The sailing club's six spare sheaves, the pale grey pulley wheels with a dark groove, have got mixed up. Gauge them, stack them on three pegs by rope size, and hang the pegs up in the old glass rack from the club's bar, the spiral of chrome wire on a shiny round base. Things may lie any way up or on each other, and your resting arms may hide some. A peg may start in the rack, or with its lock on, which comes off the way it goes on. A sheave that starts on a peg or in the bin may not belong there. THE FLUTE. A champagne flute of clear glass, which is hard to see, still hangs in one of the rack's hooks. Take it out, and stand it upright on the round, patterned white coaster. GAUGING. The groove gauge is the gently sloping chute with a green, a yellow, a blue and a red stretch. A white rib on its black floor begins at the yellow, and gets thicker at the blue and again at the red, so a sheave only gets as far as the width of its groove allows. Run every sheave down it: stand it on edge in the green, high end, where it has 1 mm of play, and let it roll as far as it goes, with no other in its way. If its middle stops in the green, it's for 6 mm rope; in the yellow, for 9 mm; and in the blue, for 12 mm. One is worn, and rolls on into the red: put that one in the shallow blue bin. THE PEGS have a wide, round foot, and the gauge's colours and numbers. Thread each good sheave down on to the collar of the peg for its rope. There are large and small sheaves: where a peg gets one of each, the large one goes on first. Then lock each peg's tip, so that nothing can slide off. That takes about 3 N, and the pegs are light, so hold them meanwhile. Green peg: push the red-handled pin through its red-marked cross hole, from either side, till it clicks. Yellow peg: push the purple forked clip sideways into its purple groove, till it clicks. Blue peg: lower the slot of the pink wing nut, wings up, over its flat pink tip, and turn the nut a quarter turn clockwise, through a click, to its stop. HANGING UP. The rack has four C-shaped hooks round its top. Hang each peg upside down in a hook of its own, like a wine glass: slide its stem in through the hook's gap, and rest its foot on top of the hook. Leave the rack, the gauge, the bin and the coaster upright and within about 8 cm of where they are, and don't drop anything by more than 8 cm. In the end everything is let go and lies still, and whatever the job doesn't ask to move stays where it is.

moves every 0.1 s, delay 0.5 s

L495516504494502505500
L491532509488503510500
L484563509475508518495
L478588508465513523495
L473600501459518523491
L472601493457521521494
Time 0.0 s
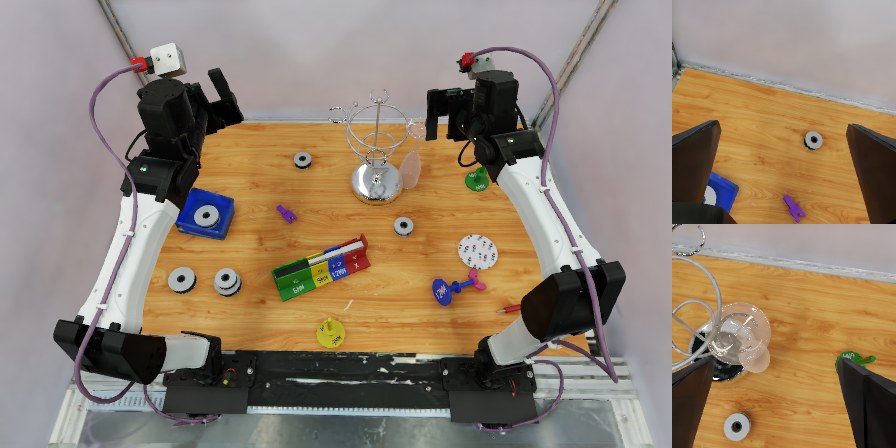C560 R561662410487542590599498515093 L440638398491517598597481513093

L471596486459524515490
L472591483461526511494
L471586483465524504495
L470584483468522500500
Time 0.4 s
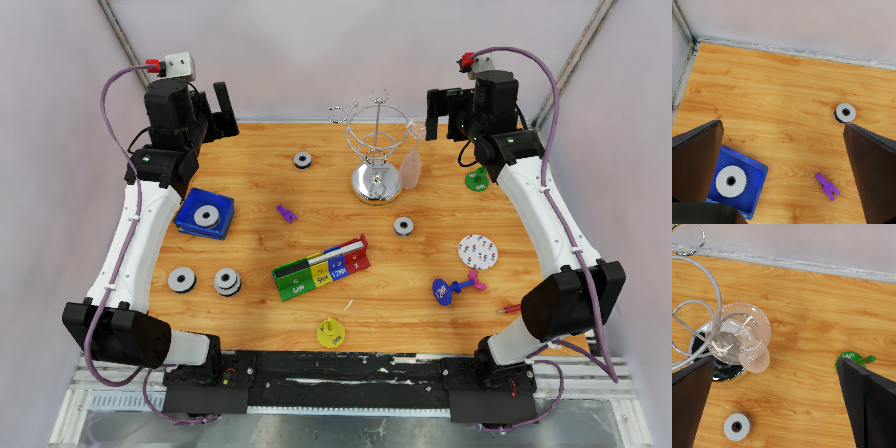C560 R561662410487542590599498515093 L434654401491537593599497511088

L476579484474517496500
L480575484478513493500
L491563490487509494500
L499557495493507495500
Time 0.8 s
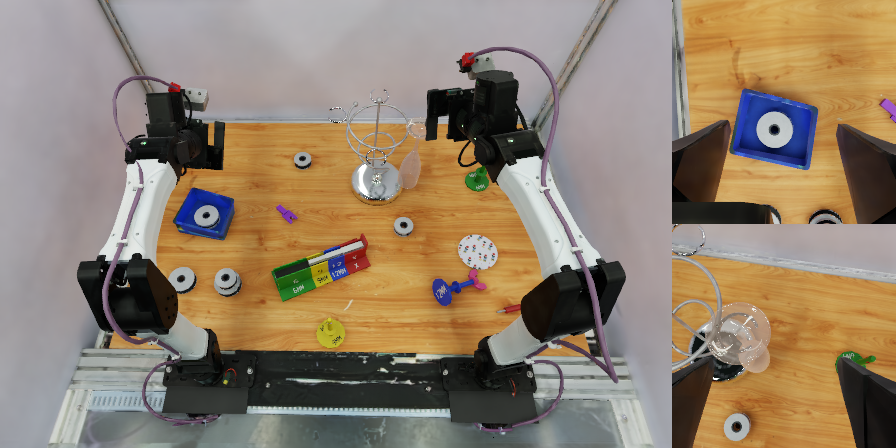C560 R561662410487542590599498515093 L421688398498575567599512489078

L504542498498506496500
L506528502501505497500
L504513505503503498500
L503507505503502498500
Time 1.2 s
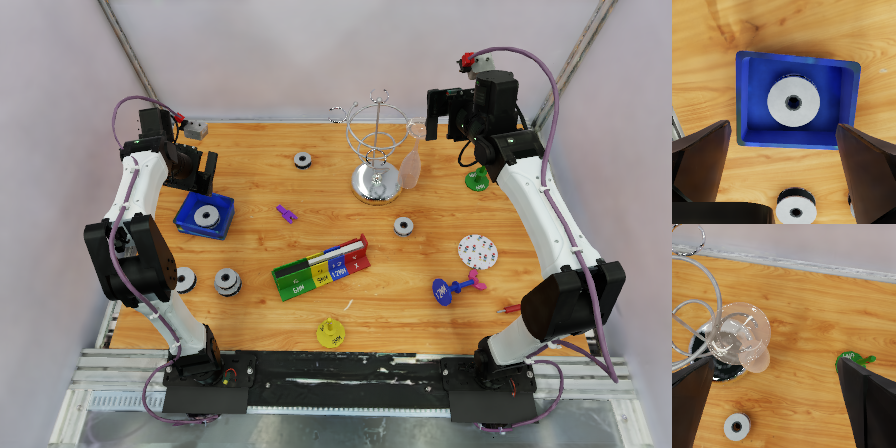C560 R561662410487542590599498515093 L412712394507589545597504477077

L503504504502502498500
L504504502501502498500
L504505500
L504505499
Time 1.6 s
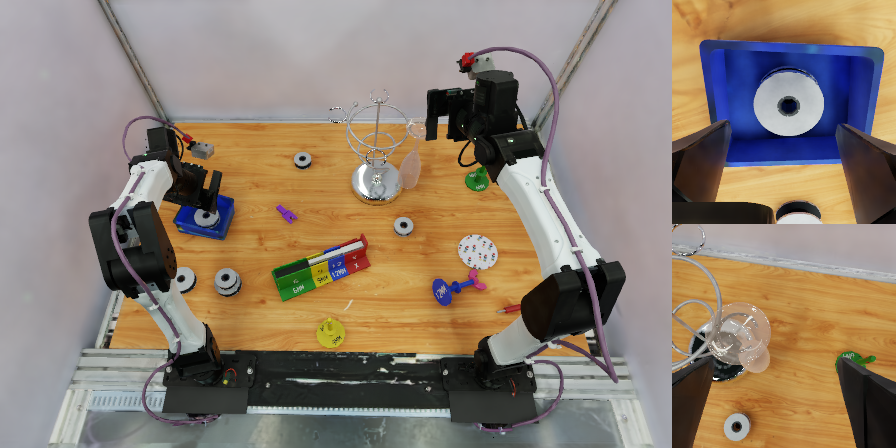C560 R561662410487542590599498515093 L412722392510591541597501474077

L503505499
L503504499
L501502500
hold
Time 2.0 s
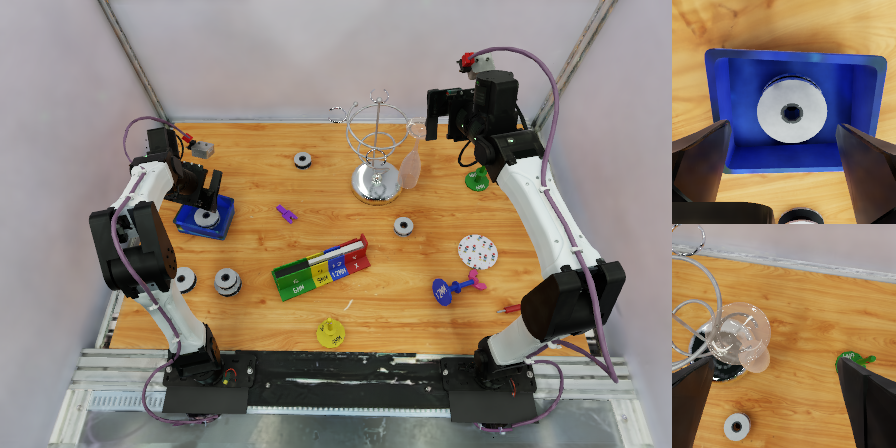C560 R561662410487542590599498515093 L412723394510590543597502474077

hold
hold
hold
L500509503502500501500
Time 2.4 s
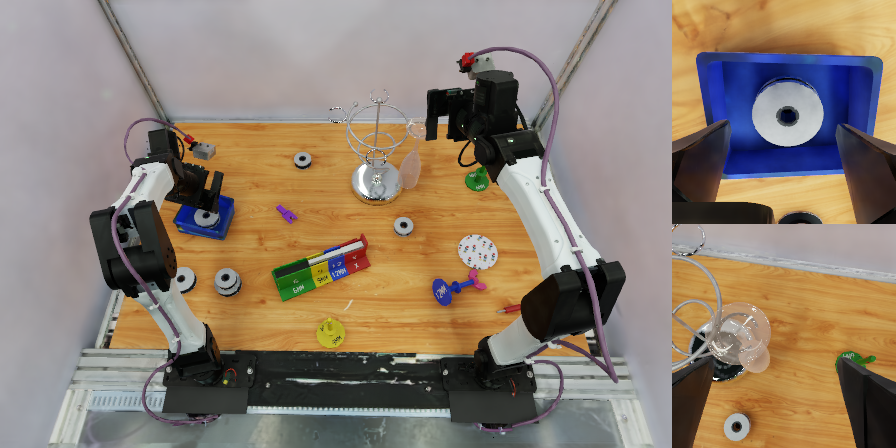C560 R561662410487542590599498515093 L413724393512590543596500473077

L501519507503500501500
L501530504
L502534501500500500500
L501525501
L501514503
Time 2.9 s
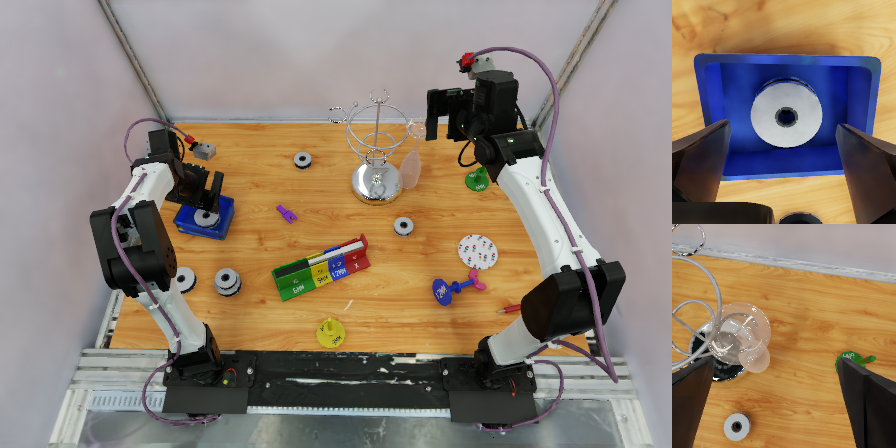C560 R561662410487542590599498515093 L413724394513589543596500472077

L500506505
L501504504502500501500
L501504502
L501504501
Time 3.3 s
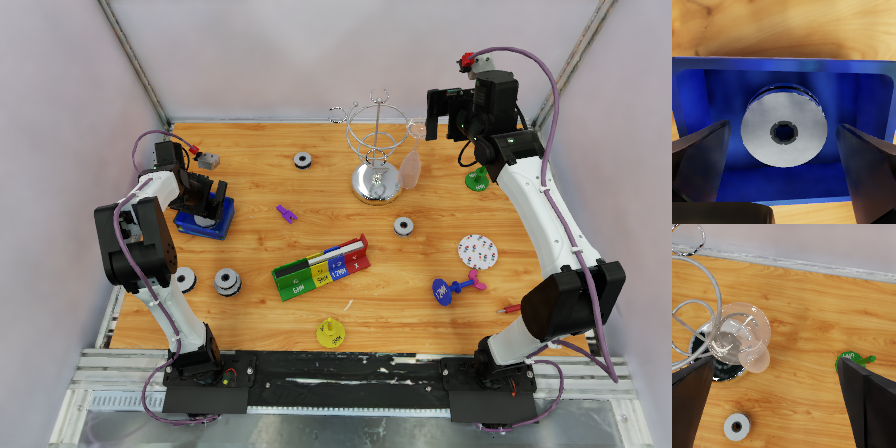C560 R561662410487542590599498515093 L414735392513590541596499472077

L500504500
L500504500
L500504499
L500503499
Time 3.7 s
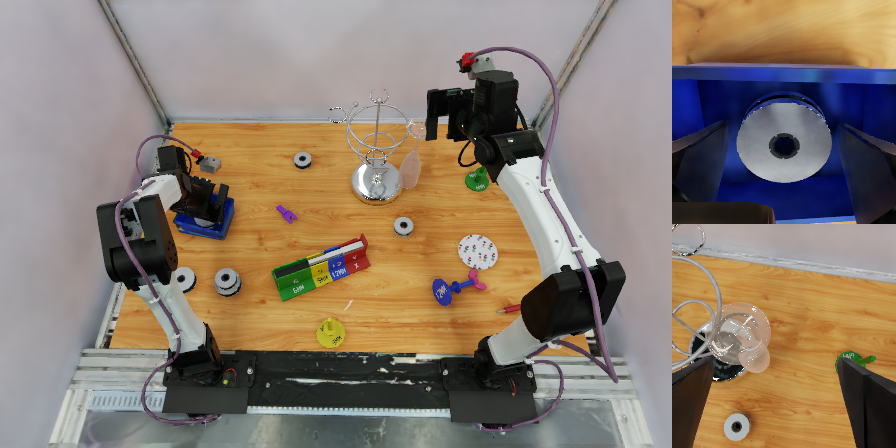C560 R561662410487542590599498515093 L414736393513589543596499472077

L500504499499499501475
L500503499499499501474
L499503499499499501481
L499503498499499501489
L500503498499499501489
L500503498499499501489
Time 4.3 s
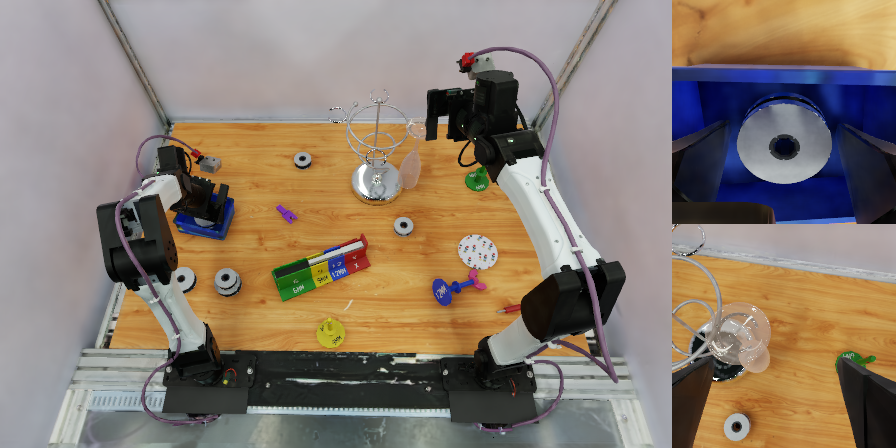C560 R561662410487542590599498515093 L414736393513589543596499472071

L500503498
L500503498
L500503498
L500503498
L500492498
L500482498
L500474498
L500467498
L500460498
L501454501
L502449500502500500490
L503445497502499499490
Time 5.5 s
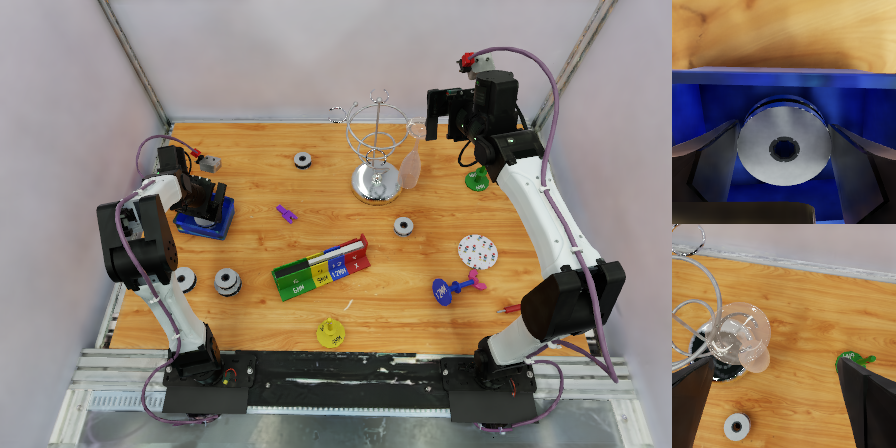C560 R561662410487542590599498515093 L414736393513589543596500472064

L513436490497482498490
L522429481493466497490
L539431480496447498490
L549436482501435500490
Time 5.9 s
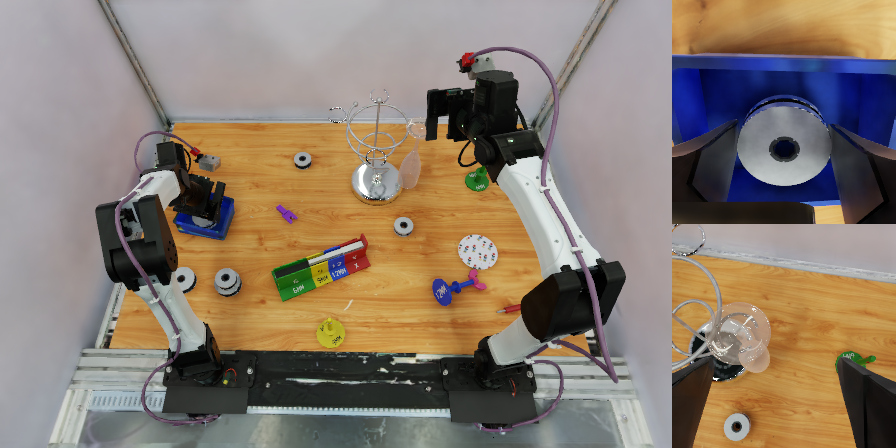C560 R561662410487542590599498515093 L413732392512591539596499473064

L558460480506436501490
L561479481510441500490
L554504485513459500490
L547523489514474500490
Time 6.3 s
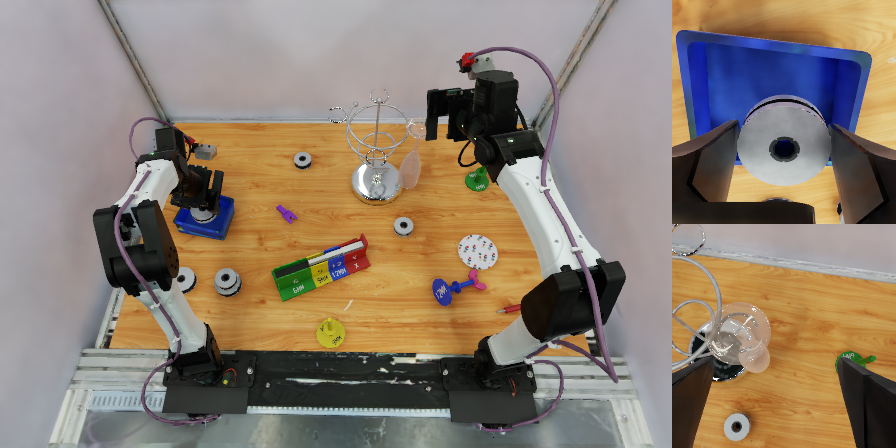C560 R561662410487542590599498515093 L419719390505593536600497492064

L524529496512484501490
L509527503511489501490
L498518509510491500490
L494516510507493501490
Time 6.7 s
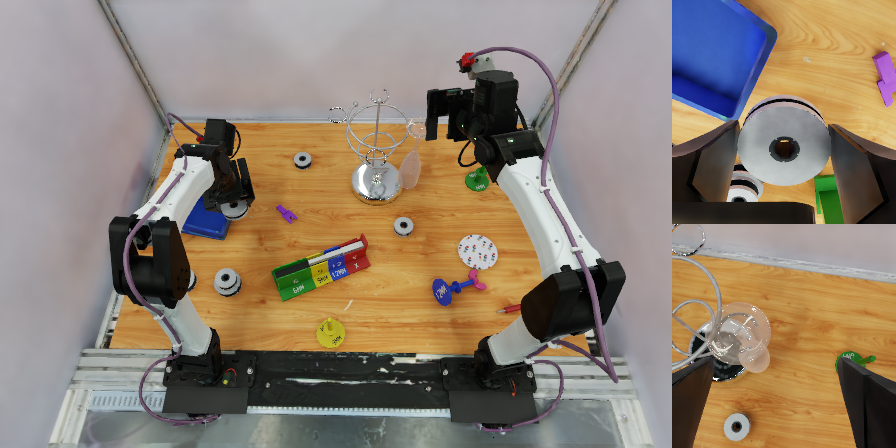C560 R561662410487542590599498515093 L442716384486592536593499537064

L495512510506495501490
L496509510505496501490
L495506508504497501490
L495505507504497501490
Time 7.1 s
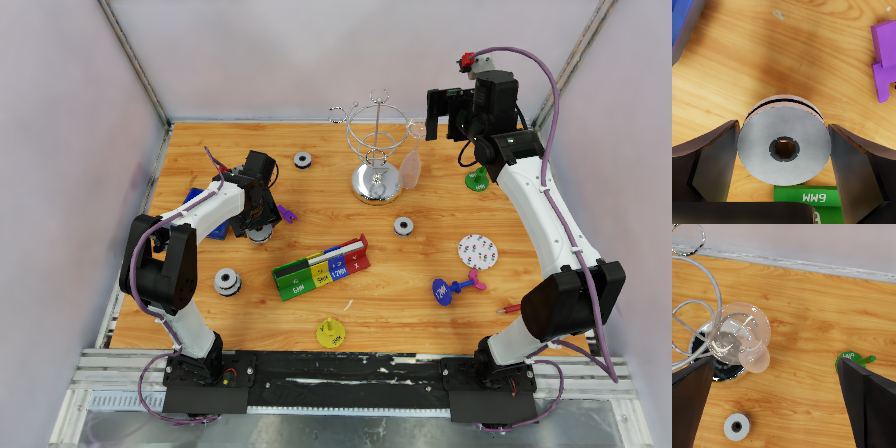C560 R561662410487542590599498515093 L449730378482591537589500545064

L495500506503497501490
L495499504502497501490
L495499502501497501490
L495499502
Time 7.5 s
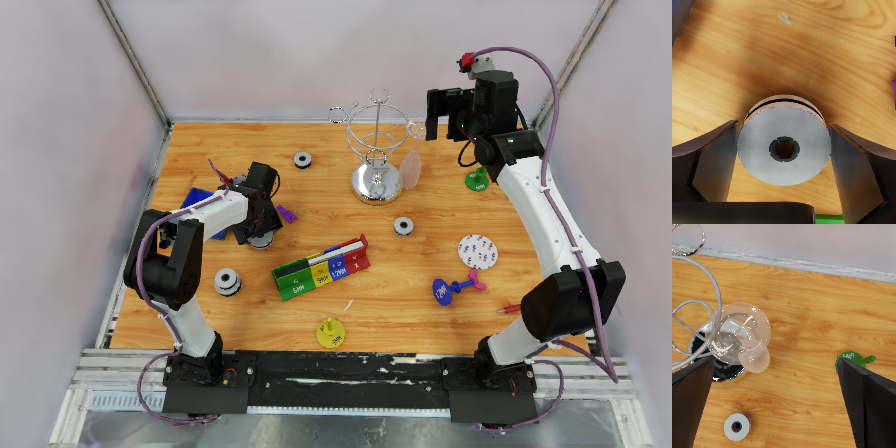C560 R561662410487542590599498515093 L449737378481591537588500547064

L495499502501497501490
L496499502
L496499502
L496499502
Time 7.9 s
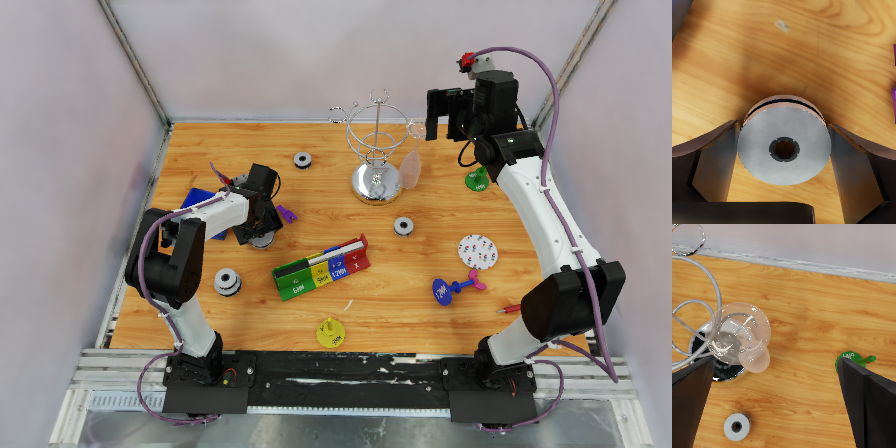C560 R561662410487542590599498515093 L449737379481590539588499547064

L496499502
L497499501
L497499501
L497499501
L498499500
L498499500
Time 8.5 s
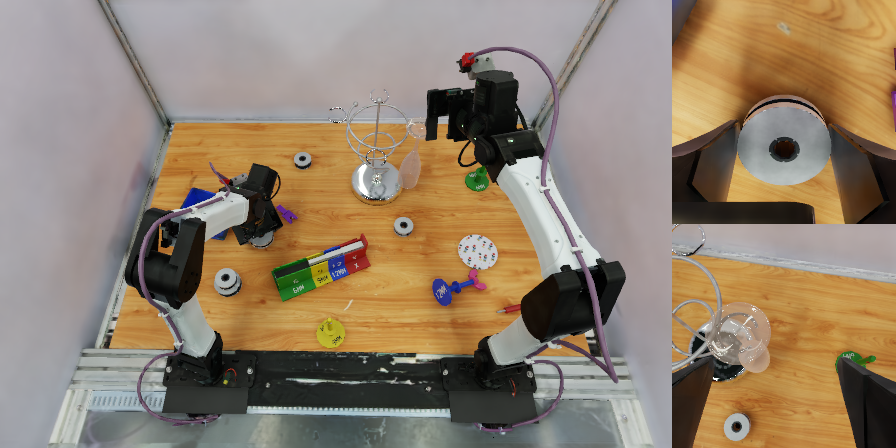C560 R561662410487542590599498515093 L449737380480590539587499548064

L498499500
L498499500
L498499500
hold
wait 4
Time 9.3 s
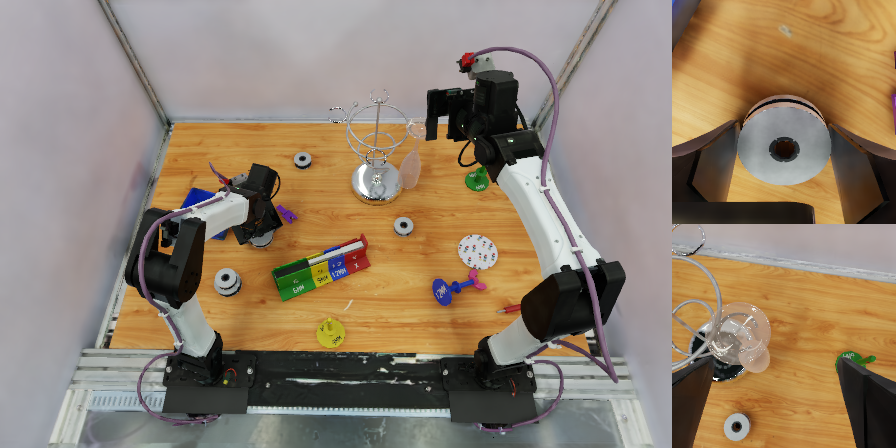C560 R561662410487542590599498515093 L448737380479590539587499549064

L501499499500501500527
L501499499500501500527
L501499499500501500523
hold
hold
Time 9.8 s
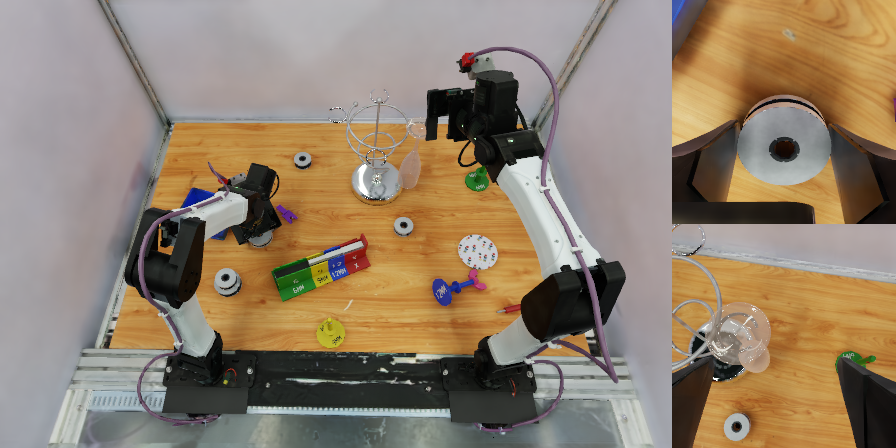C560 R561662410487542590599498515093 L448737380479590539587499550064

hold
hold
hold
hold
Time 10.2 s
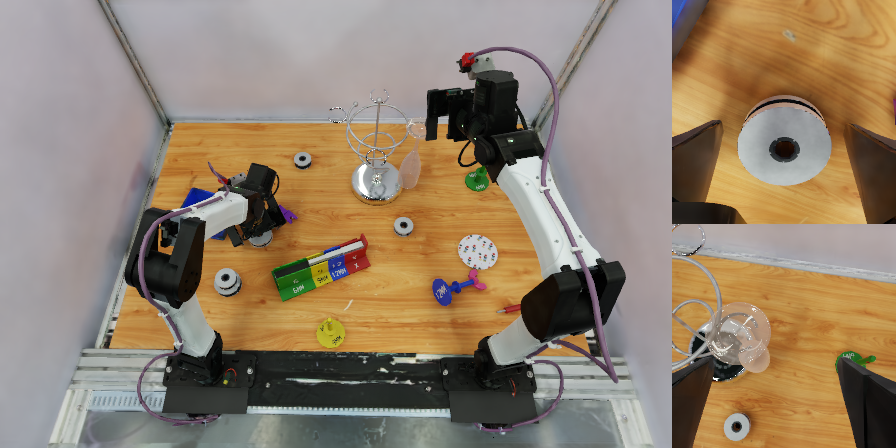C560 R561662410487542590599498515093 L448737380479589539587499550089

L501486495499501500500
L501472492498501501500
L500462488496500501500
L500453489496500501500
L495454490500484507500
L489460486502467514500
L488466489513455525500
L488470493523449533500
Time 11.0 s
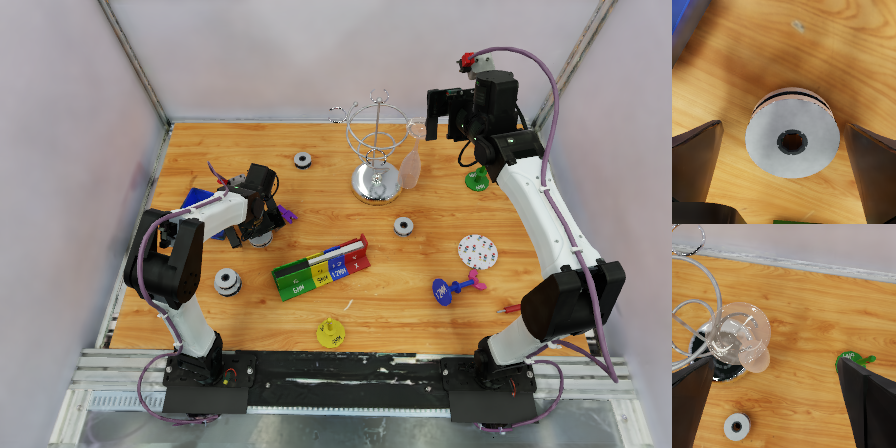C560 R561662410487542590599498515093 L447735377478591535587503549089

L496477500534458535500
L502479506542469535500
L508484504537486531500
L515487503529499526500
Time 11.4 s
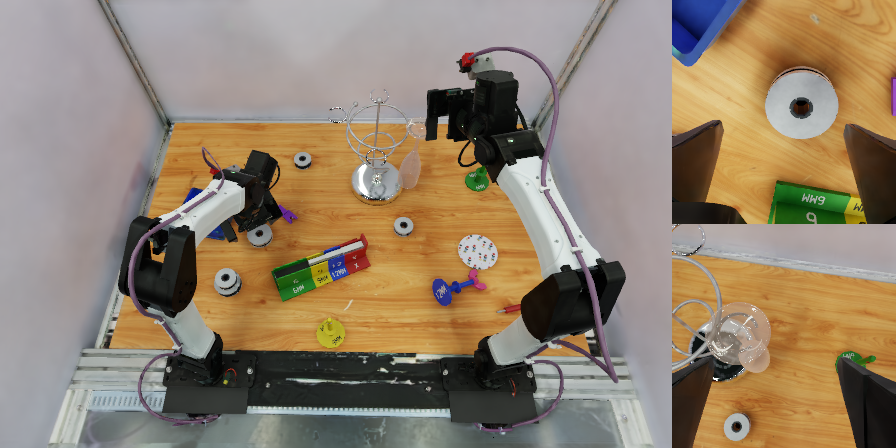C560 R561662410487542590599498515093 L446722376464588531576508564089

L507500508522501516500
L497510514518499508500
L488514511512498505500
L487516508507499504500
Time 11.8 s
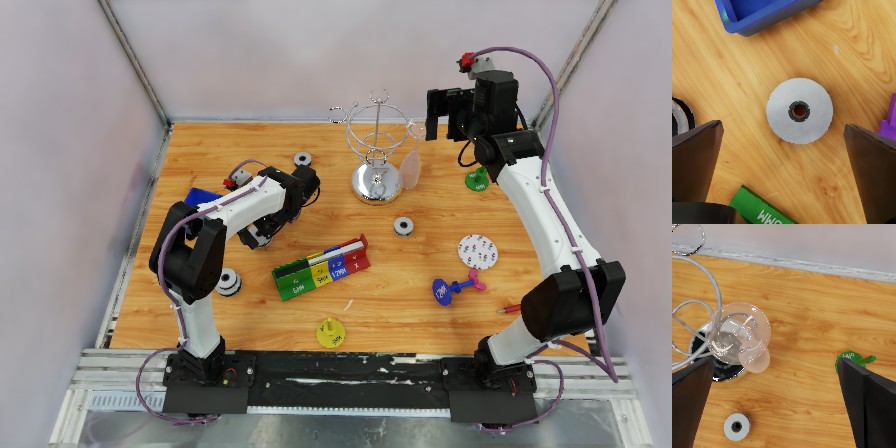C560 R561662410487542590599498515093 L450720375429561535550509586089

L492509506505500504500
L496503506504500503500
L498499506503500503500
L498498505503500503500
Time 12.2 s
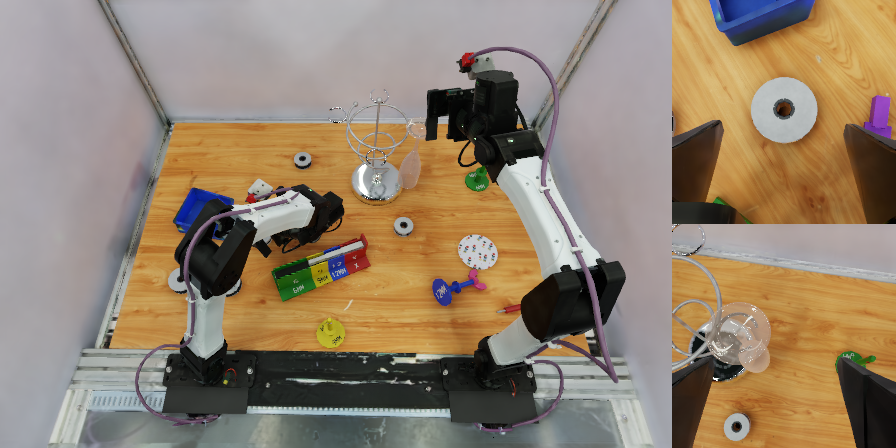C560 R561662410487542590599498515093 L452723376423546545551502586089

L498498504503500503500
L498498504503500502500
L498498504
L499498503
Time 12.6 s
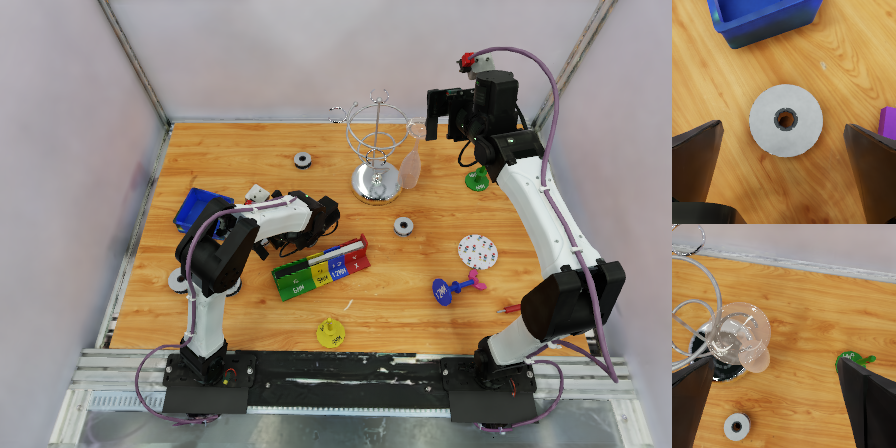C560 R561662410487542590599498515093 L451726376423545545551501586089

L499499502
hold
hold
hold
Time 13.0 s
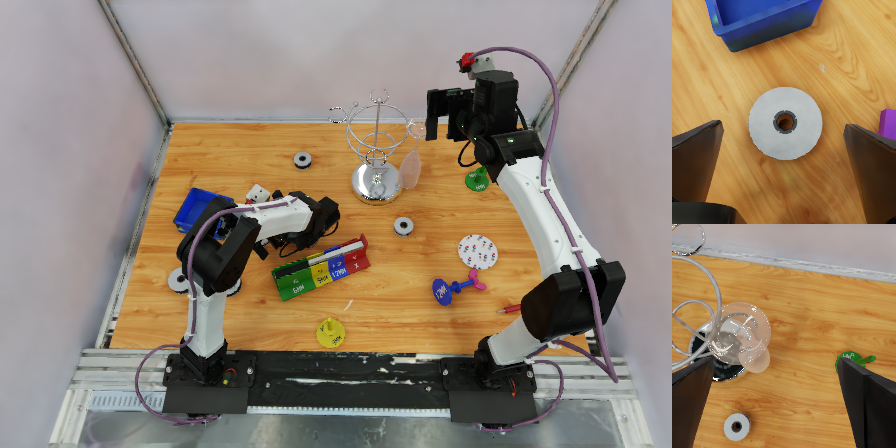C560 R561662410487542590599498515093 L450726377422543546551501586089

hold
L499510506502501498500
L499520513504501497500
L492527510501501499500
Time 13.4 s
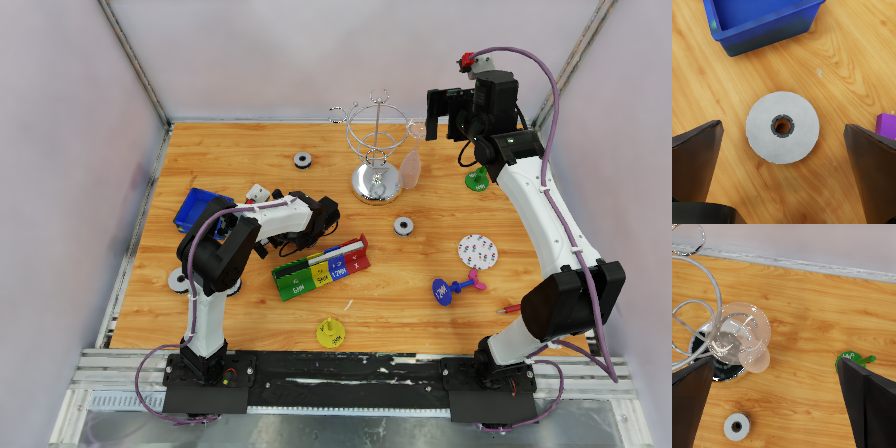C560 R561662410487542590599498515093 L450725377422542546551499586089

L487528506498501501500
L489521502497501502494
L493514501497502502494
L498508502498502501488
L498507500498502501492
L497505499498501502494
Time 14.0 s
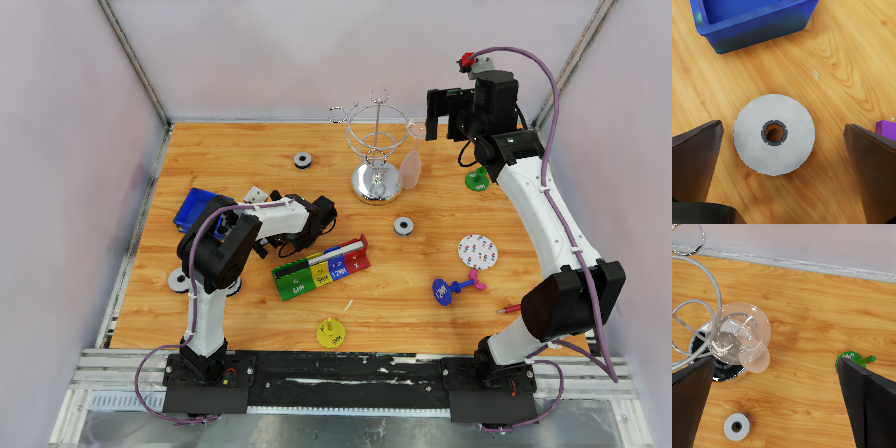C560 R561662410487542590599498515093 L448732379422542546550497587089

L497504498498501502500
L498504497498501502500
L499504497
L499504497
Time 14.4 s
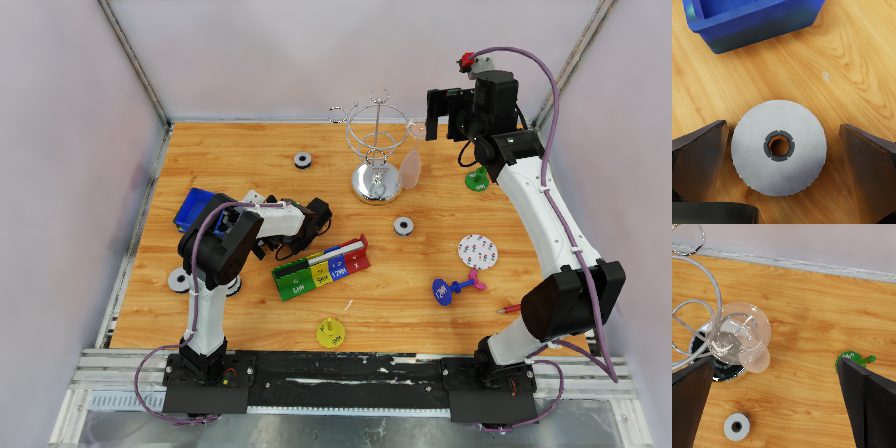C560 R561662410487542590599498515093 L446735380422542546550497587077

L499504497497501500500
L499503497497501500476
L499503497497501500476
L501503498498500499482
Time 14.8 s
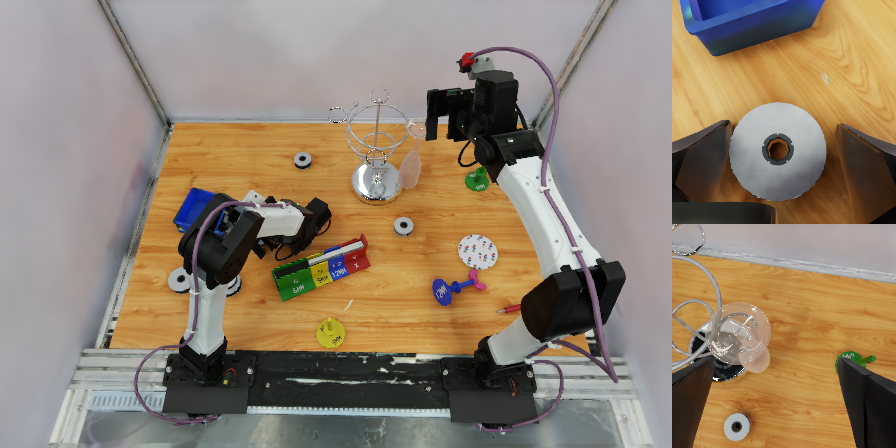C560 R561662410487542590599498515093 L446735381422541547550497586076

L501503499499500498489
L501502499499500498489
L501502499499500498489
L501503499
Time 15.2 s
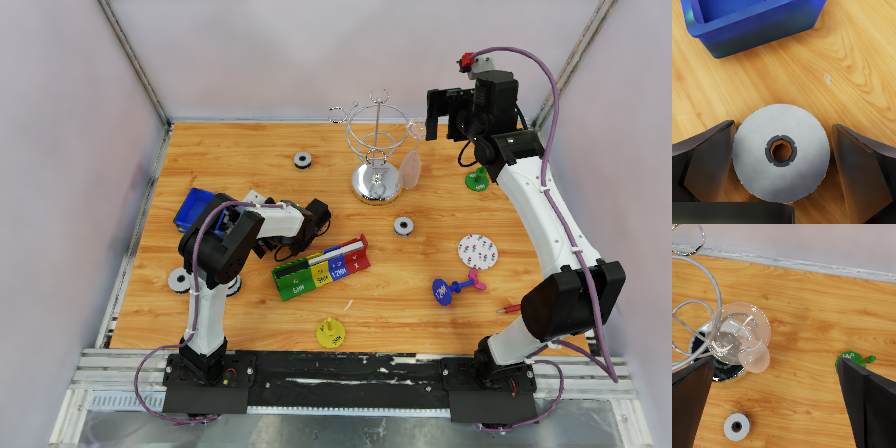C560 R561662410487542590599498515093 L445735380421540547551500586063

L501502498
L501502498
L501502498
L500490497498499499490
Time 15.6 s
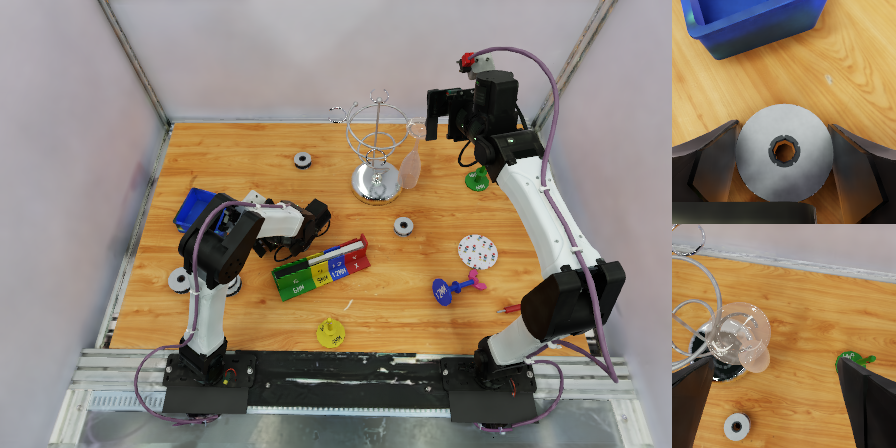C560 R561662410487542590599498515093 L445735380421540547552500586063

L499477496497499500490
L502468480481500496490
L504460465466501492490
L516452454452505483490
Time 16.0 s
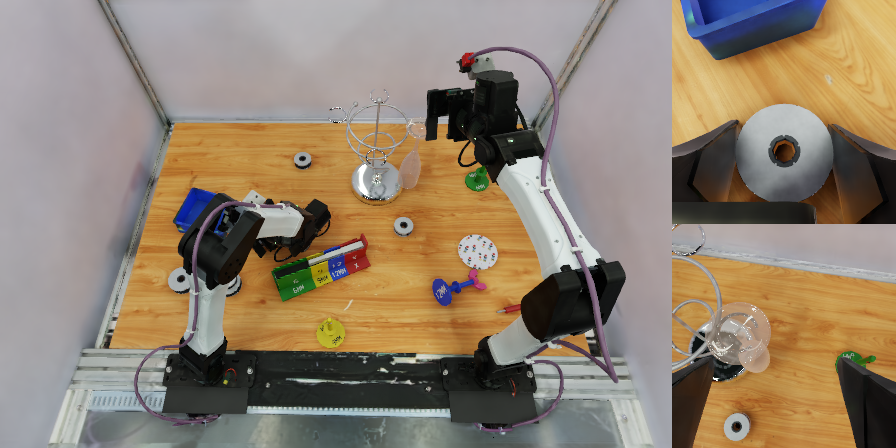C560 R561662410487542590599498515093 L445735380422540547552500586063

L524450445443509475490
L530451442443514469490
L533452440445517465490
L536450442452520461490
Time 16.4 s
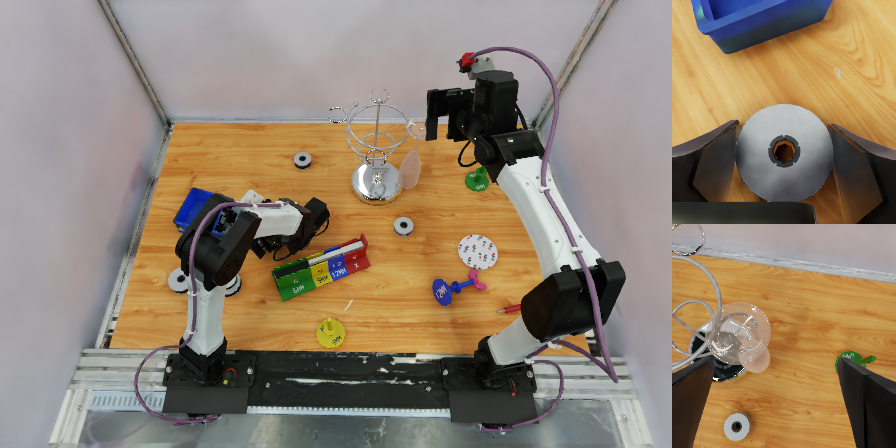C560 R561662410487542590599498515093 L446733376424551540551508586063

L539446446458522457490
L540445451466523453490
L540444454471523451490
L528456462479518459490
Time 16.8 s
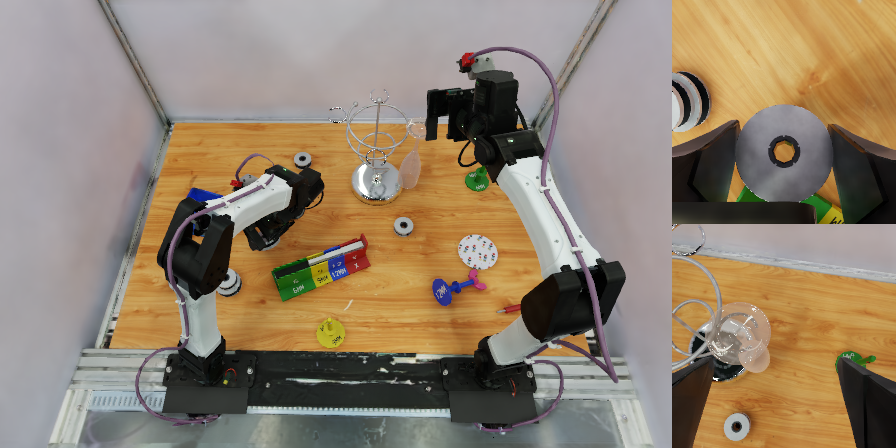C560 R561662410487542590599498515093 L455722366448584513563528572063

L518466470484513467490
L510492481492509478490
L507512489497506486490
L503521489498504493490
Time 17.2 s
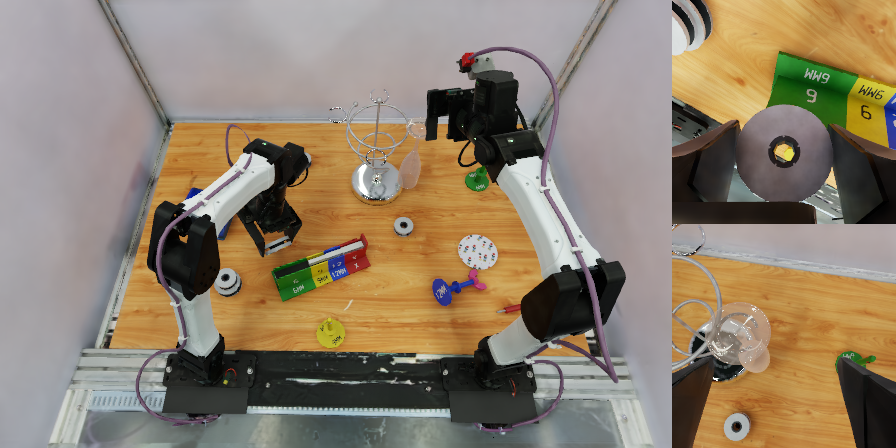C560 R561662410487542590599498515093 L466710355490598486585516551063

L503518494500503496490
L503507500502502497490
L502500502503501498490
L501496502
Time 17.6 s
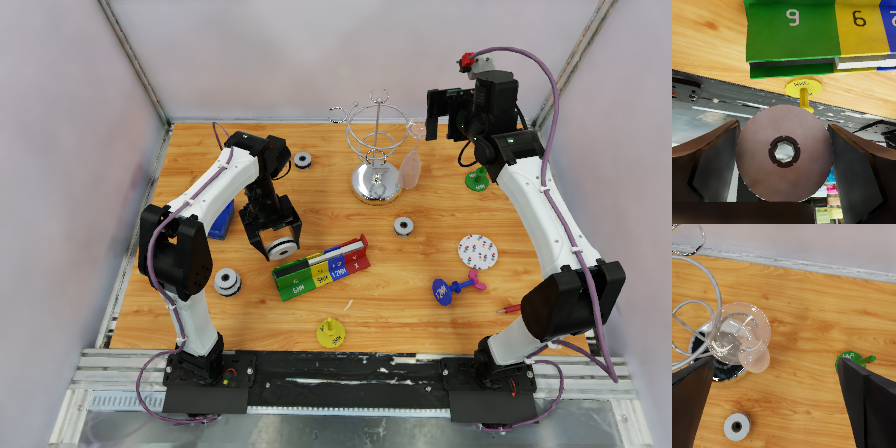C560 R561662410487542590599498515093 L470708349514595472591499542063

L500495500
L499494499
L499493499
L500493499
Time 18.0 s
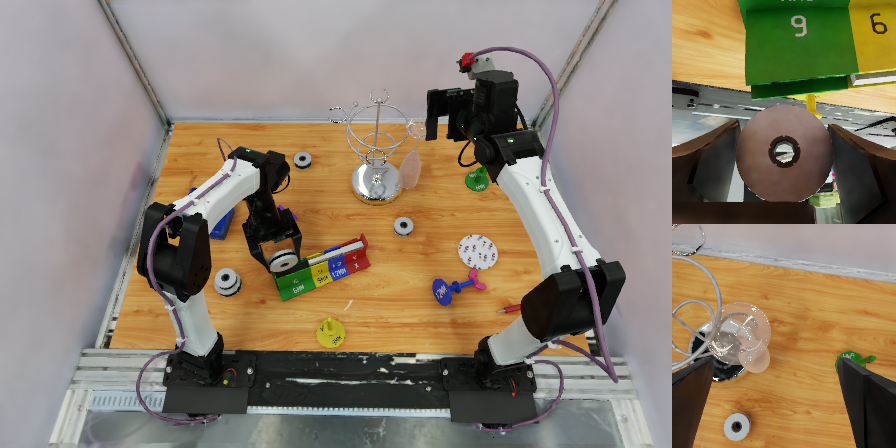C560 R561662410487542590599498515093 L471714347517594471592496540063

L499493499
L499493499
L499495499
L500496499
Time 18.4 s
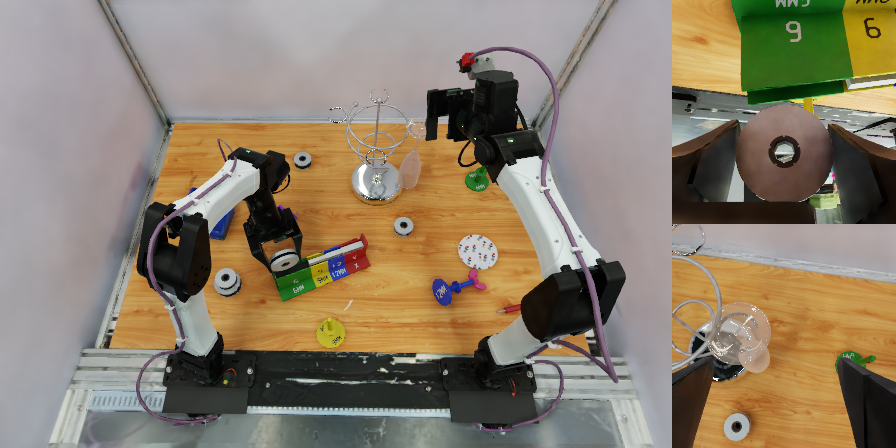C560 R561662410487542590599498515093 L471714348517594472591495540063

hold
hold
hold
hold
hold
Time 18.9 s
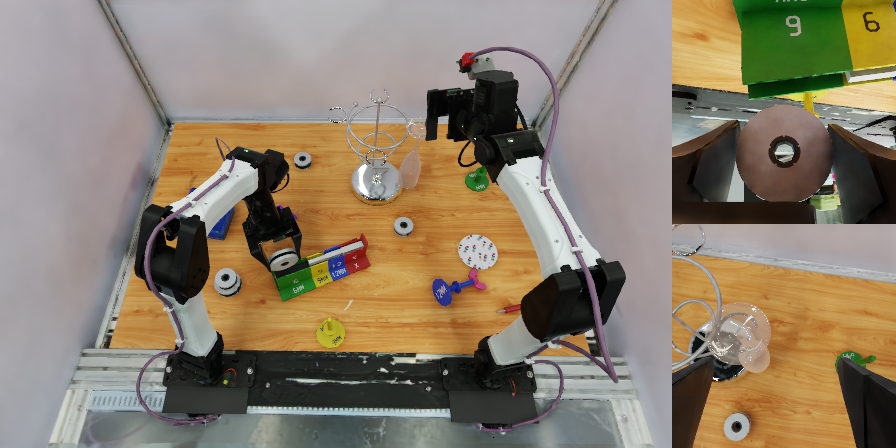C560 R561662410487542590599498515093 L471713347518595473591495540063

L500507501
L500512502
L500515500
L499519498499500501490
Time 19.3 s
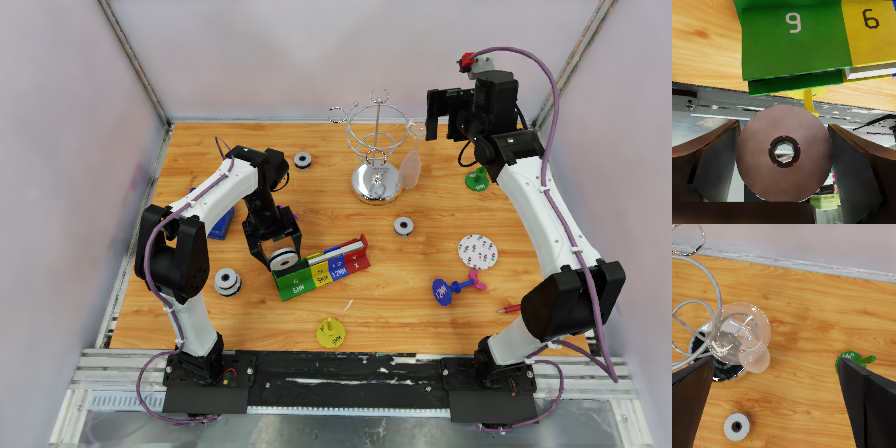C560 R561662410487542590599498515093 L471712347518595472591495540063

L499517497
L499514499
L500511501
L500510501
L500510500
L500510500
L500509500
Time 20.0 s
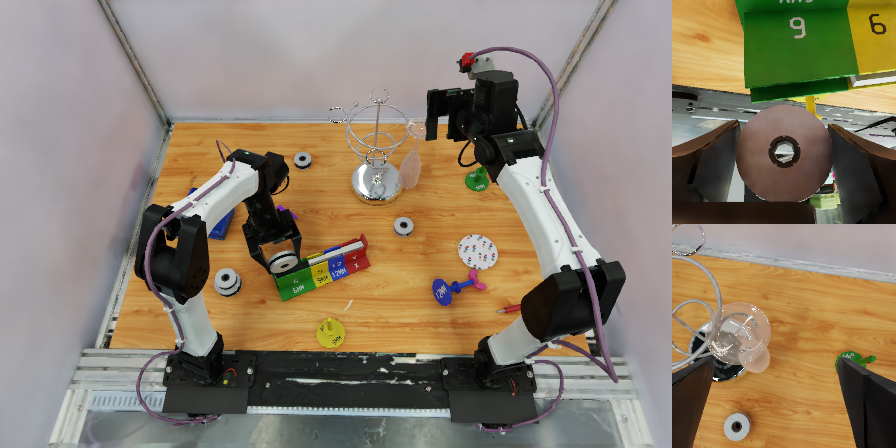C560 R561662410487542590599498515093 L471714347517594472591495540063

L500507500
L500505500
L500503500
hold
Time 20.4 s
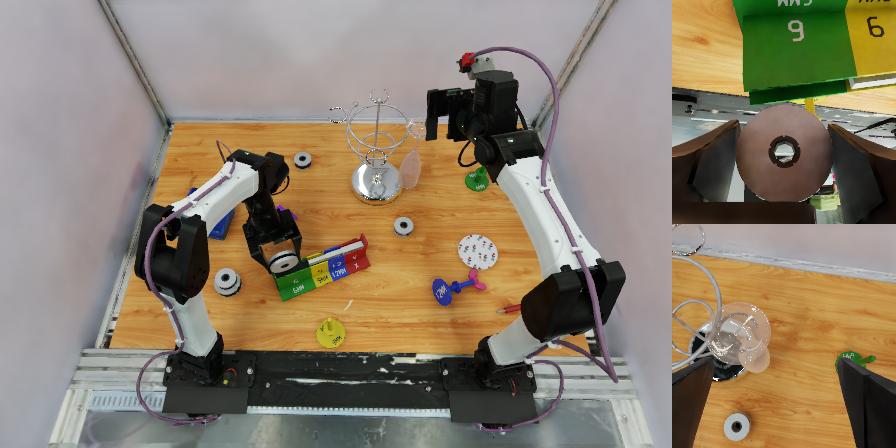C560 R561662410487542590599498515093 L471715347517594472591495540063

hold
hold
hold
hold
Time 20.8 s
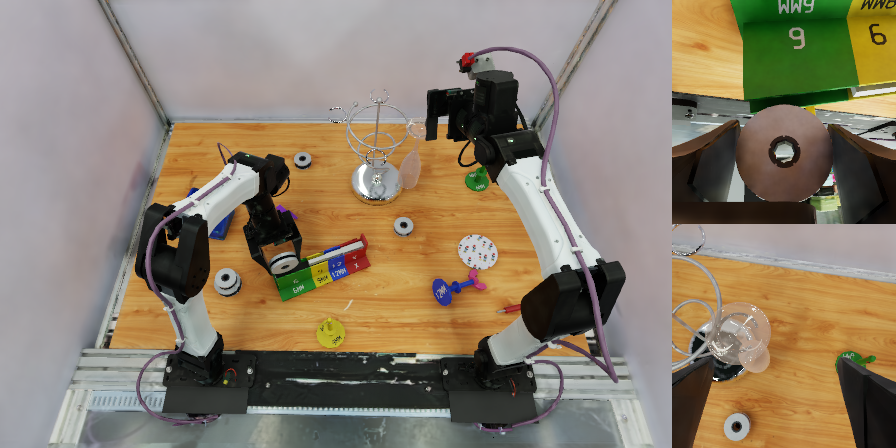C560 R561662410487542590599498515093 L471716347517595472591495540063

L501499499
L502499498
L502499498
L502499498
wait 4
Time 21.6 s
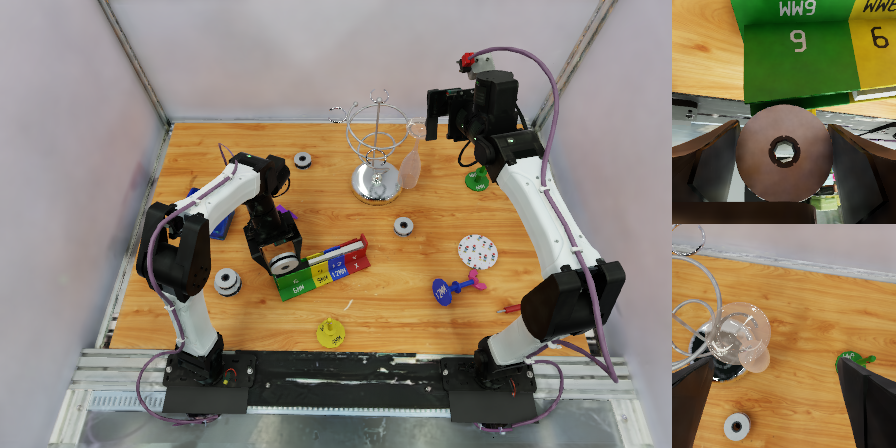C560 R561662410487542590599498515093 L471717347517594472592496540063

hold
L499503500
L498508500
L498507500
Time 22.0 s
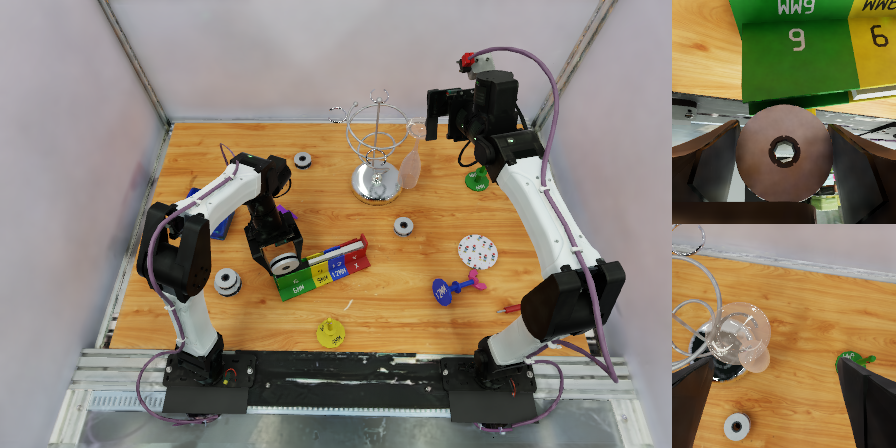C560 R561662410487542590599498515093 L471717347517594472592496540063

L499506501
L501502501
L503501499
L503502496
L503502495
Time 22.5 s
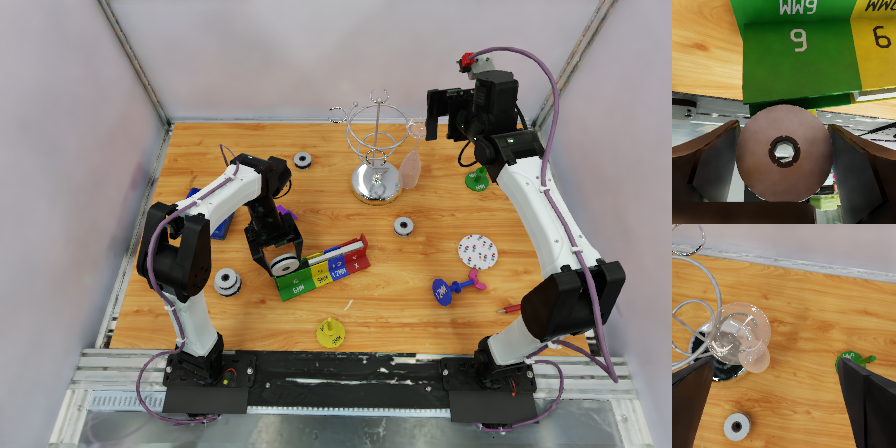C560 R561662410487542590599498515093 L471718346516594471592497540063

L502501495
L502498495
L502496495
L502496495
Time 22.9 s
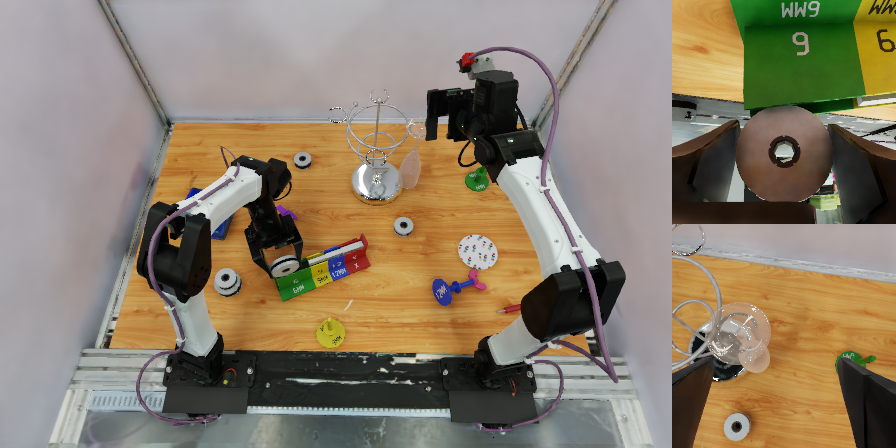C560 R561662410487542590599498515093 L471719346516594471592497540063

L500498498497499498490
L499501501495499497490
L499502501495499497490
L499502501494499496490
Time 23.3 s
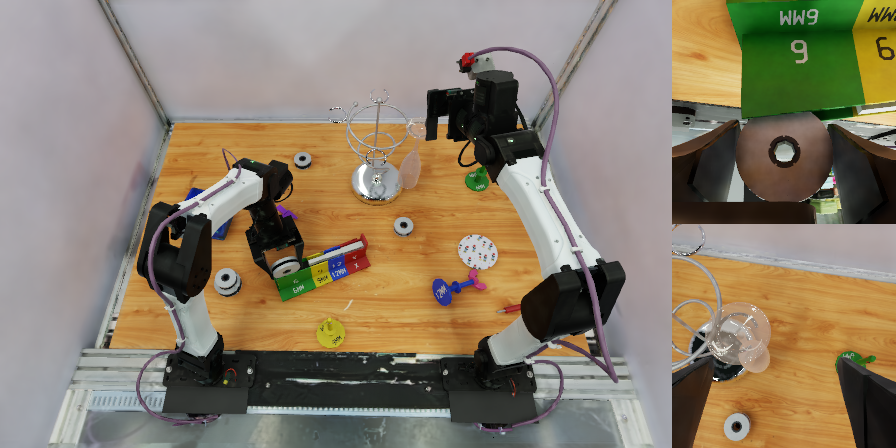C560 R561662410487542590599498515093 L471720346516595472592497540063

L500501500494500496490
L500500500495500497490
L500500500496501498490
L500500500497500498490
L500500500497500498490
hold
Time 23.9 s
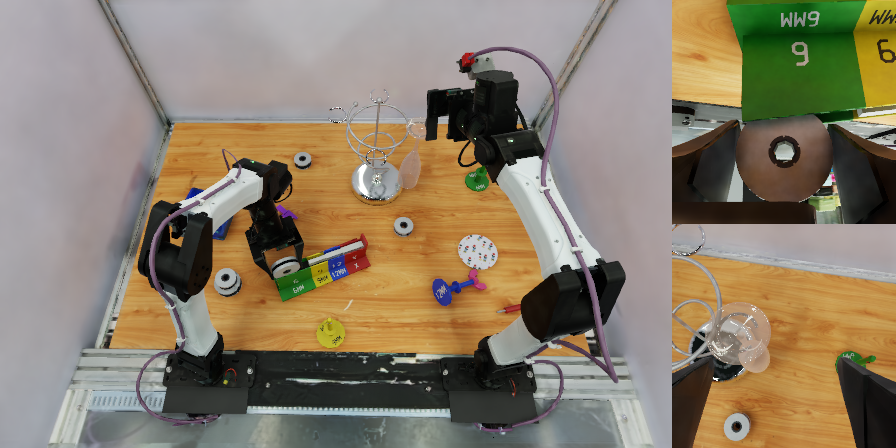C560 R561662410487542590599498515093 L471721346517594471591496541063

hold
hold
hold
hold
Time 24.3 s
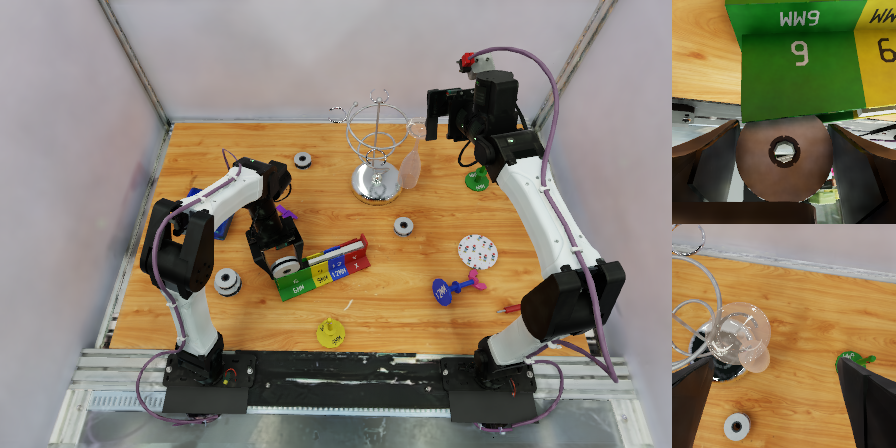C560 R561662410487542590599498515093 L471721346518593468591496541063

L500500500500500500523
L500500500500500500523
L500500500500500500521
hold
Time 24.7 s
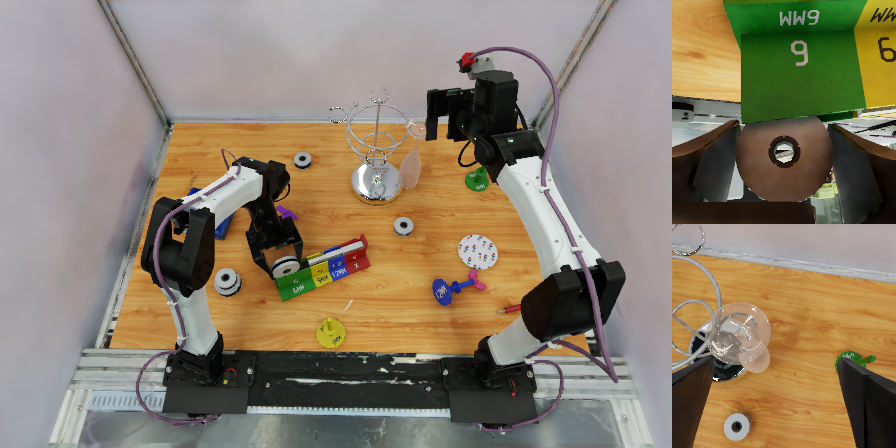C560 R561662410487542590599498515093 L471721346519592467591496541063

L499501502
L499501502
L499501502
hold
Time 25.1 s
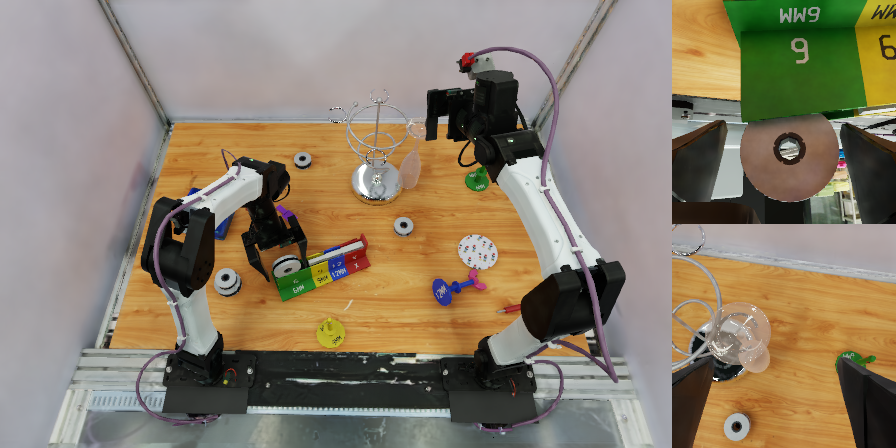C560 R561662410487542590599498515093 L471721346519592466591496541084

L499501502
L494490504499500501500
L489478507497500502500
L493473518498500501500
L499472524499500501500
L517484520497502501500
L532495514494503500500
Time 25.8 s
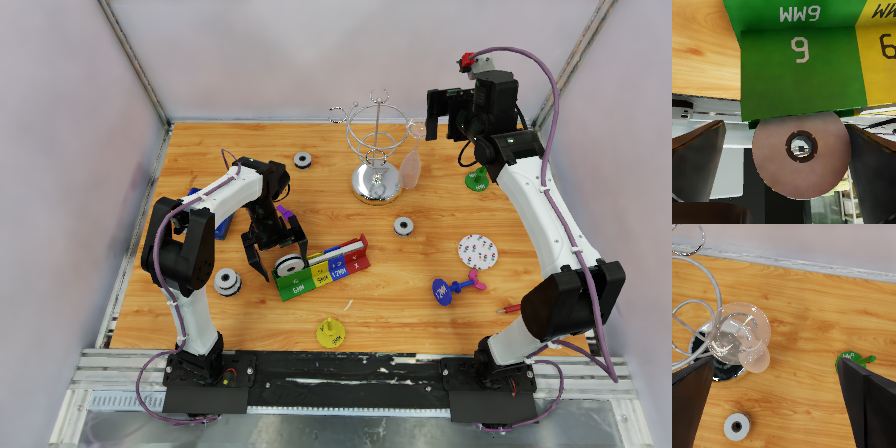C560 R561662410487542590599498515093 L471720346520592466591496541086

L531502508494502500500
L528503504494501500500
L517499500496499500500
L508495499497497500500
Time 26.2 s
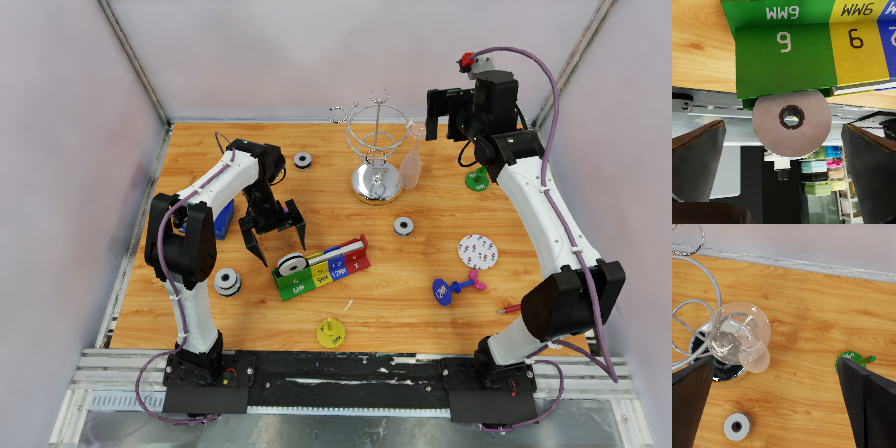C560 R561662410487542590599498515093 L472713355521593469591493542086

L504495496497497500500
L504496495497498500500
L504497496
L504497496
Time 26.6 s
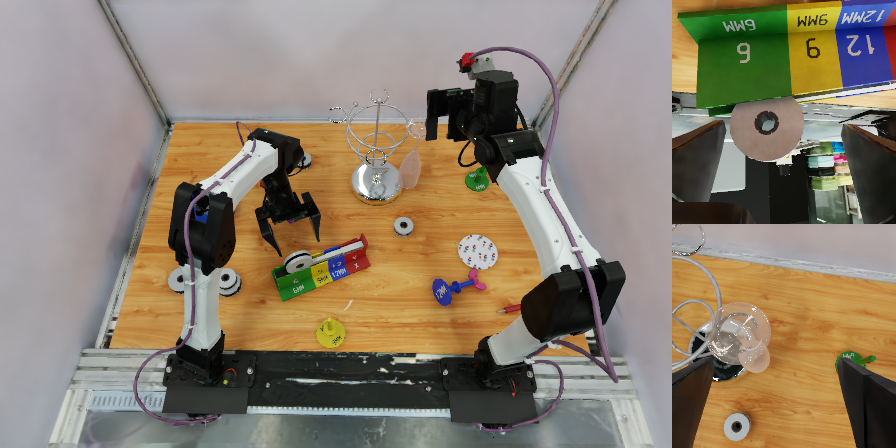C560 R561662410487542590599498515093 L479715359520591465592495538086

L503498497
L503498498
L502499498
L502499499
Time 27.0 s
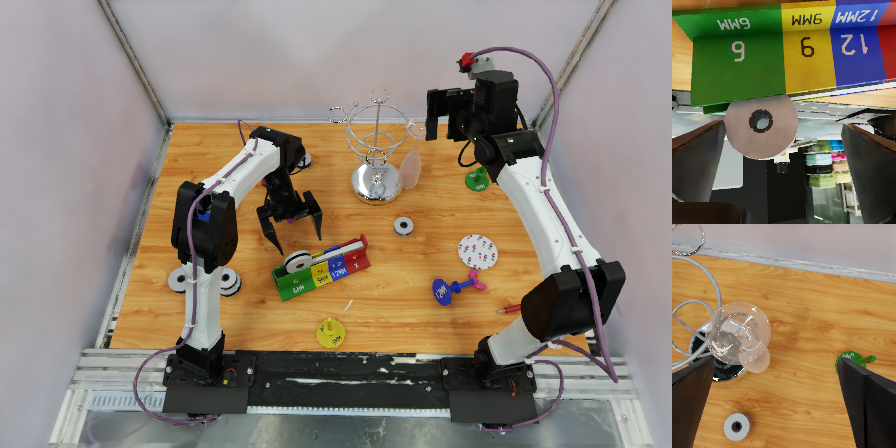C560 R561662410487542590599498515093 L479714359520591464592495539086

hold
hold
hold
hold
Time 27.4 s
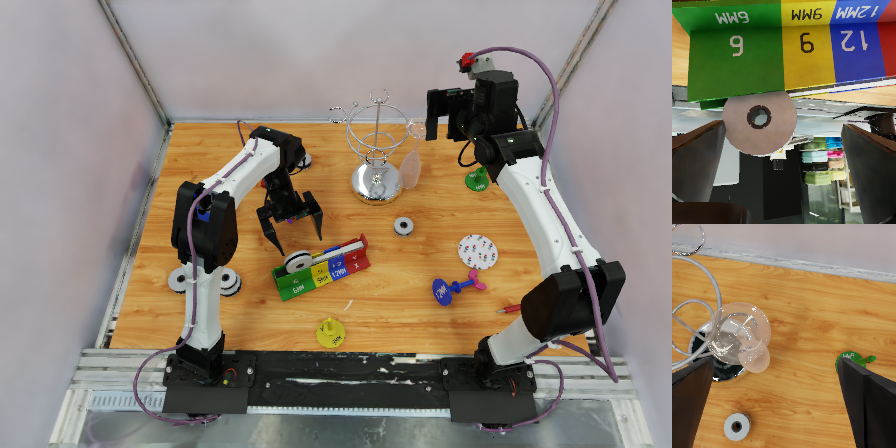C560 R561662410487542590599498515093 L480714359521590463591495541086

R507513494490493496500
R515526488480487492500
R522528488474477493480
R525527489471470495480
R534526507480465498462
R542528523489462500476
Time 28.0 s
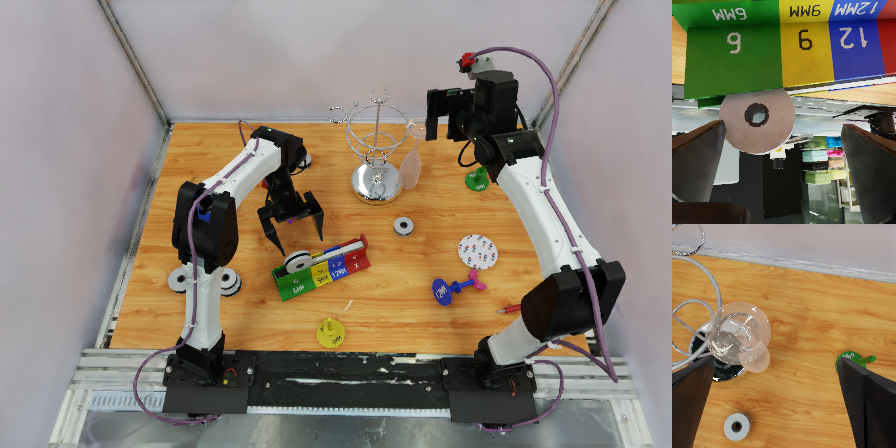C560 R561662410487543590599498515093 L480713359521590463591496540086

R553545523496464501469
R559558518500465500484
R556566505501474500489
R552562502504481499500
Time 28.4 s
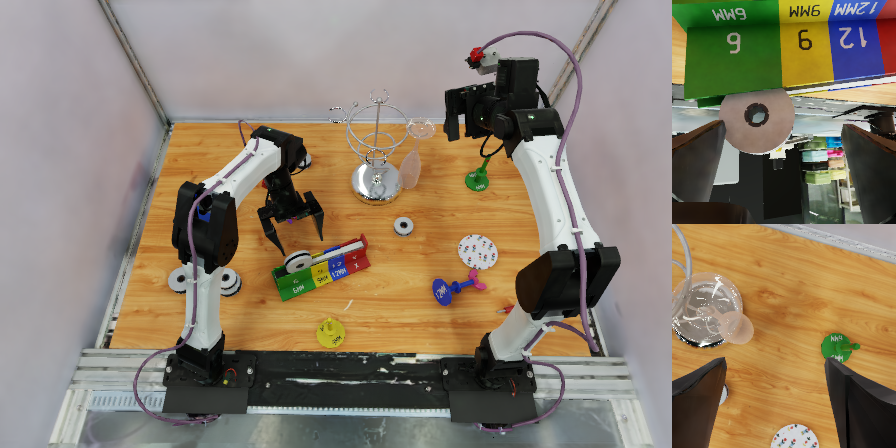C560 R572667412475561575594497533067 L480713359521590463591495540086

R524555502504486500500
R502549505504488501500
R487538507503490502500
R483529506502492503500
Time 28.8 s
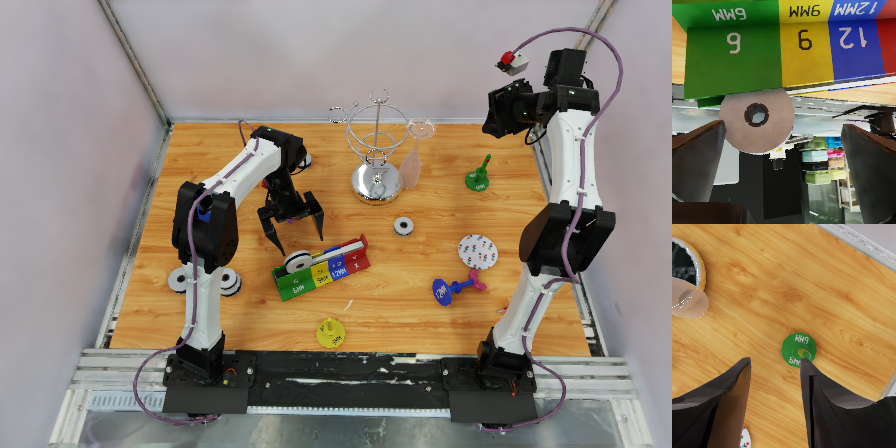C560 R592681421461565565585499553036 L480713359521590463591495540086

R486516505501494503500
R489508503501496503500
R490505501501496503500
R490505500500496503500
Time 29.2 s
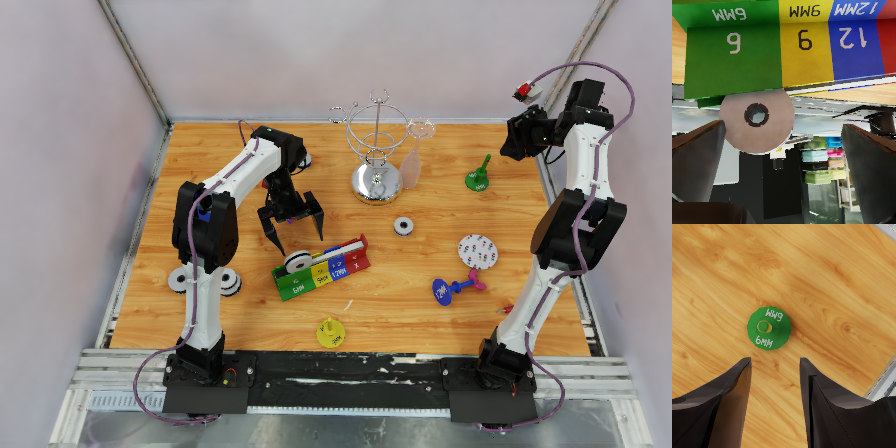C560 R604700420455566561580498560036 L480713359521590463591496540086

R489505499499496504500
R489505498499496504500
R490505498499497503500
R492505498499498503500
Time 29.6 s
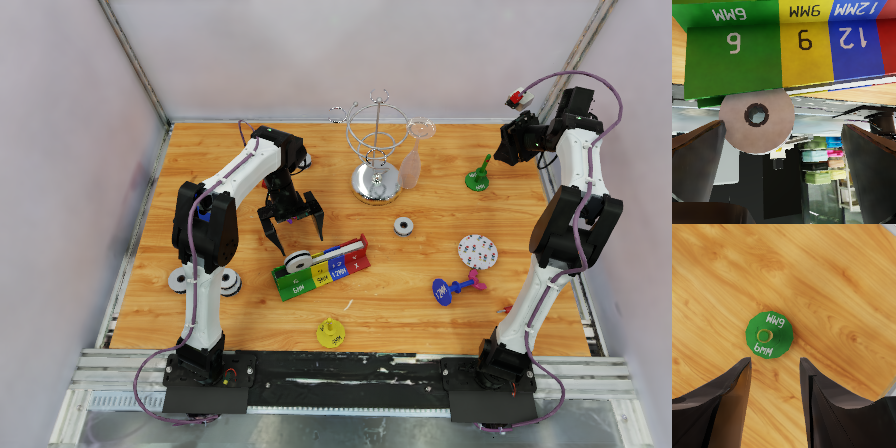C560 R603703421455565561579497562036 L480713359521590463591496540086

R495504498
R499502499
hold
hold
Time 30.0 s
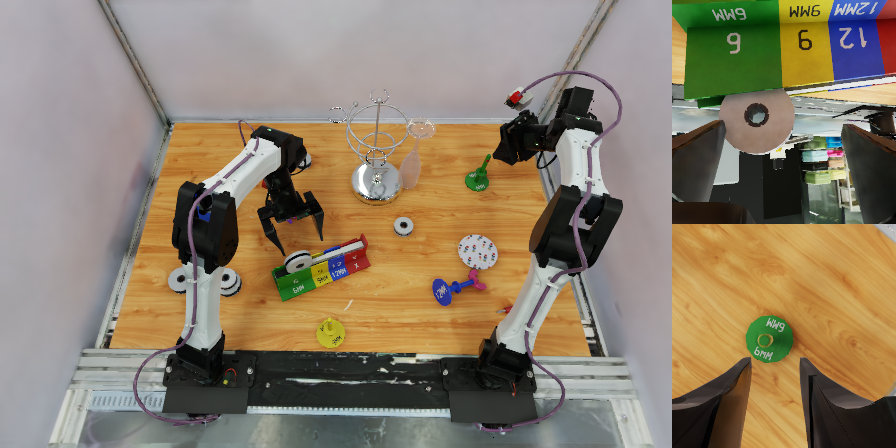C560 R602703422452564561577498563036 L480713359521590463591496540086

hold
hold
R502507508502504499500
R502513516505507498500
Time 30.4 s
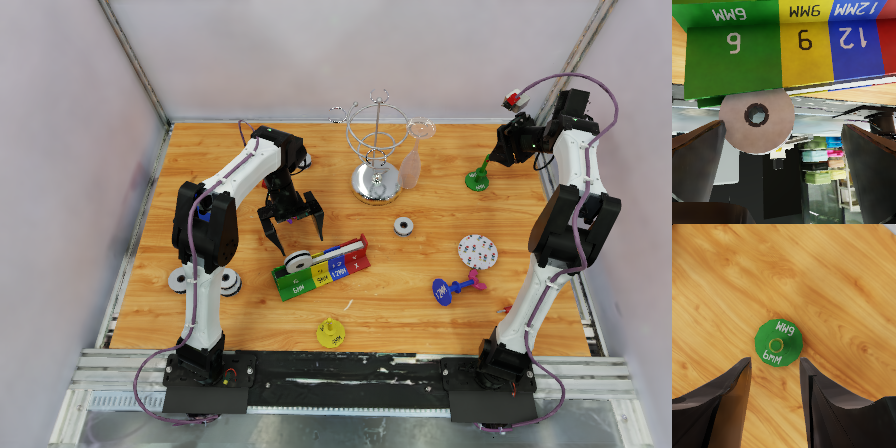C560 R600704421450563559576500564036 L480713359521590463591496540086

R498523513502508499500
R494525510500508499500
R496516508500507498494
R499510507500507498494
R503505507501506497489
R504503506501505497493
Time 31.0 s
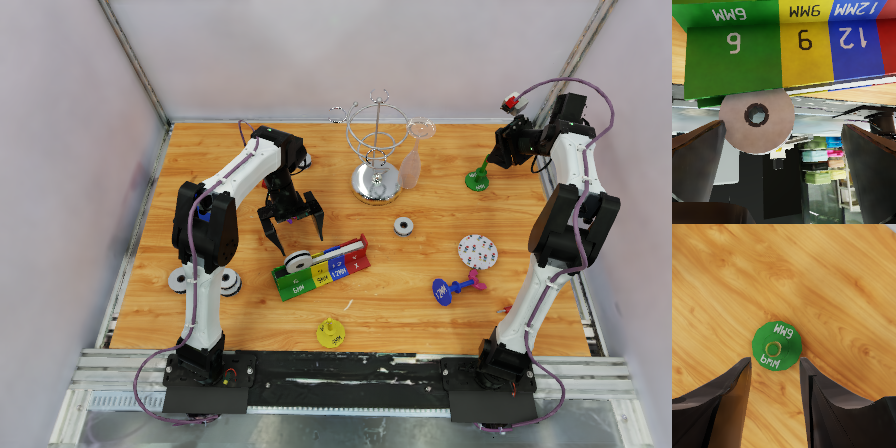C560 R600708422451562561578500563036 L480713359521590463591496540086

R504502504500504497495
R503500503500504497500
R504499503500504498500
R504499502500503498500
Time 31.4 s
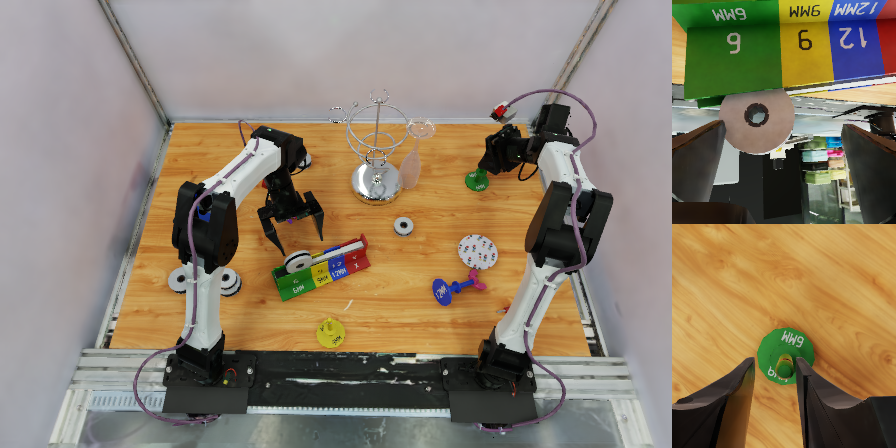C560 R597715423452563562580502560029 L480713359521590463591496540086

R504499502499503498500
R504498502499503498500
R503498502500503498476
R502498502500502498476
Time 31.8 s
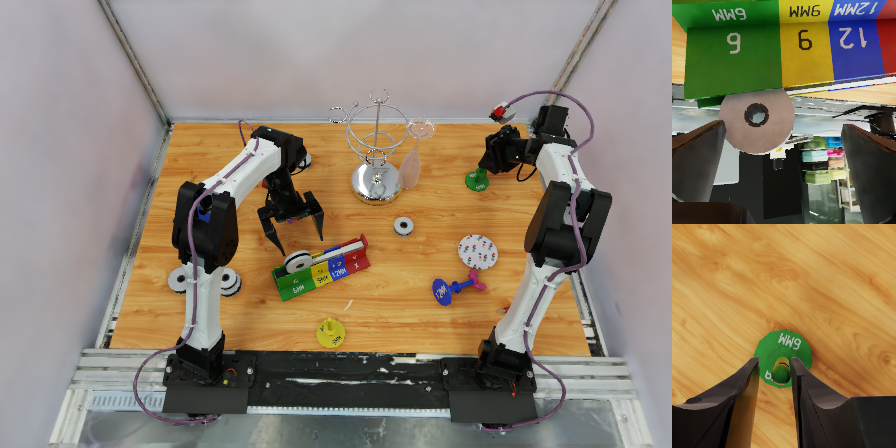C560 R597716423453563562580501560024 L480713359521590463591496540086

R501497502500501499485
R500497501501500499489
R500497501501500499489
R500497501501500499489
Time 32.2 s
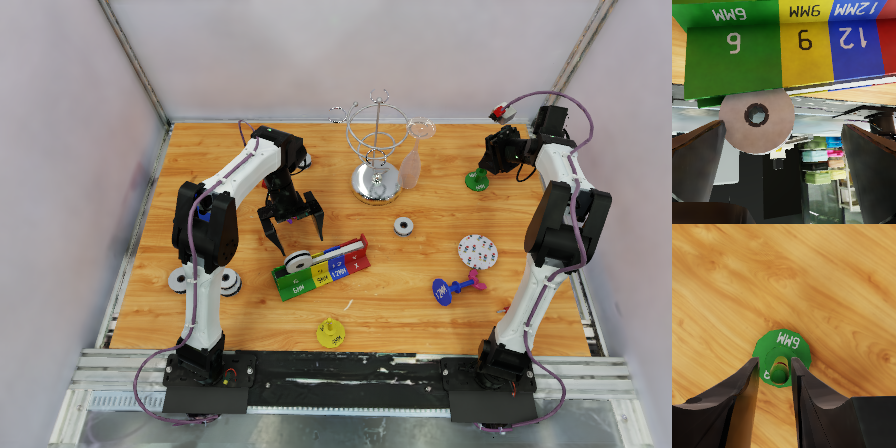C560 R597716424455564563581501558015 L480713359521590463591496540086

R500497501
R500497501
R501497500
R501497500
R500486499
R500475498
R503470494497501500490
R505466489495502500490
R509468474483521495490
R512475457471540491490
R505466451474557488490
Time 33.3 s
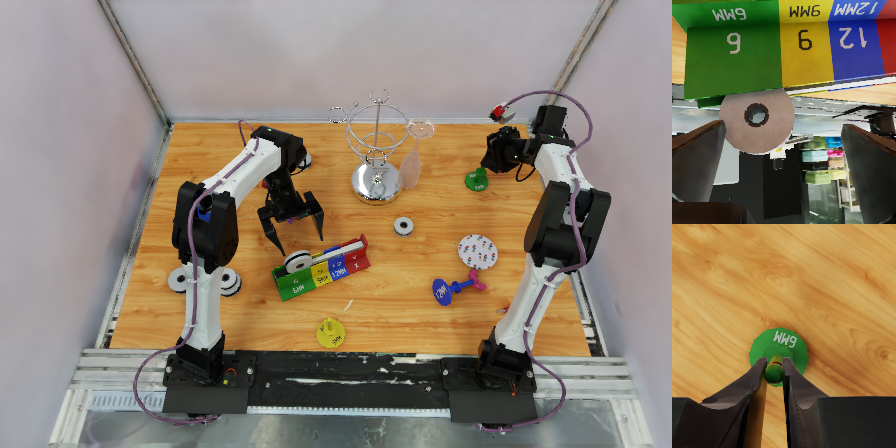C560 R597716424456564563582500557012 L480713359521590463591496540086

R497450453483566484490
R488444455498569484490
R484447454508571486490
R471463458521567494490
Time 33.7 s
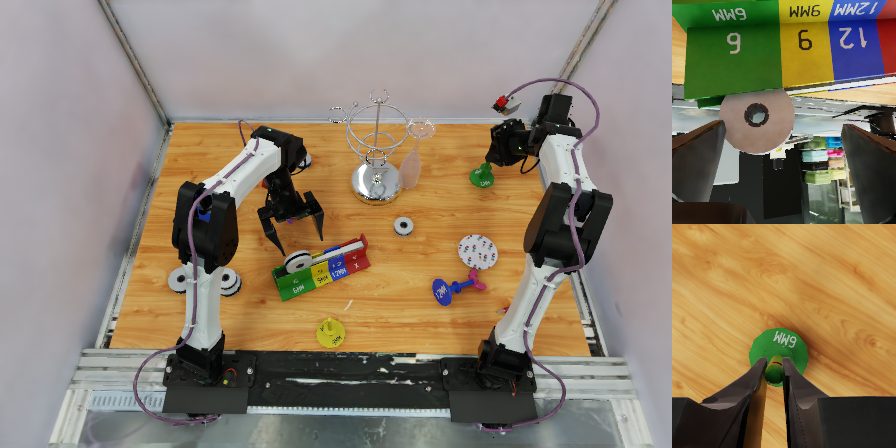C560 R600711420467574559589502546012 L480713359521590463591496540086

R460474467532562500490
R444501472530541504490
R434517479528523507490
R456529486521513505490
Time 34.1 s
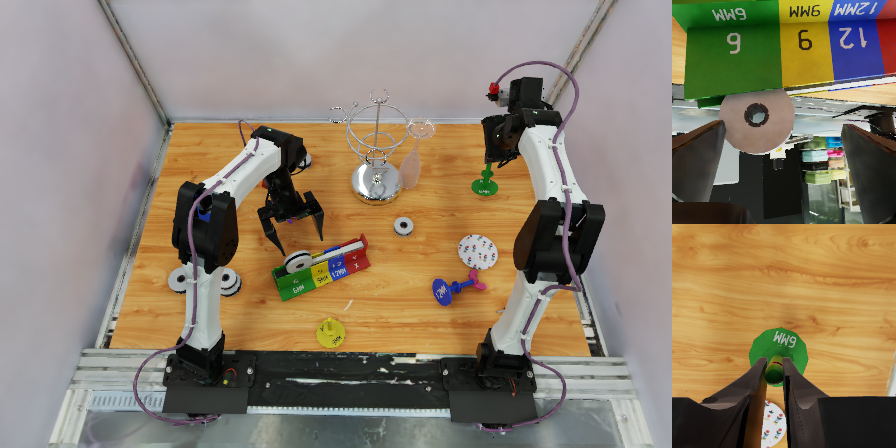C560 R592698411506582557600492502012 L480713359521590463591496540086

R479534491514510504490
R501531499509510501490
R511527503507509500490
R511522504505507499490
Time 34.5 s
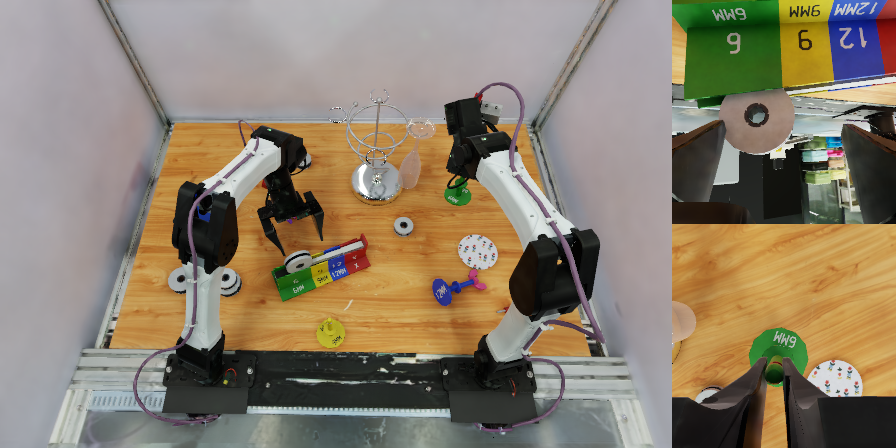C560 R569695397534569564590495458012 L480713359521590463591496540086

R511521504504506498490
R511520503502505498490
R511522501501505497490
R512519500500505497490
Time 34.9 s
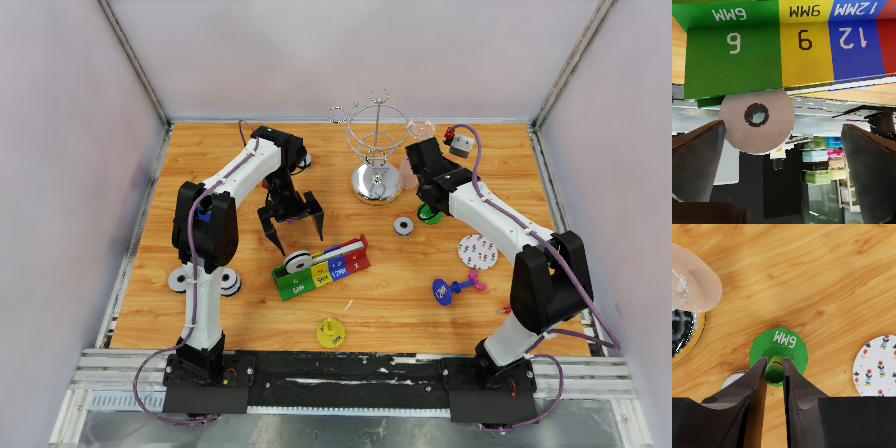C560 R562708392534566567589500454012 L480713359521590463591496540086

R511514500499504497490
R511509501500504497490
R510507501500504497490
R510507501500504497490
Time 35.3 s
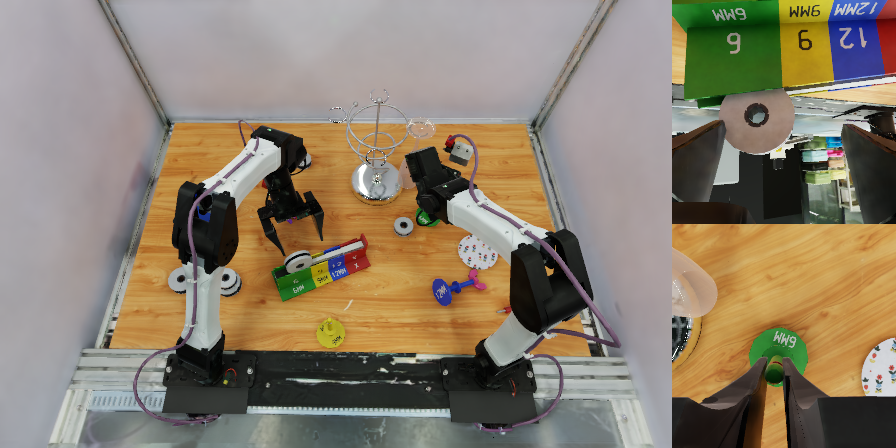C560 R562712393535565568588502453012 L480713359521590463591496540086

R511508500499504497490
R510508499499504497490
R507506499499503498490
R506503499
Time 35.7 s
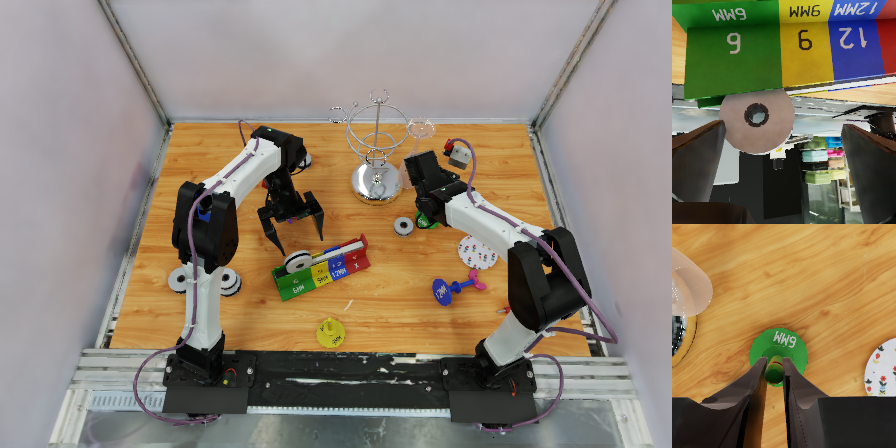C560 R562714393535565568588502453012 L480713359521590463591496540086

R504500500
hold
hold
hold
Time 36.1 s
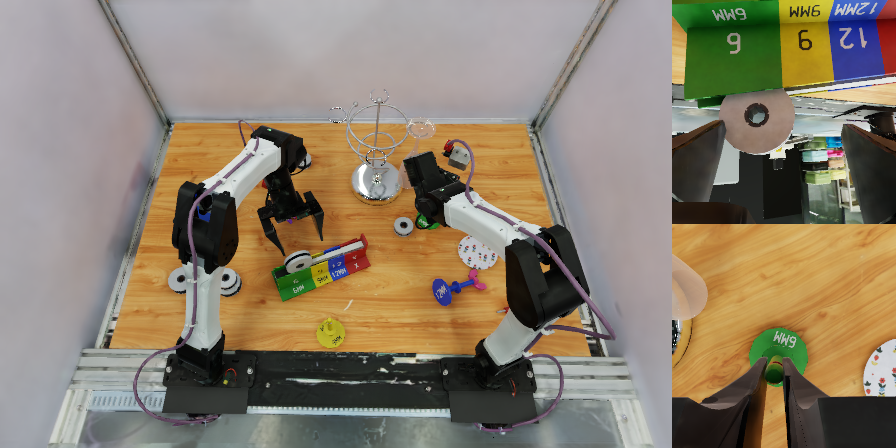C560 R563716392538564567587499451012 L480713359521590463591496540086

hold
R499499500500499500531 L489499494500499500500
R499499500500499500531 L479497489501498500500
R499499500500499500528 L483505482
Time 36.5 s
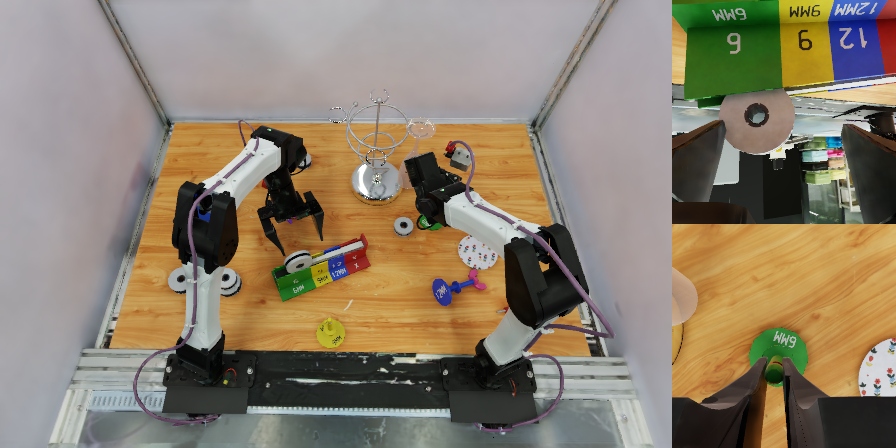C560 R565716393539564566586499450012 L480713359521590463591496540086

L491509482505498498500
R499487492498500500500 L502511484506500498500
R498475484497500499500 L507515485504500498500
R496463478496499498500 L509512489503500499495
R495450477497500499500 L508508492503500499495
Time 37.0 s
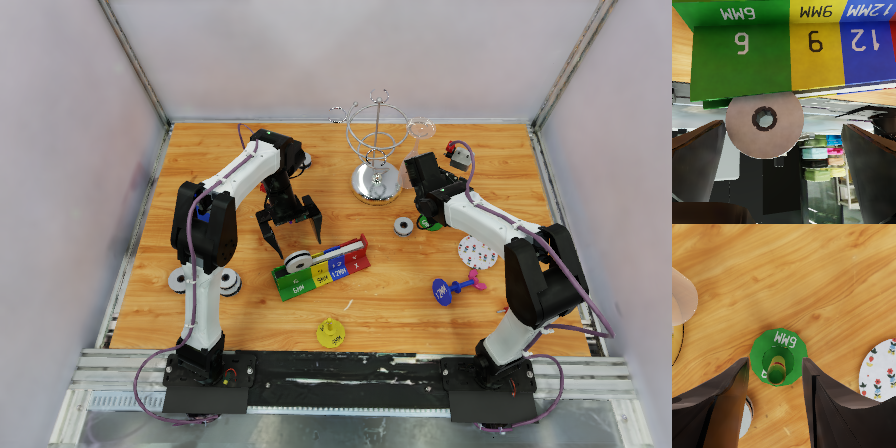C560 R565716393539564566586499450041 L478715356520589460591498541086

R501440476496493502500 L507502497504499498491
R511441472493487505500 L506499499504499498494
R529446461489474506500 L505498499504499497500
R539450455488462507500 L505498500504500497500
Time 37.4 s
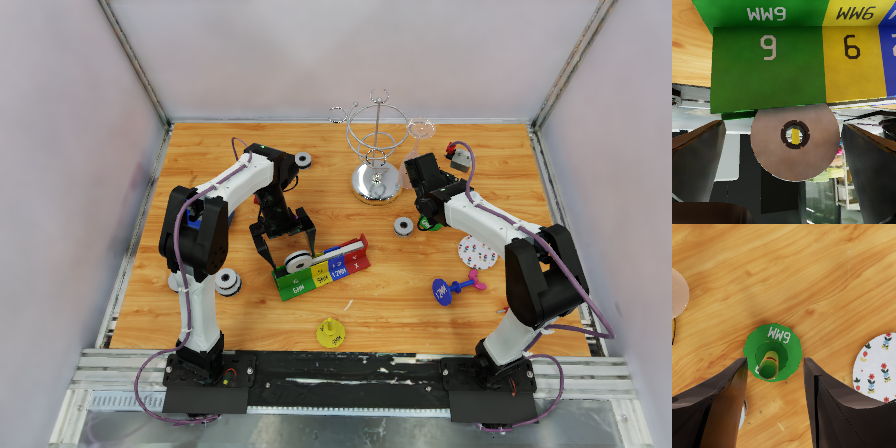C560 R566715390541566563586495449042 L476720349519589459591499541085

R546453448494459505500 L505497500504500497500
R544460443499458502500 L505497500504500497500
R533473443503467499500 L504498500504500498500
R525480448504475497500 L504498500503500498500
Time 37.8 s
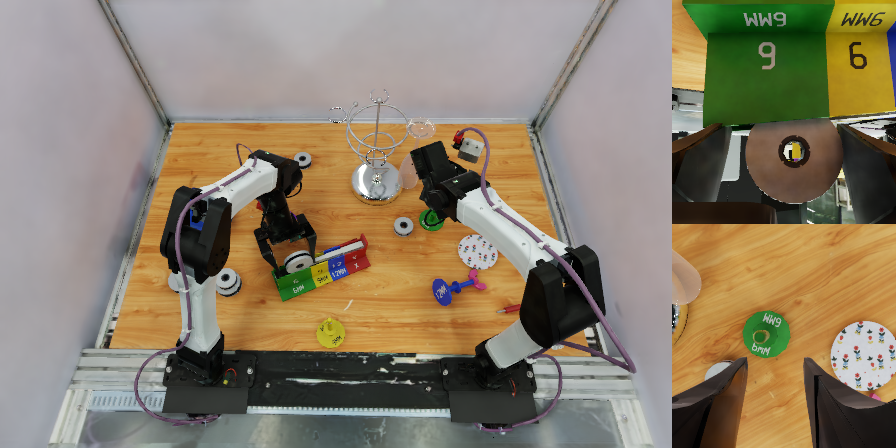C560 R568698384534568565589498455042 L477721348519589459591500541076

R509489462503482498500 L503498500502499498476
R500494474502485499500 L502498500500499499476
R492500487500488500500 L501498499499499499482
R490503494499490502500 L500498498499499500489
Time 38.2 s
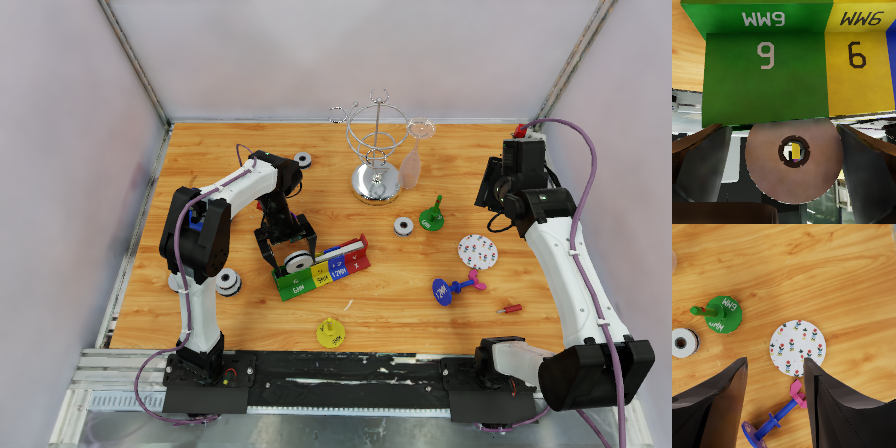C560 R591681369517567572597501476042 L477721348519590461591498541076

R489503498499491502500 L500498498499500500489
R490502499499493502500 L500498498499500500489
R491501500499494502500 L500492499
R491501500499494502500 L500486499
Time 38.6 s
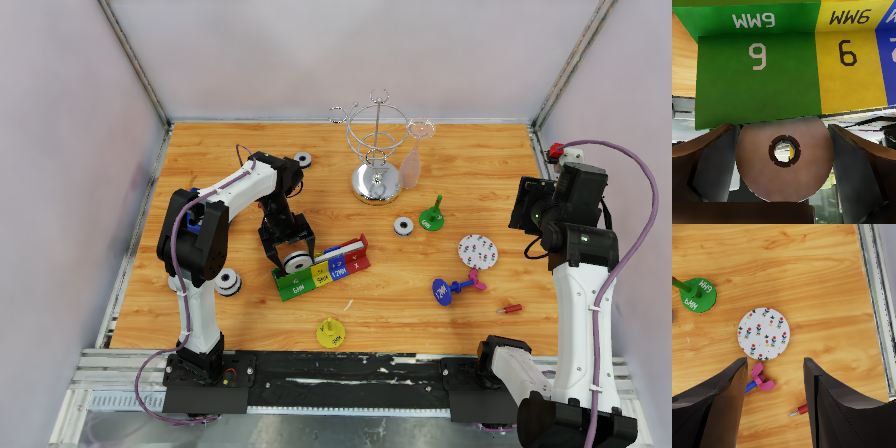C560 R597677359515563576598498483042 L478721349521591464591496541063

R492500500500495502500 L500481499
R494500500500496502500 L500477499
R496499500 L500478498
L499481497
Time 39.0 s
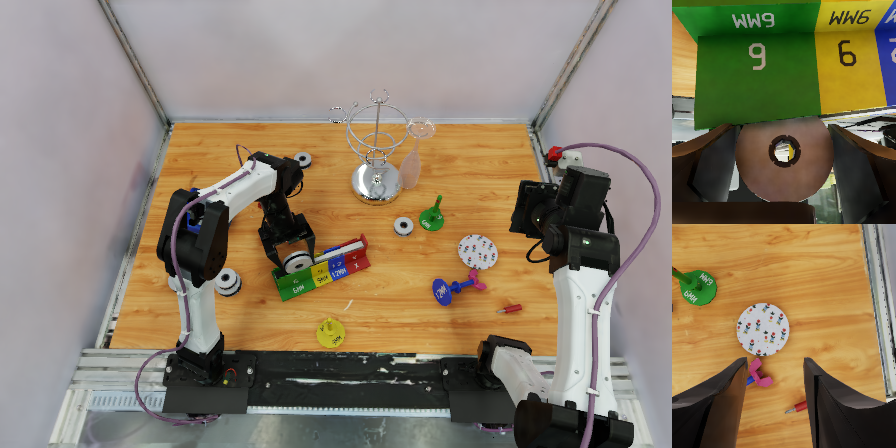C560 R596678358512563576599498486042 L478721349521591464591496541063

L499486497
R501499501 L499490497
R502499501 L499493498
R502498501 L499494499
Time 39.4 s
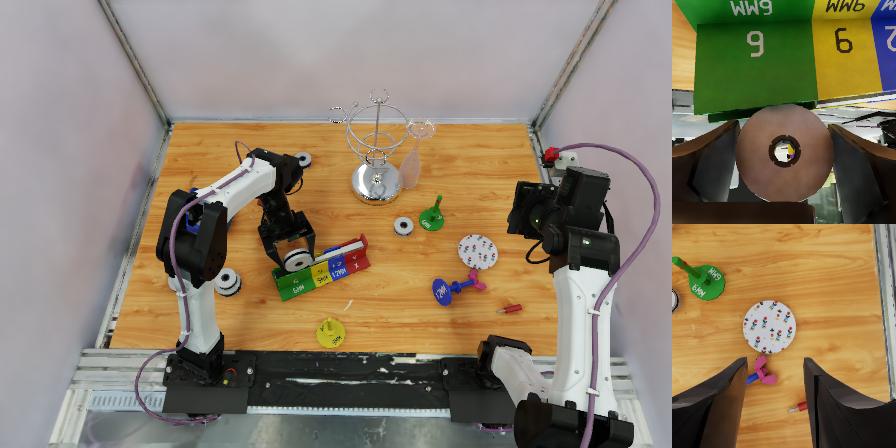C560 R594678358508564576600499490042 L478718349521591464591495541063

R502498501 L500494499
R501498501 L500494499
R501499501 L500495499
R501498501 L500496499
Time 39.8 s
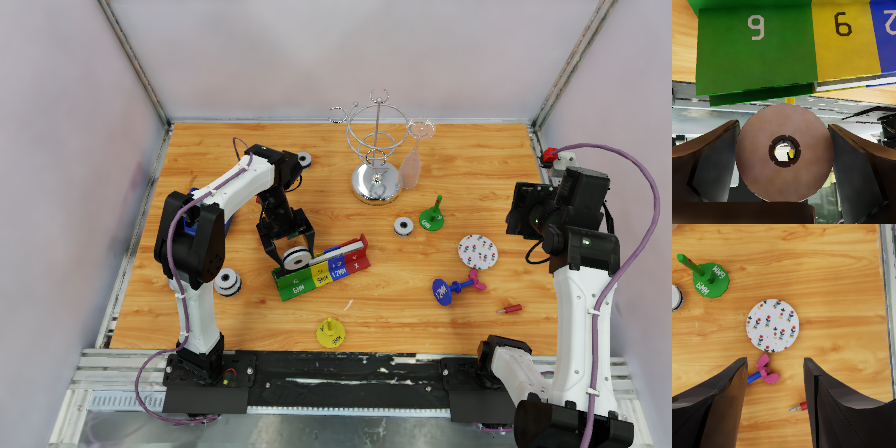C560 R594678358506564576600500492042 L478716349521591463591496541063

L500498499
hold
hold
hold
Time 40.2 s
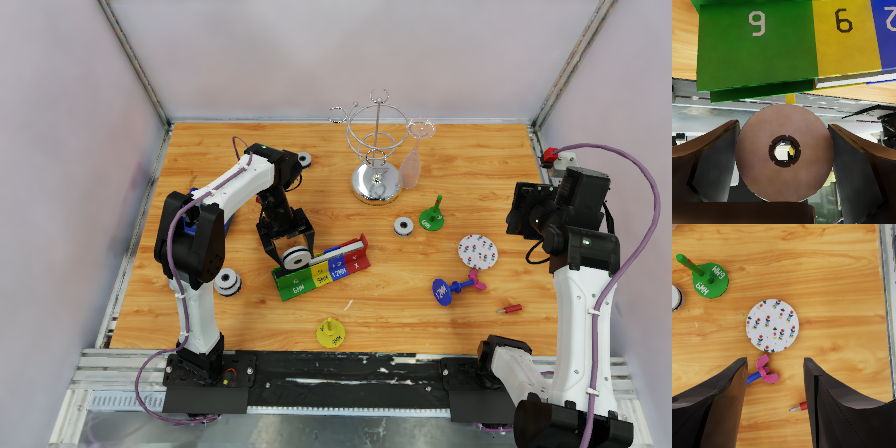C560 R594678358507564576600500491042 L478715349521591463591496541063

hold
L504489496501505500490
R500498501 L509478492502511499490
L524476484508528499490
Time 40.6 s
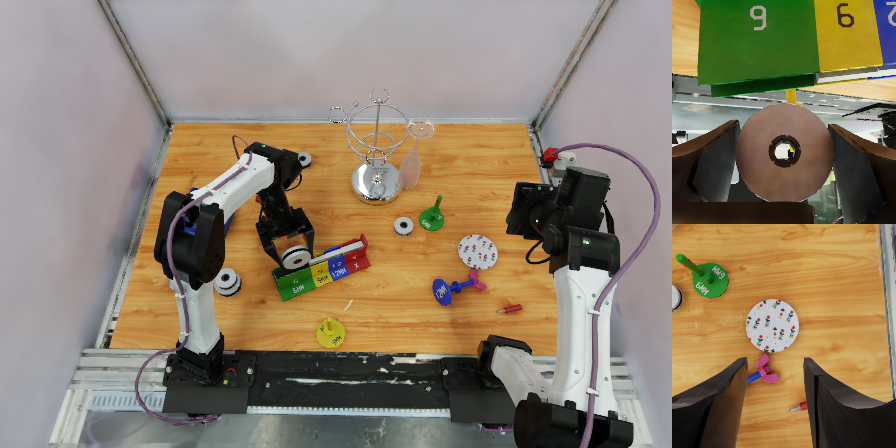C560 R594679358507564576600500491042 L478714348521590463591496541063

L535479476513542500490
L547489474521551498490
L553497478526553497490
L566505495534549490490
L582508513541546481490
L602507530547541472490
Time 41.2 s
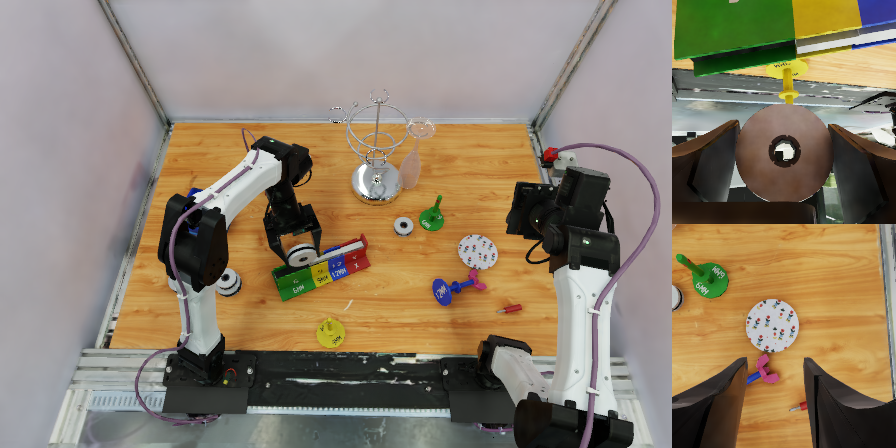C560 R594678358507564576600500491042 L486707345517592466597491523063

L616504540549536466490
L619499554550528462490
L619496566550522460490
L601493589549512461490
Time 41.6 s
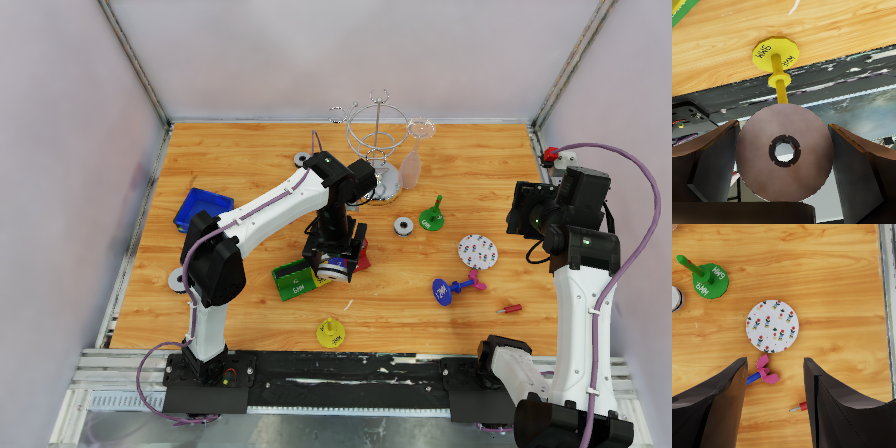C560 R594678358507564576600500491042 L503703335510597480595485474063

L584493604548504463490
L558495612545497468490
L538494617543493472490
L520493600537492478490
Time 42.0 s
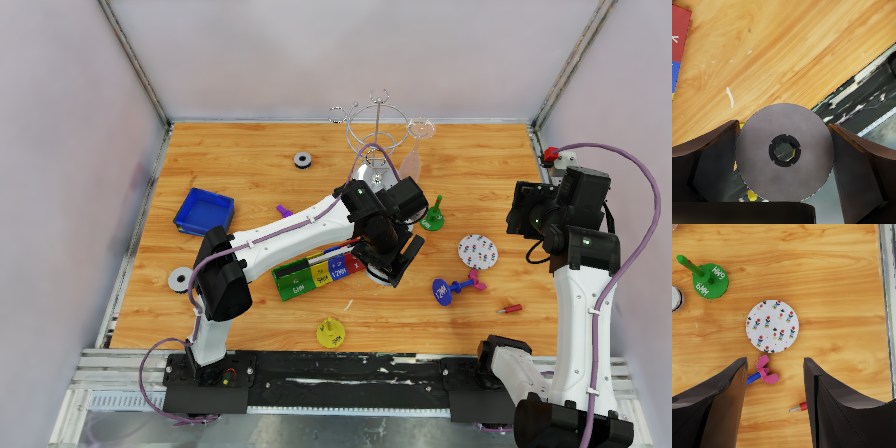C560 R594678358507564576600500491042 L535701339543590512568477431063

L511492581532492484490
L510490555525494488490
L511489538520496491490
L511492527515497493490
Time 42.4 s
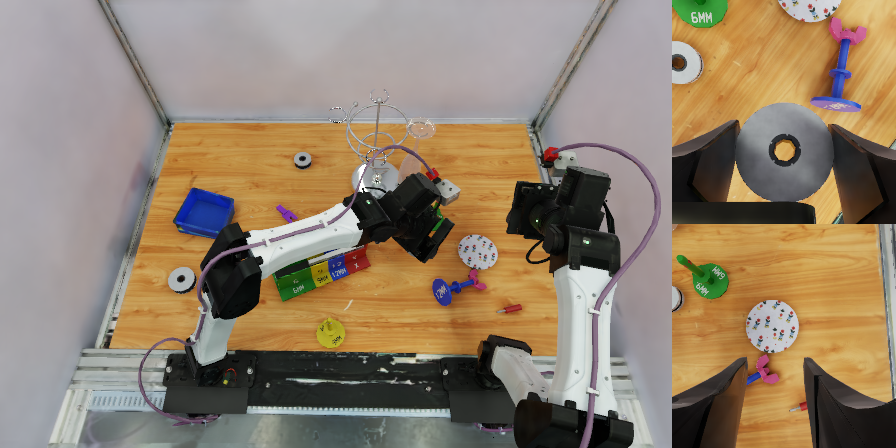C560 R594678358507564576600500491042 L551703362565566537559485421063

L508497523511497495490
L505502520509496496490
L504504519508496496490
L504504519508496496490
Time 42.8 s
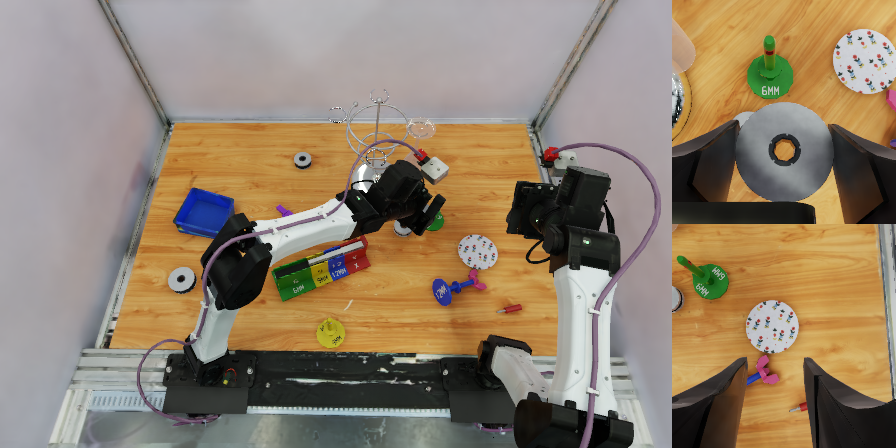C560 R594678358507564577600500491042 L552701378569551551562495421063

L504504518507496497490
L504503516506496497490
L505497512505497496490
L505490509505498495490
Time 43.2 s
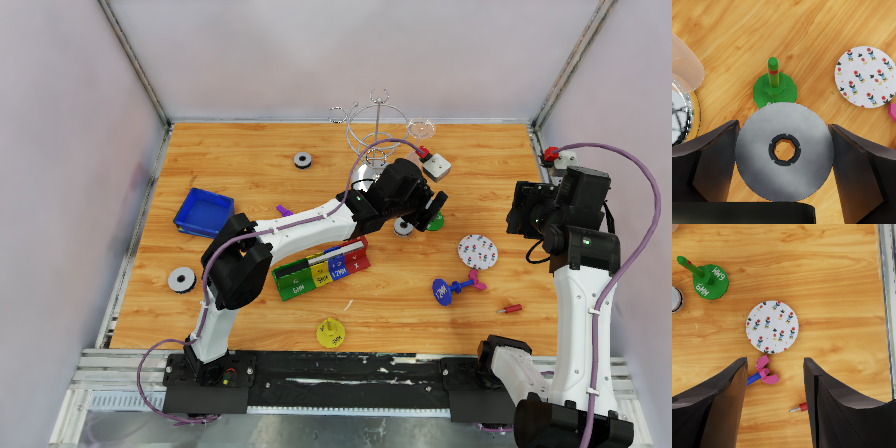C560 R594678358507564577600500491042 L553699379570548553561497421063

L505486507504499495490
L504488505503500495490
L502492502502500497490
L501495501
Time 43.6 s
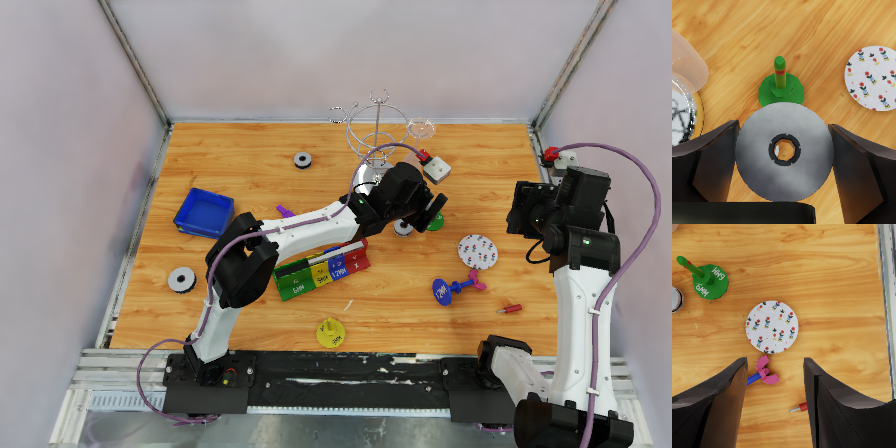C560 R594678358507564577600500491042 L553704381568548555563500422063

hold
hold
hold
hold
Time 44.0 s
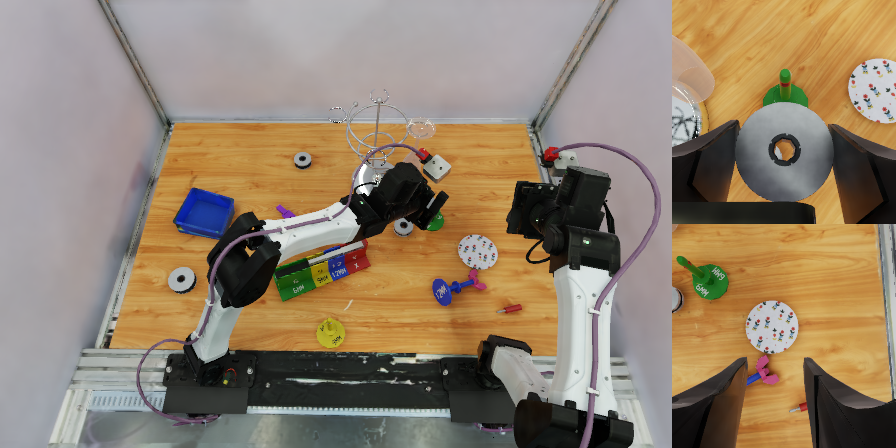C560 R594678358507564577600500491042 L555701383570542558564500423063

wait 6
L506499506
L512497513
L523497521
L532499527
L530505524
L526510518
L517517511498501503490
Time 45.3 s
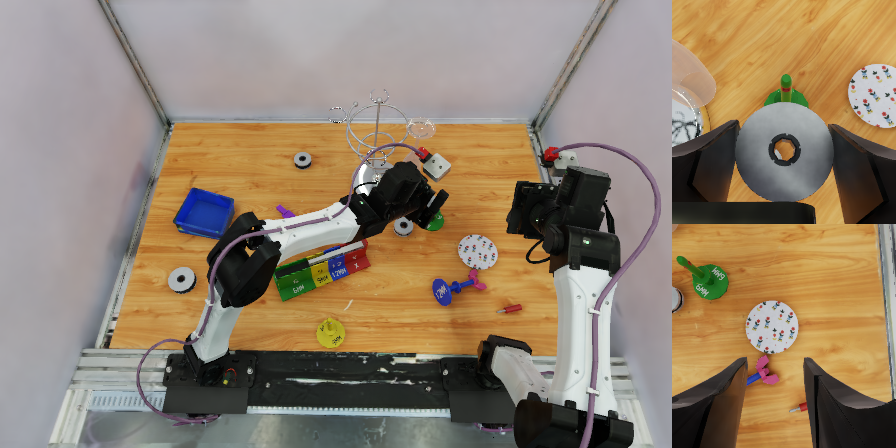C560 R594678358507564577600500491042 L555701384570542558564500423063

L513519507498501503490
L508521503498501502490
L506521502
L505514502
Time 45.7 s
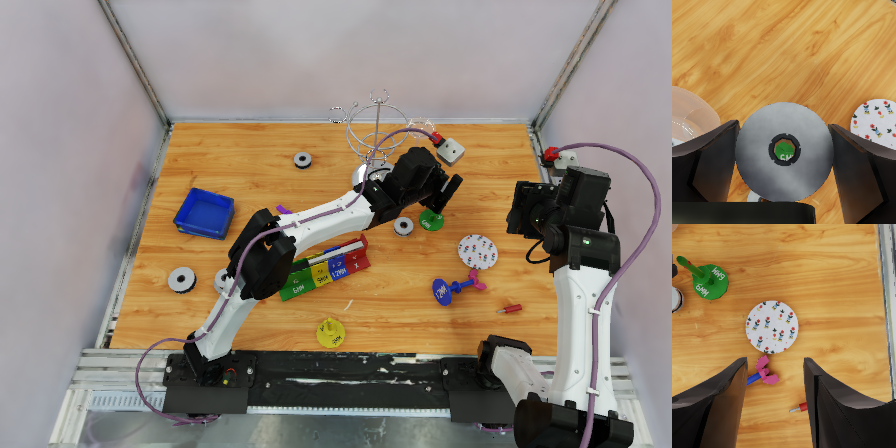C560 R594678358507564577600500491042 L563698391570539560565500424063

L504509502
L504508501
L505508501
L505508501
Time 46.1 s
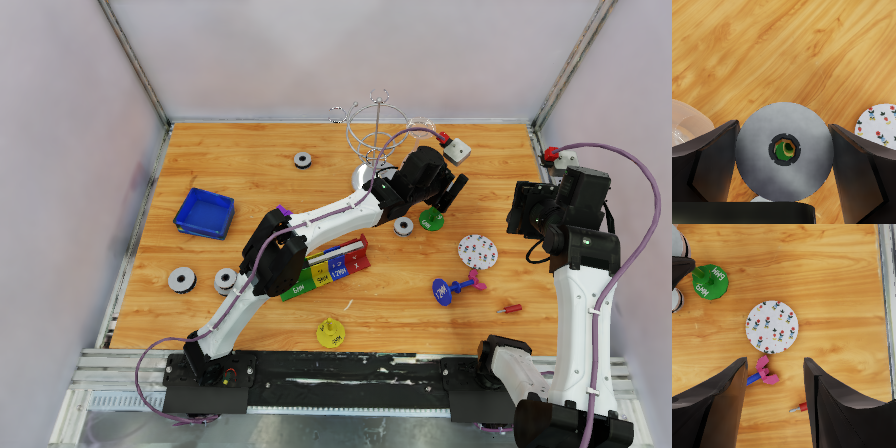C560 R594678358507564577600500491042 L566703394569542559565501424063

L505508501
L505509501
L505507501
L504504501
L503503501
L502506500
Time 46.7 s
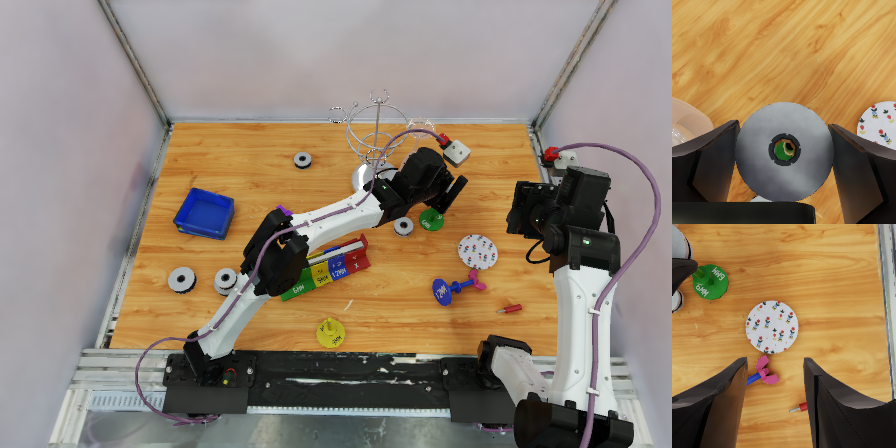C560 R594678358507564577600500491042 L566704394569543559565501424063

L501509500
L500509499
L500507499
L500504500
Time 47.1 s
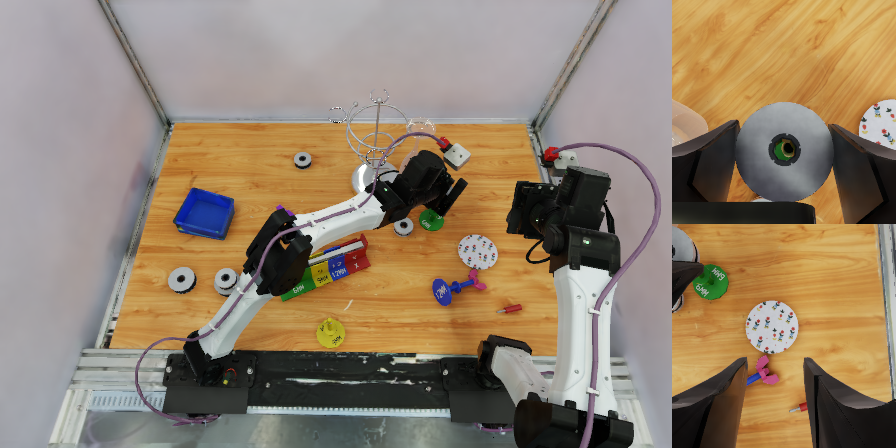C560 R594678358507564577600500491042 L567706394569543558564501423063

L500503500
L500503500
L500503500
L500503500
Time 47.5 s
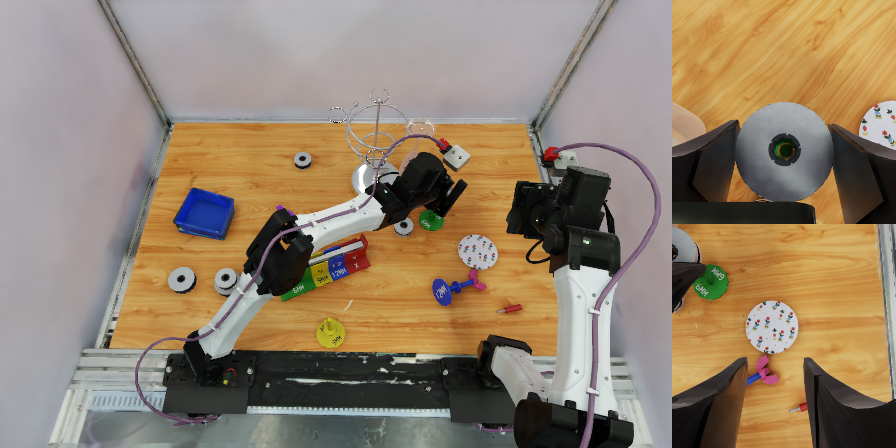C560 R594678358507564577600500491042 L567708394570542558564500423063

L500503500
L500502500
hold
hold
hold
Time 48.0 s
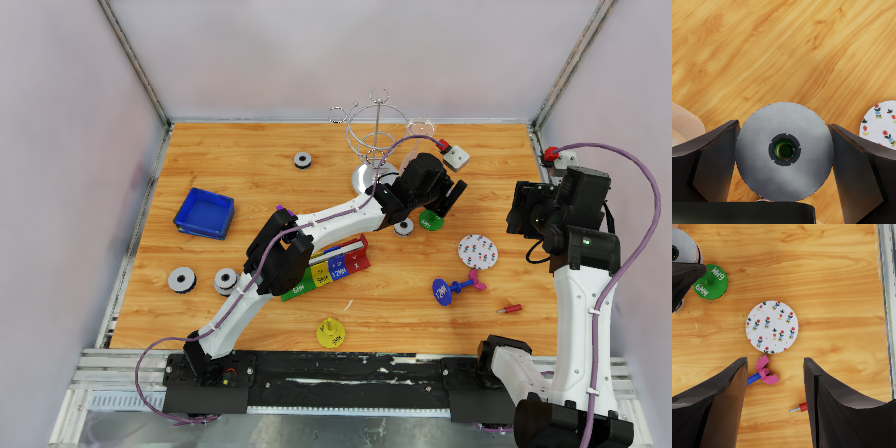C560 R594678358507564577600500491042 L567708394570542558564500423063

hold
L501505501
L501510501501500499490
L501517501
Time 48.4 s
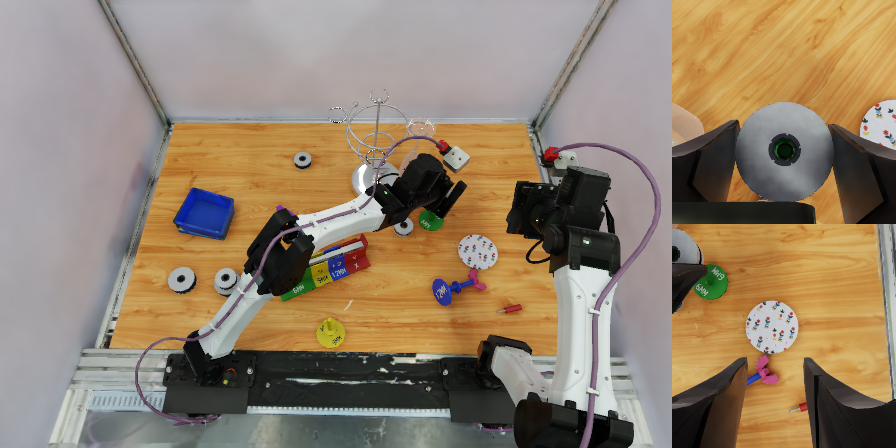C560 R594678358507564577600500491042 L567708394570542558564500423063

L501521501
L502520502
L502518502
L502516502
L502515501
L502511502501500499490
L502507502
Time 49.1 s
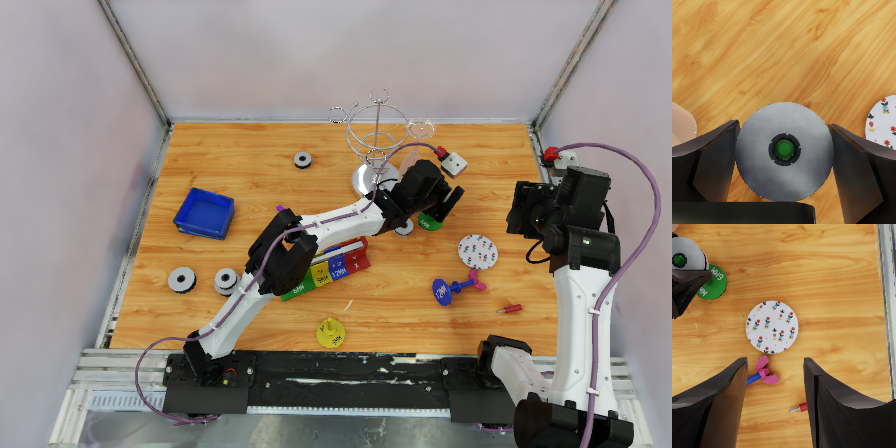C560 R594678358507564577600500491042 L567714394570543558564500423063

L502503501
L502501501
L502499501
hold
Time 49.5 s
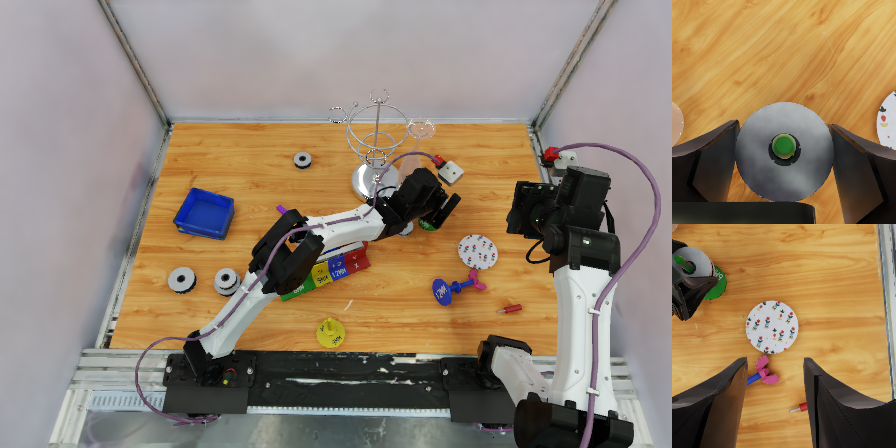C560 R594678358507564577600500491042 L567721394569543558564500423063

L501499500500500499527
L501499500500500500527
L501499500500500500523
hold
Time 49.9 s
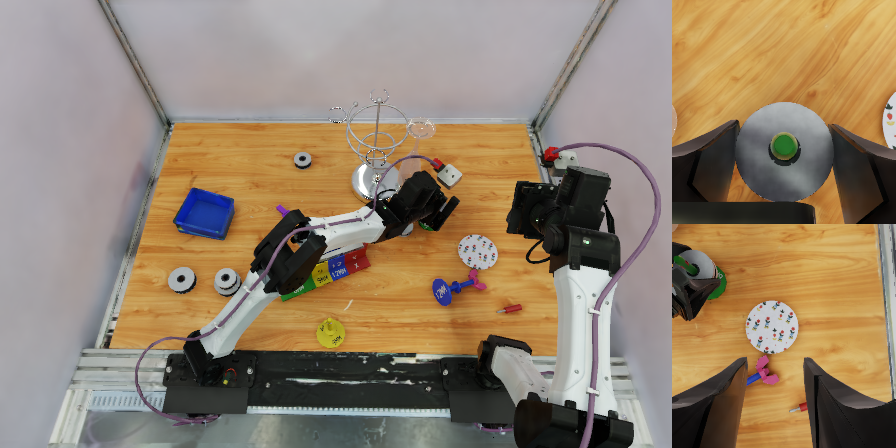C560 R594678358507564577600500491042 L567724394569543558564500423063

hold
hold
hold
hold
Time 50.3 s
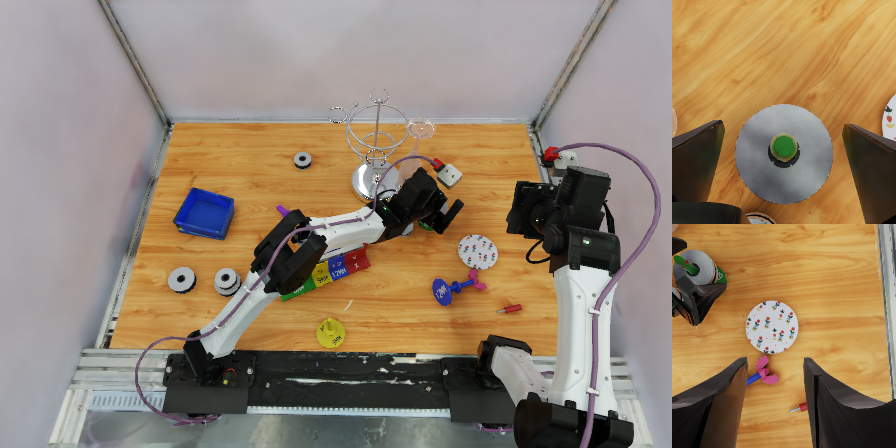C560 R594678358507564577600500491042 L567724394570542558564500423089

hold
L497489495
L493477490500501499500
L488468485
L484458481
L487453484
L490453488502501497500
L494466492502500498500
L495481492
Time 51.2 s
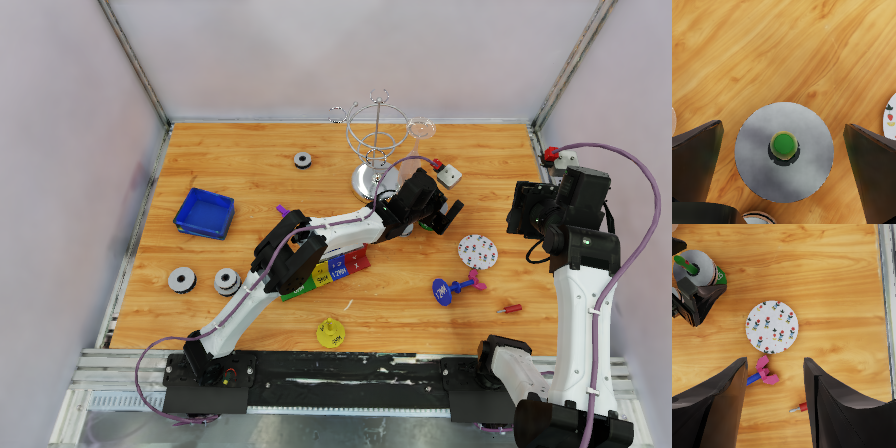C560 R594678358507564577600500491042 L566725393569544558564501423089

L484488494500484500500
L472488495500468499500
L454484485503450495489
L443475475506438490489
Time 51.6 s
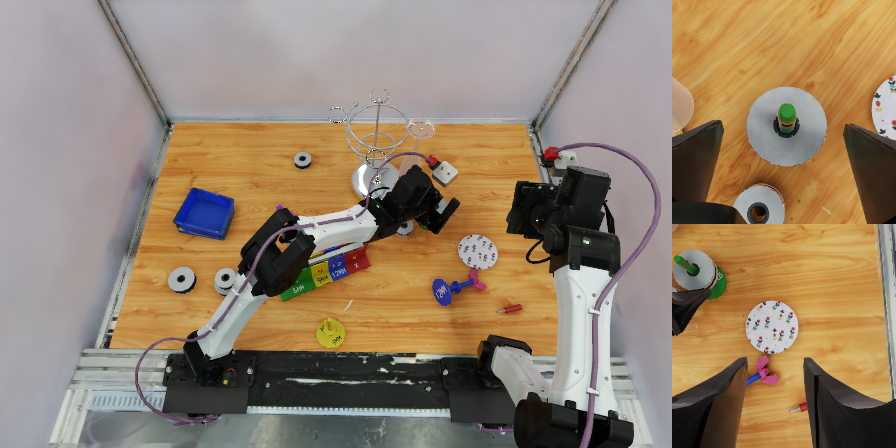C560 R594678358507564577600500491042 L563715391570542558564500423089

L447479466509447490489
L457482465510459491500
L466498485509472492500
L473511505508479493500
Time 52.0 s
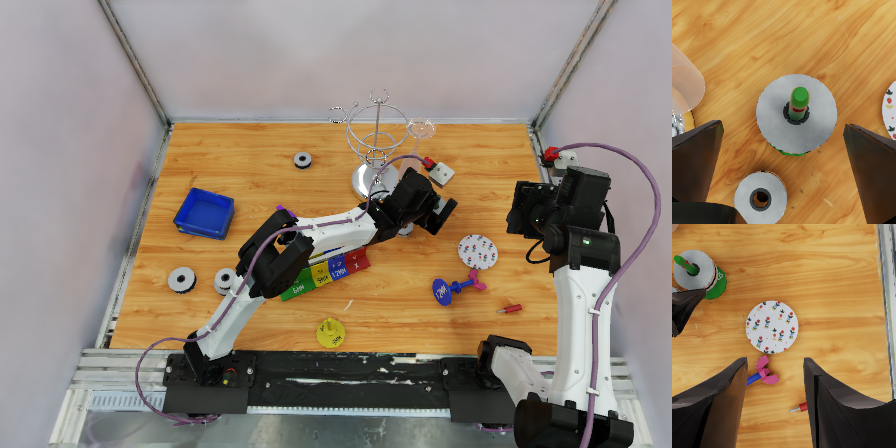C560 R594678358507564577600500491042 L557720390556546569577502436087

L482512516507485494500
L488516518505489496500
L489515513503492499500
L491509507502494500500
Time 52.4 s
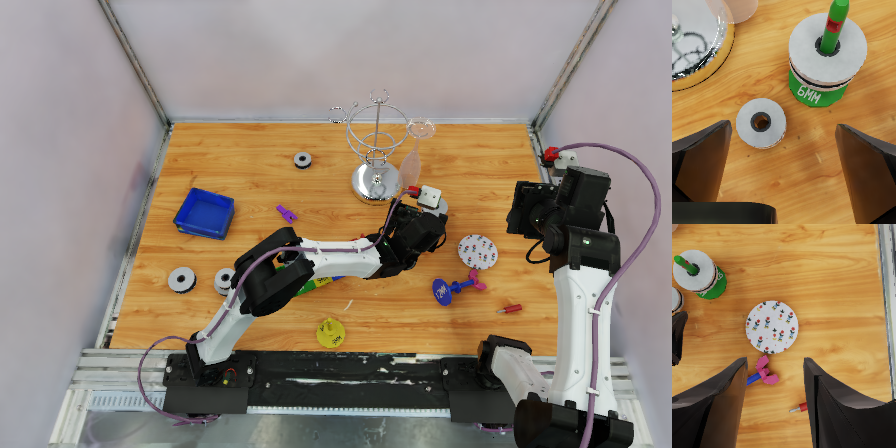C560 R594678358507564577600500491042 L547721377527540587595503469076

L493500503502495499500
L494496502502496499500
L493497502502496499500
L493497502502496499500
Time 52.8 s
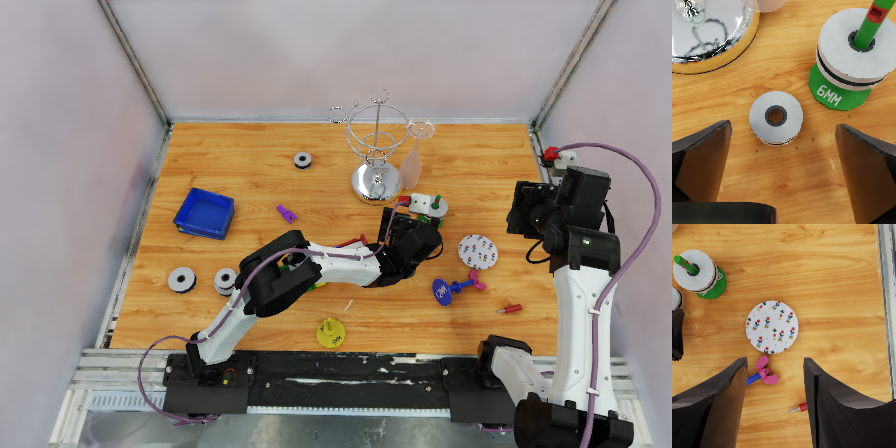C560 R594678358507564577600500491042 L545726380521536591597501478076

L494498501501496499500
L494499500
L496500500
L497500499
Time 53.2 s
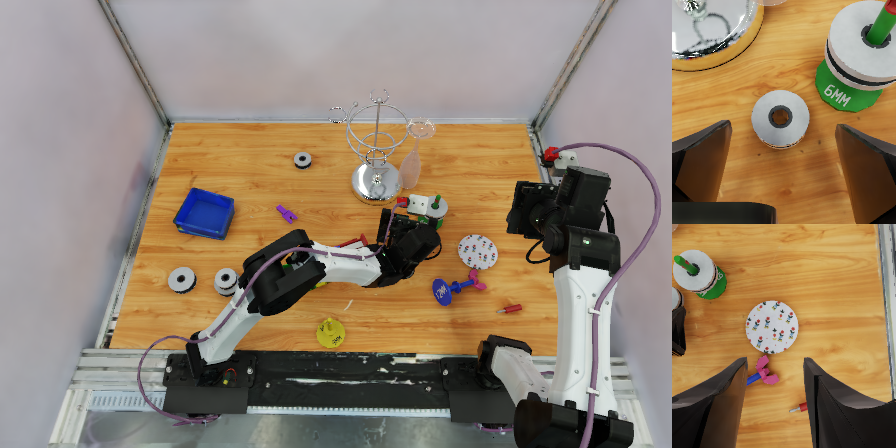C560 R594678358507564577600500491042 L544727381520535591598501478076

hold
hold
hold
hold
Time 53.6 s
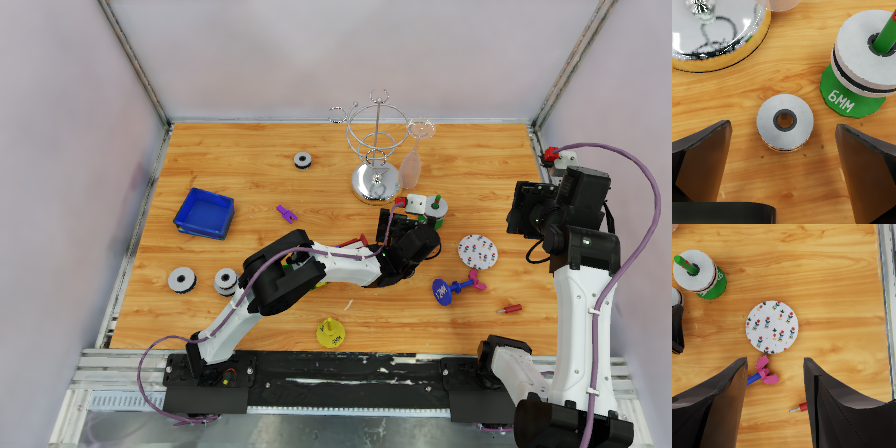C560 R594678358507564577600500491042 L543726381517534593598500482076

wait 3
L500498500
L500497500
L501497500
L501497500
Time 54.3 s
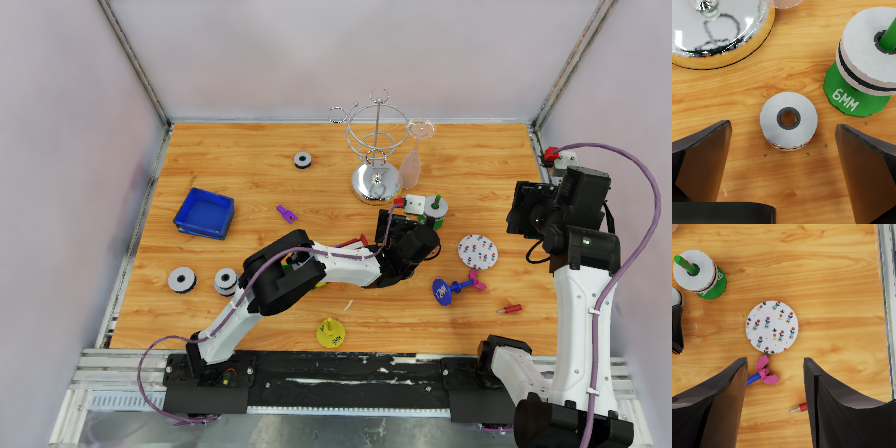C560 R594678358507564577600500491042 L543727381516534593598500482076

L504505506
L507512512501501499500
L508520516
L510527519
L511529516500502500493
L510526511500502501493
L511517507500503500487
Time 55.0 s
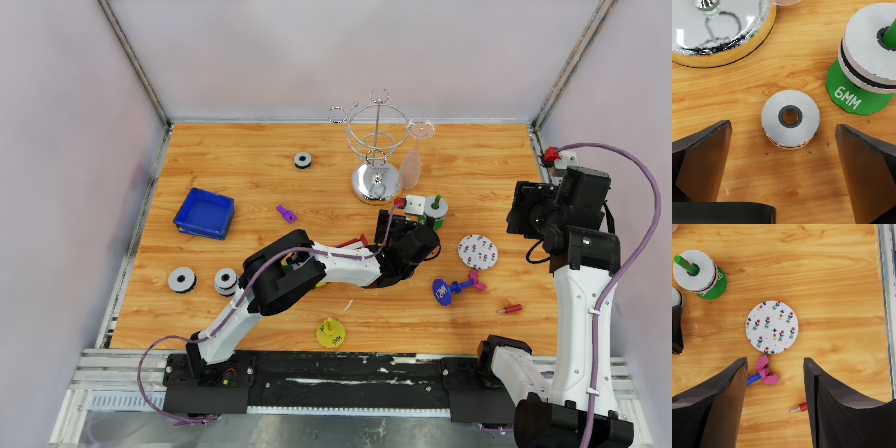C560 R594678358507564577600500491042 L542727381516535592598501483076

L512512506501503499492
L511510506501502499494
L509511505
L507512504
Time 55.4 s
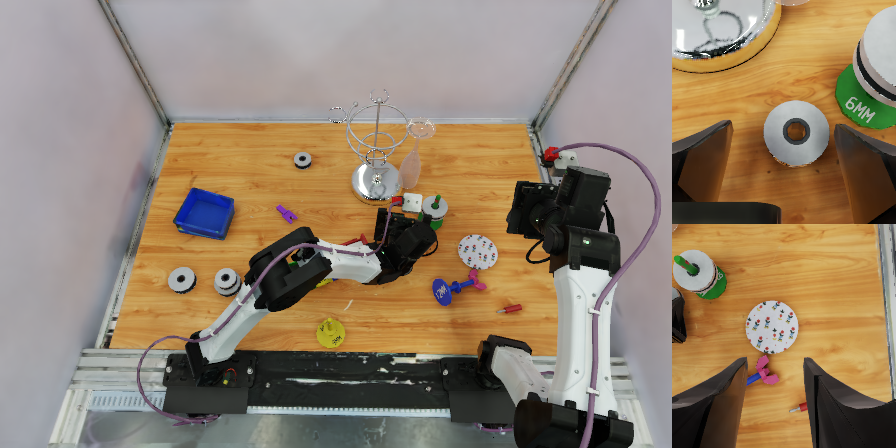C560 R594678358507564577600500491042 L542733386515535593599501484070

L506512504
L506512504
L506512504
L505511503500502500476
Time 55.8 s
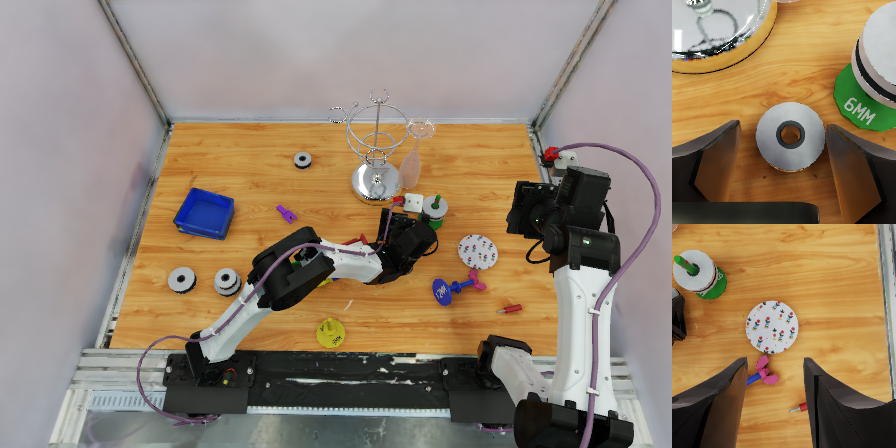C560 R594678358507564577600500491042 L543733386516534593599500483062

L504506502500502500476
L503501501500501500482
L501501500500501500489
L500501500500500500489
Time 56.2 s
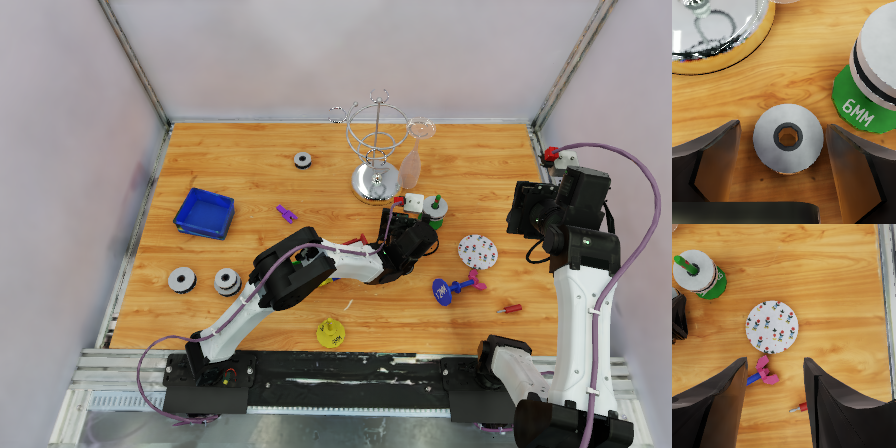C560 R594678358507564577600500491042 L544734387516534593599500483062

L500501499500500500489
hold
hold
hold
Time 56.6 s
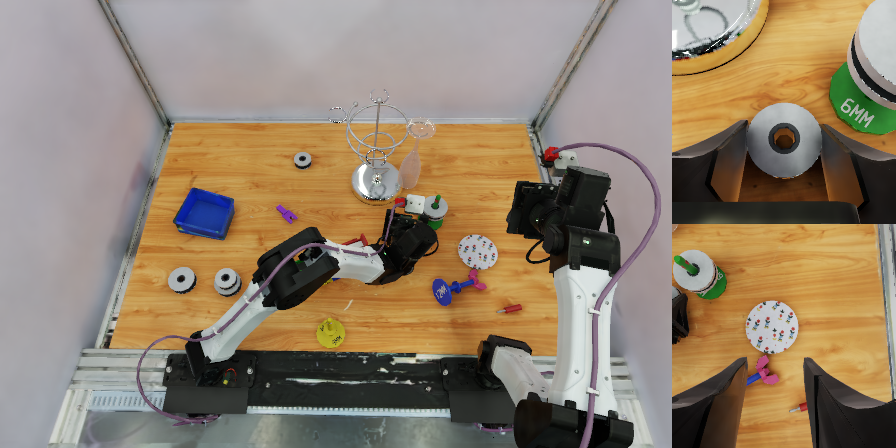C560 R594678358507564577600500491042 L545735388517534593598500482050

hold
L498491498499500501490
L497481497
L497482476493506510490
L497483456487511518490
L488484425476519527490
L480485399467525532490
L465479391461525531490
L448475394457520529490
L431467408455510525490
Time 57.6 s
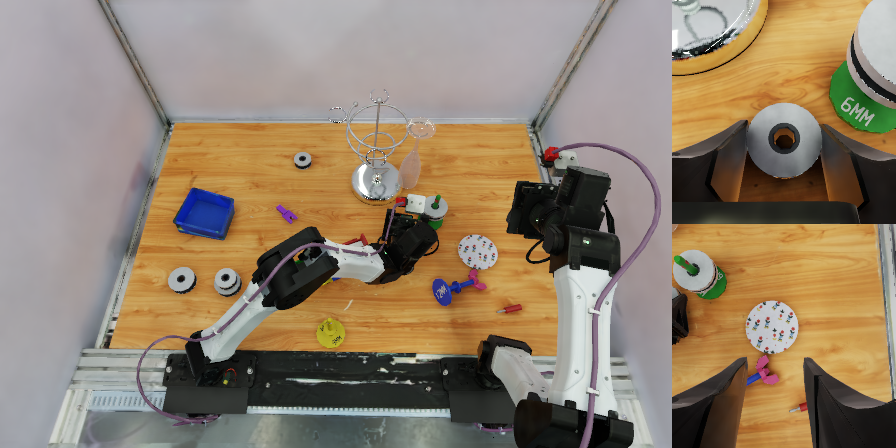C560 R594678358507564577600500491042 L544735386517538591598505480050

L420459416453503522490
L413450429453492518490
L408444439453484515490
L407442459456473510490
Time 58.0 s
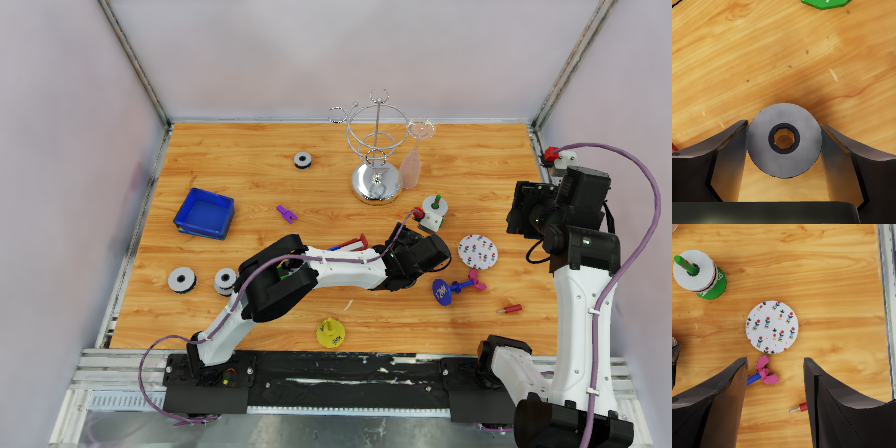C560 R594678358507564577600500491042 L542731362523564573588519456050

L408443472458465507490
L413452486463459504490
L421459496467456501490
L425470502471454499490
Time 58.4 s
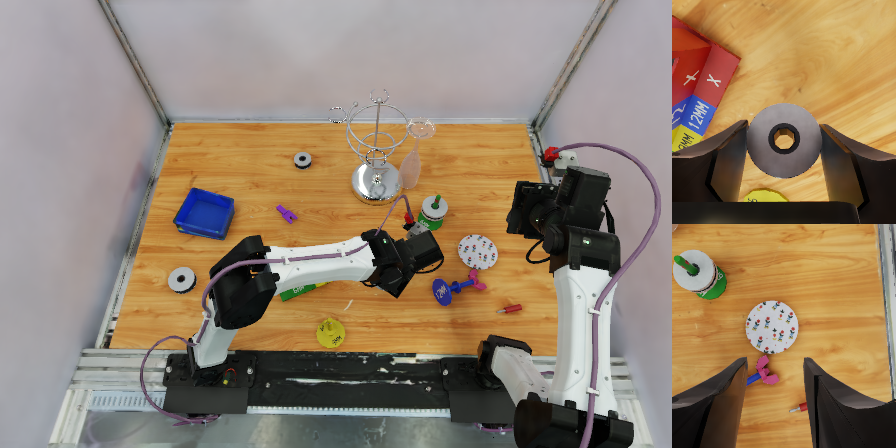C560 R594678358507564577600500491042 L523719340511593535583511445050

L427477505474452498490
L429492499476455500490
L432504492476459501490
L454519484481473501490
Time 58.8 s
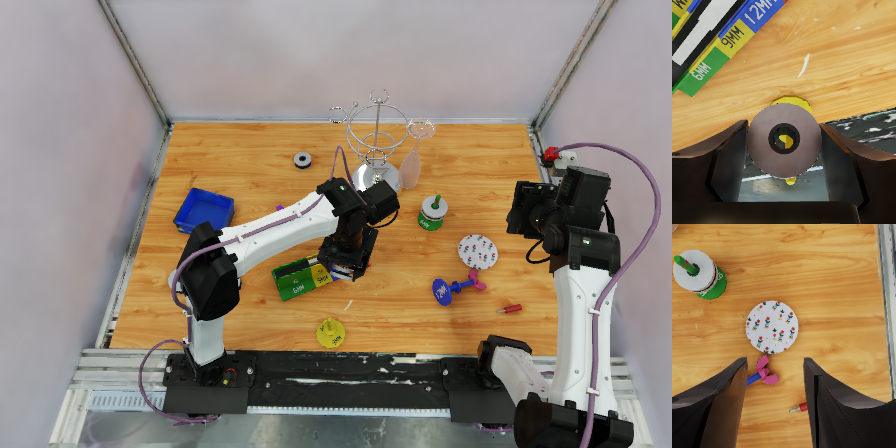C560 R594678358507564577600500491042 L502707341503600508596500473050

L474526482486484500490
L492521482492493499490
L502514484496497498490
L503504488498498498490
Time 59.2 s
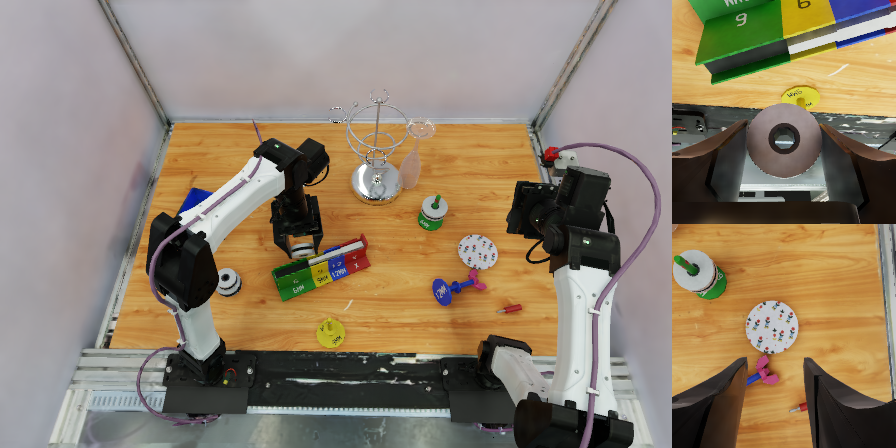C560 R594678358507564577600500491042 L476705351507599489596497528050

L502498489497498499490
L500494488497498499490
L500493487496498500490
L499492486496498500490
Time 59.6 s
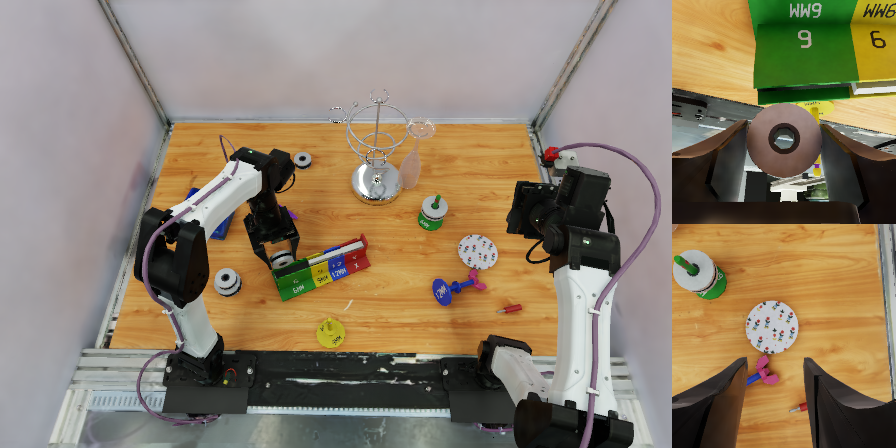C560 R594678358507564577600500491042 L469714348508598479592501540050

L499492485496498500490
L498492486496499500490
L498493487496499500490
L498495490497500501490
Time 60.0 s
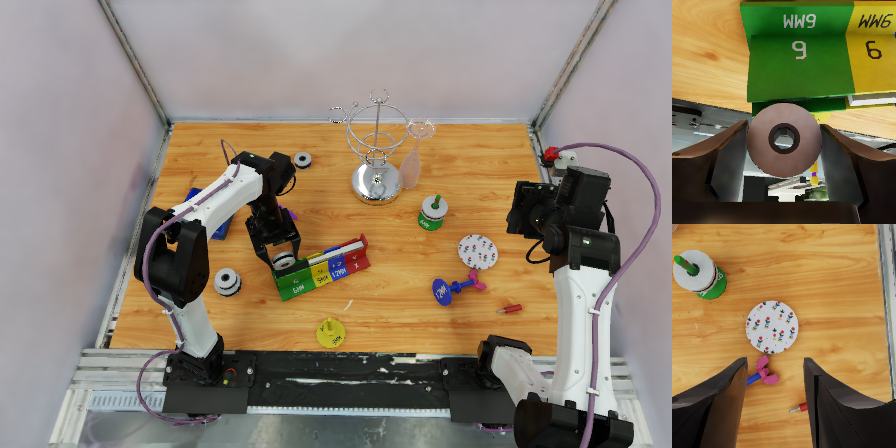C560 R594678358507564577600500491042 L470716349509598481591500541050

L499498494
L499500496
hold
hold
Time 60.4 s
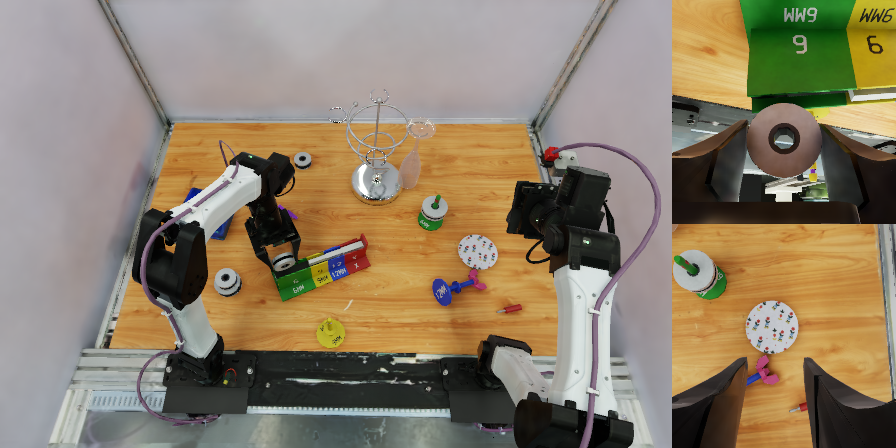C560 R594678358507564577600500491042 L470714347510597479591500542050

hold
hold
hold
hold
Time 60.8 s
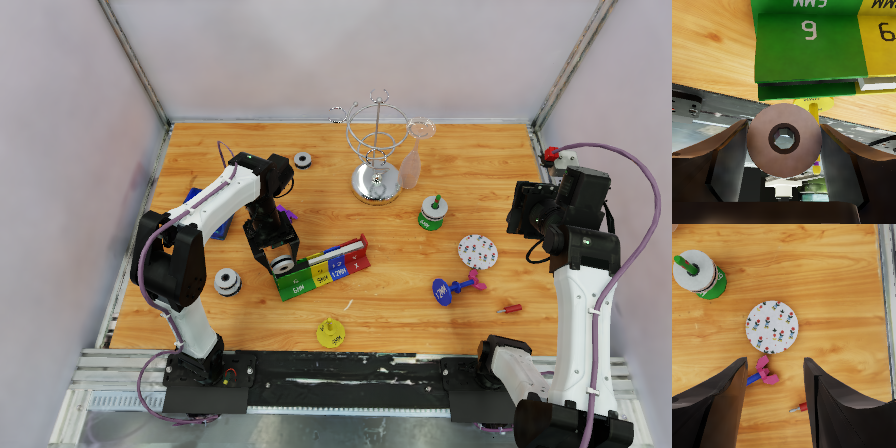C560 R594678358507564577600500491042 L470714345509597477591501542050

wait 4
L502504503501501499490
L503507503501502499490
L504509504501503499490
L504510504500503499490
L503509505
L502508504
L502508503
L502507503
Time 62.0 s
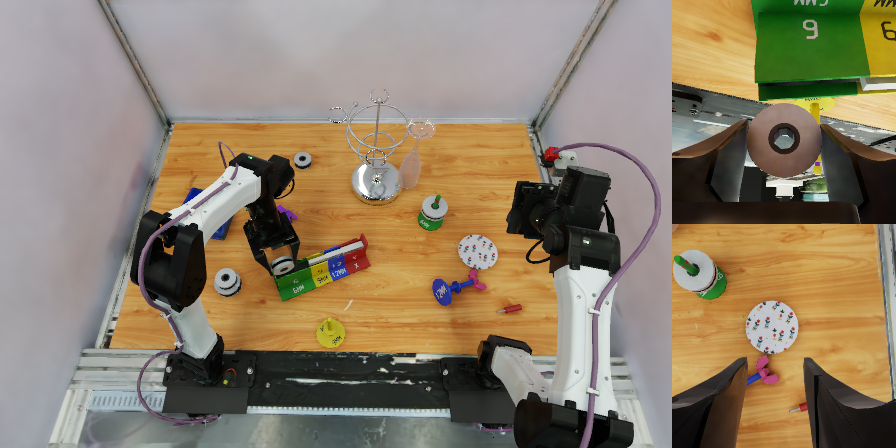C560 R594678358507564577600500491042 L470714345509597477591502542050

L501507503
L501507503
L501506503
L501503502
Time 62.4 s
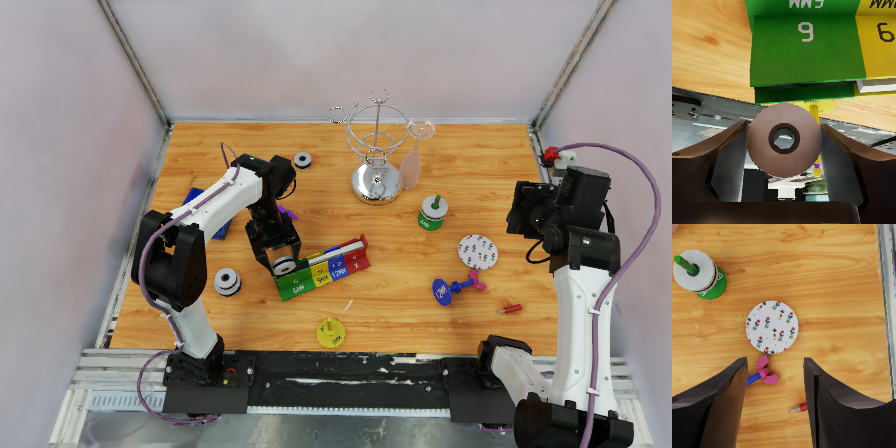C560 R594678358507564577600500491042 L470715345509597478591501541050

hold
hold
hold
hold
L499499502
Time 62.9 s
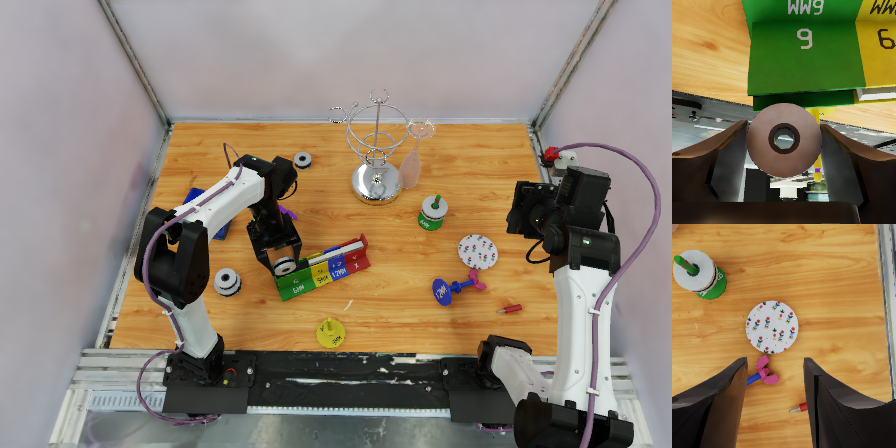C560 R594678358507564577600500491042 L471717346509597476592501540050

L498499503500498499490
L498499503
L499499502
L499499502
L498499503
L498499502
L499499502
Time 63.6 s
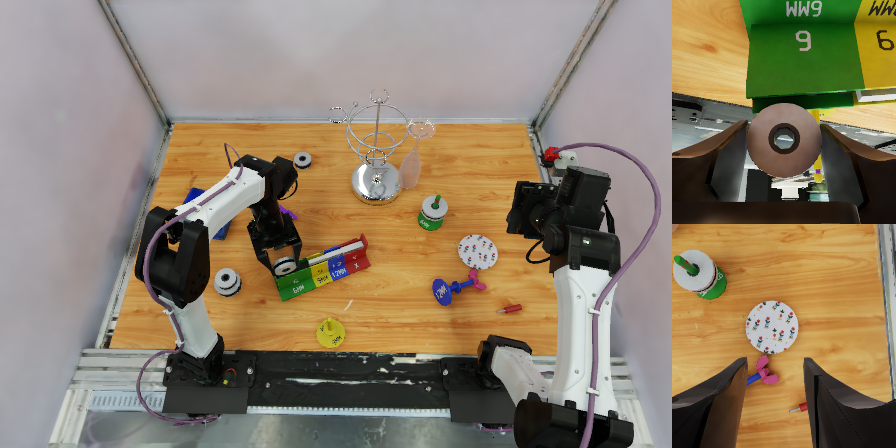C560 R594678358507564577600500491042 L471717346509597477592501539050

hold
hold
hold
L501503501
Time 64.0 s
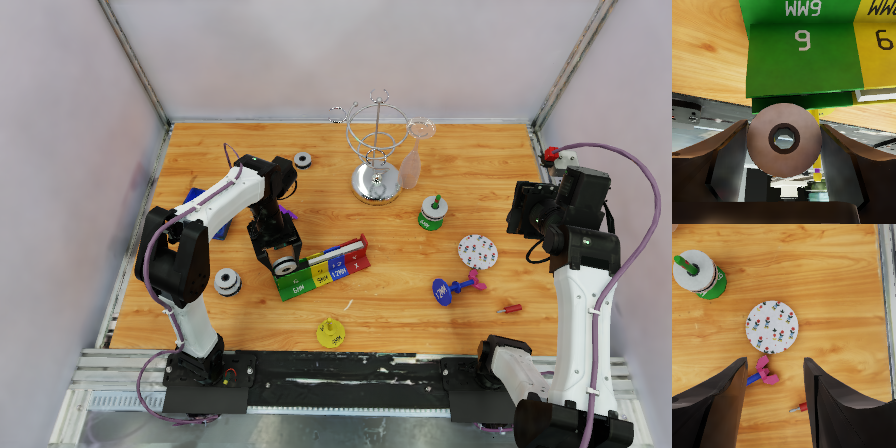C560 R594678358507564577600500491042 L470717346510597476592501540050

L501507501
L501507501
L500507499
L501506494
L502506490497501501490
L502505490
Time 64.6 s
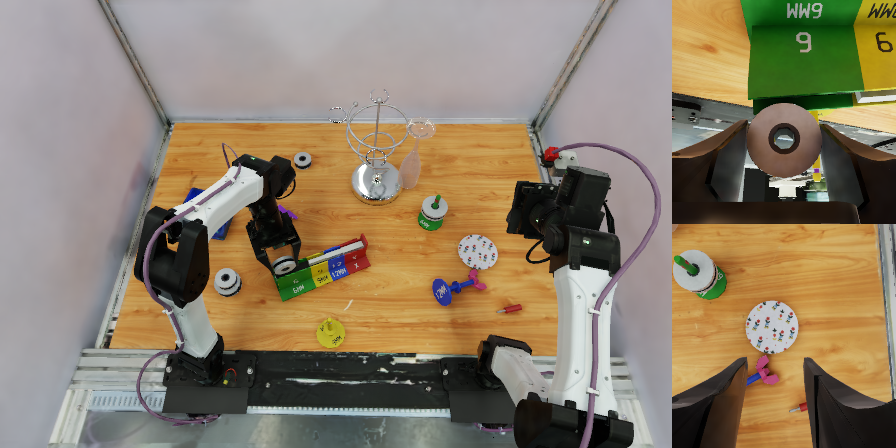C560 R594678358507564577600500491042 L470717347510597477591500540050

L502503492
L502503492
L502503492
L502503493
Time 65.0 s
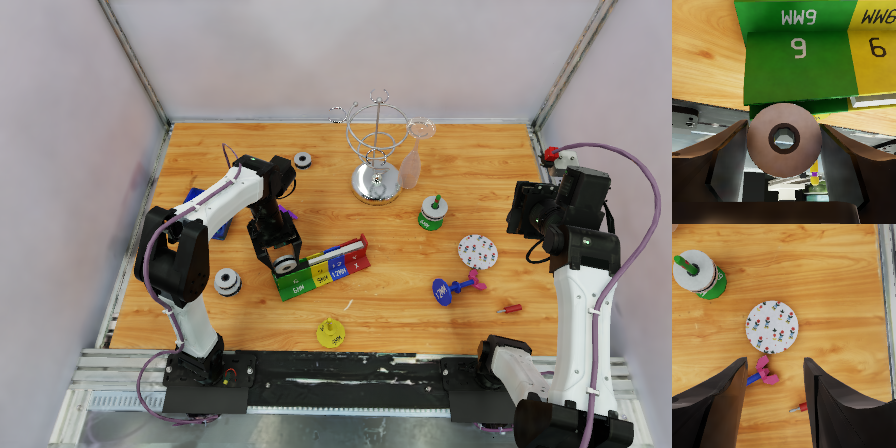C560 R594678358507564577600500491042 L471718347510597478591500541050

L501503493
L500506496497500500490
L498508500495499499490
L498507503495499498490
L498506502495499498490
L499502501496500498490
hold
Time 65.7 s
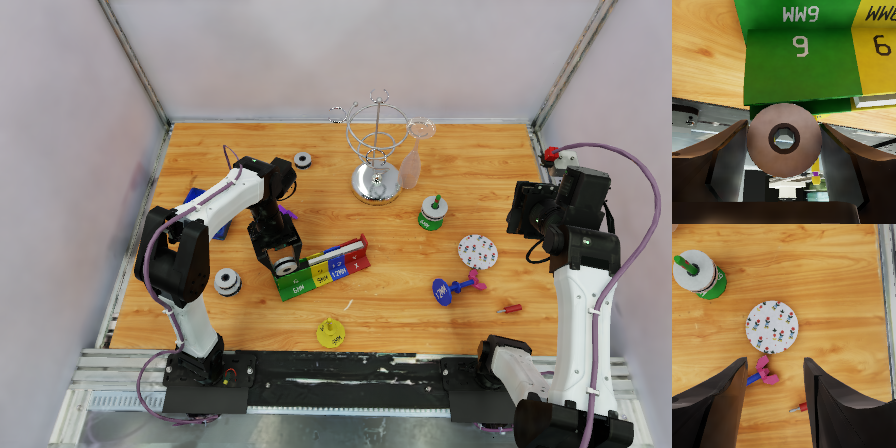C560 R594678358507564577600500491042 L471718346510597476592500540050

hold
hold
hold
hold
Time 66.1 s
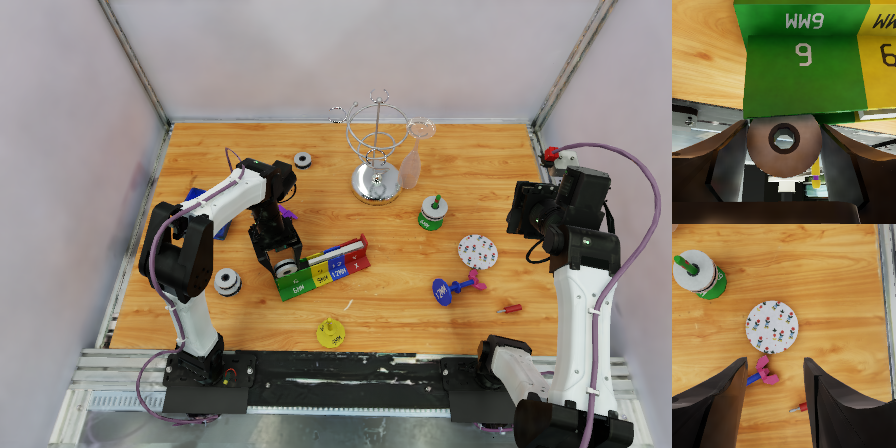C560 R594678358507564577600500491042 L471721346512596473591501541050

hold
hold
hold
hold
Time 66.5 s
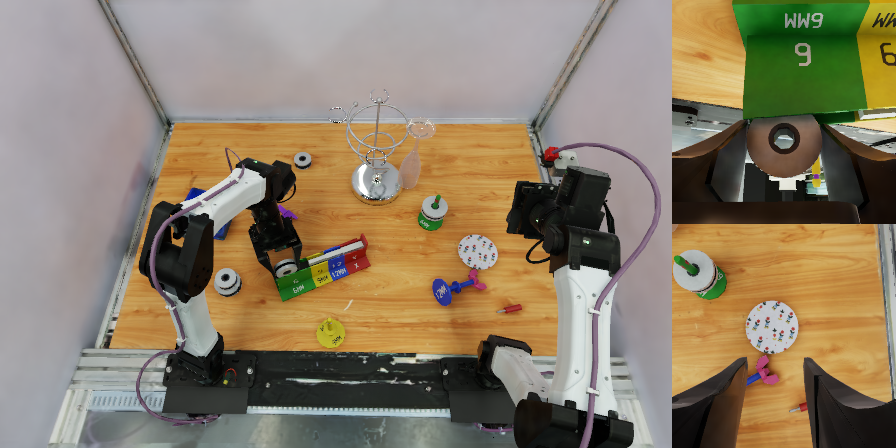C560 R594678358507564577600500491042 L471721346512595472592500540050

hold
hold
L499499501501500501523
L499499500501500501523
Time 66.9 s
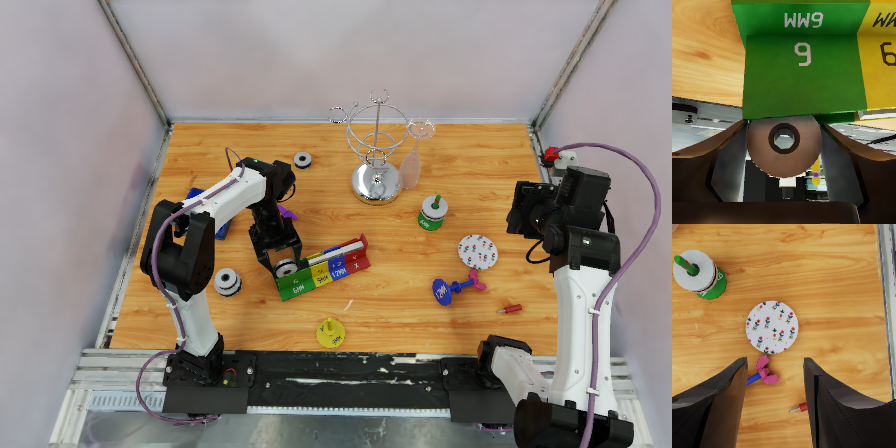C560 R594678358507564577600500491042 L471721346513595471592500540050

L499500500500500501520
hold
hold
hold
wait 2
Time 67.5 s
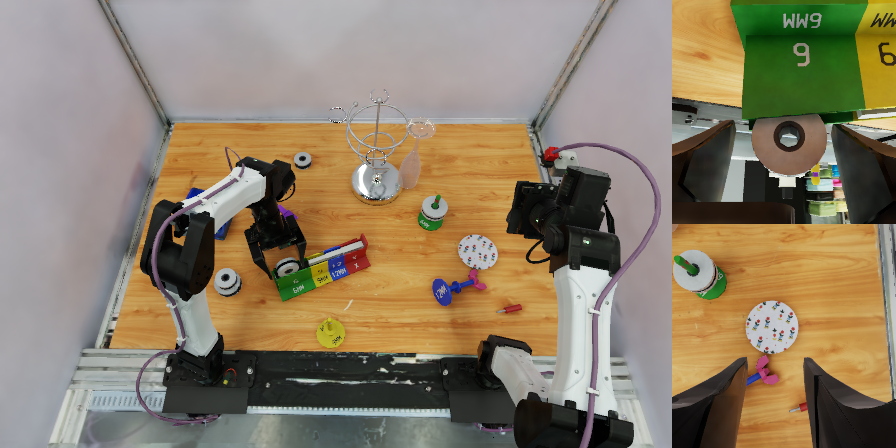C560 R594678358507564577600500491042 L471720346513595471592500540072

hold
L495488502498500501500
L490476505496500502500
L495471515497500501500
L501472522499500500500
L519486518497502499500
L535496513494502498500
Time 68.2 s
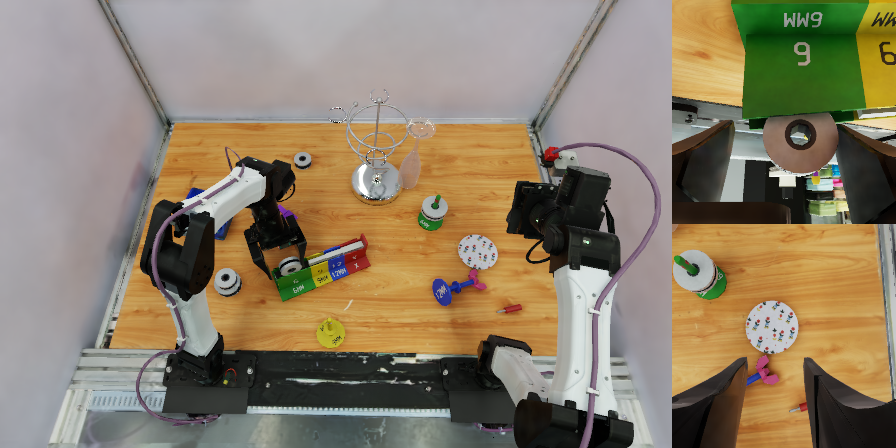C560 R594678358507564577600500491042 L471720346512595471592500540072

L535504509494502498500
L532505505494501498500
L519501501496499498500
L510498499497498498500
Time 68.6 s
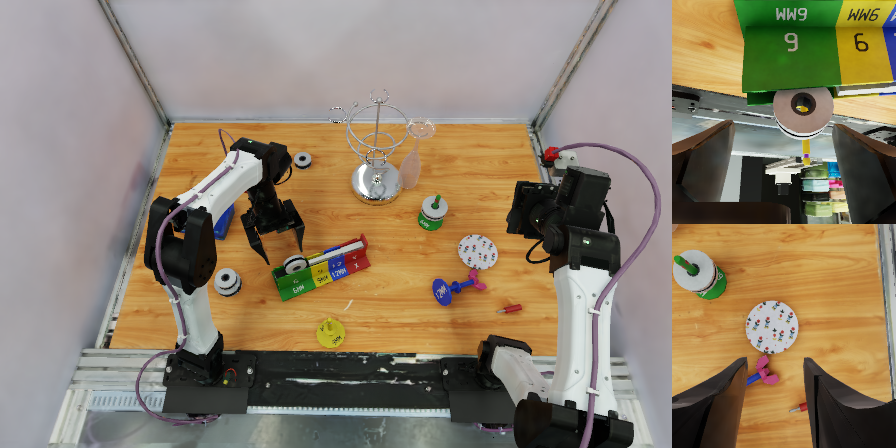C560 R594678358507564577600500491042 L471711355513595473591500542072

L506497496498498498500
L506498496498498498500
L506498496498498498500
L506498497498498498500
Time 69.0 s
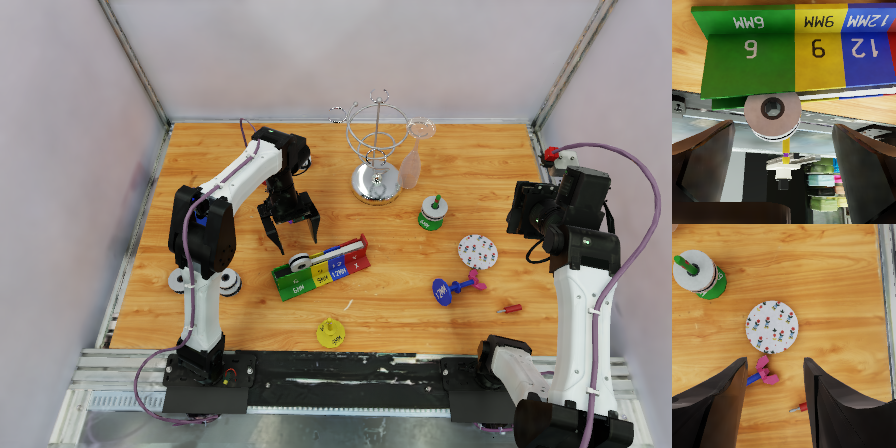C560 R594678358507564577600500491042 L479713359512594469592501538072

L505499497
L504499498
L503500498
L502500499
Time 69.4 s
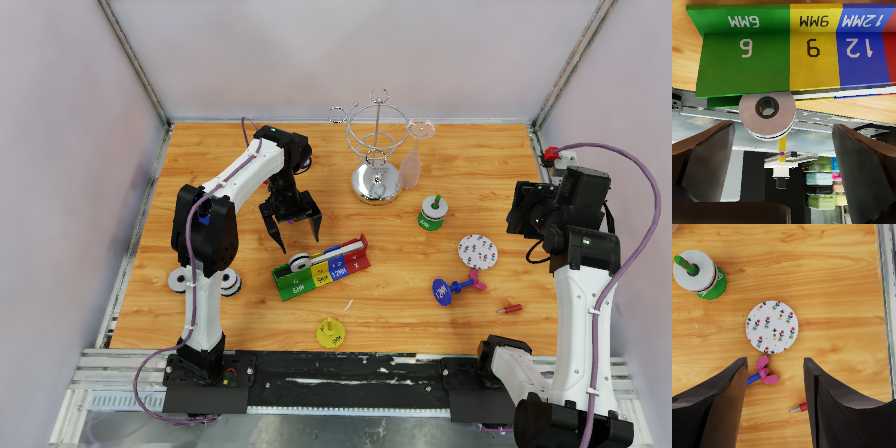C560 R594678358507564577600500491042 L479713359512594469592501539072

hold
hold
hold
hold
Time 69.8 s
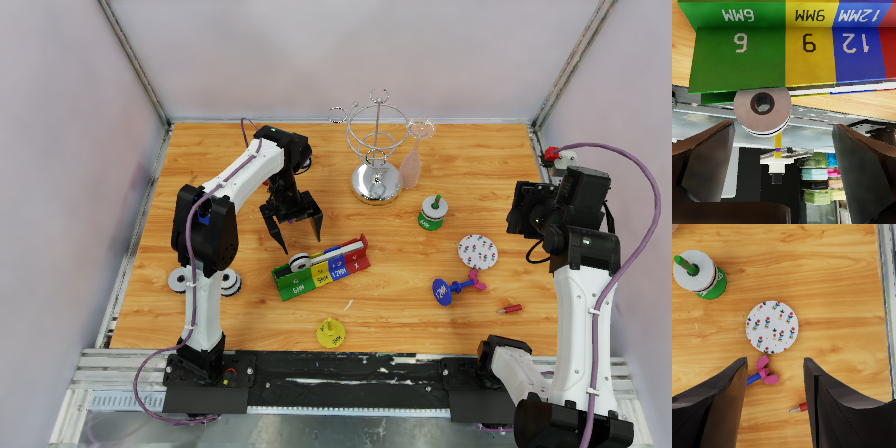C560 R594678358507564577600500491042 L480712358514593468591500541072

hold
L490504495495501499500
L480508490490500497500
L486516485493500496500
L493523482496500497500
L501522483500501497500
L507516488504502496500
L509507494506502496495
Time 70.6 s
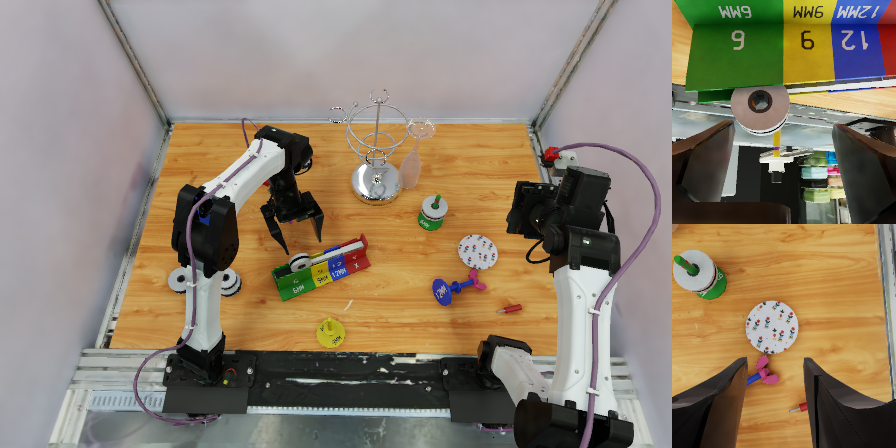C560 R594678358507564577600500491042 L481712358515593466591500541072

L507503498506501496495
L505502502506500497491
L504502502505500498494
L502502503505500498500
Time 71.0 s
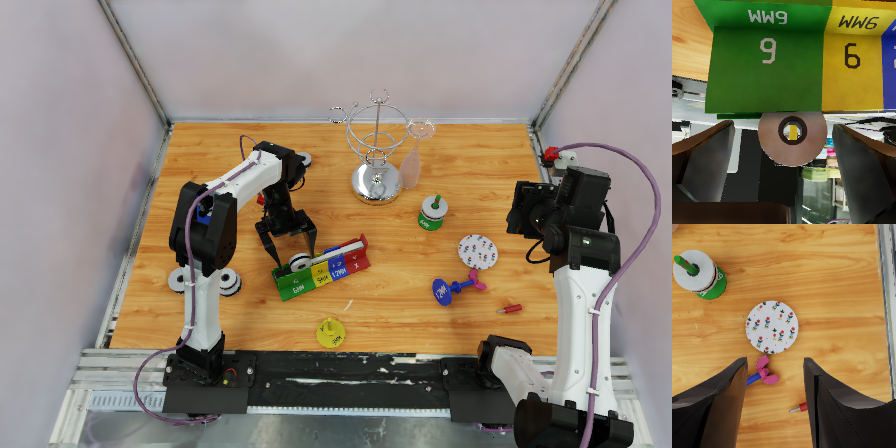C560 R594678358507564577600500491042 L477721350514588455591506541072

L501501502505500499500
L500501503505500499500
L499501503505500500500
L499501503505500500500
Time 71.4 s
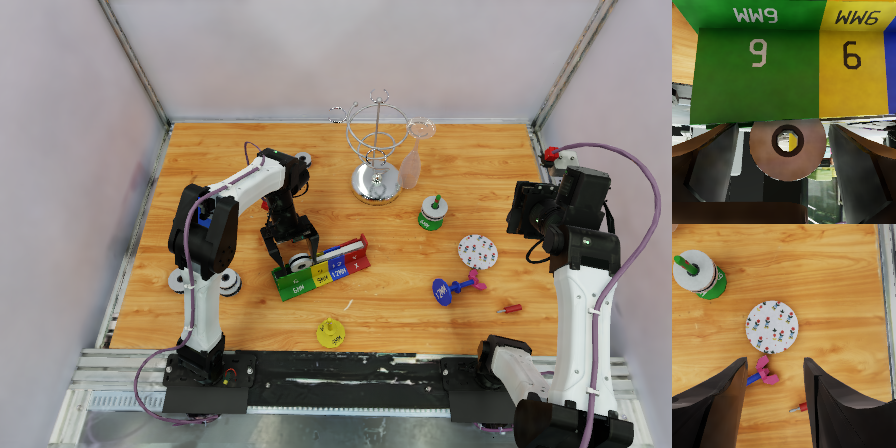C560 R594678358507564577600500491042 L479722348516589457592503540062

L499501503505500500500
L499501503504500500476
L499501503503501500476
L500501503502501500483
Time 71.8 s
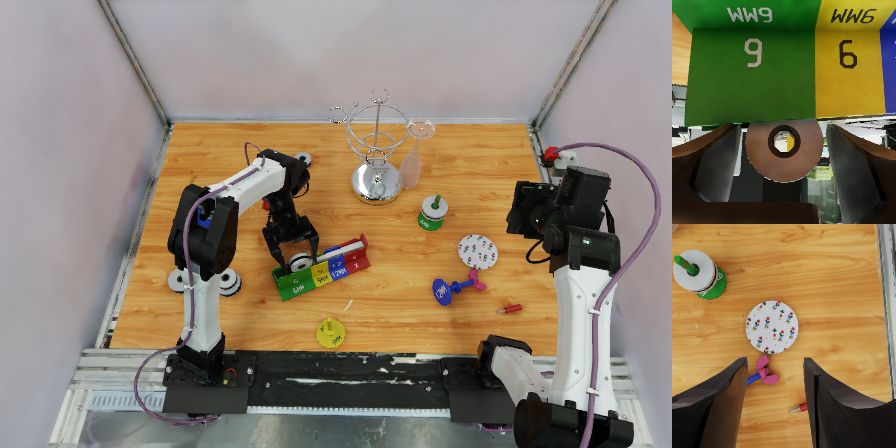C560 R594678358507564577600500491042 L480722348517589457592502540062

L500501502501501500489
L500501502501501500489
L500501502501500500489
L500500502
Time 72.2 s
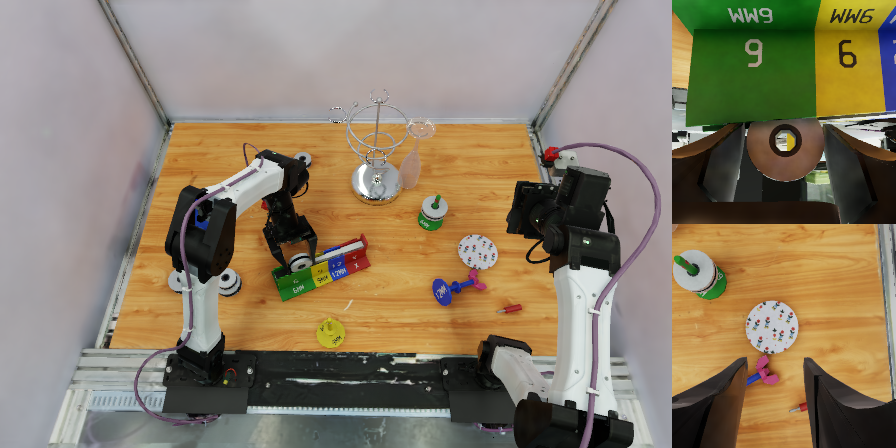C560 R594678358507564577600500491042 L479722348517590459591501541053

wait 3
L500494502
L500488503
L500483503
L500478502
L499478501
L498479500
L498482500
L497485498
L497488495497499500490
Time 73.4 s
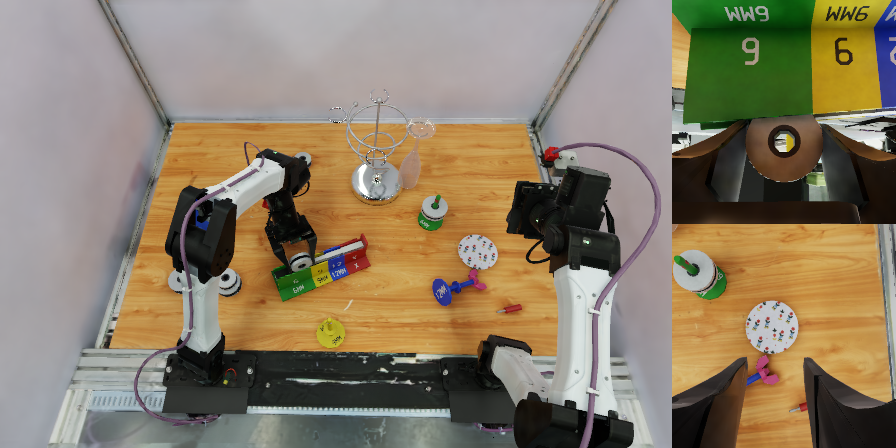C560 R594678358507564577600500491042 L480720349517590460592501540050

L496489494496499500490
L496489493496499500490
L496489494496499500490
L497489493496499500490
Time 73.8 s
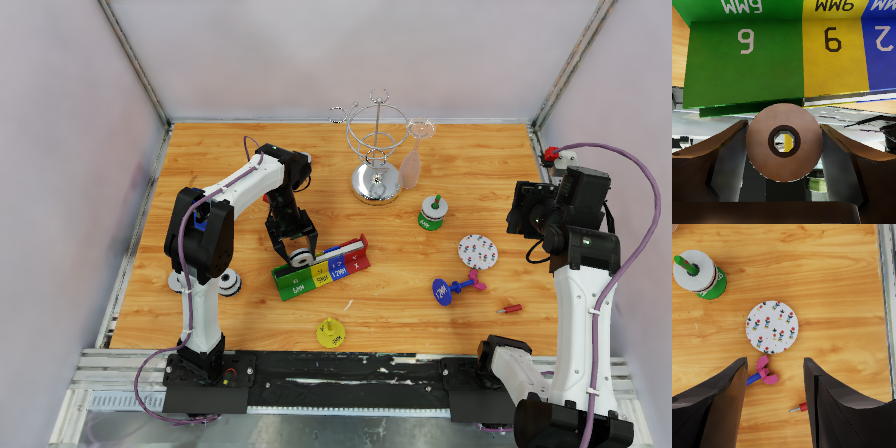C560 R594678358507564577600500491042 L480718350516591463592499539050

L499491495497499500490
L499494496
L500497498
hold
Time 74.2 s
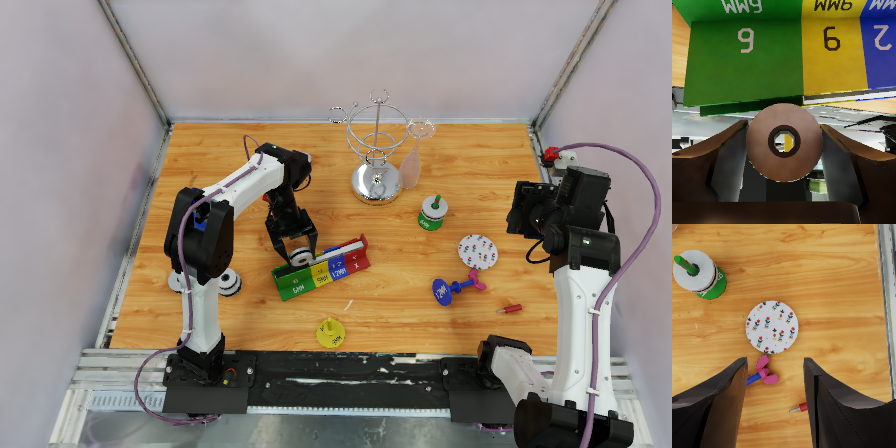C560 R594678358507564577600500491042 L480717350516591463592500539050

hold
hold
L501501501
L501501501
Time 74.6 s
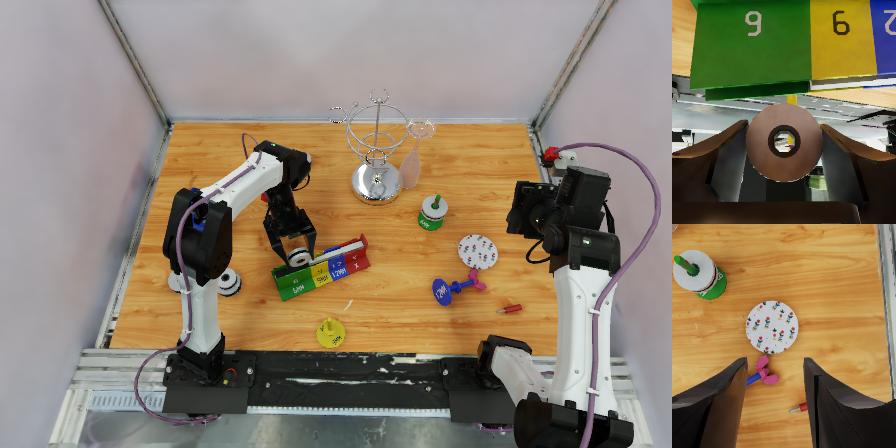C560 R594678358507564577600500491042 L479715349515591461592501539050

L501501501
L501502501
L500502501
hold
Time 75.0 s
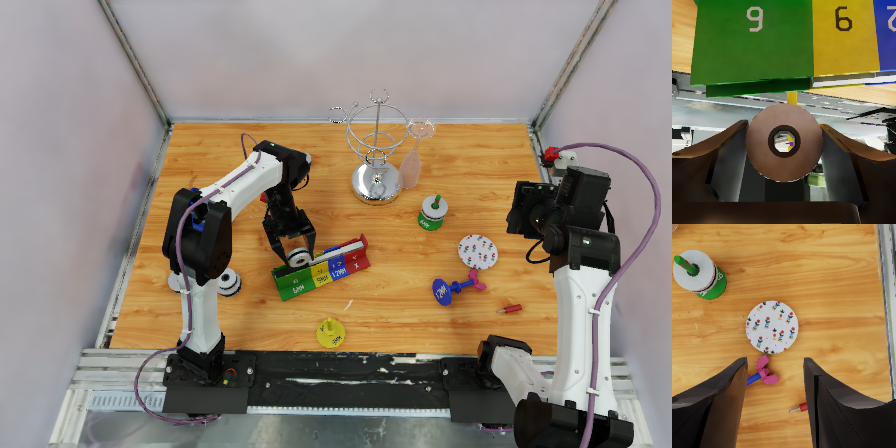C560 R594678358507564577600500491042 L480715349516590460592501539050

hold
L507496497500505499490
L514490494500511498490
L532492485506527497490
L546498475510541497490
L563510472518550494490
L572519480525552491490
L581521498534547483490
L591519514540543476490
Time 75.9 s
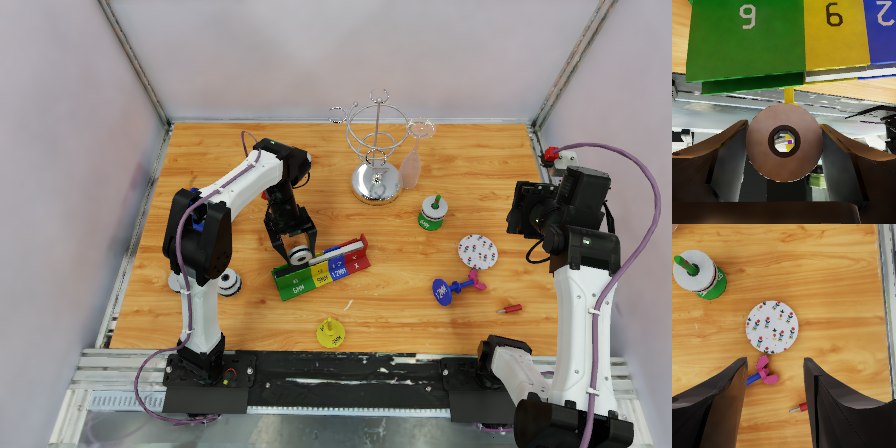C560 R594678358507564577600500491042 L483711350517592464594496535050

L599514526544538471490
L605508533546535468490
L607495548550529464490
L608483560552523461490
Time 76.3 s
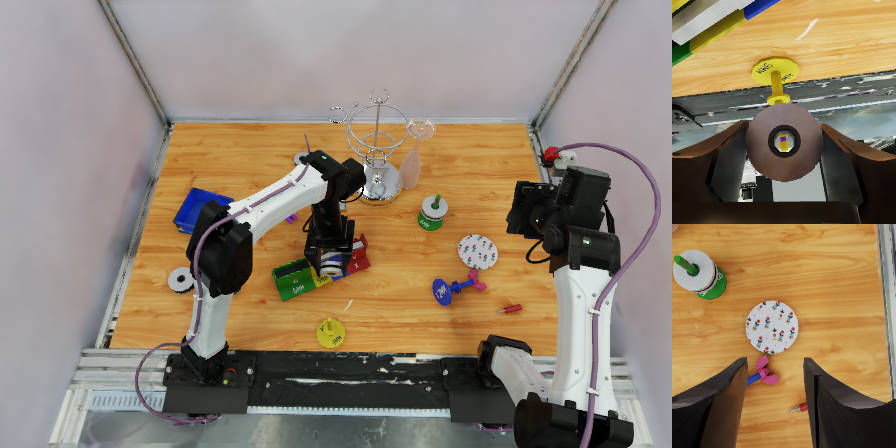C560 R594678358507564577600500491042 L504711339511596475597485483050

L590474580553514462490
L572470594552506464490
L547473598548499470490
L529472600545495474490
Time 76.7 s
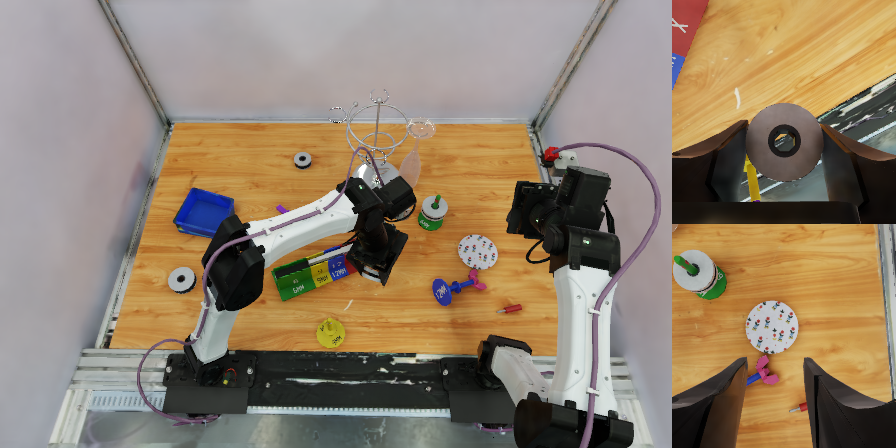C560 R594678358507564577600500491042 L530713341534594502577473442050

L515477584538493481490
L509482565532494487490
L511485540524496491490
L514487523519498493490
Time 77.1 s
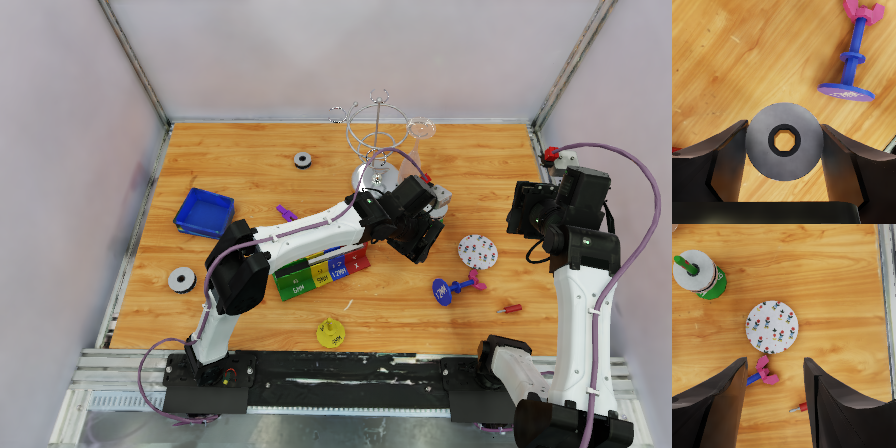C560 R594678358507564577600500491042 L550708360563571531560480423050

L513492515513498495490
L511497511510498496490
L509500508507498497490
L509501507506499497490
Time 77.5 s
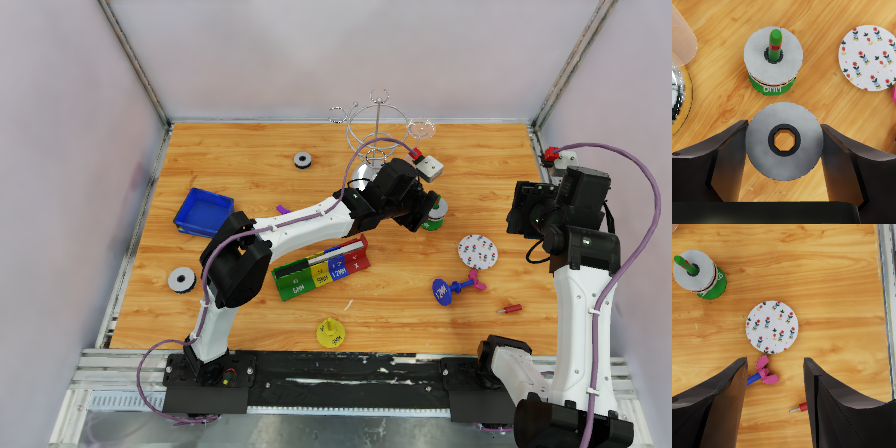C560 R594678358507564577600500491042 L550703380569552551563494422050

L509502506506499497490
L509503506506498497490
L508502505505498497490
L507500503504499497490
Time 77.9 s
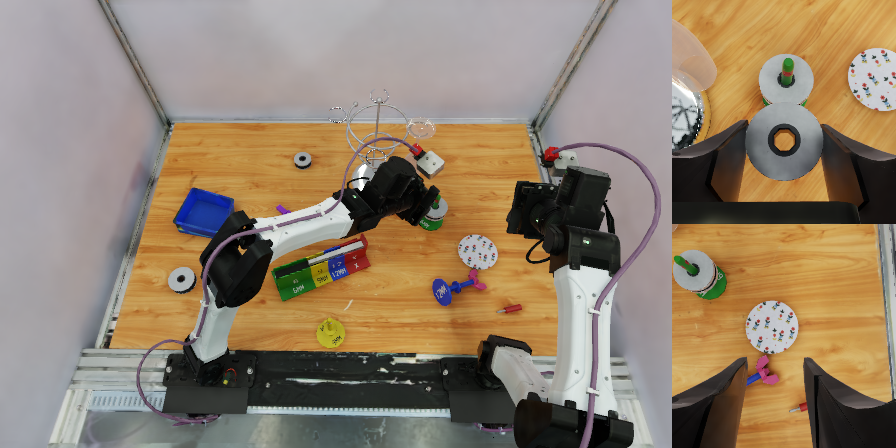C560 R594678358507564577600500491042 L551701382570547554563497422050

L506494502503500497490
L504491502503500497490
L502492502
L501495501
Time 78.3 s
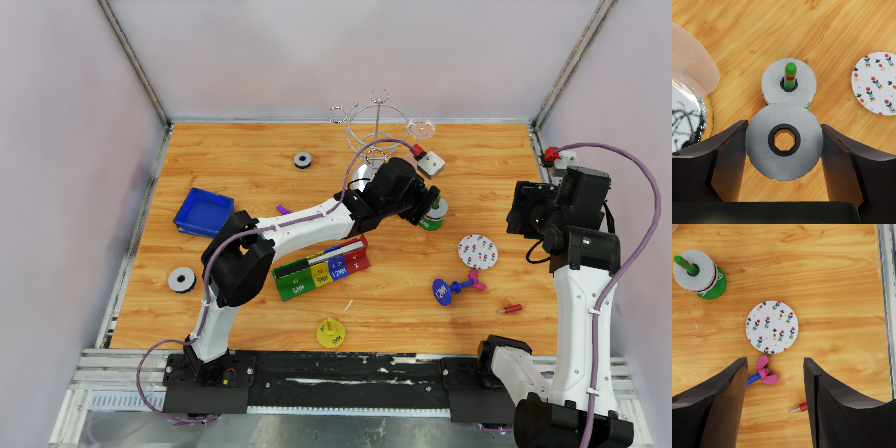C560 R594678358507564577600500491042 L552703383569546556563499423050

L500498499
hold
hold
L508499503
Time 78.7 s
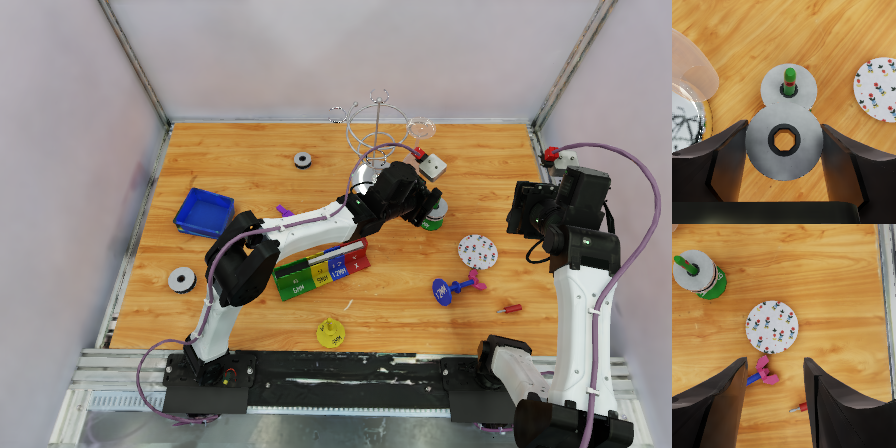C560 R594678358507564577600500491042 L553703384570543558564500423050

L516498508
L526498514
L531501518
L526505517
L520507514498500502490
L511514509497500504490
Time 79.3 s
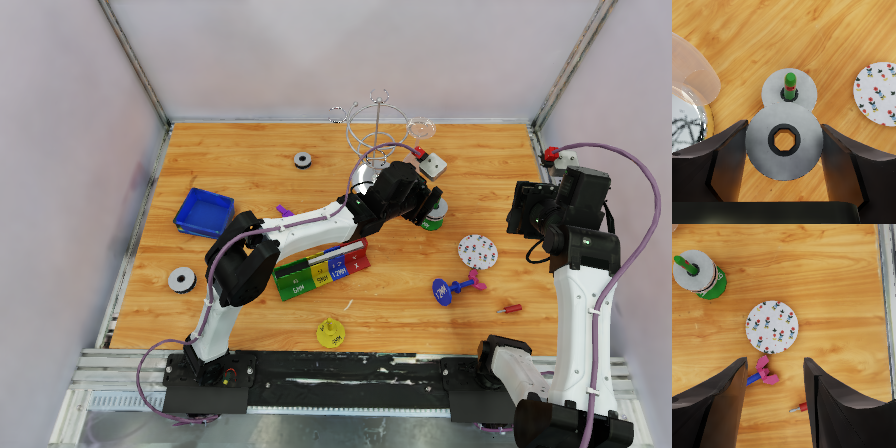C560 R594678358507564577600500491042 L555701385570541558564500423050

L506518507497500504490
L501519505497500504490
L499518503497500503490
L498512502
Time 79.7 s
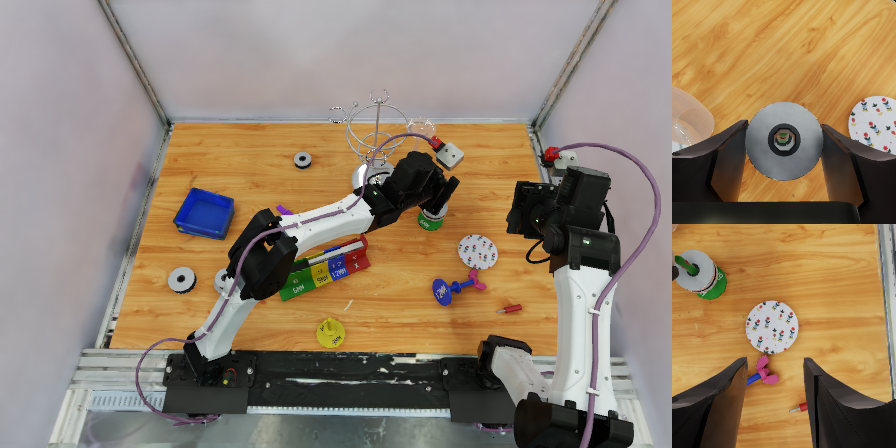C560 R594678358507564577600500491042 L565700391572538559563500423050

L498507502
L498506502
L497506502
L498506502
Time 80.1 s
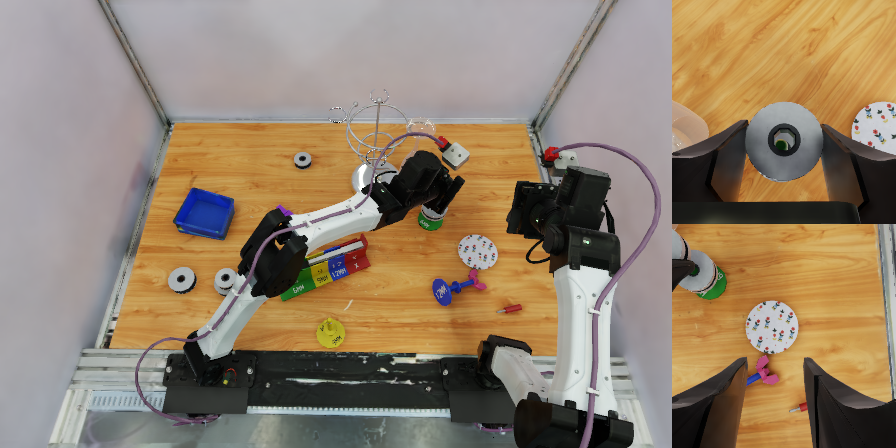C560 R594678358507564577600500491042 L567704392571540558563500423050

L497506502
L498507502
L499507501500500500490
L500506501
L500505501
L500508501
L499510501500500499490
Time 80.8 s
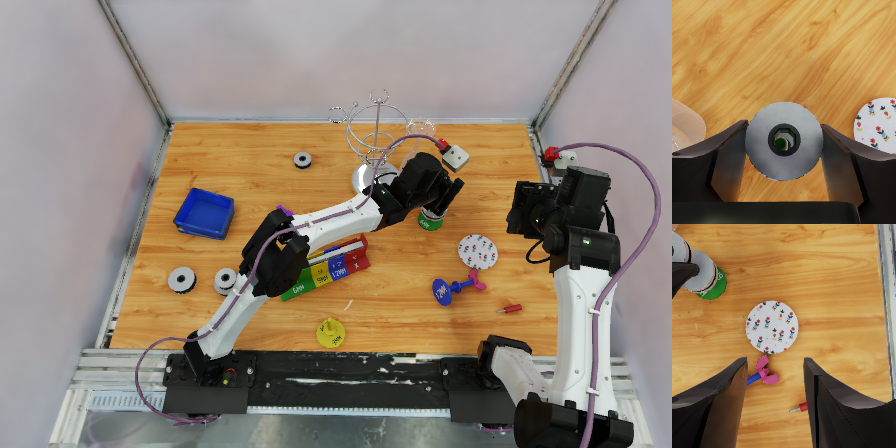C560 R594678358507564577600500491042 L566706392570542557563500423050

L500508501
L499508501
L499508500
L499508500
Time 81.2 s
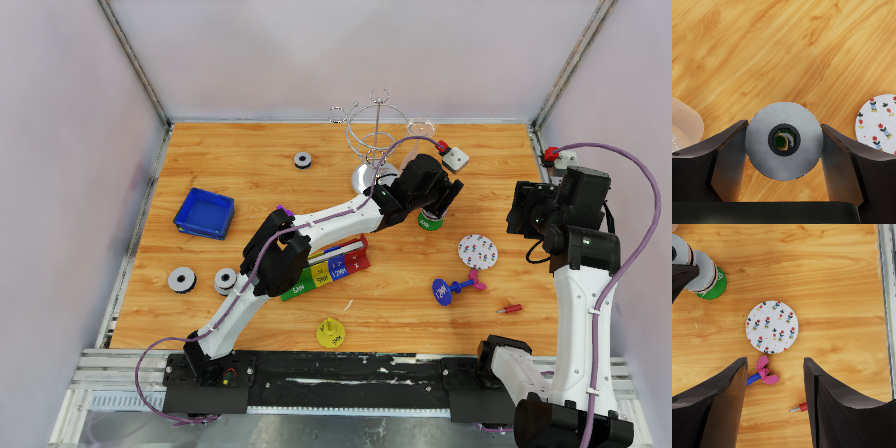C560 R594678358507564577600500491042 L566707392570543557563500423050

L499508500
L499507500
L499507500
L499504501
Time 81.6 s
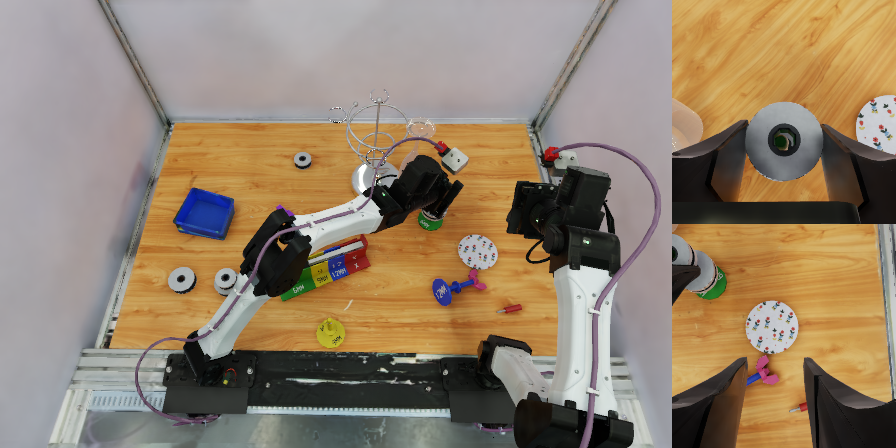C560 R594678358507564577600500491042 L567708392570542558563500423050

hold
L500496501
L501495501
L501495500
L501496500
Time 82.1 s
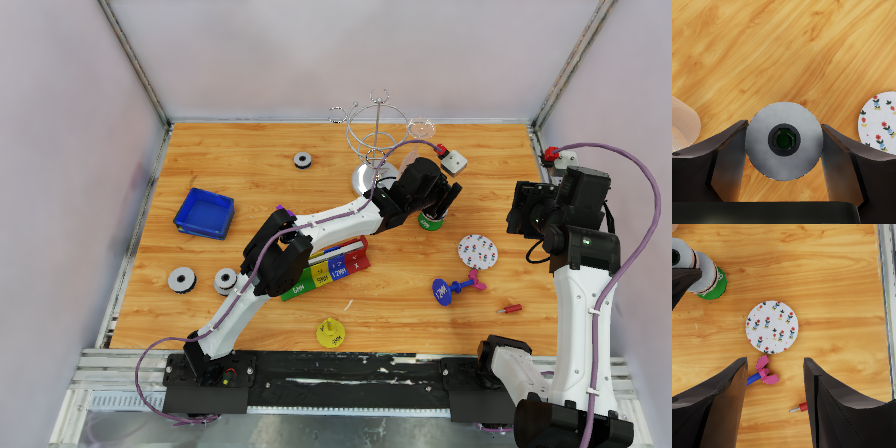C560 R594678358507564577600500491042 L566710392570543557563500423050

L501496500
L501496500
L500496500
L501496500
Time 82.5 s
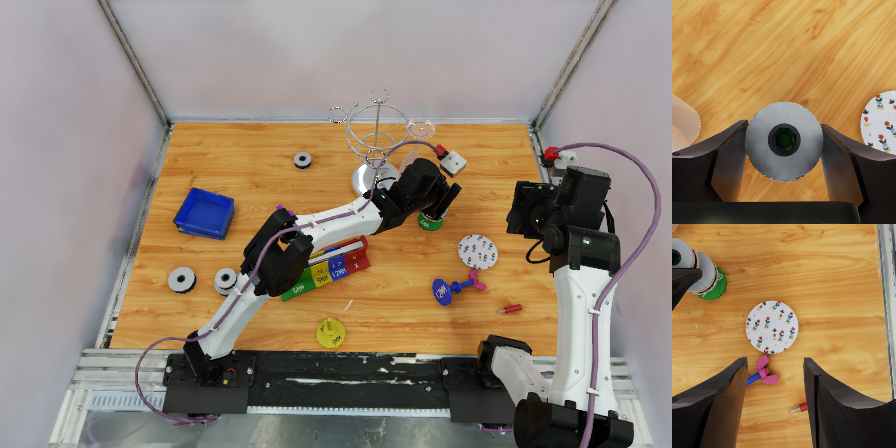C560 R594678358507564577600500491042 L566710392570542557563500422050

L501502501
L502507502501500499490
L502515502
L501524501
L500528501
L499528500
L499522501
L499516501499499501490
L499511501
L499510500
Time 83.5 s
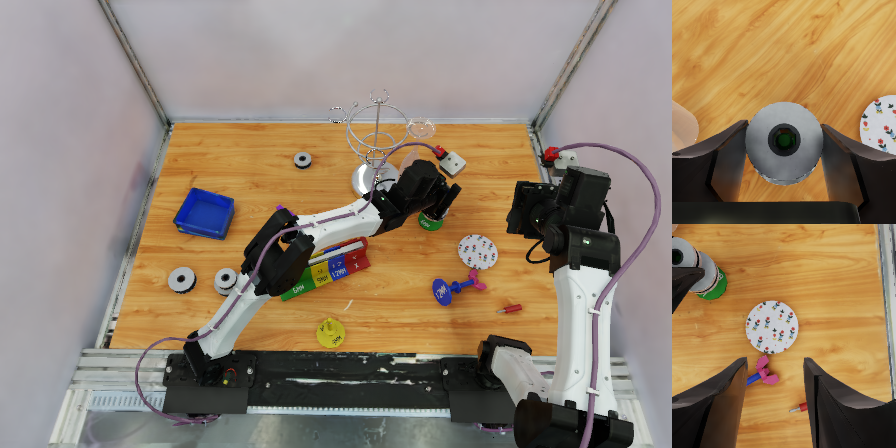C560 R594678358507564577600500491042 L567712393571540558563500422050

L499508500499499501527
L499508501500499501527
L499508500499499501523
L498509500
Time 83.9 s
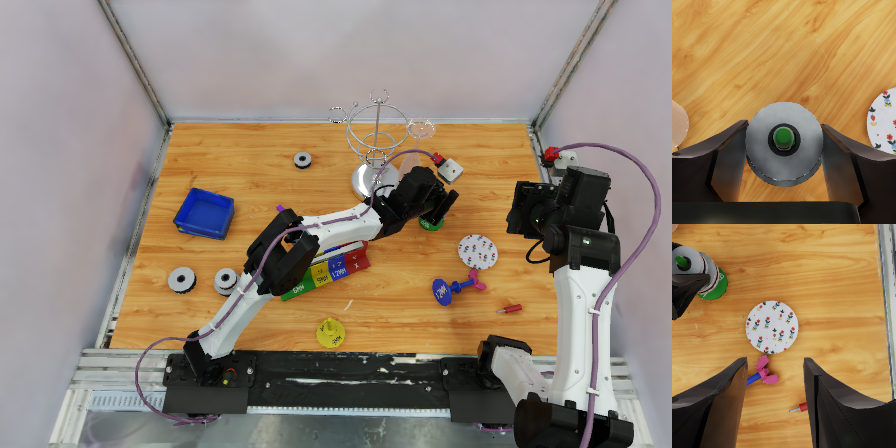C560 R594678358507564577600500491042 L567717393571541557563500422050

L498510500
L498509500
L498507500
L498504500
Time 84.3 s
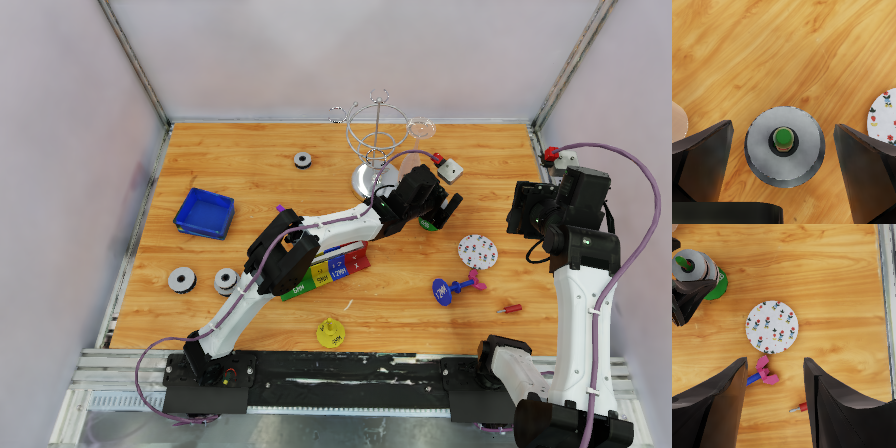C560 R594678358507564577600500491042 L567717393571540558563500422075

L498501500
hold
hold
hold
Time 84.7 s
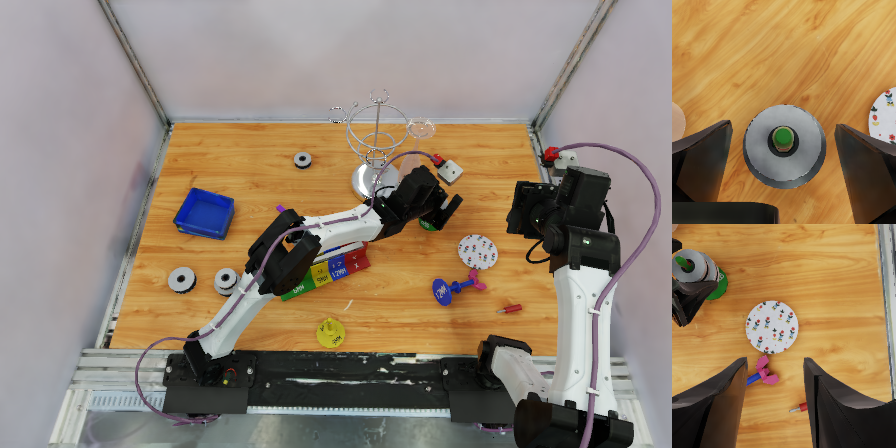C560 R594678358507564577600500491042 L567719393571541557563500422075

hold
hold
hold
hold
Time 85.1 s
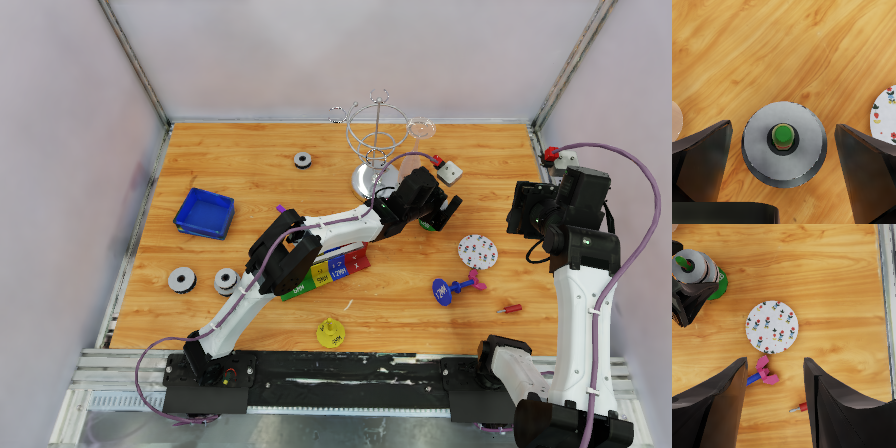C560 R594678358507564577600500491042 L567719392571542557563499422075

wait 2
L496488495
L492477490501501500500
L487467486
L485450485
L490444489504500496500
L493450492504500496500
L497467494503500497500
L497485495
L486496492502509507500
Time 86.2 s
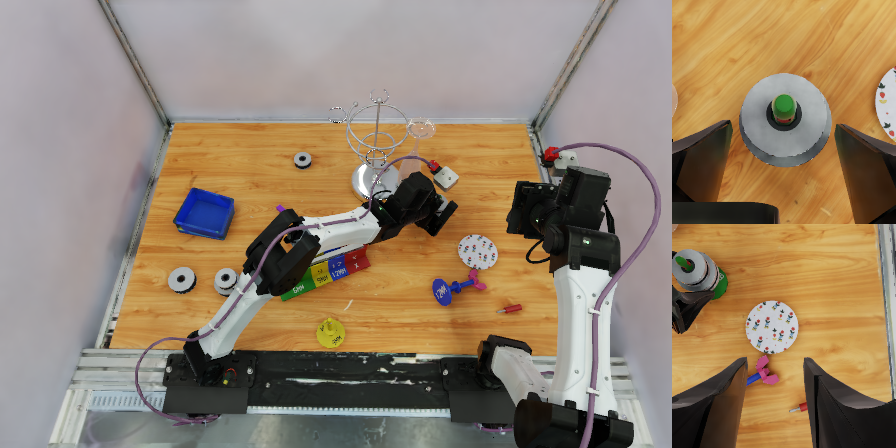C560 R594678358507564577600500491042 L562721389568547556563500422075

L475497489503517514500
L464500457502534522500
L458498428500547527500
L456491407497553524500
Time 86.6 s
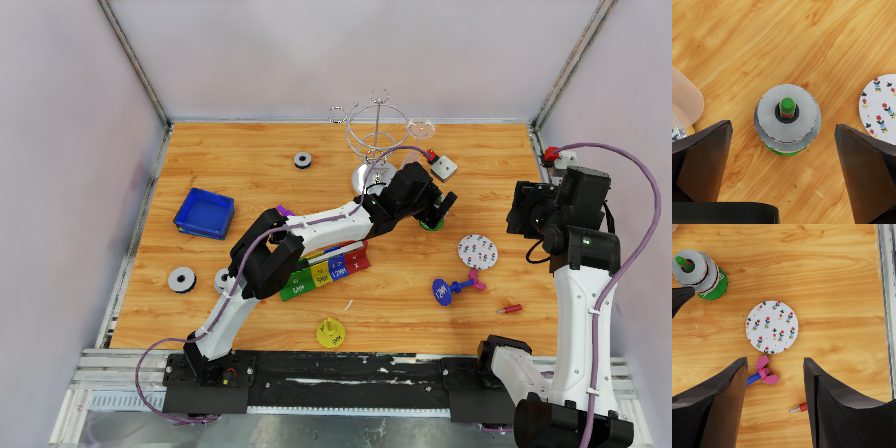C560 R594678358507564577600500491042 L561711389570543557564500423075

L459486398495554520500
L455486396493552515500
L450488397490551512500
L440488402487548509506
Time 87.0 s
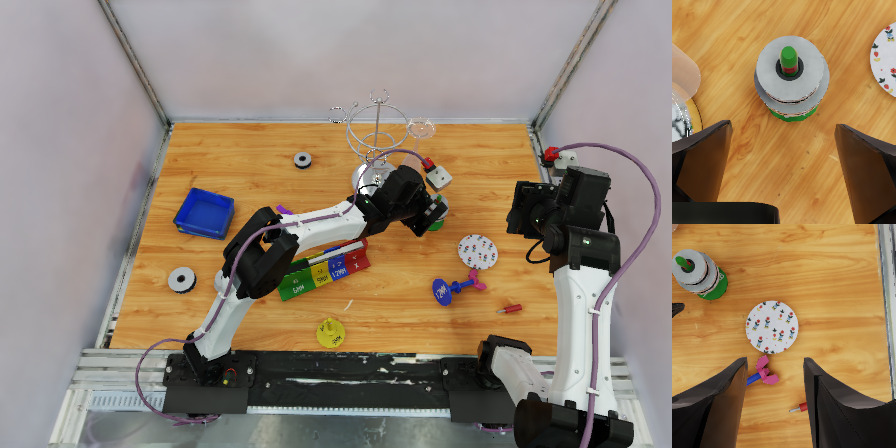C560 R594678358507564577600500491042 L550717382569558543548508412075

L433485410485545505506
L425481419483539500507
L420479427481535496500
L416477449481523491500
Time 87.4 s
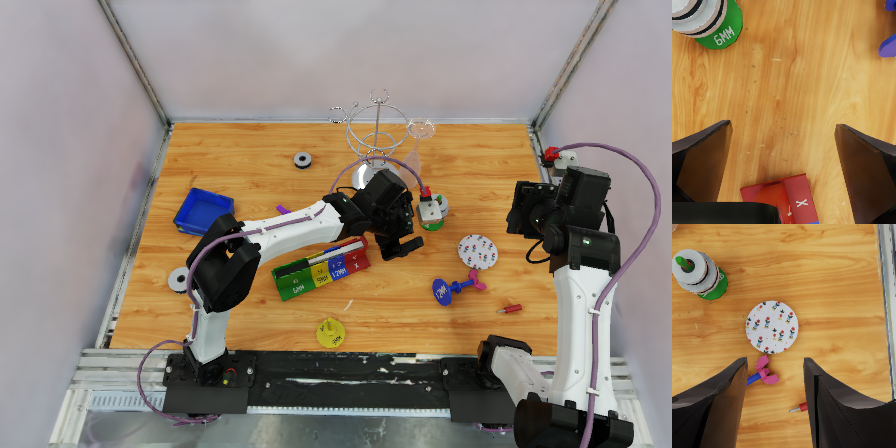C560 R594678358507564577600500491042 L537713356569572508504508400075

L417476465481515487500
L422481486484502484500
L428483501487492482500
L435488509490484481506
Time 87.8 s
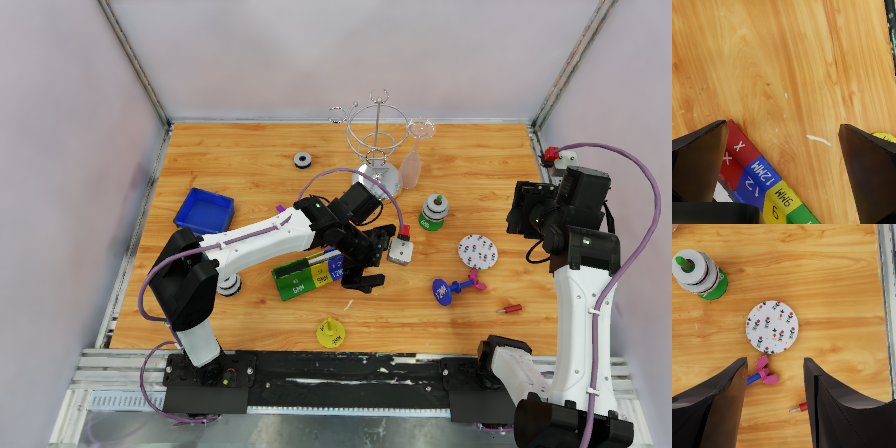C560 R594678358507564577600500491042 L516709335562574476469495405083

L441489513492480481506
L445491514494476481505
L447492515496474481500
L447493514499472482500
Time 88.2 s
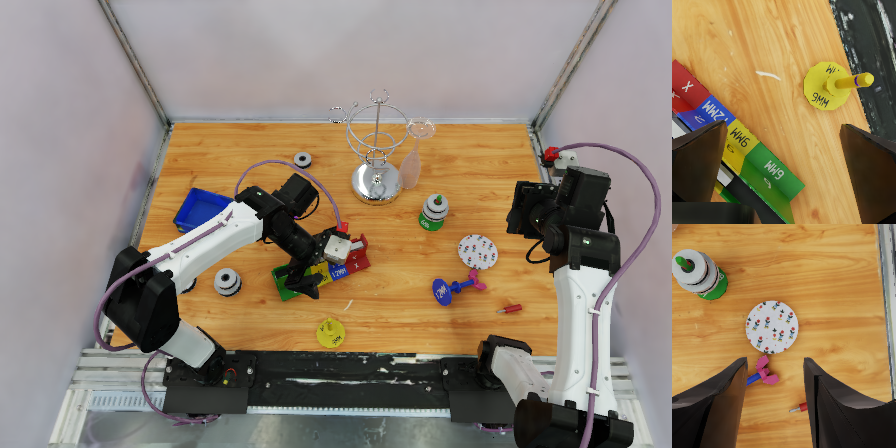C560 R594678358507564577600500491042 L490706335570565469470488405083

L446493514502471483500
L445494510505469485500
L444495508507468486500
L443497503508467487500
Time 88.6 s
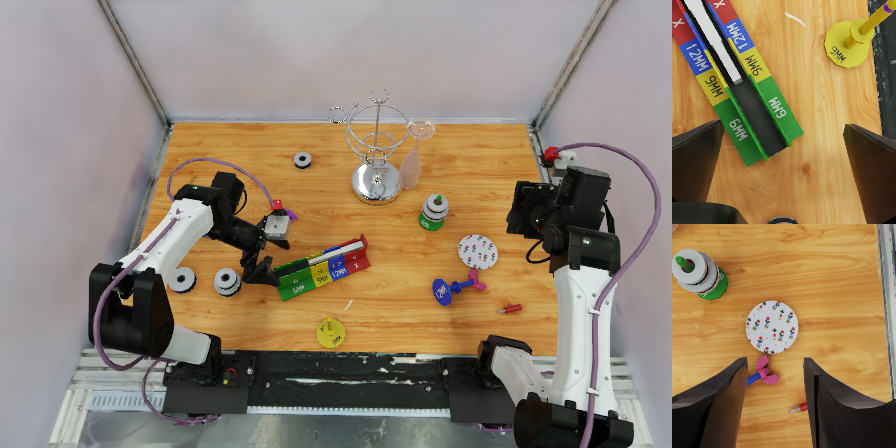C560 R594678358507564577600500491042 L467707344583556491498486401089

L442498501510466489500
L441500496511465491500
L440503492511464493500
L437507488513463497500
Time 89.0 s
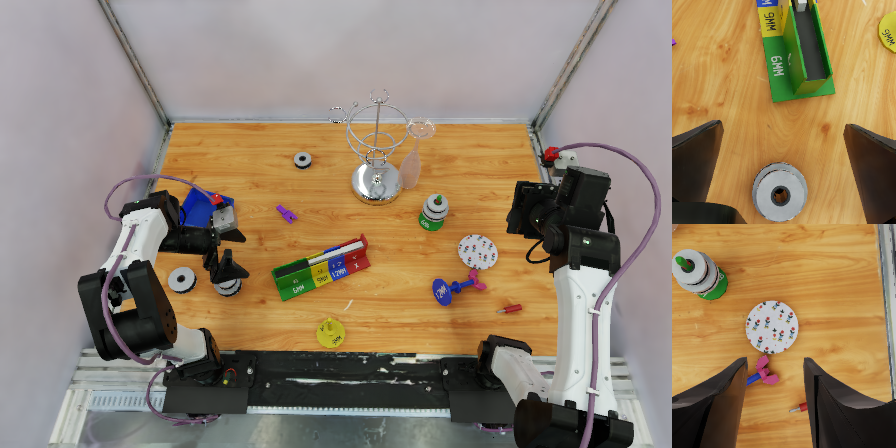C560 R594678358507564577600500491042 L445710350584549524534488407089

L434510486514463500500
L439517490515466504500
L444521496514469507500
L474520507511482503500
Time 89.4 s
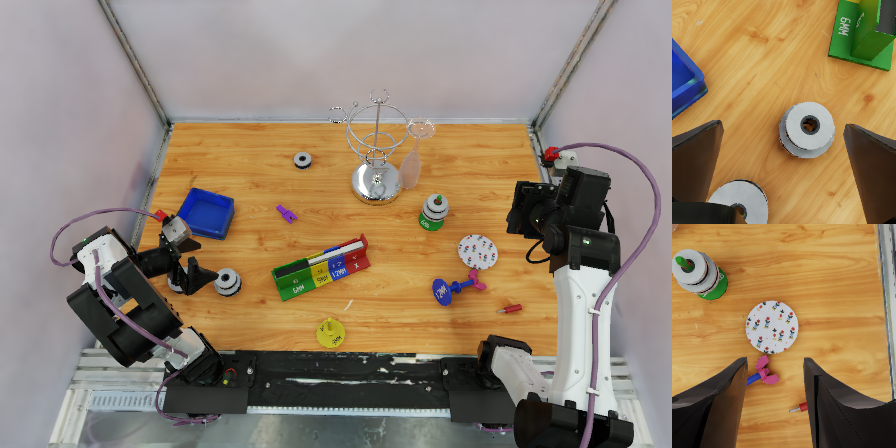C560 R594678358507564577600500491042 L425713348571544555564492424089

L497515514508493498500
L508504516507499495500
L512499513507500493500
L510495510506500493500
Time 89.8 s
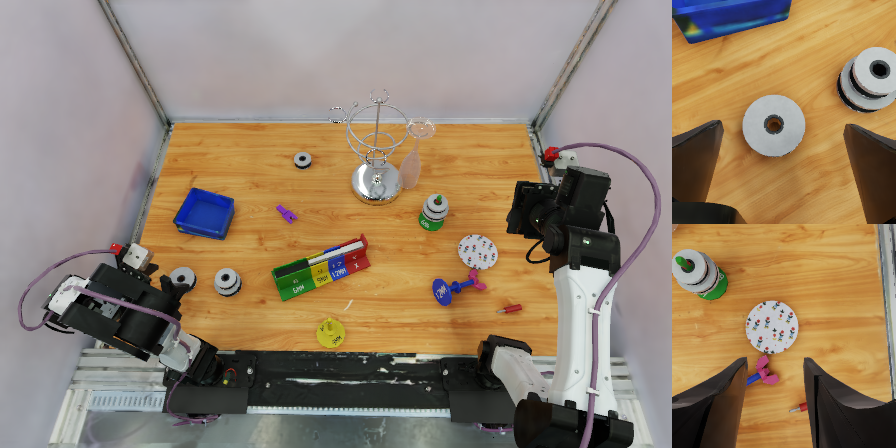C560 R594678358507564577600500491042 L402721341537541583591501459089

L508492508506500494500
L507490507506500494500
L508490507506501494500
L509490506506501494500
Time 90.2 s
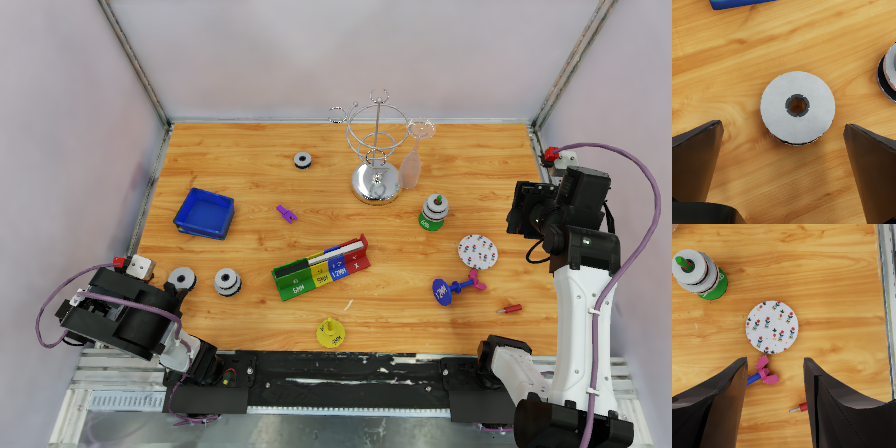C560 R594678358507564577600500491042 L401727342531541586593503464089

L509490506506501494500
L508491505505501494500
L507493504504501495500
L506495502502500496500
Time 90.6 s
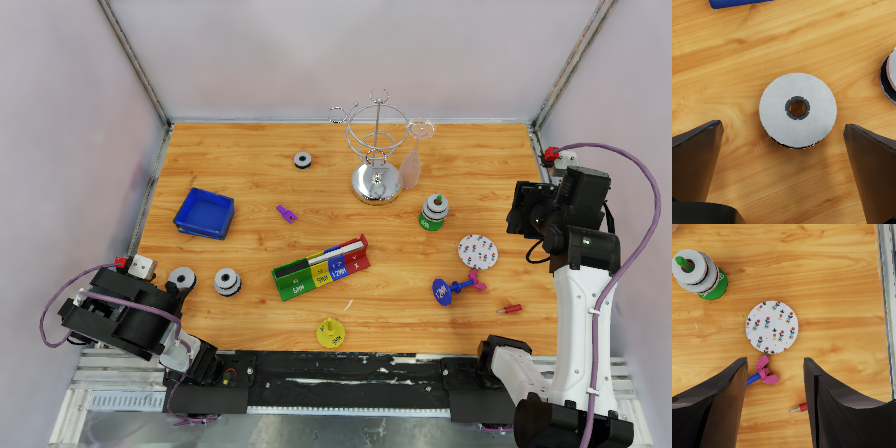C560 R594678358507564577600500491042 L401728342531540586594503465089

L503497501
hold
hold
hold
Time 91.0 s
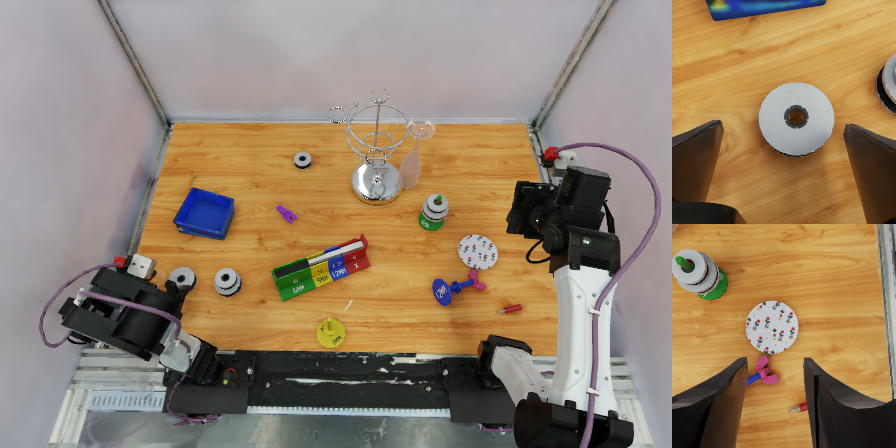C560 R594678358507564577600500491042 L402726344532535588594501465089

hold
hold
L492505505501499504500
L485510512502497507500
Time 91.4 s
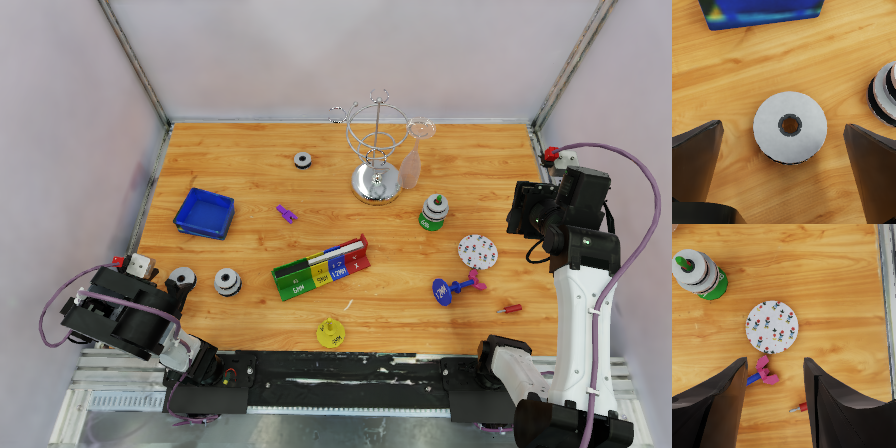C560 R594678358507564577600500491042 L403726344533533588594500465089

L489517516503498507500
L493521518503499507500
L498520514502500505500
L501518510500500502500
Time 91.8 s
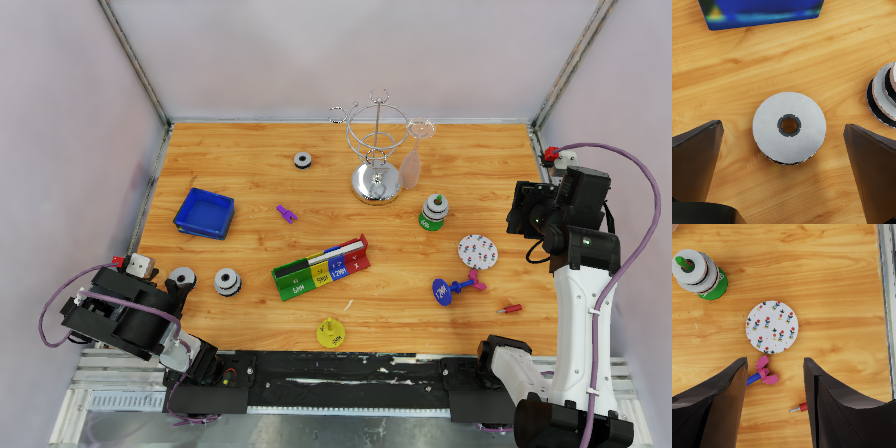C560 R594678358507564577600500491042 L403726344533533588594499465089

L499514506499499501493
L498512505499499501493
L497510504499499502488
L497509503499499503492
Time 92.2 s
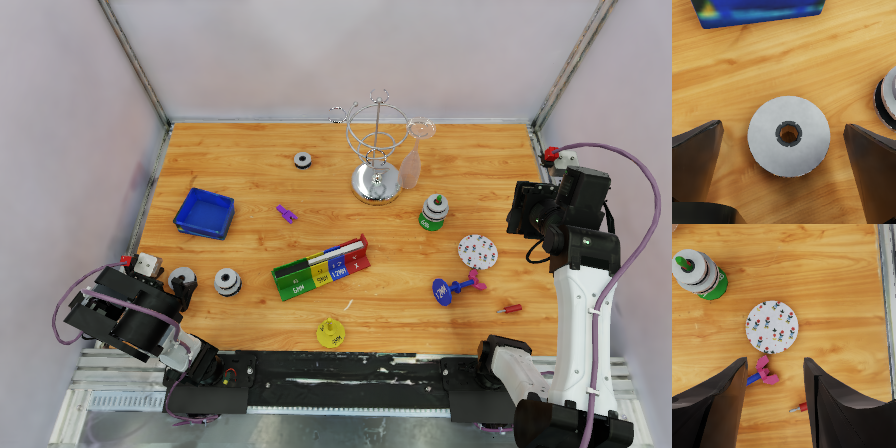C560 R594678358507564577600500491042 L405731348534533588593500464089

L496507502499499504495
L494506502499499504500
L493505501499499504500
L493505501499499504500
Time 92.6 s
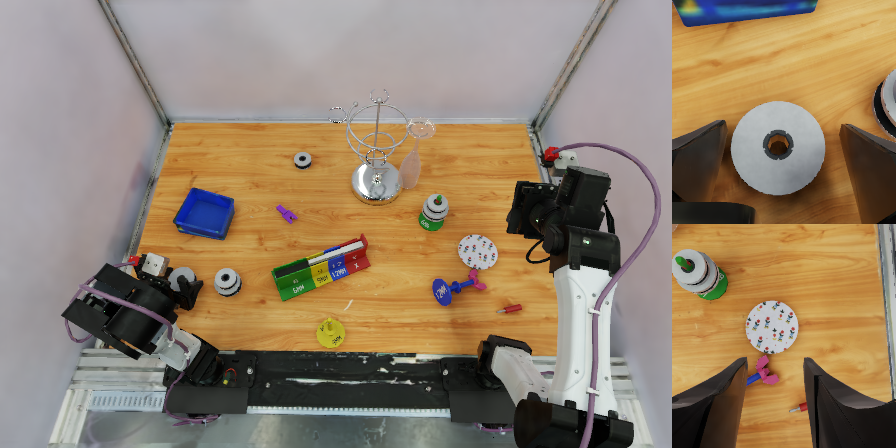C560 R594678358507564577600500491042 L408734349535532588593497464081

L493505501499499504500
L493505501499499504500
L494505500499499504476
L496504500498499503476
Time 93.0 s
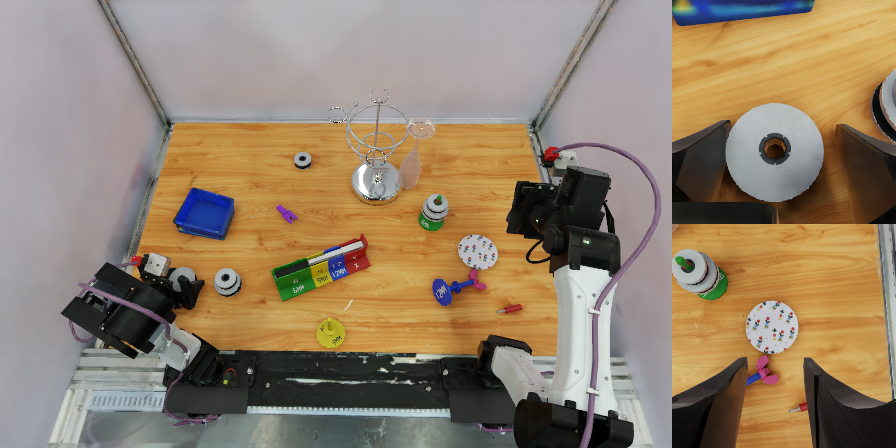C560 R594678358507564577600500491042 L408735349535532588593497464076

L498504499498499502482
L499503499498499501490
L499503498498499501490
L499503498498500501490
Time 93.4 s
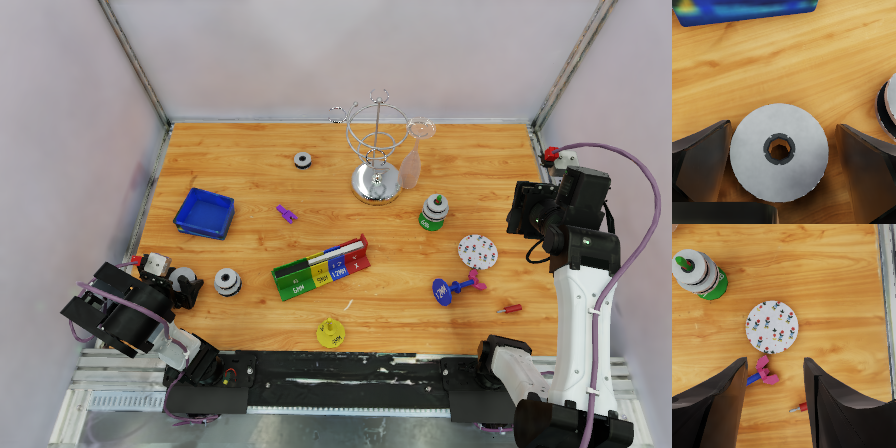C560 R594678358507564577600500491042 L407735350534532588593499464070

L499503498
L499503498
L499503498
L499503498
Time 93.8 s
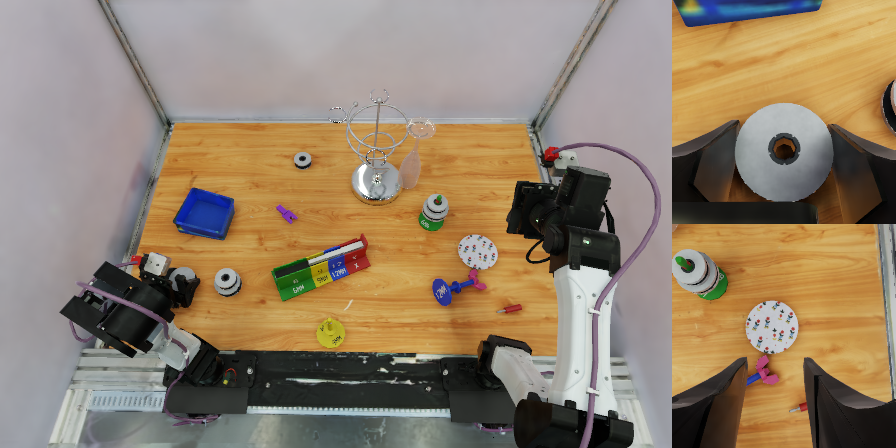C560 R594678358507564577600500491042 L407735350534532588593499464063

L503494497497499497490
L506485495496499494490
L514477493489499486490
L521470494484500478490
L531465499470498468490
L542464501457496459490
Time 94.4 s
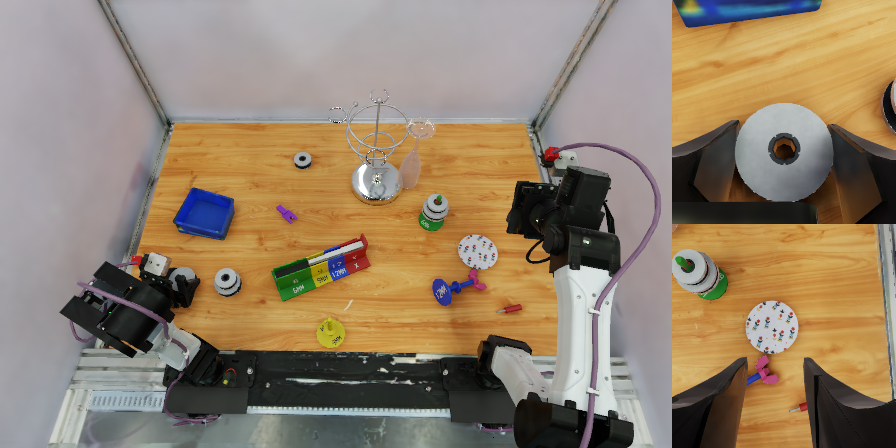C560 R594678358507564577600500491042 L407735350534532588593500464062

L550465502448494460490
L551466501443492464490
L553468497440489472490
L554469494438487478490
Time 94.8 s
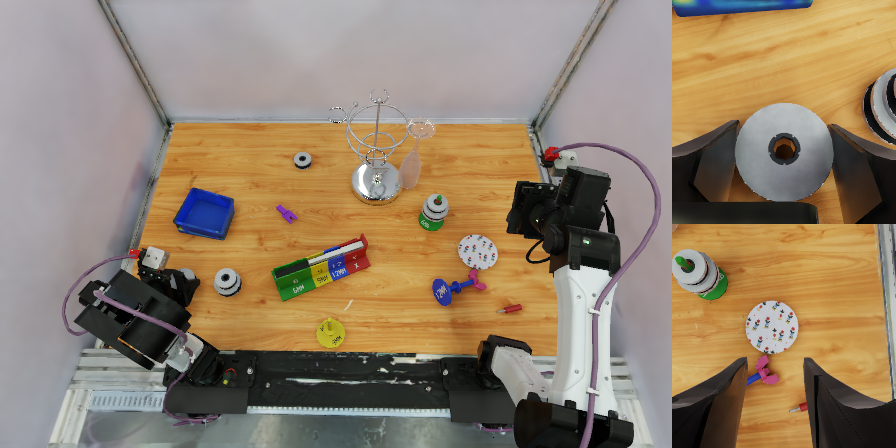C560 R594678358507564577600500491042 L409731348535541584593489466062

L556467490437484489490
L556465488437482497490
L557464485440480509490
L556464483443478517490
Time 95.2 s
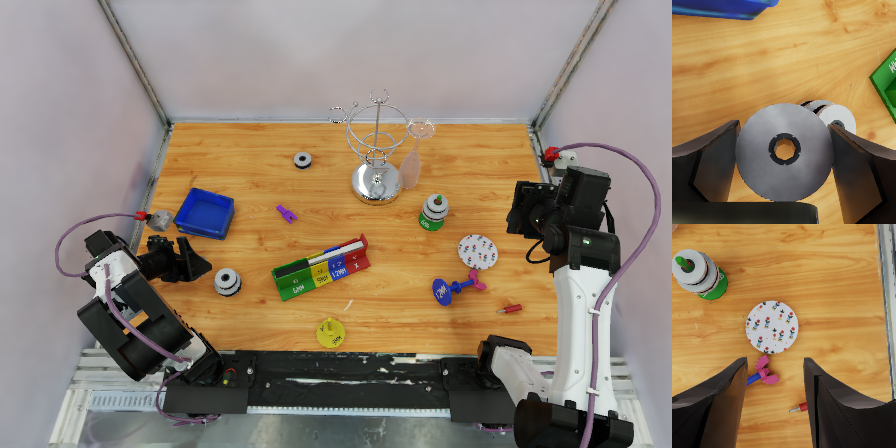C560 R594678358507564577600500491042 L423720353552564556584449481062

L558469485454477525490
L559472489464478529490
L558484486476487527490
L556492482483495523490
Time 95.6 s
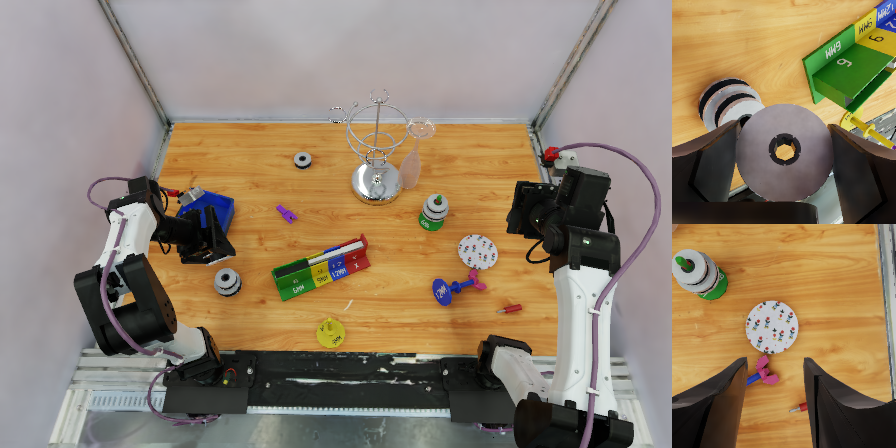C560 R594678358507564577600500491042 L440712353551584517583446515062

L537511485490496515490
L522524492494495508490
L506526496496493504490
L500524499497493501490
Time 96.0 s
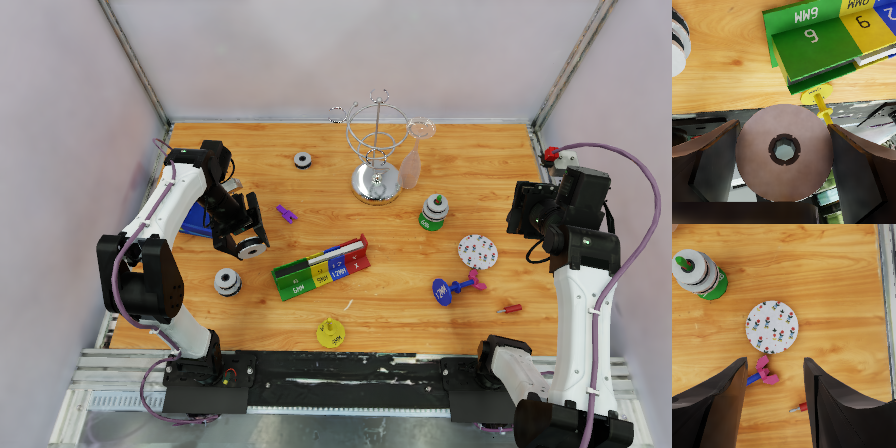C560 R594678358507564577600500491042 L460704352527596489591479536062

L503515501498495499490
L504506503499496498490
L505501504499496497490
L505499502499496497490
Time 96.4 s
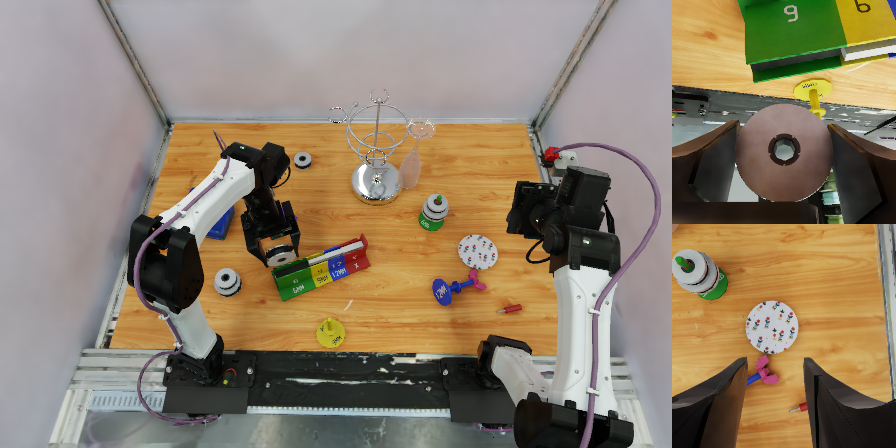C560 R594678358507564577600500491042 L469710347513597480594495535062

L505498501499496497490
L505498501499497497490
L504498501499497497490
L503498500499498498490
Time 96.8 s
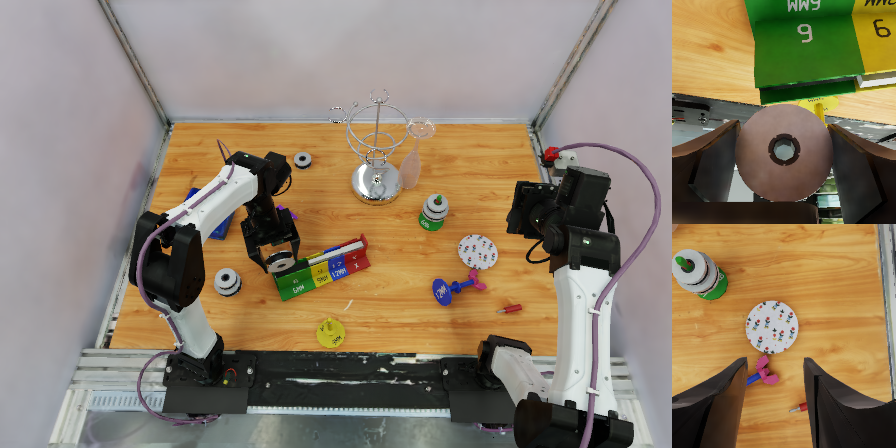C560 R594678358507564577600500491042 L469714347511597479593497536062

L503498500499498498490
L502499500
L502499500
hold
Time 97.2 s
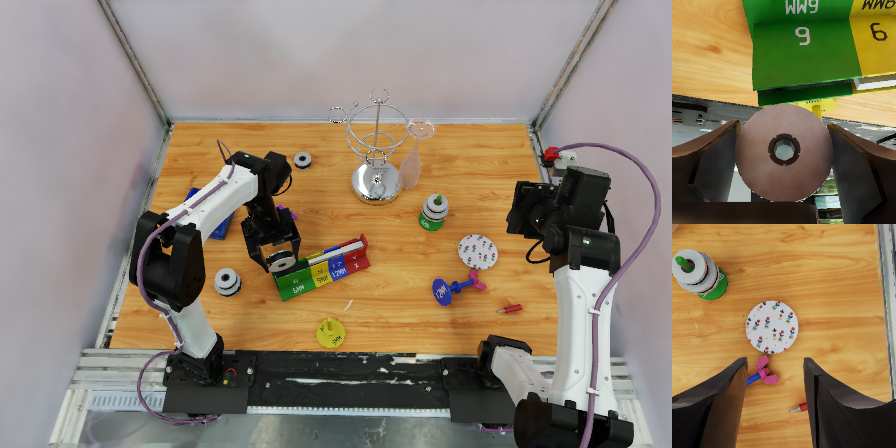C560 R594678358507564577600500491042 L469714347512597480593497537062

hold
hold
hold
L501503501
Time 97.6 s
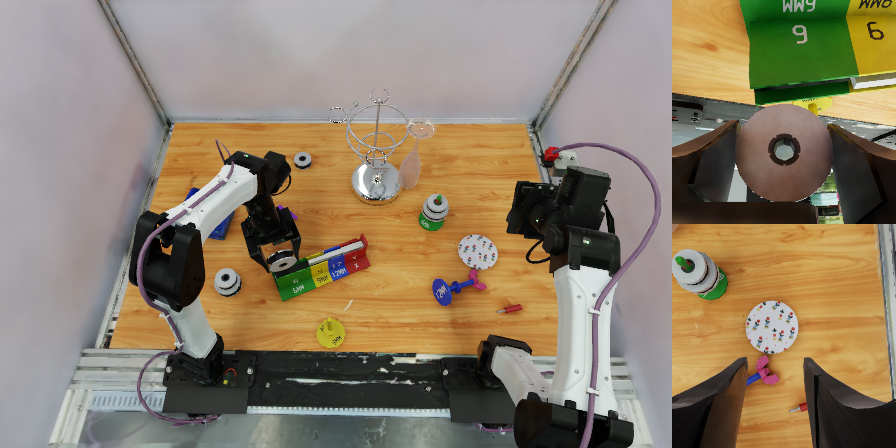C560 R594678358507564577600500491042 L470713347513597479592496539062

L503507501
L503510500
L502511498499500500490
L501509497
L501506497
L501504497
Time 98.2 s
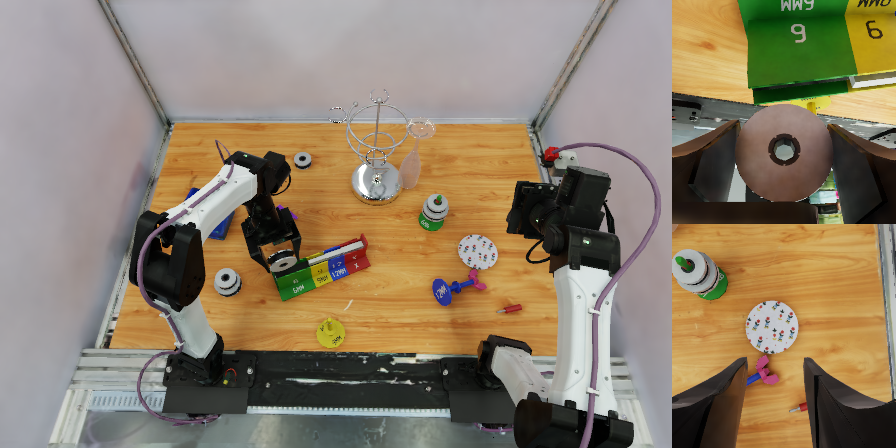C560 R594678358507564577600500491042 L470714347514597479592495539062

L501503497
L500503496
L500502496
L500502496
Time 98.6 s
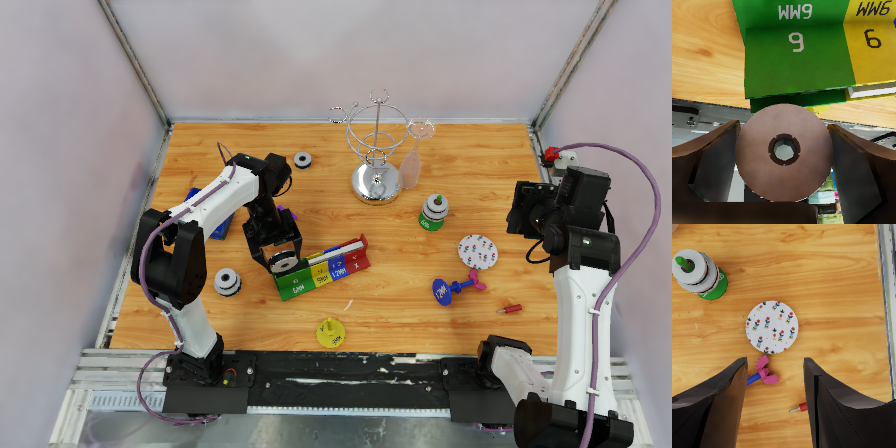C560 R594678358507564577600500491042 L470716348514597479592495540062

L500501498
hold
hold
hold
hold
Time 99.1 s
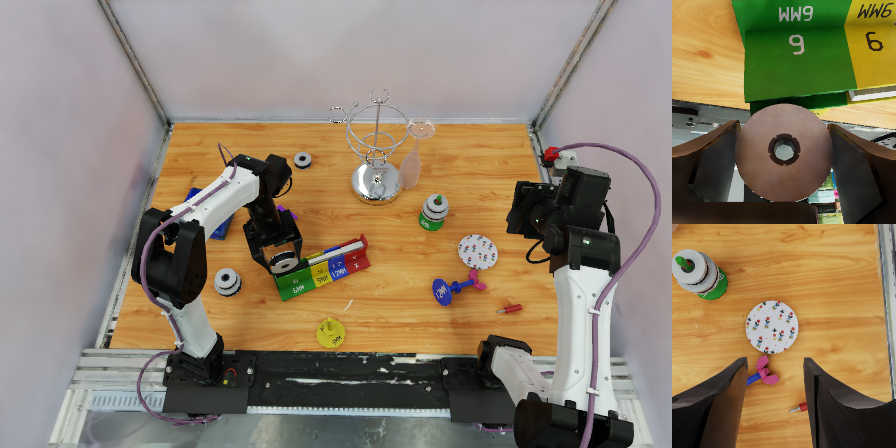C560 R594678358507564577600500491042 L470717347514597478592496540062

L501499499
L501499499
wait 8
L500503500
L500508500501501499490
L500507500
L501505501
L502501501
L503499499
L503500497
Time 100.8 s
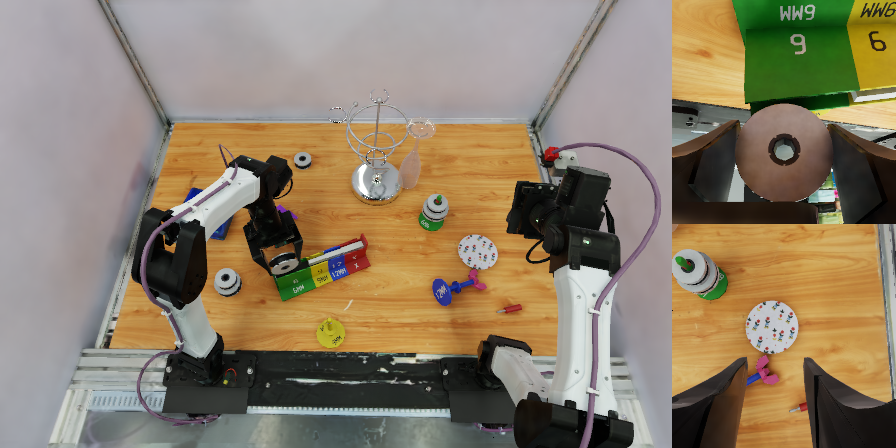C560 R594678358507564577600500491042 L470717347514597478592496540062

L503500495
L502500495
L501499495
L501498495
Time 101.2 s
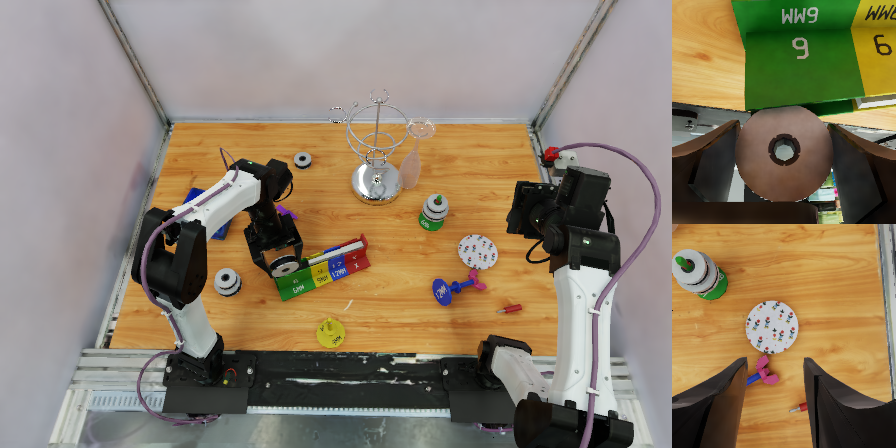C560 R594678358507564577600500491042 L471719346514596478592496540062

L500498495
L499501498496500500490
L497503501494499499490
L497504501494500499490
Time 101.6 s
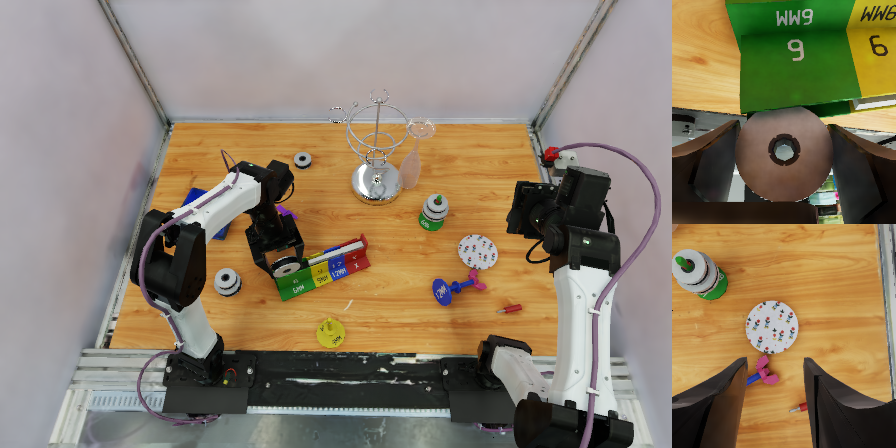C560 R594678358507564577600500491042 L471719346515597480592494539062

L497505501493500498490
L498503500494500498490
L498501499495501498490
L498500499496501499490
L498500500496501499490
L498500500496501499490
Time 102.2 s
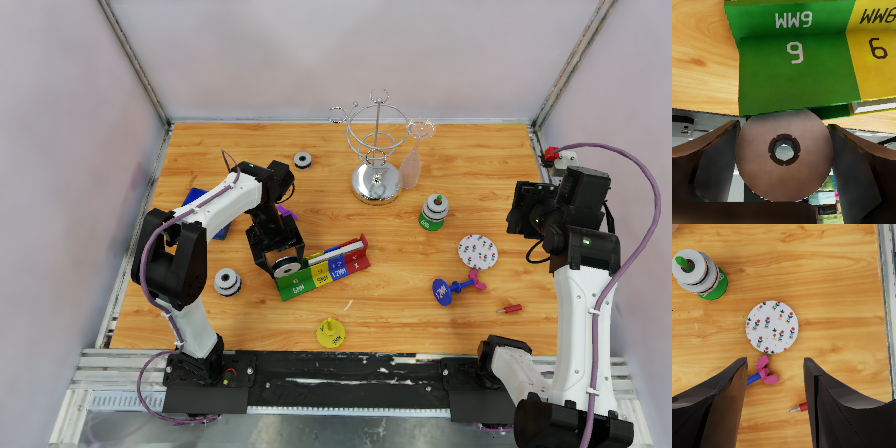C560 R594678358507564577600500491042 L471720346515596478592495540062

L498500499496500499490
L498500499497500500490
hold
hold
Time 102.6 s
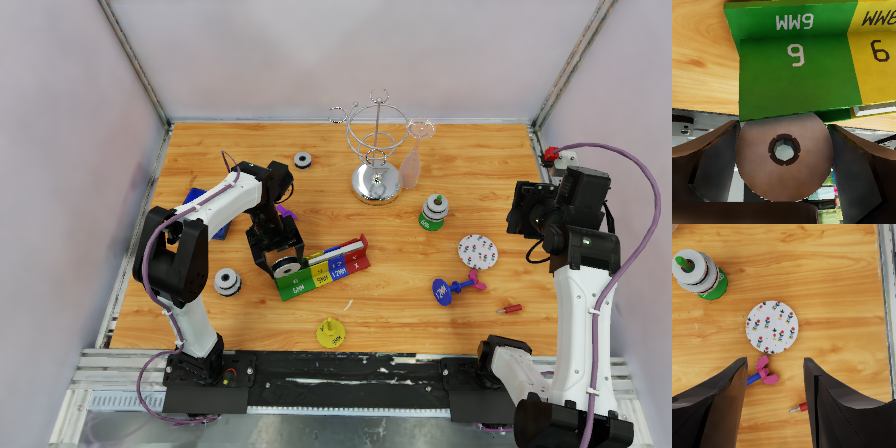C560 R594678358507564577600500491042 L471721346516596477592494540062

hold
hold
hold
L499500499500500501524
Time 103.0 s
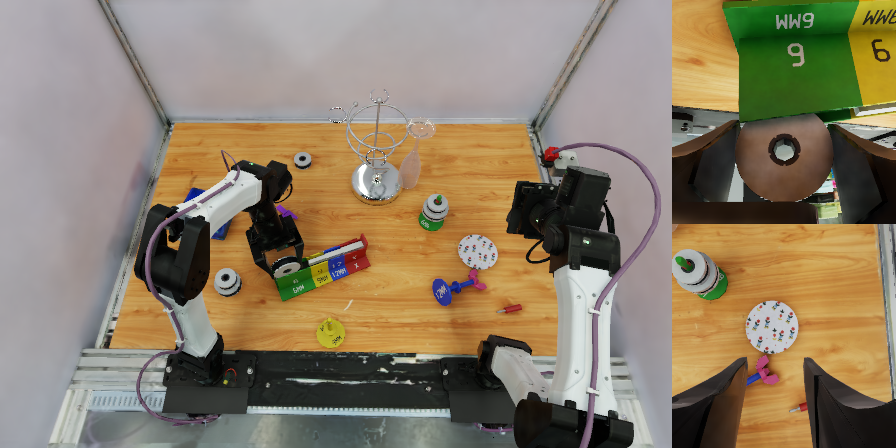C560 R594678358507564577600500491042 L471721346517595475591494540062

L499500500500500501524
L499500500500500501521
L500501503
L501502505
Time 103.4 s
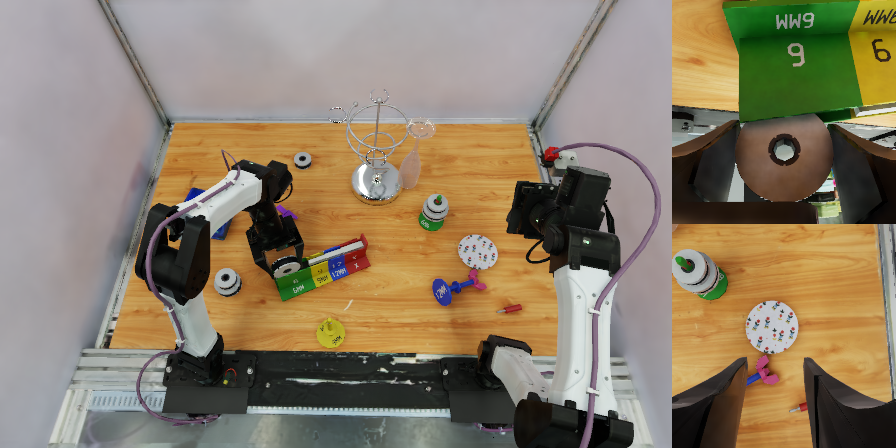C560 R594678358507564577600500491042 L471721346517595474592495540062

L501502505
L501501505
L501501505
L501501504
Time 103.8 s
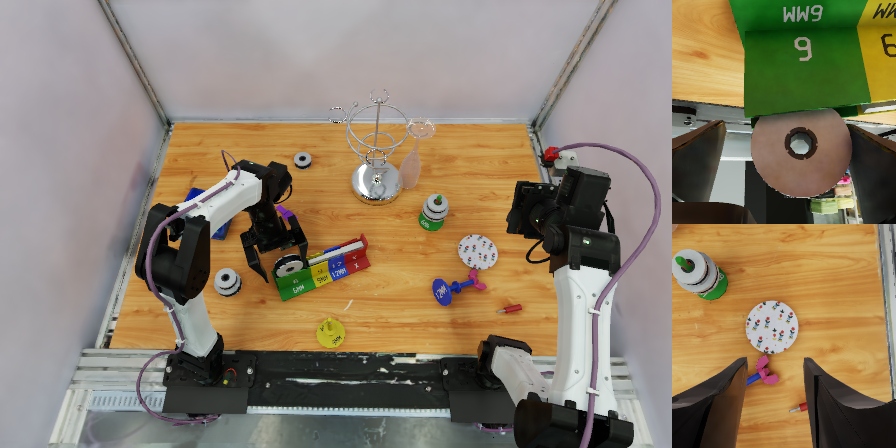C560 R594678358507564577600500491042 L471720345516595472592496540085

L496490506500500500500
L490478507497500501500
L494472516498500501500
L498471520498500501500
L516482515495502500500
L532493509492503499500
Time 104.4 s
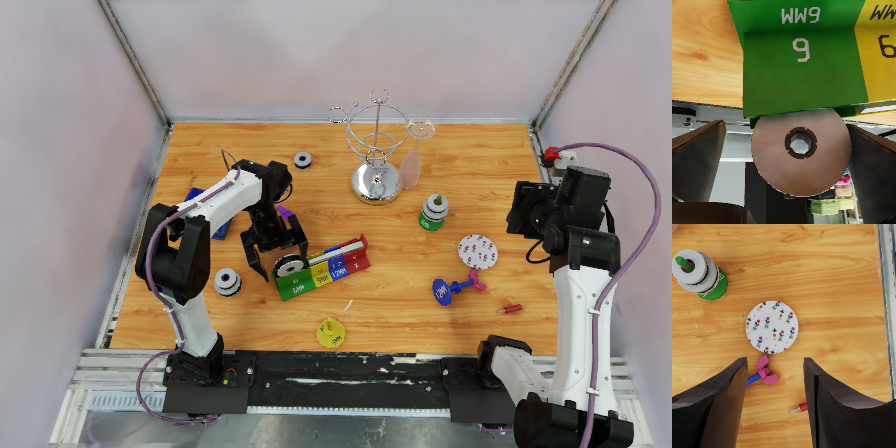C560 R594678358507564577600500491042 L471720346516595473592496540086

L531501504491502500500
L528502500492501499500
L516498496493499499500
L507494494495497499500
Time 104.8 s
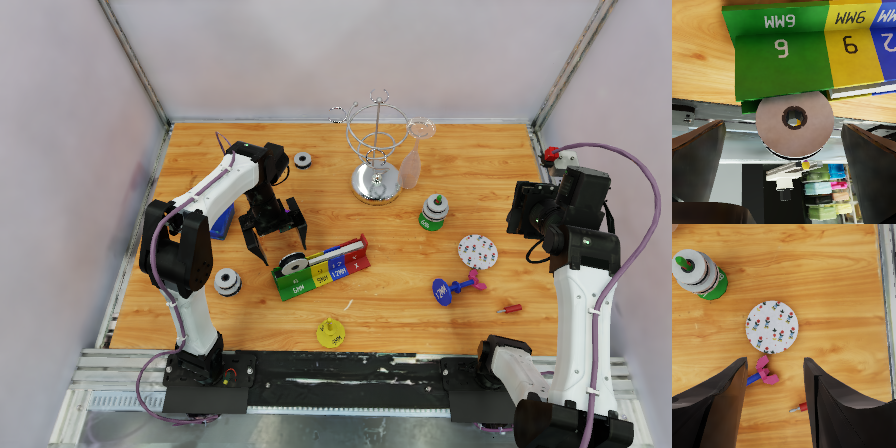C560 R594678358507564577600500491042 L472712356518596477591493540086

L503494492495497499500
L502495491495497499500
L502495491496498499500
L502496492496498499500
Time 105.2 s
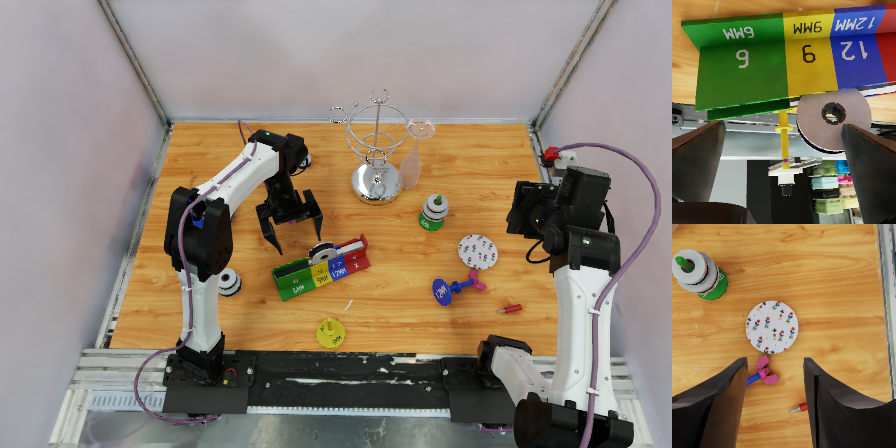C560 R594678358507564577600500491042 L479714360516595473593494537086

L502496493496498500500
L501497494497499500500
L501498496
L501499498
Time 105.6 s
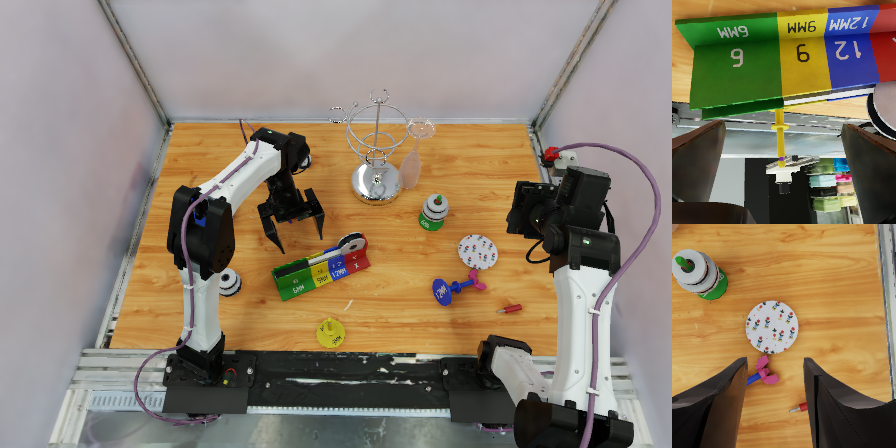C560 R594678358507564577600500491042 L480714360517595473593494538086

hold
hold
hold
L503495501506509498500
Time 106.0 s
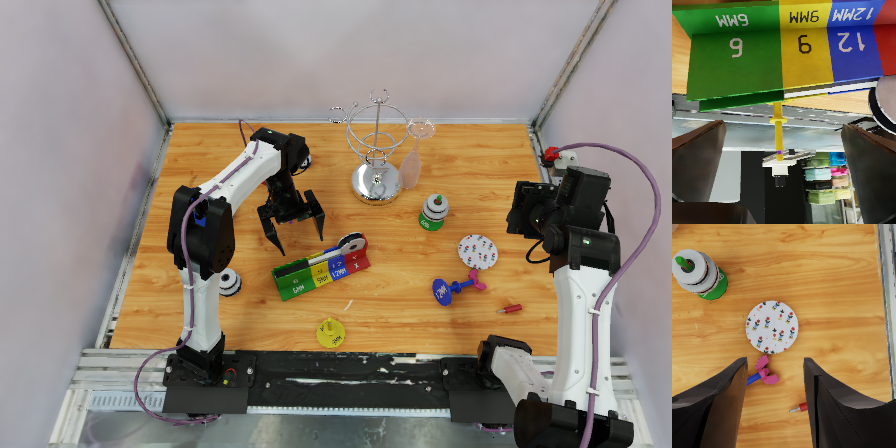C560 R594678358507564577600500491042 L480713358518594469592496540086

L505490501511518497500
L506474510522532495491
L505457520533542494491
L505440529541547494481
L504430532544548495488
L508431527542549497479
L513437522540550499487
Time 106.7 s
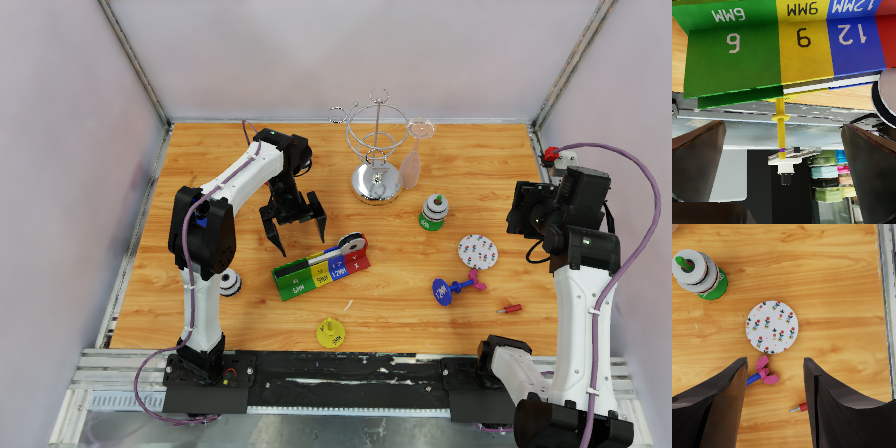C560 R594678358507564577600500491042 L482712357517594470594494533085

L525454515536553500481
L535466511533555501490
L553490508529555499493
L568509510527554496500
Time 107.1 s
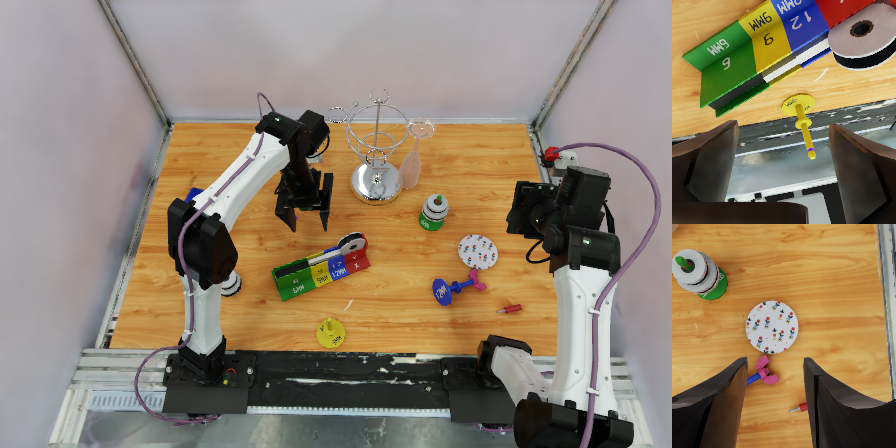C560 R594678358507564577600500491042 L488693365519598501597481482063

L565537511519543495500
L558557512513532496500
L534562514507518498500
L517555515504509498500
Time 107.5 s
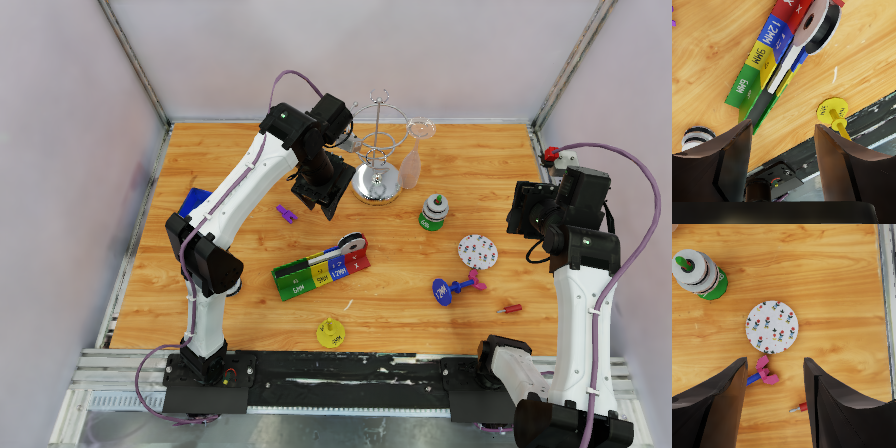C560 R594678358507564577600500491042 L498683363526595515574491433044

L508537516505504497500
L508523515505503496500
L510508515506502494500
L511500516507502493500
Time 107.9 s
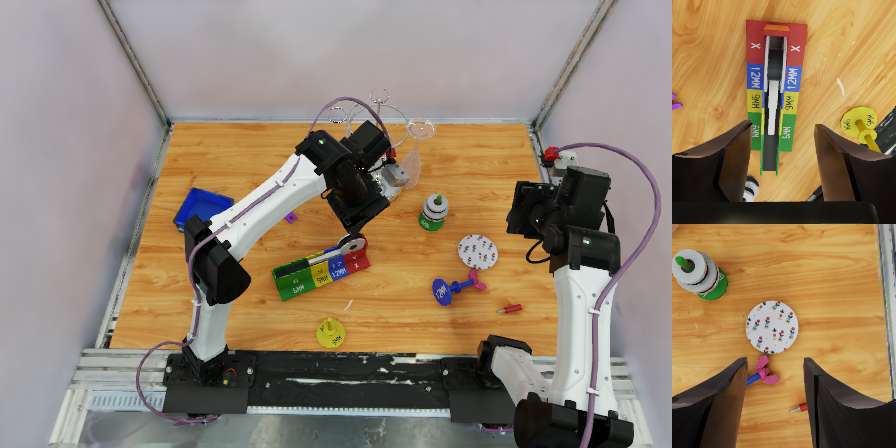C560 R594678358507564577600500491042 L510694360530595512546497411044

L509498515506501494500
L508497513506501495500
L507497513505501495500
L506497512505501495500
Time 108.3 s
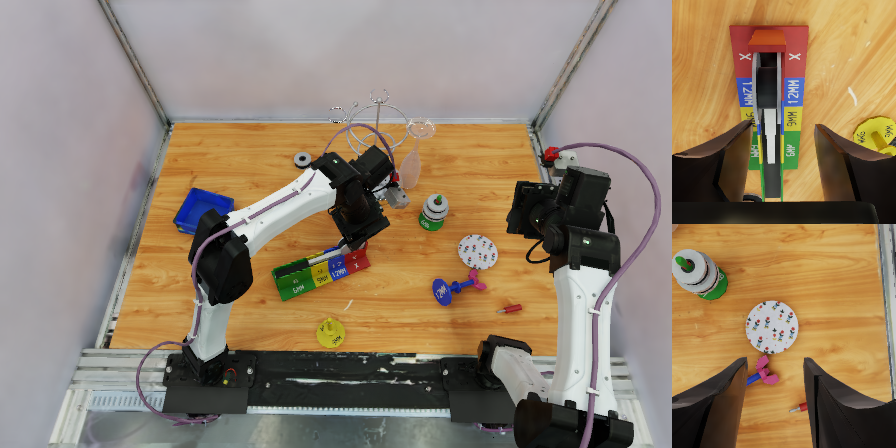C560 R594678358507564577600500491042 L511708360527596508542496409044

L506497511505501496500
L503497509504501497500
L502495506503500497500
L501496504
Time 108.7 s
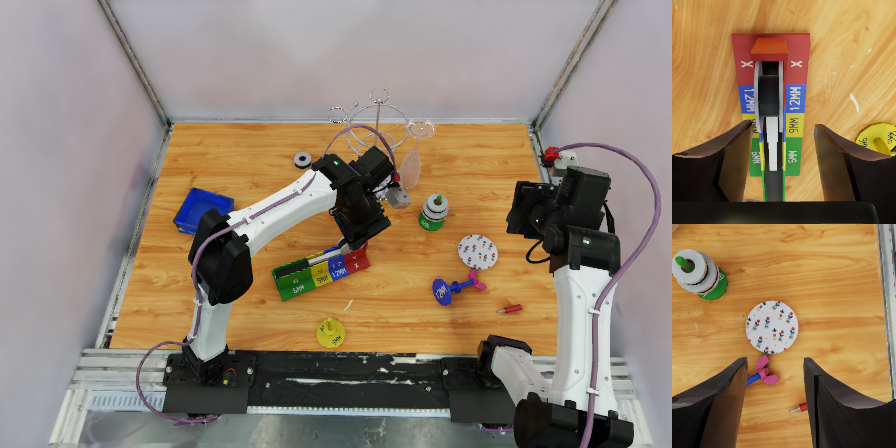C560 R594678358507564577600500491042 L512709361528596509541497409044

L499496501
L500496499
L499497499
L499499498
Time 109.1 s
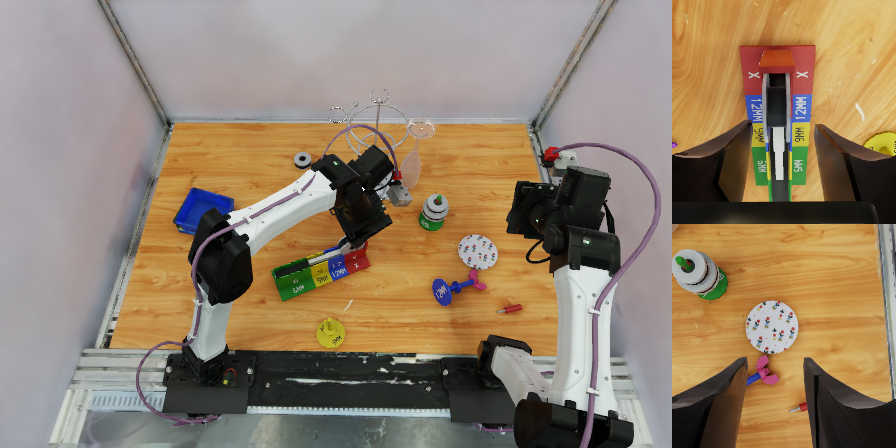C560 R594678358507564577600500491042 L513709363531594512540499408044

L499500499
L499501499
hold
hold
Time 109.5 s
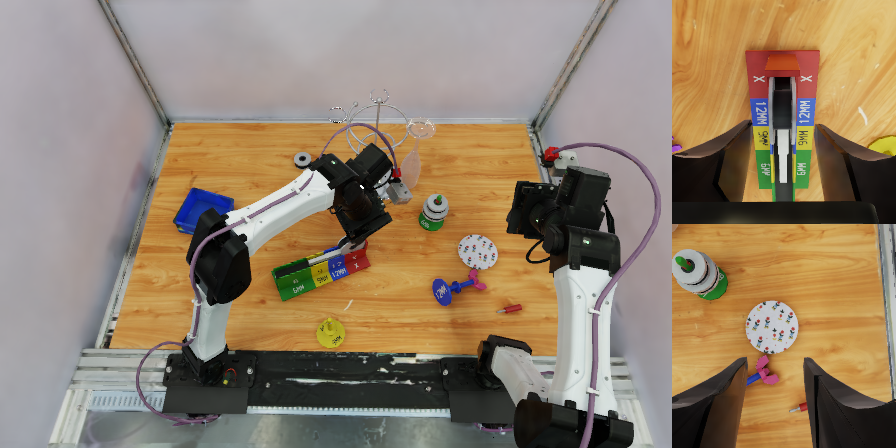C560 R594678358507564577600500491042 L513708364532594513540499409044

L502510501500500500500
L504518504501501499500
L503525503
L502527502501501500500
L502520503501501499495
L503512505502500498495
L504508505502500498491
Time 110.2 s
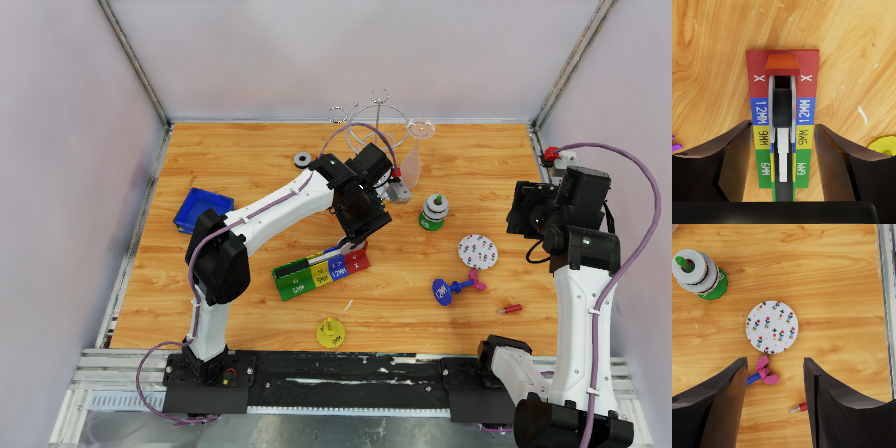C560 R594678358507564577600500491042 L513710363532594513540499409044

L503507504501500499494
L502504503
L502503503
L502503503
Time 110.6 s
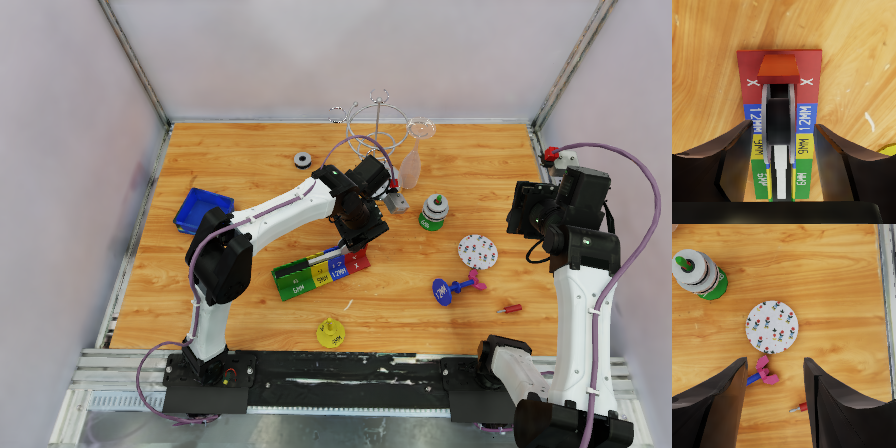C560 R594678358507564577600500491042 L512717363531594512540499408040

L501503502
L501503502
L501503502
L501503502500500500476
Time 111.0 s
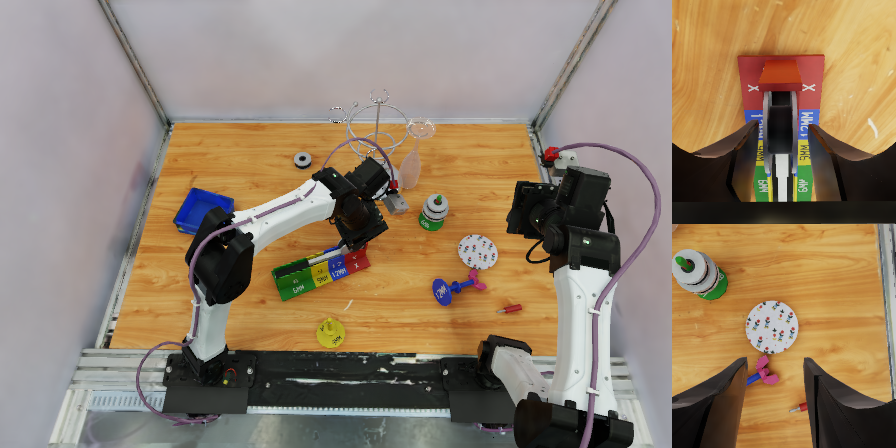C560 R594678358507564577600500491042 L512718363532594513540499408034

L501503502500500500476
L500503501500501500482
L500503500500501500489
L500503500500501500489
L500503500500500500489
L500503500
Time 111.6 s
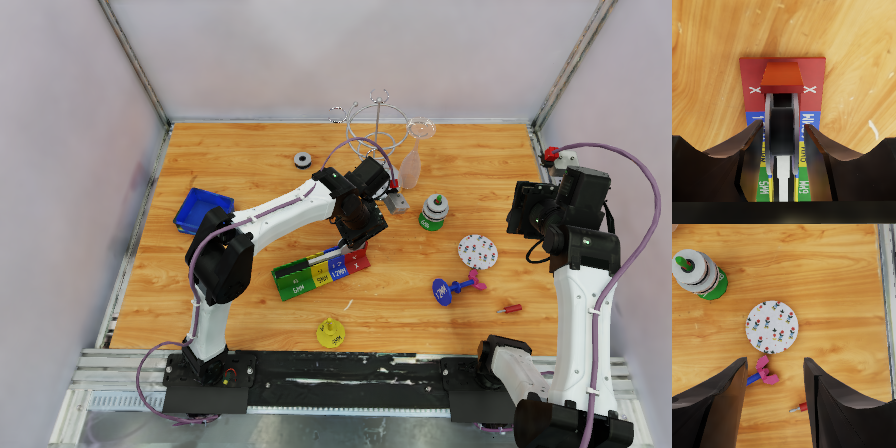C560 R594678358507564577600500491042 L513718364532594513540499408022

L500503500
L501503500
L500502500
L500496500
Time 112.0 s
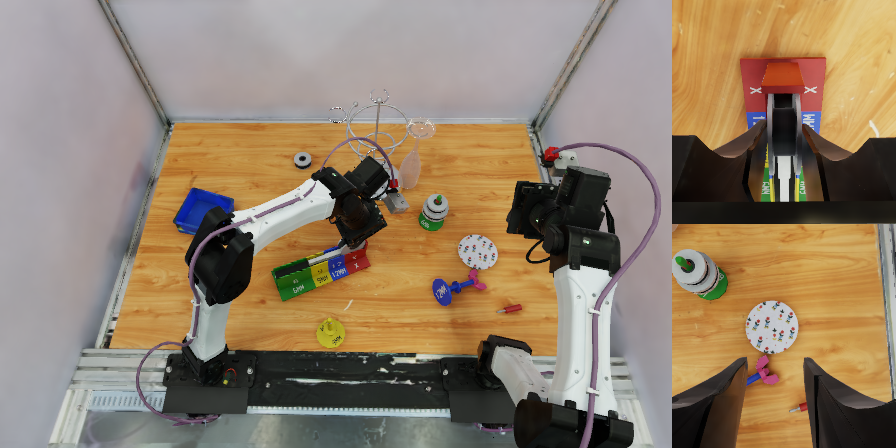C560 R594678358507564577600500491042 L513718364533594513540499408022

L501489500
L501485500
L501480500
L500478500
L500479499
L499484499
L498487498
L498489498
L498490498
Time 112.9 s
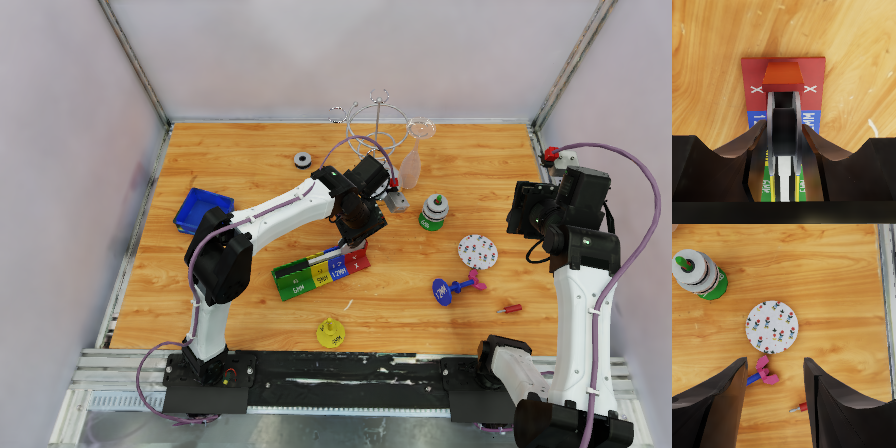C560 R594678358507564577600500491042 L513715364533593513540499408022

L498490499
L499490499
L499491499
L499495498
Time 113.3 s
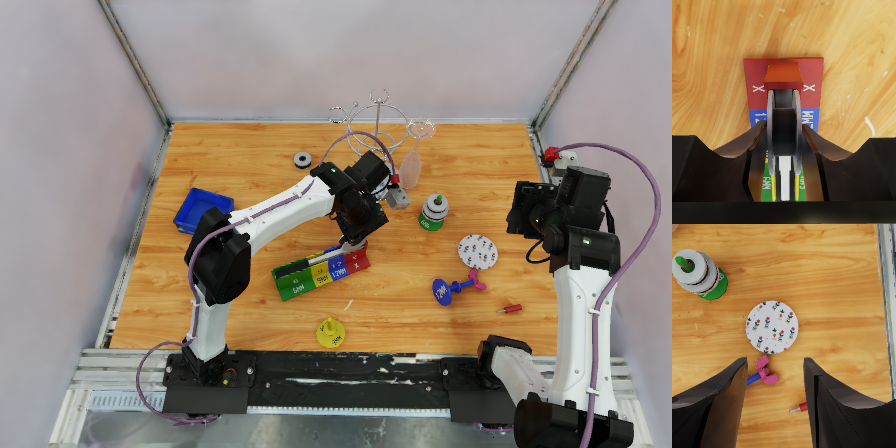C560 R594678358507564577600500491042 L513714364533593513540499408022

L498499498
L498501499
hold
hold
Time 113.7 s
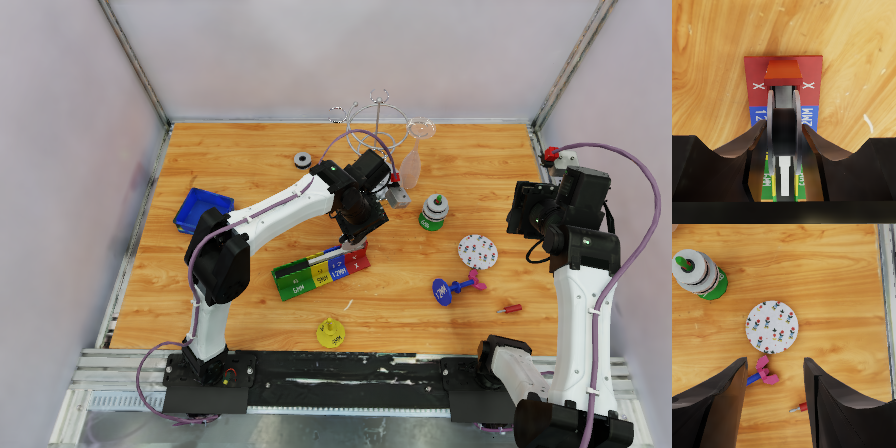C560 R594678358507564577600500491042 L513712364534593514540499408022

hold
hold
L485491486496504507490
L470482472490508514490
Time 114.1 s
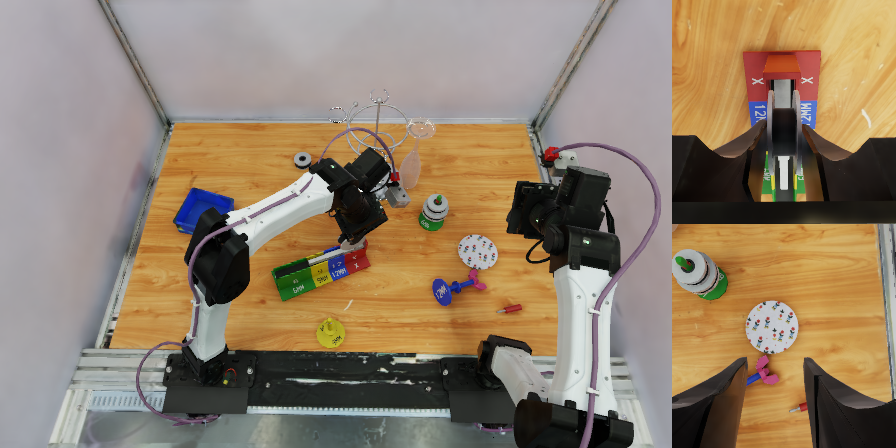C560 R594678358507564577600500491042 L512711363532594513540499408022

L449467472490512517490
L432458478492514517490
L422458496494505510490
L417454513498496503490
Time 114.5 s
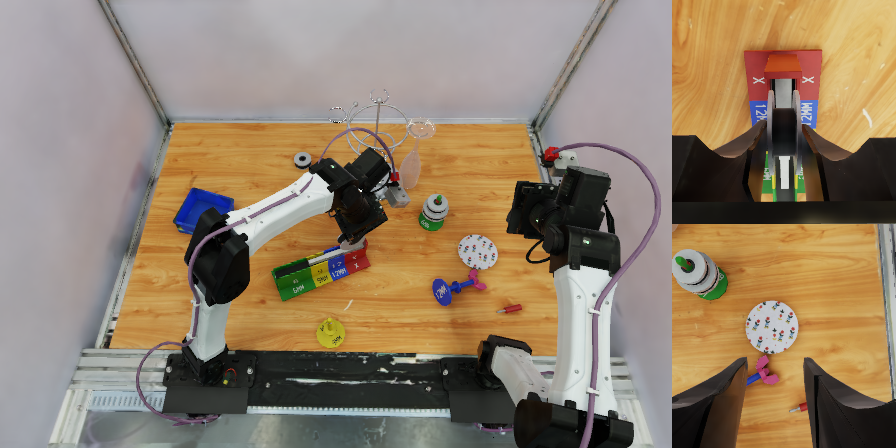C560 R594678358507564577600500491042 L512711363532594513540499408022

L416458529499483494490
L418467534498477489490
L423487537494469484490
L428502540492464481490
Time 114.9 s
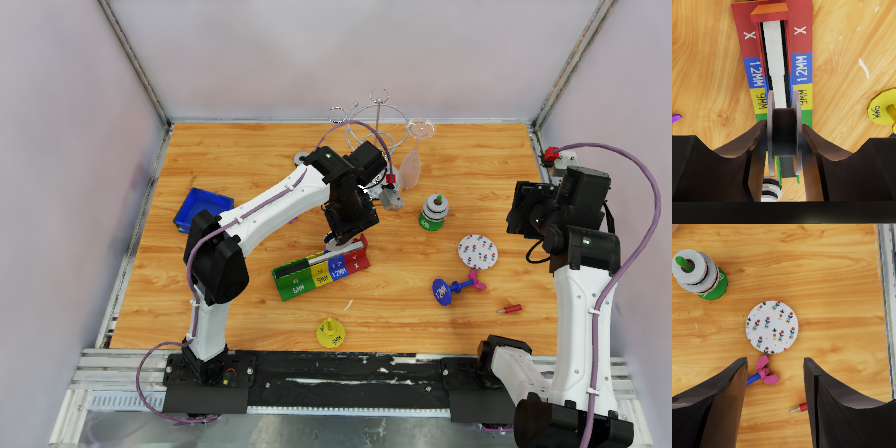C560 R594678358507564577600500491042 L499703359519598502531496405022

L432512543493460478490
L435518546495458475490
L436529545495457474490
L434536543496457473490
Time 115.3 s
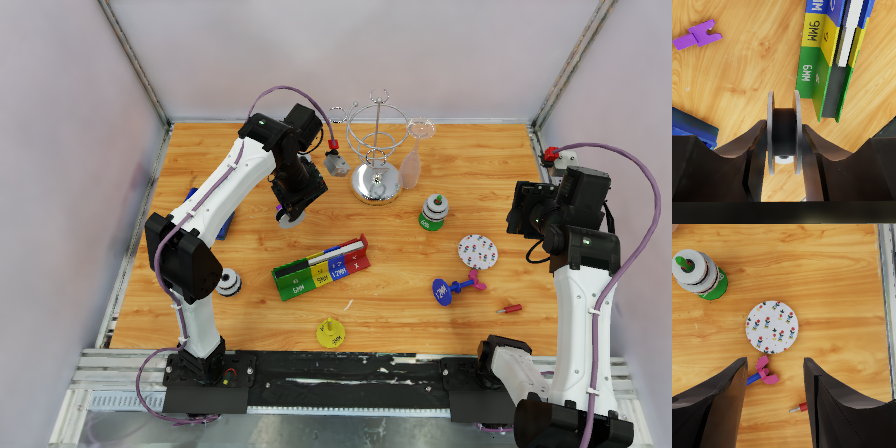C560 R594678358507564577600500491042 L471693372523597509556495417022

L434543535497460474490
L435546530498463476490
L452547522500472480490
L468548516501480484490
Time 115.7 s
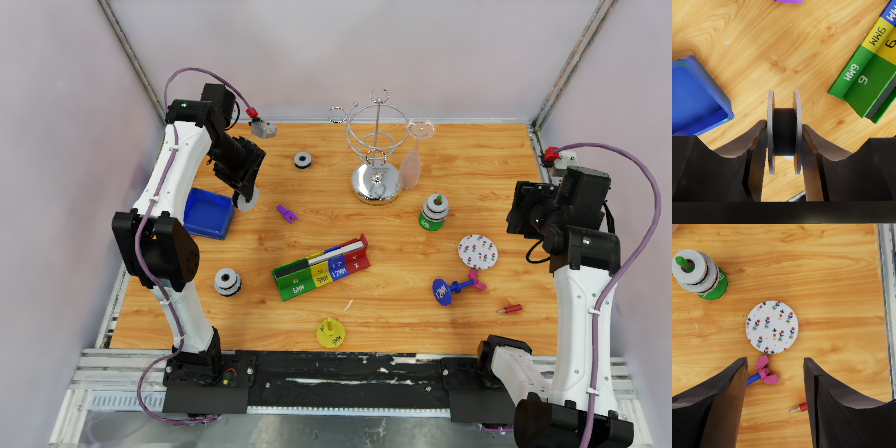C560 R594678358507564577600500491042 L444696386533592519584480450022

L491546509501490488490
L506543505501496491490
L511537503501499493490
L511532500501500494490
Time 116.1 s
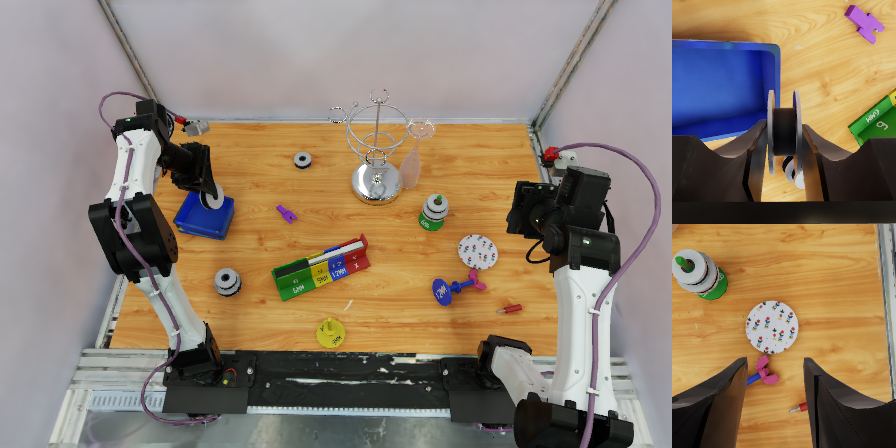C560 R594678358507564577600500491042 L418710393539587531592462491022

L509522502502501494490
L509514503503501495490
L508509503503501495490
L509507502502501495490
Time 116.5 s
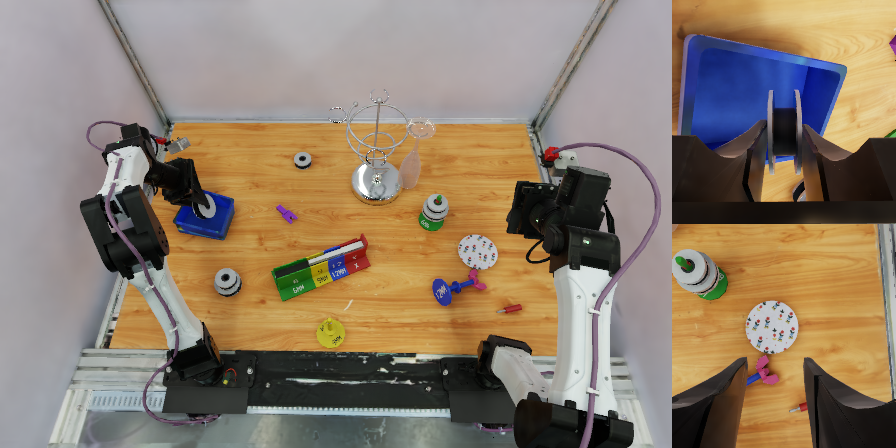C560 R594678358507564577600500491042 L414724393541585532590457501022

L509507500501501495490
L508506500501501496490
L508507498500501495490
L509507498500501495490
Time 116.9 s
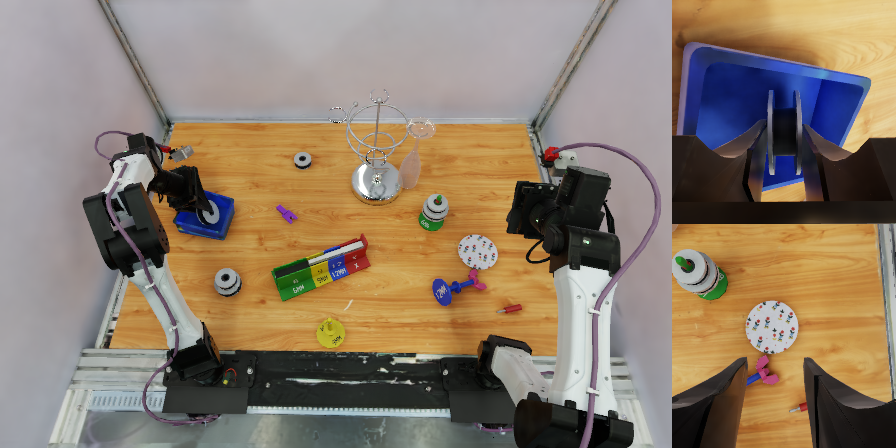C560 R594678358507564577600500491042 L414728394541585533590456501022

L509507497500501495490
L508507497500501496490
L506506496499501497490
L503506496
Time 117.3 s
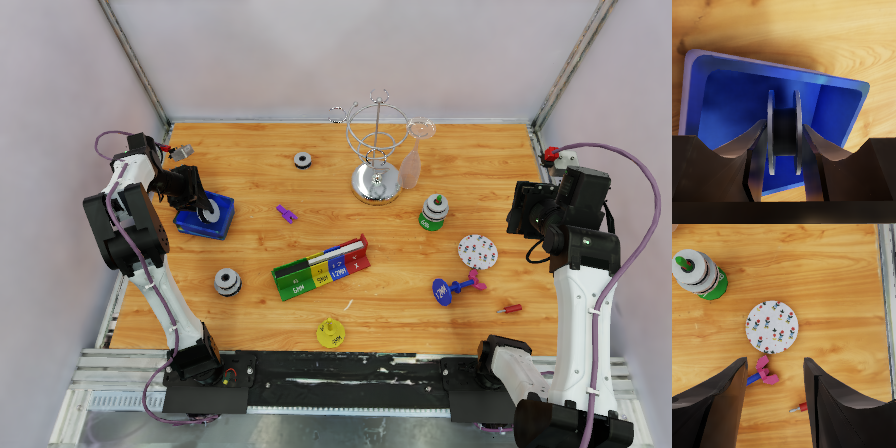C560 R594678358507564577600500491042 L414728395541584534590456500022

L502506495
L501506495
L501506495
L501506495
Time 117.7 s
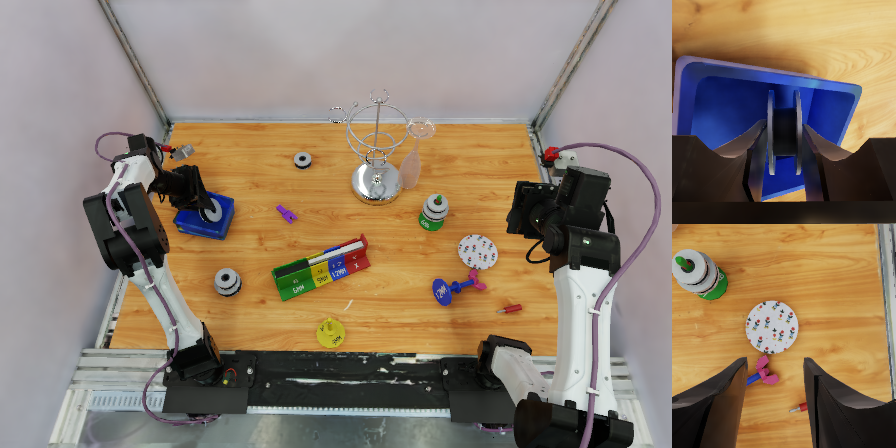C560 R594678358507564577600500491042 L416728395544582536588453499022

L501506495
L501506495
L501506495
L501506495
L500506495
L500506495
L501506495
L500506495497500501515
L500506495497500501515
L500506495497500501513
hold
L495484500500500501500
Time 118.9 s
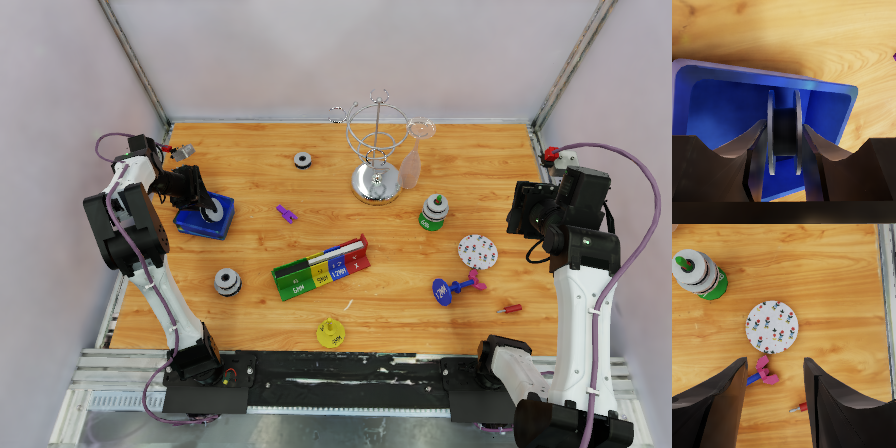C560 R594678358507564577600500491042 L416728395545581536588452498022

L493473498499501501500
L489463499
L486457501
L486459497500500500500
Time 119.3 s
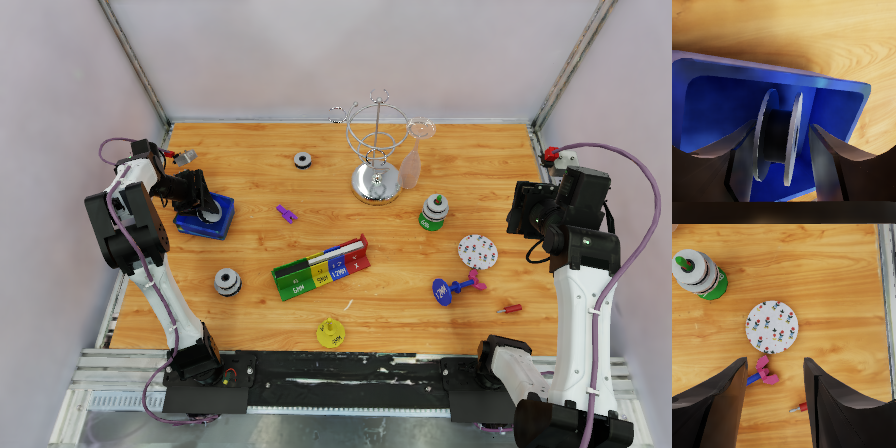C560 R594678358507564577600500491042 L417731393546582533587451500035

L485462493
L493468481487490506500
L501471472476482512500
L517482457467470524515
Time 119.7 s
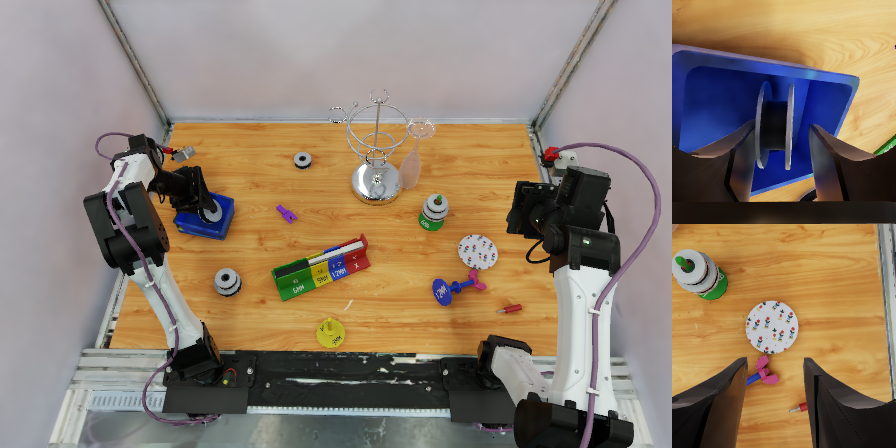C560 R594678358507564577600500491042 L416725394546583532588452499035

L530487447462462534515
L538491438469460544520
L536493434477460551510
L525494434493461556515
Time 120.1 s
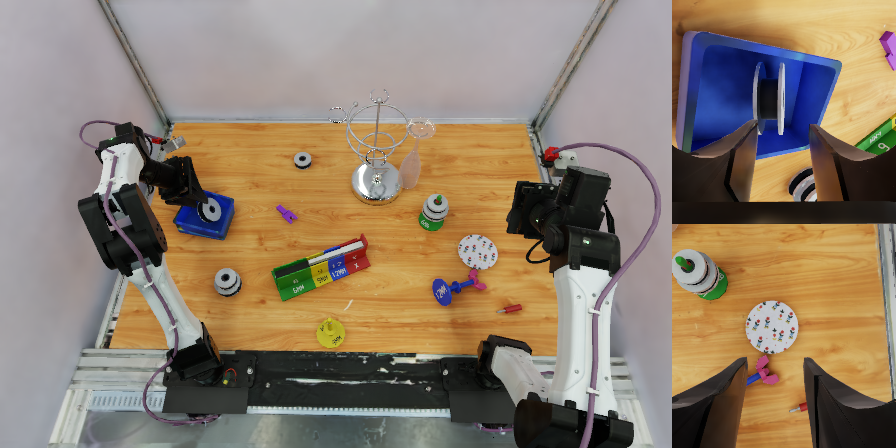C560 R594678358507564577600500491042 L412719392541587528589455508035

L515492439507463559509
L505487448524468557514
L499483457537474554508
L492479467549481545506
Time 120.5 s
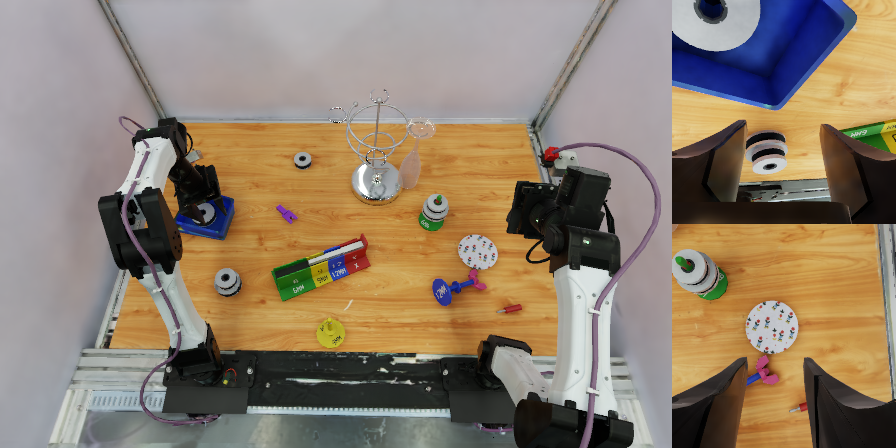C560 R594678358507564577600500491042 L429719376507600500591494540059

L489476475557487539500
L488473485562496528500
L490471492565503520500
L489476493555514514500
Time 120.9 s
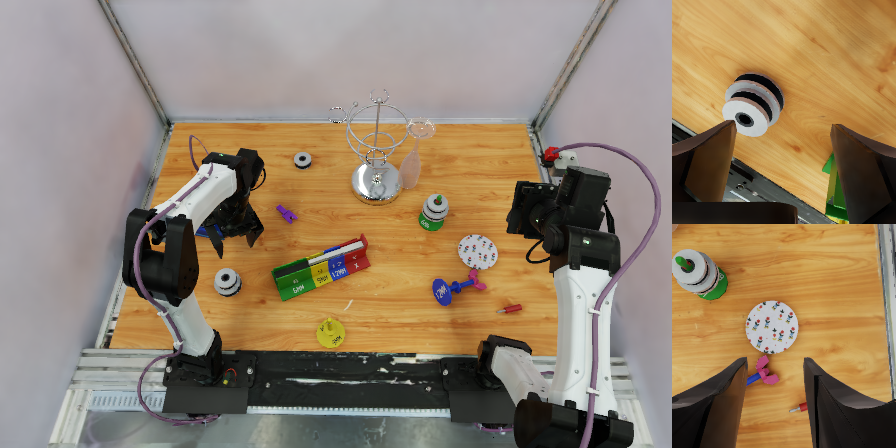C560 R594678358507564577600500491042 L439720358462593499576532556072

L489480492545522511500
L489493499534518505500
L491503506528512499500
L491504512519505498500
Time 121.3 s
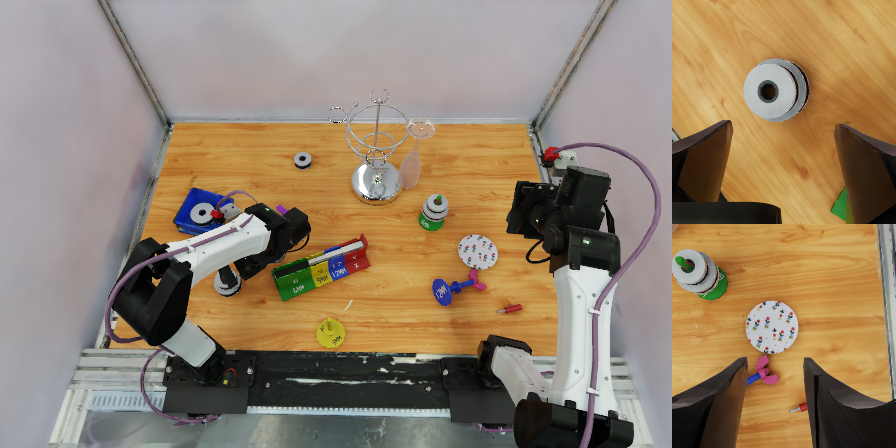C560 R594678358507564577600500491042 L441719344432563537564525573075

L491502512513502500500
L496494512510501501500
L497491511508501502500
L497489509506501503500
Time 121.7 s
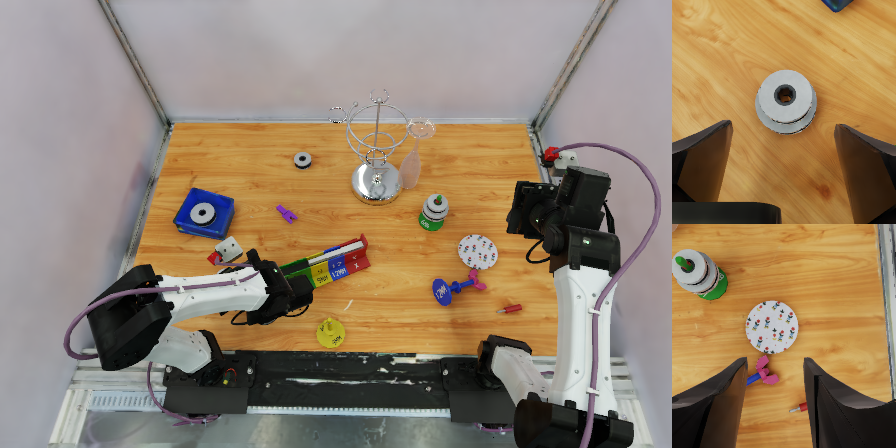C560 R594678358507564577600500491042 L438720338439542567576508564075

L496489508505501503500
L495489506505501504500
L496489506505501504500
L496491505505501504500
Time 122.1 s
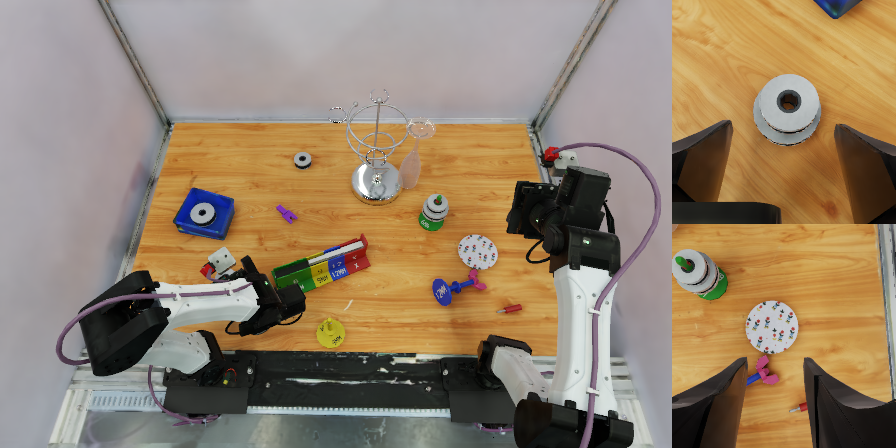C560 R594678358507564577600500491042 L437723340440539570577501564075

L496493503503501503500
L497495502
L497498500
hold
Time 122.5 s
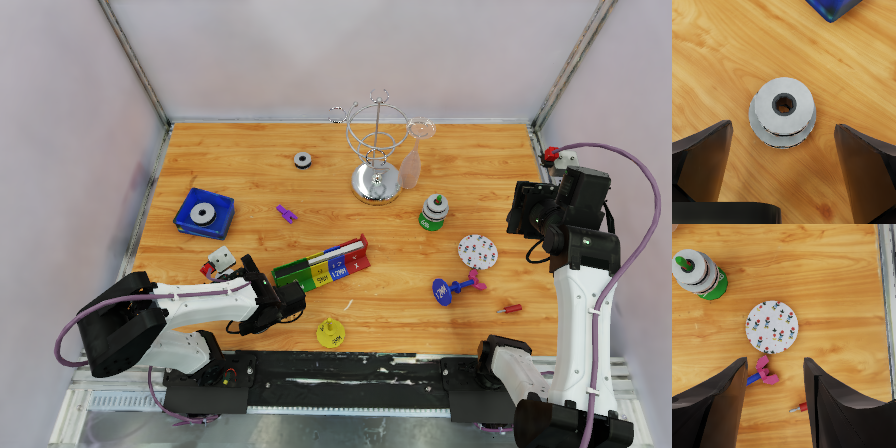C560 R594678358507564577600500491042 L437722340441538571577501564075

L499501499
hold
hold
hold
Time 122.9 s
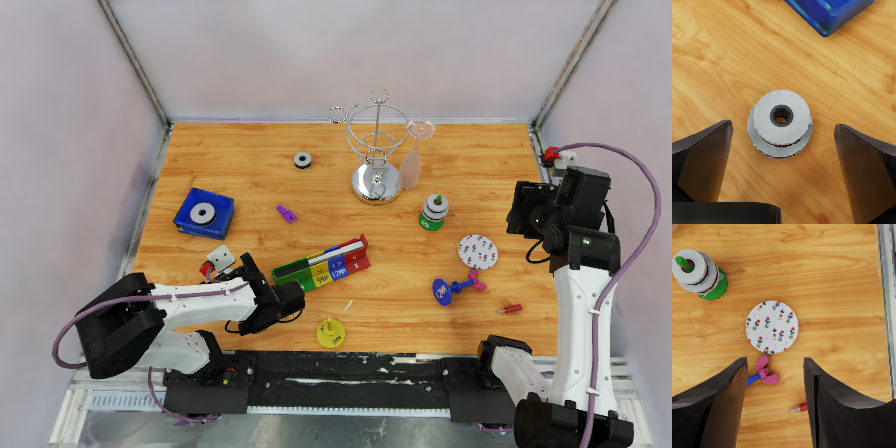C560 R594678358507564577600500491042 L436720342441534573577499563075

L505507506501501498500
L510513513502503497500
L507519517503502496500
L505521520504502495500
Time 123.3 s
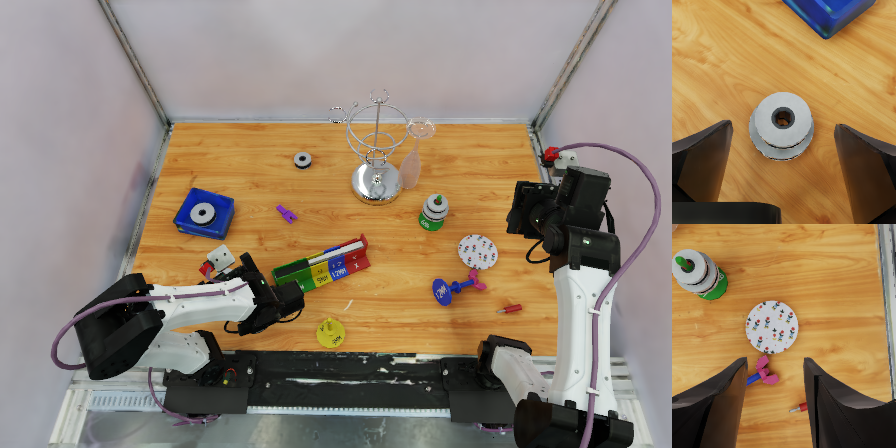C560 R594678358507564577600500491042 L436720342440534573578501563075

L501518516504500495500
L499514512504500496500
L502509510503500497493
L502507508503501498493
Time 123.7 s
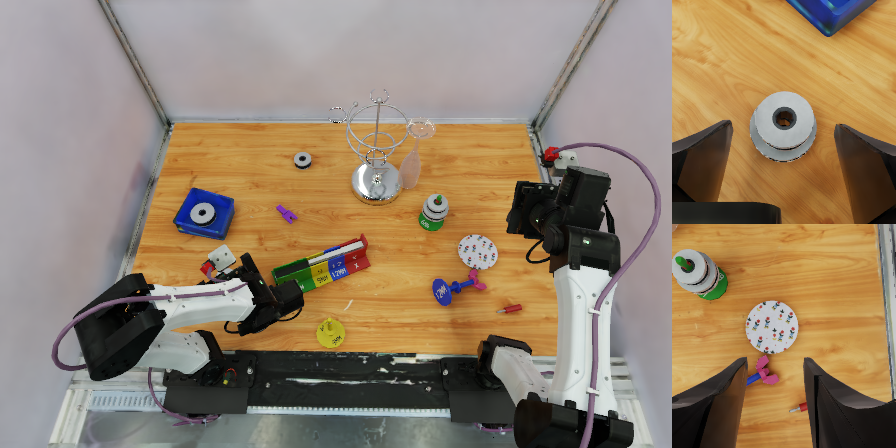C560 R594678358507564577600500491042 L435722342440534573578502563075

L503504507503500498488
L503504506503500498493
L503504504502500497495
L503504503
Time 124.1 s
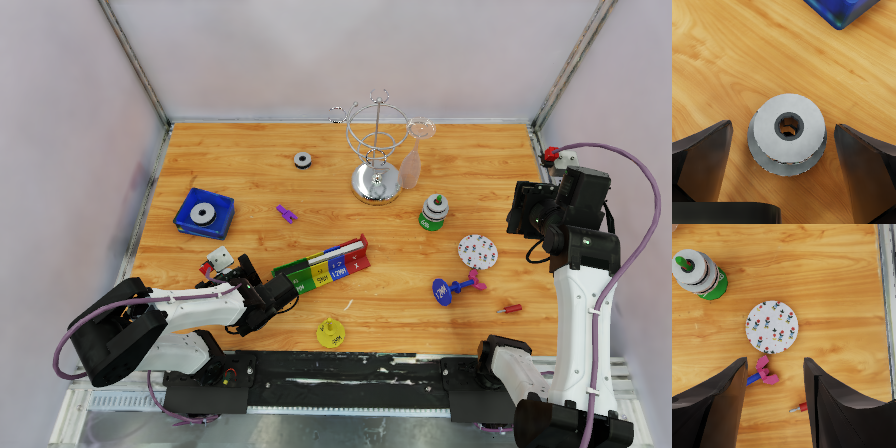C560 R594678358507564577600500491042 L432729344439535572577503564074

L503504502
L504504502
L503504502
L503504501
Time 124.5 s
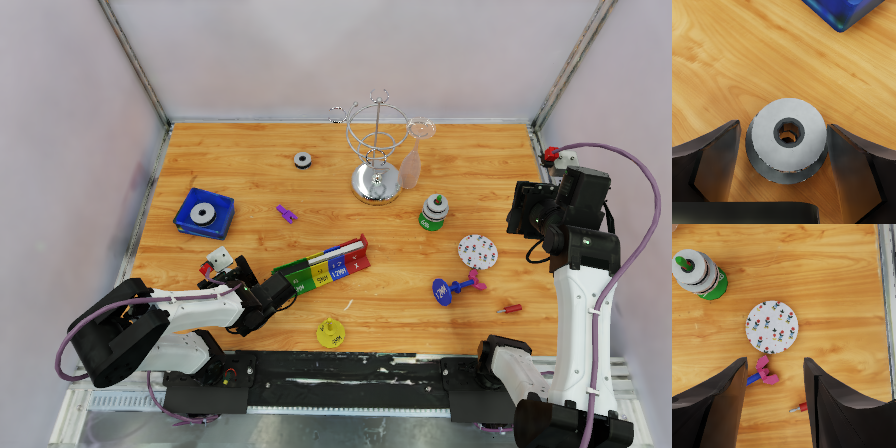C560 R594678358507564577600500491042 L431730345439533572577502564062

L503504501499500498476
L503503500499501498476
L503503500498501498482
L503503499498501498489
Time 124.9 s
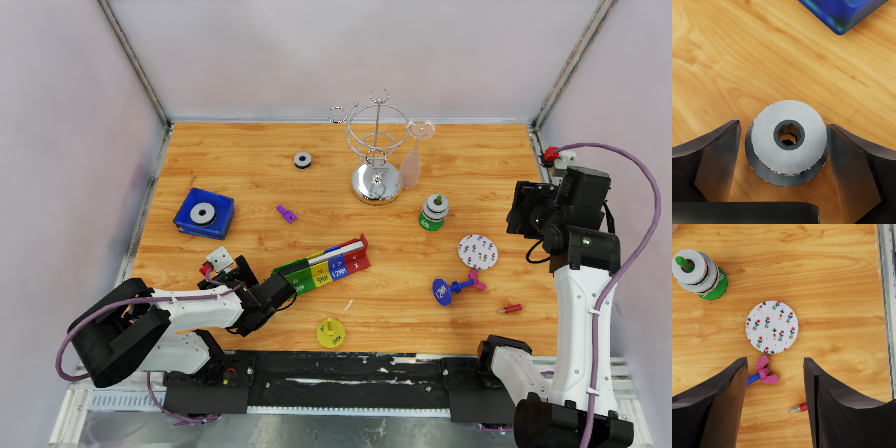C560 R594678358507564577600500491042 L431730346439532572577502564062

L502503499498500498489
L502503499499500498489
L502503499
L502503499
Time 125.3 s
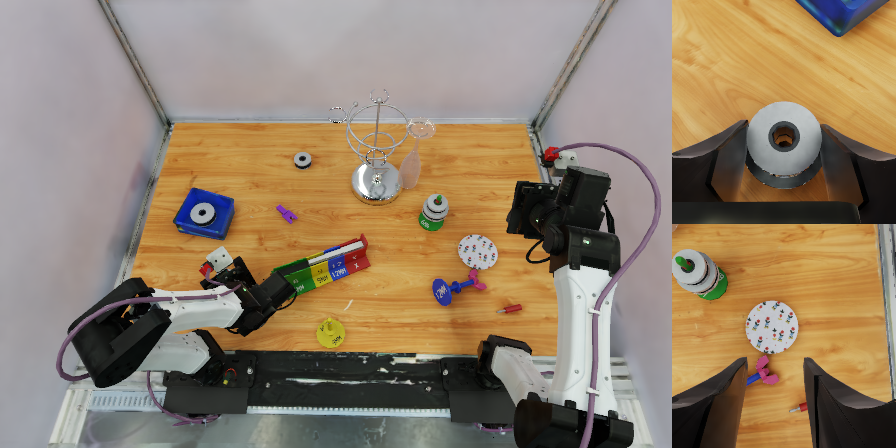C560 R594678358507564577600500491042 L431730346439532573577501564049

L502503499
L502503500
L498492496497500501490
L494483492494501505490
L495476487484501505490
L495470484477501506490
L512470479461502498490
L525474471446504491490
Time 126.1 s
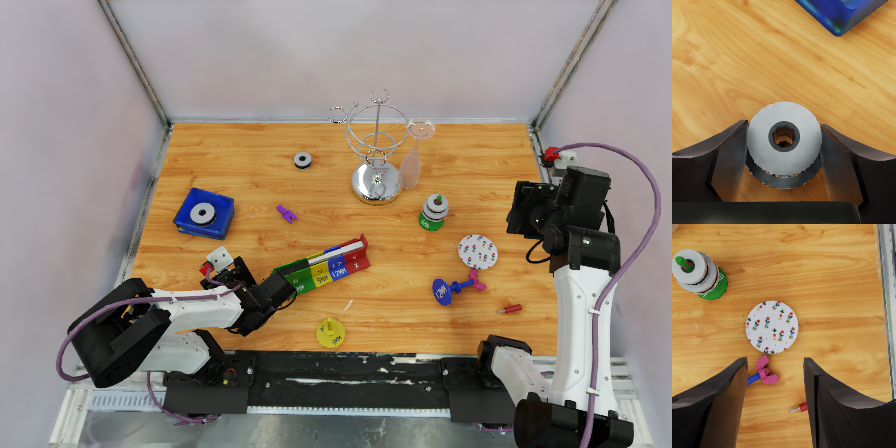C560 R594678358507564577600500491042 L431730346439532573577501564049

L537473470439506485490
L542472469437508482490
L546468471440509477490
L549463473444510473490
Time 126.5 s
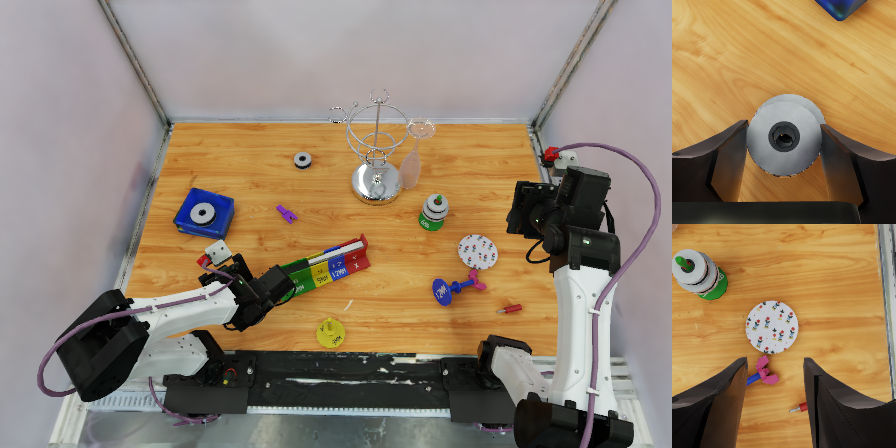C560 R594678358507564577600500491042 L434725343442549566578508562049

L554459484452509467490
L558456494459509462490
L545466508468506467490
L531477517476504474490
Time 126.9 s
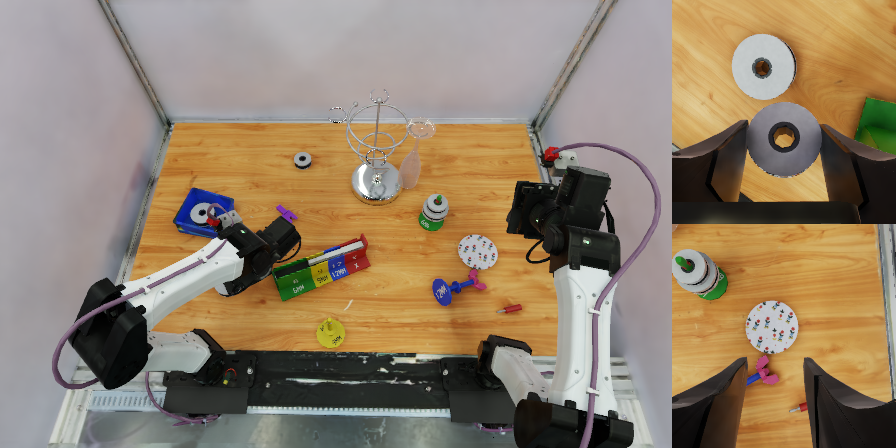C560 R594678358507564577600500491042 L449716340460587529583520552049

L516502514485503484490
L508521510493503490490
L501525500497504496490
L498524498499504499490
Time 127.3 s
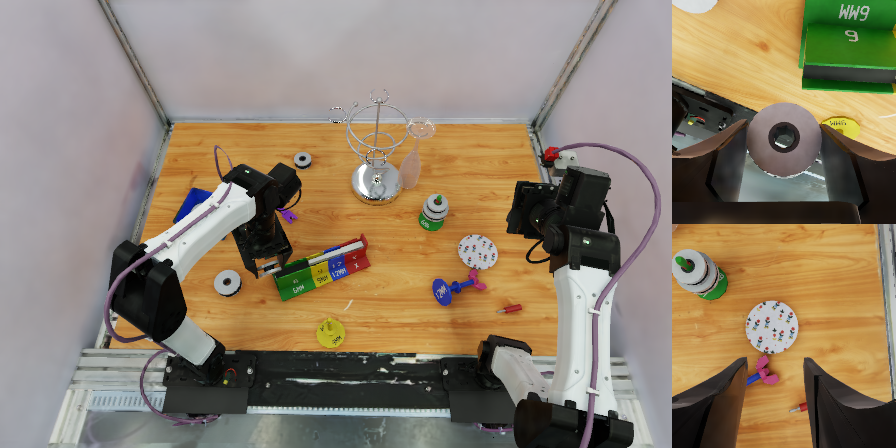C560 R594678358507564577600500491042 L467705343496600492590507543049

L496515501501503501490
L496509503502503501490
L496504504502502501490
L495502504502502501490
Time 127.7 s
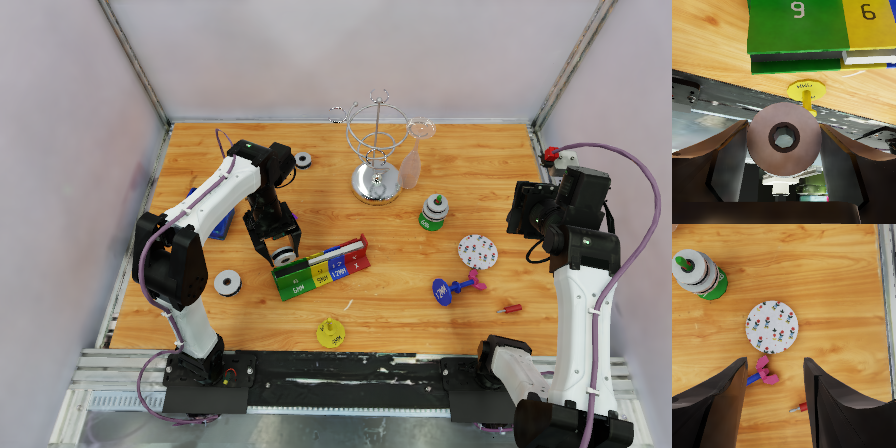C560 R594678358507564577600500491042 L472709346510597477590500543049

L495502503502502502490
L494502502502502502490
L494502502501502503490
L494501502501502503490
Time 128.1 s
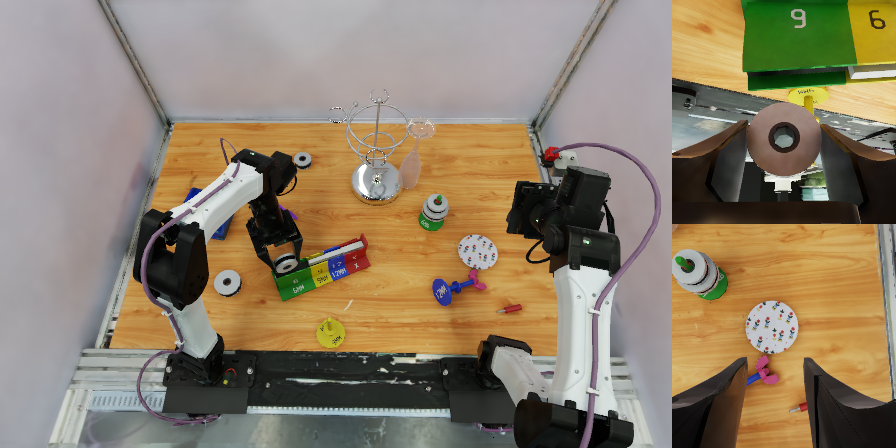C560 R594678358507564577600500491042 L472712346511596476591500542049

L495501502501501502490
L496500501
L498499501
hold
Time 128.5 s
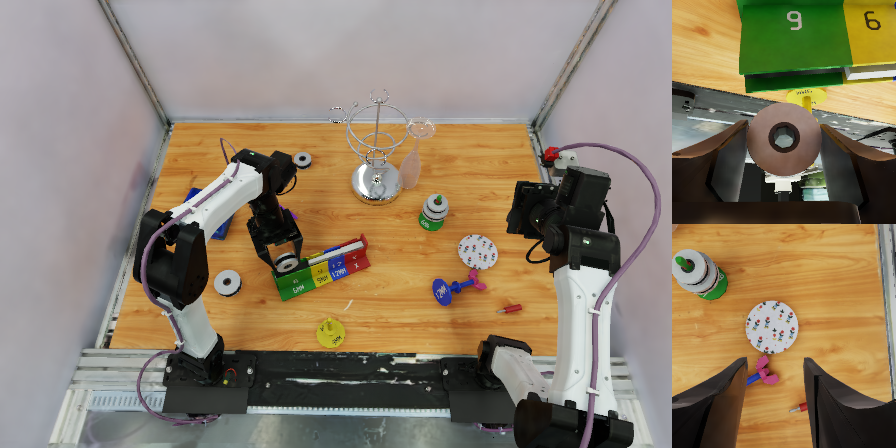C560 R594678358507564577600500491042 L472712346512596476591499541049

hold
hold
hold
L501504500
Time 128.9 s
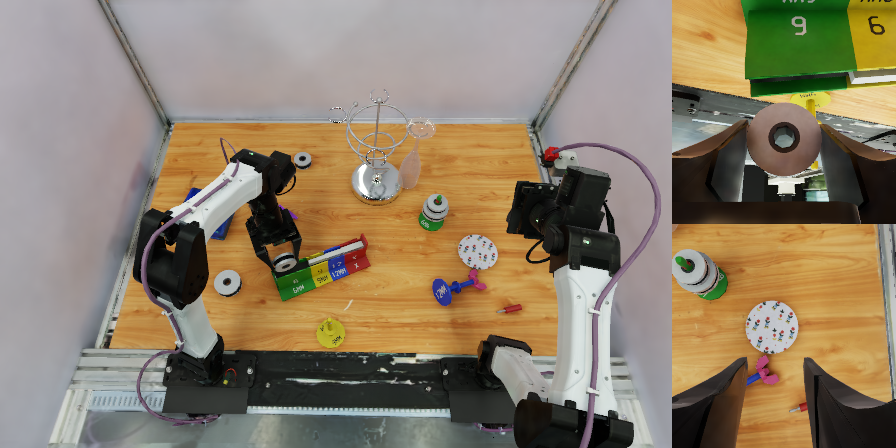C560 R594678358507564577600500491042 L471713346510597477591500541049

L501509501
L500512500
L499515499499500501490
L499512499
L500509500
L500506501
L500504501
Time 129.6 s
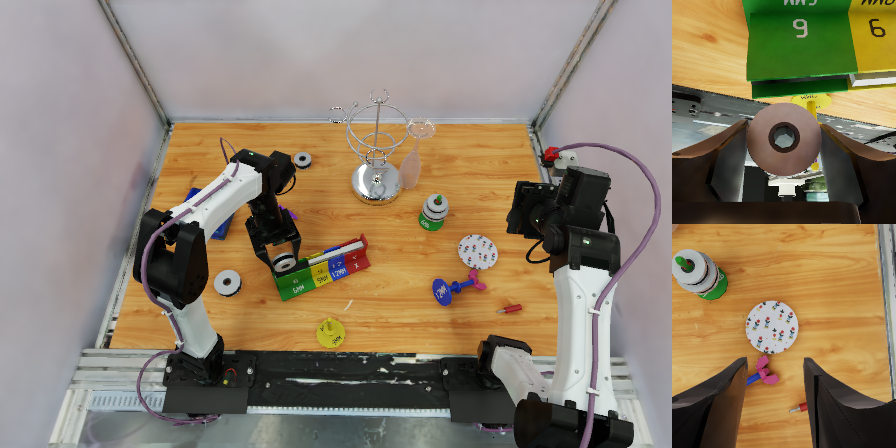C560 R594678358507564577600500491042 L471713347510597477591500541049

L500508500
L500512500
L500512500
L501508501
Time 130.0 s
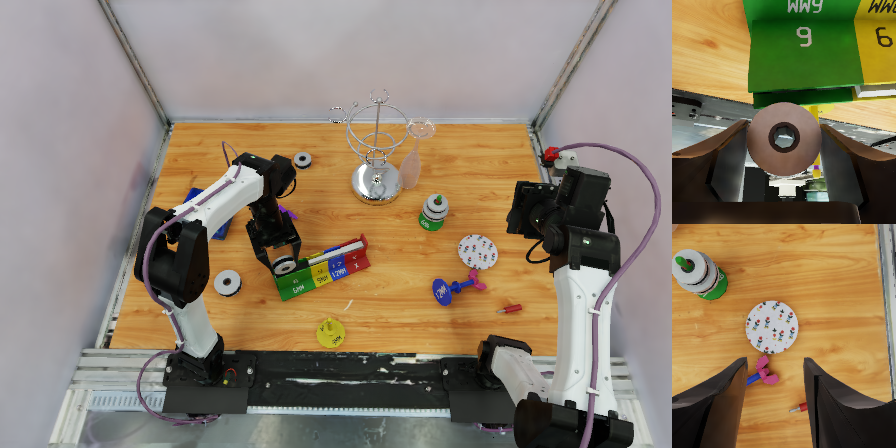C560 R594678358507564577600500491042 L470715346509597476591501541049

L503504499
L505502496502501499490
L505502494
L504502494501500500490
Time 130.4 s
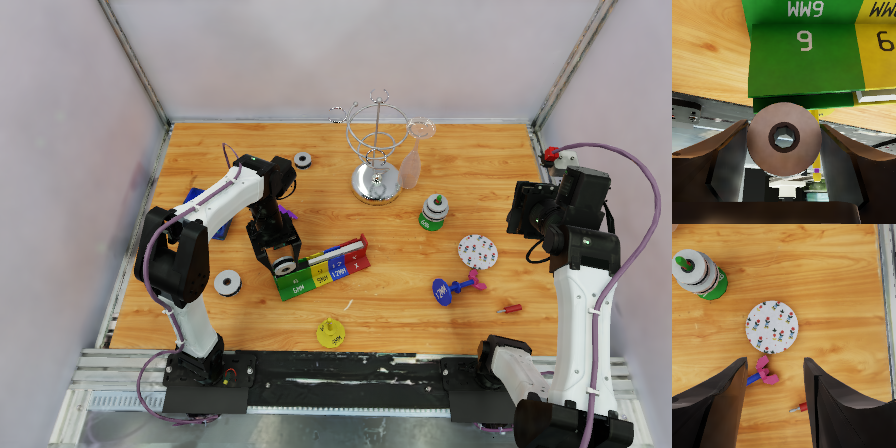C560 R594678358507564577600500491042 L470717346509597476591502541049

L504499495
L504497496
L504497495
L504496495
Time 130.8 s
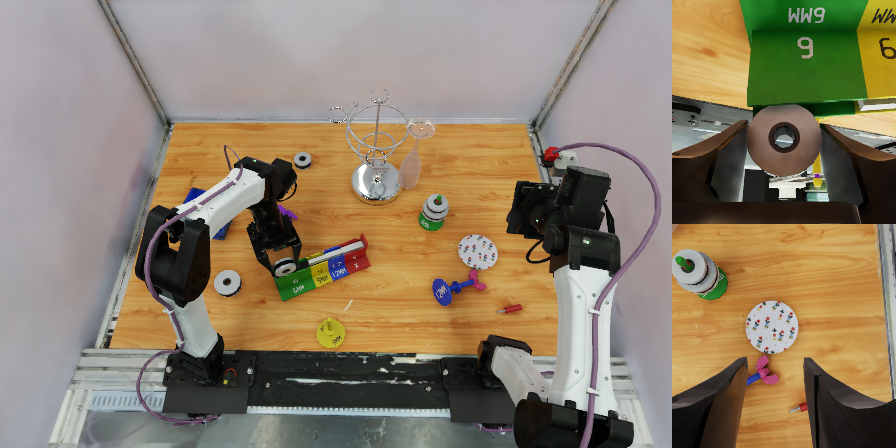C560 R594678358507564577600500491042 L470719346509597476591502540049

L503499498499499498490
L501501501496498497490
L501502501495499497490
L501503501494499496490
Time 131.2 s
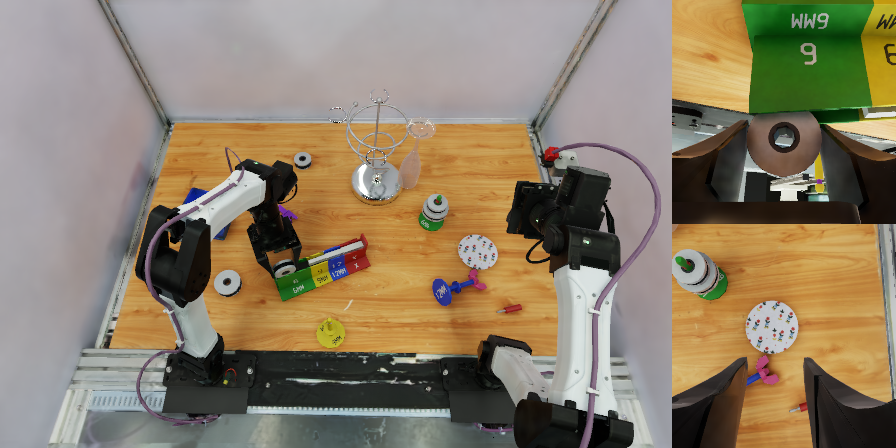C560 R594678358507564577600500491042 L470720346508597476592502540049

L502502501495499496490
L502502501496500497490
L502502500497500498490
L502501500497500498490
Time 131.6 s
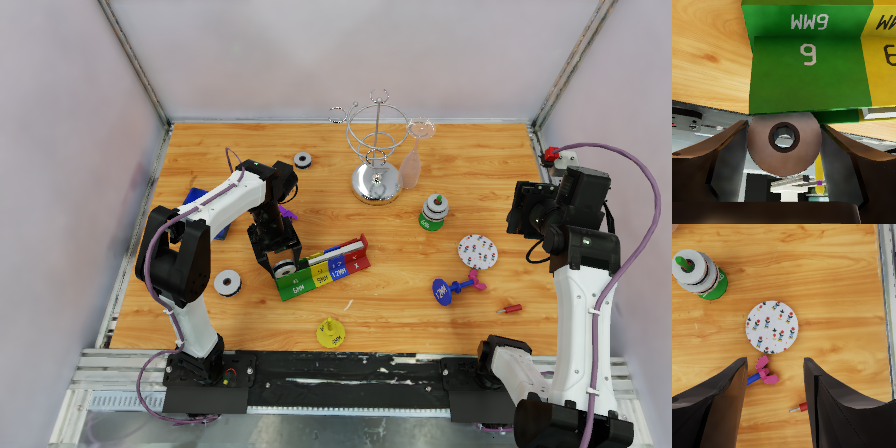C560 R594678358507564577600500491042 L470720346508597477592502540049

L502502500497500498490
L502502501497500498490
L502501501497500498490
L502501500
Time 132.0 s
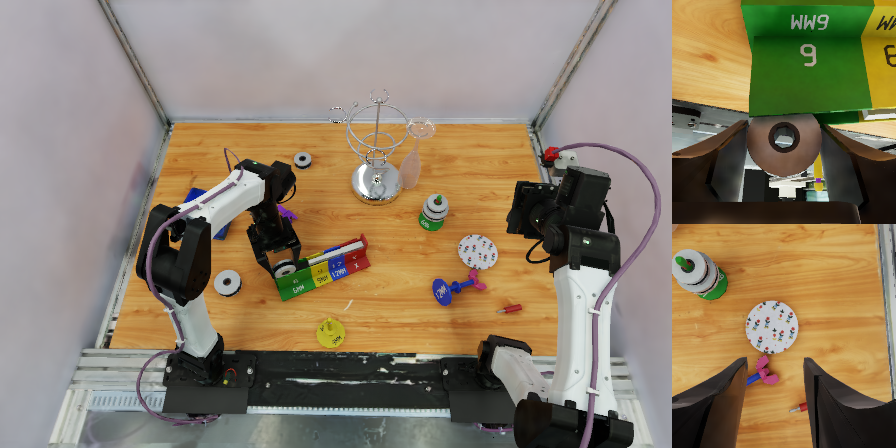C560 R594678358507564577600500491042 L470720346510596475591501541049

L502501500
hold
hold
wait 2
L501501501500500500523
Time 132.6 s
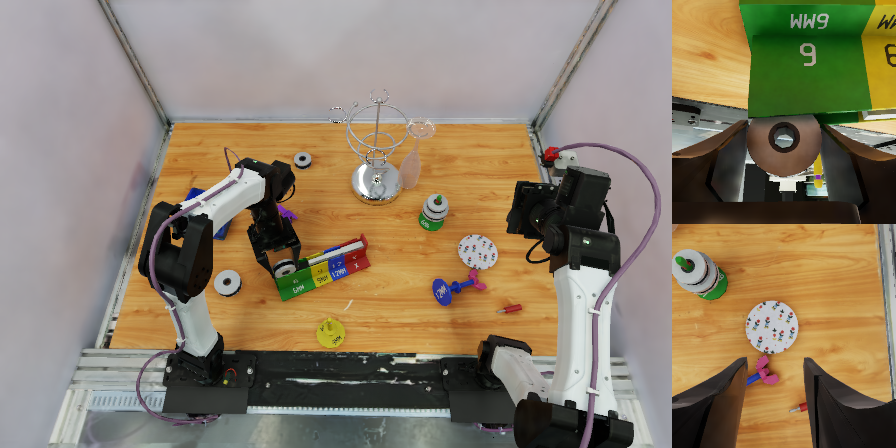C560 R594678358507564577600500491042 L470720346511596472591501540049

L501501501500500500523
L500501501500500500520
L499499502
L498498502
L498498501
L498498501
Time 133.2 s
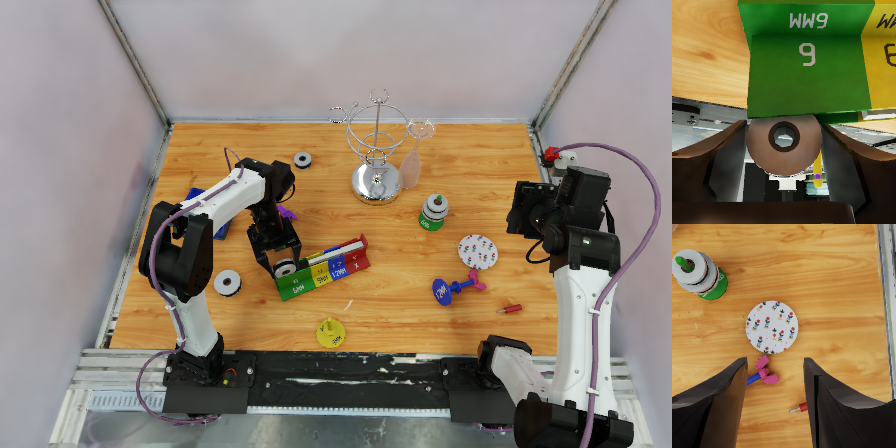C560 R594678358507564577600500491042 L471721346512595471591501541070

L498498501
L498498501
L493486504500500502500
L489474506497500503500
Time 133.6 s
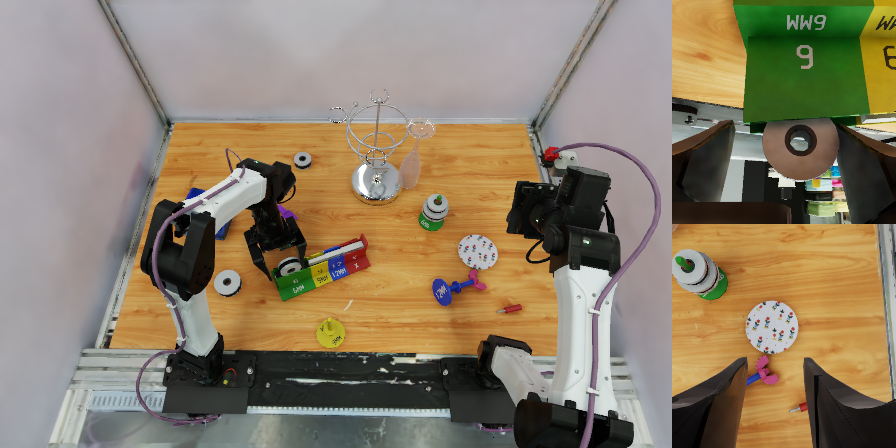C560 R594678358507564577600500491042 L471721346512595471591501541071

L496467515498500501500
L501468521498501501500
L518484517494502500500
L531498511490502500500
L530507506490502500500
L527507502491501500500
L516502498493499500500
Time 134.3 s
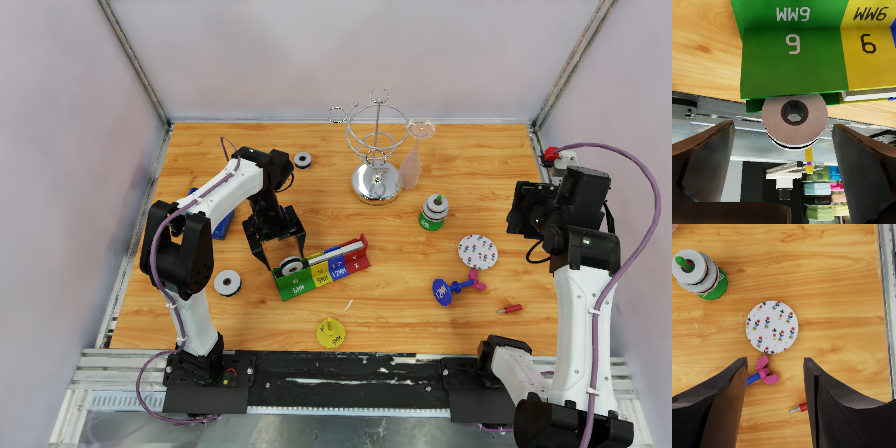C560 R594678358507564577600500491042 L471712352513596476591498541071

L507499497494498500500
L503499494494498500500
L503500493494498500500
L503501494494498500500
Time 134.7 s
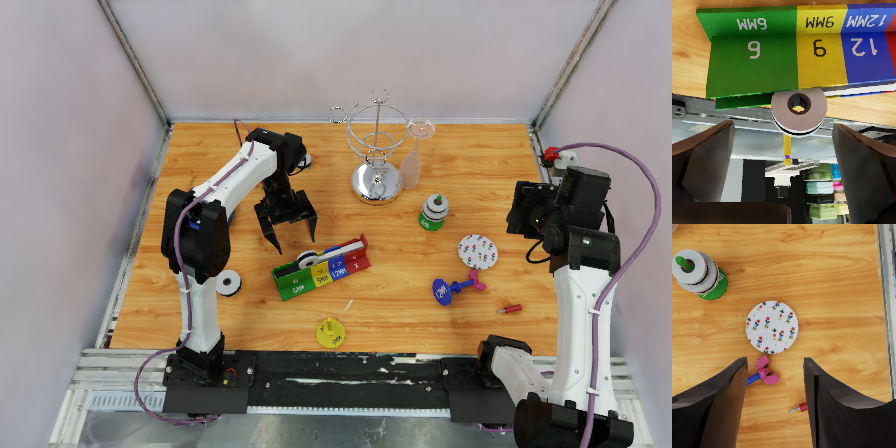C560 R594678358507564577600500491042 L478712358513595473592499539071

L503501494495499500500
L502502495496499500500
L501501496497499500500
L501500498
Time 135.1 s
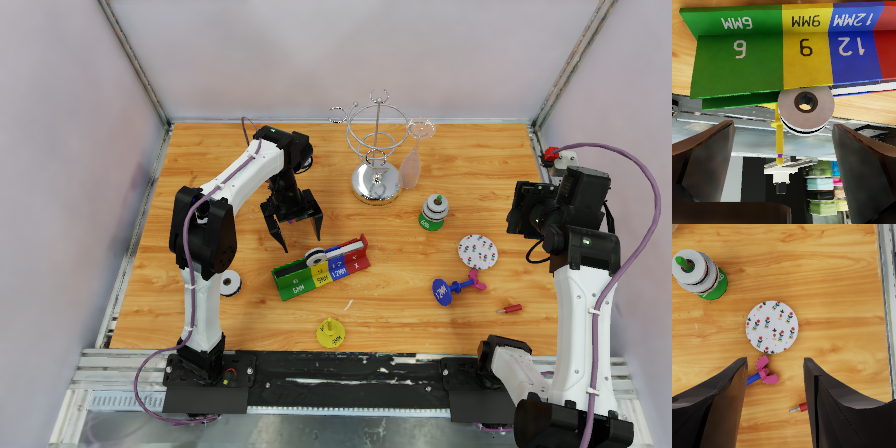C560 R594678358507564577600500491042 L480712359513595472592499539071

hold
hold
hold
hold
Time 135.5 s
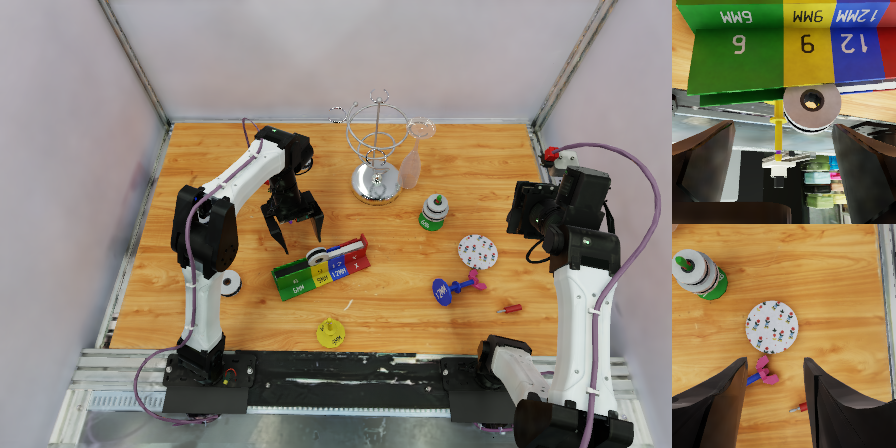C560 R594678358507564577600500491042 L481713358514594469592500540071

hold
L509501503497500498500
L517502507493499497500
L522512503493499496500
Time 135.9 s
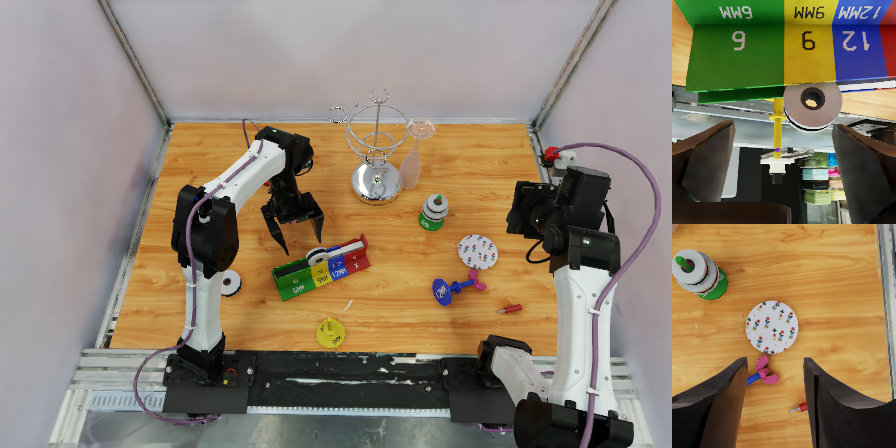C560 R594678358507564577600500491042 L481713358514594468591501541071

L522521495494499497500
L515521483495500498500
L512519482
L508516487
L506511492502499499500
L506503499505499498490
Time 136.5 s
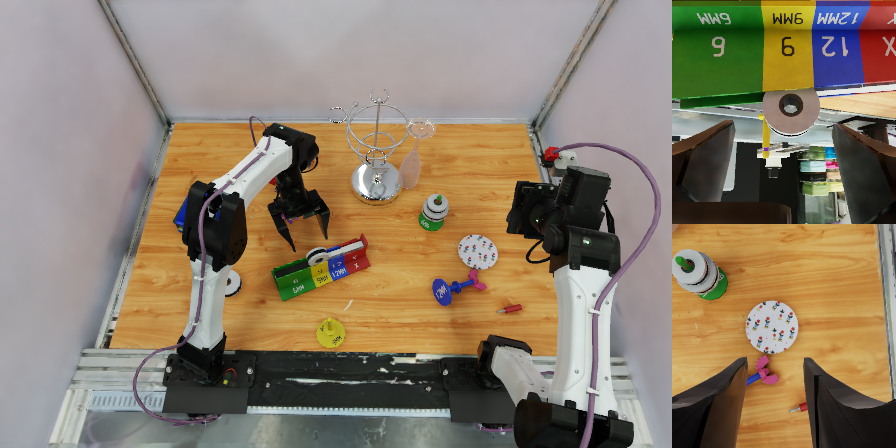C560 R594678358507564577600500491042 L486716359516591462591501541071

L506499502506499497490
L504498502506500498493
L501498501505500499500
L500498502504500499500
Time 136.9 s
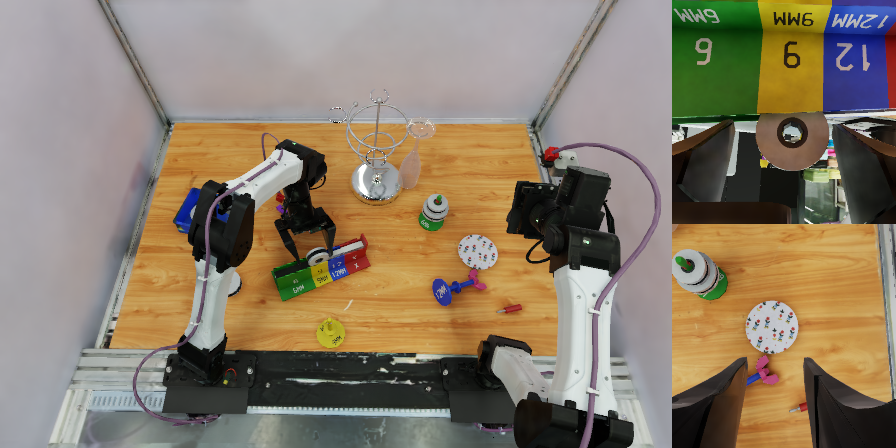C560 R594678358507564577600500491042 L488722353514589456591505540071

L500498502504500499500
L500498502504501499500
L500498502504501499500
L500498502503501499476
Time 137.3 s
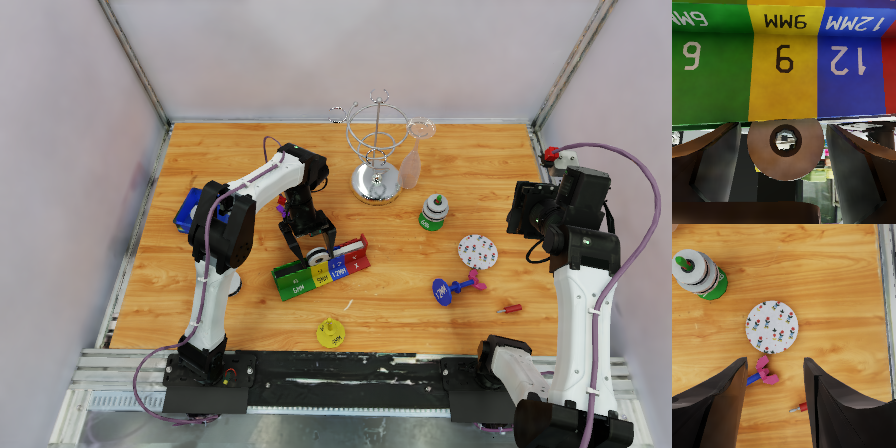C560 R594678358507564577600500491042 L489723353516589457591503541062

L499498501503500500476
L499498501502500500482
L500499501501500500489
L500499501500500500489
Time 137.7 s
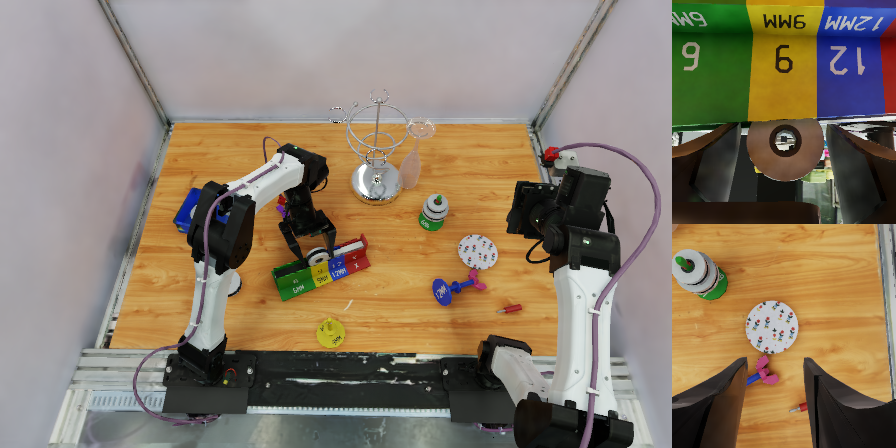C560 R594678358507564577600500491042 L489723353517589458591502541062

L499499501500500500489
hold
hold
hold
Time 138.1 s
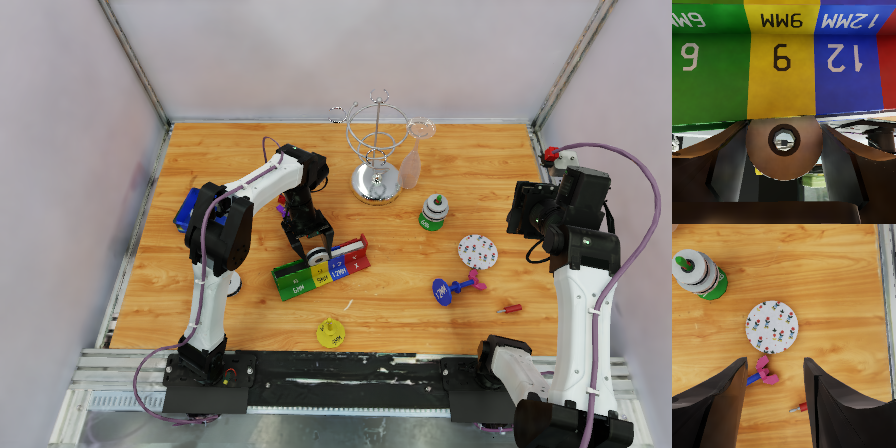C560 R594678358507564577600500491042 L489722353517590460591501541049

hold
L500493501
L500487501
L500482501
L500480501
L499482501
L499484500
L497488496
L497492495
L497494495
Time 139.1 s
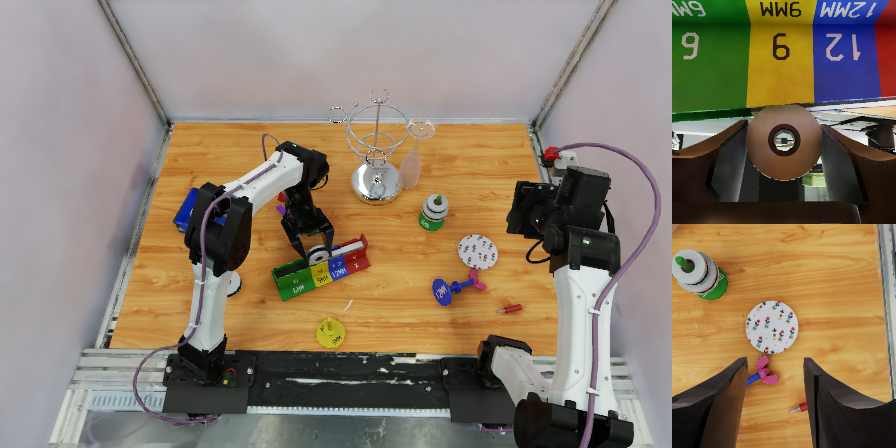C560 R594678358507564577600500491042 L490719353517590460591501541049

L498495496
L498495497
L498495497
L498495497
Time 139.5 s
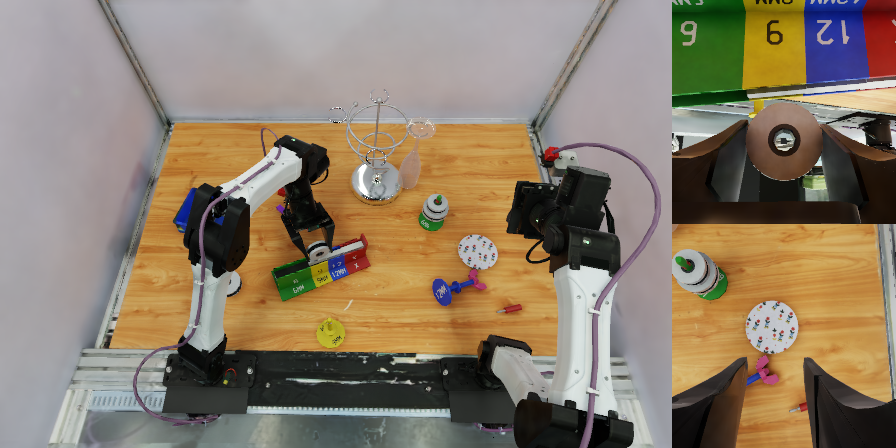C560 R594678358507564577600500491042 L490716354517591462591500541049

L499496498
L500497499
hold
hold
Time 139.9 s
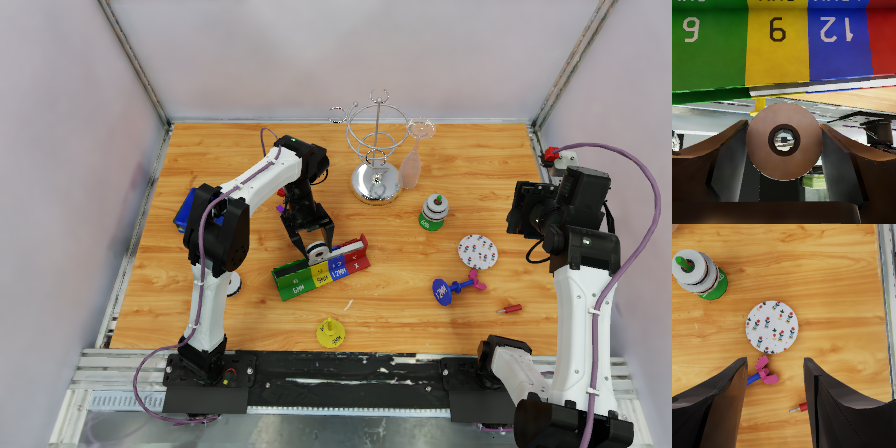C560 R594678358507564577600500491042 L490716354517591461591500541049

hold
hold
hold
L499493498499500500490
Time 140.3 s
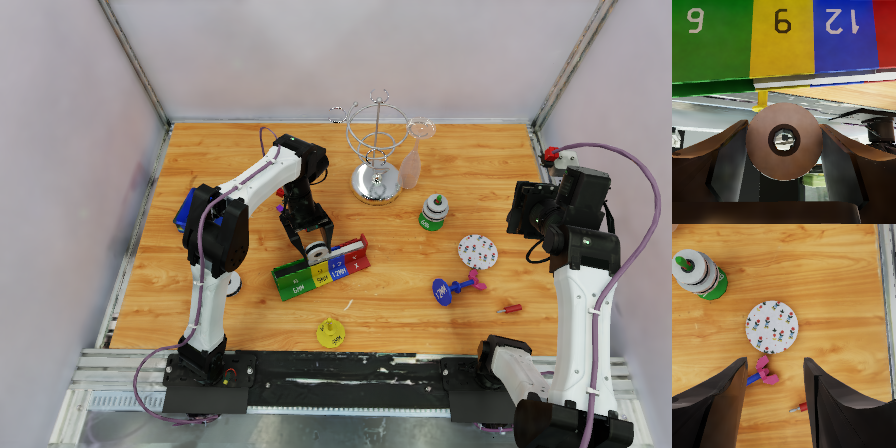C560 R594678358507564577600500491042 L489715353516590461591501541049

L498484496498500501490
L499478499499500500490
L501475502501500499490
L493488533515496501490
L485500563529492502490
L474517597548490509490
L467528624563488515490
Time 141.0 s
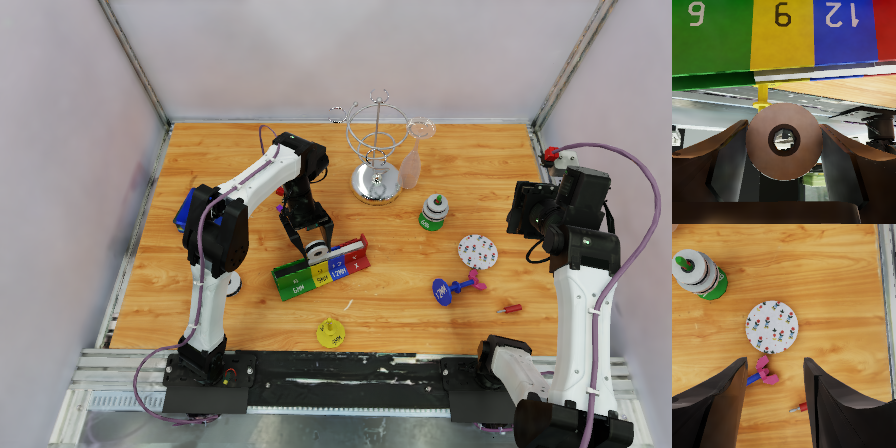C560 R594678358507564577600500491042 L489712353517590461591501541049

L465528627568489522490
L466525623567490527490
L470515614564490531490
L473504607563491534490
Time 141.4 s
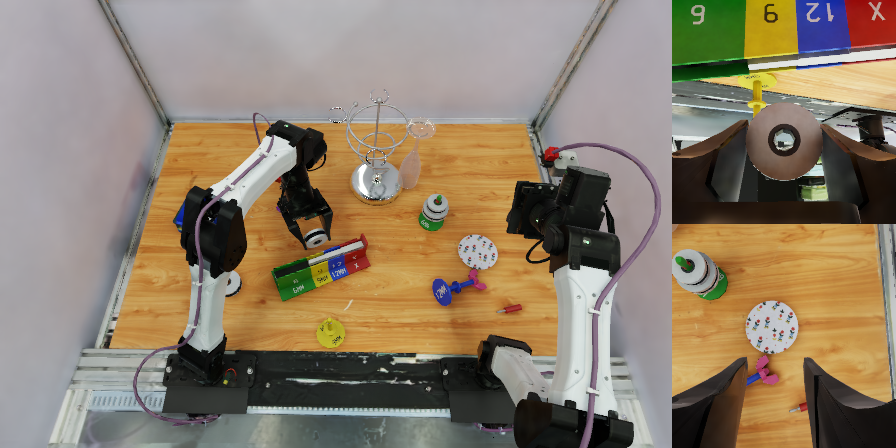C560 R594678358507564577600500491042 L487709364517596478590494544049

L480488594560490536490
L484476584558489536490
L497482571550489528490
L507499558541490521490
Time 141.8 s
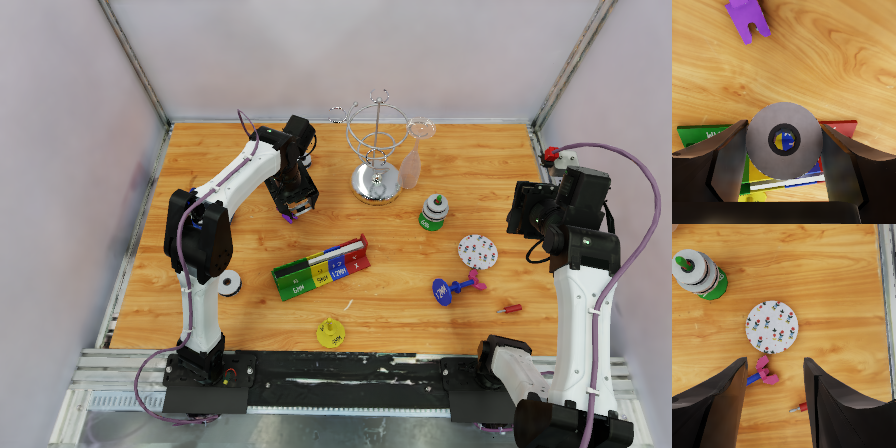C560 R594678358507564577600500491042 L476718388498597525588490546049

L510525535526493515490
L510542516514495512490
L503542506508496509490
L499538503506496506490
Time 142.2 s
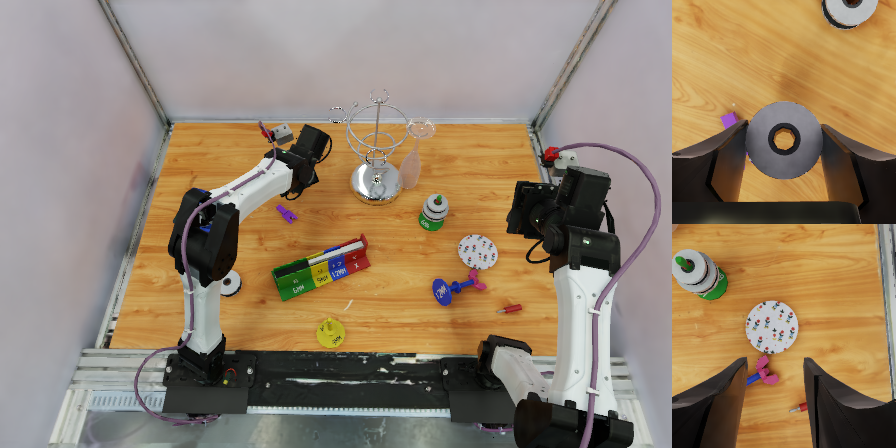C560 R594678358507564577600500491042 L472718410470568566589495545049

L497530504506496504490
L497525505506497503490
L498520506507497502490
L498516506507497502490
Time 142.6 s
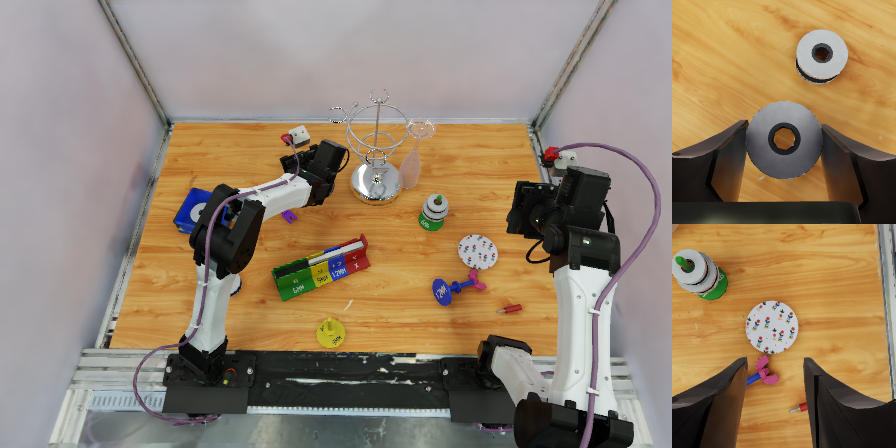C560 R594678358507564577600500491042 L475725419460549577589500547049

L498513505506497502490
L497510504505497502490
L497509502505497502490
L497509502504497502490
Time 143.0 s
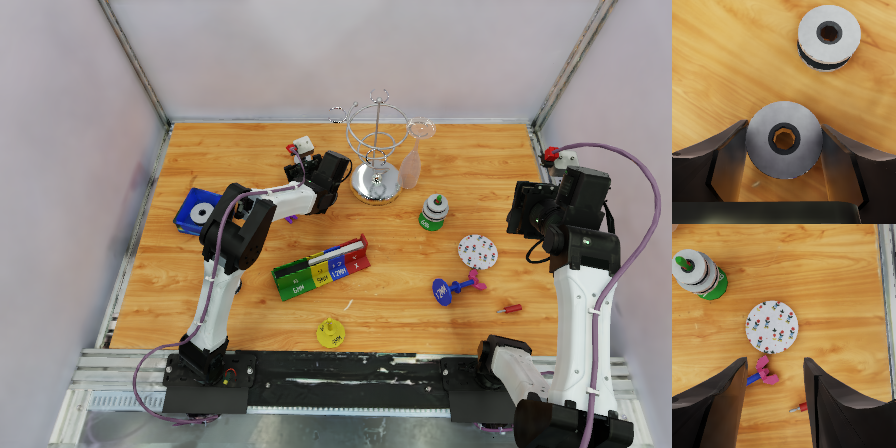C560 R594678358507564577600500491042 L475733419458547578588501547049

L496509502504497502490
L497508501503497502490
L498505501503498502490
L500502501
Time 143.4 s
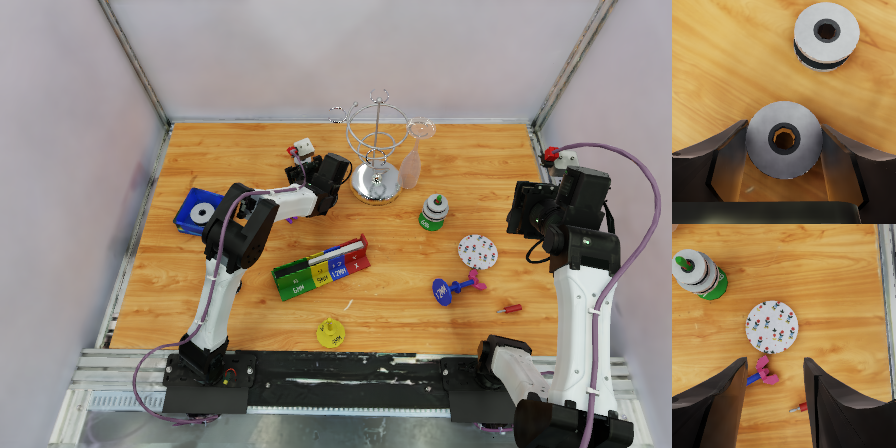C560 R594678358507564577600500491042 L476734420458546578588500547049

L500502500
L501502499
L501502499
L501502499
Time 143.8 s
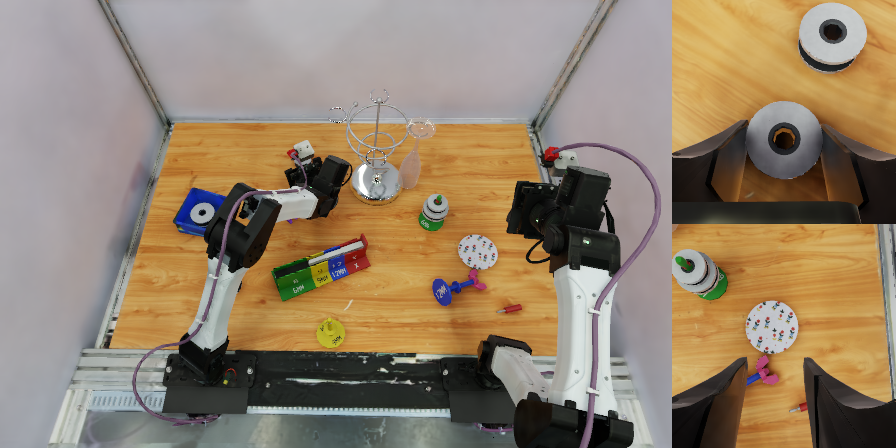C560 R594678358507564577600500491042 L475736420456543579587500549049

L501502499
L501503499
L501502499
L501502499
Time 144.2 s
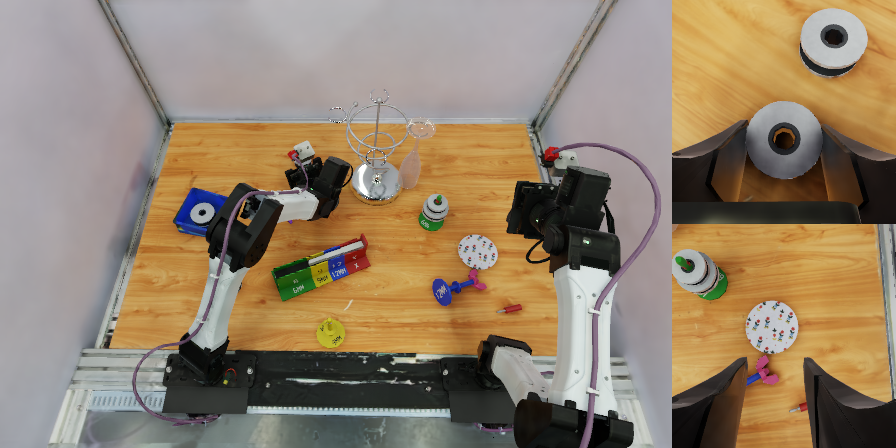C560 R594678358507564577600500491042 L474735421455541579587500550049

L501502499
L501502499499501500527
L501502499499501500527
L501502499499501500523
L500502499
L500502499
L500502499
L500502499
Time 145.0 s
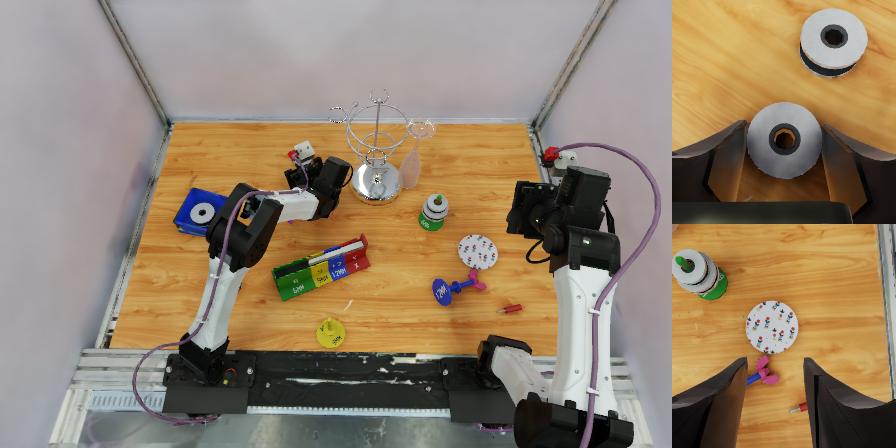C560 R594678358507564577600500491042 L474735421455541579587500550063

L500502499
L500502499
L502491492498500500500
L504481485
L505472477496500501500
L507462471496499501500
L489460463497491497500
L469459459500482491500
L449454447502477490506
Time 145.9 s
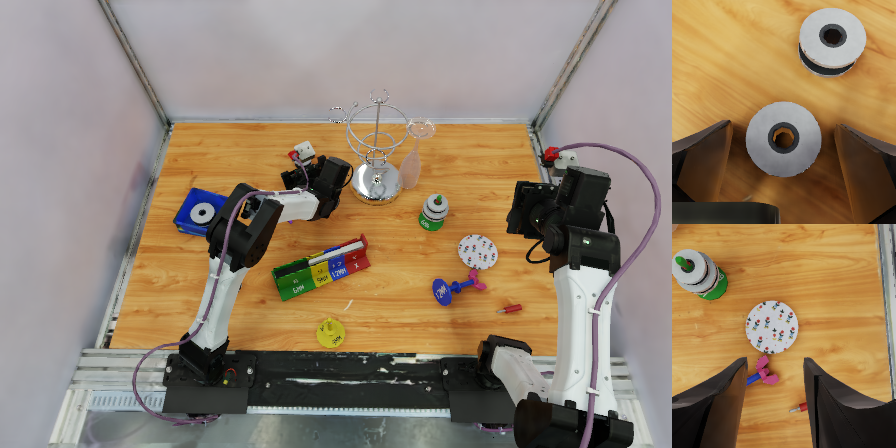C560 R594678358507564577600500491042 L475735421455541579587500550075

L440450437503475491506
L442447428504480497507
L449444423505484501500
L456446420507489506506
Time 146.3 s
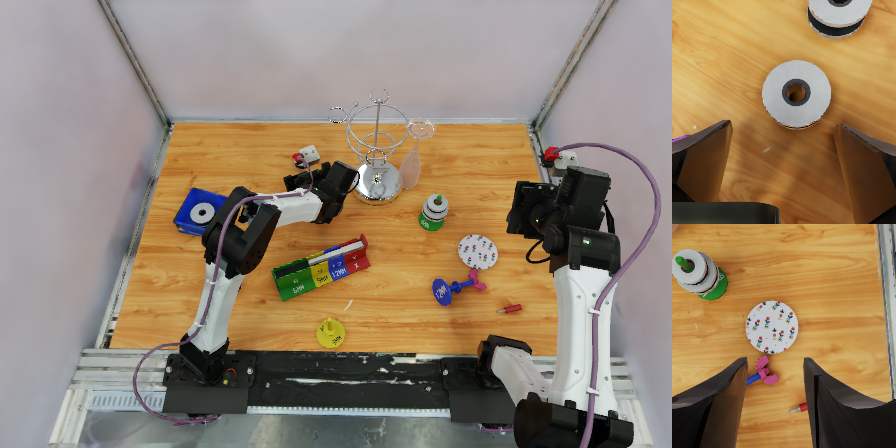C560 R594678358507564577600500491042 L475732409454549574587507550075

L462449418508493509500
L464456418511497510505
L461461419513499511500
L465479430520500505500
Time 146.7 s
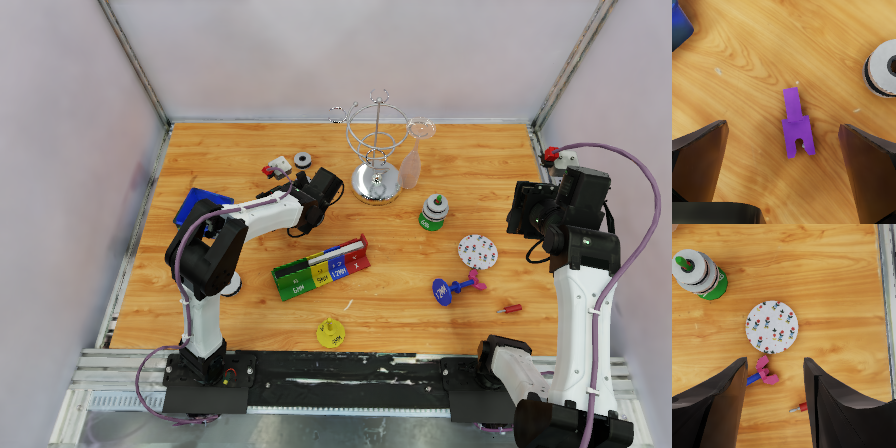C560 R594678358507564577600500491042 L460722387445555563577505563083

L472494441526501498500
L466518459523500499500
L460532473519498501500
L465527494515496501500
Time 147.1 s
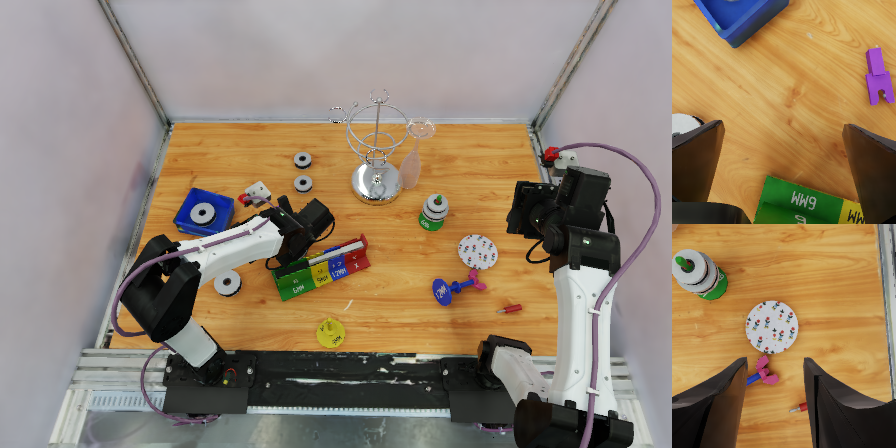C560 R594678358507564577600500491042 L454713363443552563577507564088

L478518510513497499500
L494506518513499497500
L498499518511500498500
L503492515510502500500
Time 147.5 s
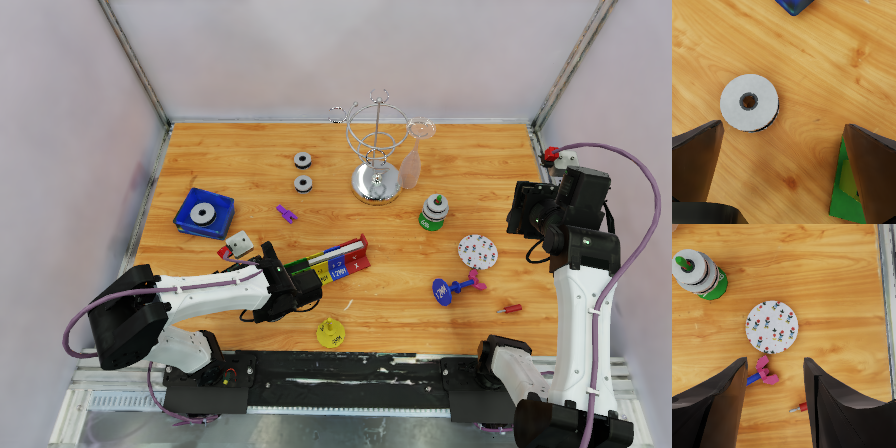C560 R594678358507564577600500491042 L442720340443542570579507561089

L504489514509502500500
L503487513509502501500
L502486512509501501500
L501486511509501501500
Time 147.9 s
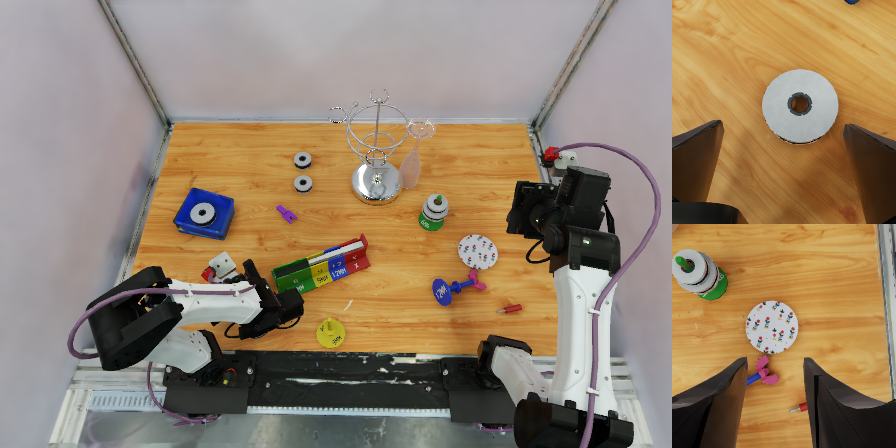C560 R594678358507564577600500491042 L434729338439540568576506565089

L501486511509501501500
L501487510508501501500
L501490508506501500500
L502493506504500500500
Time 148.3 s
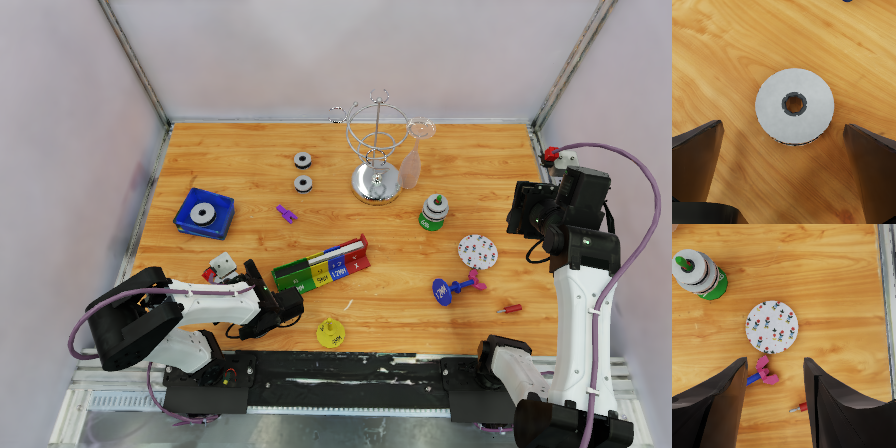C560 R594678358507564577600500491042 L435729339440540569577505564089

L502496503
L502498502
hold
hold
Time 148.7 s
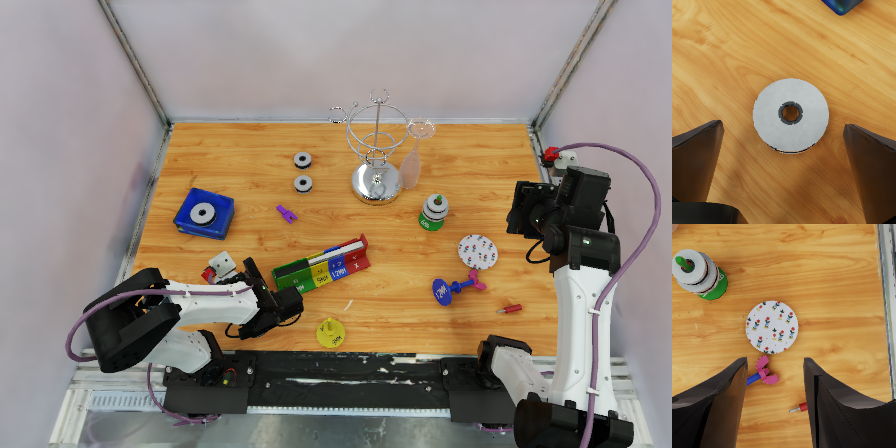C560 R594678358507564577600500491042 L434727340440536571577502564089

hold
L500501499
hold
L499501498
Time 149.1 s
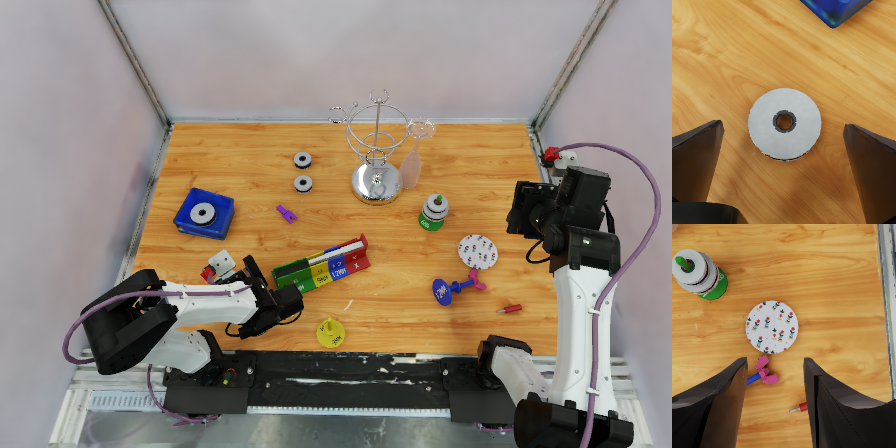C560 R594678358507564577600500491042 L435726342440534573577500563089

L499501498
L499501498
L499501498
L500501499
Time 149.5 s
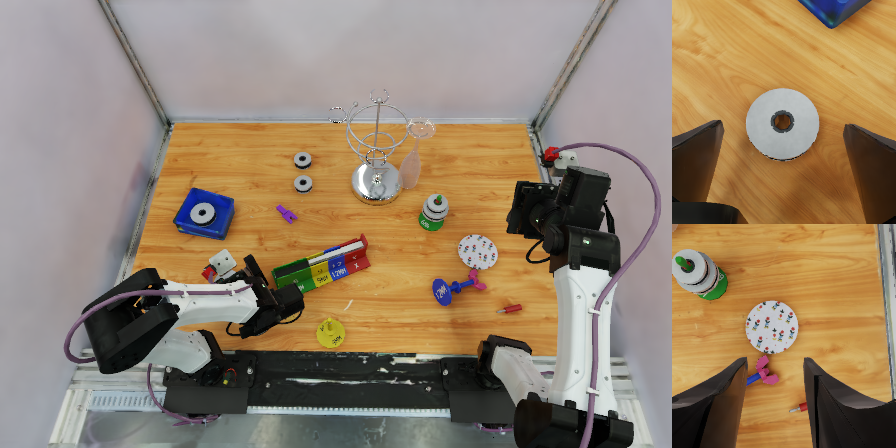C560 R594678358507564577600500491042 L435726342440534573577501563089

L500501499
hold
L506507506501502498500
L511513514502504496500
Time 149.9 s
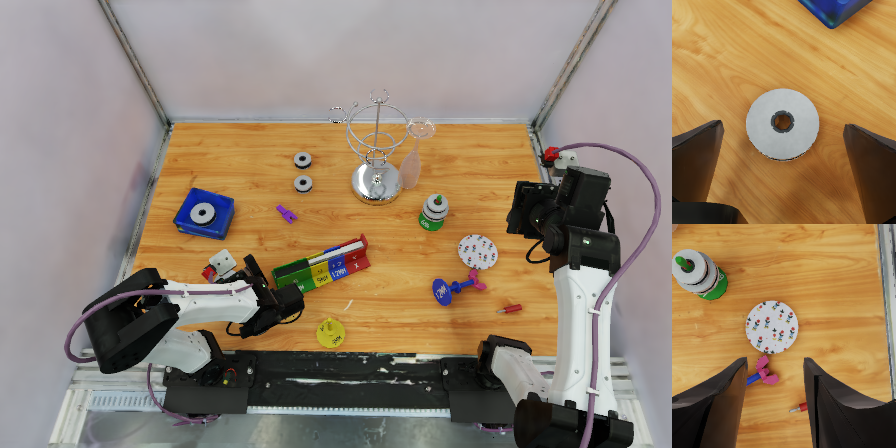C560 R594678358507564577600500491042 L435725342440534572577500564089

L508519518503503496500
L501522519503502496500
L495520514502501498500
L492517509501500500500
L496512506501501500493
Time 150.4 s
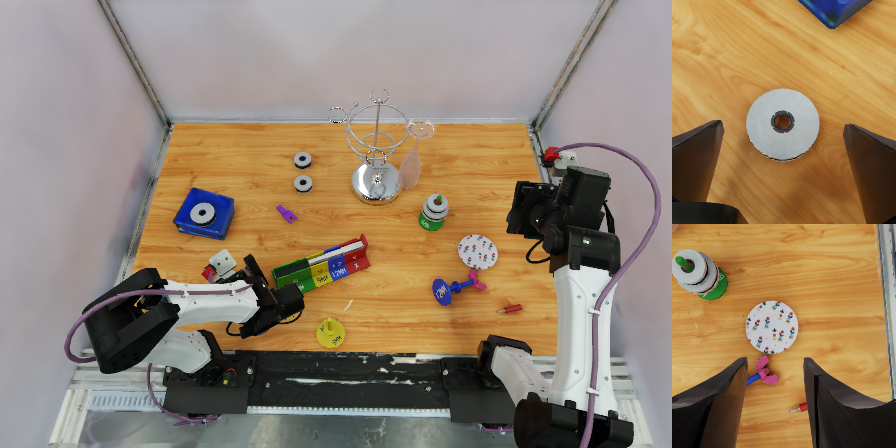C560 R594678358507564577600500491042 L436726343441534573578499563089

L498509505501501500493
L497507503501501500488
L496506503501500500493
L497504502501500500495
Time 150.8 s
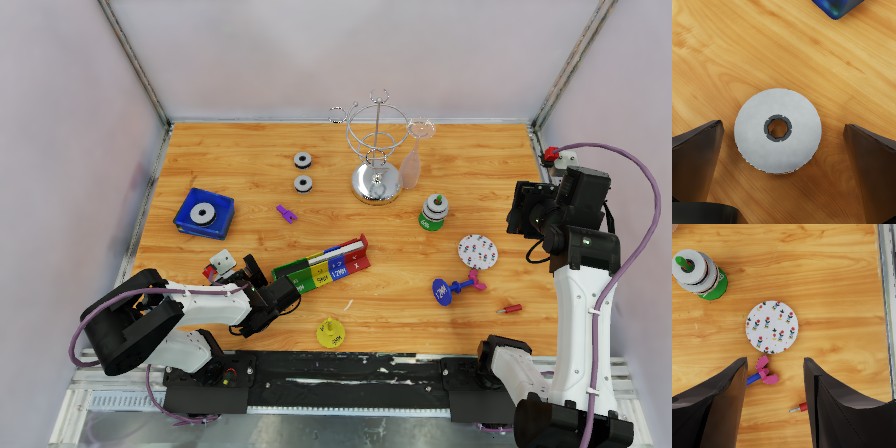C560 R594678358507564577600500491042 L433733345440535572577500564089

L498503501
L498503499
L498503499
L498503499
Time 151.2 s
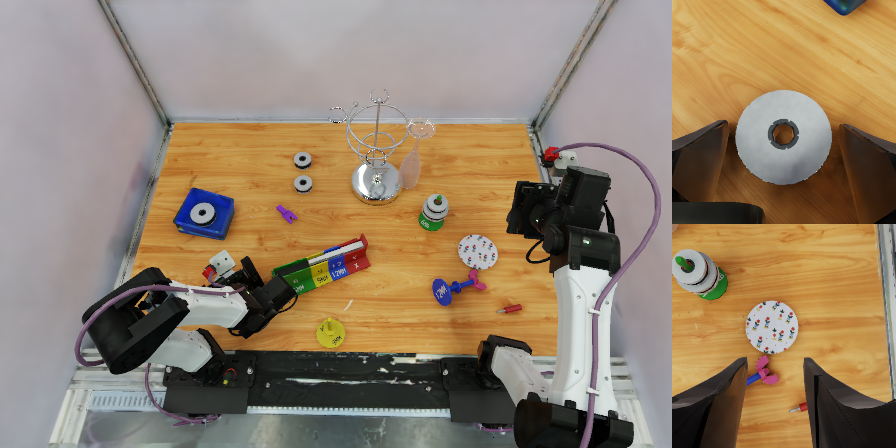C560 R594678358507564577600500491042 L432735346440534572577500564076

L498503499
L498503499499500500476
L499503498499500500476
L500503498498500500482
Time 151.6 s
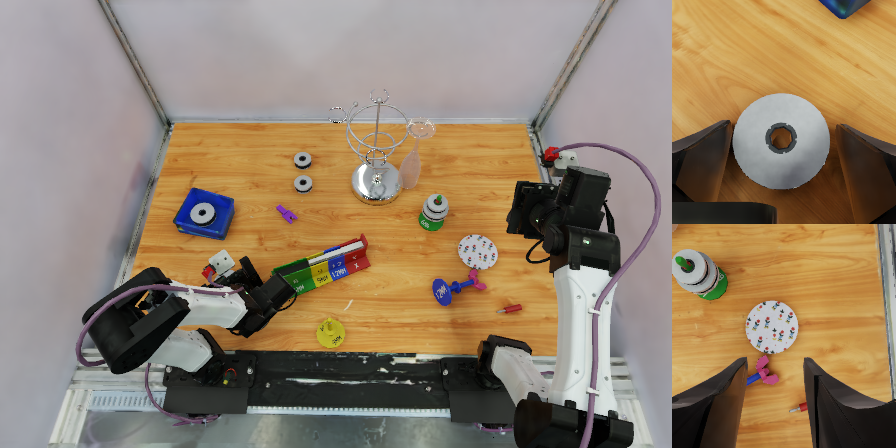C560 R594678358507564577600500491042 L431735346440534572577500564076

L500503498498501499489
L501503498499501499489
L501503498498501499489
L501503498
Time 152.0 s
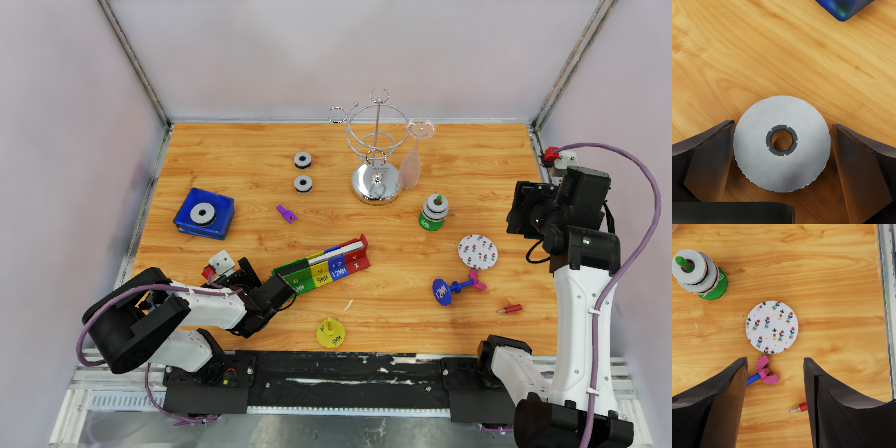C560 R594678358507564577600500491042 L431735347440533573577500564067

L501503498
L501503499
L501502499
L496494495496500502490
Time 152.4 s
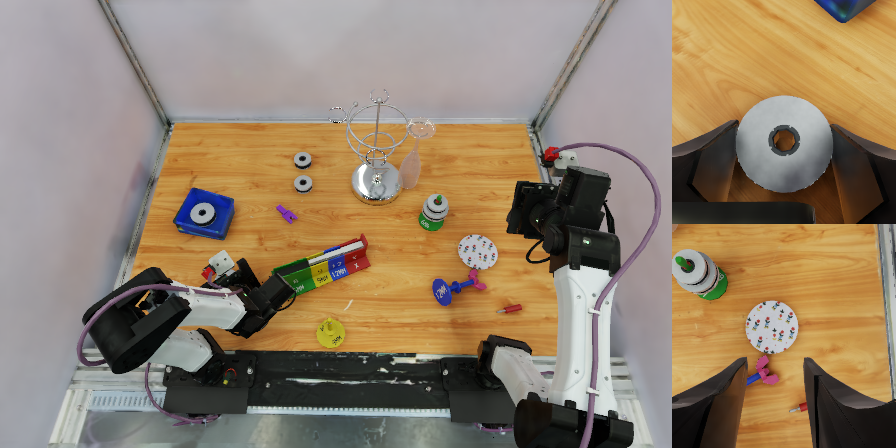C560 R594678358507564577600500491042 L431735347440532573577500564063

L492485491493500506490
L491476488487500508490
L492468488484500509490
L507461489474501502490
L519458487463501495490
L529454486457501489490
L533453483454502487490
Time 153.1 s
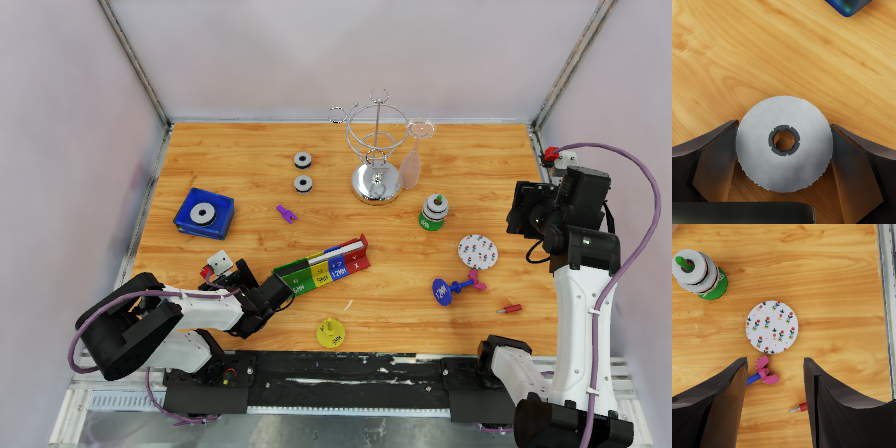C560 R594678358507564577600500491042 L430735344440538571578506563063

L536455477452505484490
L539456473450506480490
L547456478452507473490
L554455484455508467490
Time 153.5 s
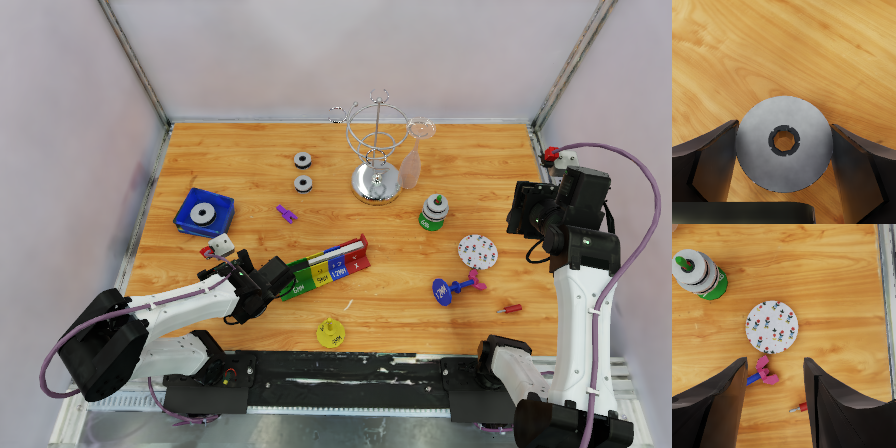C560 R594678358507564577600500491042 L437723343445561557579515559063

L559460496462508462490
L562464505467508458490
L546484512475505466490
L531500517480502475490
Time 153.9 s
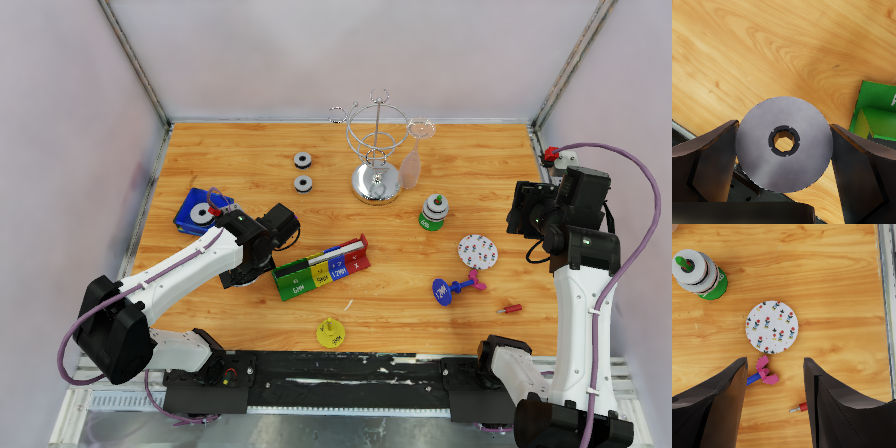C560 R594678358507564577600500491042 L451710340464590524585521549063

L516520514489502485490
L510530513496502490490
L506528509502502494490
L503525506503502497490
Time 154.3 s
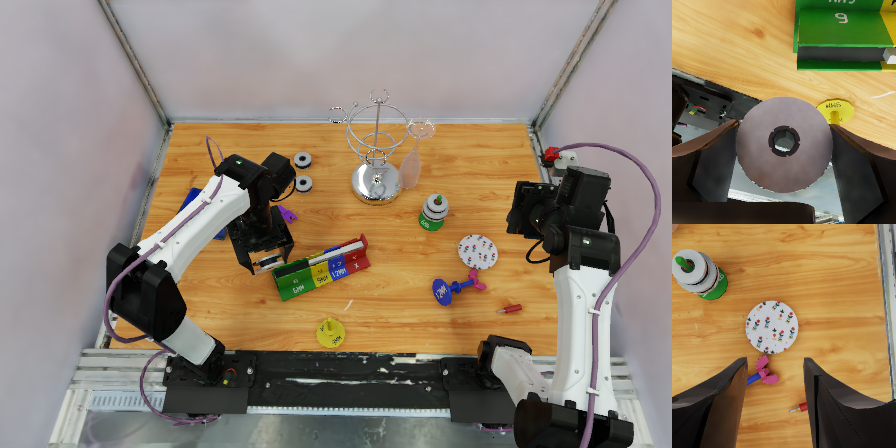C560 R594678358507564577600500491042 L467701343501600491591503541063

L501515509504501499490
L501508511505501500490
L500503512505500500490
L500502511505500500490
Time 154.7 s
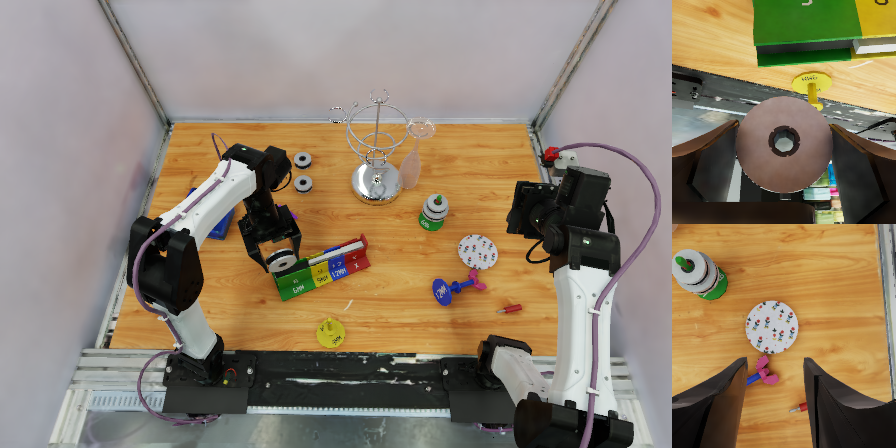C560 R594678358507564577600500491042 L470707344513596476591498542063

L499502510504500501490
L499502509504500501490
L499501508504500501490
L498501507503500501490
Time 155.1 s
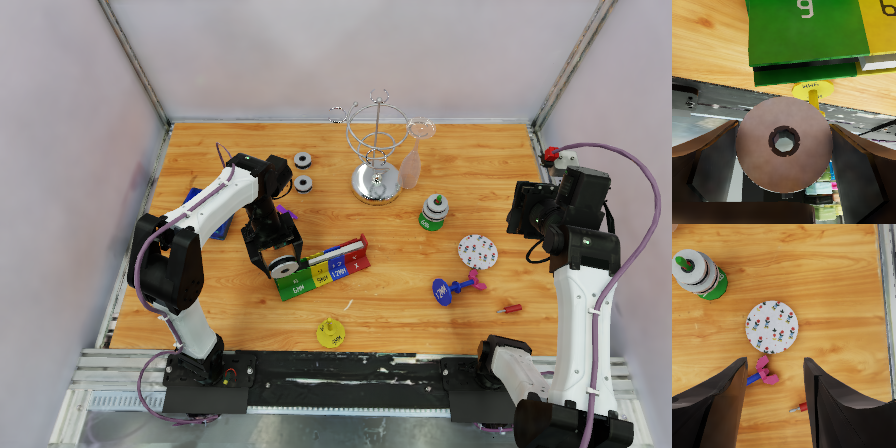C560 R594678358507564577600500491042 L471712343514596475591497541063

L498500506503500501490
L498500504
L499499503
L500499502
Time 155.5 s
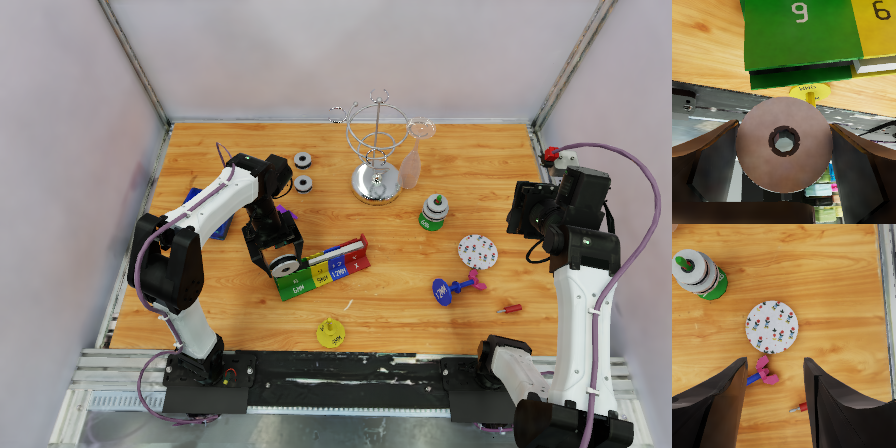C560 R594678358507564577600500491042 L472712344515596477591496541063

hold
L501498501
L501498500
hold
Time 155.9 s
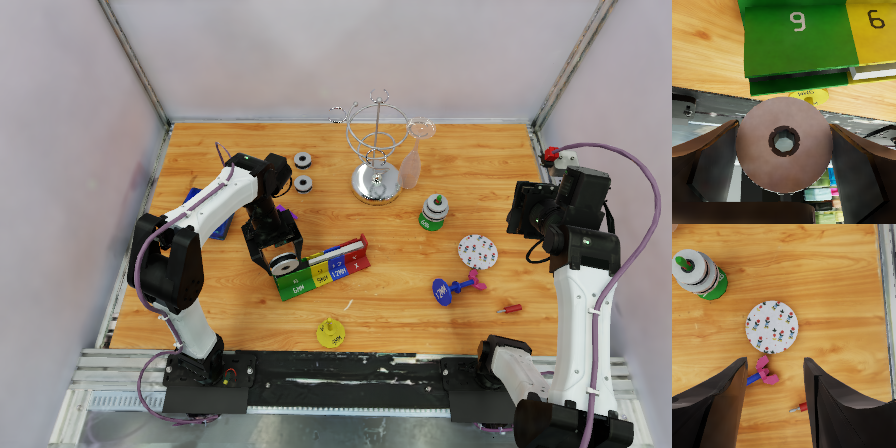C560 R594678358507564577600500491042 L471713345514597479591496541064

hold
hold
L500503501
L500506502500501500490
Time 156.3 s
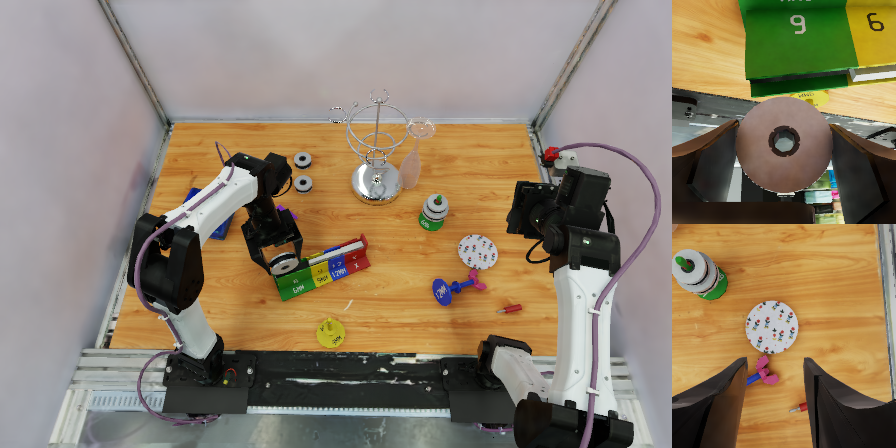C560 R594678358507564577600500491042 L471713346514597479591496541064

L500508502
L499510502
L499509500
L498508499
L498507497
L497507497
L497507496497500501490
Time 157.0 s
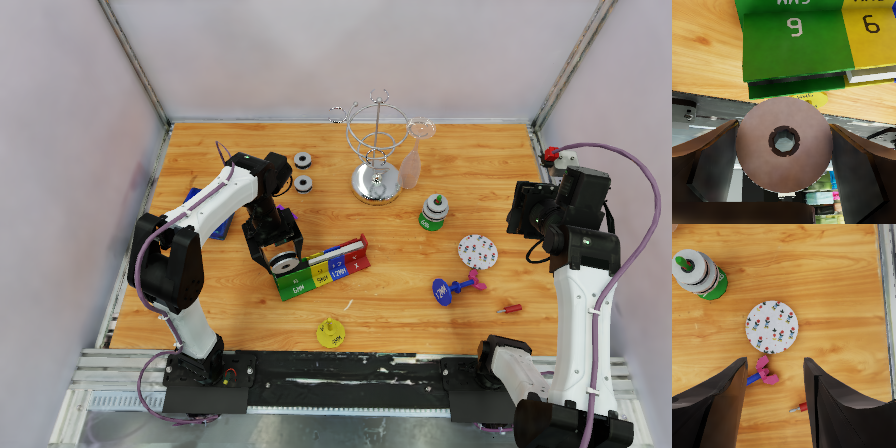C560 R594678358507564577600500491042 L471713346514597480591495540064

L497507496497500501490
L497506496497500501490
L498504498
hold
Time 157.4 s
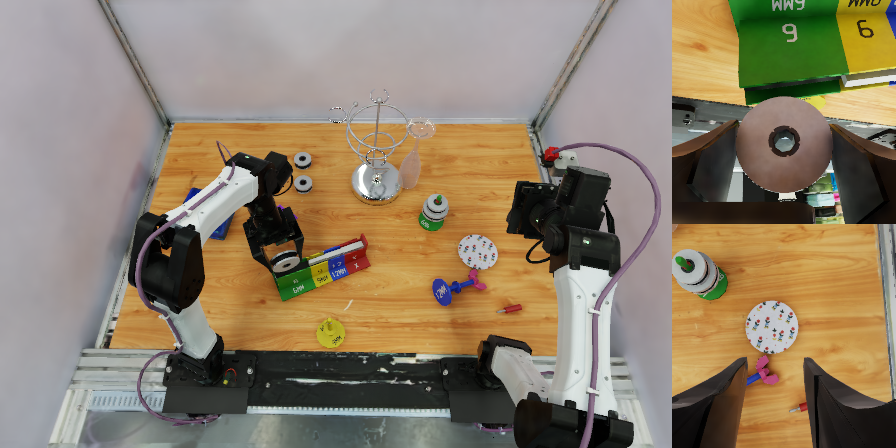C560 R594678358507564577600500491042 L471714347515597481591494540064

hold
hold
hold
L500504500
L500508500
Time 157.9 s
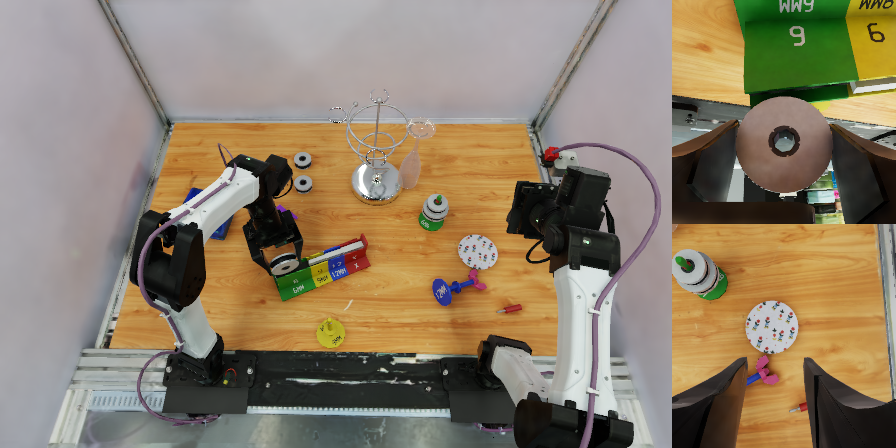C560 R594678358507564577600500491042 L471715346514597479592496540064

L500508499
L500505500
L503501499
L505499497502501499490
L505500495
L505500494501500500490
L504498496
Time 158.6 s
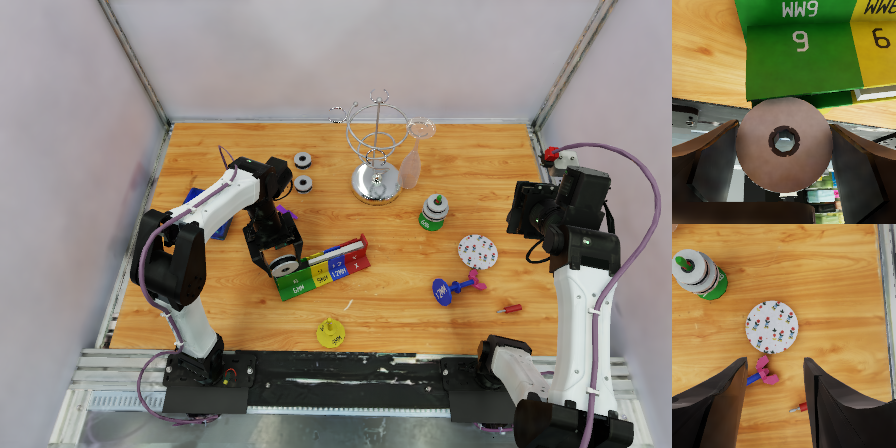C560 R594678358507564577600500491042 L470717346514597478592496540064

L504496496
L504495496
L504495496
L503498499499500499490
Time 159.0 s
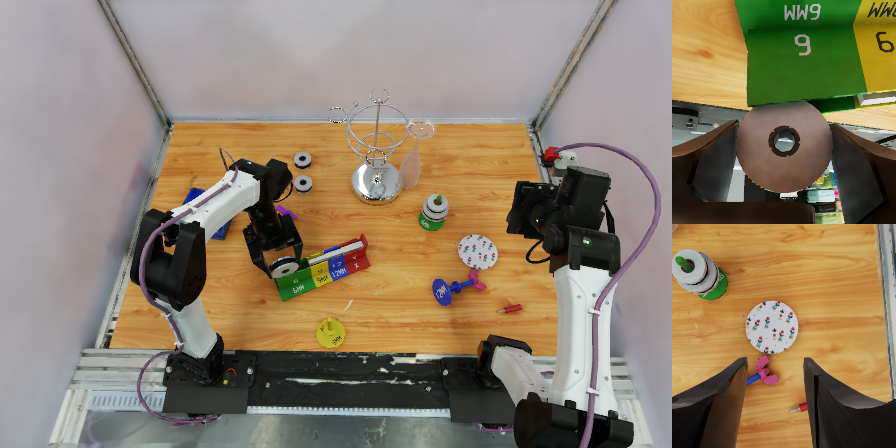C560 R594678358507564577600500491042 L470718346514597478592496540064

L501500502497499498490
L501501502496499497490
L501502502495499497490
L502501501496500497490
L502501501497501498490
L502501501
L502501501
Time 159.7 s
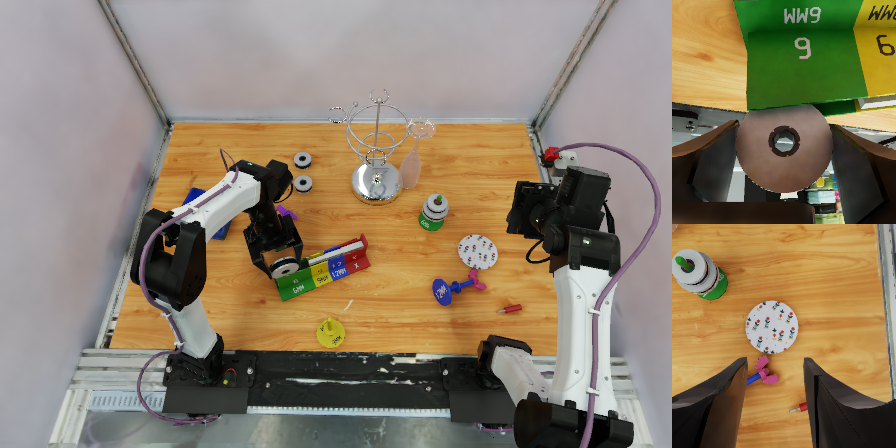C560 R594678358507564577600500491042 L470719346514596477592496540064

L502500501
L502500501
L502500501
L502500501
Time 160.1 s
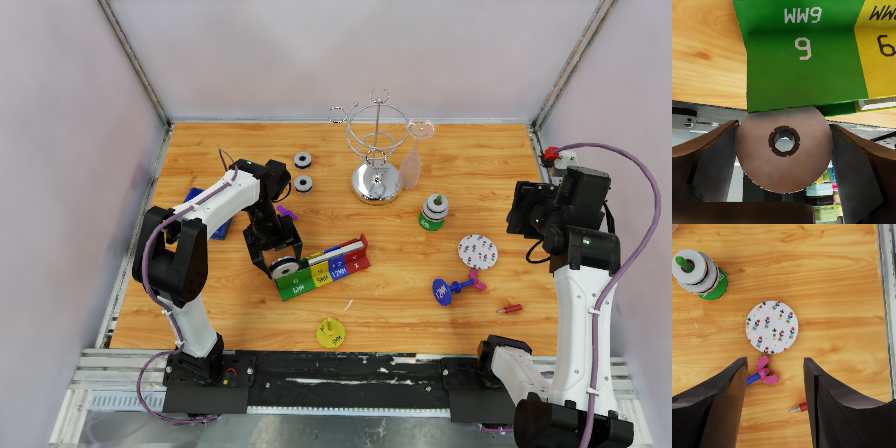C560 R594678358507564577600500491042 L470719346515596475591496541064

L502500501
L502500501
hold
hold
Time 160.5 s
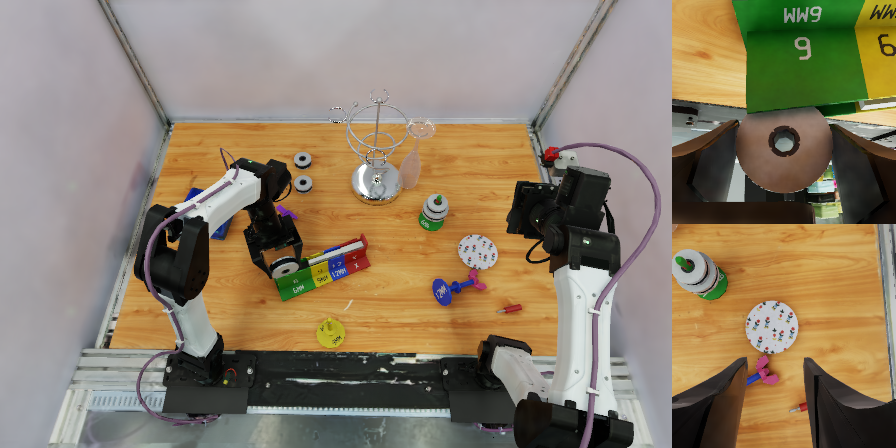C560 R594678358507564577600500491042 L470719346515595474592496540064

hold
L502500501500499499523
L501500501500499499523
L501500501501499500520
hold
L498498499
L497498499
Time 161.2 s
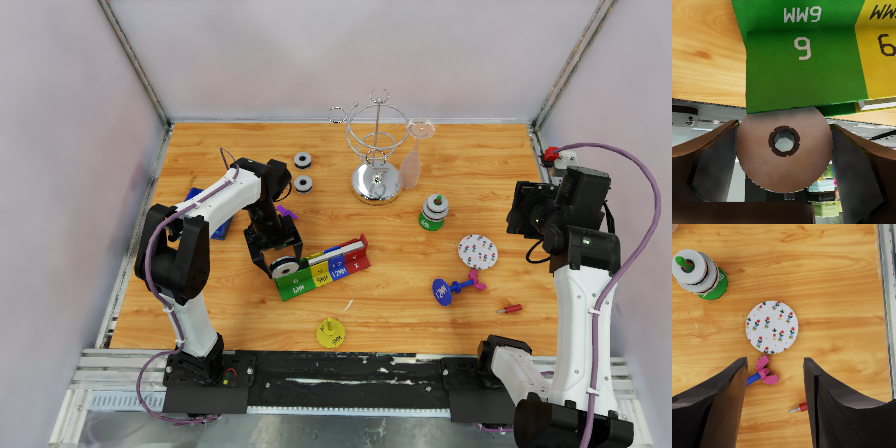C560 R594678358507564577600500491042 L471719346516595473592496540065

L497498499
L497498499
L497498498
L493486501498500502500
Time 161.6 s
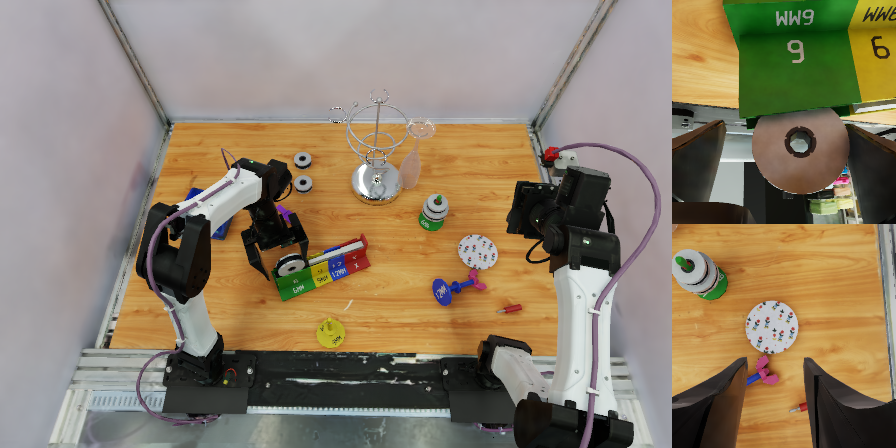C560 R594678358507564577600500491042 L471720346517595473591495540085

L488475503496501502500
L493469513497501501500
L499469523499501500500
L517484521496502500500
L532499515492503500500
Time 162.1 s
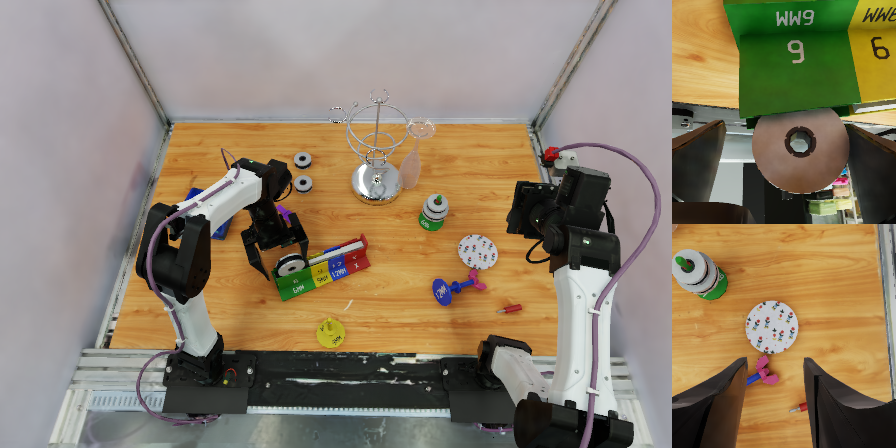C560 R594678358507564577600500491042 L471720346517595474591495541085

L532508510490503500500
L528509506491502499500
L517504502493500499500
L508500500495499499500
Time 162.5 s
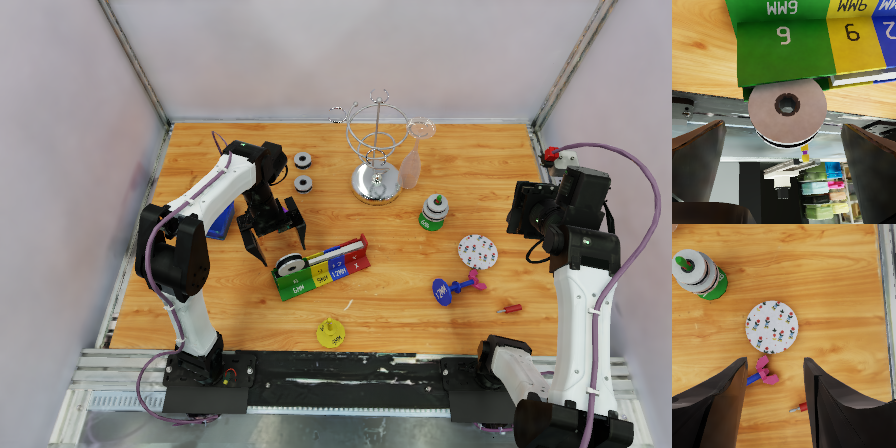C560 R594678358507564577600500491042 L472709354518596478591492542085

L505499498495499499500
L504501497495499499500
L504501497496500499500
L504502497496500499500
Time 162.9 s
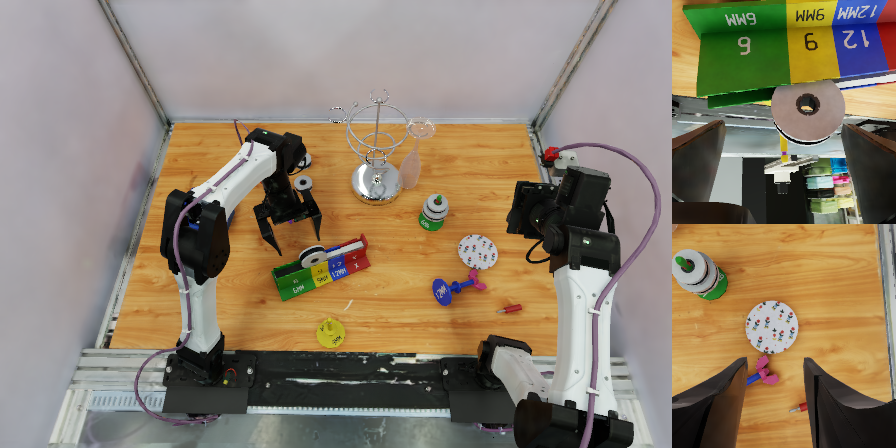C560 R594678358507564577600500491042 L479712359517595473592495539085

L503502498496500499500
L503501499
L502500499
hold
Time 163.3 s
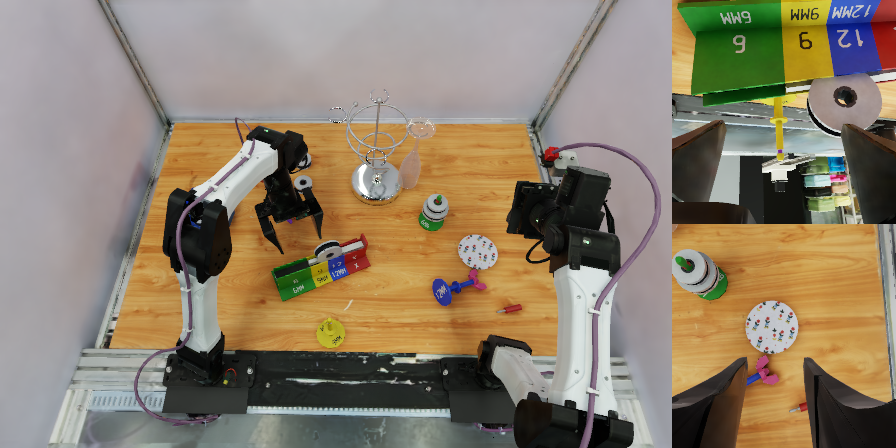C560 R594678358507564577600500491042 L480711359517595473592495540085

hold
hold
hold
R496508500494504506500 L487494508509503497500
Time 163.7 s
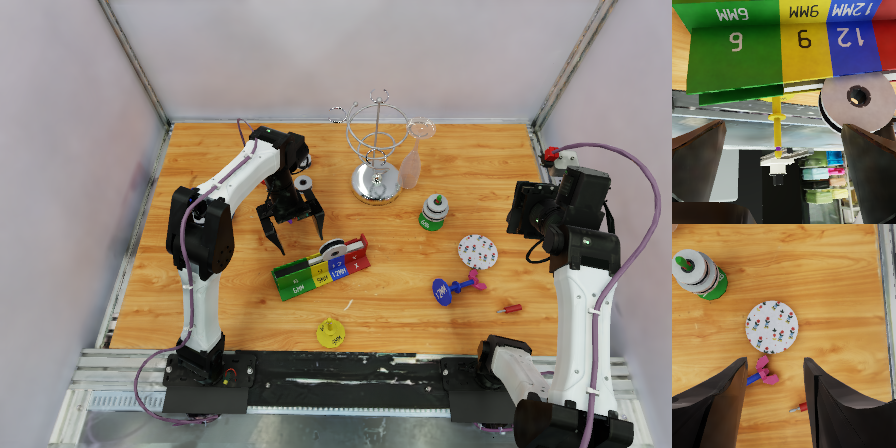C560 R594678358507564577600500491042 L481712358518593470591495540085

R491517501489507512500 L475488515517505494500
R486532496478517522500 L454476525533510492500
R482541491469525529500 L437464534547514490500
R481543486463531530495 L425455534557516496500
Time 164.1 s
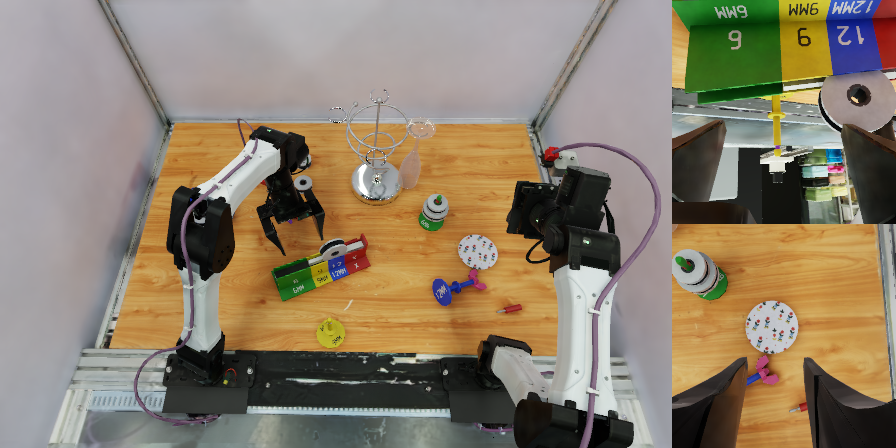C560 R594678358507564577600500491042 L481712358518593469591496541085

R481541482459534529495 L420453532560516502500
R481534479459535524493 L417456523559514512500
R482529479459536520500 L414458519557512519500
R482527478458536516495 L416461511552507524500
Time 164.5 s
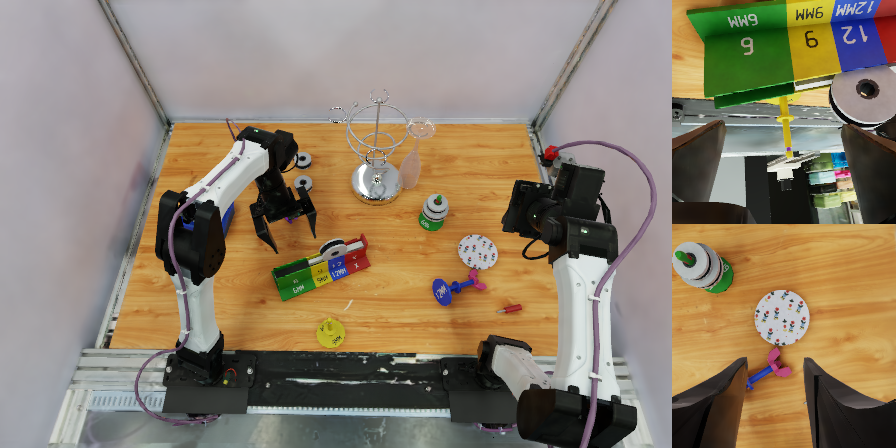C560 R592685359504576565597513480042 L472707360524596484592483535085

R482525478457536513500 L420460506548502528500
R484527479458535508500 L433465502540498526500
R485529481458533505500 L444470500533496524500
R486532477462526503500 L459477504524496519500
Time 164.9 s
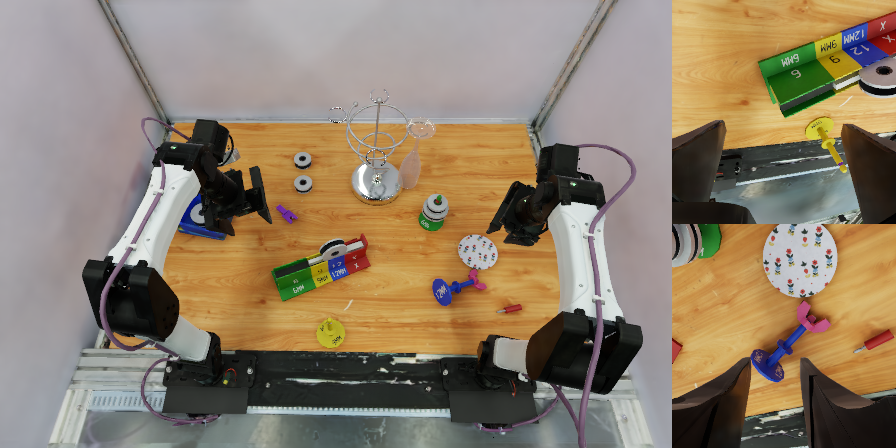C560 R588698357497595530581520445034 L448692362523592532595471514085

R487532473465519501500 L470483508518497516500
R489532474476512500500 L480487513513499511500
R490534473484507500500 L484491514510499509500
R492529473489504500500 L486492514508498507500
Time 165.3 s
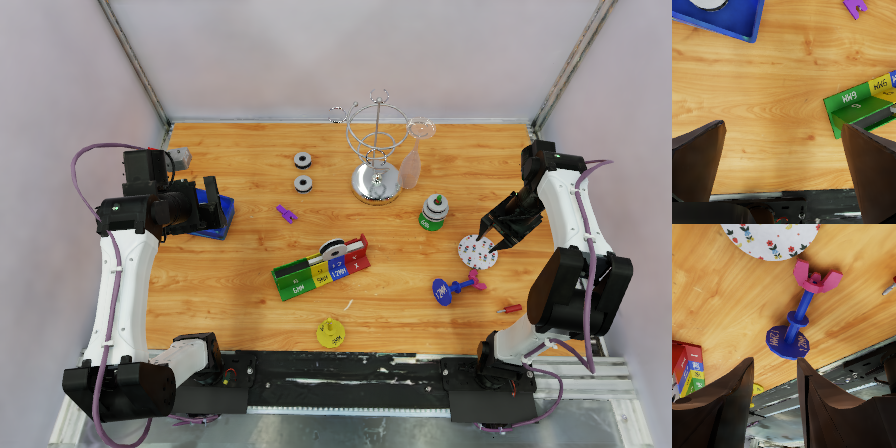C560 R584709356490599495557502418032 L428682356505576565599487507085

R494522477491502500500 L489493513508498505500
R495512484493501500500 L489493513508498505500
R496505486494501500500 L490493513507498505500
R496502486493500501500 L490492512507498504500
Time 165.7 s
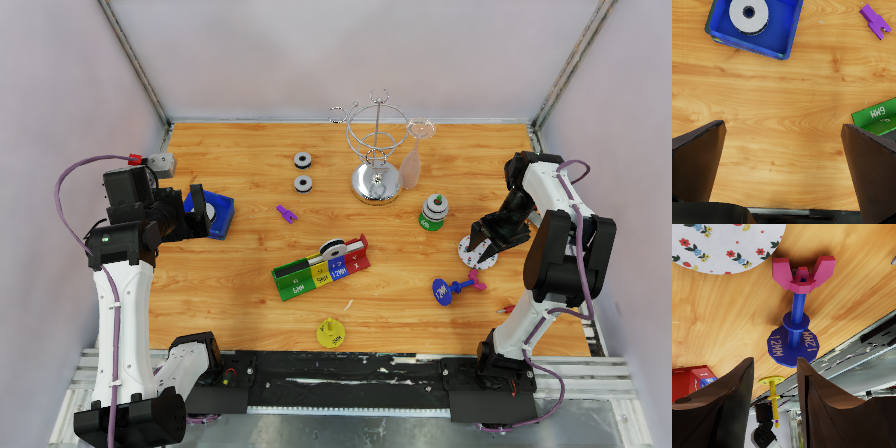C560 R582719353487596475545484412032 L424680355499570572600495506085

R496501485493500501500 L493491510506498503500
R496500484492500501500 L495493508505499502500
R495499484492500501500 L498496505503499501500
R496499485492500501500 L500498502
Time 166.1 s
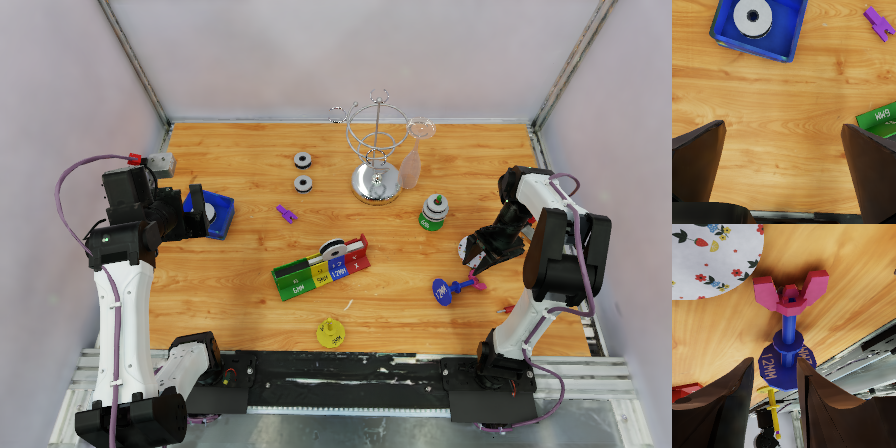C560 R581726350486595473543481412032 L423680356498569573600497506085

R496498487493500501500
R498498490495500500500
R499498493497500500500 L502501499
R499499497 L502501499
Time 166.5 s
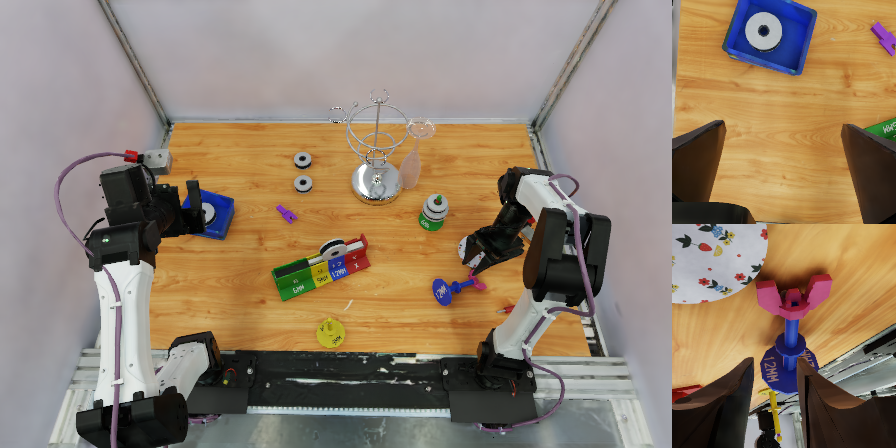C560 R581726349486595473543481412032 L421678359495565576600500507085

hold
hold
hold
hold
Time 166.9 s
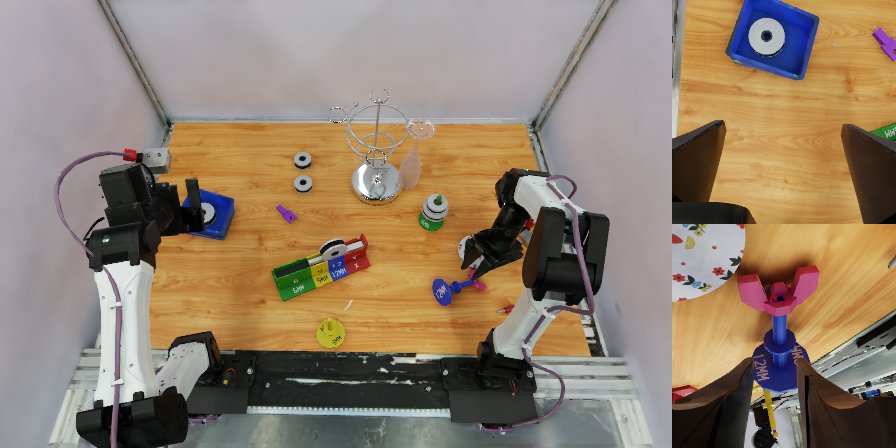C560 R580726346485593467543476413032 L421678359494564576600500508085

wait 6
R500511501502501499500
R499523502504501499500
R498528497503501499500
R497528497503500499500
R498521500503500499500
R499516503
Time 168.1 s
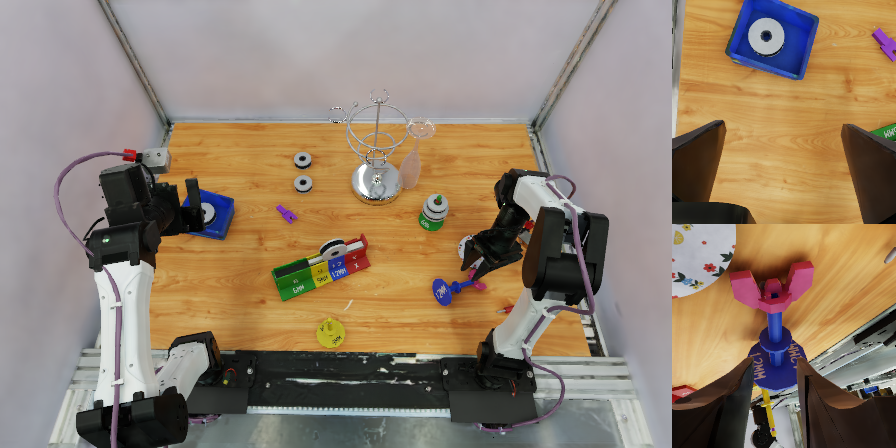C560 R580726346485593466543475413032 L421678359494564576600500508085

R500512504502500499494
R500510503502500500494
R500508502501500500495
R501506502
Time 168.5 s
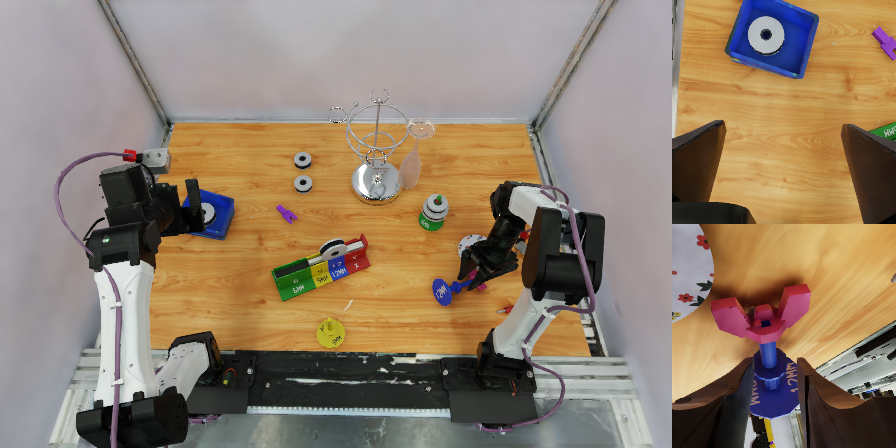C560 R579733342486593465542474413032 L421678359494565576600500508085

R501504503
R501504503
R501504503
R501503502
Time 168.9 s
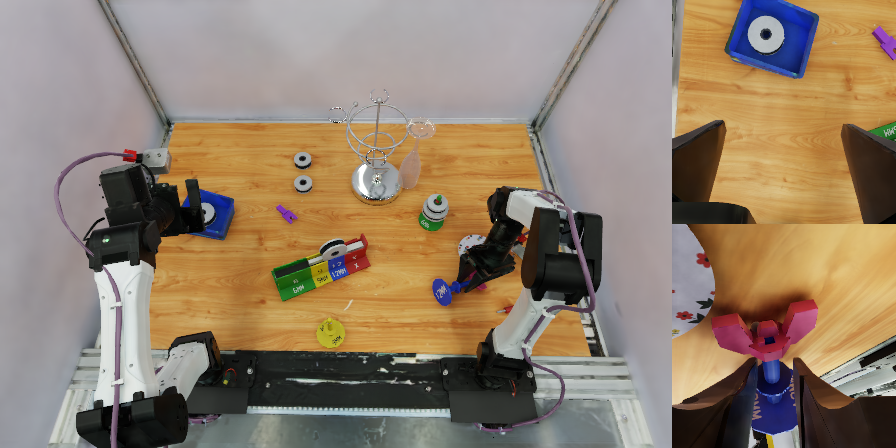C560 R579736342486593467543475413026 L421678359494565576600500508085

R500502502500500500474
R500500501500500500474
R500500501500500500484
R500500501500500500489
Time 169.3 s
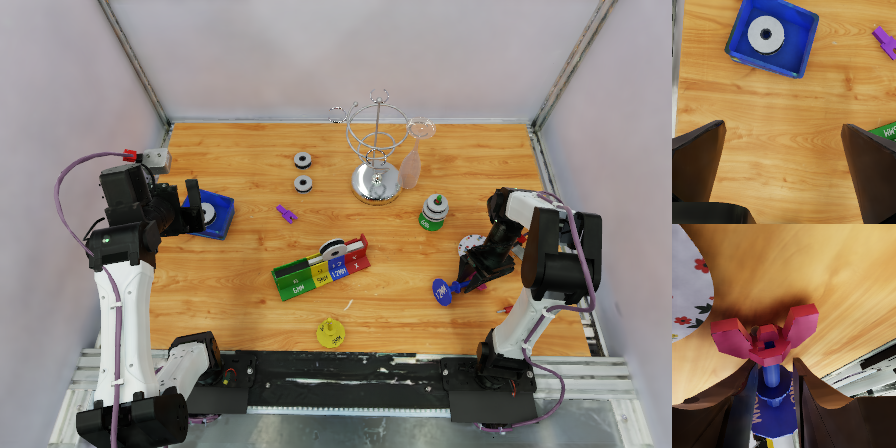C560 R579736342486593467543476413026 L421678359494565576600500508085

R500500501500500500489
R500500501500500500489
hold
hold
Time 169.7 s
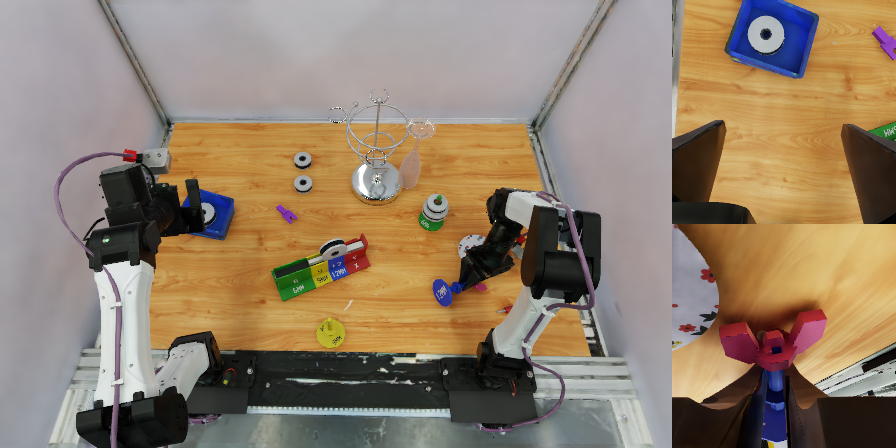C560 R579737342486593467543476413012 L421678359494565576600500508085

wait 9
R500489501
R500479501
R500472500
R500466497
R498462493
R497458491498500500490
R487446495501494503490
R476436499504487507490
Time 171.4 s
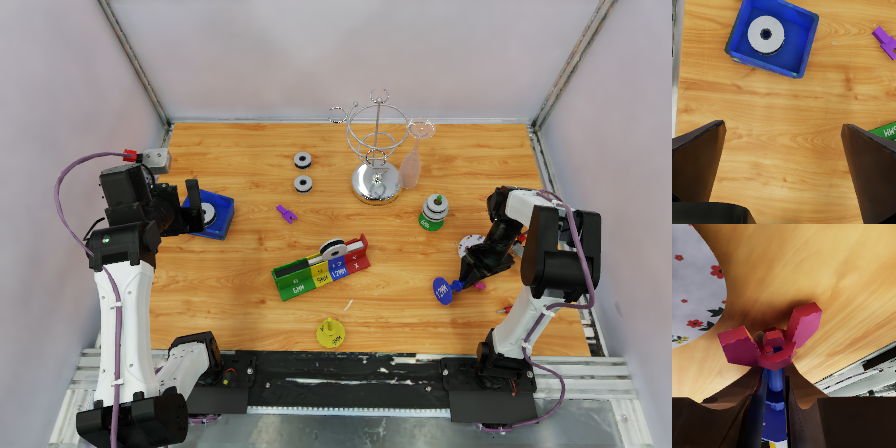C560 R579735344486594468542476413012 L421678359494565576600500508085

R460427508512477511490
R449422513518469516490
R438422513523464520490
R432424511525460522490
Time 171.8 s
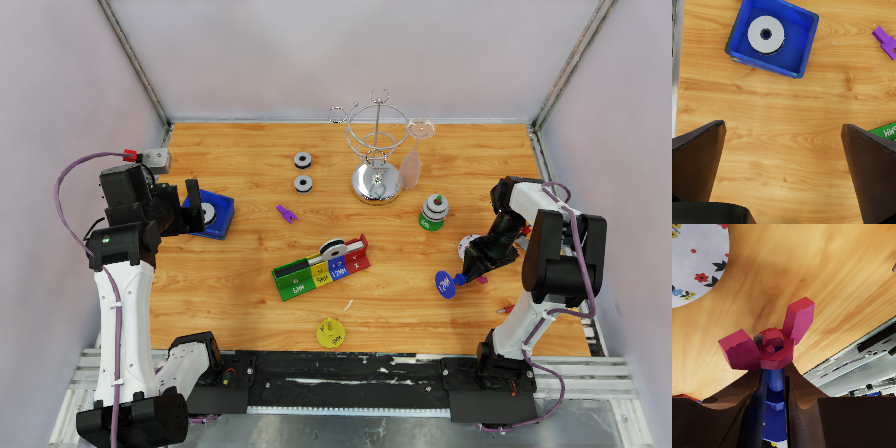C560 R579728344486594468543476413012 L421678359494565576600500508085

R428429508528458524490
R426431507530457526490
R423436511533457527490
R420439515536457529490
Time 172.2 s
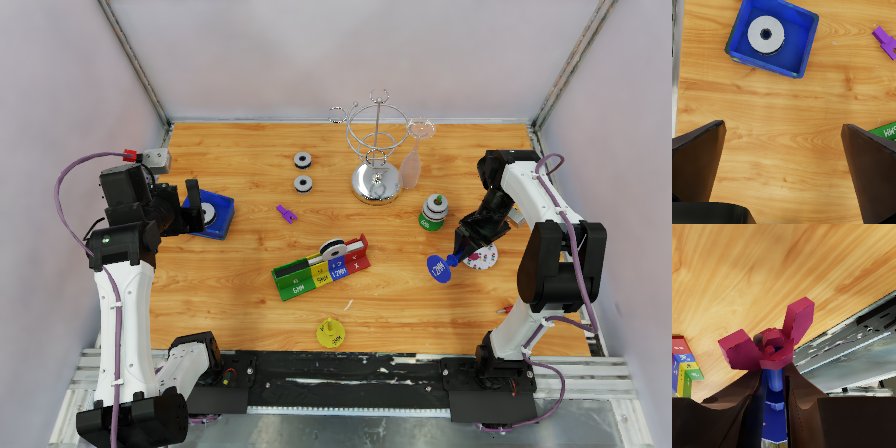C560 R566707353486597480566494425012 L421678359494565576600500508085

R414444522539457531490
R409449529541456532490
R404453534543457533490
R400452536546457535490
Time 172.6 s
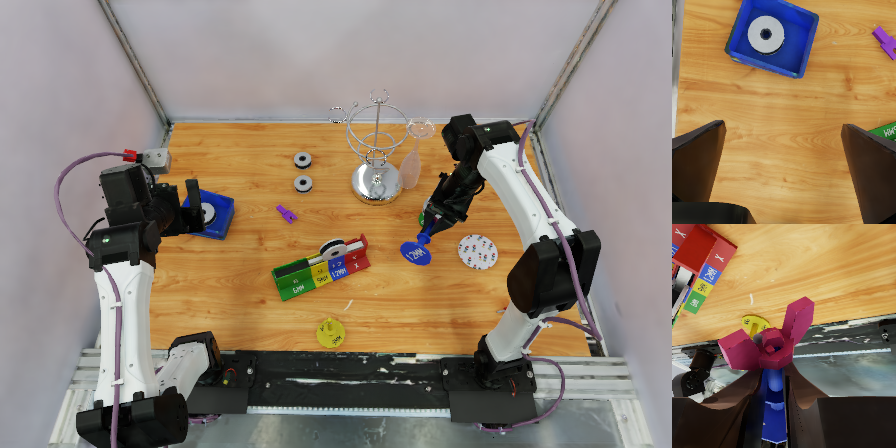C560 R544689357471596498588526461012 L421678359494565576600500508085

R398452534547458537490
R397450532549458539490
R397453529550459540490
R397456526551459541490
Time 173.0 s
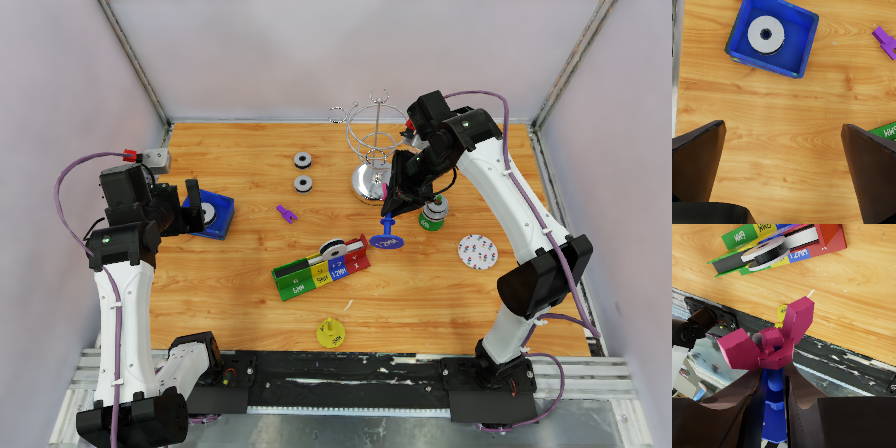C560 R519676362446583510584553510012 L421678359494565576600500508085

R400464521553460541490
R403469517554460543490
R411485511553461542490
R418497507553462542490
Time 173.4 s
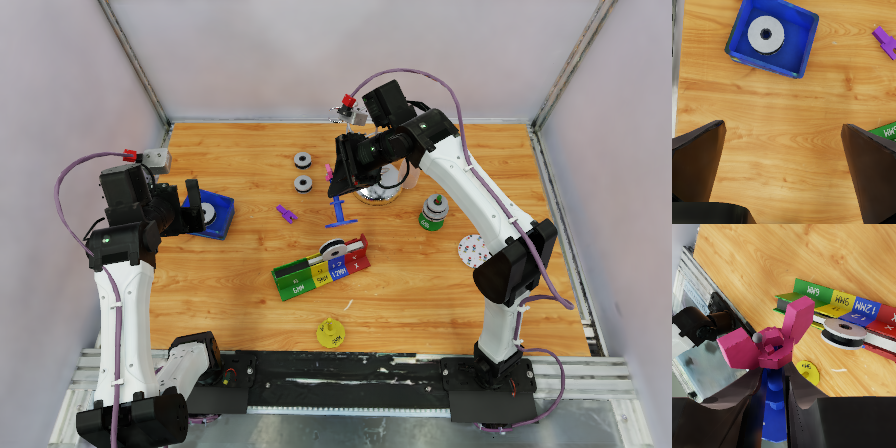C560 R490671370421560510555562557012 L421678359494565576600500508085

R433517503548466539490
R445532499544469536490
R465542502535476529490
R481548506528481523490
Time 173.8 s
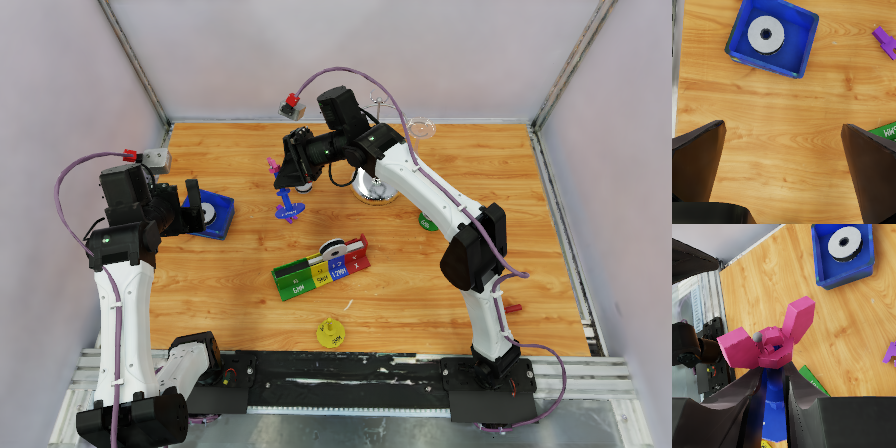C560 R462675376406533496512546588012 L421678359494565576600500508085

R493538507521487517490
R499527506516491513490
R501511504513494512490
R502503502512495511490
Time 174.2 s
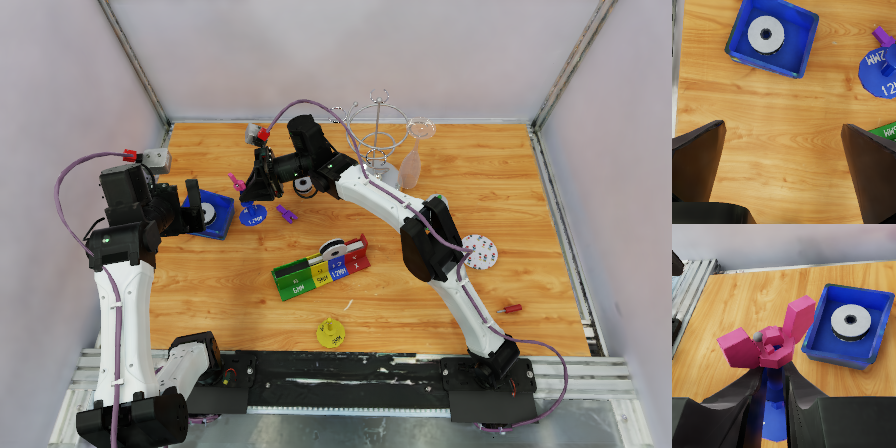C560 R445693377403514479482521596012 L421678359494565576600500508085

R502501502510496509490
R503506502508497507490
R504509502507497506490
R504509501506497505490
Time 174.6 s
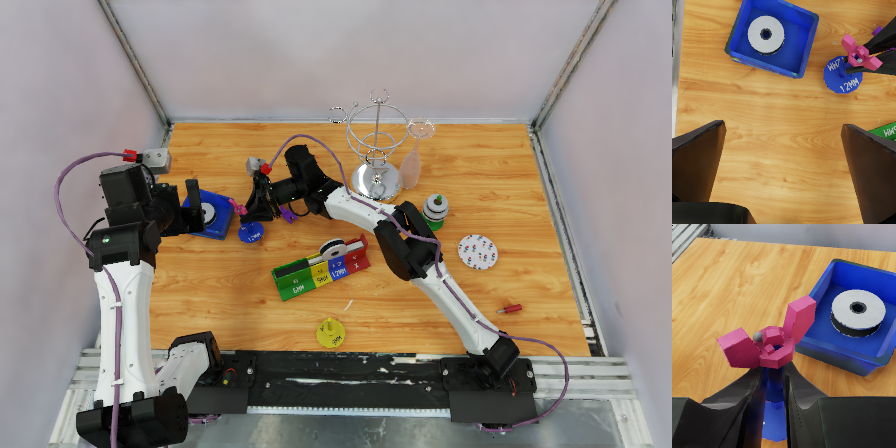C560 R441716377405510469470510595012 L421678359494565576600500508085

R504503501506497505490
R504498502506498505490
R505498502505498504490
R505498502505498504490
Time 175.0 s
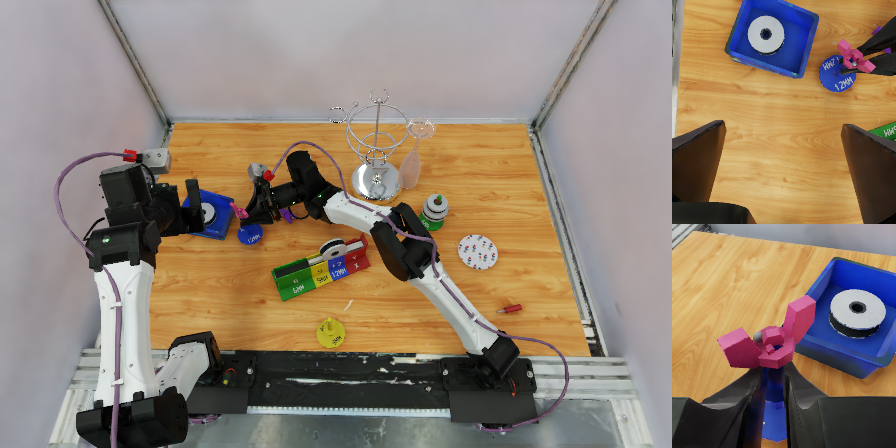C560 R440719378405508468469506595012 L421678359494565576600500508085

R505498502504498504490
R505498502504498504490
R504498502504498503490
R503497502503499503490
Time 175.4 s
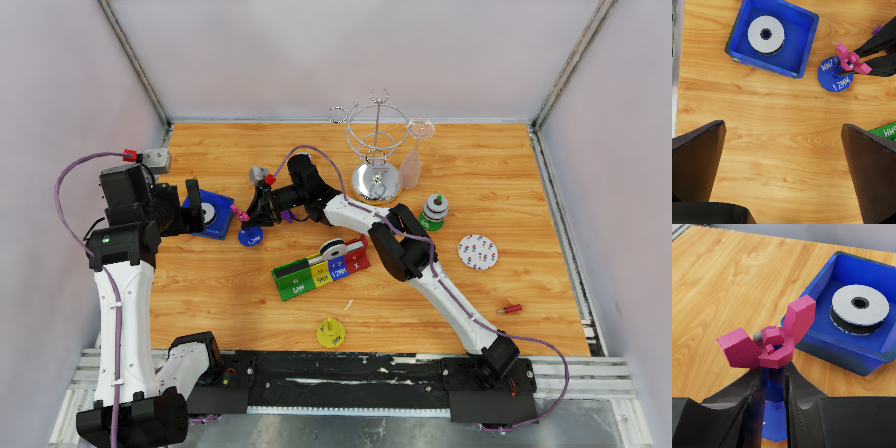C560 R440721377406507468468505595012 L421678359494565576600500508085

R502497502
R501497500
R499497499
R499497499
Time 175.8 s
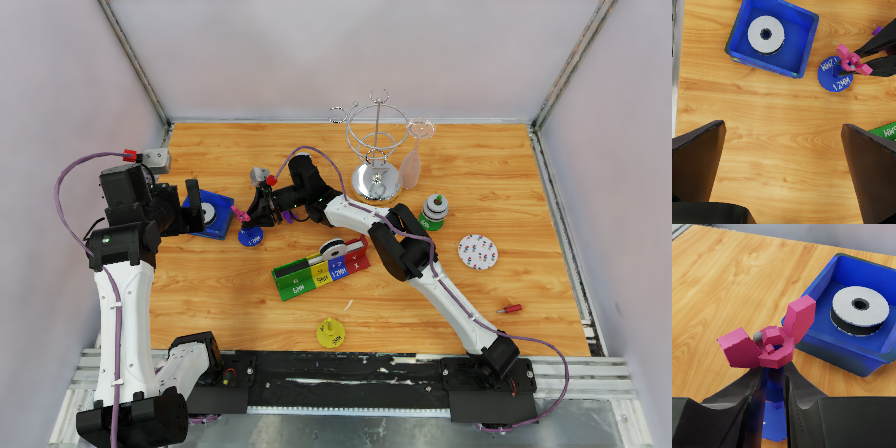C560 R441721377406506467467503594012 L421678359494565576600500508085

R499497499
R499498499
R499498499
R499498499
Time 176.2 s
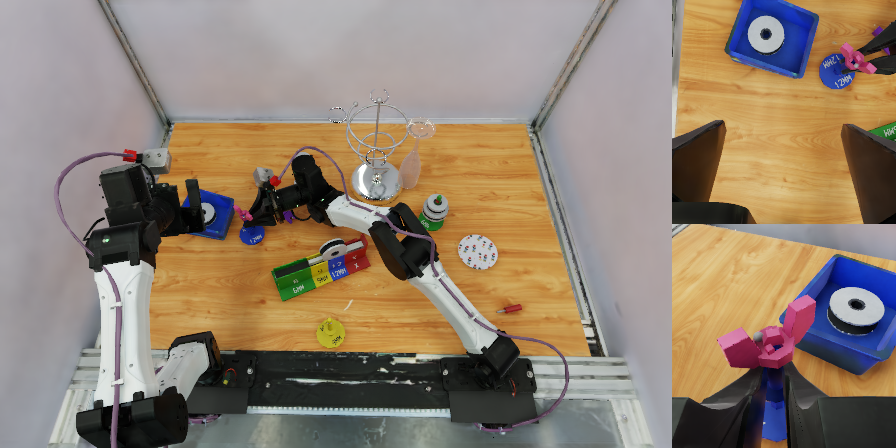C560 R442721378406504466466499594012 L421678359494565576600500508085

R499498500
R499498500
R500498501
R500498501500500499527
R500498501500500499527
R499498500500500499525
R499498500
R509493503501500501500
R519488507502499502500
R528484510503499502500
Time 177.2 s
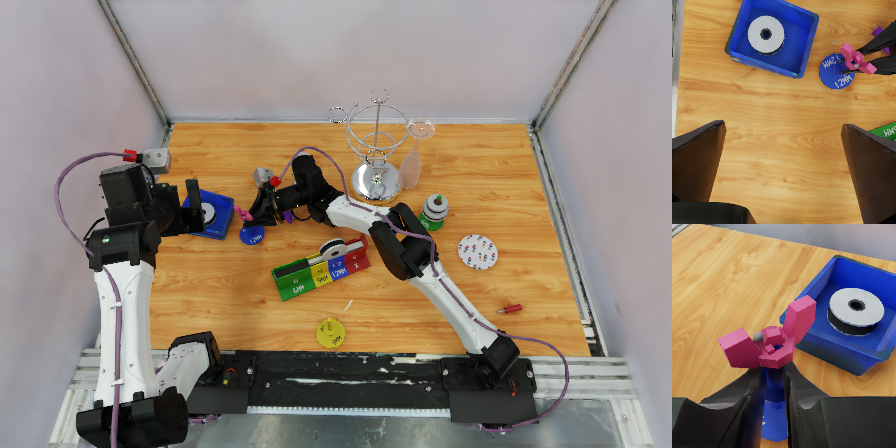C560 R442721378406504466466500594035 L421678359494565576600500508085

R534476513503500502500
R535469512504501502500
R532464506504501502500
R519464488510505501500
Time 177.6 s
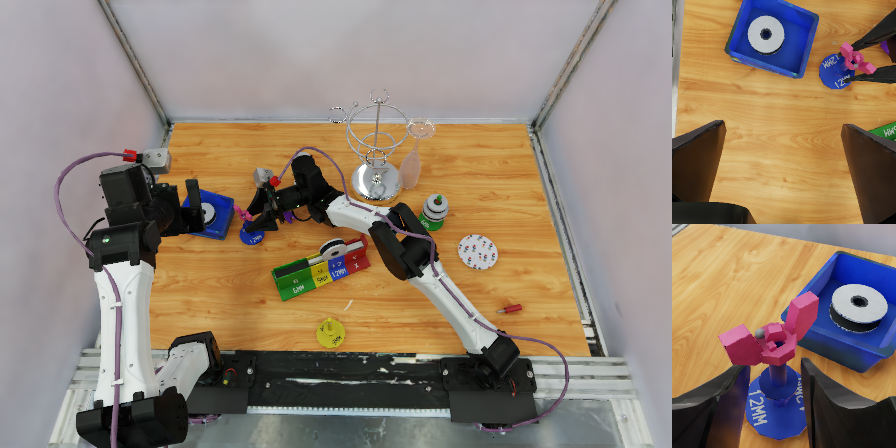C560 R443723378406506466466502594038 L421678359494565576600500508085

R508468474516510501500
R504468466522517500500
R501464466527522500500
R501451463535526502494
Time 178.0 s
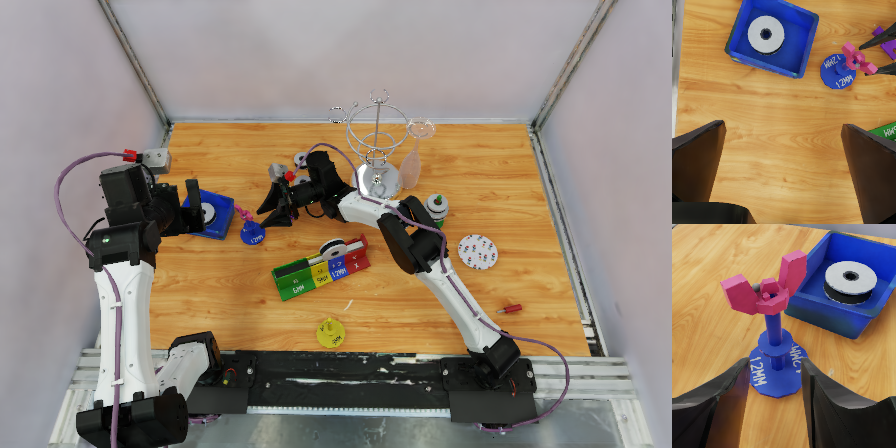C560 R453721383405506469469503595038 L421678359494565576600500508085

R503438463542528503494
R497431459555521503490
R489429456565513501494
R496460462557510493492
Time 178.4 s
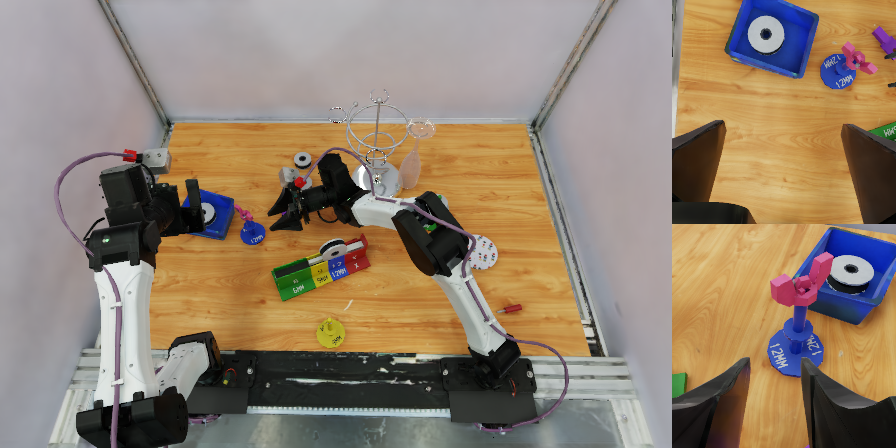C560 R458717373403514480479495598038 L421678359494565576600500508085

R511499468544512484500
R498516489530525480500
R476513506523536482500
R456502527522542488500
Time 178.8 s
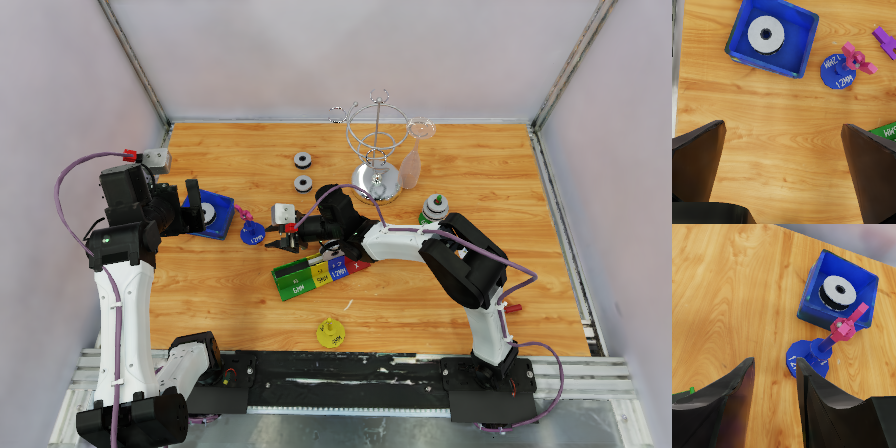C560 R457700355401517502494455589027 L421678359494565576600500508085

R448502541522544492500
R466517560523547491500
R481528570525548489500
R499533569529548484500
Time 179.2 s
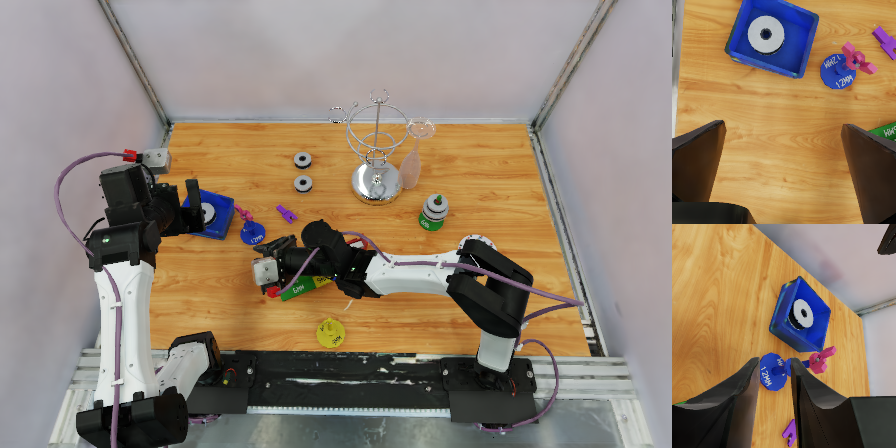C560 R454699343406526520494427568023 L421678359494565576600500508085

R508533561532547481500
R511542540529538481500
R509550523525530482500
R514546508518520486500 L506503502494504501500
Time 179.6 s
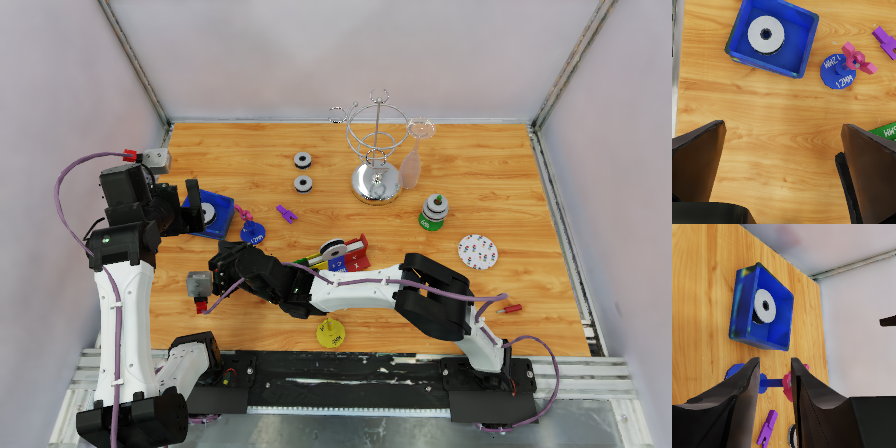C560 R434702353421523557510413549023 L421678359494565576600500508085

R516535499512513491500 L512505505488508501500
R518513502508508496500 L521509507476514503495
R517496509505505502500 L525513507466519504495
R513494508503504503500 L528516507462522507493
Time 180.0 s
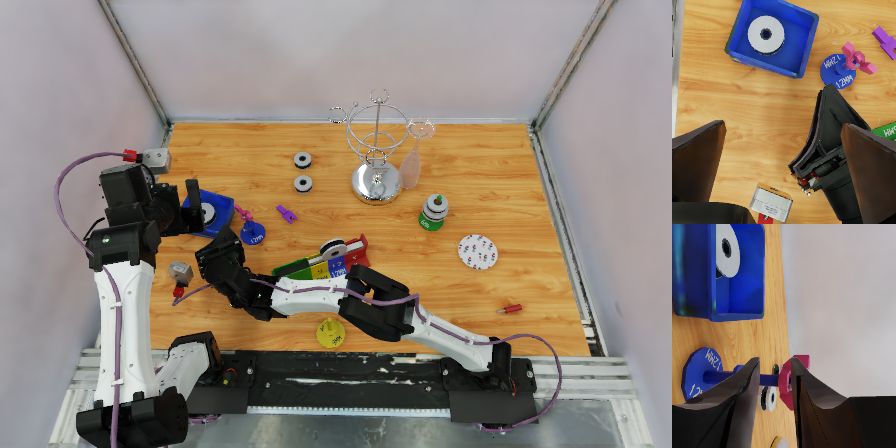C560 R433719369451516586503402520023 L421678359494565576600500508085

R510495507502503503500 L527515505461524509500
R506489504502503504500 L527514503463525510495
R505487504502503505500 L526510504465526511500
R505488503502503505500 L528517516471526511500
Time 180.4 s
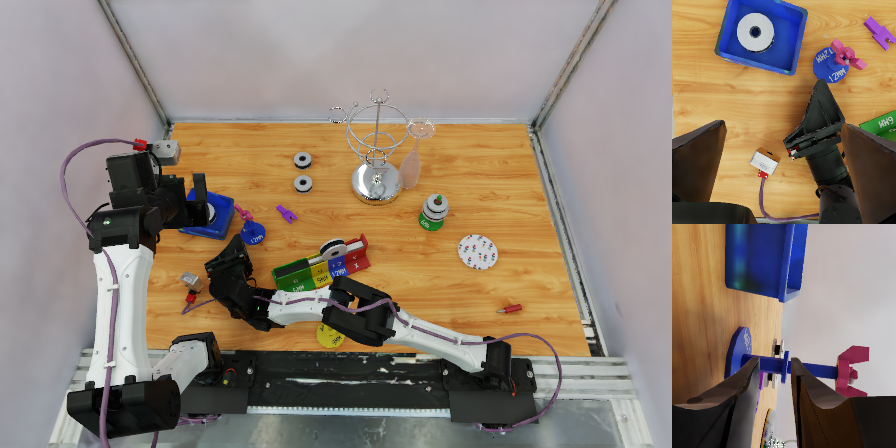C560 R436729370459513590493401511023 L426678363501575567600501497081

R505488503502503504500 L530524526476527511500
R505490503502502504500 L523536519478523509500
R504491503501502503500 L516543508479519508500
R502492502 L503542494484512506500
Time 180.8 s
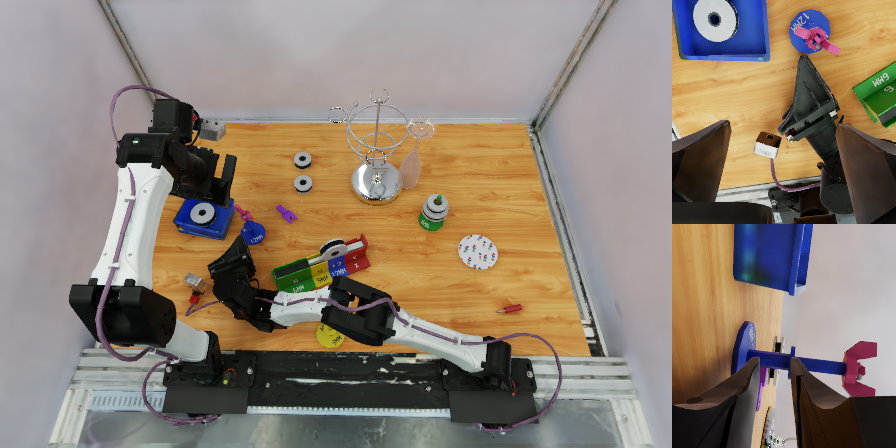C560 R437731370460513590492401511023 L436682373508593537596503472076

R500490501 L496534491491507504500
R498490500 L493525487495504502500
R497491499 L494518489497502502500
R497493499 L495503492
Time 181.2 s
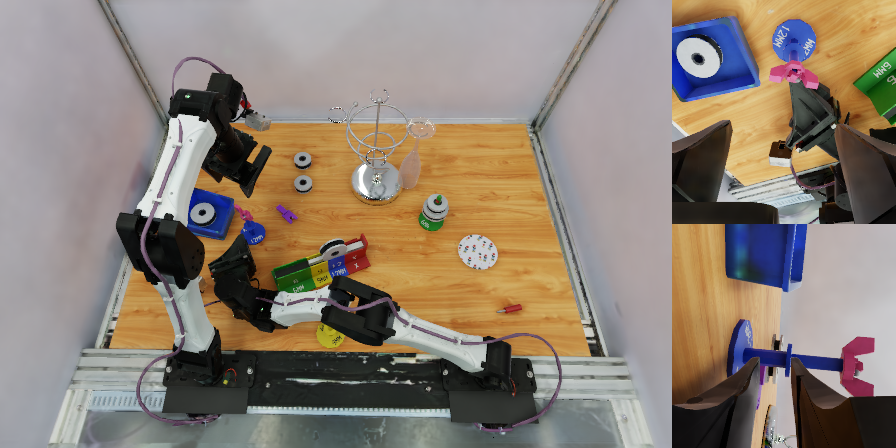C560 R438731371461512591494401510023 L446692385507598517587503450076

R498496499 L496494495
R498498499 L496491494
L496492493
L496493492
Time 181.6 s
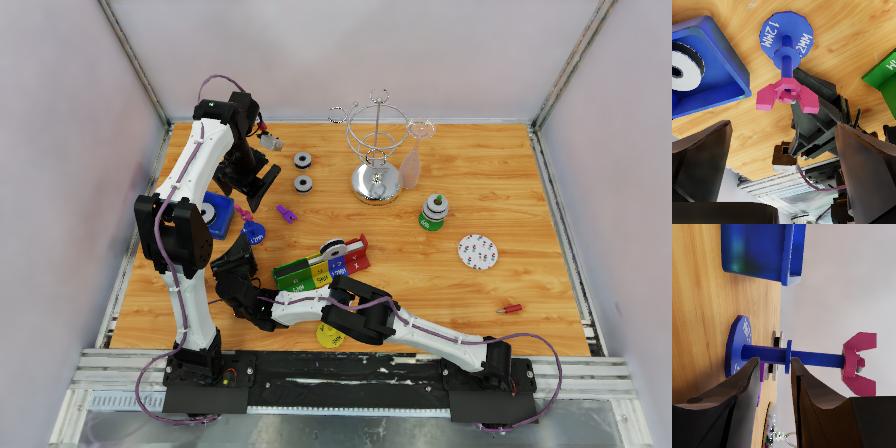C560 R439730371462511592495401510023 L445703382504600505584500446076

L496494491
L497494491
L498496492
L498498494
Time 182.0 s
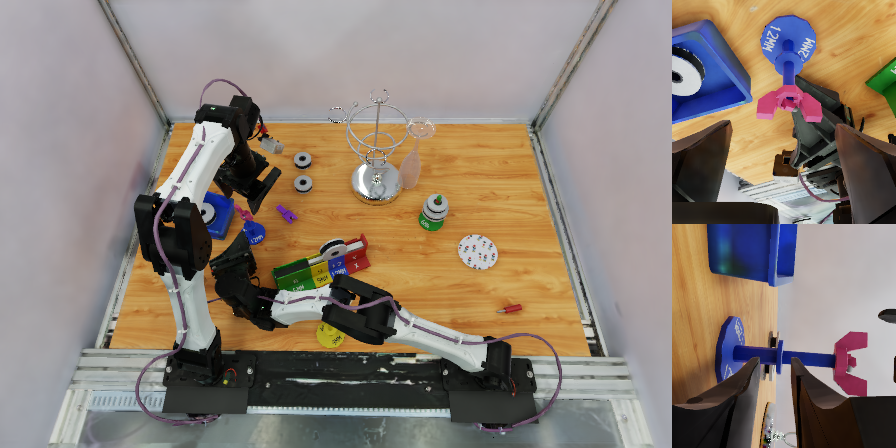C560 R439728372462510592496401510023 L445705383503600507584501446076

L499501496
L499502497
L500502498
hold
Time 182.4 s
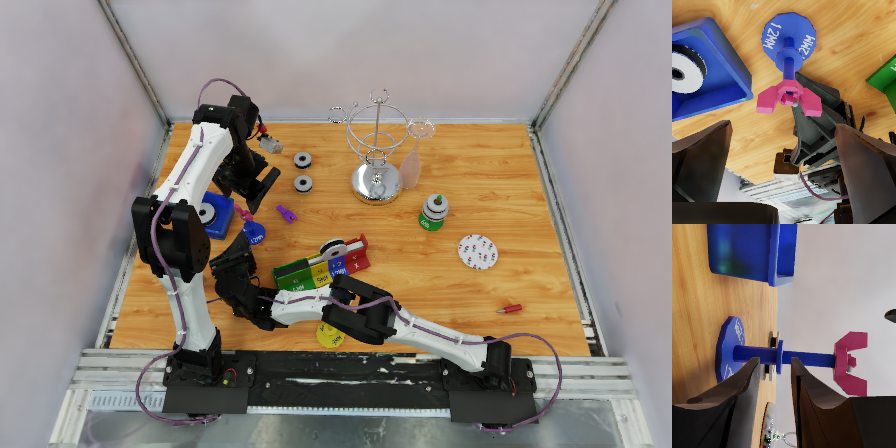C560 R439728372462510592496401510023 L445703382504600508583502445076

hold
hold
hold
hold
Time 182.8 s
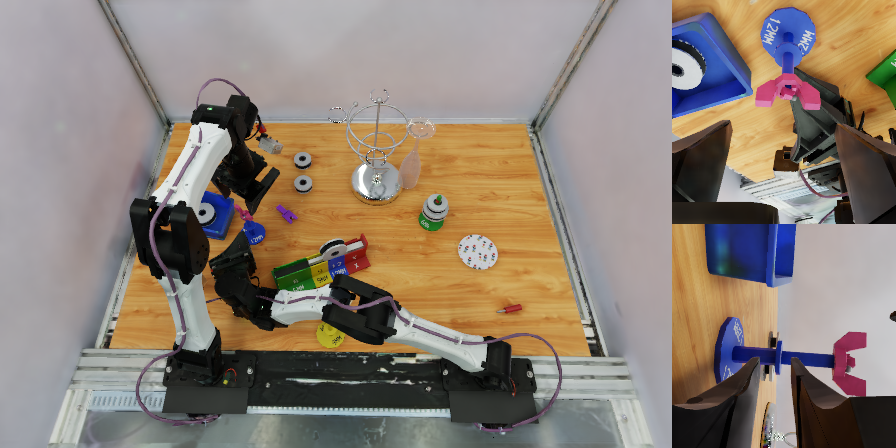C560 R439728372462510592497401510023 L445702381503600507583501445076

hold
hold
hold
hold
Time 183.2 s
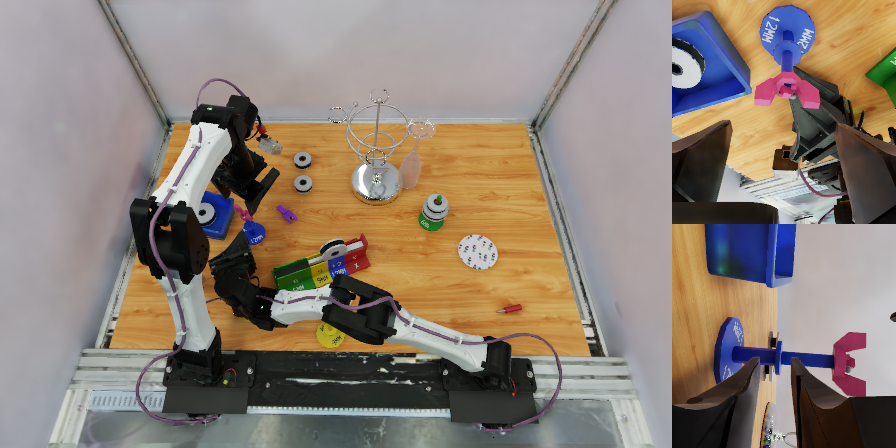C560 R439728372462510592496401510023 L445702381503600507583501445076

R503501505500501500500
R507501511500502500500
R509501513500503499500
R510501516500504499500
R510501514500504499500
R508501511
R505501506
R503502502
R503502502
R503502502
R503502502
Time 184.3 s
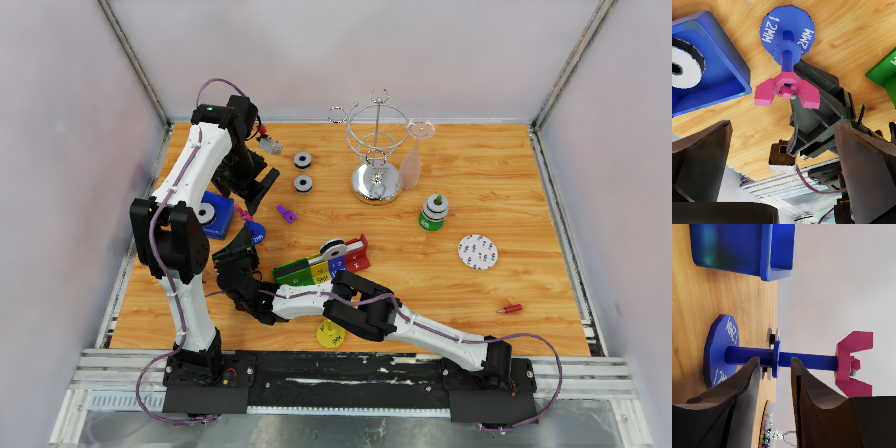C560 R441728376464511593496401510023 L445702381503600507583501445076

R503502501
R503502501501501500477
R503502501501501500477
R502502501501501500485
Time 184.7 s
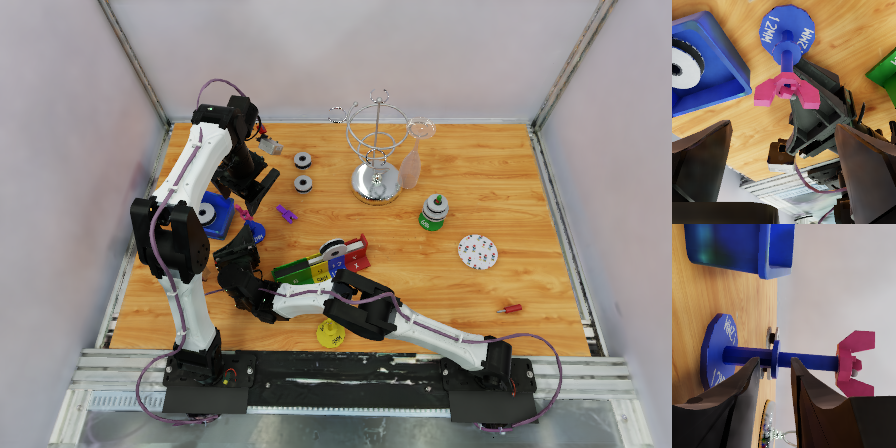C560 R441728376465511593496401510023 L445703381503600507583501445076

R502502501
hold
hold
R500502499
R500503499
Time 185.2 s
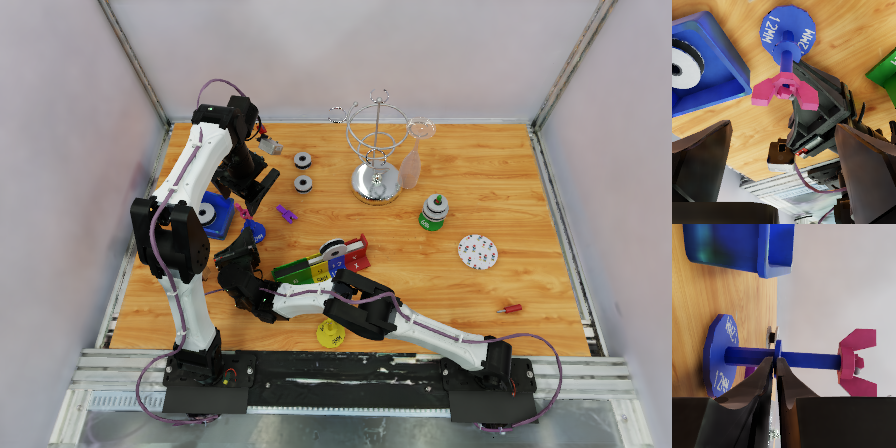C560 R441728376465511593496401510004 L445703381503600507583501445076

R500504499
R500505499
R500505499
R500505499
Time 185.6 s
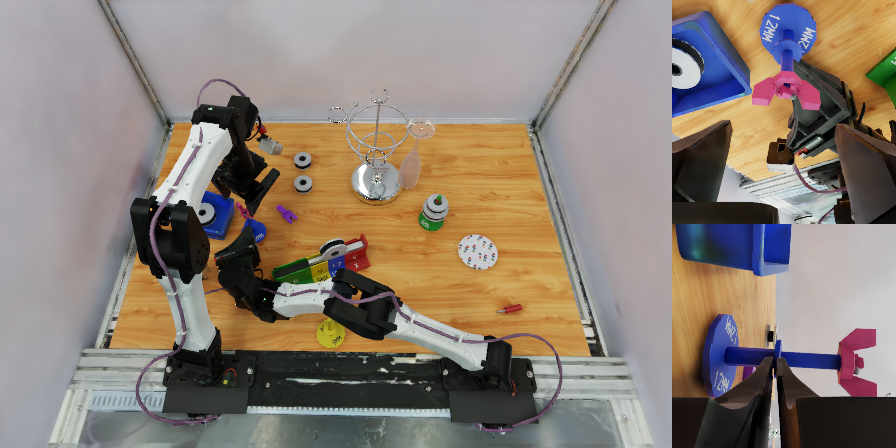C560 R442727377466510593497400509004 L445703381503600507583501445076

R500505499
R500505499
R500505499
R500505499
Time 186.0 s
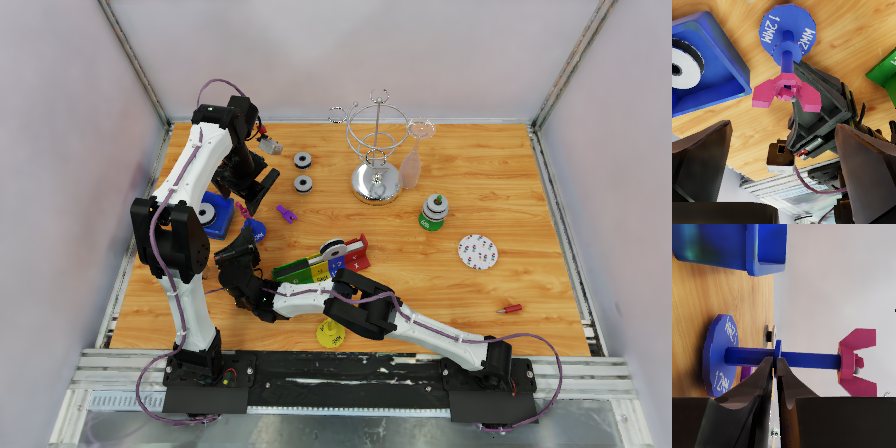C560 R442727377466509594498400509004 L445703381503600507583501444076

R500505499
R500505500
R500505500
R500504500
R500504499
R500504499
R501504500
R501504500 L502510501498504500500
R501504500 L505521501495508501500
R500504499 L504525500494509501500
R500503500 L503525499494509502500
L503517500497508501495
L503509502499506501495
L503506502500505500491
L502506501500504500495
L502506501500504500500
L502505501500503500500
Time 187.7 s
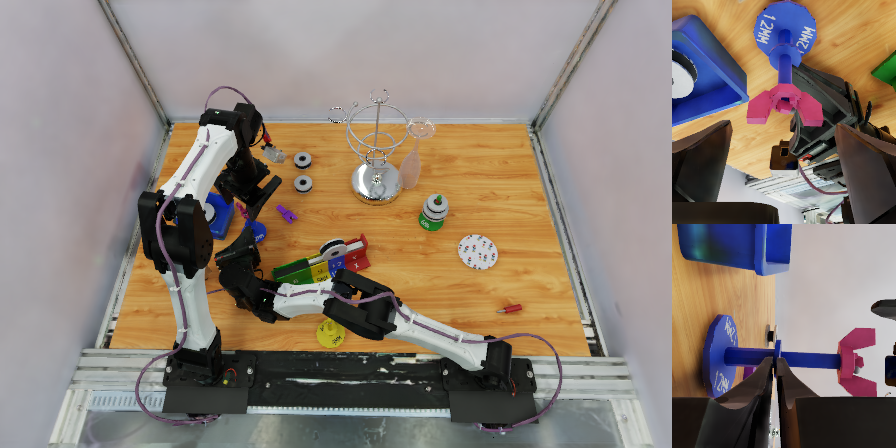C560 R442728377466509593497400509004 L445709380502600499580498440075

L502504501
L502504500
L503504500
L502503500
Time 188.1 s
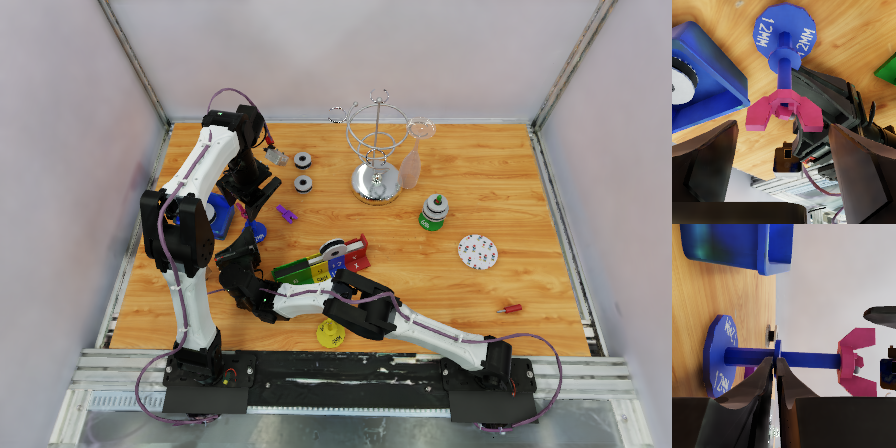C560 R442728377466509593497400509004 L445710380502600499578498438066

L502502500500502500476
L501501501500501500476
L500501500500500500482
L500500500500500500490
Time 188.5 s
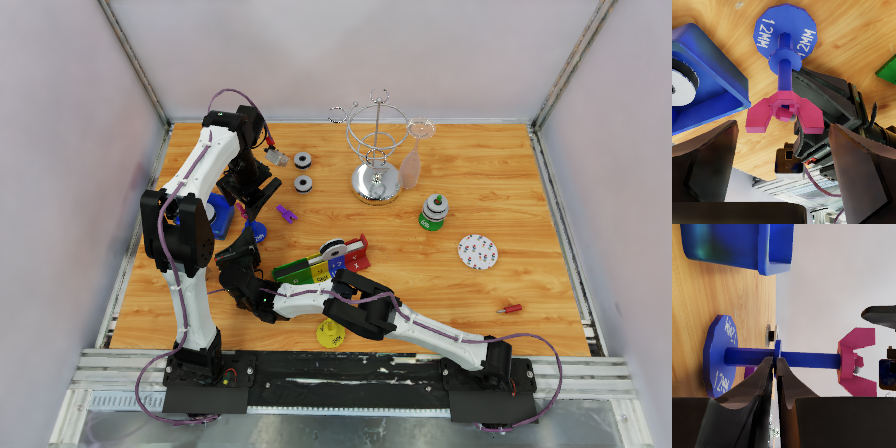C560 R442728377466510593497400509004 L445711380502600499578498437066

L500500500500500500490
L500501500500500500490
L500500500
hold
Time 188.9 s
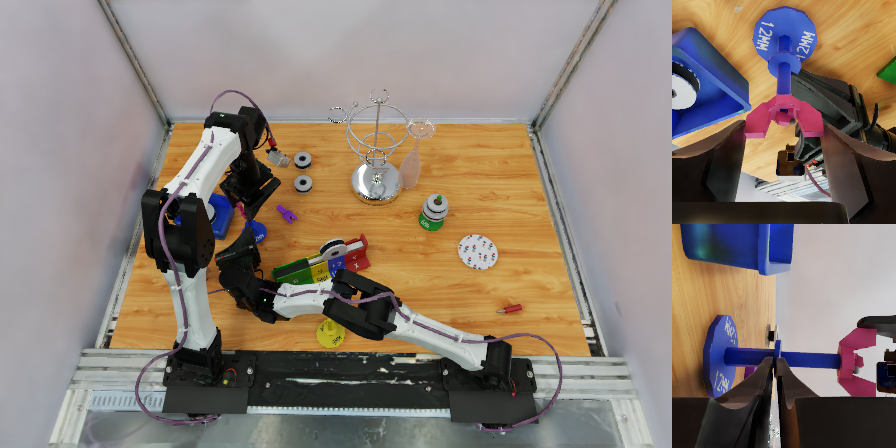C560 R442728377466510593497400509004 L445711380501600499577498436053

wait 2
L498503500500496500490
L495505501500491500490
L496505501500476500490
L498504501500461500490
L499505501500452499490
L498505501499449499490
L498504502499450498490
L498502504500450498490
L497502504500451498490
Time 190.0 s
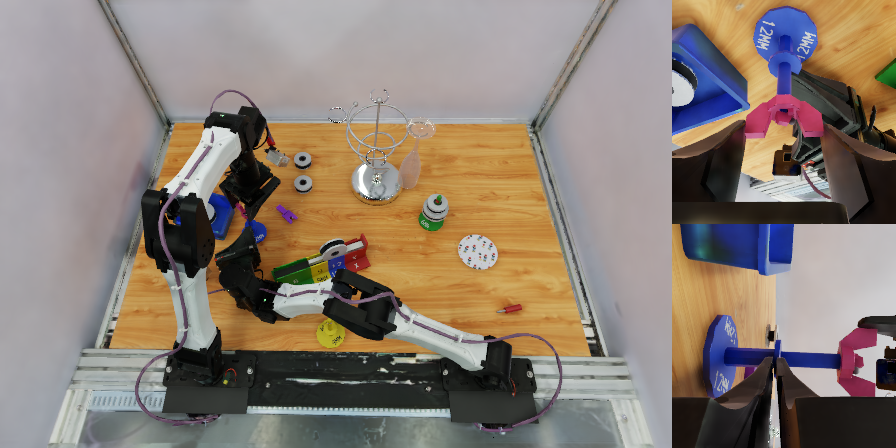C560 R442728377466510593497400509004 L445711380500600500583500445053

L497501503500451498490
L496501504500451498490
L496501504500451498490
L496501504501452499490
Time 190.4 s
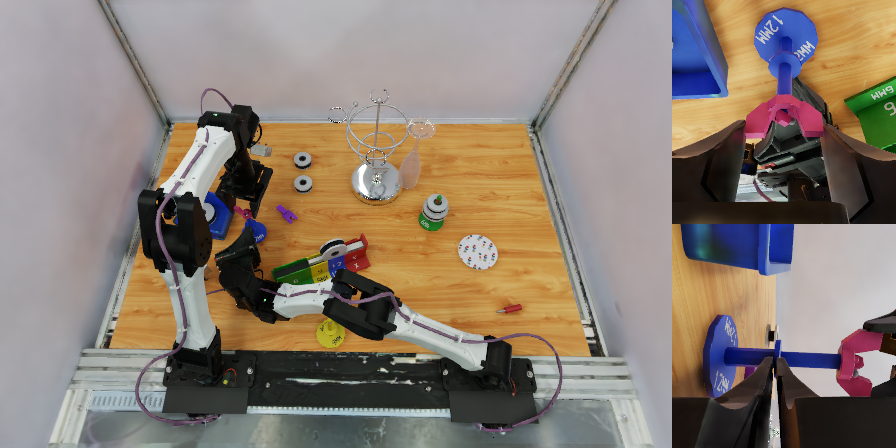C560 R442728377466510593497400509004 L445711380501600501598500479053

L496501503501453499490
L496503502501461500490
L496504501500468500490
L496504500500477500490
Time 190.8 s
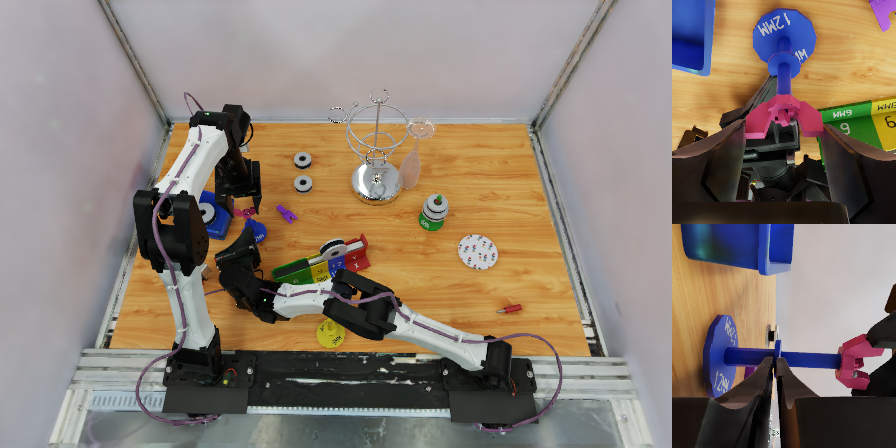C560 R442728377466510593497400509004 L445711381502600501597498526053

L496505499499482501490
L495505499499488501490
L495505500498490501490
L495505500498491501490
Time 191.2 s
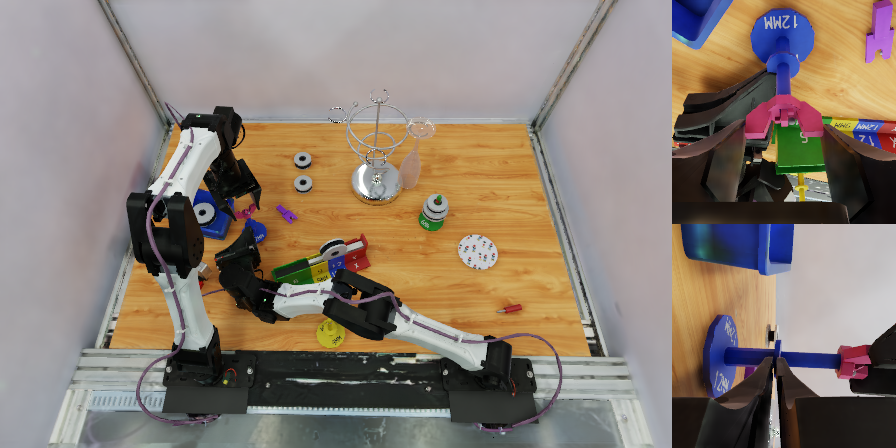C560 R442728377466510593497400509004 L445711381502600501581498558053

L495505500498491501490
L495505500498491501490
L496505500499492501490
L497503500499498501490
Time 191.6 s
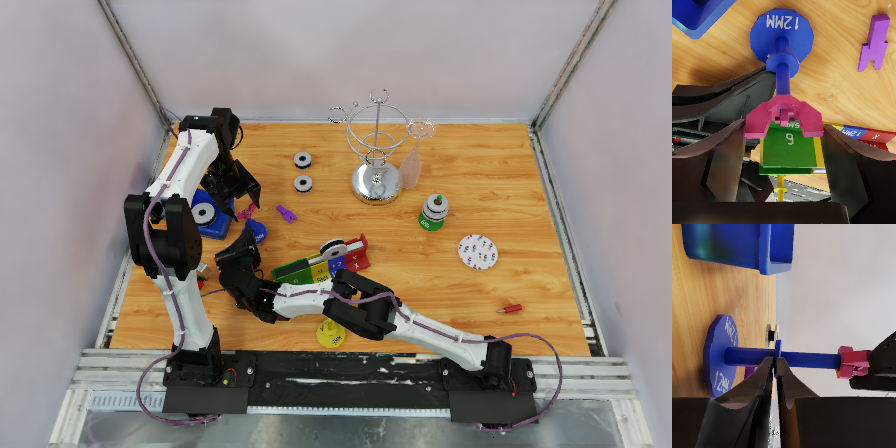C560 R442728377466510594497400509004 L445711380501600502577498564053

L498501500499504501490
L498500500499506501490
L498500499499507501490
L498500500499506501490
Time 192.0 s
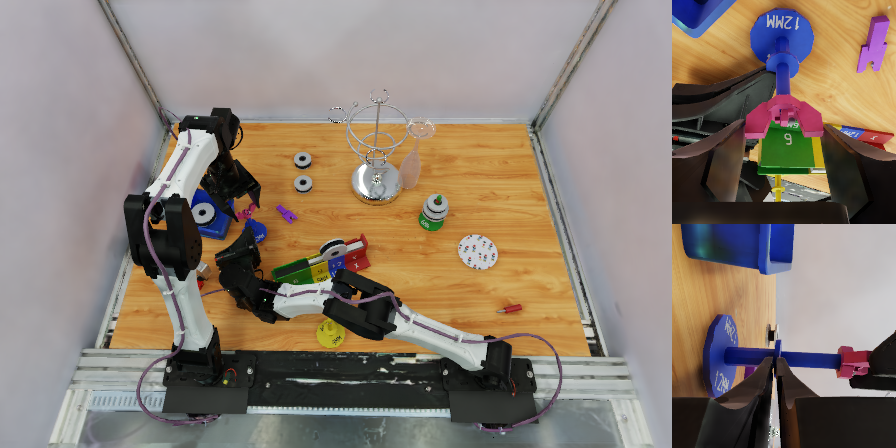C560 R442728377466510594497400509004 L445711381501600502575498566053

L498500500499505501490
L498500500499504501490
L498500501499504501490
L498500501499504501490
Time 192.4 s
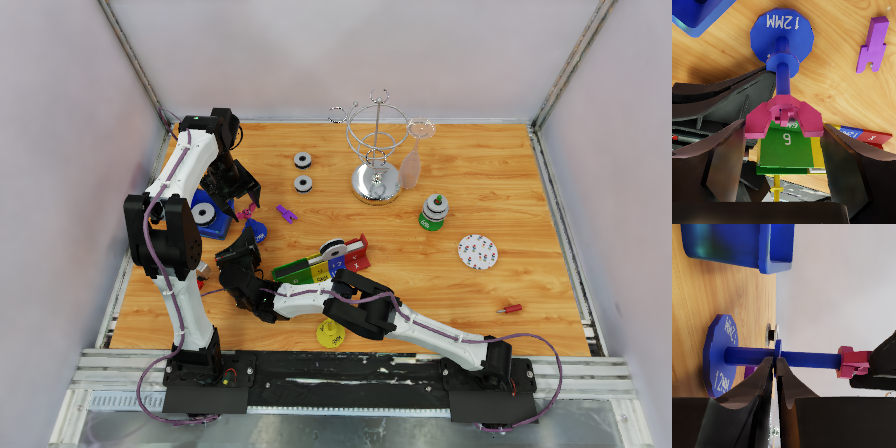C560 R442728377466510594497400509004 L445711381502600502576497565053

L498500500499503501490
L498500499
L498500499
L498500500
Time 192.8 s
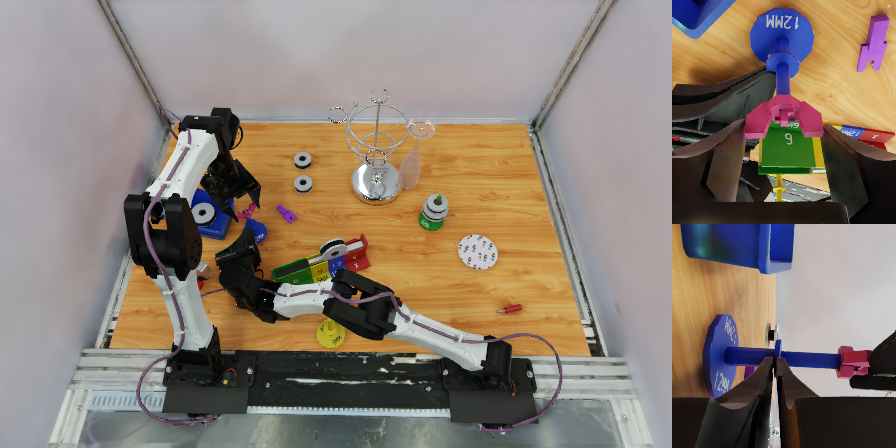C560 R442728377466510594497400509004 L445711381502600502577498564053

L498500501
hold
hold
hold
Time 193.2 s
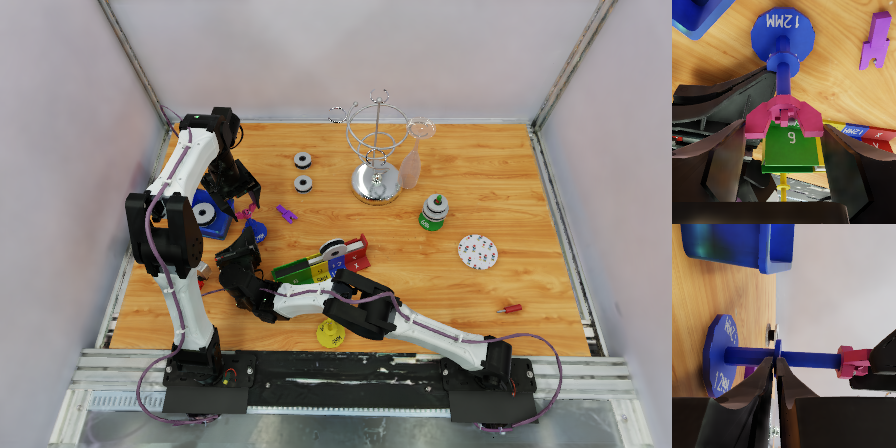C560 R442728377466510594497400509004 L445711381502600501579498562053

L498497500
L498494499
L498491499
L499488499
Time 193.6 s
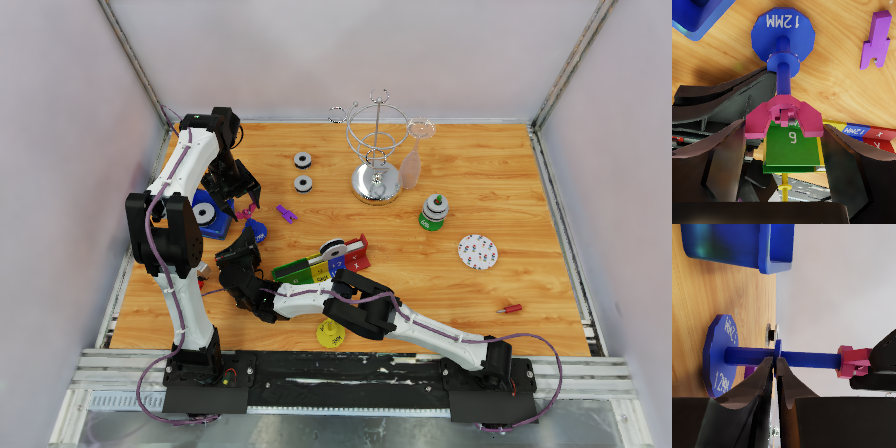C560 R442728377466510594497400509004 L445711381502600500579498561053

L499486498
L499483498
L500480498
L500477497
L501476498
L501476500
L502480500
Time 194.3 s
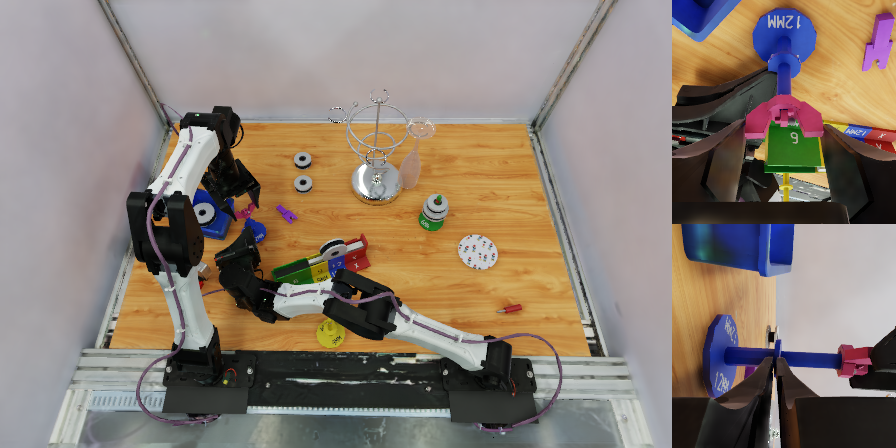C560 R442728377465510593497400509004 L444711381501600500579500561053

L503485498
L504489494500499497490
L505490494500499497490
L505490495501499496490
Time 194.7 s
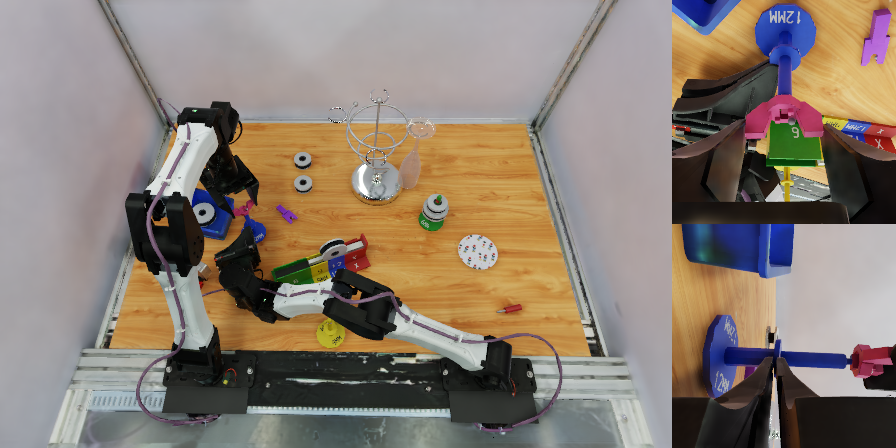C560 R441728377465510593497400509004 L444707381500600500579500561053

L505490496501499496490
L505490498501499496490
L505491499502499497490
L503492500502499498490
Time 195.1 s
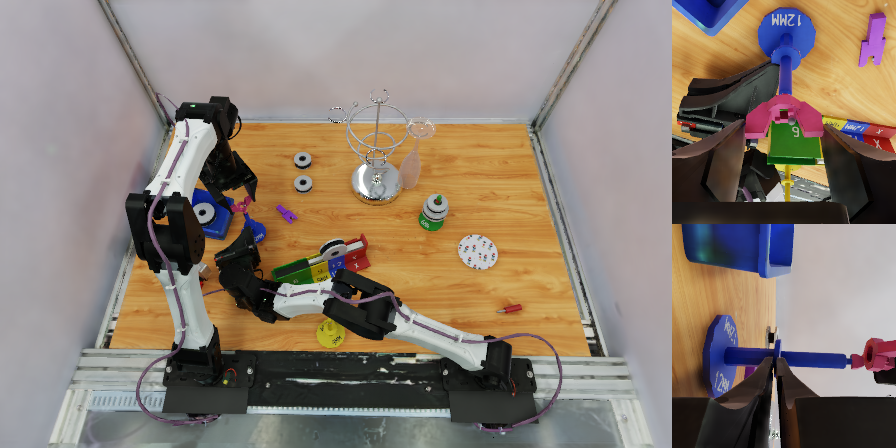C560 R441728377465510593497400509004 L443705382498600500579501561053

L502494500
L501495500
L501497500
hold
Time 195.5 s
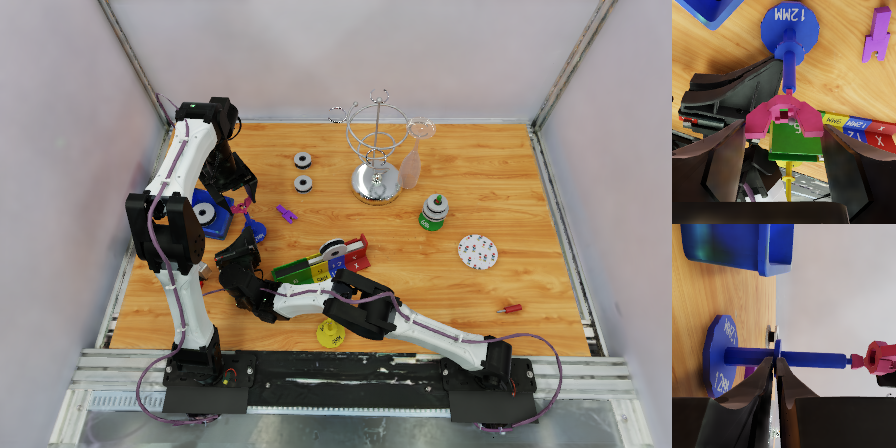C560 R442728377466510594497400509004 L443705381499600499579501561053

hold
hold
hold
R495501497499499499497 L508496502500500502490
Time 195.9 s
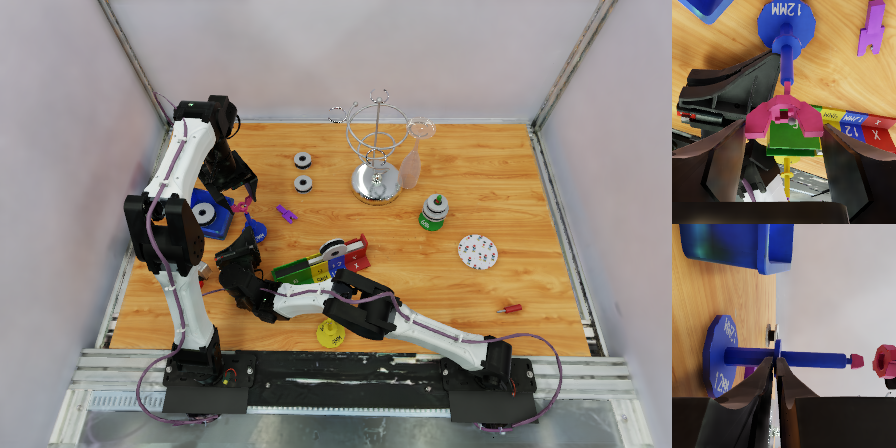C560 R442728377466510594497400509004 L444703381500600500579499561053

R490502494 L516492503500500503490
R488499495 L537493510500500505490
R489497497 L557500515499502506490
R493502497 L573521511497505506490
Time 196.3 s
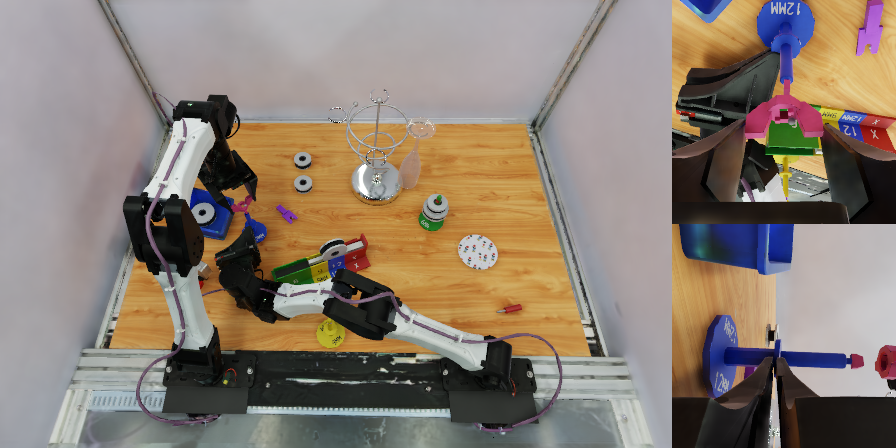C560 R442728377466510594497400509004 L444703381500600501579499562053

R496507496 L579539505496507505490
R497510495 L577550493495508502490
R497510495 L577553493498508498490
R497508495500499500518 L566557496499506496490
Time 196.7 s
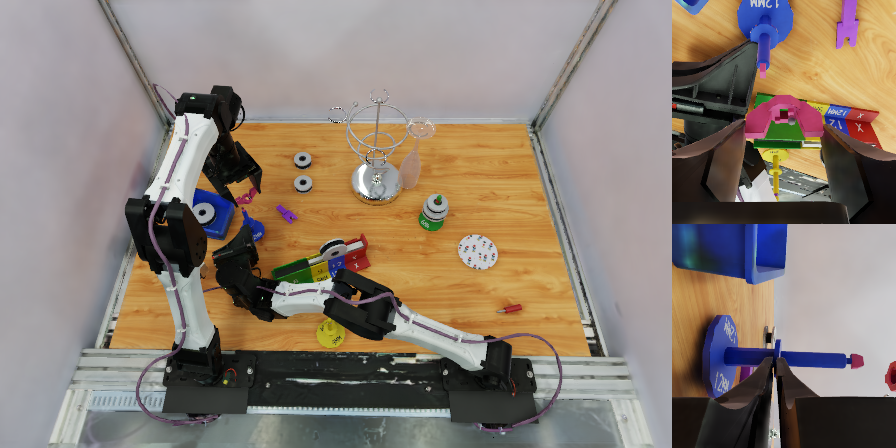C560 R440726377466510594497400509004 L450697384500600507579496562053

R497507495500499500518 L557561498499505495490
R497505496500499500516 L533564502498502497490
R497503496 L514564504497499500490
R495500492 L503556503497499501490
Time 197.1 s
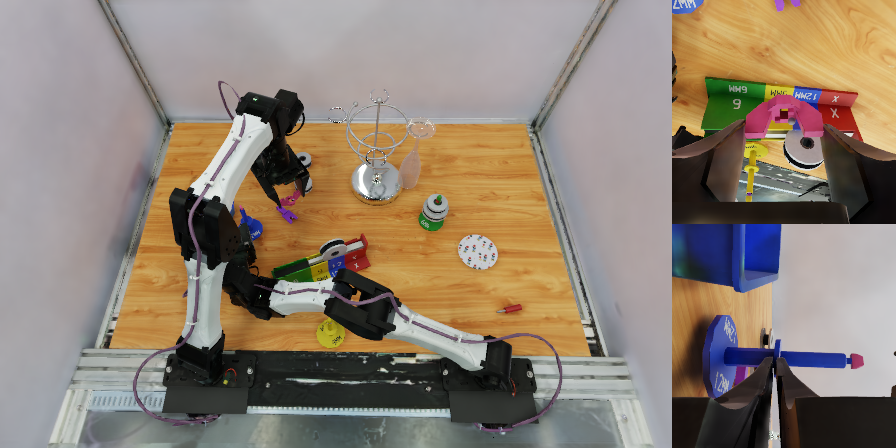C560 R440725378466510594496401510004 L478704383500600504586498552053

R493499488501498501500 L502549502497499501490
R491499485500497501500 L501543502
R494500489 L501534503
R497500494 L500528502
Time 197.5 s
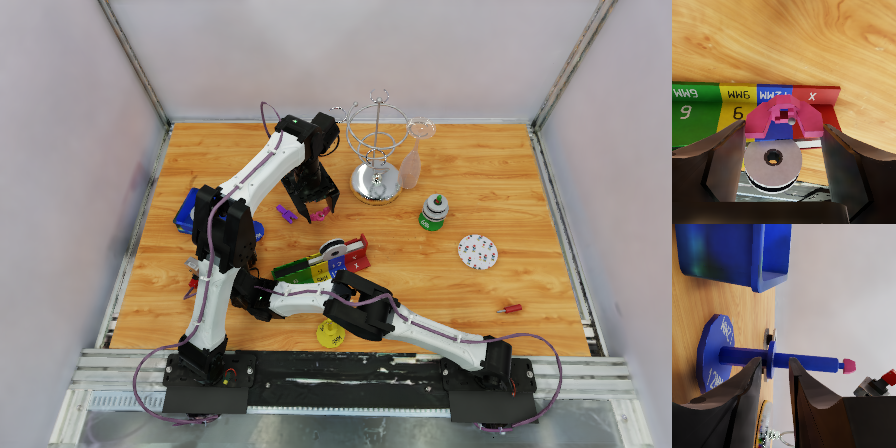C560 R439727377466511593495401510021 L490718380503600502588496548053

L500522502
R502500503 L499521500498500502490
R502500503 L498521498497500502490
R502500503 L498521498497500502490
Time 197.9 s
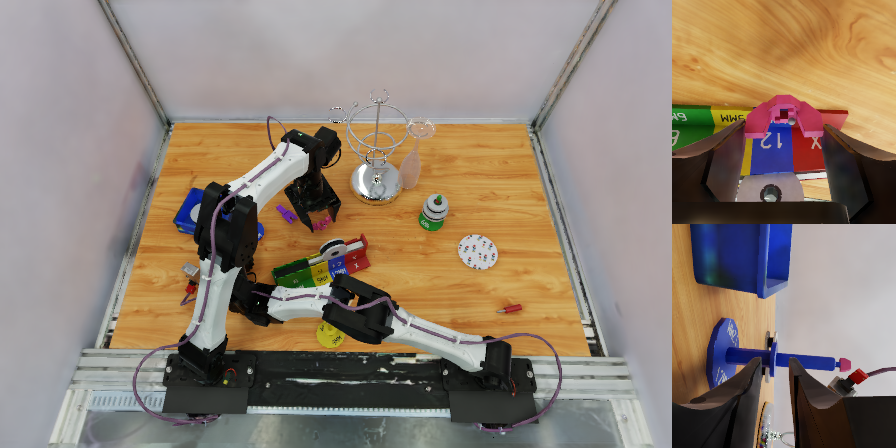C560 R437727373464510593496401510021 L490725380503600502587497549053

R502500503 L498519498497500502490
R502500503 L498513499
R502500503 L499505500
R501500502
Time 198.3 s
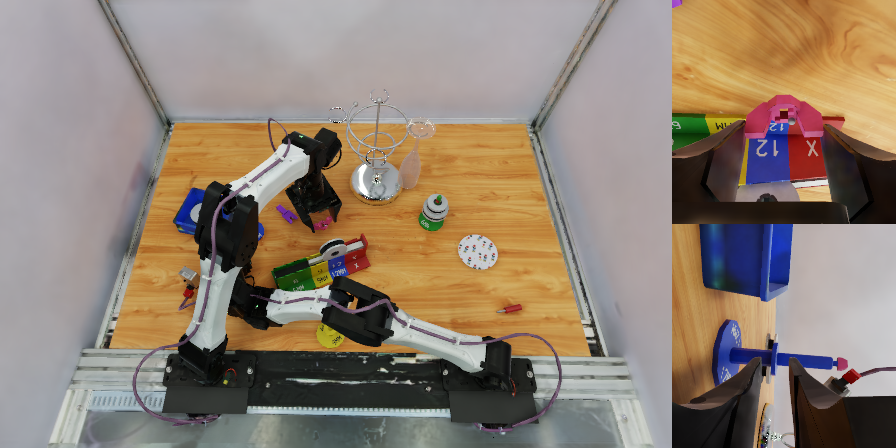C560 R436727372463510592496401510021 L491727381503600503587496549053

L500497501
L500496500
L499496500
L500497500
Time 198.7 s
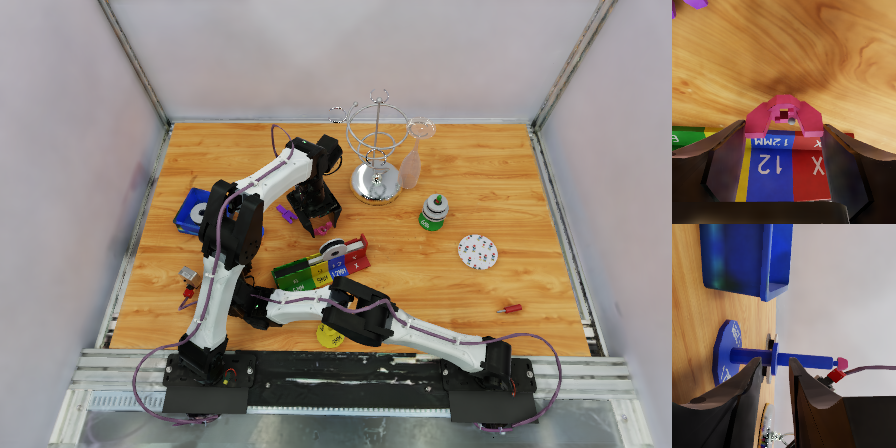C560 R436727372463510592496401510021 L491732380501600500587499549053

L500497500
L500497501
L500497501
L500497501
L500497501
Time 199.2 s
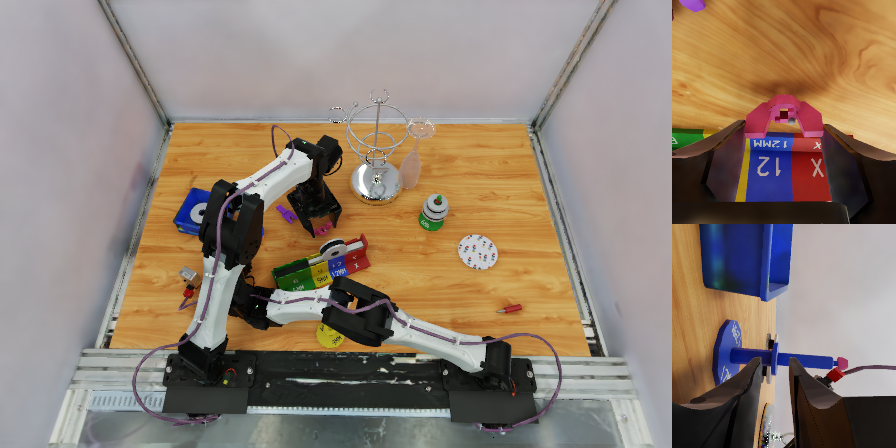C560 R436727372463511592496401510021 L491732380502600500587499549053

L501497502503500498490
L502498504506500497490
L500502500505500497490
L499503498504500498490
L500501500503500498490
hold
L502498503
L502497502
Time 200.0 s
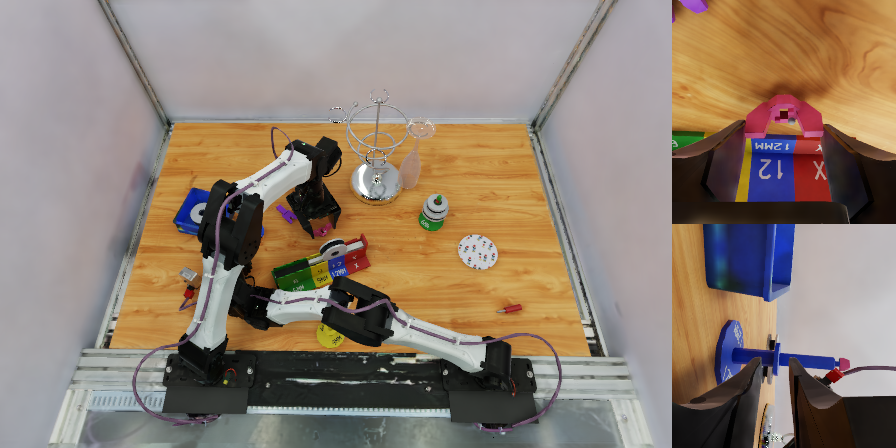C560 R436728372462511592496401510021 L490734379502600501587498549053

L501497502502500499526
L501497501502500499526
L500498500501500500522
L500498500
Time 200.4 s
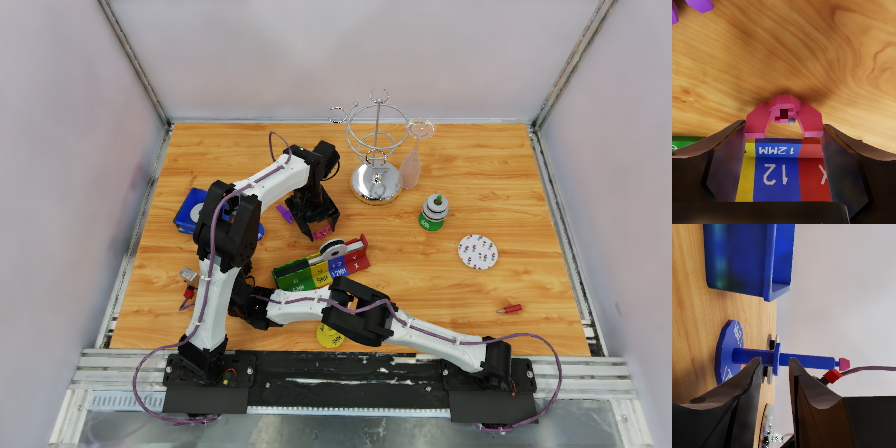C560 R436728372462511592496401510021 L490735379503600502587497549053

hold
hold
hold
hold
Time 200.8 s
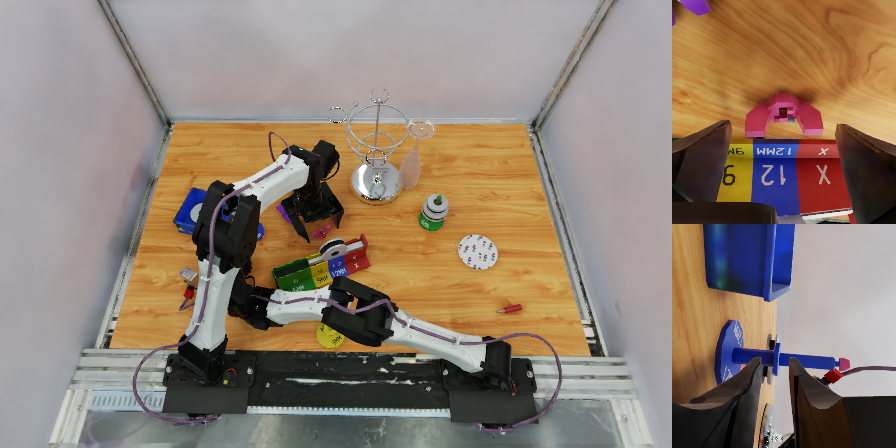C560 R436728372462511592496401510021 L490734379504600504587495549078

hold
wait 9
L496489498498501501500
L493476496497501501500
L491464499499501500500
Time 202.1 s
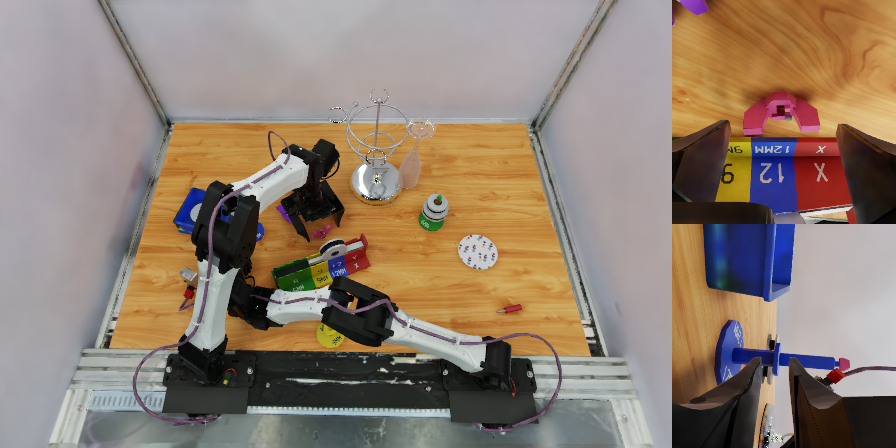C560 R436728372462511592496401510021 L490734380504600504587494549078

L489458500500501499500
L481443494505503496500
L476427489511504493500
L473420482518506490500
L473422477522507488500
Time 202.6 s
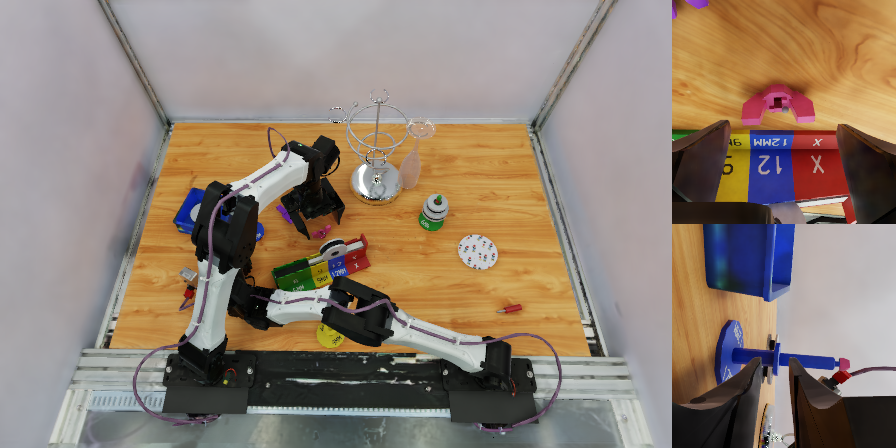C560 R436728372462511592496401510021 L491729381504600505587494549078

L476442476520508490500
L481459480518508492500
R501489500 L488478488513506495500
R501479500500500498500 L492489493509505497500
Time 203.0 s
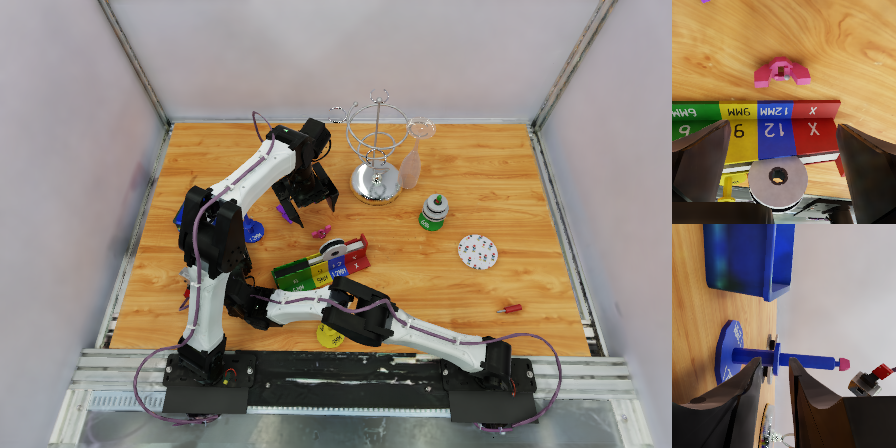C560 R436728372462511592496401510021 L485710380509598515586484548078

R507471497498501492500 L498497499505504498500
R511462495496502487500 L500503503503503499500
R533464477490505480505 L501505505502503499500
R554472461484507475505 L502506505501503499500
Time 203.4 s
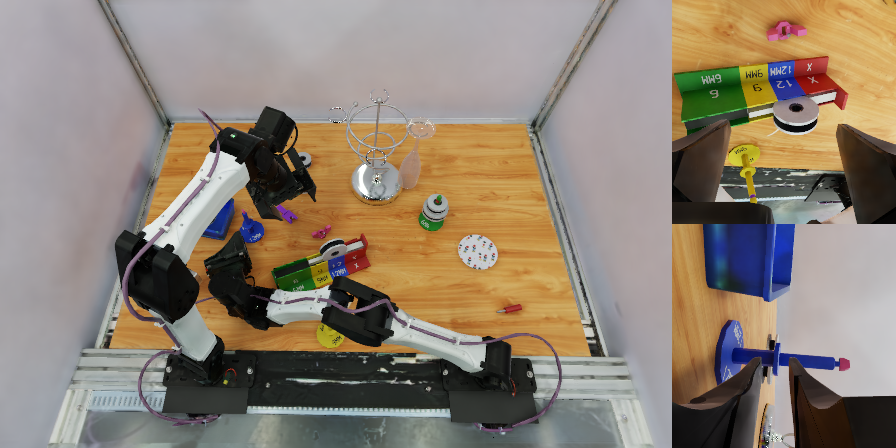C560 R436728372462511592496401510021 L478691372518593532586469540078

R575477453482509475511 L502505505501503499500
R582477449483509478507 L502505504501503499500
R592479463485511483510 L502505504
R600482478486513486506 L501504503
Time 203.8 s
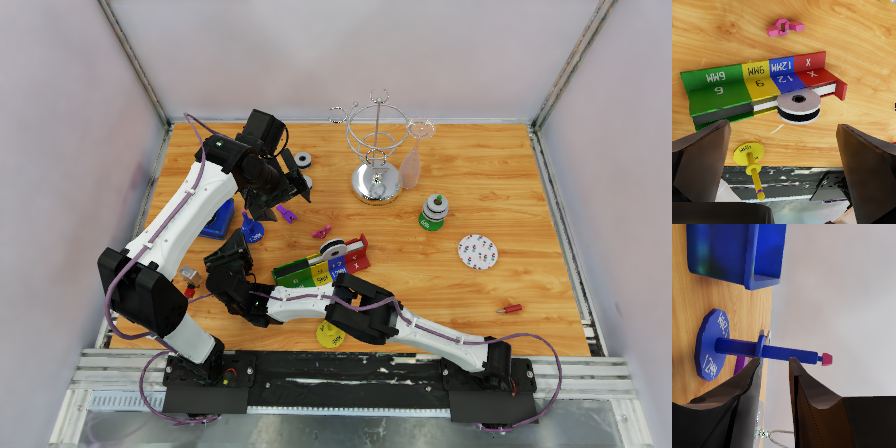C560 R439720371464517592488402513022 L476688369520591536586466537078

R604485490487516491509 L501502502
R602486494487516495505 L501502502
R600490499486518500508 L500502500
R597493500484518503505 L500502500
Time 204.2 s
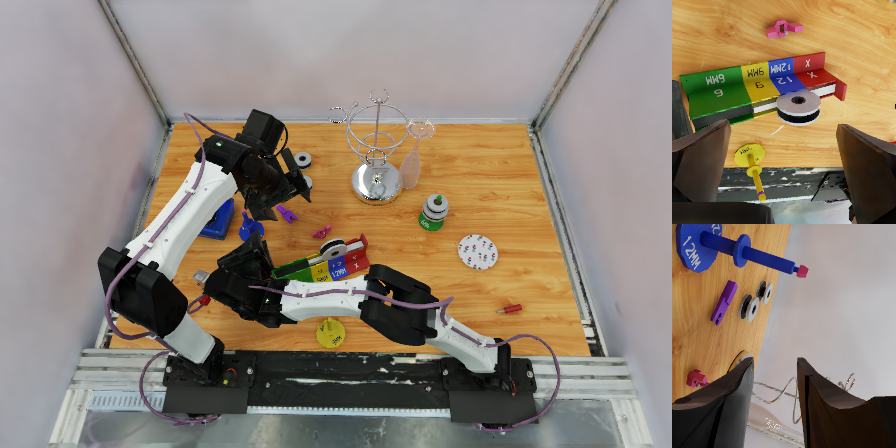C560 R460708358473538589472409530033 L476689370521591537587466535078

R594498500482520508509 L500502499
R593502499481522511505 L500502499
R591507499480524516509 L500502499
R589509498478526520505 L500502499
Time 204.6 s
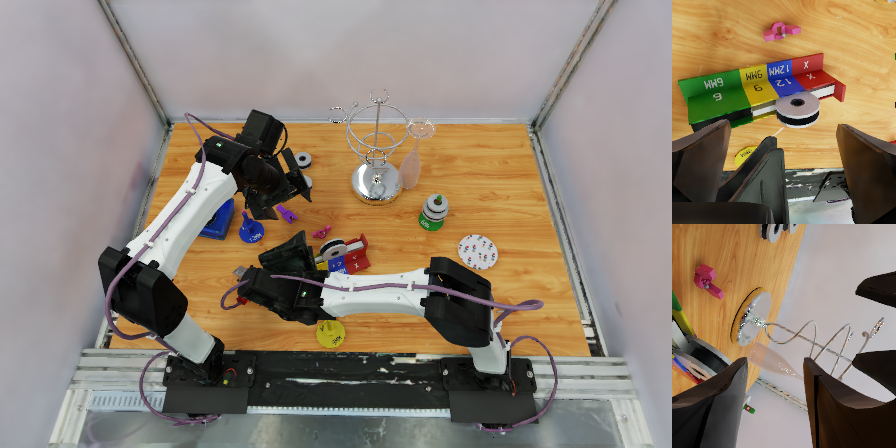C560 R489700355485549586476414545043 L476689371522590537587464534078

R584509498478529526507 L500502499
R580507498479531531500
R572502499483531535500
R566499500485531537500
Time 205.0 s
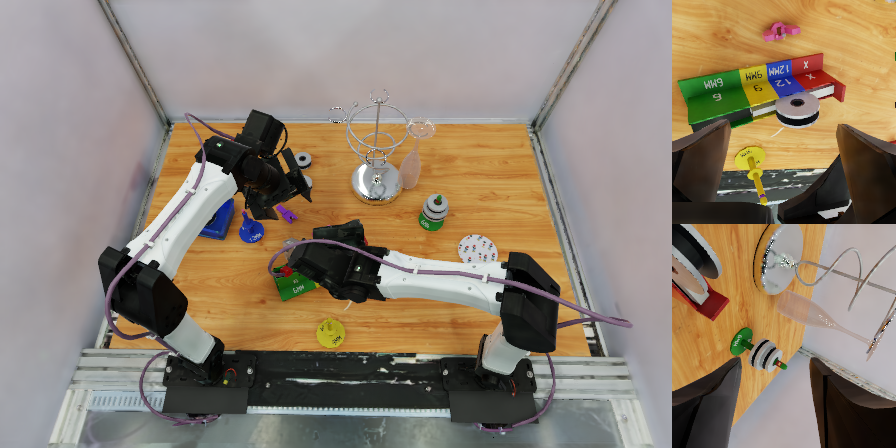C560 R517695358494560580500420560052 L476689371522590537587464534078

R559490504491529538500
R554482508496528538500
R553479507500527535500
R553477506503526534500
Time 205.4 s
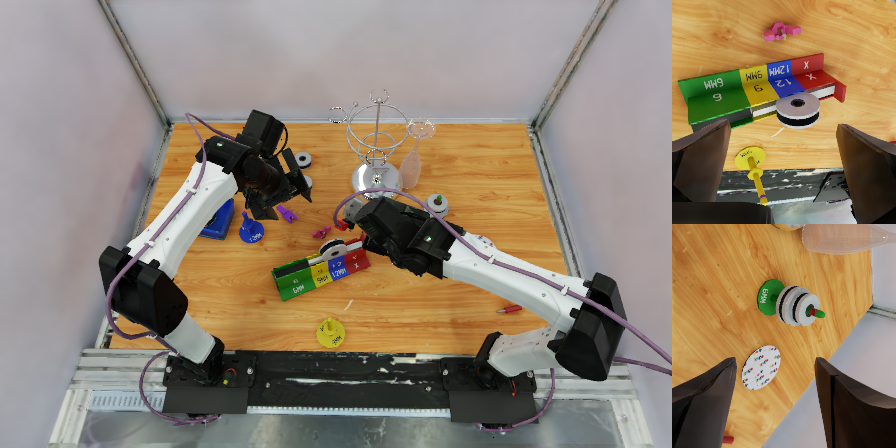C560 R544692361497570572546437563059 L476689371522590537587465534078

R553477501505526530500
R553476497507526527500
R543483489505523522500
R535491483502520519500
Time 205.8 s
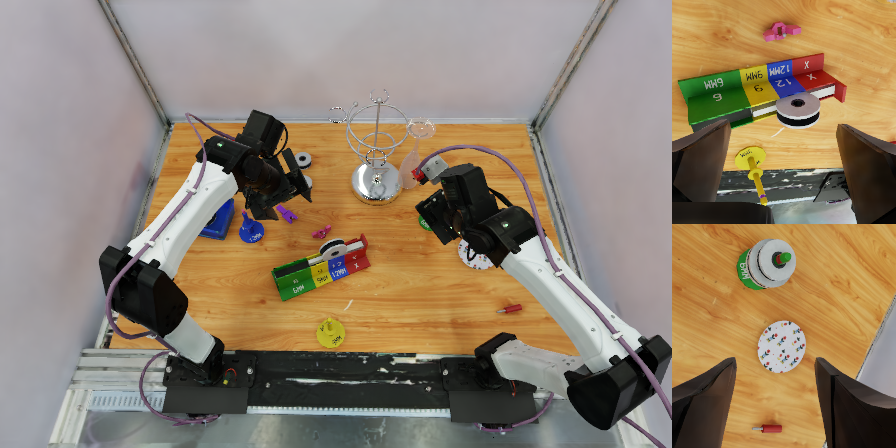C560 R567684364497568573585464538059 L476689371522590537587465534078

R518500483499512514500
R507508485496507511500
R499511491495502508500
R497513496494500506500
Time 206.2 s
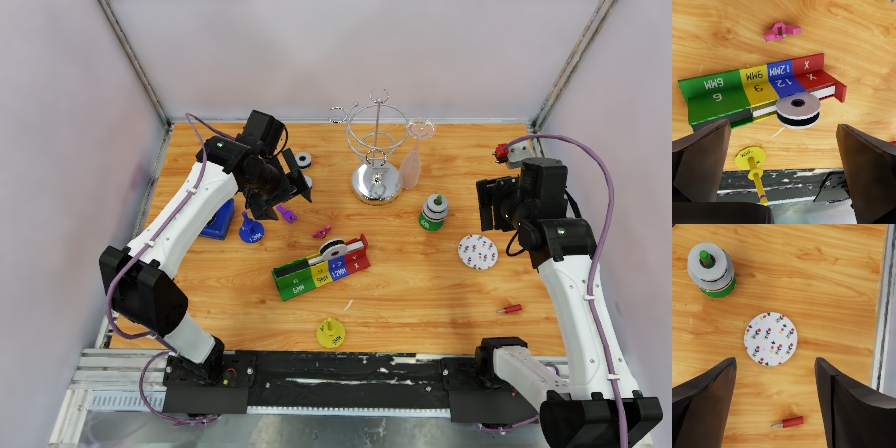C560 R586679363504563578598484507059 L476689371522590537587465534078

R497513499493499504500
R498513500494499503500
R498512501494499502500
R498511501494499502500
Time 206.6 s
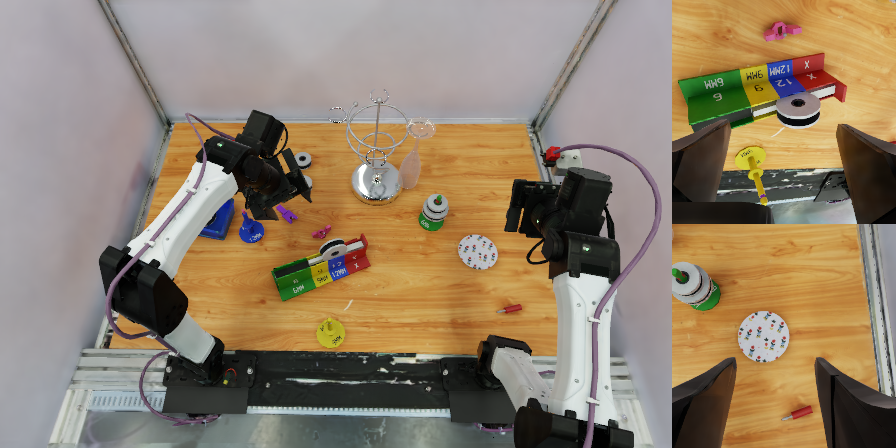C560 R595675358510559580599497490059 L476689371522590537587465534078

R499511501494499502500
R499508501496499501500
R499503500
hold
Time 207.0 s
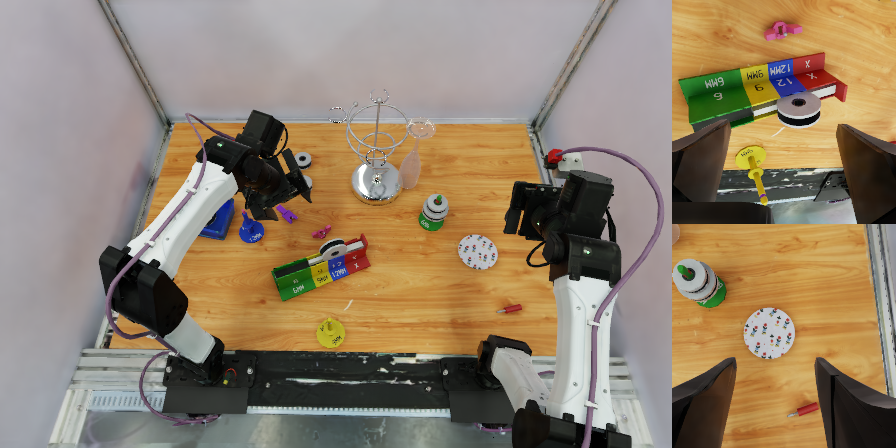C560 R594675357509560580599499490059 L476689371522590537587465534078

R500497499
R500497500
R500497500
R500497500
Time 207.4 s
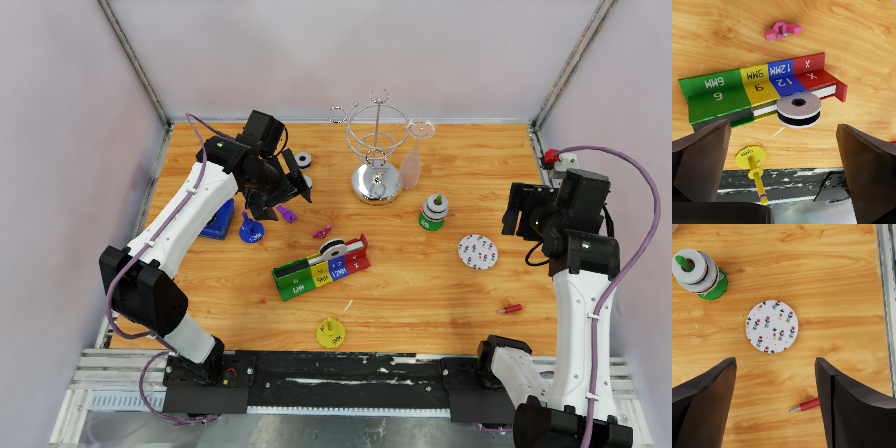C560 R594679358507564577600500491059 L476689371522590537587465534078

R500497500
R501498500
R501499501
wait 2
L510508494493503500500
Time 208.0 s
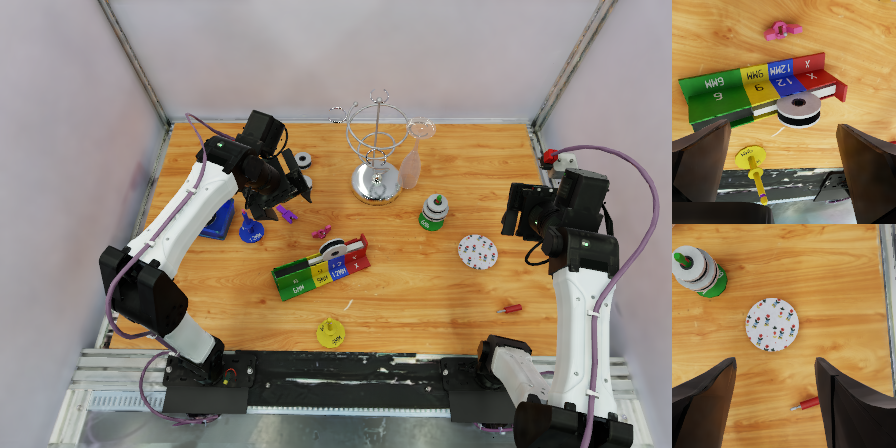C560 R594679357507564576600500491059 L476689371522590537587465534078

L519516487486507500500
L535524485475511497500
L548525484468514493500
L547517487466511493508
L540511487465507495508
L530513487468504500506
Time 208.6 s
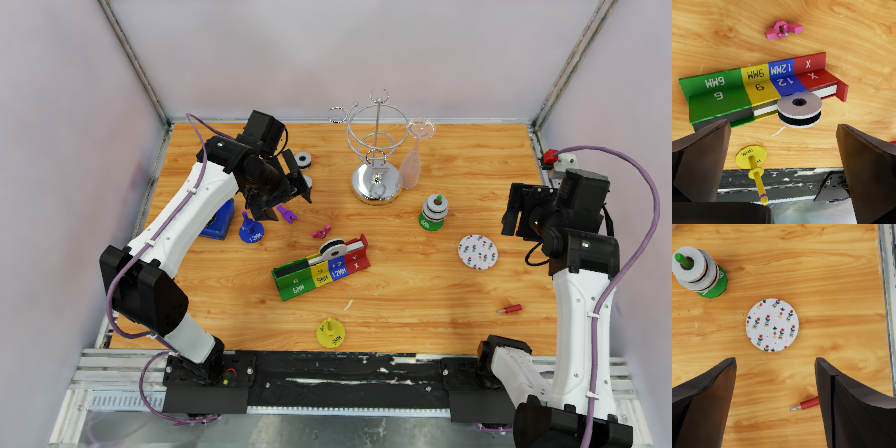C560 R594679357507564577600500491059 L477692370521592532588468535078

L523517487470502503500
L513522481474501506500
L506522478477500507500
L501515476483500506500
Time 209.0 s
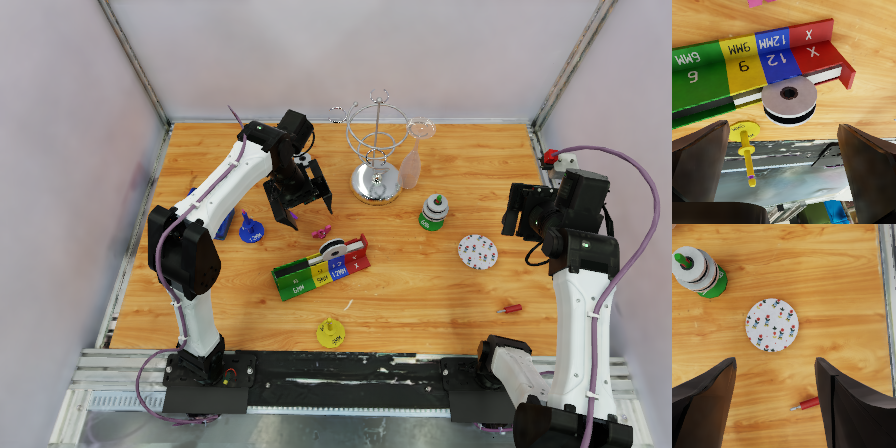C560 R594679357507564577600500491059 L490702370526597500590476536085

L500507479488500503500
L501500485493500501500
L501498487494500500500
L502495490496500500500
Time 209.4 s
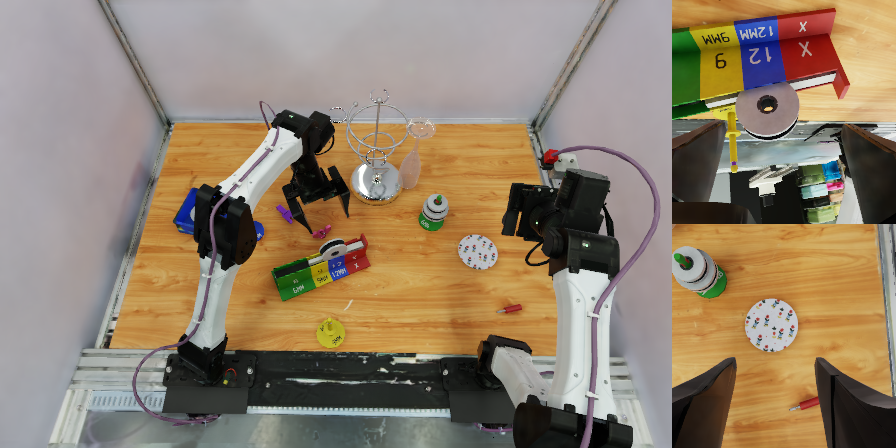C560 R594678357507564577600500491059 L496712370521595477591489539086

L503494491496500499500
L502494491496500499500
L502494491496500499500
L502495492497500500500
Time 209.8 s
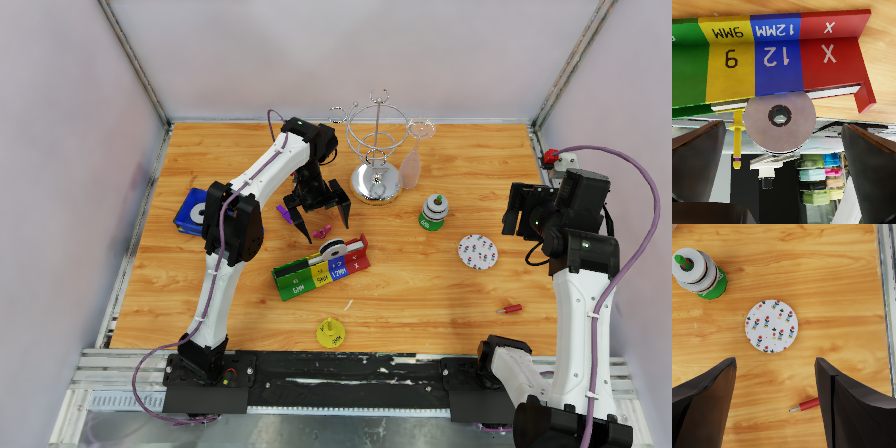C560 R594678358507564577600500491059 L495715367519594470591495540086

L501496493
L501497496
L500498498
L499498500
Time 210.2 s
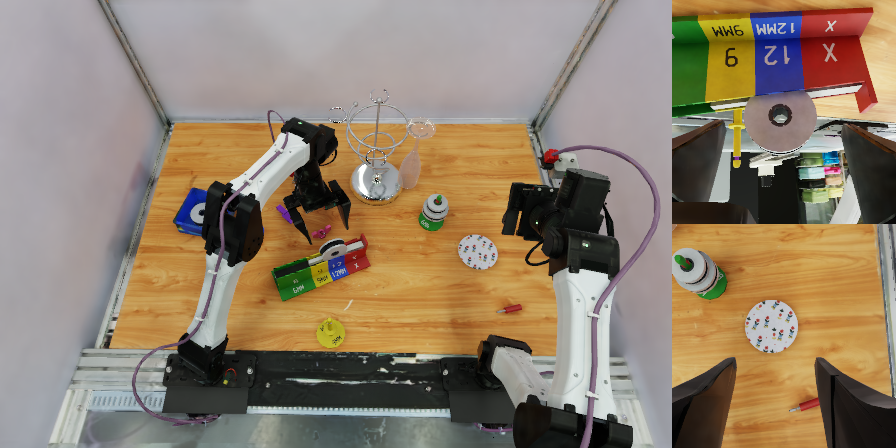C560 R594678358507564577600500491059 L495714367519593469591495541086

L499499501
hold
hold
hold
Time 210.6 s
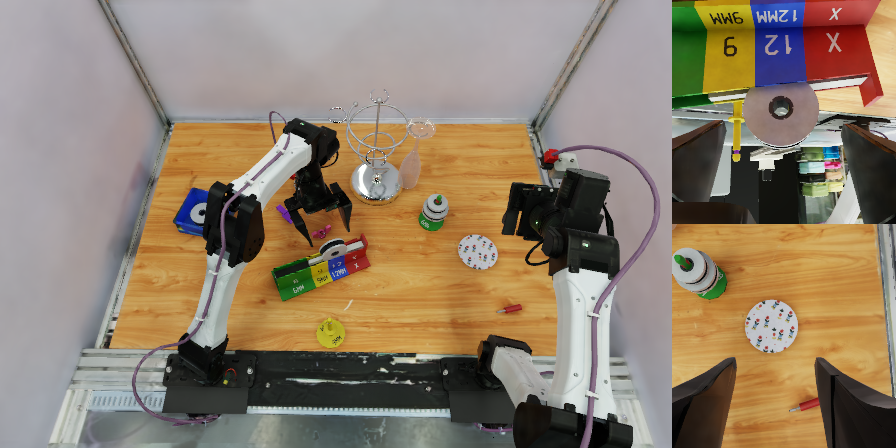C560 R594678358507564577600500491059 L496714365519592467591496540086

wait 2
L500499501
L500498501
L504506500503500498500
L509513499504499497500
L510518492504499498500
L512518489503500498500
L512513491504500497500
L511508495504500497500
L509505500504499497490
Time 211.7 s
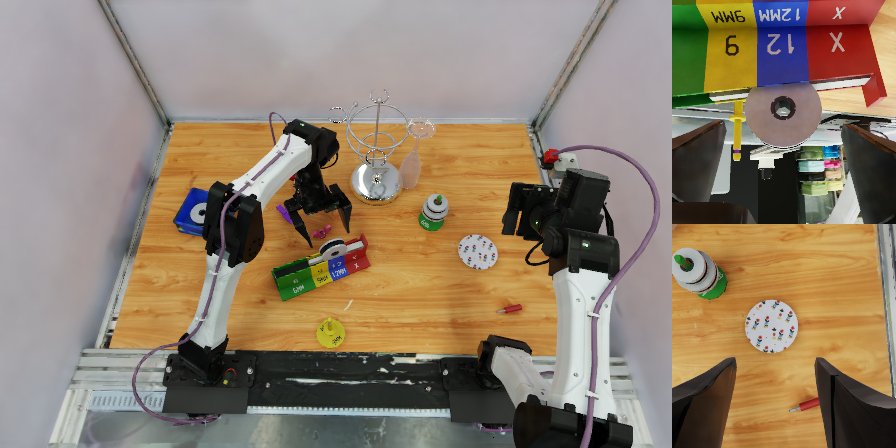C560 R594678358507564577600500491059 L496715364518592466591497541086

L508503501503500497490
L508502501503500497492
L507500501502500497500
L506499502502500497500
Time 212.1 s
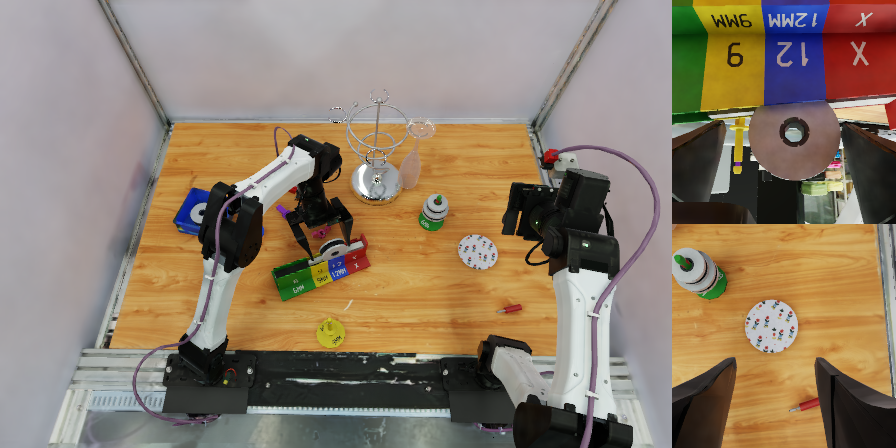C560 R594678358507564577600500491059 L496721358517592464591499541086

L506499503502501498500
L506499503502501498500
L505499502502501498500
L505499503502501498476
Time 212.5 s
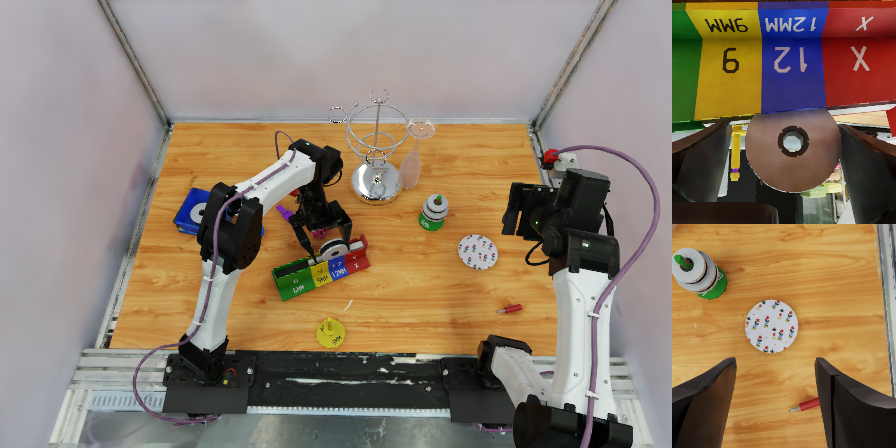C560 R594678358507564577600500491059 L497722358518592466591498542076

L504499503502500498476
L503499503502500498483
L502499502502500499489
L501499502501500499489
L500499501501500500489
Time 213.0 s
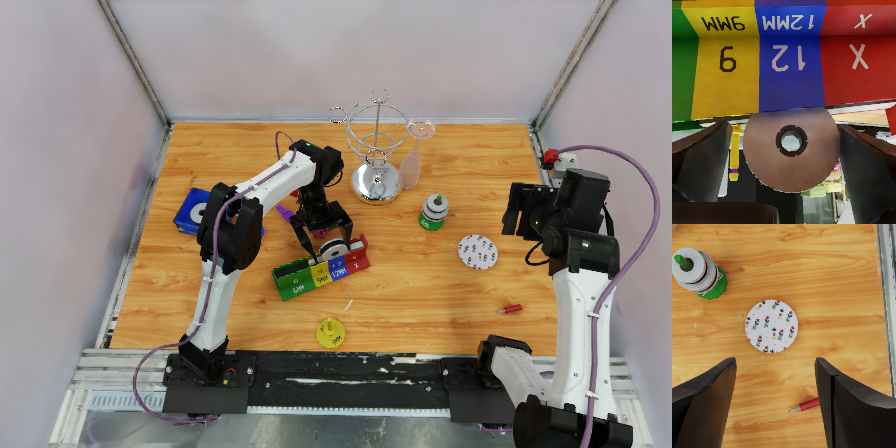C560 R594678358507564577600500491059 L498722357518592466591497541073

hold
hold
hold
hold
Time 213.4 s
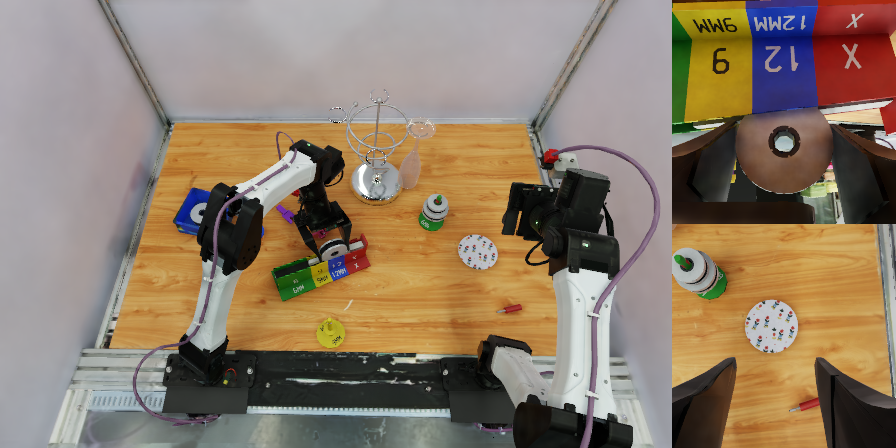C560 R594678358507564577600500491059 L499722358520592467591495541063

L500493501
L500487501
L499482501
L499479500
L497482499
L495485498
L493491495497500503490
L493495494497500503490
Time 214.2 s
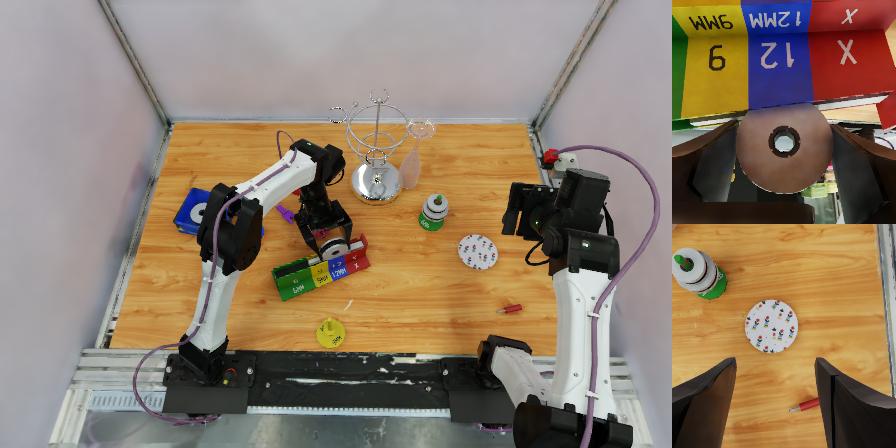C560 R594678358507564577600500491059 L500720358520592468591494541063

L493498495497500503490
L494498496497500503490
L494499496497500503490
L494499496497500503490
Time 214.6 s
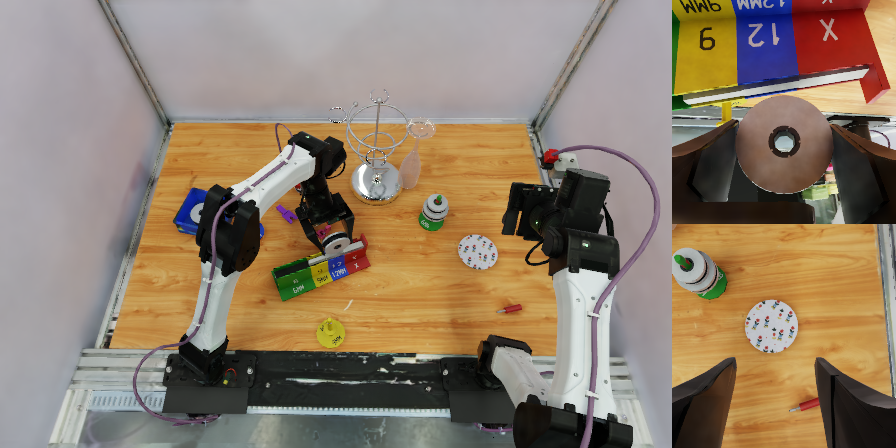C560 R594678358507564577600500491059 L500715359522593470591491541063

L495499497498500503490
L496500498
L497501500
L498502500
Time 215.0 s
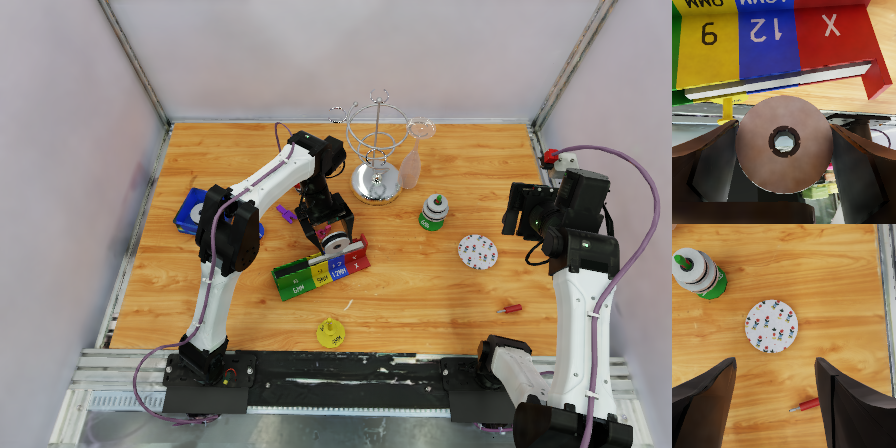C560 R594678358507564577600500491059 L500715359522593469591492541063

L499502501
L500502501
L501502500
L501502500
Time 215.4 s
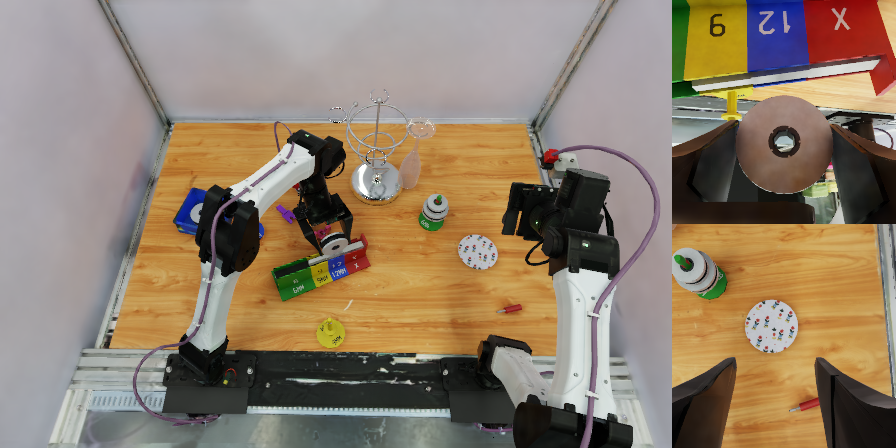C560 R594678358507564577600500491059 L499714358520593468591495541063

L501502500
L500502501
L500502501
L500502500
hold
L492496502503499506490
L482489504507498513490
L459488512519493530490
L439488519530487544490
L434483524539485548490
L436478527545486546490
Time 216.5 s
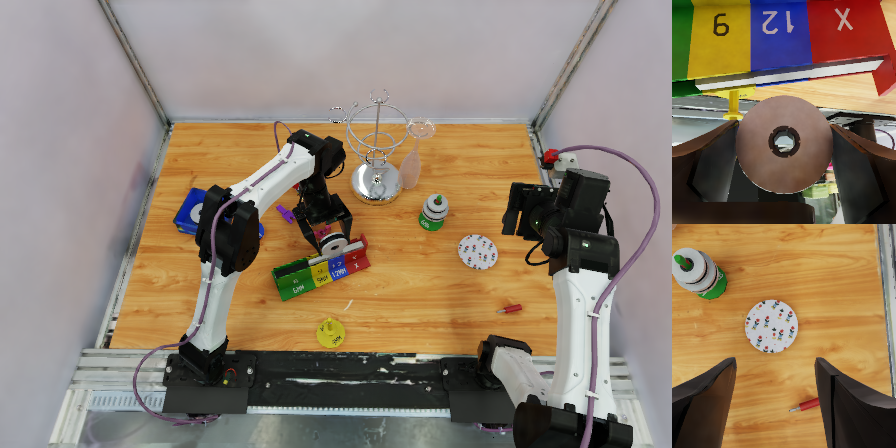C560 R594678358507564577600500491059 L499714358519593468591495540063

L444475533549487542490
L449475538552488538490
L454475542555488534490
L456475543558489530490
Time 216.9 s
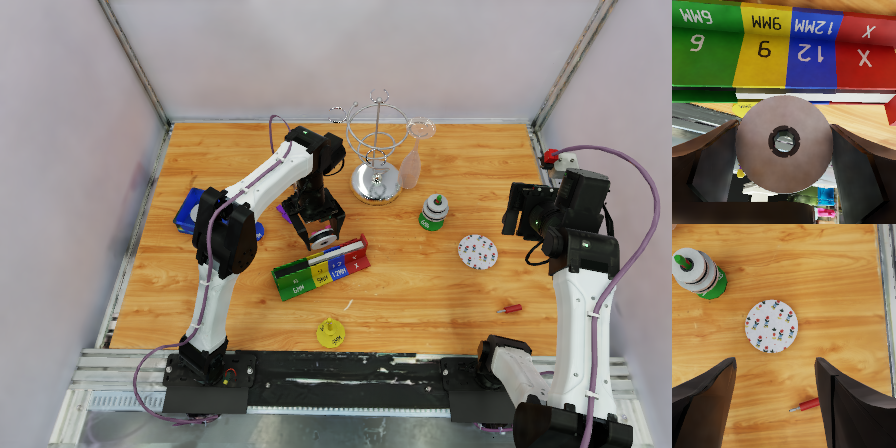C560 R594678358507564577600500491059 L489713362497599483588511547063

L454477533555491527490
L453479525552493525490
L460483514542496520490
L468487507534498516490
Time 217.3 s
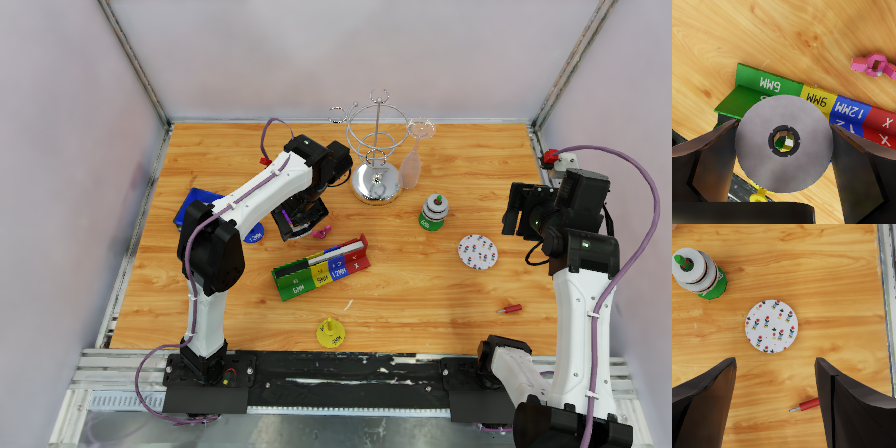C560 R594678358507564577600500491059 L473707368455586523574522564063

L482486506527500510490
L491485506522502507490
L497484508517502504490
L499485508513502503490
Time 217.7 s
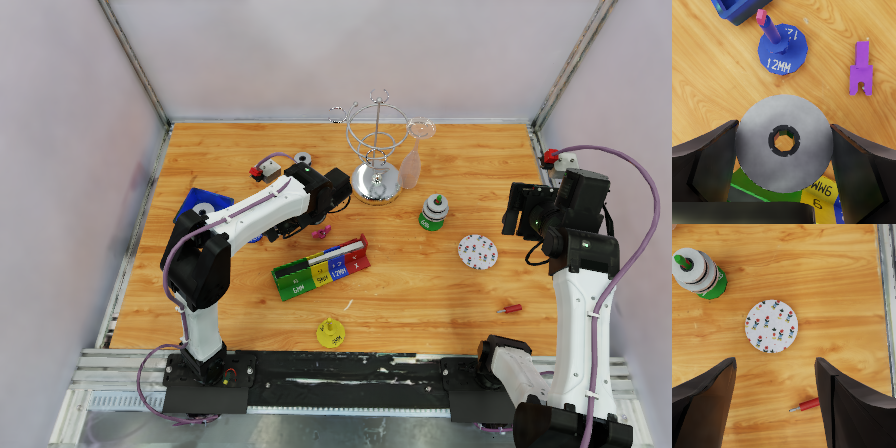C560 R594678358507564577600500491059 L461706371435561546566514574063

L499488507510502503490
L498490506508502503490
L498491505507502503490
L498491504507502503490
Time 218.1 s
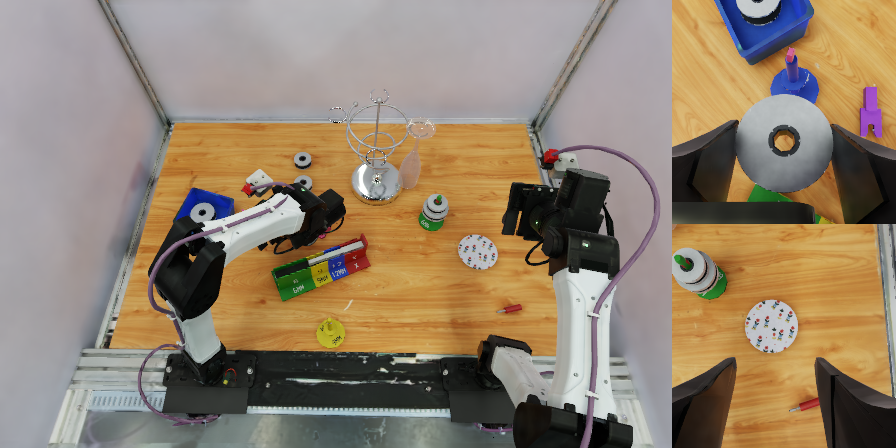C560 R594678358507564577600500491059 L455705370430544555564505577063

L498491504506501503490
L499493503504501503490
L500496502502501502490
hold
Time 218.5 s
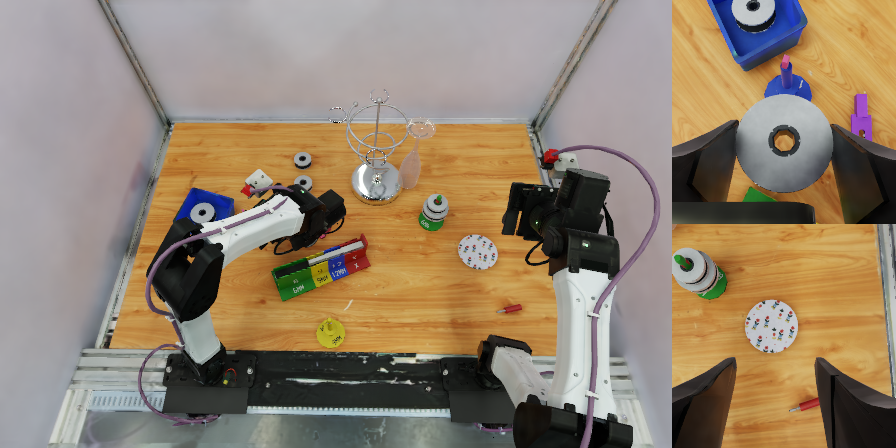C560 R594678358507564577600500491059 L455704371430542557564502577063

hold
hold
hold
hold
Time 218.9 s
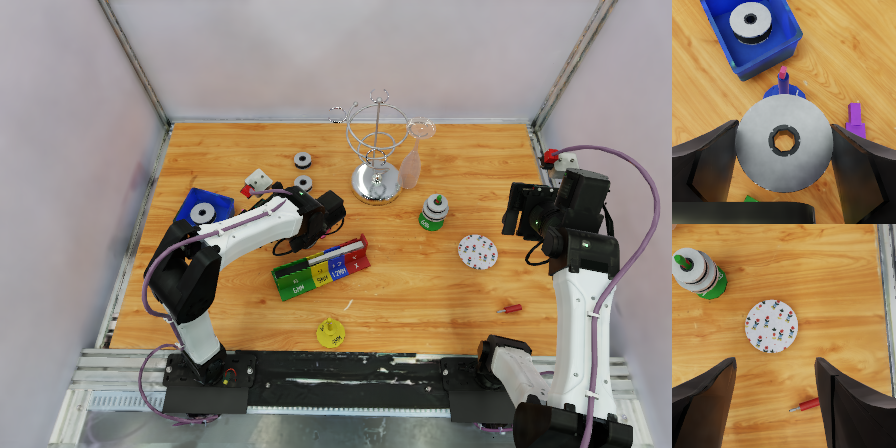C560 R594678358507564577600500491059 L454702372429538560565500576063

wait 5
L495502512500501500490
L491502525500502499490
L480500534501502499490
L471496539503501499490
L469497532503499498490
L472499525503499498490
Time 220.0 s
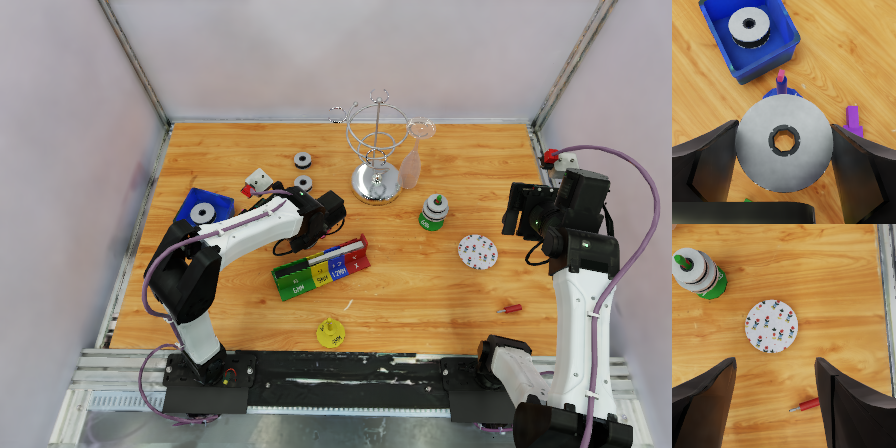C560 R594678358507564577600500491059 L455702372430537561566500576064

L483505518502499497490
L490511512500501498490
L497514508
L500516506499501497490
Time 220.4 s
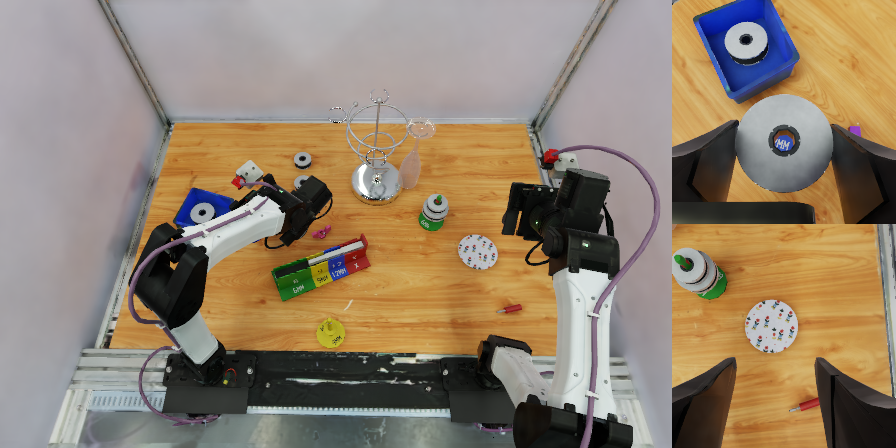C560 R594678358507564577600500491059 L445702379429537560565501576064

L501511505499501497490
L501507506500500496490
L500507506500500497490
L500507505500500497490
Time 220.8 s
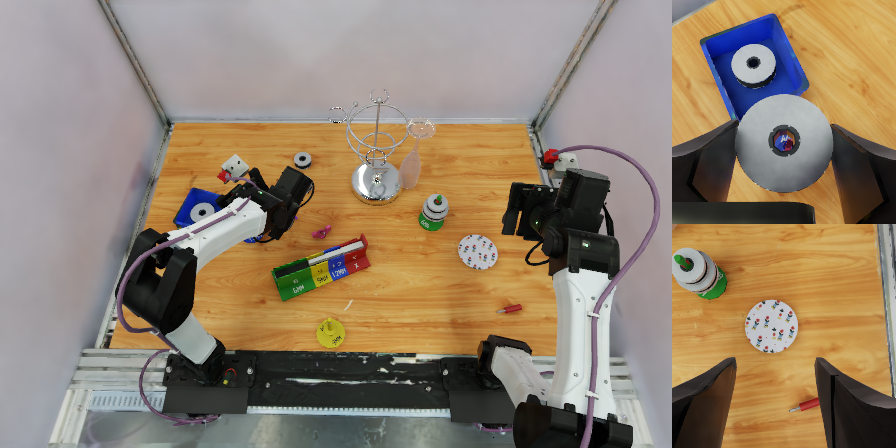C560 R594678358507564577600500491059 L440704382428535560564502577064

L500507505499500497490
L500507504499500497490
L500508504
L502509504500500498490
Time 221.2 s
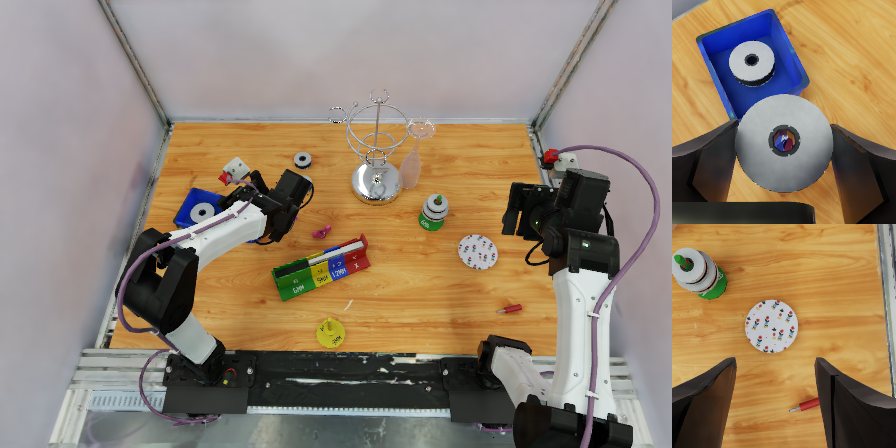C560 R594678358507564577600500491059 L440705382429535560565501576064

L502511503
L502513501
L501513500
L500512500
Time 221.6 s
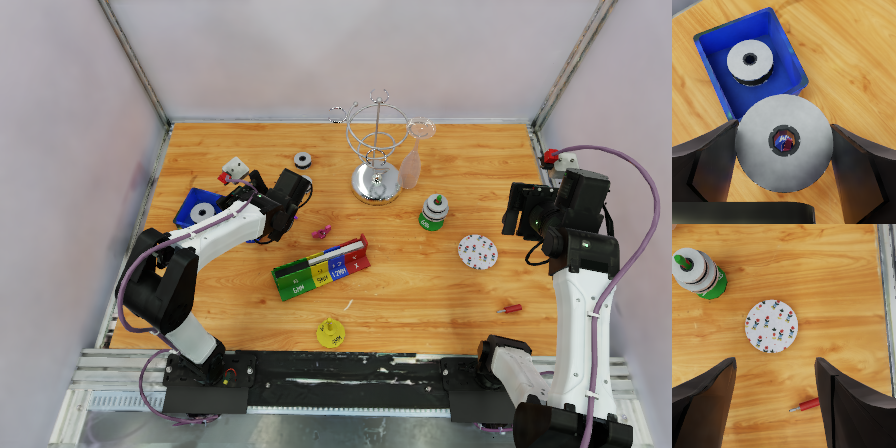C560 R594678358507564577600500491059 L440706383429537560565500576064

L501509500
L501507501
L501505501
L501505501
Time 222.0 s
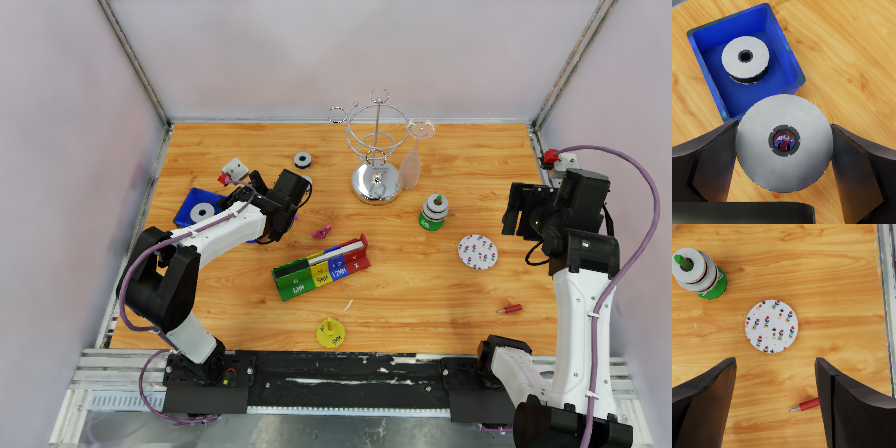C560 R594678358507564577600500491059 L440708383429537560565499576064

L500505500
L500505500
L500505500
L500503500
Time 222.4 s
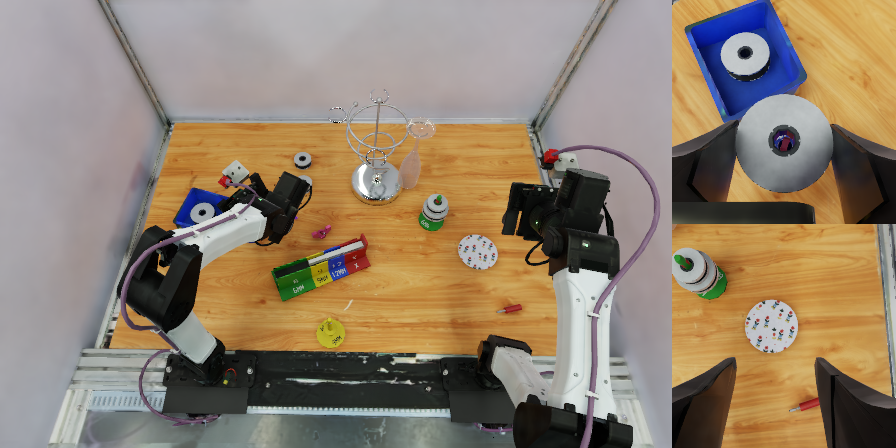C560 R594678358507564577600500491059 L440709383430537561565499576064

hold
hold
hold
hold
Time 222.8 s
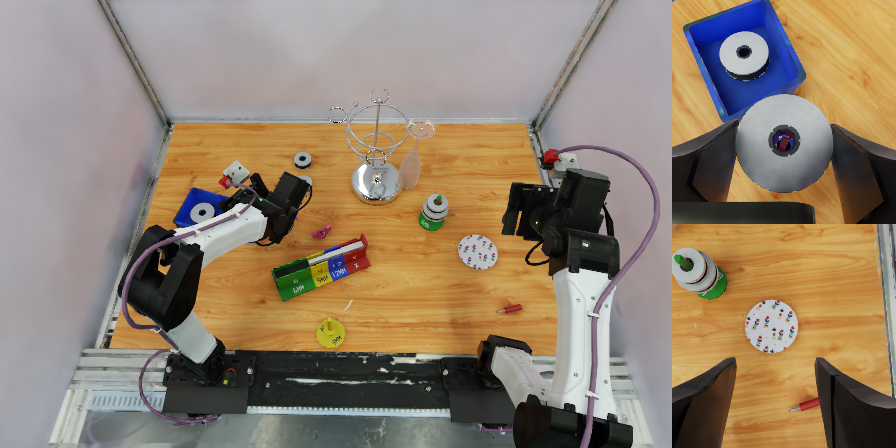C560 R594678358507564577600500491059 L440710383430537560565499576064

L501506501
L502512503502500499490
L501519503
L501523503
L501522503
L501521503501500499490
L501517503
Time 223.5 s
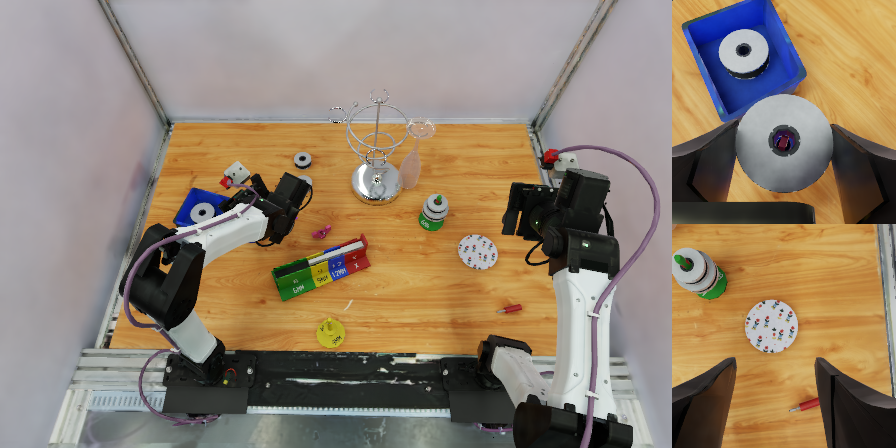C560 R594678358507564577600500491059 L440711383430537560565500576064

L501513503
L501509502
L501506502501500500490
L501504501
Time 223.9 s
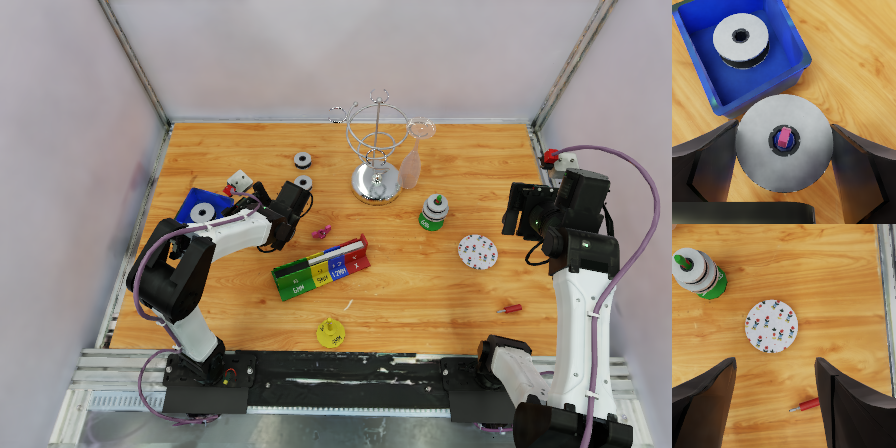C560 R594678358507564577600500491059 L440720383429538560565500576064

L501502501
L501501501500500500527
L500501500500500500527
L500501500500500500523
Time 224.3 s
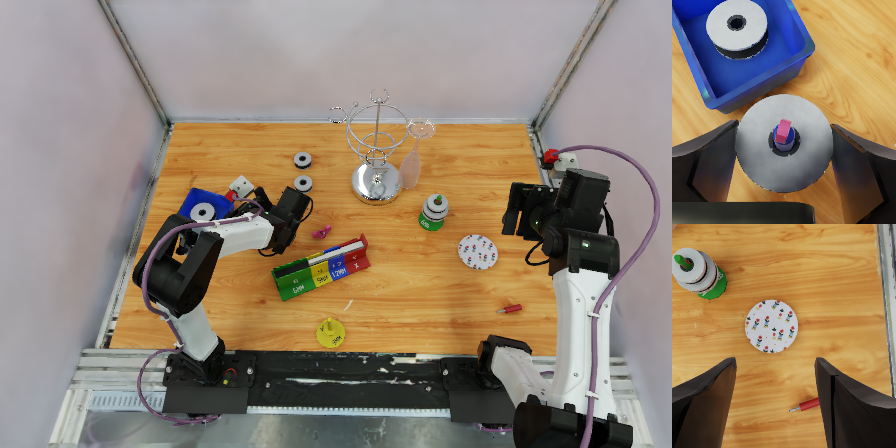C560 R594678358507564577600500491059 L440723383429538560565500576064

hold
hold
hold
hold
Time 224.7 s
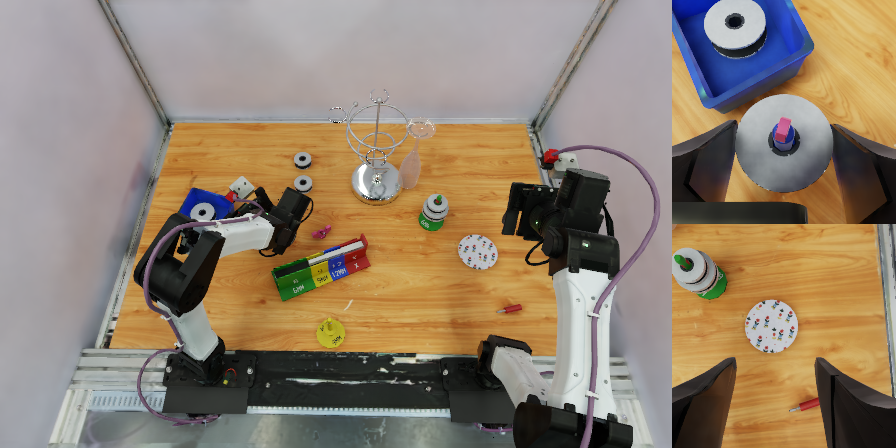C560 R594678358507564577600500491059 L440724383429538560565500576088

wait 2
L504491490497500502500
L507482480495500503500
L515472479496500503500
L522461484501501500500
L518462492505500499500
L510467495506499499500
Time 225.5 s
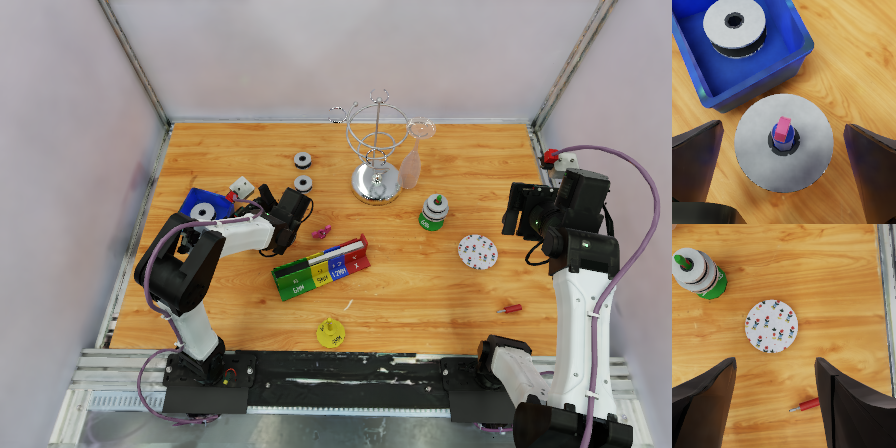C560 R594678358507564577600500491059 L440724383429538560565500576089

L502477496505498500500
L500482497504498501500
L508480498497502503500
L516478499490506506500
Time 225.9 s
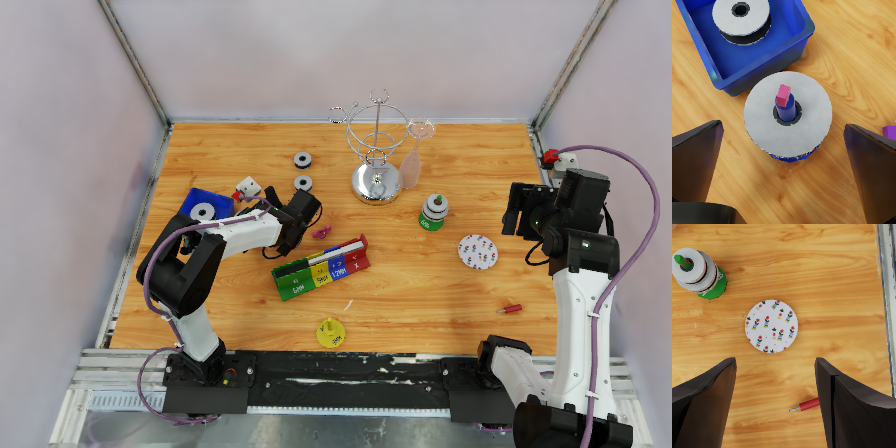C560 R594678358507564577600500491059 L446719379431540560566503575089

L527475502479511506494
L532480500468514507494
L545499520473518502487
L555514539482521497491
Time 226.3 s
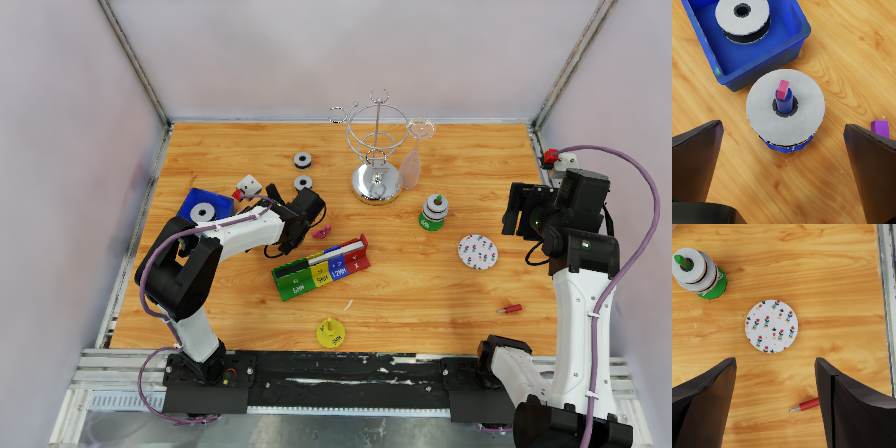C560 R594678358507564577600500491059 L446717378430541558565503576089

L557521557498520491492
L559517572511517485500
L551504577519513484500
L545491579522510484500
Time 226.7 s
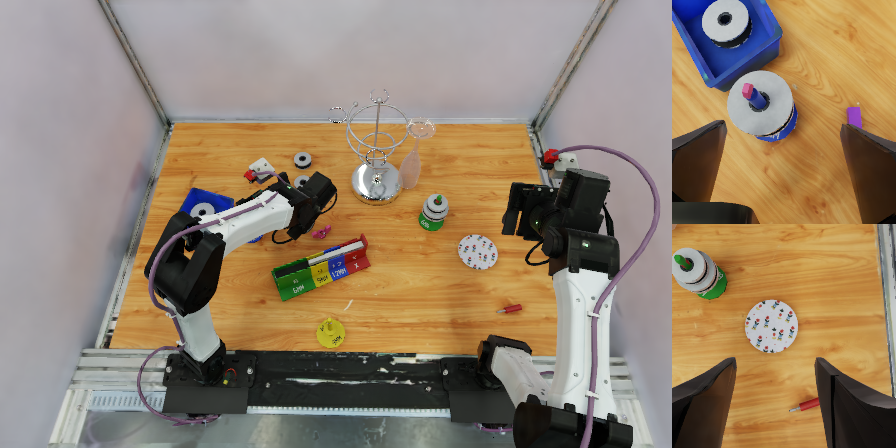C560 R594678358507564577600500491059 L456710384435549558572515568082

L532495565516507489500
L524504549510506494500
L516511529505505497500
L510514517502504499500
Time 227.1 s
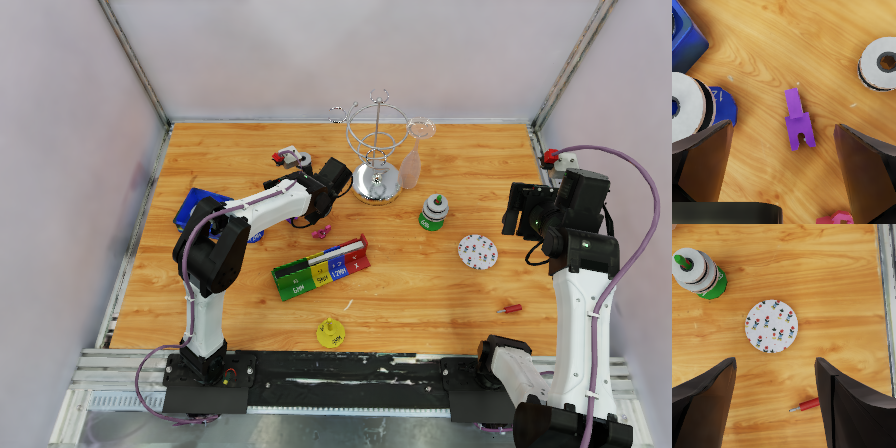C560 R594678358507564577600500491059 L470720398448554566583513555074

L507505511502503498500
L505498509502501497500
L504496507502501497500
L504496505502501498500
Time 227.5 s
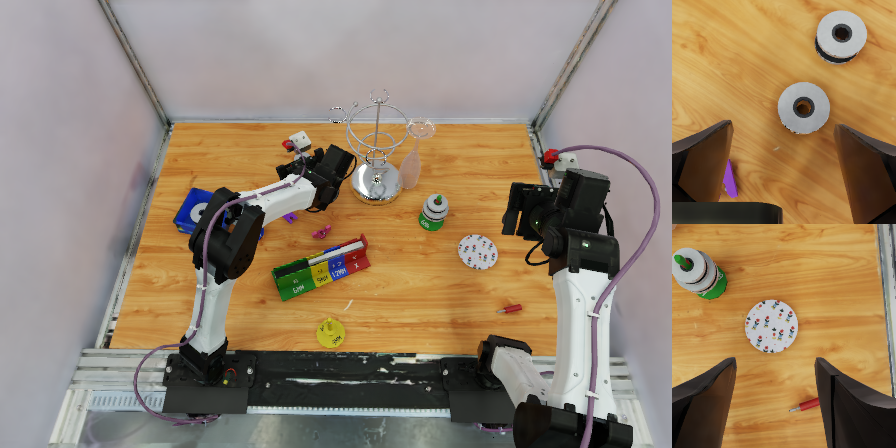C560 R594678358507564577600500491059 L475724413455550574586502551074

L505496505502501498500
L505496505
L504496504
L503496503
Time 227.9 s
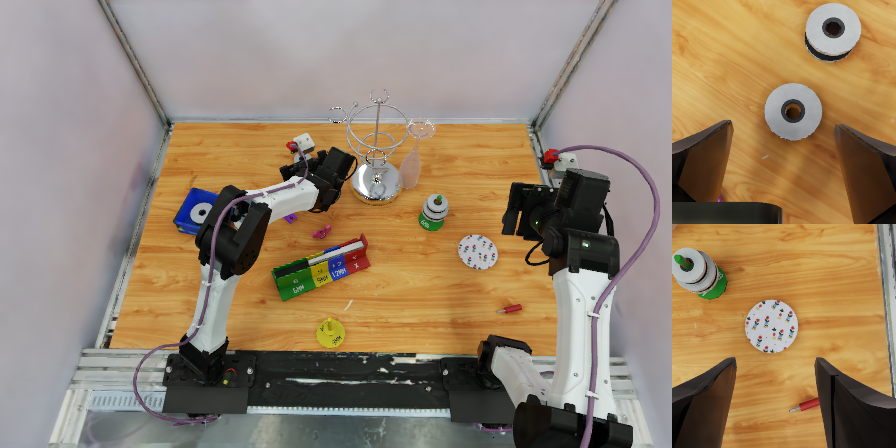C560 R594678358507564577600500491059 L476726415456550574586502550074

L503497503
L502497502
L501497502
L501498501
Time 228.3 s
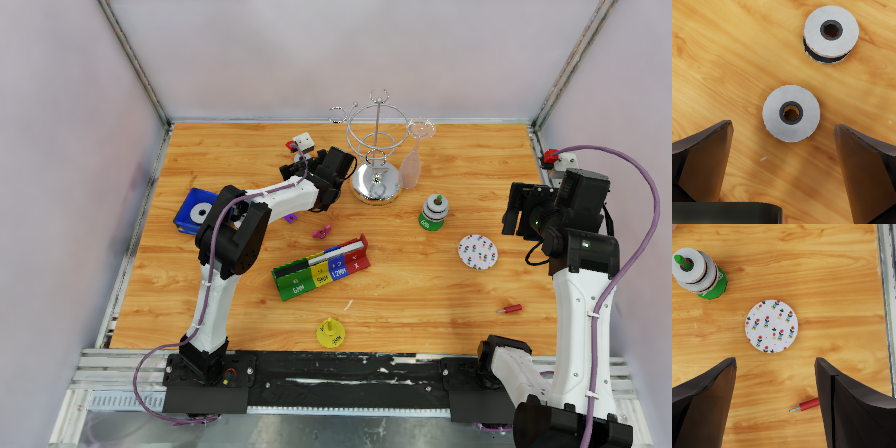C560 R594678358507564577600500491059 L476726415456550575587501550074

hold
hold
hold
hold
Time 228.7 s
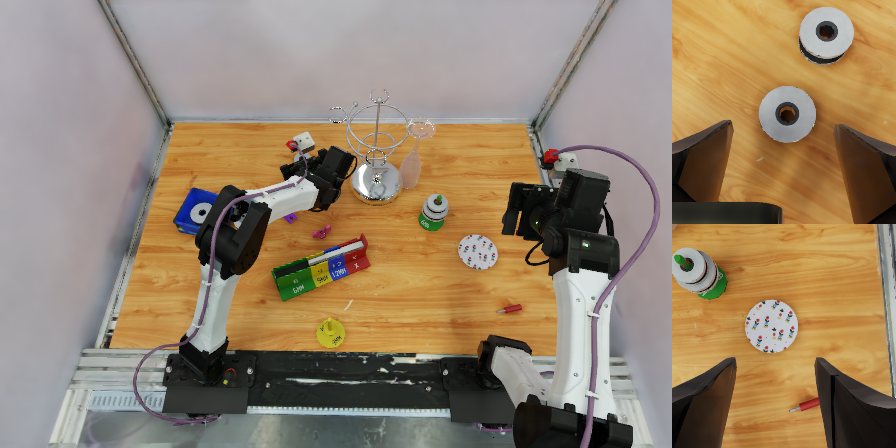C560 R594678358507564577600500491059 L477726416457550575587500549074

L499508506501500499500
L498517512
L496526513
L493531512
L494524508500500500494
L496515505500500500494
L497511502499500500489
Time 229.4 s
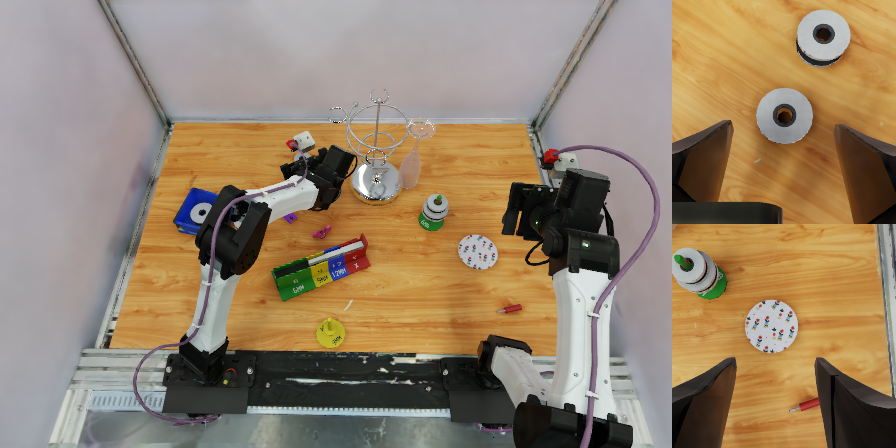C560 R594678358507564577600500491059 L477726417458549576587499549074

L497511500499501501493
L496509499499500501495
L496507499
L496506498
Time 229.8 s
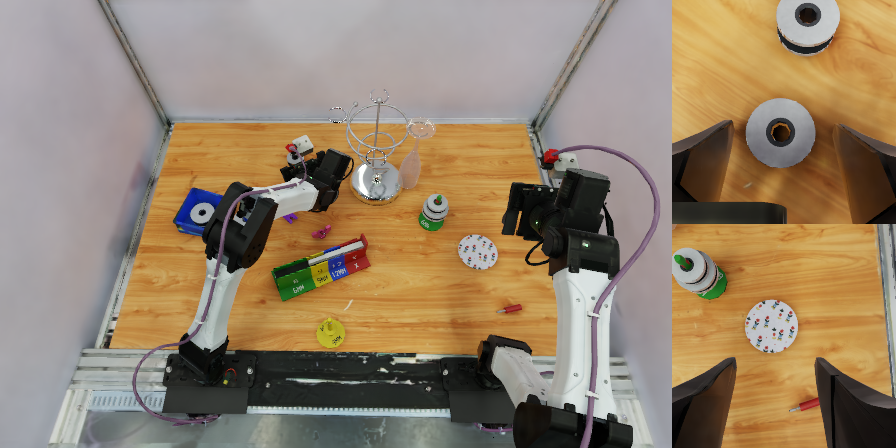C560 R594678358507564577600500491059 L476734421457549576587499550069

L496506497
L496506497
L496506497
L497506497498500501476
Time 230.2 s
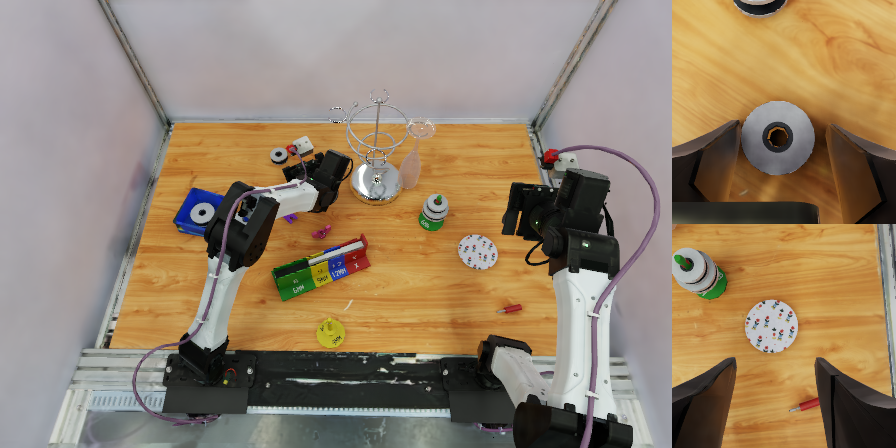C560 R594678358507564577600500491059 L476735421457549576587499550062

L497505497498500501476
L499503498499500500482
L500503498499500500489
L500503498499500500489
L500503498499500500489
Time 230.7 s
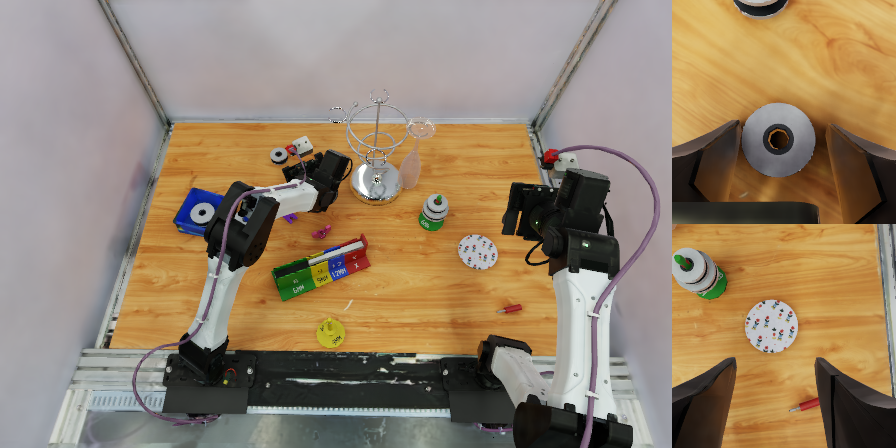C560 R594678358507564577600500491059 L475735421457549576587499550059

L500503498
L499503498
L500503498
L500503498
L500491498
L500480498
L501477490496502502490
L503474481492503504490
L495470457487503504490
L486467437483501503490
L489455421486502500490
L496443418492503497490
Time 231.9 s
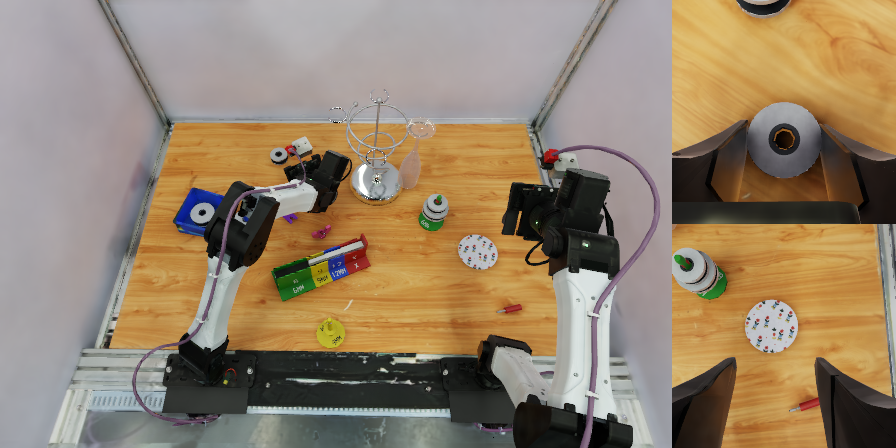C560 R594678358507564577600500491059 L475736421457550575587500550049

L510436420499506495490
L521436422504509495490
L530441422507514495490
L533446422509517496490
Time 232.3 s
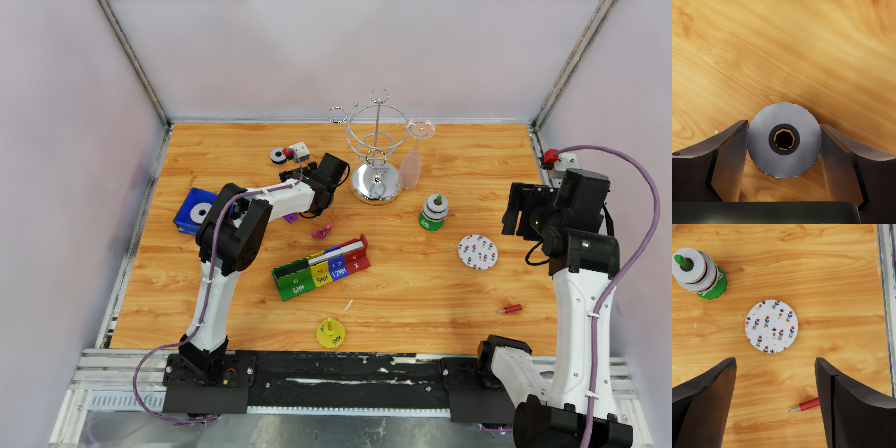C560 R594678358507564577600500491059 L470733405454560565587514547049

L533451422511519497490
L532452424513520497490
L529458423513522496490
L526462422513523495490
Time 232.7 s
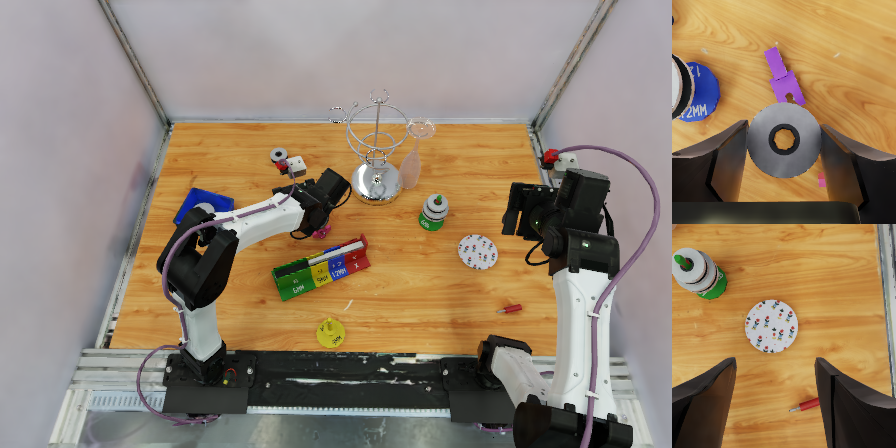C560 R594678358507564577600500491059 L475717380465564569592511537049

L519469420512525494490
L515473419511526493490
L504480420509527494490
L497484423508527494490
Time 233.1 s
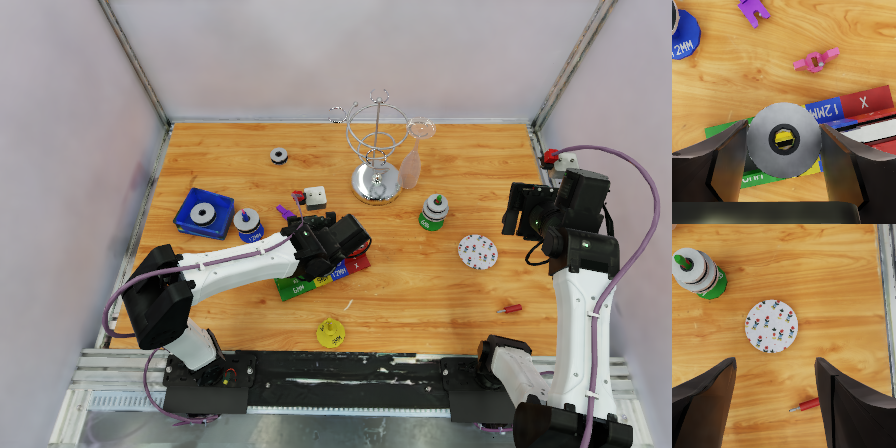C560 R594678358507564577600500491059 L489707354488561579599505511049

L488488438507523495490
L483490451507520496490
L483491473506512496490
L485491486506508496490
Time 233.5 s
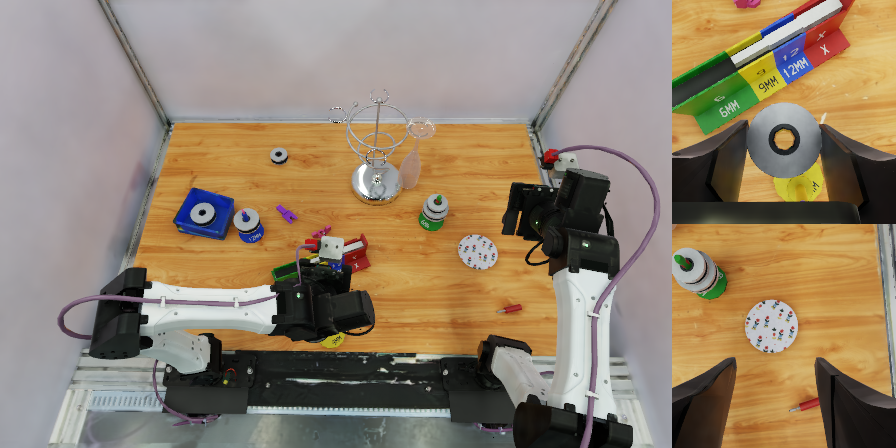C560 R594678358507564577600500491059 L497703325518556581597501477049

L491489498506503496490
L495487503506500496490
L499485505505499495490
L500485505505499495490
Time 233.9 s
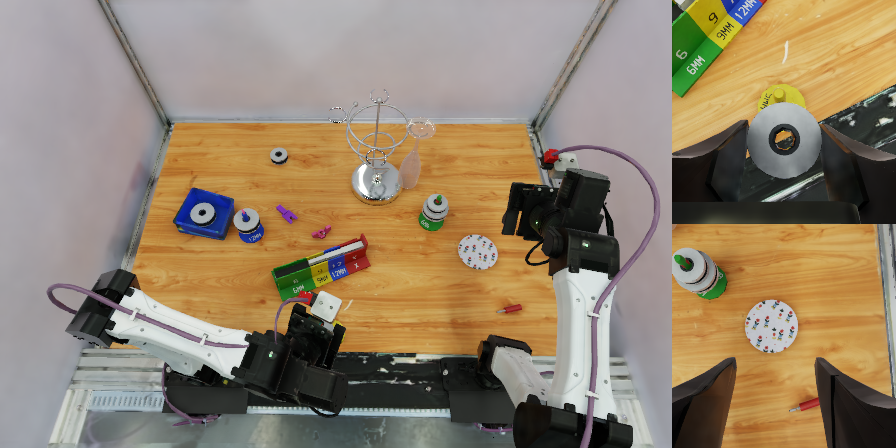C560 R594678358507564577600500491059 L494705305540555573587501451049

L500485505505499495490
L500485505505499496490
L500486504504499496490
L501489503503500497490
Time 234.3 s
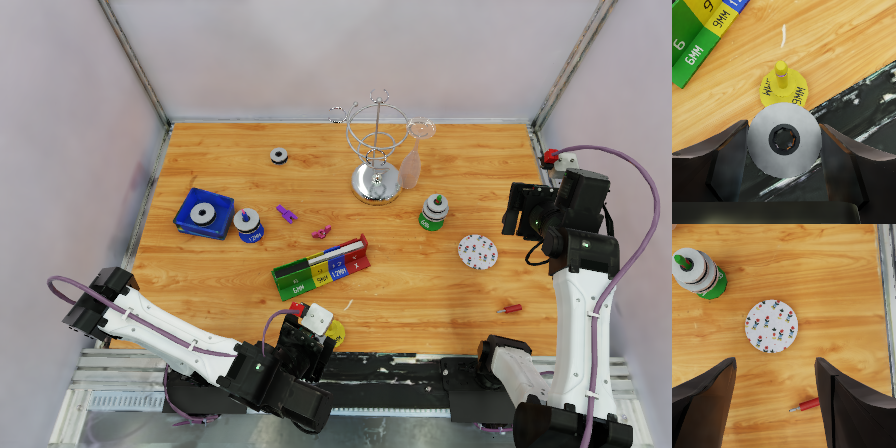C560 R594678358507564577600500491059 L492705303542555572586501449049

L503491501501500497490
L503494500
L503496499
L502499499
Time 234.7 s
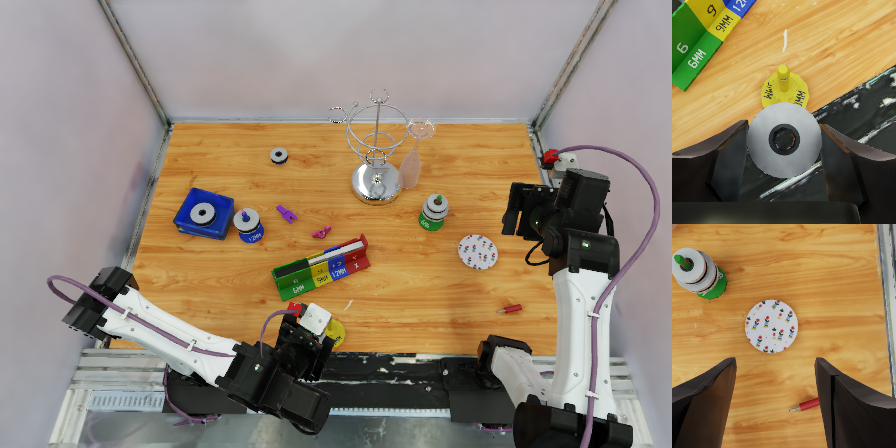C560 R594678358507564577600500491059 L492704303543552574586501449049

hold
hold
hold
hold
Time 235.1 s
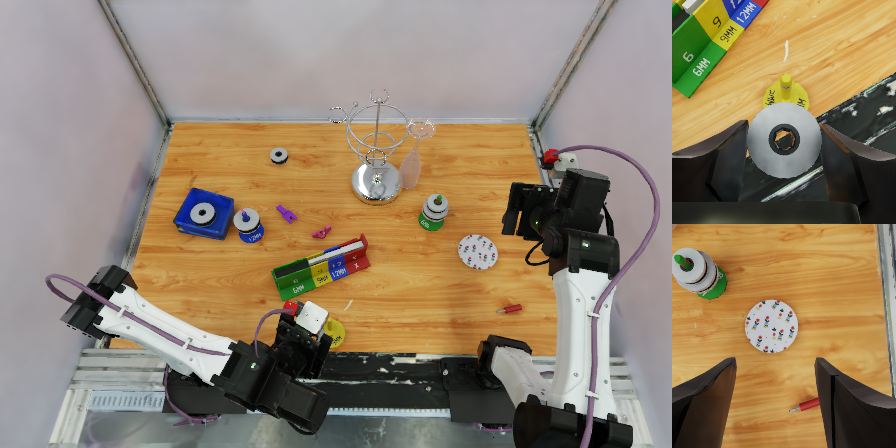C560 R594678358507564577600500491059 L492702304544550575586500450049

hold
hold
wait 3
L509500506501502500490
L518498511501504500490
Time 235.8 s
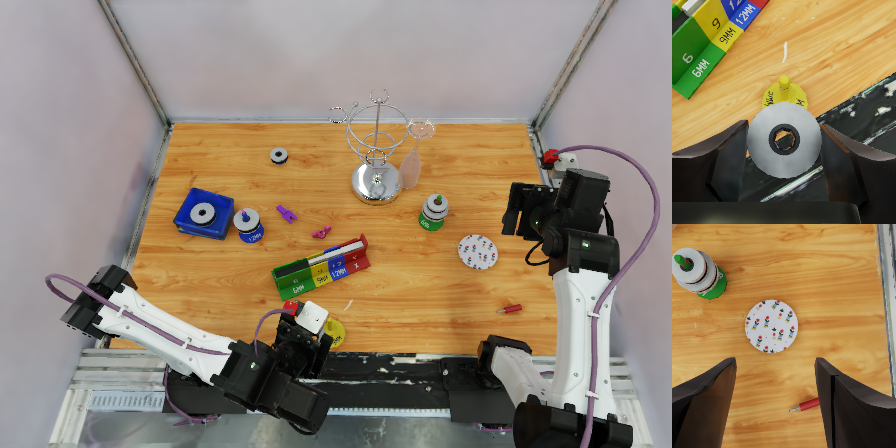C560 R594678358507564577600500491059 L492701304544549575586500450049

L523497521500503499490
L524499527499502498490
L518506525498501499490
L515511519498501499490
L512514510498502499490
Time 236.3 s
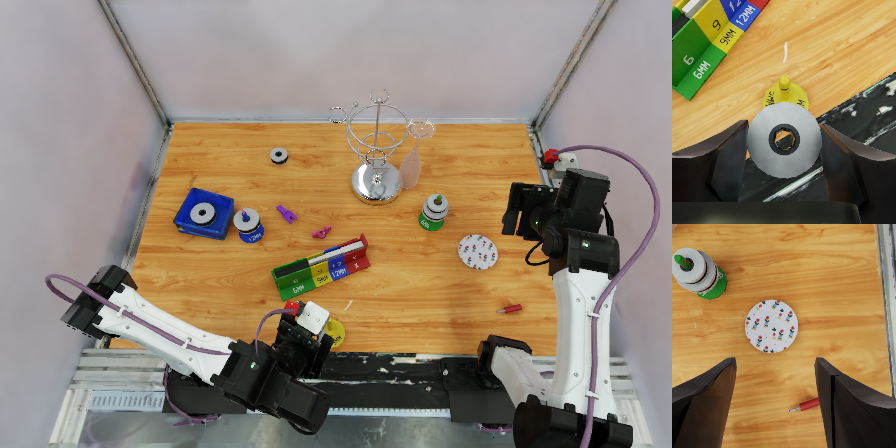C560 R594678358507564577600500491059 L493701305544549575586502449049

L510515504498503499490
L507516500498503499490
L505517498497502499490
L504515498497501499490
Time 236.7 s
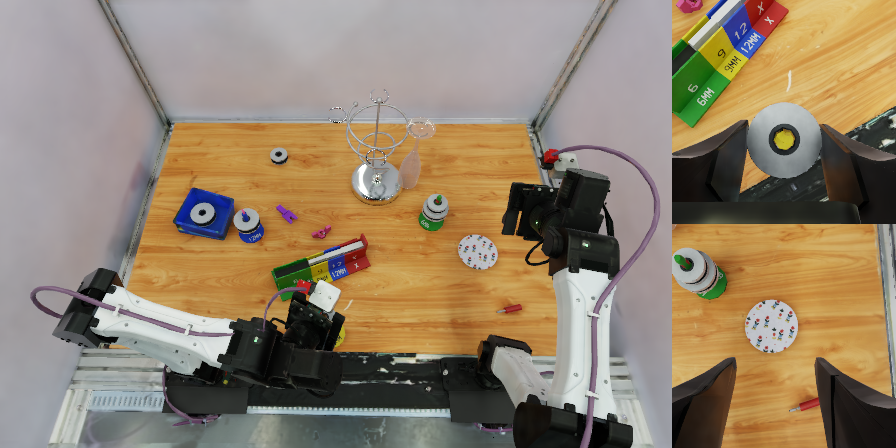C560 R594678358507564577600500491059 L497700315542548577587502452049

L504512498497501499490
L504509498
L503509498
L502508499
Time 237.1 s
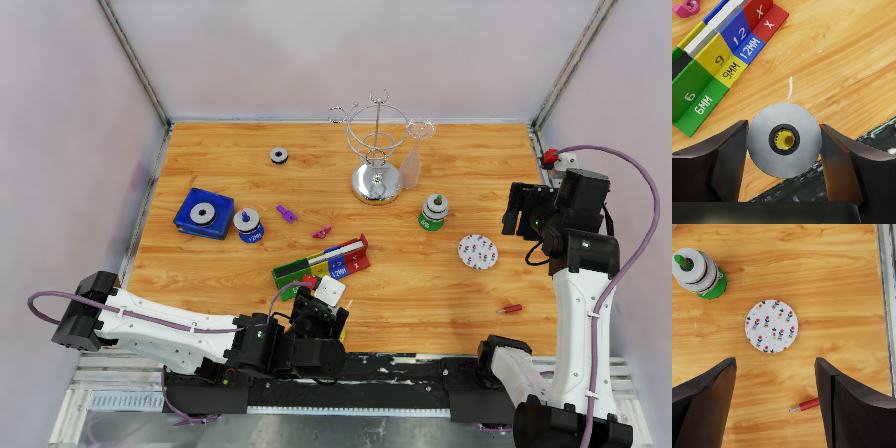C560 R594678358507564577600500491059 L498703317542549576587502450049

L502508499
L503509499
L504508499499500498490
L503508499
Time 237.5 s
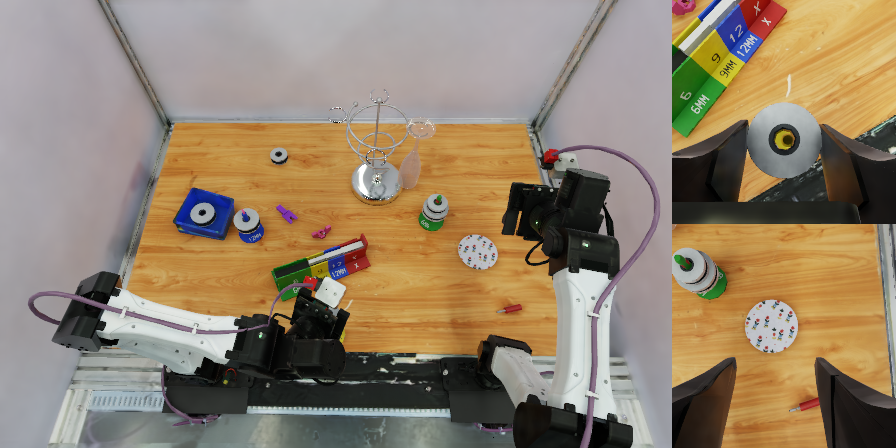C560 R594678358507564577600500491059 L499704316543549576587502450049

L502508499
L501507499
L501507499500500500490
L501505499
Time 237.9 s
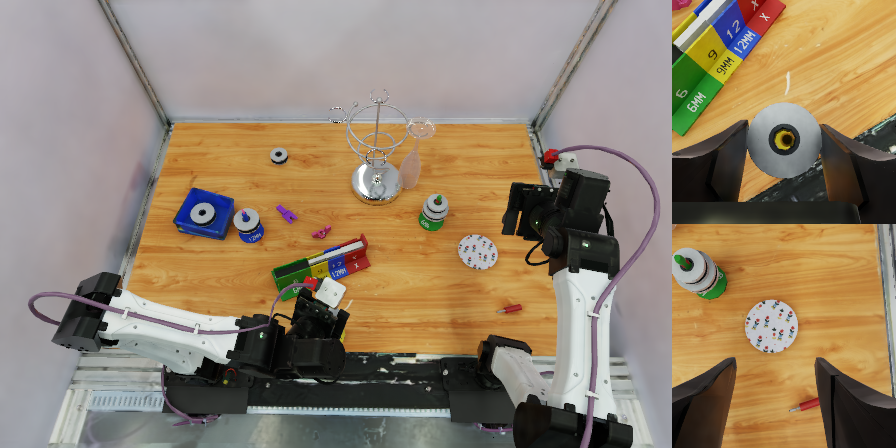C560 R594678358507564577600500491059 L499706316543550575586501450049

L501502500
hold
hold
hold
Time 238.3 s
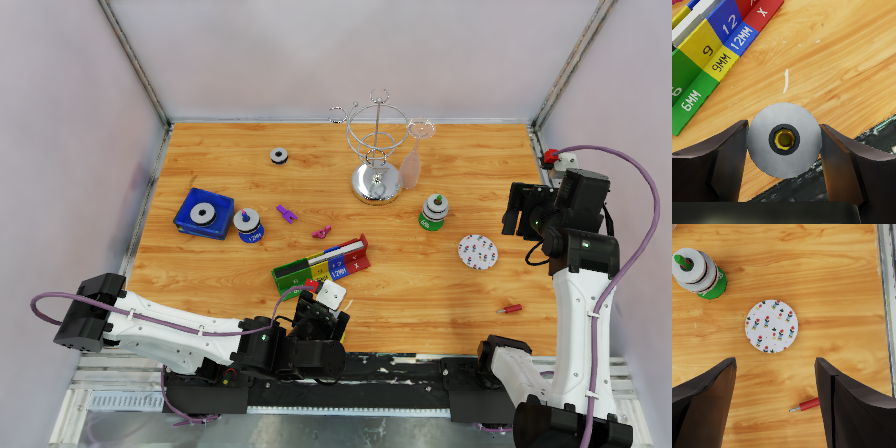C560 R594678358507564577600500491059 L499709316543550575586501450049

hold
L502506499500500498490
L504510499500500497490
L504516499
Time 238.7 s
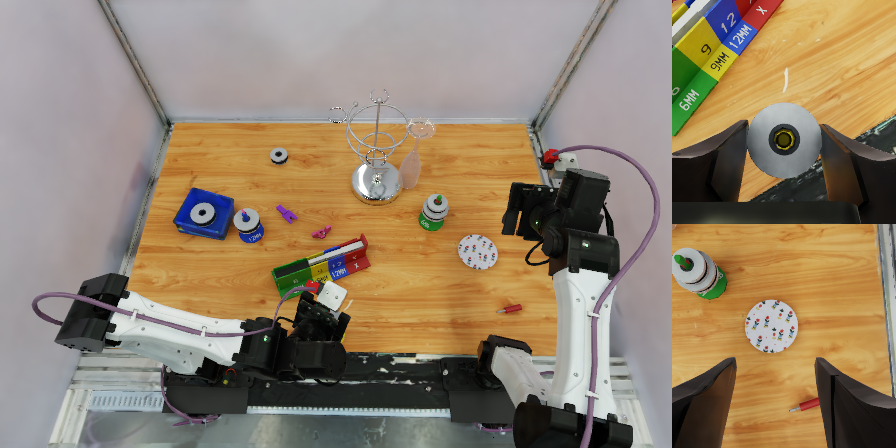C560 R594678358507564577600500491059 L499709316543550575586501450049

L505517499
L505517500
L505516500
L504516500
L503516500500500498490
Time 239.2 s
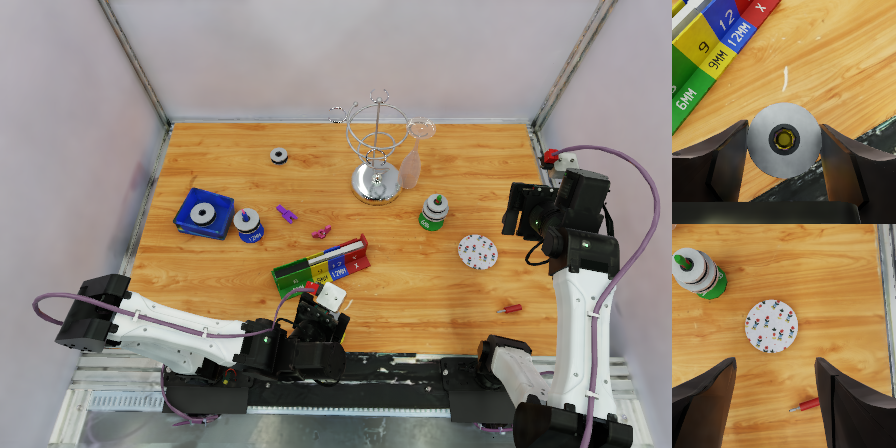C560 R594678358507564577600500491059 L499712316544550575586500450049

L502512500
L503508500499500499490
L503505500
L502505500
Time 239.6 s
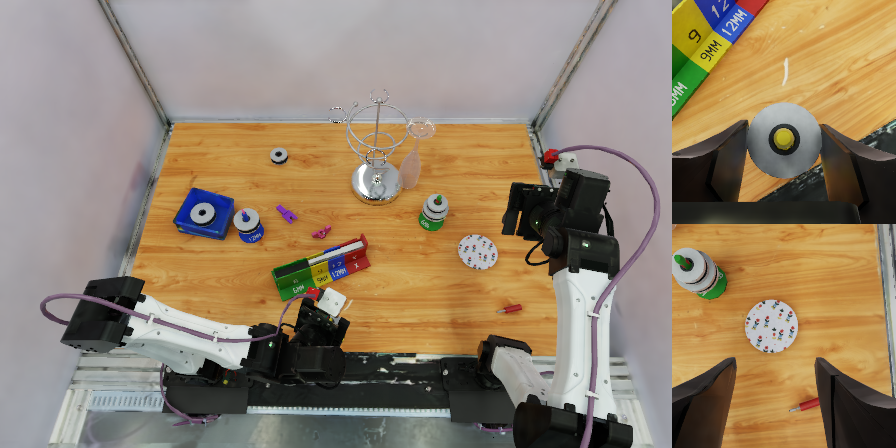C560 R594678358507564577600500491059 L499719316544550575586501450049

L501504500
L500503500
L501500500500500500527
L501500500500500500527
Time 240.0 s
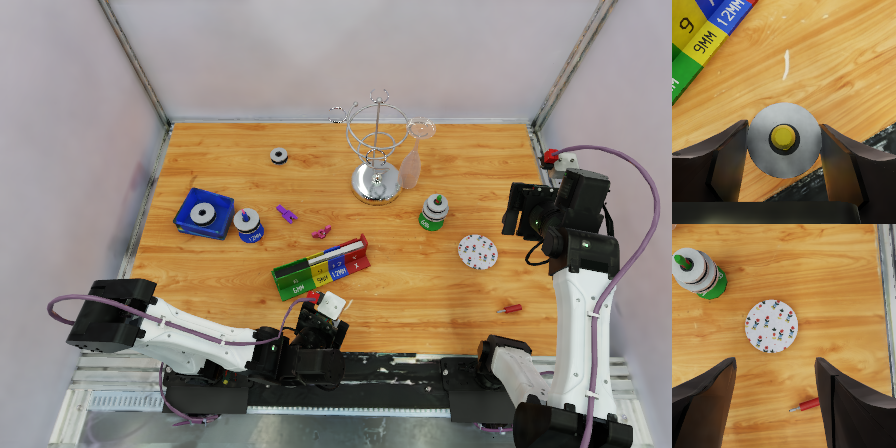C560 R594678358507564577600500491059 L499722316544550575586500450049

L501500500500500501523
hold
hold
hold
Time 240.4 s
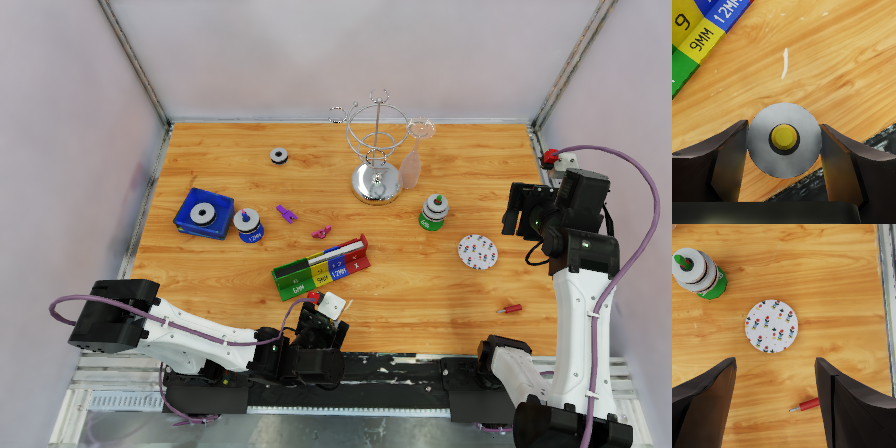C560 R594678358507564577600500491059 L499723316544550575586500449052

L501498500
L501498500
L501498500
L501498500
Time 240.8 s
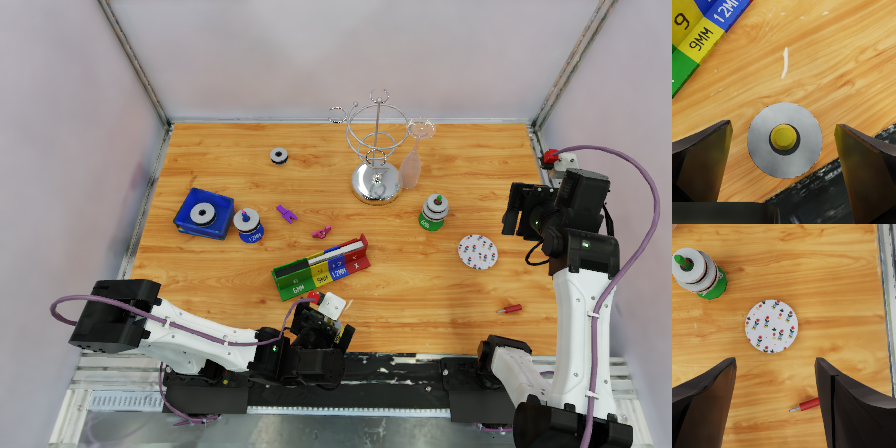C560 R594678358507564577600500491059 L499724316544550575586500450075

hold
hold
hold
hold
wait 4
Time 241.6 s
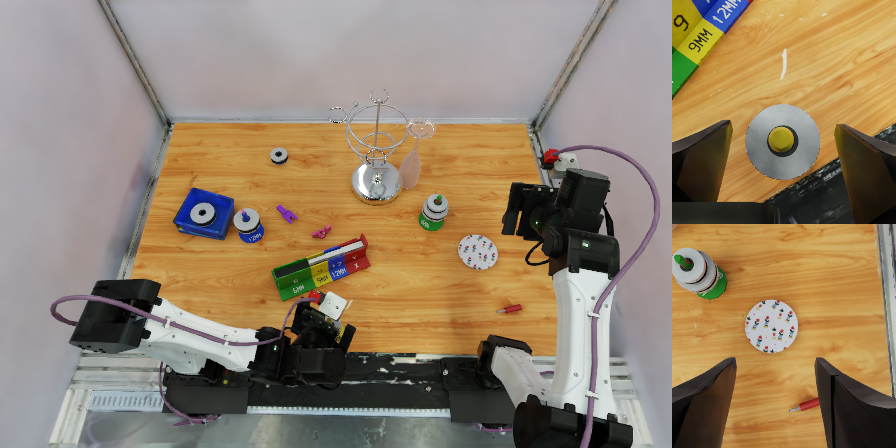C560 R594678358507564577600500491059 L499724316544550575586500449075

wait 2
L491492495501500503500
L481485490502500507500
L483473485501500504500
L487465482501500499500
L490472488502498497500
L492480494502497497500
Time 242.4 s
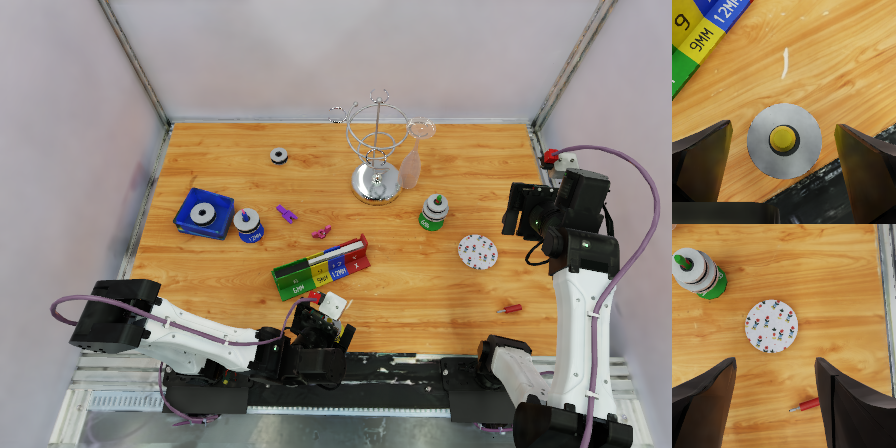C560 R594678358507564577600500491059 L499724316543551575586501449075

L492492500503496499500
L493496503503496500500
L504491514504493498500
L515486525504490496500
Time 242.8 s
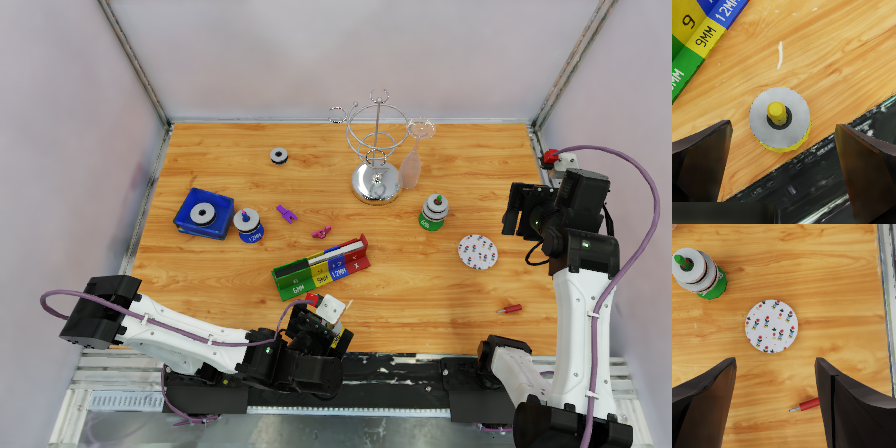C560 R594678358507564577600500491059 L498714310546552572584500446075

L520482551506482495500
L520481573507476494500
L509483588508473495500
L500484593509473496500
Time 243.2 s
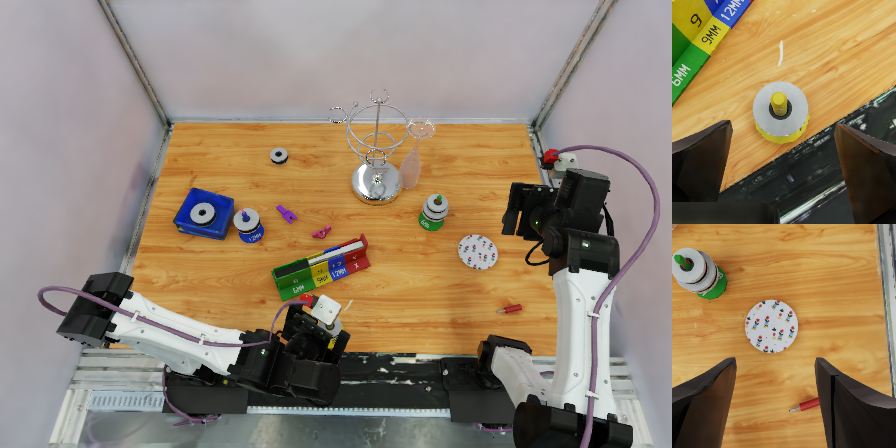C560 R594678358507564577600500491059 L496712310544553573585500448075

L490487592510474497500
L484488590510475498500
L478491588510476500500
L474491588510476501500
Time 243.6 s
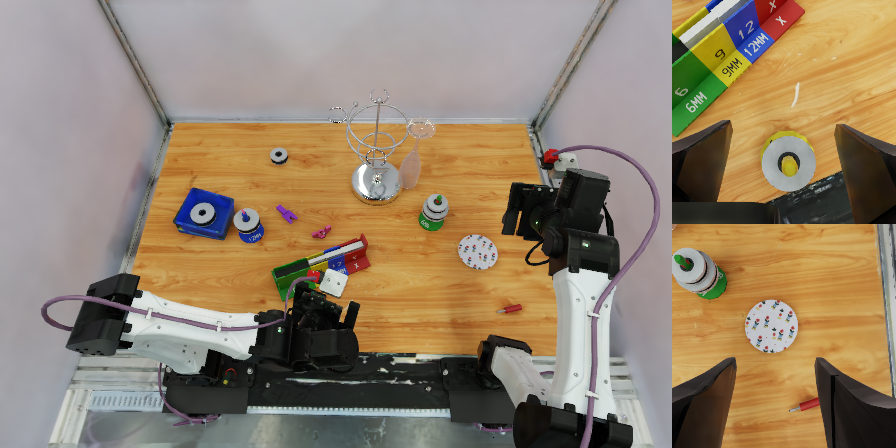C560 R594678358507564577600500491059 L500709329527549583595499470075

L469493587510477502500
L466494586510477502500
L463497584510478503500
L462499584510479503500
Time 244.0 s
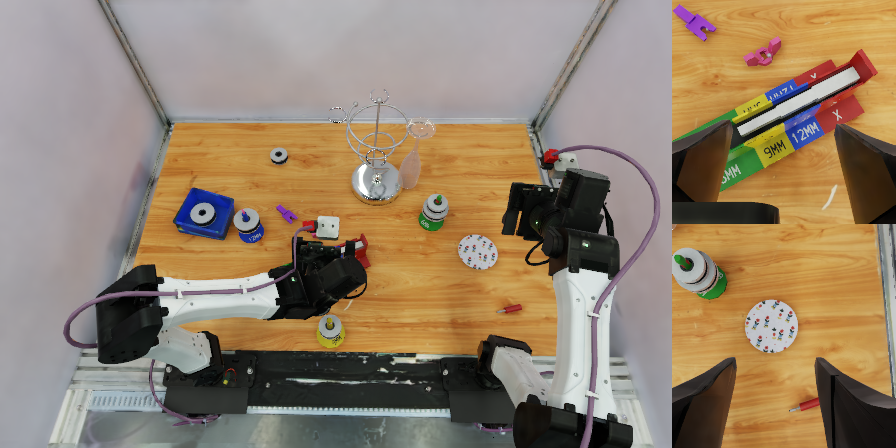C560 R594678358507564577600500491059 L493708358501544590600501499075

L462503583510481502500
L462505583509483502500
L467508584510486501500
L472509585510489499500
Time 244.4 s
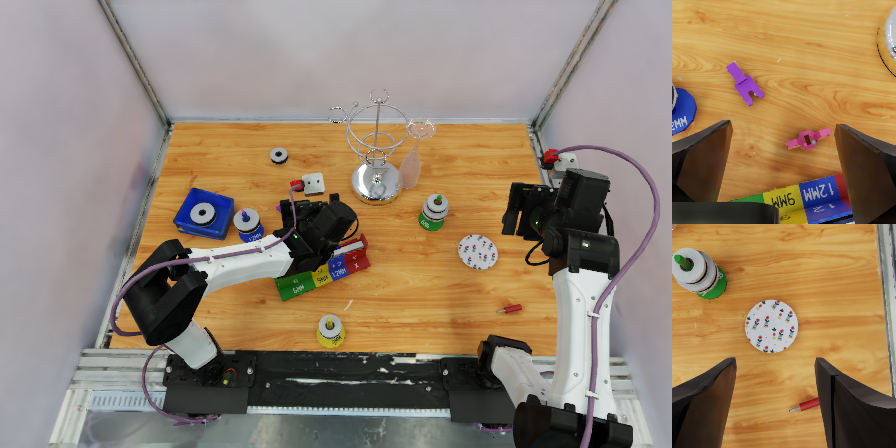C560 R594678358507564577600500491059 L481709384476539589597505524075

L482510580511494497500
L491510574512498496500
L497515557510501497500
L501521544508502497500
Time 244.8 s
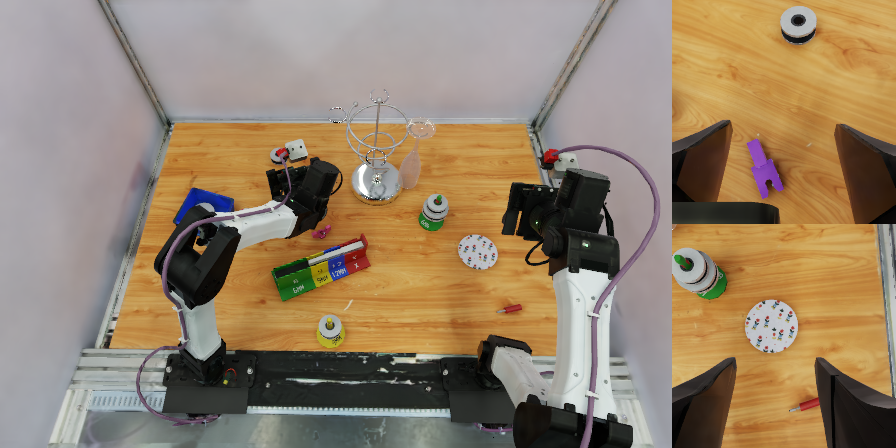C560 R594678358507564577600500491059 L467713410457534584590507543075

L501524526504503499500
L500524517502502499500
L500514510503502499500
L502504508504501498500
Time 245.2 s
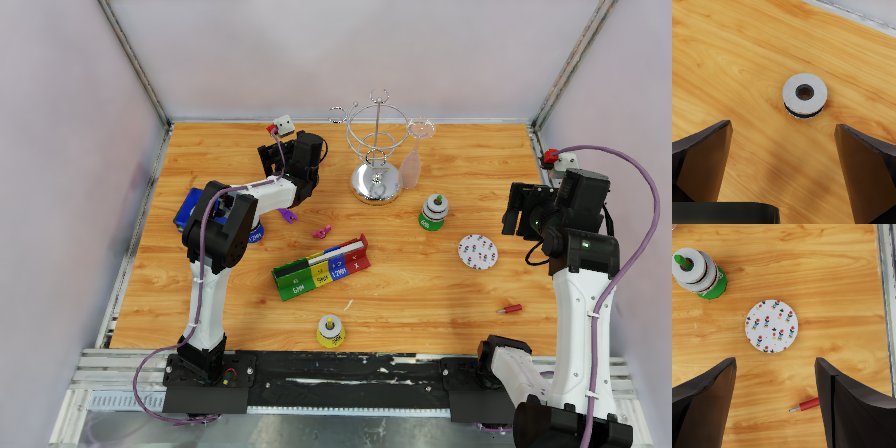C560 R594678358507564577600500491059 L459717431450529582586503551075

L504497506505501498500
L505497505504501498500
L505497504504501498500
L505498504503501498500
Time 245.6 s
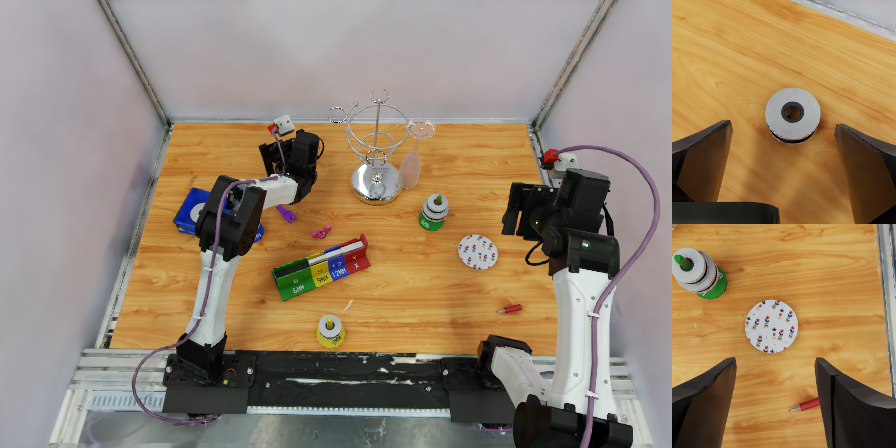C560 R594678358507564577600500491059 L458727439451528582586504551075

L504499504503501498500
L504500502
L503502501
L502502500
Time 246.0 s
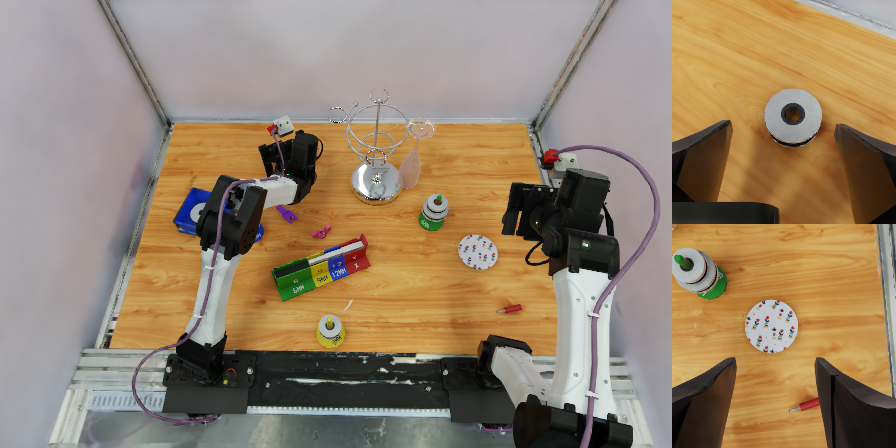C560 R594678358507564577600500491059 L457727439451527583586503550075

hold
hold
hold
hold
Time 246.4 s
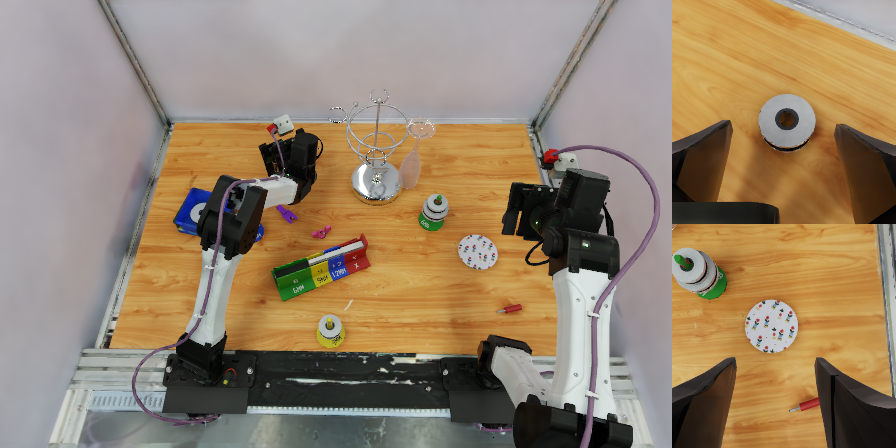C560 R594678358507564577600500491059 L458726440452526584587500550075

L498508505
L496516510500501500500
L494523514
L491526514
L489518512500499500494
L492508510501499500494
L495502507501500501488
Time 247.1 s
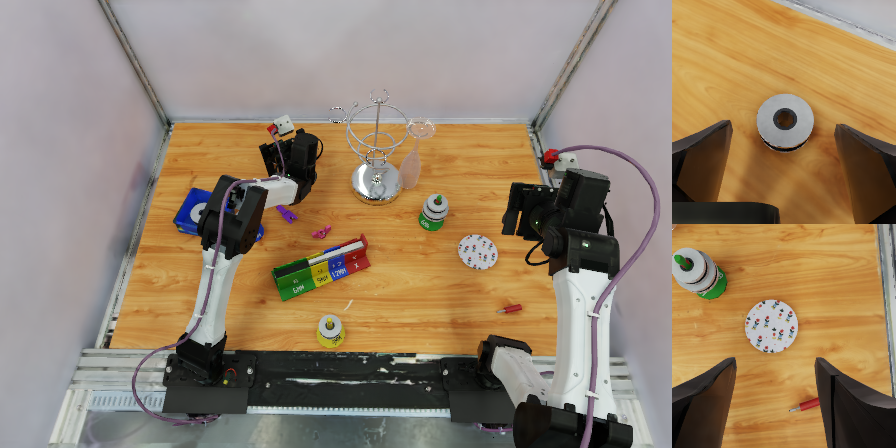C560 R594678358507564577600500491059 L459727441452526584587500550075

L495504504500500501492
L496504502500500501494
L496503502
L496504501
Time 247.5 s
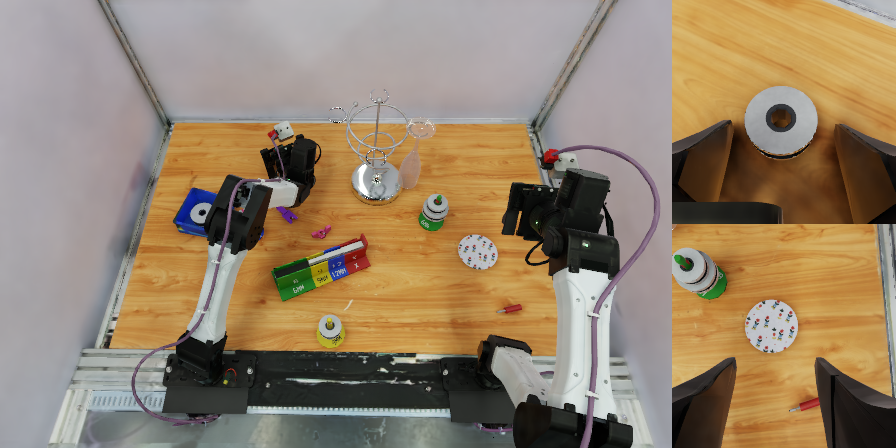C560 R594678358507564577600500491059 L457735444452527584587500549072

L495504500
L495504500
L495504500
L496504500498500501475
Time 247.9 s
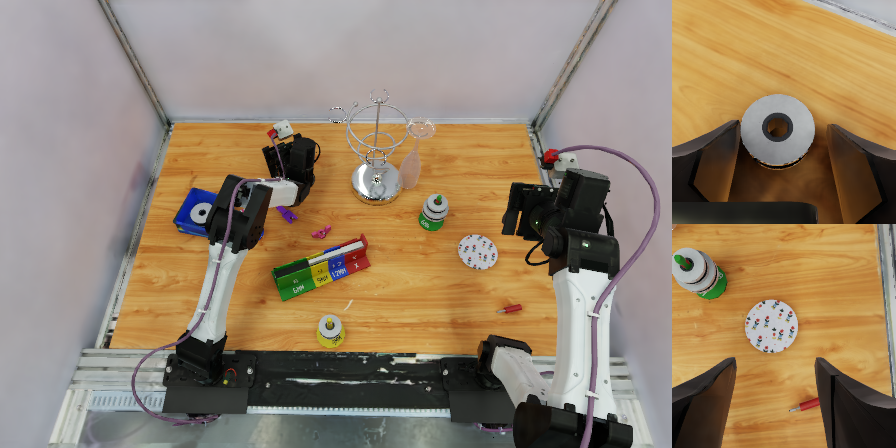C560 R594678358507564577600500491059 L457735446453525584587499549062

L497504499498500501476
L499504499498500501482
L501504498498500500489
L501503498498500500489
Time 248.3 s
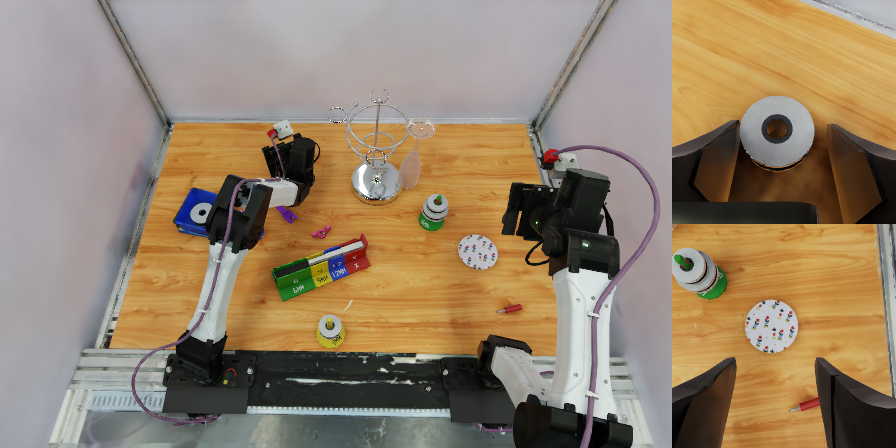C560 R594678358507564577600500491059 L457735446453525584587499549062

L501503498498500500489
L501503498
L501503498
L501503498
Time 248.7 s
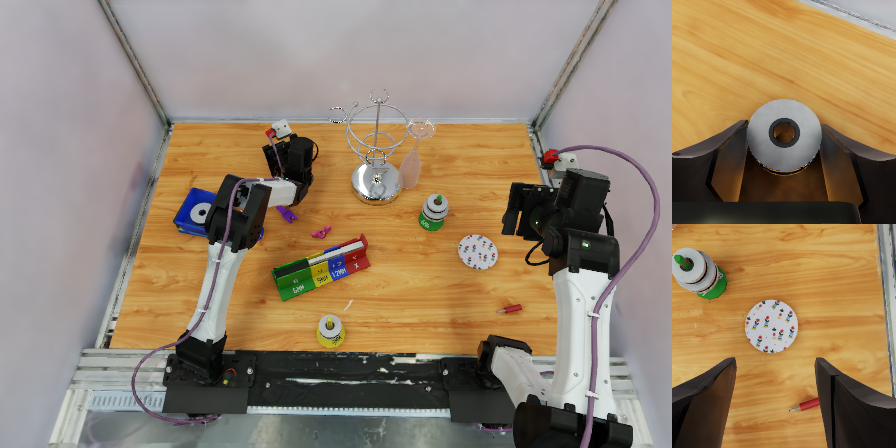C560 R594678358507564577600500491059 L456735446452525584587499550049

L500503498
L501493497
L500483496498500501490
L507482481488505501490
L514482467478509501490
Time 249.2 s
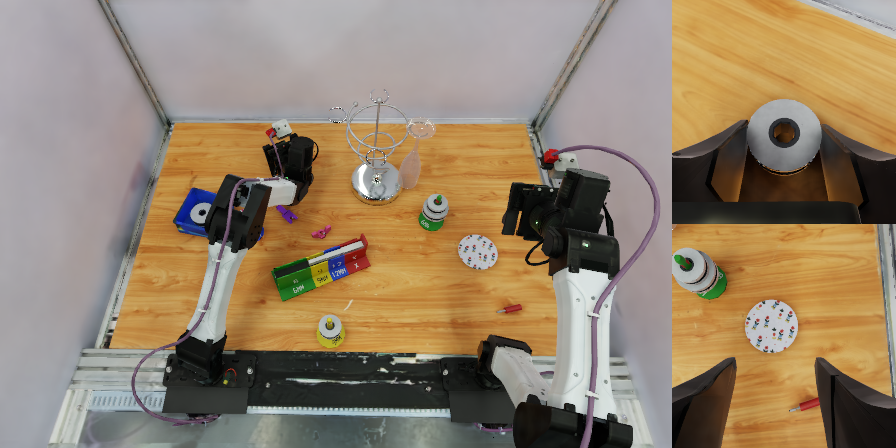C560 R594678358507564577600500491059 L456735446452525584587500550049

L522478441467515495490
L530474422460518488490
L532467405459516482490
L531460398460513478490
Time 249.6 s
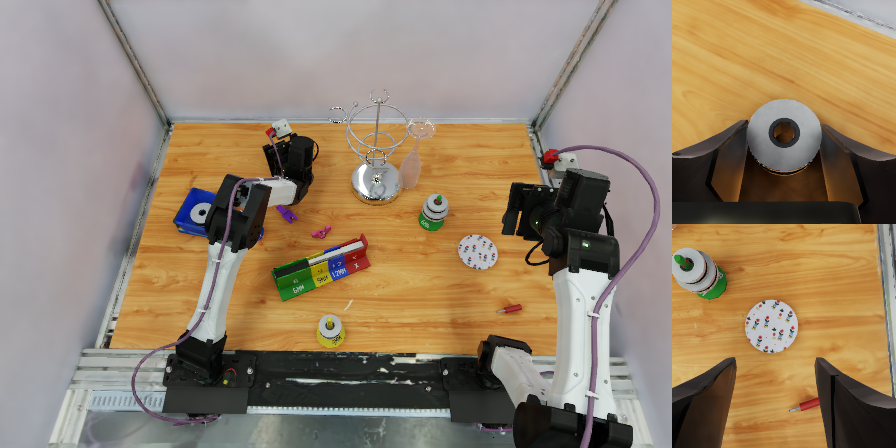C560 R594678358507564577600500491059 L455735446452526584587500550049

L524463392461507479490
L518469388461504481490
L515472387461500484490
L514469387462498485490
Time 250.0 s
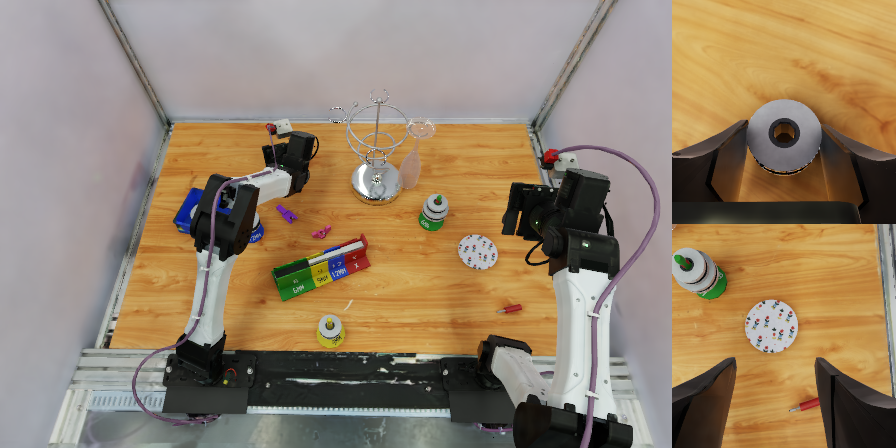C560 R594678358507564577600500491059 L460731428466559573593511535049

L512463390463495487490
L511456394465492487490
L511452400466490489490
L511452403467488490490
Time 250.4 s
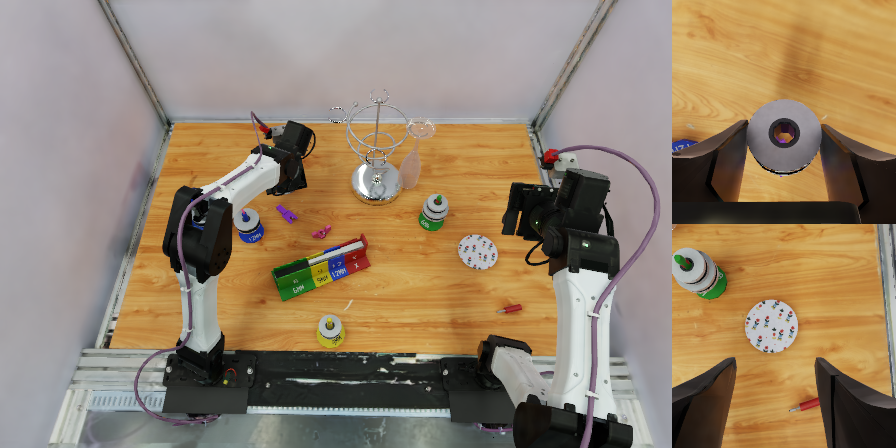C560 R594678358507564577600500491059 L466721399483586547596505527049

L512463420472488492490
L511475436477489493490
L510496459486492495490
L508515475493494496490
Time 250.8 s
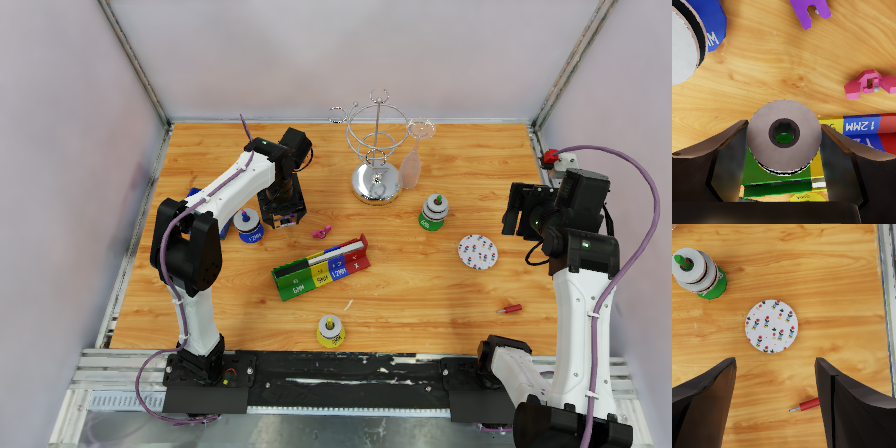C560 R594678358507564577600500491059 L469713370491599512595504531049

L505520483497497497490
L505518493500499497490
L507507501504500496490
L507501503505500496490
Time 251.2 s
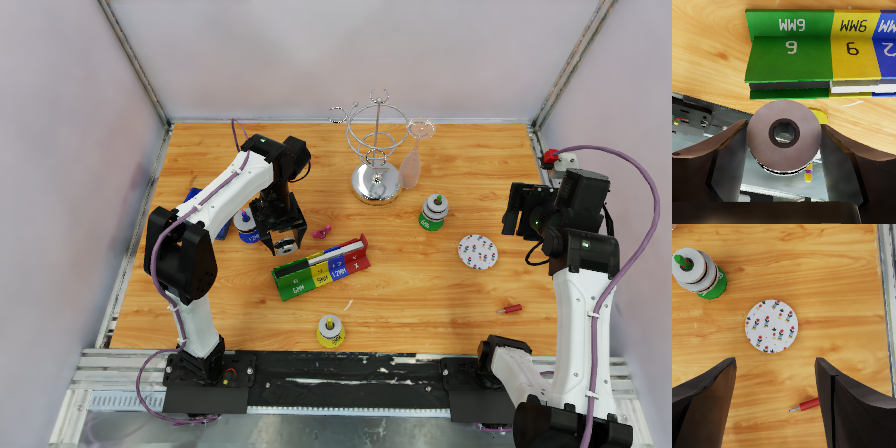C560 R594678358507564577600500491059 L472707352497599486591508540049

L505499502505500496490
L504498500504501497490
L504497500504501497490
L504495500504501497490
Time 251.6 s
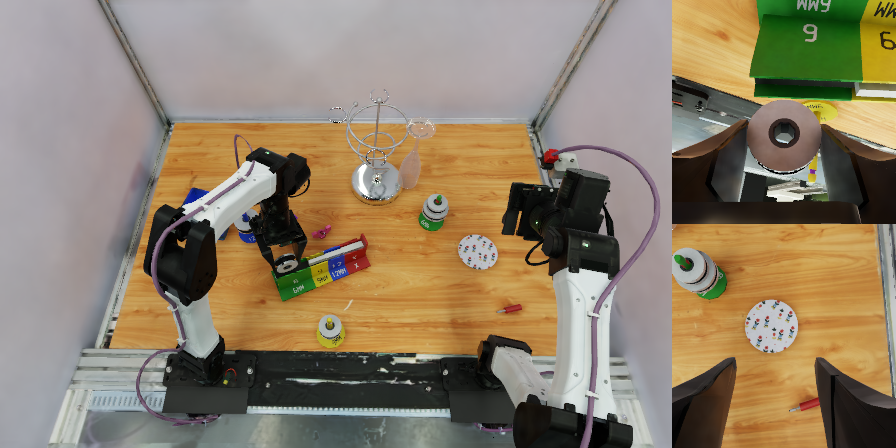C560 R594678358507564577600500491059 L472714347497598478590512541049

L504495500503501497490
L503495500503501498490
L502498500
hold
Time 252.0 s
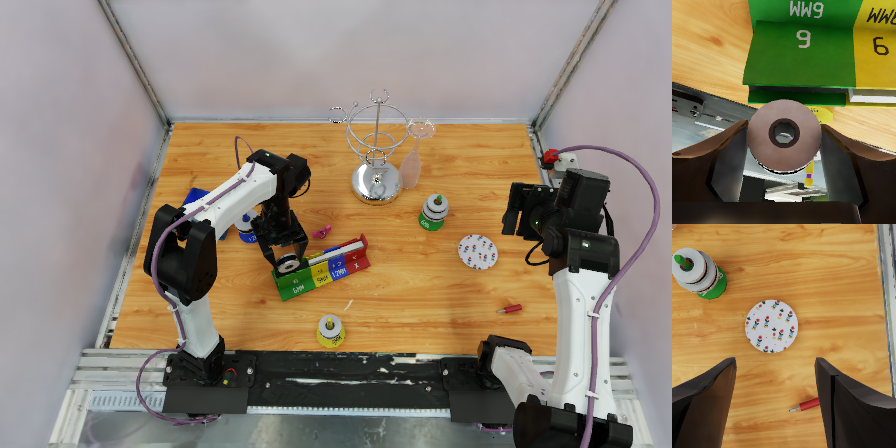C560 R594678358507564577600500491059 L472715347498598479590511542049

hold
hold
hold
hold
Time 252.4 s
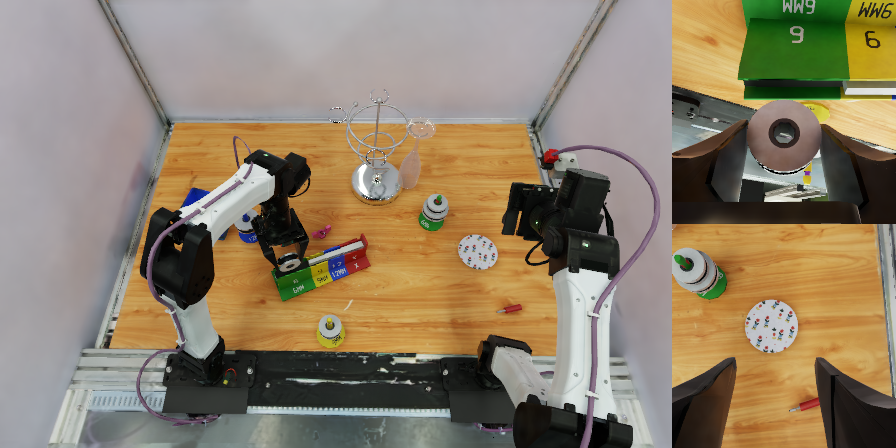C560 R594678358507564577600500491059 L473713347500598482591507542049

L499504502
L498507504499499500490
L498509504
L498510503
L498509501
L498507502
L498506502
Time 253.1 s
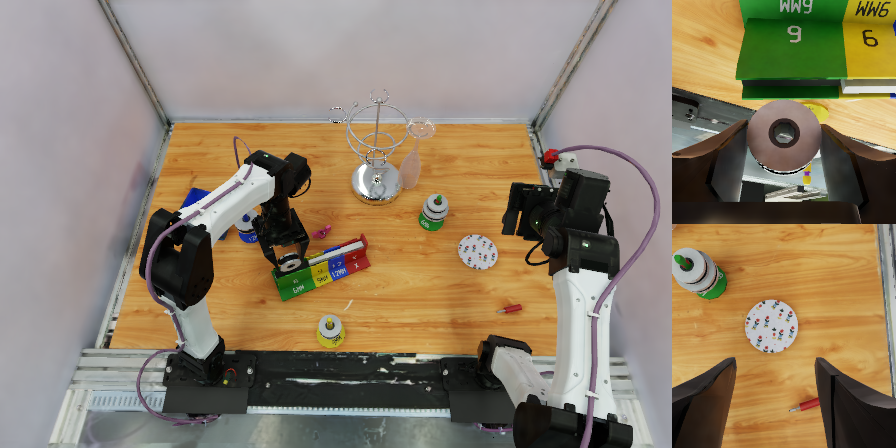C560 R594678358507564577600500491059 L473713347500599483591507541049

L498504502
L498504502
L498504501
L498504501
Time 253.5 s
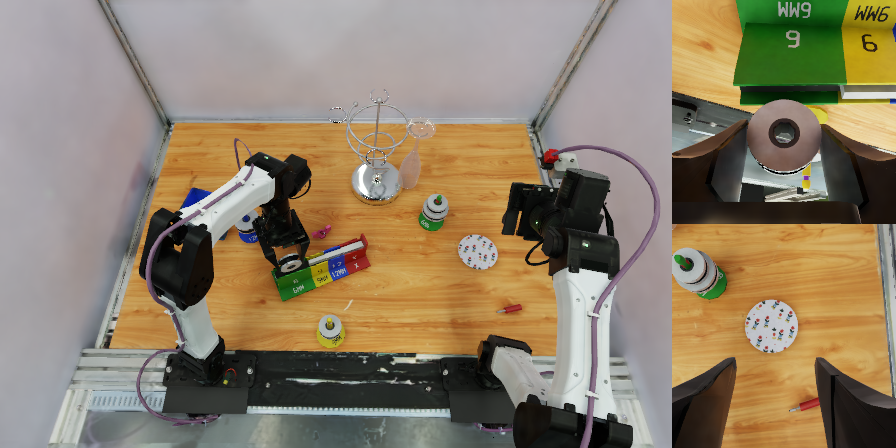C560 R594678358507564577600500491059 L473715347500599483591507541049

L498504501
L499503501
hold
hold
hold
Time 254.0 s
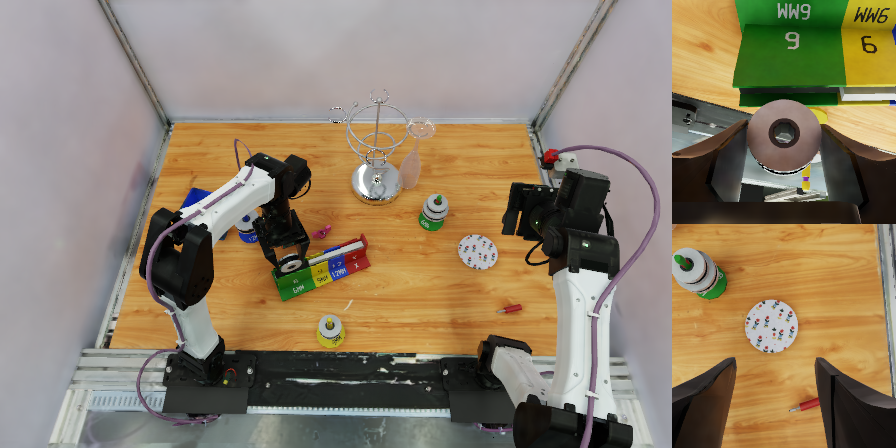C560 R594678358507564577600500491059 L473715347500599483591507542049

hold
L500504500
L500508500
L500508500
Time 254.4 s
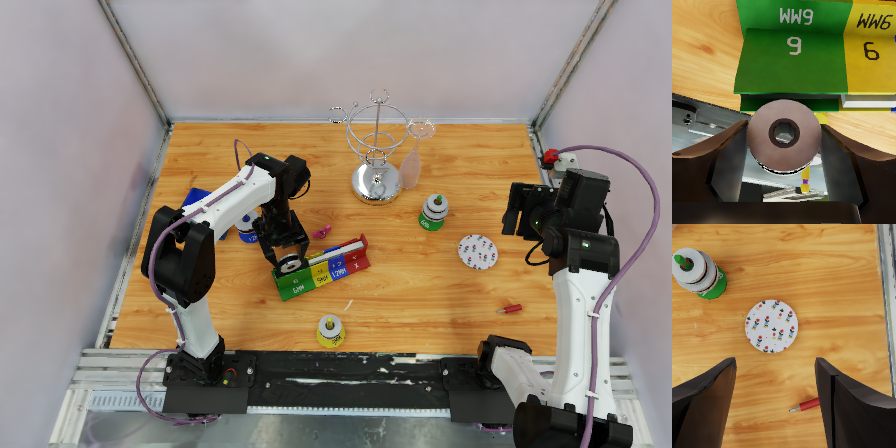C560 R594678358507564577600500491059 L473716348500598482590508542049

L500506500
L502502499500501499490
L504501497
L504501495
L503501494
L502500495
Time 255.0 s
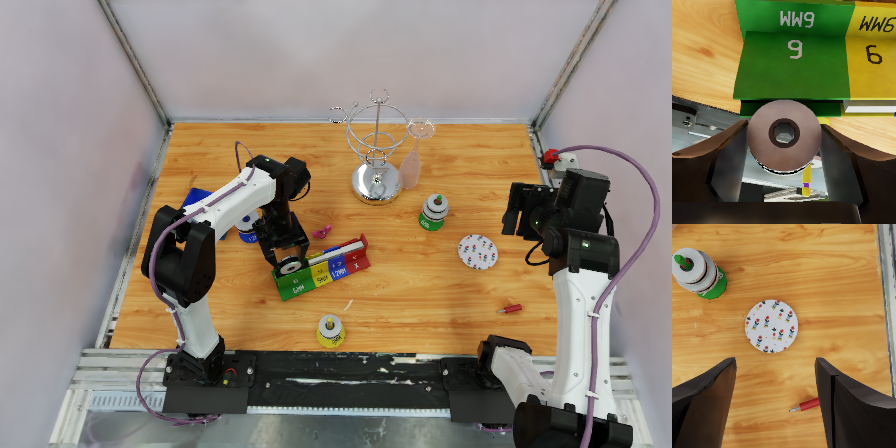C560 R594678358507564577600500491059 L473718347500598481590508542049

L502499496
L502497496
L502497496
L501499499498500500490
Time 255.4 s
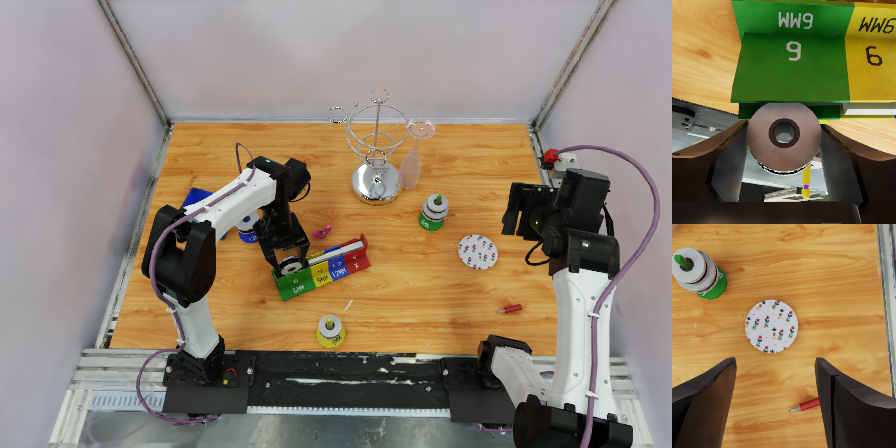C560 R594678358507564577600500491059 L473719347501598481591508542049

L499502502496499499490
L499502502495500498490
L500502501495500498490
L501500501497500498490
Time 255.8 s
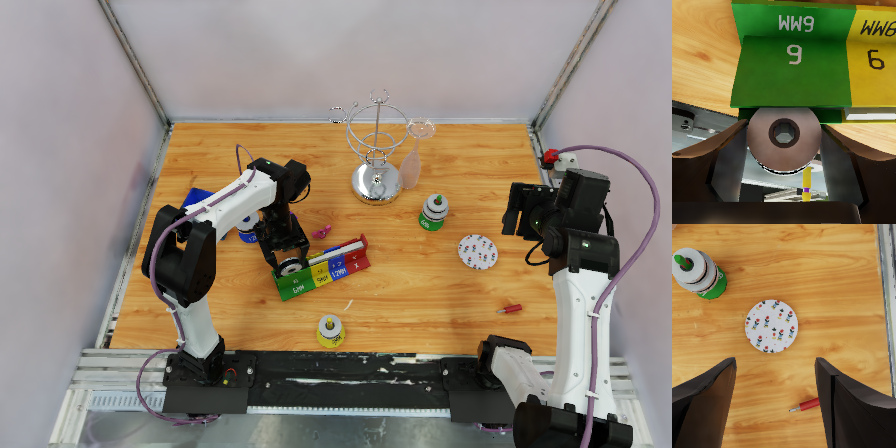C560 R594678358507564577600500491059 L473719347501598481591507542049

hold
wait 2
L500500501499500500523
L500500501499500500523
L500500501500500500520
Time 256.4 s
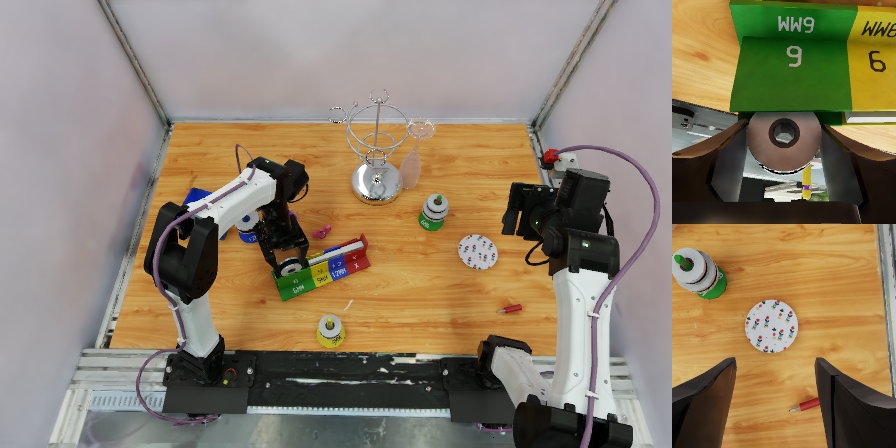C560 R594678358507564577600500491059 L473720347503597478591507541049

L500498501
L500497501
L500497501
L499497501
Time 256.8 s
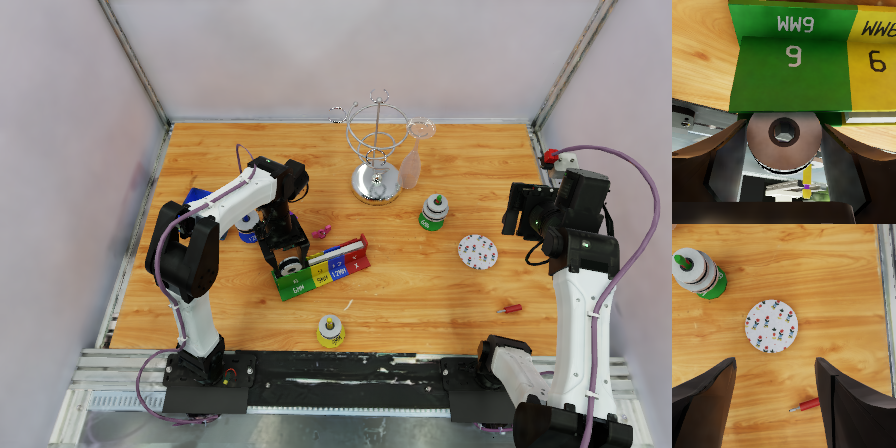C560 R594678358507564577600500491059 L473720347503597477591507541060

L499498501
L499498500
L495487501498500501500
L491476502496501502500
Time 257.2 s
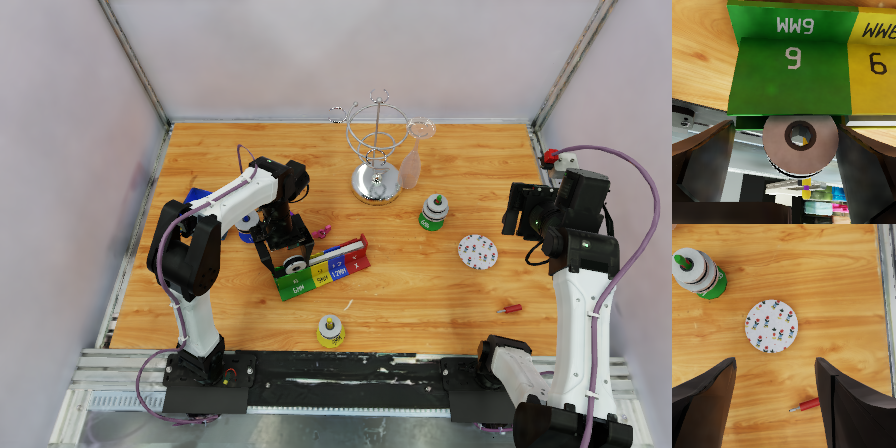C560 R594678358507564577600500491059 L473721347503597476591508541071

L494468512497501502500
L497468517498500502500
L512484515495501501500
L525499510492502501500
L525509506491502501500
L522511503492501501500
L514506497493500501500
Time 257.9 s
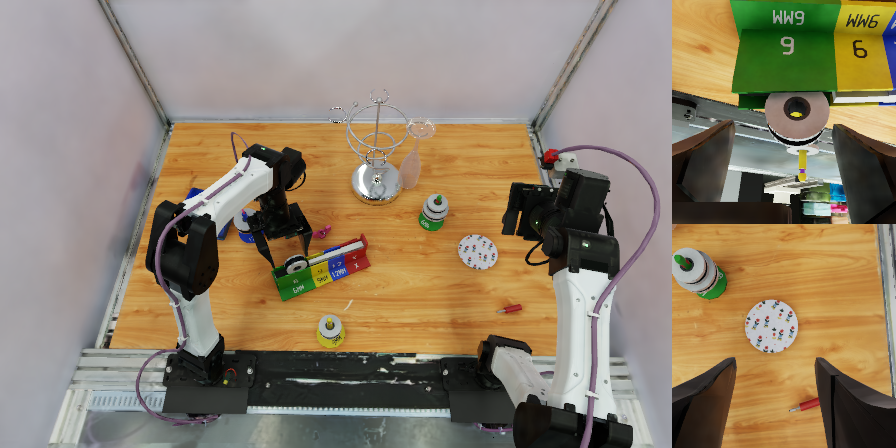C560 R594678358507564577600500491059 L473713352505598479591505542071

L507502495495499501500
L504502494496499501500
L504504493496499502500
L504504494496499501500
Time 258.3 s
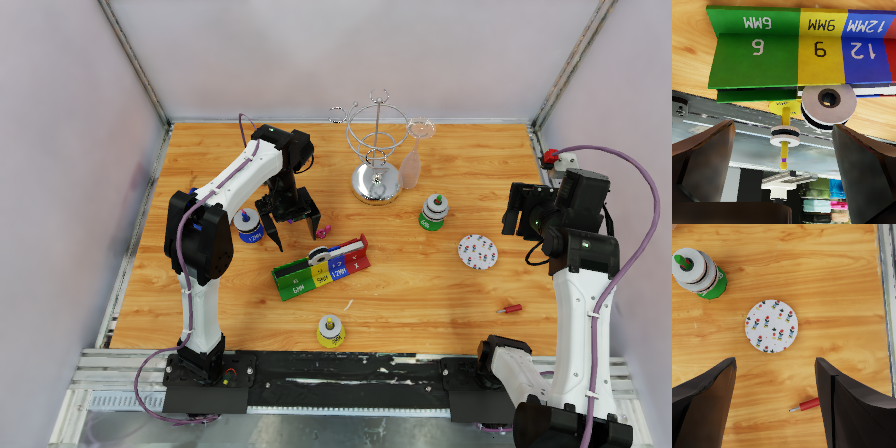C560 R594678358507564577600500491059 L479711359505597476592505540071

L504504494497499501500
L504504495497500501500
L503503496
L501503497
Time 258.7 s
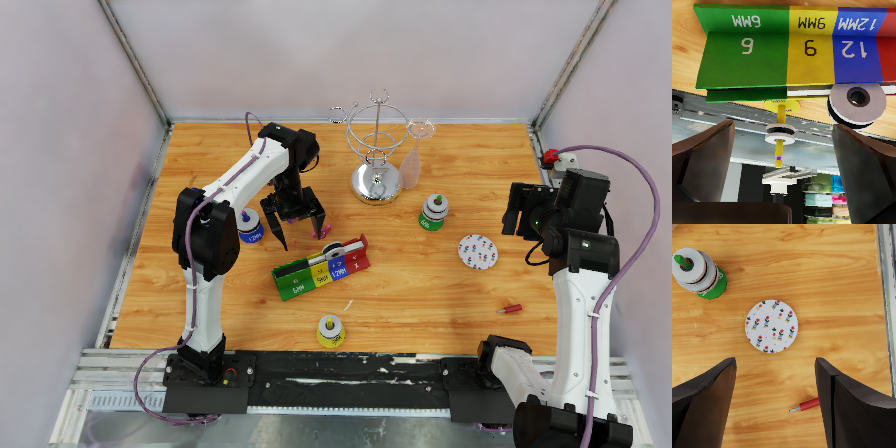C560 R594678358507564577600500491059 L480710360505597475592505540071

hold
hold
hold
hold
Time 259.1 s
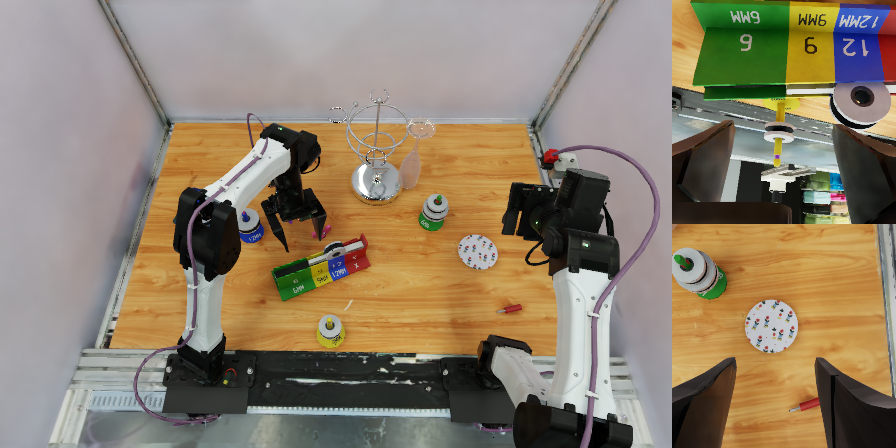C560 R594678358507564577600500491059 L481711358505596473591507540071

L496497497502512499500
L493494495504525498500
L489491493506544498500
L485489492508559498500
L485486496508566499500
L484485499508568500500
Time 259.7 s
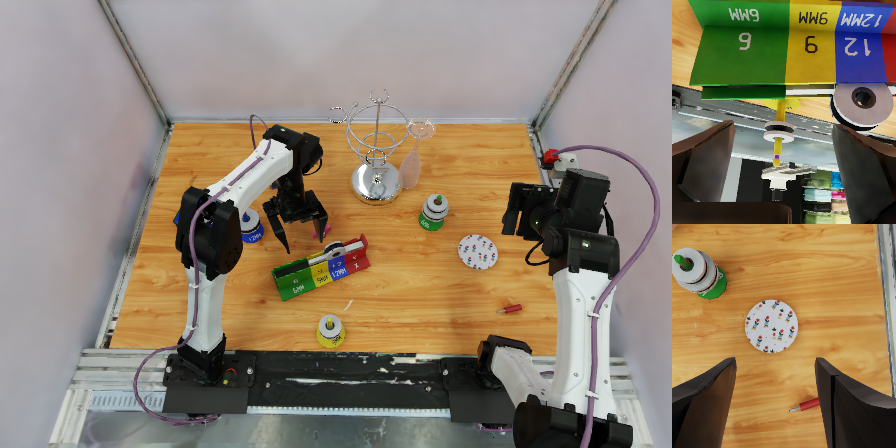C560 R594678358507564577600500491059 L481712358504596472592507540071

L487482503507567500500
L488481505505567500500
L493482506503566501500
L496485507502566502500
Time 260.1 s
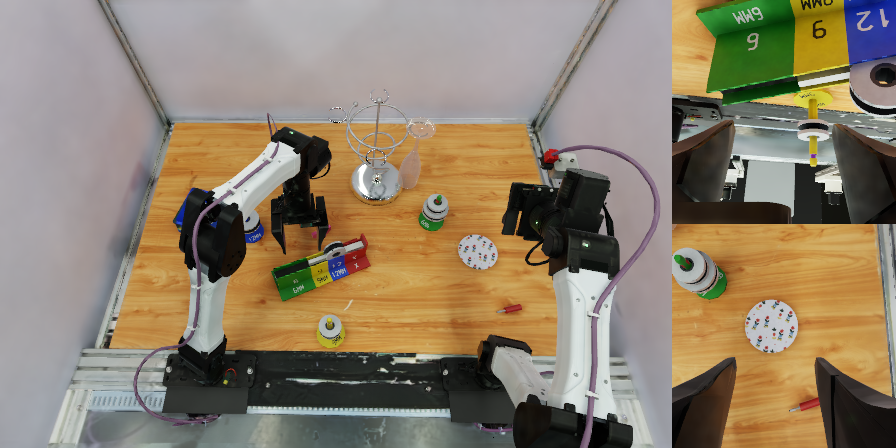C560 R594678358507564577600500491059 L480711354496596474600504498071

L500488506499566503500
L503490505497566504500
L508491505496565505500
L511493505496565506500
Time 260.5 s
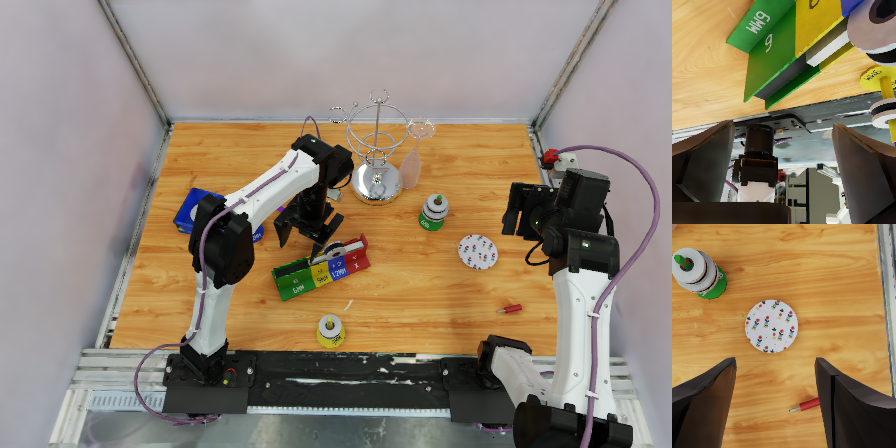C560 R594678358507564577600500491059 L479709353483597482581503441071

L516493503496565506500
L520494502496565506500
L526494501497565506500
L532493502498565504500
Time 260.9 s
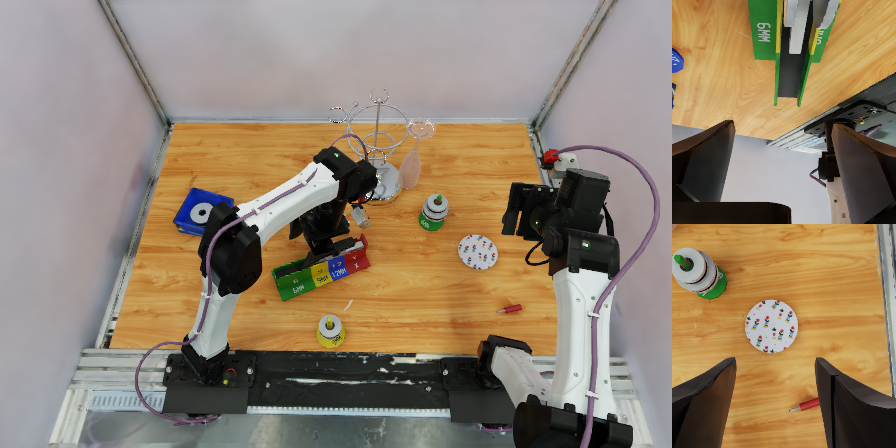C560 R594678358507564577600500491059 L482708352474596492533501405071

L538492500500564503500
L542491499501564502500
L542490499504557499500
L542491500507550497500
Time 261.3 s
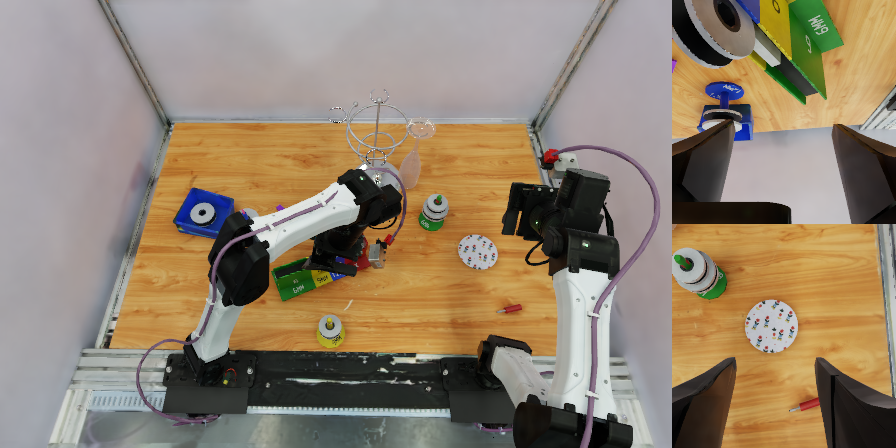C560 R594678358507564577600500491059 L489708349467594502473493404071

L524502513507533496500
L509512526507519497500
L499515529506509497500
L497511527506505497500
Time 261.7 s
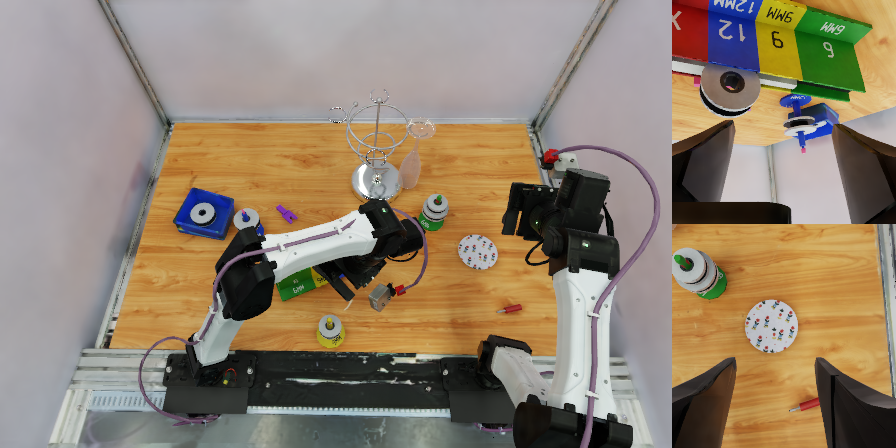C560 R594678358507564577600500491059 L498709345468593515429486430071

L501501521506504496500
L505495514506504496500
L506490512506503496500
L504490510505502496500
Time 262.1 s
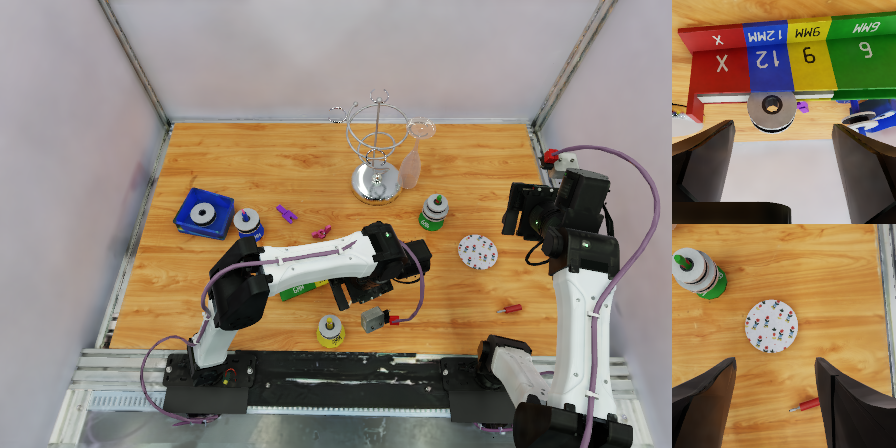C560 R594678358507564577600500491059 L503714345473593524411485457071

L503490510505502496500
L503490510505502497500
L502490508504502497500
L500493506503501498500
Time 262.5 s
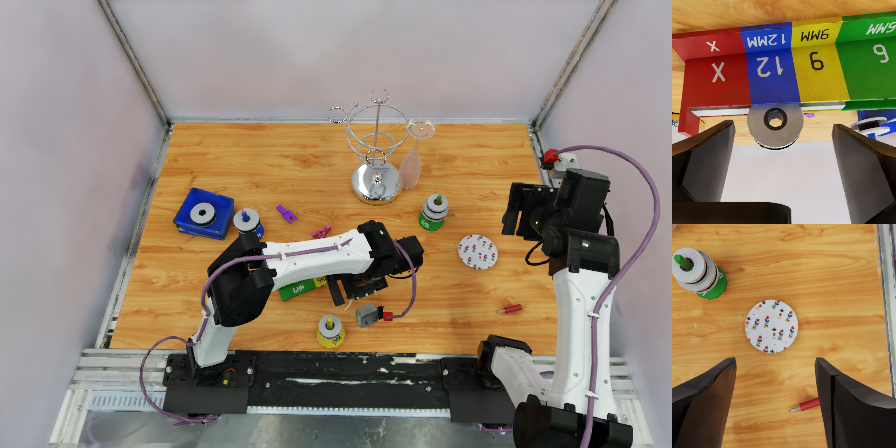C560 R594678358507564577600500491059 L502717348474593525410486458071

L499496504
L499500502
L499502500
L499502499
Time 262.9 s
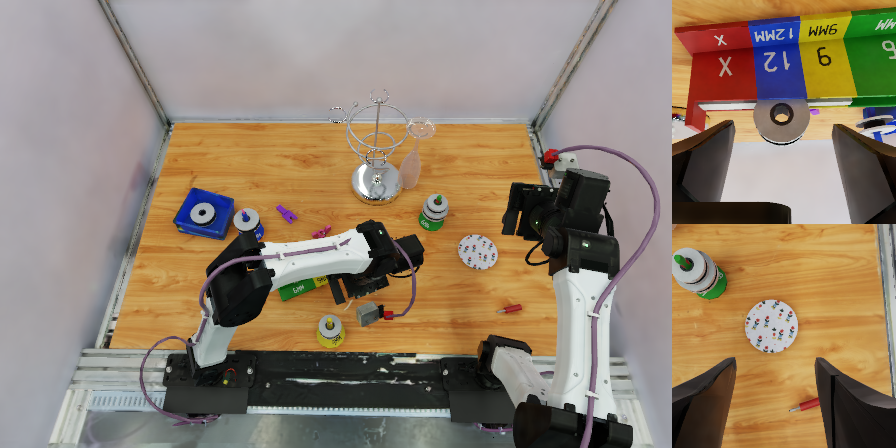C560 R594678358507564577600500491059 L503715350476593528409489459071

L499502499
hold
hold
hold
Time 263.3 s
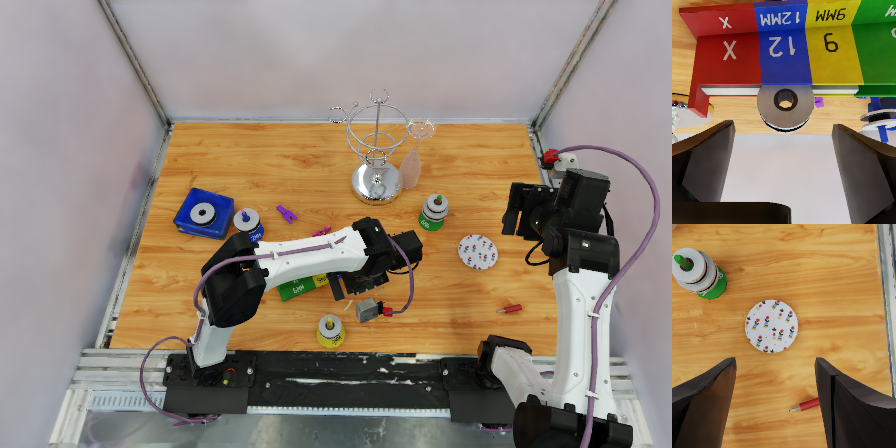C560 R594678358507564577600500491059 L503714351478593530409491459071

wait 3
L499509507500500499500
L498517515501501499500
L494522519
L493523520501501500500
L497517516
L501511512
L503508508501502499490
L502507506501502500490
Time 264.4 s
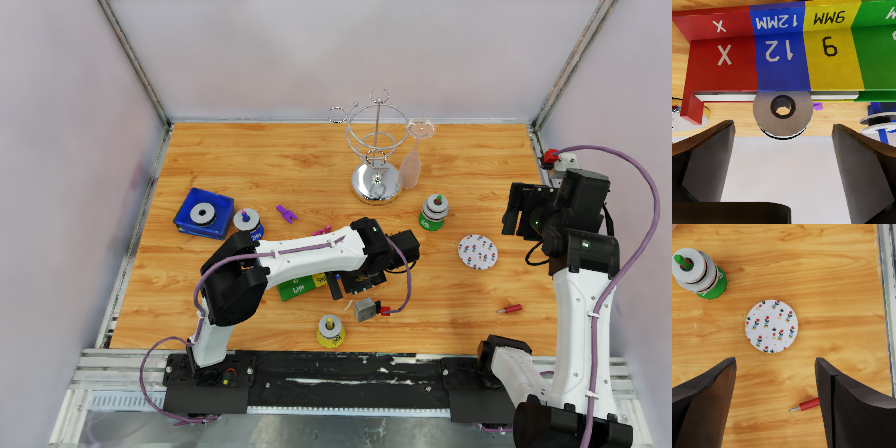C560 R594678358507564577600500491059 L501718353476593529409490459071

L501506504501501500493
L501505503
L501503503
L501502503
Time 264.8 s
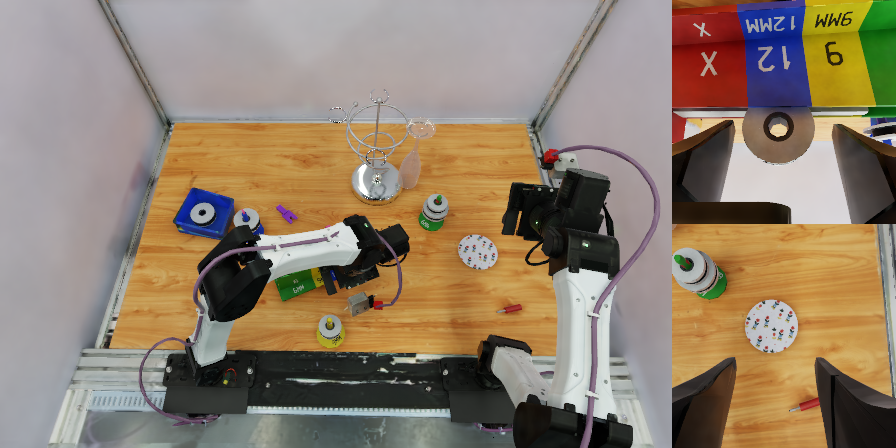C560 R594678358507564577600500491059 L499721357477593530409491459069

L501502502
L501502502
L500502501500500501476
L500502500500500501476
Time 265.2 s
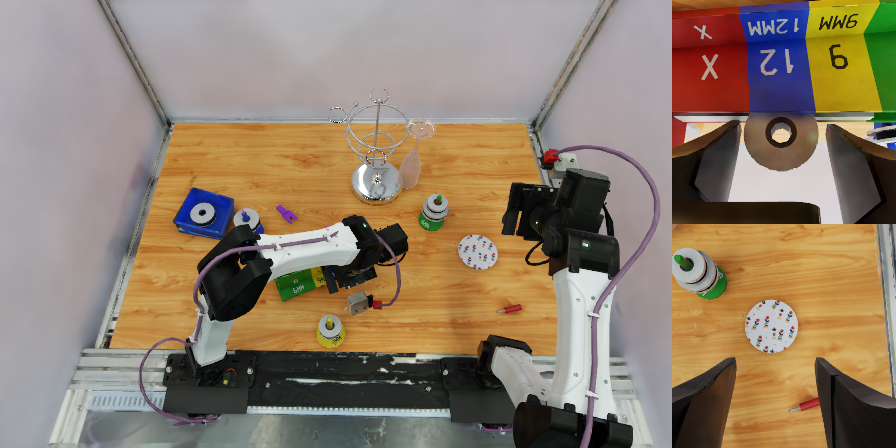C560 R594678358507564577600500491059 L499722357477593530409491459062

L500502500499500501482
L500502500499500501489
L500502500499500501489
L500502500499500501489
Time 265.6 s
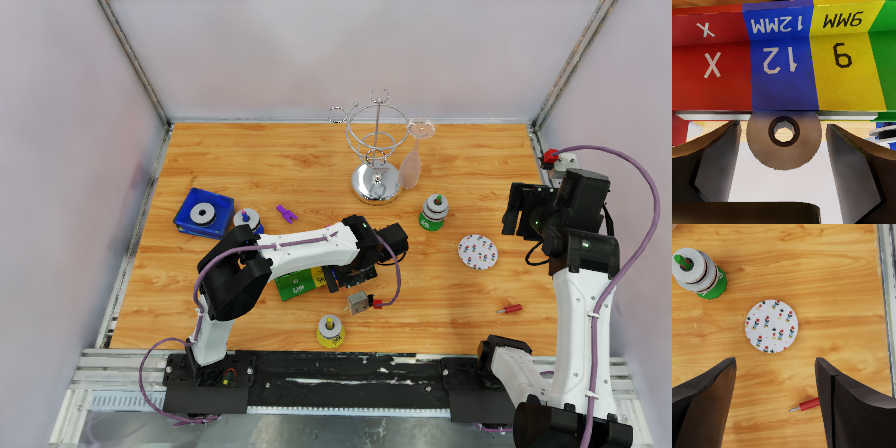C560 R594678358507564577600500491059 L499722358478593531409492459056

L500502500
L500502500
L500502500
L500502500
L501494500
L501487500500500499490
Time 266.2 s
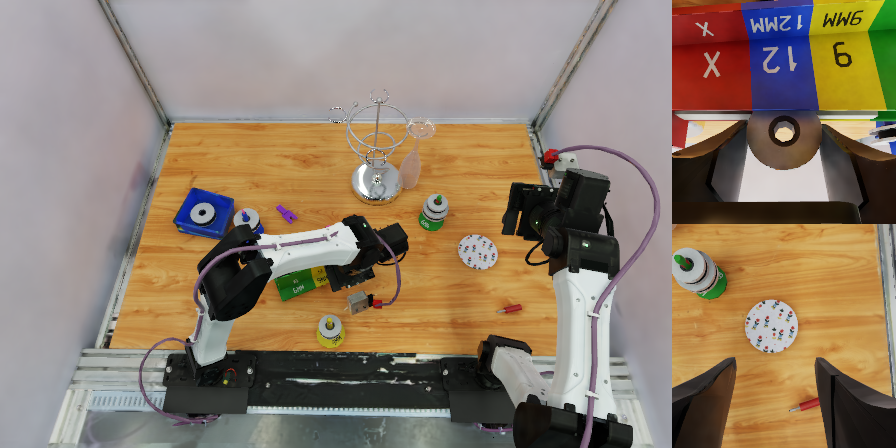C560 R594678358507564577600500491059 L499722358477592531409491460049

L501482500
L501479500
L500478500
L499479499
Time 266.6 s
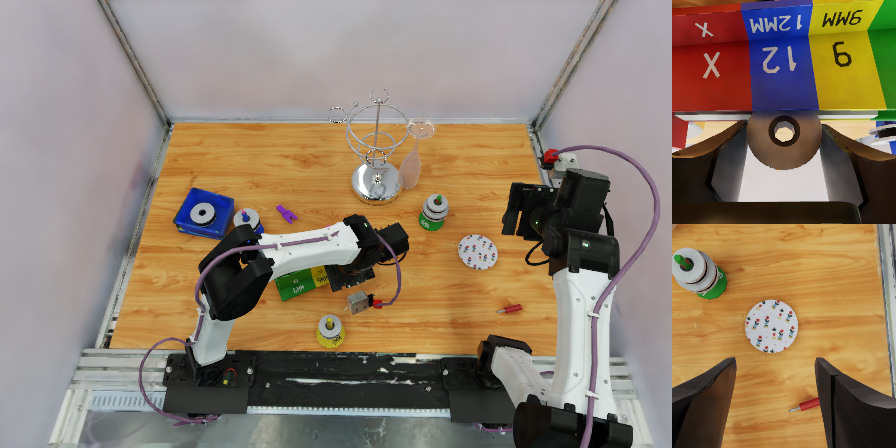C560 R594678358507564577600500491059 L499722358477592530409490460049

L498482498
L498484498
L498485498
L499485499
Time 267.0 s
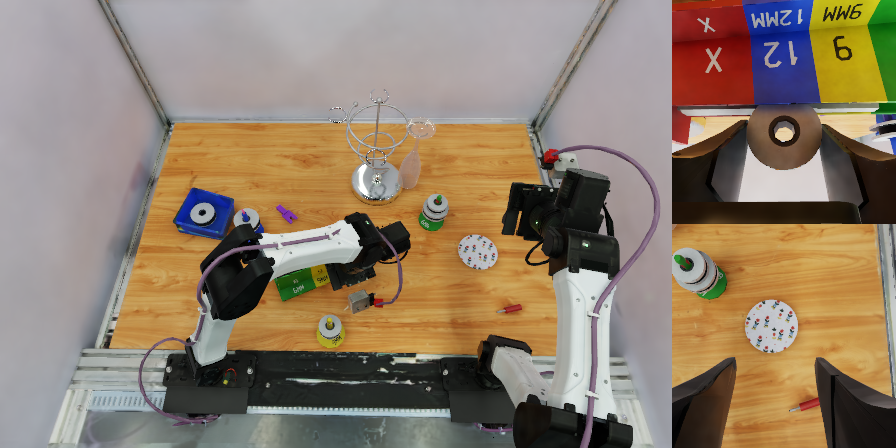C560 R594678358507564577600500491059 L500720358476592530409490460049

L499485499
L499485499
L500486499
L500487499
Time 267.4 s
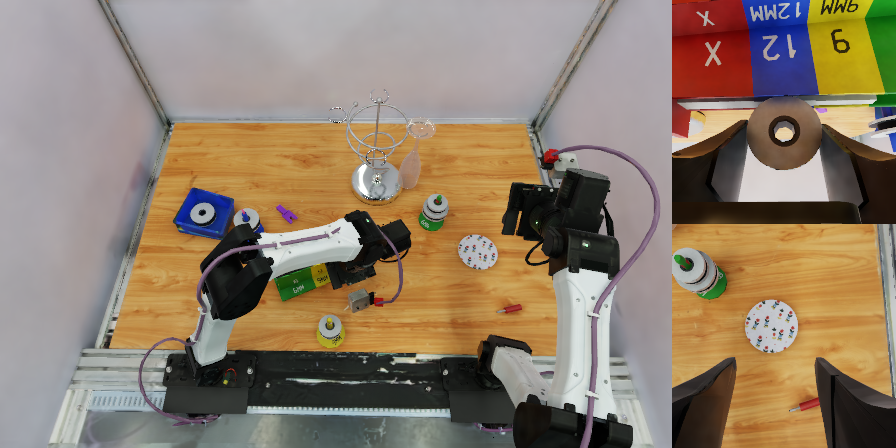C560 R594678358507564577600500491059 L499720358476592529409489460049

L501489500
L501494500
hold
L501503499
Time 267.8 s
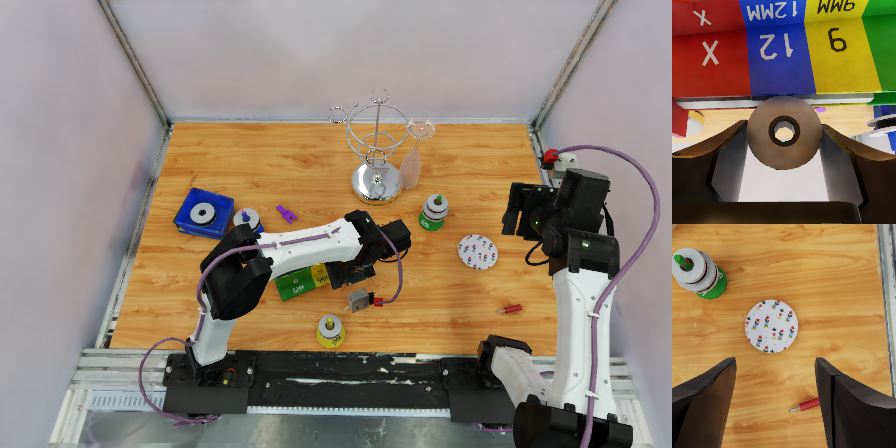C560 R594678358507564577600500491059 L499719358475592529409488460049

L500503499
L500503499
L500503499
L500503499
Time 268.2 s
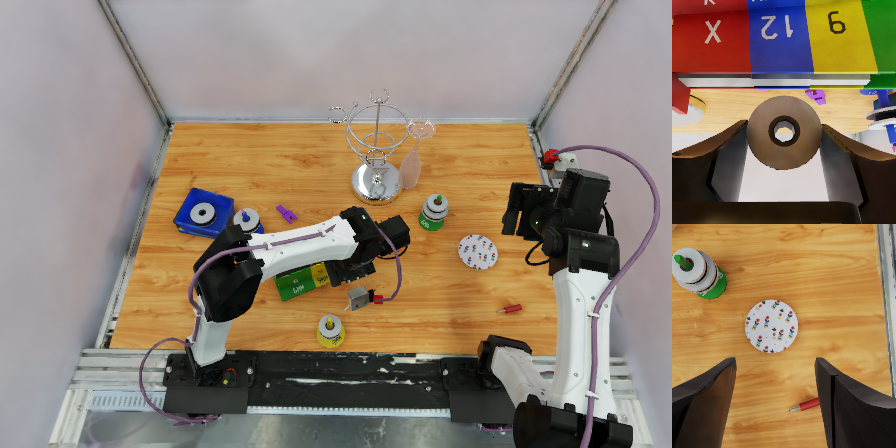C560 R594678358507564577600500491059 L499715358478593531409491460049

L500503499
L500503500
L500503500
L500503500
L491492493493500504490
L481481486486499506490
L478468482471492492490
L477460481459484478490
L474457492457477466490
L474453499461474460490
L474457503467474457490
L476462505471474456490
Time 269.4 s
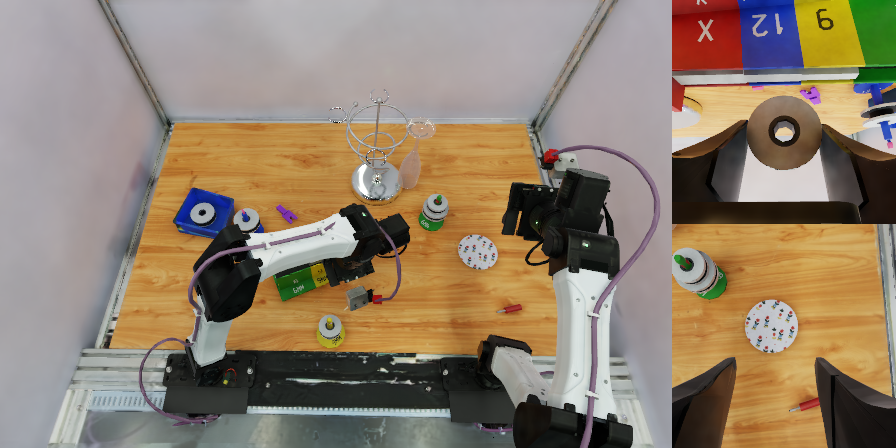C560 R594678358507564577600500491059 L498713357476594525409488459049

L473472508475472456490
L471475512478470456490
L466481517483469456490
L462487520486468456490
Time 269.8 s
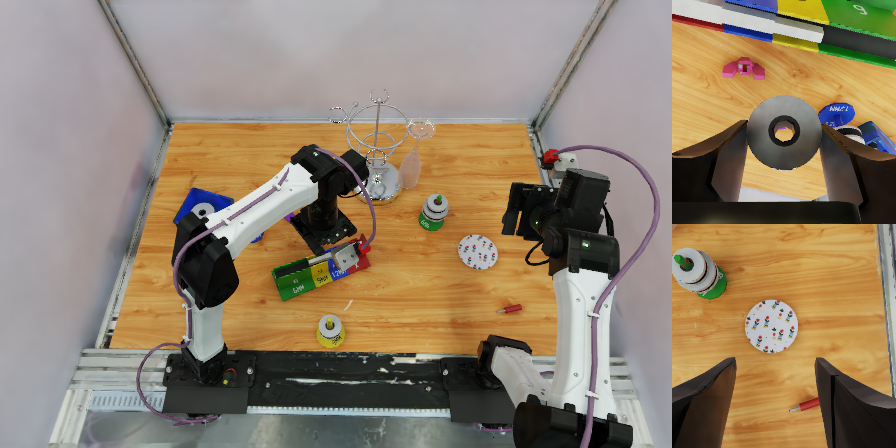C560 R594678358507564577600500491059 L485700362508599489424499435049

L455497521489466457490
L449504524493463458490
L446509519497463462490
L444511516500464466490
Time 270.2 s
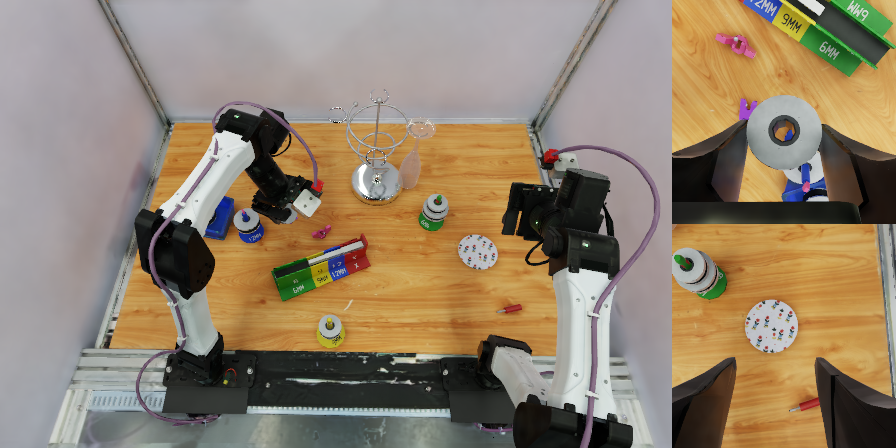C560 R594678358507564577600500491059 L471695369544588480450506414049

L452508511503469472490
L460504508505473476490
L474498509507481481490
L484494510508486485490
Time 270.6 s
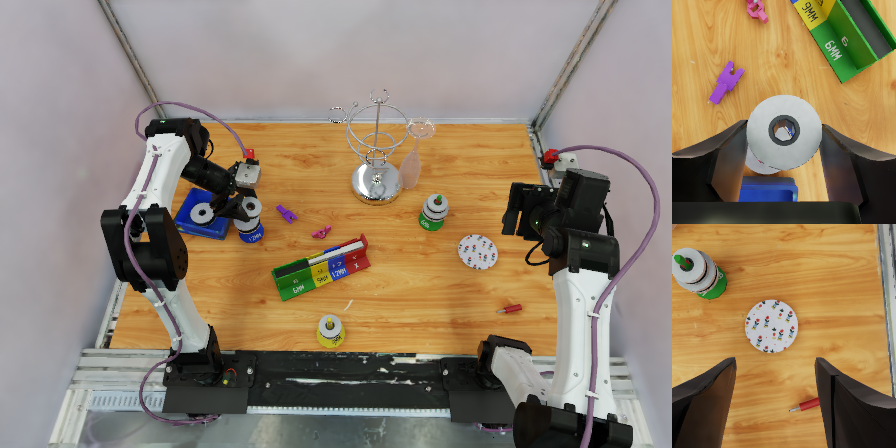C560 R594678358507564577600500491059 L447700374578563497496500400049

L495491511508492489490
L501493510506495491490
L503494508505497492490
L503495507504497493490
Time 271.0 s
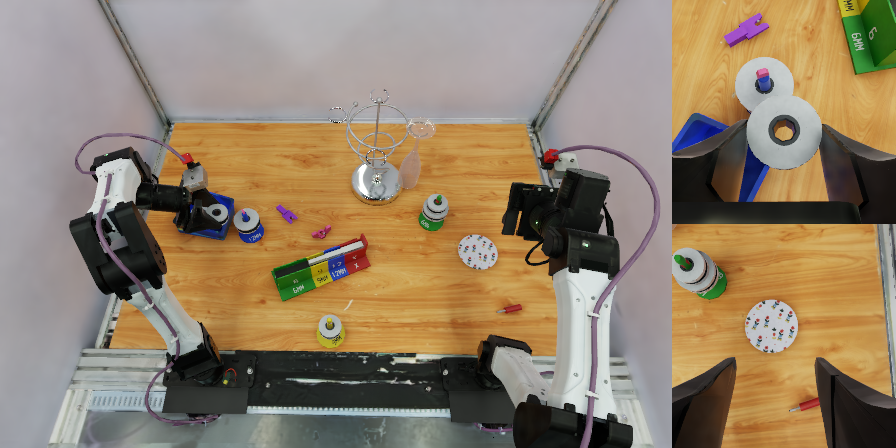C560 R594678358507564577600500491059 L430704373585547522527496404049

L503495507504498493490
L503495506503497493490
L502496506503498494490
L502497504502498495490
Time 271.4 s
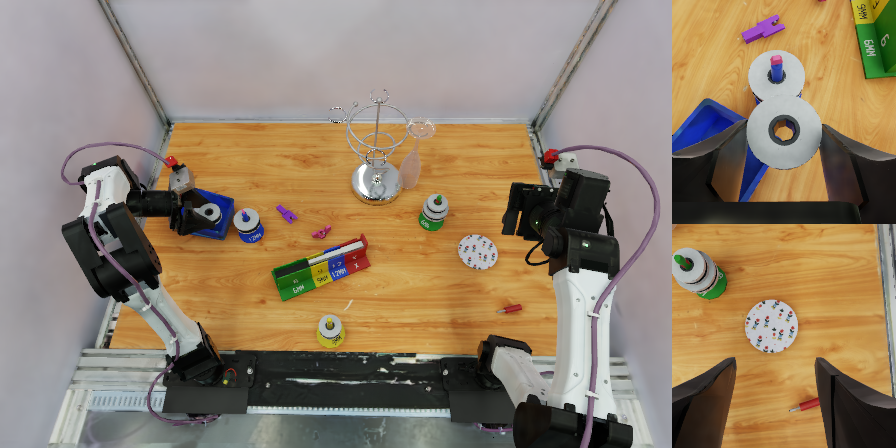C560 R594678358507564577600500491059 L429704374586543527531498405049

L501498503501499497490
L501499501
hold
hold
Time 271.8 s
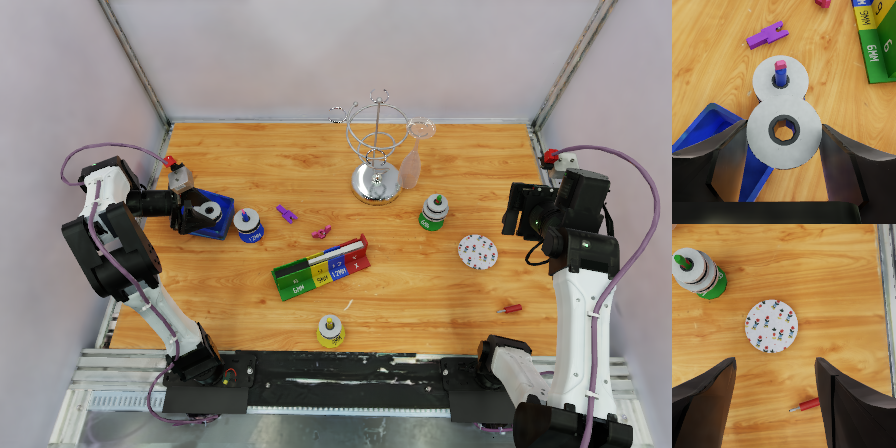C560 R594678358507564577600500491059 L429703375587540530533499405049

hold
L509500508500499501490
L518499518501497502490
L530498522502498502490
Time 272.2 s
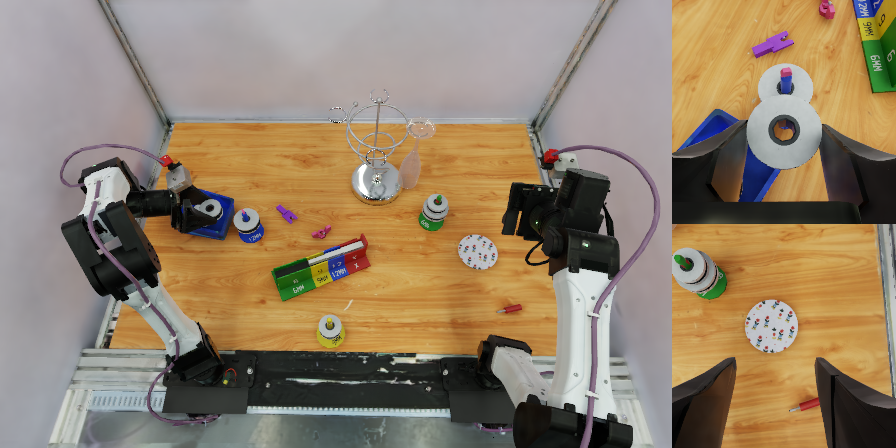C560 R594678358507564577600500491059 L429702376588537531534500406049

L540493523504499502490
L538490518506500501490
L531493512505501501490
L519498509504500500490
L511501508503499501490
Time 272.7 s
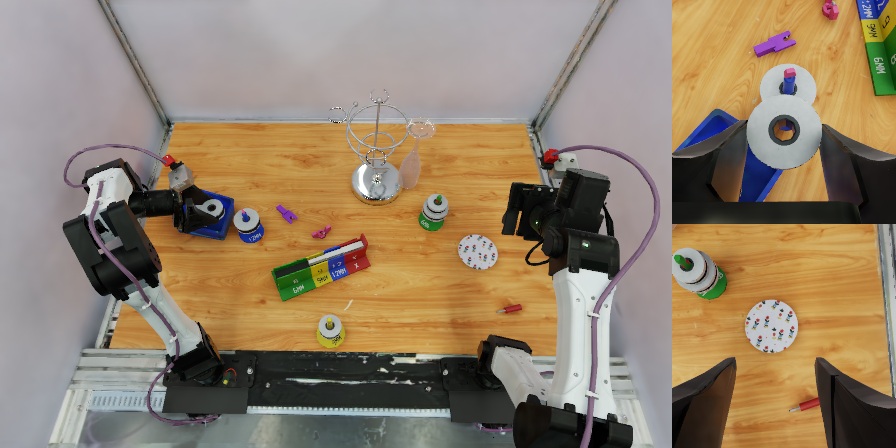C560 R594678358507564577600500491059 L432705378587538531535497406049

L507503505503499501490
L505503504503499501490
L504498504504500501490
L503496503504500502490
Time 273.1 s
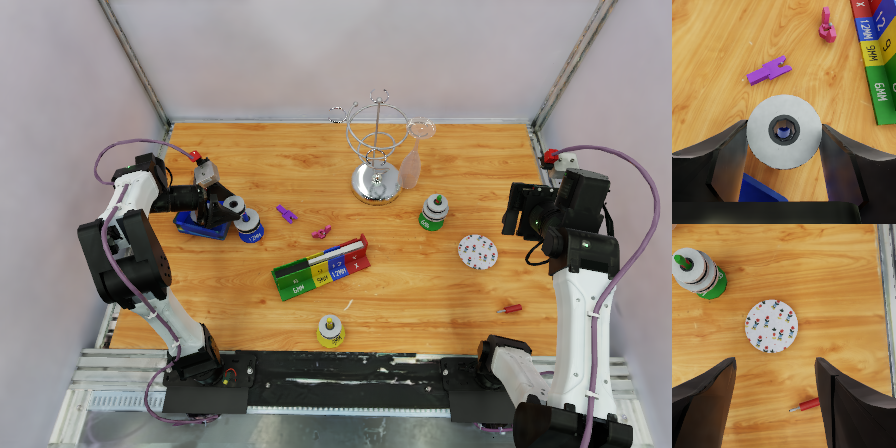C560 R594678358507564577600500491059 L443705380588538530533498406049

L503496503503501503490
L503496502503501502490
L503496502503501502490
L502496503503501503490
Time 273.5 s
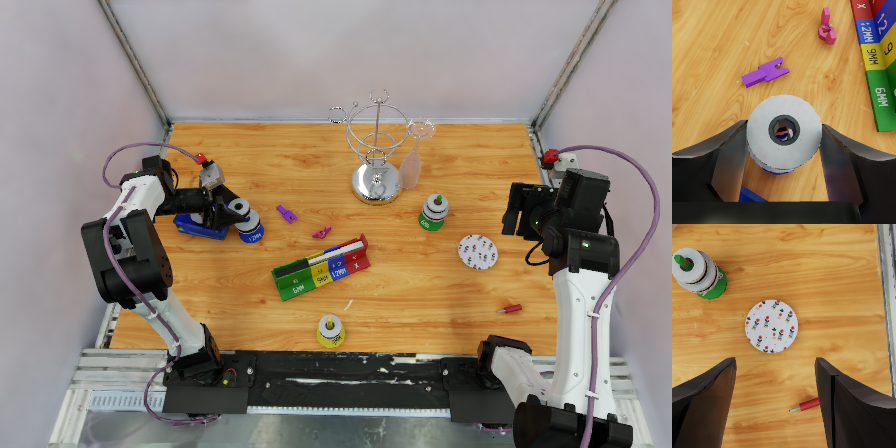C560 R594678358507564577600500491059 L444708381588537530534496406049

L502498503503501503490
L501501503503500502490
L499504503503500502490
L498507501
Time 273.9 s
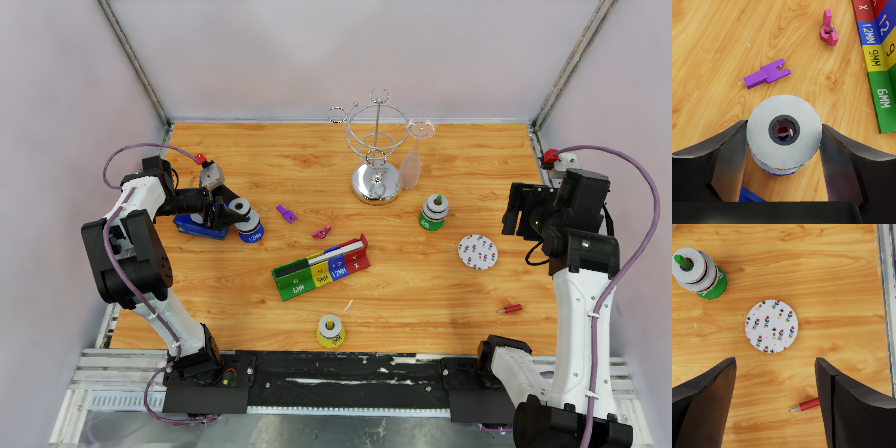C560 R594678358507564577600500491059 L444708381588536531534497406049

L498508501
L498508500500499502490
L498507500
L498505501
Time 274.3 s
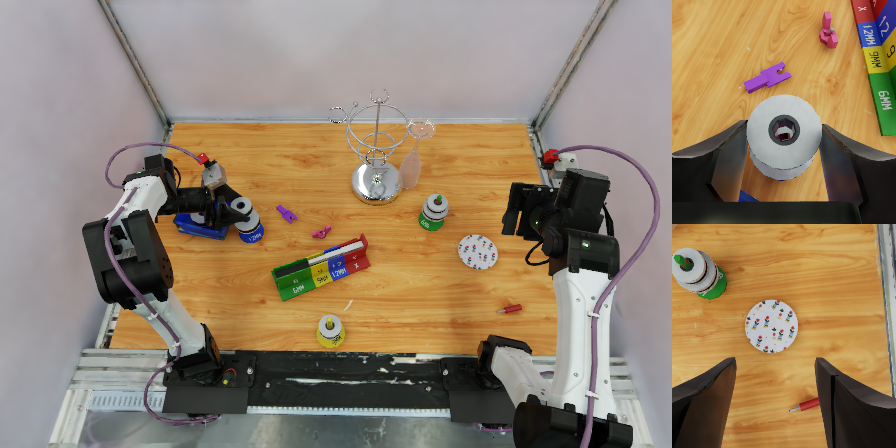C560 R594678358507564577600500491059 L445708381588536530533499406049

L498503501
L498503501
L498503500
L498503500
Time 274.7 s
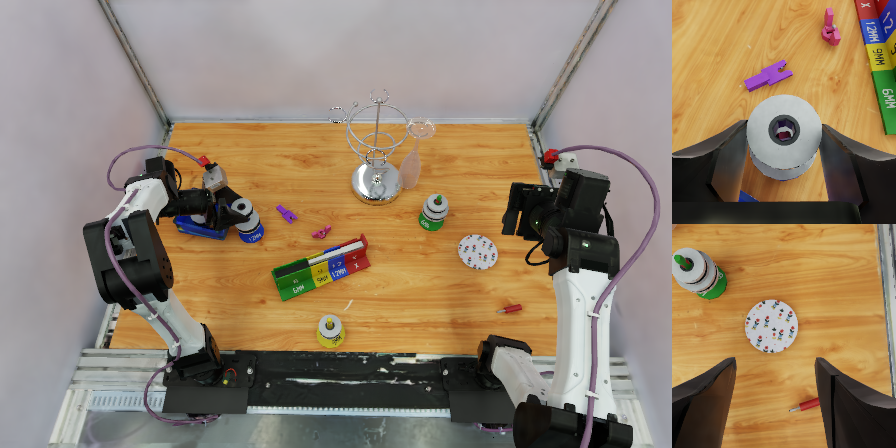C560 R594678358507564577600500491059 L445710381588536531533499406049

L498503500
L499502500
hold
hold
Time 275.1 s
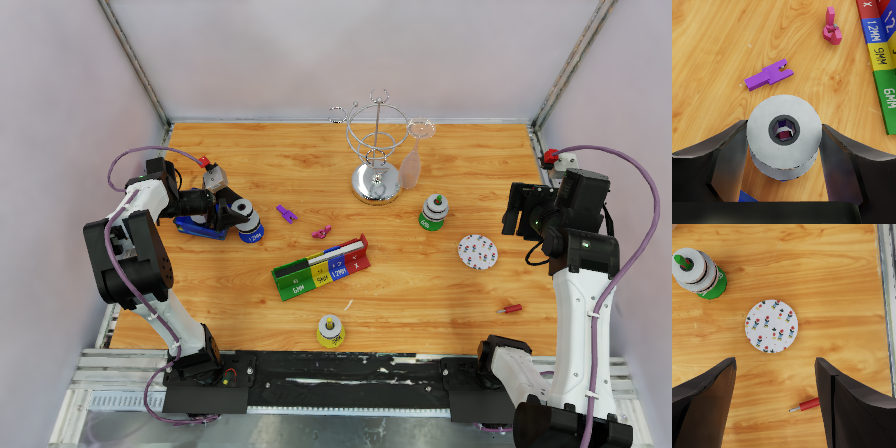C560 R594678358507564577600500491059 L445710382588536531533500406049

hold
hold
hold
L499505501
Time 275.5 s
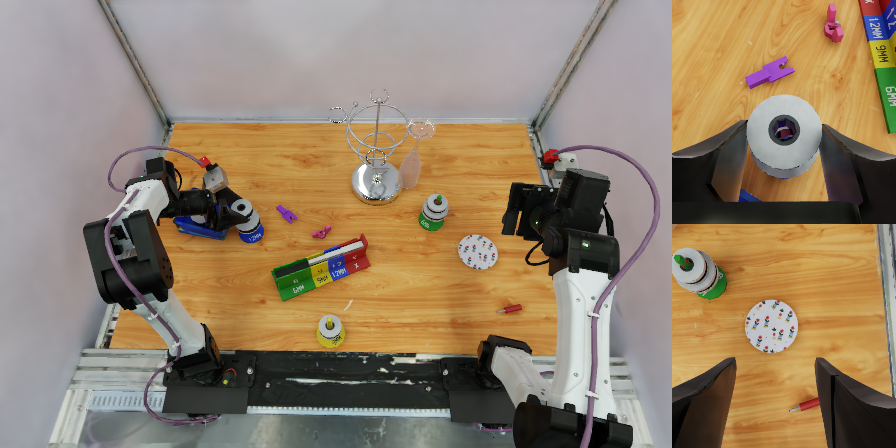C560 R594678358507564577600500491059 L445710382587537531534499406049

L499511502502501500490
L500516502
L500521502
L500520502
L500519502499500499490
L500516502
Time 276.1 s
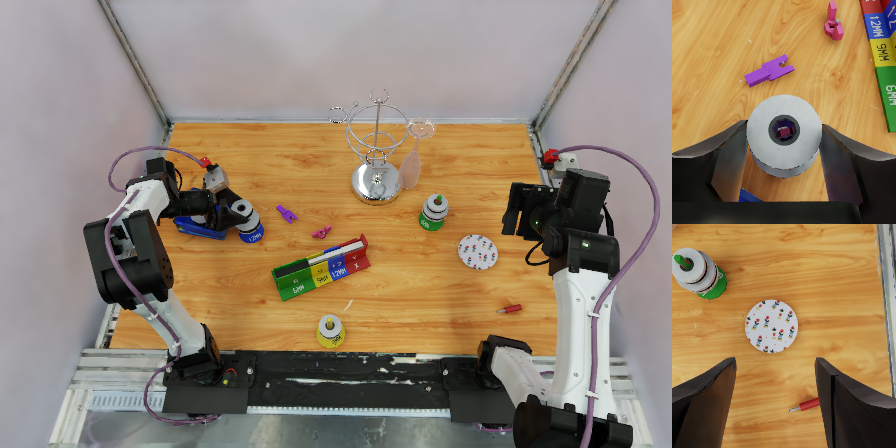C560 R594678358507564577600500491059 L445711381587538531534499406049

L501514501
L501512501
L501510500
L500508500498501499527
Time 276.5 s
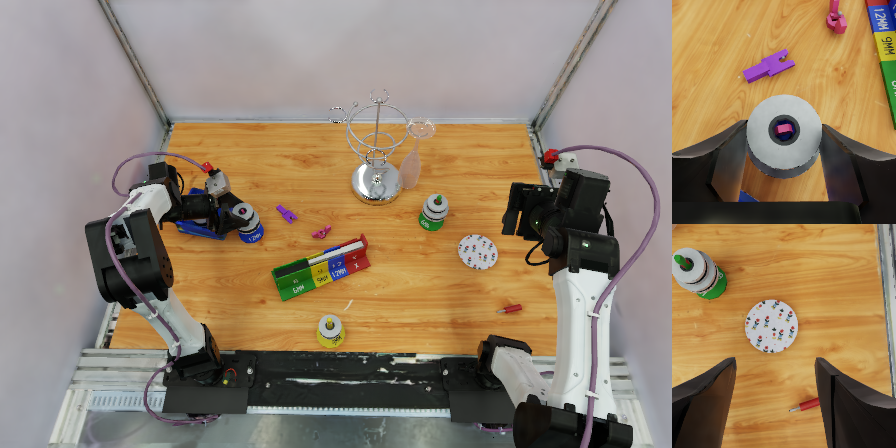C560 R594678358507564577600500491059 L445714381587538532534501406049

L500508500497501499527
L500508500497501499523
L500507500
L500504501
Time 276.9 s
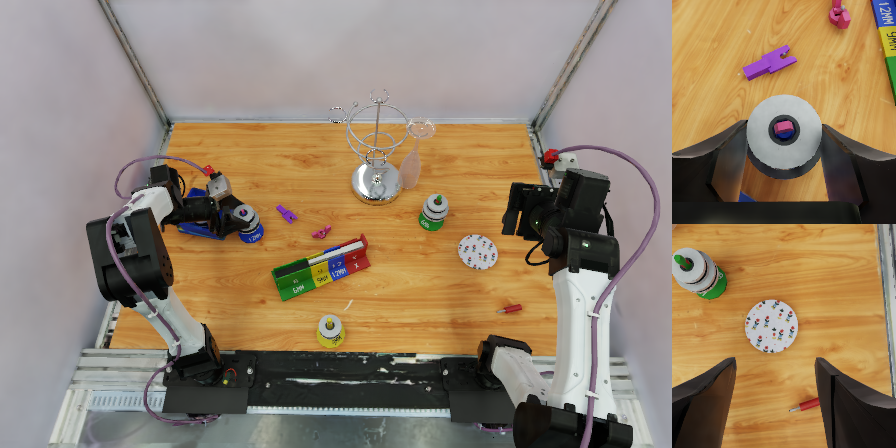C560 R594678358507564577600500491059 L445716382587537532534502406049

hold
L500498502
L500498501
hold
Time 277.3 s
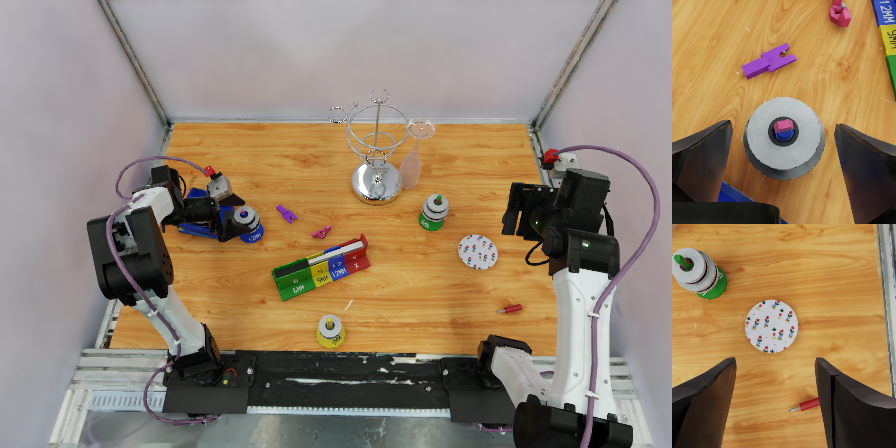C560 R594678358507564577600500491059 L445718381587538531534500406075

hold
hold
hold
hold
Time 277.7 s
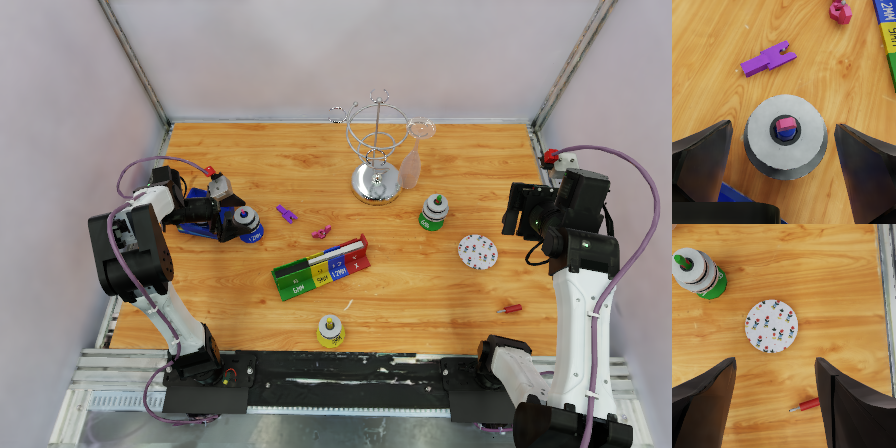C560 R594678358507564577600500491059 L445718382587538531533500406075

hold
hold
hold
hold
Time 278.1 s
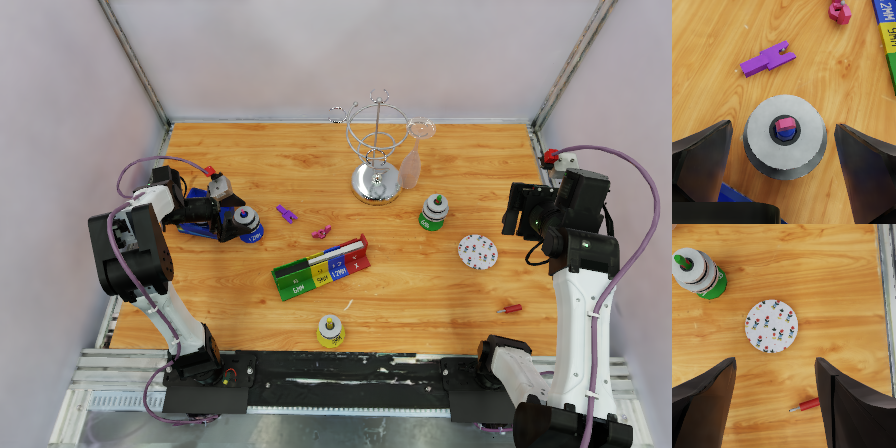C560 R594678358507564577600500491059 L445718382587538531533500406075

hold
L494491492497499498500
L488482483494500498500
L481472485496499498500
L475465490500498499500
L480473493
L487481494502500500500
L495489494
L498494495
L505502499496503508500
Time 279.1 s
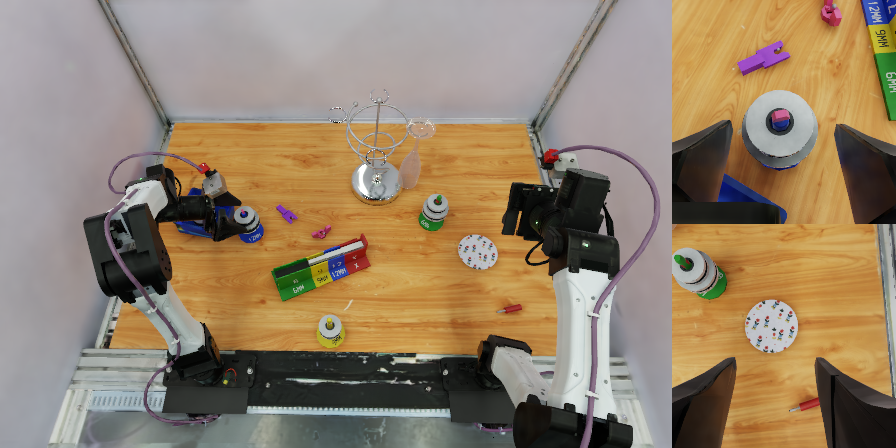C560 R594678358507564577600500491059 L442714380588538530533498406075

L511508504493507517500
L532498500492512527500
L551487494492516533500
L561476483495515535491
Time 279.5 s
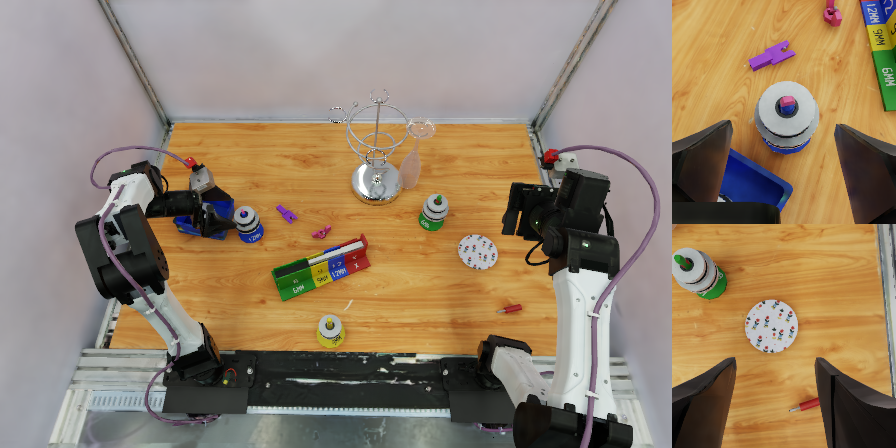C560 R594678358507564577600500491059 L438708379587538530533500405075

L560463476501513535491
L554455472507508535487
L549453471512504534493
L551453482521497530488
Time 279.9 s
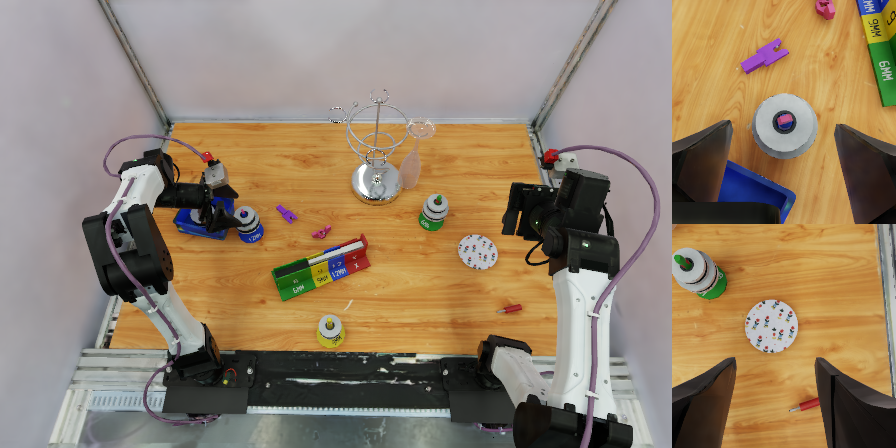C560 R594678358507564577600500491059 L448708380583554516519499402075

L554452493529492526492
L564443514538484513488
L575430534547478500493
L580424546549471486489
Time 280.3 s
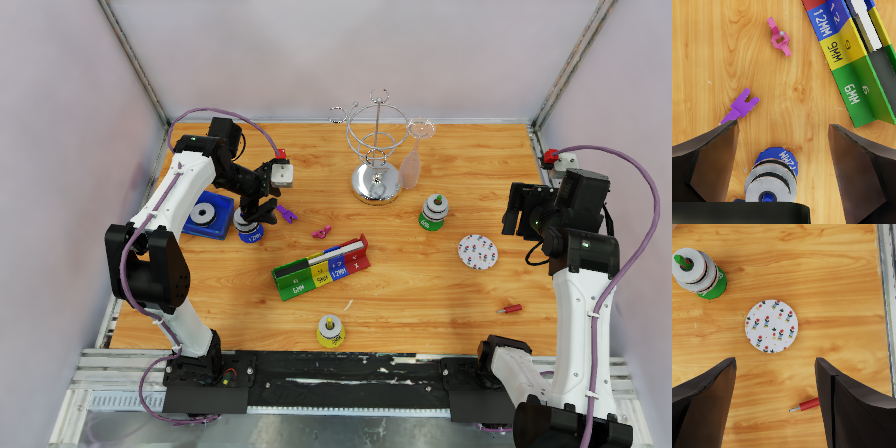C560 R594678358507564577600500491059 L473696373565576504495509401061

L582422551547467476493
L580427552542462466490
L579428551538459458494
L571433547533456449494
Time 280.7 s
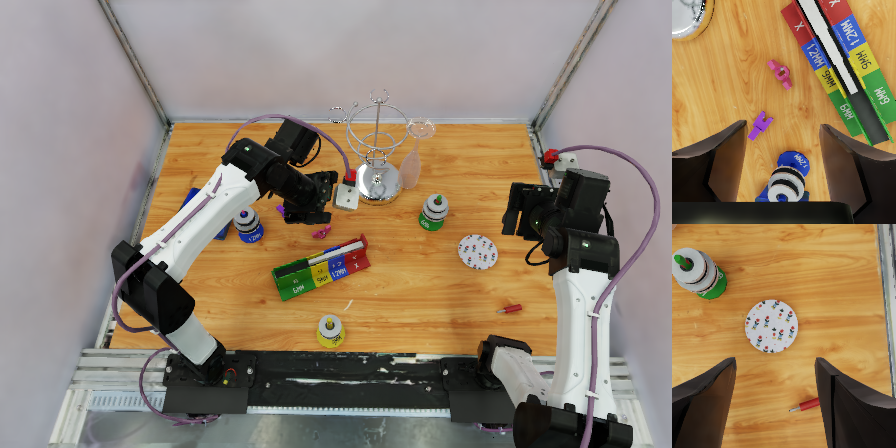C560 R594678358507564577600500491059 L497682366549584523486533407047

L565434543530454442500
L550448539525454437500
L538459535521455434500
L521478532517457432500
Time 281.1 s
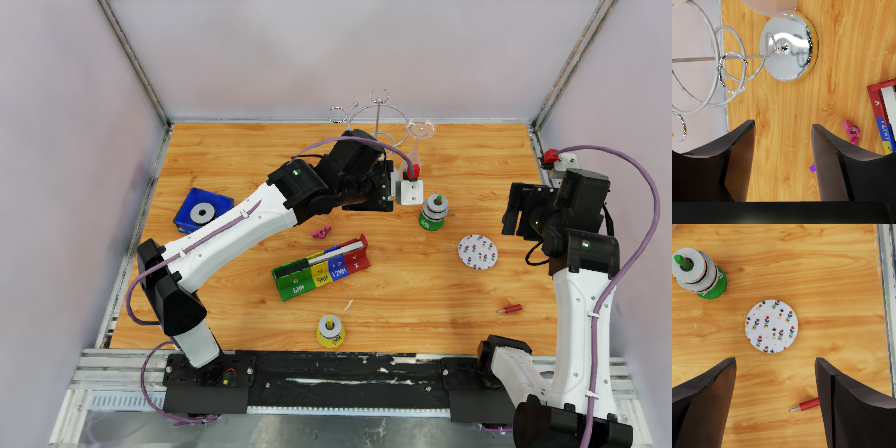C560 R594678358507564577600500491059 L521670373553563556507563423038

L509491530514459431500
L495510534512462432500
L485525538511465434500
L480544539508471448500
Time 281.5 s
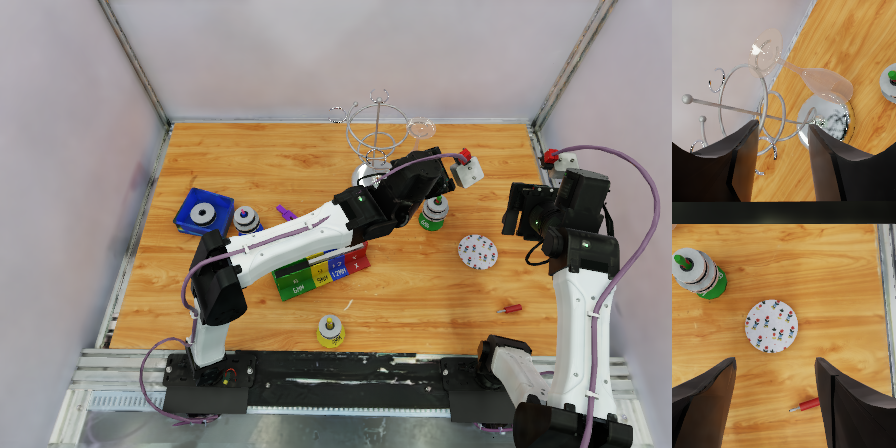C560 R594678358507564577600500491059 L548665383545522587559566453034

L479558539505476461500
L477540542503482473500
L480518544503487479500
L485493535504492483500
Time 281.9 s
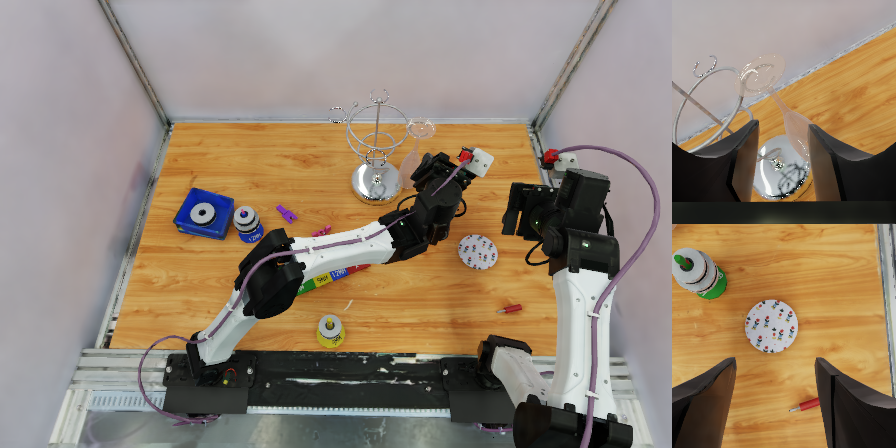C560 R594678358507564577600500491059 L555674391522498597590538480034

L489480526504494485500
L492483514503496489500
L495492508502497493500
L495500505501498495500
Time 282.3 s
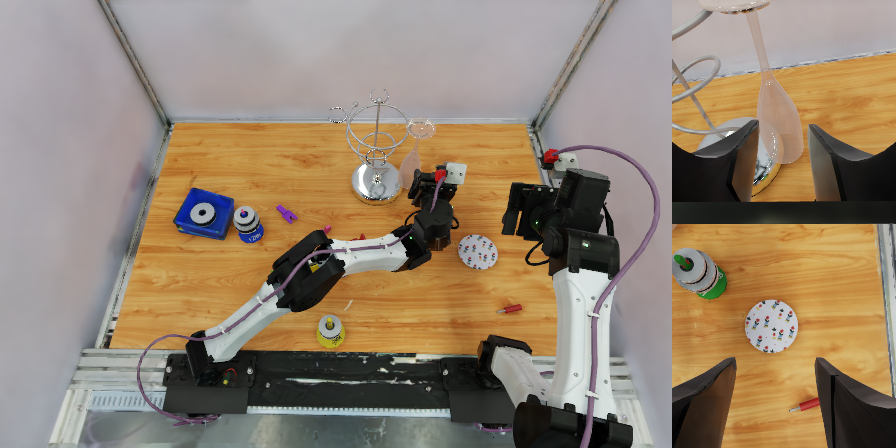C560 R594678358507564577600500491059 L553697401502493600599515499034

L494501505501498496500
L494499505501498496500
L494497504501498496500
L495497503501498496500
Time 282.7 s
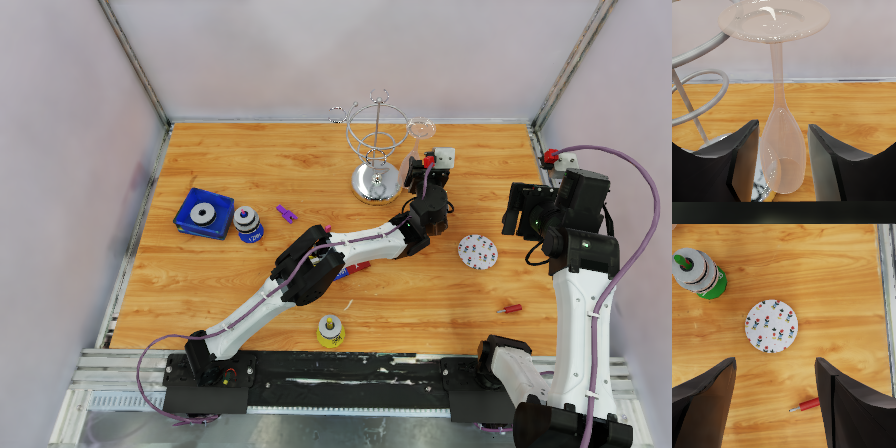C560 R594678358507564577600500491059 L551693408497490599600504504034

L496497502501498496500
L496497502501498497500
L496498502
L496499502
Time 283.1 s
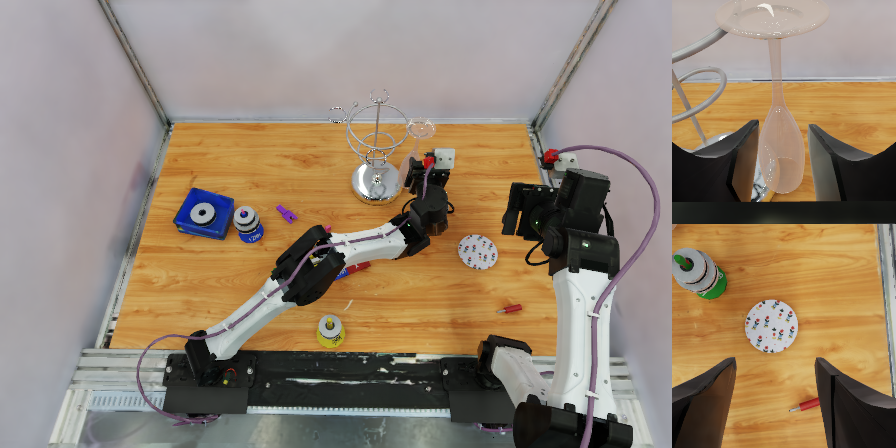C560 R594678358507564577600500491059 L551694409497490599600504504034

L496500502
L498500501
hold
hold
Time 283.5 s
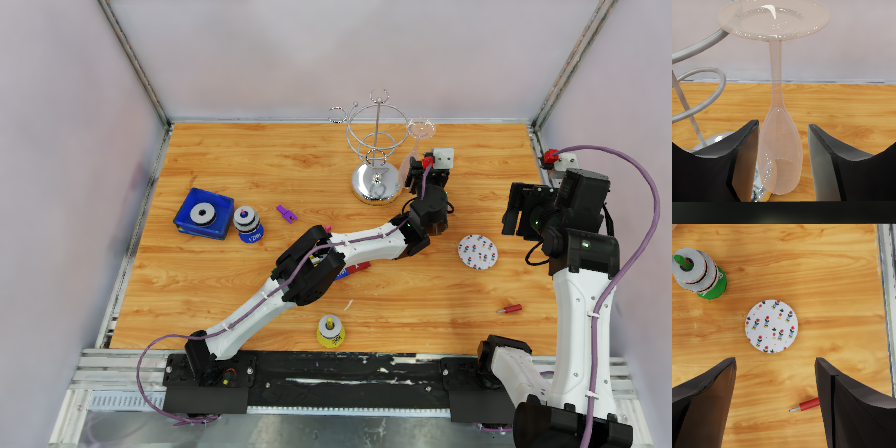C560 R594678358507564577600500491059 L551693409496489599600501504034

hold
hold
hold
hold
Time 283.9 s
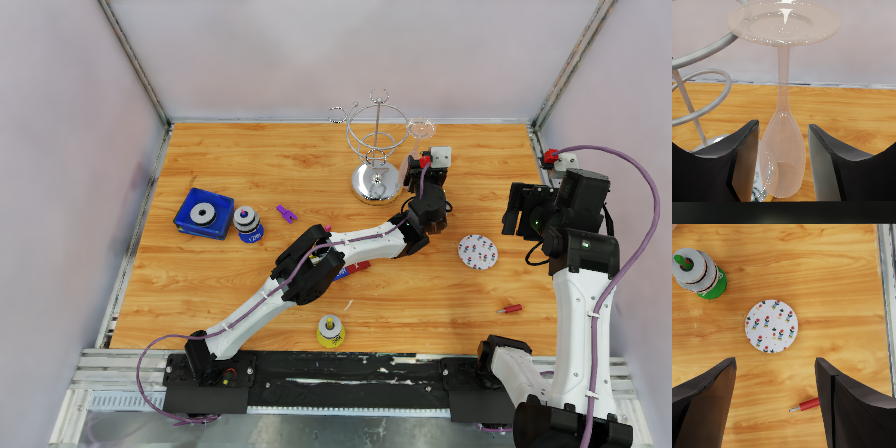C560 R594678358507564577600500491059 L550693409495489599600500505034

hold
hold
hold
R497495502504507509500 L501500507499501501500
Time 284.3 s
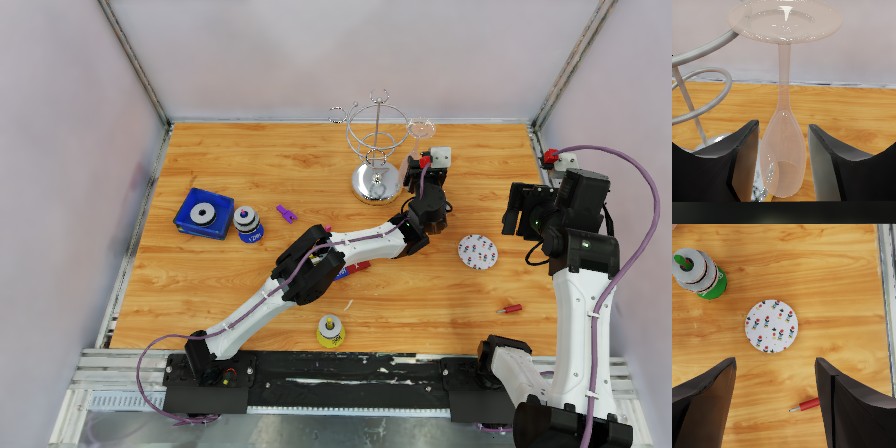C560 R594678358507564577600500491059 L550693409494489599600500506034

R494490505509513518500 L500500514499501502500
R491482503516521532507 L499500521
R488474501523526543507 L498501525
R486470496527527549512 L498504523499502502500
R484466494529524551508 L501505519499502502500
R483463493530520552513 L503505512499503502493
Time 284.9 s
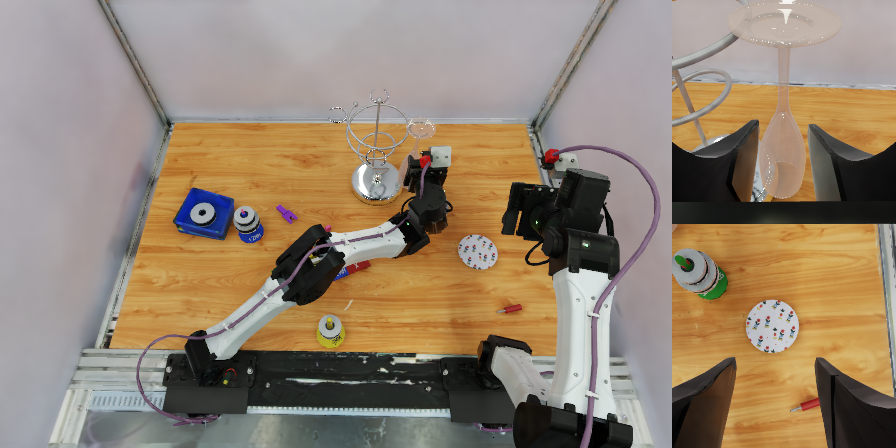C560 R593678358507563577599504487059 L550692410494489599600500506034

R484460492530517552508 L505504508499503502493
R490457490533516550510 L505503506499504502490
R496453488535515548505 L504502507500503501494
R499459494533510536500 L503502506
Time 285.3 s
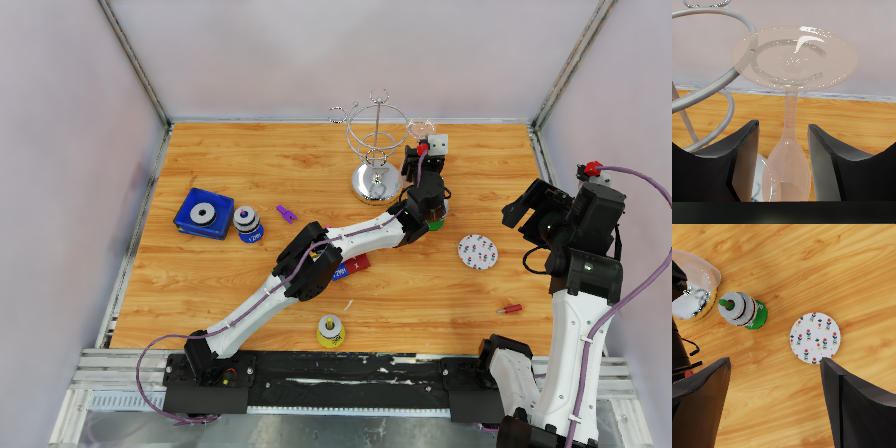C560 R592671355509548588583545467072 L548691417492489599600499508034

R498463499531504523500 L502503505
R498479515520500514500 L502504504
R500492527510499509500 L502503503
R500497528504498506500 L503503503
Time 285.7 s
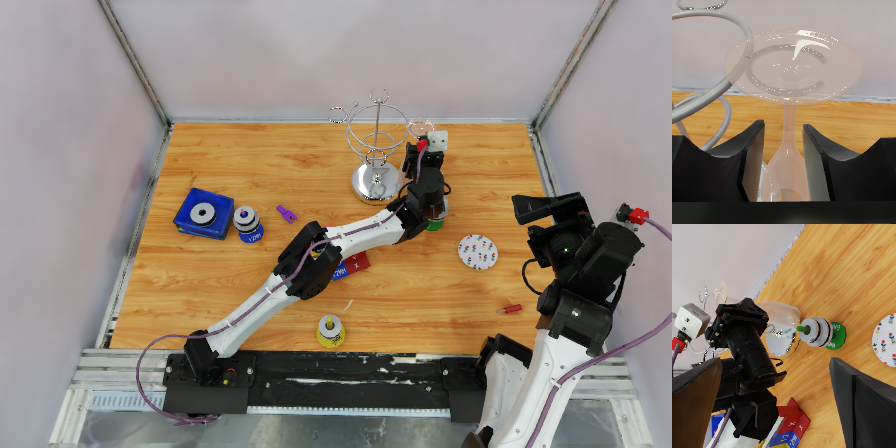C560 R591661350514523596545585473084 L548691418493489599600500507022

R506501526501501504500 L502503503
R510502516501504502500 L501503502499501501487
R508499508502504500500 L501502501499501500487
R505498504502502500500 L500500500500500500491
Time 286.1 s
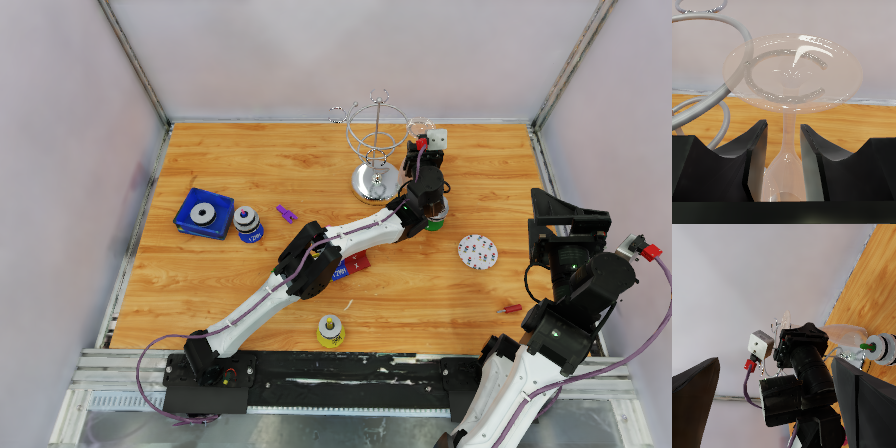C560 R590654351514505599526596492084 L548691419493489599600500507022

R503499503
R503500503
R502501503
R502501503 L500499499500500500490
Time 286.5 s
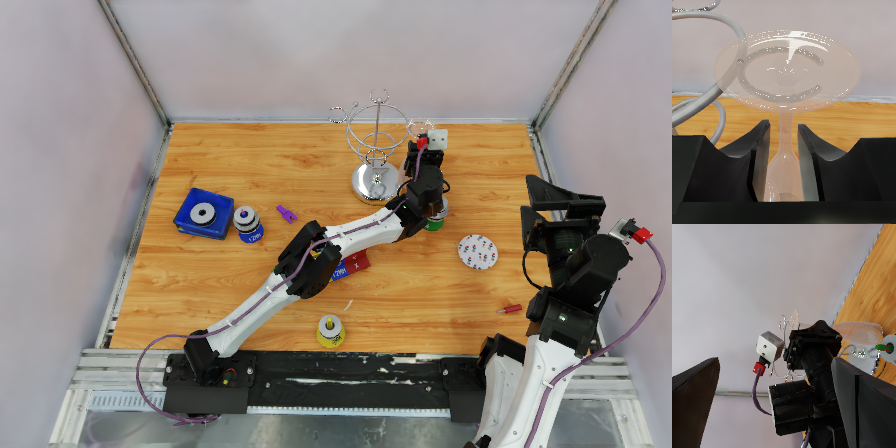C560 R591655357513506599523597491084 L549692420495490599600501505010

R502502502 L500499499500500500490
R502502502 L500499499500500500491
hold
hold
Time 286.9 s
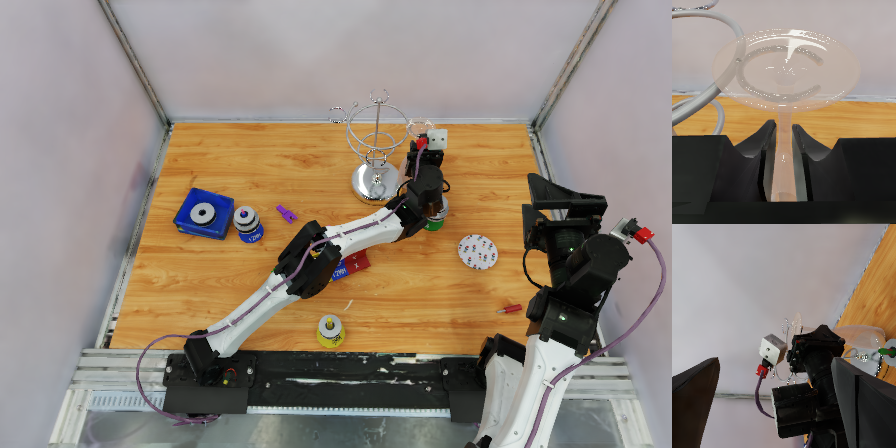C560 R591654357514505599523597492084 L549692420495490599600501505010

hold
hold
hold
hold
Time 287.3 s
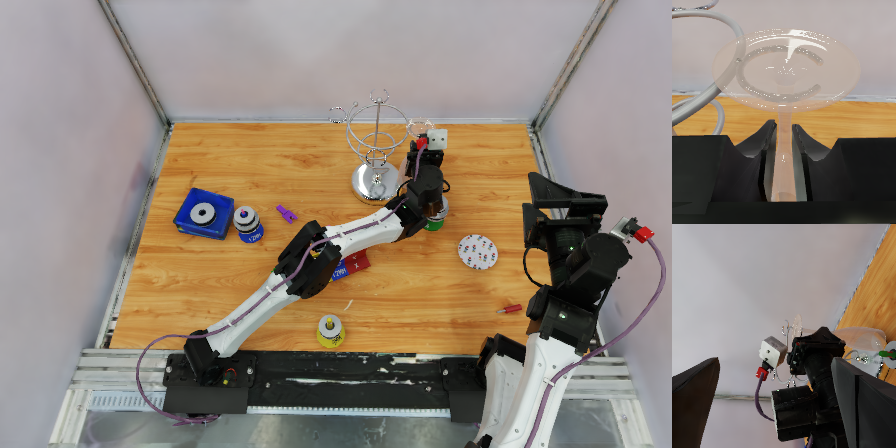C560 R592655358514505599523597492084 L549692420495490599600501505010

L501497500
L501494501
L502492502
L502489502
L502490502
L501494501
L501498501
hold
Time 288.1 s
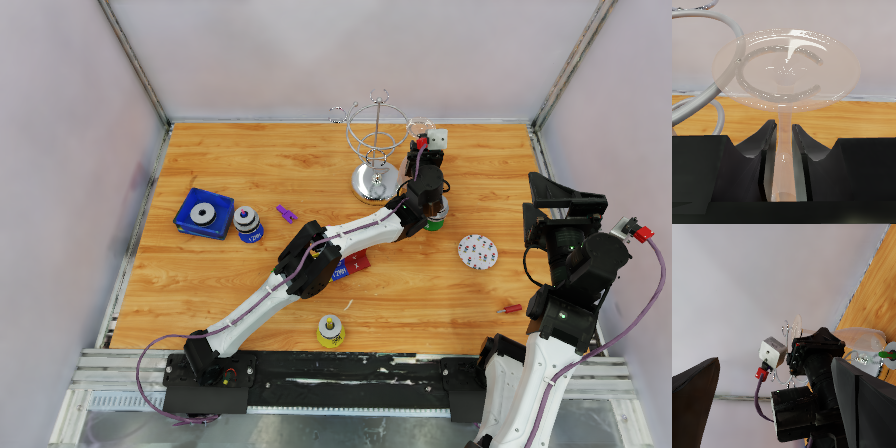C560 R592655358514505599523597492084 L549692420495490599600501505010

hold
L501498501
L500498501
L500498501
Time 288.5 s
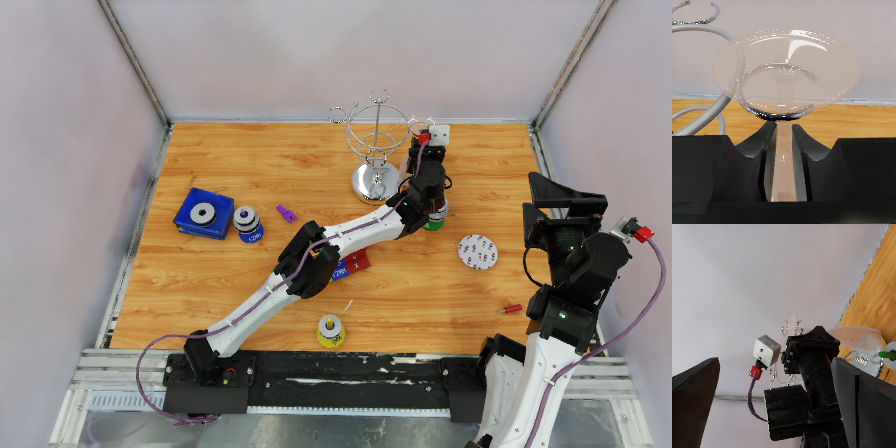C560 R592655358514505599523597492084 L549690420495490599600501505010

hold
hold
hold
hold
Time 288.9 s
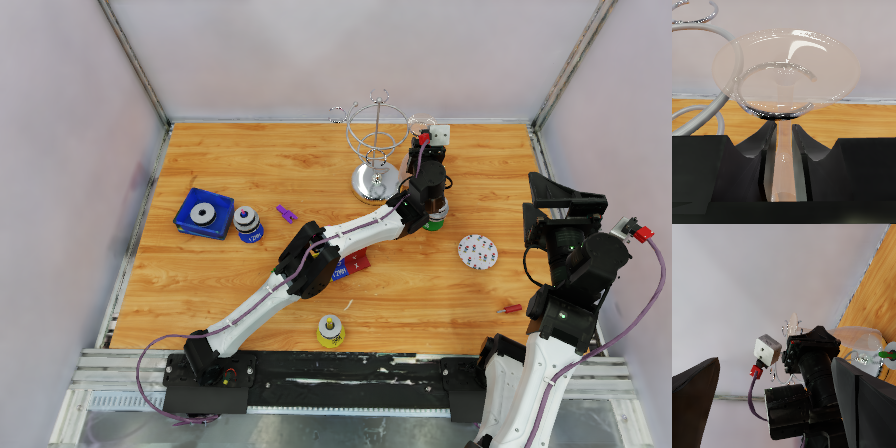C560 R592655358514505599523597492084 L550690420495490599600501505010

hold
hold
hold
L508498498500504500491
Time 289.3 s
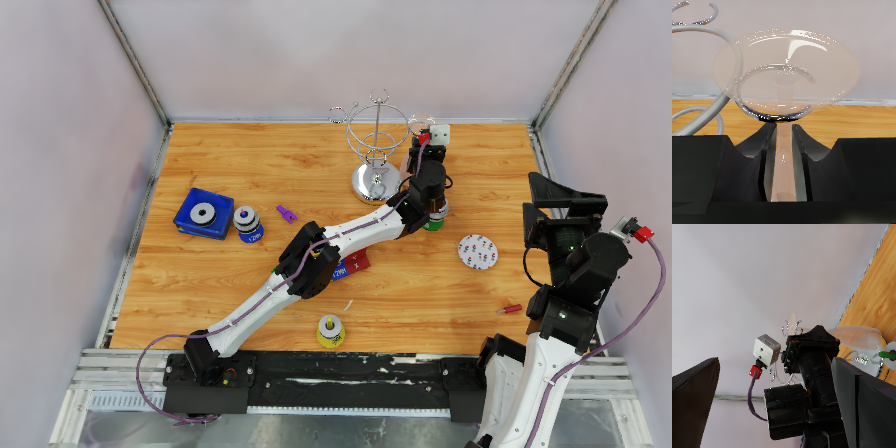C560 R592655358514505599523597492084 L550689421495490599600501505010

L516496496501508499491
L521497495501511499491
L524498495501513499491
L527500495500515500491
L531500494500518500491
L534500493500521500491
L536499492500523500491
L529499494500519500491
L521499496500515500491
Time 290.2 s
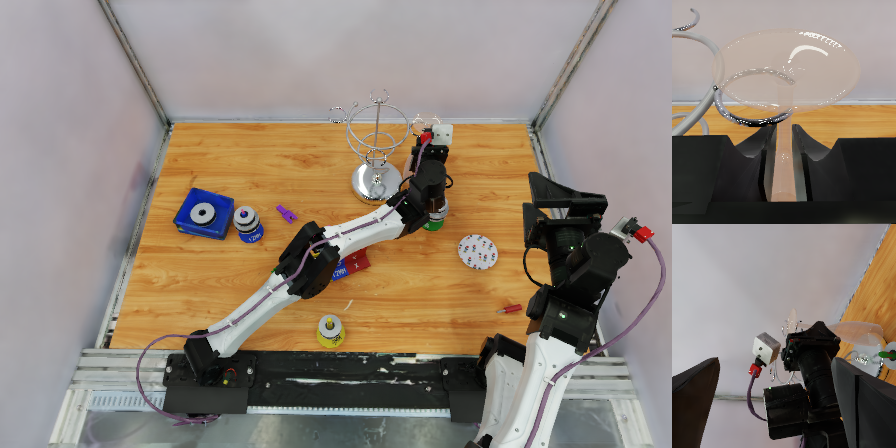C560 R592655358514505599523597492084 L553689421503489599600501498010

L513497497500509499491
L508496497500506499491
L512489487495506486491
L518481475491507474491
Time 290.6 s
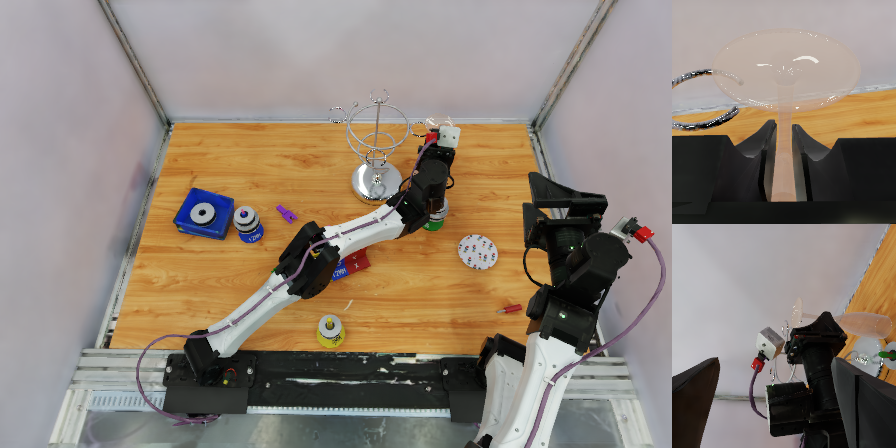C560 R592655358514505599523597492084 L561690420520489597598501480010

L521472467487508462491
L522462461485508455491
L519445459486507452491
L513431462487504449491
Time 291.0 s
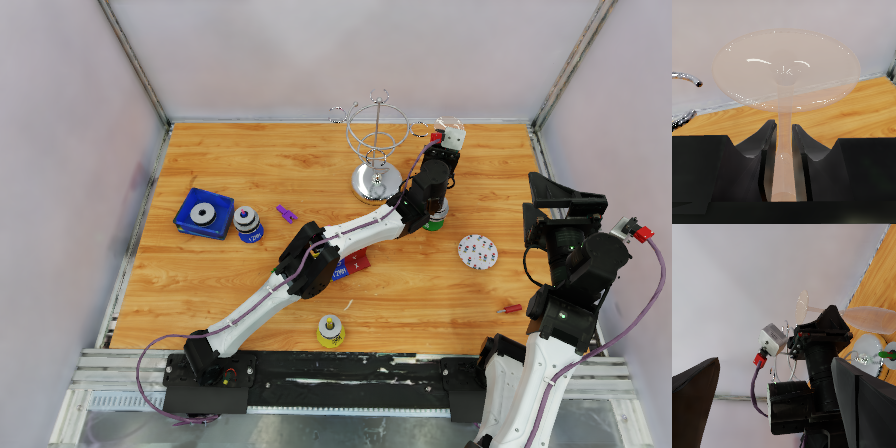C560 R592655358514505599523597492084 L566691419530490595596501470010

L504427468487502449491
L497431474486501450491
L492440477485500451491
L490446478485501452491
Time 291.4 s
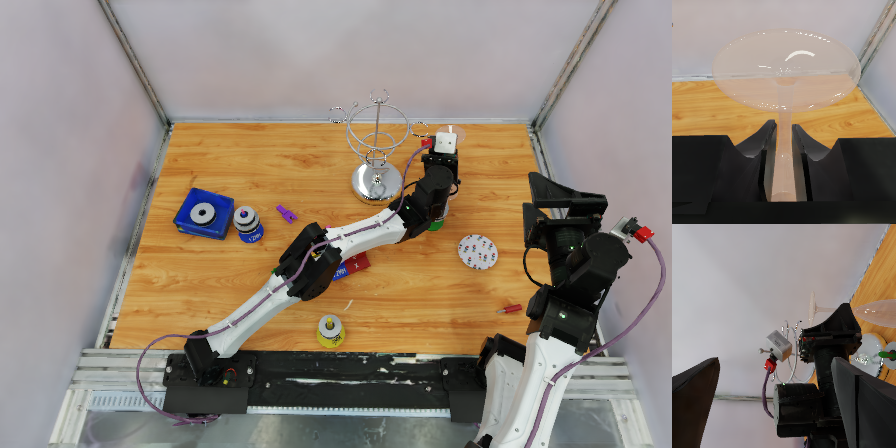C560 R592655358514505599523597492084 L572693412533495594589468467010

L490451475484501452491
L490453472484502452491
L490454467483503452491
L489456464483504452491
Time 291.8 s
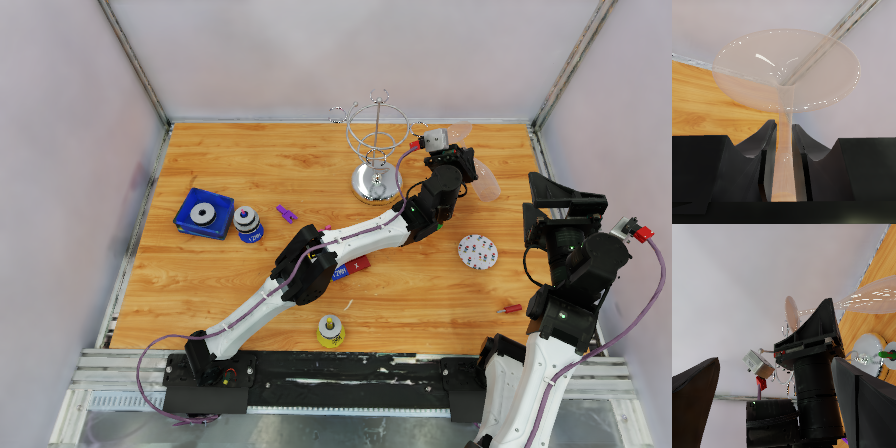C560 R592655358514505599523597492084 L575679405533492594565430471010

L488461461482504454491
L487465459482504455491
L486470460484503462491
L485475463487502470491
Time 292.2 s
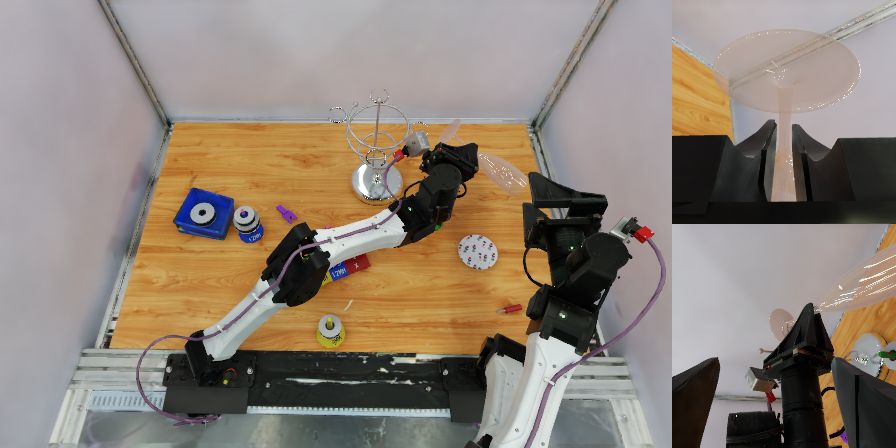C560 R592655358514505599523597492084 L574673400531494595533407484010

L486476472491501478491
L487477481494499483491
L488477489497498488491
L489479493499498492491
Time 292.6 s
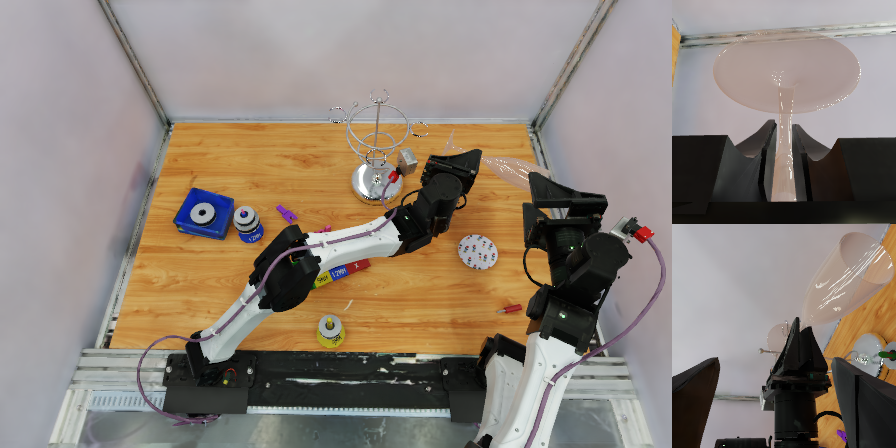C560 R592655358514505599523597492084 L573669390534499594496400500010

L490480492500498494491
L490479492500498495491
L490479492500498495491
L491479493501498496491
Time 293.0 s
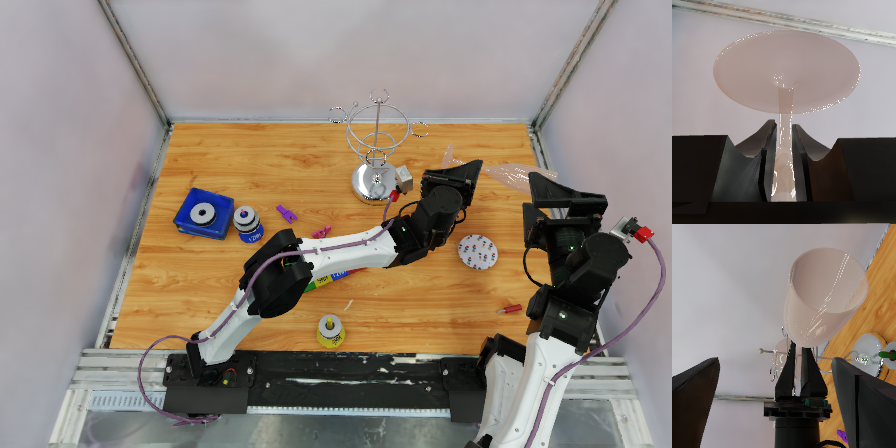C560 R592655358514505599523597492084 L572668384536501593483402508010

L494483495501499497491
L497492498
L500503500
L502508501
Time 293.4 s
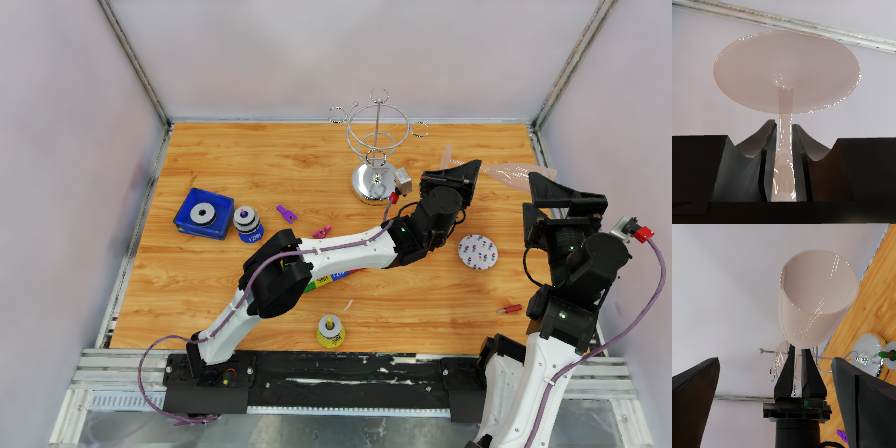C560 R592655358514505599523597492084 L572668384535501593480402509010

L502508501
L502505501
L502505501
L502505501
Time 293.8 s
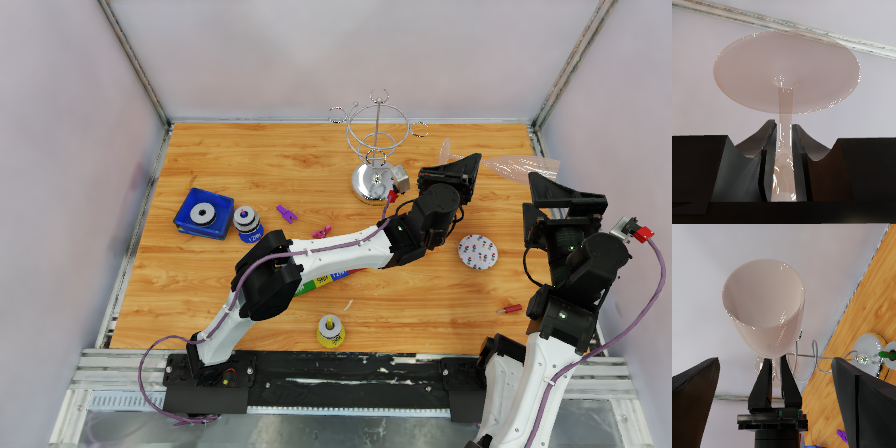C560 R592655358514505599523597492084 L569661382534499594475403508010

L502505501
L502505501
L502505501
L502504501
R502497508502501499500 L501504501
R504494516504502498500 L501504501
R504495525504502498500 L501504501
R504496531503501499500 L501504501
R505497530503501499500 L501504501
R504495527503501499500 L500502501
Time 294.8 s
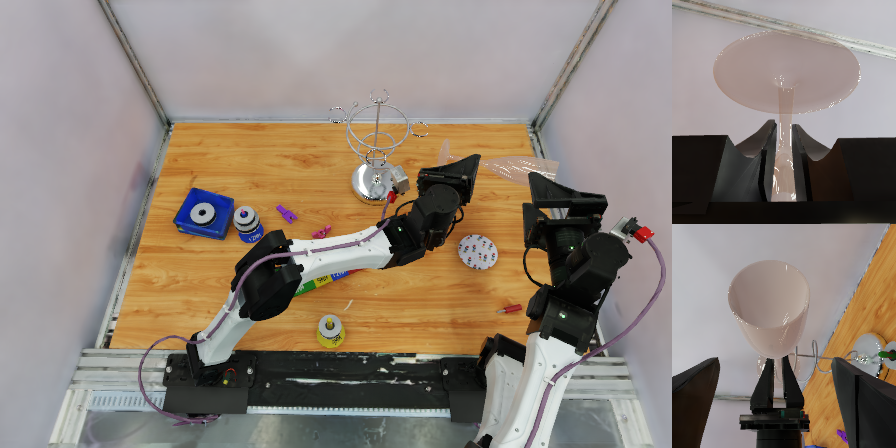C560 R592655358515505599522597492084 L569662382534499594476403508010

R503492520504501499491
R501489514505501499491
R500488509505501499483
R500487507505501499490
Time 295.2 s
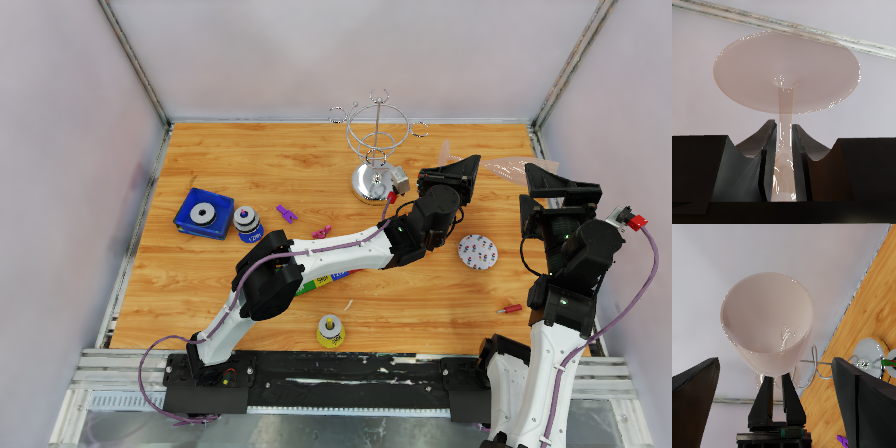C560 R592657366514507599522597490084 L570663382534499594476403508010

R499487505505500499493
R500490504504500499500
R499490502504500499500
R499490502504500499500
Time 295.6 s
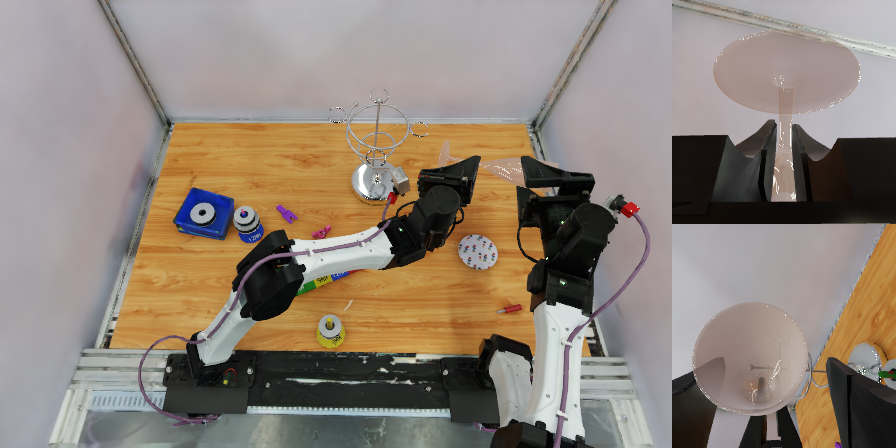C560 R593659372515509599522597488073 L570663382534500594476403508010

R499490501504500499500
R499490501504500499500
R499491501503499500476
R499493501503499500476
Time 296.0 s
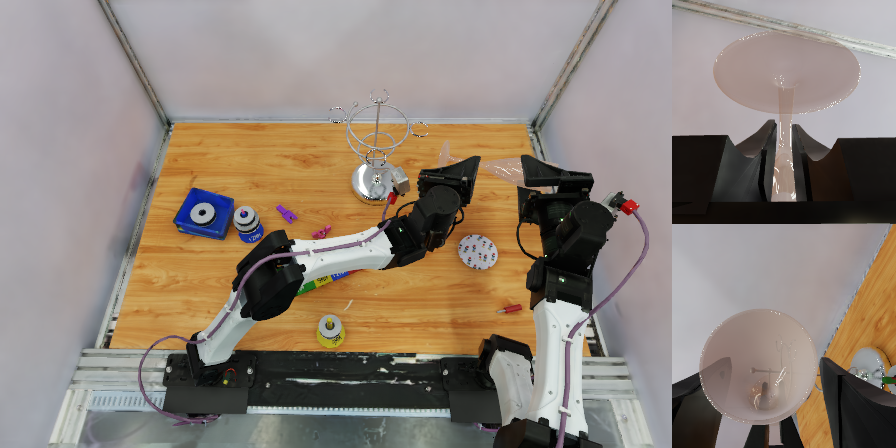C560 R593658372515507599522597489066 L570663382534500594477403508010

R499495500502499500482
R499496500501500500488
R499496500501500500488
R499496500501500500488
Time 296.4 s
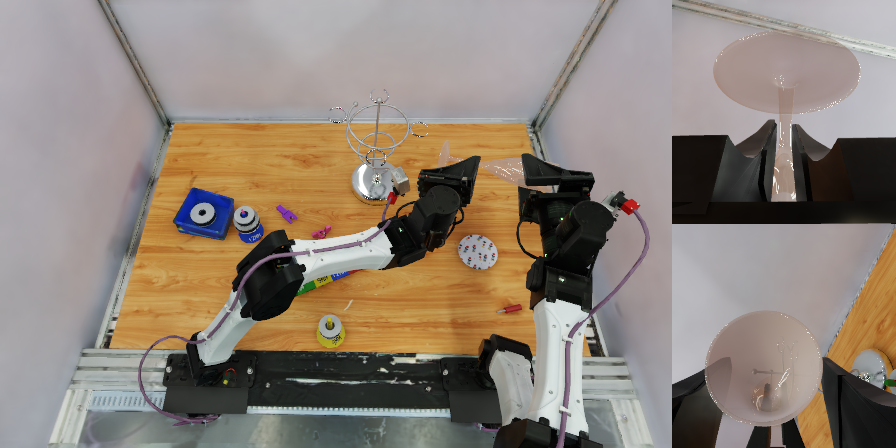C560 R593657373515506599523597491060 L570663382534500594477403508010

R499496500
R499496500
R499496500
R500496500
R500497500
R500497500
R500496499
R500497499
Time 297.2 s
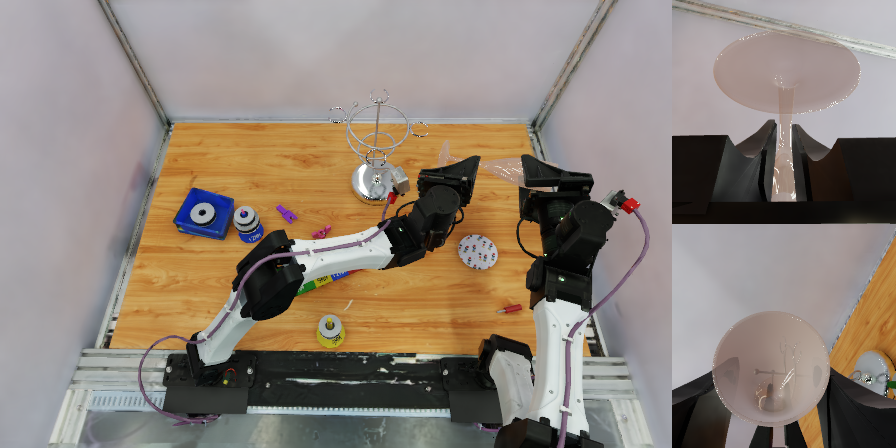C560 R593657373515505599523597492055 L569663382534500594477403508010

R500497500
hold
hold
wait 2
L501501500500500500531
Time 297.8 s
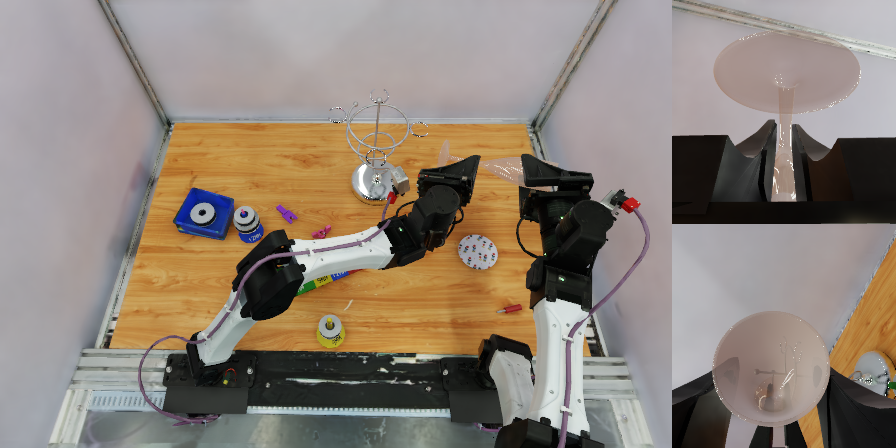C560 R593657373515505599523597492055 L569663383534499594476403508010

L501501500500500500531
L501501499500500501528
R500503500
R500505500 L496500490500499501500
R500504500 L492499481
R500504500 L487500469
R500504500 L484493460
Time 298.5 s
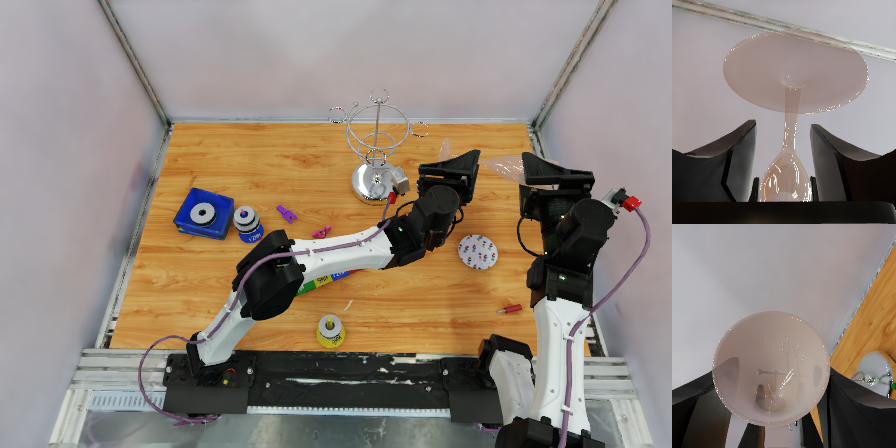C560 R593656373515504599523597492055 L569663383534499594475404508040

R500503500 L485489463
R500503500 L488488470502499498500
R501503500 L482494495501497511500
R500503500 L474502515500496526500
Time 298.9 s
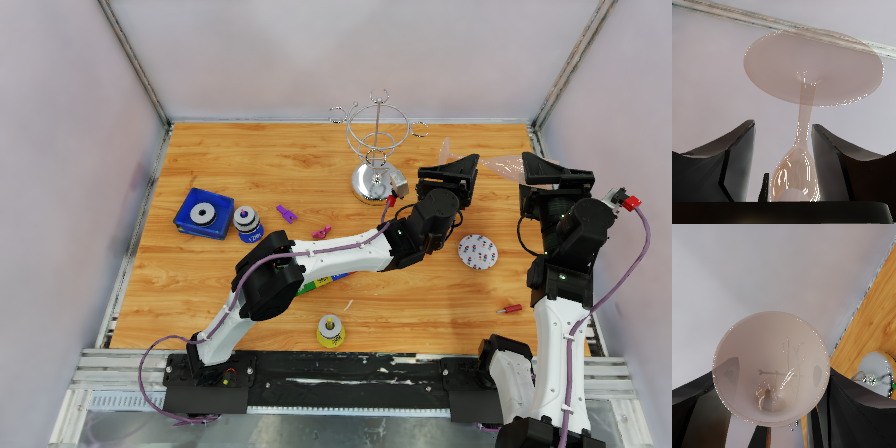C560 R593656373515505599523597492055 L568666380534501594478403509040

R500511500496498488490 L459489518500496540500
R499519500492497476490 L445475516501496549500
R498526499488495464490 L434450519504496542500
R497532499485493457490 L429433520508497533500
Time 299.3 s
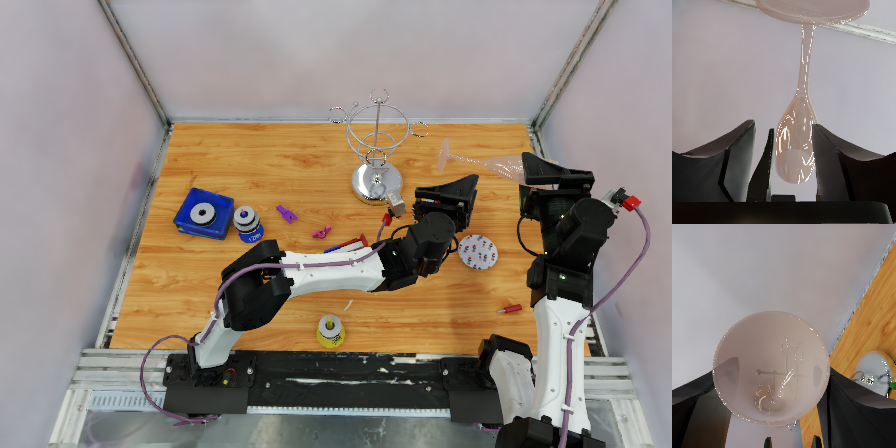C560 R593656373515505599523597492055 L567665369537501593478403510040

R497535499483492455490 L428457532507498529500
R498535498482491455490 L430488544505499530500
R499532497483490456490 L437521553502499530500
R500527496484489456490 L443542555500500529500
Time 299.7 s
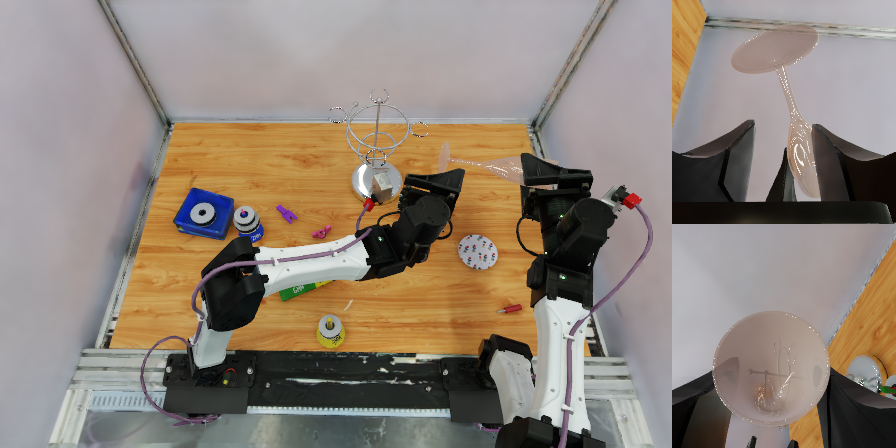C560 R593657373515505599533594491055 L557661372532511594506401510040

R500522496485488456490 L447553548498500527500
R500517495486486456490 L449550542498501523500
R500513495488485456490 L452534531499501518500
R501512496489485457490 L456519524501500513500
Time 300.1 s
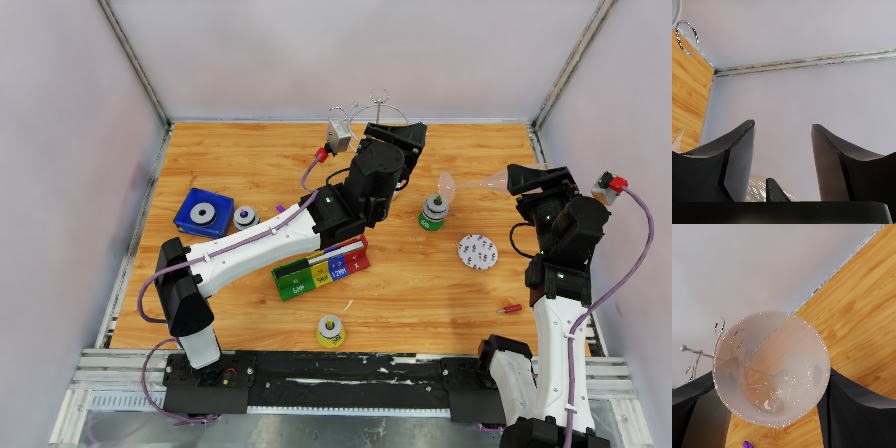C560 R592665373511512599570569484055 L531642385524509597528404503040

R499521496489486464490 L469505513502501509500
R497528496489487472490 L480499505503502507500
R498534497492491481490 L490496501503502505500
R498542498495493487490 L495496500502502503500
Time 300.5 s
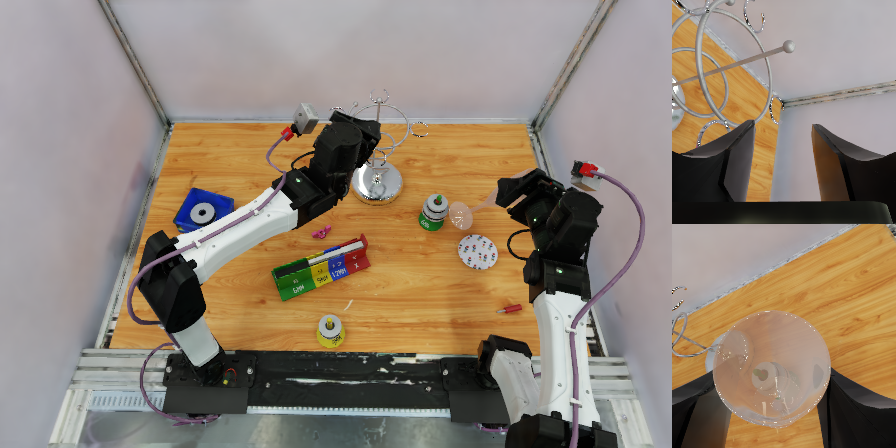C560 R592671373507520598590540485055 L515659399517521596549413510040

R498543498495495493490 L496496501502500502500
R498531498498496495490 L496497502
R499510500501497497490 L495497502
R498500501503497497490 L495496502
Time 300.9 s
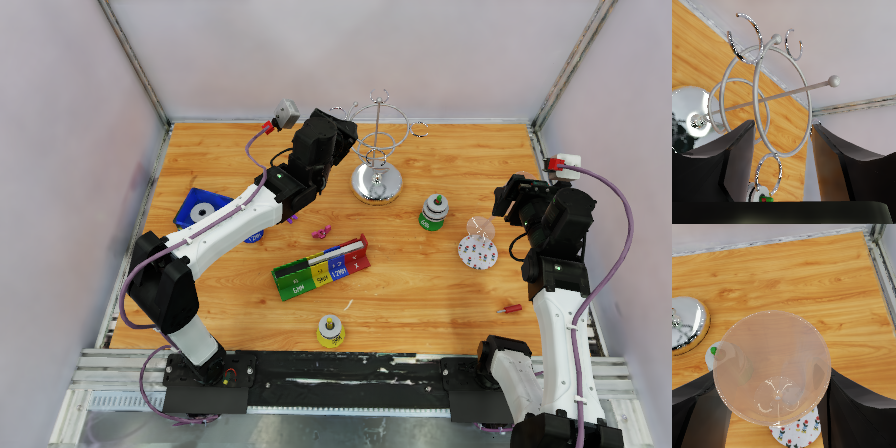C560 R591676372503526597600506495055 L505664403516523596557418511040

R498498501502498498490 L495497502
R498499500501498498490 L496497502
R498501499 L497498501
R498502499 L499499501
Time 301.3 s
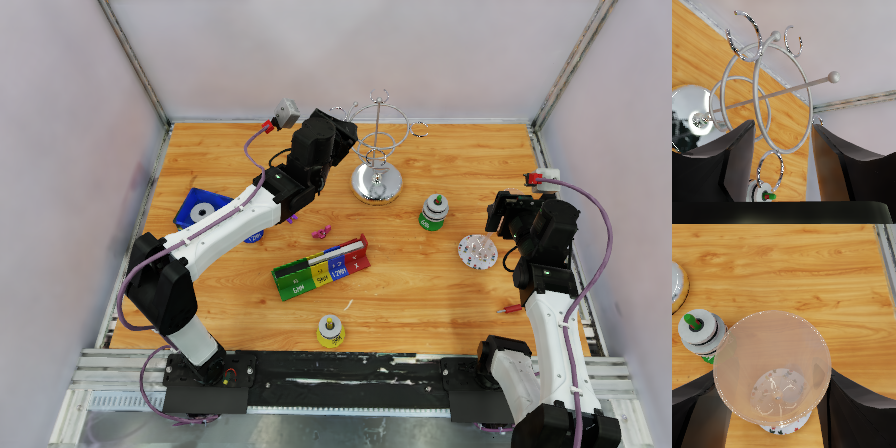C560 R591689371502532595600502497055 L505664403516523596557419510040

R498502499
R498502499
R498502499
R498501499
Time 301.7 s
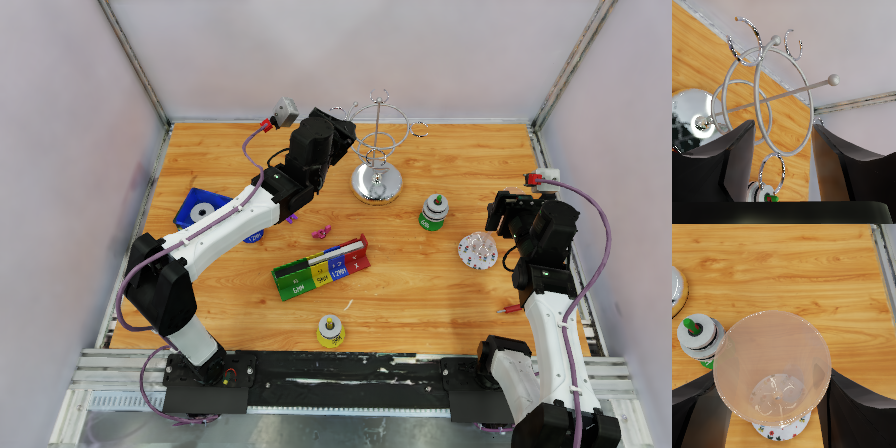C560 R591688372502530595600501497055 L504663403516522596558419509040

hold
hold
hold
hold
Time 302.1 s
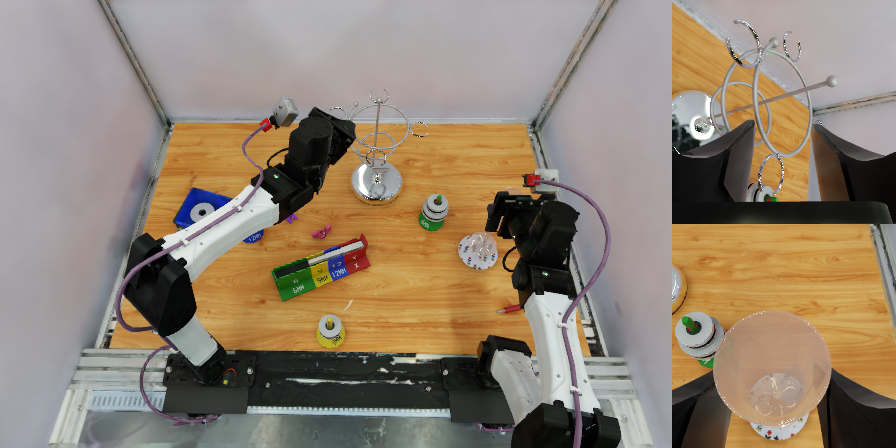C560 R591688371502530595600500498055 L504663403516522596558419509040

hold
R499507500500500500490
R499513500501500500490
R499517500
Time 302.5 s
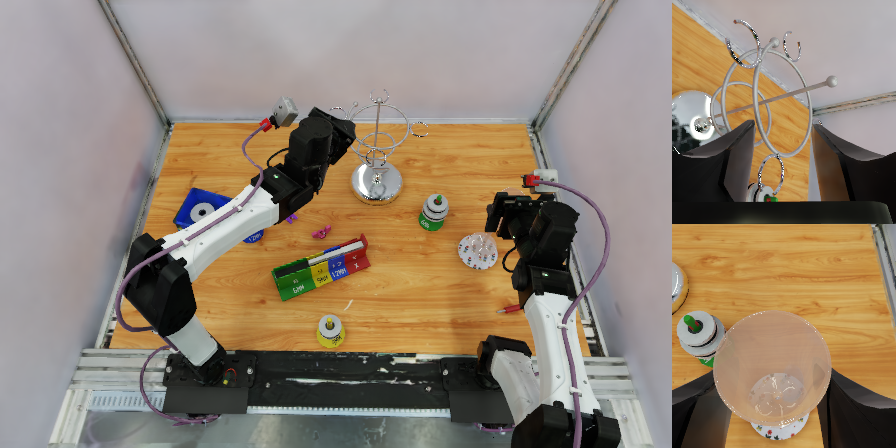C560 R591689371501530595600499499055 L504663403516522596558419509040

R500515500
R500507502
R501503503503500499490
R502501503503501499490
R503502503
R503504502
R502505502
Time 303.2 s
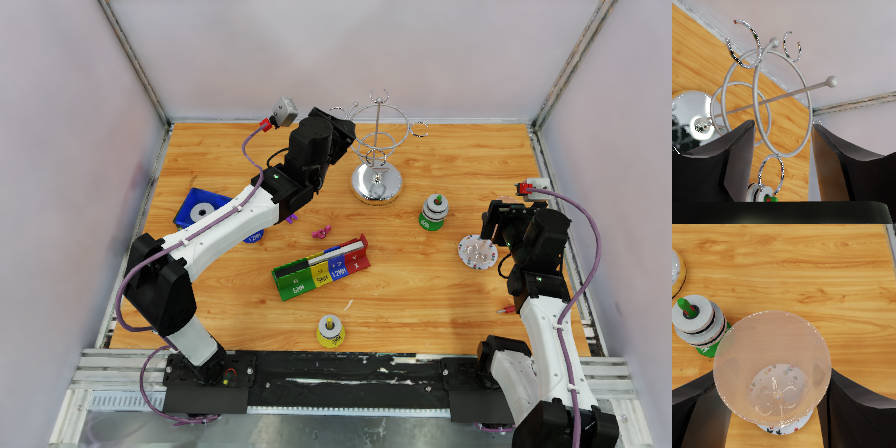C560 R590696370500533595600500500055 L504663403516522596558419509040

R502503502
R502503501
R503503501
R503503500
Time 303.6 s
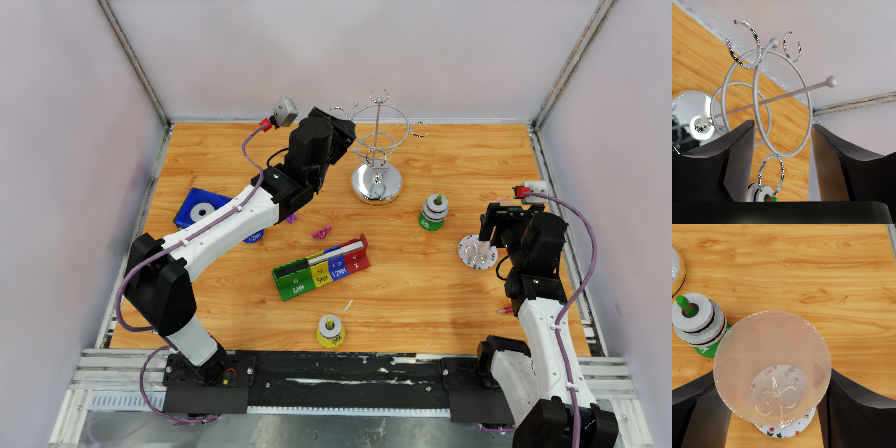C560 R590697371500531595600500500055 L504663403516522596558419509040

R503503500
R503503500
R503503500
R502503500
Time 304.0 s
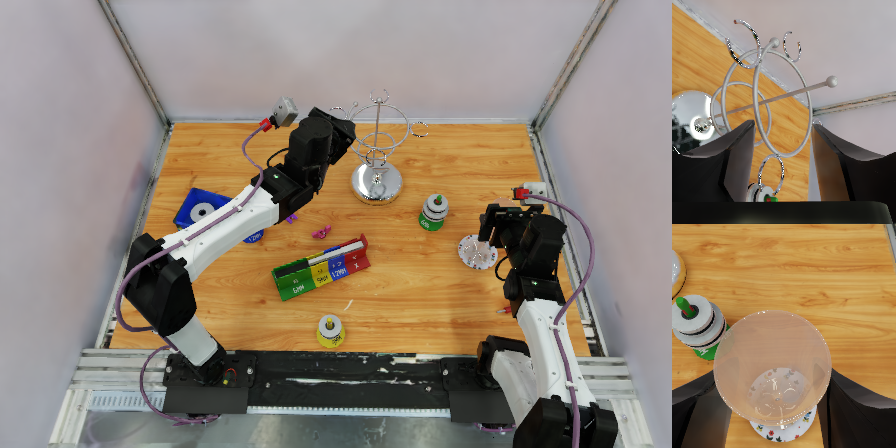C560 R590697371500529596600499501055 L504663403516522596558419509040

R502503500
R502503500
R502503500
R501503500
R501502500
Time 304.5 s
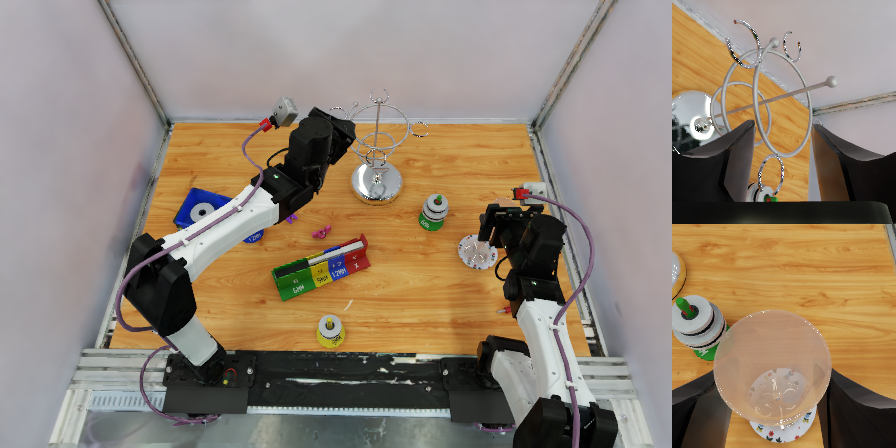C560 R590697371500529596600499501055 L504663403516522596558419509040

R501502499
R501502499
R501501499
R501502499
R501502499
R501502499
R501502499
R501502499
R501502499499500500514 L499523496489502509500
R501502499 L498546491479505518500
R500502499499500500533 L486552480467506526508
R498500500499499500521 L476553469460507531508
R498497500500498500515 L466540459457507531515
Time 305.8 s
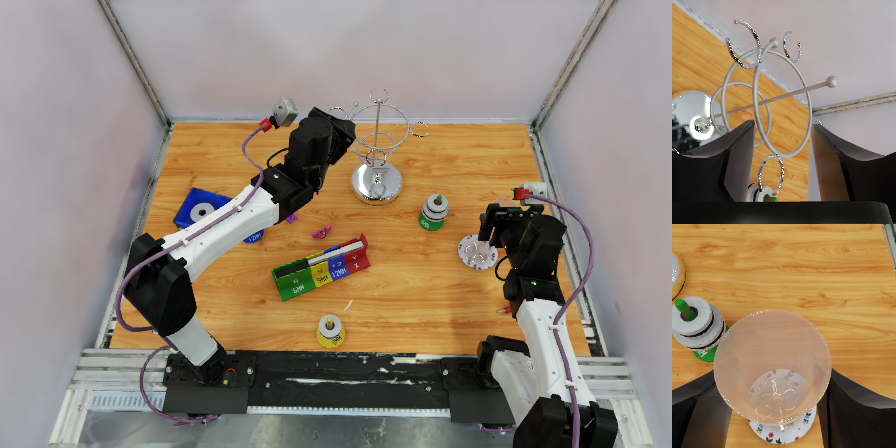C560 R590697371500529596600499500055 L504663403516522596558419509040

R499497501 L459529451457507529510
R500496493500499501500 L458529446456507526517
R501496486499500501500 L457534443454507525511
R500492478 L472553457454507519518
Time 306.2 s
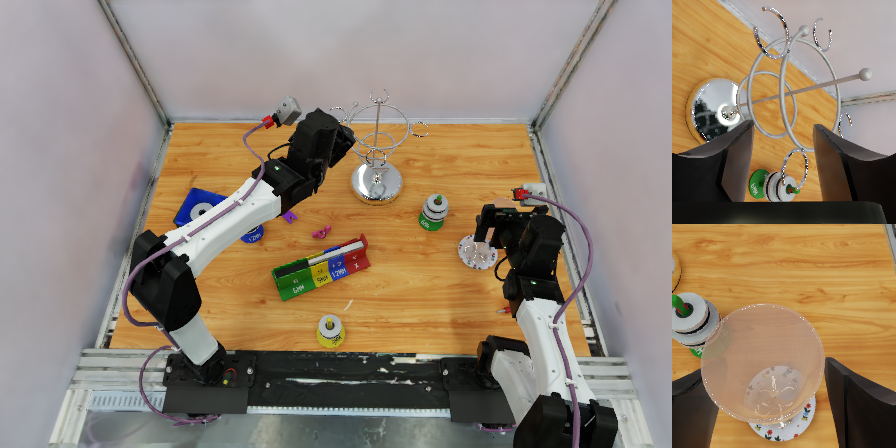C560 R590699371501531595600499499087 L502670402512542590570432522047

R498489474498499501500 L487567472456506513511
R496483472498498501500 L495588475456505511508
R496478472498498501500 L497600473456503510500
R496474478501497500500 L501594473465503506500
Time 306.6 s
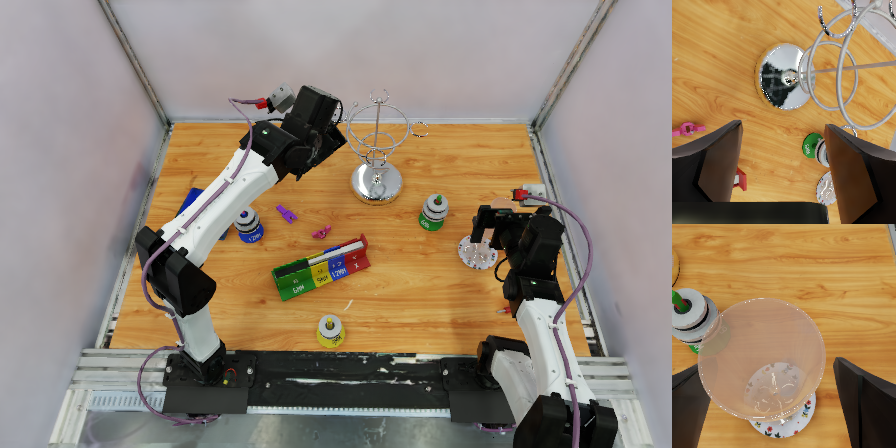C560 R591699369502532595600499498087 L492670394504570572581456538066

R495474484503497499500 L505585479475502502500
R494485491502496500500 L506571480484502500500
R495491496500497500500 L510559485491502499500
R496492499 L508545487494502499500
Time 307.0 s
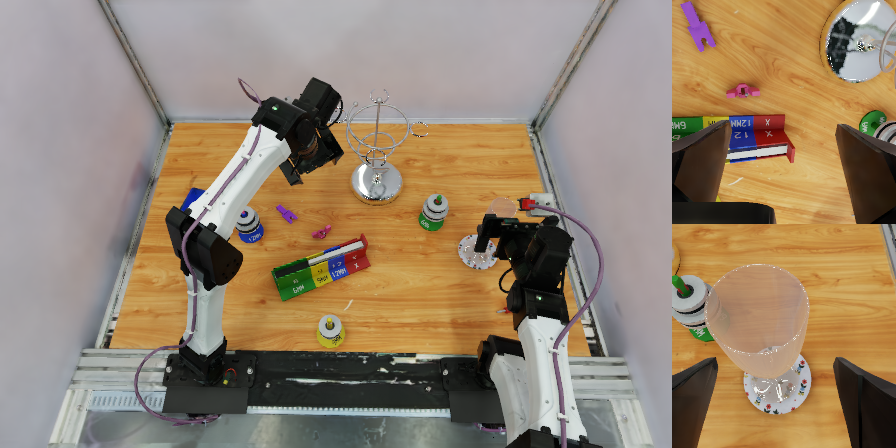C560 R591696361503533594600500497087 L489691391495591541586483549077

R497489500 L506534488495502499500
R498487501503498500500 L505521491496501499500
R498486502503498500500 L504512491496501499500
R498487502503498499500 L504507492497501499500
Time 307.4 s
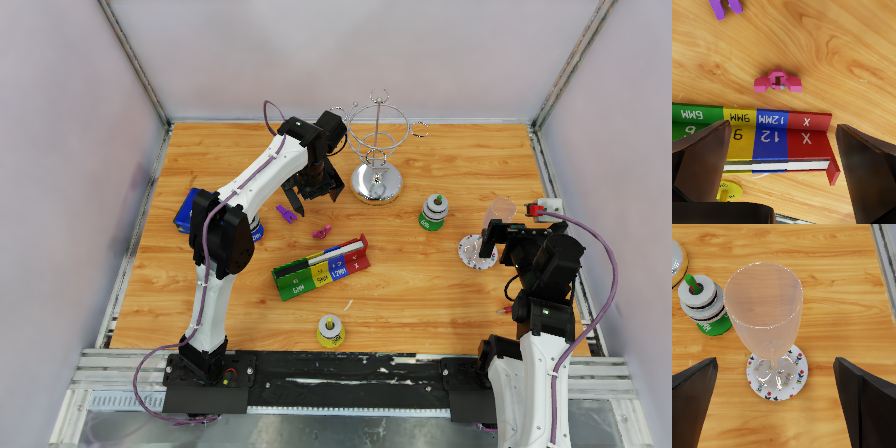C560 R591692357502531595600499498087 L488715384491598519586498550077

R499491501 L503507490496501500500
R499498501 L502507489496501500500
L502506489495501501500
L502505490496501501500
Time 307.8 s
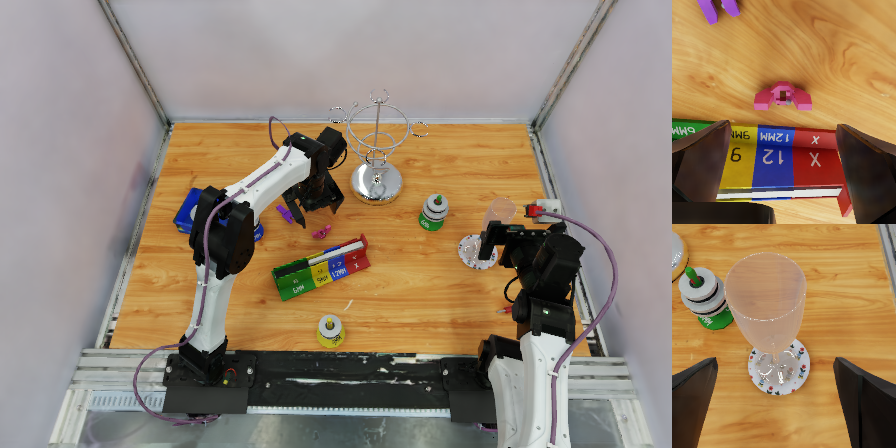C560 R591691357502532595600500498087 L488722384491598518586498550077

L502503492497501500500
L502503493
L500503495
L499502497
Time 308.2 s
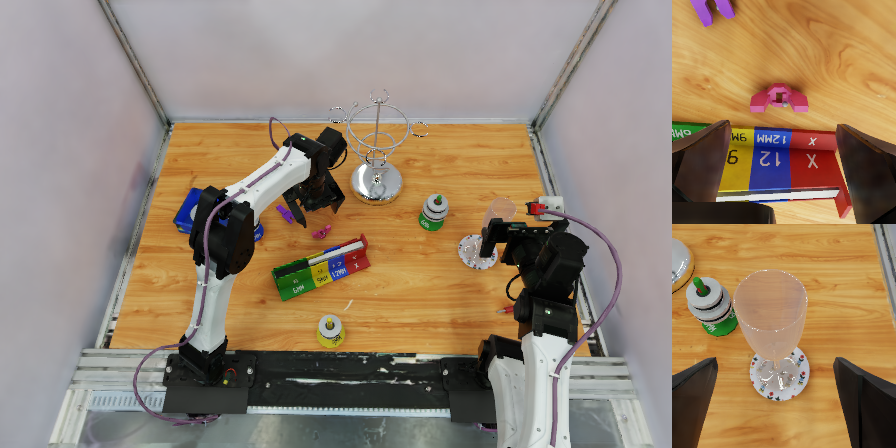C560 R590689357501530596600499499087 L488723383492598518586498550077

hold
hold
hold
L501513500
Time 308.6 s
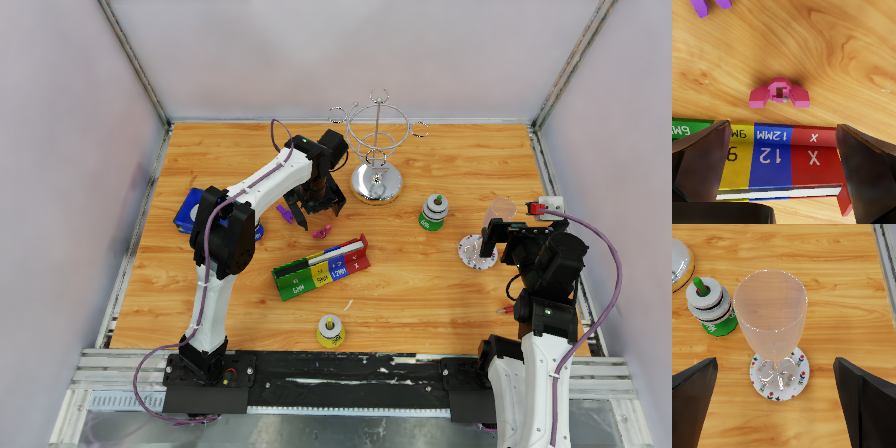C560 R590689357501530596600499499087 L489723382493598517587498550077

L503526502501501500500
L503533499500501500500
L503534499501502500500
L505522503502502499495
L506512506504501498495
L506505508504501497489
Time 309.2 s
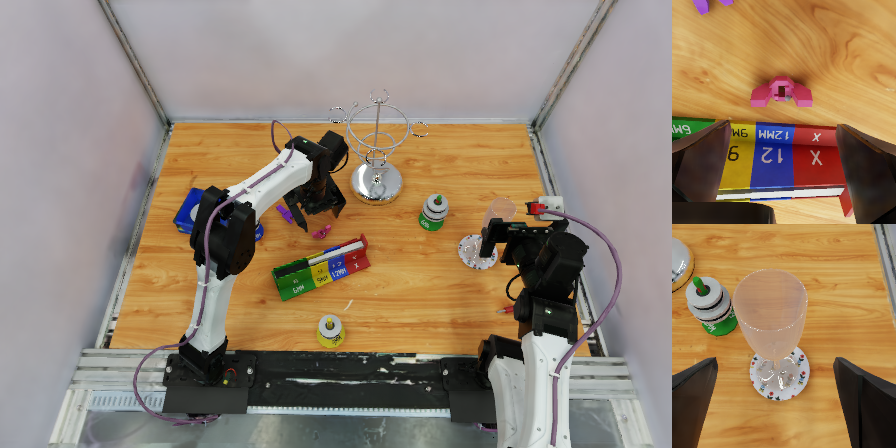C560 R590689357501530595600499499087 L489726380491599514587500550077

L505505507503501498493
R499501489495495488500 L504502506503501498495
R499502477490491476500 L504500506503501498500
R500487462488485458500 L504500505503501498500
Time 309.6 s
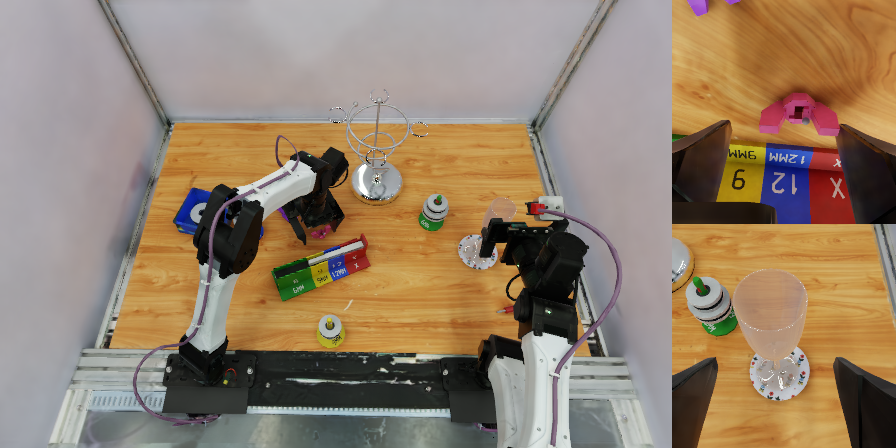C560 R590689357501530595600499499087 L488735378490599511587504549073

R502469452490481445500 L503499505
R507442452498482439490 L504499505502501499500
R511427454504484437490 L504498506503501499500
R514423454507488439484 L504497505502501499476
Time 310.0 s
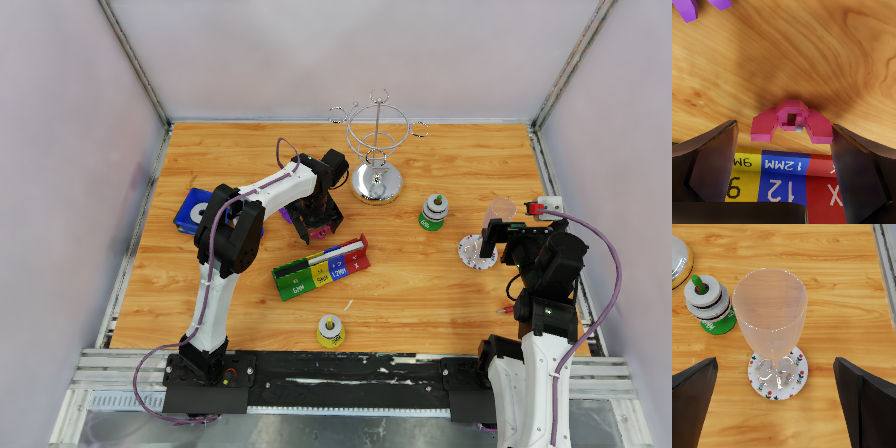C560 R590690356501533594600492502087 L488736378490599512587503549066

R514424453508490441491 L503497505502501499476
R516445461505494452488 L502497504502501499482
R518464471501498463494 L502497504501501499489
R506496510494500472495 L501498503501501499489
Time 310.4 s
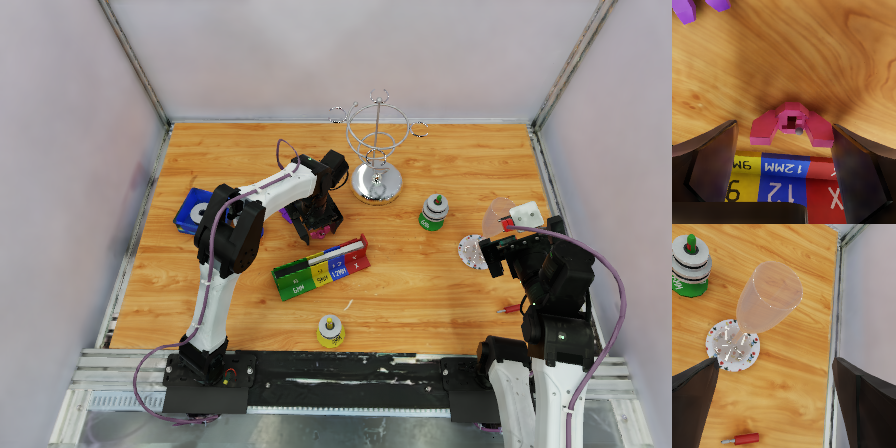C560 R590672344500529596581444517078 L488737378490599512587503549066

R506508515493505481500 L501498503501500499489
R498517541492510482500 L501498502
R477521552494510482500 L500487501
R461523560497510481500 L500477501501500500490
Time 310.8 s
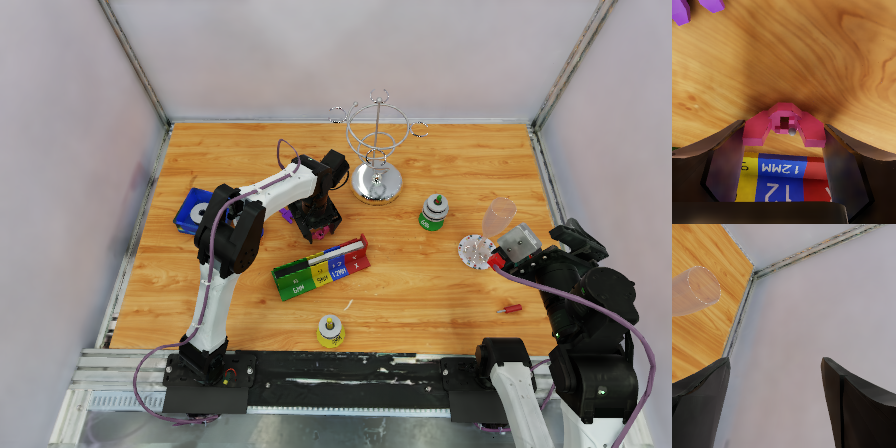C560 R591649334499515599543411514065 L489737378491599513587502549053

R436519553501503483500 L497470499
R420512542505498487500 L493469494498500501490
R416507527509497491500 L478459490495499503490
R414507517510497494500 L465446490494498503490
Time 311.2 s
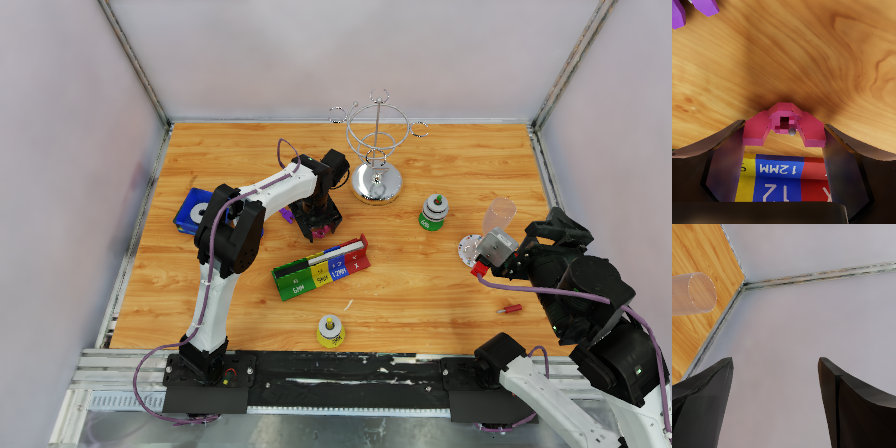C560 R587652341494522597526406523064 L489737379492599514588500548053

R413510508510497496500 L448433493495498502490
R412514502509496497500 L433425496496498501490
R415512497509497500500 L423427495497499501490
R415509495509497503500 L421431493498500501490
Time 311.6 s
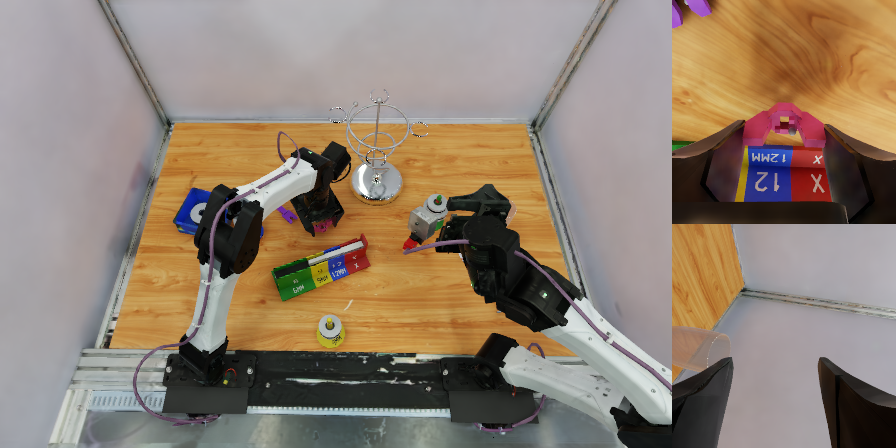C560 R560662358495529596501404529064 L490731381492599515588500548053

R415505495509497506500 L422440491499501501490
R415505495509496508500 L424446492500501501490
R416510496508496509500 L431461492501499501490
R417513497507495509500 L438475492502498500490
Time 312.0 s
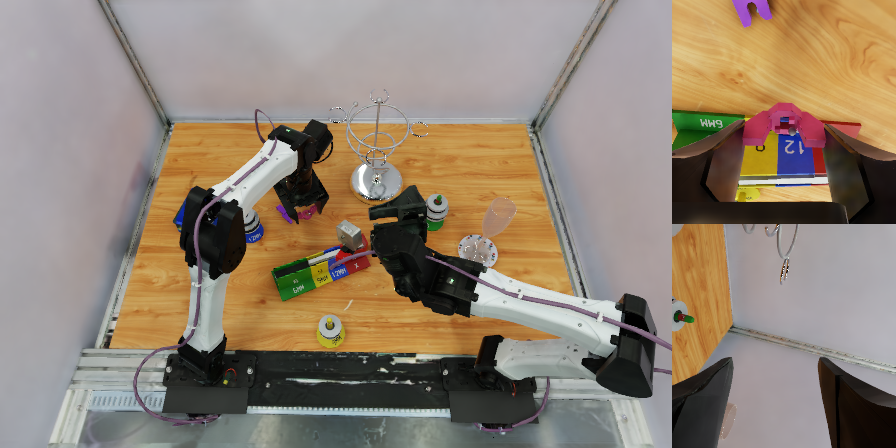C560 R529672360488526596486404524064 L476712384492599514586499551053

R417518501506495510500 L461500490
R419520504506494510500 L480520491
R419524508505492511500 L494528492497502500490
R417527508505489511500 L500526495498502500490
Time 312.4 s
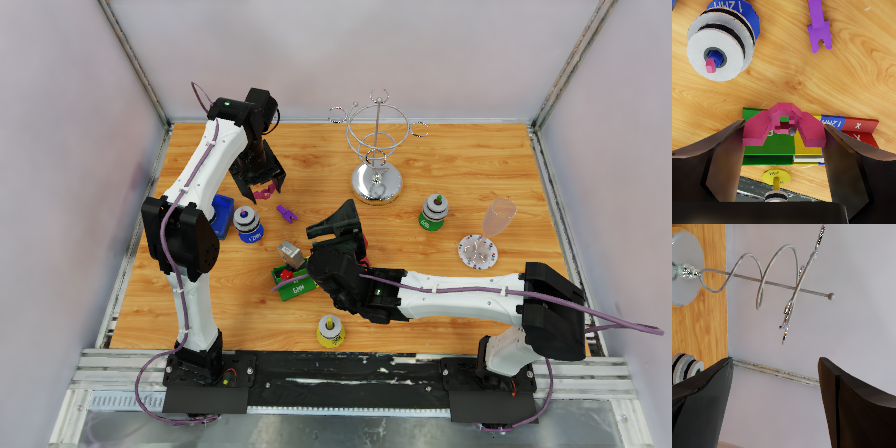C560 R503679359482522596484403519064 L455698386492598517585498553053

R416531511505487511500 L500513499
R416534514506485510500 L500505499
R422538517507485509500
R429542520508485508500 L500499498
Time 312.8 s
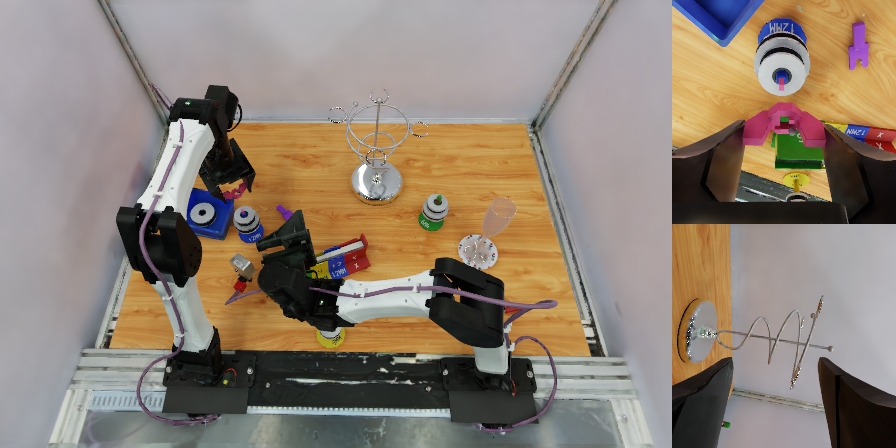C560 R474692360474516595488402513064 L442699382490599514584500555053

R447539521508488507500 L500499497
R462534523507492506500 L500499496
R481517522505496506500 L500498496
R490502519504498506500 L500497497
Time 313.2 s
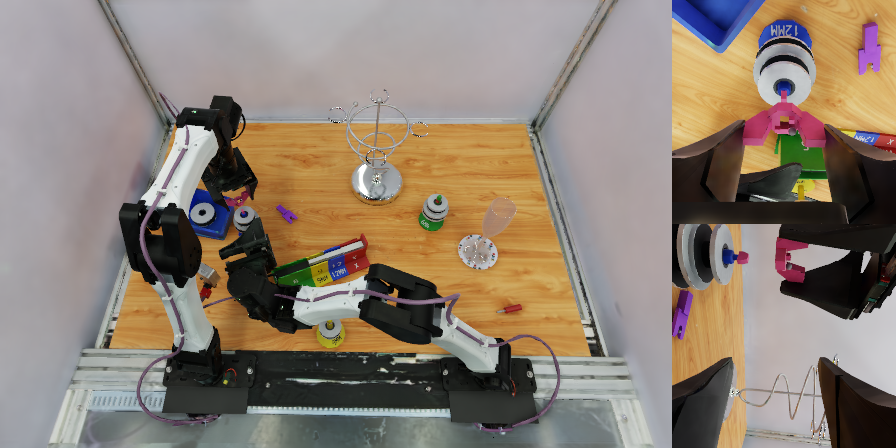C560 R452705363464510593493401508064 L442703383490599514584501554053

R495489511503499506500 L500497499
R496487506502499505500
R496490503501499504500
R497494502
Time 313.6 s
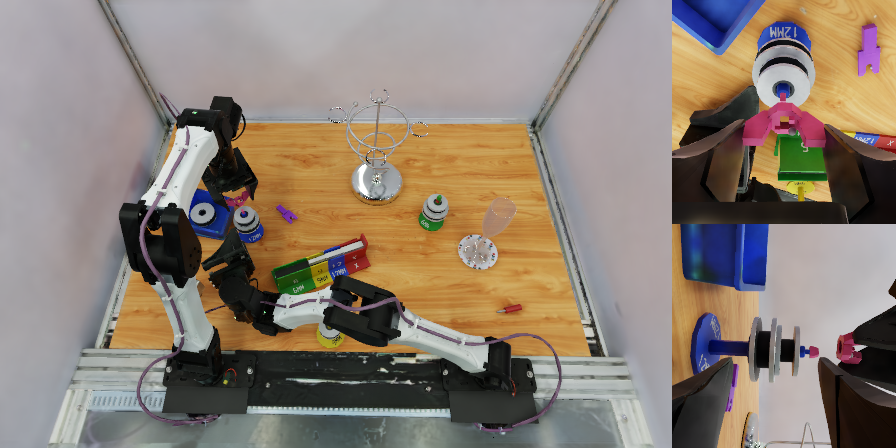C560 R436723368455504589495400502064 L442703383490599514584501554053

R497495502
R497495502
R497495502
R498497502
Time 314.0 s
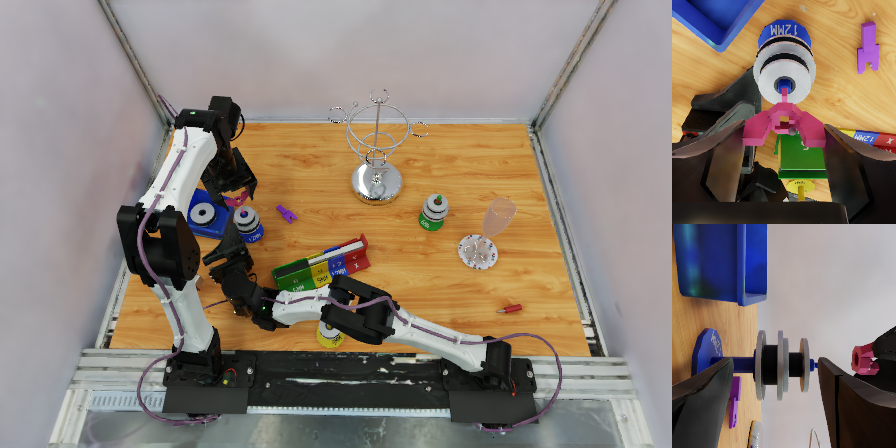C560 R435723372455500589499400500063 L442702382491598515584500554053

hold
R501502501
R501502501
hold
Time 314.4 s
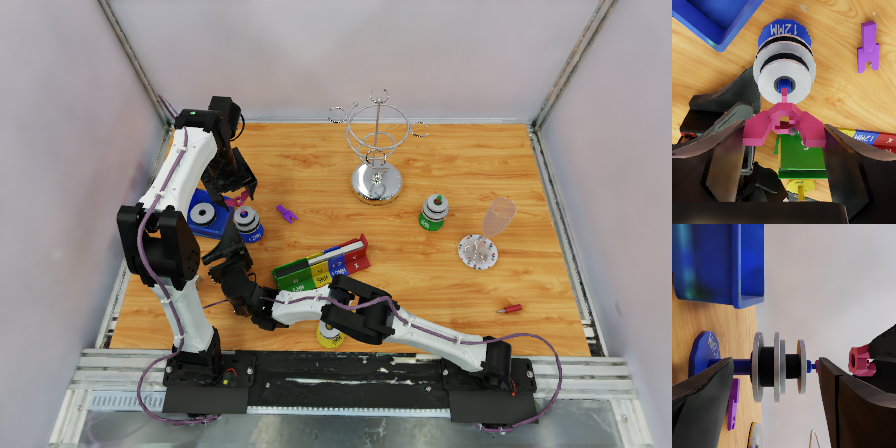C560 R435722372454500589500400499063 L442702382491598515584500554053

hold
hold
R507502503500503500500 L503504499
R514503507500507500500 L506508498500499501490
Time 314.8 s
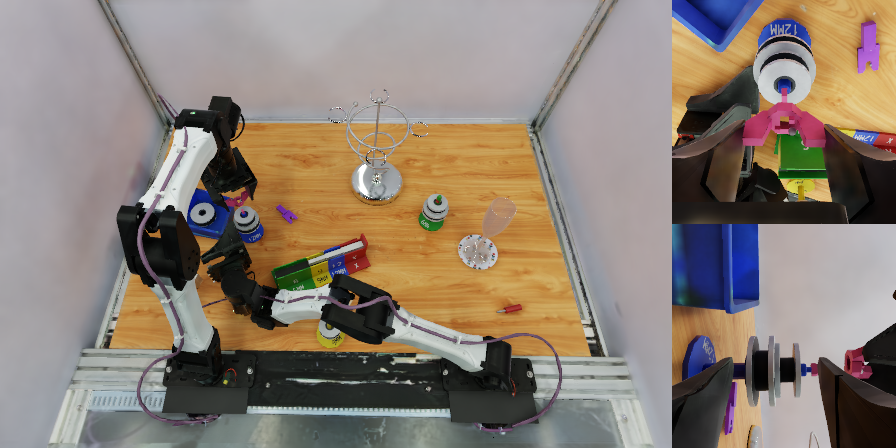C560 R435722372454499589500400499063 L442702382491598515584500554053

R518503510500509500500 L505511496499498501490
R520504512499510499500 L504510495499498502490
R518504510499509499500 L501505498500497502490
R515505507499508498500 L499500500501497502490
R511505503499506498500 L499498501502497502490
R508504501499504498500 L499497501502498502490
R506504500499503498500 L498498501502498502490
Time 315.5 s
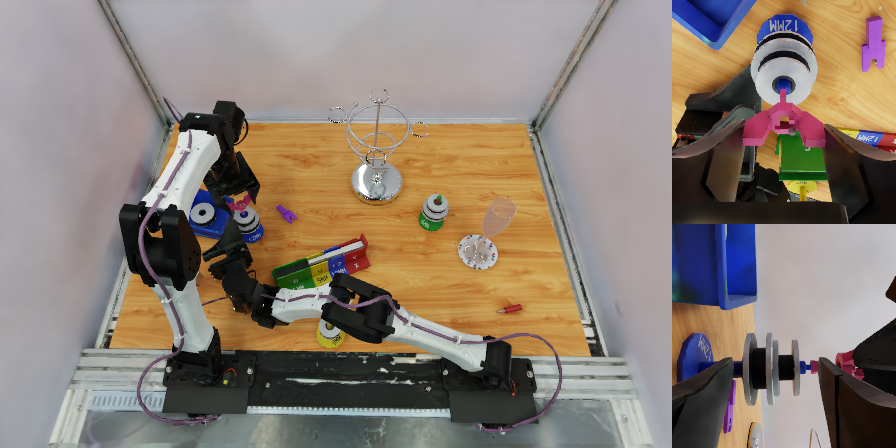C560 R437721374457498590502400499063 L444706380491599512585501553053

R505504500499503498500 L498497501502498502490
R505504500499503498500 L498497500
R505504500499503498500 L498497500
R504504499499502498468 L499497500
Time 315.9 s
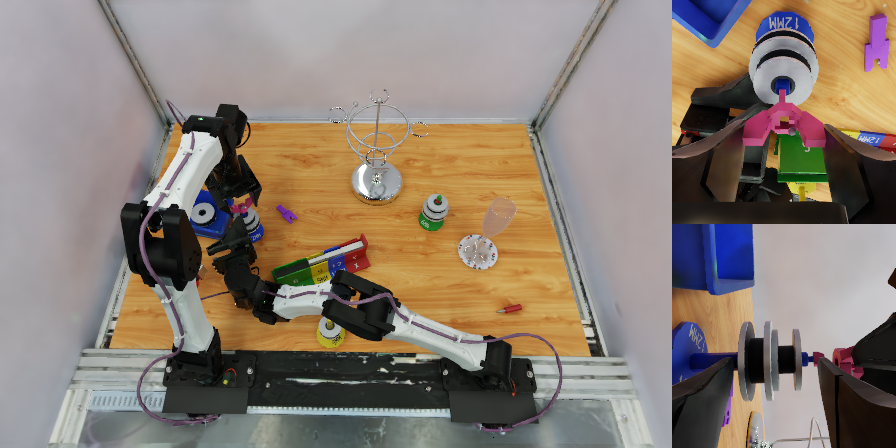C560 R439721376461498592502400499063 L444707380491599512584501554053

R503504499500501498468 L499498500
R502504499500500498477
R501504499500500498485
R501504499500500498485
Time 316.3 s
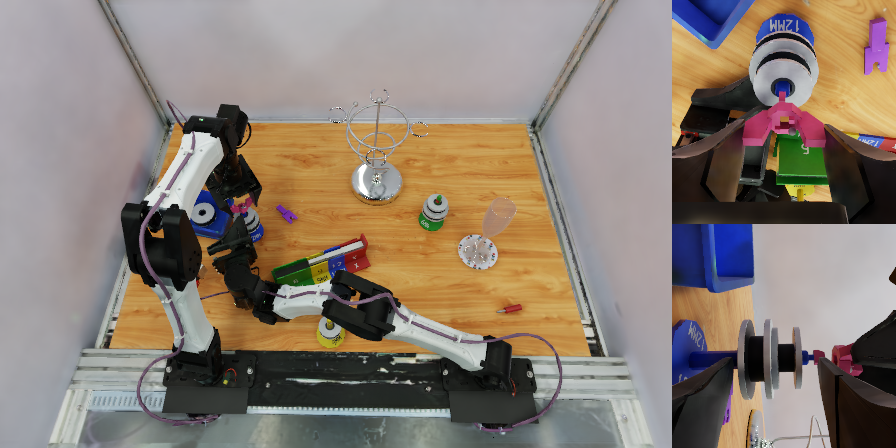C560 R440722377462498593502400499063 L444706380489599513583502555053

R501503499500500498485
R501503499
R501503499
R500503500
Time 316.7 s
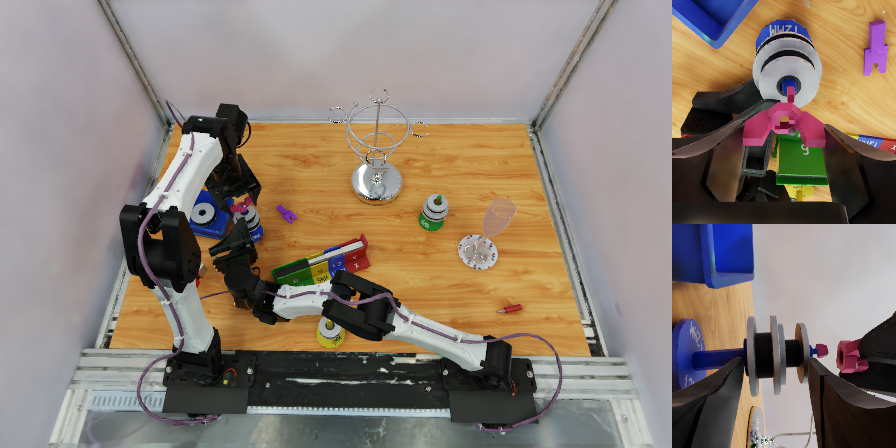C560 R440722377463498593502400499048 L443706380489598513583502556053

R500503500
R500503500
R500503500
R500502500
R500502500
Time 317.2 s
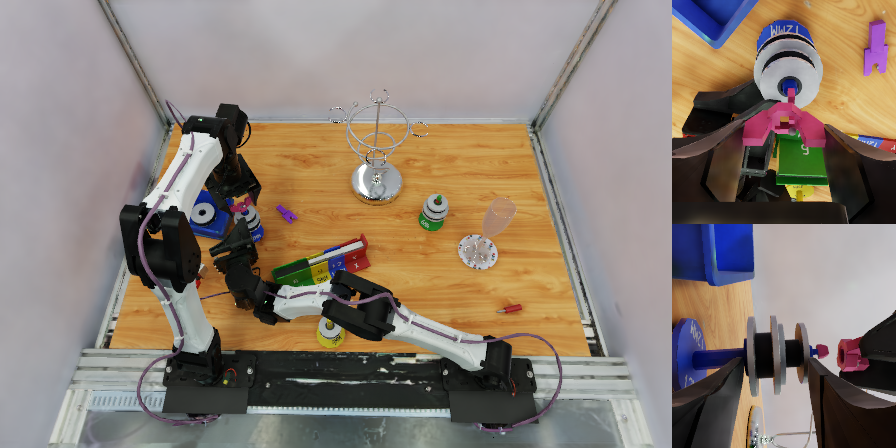C560 R440722377463498593501400499048 L443706380489598513583502556053

R500502500
R500502500
R500502500
R500502500
R500502500
R500502500
R500502500
R500502500
hold
L501503503500498500490
L501507506500497500490
L501506506500497500490
L501506506
L500506505
L500506504
L500506504
L500506504
L500506504
L500503503
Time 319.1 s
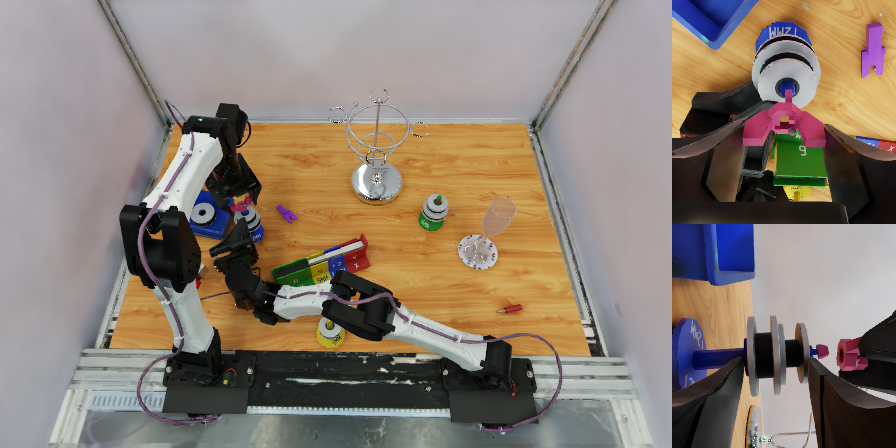C560 R440722377463498593501400499048 L443706381489598514582501557053

L500500503
L499498502
L499498501
L499498500
hold
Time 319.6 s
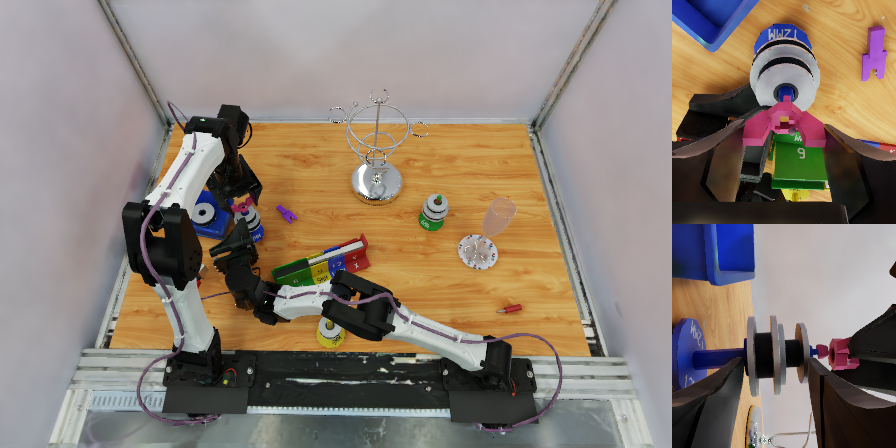C560 R440722377463498593501400499048 L444708381488599513582502557053

hold
L498501500
L496503500500499500490
L497503500
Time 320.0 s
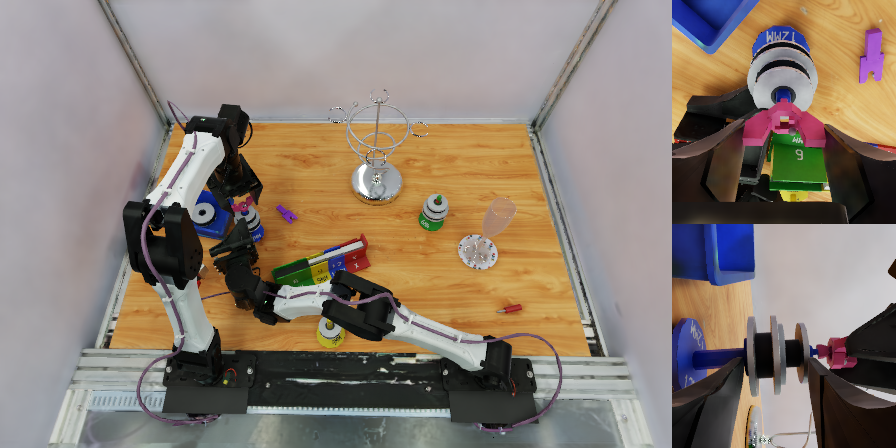C560 R440722376463498593501400499048 L444708382488598513582502558053

L498503499
L498503498
L498503497
L498503497
L497503497
L498506498
L498508498
L498509499
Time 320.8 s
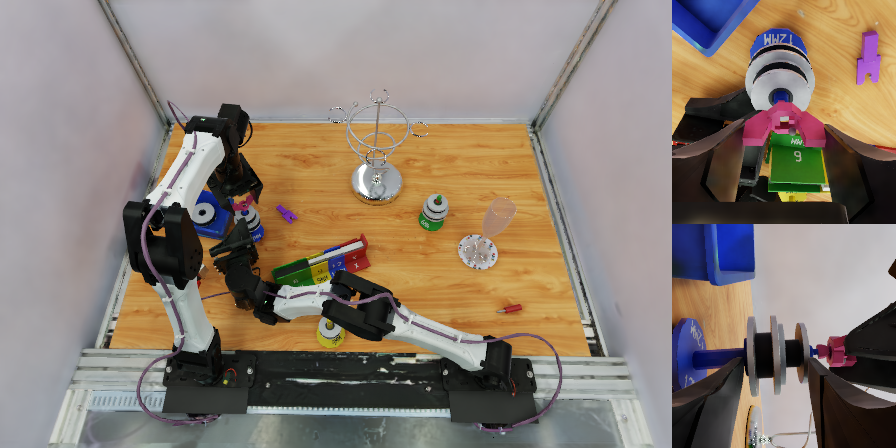C560 R440722376463498593501400499048 L444708383489598514582501558053

L499509500
L499509500
L499509501
L499509500
L499509500
L499507499
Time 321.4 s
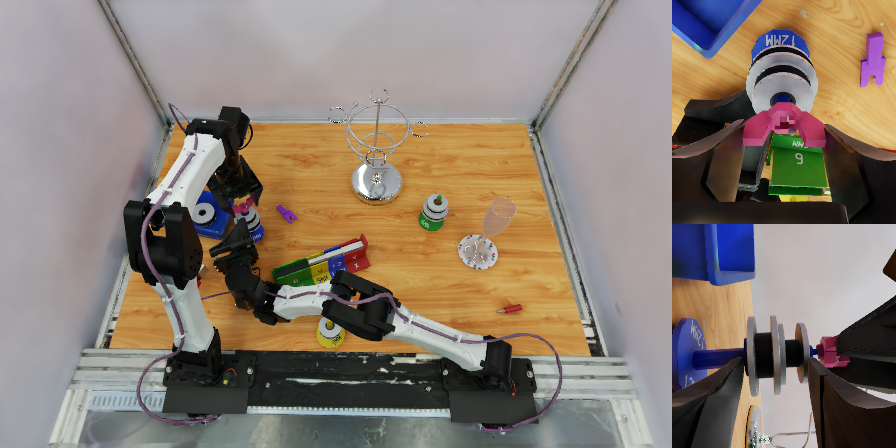C560 R440722376463498593501400499048 L444710382488598513581502558053

L500504500
L500503500
L500503500
L500503500
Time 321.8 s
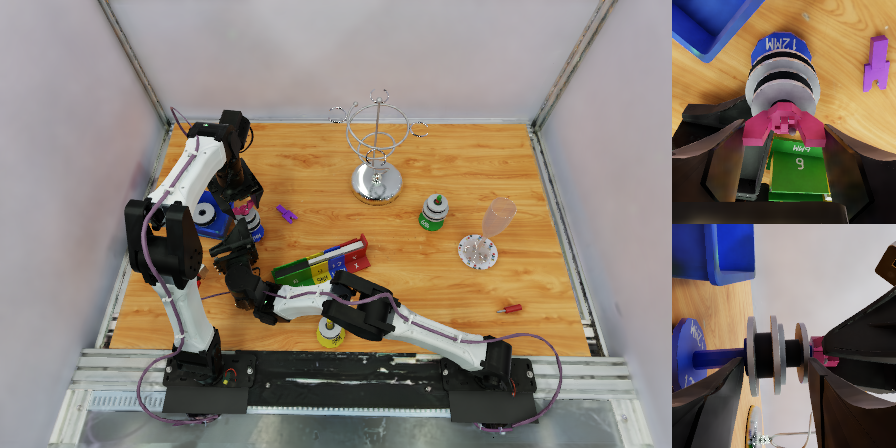C560 R440722376463498593501400499048 L443713382488598513581502558053

L499503500
L500503500
L500503500
L500503500
L500503500
L500503500
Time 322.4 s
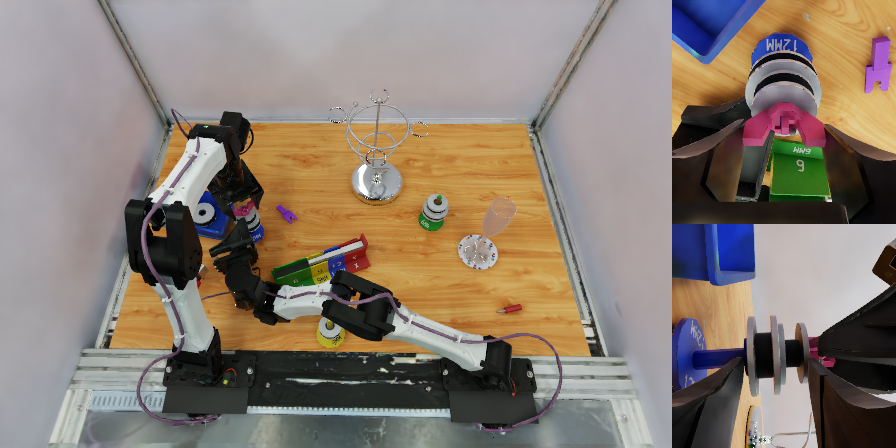C560 R440722376463498593501400499048 L443713382488598513581502558053

L500503500
L500503500
L500503500
L500503500
L500504501500506500490
L501506501500511500490
L502506501499528501490
L503506500498543502490
L502505501498550502490
L502505501499551502490
L501505501499550502490
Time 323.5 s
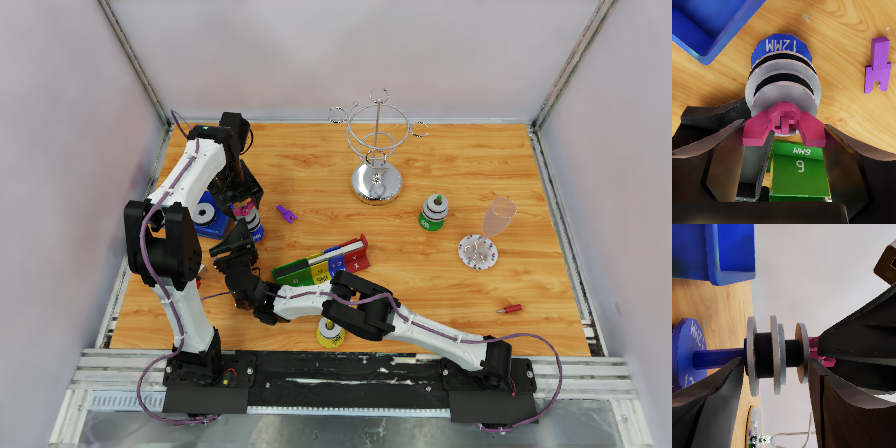C560 R440722376463499593501400499048 L443713382488598514582501557053

L501505502499550502490
L502505502499550502490
L502506503500550502490
L502506503500550502490
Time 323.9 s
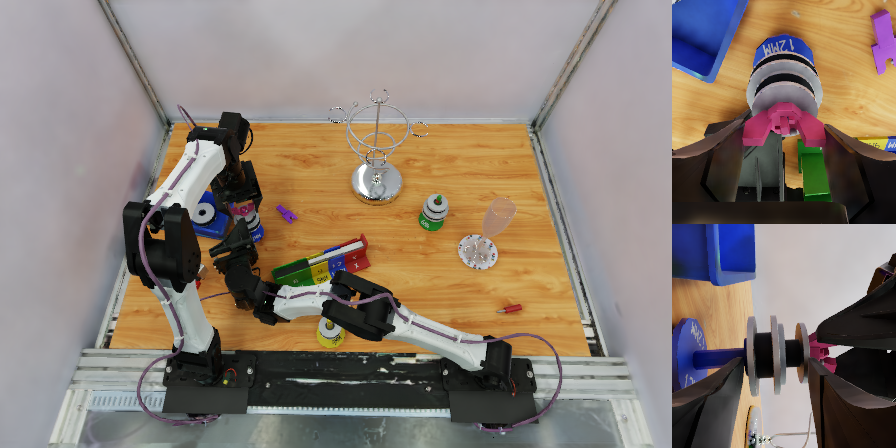C560 R440722376463499593500400499048 L443713382493598517595501530053

L502506503500551502490
L502506503500551502490
L502506503500551502490
L502505504501551501490
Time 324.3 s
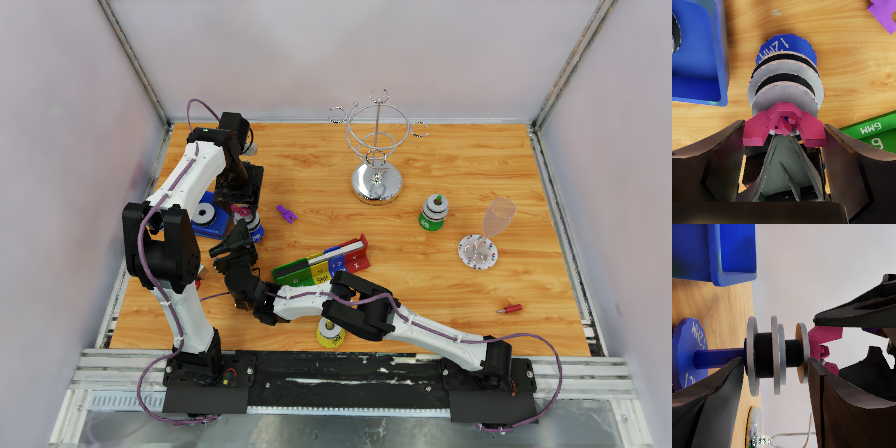C560 R440722376463499593500400499048 L443713382501598518599501488053

L502504505501551501490
L503505504501550501490
L504506503501549501490
R502500502 L503506503500544501490
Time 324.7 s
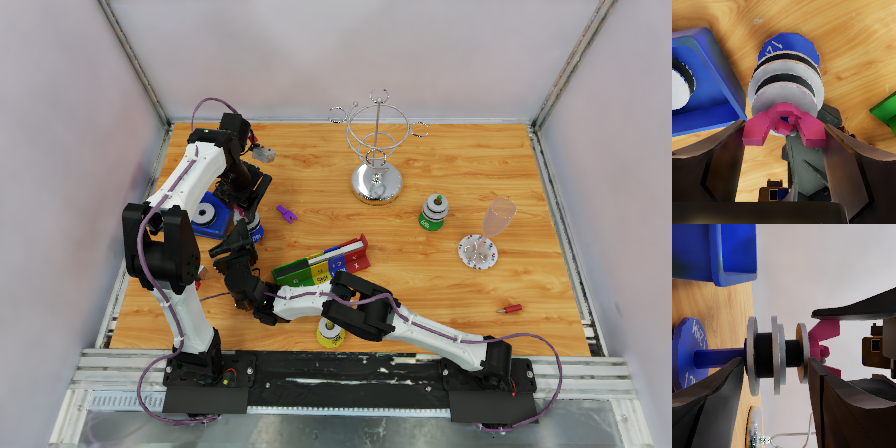C560 R440722376463499593500400499047 L443713381509598515583501445053

R502499502 L503505502500539501490
R503498503 L503505502500530501490
R503498503 L504505502500521500490
R503498502 L503505502499516500490
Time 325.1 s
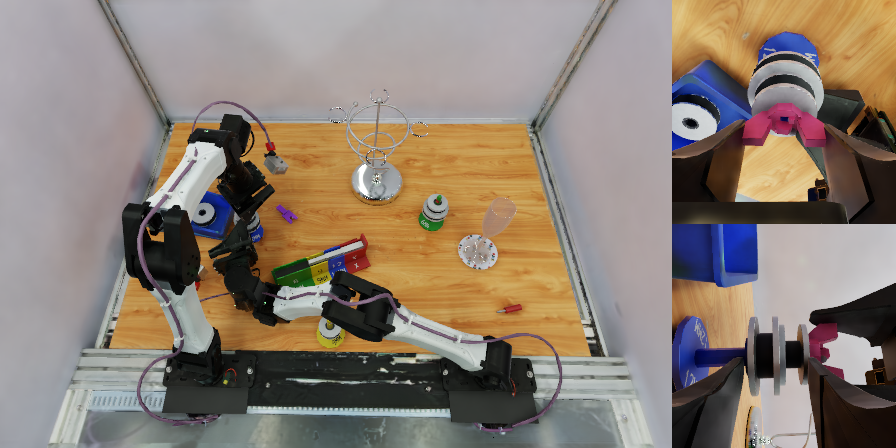C560 R440723376462499593500400499047 L444713381515598511556500417053

R504498502 L503505502499513500490
R504498502 L504505502499512500490
R503498502 L504505502499510500490
R502499500500501500489 L502504500498507501490
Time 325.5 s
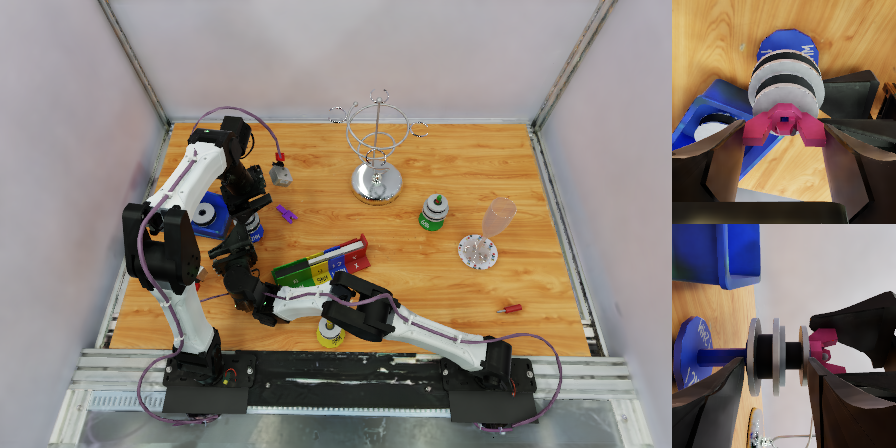C560 R439723376461500592500400500047 L443713381516598507535501406053

R502499500500501500489 L501504500498505501490
R502499500500501500489 L501501500498504501490
R502499500 L501499500498503501490
R502499500
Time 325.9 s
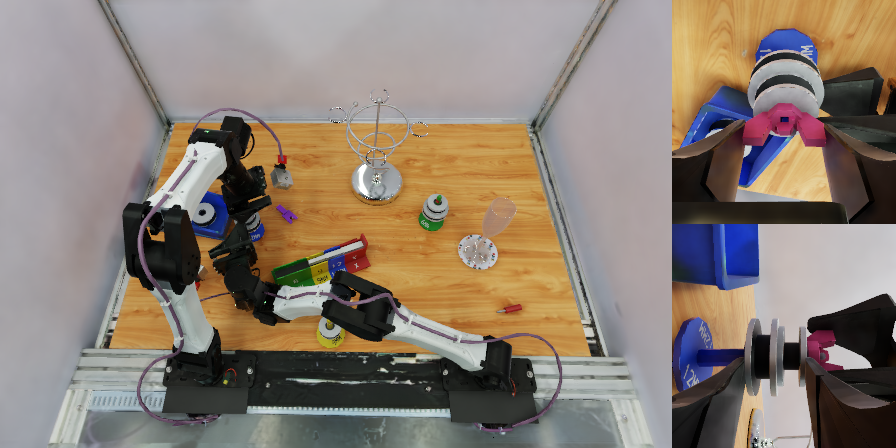C560 R440723376462499592501400500043 L444713382518598507528502404053

hold
hold
hold
hold
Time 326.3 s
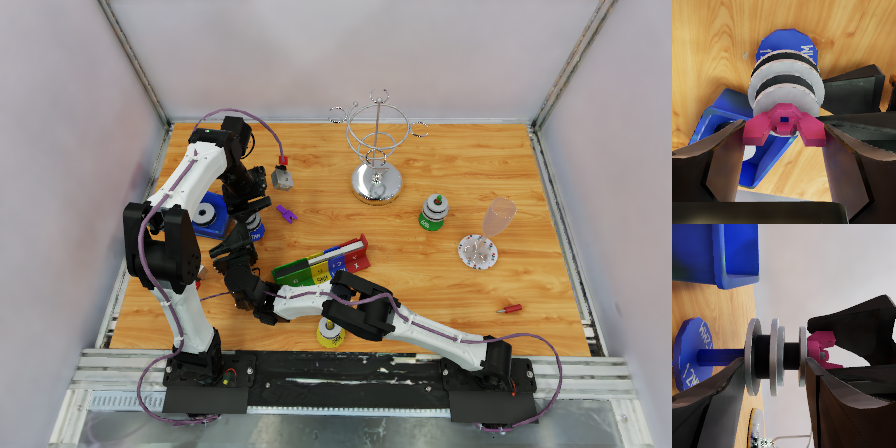C560 R440723376462499592501400500043 L444713382518598506525502403053

hold
hold
hold
hold
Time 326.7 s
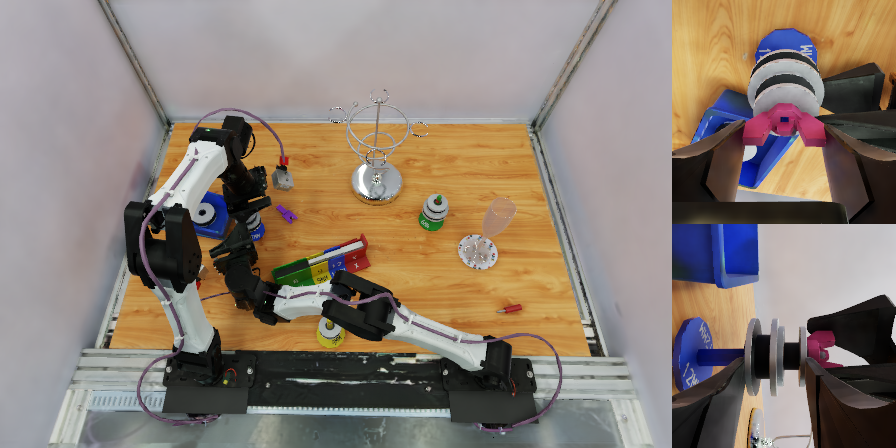C560 R440723376462499592501400499043 L444713382518598505524501403053

hold
hold
hold
hold
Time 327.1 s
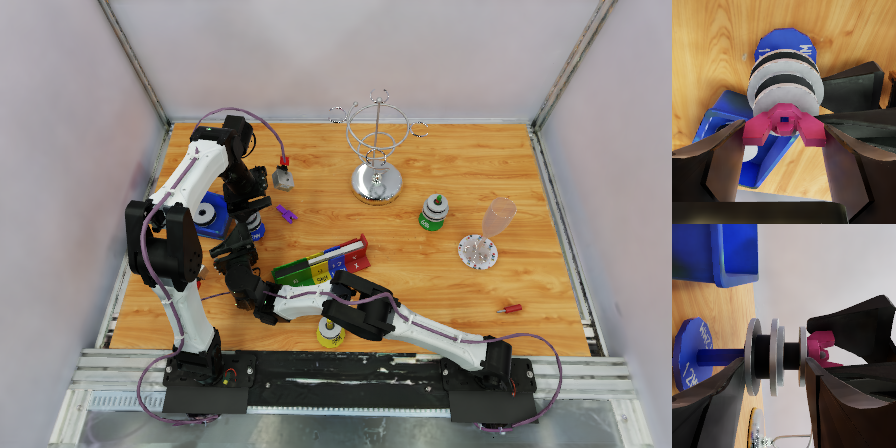C560 R440723376462499593501400499043 L444713382517598504523500403053

L500499499500499500519
L499499499500499500519
L499499499500499500517
R497499499 L501499496
R495499499 L502499496
R494499498500497500490 L502499496
R494499498500497500490 L502500496
R494499498500497500490 L502499496
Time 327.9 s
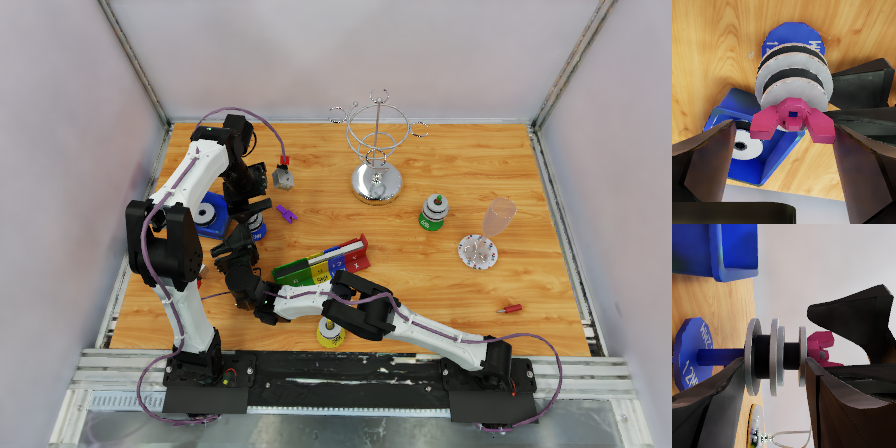C560 R441723377465499594500400499043 L443713383516599506523503403071

R494499498 L502499496
R494499499 L502489490496499499500
R494499499 L503478485493499499500
R494499499 L505464489496499499500
R494499499 L508454501
R495499499 L502446501506486497500
R495499499 L495442497510473495500
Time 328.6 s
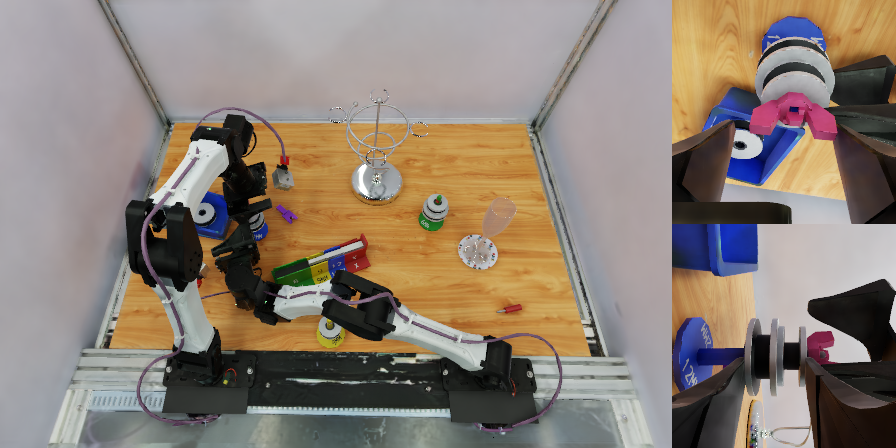C560 R442723377465499594500400499043 L443713383516599505523502403071

R496489498 L485448492516457491500
R497480497500498500490 L477448493525447488500
R498468494500498502490 L469451490531442485500
R499457491500498505490 L468458492534443484500
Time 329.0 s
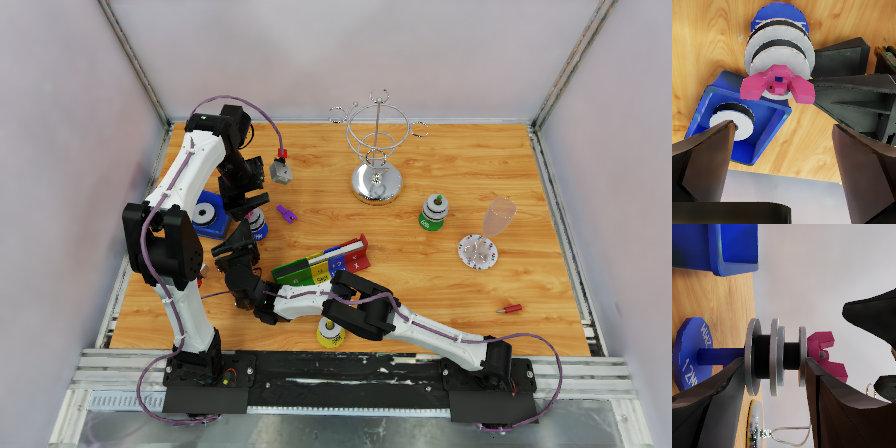C560 R442723377465500594500400500043 L443703381515599503525499403071

R515444482495502521490 L468466493534445483500
R531432476491508537490 L468470495534447483500
R550424472490512549490 L468473494533451484500
R558417470492515558490 L468474492533455485500
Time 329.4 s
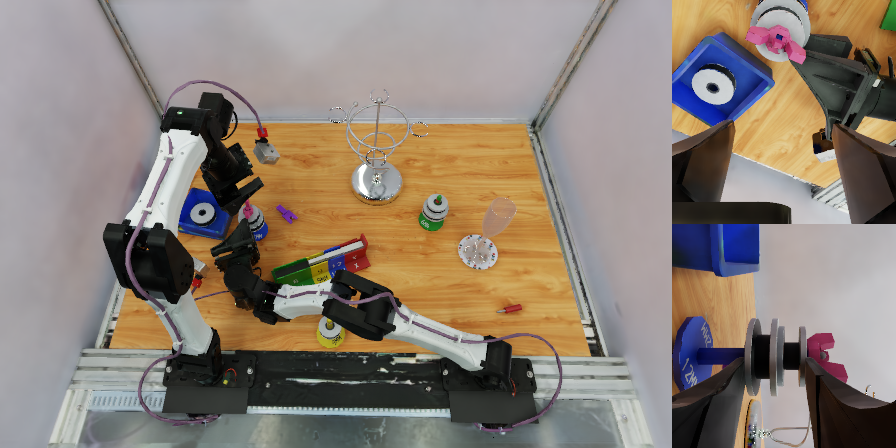C560 R442723377465502594497400501043 L438690374517596521564506423071

R565419471494515561490 L472476494530463489500
R568425475496516563490 L475478496528470492500
R573436482498517563490 L482479504523479495500
R575444488499518562490 L487480510520486498500
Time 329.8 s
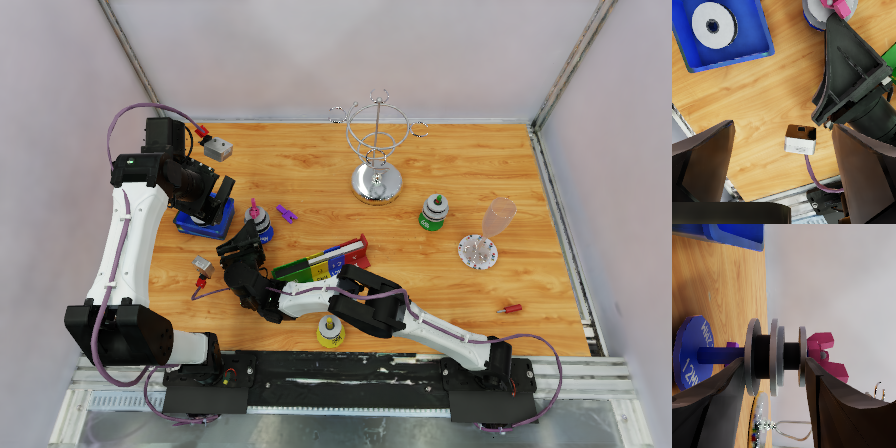C560 R450719373468510594506401513043 L429685363510586550594508467071

R576451491501518561490 L490481515516491500500
R578455495502518561490 L491483517513494502500
R578457496505519562490 L491484516511496502500
R579459497506519563490 L491484516511497503500
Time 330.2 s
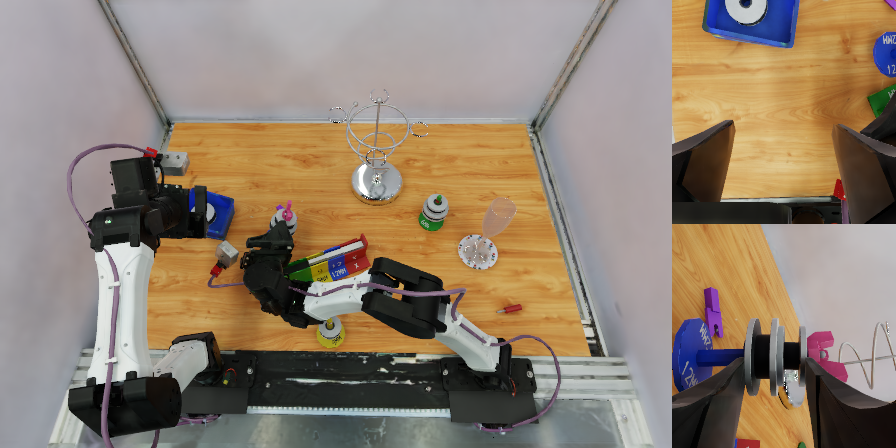C560 R468708367477509597541411518043 L424683355501575566600501497071

R578462496508519564490 L491484515510497503500
R577465495510519564490 L492485515510497504500
R575468497512520563490 L492485514510498503500
R573472499513521561490 L494487512508498503500
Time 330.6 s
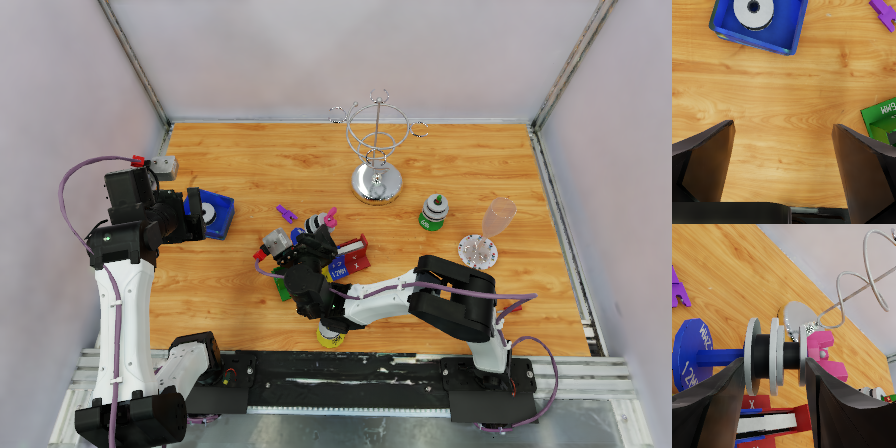C560 R494701363490507599579440512043 L423682355498571570600497505071

R570475503515522559490 L496490509507499502500
R568477506517524556490 L498494506504500501500
R564477512519526554490 L500497503
R561477516521528552490
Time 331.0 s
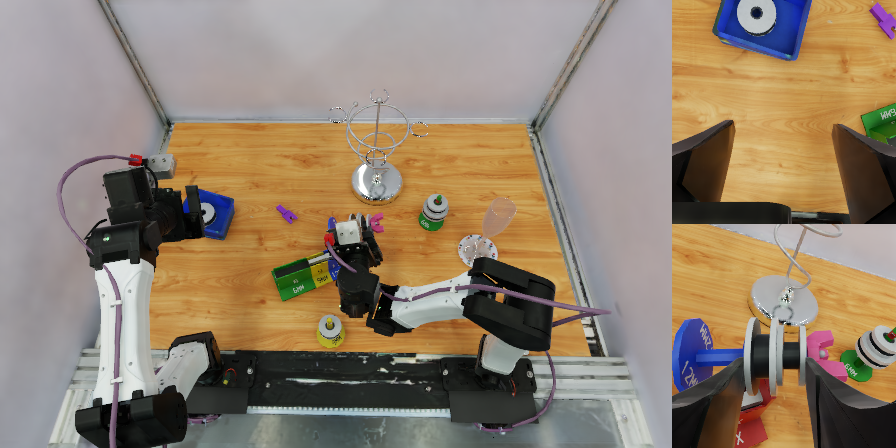C560 R516698362503503600597475497043 L422681356497569572600498506071

R559476522524530549490
R558476525526531545490
R551476532529530543490
R541473539533529542490
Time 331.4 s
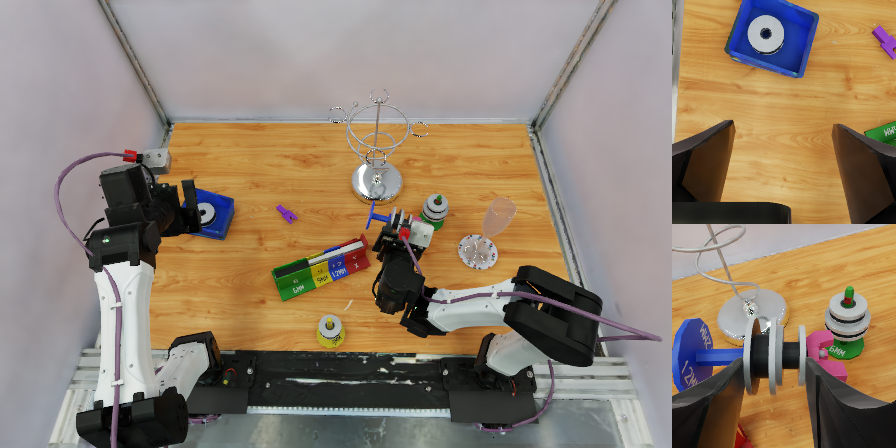C560 R541696364528501596593525472043 L421678359494564576600500508071

R522470550538524542490
R509470556542519542490
R498478562543512539490
R492484566544508537490
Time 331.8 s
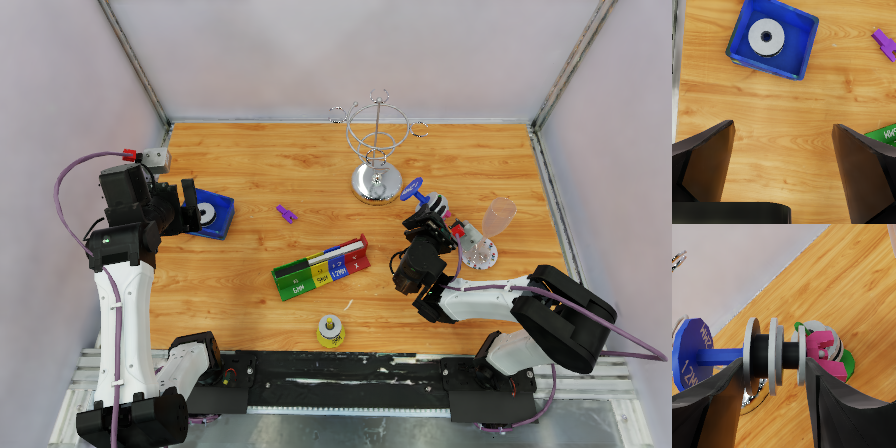C560 R561694372558501582565561454043 L421678359494564577600500508071

R491495562537504529490
R491503557530501522490
R494501541522499515490
R497495530518499512490
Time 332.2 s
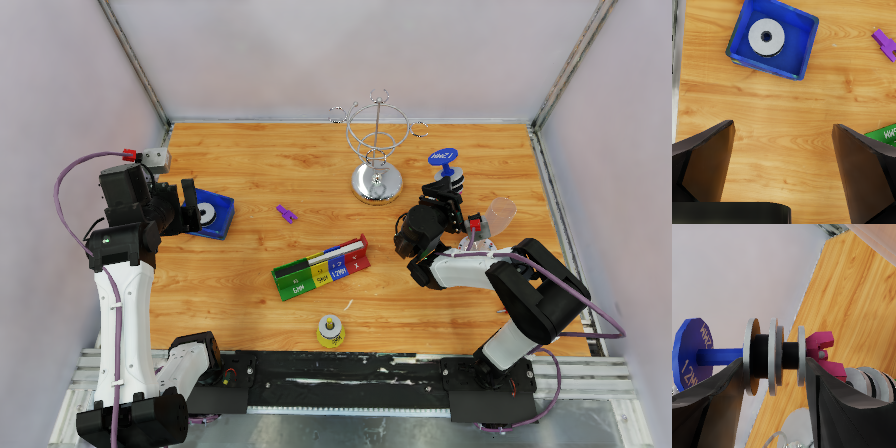C560 R567690389575501566528590466043 L421678359494564577600500508071

R497485517515499509490
R497480510513499508490
R496480506511499506490
R497481504510499505490
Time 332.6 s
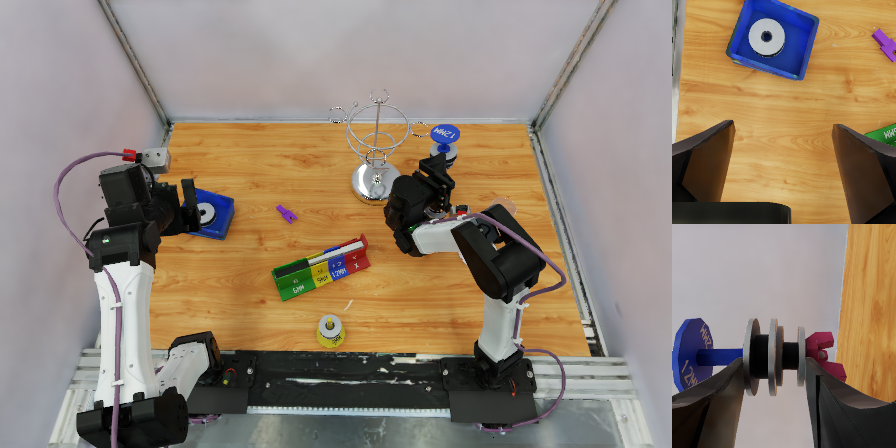C560 R565697407578502562509599486043 L421678359494564577600500508071

R497481504509499504490
R497481504509499504490
R497483503508499504490
R498486502506500503490
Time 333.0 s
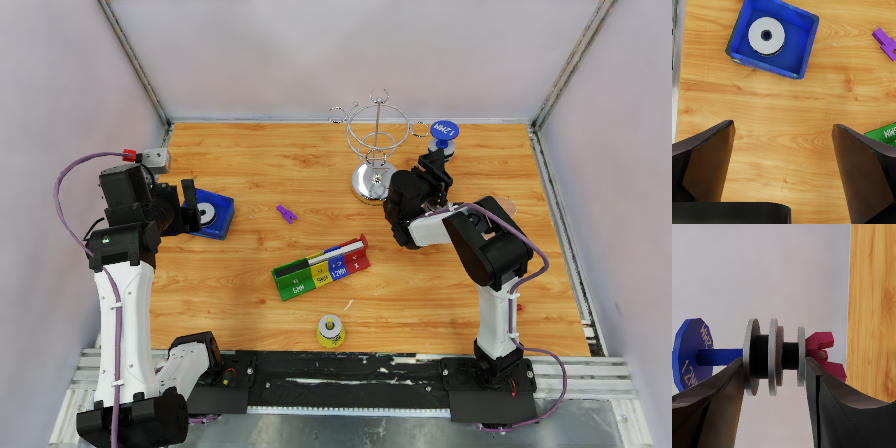C560 R565698410578502563504600492043 L421678359494564576600500508071

R499491501504500502490
R500494500
R500497500
hold
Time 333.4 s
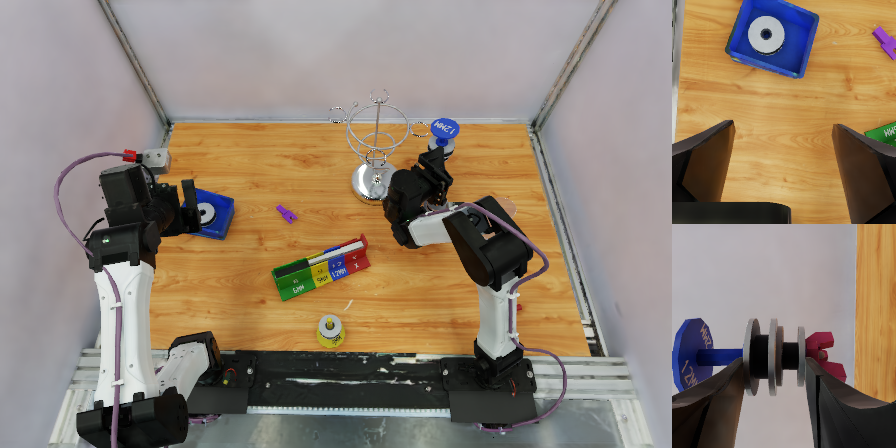C560 R565696410578501563502600495043 L421678358494565576600500508071

hold
hold
hold
R489501499499497500490
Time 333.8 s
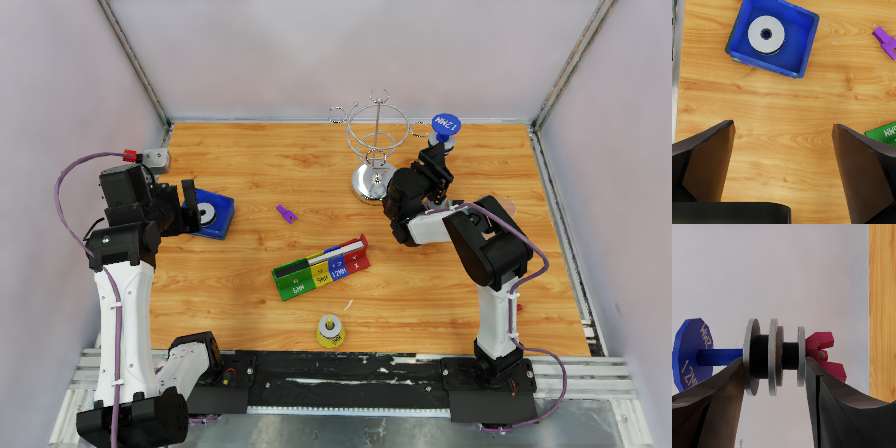C560 R565693411578500563500600500043 L421678358494565576600500508071

R478502499499493500490
R477502499499492500490
R478501500500492500490
R484500500500494500490
R490500499500497500490
R493500499
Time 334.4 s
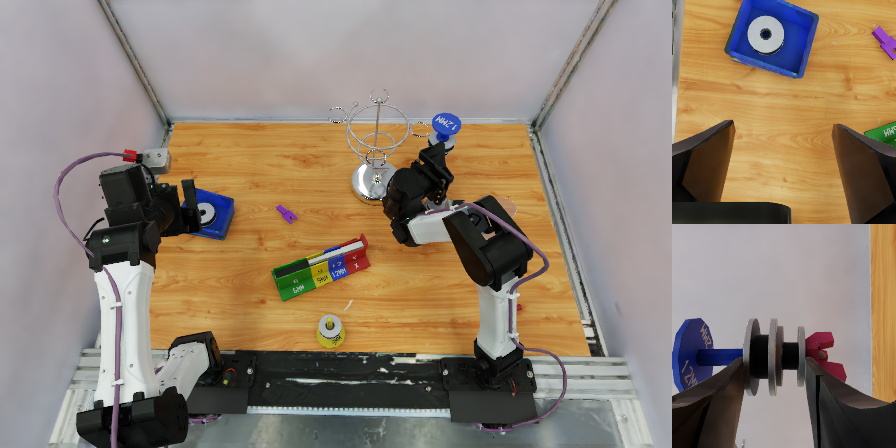C560 R564693411578500563500600500043 L421678359494565576600500508071

R494500499
R494500499
R494500499
R490499500500496500490
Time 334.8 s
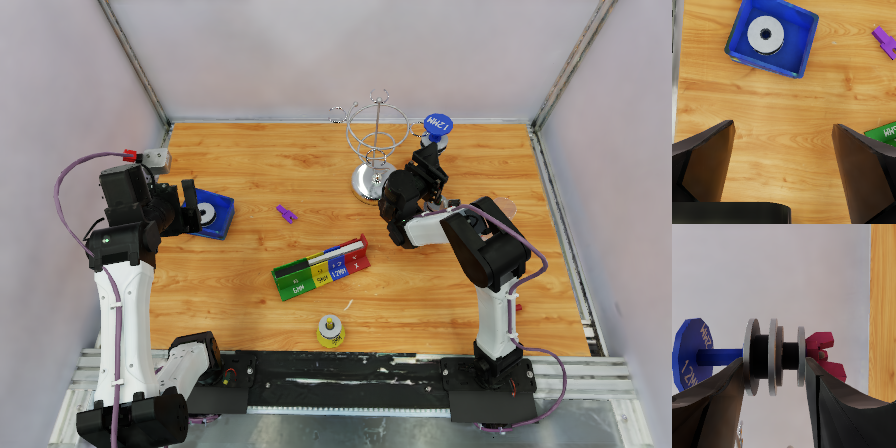C560 R560693411574500567500600499043 L421678359494565576600500508071

R487499501501494501490
R486499502501493501490
R486499503500493500490
R486500503500493500490
R486500503500493500490
R485499503500492500490
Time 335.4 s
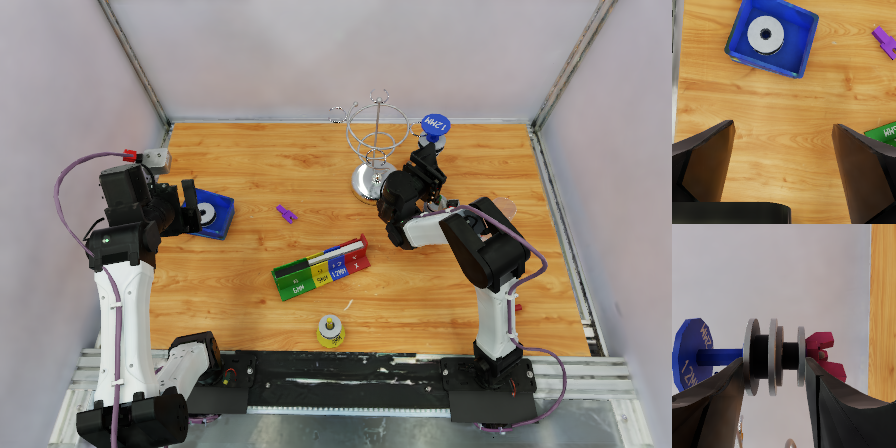C560 R559693411573500568500600499043 L421678359494565576600500508071

R484500503499492499490
R488500502499494499490
R494499501500496500490
R498499501
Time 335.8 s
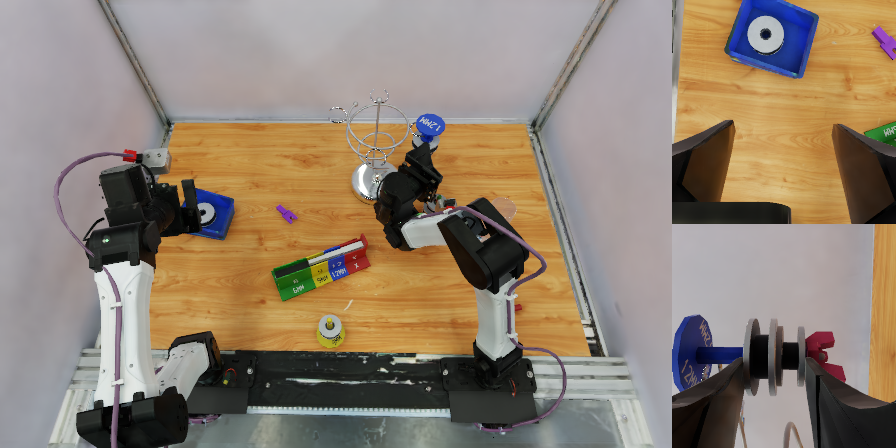C560 R555693411569500572500600500043 L421678359494565576600500508071

hold
hold
hold
R501506500
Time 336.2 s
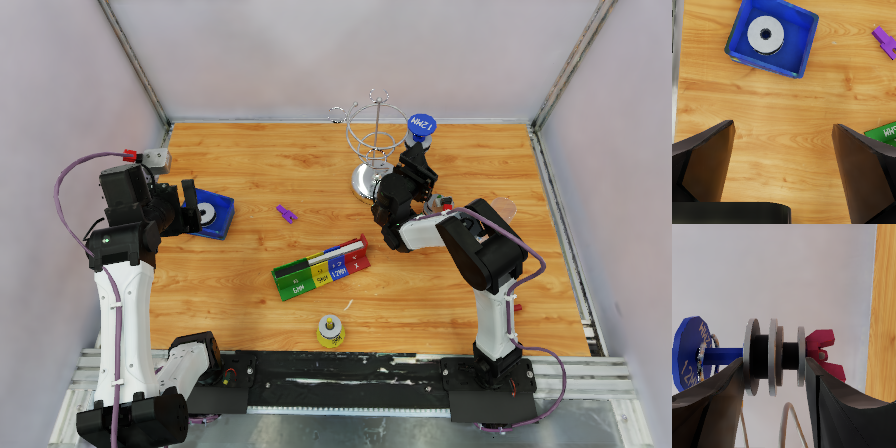C560 R551694412565500576501600499043 L421678359494565576600500508071

R501512500499500500490
R502513499
R502513499
R502512499
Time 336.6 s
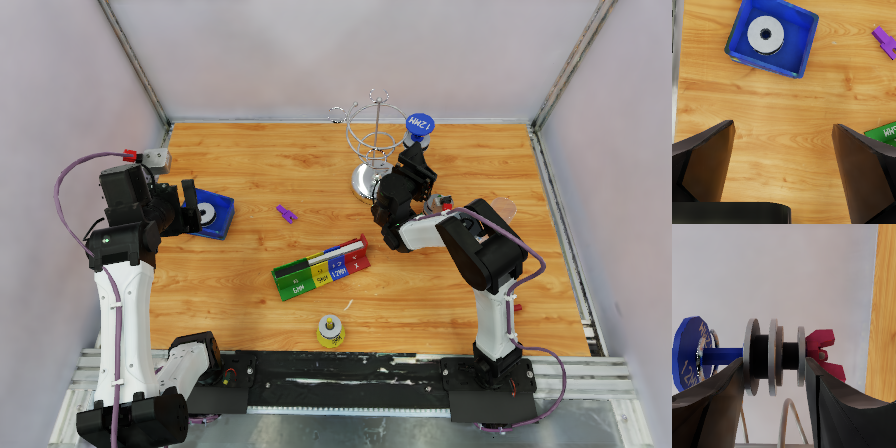C560 R551694412564500577501600499043 L421678359494565576600500508071

R502510499
R502510499
R503510499
R503509499
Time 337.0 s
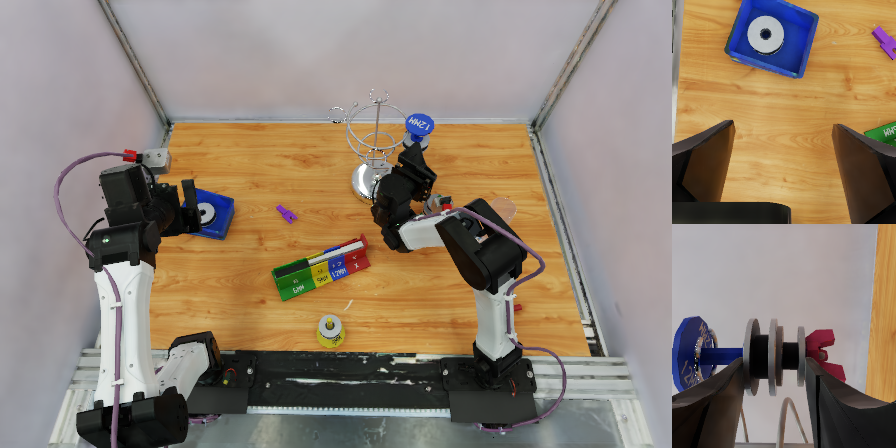C560 R550694412563500577500600500043 L421678359494565576600500508071

R502508499
R503506498
R503506498
R503505499
R502503500
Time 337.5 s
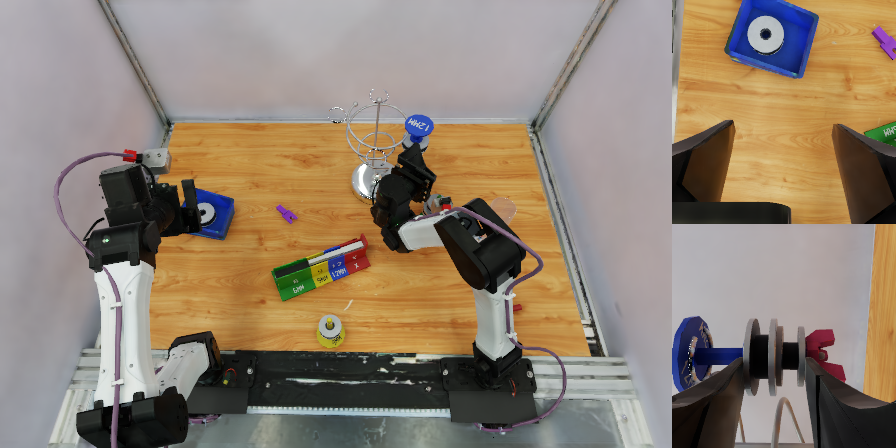C560 R550696413563501578500600500043 L421678359494565576600500508071

R501503500
R500503500
R500503500
R501503500
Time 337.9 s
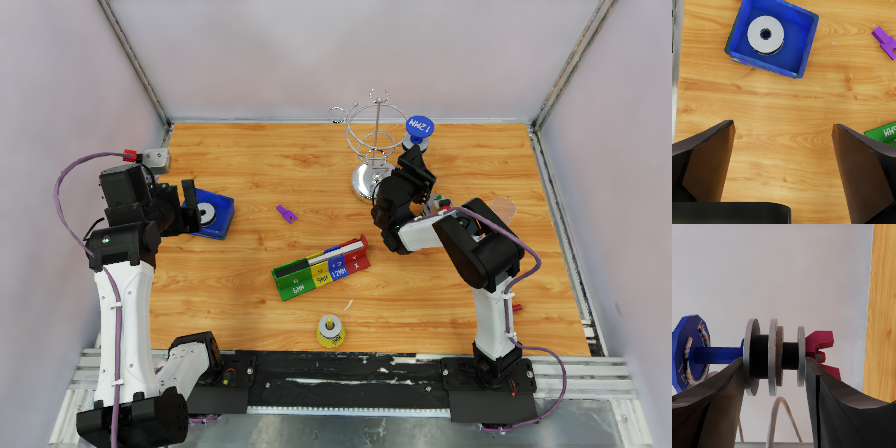C560 R550696412563500578499600500043 L421678359494565576600500508071

R501503500
R500503500
R500503500
R500503500
R500503500
R500503500
R500502500499500499514
R500502500499500499507
R500502500499500499532
R500498500501500500523
R500497500501500501518
R500496500
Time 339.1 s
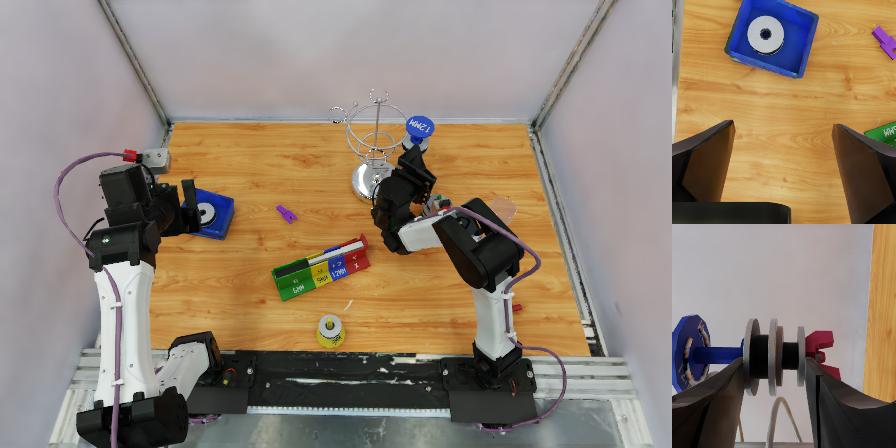C560 R550696412563500578499600500044 L421678359494565576600500508071

R500495499
R500495499
R500495500
R501495500 L516503502498507500500
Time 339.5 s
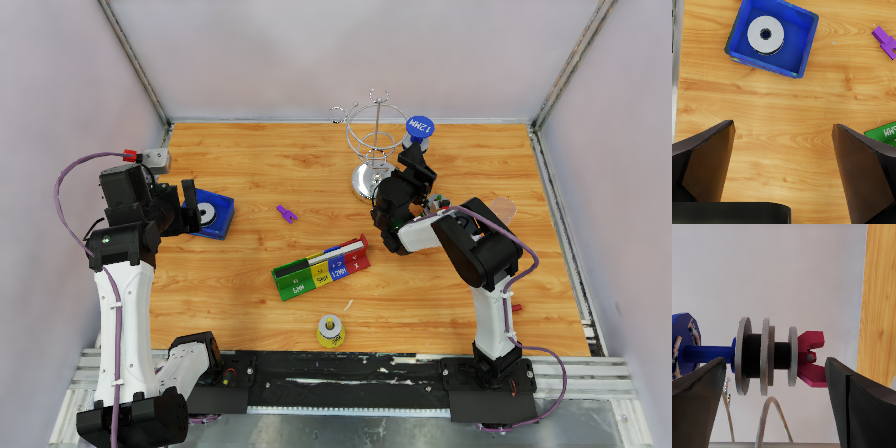C560 R550698412563501578501600498076 L421678359494565576600500508071

R501495500 L532506503496514500500
R500495500 L558510496492526501492
R500496499 L577512487490535501492
R499496493501503501500 L585513472488541503484
R497497487501506501500 L585514461487543504489
R495498483500507501500 L581512451488544506483
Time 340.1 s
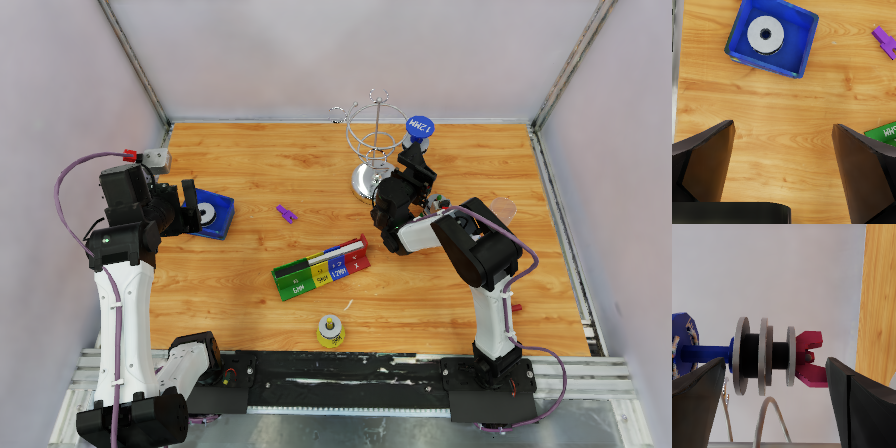C560 R550698412563501578501600498076 L422678359496565576600500506071

R490498480500507501500 L577511446489544507490
R489498482500505501500 L572512441490543508485
R491498484500505501500 L568512438491543509491
R495498489500504500500 L562517434493542511493
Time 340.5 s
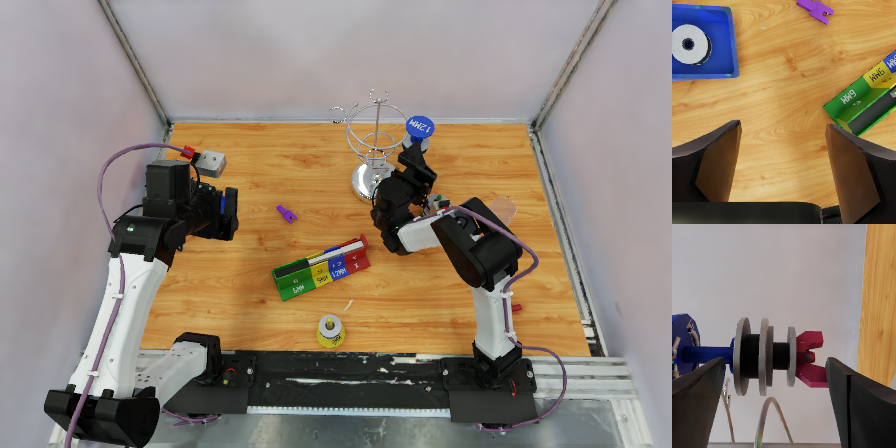C560 R551698412564501577500600498076 L449682355526572565593499464054

R498498492500503500500 L557521431494542512500
R500498495 L551526436498538510500
R499499497 L547527445500533507500
R496499492 L532532467502520503500
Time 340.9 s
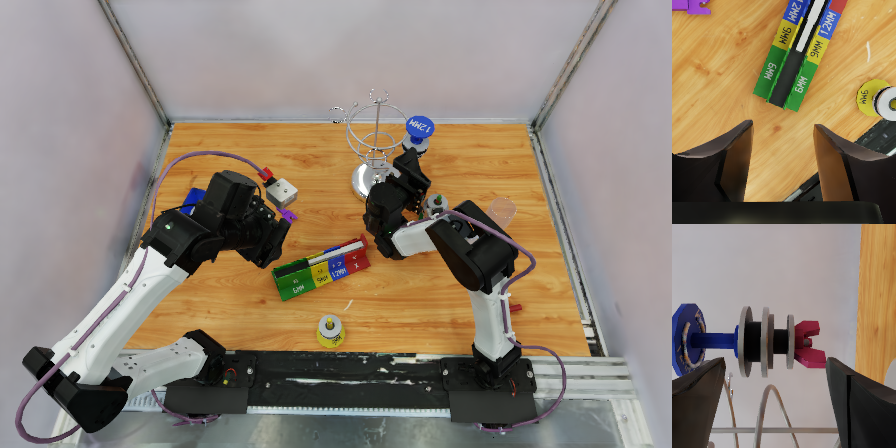C560 R547698407567502574499600498076 L476684339548579539565498424037

R494500486 L520539485503510501500
R494500487 L505541496502503503500
R496499491 L499535500501501503500
R499496496 L501520501
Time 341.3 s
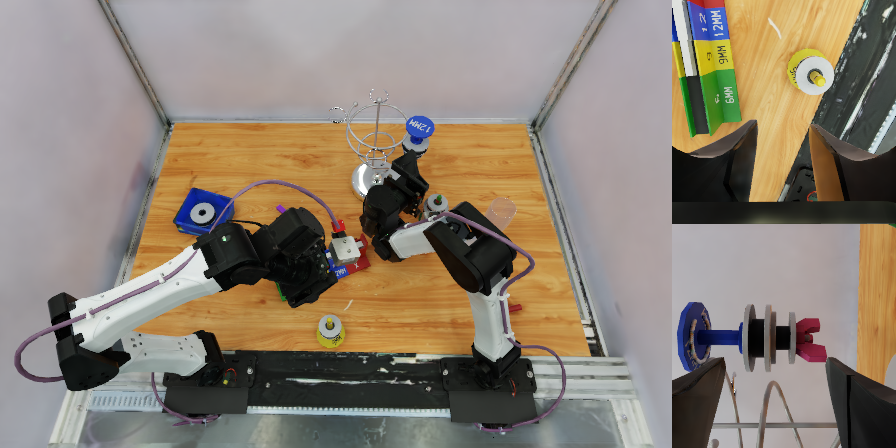C560 R547698406569501573499600499076 L494691318551585511525497403036

R501496498 L501512501
R500497499 L500507500
R500497499 L499507500
R500497499 L497507500
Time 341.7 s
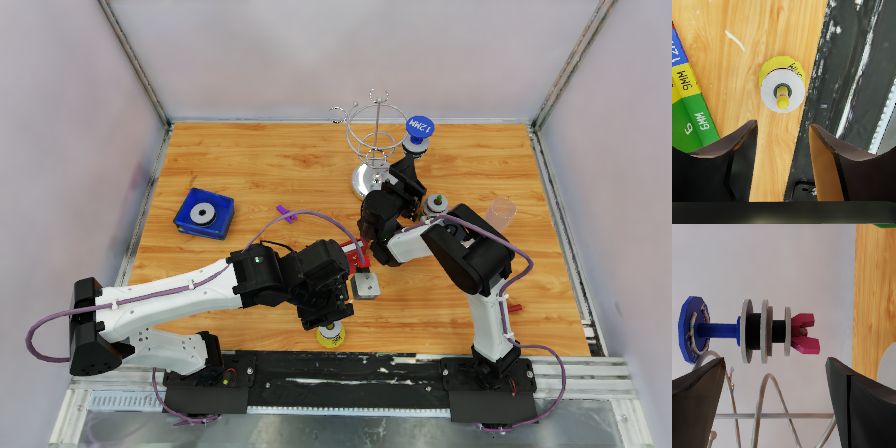C560 R545699403569502573499600499076 L498702313550587506517498401036

R500497499 L497507499
R499497499 L497504500
R499497499 L499502500
R499498499
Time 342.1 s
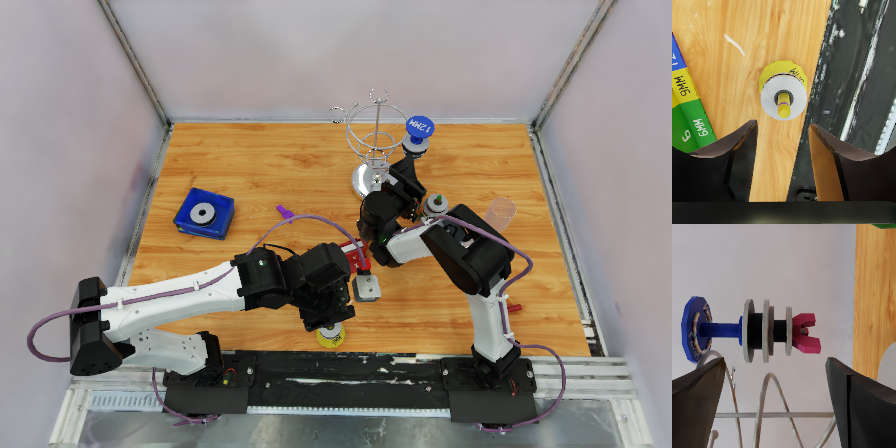C560 R546698403569501572499600499076 L499703314551586507517498401036

hold
hold
hold
hold
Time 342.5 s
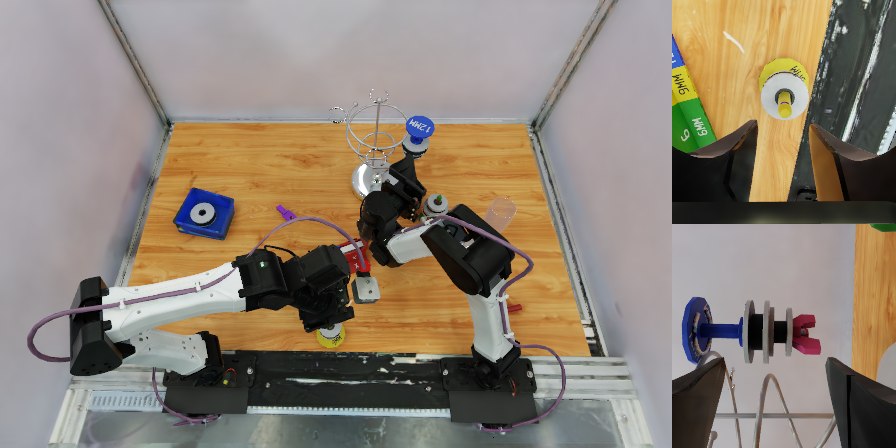C560 R546698402569501572500600498076 L498704314550586507517499401036

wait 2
L504509501501500498500
L509518503501500496500
L507528502501500498500
L505531501500500499500
L505522501501500499495
L505514501501500498495
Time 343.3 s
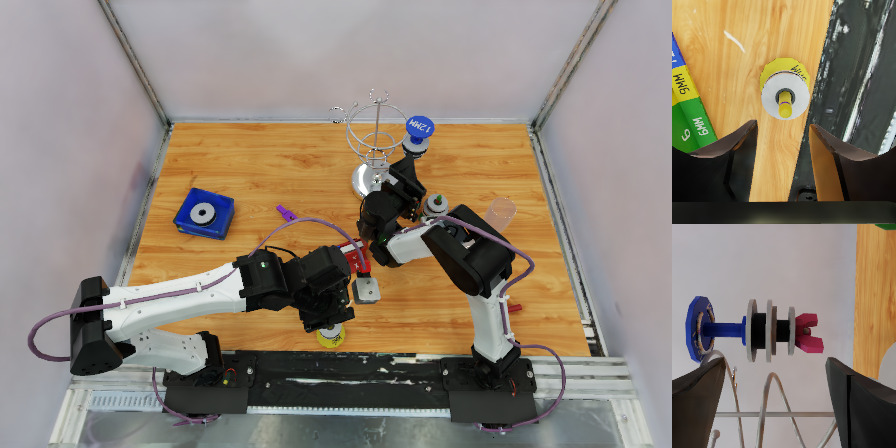C560 R545698402569501572500600498076 L498705314549587508516499401036

L505506501501500498489
L504504502501499498492
L502503501500499499494
L501503501
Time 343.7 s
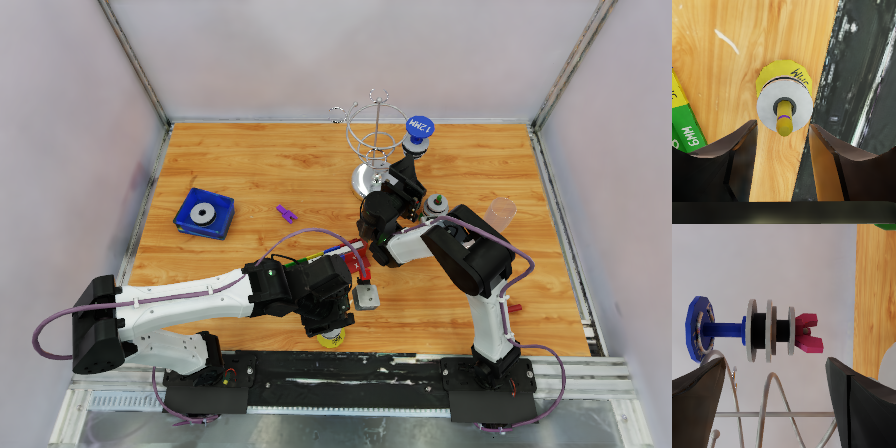C560 R545698402569501572500600498076 L498715313548588507516499401035

hold
hold
hold
hold
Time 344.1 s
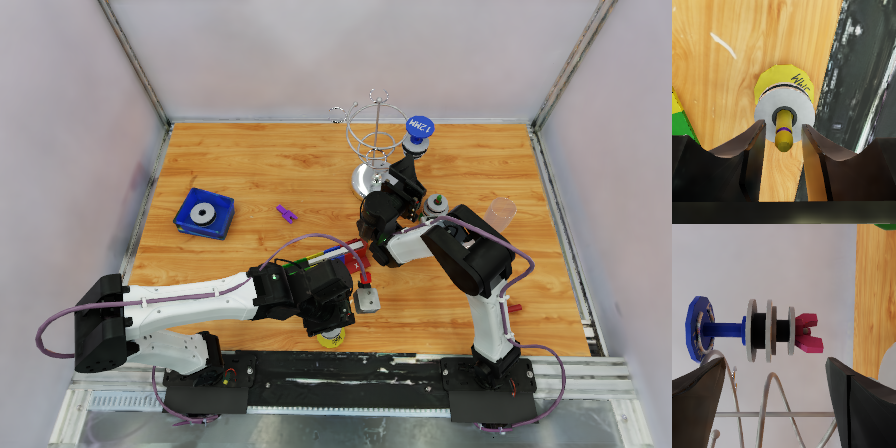C560 R545698402569501572500600498076 L499717313549587508516500401024

L500501500500500500476
L500500500500500500476
L500500500500500500485
L500500500500500500489
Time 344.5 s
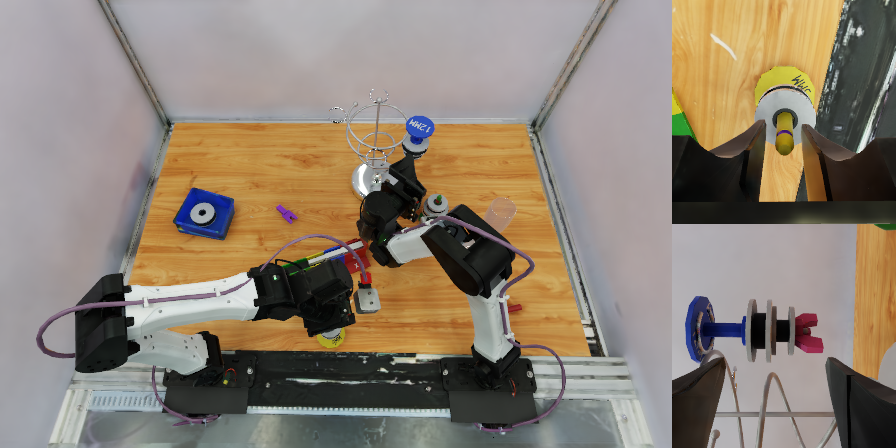C560 R545698402569501572500600498076 L499717314549587508516500401024

L500500500500500500489
L500500500500500500489
hold
hold
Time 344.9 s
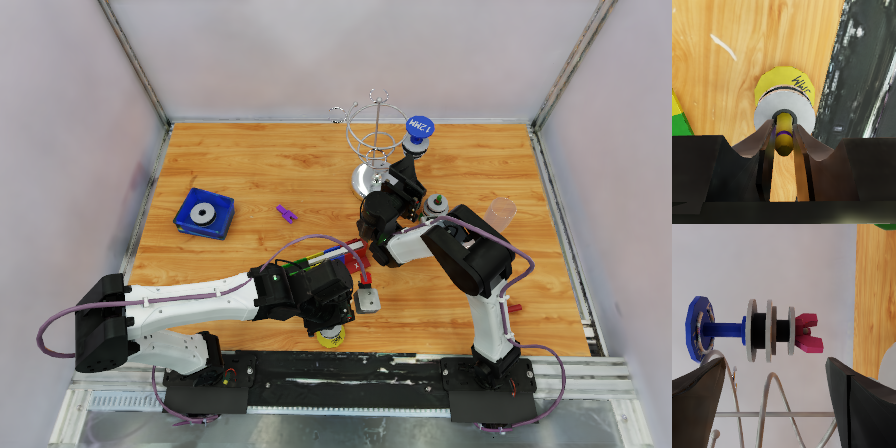C560 R545698402569501572500600498076 L499717314549587508516500401011

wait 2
L498491499
L497483499499500501490
L491476501498498504490
L486470502498497506490
L473461512495491510490
L458456519492484515490
L453448540491475512490
L456446552491470508490
L456452562493468503490
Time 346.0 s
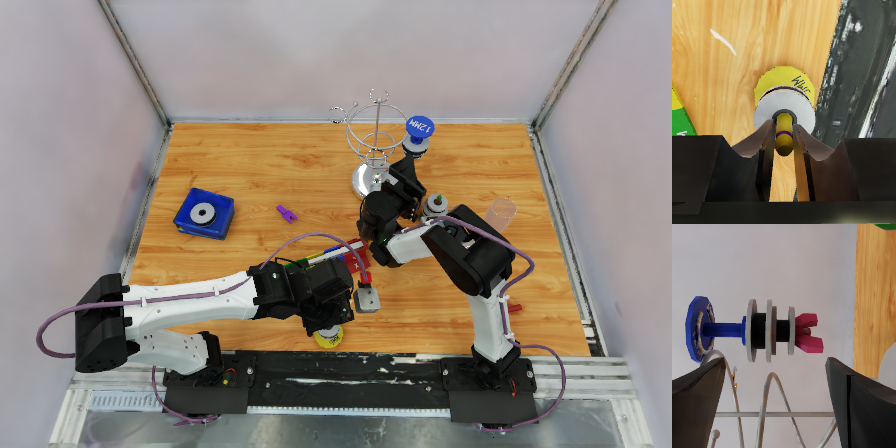C560 R545698402569501572500600498076 L498715313547588507516499401012

L457458567495469499490
L451469566497471498490
L447477565498473498490
L444489566501475497490
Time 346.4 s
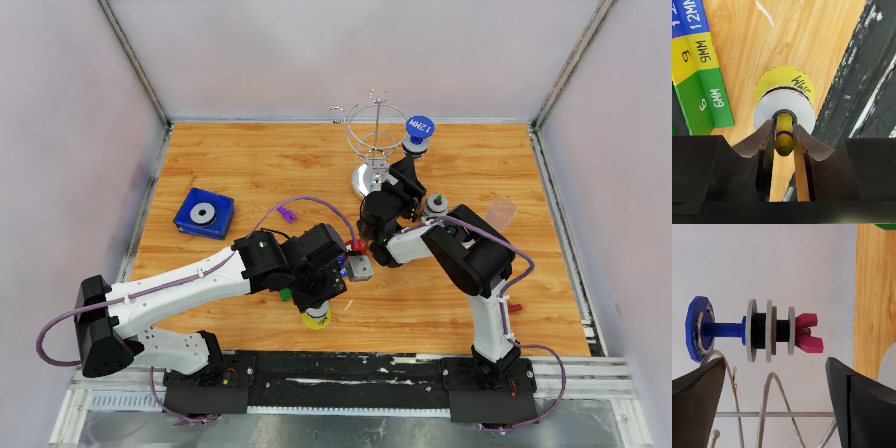C560 R545698402569501572500600498076 L491700324540591512533498406012

L444497569504477497490
L444505572510478496490
L447506579516479495490
L451514572517481496490
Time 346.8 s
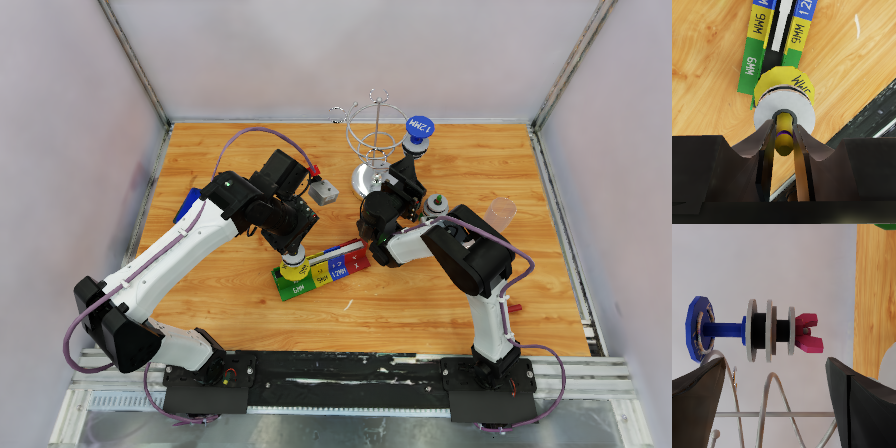C560 R545698402569501572500600498076 L477689349534591525566496425012

L455524561515483497490
L471536537508490499490
L485540519504495500490
L495535509503499500490
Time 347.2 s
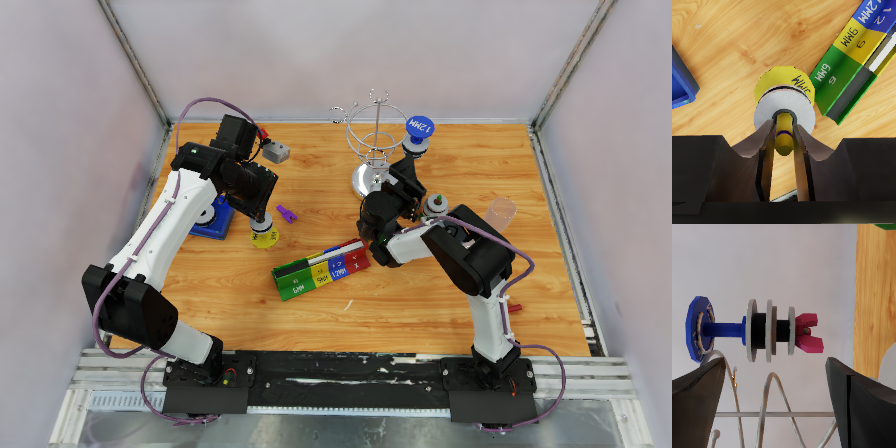C560 R545698402569501572499600499076 L455691372523589538587498452012

L499529505502500500490
L499520506503501500490
L500515507504501500490
L499513506503501500490
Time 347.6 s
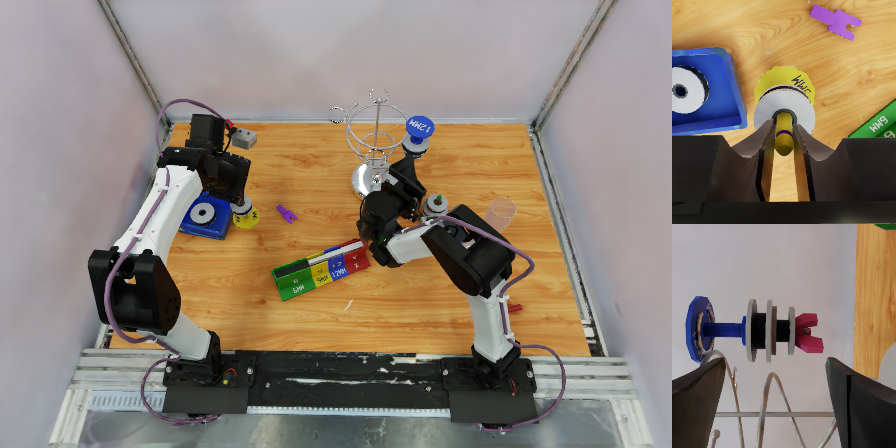C560 R545698402569501572499600499076 L443703383517587546594499466012

L500513504
L499507504
L500502504
L499498505
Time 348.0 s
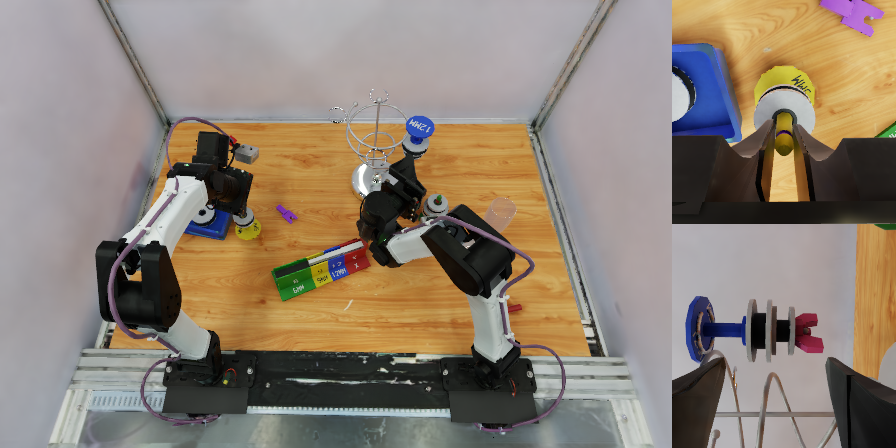C560 R545698402569501572499600499076 L443713382517588545594499466012

L500498504
L499498503
L500498502
L500498502
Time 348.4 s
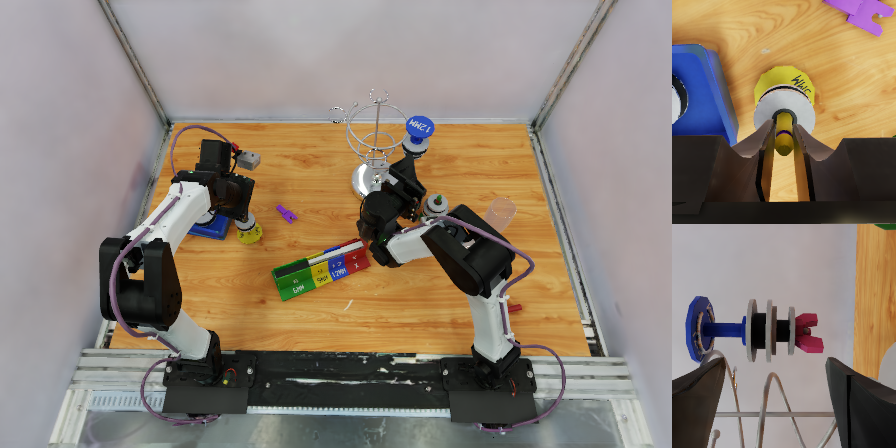C560 R545698402569501572499600499076 L443717382517587545594499466012

L500498502
hold
hold
hold
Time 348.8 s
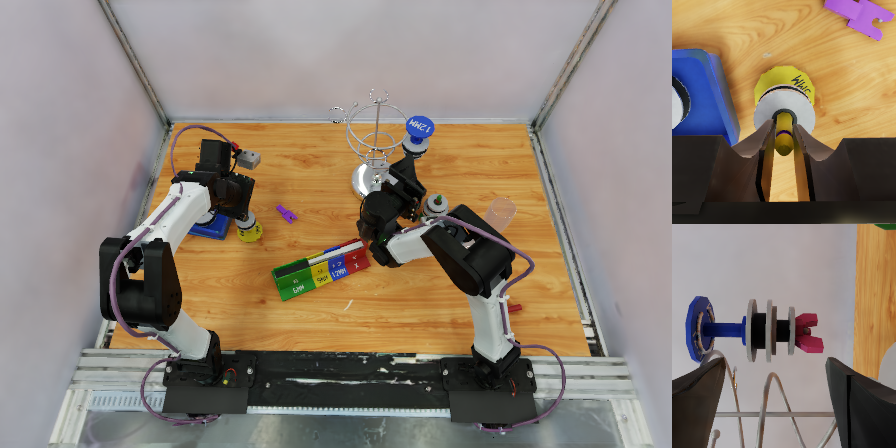C560 R545698402569501572499600499076 L443717383517587546594500466012

hold
hold
hold
hold
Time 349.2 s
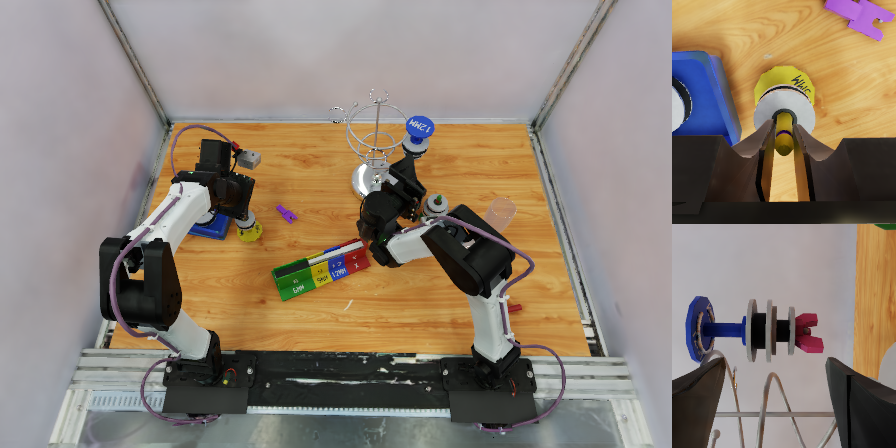C560 R545698402569501572499600499076 L443717383517587546594500465012

hold
hold
L500499501500500499531
L500499501500499499531
L500499501500499499528
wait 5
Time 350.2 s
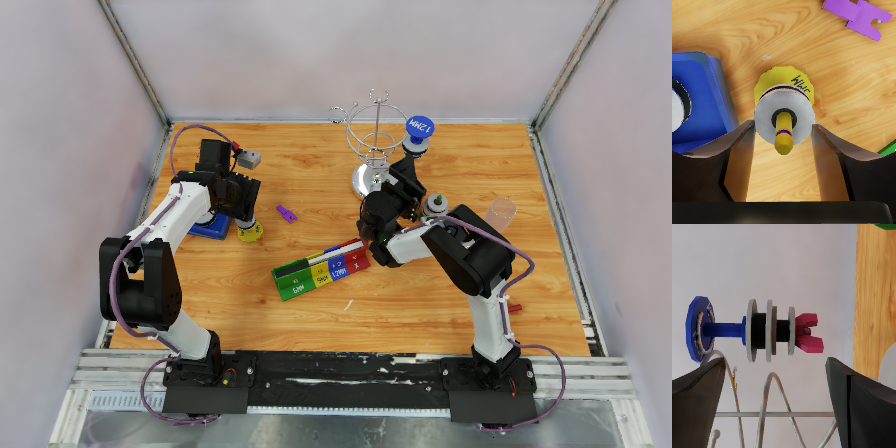C560 R545698402569501572499600499076 L443717383518587546594500465042

hold
L499487494498500500500
L499474490
L498465485495500501500
L497463478493500501500
L504464474486489497500
L510466473480477493500
L517477485474460490500
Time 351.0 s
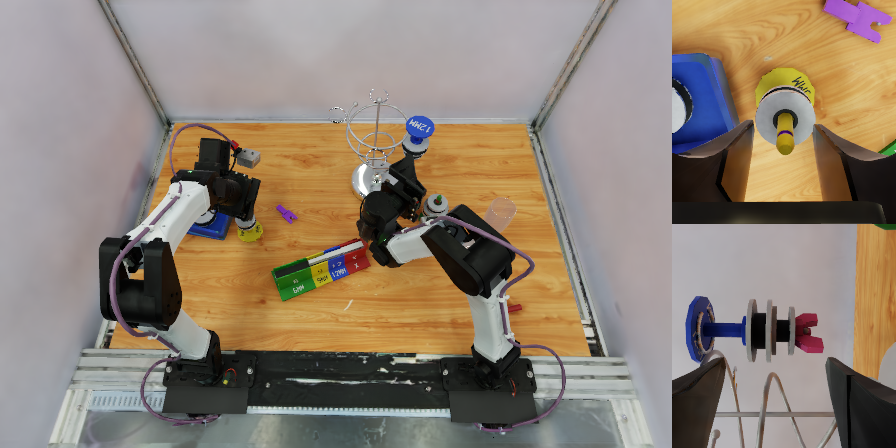C560 R545698402569501572499600499076 L443714384518587547594500465042

L520494497469447489500
L523515504465442492500
L522525507465440496500
L522528515471441499500
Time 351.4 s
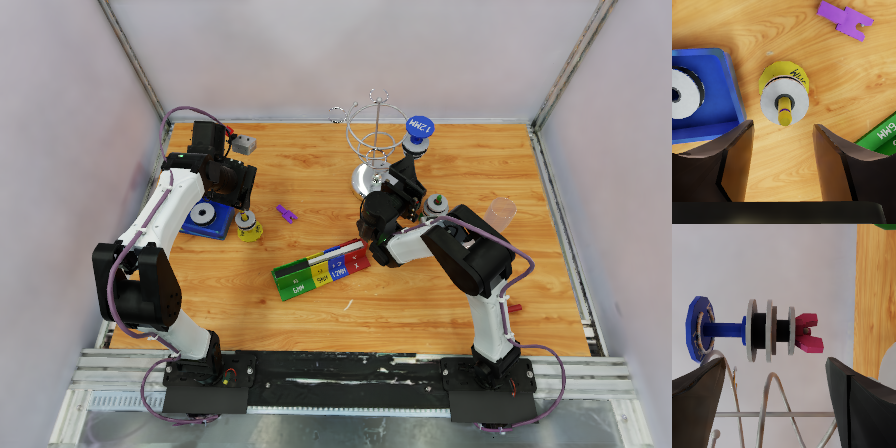C560 R545698402569501572499600499076 L443701383518588545596495471042

L522528522477442502500
L520540518481454507500
L517551511482465510500
L510554498486478510500
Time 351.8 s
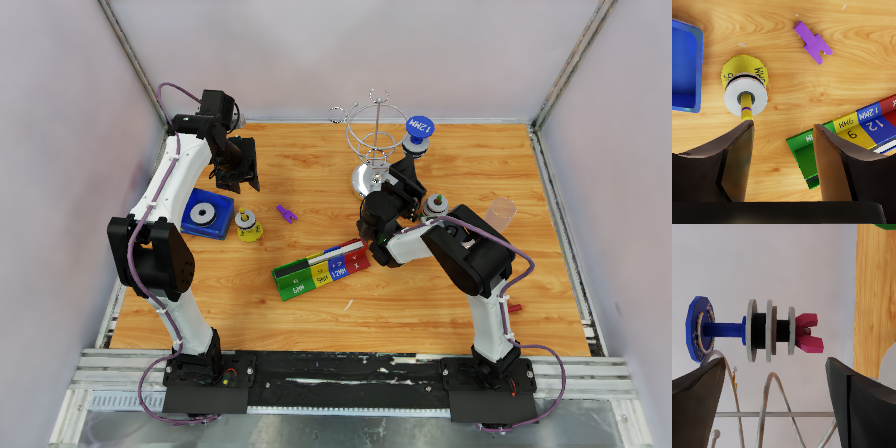C560 R545698402569501572499600499076 L451700392513595529596481521042

L504549493491487508500
L498535486494493507500
L496525487496497506500
L496513490498499506500
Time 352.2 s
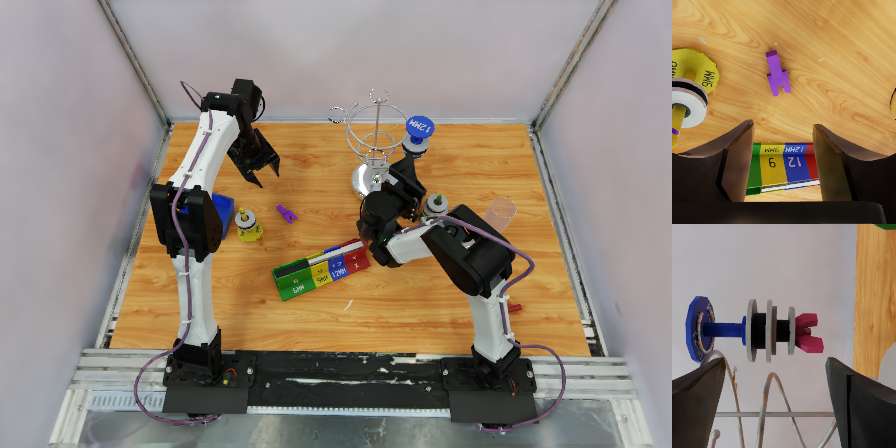C560 R545698402569501572499600499076 L459711404503598517576486564042

L497504492499500505500
L497500492499500505500
L497499490499501505500
L496499489498501505500
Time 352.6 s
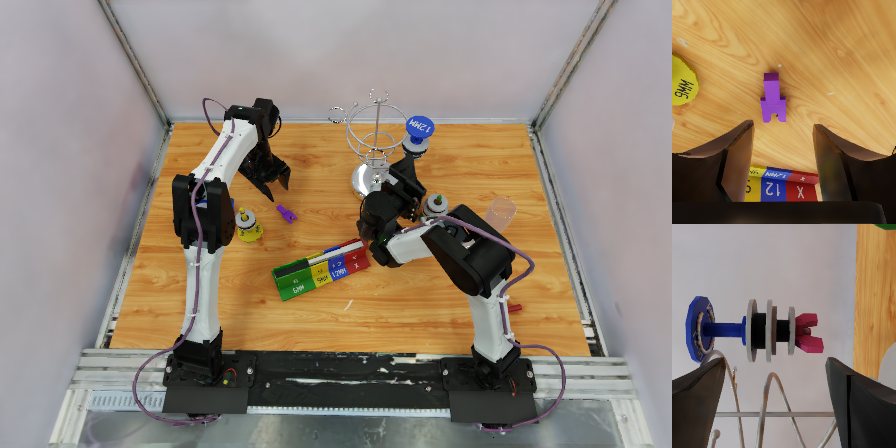C560 R545698402569501572499600499076 L460725402498600506568496573042

L496499488498501505500
L497496490499501505500
L498493493500501503500
L499491496
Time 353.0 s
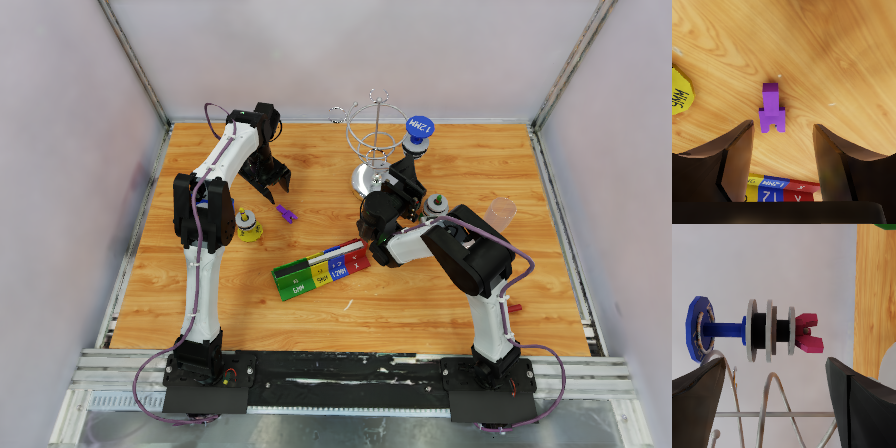C560 R545698402569501572499600499076 L460727403498600508568495573042

L499492499
L498496498
L499501498
L499503497
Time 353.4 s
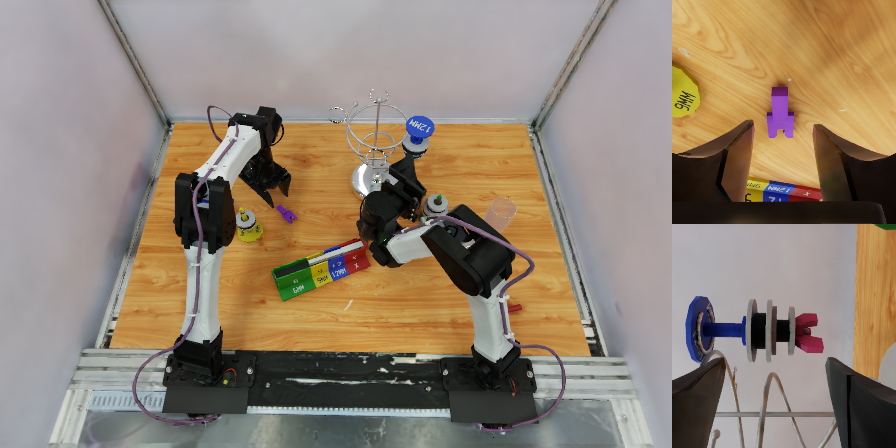C560 R545698402569501572499600499076 L460729401495600506568499573042

L499503498
L499503499
L500503499
L500503500
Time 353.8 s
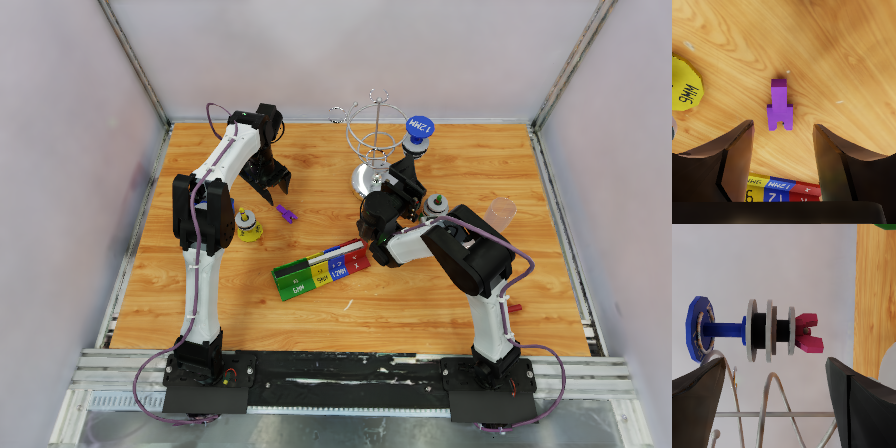C560 R545698402569501572499600499076 L460725401494599508569498573042

L500503500
L500503500
L500503500
L500502500
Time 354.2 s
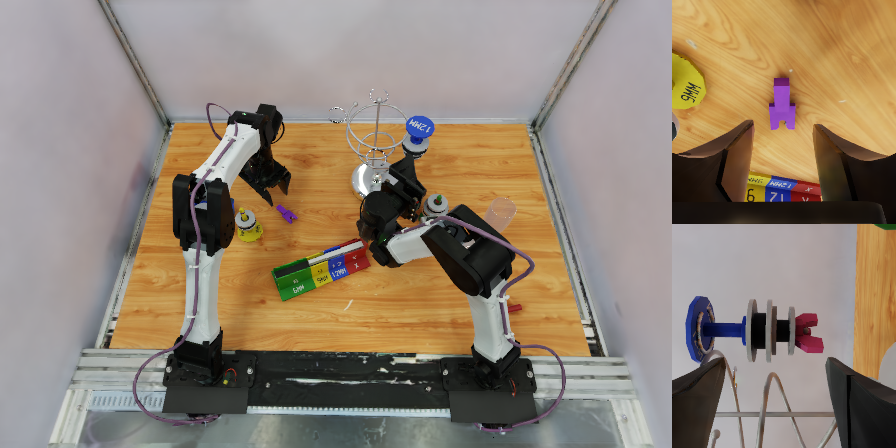C560 R545698402569501572499600499076 L460726400494600508569499573042

L503513503501500500500
L505523505503500500500
L505532501502500500500
L506534499502499500500
L507524503503500500491
L507515506504500500491
L507508508505500500486
L505508506504500500492
R495501493501493501500 L504507504503500500495
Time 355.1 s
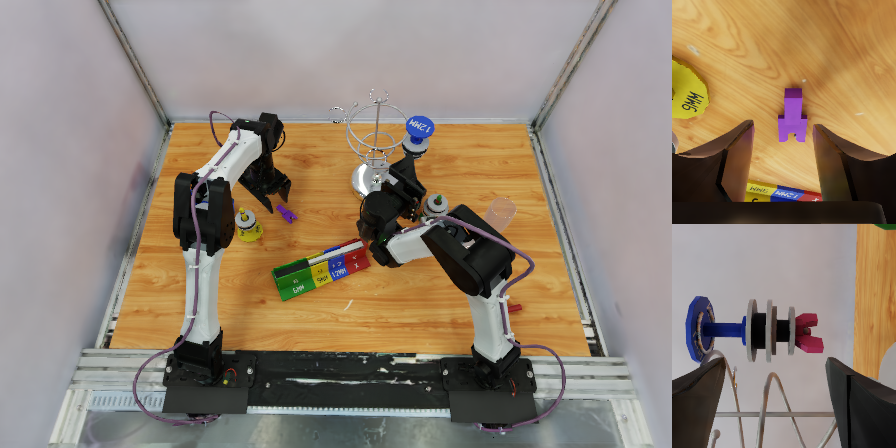C560 R545698402569501572499600499076 L459734397493600503568503573042

R489501485503486501500 L504503505
R476504467504471502500 L504501506503500500500
R463502455506457504500 L504501506503500500500
R450500443506445509500 L504501506503500500500
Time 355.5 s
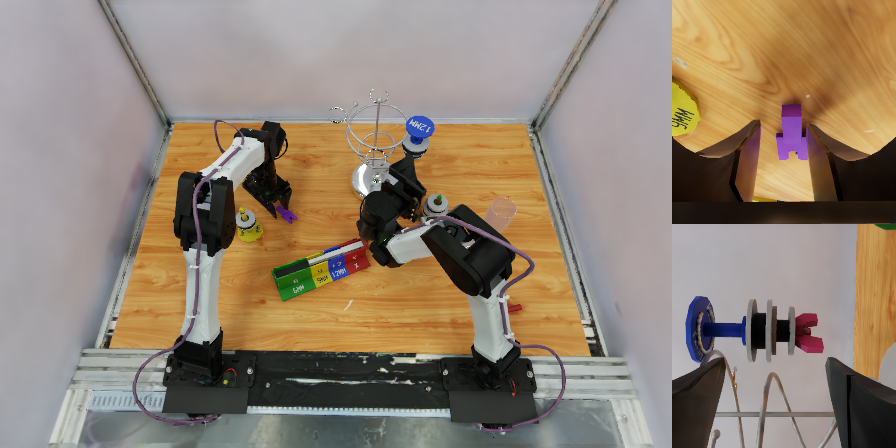C560 R545698402569501572499600499076 L460738396493600504568502573026

R441496438505438514500 L504501506503500500500
R430488441504435518491 L504501506503500500480
R421483445502434519491 L504501506503500500480
R412474450500435519488 L502501504502500500486
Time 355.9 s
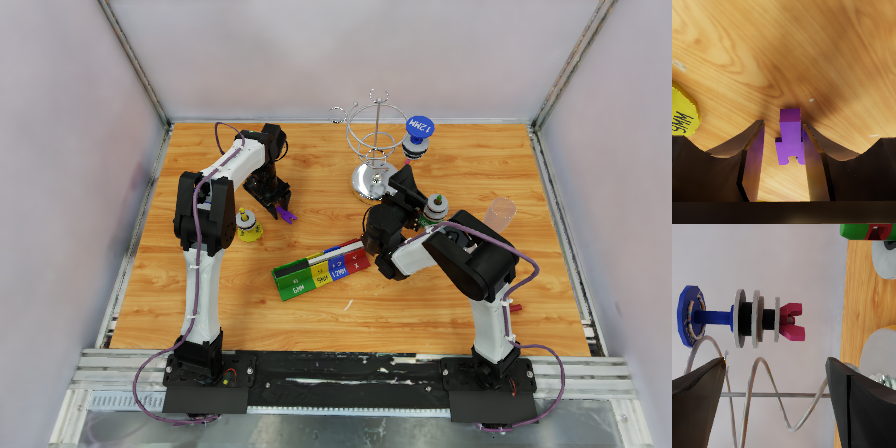C560 R543703393554502584503600496076 L460738396493600504568502573026

R408470451499435517494 L499501500500500501493
R409470450498435513490 L498501499499500501493
R412471449498435510494 L497501499499500501493
R413472450498434507490 L497491498
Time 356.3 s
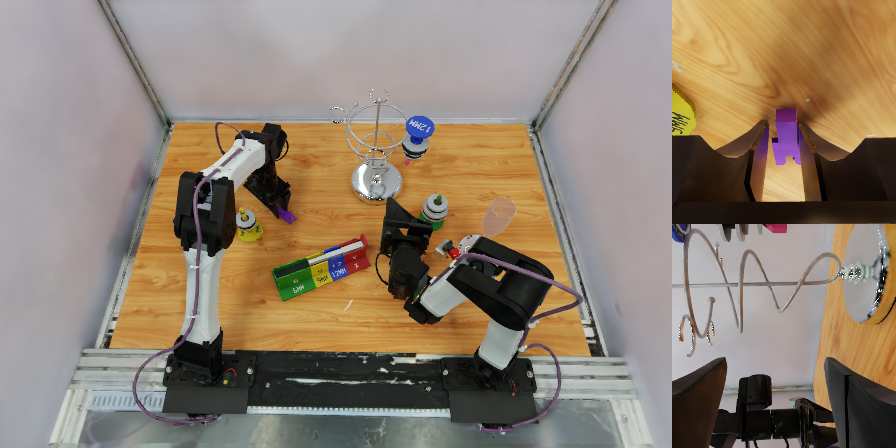C560 R528703375499504600495600496067 L461738398494600506569500573013

R416473449498434505494 L497481498
R422482456499436502490 L493471496498498501490
R427494460499437498494 L490463495497497501490
R436501473501443496493 L472452495496486501490
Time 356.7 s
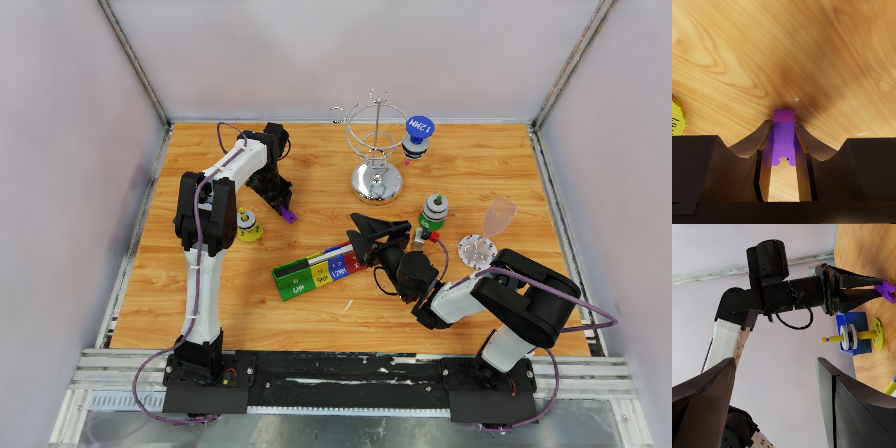C560 R504696362444503582486598487056 L462738398494600507569499573013

R445502485503448496500 L456444495495475502490
R455504501507457498500 L433440499497464500490
R461508512510464499500 L417439502500458499490
R468519527512473500500 L410443494501459497490
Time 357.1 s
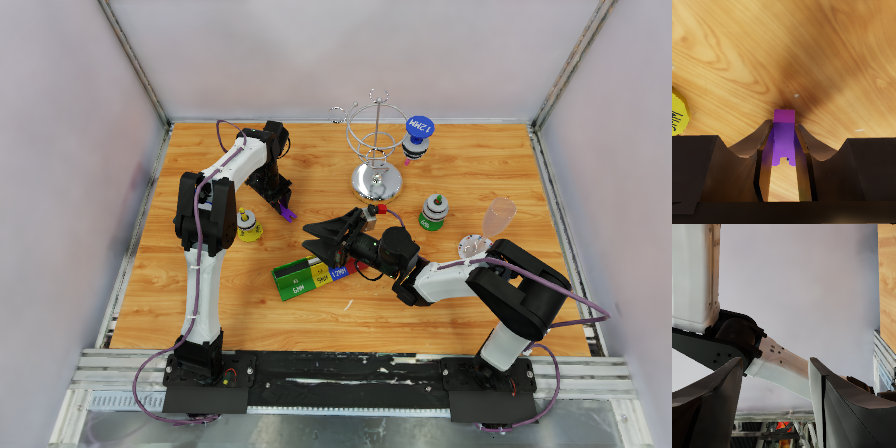C560 R479688351407499537491598480045 L461735399493600507568500573013

R472527538513479500500 L411444487503461496490
R482540554512487501500 L421449469504467496490
R490552567511493501500 L430453456504472496490
R504562572509498501500 L458470448503482498490
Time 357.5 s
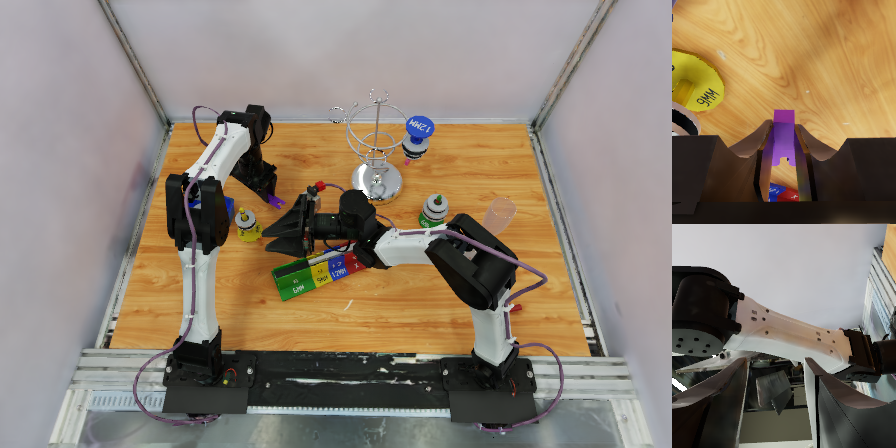C560 R460687350400499494501598482043 L446723402491600504546501589013

R513567574508501500500 L482486452502490499490
R516564560506502500500 L509507467501496499490
R514557548506501501500 L526519483500500499490
R501544526505500501500 L527520495501501499490
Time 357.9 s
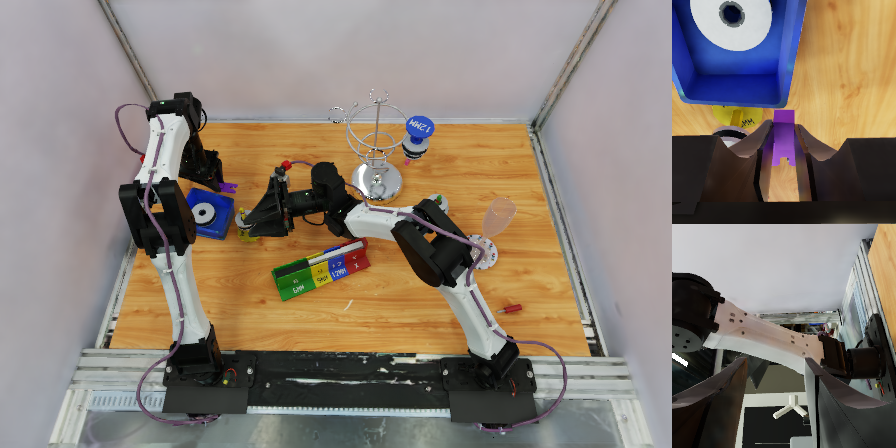C560 R451695364402499478501600493043 L417711396490599503509498600013

R490534512504500501500 L525516499501501499490
R483519498504499501500 L513505501
R479507492504498502500 L505496502503499500490
R484502492504498502500 L501492501503499500490
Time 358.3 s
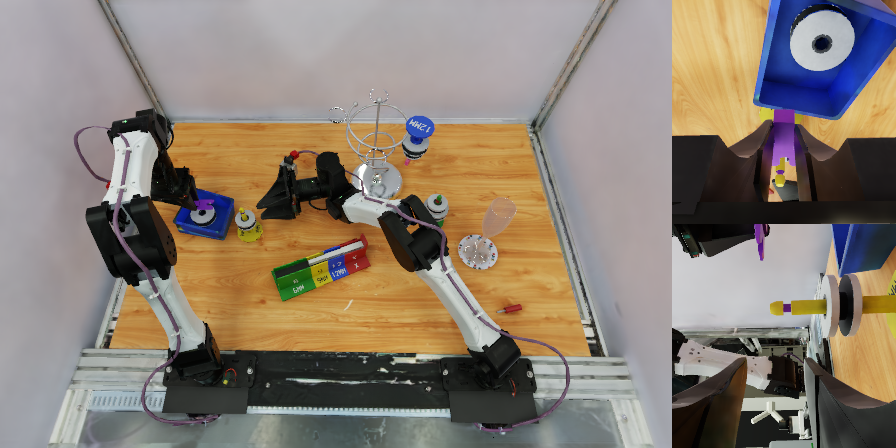C560 R454716386402501482502600496043 L414711381491600499500501600013

R490501497504500502500 L501491500
R497504502 L501491499
R500506506 L501491498
R501506507 L501492498
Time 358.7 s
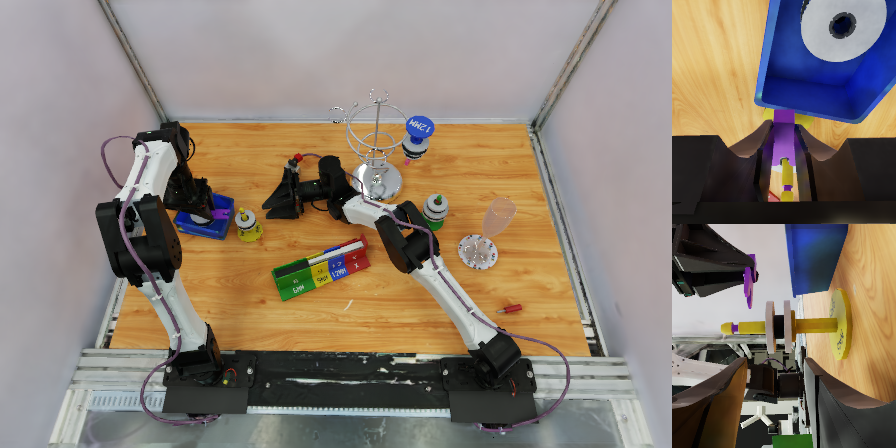C560 R452724389402501482502600497043 L420717381491600498502502600013

R501507506 L501494498
R501506506 L501498498
R501505504 L501500498
R501501503 L501501498
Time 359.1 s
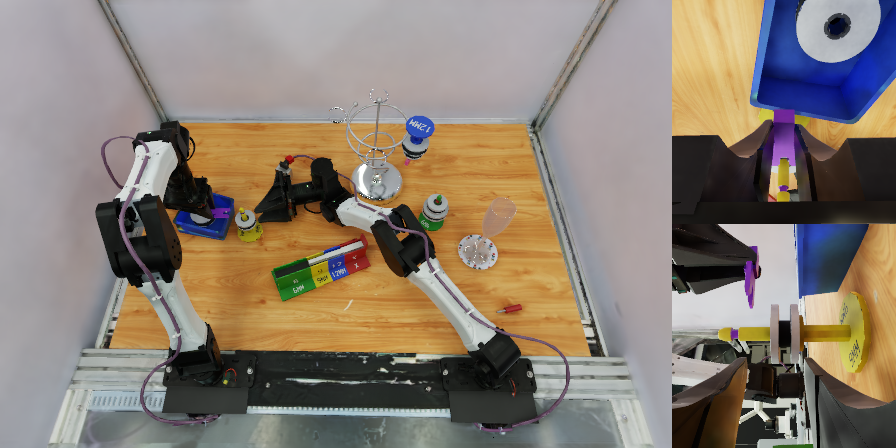C560 R449723386402500479501600499043 L420716382491600500501500600013

R500498502 L501501498
R500496501
R500497500
hold
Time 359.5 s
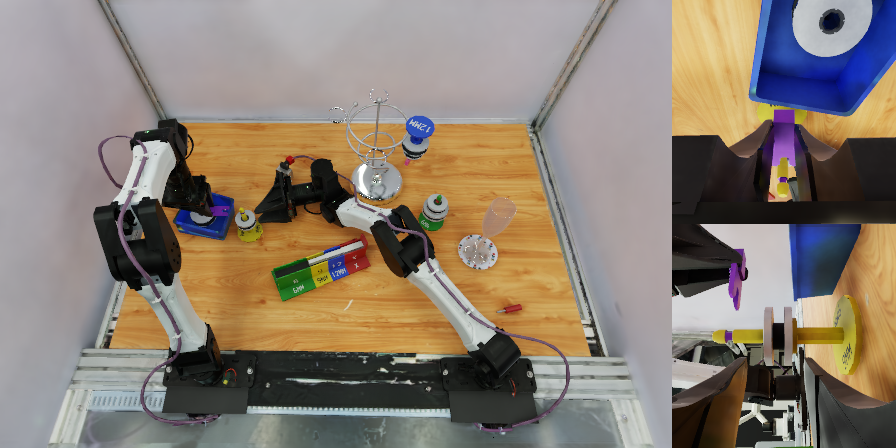C560 R449725386402501480501600500043 L420715382490600502501498600013

hold
hold
R500501499 L506500501
R500502499 L510499501
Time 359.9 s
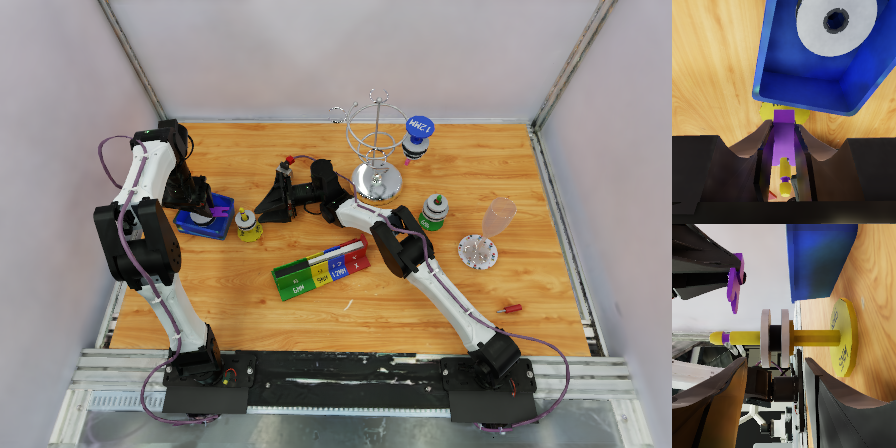C560 R448724387402500481500600501043 L420715381490600501501499600013

R500502499 L510499501
R501503500 L507499501
R501503500 L503500501
R501503500 L500499501
R500503499
R500503499
R500503499
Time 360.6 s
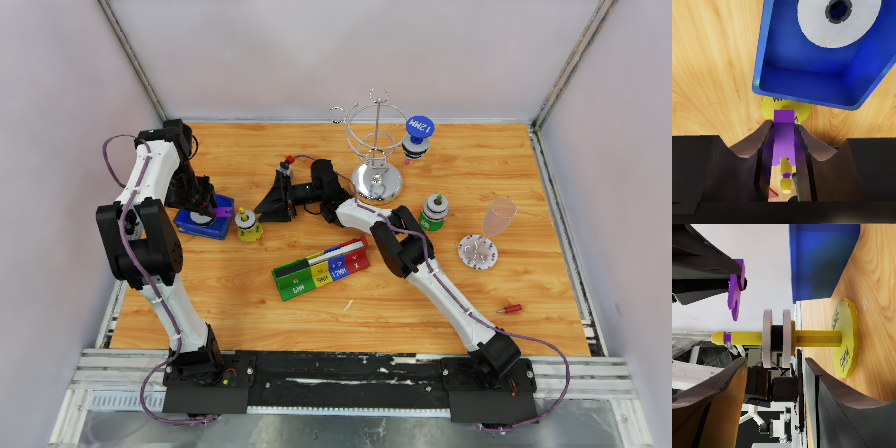C560 R448724387402500481500600501043 L422715381491600501502500600013

R500503500
R495503499499501500500
R490502498499503500500
R488499498499503500500
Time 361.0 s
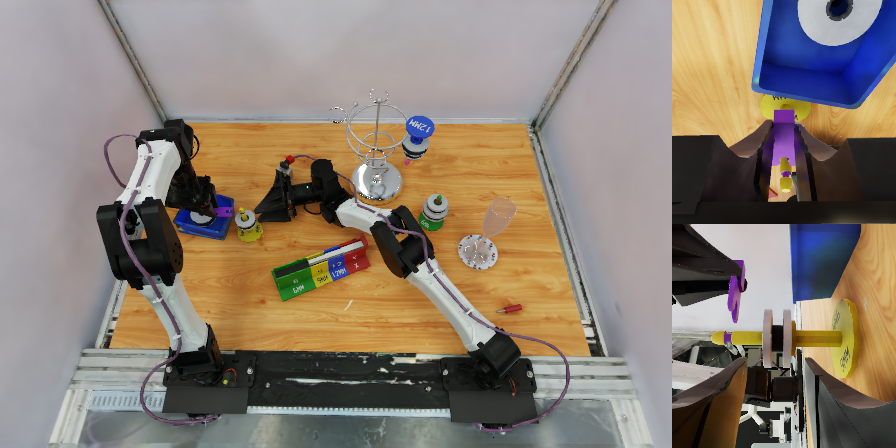C560 R448724387402500481500600501043 L423715381491600500501500600013

R489495498500503500500
R490493496
R491493495
R493493496
R495493497
R495493497
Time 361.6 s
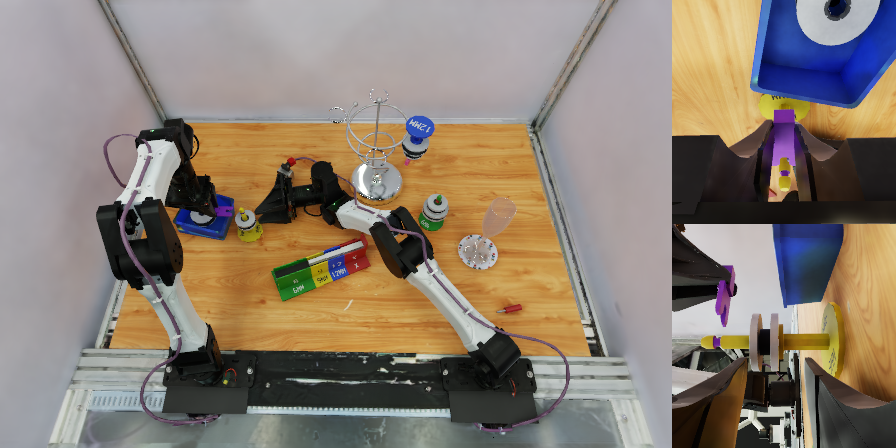C560 R448727388401501484501600500043 L423714382491600501501499600013

R495493497
R496493497500500501467
R496493497500500501467
R498495498500500500476
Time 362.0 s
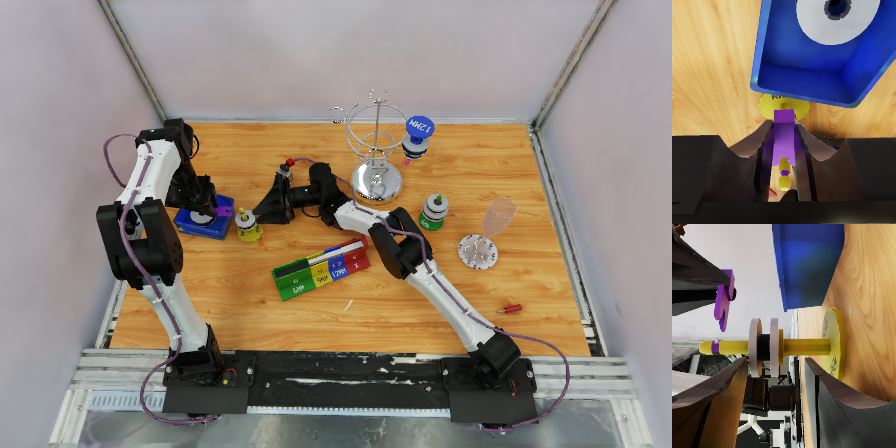C560 R447727387401501485501600500043 L423714382491600501501499600013

R499504498498500498489
R500504498498499498489
R500504498498499498489
R500504498
R500503498
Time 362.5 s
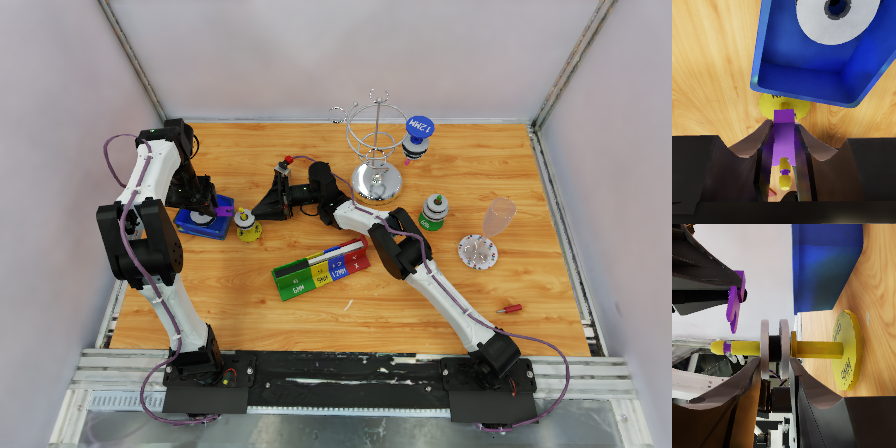C560 R446724387401499485498600502021 L423714382491600501501499600013

R500502498
R500502498
R500502498
R500501499
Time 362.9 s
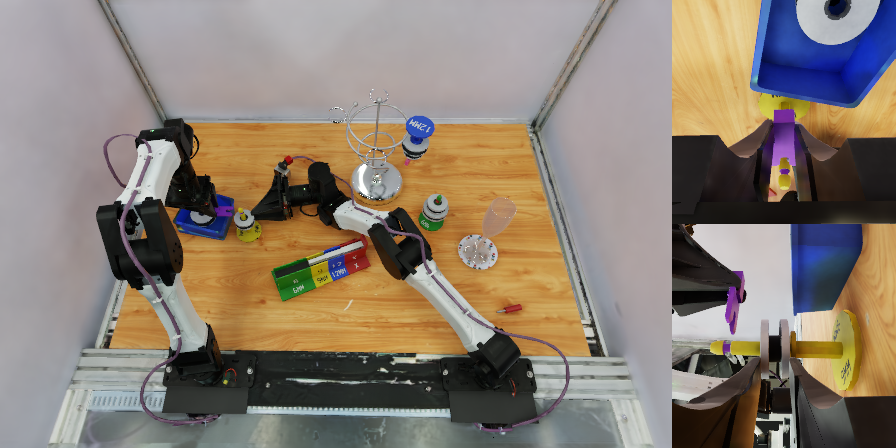C560 R446725387401499485499600501021 L423714382491600501501499600013

R500501498
hold
hold
hold
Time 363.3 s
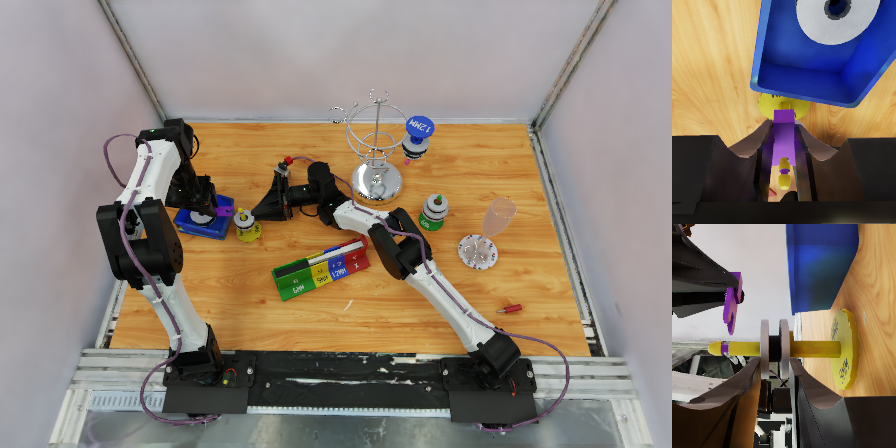C560 R446725387401500485500600501021 L423714382491600501501499600013

L503501500500499501490
L506501499
L508501499
L510501499499500502490
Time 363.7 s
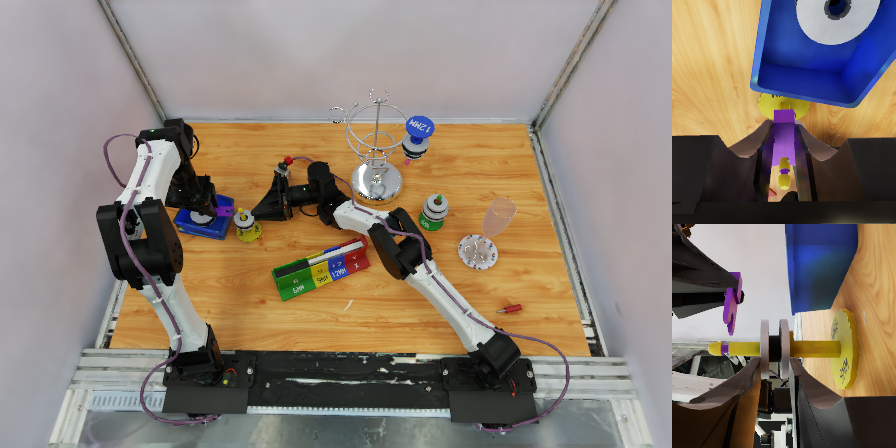C560 R446725387401500485500600500021 L423714382491600501501499600013

L507501498
L504501498
L500501498
L499501498
L499501499
L499501499
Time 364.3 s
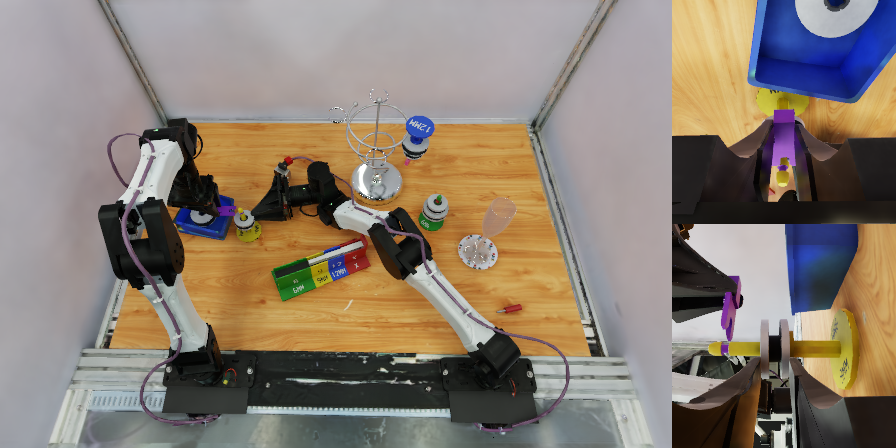C560 R446725387401500485500600501021 L425714382491600501501499600013

L500501499
L502501499
L503501499
L504501499
L502501499
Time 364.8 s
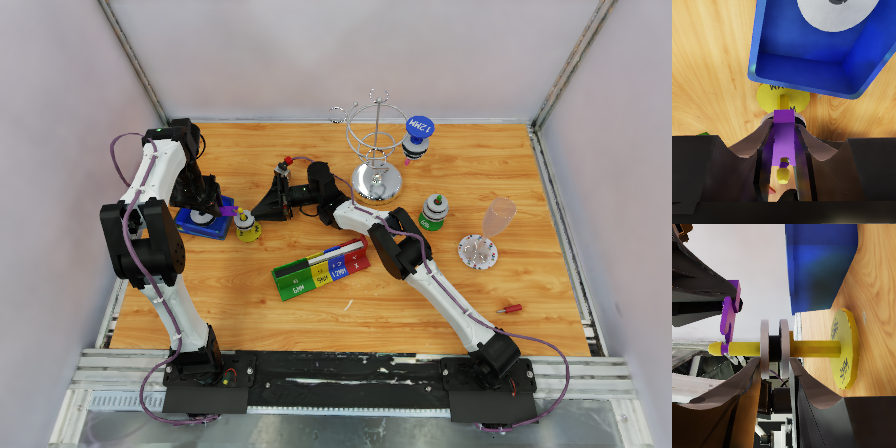C560 R446725387401500485500600500021 L426714382491600500500500600013

L501501498
hold
hold
hold
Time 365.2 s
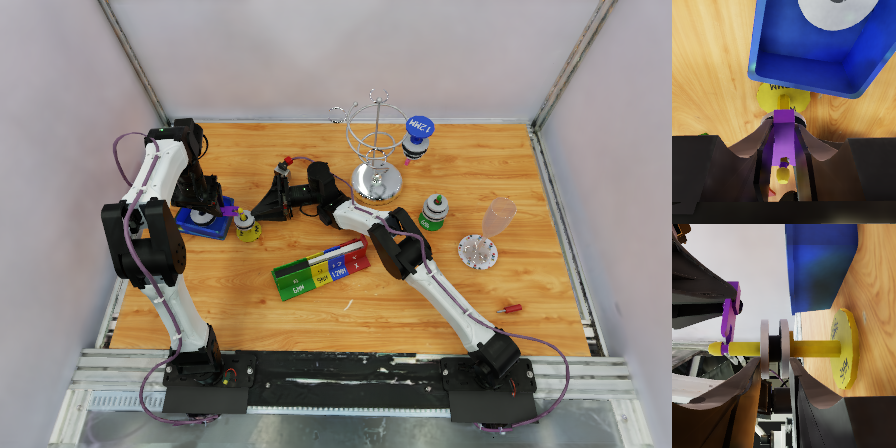C560 R446725387401500485500600500021 L426714382489599500501500600013

hold
L503501498
L506501498
L509501498
L510501498
L510501498
L510501499
L510501499
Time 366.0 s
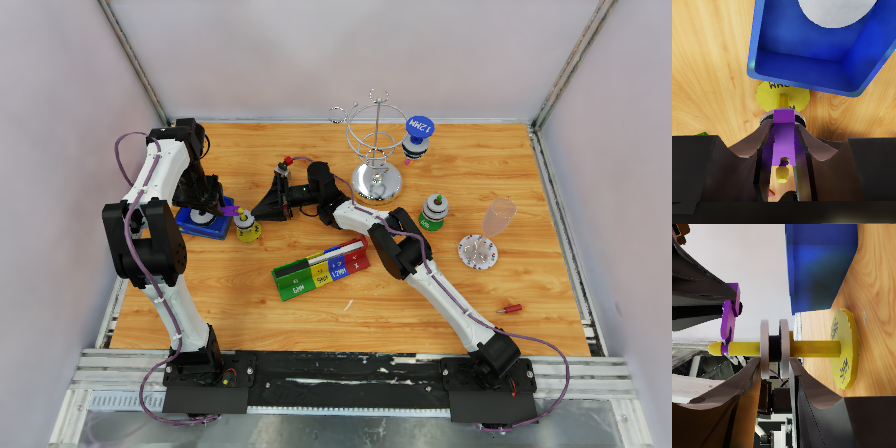C560 R446725387401500485500600500021 L427714382489599500500500600013

L512501500
L512501500
L511501500501500497490
L511502500501500496490
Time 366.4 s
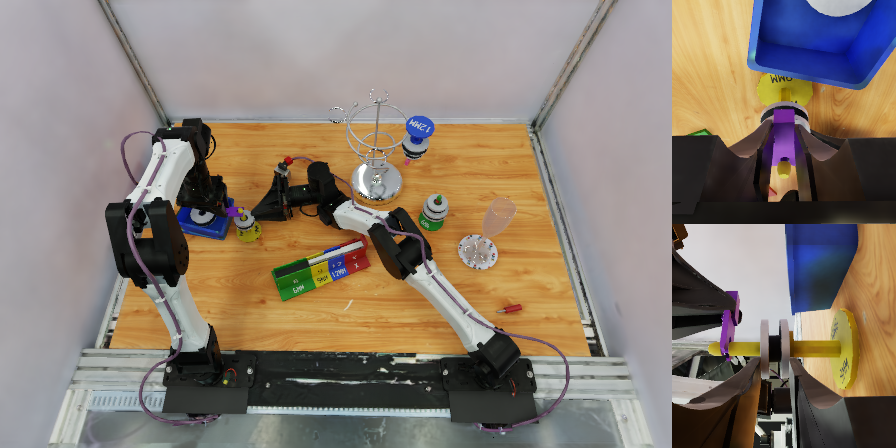C560 R446725387401500485500600501021 L429714381488599500501500600013

L511502500501500496490
L511502500500501496490
L511502500500501496490
L506502501500501496490
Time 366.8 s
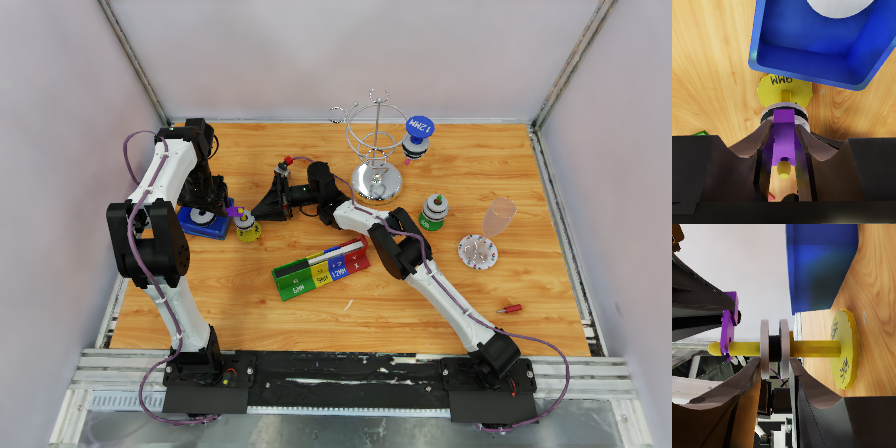C560 R446725387401500485500600501021 L429714381485599500500500600013

L502502501500501496490
L502502501500501496490
L502502501500501496490
L502502501500501496490
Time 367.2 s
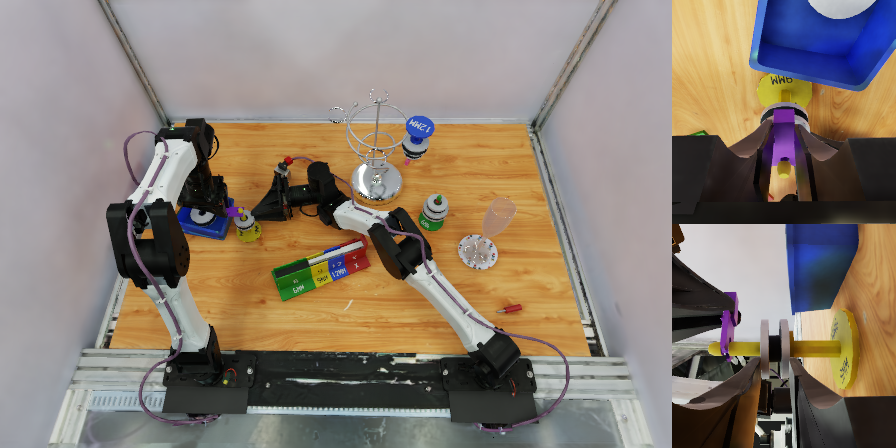C560 R446725387401500485500600501021 L429714381485599500499500600013

L502502501500501496490
L502502501501500497490
L502501501
hold
L496499501
L496499501
L496499500
L496499500
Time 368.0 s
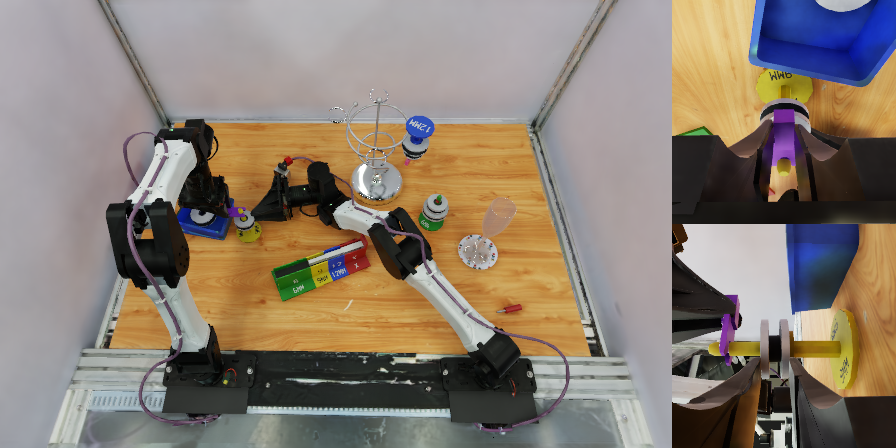C560 R446725387401500484500600501021 L431715381490599500500500600013

L496499500
L496499500
L497499500
L498499500500500501527
L498499500500500501527
L498499500500500501524
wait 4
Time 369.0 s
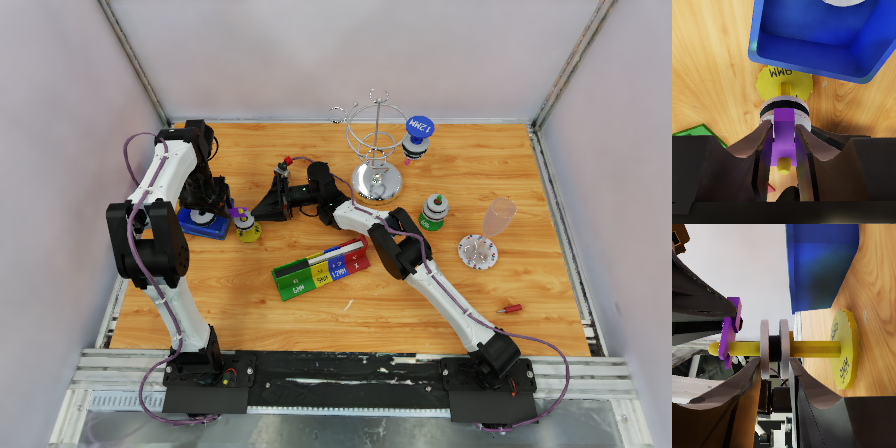C560 R446725387401500484500600501021 L431715381490599500500500600026

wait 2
L497487495498501500500
L496474491496501500500
L494461495498501500500
L492455499500501500500
L490454491502515500500
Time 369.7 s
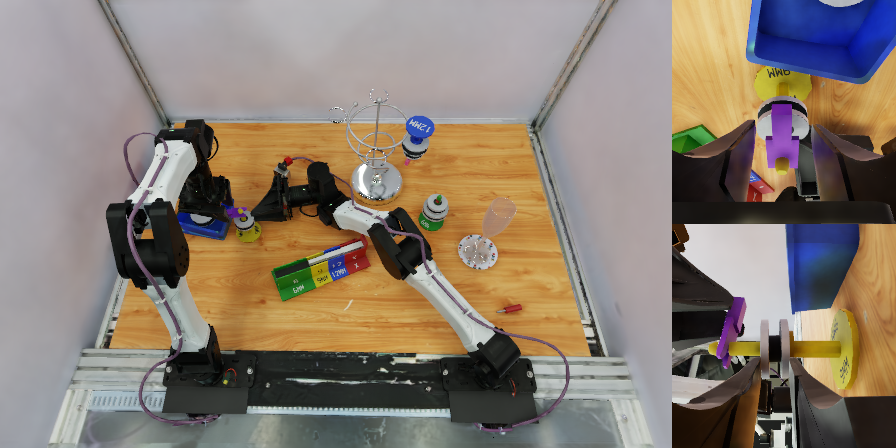C560 R446725387401500484500600501021 L431715381490599500500500600039

L489454481503530499500
R500491500 L488458480513546503500
R501481500499500499490 L488457486524557506500
R501472500 L491463485529559510500
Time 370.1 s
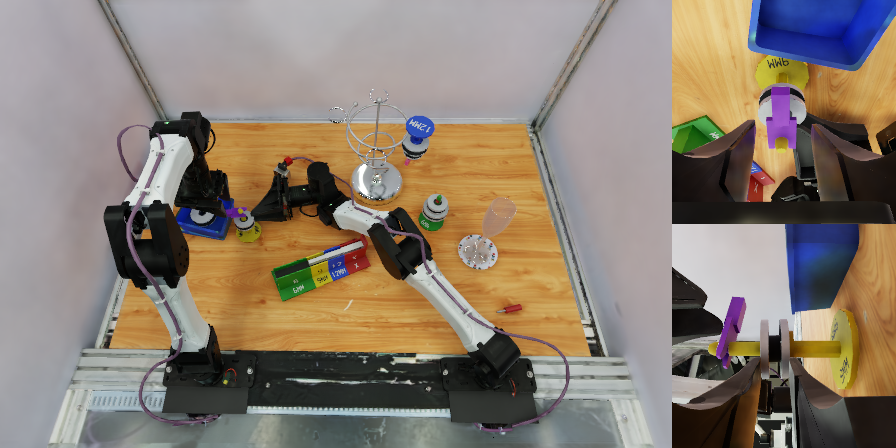C560 R446725387401500484500600501021 L431707382489599502500498600039

R501463500 L494470486530559513500
R502455502 L495480486527553516500
R503446505503501503490 L496485487524548518500
R502441502521504503490 L497489491521537516500
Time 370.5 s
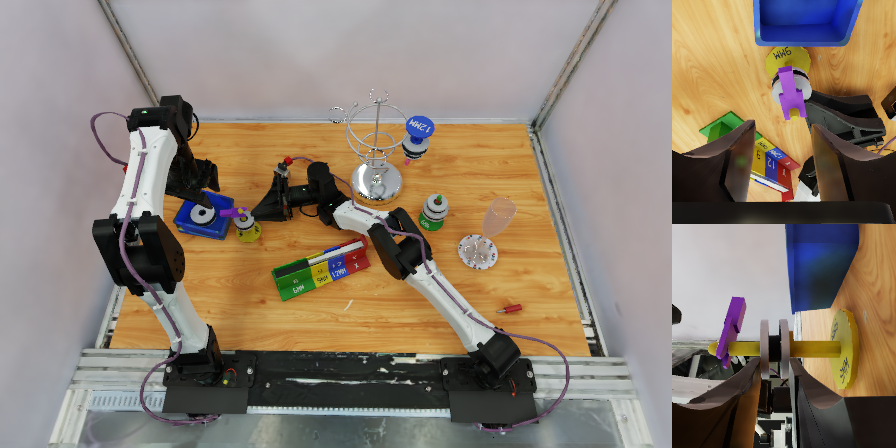C560 R446725387401500485500600500021 L426693377489598514531490595039

R501435498539506504490 L498489495519528513500
R501434495559508502490 L499491502515519508500
R501434496572509501490 L499493506512513505500
R505441503575510499490 L500496511508509502500
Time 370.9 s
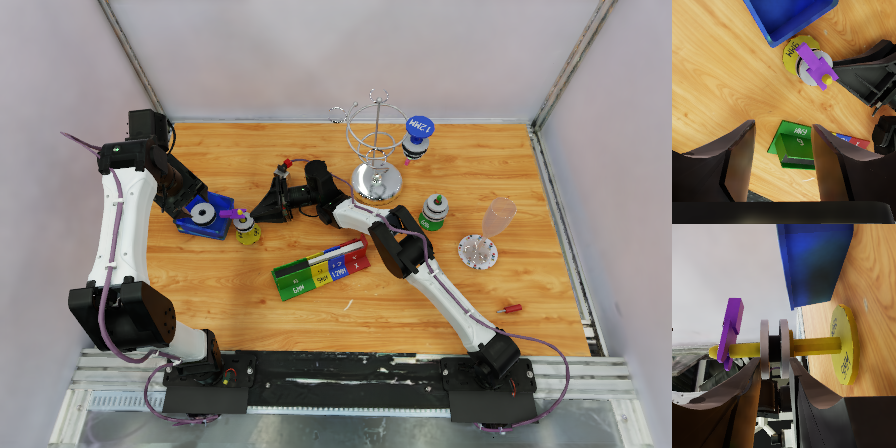C560 R446724385401505484506600494021 L424685367491591540569477568039

R510451512573510498490 L501498512506506500500
R515460525570510495490 L502498513505505499500
R520465535568511493490 L502499513505504499500
R522463544567511491490 L502499512504503499500
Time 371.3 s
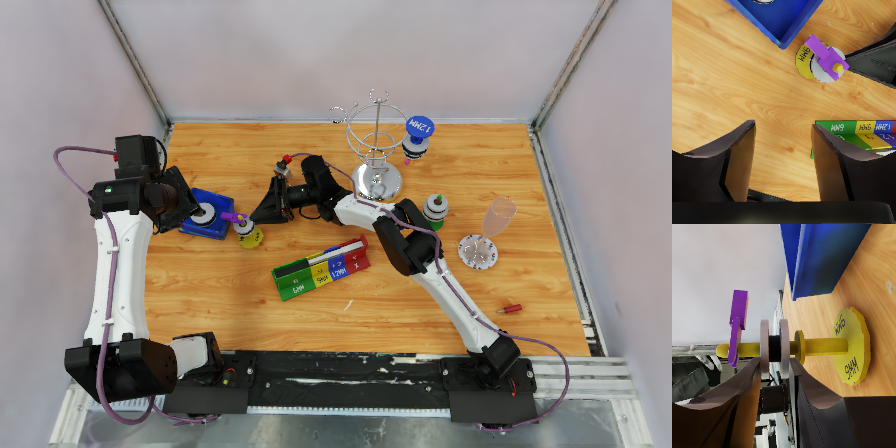C560 R447718380402517490514596524021 L423682360491583556587480544039

R523458549567511490490 L502498512504503498500
R522448554567510489490 L502498511504502498500
R521440557567510488490 L502499509503502499500
R521435560566510486490 L501500506
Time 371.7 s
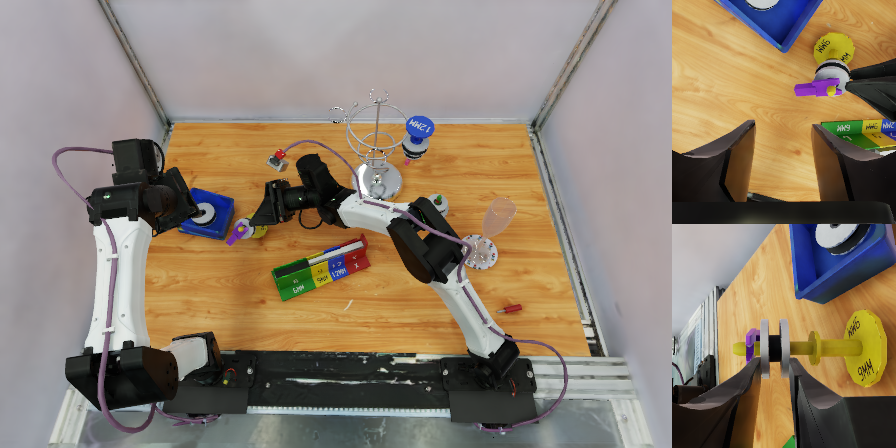C560 R450715377404527505522564573021 L423682360492582557589481541039

R522433561565511484490 L501502503
R524429562564512482490 L501502500
R525424562563513481490 L500502499
R525415562562515479490 L500501498
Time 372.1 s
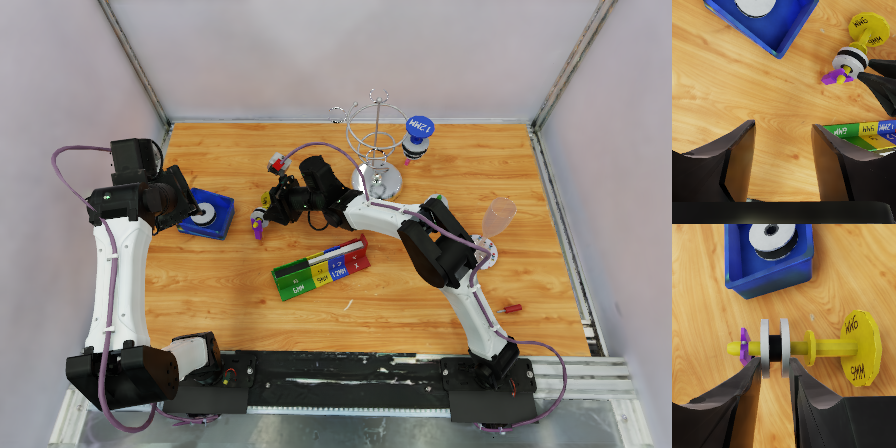C560 R457717386411537526533513594021 L423681363493579561590478538039

R525405561562517479490 L500501498
R523396559561519479490
R523392556560521479490
R521394550558524479490
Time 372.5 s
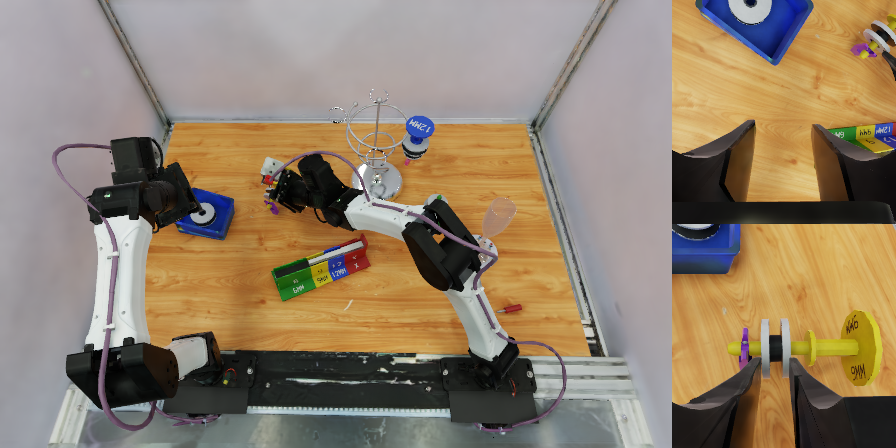C560 R462715397420539545532464588021 L423682364494579561590478537039

R521403543555527479490
R516428532545525488490
R513446521537521496490
R527456516526516503490
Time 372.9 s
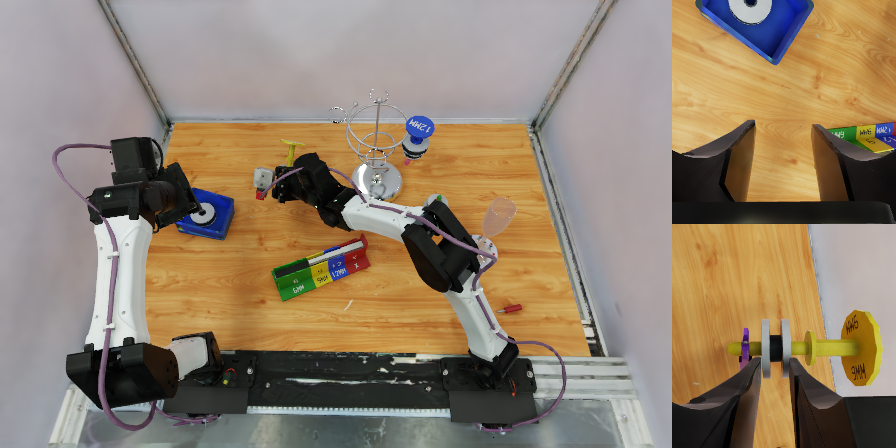C560 R469707409435536567517421558021 L423682364494579561590478537039

R542457514519512507490
R543455511515509511490
R537451508513506513490
R529433512514506517490
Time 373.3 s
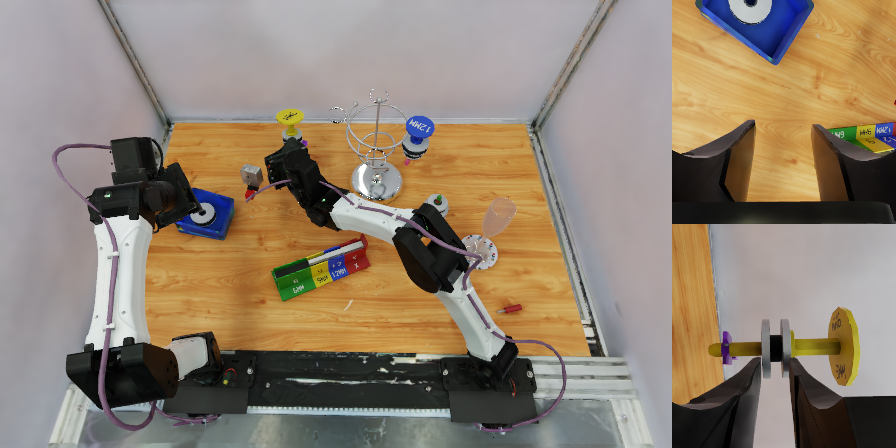C560 R471694418455517588494401516021 L423682364494579561590478537039

R521421511516505519490
R515419510516504520490
R514424509515504519490
R514431509514504518490
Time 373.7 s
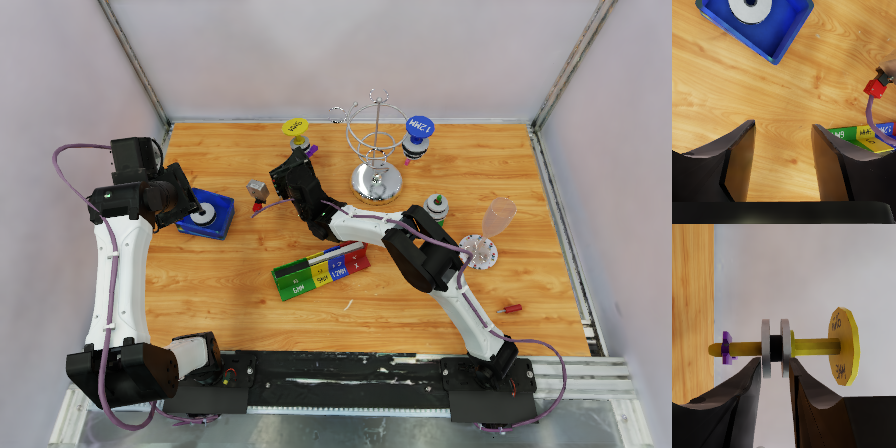C560 R475703418460518590484402513021 L423682364494579561590478537039

R514434509513504518490
R513437509513504517490
R511446507511503515490
R506463505509502512490
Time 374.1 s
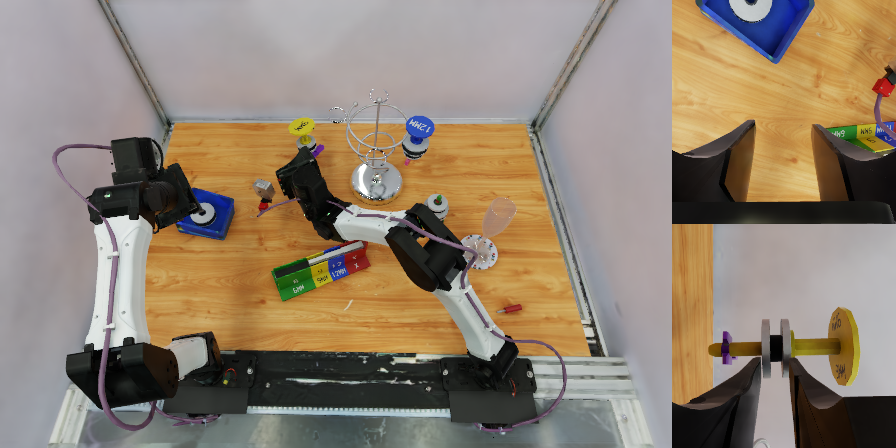C560 R478702418461517591484402511021 L423682363494579561590478538039

R500481502505501508490
R496495501502500504490
R495503500
R496507500
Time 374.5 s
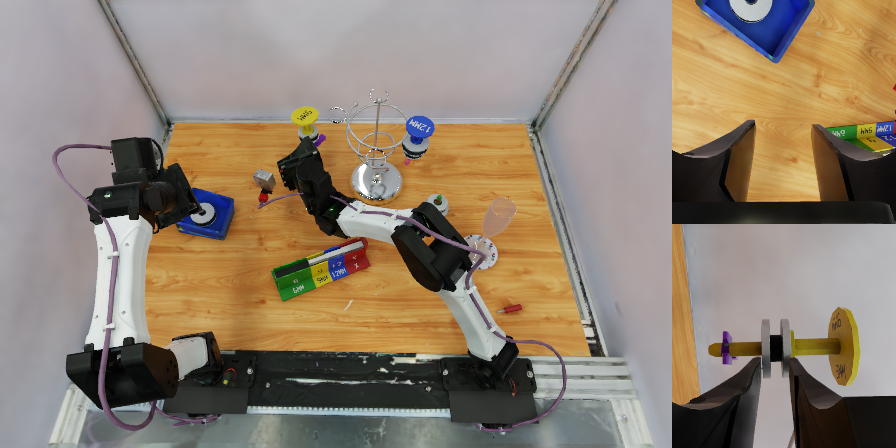C560 R481690420462507592493400504021 L423682363494579561590478538039

R496510500
R497511501
R498511501
R498511501
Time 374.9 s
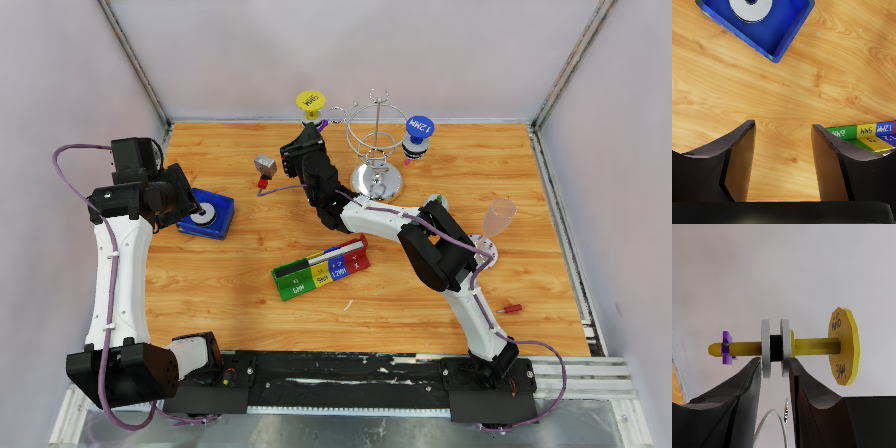C560 R483683421464499593501400499021 L423682363494579561590478538039

R498512501
R498512501
R499511501
R499508501
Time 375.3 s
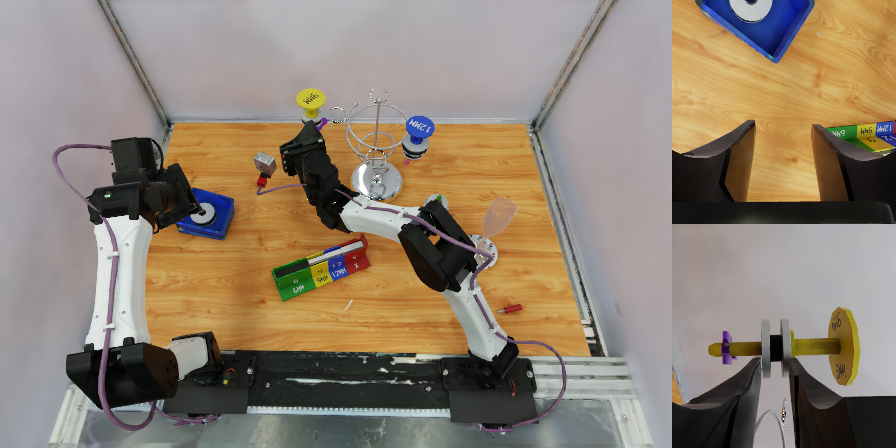C560 R482681421464498593502400498021 L423682363494579561590478538039

R500503500
hold
hold
hold
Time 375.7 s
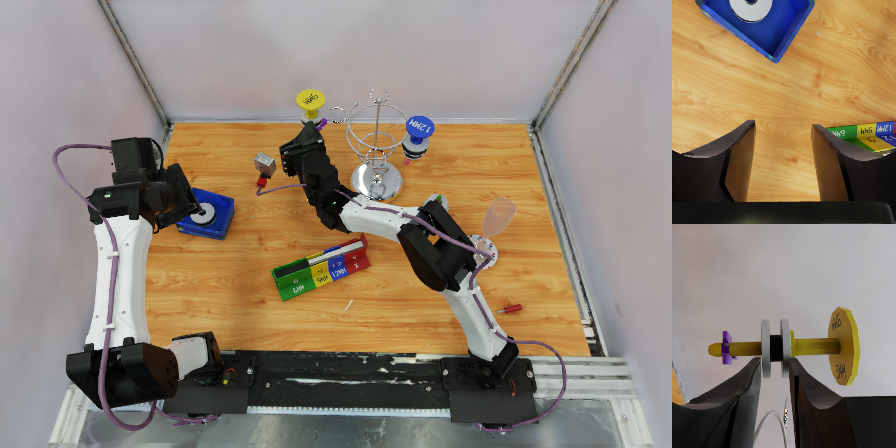C560 R482684422464499593501400499021 L423682363494579561590478538039

hold
hold
hold
hold
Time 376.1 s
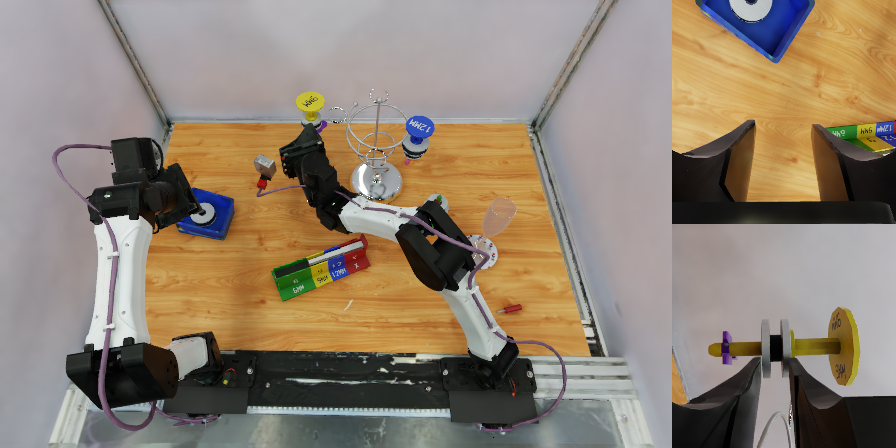C560 R482685422464500593500400500021 L423682363494579561590478538039

R504498494501506500490
R508498488500512500490
R512498486500516500490
R513498485500517500490
R511498488501513500490
R511497492501511500490
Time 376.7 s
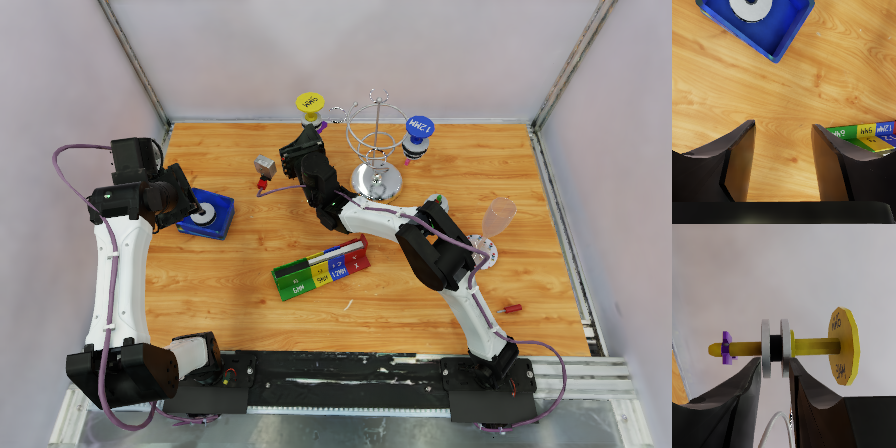C560 R482685422464500593500400500021 L423682363494579561590478538039

R509497495501507500490
R505497496501504500490
R501497496
R499497496
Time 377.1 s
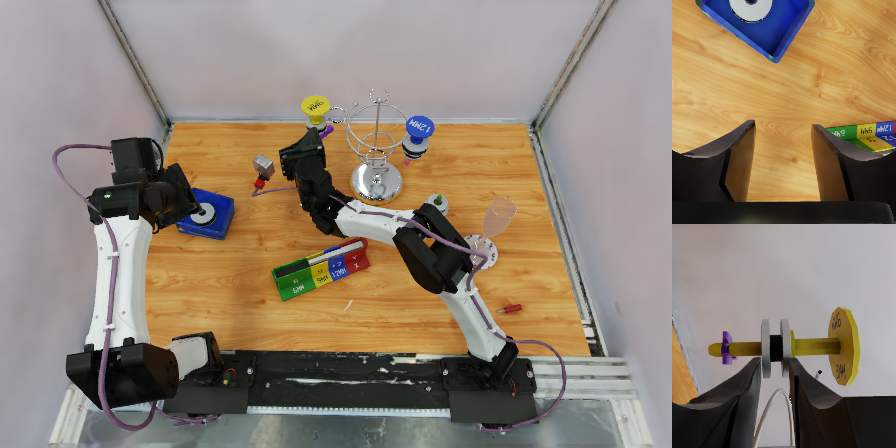C560 R485685418477501597500400501021 L423682363494579561590478538039

R498497496
R498497496
R503497497501503500490
R508497497501506501490
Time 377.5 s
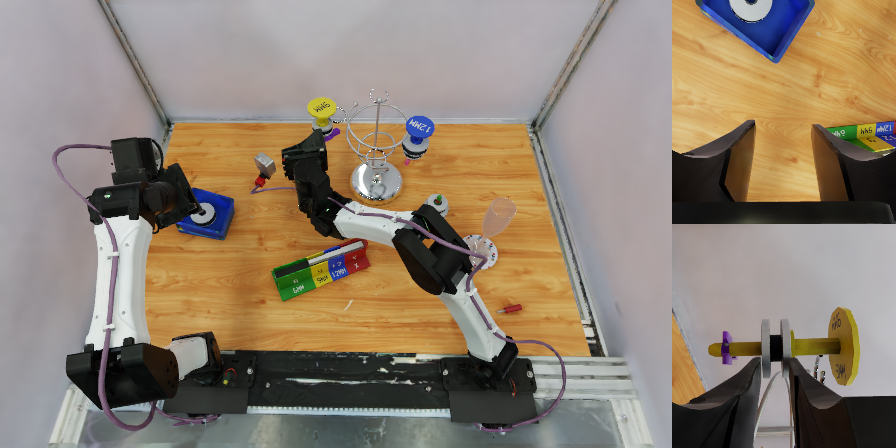C560 R488685418483501599500400501021 L423682363494579561590478538039

R512498498501508501490
R515498499501509501490
R514499500500508501490
R513500500500507500490
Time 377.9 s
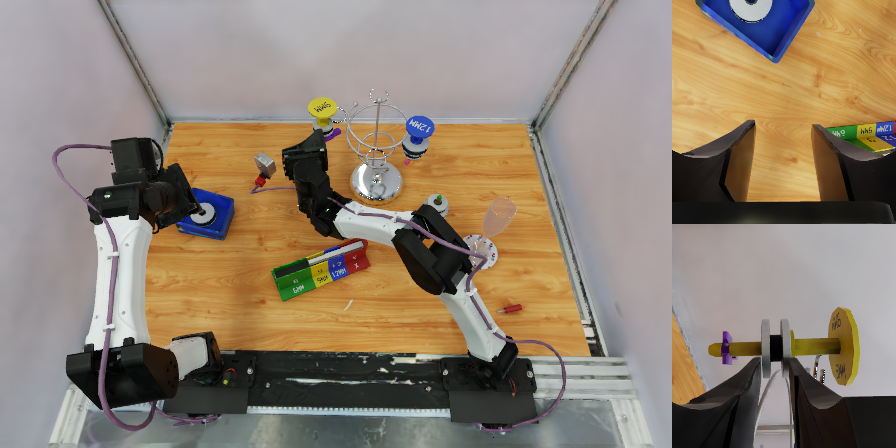C560 R488685418484501599500400501021 L423682363494579561590478538039

R509500501500504500490
R507500501
R504500501
R504500501
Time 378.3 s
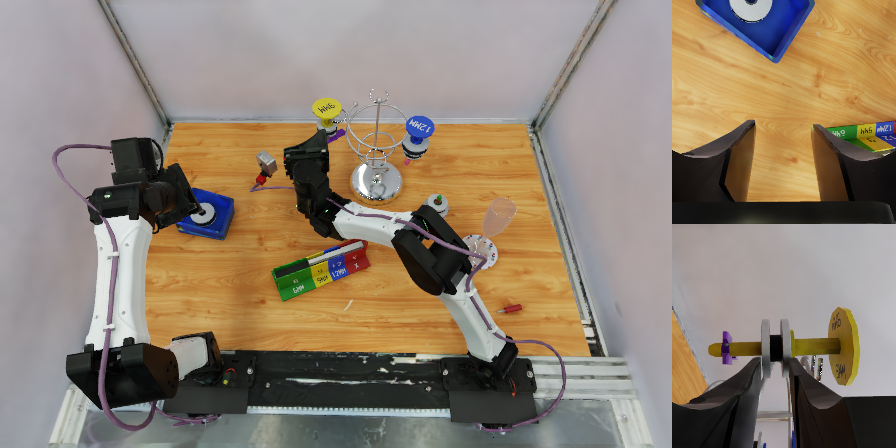C560 R491684417491500600500400500021 L423682363494579561590478538039

R504501501
R504501501
R503506501
R503512501
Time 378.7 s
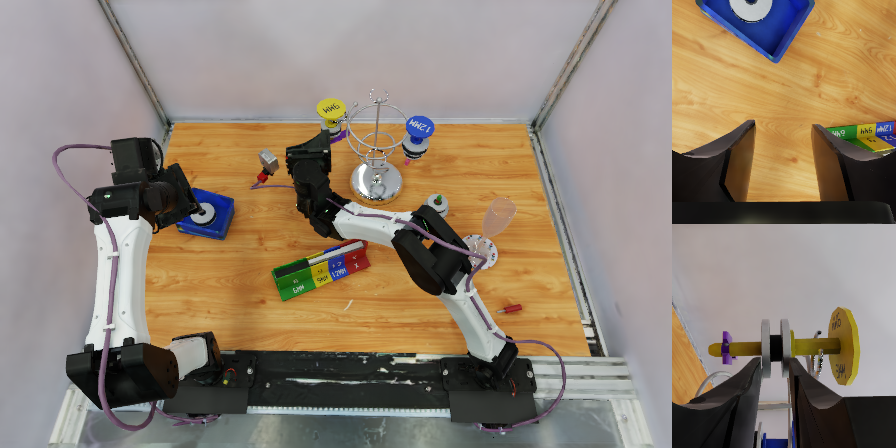C560 R492684417494500600500400500021 L423682363494579561590478538039

R502514501
R502516501
R501515501
R501516501
R501516501498501498490
R501516502498501498490
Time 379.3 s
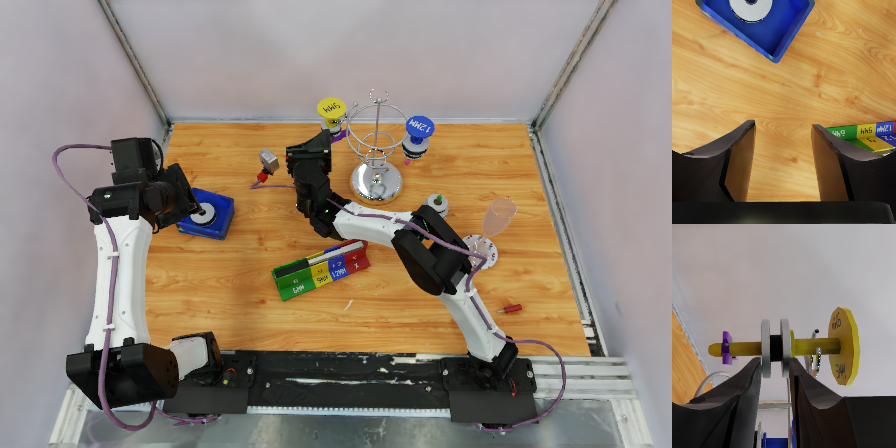C560 R492684417494498600501400499021 L423682363494579561590478538039

R501516502498501497490
R500516502498500497490
R500515501498500497490
R500511501
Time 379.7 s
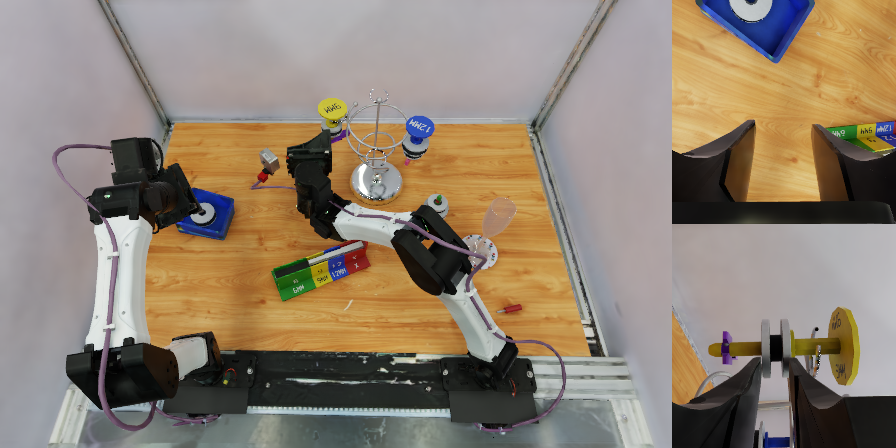C560 R493684417494498600503400498021 L423682363494579561590478538039

R500505500
hold
hold
hold
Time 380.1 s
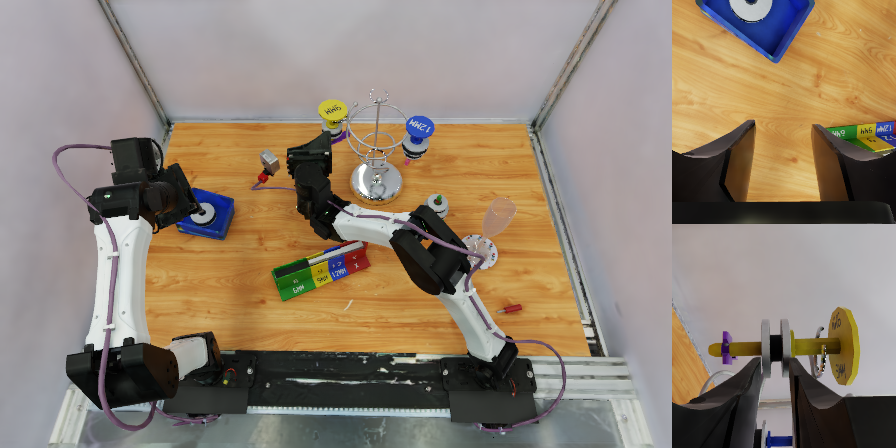C560 R493686417495499600501400499021 L423682363494579561590478538039

R500497500
R500495500
R500495500
R500495500
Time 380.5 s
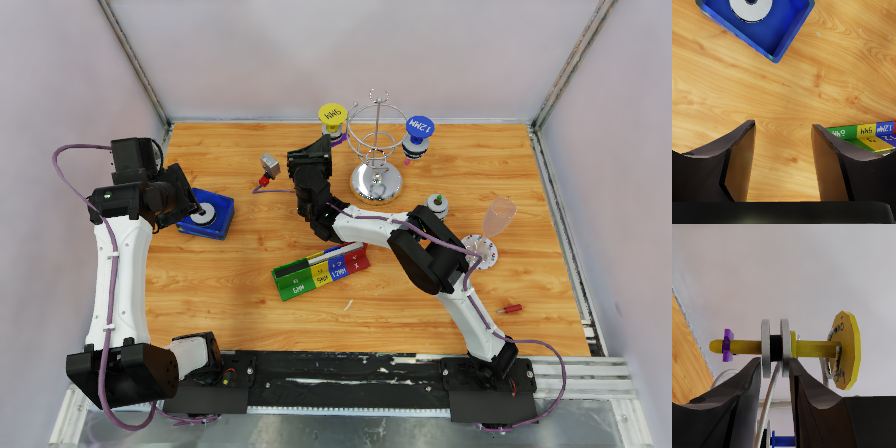C560 R493688417495499600500400499021 L423682363494579561590478538039

R502495500
R504495500500502500490
R503495500
R503495500
R502495500
R502495500
R502499500
R502502500
R501502500
R501502500
R501502500
hold
R501502500
R501502500
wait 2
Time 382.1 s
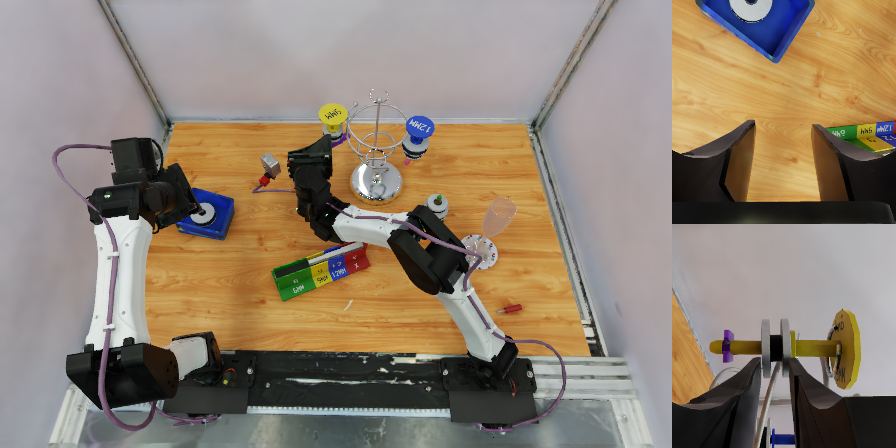C560 R493688417496499600500400499021 L423682363494579561590478538039

hold
R500502500
hold
R500502500
hold
R500502500499500500514
R500502500499500500507
R500502500499500500506
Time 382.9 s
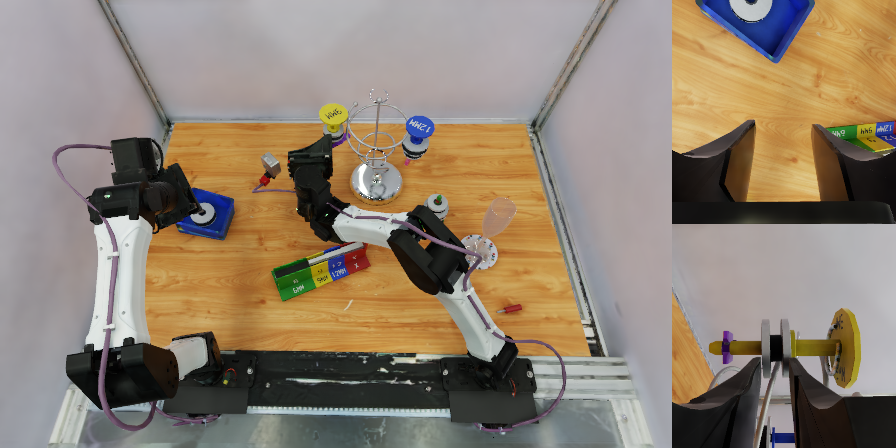C560 R493688417496499600500400499021 L423682363494579561590478538039

hold
hold
hold
hold
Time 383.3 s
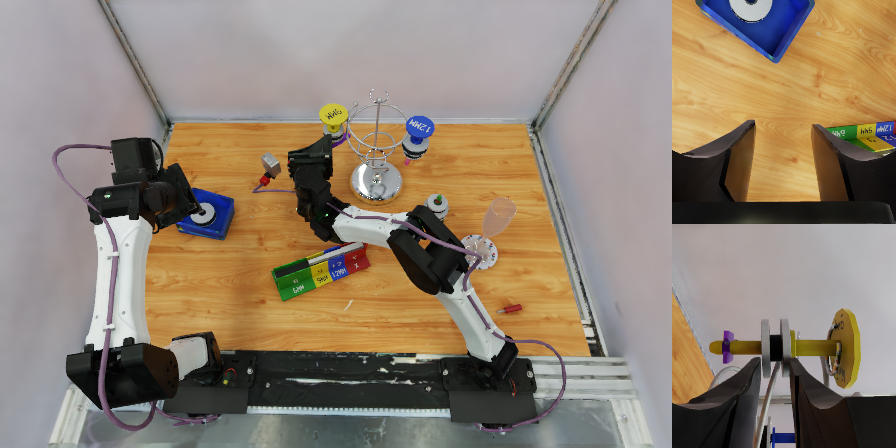C560 R493688417496499600500400499026 L423682363494579561590478538039

R500504500500500500512
R500507500500500501512
R500509500500500500521
R500511500500500501513
R500511500500500501519
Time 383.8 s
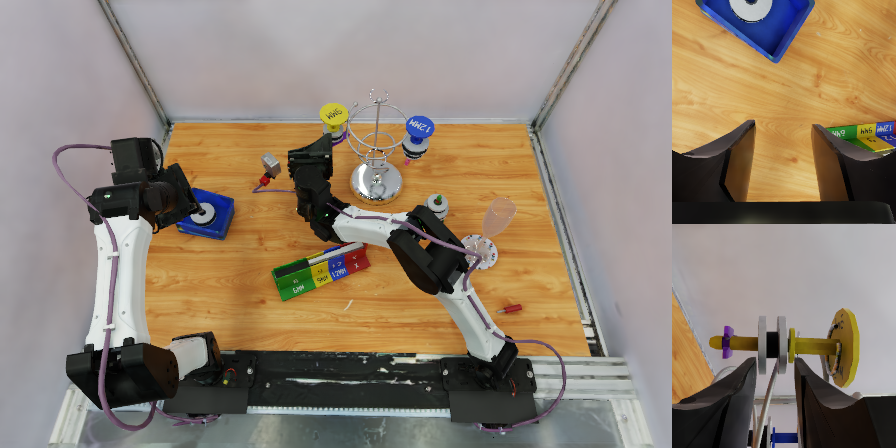C560 R493688417496499600500400499028 L423682363494579561590478538039

R500509500501500501510
R500505500501500502507
R500501500
hold
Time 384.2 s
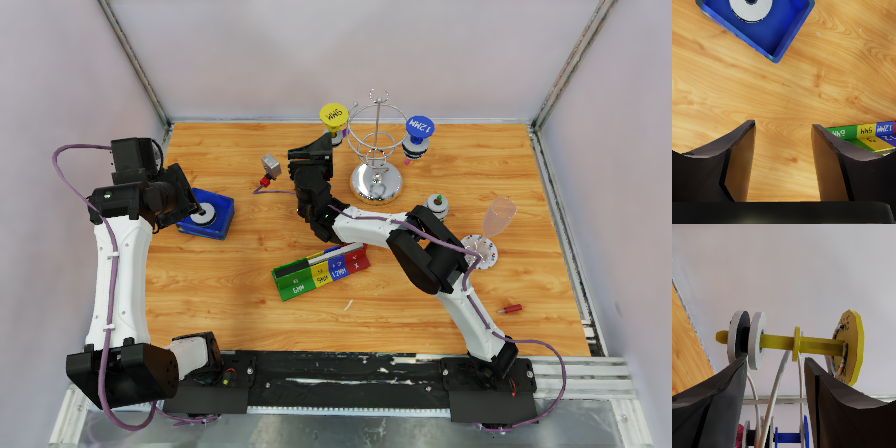C560 R493690417496500600499400500051 L423682363494579561590478538039

R500497500
R500497500
R500497500
R493497493
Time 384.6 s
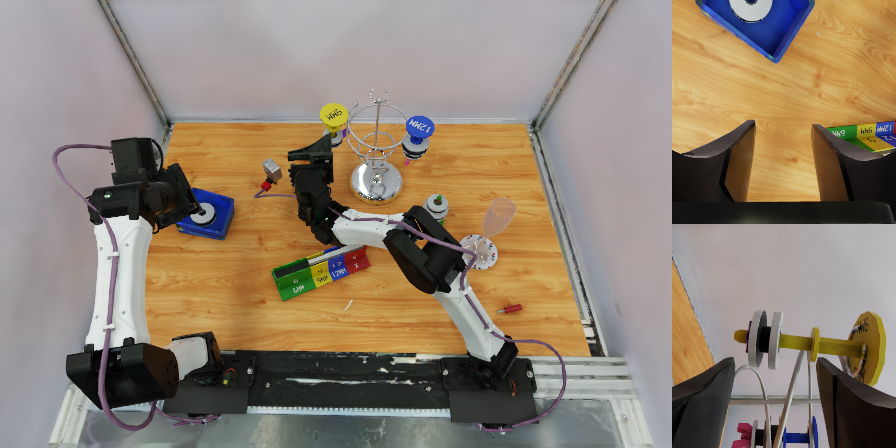C560 R493693417496501600498400501061 L423682363494579561590478538039

R486498485
R487499484
R488500486
R491500490
R495500494
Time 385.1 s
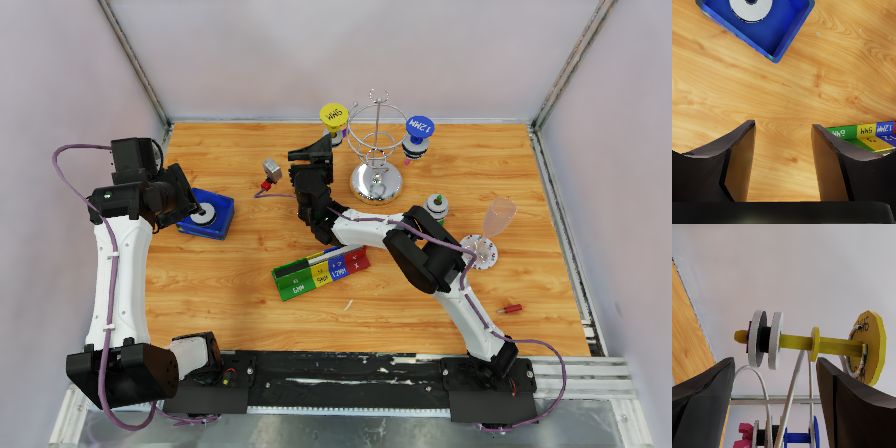C560 R493693417496501600499400501061 L423682363494579561590478538039

R498500497
R498501497
R495501491
R493501486
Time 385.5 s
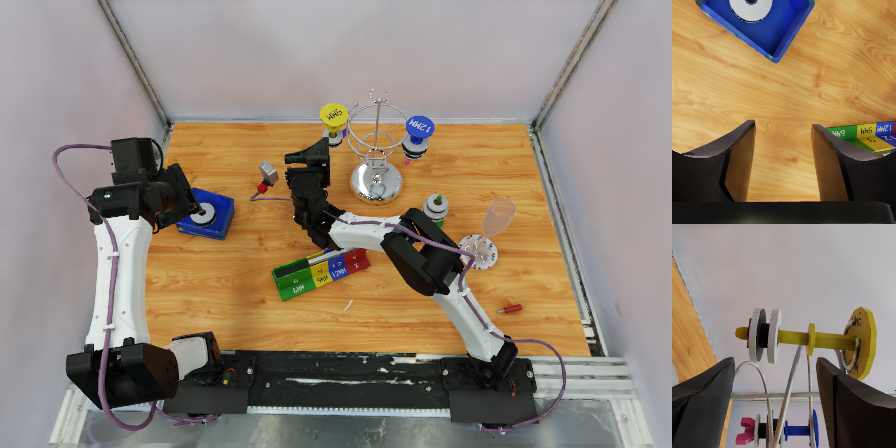C560 R491693414497500600500400500061 L423682363494579561590478538039

R493500487
R493497490
R495494494
R498494497
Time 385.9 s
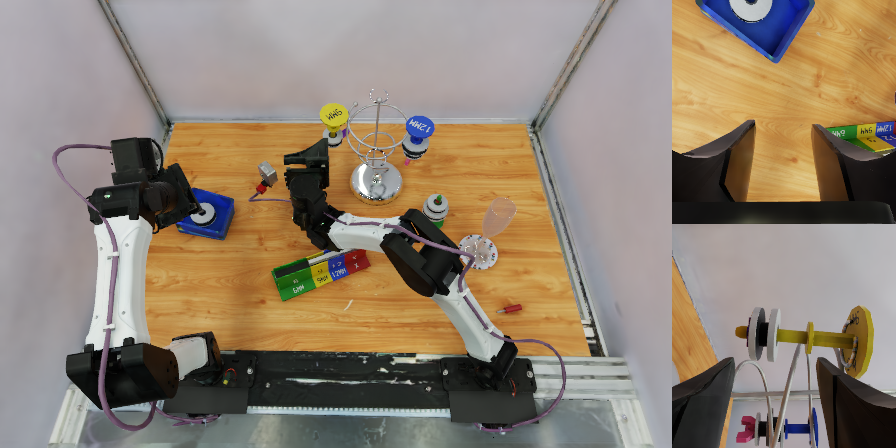C560 R492693414498500600501400500061 L423682363494579561590478538039

R499494497
R498494498
R498494498
R498495498
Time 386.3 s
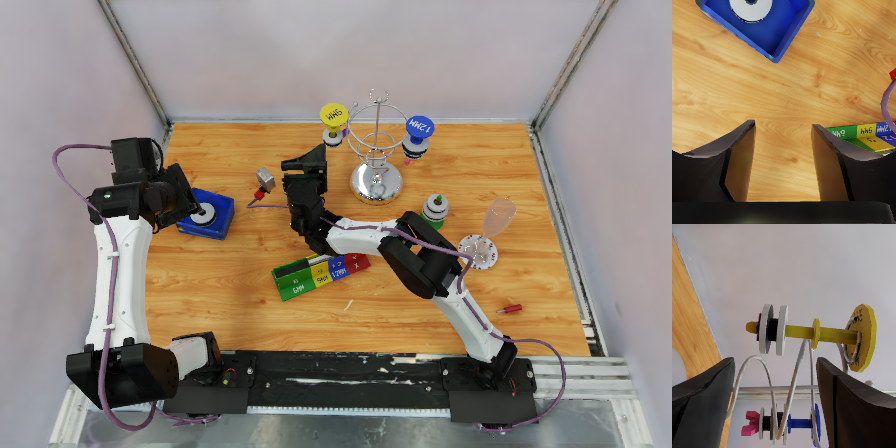C560 R490694411497500600500400500061 L423682363494579561590478538039

R498495498
R499495498
R500495499
R501495500
R501495500
R501495500
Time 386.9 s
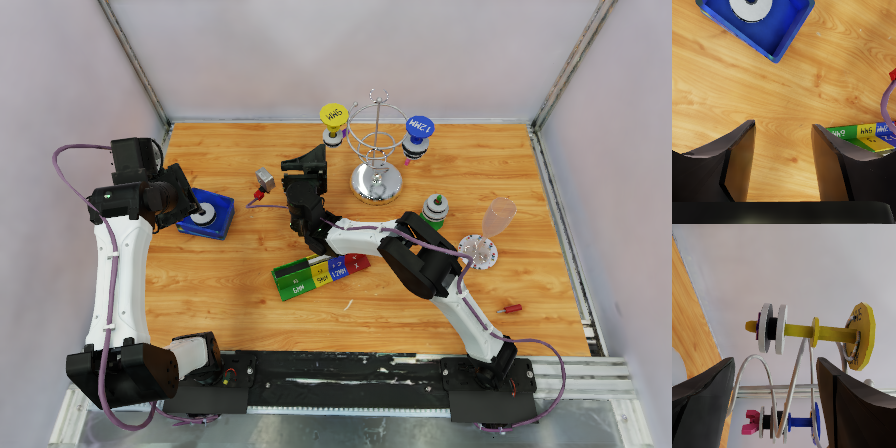C560 R490694410497500600500400500061 L423682363494579561590478538039

R501495500
R501495500
R501496500
R501496500
R501496500
R501496500
R501496500
R501497500
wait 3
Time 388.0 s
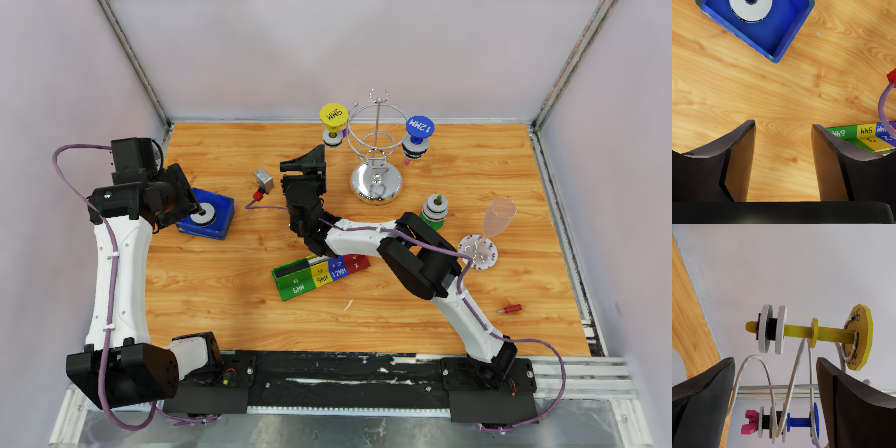C560 R489694410497500600499400500061 L423682363494579561590478537039

hold
hold
hold
hold
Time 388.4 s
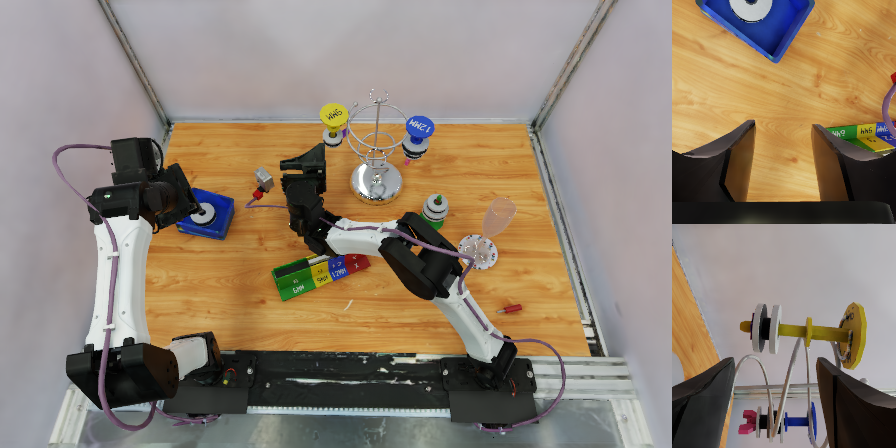C560 R490693410497500600500400500061 L423682363494579561590478537039

R503511500492499505500
R505522499484498510500
R493516480476494513500
R480506462470491514500
R474492442468489514496
R470483427468488515500
R484479421467492514493
R503480422467497513500
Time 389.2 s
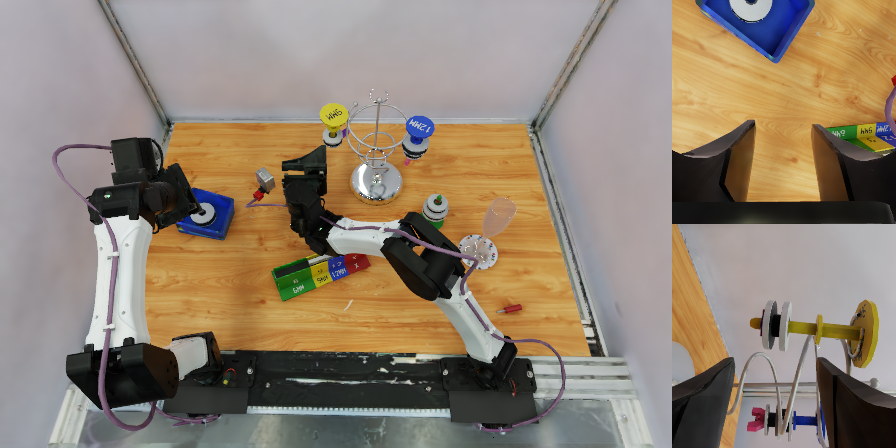C560 R490695409496508600506401508061 L423682363494579561590478537039

R532483429465505511494 L506502517503509506500
R551485433465510510500 L513504535506518512500
R572489444466518510495 L528508553511529525500
R586491452467523510500 L541513565514535535500
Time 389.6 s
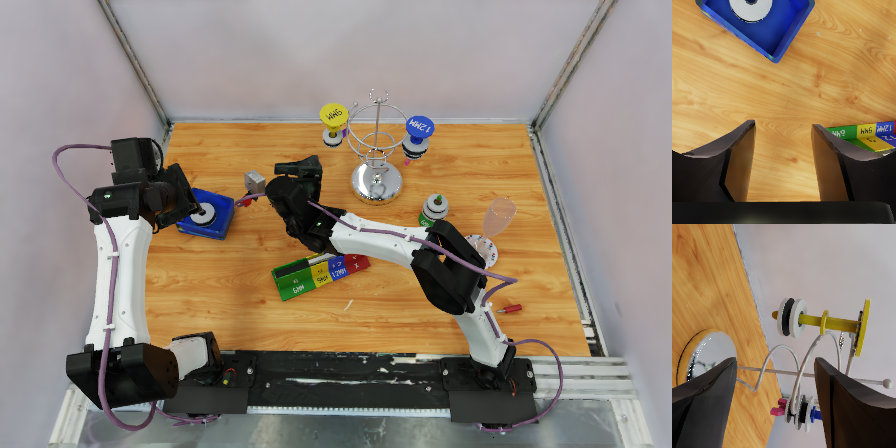C560 R482686390481531593518408534057 L423682363494579561590478537039

R592496460470528510495 L558517558517538540508
R595499467472532509500 L568514550520538540508
R594502472475536510495 L578510539524537538510
R589504473477537511500 L586505532527536535505
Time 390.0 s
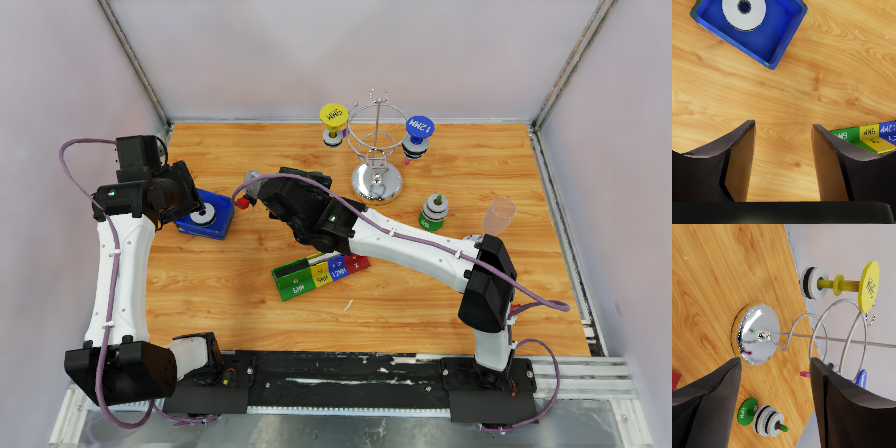C560 R492675372479552583533424556051 L427683369497577564596484525039

R586507474480540512500 L592501525529535531507
R585510474482542512500 L595498519530533528500
R585517472483545512495 L595494513531530524507
R584523471482548512495 L595492508532529522500
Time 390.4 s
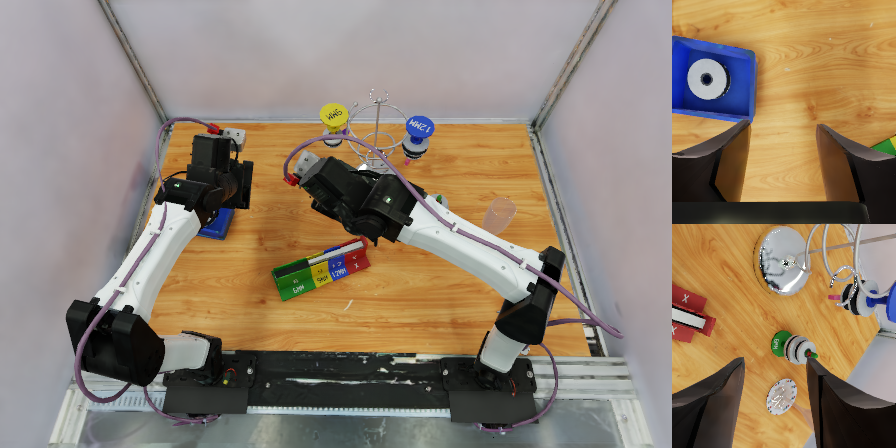C560 R518670364491568573558444559045 L451692381503569573596518479048

R580528469483550512500 L595489502534526519506
R575530468485551512500 L595486498535525517500
R569535464486551512500 L593487492536523515500
R564537463488551512500 L592489488536522514500
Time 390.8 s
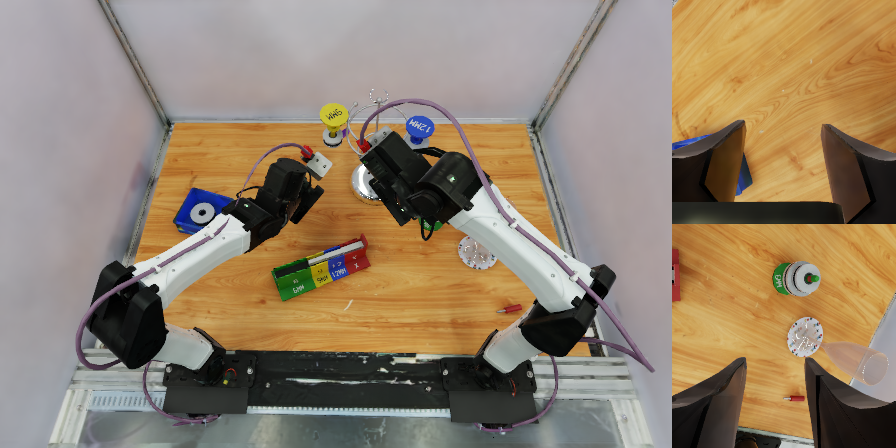C560 R545668359507577564585463536042 L482697384518554582570551450055

R558540465491552513500 L589490483538520512500
R552543468494552513500 L589489480540520510500
R547548474499551513500 L585495478541518508500
R545550481504551513500 L581502476541518508500
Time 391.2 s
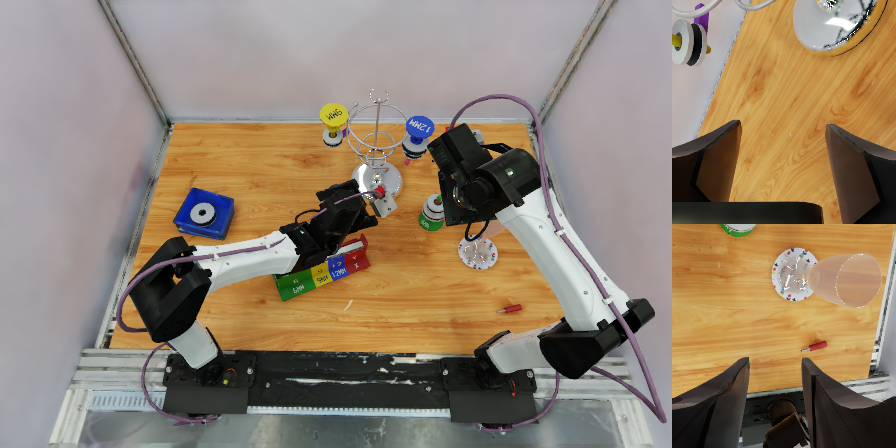C560 R571674353525584548597477491039 L512700381537537585539577449061

R545556487509550512500 L567524483532515508500
R546560492513550510500 L556542490524514508500
R538565492511542508500 L538528510516509503500
R531565492509535507500 L527508526512506497500
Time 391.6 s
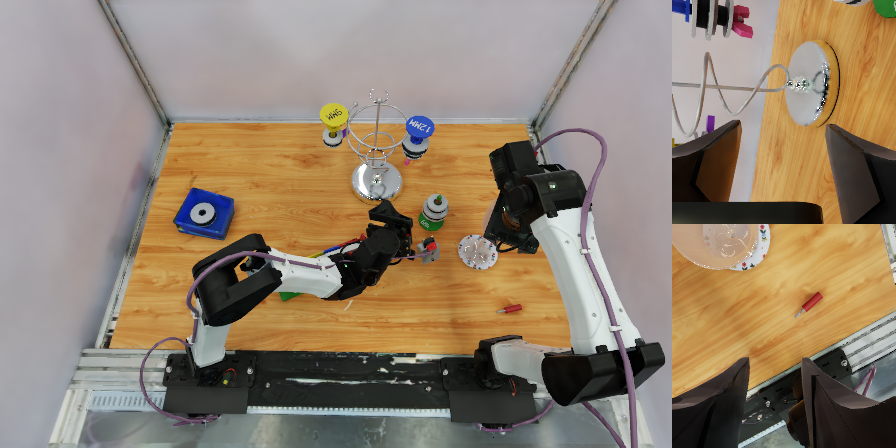C560 R591685342535590527580486442039 L540708374553520582511595469061

R515559495503521507500 L516487531509503494500
R504553496499512507500 L507483533506501495500
R497540498497504506500 L502491522503500497500
R494533496495502505500 L504496510501502498500
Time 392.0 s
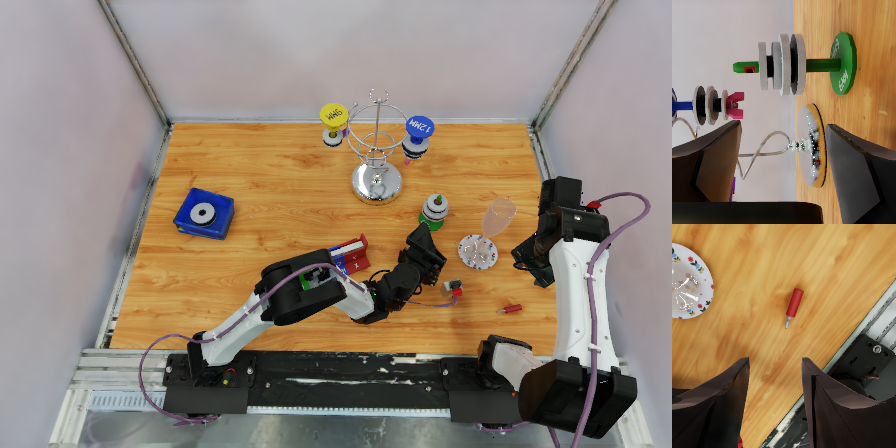C560 R606704334539591515541498409039 L557726370563510577494599492061

R495522496495501505500 L506499502501502498500
R496514497496501504500 L507500499500503498500
R497509497496501504500 L506500500
R496508496495501504500 L506500500
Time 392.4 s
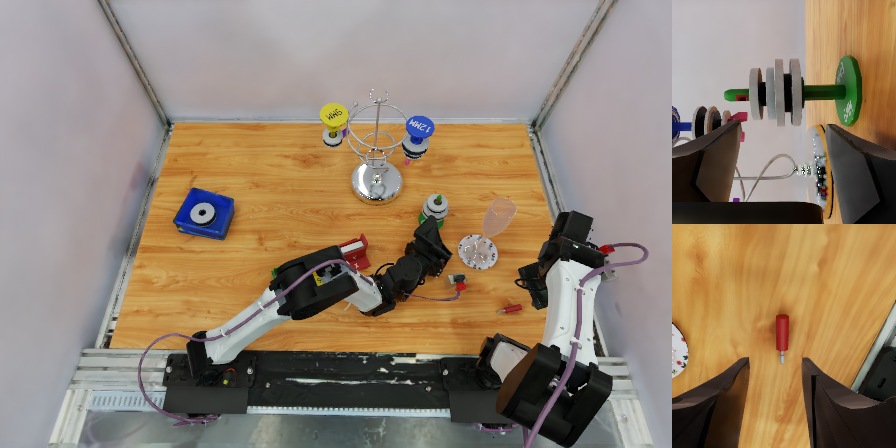C560 R610720331537592511524502403039 L559722380563503578497600498061

R495509494494501504500 L505500500
R495509493494501504500 L503500500
R495508493494501504500
R496505494496501503500
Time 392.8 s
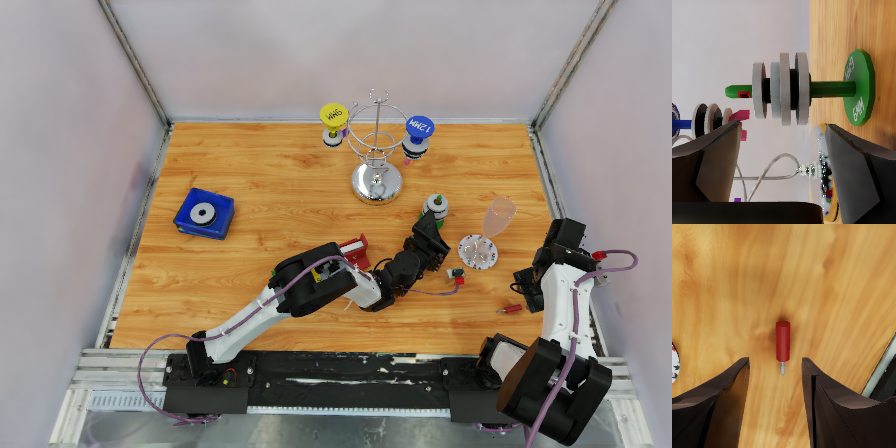C560 R610723331537592512524503403039 L560722380563502577498600499061

R497503495497501502500
R498501496
R498500497
R499500498
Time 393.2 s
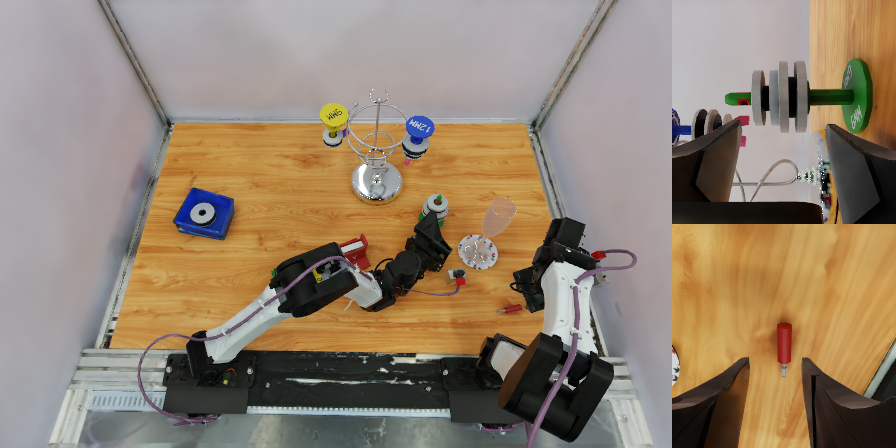C560 R610725331535593510523501403039 L561722380565502576498600499061

hold
hold
hold
hold
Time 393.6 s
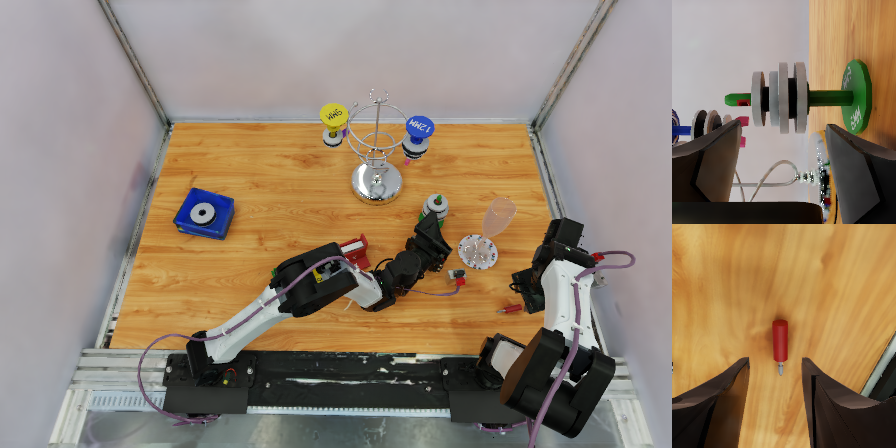C560 R609726330534594508522500403039 L561722380565502576498600499061

R503509506503499498500 L506500502501508500500
R505519512505499497500 L513499504501516500500
R503529508503499498500 L512499509502518500500
R501532504502499498500 L505500516501516501500
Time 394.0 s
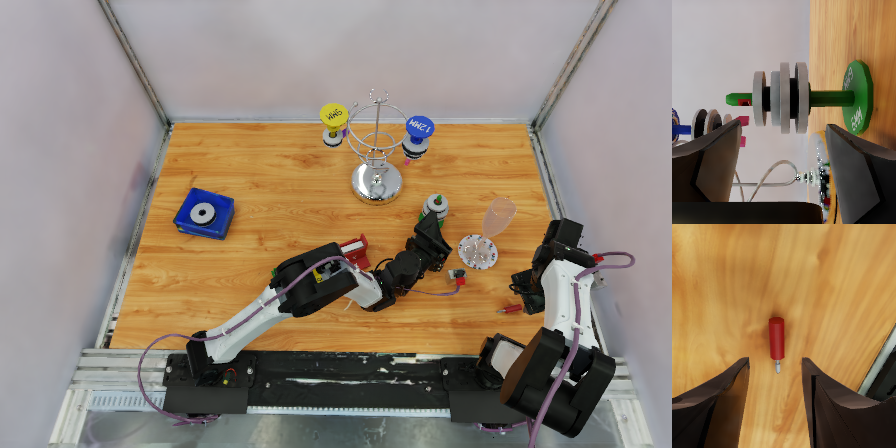C560 R609726329534594507522499402039 L561722380565502576499600499061

R502524505502499498494 L499501517501511501500
R503515506503500498494 L498501512501508501500
R505508508504500497488 L501501504501505501500
R504506507504500497492 L503501499501504501500
R503504505503500498495 L503501498
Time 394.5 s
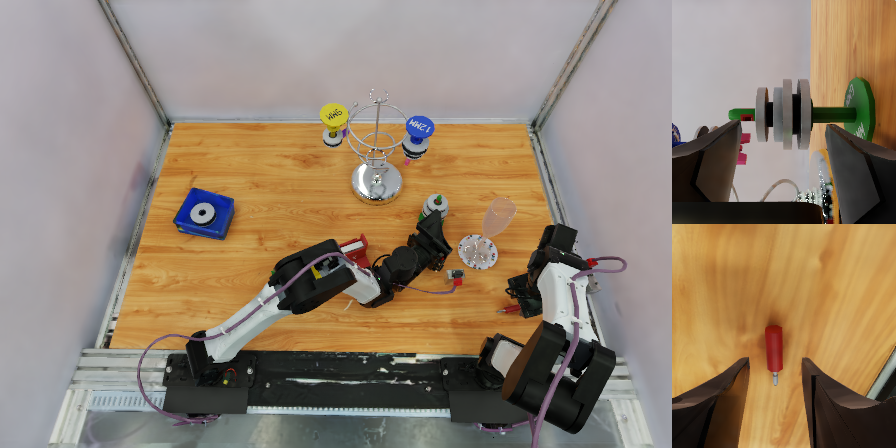C560 R608733328533594505522497403039 L563722383574501567500600499061

R503502505 L501502499
R503502505 L501501499
R503502505 L501501499
R503502505 L501502499500501501471
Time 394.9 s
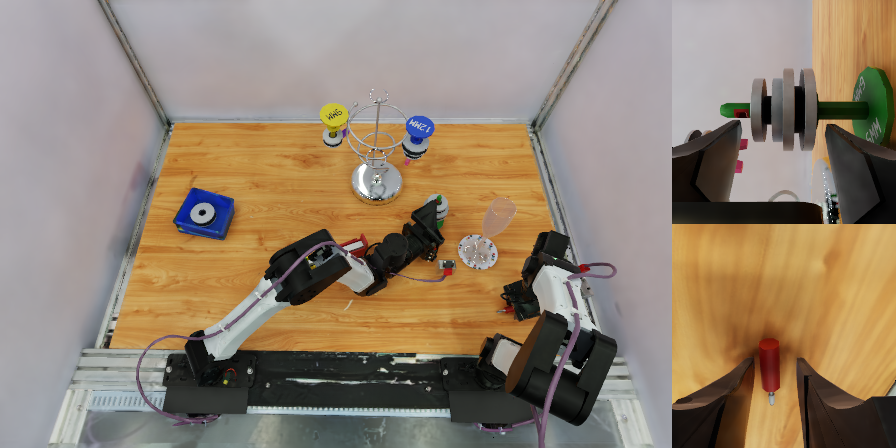C560 R608738328533594505522498403026 L562722387577500564500600499061

R503502505 L500501499500500501471
R503502505 L500501500500500501478
R503502505 L500501500500500501486
R503502504 L499501500500500501486
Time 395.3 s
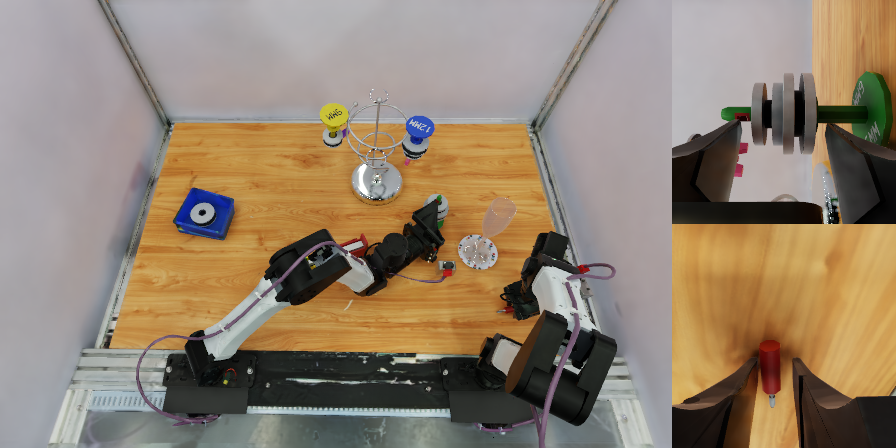C560 R608738328533594505522498403026 L563722386578500562500600499061

R503502504 L500501500500500501486
R503502505502500498480
R503502505502500498480
R503502504502500498486
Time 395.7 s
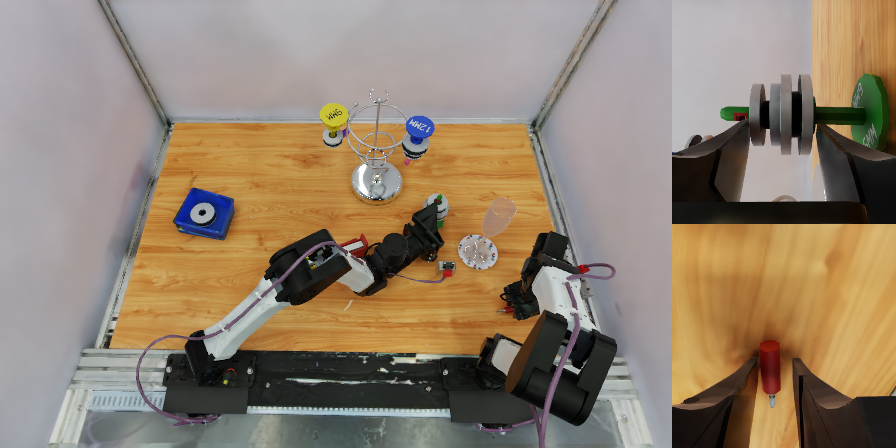C560 R608738328533594505522498403026 L563722386578500562500600500047

R502502503501500498493
R502502503501500498493
R502502503501500498493
R502502503
R502502502
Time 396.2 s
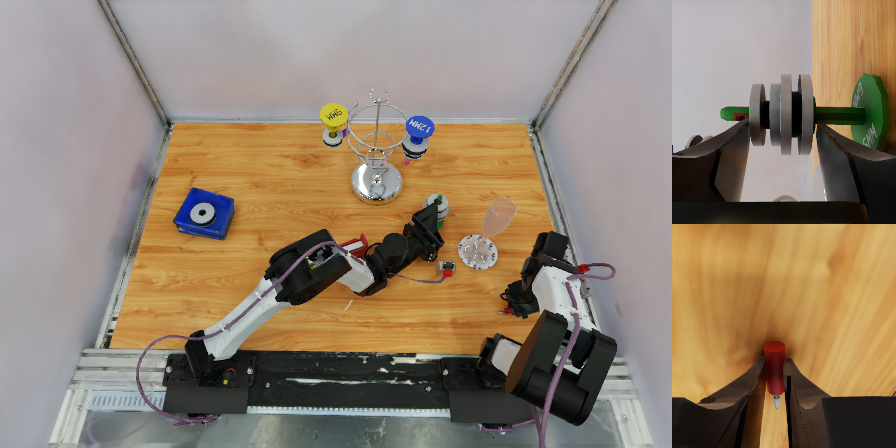C560 R608738329533594506522498403013 L563722386578500562500600500047

R502502502
R502502502
R502502502
R502502502
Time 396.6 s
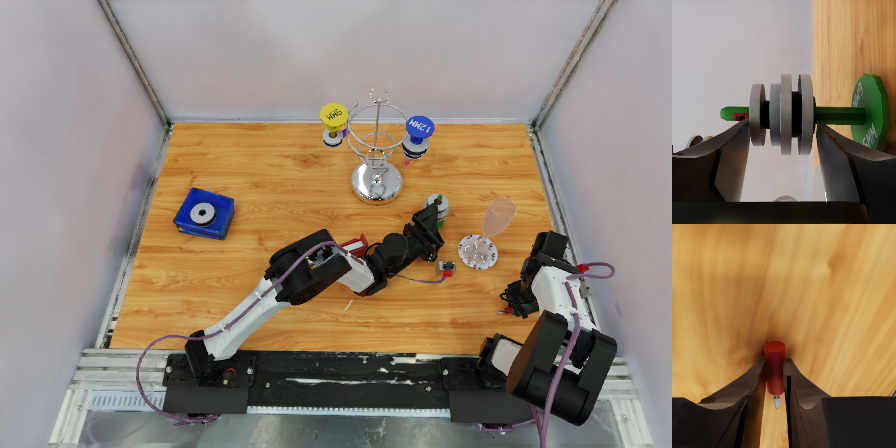C560 R608738329534594506523498403013 L563722386578500562500600500047

R502502502
R502502502
R502502502
R502502503
R502502502
R502502503
R502502502
R502502502
R502502502
R502502502
R502502502
R502502502
R502502502
R502502502
R502493501
R501484500
R501475499501500499490
R500467498
R501449505504499498490
R501437510506497496490
R498421516511495494490
R495412520514494493490
R491408517515493493490
R489408514515494493490
R486408508514493494490
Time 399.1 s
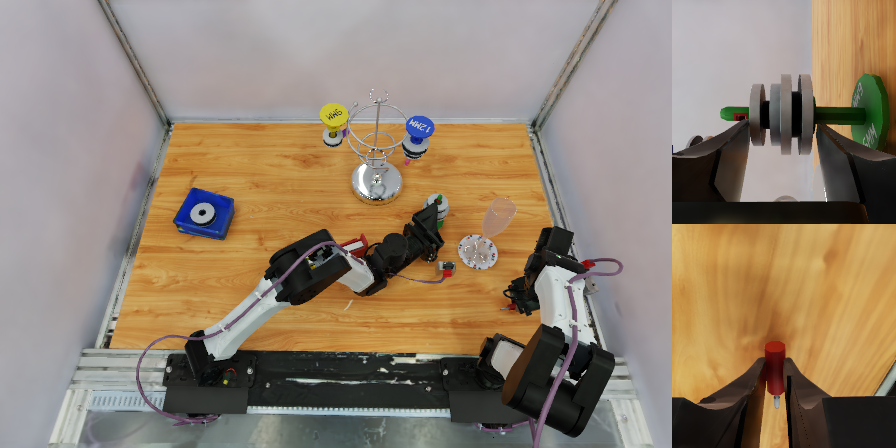C560 R608730330535593509523501403013 L563722386578500562500600500047

R485408504514493495490
R484408505513493496490
R483411507512493497490
R483423521507492498490
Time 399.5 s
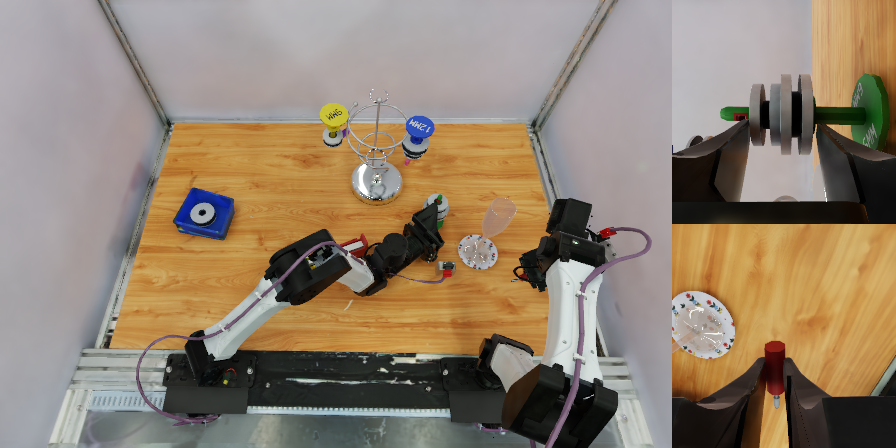C560 R607701340540586531532518407013 L563722386578500562500600500047

R484435533503491499490
R486461551496491500490
R487480564492491500490
R488506570488492500490
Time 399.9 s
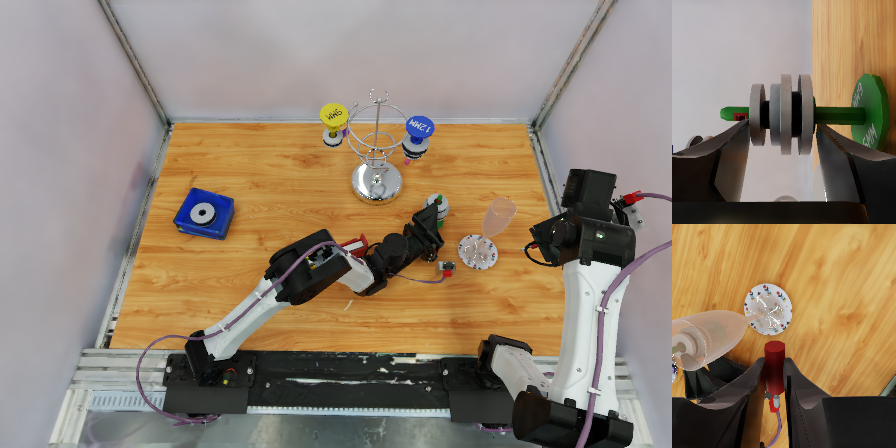C560 R602675345540578549541532415013 L563722386578500562499600500047

R488521571486493500490
R488533565487493500490
R489539561487493500490
R488549555487493500490
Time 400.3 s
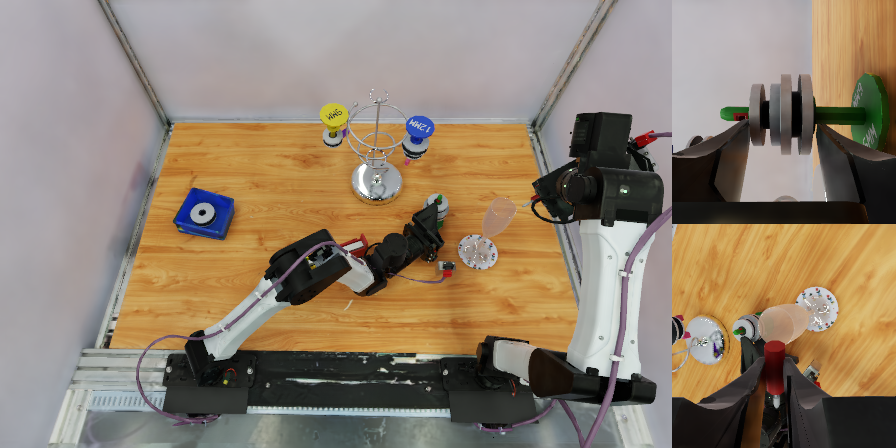C560 R596656363534576555551535421013 L563722386578500562499600500047

R487554553488493500490
R485561547489493501490
R485565545490493501490
R486564537493494500490
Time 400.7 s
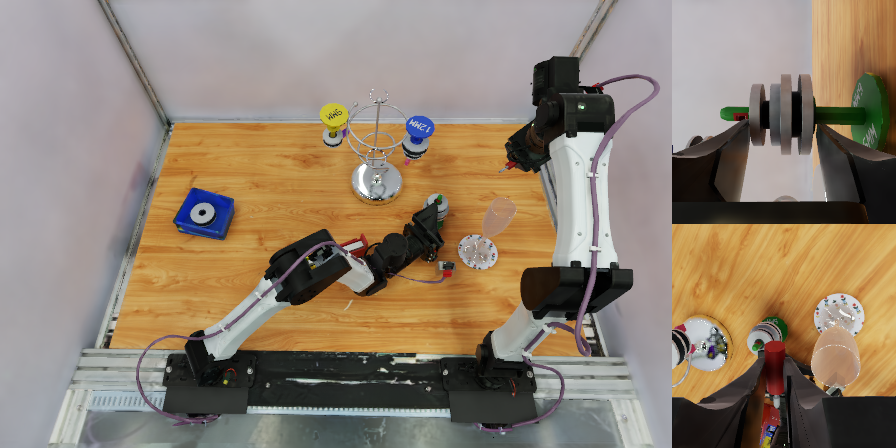C560 R592669387530586542555520419013 L563722386578500562499600500047

R486562531496496500490
R484541512500497500490
R483525497501498500490
R485512491501498500490
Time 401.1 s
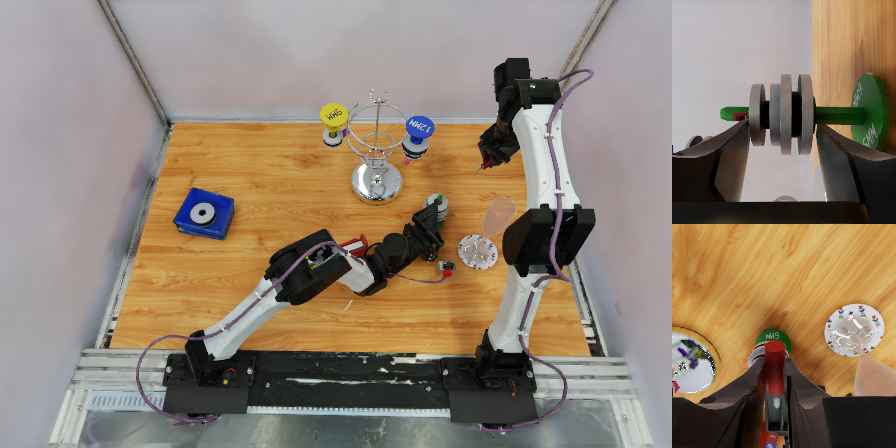C560 R589690401529591529558507419013 L563722386578500562499600500047

R488499492503499500490
R493484499506500500490
R498477501507500500490
R500474503507500500490
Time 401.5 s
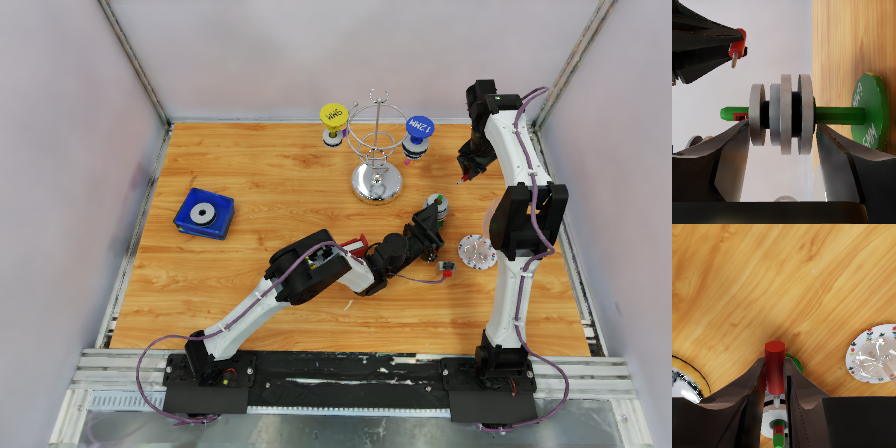C560 R584715406528594518562497421013 L563722386578500562499600500047

R501475501507500500490
R501476500506500500490
R501477499505500500490
R501478500505500500490
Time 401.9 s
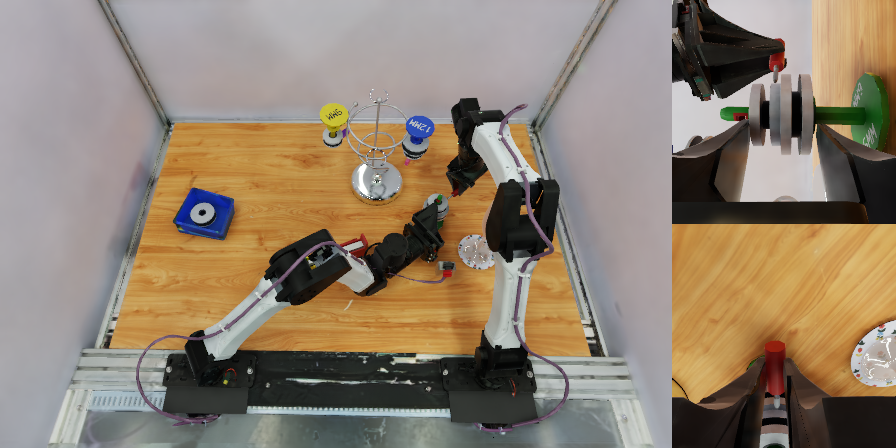C560 R581721403527595515563494422013 L563722386578500562499600500047

R501485500
R501493500
hold
R501503499
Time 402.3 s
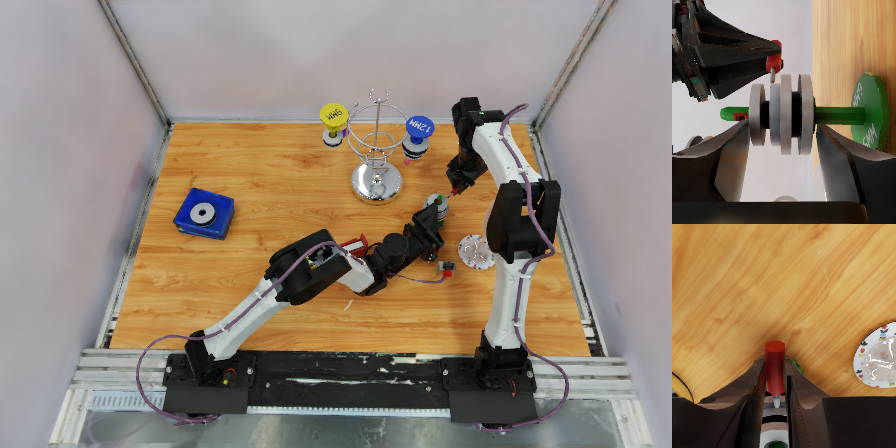C560 R580719404527595518563497422013 L563722386578500562499600500047

R501503499
R501503500
R501503501
R501503501
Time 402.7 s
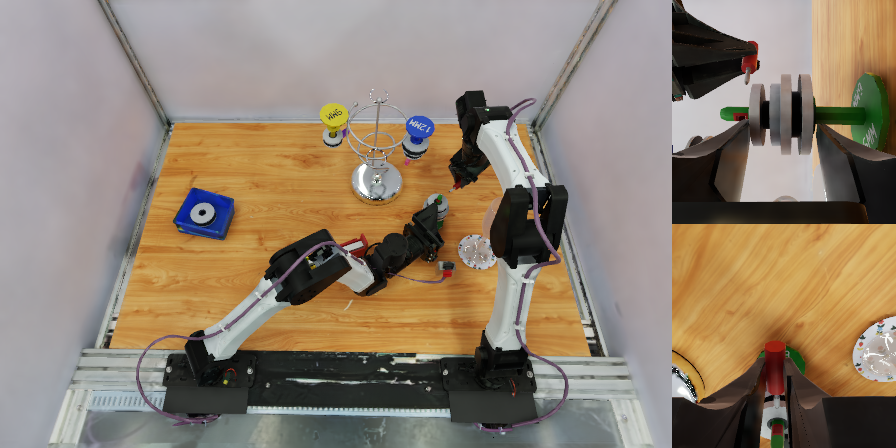C560 R580714404527594522563501422013 L563722386578501562499600500047

R501502501
R501503501
R501503501
R501504500
R501504500
R500504500
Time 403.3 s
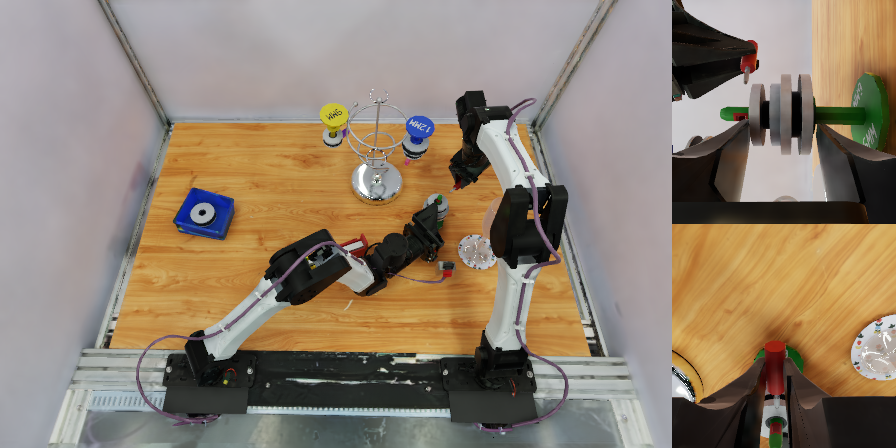C560 R580714404527594522563500422013 L563722386578501562499600500047

R500504500
R500503500
hold
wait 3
R497499498
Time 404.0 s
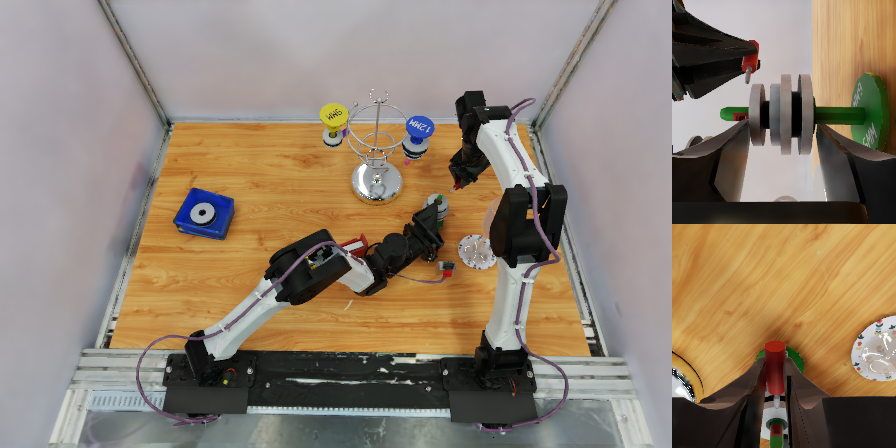C560 R581715404527594521563500422013 L563722386578501562499600500047

R493499496499499501490
R490500493
R487500491499498501490
R486500491
R486500489499498502490
R490499490
R494497492
R495495494
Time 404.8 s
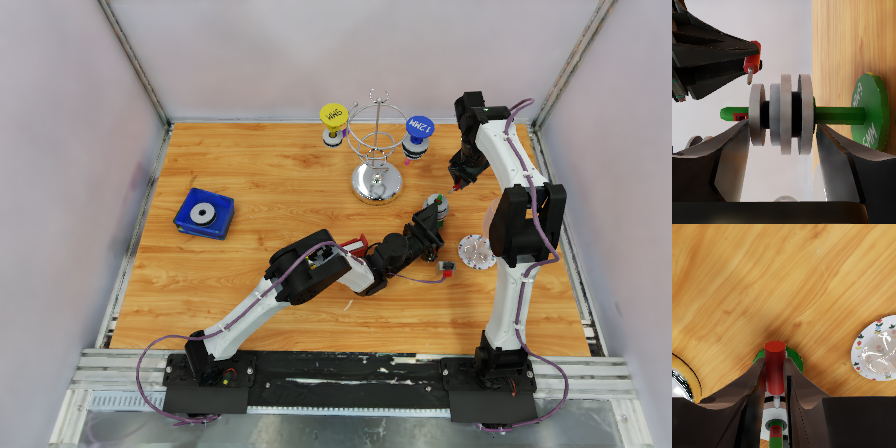C560 R579715404527594521563499423013 L563722386578501562499600500047

R496494494
R495495494
R495495494
R496494495
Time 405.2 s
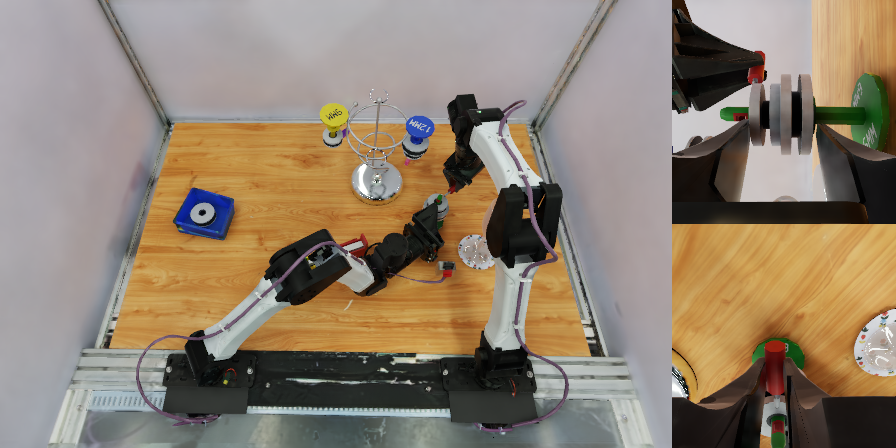C560 R577716402527594520565498424013 L563722386578501562499600500047

R496494497
R496495500
R497497500
R498499501
hold
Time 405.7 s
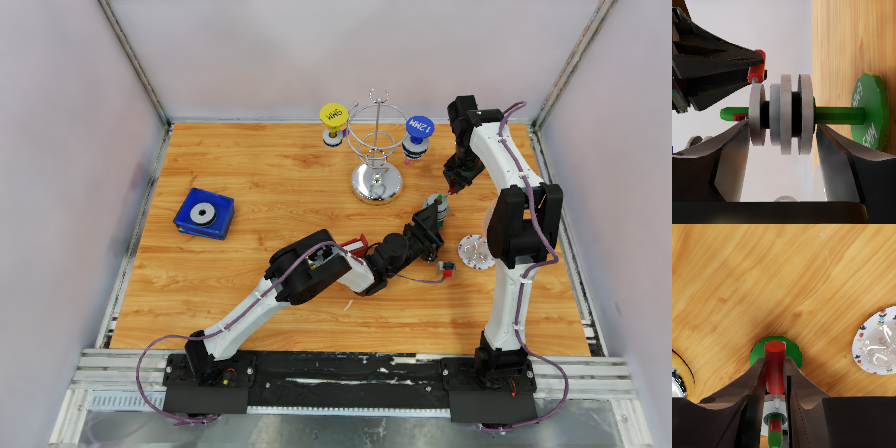C560 R577716401527594519564497424013 L563722386578501562499600500047

hold
hold
hold
hold
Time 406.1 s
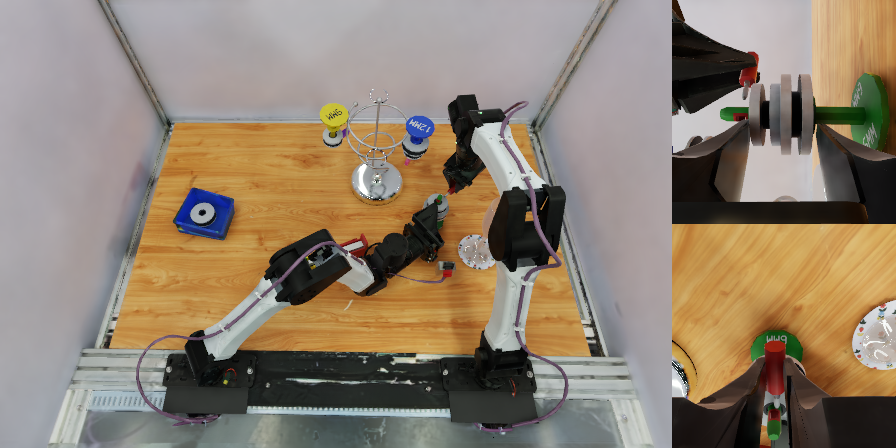C560 R576714401525595521565499424013 L563722386578501562499600500047

hold
R498501500
R497502498499500500490
R497502498
R498502499
R499502498
R499502499
R500502499
R500502498
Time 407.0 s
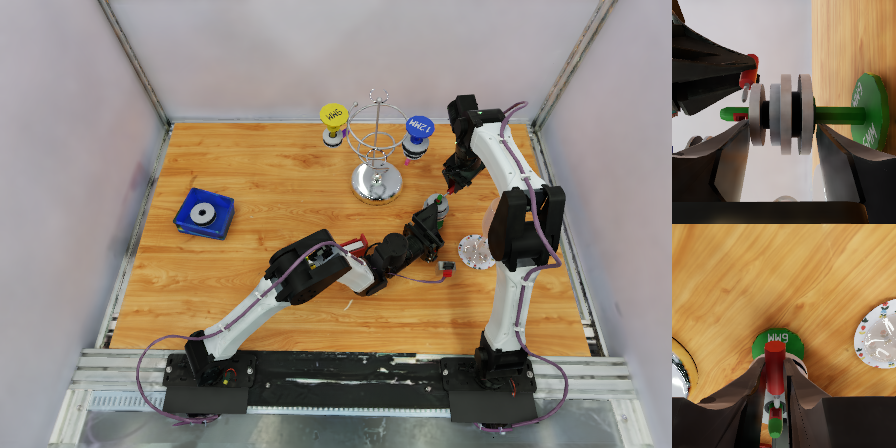C560 R576714401525595521565500424013 L563722386578501562499600500047

R500502498
R500502499
R500502499
R500502499
R500502499
R500502499
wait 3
R498502499
R497502498
R496502497
R496502495
R498502496
R499501496
R500500498
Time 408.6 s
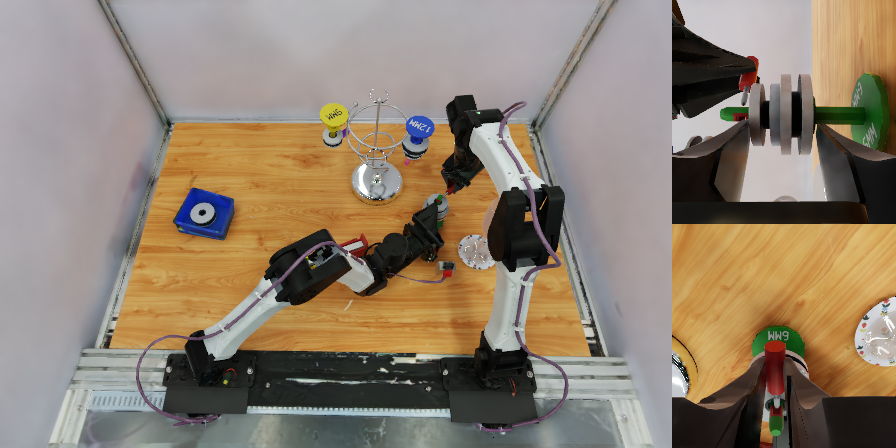C560 R575714400525595520565499424013 L563722386578501562499600500047

R500500498
R500500498
R500500498
R499500496
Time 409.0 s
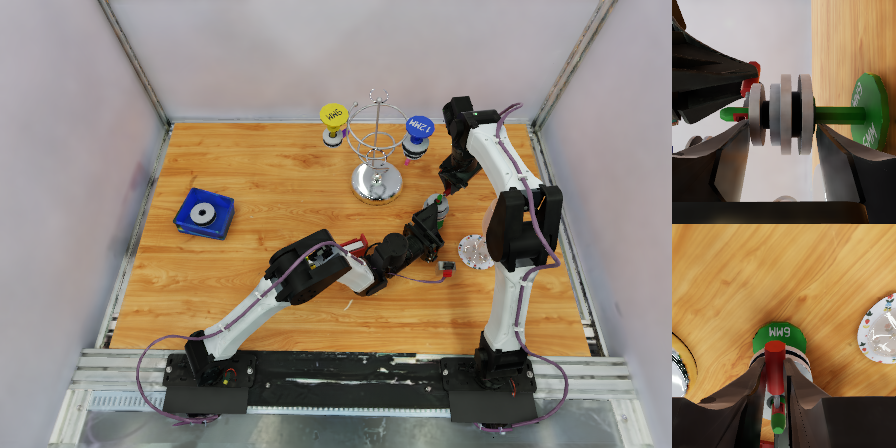C560 R574715400525595520565499424013 L563722386578501562499600500047

R497500495500501500490
R495500493
R493500492
R491500491
R489500490
R487501489
R486501488498499502490
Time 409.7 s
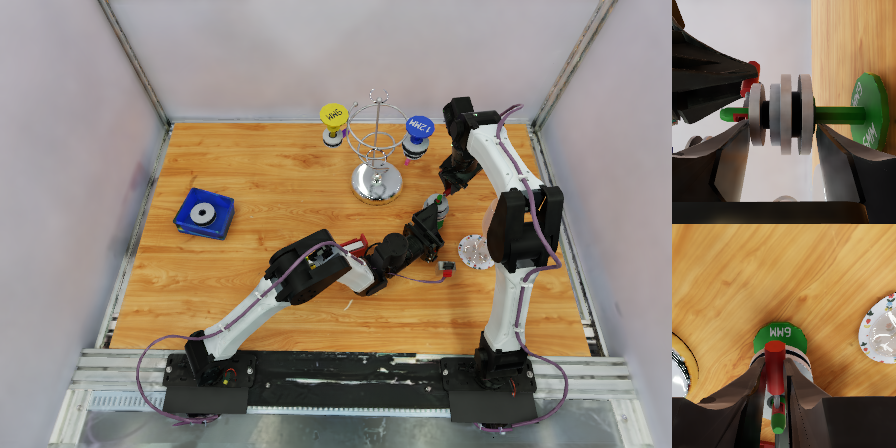C560 R574715400525595520564500423013 L563722386578501562499600500047

R485502488498498502490
R485502488497498503490
R487502490497498503490
R490503491497498503490
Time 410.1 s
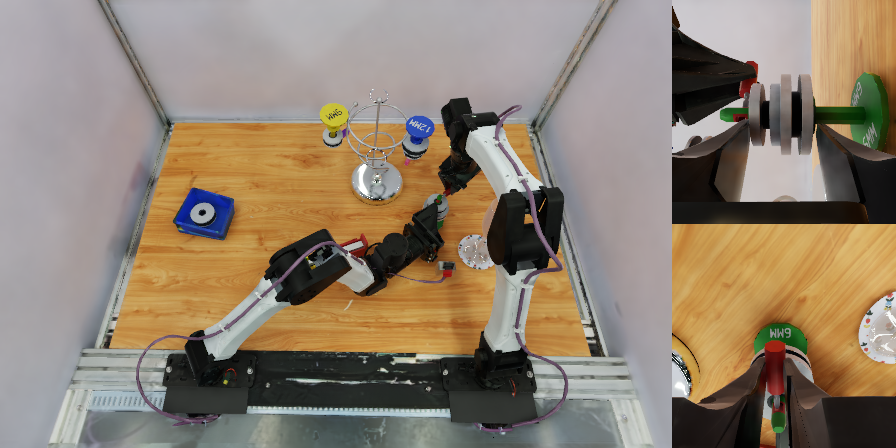C560 R573714399527594522563500422013 L563722386578501562499600500047

R491502492497499503490
R491502492497499503490
R492502493497498503490
R492502493497498503490
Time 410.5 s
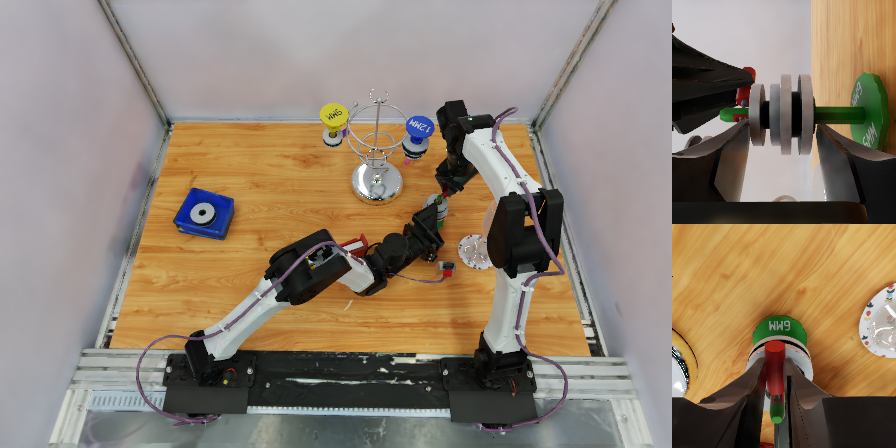C560 R571714397528594522563500423013 L563722386578501562499600500047

R496502496497499502490
R501502498497499502490
R502502500
R504501501
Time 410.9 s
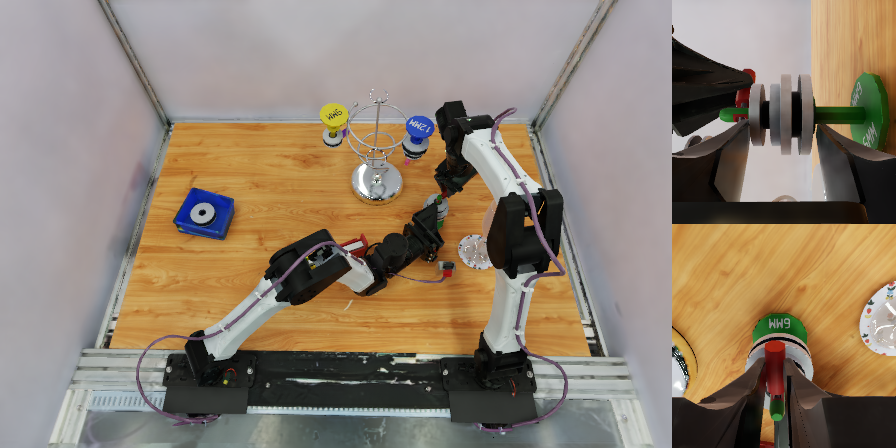C560 R571714397527594522563500422013 L563722386578501562499600500047

R504501501
R504501502
R504501501
R504501501
R504501502
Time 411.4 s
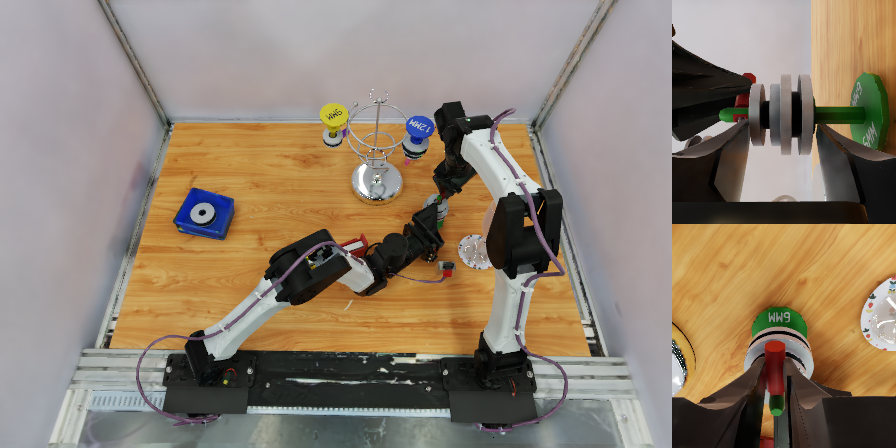C560 R570715396526594521564500423013 L563722386578501562499600500047

R504501501
R503501501
R503500501
R503500501
R503500501
R502500501
hold
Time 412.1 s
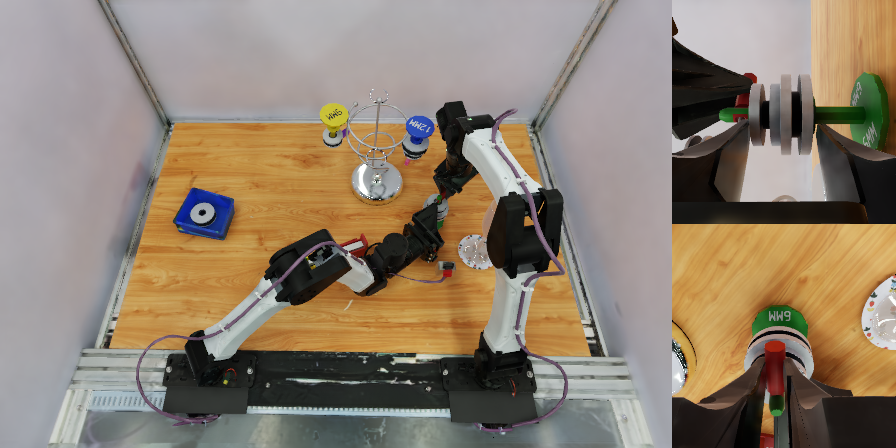C560 R570715396524595520564500423013 L563722386578501562499600500047

hold
hold
hold
hold
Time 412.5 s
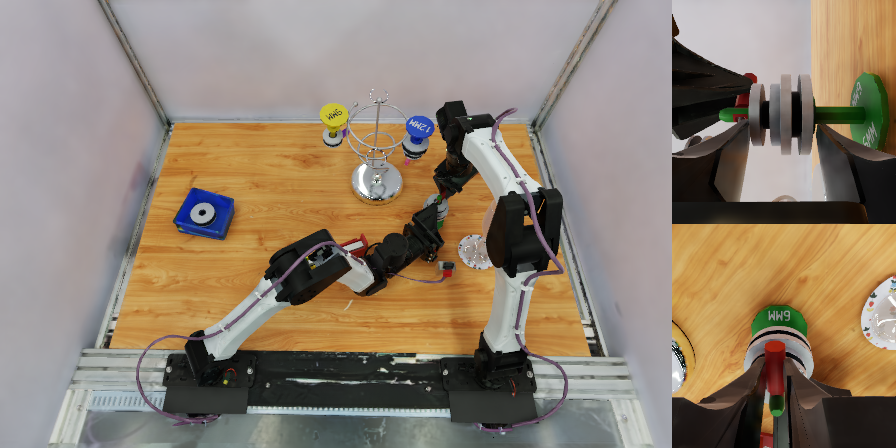C560 R570715396524595520564500423013 L563722386578501562499600500047

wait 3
R501500501501501499527
R501500501501501499527
R501500501501501499524
R501500503
R503489497499501499500
R504478491496501499500
R503464496498500499500
R501456502501500500500
R513452505505499501500
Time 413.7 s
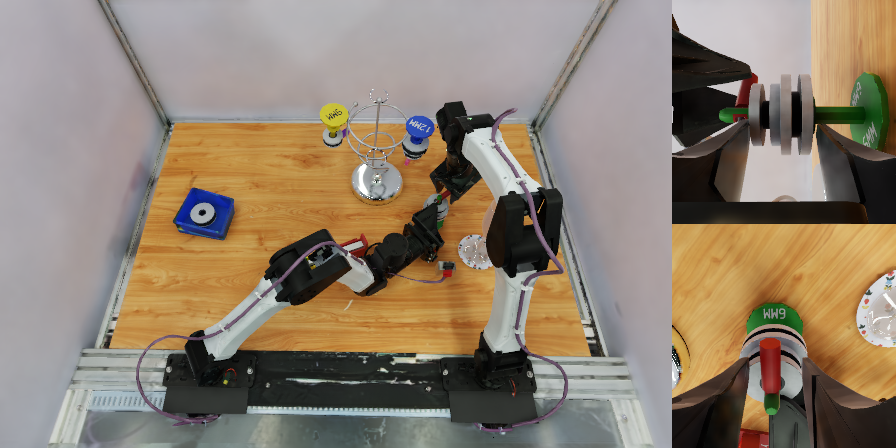C560 R570715395525595518564498423039 L563722386578501562499600500047

R525452506507498503500
R541465506509499503500 L499491499
R551473509513499503500 L498482498500500501490
R541479506513499503500 L499471494497500499490
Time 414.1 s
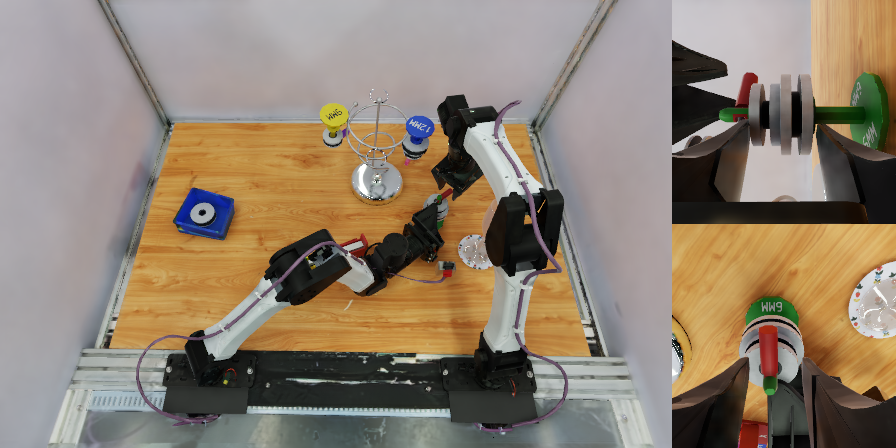C560 R570706396525595519564498423039 L563722386578501562499600500047

R526478505513498503500 L500461491495499496490
R508478507512497503500 L492458492480492478490
R497482507510496503500 L483456493466485461490
R494487505508496503500 L477455490460480448490
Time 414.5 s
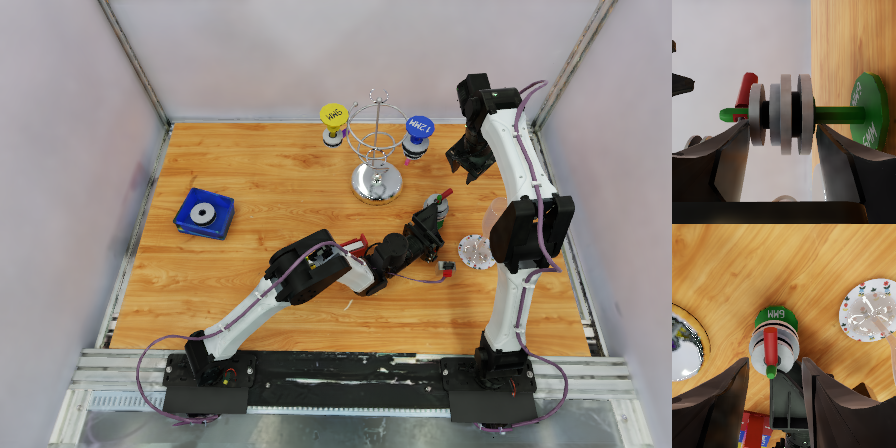C560 R582698399525594523562502422039 L563722386578501562499600499047

R494488504507497503500 L474456489459478443490
R494487503507497503500 L474457488462477440490
R494485503507497503500 L475458487465477439490
R495486503506498503500 L476457486468477437490
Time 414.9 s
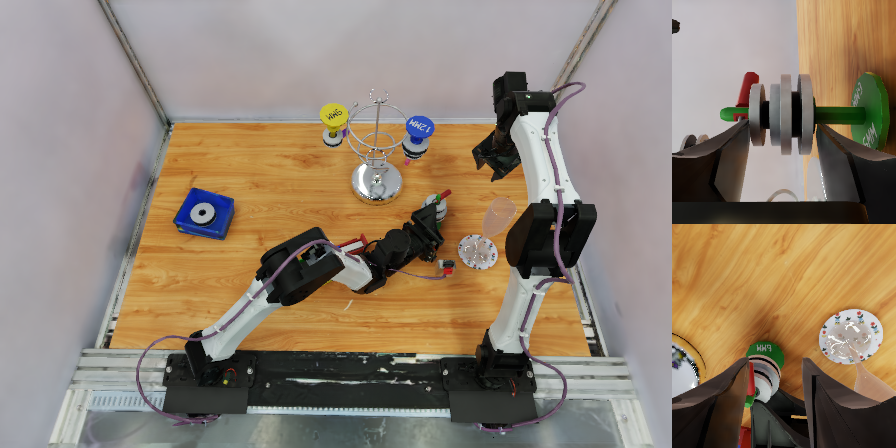C560 R591695399526593528561507421039 L560720384576509564502598483047

R497490502505499502500 L478455485471477435490
R498496502 L479452485474477432490
R499502501 L479450485476477430490
R500503501 L479448486479477428490
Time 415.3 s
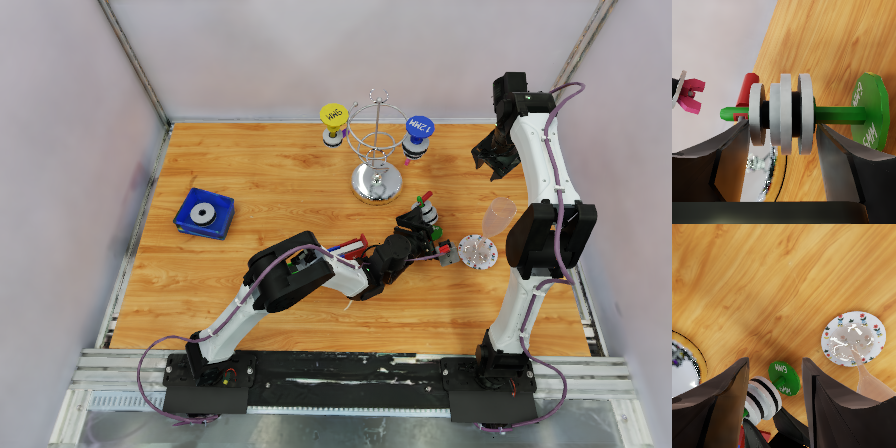C560 R590695399524592530562509422039 L552718379564510577546575452047

R500504500 L479446487481477427490
R501503500 L478444488484477426490
R501503500 L477445488486477425490
R501503500 L475446489488478425490
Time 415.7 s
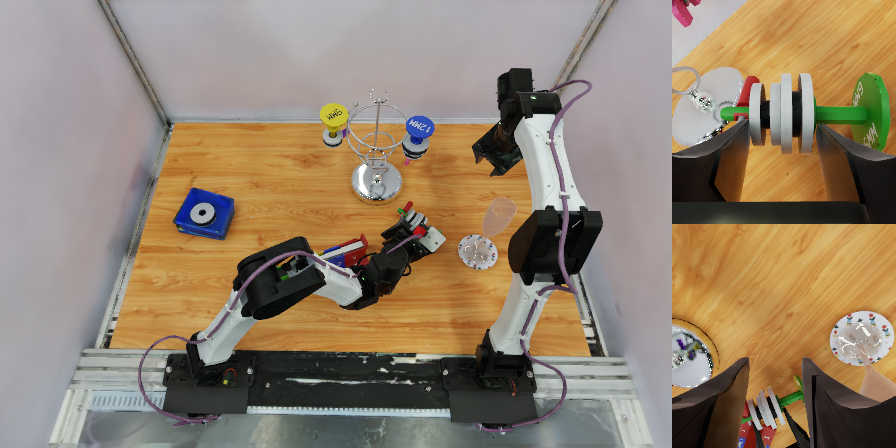C560 R589691400522591535563514424039 L546717373549509587581531451047

R500503500 L473447490490478424490
R500503500 L469448492493478424490
R501503500 L466448495495477424490
R501503500 L463449496497478425490
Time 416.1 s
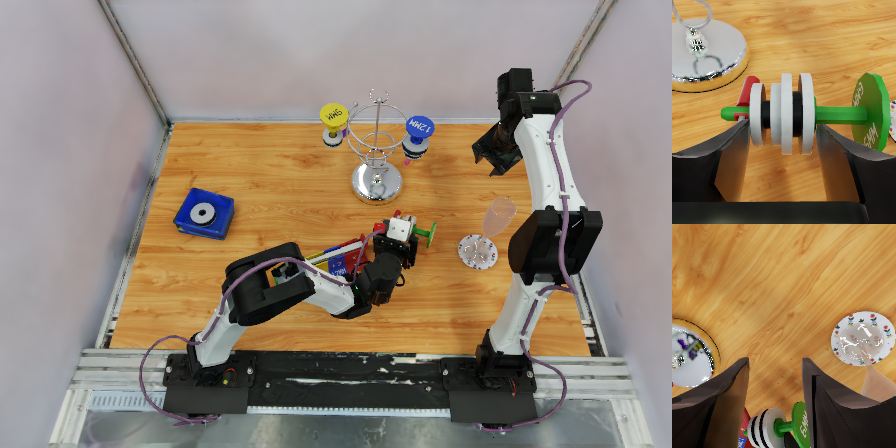C560 R589691400522591535563514424039 L539713369532506594592476470047

R501503500 L462451498499479427490
R500503500 L465455502501482437490
R501503500 L469461505503484447490
R501502500 L479469518503489462490
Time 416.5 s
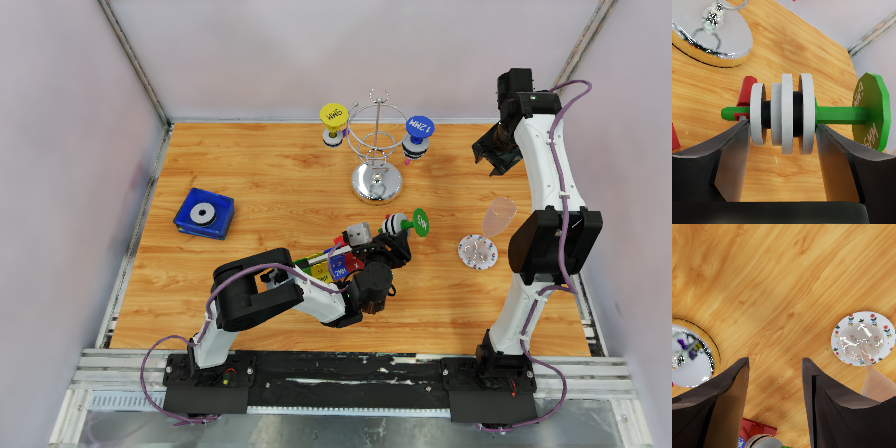C560 R589691400522591535563514424039 L531707365515503599568428492047

R501502500 L486476530503492474490
R500502500 L491478534503494482490
L495478533504495487490
L503480519504498490490
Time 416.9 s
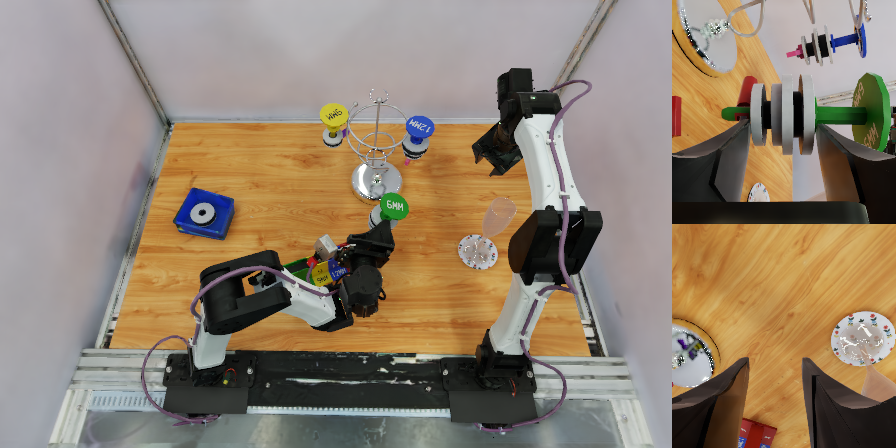C560 R589691400522591535563514424039 L523699365498501600524403502047

L506485509503500492490
L507489504503501493490
L506489503503501494490
L506489502503501494490
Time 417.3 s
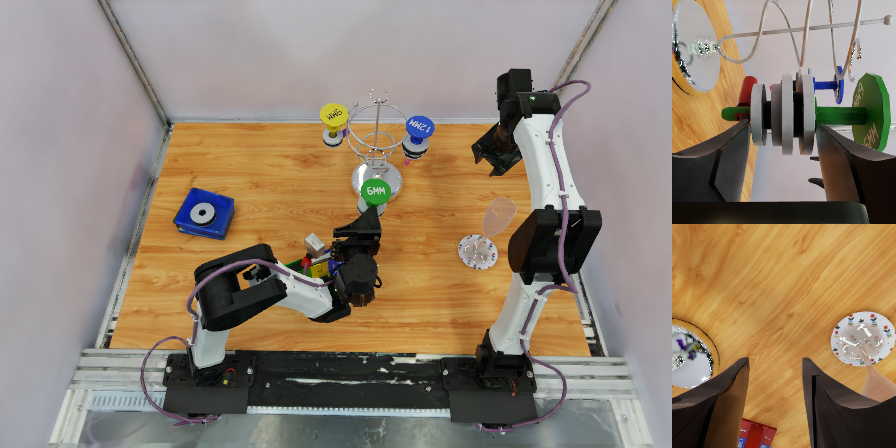C560 R589692400522591534563514424039 L517696374489501599508400502047

L506489502503500494490
L505489502503500494490
L503490502502500494490
L501493501501500496490
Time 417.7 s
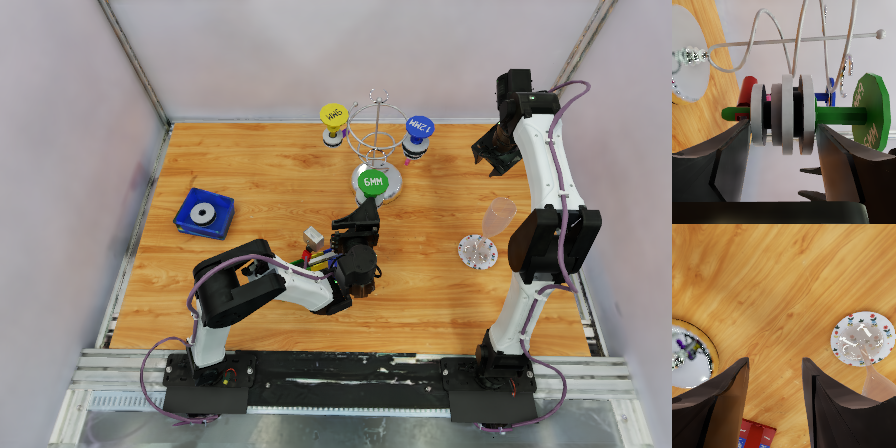C560 R589692400522591534563514424039 L517695375489501599507400502047

L500496500
L500497500
L500498500
L499498500
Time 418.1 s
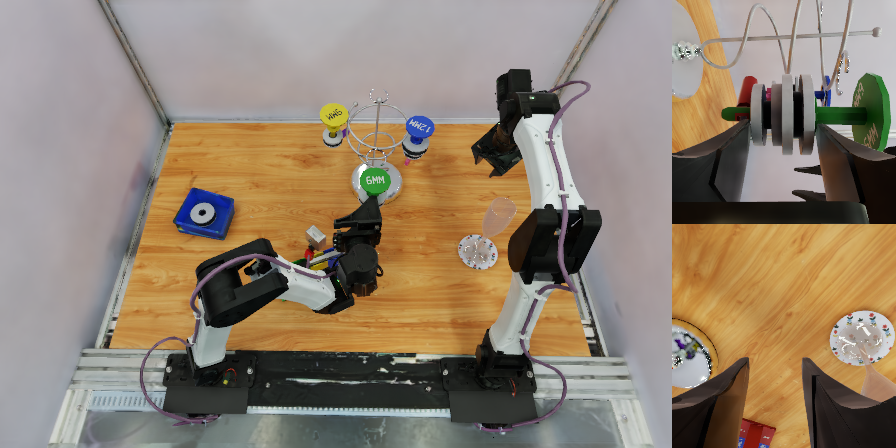C560 R589692400522591534563513424039 L519694376489500599503400500047

hold
hold
hold
hold
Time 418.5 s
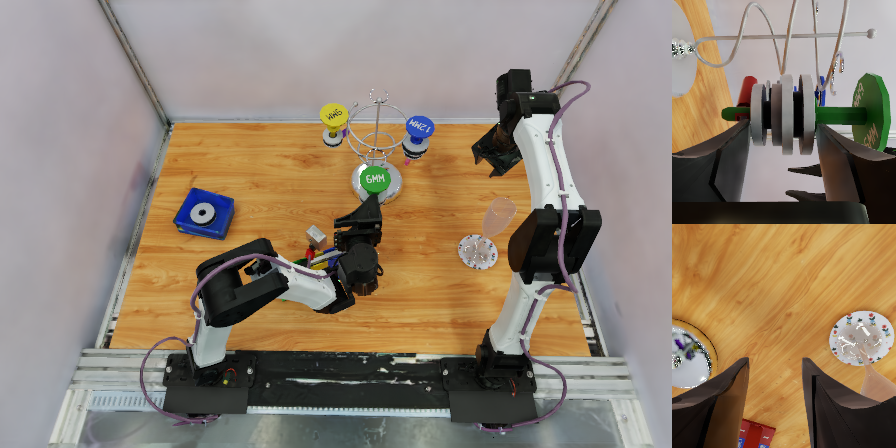C560 R589692400522591534563513424039 L519693376489500599501400500047

hold
hold
hold
hold
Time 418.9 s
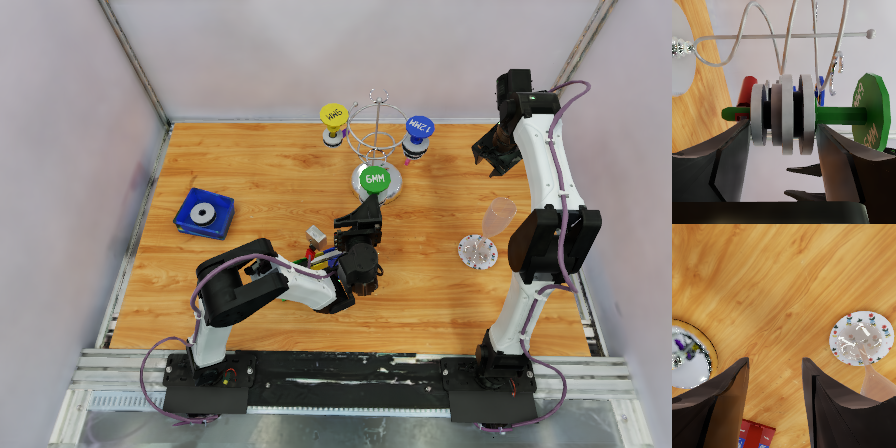C560 R589692400522591534563513424039 L519693376489500599501400500047

hold
hold
hold
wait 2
L504499506500505501490
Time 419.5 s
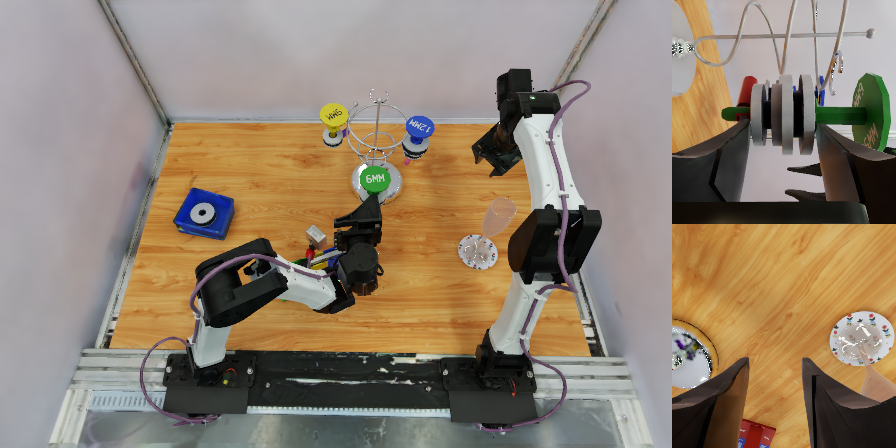C560 R589692400522591534563513424039 L519693376490500599501400500047

L508497512501510500490
L508497518501512500490
L506497521501512500490
L503499518500509500490
L502499515500507500490
L502498508500505499490
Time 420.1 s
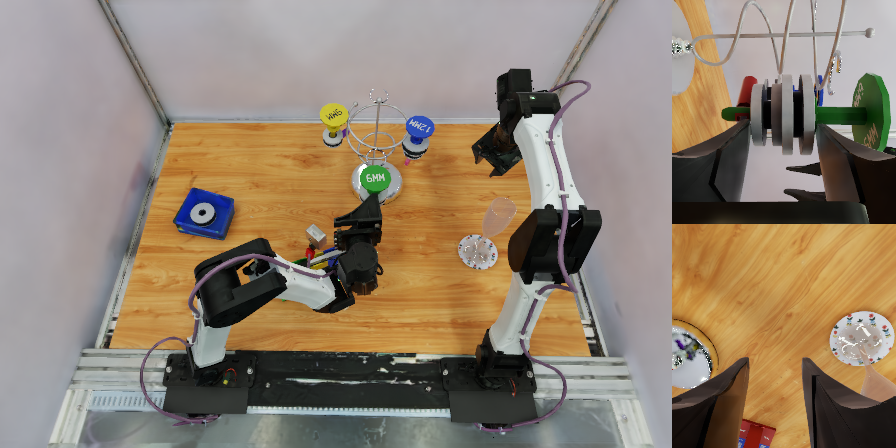C560 R589692400522591534563513424039 L519693377492500600501400500047

L503497503501503499490
L503496500
L503495499
L502495499
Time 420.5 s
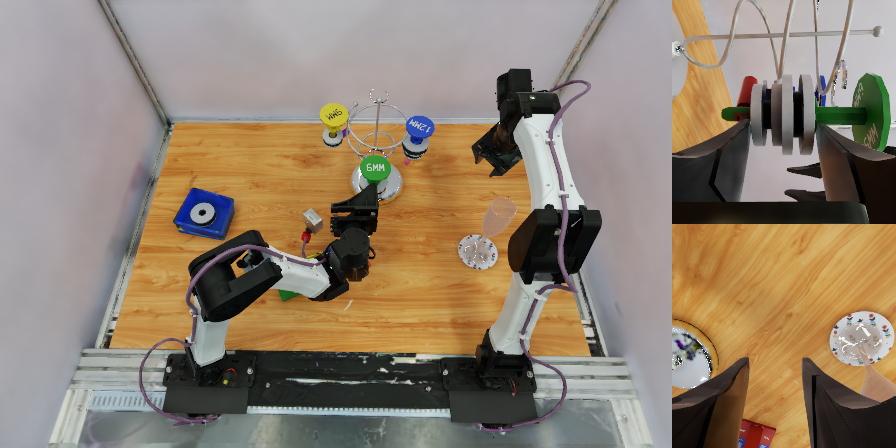C560 R589692400522591534563513424039 L519693384500500600502400500047

L502496499
L504496502501504498490
L506495506501507498490
L505496509501509498490
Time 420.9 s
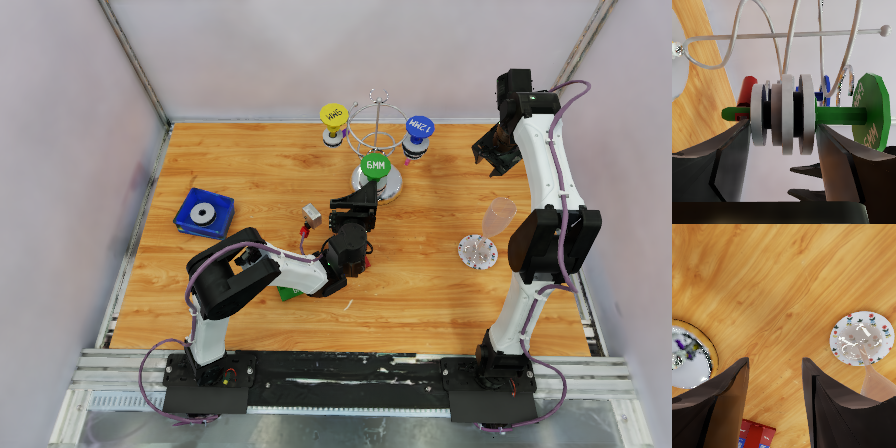C560 R589692400522591534563513424039 L519693385502500600503400500047

L503496512501508498490
L502496512501509499490
L504496511501510499490
L504496510501510499490
L503496510501510499490
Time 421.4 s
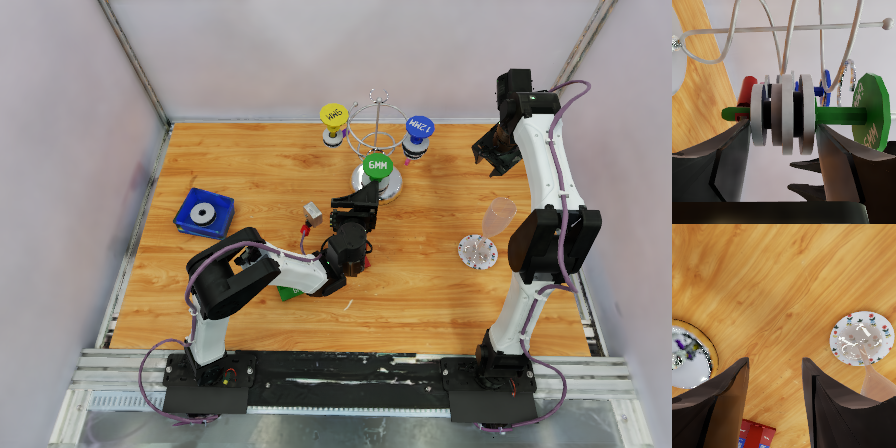C560 R589692400522591534563513424039 L520693386507500600503400500047

L501496510500508499490
L499496510500507499490
L499496506500504499490
L500495503501503498490
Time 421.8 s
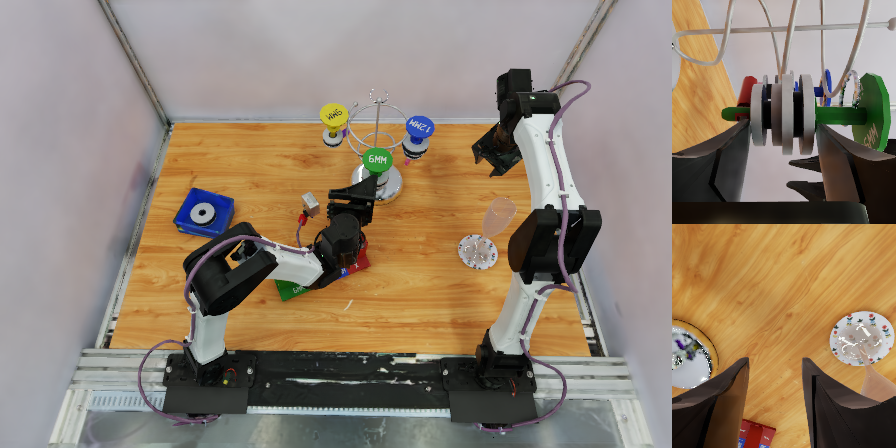C560 R589692400522591534563513424039 L520693390514500599502400500047

L501494500
L501494500
L500494500
L499494501
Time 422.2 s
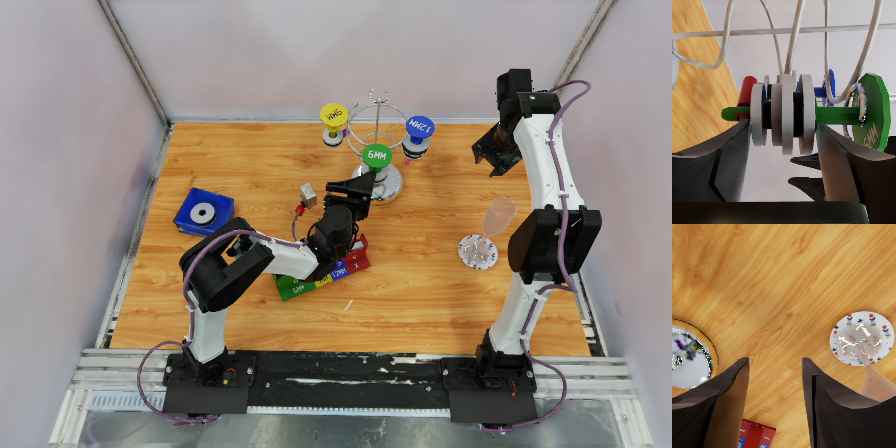C560 R589692400522591534563513424039 L519694394520501598503400500047

L499501501
L499508501
L499509501
L499510501
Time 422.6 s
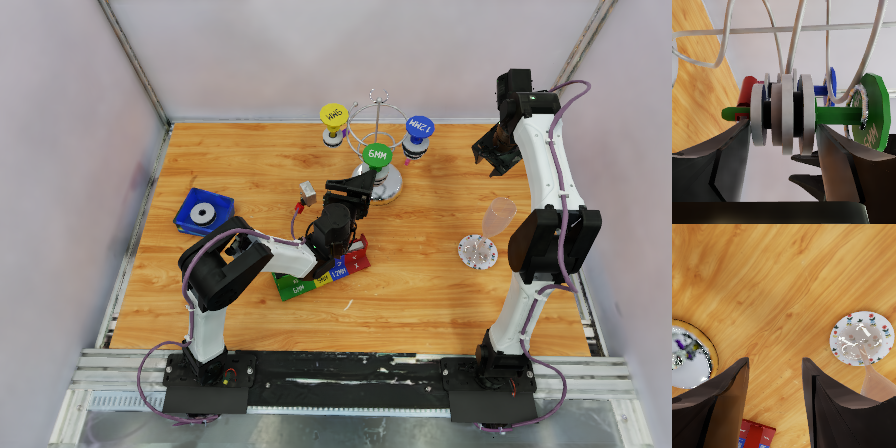C560 R589692400522591534563513424039 L520694394522501598503400500047

L499514501
L499517501
L499518501
L499518501498500502490
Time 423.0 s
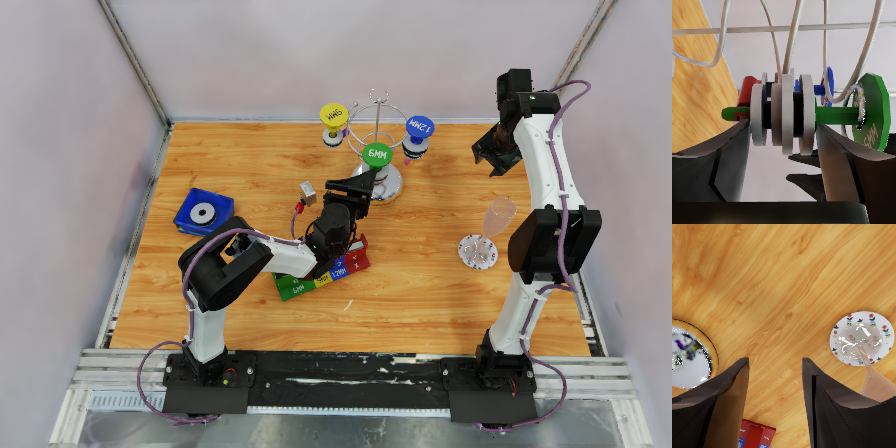C560 R589692400522591534563513424039 L520692394522499598501400499047

L499512500
L499506499
L499506500
L499506500
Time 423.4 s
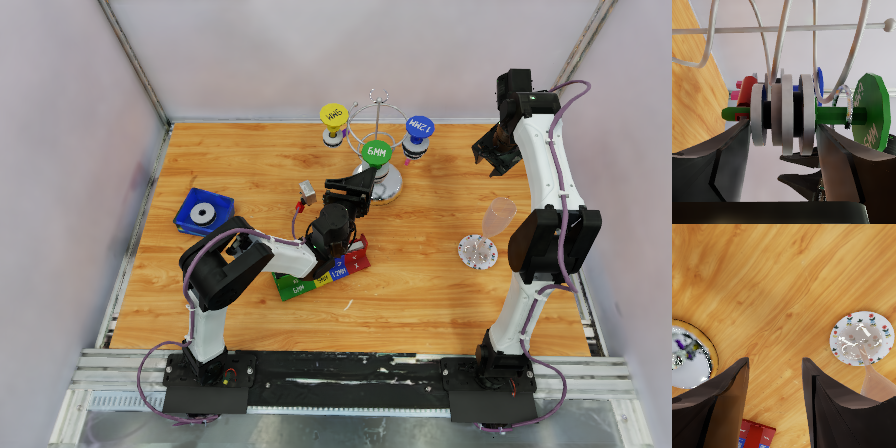C560 R589692400522591534563513424039 L520692394522498598499400498047

L500505500
L500506500
L500505500
L499505500
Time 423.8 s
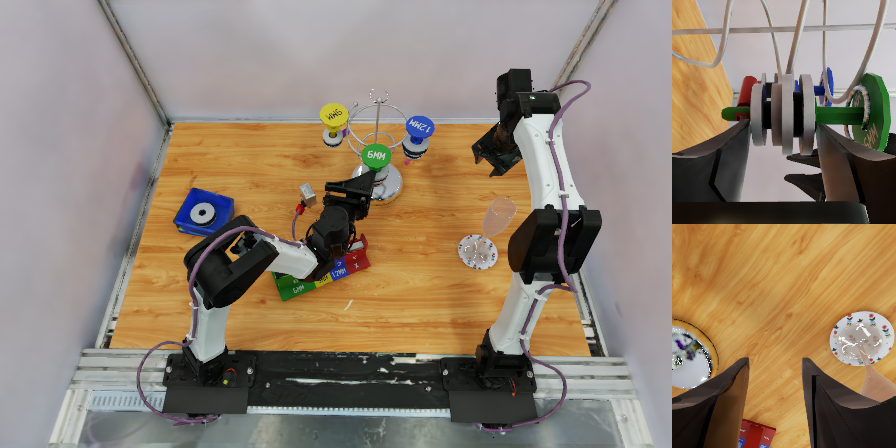C560 R589692400522591534563513424039 L520694394522498598499400498047

L500505500
L499505500
L499505500
L500505500
L500505500
L499505500499499502514
L499504500
L500504500
L501499500500500500491
L501496500501500500490
L501495500501500499492
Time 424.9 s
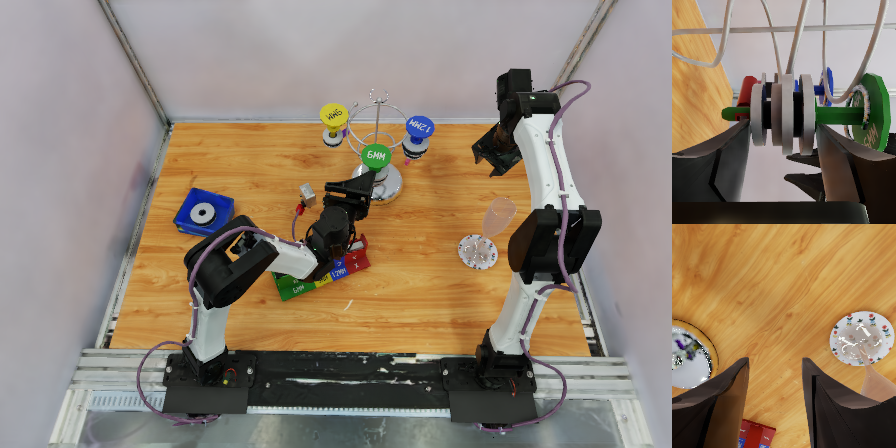C560 R589692400522591534563513424039 L519694394522498598499400498047

hold
hold
hold
L501500501500500501525
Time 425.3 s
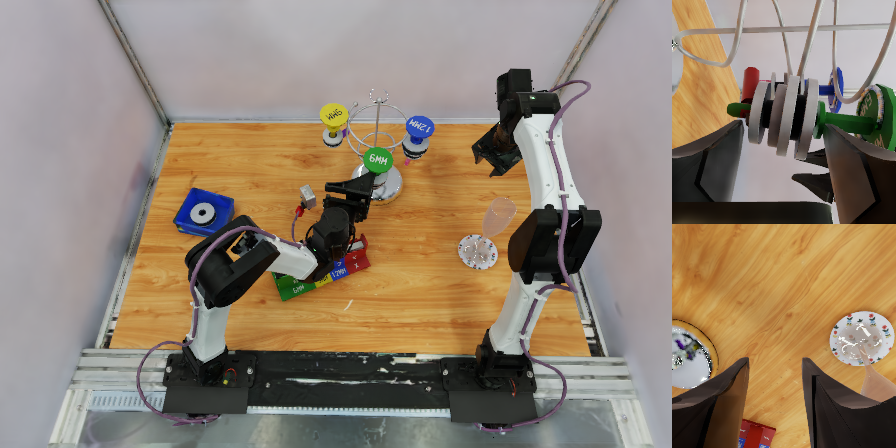C560 R589692400522591534563513424039 L519696394522499598500400499052

L501502501500500501525
L501501501500500500519
L501498500
L500497501
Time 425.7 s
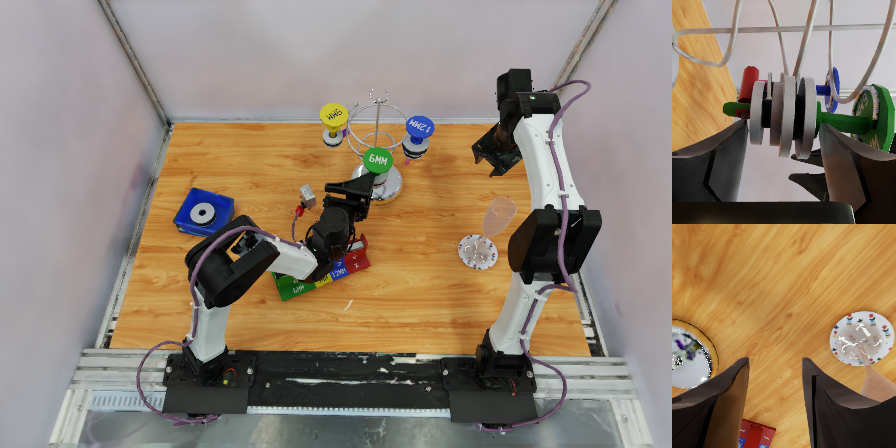C560 R589692400522591534563513424039 L519696394522499598500400499051

L501497501
L501497500
L501497500
L509497493501502499500
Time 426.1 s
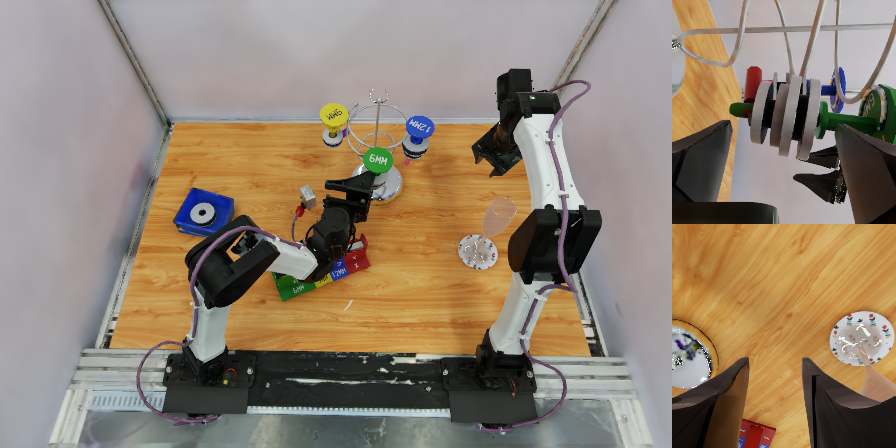C560 R589692400522591534563513424039 L519697394522501598501400500076

L517497486501504499500
L520495482502506499500
L522495480502506498500
L520494481502506498500
L518493483502506498500
L514492487502504498500
L511492489502504498500
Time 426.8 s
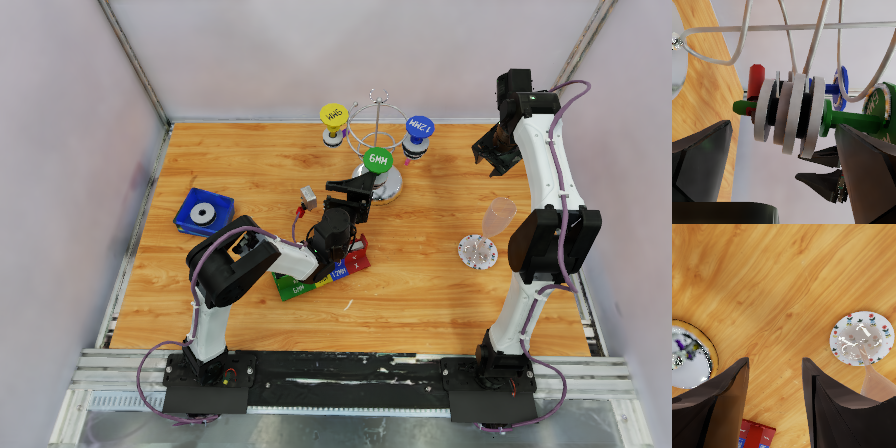C560 R589692400522591534563513424039 L521698393523501597502400501076

L508492492502503498500
L506492495502502498500
L505492496502502498500
L505492496502502498500
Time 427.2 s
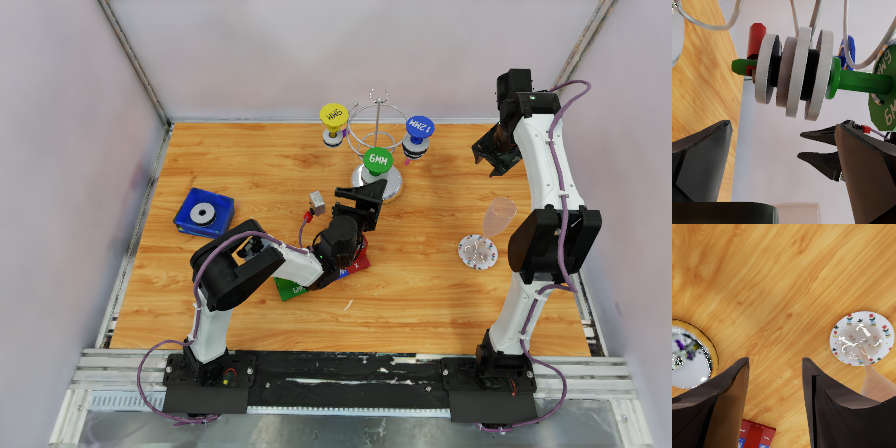C560 R589692400522591534563513424039 L526698387528502596502400501076

L499488490502502497500
L494484484503501497500
L488479479502501497500
L484472476503501497500
L486468480503500496500
L488474485502500497500
L493487490
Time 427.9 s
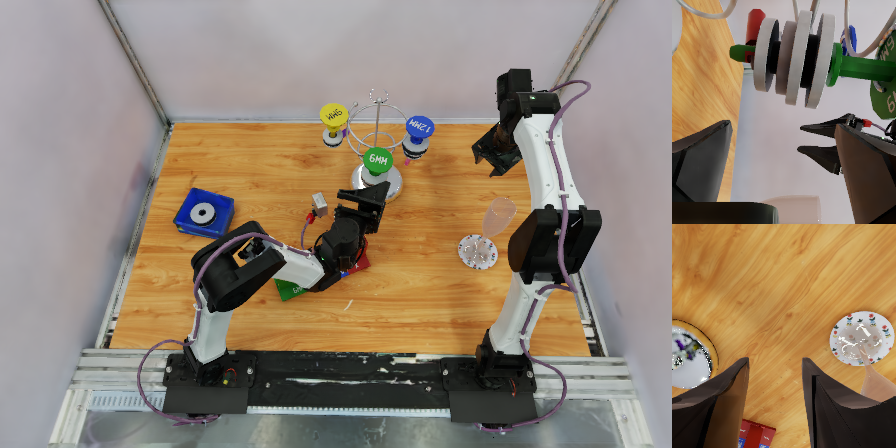C560 R589692400522591534563513424039 L527699386530502595503400501076

L495497493
L497499495
L497497495
L497496495
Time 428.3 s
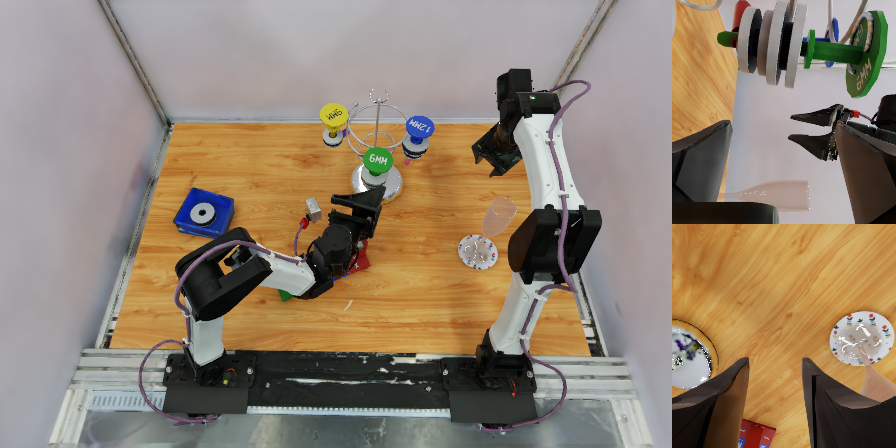C560 R589692400522591534563513424039 L524693380530500595500400500076

L497496495
L498496496
L499495497
L500497499
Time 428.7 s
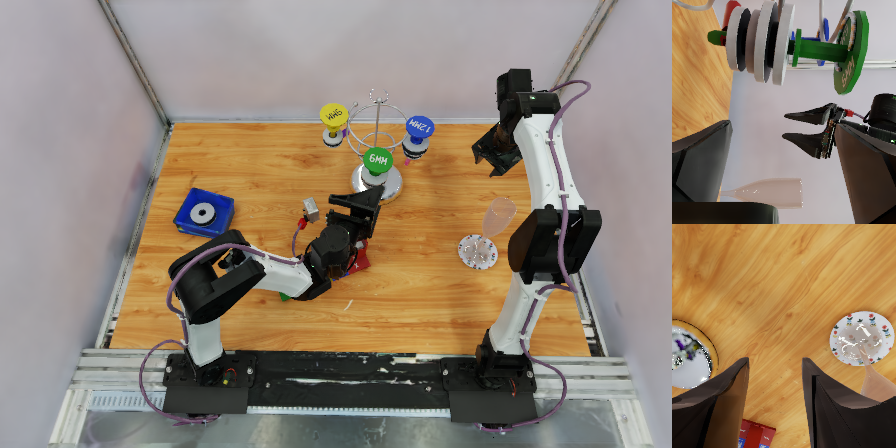C560 R589692400522591534563513424039 L523692379530500595500400500076

hold
hold
hold
hold
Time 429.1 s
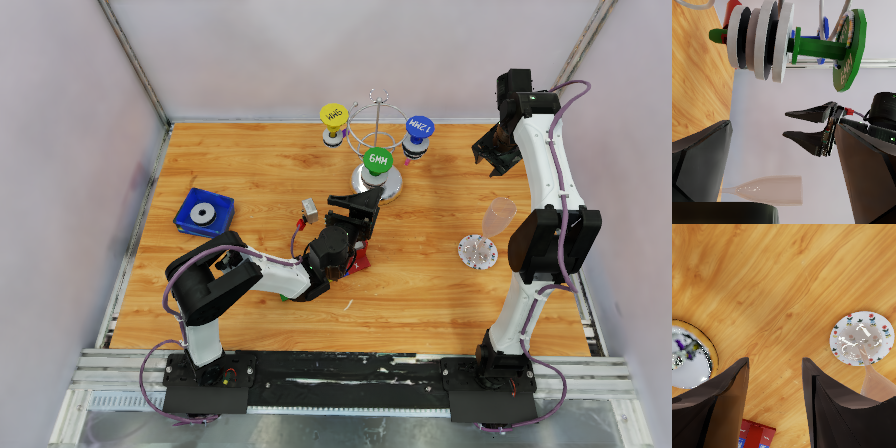C560 R589692400522591534563513424039 L523692378531500595500400500076

hold
hold
hold
hold
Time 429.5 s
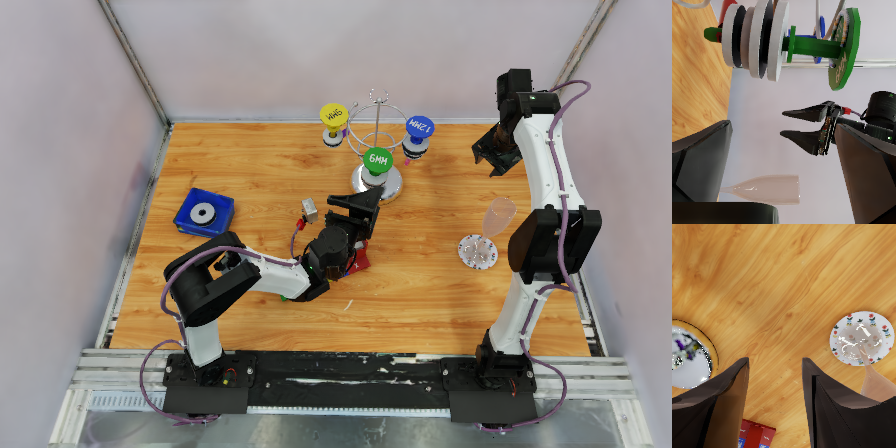C560 R589692400522591534563513424039 L523691378531500595500400500076

hold
hold
hold
hold
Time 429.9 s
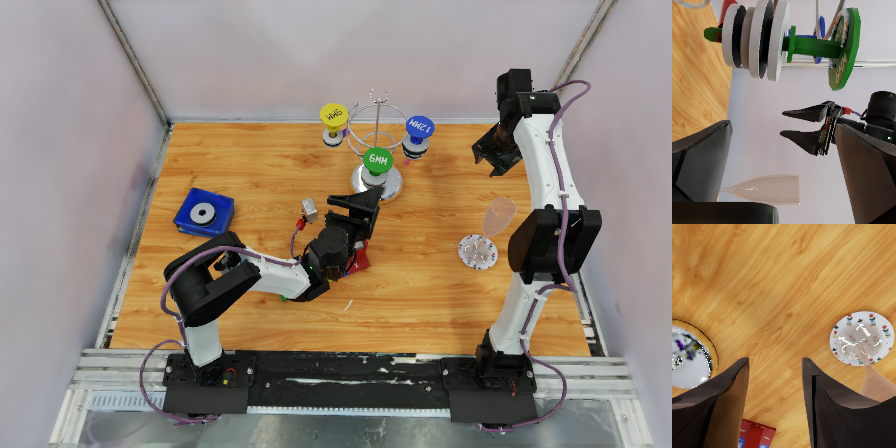C560 R589692400522591534563513424039 L523691378531500595500400500076

hold
hold
hold
hold
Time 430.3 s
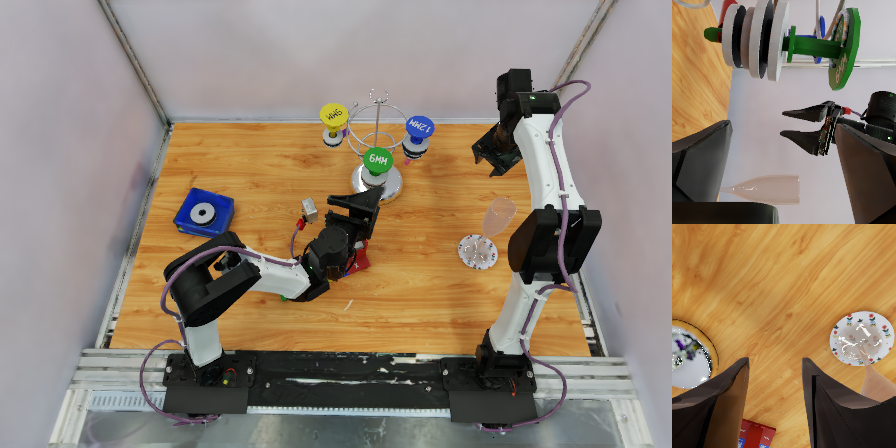C560 R589692400522591534563513424039 L523691378531500595500400500076

done
